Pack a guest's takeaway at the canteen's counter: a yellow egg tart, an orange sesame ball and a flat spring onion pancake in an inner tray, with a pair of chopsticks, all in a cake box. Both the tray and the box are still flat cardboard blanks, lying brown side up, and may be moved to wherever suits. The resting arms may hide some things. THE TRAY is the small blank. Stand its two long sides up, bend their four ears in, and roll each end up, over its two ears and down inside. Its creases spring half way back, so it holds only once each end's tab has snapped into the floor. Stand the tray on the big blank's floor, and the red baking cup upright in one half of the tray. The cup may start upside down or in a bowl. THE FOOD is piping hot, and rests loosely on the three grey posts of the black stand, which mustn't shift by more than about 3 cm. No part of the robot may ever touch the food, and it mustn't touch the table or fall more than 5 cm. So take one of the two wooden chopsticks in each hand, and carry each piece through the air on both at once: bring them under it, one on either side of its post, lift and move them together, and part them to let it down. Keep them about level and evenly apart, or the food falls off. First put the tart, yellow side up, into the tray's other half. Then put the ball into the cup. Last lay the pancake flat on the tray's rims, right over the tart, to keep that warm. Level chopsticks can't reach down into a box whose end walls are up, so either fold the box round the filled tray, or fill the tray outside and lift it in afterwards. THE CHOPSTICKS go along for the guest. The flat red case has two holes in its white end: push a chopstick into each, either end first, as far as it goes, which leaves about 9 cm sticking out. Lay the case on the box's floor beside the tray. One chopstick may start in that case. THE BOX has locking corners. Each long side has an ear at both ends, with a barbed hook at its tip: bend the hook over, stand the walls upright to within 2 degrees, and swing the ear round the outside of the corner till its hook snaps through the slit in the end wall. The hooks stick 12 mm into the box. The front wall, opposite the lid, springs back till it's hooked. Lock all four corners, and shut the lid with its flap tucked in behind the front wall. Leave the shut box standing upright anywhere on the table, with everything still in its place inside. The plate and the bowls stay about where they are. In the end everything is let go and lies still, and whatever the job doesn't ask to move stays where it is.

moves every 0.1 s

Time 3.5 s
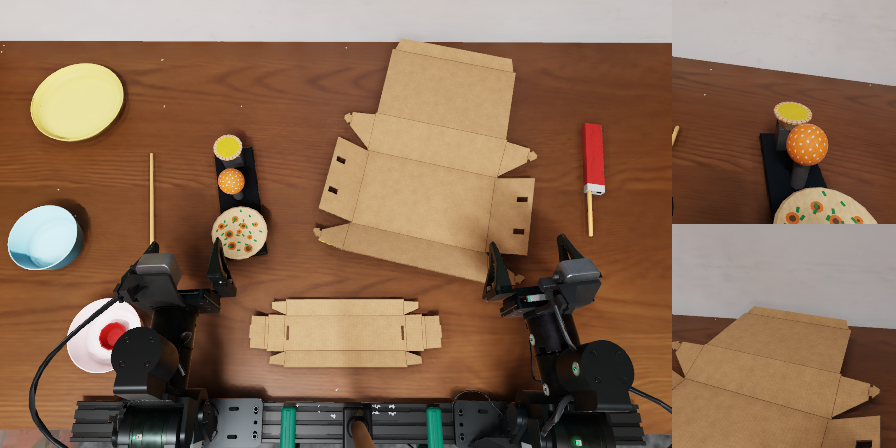C570 R571647296490504599600500510093 L450654298500514599599488502093

R500487507495500498500 L501503502494502504500
R500474514490499495500 L503506504489503507500
R500466514492499495500 L504502504490504508500
R498454515495498494500 L508489502492507510500
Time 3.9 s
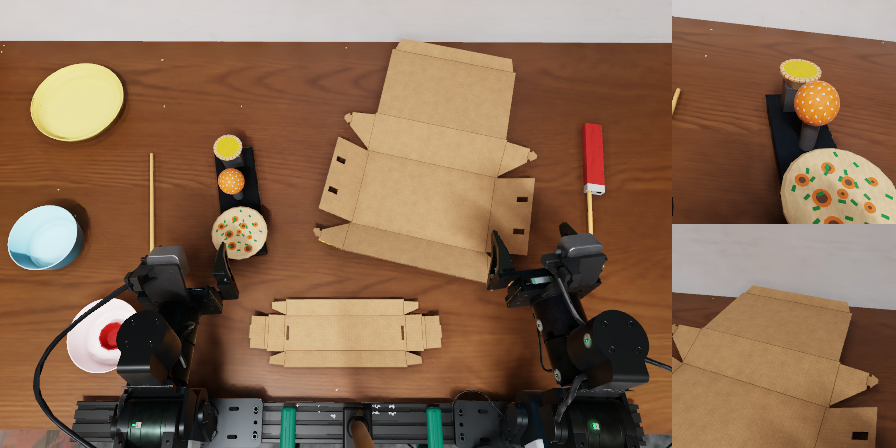C570 R571644300490518598599498510093 L450661298500529596600492502093

R497455516492497493500 L512486501492510511500
R498460515494498494500 L512485502495510509500
R489476506496494494487 L516486502494513510500
R480495497494490493487 L518489501492515510500
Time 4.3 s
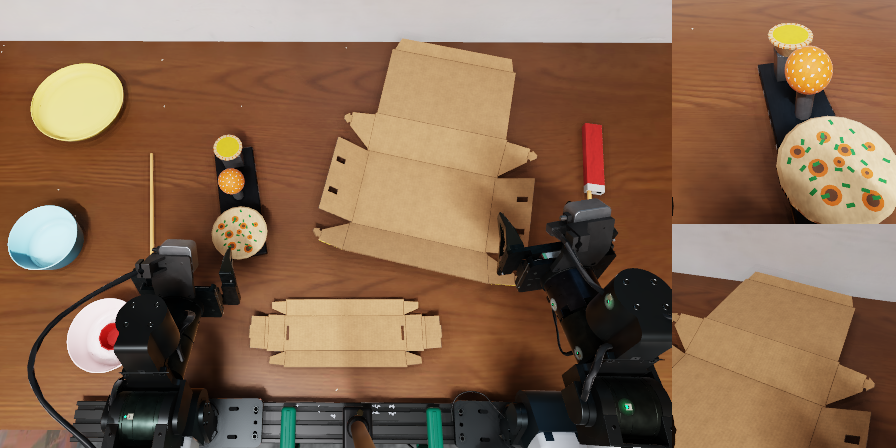C570 R569638303487531594599495515084 L452664297504543590600500495093

R477510491491488492483 L521489502490518511492
R480515488491488492488 L522490502490519512492
R482518486492488492483 L523490503490521511490
R482520486492487492488 L522490503490521511493
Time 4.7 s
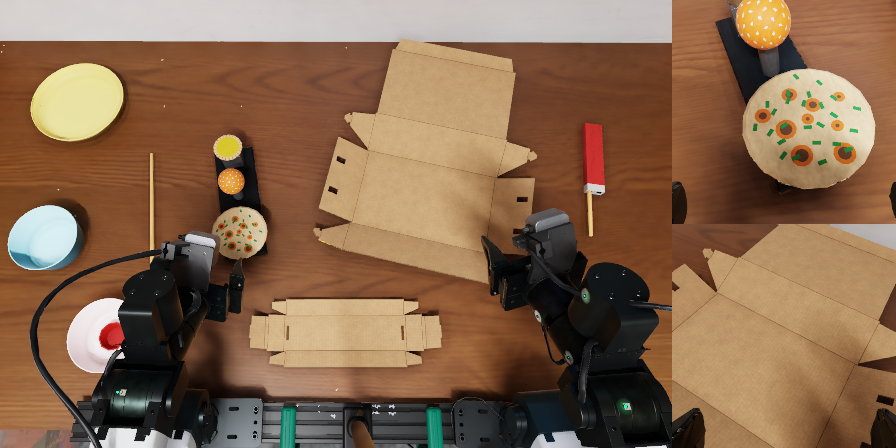C570 R563647298479547586595490528061 L457667296513561578597507478081

R481523485492486492484 L522490504491521510491
R480528484490485492489 L523490504492522509494
R480533483489485492484 L523491504491522508491
R481536483489485492489 L523491504491523508493
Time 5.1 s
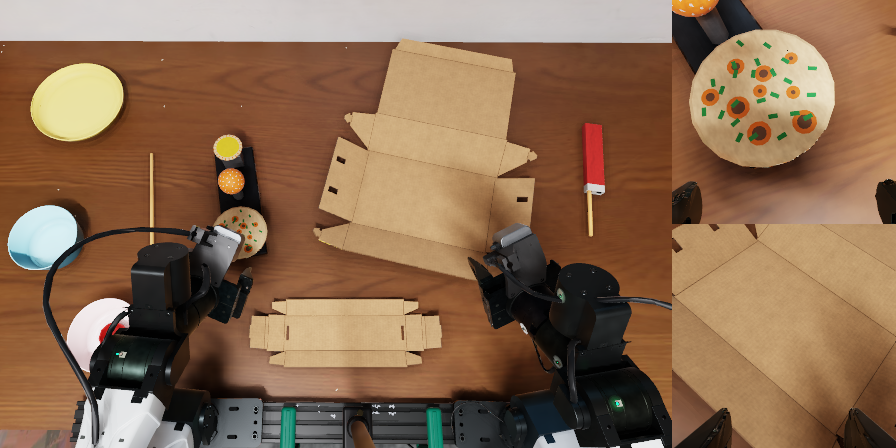C570 R558655293473557577590487541043 L462670294519575564592510461070

R482536483489485492484 L523491505492523507491
R482535483489484492489 L523492506492523506493
R481533482489483492485 L523493505492524504491
R481532481490483492490 L524493506492524503493
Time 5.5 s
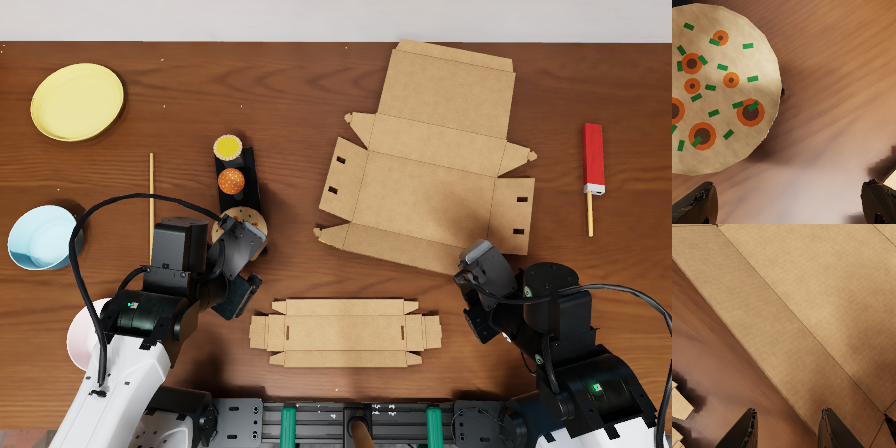C570 R553667288467570564581486557023 L467674293523587543581507442058

R481528479490483493487 L525493506492524502491
R482526479491483493491 L525494506491524502493
R482523479492482493492 L525495506491524501491
R482521478492482493500 L525496506491524500493
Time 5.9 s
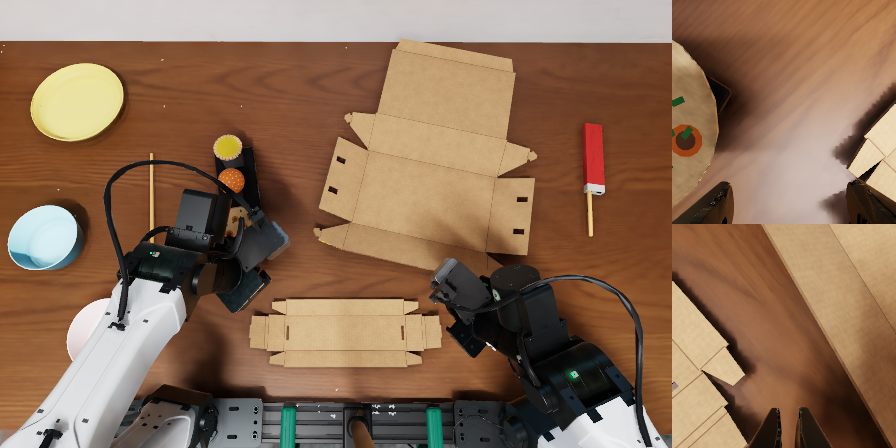C570 R546676280463580547567488573004 L472676291526595519565497424044

R482518477492481493495 L525497506491524499490
R482516477493481494500 L525497506491524498493
R482513477494481494500 L526498506490524496491
R482510478494481495500 L526498505490524495493
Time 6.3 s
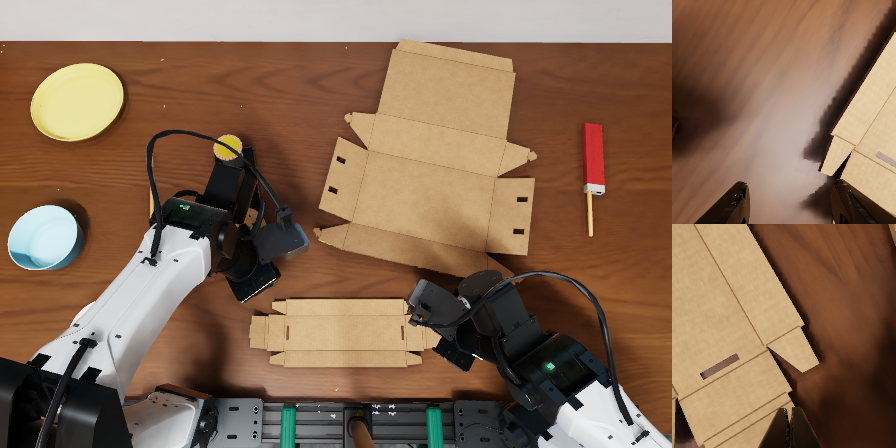C570 R541682273462587532550490586000 L477679290526596496548483414031

R482507478494481495500 L527500504490524494495
R482503480495481495500 L527500504489523494500
R480499482496481496500 L527501503488522493500
R477494485498481497500 L527502503488522492500
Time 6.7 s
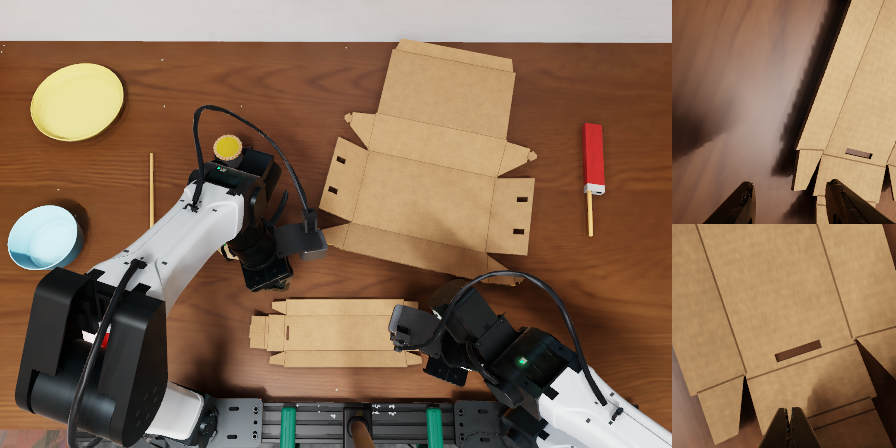C570 R537687264465592516530495595000 L483682288523593472529466411028

R482493491499487499500 L522499505494516492500
R484493492499488500500 L521499504495514492500
R485494492499488499500 L519498502494513492500
R484494491499488499500 L520500501492513492500
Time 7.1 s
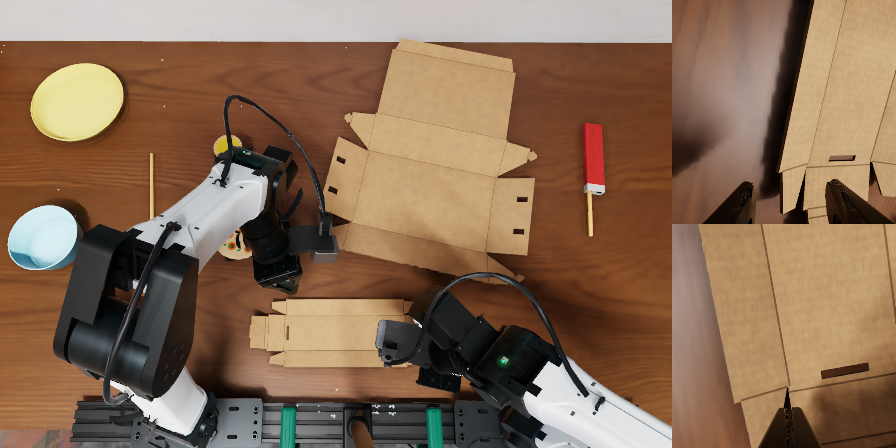C570 R534688260468594508518497598000 L486683286521589459517455412028

R486493495499491501500 L516500502495510493500
R487493497500493501500 L514498502497508493500
R487493496500492501500 L511496500496507493500
R487494495499492500500 L510496498495506493500
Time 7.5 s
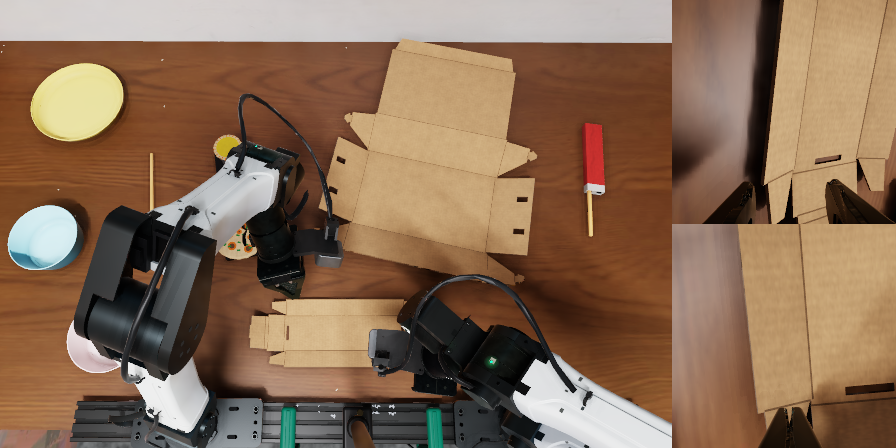C570 R532688258470595504510499599000 L487684284520585451510448415028

R487494495499492500500 L510497498495506492500
R486494495499492501500 L510497498495506492500
R487493496500493501500 L510497500496506493500
R489493498500495502500 L510497503498504493500
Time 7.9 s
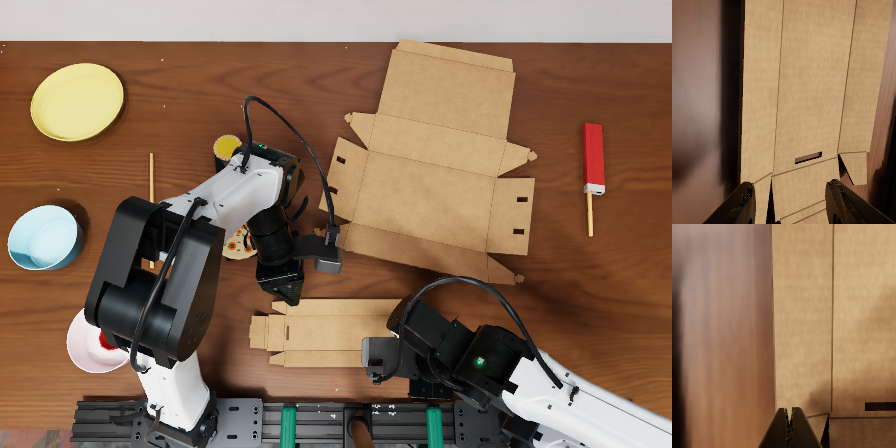C570 R531688256472596501504500600000 L487684282519580444505442419028

R490493500500497502500 L510497505500503494500
R491493501500498503500 L510497506501502495500
R491493502500498503500 L510497506501501495500
R492492502500498503500 L510497505501501495500
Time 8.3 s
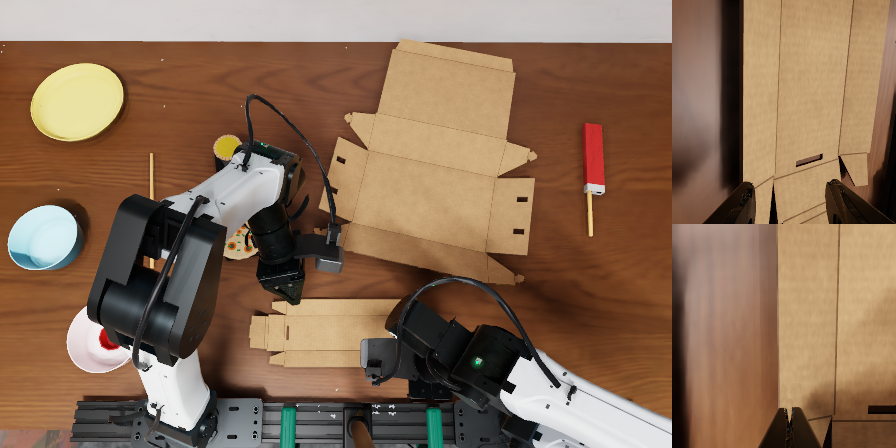C570 R531688256472596500503500600000 L488683282520580444503442419028

R492492502501498503500 L508498504500501496500
R493494501 L505499502
R496497500 L503500501
R497498500
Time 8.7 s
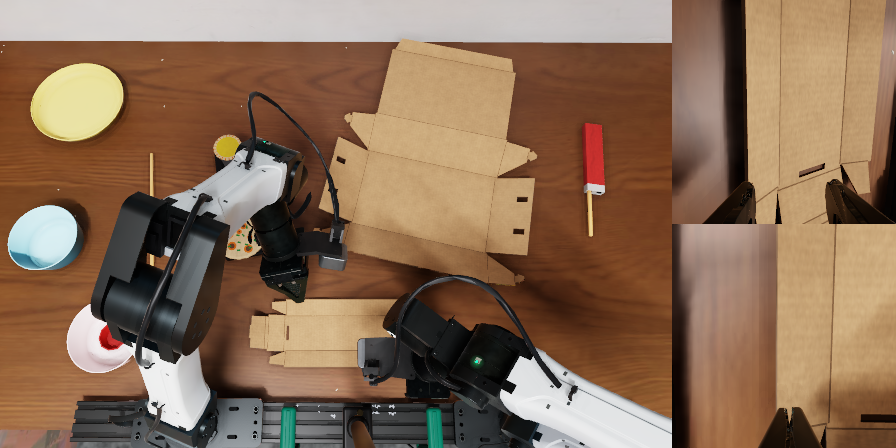C570 R529687256470596500501500600000 L489683283522579443500442419028

R498498500
hold
hold
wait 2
R499506501
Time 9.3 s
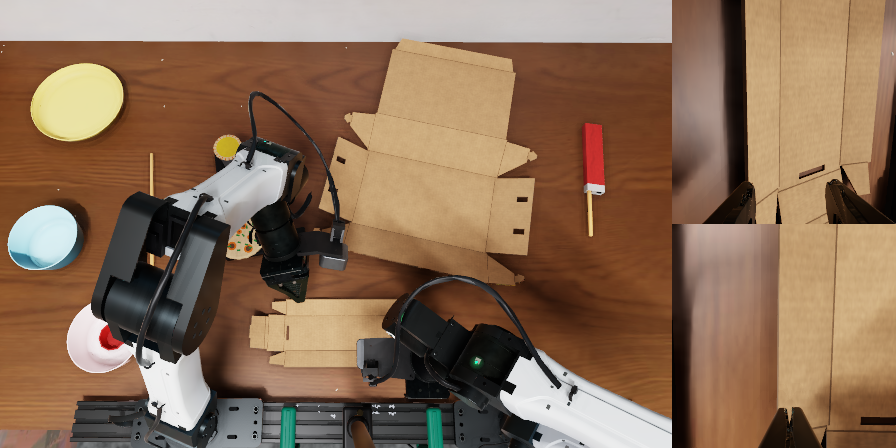C570 R529687256470595500501500600000 L490683283522579443500442419028

R499511501
R501516500
R507517496497500496500
R510519493497500495500
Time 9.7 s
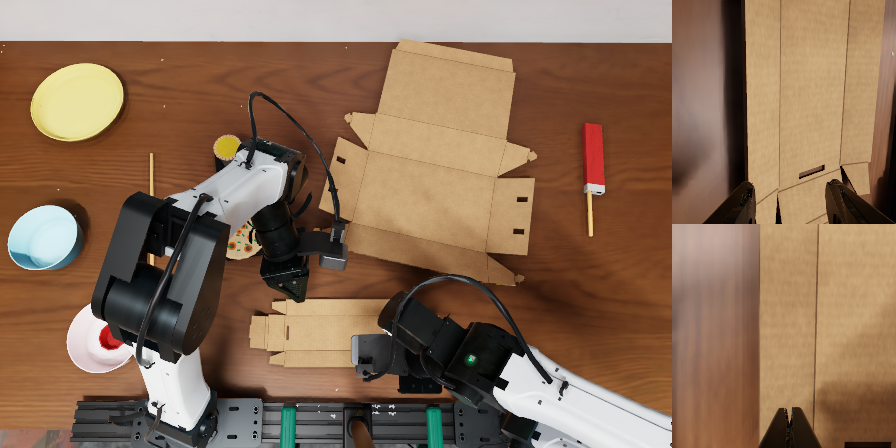C570 R526688258467594502501498600000 L490683283522579443500442419028

R509519494497500496500
R509520494497500496500
R510521493497500496500
R510520493497500496500
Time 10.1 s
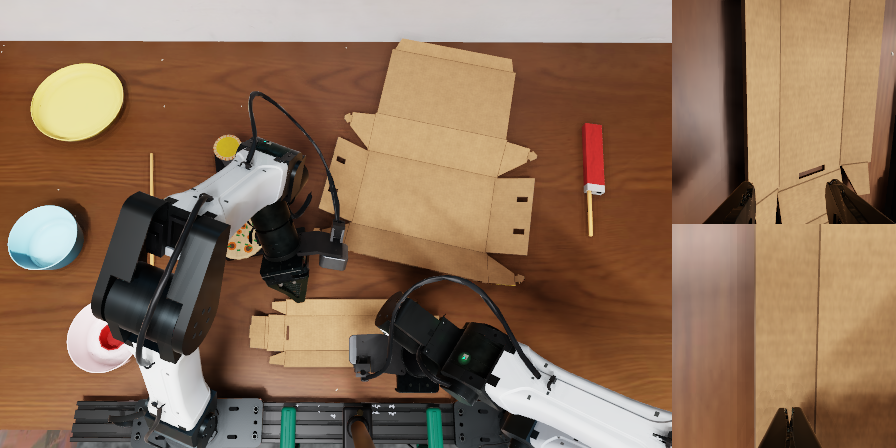C570 R525691258467594502501498600000 L490683283522579443500442419028

R510518493497500496500
R510515493497500496500
R510512493498500497500
R510511493498500497500
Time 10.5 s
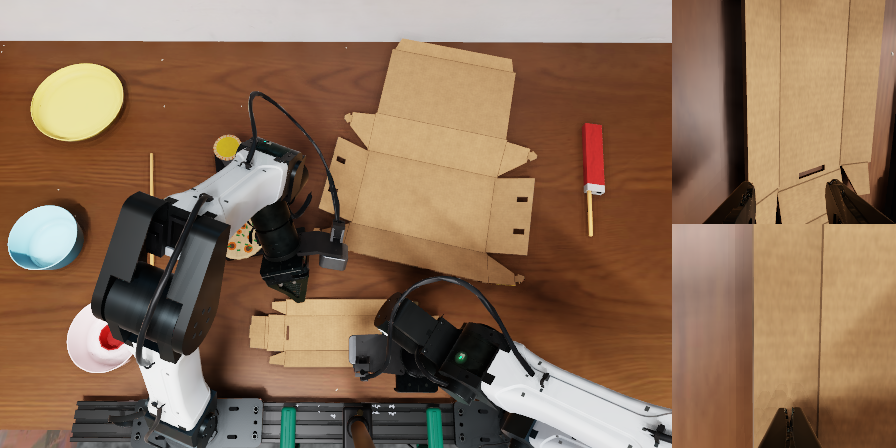C570 R525692258467594502501498600000 L490683283522579443500442419028

R510511493498500497500
R508508495498500497500
R505505497
R503503498
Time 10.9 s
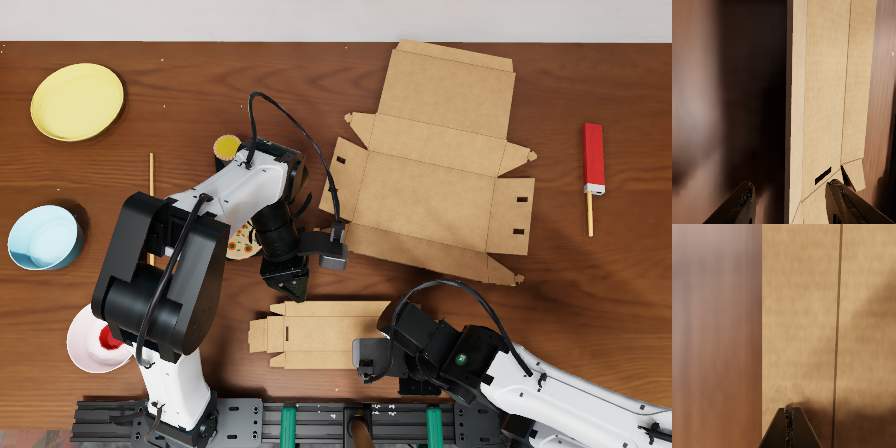C570 R528694256469595500501500600000 L490683283522579443500442419028

R502502499
hold
hold
hold
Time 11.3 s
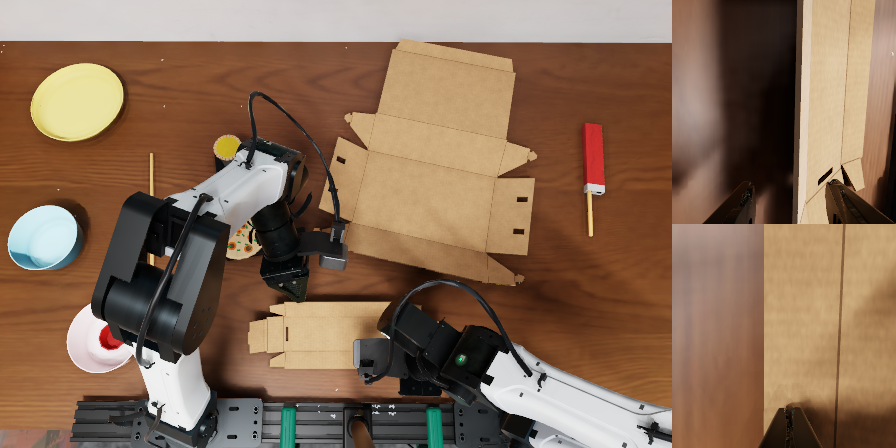C570 R528694256470595500501500600000 L490683283522579443500442419028

L501505495
L502508492
L503511489
L500509487
L500508487499499500495
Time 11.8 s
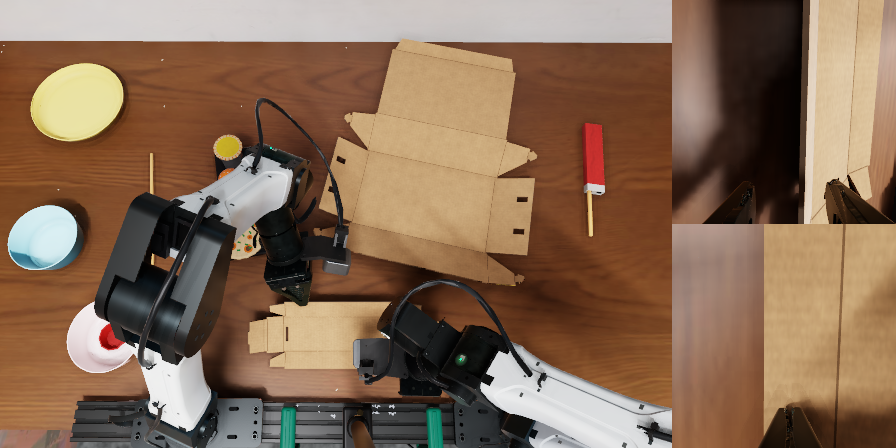C570 R528694256470595500501500600000 L491685282521580444500443418028

L500508488499499500495
L501507487
L502506488
L502506488
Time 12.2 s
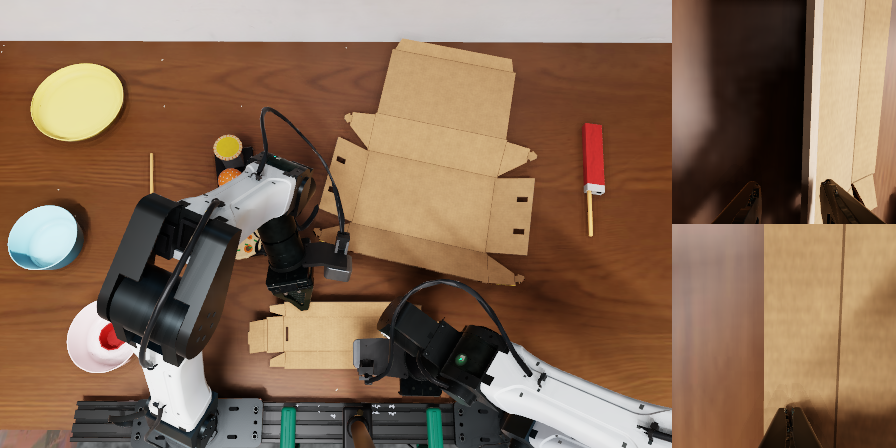C570 R528694256470595500501500600000 L491688280521580444500443418024

L502505489
L501503490
L501501492
L501500493
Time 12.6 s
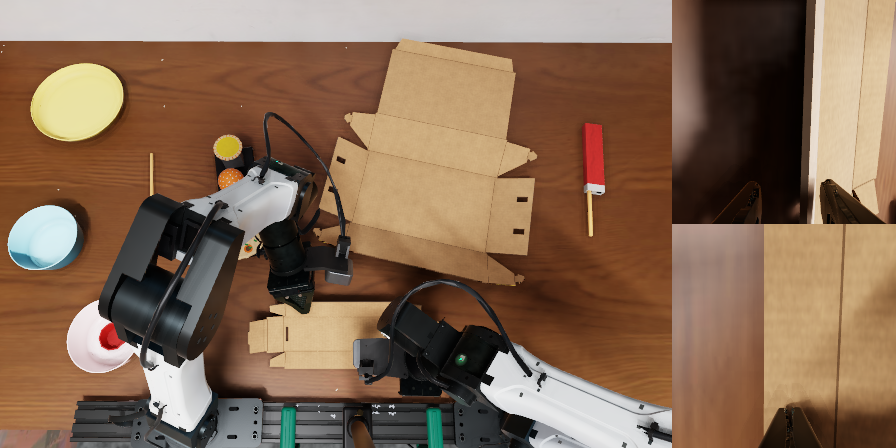C570 R528694256470595500501500600000 L491689279520580444500442418024

L501500493
L501500494
L501500494
L501499496
L501498498
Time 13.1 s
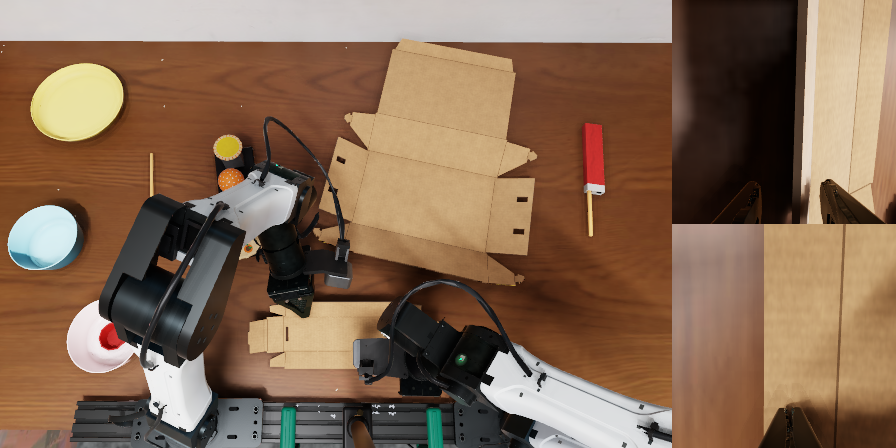C570 R528694256470595500501500600000 L491690277521579442501441419024

L501497500
L501497500
hold
hold
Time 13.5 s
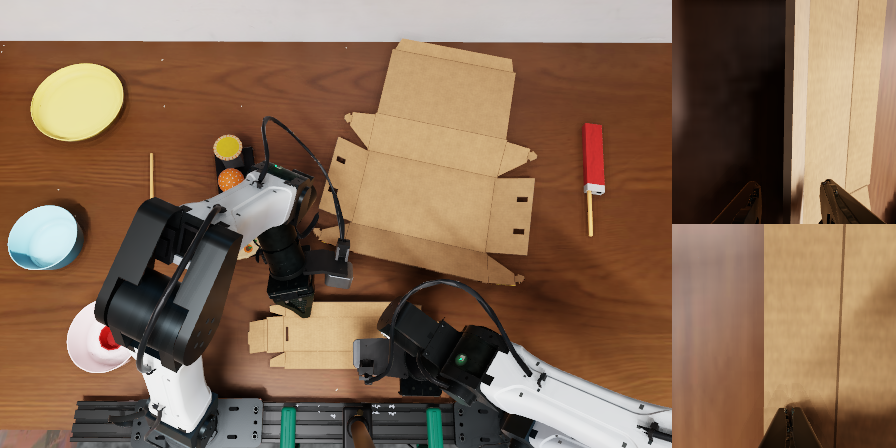C570 R528694256470595500501500600000 L492689277522579443500442419024

hold
hold
R500492500500500500520 L499500500500500500494
R501486500500500500520 L499500500500500500494
R499481501501500501513 L499499500500500500493
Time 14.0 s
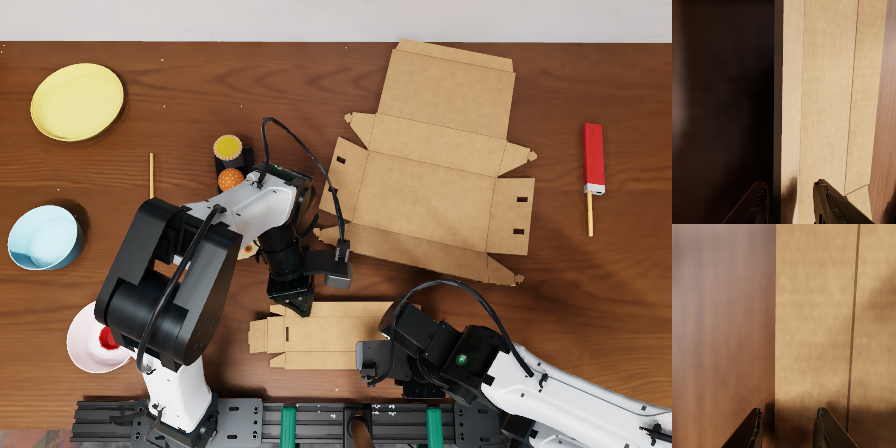C570 R530694254474596497501503600019 L492689277522579443500442419017

R493476505503501504500
R487474509504501506500
R486474510504501506500
R487477509504500505500 L500499501
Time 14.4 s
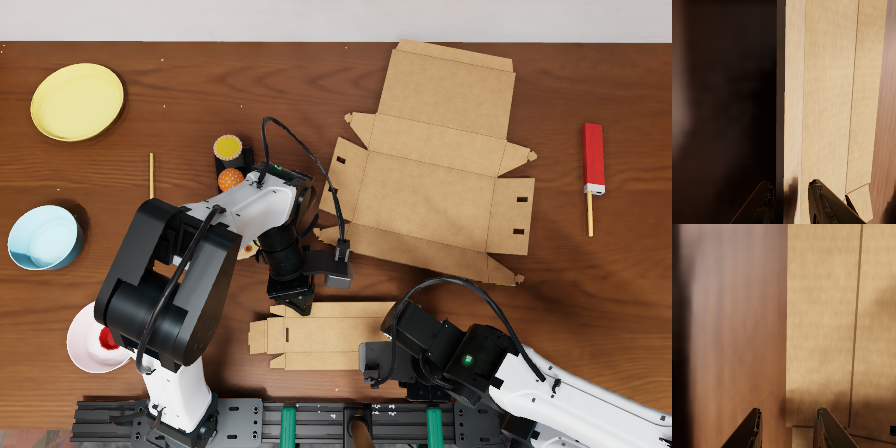C570 R531691254475597497501503600019 L492689277522579443500442419014

R488477509504500506500
R488477509504501506500
R488478508504501506500
R488481508504501506521 L500499501500500500495
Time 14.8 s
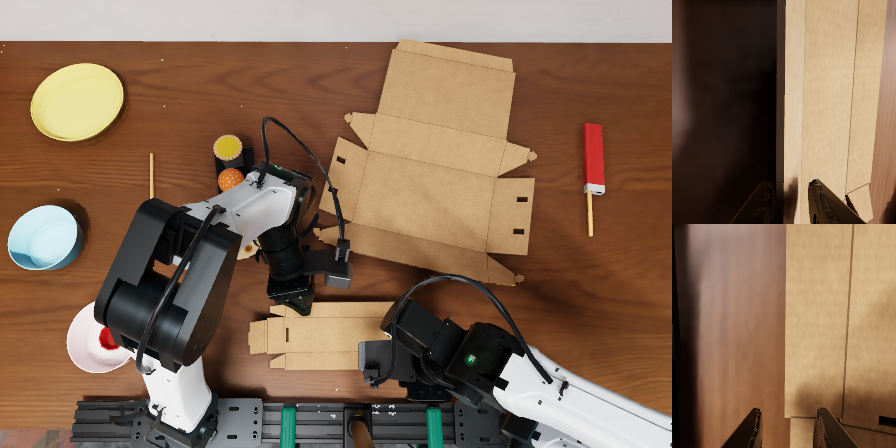C570 R531689254474597497501503600025 L492689277522579443500442419013

R489483508504501505521 L500499501500500500495
R490485507503501505509
R489485508504501505500
R489485508504501505500
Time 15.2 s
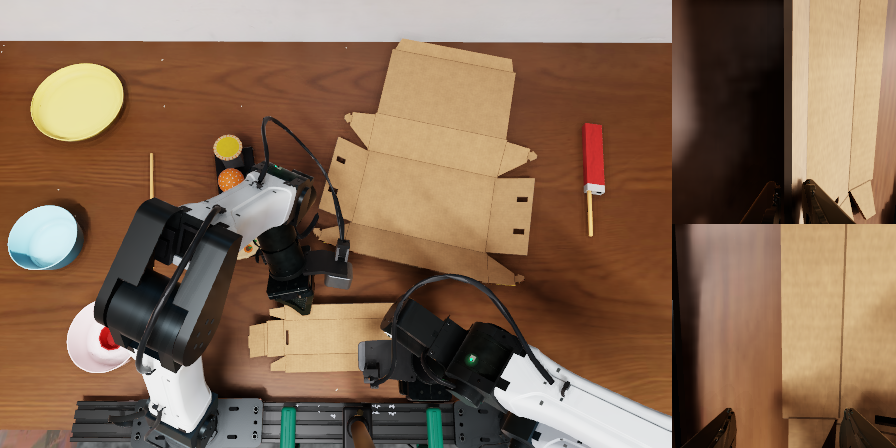C570 R530688255474596497500503600039 L492689277522579443500442419009

R489485508504501505500
R492488506503501504500 L500500501500500500495
R496494503 L500500501500500500495
R499498501 L501500502501500500495
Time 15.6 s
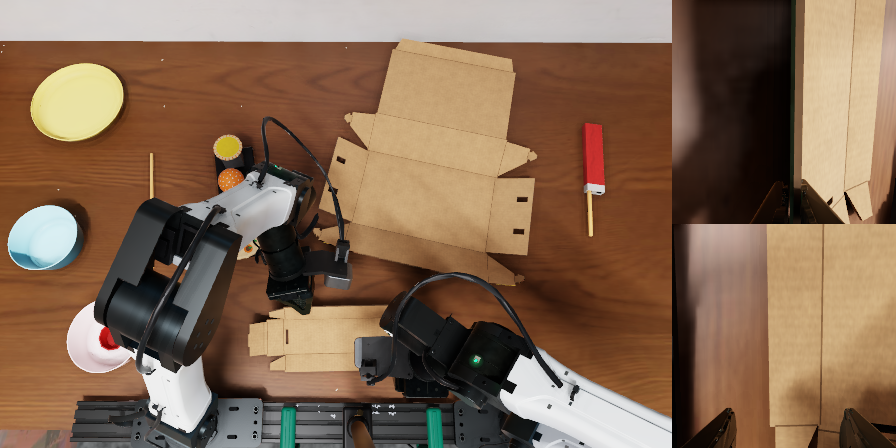C570 R528685256470595500501500600039 L491689276522579443500441419003

L501500502
L501500502
L500500503
L500500503501500500504
L501500502
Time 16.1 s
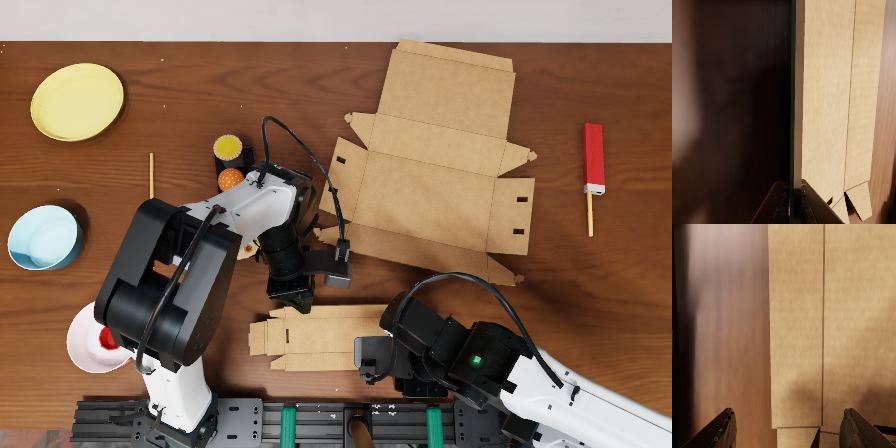C570 R528685256470595500501500600039 L492688277522579443500441419003

hold
hold
hold
R501500504500500503509 L500510501508500500500
R501500507500500505510 L500519501515501500500
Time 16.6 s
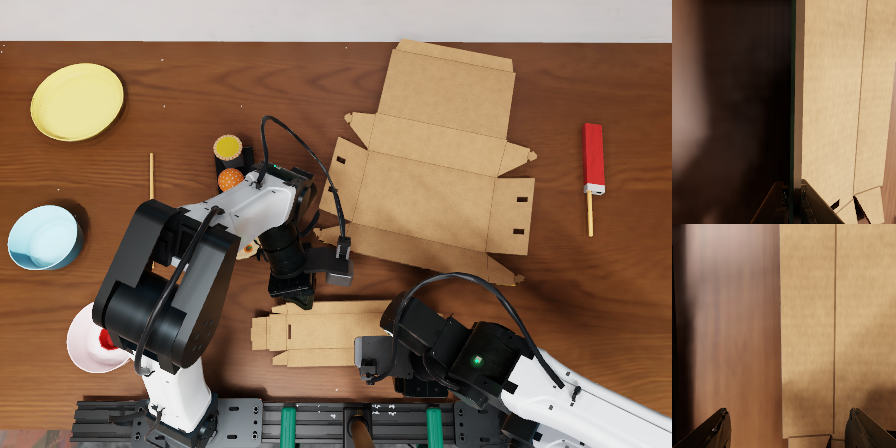C570 R528684257469595501502499600046 L493690280524583449499448415003

R502500509500500507514 L497515493517501502500
R503502508499499507510 L493508486515501504500
R504505505498498507513 L493505486516500504500
R505508503497497507509 L492505487516500504500
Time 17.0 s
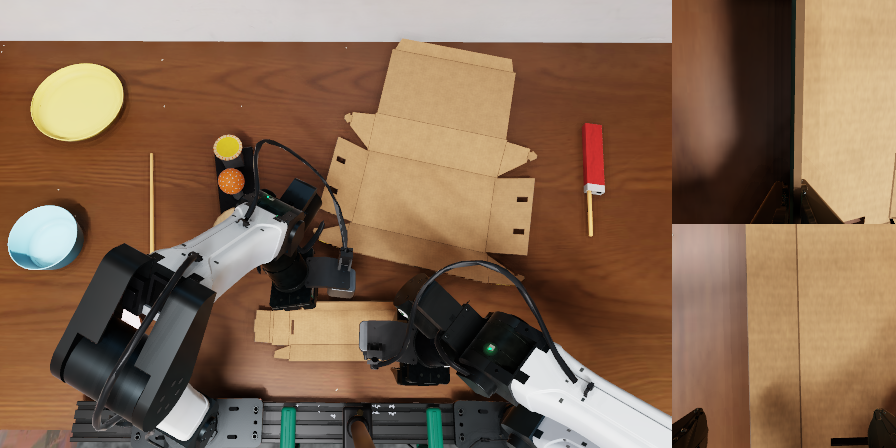C570 R527682262462592504505497600064 L494691280525592471497470405003

R506509501497497507514 L492506488517499505500
R506508501497497507510 L492507489517499505500
R504507497497497505505 L491508489510499505500
R504507497497497505510 L490508490508498505500
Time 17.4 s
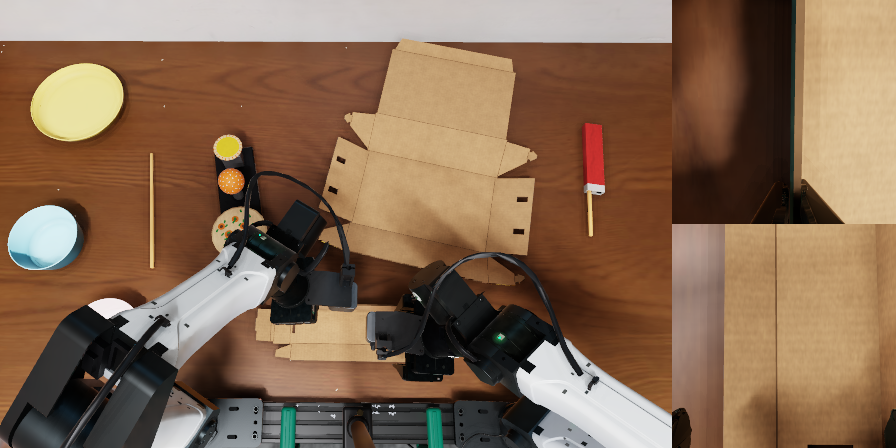C570 R528683265456590504505497600077 L494690279526596490497491400003

R504508498497497506510 L490510490510498505500
R504508498497498505500 L490509490510499505500
R504508498497497506509 L490509490511499505500
R504508498497498506509 L489511491512498505500
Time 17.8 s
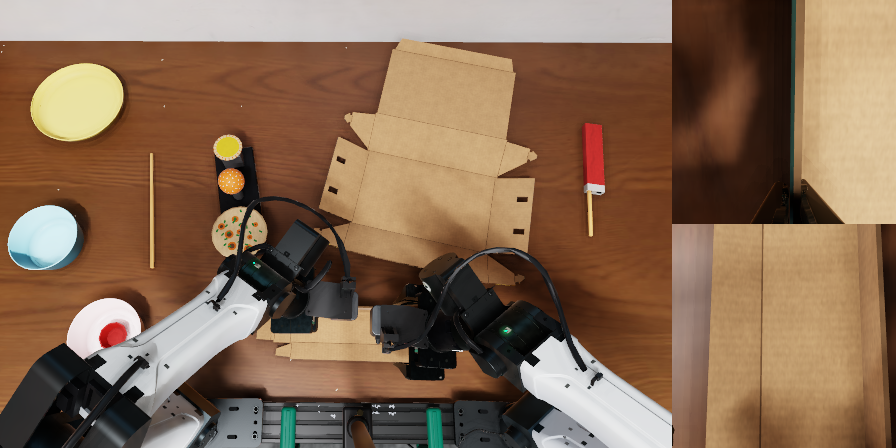C570 R529682267451587505505497600090 L494690279527596505496507400003

R504509497496498505505 L489511491510498505500
R503509494496497503500 L488511492505498505500
R503510492496497502500 L488512492501498505500
R503510492496498501500 L489512492499498505500
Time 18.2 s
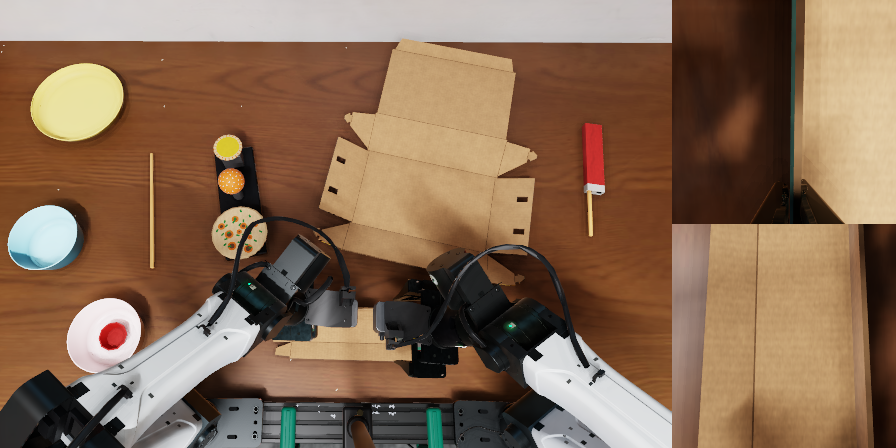C570 R529682268448585505504497600092 L494690279527595513497515401003

R503510492496499501500 L489512492498499505500
R504511492496499501500 L490512492498499505500
R504511492496499500500 L490512491498499505500
R503508493496499500500 L492510492498499504500
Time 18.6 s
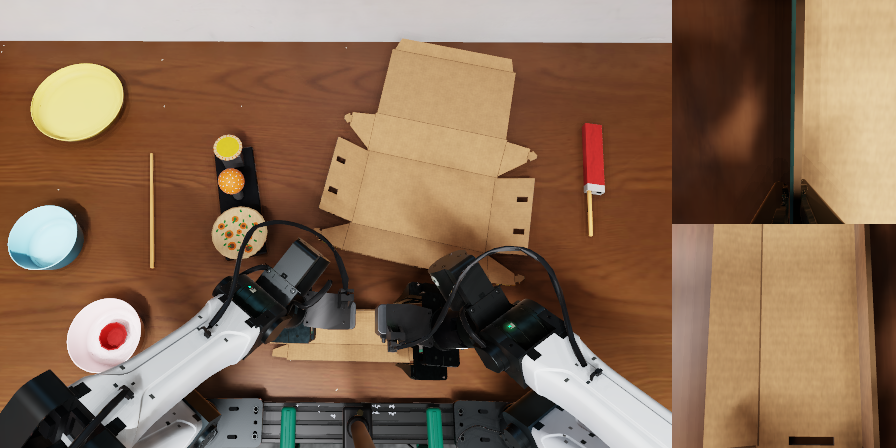C570 R529683267448585503504498600092 L493691279525596514497515401003

R501504496 L494507494498500503500
R500502498 L495506495
L496505496
L496505496
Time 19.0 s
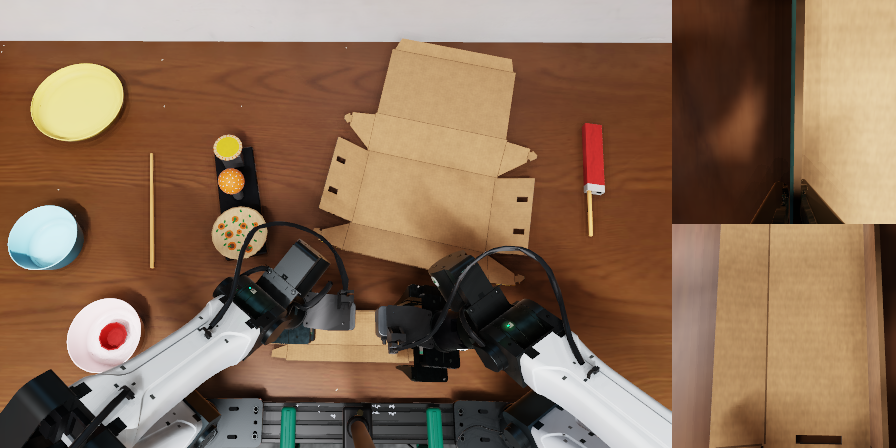C570 R529684266447585501503501600092 L493692278524596514497515401003

L496505496
L496505496
L496505496
L496505496
L496505496
L496505496
L496505496
L496505496
R500506502 L496505496
R500511504 L496505496
R501515503 L496505496
R500515503500499499500 L496505496
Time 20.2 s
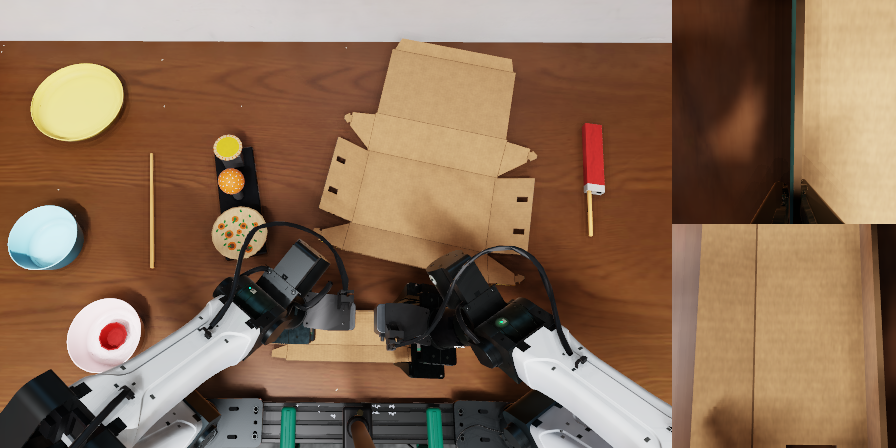C570 R529688268447585502504500600092 L493692278524596514497515401003

R500510501 L496505496
R499508498 L496505496
R498506496 L496505496
R498507495 L496505496
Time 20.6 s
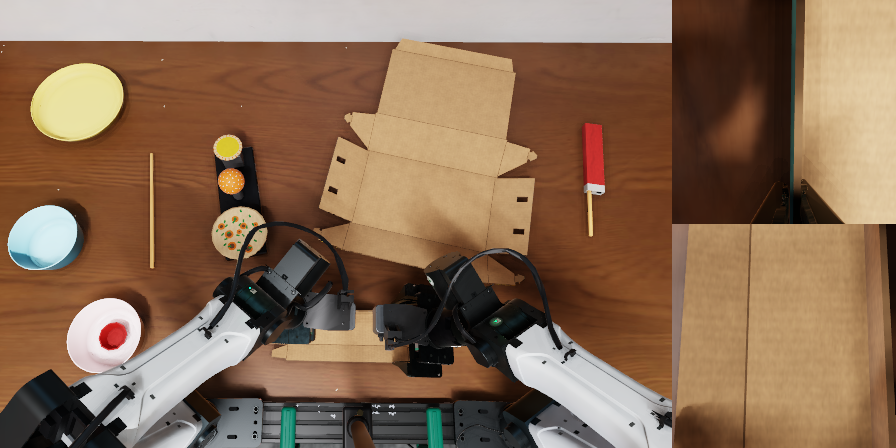C570 R529691268447585502503499600092 L493692278524596514497515401003

R499505495 L496505496
R500503497 L496505496
R499503498 L496505496
R499506499 L496505496
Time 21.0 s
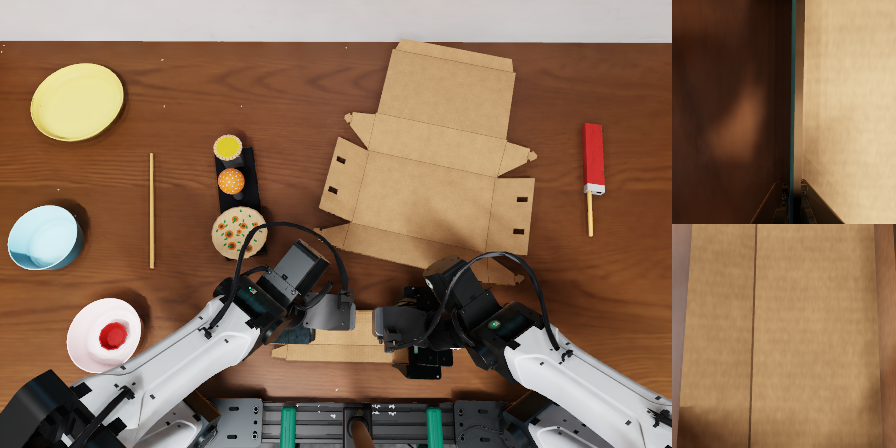C570 R529692267447585502503500600092 L493692278524596514497515401003

R500508498 L496505496
R501509497 L496505496
R500506498 L496505496
R500503499 L496505496
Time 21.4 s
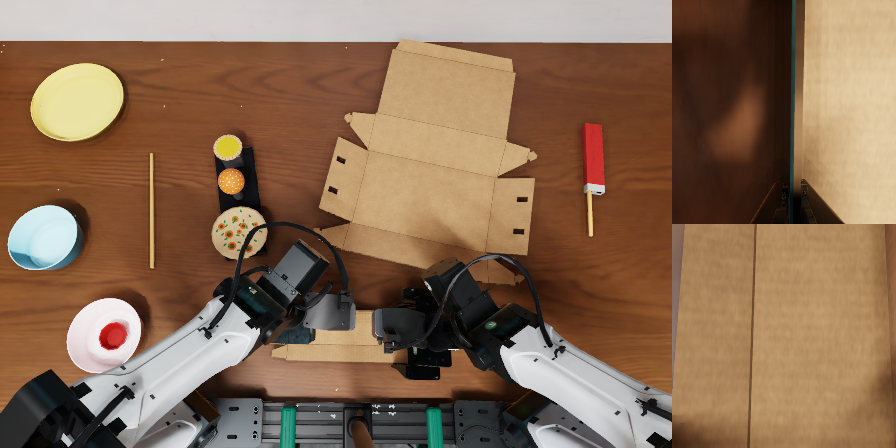C570 R529694267447585502503500600092 L493692278524596514497515401003

L496505496
L496505496
L496505496
L496505496
L496505496
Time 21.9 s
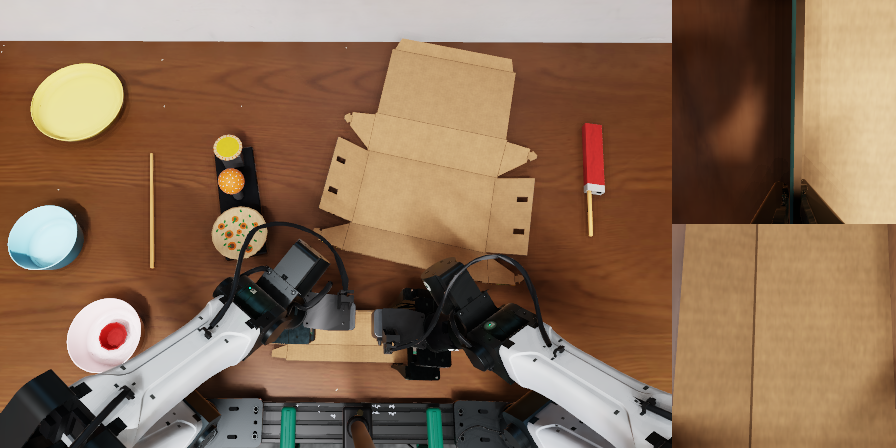C570 R529694267447585501503500600092 L493692278524596514497515401003

L496505496
L496505496
L496505496
L496505496
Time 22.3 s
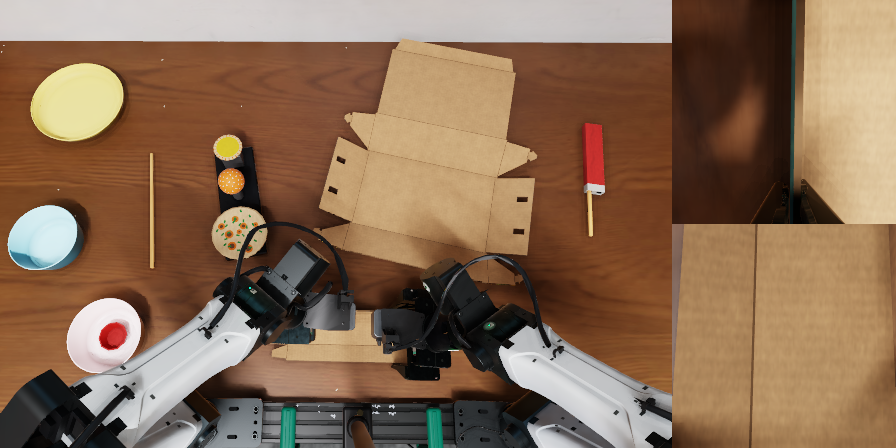C570 R529694267448585502503500600093 L493692278524596514497515401003

L496505496
L496505496
R499499502500500501494 L496505496
R499498504500500500494 L496505496
R499498504500499501488 L496505496498499502527
R499497504500499501490 L496505496498499501527
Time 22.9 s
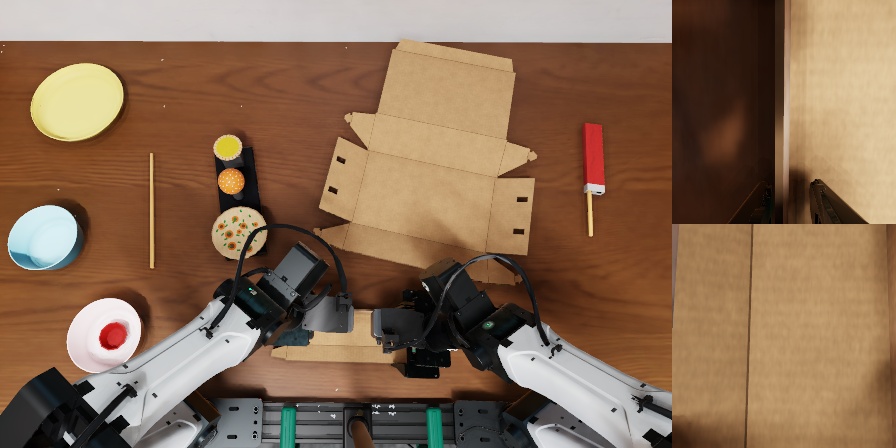C570 R529695267448585501503500600088 L492693277522597514497515401022

R499497503500499501491 L500501499499499500514
R499497503501499501494 L502498499
R499497503501499501494 L502498499
R499497503501499501504 L503498500
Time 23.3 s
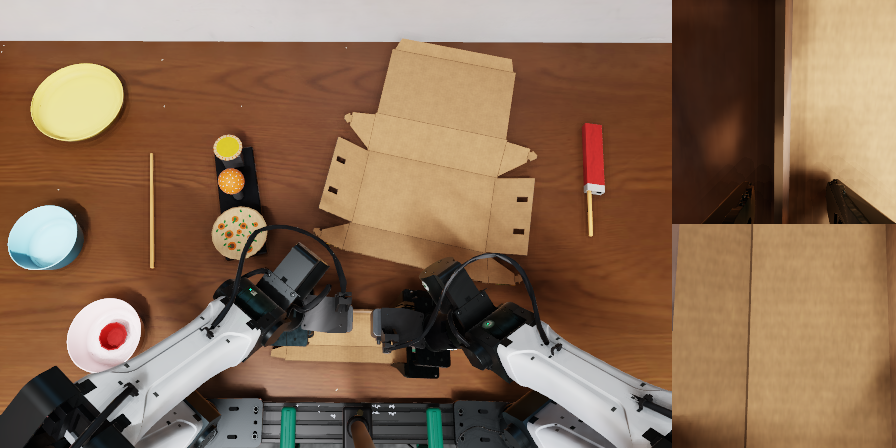C570 R529694267448585501503501600087 L491693277522597514497515401029

R499497503 L499483498
R499498503 L496469496
R499498503 L499459501502501497500
R502497505500502498504 L503460508503501490513
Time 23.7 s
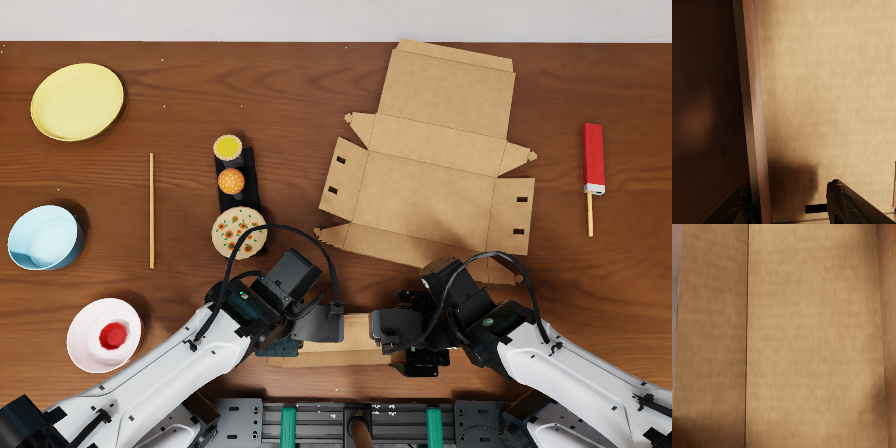C570 R527693267445584499499501600084 L486689272516598507497508400033

R505494507500504497500 L501466510502501486513
R505491508501504497504 L497473507501502484518
R504489509502503498500 L496476505500504484513
R501490509503503499504 L494483501499505484519
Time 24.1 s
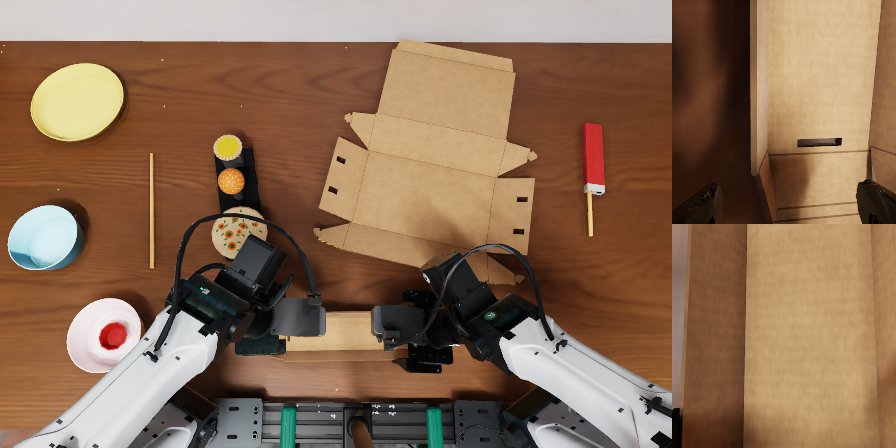C570 R529691267448585498501503600077 L481684272525597504503503400058

R499492508503502501500 L493489499499506484513
R499494506503502501504 L495496498499507484518
R499494504503502501500 L497500499500507486513
R499495504502502501504 L500500500501507487506
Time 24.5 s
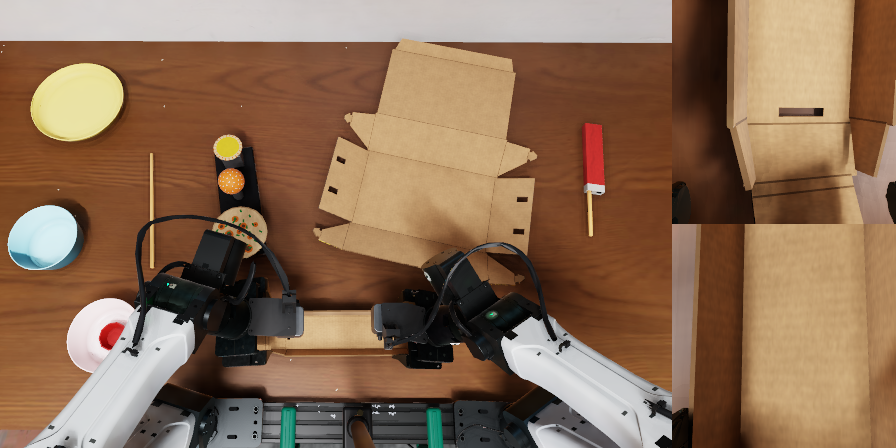C570 R529691268448585499501502600071 L476685270535594498502497400079

R499500503 L504497502502506490500
R499503503501501500504 L506494504503505493500
R500506502 L507492505504504494500
R501509500 L506493506503502495500
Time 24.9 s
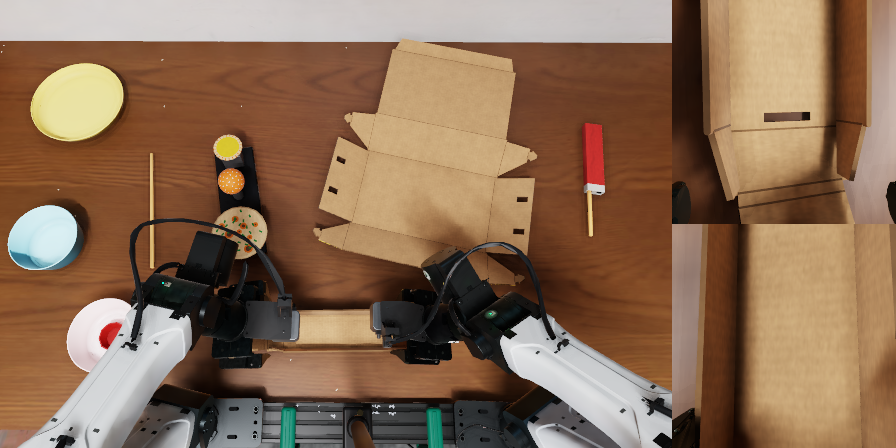C570 R528691269447585500501500600066 L476686269538592496499496400079

R502511499 L505493506503502495500
R503514497500502499514 L505493506503501496500
R505513495 L504493506503501497500
R506511493498502498493 L503494506503501498500
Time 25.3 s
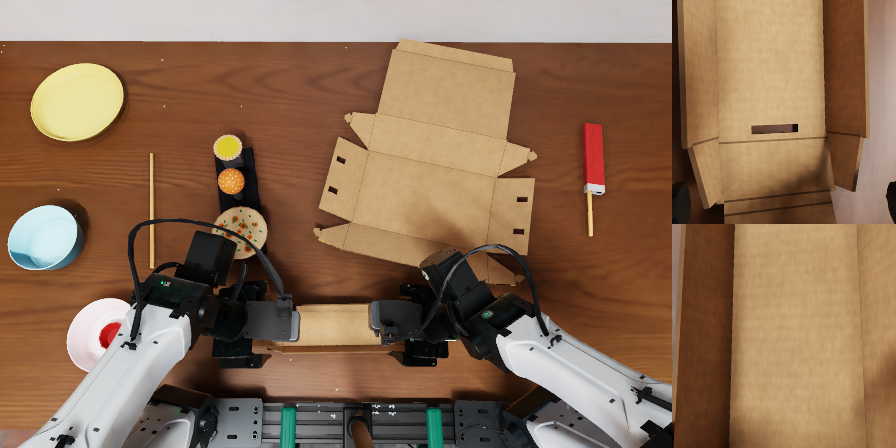C570 R527692270446584502501498600079 L477686269541591496498496400079

R505508494498501498488 L502494506503500498500
R505508494498501498488 L501495506503500499500
R506508494498502497491 L501495506
R506508494498502497494 L501496505
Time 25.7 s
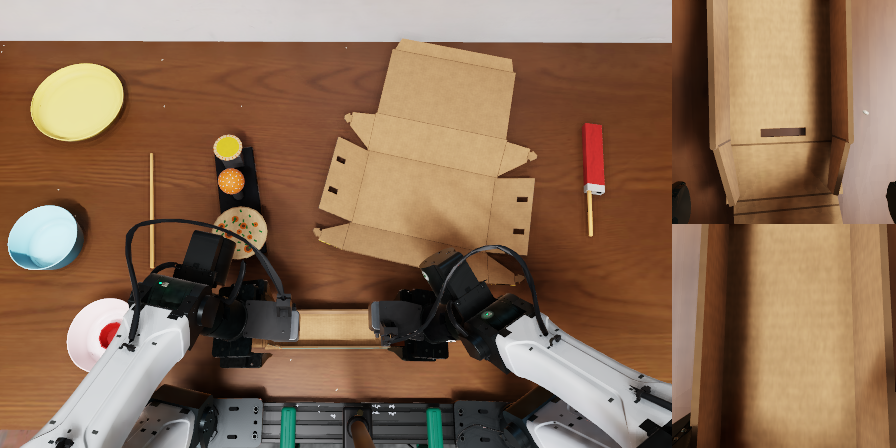C570 R527693270446584502501499600061 L477685269542591497497498400079

R505507495498502498500 L501497504
R505506496498502498500 L500498503
R505506495498501498500
R505506495498501498500
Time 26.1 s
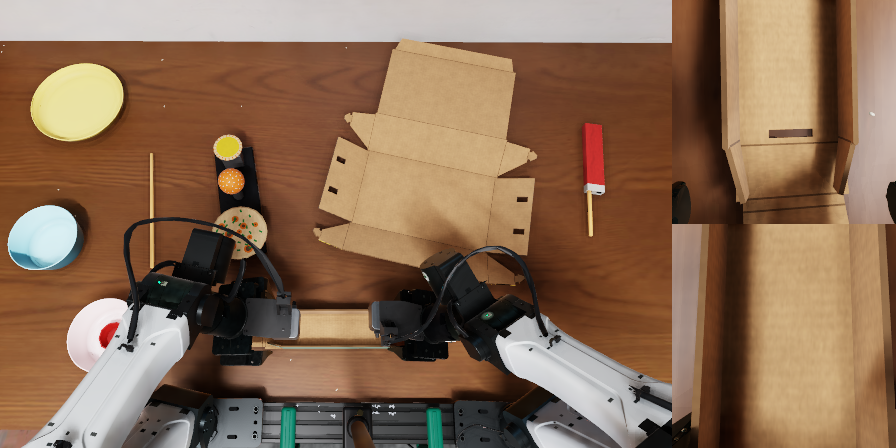C570 R527693270446584502502498600061 L477684270542591498497499400079

R505505495498501498500
R505505495498501498500
R504504495
R504504496
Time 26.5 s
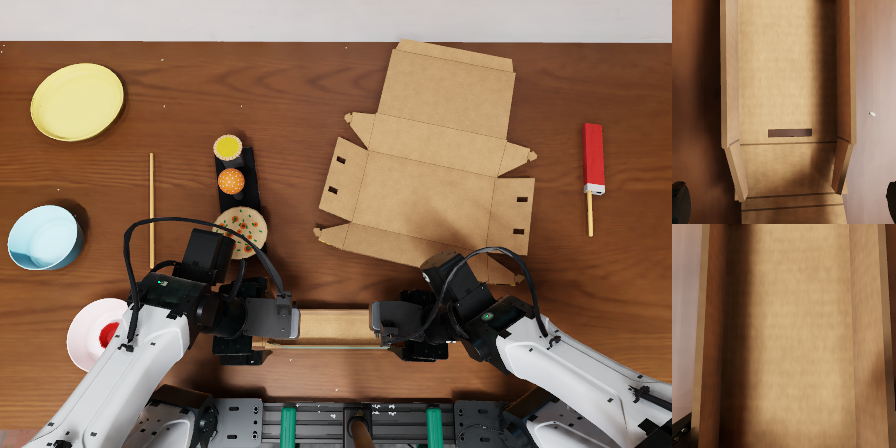C570 R527693270445584502502499600061 L477684270542591498497499400079

R503503496
R503503496
R503503497
R503503497
R503503497
R503503497
R503503497
R503503497
R503503497
R503502498
R503502498
R502502498
R502502498
R502502498
R502502498
R502502498
R502502498
R502502498
R502502499
R502502499
R502502499
R502502498 L502507499
R502502498 L504513499500499500500
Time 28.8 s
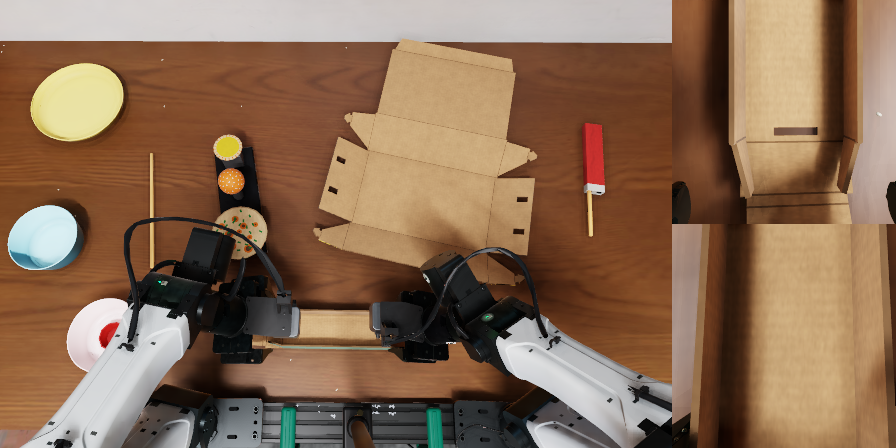C570 R527693269446584502503500600061 L478684272542591500498502400079

R502502498 L504514496
R502502499 L502518488495499501500
R502502499 L502519485494499501500
R502502499 L502519485495499501500
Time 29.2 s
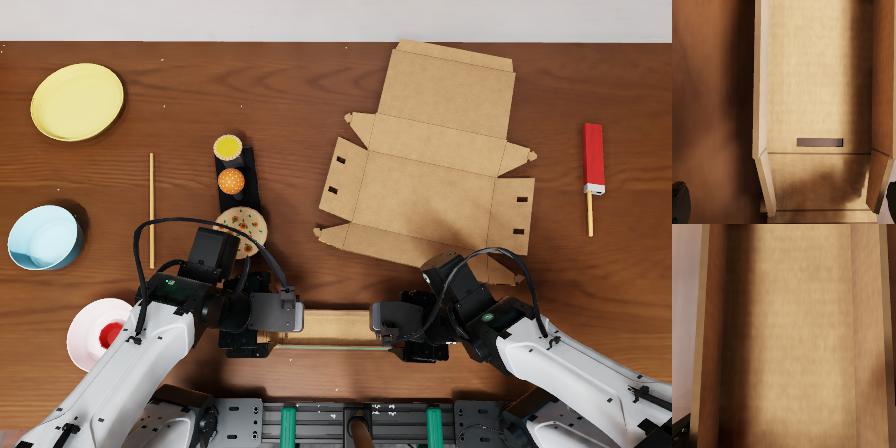C570 R527693269446584502503500600061 L479687274543590502499503400079

R502502498 L502518485495499501500
R502502498 L500515485495500501500
R502502499 L500514485495500501500
L499515483495501501500
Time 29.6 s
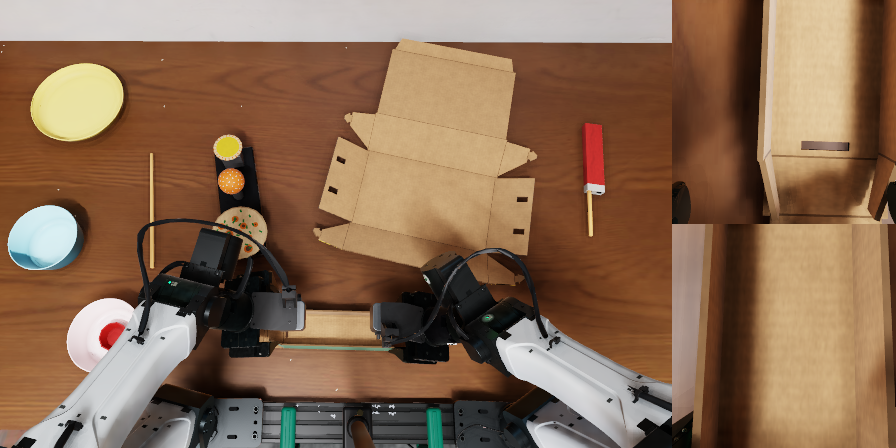C570 R528694269446584502503500600061 L479687274543590503500503400079

L499514483495501501500
L499514483495501501500
L499514482494501501460
L499514482495501501460
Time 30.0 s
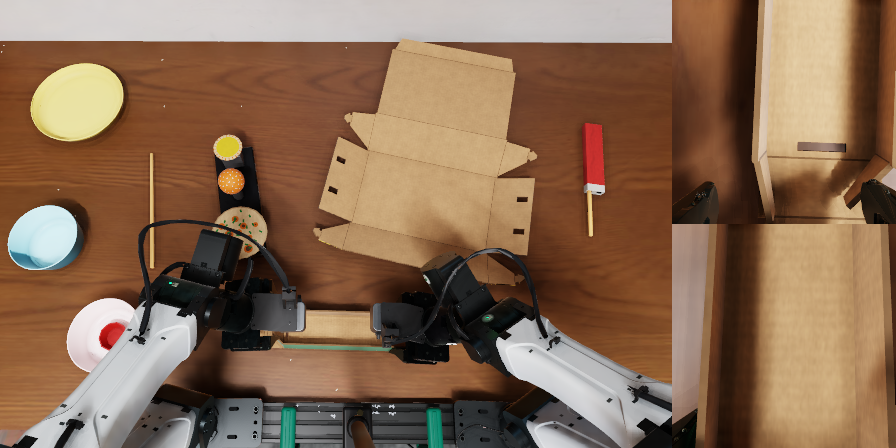C570 R528694269446584501503500600061 L479689273543590502500502400049

L499513485495501502465
L499508490497501501482
L499506490497501501491
L499504493
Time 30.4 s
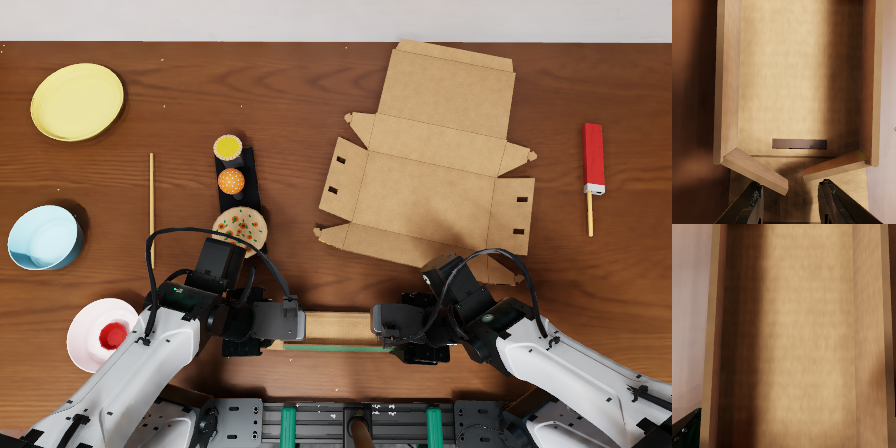C570 R528694269446584501502500600061 L479691270542591499500499400022

hold
L501498501
L504498501
L507498502
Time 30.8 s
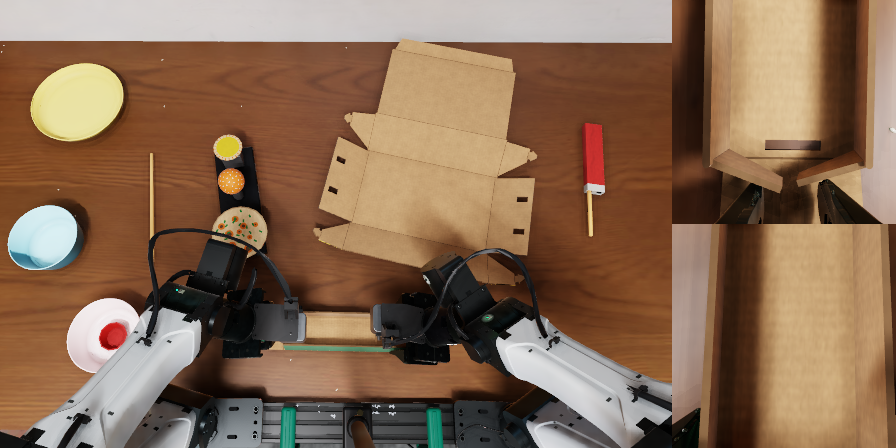C570 R528694269446584501502501600061 L479692269541591498499499400022

L508498502
L506497503
L505497504
L504497505
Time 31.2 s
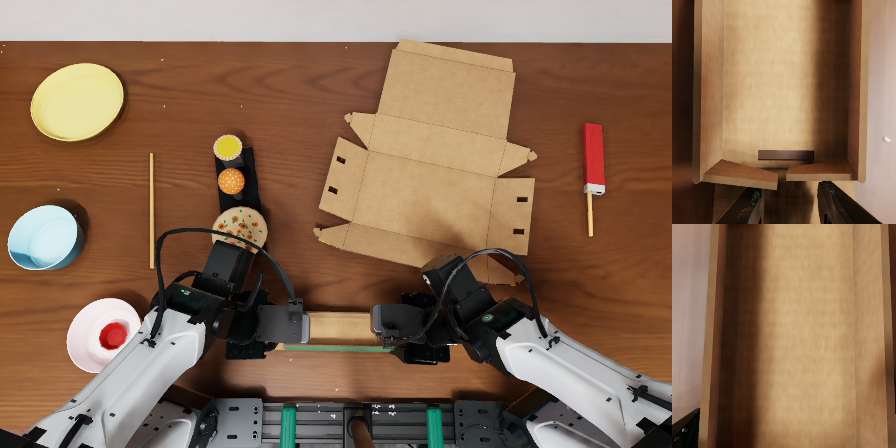C570 R528694269446584501502501600061 L480692269540591498499498400022

L503497505
L503497505
L503497505
L503497505
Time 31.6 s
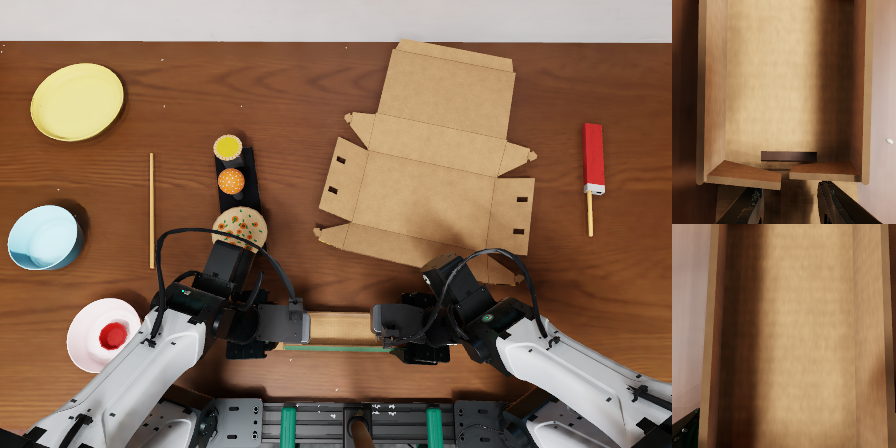C570 R528694269446584501502501600061 L480692269541591498499498400022

L503497503
L503497503
L503497503
L503497503
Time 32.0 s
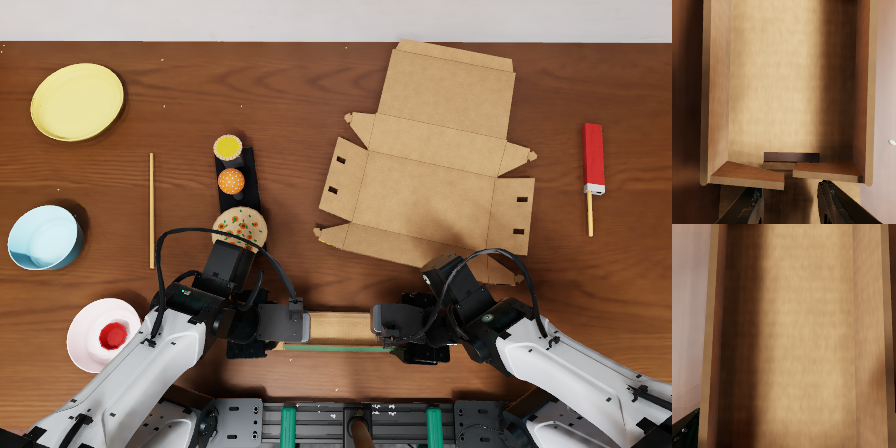C570 R528694269446584501502501600061 L481692269541591498499499400022

L502497502
L502498502
L502498502
L502498502
L501498502
L501498502
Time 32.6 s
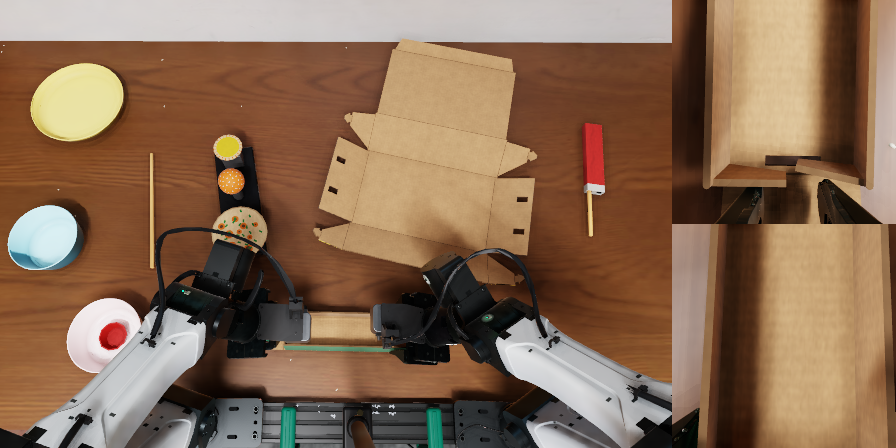C570 R528694269446584501502501600061 L481691270542591499499499400022

L501499502
L500499501
hold
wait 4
L499500500500500500512
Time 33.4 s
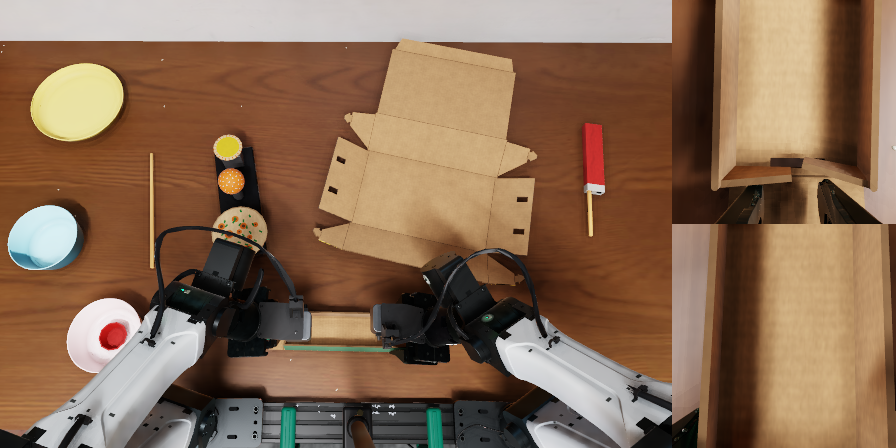C570 R528694269446584501502501600061 L481691270542591499499499400025

L499500500500500500512
L499501499499499500506
hold
hold
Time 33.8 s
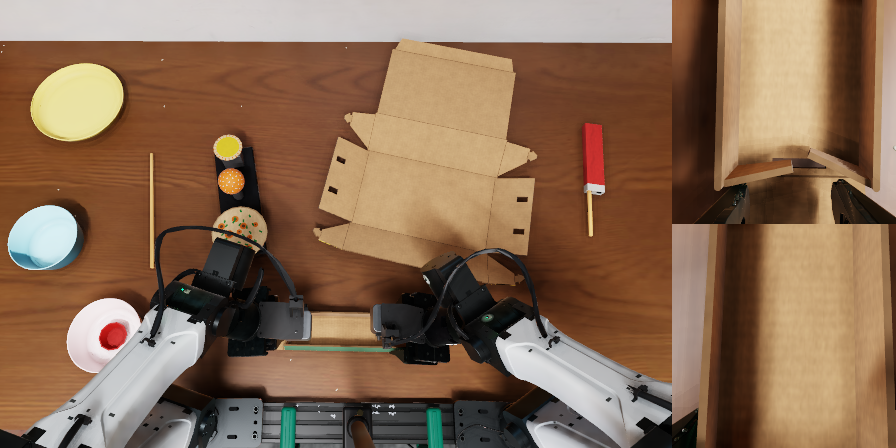C570 R528694269446584501502501600061 L481691270542591499499499400033

hold
L494493499
L489486498
L487479501
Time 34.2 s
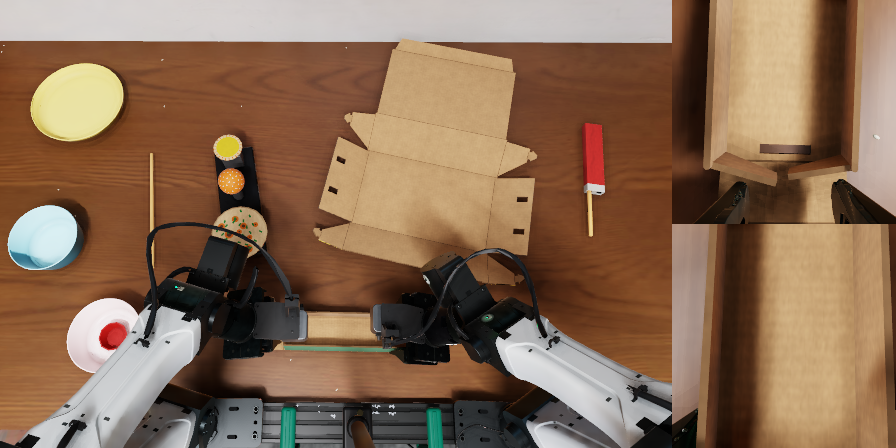C570 R528694269446584501502501600061 L479688269542591496501495400033

L486476505504502500500
L488482505501496500500
L490489505498490500500
L492494502494484500500
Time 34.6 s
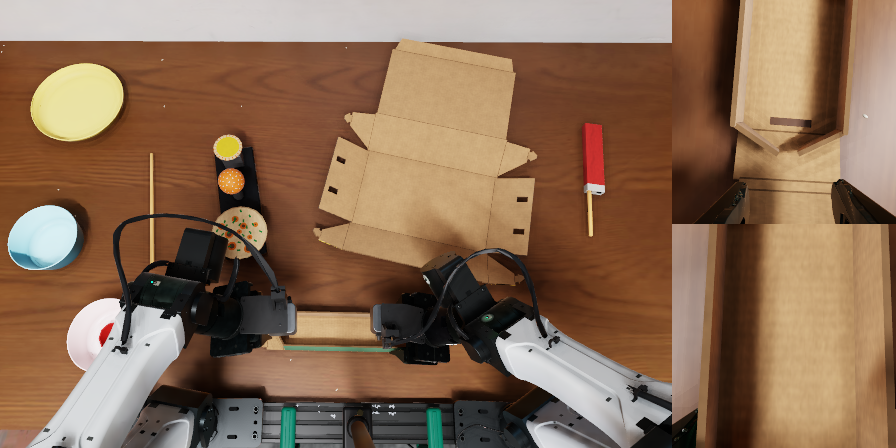C570 R528694269446584501502501600061 L476683270544590498507494400033

L492495501492480500500
L492494502491478500500
L492494502490476500500
L492495502490476500500
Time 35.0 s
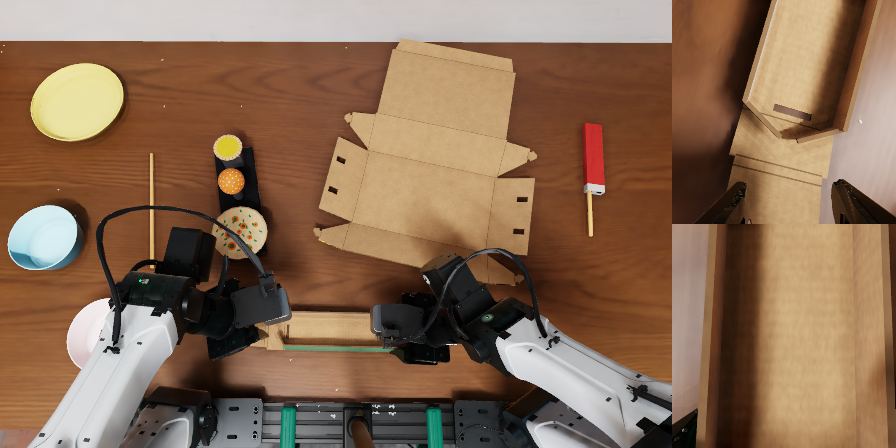C570 R528694269446584501502501600061 L475681270545589498527484405033

L491496501490476500500
L491497501490476500500
L491497502490475500500
L491498501490475500500
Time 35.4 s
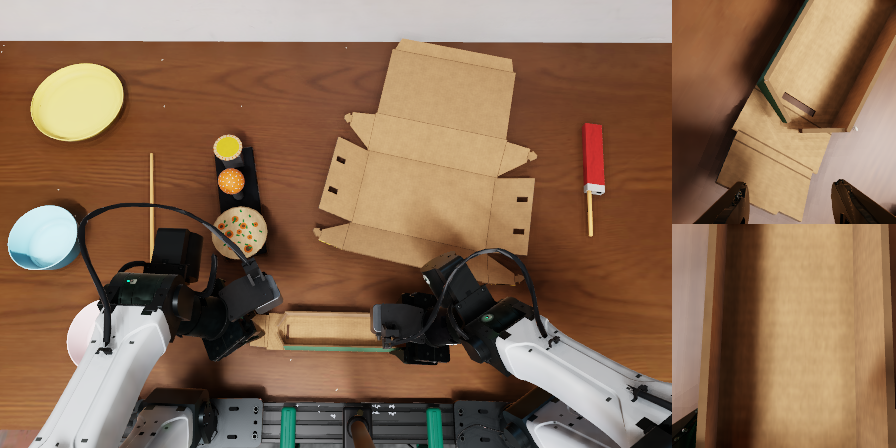C570 R528694269446584501502501600061 L473680270547588499549473417033

L490499501491475499500
L490501500491475499500
L491502499490476499500
L491505496488476499500
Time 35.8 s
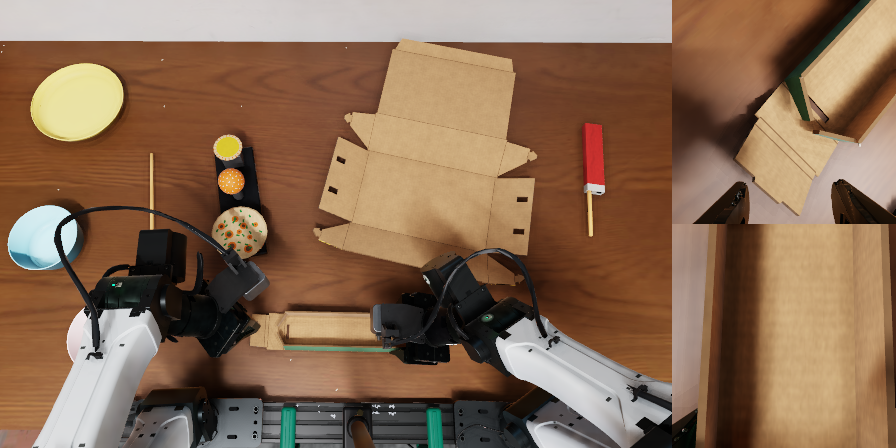C570 R528694269446584501502501600061 L470679272548587504567466433033

L491507494488476499500
L491508493487476498500
L492510491487476498500
L493511489487476498500
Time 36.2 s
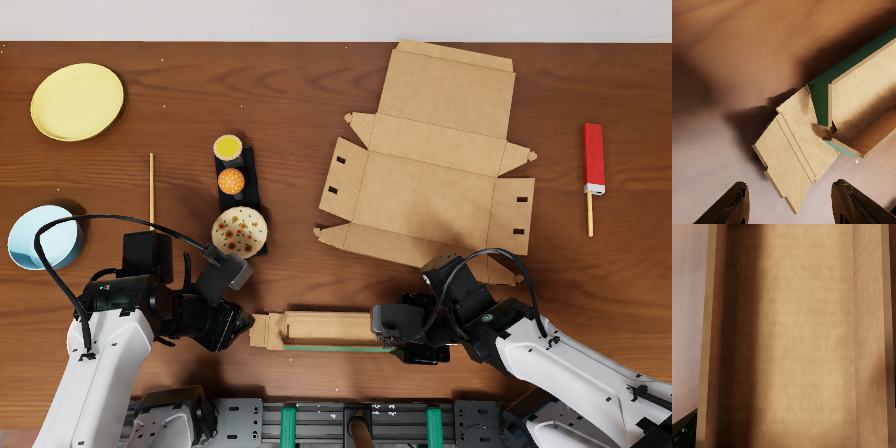C570 R528694269446584501502501600061 L468680273550586508579459454033

L493512488486476497500
L492511489487475497500
L493512490487475497500
L493512490487476497500
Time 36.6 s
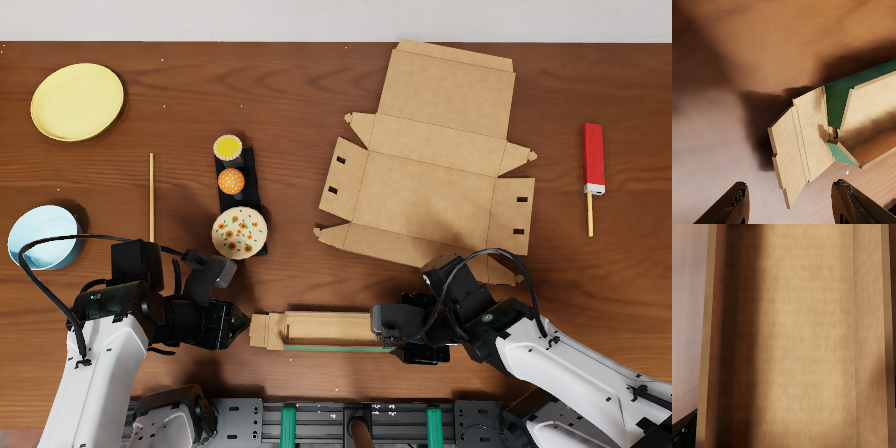C570 R528694269446584501502501600061 L466681272551585511585452480033

L492512491488476497500
L494511492491483498500
L497510491494490499500
L499509492496495500500
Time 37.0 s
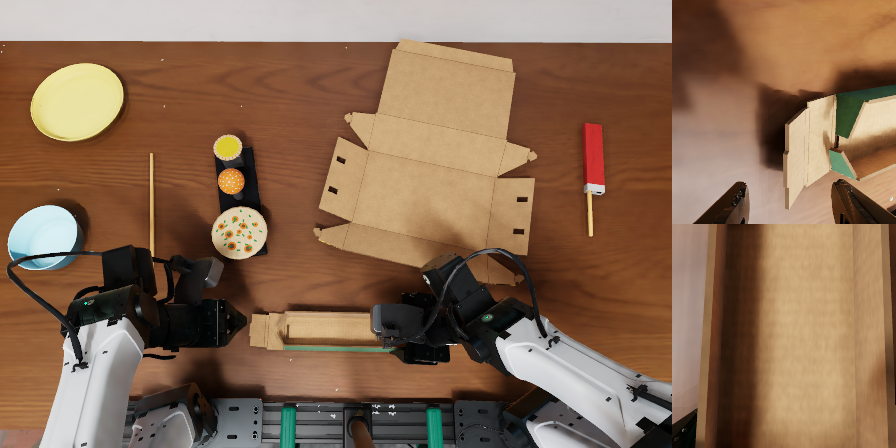C570 R528694268446584501502501600061 L464681272552585513586448496033

L499509492497497501500
L499509492497498501500
L499509491497498501500
L498507493497499502500
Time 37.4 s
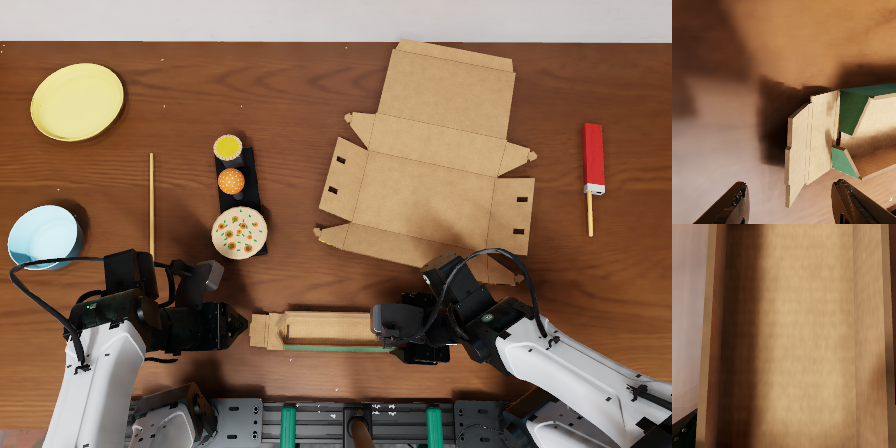C570 R528694268446584501502501600061 L465683271552585513585448499033

L498504496
L497503498
L498502498
L499502499
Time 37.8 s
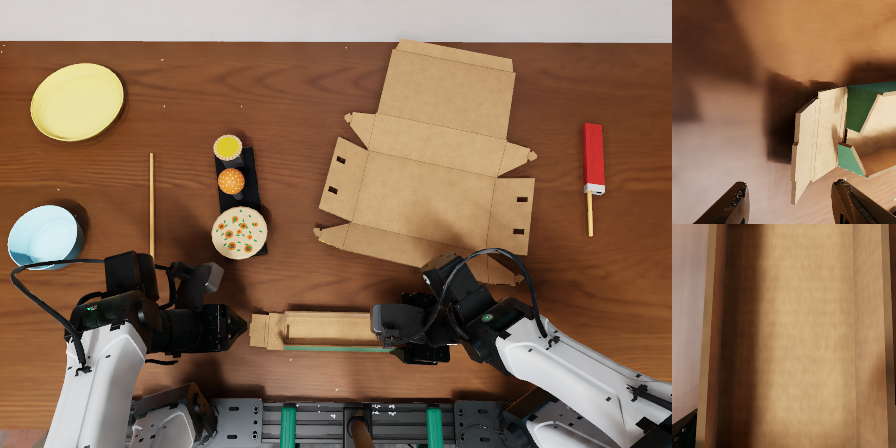C570 R528694268446584501502501600061 L464683270551585512586449500033

hold
hold
hold
hold
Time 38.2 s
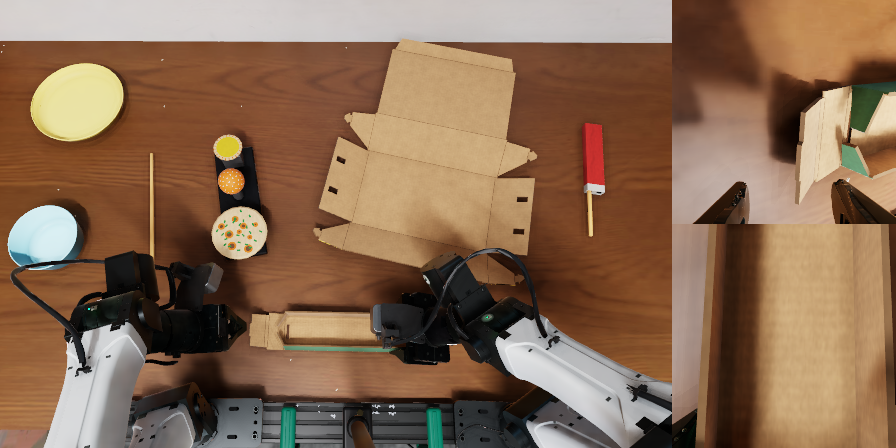C570 R528694268447584501502501600061 L464684270550586512586450500033

L499509500500500493490
L499518501500501487490
L501524499500503482484
L504523498502505480489
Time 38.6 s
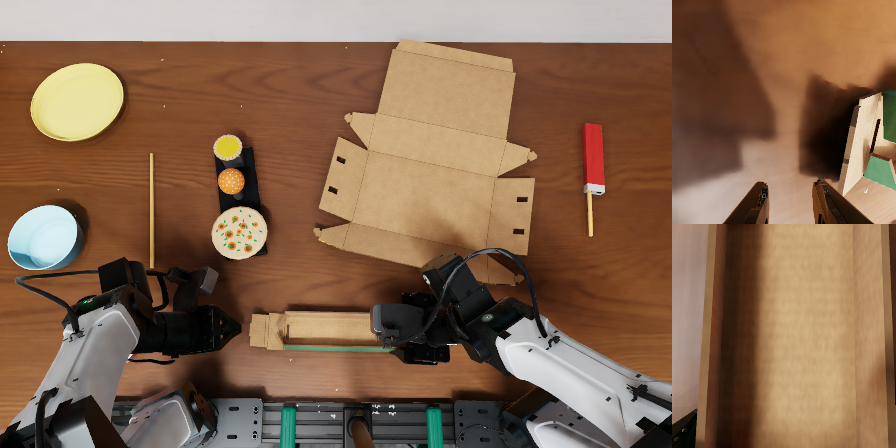C570 R528694269447585501502501600061 L462691270558580510580441505016

L517508500505505481510
L529494501506505482515
L534487503506503485518
L534486501503502488511
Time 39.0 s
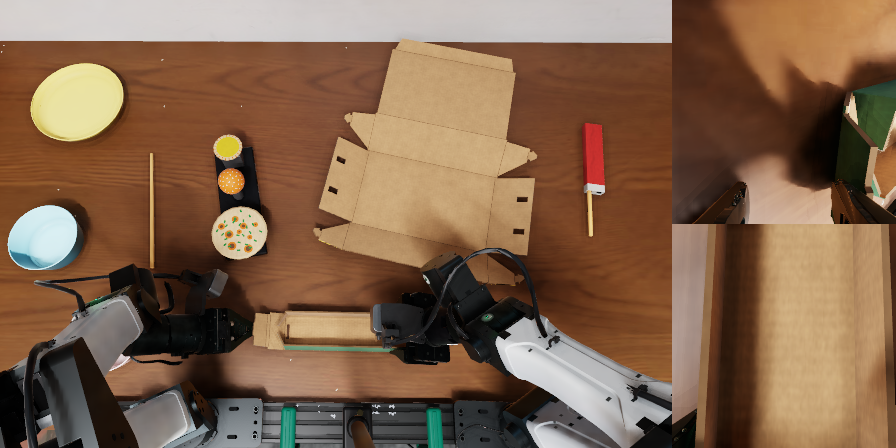C570 R528694269447585501502501600061 L469692270570571511571430498036

L529489500501500491507
L525491500499498493500
L523492500498497494500
L522492499497497494500
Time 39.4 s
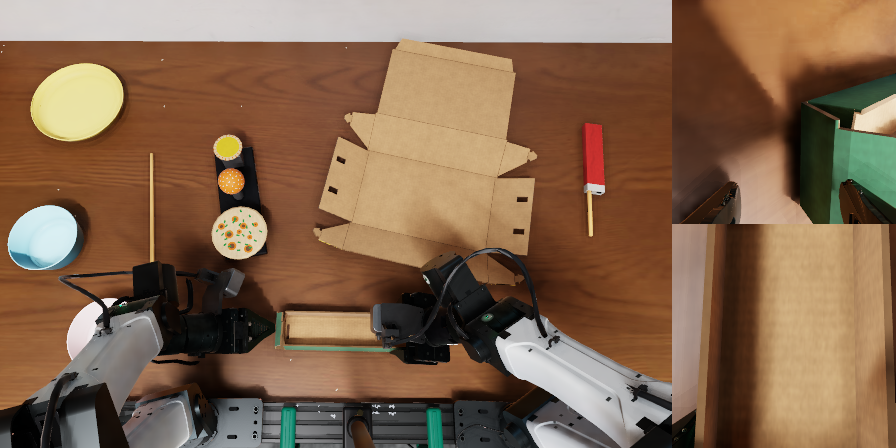C570 R528694269447585501503501600061 L476690270572569512569428495040

L520492499496497495500
L518493499496497495500
L518490498496497495512
L519488497496498496512
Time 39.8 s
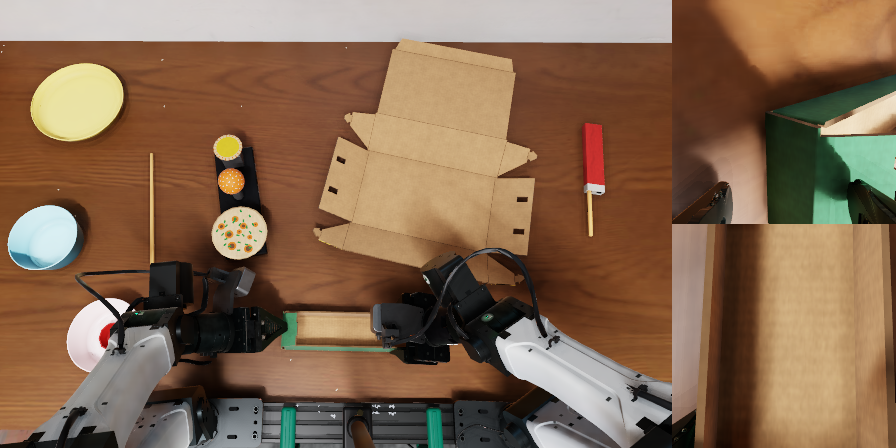C570 R528694269447585501503501600061 L480689271572568512569428496046

L520486497496498496509
L519486499496498497500
L515490498496498497500
L512493499496498498500
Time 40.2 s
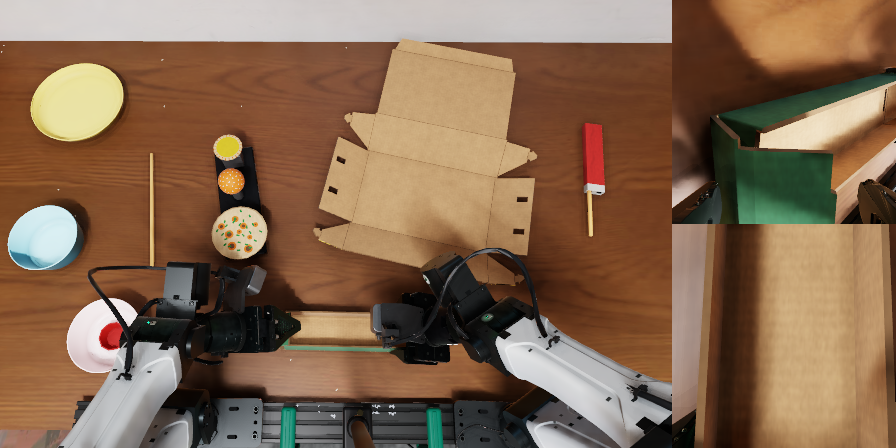C570 R528694269447585501503501600061 L485686270572568512569428497055

L513493498497499497500
L511493498497500496500
L508494497498500496500
L508494497498501495500
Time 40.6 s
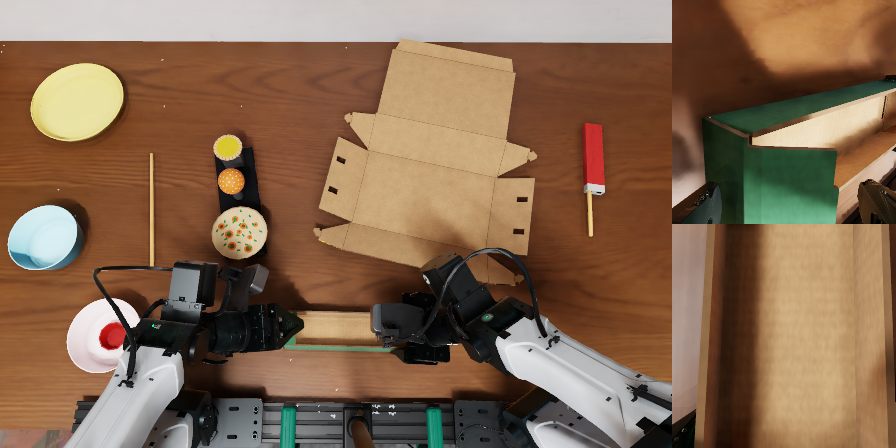C570 R528694269447585501503501600061 L486686271571569513570428500055

L508494497499502495500
L508494496499503495500
L508494496499503495500
L507494496500503495500
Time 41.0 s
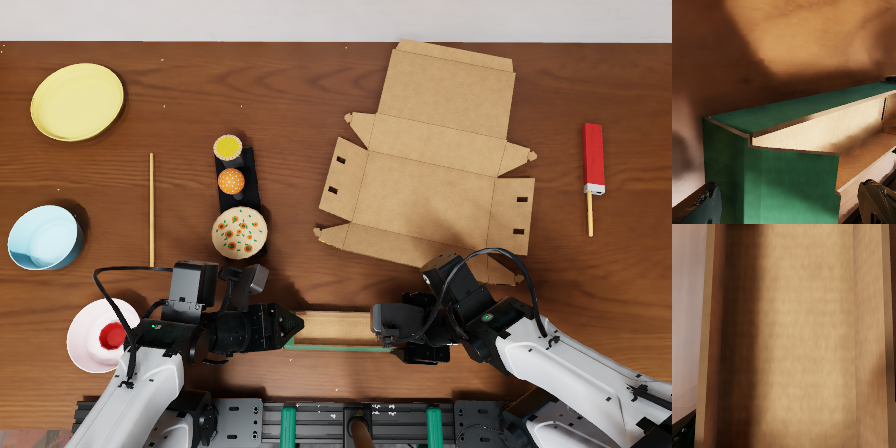C570 R528694269447585501503501600061 L486686271571569513570428501055

L507494497500503495500
L507494496499503495500
L507494497500503495500
L507494497500503495500
L507494497499502495500
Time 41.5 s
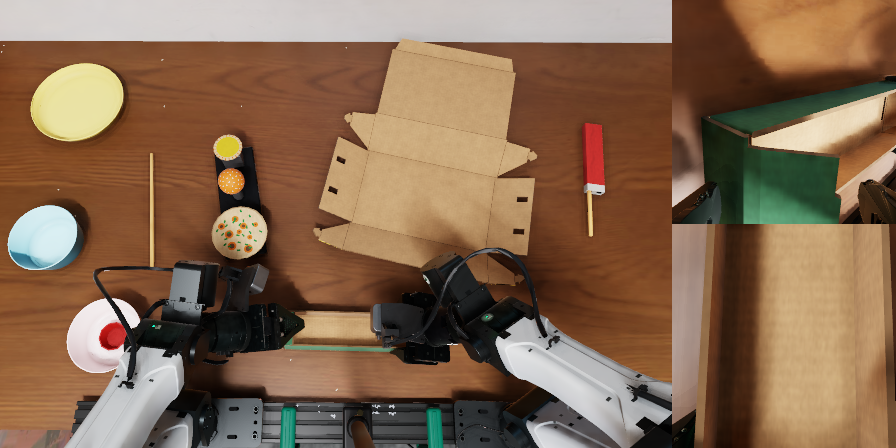C570 R528694269447585501503501600061 L486686271571569513570428500056

L506494497499502495500
L506494497499502496500
L506494497500502495500
L506494497499502495500
L506494497499502495500
L506494497499502495500
L502495497500501489494
L498495497501500484494
L498498496501501485483
L498500496502503490486
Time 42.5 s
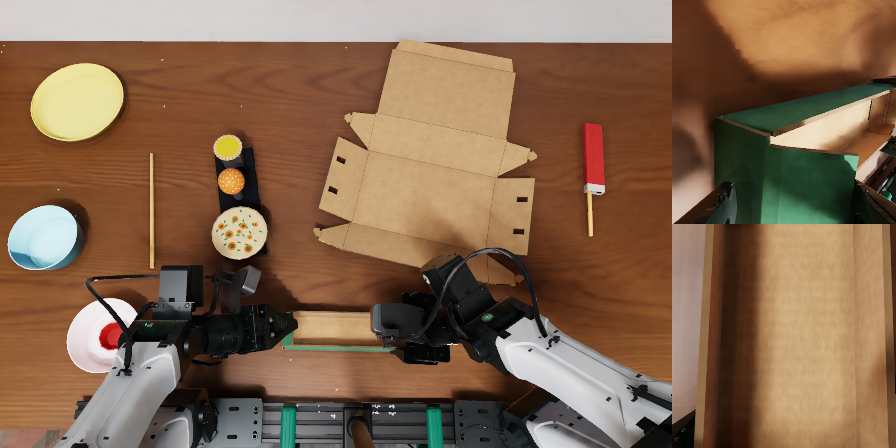C570 R528694269447585501503501600061 L485686271577562514563422503041

L499501497503504494485
L499502497502503497489
L500503497501503506490
L501504497500504513491
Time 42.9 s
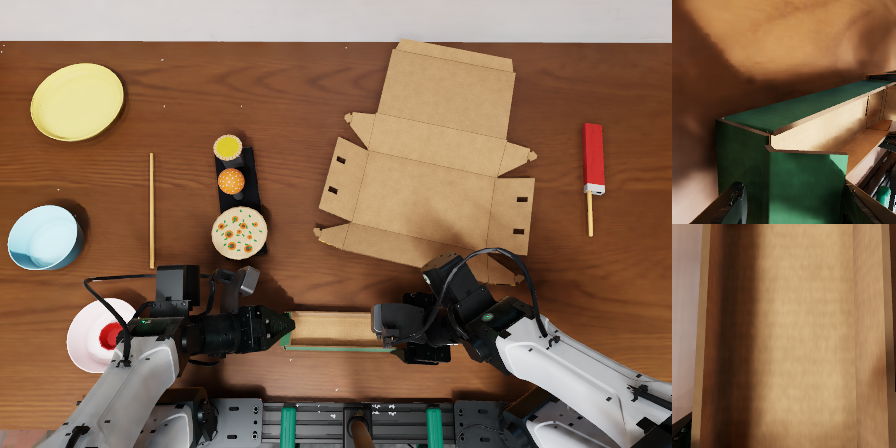C570 R529694269448585501503501600061 L484686271577562514563422499035

L501505498498504520491
L501506498496503523490
R498499500 L499507498496501524490
R498499500 L498508498496500524490
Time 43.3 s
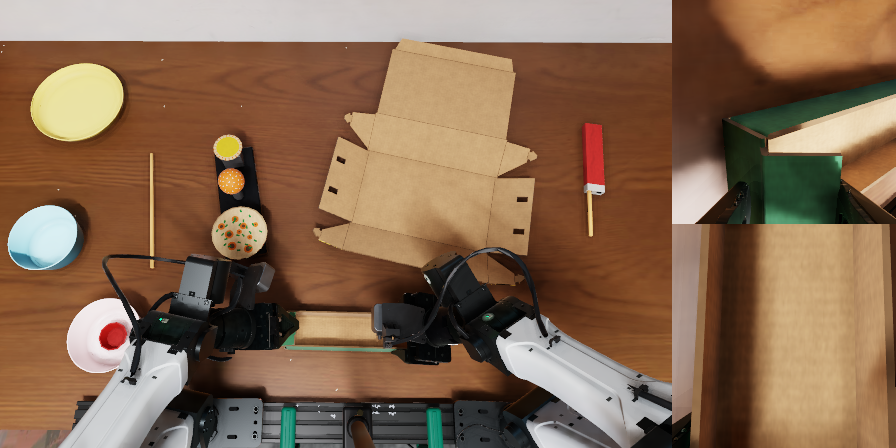C570 R529694268448585501503501600061 L485687271561579511579439496032

R498499500 L498509498495500524490
R498499500 L497509497494499525490
R498499500 L497509498494499525490
R498499500 L497509498495499525504
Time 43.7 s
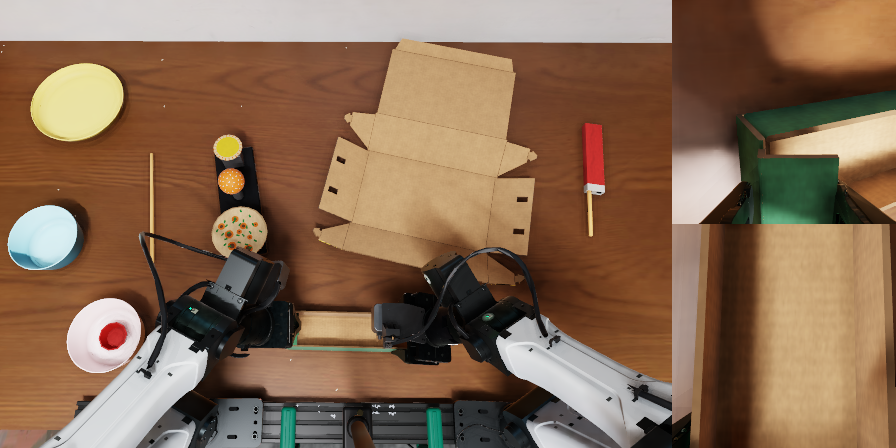C570 R529694268448585501503501600061 L486688271539592507592461495030

R498499500 L497510498495498525500
R498499500 L496511498495497525500
R498499500 L496513498495497525500
R498499500 L496515498495497524500
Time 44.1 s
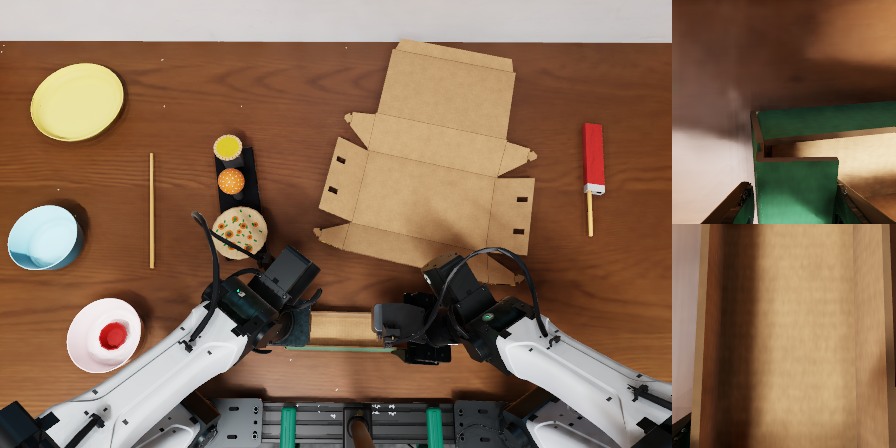C570 R529694268448585501503501600061 L486689271514599504599486495029

R498499500 L495514497496497517500
R498499500 L494515497497497513490
R498499500 L492517497497497512490
R498499500 L492516497496497510490
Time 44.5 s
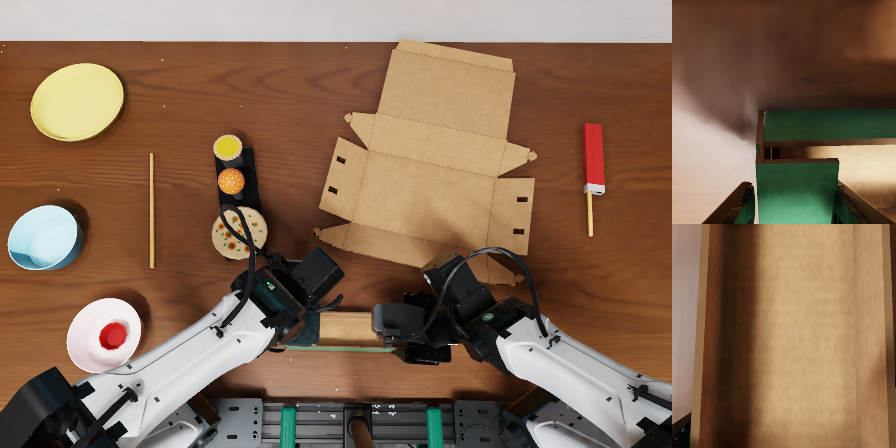C570 R529694268448585501503501600061 L486689271502600503600498496029

R498499500 L492516497496498507490
R498499500 L489516497497498505490
R498499500 L486516497497498505490
R498499500 L485516497497498505490
R498499500 L485517497497498505490
R498499500 L486517496497498505490
R498499500 L486517496496498505490
R498499500 L486517496496498506490
R498499500 L486517496497498505490
R498499500 L486516496497498505490
R498499500 L486517496497498505490
R498499500 L486518496496498506490
R498499500 L486517496496498506490
R498499500 L486517496497498505490
R498499500 L486516496497498505490
R498499500 L486517496497498505490
R498499500 L486517496497498505490
R498499500 L486517496497498506490
R498499500 L486517496496498506490
R498499500 L486517496497498506490
R498499500 L486516496497498505490
R498499500 L486517496497498505490
R498499500 L500500500500500500490
R498499500
R498499500 L499501501
R498499500 L499501501
R498499500 L500501501500499498490
R498499500 L500501500499499495490
R498499500 L501501499499499493514
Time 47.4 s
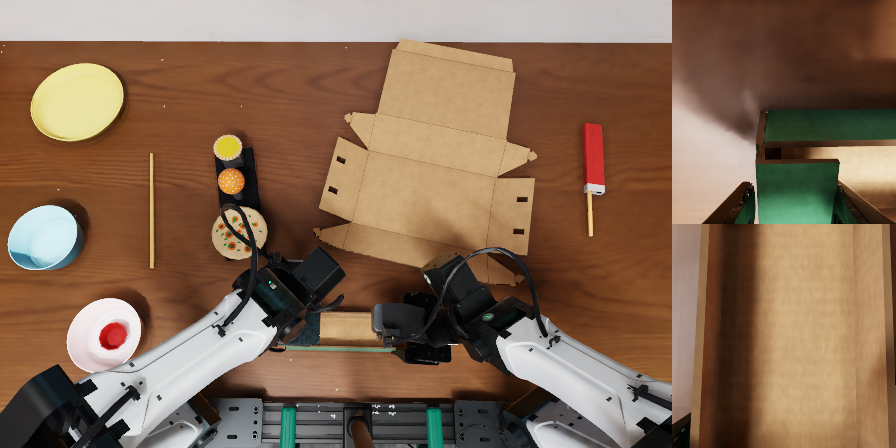C570 R529694269448585501503501600061 L486689271503600503600497496031

R498499500 L501501499499498492500
R498499500 L501501499498498492514
R498499500 L498500501499498494505
R498499500 L497497503501499488500
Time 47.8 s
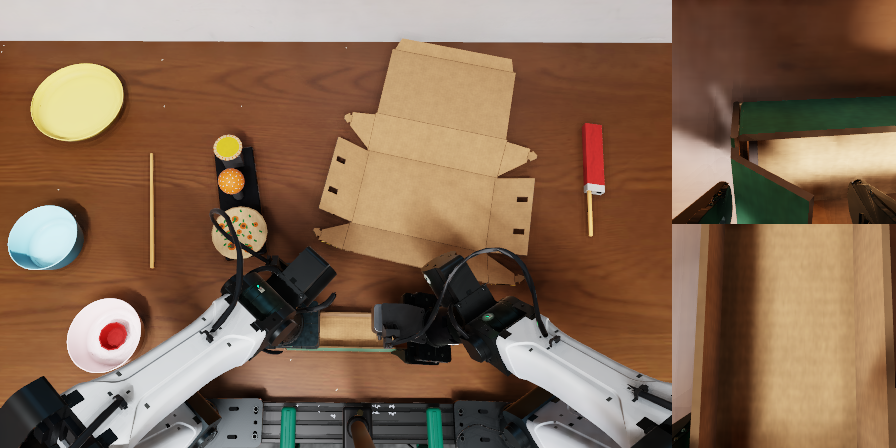C570 R529694269448585501503501600061 L488689269512599500599488497047

L496496503503499482500
L496494503505499478500
L496494503505500478500
L496494503505501478500
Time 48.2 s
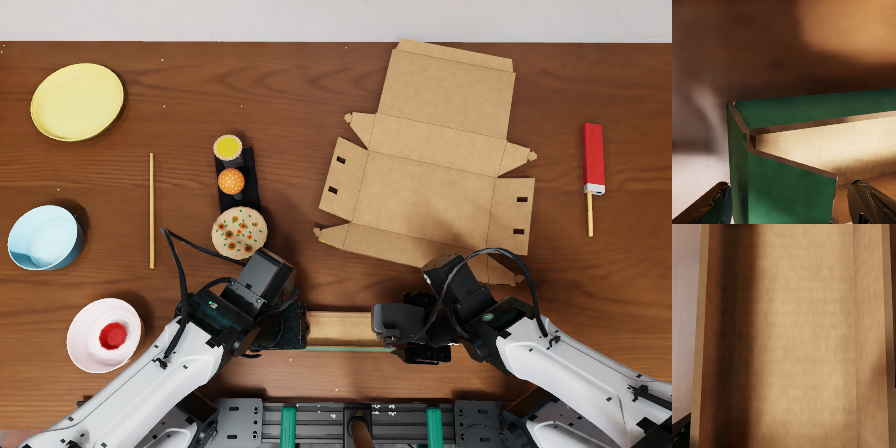C570 R529694269448585501503500600061 L487688270538592504593462501047

L497494503505501477500
L497494502505501477506
L497493501505501477506
L496494501505501477500
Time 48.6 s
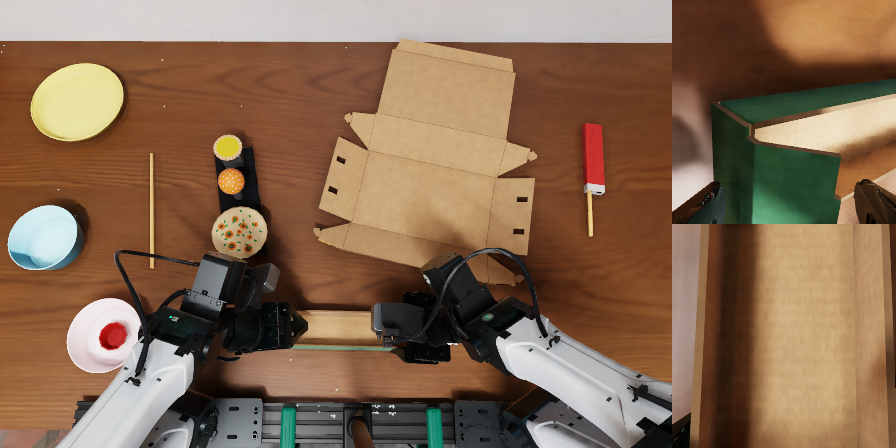C570 R529694269448585502503500600061 L487686270561579508579438503052

L496494500506501477500
L500495500505502484500
L503495500504503492500
L503496501503502497500
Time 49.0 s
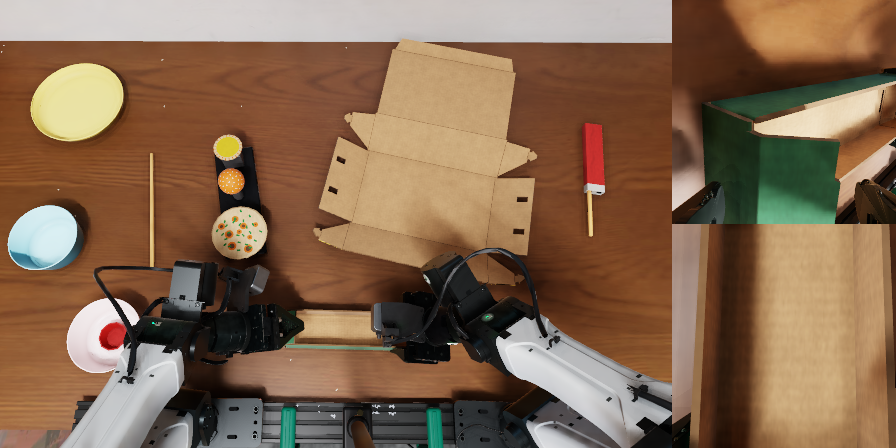C570 R529694269448585502504500600061 L486685270572569511569427502053

L502496501502501497500
L502496501502501497500
L502496501502501497500
L502496501502501497500
L502496501502501497500
L502497500502501497500
L502497500501501497500
L502497500
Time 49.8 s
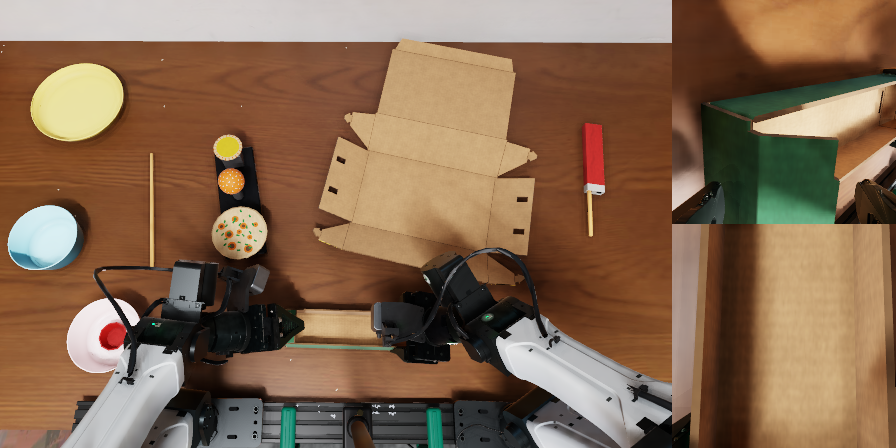C570 R529694269448585502504500600061 L486685270572568512569427501053

L502496500
L502496500
L502496500
L502497500
L495497501501502500507
L488497503501502502507
L477498504501502502505
L468500510504501505500
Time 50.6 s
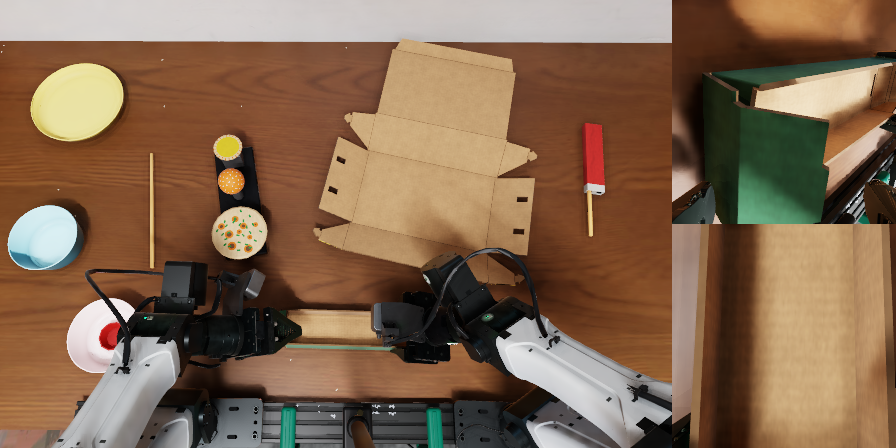C570 R529694269448585502504500600061 L484684268576565507565424506061

L471500514508502506500
L472502514510504508500
L472503511508503508500
L472505509506503509500
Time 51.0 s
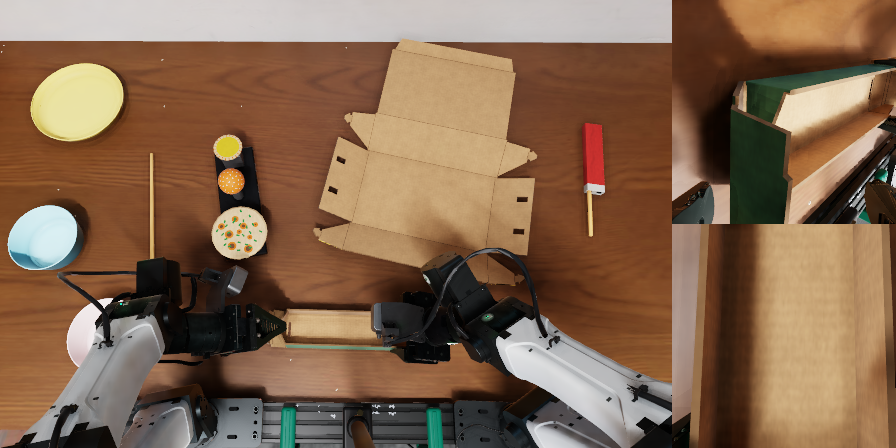C570 R529694269448585502504500600061 L479684269577563510563423503061

L474506508506503509500
L476506507505503509500
L478506505503503509500
L479507504502503509495
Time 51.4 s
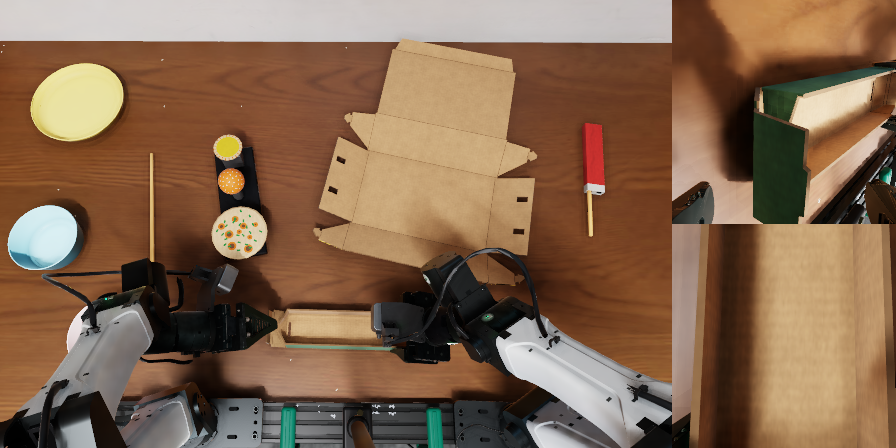C570 R529694269448585502504500600061 L475683271577562511563422500060

L478508504501503510495
L478508503501502510500
L478509502500502510500
L481509501499502510500
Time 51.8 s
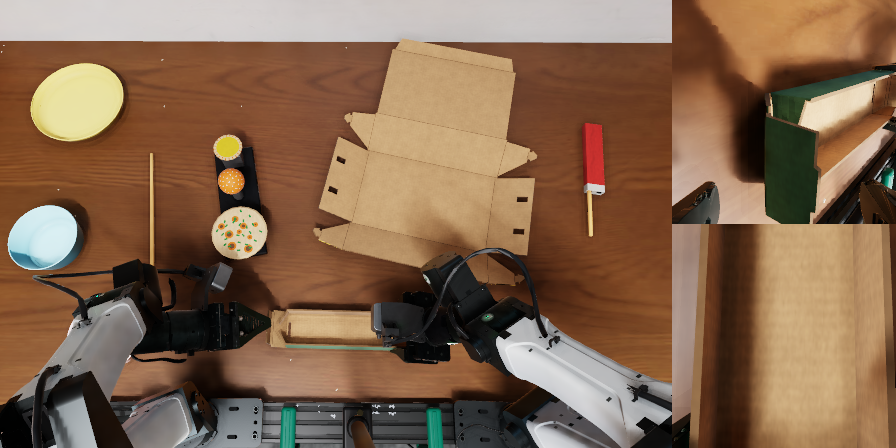C570 R529694269448585502503500600061 L473683271578562513562422499057

L483509501499503510500
L484508500499502510500
L484508500498502510500
L485508500497501510500
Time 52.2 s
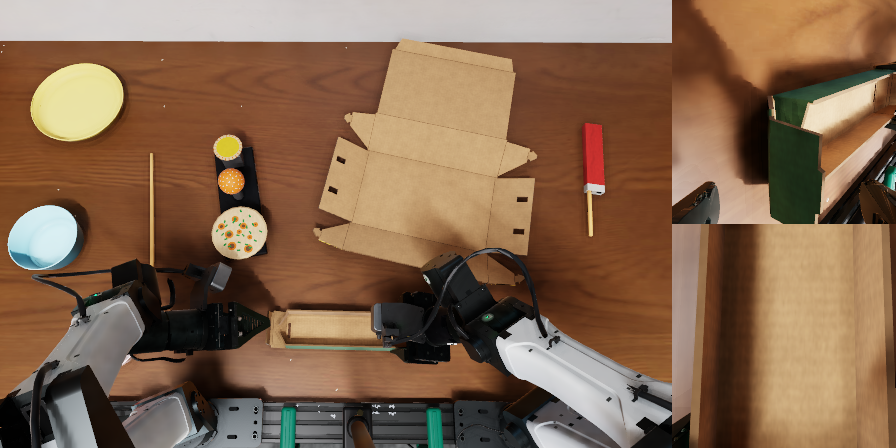C570 R528694269447585502503500600061 L473684272577562513563422497057

L485508500497501510500
L487508499498501509500
L490507497497501507500
L493506497498501505500
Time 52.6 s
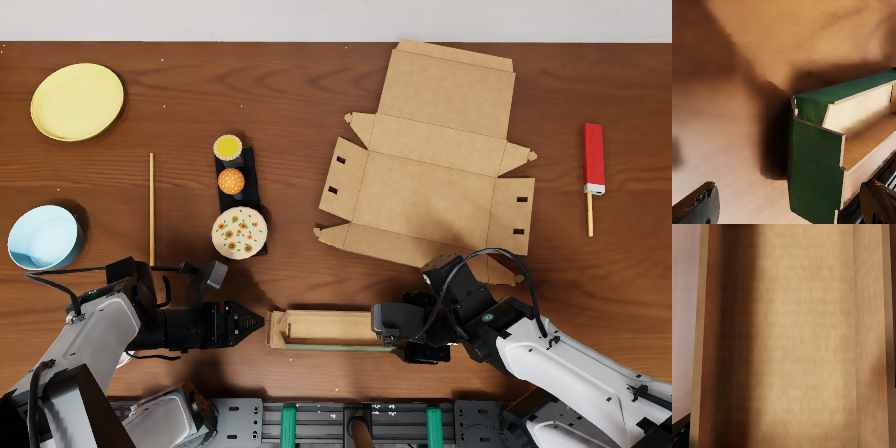C570 R528694269447585501503500600061 L470685272574567512567426498057

L496504498499501504500
L498502499
hold
hold
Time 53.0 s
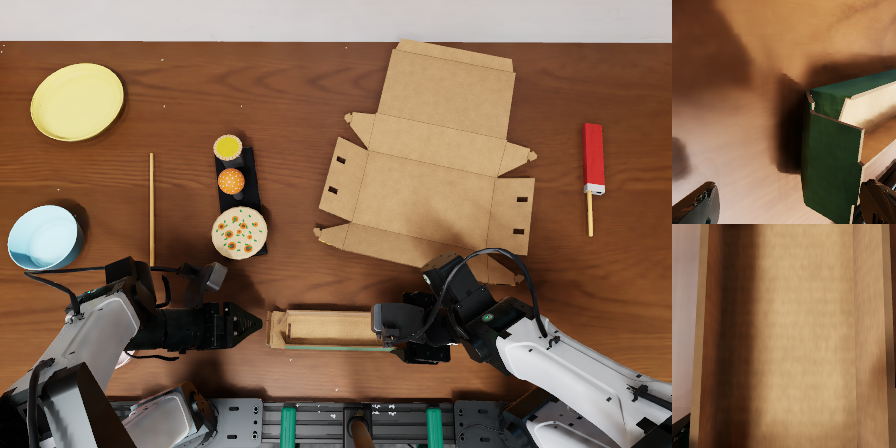C570 R528694269447585501503500600061 L469686271572569510569428498057

hold
hold
hold
L503503500500499498489
L504507498500499497489
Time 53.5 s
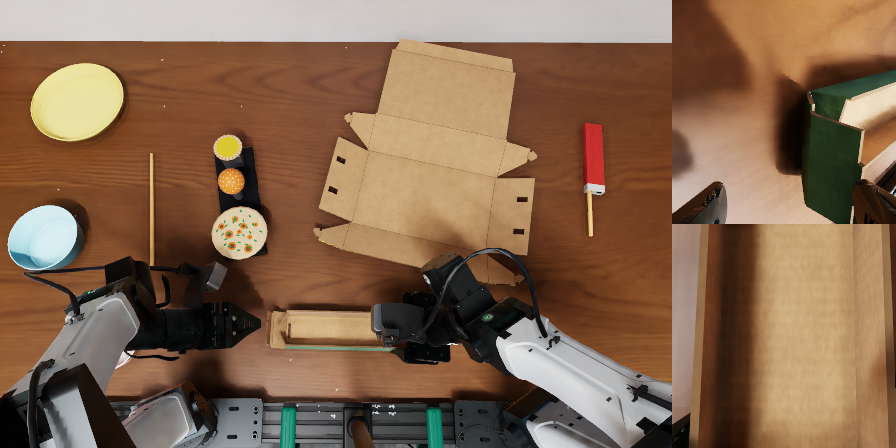C570 R528694269447585501503500600061 L469686272571569511570428497048

L509509497499499496487
L514511493497499494492
L522508490495499494500
L528506488494499494500
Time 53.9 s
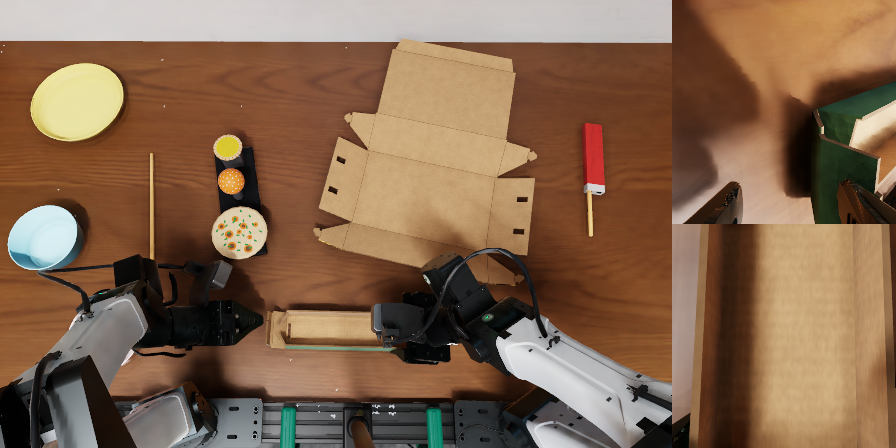C570 R528694269447585501503500600061 L471689273572569513569428494038

L528503489494498495500
L525502489494496495500
L522502489493496495500
L519501488492496495500
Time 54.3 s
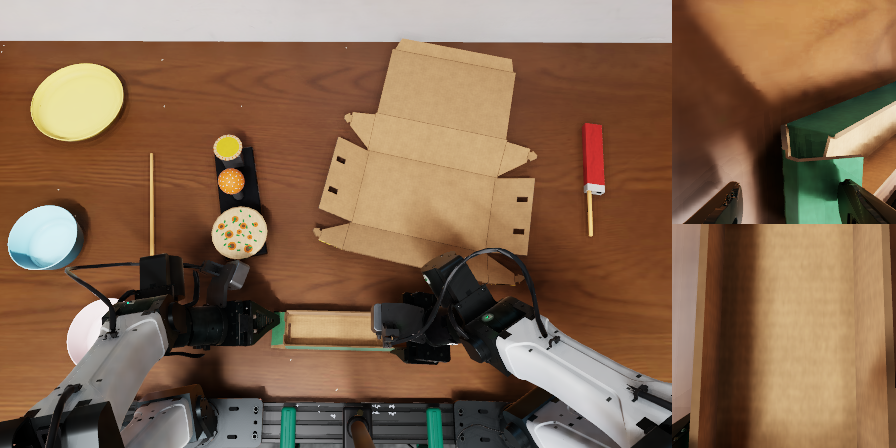C570 R529694269447585501503500600061 L478688274572568514569428493038

L517501488492497496492
L515501488493497496492
L514501488493497497495
L512501488493498498500
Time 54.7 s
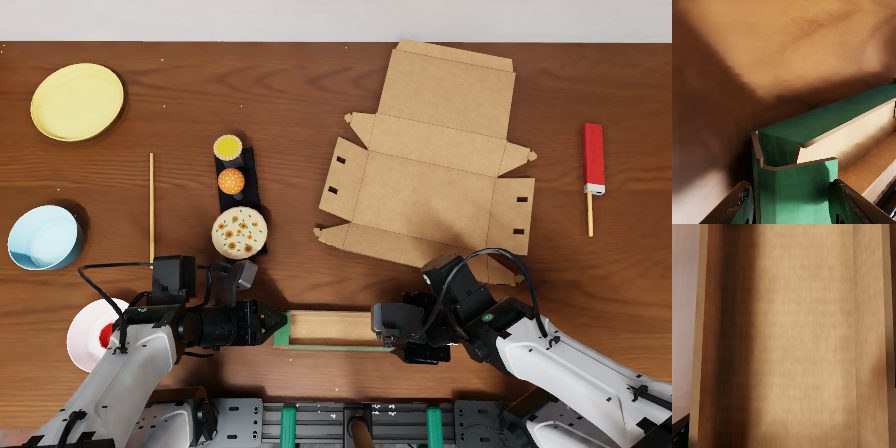C570 R529694269447585501503500600061 L481687273572567514569427495030

L511501489493498499500
L511502489494499500500
L511503490495499501500
L511503490495499502500
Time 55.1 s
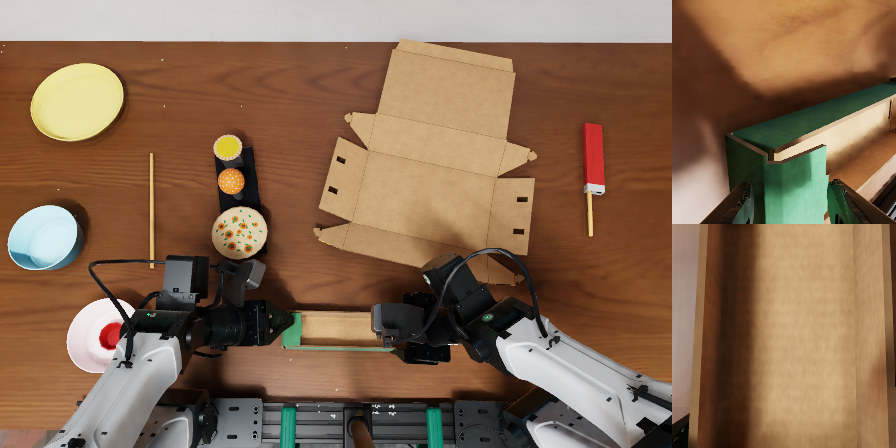C570 R529694269447585501503500600061 L484686273571570513571429495030

L507505490495498501500
L505505490495498499500
L505505490495499497500
L505505489496500497500
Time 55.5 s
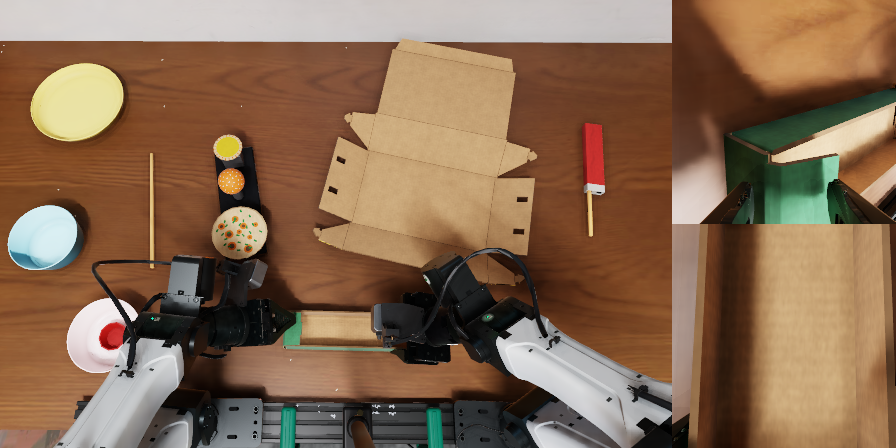C570 R529694269448585501503501600061 L485686273569571514572431498030

L505504489496501497500
L505504489496502497500
L504504489496502497500
L504504489496502497500
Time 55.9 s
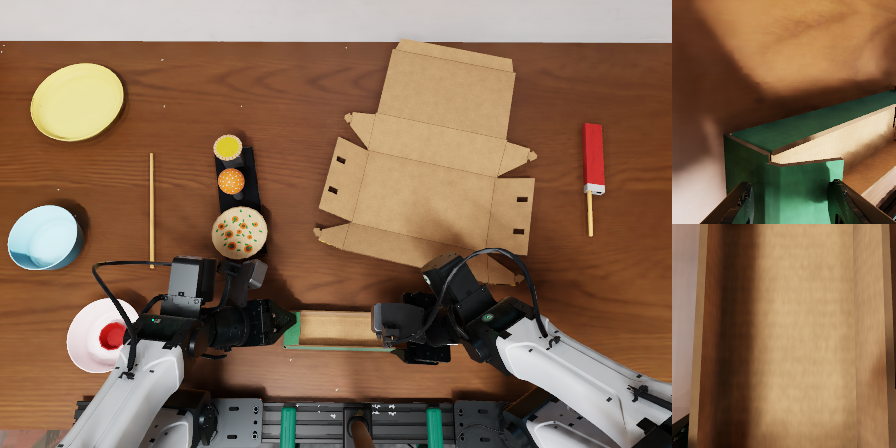C570 R529694269448585501503501600061 L485686273569571515572431498030

L504504490496502498500
L504504490496502498500
L504504490496502498500
L504504490496502498500
L504504490496502498500
L502505490496502500500
L501506490495502502500
L501507490495503508495
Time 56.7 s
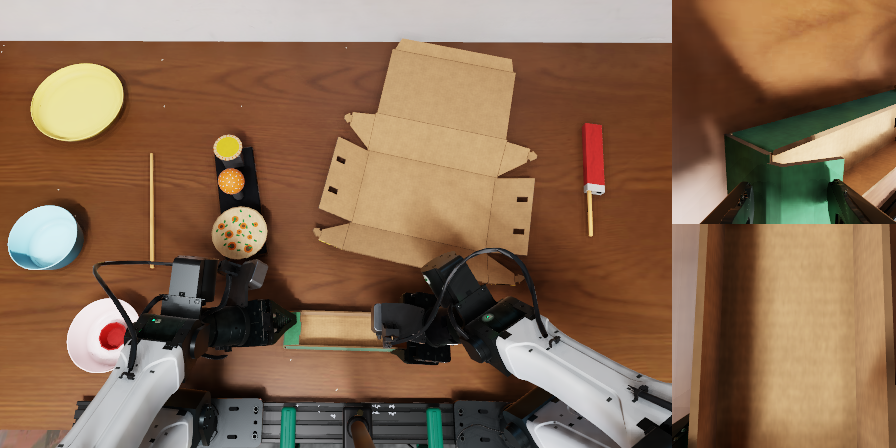C570 R529694269448585501504501600061 L485687273568571515572431498030

L502507491494503513495
L502507492494502517500
L502507492493501519500
L502507492492501520500
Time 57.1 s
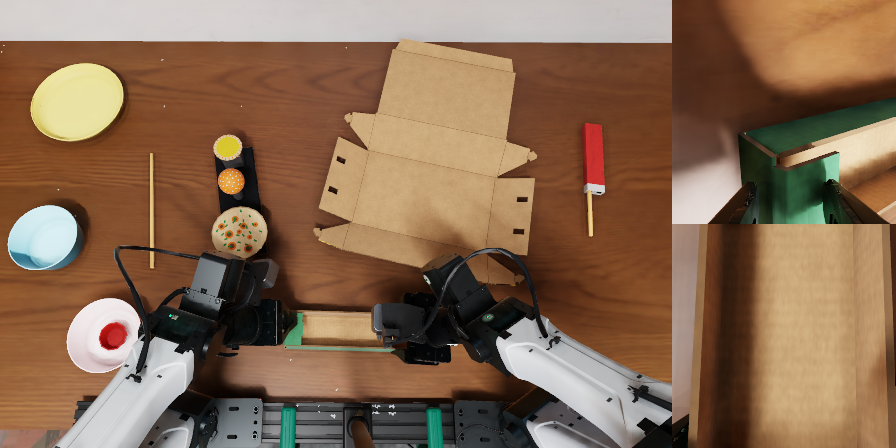C570 R529694269448585501504501600061 L485688273555583513584446495026

L501506493492500520500
L501506494492499520500
L501507495493499521500
L500509493493499522500
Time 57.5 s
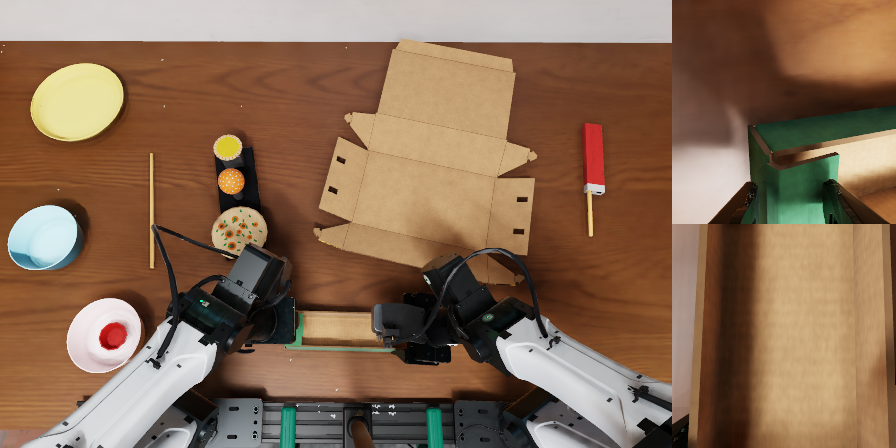C570 R529694268448585501504501600061 L485688273531595508595469496026

L500512493493499523500
L499516493493499524500
L499519493492498523500
L498520492493498517500
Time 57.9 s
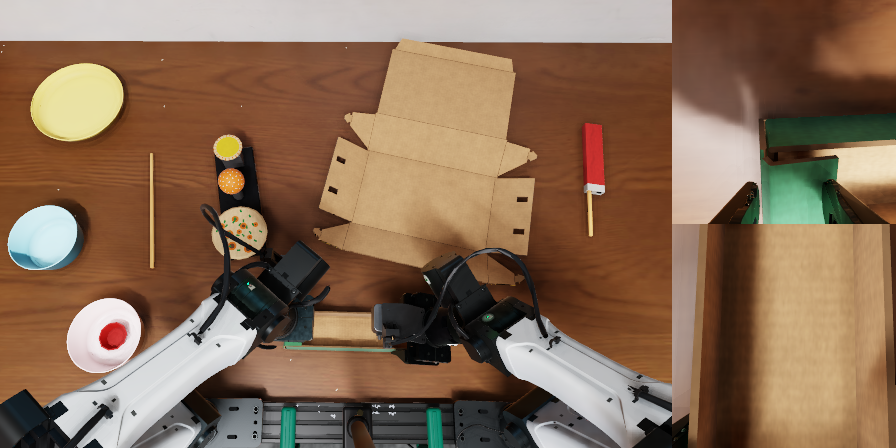C570 R529694268448585501504501600061 L486687273509600505600492496025

L496523492494498513493
L495525492494498512494
L495525492494498510494
L494525492494498508505
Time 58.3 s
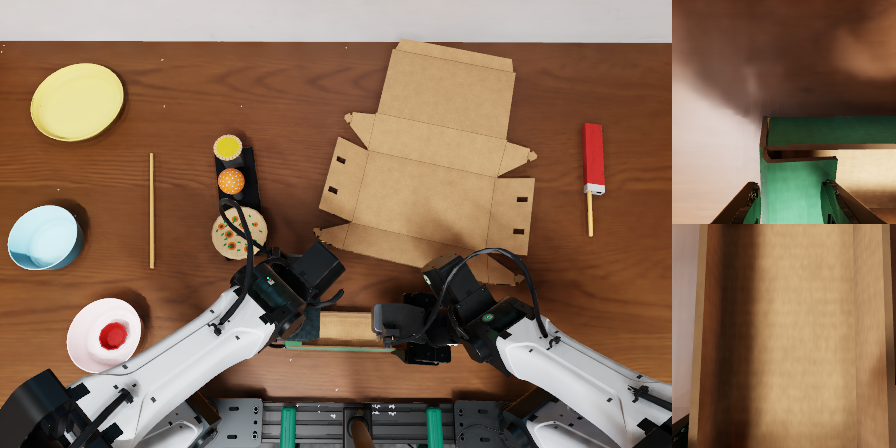C570 R529694268448585501504501600061 L486687273501600505600499496024

L491526492494498506490
L488526492494498506490
L487527492494499506490
L488527492494499505477
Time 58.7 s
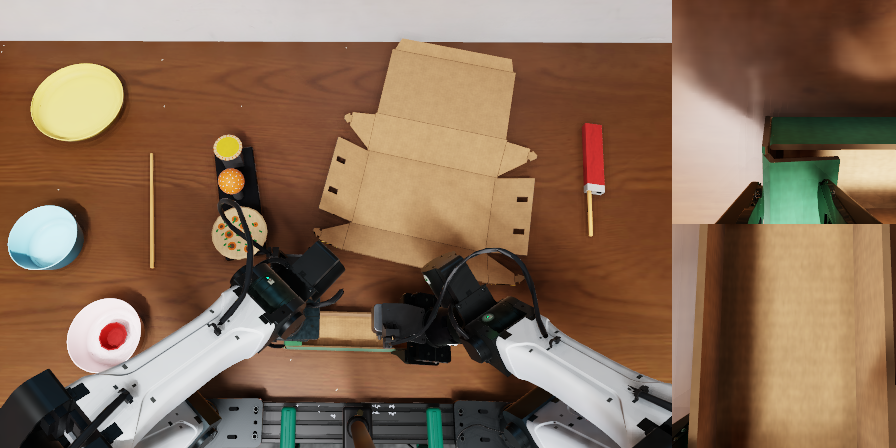C570 R529694268448585501504501600061 L485687273501600505600499497018

L488527492494499505478
L491528491494500505487
R502501498 L490526492494500506500
R502501498 L487519492495500507500
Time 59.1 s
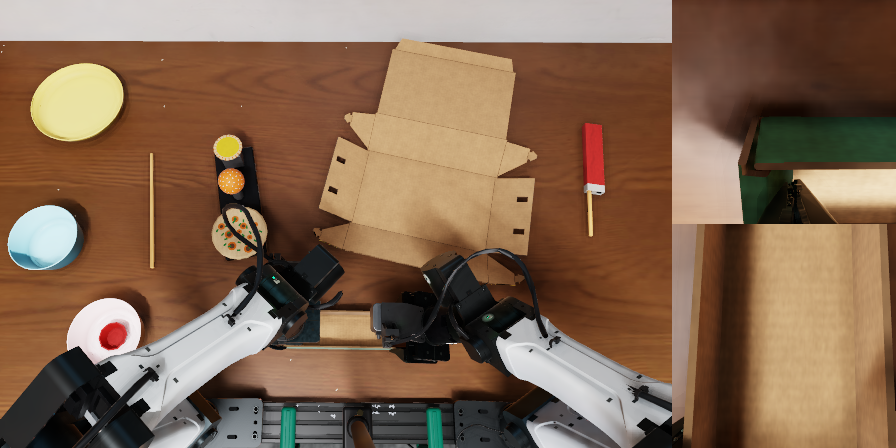C570 R528694269446584502502499600062 L486692270501600498600499498000

R502501498 L489505499500500506500
R503502499 L489503502501500505500
R503502499 L489502502502500506500
R502501499 L489502503502499506500
R502501500 L489502504502499506500
R502501501 L490502504502500505500
L490502504502500505500
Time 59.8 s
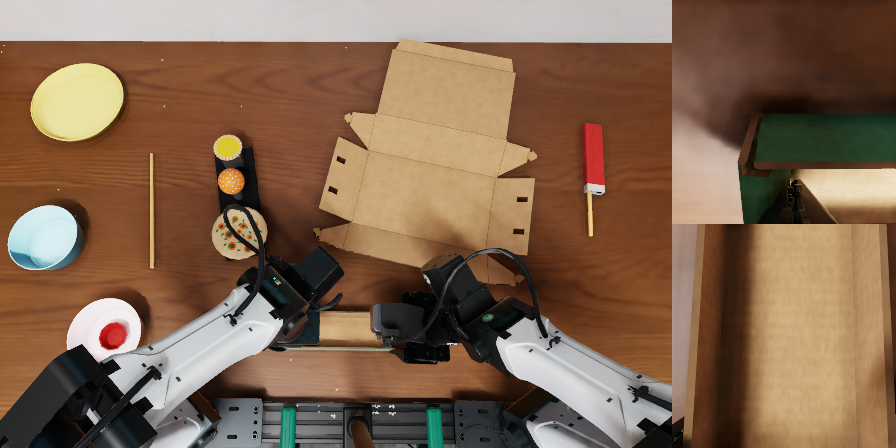C570 R528694269446584501502500600062 L485693270501600498600499497000

L491502503502500504500
L492502503502500504500
L492502503502500504500
L493502502502500504500
R502501500 L493501502501500503500
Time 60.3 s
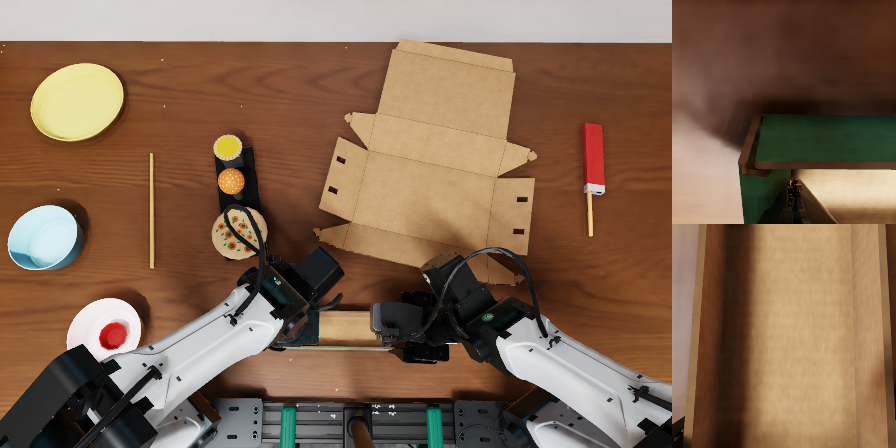C570 R528694269446584501503500600062 L485693270500600498600500497000

R502502500 L494501501501500503500
R502502499 L495501501
R502502499 L495501501
R502502499 L495501501
R502502499 L495501501
R502502499 L495501501
R502502499 L495501501
R502502500 L495501501
R502502500 L495501501
R501502499 L495501501
R501502499 L496501501501498508500
R502502499 L498502501501498514500
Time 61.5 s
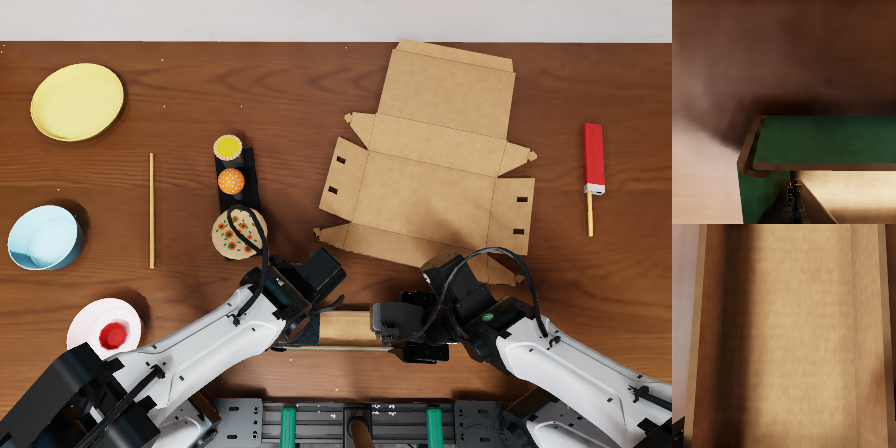C570 R528693269446584501503500600062 L485693270496600499600504496000

R502502500 L498502501501497520500
R502501500 L498501501501497521500
R502501499 L497499502501497518500
R501501499 L497498502502497514500
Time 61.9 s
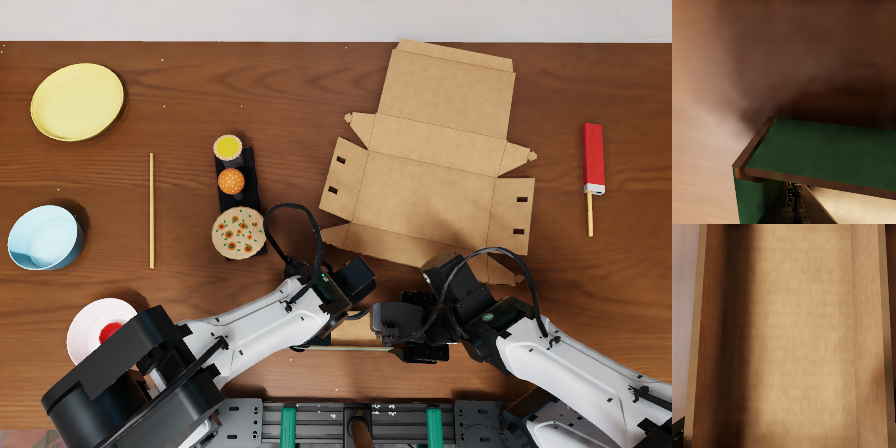C570 R528694269446584501503500600062 L484694270474596499596526495000

L496498501502497508500
R502501500 L495498501501497505500
R502501500 L495498501501498503500
L495498501500498503500
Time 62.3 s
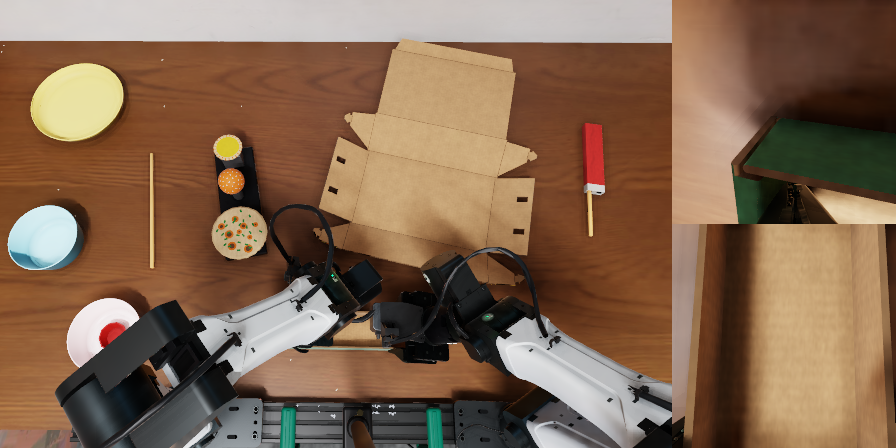C570 R528694269446584501503500600062 L484694270471596500596529496000

L495498501500498503500
L495498501500498503500
L495498501500498503500
L495498501500498503500
L495498501500498503500
L495498501500498503500
L495498501500498503500
L495498501500498503500
L495498501500498503500
L495498501500498503500
L495498501500498503500
L500497501500498497500
L504496501500498492500
L505495501500498489500
L506492501499498486500
L507490500499498484500
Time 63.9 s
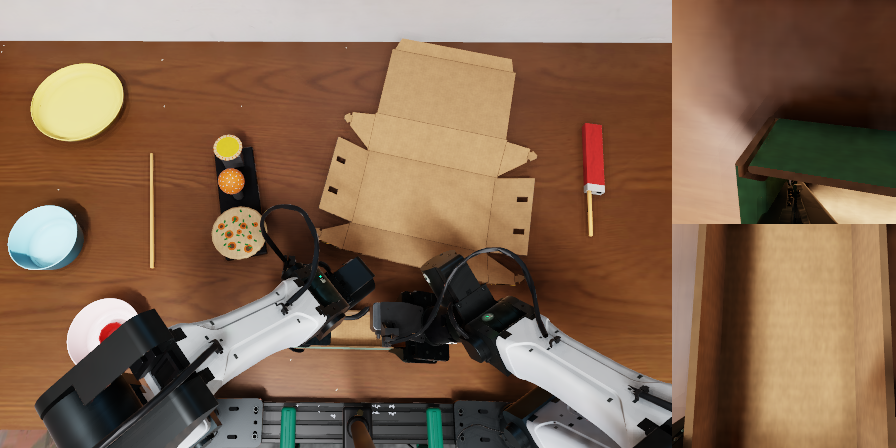C570 R528694269446584502503500600062 L484694271478598501598522497000

L508488499498499482500
L508487499498499481500
L507490498498500485500
L507493497498500490500
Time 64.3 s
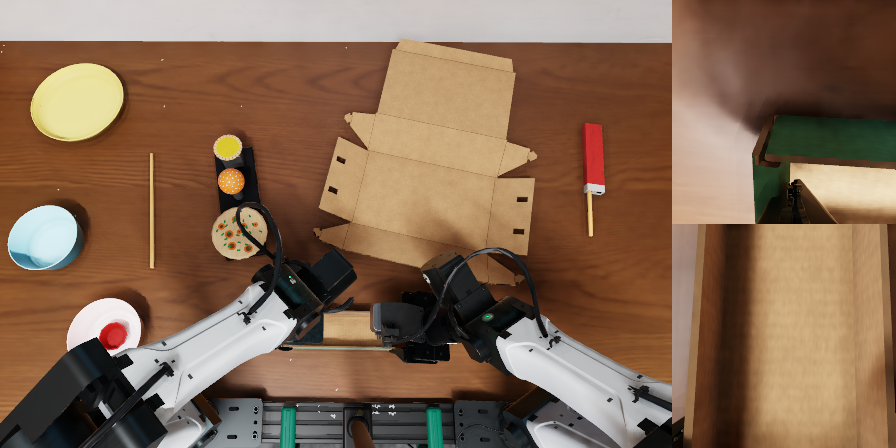C570 R528694269447585502503500600062 L485691271491600501600509498000

L507495497497500493500
L507496498498499494500
L507496498498499494500
L507496498498498494500
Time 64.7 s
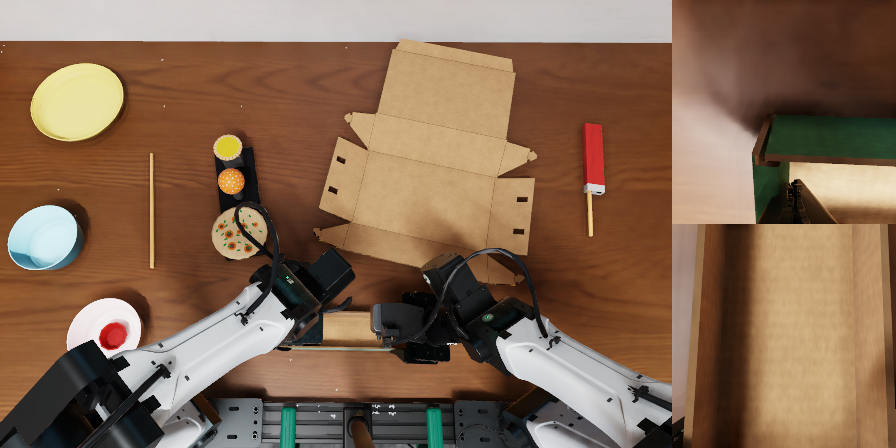C570 R528694269447585501502500600062 L485691271492600501600508497000

L506496498498499495500
R498499501 L506496499499499496500
R498499501 L505497499499500497500
R498498501 L504498499
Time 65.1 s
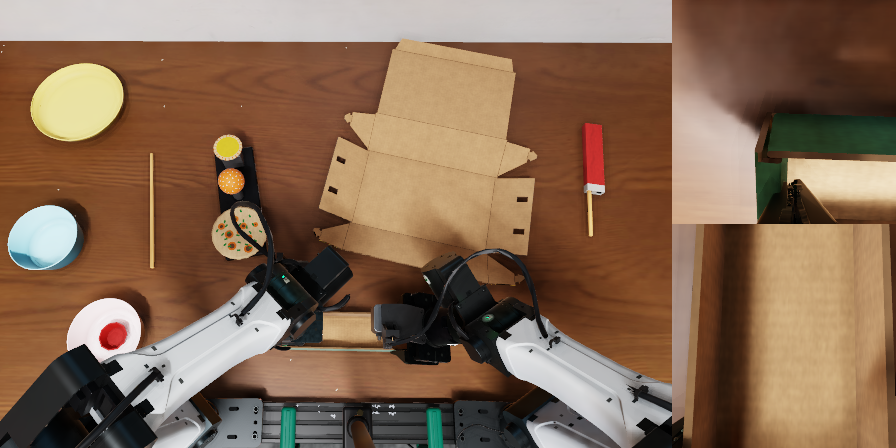C570 R529694269447585501503500600062 L485691271495600500600505498000

R497498501 L504499499
R497498501 L504499499
R498498501 L504499499
R498498502 L504499499
R498498501 L503499499
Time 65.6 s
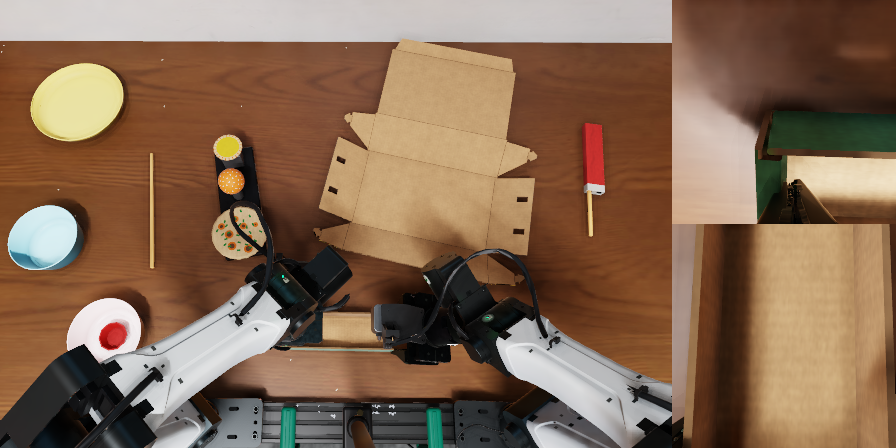C570 R529694269447585501503500600062 L485691270496600499600504498000

R498498501 L503499500
R498498501 L503499500
R498498501 L503499501
R498498501 L503499501
R498499501 L503499501
R498499501 L503499501
L502499501
L502499501
L502499501
L502499501
L501499502
L500489502
L499479501
L495480503501500499520
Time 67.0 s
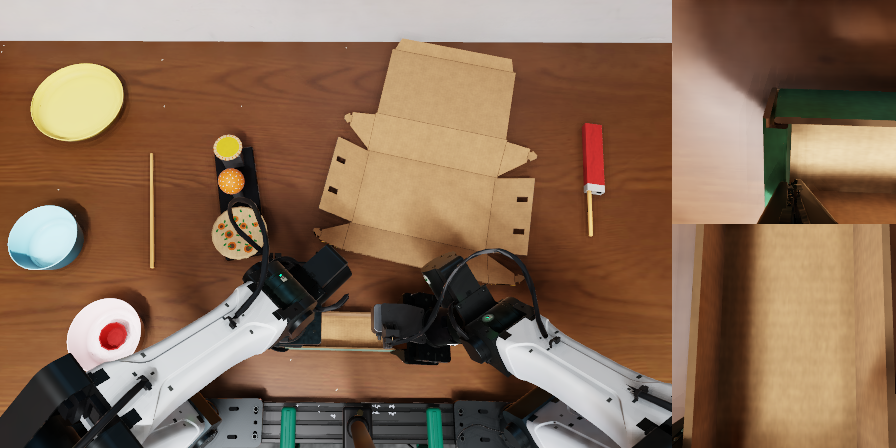C570 R529694269447585501503500600062 L485687269496600498600504498004

L491488505502500499520
L489498504501500500522
L491503502501500500510
L492505500500500501505
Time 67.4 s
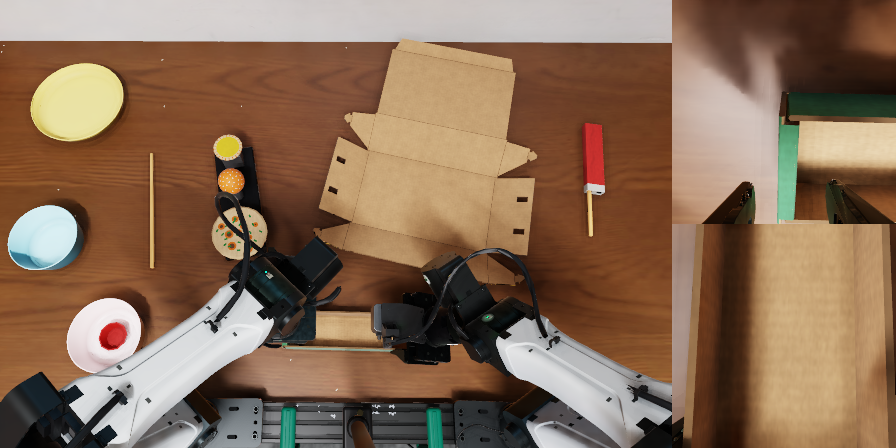C570 R529694269447585501503500600062 L484684271498600500600502498029

L492506497
L492512496
L493517496
L492520496498499503500
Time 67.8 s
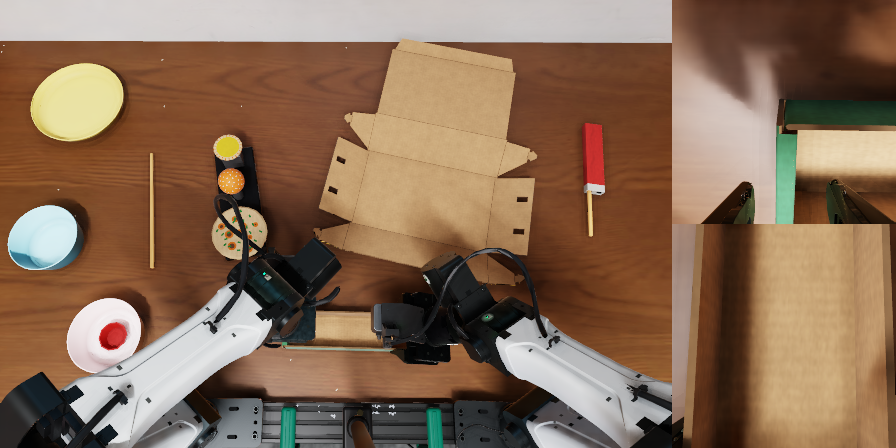C570 R528694269447585501503501600062 L484686272499600501600501498029

L491517495497499503500
L491517494497499504500
L491516494497500503500
L491518494497500504500
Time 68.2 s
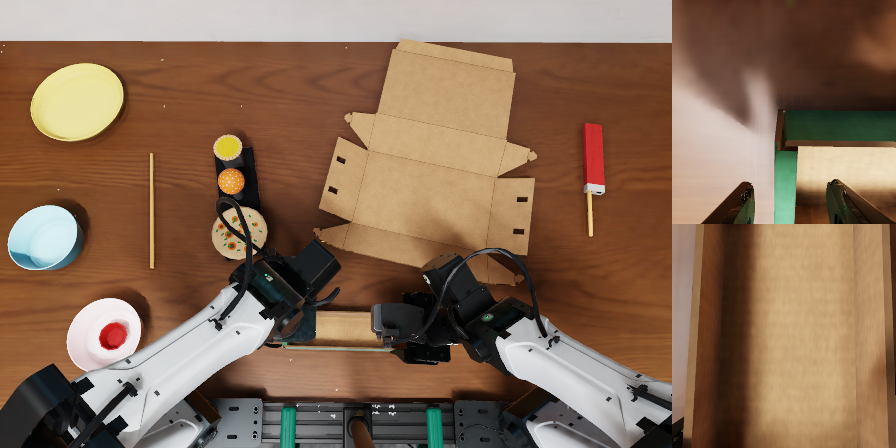C570 R528694269447585501503501600062 L484688272499600501600501498029

L491519494497499504500
L491519494497499504500
L490515493497499504500
L490512493497499503500
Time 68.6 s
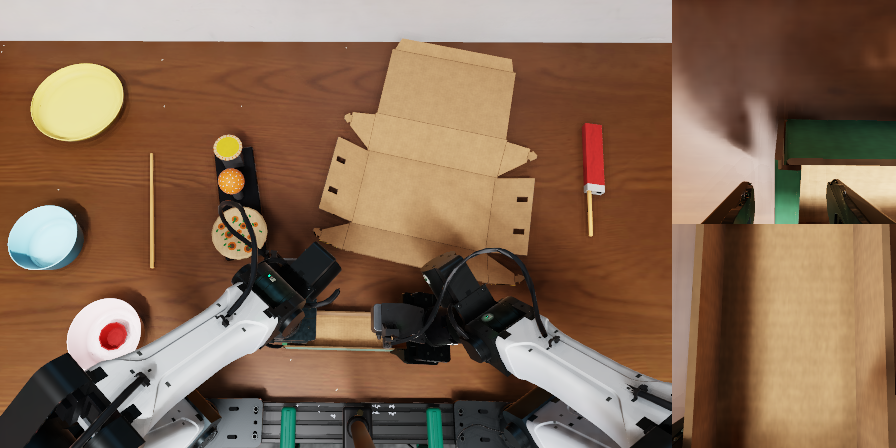C570 R528694269447585501503501600062 L484691272499600501600501497029

L491510494498499503500
L492510494498499503485
L492509495498499503485
L492509494498499503493
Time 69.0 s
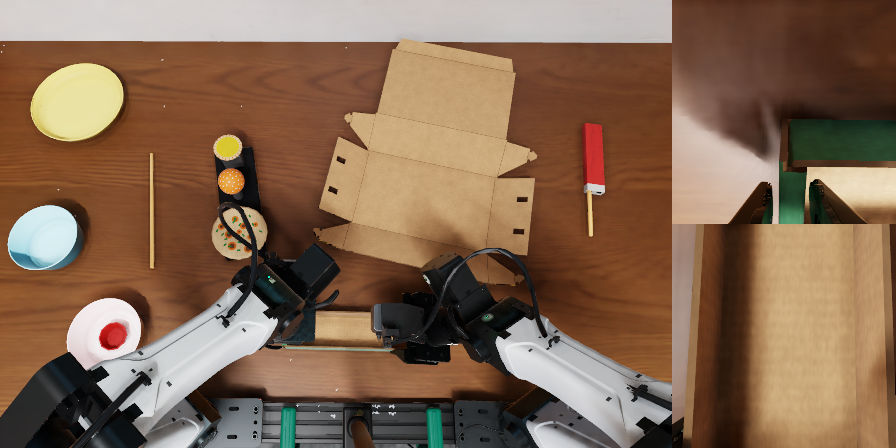C570 R528694269447585501503501600062 L483692271498600500600502497015

L493507495498499503500
L495505498
L496503499
L496502499499499501485
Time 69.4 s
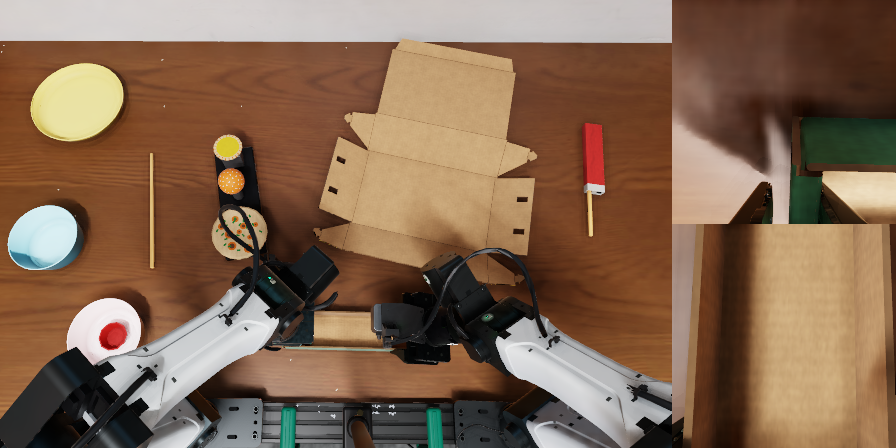C570 R528694269447585501503501600062 L482693270497600499600503498015

L497501499500499501485
L496501499500500502491
L496501500500500502492
L497501500500500502492
L497501500
L497501500
L497501500
L497501500
L497501500
L497500500
L497501500
L497501500
L497500500
L497500500
L497500500
L497500500
L497501500
R500498500500500500511 L498500500
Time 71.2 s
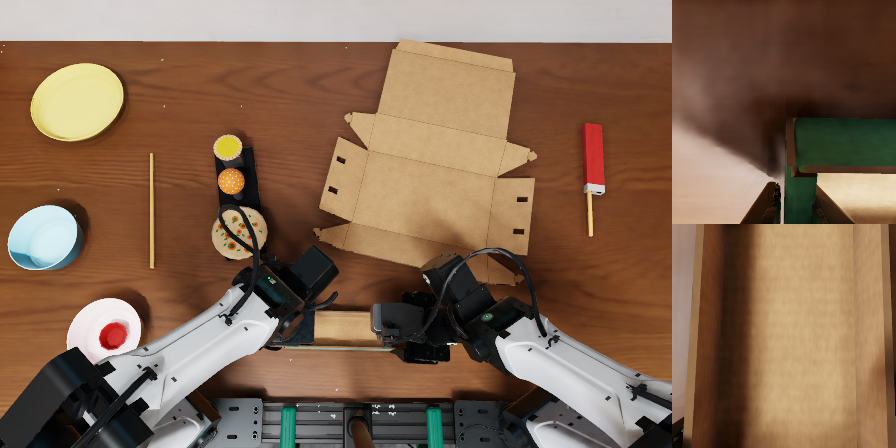C570 R529694269448585501503501600064 L483693270498600499600502498009

R500497500500500500511 L498499501
R509490501501500498510
R515485502501500496505 L502499501
R516481506503499496500 L503499501
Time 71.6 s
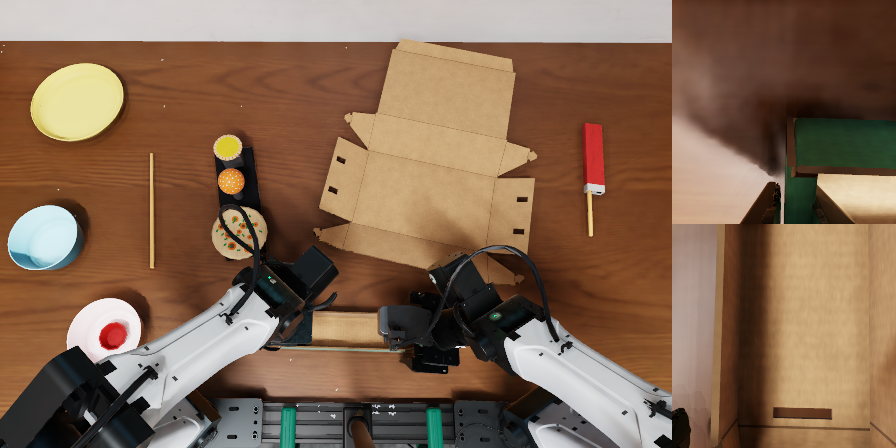C570 R532693267451587499504504600075 L481693270495600499600505497009

R508486508504499498500 L504499501
R506488508505498499500 L504499501
R507488507504499499500 L504499501
R507487507504499499500 L504499501
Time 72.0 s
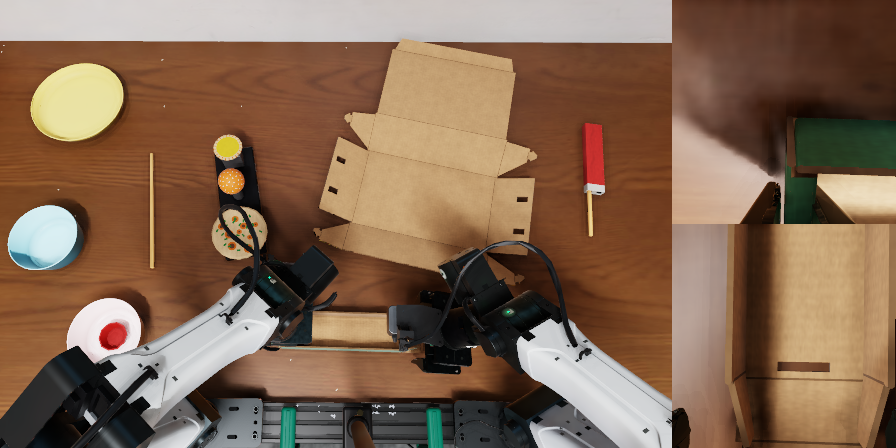C570 R537689266456590498504504600076 L481693270495600499600505497009

R505488508504499500500 L504499501
R504489507503499500500 L504499501
R504490506503499500500 L504499501
R504490507503499500500 L504499501
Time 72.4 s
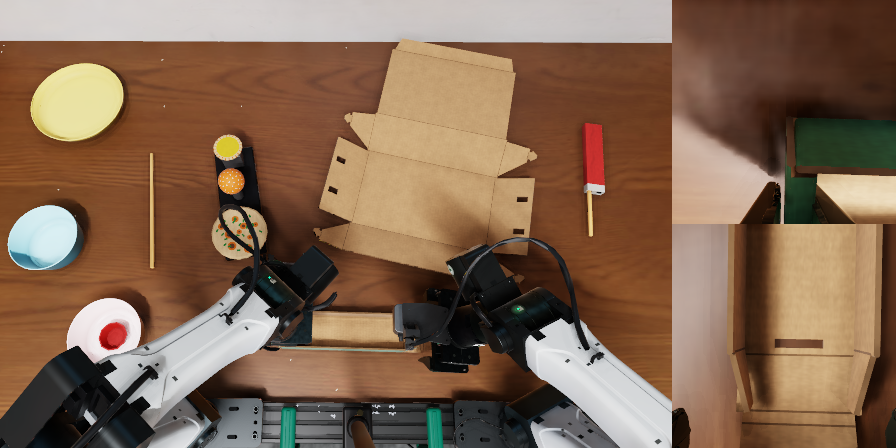C570 R539687267458591499503503600076 L481693270495600499600505497009

R504490507503499500500 L504499501
R501492507503499501500 L504499501
R499494506504499501500 L504499501
R498495505503499502500 L504499501
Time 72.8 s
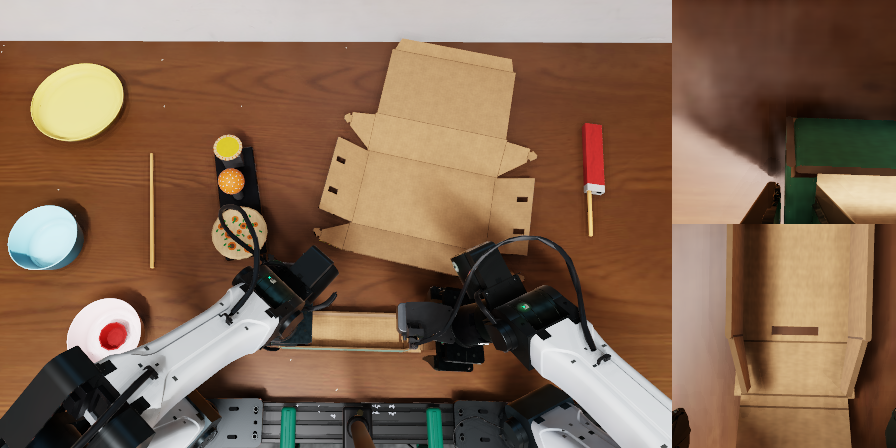C570 R541686267459591500503502600076 L481693270495600499600505497009

R498495505 L504499501
R497496504 L504499501
R497496504 L504499501
R497496503 L504499501
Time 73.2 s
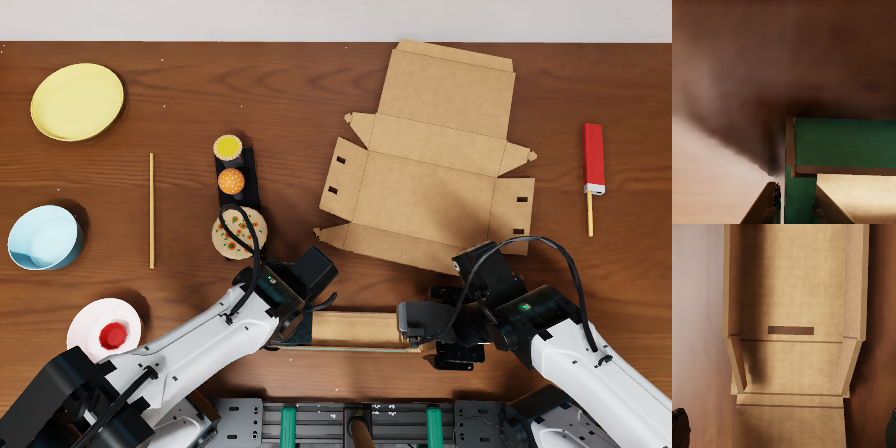C570 R541686268459591500503501600076 L481693270495600499600505497009

R498497502 L504499501
R498498501 L504499501
R498499500 L504499501
R498499500 L504499501
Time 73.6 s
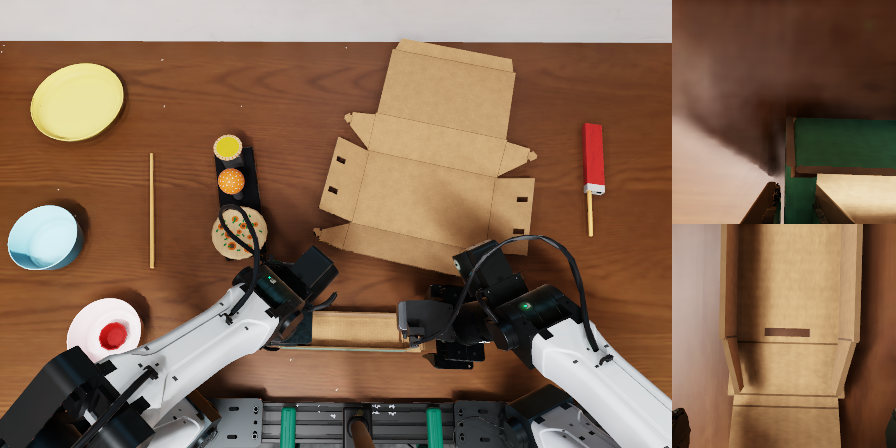C570 R540685268459591501502500600076 L481693270495600499600505497009

L504499501
L504499501
L504499501
L504499501
R495507500 L504499501
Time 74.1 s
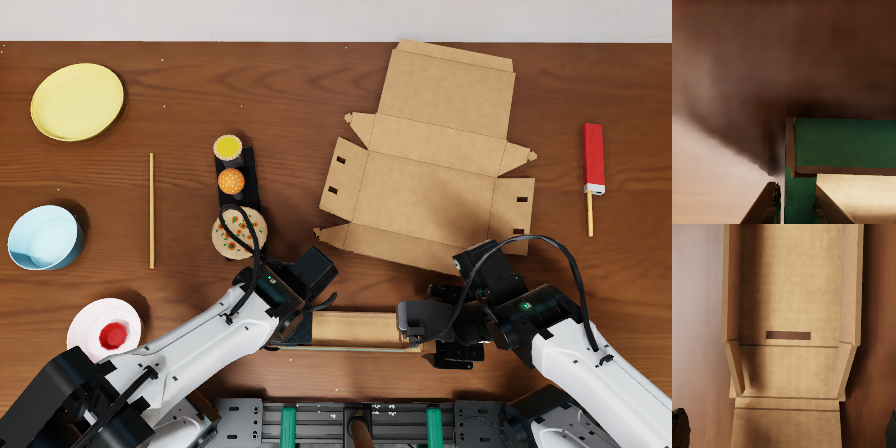C570 R540685269458591501502500600076 L481693270495600499600505497009

R492512500 L504499501
R494514496 L504499501
R497519490495502497500 L504499501
R498521488495502496500 L504499501
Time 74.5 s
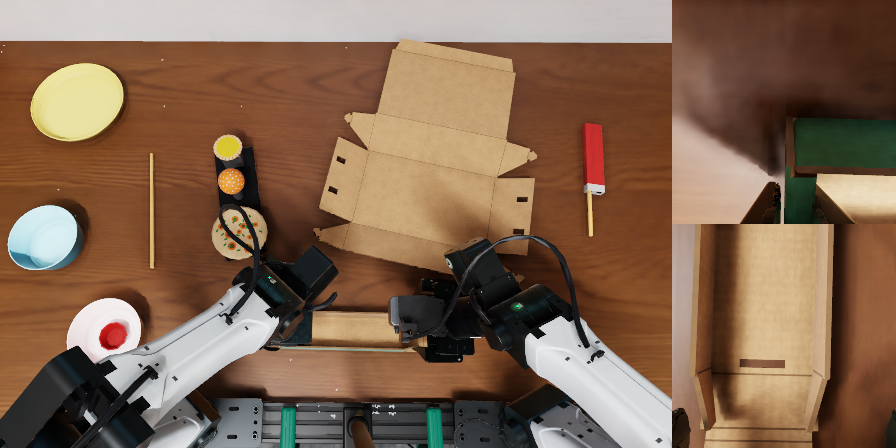C570 R536686271455589505502496600076 L481693270495600499600505497009

R499522488494502496500 L504499501
R501522488494502496500 L504499501
R503520489495502495500 L504499501
R505517488496502495500 L504499501
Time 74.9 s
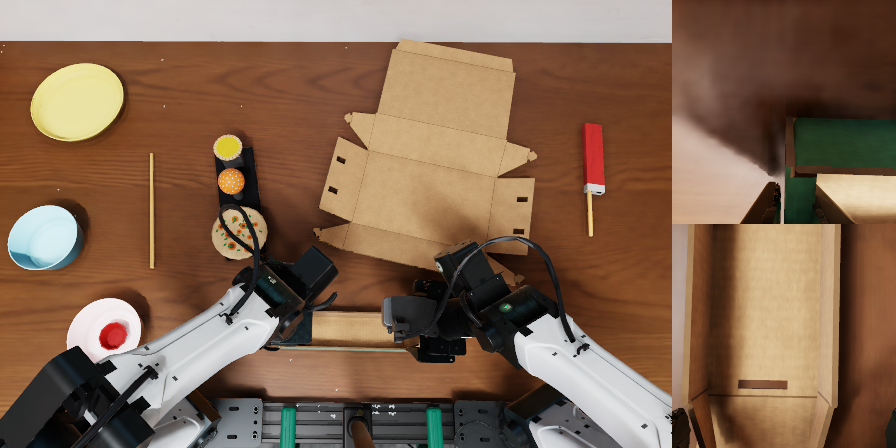C570 R534688271455589504502497600076 L481693270495600499600505497009

R506516488496502495500 L504499501
R507514489496501496500 L504499501
R506512490496501496500 L504499501
R506512490496501496460 L504499501
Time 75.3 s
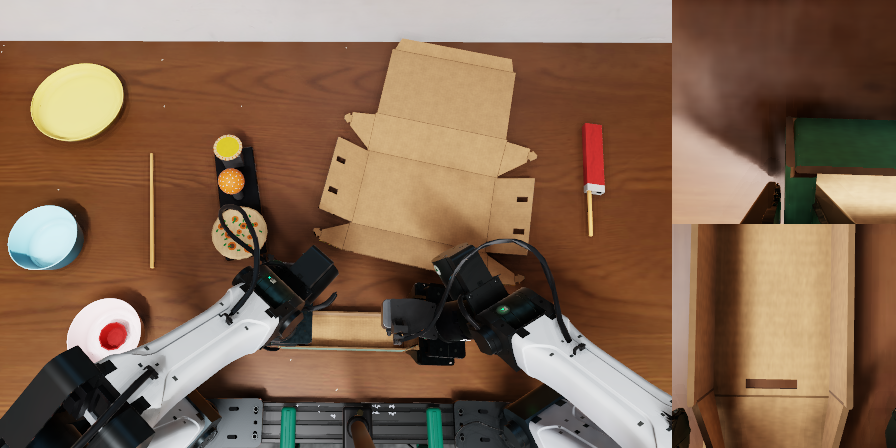C570 R534689270456590503503498600076 L481693270495600499600505497009

R505510492497501497460 L504499501
R504506496499501498467 L504499500
R502503499500500499485 L505499500
R501501500500500499493 L505499500
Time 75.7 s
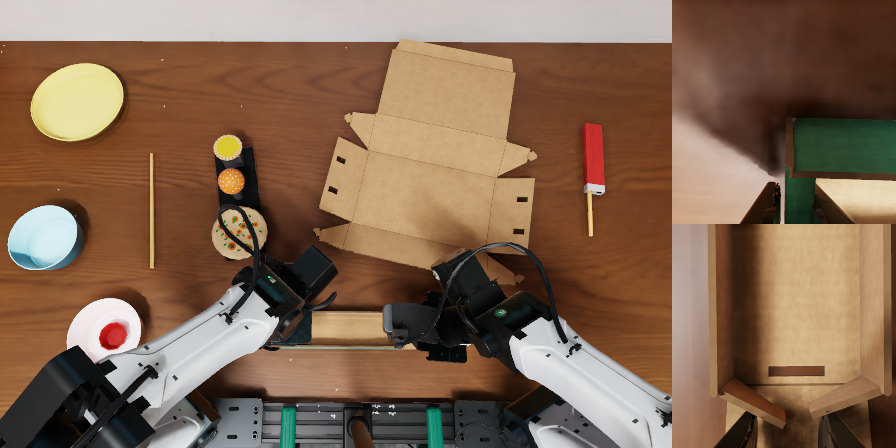C570 R536692268458591501504500600023 L481693270495600499600505498009

L505499500
L504499500
L504499500
R496499500 L504499499
R493499500 L504499499
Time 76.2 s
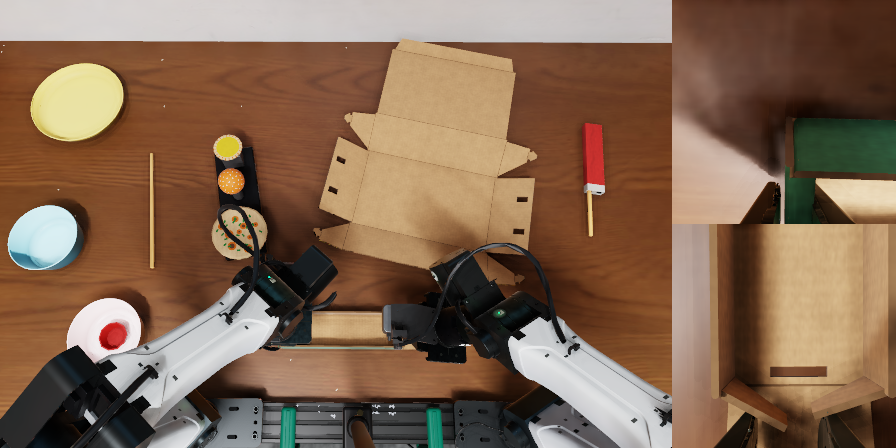C570 R536692268459591501503500600023 L481693270495600499600505498009

R492499501 L503499500
R494498502 L502499500
R495497503 L503499500
R496496503 L503499500
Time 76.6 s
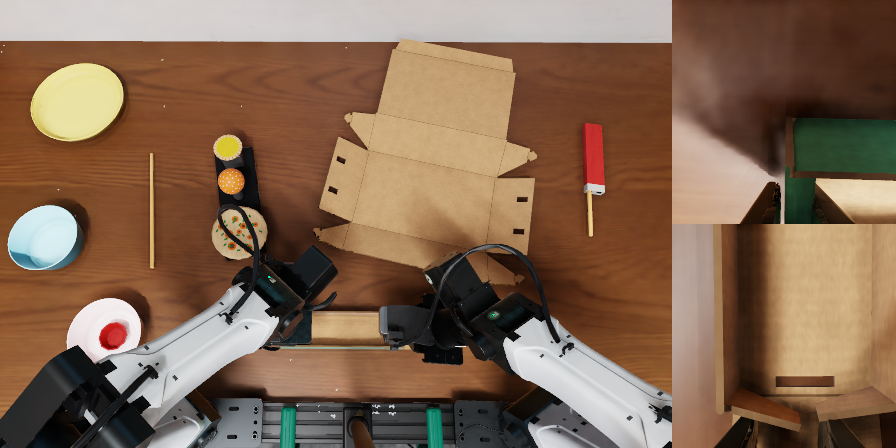C570 R535693268460592501504501600023 L481693270495600499600505498009

R496496503 L502499500
R496496503 L502499500
R496496503 L502499500
R496496503 L502499500
R496496503 L502499500
R496496503 L502499500
R496496503 L502499500
R497497503 L502499500
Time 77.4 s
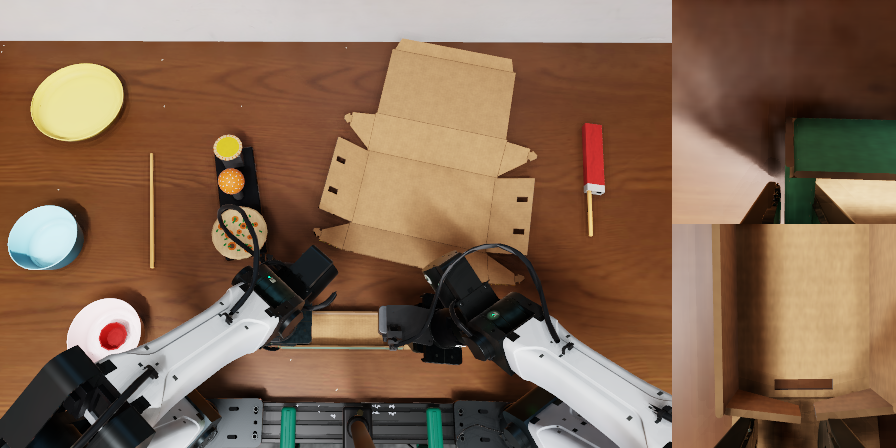C570 R535693268460592501504501600023 L481693270495600499600505498009

R497497503 L502499500
R498498501 L502499500
hold
hold
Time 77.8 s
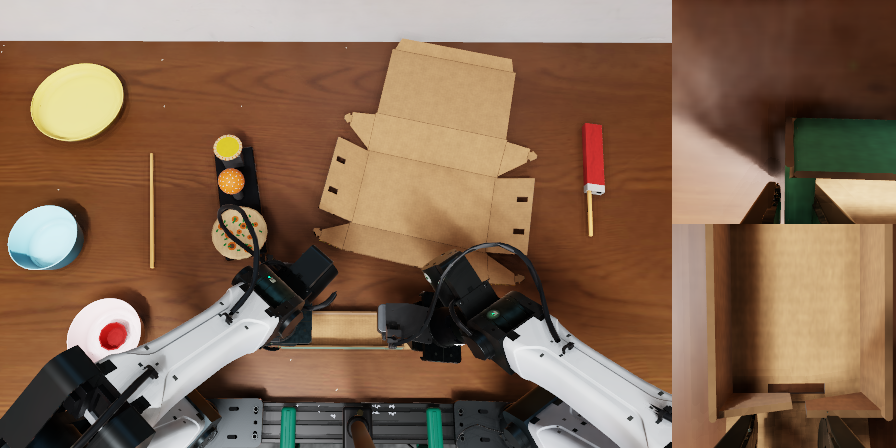C570 R534692268459591502504500600023 L481693270495600499600505498009

hold
hold
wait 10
R500500500500500500511
R501500500500500500511
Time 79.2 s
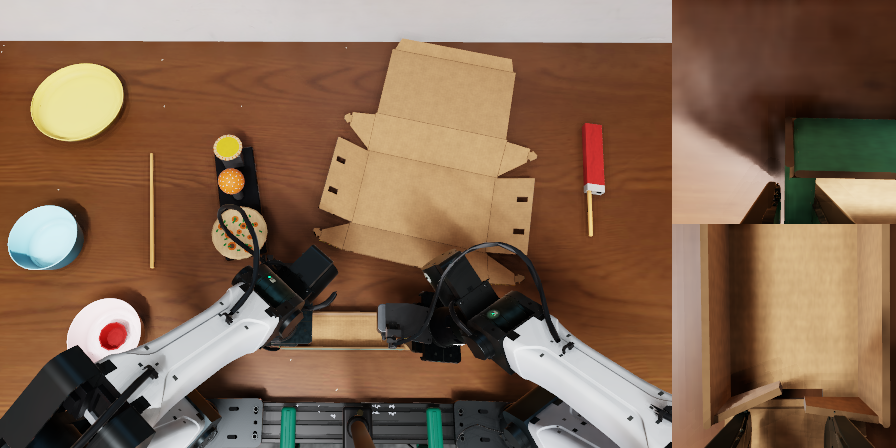C570 R534692268459591502504500600030 L481693270496600498600504498009

R501501500500500500506
L500499502
L500499502
hold
R506493499
R511485499
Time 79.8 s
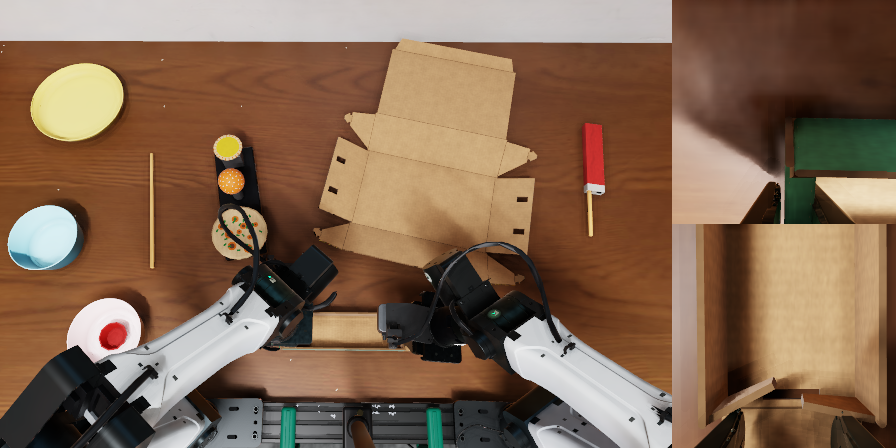C570 R535691268459591501504501600033 L482693270497600498600503498009

R514478500 L499500502
R514476503 L497501501
R512484504500505501500 L496501500
R510491504497512501500 L496501500
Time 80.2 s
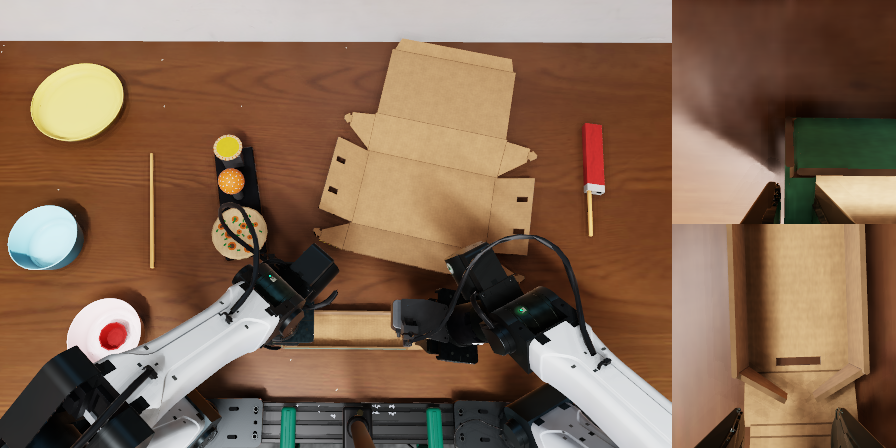C570 R538684268457590501508503600033 L482693270497600498600503498009

R510497501493517500500 L496501500
R510498500491521500500 L497502500
R510498500490523500500 L497502499
R510499500489524500500 L497502499
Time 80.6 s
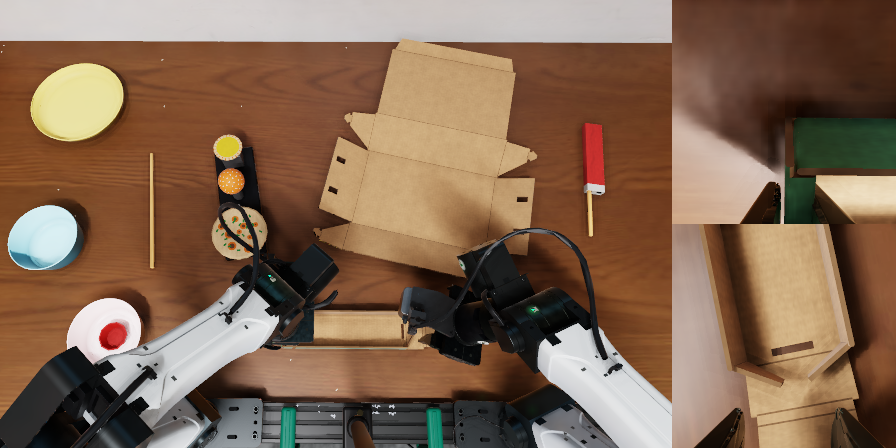C570 R540683268455589502526511596033 L482693271497600499600503498009

R511500499489525500500 L497502499
R511501498489525500500 L497502499
R511501497488525500500 L498502499
R512504495487525500500 L498502498
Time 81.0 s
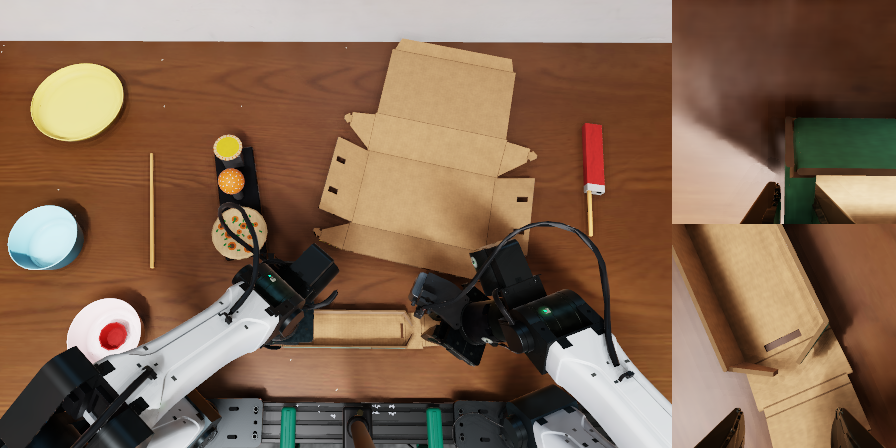C570 R541681269453588505547520586033 L482693271497600499600503498009

R513505495487525500500 L498502498
R513506494487525500500 L498502498
R513508492486525500500 L498502498
R513510491486525500500 L498501498
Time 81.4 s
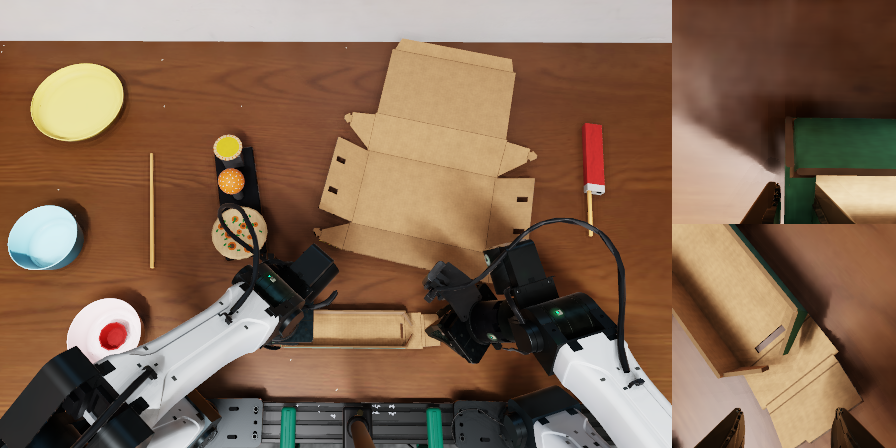C570 R543680270452587508563528572033 L482693271497600499600503498009

R513511491486525500500 L498501498
R513512490485525500500
R512512490485525501500
R512512490485525501500
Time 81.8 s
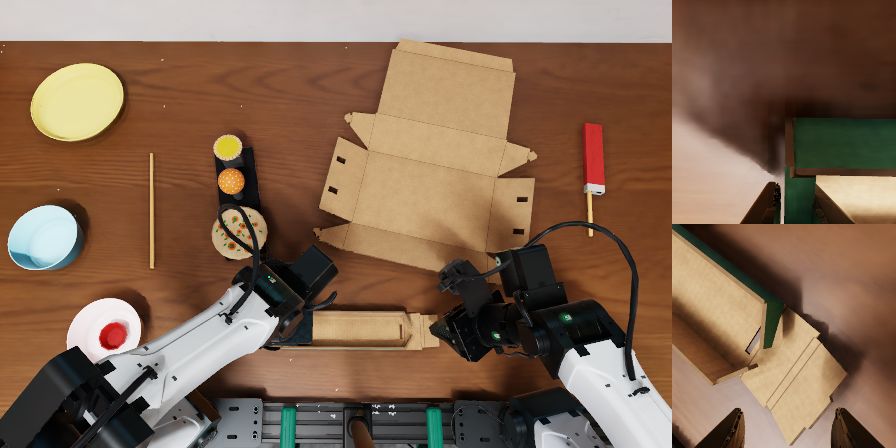C570 R545681270451586511578539549033 L482693270496600499600504498009

R512512490486525501500
R512512490486525501500
R512512490485525502500
R512512491485525502500
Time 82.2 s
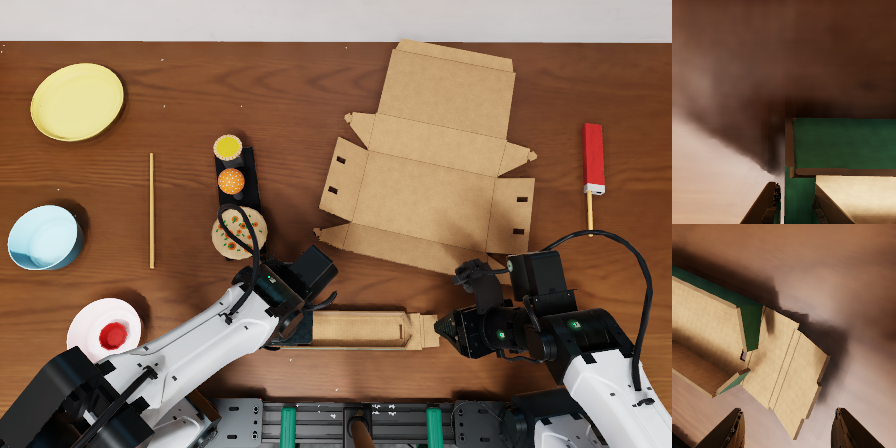C570 R547681270450585514585545528033 L482693270496600499600504498009

R512512490485525502500
R512511490486525502500
R509510490489518501500
R507510490492511500500
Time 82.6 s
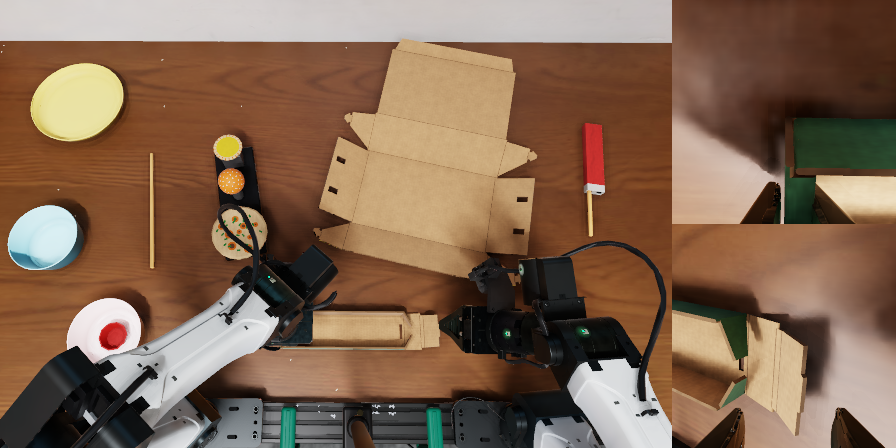C570 R549681270449584518586551503033 L482693270496600499600504498009

R506511490493506498500
R506511490494504498500
R506511490495503497500
R506511490495502497500
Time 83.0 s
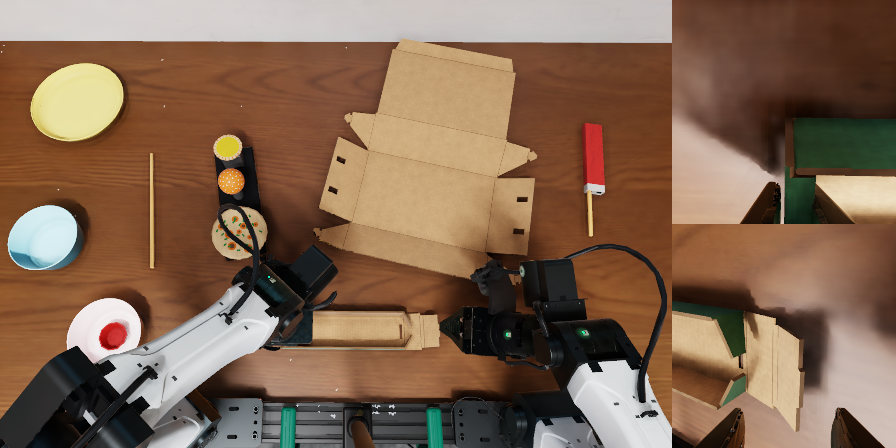C570 R549682269449584516586552499033 L482693270496600499600504498009

R505509493497501497500
R504506497498501497500
R504504499
R503502500
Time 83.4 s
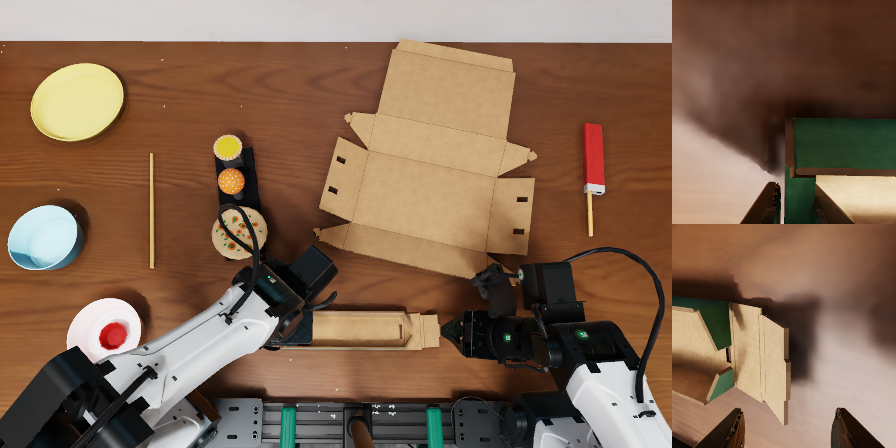C570 R550684268451586515586550497033 L482693270496600499600504498009

R501502499
R500501499
hold
hold
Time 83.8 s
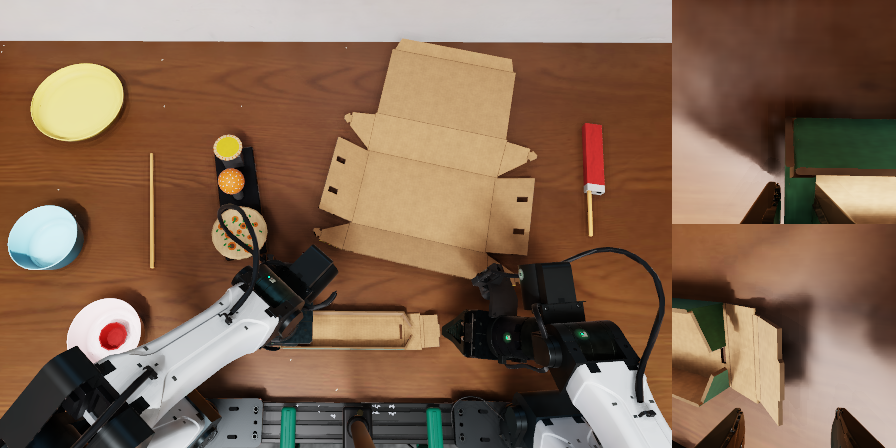C570 R551684268452586515587549497033 L482693270496600499600504498009

hold
R501509501500499506491
R503518502500499512491
R502523502501497518484
R498521501504493521488
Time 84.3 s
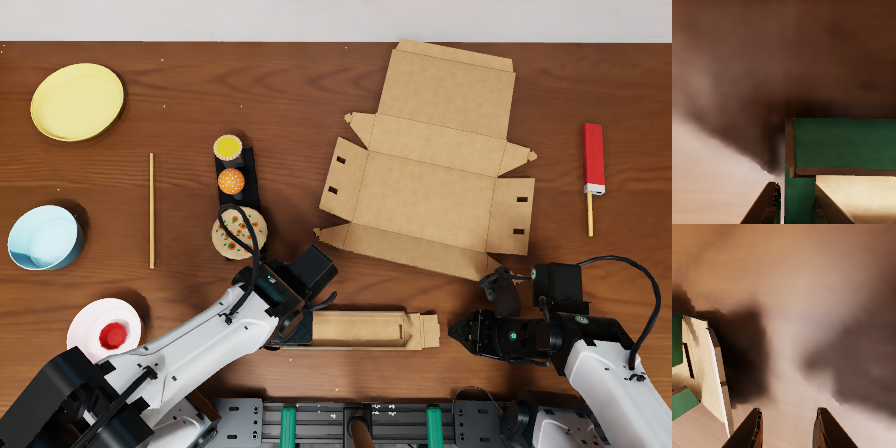C570 R554692268444582513581557489016 L482693270496600499600504498009

R483505502506492520509
R469491503509492519514
R465486501507495514519
R466486497501498512512
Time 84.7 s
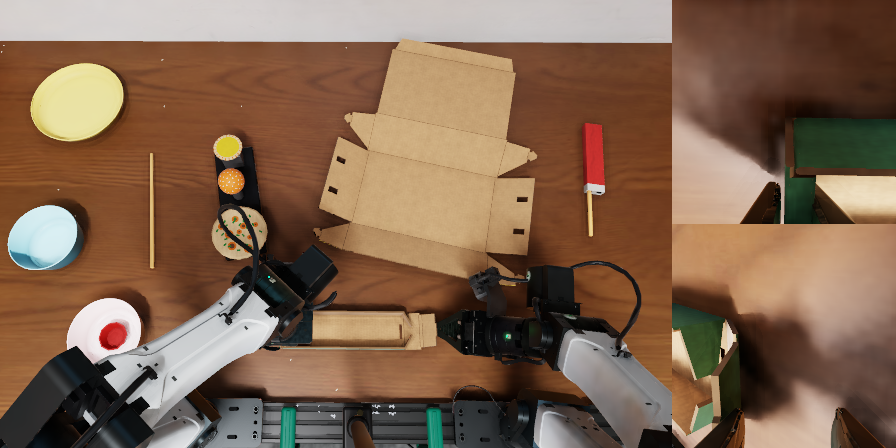C570 R546692269431571515572570501035 L482693270496600499600504498009

R471489498498501509508
R475491499497502507500
R479492500497502505500
R481493500497502504500
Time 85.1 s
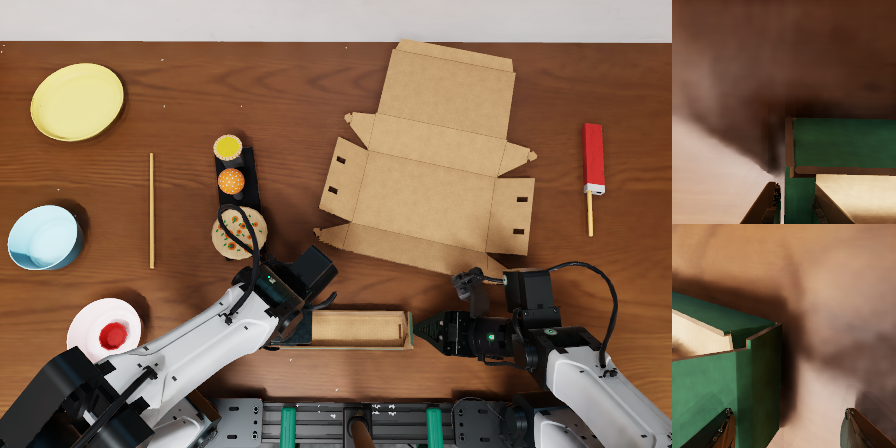C570 R539690269428568515569573501040 L481693270496600499600504498009

R484495500498502503500
R486496500498502502500
R488495500498502503493
R488495501499502503493
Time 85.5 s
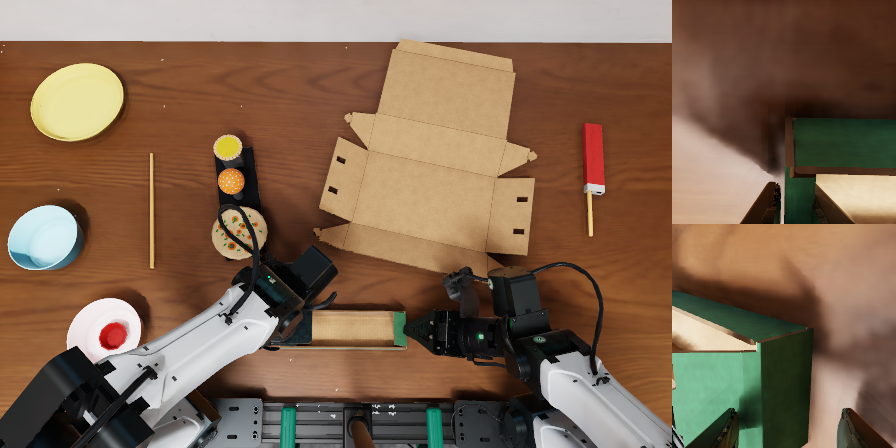C570 R535690269427567514568574499037 L481693270496600499600504498009

R489495501500501504494
R489495500500501503500
R491496500
R491496500
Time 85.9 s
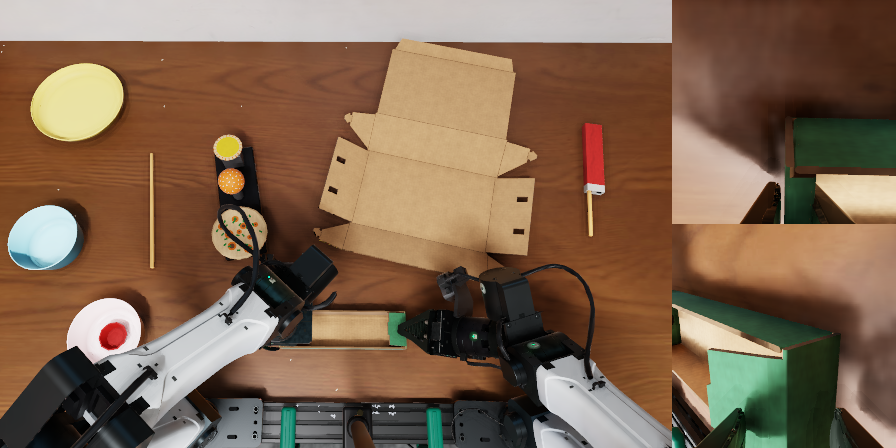C570 R532689269426565515566575498032 L481693270496600499600504498009

R491496501
R490495501
R493496501
R496496501
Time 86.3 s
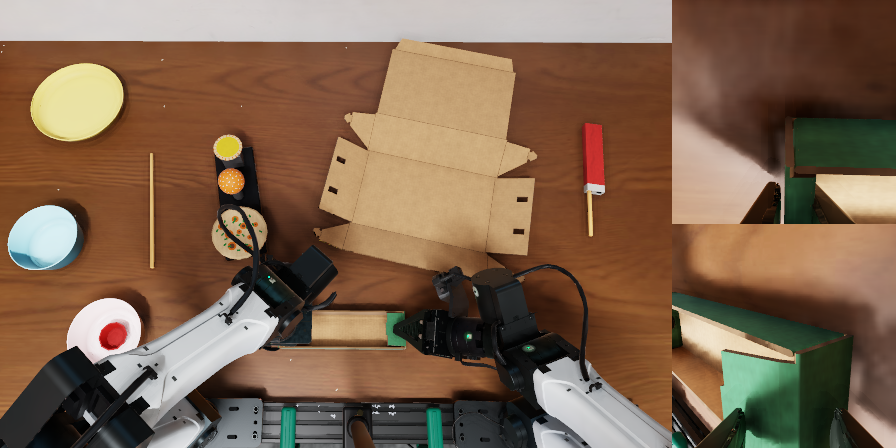C570 R531689269426566515566575497032 L481693270495600499600505498009

R496496501502499502500
R496495501502498503500
R496495501502498502500
R496495501502498502500
R496495501502498502500
R496496501502498502500
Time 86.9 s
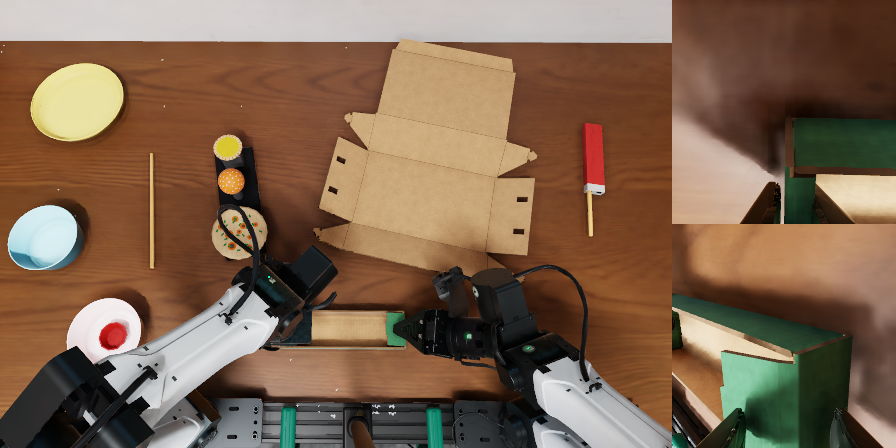C570 R531689269426566515566575496032 L481693270495600499600505498009

R497496501502499502500
R497496500
R497496500
R497496500
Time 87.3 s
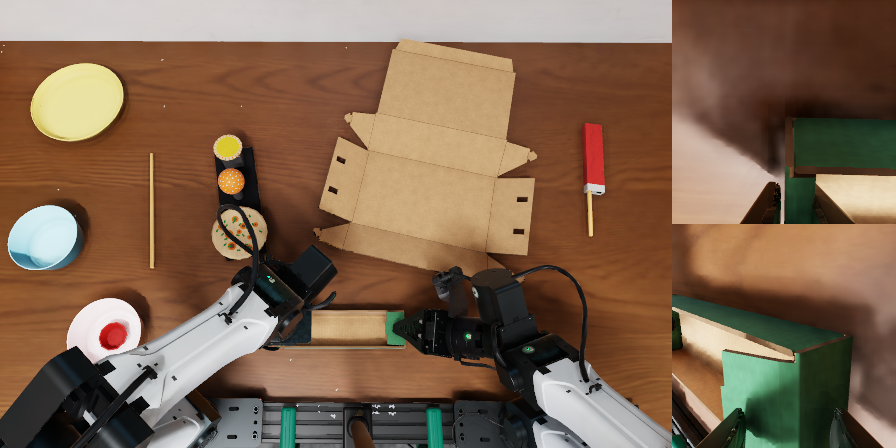C570 R530689270426566516566575497032 L481693271495600499600505499009

R497496500
R498497499
R498497500
R498497499
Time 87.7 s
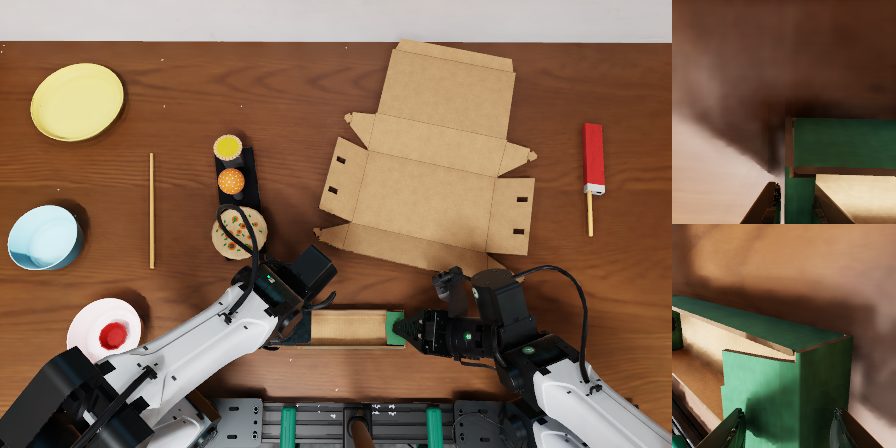C570 R530688270426566516566575498032 L481693271495600499600505499009

R498497499
R498497499
R498498499
R498498499
R498498499
R498498499
R498498499
R498498499
R498498499
R498498500
R499498500 L502500501
R499498500 L502500501
R498500500499498498500 L502500500
R497501500498497495500 L502500500
R497502501498497491500 L502500501
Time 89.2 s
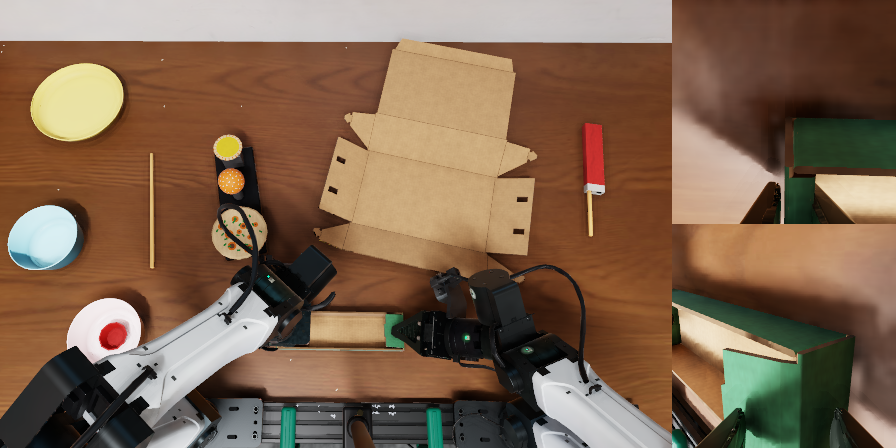C570 R530689268426566514567575497032 L480693270494600498600506497009

R497502504499498487500 L503500502
R498502506499499483495 L504500502
R499502506499499481495 L504500501
R499503506498500481495 L504500501500498498492
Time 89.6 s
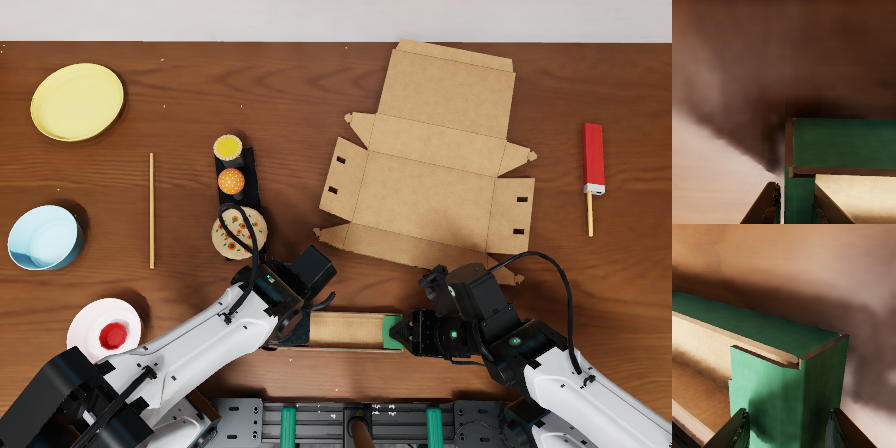C570 R529689268439579509579561499028 L480693270494600499600506496009

R499503507499500481500 L504500501500497498492
R499503507499501480500 L504500501500497498492
R500502507499501480500 L505500501500497498492
R501503508499501480500 L505500501500497498492
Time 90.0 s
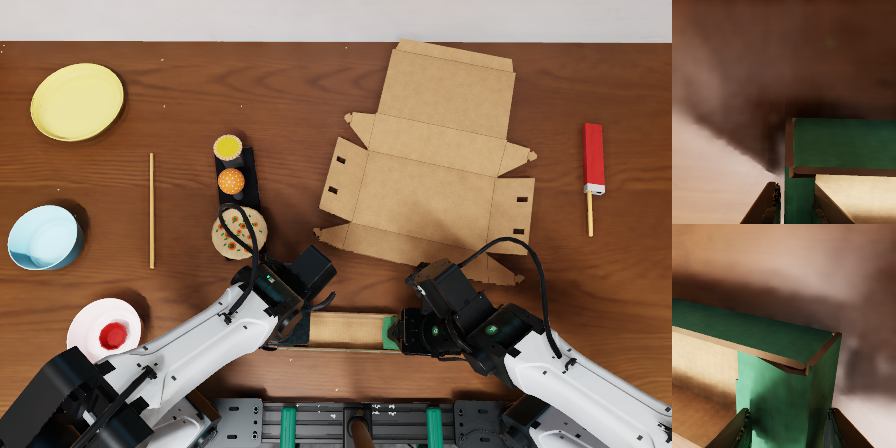C570 R529690267456590505590544499027 L480693270494600499600506496009

R501503508499501480500 L504500501500497498492
R501504509499501480500 L504500501500497498492
R502504509500501479500 L504500501500497498492
R503505509500501478495 L504500501500497498492
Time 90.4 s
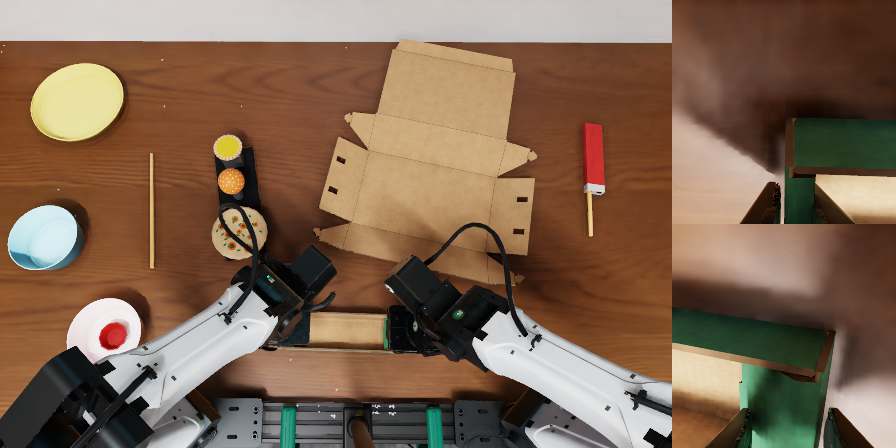C570 R529691267473596500596527499027 L480693270494600499600506496009

R504506509500501477495 L504500501500497498492
R505507509502502483494 L504500501500497498492
R505508509503502490500 L504500501500497498492
R505507509504501494500 L504500501500497498492
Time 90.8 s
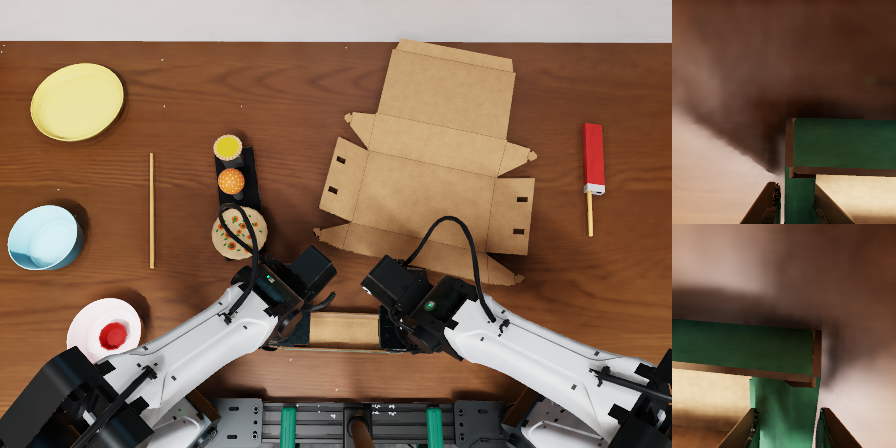C570 R529692267488599497599512498021 L480693270494600499600506496009

R504506509503500495500 L504500501500497498492
R507507509503500495494 L504500501500497498492
R510508509503500495494 L504500501500497498492
R511508508503500495500 L504500501500497498492
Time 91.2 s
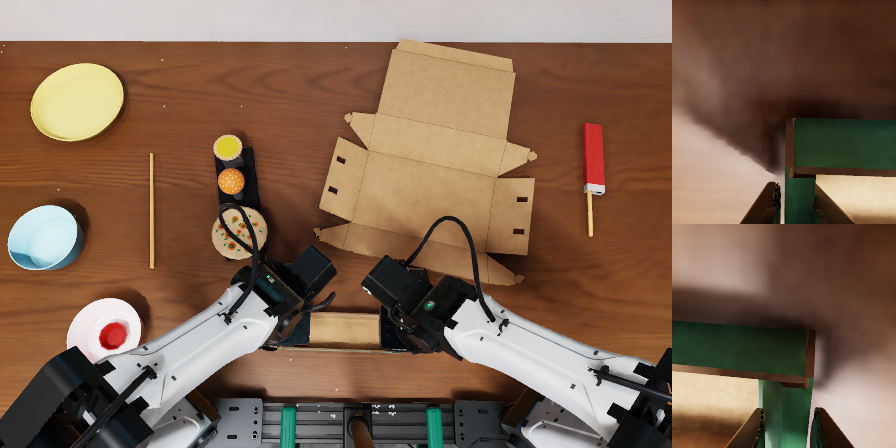C570 R530692267489599497599511498017 L480693270494600499600506496009

R509508508503500496483 L504500501500497498492
R509508508503500496484 L504500501500497498492
R506507508503499497491 L504500501500497498492
R506507508503499497491 L504500501500497498492
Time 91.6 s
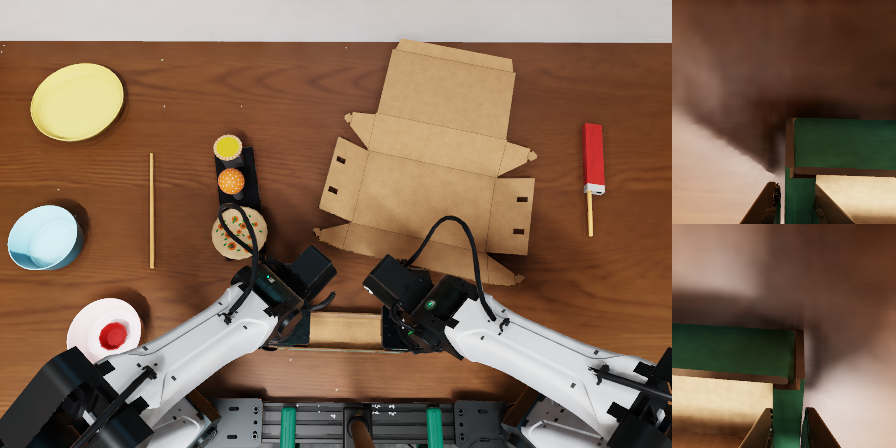C570 R531692267490599497599510497010 L480693270494600499600506496009

R506507508503499497491 L504500501500497498492
R506507508503499497491 L504500501500497498492
R506507508503499497491 L504500501500497498492
R506507508503499497491 L504500501500497498492
R506507508503499497491 L504500501500497498492
R506507508503499497491 L504500501500497498492
R506507508503499497491 L504500501500497498492
R506507508503499497491 L504500501500497498492
R506507508503499497491 L504500501500497498492
R506507508503499497491 L504500501500497498492
R506507508503499497491 L504500501500498498492
R506507508503499497491 L504500501500498498492
R506507508503499497491 L504500501500498498491
R506507508503499497491 L504500501500498498492
R503503504502500498491 L502499501500498498524
R500500500500500500491 L499499501500498498524
L501495504502498498516
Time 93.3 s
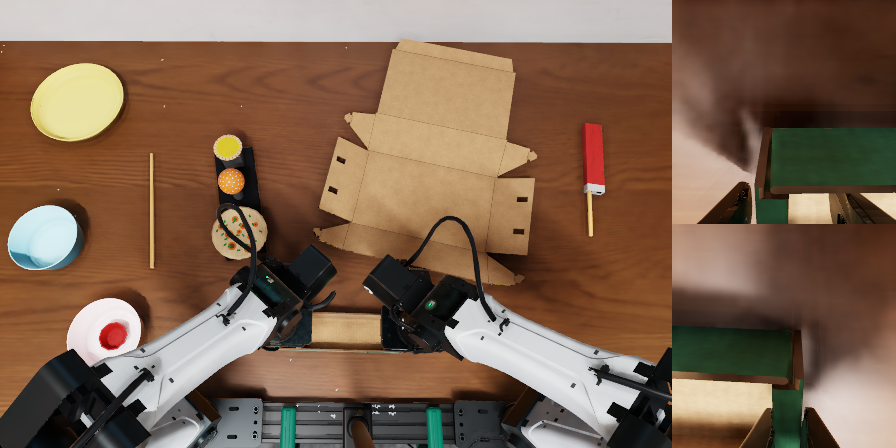C570 R531692267489599497599510497009 L482692270498600498600502497031

L501493508504499499500
R501500501 L499480509504499500500
R502500501 L499466509504499500500
R502500502 L500469510505499500500
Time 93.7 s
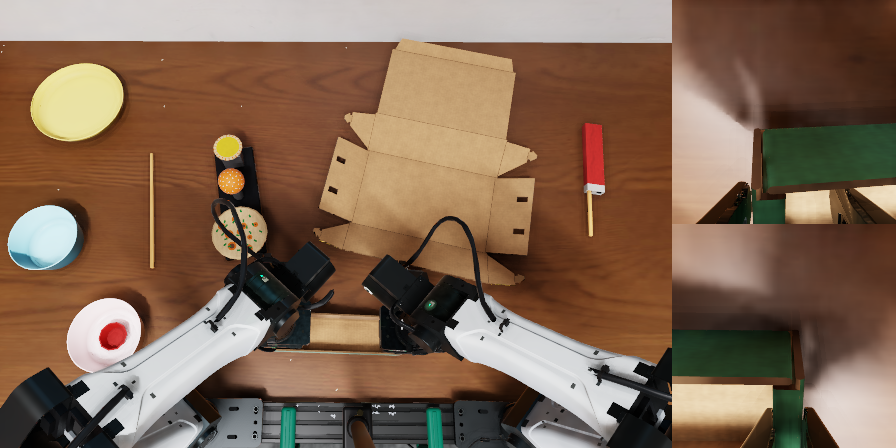C570 R529692266487599495599513496009 L482687269498600498600502497032

R505501504503500497492 L502467512506499499500
R505501505503500497492 L501462510505499500500
R507502505503500496492 L501456511504499501500
R508503505503500495492 L499458511502499502500
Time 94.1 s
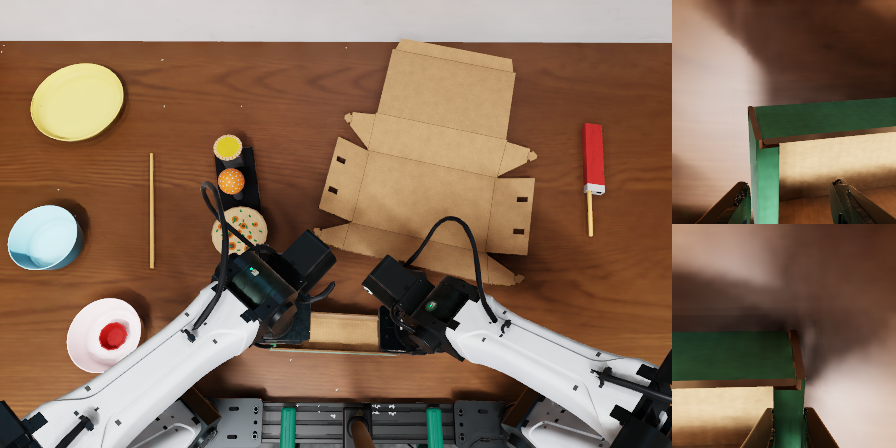C570 R529692266486599495599514497009 L482677270499600498600501498032

R507502504502500496492 L503477522504502502500
R507502504502500496492 L506494533506505501500
R506502503501500497492 L506505537506507502500
R505502501 L509508538506511503511
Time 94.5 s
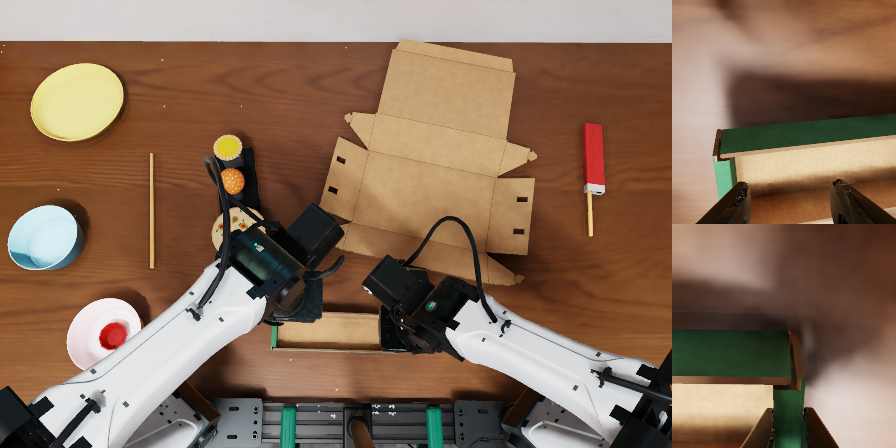C570 R529692267488599497599512498009 L489672279506600502600494495035

R503502500 L512509538507513503511
R503501500 L514510538508514502505
R500499502500501500492 L513511538508514503512
R496496503501501502492 L513511538508514504512
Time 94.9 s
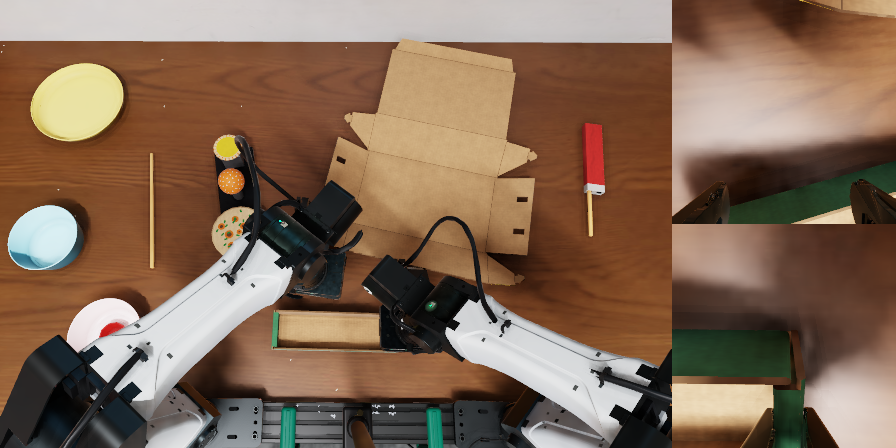C570 R530692267488599498599512498009 L498676290512599508598489482051

R494494505502501503492 L513511538508514504505
R494486505502501502492 L513512538508515505512
R495478504 L513512539507515505512
R494472505503501504492 L513513540507514506505
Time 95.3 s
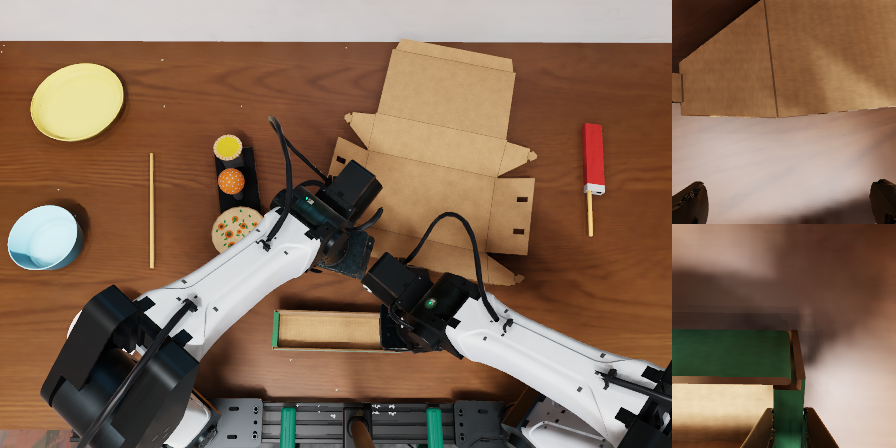C570 R530690267490599497599510498009 L506678299516598512594488469065

R495472504502501504492 L513513540507514506512
R498476501501501502492 L513513540507514506512
R499479499500500501492 L513513540507514507505
R498485501 L514513539507515507500
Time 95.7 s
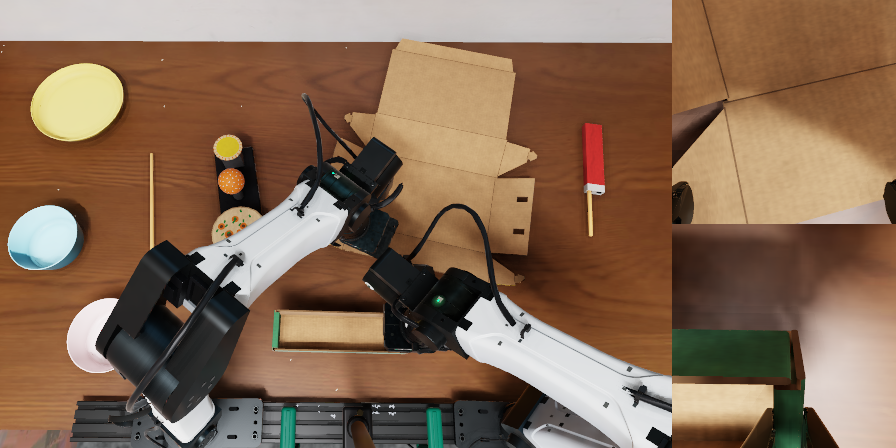C570 R531683266491600496600509498009 L516682311519597515588489454077

R495489504502501503492 L514513537506514507500
R495492503502501503492 L512512532506513507500
R495492503502501503492 L508512527505511508500
R496492503501501503492 L500510518504508508500
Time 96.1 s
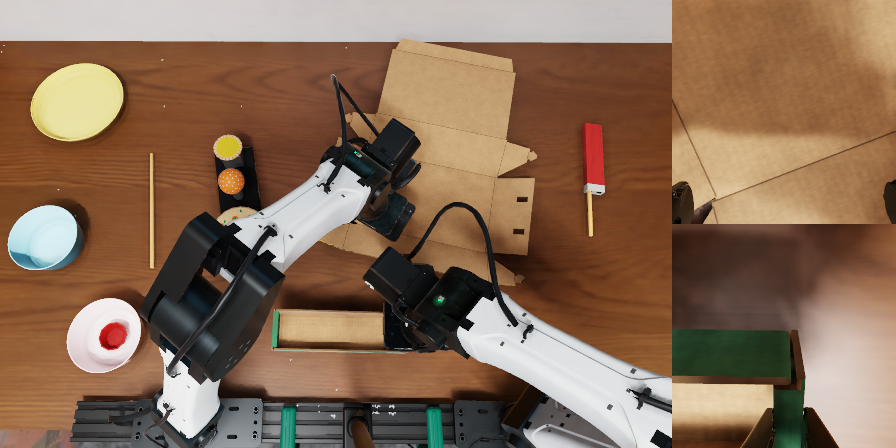C570 R531682267491600496600509498009 L524684320522596517582491443077

R496493503501501503492 L499509514503507508500
R496494502501500503492 L498509512502507508500
R497496501 L499509514502507508500
R498498500 L497510511502506508500
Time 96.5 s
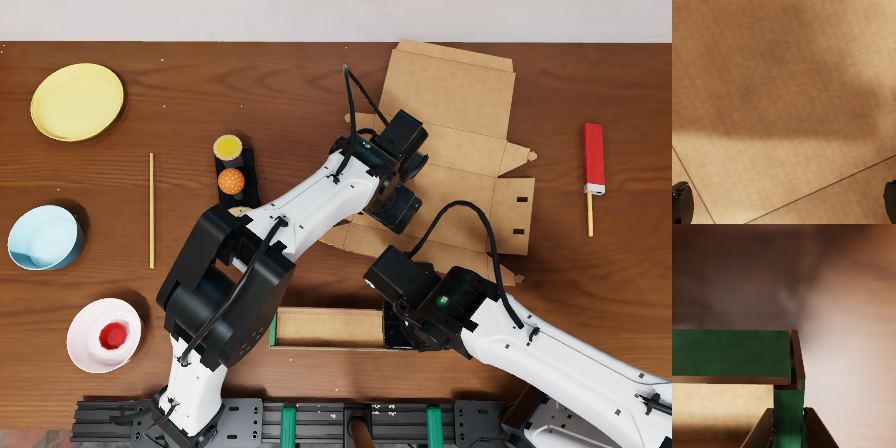C570 R530681267489599497599511498009 L527684324522596517578493438077

L496510510502506508500
L496510509502506508500
L497510509502506508500
L497510509501505509500
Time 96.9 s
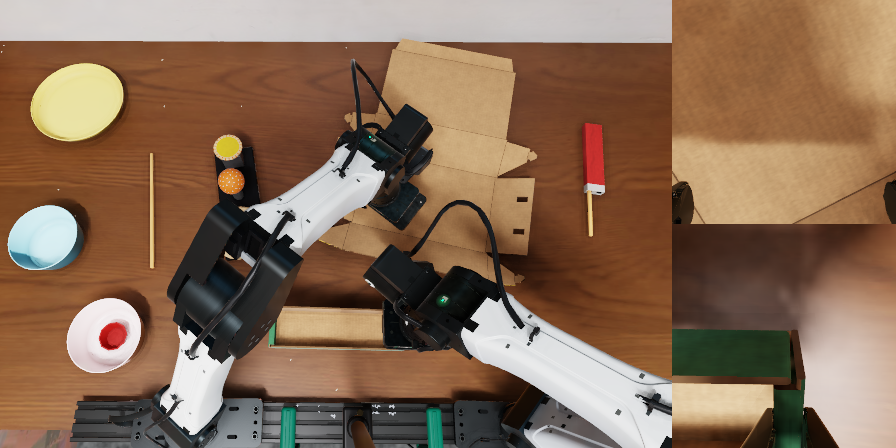C570 R530681267489599497599511498009 L529684326522596517575494434077

L495510506501504508500
L494510505502503508500
L492509503502502507500
L492509503502502507500
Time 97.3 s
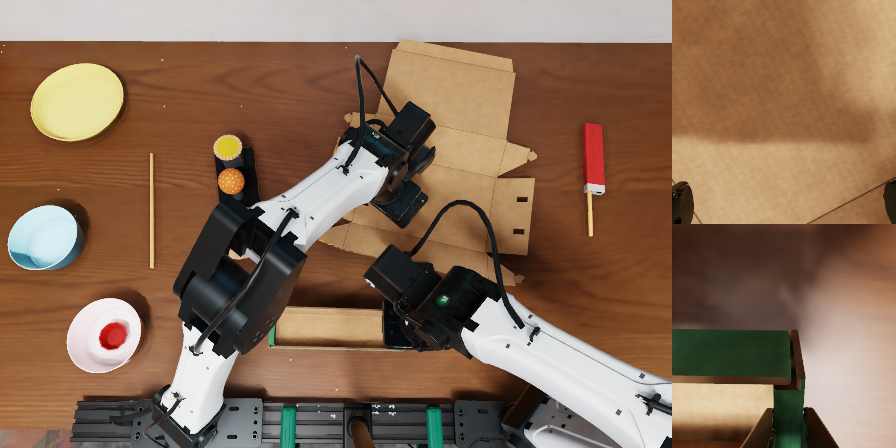C570 R530681267489599497599511498009 L530684327522596516574494433077

L492509503501502507500
L492510503501501507500
L492508503501501507500
L493505503502500506500
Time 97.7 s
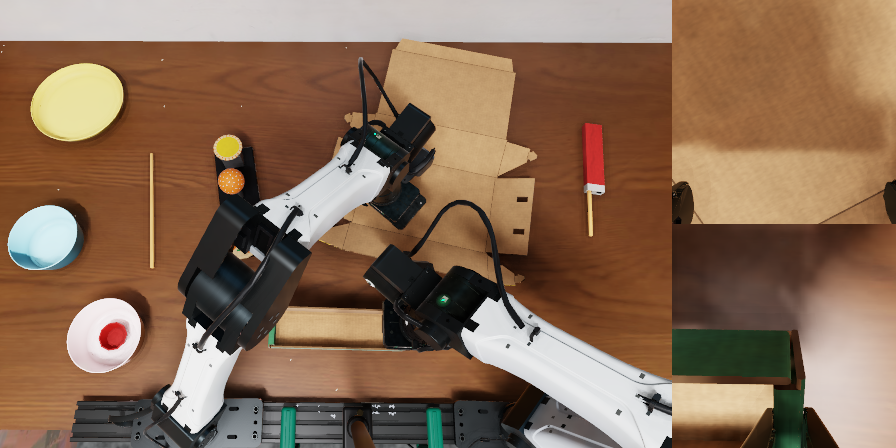C570 R530681267489599497599511498009 L529686327519597515573497432077

L496501503502500503500
L498500502
hold
hold
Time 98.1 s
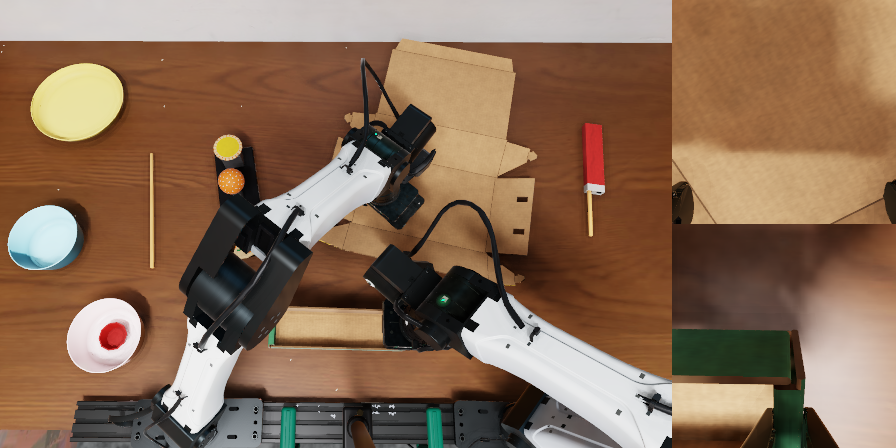C570 R530681267489599497599511498009 L528687327517597517573499432077

hold
hold
R507499501 L501505500
R515498502 L501511499
R520498502 L501516498
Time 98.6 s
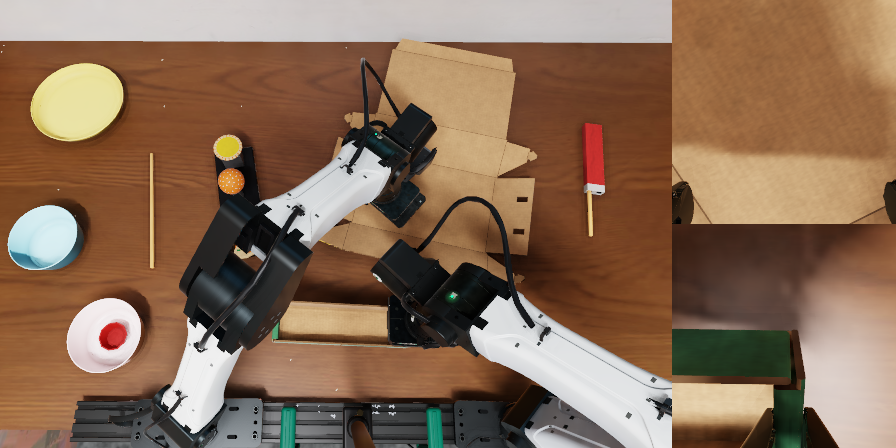C570 R532679269488599499599512496009 L529687329518596519573500432077

R522501500 L499522495
R524504497499498498492 L496527491497500502500
R526507495498497497492 L495530490496500503500
R526507495498497497492 L495524490496500503500
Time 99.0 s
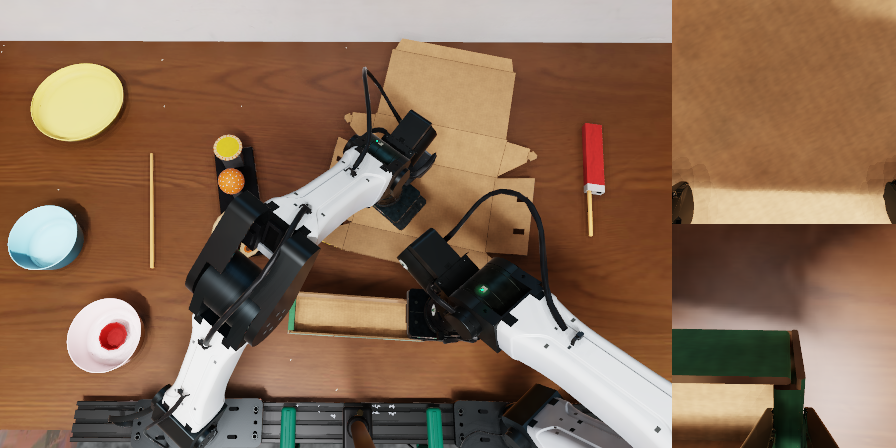C570 R539677271487599500599513495009 L530691329519596519573500431077

R526507495497497498492 L495518491497500502500
R526506494497496498492 L495512492497500502500
R525506494497496498492 L494510492497499502500
R524506494497496498492 L493510489497499502500
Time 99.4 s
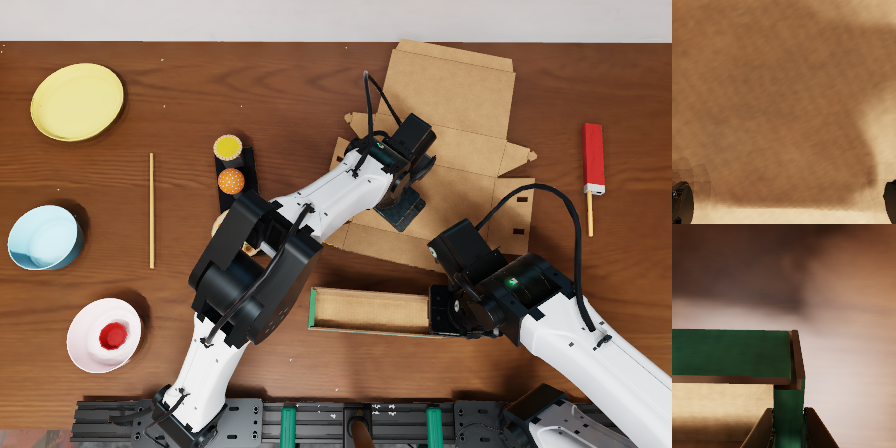C570 R546677272488599500599512494009 L530693328518597519573500431077

R524506494497496498492 L491510486497498502500
R517507492497496499492 L488507480498496501500
R509508491497495499492 L486504474498494500500
R504509490497496499492 L481505465497492502500
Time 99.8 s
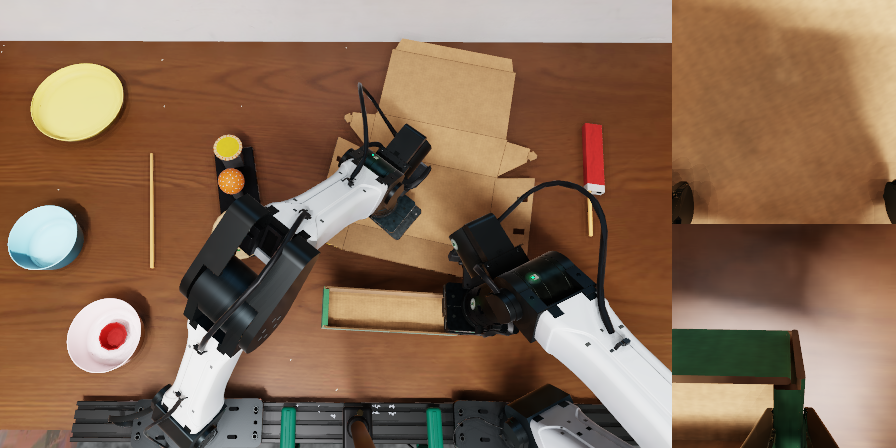C570 R551676273488599501599512496009 L527694324518596520574500433077

R503509490496497499492 L479505460497490502500
R503509490496498499492 L479505460497490502500
R503509491496499499492 L479505463496490502500
R502507493497499499492 L481506468496492502500
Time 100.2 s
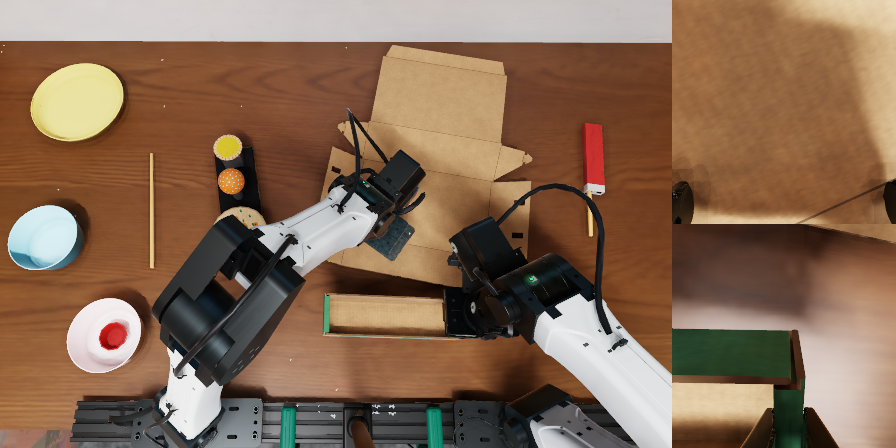C570 R551677271488599499599512498009 L523694315517596521580499440077

R502504496 L483507473497493502500
R501502498 L484506476497494502500
L485505479497495503500
L486505481497495502500
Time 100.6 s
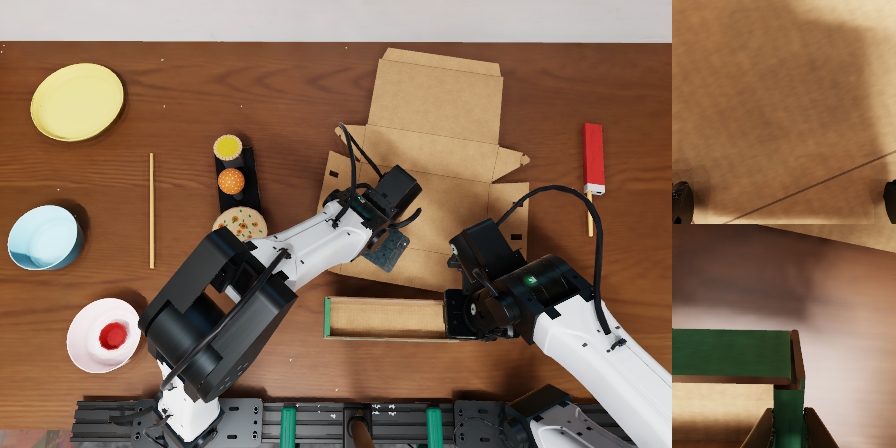C570 R551678270488599498599512498009 L521694311515596522582500443077

L487505482497495502500
L488505481497495502500
L488505481497496501500
L488504482497496501500
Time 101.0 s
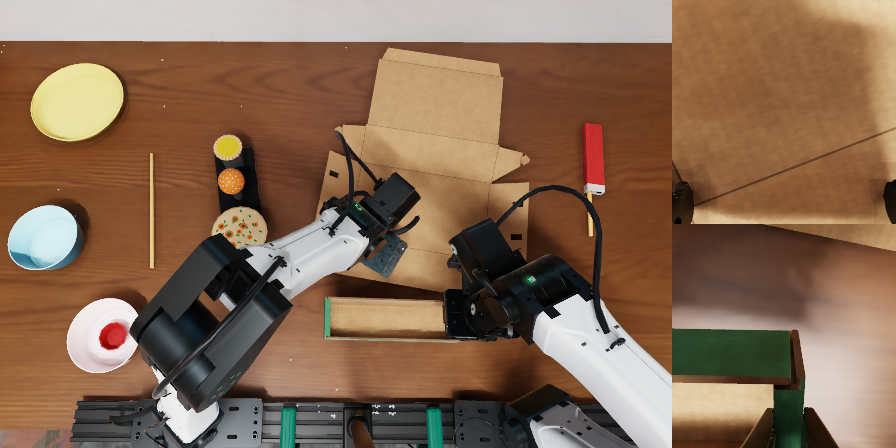C570 R551678270489599498599511498009 L520694308515596522584500446077

L490505485497497502500
L491504488497498502500
L492505488497499501500
L492504488497499501500
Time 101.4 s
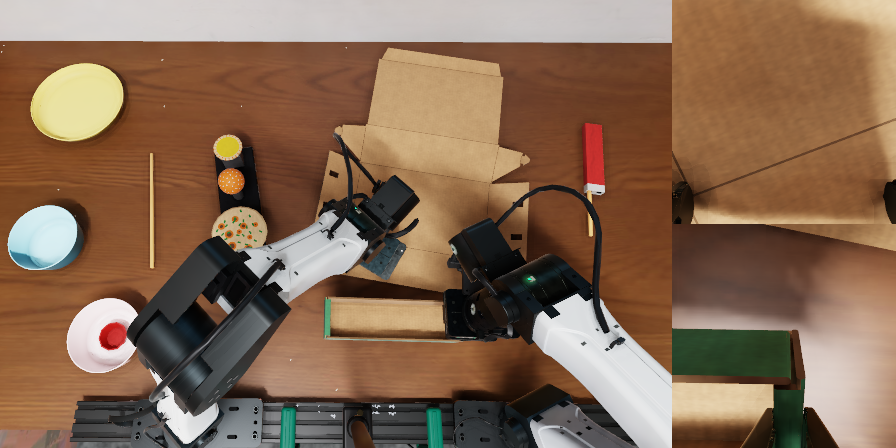C570 R551678270489599498599511498009 L519694307514596522585500447077

L492504488497499502500
L493504491497499502500
L494504492
L495504493
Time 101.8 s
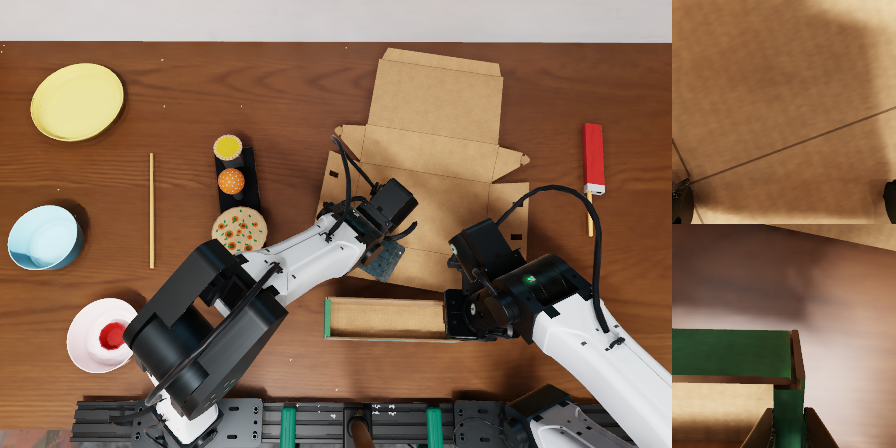C570 R551678270489599498599511498009 L519694306514597522585500447077

L495504495
L496504495
L496504495
L497503496
L497503497
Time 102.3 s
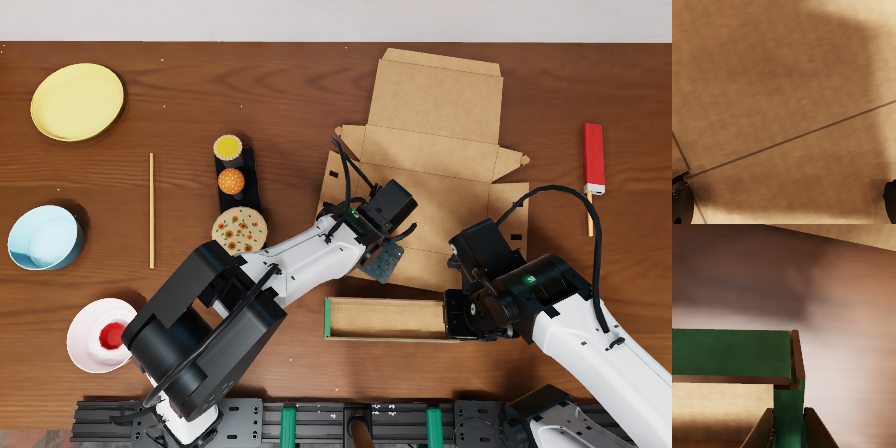C570 R551678270489599498599511498009 L518694306514597522585500447077

L497503497
L498503498
L498503498
L498503498
L498503498
L498503498
L498503498
L498503498
L498503498
L498503498
R500495486501495500492 L501490500500500499500
R499490472502489501492 L503477503501500498500
R498487470505487502492 L507470507503500496500
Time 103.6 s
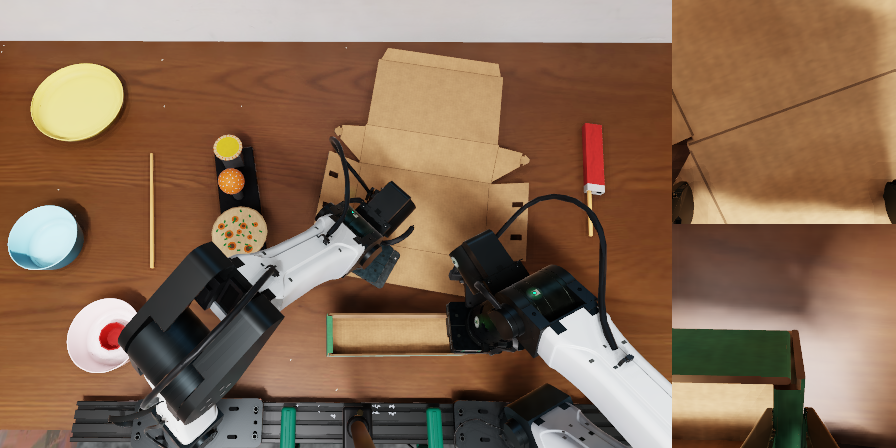C570 R552677264489599496599511503009 L515694302510598517586501448077

R500486489506493502492 L511461514506500494500
R506487504504500500492 L514451520508499492500
R509494522503506499492 L513453526508497491500
R509497538505510500492 L511458532507494489500
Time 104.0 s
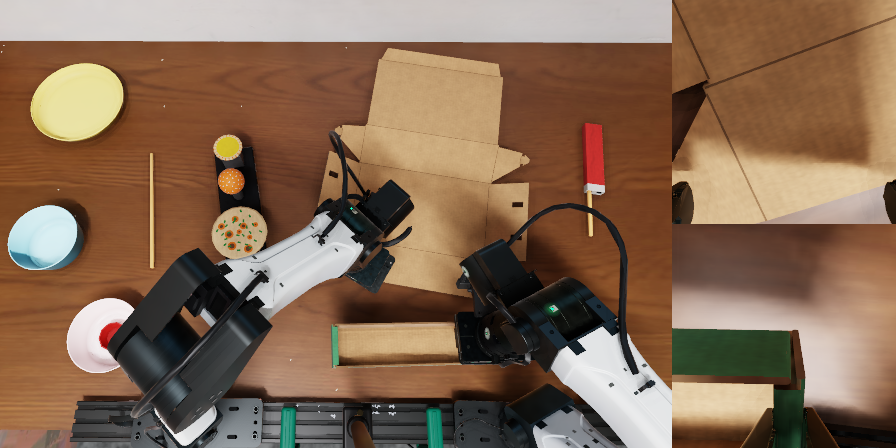C570 R554675262490599496599511503009 L512691299505599512585502448077

R507499542506509500492 L508467531505494489500
R507499544506507499492 L503472531504492490476
R508499547506506499492 L504473530503492490476
R507499545506505499492 L506474530504492490490
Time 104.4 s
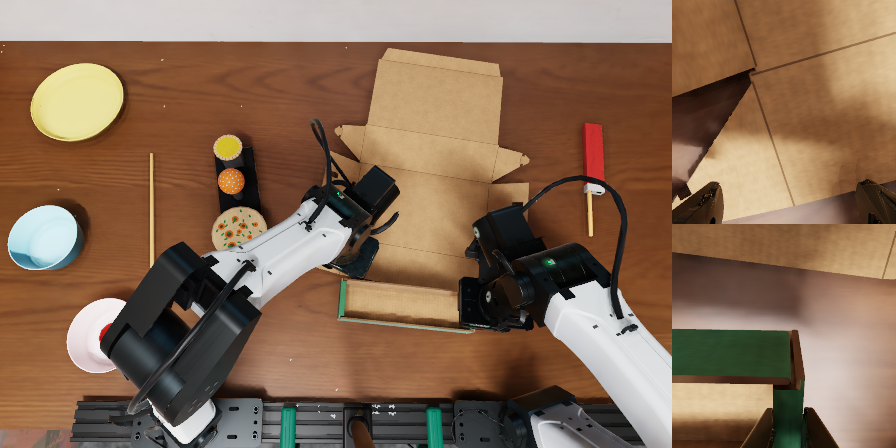C570 R557678275489599497599510491009 L508689302506600507590498456054

R508499546506504498492 L505476530503492490477
R509499552507506498492 L503480525501492491477
R510498552508507497492 L503482522501494492490
R513497555508509497492 L501484519499494493478
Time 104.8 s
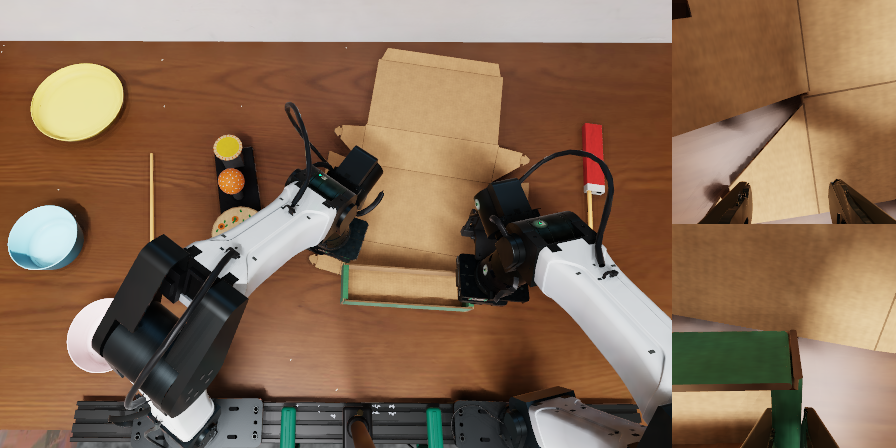C570 R558681284489599495599511494009 L504687306508599506594494466025

R516497560508512496492 L500486516498494493478
R517497559508513495492 L502487517499495493491
R512499549505507496492 L501485525501493492491
R511501547504504496492 L499484528502492492491
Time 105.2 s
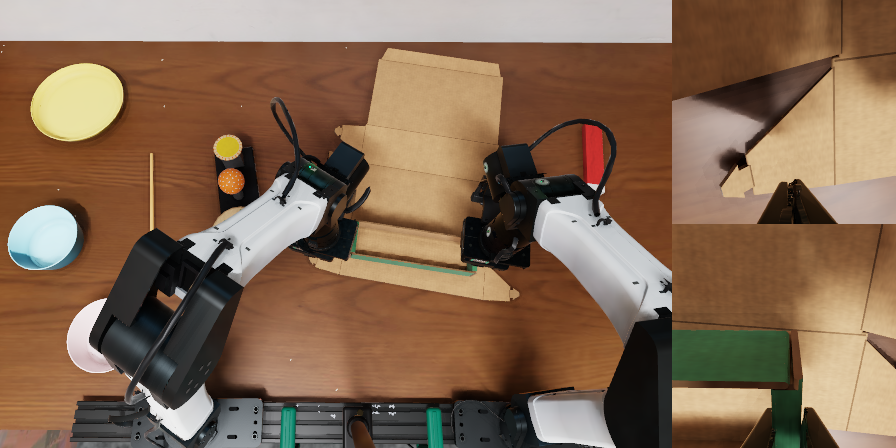C570 R563683300492600500598508483009 L500687303509600496595491472000

R510501547504502497492 L501483530503492491500
R511501546504501497492 L503482528504492492500
R510500544504500497492 L504482526504493492500
R510500541504499497492 L504482525504494492500
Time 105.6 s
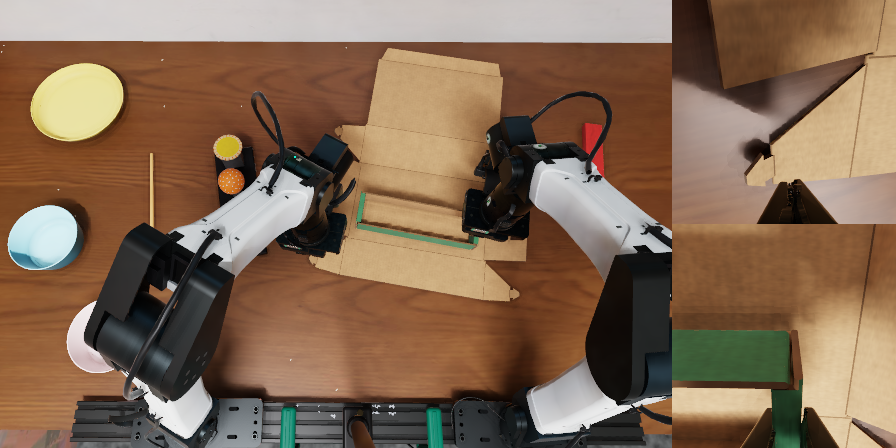C570 R566685312493600500598507481009 L497687303511599491597487479000

R508499534503499497492 L504482526505495493500
R508498529502498497492 L507483527507496493500
R507497525502498497492 L510484527508497494500
R507497522502498498492 L510484527508498494500
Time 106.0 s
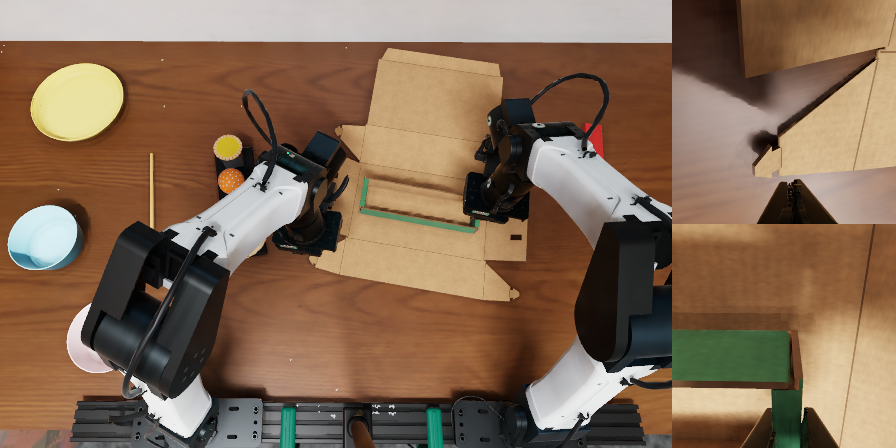C570 R567686319494600500598506481009 L496686303513599489597486482000

R506497519502499498492 L510484527509498495500
R506497518502499498492 L509484528509499495500
R505497518502499498492 L507487522507499496500
R505497518502499498492 L505491515505499497500
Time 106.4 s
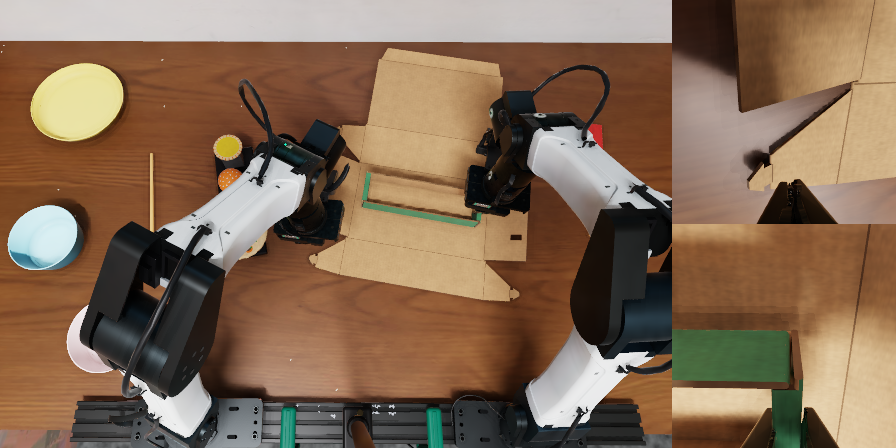C570 R568687322494600499598505481009 L498684308515599493597484483000

R505497517502498497492 L503496508503500498500
R504497514503499497492 L502498504
R504496511503499498492 L501498503
R503496510503499498492 L501499502
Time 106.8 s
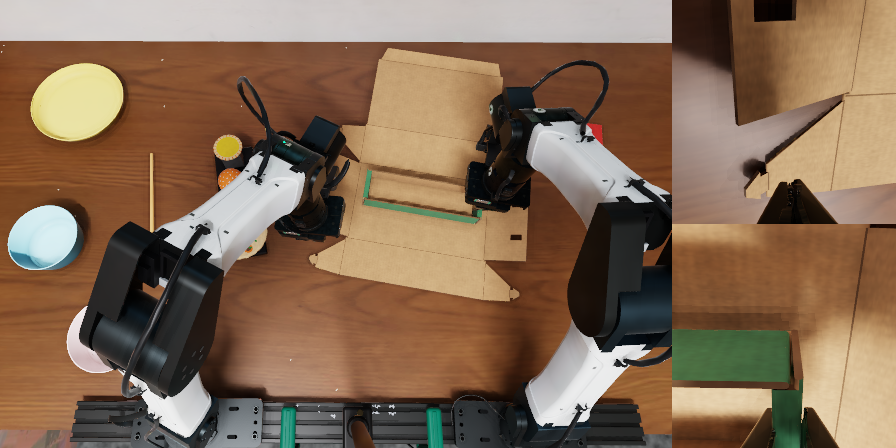C570 R569687324495600498598505481009 L498683309517598496597483483000

R503496510503499498492
R502496510503499498492
R502496510503499498492
R502497507
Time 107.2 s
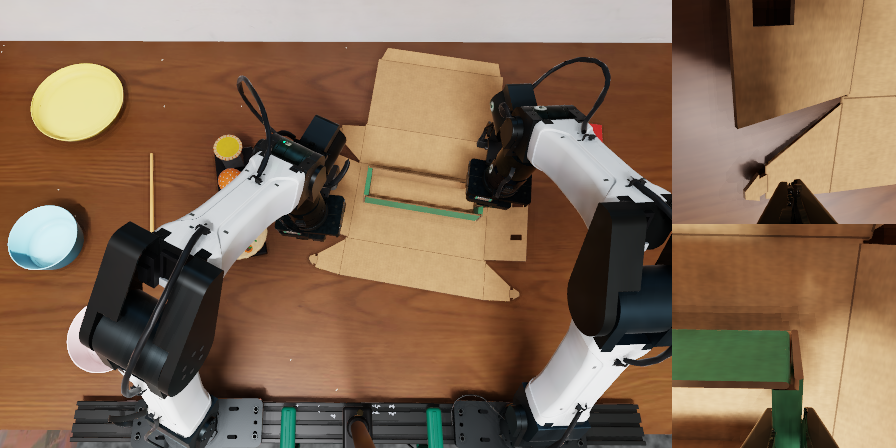C570 R569686325496600500598504482009 L499683310517598496597482483000

R501498504
hold
hold
hold
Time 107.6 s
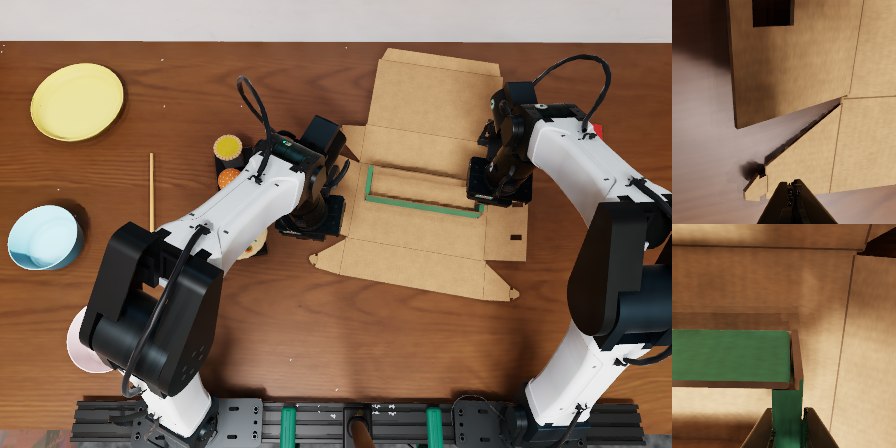C570 R570686326497600501598503482009 L499683310517598496597482483000

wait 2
R499506498499500500492
R500510497498500500492
R500513495
R500513494498500500492
R500513492497500500492
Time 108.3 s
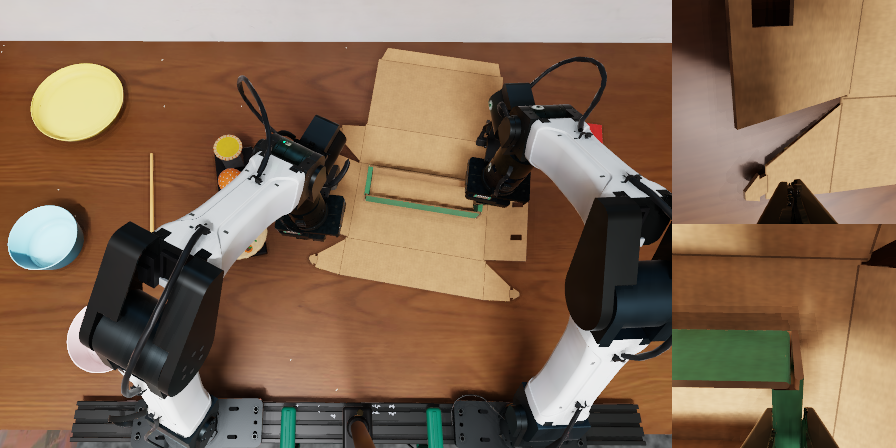C570 R570688327497600500598503482009 L499683310517598496597482483000

R500514489496500500492
R500513493498500500492
R499511497500500500492
R499509498
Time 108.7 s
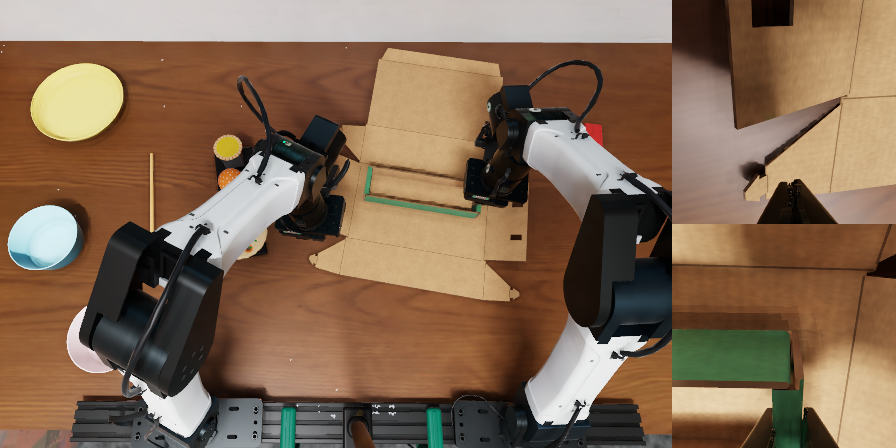C570 R570690328497600501598503482009 L499683310517598496597482483000

R500509494
R500508492
R500506493499500500522
R500506493499500500522
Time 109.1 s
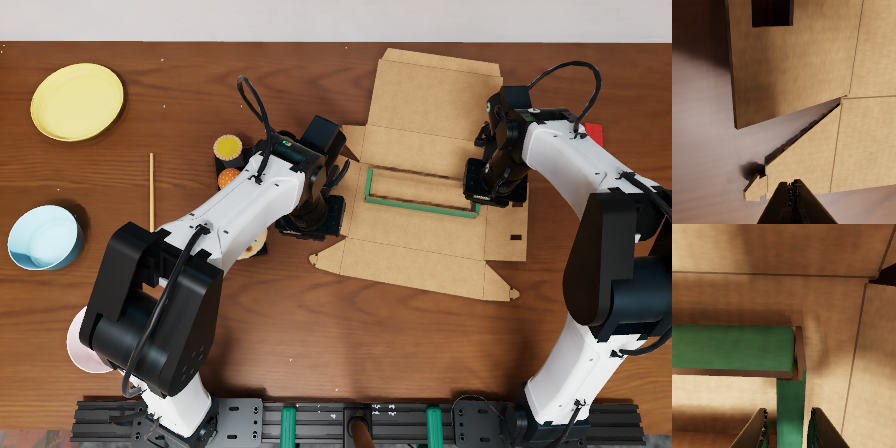C570 R570690328497600502598503482014 L499683310517598496597482483000

R500506492498500500515
R500504493
R500501497
R500500498
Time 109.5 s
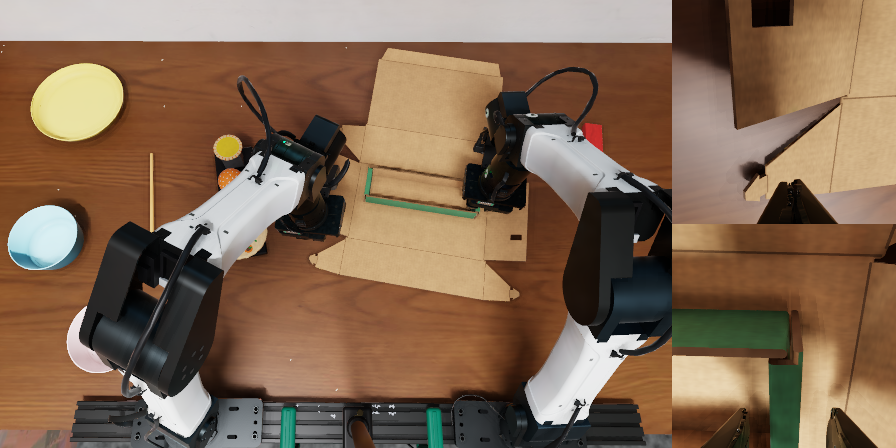C570 R570692326497600500598503482029 L499683310517598496597482483000

hold
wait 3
R500482505503500501500
R499465508505500501500
R500459504503500501500
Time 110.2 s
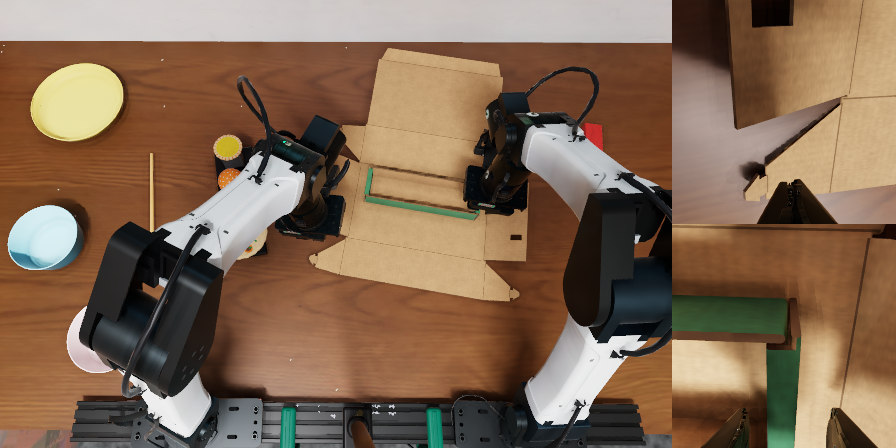C570 R570691324497600497598502482029 L499683310517598496597482483000

R502456504504501501500
R506469491504500502492
R511482478504499504492
R514491466502499505495
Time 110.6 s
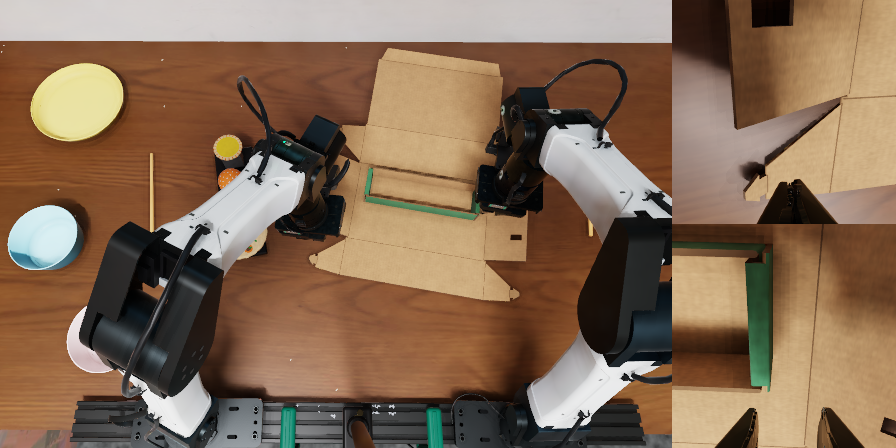C570 R572683320497600497598503482022 L499683310517598496597482483000

R510494473502499505500
R508495474503498506485
R507496472503498507486
R508496469503499507495
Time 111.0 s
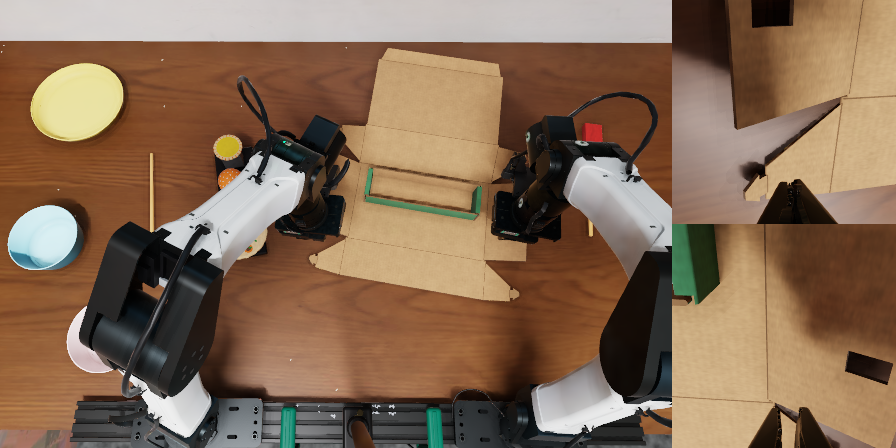C570 R577683307493600497598507482005 L499683310517598496597482483000

R507495475504499506500
R505495480504499506495
R503496485504499506500
R502496488503499505500
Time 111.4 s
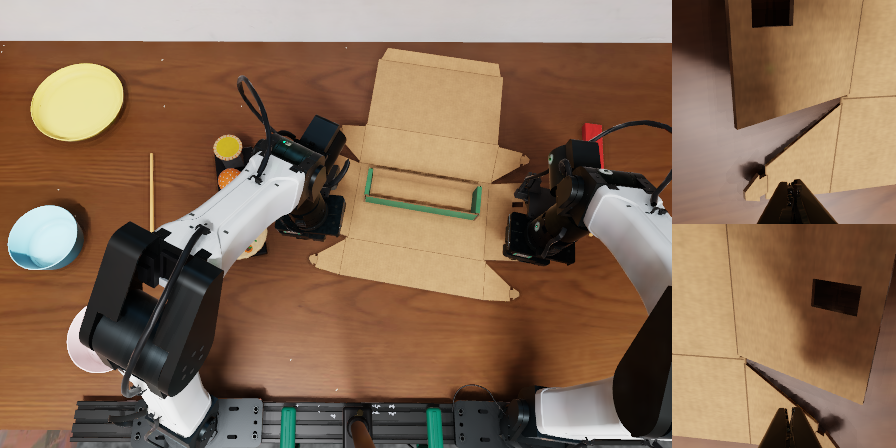C570 R580684299489599498598511482000 L499683310517598496597482483000

R500496491503499505500
R500495493503500505500
R500495494504500504500
R500495495504500504500
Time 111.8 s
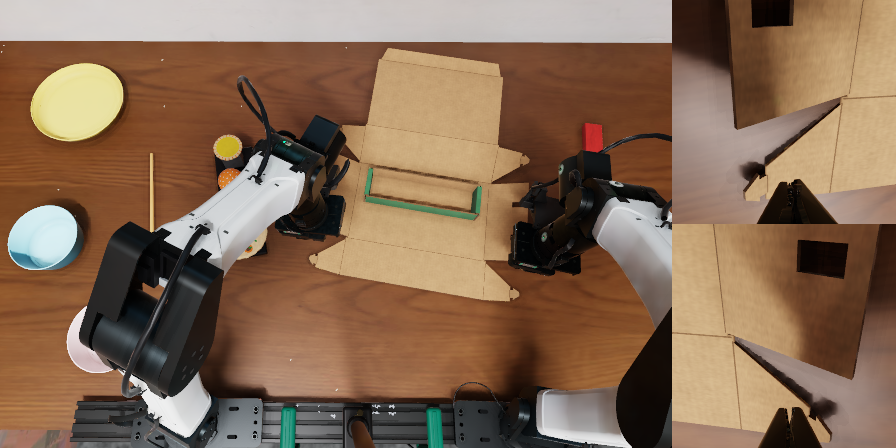C570 R581684296487599499597513482000 L499683310517598496597482483000

R500496495503500504500
R500496496503500504500
R499496498503500503500
R498495501503500503500
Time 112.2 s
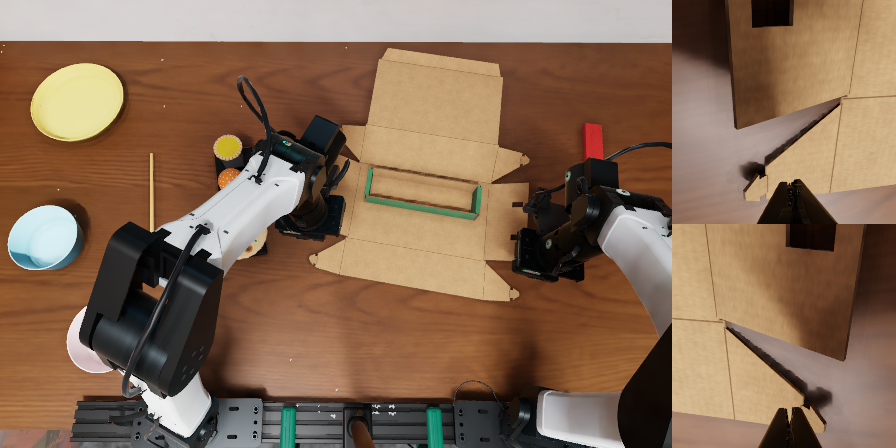C570 R582684294485599500597514482000 L499683310517598496597482483000

R497495502503500502500
R498495502503500502500
R498495502503500502500
R498495503502500502500
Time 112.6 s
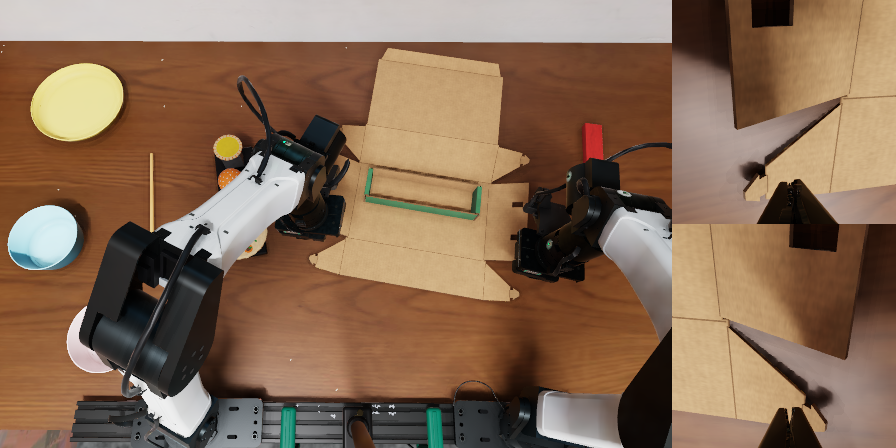C570 R581684294485599500597515483000 L499683310517598496597482483000

R498497502
R499498502
R499498501
R500498501
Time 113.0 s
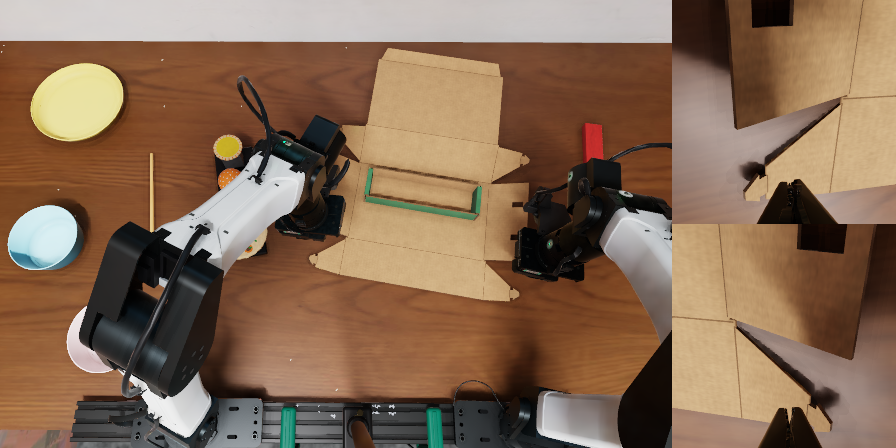C570 R581683294483599501597517483000 L499683310517598496597482483000

hold
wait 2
R503501500499499504500 L505500495504507501500
R506502499497499508500 L510500491507515502500
R505504498497498511514 L512498487510520503500
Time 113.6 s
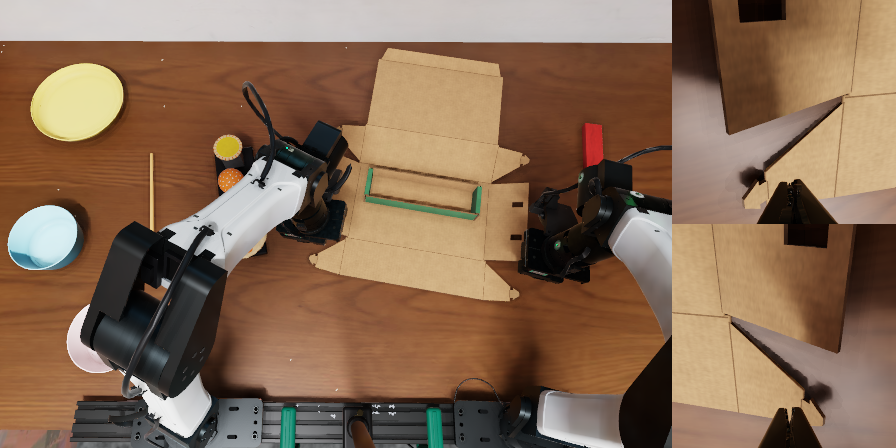C570 R582683293481598501596519481000 L499685309517599496596483479000

R502506498497496513507 L516493486514524503500
R499507496497495514507 L515491489516525503514
R499506496498495515500 L513492491516525504507
R499506496500496515510 L512494492515524505500
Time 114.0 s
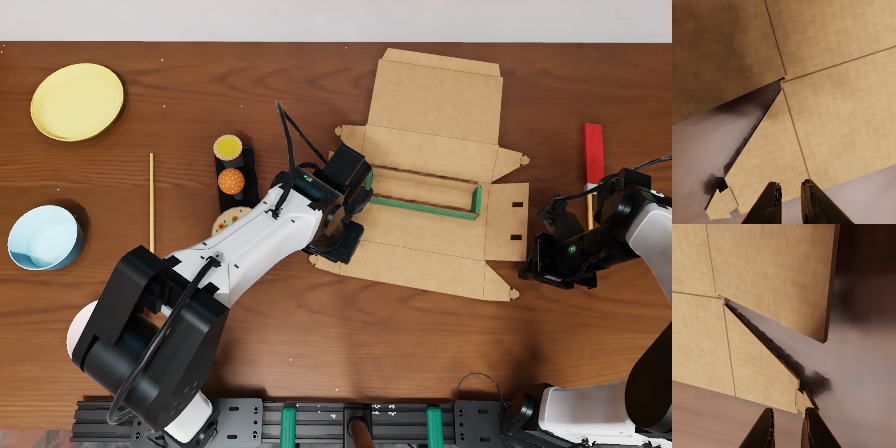C570 R584684291466594497593533482012 L506685304516598506587488451006

R498506496501496515508 L512494492515524506500
R496507493501497516511 L512493492516524505507
R494508490500498517507 L512493492516524505507
R494508489500499517509 L512493492516523505508
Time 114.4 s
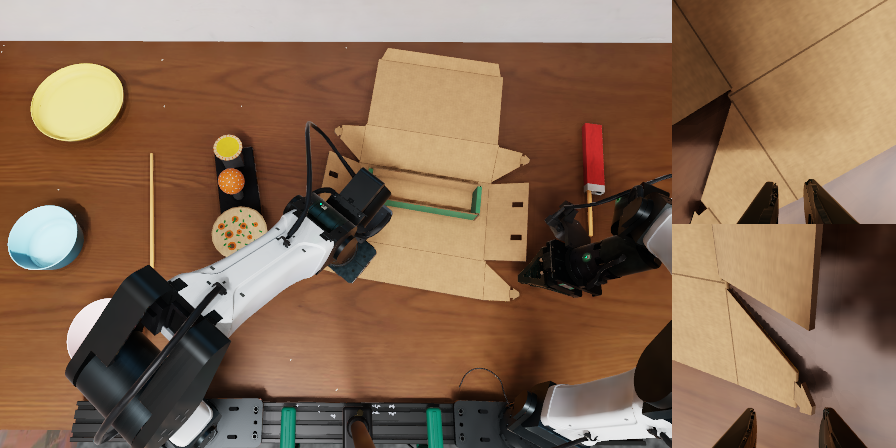C570 R585685289453588499587546483025 L510685301516597515572499431012

R492509487501499517507 L513493493516523505505
R492509488502500517507 L513493492516523506507
R492508488502501517500 L513493492517523506505
R492507489503501517500 L514493492517523506506
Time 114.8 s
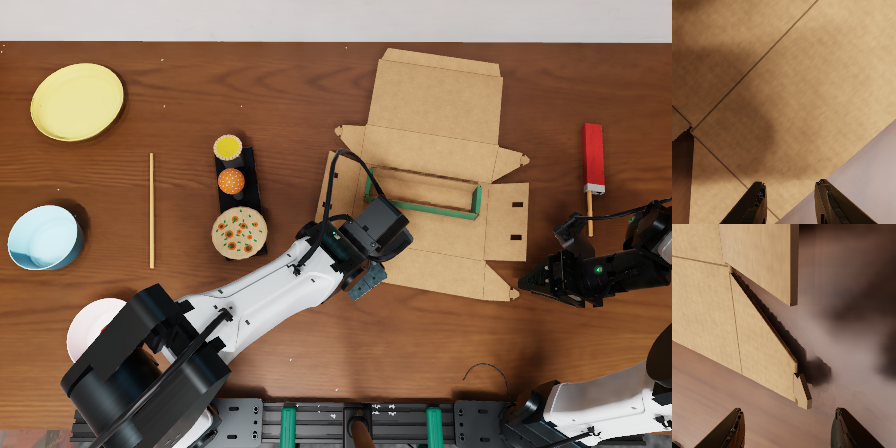C570 R585687286441581503579558483033 L515685297518595525553512416021

R492506490504502516500 L513493492517522506500
R493504494507502515500 L514492492518522506507
R495502497508502513500 L514492492518522505505
R494501498506501510500 L514492492518522506507
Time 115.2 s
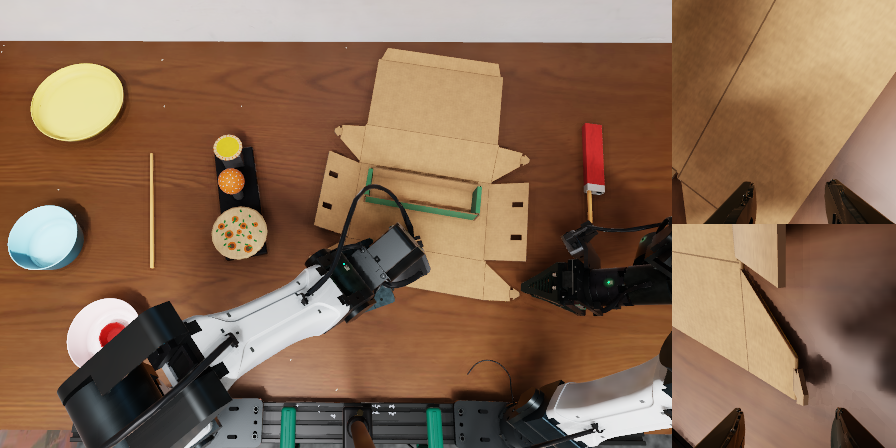C570 R586687285434574512572568486033 L521686294522591535532527409029

R492502498503500507500 L513493492518521506505
R491503497500499506500 L514494491518521507500
R492504496498499505500 L514494491519521507500
R493504496498499505500 L513497491518520507500
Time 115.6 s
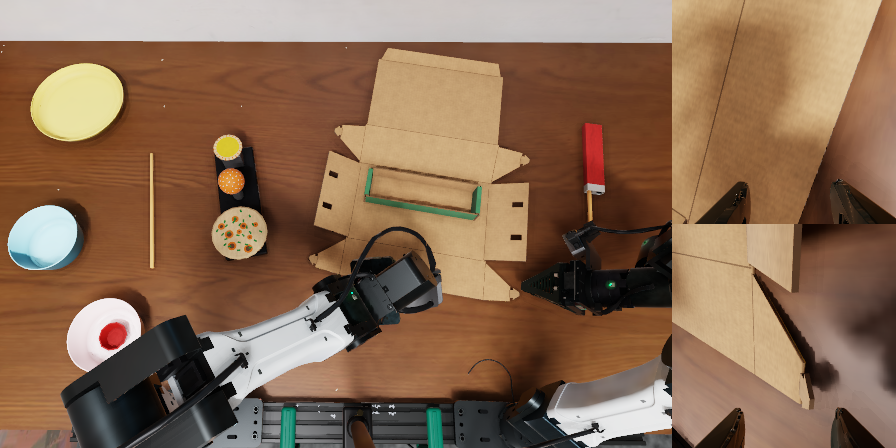C570 R585687286432572514571570488033 L527686291528585544510543410032

R493505495497500505500 L511500491516518508500
R494504496498500504500 L507500493513514508500
R496502497 L507497496512510506500
R498501499 L506496499511507504500
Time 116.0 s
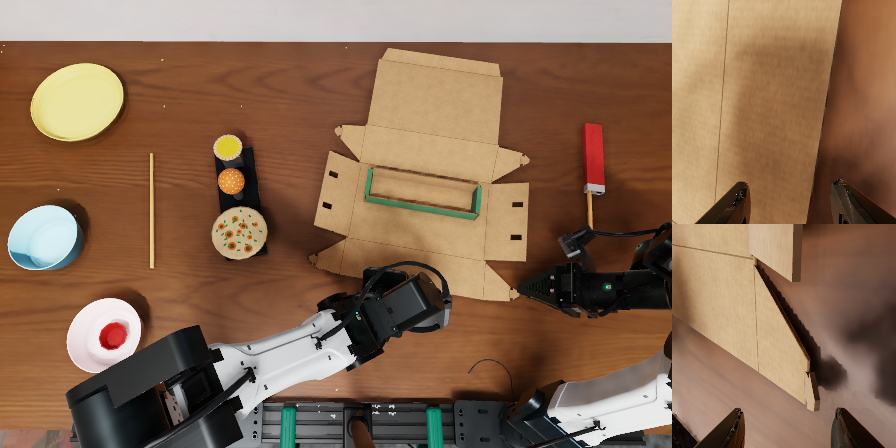C570 R584688285429570513568572487033 L530686289532581550495554416032

L506496500509506503500
L505496499508505503500
L506496499508505503500
L506496498508505503500
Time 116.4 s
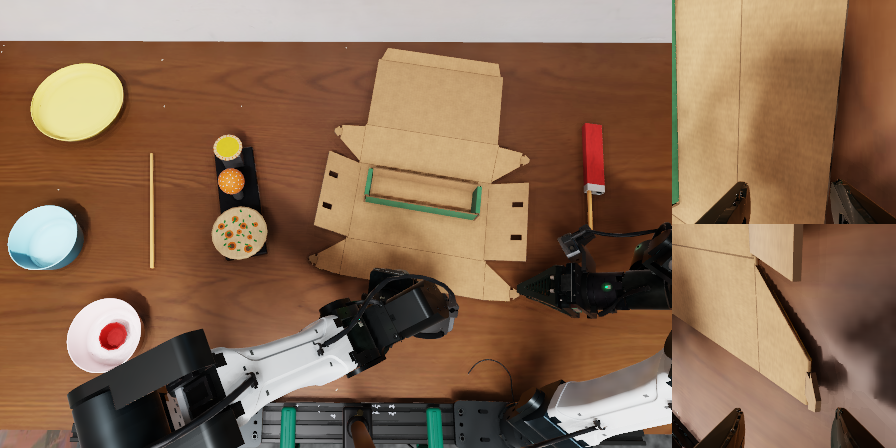C570 R584688285429569513568572487033 L532684289534577553490559420032

L504497499507504502500
L501500499505503502500
L500501498503501503500
L500501498502501502500
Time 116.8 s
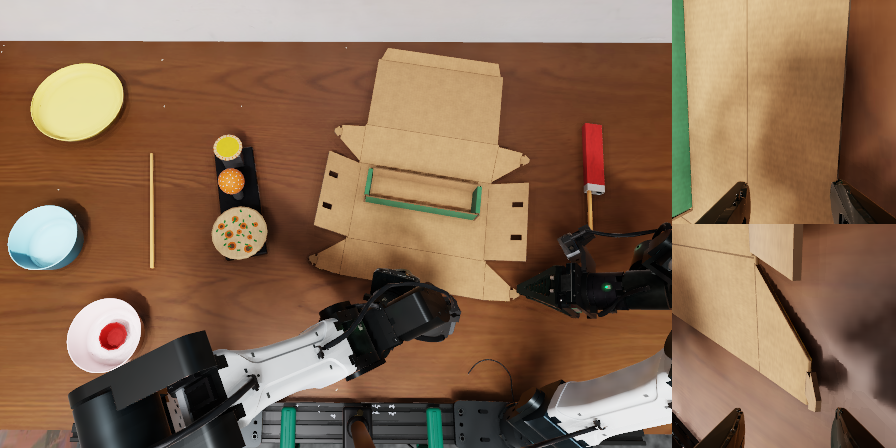C570 R584688285429569513568572487033 L533683289536575555487563423032

hold
hold
hold
hold
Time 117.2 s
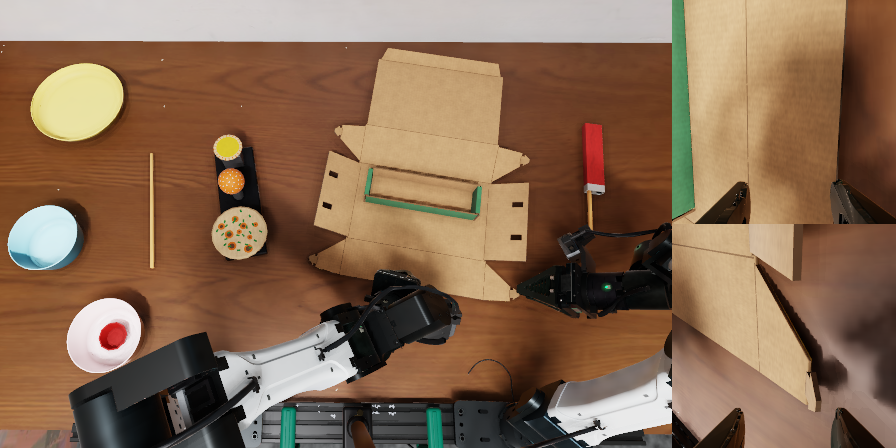C570 R584688285429569513568572487033 L534683288536575556486563424032

hold
hold
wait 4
R499503500
R497507500
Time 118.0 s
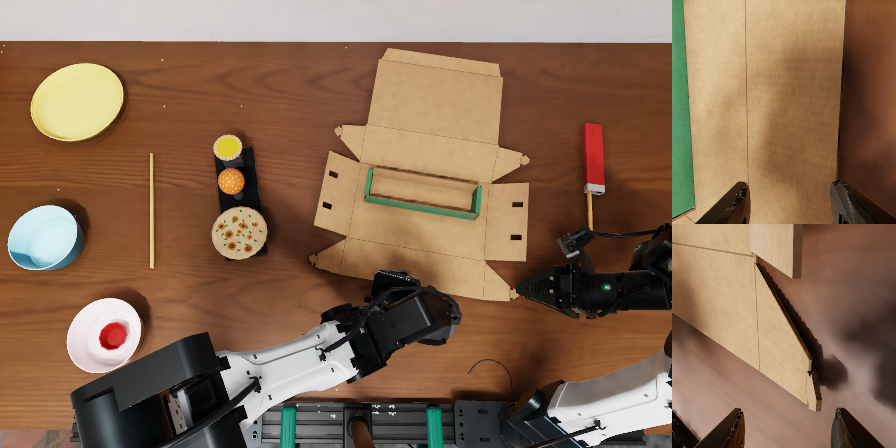C570 R584688284429569513568572487033 L534684288535575556486564424032

R496510500
R496512501
R497507502
R498503502
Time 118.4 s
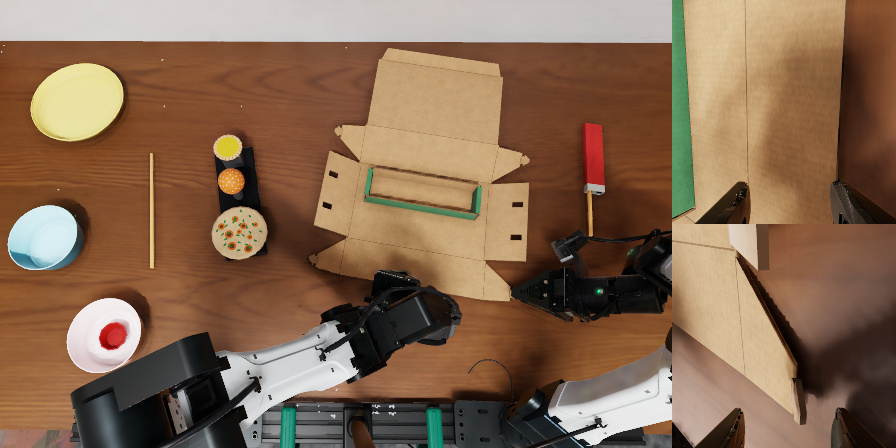C570 R583691284429569512568572486033 L534684288535575556486564424032

R496501504
R492501505
R489501505
R489499506
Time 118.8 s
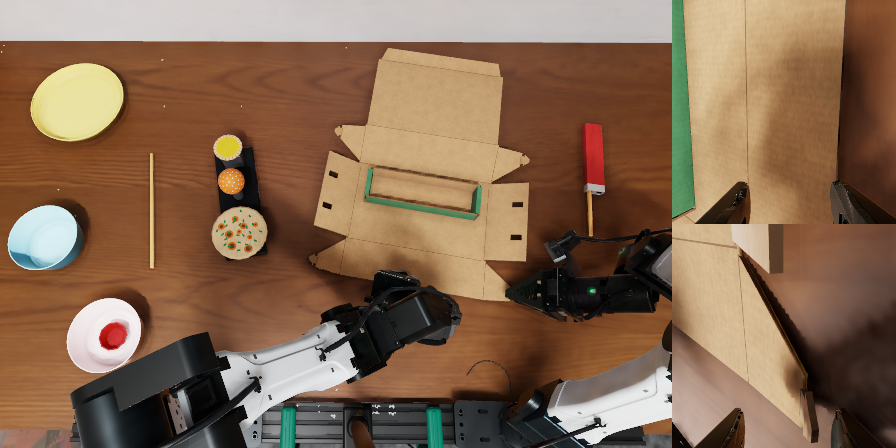C570 R580692284428569511567573486033 L534684288535575556486564424032

R493498506
R497498505
R500495504501501497500
R500492504502500497500
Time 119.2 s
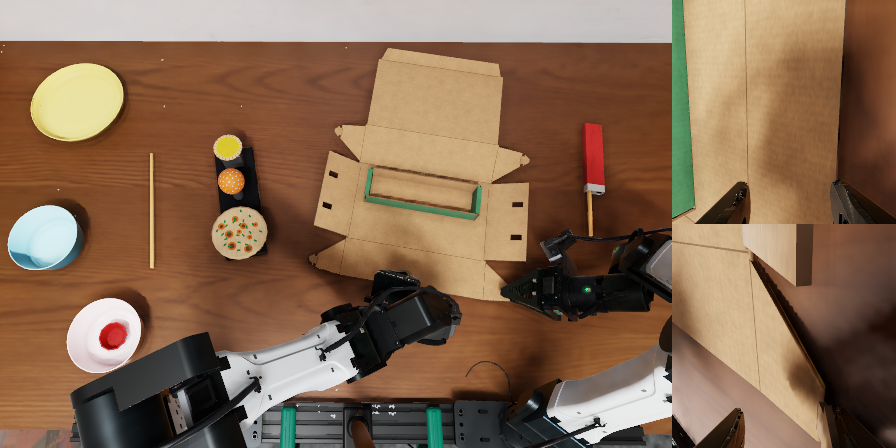C570 R578692284427567512566574485033 L533684288535575556486564424032

R500489504502500496500
R500487504502500497500
R500487504502500497500
R500487505502500497500
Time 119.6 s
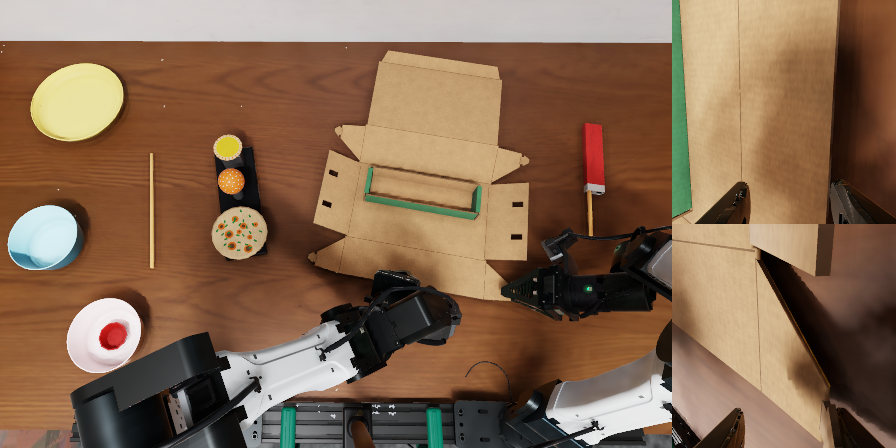C570 R578690284427568512566573484033 L533684288535575556486564424032

R501486505503500497500
R502485506503500497500
R503488507504500497500
R504491508504500496500
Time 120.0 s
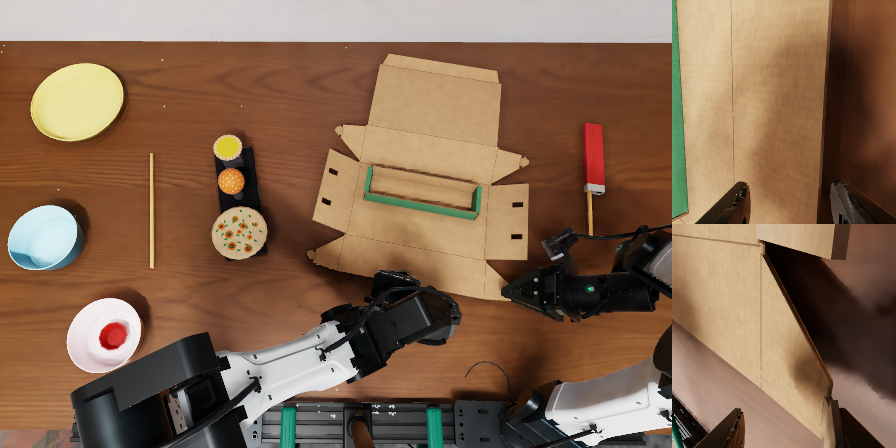C570 R577687283427568511566574483033 L533684288535575556486564424032

R504493509504500496500
R504493508504500496500
R504493508504500497500
R504493508504499497500
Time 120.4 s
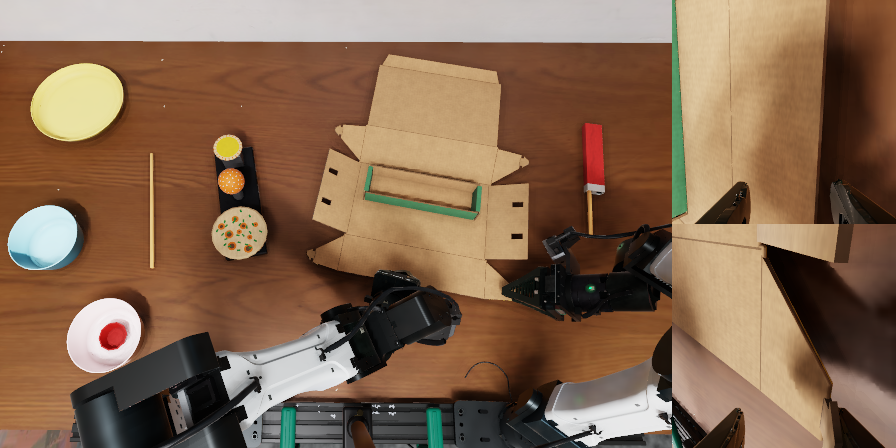C570 R577687284428568512566573484033 L533684288535575556486564424032

R504495507503499497500
R503496506502500498500
R502498503
R501499502
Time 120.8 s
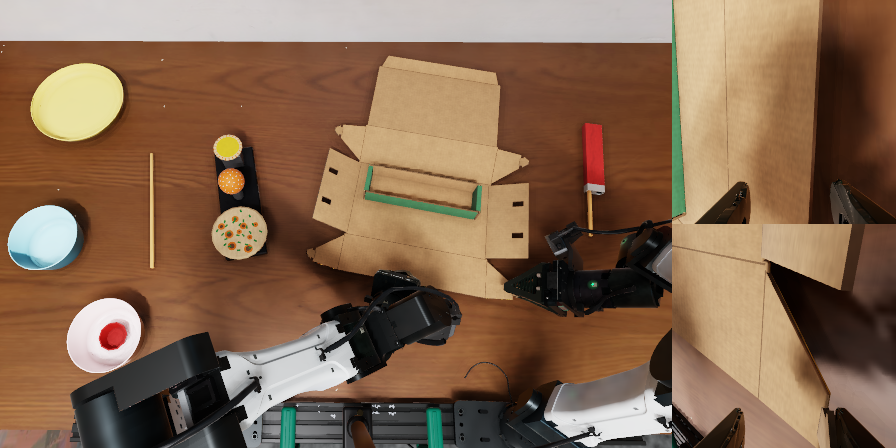C570 R578685285429569513568572486033 L533684288535575556486564424032

hold
hold
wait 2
L501504503
L503509506
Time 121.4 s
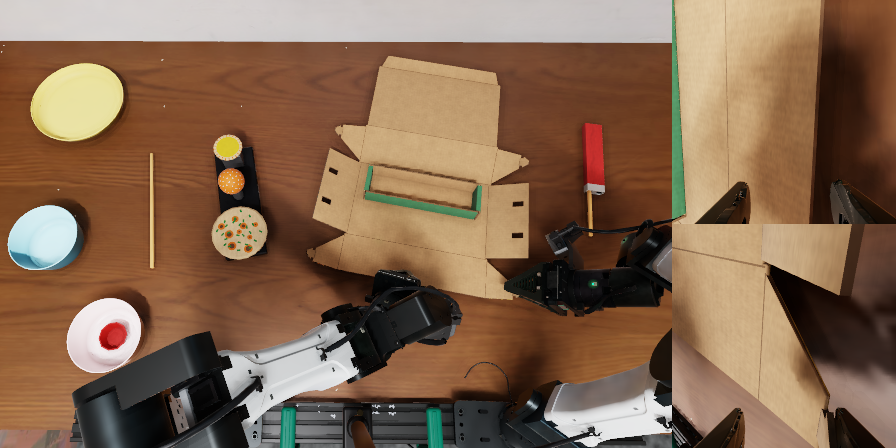C570 R578685286429569513568572486033 L534684289536574556486564424033

L504513508
L503514510
L504512510500501501500
L505510513
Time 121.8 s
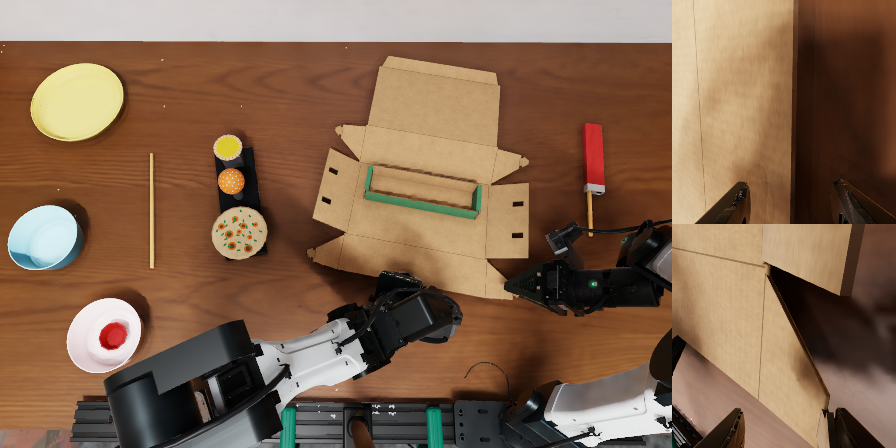C570 R578685286429569513568572486033 L535690289535575556484563424033

L503505512
L503499510
L504494509501500498494
L504494508501500498494
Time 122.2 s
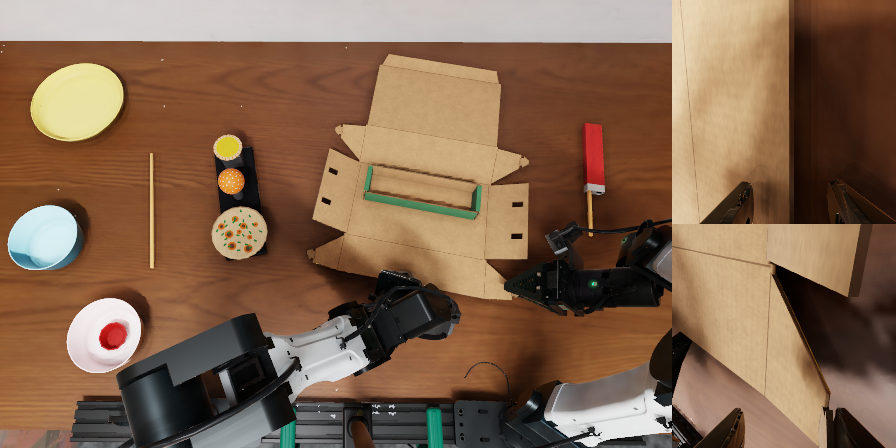C570 R578685286429569513568572486033 L535692290535576555483563424029

L504494508501499498494
L504494506
L504494505
L504495504
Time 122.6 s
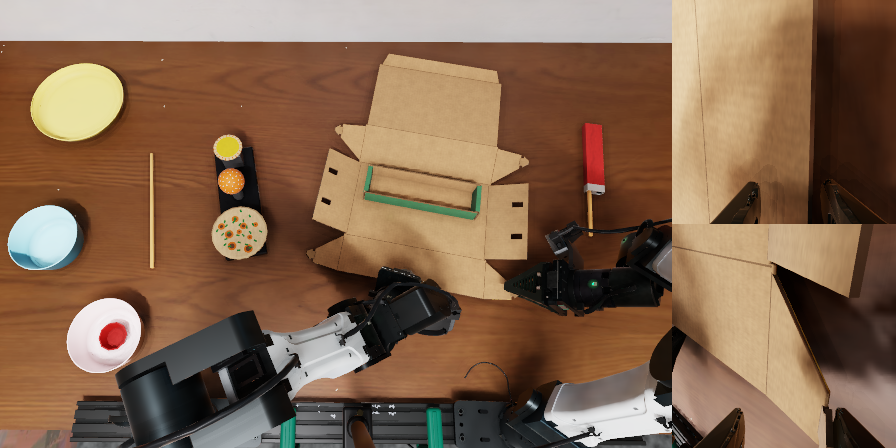C570 R578685286429569513568572486033 L536691292535575556484564425024

L503497502
L502498501
L501499500500500499494
L501499500500500500494
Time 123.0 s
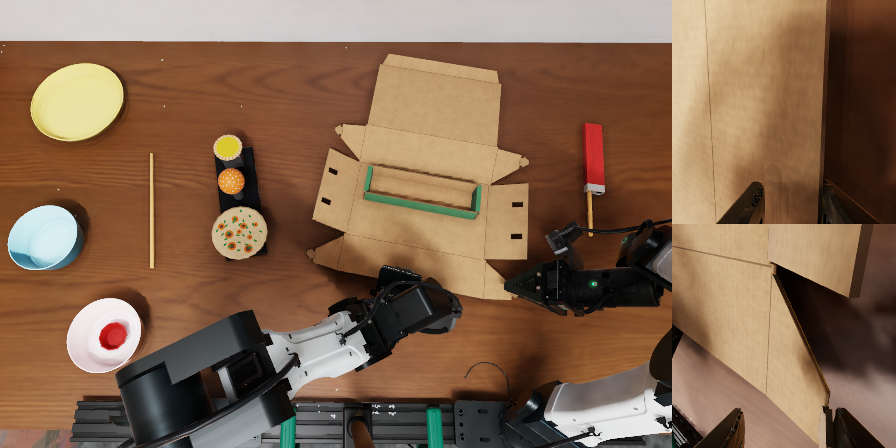C570 R578685286429569513568572486033 L536691292536575556485564425020

L501499500500500500495
hold
hold
hold
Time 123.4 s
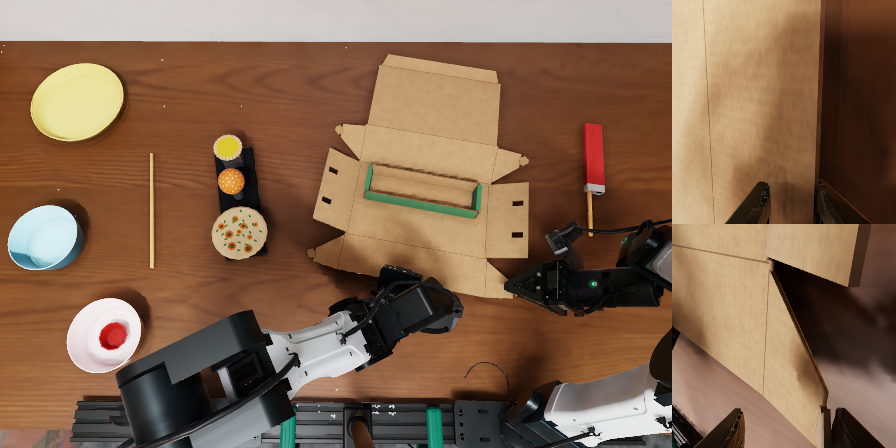C570 R578685286429569513568572486033 L537690292536574556485564425017

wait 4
R515502497
R529504494
R526506493
R526504489
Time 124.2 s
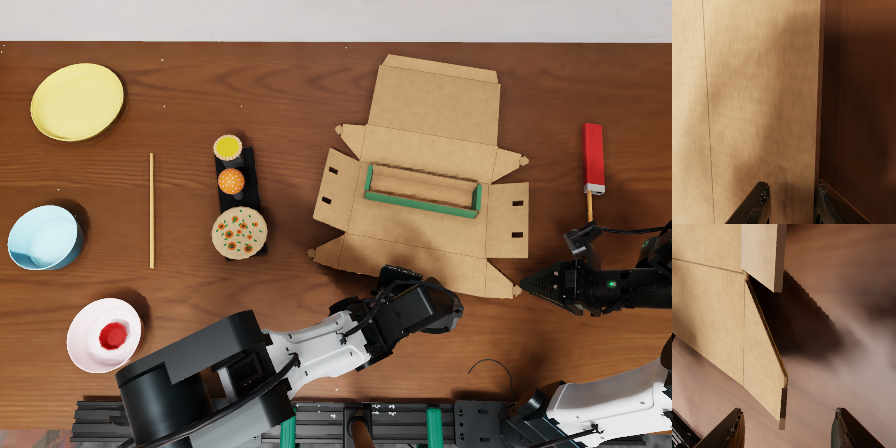C570 R585684286430569515568572485033 L537690292536575556485564425017

R528497487499497500500
R524487491 L500497501
R513483493500497499500 L500495503
R504486494500496500500 L501494504
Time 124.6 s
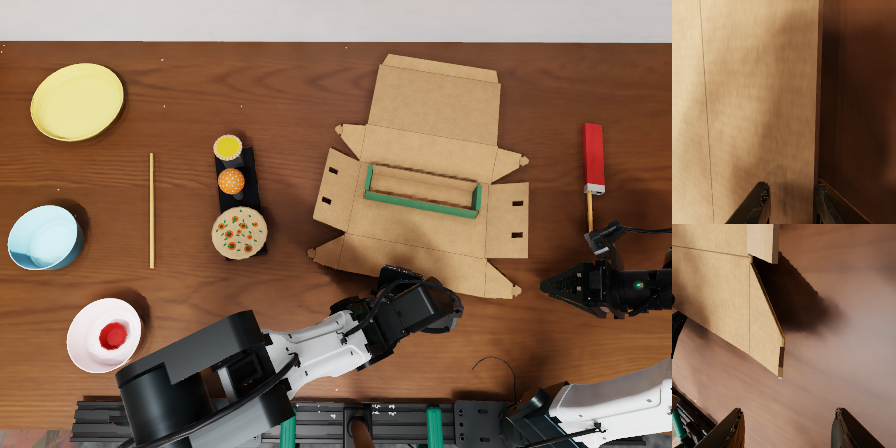C570 R590679284428569514567573485033 L536690292535575556484563424017

R504486495 L501492505500500499494
R504485496 L502491505500500499494
R503485497 L502490505501500498495
R504487497 L502490504
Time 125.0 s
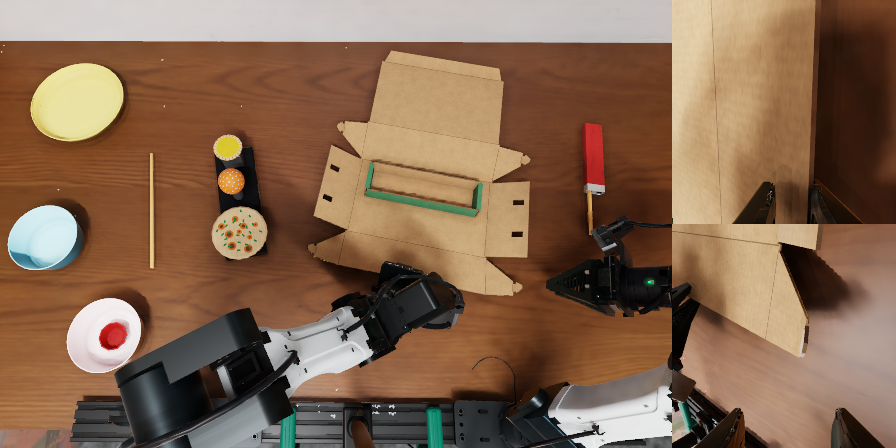C570 R590673284428569513567573486033 L536690293534576556484563424013

R503490497 L502490504
R503494497 L502490504
R503497496 L502488505
R503499496 L502487506
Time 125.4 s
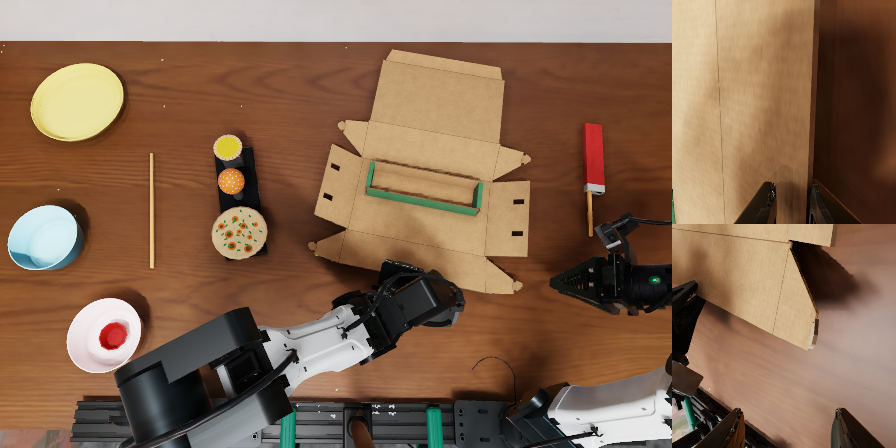C570 R590671284429569513567573487033 L536689294534576556484563424012

R503500496 L502486507
R503500496 L503485507501501498495
R503500496 L503486506501501498504
R502500497 L503487504501501497504
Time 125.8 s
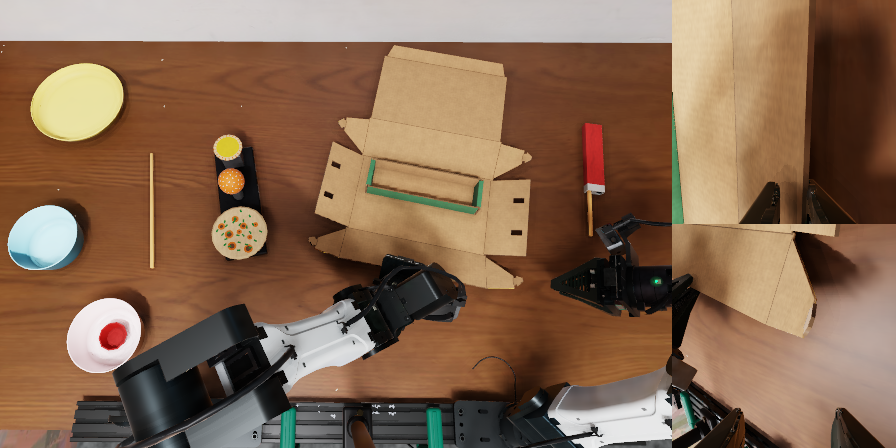C570 R591671283429569513568572487033 L537688296534576556484563424009

R502500498 L502489502501501497500
L502489502501501497500
L502489502501501497500
L502489501501501497500
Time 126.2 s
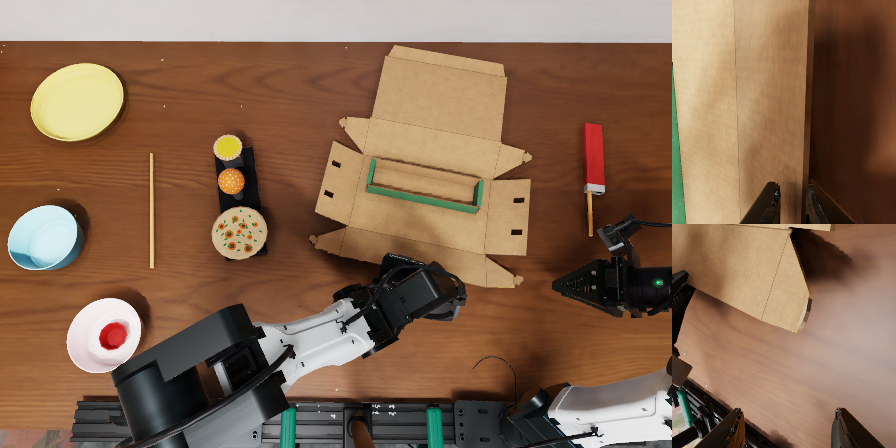C570 R591671283429569513568572487033 L537687296534576556484563424009

L502491501
L502494500500500498504
hold
hold
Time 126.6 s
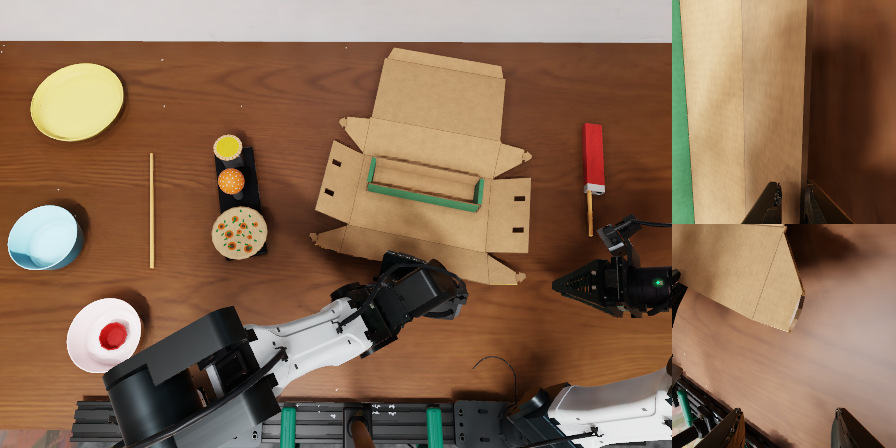C570 R591671283429569513568572487033 L537685296535575557484564425008

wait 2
L499503494
L498506490
L496506485499498500500
L493507481499497500500
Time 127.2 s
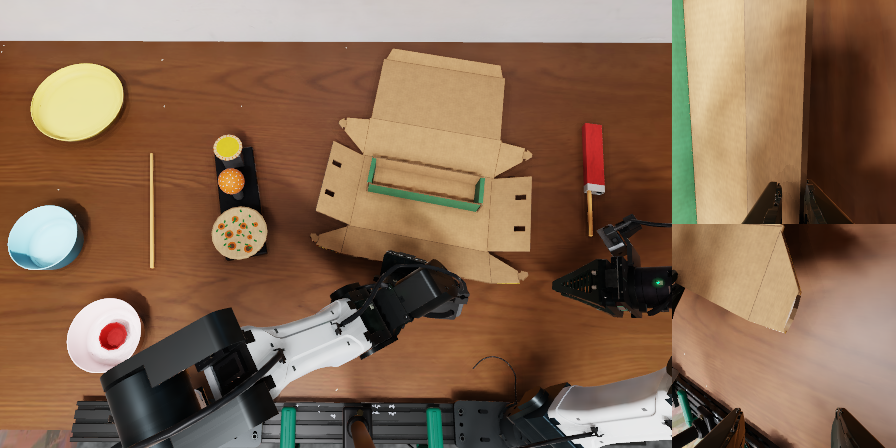C570 R591671283429569513568572487033 L538684296536574557486565425008

L491509475499495501500
L488511472499493502500
L485512472499491502500
L483512475499490502500
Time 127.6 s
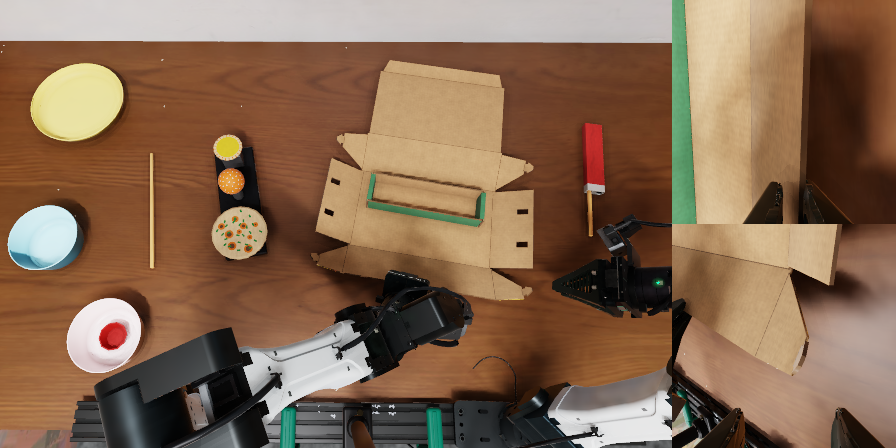C570 R591671283429569513568572487033 L538684287536574556488564424007

L484511483500491502500
L484510486501491502504
L483510487501491503500
L483510487501491503500
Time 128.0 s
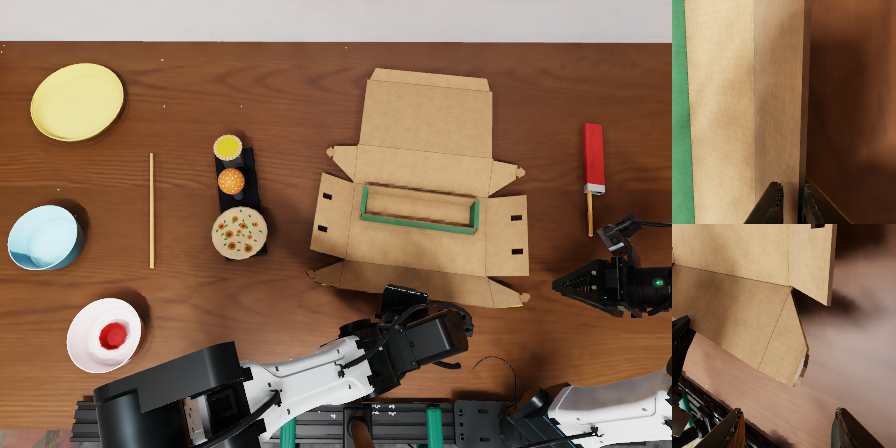C570 R591671283429569513568572487033 L537685283533575558492563423007

L484509490501492502500
L485509491501493502500
L484509491501493503500
L484510490501493503500
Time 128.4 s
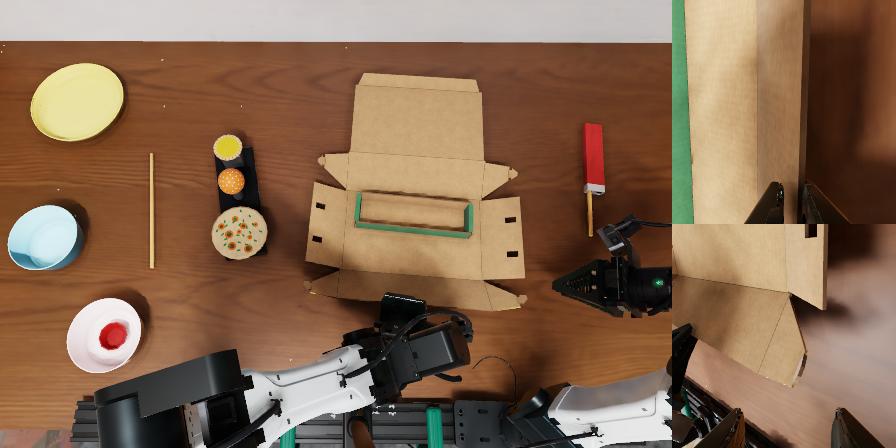C570 R591671283429569513568572487033 L536685280530575558495562422007

L485509492502494502500
L487509495502494502500
L487510496502494503500
L488510497502494503500
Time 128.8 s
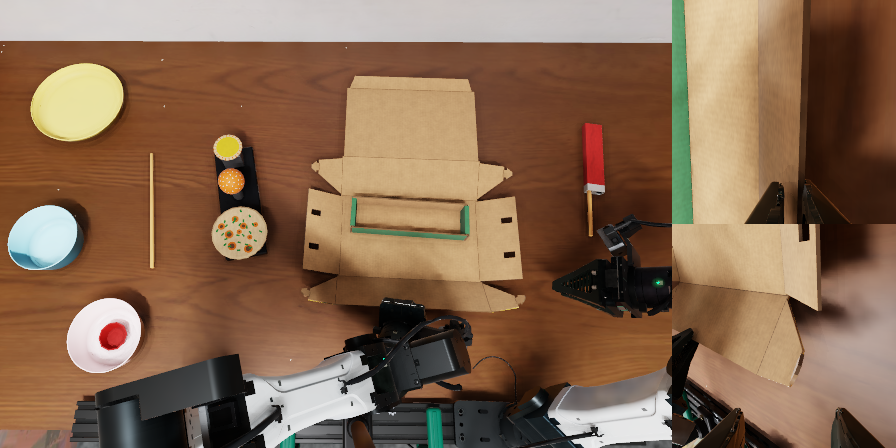C570 R591671283429569513568572487033 L535685279529575559498563422007

L489509498502495503500
L489509499502496503500
L490509499502497504500
L490509499502497504500
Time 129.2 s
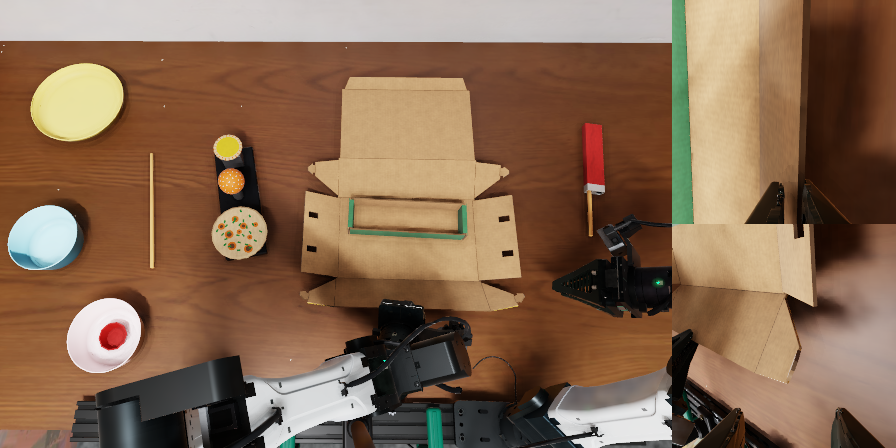C570 R591671283429569513568572487033 L535685279528575560500563422006

L490510499501498504500
L491510500501498503500
L492509500500499503500
L495507499
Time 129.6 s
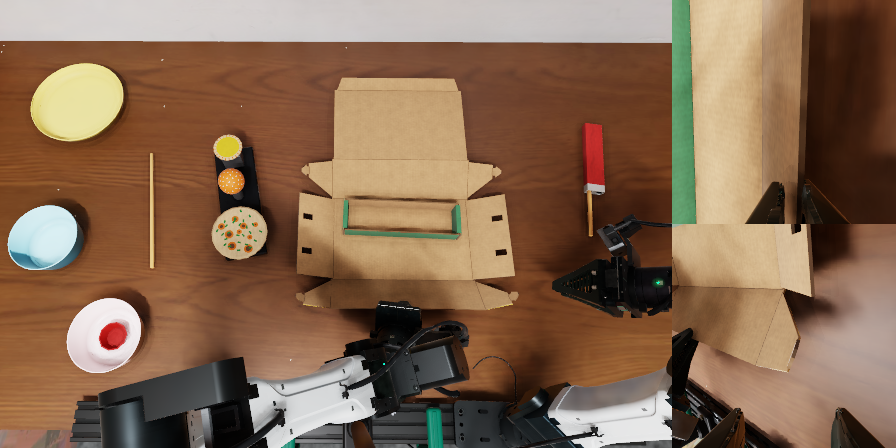C570 R591671283429569513568572487033 L533686279526574562500564424006

L497506499
L497506499
L497506499
L497506498
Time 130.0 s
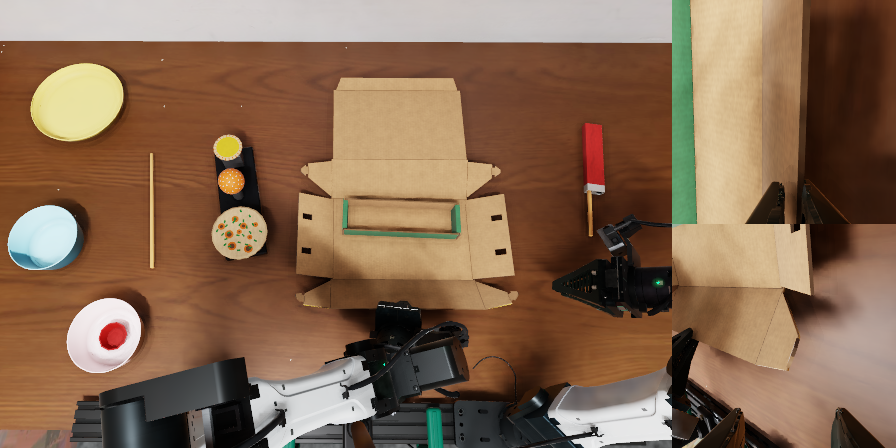C570 R591671283429569513568572487033 L533686279526573563500565424006

L497506498
L498505498
L498505498
L498505498
L498505497
L498505497
L498505498
L498505498
L498505498
L498505498
R507503512499498497500 L499503499
R515506523499495495500 L500500500
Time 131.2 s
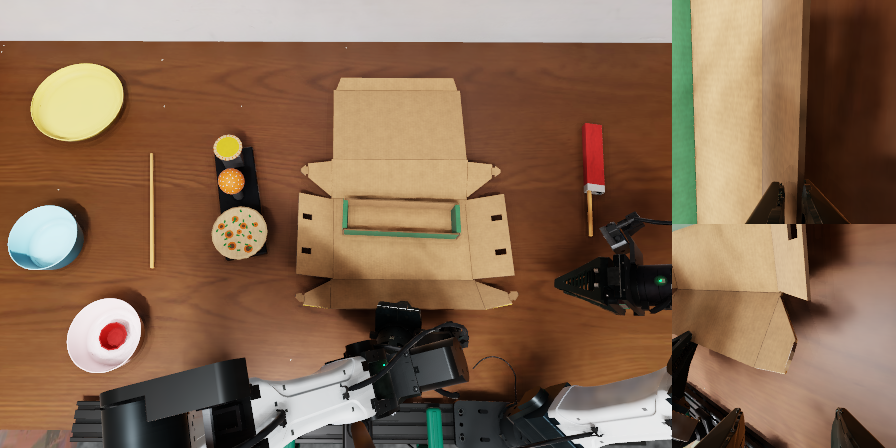C570 R593671285430571513570571488033 L533686279526573563500565424006

R518509528497493492500 L500500500499501501520
R514512525495492491500 L502499500499501501520
R514513524495493489500 L506490504501500498511
R516513525495493488500 L515475509503499493500
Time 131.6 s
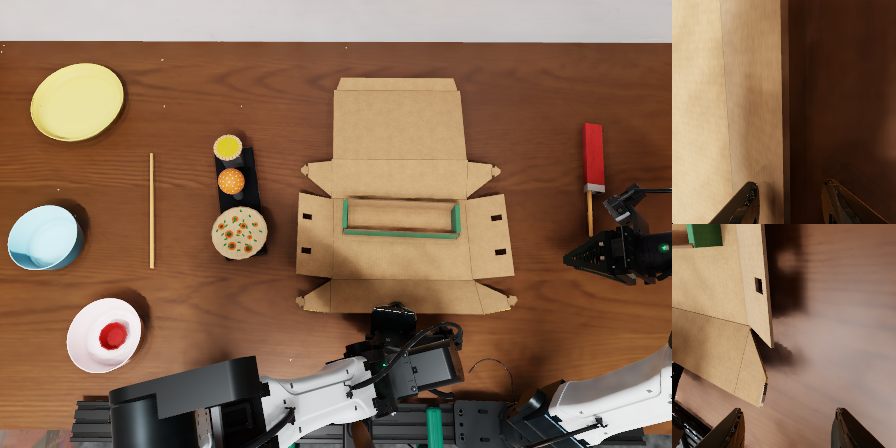C570 R599672295437577508577563492033 L531690277522577559497562421026

R517514526494494488508 L516470506496499492500
R518515526494495487508 L518467501489500491500
R518515526495496486507 L523450501484500488500
R518515526495497486500 L529433501482501485500
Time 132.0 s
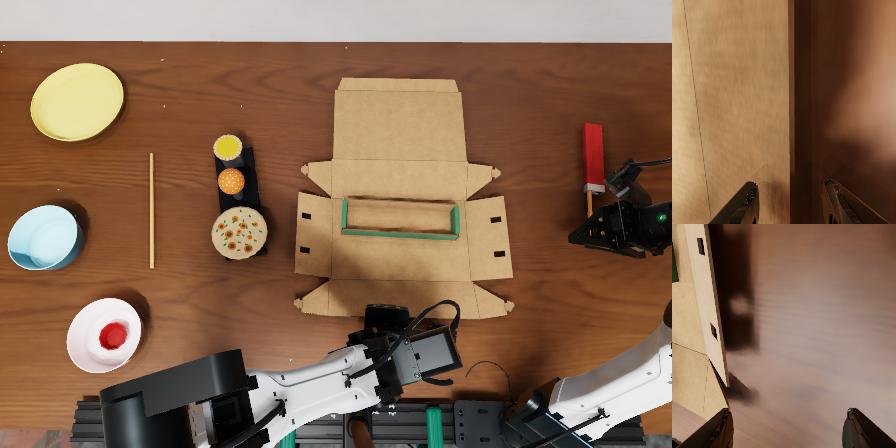C570 R605674304448585504585552495042 L527690275515588546496547412026

R512513517496498490505 L533436504489501483500
R510513514496499491500 L533434511496499480500
R510512514496499492500 L523435516500497483500
R511512519497499491500 L518427523503494483500
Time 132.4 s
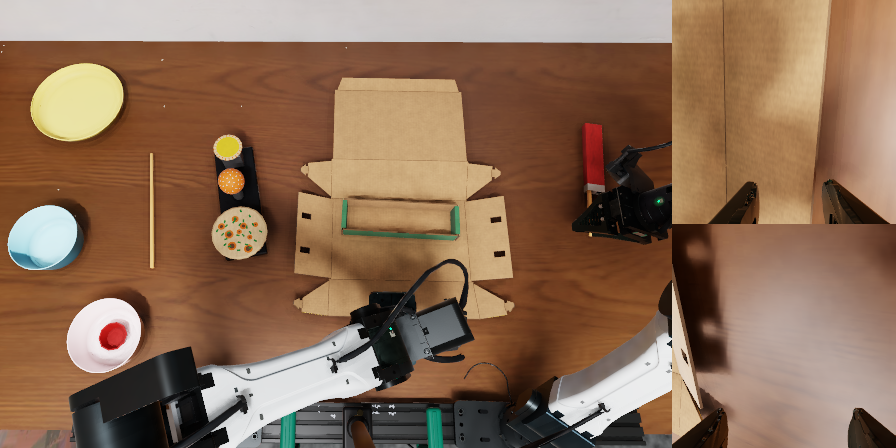C570 R609676309455589502589545494046 L529680276518592536502536407026

R507512513497499493500 L521433522505496483500
R504510507497499495500 L521444517507498484500
R507511511497499494500 L507446517505496487500
R511512518498499491500 L495440520504492487500
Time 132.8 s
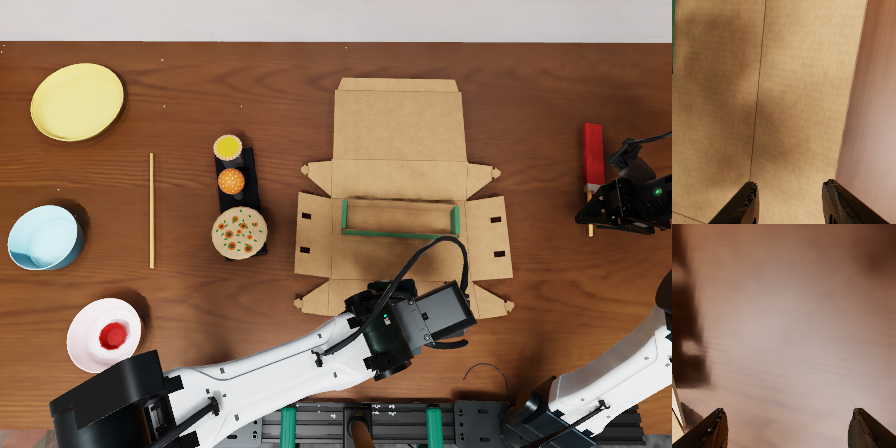C570 R612677313461592502592539494046 L528673278520592535509533406026

R510513520498499491500 L493433524505491485500
R510513519498500491507 L490436522507491483505
R511513519498500491507 L482446517506490484505
R512513519498501490500 L472454514506489486500
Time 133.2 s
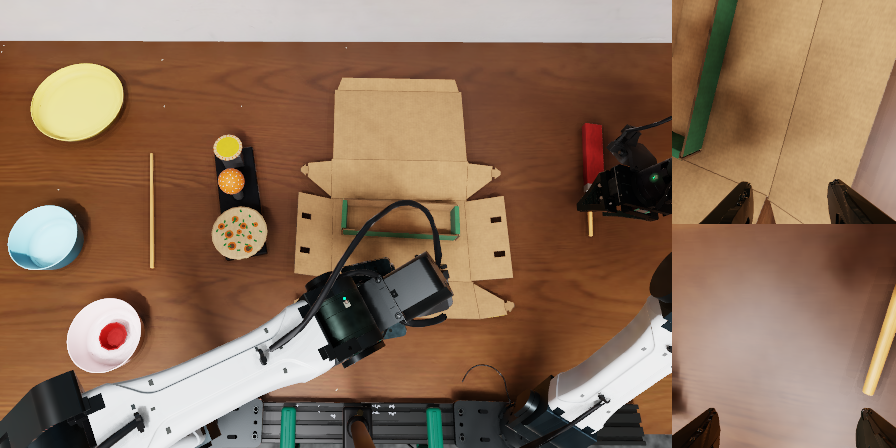C570 R616678319469595503595531493052 L521663282524590537524531408030

R508512514498500492500 L476466510505492490500
R508512514498501492500 L474475507505492491506
R510512517499501492500 L470480506504491491506
R511513520499501491500 L462481506505489490500
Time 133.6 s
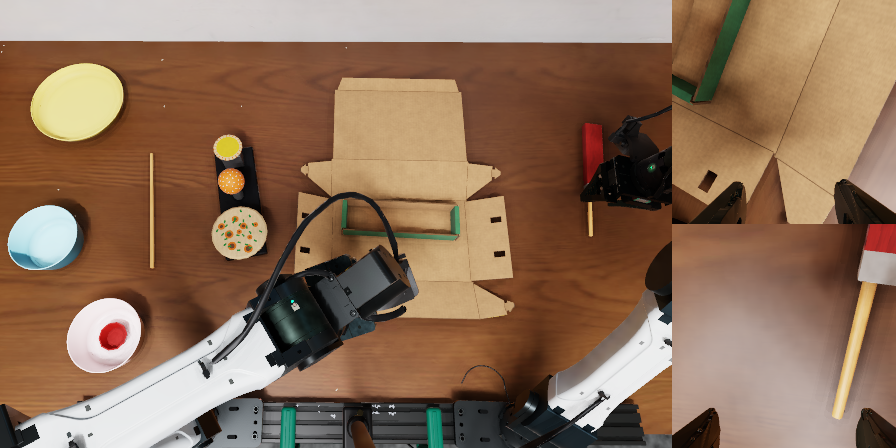C570 R619679324476597505597524492052 L509662283523589538536529411036

R507512514498501493500 L475478507506493490500
R507513515498501492500 L475479506506492491505
R510513518499501491500 L470481506505490492505
R511513521500502491500 L463482506505487492500
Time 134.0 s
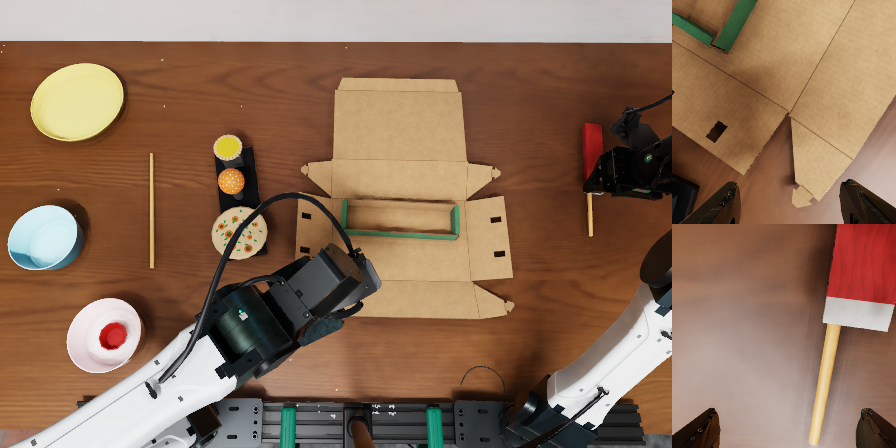C570 R622680329482598506598518491052 L500662283523589540546526415040

R512514522500503490500 L462481506505485491505
R513514523500503489500 L461483506505484491505
R511513520499503490500 L468483506505486493500
R511512519499504490500 L468484506505485494500
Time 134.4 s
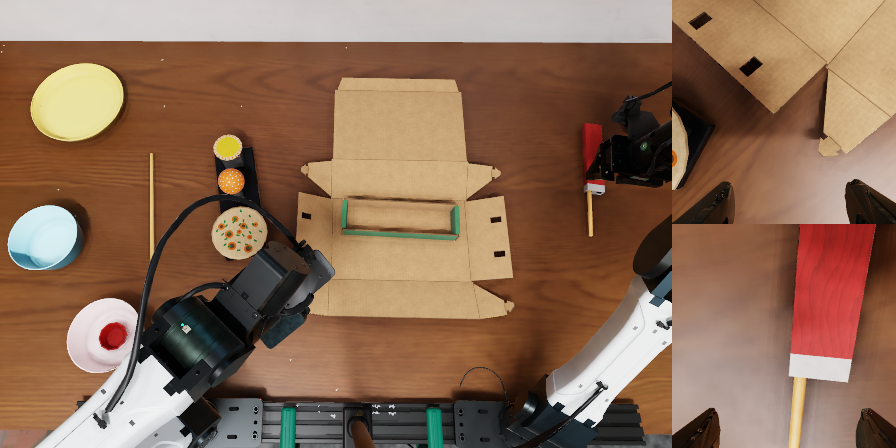C570 R626682336492599509599509488052 L484663282519589542565521427045

R512512519501505489500 L466485506505483494500
R510511515500504491500 L473485506506487495500
R504510507498502494500 L473484506506486495507
R501510504497501496500 L469486506505484496507
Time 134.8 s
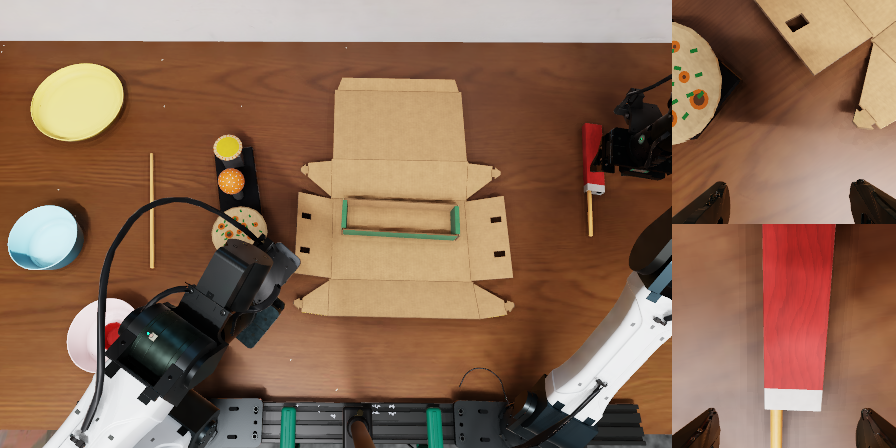C570 R629682340499599512599503484052 L476663282514589543576518438048

R500510503498500497500 L463487505504480496506
R499510503498500498500 L463486505505479496500
R498510503 L465486505505479497500
R498510503498499498500 L466487505505479497500
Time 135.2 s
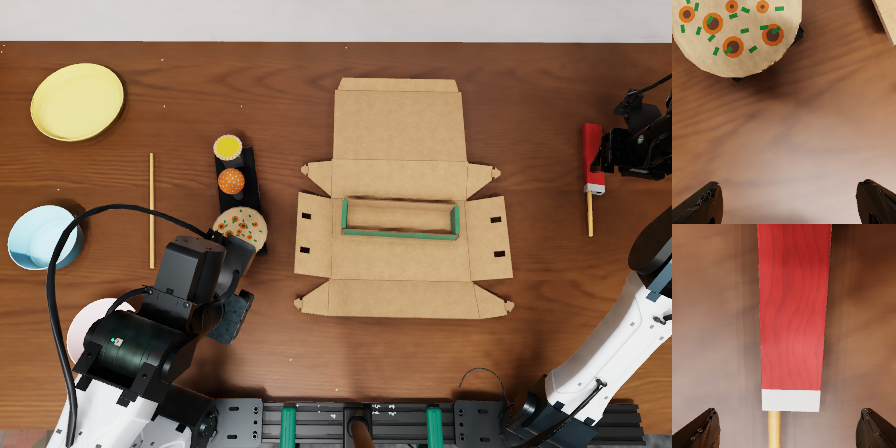C570 R629683340500599511599502483052 L461664282504591542592513462054

R499509503 L466488506504479498506
R500505502 L466488507502479498506
R501502501 L467485508503479499505
L467481510505480499500
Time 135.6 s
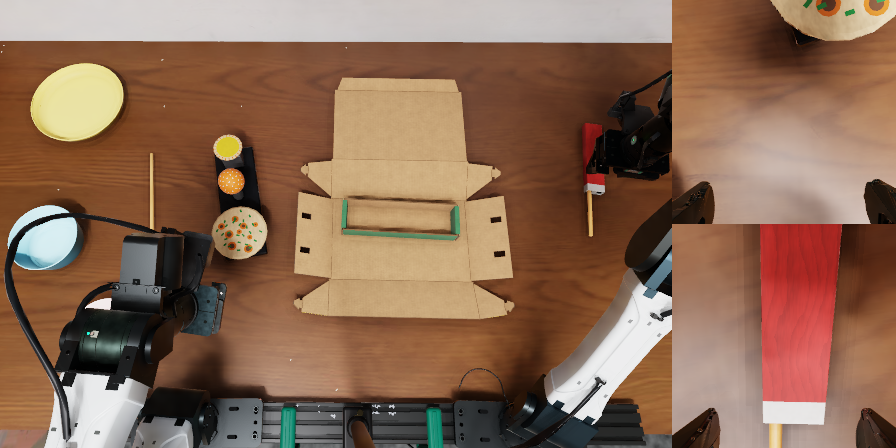C570 R629685340501600510599500484052 L450666281496593536599509488061

L466478511507480499500
L465477511507479500500
L465476511507480500500
L464476511507480500500
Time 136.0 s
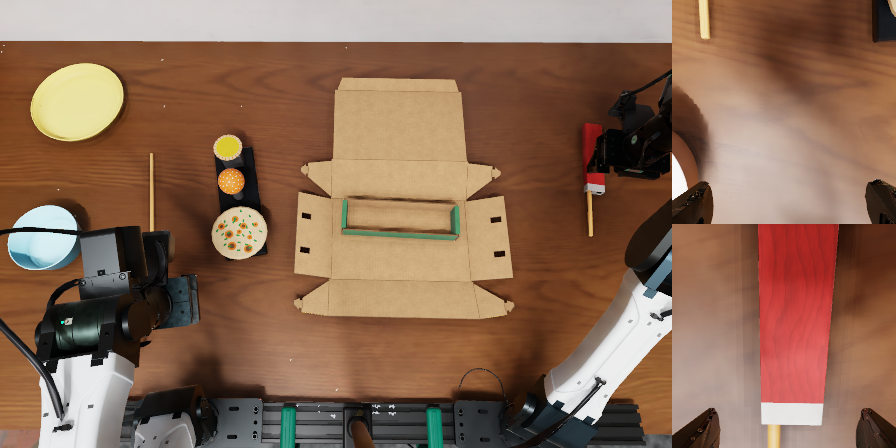C570 R629685340501600510599500484052 L441668280491595530599506511062

L463478510507480501500
L462479509507480501500
L463486504505480501500
L464492500504480501500
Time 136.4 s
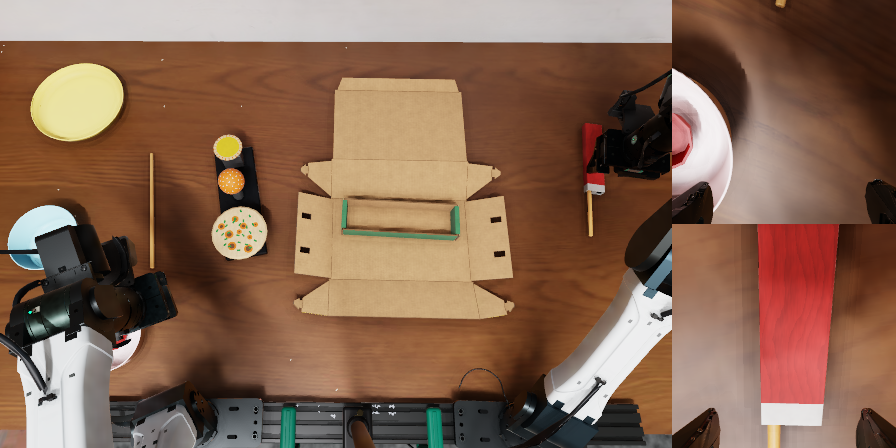C570 R629685340501600510599500484052 L430671277490597521592501540062

L464495497504479501500
L465499494504479501500
L470503489503482502500
L476505487502486503500
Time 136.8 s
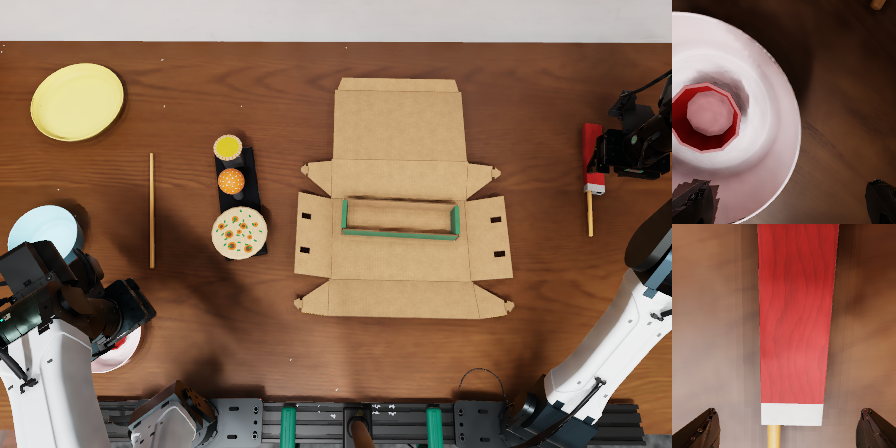C570 R629685340501600510599500484052 L422676272490598515578498562062

L480503489502490504500
L482499494503493505500
L482496497503494505500
L482494498504495506500
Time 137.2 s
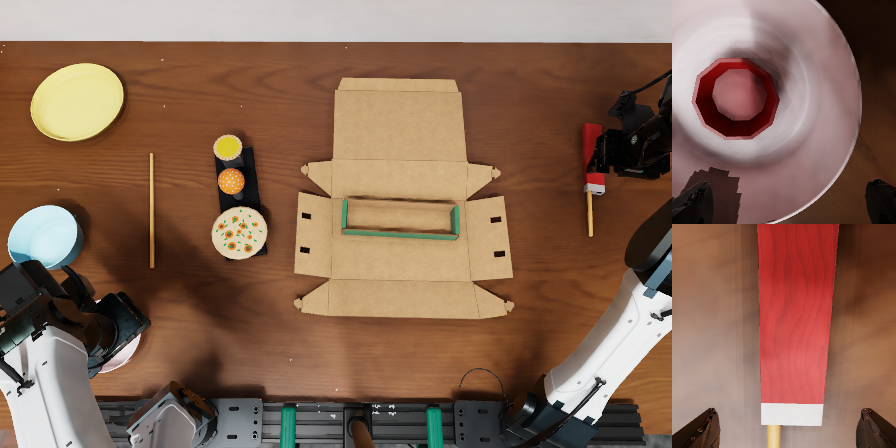C570 R629685340501600510599500484052 L419680268491599512571498571062

L482494499504496507500
L483493500504497507500
L482492501503498507500
L482492501503498507500
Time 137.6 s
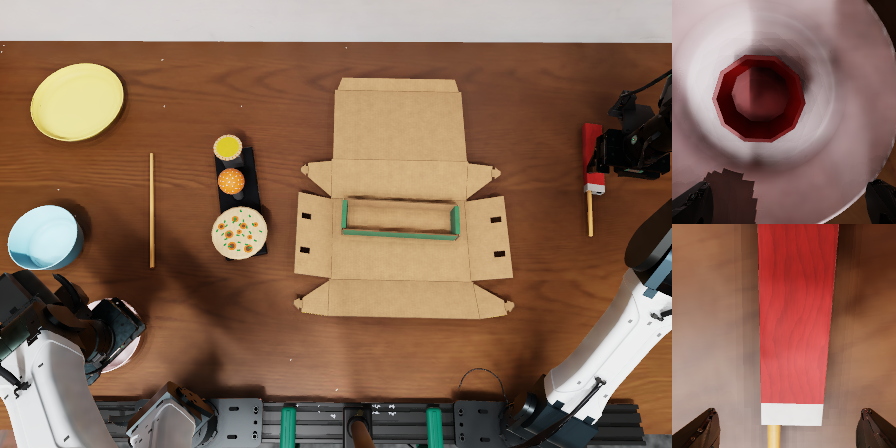C570 R629685340501600510599500484052 L417681266491599512566498575062

L483492500503498508500
L484491501503499508500
L485489503503500508500
L485487505503501508500
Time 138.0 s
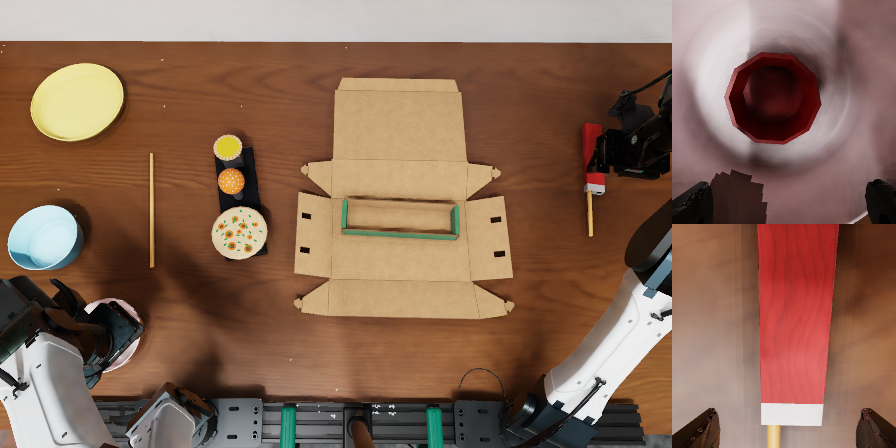C570 R629685340501600510599500484052 L416683265490599511564498577062

L486487505503501508500
L486487505503501508500
L486487505503501508500
L487488505503501508500
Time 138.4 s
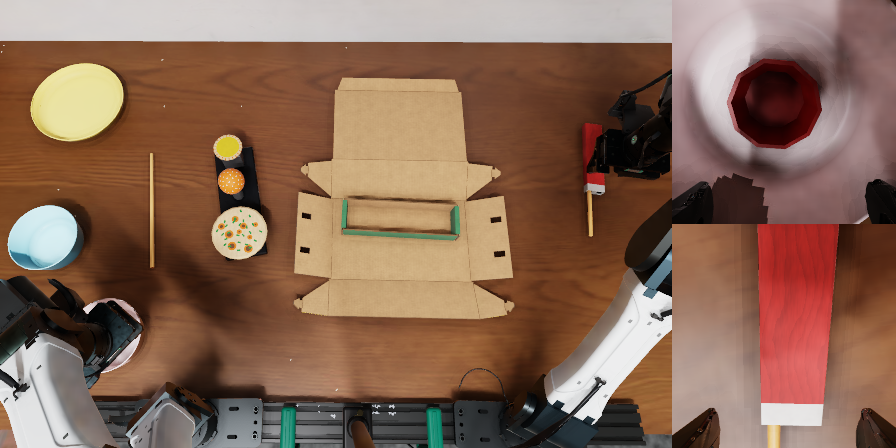C570 R629685340501600510599500484052 L416682265489599512564498577062

L489489504502502507500
L491491503501502505500
L493493503501501503500
L495494502
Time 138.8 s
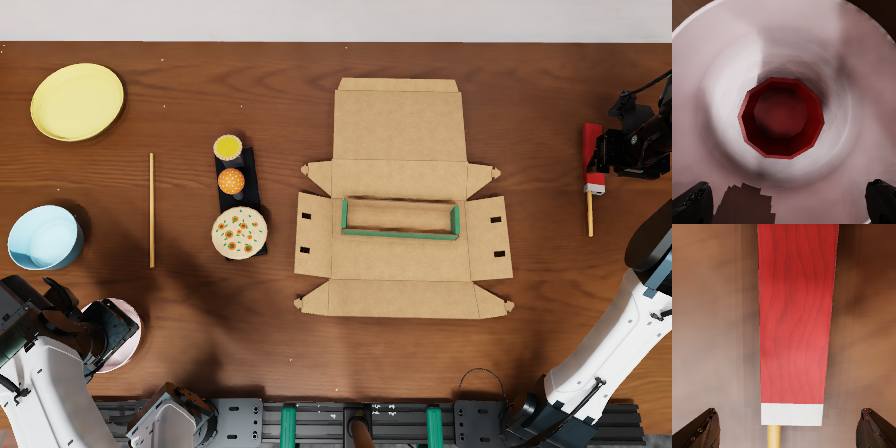C570 R629685340501600510599500484052 L414680266485598514564499577062

L497497502
L498498501
hold
hold
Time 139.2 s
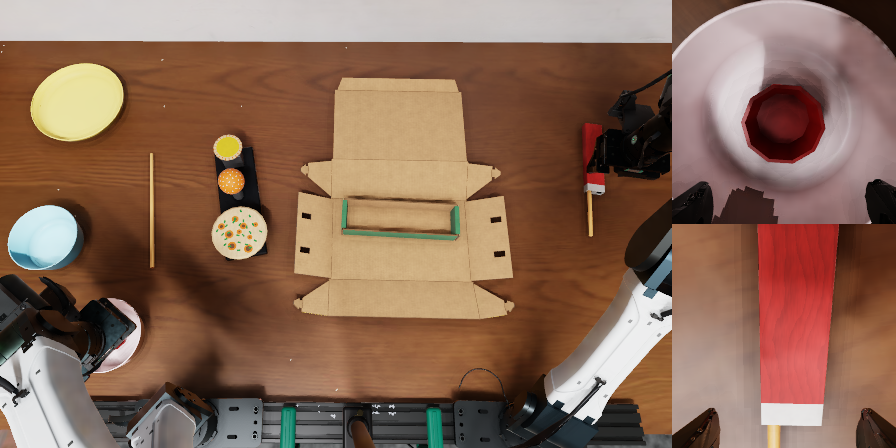C570 R629685340501600510599500484052 L413680266484598514565499576062

hold
hold
L496509503500500500506
L491518505500500500506
L499522499497500496500
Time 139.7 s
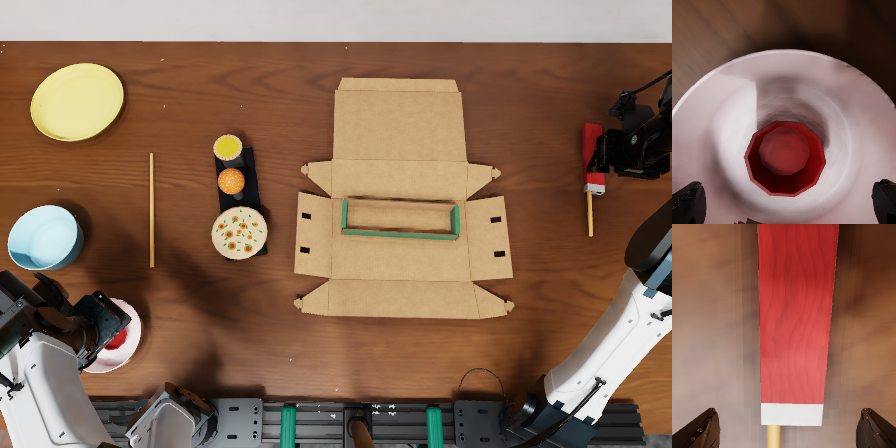C570 R629685340501600510599500484052 L409680269481597517564499577067

L511524490494500493500
L513527489495501493500
L512530491496500494500
L512530492496500494500
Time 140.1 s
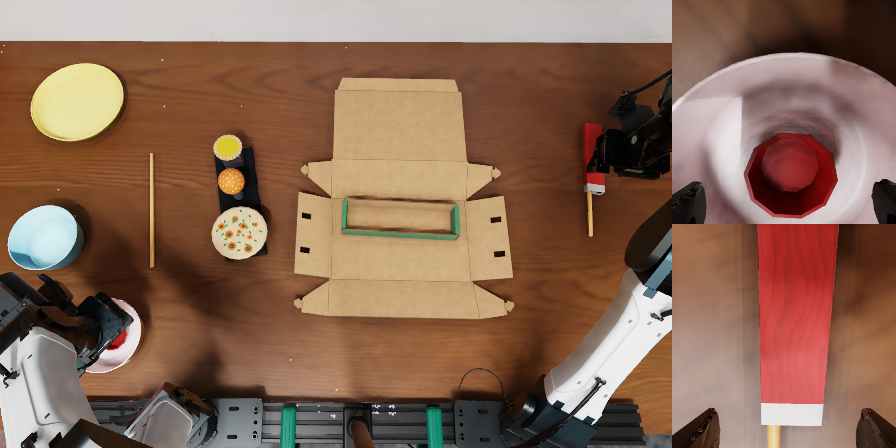C570 R629685340501600510599500484052 L408684269482597516564500576067

L512527491495500494500
L512523491496500495500
L511520493497500496500
L509517494498500497500
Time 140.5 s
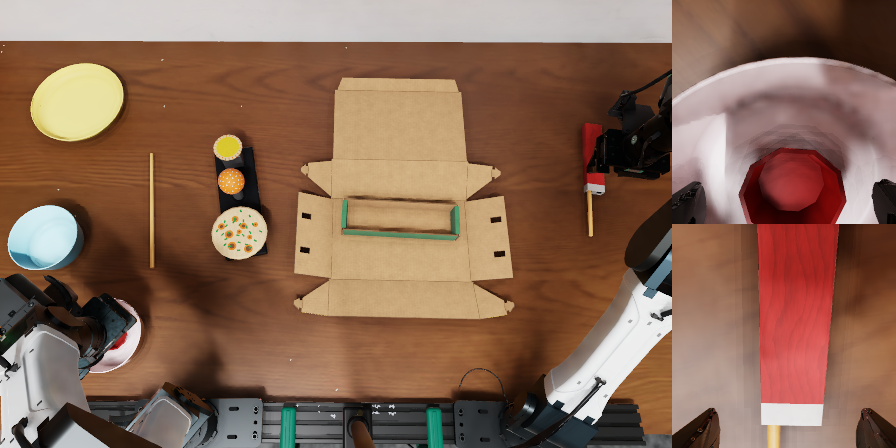C570 R629685340501600510599500484052 L408689269482597516564500576067

L508517495498500497500
L508517495498500497500
L509517495497500496500
L511516493497500496500
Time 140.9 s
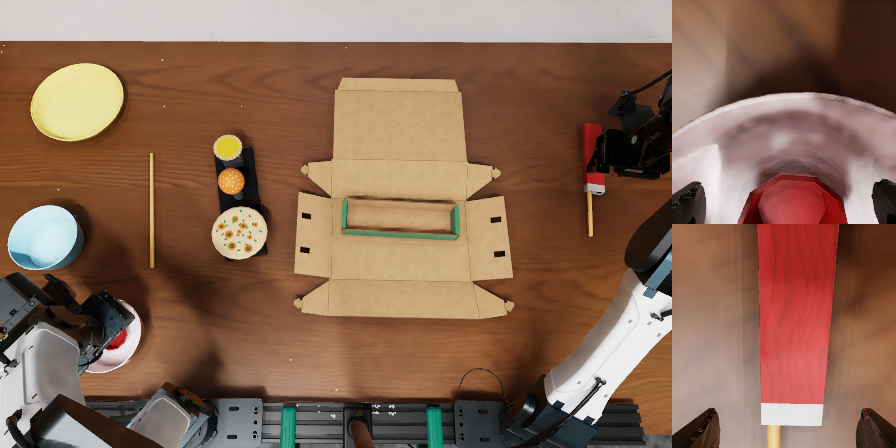C570 R629685340501600510599500484052 L406690271480597517564500576067

L512514492497500496500
L512513492497500496500
L513513491497500495500
L513513492497500495495
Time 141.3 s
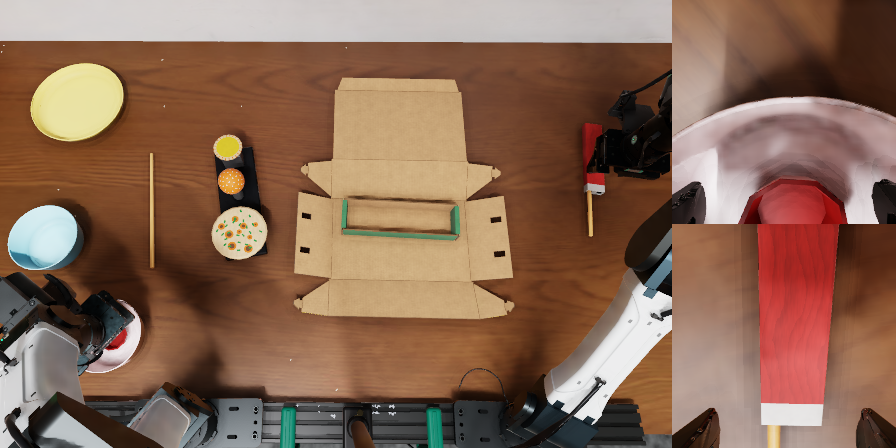C570 R629685340501600510599500484052 L406690270481597517564500576066

L513513492497500495495
L510510493497500496492
L506506496498500498492
L503503498499500499492
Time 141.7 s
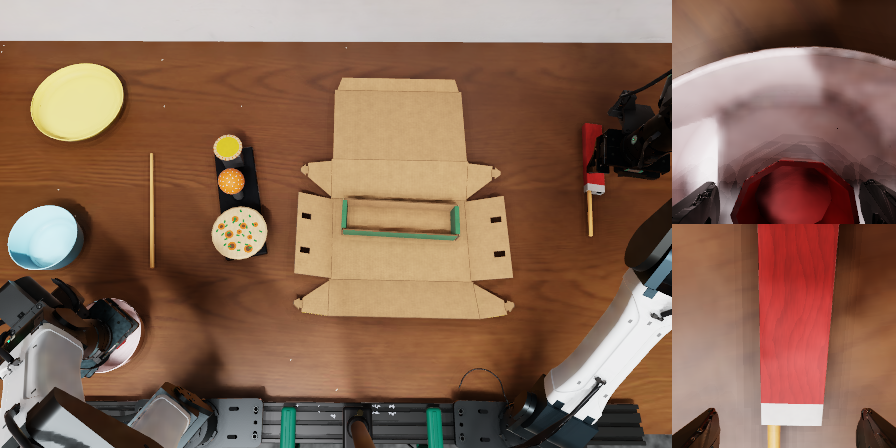C570 R629685340501600510599500484052 L408693269483598514564500576055

L502502499500500499493
L501501500500500500495
hold
hold
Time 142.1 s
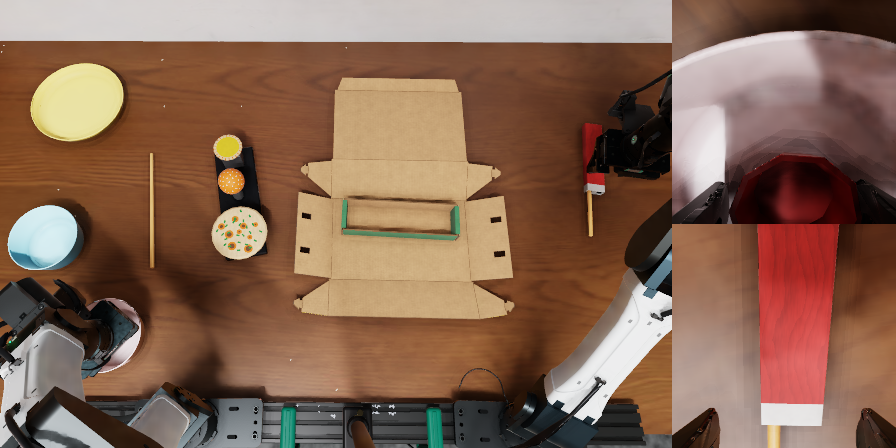C570 R629685340501600510599500484052 L409693268484598514564500576049

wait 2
L500499500500500500495
L500499500500500500495
L500499500500500500492
L500499500500500500495
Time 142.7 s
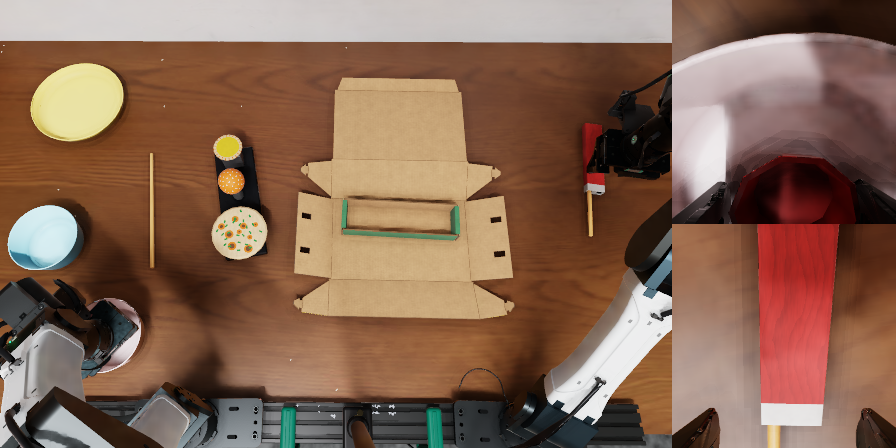C570 R629685340501600510599500484052 L409693268484598514564500576048

L500499500500500500495
L500499500500500500506
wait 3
L497481502502500502500
L494462505504500504500
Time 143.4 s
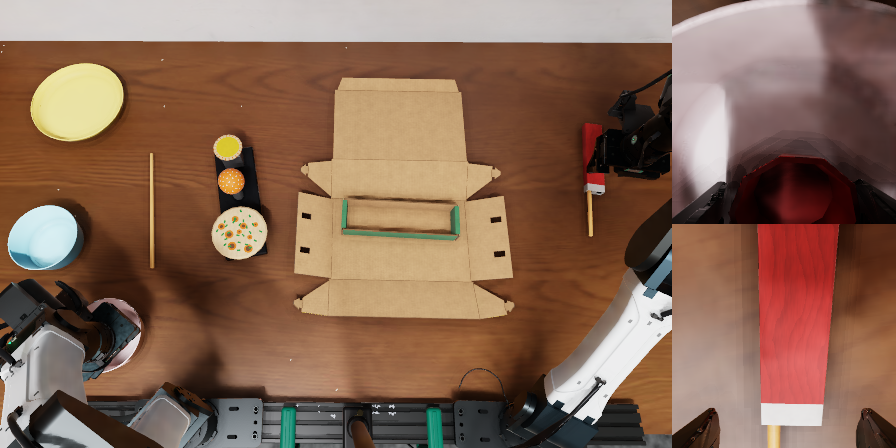C570 R629685340501600510599500484052 L410693267486598513564500576048

L490449509505500506500
L486446512506500507500
L493451508504501505500
L497454506503502504500
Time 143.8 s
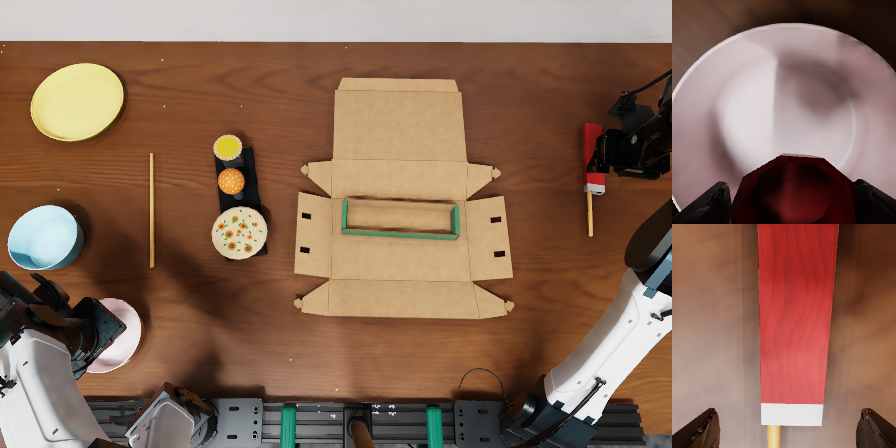C570 R629685340501600510599500484052 L411678267485598513564500577048

L510464511504507505500
L522474515505513505500
L531481515504516504500
L534487515504516502500
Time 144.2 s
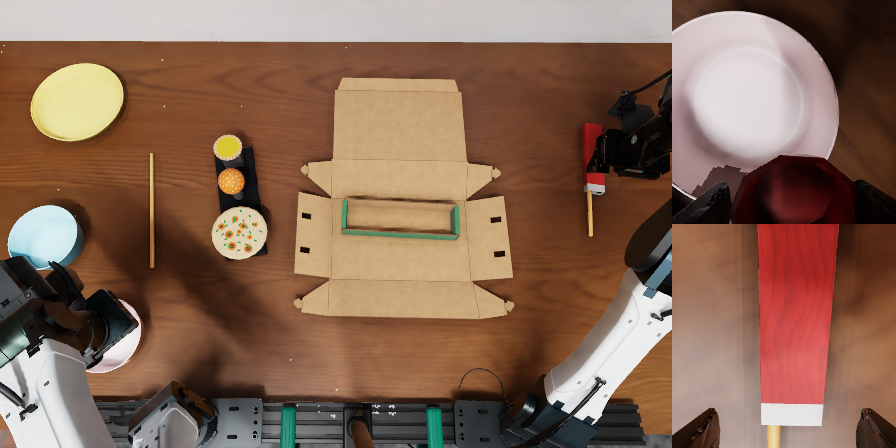C570 R629685340501600510599500484052 L420670270484597519576499566048

L537492516504517501500
L530496512503513501500
L531500511502513500500
L535503510501515500500
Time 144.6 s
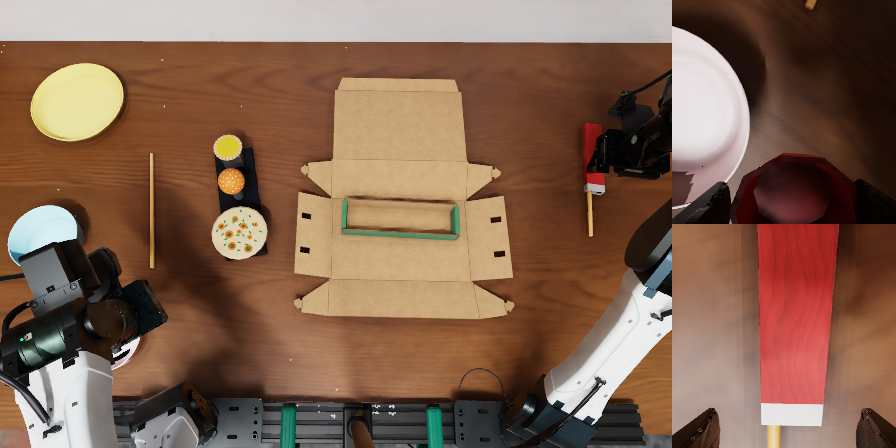C570 R629685340501600510599500484052 L431668275488596526587498549048

L527504507501511500500
L527506507500511500500
L530508509499514500500
L526507509499512499500
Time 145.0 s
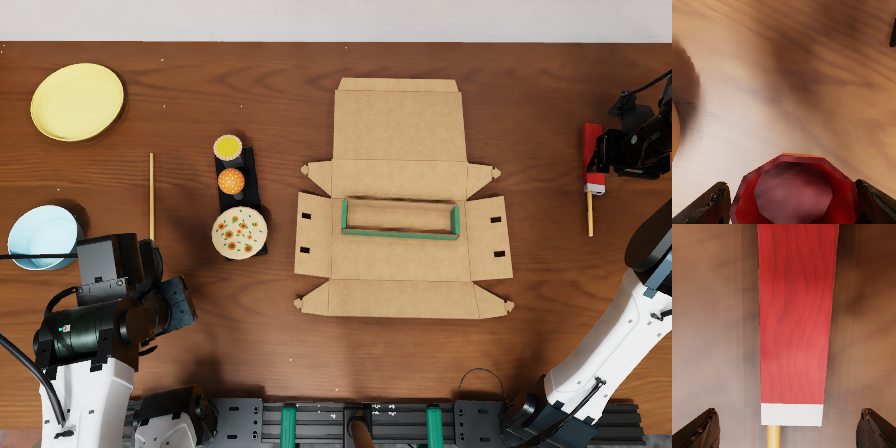C570 R629685340501600510599500484052 L442669278493596528595497532048

L526504512501511499500
L530501516503512500500
L532499517503513500500
L533500516502511499500
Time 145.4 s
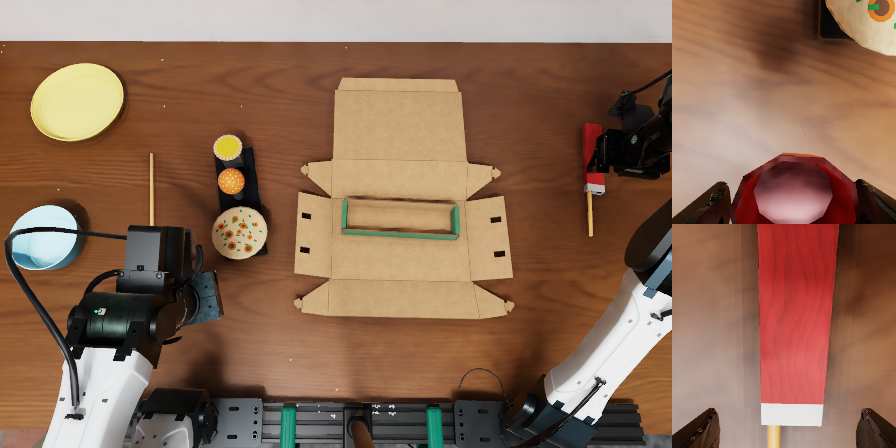C570 R629685340501600510599500484052 L452671282499596529599496516048

L535499518503511499500
L538497521504511498500
L527495517504507499500
L528493519504505499500
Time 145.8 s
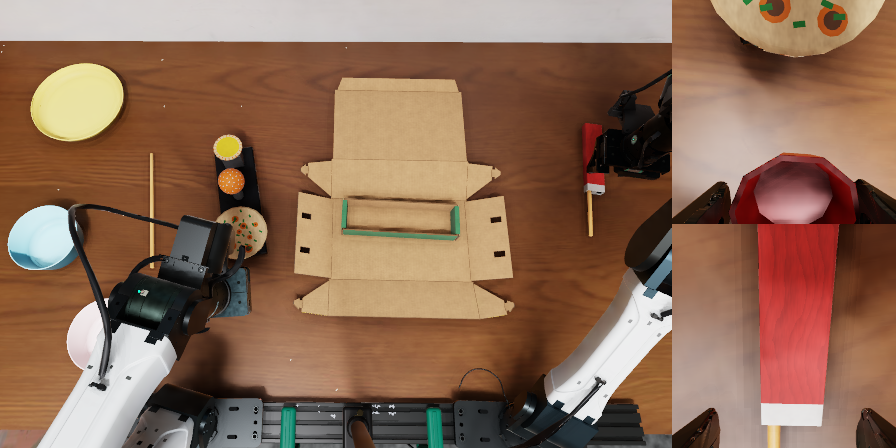C570 R629685340501600510599500484052 L463673285504596529600495503048

L534491523505505498500
L541492526505506498500
L530492520504503498500
L530492520504502498500
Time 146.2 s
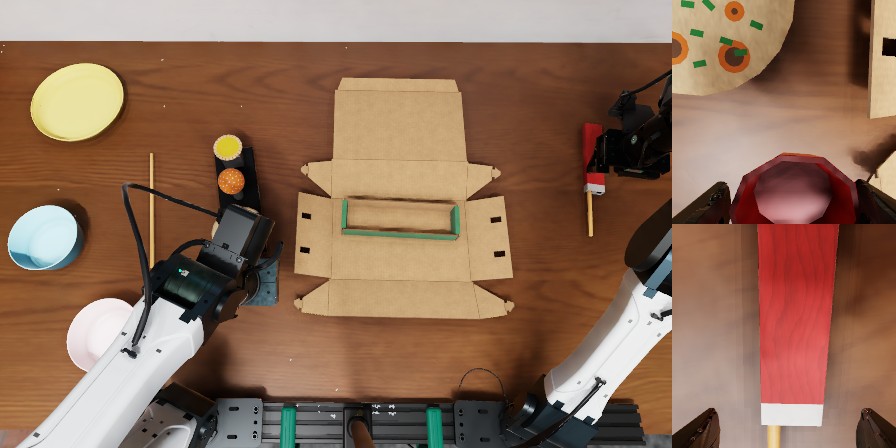C570 R629685340501600510599500484052 L473674289507595529600494495048

L535492523504502498500
L543493526504503497500
L532493521503501498500
L532493520503500498500
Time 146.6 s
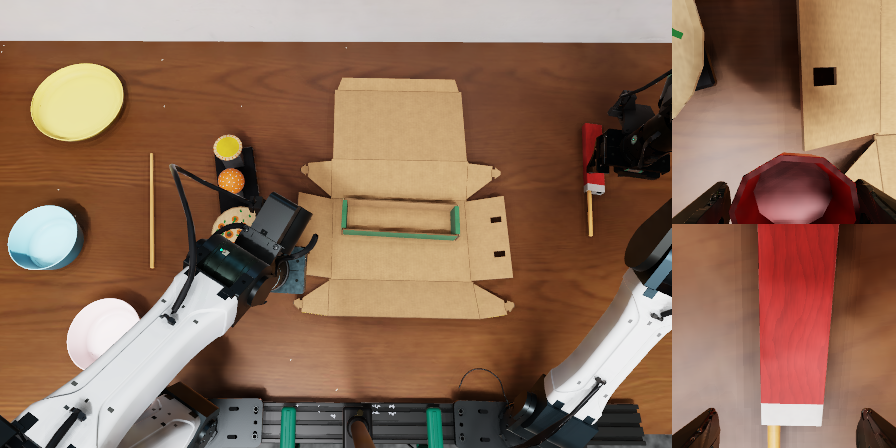C570 R629685340501600510599500484052 L483674294509595528599493492048

L537493522503500498500
L544494525503501498500
L534494520503500498500
L534493520503499498500
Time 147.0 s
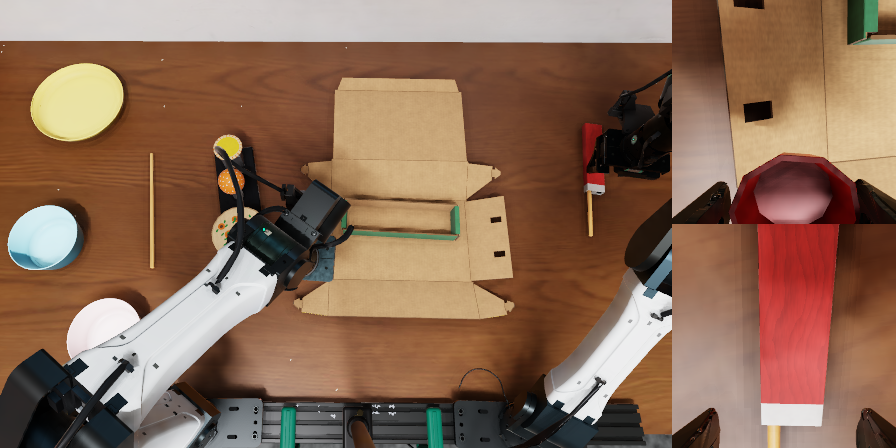C570 R629685340501600510599500484052 L493675298510596528599493490048

L539493522503498498500
L546495524502498498500
L534496518502498498500
L533496518501497499500
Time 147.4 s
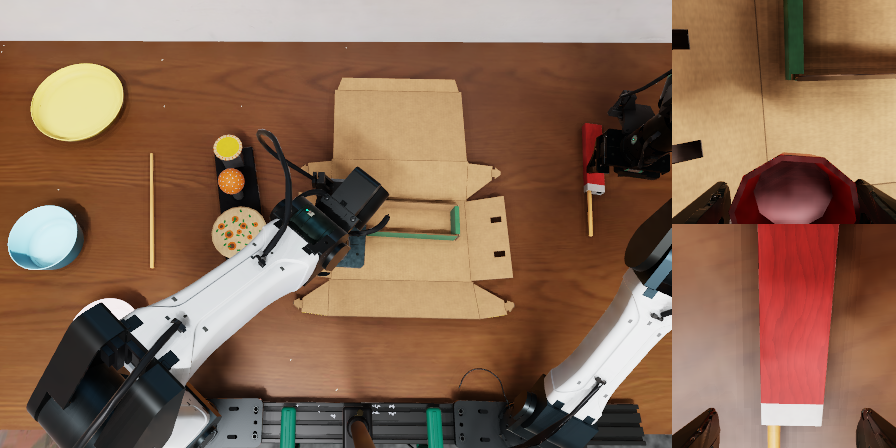C570 R629685340501600510599500484052 L505675303510596527599492491048

L537495520501497499500
L545497522501497500500
L534498516
L534498516501496500500
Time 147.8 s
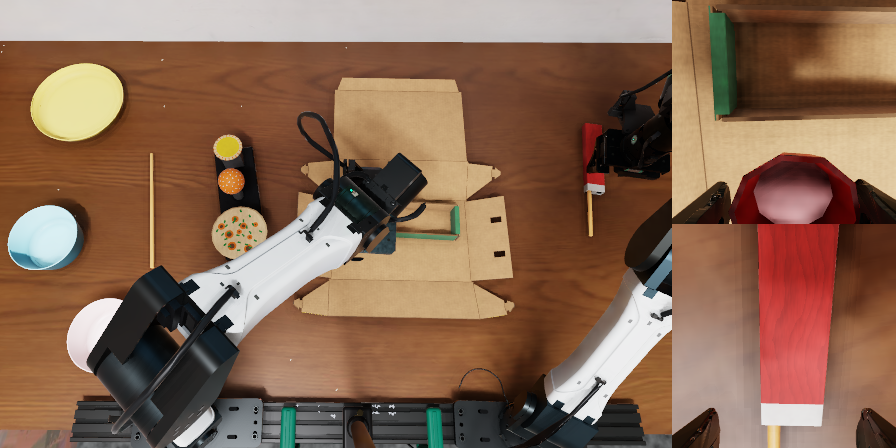C570 R629685340501600510599500484052 L517675308509596526599493493048

L537497518501496500500
L545498521501496500500
L534499515501497500500
L534500516501496500500
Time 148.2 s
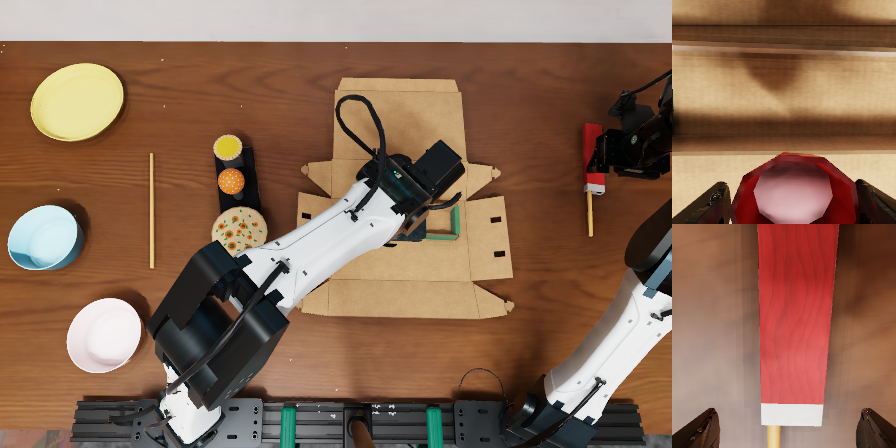C570 R629685340501600510599500484052 L527676312508597525600493495048

L534499516501496501500
L538501518501496500500
L533502514501497501500
L523501510
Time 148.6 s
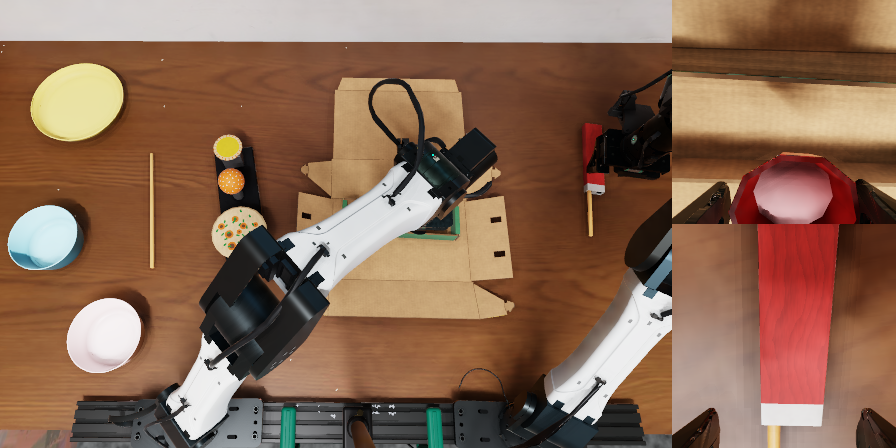C570 R629685341501600510599500484052 L537676317505597523600495499048

L520502508502499501500
L518503507501500501500
L518505507500501502500
L516505506
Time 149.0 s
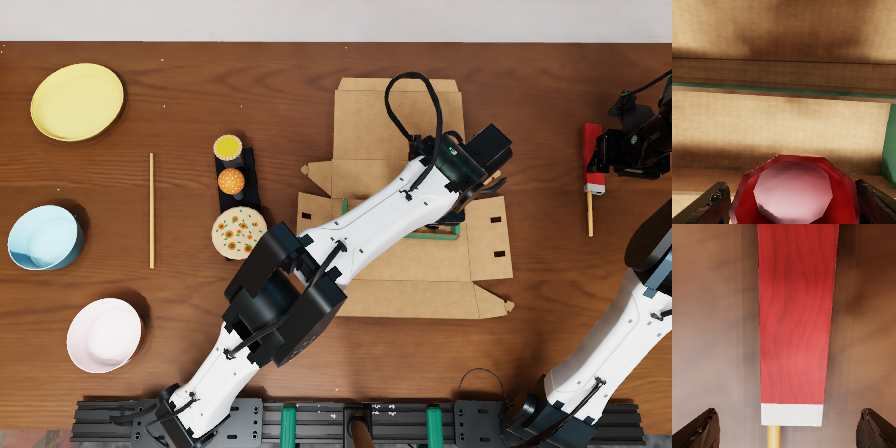C570 R629685341501600510599500484052 L541677318503597522600497499048

L516505505
L515504504501501501500
L515504503500502501500
L514505504500502502500
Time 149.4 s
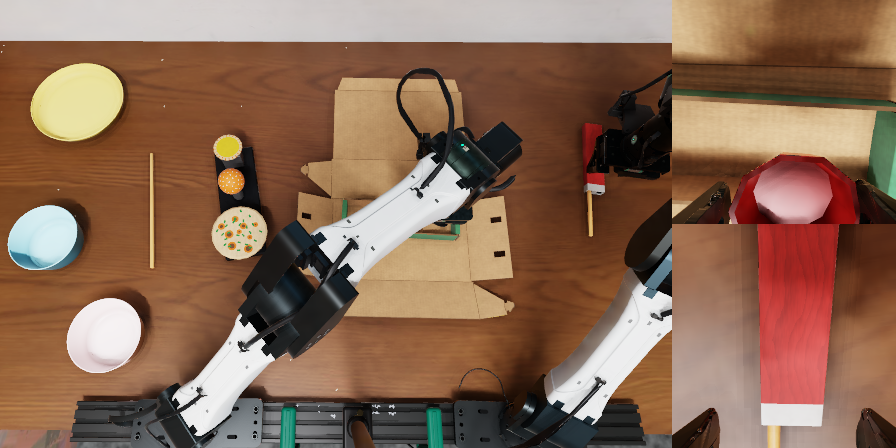C570 R629685341501600510599500484052 L544678319502598521600498499048

L512504503
L510504502
L507502501
L506502502
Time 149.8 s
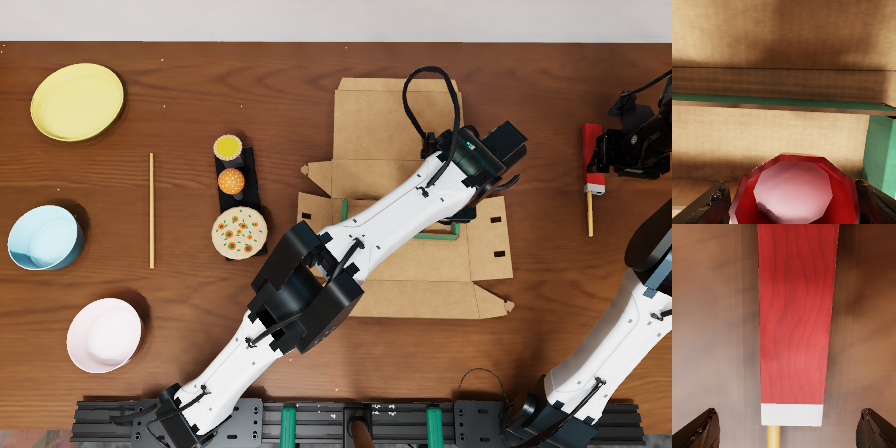C570 R629685341501600510599500484052 L546678320501598520600499498048

L506502502
L506502501
L504503500
L502502500
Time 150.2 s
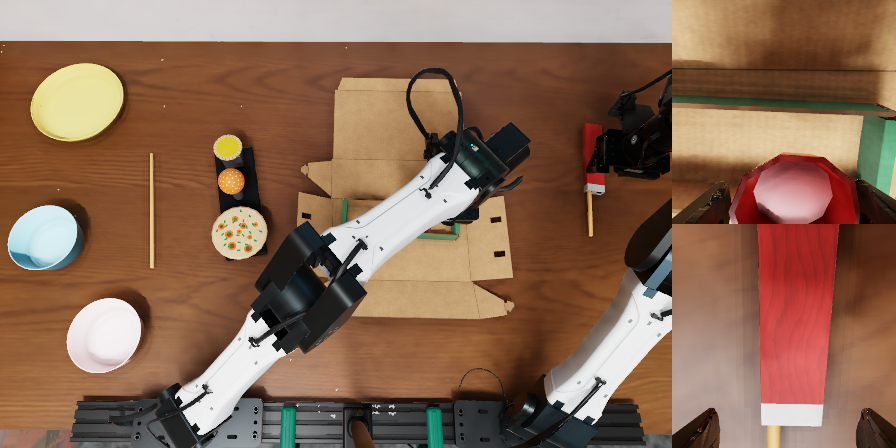C570 R629685341501600510599500484052 L547679320501598521600499497048

hold
hold
hold
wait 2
R499513499499500501500 L499509498500501500490
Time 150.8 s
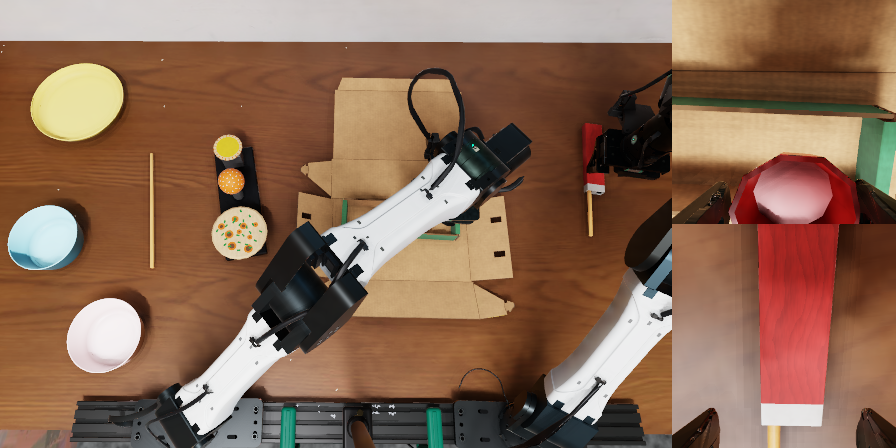C570 R629685341502599510599500484052 L547679320501598522600499497048

R499524498498500501500 L498515496500502500490
R497533496496500502500 L495521492499503502490
R495532490494501503500 L493514490498504502490
R496524493495501502500 L497509493499503501490
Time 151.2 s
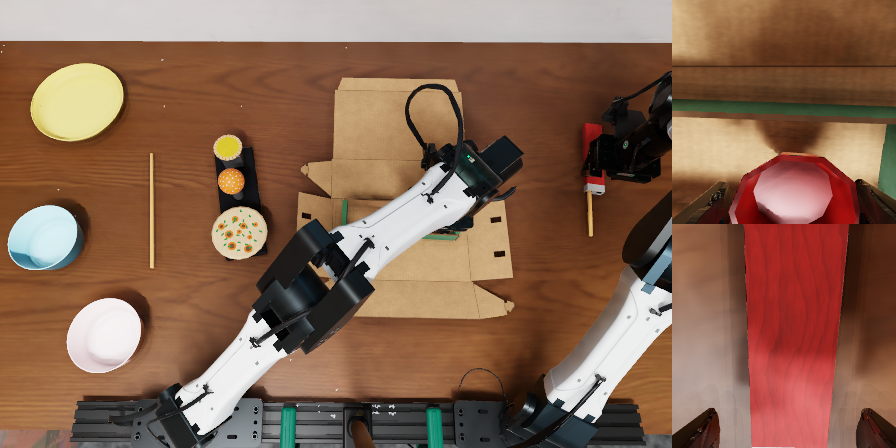C570 R630691342501599510599500484052 L546686319500598521600501496047

R498514497498501501500 L498507496
R499509500 L498508497
R499508500500501500500 L496510495
R499508499 L496510495499502502490
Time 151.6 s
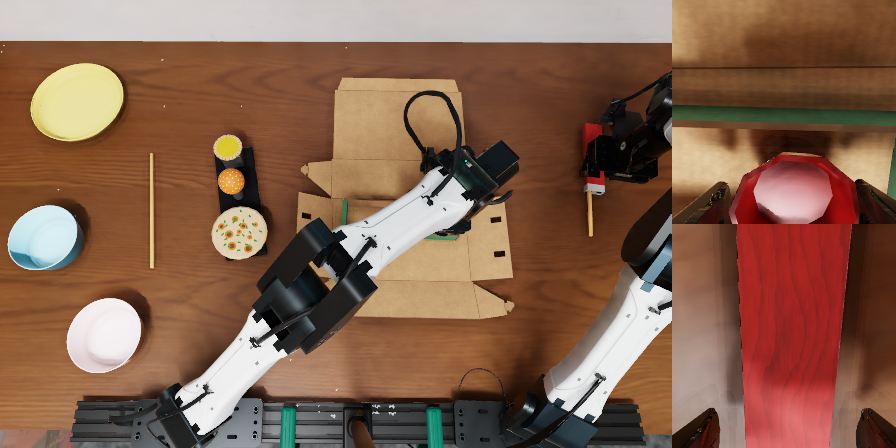C570 R630693343502599511599500484052 L546689319500598521600501496047

R499508498 L497507495
R497508496 L499507497500502500490
R497508496 L500509499
R497507496 L499511499500501500490
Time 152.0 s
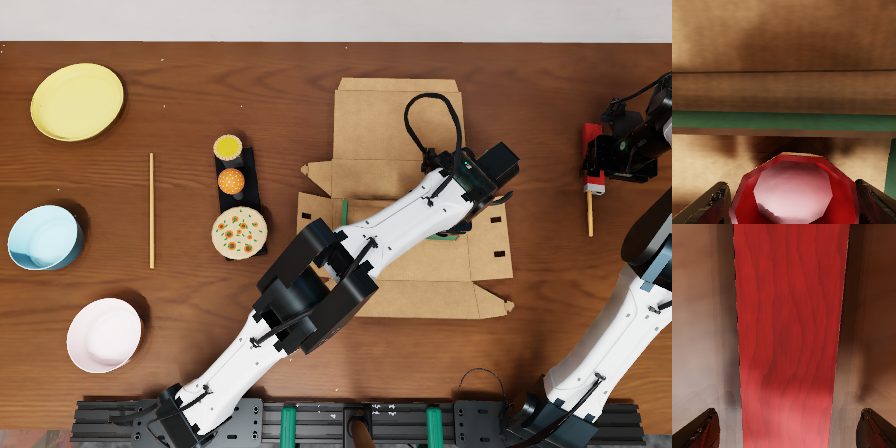C570 R630693343502599511599500484052 L547690319501598522600500495047

R497507496 L498510498
R497506496 L496510497
R498506496498501501492 L495510496498501502514
R498506496499500501492 L495509496498501502511
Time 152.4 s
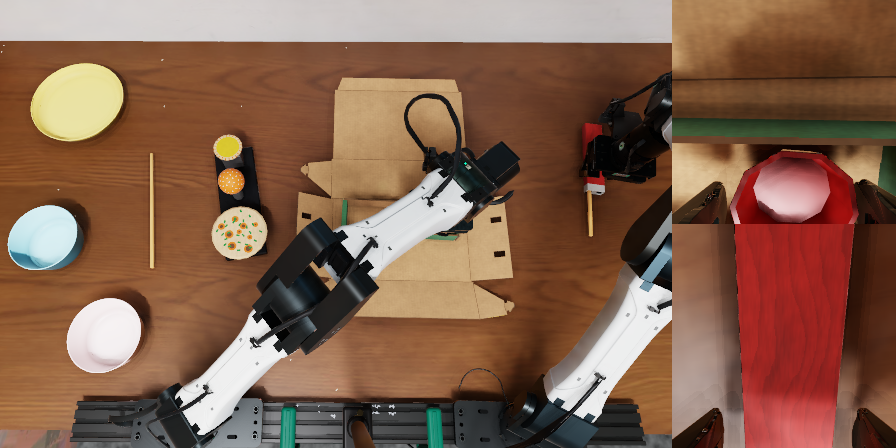C570 R630694343502599511599500484047 L548690320503597523600498495055

R499505497499500500486 L495509496498501502506
R499502498499500500490 L495509496
R500499500500500500495 L495509496
L497506497
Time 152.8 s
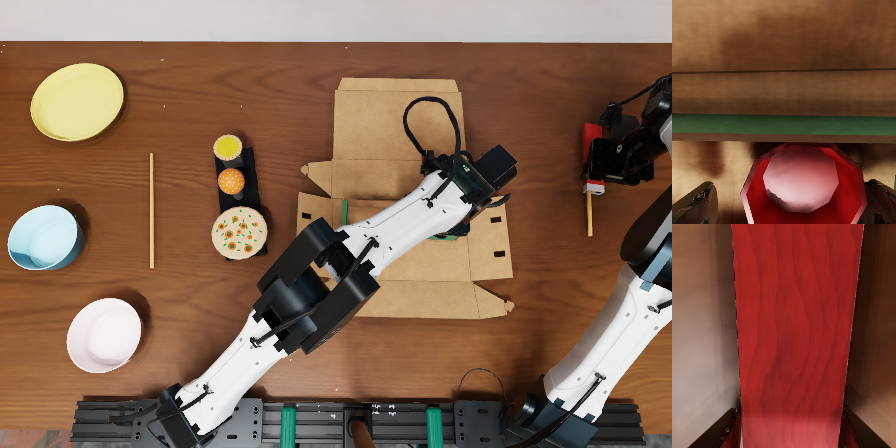C570 R629695342501599510599500483036 L547691319501598522600500495058

L499503499
hold
R500499500500500500492
R500499500500500500492
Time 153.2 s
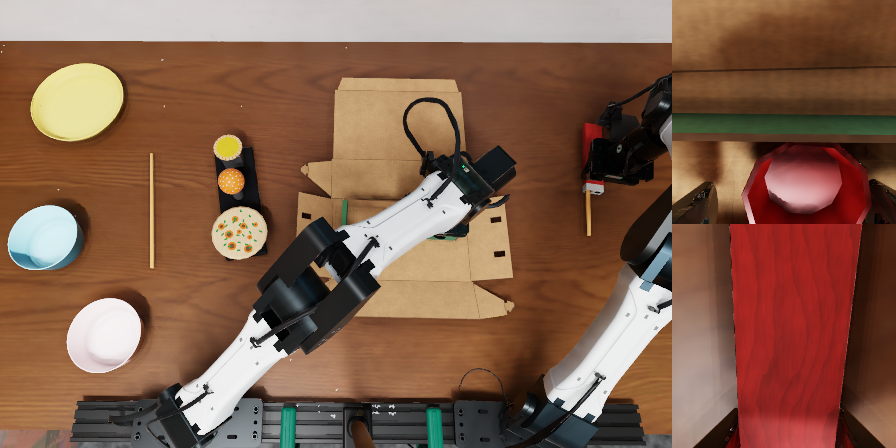C570 R629695342501600510599500483033 L547692319501598521600500494058

R500499500500500500484
R500499500500500500492
R500499500500500500492
R500499500500500500492
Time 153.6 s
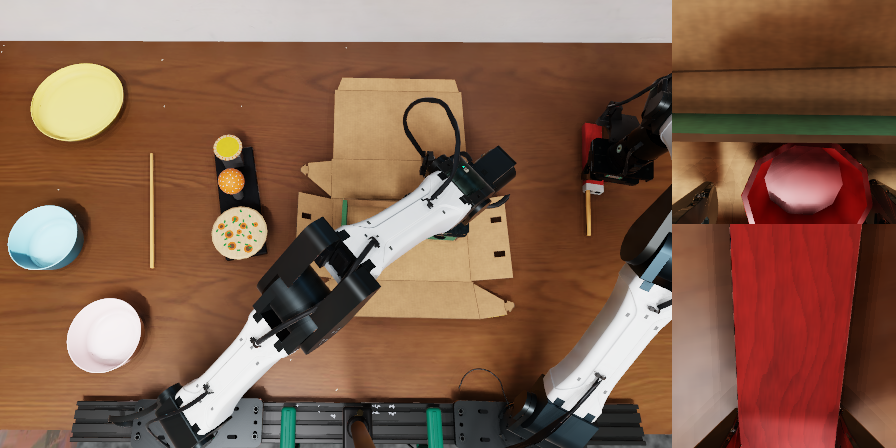C570 R629695342501600510599500483033 L547692319501598521600500494058

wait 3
R501484503502500499490 L502496501501500499508
R501469506503499498490 L503492503502500498508
R501456510505499498490 L504488504502500497500
R488450507504497498490 L504475503502500497500
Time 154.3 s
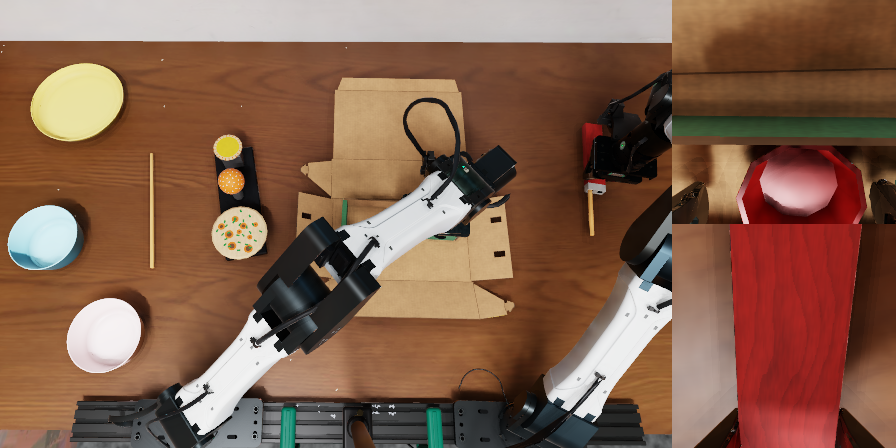C570 R628691341500600507599501484033 L547692319502598522600499494065

R474449500502495499490 L503461503502500497500
R464457493502494499490 L501457503502499497500
R464463492504494498490 L502455505503499496500
R465473484503494499490 L499457504503499497500
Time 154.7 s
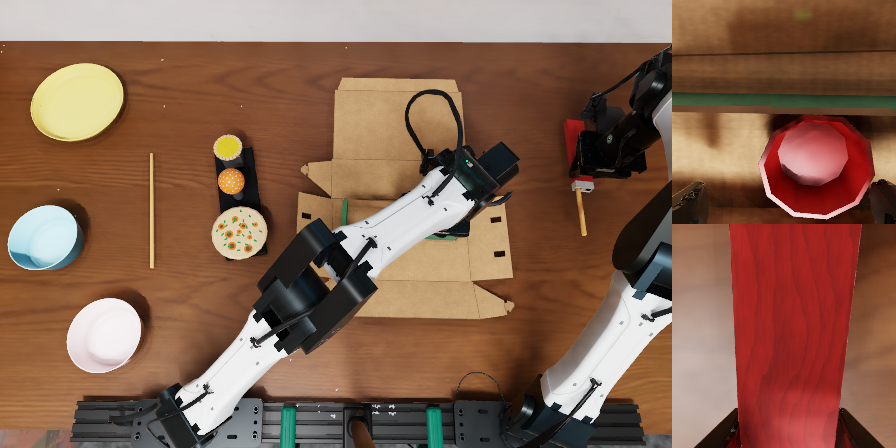C570 R616683337498600503600503492033 L545688317498598518600503494065

R475481487503496499490 L501459505504499496500
R475484487503496499490 L491461503504498495500
R472484487504495499490 L477462499503496495500
R467482485504494499490 L464463495502495496500
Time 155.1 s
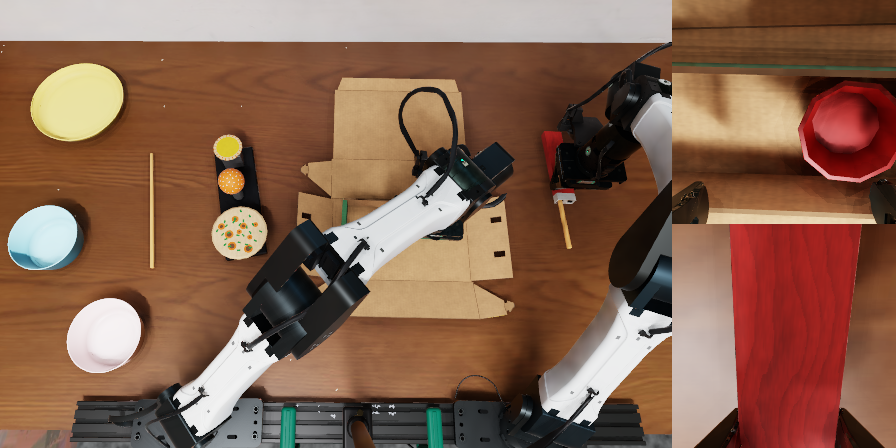C570 R606683331497600500600503498033 L540685315496599516600505495065

R474481491505495498490 L471466500502495495500
R474482490505494499490 L470471499502494496500
R471484487504493499490 L468477496501494496500
R465485483503492499490 L462477494501493496500
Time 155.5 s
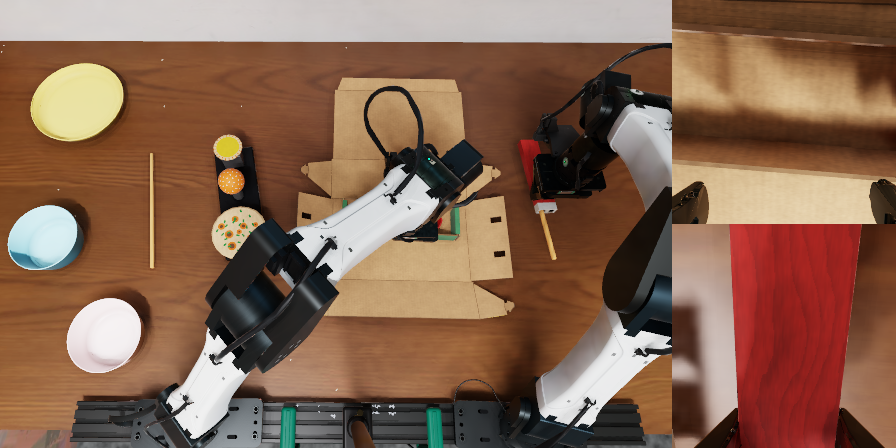C570 R597682327497600499600504504033 L530683312495599514600506500065

R475485491504494499490 L475476499502494495500
R476485490504494499490 L475475499503494495500
R474487487504493499490 L472478497502493496500
R466487483504491499490 L463478494501492496500
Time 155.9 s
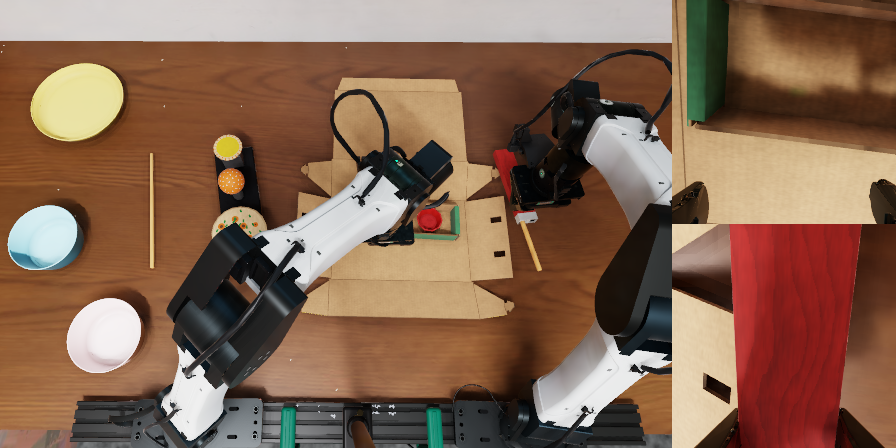C570 R585682321497600497599504515033 L518682309494599511600506506065

R475486490505493499490 L474478499503493496500
R476487490505493500490 L474478499503492496500
R473488488504492500490 L471480496502492496500
R465489483503489500490 L462481494502490496500
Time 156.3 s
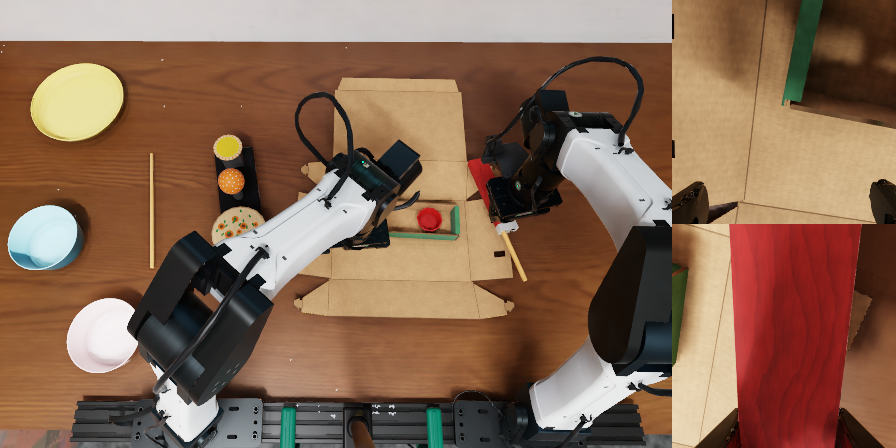C570 R575681316497600497597504525033 L507680307493599509599506512065

R474488489504492500490 L474481499503492496500
R475488489505492500490 L475481498503491496500
R472489487505491500490 L471484496502490496500
R465489483504488500490 L462484494502488496500
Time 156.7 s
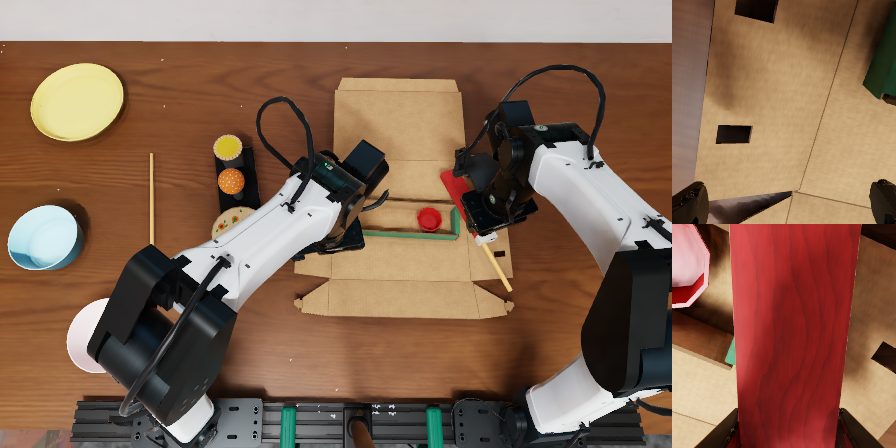C570 R566680312497600496594504535033 L499679304493600507598506519065

R475490489504491500490 L473483498503490496500
R476490489504491501490 L474483497503490496495
R473491486504490501490 L470485495502489497495
R465490482504487501490 L462485493502486497500
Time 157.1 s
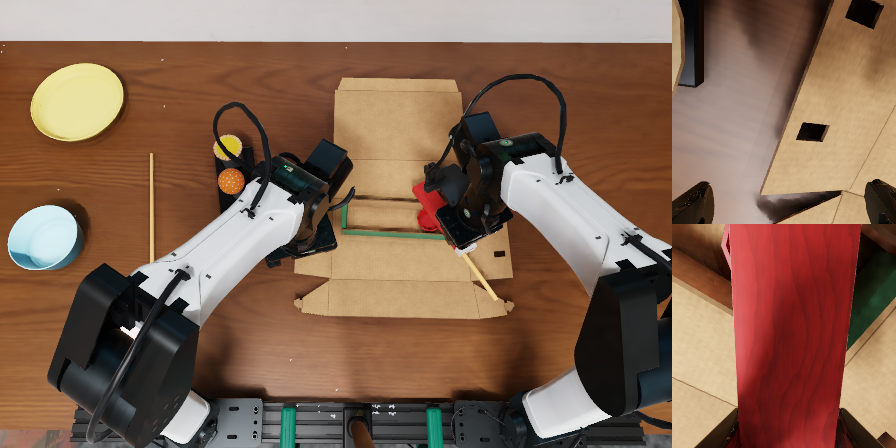C570 R554680306498600496587504549033 L487678302493600505595505530061

R475490489504491501490 L473485496503489497500
R476490490505491501490 L473486495503488497500
R472491487504490501490 L469487493502487497500
R465490483504487502490 L461487491501484497500
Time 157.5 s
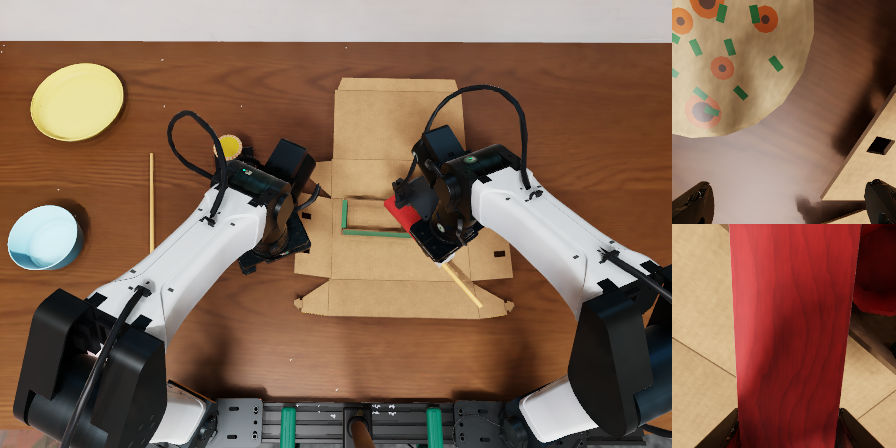C570 R544679302499600496580503560033 L476677300494600504591504542061

R462490485504486502490 L463486492502484497500
R462491486504486502490 L465487490501484498500
R461491487504486502490 L466488490501484498500
R473491494504491503490 L477490493502488498500
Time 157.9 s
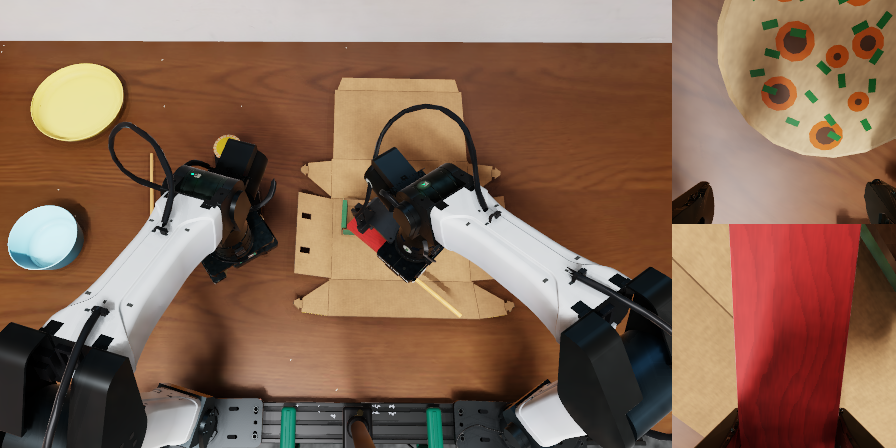C570 R533679295499600496569503572033 L466676298495600502584504554061

R472491496504492503490 L479490494502488498500
R467491494504490503490 L477490492502487498500
R458491489504487503490 L471489491502484498500
R469493493503491503490 L479489493502488499500
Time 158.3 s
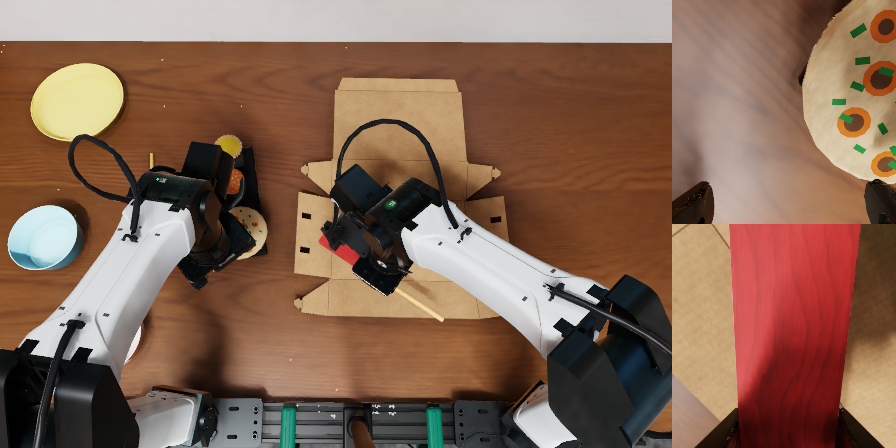C570 R522678290499600498557503582033 L457675296496600500575503566061

R471494493503492503490 L480490494502488499495
R467493491503491503490 L478491493502487498495
R459493487503488503490 L473490491502484498500
R468494492503491503490 L481490493502488499500
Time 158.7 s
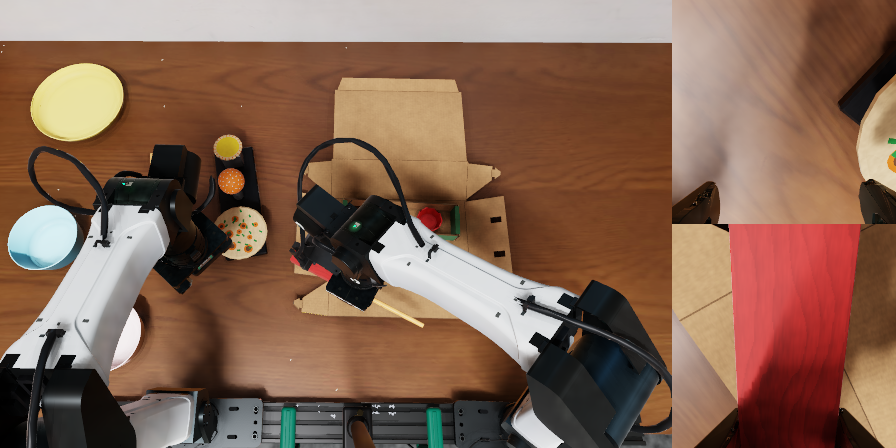C570 R511677285498600499547502588033 L449674294497600499566503575056

R470494492502492503490 L482490493502488499500
R467493491502492503490 L480491492502487499500
R459493487503490503490 L475490491502484499500
R469494491502493503490 L482491493502488499500
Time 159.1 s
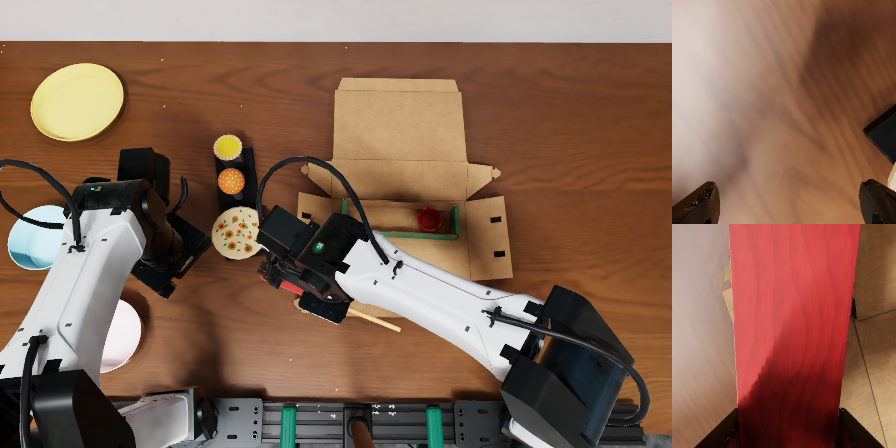C570 R500677281496600500536502593033 L443674292498600498556503583056

R470494491502493503490 L482491493502488499500
R467494490502493503490 L480491493502487499500
R459494486502491504490 L476491492502485499500
R469494489502494503490 L483491494502488500500
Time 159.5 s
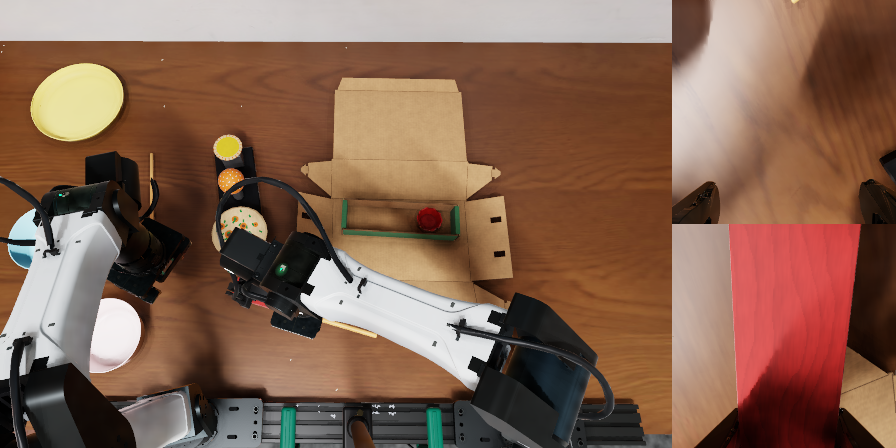C570 R490677276494600500527501596033 L436674290499600497545503589056

R469497492502495503490 L483493493502488499500
R466500493502495503490 L481496491501486499500
R459503491502494503490 L477498488500484499500
R462513497501496503490 L479503489501485499500
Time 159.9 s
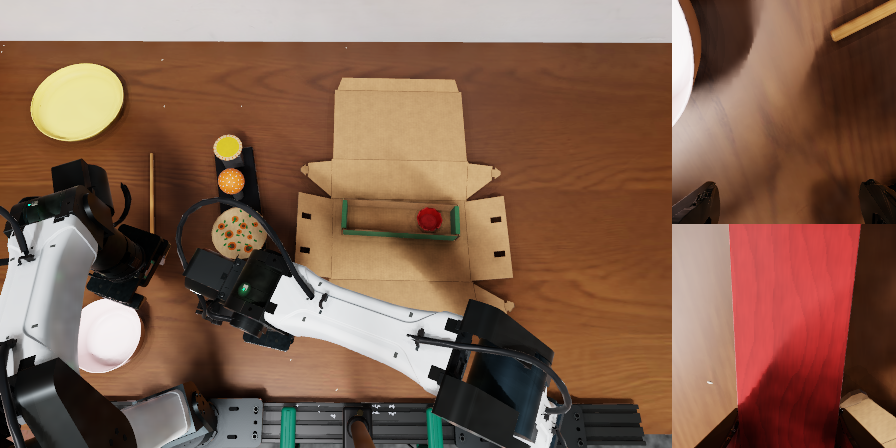C570 R479679272493600500520501598033 L429674288501600497532503595056

R467520506502499503490 L482508490502487500500
R472523512502501503490 L485510493503489500500
R480514511501501503490 L490506495503492500500
R489511507501501502490 L495501497502495500500
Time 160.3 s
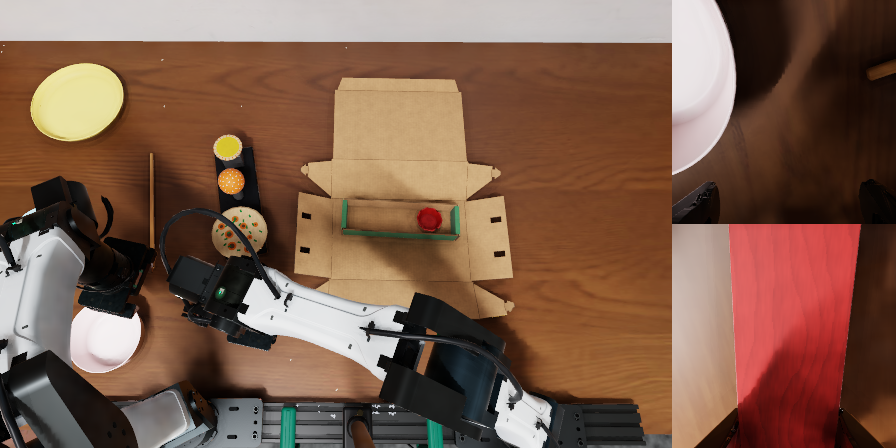C570 R473688273494600500520501598033 L425678285501600498524502597056

R495509504 L498498499502497500500
R498511503501501501490 L498496500502497501500
R505515501 L498496500502497501500
R506514500 L498496500502497501500
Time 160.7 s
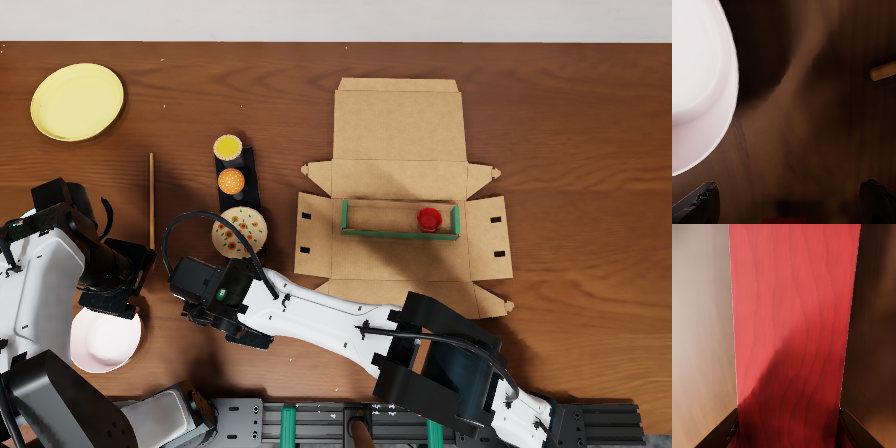C570 R472690274492600501520501598033 L425678285501600498523502597056

R505513501 L498496500502497501500
R503512502 L498496501502498501500
R502512502 L499496501
R501509503501501500490 L499496501
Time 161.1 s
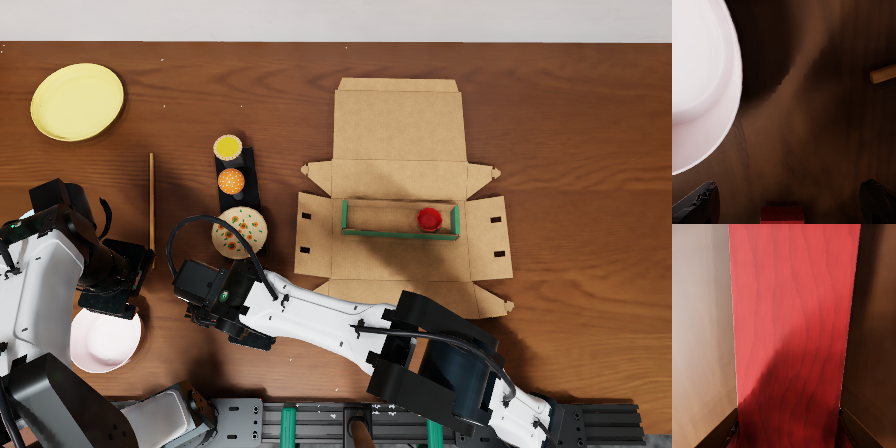C570 R472693274492600500520501598033 L425678285501600499521501598056

R498506505501501502490 L499497501
R497503506
R500503505
R501503504
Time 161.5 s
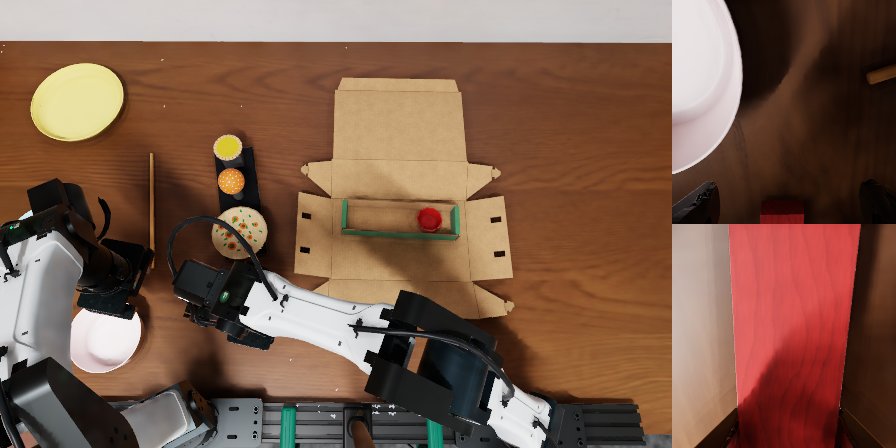C570 R471694274491600501520501598033 L425677285501600499521500598056

R501503504
R501502504
R501502504
R501502504
R501502503
R502502502
R502502501
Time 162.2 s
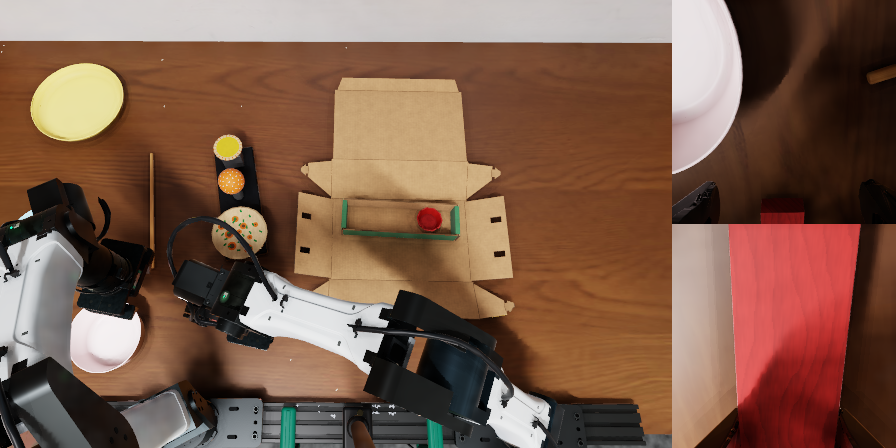C570 R471694274490599501520501598033 L425677285501600499521500598056

R502502501
R501501502
R501500502
hold
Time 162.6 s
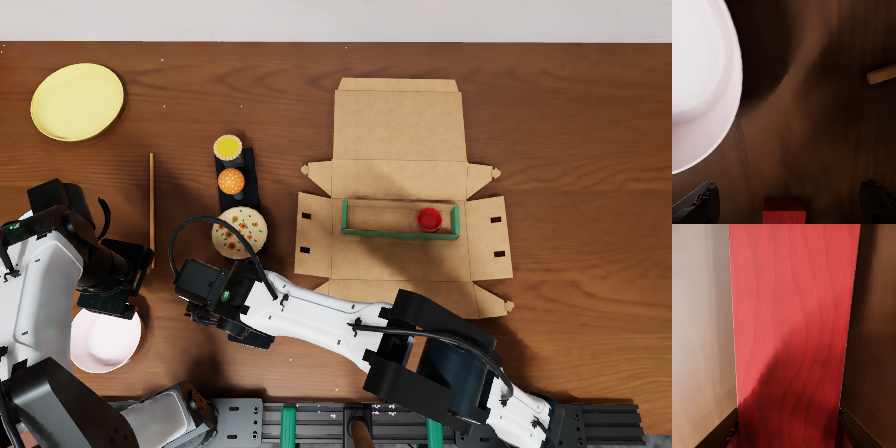C570 R471695275490600501520501598033 L425677285501600499521500598056

hold
hold
hold
R496494501501500502524 L514502497
R493488503502500504524 L527504493
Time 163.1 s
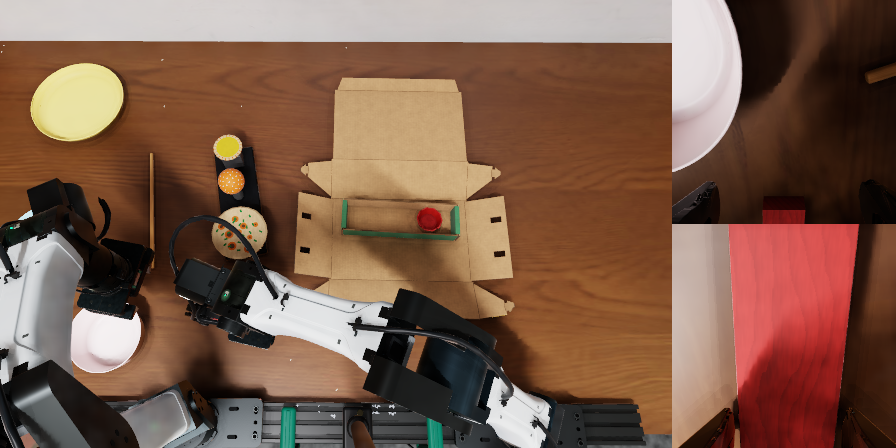C570 R471695275490600501521501598048 L426677285500600500521500598056

R499475501501500502515 L535509490499499499500
R507461499500500500500 L535513489498498499500
R504460501 L524512491498497499500
R505458499504500514500 L524513490498497499500
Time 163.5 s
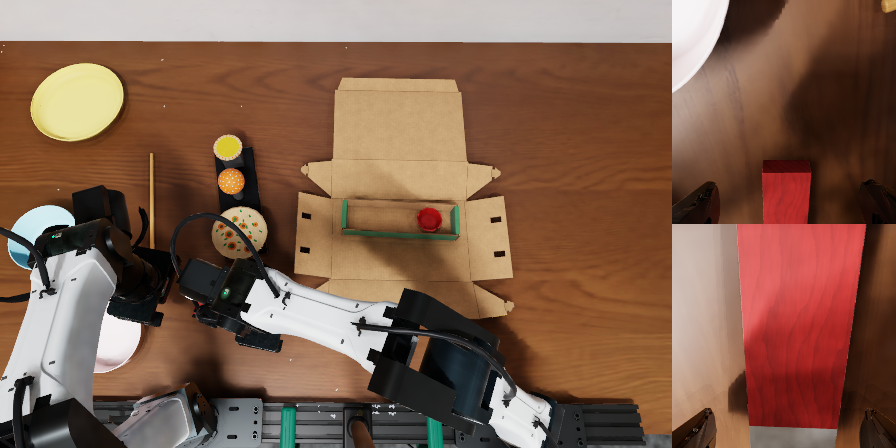C570 R476692273495600499521502598055 L435679283500600501521499598056

R512460493505499522500 L526514490498497499500
R518467489502499517500 L522512490498498499500
R523471489501499517489 L523512490
R526475490501499521489 L527514491499499500500
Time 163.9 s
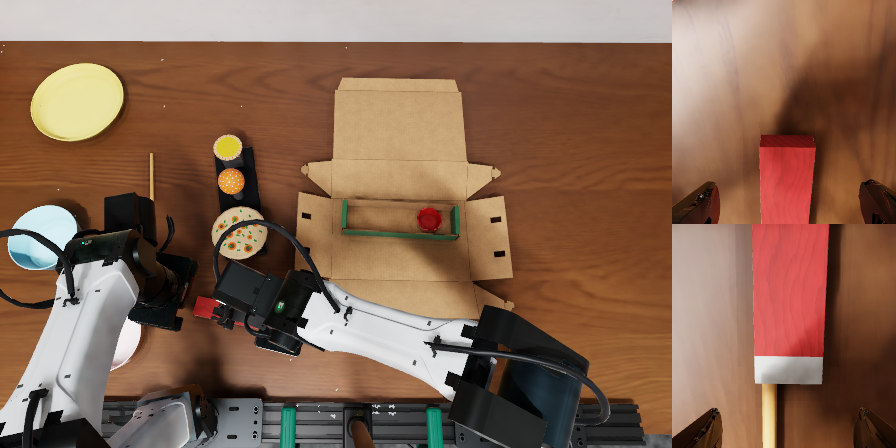C570 R482686272476597505522500598048 L442682281500600501521499598056

R537476487502499523484 L531513491
R535474487502499525489 L529511493
R523479488501498518495 L519508495498497500500
R519489488501497516491 L510507495498497500500
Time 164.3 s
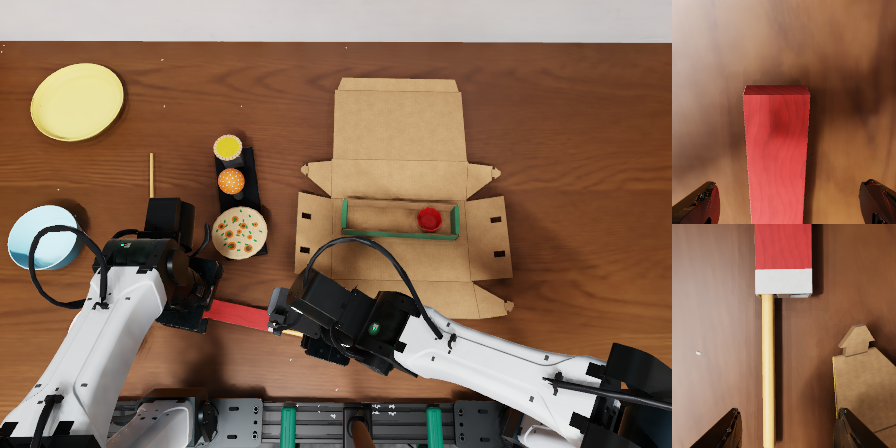C570 R494681270455589510524501597033 L450683281501600502521498598056

R515494489502497516491 L504507493497498500500
R519496489502497515500 L503506493
R510493491501497511500 L503506493
R505494492502497510500 L503506493
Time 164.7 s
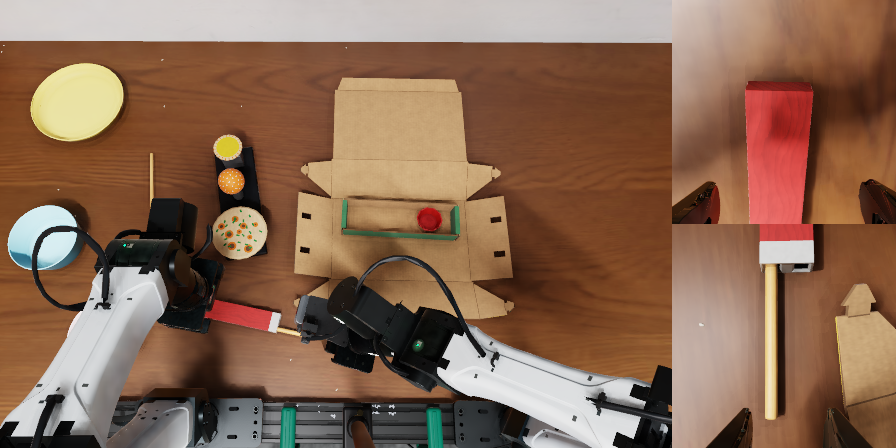C570 R499683268445582512524501597027 L450684280501600501519499598056

R502496493502497511500 L502506494
R505498494502497510500 L501504497
R505498494502497509500 L501502499
R503497494502497509500
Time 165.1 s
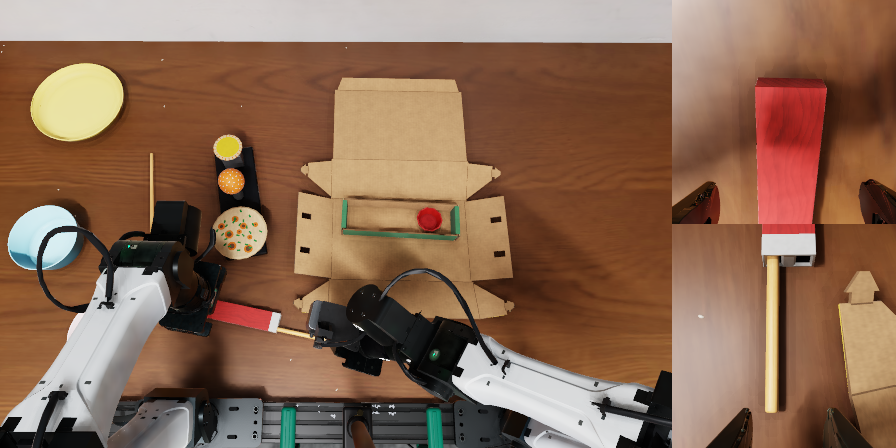C570 R501685267438577515523500597027 L451684279501600499520501598056

R503496494502497509500
R503496495502497508500
R502495495501497507500
R499493496501497505500
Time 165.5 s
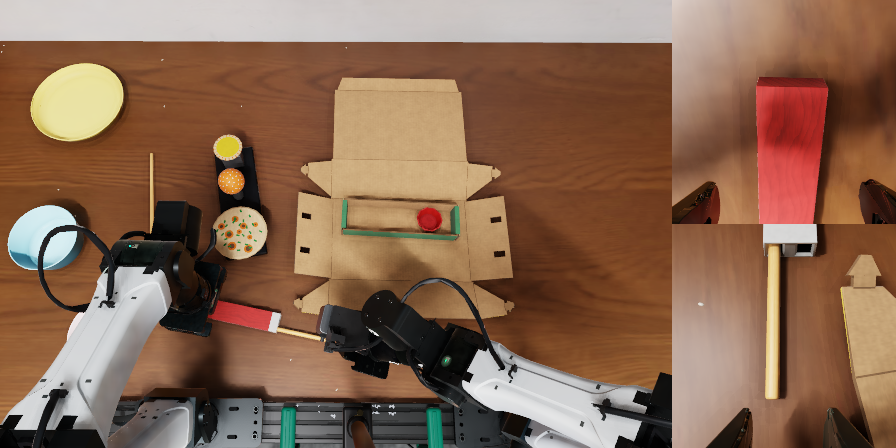C570 R504687267434574516523500597027 L451685279501600499520501598056

R497491496501497504500
R496490497501498505500
R495490497501498505500
R496491497500498504500
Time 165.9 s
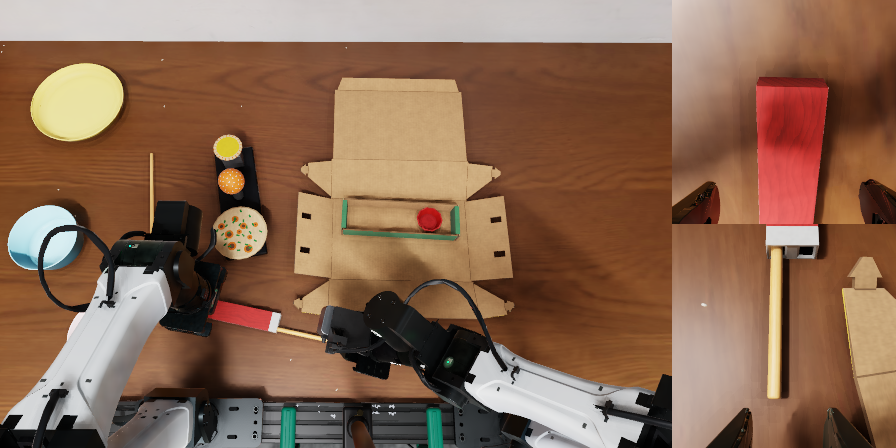C570 R503686267433573516522500598027 L451685279501600499520501598056

R496492497500498503500
R497495498
R499497499
hold
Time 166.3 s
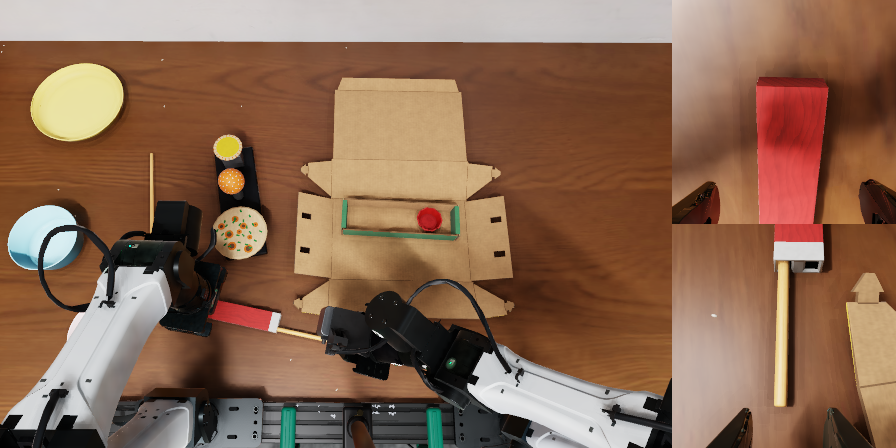C570 R503685266431571515521500598027 L451685279501600499520501598056

hold
hold
hold
R494506500 L500514496499501500500
R489510500500499499500 L500524493497501500500
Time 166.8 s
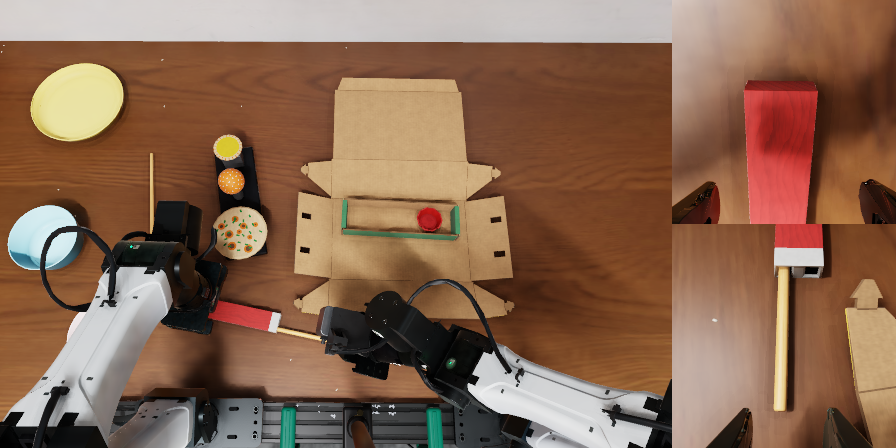C570 R502685266430570515520500598027 L451687280501600500520500598056

R488514501 L500529486494501500500
R486516500 L500522493497501500493
R483511503 L500515502501501500494
R485508504 L500509504
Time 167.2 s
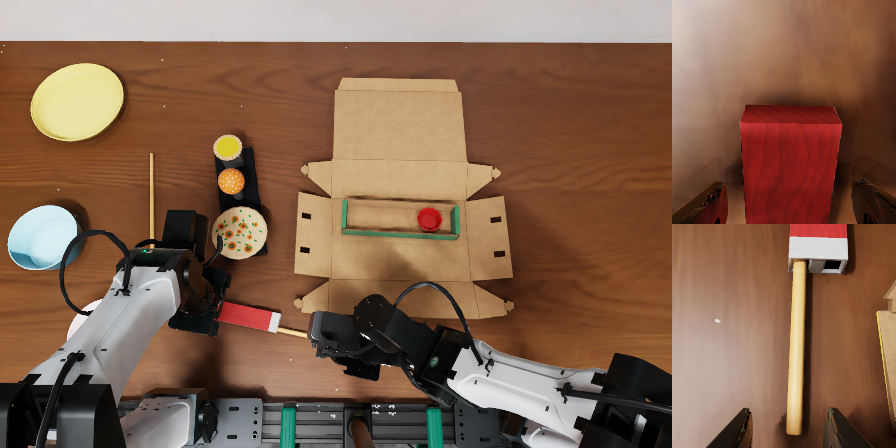C570 R499690265431572512518501598027 L451694280501600499520500598050

R487507505 L500506499
R487506505 L500503497
R487507505 L500502496
R488507504 L500502496
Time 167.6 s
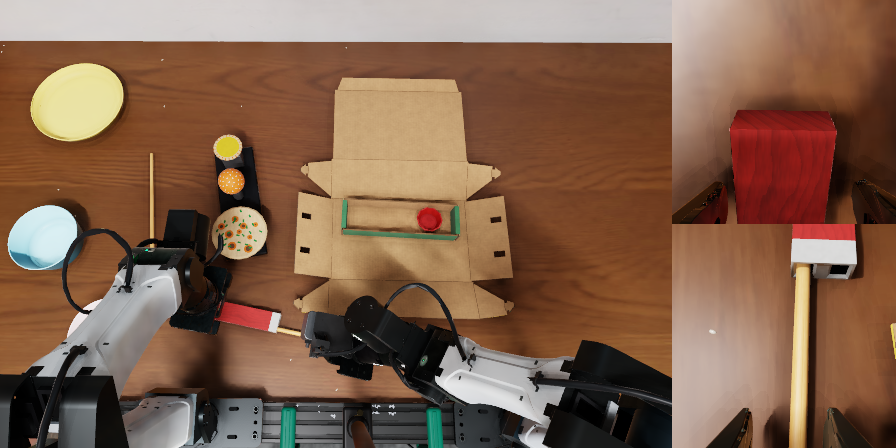C570 R496692265431572512518501598027 L451694280501600499520500598050

R490504504 L500502497
R490504505501503500500 L500502497
R489505506501503501500 L500501497
R490506506501503501500 L500501498
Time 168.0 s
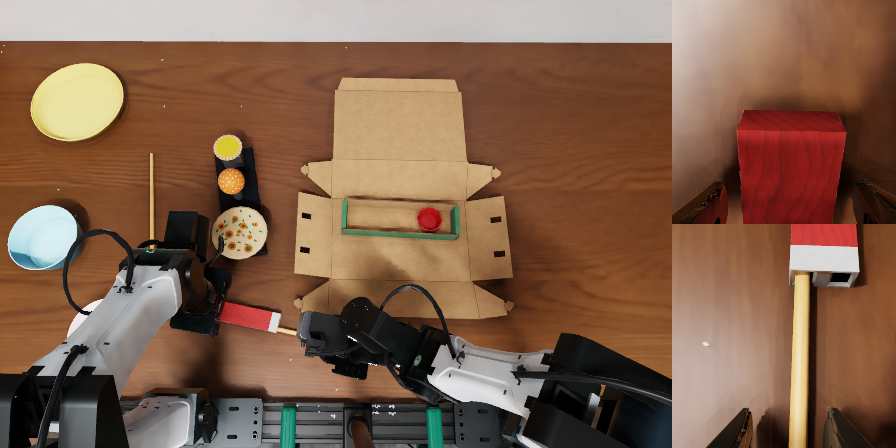C570 R495694266431571513518500598027 L451695279501600499520501598050

R492505504 L500500499501501500485
R494502503 L500500500501501500485
R494501503 L500499500501501500493
R495501504
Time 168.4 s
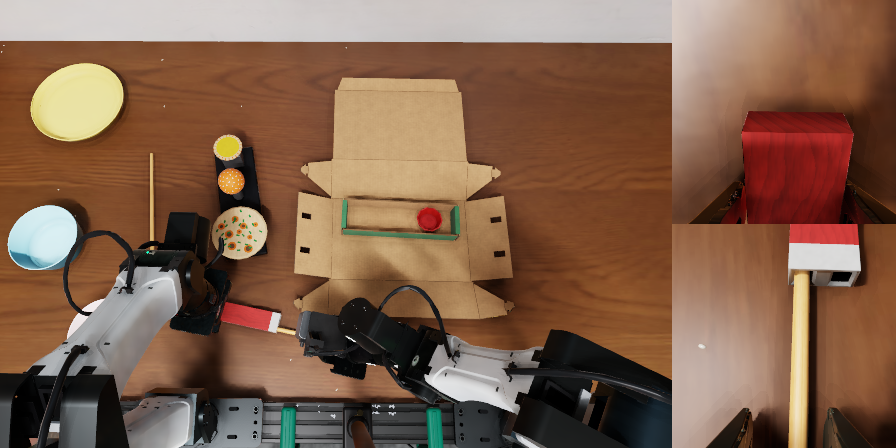C570 R494694266431571513519500598027 L451695279501600498521501598036

R495501504
R496501503
R497500502 L500499501501500500479
L500499501500500500479
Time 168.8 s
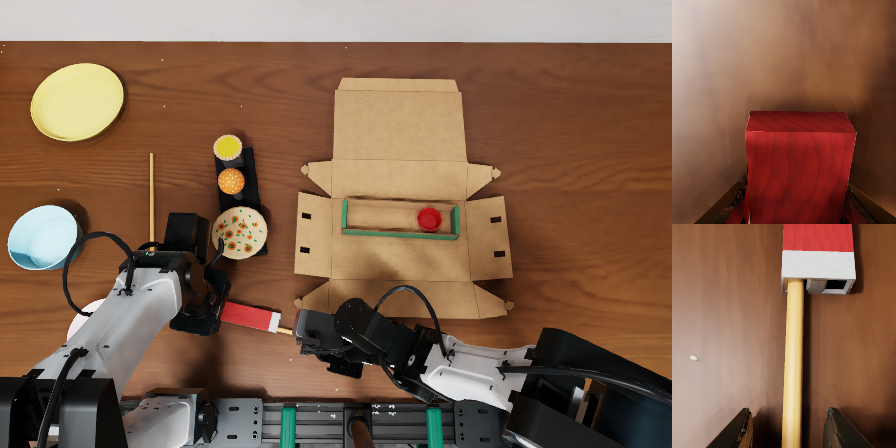C570 R493694267431571514520500598027 L451695279501600499521501598033

L500500501500500500482
L500500501500500500482
L500500501500500500482
R500500499500500500491
R500500499500500500491
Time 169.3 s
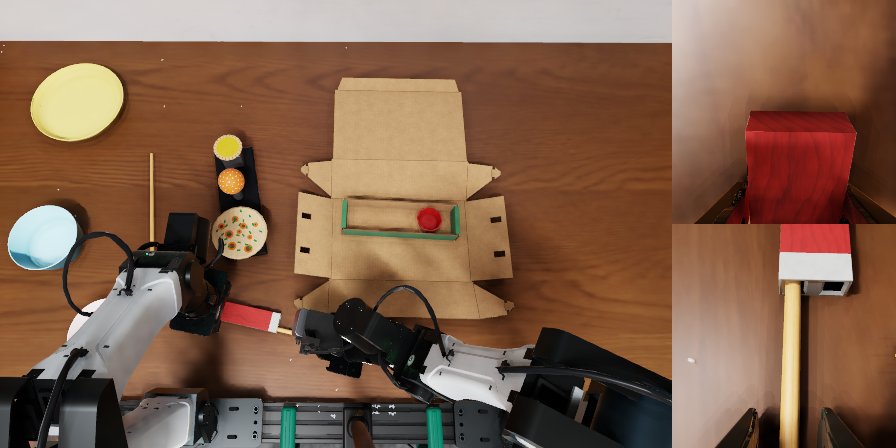C570 R493694267431571515521500598020 L451695279501600499521501598033

hold
hold
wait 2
R500500500500500500491
R500500500500500500491
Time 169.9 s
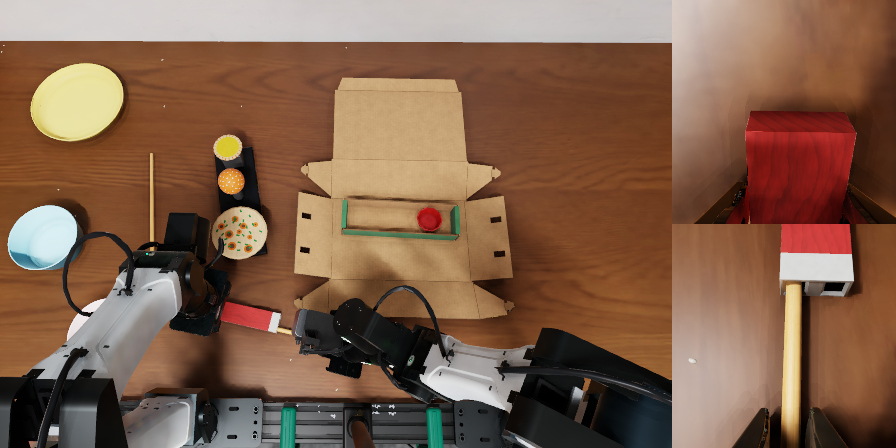C570 R493694267431571515521500598011 L451695279501600499521501598033

hold
hold
hold
hold
R500500500500500500491
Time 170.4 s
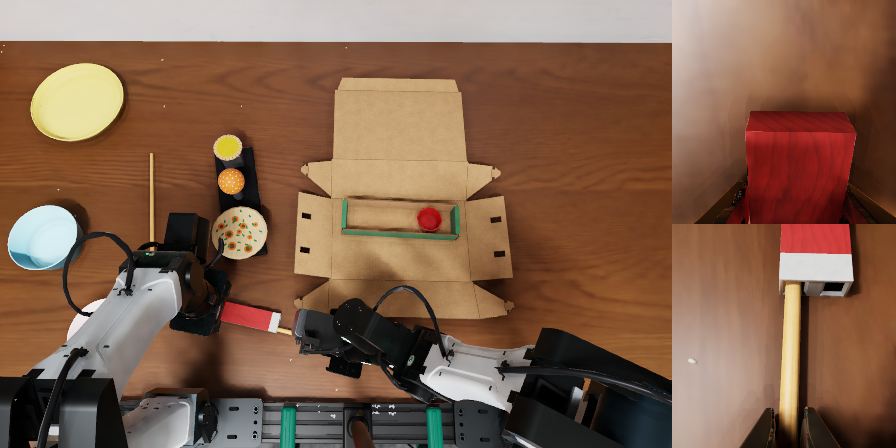C570 R493694267431571515521500598009 L451695279501600499521501598033

R500500500500500500491
R500500499499499500494
R500500499499499500494
R500500499499499500494
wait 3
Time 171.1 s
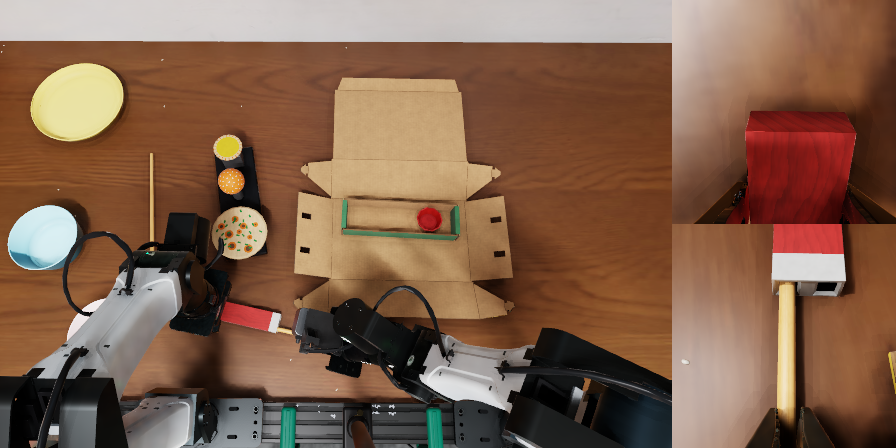C570 R493694267431571516522499598007 L451695279501600499521501598033

hold
R506500501 L497499502500497500490
R513500503500497500494 L494499504500495500490
R523500503500496500494 L489499505500494500490
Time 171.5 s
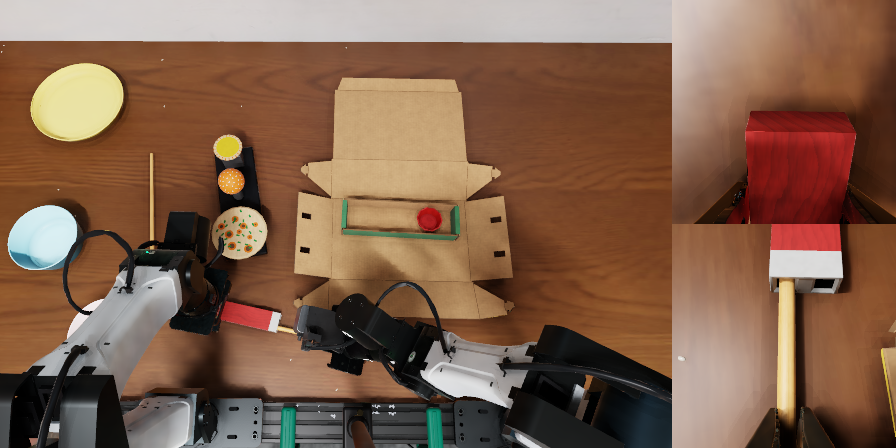C570 R493694268431571515521501598007 L451695279501600499521501598033

R532501501501495499494 L484499505501493500490
R541501498502495499494 L480499504501494500490
R545501497502495500494 L478499503500495500490
R534501496502496500494 L483499502
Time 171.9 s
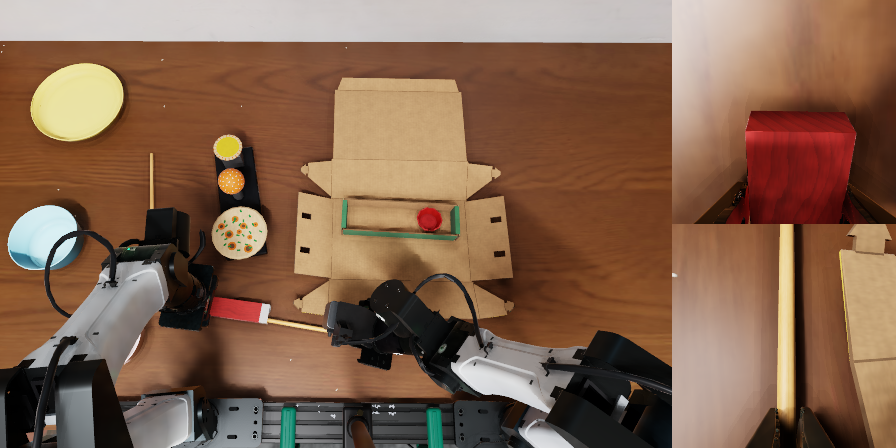C570 R506694269431571511518502598006 L446695281502600499513501599033

R530501495502497500494 L485499501
R529501494502497500494 L485499501
R531502494502498500494 L485499501
R523501495503498500494 L487499501
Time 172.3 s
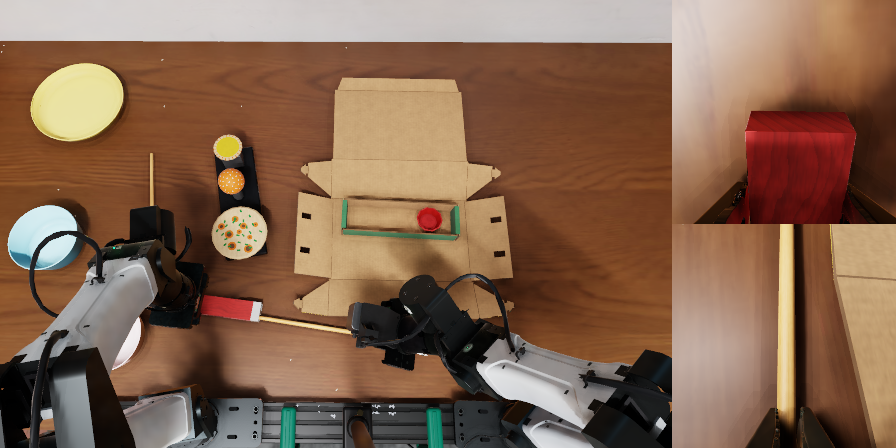C570 R514694269430571511516502599006 L442695282502600499513501599033

R520502494502498500494 L491499499
R518503494 L493499499
R517503495 L493500498
R515503494 L494500498
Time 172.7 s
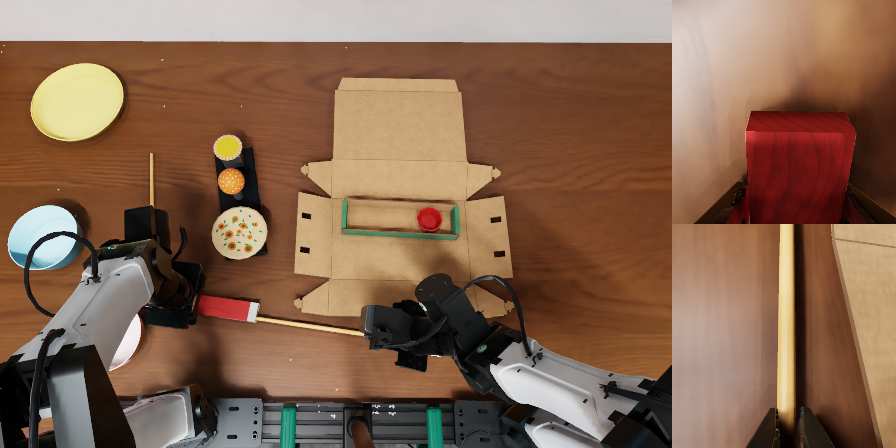C570 R518694268430570510515501599006 L441695282502600499514501599033

R514503494 L494500498
R514503494501499499494 L494500498500500501490
R514503495 L494500497
R512503495501498499494 L494500497
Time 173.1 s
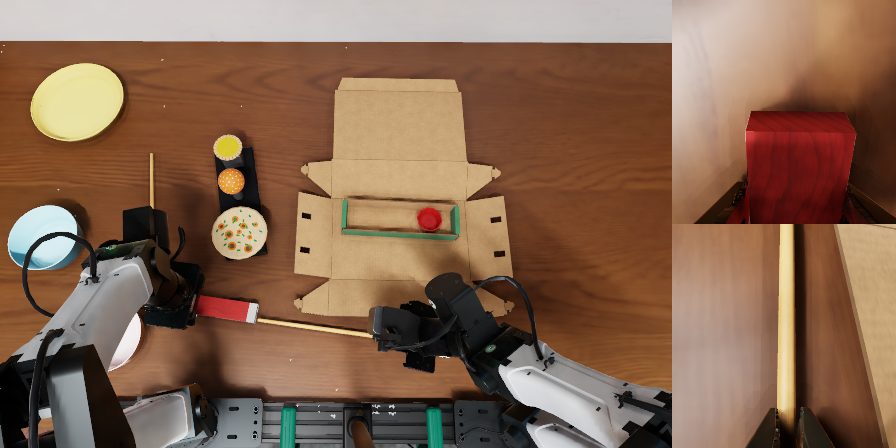C570 R521694267430571510515501599006 L441695281502600499515501599033

R510503495 L495500497
R507503495 L495500498
R506503496 L495500498
R506504497 L495500498
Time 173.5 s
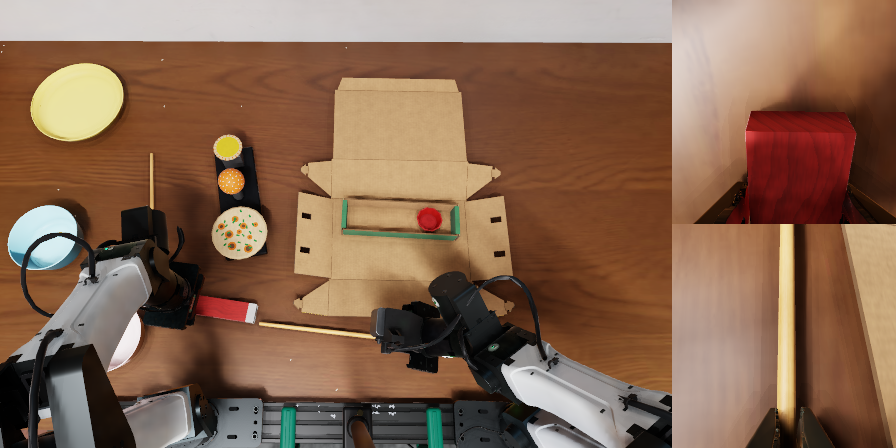C570 R522694267429570508512501599006 L440695281502600499515501599033

R506504497 L496500498
R506504497 L497500498
R505503497 L498500498
R503503499
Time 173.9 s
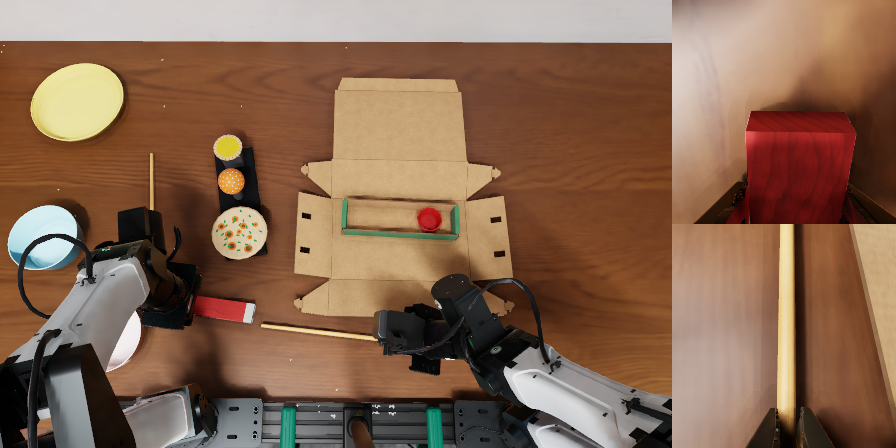C570 R523694266430570508513501599006 L440695281502600499514501599033

R502502500
R501501501
R501501501
hold
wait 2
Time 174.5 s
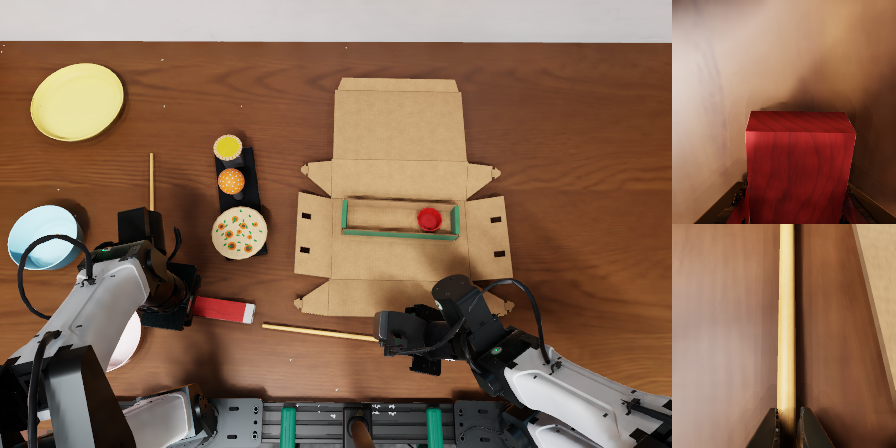C570 R523694266430571509513501599006 L439695281501600499514501599033

hold
hold
hold
L500496505503500501519
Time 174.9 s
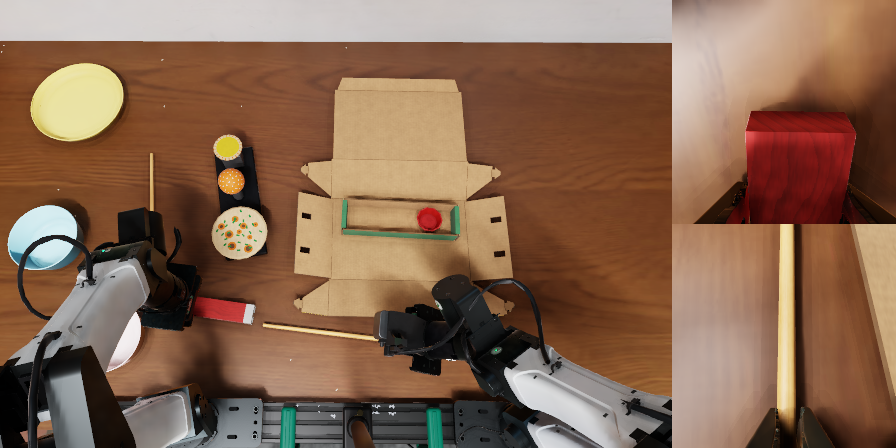C570 R523694266430571509513500599006 L439695281501600499514501599035

L498492510505500501519
L498475508504499501514
L498459504
L492464510505506501500
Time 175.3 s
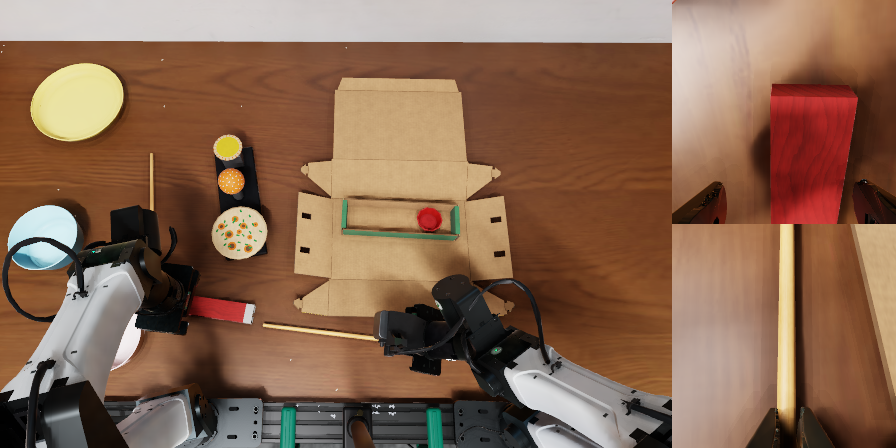C570 R523694266430571509513500599006 L440689279501600499514501599051

L485478518510514501500
L485491513508521500500
L487494512508525500500
L490495512509528500495
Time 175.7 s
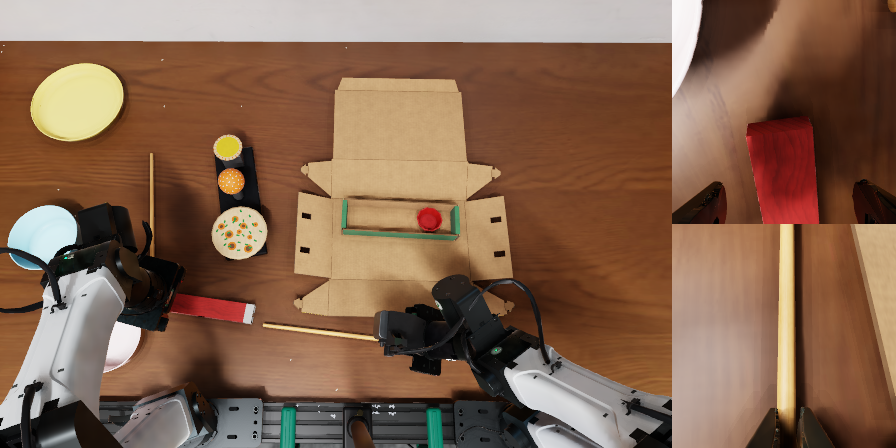C570 R523694266430571509513500599006 L434685283500600508530492595050

L492496510509529501495
L492497509509529502494
L493498508508529503500
L493498509508528504495
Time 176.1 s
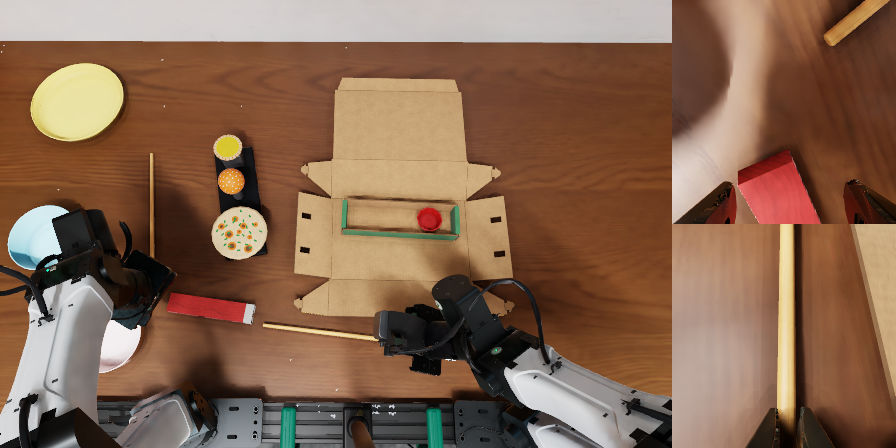C570 R523694266430571509513500599006 L430684286499598517551486585044

L494497509509528505500
L494497509509528506495
L494498509508528506500
L494499509508527507495
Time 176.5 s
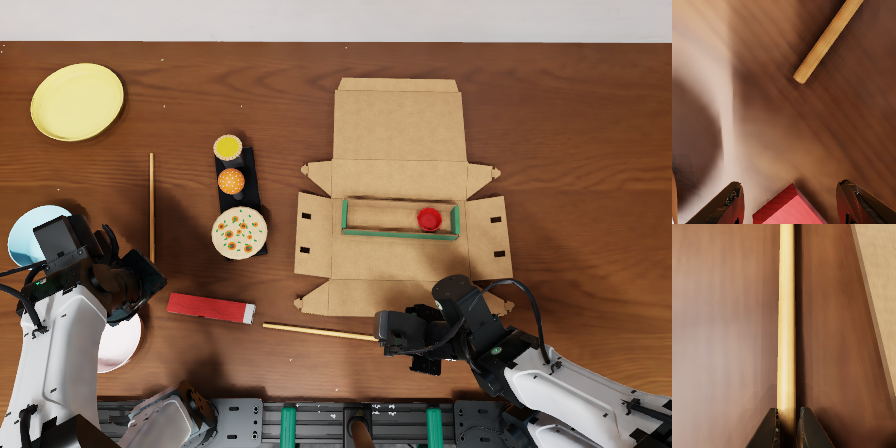C570 R523694266430571509513500599006 L425683289497596527571483568037

L495500509508527508500
L496501509508527509500
L497501510508527510500
L499503510507525509500
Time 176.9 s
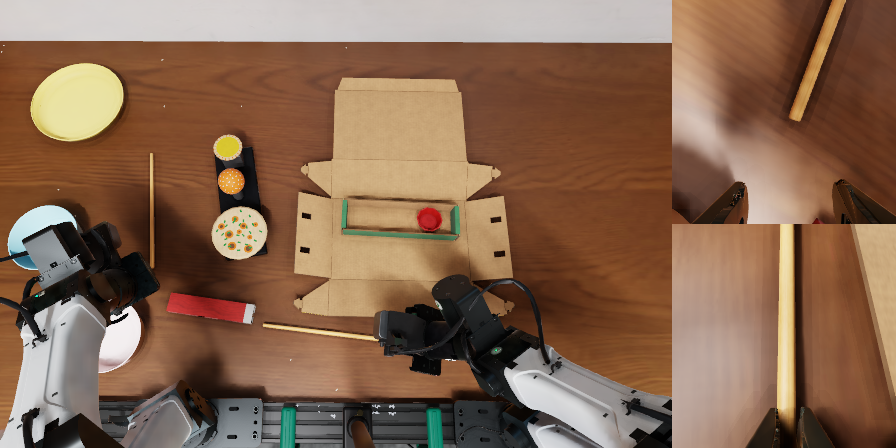C570 R523694266430571509513500599006 L422683292493592538589488545034

L501503509506522508500
L502504508505520507500
L503505508504519507500
L504505508504518507500
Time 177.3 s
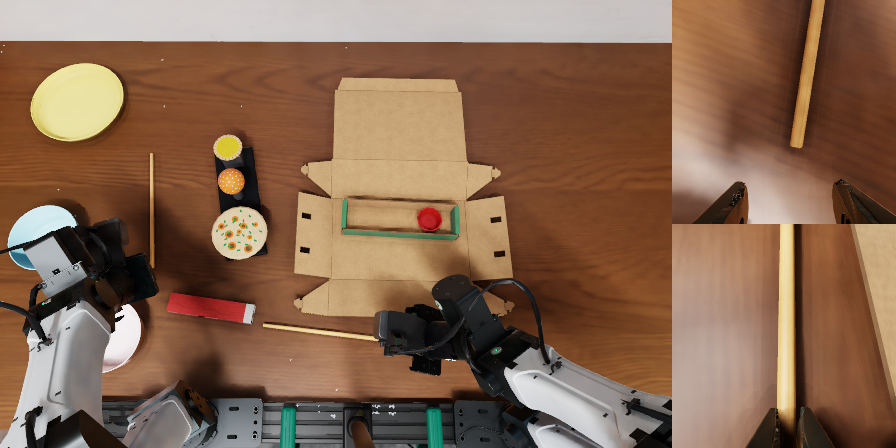C570 R523694266430571509513500599006 L420684295491589545596496527034

L504506507504517506500
L506505505502513503500
L506504503501509500500
L506503502501505498500
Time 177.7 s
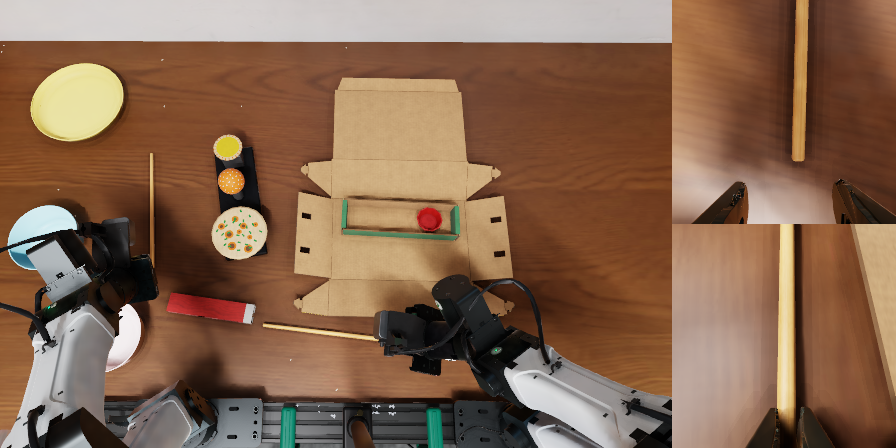C570 R523694266430571509513500599006 L420685296491587549599502516034

L506503502500503498500
L505503501500502497500
L504502502500502497500
L504502502500502497500
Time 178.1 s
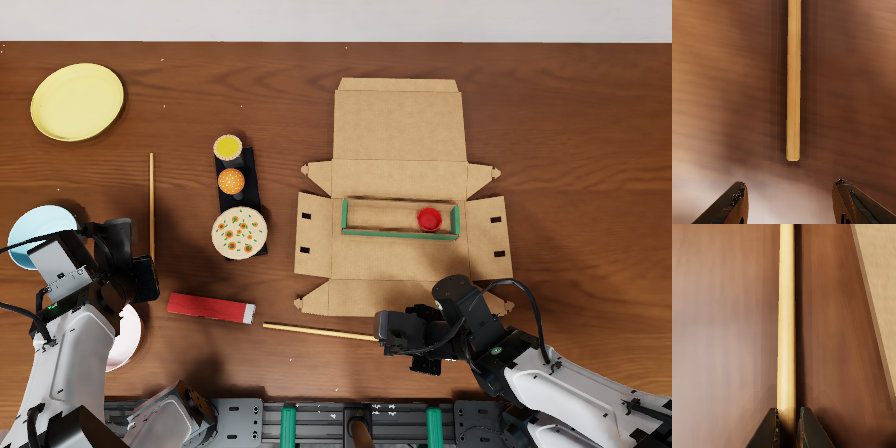C570 R523694266430571509513500599006 L421685296492587549599501515034

L503501502
hold
hold
hold
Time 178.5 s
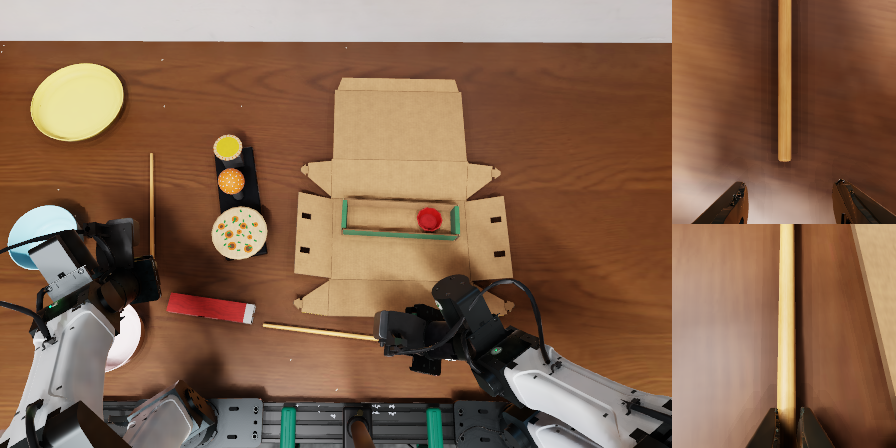C570 R523694266430571509513500599006 L422686296494587549599499514034

hold
L499499501
L501509503
L503520506501500499500
L505525508502500498500
L507527506501500497500
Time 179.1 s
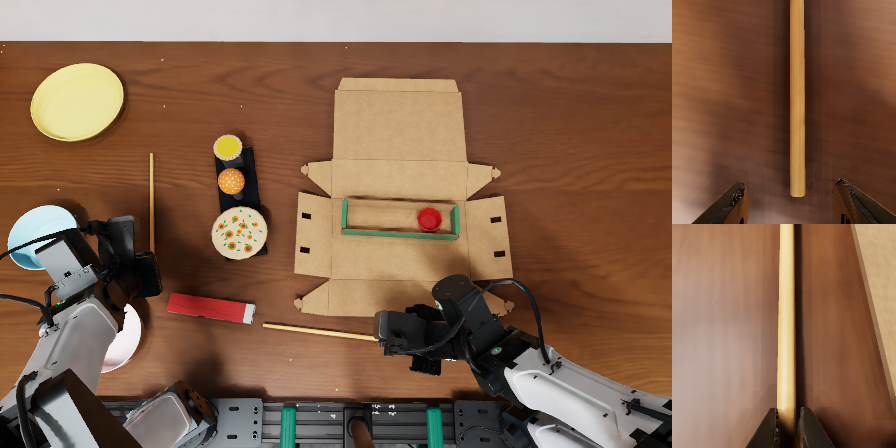C570 R523694266430571509513500599006 L420689300493585552599500514034

L507521508502500498500
L507518508502500498500
L508515504501499498500
L507511503501499498500
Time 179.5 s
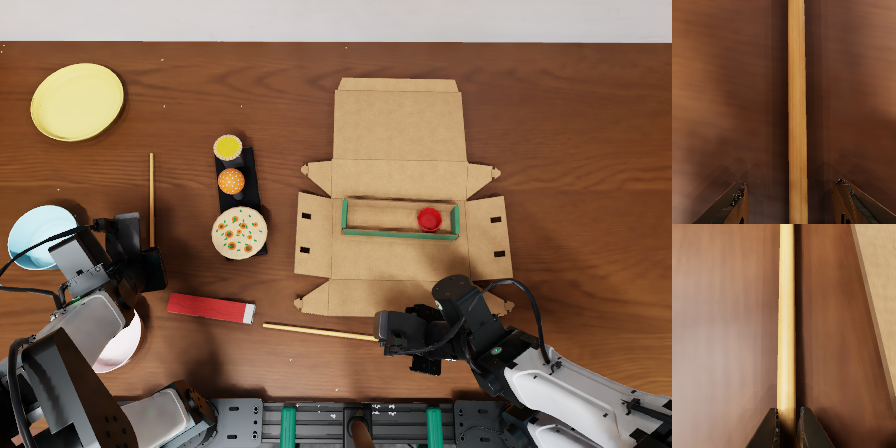C570 R523694266430571509513500599006 L420694304492583556599500514034

L505506503502499498500
L503504504502499499500
L504504503502500499500
L504504503502499499500
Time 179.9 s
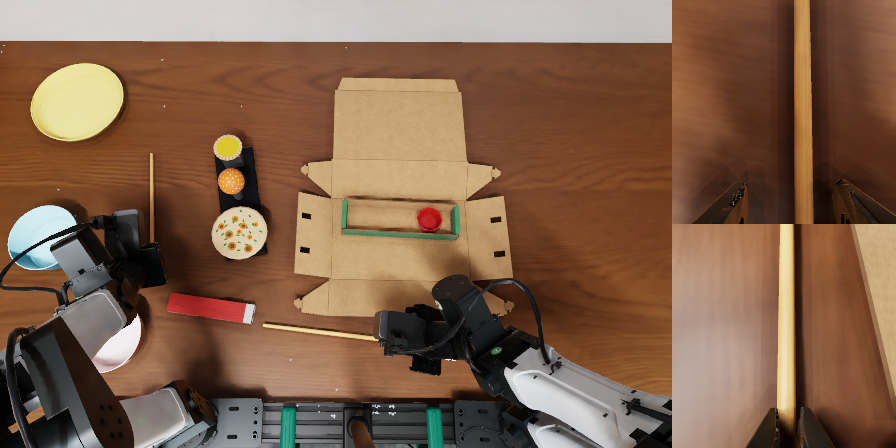C570 R523694266430571509513500599006 L418694307491580560599501514034

L504504503502500499500
L505505500
L507506497
L507505497
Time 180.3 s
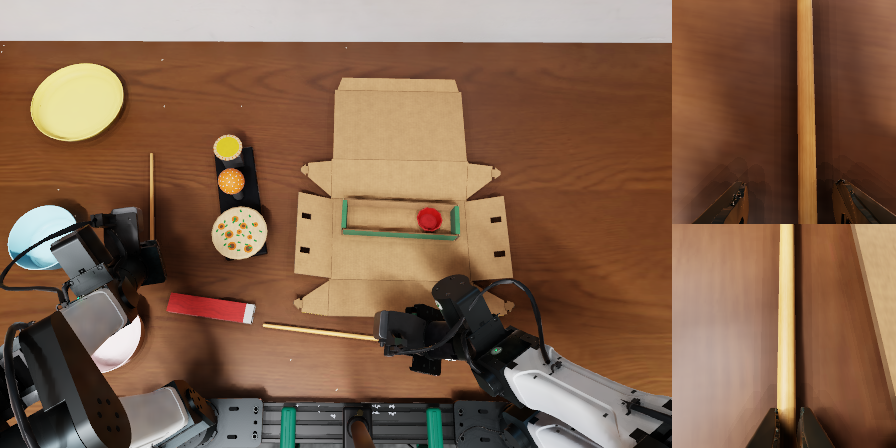C570 R523694266430571509513500599006 L418694308491579561599501515034

L506505497
L506505497499500499484
L506505497499500499484
L505504497499500499493
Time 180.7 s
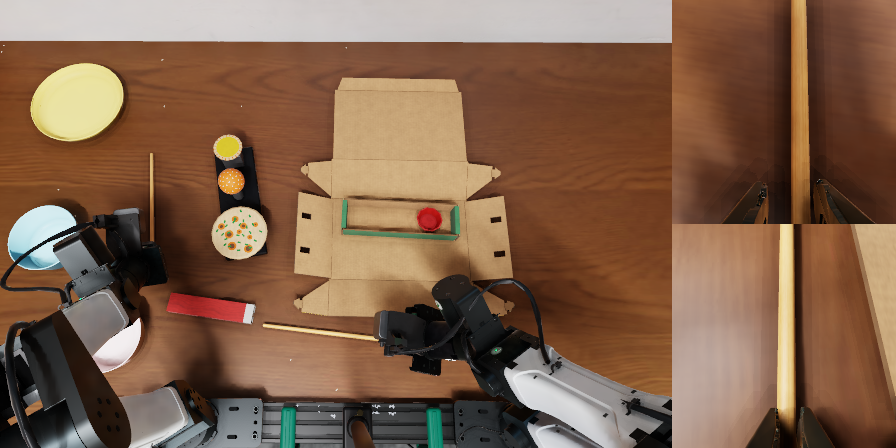C570 R523694266430571509513500599006 L419694308491579561599500514019

L503503497
L503503497
L503503497
L502503497499500499491
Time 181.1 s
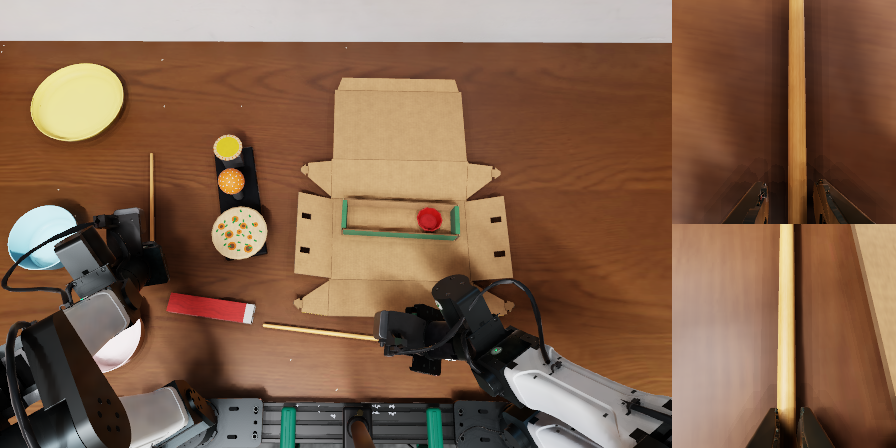C570 R523694266430571509513500599006 L419694308491578562599500515019

L502502497499500500491
L500502497
L498502497
L498502497
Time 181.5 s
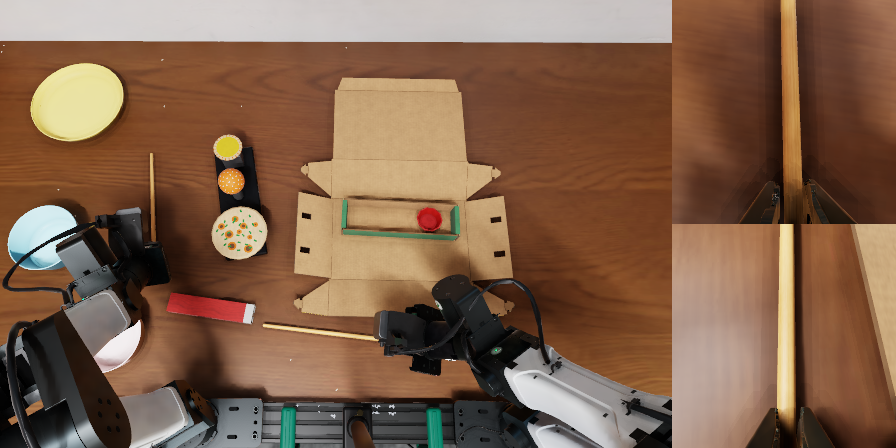C570 R523694266430571509513500599006 L420694308493578562599498513010

L498502497
L498502497498499500490
L498502497498499500490
L497501498499498501493
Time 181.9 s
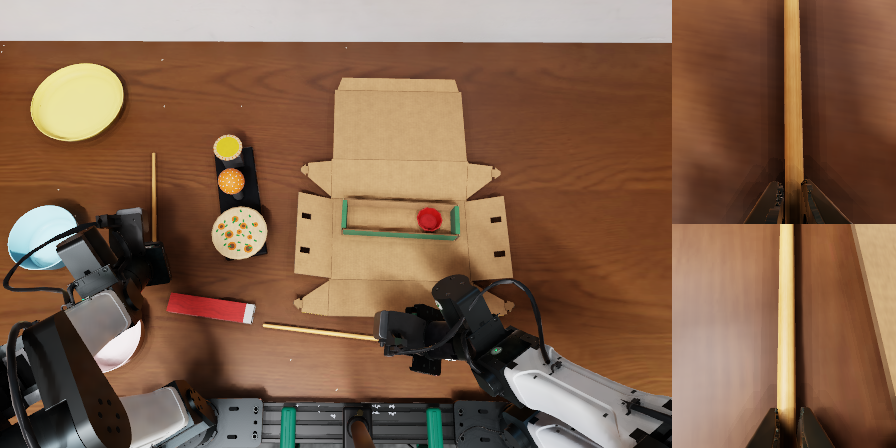C570 R523694266430571509513500599006 L420694308493578562599498513007

L497501498499498501493
L497501498499499501493
L497501498
L497501499
L498501499
L498501499
L499501499
hold
L499501499
L499501499
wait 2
R497478504502499501494 L491485511500506504493
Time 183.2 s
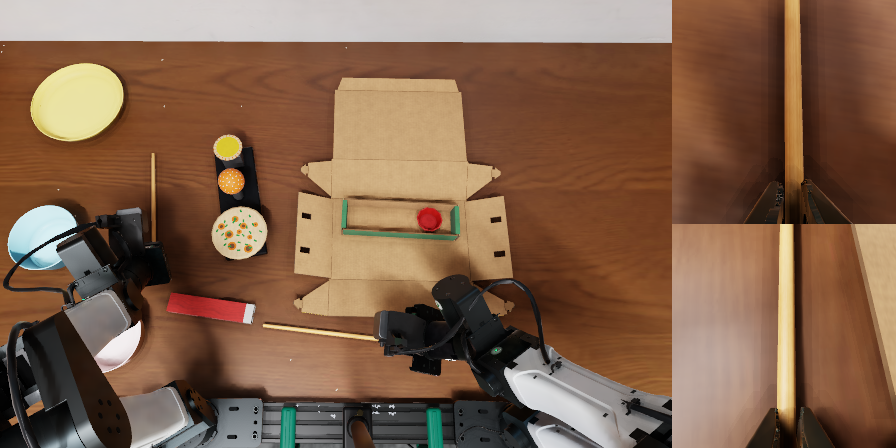C570 R524694265431572508513502599006 L420694308492579561599499513007

R494456508505499503494 L482469523501512508493
R484447519510497505494 L485464532502520510493
R475450529513495507494 L492463538505525510493
R475465534511495505494 L499465541507527508493
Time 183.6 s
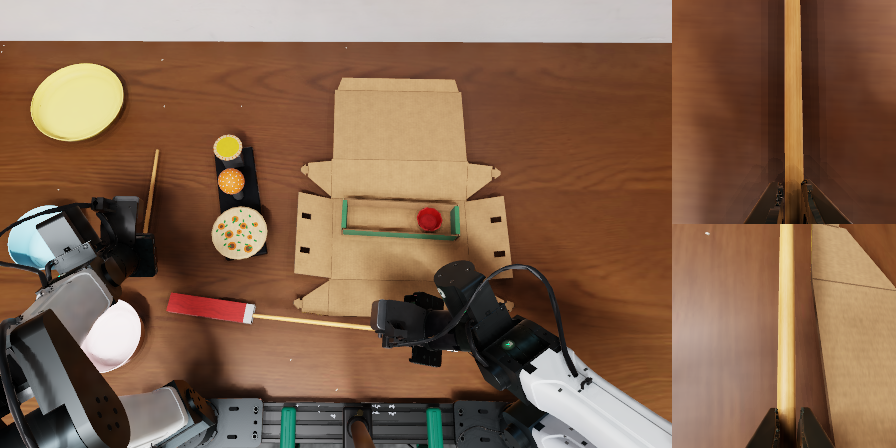C570 R520682270429569511511496599006 L416691310494584554600507500007

R476477535510496504494 L503464544509527506493
R478482532509496504494 L506465542510524504493
R477481534510496504494 L507464542511524503493
R476480537510496505494 L511464543511525502493
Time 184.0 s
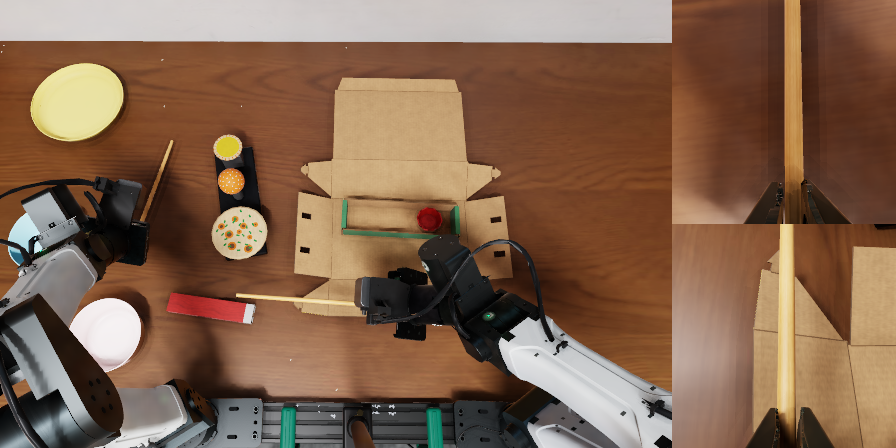C570 R514679280427567514508489599006 L416687316499586551598512481007

R477481535510496505494 L512465543512524501493
R477481535509495504494 L513464544512524501493
R475480536509495504494 L513464544512525500493
R476480535509496504494 L513465543512524500493
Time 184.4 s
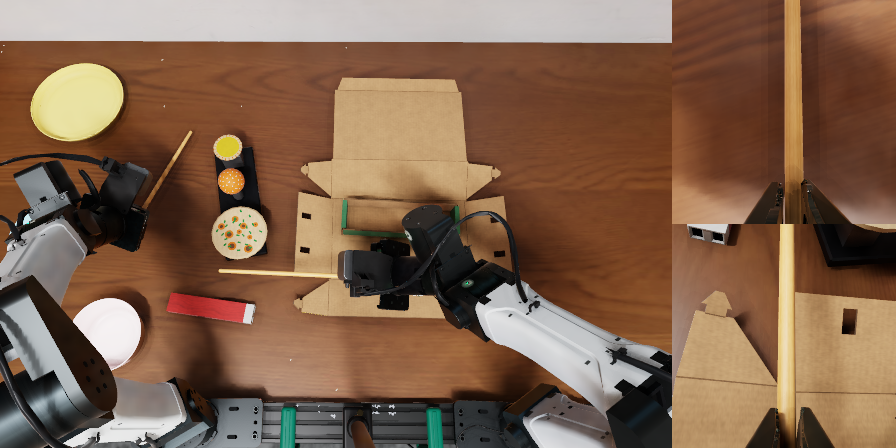C570 R508677290425564516506483598006 L417684321506586550593514466007

R476480535509496504494 L514464543513524499493
R475480536508495503494 L516464543512525499493
R477481535508496503494 L515465542512523498493
R476480535507495502494 L515464543512524498493
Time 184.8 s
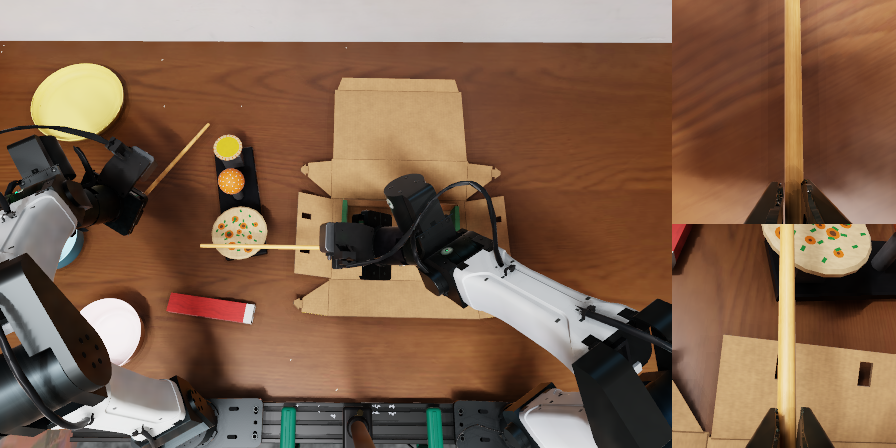C570 R501673302423561517502475597006 L418680328514587546584514448007

R476482535506495502494 L516464543512524497493
R477482534506496502494 L516464543513523497493
R478482534505496501494 L516464543513523497493
R477482535504495500494 L517464543512524496493
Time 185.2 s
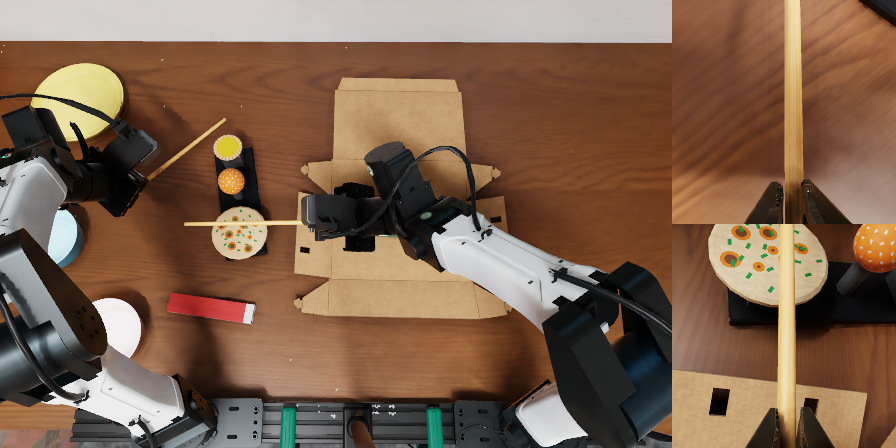C570 R494670312423562517499473596006 L420676334522588541574512434007

R478482533504495501494 L516465541513522495493
R477482534504495501494 L517465542513523494493
R476482535503495500494 L519465542512523493493
R478483533503496500494 L518466542514522494493
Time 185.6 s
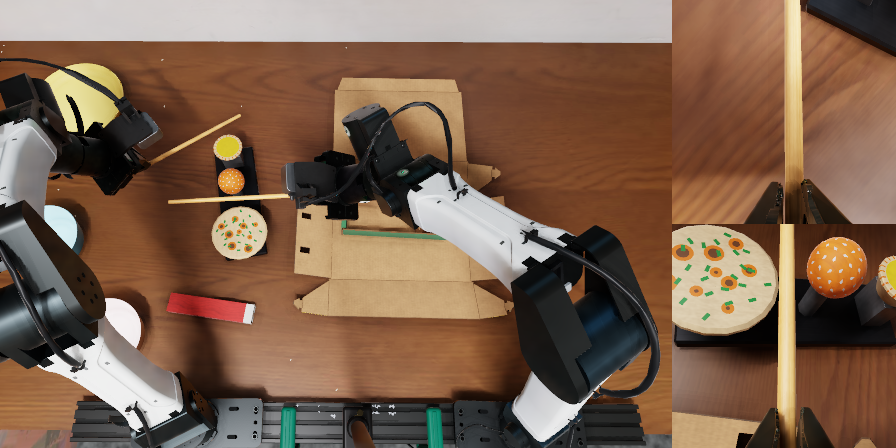C570 R488667322423563514495472596006 L422673340530589535563509423007

R478483534503496500494 L520467542514522493493
R477483535502495499494 L521468541513522492493
R478484533502495500494 L520470540513521491493
R479488532502495500494 L523475538513520490493
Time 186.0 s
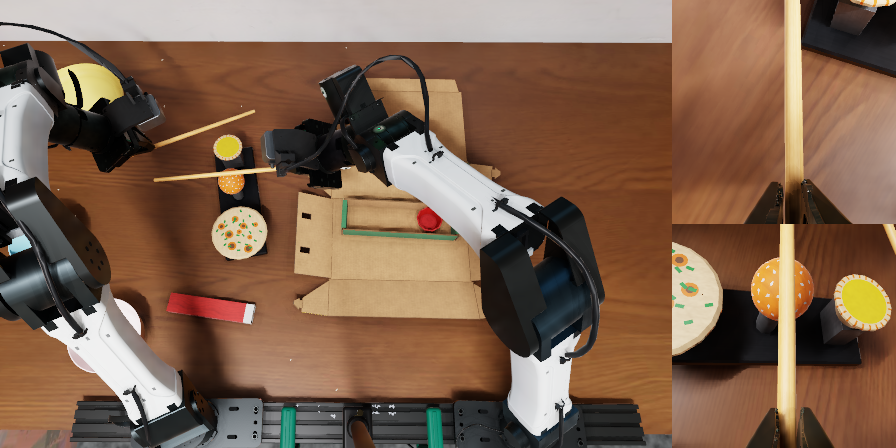C570 R482664333425565511491473596006 L424670346538588527548506412007

R480491528500495499494 L524478536513519490493
R481493527500496499494 L524480534513518490493
R485494521501496500494 L522480530513515490493
R489499513501497501494 L520482525514513490493
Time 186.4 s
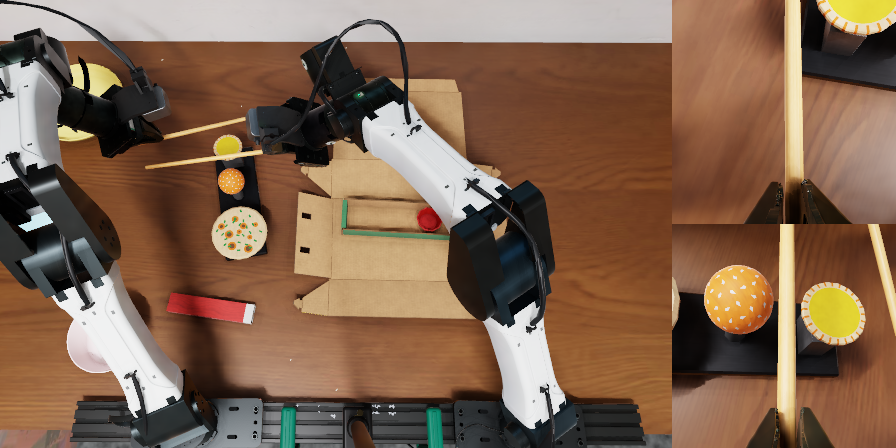C570 R477663341427568507487476596006 L427670351546587519534503406007

R492503506500497501494 L519484521513511490493
R494507503499497500494 L520485518512510490493
R495507502498497500494 L520486518512508490493
R495506502 L519485518512507490493
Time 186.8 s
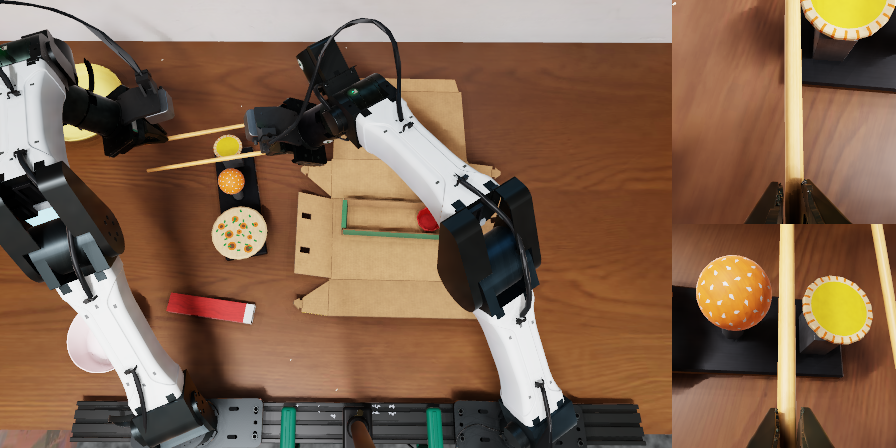C570 R475667342428569504484478596006 L429671351550585516525504403007

R495504502499498500494 L519485517511507489493
R495503502 L518486517510507489493
R494503502500498500494 L518486518511506490493
R495501501 L516484519512505491493
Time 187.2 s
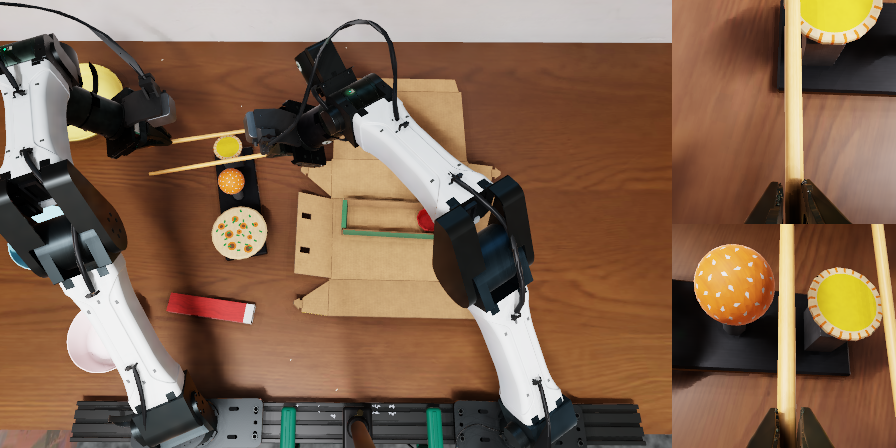C570 R475669342429570503483480596006 L430673351553584513521502402007

R495499501 L516481519512503491493
R495497501 L515481519511502491493
R495496501 L514481518511502491493
R495497501 L514482518510501491493
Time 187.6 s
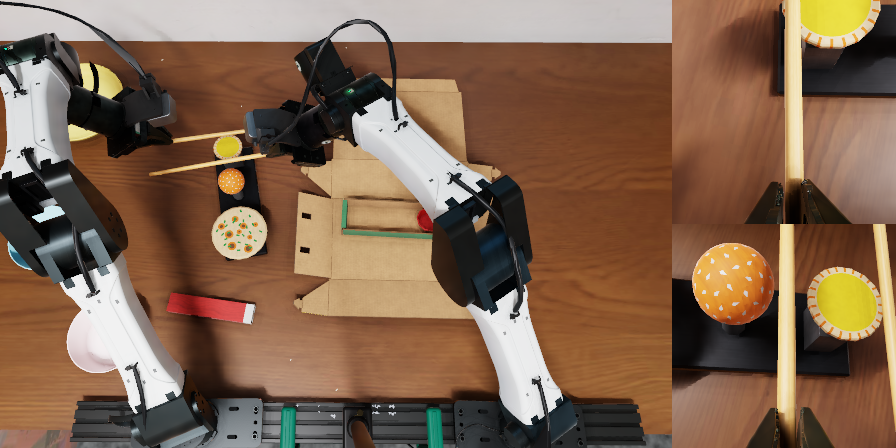C570 R475669342429570502483479596006 L431673351553584513519503402007

R496498500 L514482518510501492493
R496499499 L513484515509501492493
R497499499 L511488511507501493493
R498499500 L507492507504500494493
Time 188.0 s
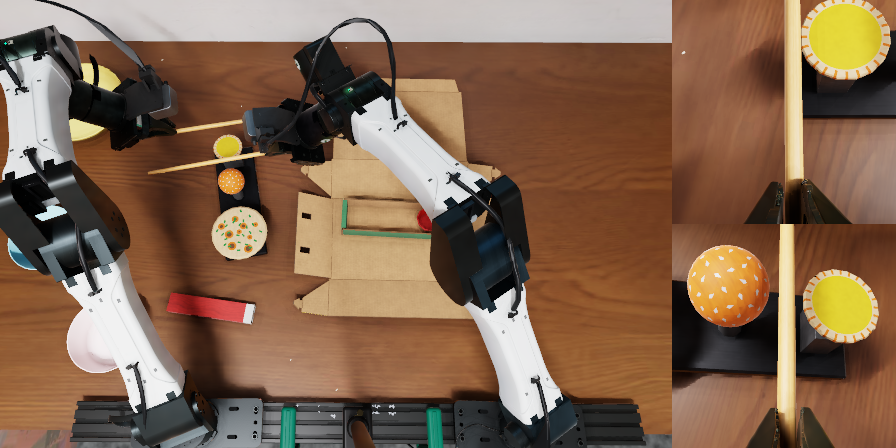C570 R475669343429570503483479596006 L433669354557580517518508402007

L504495505503500496493
L503497503502500497493
L501499501
hold
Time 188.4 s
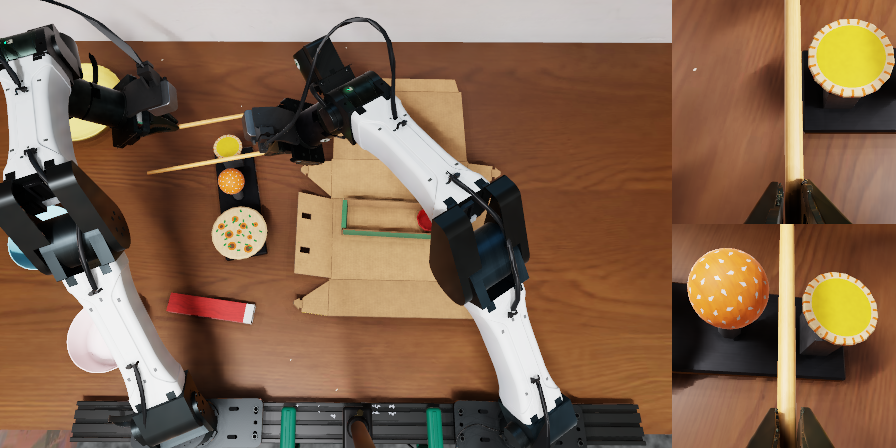C570 R474669343428570502483479596006 L435668355560578519519510402007

hold
L499501499
L499501499
L499501499
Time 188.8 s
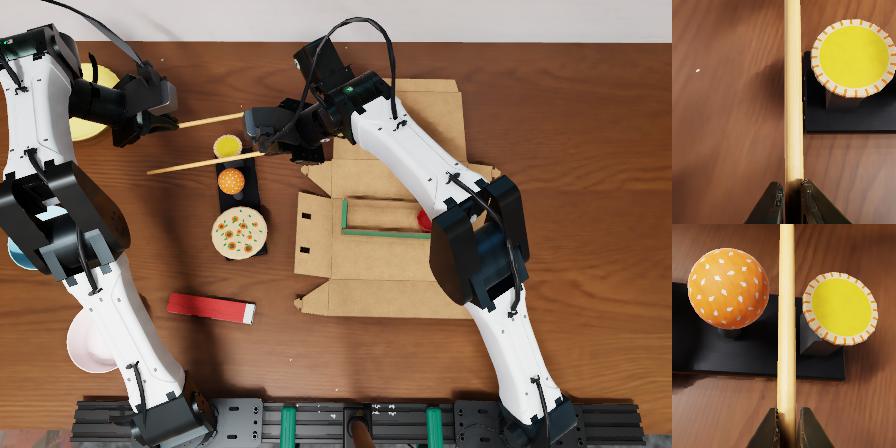C570 R474669343428570502482479596006 L435668356560578520519510402007

L499501498
L499501498
L499501498
L499501498
R501510500498501499494 L502511500497500502493
R502519499497502498494 L504520501495501504493
R503524500497502498494 L505524500495501504493
R505526500497502498494 L505526500495500503493
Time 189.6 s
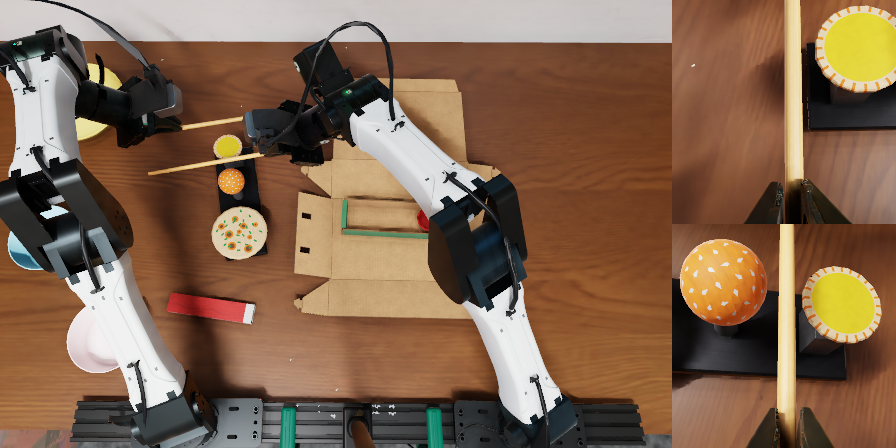C570 R474671344428570502483479596006 L435672357558579518517511402007

R505528499497502498494 L503523498495499501493
R505529497497502498494 L501520497496499501493
R505528497496502498494 L501519497497499501493
R505526496496502497494 L502519497497499501493
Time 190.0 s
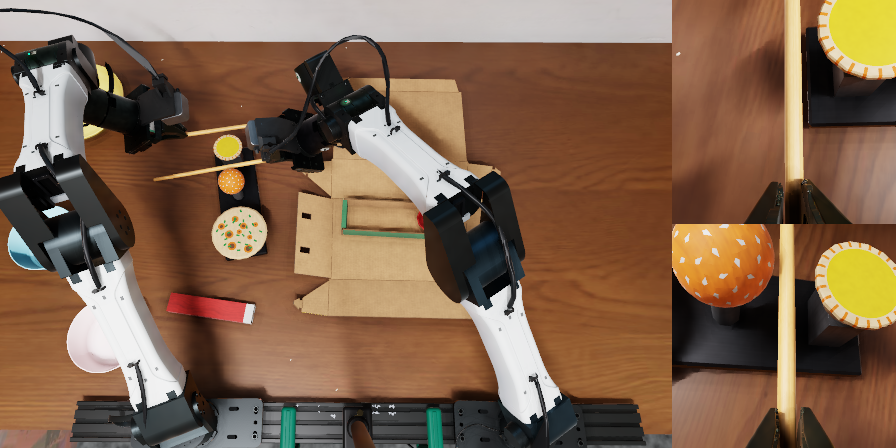C570 R474677344428570502483479596006 L435678357558580518516510402007

R503521501498502499494 L501513497
R502515505500502500494 L501507497499499501493
R502512504 L501504498
R503512504 L502502495
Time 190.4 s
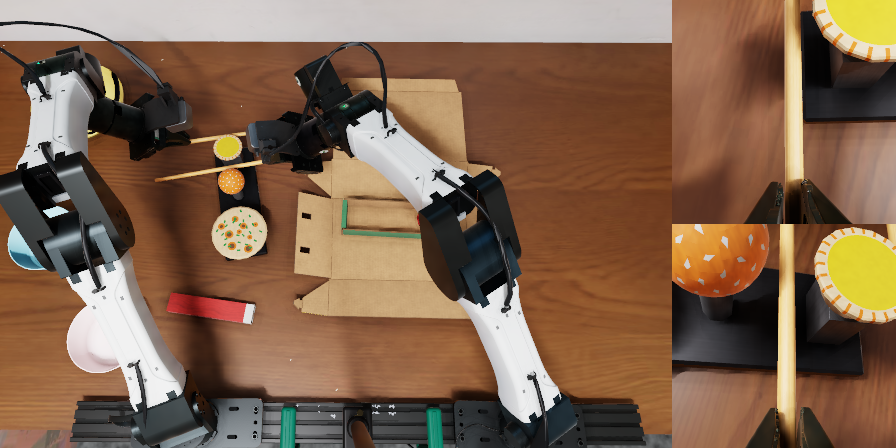C570 R474680345428569503483478596006 L436682356558580517517509402007

R503511506 L501498494
R502509509 L501497492
R502504509 L500490495
R502499508 L498484498503498502493
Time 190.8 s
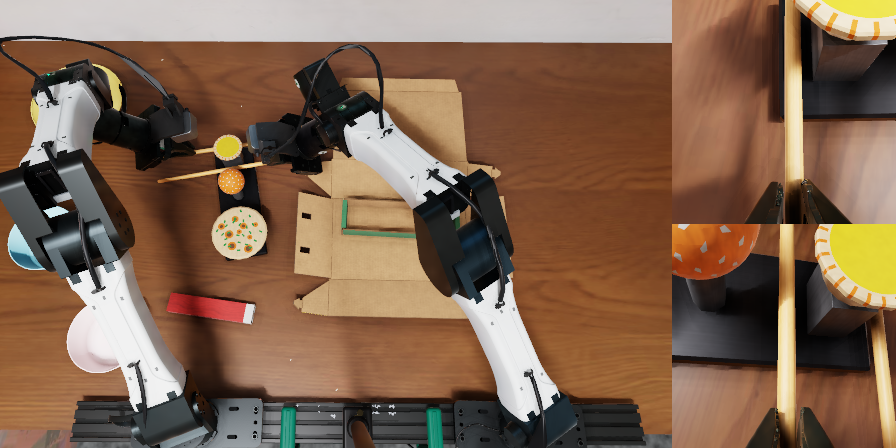C570 R473683346428570502483479596006 L437687353559580514517505402007

R501497507 L497483499505498503493
R501497505 L497483499504498503493
R502499504 L498483499503499502493
R503501503 L497483501502499502493
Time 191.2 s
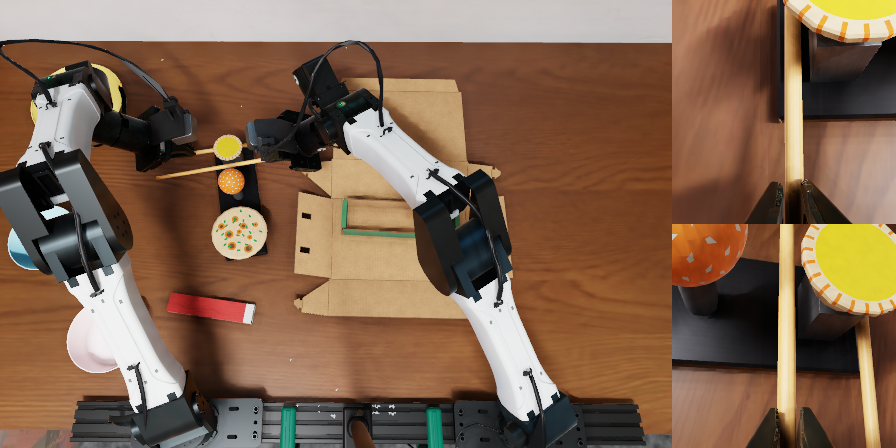C570 R473682347428569503483479596006 L437687353558580516517507402007

R503501503 L497483501502499502493
R503501503 L497483503503498502493
R503501503 L497483503503498502493
R503501503 L498485502502499502493
R503501502 L499490500
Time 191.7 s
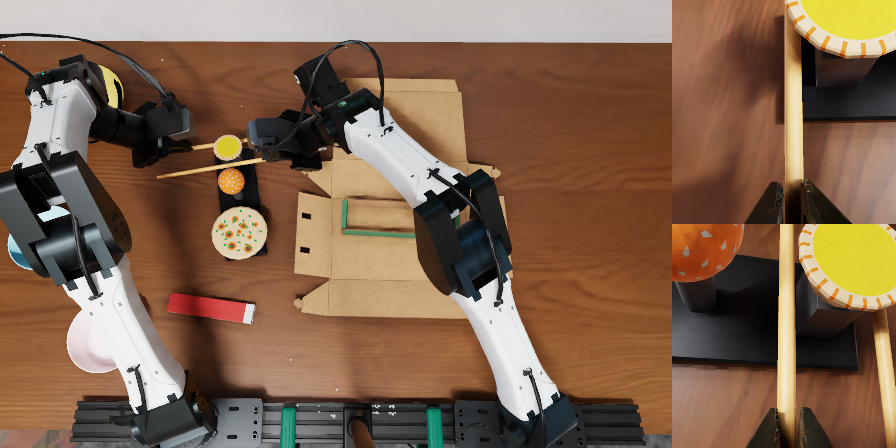C570 R473682347428570503483479596006 L436683353557580518517510402007

R502501501 L499497500
hold
hold
hold
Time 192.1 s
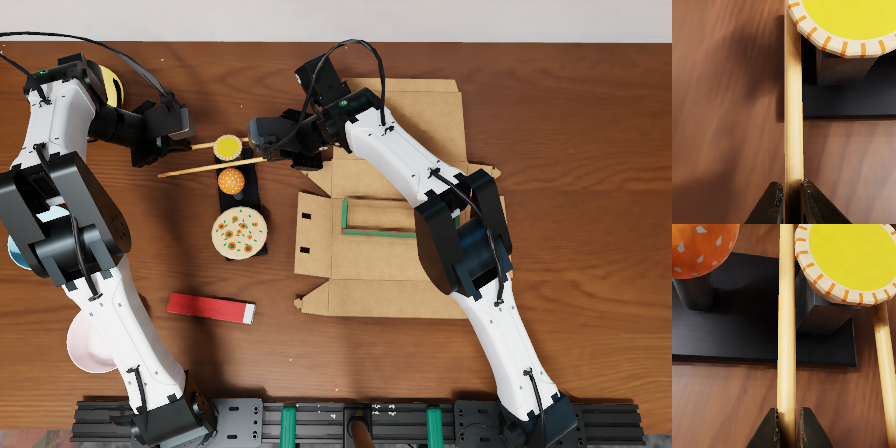C570 R473682347428570503484479597006 L436683353556581518517510402007

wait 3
R500502501500499500494 L500500501501500499493
R499503502 L499500501
R499504503 L500501501
R499503504 L500501500
R499500503
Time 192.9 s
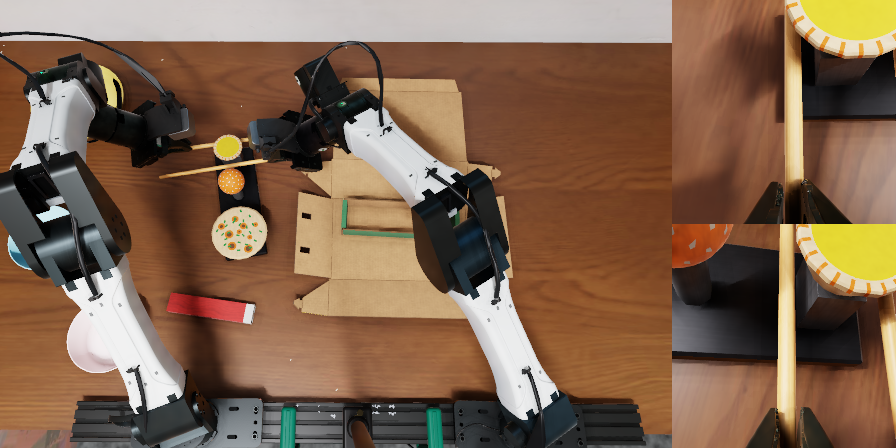C570 R473684348429570502484480597006 L436683353556581518517509402007

R499498503
R499497503
R499497502
R499498502
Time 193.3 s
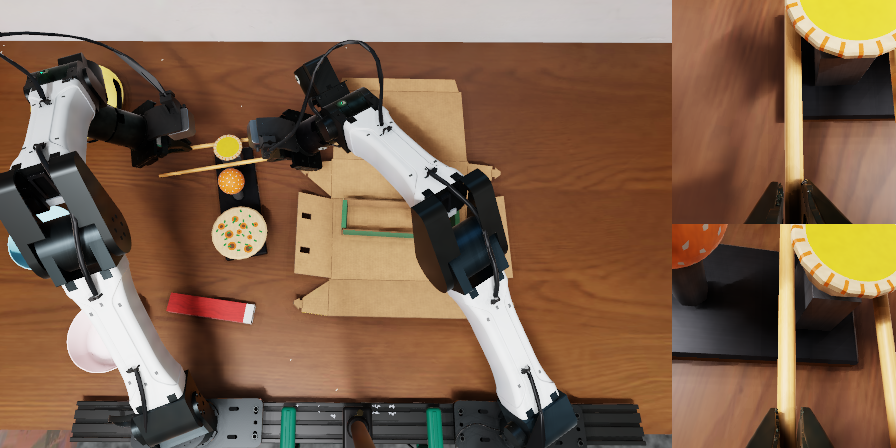C570 R473684348429570503484480597006 L436683353556581518517509402007

hold
hold
hold
hold
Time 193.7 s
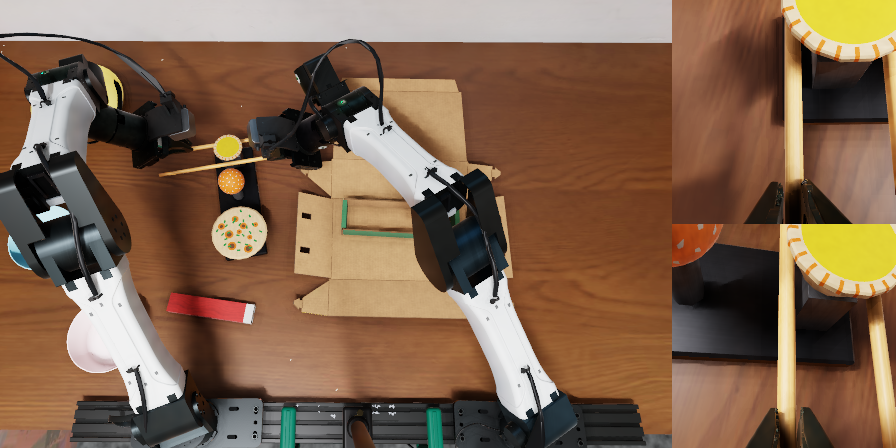C570 R473684349428570503484479597006 L436683353557580517518509402007

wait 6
R501499500 L501499501
R501498499 L501498501
R502497500 L502498500
R502497499 L503497500
R502496499 L503496500
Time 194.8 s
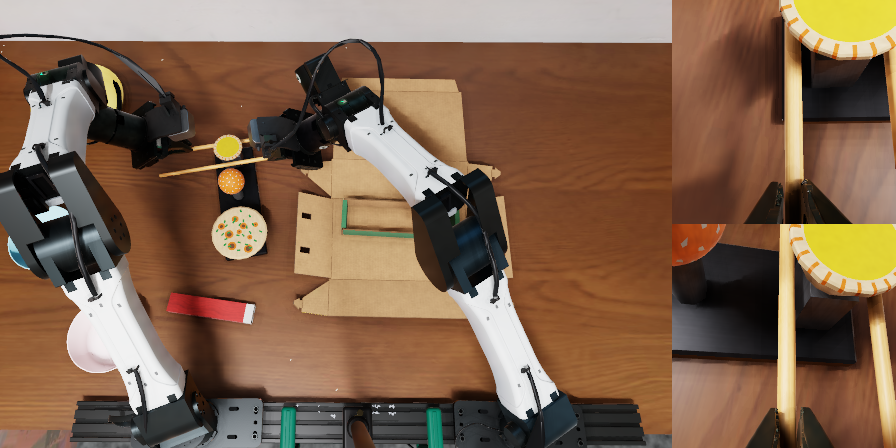C570 R473684349428570502484480597006 L436683353557580518517509402007

R502495499 L503496501
R502495499 L503497501
R502495499 L503498501
R502495499 L504498501
R501495499 L503498501
R501495498 L503498501
R501495498 L503498501
R501495498 L502498501
R501495499 L501498501
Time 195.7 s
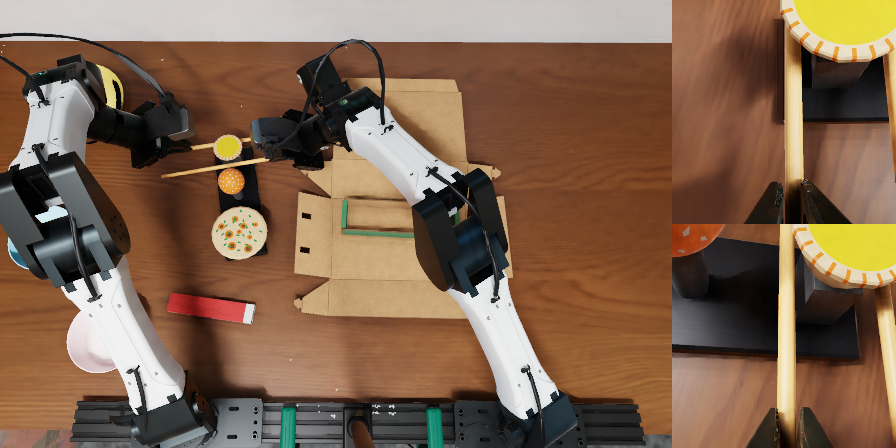C570 R474684348429570502483480597006 L436682353557580518517510402007

R500493500 L500498501
R500492500
R500492500
R500492500
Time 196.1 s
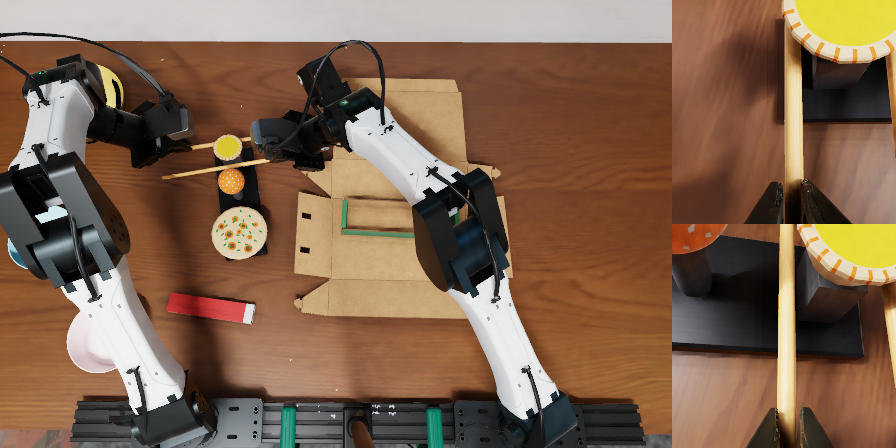C570 R474684348429570502483481597006 L436682353557580518518509402007

R499493501
R499495501
hold
hold
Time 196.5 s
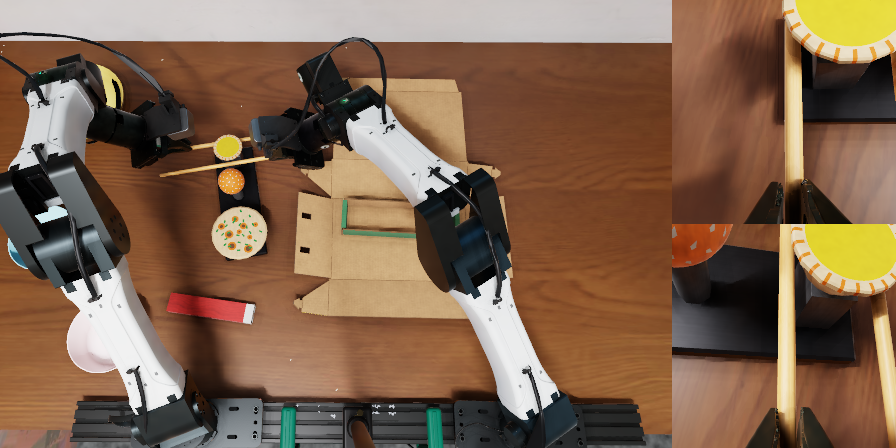C570 R474683348428570502483480597006 L436682353557580518518509402007

hold
R500499500 L501498501
R501498500 L501498501
R502496500 L502496500
R503495500 L504495500
R504493500 L505494500
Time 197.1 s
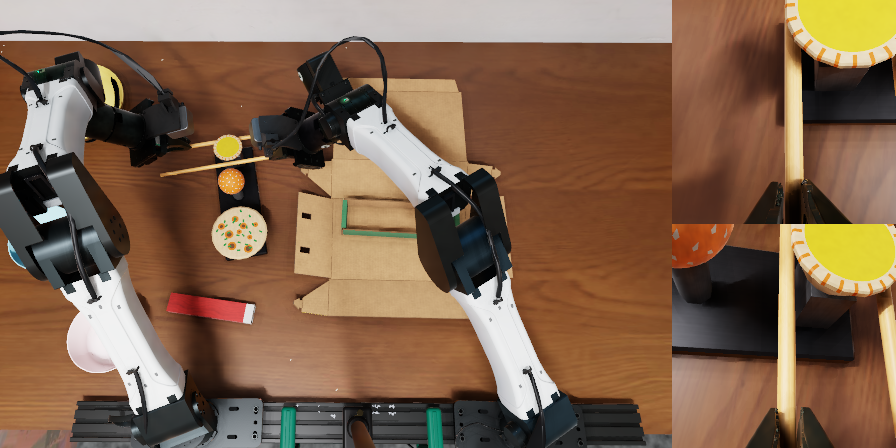C570 R474682348428570502484480597006 L436681353557580519518510402007

R505492500 L506494499
R505492499 L506495498
R505493498 L506496498
R504494498 L506496497
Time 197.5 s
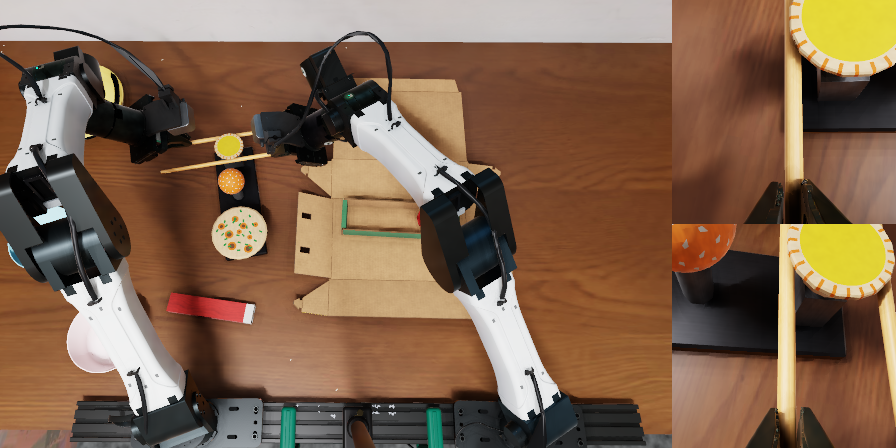C570 R476679348428570503484479596006 L437678354556580520518512402007

R505494498 L507496496
R504495499 L506497496
R504496499 L505498496
R502498499 L504501496
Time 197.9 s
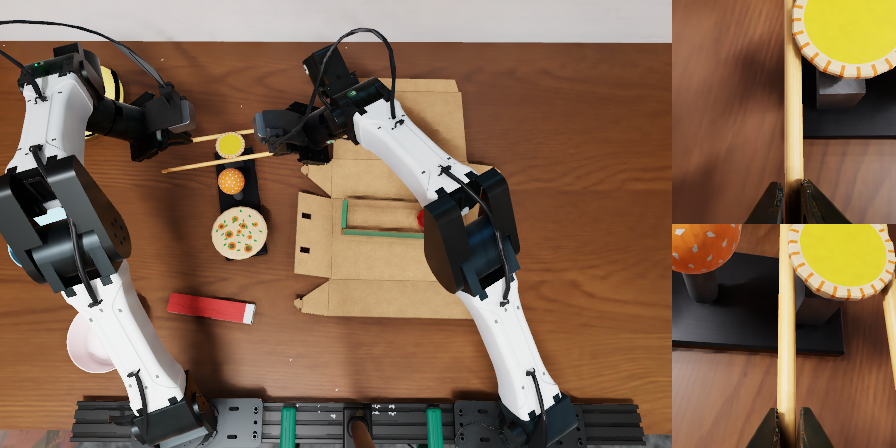C570 R477678348428570503483479596006 L438676354556580520518512402007

R501498499 L504503496
L504503496
L504503496
L503503496
L502503497
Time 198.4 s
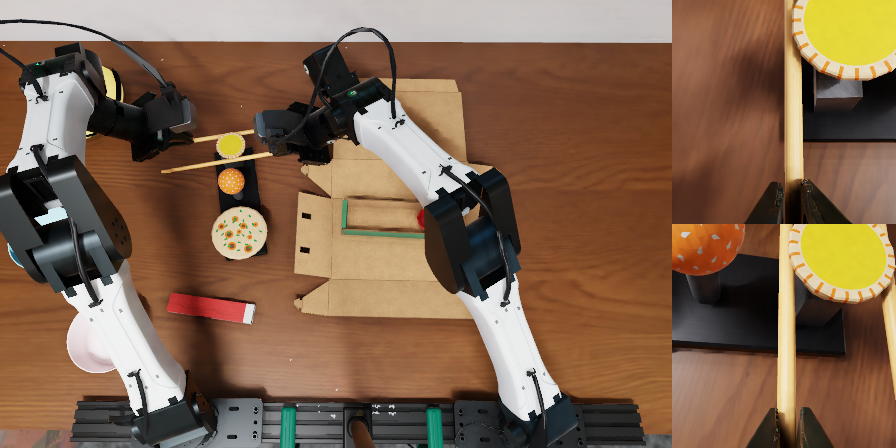C570 R477678348428570502483480596006 L439676353557580520518511402007

L501503497
L501503498
L501503498
L501503498
L501503498
L501503498
L500502499
hold
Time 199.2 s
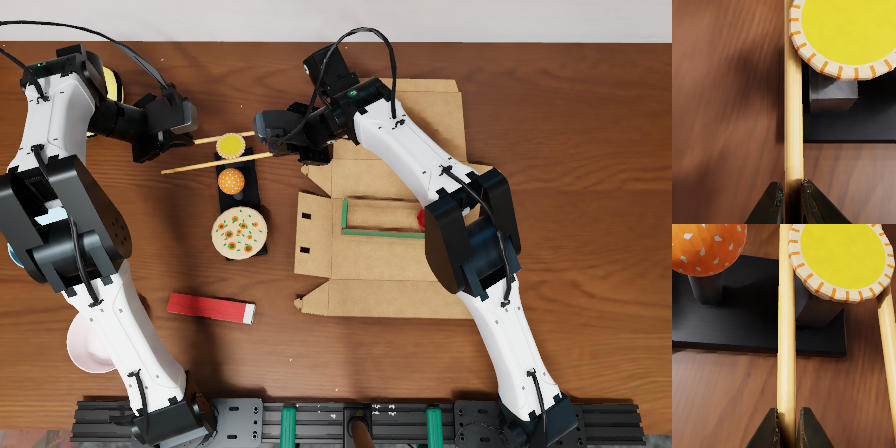C570 R477678347428570502483480596006 L439677353557580519518510402007

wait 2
R502499501 L501500500
R502498501 L502499500
R504495500 L504496499
R506493499 L505493498
R508489498 L508488497
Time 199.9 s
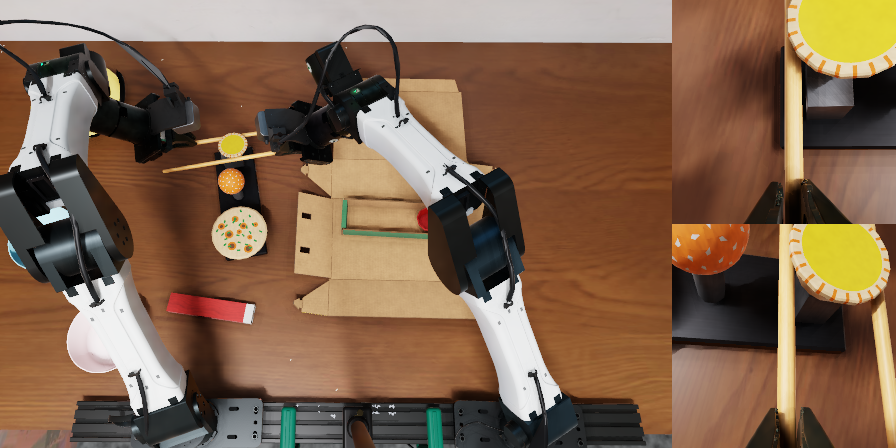C570 R478676347428570502483480597006 L440677353557580518518510402007

R510487498 L509484497
R513485498 L512479497
R514484497 L514478496
R517485495 L517479495501500499493
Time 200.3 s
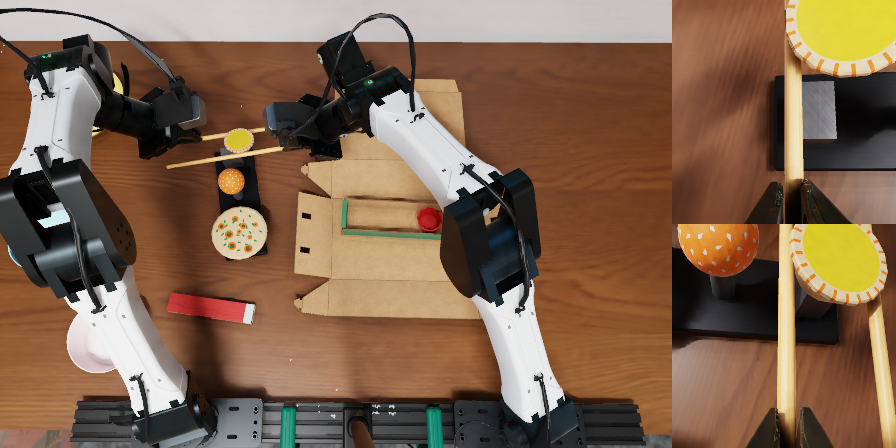C570 R482671346428570502484480597006 L444672352557580518517510402007

R520486493 L519481493
R522491490499501499494 L522486492500501499493
R523496489 L523489492
R523501488497502499494 L524493492501502500493
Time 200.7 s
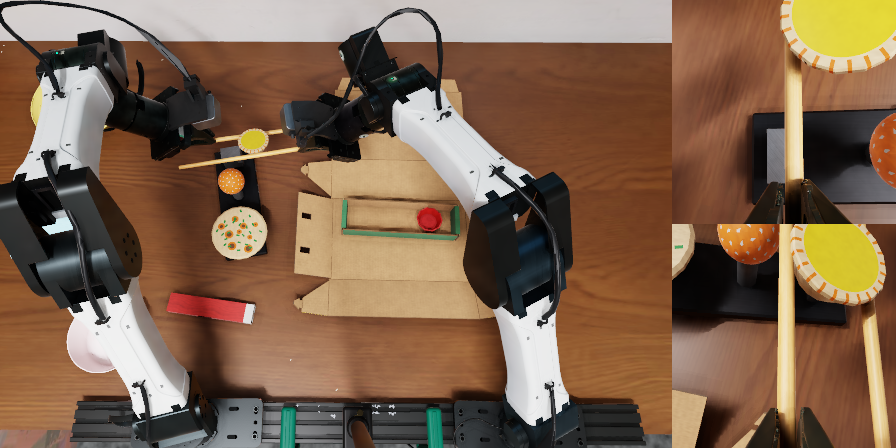C570 R490665342429570502485481597006 L453667348558580516515508402007

R522505488497502499494 L523496492
R521506488498503500494 L523497493501502500493
R521505488498502500494 L522498492501502500493
R521504488498502500494 L522498493501502500493
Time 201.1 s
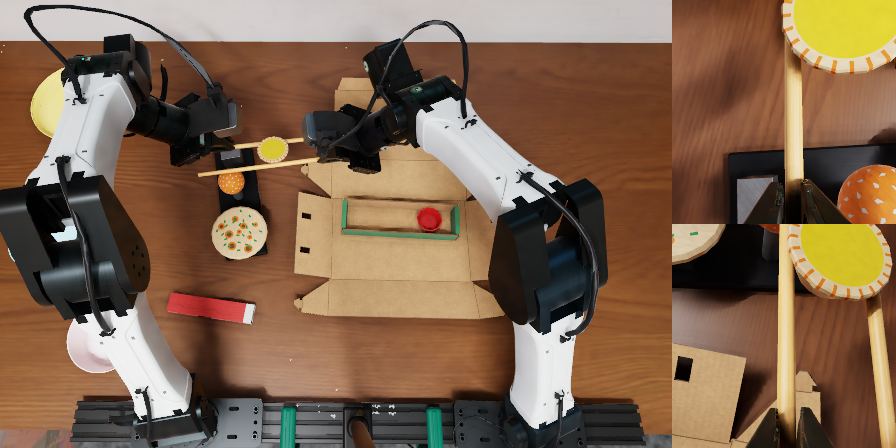C570 R499666337429571503488485598006 L461667344559580513512508401007

R521503488498502500494 L522498493501502500493
R521504488498503500494 L522498493502502500493
R521504488498502500494 L522498493502502500493
R521504488497502500494 L522498492
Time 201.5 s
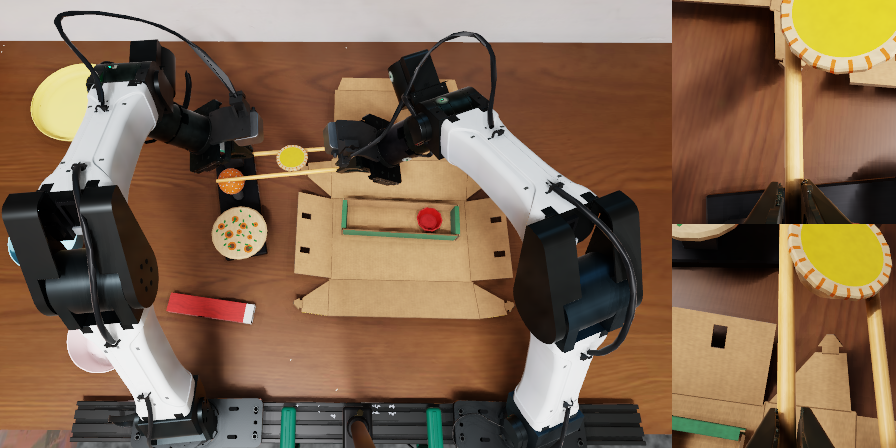C570 R507666333430571504492487599006 L469667341559580512508509401007

R521504488497502500494 L522498492501502500493
R521505487497502500494 L522498492
R521506486497502500494 L522499492501502500493
R521506486497502500494 L522499492501502500493
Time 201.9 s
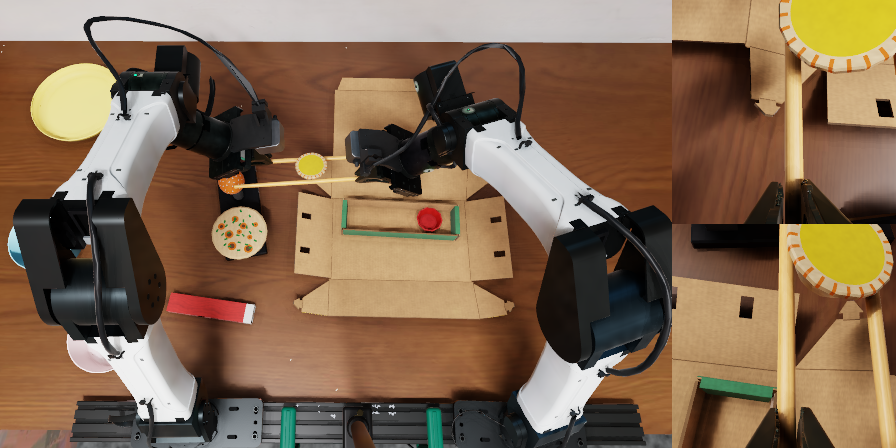C570 R514666328430571504495490599006 L478667337560579510505508400007

R521506487497502500494 L522499492501502501493
R521507487497502500494 L523501493502502501493
R522508487497502500494 L523502493
R521511487497502500494 L522505493502501500493
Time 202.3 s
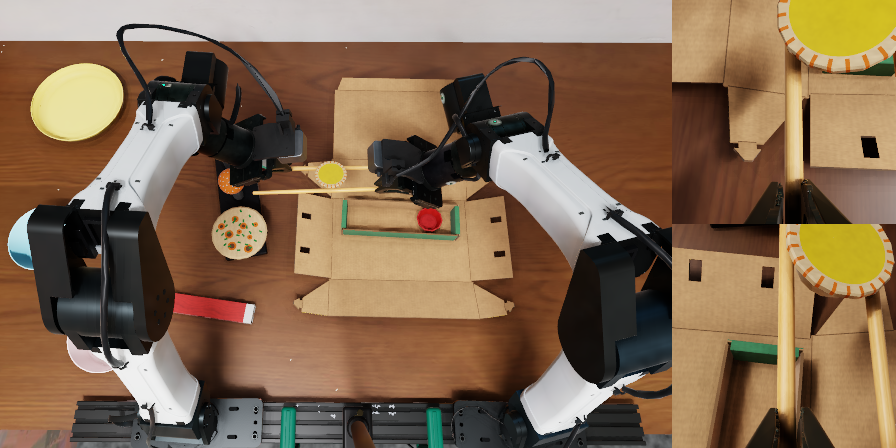C570 R522666324430571505499492600006 L486668334560580509501510401007

R521513487 L521507493502501500493
R520515488498501501494 L520508494503501500493
R519516489499501501494 L520509494503501501493
R518516490500501501494 L519510495504501501493
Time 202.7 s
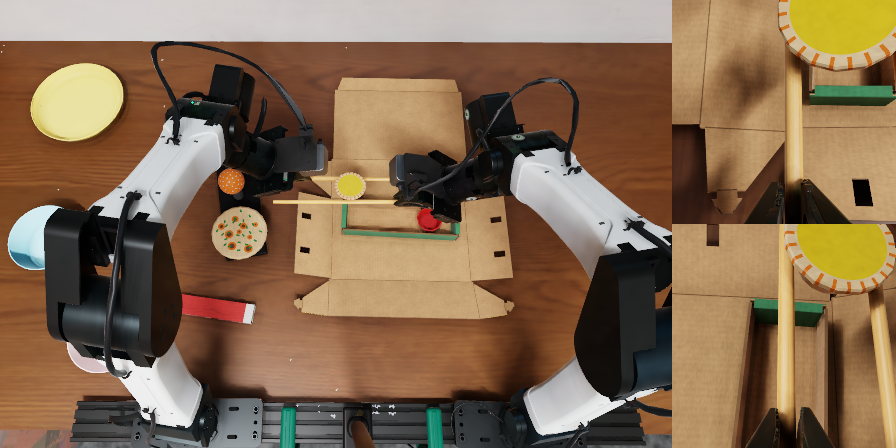C570 R530670319430572506502494600006 L494671331561579509497513401007

R517515490 L519510495504500501493
R510511494 L511507497
R509510495500500501494 L509506498502499501493
R508510495 L509505500503500500493
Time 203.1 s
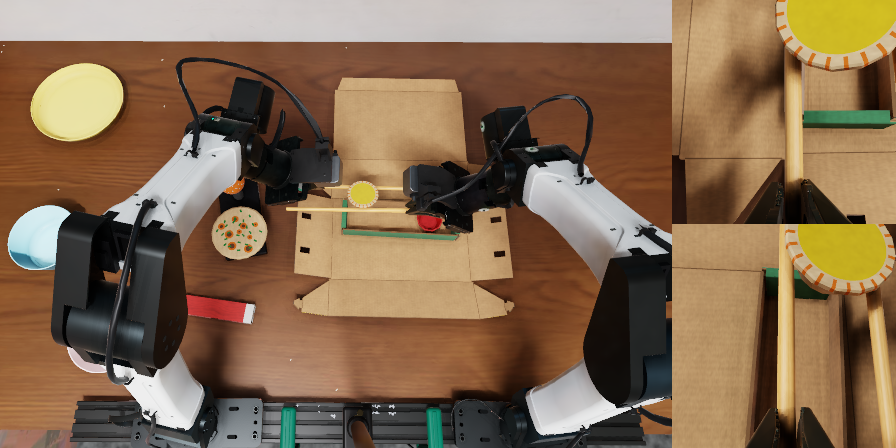C570 R535673317431572508504494600006 L499674329561579510496515401007

R509510494 L510505500503500500493
R507510495 L509505499
R505509496500500501494 L507503500503499501493
R505508497 L506503501503499501493
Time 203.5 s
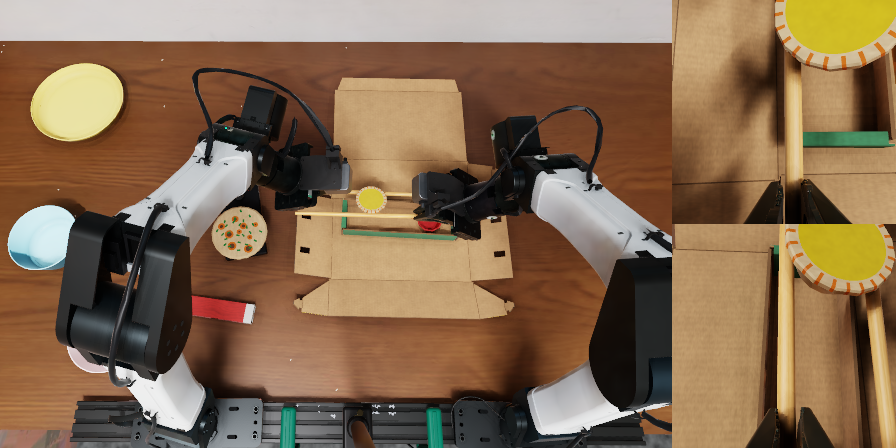C570 R539675315431572508505493600006 L503676327561579510495517402007

R503507497 L504501502
R503507498 L504502502503500500493
R503508497 L505502502
R503507498 L504501502
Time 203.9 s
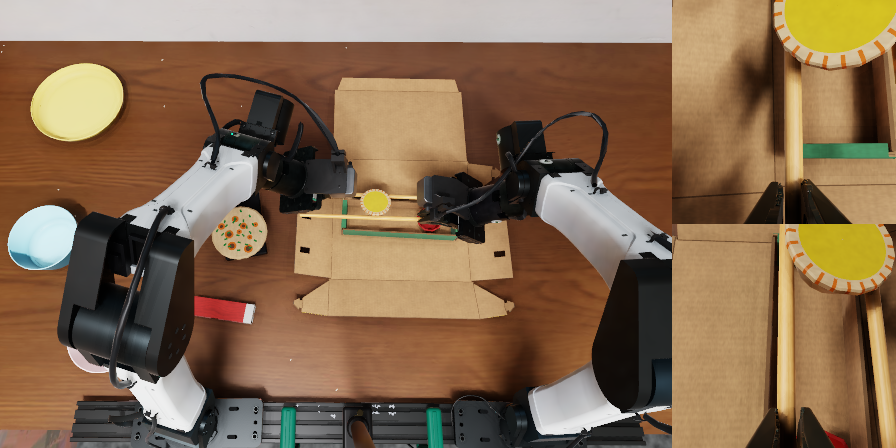C570 R540676314431572509506493600006 L504677326561579511494518402007

R501506498 L503500503
R500505499 L502500503
R500505499 L501500503
R499505499 L500500504
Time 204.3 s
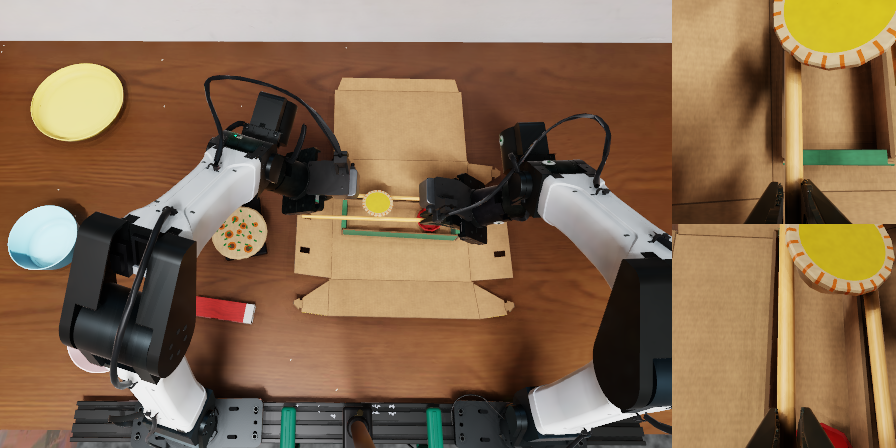C570 R541676314431572509505493600006 L505677326561579511494518402007

R498505499 L500499504
R498505499 L500499504
R498505499 L500499504
R498505499 L499499504
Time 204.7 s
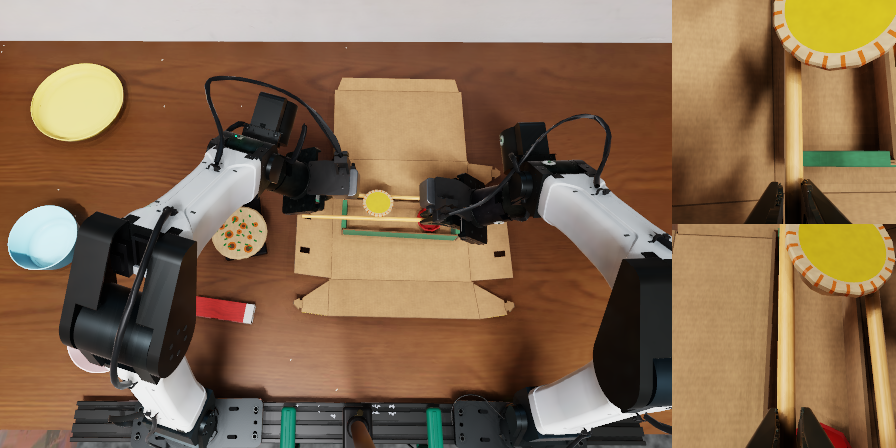C570 R541676314431571509505492600006 L505677327561579511494519402007

R498505498 L499499503
R499505498 L499499502
R499505498
R499504499
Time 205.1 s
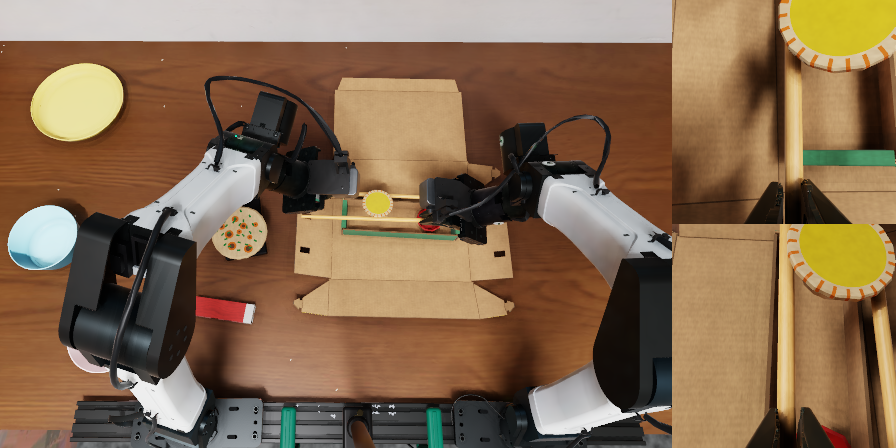C570 R541676314430571509505492600006 L505677327561579512495519402007

R500504499
R500503500
hold
hold
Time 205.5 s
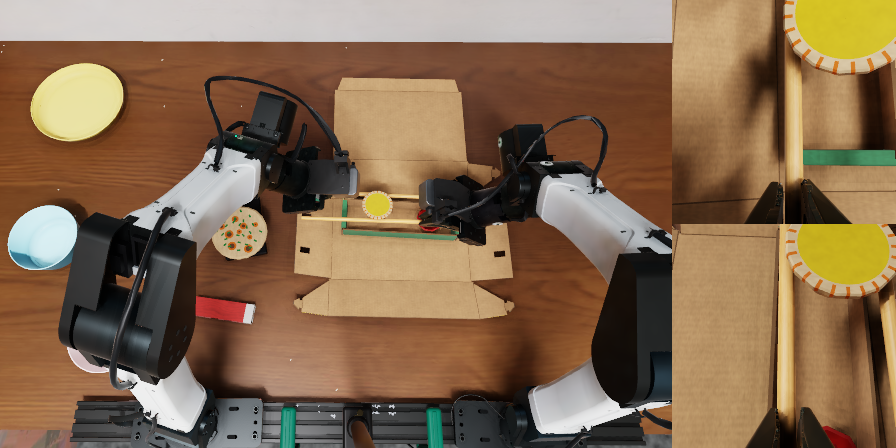C570 R541677313430571508505494600006 L505677327561579512495520402007

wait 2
R500501500 L500501500501500500493
R500502500501501500494 L500503501
R499507500502501500494 L499507500503501500493
R499510499503502499494 L500510500504501500493
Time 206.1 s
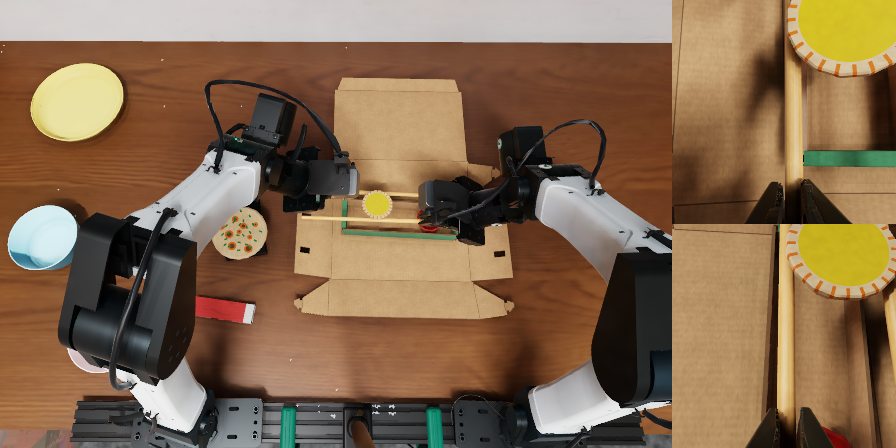C570 R541679314430571510505491599006 L505678328561578515495523403007

R499511498503502499494 L499512498505501500493
R500510498503502499494 L499512498505501500493
R500509498503502499494 L499510498505501501493
R500505498 L500507498503501501493
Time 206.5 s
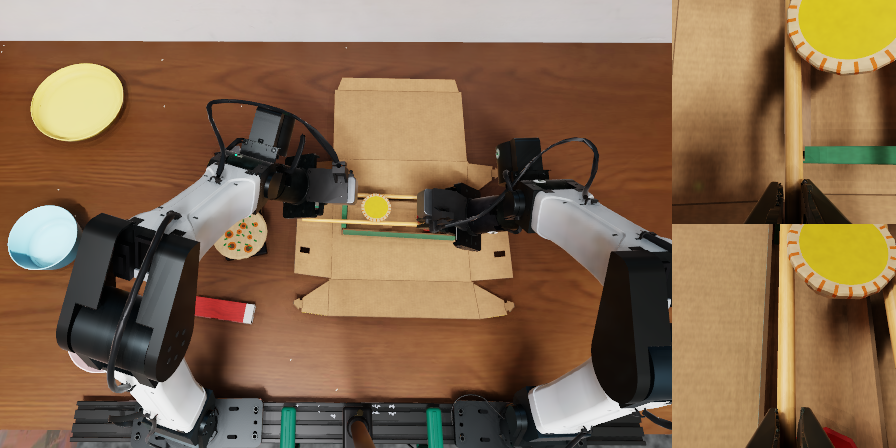C570 R541682314430570514506486599006 L505681328562576519496528404007

R501504498502501499494 L500507497503501501493
R500504500504501498494 L501507498505502501493
R500505500504501498494 L501508498504502501493
R501503499504501498494 L502507497503502501493
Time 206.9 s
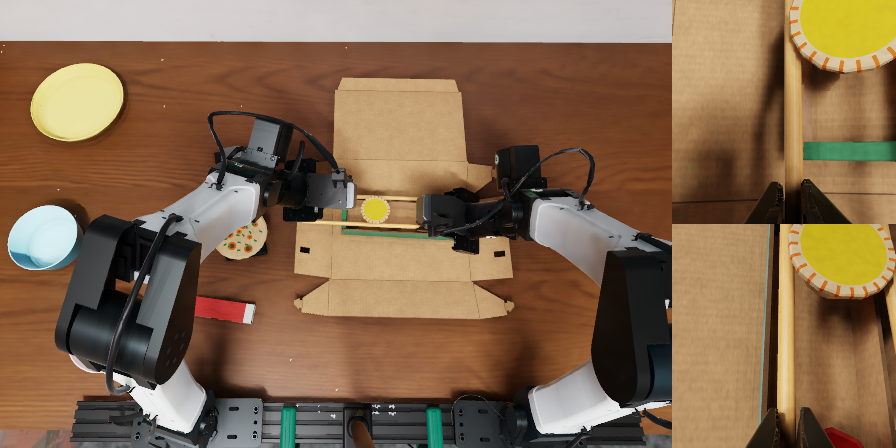C570 R541685314430569517506483598006 L505683328561575523496532405007

R501502500503501498494 L502506498503502501493
R501500500502501498494 L502505497502502501493
L501503498
R500498501 L501502498
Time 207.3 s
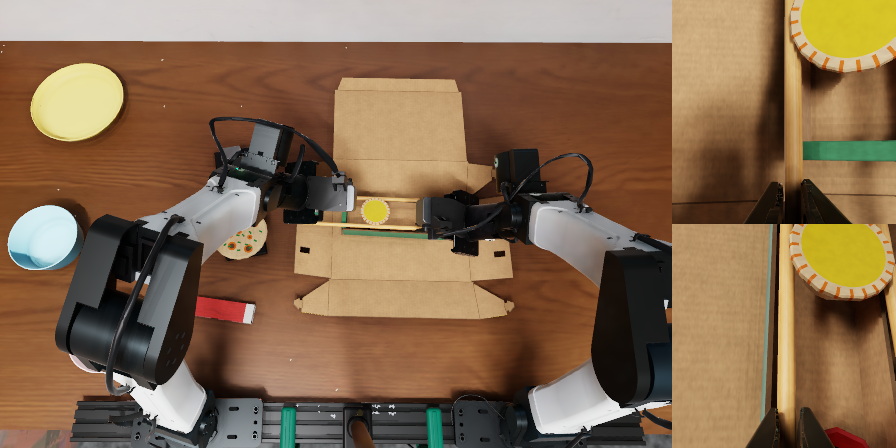C570 R541686313430569517506482598006 L505684328561575524496534406007

R500498501 L502501498
R500497501 L502501498
R500497501 L502501498
R500497501 L501501498
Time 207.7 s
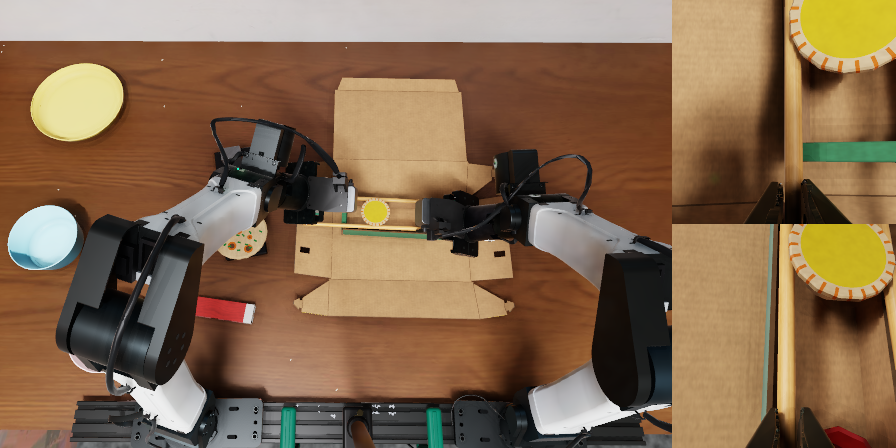C570 R541686313431570518506481598006 L505684328561575524495534406007

R500497501 L501501499
R500498501
hold
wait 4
R500499499 L501501501502500499493
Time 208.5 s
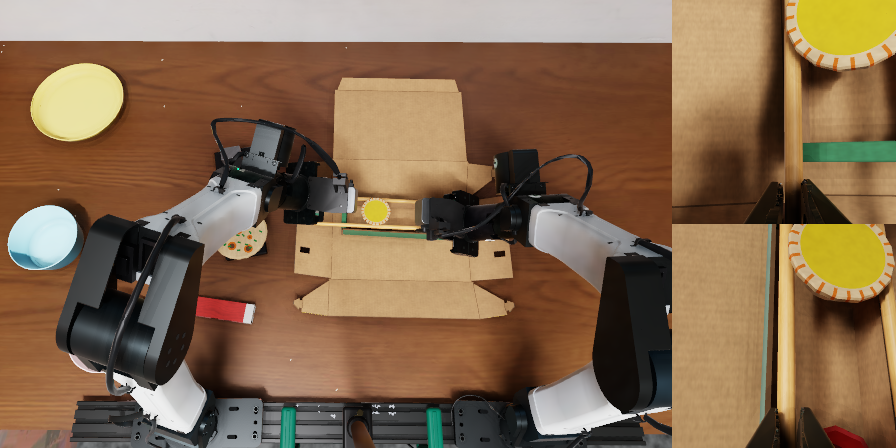C570 R541685313431570519507481598006 L505684328561575524494535406007

R500499497499500500494 L501501503504500499493
R500500494497500501494 L500501504505500500493
R500501492496500501494 L499500506506500500493
R499502490496500501494 L499500507507499500493
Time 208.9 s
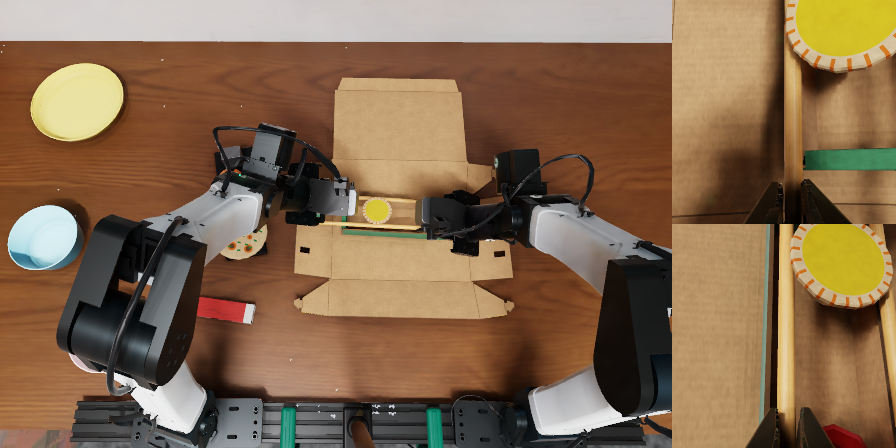C570 R541685313431570519507481598006 L506684329563573528493541409007

R499501489496499501494 L498500508507498500493
R499501491496499501494 L497500506505498501493
R499501493497499501494 L496499505503498501493
R499501495 L496499505502498501493
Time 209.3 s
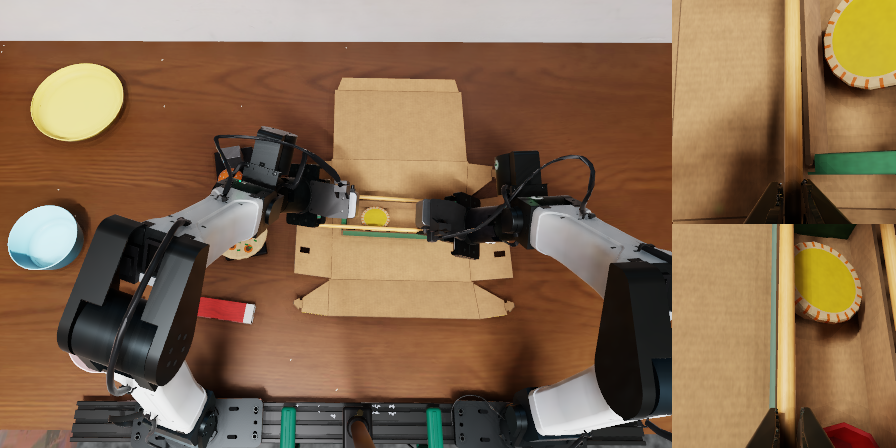C570 R541685312431570518508482598006 L506685329563571530493544411007

R499501495 L496498505
R499501495 L496498505
R499501495 L496498505
R499501496 L496498505
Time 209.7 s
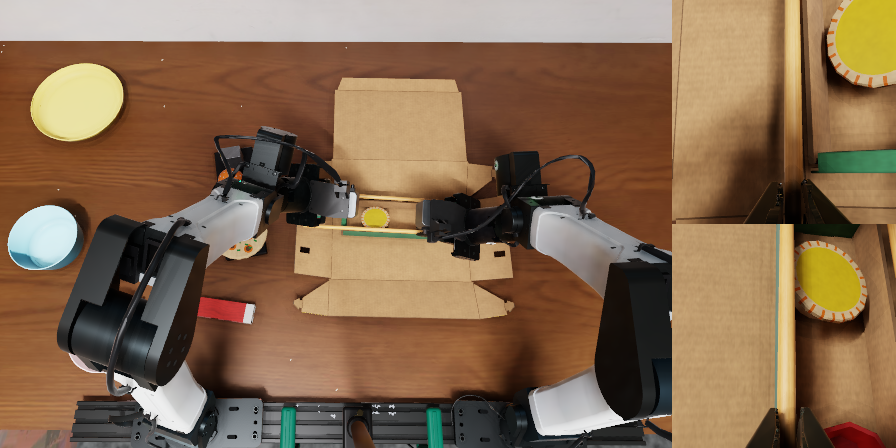C570 R541685311431571517508484598006 L506685330563571531493545411007

R499501497 L497498504
R499500498 L497498503
R499501498 L498499502
hold
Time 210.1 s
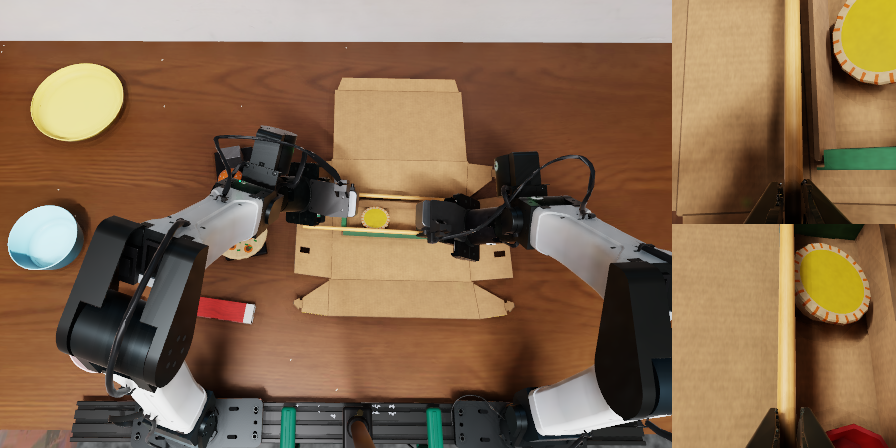C570 R541685311431570517508484598006 L506685330562571532493546411007

hold
hold
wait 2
R513490500499500497494
R526480501498500495494
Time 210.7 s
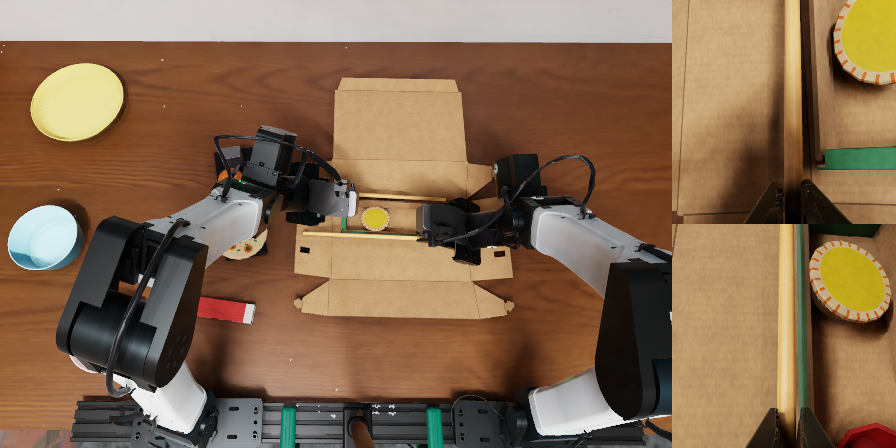C570 R542685307431571511507492599006 L506685330562571532493546411007

R538476510502500493494
R544476523508499492494
R537484519508498493494
R537491515507497492494
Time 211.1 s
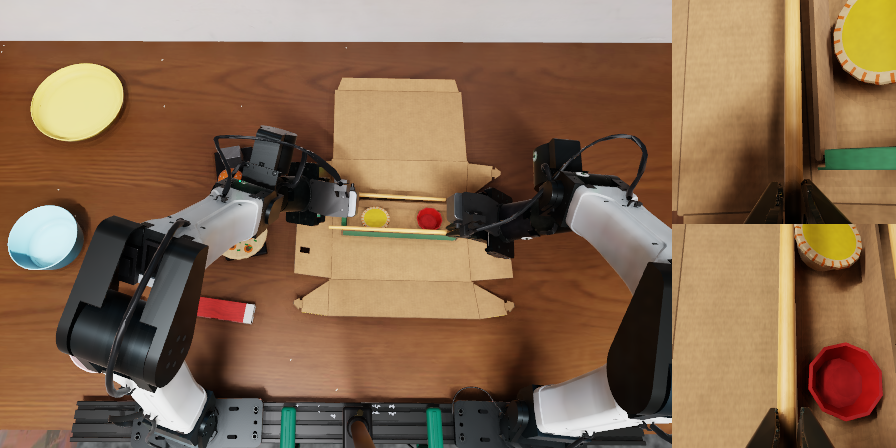C570 R553678309434574511507492599006 L506685330562571532493546411007

R536496512504498492494
R537499512503498492494
R527502511502498493494
R523502509502498494494
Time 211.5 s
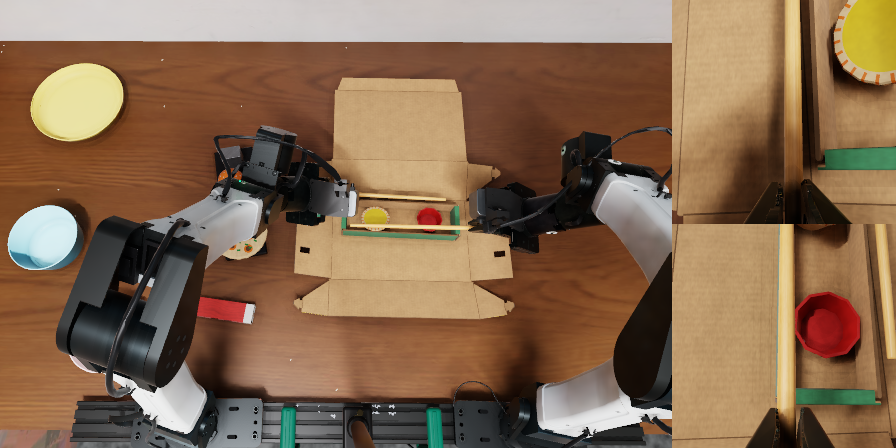C570 R562677310437577512506490599006 L506685330562571532494546411007

R521501508501498494494
R523501509501499495494
R521502509501499495494
R519503508500500495494
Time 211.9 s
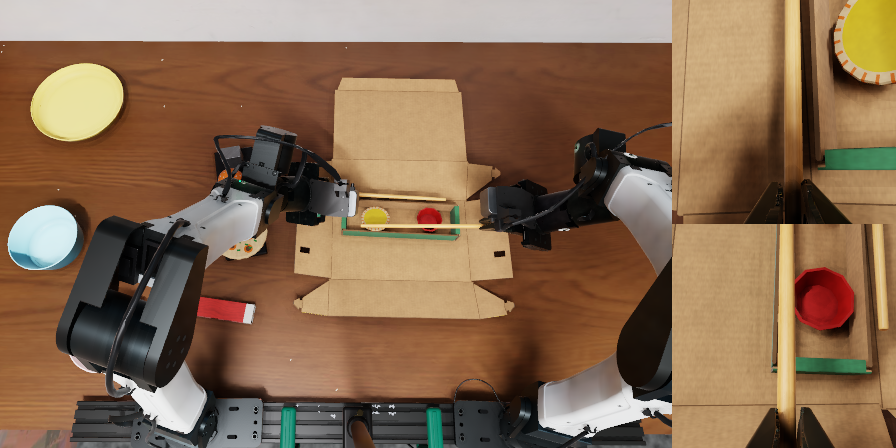C570 R567676311438578511505490599006 L506685330562571532494546411007

R517502507500500495494
R516502507500500495494
R517502507500500496494
R516502506499500496494
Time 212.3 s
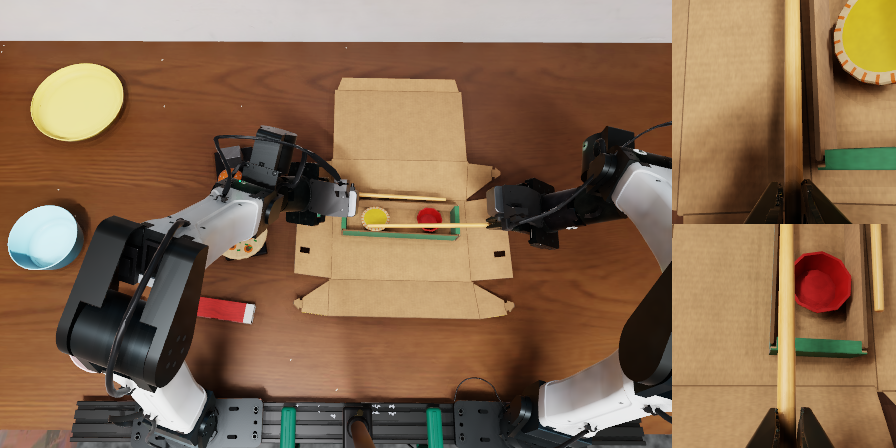C570 R569676311440579511504490599006 L506685330562571532494546411007

R513503506499500496494
R510503506500500496494
R508503506500500497494
R508503506
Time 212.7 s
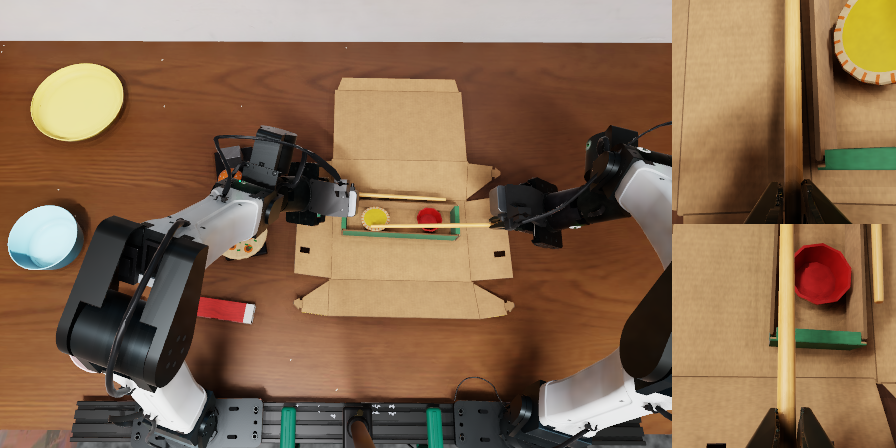C570 R571676311440580511504490599006 L506685330562571532494546411007

R508503505
R508503506
R506502504
R504501502
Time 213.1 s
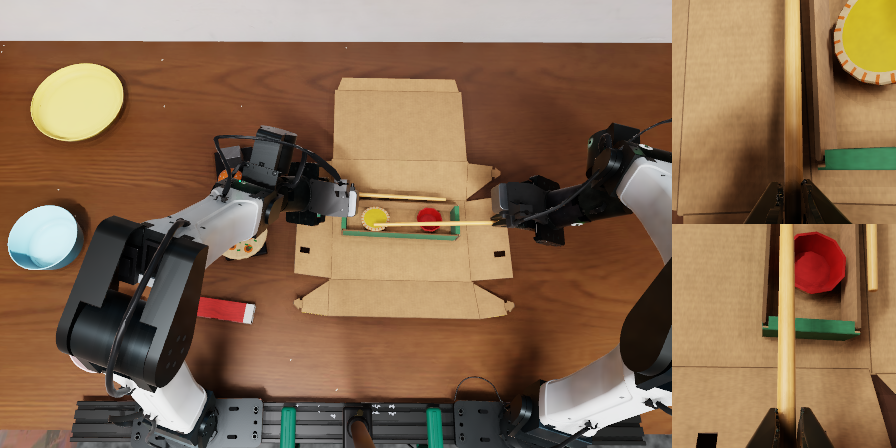C570 R572676313442580511504490599006 L506685330562571532494546411007

R502501501
hold
hold
hold
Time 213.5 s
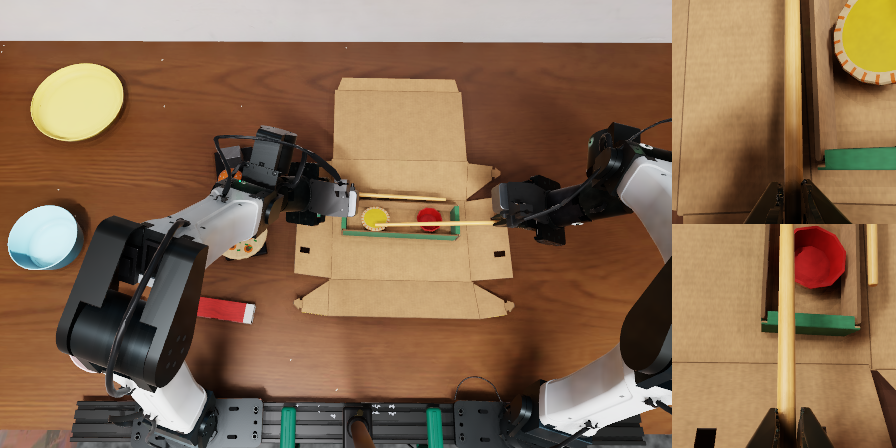C570 R573677313442581510504490599006 L506685330562571532494546411007

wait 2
R500501500
R500504500
R500506500
R500507500
R499508499
R499509498
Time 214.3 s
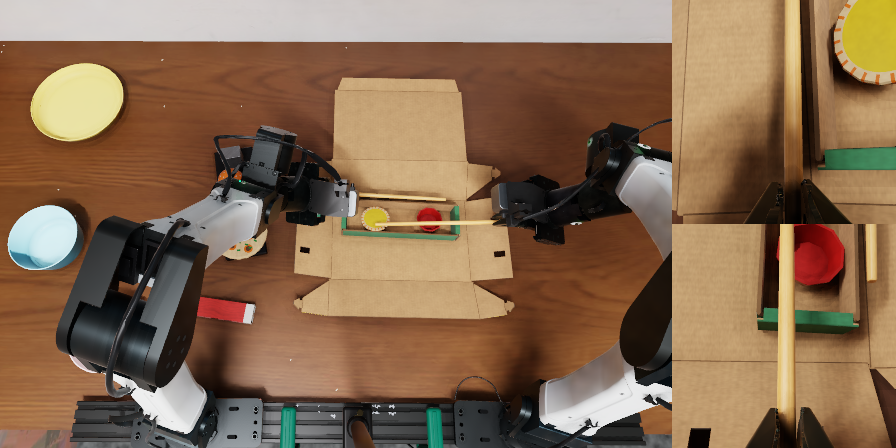C570 R573678314442581511504489599006 L506685330562571532494546411007

R499510496
R498511494
R498510493
R498509493
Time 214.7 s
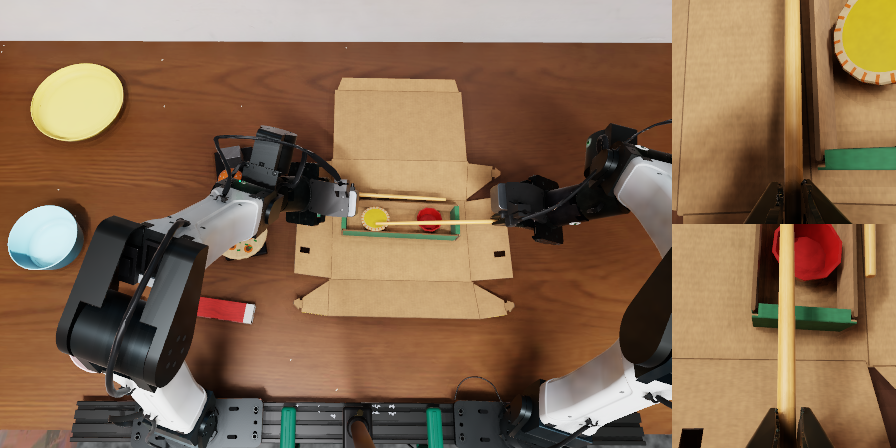C570 R573679314443581511504489599006 L506685330562571532494546411007

R498507493
R498507493
R497507493
R497507493
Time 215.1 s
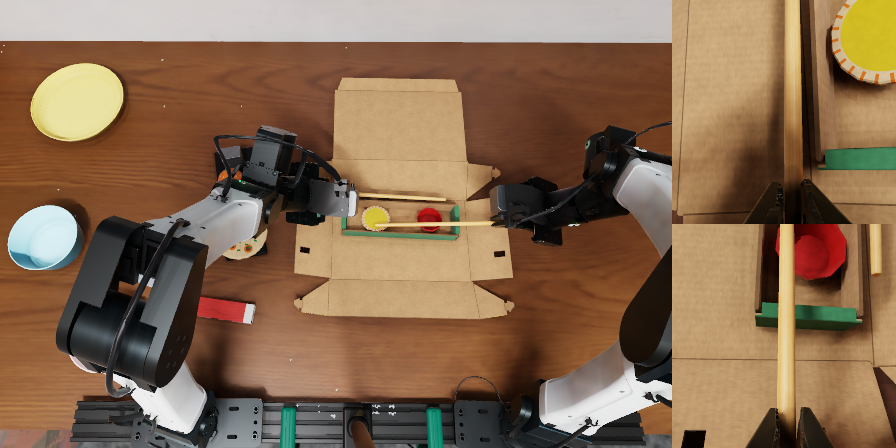C570 R573680314442581511504489599006 L506685330562571532494546411007

R498504495
R499502498
hold
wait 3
R499479503502499499494 L500477504502500500493
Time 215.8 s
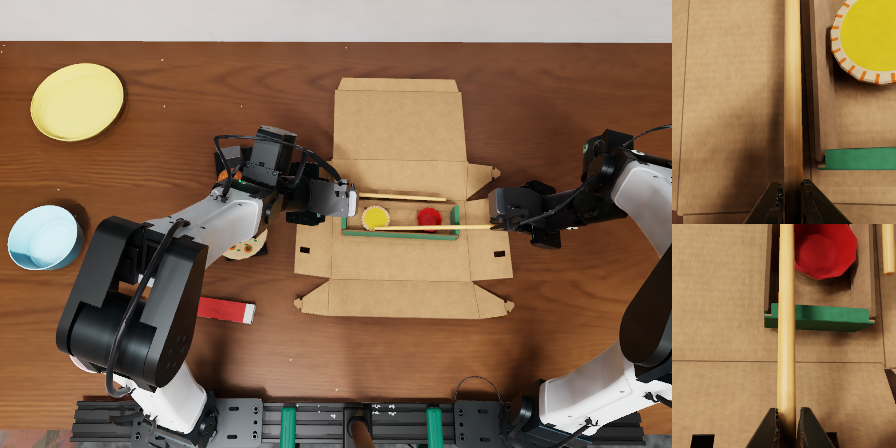C570 R573681312442581510504491599006 L506685330562571532494546411007

R498458506504499499494 L500454508504499499493
R483447510507497498494 L496437513502500500493
R468442515510496498494 L493427522501501501493
R456457512507495499494 L483446522499500502493
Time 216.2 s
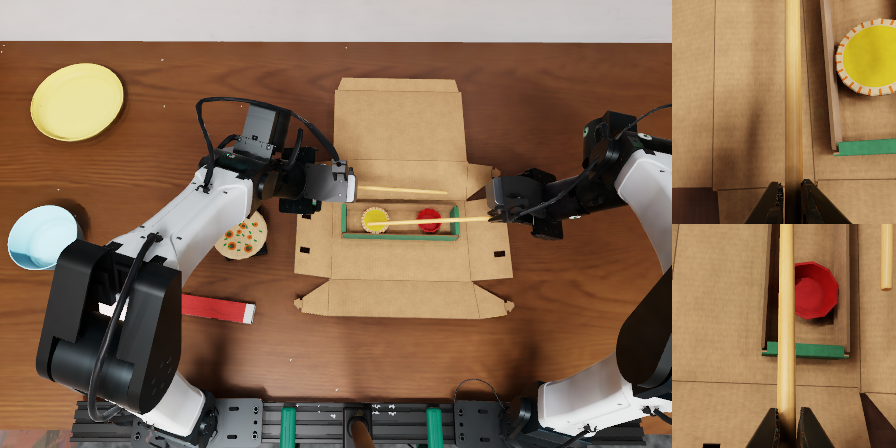C570 R567670313442581509499489599006 L503671330560576526493537407007

R453474510503496501494 L476468518498499502493
R455485508501497502494 L472483513496499503493
R468486508 L481489511498500502493
R466486508501499503494 L481490514498500501493
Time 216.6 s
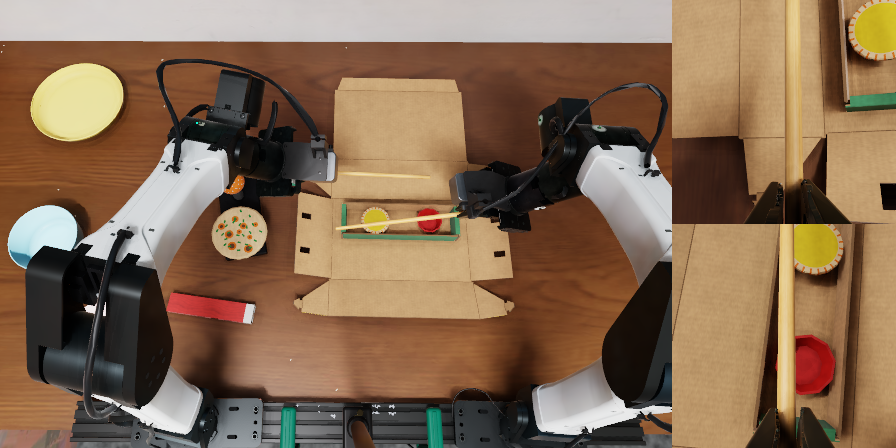C570 R555668313442581504493490599006 L496665332557579524495532405007

R462486510501498503494 L476494511495499501493
R453486511501496503494 L470494513494498502493
R465487510501498503494 L479494512
R466489509500499504494 L480494512498500500493
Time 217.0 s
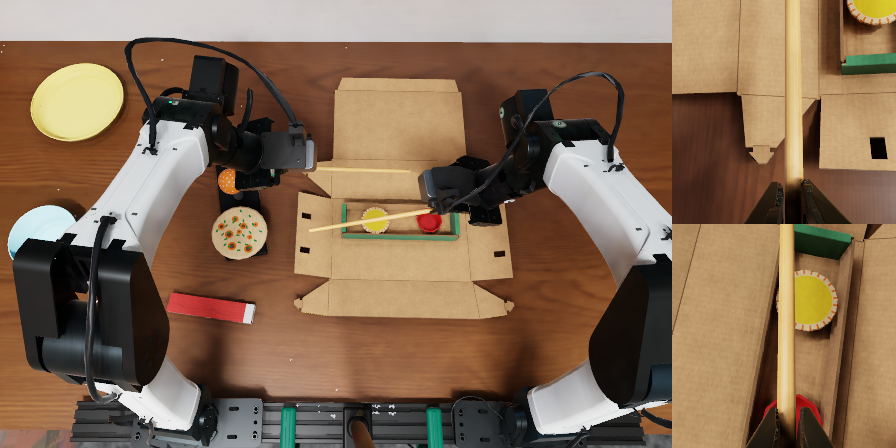C570 R543667315441581502488489599006 L487664333554582519498524403007

R462488510500499504494 L477494510496499500493
R453487511501497504494 L470494512495498500493
R464488509500498504494 L478495512
R464488508499499504494 L479495512499499499493
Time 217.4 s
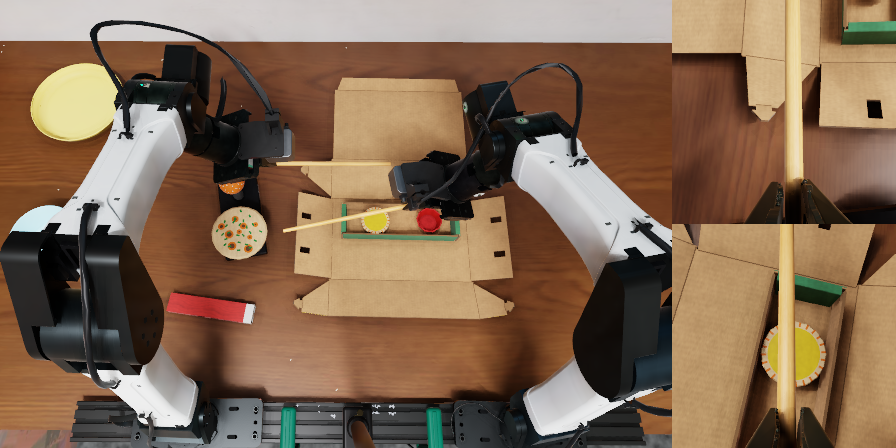C570 R532667317440580499484489598006 L479662334553583516502517402007

R461488510499499504494 L477495510497499499493
R451487510500498505494 L470494511496498499493
R463487507500499504494 L478495511
R464487506498500504494 L478495511499499498493
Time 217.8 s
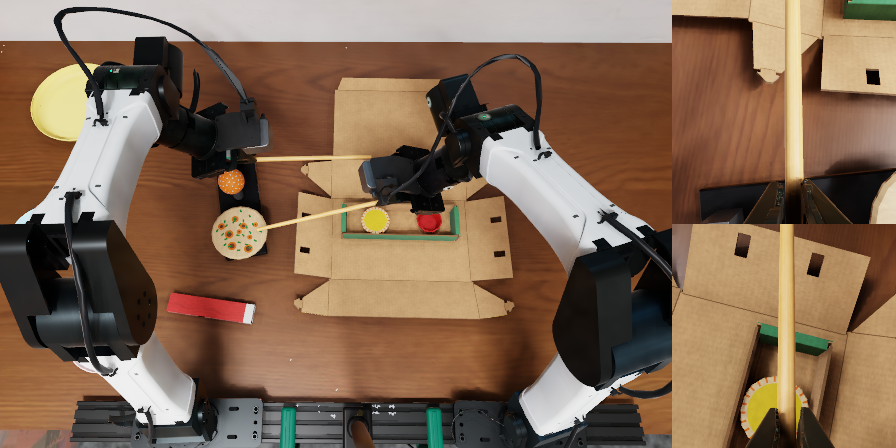C570 R521666319438579497482490598006 L470661335553584513506512401007

R460486508498500505494 L476495509497499498493
R451487509498499505494 L469495511496497498493
R462488505498500505494 L478497511
R463487505498500505494 L478497510499499498493
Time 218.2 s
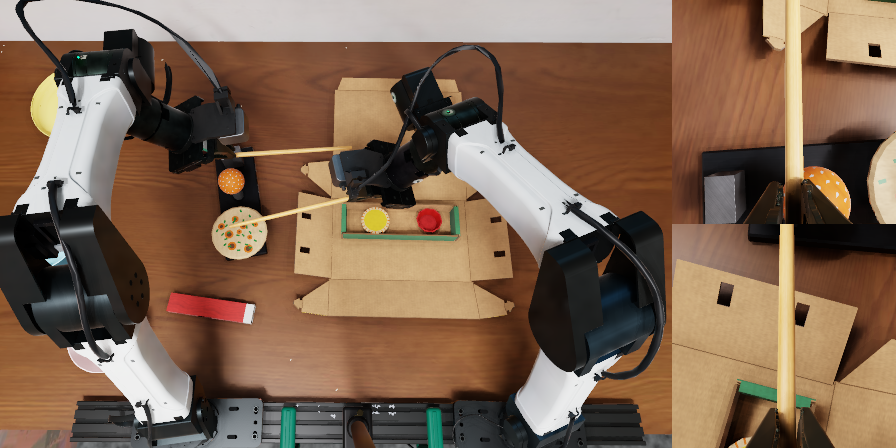C570 R510666320437577494480491598006 L462659337553584511511506401007

R459486507498501505494 L476497508498499497493
R450486508498500505494 L469497510498498497493
R461488504497500504494 L476499509
R462488504496501504494 L478501509500499497493
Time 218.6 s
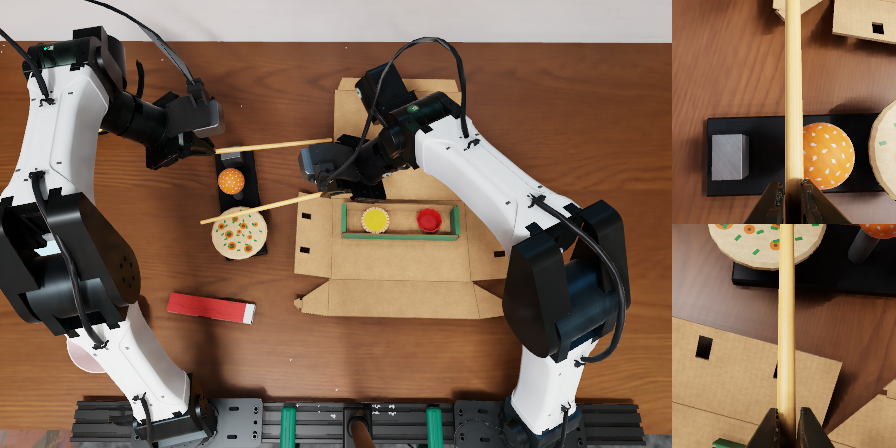C570 R498665322435576492479493598006 L454658338554583510515502401007

R462488506496501504494 L479502508499500497493
R460488504496501504494 L476504508498499496493
R463490501496501504494 L477505508498499497493
R475490499497501503494 L486504507
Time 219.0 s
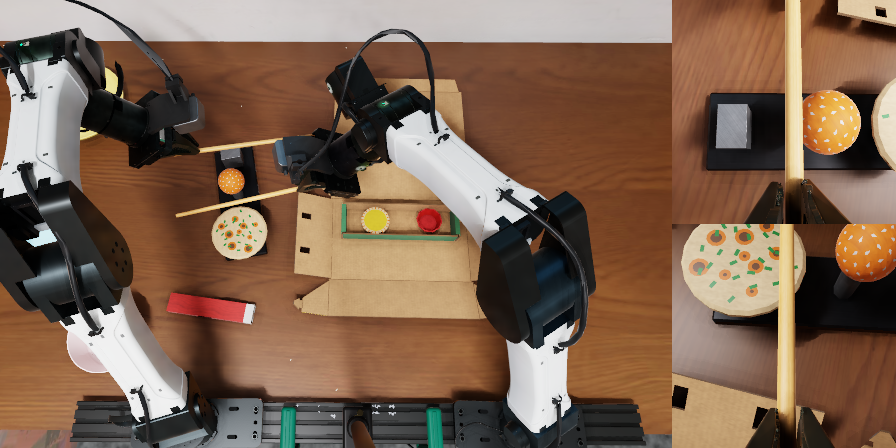C570 R488665324434575490480495598006 L447659339556582509518498402007

R480491502497502503494 L491506506
R481493505497502503494 L494509505500502497493
R480494505497502504494 L494511504500502497493
R481495503497502503494 L493512504499502497493
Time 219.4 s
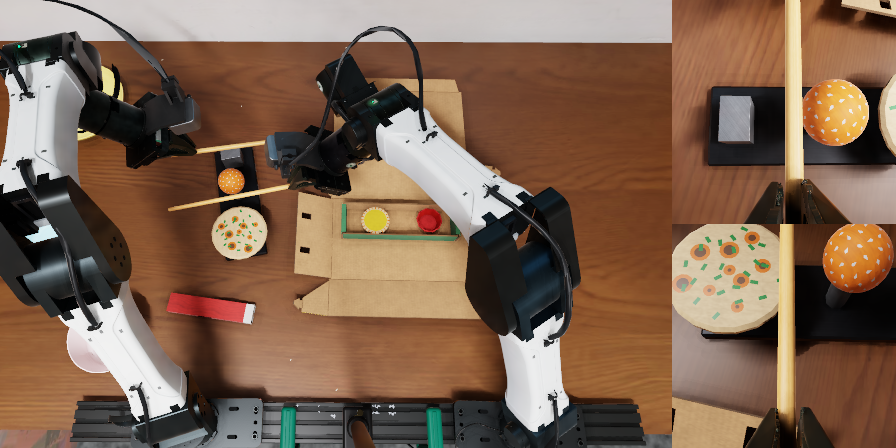C570 R485667326434574490483498598006 L446661339557582508517498401007

R481494503498502503494 L494510504
R481492504499501504494 L495509504
R482492503499501504494 L495508504
R483492503498501504494 L495508504500501498493
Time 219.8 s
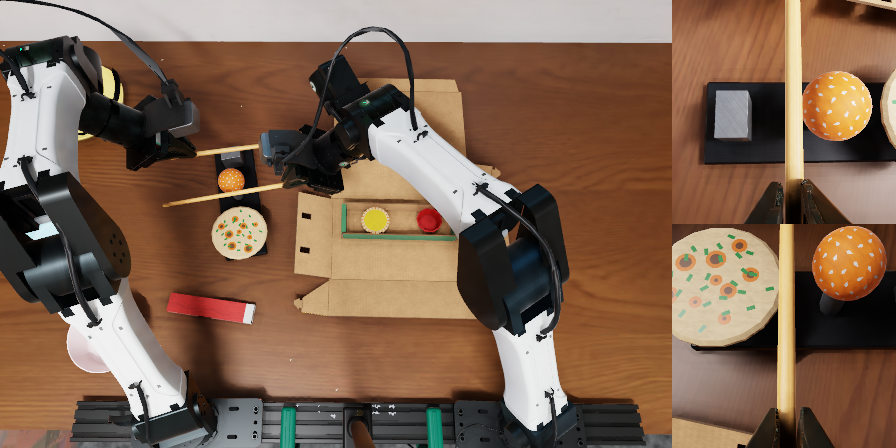C570 R483668327433573490485499599006 L445663339558581507516497401007

R484491502499501503494 L495508504
R486490500499500503494 L495508504
R488489499500500503494 L496505504
R489489499500500503494 L496504504
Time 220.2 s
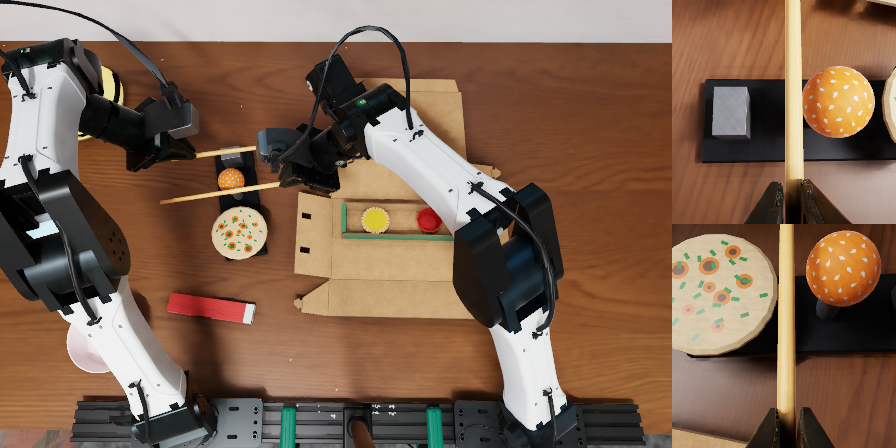C570 R482668328432573490486501599006 L445664339558581506516496401007

R490490499500499503494 L497504504
R490490499501499503494 L497504504
R491492499 L497503503
R495495499 L498500502
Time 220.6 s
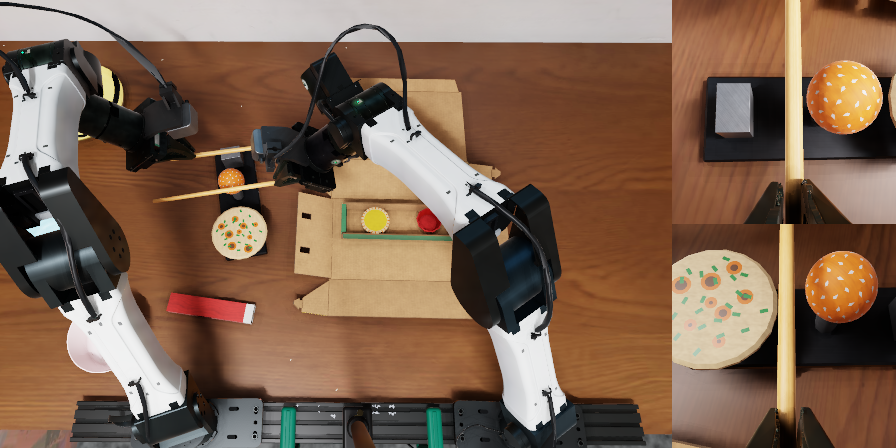C570 R479666327431572490485500599006 L444665340559580506516496401007

R497496500 L499499501
R499498501
hold
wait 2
R500503500 L499503501
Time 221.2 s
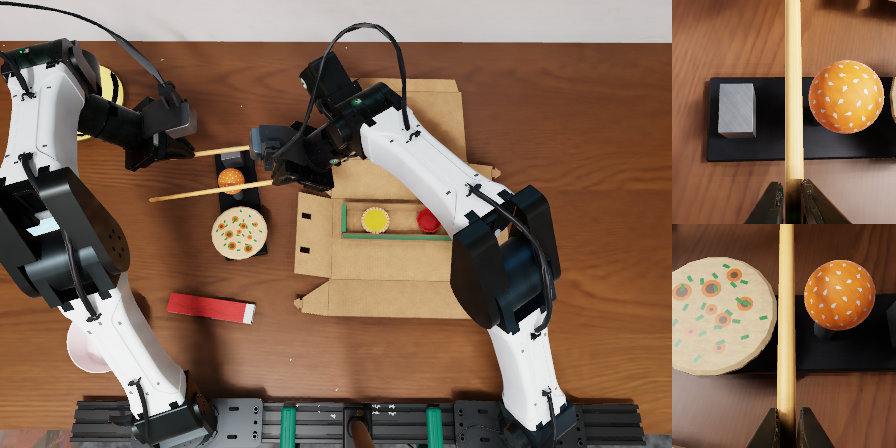C570 R479666328430571490485500599006 L444665340559580506515496401007

R499506499 L499506502
R499513497 L497512504
R499520494 L496516506
R502528491496500497494 L496519505
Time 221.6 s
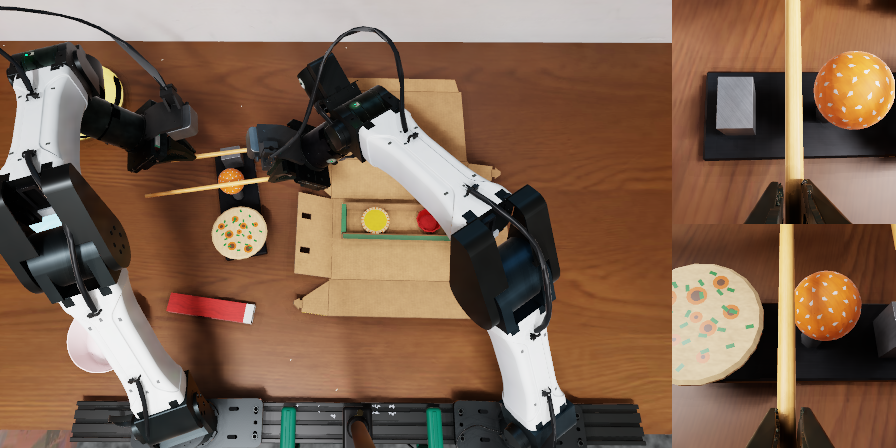C570 R477666329429570492485496599006 L443669341560580505515495401007

R504531491496500497494 L497520504
R505533493496500497494 L499521500
R505532493495501497494 L501523496
R505527493496501497494 L502521493497500499493
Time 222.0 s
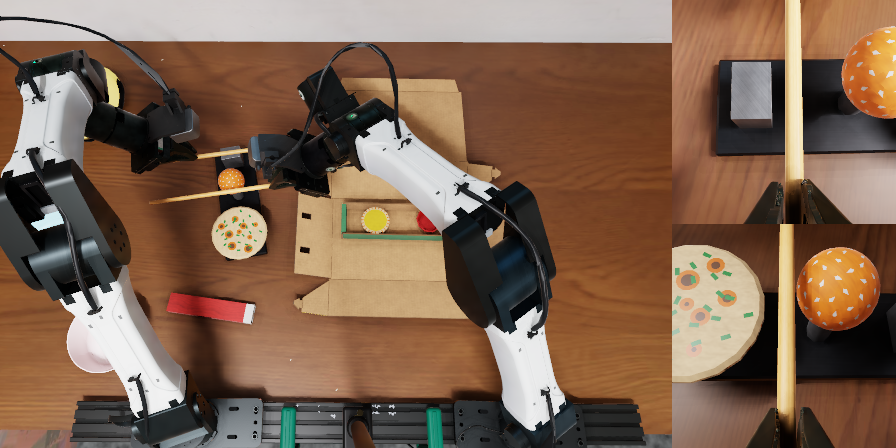C570 R477672329429570492485496599006 L443673343559580508515498401007

R505523494496500497494 L502519493497500499493
R504520494496500497494 L501517493
R504520495497500497494 L501517492
R503519496497500497494 L501517492497500499493
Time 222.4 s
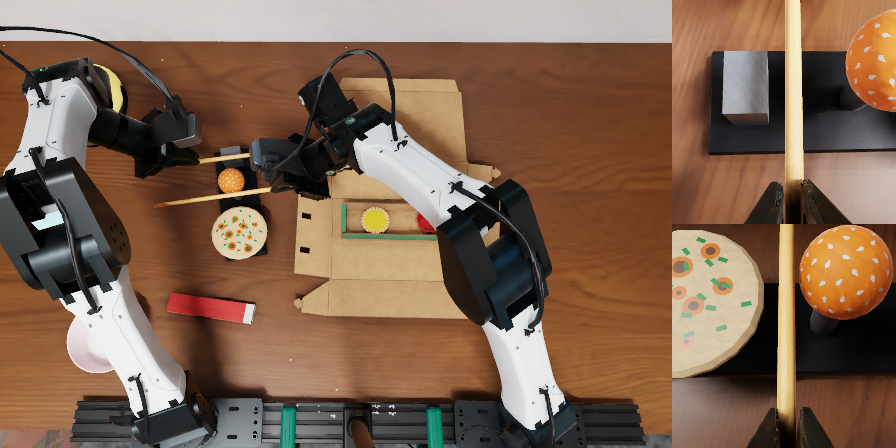C570 R477676329429570491485497599006 L443676342559580507515498401007

R504516495497500497494 L501514493497500499493
R504517495497500497494 L501514493
R503516496 L501515493
R503515496 L501513492
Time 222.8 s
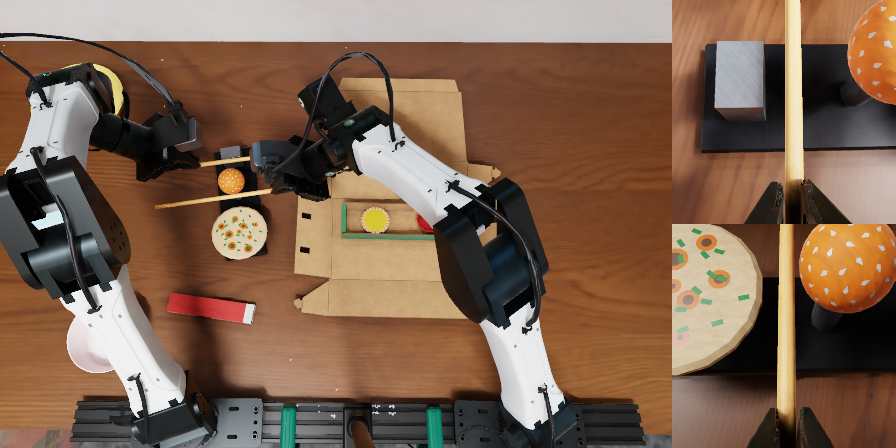C570 R477677329429570491485498599006 L442678342559580507515497401007

R503514496 L502510493
R503512495 L502509494
R503510496 L502508494
R503509496 L502508494
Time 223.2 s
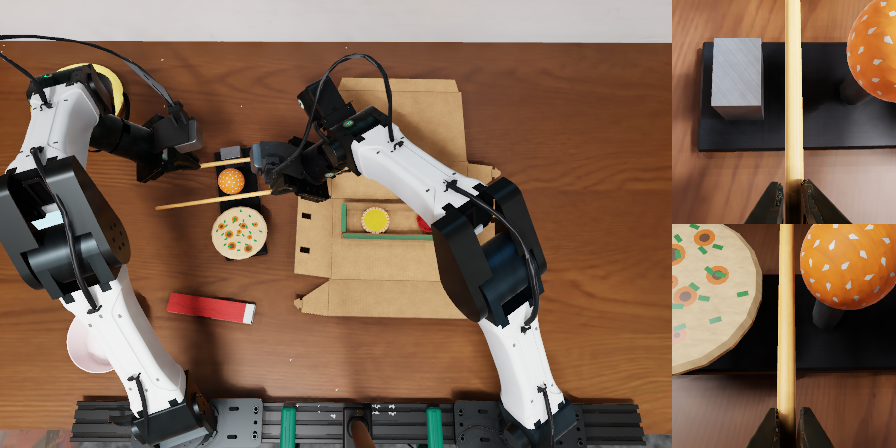C570 R477678329430570491485498599006 L442679342560580507515497401007

R504509496 L502508494
R504509496 L501506496
R503509496 L500503498
R503506497
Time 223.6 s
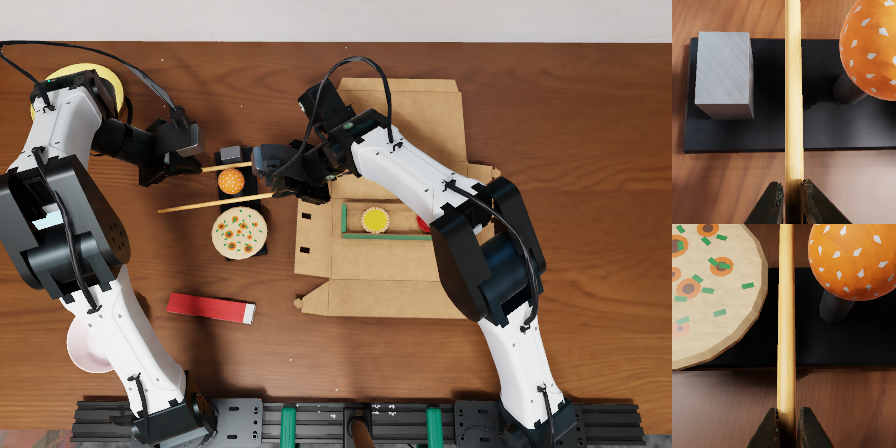C570 R477680328430571490485500599006 L443681341560580506515495401007

R502504499
hold
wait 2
R499503502 L499503497
R497505504 L498505495
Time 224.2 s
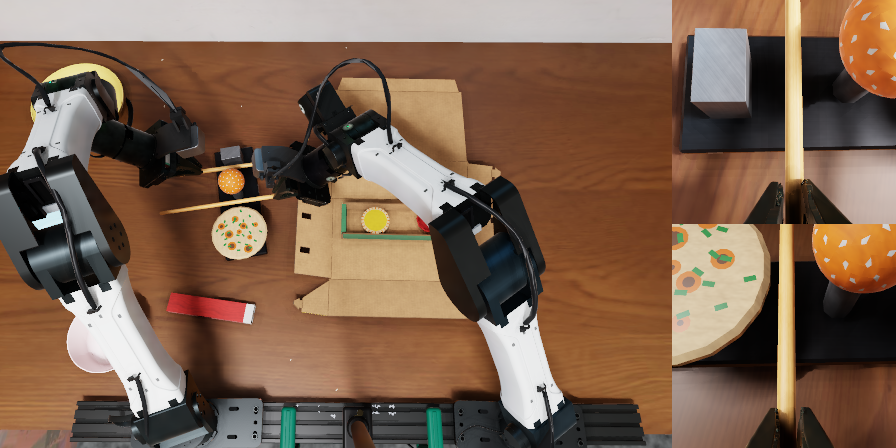C570 R477681327431572489485501599006 L443682340560580505515495401007

R496506507 L498504493
R495503509 L499501494
R493497512503500502494 L499499494
R494492512503500503494 L500496496
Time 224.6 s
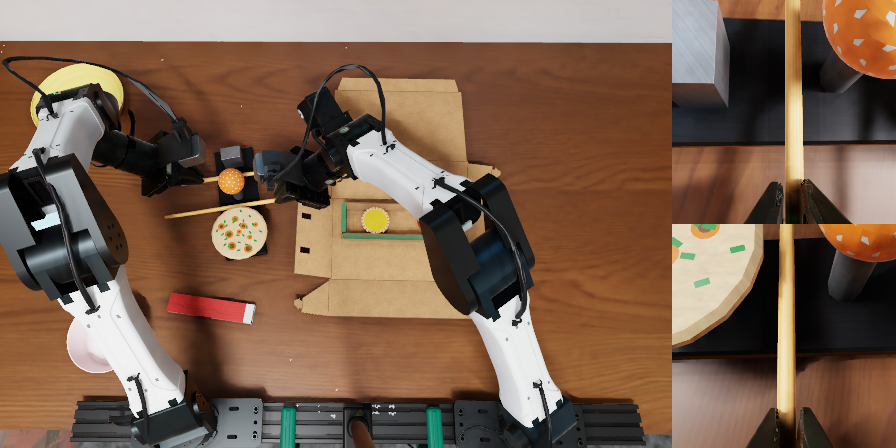C570 R477686328432572488486503599006 L443685338561579504516493402007

R495490513503500503494 L500493496502501501493
R496491514503500502494 L501490496503501502493
R497491513503500502494 L500489498504501502493
R498491511503500502494 L499486500504500502493
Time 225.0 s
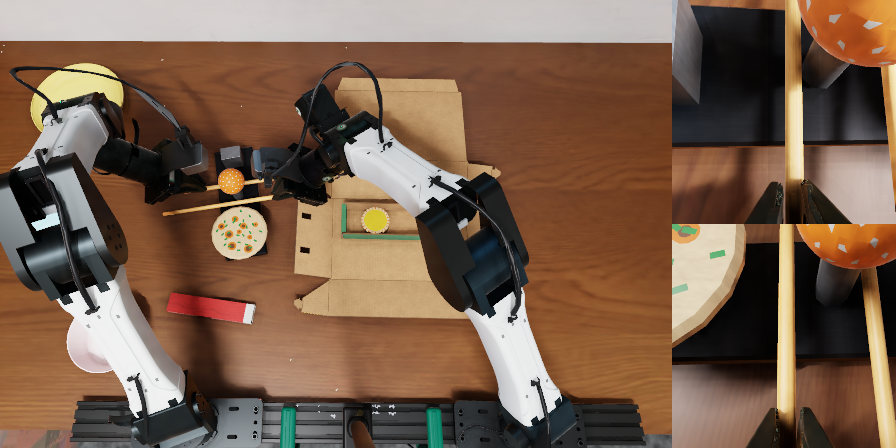C570 R476686330432572488485503599006 L443688335562579502515490402007

R499491509503500502494 L498483503505500503493
R499490509503500502494 L498482504505500503493
R499490509502500502494 L498482504505500503493
R499492507 L498482504505500503493
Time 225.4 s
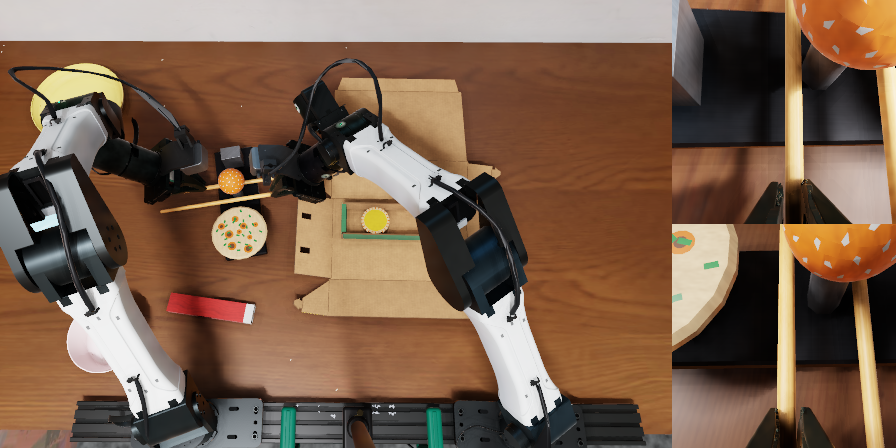C570 R475685331431572489485501599006 L443687335561579503515492401007

R500495504 L498485503504500502493
R501499502 L499492502
hold
hold
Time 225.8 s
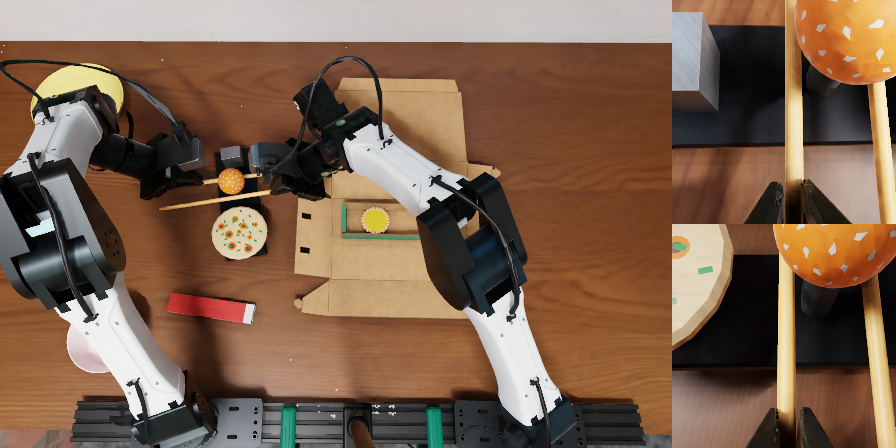C570 R475684331431572489485500599006 L443684336560580506515496401007

hold
R500498500
hold
hold
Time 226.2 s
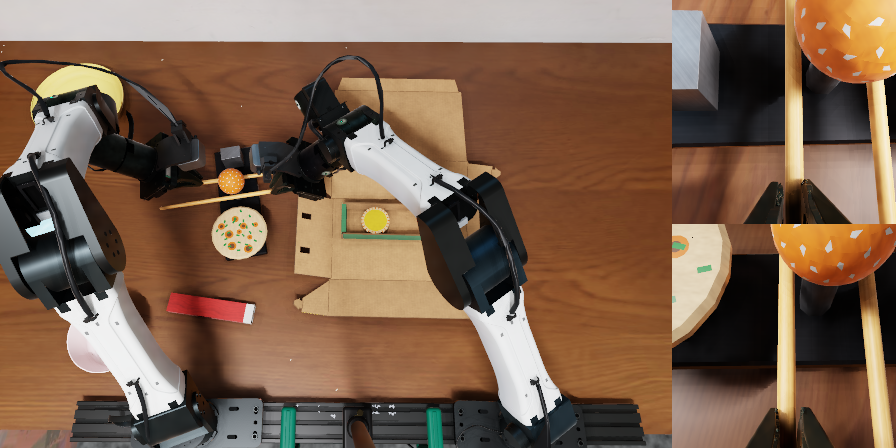C570 R476684332431571489485500599006 L443684336560580506515496401007

R501498499 L501499500
R502496500 L503498500
R504495500 L504497500
R504494500 L505495499
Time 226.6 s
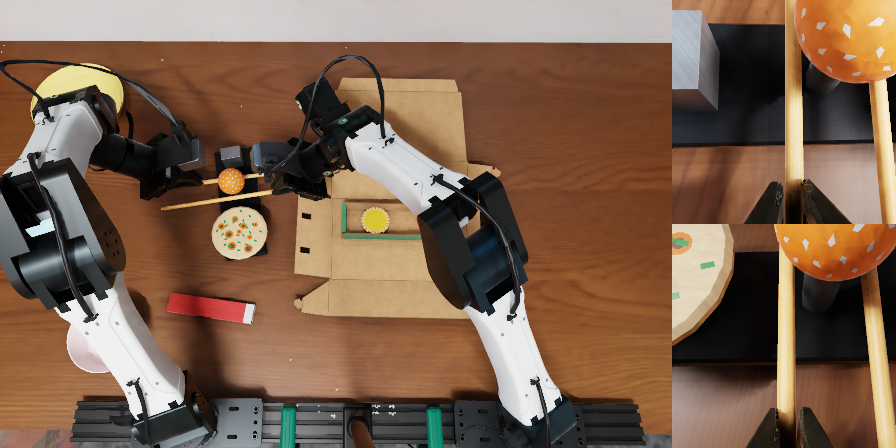C570 R476684331431571489485501599006 L443684336560580506515495401007

R503494500 L505495499
R501494499 L504495499
R501494499 L503496499
R501494499 L503497499
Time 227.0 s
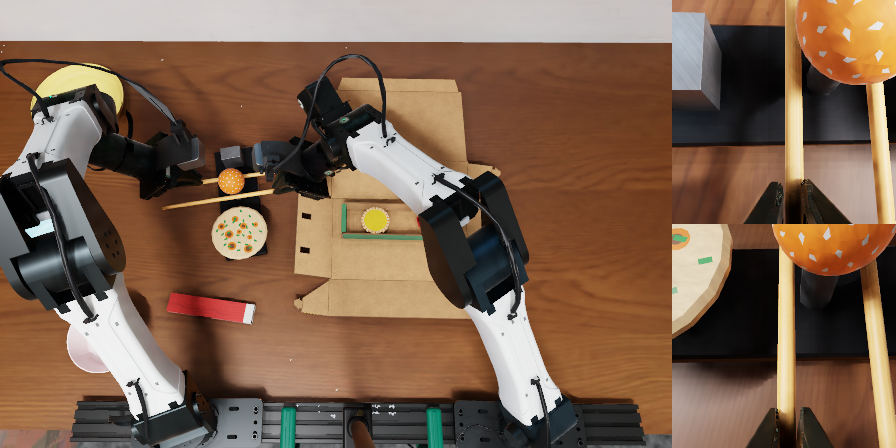C570 R477684332431571489485501599006 L443683336560580506515496401007

R501494499 L503497499
R500494499 L503497499
R501494499 L503498499
R501494499 L503499499
R501494499 L502500499
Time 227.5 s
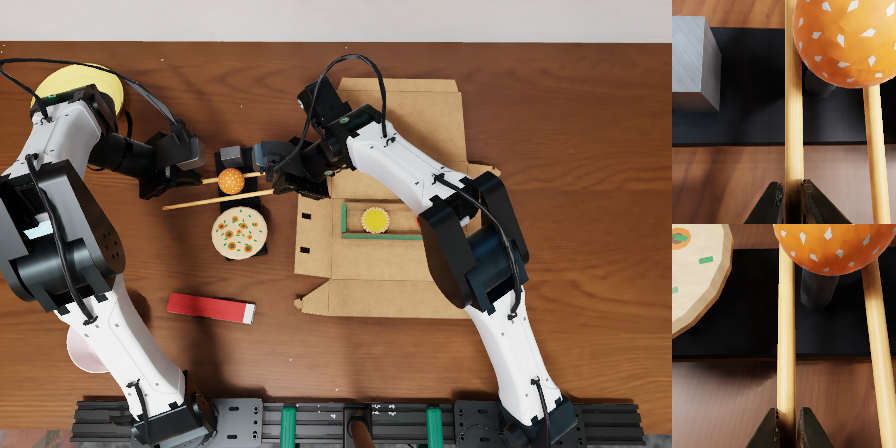C570 R477684332431571489485501599006 L443682335560580506516496401007

R500495499 L502500500
R500495499
R500495500
R500496500
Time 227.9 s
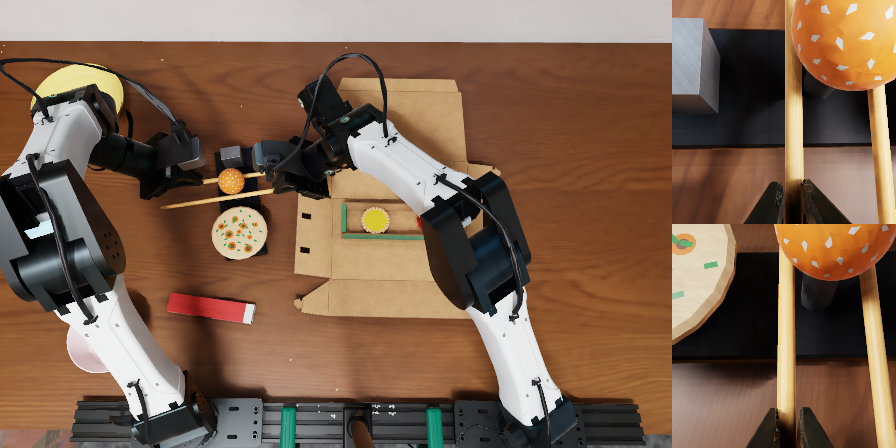C570 R477683331431571489485501599006 L443682335560580506516496401007

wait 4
L501499500
R501500499
R502498499 L502497500
R503495500 L503495499
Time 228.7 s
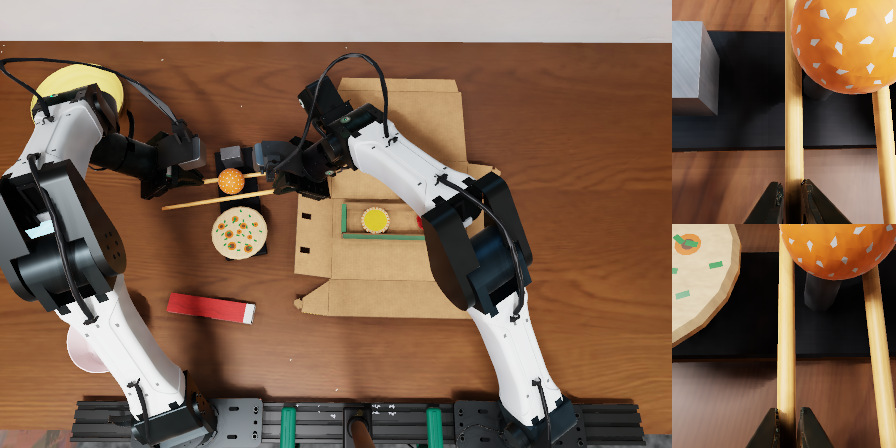C570 R477683331431572488485501599006 L444682336560580506516496401007

R503492501 L503493499
R503491501 L504491499
R503491501 L504491498
R503491500 L505491497
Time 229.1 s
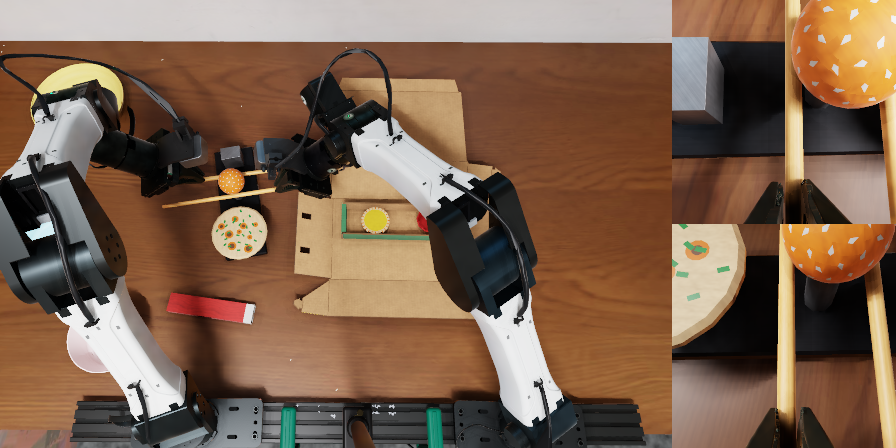C570 R478681331431572489485501599006 L444681336559580507515497401007

R504492500 L505491496
R504492500 L505491495
R503492500 L505492495
R503492500 L505493495
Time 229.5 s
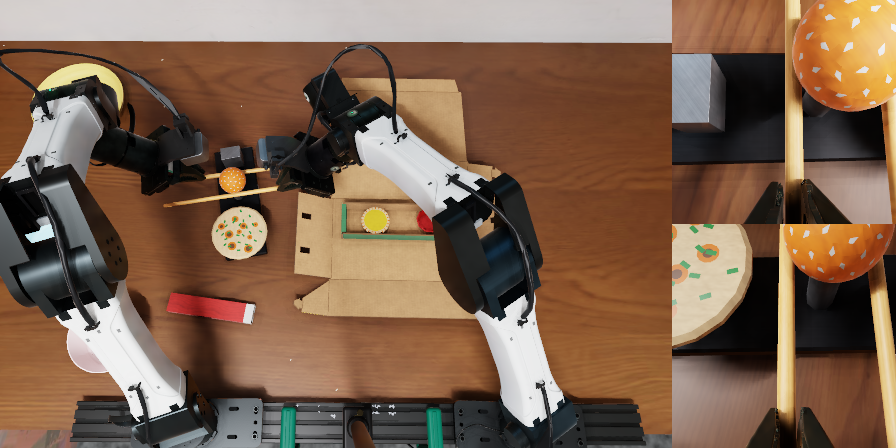C570 R479678331431572489485501599006 L445678336559580507515498401007

R502494501 L504494495
R502495501 L504496495
R501497501 L503497496
R500497501 L503498496
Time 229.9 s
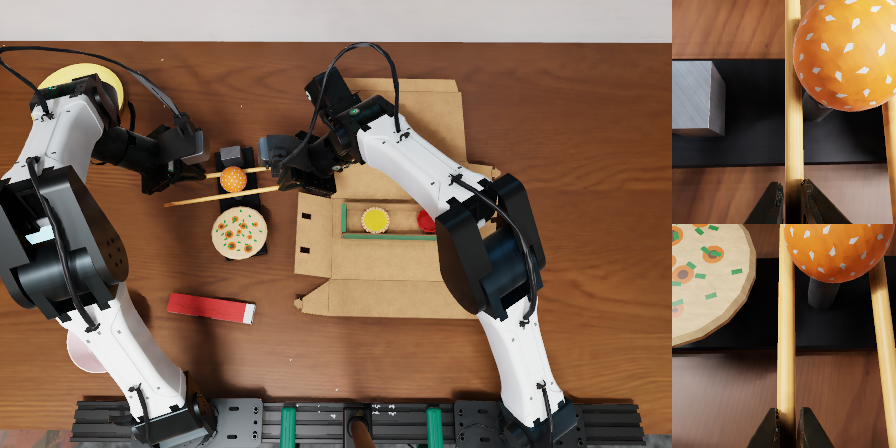C570 R480678330431572489485501599006 L446677336559580507516497401007

R500497501 L502498496
R500498501 L502498496
R500498501 L502498496
L502498497
L501499498
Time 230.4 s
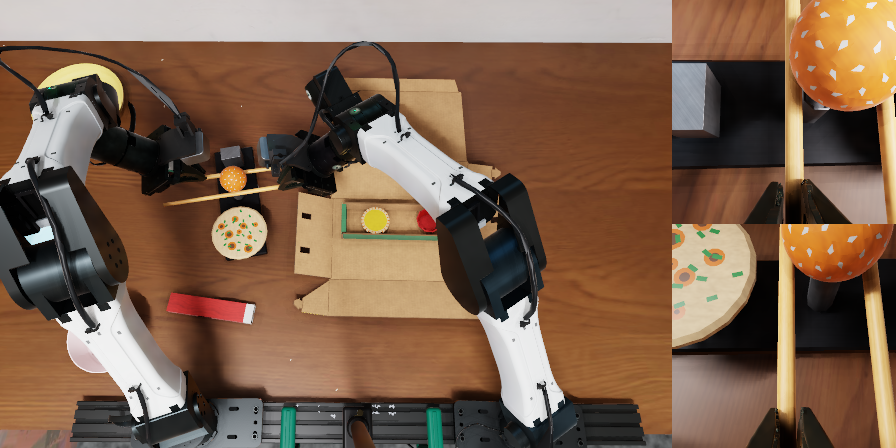C570 R480677330431571489485501599006 L446677335559580506516496401007

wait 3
R501499500 L501499499
R502498500 L502498499
R505496499 L505496498
R507495499 L508494498
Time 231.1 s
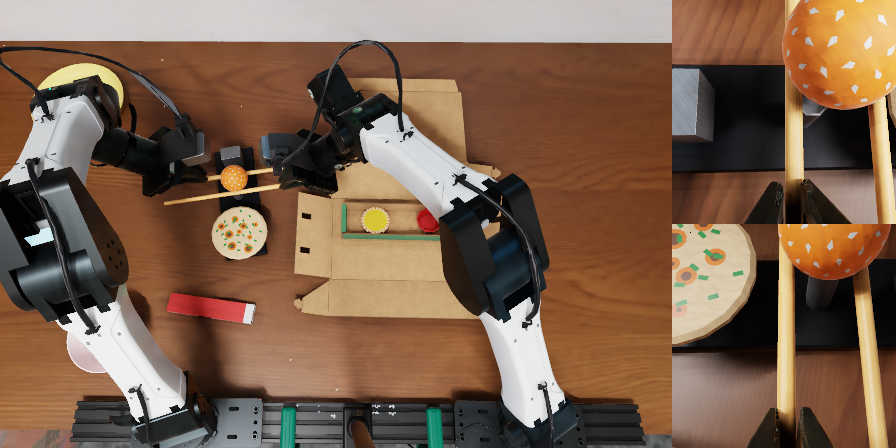C570 R481676331431571489485500599006 L447676334560580506516495401007

R511494497 L512493498
R514495496 L515493499
R519497494498501499494 L518495499500501500493
R522499493 L521497499499501500493
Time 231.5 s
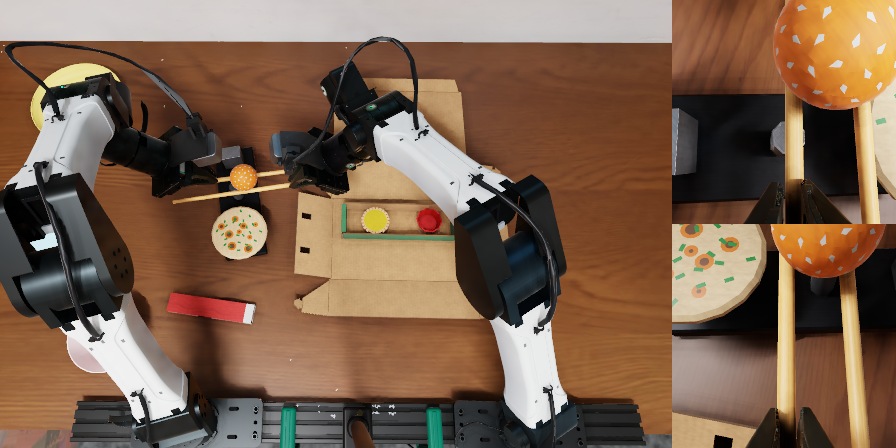C570 R486674330431571490486501599006 L453674332560580504514494401007

R525501491497502499494 L525499499499502500493
R527502491496502500494 L527500499499502500493
R528502491496502500494 L529500499499502500493
R529502491496502500494 L529500499498501500493
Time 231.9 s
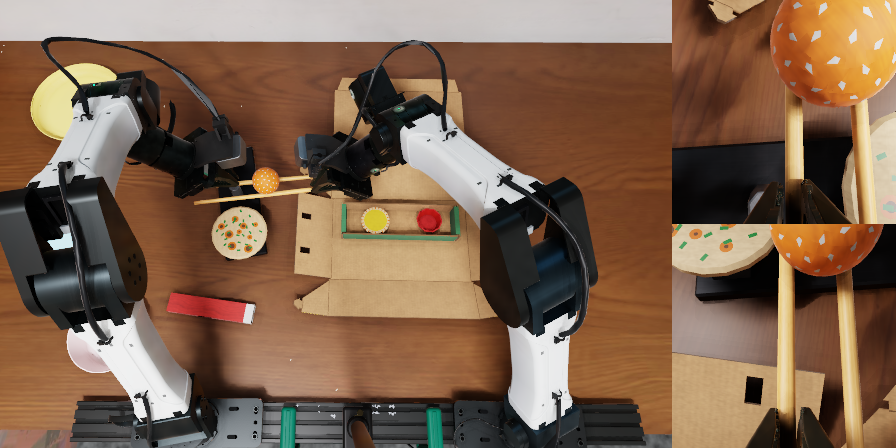C570 R496674327431571490490505599006 L463674330560580499510492401007

R529502490496502500494 L530500498498501500493
R529502489496502500494 L530500499498501500493
R529503489496501500494 L530499499498501499493
R529503489496501500494 L530499499
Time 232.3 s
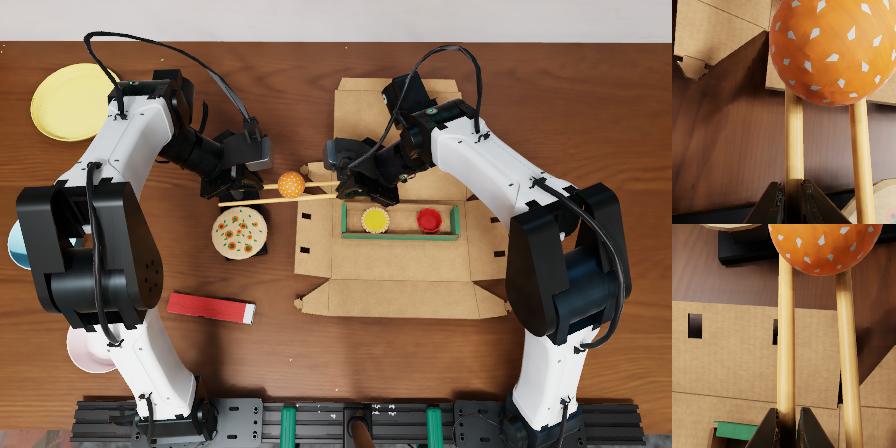C570 R507673324431571489494509599006 L474674329560580495506488401007

R529503490496501500494 L530500499499501500493
R530503490497501500494 L531500499
R530503491497501500494 L532500500500501500493
R530504491497501500494 L532500500500501500493
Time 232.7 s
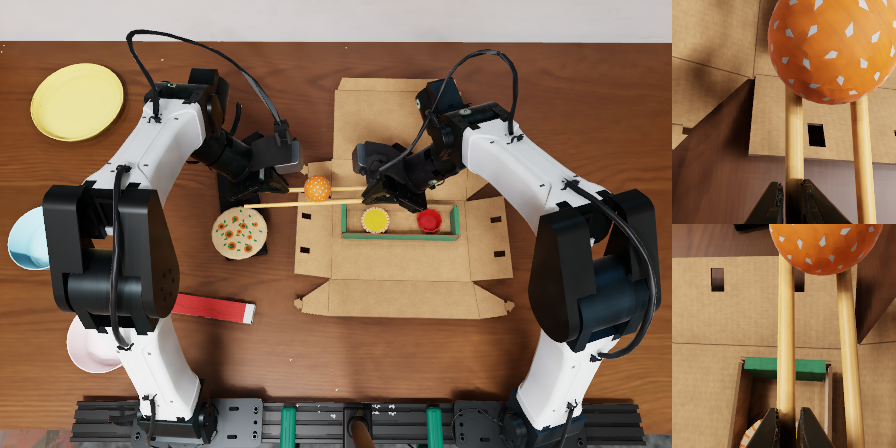C570 R518673321431571489497513599006 L485674327560580492503488401007

R530504491497501501494 L532500500
R530505491497501501494 L532500500501501499493
R530505492497501501494 L532500500
R530504492 L533500500501501500493
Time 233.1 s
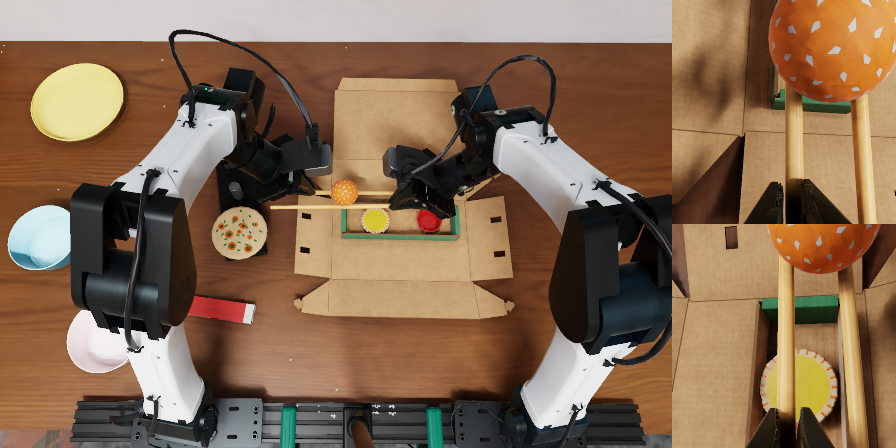C570 R528674319430571489501516599006 L495674326560579491500488401007

R530504492499500500494 L533500500502500500493
R530504493500500500494 L533500501503500500493
R528505493501500500494 L530501501504500500493
R527506494503500500494 L527502502505500501493
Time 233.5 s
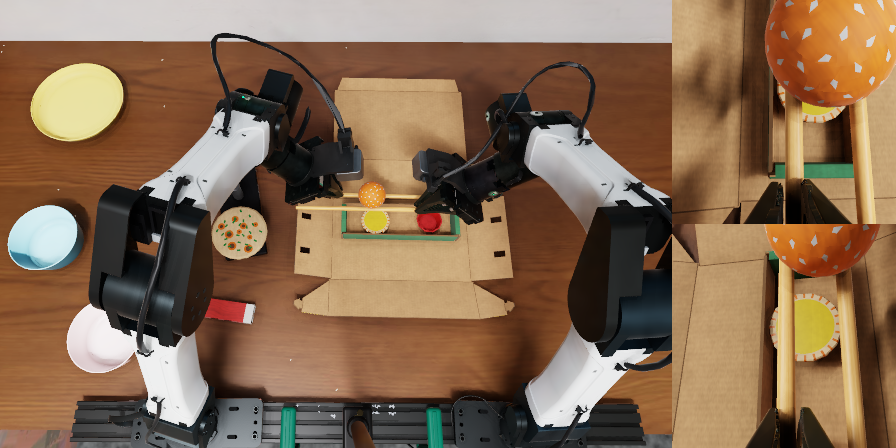C570 R540674317430570491504516599006 L508674325561579491496492400007

R523506494504499500494 L523502502506499501493
R521506495505498500494 L519502503507498502493
R519506495506498499494 L516502503508498502493
R518507495506498499494 L515502504508498502493
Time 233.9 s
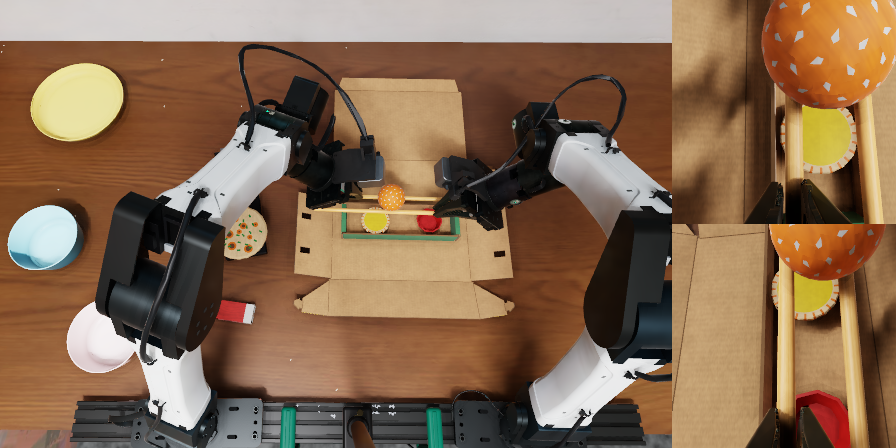C570 R547674316429570496505511599006 L516675324562579496495499400007

R518507496506499499494 L515503504508498502493
R518507498507499499494 L515503505508498502493
R518507498507499499494 L515503504508498502493
R518507497507499498494 L515503505509498502493
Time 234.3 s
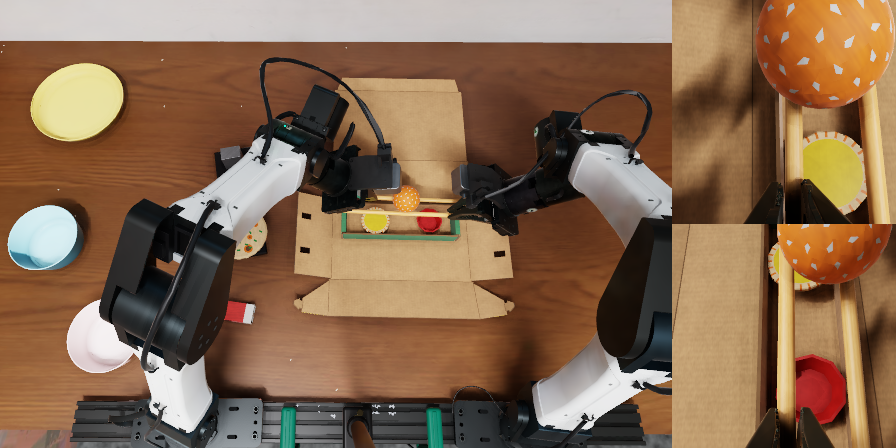C570 R553674315429570502506503600006 L522675324562578502494507400007

R518507497507499498494 L515502505509498502493
R518508497506499498494 L515502505509498502493
R518508497506498499494 L514502505509498502493
R517508497506498499494 L513502505508497502493
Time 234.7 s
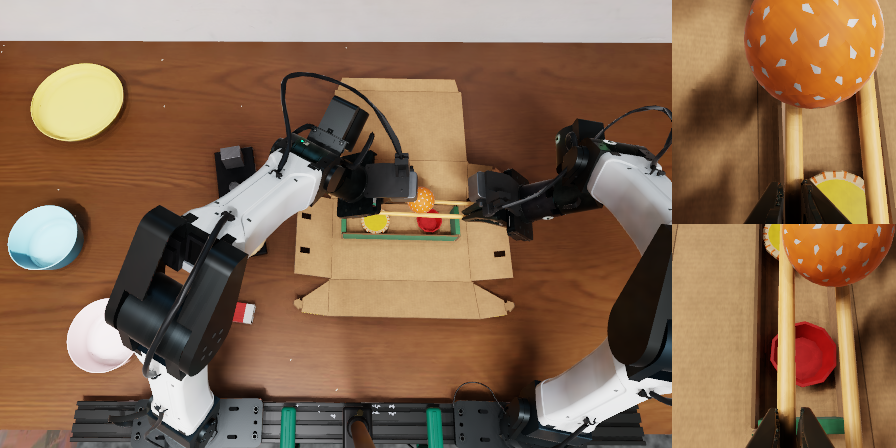C570 R559675315429570508507496600006 L528676323562578507493515401007

R511507498504498499494 L508501506506497502493
R509506498504498499494 L507501507506497502493
R508506499503499499494 L506500508507497502493
R508506498 L506500507506498502493
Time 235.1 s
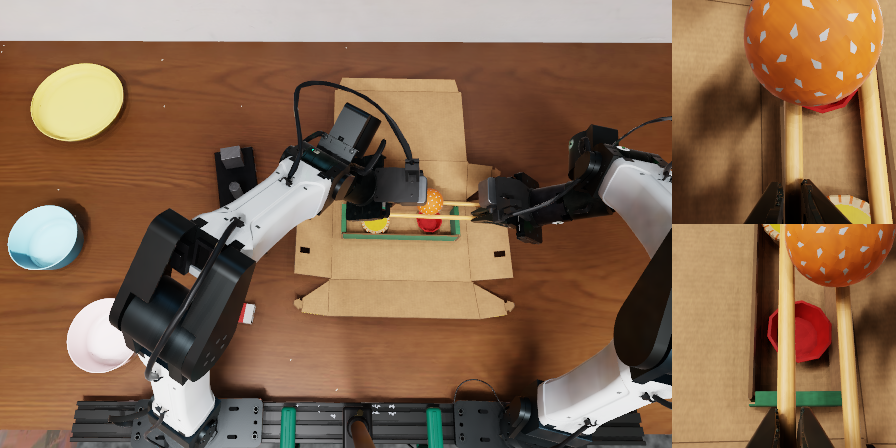C570 R563675314430570511506490599006 L531676323562578511494519402007

R507506498502499500494 L506500507506498502493
R507506498502499500494 L507500508507498501493
R505505499 L505500508506498501493
R504505499501499500494 L503501506504498501493
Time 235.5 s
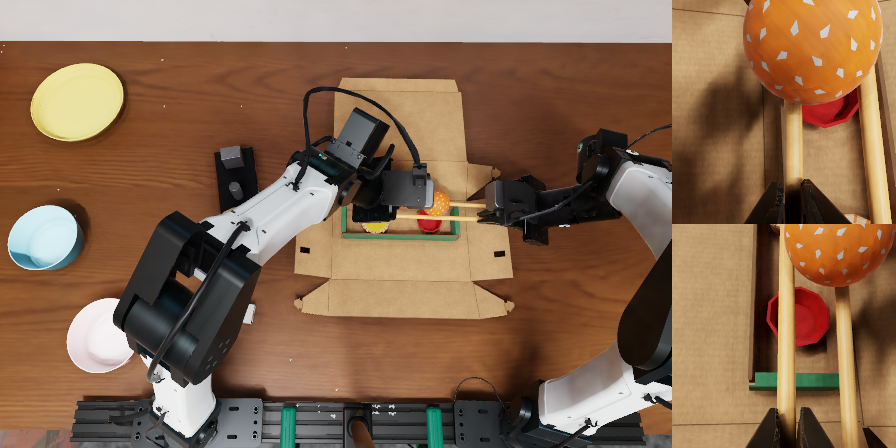C570 R565676314430570513506487599006 L534677323562577514493523403007

R503505499501499500494 L503500507505497501493
R503505499 L503500508505497501493
R502505499 L502501507504498501493
R501505499 L500499508504498501493
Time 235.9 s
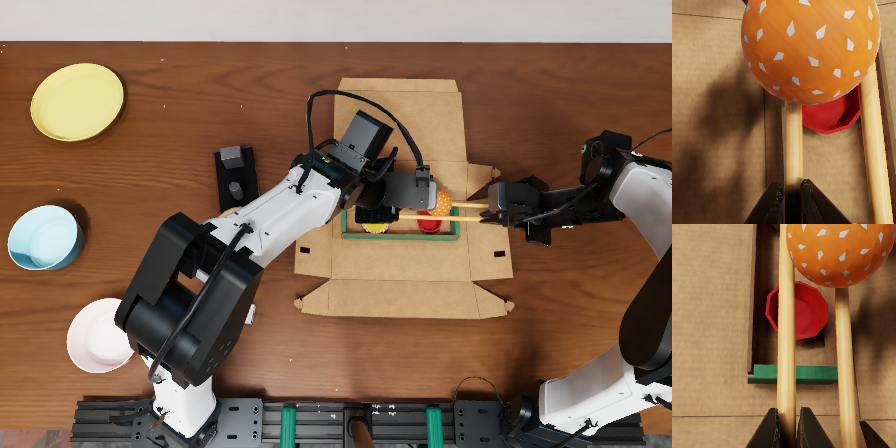C570 R567676314431570514505485599006 L535677323562577515493524403007

R500505499 L500500508503498501493
R499505499 L500500507503498501493
R499505499 L500499507503498501493
R499505499 L500500506503498501493
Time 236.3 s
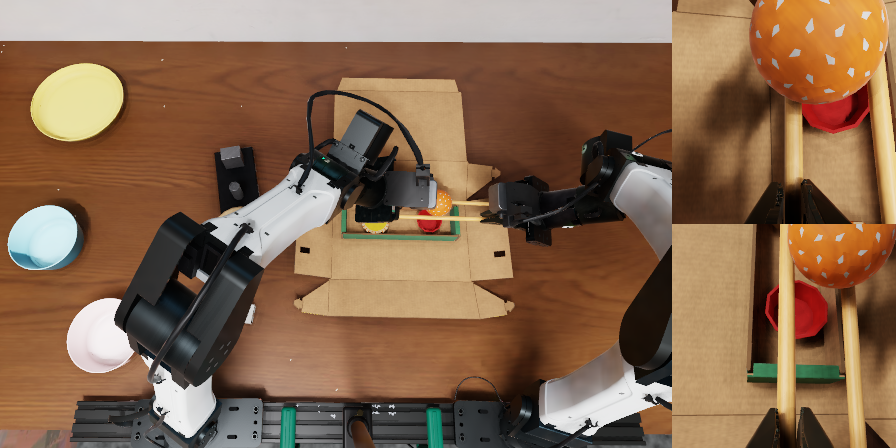C570 R567676314431570515505485599006 L535677324561577517494526404007

R499504499 L500500505
R499504499 L500500503
R499504499
R499504499
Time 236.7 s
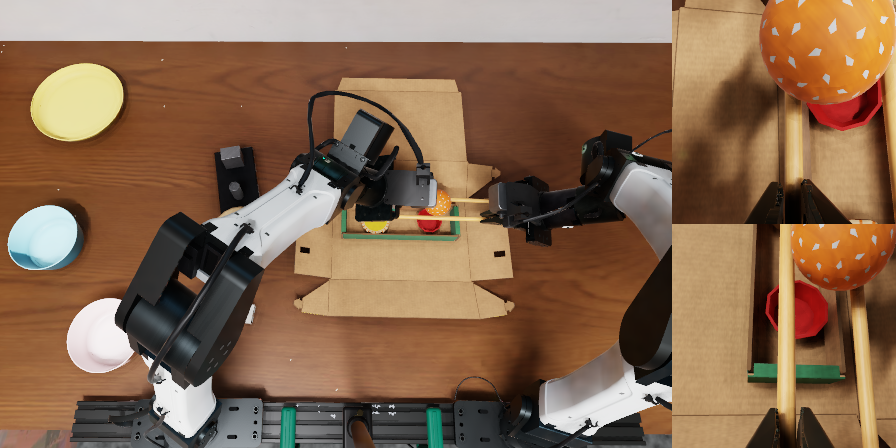C570 R567676314431570515505485599006 L534677325561577519495527404007

R499504499
R500504499
R500504499
R500503500
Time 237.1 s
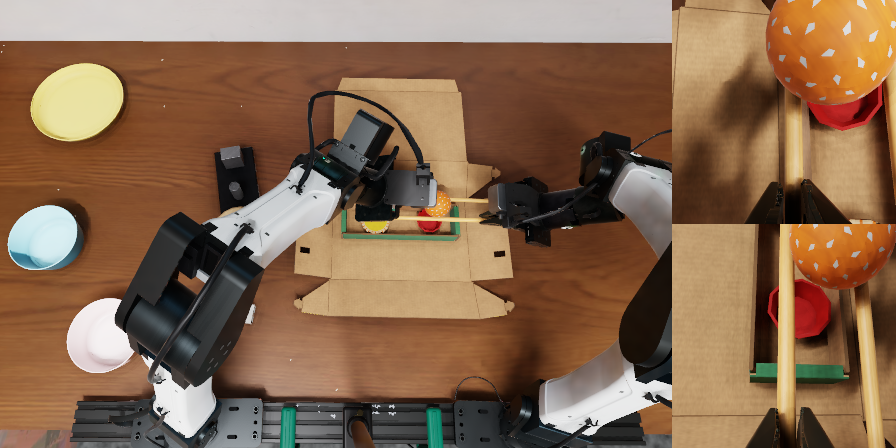C570 R567677314430570514505486599006 L534677325560577519495527404007

hold
hold
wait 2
R500501501502500500494 L501501500
R500502500 L501502500
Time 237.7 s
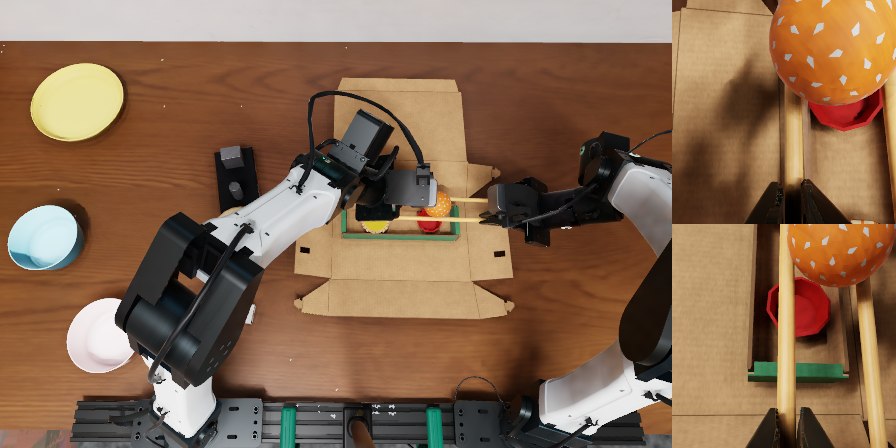C570 R567677314430570514505485599006 L535677325561577519495527404007

R500506499504500500494 L501506499501500500493
R500509499506499500494 L500510498502499500493
R500509499507499500494 L498516496503499501493
R501507499507500500494 L494521493502498503493
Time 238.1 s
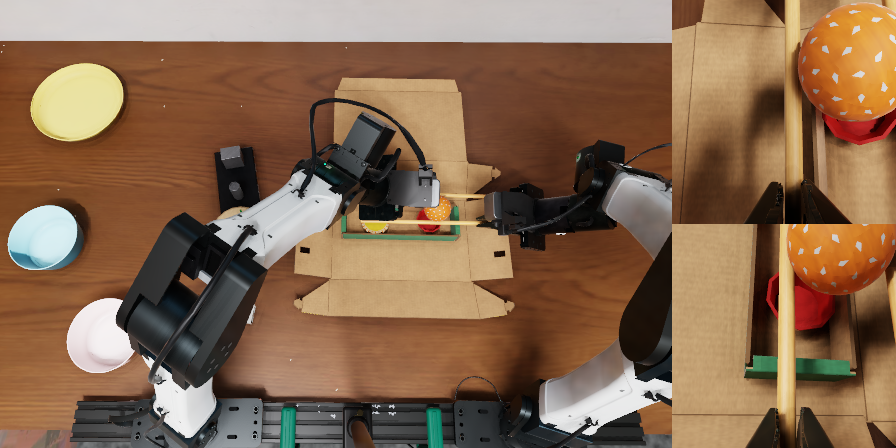C570 R567682314431570518504479598006 L536677326563574523496533406007

R501506499507500500494 L494520493502499503493
R501501499505500501494 L494516494501499503493
R500500500505500500494 L494515495502499502493
R500501502507500500494 L494515496504499502493
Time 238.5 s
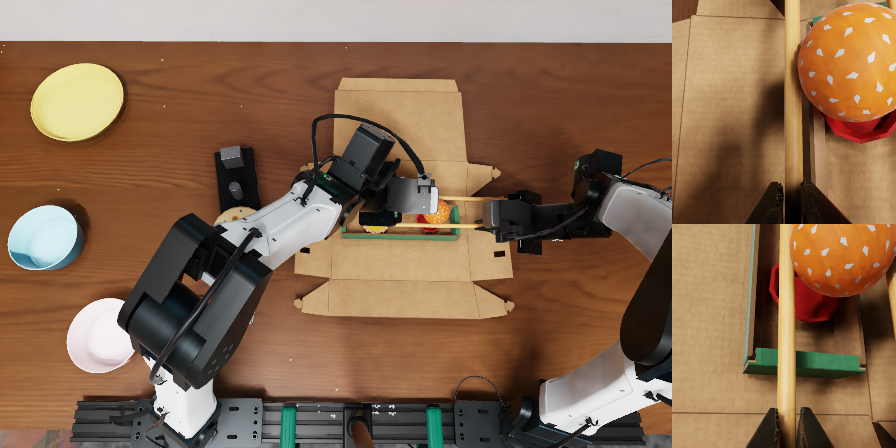C570 R567685314431569521504474596006 L536680326563573527497537407007

R500501500506500500494 L493516494503499503493
R500498500505500500494 L493514494502500503493
R501497501505501500494 L494512495502500503493
R501495501504501500494 L494510495501500503493
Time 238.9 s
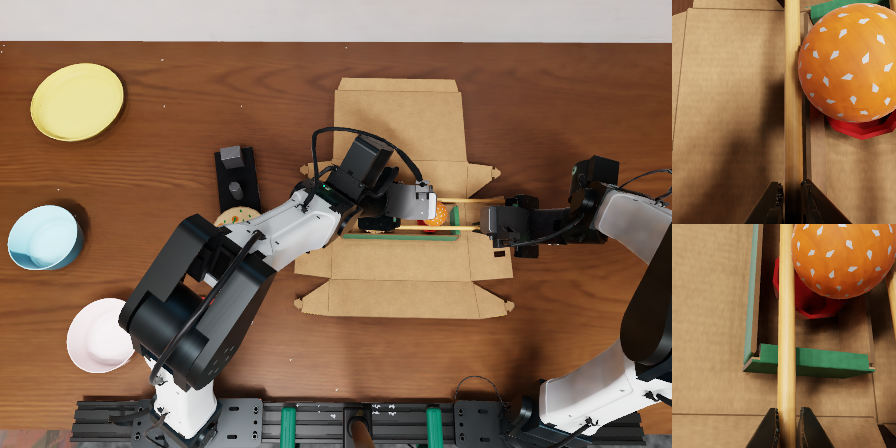C570 R566687314431568523503471596006 L536682326563572530497540409007

R501494501 L494509495501500503493
R502493502 L495508495
R502493502 L495507495
R502493502 L495507495
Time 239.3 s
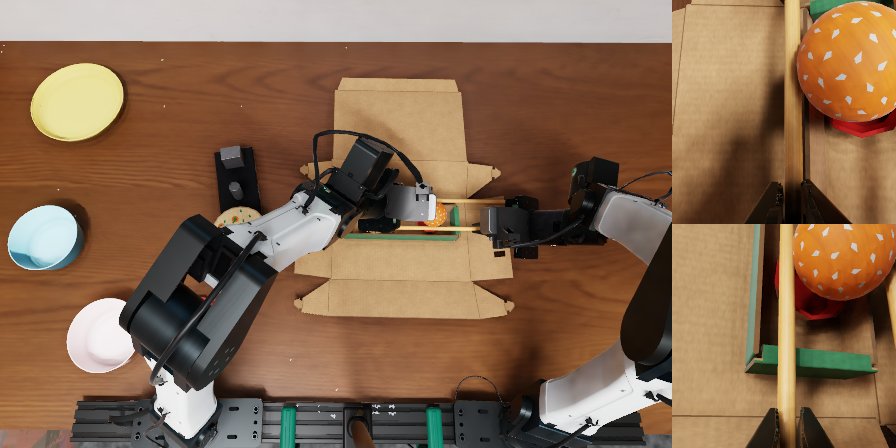C570 R566687313430568524504470595006 L536682326562572531498541409007

R502493502 L495507495
R502493502 L496505495
R502493503 L498503496
R501495502 L500501496
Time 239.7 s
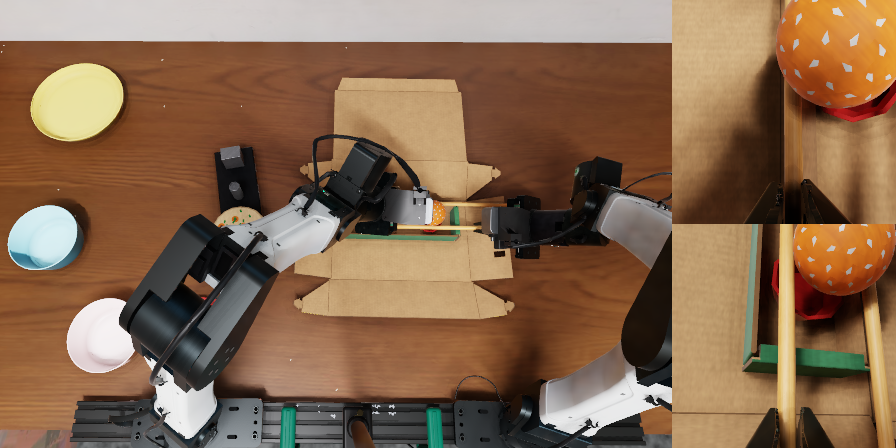C570 R567685313431568525504469595006 L534684325560573531497541409007

R500497502 L501498498
L501498498
L501498498
L501498499
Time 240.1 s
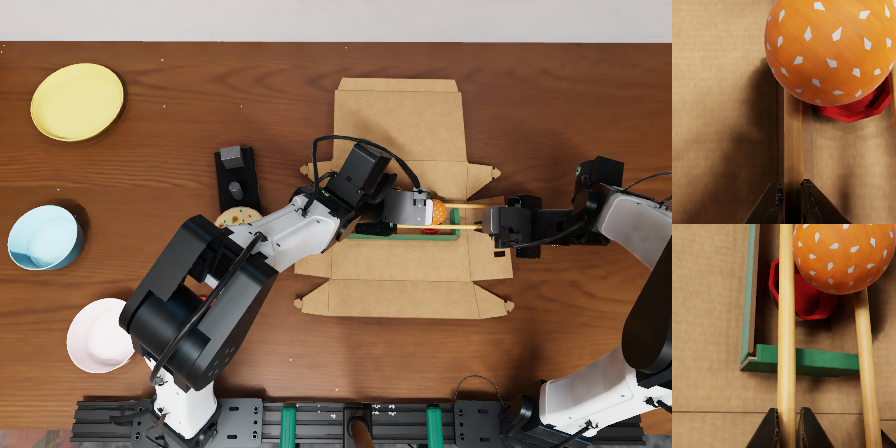C570 R567685314431567525504468595006 L535684325561573531496541409007

L501498499
hold
hold
hold
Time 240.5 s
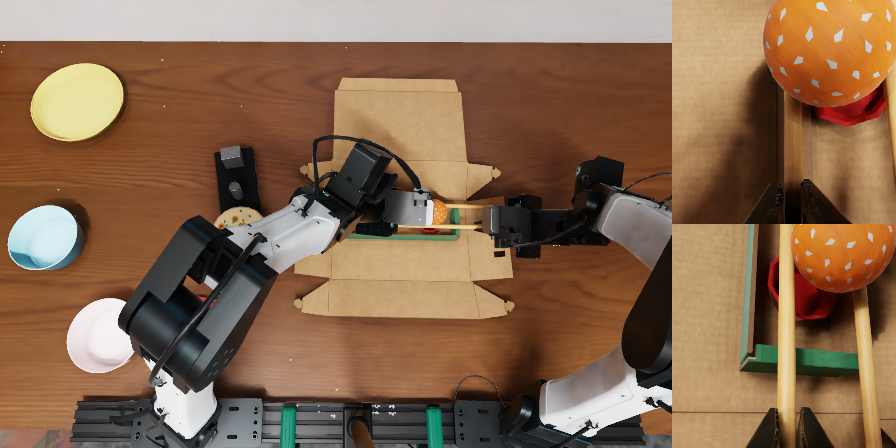C570 R567685314431567525504469595006 L535684324561573531496541409007

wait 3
R500500498 L500500503502500500493
R500500497499500500494 L500500505505500500493
R500500495 L500500507508499500493
R500500493498500500494 L499500508510499500493
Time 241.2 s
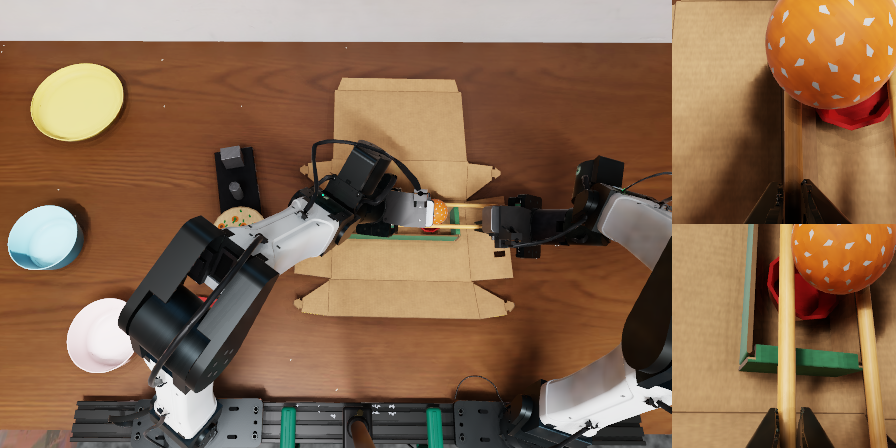C570 R567685314431567526504469595006 L535684325562571532496544410007

R500500492 L498500508509499501493
R500501490497500500494 L497500509508499502493
R500503490497500500494 L497499509507499502493
R500504491 L498499507505499501493
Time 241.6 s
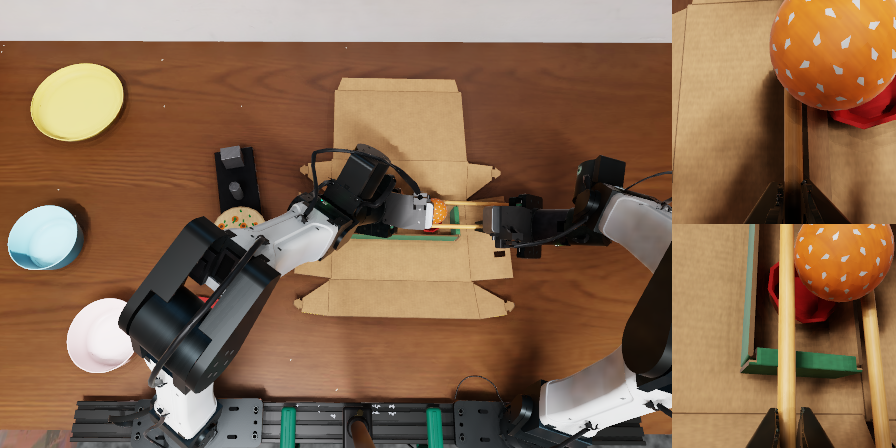C570 R567684313431567526504469595006 L535684326562569537496550413007

R500504491 L498500506504498501493
R500504492 L498500506503498501493
R500504492 L498500505503498501493
R500504492 L498500505502499501493
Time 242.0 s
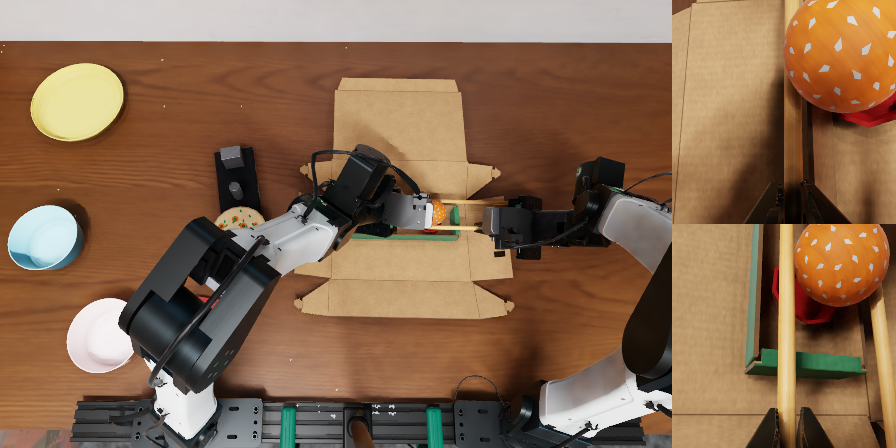C570 R566684313431567525505469595006 L535684326562568538496551414007

R501503494 L498500504
R501502496 L499500503
R501502498 L499500503
R500501498 L499500502
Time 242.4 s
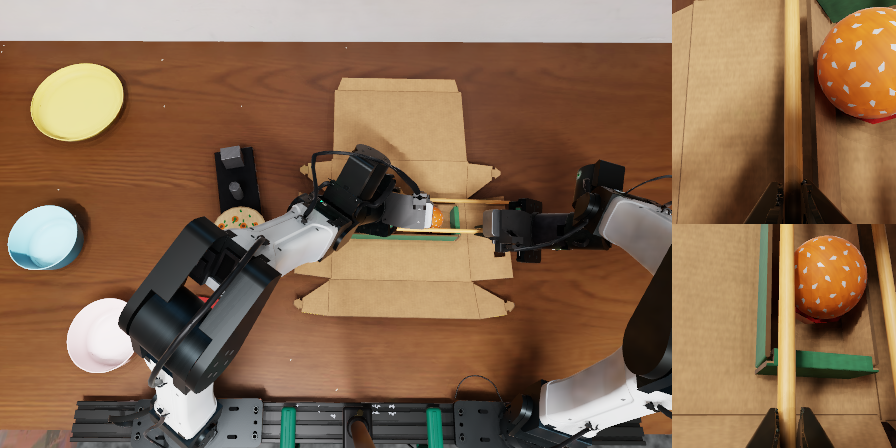C570 R567685311430567524505470595006 L535684327562569539496552415007

R501501499
hold
hold
hold
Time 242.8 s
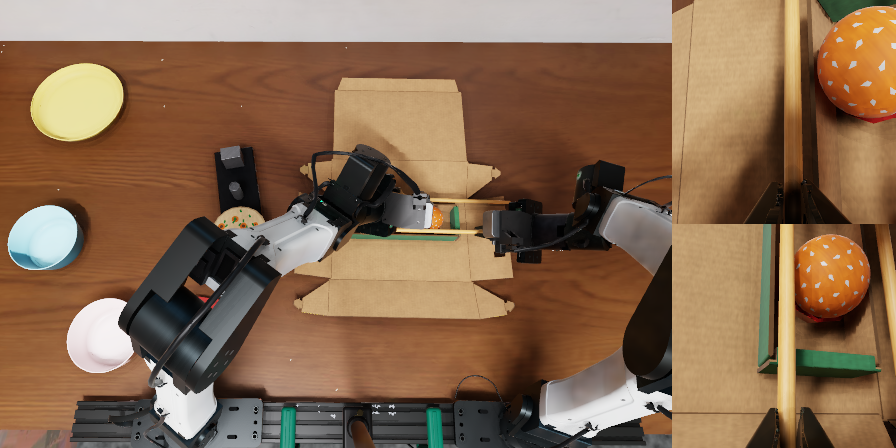C570 R567685311431568524504470595006 L535684327561569539496552415007

hold
hold
R501489504504500499494 L502486503503499498493
R502479507509500497494 L503472504506500496493
R502471510512499496494 L504457509509499494493
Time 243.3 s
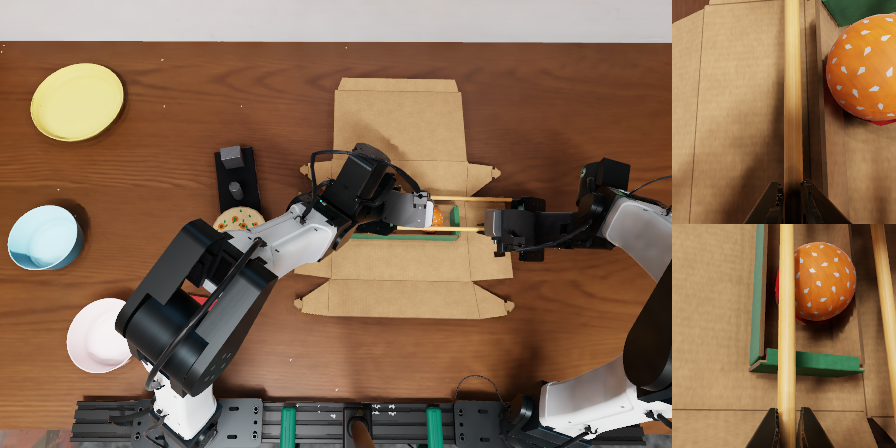C570 R567681312432568528504465594006 L535680327562567541497554416007

R501469511512499496494 L505448513510499492493
R495476504505500499494 L497449511506501498493
R490480498498502501494 L490451509501502504493
R486482495494504503494 L485446509500504506493
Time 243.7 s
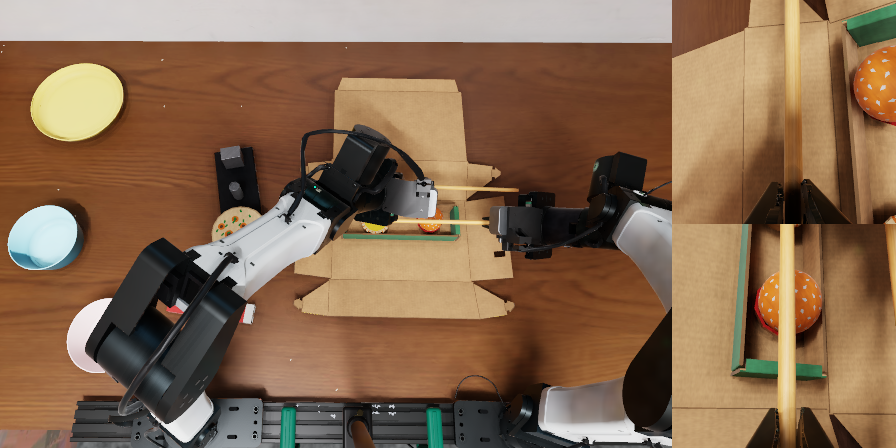C570 R566674312433568531504461592006 L533669328560569540494554416007

R488487498495504502494 L491454512503504502493
R480492496494502503494 L485463509501504502493
R472497492491500503494 L474476503496504505493
R465499488490499504494 L467477503495504507493
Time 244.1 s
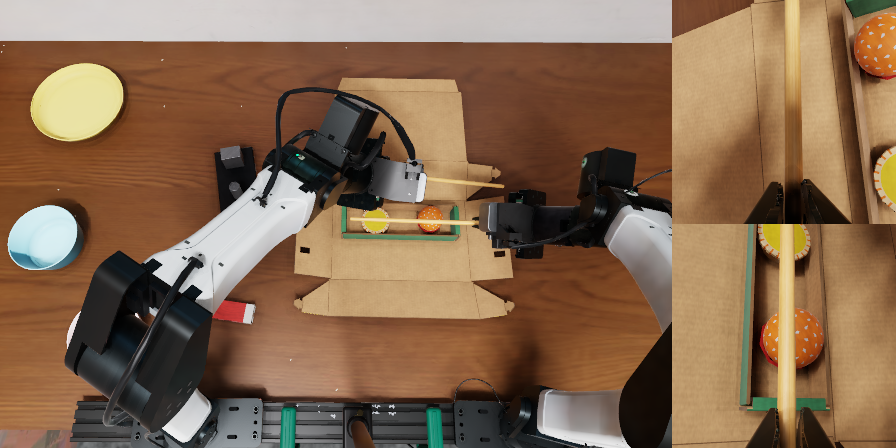C570 R560671310432568528505466594006 L524662328554577534488547412007

R465500487489500503494 L466479506496503505493
R466500488489500503494 L467486506496504504493
R467500490489500503494 L465495504493503504493
R476500494492501502494 L476496504496503502493
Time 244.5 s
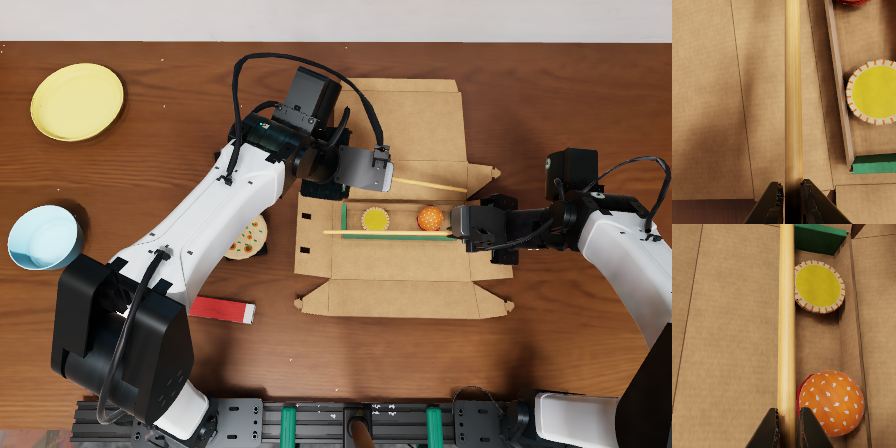C570 R551671306430569520503475597006 L512660329547584527485538409007

R476500494492501502494 L477497505496503501493
R472499494492500501494 L472501503493503501493
R466498493492499502494 L464503504491502501493
R465499494491499501494 L462504506491501500493
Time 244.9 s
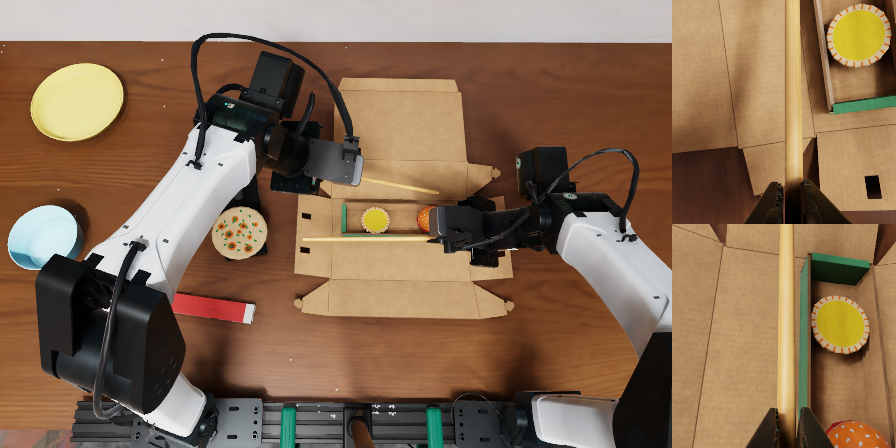C570 R541671303429569512501483599006 L499659329543588520484529406007

R465499494490500501494 L463507505490501500493
R465500496489500501494 L464507504490501499493
R465499497490500501494 L463507505490501498493
R464499498490500501494 L463506504490500496493
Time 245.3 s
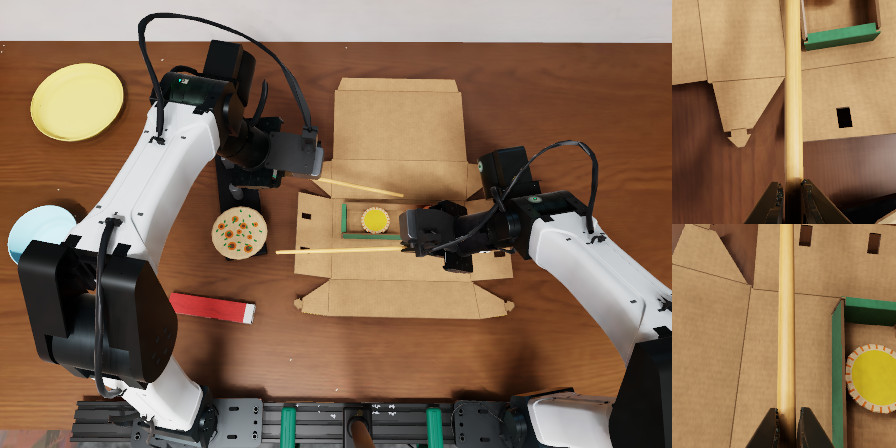C570 R531671300428570505498491600006 L486660329541591511485518403007

R464499497490500500494 L463506505490500496493
R463499497489501500494 L463506504491499494493
R463499497490501500494 L463507505492499493493
R463499497490501499494 L463507504491498493493
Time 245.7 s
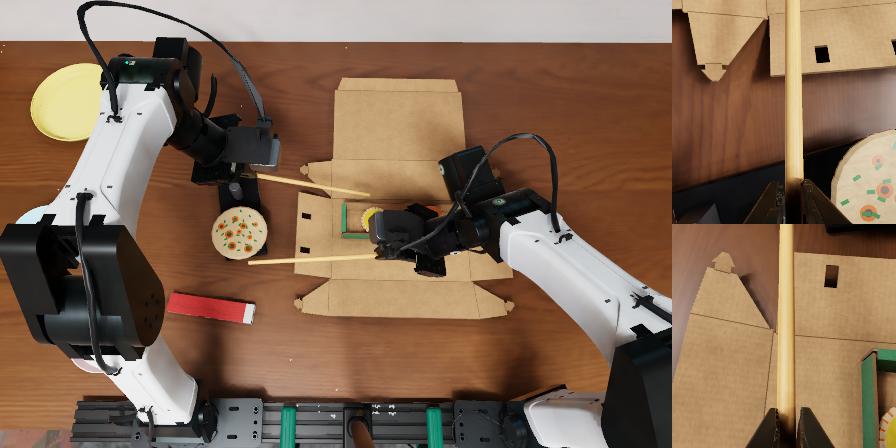C570 R519670296428570496495501600006 L470662328543591501490505401007

R462500496489501499494 L463507504492498492493
R462500497489501499494 L463508505493498490493
R462500497489502499494 L463508504493497490493
R462501495490502498494 L464511504493497489493
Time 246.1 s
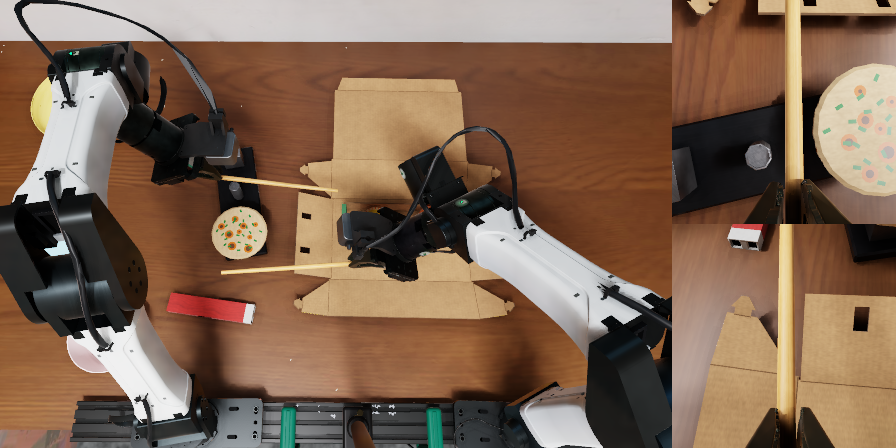C570 R509670293430570488494511599006 L455663328548588494496496400007

R463502495490502498494 L467514504494497488493
R467504495491503498494 L472515504495498488493
R473504498492503498494 L480513504496498490493
R479506498493503498494 L489514505499499492493
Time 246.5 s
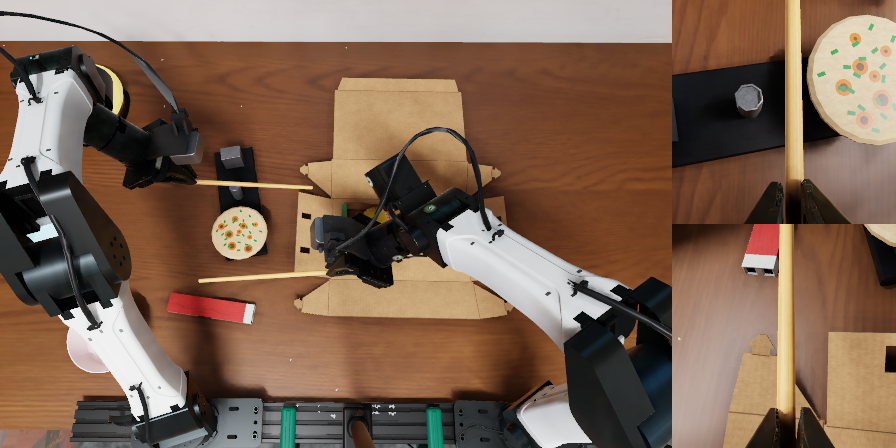C570 R501671290431570483495519598006 L445667328555583490499489401007

R482507500494504499494 L495516505500500494493
R485508500495504499494 L498517504500500494493
R487509498495503499494 L498519504499499495493
R489511497495502498494 L498519502498498495493
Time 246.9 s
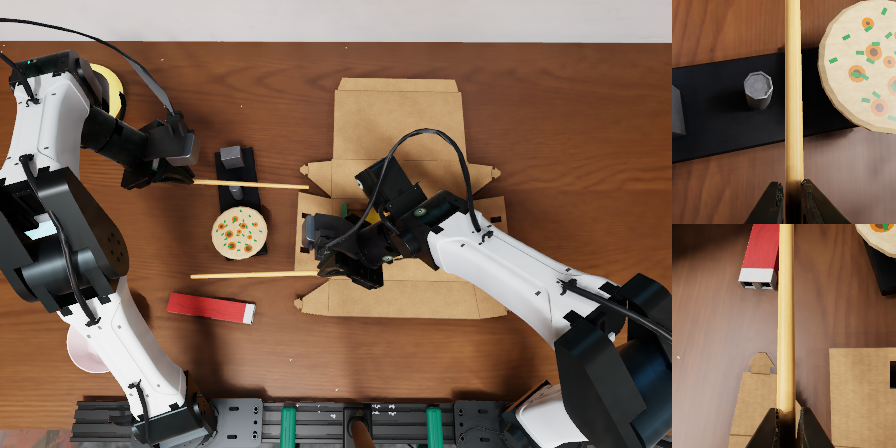C570 R498671290430570483499522597006 L444669330556583492498492400007

R490512496495502498494 L499519500497498495493
R491513495495502498494 L499519498496498494493
R491513495495502498494 L499520497496498494493
R493514494495501497494 L500520497496498494493
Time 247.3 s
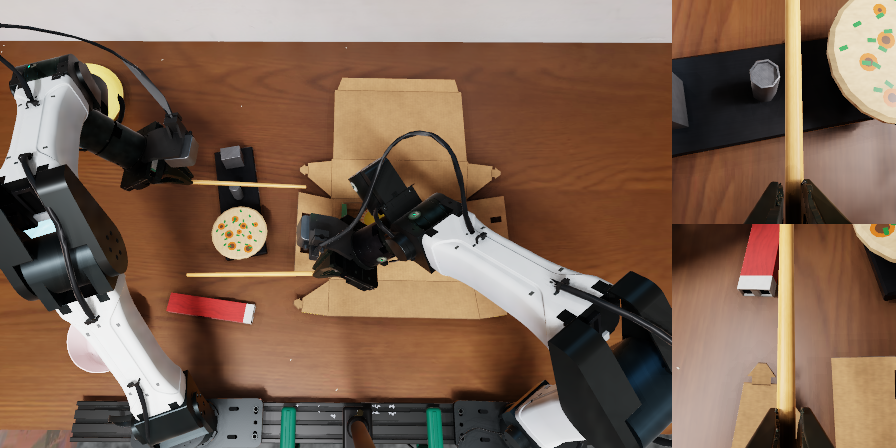C570 R496672290430569483501524597006 L442671330556582493498492400007

R494514494495501497494 L501517497496498495493
R495512495496500498494 L503515497496499495493
R496511496497500498494 L503513497496499495493
R496511496497500498494 L503513497496499495493
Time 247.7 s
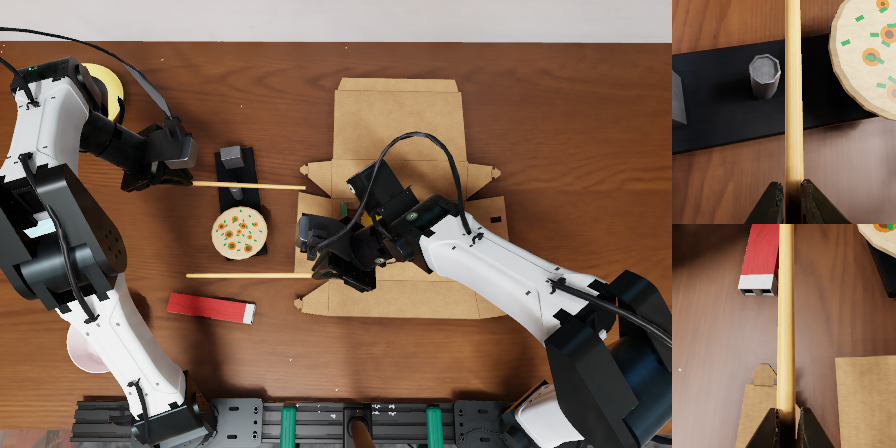C570 R495673289430570483502526597006 L442672330556582493498492400007

R496511496497500499494 L503513497496498495493
R497509497 L503512497496498495493
R499505498 L502510497496498496493
R499502499 L501506499498499497493
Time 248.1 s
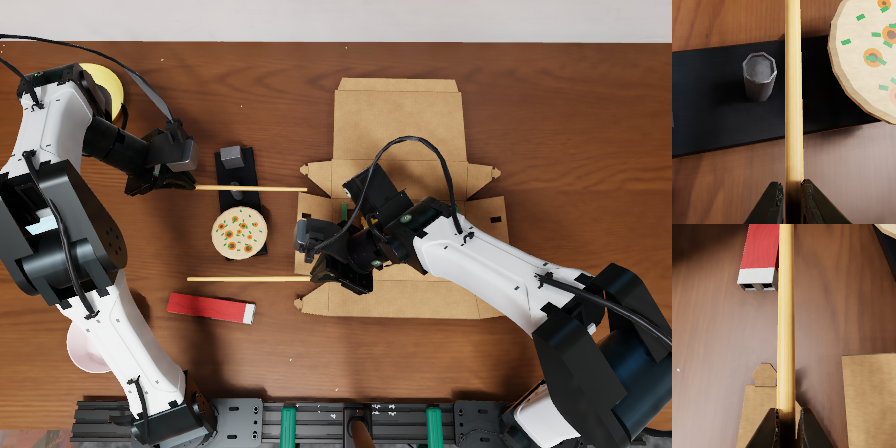C570 R495675288431570481502528596006 L443675330559580491499489401007

hold
hold
hold
hold
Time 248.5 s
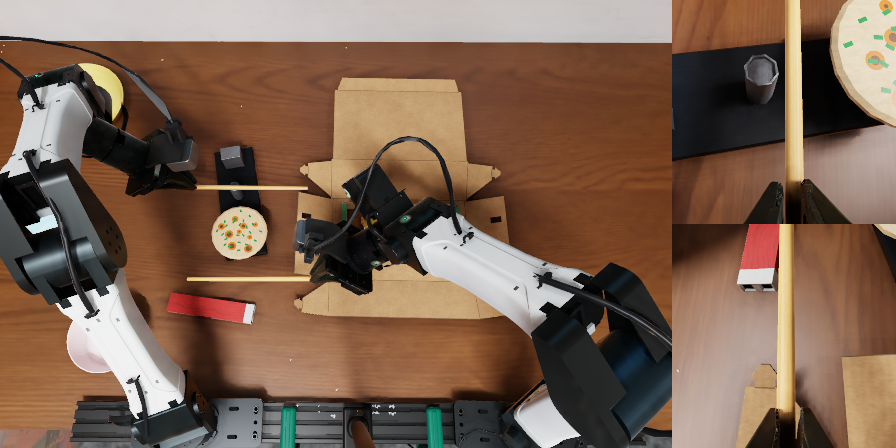C570 R495675288431570481502528596006 L443675330560579491499489401007

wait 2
R500501501 L500502498
R500503502 L499505497
R500507506 L499509496
R500511510 L499511496
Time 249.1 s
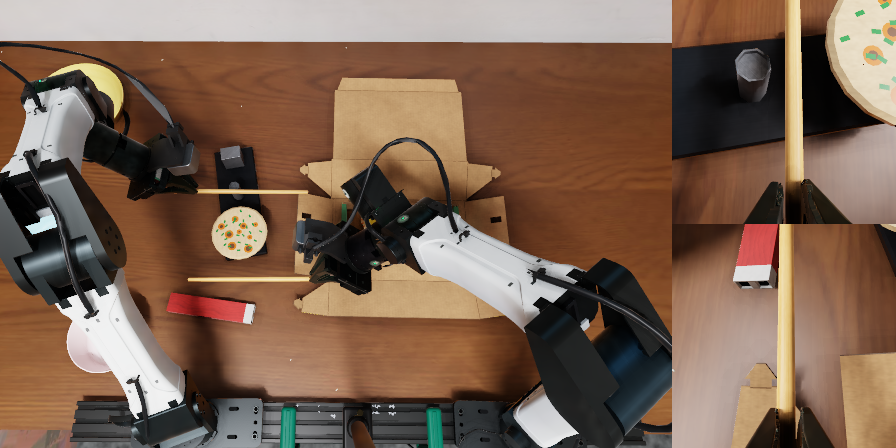C570 R494678289432571481503529596006 L443678328561579490499488401007

R500512513 L499512495
R499510514 L499510496
R499503515503499502494 L499506498
R498499516503499502494 L498504499
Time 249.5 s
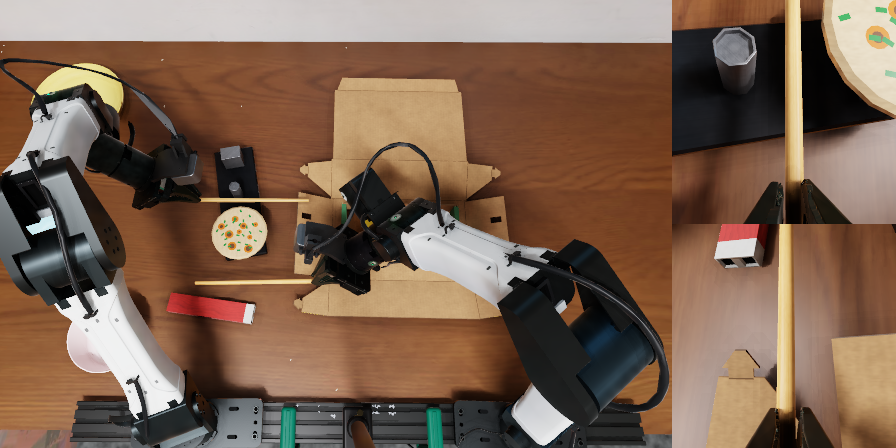C570 R495684289434572479503531595006 L443682326561578489499487401007

R497496517504499503494 L498503500
R497496518504500503494 L498503500
R498497517503500503494 L499503500
R497495516503500503494 L499502500
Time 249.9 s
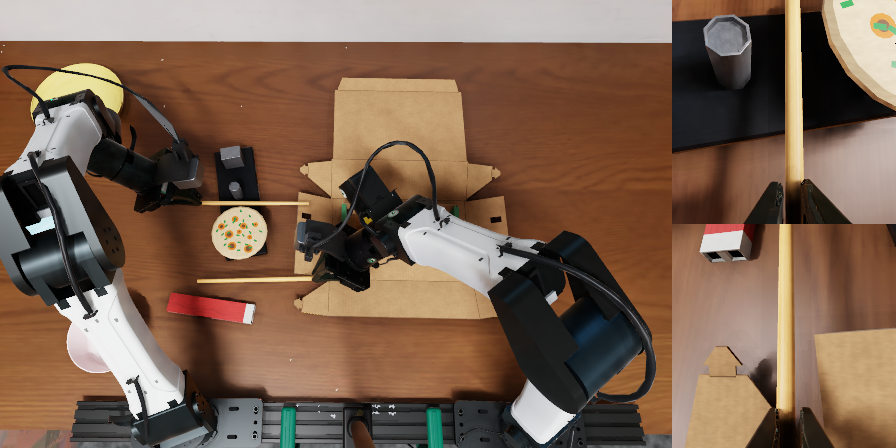C570 R495686291434572478502531595006 L443684326561578490499487401007

R497495516504500504494 L499502500
R497495516504500504494 L498502500
R497495514503500503494
R498494512503500503494 L498499501
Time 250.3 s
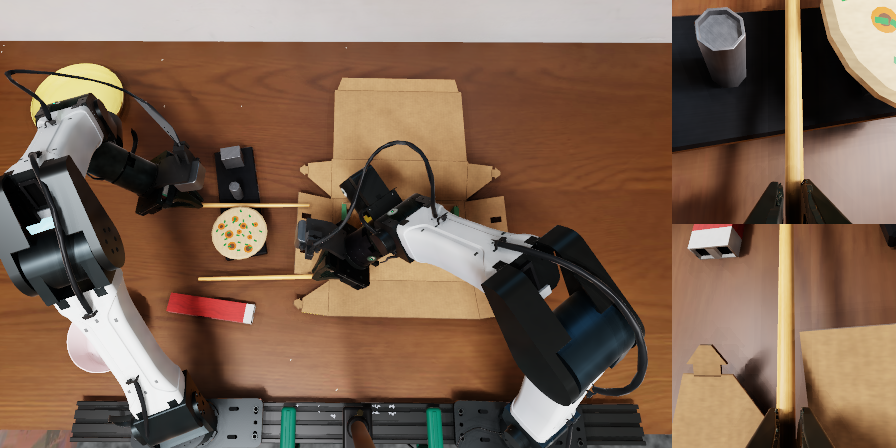C570 R495687292434572479502531595006 L443686325562578490500487401007

R497491513504500503494 L498498502
R497490512504500503494 L498498502
R497490512503500503494 L498498502
R497490512503500503494 L498498502
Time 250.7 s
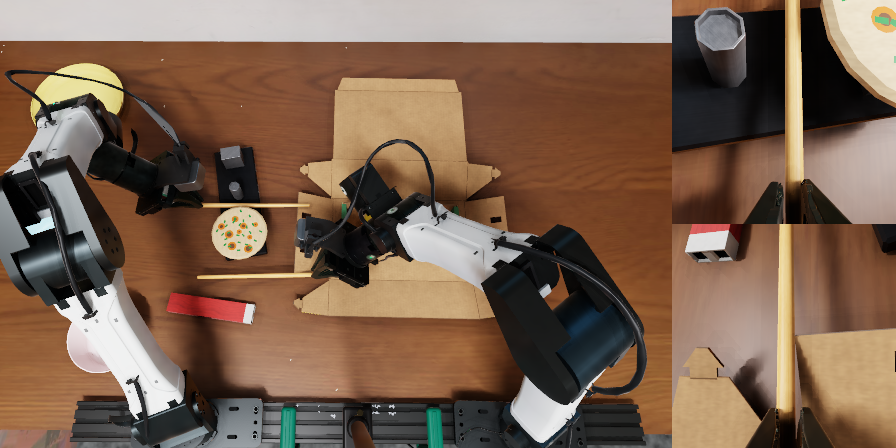C570 R495687293433571479502530595006 L443686325562578490500487401007

R498492510503500503494 L498498502
R500496505 L498498501
R500498501 L498498501
L498498501
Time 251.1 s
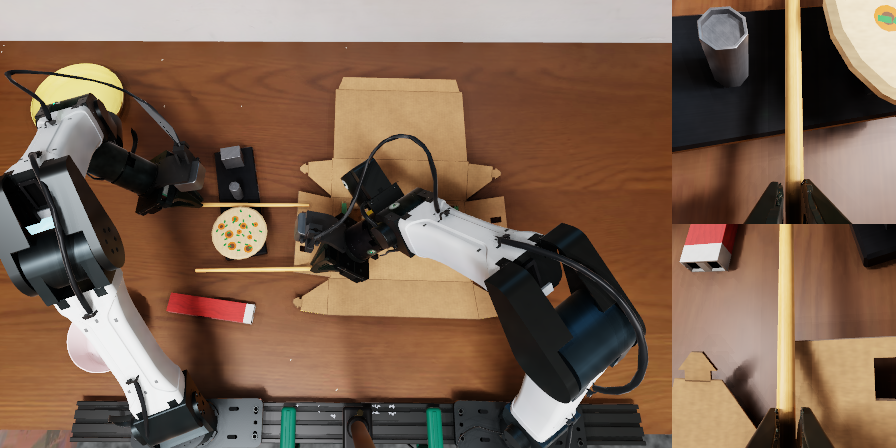C570 R494685295432570481502528596006 L443686326562578490500488401007

L498498500
L499498500
L499498500
R500499503 L499498497
R500499506 L499498495
R500499505 L499498495
R500501503 L499499496
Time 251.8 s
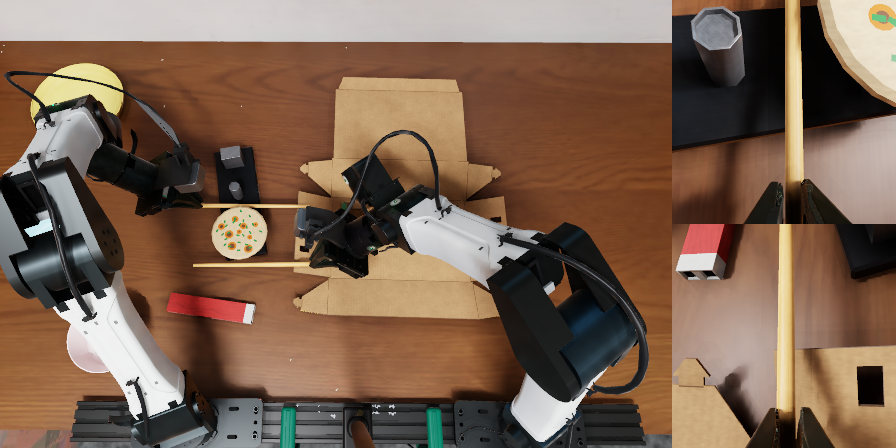C570 R494684297431570482501526596006 L443685325561579491499489401007

R501504499 L499499498
R501504499 L499499498
R501504498 L499499498
R501504498 L499499498
R501503499
R501502499
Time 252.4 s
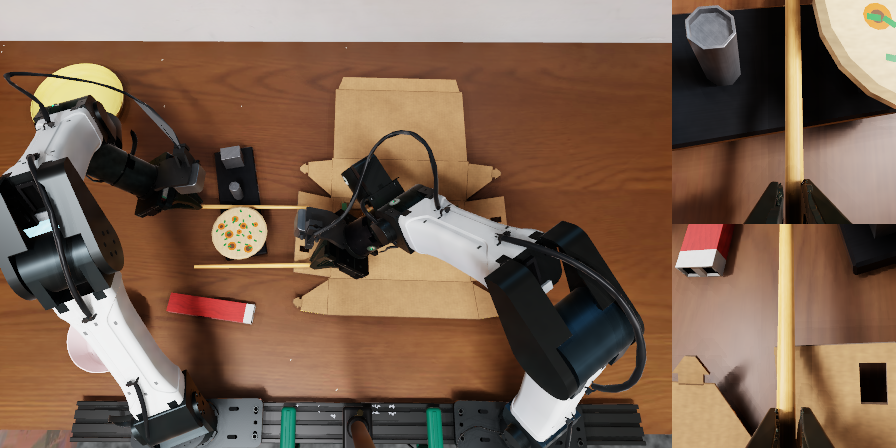C570 R494685296431570481501527596006 L443685325560579490499488401007

hold
hold
hold
R500500502 L500499499
R500500504 L500499497
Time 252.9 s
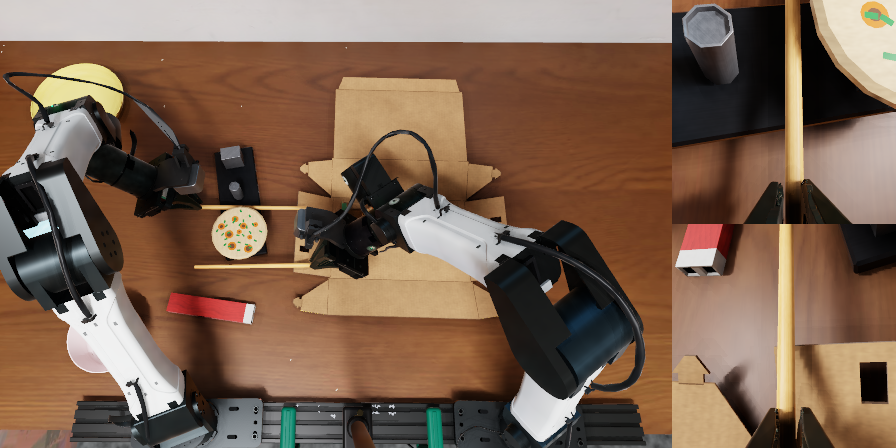C570 R494685297431570481501528596006 L443685324560579490499488401007

R500500508 L500500494
R501501510 L500500492
R500500508 L501500493
R500500507 L501499494
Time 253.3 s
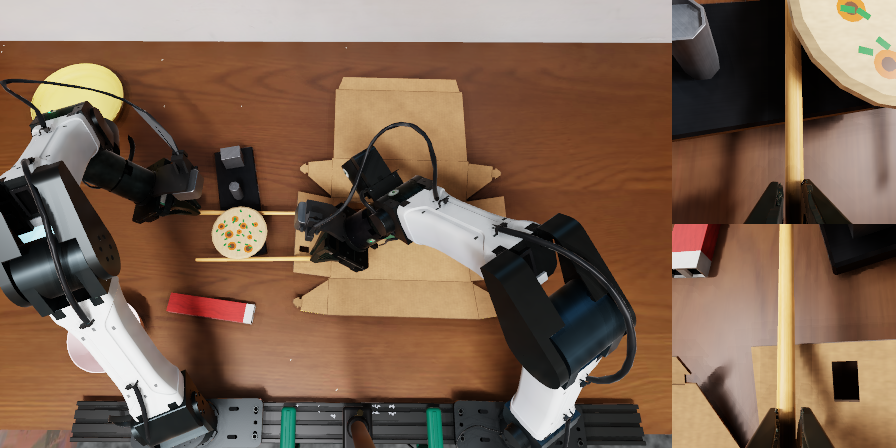C570 R494685300431570481502528596006 L442685322560579490500488401007

R500500507 L502499494
R500500508 L502499494
R500501507 L502499495
R500500506 L501499496
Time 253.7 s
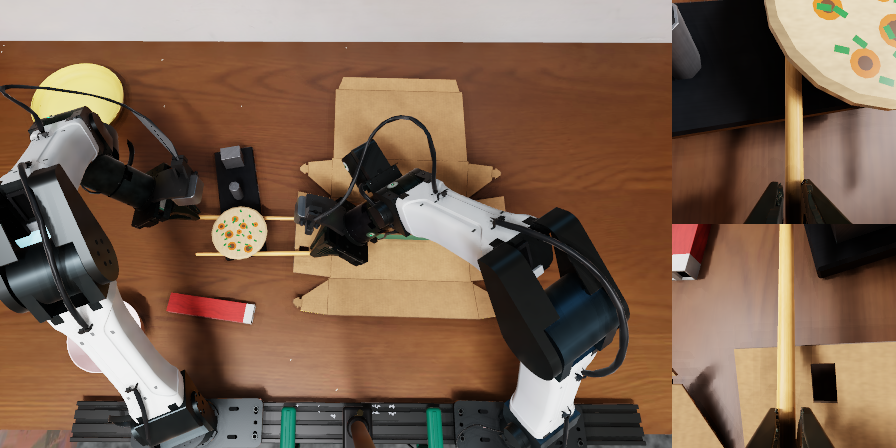C570 R494685302431570481502528596006 L442685319560580490499488401007

R500500504 L501499498
hold
L502500501
L502499501
L502499501
L502499501
L502499501
L502499501
L502499501
L502499501
L502499501
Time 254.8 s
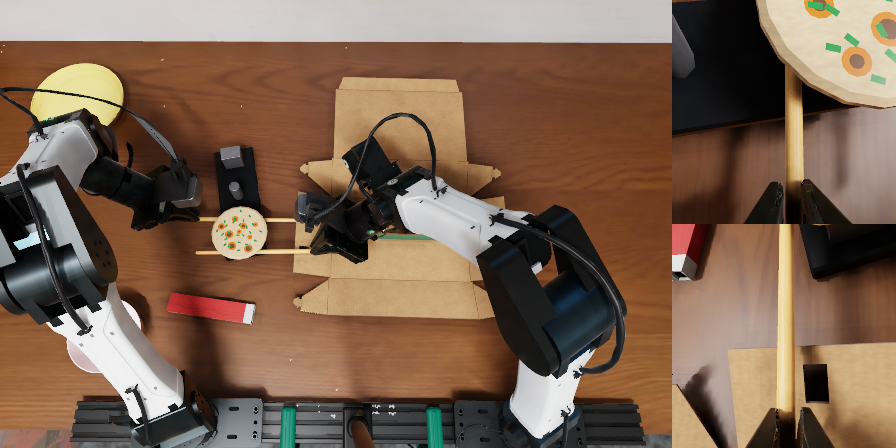C570 R494685303431570481501528596006 L442685319560580490499488401007

L502499501
hold
hold
hold
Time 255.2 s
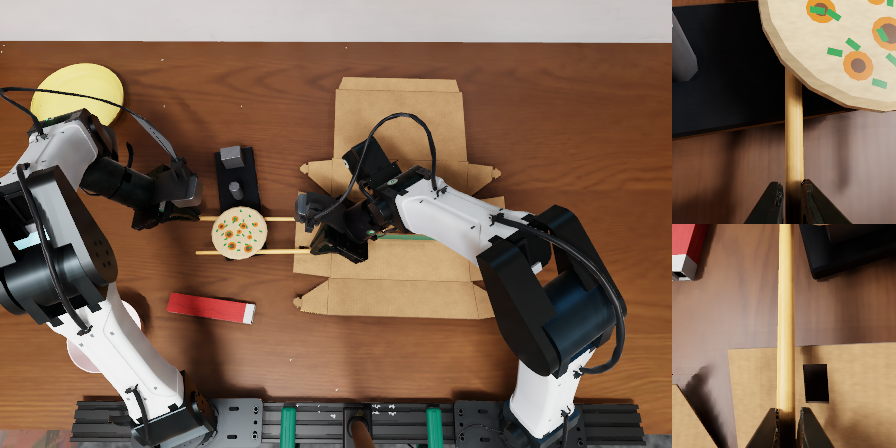C570 R494685303431570481501528596006 L443685319560579491499489401007

hold
R501499500 L501499500
L502498499
R502498500 L502498498
R502497500 L503497498
R501497500 L502498499
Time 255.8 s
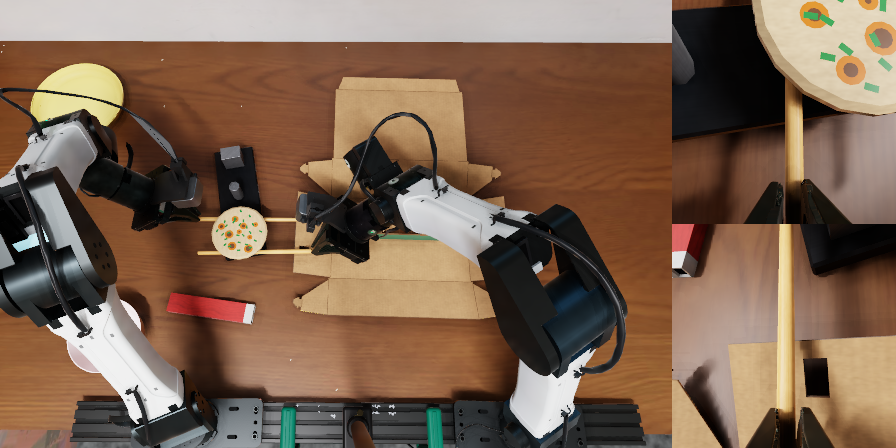C570 R495685303432570480502528596006 L443684318560579491499489401007

R500497500
R500497500
R500497500
R500497500
R500497500
R500497500
R500497500
R500498500
R500498500
R500498500
R500498500
R500498500
R501496500 L501500500
R502495500 L502500500
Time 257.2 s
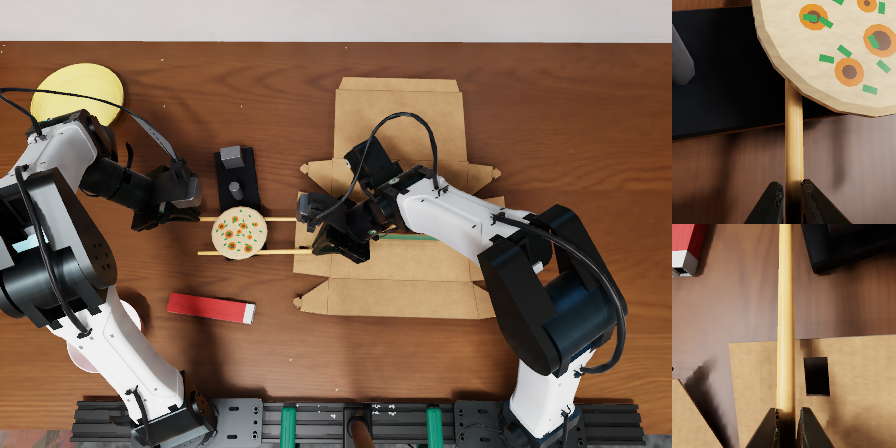C570 R495685303432570480501528596006 L443684318560579491500489401007

R502495500
R501495500
R500495500
R500496499
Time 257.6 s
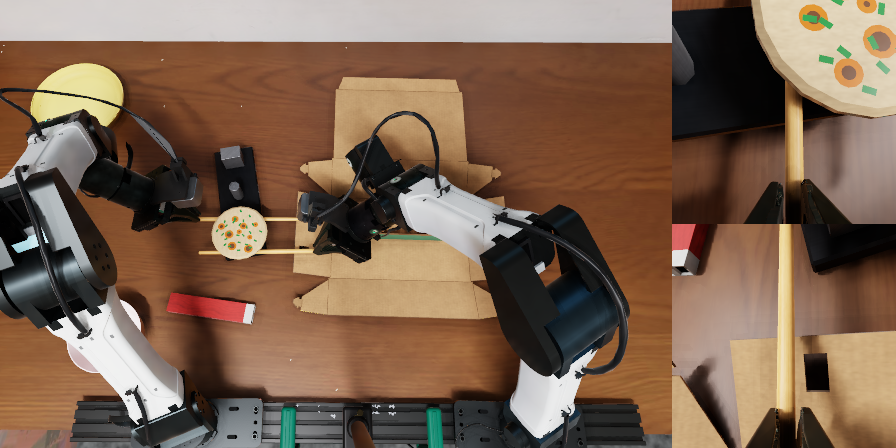C570 R495685303432570480502528596006 L443684318560579491500489401007

R500497499
R500497499
R500497499
hold
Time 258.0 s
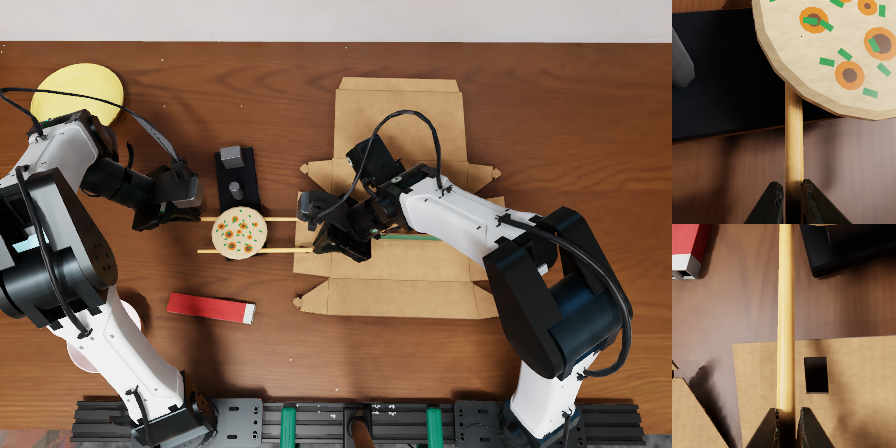C570 R495683303431570481501527596006 L443684318560579491500489401007

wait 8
R501500499 L501498499
R502499499 L502497499
R503497499 L503495499
R503495500 L503494499
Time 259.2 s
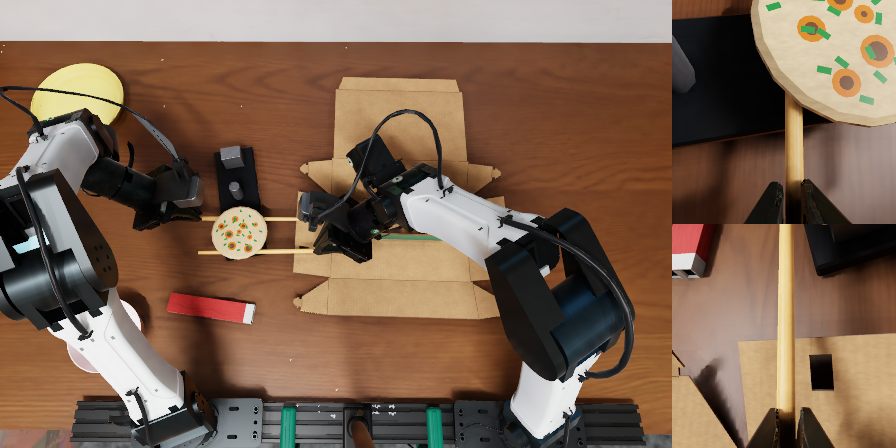C570 R496683302432570480501528596006 L444683318560579491500489401007

R504495500 L503494498
R504495501 L503494497
R504495501 L504494497
R504495501 L505493497
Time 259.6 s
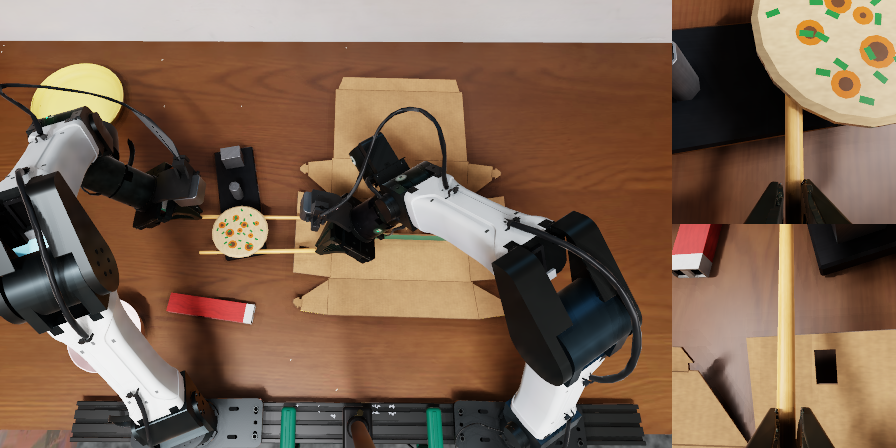C570 R497681302432570480501528596006 L445682318560580492500490400007

R504495501 L505493496
R504495501 L504494496
R502497501 L503496496
R501498501 L502497496
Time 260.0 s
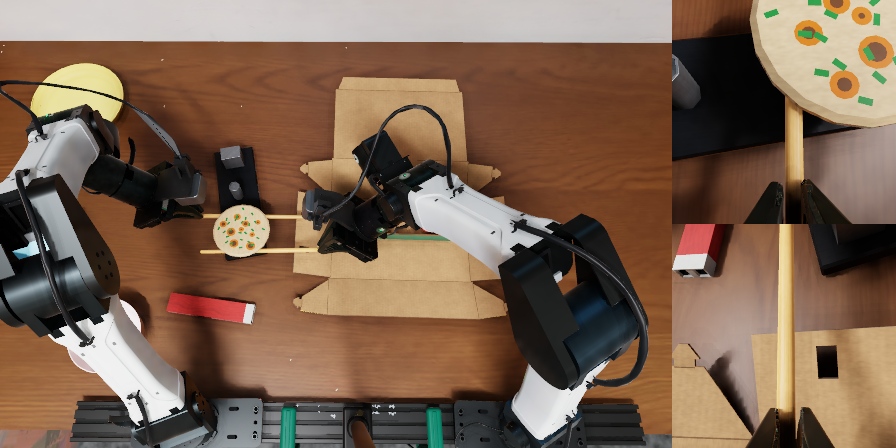C570 R498680302432570481501528596006 L445680318560580492500491400007

L502498497
L502498497
L501498497
L501498497
hold
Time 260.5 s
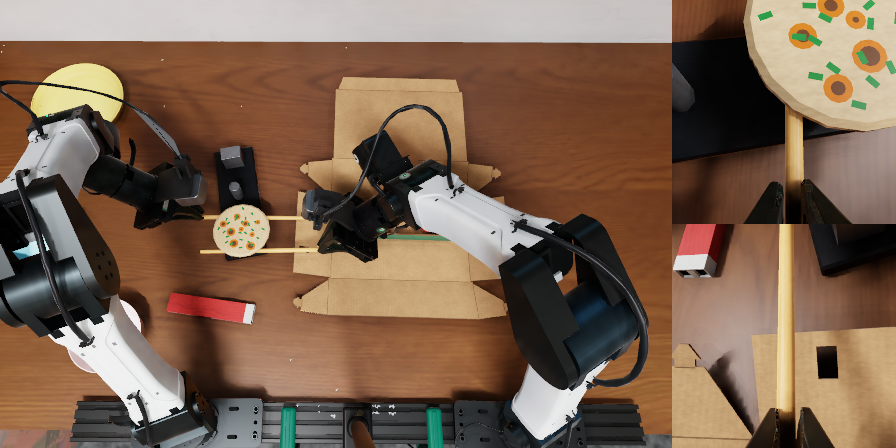C570 R498680302432570481501528596006 L446680317560580491500489401007

hold
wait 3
R501500501 L501500500
R502500501 L502500500
R505500501 L505500500
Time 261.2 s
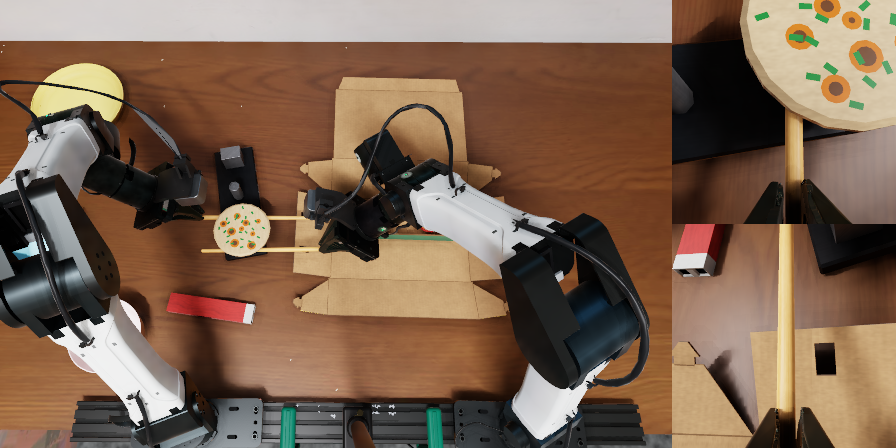C570 R498680302431570481501528596006 L446680317560579491500489401007

R507500501 L507500500
R510500502 L511501500
R512499502 L513501501
R515499502502499501494 L516501502
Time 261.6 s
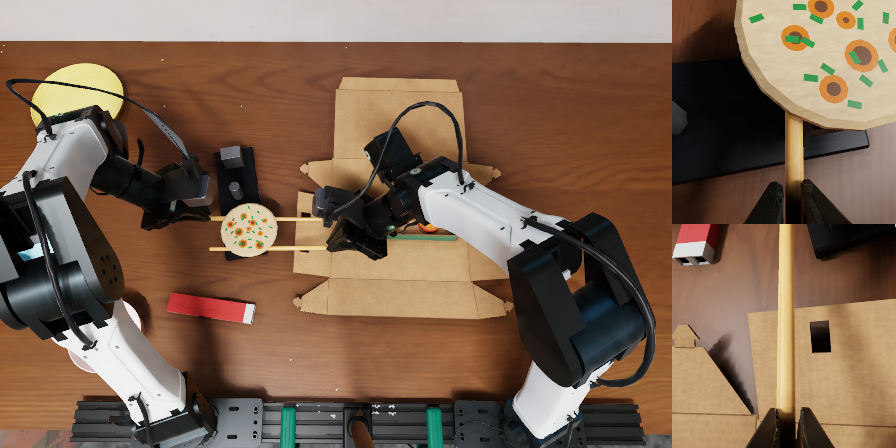C570 R502680303431570481502528596006 L450679317560579490499489401007

R517499502 L518501502
R518499502503499501494 L519501502
R518500503503499500494 L519500503
R517500503503499500494 L520501504501499500493
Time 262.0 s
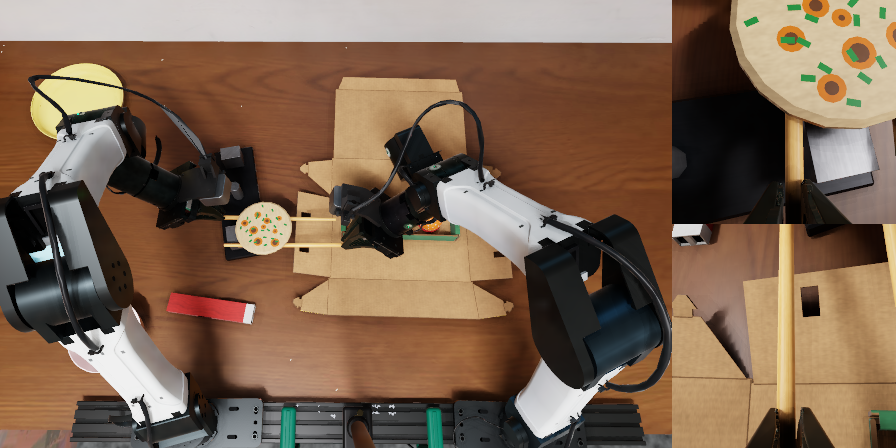C570 R508679304431570483503526596006 L456679317560579490499489401007

R517500503503499500494 L520501505
R518501502503499500494 L520501504
R518501502503499500494 L519501505501499500493
R517501502503499501494 L518501505
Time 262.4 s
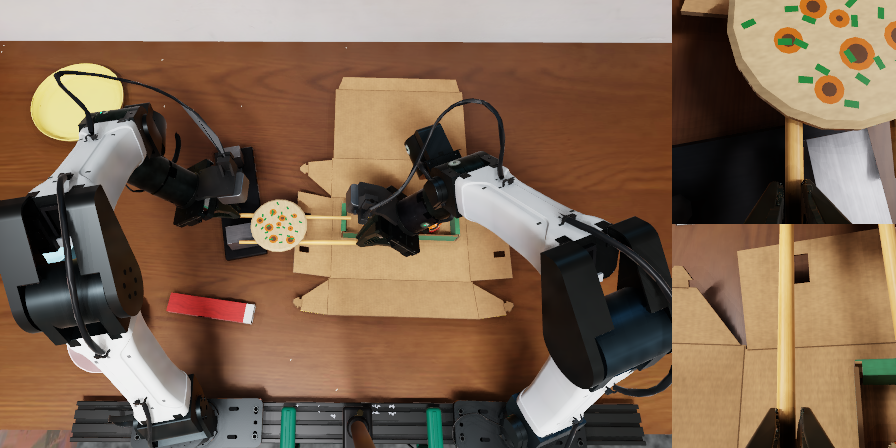C570 R514679305431571484503525597006 L462679318560580491498490401007

R515501502503499501494 L516501504
R511500501 L512501503
R509500500 L510501503501499500493
R507500500 L509502504
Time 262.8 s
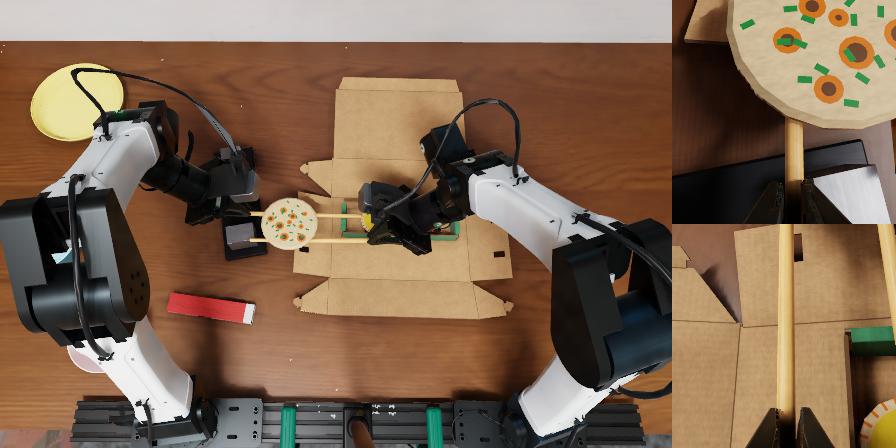C570 R519679306431571486503523597006 L466679318560580491498490400007

R508501501501499500494 L510501504
R507501501 L510501504
R507501501502500500494 L509501503
R505501501 L507501503
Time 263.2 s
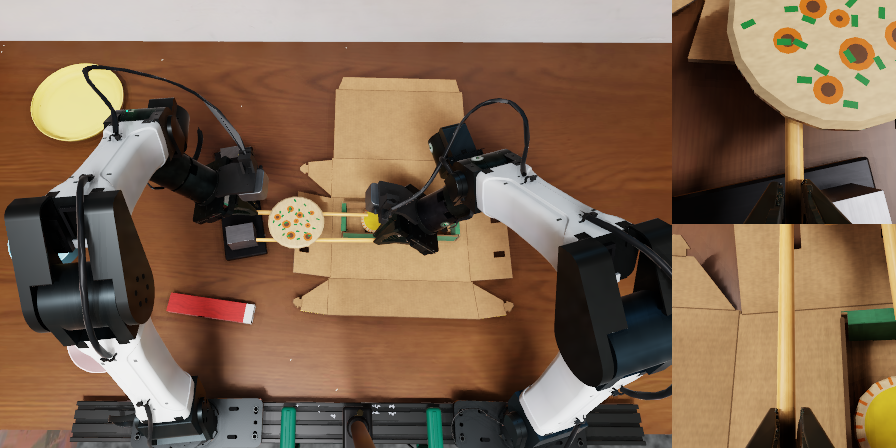C570 R522679306431571486503522598006 L470679319559580491498491400007

R504501500 L505502503
R502501500 L503502503
L501502502
L501502502
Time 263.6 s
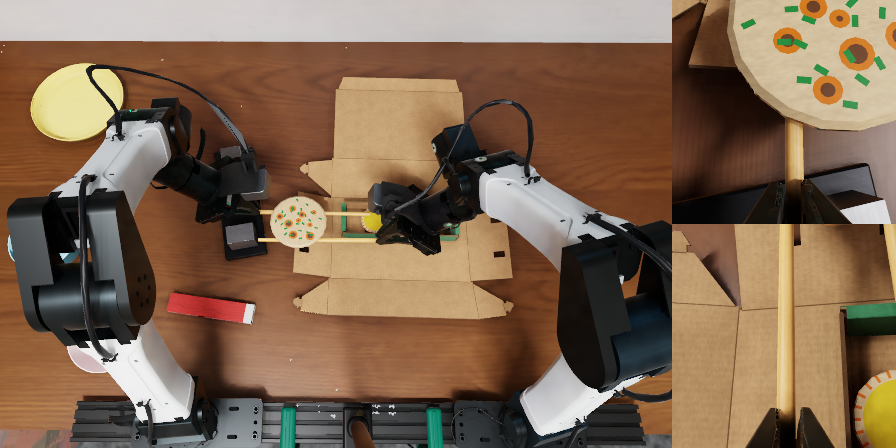C570 R522679306431571487503521598006 L470679319559580491499490400007

L501502502
L501501502
hold
hold
R501501500 L501500500501501499493
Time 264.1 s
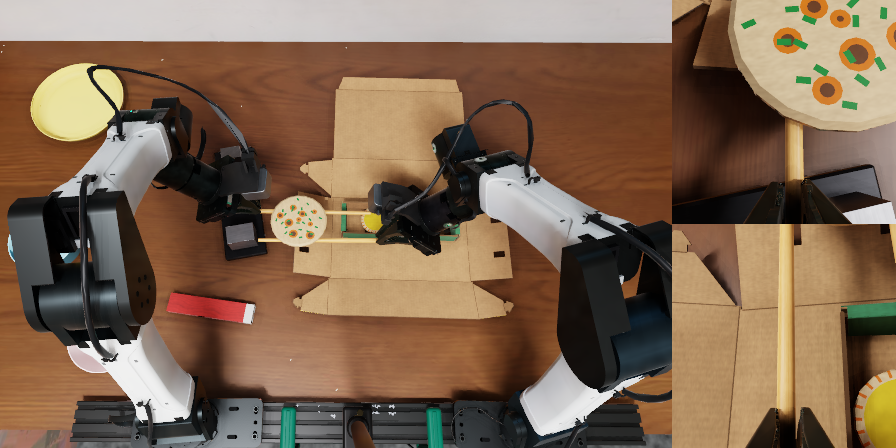C570 R522679306431571487503521598006 L471679320560580492499491400007

R502501500 L502500500
R505501501 L504500500
R507502501501500500494 L506500501
R510502501502500500494 L510500501502501500493
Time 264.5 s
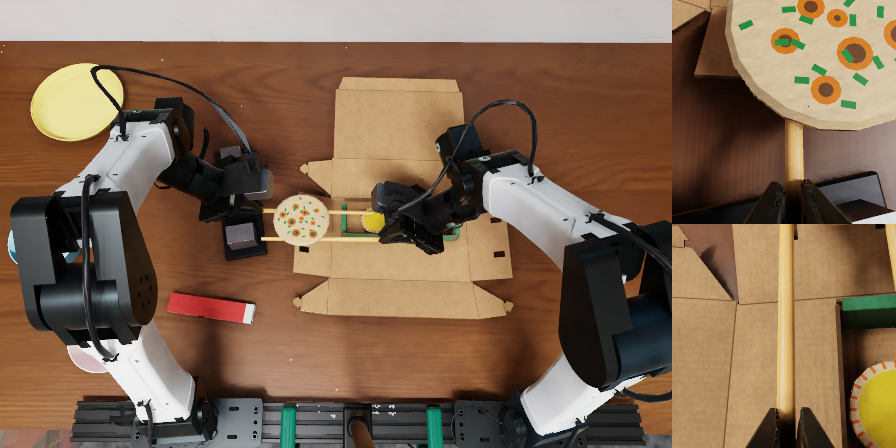C570 R524679306430571487503521598006 L472679320560580493498493400007

R511502501 L512500501
R513501502504499500494 L514498501502500500493
R514500502505499500494 L514497502
R515500502505499499494 L515497502502499500493
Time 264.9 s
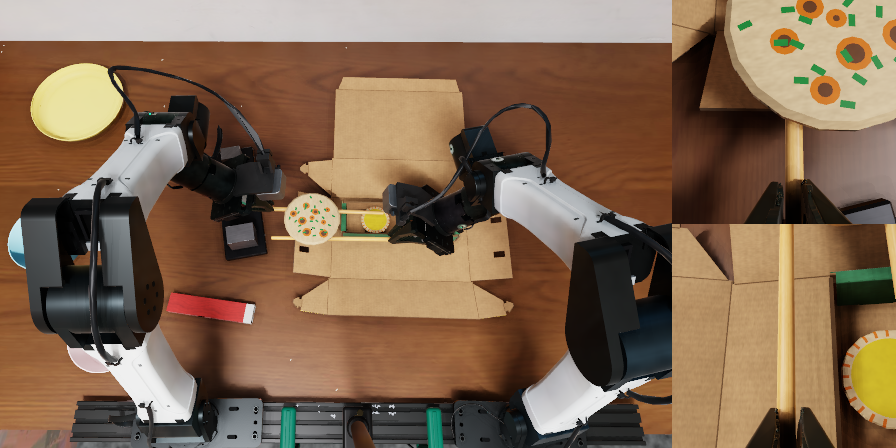C570 R528680306430571489504518598006 L476679321560580494496496400007

R516500503506499499494 L515498503503499500493
R517500503506499499494 L515498502503499500493
R517501503506500499494 L515498502503499500493
R517501503506499499494 L515499502503499500493
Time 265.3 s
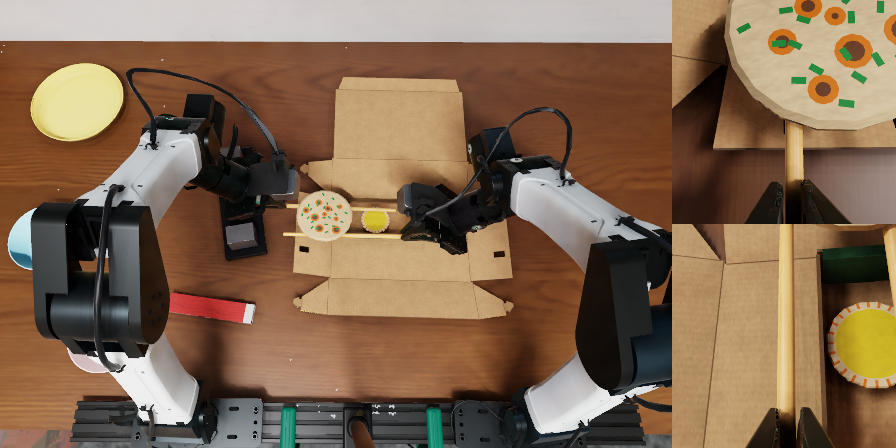C570 R534679308430571494504512599006 L483679322560580499496502400007

R517501503506499498494 L515499502503499500493
R517501503507499498494 L515499503503498500493
R517501502507499498494 L515499503503498500493
R517501503506499498494 L514499503502499500493
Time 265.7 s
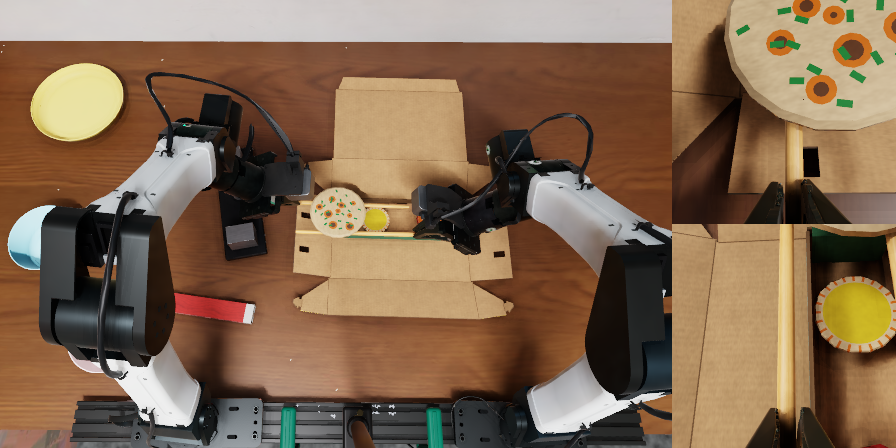C570 R539679308430571499504506600006 L488679324561579503496507400007

R517501503506499498494 L513499502502499501493
R517502503506499498494 L513499503503499501493
R517502502506499498494 L514499503504499501493
R517502503506499498494 L513500504504498502493
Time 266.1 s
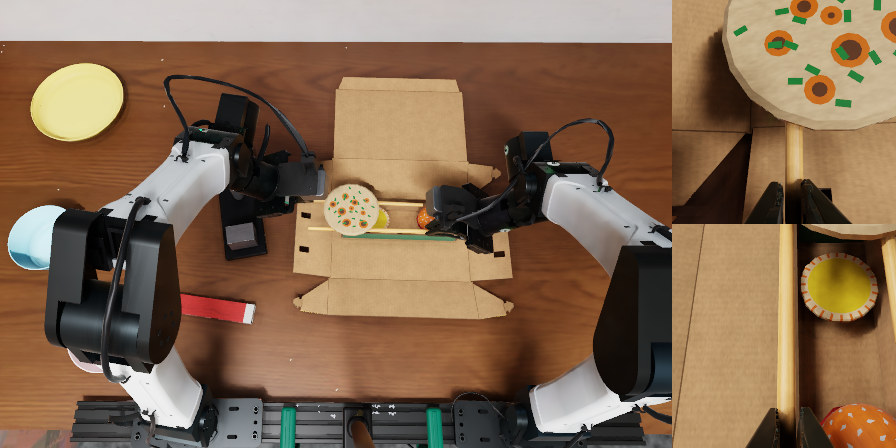C570 R544679310430571503505501600006 L494679325562578506495511401007

R517501503506499498494 L512501504503498502493
R517501503506499498494 L511501504503498502493
R517501502506499498494 L510501504503498502493
R512502500504499498494 L505501503502498503493
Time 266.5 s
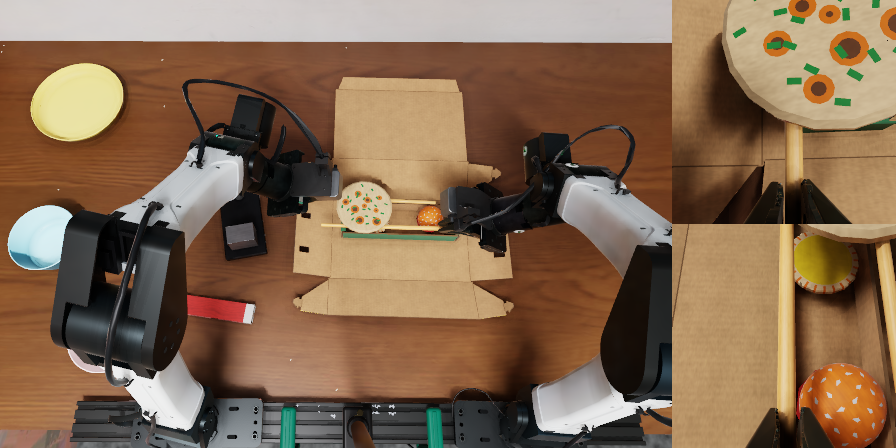C570 R549679311430571508505494600006 L499678326563578509494516401007

R510501500503499498494 L505501503502498503493
R509501501503499499494 L504501505503498503494
R509501501503500499494 L504501504503498503493
R509501501 L503501504502498502493
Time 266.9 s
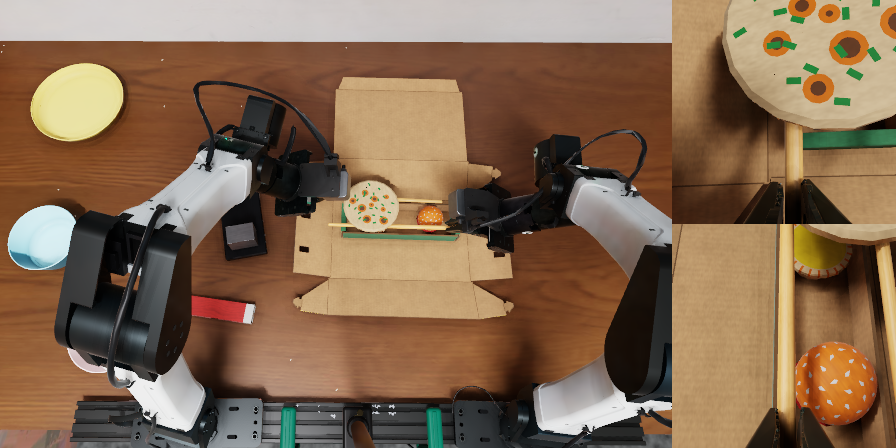C570 R552679311431571510505490599006 L502678326562578511494518402007

R508501500502500499494 L503501504503498502493
R506501501 L502501504502498502493
R506501501502499499494 L501501503502498503493
R505501500 L501500504502498503493
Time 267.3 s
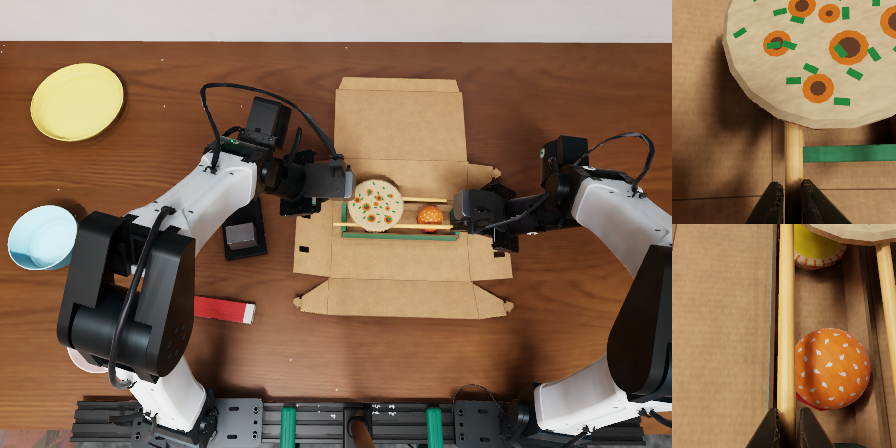C570 R554679312431571512505488599006 L504678327562577512495520402007

R505501500 L500501504502498503493
R504501500501500499494 L499501503502498502493
R502501501 L498501503502498502493
L497501503
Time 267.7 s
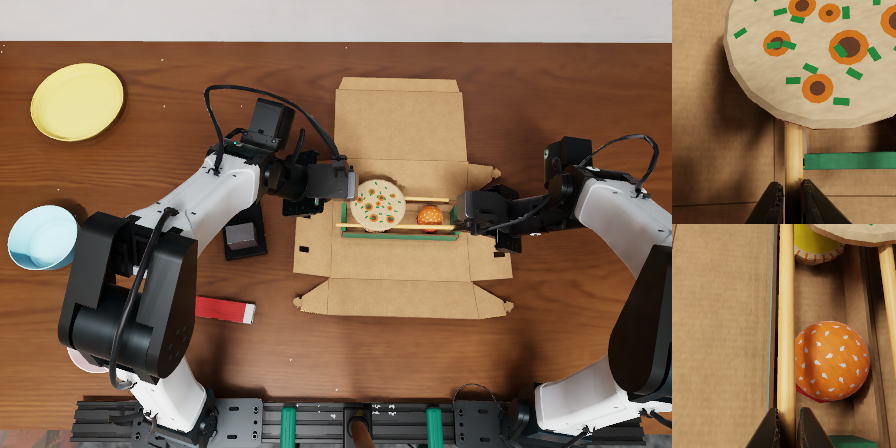C570 R556679311431571513504487599006 L505679327562577513495521402007

L497500503
L497500503
L497500503
L497500503
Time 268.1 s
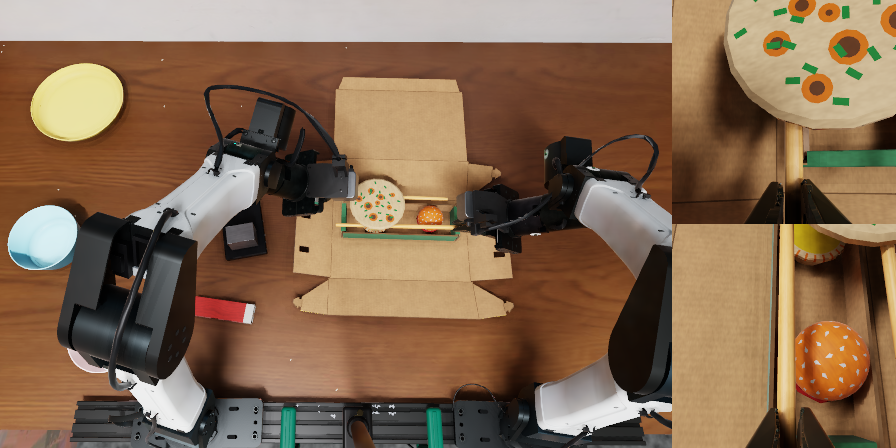C570 R556679311431571513504487599006 L505679327562578514496521402007

L498500502
hold
hold
hold
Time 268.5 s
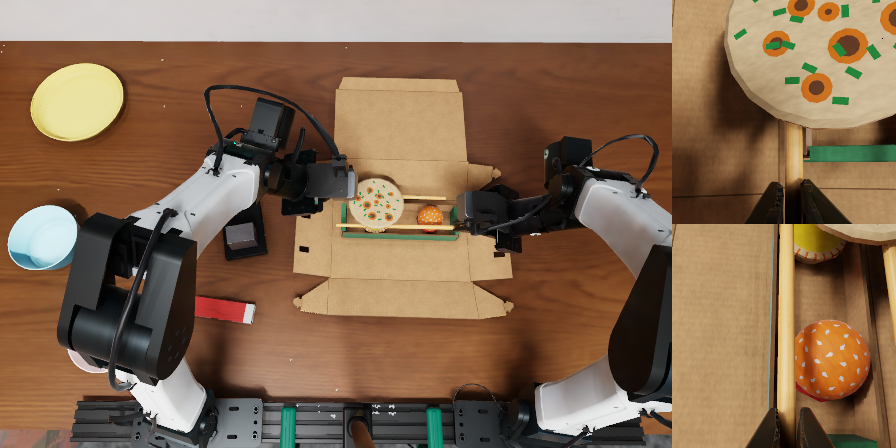C570 R556679311431572513504487599006 L504679327560578515496522402007

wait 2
R500501500 L500500498498499500493
R500502500 L500501497496498500493
R500503500501500500494 L500503495494497499493
R500504500 L500504493493496499493
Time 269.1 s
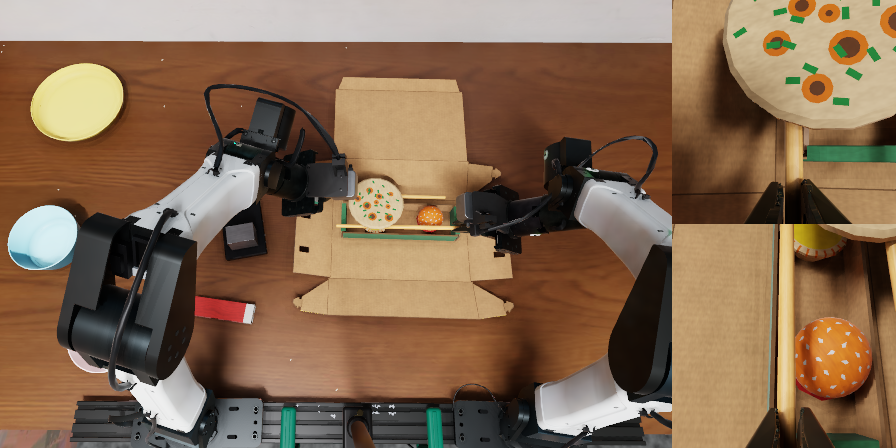C570 R556680311432572513504486599006 L504679327560579515498520402007

R500504500502500500494 L500505491492495499493
R500504501 L500507489490494499493
R500503500 L501506490492496499493
R500502500502500500494 L501505490492496499493
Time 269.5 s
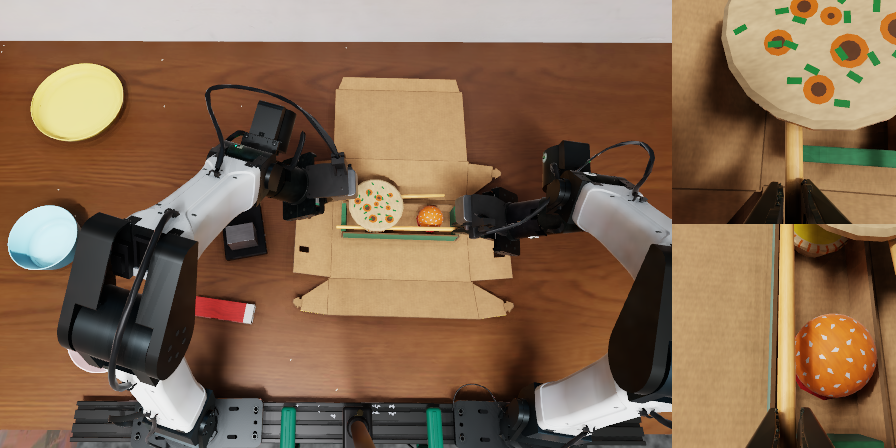C570 R556681311432572514504485599006 L504680326560579513503514401007

R500503500 L501506489491495498493
R500503501502500500494 L501506488491495498493
R500502501 L501505488491496498493
L502502491494498498493
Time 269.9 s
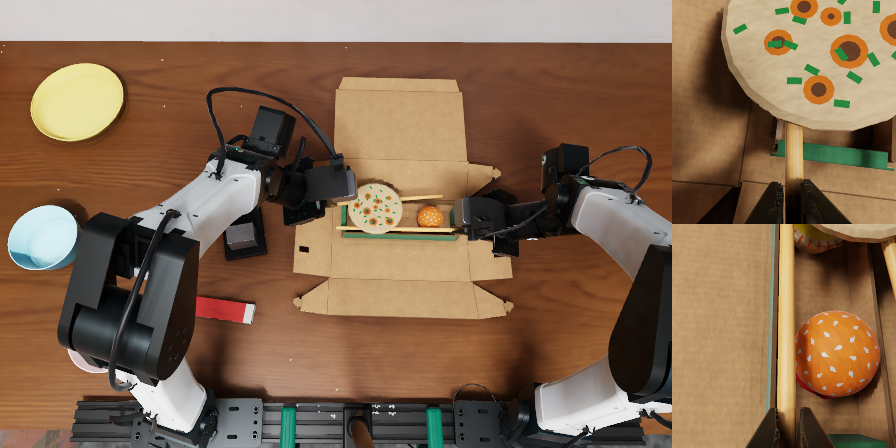C570 R556682311432572515504483599006 L504682324559580511509507401007

L502501493496499498493
L502501494497500498493
L502501494497500498493
L502500495497501498493
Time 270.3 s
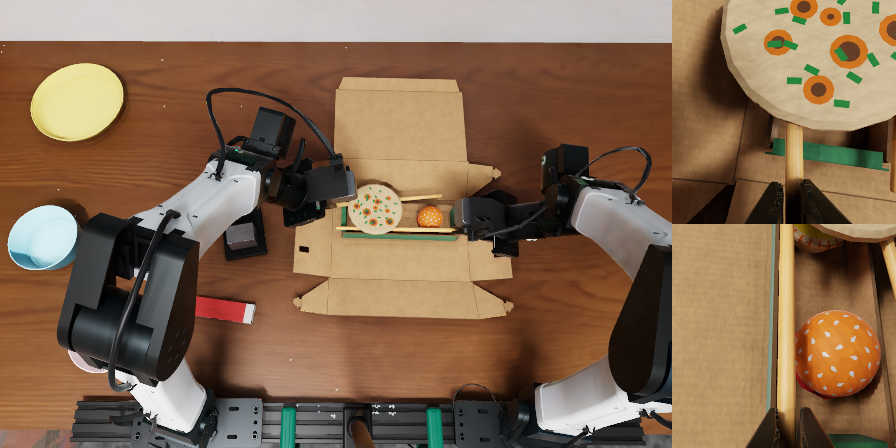C570 R556682311432572515504483598006 L504682323559580511510506401007

L502500495498501498493
L502500496
L501501497
hold
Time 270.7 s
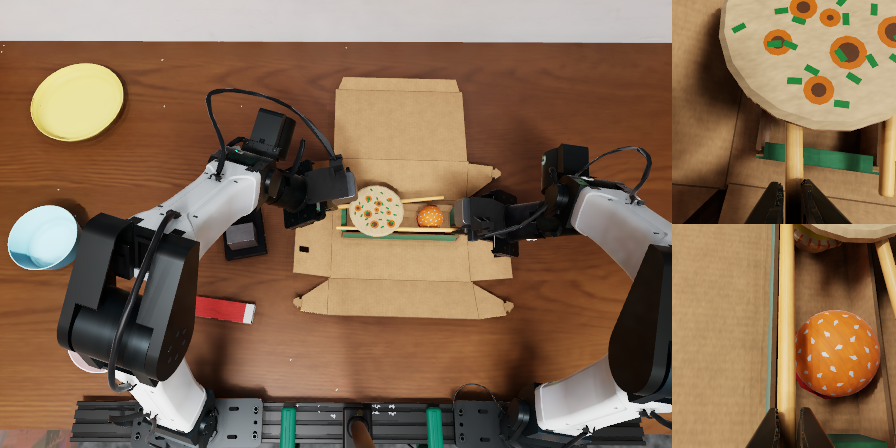C570 R556682311432572515504483598006 L504682322561579509510504401007

hold
hold
hold
R500501499 L500502500
R500502497499501500494 L500503500
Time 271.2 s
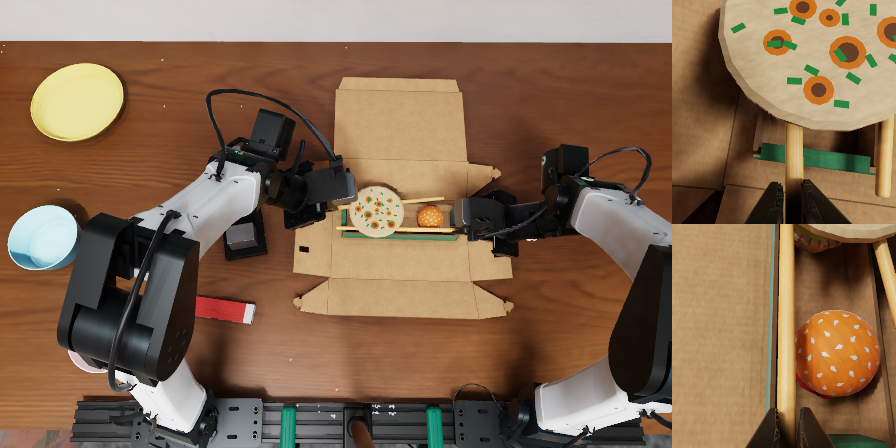C570 R556682311432572515504483598006 L504682322561579509509504401007

R500503495497501500494 L500505500500499500493
R500503494496501500494 L500506500501498500493
R500504494495502500494 L501507501
R500505493494503500494 L500507501501497500493
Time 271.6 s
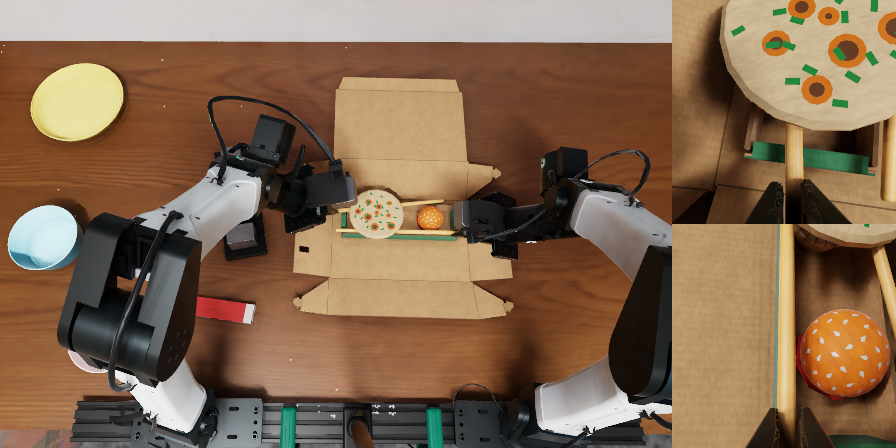C570 R556683310432572515504484599006 L504684321561579509510504401007

R500505492494503500494 L500505502501497501493
R501504493494503499494 L499506501501497501493
R501504493495502499494 L499503503
R501504492495502499494 L498502503
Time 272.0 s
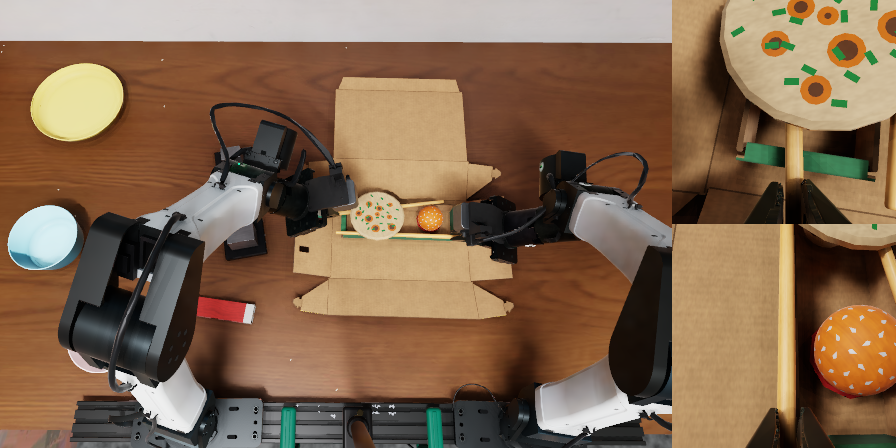C570 R555684309432572514506487599006 L505685321562578510512504401007

R501505493496501500494 L498500504
R501506495498501500494 L499500505
R501507496 L499500505
R500509496500501499494 L499499505
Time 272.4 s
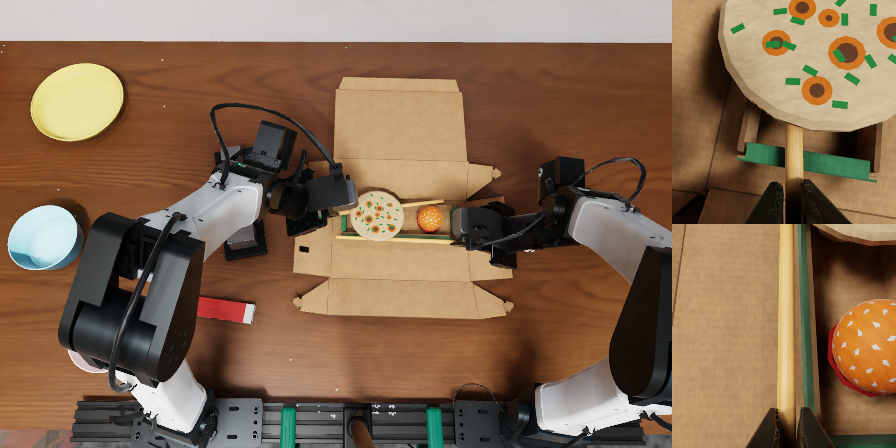C570 R556686307432572513507488599006 L505686321561578511512504401007

R500509498501501499494 L498500504
R500508497501501499494 L499499503
R500507497501501500494 L499499502
R501506497
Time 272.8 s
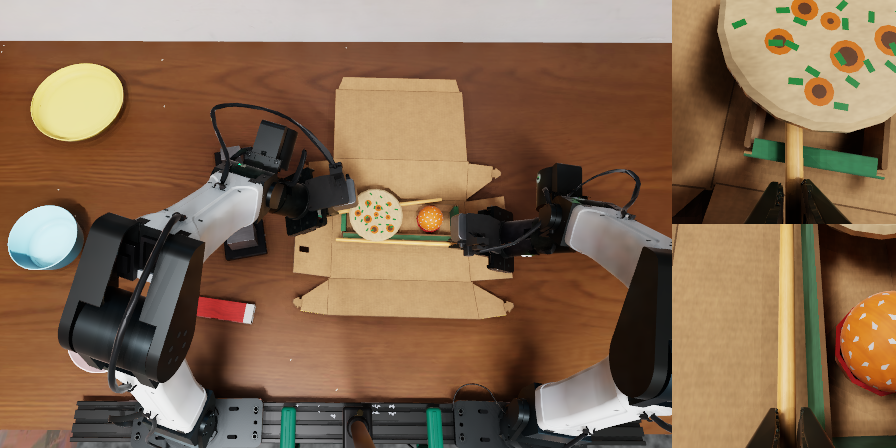C570 R555688306432572516507485599006 L504686321560579512513505401007

R501504495
R500502493497500500494
R500501494
R500501494
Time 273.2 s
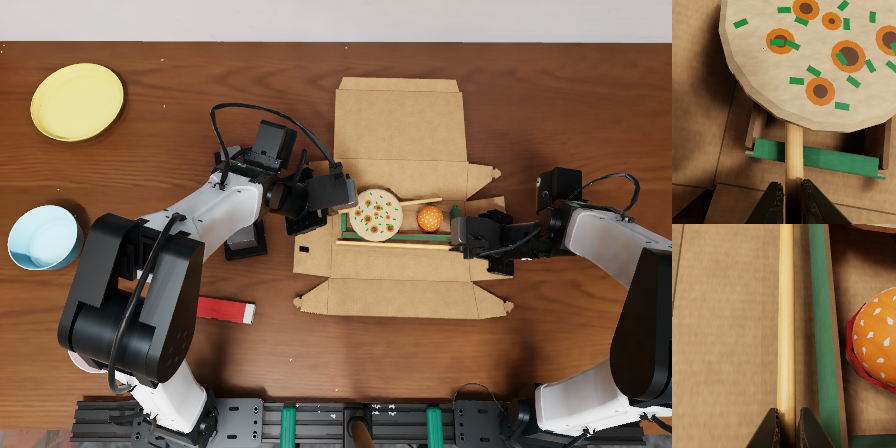C570 R556689305432572515507486599006 L504686321560579512513506401007

R500501491497500500494
R500501491496500500494
R500501494497500500494
R501501497
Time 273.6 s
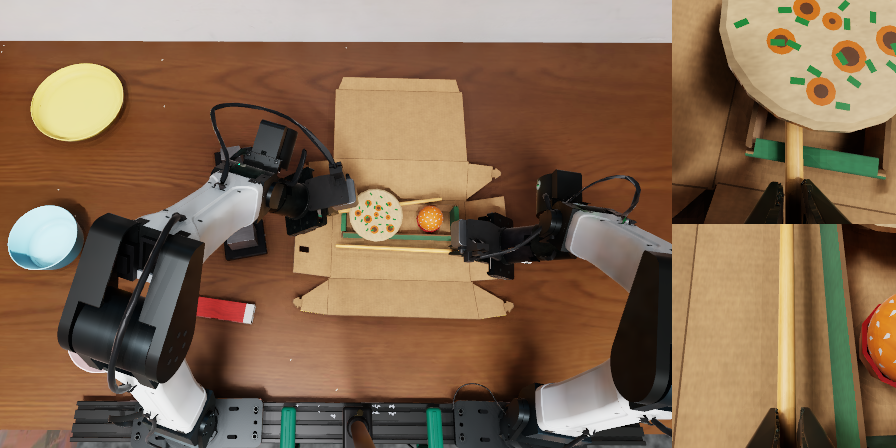C570 R555689303432572514507488599006 L504685321560579512513506401007

R501501497
R501501497
R500501497
R500501498
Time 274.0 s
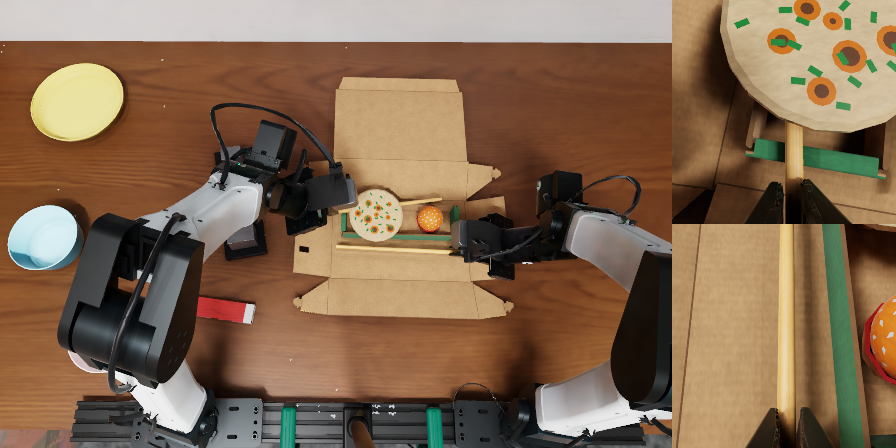C570 R555689303432572514507488599006 L504685321560579512513506401007

hold
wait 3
L500500503502501500493
L500500505505502500493
L500500508508504501493
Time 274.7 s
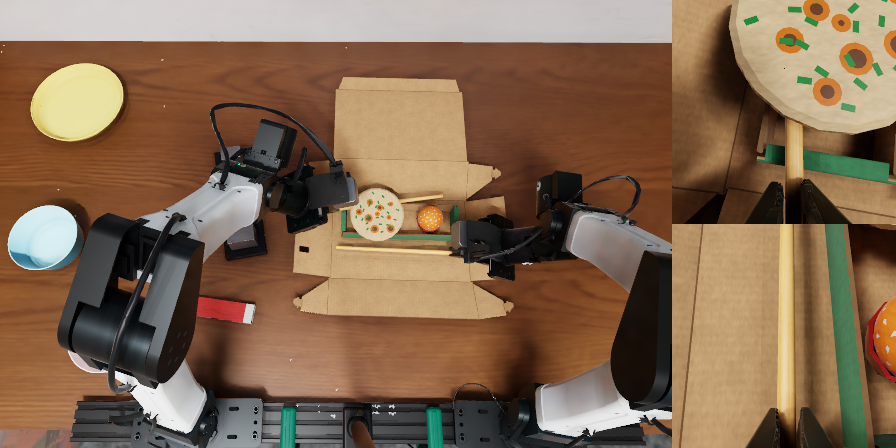C570 R556689303432572513507489599006 L505685323561578515512509401007

L499502508510505502493
L498504508512506503493
L497505508513506503493
L496505507513507504493
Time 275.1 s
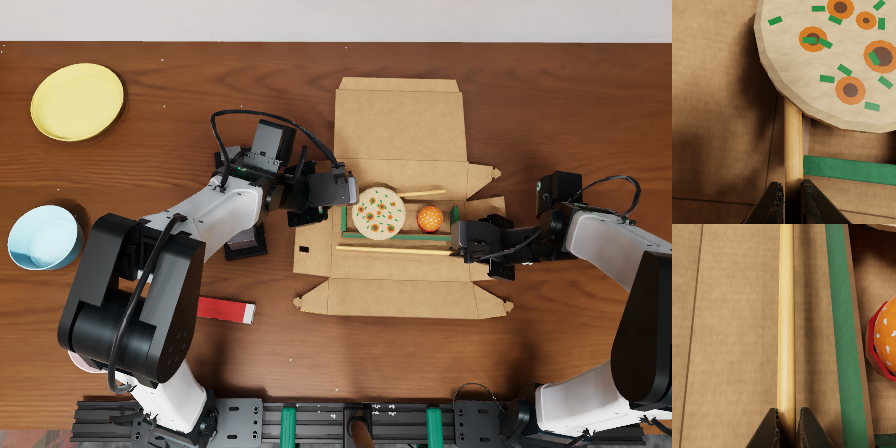C570 R556689303432572513507489599006 L506684327562575522507523403007

L496505507513507504493
L496505506512506503494
L497505505511505503493
L497507502508503503493
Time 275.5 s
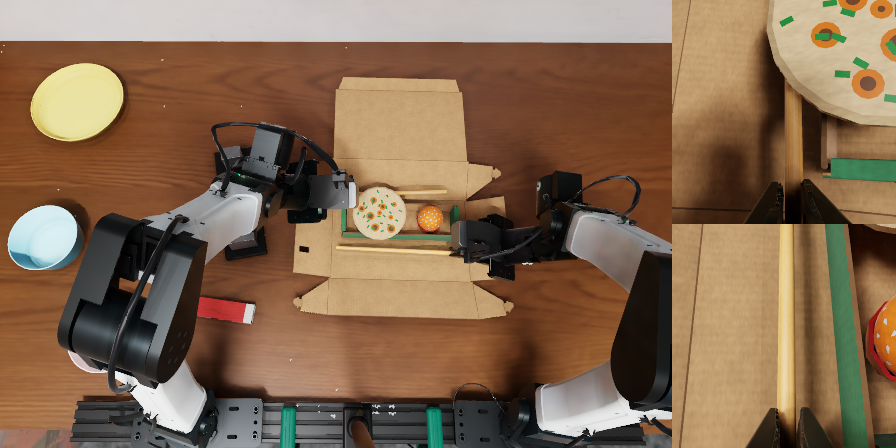C570 R556689303432572513507489599006 L506684330563572529501536407007

L497509500506502503493
L496511499504501503493
L496512500504500502493
L496513500504500502493
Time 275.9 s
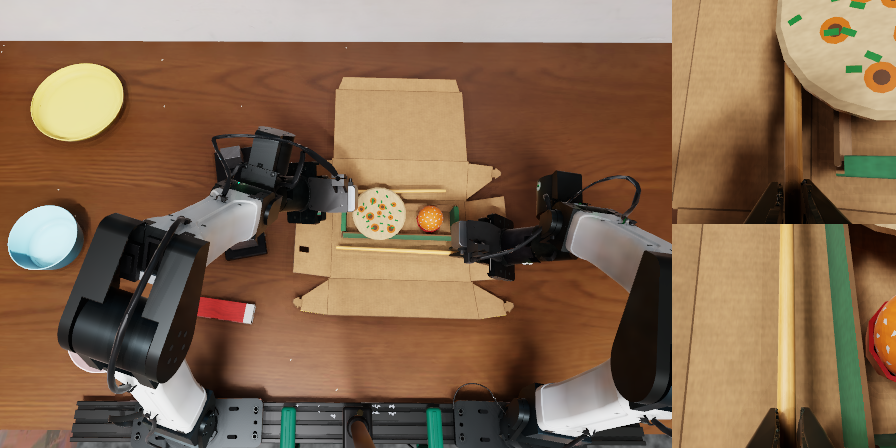C570 R556689303432572513507489599006 L506685331564569534501544410007

L496515499502500503493
L496514501500500503493
L496513504498499503493
L496513504497499503493
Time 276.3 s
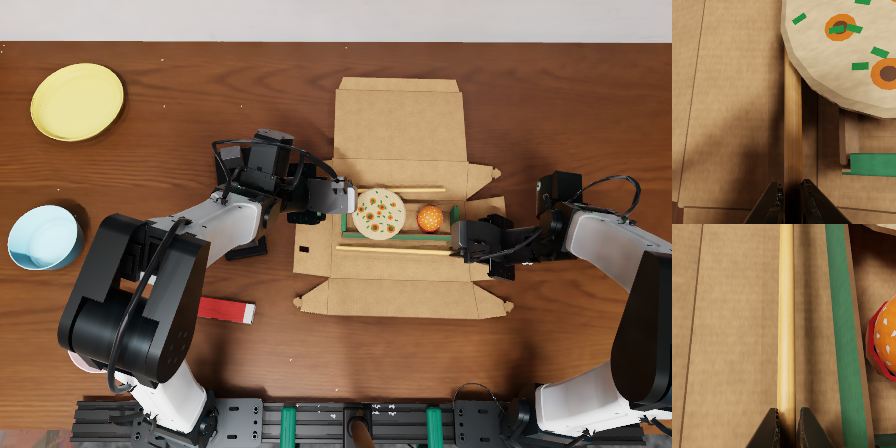C570 R556689303432572513507489599006 L506685332564568536501546411007

L498513507497499503493
L498513510497499502494
L499511512497498502494
L499510509497499502493
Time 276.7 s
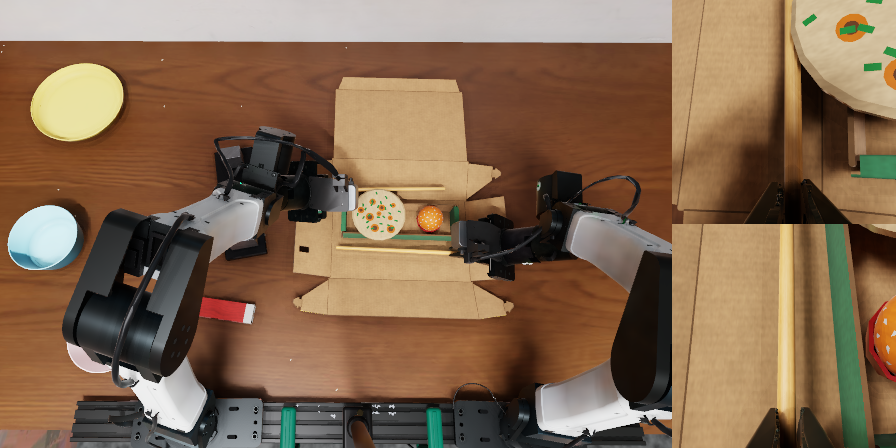C570 R556689303432572513507489599006 L506686333563569535501545411007

L498510507498499502493
L498511505498499502493
L497512505497499502493
L497512505497499502493
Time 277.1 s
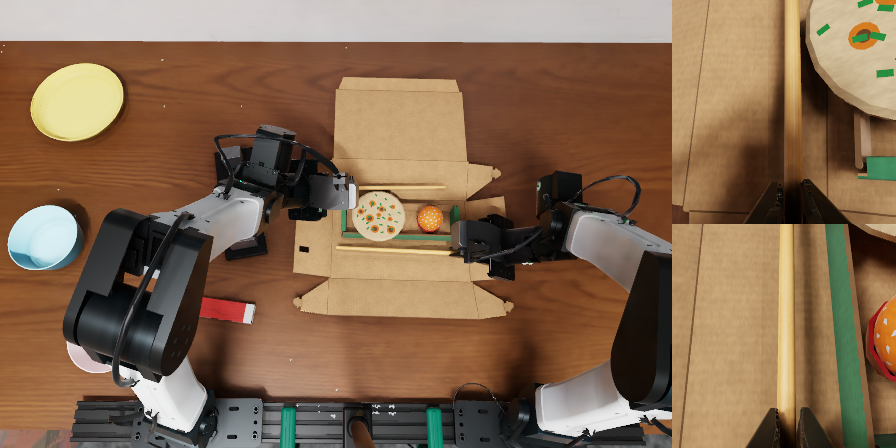C570 R556689303432572513507489599006 L506685333563569535501545411007

L497512505498499502493
L497509503
L497505503
L498501503
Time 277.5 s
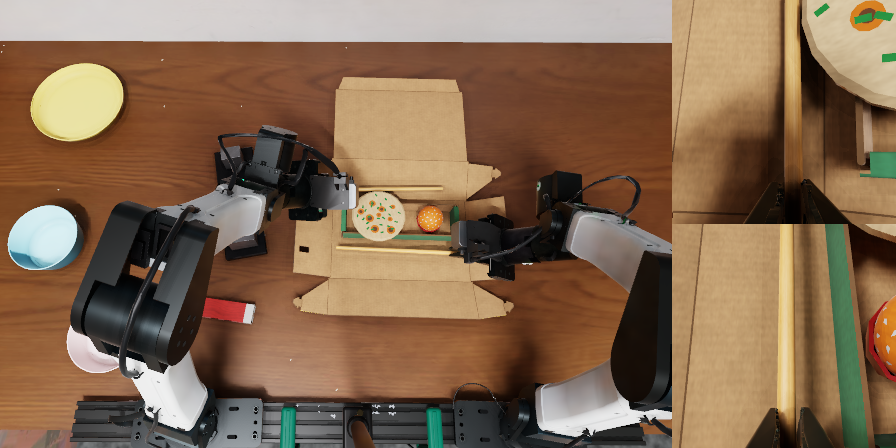C570 R556689303432572513507489599006 L506688334562571534501543410007

L499500502
hold
hold
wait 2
R501482500502500499494 L502477504505500498493
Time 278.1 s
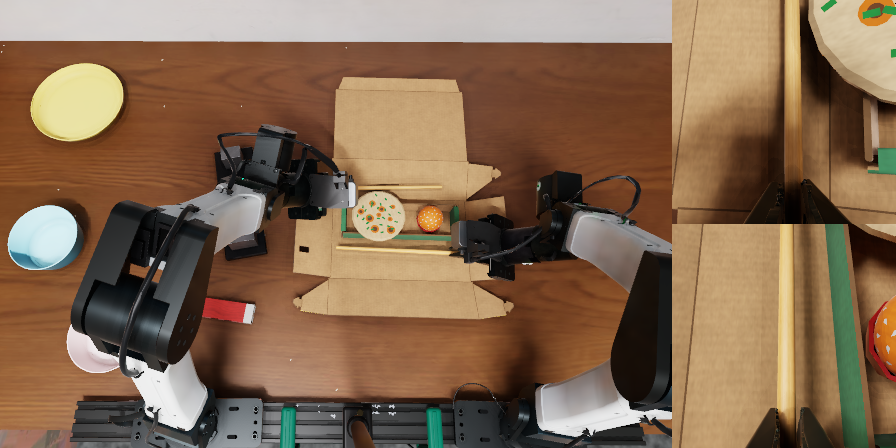C570 R555689302432572512507490599006 L505688334562571535501543410007

R503464499504501499494 L503453508511500496493
R503454501506501499494 L504440506515500495493
R504453503507501499494 L504431503517501494493
R507466503503501499494 L502454485512502496493
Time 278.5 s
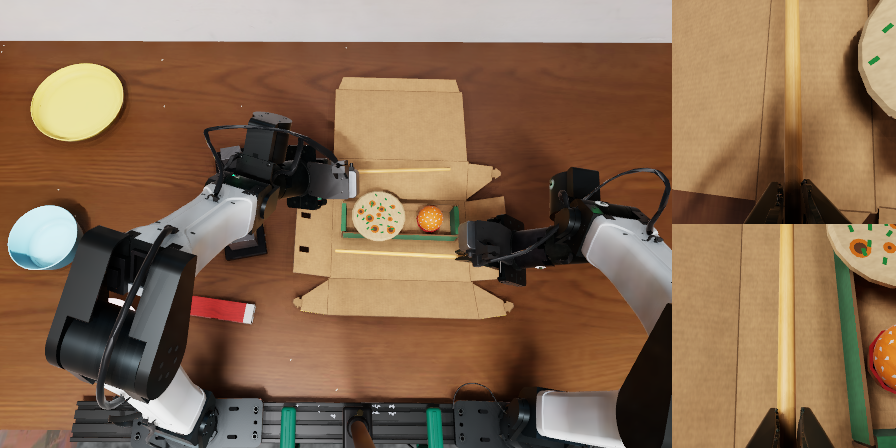C570 R555677298432573511508491599006 L506673337564563543503554416007

R510476503500501499494 L499481466505503498494
R511483503498500498494 L498501452501503500493
R510487505 L498505459500503500494
R511488505499500498494 L501501459497503499493
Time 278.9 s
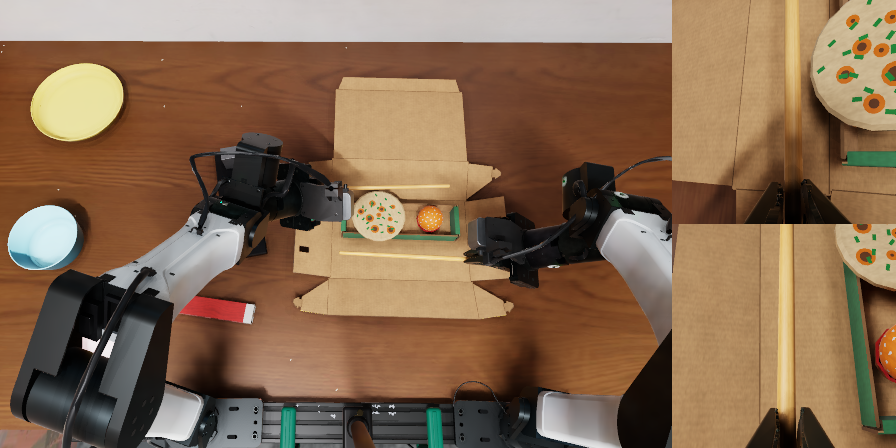C570 R557672295432573507508498600006 L504672326565563543502555417007

R512488503496500498494 L501499456494502498493
R513487503495500498494 L502500448491501498493
R511493506 L503500461493501498493
R511493505498500499494 L502502461491500498493
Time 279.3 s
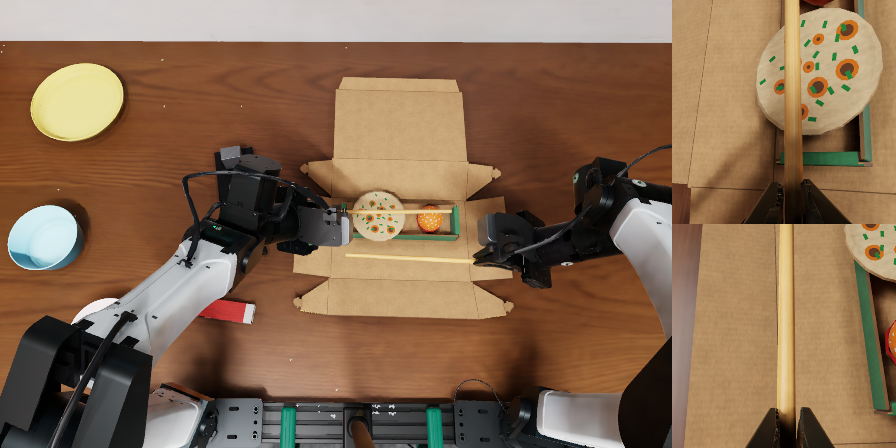C570 R559668293433574502508505600006 L503672315565566538501550413007

R511491502496500499494 L500505456488499498493
R512488502496500499494 L500506447486499498493
R510492506 L501503461490499497493
R511492505498500499494 L501504461490499498493
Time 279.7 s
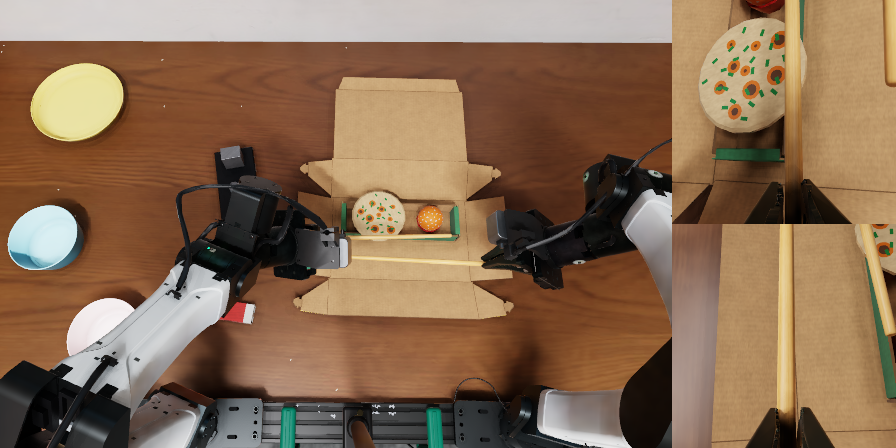C570 R561665291432574498509511599006 L503673304565569532502540408007

R511491502495500500494 L500507454487500499493
R513490502495500500494 L499507446485500499493
R511494505 L500504461490500498493
R511495503498500500494 L500505461489500499494
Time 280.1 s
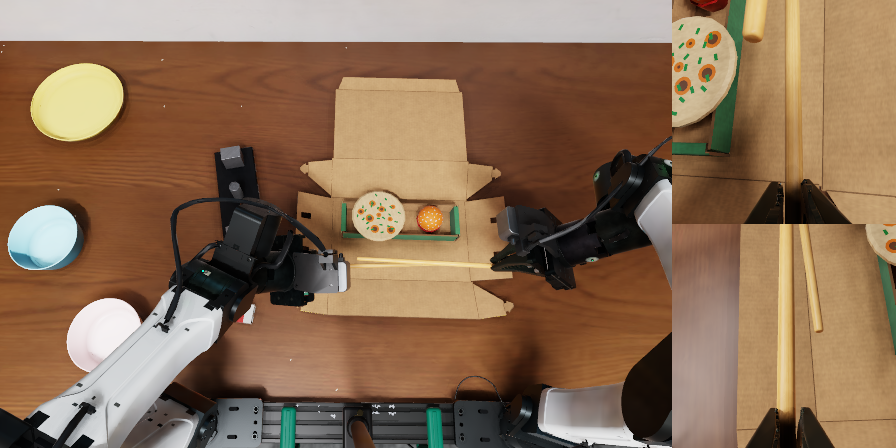C570 R564662289431572493509518598006 L502674292564573523502529404007

R512494500495500500494 L499509454486501500493
R513494500494501501494 L498510448485501501493
R512501502495500501494 L498511449485501501493
R510507503496498501494 L497514449485502502494
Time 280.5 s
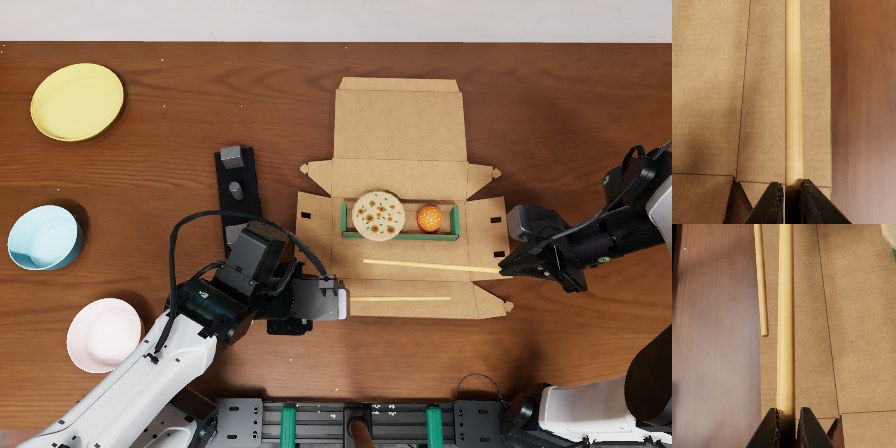C570 R566660287429570488509527596006 L501676278562578511500515401007

R508511502495497501494 L496517449484502503494
R507509503497498500494 L497515459487502502493
R505508503497497500494 L497523472489500501493
R504507503497497500494 L497530480491499501494
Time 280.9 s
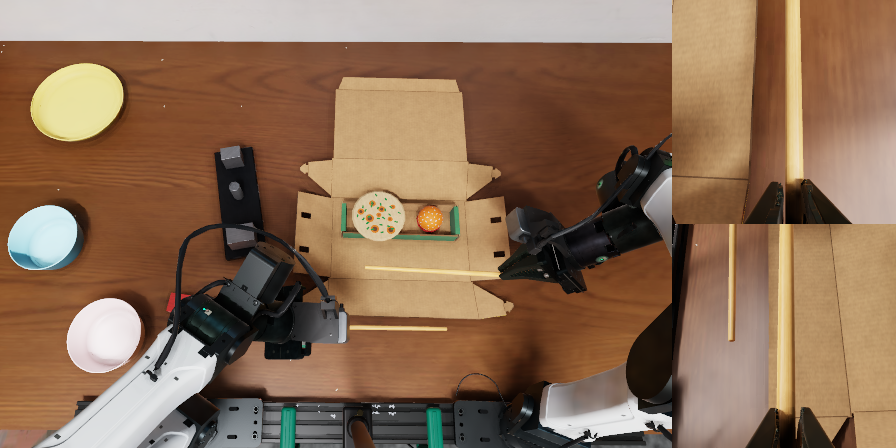C570 R566663286428568482507532595006 L500681269559581503499504400007

R503508503497496500494 L498534482491499502493
R503507503498496500494 L498530482491500502493
R503506503499497500494 L497525484493500501494
R503504504 L497519485494500500493
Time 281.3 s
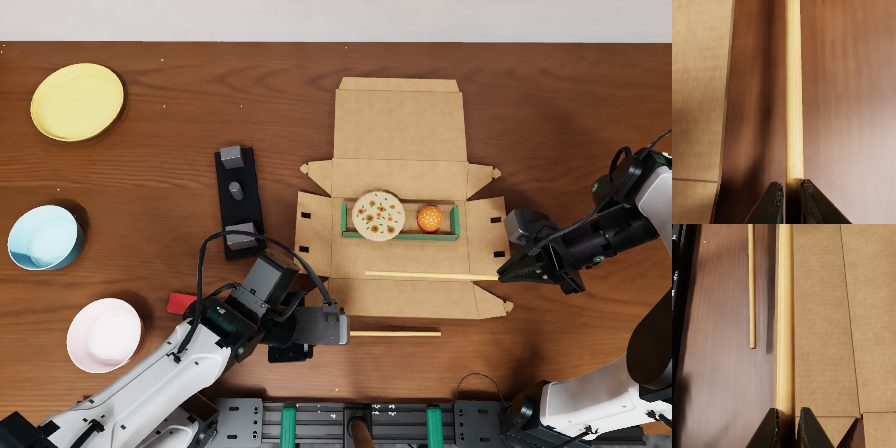C570 R567665286428566479505535594006 L499689268557582499500499400007

R503503504 L498516486496500500493
R503502504 L499515488497500499493
R503502504 L499515488497501499493
R503502504 L499513489497501499493
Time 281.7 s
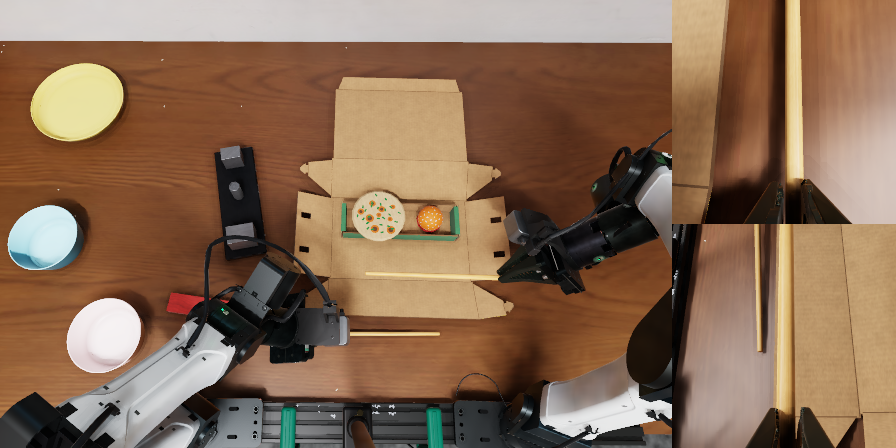C570 R567665286428566479504535594006 L500692268558581500500499400007

R502502504 L501510492498501498493
R502502504 L500510493499500498494
R501501503 L499509492
R501501502 L497508489
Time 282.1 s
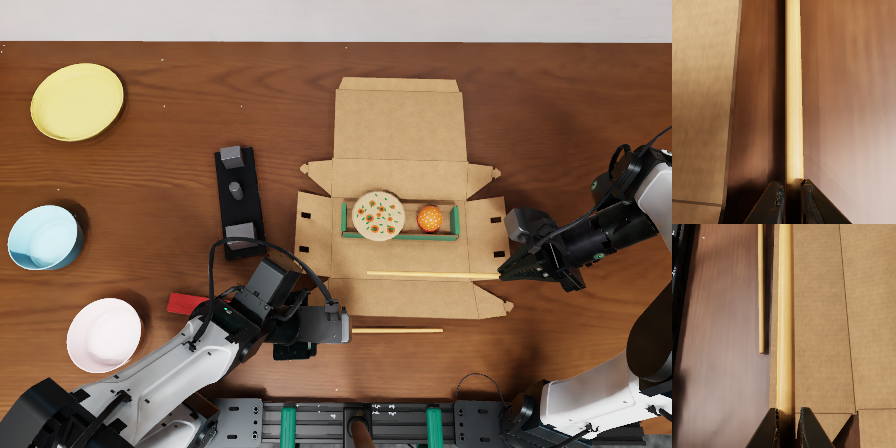C570 R567665287428566478504535594006 L501693270560580501500501400007

L497507489
L497507489
L497507488
L496507488497500500514
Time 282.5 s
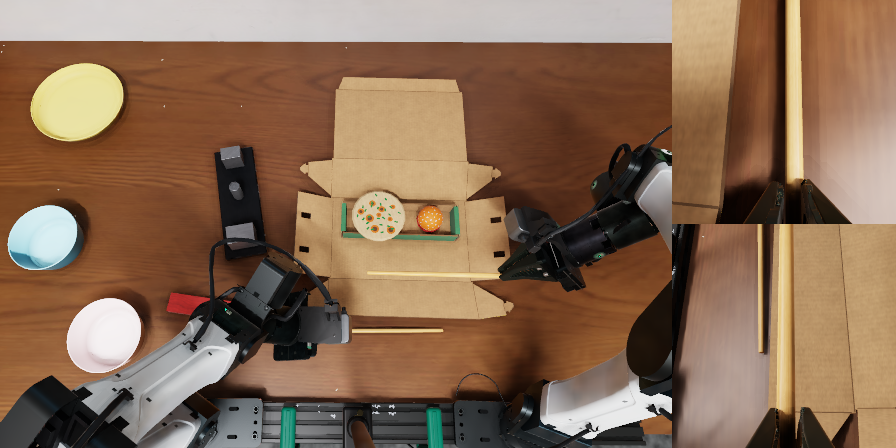C570 R567665287429567478504535594006 L501693269560580501500501400007

L496506490497500501505
L498503493
L501499498
hold
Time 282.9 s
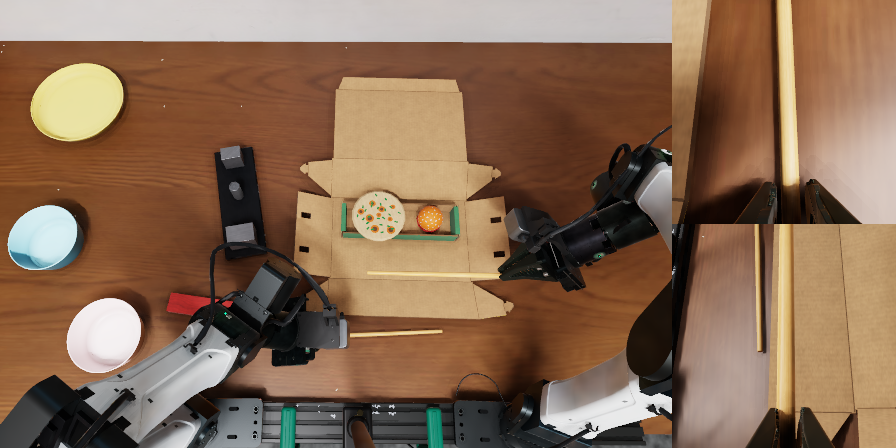C570 R567665287429567478504535594006 L500694267559580499500498400012

hold
hold
L500499500501500500508
L500500500501500500508
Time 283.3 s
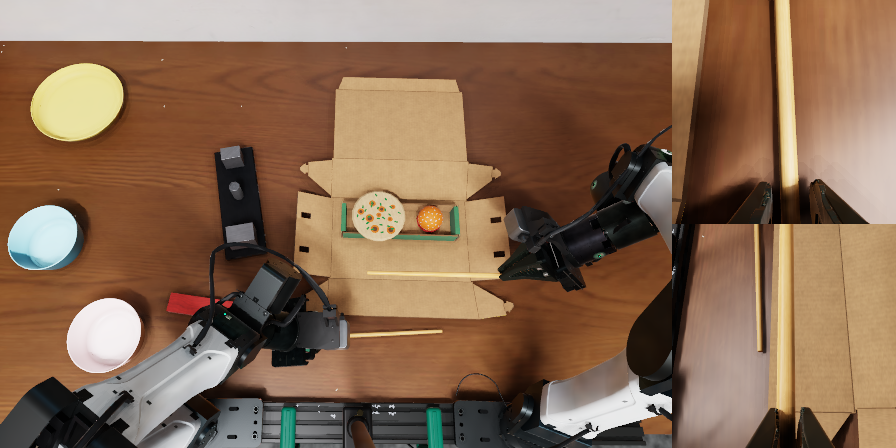C570 R567665287429567478504535594006 L500694267559580499500498400016

hold
hold
hold
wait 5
L502478506503500498500
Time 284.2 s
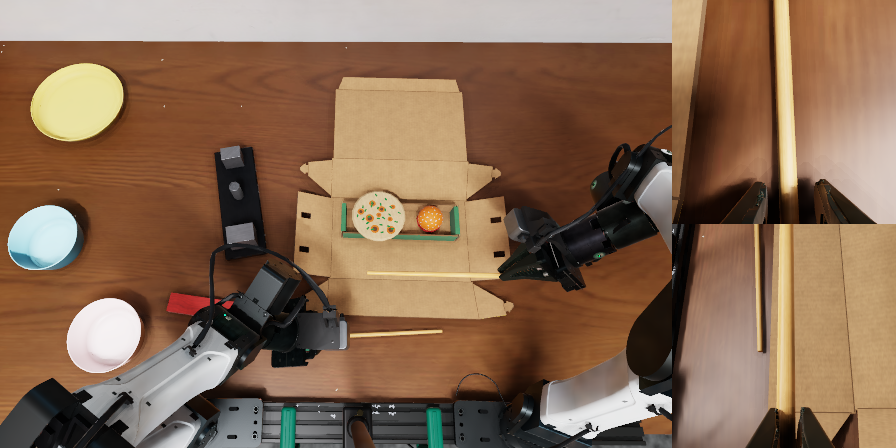C570 R567665287429567478504535594006 L500694267559581499500499400019

L505457510505499496500
L493459512507500503500
L481471515508501510500
L481488511506502511500
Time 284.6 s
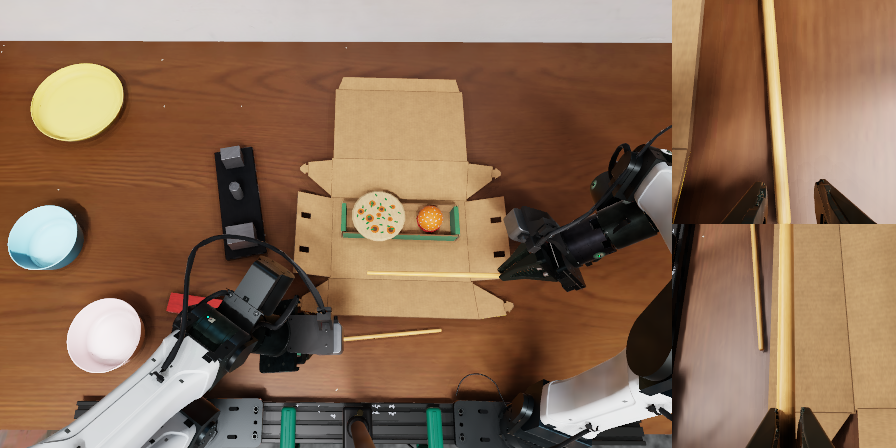C570 R567665287429567478504535594006 L495686264553585498500497400019

L475493515506503514513
L468492517505503517513
L475493518506503513506
L474493523507504514513
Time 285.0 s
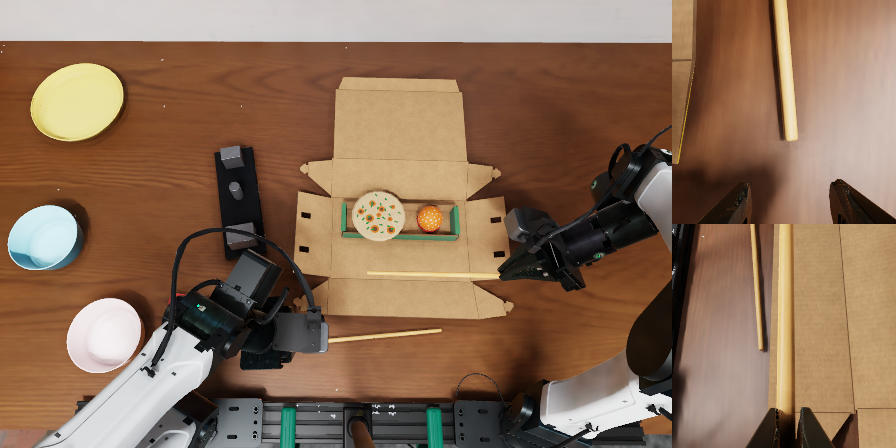C570 R567665287429567478504535594006 L486686265538592498499498400035

L467493524505504517513
L472492523505504514506
L472493525505505514511
L471494523504506514511
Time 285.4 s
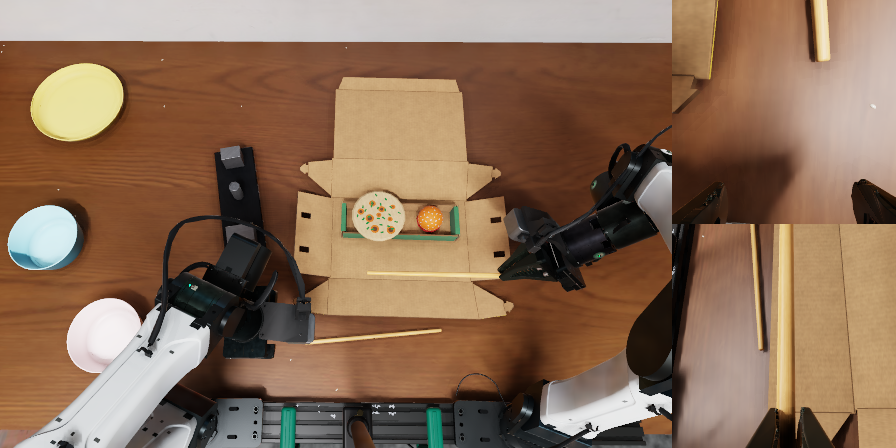C570 R567665287429567478504535594006 L478686269525597498497499400050

L470494523504505514505
L478494520504505511500
L481494517503505510500
L482495515502505509500
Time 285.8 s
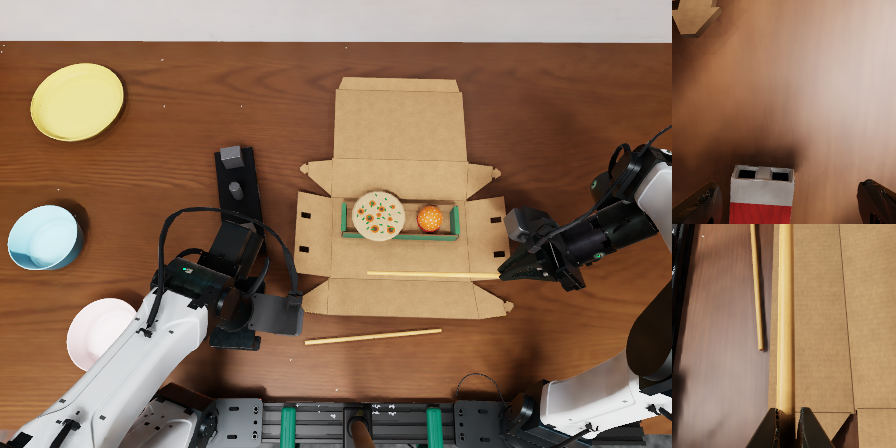C570 R567665287429567478504535594006 L470686273512599499493500400055

L483495514501505508500
L485494514501505507500
L487494513501504506500
L488494513501504505500
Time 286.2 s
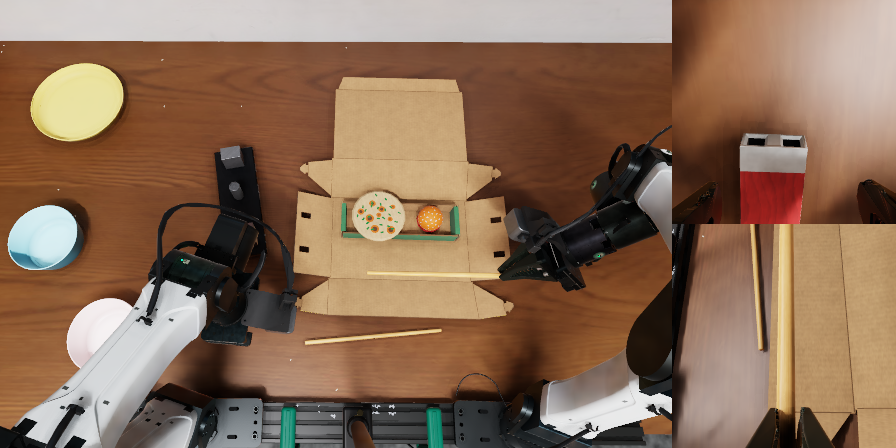C570 R567665287429567478504535594006 L466686275505600499489499401055

L489494512501503505500
L489494511501503505500
L491494510501502504500
L493494510501502502500
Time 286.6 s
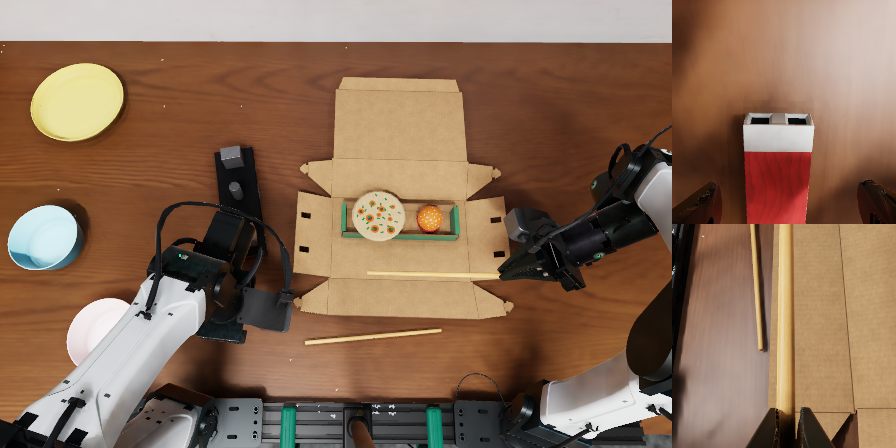C570 R567665287429567478504535594006 L463686276501600499487499401055

L496494509
L497494508
L498494508
L498494508
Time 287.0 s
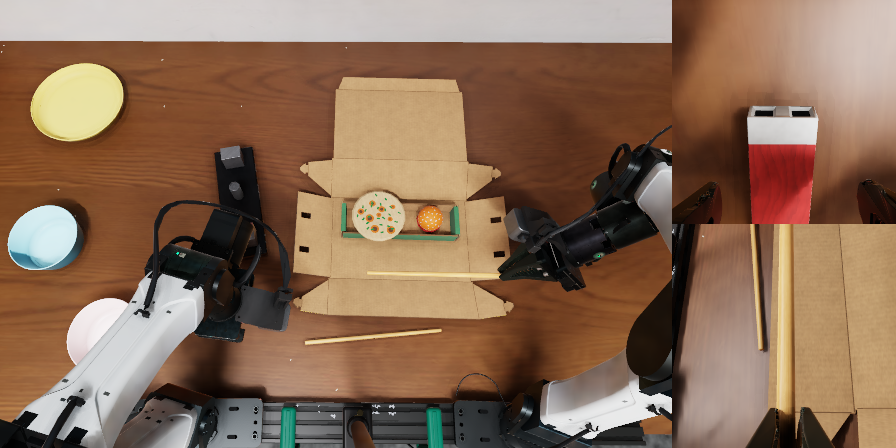C570 R567665287429567478504535594006 L463686276500600499486499401055

L499496507
L499498503
hold
hold
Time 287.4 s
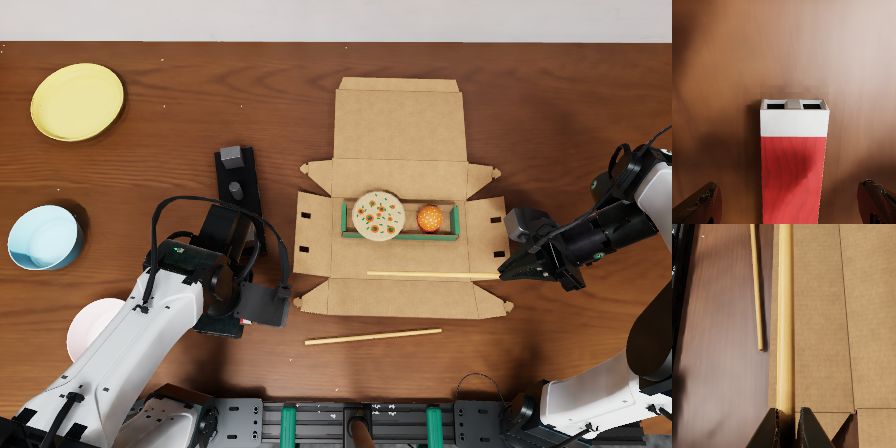C570 R567665287429567478504535594006 L463685278500600499486500401055

hold
hold
L500509497499500501500
L500515494498500501500
L500520490497500501500
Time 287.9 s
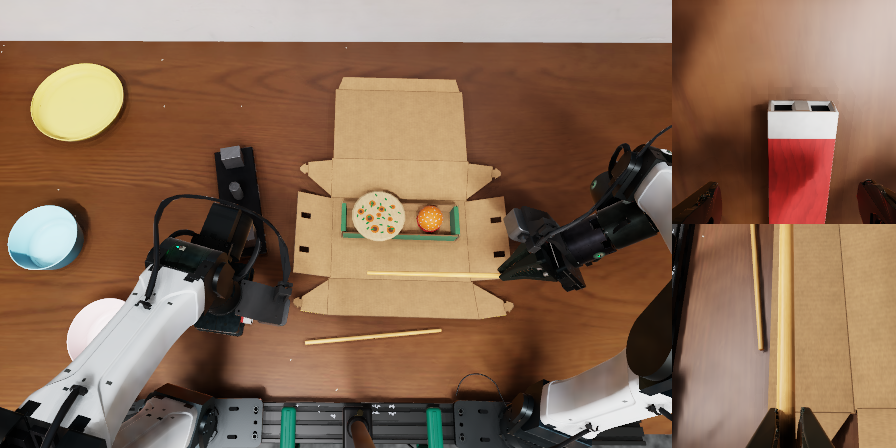C570 R567665287429567478504535594006 L463686279500600500486500401055

L499522486495500501500
L499521484495500502500
L499518486496500501500
L500516489498500501495
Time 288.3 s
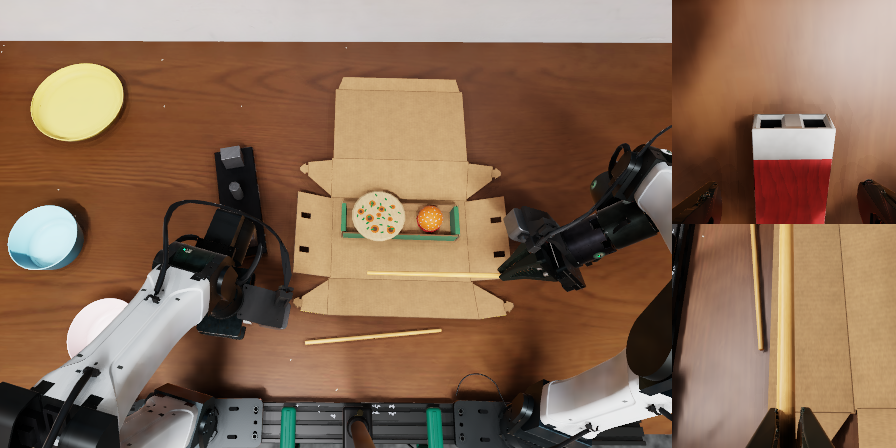C570 R567665287429567478504535594006 L462690278499600498485498401054

L502515492499500500495
L502514494500499500500
L502514494
L502512492499499500500
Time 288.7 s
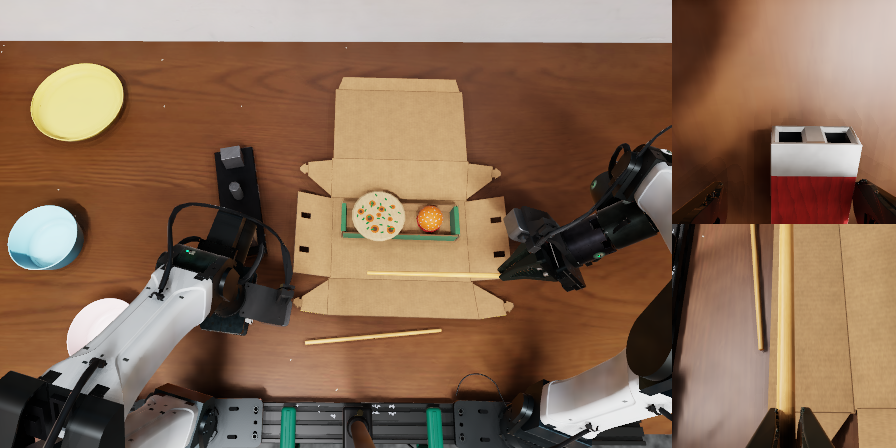C570 R567665287429567478504535594006 L463692279500600501486500401051

L501510489
L501508488
L501507489
L501507490
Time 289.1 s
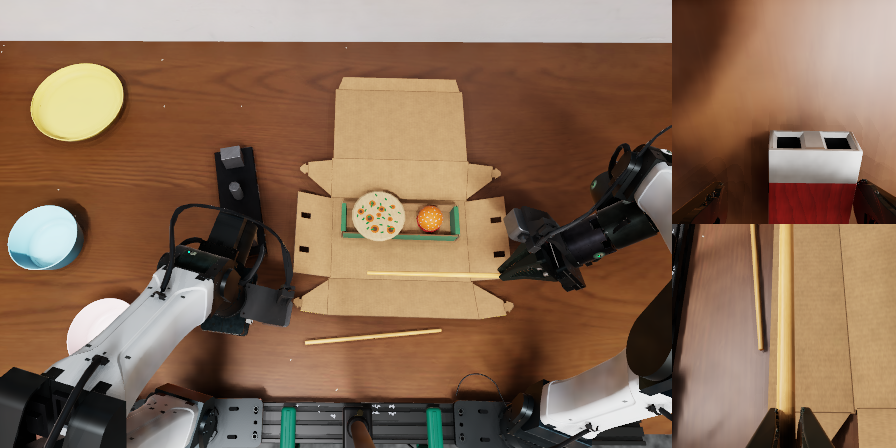C570 R567665287429567478504535594006 L463693279500600500486500401051

L501507490498500500484
L501505493499500500484
L501502496500500500493
L501501498
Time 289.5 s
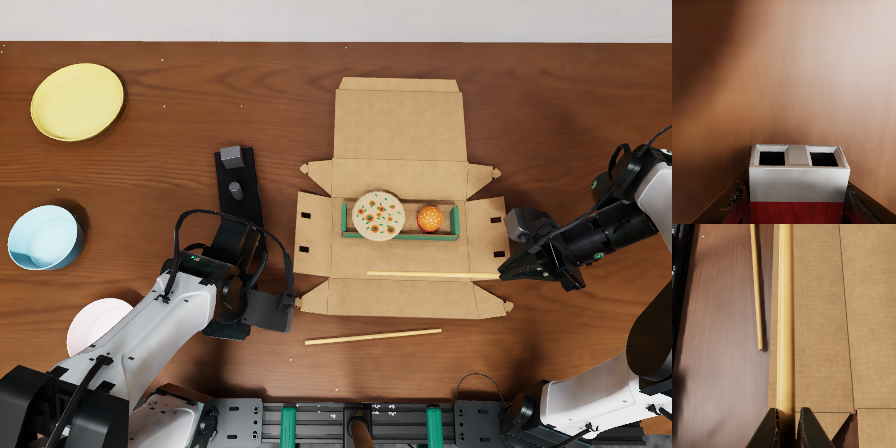C570 R567665287429567478504535594006 L463695277499600498486498401035

hold
hold
L500499501500500500480
L500499501500500500480
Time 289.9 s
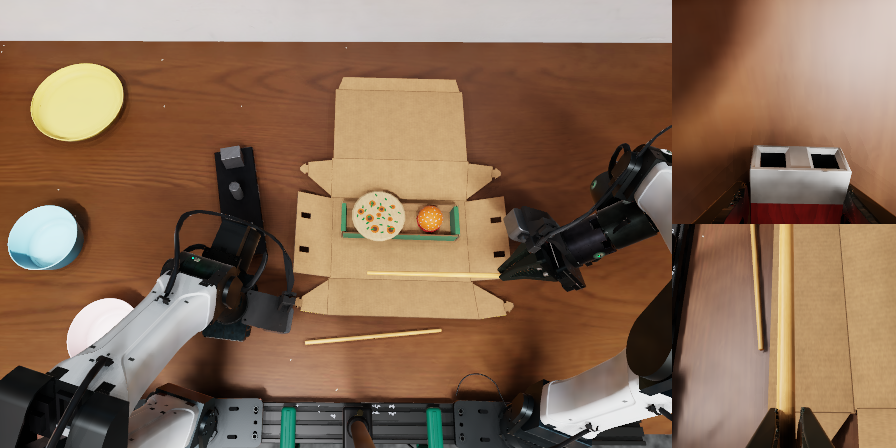C570 R567665287429567478504535594006 L463695277499600499486499401034

L500499501500501500482
L500499501500500500482
L500499501500500500482
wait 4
R490498497 L502485504502501499490
R481497495500499499494 L504470508504502499490
R477495492 L507463514507502498490
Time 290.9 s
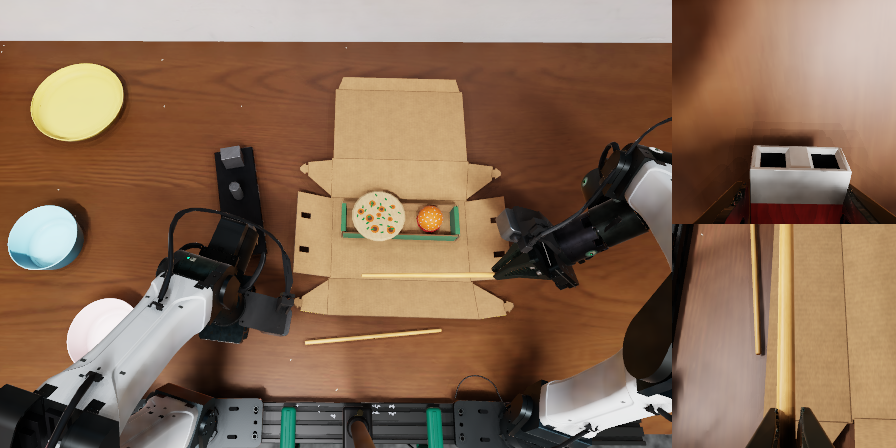C570 R564666287430567476501534594006 L463690276499600499486498401034

R475492490 L518463521513503499490
R475492492499503499494 L526467519515504501490
R478493493499503499494 L524473516514502502490
R477493492498504500494 L522472519516497501490
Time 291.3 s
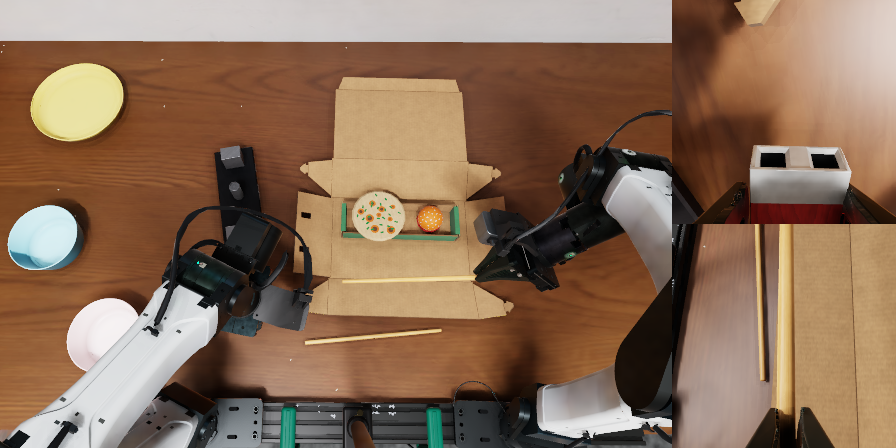C570 R557665286432569476500533595006 L471681281500599513479512403034

R476493492498504500494 L522470520518494500490
R479494492498504501494 L519472519516493500490
R481494495497504501494 L517473518515491498490
R484495496497504501494 L515476518514491497490
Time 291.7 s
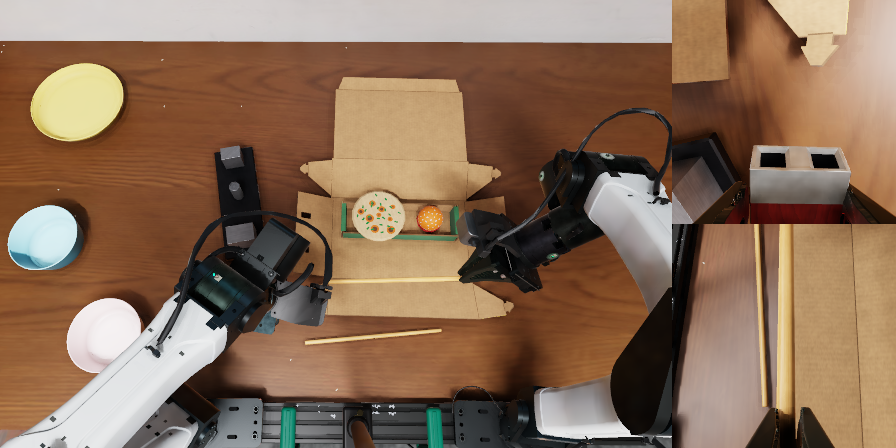C570 R551664286432569476501533594006 L478674284500597526482525405034

R485495497498504501494 L515477518514492497490
R487494497498504502494 L514478517513492496490
R490494496498504502494 L510481514510494497490
R494495495499503501494 L508483514509493497490
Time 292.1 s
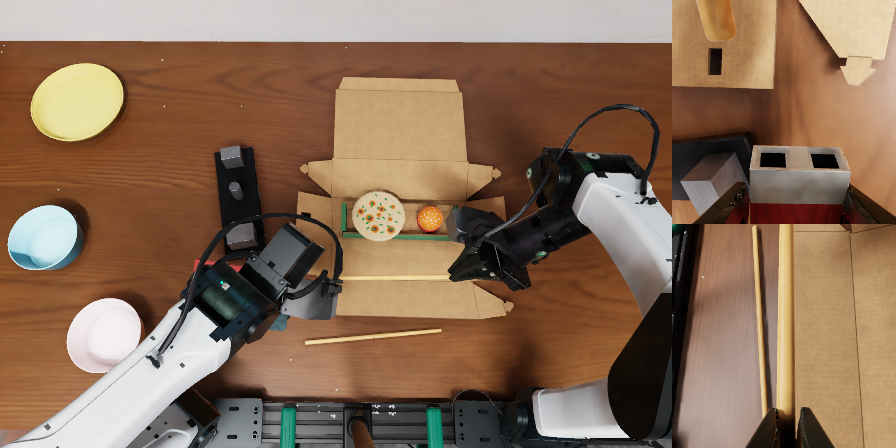C570 R548663286432569476502534594006 L481671286501594534486533407034

R496496495500503501494 L509484514509494497490
R497496495 L510485514509494496490
R498497494 L509485513509494497490
R498497494 L509485513509494497490
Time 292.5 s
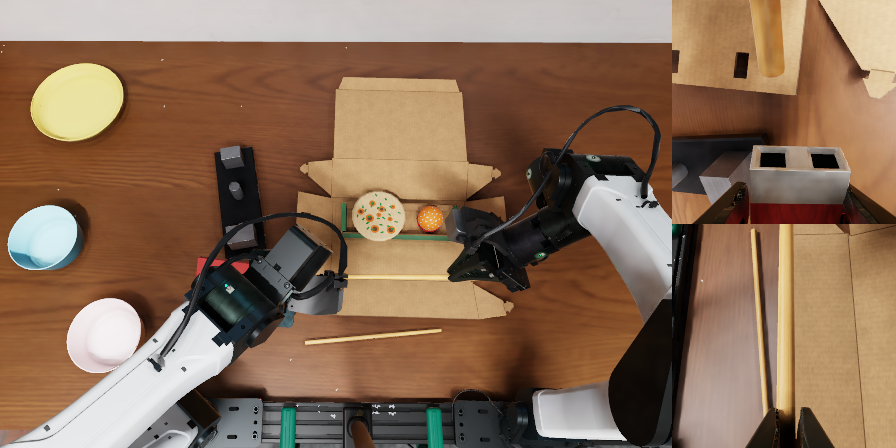C570 R547663286431569477504534594006 L483669288501592539492539408034

R498497496 L509485513509494497490
R499498498 L507487512507494497490
L505489510506496498490
L504490509505497498490
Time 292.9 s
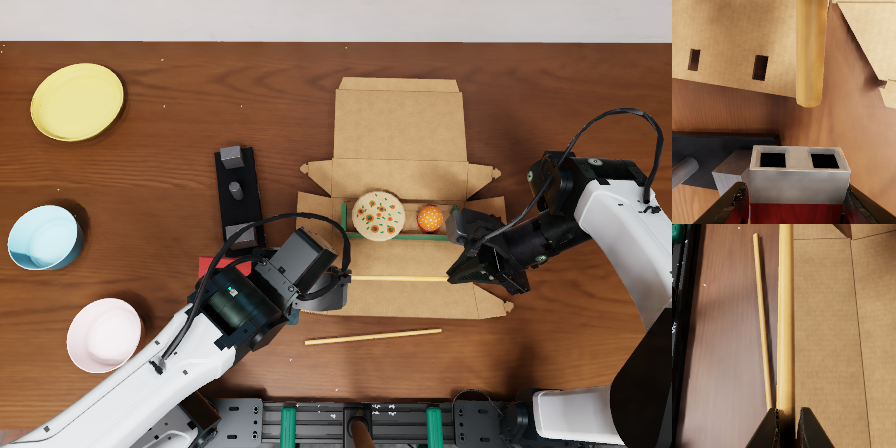C570 R547662285430568478504534594006 L484667289500590543496543410034

L504491508504498498490
L504491508504498498490
L504491508504499499490
L503493506503499499490
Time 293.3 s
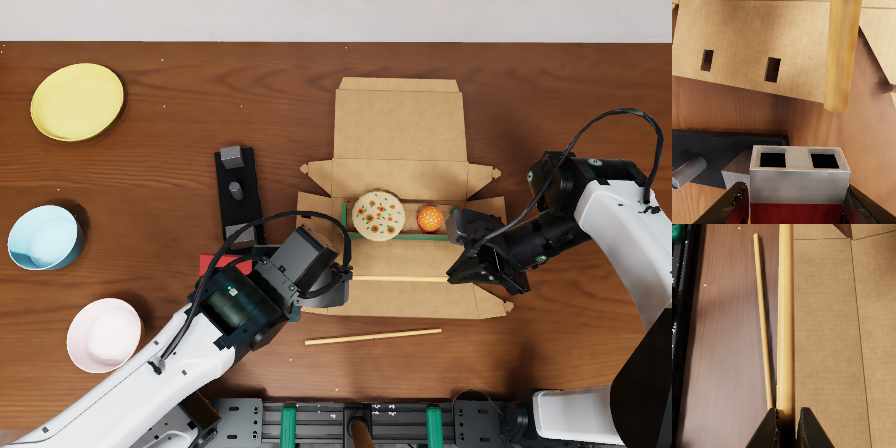C570 R547662285430568478504534594006 L485666291501589545497545411034

L502496504
L501499502
hold
hold
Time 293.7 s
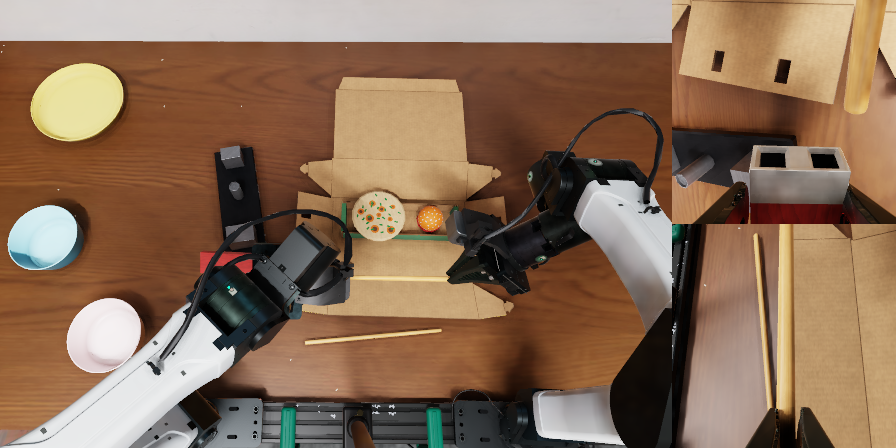C570 R547662285430568478504534594006 L485665291501589546498547411034

hold
hold
R497500501
R494500503
R492499503
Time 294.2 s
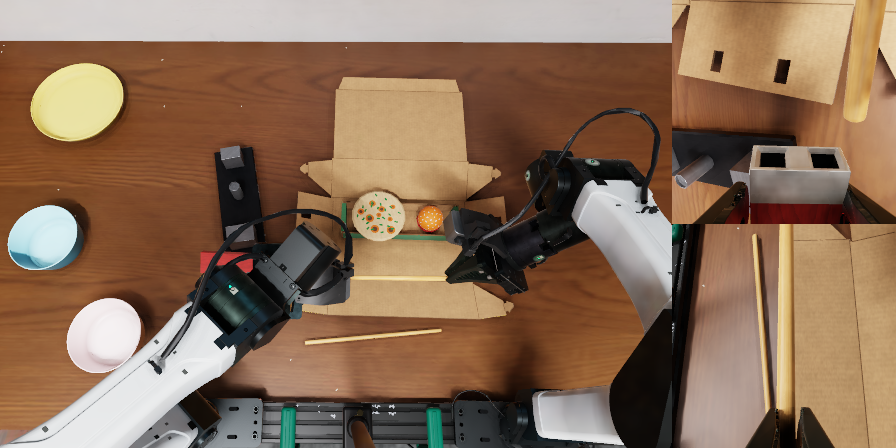C570 R546663285431569478504534594006 L485665291501589546498546411034

R491499503
R491498504
R491498505
R494498504
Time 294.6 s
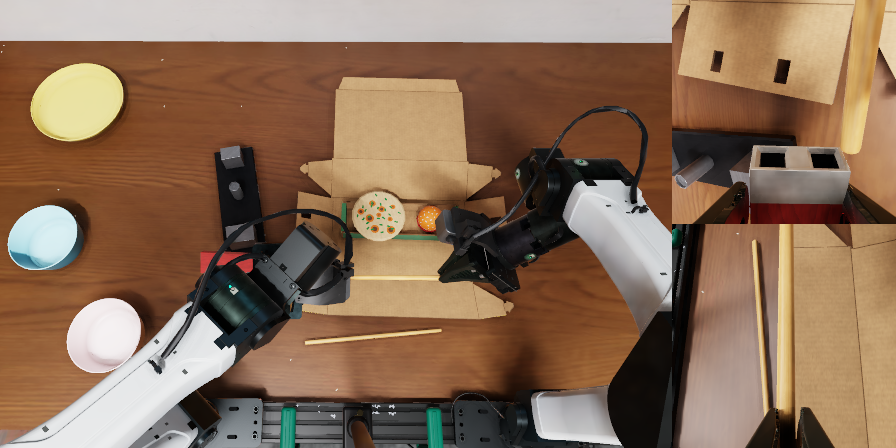C570 R544663286431569477504535594006 L485665291501589546498546411033

R496497504
R498498504
R498498504
R499498504
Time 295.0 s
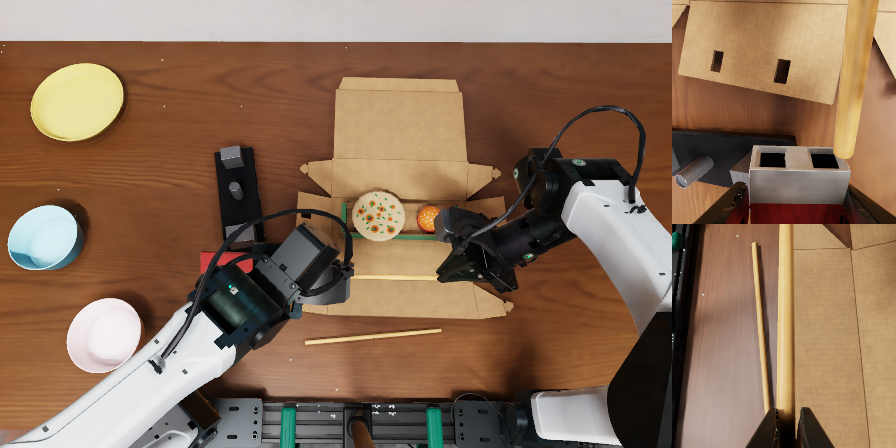C570 R543663286431568477504535593006 L485665291501589546498546411033

R499498504
R499498504
R499498504
R499498504
R500499503
hold
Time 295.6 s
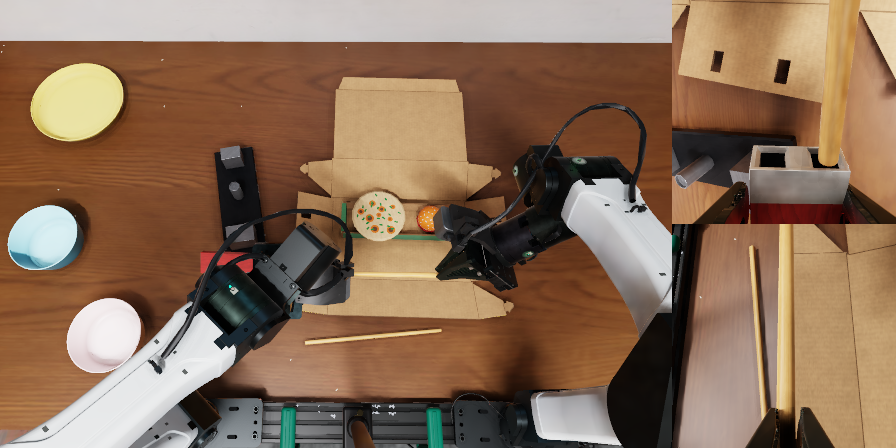C570 R543662286430568478504534594006 L485665291501589546498546411033

hold
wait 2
R498503501
R496506502
R495508501
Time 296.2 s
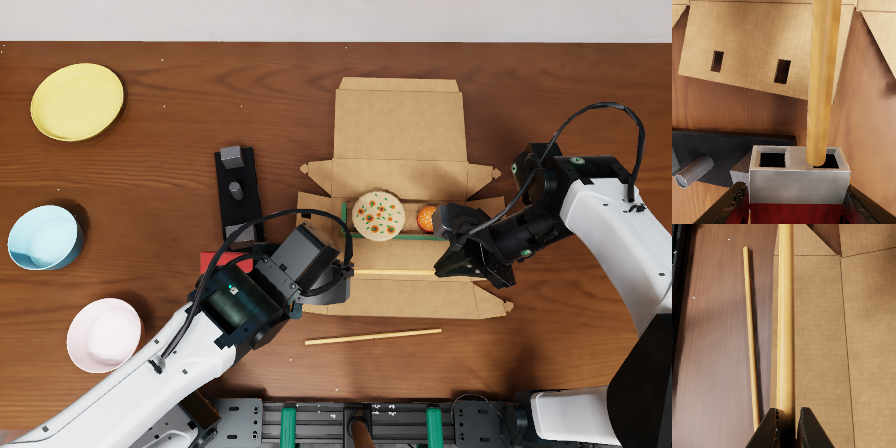C570 R542662288431569480504532595006 L485665291501589546498546411033

R495508499
R496509498496500500494
R496510497495500500494
R496511496495500500494
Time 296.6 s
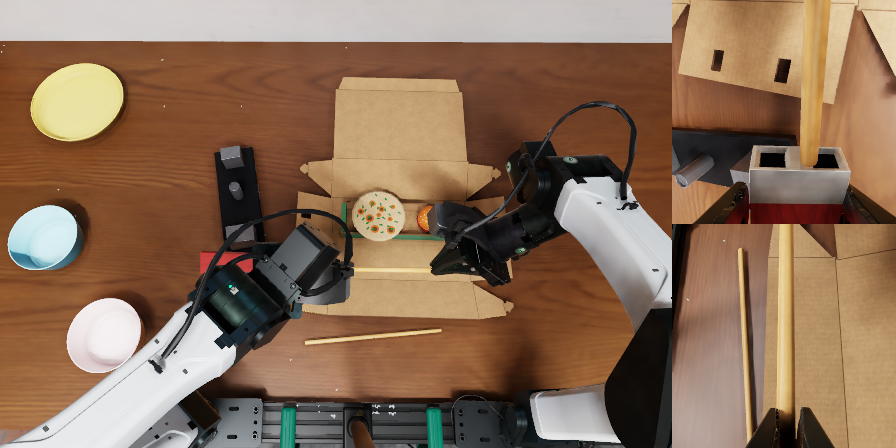C570 R541663289431569480504532595006 L485665292501589546498546411033

R495511496496500500494
R494509495496500500494
R493508493495501500494 L502500498
R494508492494501500494 L503500498
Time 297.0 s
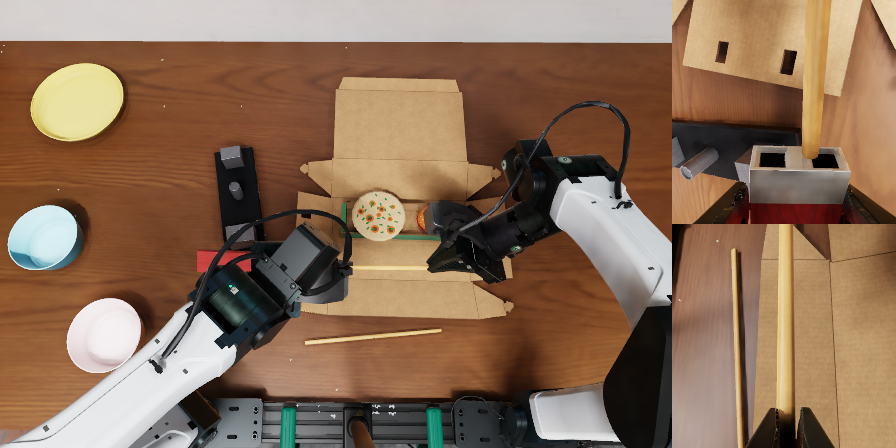C570 R540664290431570481504530595006 L484665292498588548498548412033

R495508492494501500494 L504501497498501498490
R496507492494501500494 L505500498498501497490
R496507492494501501494 L505500498498501497490
R497507492495501501494 L505500498498501497490
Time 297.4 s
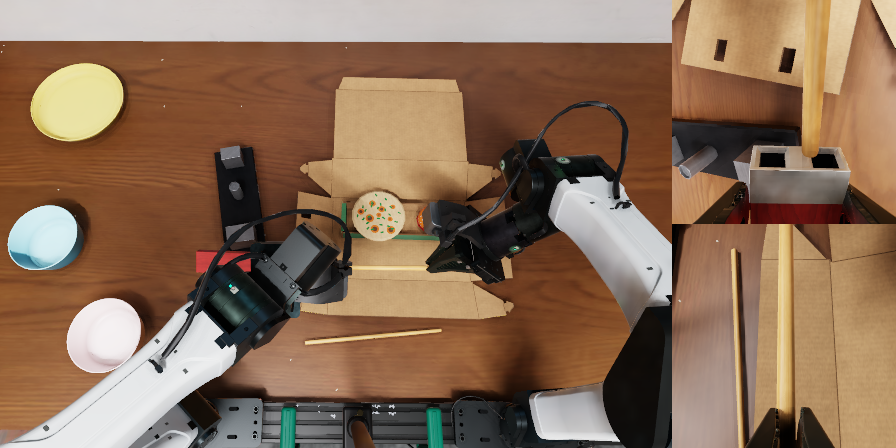C570 R540664290431570480504531595006 L484665292498588548498547412033

R496507492495501501494 L505500498499501498490
R496505493495500501494 L504499499
R497503495496500501494 L504499500
R497502496 L505498500
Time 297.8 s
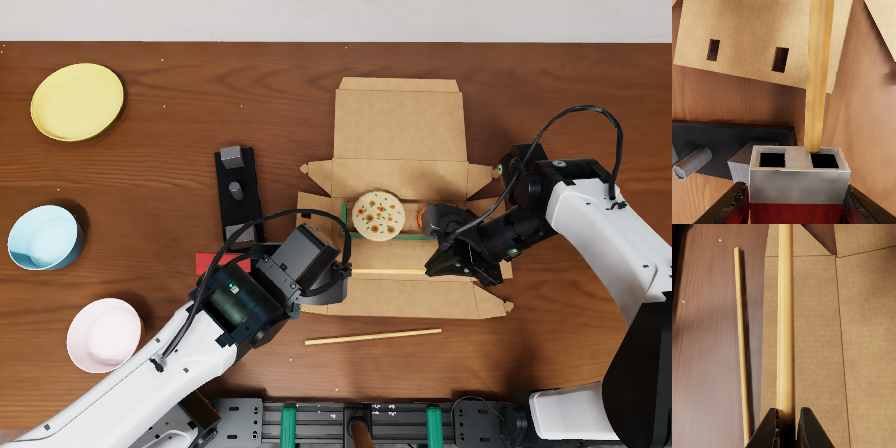C570 R540666289431569479505533594006 L484666291498589546497546411033

R498501497 L505498500
R498501497 L505498500
R498501497 L505498500
R498501497 L505498500
R498501497 L505498500
R498501497 L505498500
R498501497 L505498500
R498501497 L505498500
R498501497 L505498501
R501501497 L504498500
R504501497 L504498500
R506501497 L504498500
R506499497 L504498501
R505497497 L503498501
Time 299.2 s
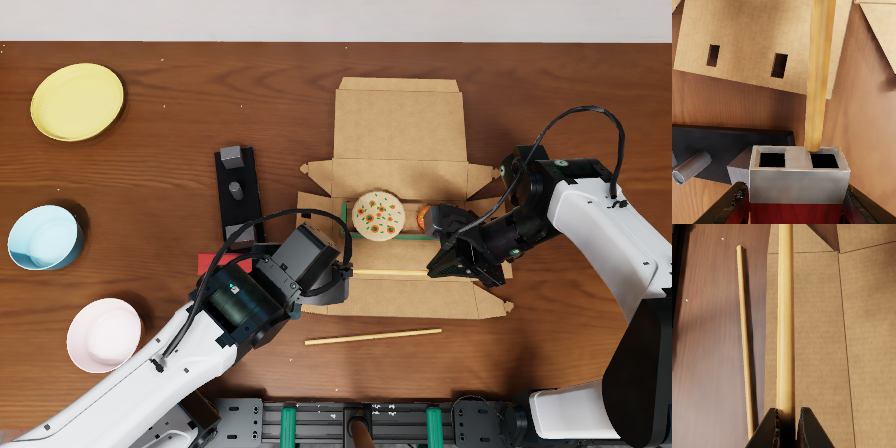C570 R540666288431569478505535593006 L484666291499589546498546411033

R503495498 L501498501
R503494498 L500498501
R502494499 L500498502
R501494500503498501494 L499498502
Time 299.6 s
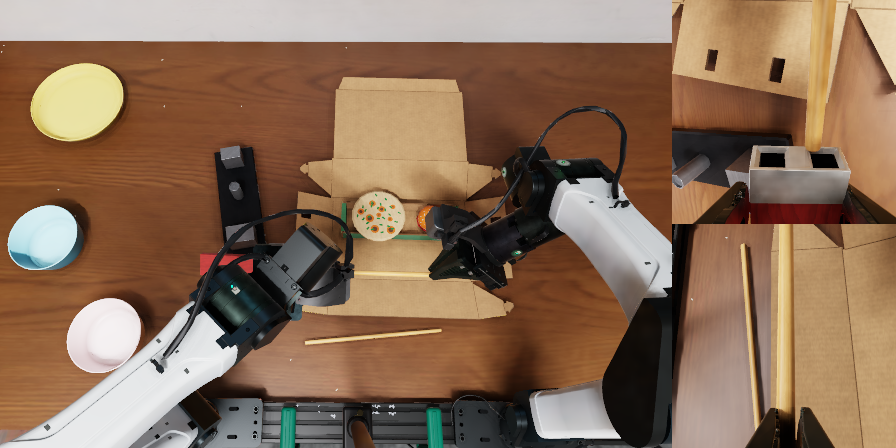C570 R541666287431569477506537593006 L485666291500589545497545411033

R501494500503498501494 L499498502
R501494500503498501494 L499498502
R501494500503498501494 L499498502
R501494501503498501494 L499498502
R501495501504498501494 L499498502
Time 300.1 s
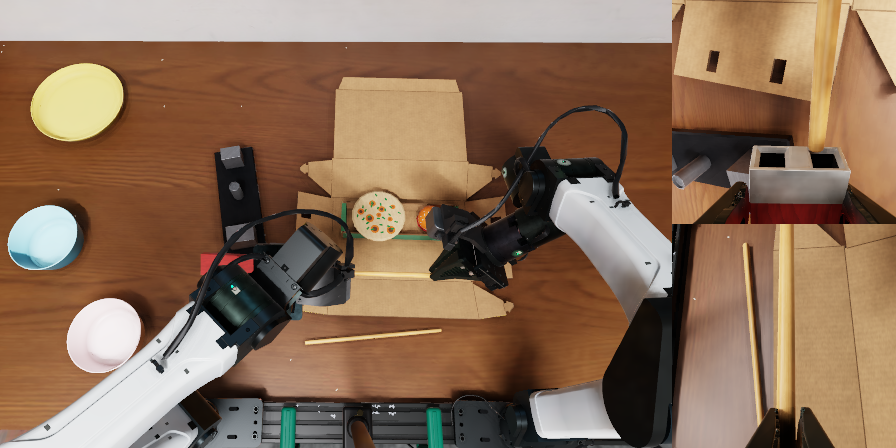C570 R541666287431569477506537593006 L485666291500589546497546411033

R500495502504498501494 L498499501
R500496501503499501494 L498499501
R500496501 L498500501
R500497501 L498500501
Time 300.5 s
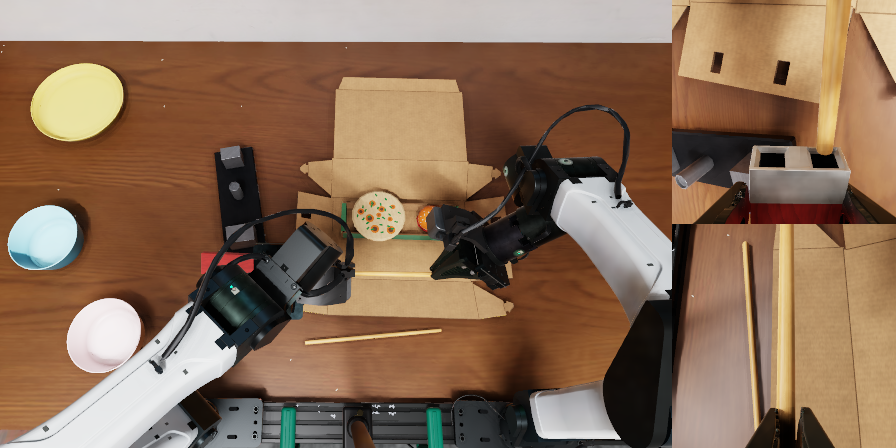C570 R541665287431569477504535593006 L486665291502588547498547412033

R499497501 L497501500
L494503499
R502502500 L489506498499499504490
R503502500 L489506498499499504490
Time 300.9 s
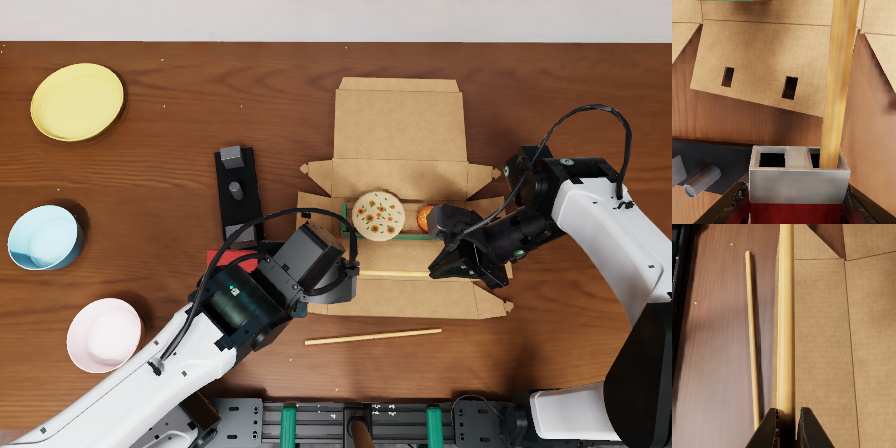C570 R541664287429567478503535594006 L488664292505588547498548412033

R502502500 L489506498498499504490
R502502500 L491507497498499504490
R502503500 L492507498498499504490
R502502500 L493506499499499503490
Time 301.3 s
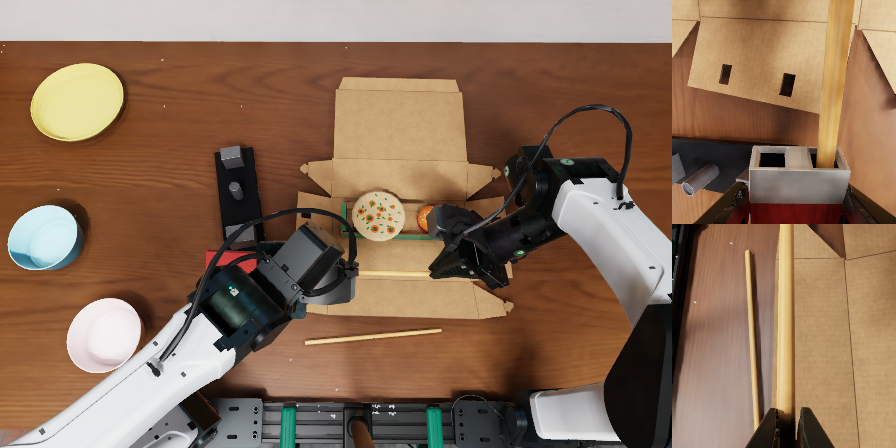C570 R541664287430568478504534594006 L487664292504588547498547412033

R502502500 L493506499499499503490
R501501500 L495506498499500503490
R501501501 L497504499
L498502499
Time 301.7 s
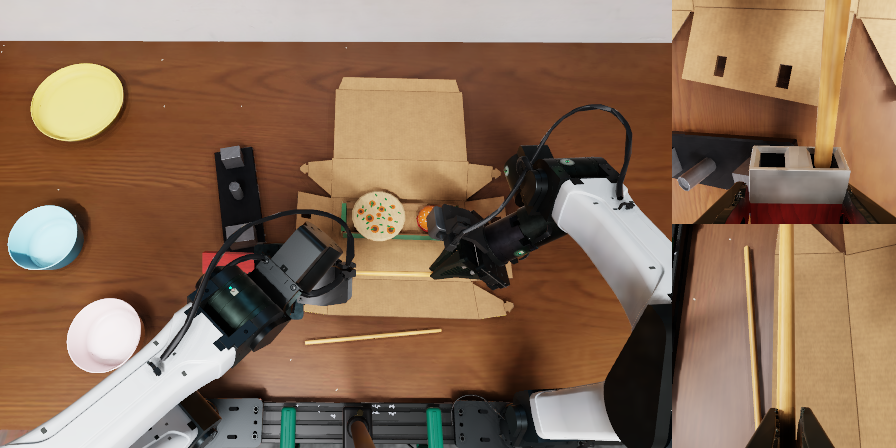C570 R541664287431568478504535594006 L486665291502588547498547412033

L499502499
hold
hold
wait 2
R497501500
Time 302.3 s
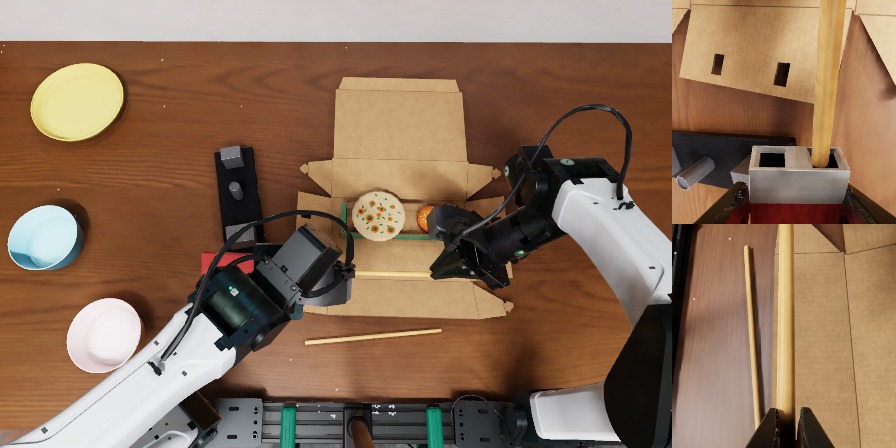C570 R541664287431569478504535594006 L486665291501589547497547412033

R494501500
R494501499
R493500498
R492501498
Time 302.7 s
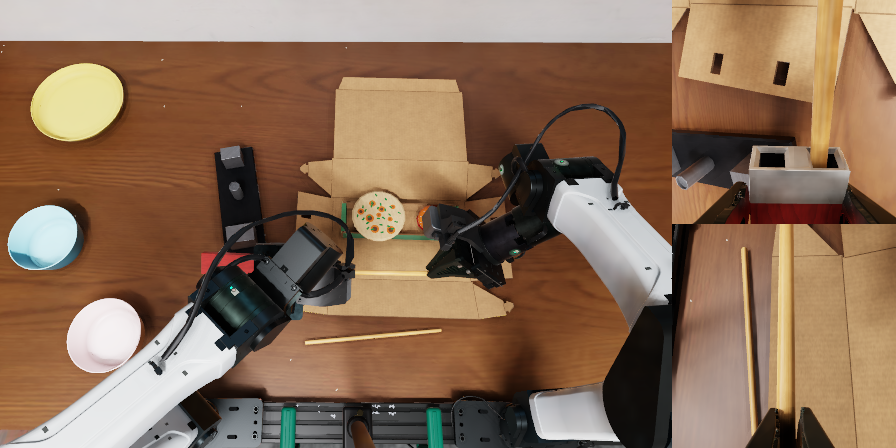C570 R540665288431569478504534594006 L486665291501589546497546411033

R493500497
R496500497
R498500496
R498500497
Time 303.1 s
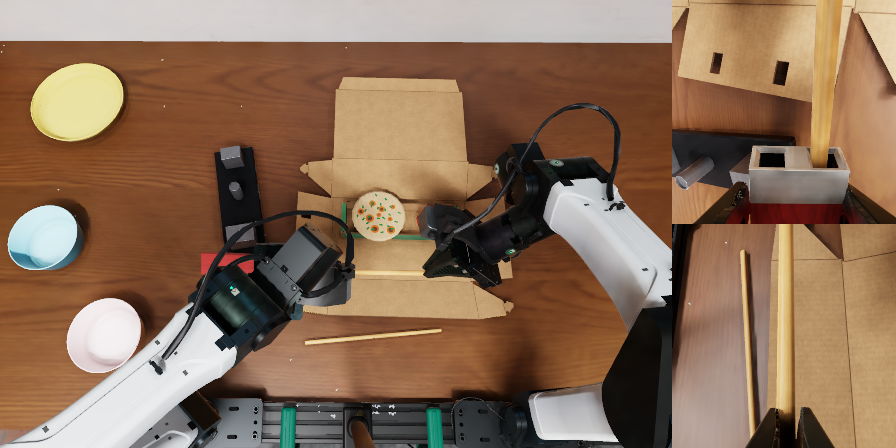C570 R539665288431569478504534594006 L485665291501589546497546411033

R498500497
R498500497
R499500497
R499500497
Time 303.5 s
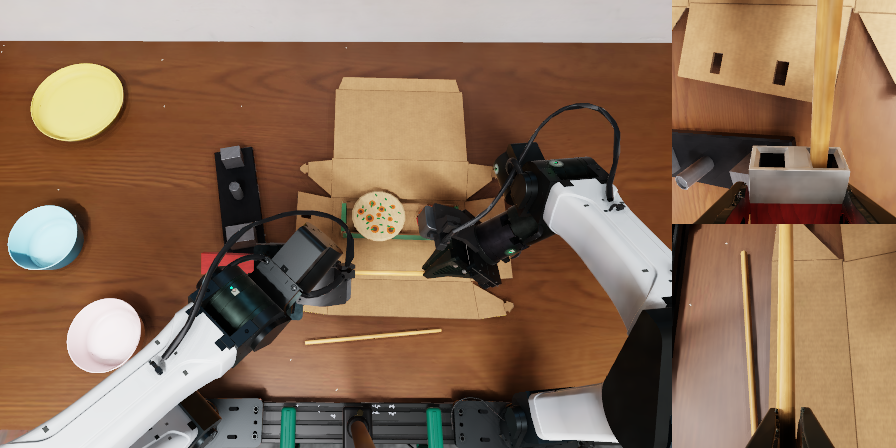C570 R538665288431569478505535594006 L485665291501589546497546411033

R499501497
R499501498
hold
hold
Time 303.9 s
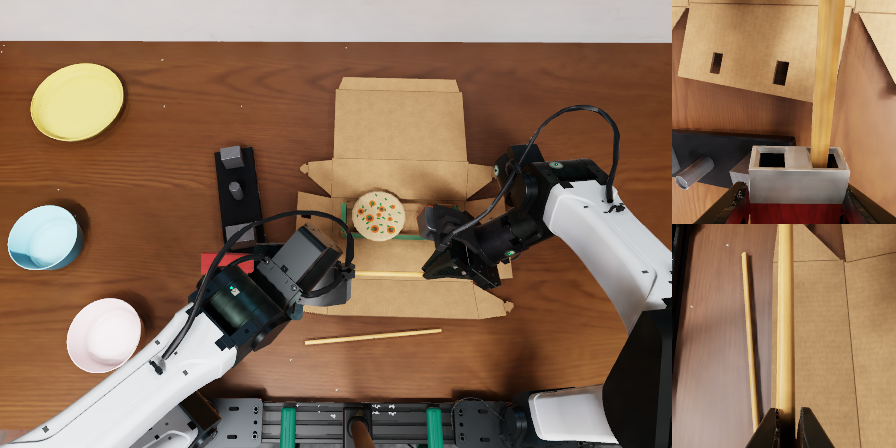C570 R538665287431569478505535594006 L485665291501589546497546411033

hold
R486500501494499501494
R473499502489498501494
R462500505483499501494
R457500505480500501494
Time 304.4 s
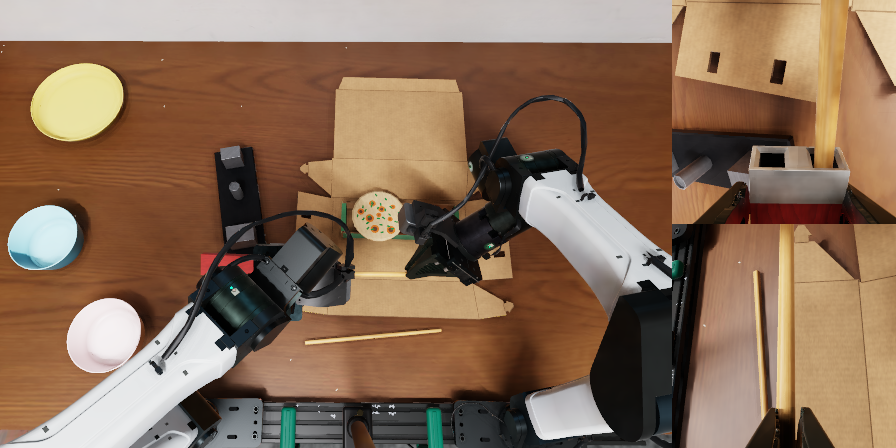C570 R530665288431566469503544590006 L485665291501589546497546411033

R455500503477501501494 L501499502
R455499502476502500494 L501499502
R456499502477502501494 L503499501
R461499501480502501494 L503499500
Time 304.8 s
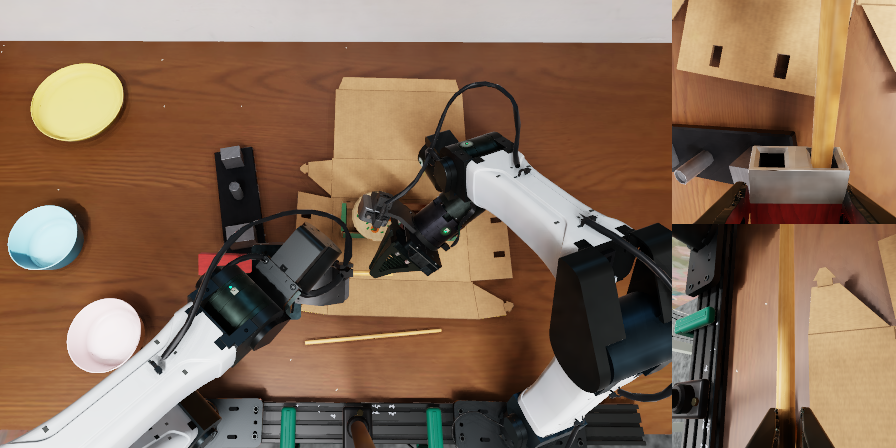C570 R518665288431559457503561579006 L484665291499589546498546411033

R467498502482502501494 L503499500
R473497502487502501494
R476497503491501501494
R478497502494501501494
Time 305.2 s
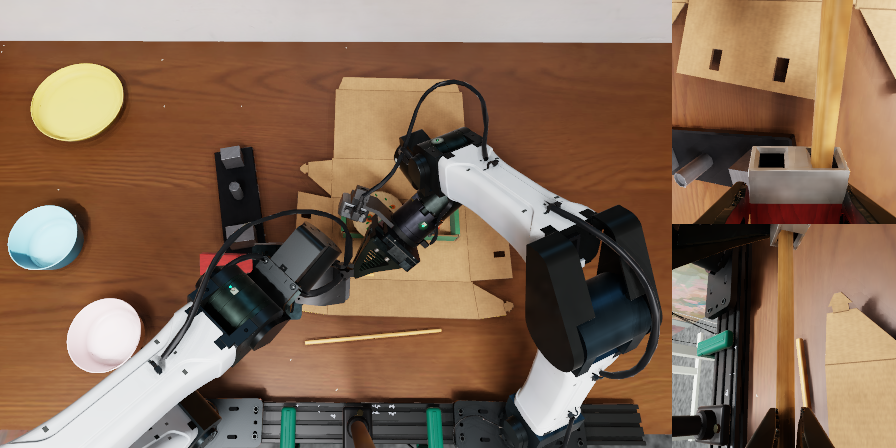C570 R510665288431553451504571571006 L485665291500589546498546411033

R479497502494501501494
R480497502495501502494
R483497502495501502494
R483497502495502502494
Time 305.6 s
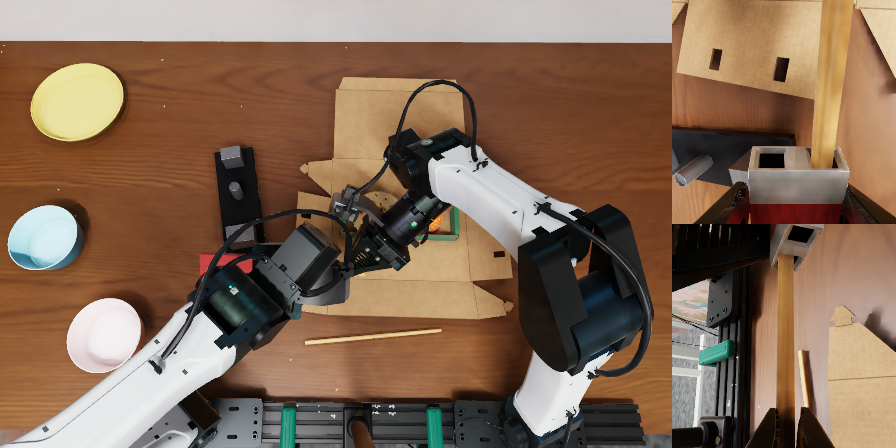C570 R507665288431553450505572570006 L485665291500589546498546411033

R483496502496502502494
R482496502495502502494
R486495502496502502494
R489495502496502502494
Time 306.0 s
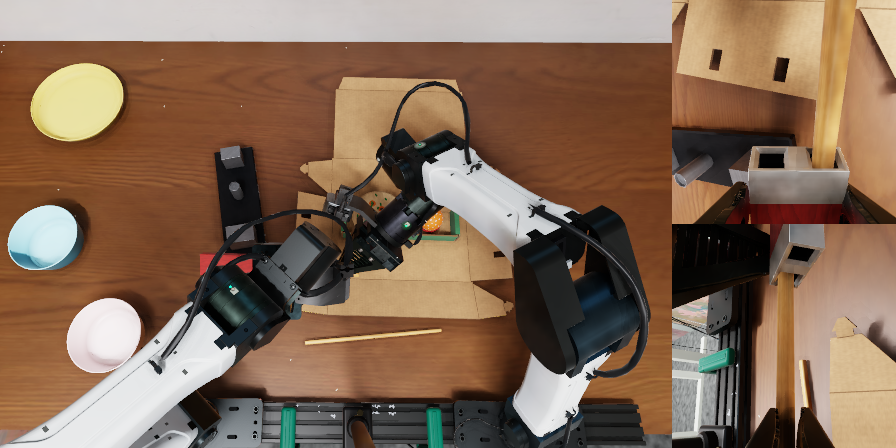C570 R505665288431552451505572569006 L485665291500589546497546411033

R490495502496502501494
R491495502496501501494
R491495502496501502494
R491495503497501502494
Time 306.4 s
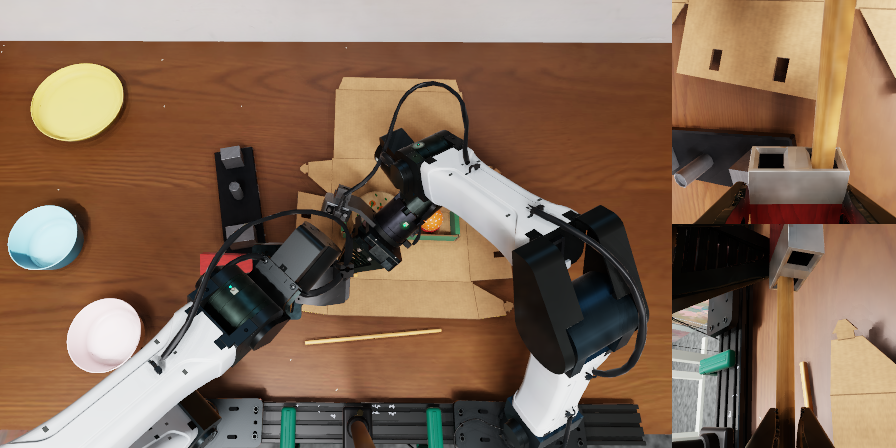C570 R504665288431552450505572569006 L485665291500589546497546411033

R492496502497501502494
R494496502497501502494
R495496501497501502494
R496497501497501501494 L502500499
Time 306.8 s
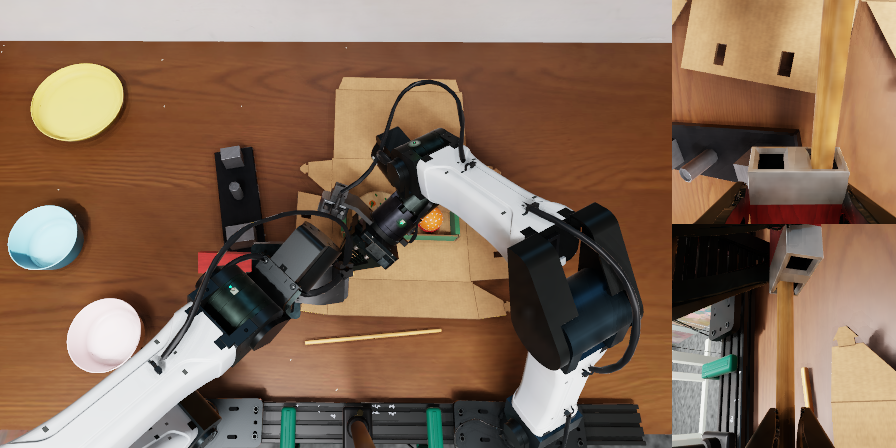C570 R503665288430551450505573568006 L484665292499588547497547412033

R497497500 L503500499
R498497500 L503501498
R498498500 L504501498498500497490
R498498500 L504501498498500497490
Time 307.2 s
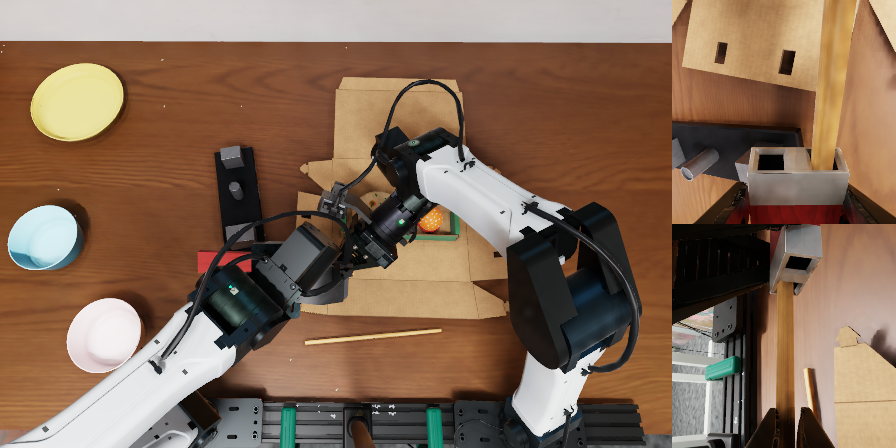C570 R503665288430551450506574567006 L484665292498588548496548412033

R498498500 L504501498498500497490
R498498500 L504501498498500497490
R498498500 L504501498498500497490
R498498500 L504501498498500497490
R498498500 L504501498498500497490
R498498500 L504501498498500497490
R498498500 L504501498498500497490
R501498500 L504501498498500497490
R503498500 L504501498498500497490
R503498500501500502514 L504501498498500497490
R502499501501500502508 L503501499
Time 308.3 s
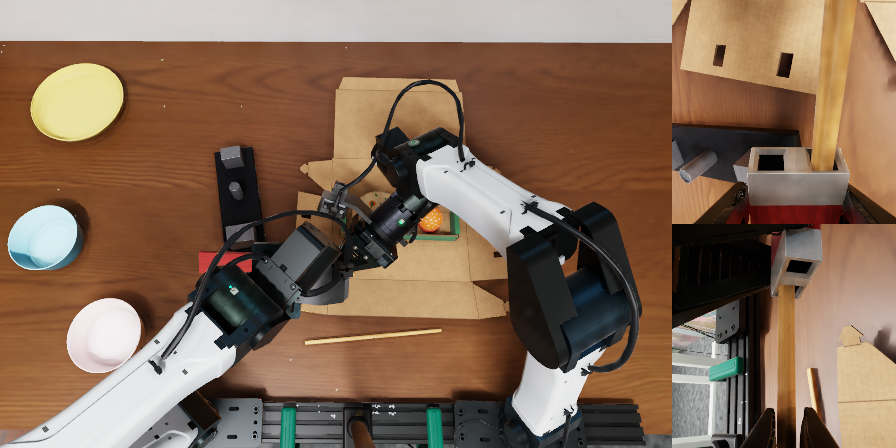C570 R503665288430550449507575566009 L484665292499588547497547412033

R502499501502500502505 L502500499
R507505501504498499500 L498499501
R510509501506498497500 L495498503502498502490
R510510501507497496500 L495498503502499503490
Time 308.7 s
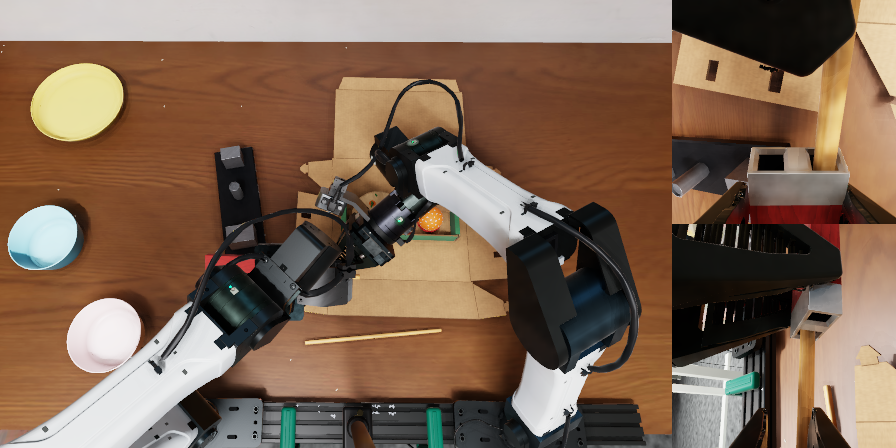C570 R501662288426544449504578562015 L486665291503589545498545411033

R510510501506497496500 L495499503502499503490
R510510504505498496500 L496499503502499502490
R508509507504499497500 L496499502
R519498510502501497500 L497500501
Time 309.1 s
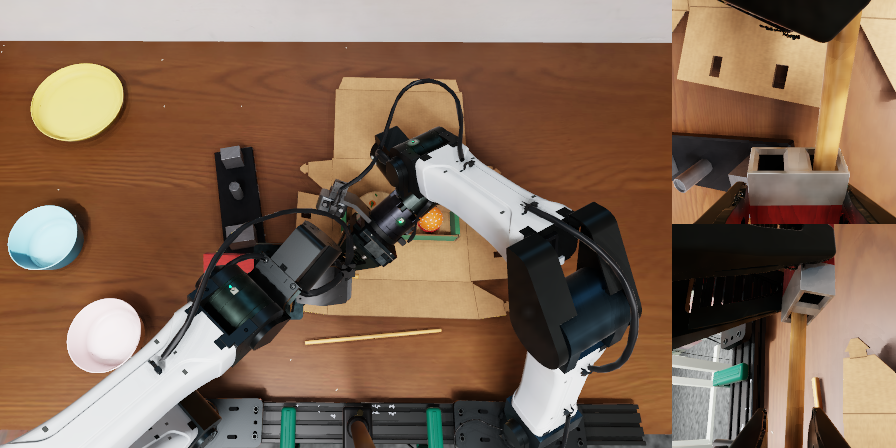C570 R503663288428548449504575565015 L486665291502589546498546411033

R531488513 L498500501
R536497505508499501500
R534510494516495504500
R526514484515494503500
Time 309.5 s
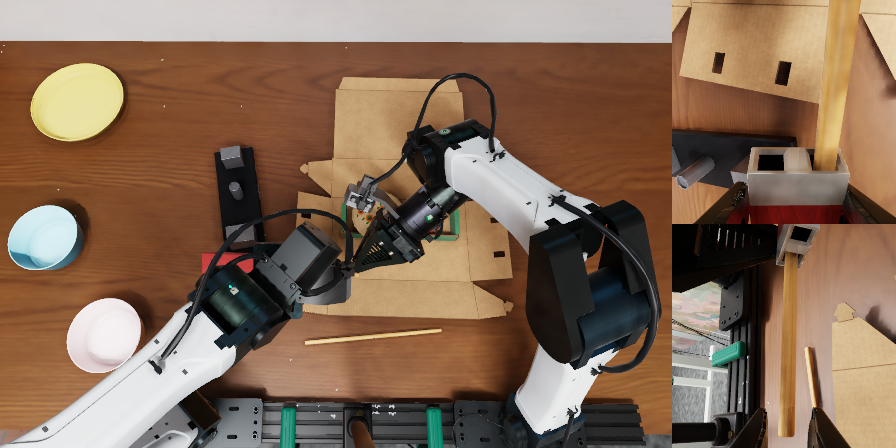C570 R513663289428549451504573568015 L485665291501589546498546411033

R528513480518493503500
R532514480521494504500
R527511484516495502500
R528513484516495502508
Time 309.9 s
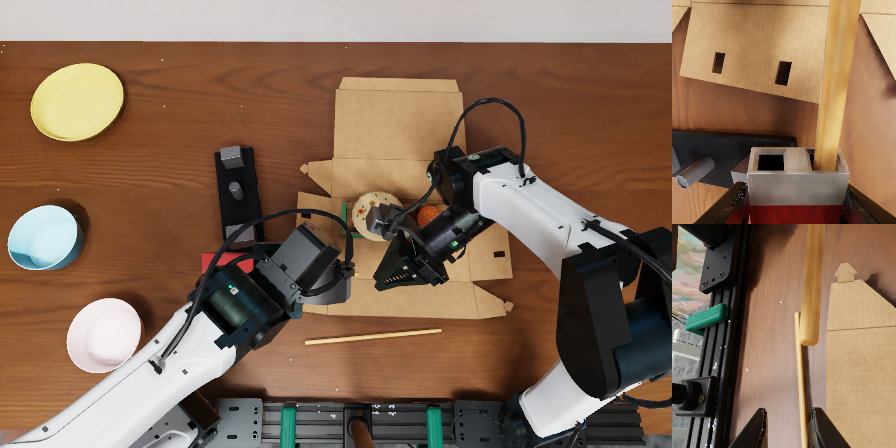C570 R520667284427554457497560580017 L485665291501589546498546411033

R530517482518495502508
R527515483515496501500
R528515483517496501506
R531517481519496501506
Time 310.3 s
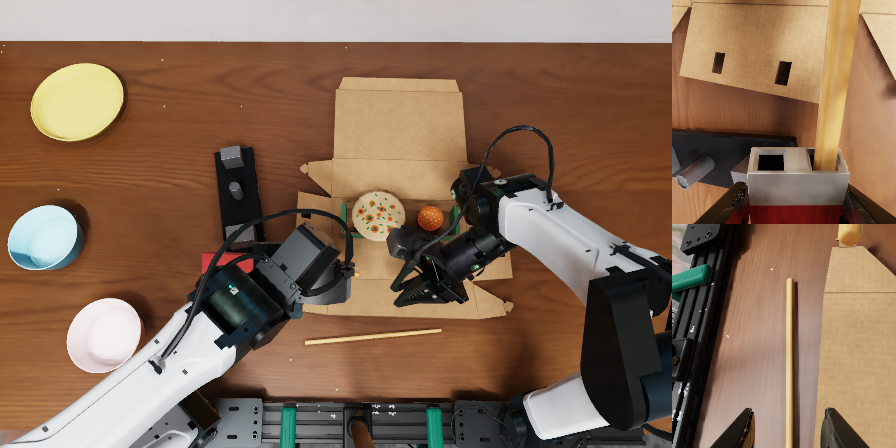C570 R528672279426558465493545589026 L485665291501589546498546411033

R528515482515497500500
R528516482516497499506
R530519480518498498506
R528517481515499498500
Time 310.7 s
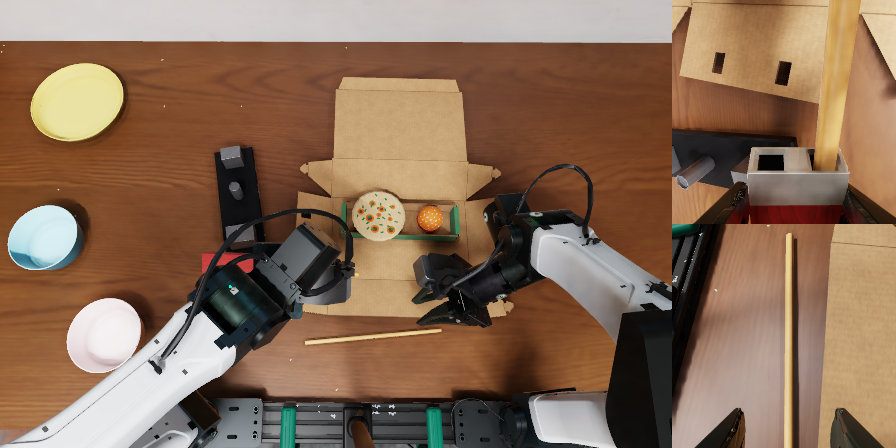C570 R537676273426562475493529595032 L485665291501589546498546411033

R526516482515500497500
R524517484514500497500
R523516483512501496500
R520514486510501496500
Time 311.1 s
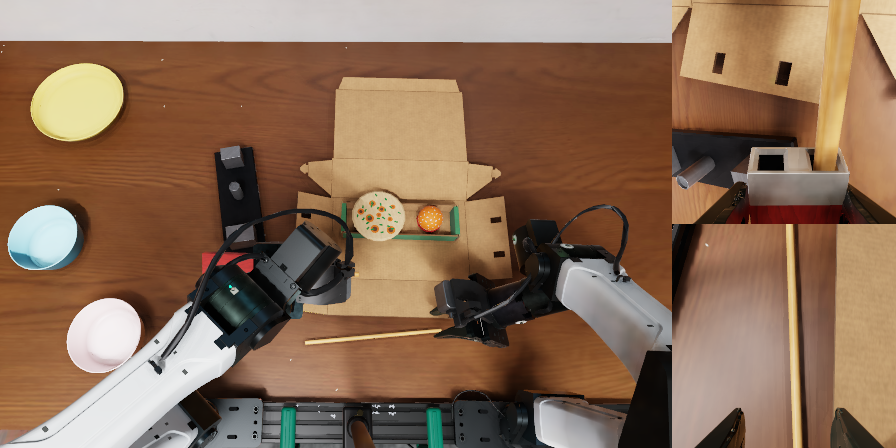C570 R544680270426566487495515599032 L485665292501589547498547412033

R517512488509501496500
R514511490507501496500
R512510491506501496500
R511509491505501497500
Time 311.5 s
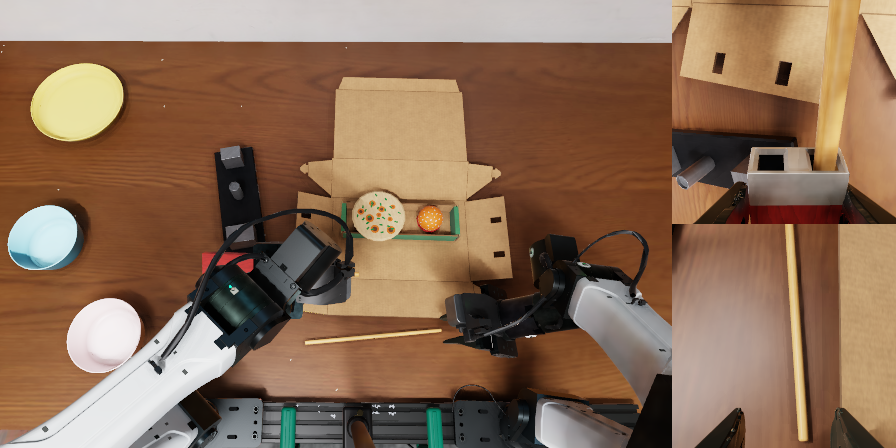C570 R548683268427568494498506600032 L485665292501589547498547412033

R510509491504501497500
R510509491504501497500
R510509492504502497500
R508507492502501497500
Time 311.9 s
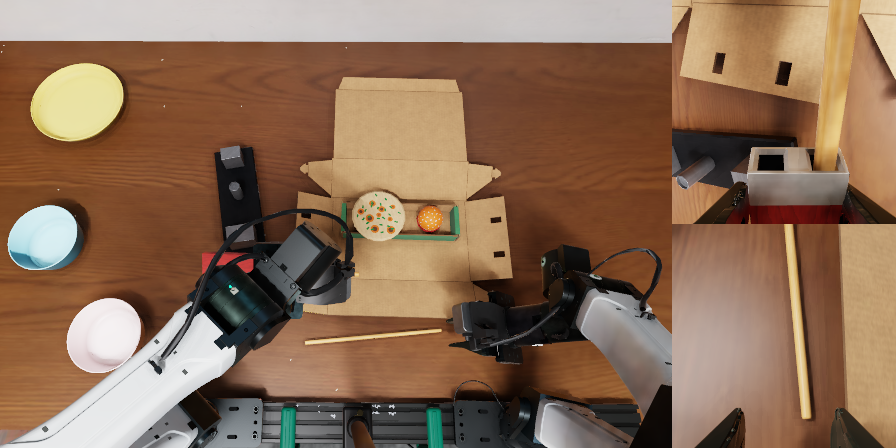C570 R550684267428569499500502600032 L485665292501589547498547412033

R505506493
R503505494
R502505493
R502504493
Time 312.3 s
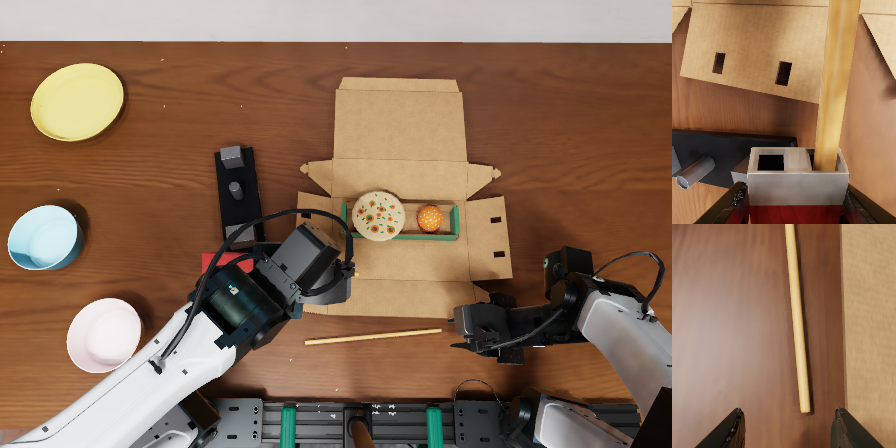C570 R551684267428570500499499600032 L485665292501589547498547412033

R502504494
R502503495
R501502497
R500501498
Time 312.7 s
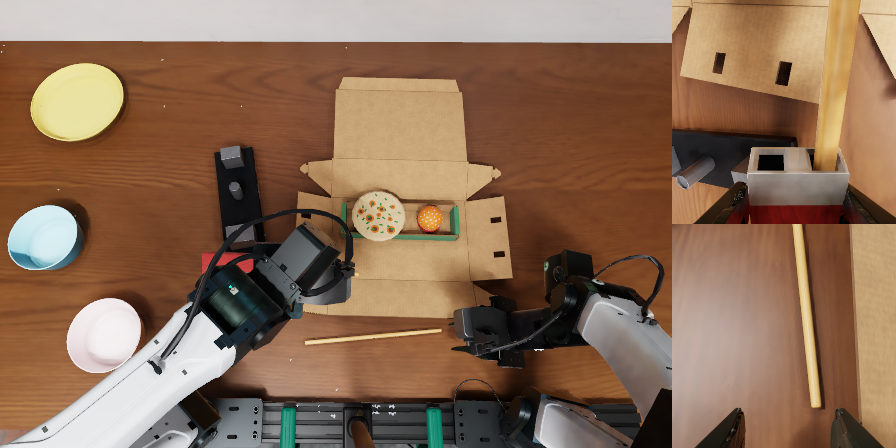C570 R552685266429571499500501600032 L485665291501589547498547412033

hold
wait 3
R492507508500494500500
R486513516499489500500
R487511515497490501500
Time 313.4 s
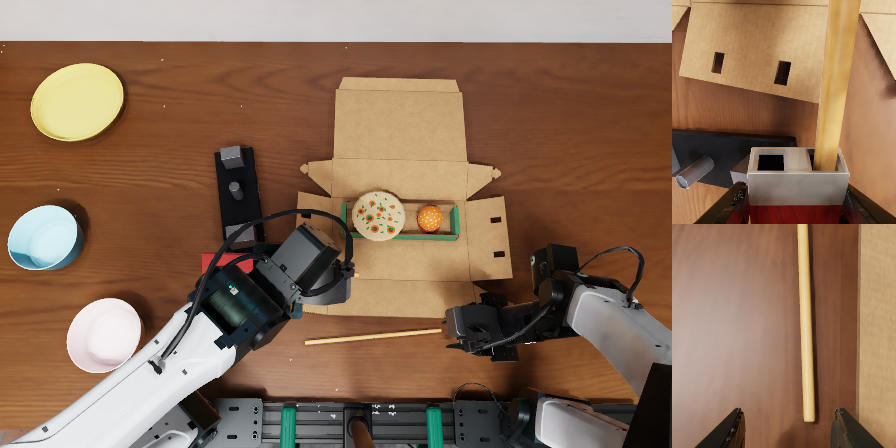C570 R549688267430571494492501600032 L485665291501589546498546411033

R489509507497496501500
R490509500498499501500
R490508495497500501500
R489509493496501501500
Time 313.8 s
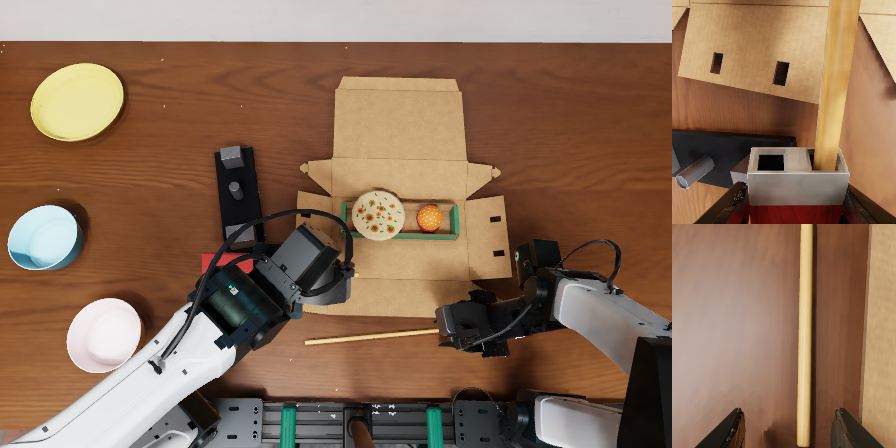C570 R547692267431572491489501599032 L485665291501589546498546411033

R489508496496501501500
R489507497496501502500
R491504498496501502500
R492503500498502502500
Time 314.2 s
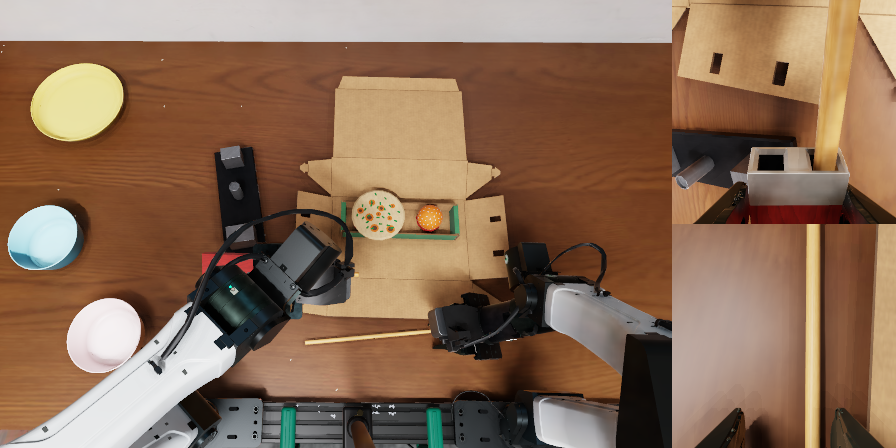C570 R545694267431572491489502599032 L485665291501589546498546411033

R491502503
R491502505500502502500
R491502507
R493501504499501502500
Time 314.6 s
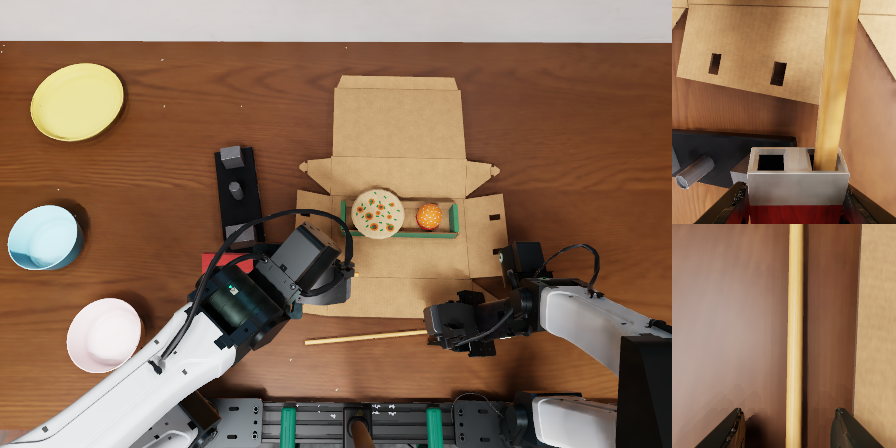C570 R544695269431572493491500600032 L485665291501589546498546411033

R495501501
R497501500
R497502500
R497501500
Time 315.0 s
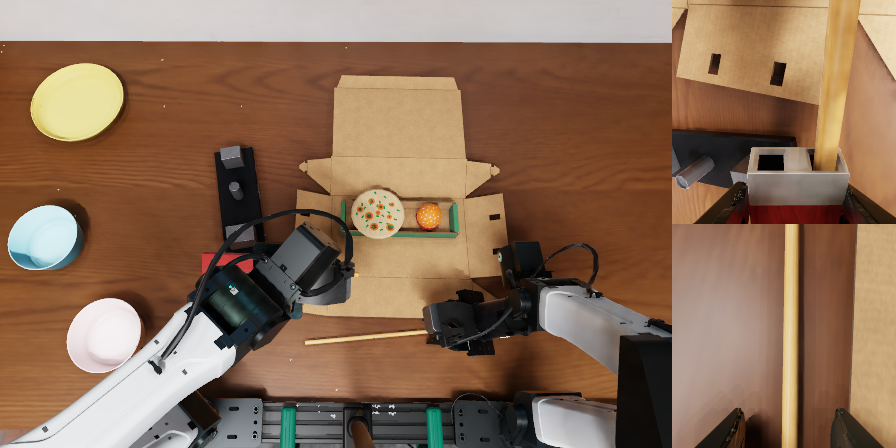C570 R543695269430571494491500600032 L485665291501589546498546411033

R497502500499500501485
R498502499499500500485
R499501499499500500493
hold
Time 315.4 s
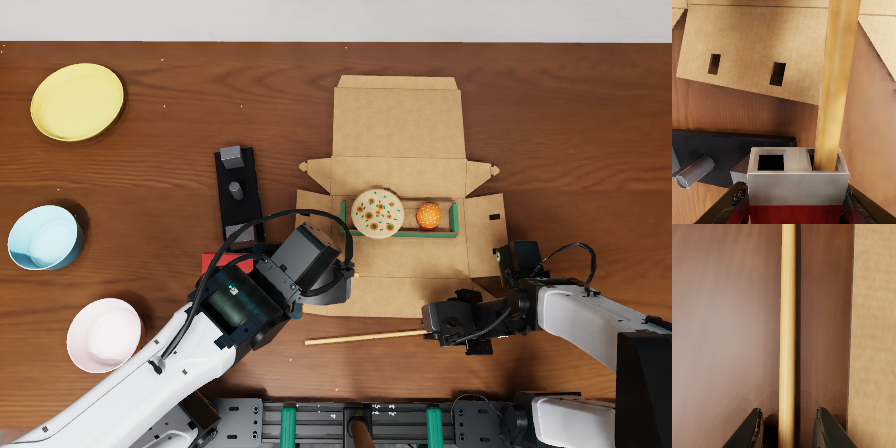C570 R542695269429571494492501600019 L485665291501589546498546411033

hold
hold
R500501499500499499491
R501501499500500499491
R501501500
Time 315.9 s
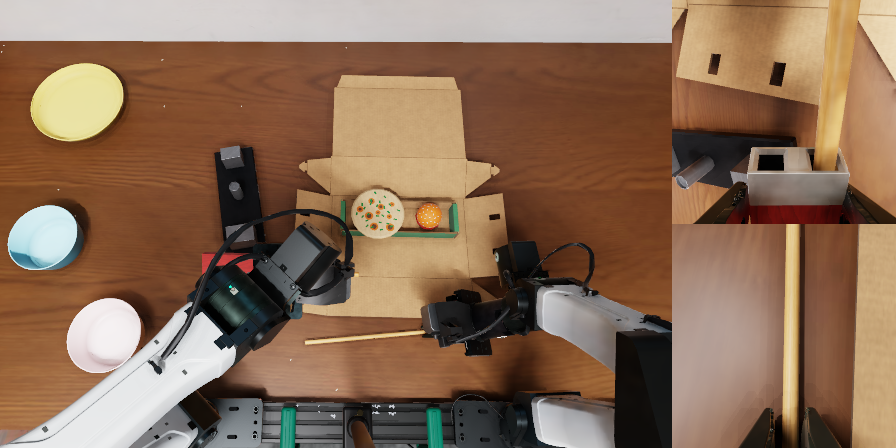C570 R542695269429570493491501600010 L485665291501589546498546411033

R502501501
R502501501
R501501501
R501501501500500499490
R502501500500500499490
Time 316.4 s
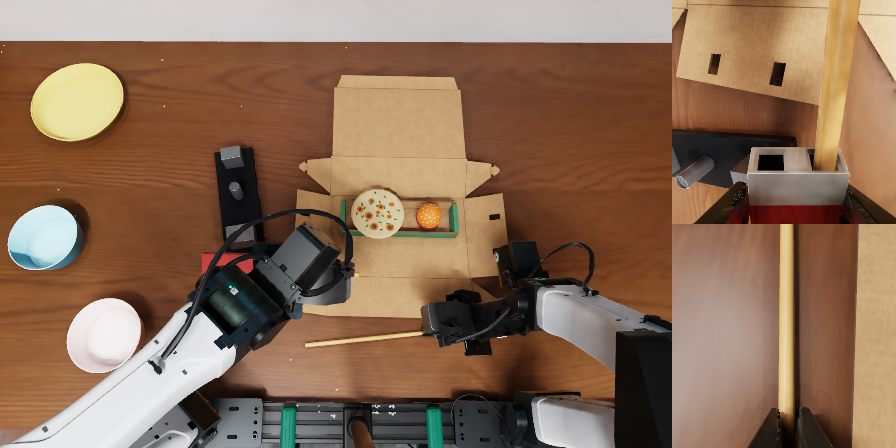C570 R542695269429570493491501600005 L485665291501589546498546411033

R502501501501500499495
R501501501501500499495
R501501500500500499495
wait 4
R501481506504500500495
R500462512506500500495
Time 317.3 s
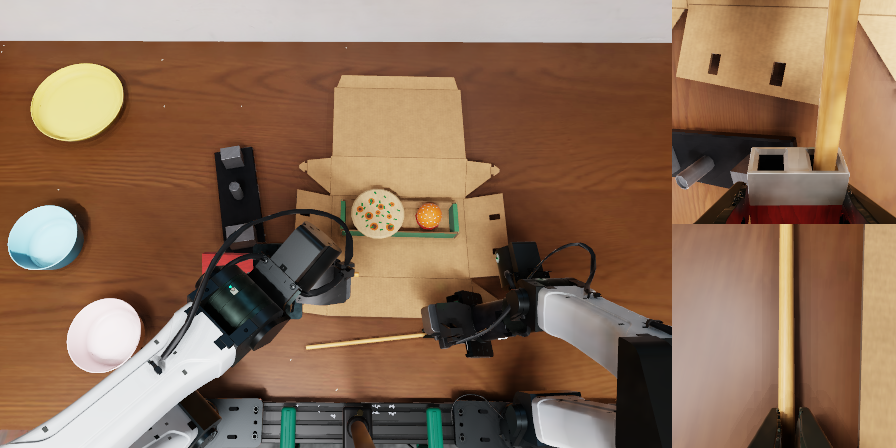C570 R542694268430571492491502600005 L485665291501589546498546411033

R500446509504500500495
R497437506501501503495
R497437499495502504495
R497438499492503504495
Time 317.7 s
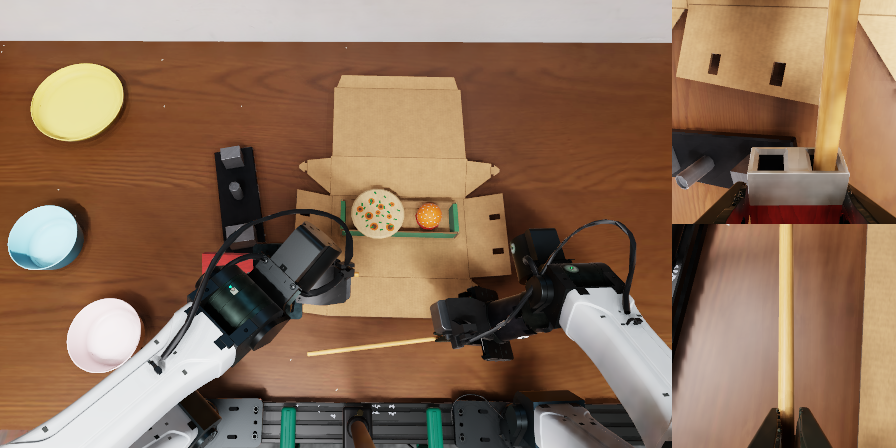C570 R544678265433573487491509599005 L485665291501589546498546411033

R499442513491505504495
R501445526491508504495
R502462538492509505495
R502477540493508505495
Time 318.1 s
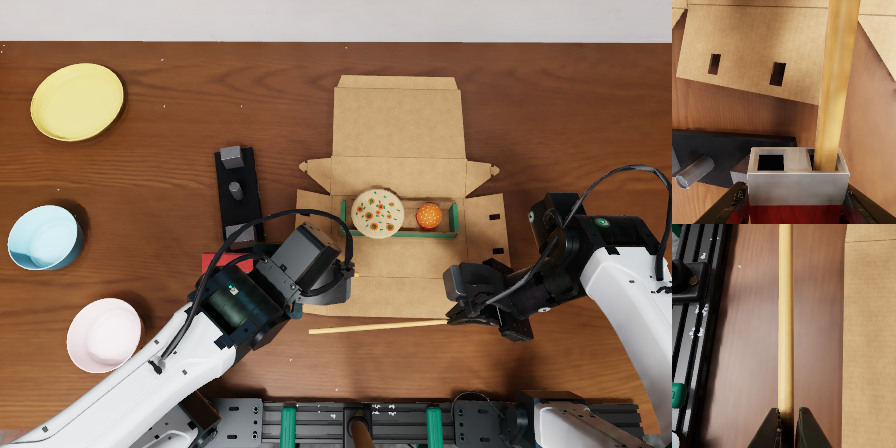C570 R546662271433571481497523597005 L485665291501589546498546411033

R501486536494507505495
R499487529495506505495
R498488524496505505495
R498489521497505505495
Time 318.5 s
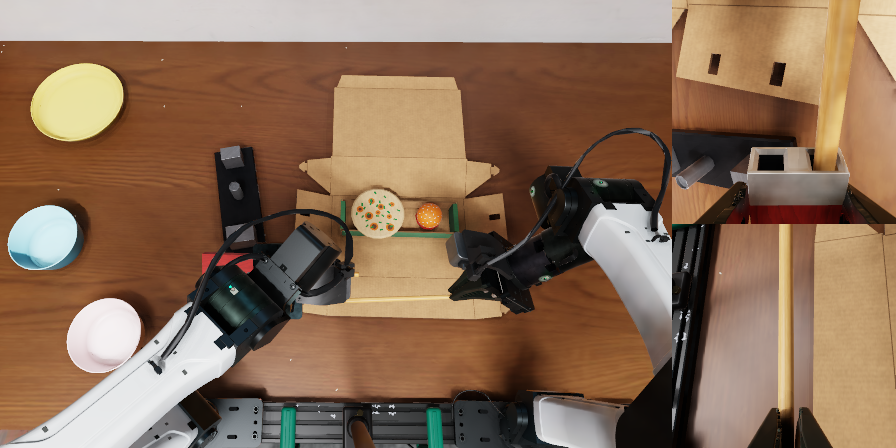C570 R547662279432570478500530595005 L485665291501589546498546411033

R498490520498504505495
R498489517498504505495
R497490516498504505495
R497490515498504505495
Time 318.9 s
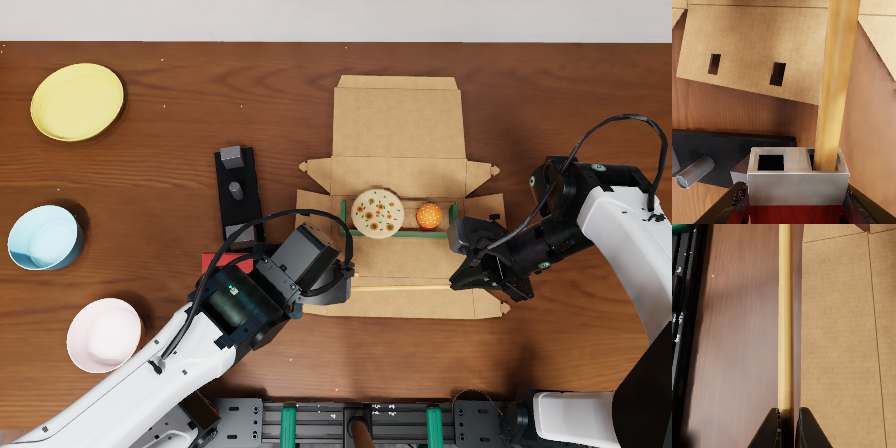C570 R548662282432569477501532595005 L485665291501589546498546411033

R497490516498504505495
R498490516498504505495
R497490513499504505495
R496490509500503505495
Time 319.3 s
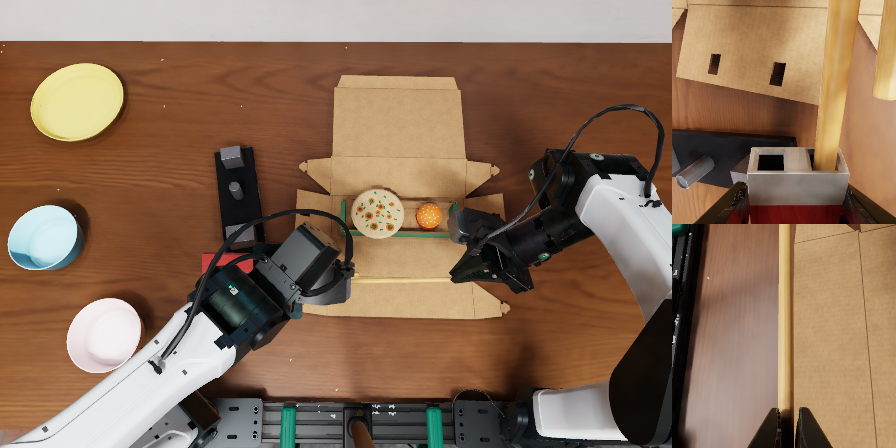C570 R548662285432569476502535594005 L485665291501589546498546411033

R496489507501503505495
R496489508501503505495
R496489508501503505495
R496489507501503505495
R496491506500503505495
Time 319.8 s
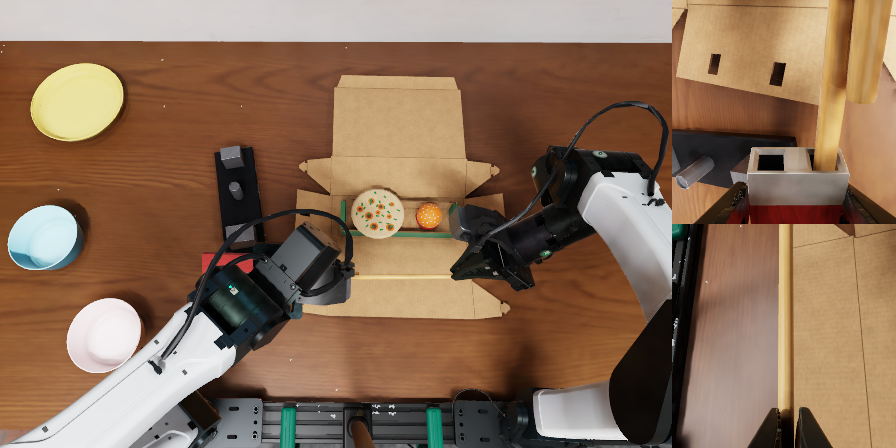C570 R548661286430568477503534594005 L485665291501589546498546411033

R496494504500502504495
R497496503500501503495
R498498501
hold
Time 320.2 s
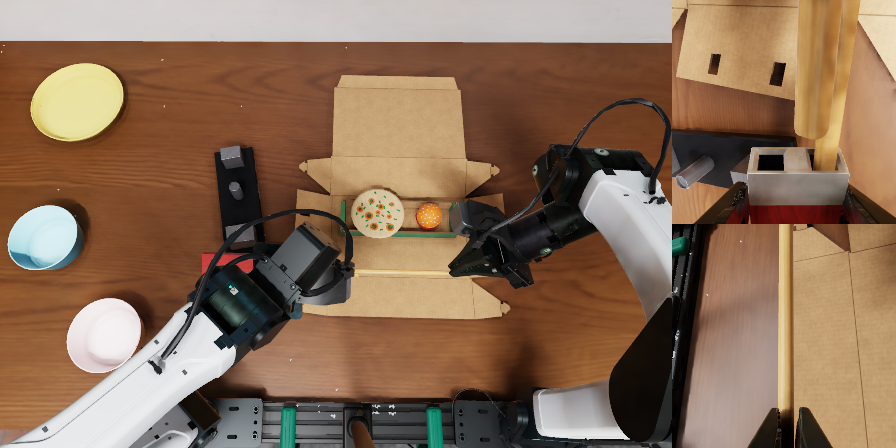C570 R547660287428566478503534594005 L485665291501589546498546411033

hold
hold
hold
R497500501500501498495
R495499503
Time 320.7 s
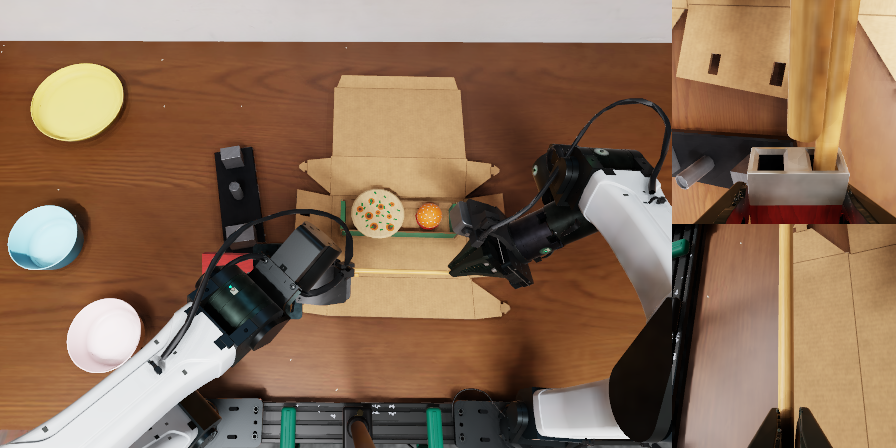C570 R547660287428566478504535594005 L485665291501589546498546411033

R493499503500502497495
R491498504501501497495
R490497503501501497495
R490496504502501497495
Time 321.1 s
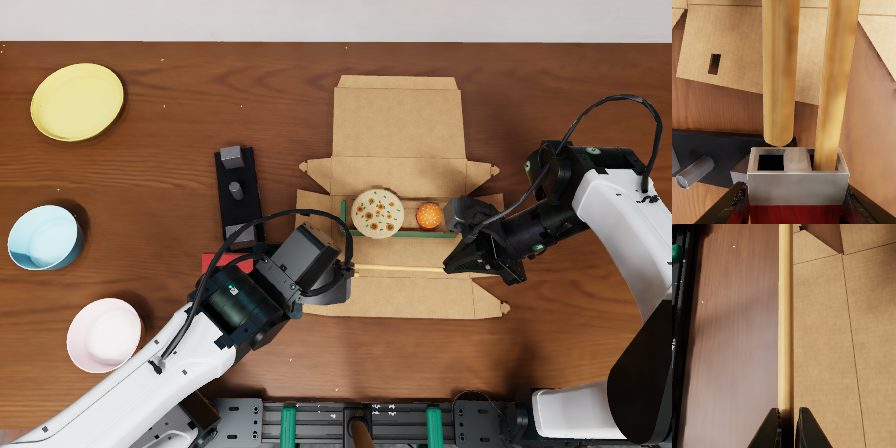C570 R545660288429567479507536593005 L485665291501589546498546411033

R493496502502501497495
R496496501502501498495
R497496500503500498495
R498496500504499499495
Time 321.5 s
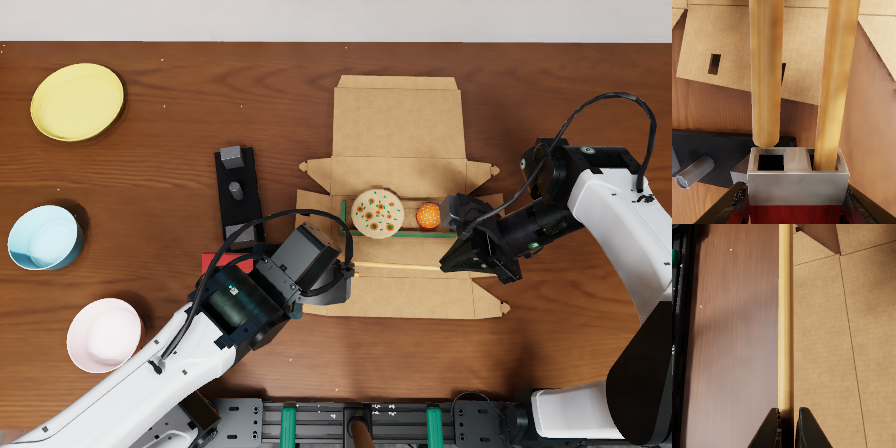C570 R544660289429567479509538592005 L485665291501589546498546411033

R498496500504499499495
R498496500504499499495
R498496500503499499495
R499498499
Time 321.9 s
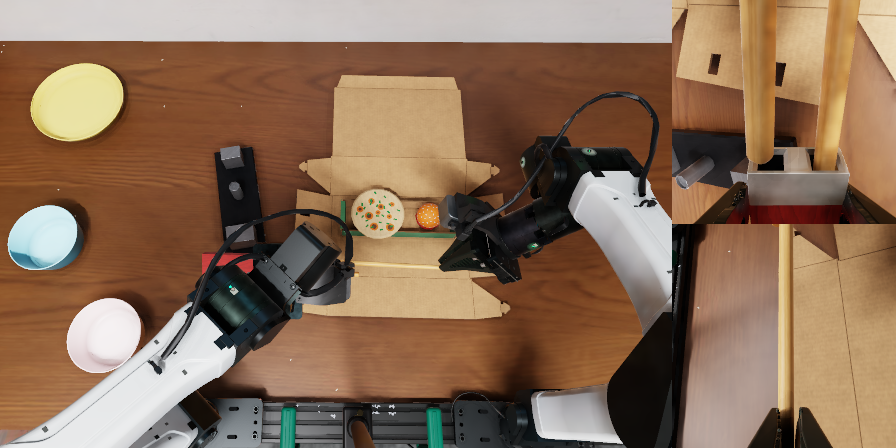C570 R543659289429568480508535593005 L485665291501589546498546411033

hold
hold
hold
hold
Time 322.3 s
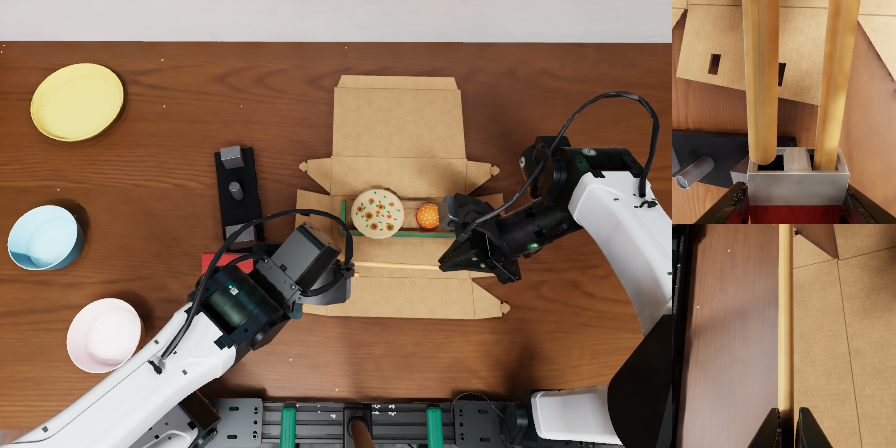C570 R543659289430568480508535593005 L485665291501589546498546411033

hold
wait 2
R498502501
R496505502
R497504501
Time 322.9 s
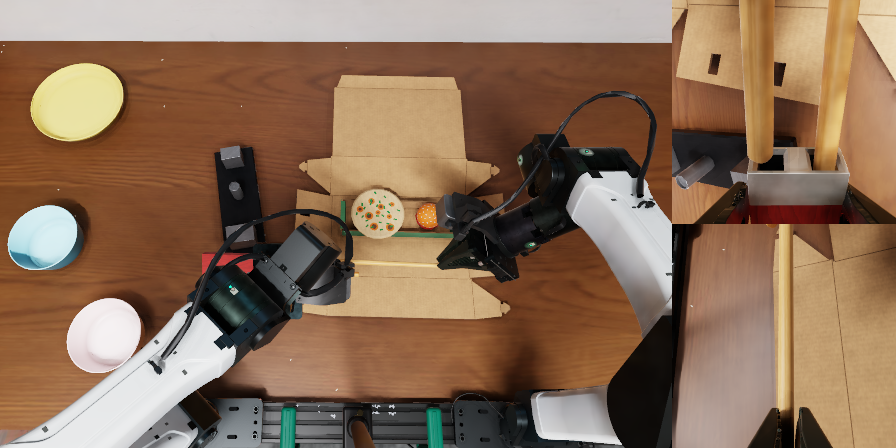C570 R543659290430569482508533594005 L485665291501589546498546411033

R497506499
R496508499
R496508498
R498507496496500500495
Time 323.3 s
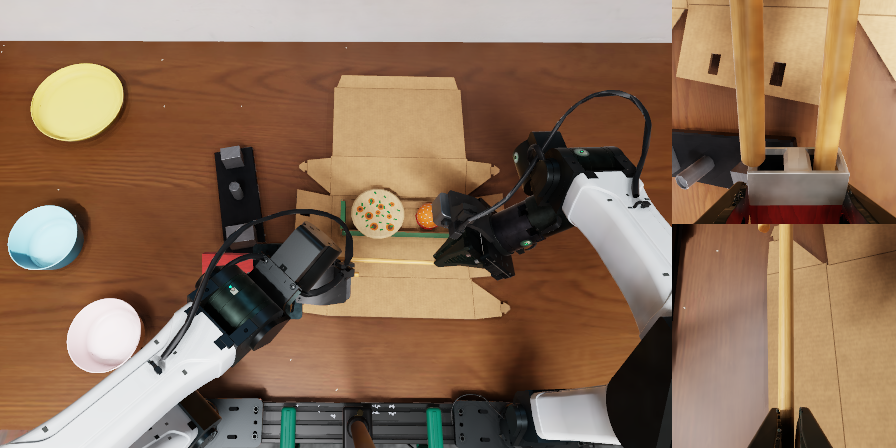C570 R542660291430570483508531595005 L485665291501589546498546411033

R499507494496501500495
R500507495496501500495
R500506494496500500495
R500506493496500500495
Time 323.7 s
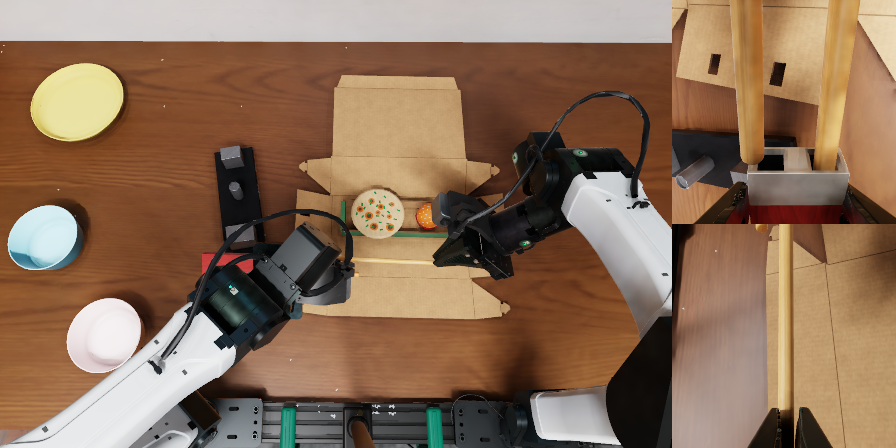C570 R542660291430570483508532594005 L485665291501589546498546411033

R500505495497500501495
R500504497
R500502499
hold
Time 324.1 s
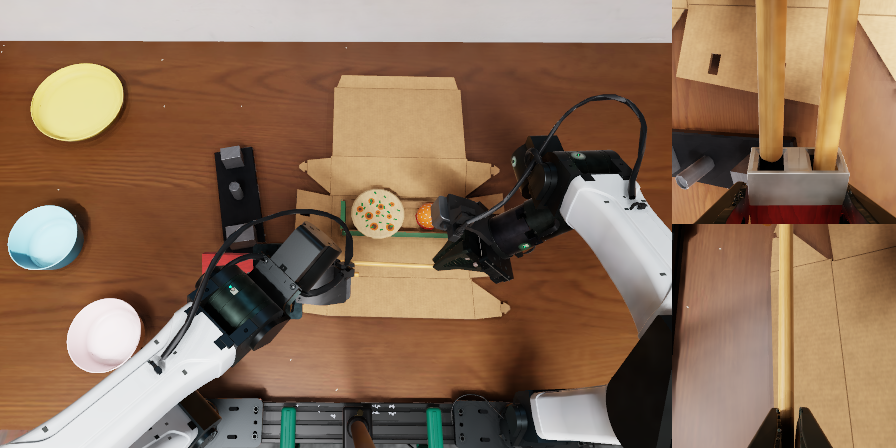C570 R542661290430569482508533594005 L485665291501589546498546411033

hold
hold
hold
hold
hold
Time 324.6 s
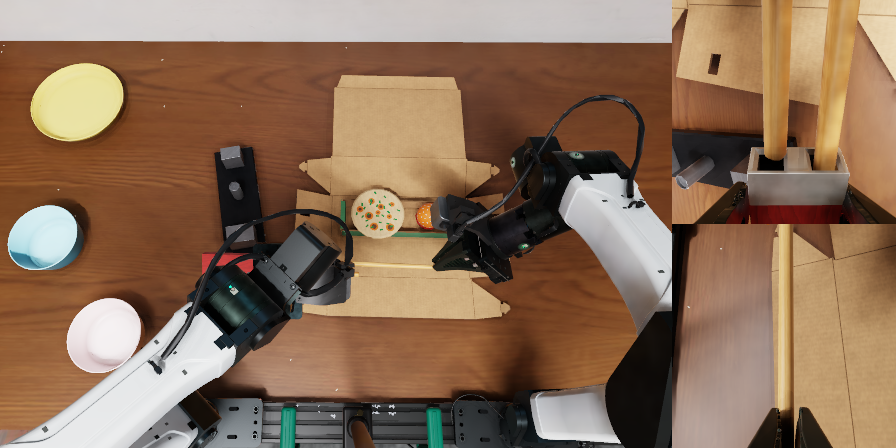C570 R542661290430569481508534594005 L485665291501589546498546411033

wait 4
R498500500
R496500500
R494501501
R492500501
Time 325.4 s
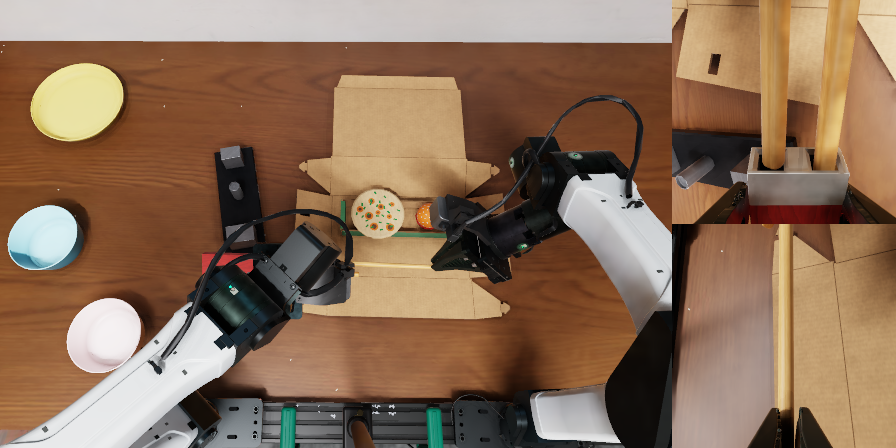C570 R541661290430569481508534594005 L485665291501589546498546411033

R491500500
R492500500
R494500500
R496500499
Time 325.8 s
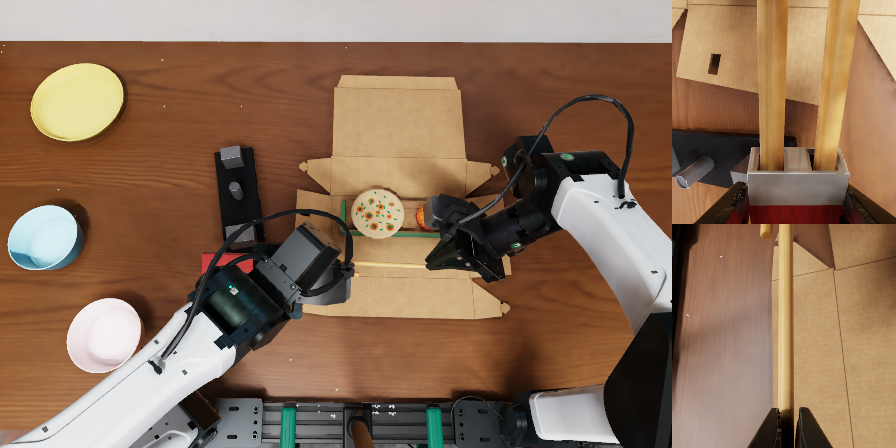C570 R539662290430568481508534594005 L485665291501589546498546411033

R498499499
hold
hold
hold
hold
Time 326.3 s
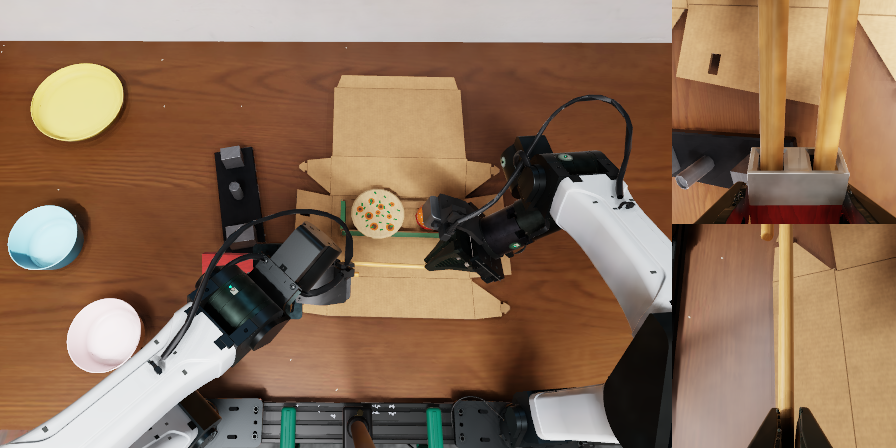C570 R539662290429568481508535593005 L485665291501589546498546411033

hold
hold
hold
hold
R486500502495499499495
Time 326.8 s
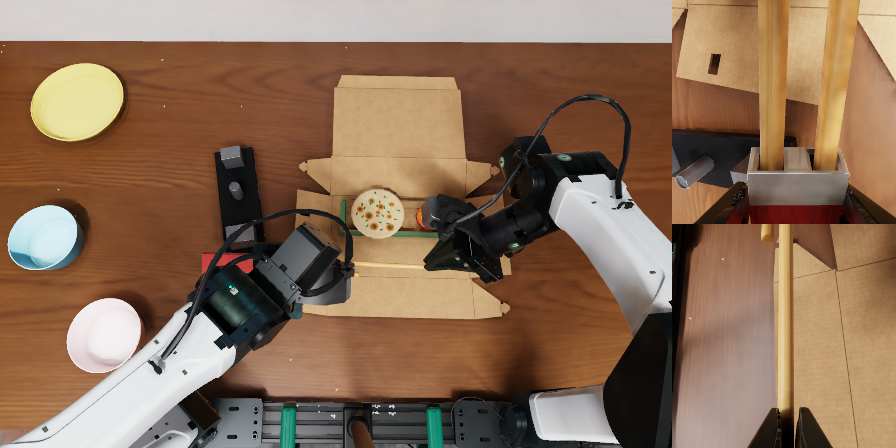C570 R538662290430568480508535593005 L485665291501589546498546411033

R473500504489498500495
R462502506483499500495
R458503505479501501495
R457502504477503501495
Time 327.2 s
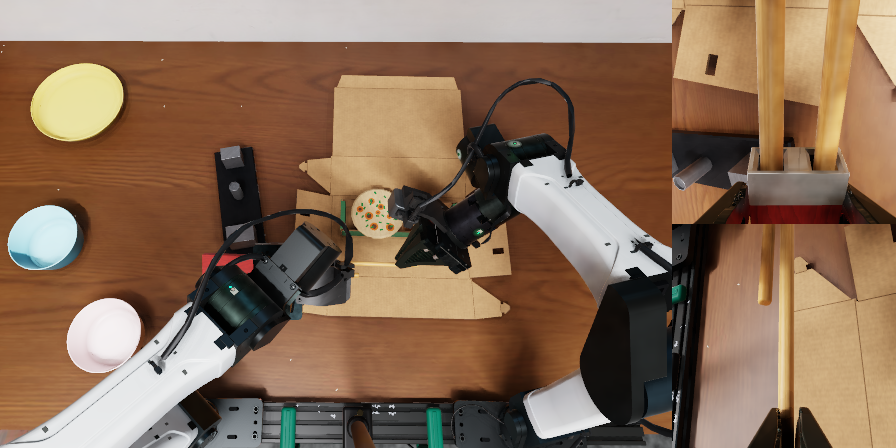C570 R526662291430564468506549587005 L485665291501589546498546411033

R457502504476503501495
R459501504477503501495
R464500503479504501495
R470500503482503501495
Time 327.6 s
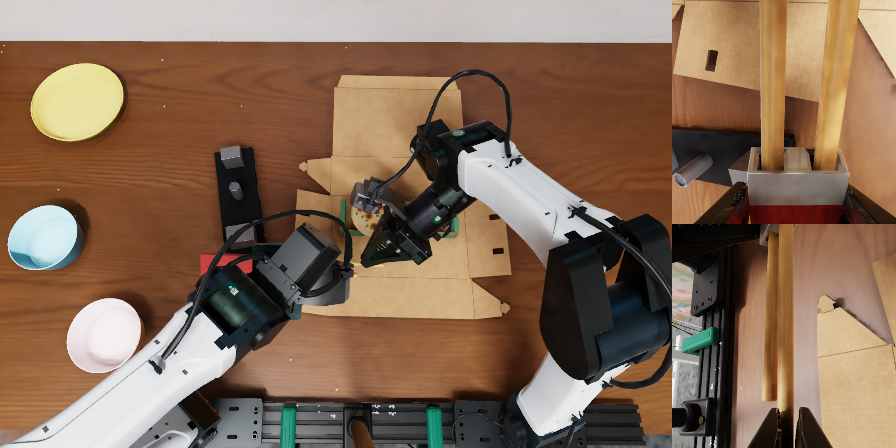C570 R515663291430557457506565576005 L485666291500589546498546411033

R481500503487503501495
R483500503491502501495
R484500503494502501495
R483500504495502501495
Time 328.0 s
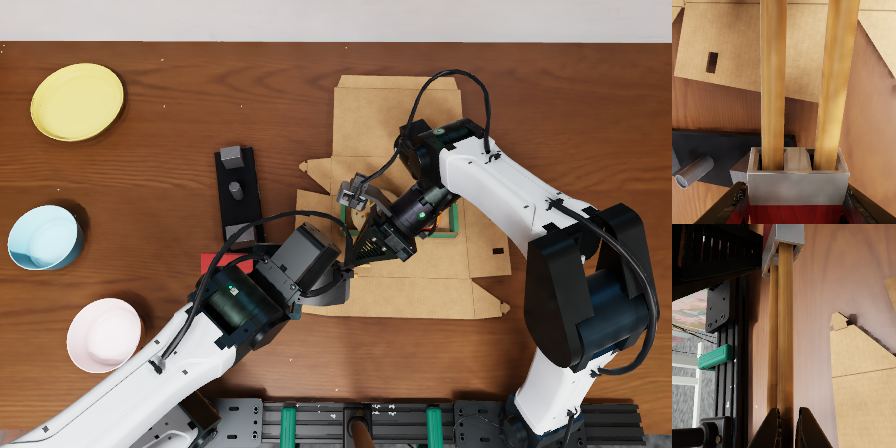C570 R509663291429553453507571570005 L485665291501589546496546411033

R484500503495502501495
R485500503495501501495
R488500503496501501495
R488500503496501501495
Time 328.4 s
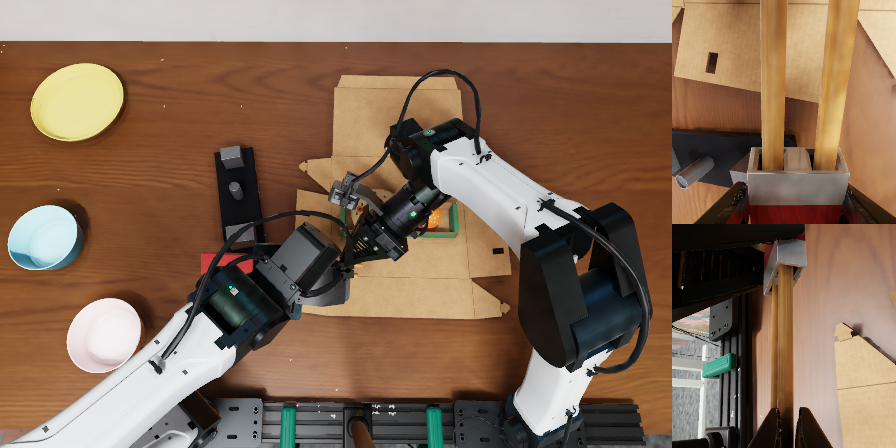C570 R507663291429552453508573568005 L485665291501589546496546411033

R487500503497502501495
R485500503497502501495
R489499503496502501495
R493499503496502501495
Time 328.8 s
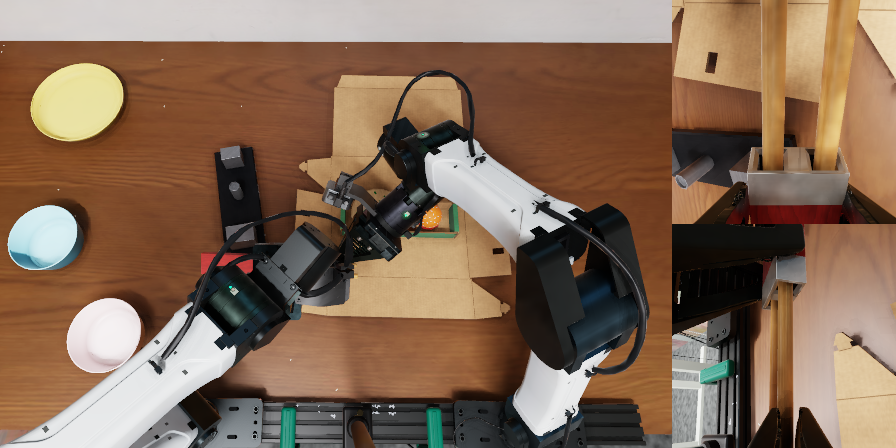C570 R504663292429552453508572569005 L485666291501589546496546411033

R494499503496502501495
R494499503496502501495
R494499503497502501495
R494499503497502501495
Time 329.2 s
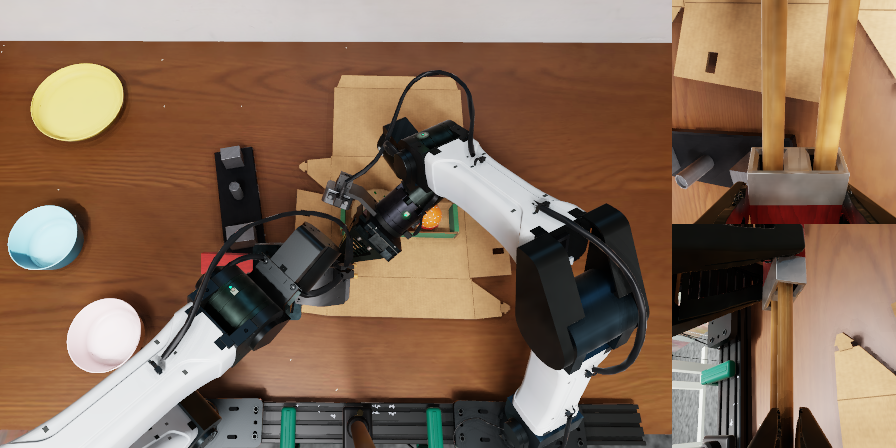C570 R504663292429552453508573568005 L485666291501589546496546411033

R494499503497502501495
R495499502497501501495
R496499502497501501495
R496499502497501501495 L502499499
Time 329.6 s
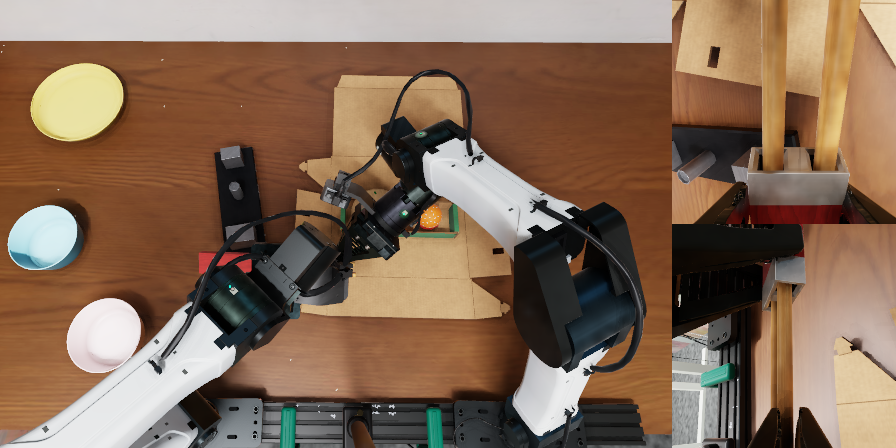C570 R504663292428552453508573568005 L484665292499588547497547412033

R497500501497501500495 L503499499
R497499501 L503500499
R498499501 L504499499
R498499501 L504500499
R498500500 L504500499
R498500501 L504500499
R498500500 L504500499
R498499501 L504500499
R498499500 L504500499
R498500500 L504500499
R498500500 L504500499
R501499500 L504500499
R504499500 L504500499
R504500500498501500514 L504500499
R503500501499501501509 L504499499
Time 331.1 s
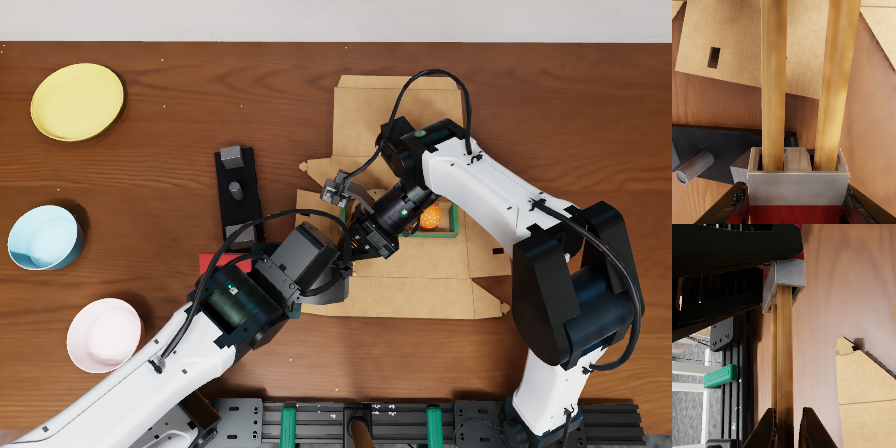C570 R503663292428551453508574567008 L484665292500588547498547412033

R503500501499501501506 L502499499
R503501501 L496501498499503504490
R504502501 L495500499500503505490
R505503501 L495500499500503505490
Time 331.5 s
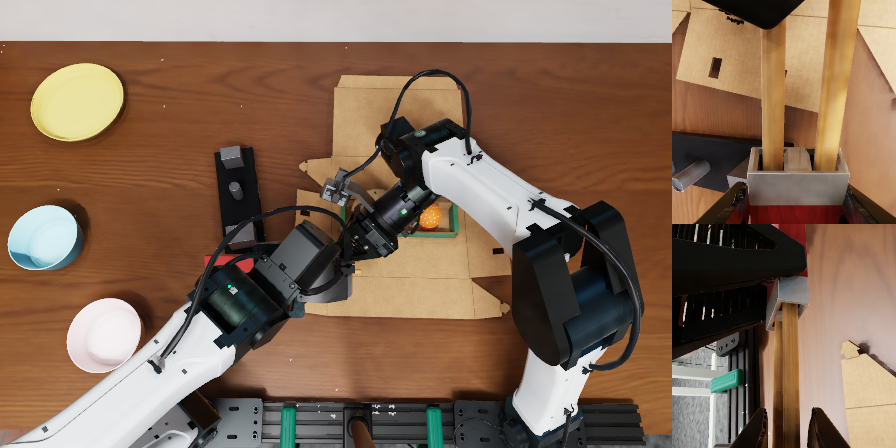C570 R503662292427549452509575565015 L486665292503589546502546411033

R504503501 L496500500500503504490
R504503504 L497500500501502503490
R503503507502500500500 L498500501
R514494513 L499500501
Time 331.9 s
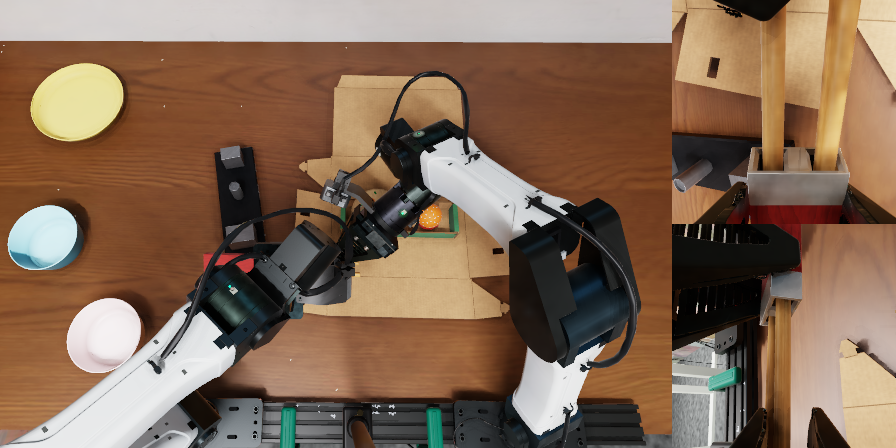C570 R504663292428549451508576564015 L486665291502589546498546411033

R524483520503502500500 L502500502500501502490
R523483521506501501500 L502500502
R527495521509504497500 L512504503499502501490
R533506518508507491500 L521510504498504501490
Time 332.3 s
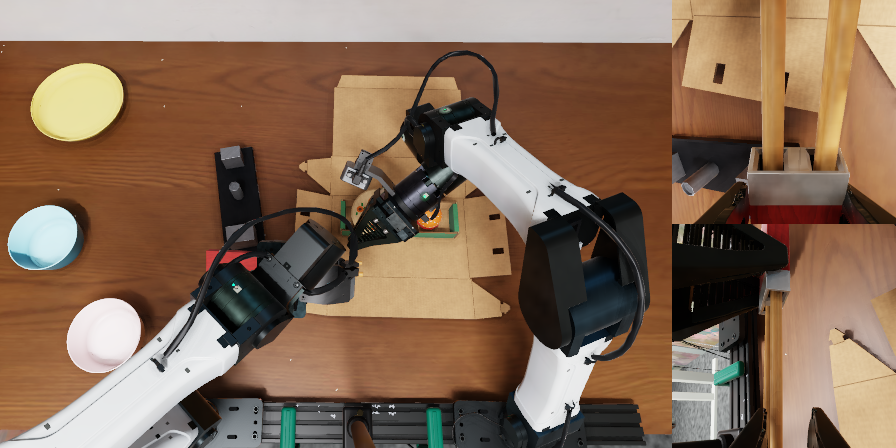C570 R511659298426550456512575565015 L488665292503589546495546411033

R532507514505508489500 L521511504498503501490
R536506513504511487500 L523510505497501500490
R537503516506512486500 L526510506496500499490
R532500514506511487500 L523509506496499499490
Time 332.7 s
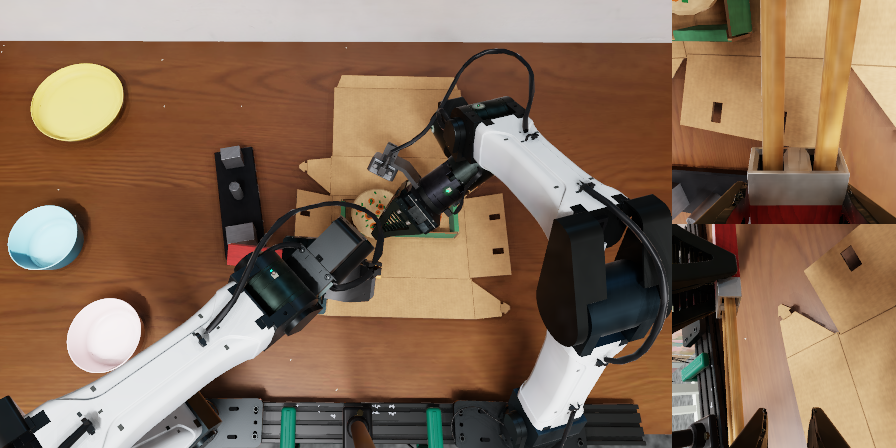C570 R521663304427559466527571565015 L495667293502590543490543410033

R534501515505513486500 L524511505495498498490
R537503516504514485500 L528511504494497498490
R533501513503513487500 L524511502494497498490
R535502515504514486495 L525513501493497498490
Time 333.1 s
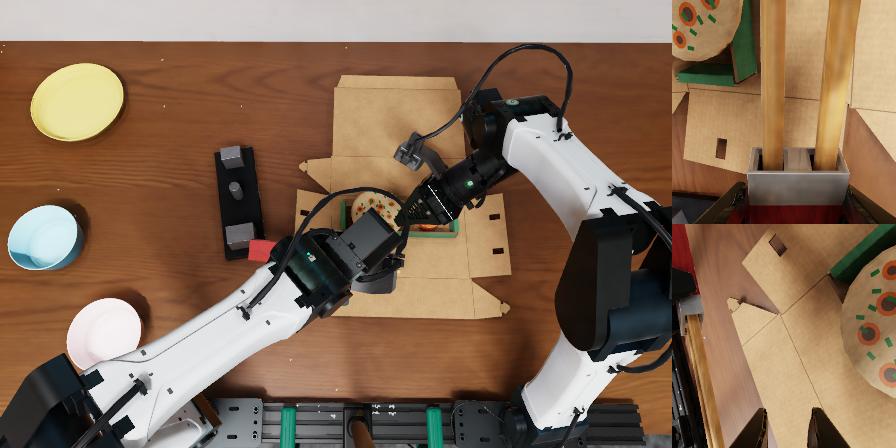C570 R530666310430568477543565563014 L503669296502592540490540409033

R537503516504515485495 L526514501493497498490
R532501513504513487500 L523513501493497499490
R535501514503514486500 L522514500493497499490
R537502516504516485500 L525514501492496499490
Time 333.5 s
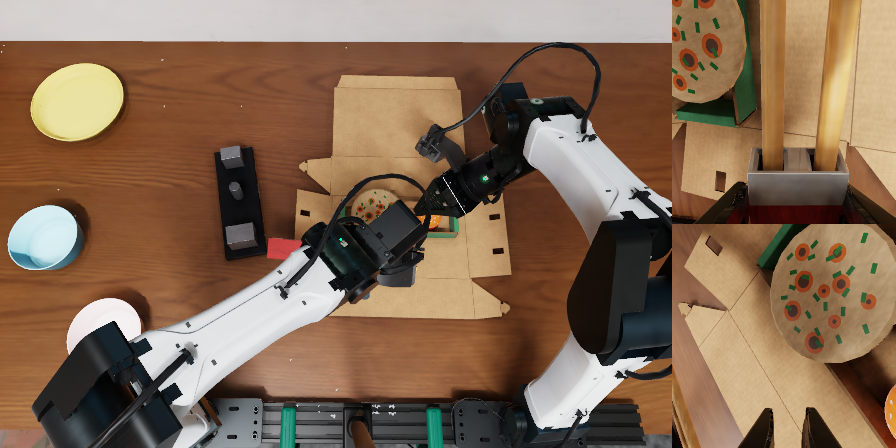C570 R538668315435575486556559559010 L509671297502593536491536407033

R533500514504514487500 L522514500493496499490
R536500514504515487500 L523515499493496500490
R538501516504517486500 L525516499492496500490
R533499513504514488500 L522514500493496499490
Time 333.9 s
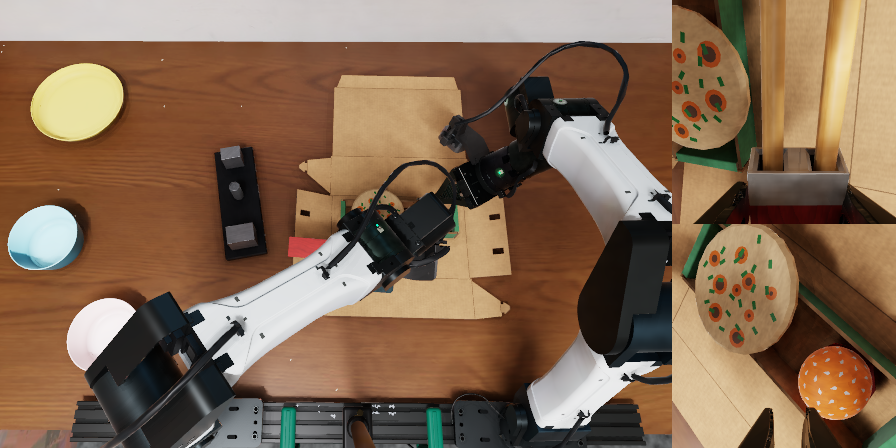C570 R549671322444583499571549550010 L519674299501595531492531405033

R535500513503516487500 L522516500493495500490
R538501516504517487500 L525516500492495500490
R533499513504515488500 L522516499493496500490
R536502513503517488490 L522517498493495500490
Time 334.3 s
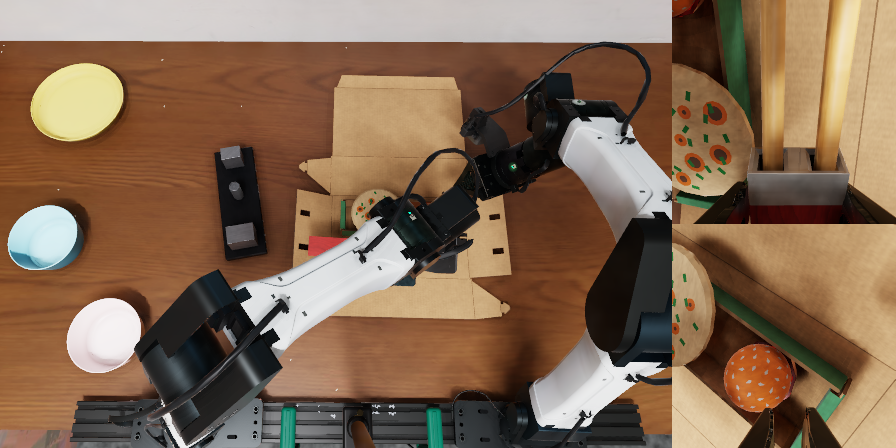C570 R557674327452588509582540541005 L526676300499596527494527404033

R538506514502518487490 L524516499492495501490
R534504511502516489500 L522515500493495500490
R537506512502517488500 L519516499493494501490
R540509515502519488500 L516514497492493502490
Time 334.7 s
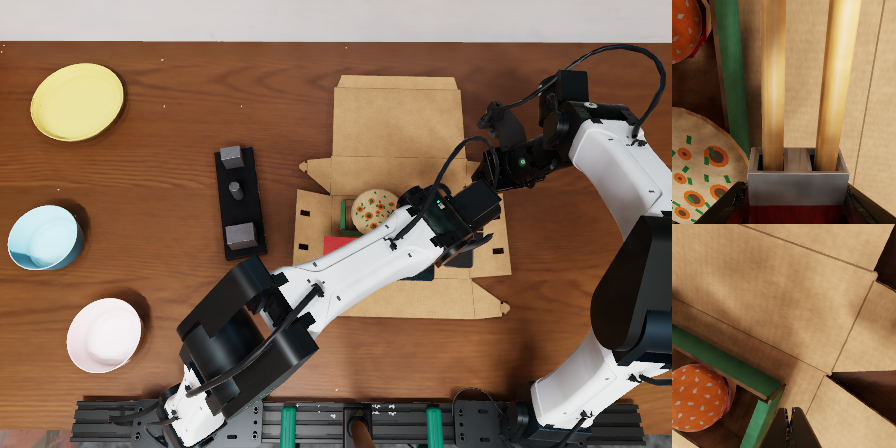C570 R566676333462591519590531530000 L533678301497597522496522403033

R535507511501516489500 L515514498493494501490
R535509509500517490500 L509513497495495500490
R533511509501516490500 L503512495496496500490
R533513509500516490500 L501510495496497500490
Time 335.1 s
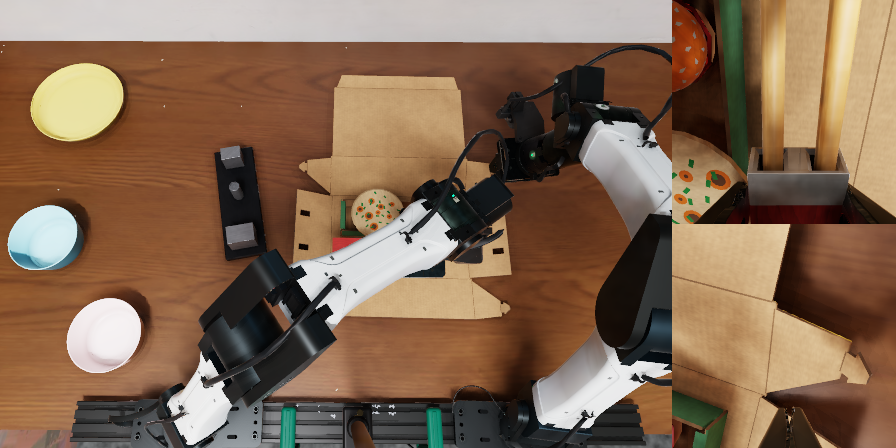C570 R574676338471592527595524520000 L536679302496598520499520402033

R527513503498513492500 L500510495496498501490
R523511503499512493500 L500510496496498501490
R521508504501511493500 L500511496497498501490
R520507504502511493500 L500510496497498501490
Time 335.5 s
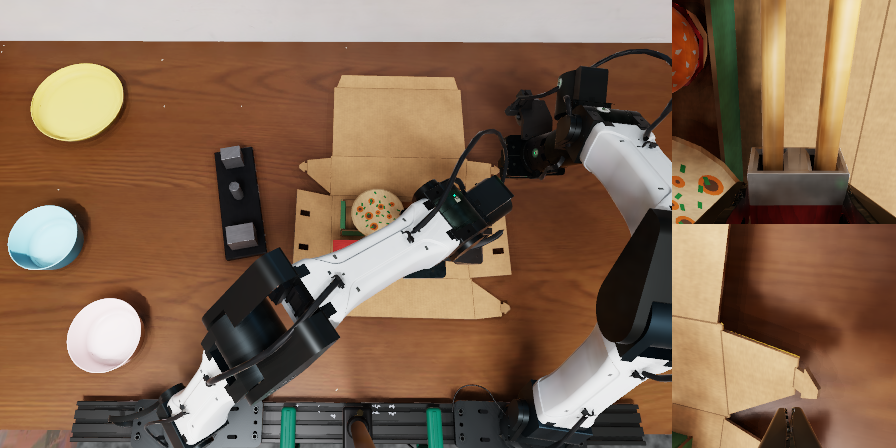C570 R579679341479592532598518511000 L536680301496598519499519402033

R519507502501510494500 L499507497
R518506501500509494500 L500504498
R518505501501509494500 L499502499
R518505502501509494500
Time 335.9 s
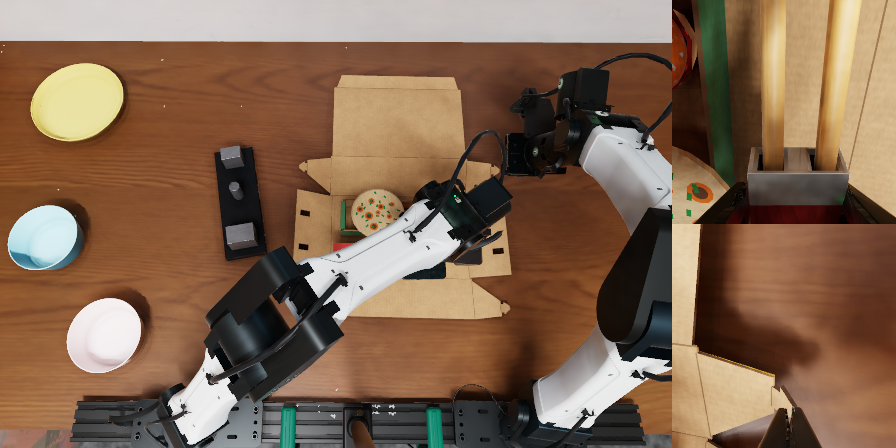C570 R581680344484592536599515506000 L536681301496598517501517401033

R517505500500508495500
R515504499500507496500
R513505498499506496500
R511505496498505497500
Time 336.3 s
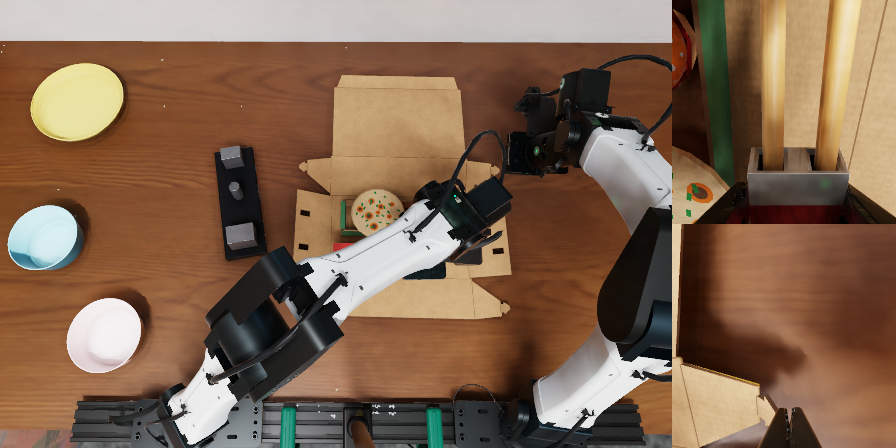C570 R583680345486591538599513503000 L536681301496598517501517401033

R510505496498504497500
R510504496499504497500
R510504496499504497500
R508503497499504497500
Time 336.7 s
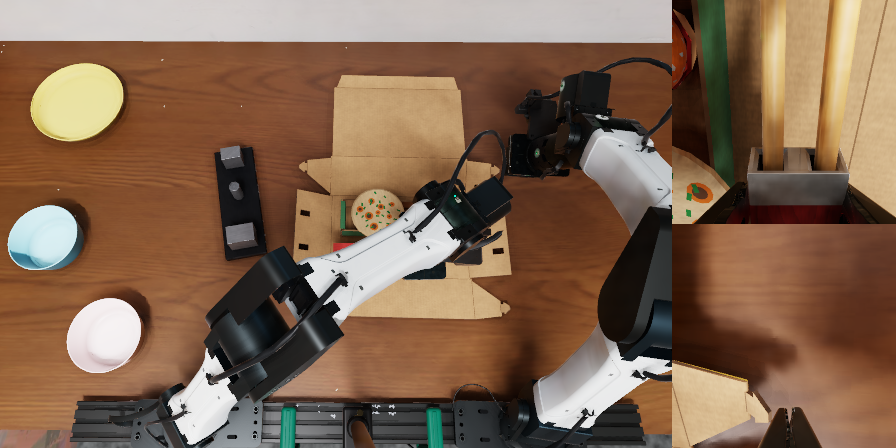C570 R584681344489592537599512501000 L536681301496598517501517401033

R506500499500502498500
R503499500
hold
hold
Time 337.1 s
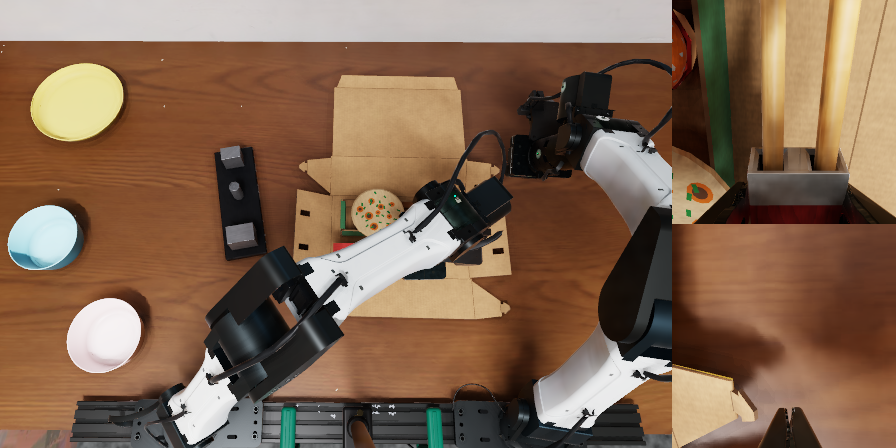C570 R586681344490592537599511499000 L536681301496598517501517401033

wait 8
L497511497499501501490
L496519495499501502490
L495523494499501502490
L498520495499502502490
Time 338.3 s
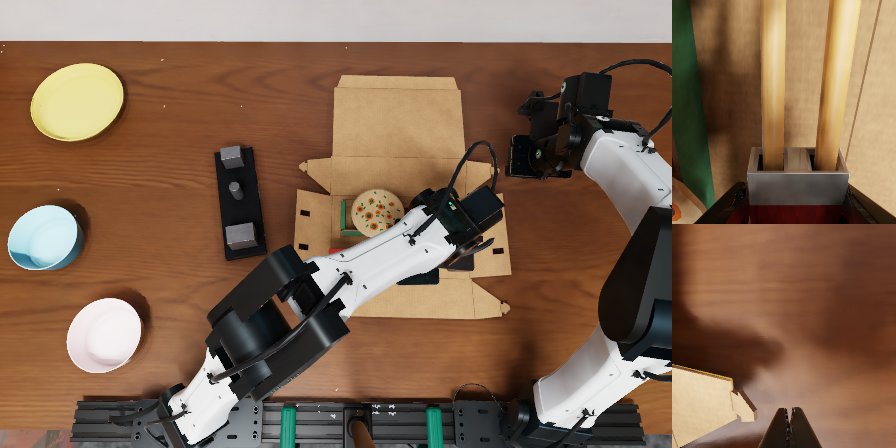C570 R586681344490592537599511499000 L533687299493599515500515401033

L499512496
L502510499
L503510501
L503511501
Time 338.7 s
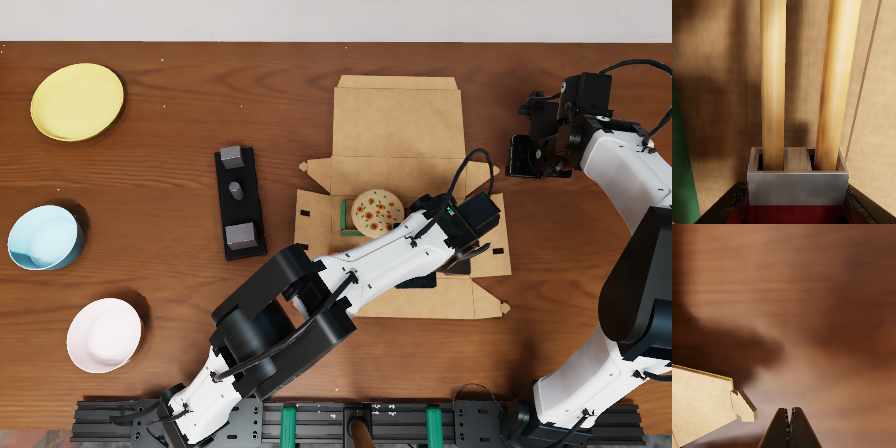C570 R586681344490592537599511499000 L533689298492599515500515401033

L502511500
L504508502501501498490
L507506504502501497490
L507505504502501497490
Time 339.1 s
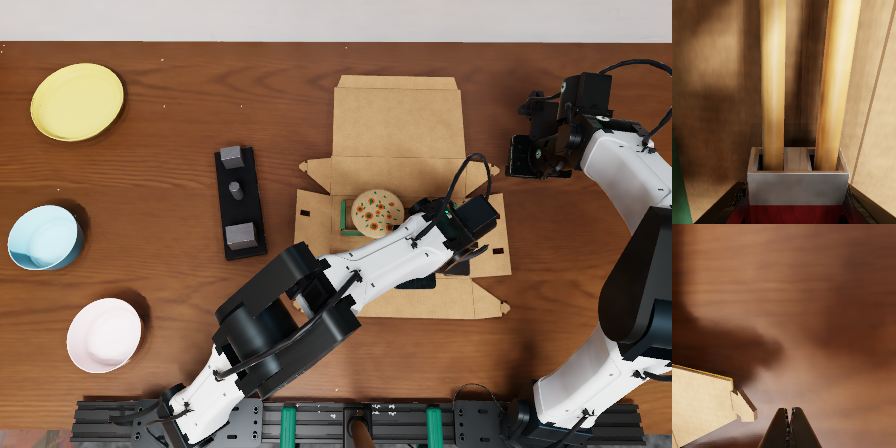C570 R586681344490592537599511499000 L534692299494599516500516401033

L505503503
L502503501
L502502501
L502502501
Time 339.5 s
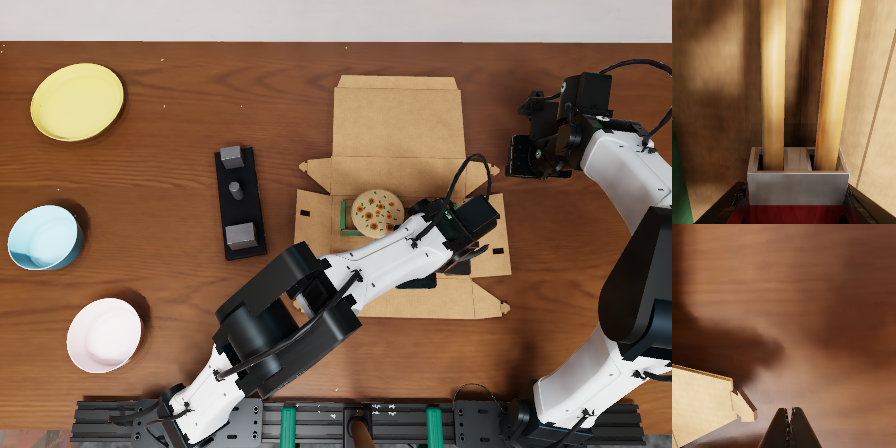C570 R586681344490592537599511499000 L535693299494599516500516401033

L502502501501501499514
L502502501501501499511
L501501500500501500508
hold
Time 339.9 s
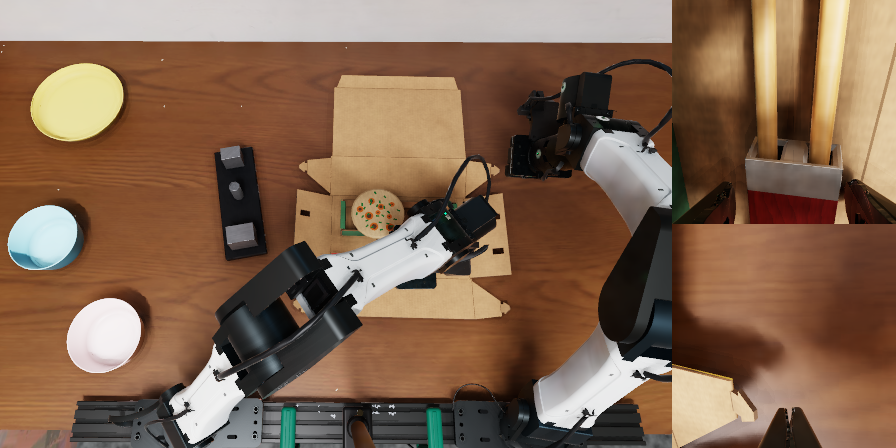C570 R586681344490592537599511499000 L535693299495599516500516401044

hold
hold
hold
hold
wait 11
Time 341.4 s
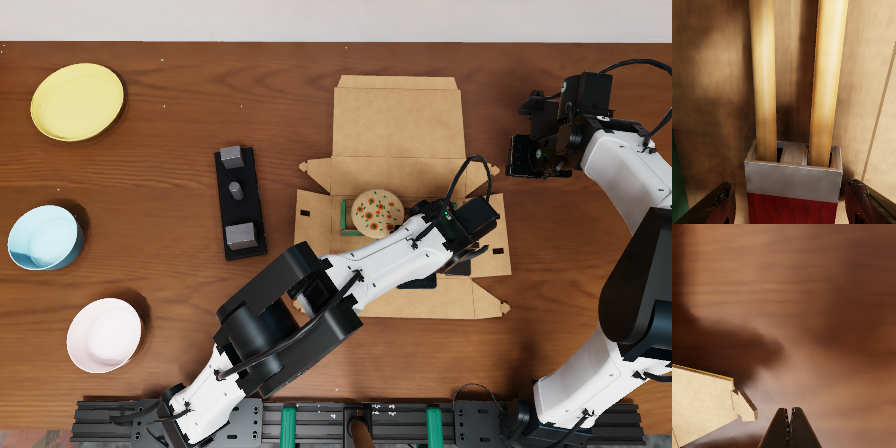C570 R586681344491592537599511499000 L535693299495599516499516401044

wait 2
L505483500502500498500
L509468499503501496500
L509459498503500496500
L507454498503500496500
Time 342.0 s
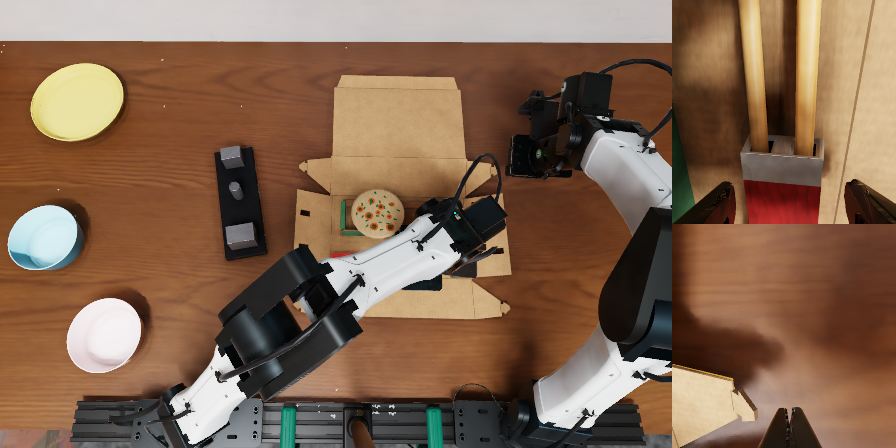C570 R586681344491592537599511499000 L536689298494599515497515401044

L503451501503498495500
L502449504504497494500
L497458517504489491500
L493467530505482489500
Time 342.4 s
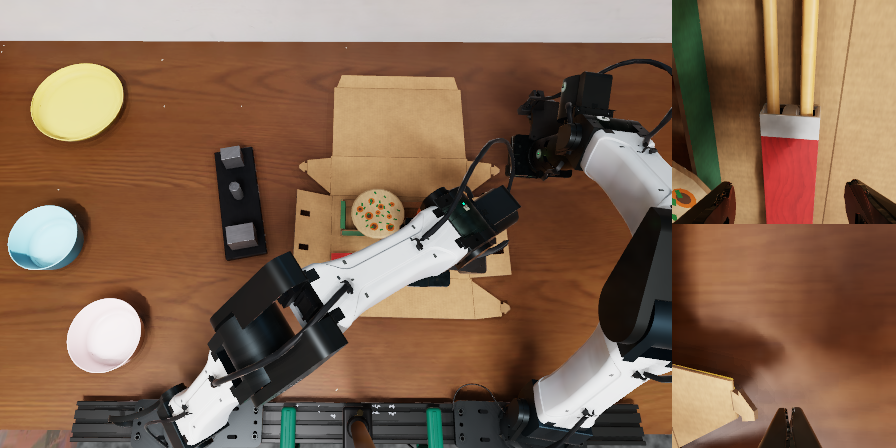C570 R586681344491592537599511499000 L537680299495599516500516401044

L482478533503476490500
L471484533502473491500
L470485530502473490493
L469484526502473489493
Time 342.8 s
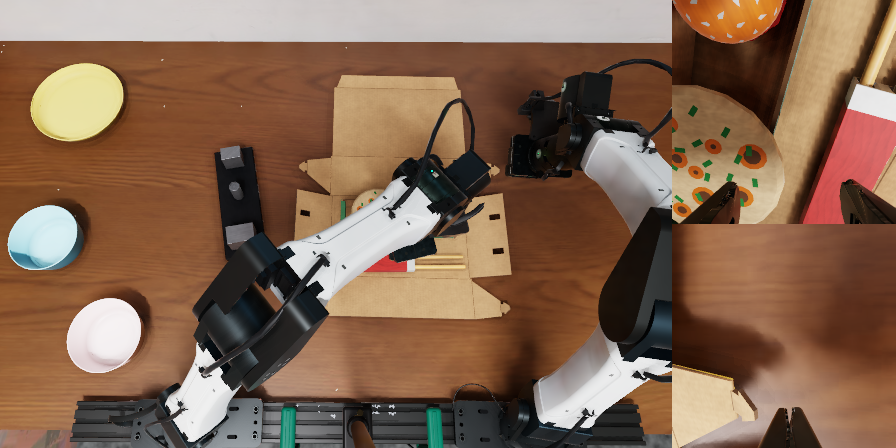C570 R586681344491592537599511499000 L531679308496599517521517404040

L467486522502473489491
L465487521502473489494
L464488519502474489491
L464488519502474489493
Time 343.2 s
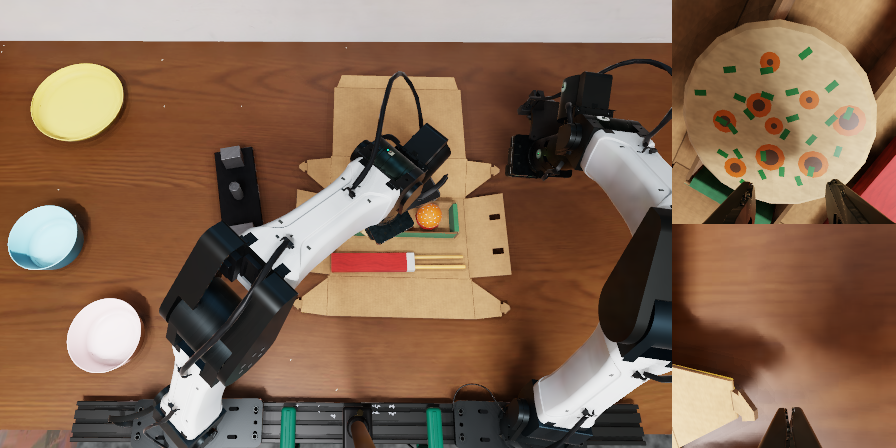C570 R586681344491592537599511499000 L520679317501598519549516414027

L463488518502473489491
L464488517502473489494
L464489517502473489491
L464489517502474489493
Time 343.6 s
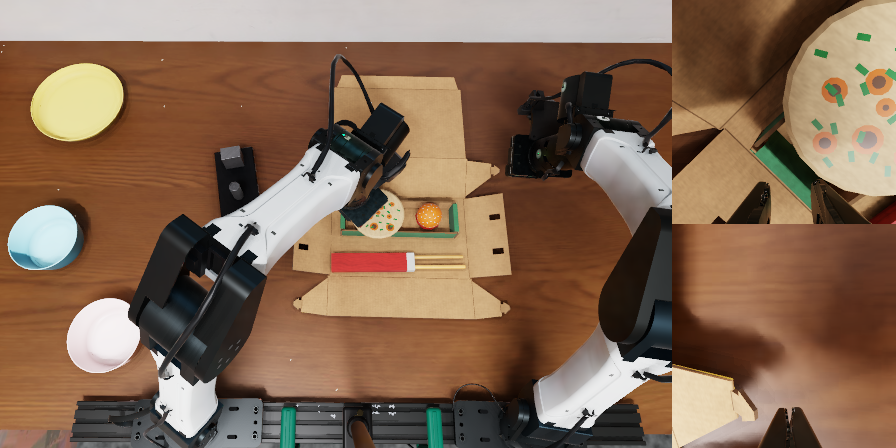C570 R586681344491592537599511499000 L510678324504598522570512430015

L463489517502474489492
L463489517503474490495
L464489517503474489495
L464490517503473489500
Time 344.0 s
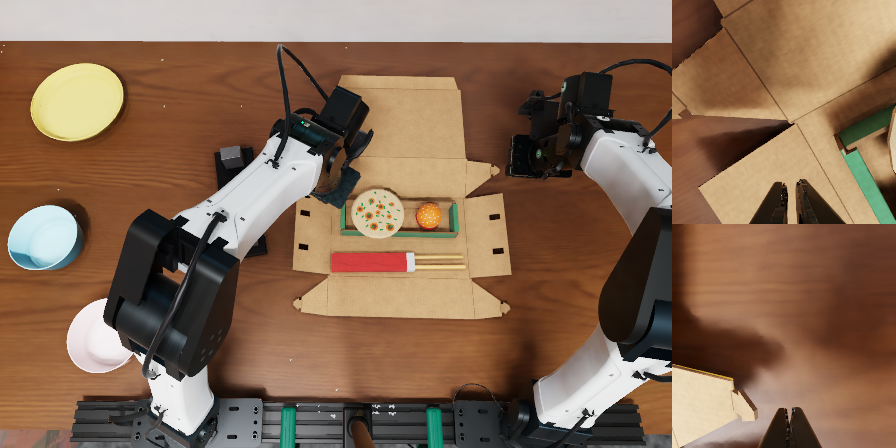C570 R586681344491592537599511499000 L500678332507597525586507450003

L463494516503473489496
L463497516502473490500
L473497508501481493500
L476499508501483493500
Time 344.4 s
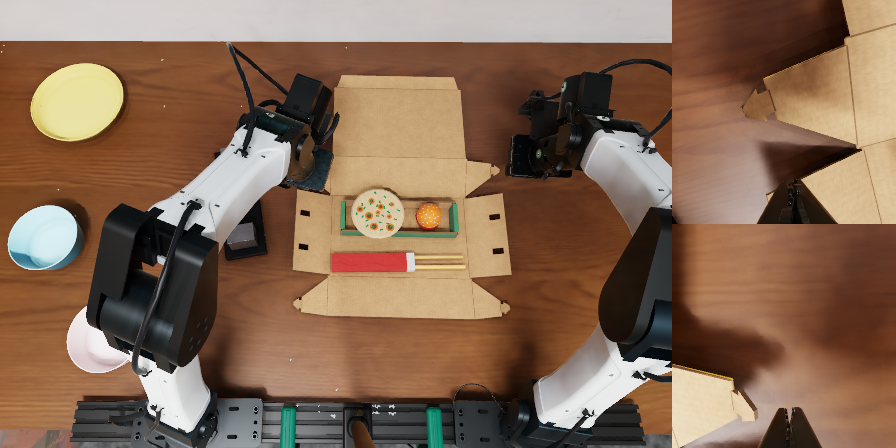C570 R586681344491592537599511499000 L491679337507596528595502470000

L478502507501484493500
L476505507500484493500
L479505503499487495500
L485506504500489495500
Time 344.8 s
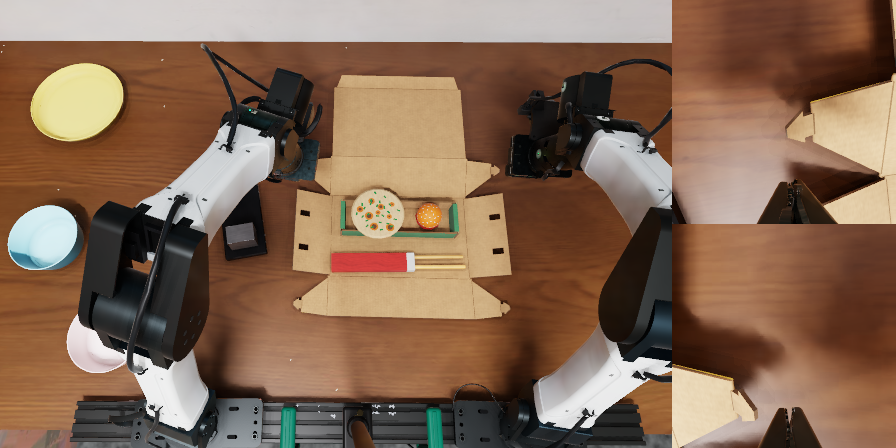C570 R586681344491592537599511499000 L487678342509594532598497483000

L489507505500490495500
L488509504500490495500
L488510503499491496500
L488509503499491496500
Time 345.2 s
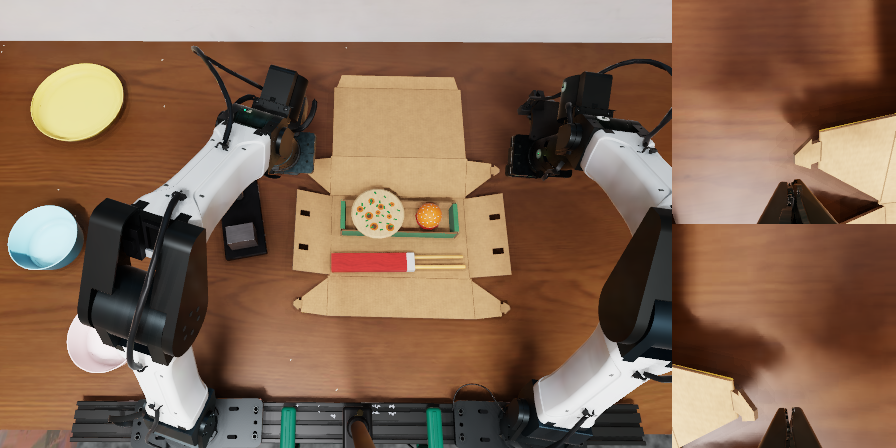C570 R586681344491592537599511499000 L486679345510593536599493488000

L489509502499492496500
L489509504500492496500
L489508502500493497500
L489508498498494498500
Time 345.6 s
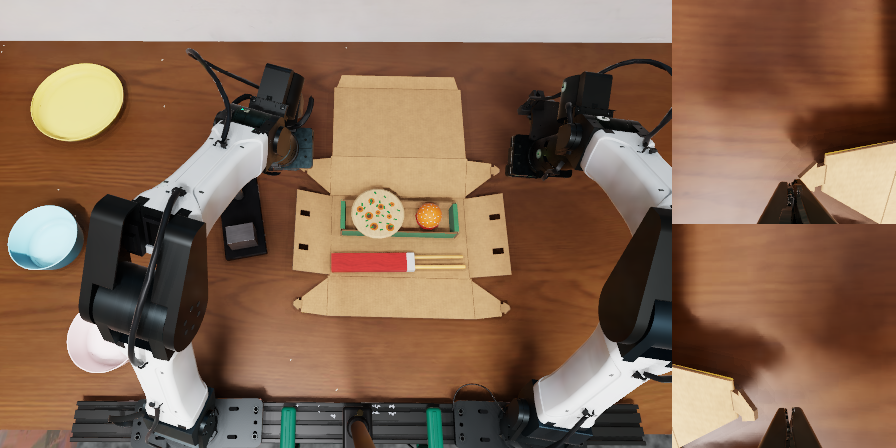C570 R586681344491592537599511499000 L485679348511592538599490493000

L490508495497495499500
L490508495498496499500
L490507495498496499500
L490507495498497499500
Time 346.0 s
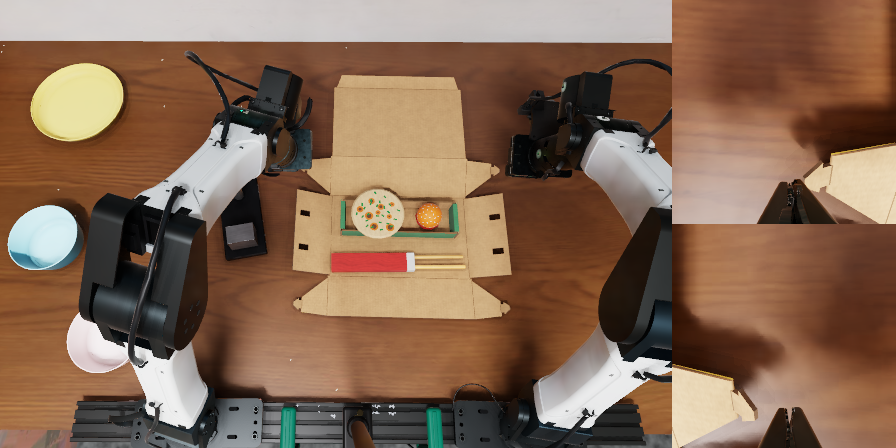C570 R586681344491592537599511499000 L484681347511592537599490495000

L492504496498497499500
L496501498
hold
hold
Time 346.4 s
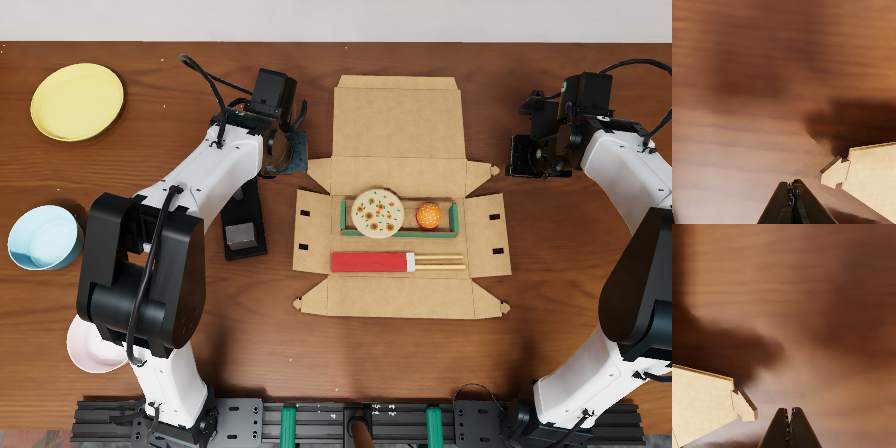C570 R586681344491592537599511499000 L483682346511593536599489498000

hold
L500497500
L500497500
L500497500
L500497501
L500497501
L500497501
L500497501
R500515497498501500500 L499511499500500501500
R501530493496501500500 L498526498498501501500
R501532491495502501500 L498528496497501501500
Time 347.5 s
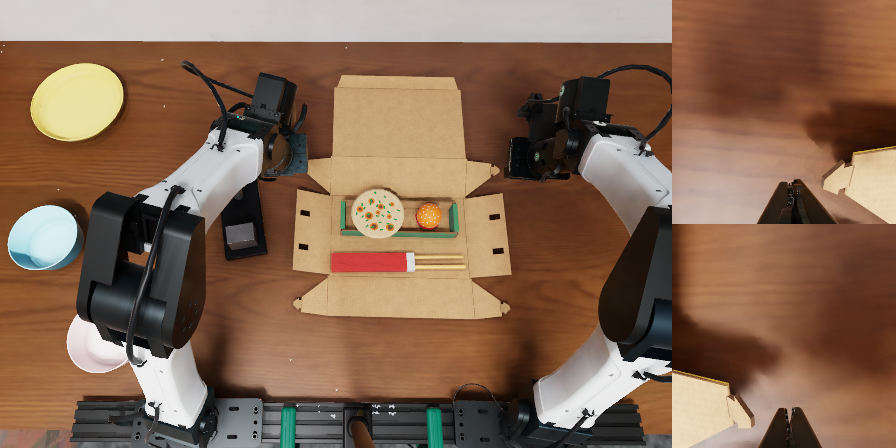C570 R586683344491592539599510499000 L483684347511592537599489498000

R501530496496502501500 L499526501498501501500
R502528503498502500500 L501524506500501501500
R502524501498502500500 L501520504
R501522496496502501500 L500518499
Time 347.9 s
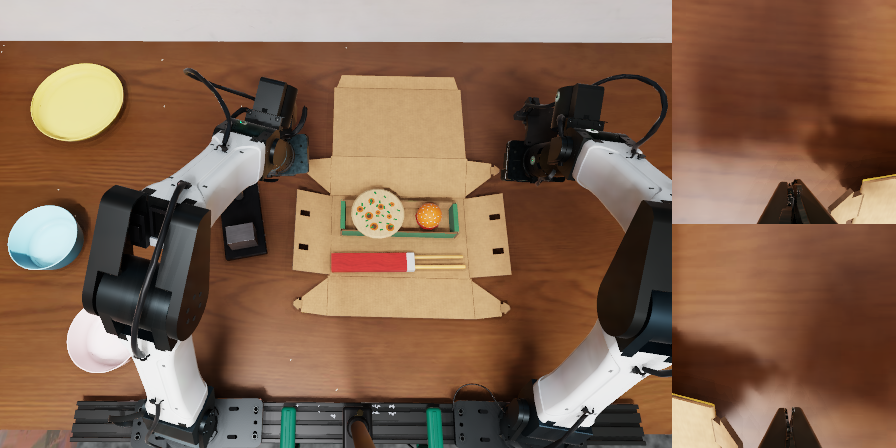C570 R586686345491591541600510499000 L483686349512591540599488497000

R499519494495501501500 L501516498497501502500
R498518495495501501500 L503514499498502501500
R494516494495501501500 L507515499498502501500
R490515494495501501500 L511515499497502502500
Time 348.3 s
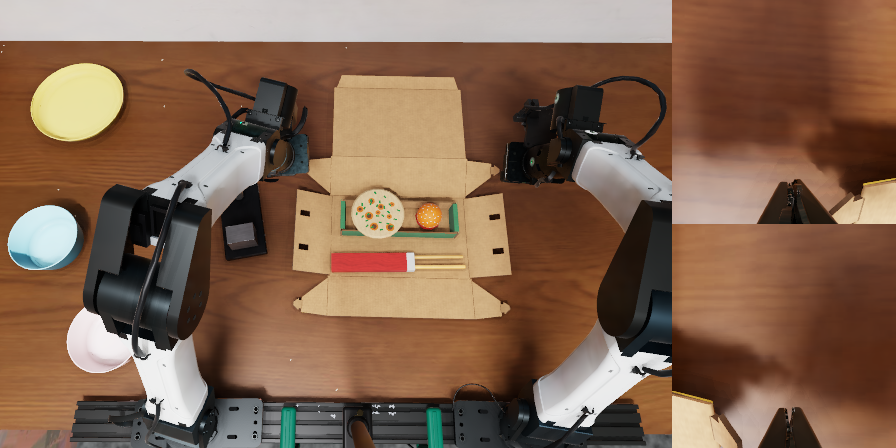C570 R586687345491591541600510499000 L483687349512591540599488497000

R488515494495501499500 L513516498497502504500
R486514495496501497500 L514513499498501505500
R485512496496501491500 L517508501499501511500
R487510497497501486500 L516504503500500516500
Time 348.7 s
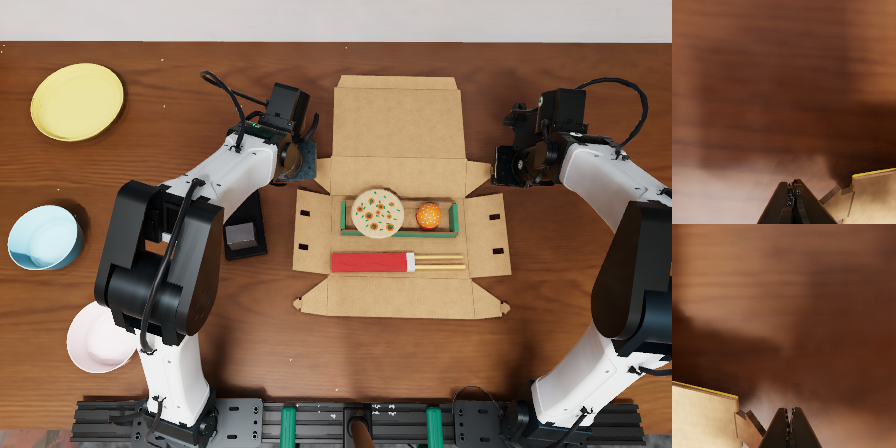C570 R583688344494592539600507499000 L486690347510592537600491496000

R492508499497502481500 L512502506502500521500
R494508499497502478500 L512500507502500524500
R498507501498503476500 L511500506502500525500
R503508502498504475500 L508501506503500524500
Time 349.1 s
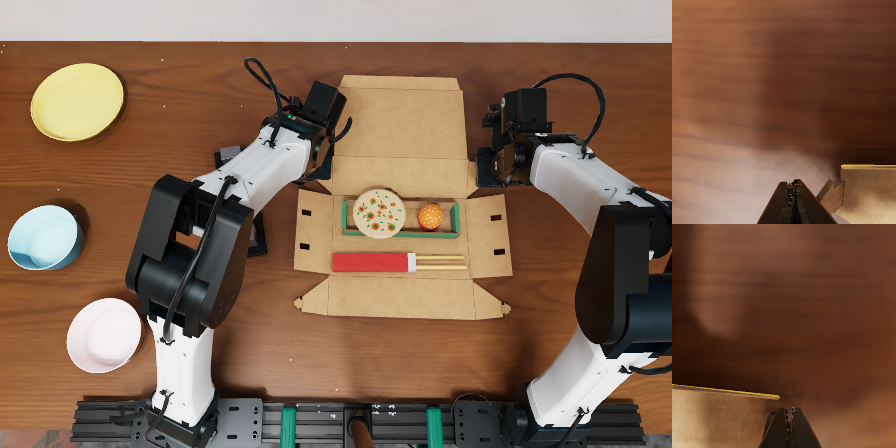C570 R580688344516591538598483500000 L488689347486592536598517496000

R506506501498504476500 L502501505504500524500
R509505500498505476500 L496499503503498525500
R510505499499505482500 L493498503503498519500
R510505498499504488500 L493497505504498512500
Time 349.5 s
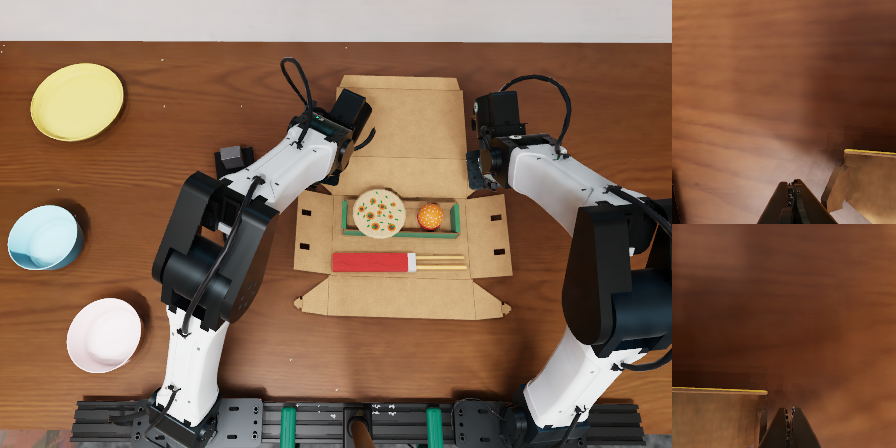C570 R581687343534586538593464499000 L487689346468588536593535496000

R514502502500504493500 L490496506504499507500
R514500506501503496500 L488497506503499505500
R513498508502502498500 L488497505502500504500
R510492504499501498500 L491487503501501504500
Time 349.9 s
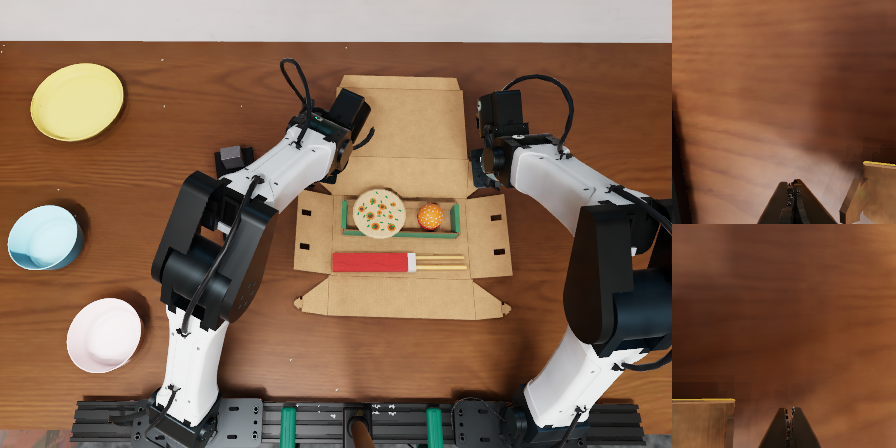C570 R584687344537585538592461497000 L486689347466586538593537498000

R505485499497500498500 L495476502501501504500
R500485501 L499475502501502504500
R500485507 L503475508505502502500
R500487509503500499500 L504478511506501501500
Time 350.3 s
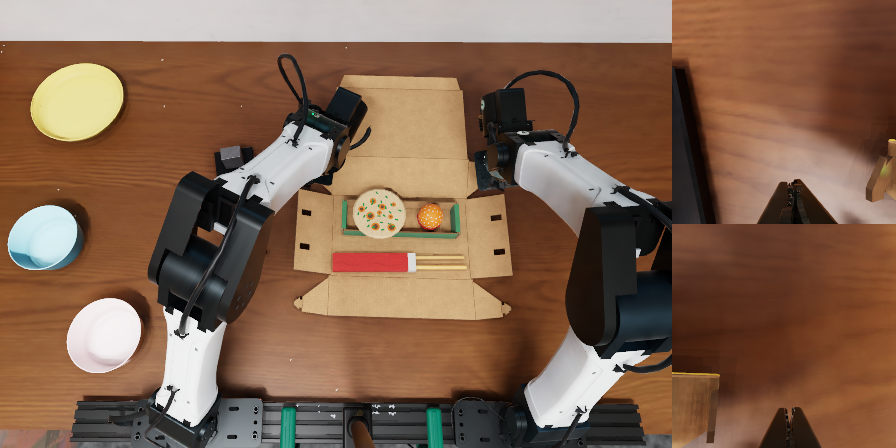C570 R585686342538586534592460499000 L483687345464587535592539496000

R500489508 L503481510505501501500
R500489508 L504482510505501502500
R500489508 L503483509505501502500
R500492507 L502486507504501502500
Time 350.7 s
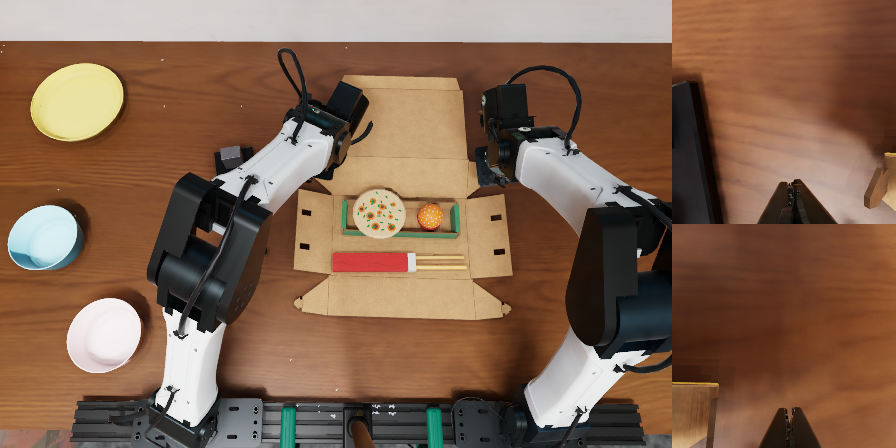C570 R585684343538585535592460498000 L484684347464586537592540498000

R500495503 L501492504
R500498501 L501495502
L501497501
hold
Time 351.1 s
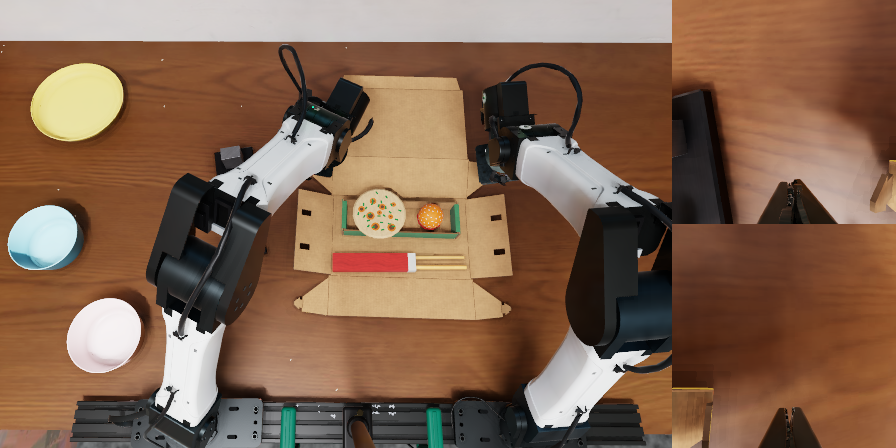C570 R585683344539585536591459498000 L483683348463585538591541498000

hold
hold
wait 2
R501511497499501507500 L500511498498500498500
R502521493498502515500 L499522496497501496500
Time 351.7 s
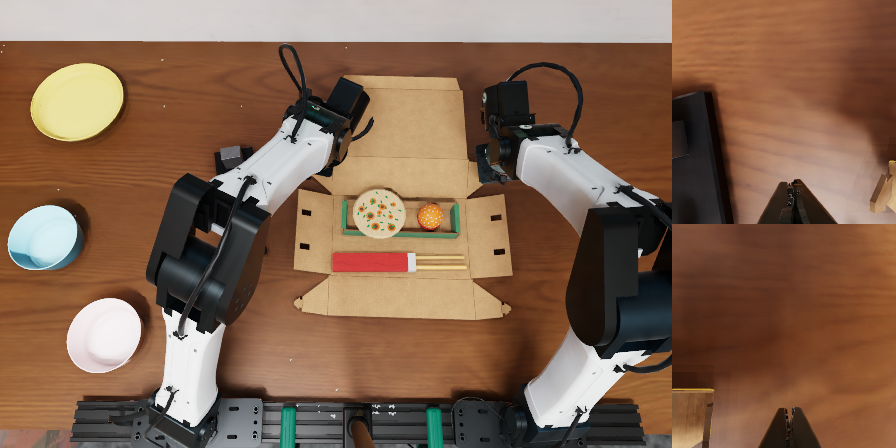C570 R585683344537586536592461497000 L484682349464584539592540498000

R498527493498501521500 L501527497497501494500
R495532492497501525500 L500533493494501493500
R488534490497499527500 L504529494495502492500
R484535491497499529500 L505525498497502491500
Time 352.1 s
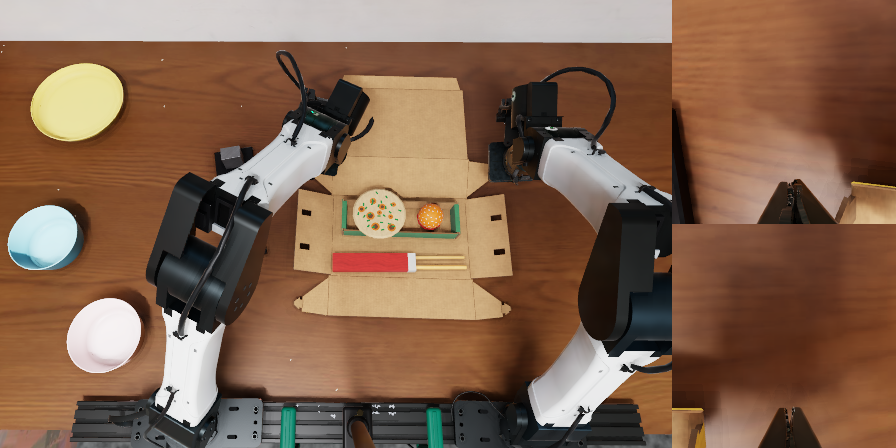C570 R587687345520590538598481495000 L487685351471586543594533497000

R481528492497498526500 L503524496496501494500
R479521493497497522500 L499522493494501497500
R478517494497497518500 L498522493494500498500
R481514495497498515500 L497521494495500499500
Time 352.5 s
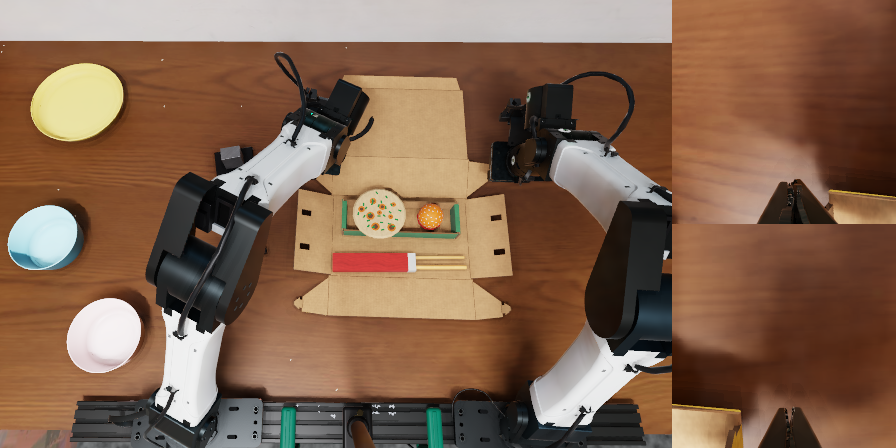C570 R584688345505592540600497496000 L489686351475587543595530496000

R487514494497499512500 L499521494495500501500
R492514494497500508500 L502520494495500502500
R495515494497500506500 L504520494496500503500
R496515494497500505500 L501518495496498508500
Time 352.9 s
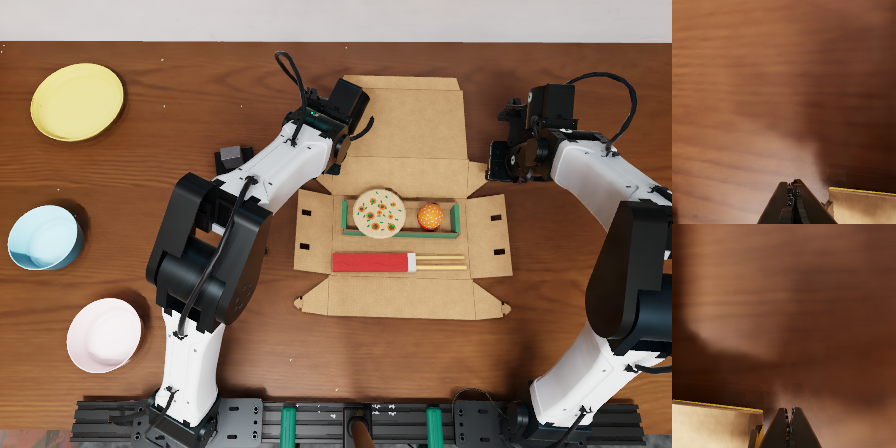C570 R581688346499592540600503497000 L489685351474587543595531495000

R496515494497500505500 L500518493496498513500
R496515493496500504500 L499519495497498511500
R497515493496500504500 L497521496498497507500
R497515493496500503500 L495521497497497504500
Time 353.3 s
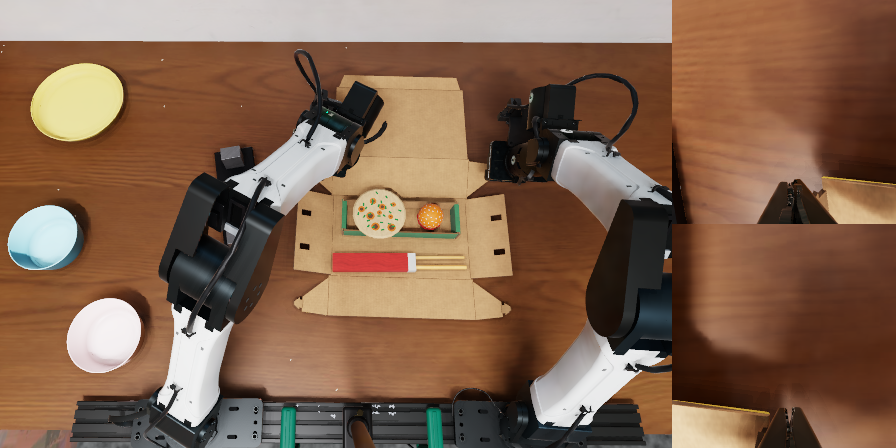C570 R581689345496592539600506497000 L490685350467584543592538495000

R499513493497500502500 L495522497497497503500
R499507496 L496523497496498503500
R500502499 L496523496496498503500
L497520496496499502500
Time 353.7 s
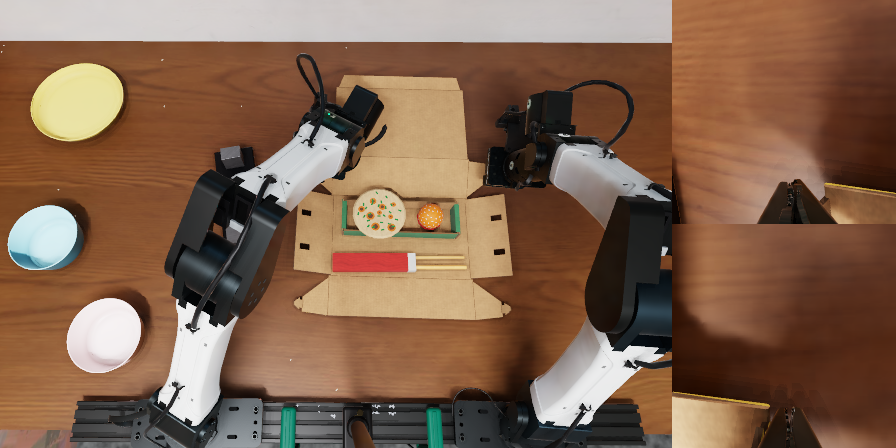C570 R580691344495593537600507497000 L489688350465584541591540496000

L498511497
L500506498
L500505498
L500505498
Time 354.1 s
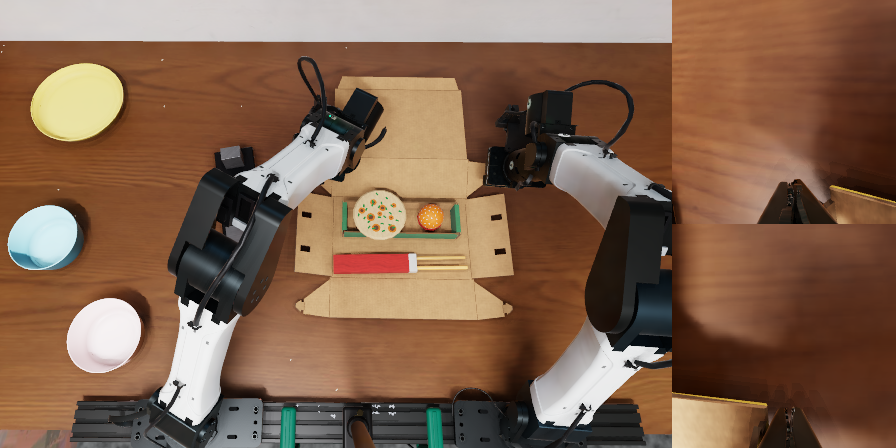C570 R580691344495592538600507497000 L489689350464584540591541496000

L500503498
L500502498
L500502499
L500502499
L500501499
L500502499
L500502499
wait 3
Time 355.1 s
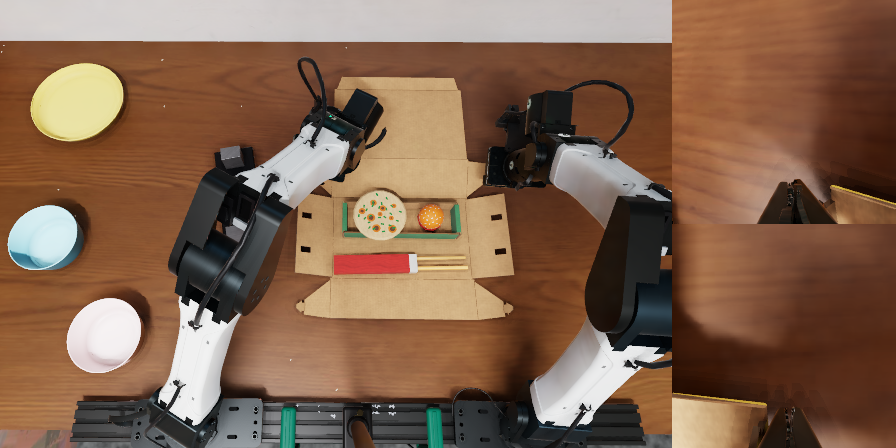C570 R580691344495592538600507497000 L489690350464585540591541496000

hold
hold
hold
L494500499500499495500
L490500499500499492500
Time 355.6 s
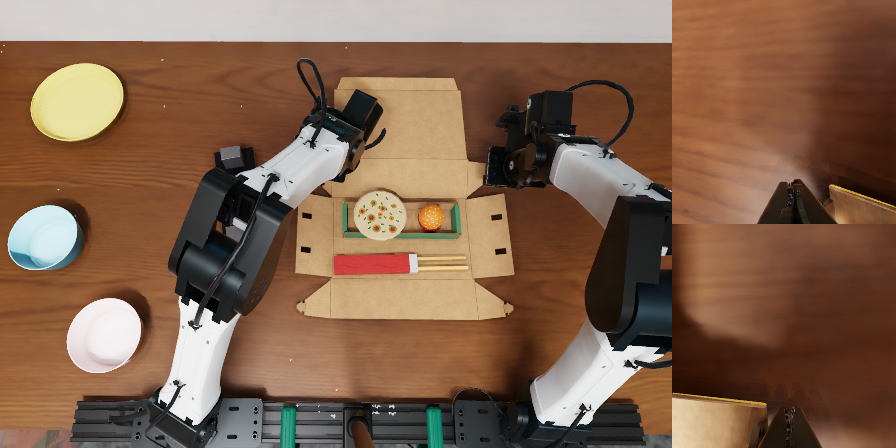C570 R580691344495592538600507497000 L489691350466585540592539496000

L488498498499499490500
L489494496498500489500
L496486501501501484500
L498484503501501480500
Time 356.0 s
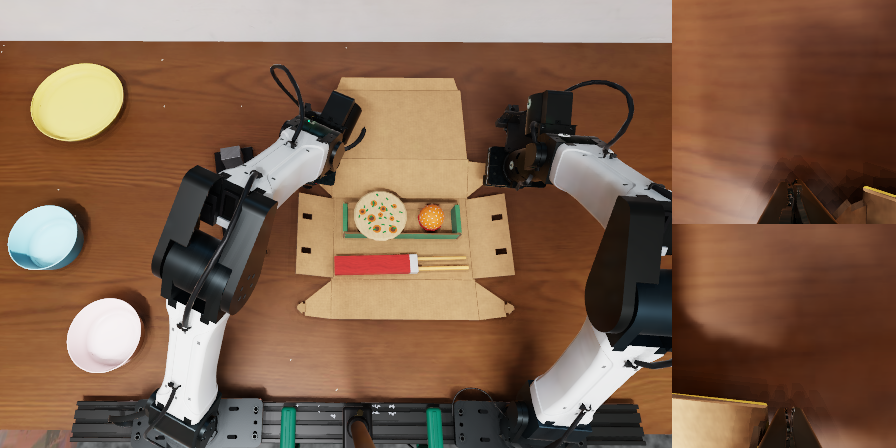C570 R580691344495592538600507497000 L486694348476590536596527496000

L498486503500501478500
L499487503500501476500
L503488503500502476500
L507490503500503476500
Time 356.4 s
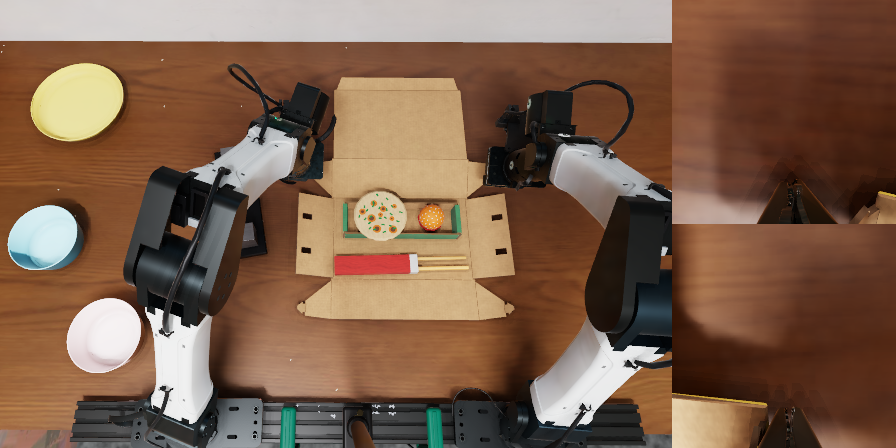C570 R580691344495592538600507497000 L485695349498594534600503497000

L508490502500503482500
L507489500501503489500
L506489499501502494500
L505489499502502497500
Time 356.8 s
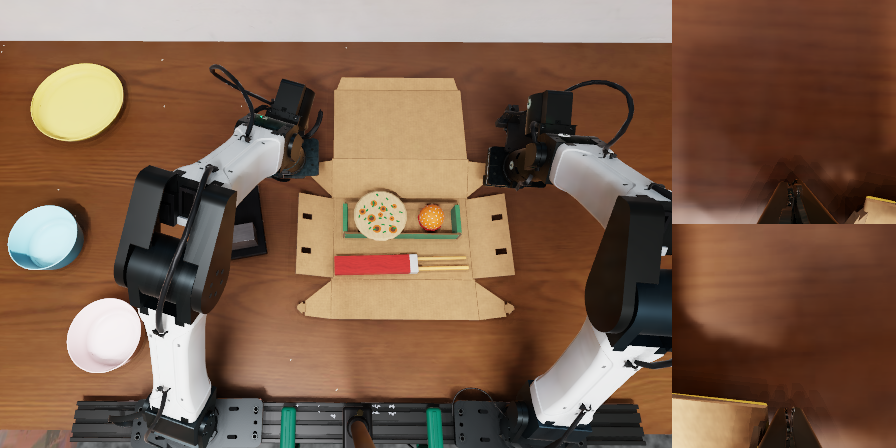C570 R580691344495592538600507497000 L486695350508594533600493497000

L503489499502502498500
L502489499502501498500
L501490500
L501490502
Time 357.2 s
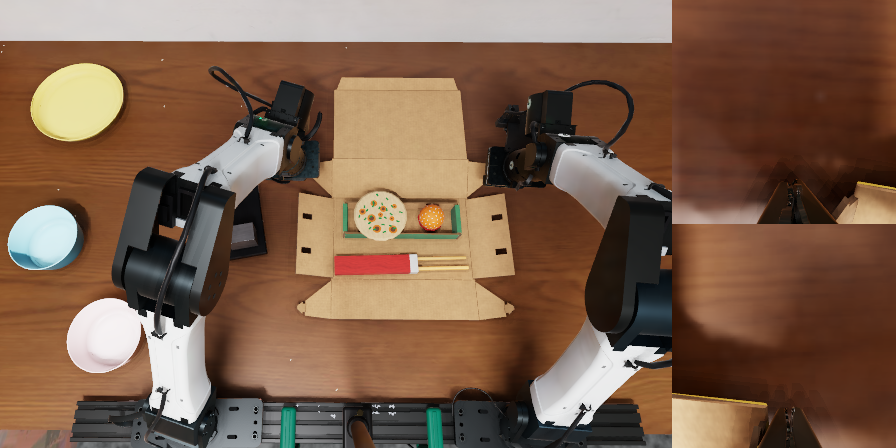C570 R580691344495592538600507497000 L487694348510594531599491496000

L500490504503500500500
L499491504503500501500
L499494503
L499498503
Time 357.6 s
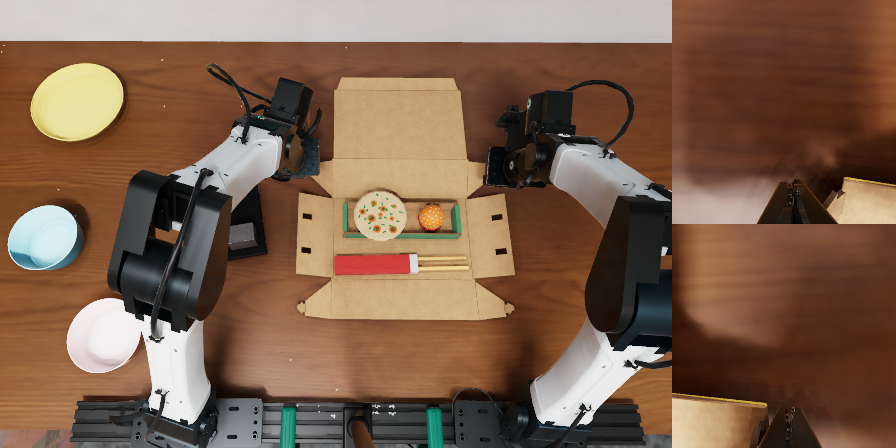C570 R580691344495592538600507497000 L487692349511594533599490495000

L498500502
L498500502
hold
hold
hold
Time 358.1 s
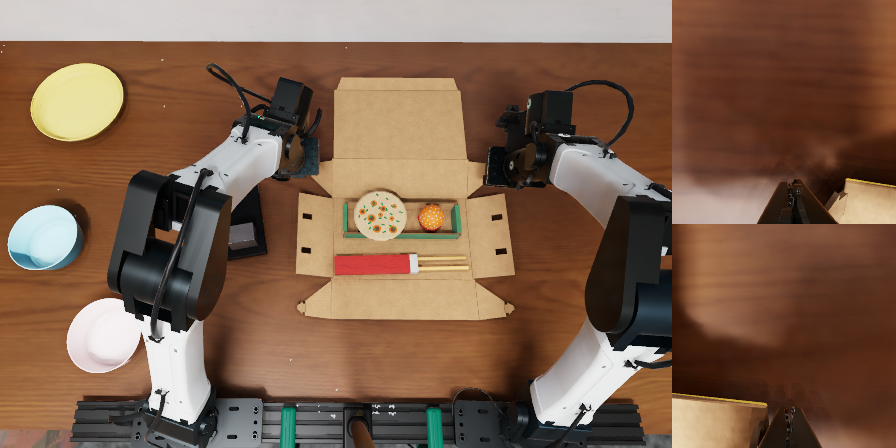C570 R580691344495592538600507497000 L487692349510594534599491495000

hold
hold
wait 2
L501505497500499494500
L501510493499498488500
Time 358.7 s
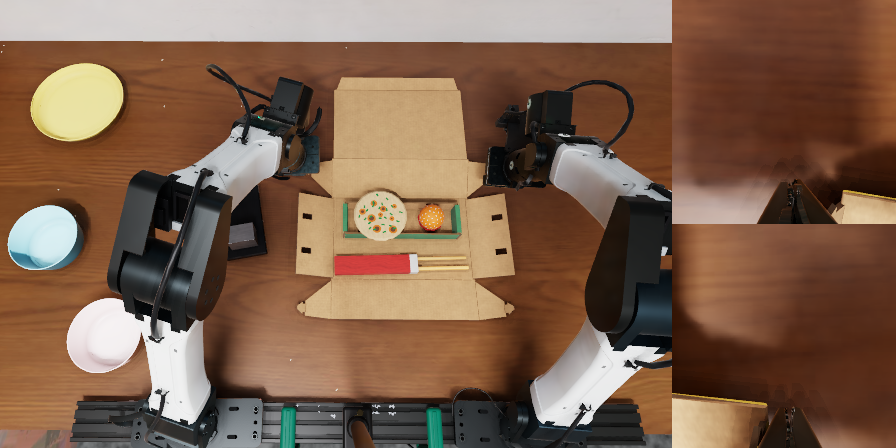C570 R580691344495592538600507497000 L488692351512592536599489495000

L503510489497498485500
L506505490495499484500
L512498495497500487500
L514497497498500492500
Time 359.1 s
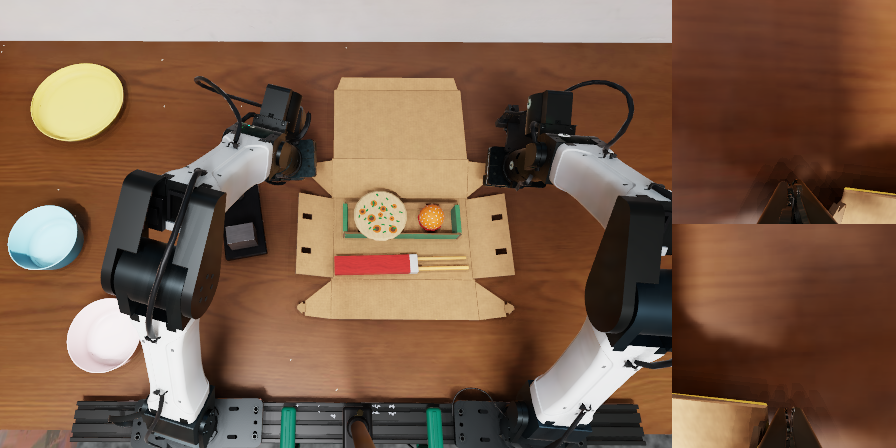C570 R580691344495592538600507497000 L488694349521591535598479495000

L513497498499500495500
L513497500499500496500
L512497501499500496500
L511498499499500502500
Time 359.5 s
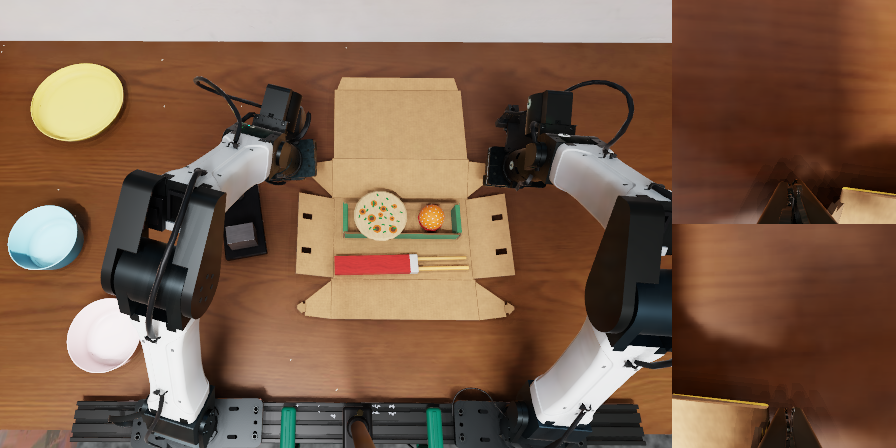C570 R580691344495592538600507497000 L489694349521591535598479496000

L510499497499499507500
L509499498499499506500
L507500499499499503500
L504501501
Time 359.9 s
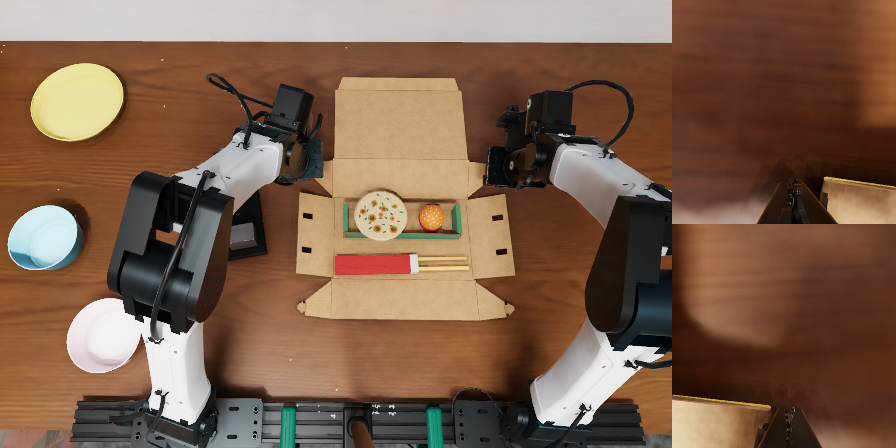C570 R580691344495592538600507497000 L490693349517592535599484496000

L503501501
L504501501
L504502501
L504503500
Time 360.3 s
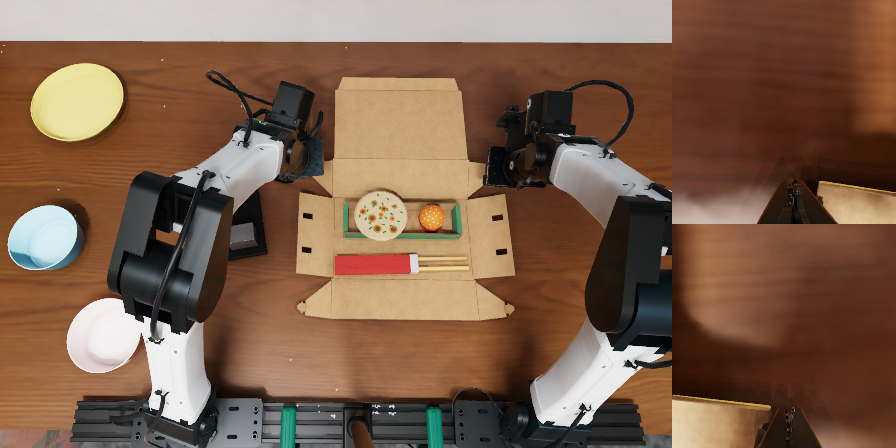C570 R580691344495592538600507497000 L491692349516592535599484497000

L502505498
L502506498
L501506498
L501505498
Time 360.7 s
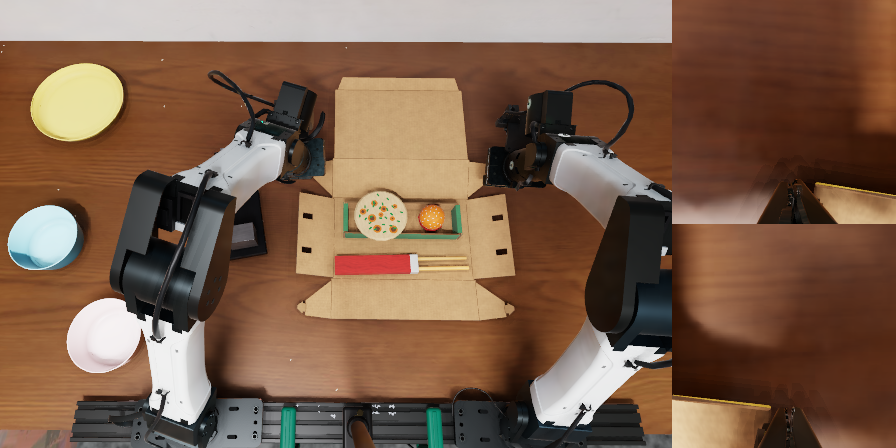C570 R580691344495592538600507497000 L491693349516592534599484497000

L500503499
hold
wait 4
R508494499 L492494499
R515489497500501499500 L483489498501499500500
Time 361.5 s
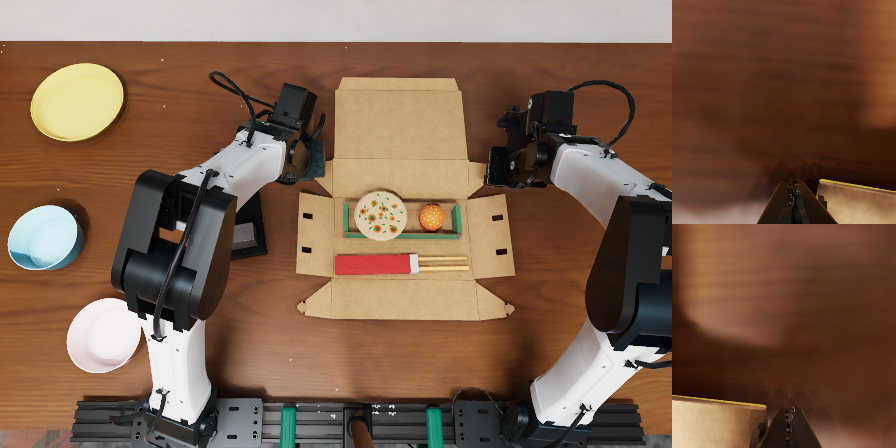C570 R582691343495593537600507496000 L491694348516593533599484497000

R515474488 L484473489
R509457482501499500500 L486458479501501500500
R503456489504498499500 L489460482
R500463500507498499500 L493470493505501499500
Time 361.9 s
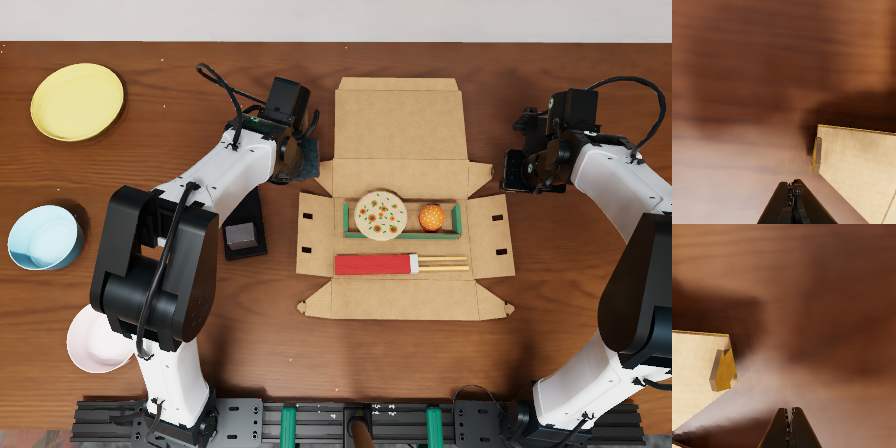C570 R585685338496594534600506494000 L489685345516593533599484497000

R498480502505498500500 L494489495
R498488500503498500500 L493498493
R498488500503498500500 L494497494
R498489500 L494496495
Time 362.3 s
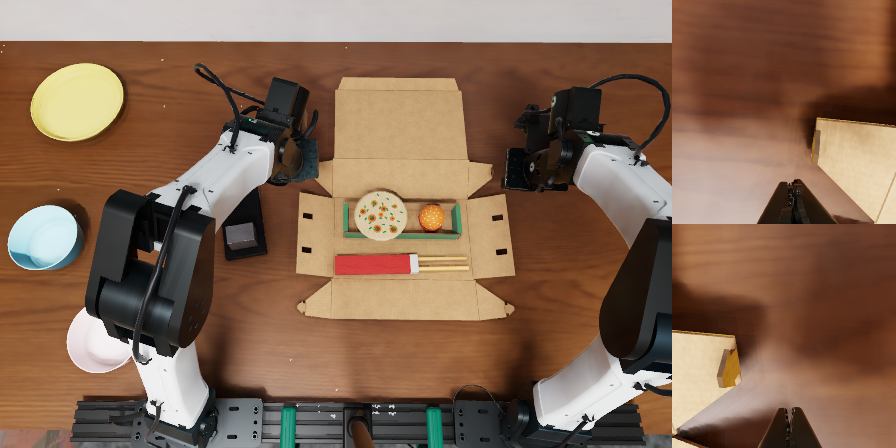C570 R585683338496593535600506495000 L488685343515593533599485497000

R498488500 L495494497
R499490500 L496492501
R499495500 L498494502
L499498501
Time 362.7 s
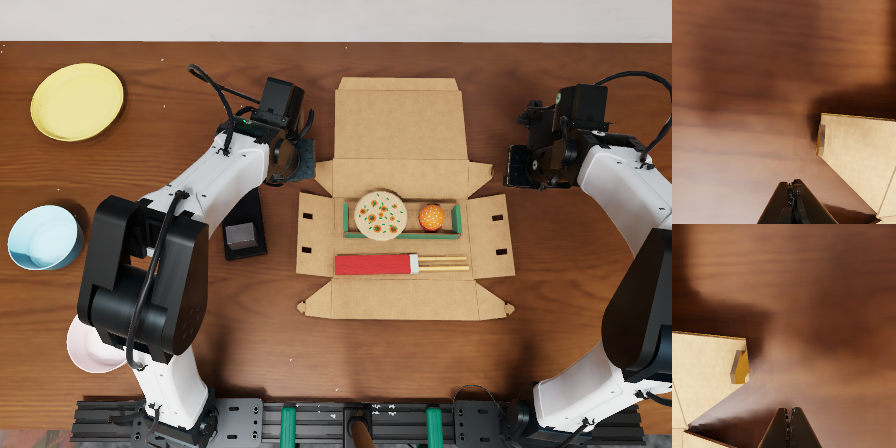C570 R585680339496592538600506497000 L487683343515593534599485497000

hold
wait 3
R501501485496500500500 L500500484496501499500
R502501471492500500500 L499499469492501499500
R503499463491499500500 L500498458490501500500
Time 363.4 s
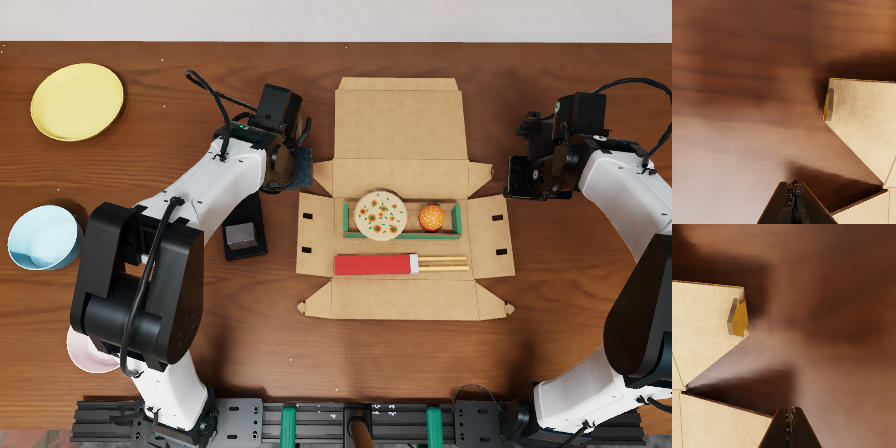C570 R584682333495595532600507496000 L486684339516594531599485497000

R504496477495499499500 L502497470493501499500
R503498476494499499500 L502499469492501499500
R502501470492498499500 L502502462489501500500
R503502466491498499500 L502503458488501500500
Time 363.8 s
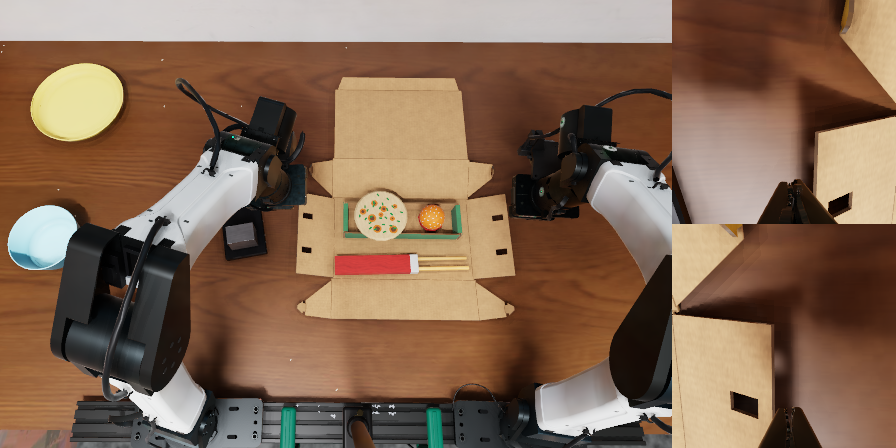C570 R585682320494598520600507497000 L484683326515597520599485498000

R504500466491498498500 L504501458489501500500
R504500465490498498500 L505501456488501500500
R504501466491498498500 L504501457488500500500
R505502466491498499500 L504502457488500500500
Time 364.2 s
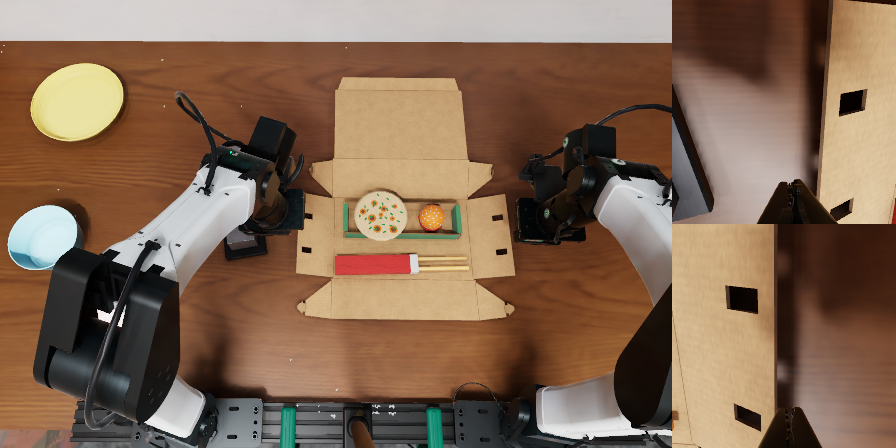C570 R584682308492599509600508498000 L483683313515599508599486498000

R506502463490498499500 L503502455488501500500
R506502465490498499500 L503502457488501500500
R505502465490498499500 L503501457488501501500
R505502466490498499500 L503501458488501501500
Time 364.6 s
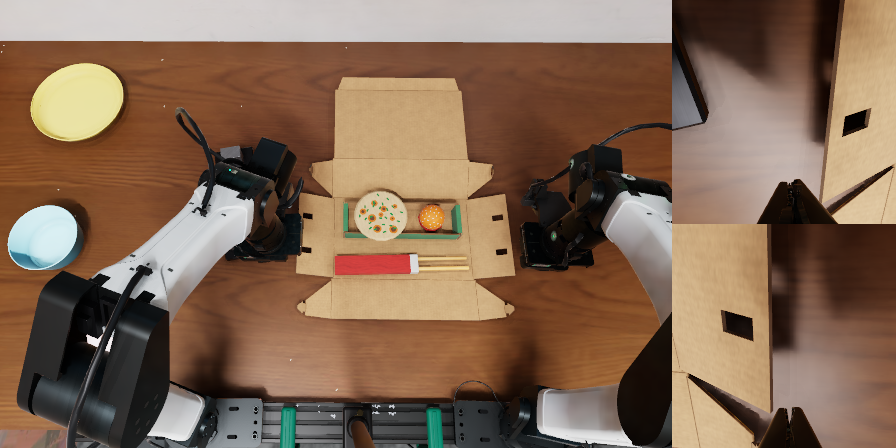C570 R585682296490599498599510498000 L482683301514599498599486498000

R505502468491499498500 L503501460488501501500
R505502478494499498500 L503501470491501501500
R505502482494499498500 L503501475492500501500
R505501484494499499500 L503501477492500501500
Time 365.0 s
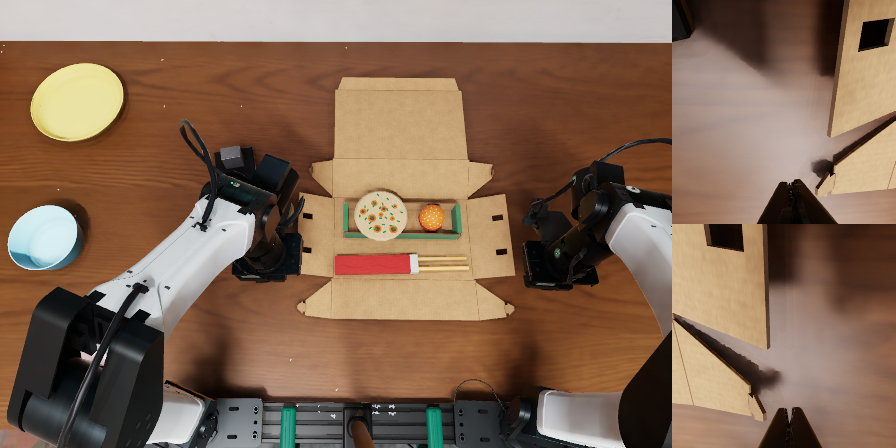C570 R585682286489599488599511498000 L482682291513598488599487498000

R505501484494499499500 L502501478493500501500
R505501487496499499500 L503501481494500501500
R505501489496499498500 L502501482494500502500
R504501490496499498500 L502501484494500502500
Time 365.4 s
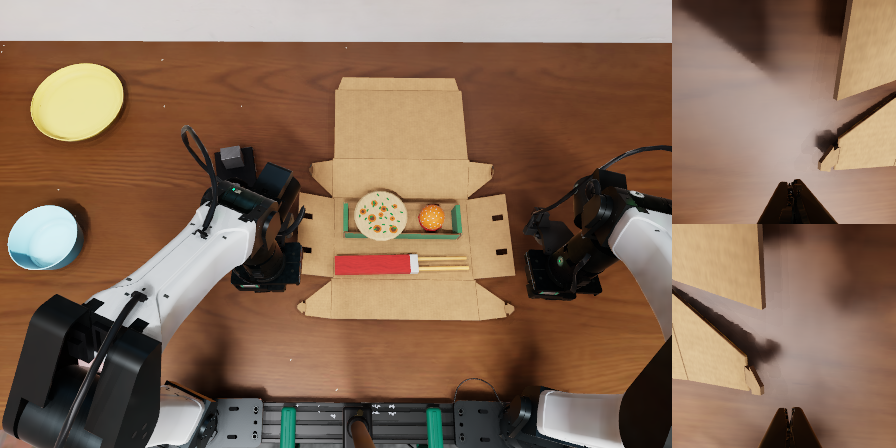C570 R585682283488598484599512498000 L482682287512598485599487498000

R504501490496499498500 L502502484494500502500
R504501490497499498500 L502501484494500501500
R505501491497499498500 L502501485494500501500
R504501494 L502501489495500501500
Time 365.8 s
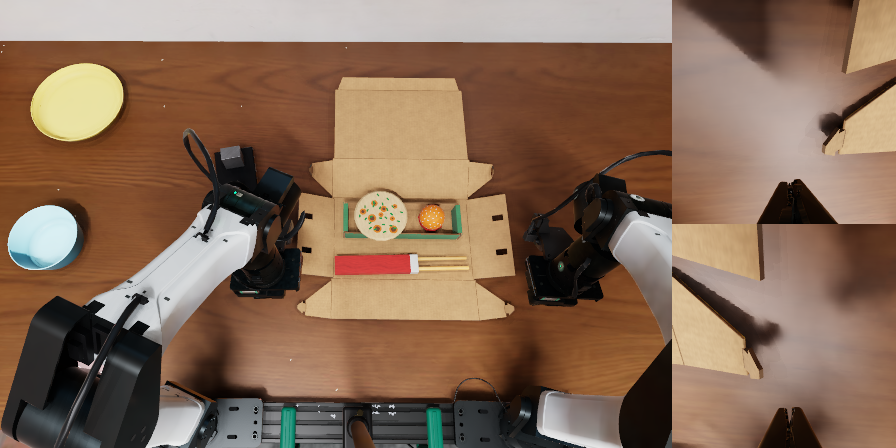C570 R585682280488597481599512498000 L481683284512597481599488498000

R504501497 L503501491496500501500
R504501498 L502501492497500501500
R504501498 L502501492497500502500
R504501498 L502501492497500502500
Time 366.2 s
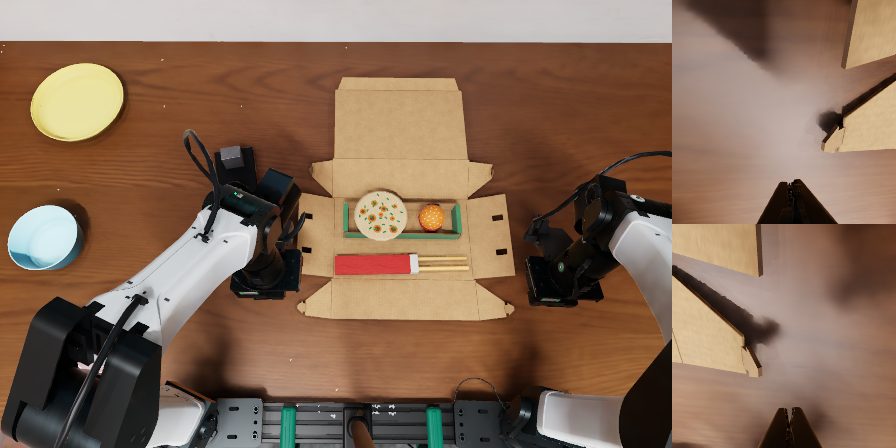C570 R585682279488597480599512498000 L481683283512597481599488498000

R504501498 L502501493497500501500
R503501498 L501501496
R502501499 L500501497
L500501498
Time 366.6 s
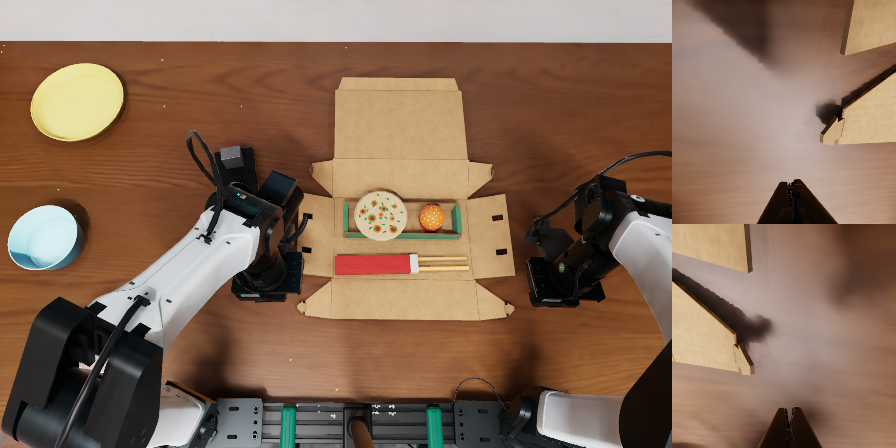C570 R586682279490597480599510498000 L482682282511597479599488499000

L501501498
hold
hold
hold
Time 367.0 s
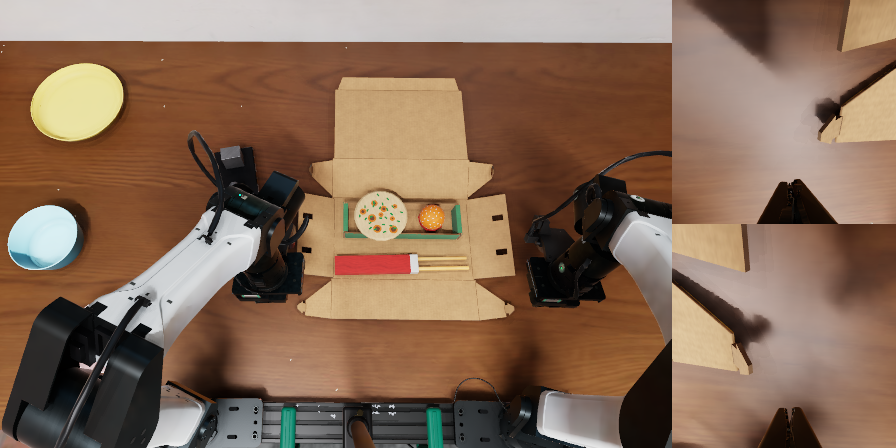C570 R586682279490597479599510498000 L482682282511597479599488499000

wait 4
R499511494499501503500 L499511495
R499522489498502505500 L498521490499500499500
R498527489499501506500 L499527490
R496525493501500506500 L501526493500500497500
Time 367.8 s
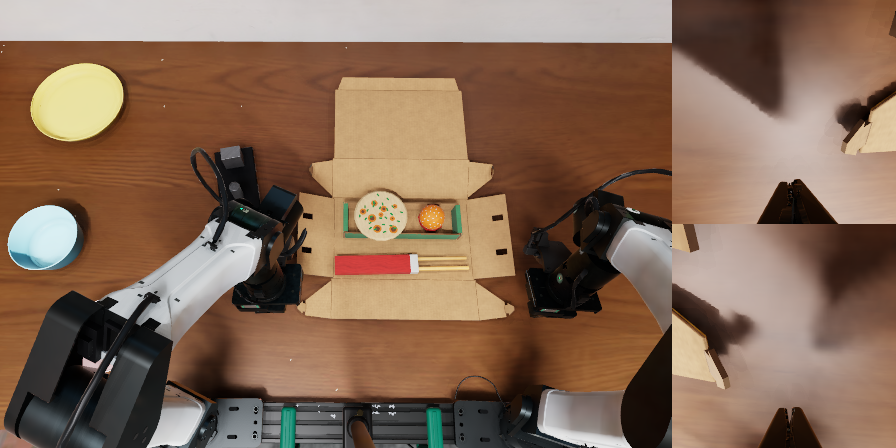C570 R587689275487596477599512496000 L481689278512597477599488499000

R496519502505499505500 L505521500504500495500
R497516507508499505500 L508516505506499494500
R497509507506499504500 L507508506505499495500
R495504503503499504500 L504502504503500497500
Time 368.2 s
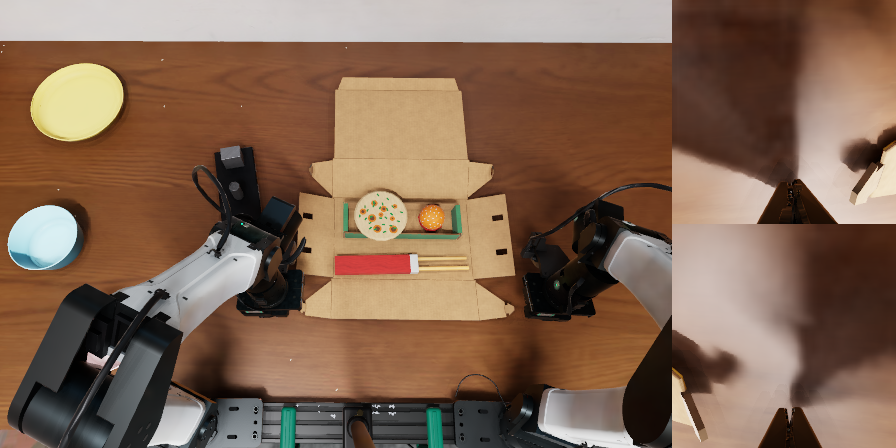C570 R587694276485597482599515497000 L482694278516597481599483499000

R495503502501499503500 L502501501501500499500
R496503502501500503500 L501501500
R491503501500500506500 L506501500501500496500
R486503501501499509500 L511501500501501493500
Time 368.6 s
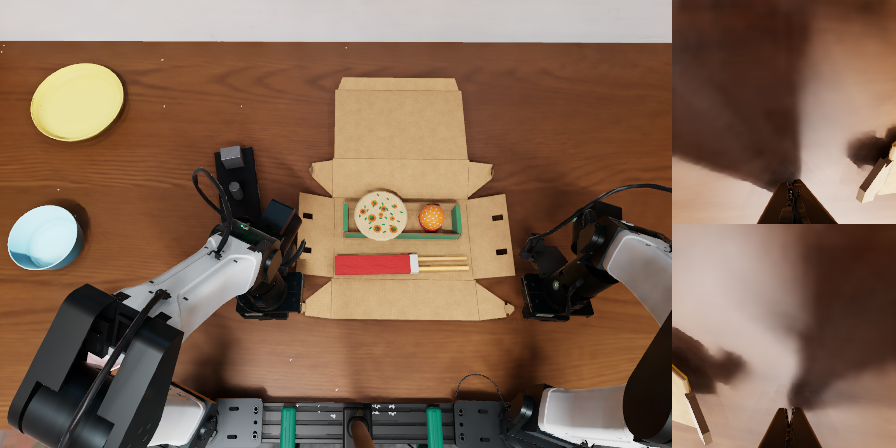C570 R586694276484597481599516498000 L482695277516597480599483499000

R483500502502499508500 L517499505502501492500
R482498502504499507500 L521497508502501492500
R486497503504500505500 L517497508502501494500
R486495505504500501500 L516497508502500498500
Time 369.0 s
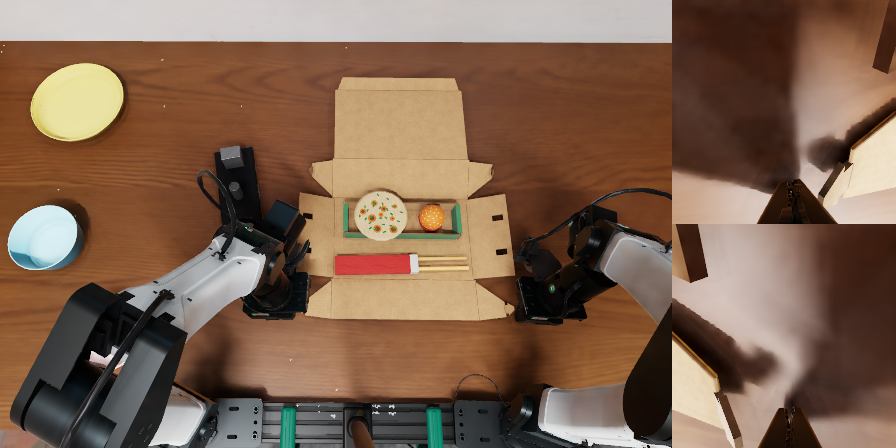C570 R583695275478596481597522498000 L486695277521596480597478498000

R486494507504499498500 L517496509503500501500
R487495506504500491500 L516496510503500508500
R490497505503501485500 L514497512504500514500
R495500503502502479500 L509498514505499520500
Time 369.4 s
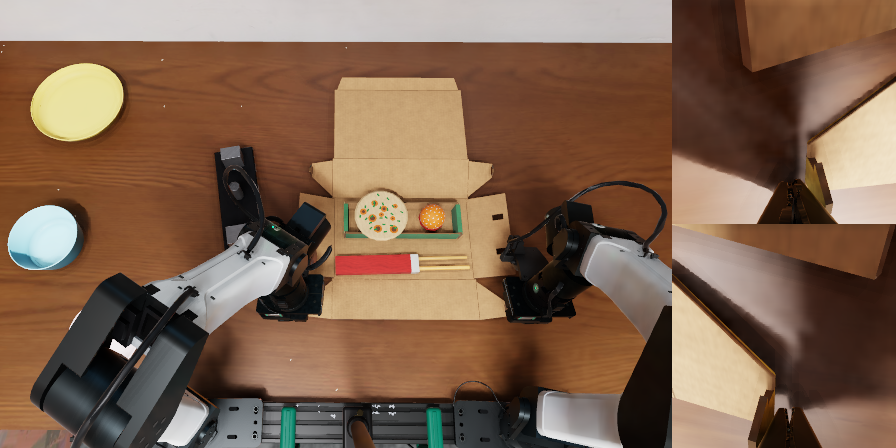C570 R579694275489597480599512503000 L490695276511597478599488495000

R498502502501503476500 L506498515506498523500
R498503503501504476500 L505499515507498523500
R498502505502504476500 L505500515507498523500
R500501506504506476500 L502499513507497523500
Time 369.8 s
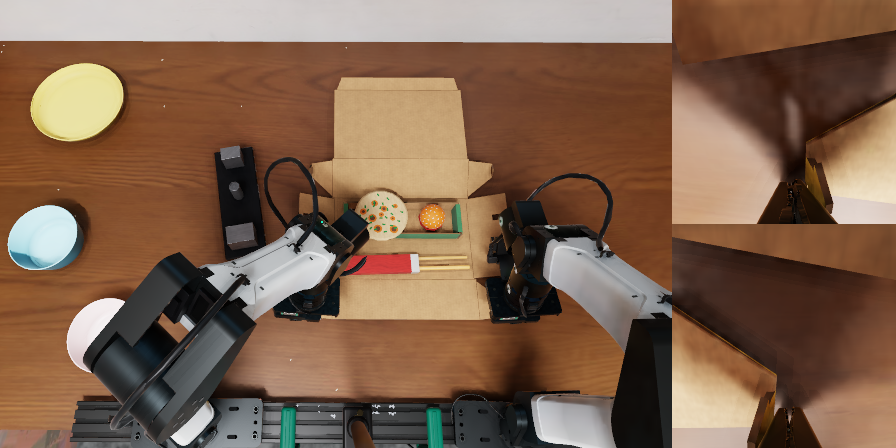C570 R580694275516597480599484505000 L490695276484596478599515494000

R501500507505507476500 L498499512508496523500
R501499507505507483500 L498499512508497516500
R500499508506506491500 L500499513507497508500
R501498509505505495500 L500499513506498504500
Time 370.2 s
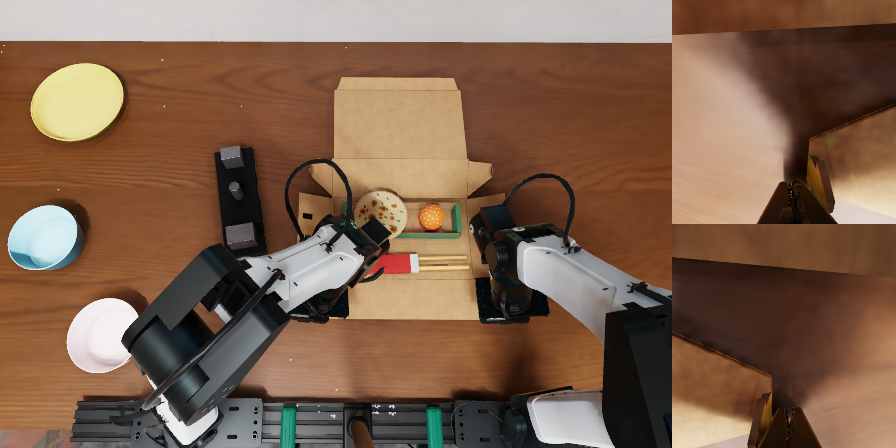C570 R580695275530593480595470501000 L490695276470593479595530497000

R500498508504502497500 L500499513506499503500
R499498508504501498500 L501499513505500502500
R499498509504500498500 L501499512505501502500
R499498508503500499500 L502499511504501501500
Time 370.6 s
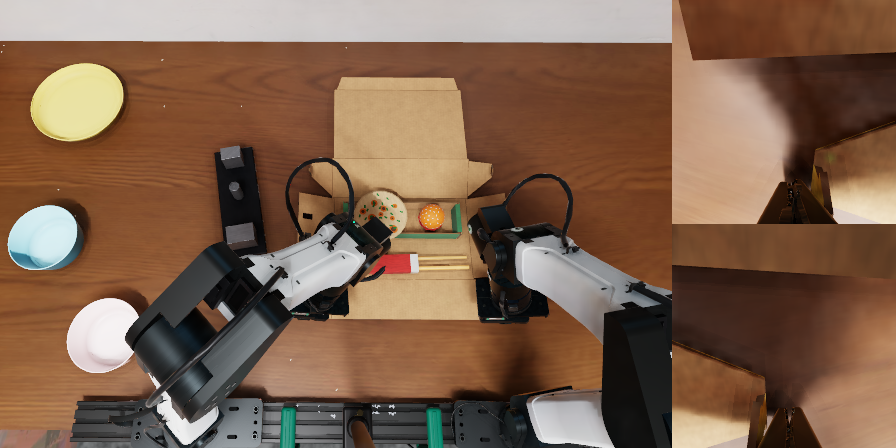C570 R580695275532593481595468499000 L489695277468593481595532498000

R499498507 L502499508503501500500
R499499506 L502499505
R499500503 L502499503
L503500502
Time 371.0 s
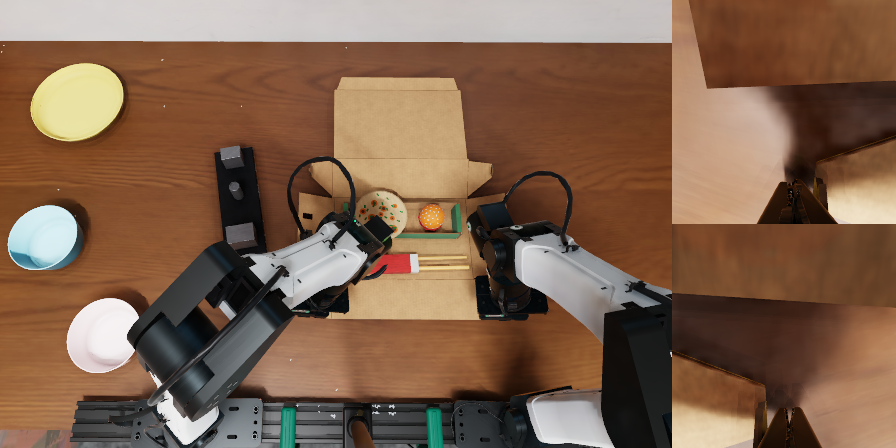C570 R580694277532593482594467498000 L489695279467593484594533498000

L503500501
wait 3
R505495505503501501500 L494496499500499499500
R511491509505502501500 L487494499
R510491509505501501500 L488494498
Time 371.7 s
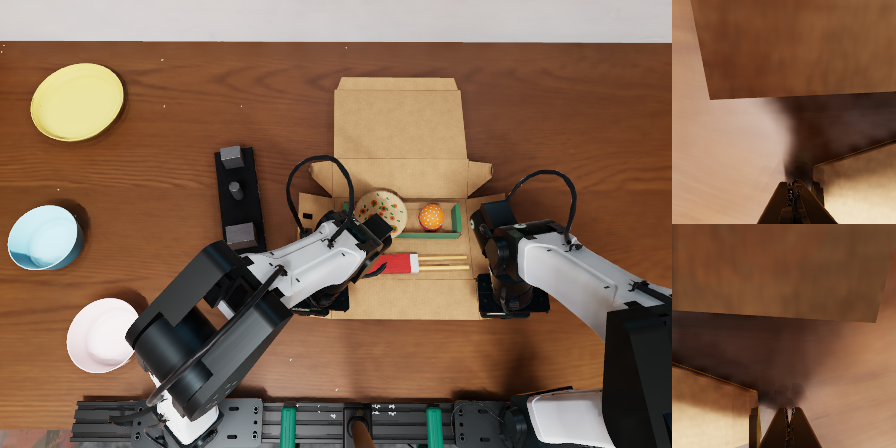C570 R581694278531593483595468496000 L489694280468593484595532499000

R508477502502499508500 L489478497500500491500
R505464494499497515500 L492464496499501484500
R502470496500497514500 L494469495498501486500
R497485501502496511500 L496484492497502492500
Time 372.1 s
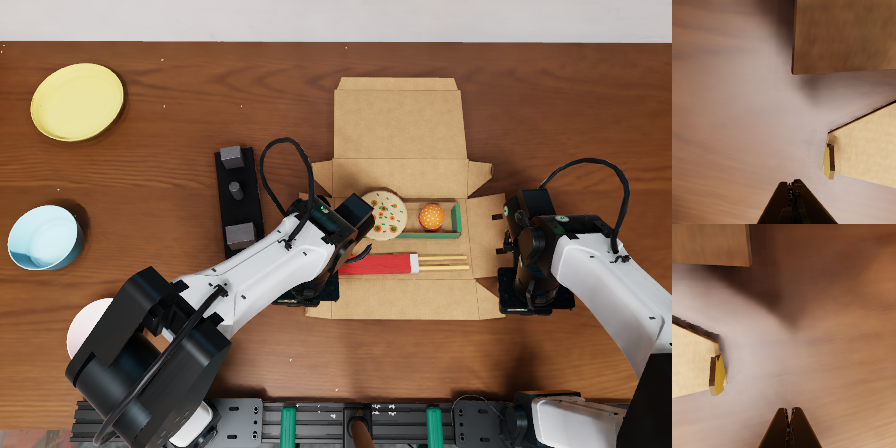C570 R583686278523596484597476496000 L488685282481597488598519500000

R495497499500497507500 L495499488495503498500
R497498497499498505500 L494501488495501500500
R498498497499499504500 L493501489496501500500
R499498497499500503500 L493501490496500501500
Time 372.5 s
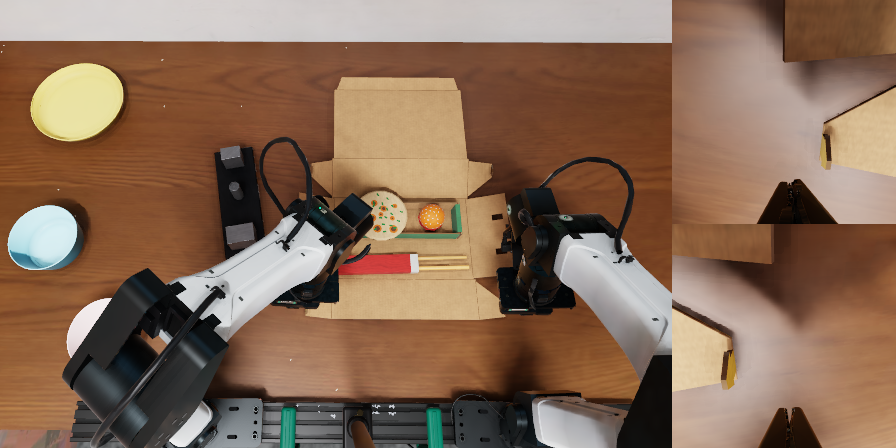C570 R583686277520597483598480498000 L488685281482597486598518498000

R499498499 L494500492
R500498500 L496499496
R500498500 L498499498
L499498499
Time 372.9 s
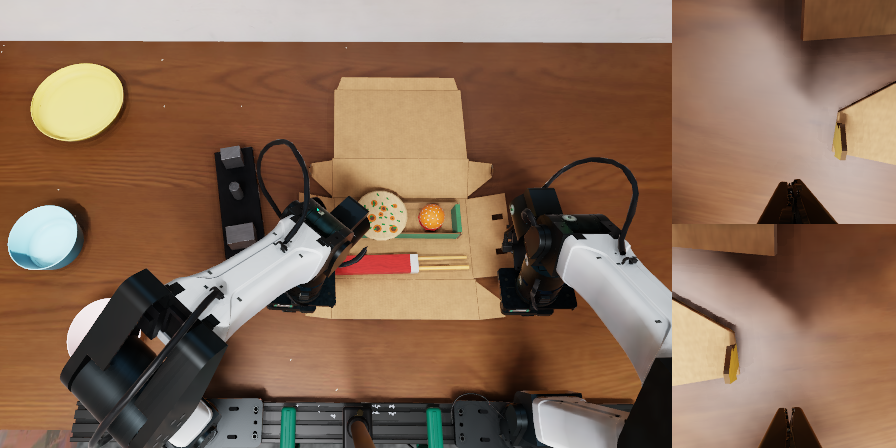C570 R582685277518597483598481498000 L487685279481597484598519498000

hold
hold
hold
hold
R501498515504504506514 L499498513503497493514
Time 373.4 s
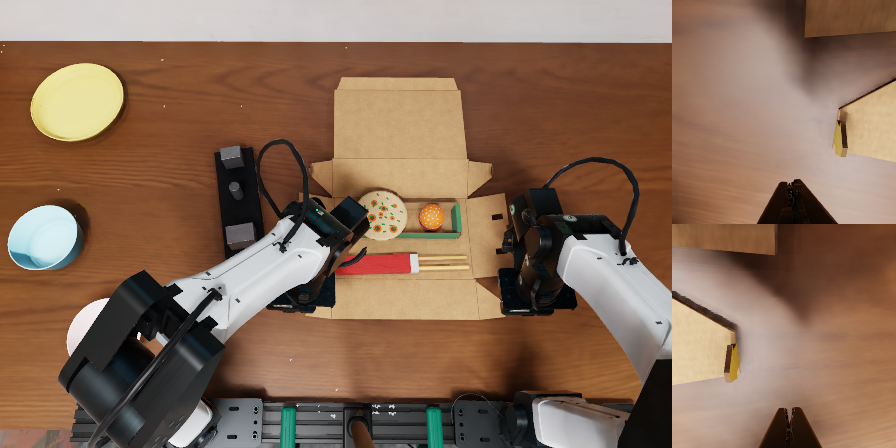C570 R583685278518597484598482498002 L487685279482597483598518498002

R503496530508508513506 L499496527506493486506
R501497527506506511500 L500496524506495487500
R497501528506503514508 L501496525507497486508
R495503531508502517512 L502497528509497484513
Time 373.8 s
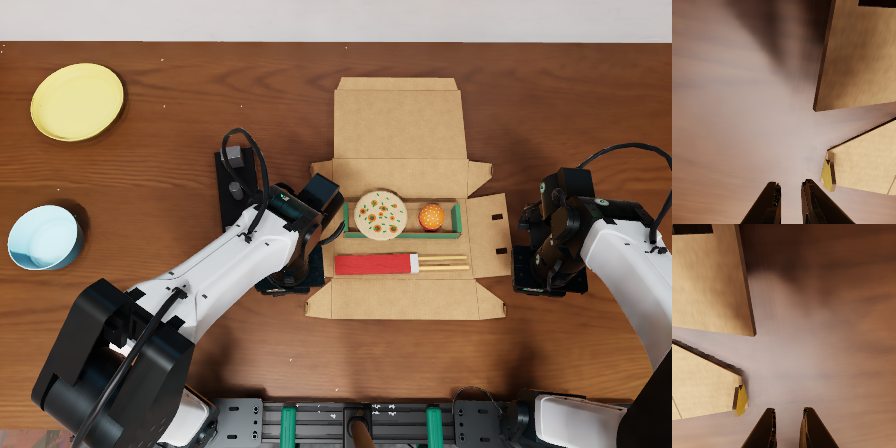C570 R584682287505600493599494488011 L485684288497600491600503508012

R496501539512502520519 L502496537512498481519
R494500541514500521514 L504494538514500481513
R491501538514497521517 L506495535514503482516
R490502534512495519511 L506496530512504485511
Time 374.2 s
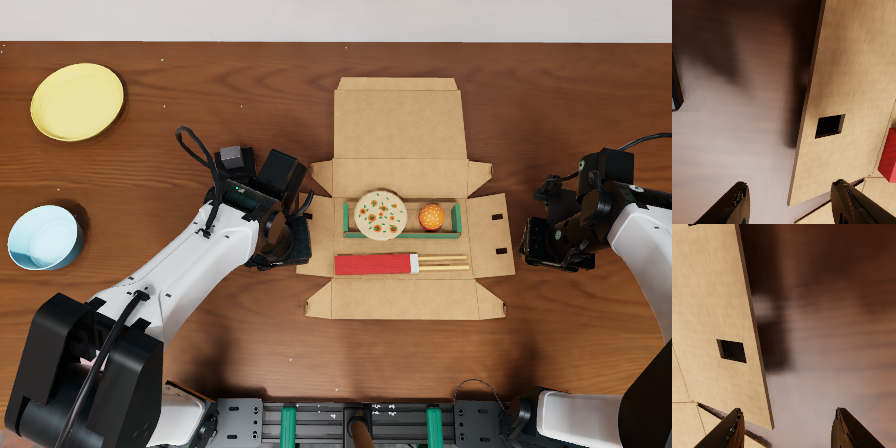C570 R586681300488599510598513485035 L486682302517598508598482510035

R490502527510494516505 L505496524510505488505
R490502521509494513500 L506497519509505491500
R491502517507495510500 L507497516508505493500
R492503514506495508500 L507496514507505494500
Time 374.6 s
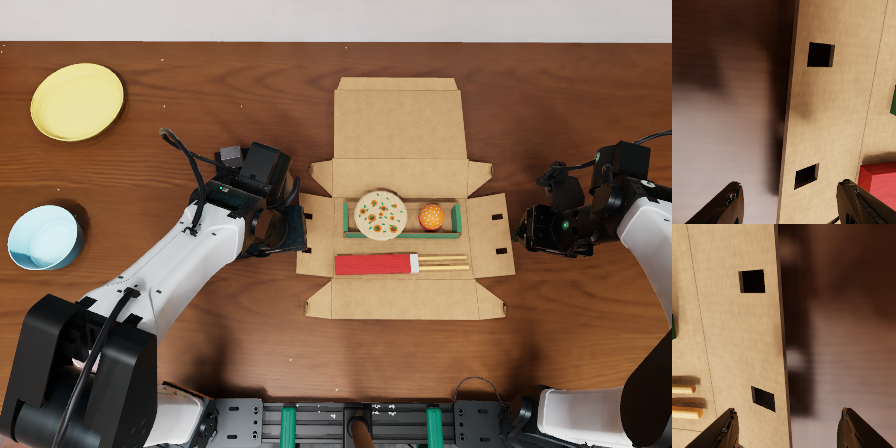C570 R584680307477595520596525492037 L486681308527595517596472505038

R493504512505496507500 L506497513506504495500
R494504509504497506500 L505497511505503495500
R494505508503497506500 L505498510504503496500
R495505508503497506500 L505499510504503496500
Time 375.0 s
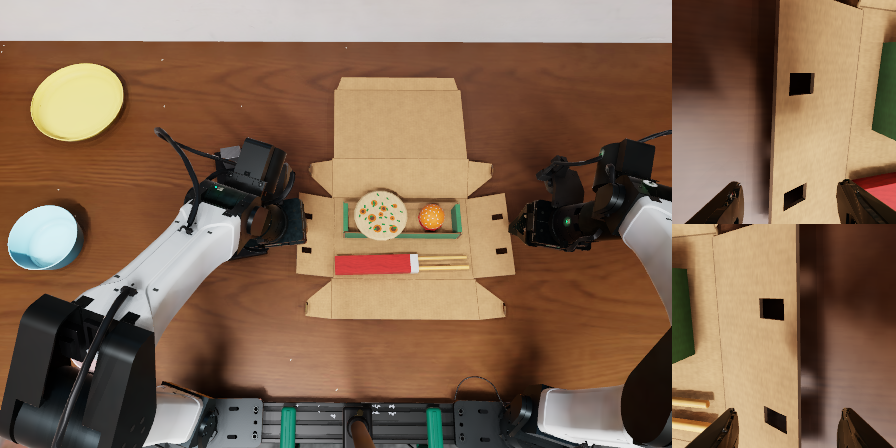C570 R583679310472593524595530495037 L487680312531593521595468502038

R495505508503497506500 L505499511505503496500
R496505507502498505500 L504500509504502497500
R496505505501498504500 L503502504502502498500
R497506504500499503500 L503502503
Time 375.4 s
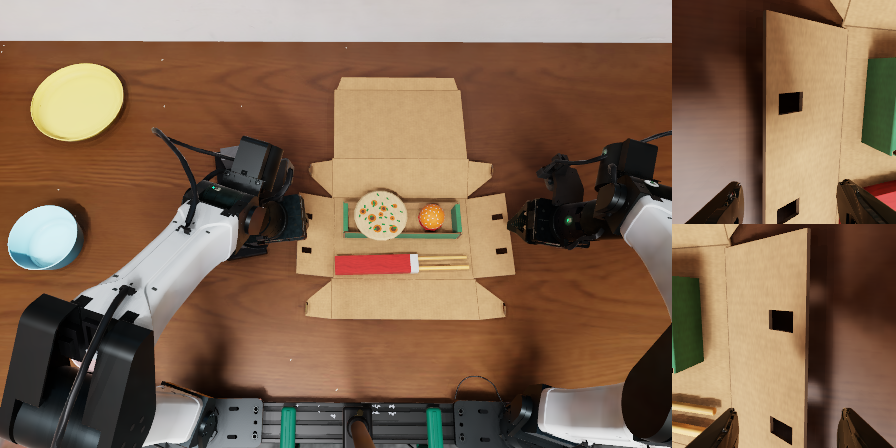C570 R583679311469591526595532498037 L488680313533591524594466500038

R498506503 L503502503
R498506503 L503501503
R498506503 L503501503
R498505502 L502502502
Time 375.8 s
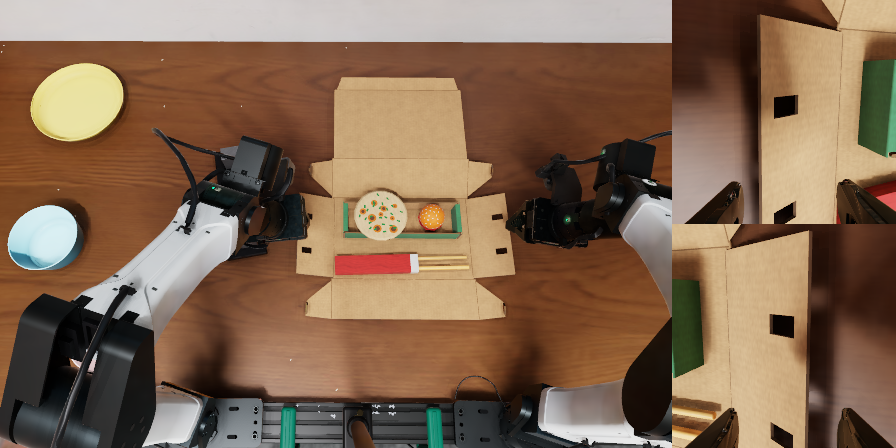C570 R582680312468591526594533498037 L488680314534591525594465499038

R499503501 L501503501
L500503500
L500503500
L500503500
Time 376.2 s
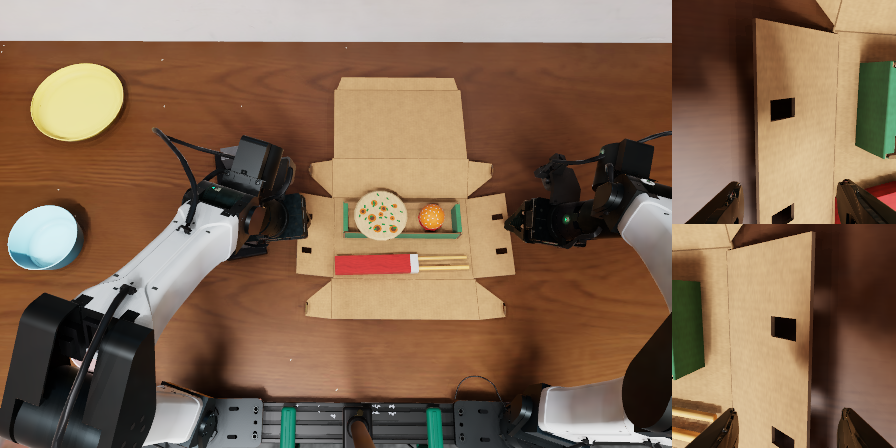C570 R582680312467591526594534498037 L489680314535591525594465498038

L500503500
hold
hold
hold
R497508498499499500500 L500509497498500501500
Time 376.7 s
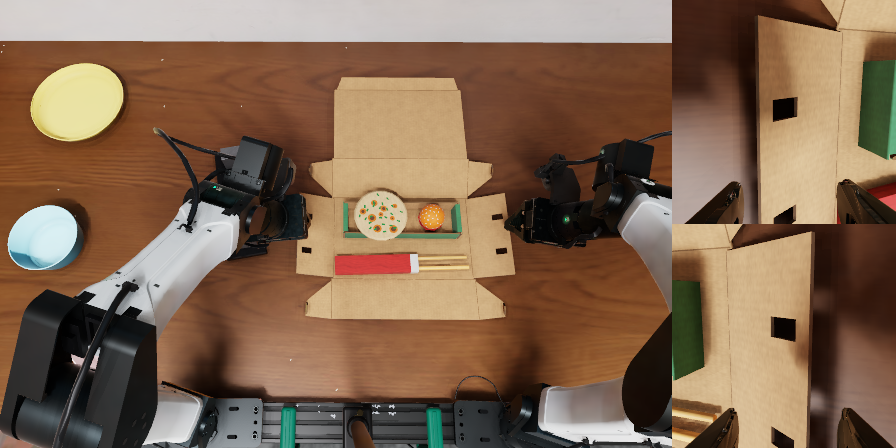C570 R582681312467591526594534498037 L489680314535591524594465498038

R496515496498499500500 L500517495
R494520493496499501500 L500521493497500501500
R492522488494499501500 L500520491496500501500
R491522486494499501500 L501515493497500501500
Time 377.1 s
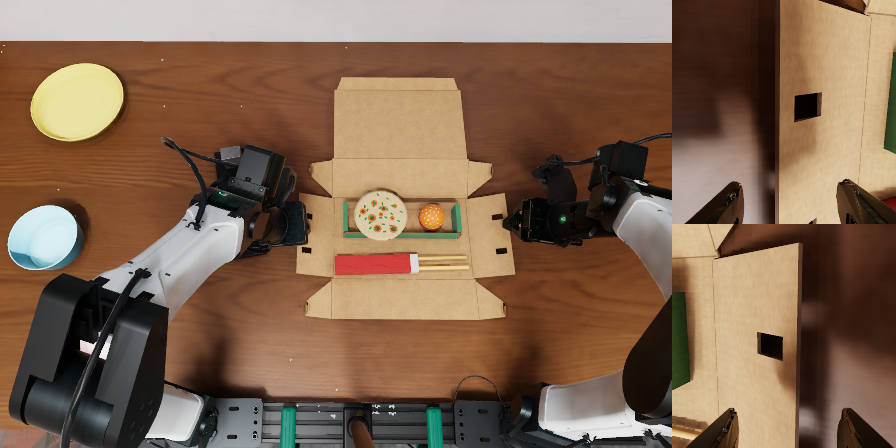C570 R583684314467591526594534498037 L488686313534592522594466499038

R492518487495499501500 L502510495
R492515490496499501492 L503508498500499500492
R493514493497499500492 L503507501501499500492
R493515494498499500500 L502507502
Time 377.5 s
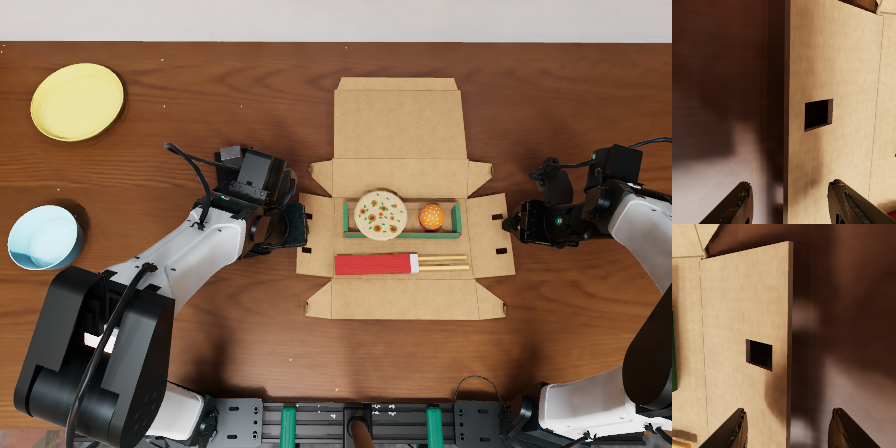C570 R583687315468591527594534499030 L488689314534591523594465499030

R492515493498499500500 L502508502501498500500
R492515492 L502507503
R492512491497500501500 L501505500
R493510490496500501500 L501503498
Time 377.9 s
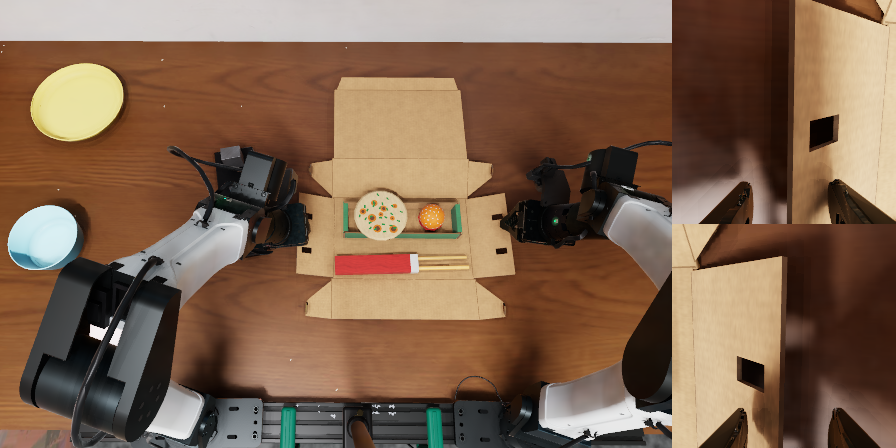C570 R583689316468590529594533500030 L489691315535590525593464499030

R492509489496500501500 L501501498
R492508489496500501500 L501501498
R492508489496500501500 L501501498
R493508489496500501500 L501501498
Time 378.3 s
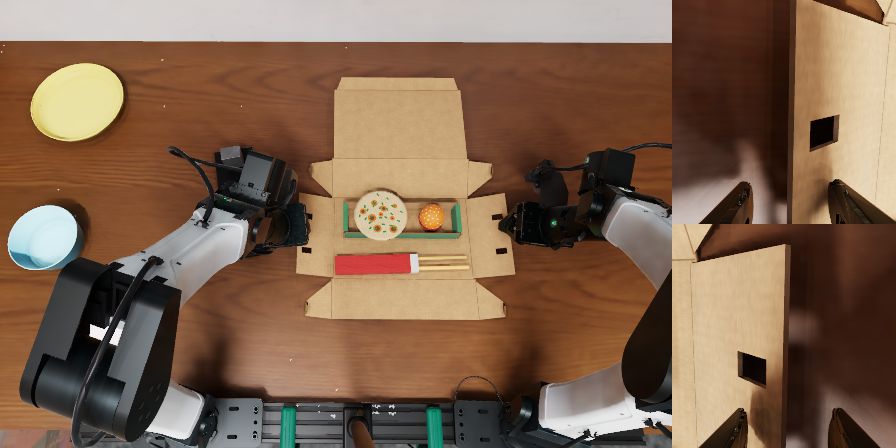C570 R582690315468590528594534500030 L489691315535590525593464500030

R494506492497500500500 L501501498
R497503495
R499502497
hold
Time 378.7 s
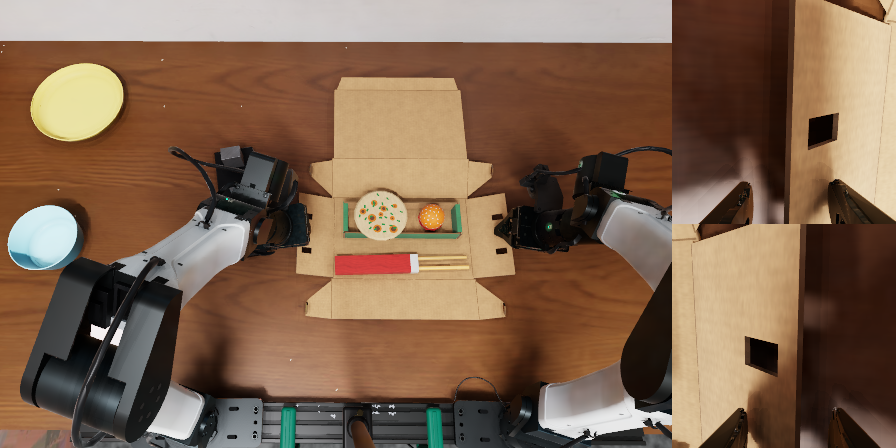C570 R580691313467591526594535499030 L489691315534591525594465500030

hold
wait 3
R494497500 L508496502502501499500
R487495502502499499500 L516492505503501499500
R485486505 L519484506503501498500
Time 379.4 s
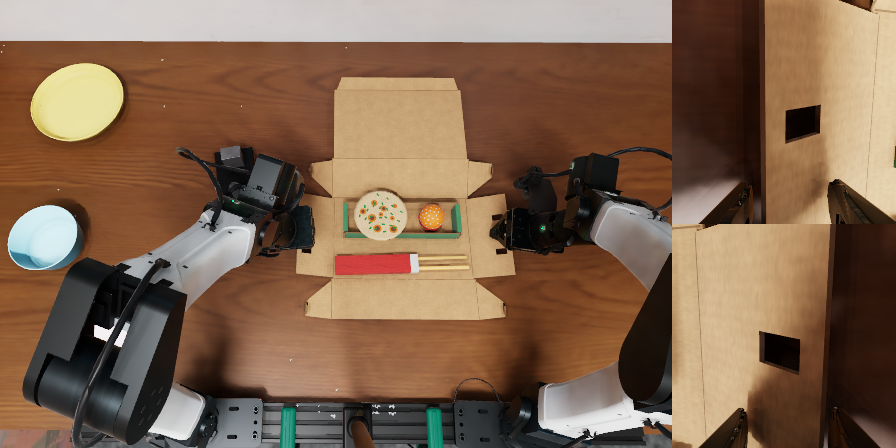C570 R579692312468591524594534499030 L491691314534591524594465499030

R488474509505500501500 L517476509503499497500
R487470510505501502493 L519471511503499495493
R482468512506500504493 L525465514505500493493
R475469512505499506493 L532467514505501492493
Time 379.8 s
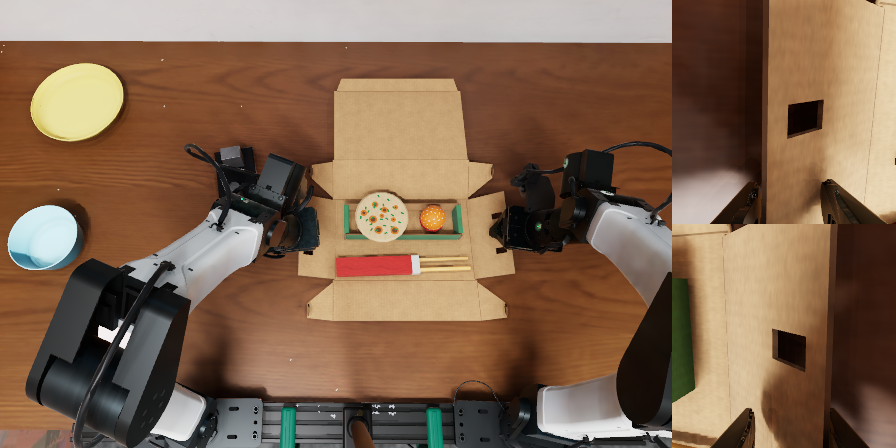C570 R576688312471593525595530498024 L492690312529593522595470502024

R471471512505498508495 L537470513503502491495
R471475511505498503495 L538472512503502494495
R474479509504499498500 L535475510503502499500
R479480508504500494500 L530480509503502504500
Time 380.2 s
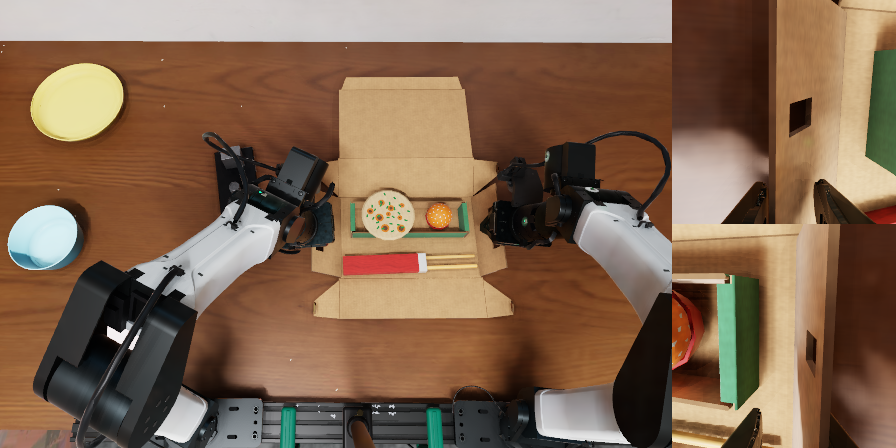C570 R571685313475593525597526500019 L498686313525594523597474500019

R483482507503500491500 L526483510503501507500
R483483507503500490495 L525486510503501509495
R483483508504500489495 L523487510503501510495
R485483510505500494500 L520488510503500505500
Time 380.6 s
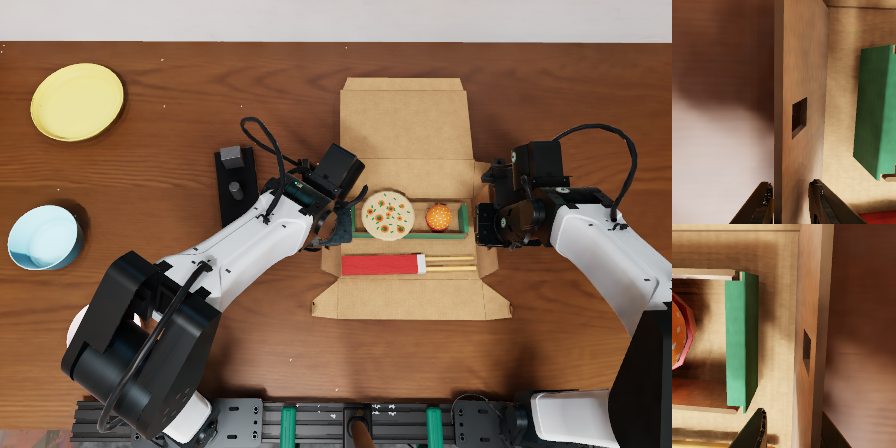C570 R569685312492597524600509500015 L501685313510597523600490499015

R485484510504500494500 L518489509503500506500
R485486509503500492500 L518490508502500508500
R486486510504499494500 L518490509503500505500
R487488510504500499500 L517489509503499500500
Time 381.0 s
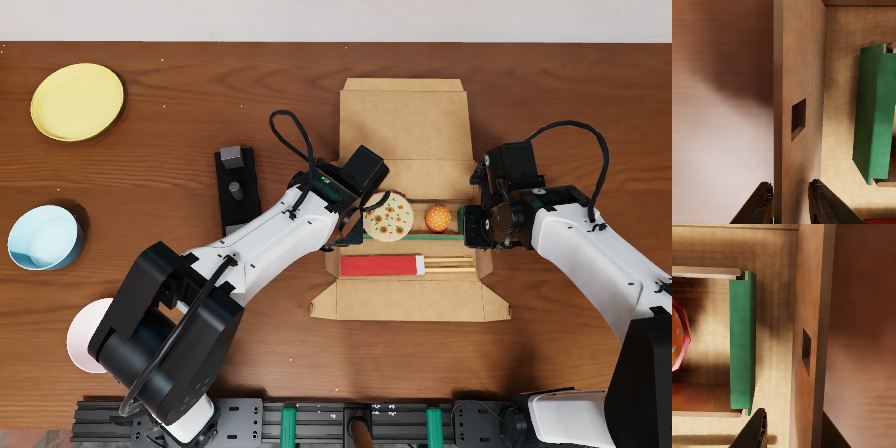C570 R567684311503597523600497499015 L502684312498597523600502498014

R487490508503501502500 L515490508503498497500
R487491508502500504500 L515490508502499496500
R487491508502499504500 L515490508502499495500
R487491508502499505500 L516490508502500495500
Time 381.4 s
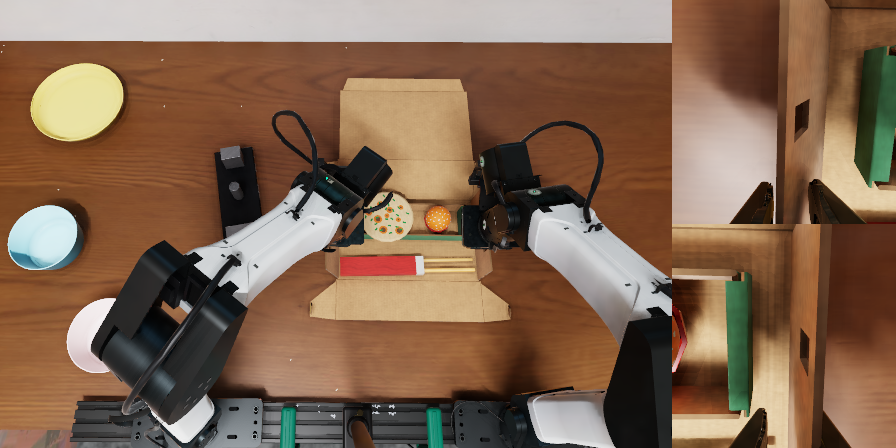C570 R567684311506597523600495497015 L502684313496597523600504500014

R488490509502499505500 L516490508502500495500
R488490509502498505500 L516490508502500494500
R487490509503498505500 L513491506501500495500
R488492508503498505500 L510494504501500496500
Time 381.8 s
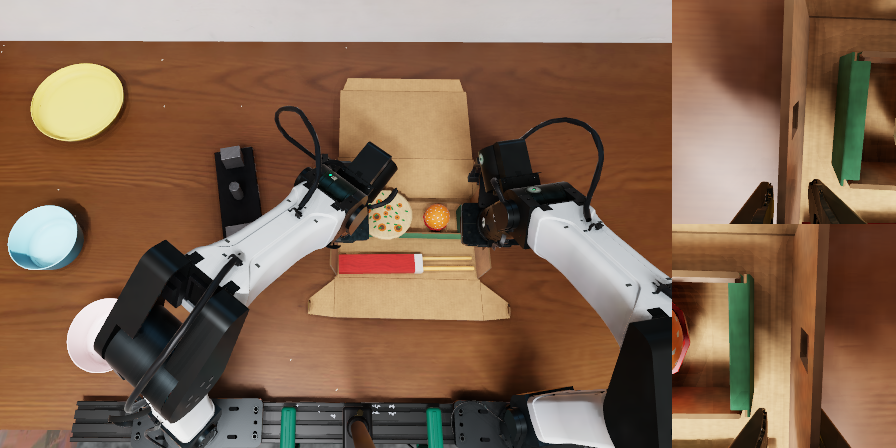C570 R566683312505597524600496497015 L504682314498597525600502500014

R490495505502498505500 L507496502500500497500
R493496504501499504500 L504499500
R495497503 L503500500
R496498502 L503500499
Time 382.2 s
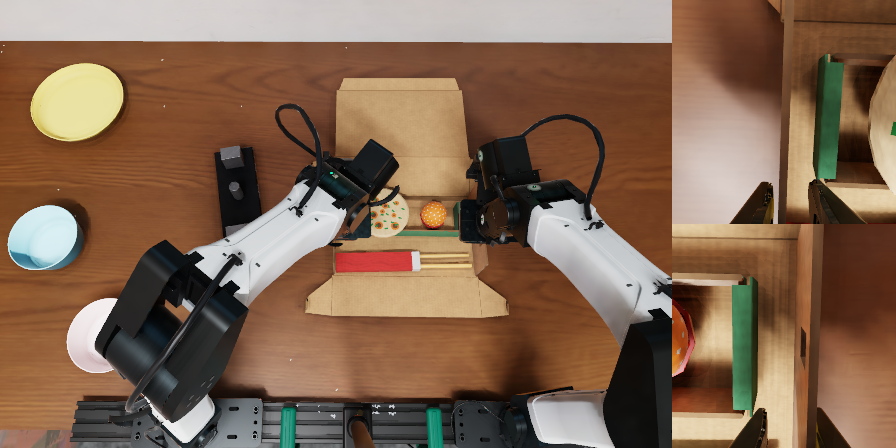C570 R565682313503597525600498498015 L505682315499597525600501500014

R497500501 L502500499
R498500500 L502500499
R498500500
hold
L502500499
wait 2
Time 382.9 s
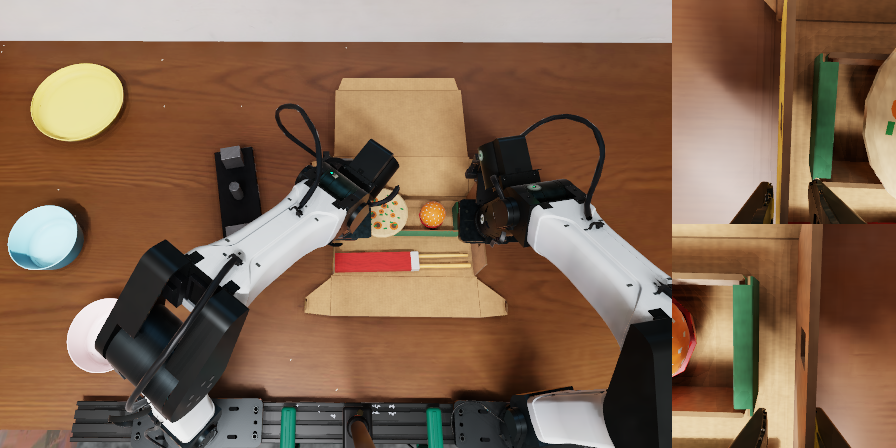C570 R565682313502597525600499498015 L505682315499597525600501500014

hold
hold
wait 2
R497500501 L504500500
R494500502500499500500 L506500501
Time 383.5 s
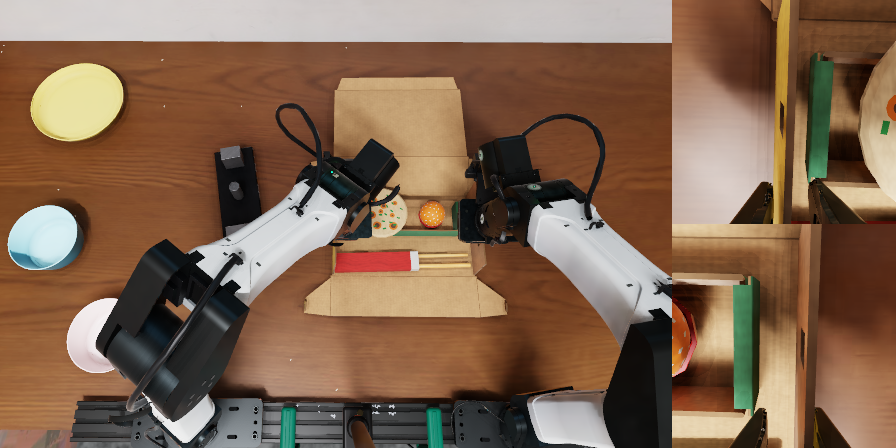C570 R564682313501597526600499498015 L506682315500597525600500500014

R493500502 L506500501500501499500
R493502499 L504499500
R494503497 L502499499
R495503496 L502499499
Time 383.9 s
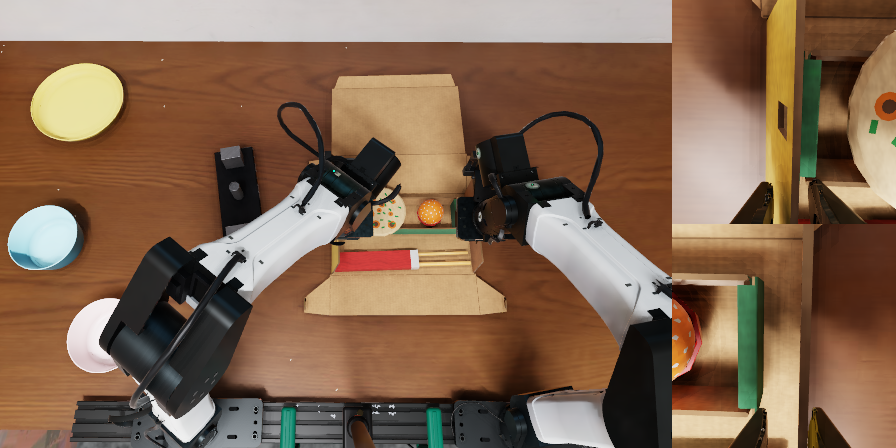C570 R563681314501596526600500499015 L506682315500597524600500500014

R496503497 L502498499
R497503497 L502498499
R497503497 L502499499
R497503497 L502499499
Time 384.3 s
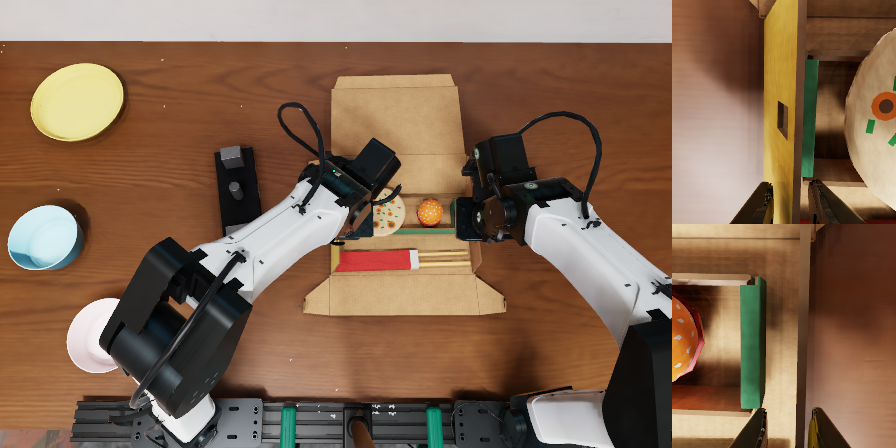C570 R563681314500596526600500499015 L506682315500597524600500500014

R498503497 L501499499
R500503497
R501503497
R501503498
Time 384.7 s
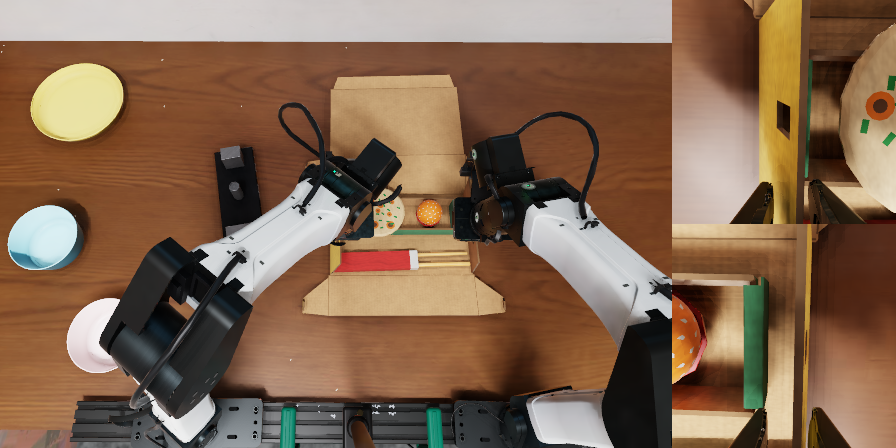C570 R562681314500597526600500499015 L506682315500597524600500500014

R501502498
R501502498
R501501498
R501501498
R501501498
R501501498
R501501498
R501501498
R501501498
R501501498
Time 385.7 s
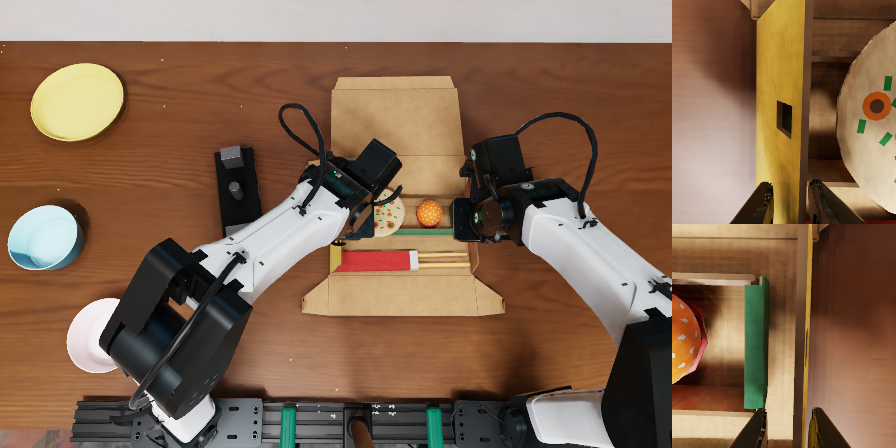C570 R562682314501597526600500499015 L507682315501597525600499500014

hold
hold
hold
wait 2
R505499500500501500500 L493499499
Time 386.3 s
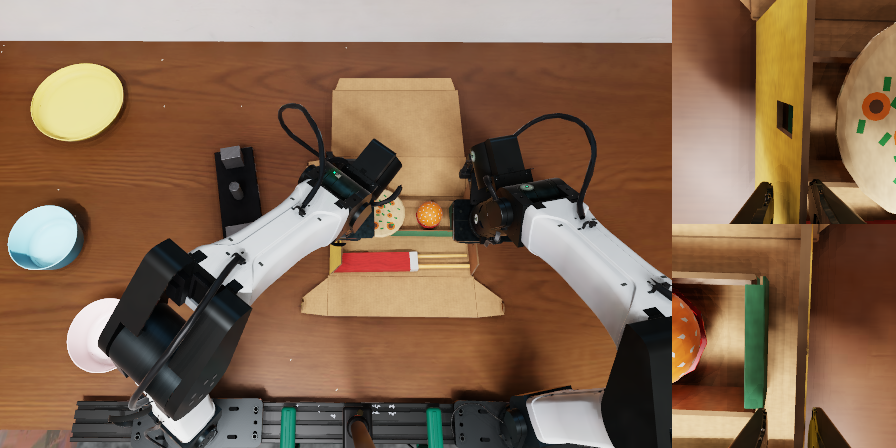C570 R562682313501597525600499499015 L507682315501597524600499500014

R509499499 L488499498500499501500
R509499499 L488499499
R510499501 L488501503
R512497504 L487503506501499503500
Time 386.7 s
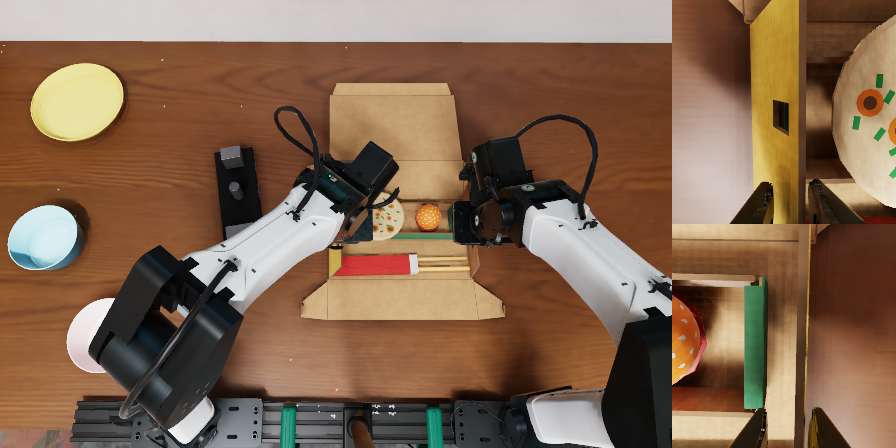C570 R562683312499597524600501500015 L507681313503597524600497498014

R512497504 L487503506501498503500
R511497504502501498500 L487503506501498503500
R510497503502501497494 L486503506500497503500
R511497503502502497494 L486503506500497503500
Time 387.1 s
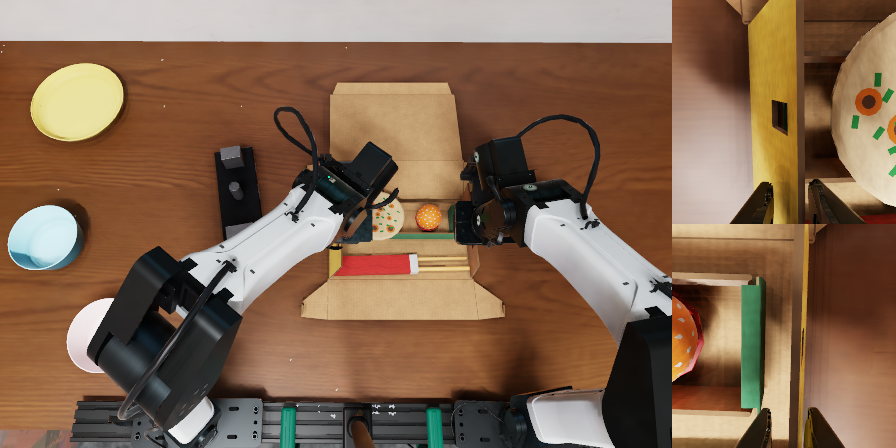C570 R562683312499597524600501500011 L506681313504597524600497497014

R510497503502502498495 L487503506500497503500
R510497504502502498500 L488503505500497504500
R509497503502502498500 L490503503500498503500
R507497503502501498500 L491503503501498503500
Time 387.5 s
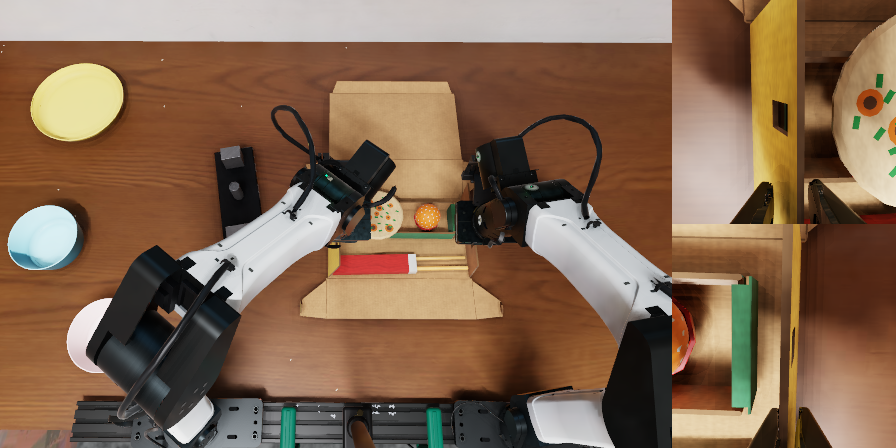C570 R563683313499597524600501500005 L506681314504597524600497498014

R506497502 L492503503501498503500
R505498502 L493503502500499503500
R505498501501501498495 L492502500500499503500
R504500500 L491501499500499503500
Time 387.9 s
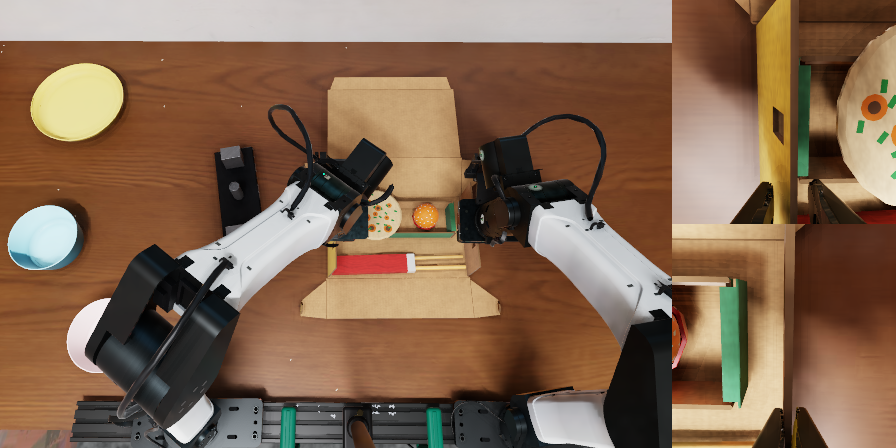C570 R564682313500597525600501499003 L505681314503597524600497499014

L490501498
L488501498
L488500499
L490498501
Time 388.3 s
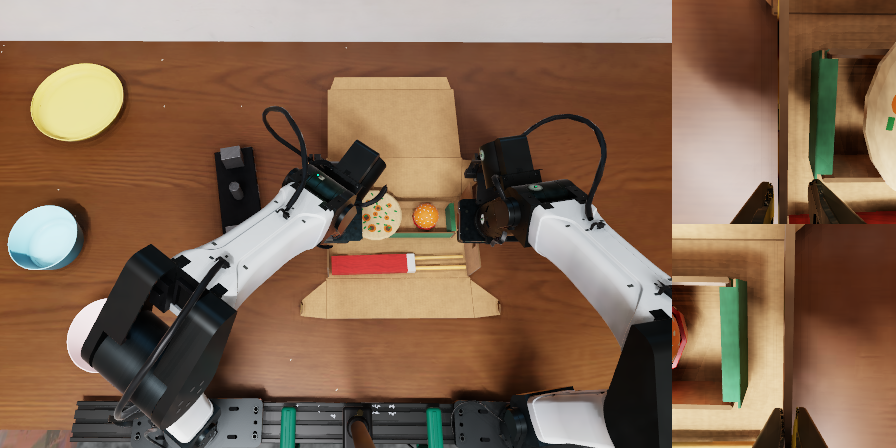C570 R564682313500597526600501499003 L502682313501597523600499499014

L492498502
L494498502
L496498501
L498498501
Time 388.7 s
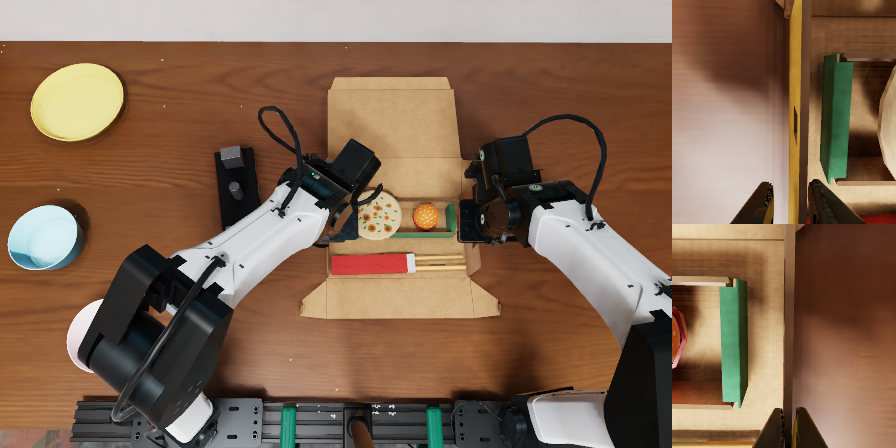C570 R564682313500597526600501499003 L501683314501597523600499499014

L498498501
L498498501
L498498501
L499498501
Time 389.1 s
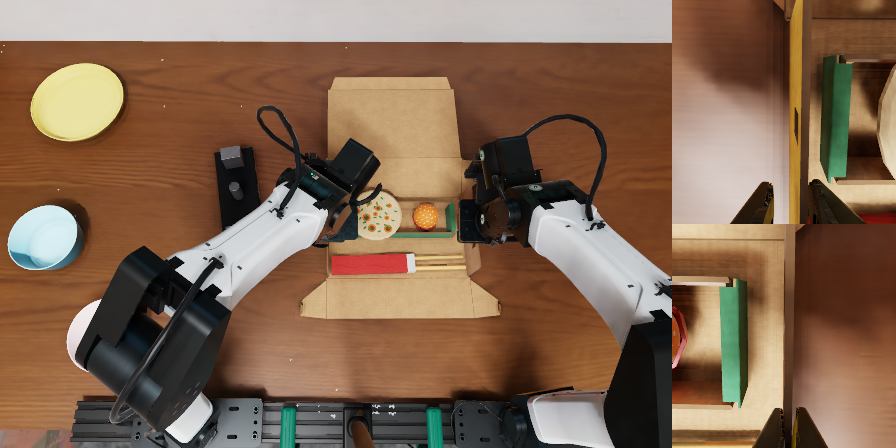C570 R564682313500597526600501499003 L500682314501597524600499499014

hold
hold
hold
L504495502502500499506
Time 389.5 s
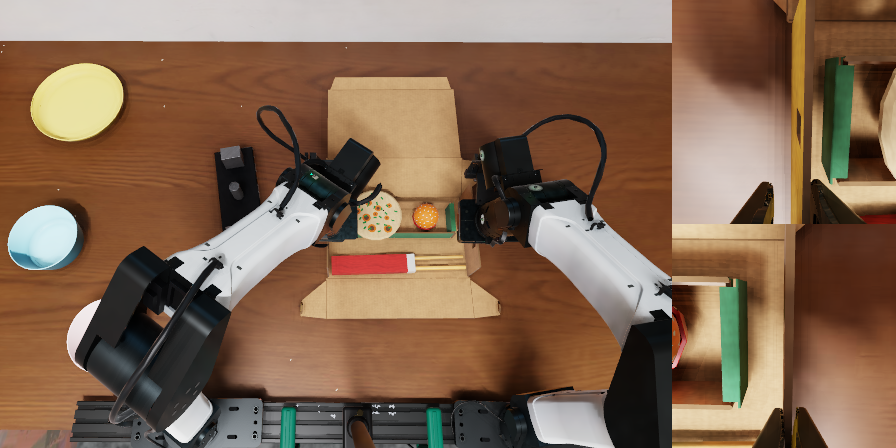C570 R564682313500597525600501499003 L500682314501597524600499499015

L509489505503501498506
L509479504503501497500
L509469504503500497500
L509461504503501498500
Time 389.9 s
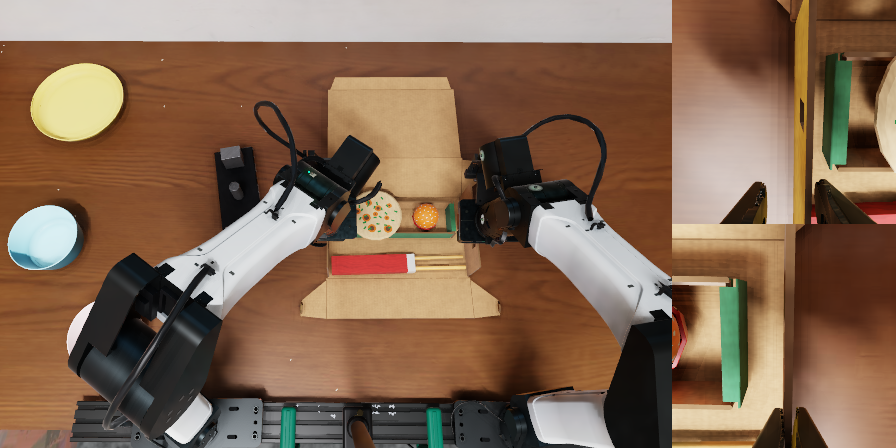C570 R564682313500597525600501499003 L500678314501597524600499499019

L510459505503501497500
L513476498503508501500
L515494490503515505500
L515502483504520508500
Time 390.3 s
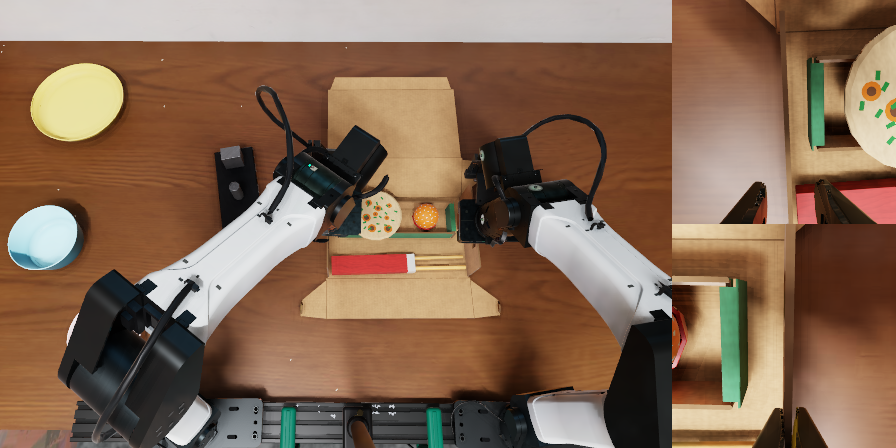C570 R564682313500597525600501499003 L501671313501596527600500495019

L512504478505523509500
L507503477506523509500
L506502478507523509500
L505503478507523510500
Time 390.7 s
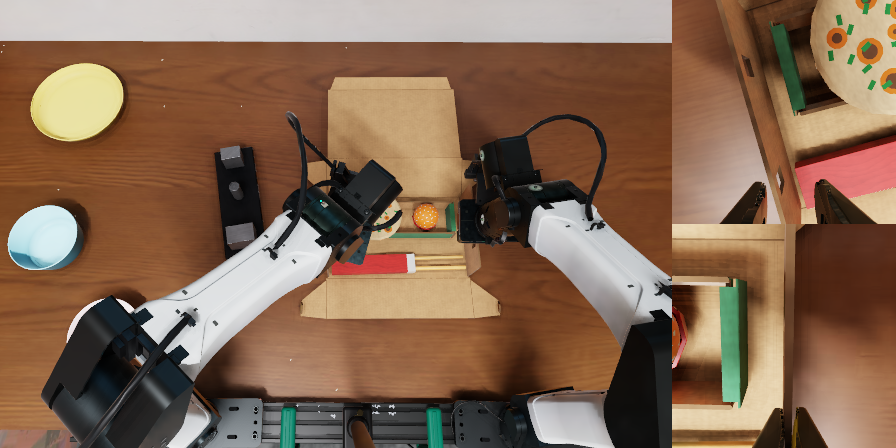C570 R564682313500597525600501499003 L504672306501594534595510470019

L505504478507523511500
L504504478507524511500
L503504478507523510500
L503504478507523510500
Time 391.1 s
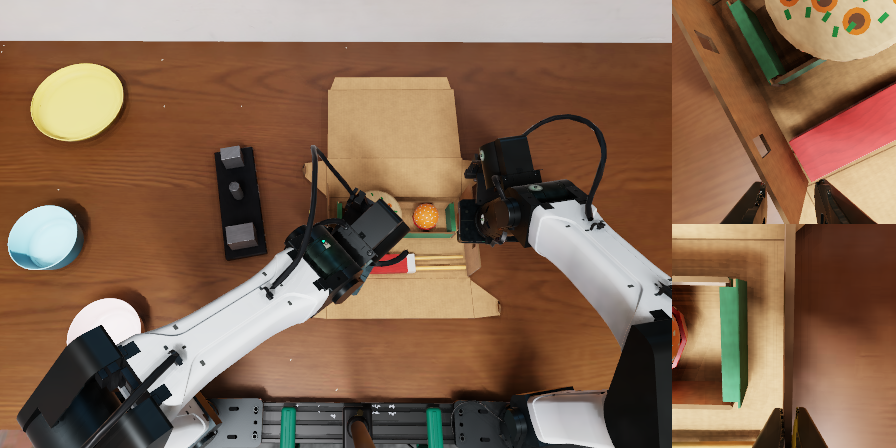C570 R564682313500597525600501499003 L505673299501591541584521450019

L503504478507523510500
L503505478507523511505
L503505478508523511505
L503506479508523510500
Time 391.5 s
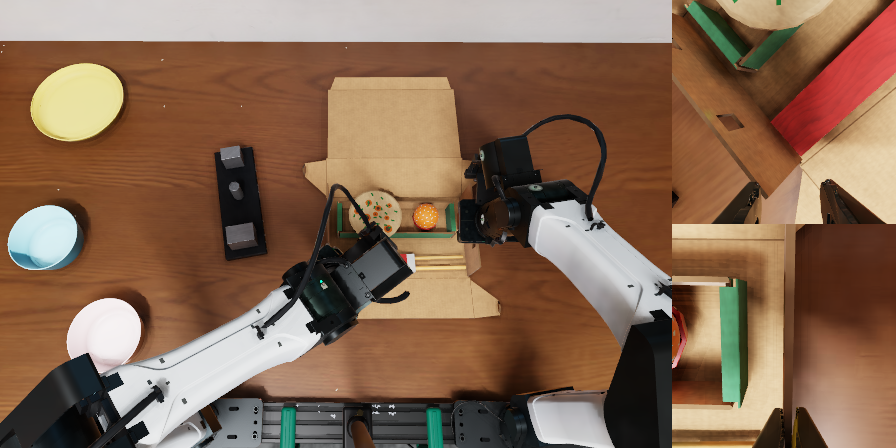C570 R564682313500597525600501499003 L506674292504588548568532434024

L502507479509523510500
L502508479509523510500
L502509479509523511500
R501500503 L502511480509522511500
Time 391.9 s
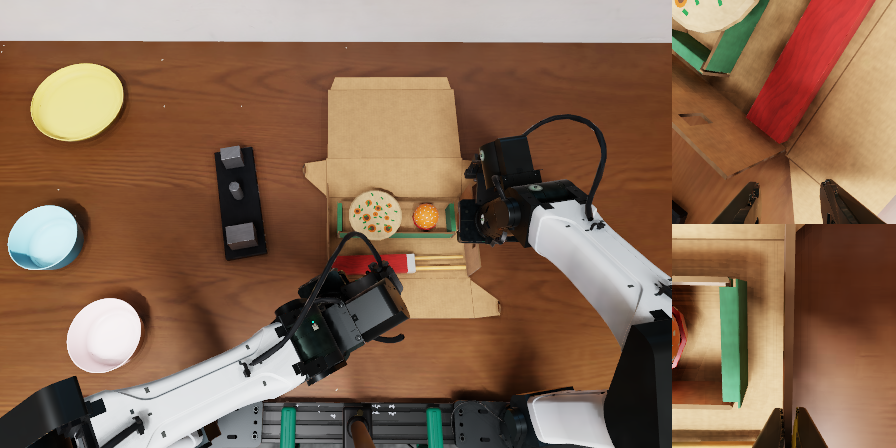C570 R564682313500597525600500499003 L506676285510583555548544424024

R501500505 L501512480509522511500
R501498506498501500498 L501514480510522511500
R500496508496501500498 L501515481510522511500
R500495510496501500498 L499516484509519511500
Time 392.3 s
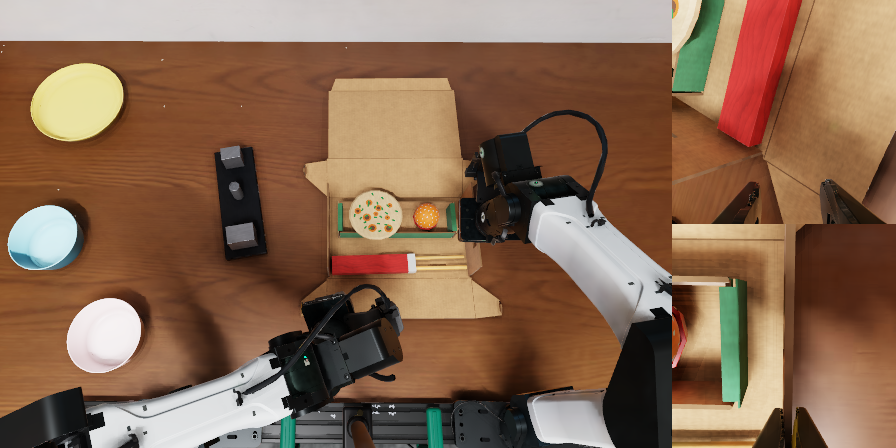C570 R564681313500597523600500499003 L507680279517578560527555421024

R500497511497500501498 L497516488507515511500
R500498509497500501498 L498514490506512509500
R500498509497500501498 L499512492505510508500
R500499509 L499512492504508507500
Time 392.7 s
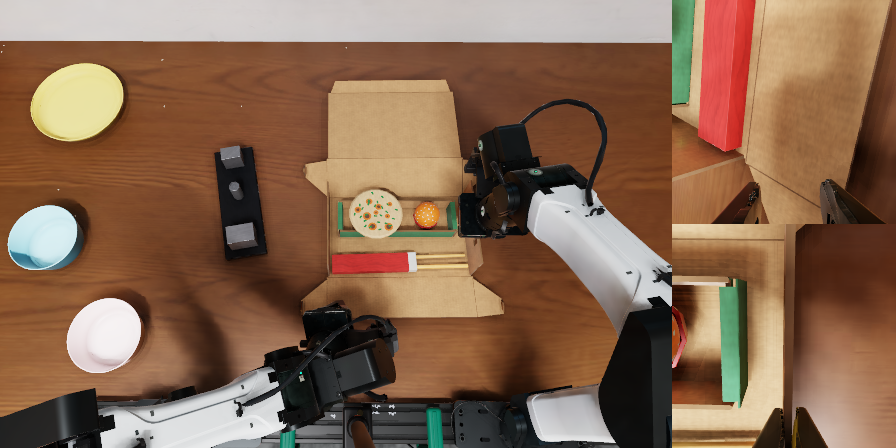C570 R564680314501598520600499500003 L506683277519575563514562422024

R500499509 L499510494502506506500
R499499506497501501498 L501510493503507505500
R499498505496501501498 L505509493505509505500
R498498505496500502498 L506510492507511505500
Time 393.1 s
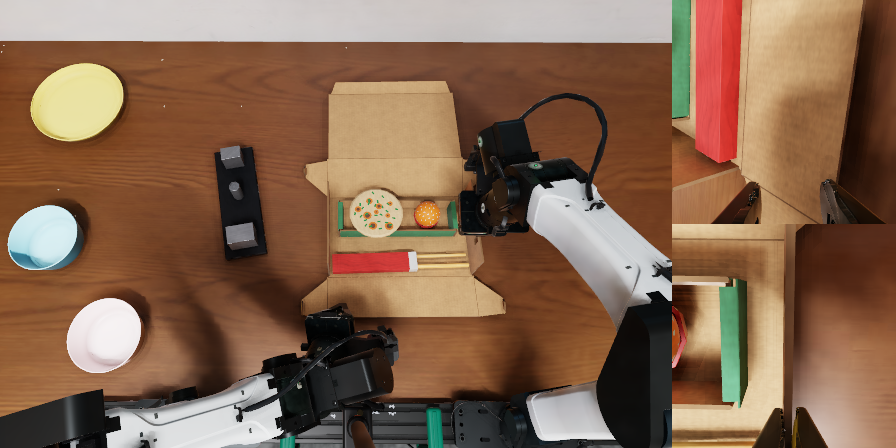C570 R564680314501598518600499499003 L508684276524572565508566425024

R498499505497500502498 L503509493506509506500
R498500505498500502498 L499509494503506506500
R498500505 L498508496501503505500
R498501505 L500507496500502504500
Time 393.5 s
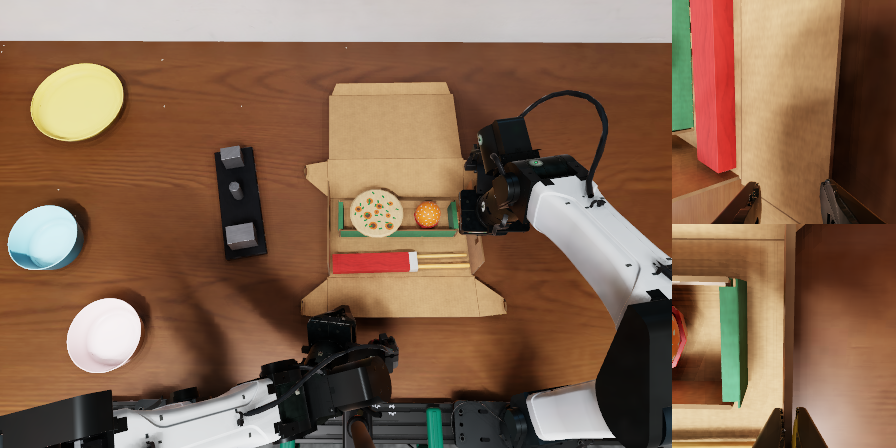C570 R564679314502599517600498499003 L508685275525570567503569427024

R498501505 L500507496500502503500
R498501505 L500507496500502503500
R498501505 L500506497
R498500504 L500504498
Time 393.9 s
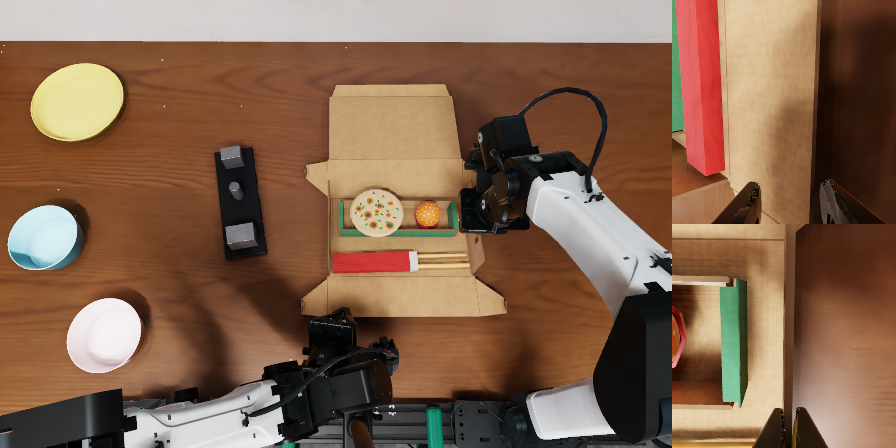C570 R564680314501599515600499500003 L508686275525570567501569428024

R498499502 L500502499
R498499501
R498499501
R498499501
R498499501
R498499501
R498499501
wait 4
L498506503499499502505
L496511505499499503505
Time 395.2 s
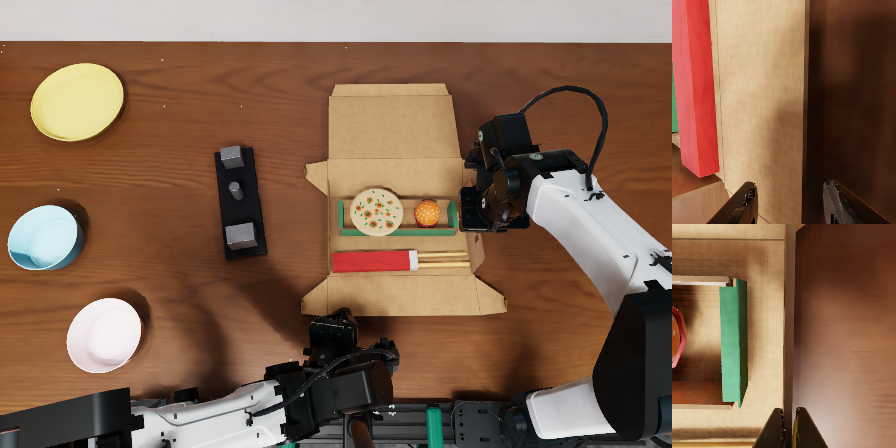C570 R564680315501599515600499500003 L509687274524570567500569428028

L495514506499499503500
L494513506499499503500
L494508505498499503500
L499504506499500501500
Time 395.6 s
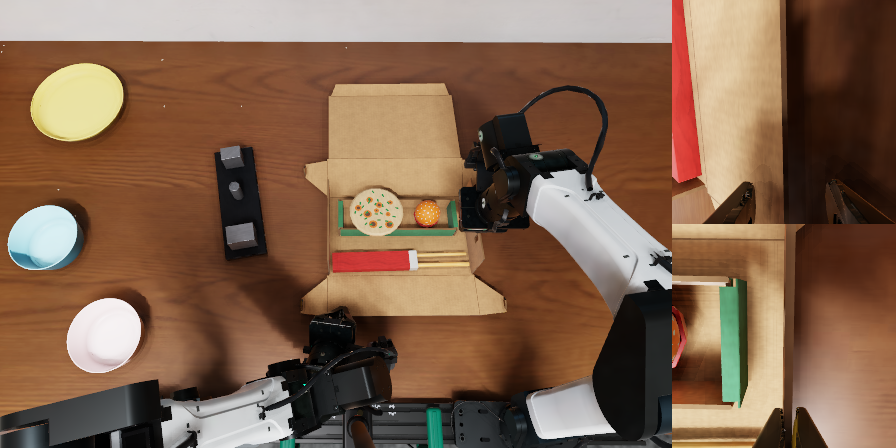C570 R564680315501599515600499500003 L508691275522571567498569428029

L504502506499500499500
L505502506499500498500
L505502506
L506501506498501498500
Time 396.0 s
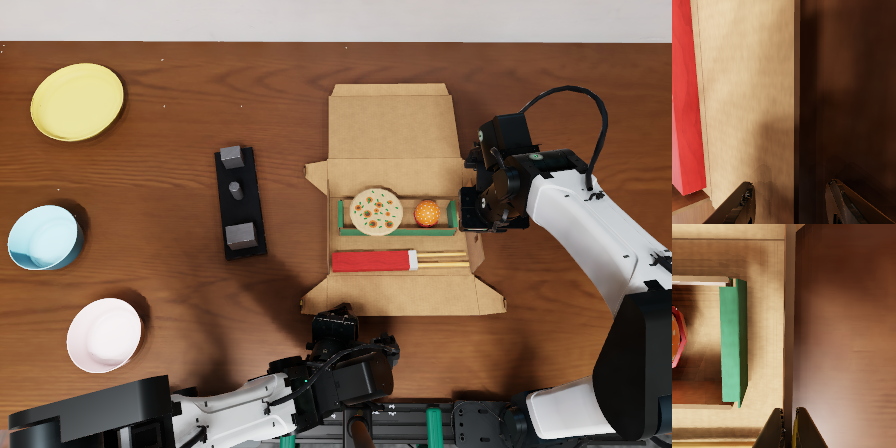C570 R564680315501599515600500499003 L509691277523570568499570428029

L505501505
L504500503
L503500502
L502500502
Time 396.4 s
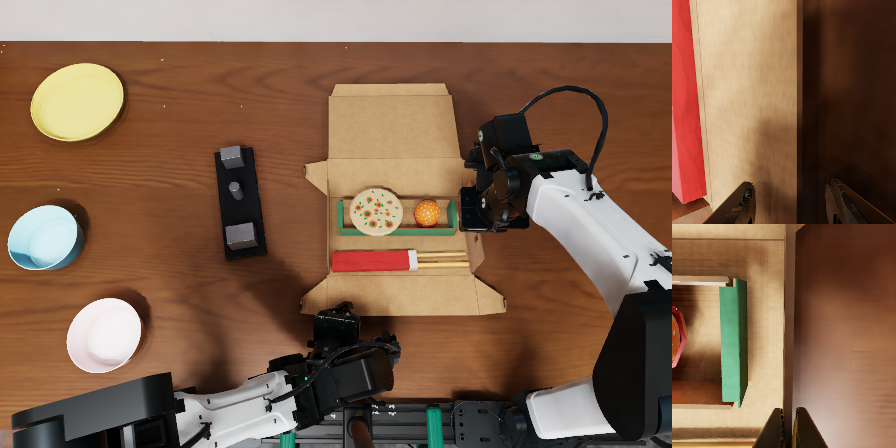C570 R564680315501599515600500499003 L510691278524570567498570428029

L503500502
L502500502
L503499502
L503499501
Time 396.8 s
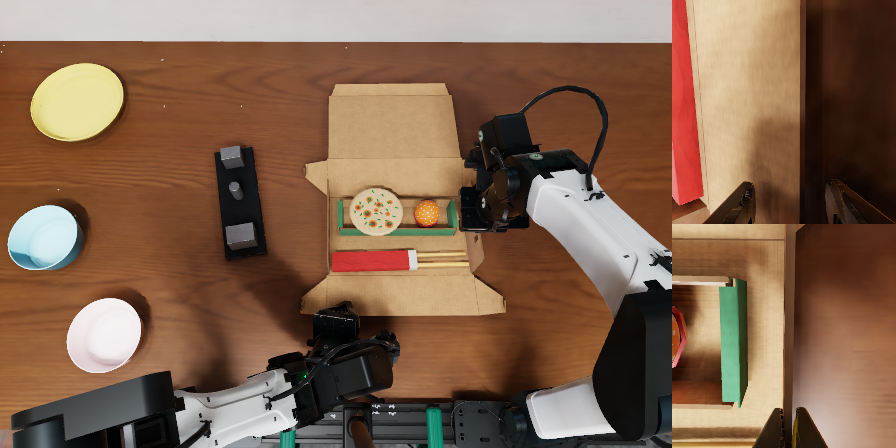C570 R564679315500599515600500499003 L509692278524571566499569427029

L503498501
L503498501
L503498501
L503498501
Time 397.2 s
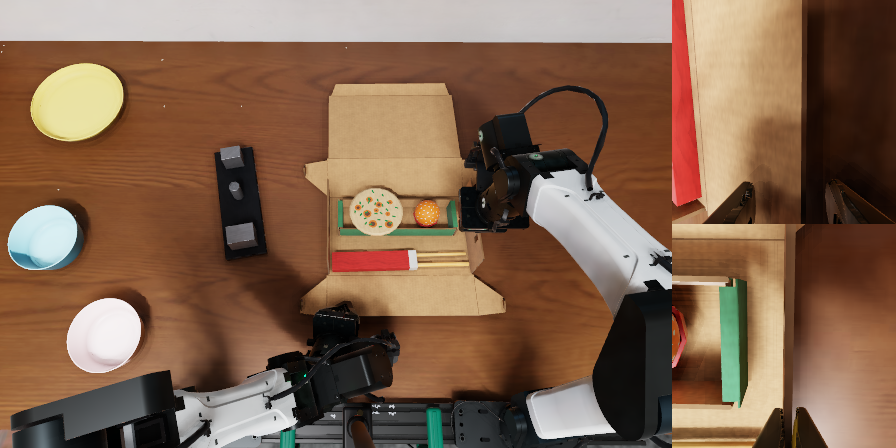C570 R564679315500599515600500499003 L509692278524571566499568427029

L503498501
L503498501
L502498501
hold
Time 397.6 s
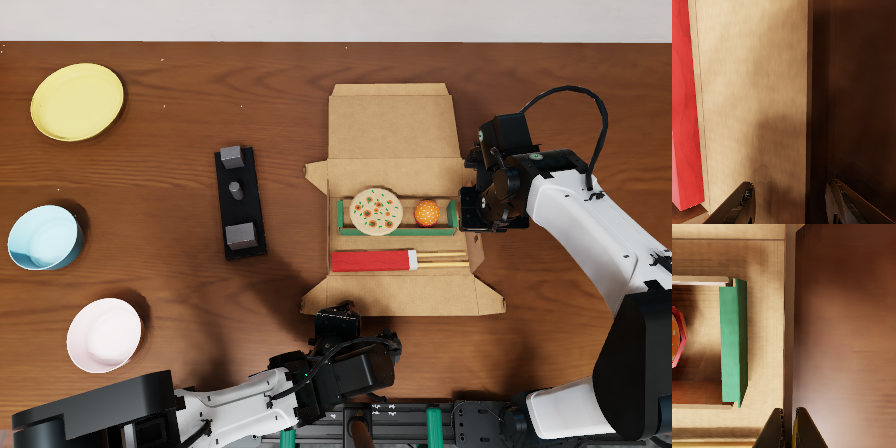C570 R564679315500599515600500499003 L510691278525571566499568427029

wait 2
R500502496501500500498 L505494506501499498494
R499504492503499500498 L510489512502498496494
R500506491505499500498 L509486512501499497493
R501506487505500500498 L505486509499500498500
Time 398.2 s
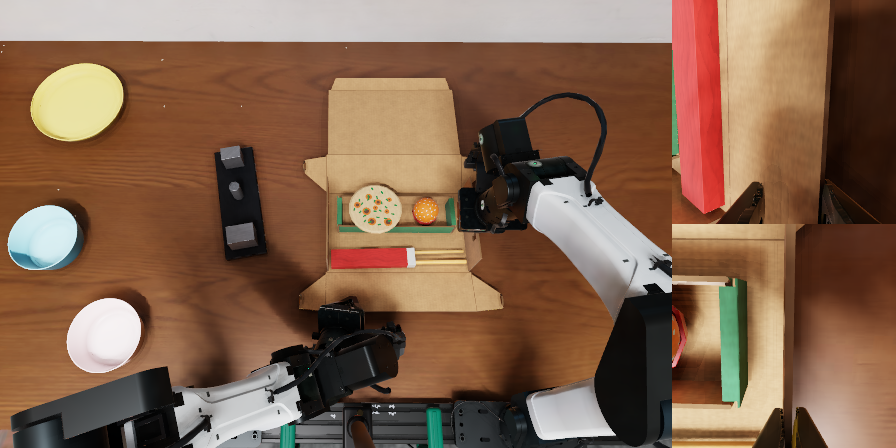C570 R564681316500598520600501498003 L512690280525571566501568427020

R501505488505500499498 L504484510498500498494
R501505491505499499498 L505480511498500497495
R501504491503498498498 L505482509499500496500
R501503490 L505484507497500496500
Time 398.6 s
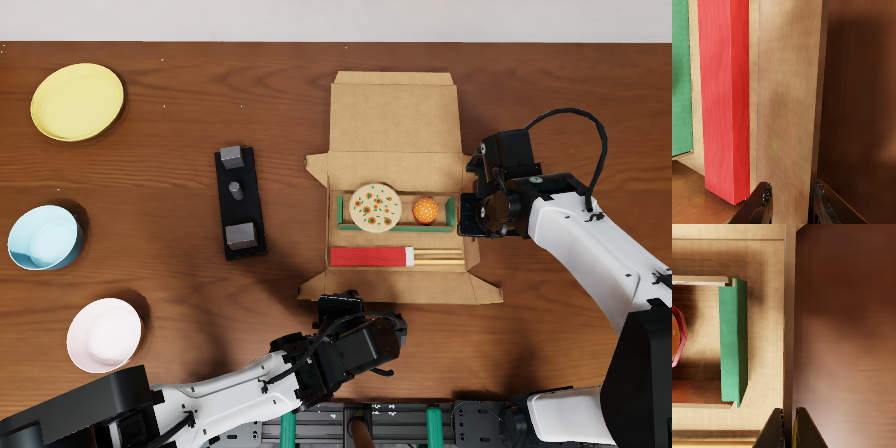C570 R564682316499597525600502497003 L512687283524573564501565424015

R501501490 L504486506496501497500
R501501491 L504486507495501497500
R501501491 L504486507496501497500
R501501493499498498498 L502491505493501499495
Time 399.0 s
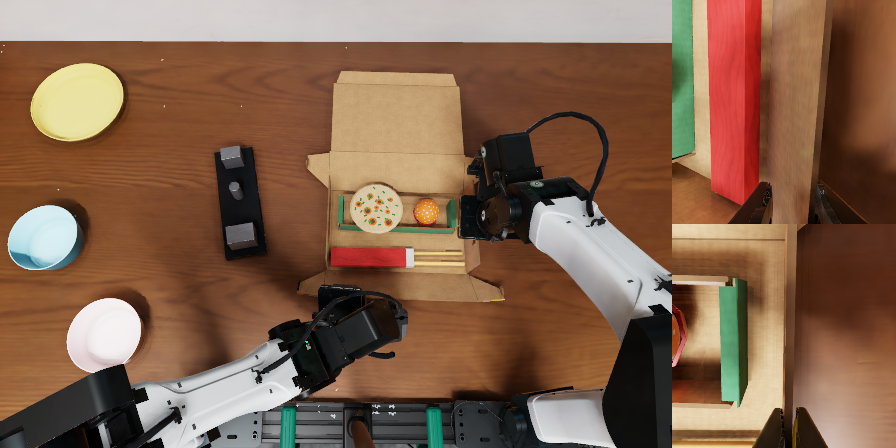C570 R564682314500597526600501496003 L512685285524578558501559420014

R500501495499497498498 L499495503490502500495
R500502496499497499498 L499497502491502500500
R501501497 L501497500495502499500
R501501498 L502497499
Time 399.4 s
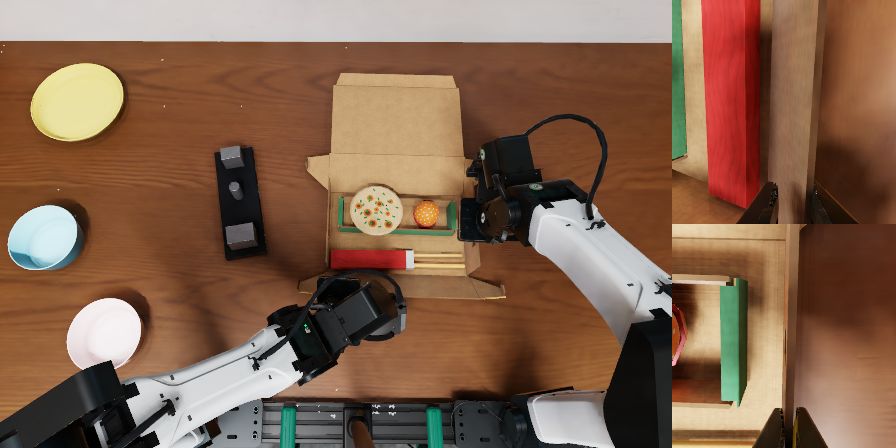C570 R564682314500597526600501497003 L511685285524583551500552415011

L501497500
L500496501
L500496501
L500496501
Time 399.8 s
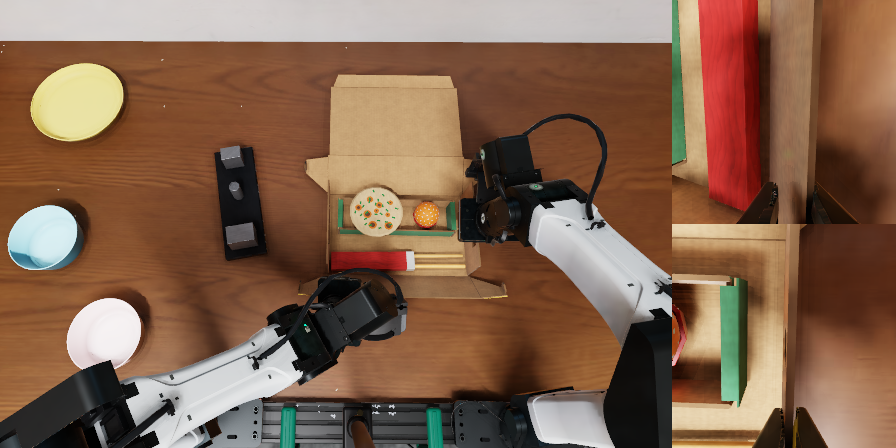C570 R564682314500597526600500499003 L512685285525583549499551414011

L500496501
L500497501
L500497501
L499498501
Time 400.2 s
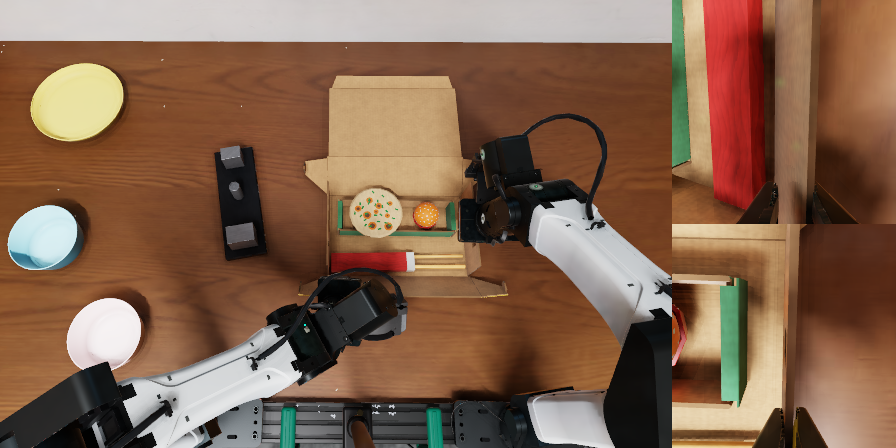C570 R564682313500597526600500500003 L512684285525583550499551414011

hold
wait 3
L500500502
L501501504502499501500
L501501503
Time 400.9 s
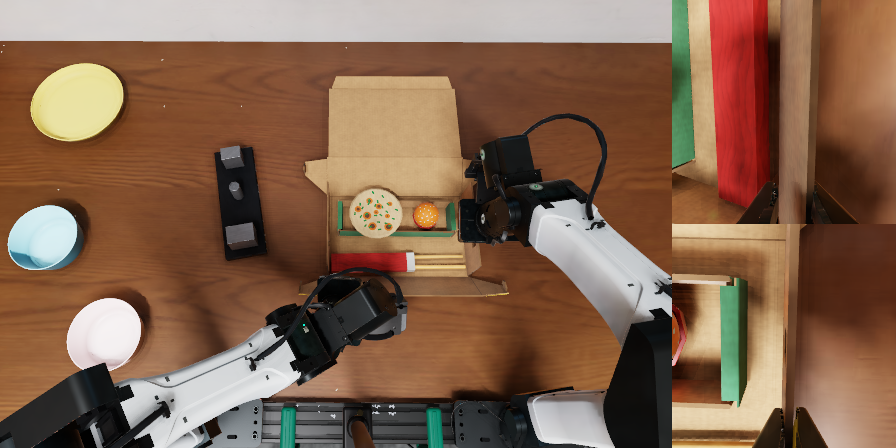C570 R564682313500597526600500500003 L512684285525583550500552415011

L501501503
L501501502
L501502501
L501502501
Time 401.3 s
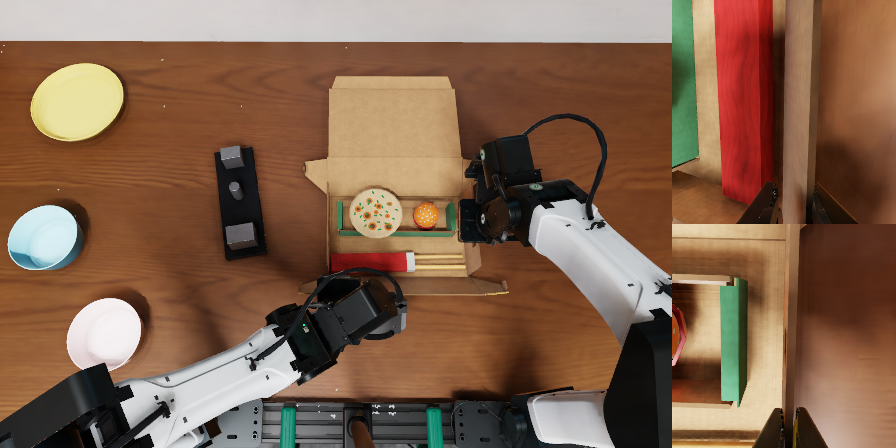C570 R564682313500597526600500500003 L511684286525582551500553415011

L501502501501500500495
L502502501501500500495
L502503500500501500494
L501503500
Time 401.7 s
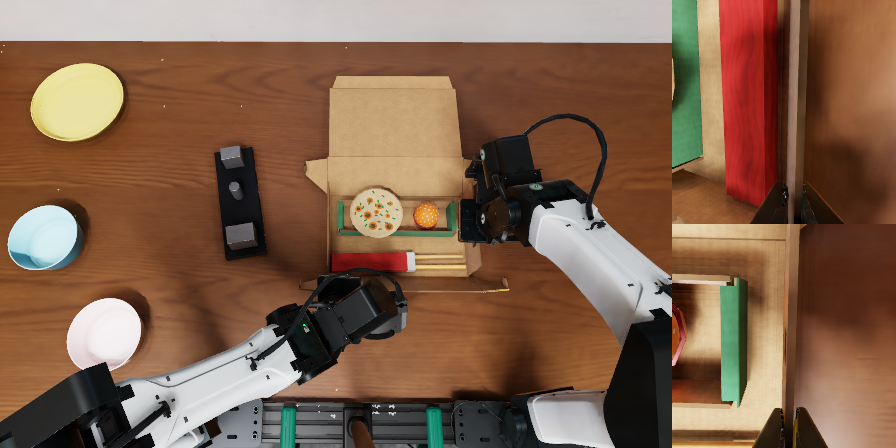C570 R564682313500597526600500500003 L512684286525582552500554416004

L501503499
L500503499
L500503499
L500503498
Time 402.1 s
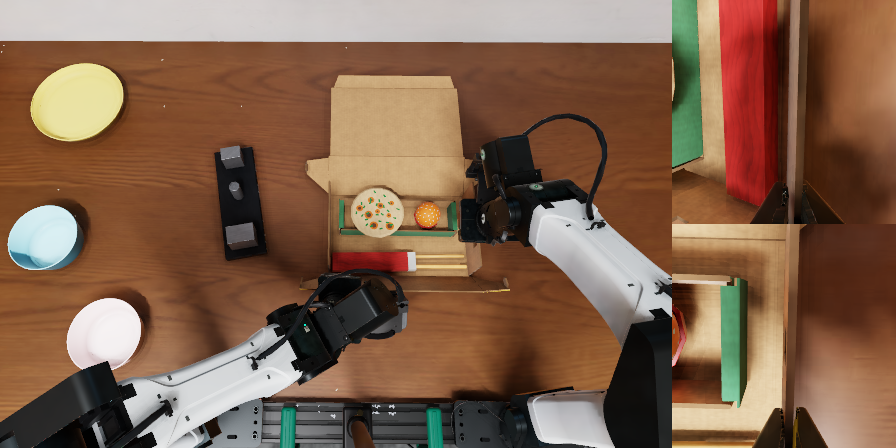C570 R565682314501597526600499499003 L512684287525582552500554416004

L500503498
L500502498
L499502498
L499502498
L499502498
L499502498
L499502498
L499502498
L500502498
L499502498
L499502499
R496500501 L499502499
R492500501 L499502499
R492500501 L499502499
R491500500 L499502499
R492500500 L500501502
R494500500500501501498 L502500504500498500497
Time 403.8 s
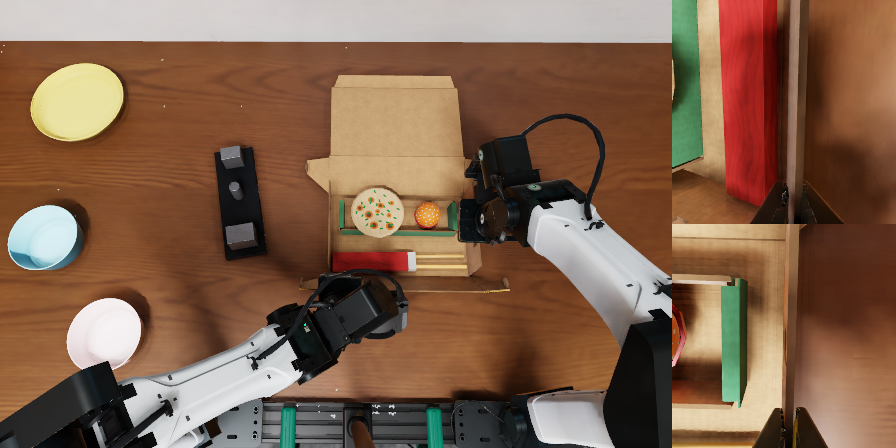C570 R565682314502597526600498499003 L512684287525582552500554416004

R495500500500501501514 L502498509493498500497
R496500500500500501514 L502495513486498500497
R496495504502500501524 L502495515480499499497
R497490508504500501515 L501495511478501499497
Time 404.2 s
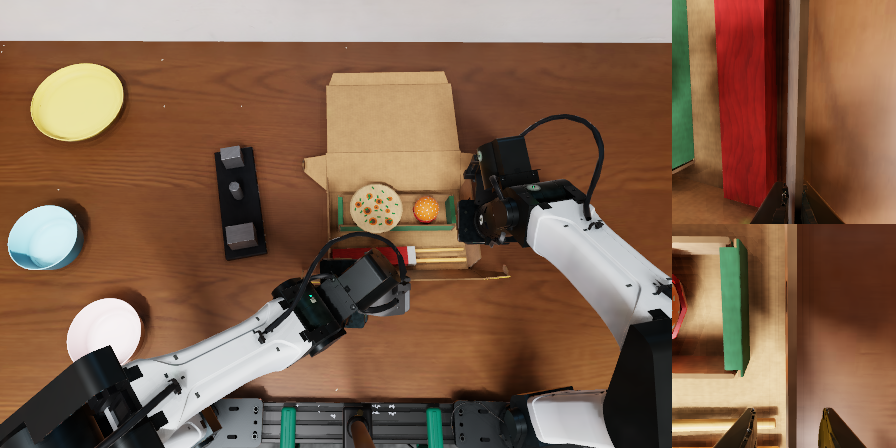C570 R564682313501597525600500499026 L512683290523589540502541409004

R497479506505500501507 L501497509477502498497
R496468503505500501500 L501497509477503498497
R499459504506501500500 L501499508477503498497
R502455508508502500500 L501500509477503498497
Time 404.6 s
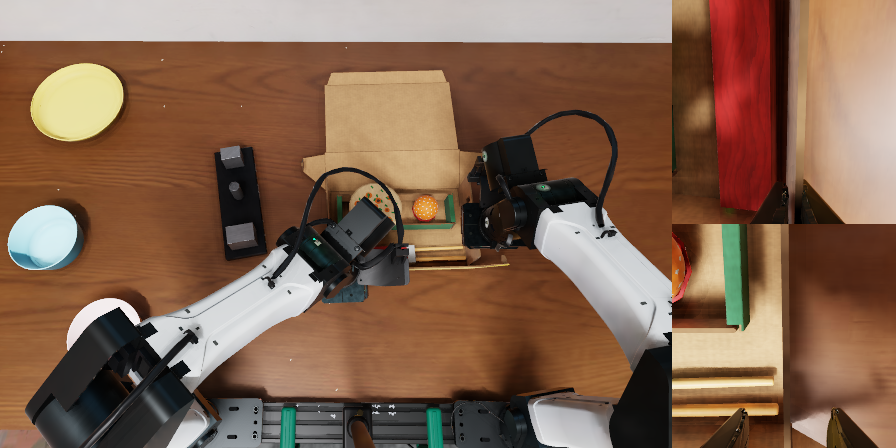C570 R564677309500598522600500499030 L512682294523596517503517401004

R509468499503501503490 L500501504480503499497
R516483488497500505490 L499501500482504499497
R521492480493498506494 L499502496483504499497
R513494489497496505500 L500502495488504499497
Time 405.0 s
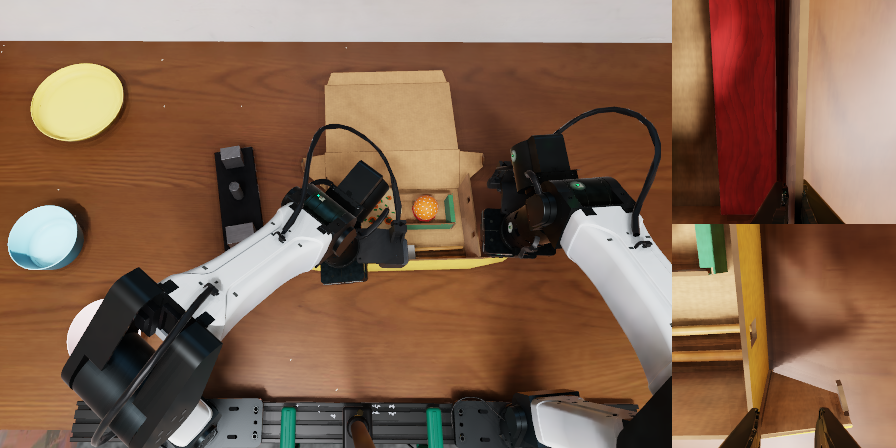C570 R569673302497599514600504497020 L512681296524597501503500400004

R509495488498495506486 L500502494492504499497
R507497484497495507486 L500502492494504499497
R509499481495496507500 L500502492495504499497
R507499485497496507500 L500502492495503499497
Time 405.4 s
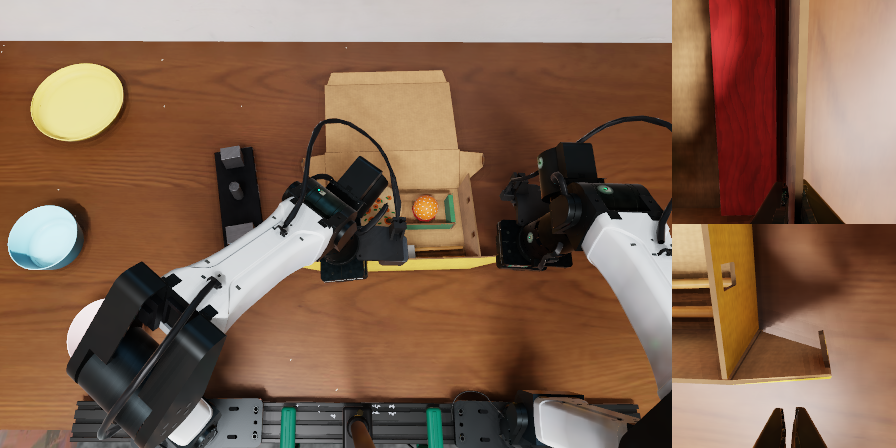C570 R572673296490599507599510498003 L512681296524597499503499400004

R506498489498496507496 L499502492495504499497
R505498491499497507500 L500501493495503499497
R503497494500497506500 L500501493496502499497
R503497494500498505500 L501501493497501499497
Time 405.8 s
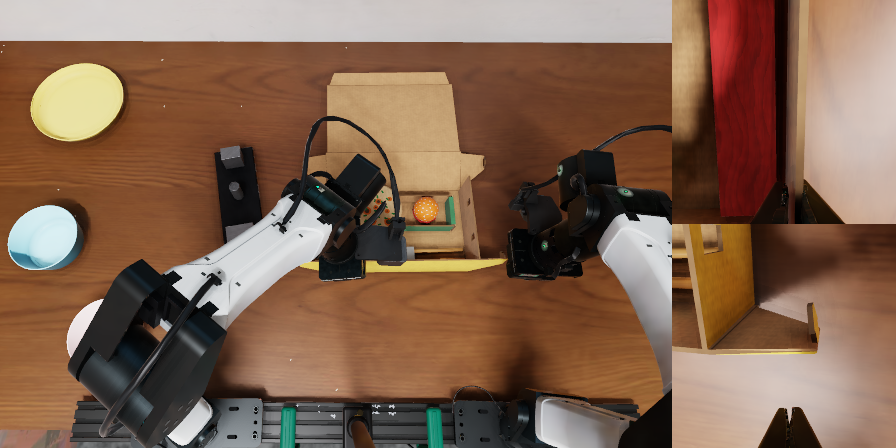C570 R574673292482598502598518499000 L512681296524597497501497400004

R503497495500498504500 L501502494497501499497
R504497495500499504500 L501502494497501499497
R504498495500499504500 L501502494497501499497
R503498497500499503500 L502502495
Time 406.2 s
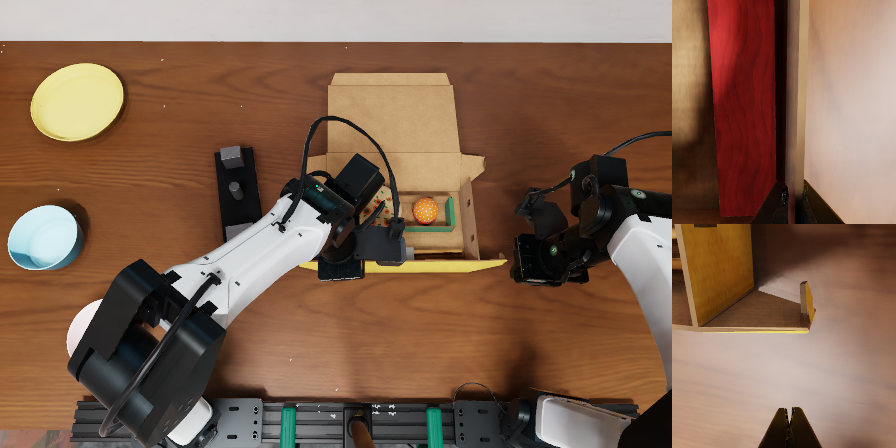C570 R575673289477597499597523498000 L511681296524597497500497400004

R501498500 L501501495
R501498502 L501501496
R501498503 L501501496
R502498503 L501501496
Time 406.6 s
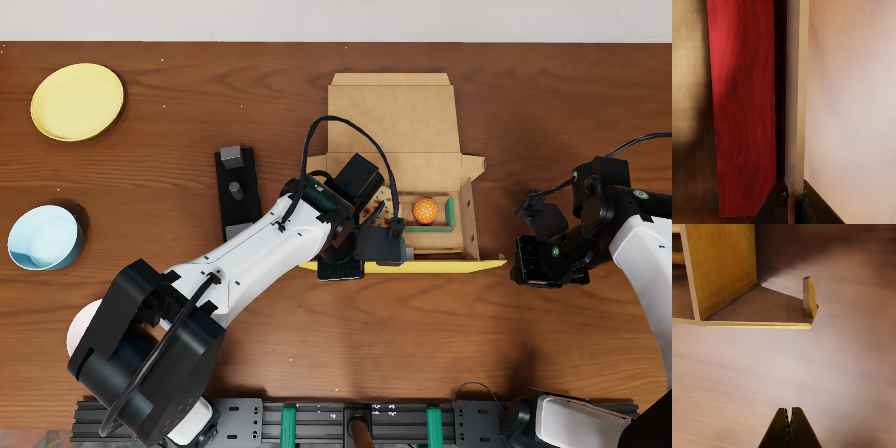C570 R575673288476597498597524499000 L511681296524597497500497400004

R502498503 L501501496
R502498503 L501501496
R501498503 L501501496
R501498503 L501501496
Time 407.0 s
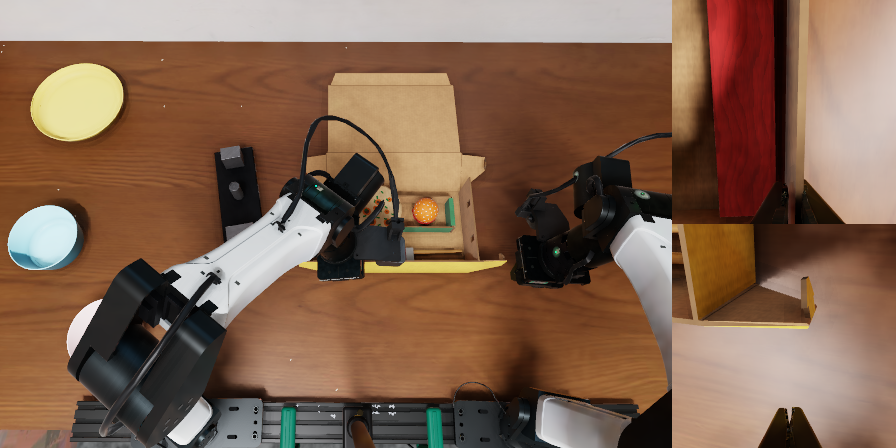C570 R575673288476597498597524500000 L511681296524597497500497400004

R501499503 L501501497
R501499502 L501501497
R501498502 L501501496
R500499502 L501501497
R500499502 L501501497
R500499502 L501501497
R500499502 L501501497
R500499502 L502501497
L501501497
L501501497
L501501496
L501501497
R498505501499499500500 L501501496
R495510503497499501500 L501501497
R493520501496499501500 L501501497
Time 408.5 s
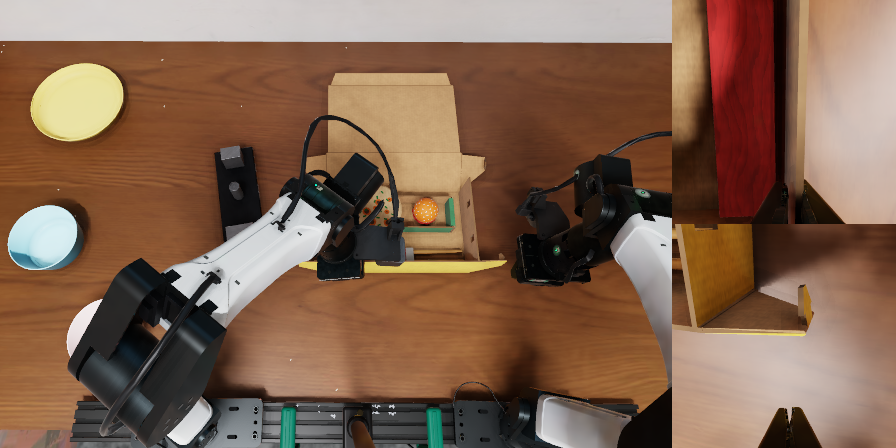C570 R575674290476597499597524500000 L511681296524597496500496400004

R491528499496499501500 L501501497
R491529498498500501500 L501501497
R492528495498501501500 L501501497
R494521496497501501500 L501501497
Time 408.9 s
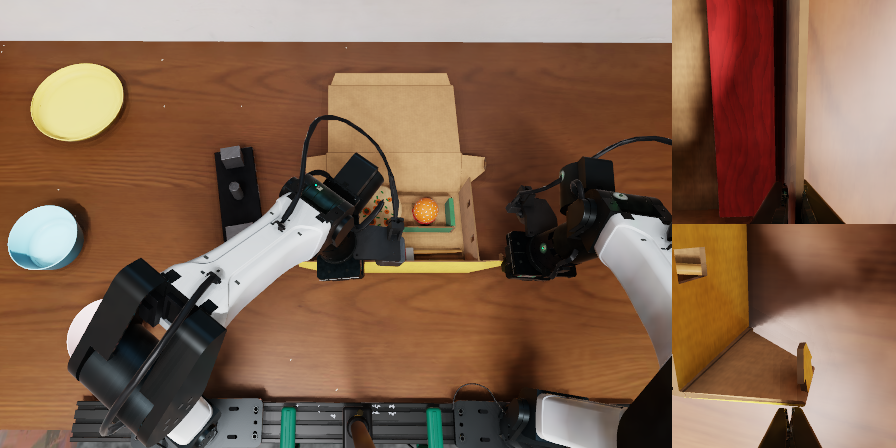C570 R574680293477597503597523502000 L511681296524597496500496400004

R494515495495501501500 L501501497
R495512502494500501500 L501501497
R495510510495500501500 L501501497
R496507516 L501501497
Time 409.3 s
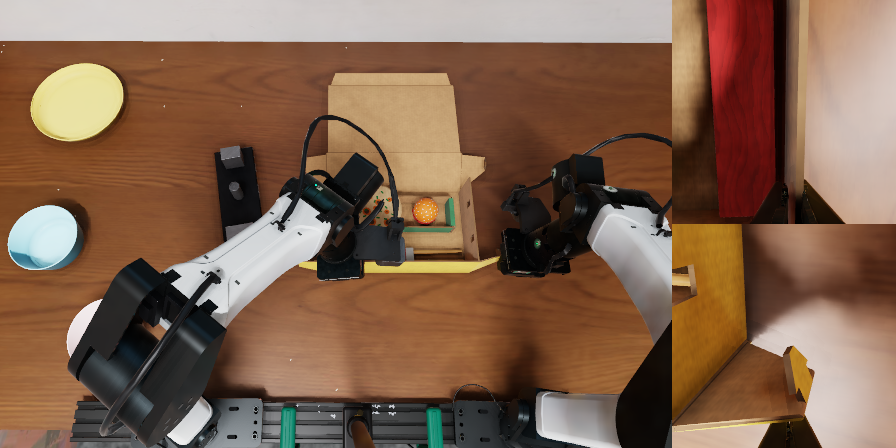C570 R573682295476597500597524501000 L511681296524597496500496400004

R496505517 L501501497
R493504516 L501501497
R491504516 L501501497
R489504514 L501501497
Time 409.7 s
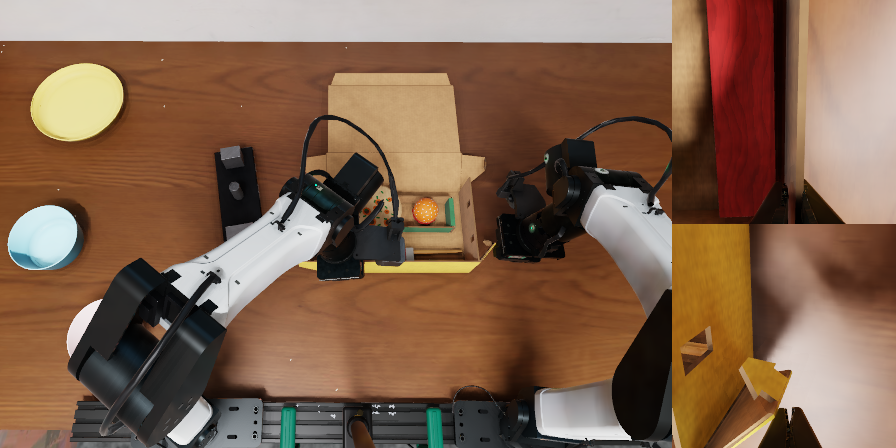C570 R572682301476597500597524501000 L511681296524597496500496400004

R488505512 L501501497
R486505509 L501501497
R486505508 L501501497
R489505505 L501501497
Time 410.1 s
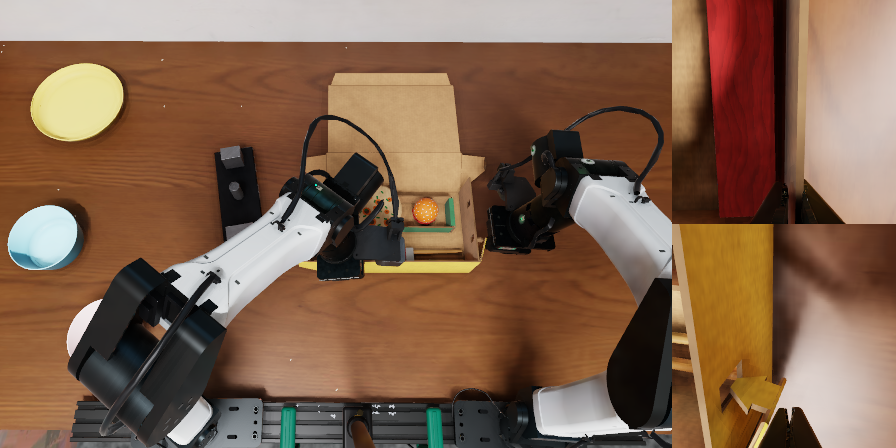C570 R569682304476597500597524501000 L511681296524597496500496400004

R490505504 L501501497
R489505503 L501501497
R490505502 L501501497
R490505502 L501501497
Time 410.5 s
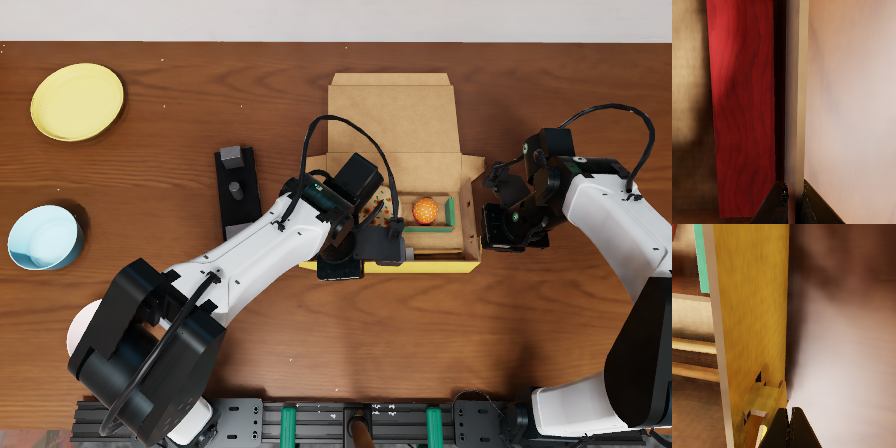C570 R567682305476597500597524500000 L511681296524597496500496400004

R489505501 L501501497
R489505500 L501501497
R490504498 L501501497
R490504498 L501501497
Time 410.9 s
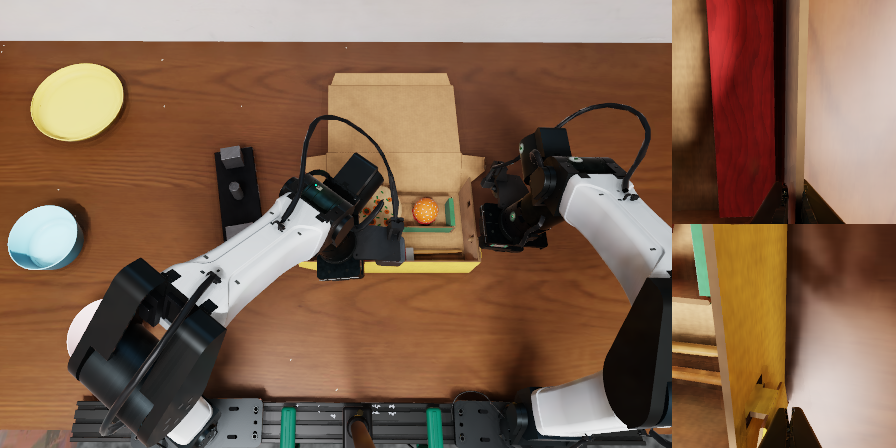C570 R567682305478598500598522499000 L511681296524597496500496400004

R490504498 L501501497
R490504498 L501501497
R490504498 L501501497
R490504498 L501501497
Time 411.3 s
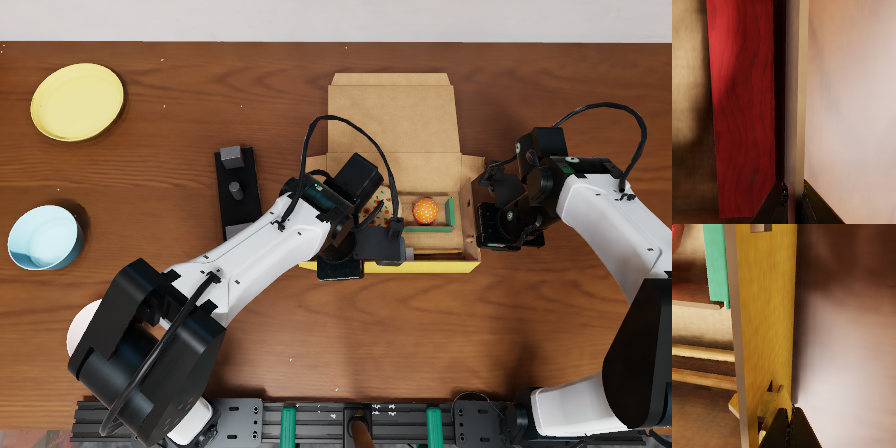C570 R566682305478598500598522500000 L511681296524597496500496400004

R494504496 L501501497
R496504496 L502501497
R496504496 L502501497
R496504496 L501501497
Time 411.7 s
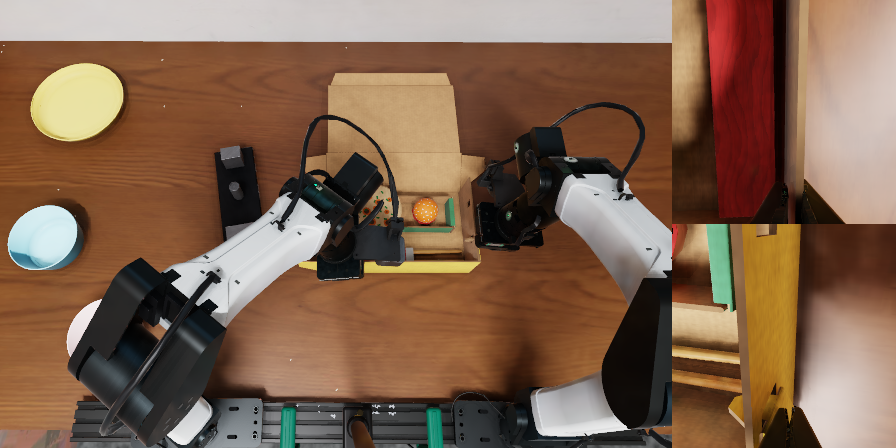C570 R565682305478598500598522500000 L511681296524597496499496400004

R497503496 L501501497
R497502496 L502501497
R497502496 L502501497
R497501496 L502501497
R497501497 L502501497
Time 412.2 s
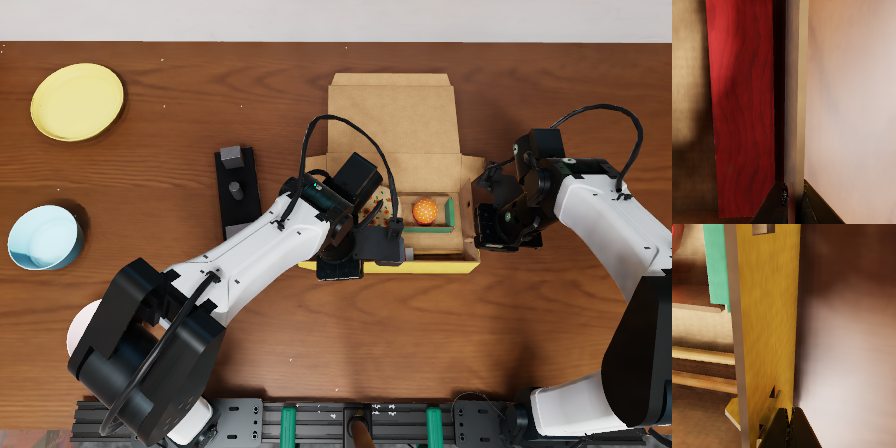C570 R565683305478597500597522500000 L511681296524597496499496400004

R497500498 L502501497
R498500498 L502501497
R498500498 L502501497
R498500498 L502501497
R498500499 L502501497
R498500499 L502501497
R498500499 L502501497
R498500499 L502501497
R498500499 L502501497
R498500500 L502501497
L502501497
L502501497
L502501497
R498499500 L502501497
L502501497
R502489504503500501500 L502501497
R505479508505500501500 L502501497
R505472508505500496514 L502501497
R505465510506499491506 L503501498
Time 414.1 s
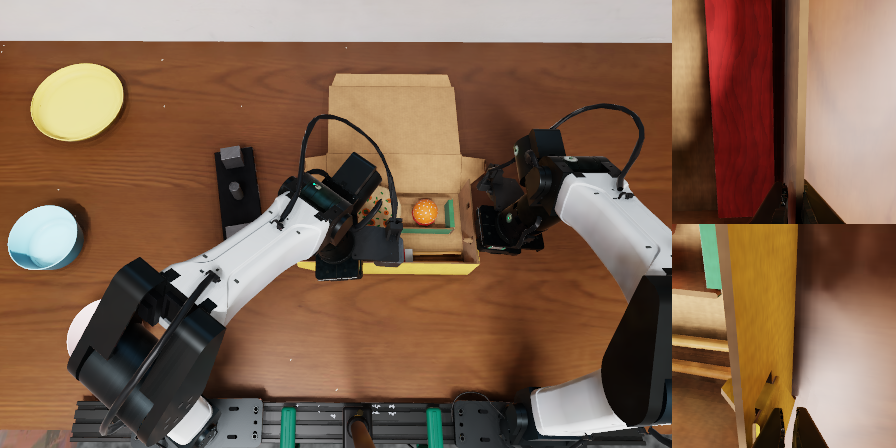C570 R566682303478598495598522499005 L511681296524597495498495400004

R504462512508499487512 L503501498
R502459513510499485509 L504501498
R501465512510501487522 L504501498
R496472512510501491516 L504501498
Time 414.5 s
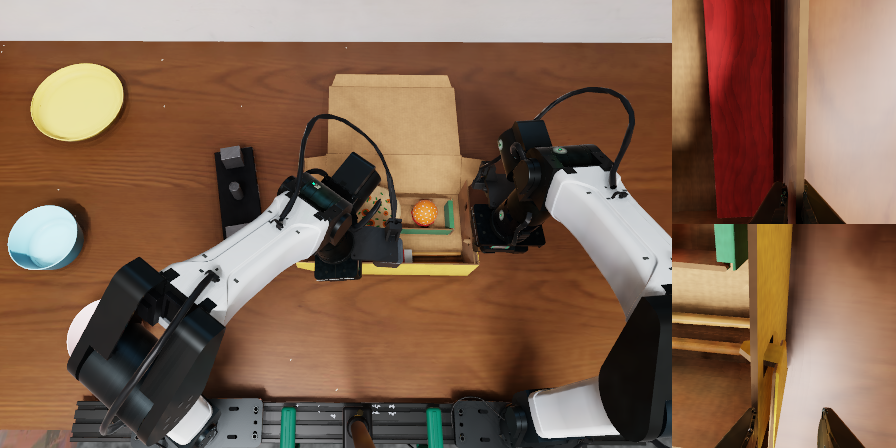C570 R563677301489599494599512503026 L511681295524597494498495400004

R499480510509503492507 L504501499
R512485509507505487500 L504501499
R517487508507506485500 L504501499
R521487510508505485500 L504501499
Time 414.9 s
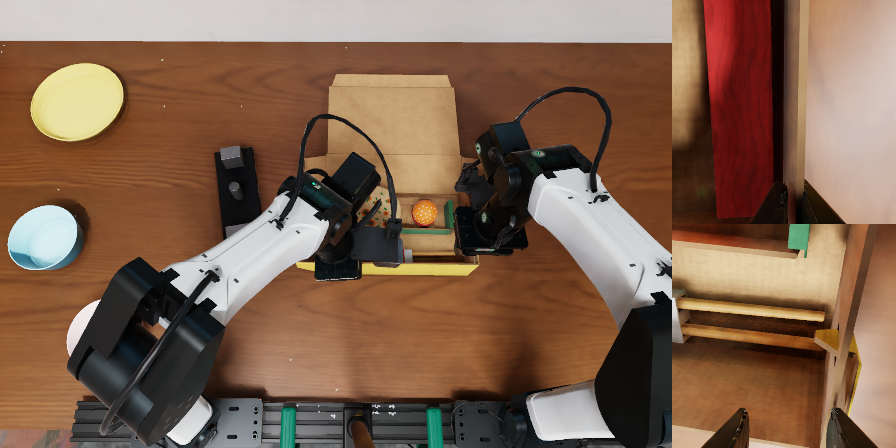C570 R557676300488599492599513503029 L511681295524597494498494400004

R524487512508505486500 L504501499
R526486512508505486500 L504501499
R526486513509504487500 L504501499
R526486513509503487500 L504501499
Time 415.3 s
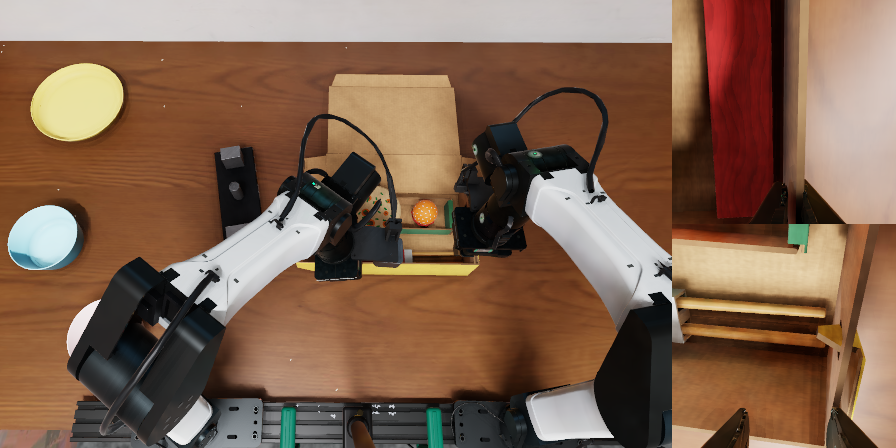C570 R557676300489599492599512501029 L511681295524597494498494400004

R526486514509503487500 L504501499
R524488513508503488500 L504501499
R520491511507502489500 L504501499
R518494508505502491500 L504501499
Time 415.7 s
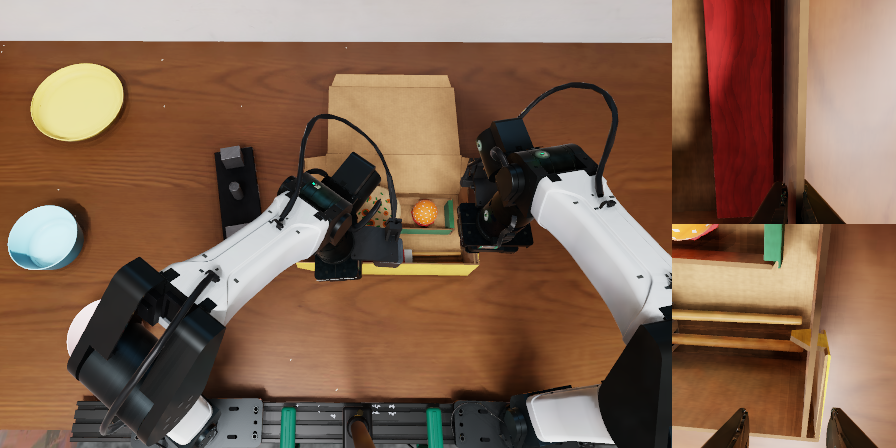C570 R560674301494600497600507501029 L511681295524597494498494400004

R514497506503501493500 L504501499
R510499504501501495500 L504501499
R505500502501500497500 L504501499
R502501501 L504501499
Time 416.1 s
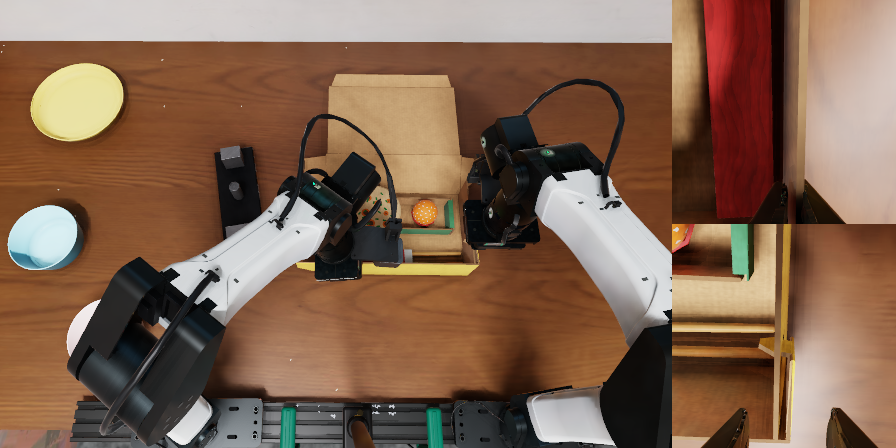C570 R563672303500600500600500500029 L511681295524597494498494400004

L504501499
L504501499
L504501499
L504501499
R499501498 L504501499
L504501499
L504501499
L504501499
L504501499
R499508496498500500500 L504501499
R499514494497500500500 L504501499
R499519491496500500500 L504501499
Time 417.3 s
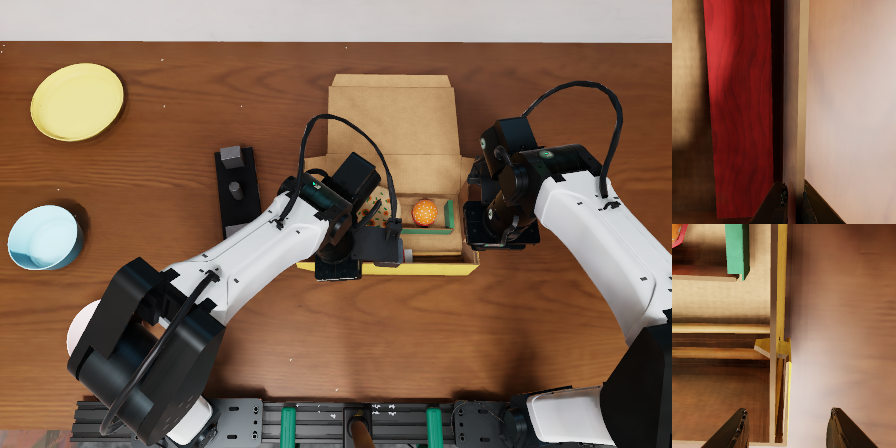C570 R564674302500600500600500500029 L511681295524597494498494400004

R499520491496500500500 L504501499
R499519491495500500500 L504501499
R499516493496500500500 L504501499
R498516495497501500500 L504501499
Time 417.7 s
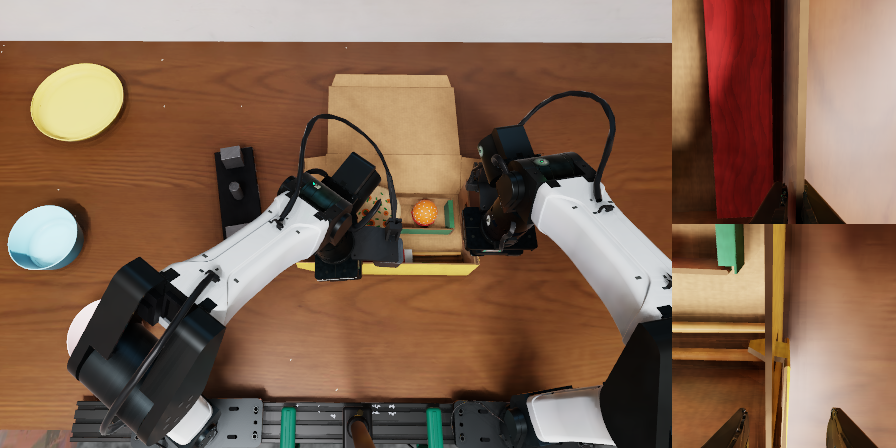C570 R564677301500600500600500500029 L511681295524597494498494400004

R498517498498501500500 L504501499
R498517499499501500500 L504501499
R498517498 L504501499
R499515495497501500500 L504501499
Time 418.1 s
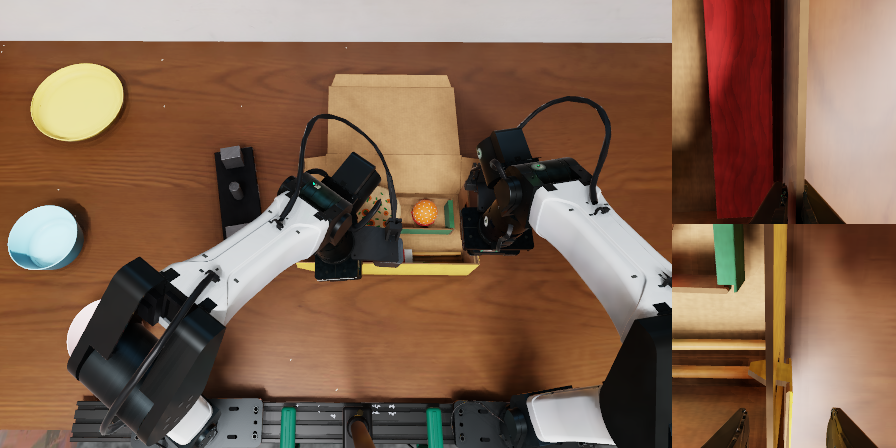C570 R564678303500600502600500499029 L511681295524597494498494400004

R499512495497501500500 L504501499
R499511495496501500500 L504501499
R499510495497500500500 L504501499
R498510495497500500480 L504501499
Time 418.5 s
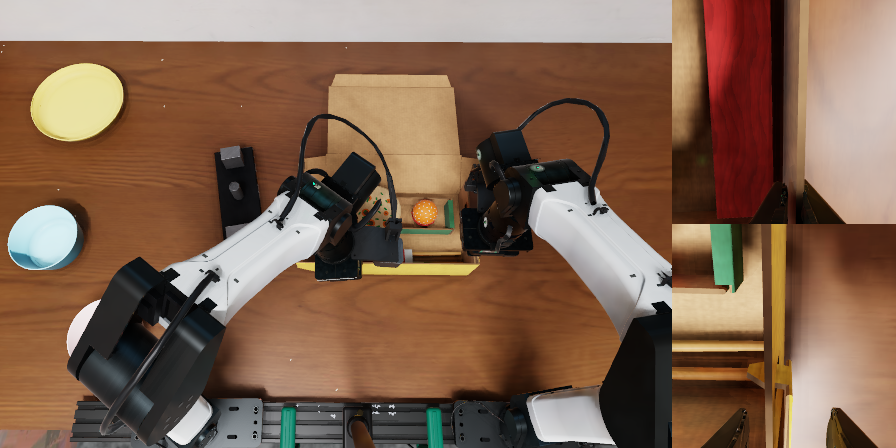C570 R564679303500600502600500499024 L511681295524597494498494400004

R498510495497500500480 L504501499
R499508496497500500490 L504501499
R501506496497500499500 L503501499
R501505497 L503501499
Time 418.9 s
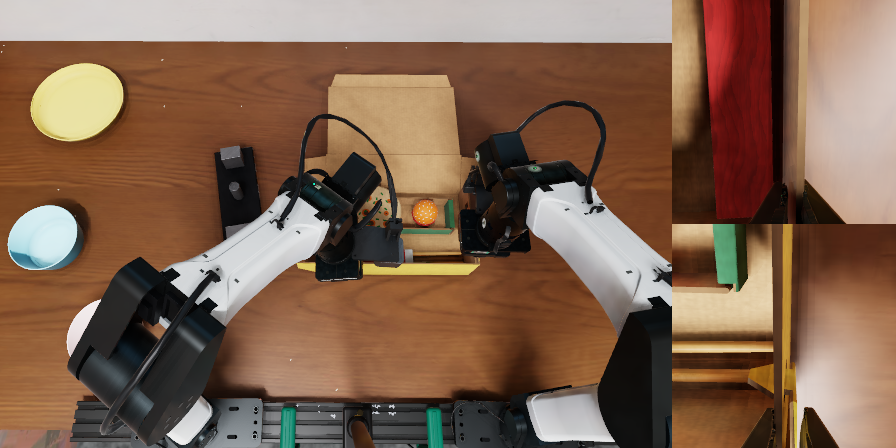C570 R563681302499600501600501498009 L511681295524597494499494400004

R502504497 L503501499
R501502498499500499491 L503501500
R501501498500500499492 L502501500
R500500498500500500495 L502501500
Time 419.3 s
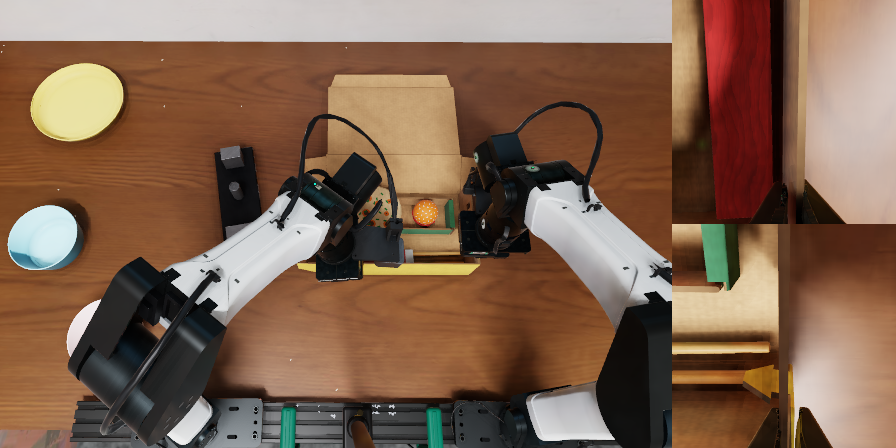C570 R564681302500600500600500498005 L511681295525597494499494400004

R499500498499500500495 L502501500
R499500498499500500495 L502501499
L502501500
hold
L501501499
L502501500
L502501499
hold
L501501499
hold
L501501499
L501501499
L502501499
L501501499
L501501499
L501501499
hold
L500500500
L500500499501499500530
L501500500501499500530
L499498503503499501518
L496492513508499502500
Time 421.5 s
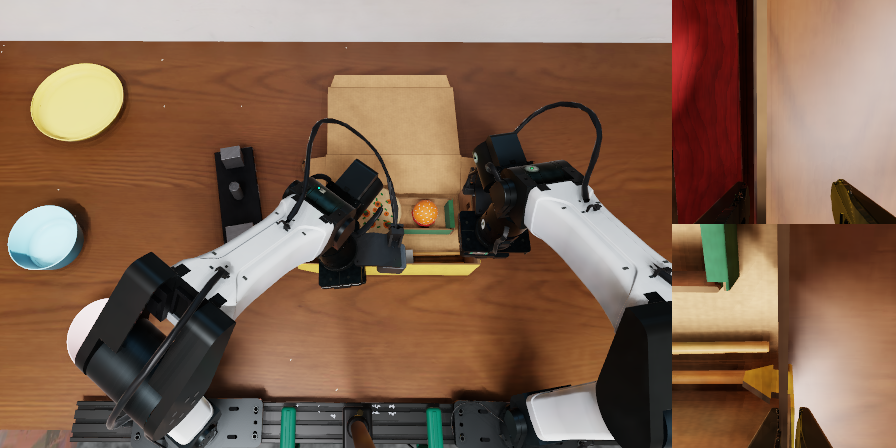C570 R564681302500600500600500498005 L512684291527596487500487401033

L495492513508500503500
L495492512508500503500
L497488516509500501500
L499483518510499500500
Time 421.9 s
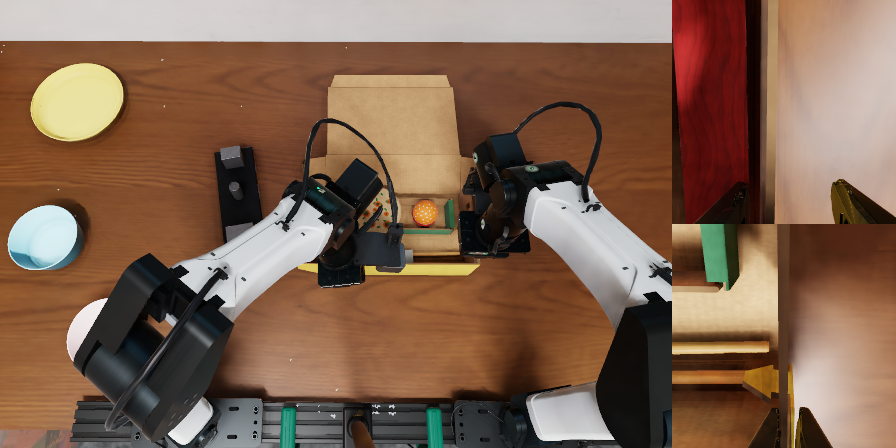C570 R564681302501600500600499498005 L512683292525596489501489401033

L498473516509499499500
L495465516507499499500
L494461515506500499500
L494462514506501498500
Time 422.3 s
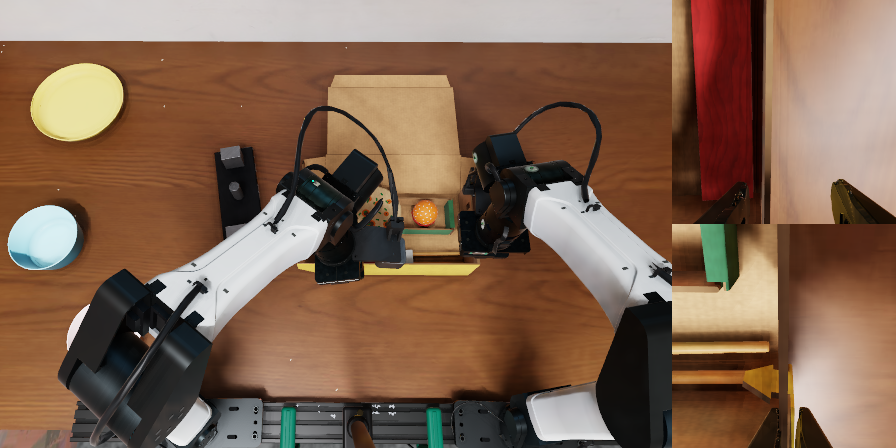C570 R564681302501600500600499498005 L511677292525596491501490400033

L489475511503493500500
L485487508500485501500
L485493508498478501500
L483495506497474502500
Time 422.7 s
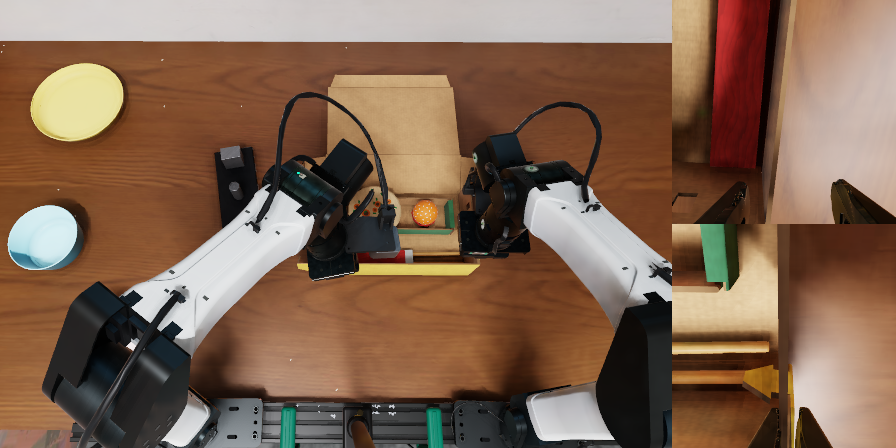C570 R564681302501600500600499498005 L508671294526596493513489401033

L481498502496472502493
L481499501495472503493
L481500501495471503492
L482500502495471503495
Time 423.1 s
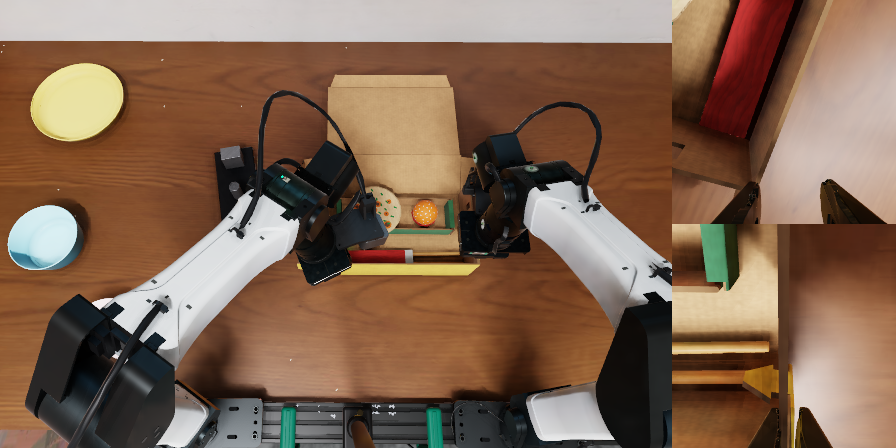C570 R564681302501600500600499498005 L504671293526596493535484408024

L481501501494471503492
L481501502495471502494
L481501501495471502492
L482500501495471502494
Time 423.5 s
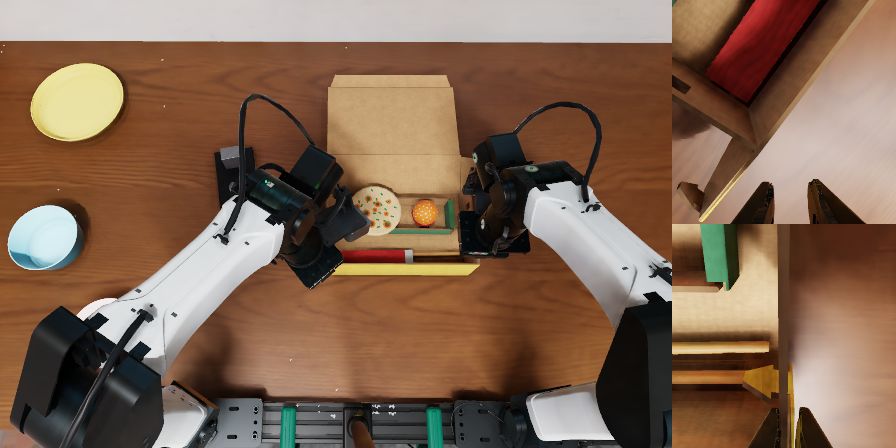C570 R564681302501600500600499498005 L500672292525596493559479422014

L483500503495471502494
L483501503495470502500
L483502502495470502500
L483501501495471502500
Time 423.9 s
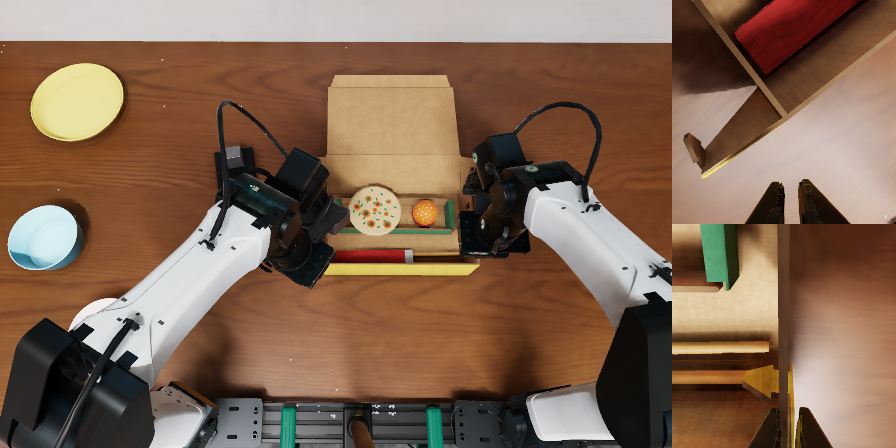C570 R564681302501600500600499498005 L495672291525597494580475445006

L484501502496471502494
L485501503496473502494
L487501503498479502500
L487501504498480502500
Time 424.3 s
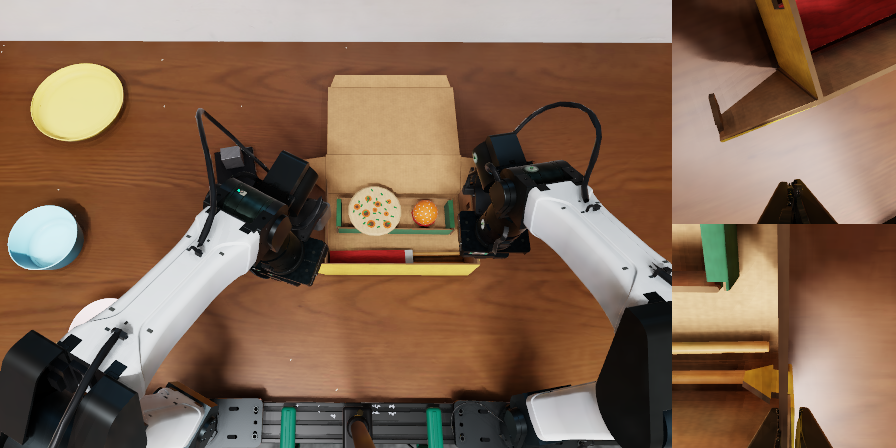C570 R564681302501600500600499498005 L493672290526596494591474467000

L486501503498479502500
L487501504498480502500
L487501505498479502500
L488501506497477502500
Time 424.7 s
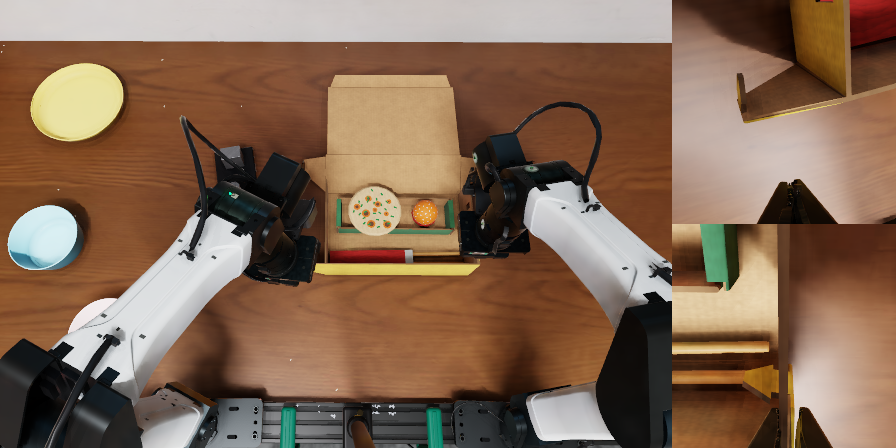C570 R564681302501600500600499498005 L491672289526596495595474485000

L490501506499482502500
L492501505500488501500
L492501505501493501500
L493501505502495502500
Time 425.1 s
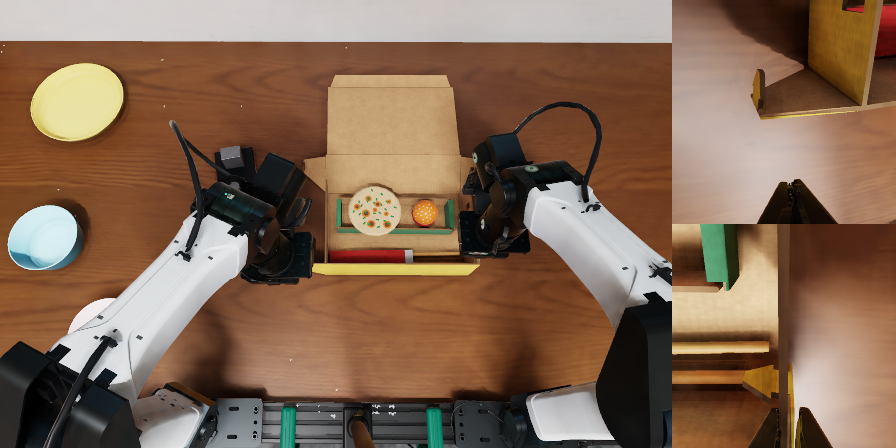C570 R564681302501600500600499498005 L490672290526596496596474497000

L493501505502497502500
L494501504502497502500
L494501504
L495500503
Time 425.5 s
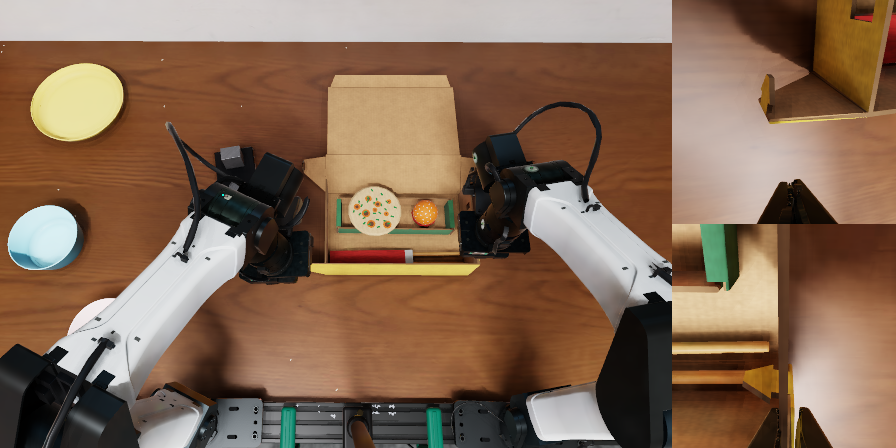C570 R564681302501600500600499498005 L489673290525597497597475499000

L497500502
hold
hold
hold
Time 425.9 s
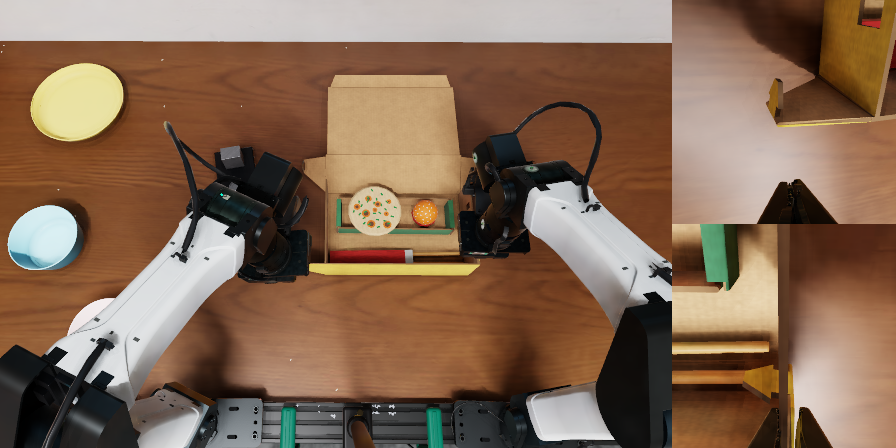C570 R564681302501600500600499498005 L488673291524597498597476499000

hold
L502511496498501500500
L503522492496501501500
L505527491496501501500
L507527492496500502500
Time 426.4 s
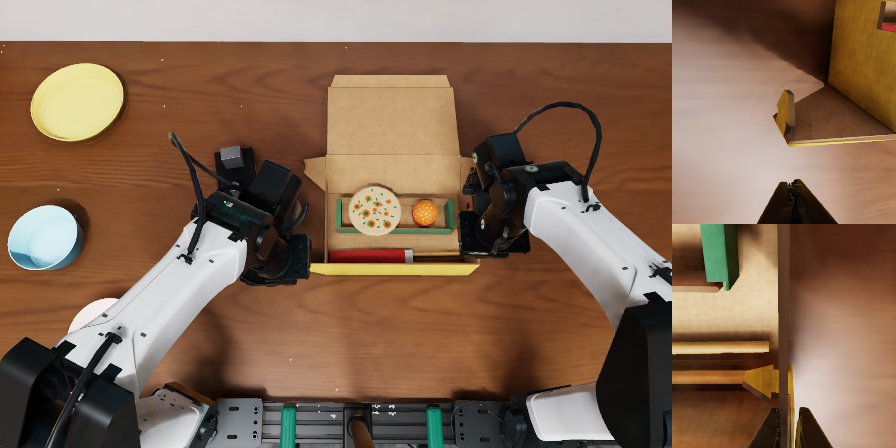C570 R564681302501600500600499498005 L488678291525597499597475500000

L509522496497500501500
L511517500499500500500
L508511503
L505508501498500501500
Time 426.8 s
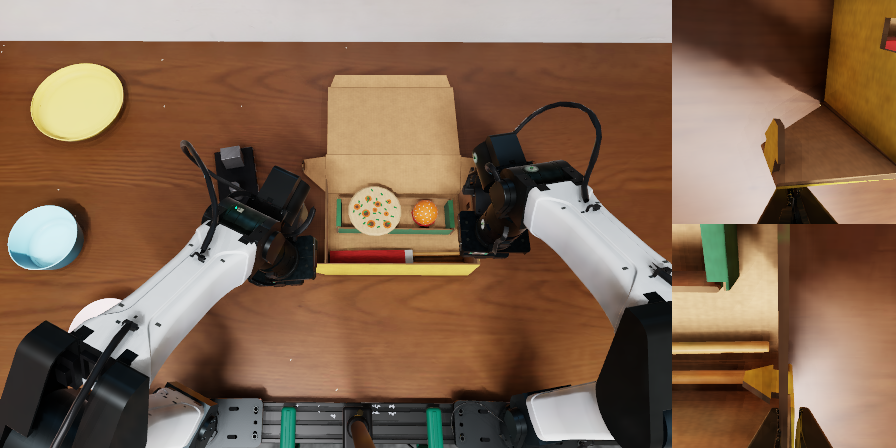C570 R564681302501600500600499498005 L490681292526597501597474500000

L503507509
L502506518
L504504524
L505499527
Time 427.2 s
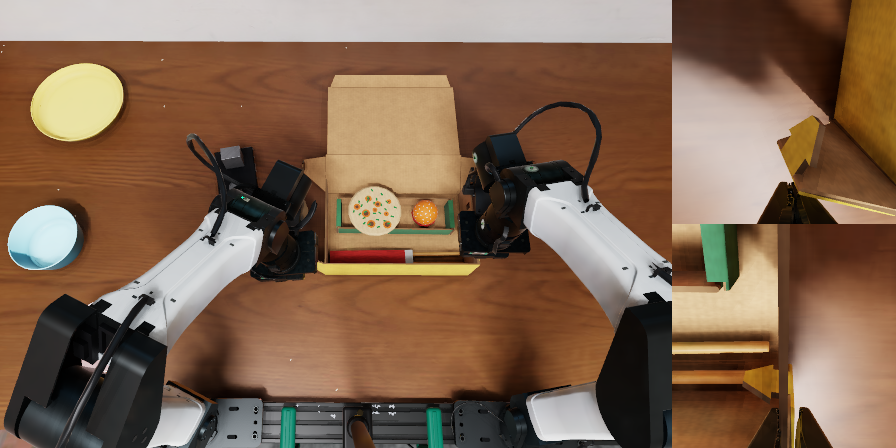C570 R564681302501600500600499498005 L490684295524597498597476502000

L508497525
L510497523
L513498520501503499500
L515498518500503499500
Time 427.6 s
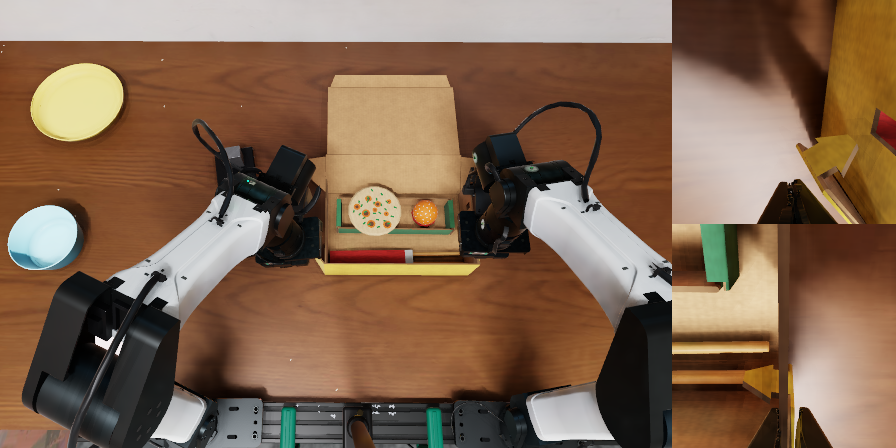C570 R564681302501600500600499498005 L492683300524597499597476502000

L517499515500503499500
L518499513500503499500
L514499509
L516498507
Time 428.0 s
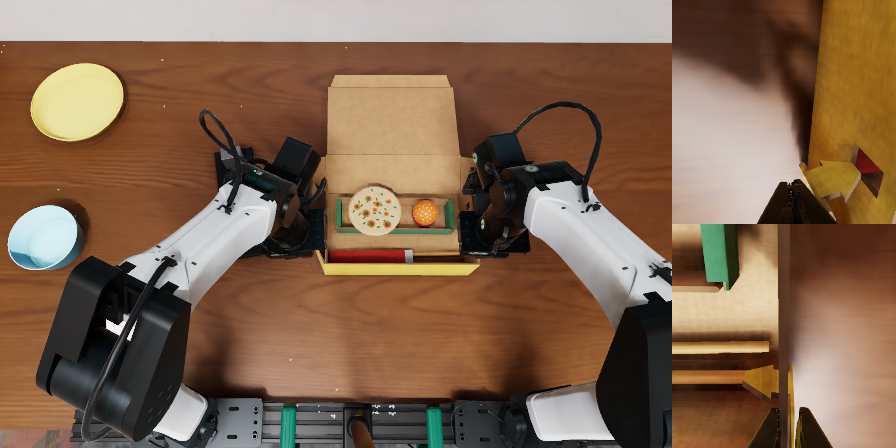C570 R564681302501600500600499498005 L494684303524597499597476502000

L517498506
L517498505
L517498504
L518498504
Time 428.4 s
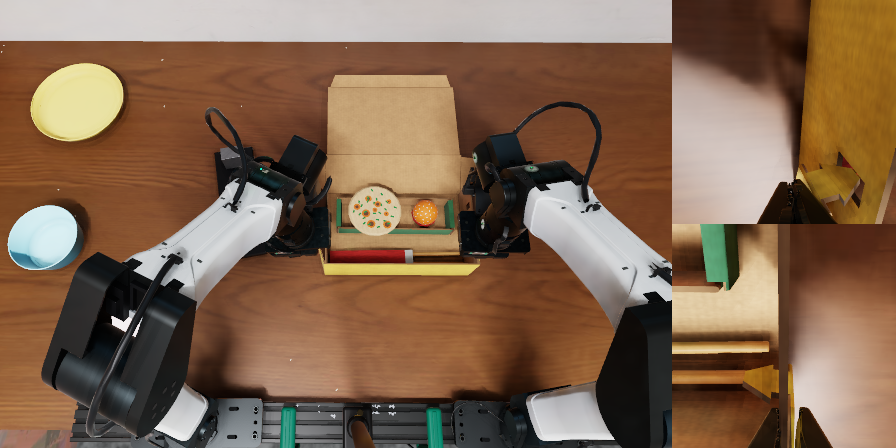C570 R564681302501600500600499498005 L496684304524597500597476501000

L517498502
L514497501
L513497501
L512497501
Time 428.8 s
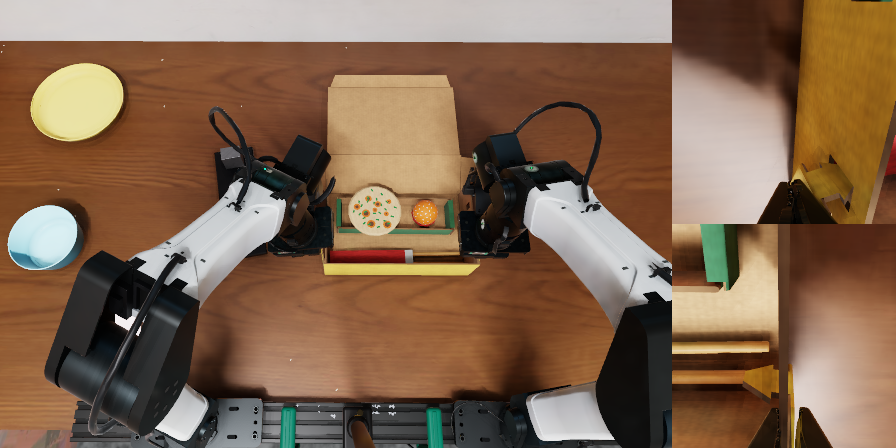C570 R564681302501600500600499498005 L496684304524597500597476502000

L512497501
L512497501
L512497501
L511499501
L510499501
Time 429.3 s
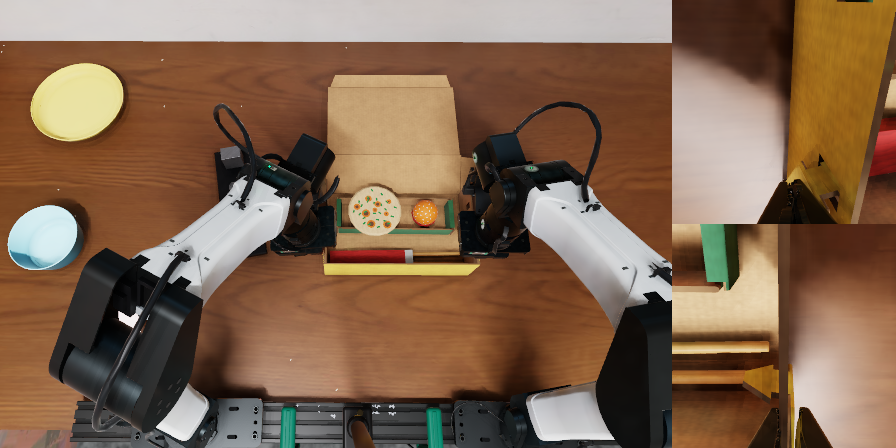C570 R564681302501600500600499498005 L498683304523597499597477500000

L508499500
L504499500
L504499500
L503499500
L503499500
L503499500
L503499500
L503499500
L503499500
L503499500
L503499500
L498495503501499498500
L493491506503499497500
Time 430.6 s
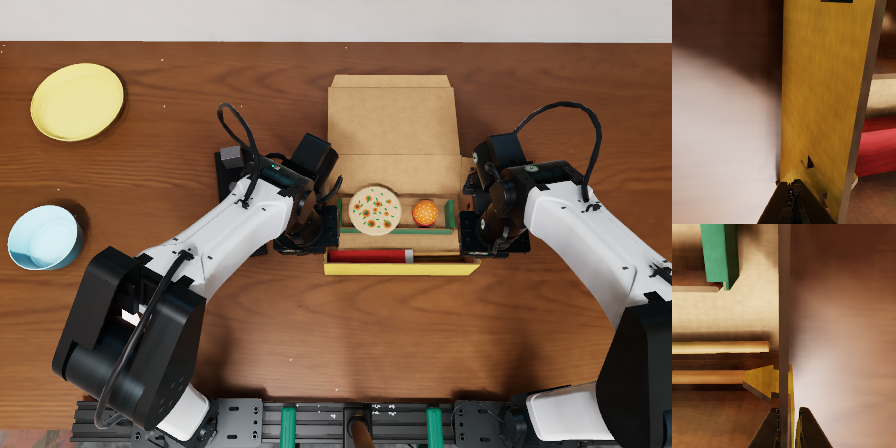C570 R564681302501600500600499498005 L499683304524597499597476500000

L491481506503499497500
L489471506504499498500
L486468505503500500500
L483469505502499502500
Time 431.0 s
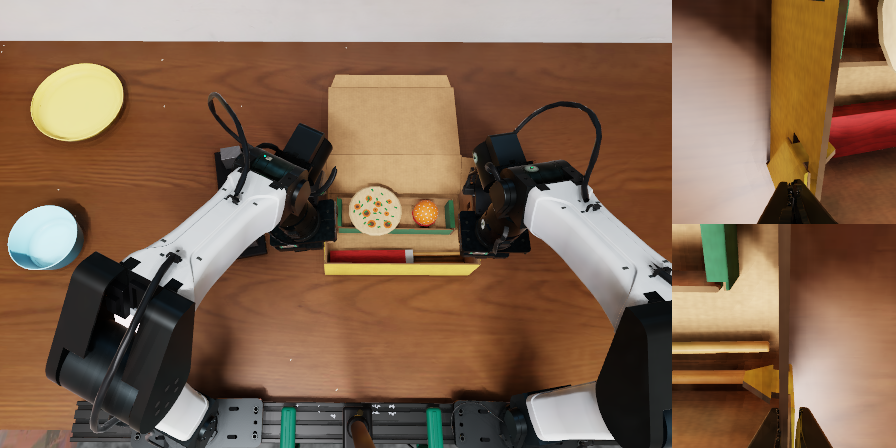C570 R564681302501600500600499498005 L499677305528596496596472501000

L483482520503498498514
L481494534504497494505
L478504537502497494500
L480511537501499493505
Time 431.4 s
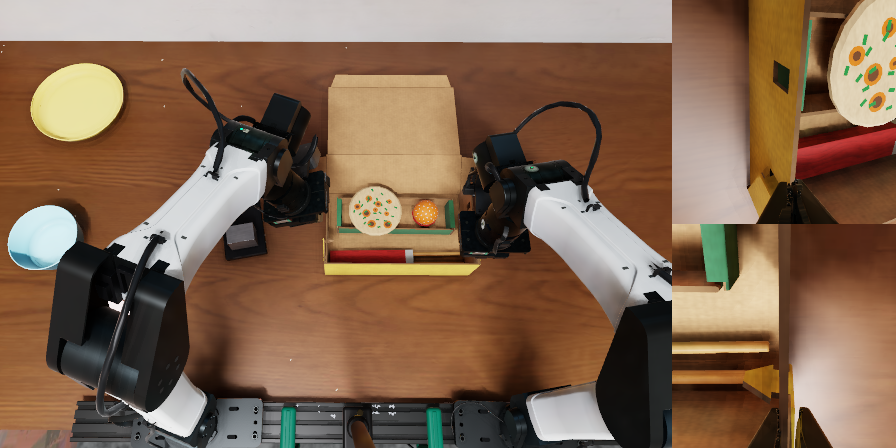C570 R564681302501600500600499498005 L498673314539592500592461503000

L483510537502500492510
L484507538503500492505
L484505539503501491511
L484506540502502491511
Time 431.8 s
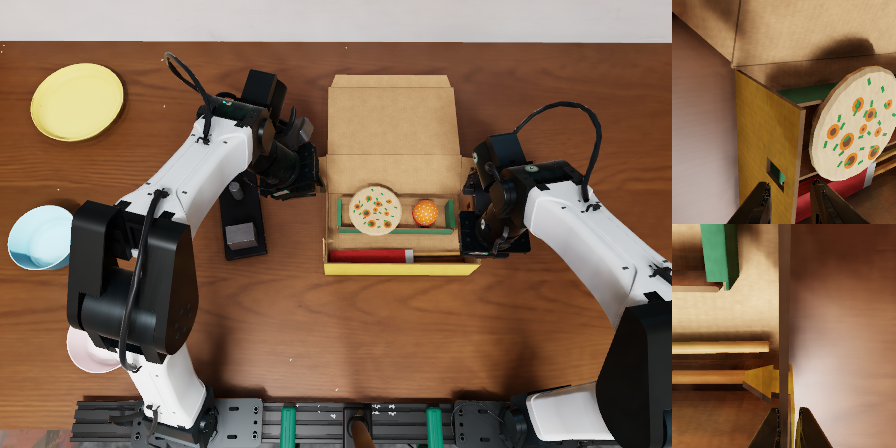C570 R564681302501600500600499498005 L498674329554584501584446502018

L484508539502502491505
L484509537501502491511
L485509536500503491511
L485509536500503491505
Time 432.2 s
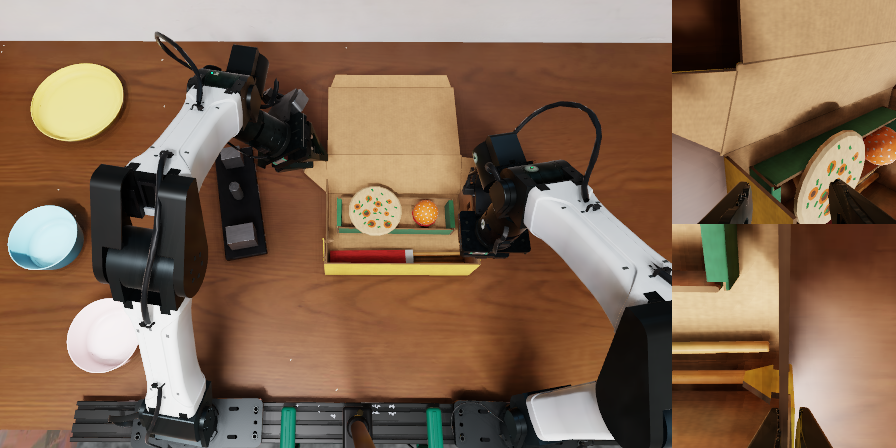C570 R564681302501600500600499498005 L498675344567575501575433500031

L486512534500503491505
L487514530500503491505
L488515525499503493500
L488515520499502495500
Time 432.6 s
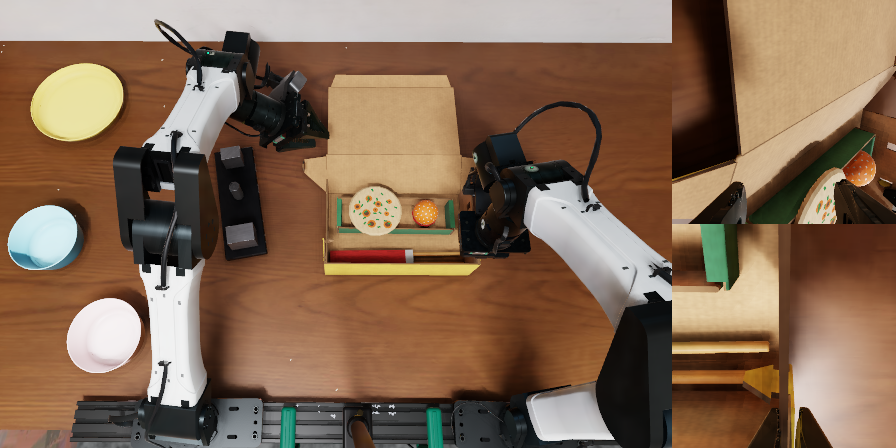C570 R564681302501600500600499498005 L499677355577564498564423498036

L490515514499502496500
L491515508498502497500
L491516505498502498500
L490517504498502499500
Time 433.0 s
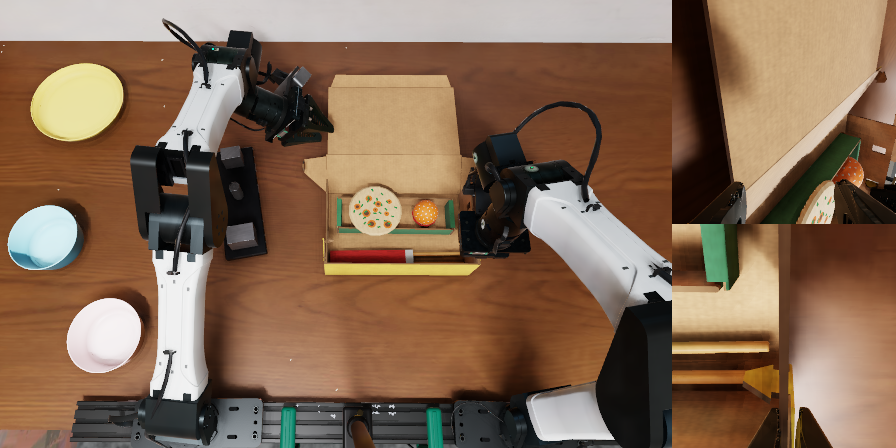C570 R564681302501600500600499498005 L501679358581558494558418497036

L489517503498501500500
L489517503499501500500
L489517502498501501500
L488516501498501501500
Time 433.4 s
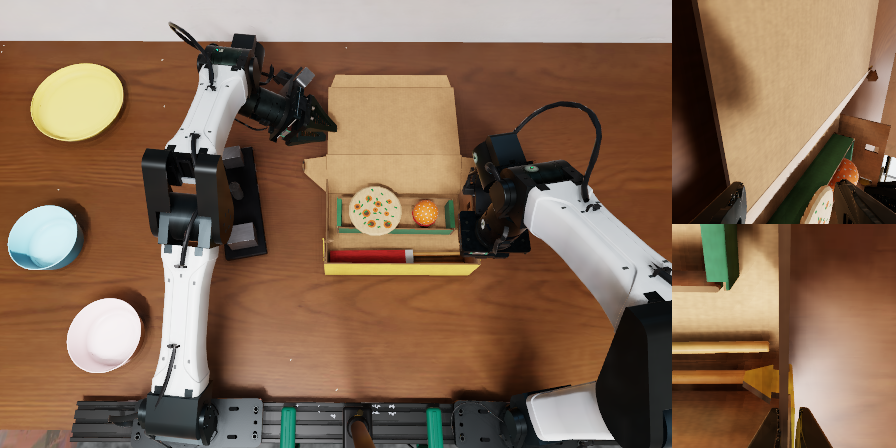C570 R564681302501600500600499498005 L503681359585553492553415496036

L487515501498500503500
L486513500499499504500
L485511499499499505500
L484511498498499506500
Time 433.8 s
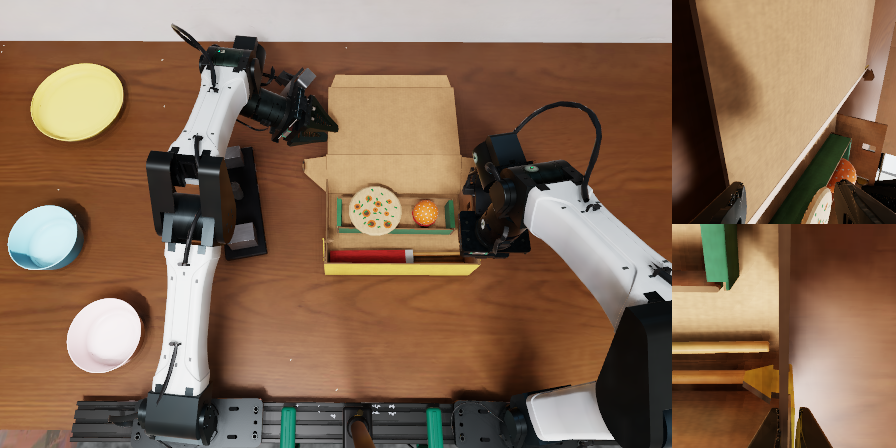C570 R564681302501600500600499498005 L503681360586551491550414496036

L484512498498499506500
L484512499499499506500
L485512499499499506500
L488511498498499505500
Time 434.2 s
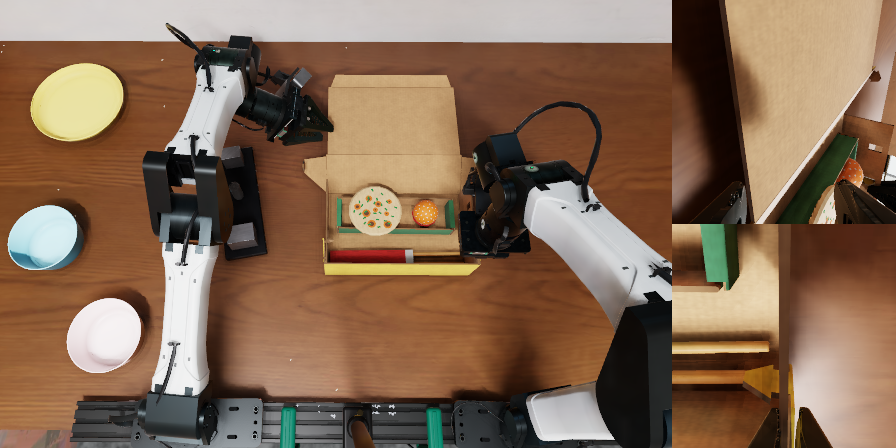C570 R564681302501600500600499498005 L500682360585553492552415496036

L493509497498500504500
L498507497
L500505498
L501504499
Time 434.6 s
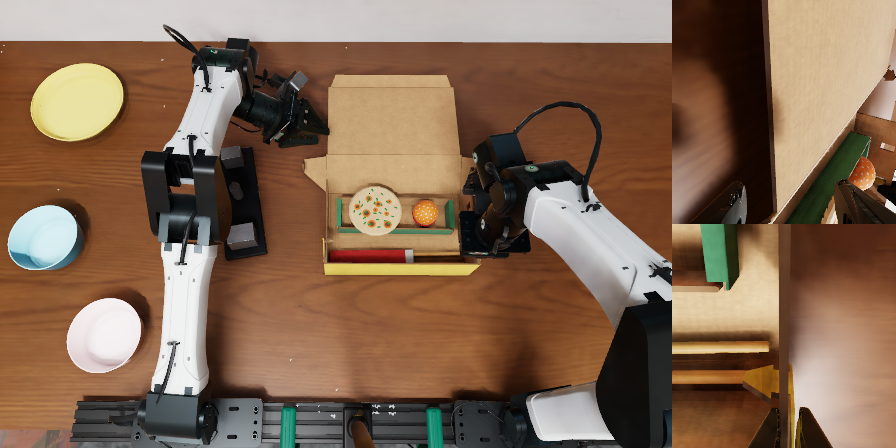C570 R564681302501600500600499498005 L499684360583555491555417497036

hold
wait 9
L498502500
L495506500
L494508500501501499500
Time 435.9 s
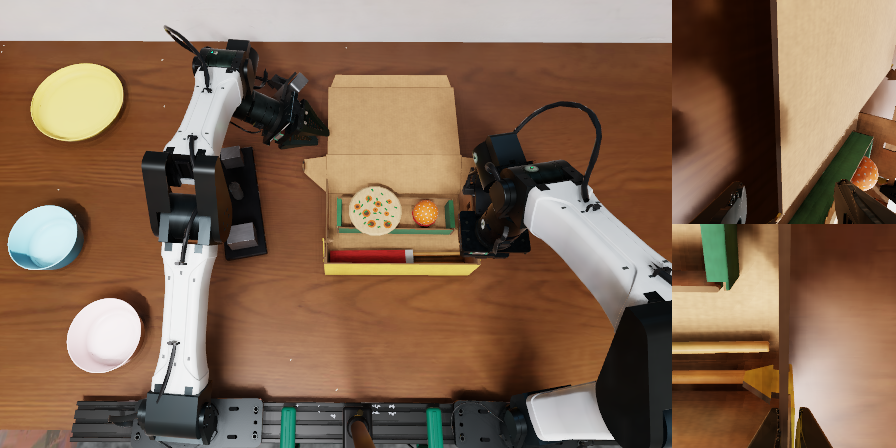C570 R564681302501600500600499498005 L499685359583555491555417497036

L493510499
L495510499501502499500
L497507499
L500506499502502499500
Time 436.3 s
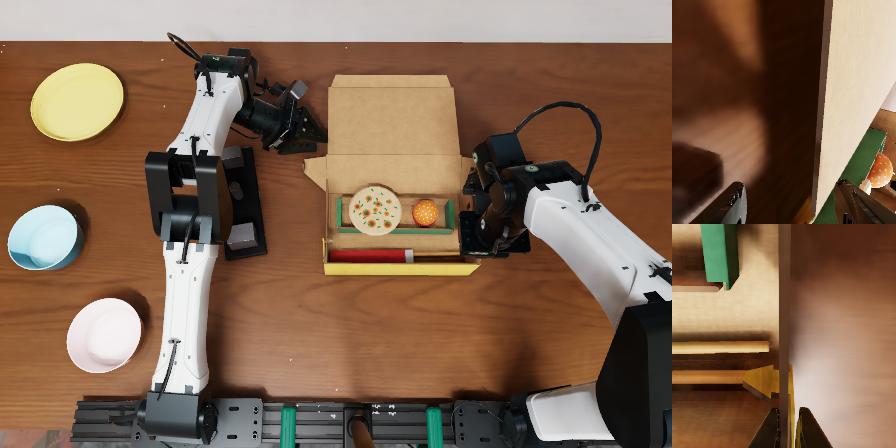C570 R564681302501600500600499498005 L498689358583555488555417497036

L500502500503502499500
hold
hold
hold
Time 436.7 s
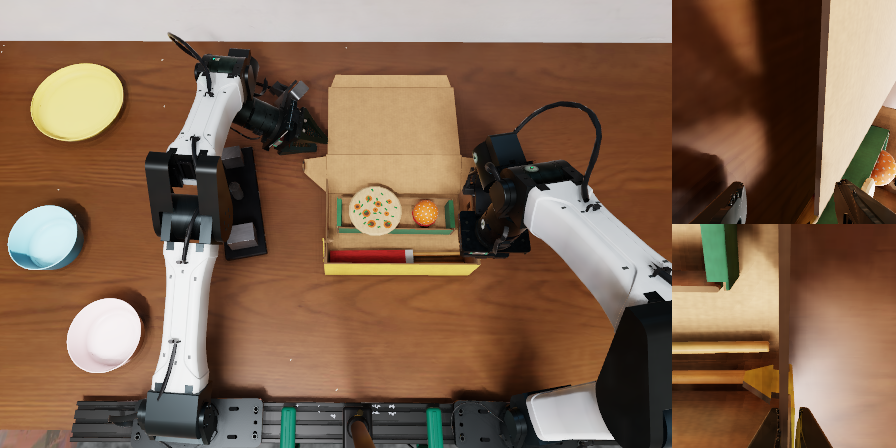C570 R564681302501600500600499498005 L498689358583555488555417494036

hold
L508499498
L516497496500501500500
L519495496
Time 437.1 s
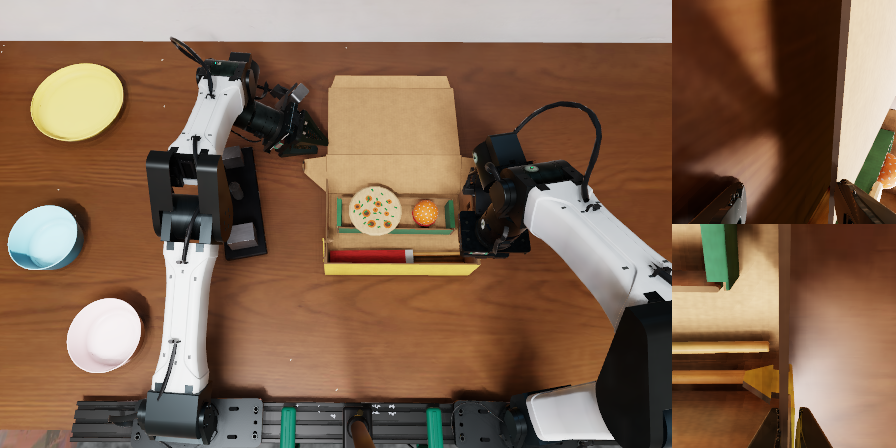C570 R564681302501600500600499498005 L498691358583554489554416494036

L523489497
L524491498
L521493499499499502500
L513491499
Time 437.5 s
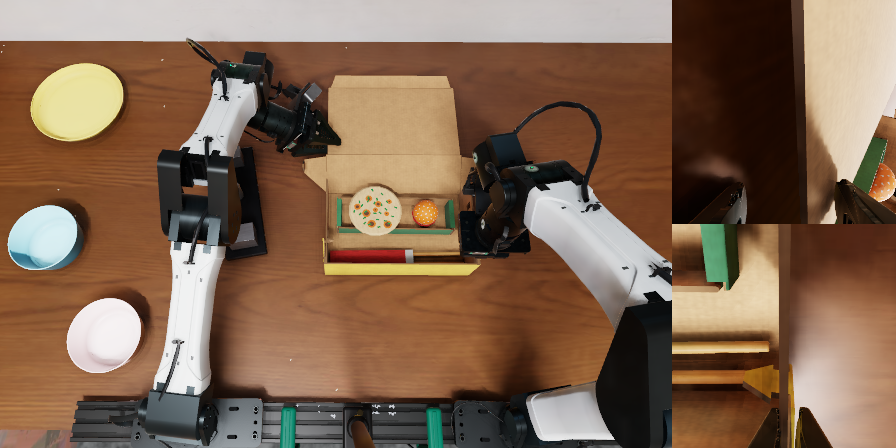C570 R564681302501600500600499498005 L505691359585552488552415493036

L506489497499499503500
L504483494506504503500
L504478492514508502500
L504473491520511501490
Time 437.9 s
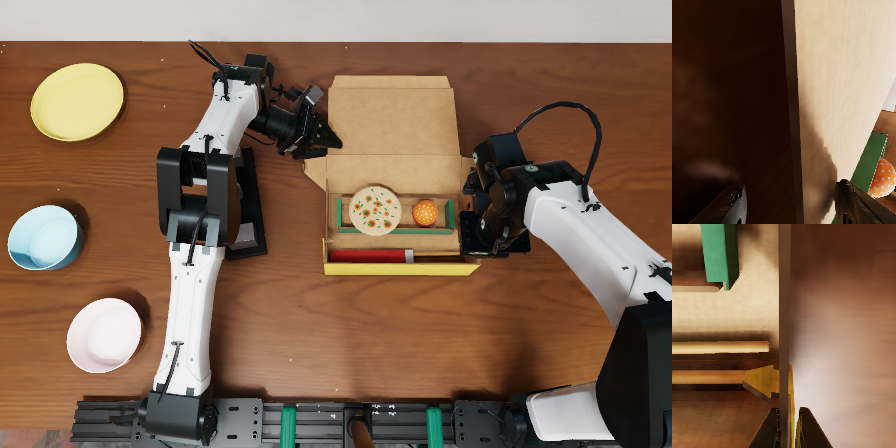C570 R564681302501600500600499498005 L505691356584552487551415490033

L504468492525512500490
L504465492527513499487
L504464492527513498492
L504465493527513497488
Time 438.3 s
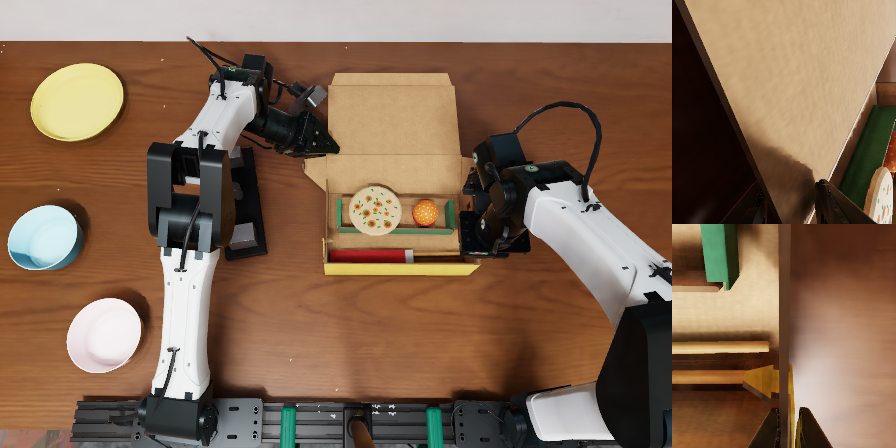C570 R564681302501600500600499498005 L505688354584554489548418468018

L505464493528513496490
L506469495522510497493
L507474497516508499500
L506478498512505499500
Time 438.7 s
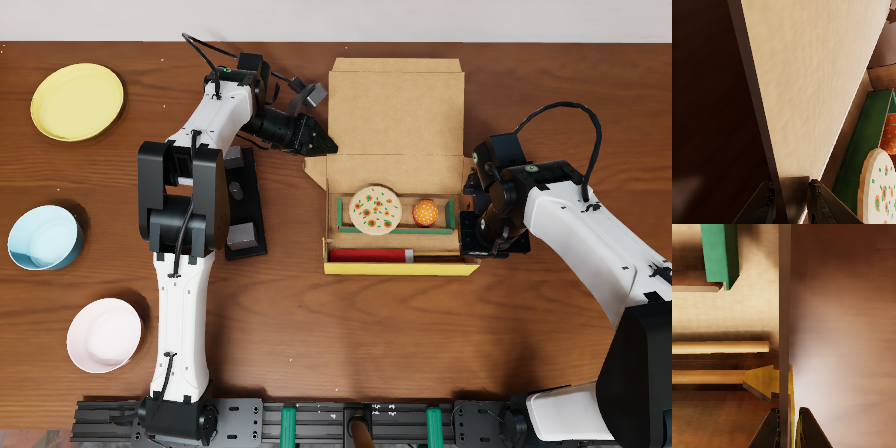C570 R564681302501600500600499498005 L505685353585552491543422454013

L507478499510504499500
L506478498509504500500
L507478498508504500500
L506480499507503500500
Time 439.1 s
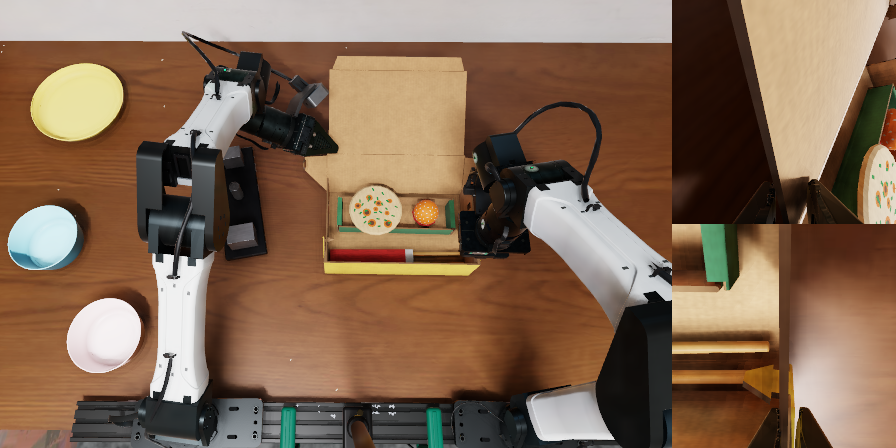C570 R564681302501600500600499497005 L505684352584553491543425450013

L506482500506502500500
L505485500503501499500
L504488501
L503490501500500497500
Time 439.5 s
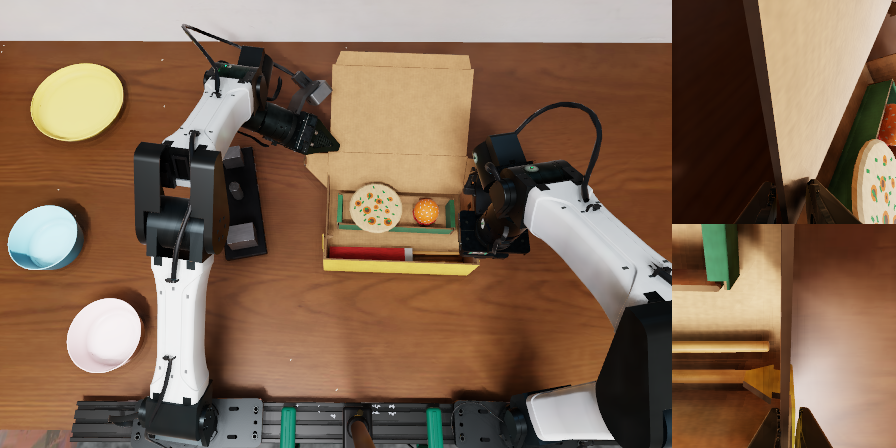C570 R563681302500600500600500496005 L505681352583555492543428446012

L503492501499499497500
L503492501499499497500
L503493501499499497500
L503493501499500497500
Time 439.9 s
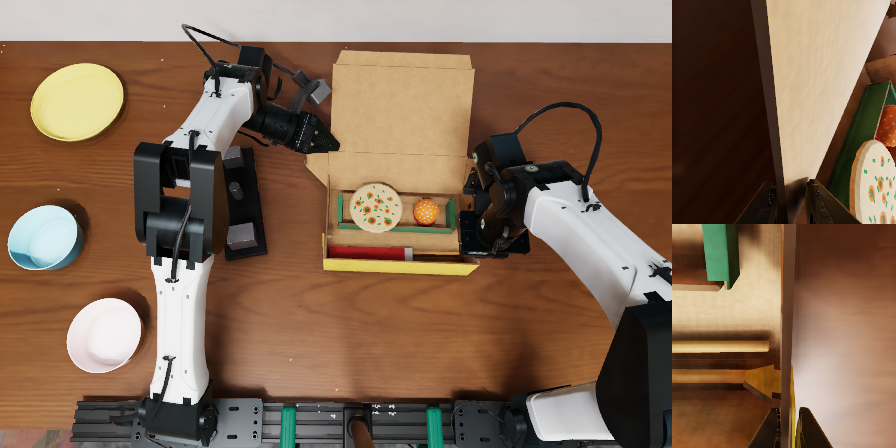C570 R563681302500600500600500496005 L505681352583555492543427446012

L502494501
L502495502
L502496502
L501497502
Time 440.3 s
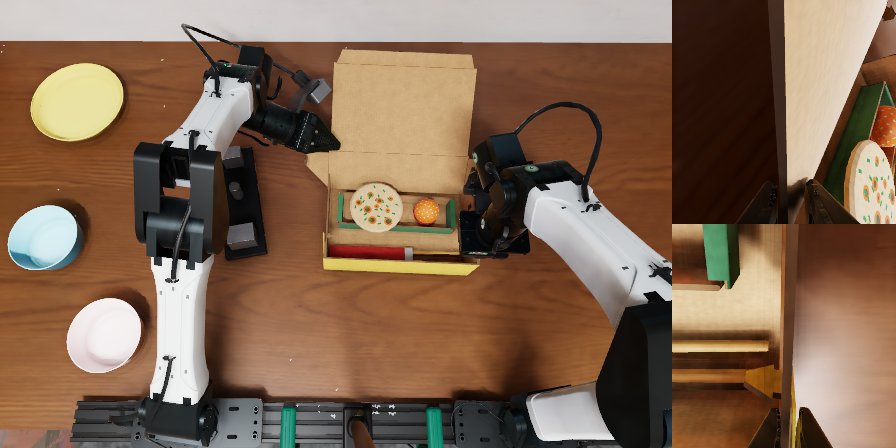C570 R563681302500600499600500497005 L506680352584554492542427446011

L501497502
L501498502
hold
L500502500
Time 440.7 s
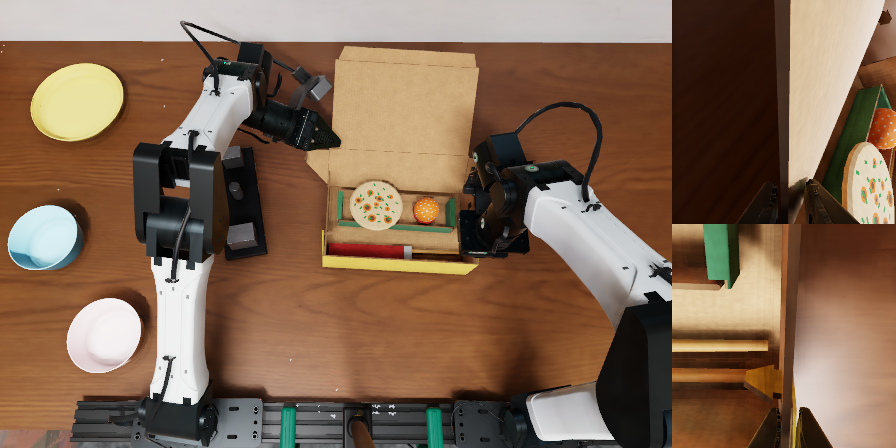C570 R563681302500600500600500496005 L506679353584553492541427446011

L500502499
L500502499
L500502499
L500502499
L500502499
L500502499
L500503499
L500502499
L500503499
L500503499
L500503499
L500501498499500500495
L500500496499500500495
L499497492505503500495
L499495487510505500505
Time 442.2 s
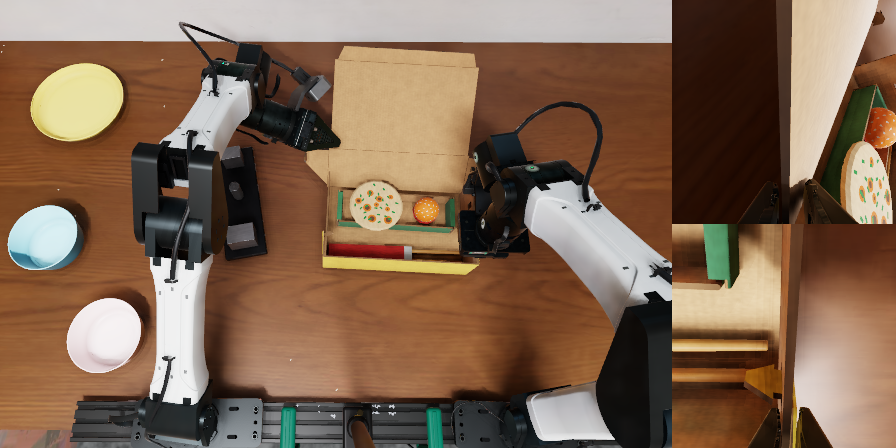C570 R563681302500600500600500497005 L506679353585552492540426445010

L499492484515508500500
L500490483518510501500
L501491483520511501500
L501492482520511501500
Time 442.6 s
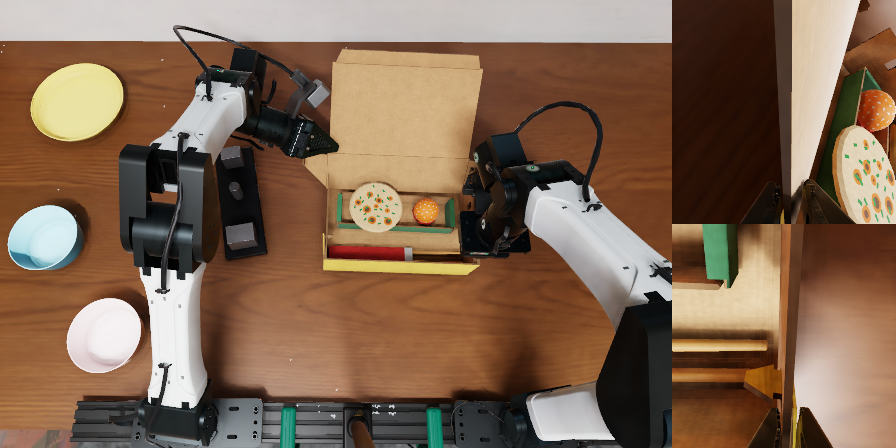C570 R564681302500600499600500499006 L505676348586550494532436430009

L501493481520510501500
L501493481520510501505
L501494480519510501500
L501496480519510502500
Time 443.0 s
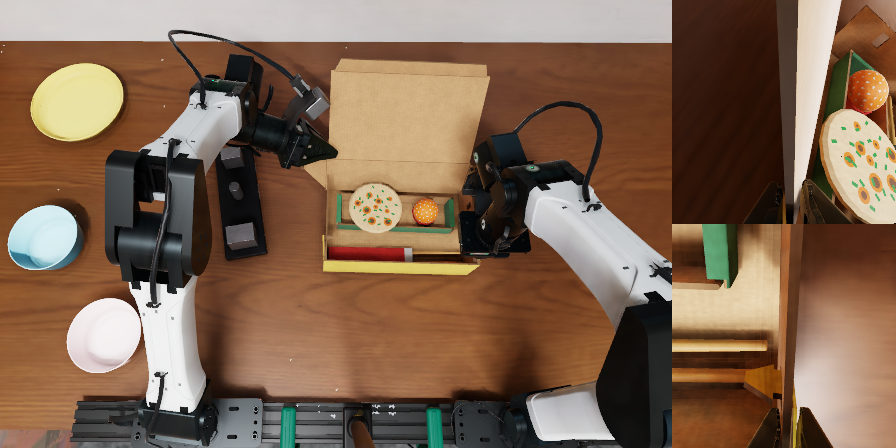C570 R563681302500600499600500500006 L505673344587549496524451416007

L502496479519510501500
L502497479519510501500
R500501501501503500495 L502498479518510502505
R500501501501503500495 L503499479518510502500
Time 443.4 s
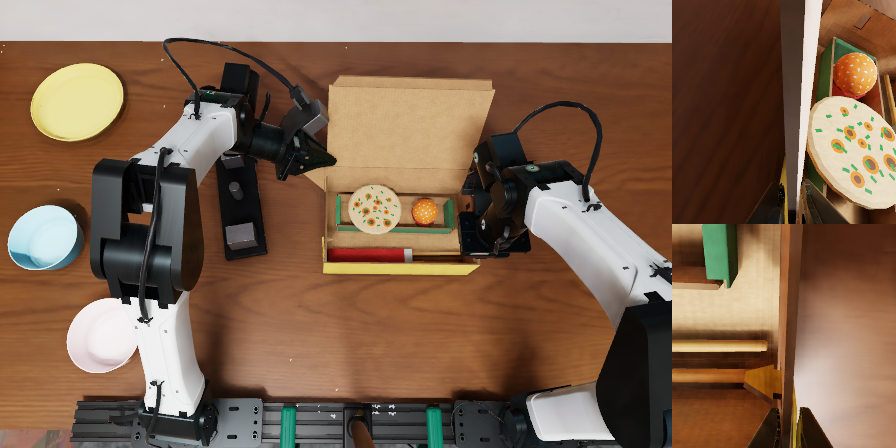C570 R563681302500600499600500501006 L504672340587549497517464408006

R500501499500504500495 L503500480517510502500
R500501499500504500495 L503500481516509502500
R500501499500505500495 L503501484513507502505
R500501499500505500495 L503502484512507502500
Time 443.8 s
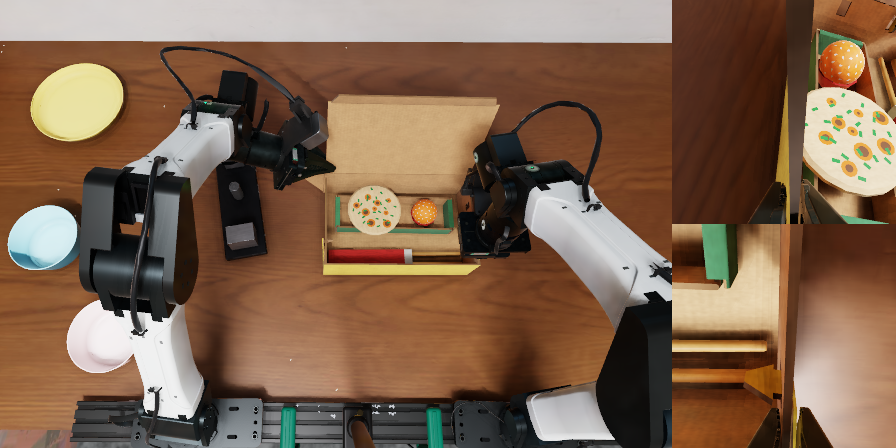C570 R563681302500600499600500502006 L504671336588548498510479403005

R500501499500505500495 L503503484511507502500
R500501499500505500495 L503503485510506502500
R500501499500505500495 L502504486512507502500
R500501499500505500495 L502505487513507503500
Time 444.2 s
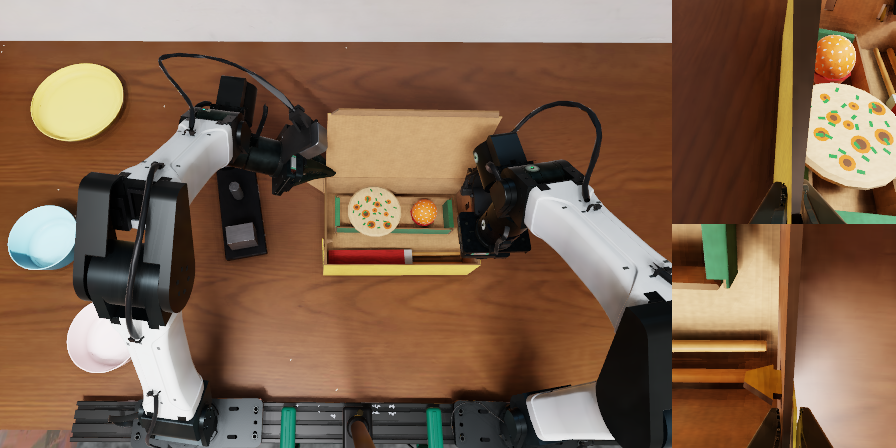C570 R563681302500600499600500503006 L504670334588548499505489401004

R500501499500505500495 L502505489510506503500
R500501500500506500495 L502505490507504503500
R500501499500506500495 L502506491504503503500
R500501499500506500495 L502506491503503503500
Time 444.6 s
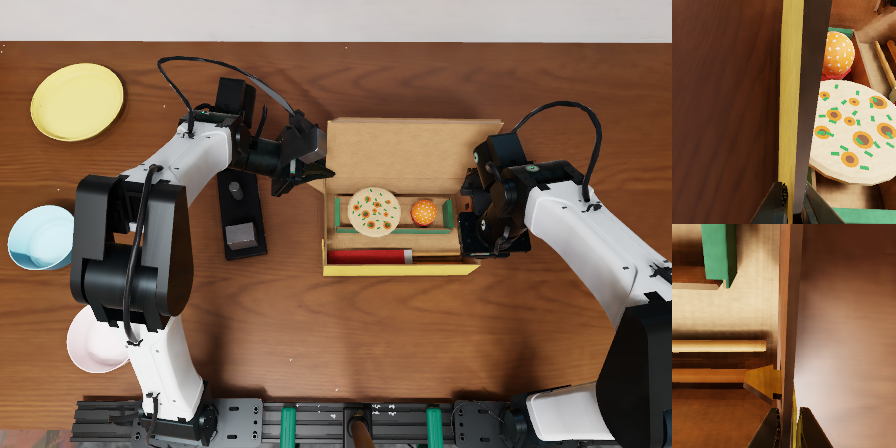C570 R563681302500600499600500503006 L504670333588548500502495400004

R500501499500506500495 L502506491502502503505
R500501500500506500495 L502506491502502503500
R500501499500506500495 L502506492501502503500
R500501500500506500495 L503506493501502503500
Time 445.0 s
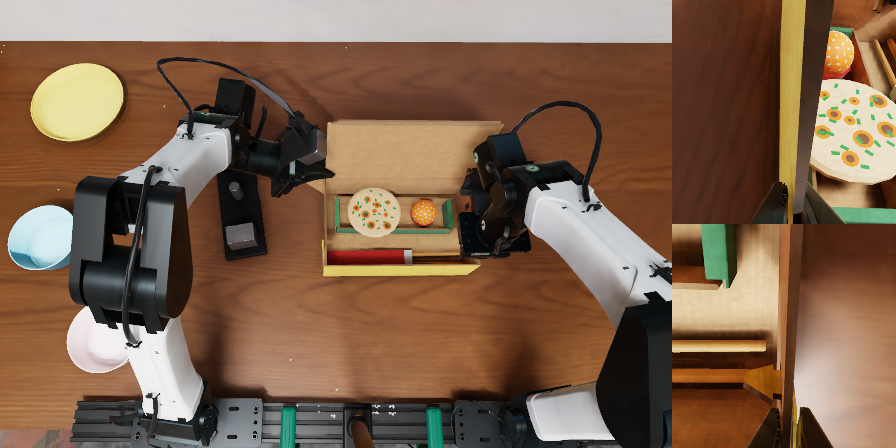C570 R563681302500600499600500503006 L504670333588548500502497400004

R500501499500506500495 L503506493501502503500
R500501499500506500495 L502506493500502503500
R500501500500506500495 L502506493500502503500
R500501500500506500495 L503506494
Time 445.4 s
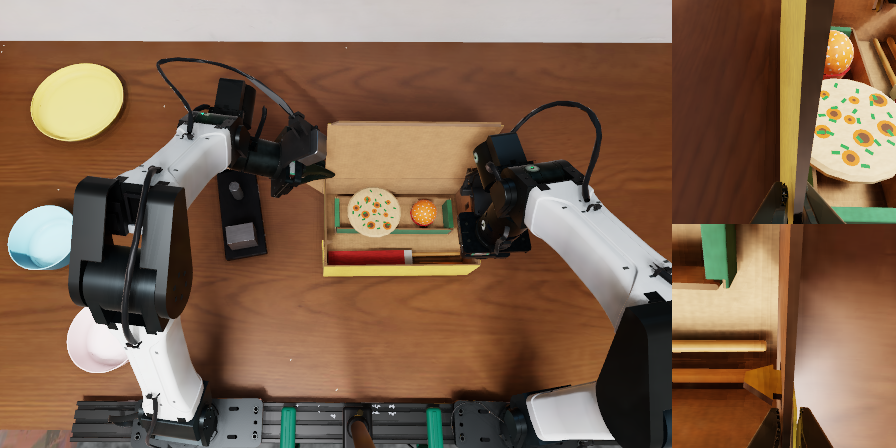C570 R563681302500600499600500503006 L504670333588548500501498400004

R500501500500506500495 L503506494
R500501500500506500495 L503506495
R500501499500506500495 L503506495
R500501500500506500495 L503506495
R500501500500506500495 L503506495
R500501500500506500495 L503506495
R500501500500506500495 L502507495
R500501500500506500495 L502507495
R500501500500506500495 L503507495
R500501500500506500495 L502504497
R500501500500507500495 L501502498
R500501500500507500495 L501502499499501502526
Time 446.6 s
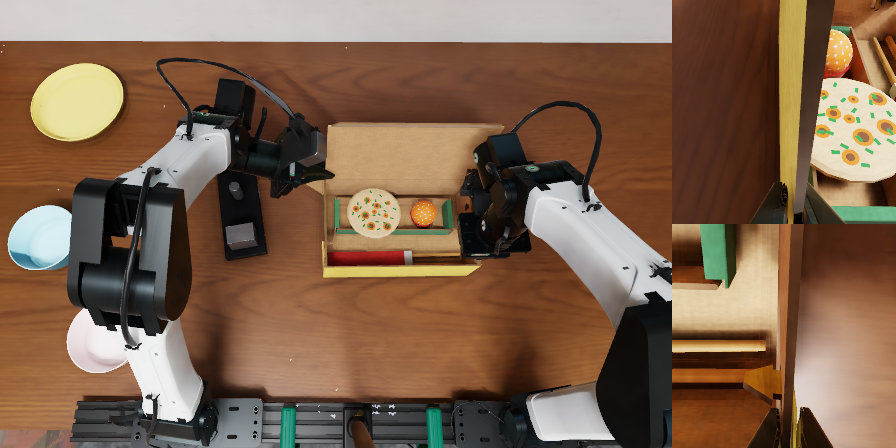C570 R563681301500600499600500503006 L504670332588548499500498400010

R500500500500507500495 L501502500500501502526
R500500501501506500495 L500502503501500502514
R500500501501504500495 L497504506501498503500
R500500501501504500495 L496504506499498503500
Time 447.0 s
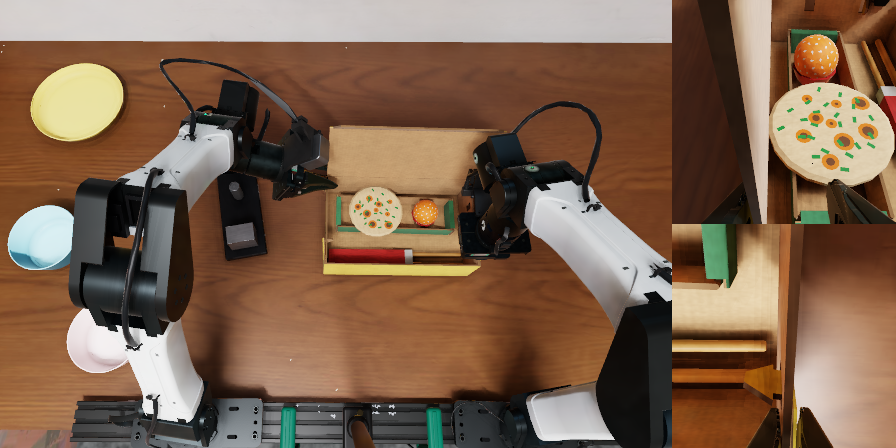C570 R564681301500600499600500501006 L505669330588547497498499400029

R500501501501504500495 L496505505498497503500
R500500501501503500495 L495501509500497503500
R500500501500503500495 L494497511501496503500
R500500501500503500495 L486491511502496503500
R500500501501503500495 L477486511501496502500
R500500501501503500495 L470485507500496502500
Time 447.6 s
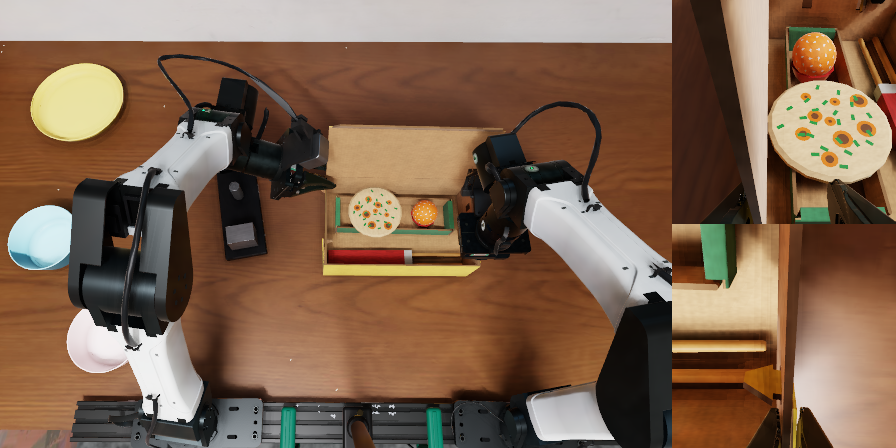C570 R563681301500600499600500502006 L504668330587549496497497400030

R500501501501504500495 L466487504500496501500
R501501501500505500495 L470491506498491503500
R502500501500505500495 L473494509496485506500
R504501501500505500495 L476499509493479508500
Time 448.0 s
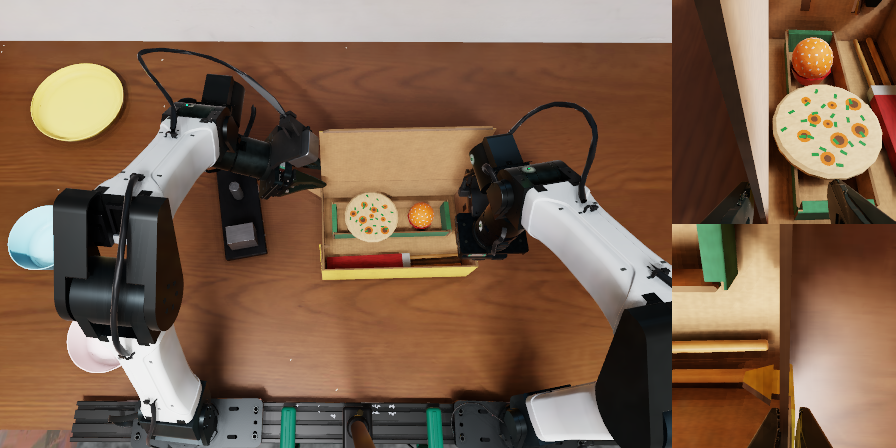C570 R562681301500600499600500501005 L500664329586551500501498400030

R504501501500504500495 L476509508487475510500
R503501501 L477517509482473510495
R502501501 L477521512480471509495
R502501501 L478522514480470508491
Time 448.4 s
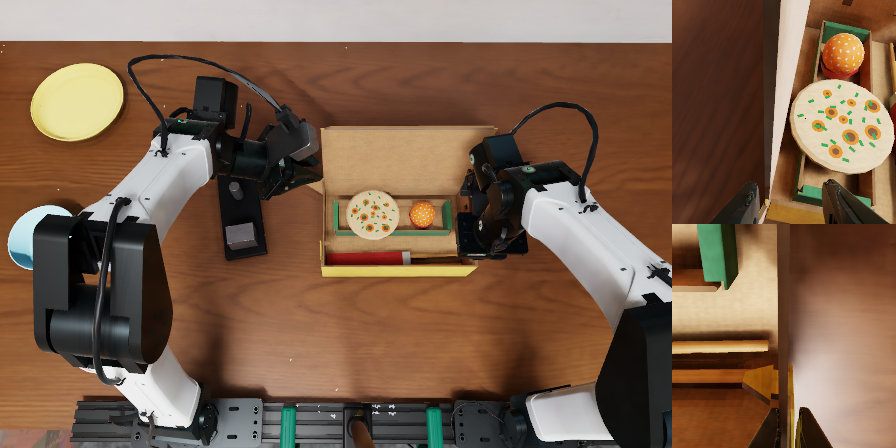C570 R562681301500600499600500499005 L498664331583555511518492402026

R502500501 L479521514480469507493
R502500501 L480519514481469506493
L479518515481469505495
L479518515481469504493
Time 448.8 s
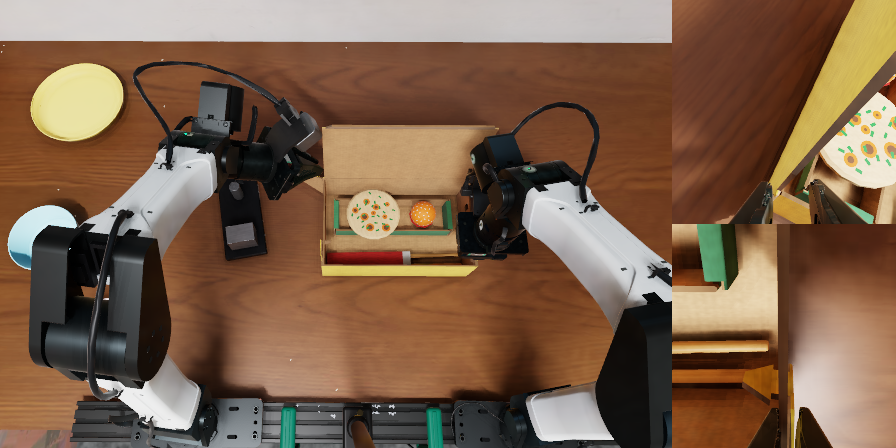C570 R563681301500600499600500498005 L498666334576561522542479412014

L479518516482468504495
L479518516482468503500
L479517516482468502500
L478518516482468501500
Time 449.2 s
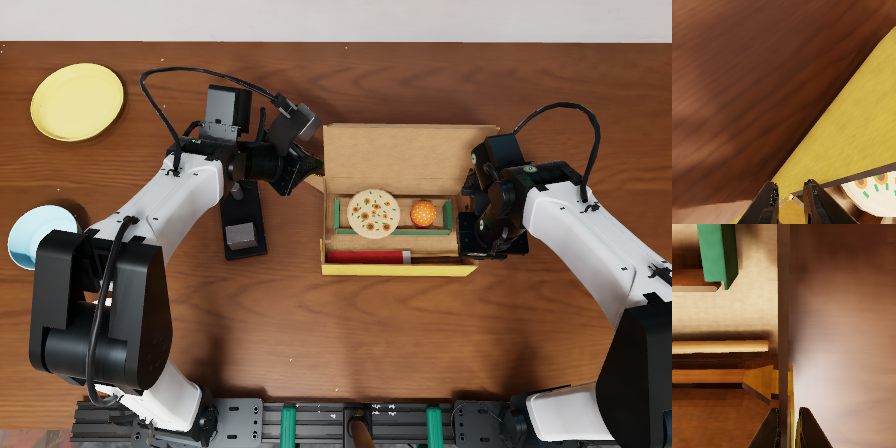C570 R563681301499600499600501498005 L498668337570565529560468427010

L478519516482468501500
L478520517483468501495
L478520518483468501495
L478519518484469500495
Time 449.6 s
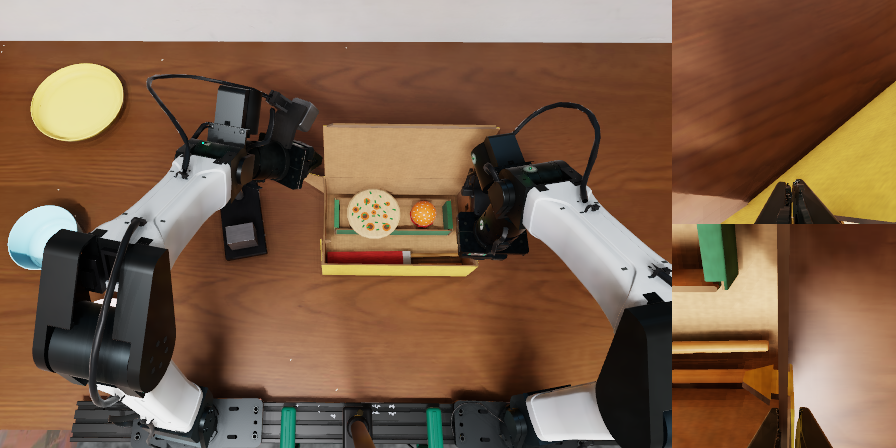C570 R563681301499600499600501498005 L498669339564568535574457447001

L478518519486472500500
L479517520488474500500
L479517518491479502500
L480517519491477501500
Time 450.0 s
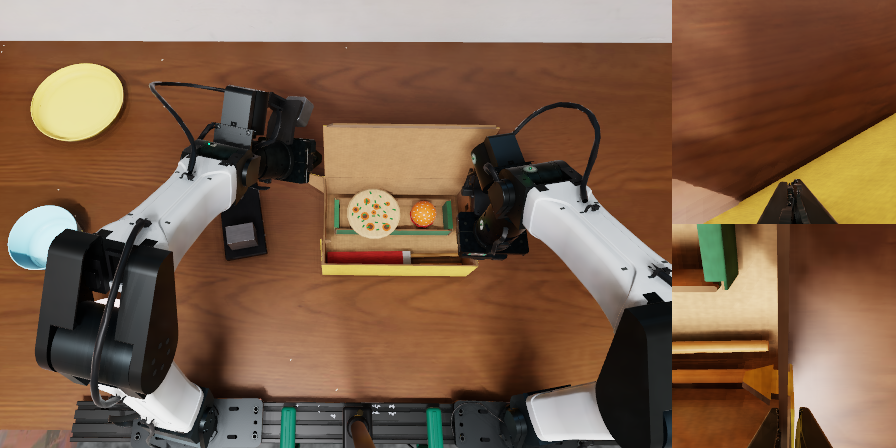C570 R563681301499600499600501498005 L498670340560570538580451464000

L480518521489474501505
L479518520488471500500
L477519520487468499500
L477517520490474500500
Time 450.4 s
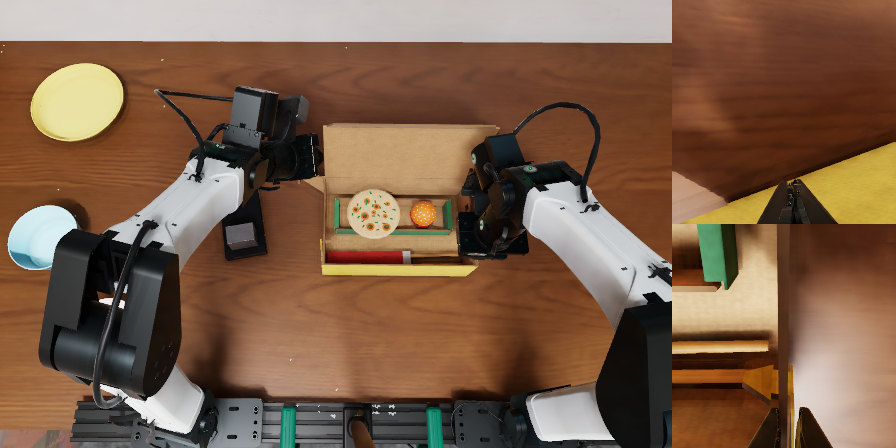C570 R563681301499600499600501498005 L499671341556572541583447482000

L476517518493480501500
L477516517496486503500
L478515516497488503500
L479515516498490504500
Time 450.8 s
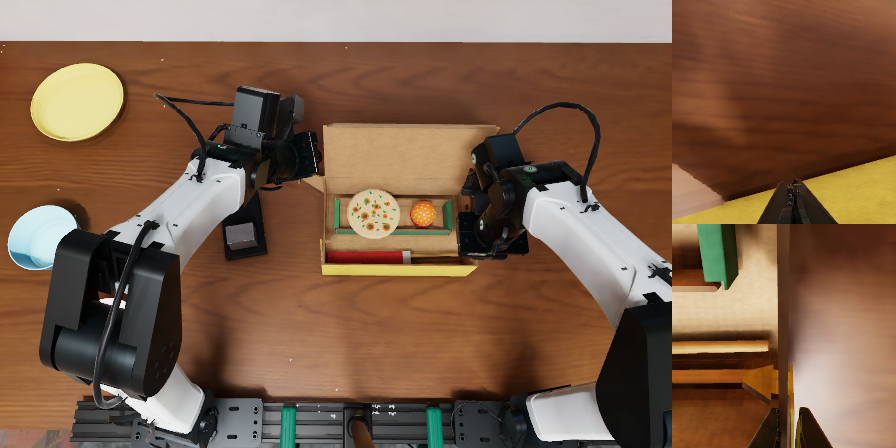C570 R563681301499600499600501498005 L498672342553573543583445492000

L479515516498490504500
L481512514499492503500
L486505511500494502500
L489500508501496501500
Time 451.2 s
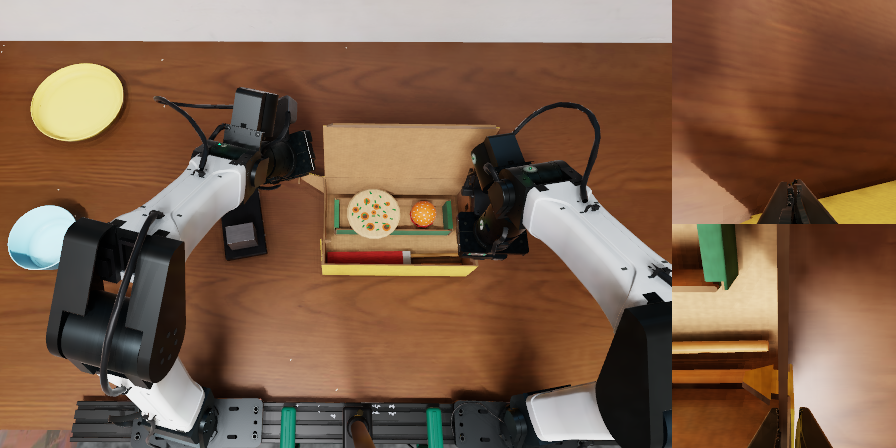C570 R563681301499600499600501498005 L495675345548576545585447498000

L495499504
L498500501
hold
hold
L500509503495503500500
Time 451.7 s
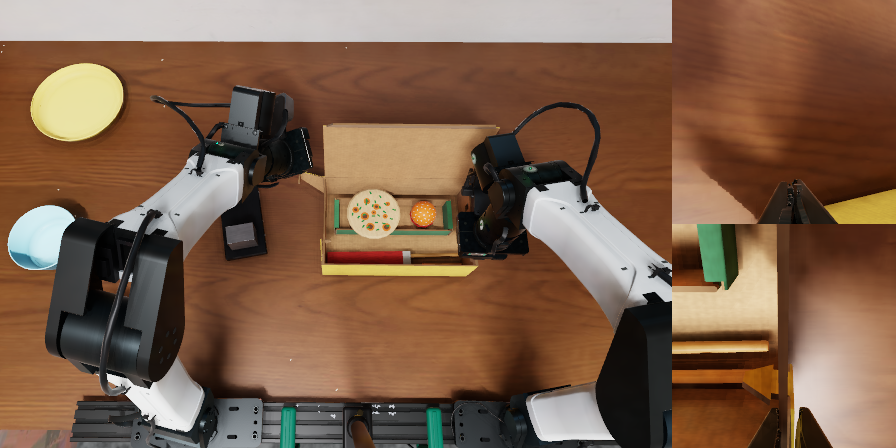C570 R563681301499600499600501498005 L493675346547576545585448500000

L500518506490506500500
L502523499486509500500
L506523490485512499500
L507510487491510498500
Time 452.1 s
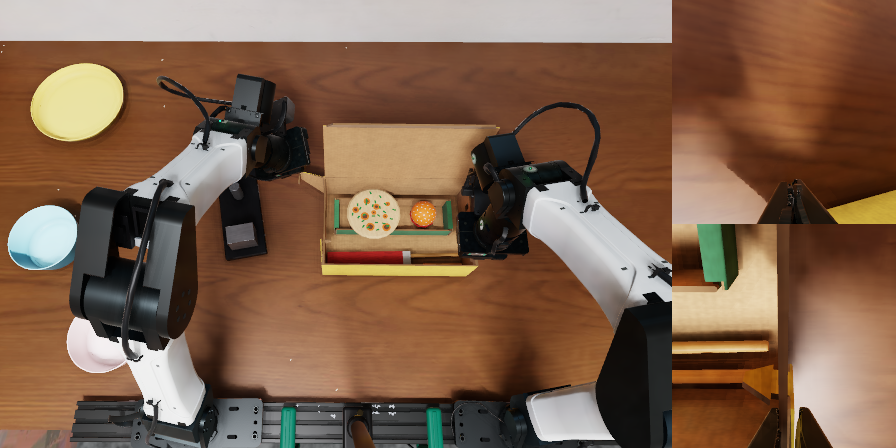C570 R563681301499600499600501498005 L492683346547583530586450504000

L506501489497508497500
L501498478502504498500
L497500466505501498500
L496500460508498500500
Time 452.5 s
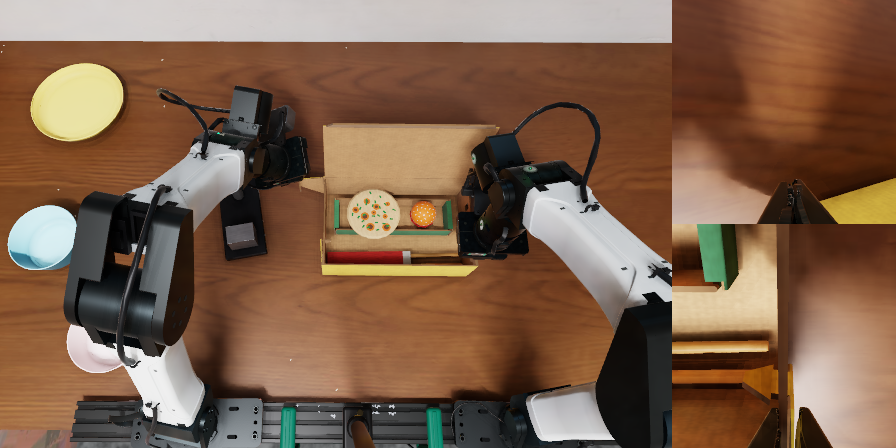C570 R563681301499600499600501498005 L492684342549581533585448500000

L497497464509496501500
L499497469508495505500
L502500469506495507500
L507501470503497509500
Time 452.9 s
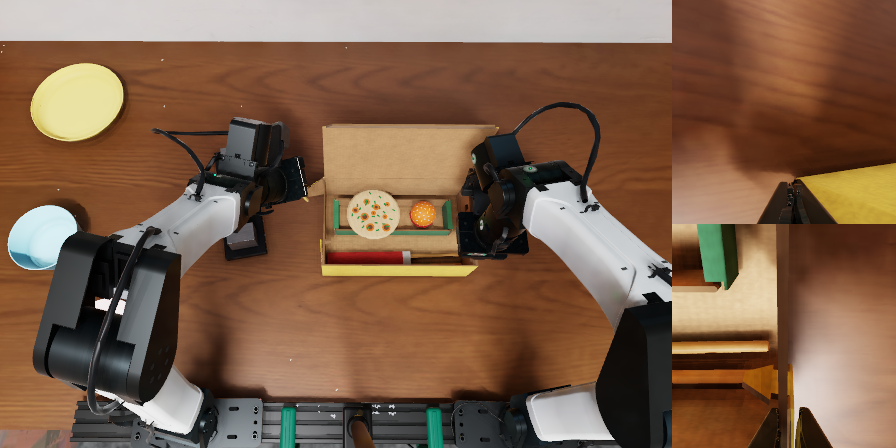C570 R563681301499600499600501498005 L491682336544578545587452499000

L508502471500498509500
L510502475500499509500
L512501476499500508500
L513500479499500507500
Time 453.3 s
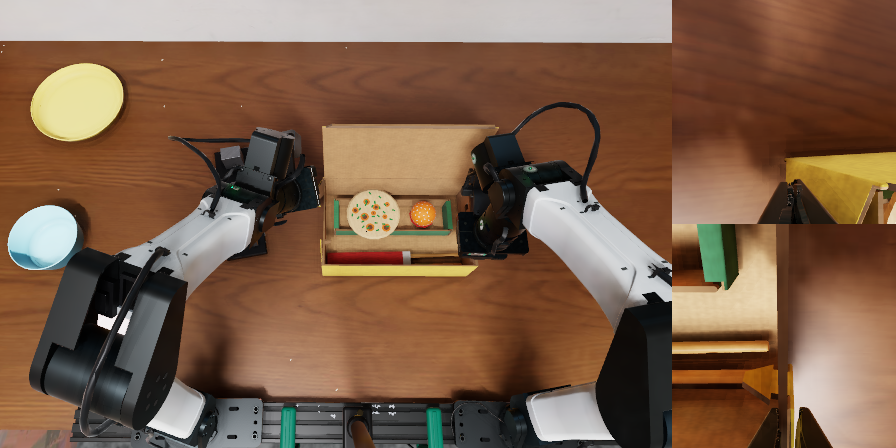C570 R563681301499600499600501498005 L494682332536580548591459499000

L514499483499500506500
L510498487499501504500
L509499489499501504500
L510499491499501503500
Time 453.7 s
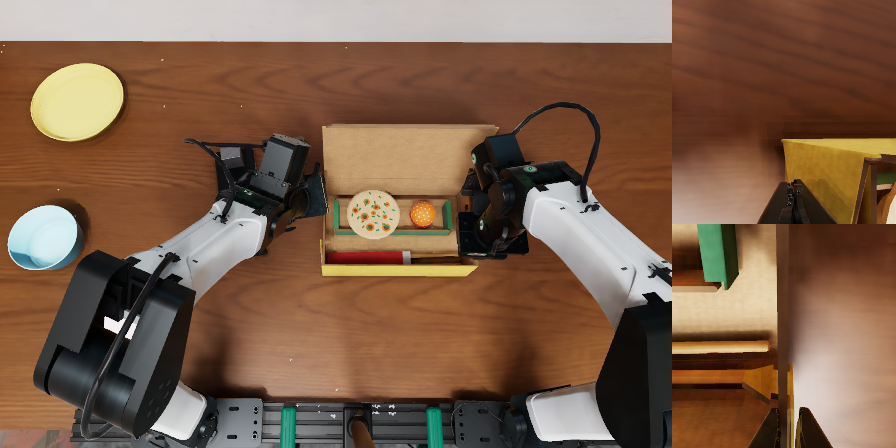C570 R563681301499600499600501498005 L496683330531583547594465501000

L512500491499501503500
L514500492
L516500492
L515500491498503499500
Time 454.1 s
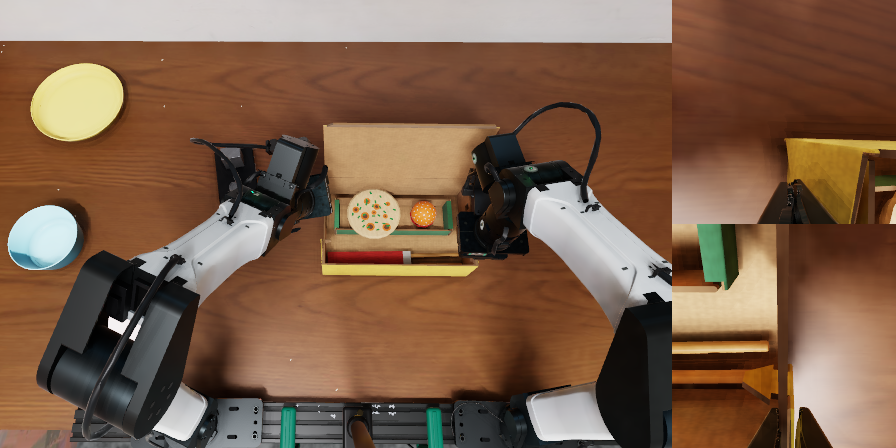C570 R563681301499600499600501497005 L496683330527583549595468502000

L514500489498503498500
L514500489498503498500
L514501489498504498500
L514501488498504498500
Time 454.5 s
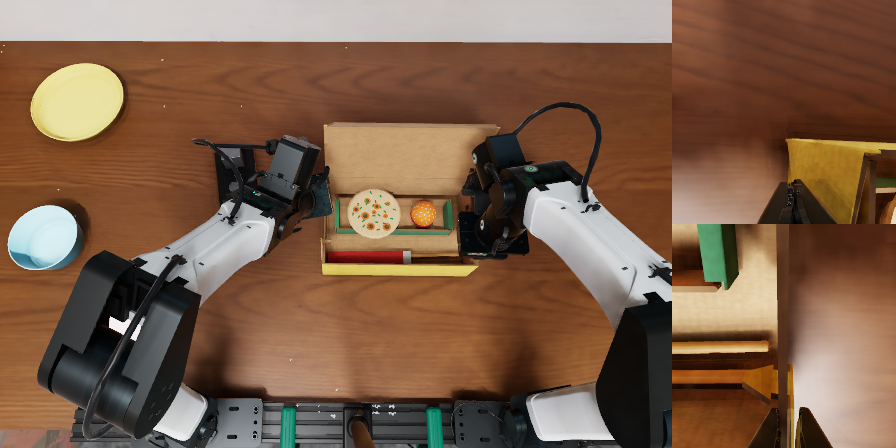C570 R563681301499600499600501497005 L496683330526583549595468503000

L514501488498505498500
L514501488498505498500
L513500489498505498500
L507501492498503498500
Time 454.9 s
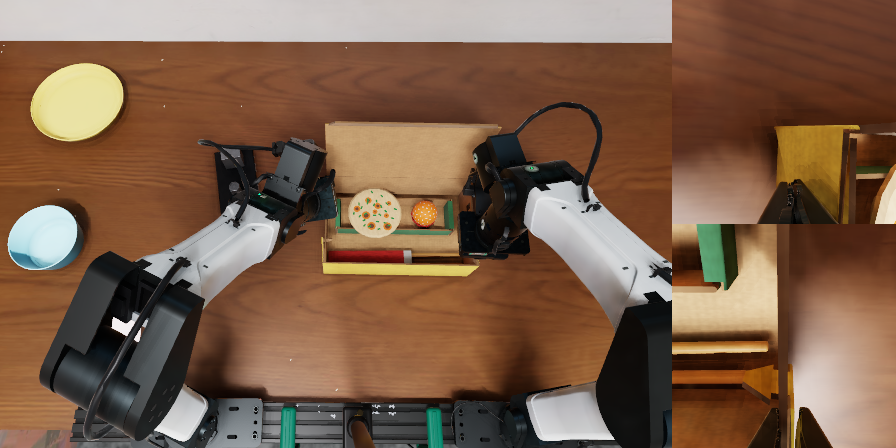C570 R563681301499600499600500497005 L498683329527583548595468501000

L504500494498502498500
L504500494498502498500
L504500494498502498500
L504500496
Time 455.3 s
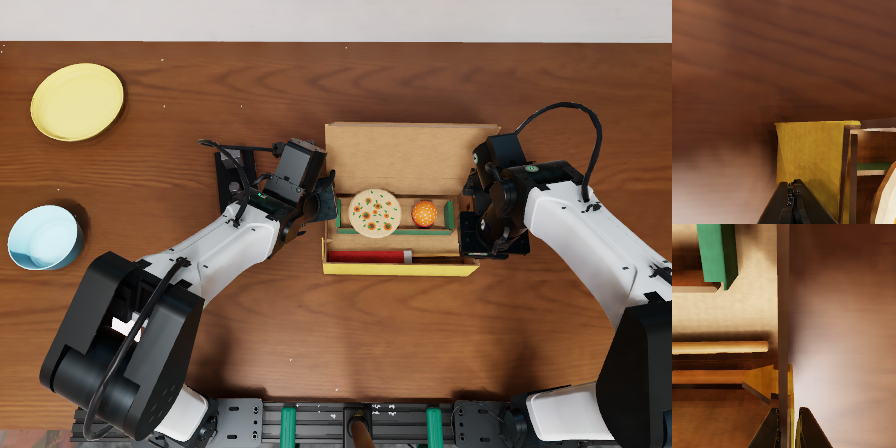C570 R563681301500600499600500497005 L498683328527584547595468501000

L503499496
L503499497
L503499497
L503499498
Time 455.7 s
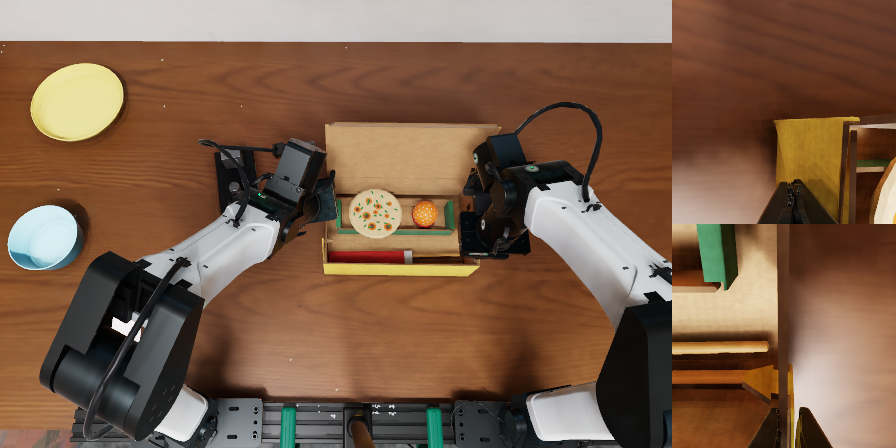C570 R563681301500600499600500497005 L499683328528584547595468501000

L502499498
R498500500 L502499498
R498500500 L502499499
R497500500
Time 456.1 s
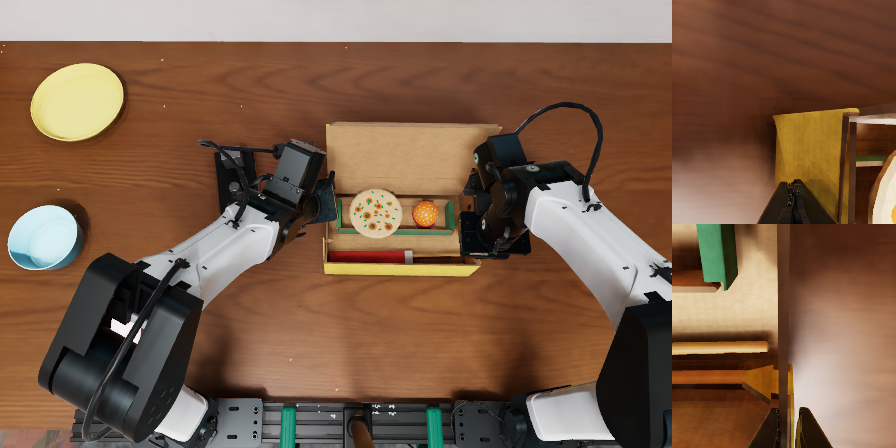C570 R564681301500600499600500497005 L499683327529584546594467501000

R497500500
R498500500 L494499499
R499500500 L488498498501499500500
R499500500501498500521 L486489494
R499500500501498500521 L484481494
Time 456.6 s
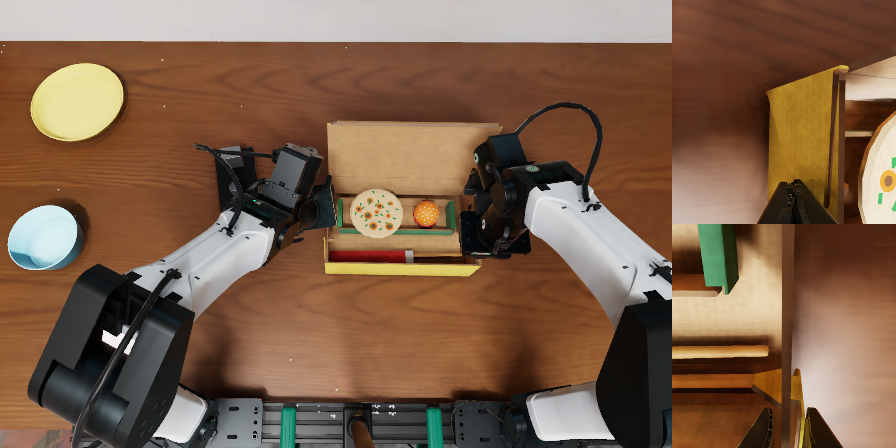C570 R564682302501600499600499497018 L500681323534584543593463499000

R498495502502498501515 L481471500505497502500
R496488506504498502500 L478467506507495504500
R496477506504499502500 L476475507507501509500
R496466506504499502500 L475483508507507513500
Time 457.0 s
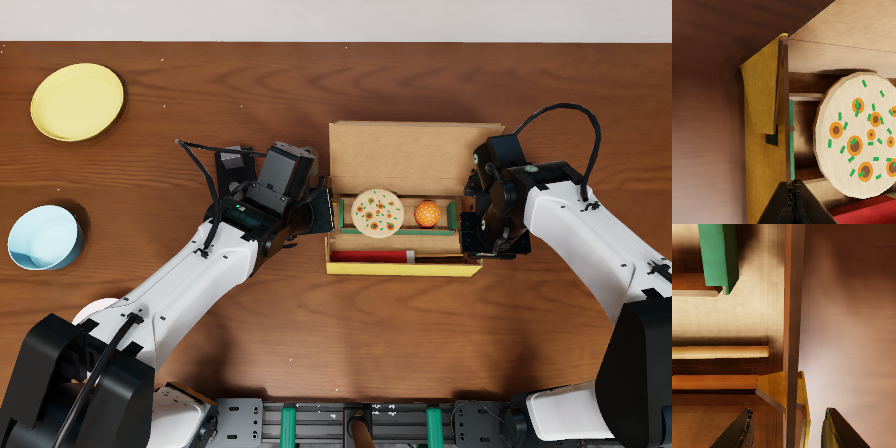C570 R564682301501600499600499498025 L500673318539582542591459495000

R497457507505499502500 L479487510509513515514
R498453508507500502500 L483485511511516515505
R504469506507503505500 L485485512513518515500
R509485504507506508500 L487486511513519514500
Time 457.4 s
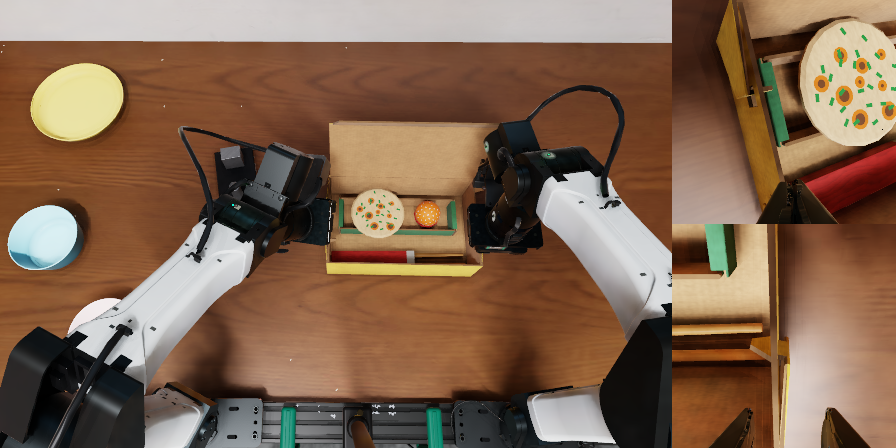C570 R566675301501600498600498496025 L501671313542584533590465475000

R509494509506507511500 L488489510513519514508
R504496513506506513500 L489490509513520513509
R500491520508504514495 L489491510513520513508
R498489524509503514495 L490491510514520512500
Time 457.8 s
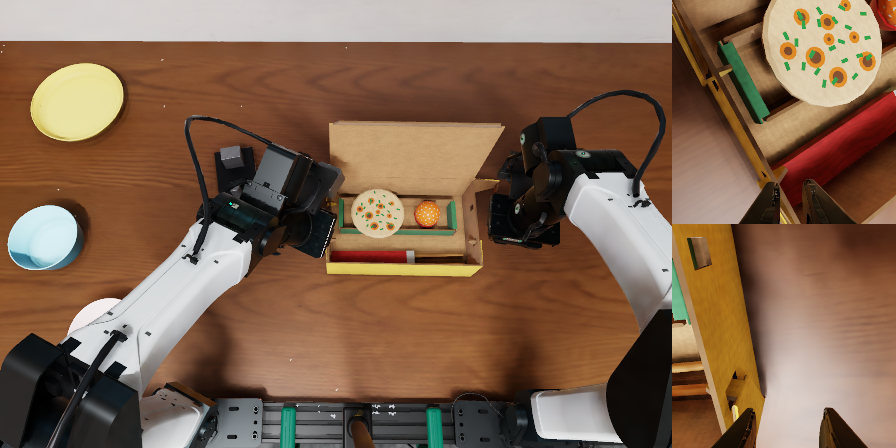C570 R572676306495600504599506485024 L502670309545585526582471451010

R497489526510502515493 L491491509514520512505
R497486529511502515495 L492492508514521511500
R496484530512501515493 L493493508514521511505
R496483531513500515495 L493494509514521510500
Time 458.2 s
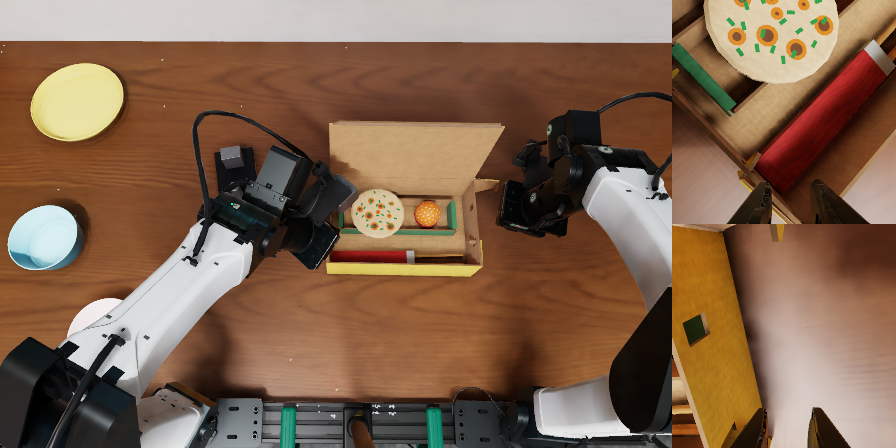C570 R575677314484598513596519480014 L504669304549585518566477428016

R496483530514499514494 L493496508513522510506
R496482530514498514500 L493498508513522509500
R496482530514497514500 L494501508513522509506
R496482531515497513500 L494505508512522509500
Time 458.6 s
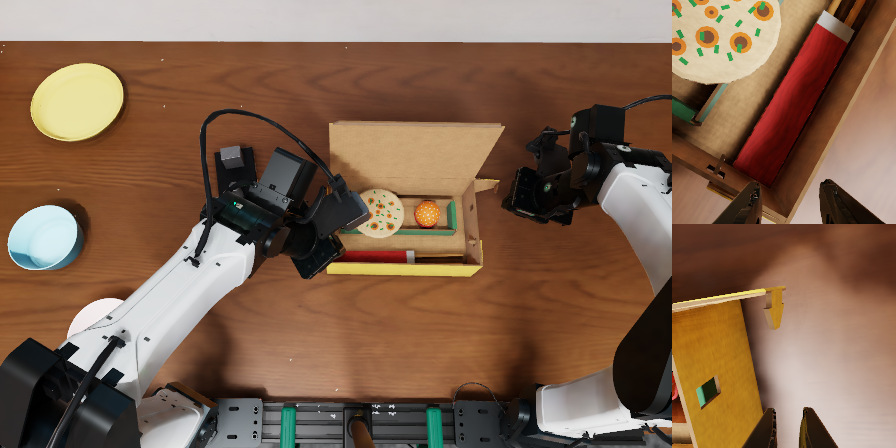C570 R578677322475593525593531480008 L506669299552585510545483412024

R496483531515496513492 L494505508511522509500
R495483530515496513492 L495506508511522508500
R494488525514495513500 L495508508512522507500
R493491520512495512500 L495508509511520506500
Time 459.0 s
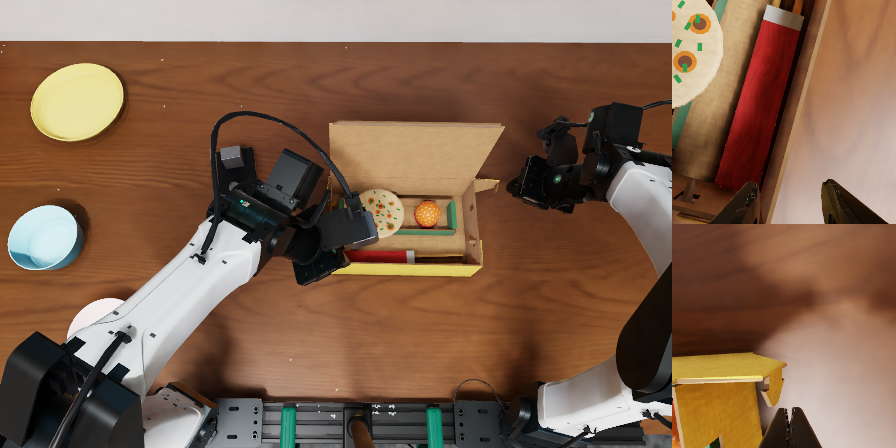C570 R580677329468588535590540484000 L508669295554584502524487404025

R491493513509494510500 L493508511510516507500
R489492510508494509500 L492509513509512507500
R488490509508494507500 L491509515509508507500
R488489509508495507500 L490509515508506507500
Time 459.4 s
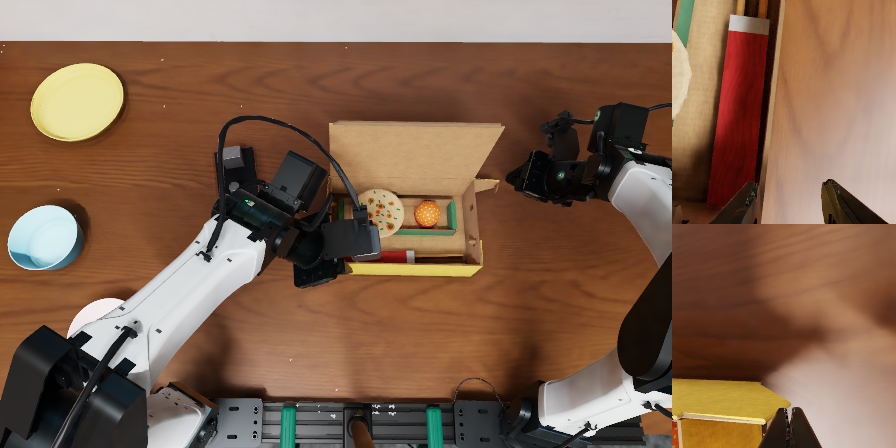C570 R581677334463583542588545489000 L509669292555583497507491401025

R489491508507495506500 L490510515507505507500
R490492507507495506500 L489512514507505507500
R490492506507495506500 L489513513506505507500
R490491503505495506500 L488513514505503508500
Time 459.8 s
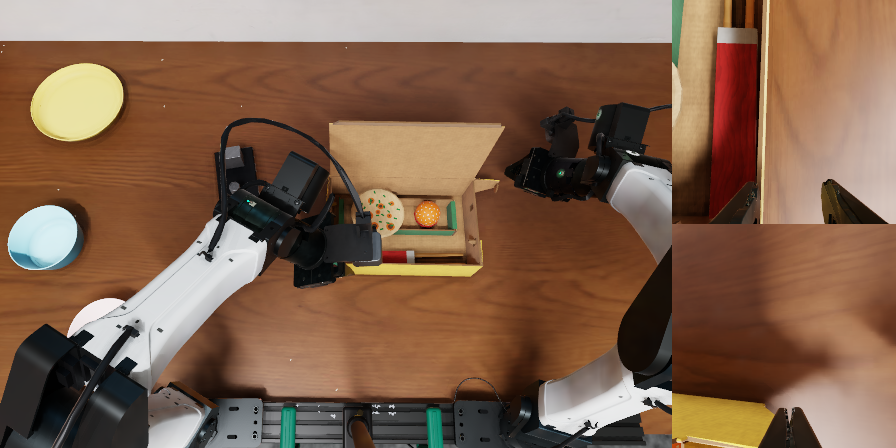C570 R581677337461579547588547494000 L510669292556583495499495400025

R490491501503496505500 L487513515504500508500
R490491500503496504500 L487512516504498508500
R490491500503496504500 L487511517504497508500
R490491500503496504500 L486512517504497509500
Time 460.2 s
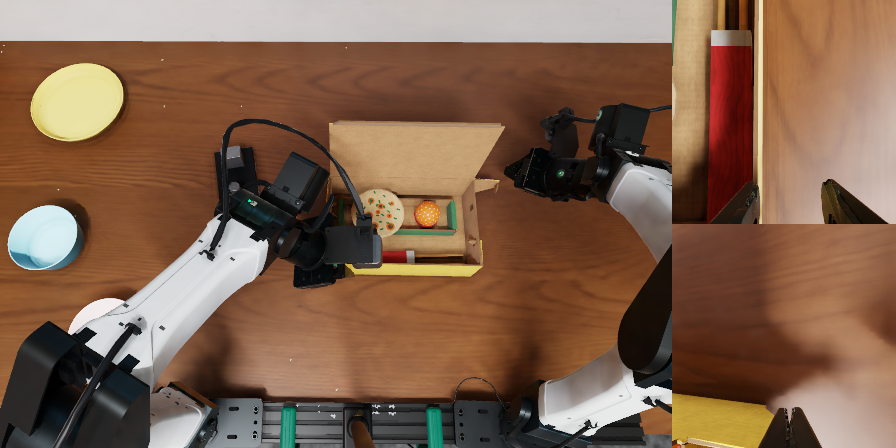C570 R580677337459578547587548495000 L511670291556582494496495400025

R490491500502496504500 L486512517504497509500
R492492500502497503500 L487510517505497508500
R494493500502498502500 L489505515505497507500
R496494500 L491502513504497505500
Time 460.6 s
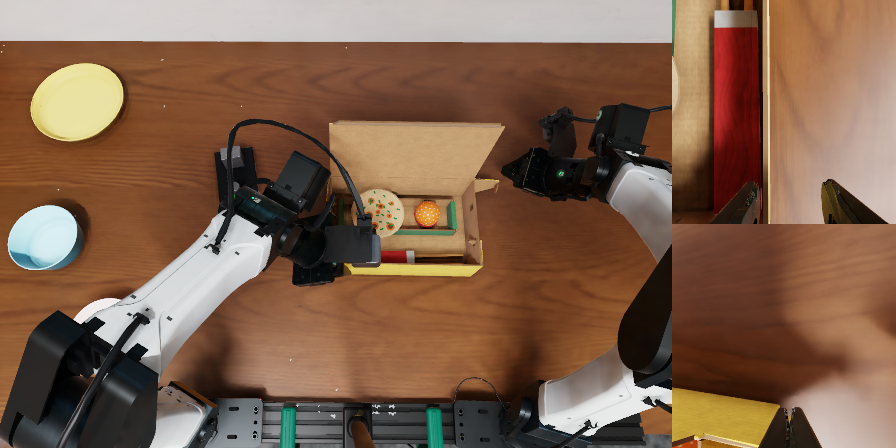C570 R579676337456576547586551497000 L509672293553585495496497400025

R498495500 L493502509503497504500
R499495500 L495502504501498502500
R500496500 L498501501
R500496500
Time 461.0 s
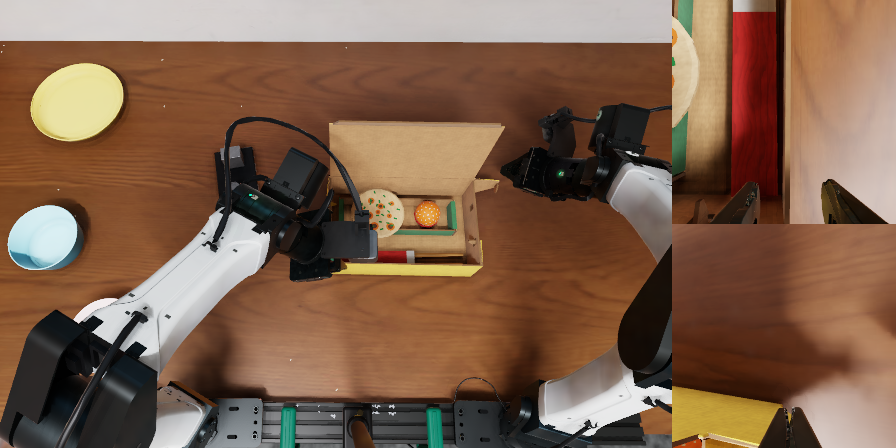C570 R578676337455576547586552498000 L507672295550586498498499400025

R501496500
R501496500
R500497500
hold
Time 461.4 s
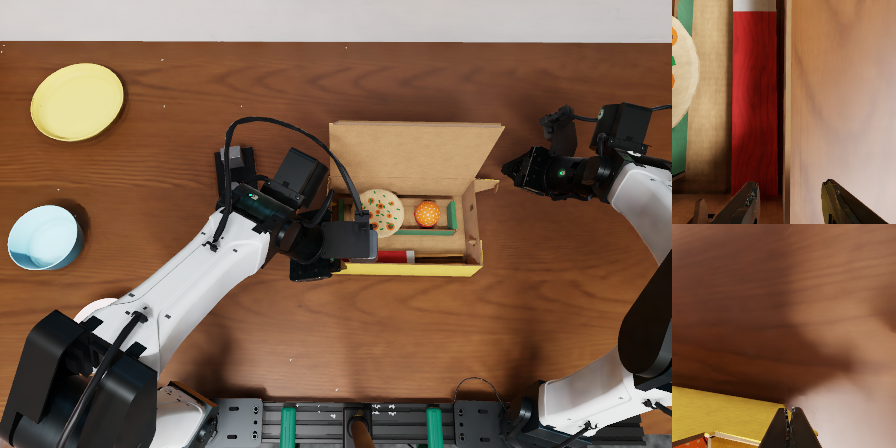C570 R578675338455576548586552498000 L507672295550587498498499400025

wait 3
R495511501498500500500 L503508496498501501500
R491520502497499501500 L505515494497501501500
R489526502496499501500 L506520492497501502500
R490527501495500501500 L504518490497501502500
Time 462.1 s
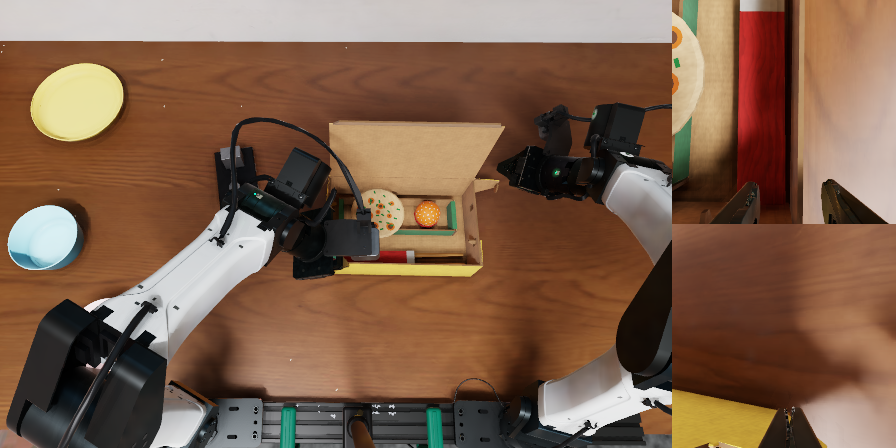C570 R576676338455575548586551501000 L509675296550586498499499400025

R492526504495501501500 L504519487496501502500
R495522508497502500500 L505519489497501502500
R496519511 L505519489497501502500
R497518509498502500500 L504517489497501502500
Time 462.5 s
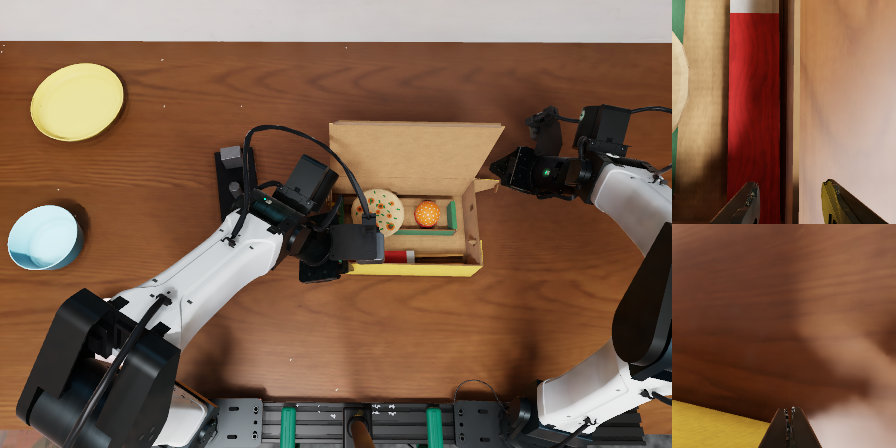C570 R575679340455575549586551500000 L511678295551586498499498400025

R498516507 L503514492498500502500
R499513505 L504512494499500502500
R499514502496501500500 L505511495500500501500
R499514502496501500500 L505511495
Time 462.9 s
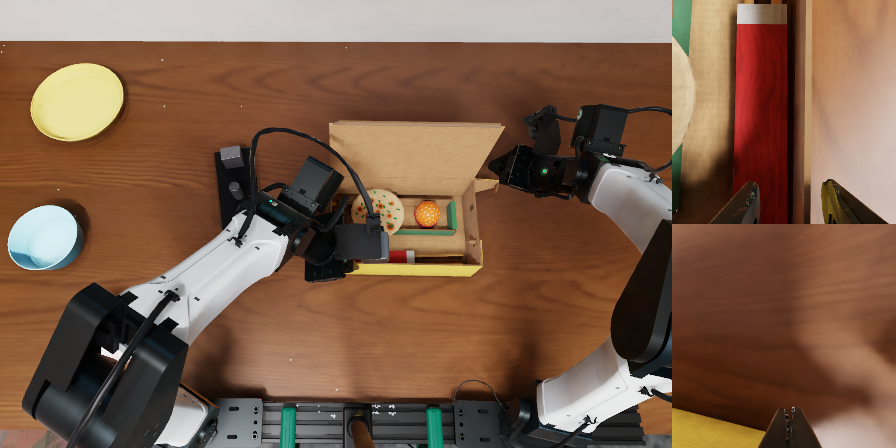C570 R575680341455575549586551500000 L513679297552585499499500400025

R499514502497501500500 L502511493
R499514502497501500500 L500511492
R500510502 L499509492
R500505502 L499508492
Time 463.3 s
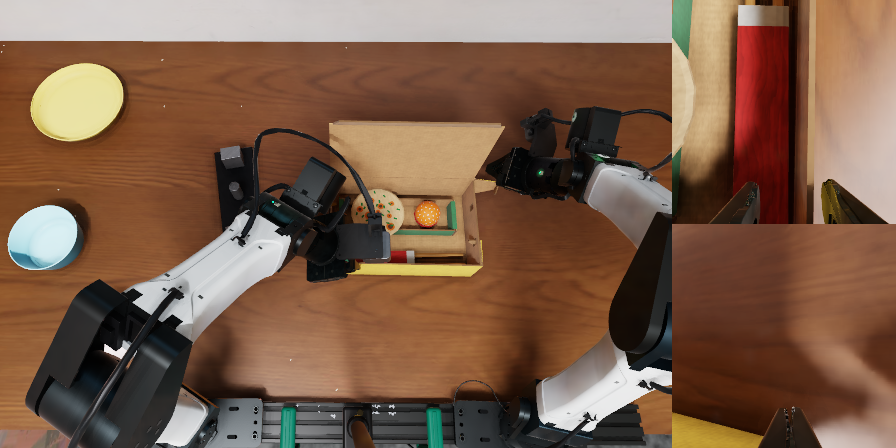C570 R574683341456576548586551498000 L513679297552586499500499400025

R500502502 L499508492500501502482
R500500502 L499508492500501502482
R500499502 L499507493499501502493
R501498502 L499503497
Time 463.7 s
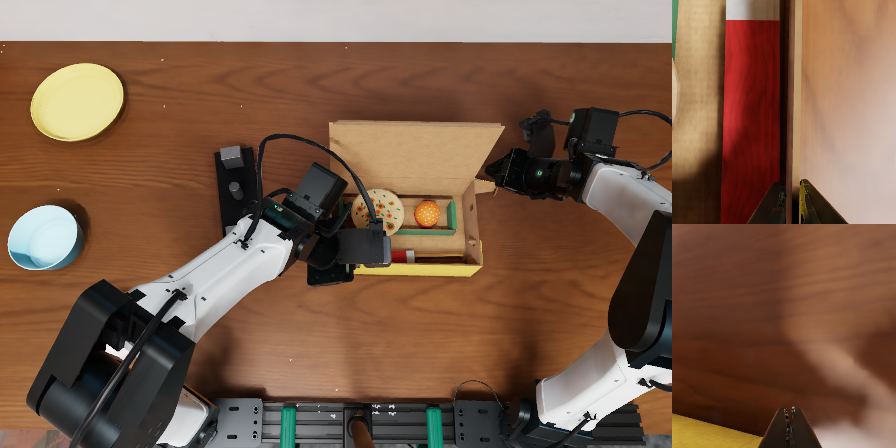C570 R574683341456576547586551498000 L513681295551586499499499400005

R501498502 L499502498
R501498502 L499502498
R501498502 L499502498499500500495
R500498502 L499502498500500500495
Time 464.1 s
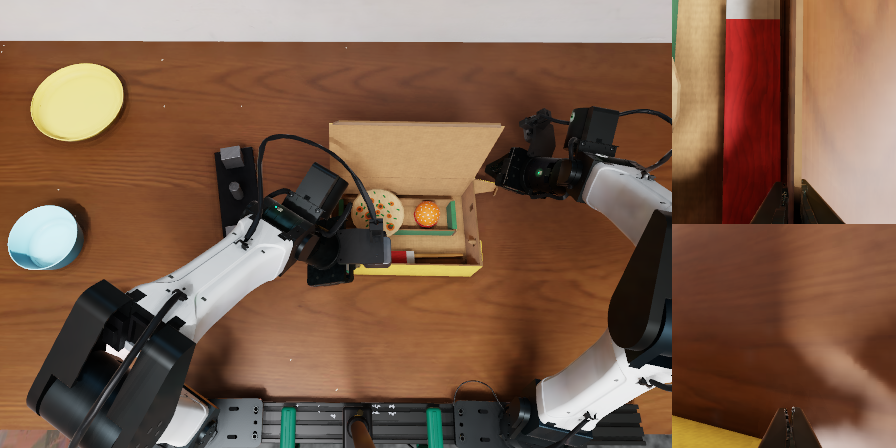C570 R574683342456576547586551498000 L513681295551586499499499400004

L499502498
L499502498
L499502498
L499502498
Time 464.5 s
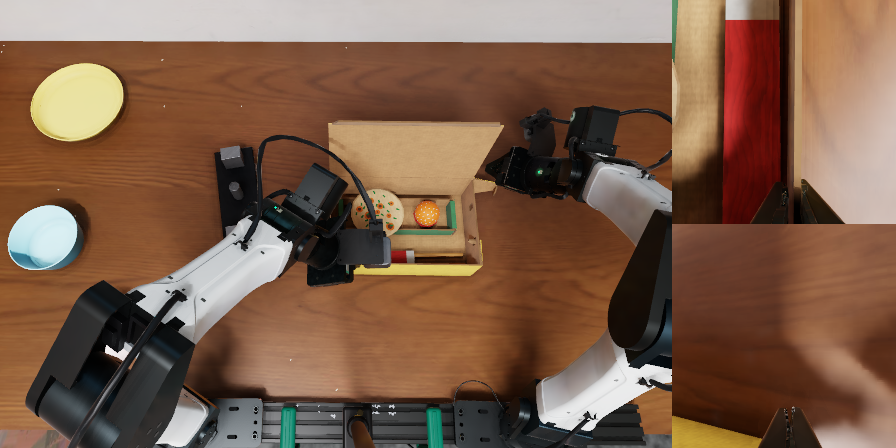C570 R574683342456576548586551498000 L513681295551586499499500400004

L499502498
L499502498
L499502498
L499502498
L499501498
L499502498
L499502498
L499502498
L499502498
L499501498
L499502498
L500501498
R501500485500500499500 L499501498
R502499470500500498500 L499501498
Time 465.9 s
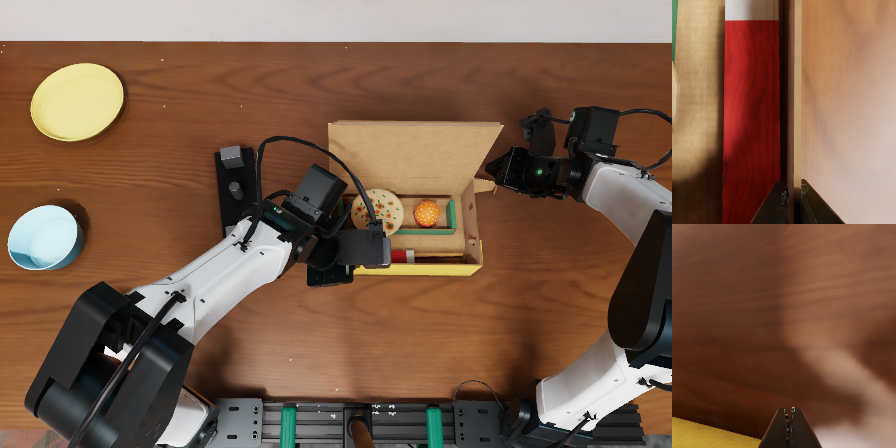C570 R574683342456576548586551498000 L513681295551586500499500400004

R502500468 L500501498
R501496472500499495500 L500501498
R501497475500499492500 L500501499
R498499473500499491500 L499501499
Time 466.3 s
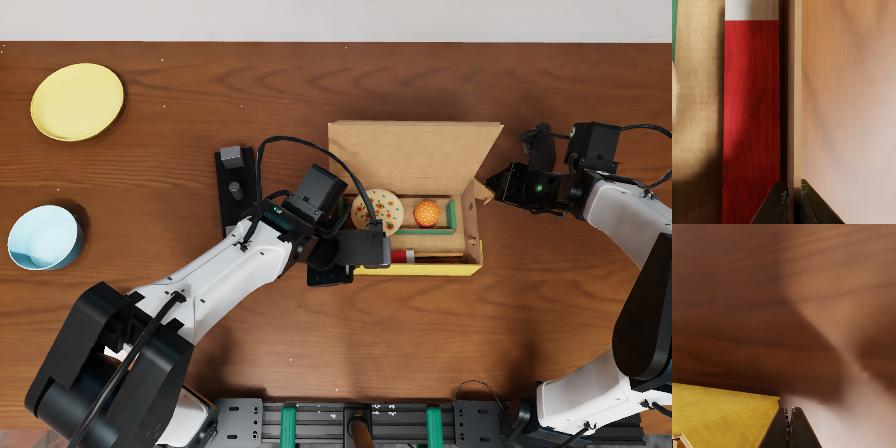C570 R574683334459578547588548498000 L513681295551586500499500400004

R495500473500500490500 L500501499
R491501475500499491500
R490501478499500491500
R490500482499500492500
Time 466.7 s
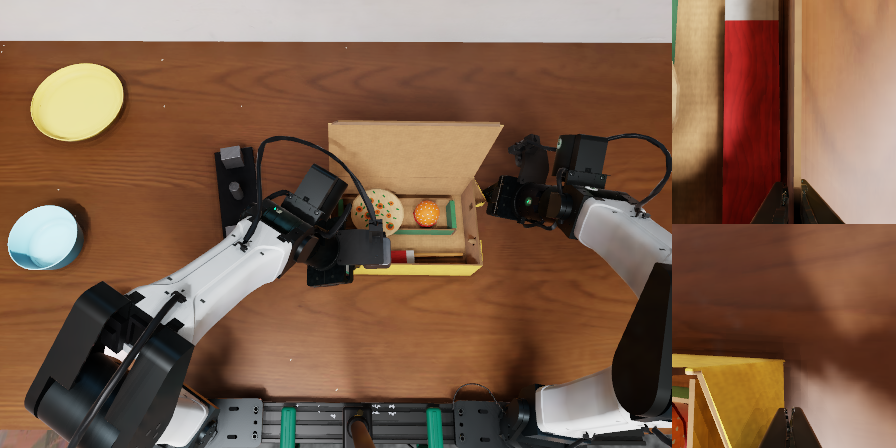C570 R571683329466582547592539500000 L513681295551586500499500400004

R490500485500501493500
R493500488500501496500
R494500488499502497500
R493500488499502497500
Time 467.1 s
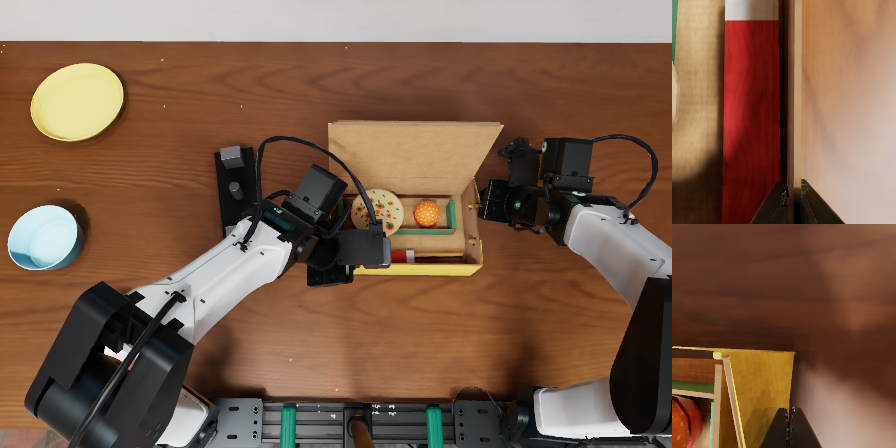C570 R568683327471583547594533500000 L513681295551586500499500400004

R494500489
R493500489
R490500489
R490500491
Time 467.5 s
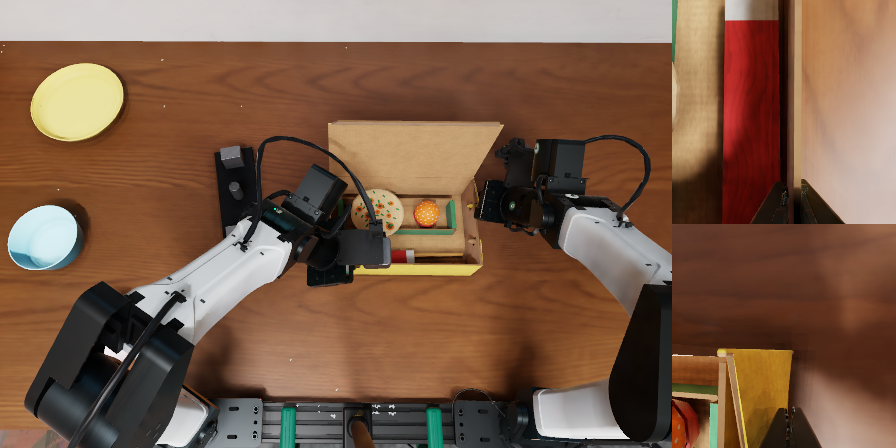C570 R568683327475584548596530498000 L513681295551586500499500400004

R491500493
R491500493499499504500
R491499493499499504500
R490499493499499504500
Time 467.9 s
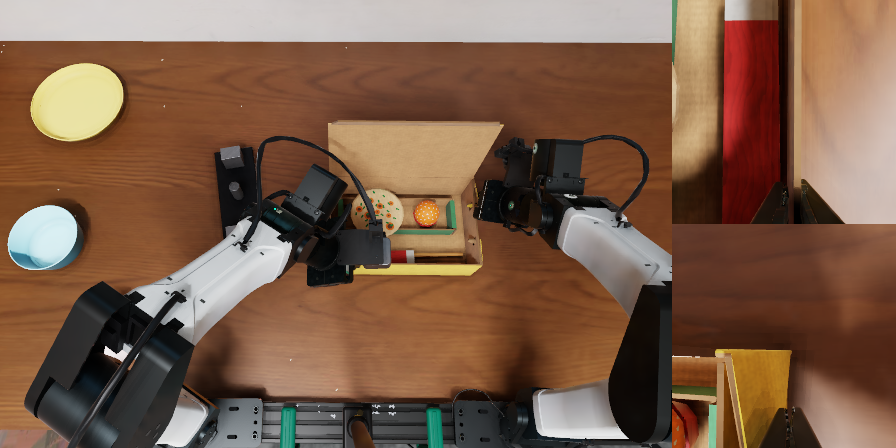C570 R568683327476584548596529497000 L513681295551586500499500400004

R490499493500498503500
R491499493500498503500
R491499493499498503500
R491500492499498503500
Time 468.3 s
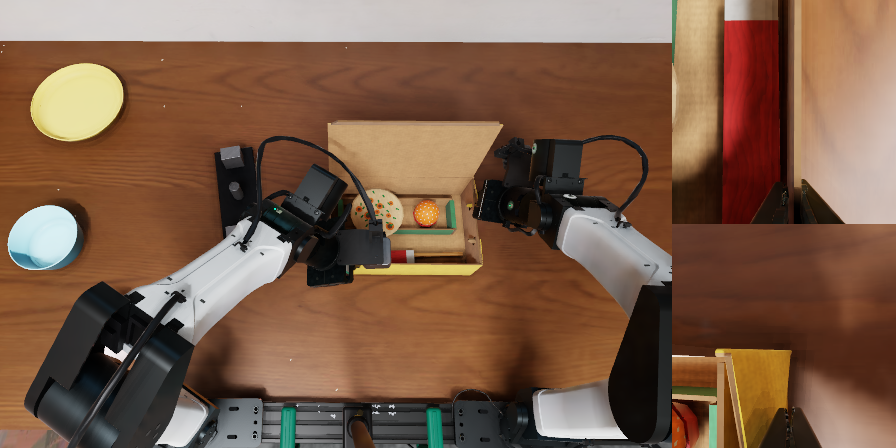C570 R568683327476584548596529496000 L513681295551586500499500400004

R492499493499498503500
R493500494499498503500
R498499497
R498499497
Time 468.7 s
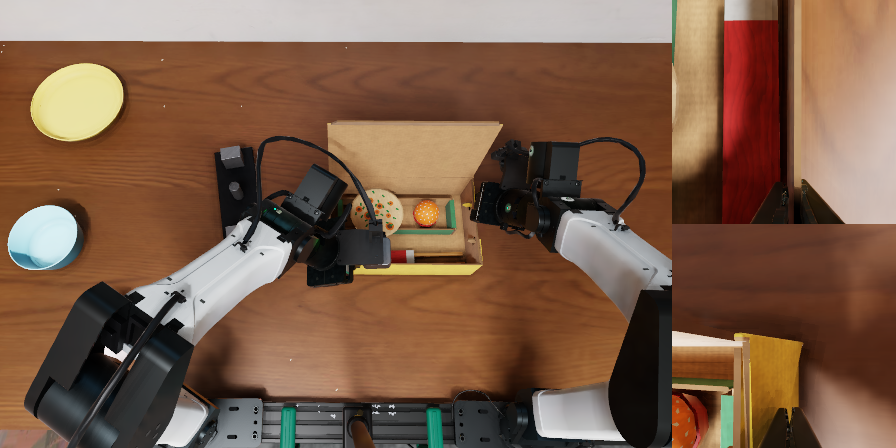C570 R567683326474584548595530497000 L513681295551586500499500400004

R498499498
R498500498
R498500499
R498500499
R498500499
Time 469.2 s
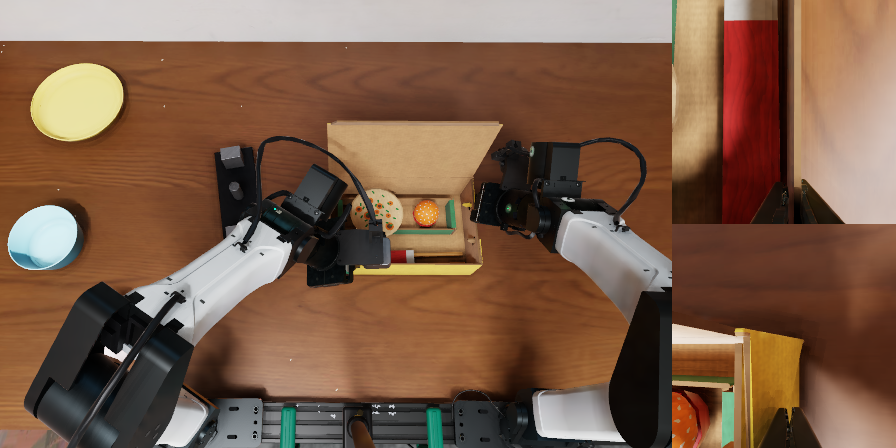C570 R566683326474584547595531497000 L513681295551586500499500400004

hold
hold
hold
R505495503502500500500
R512489507504501500500
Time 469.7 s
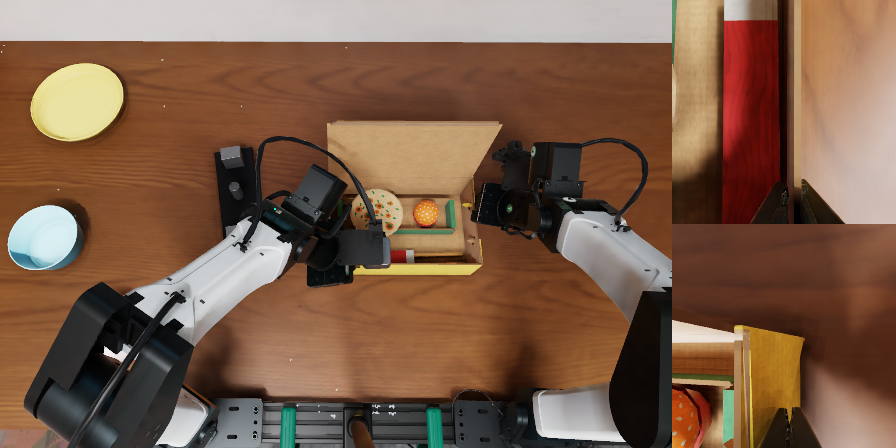C570 R566683326472584547594533497000 L513681295551586500499500400004

R514480502504500500500
R516473498505501498500
R519467498506501495500
R522467499506502493500
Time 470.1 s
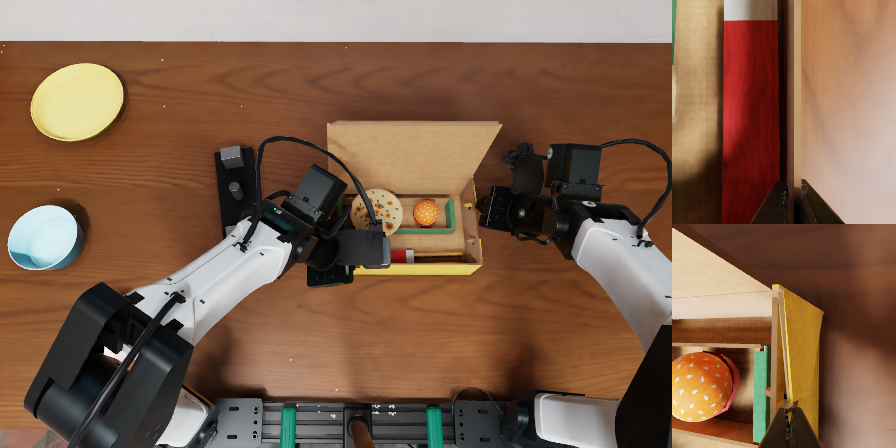C570 R566677321467582546593538499000 L513681295551586500499500400004

R523467500508497488500
R525465504512493482500
R523462509515488478514
R520462511516486477506
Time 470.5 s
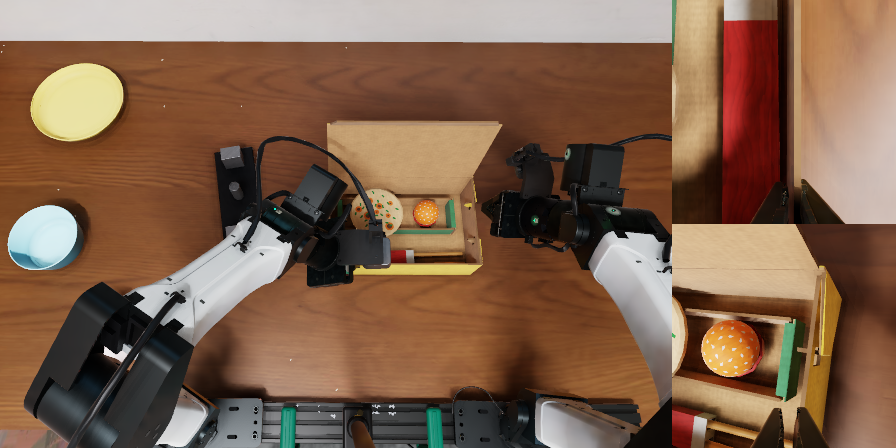C570 R565668316464581546593535511004 L513681295551586500499500400004

R518464513515485476500
R516466514515485476500
R514466516514484475508
R513467516514484475508
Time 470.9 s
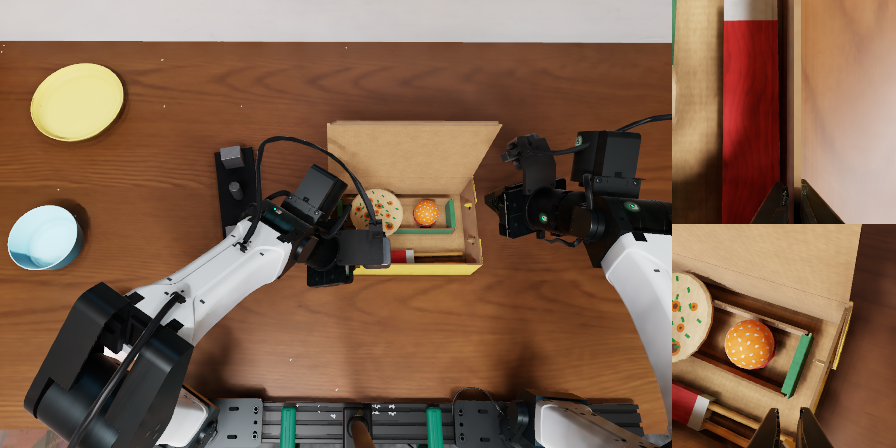C570 R564659316464580547592522533006 L513681295551586500499500400004

R513470518513484475510
R513475519512485475506
R512476519511485475508
R512477520510485475505
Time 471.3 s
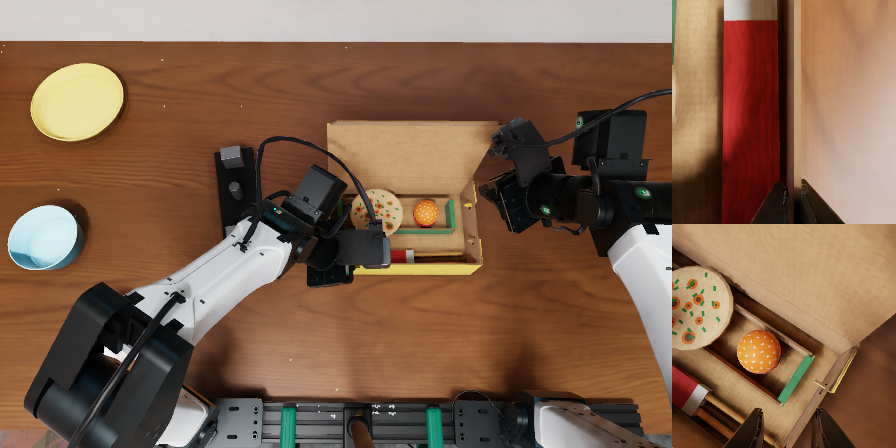C570 R560649317463580547582505556019 L513681295551586500499500400004

R512477521510485476508
R512478522510485476506
R512477521510484476508
R511477521510484476505
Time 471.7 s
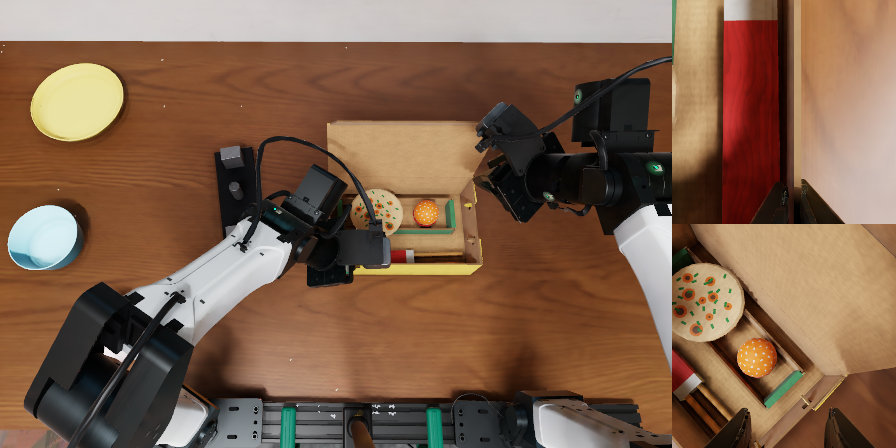C570 R556641319462581544568492573029 L513681295551586500499500400004

R511477522511484476508
R510478522511484476506
R510478523510484476507
R510479524509484476505
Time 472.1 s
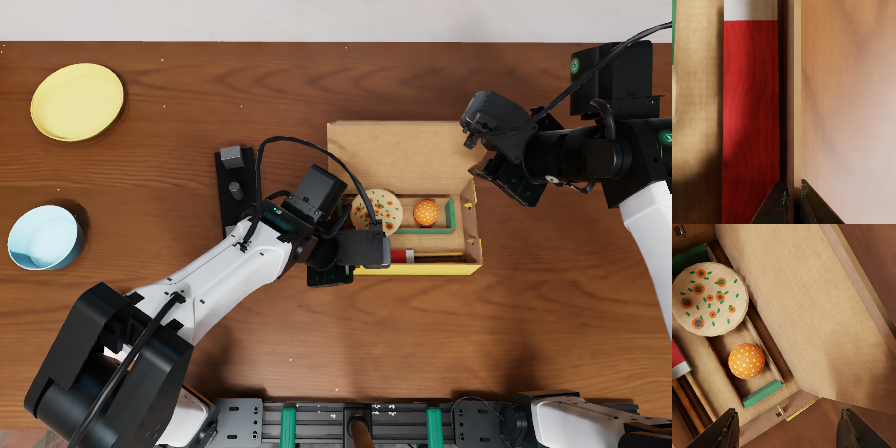C570 R553632320462583541548480585038 L513681295551586500499500400004

R510480526509483476500
R509481526510483477500
R509486528509484478500
R510491529508486479500
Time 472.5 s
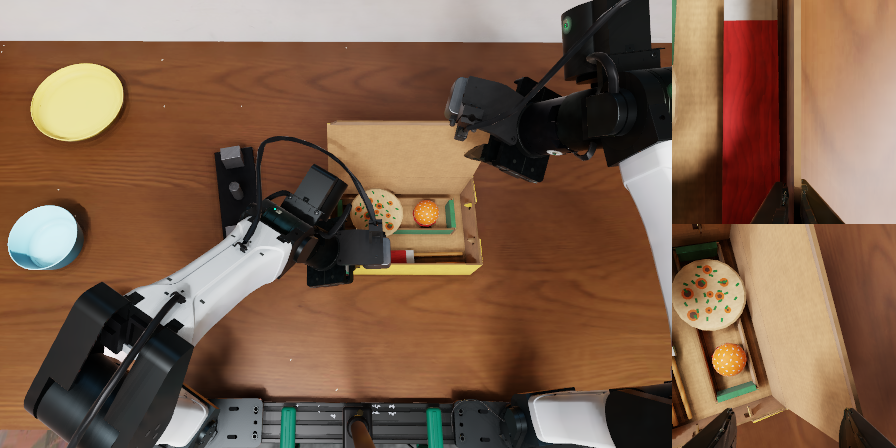C570 R549626323462585538528472592039 L513681295551586500499500400004

R512497528507489480500
R516504526507492481500
R519508524506495483500
R521510523506497484500
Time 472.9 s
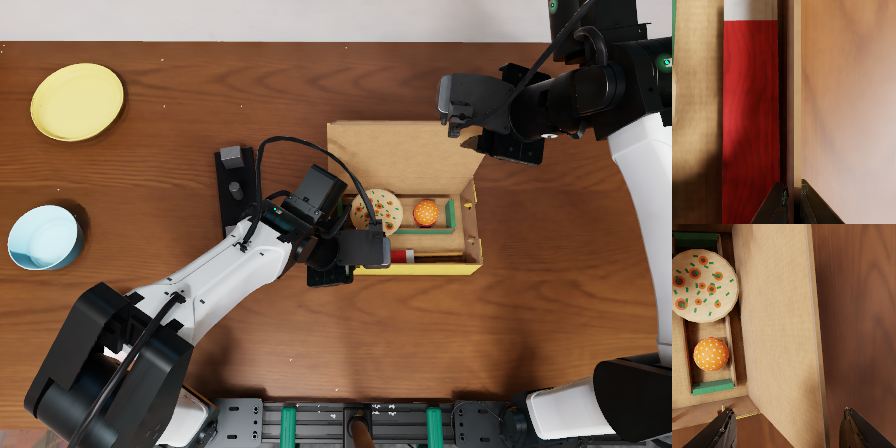C570 R547624326463586535512467593039 L513681295551586500499500400004

R521511522505497484500
R521512522505498484500
R521511523505498484500
R521509522505500486500
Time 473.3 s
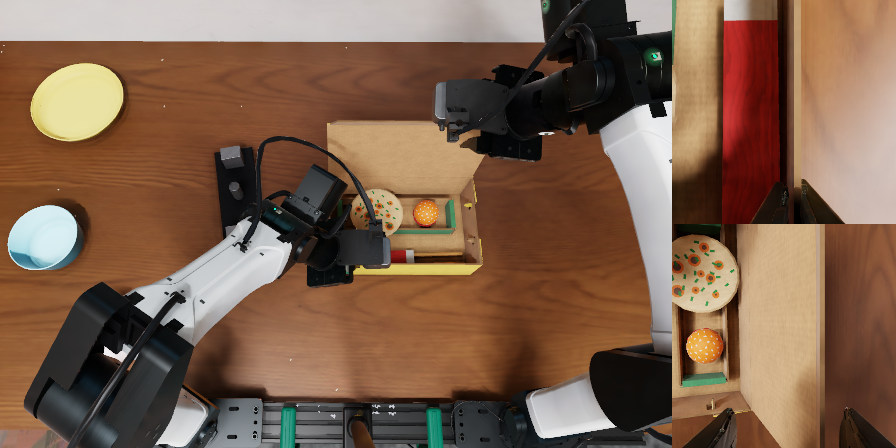C570 R547627328464587533503465594039 L513681295551586500499500400004

R520506520505502487500
R520505519505504488500
R520504519504504488500
R520504518504505488500
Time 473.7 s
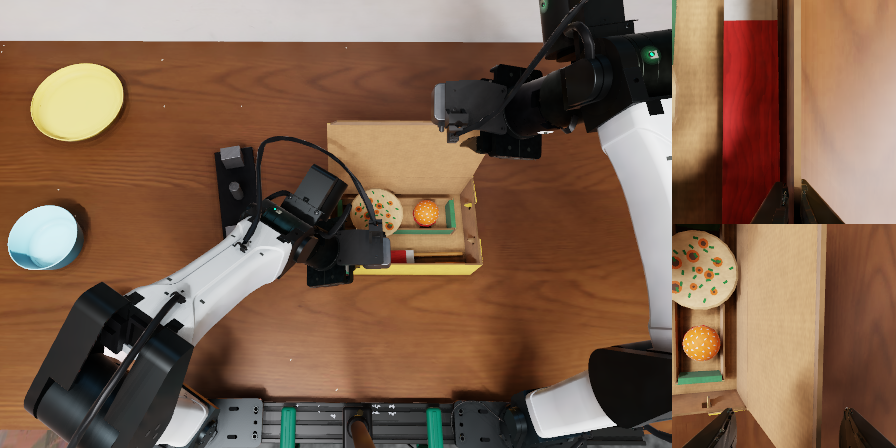C570 R548627329465587534501464593039 L513681295551586500499500400004

R520504518504505489500
R519505514503505490500
R516503511503504491500
R514502507502504493500
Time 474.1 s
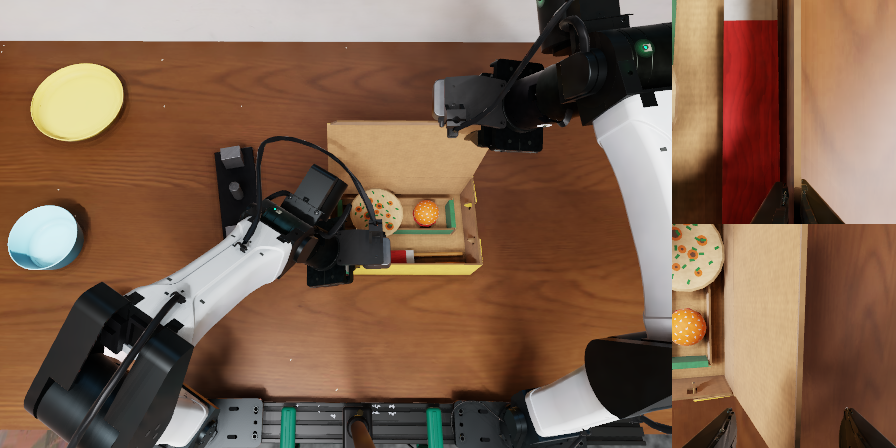C570 R550628332471589536500462593039 L513681295551586500499500400004

R510501505502503495500
R507501503501502497500
R504501501
hold
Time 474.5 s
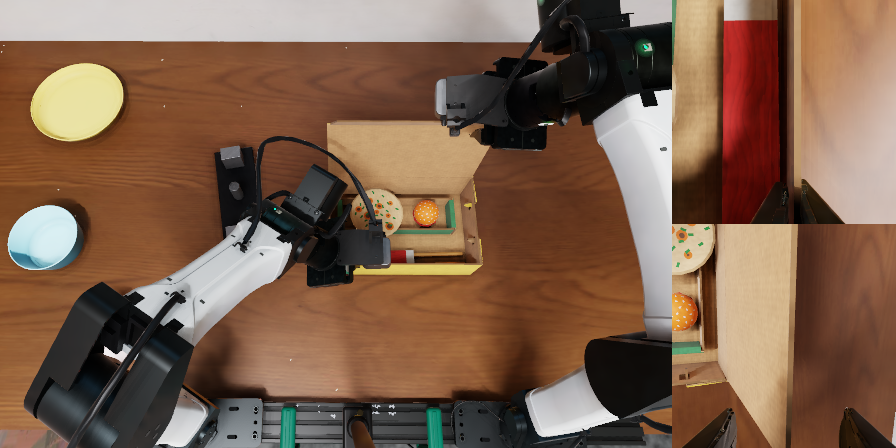C570 R552628332475589538500461592039 L513681295551586500499500400004

hold
hold
hold
R498507500500500500495
R496513501500500500495
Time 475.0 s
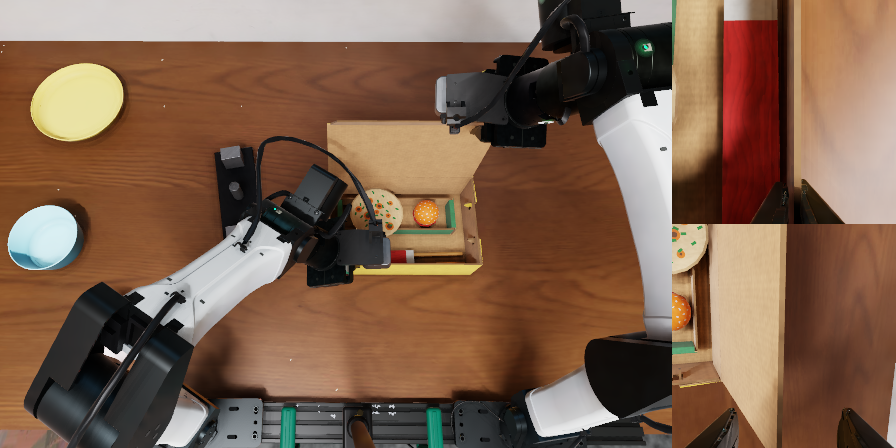C570 R552629334475588540500459591036 L513681295551586500499500400004

R496519498499500500495
R497516494
R498510495499500500490
R498505497500500500491
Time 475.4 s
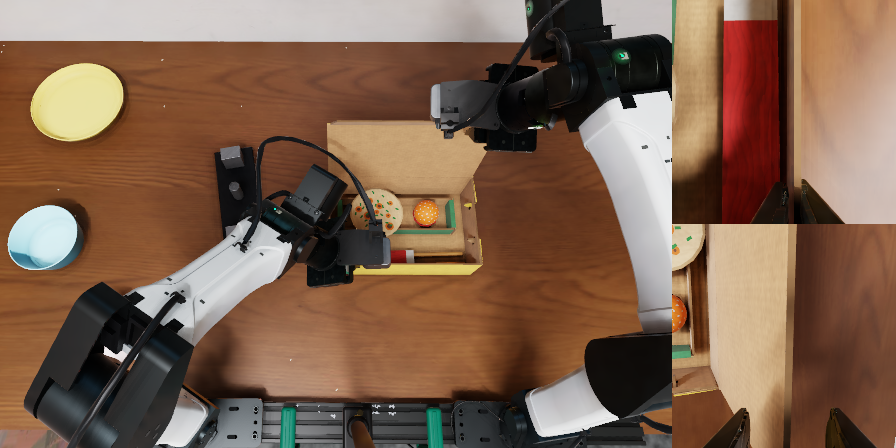C570 R552634335475589539500460592027 L513681295551586500499500400004

R498504498501500501500
R498506499
R497507498500501500500
R497507498
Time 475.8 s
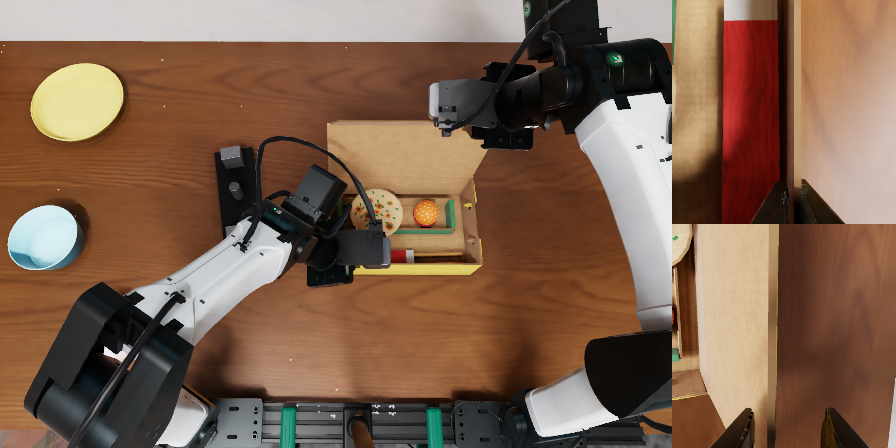C570 R552635337475588541500458591025 L513681295551586500499500400004

R498506496
R498505495
R498504495
R497504495
R497505495499500501495
R497504495499500501495
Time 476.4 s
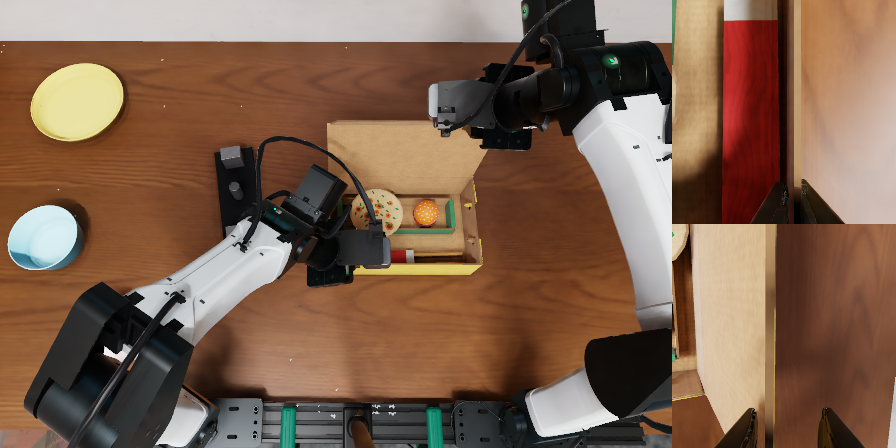C570 R552636338476588542501457590023 L513681295551586500499500400004

R498502494499500501490
R497498495500500501490
R497497496500500501492
R498495497501500501495
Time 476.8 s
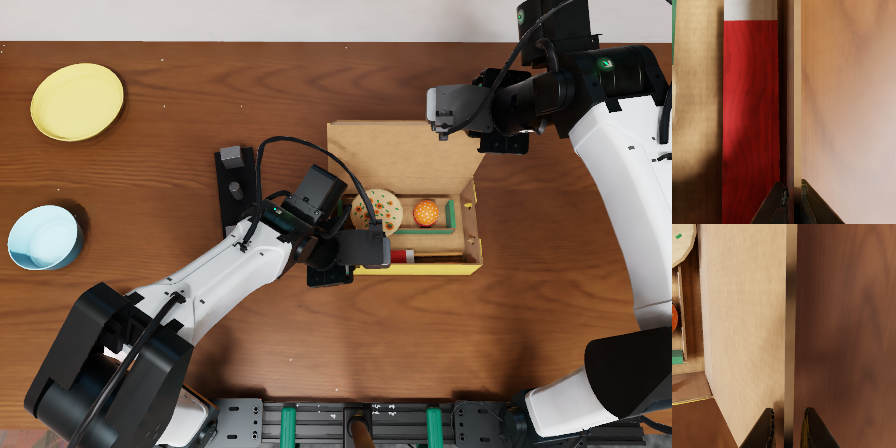C570 R551638337476588540501459591008 L513681295551586500499500400004

R499495498
R499497498
hold
hold
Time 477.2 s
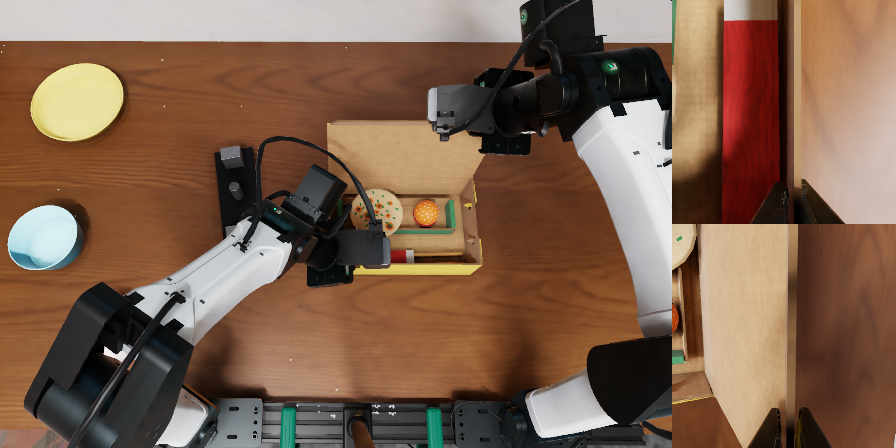C570 R551636336475588541502458591005 L513681295551586500499500400004

hold
R499500501500500500495
R499500501500499500495
hold
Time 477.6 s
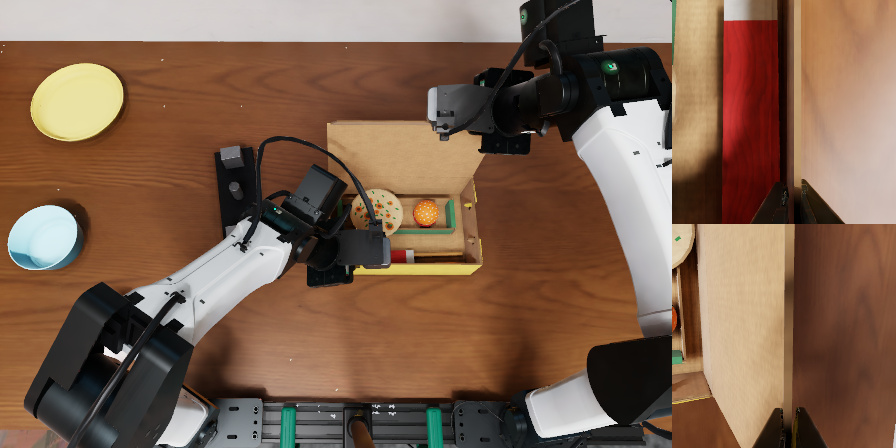C570 R551636336475588541502458591003 L513681295551586500499500400004

hold
hold
R499500500500499500505
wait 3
R499503497507499500500
R498505495514499500500
R499506493518499500500
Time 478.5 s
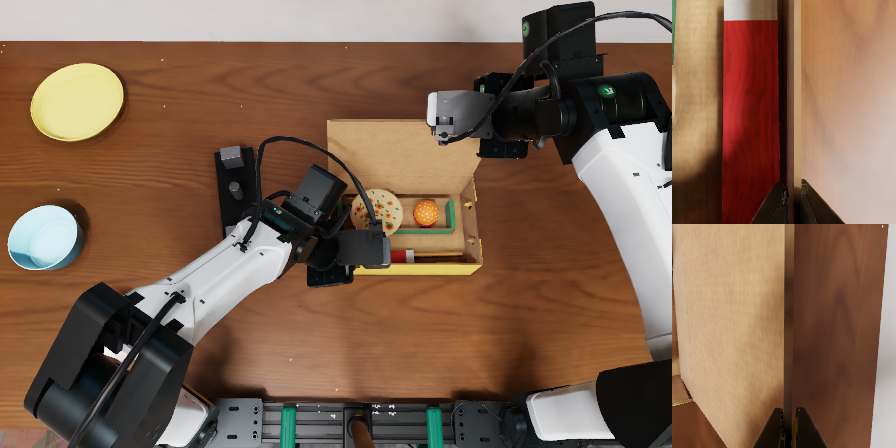C570 R551637338475582552502446584003 L513681295551586500499500400004

R499507493518499499500
R499507496518499499500
R499508497518499499500
R499509499518499499500
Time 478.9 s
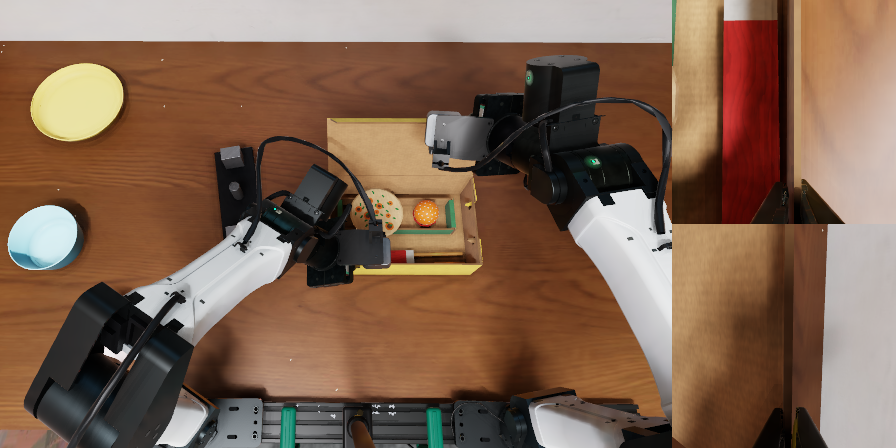C570 R551637338476568570502429570003 L513681295551586500499500400004

R499509499518499499500
R499510500518499499500
R499511500518500499500
R500509503519500499500
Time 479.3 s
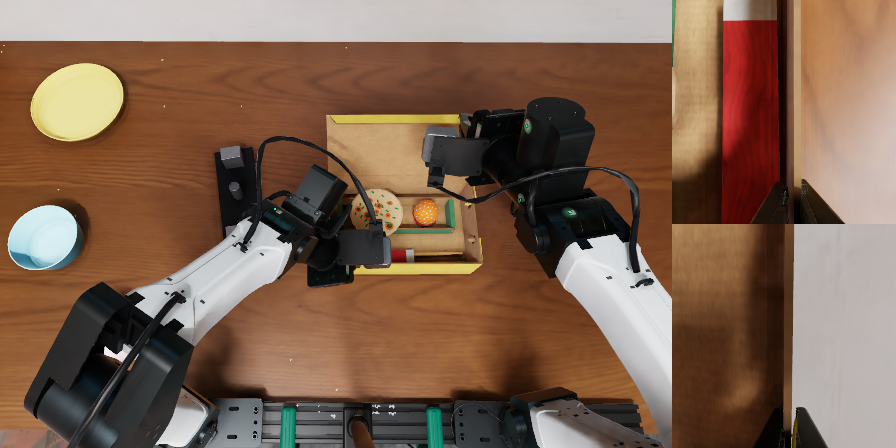C570 R551637340475544586501411546003 L513681295551586500500500400004

R500508505519501499500
R500505505519501499500
R501503505520501499500
R502504506520502499500
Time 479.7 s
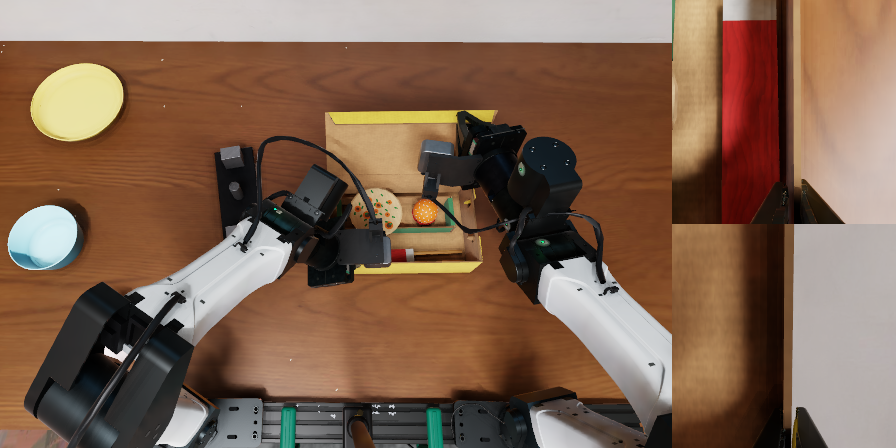C570 R551638342474521594501402522003 L513681295551586500501499400004

R502505506520502499500
R503505506520503499500
R503505505520503499500
R503505505520503499500
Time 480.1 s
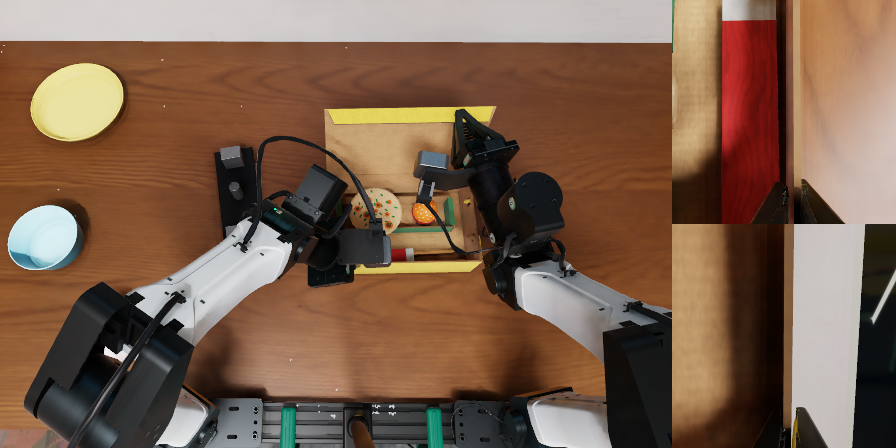C570 R550639343474495596501400495003 L513681295551586500501499400004

R503506506520503499500
R503505505513503499500
R503504504505502499500
R502501500
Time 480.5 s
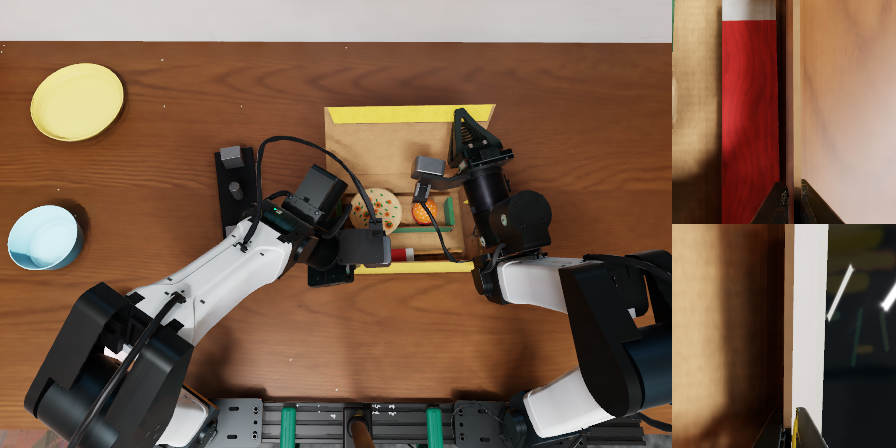C570 R550639344474481595501402481003 L513681295551586500501499400004

R502500497
R502498489499502499500
R502496480497502499500
R502496477495502499500
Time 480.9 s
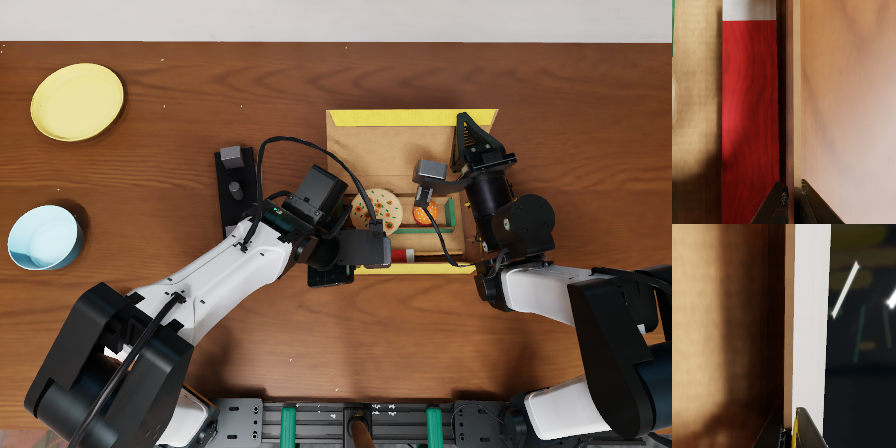C570 R551639341476484596501401484003 L513681295551586500500500400004

R501497478495501499500
R500499486
R499500491
R499500495
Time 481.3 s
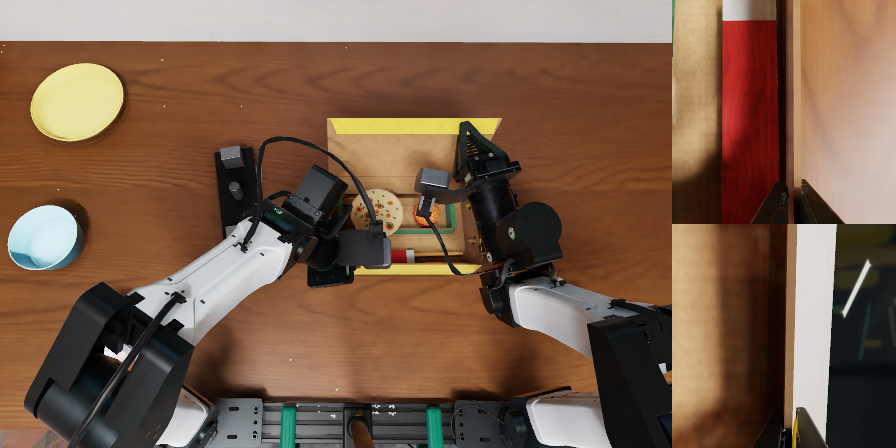C570 R551638338476488596500401487003 L513681295551586500499500400004

R499501495
R499501495500500500519
R499501496500500500519
R501500498500501500511
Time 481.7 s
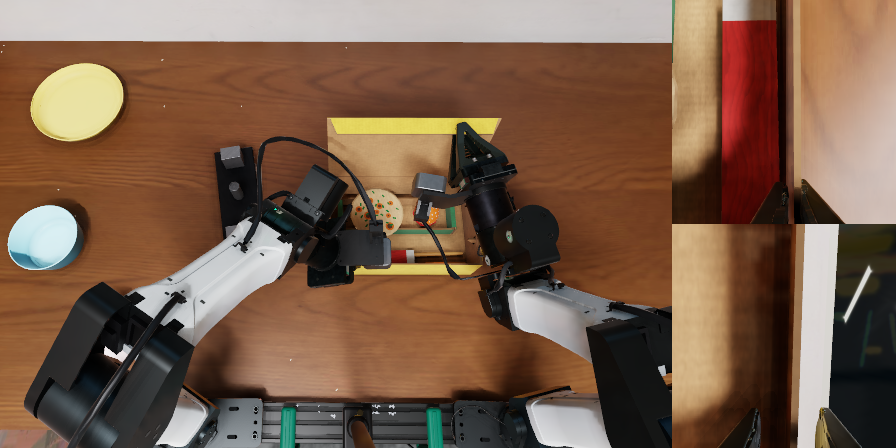C570 R550639337474488596499401488021 L513681295551586500499500400004

R505498500
R505498500
R504499501
R505500498
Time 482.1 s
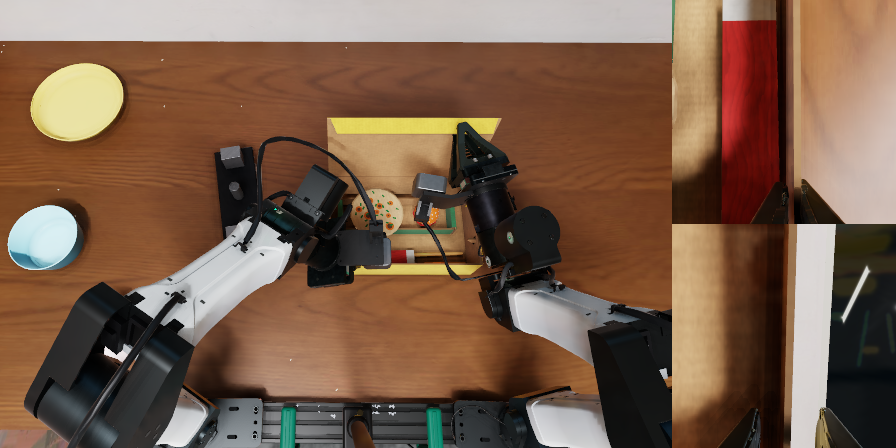C570 R550638336474488596499401487021 L513681295551586500499500400004

R505501496
R506501492
R506501491
R506501491
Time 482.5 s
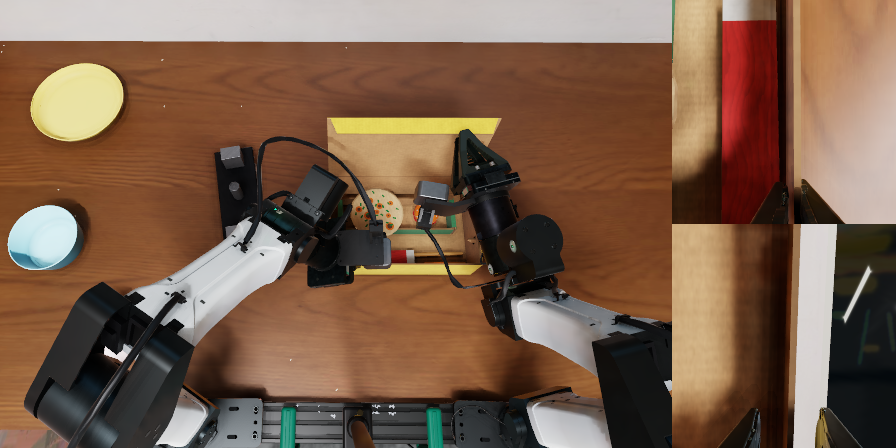C570 R551639334474489596499401488021 L513681295551586500499500400004

R506500492
R506500492
R506499492
R505500493
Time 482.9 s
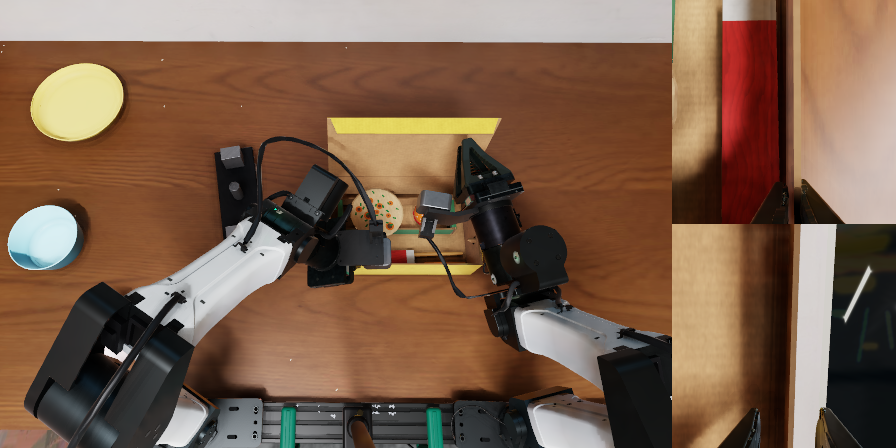C570 R551639330474489596499401488021 L513681295551586500499500400004

R505500495
R504499498
R503499500
R503498501
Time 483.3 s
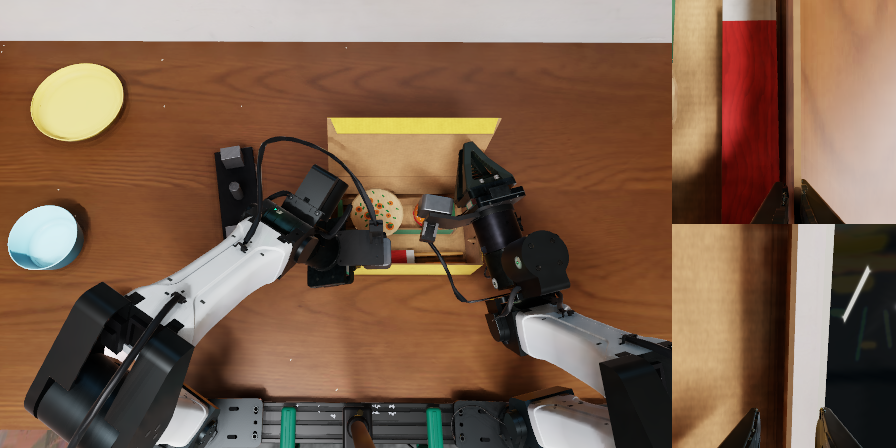C570 R552639329475488596499401488021 L513681295551586500499500400004

R503499501
R503499501
R502499501
R502499501
R502499501
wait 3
R501494496493500500500
R502489491487499500500
R501476491486499501500
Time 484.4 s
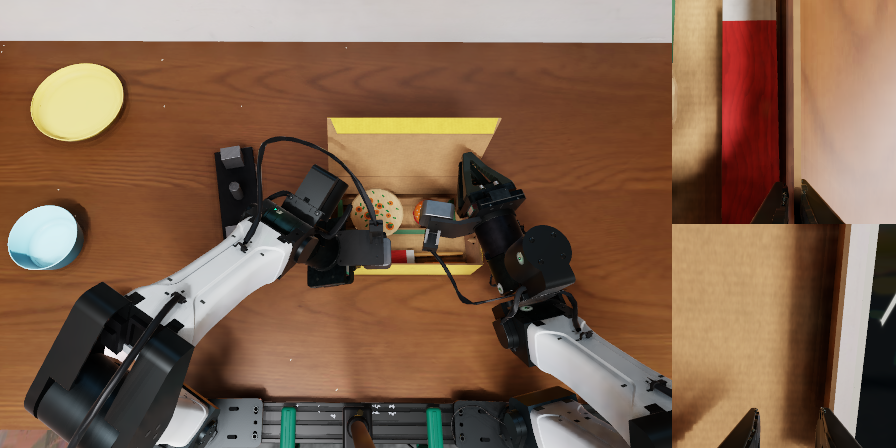C570 R553643326475506597496400505021 L513681295551586500499500400004

R500467496487499502500
R498469506486499502496
R497468512486499502500
R496467519485500502494
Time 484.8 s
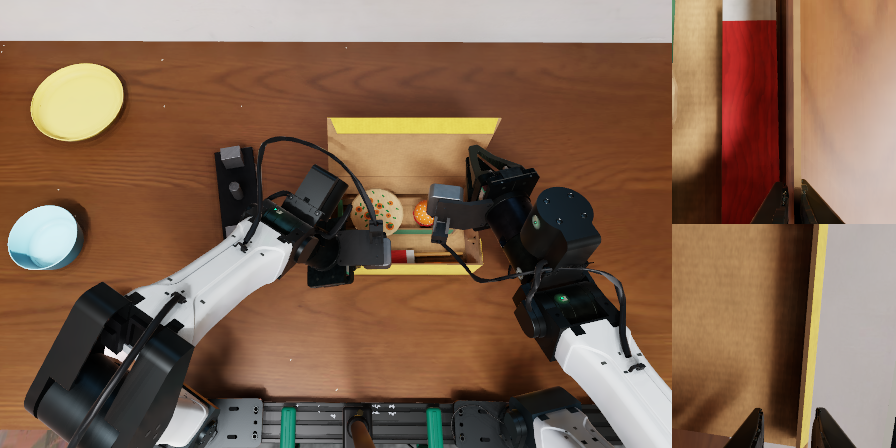C570 R553637327476528593495404528017 L513681295551586500499500400004

R495466522485500502500
R495474524483500502494
R495483522482500502495
R494489521481500502500
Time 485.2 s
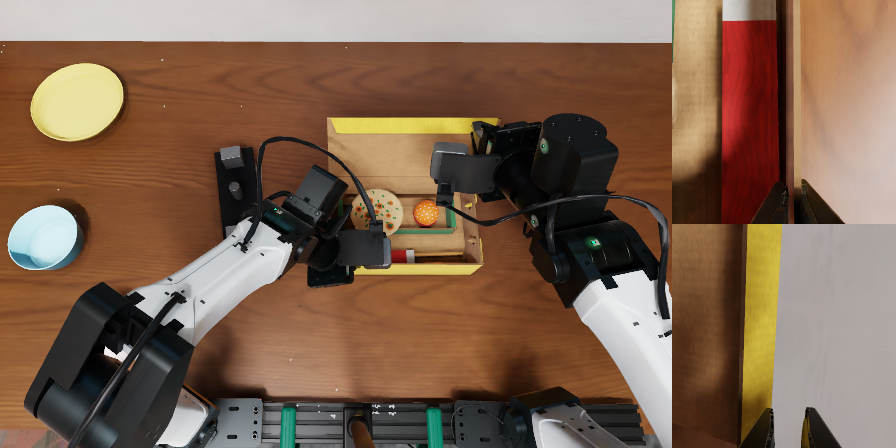C570 R553631332479549585495413549010 L513681295551586500499500400004

R493492521481500502500
R493494522481500503500
R493497522480500503500
R493502522480501503495
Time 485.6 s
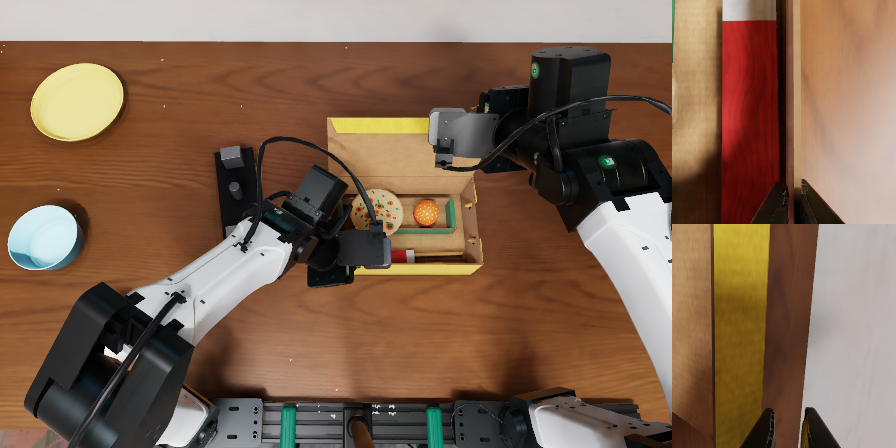C570 R553631338482570569496429570007 L513681295551586500499500400004

R492505522480501503495
R493508520480502503496
R493510520480502503500
R494512517480503503500
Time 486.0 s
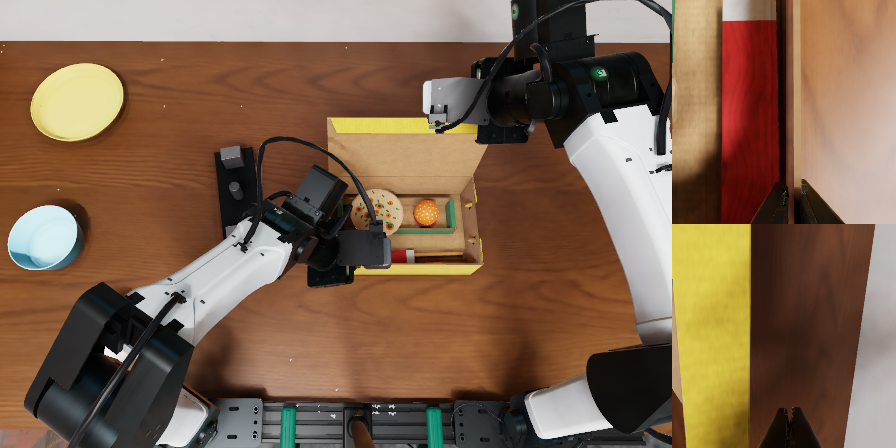C570 R553634342485585550498449586000 L513681295551586500499500400004

R494515515479503503500
R495517509486502503505
R494516507493501504500
R495514500496500504500
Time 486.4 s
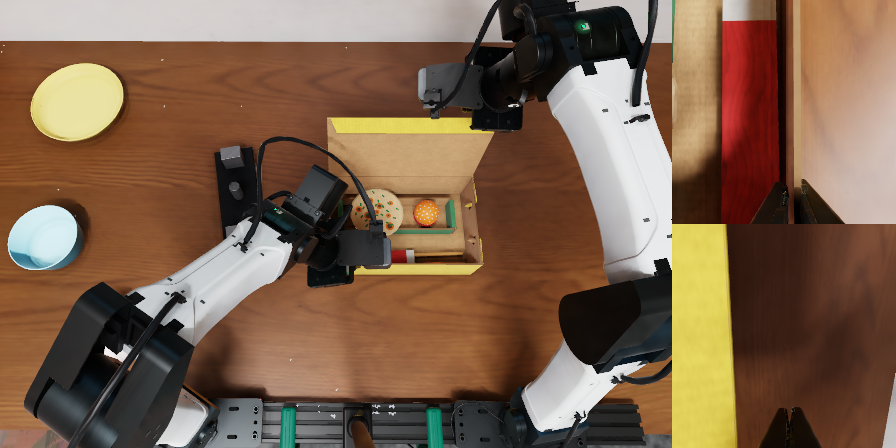C570 R552638345487591539501461592000 L513681295551586500499500400004

R495515499496499503500
R496518497495499503500
R496515496495499503500
R495513499497499503500
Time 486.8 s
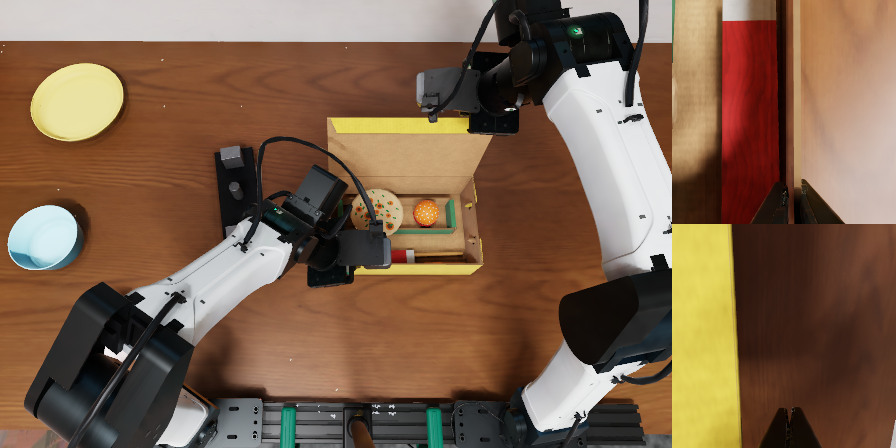C570 R552641345487592537501462593000 L513681295551586500499500400004

R494511502499498503500
R494510502499498503500
R494508499498498503500
R494506498498498503500
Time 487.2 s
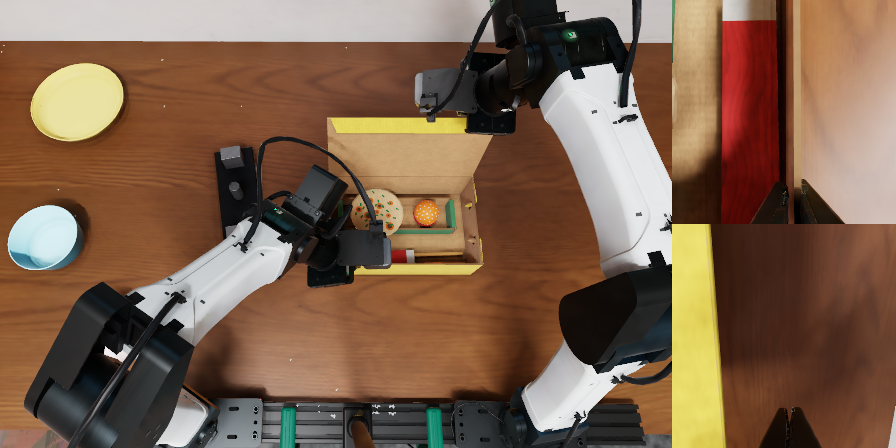C570 R552642346487591539501461592000 L513681295551586500499500400004

R495505497498498503500
R495505497498498503500
R495504497498498503500
R495503497498498503500
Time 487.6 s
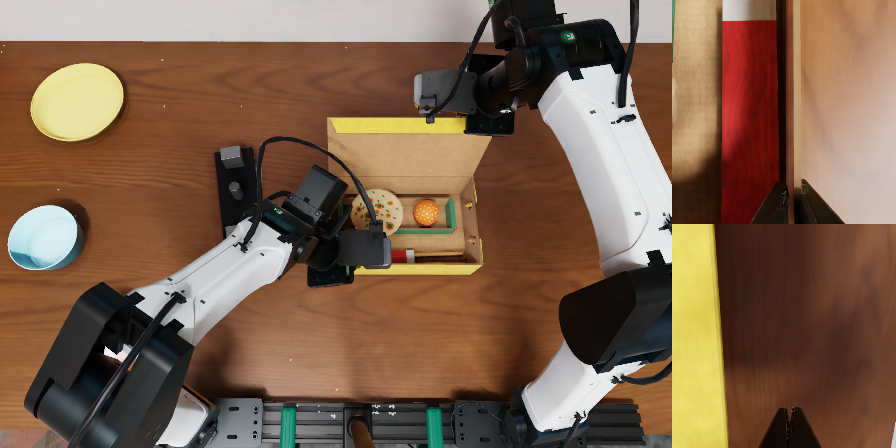C570 R552643346485591538501462592000 L513681295551586500499500400004

R496503498498499502500
R497503498
R498502498
R499502499
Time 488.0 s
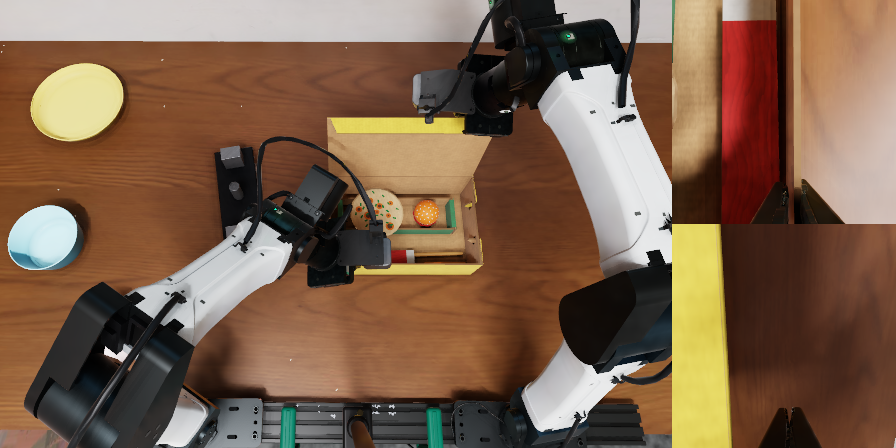C570 R551643346484591538501462592000 L513681295551586500499500400004

R500502499
R500502500
hold
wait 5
R499499486
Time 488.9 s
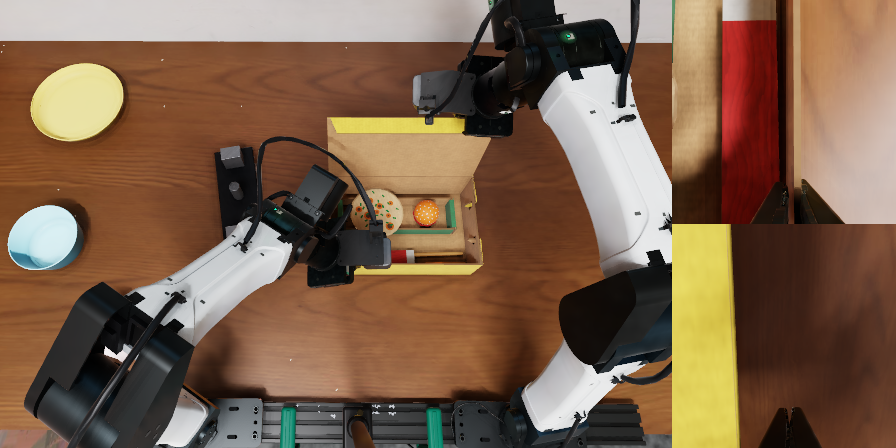C570 R551643345484592537501463593000 L513681295551586500499500400004

R498498471500499500500
R499495464
R499492459
R498493463
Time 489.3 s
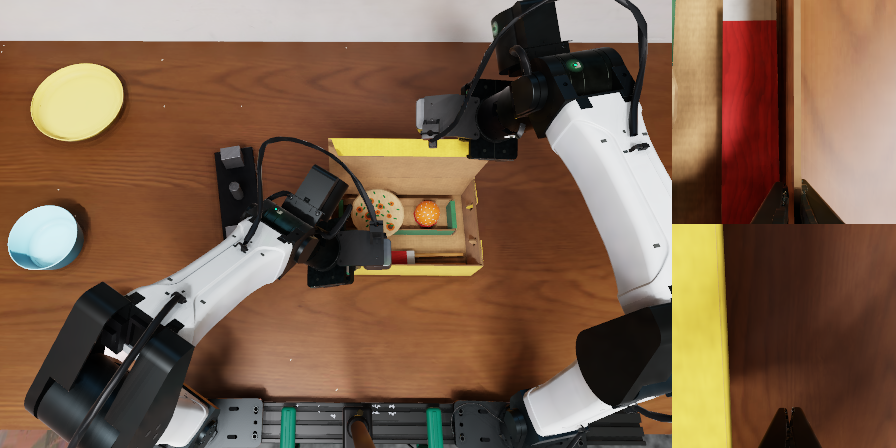C570 R552644337484592535501464593000 L513681295551586499498500400004

R497493471
R497494476
R498497478
R498498477
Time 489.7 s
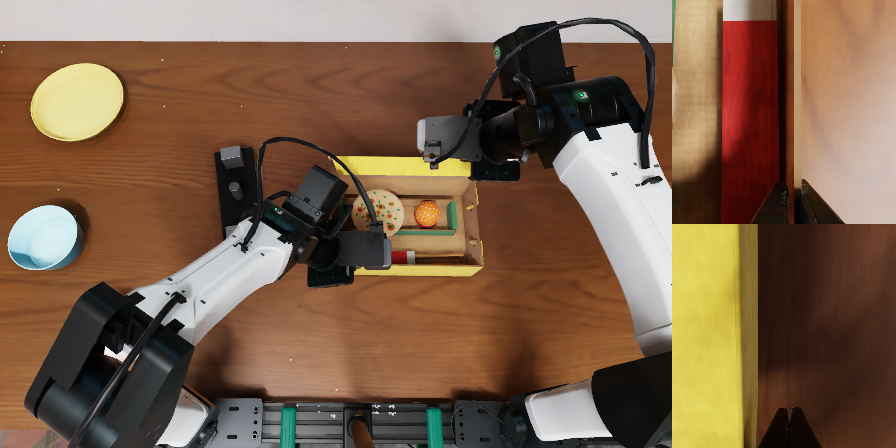C570 R551645328483592535501464593000 L513681295551586499498500400004

R498498479
R498496484
R498497487
R499498487
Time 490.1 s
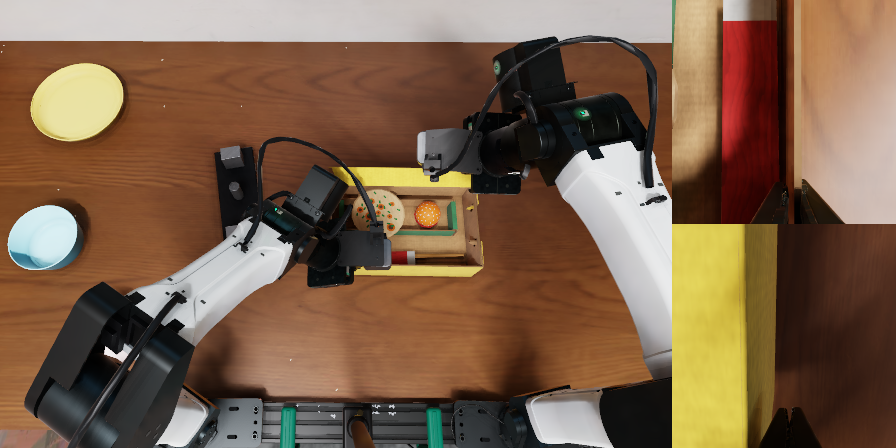C570 R551645325483592536501464593000 L514681295551586499498500400004

R499499486
R499499486
R499499486
R499498489
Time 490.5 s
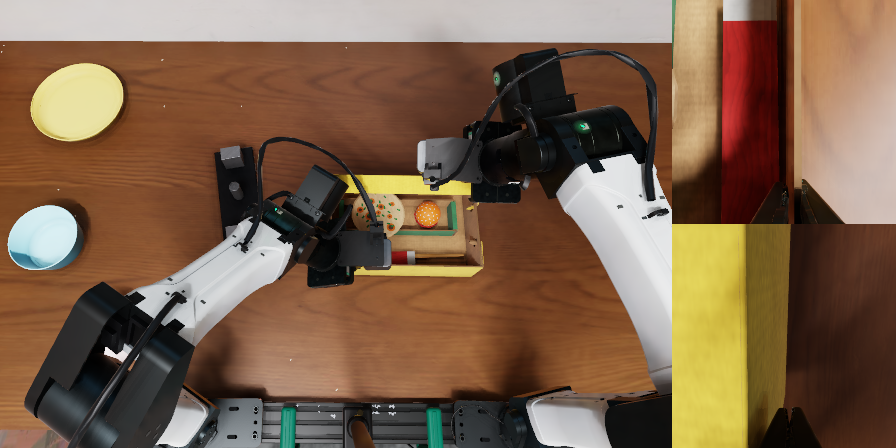C570 R551646322483592536501464593000 L514681295551586499498500400004

R499497491
R499497493 L499501502
R499497494 L499501502
R499497493 L499501502
R499497493 L499501501
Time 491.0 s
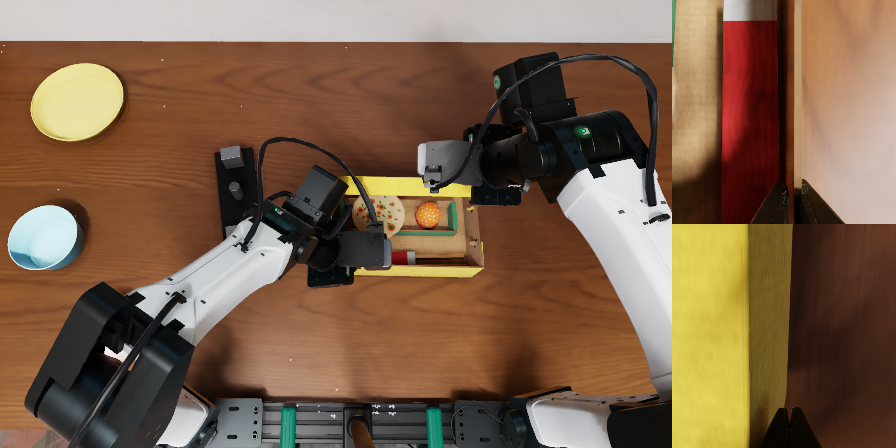C570 R551646322483592536501463593000 L514681295551586499498500400004

R499497494 L499501502
R499498497 L499501501
L499501501
L499501501
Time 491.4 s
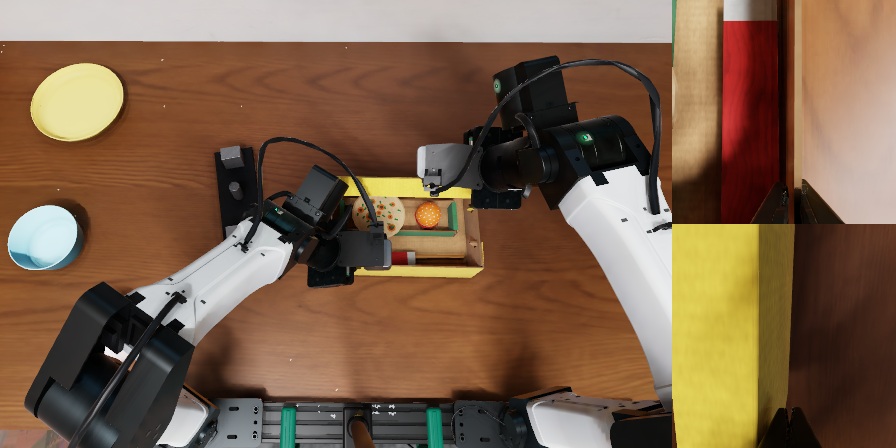C570 R551646320484591537501462593000 L514681295551586499498500400004

L499501502
L499501502
L499501502
L499501501
L499500501
L500500500
L500500500499498501515
L500500501499498501515
L500499501499498500510
L499498503
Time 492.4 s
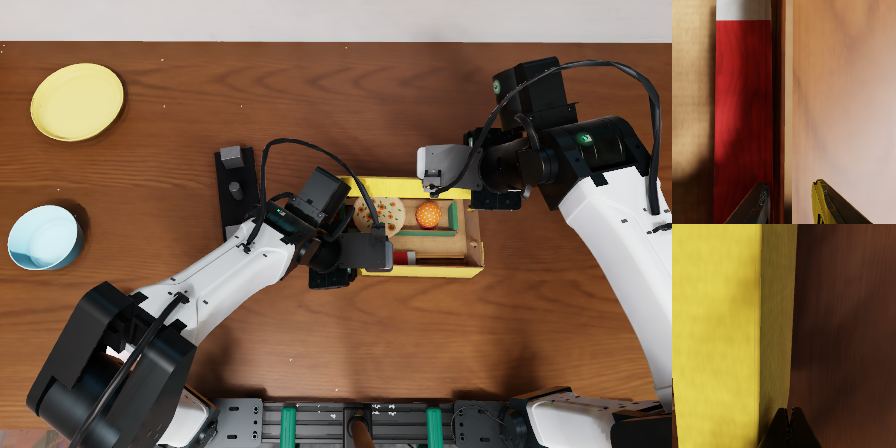C570 R551646320484591537501463593000 L514681294551586498497500400017

L499498503
L499498503
L499493507502498499500
L500488511504498498500
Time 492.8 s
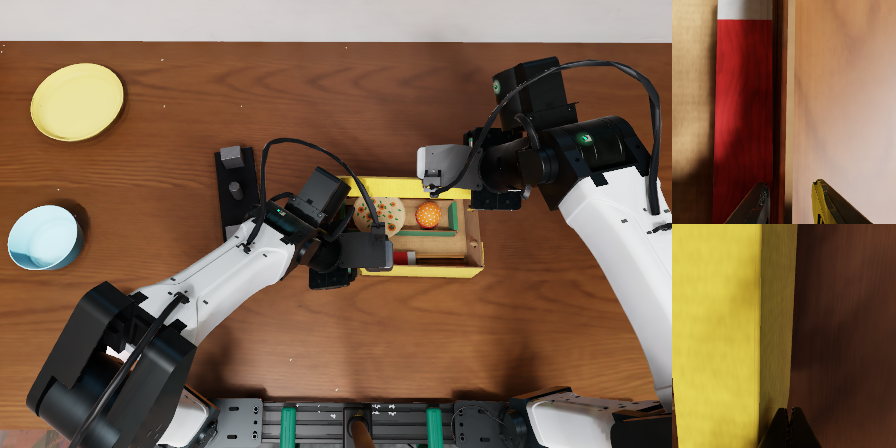C570 R551646320484591537501463593000 L514681294551586498498499400017

L490480506503499499500
L480472500501499499500
L478469490503500498500
L485468483506503496500
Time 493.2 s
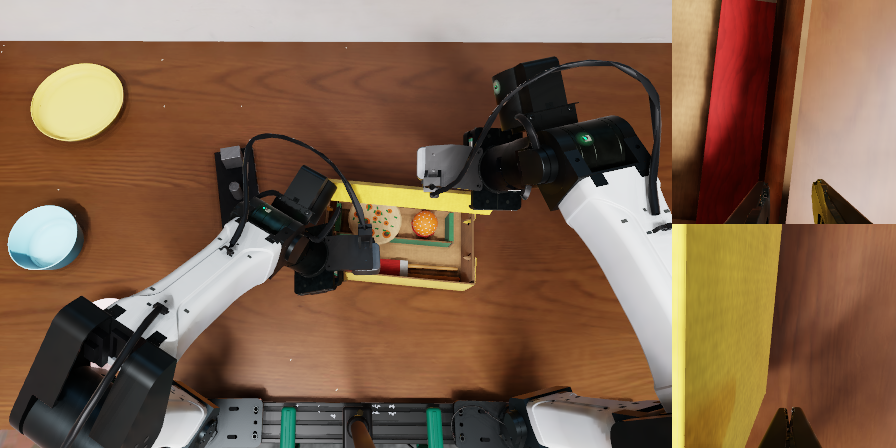C570 R551646320484592537501463593000 L508680291546588494501493400017

R500500498 L490473472507504494500
R499500495 L490480467507503495500
R500508483 L492484467505502495500
R500513473500501500500 L494486469504501496500
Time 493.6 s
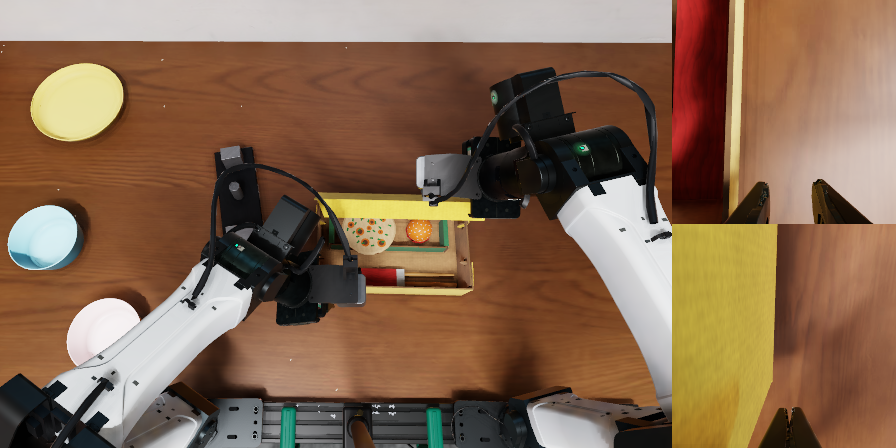C570 R551648316484592535500464593000 L502676278547588494498494400017

R500517471 L498486485505500496500
R500518475 L501487496505499496500
R501525476 L503489503505499496500
R501529478 L503490503505500497500
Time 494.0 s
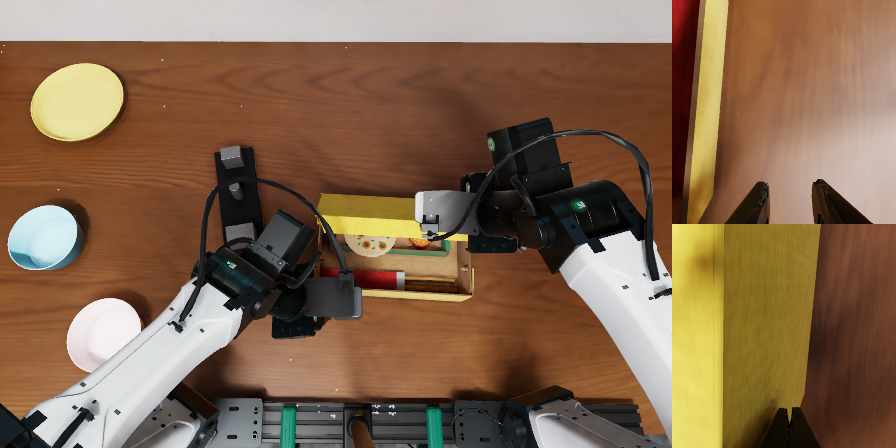C570 R550654308482591538501461592000 L501675274548588494499494400017

R502523485498501499500 L503489503505500497500
R502521487497501498500 L504488504506500496500
R502522487497501498500 L503490504505500497500
R502524487496501498500 L503494503503500498500
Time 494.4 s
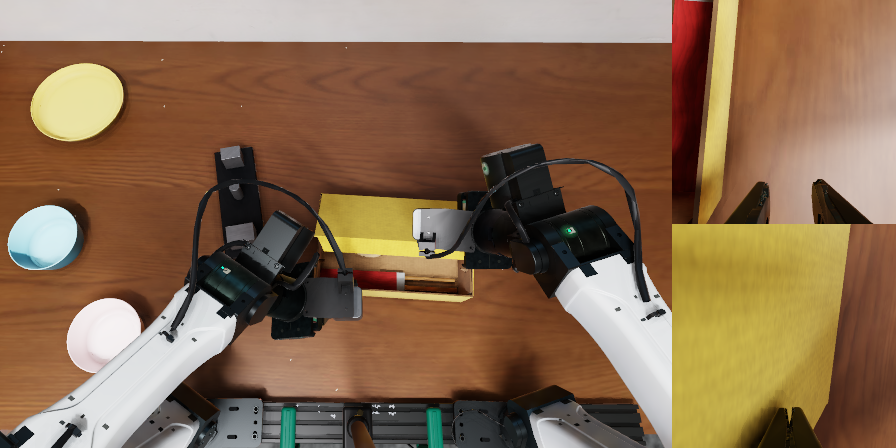C570 R550658304483590539501460592000 L501673275549587497499497400017

R502523488496501499500 L502498502
R503518491496501499500 L501498502
R502517493496501499500 L501499501
R502517494496501499500
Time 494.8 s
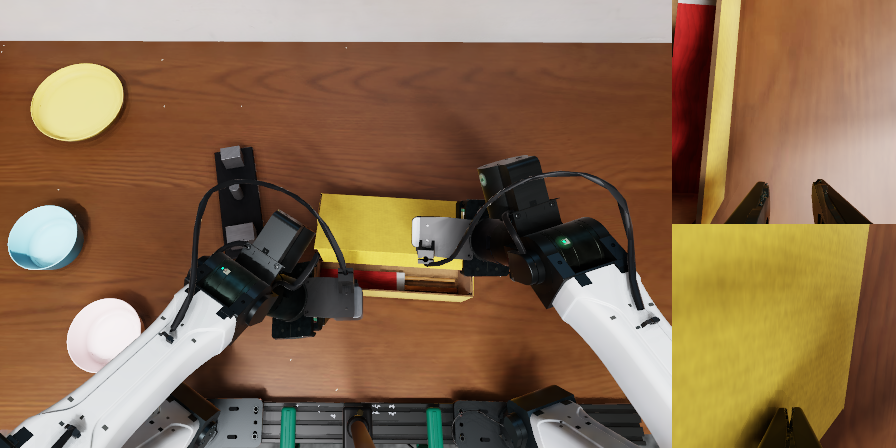C570 R550661303482590540501460592000 L502673275550587498499498400017

R502519494496501499500
R502519495497501499500
R502519495497501499500
R502517494497501498500
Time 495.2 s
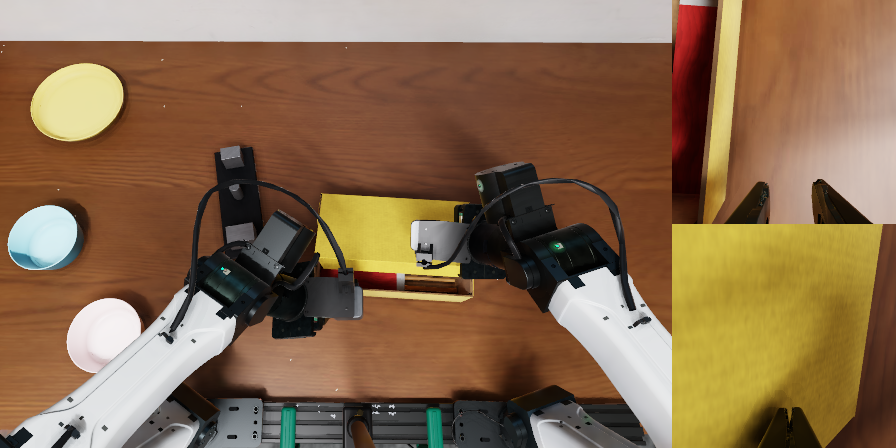C570 R550664303482590540502460591000 L502673275550587498499498400017

R502514494496501498500
R502512495496501498500
R502512495496501499500
R502512495496501499500
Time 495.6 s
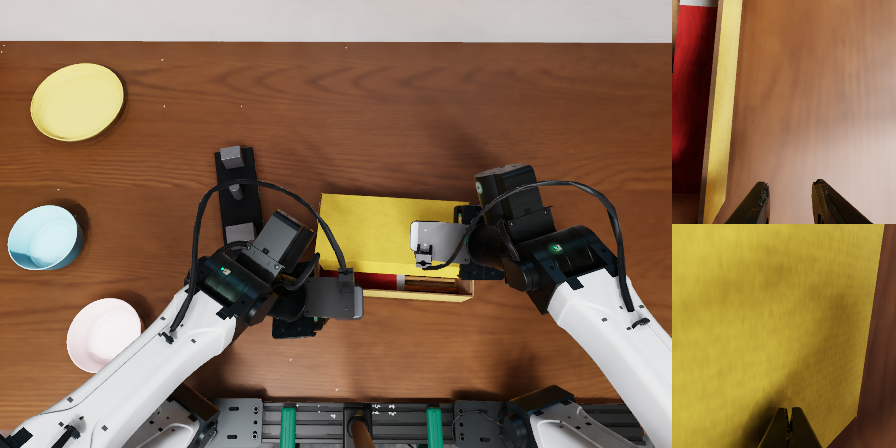C570 R550665303483590540502459591000 L502673275550587498499498400017

R502512495496501498500
R502510495496501498500
R502509496496500499500
R501506498
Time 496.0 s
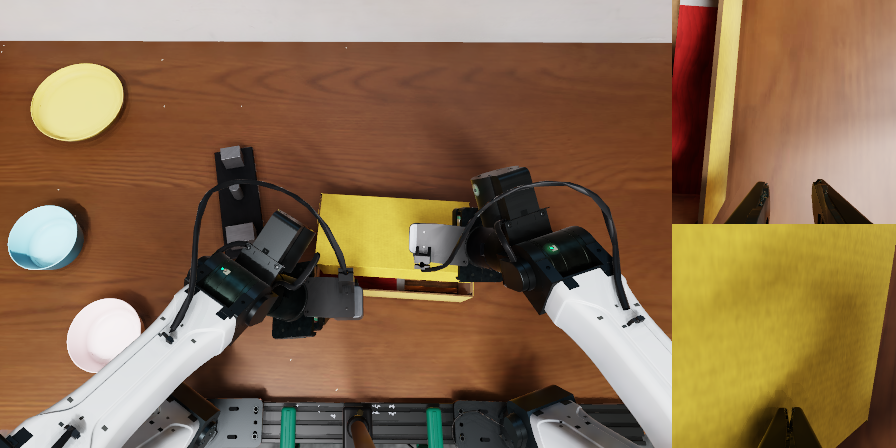C570 R550666302483591539502461592000 L502673275550587498499498400017

R501504499
hold
hold
hold
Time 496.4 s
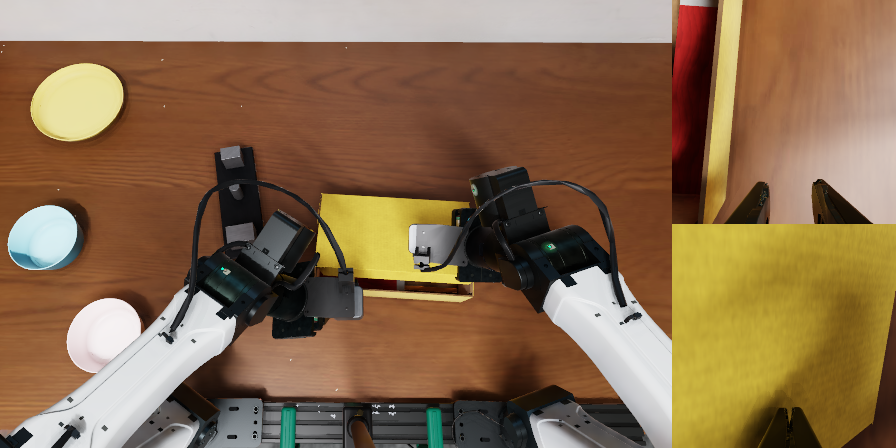C570 R550667302484591538502462592000 L502673275550587498499498400017

R500507495
R500514491499499499500
R500518491
R500516493499500499500
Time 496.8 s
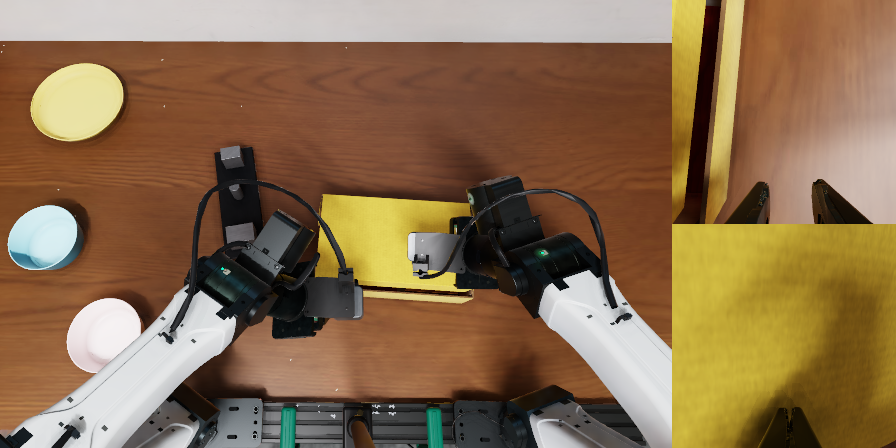C570 R551672300484592536502463593000 L502673275550587498499498400017

R500513495
R500513496
R500512496498500499500
R500511496
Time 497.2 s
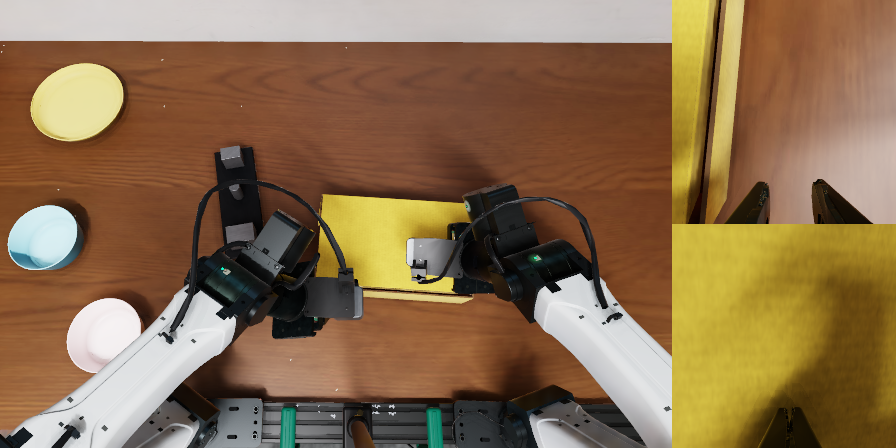C570 R551675299484592536502464593000 L502673275550587498499498400017

R500510498
R500509498
R500507500501500500500
R499504503502501500500
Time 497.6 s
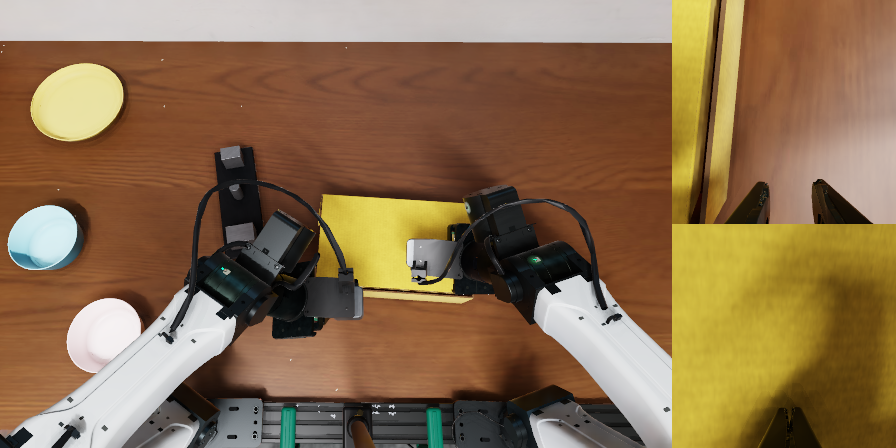C570 R551676299484592536502463593000 L502673275550587498499498400017

R499504503
R499505502
R500505502
R500505502
R500505502
R500505502
R500505501
R500505502
R500505501
R500505501
R500505501
R500505501
R500505502
R500481505503501500500
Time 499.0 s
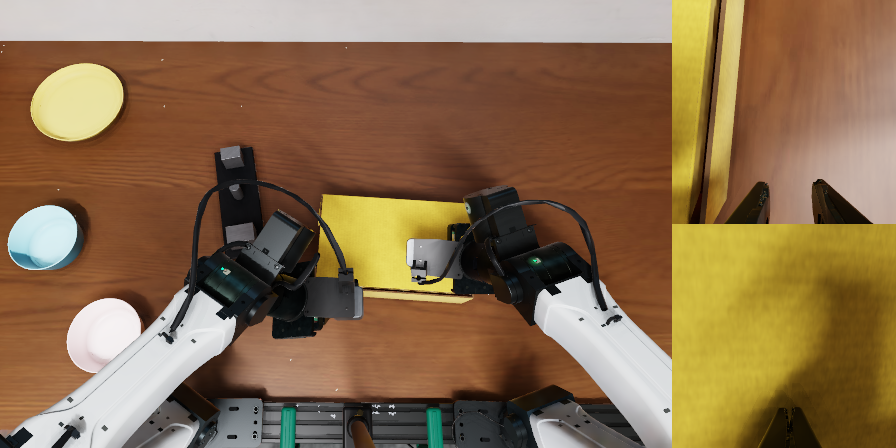C570 R551676299483592537502463593000 L502673275550587498499498400017

R501458508505502501500
R512447509506502501500
R520438517511502502500
R526446519514501503500
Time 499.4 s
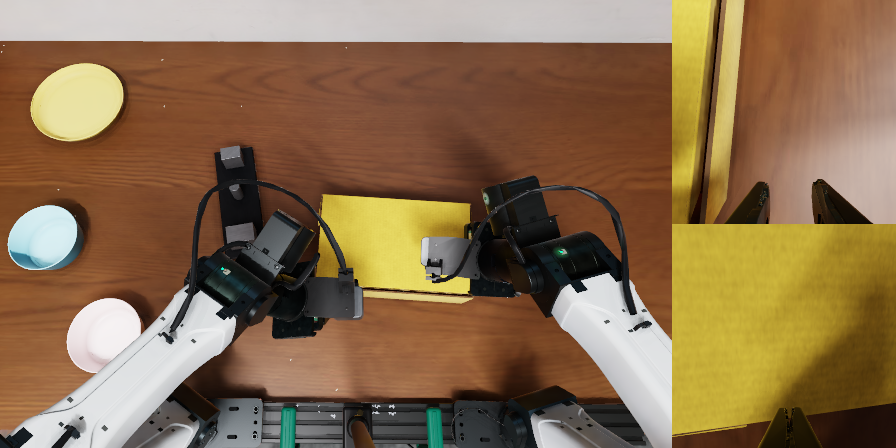C570 R557668296487594531505470595000 L502673275550587498499498400017

R525460517513499503500
R522469513511497502500
R516472513511496502500
R512472513511495502500
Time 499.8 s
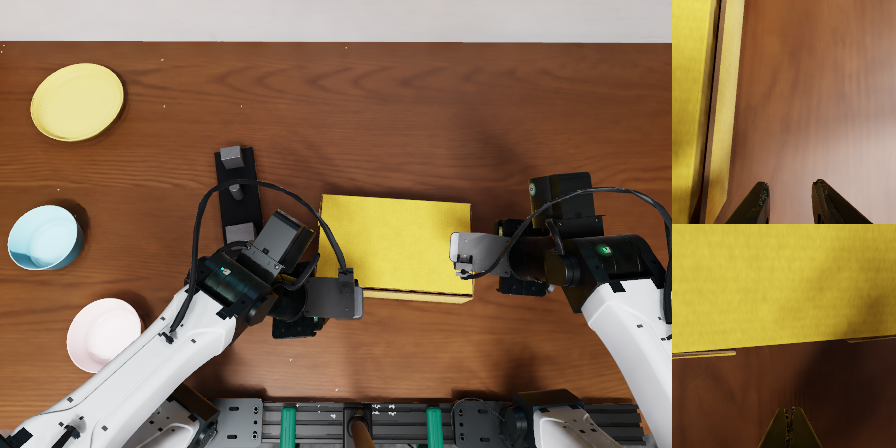C570 R566666295487594531507470595000 L502673275550587498499498400017

R510473512510494501500
R509474512510494501500
R507474514511495501500
R506475514511496501500
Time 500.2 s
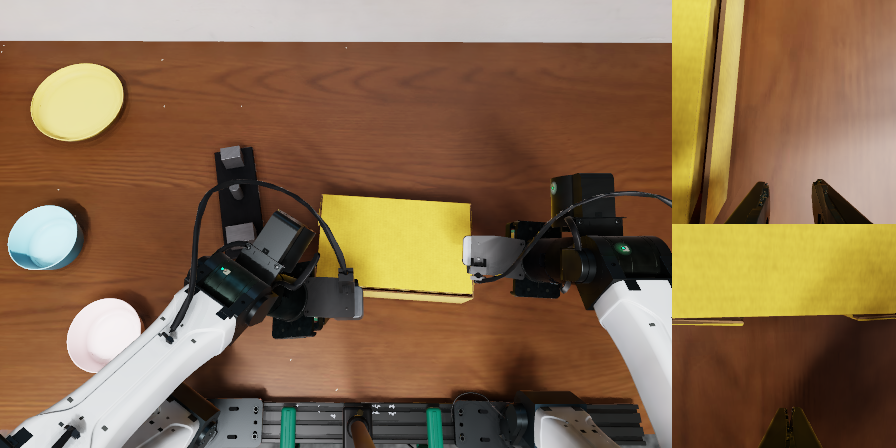C570 R569666294486594530505471596000 L502673275550587498499498400017

R506475514510496501500
R507476513510496500500
R507476514510497500500
R504476515510497500500
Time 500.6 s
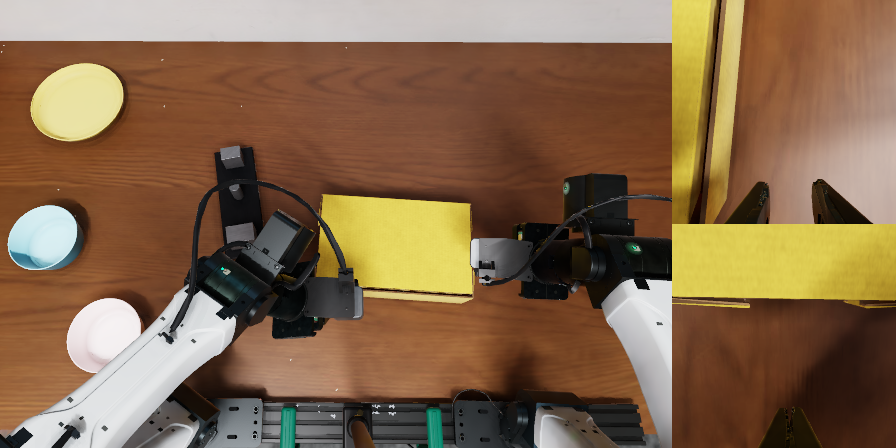C570 R571667293485595529504472596000 L502673275550587498499498400017

R502476515510498500500
R501476516511498500500
R501476516510499500500
R501476516510499500500
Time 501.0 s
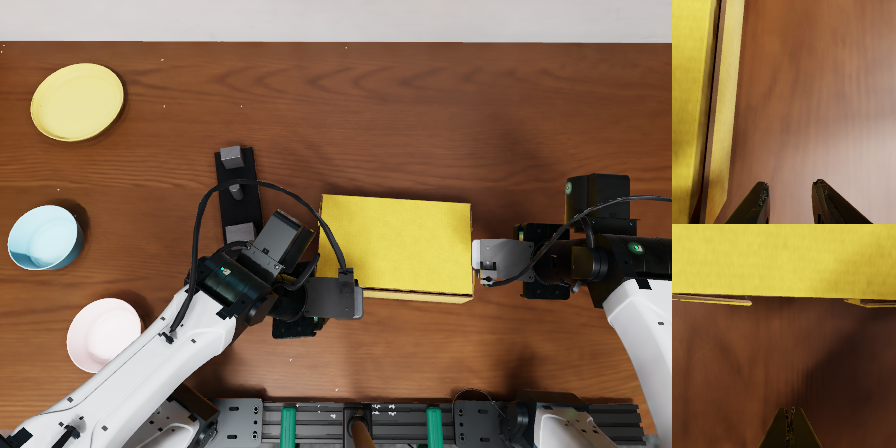C570 R572666294484594529503471596000 L502673275550587498499498400017

R501476516510499500500
R501481512509499500500
R500487508506499500500
R500492505504499500500
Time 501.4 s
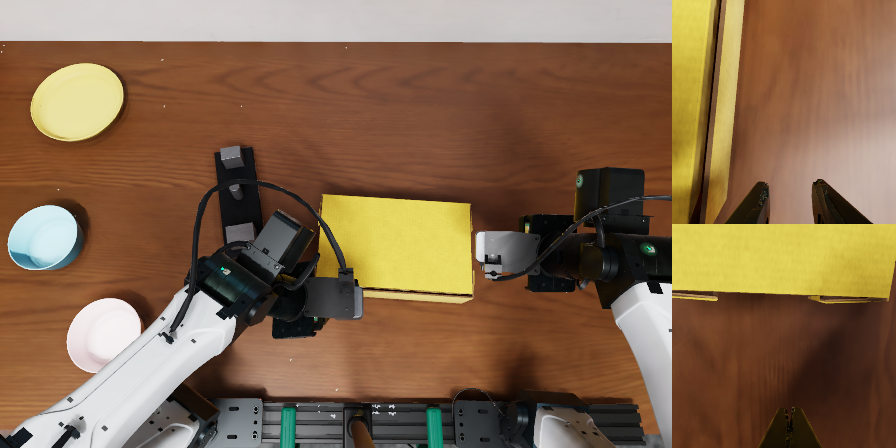C570 R572662297484592535502465594000 L502673275550587498499498400017

R500496503
hold
hold
hold
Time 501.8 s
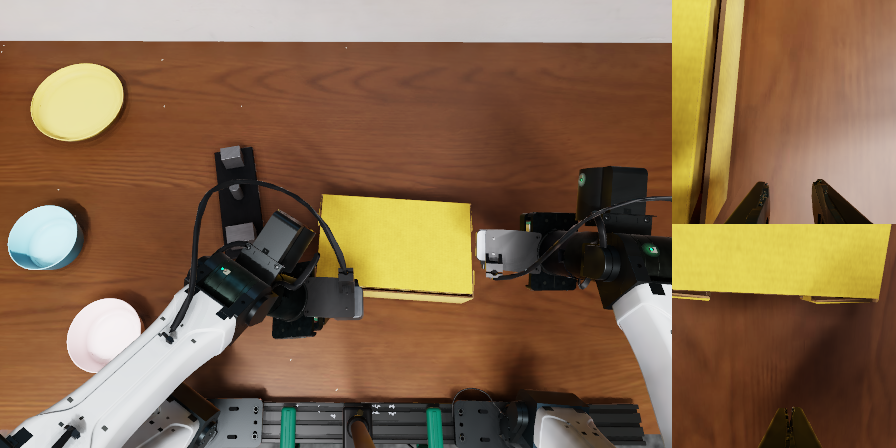C570 R572661297484592537501463593000 L502673275550587498499498400017

hold
hold
R502498501500501500517 L496485504501500499513
R503495502501501500517 L492471507503499498513
R504492503501501500510 L491458512505499497506
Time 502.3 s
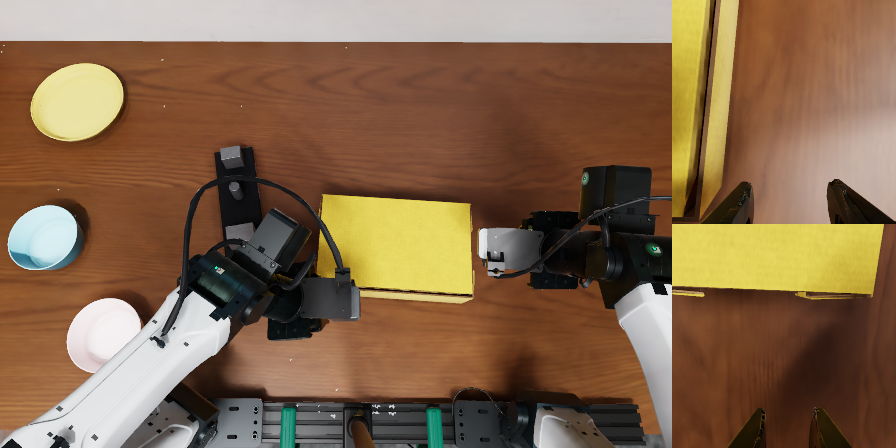C570 R572660298484591537502462593016 L500670274549587497500497400030

R502494502 L496465514506499496500
R502496500500500500519 L487476517502500498514
R502498498498500500519 L475484519497500500514
R502499497498500500509 L480488518498501500506
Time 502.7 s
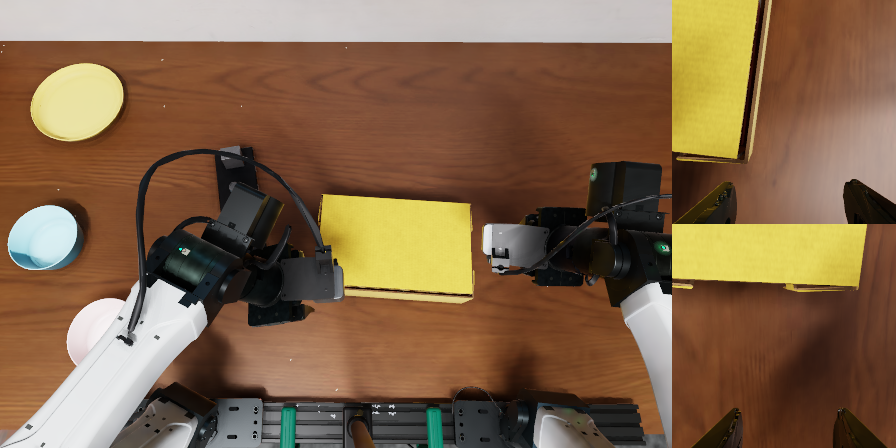C570 R573658299485591539503461592034 L494661280549587501504498400043

R502498498498500500518 L483490519501504498513
R502500498498500500518 L483492517501505498513
R501499498498499500508 L481493519501504498506
R501501498 L486493516501504498500
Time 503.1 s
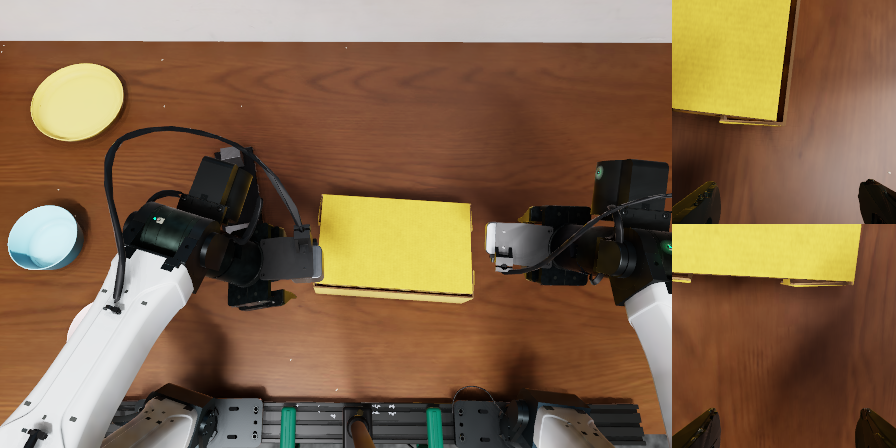C570 R574656299485591539502460592052 L488659285549587501504499400056

R500501497498499501518 L488494512501504498514
R500502497497500501518 L490494510500504498514
R499503496497500501509 L491495509500504498506
R499502497 L492496508500503497500
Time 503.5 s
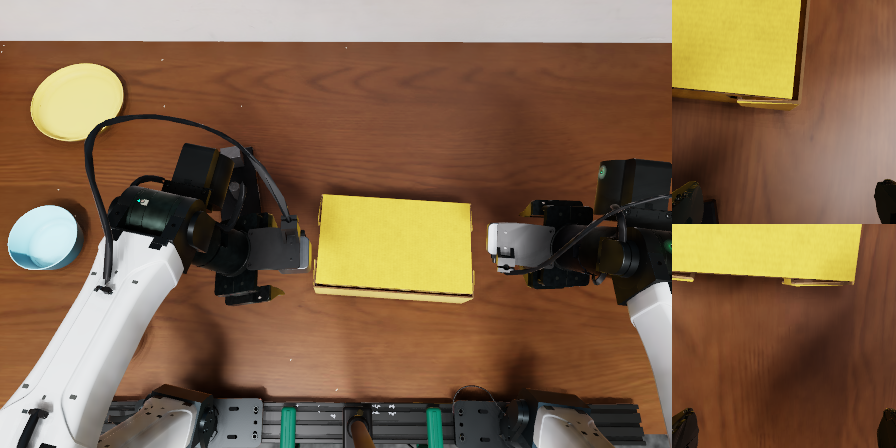C570 R574656298484591539502461592069 L484658288548587500502499400069

R500503496 L493496507500503497500
R500503496 L493496507500503498500
R500502496 L493495507500503498500
R499503496497499500500 L494496506
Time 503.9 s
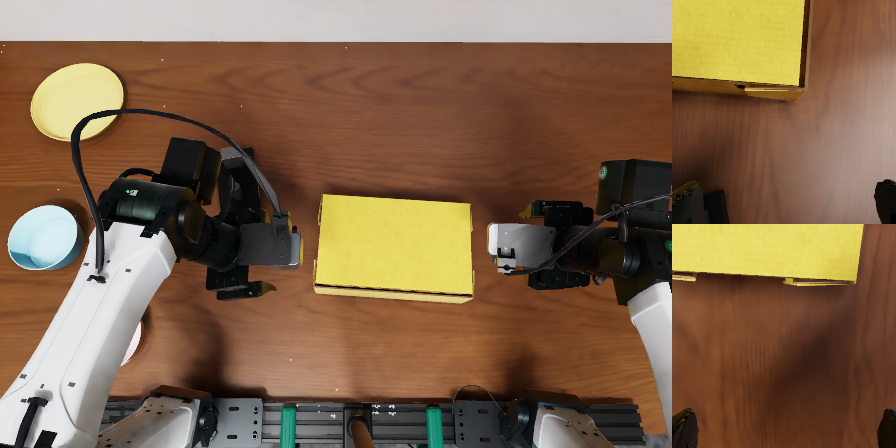C570 R574656298484591539503461592069 L481657289549587500499500400069

R499503496 L497497505
R499502497 L499498504
R499502498 L500498503
L500497503498500498500
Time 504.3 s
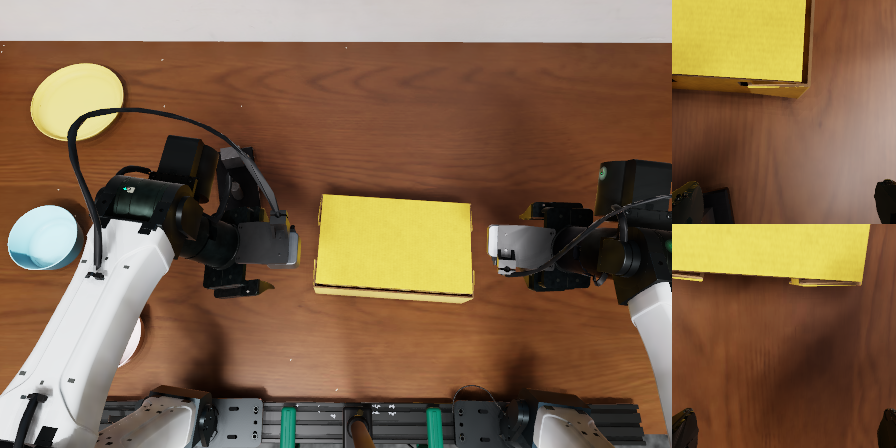C570 R574656297484591538502462593069 L481657290549587500498501400069

L500497502498500498500
R500502499 L500498503
R500502499 L500499502
hold
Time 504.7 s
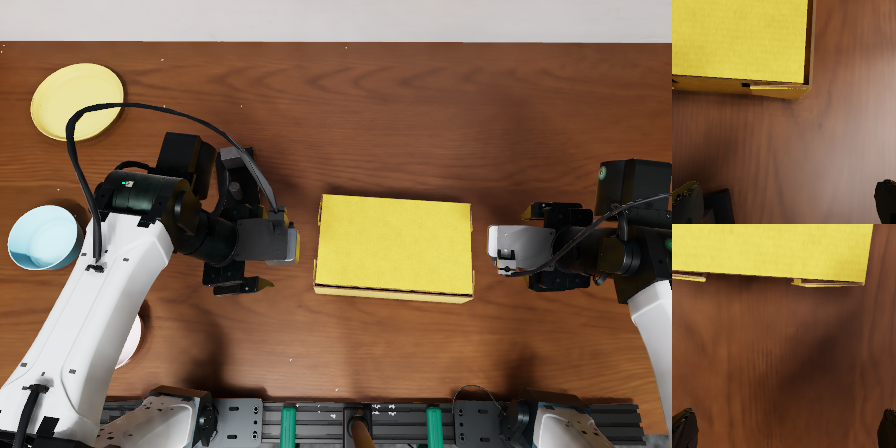C570 R574657297484592537502463593069 L481657290550587498498499400069

hold
hold
hold
hold
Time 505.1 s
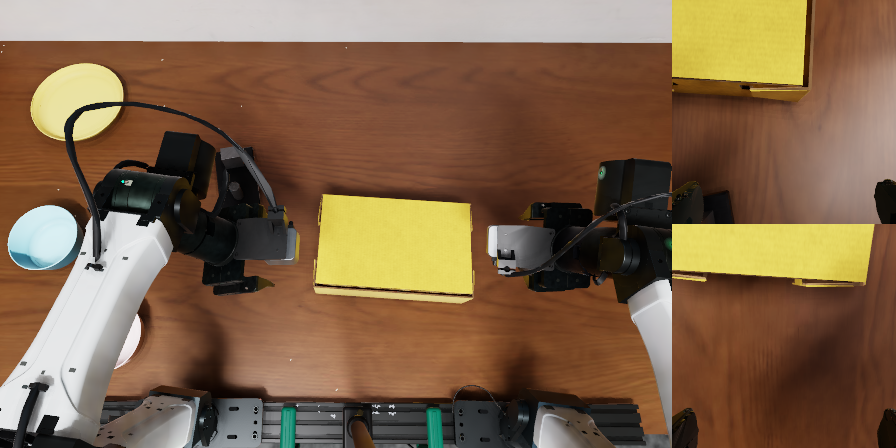C570 R574657297484592537502463593069 L481656290550586498498499400069

hold
hold
hold
hold
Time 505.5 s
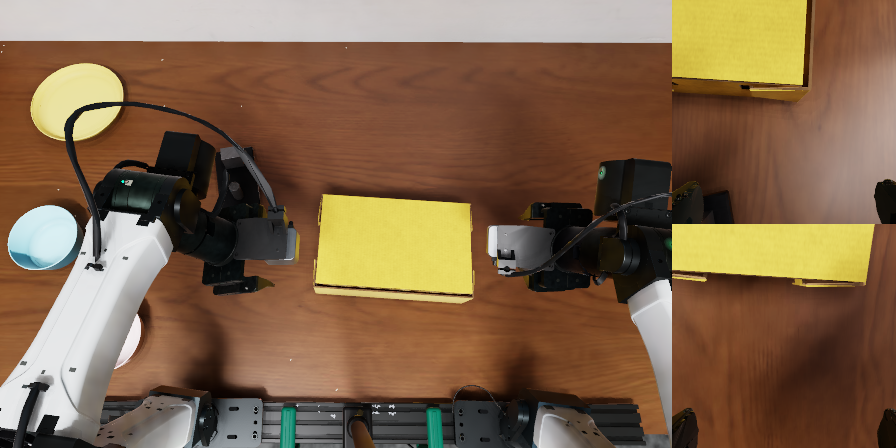C570 R574657297484592537502463593069 L481656290550586498498499400069

hold
hold
hold
hold
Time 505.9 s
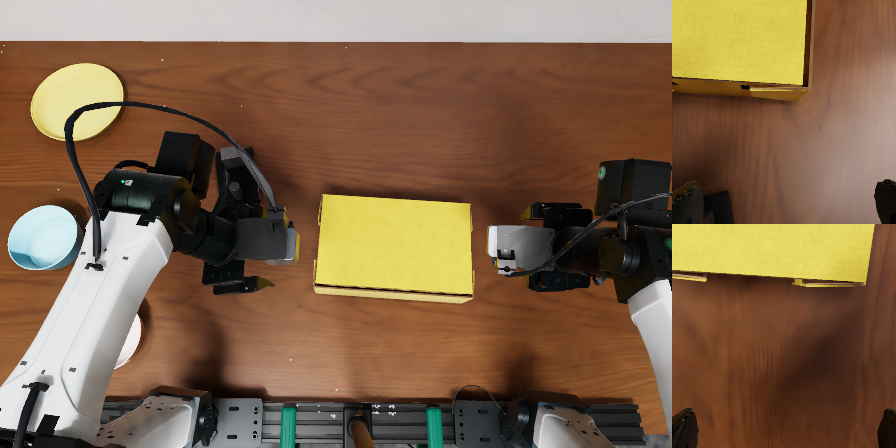C570 R574657297484592537502463593069 L481656290550586498498499400069

hold
hold
hold
hold
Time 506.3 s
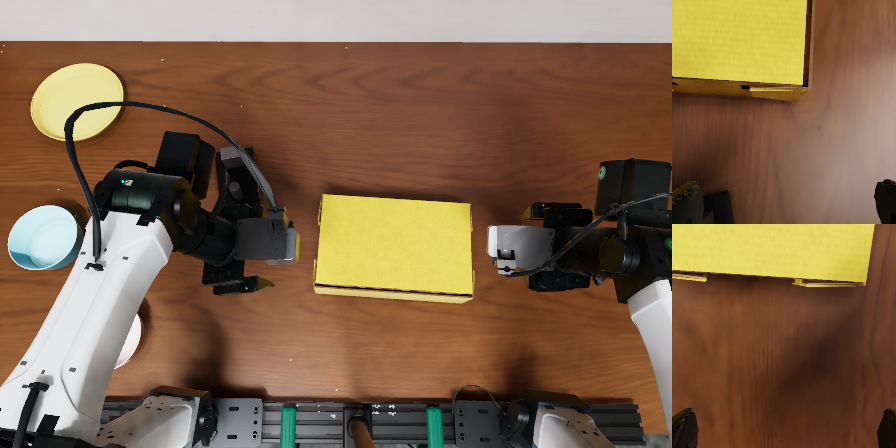C570 R574657297484592537502463593069 L481656290550586498498499400069

done
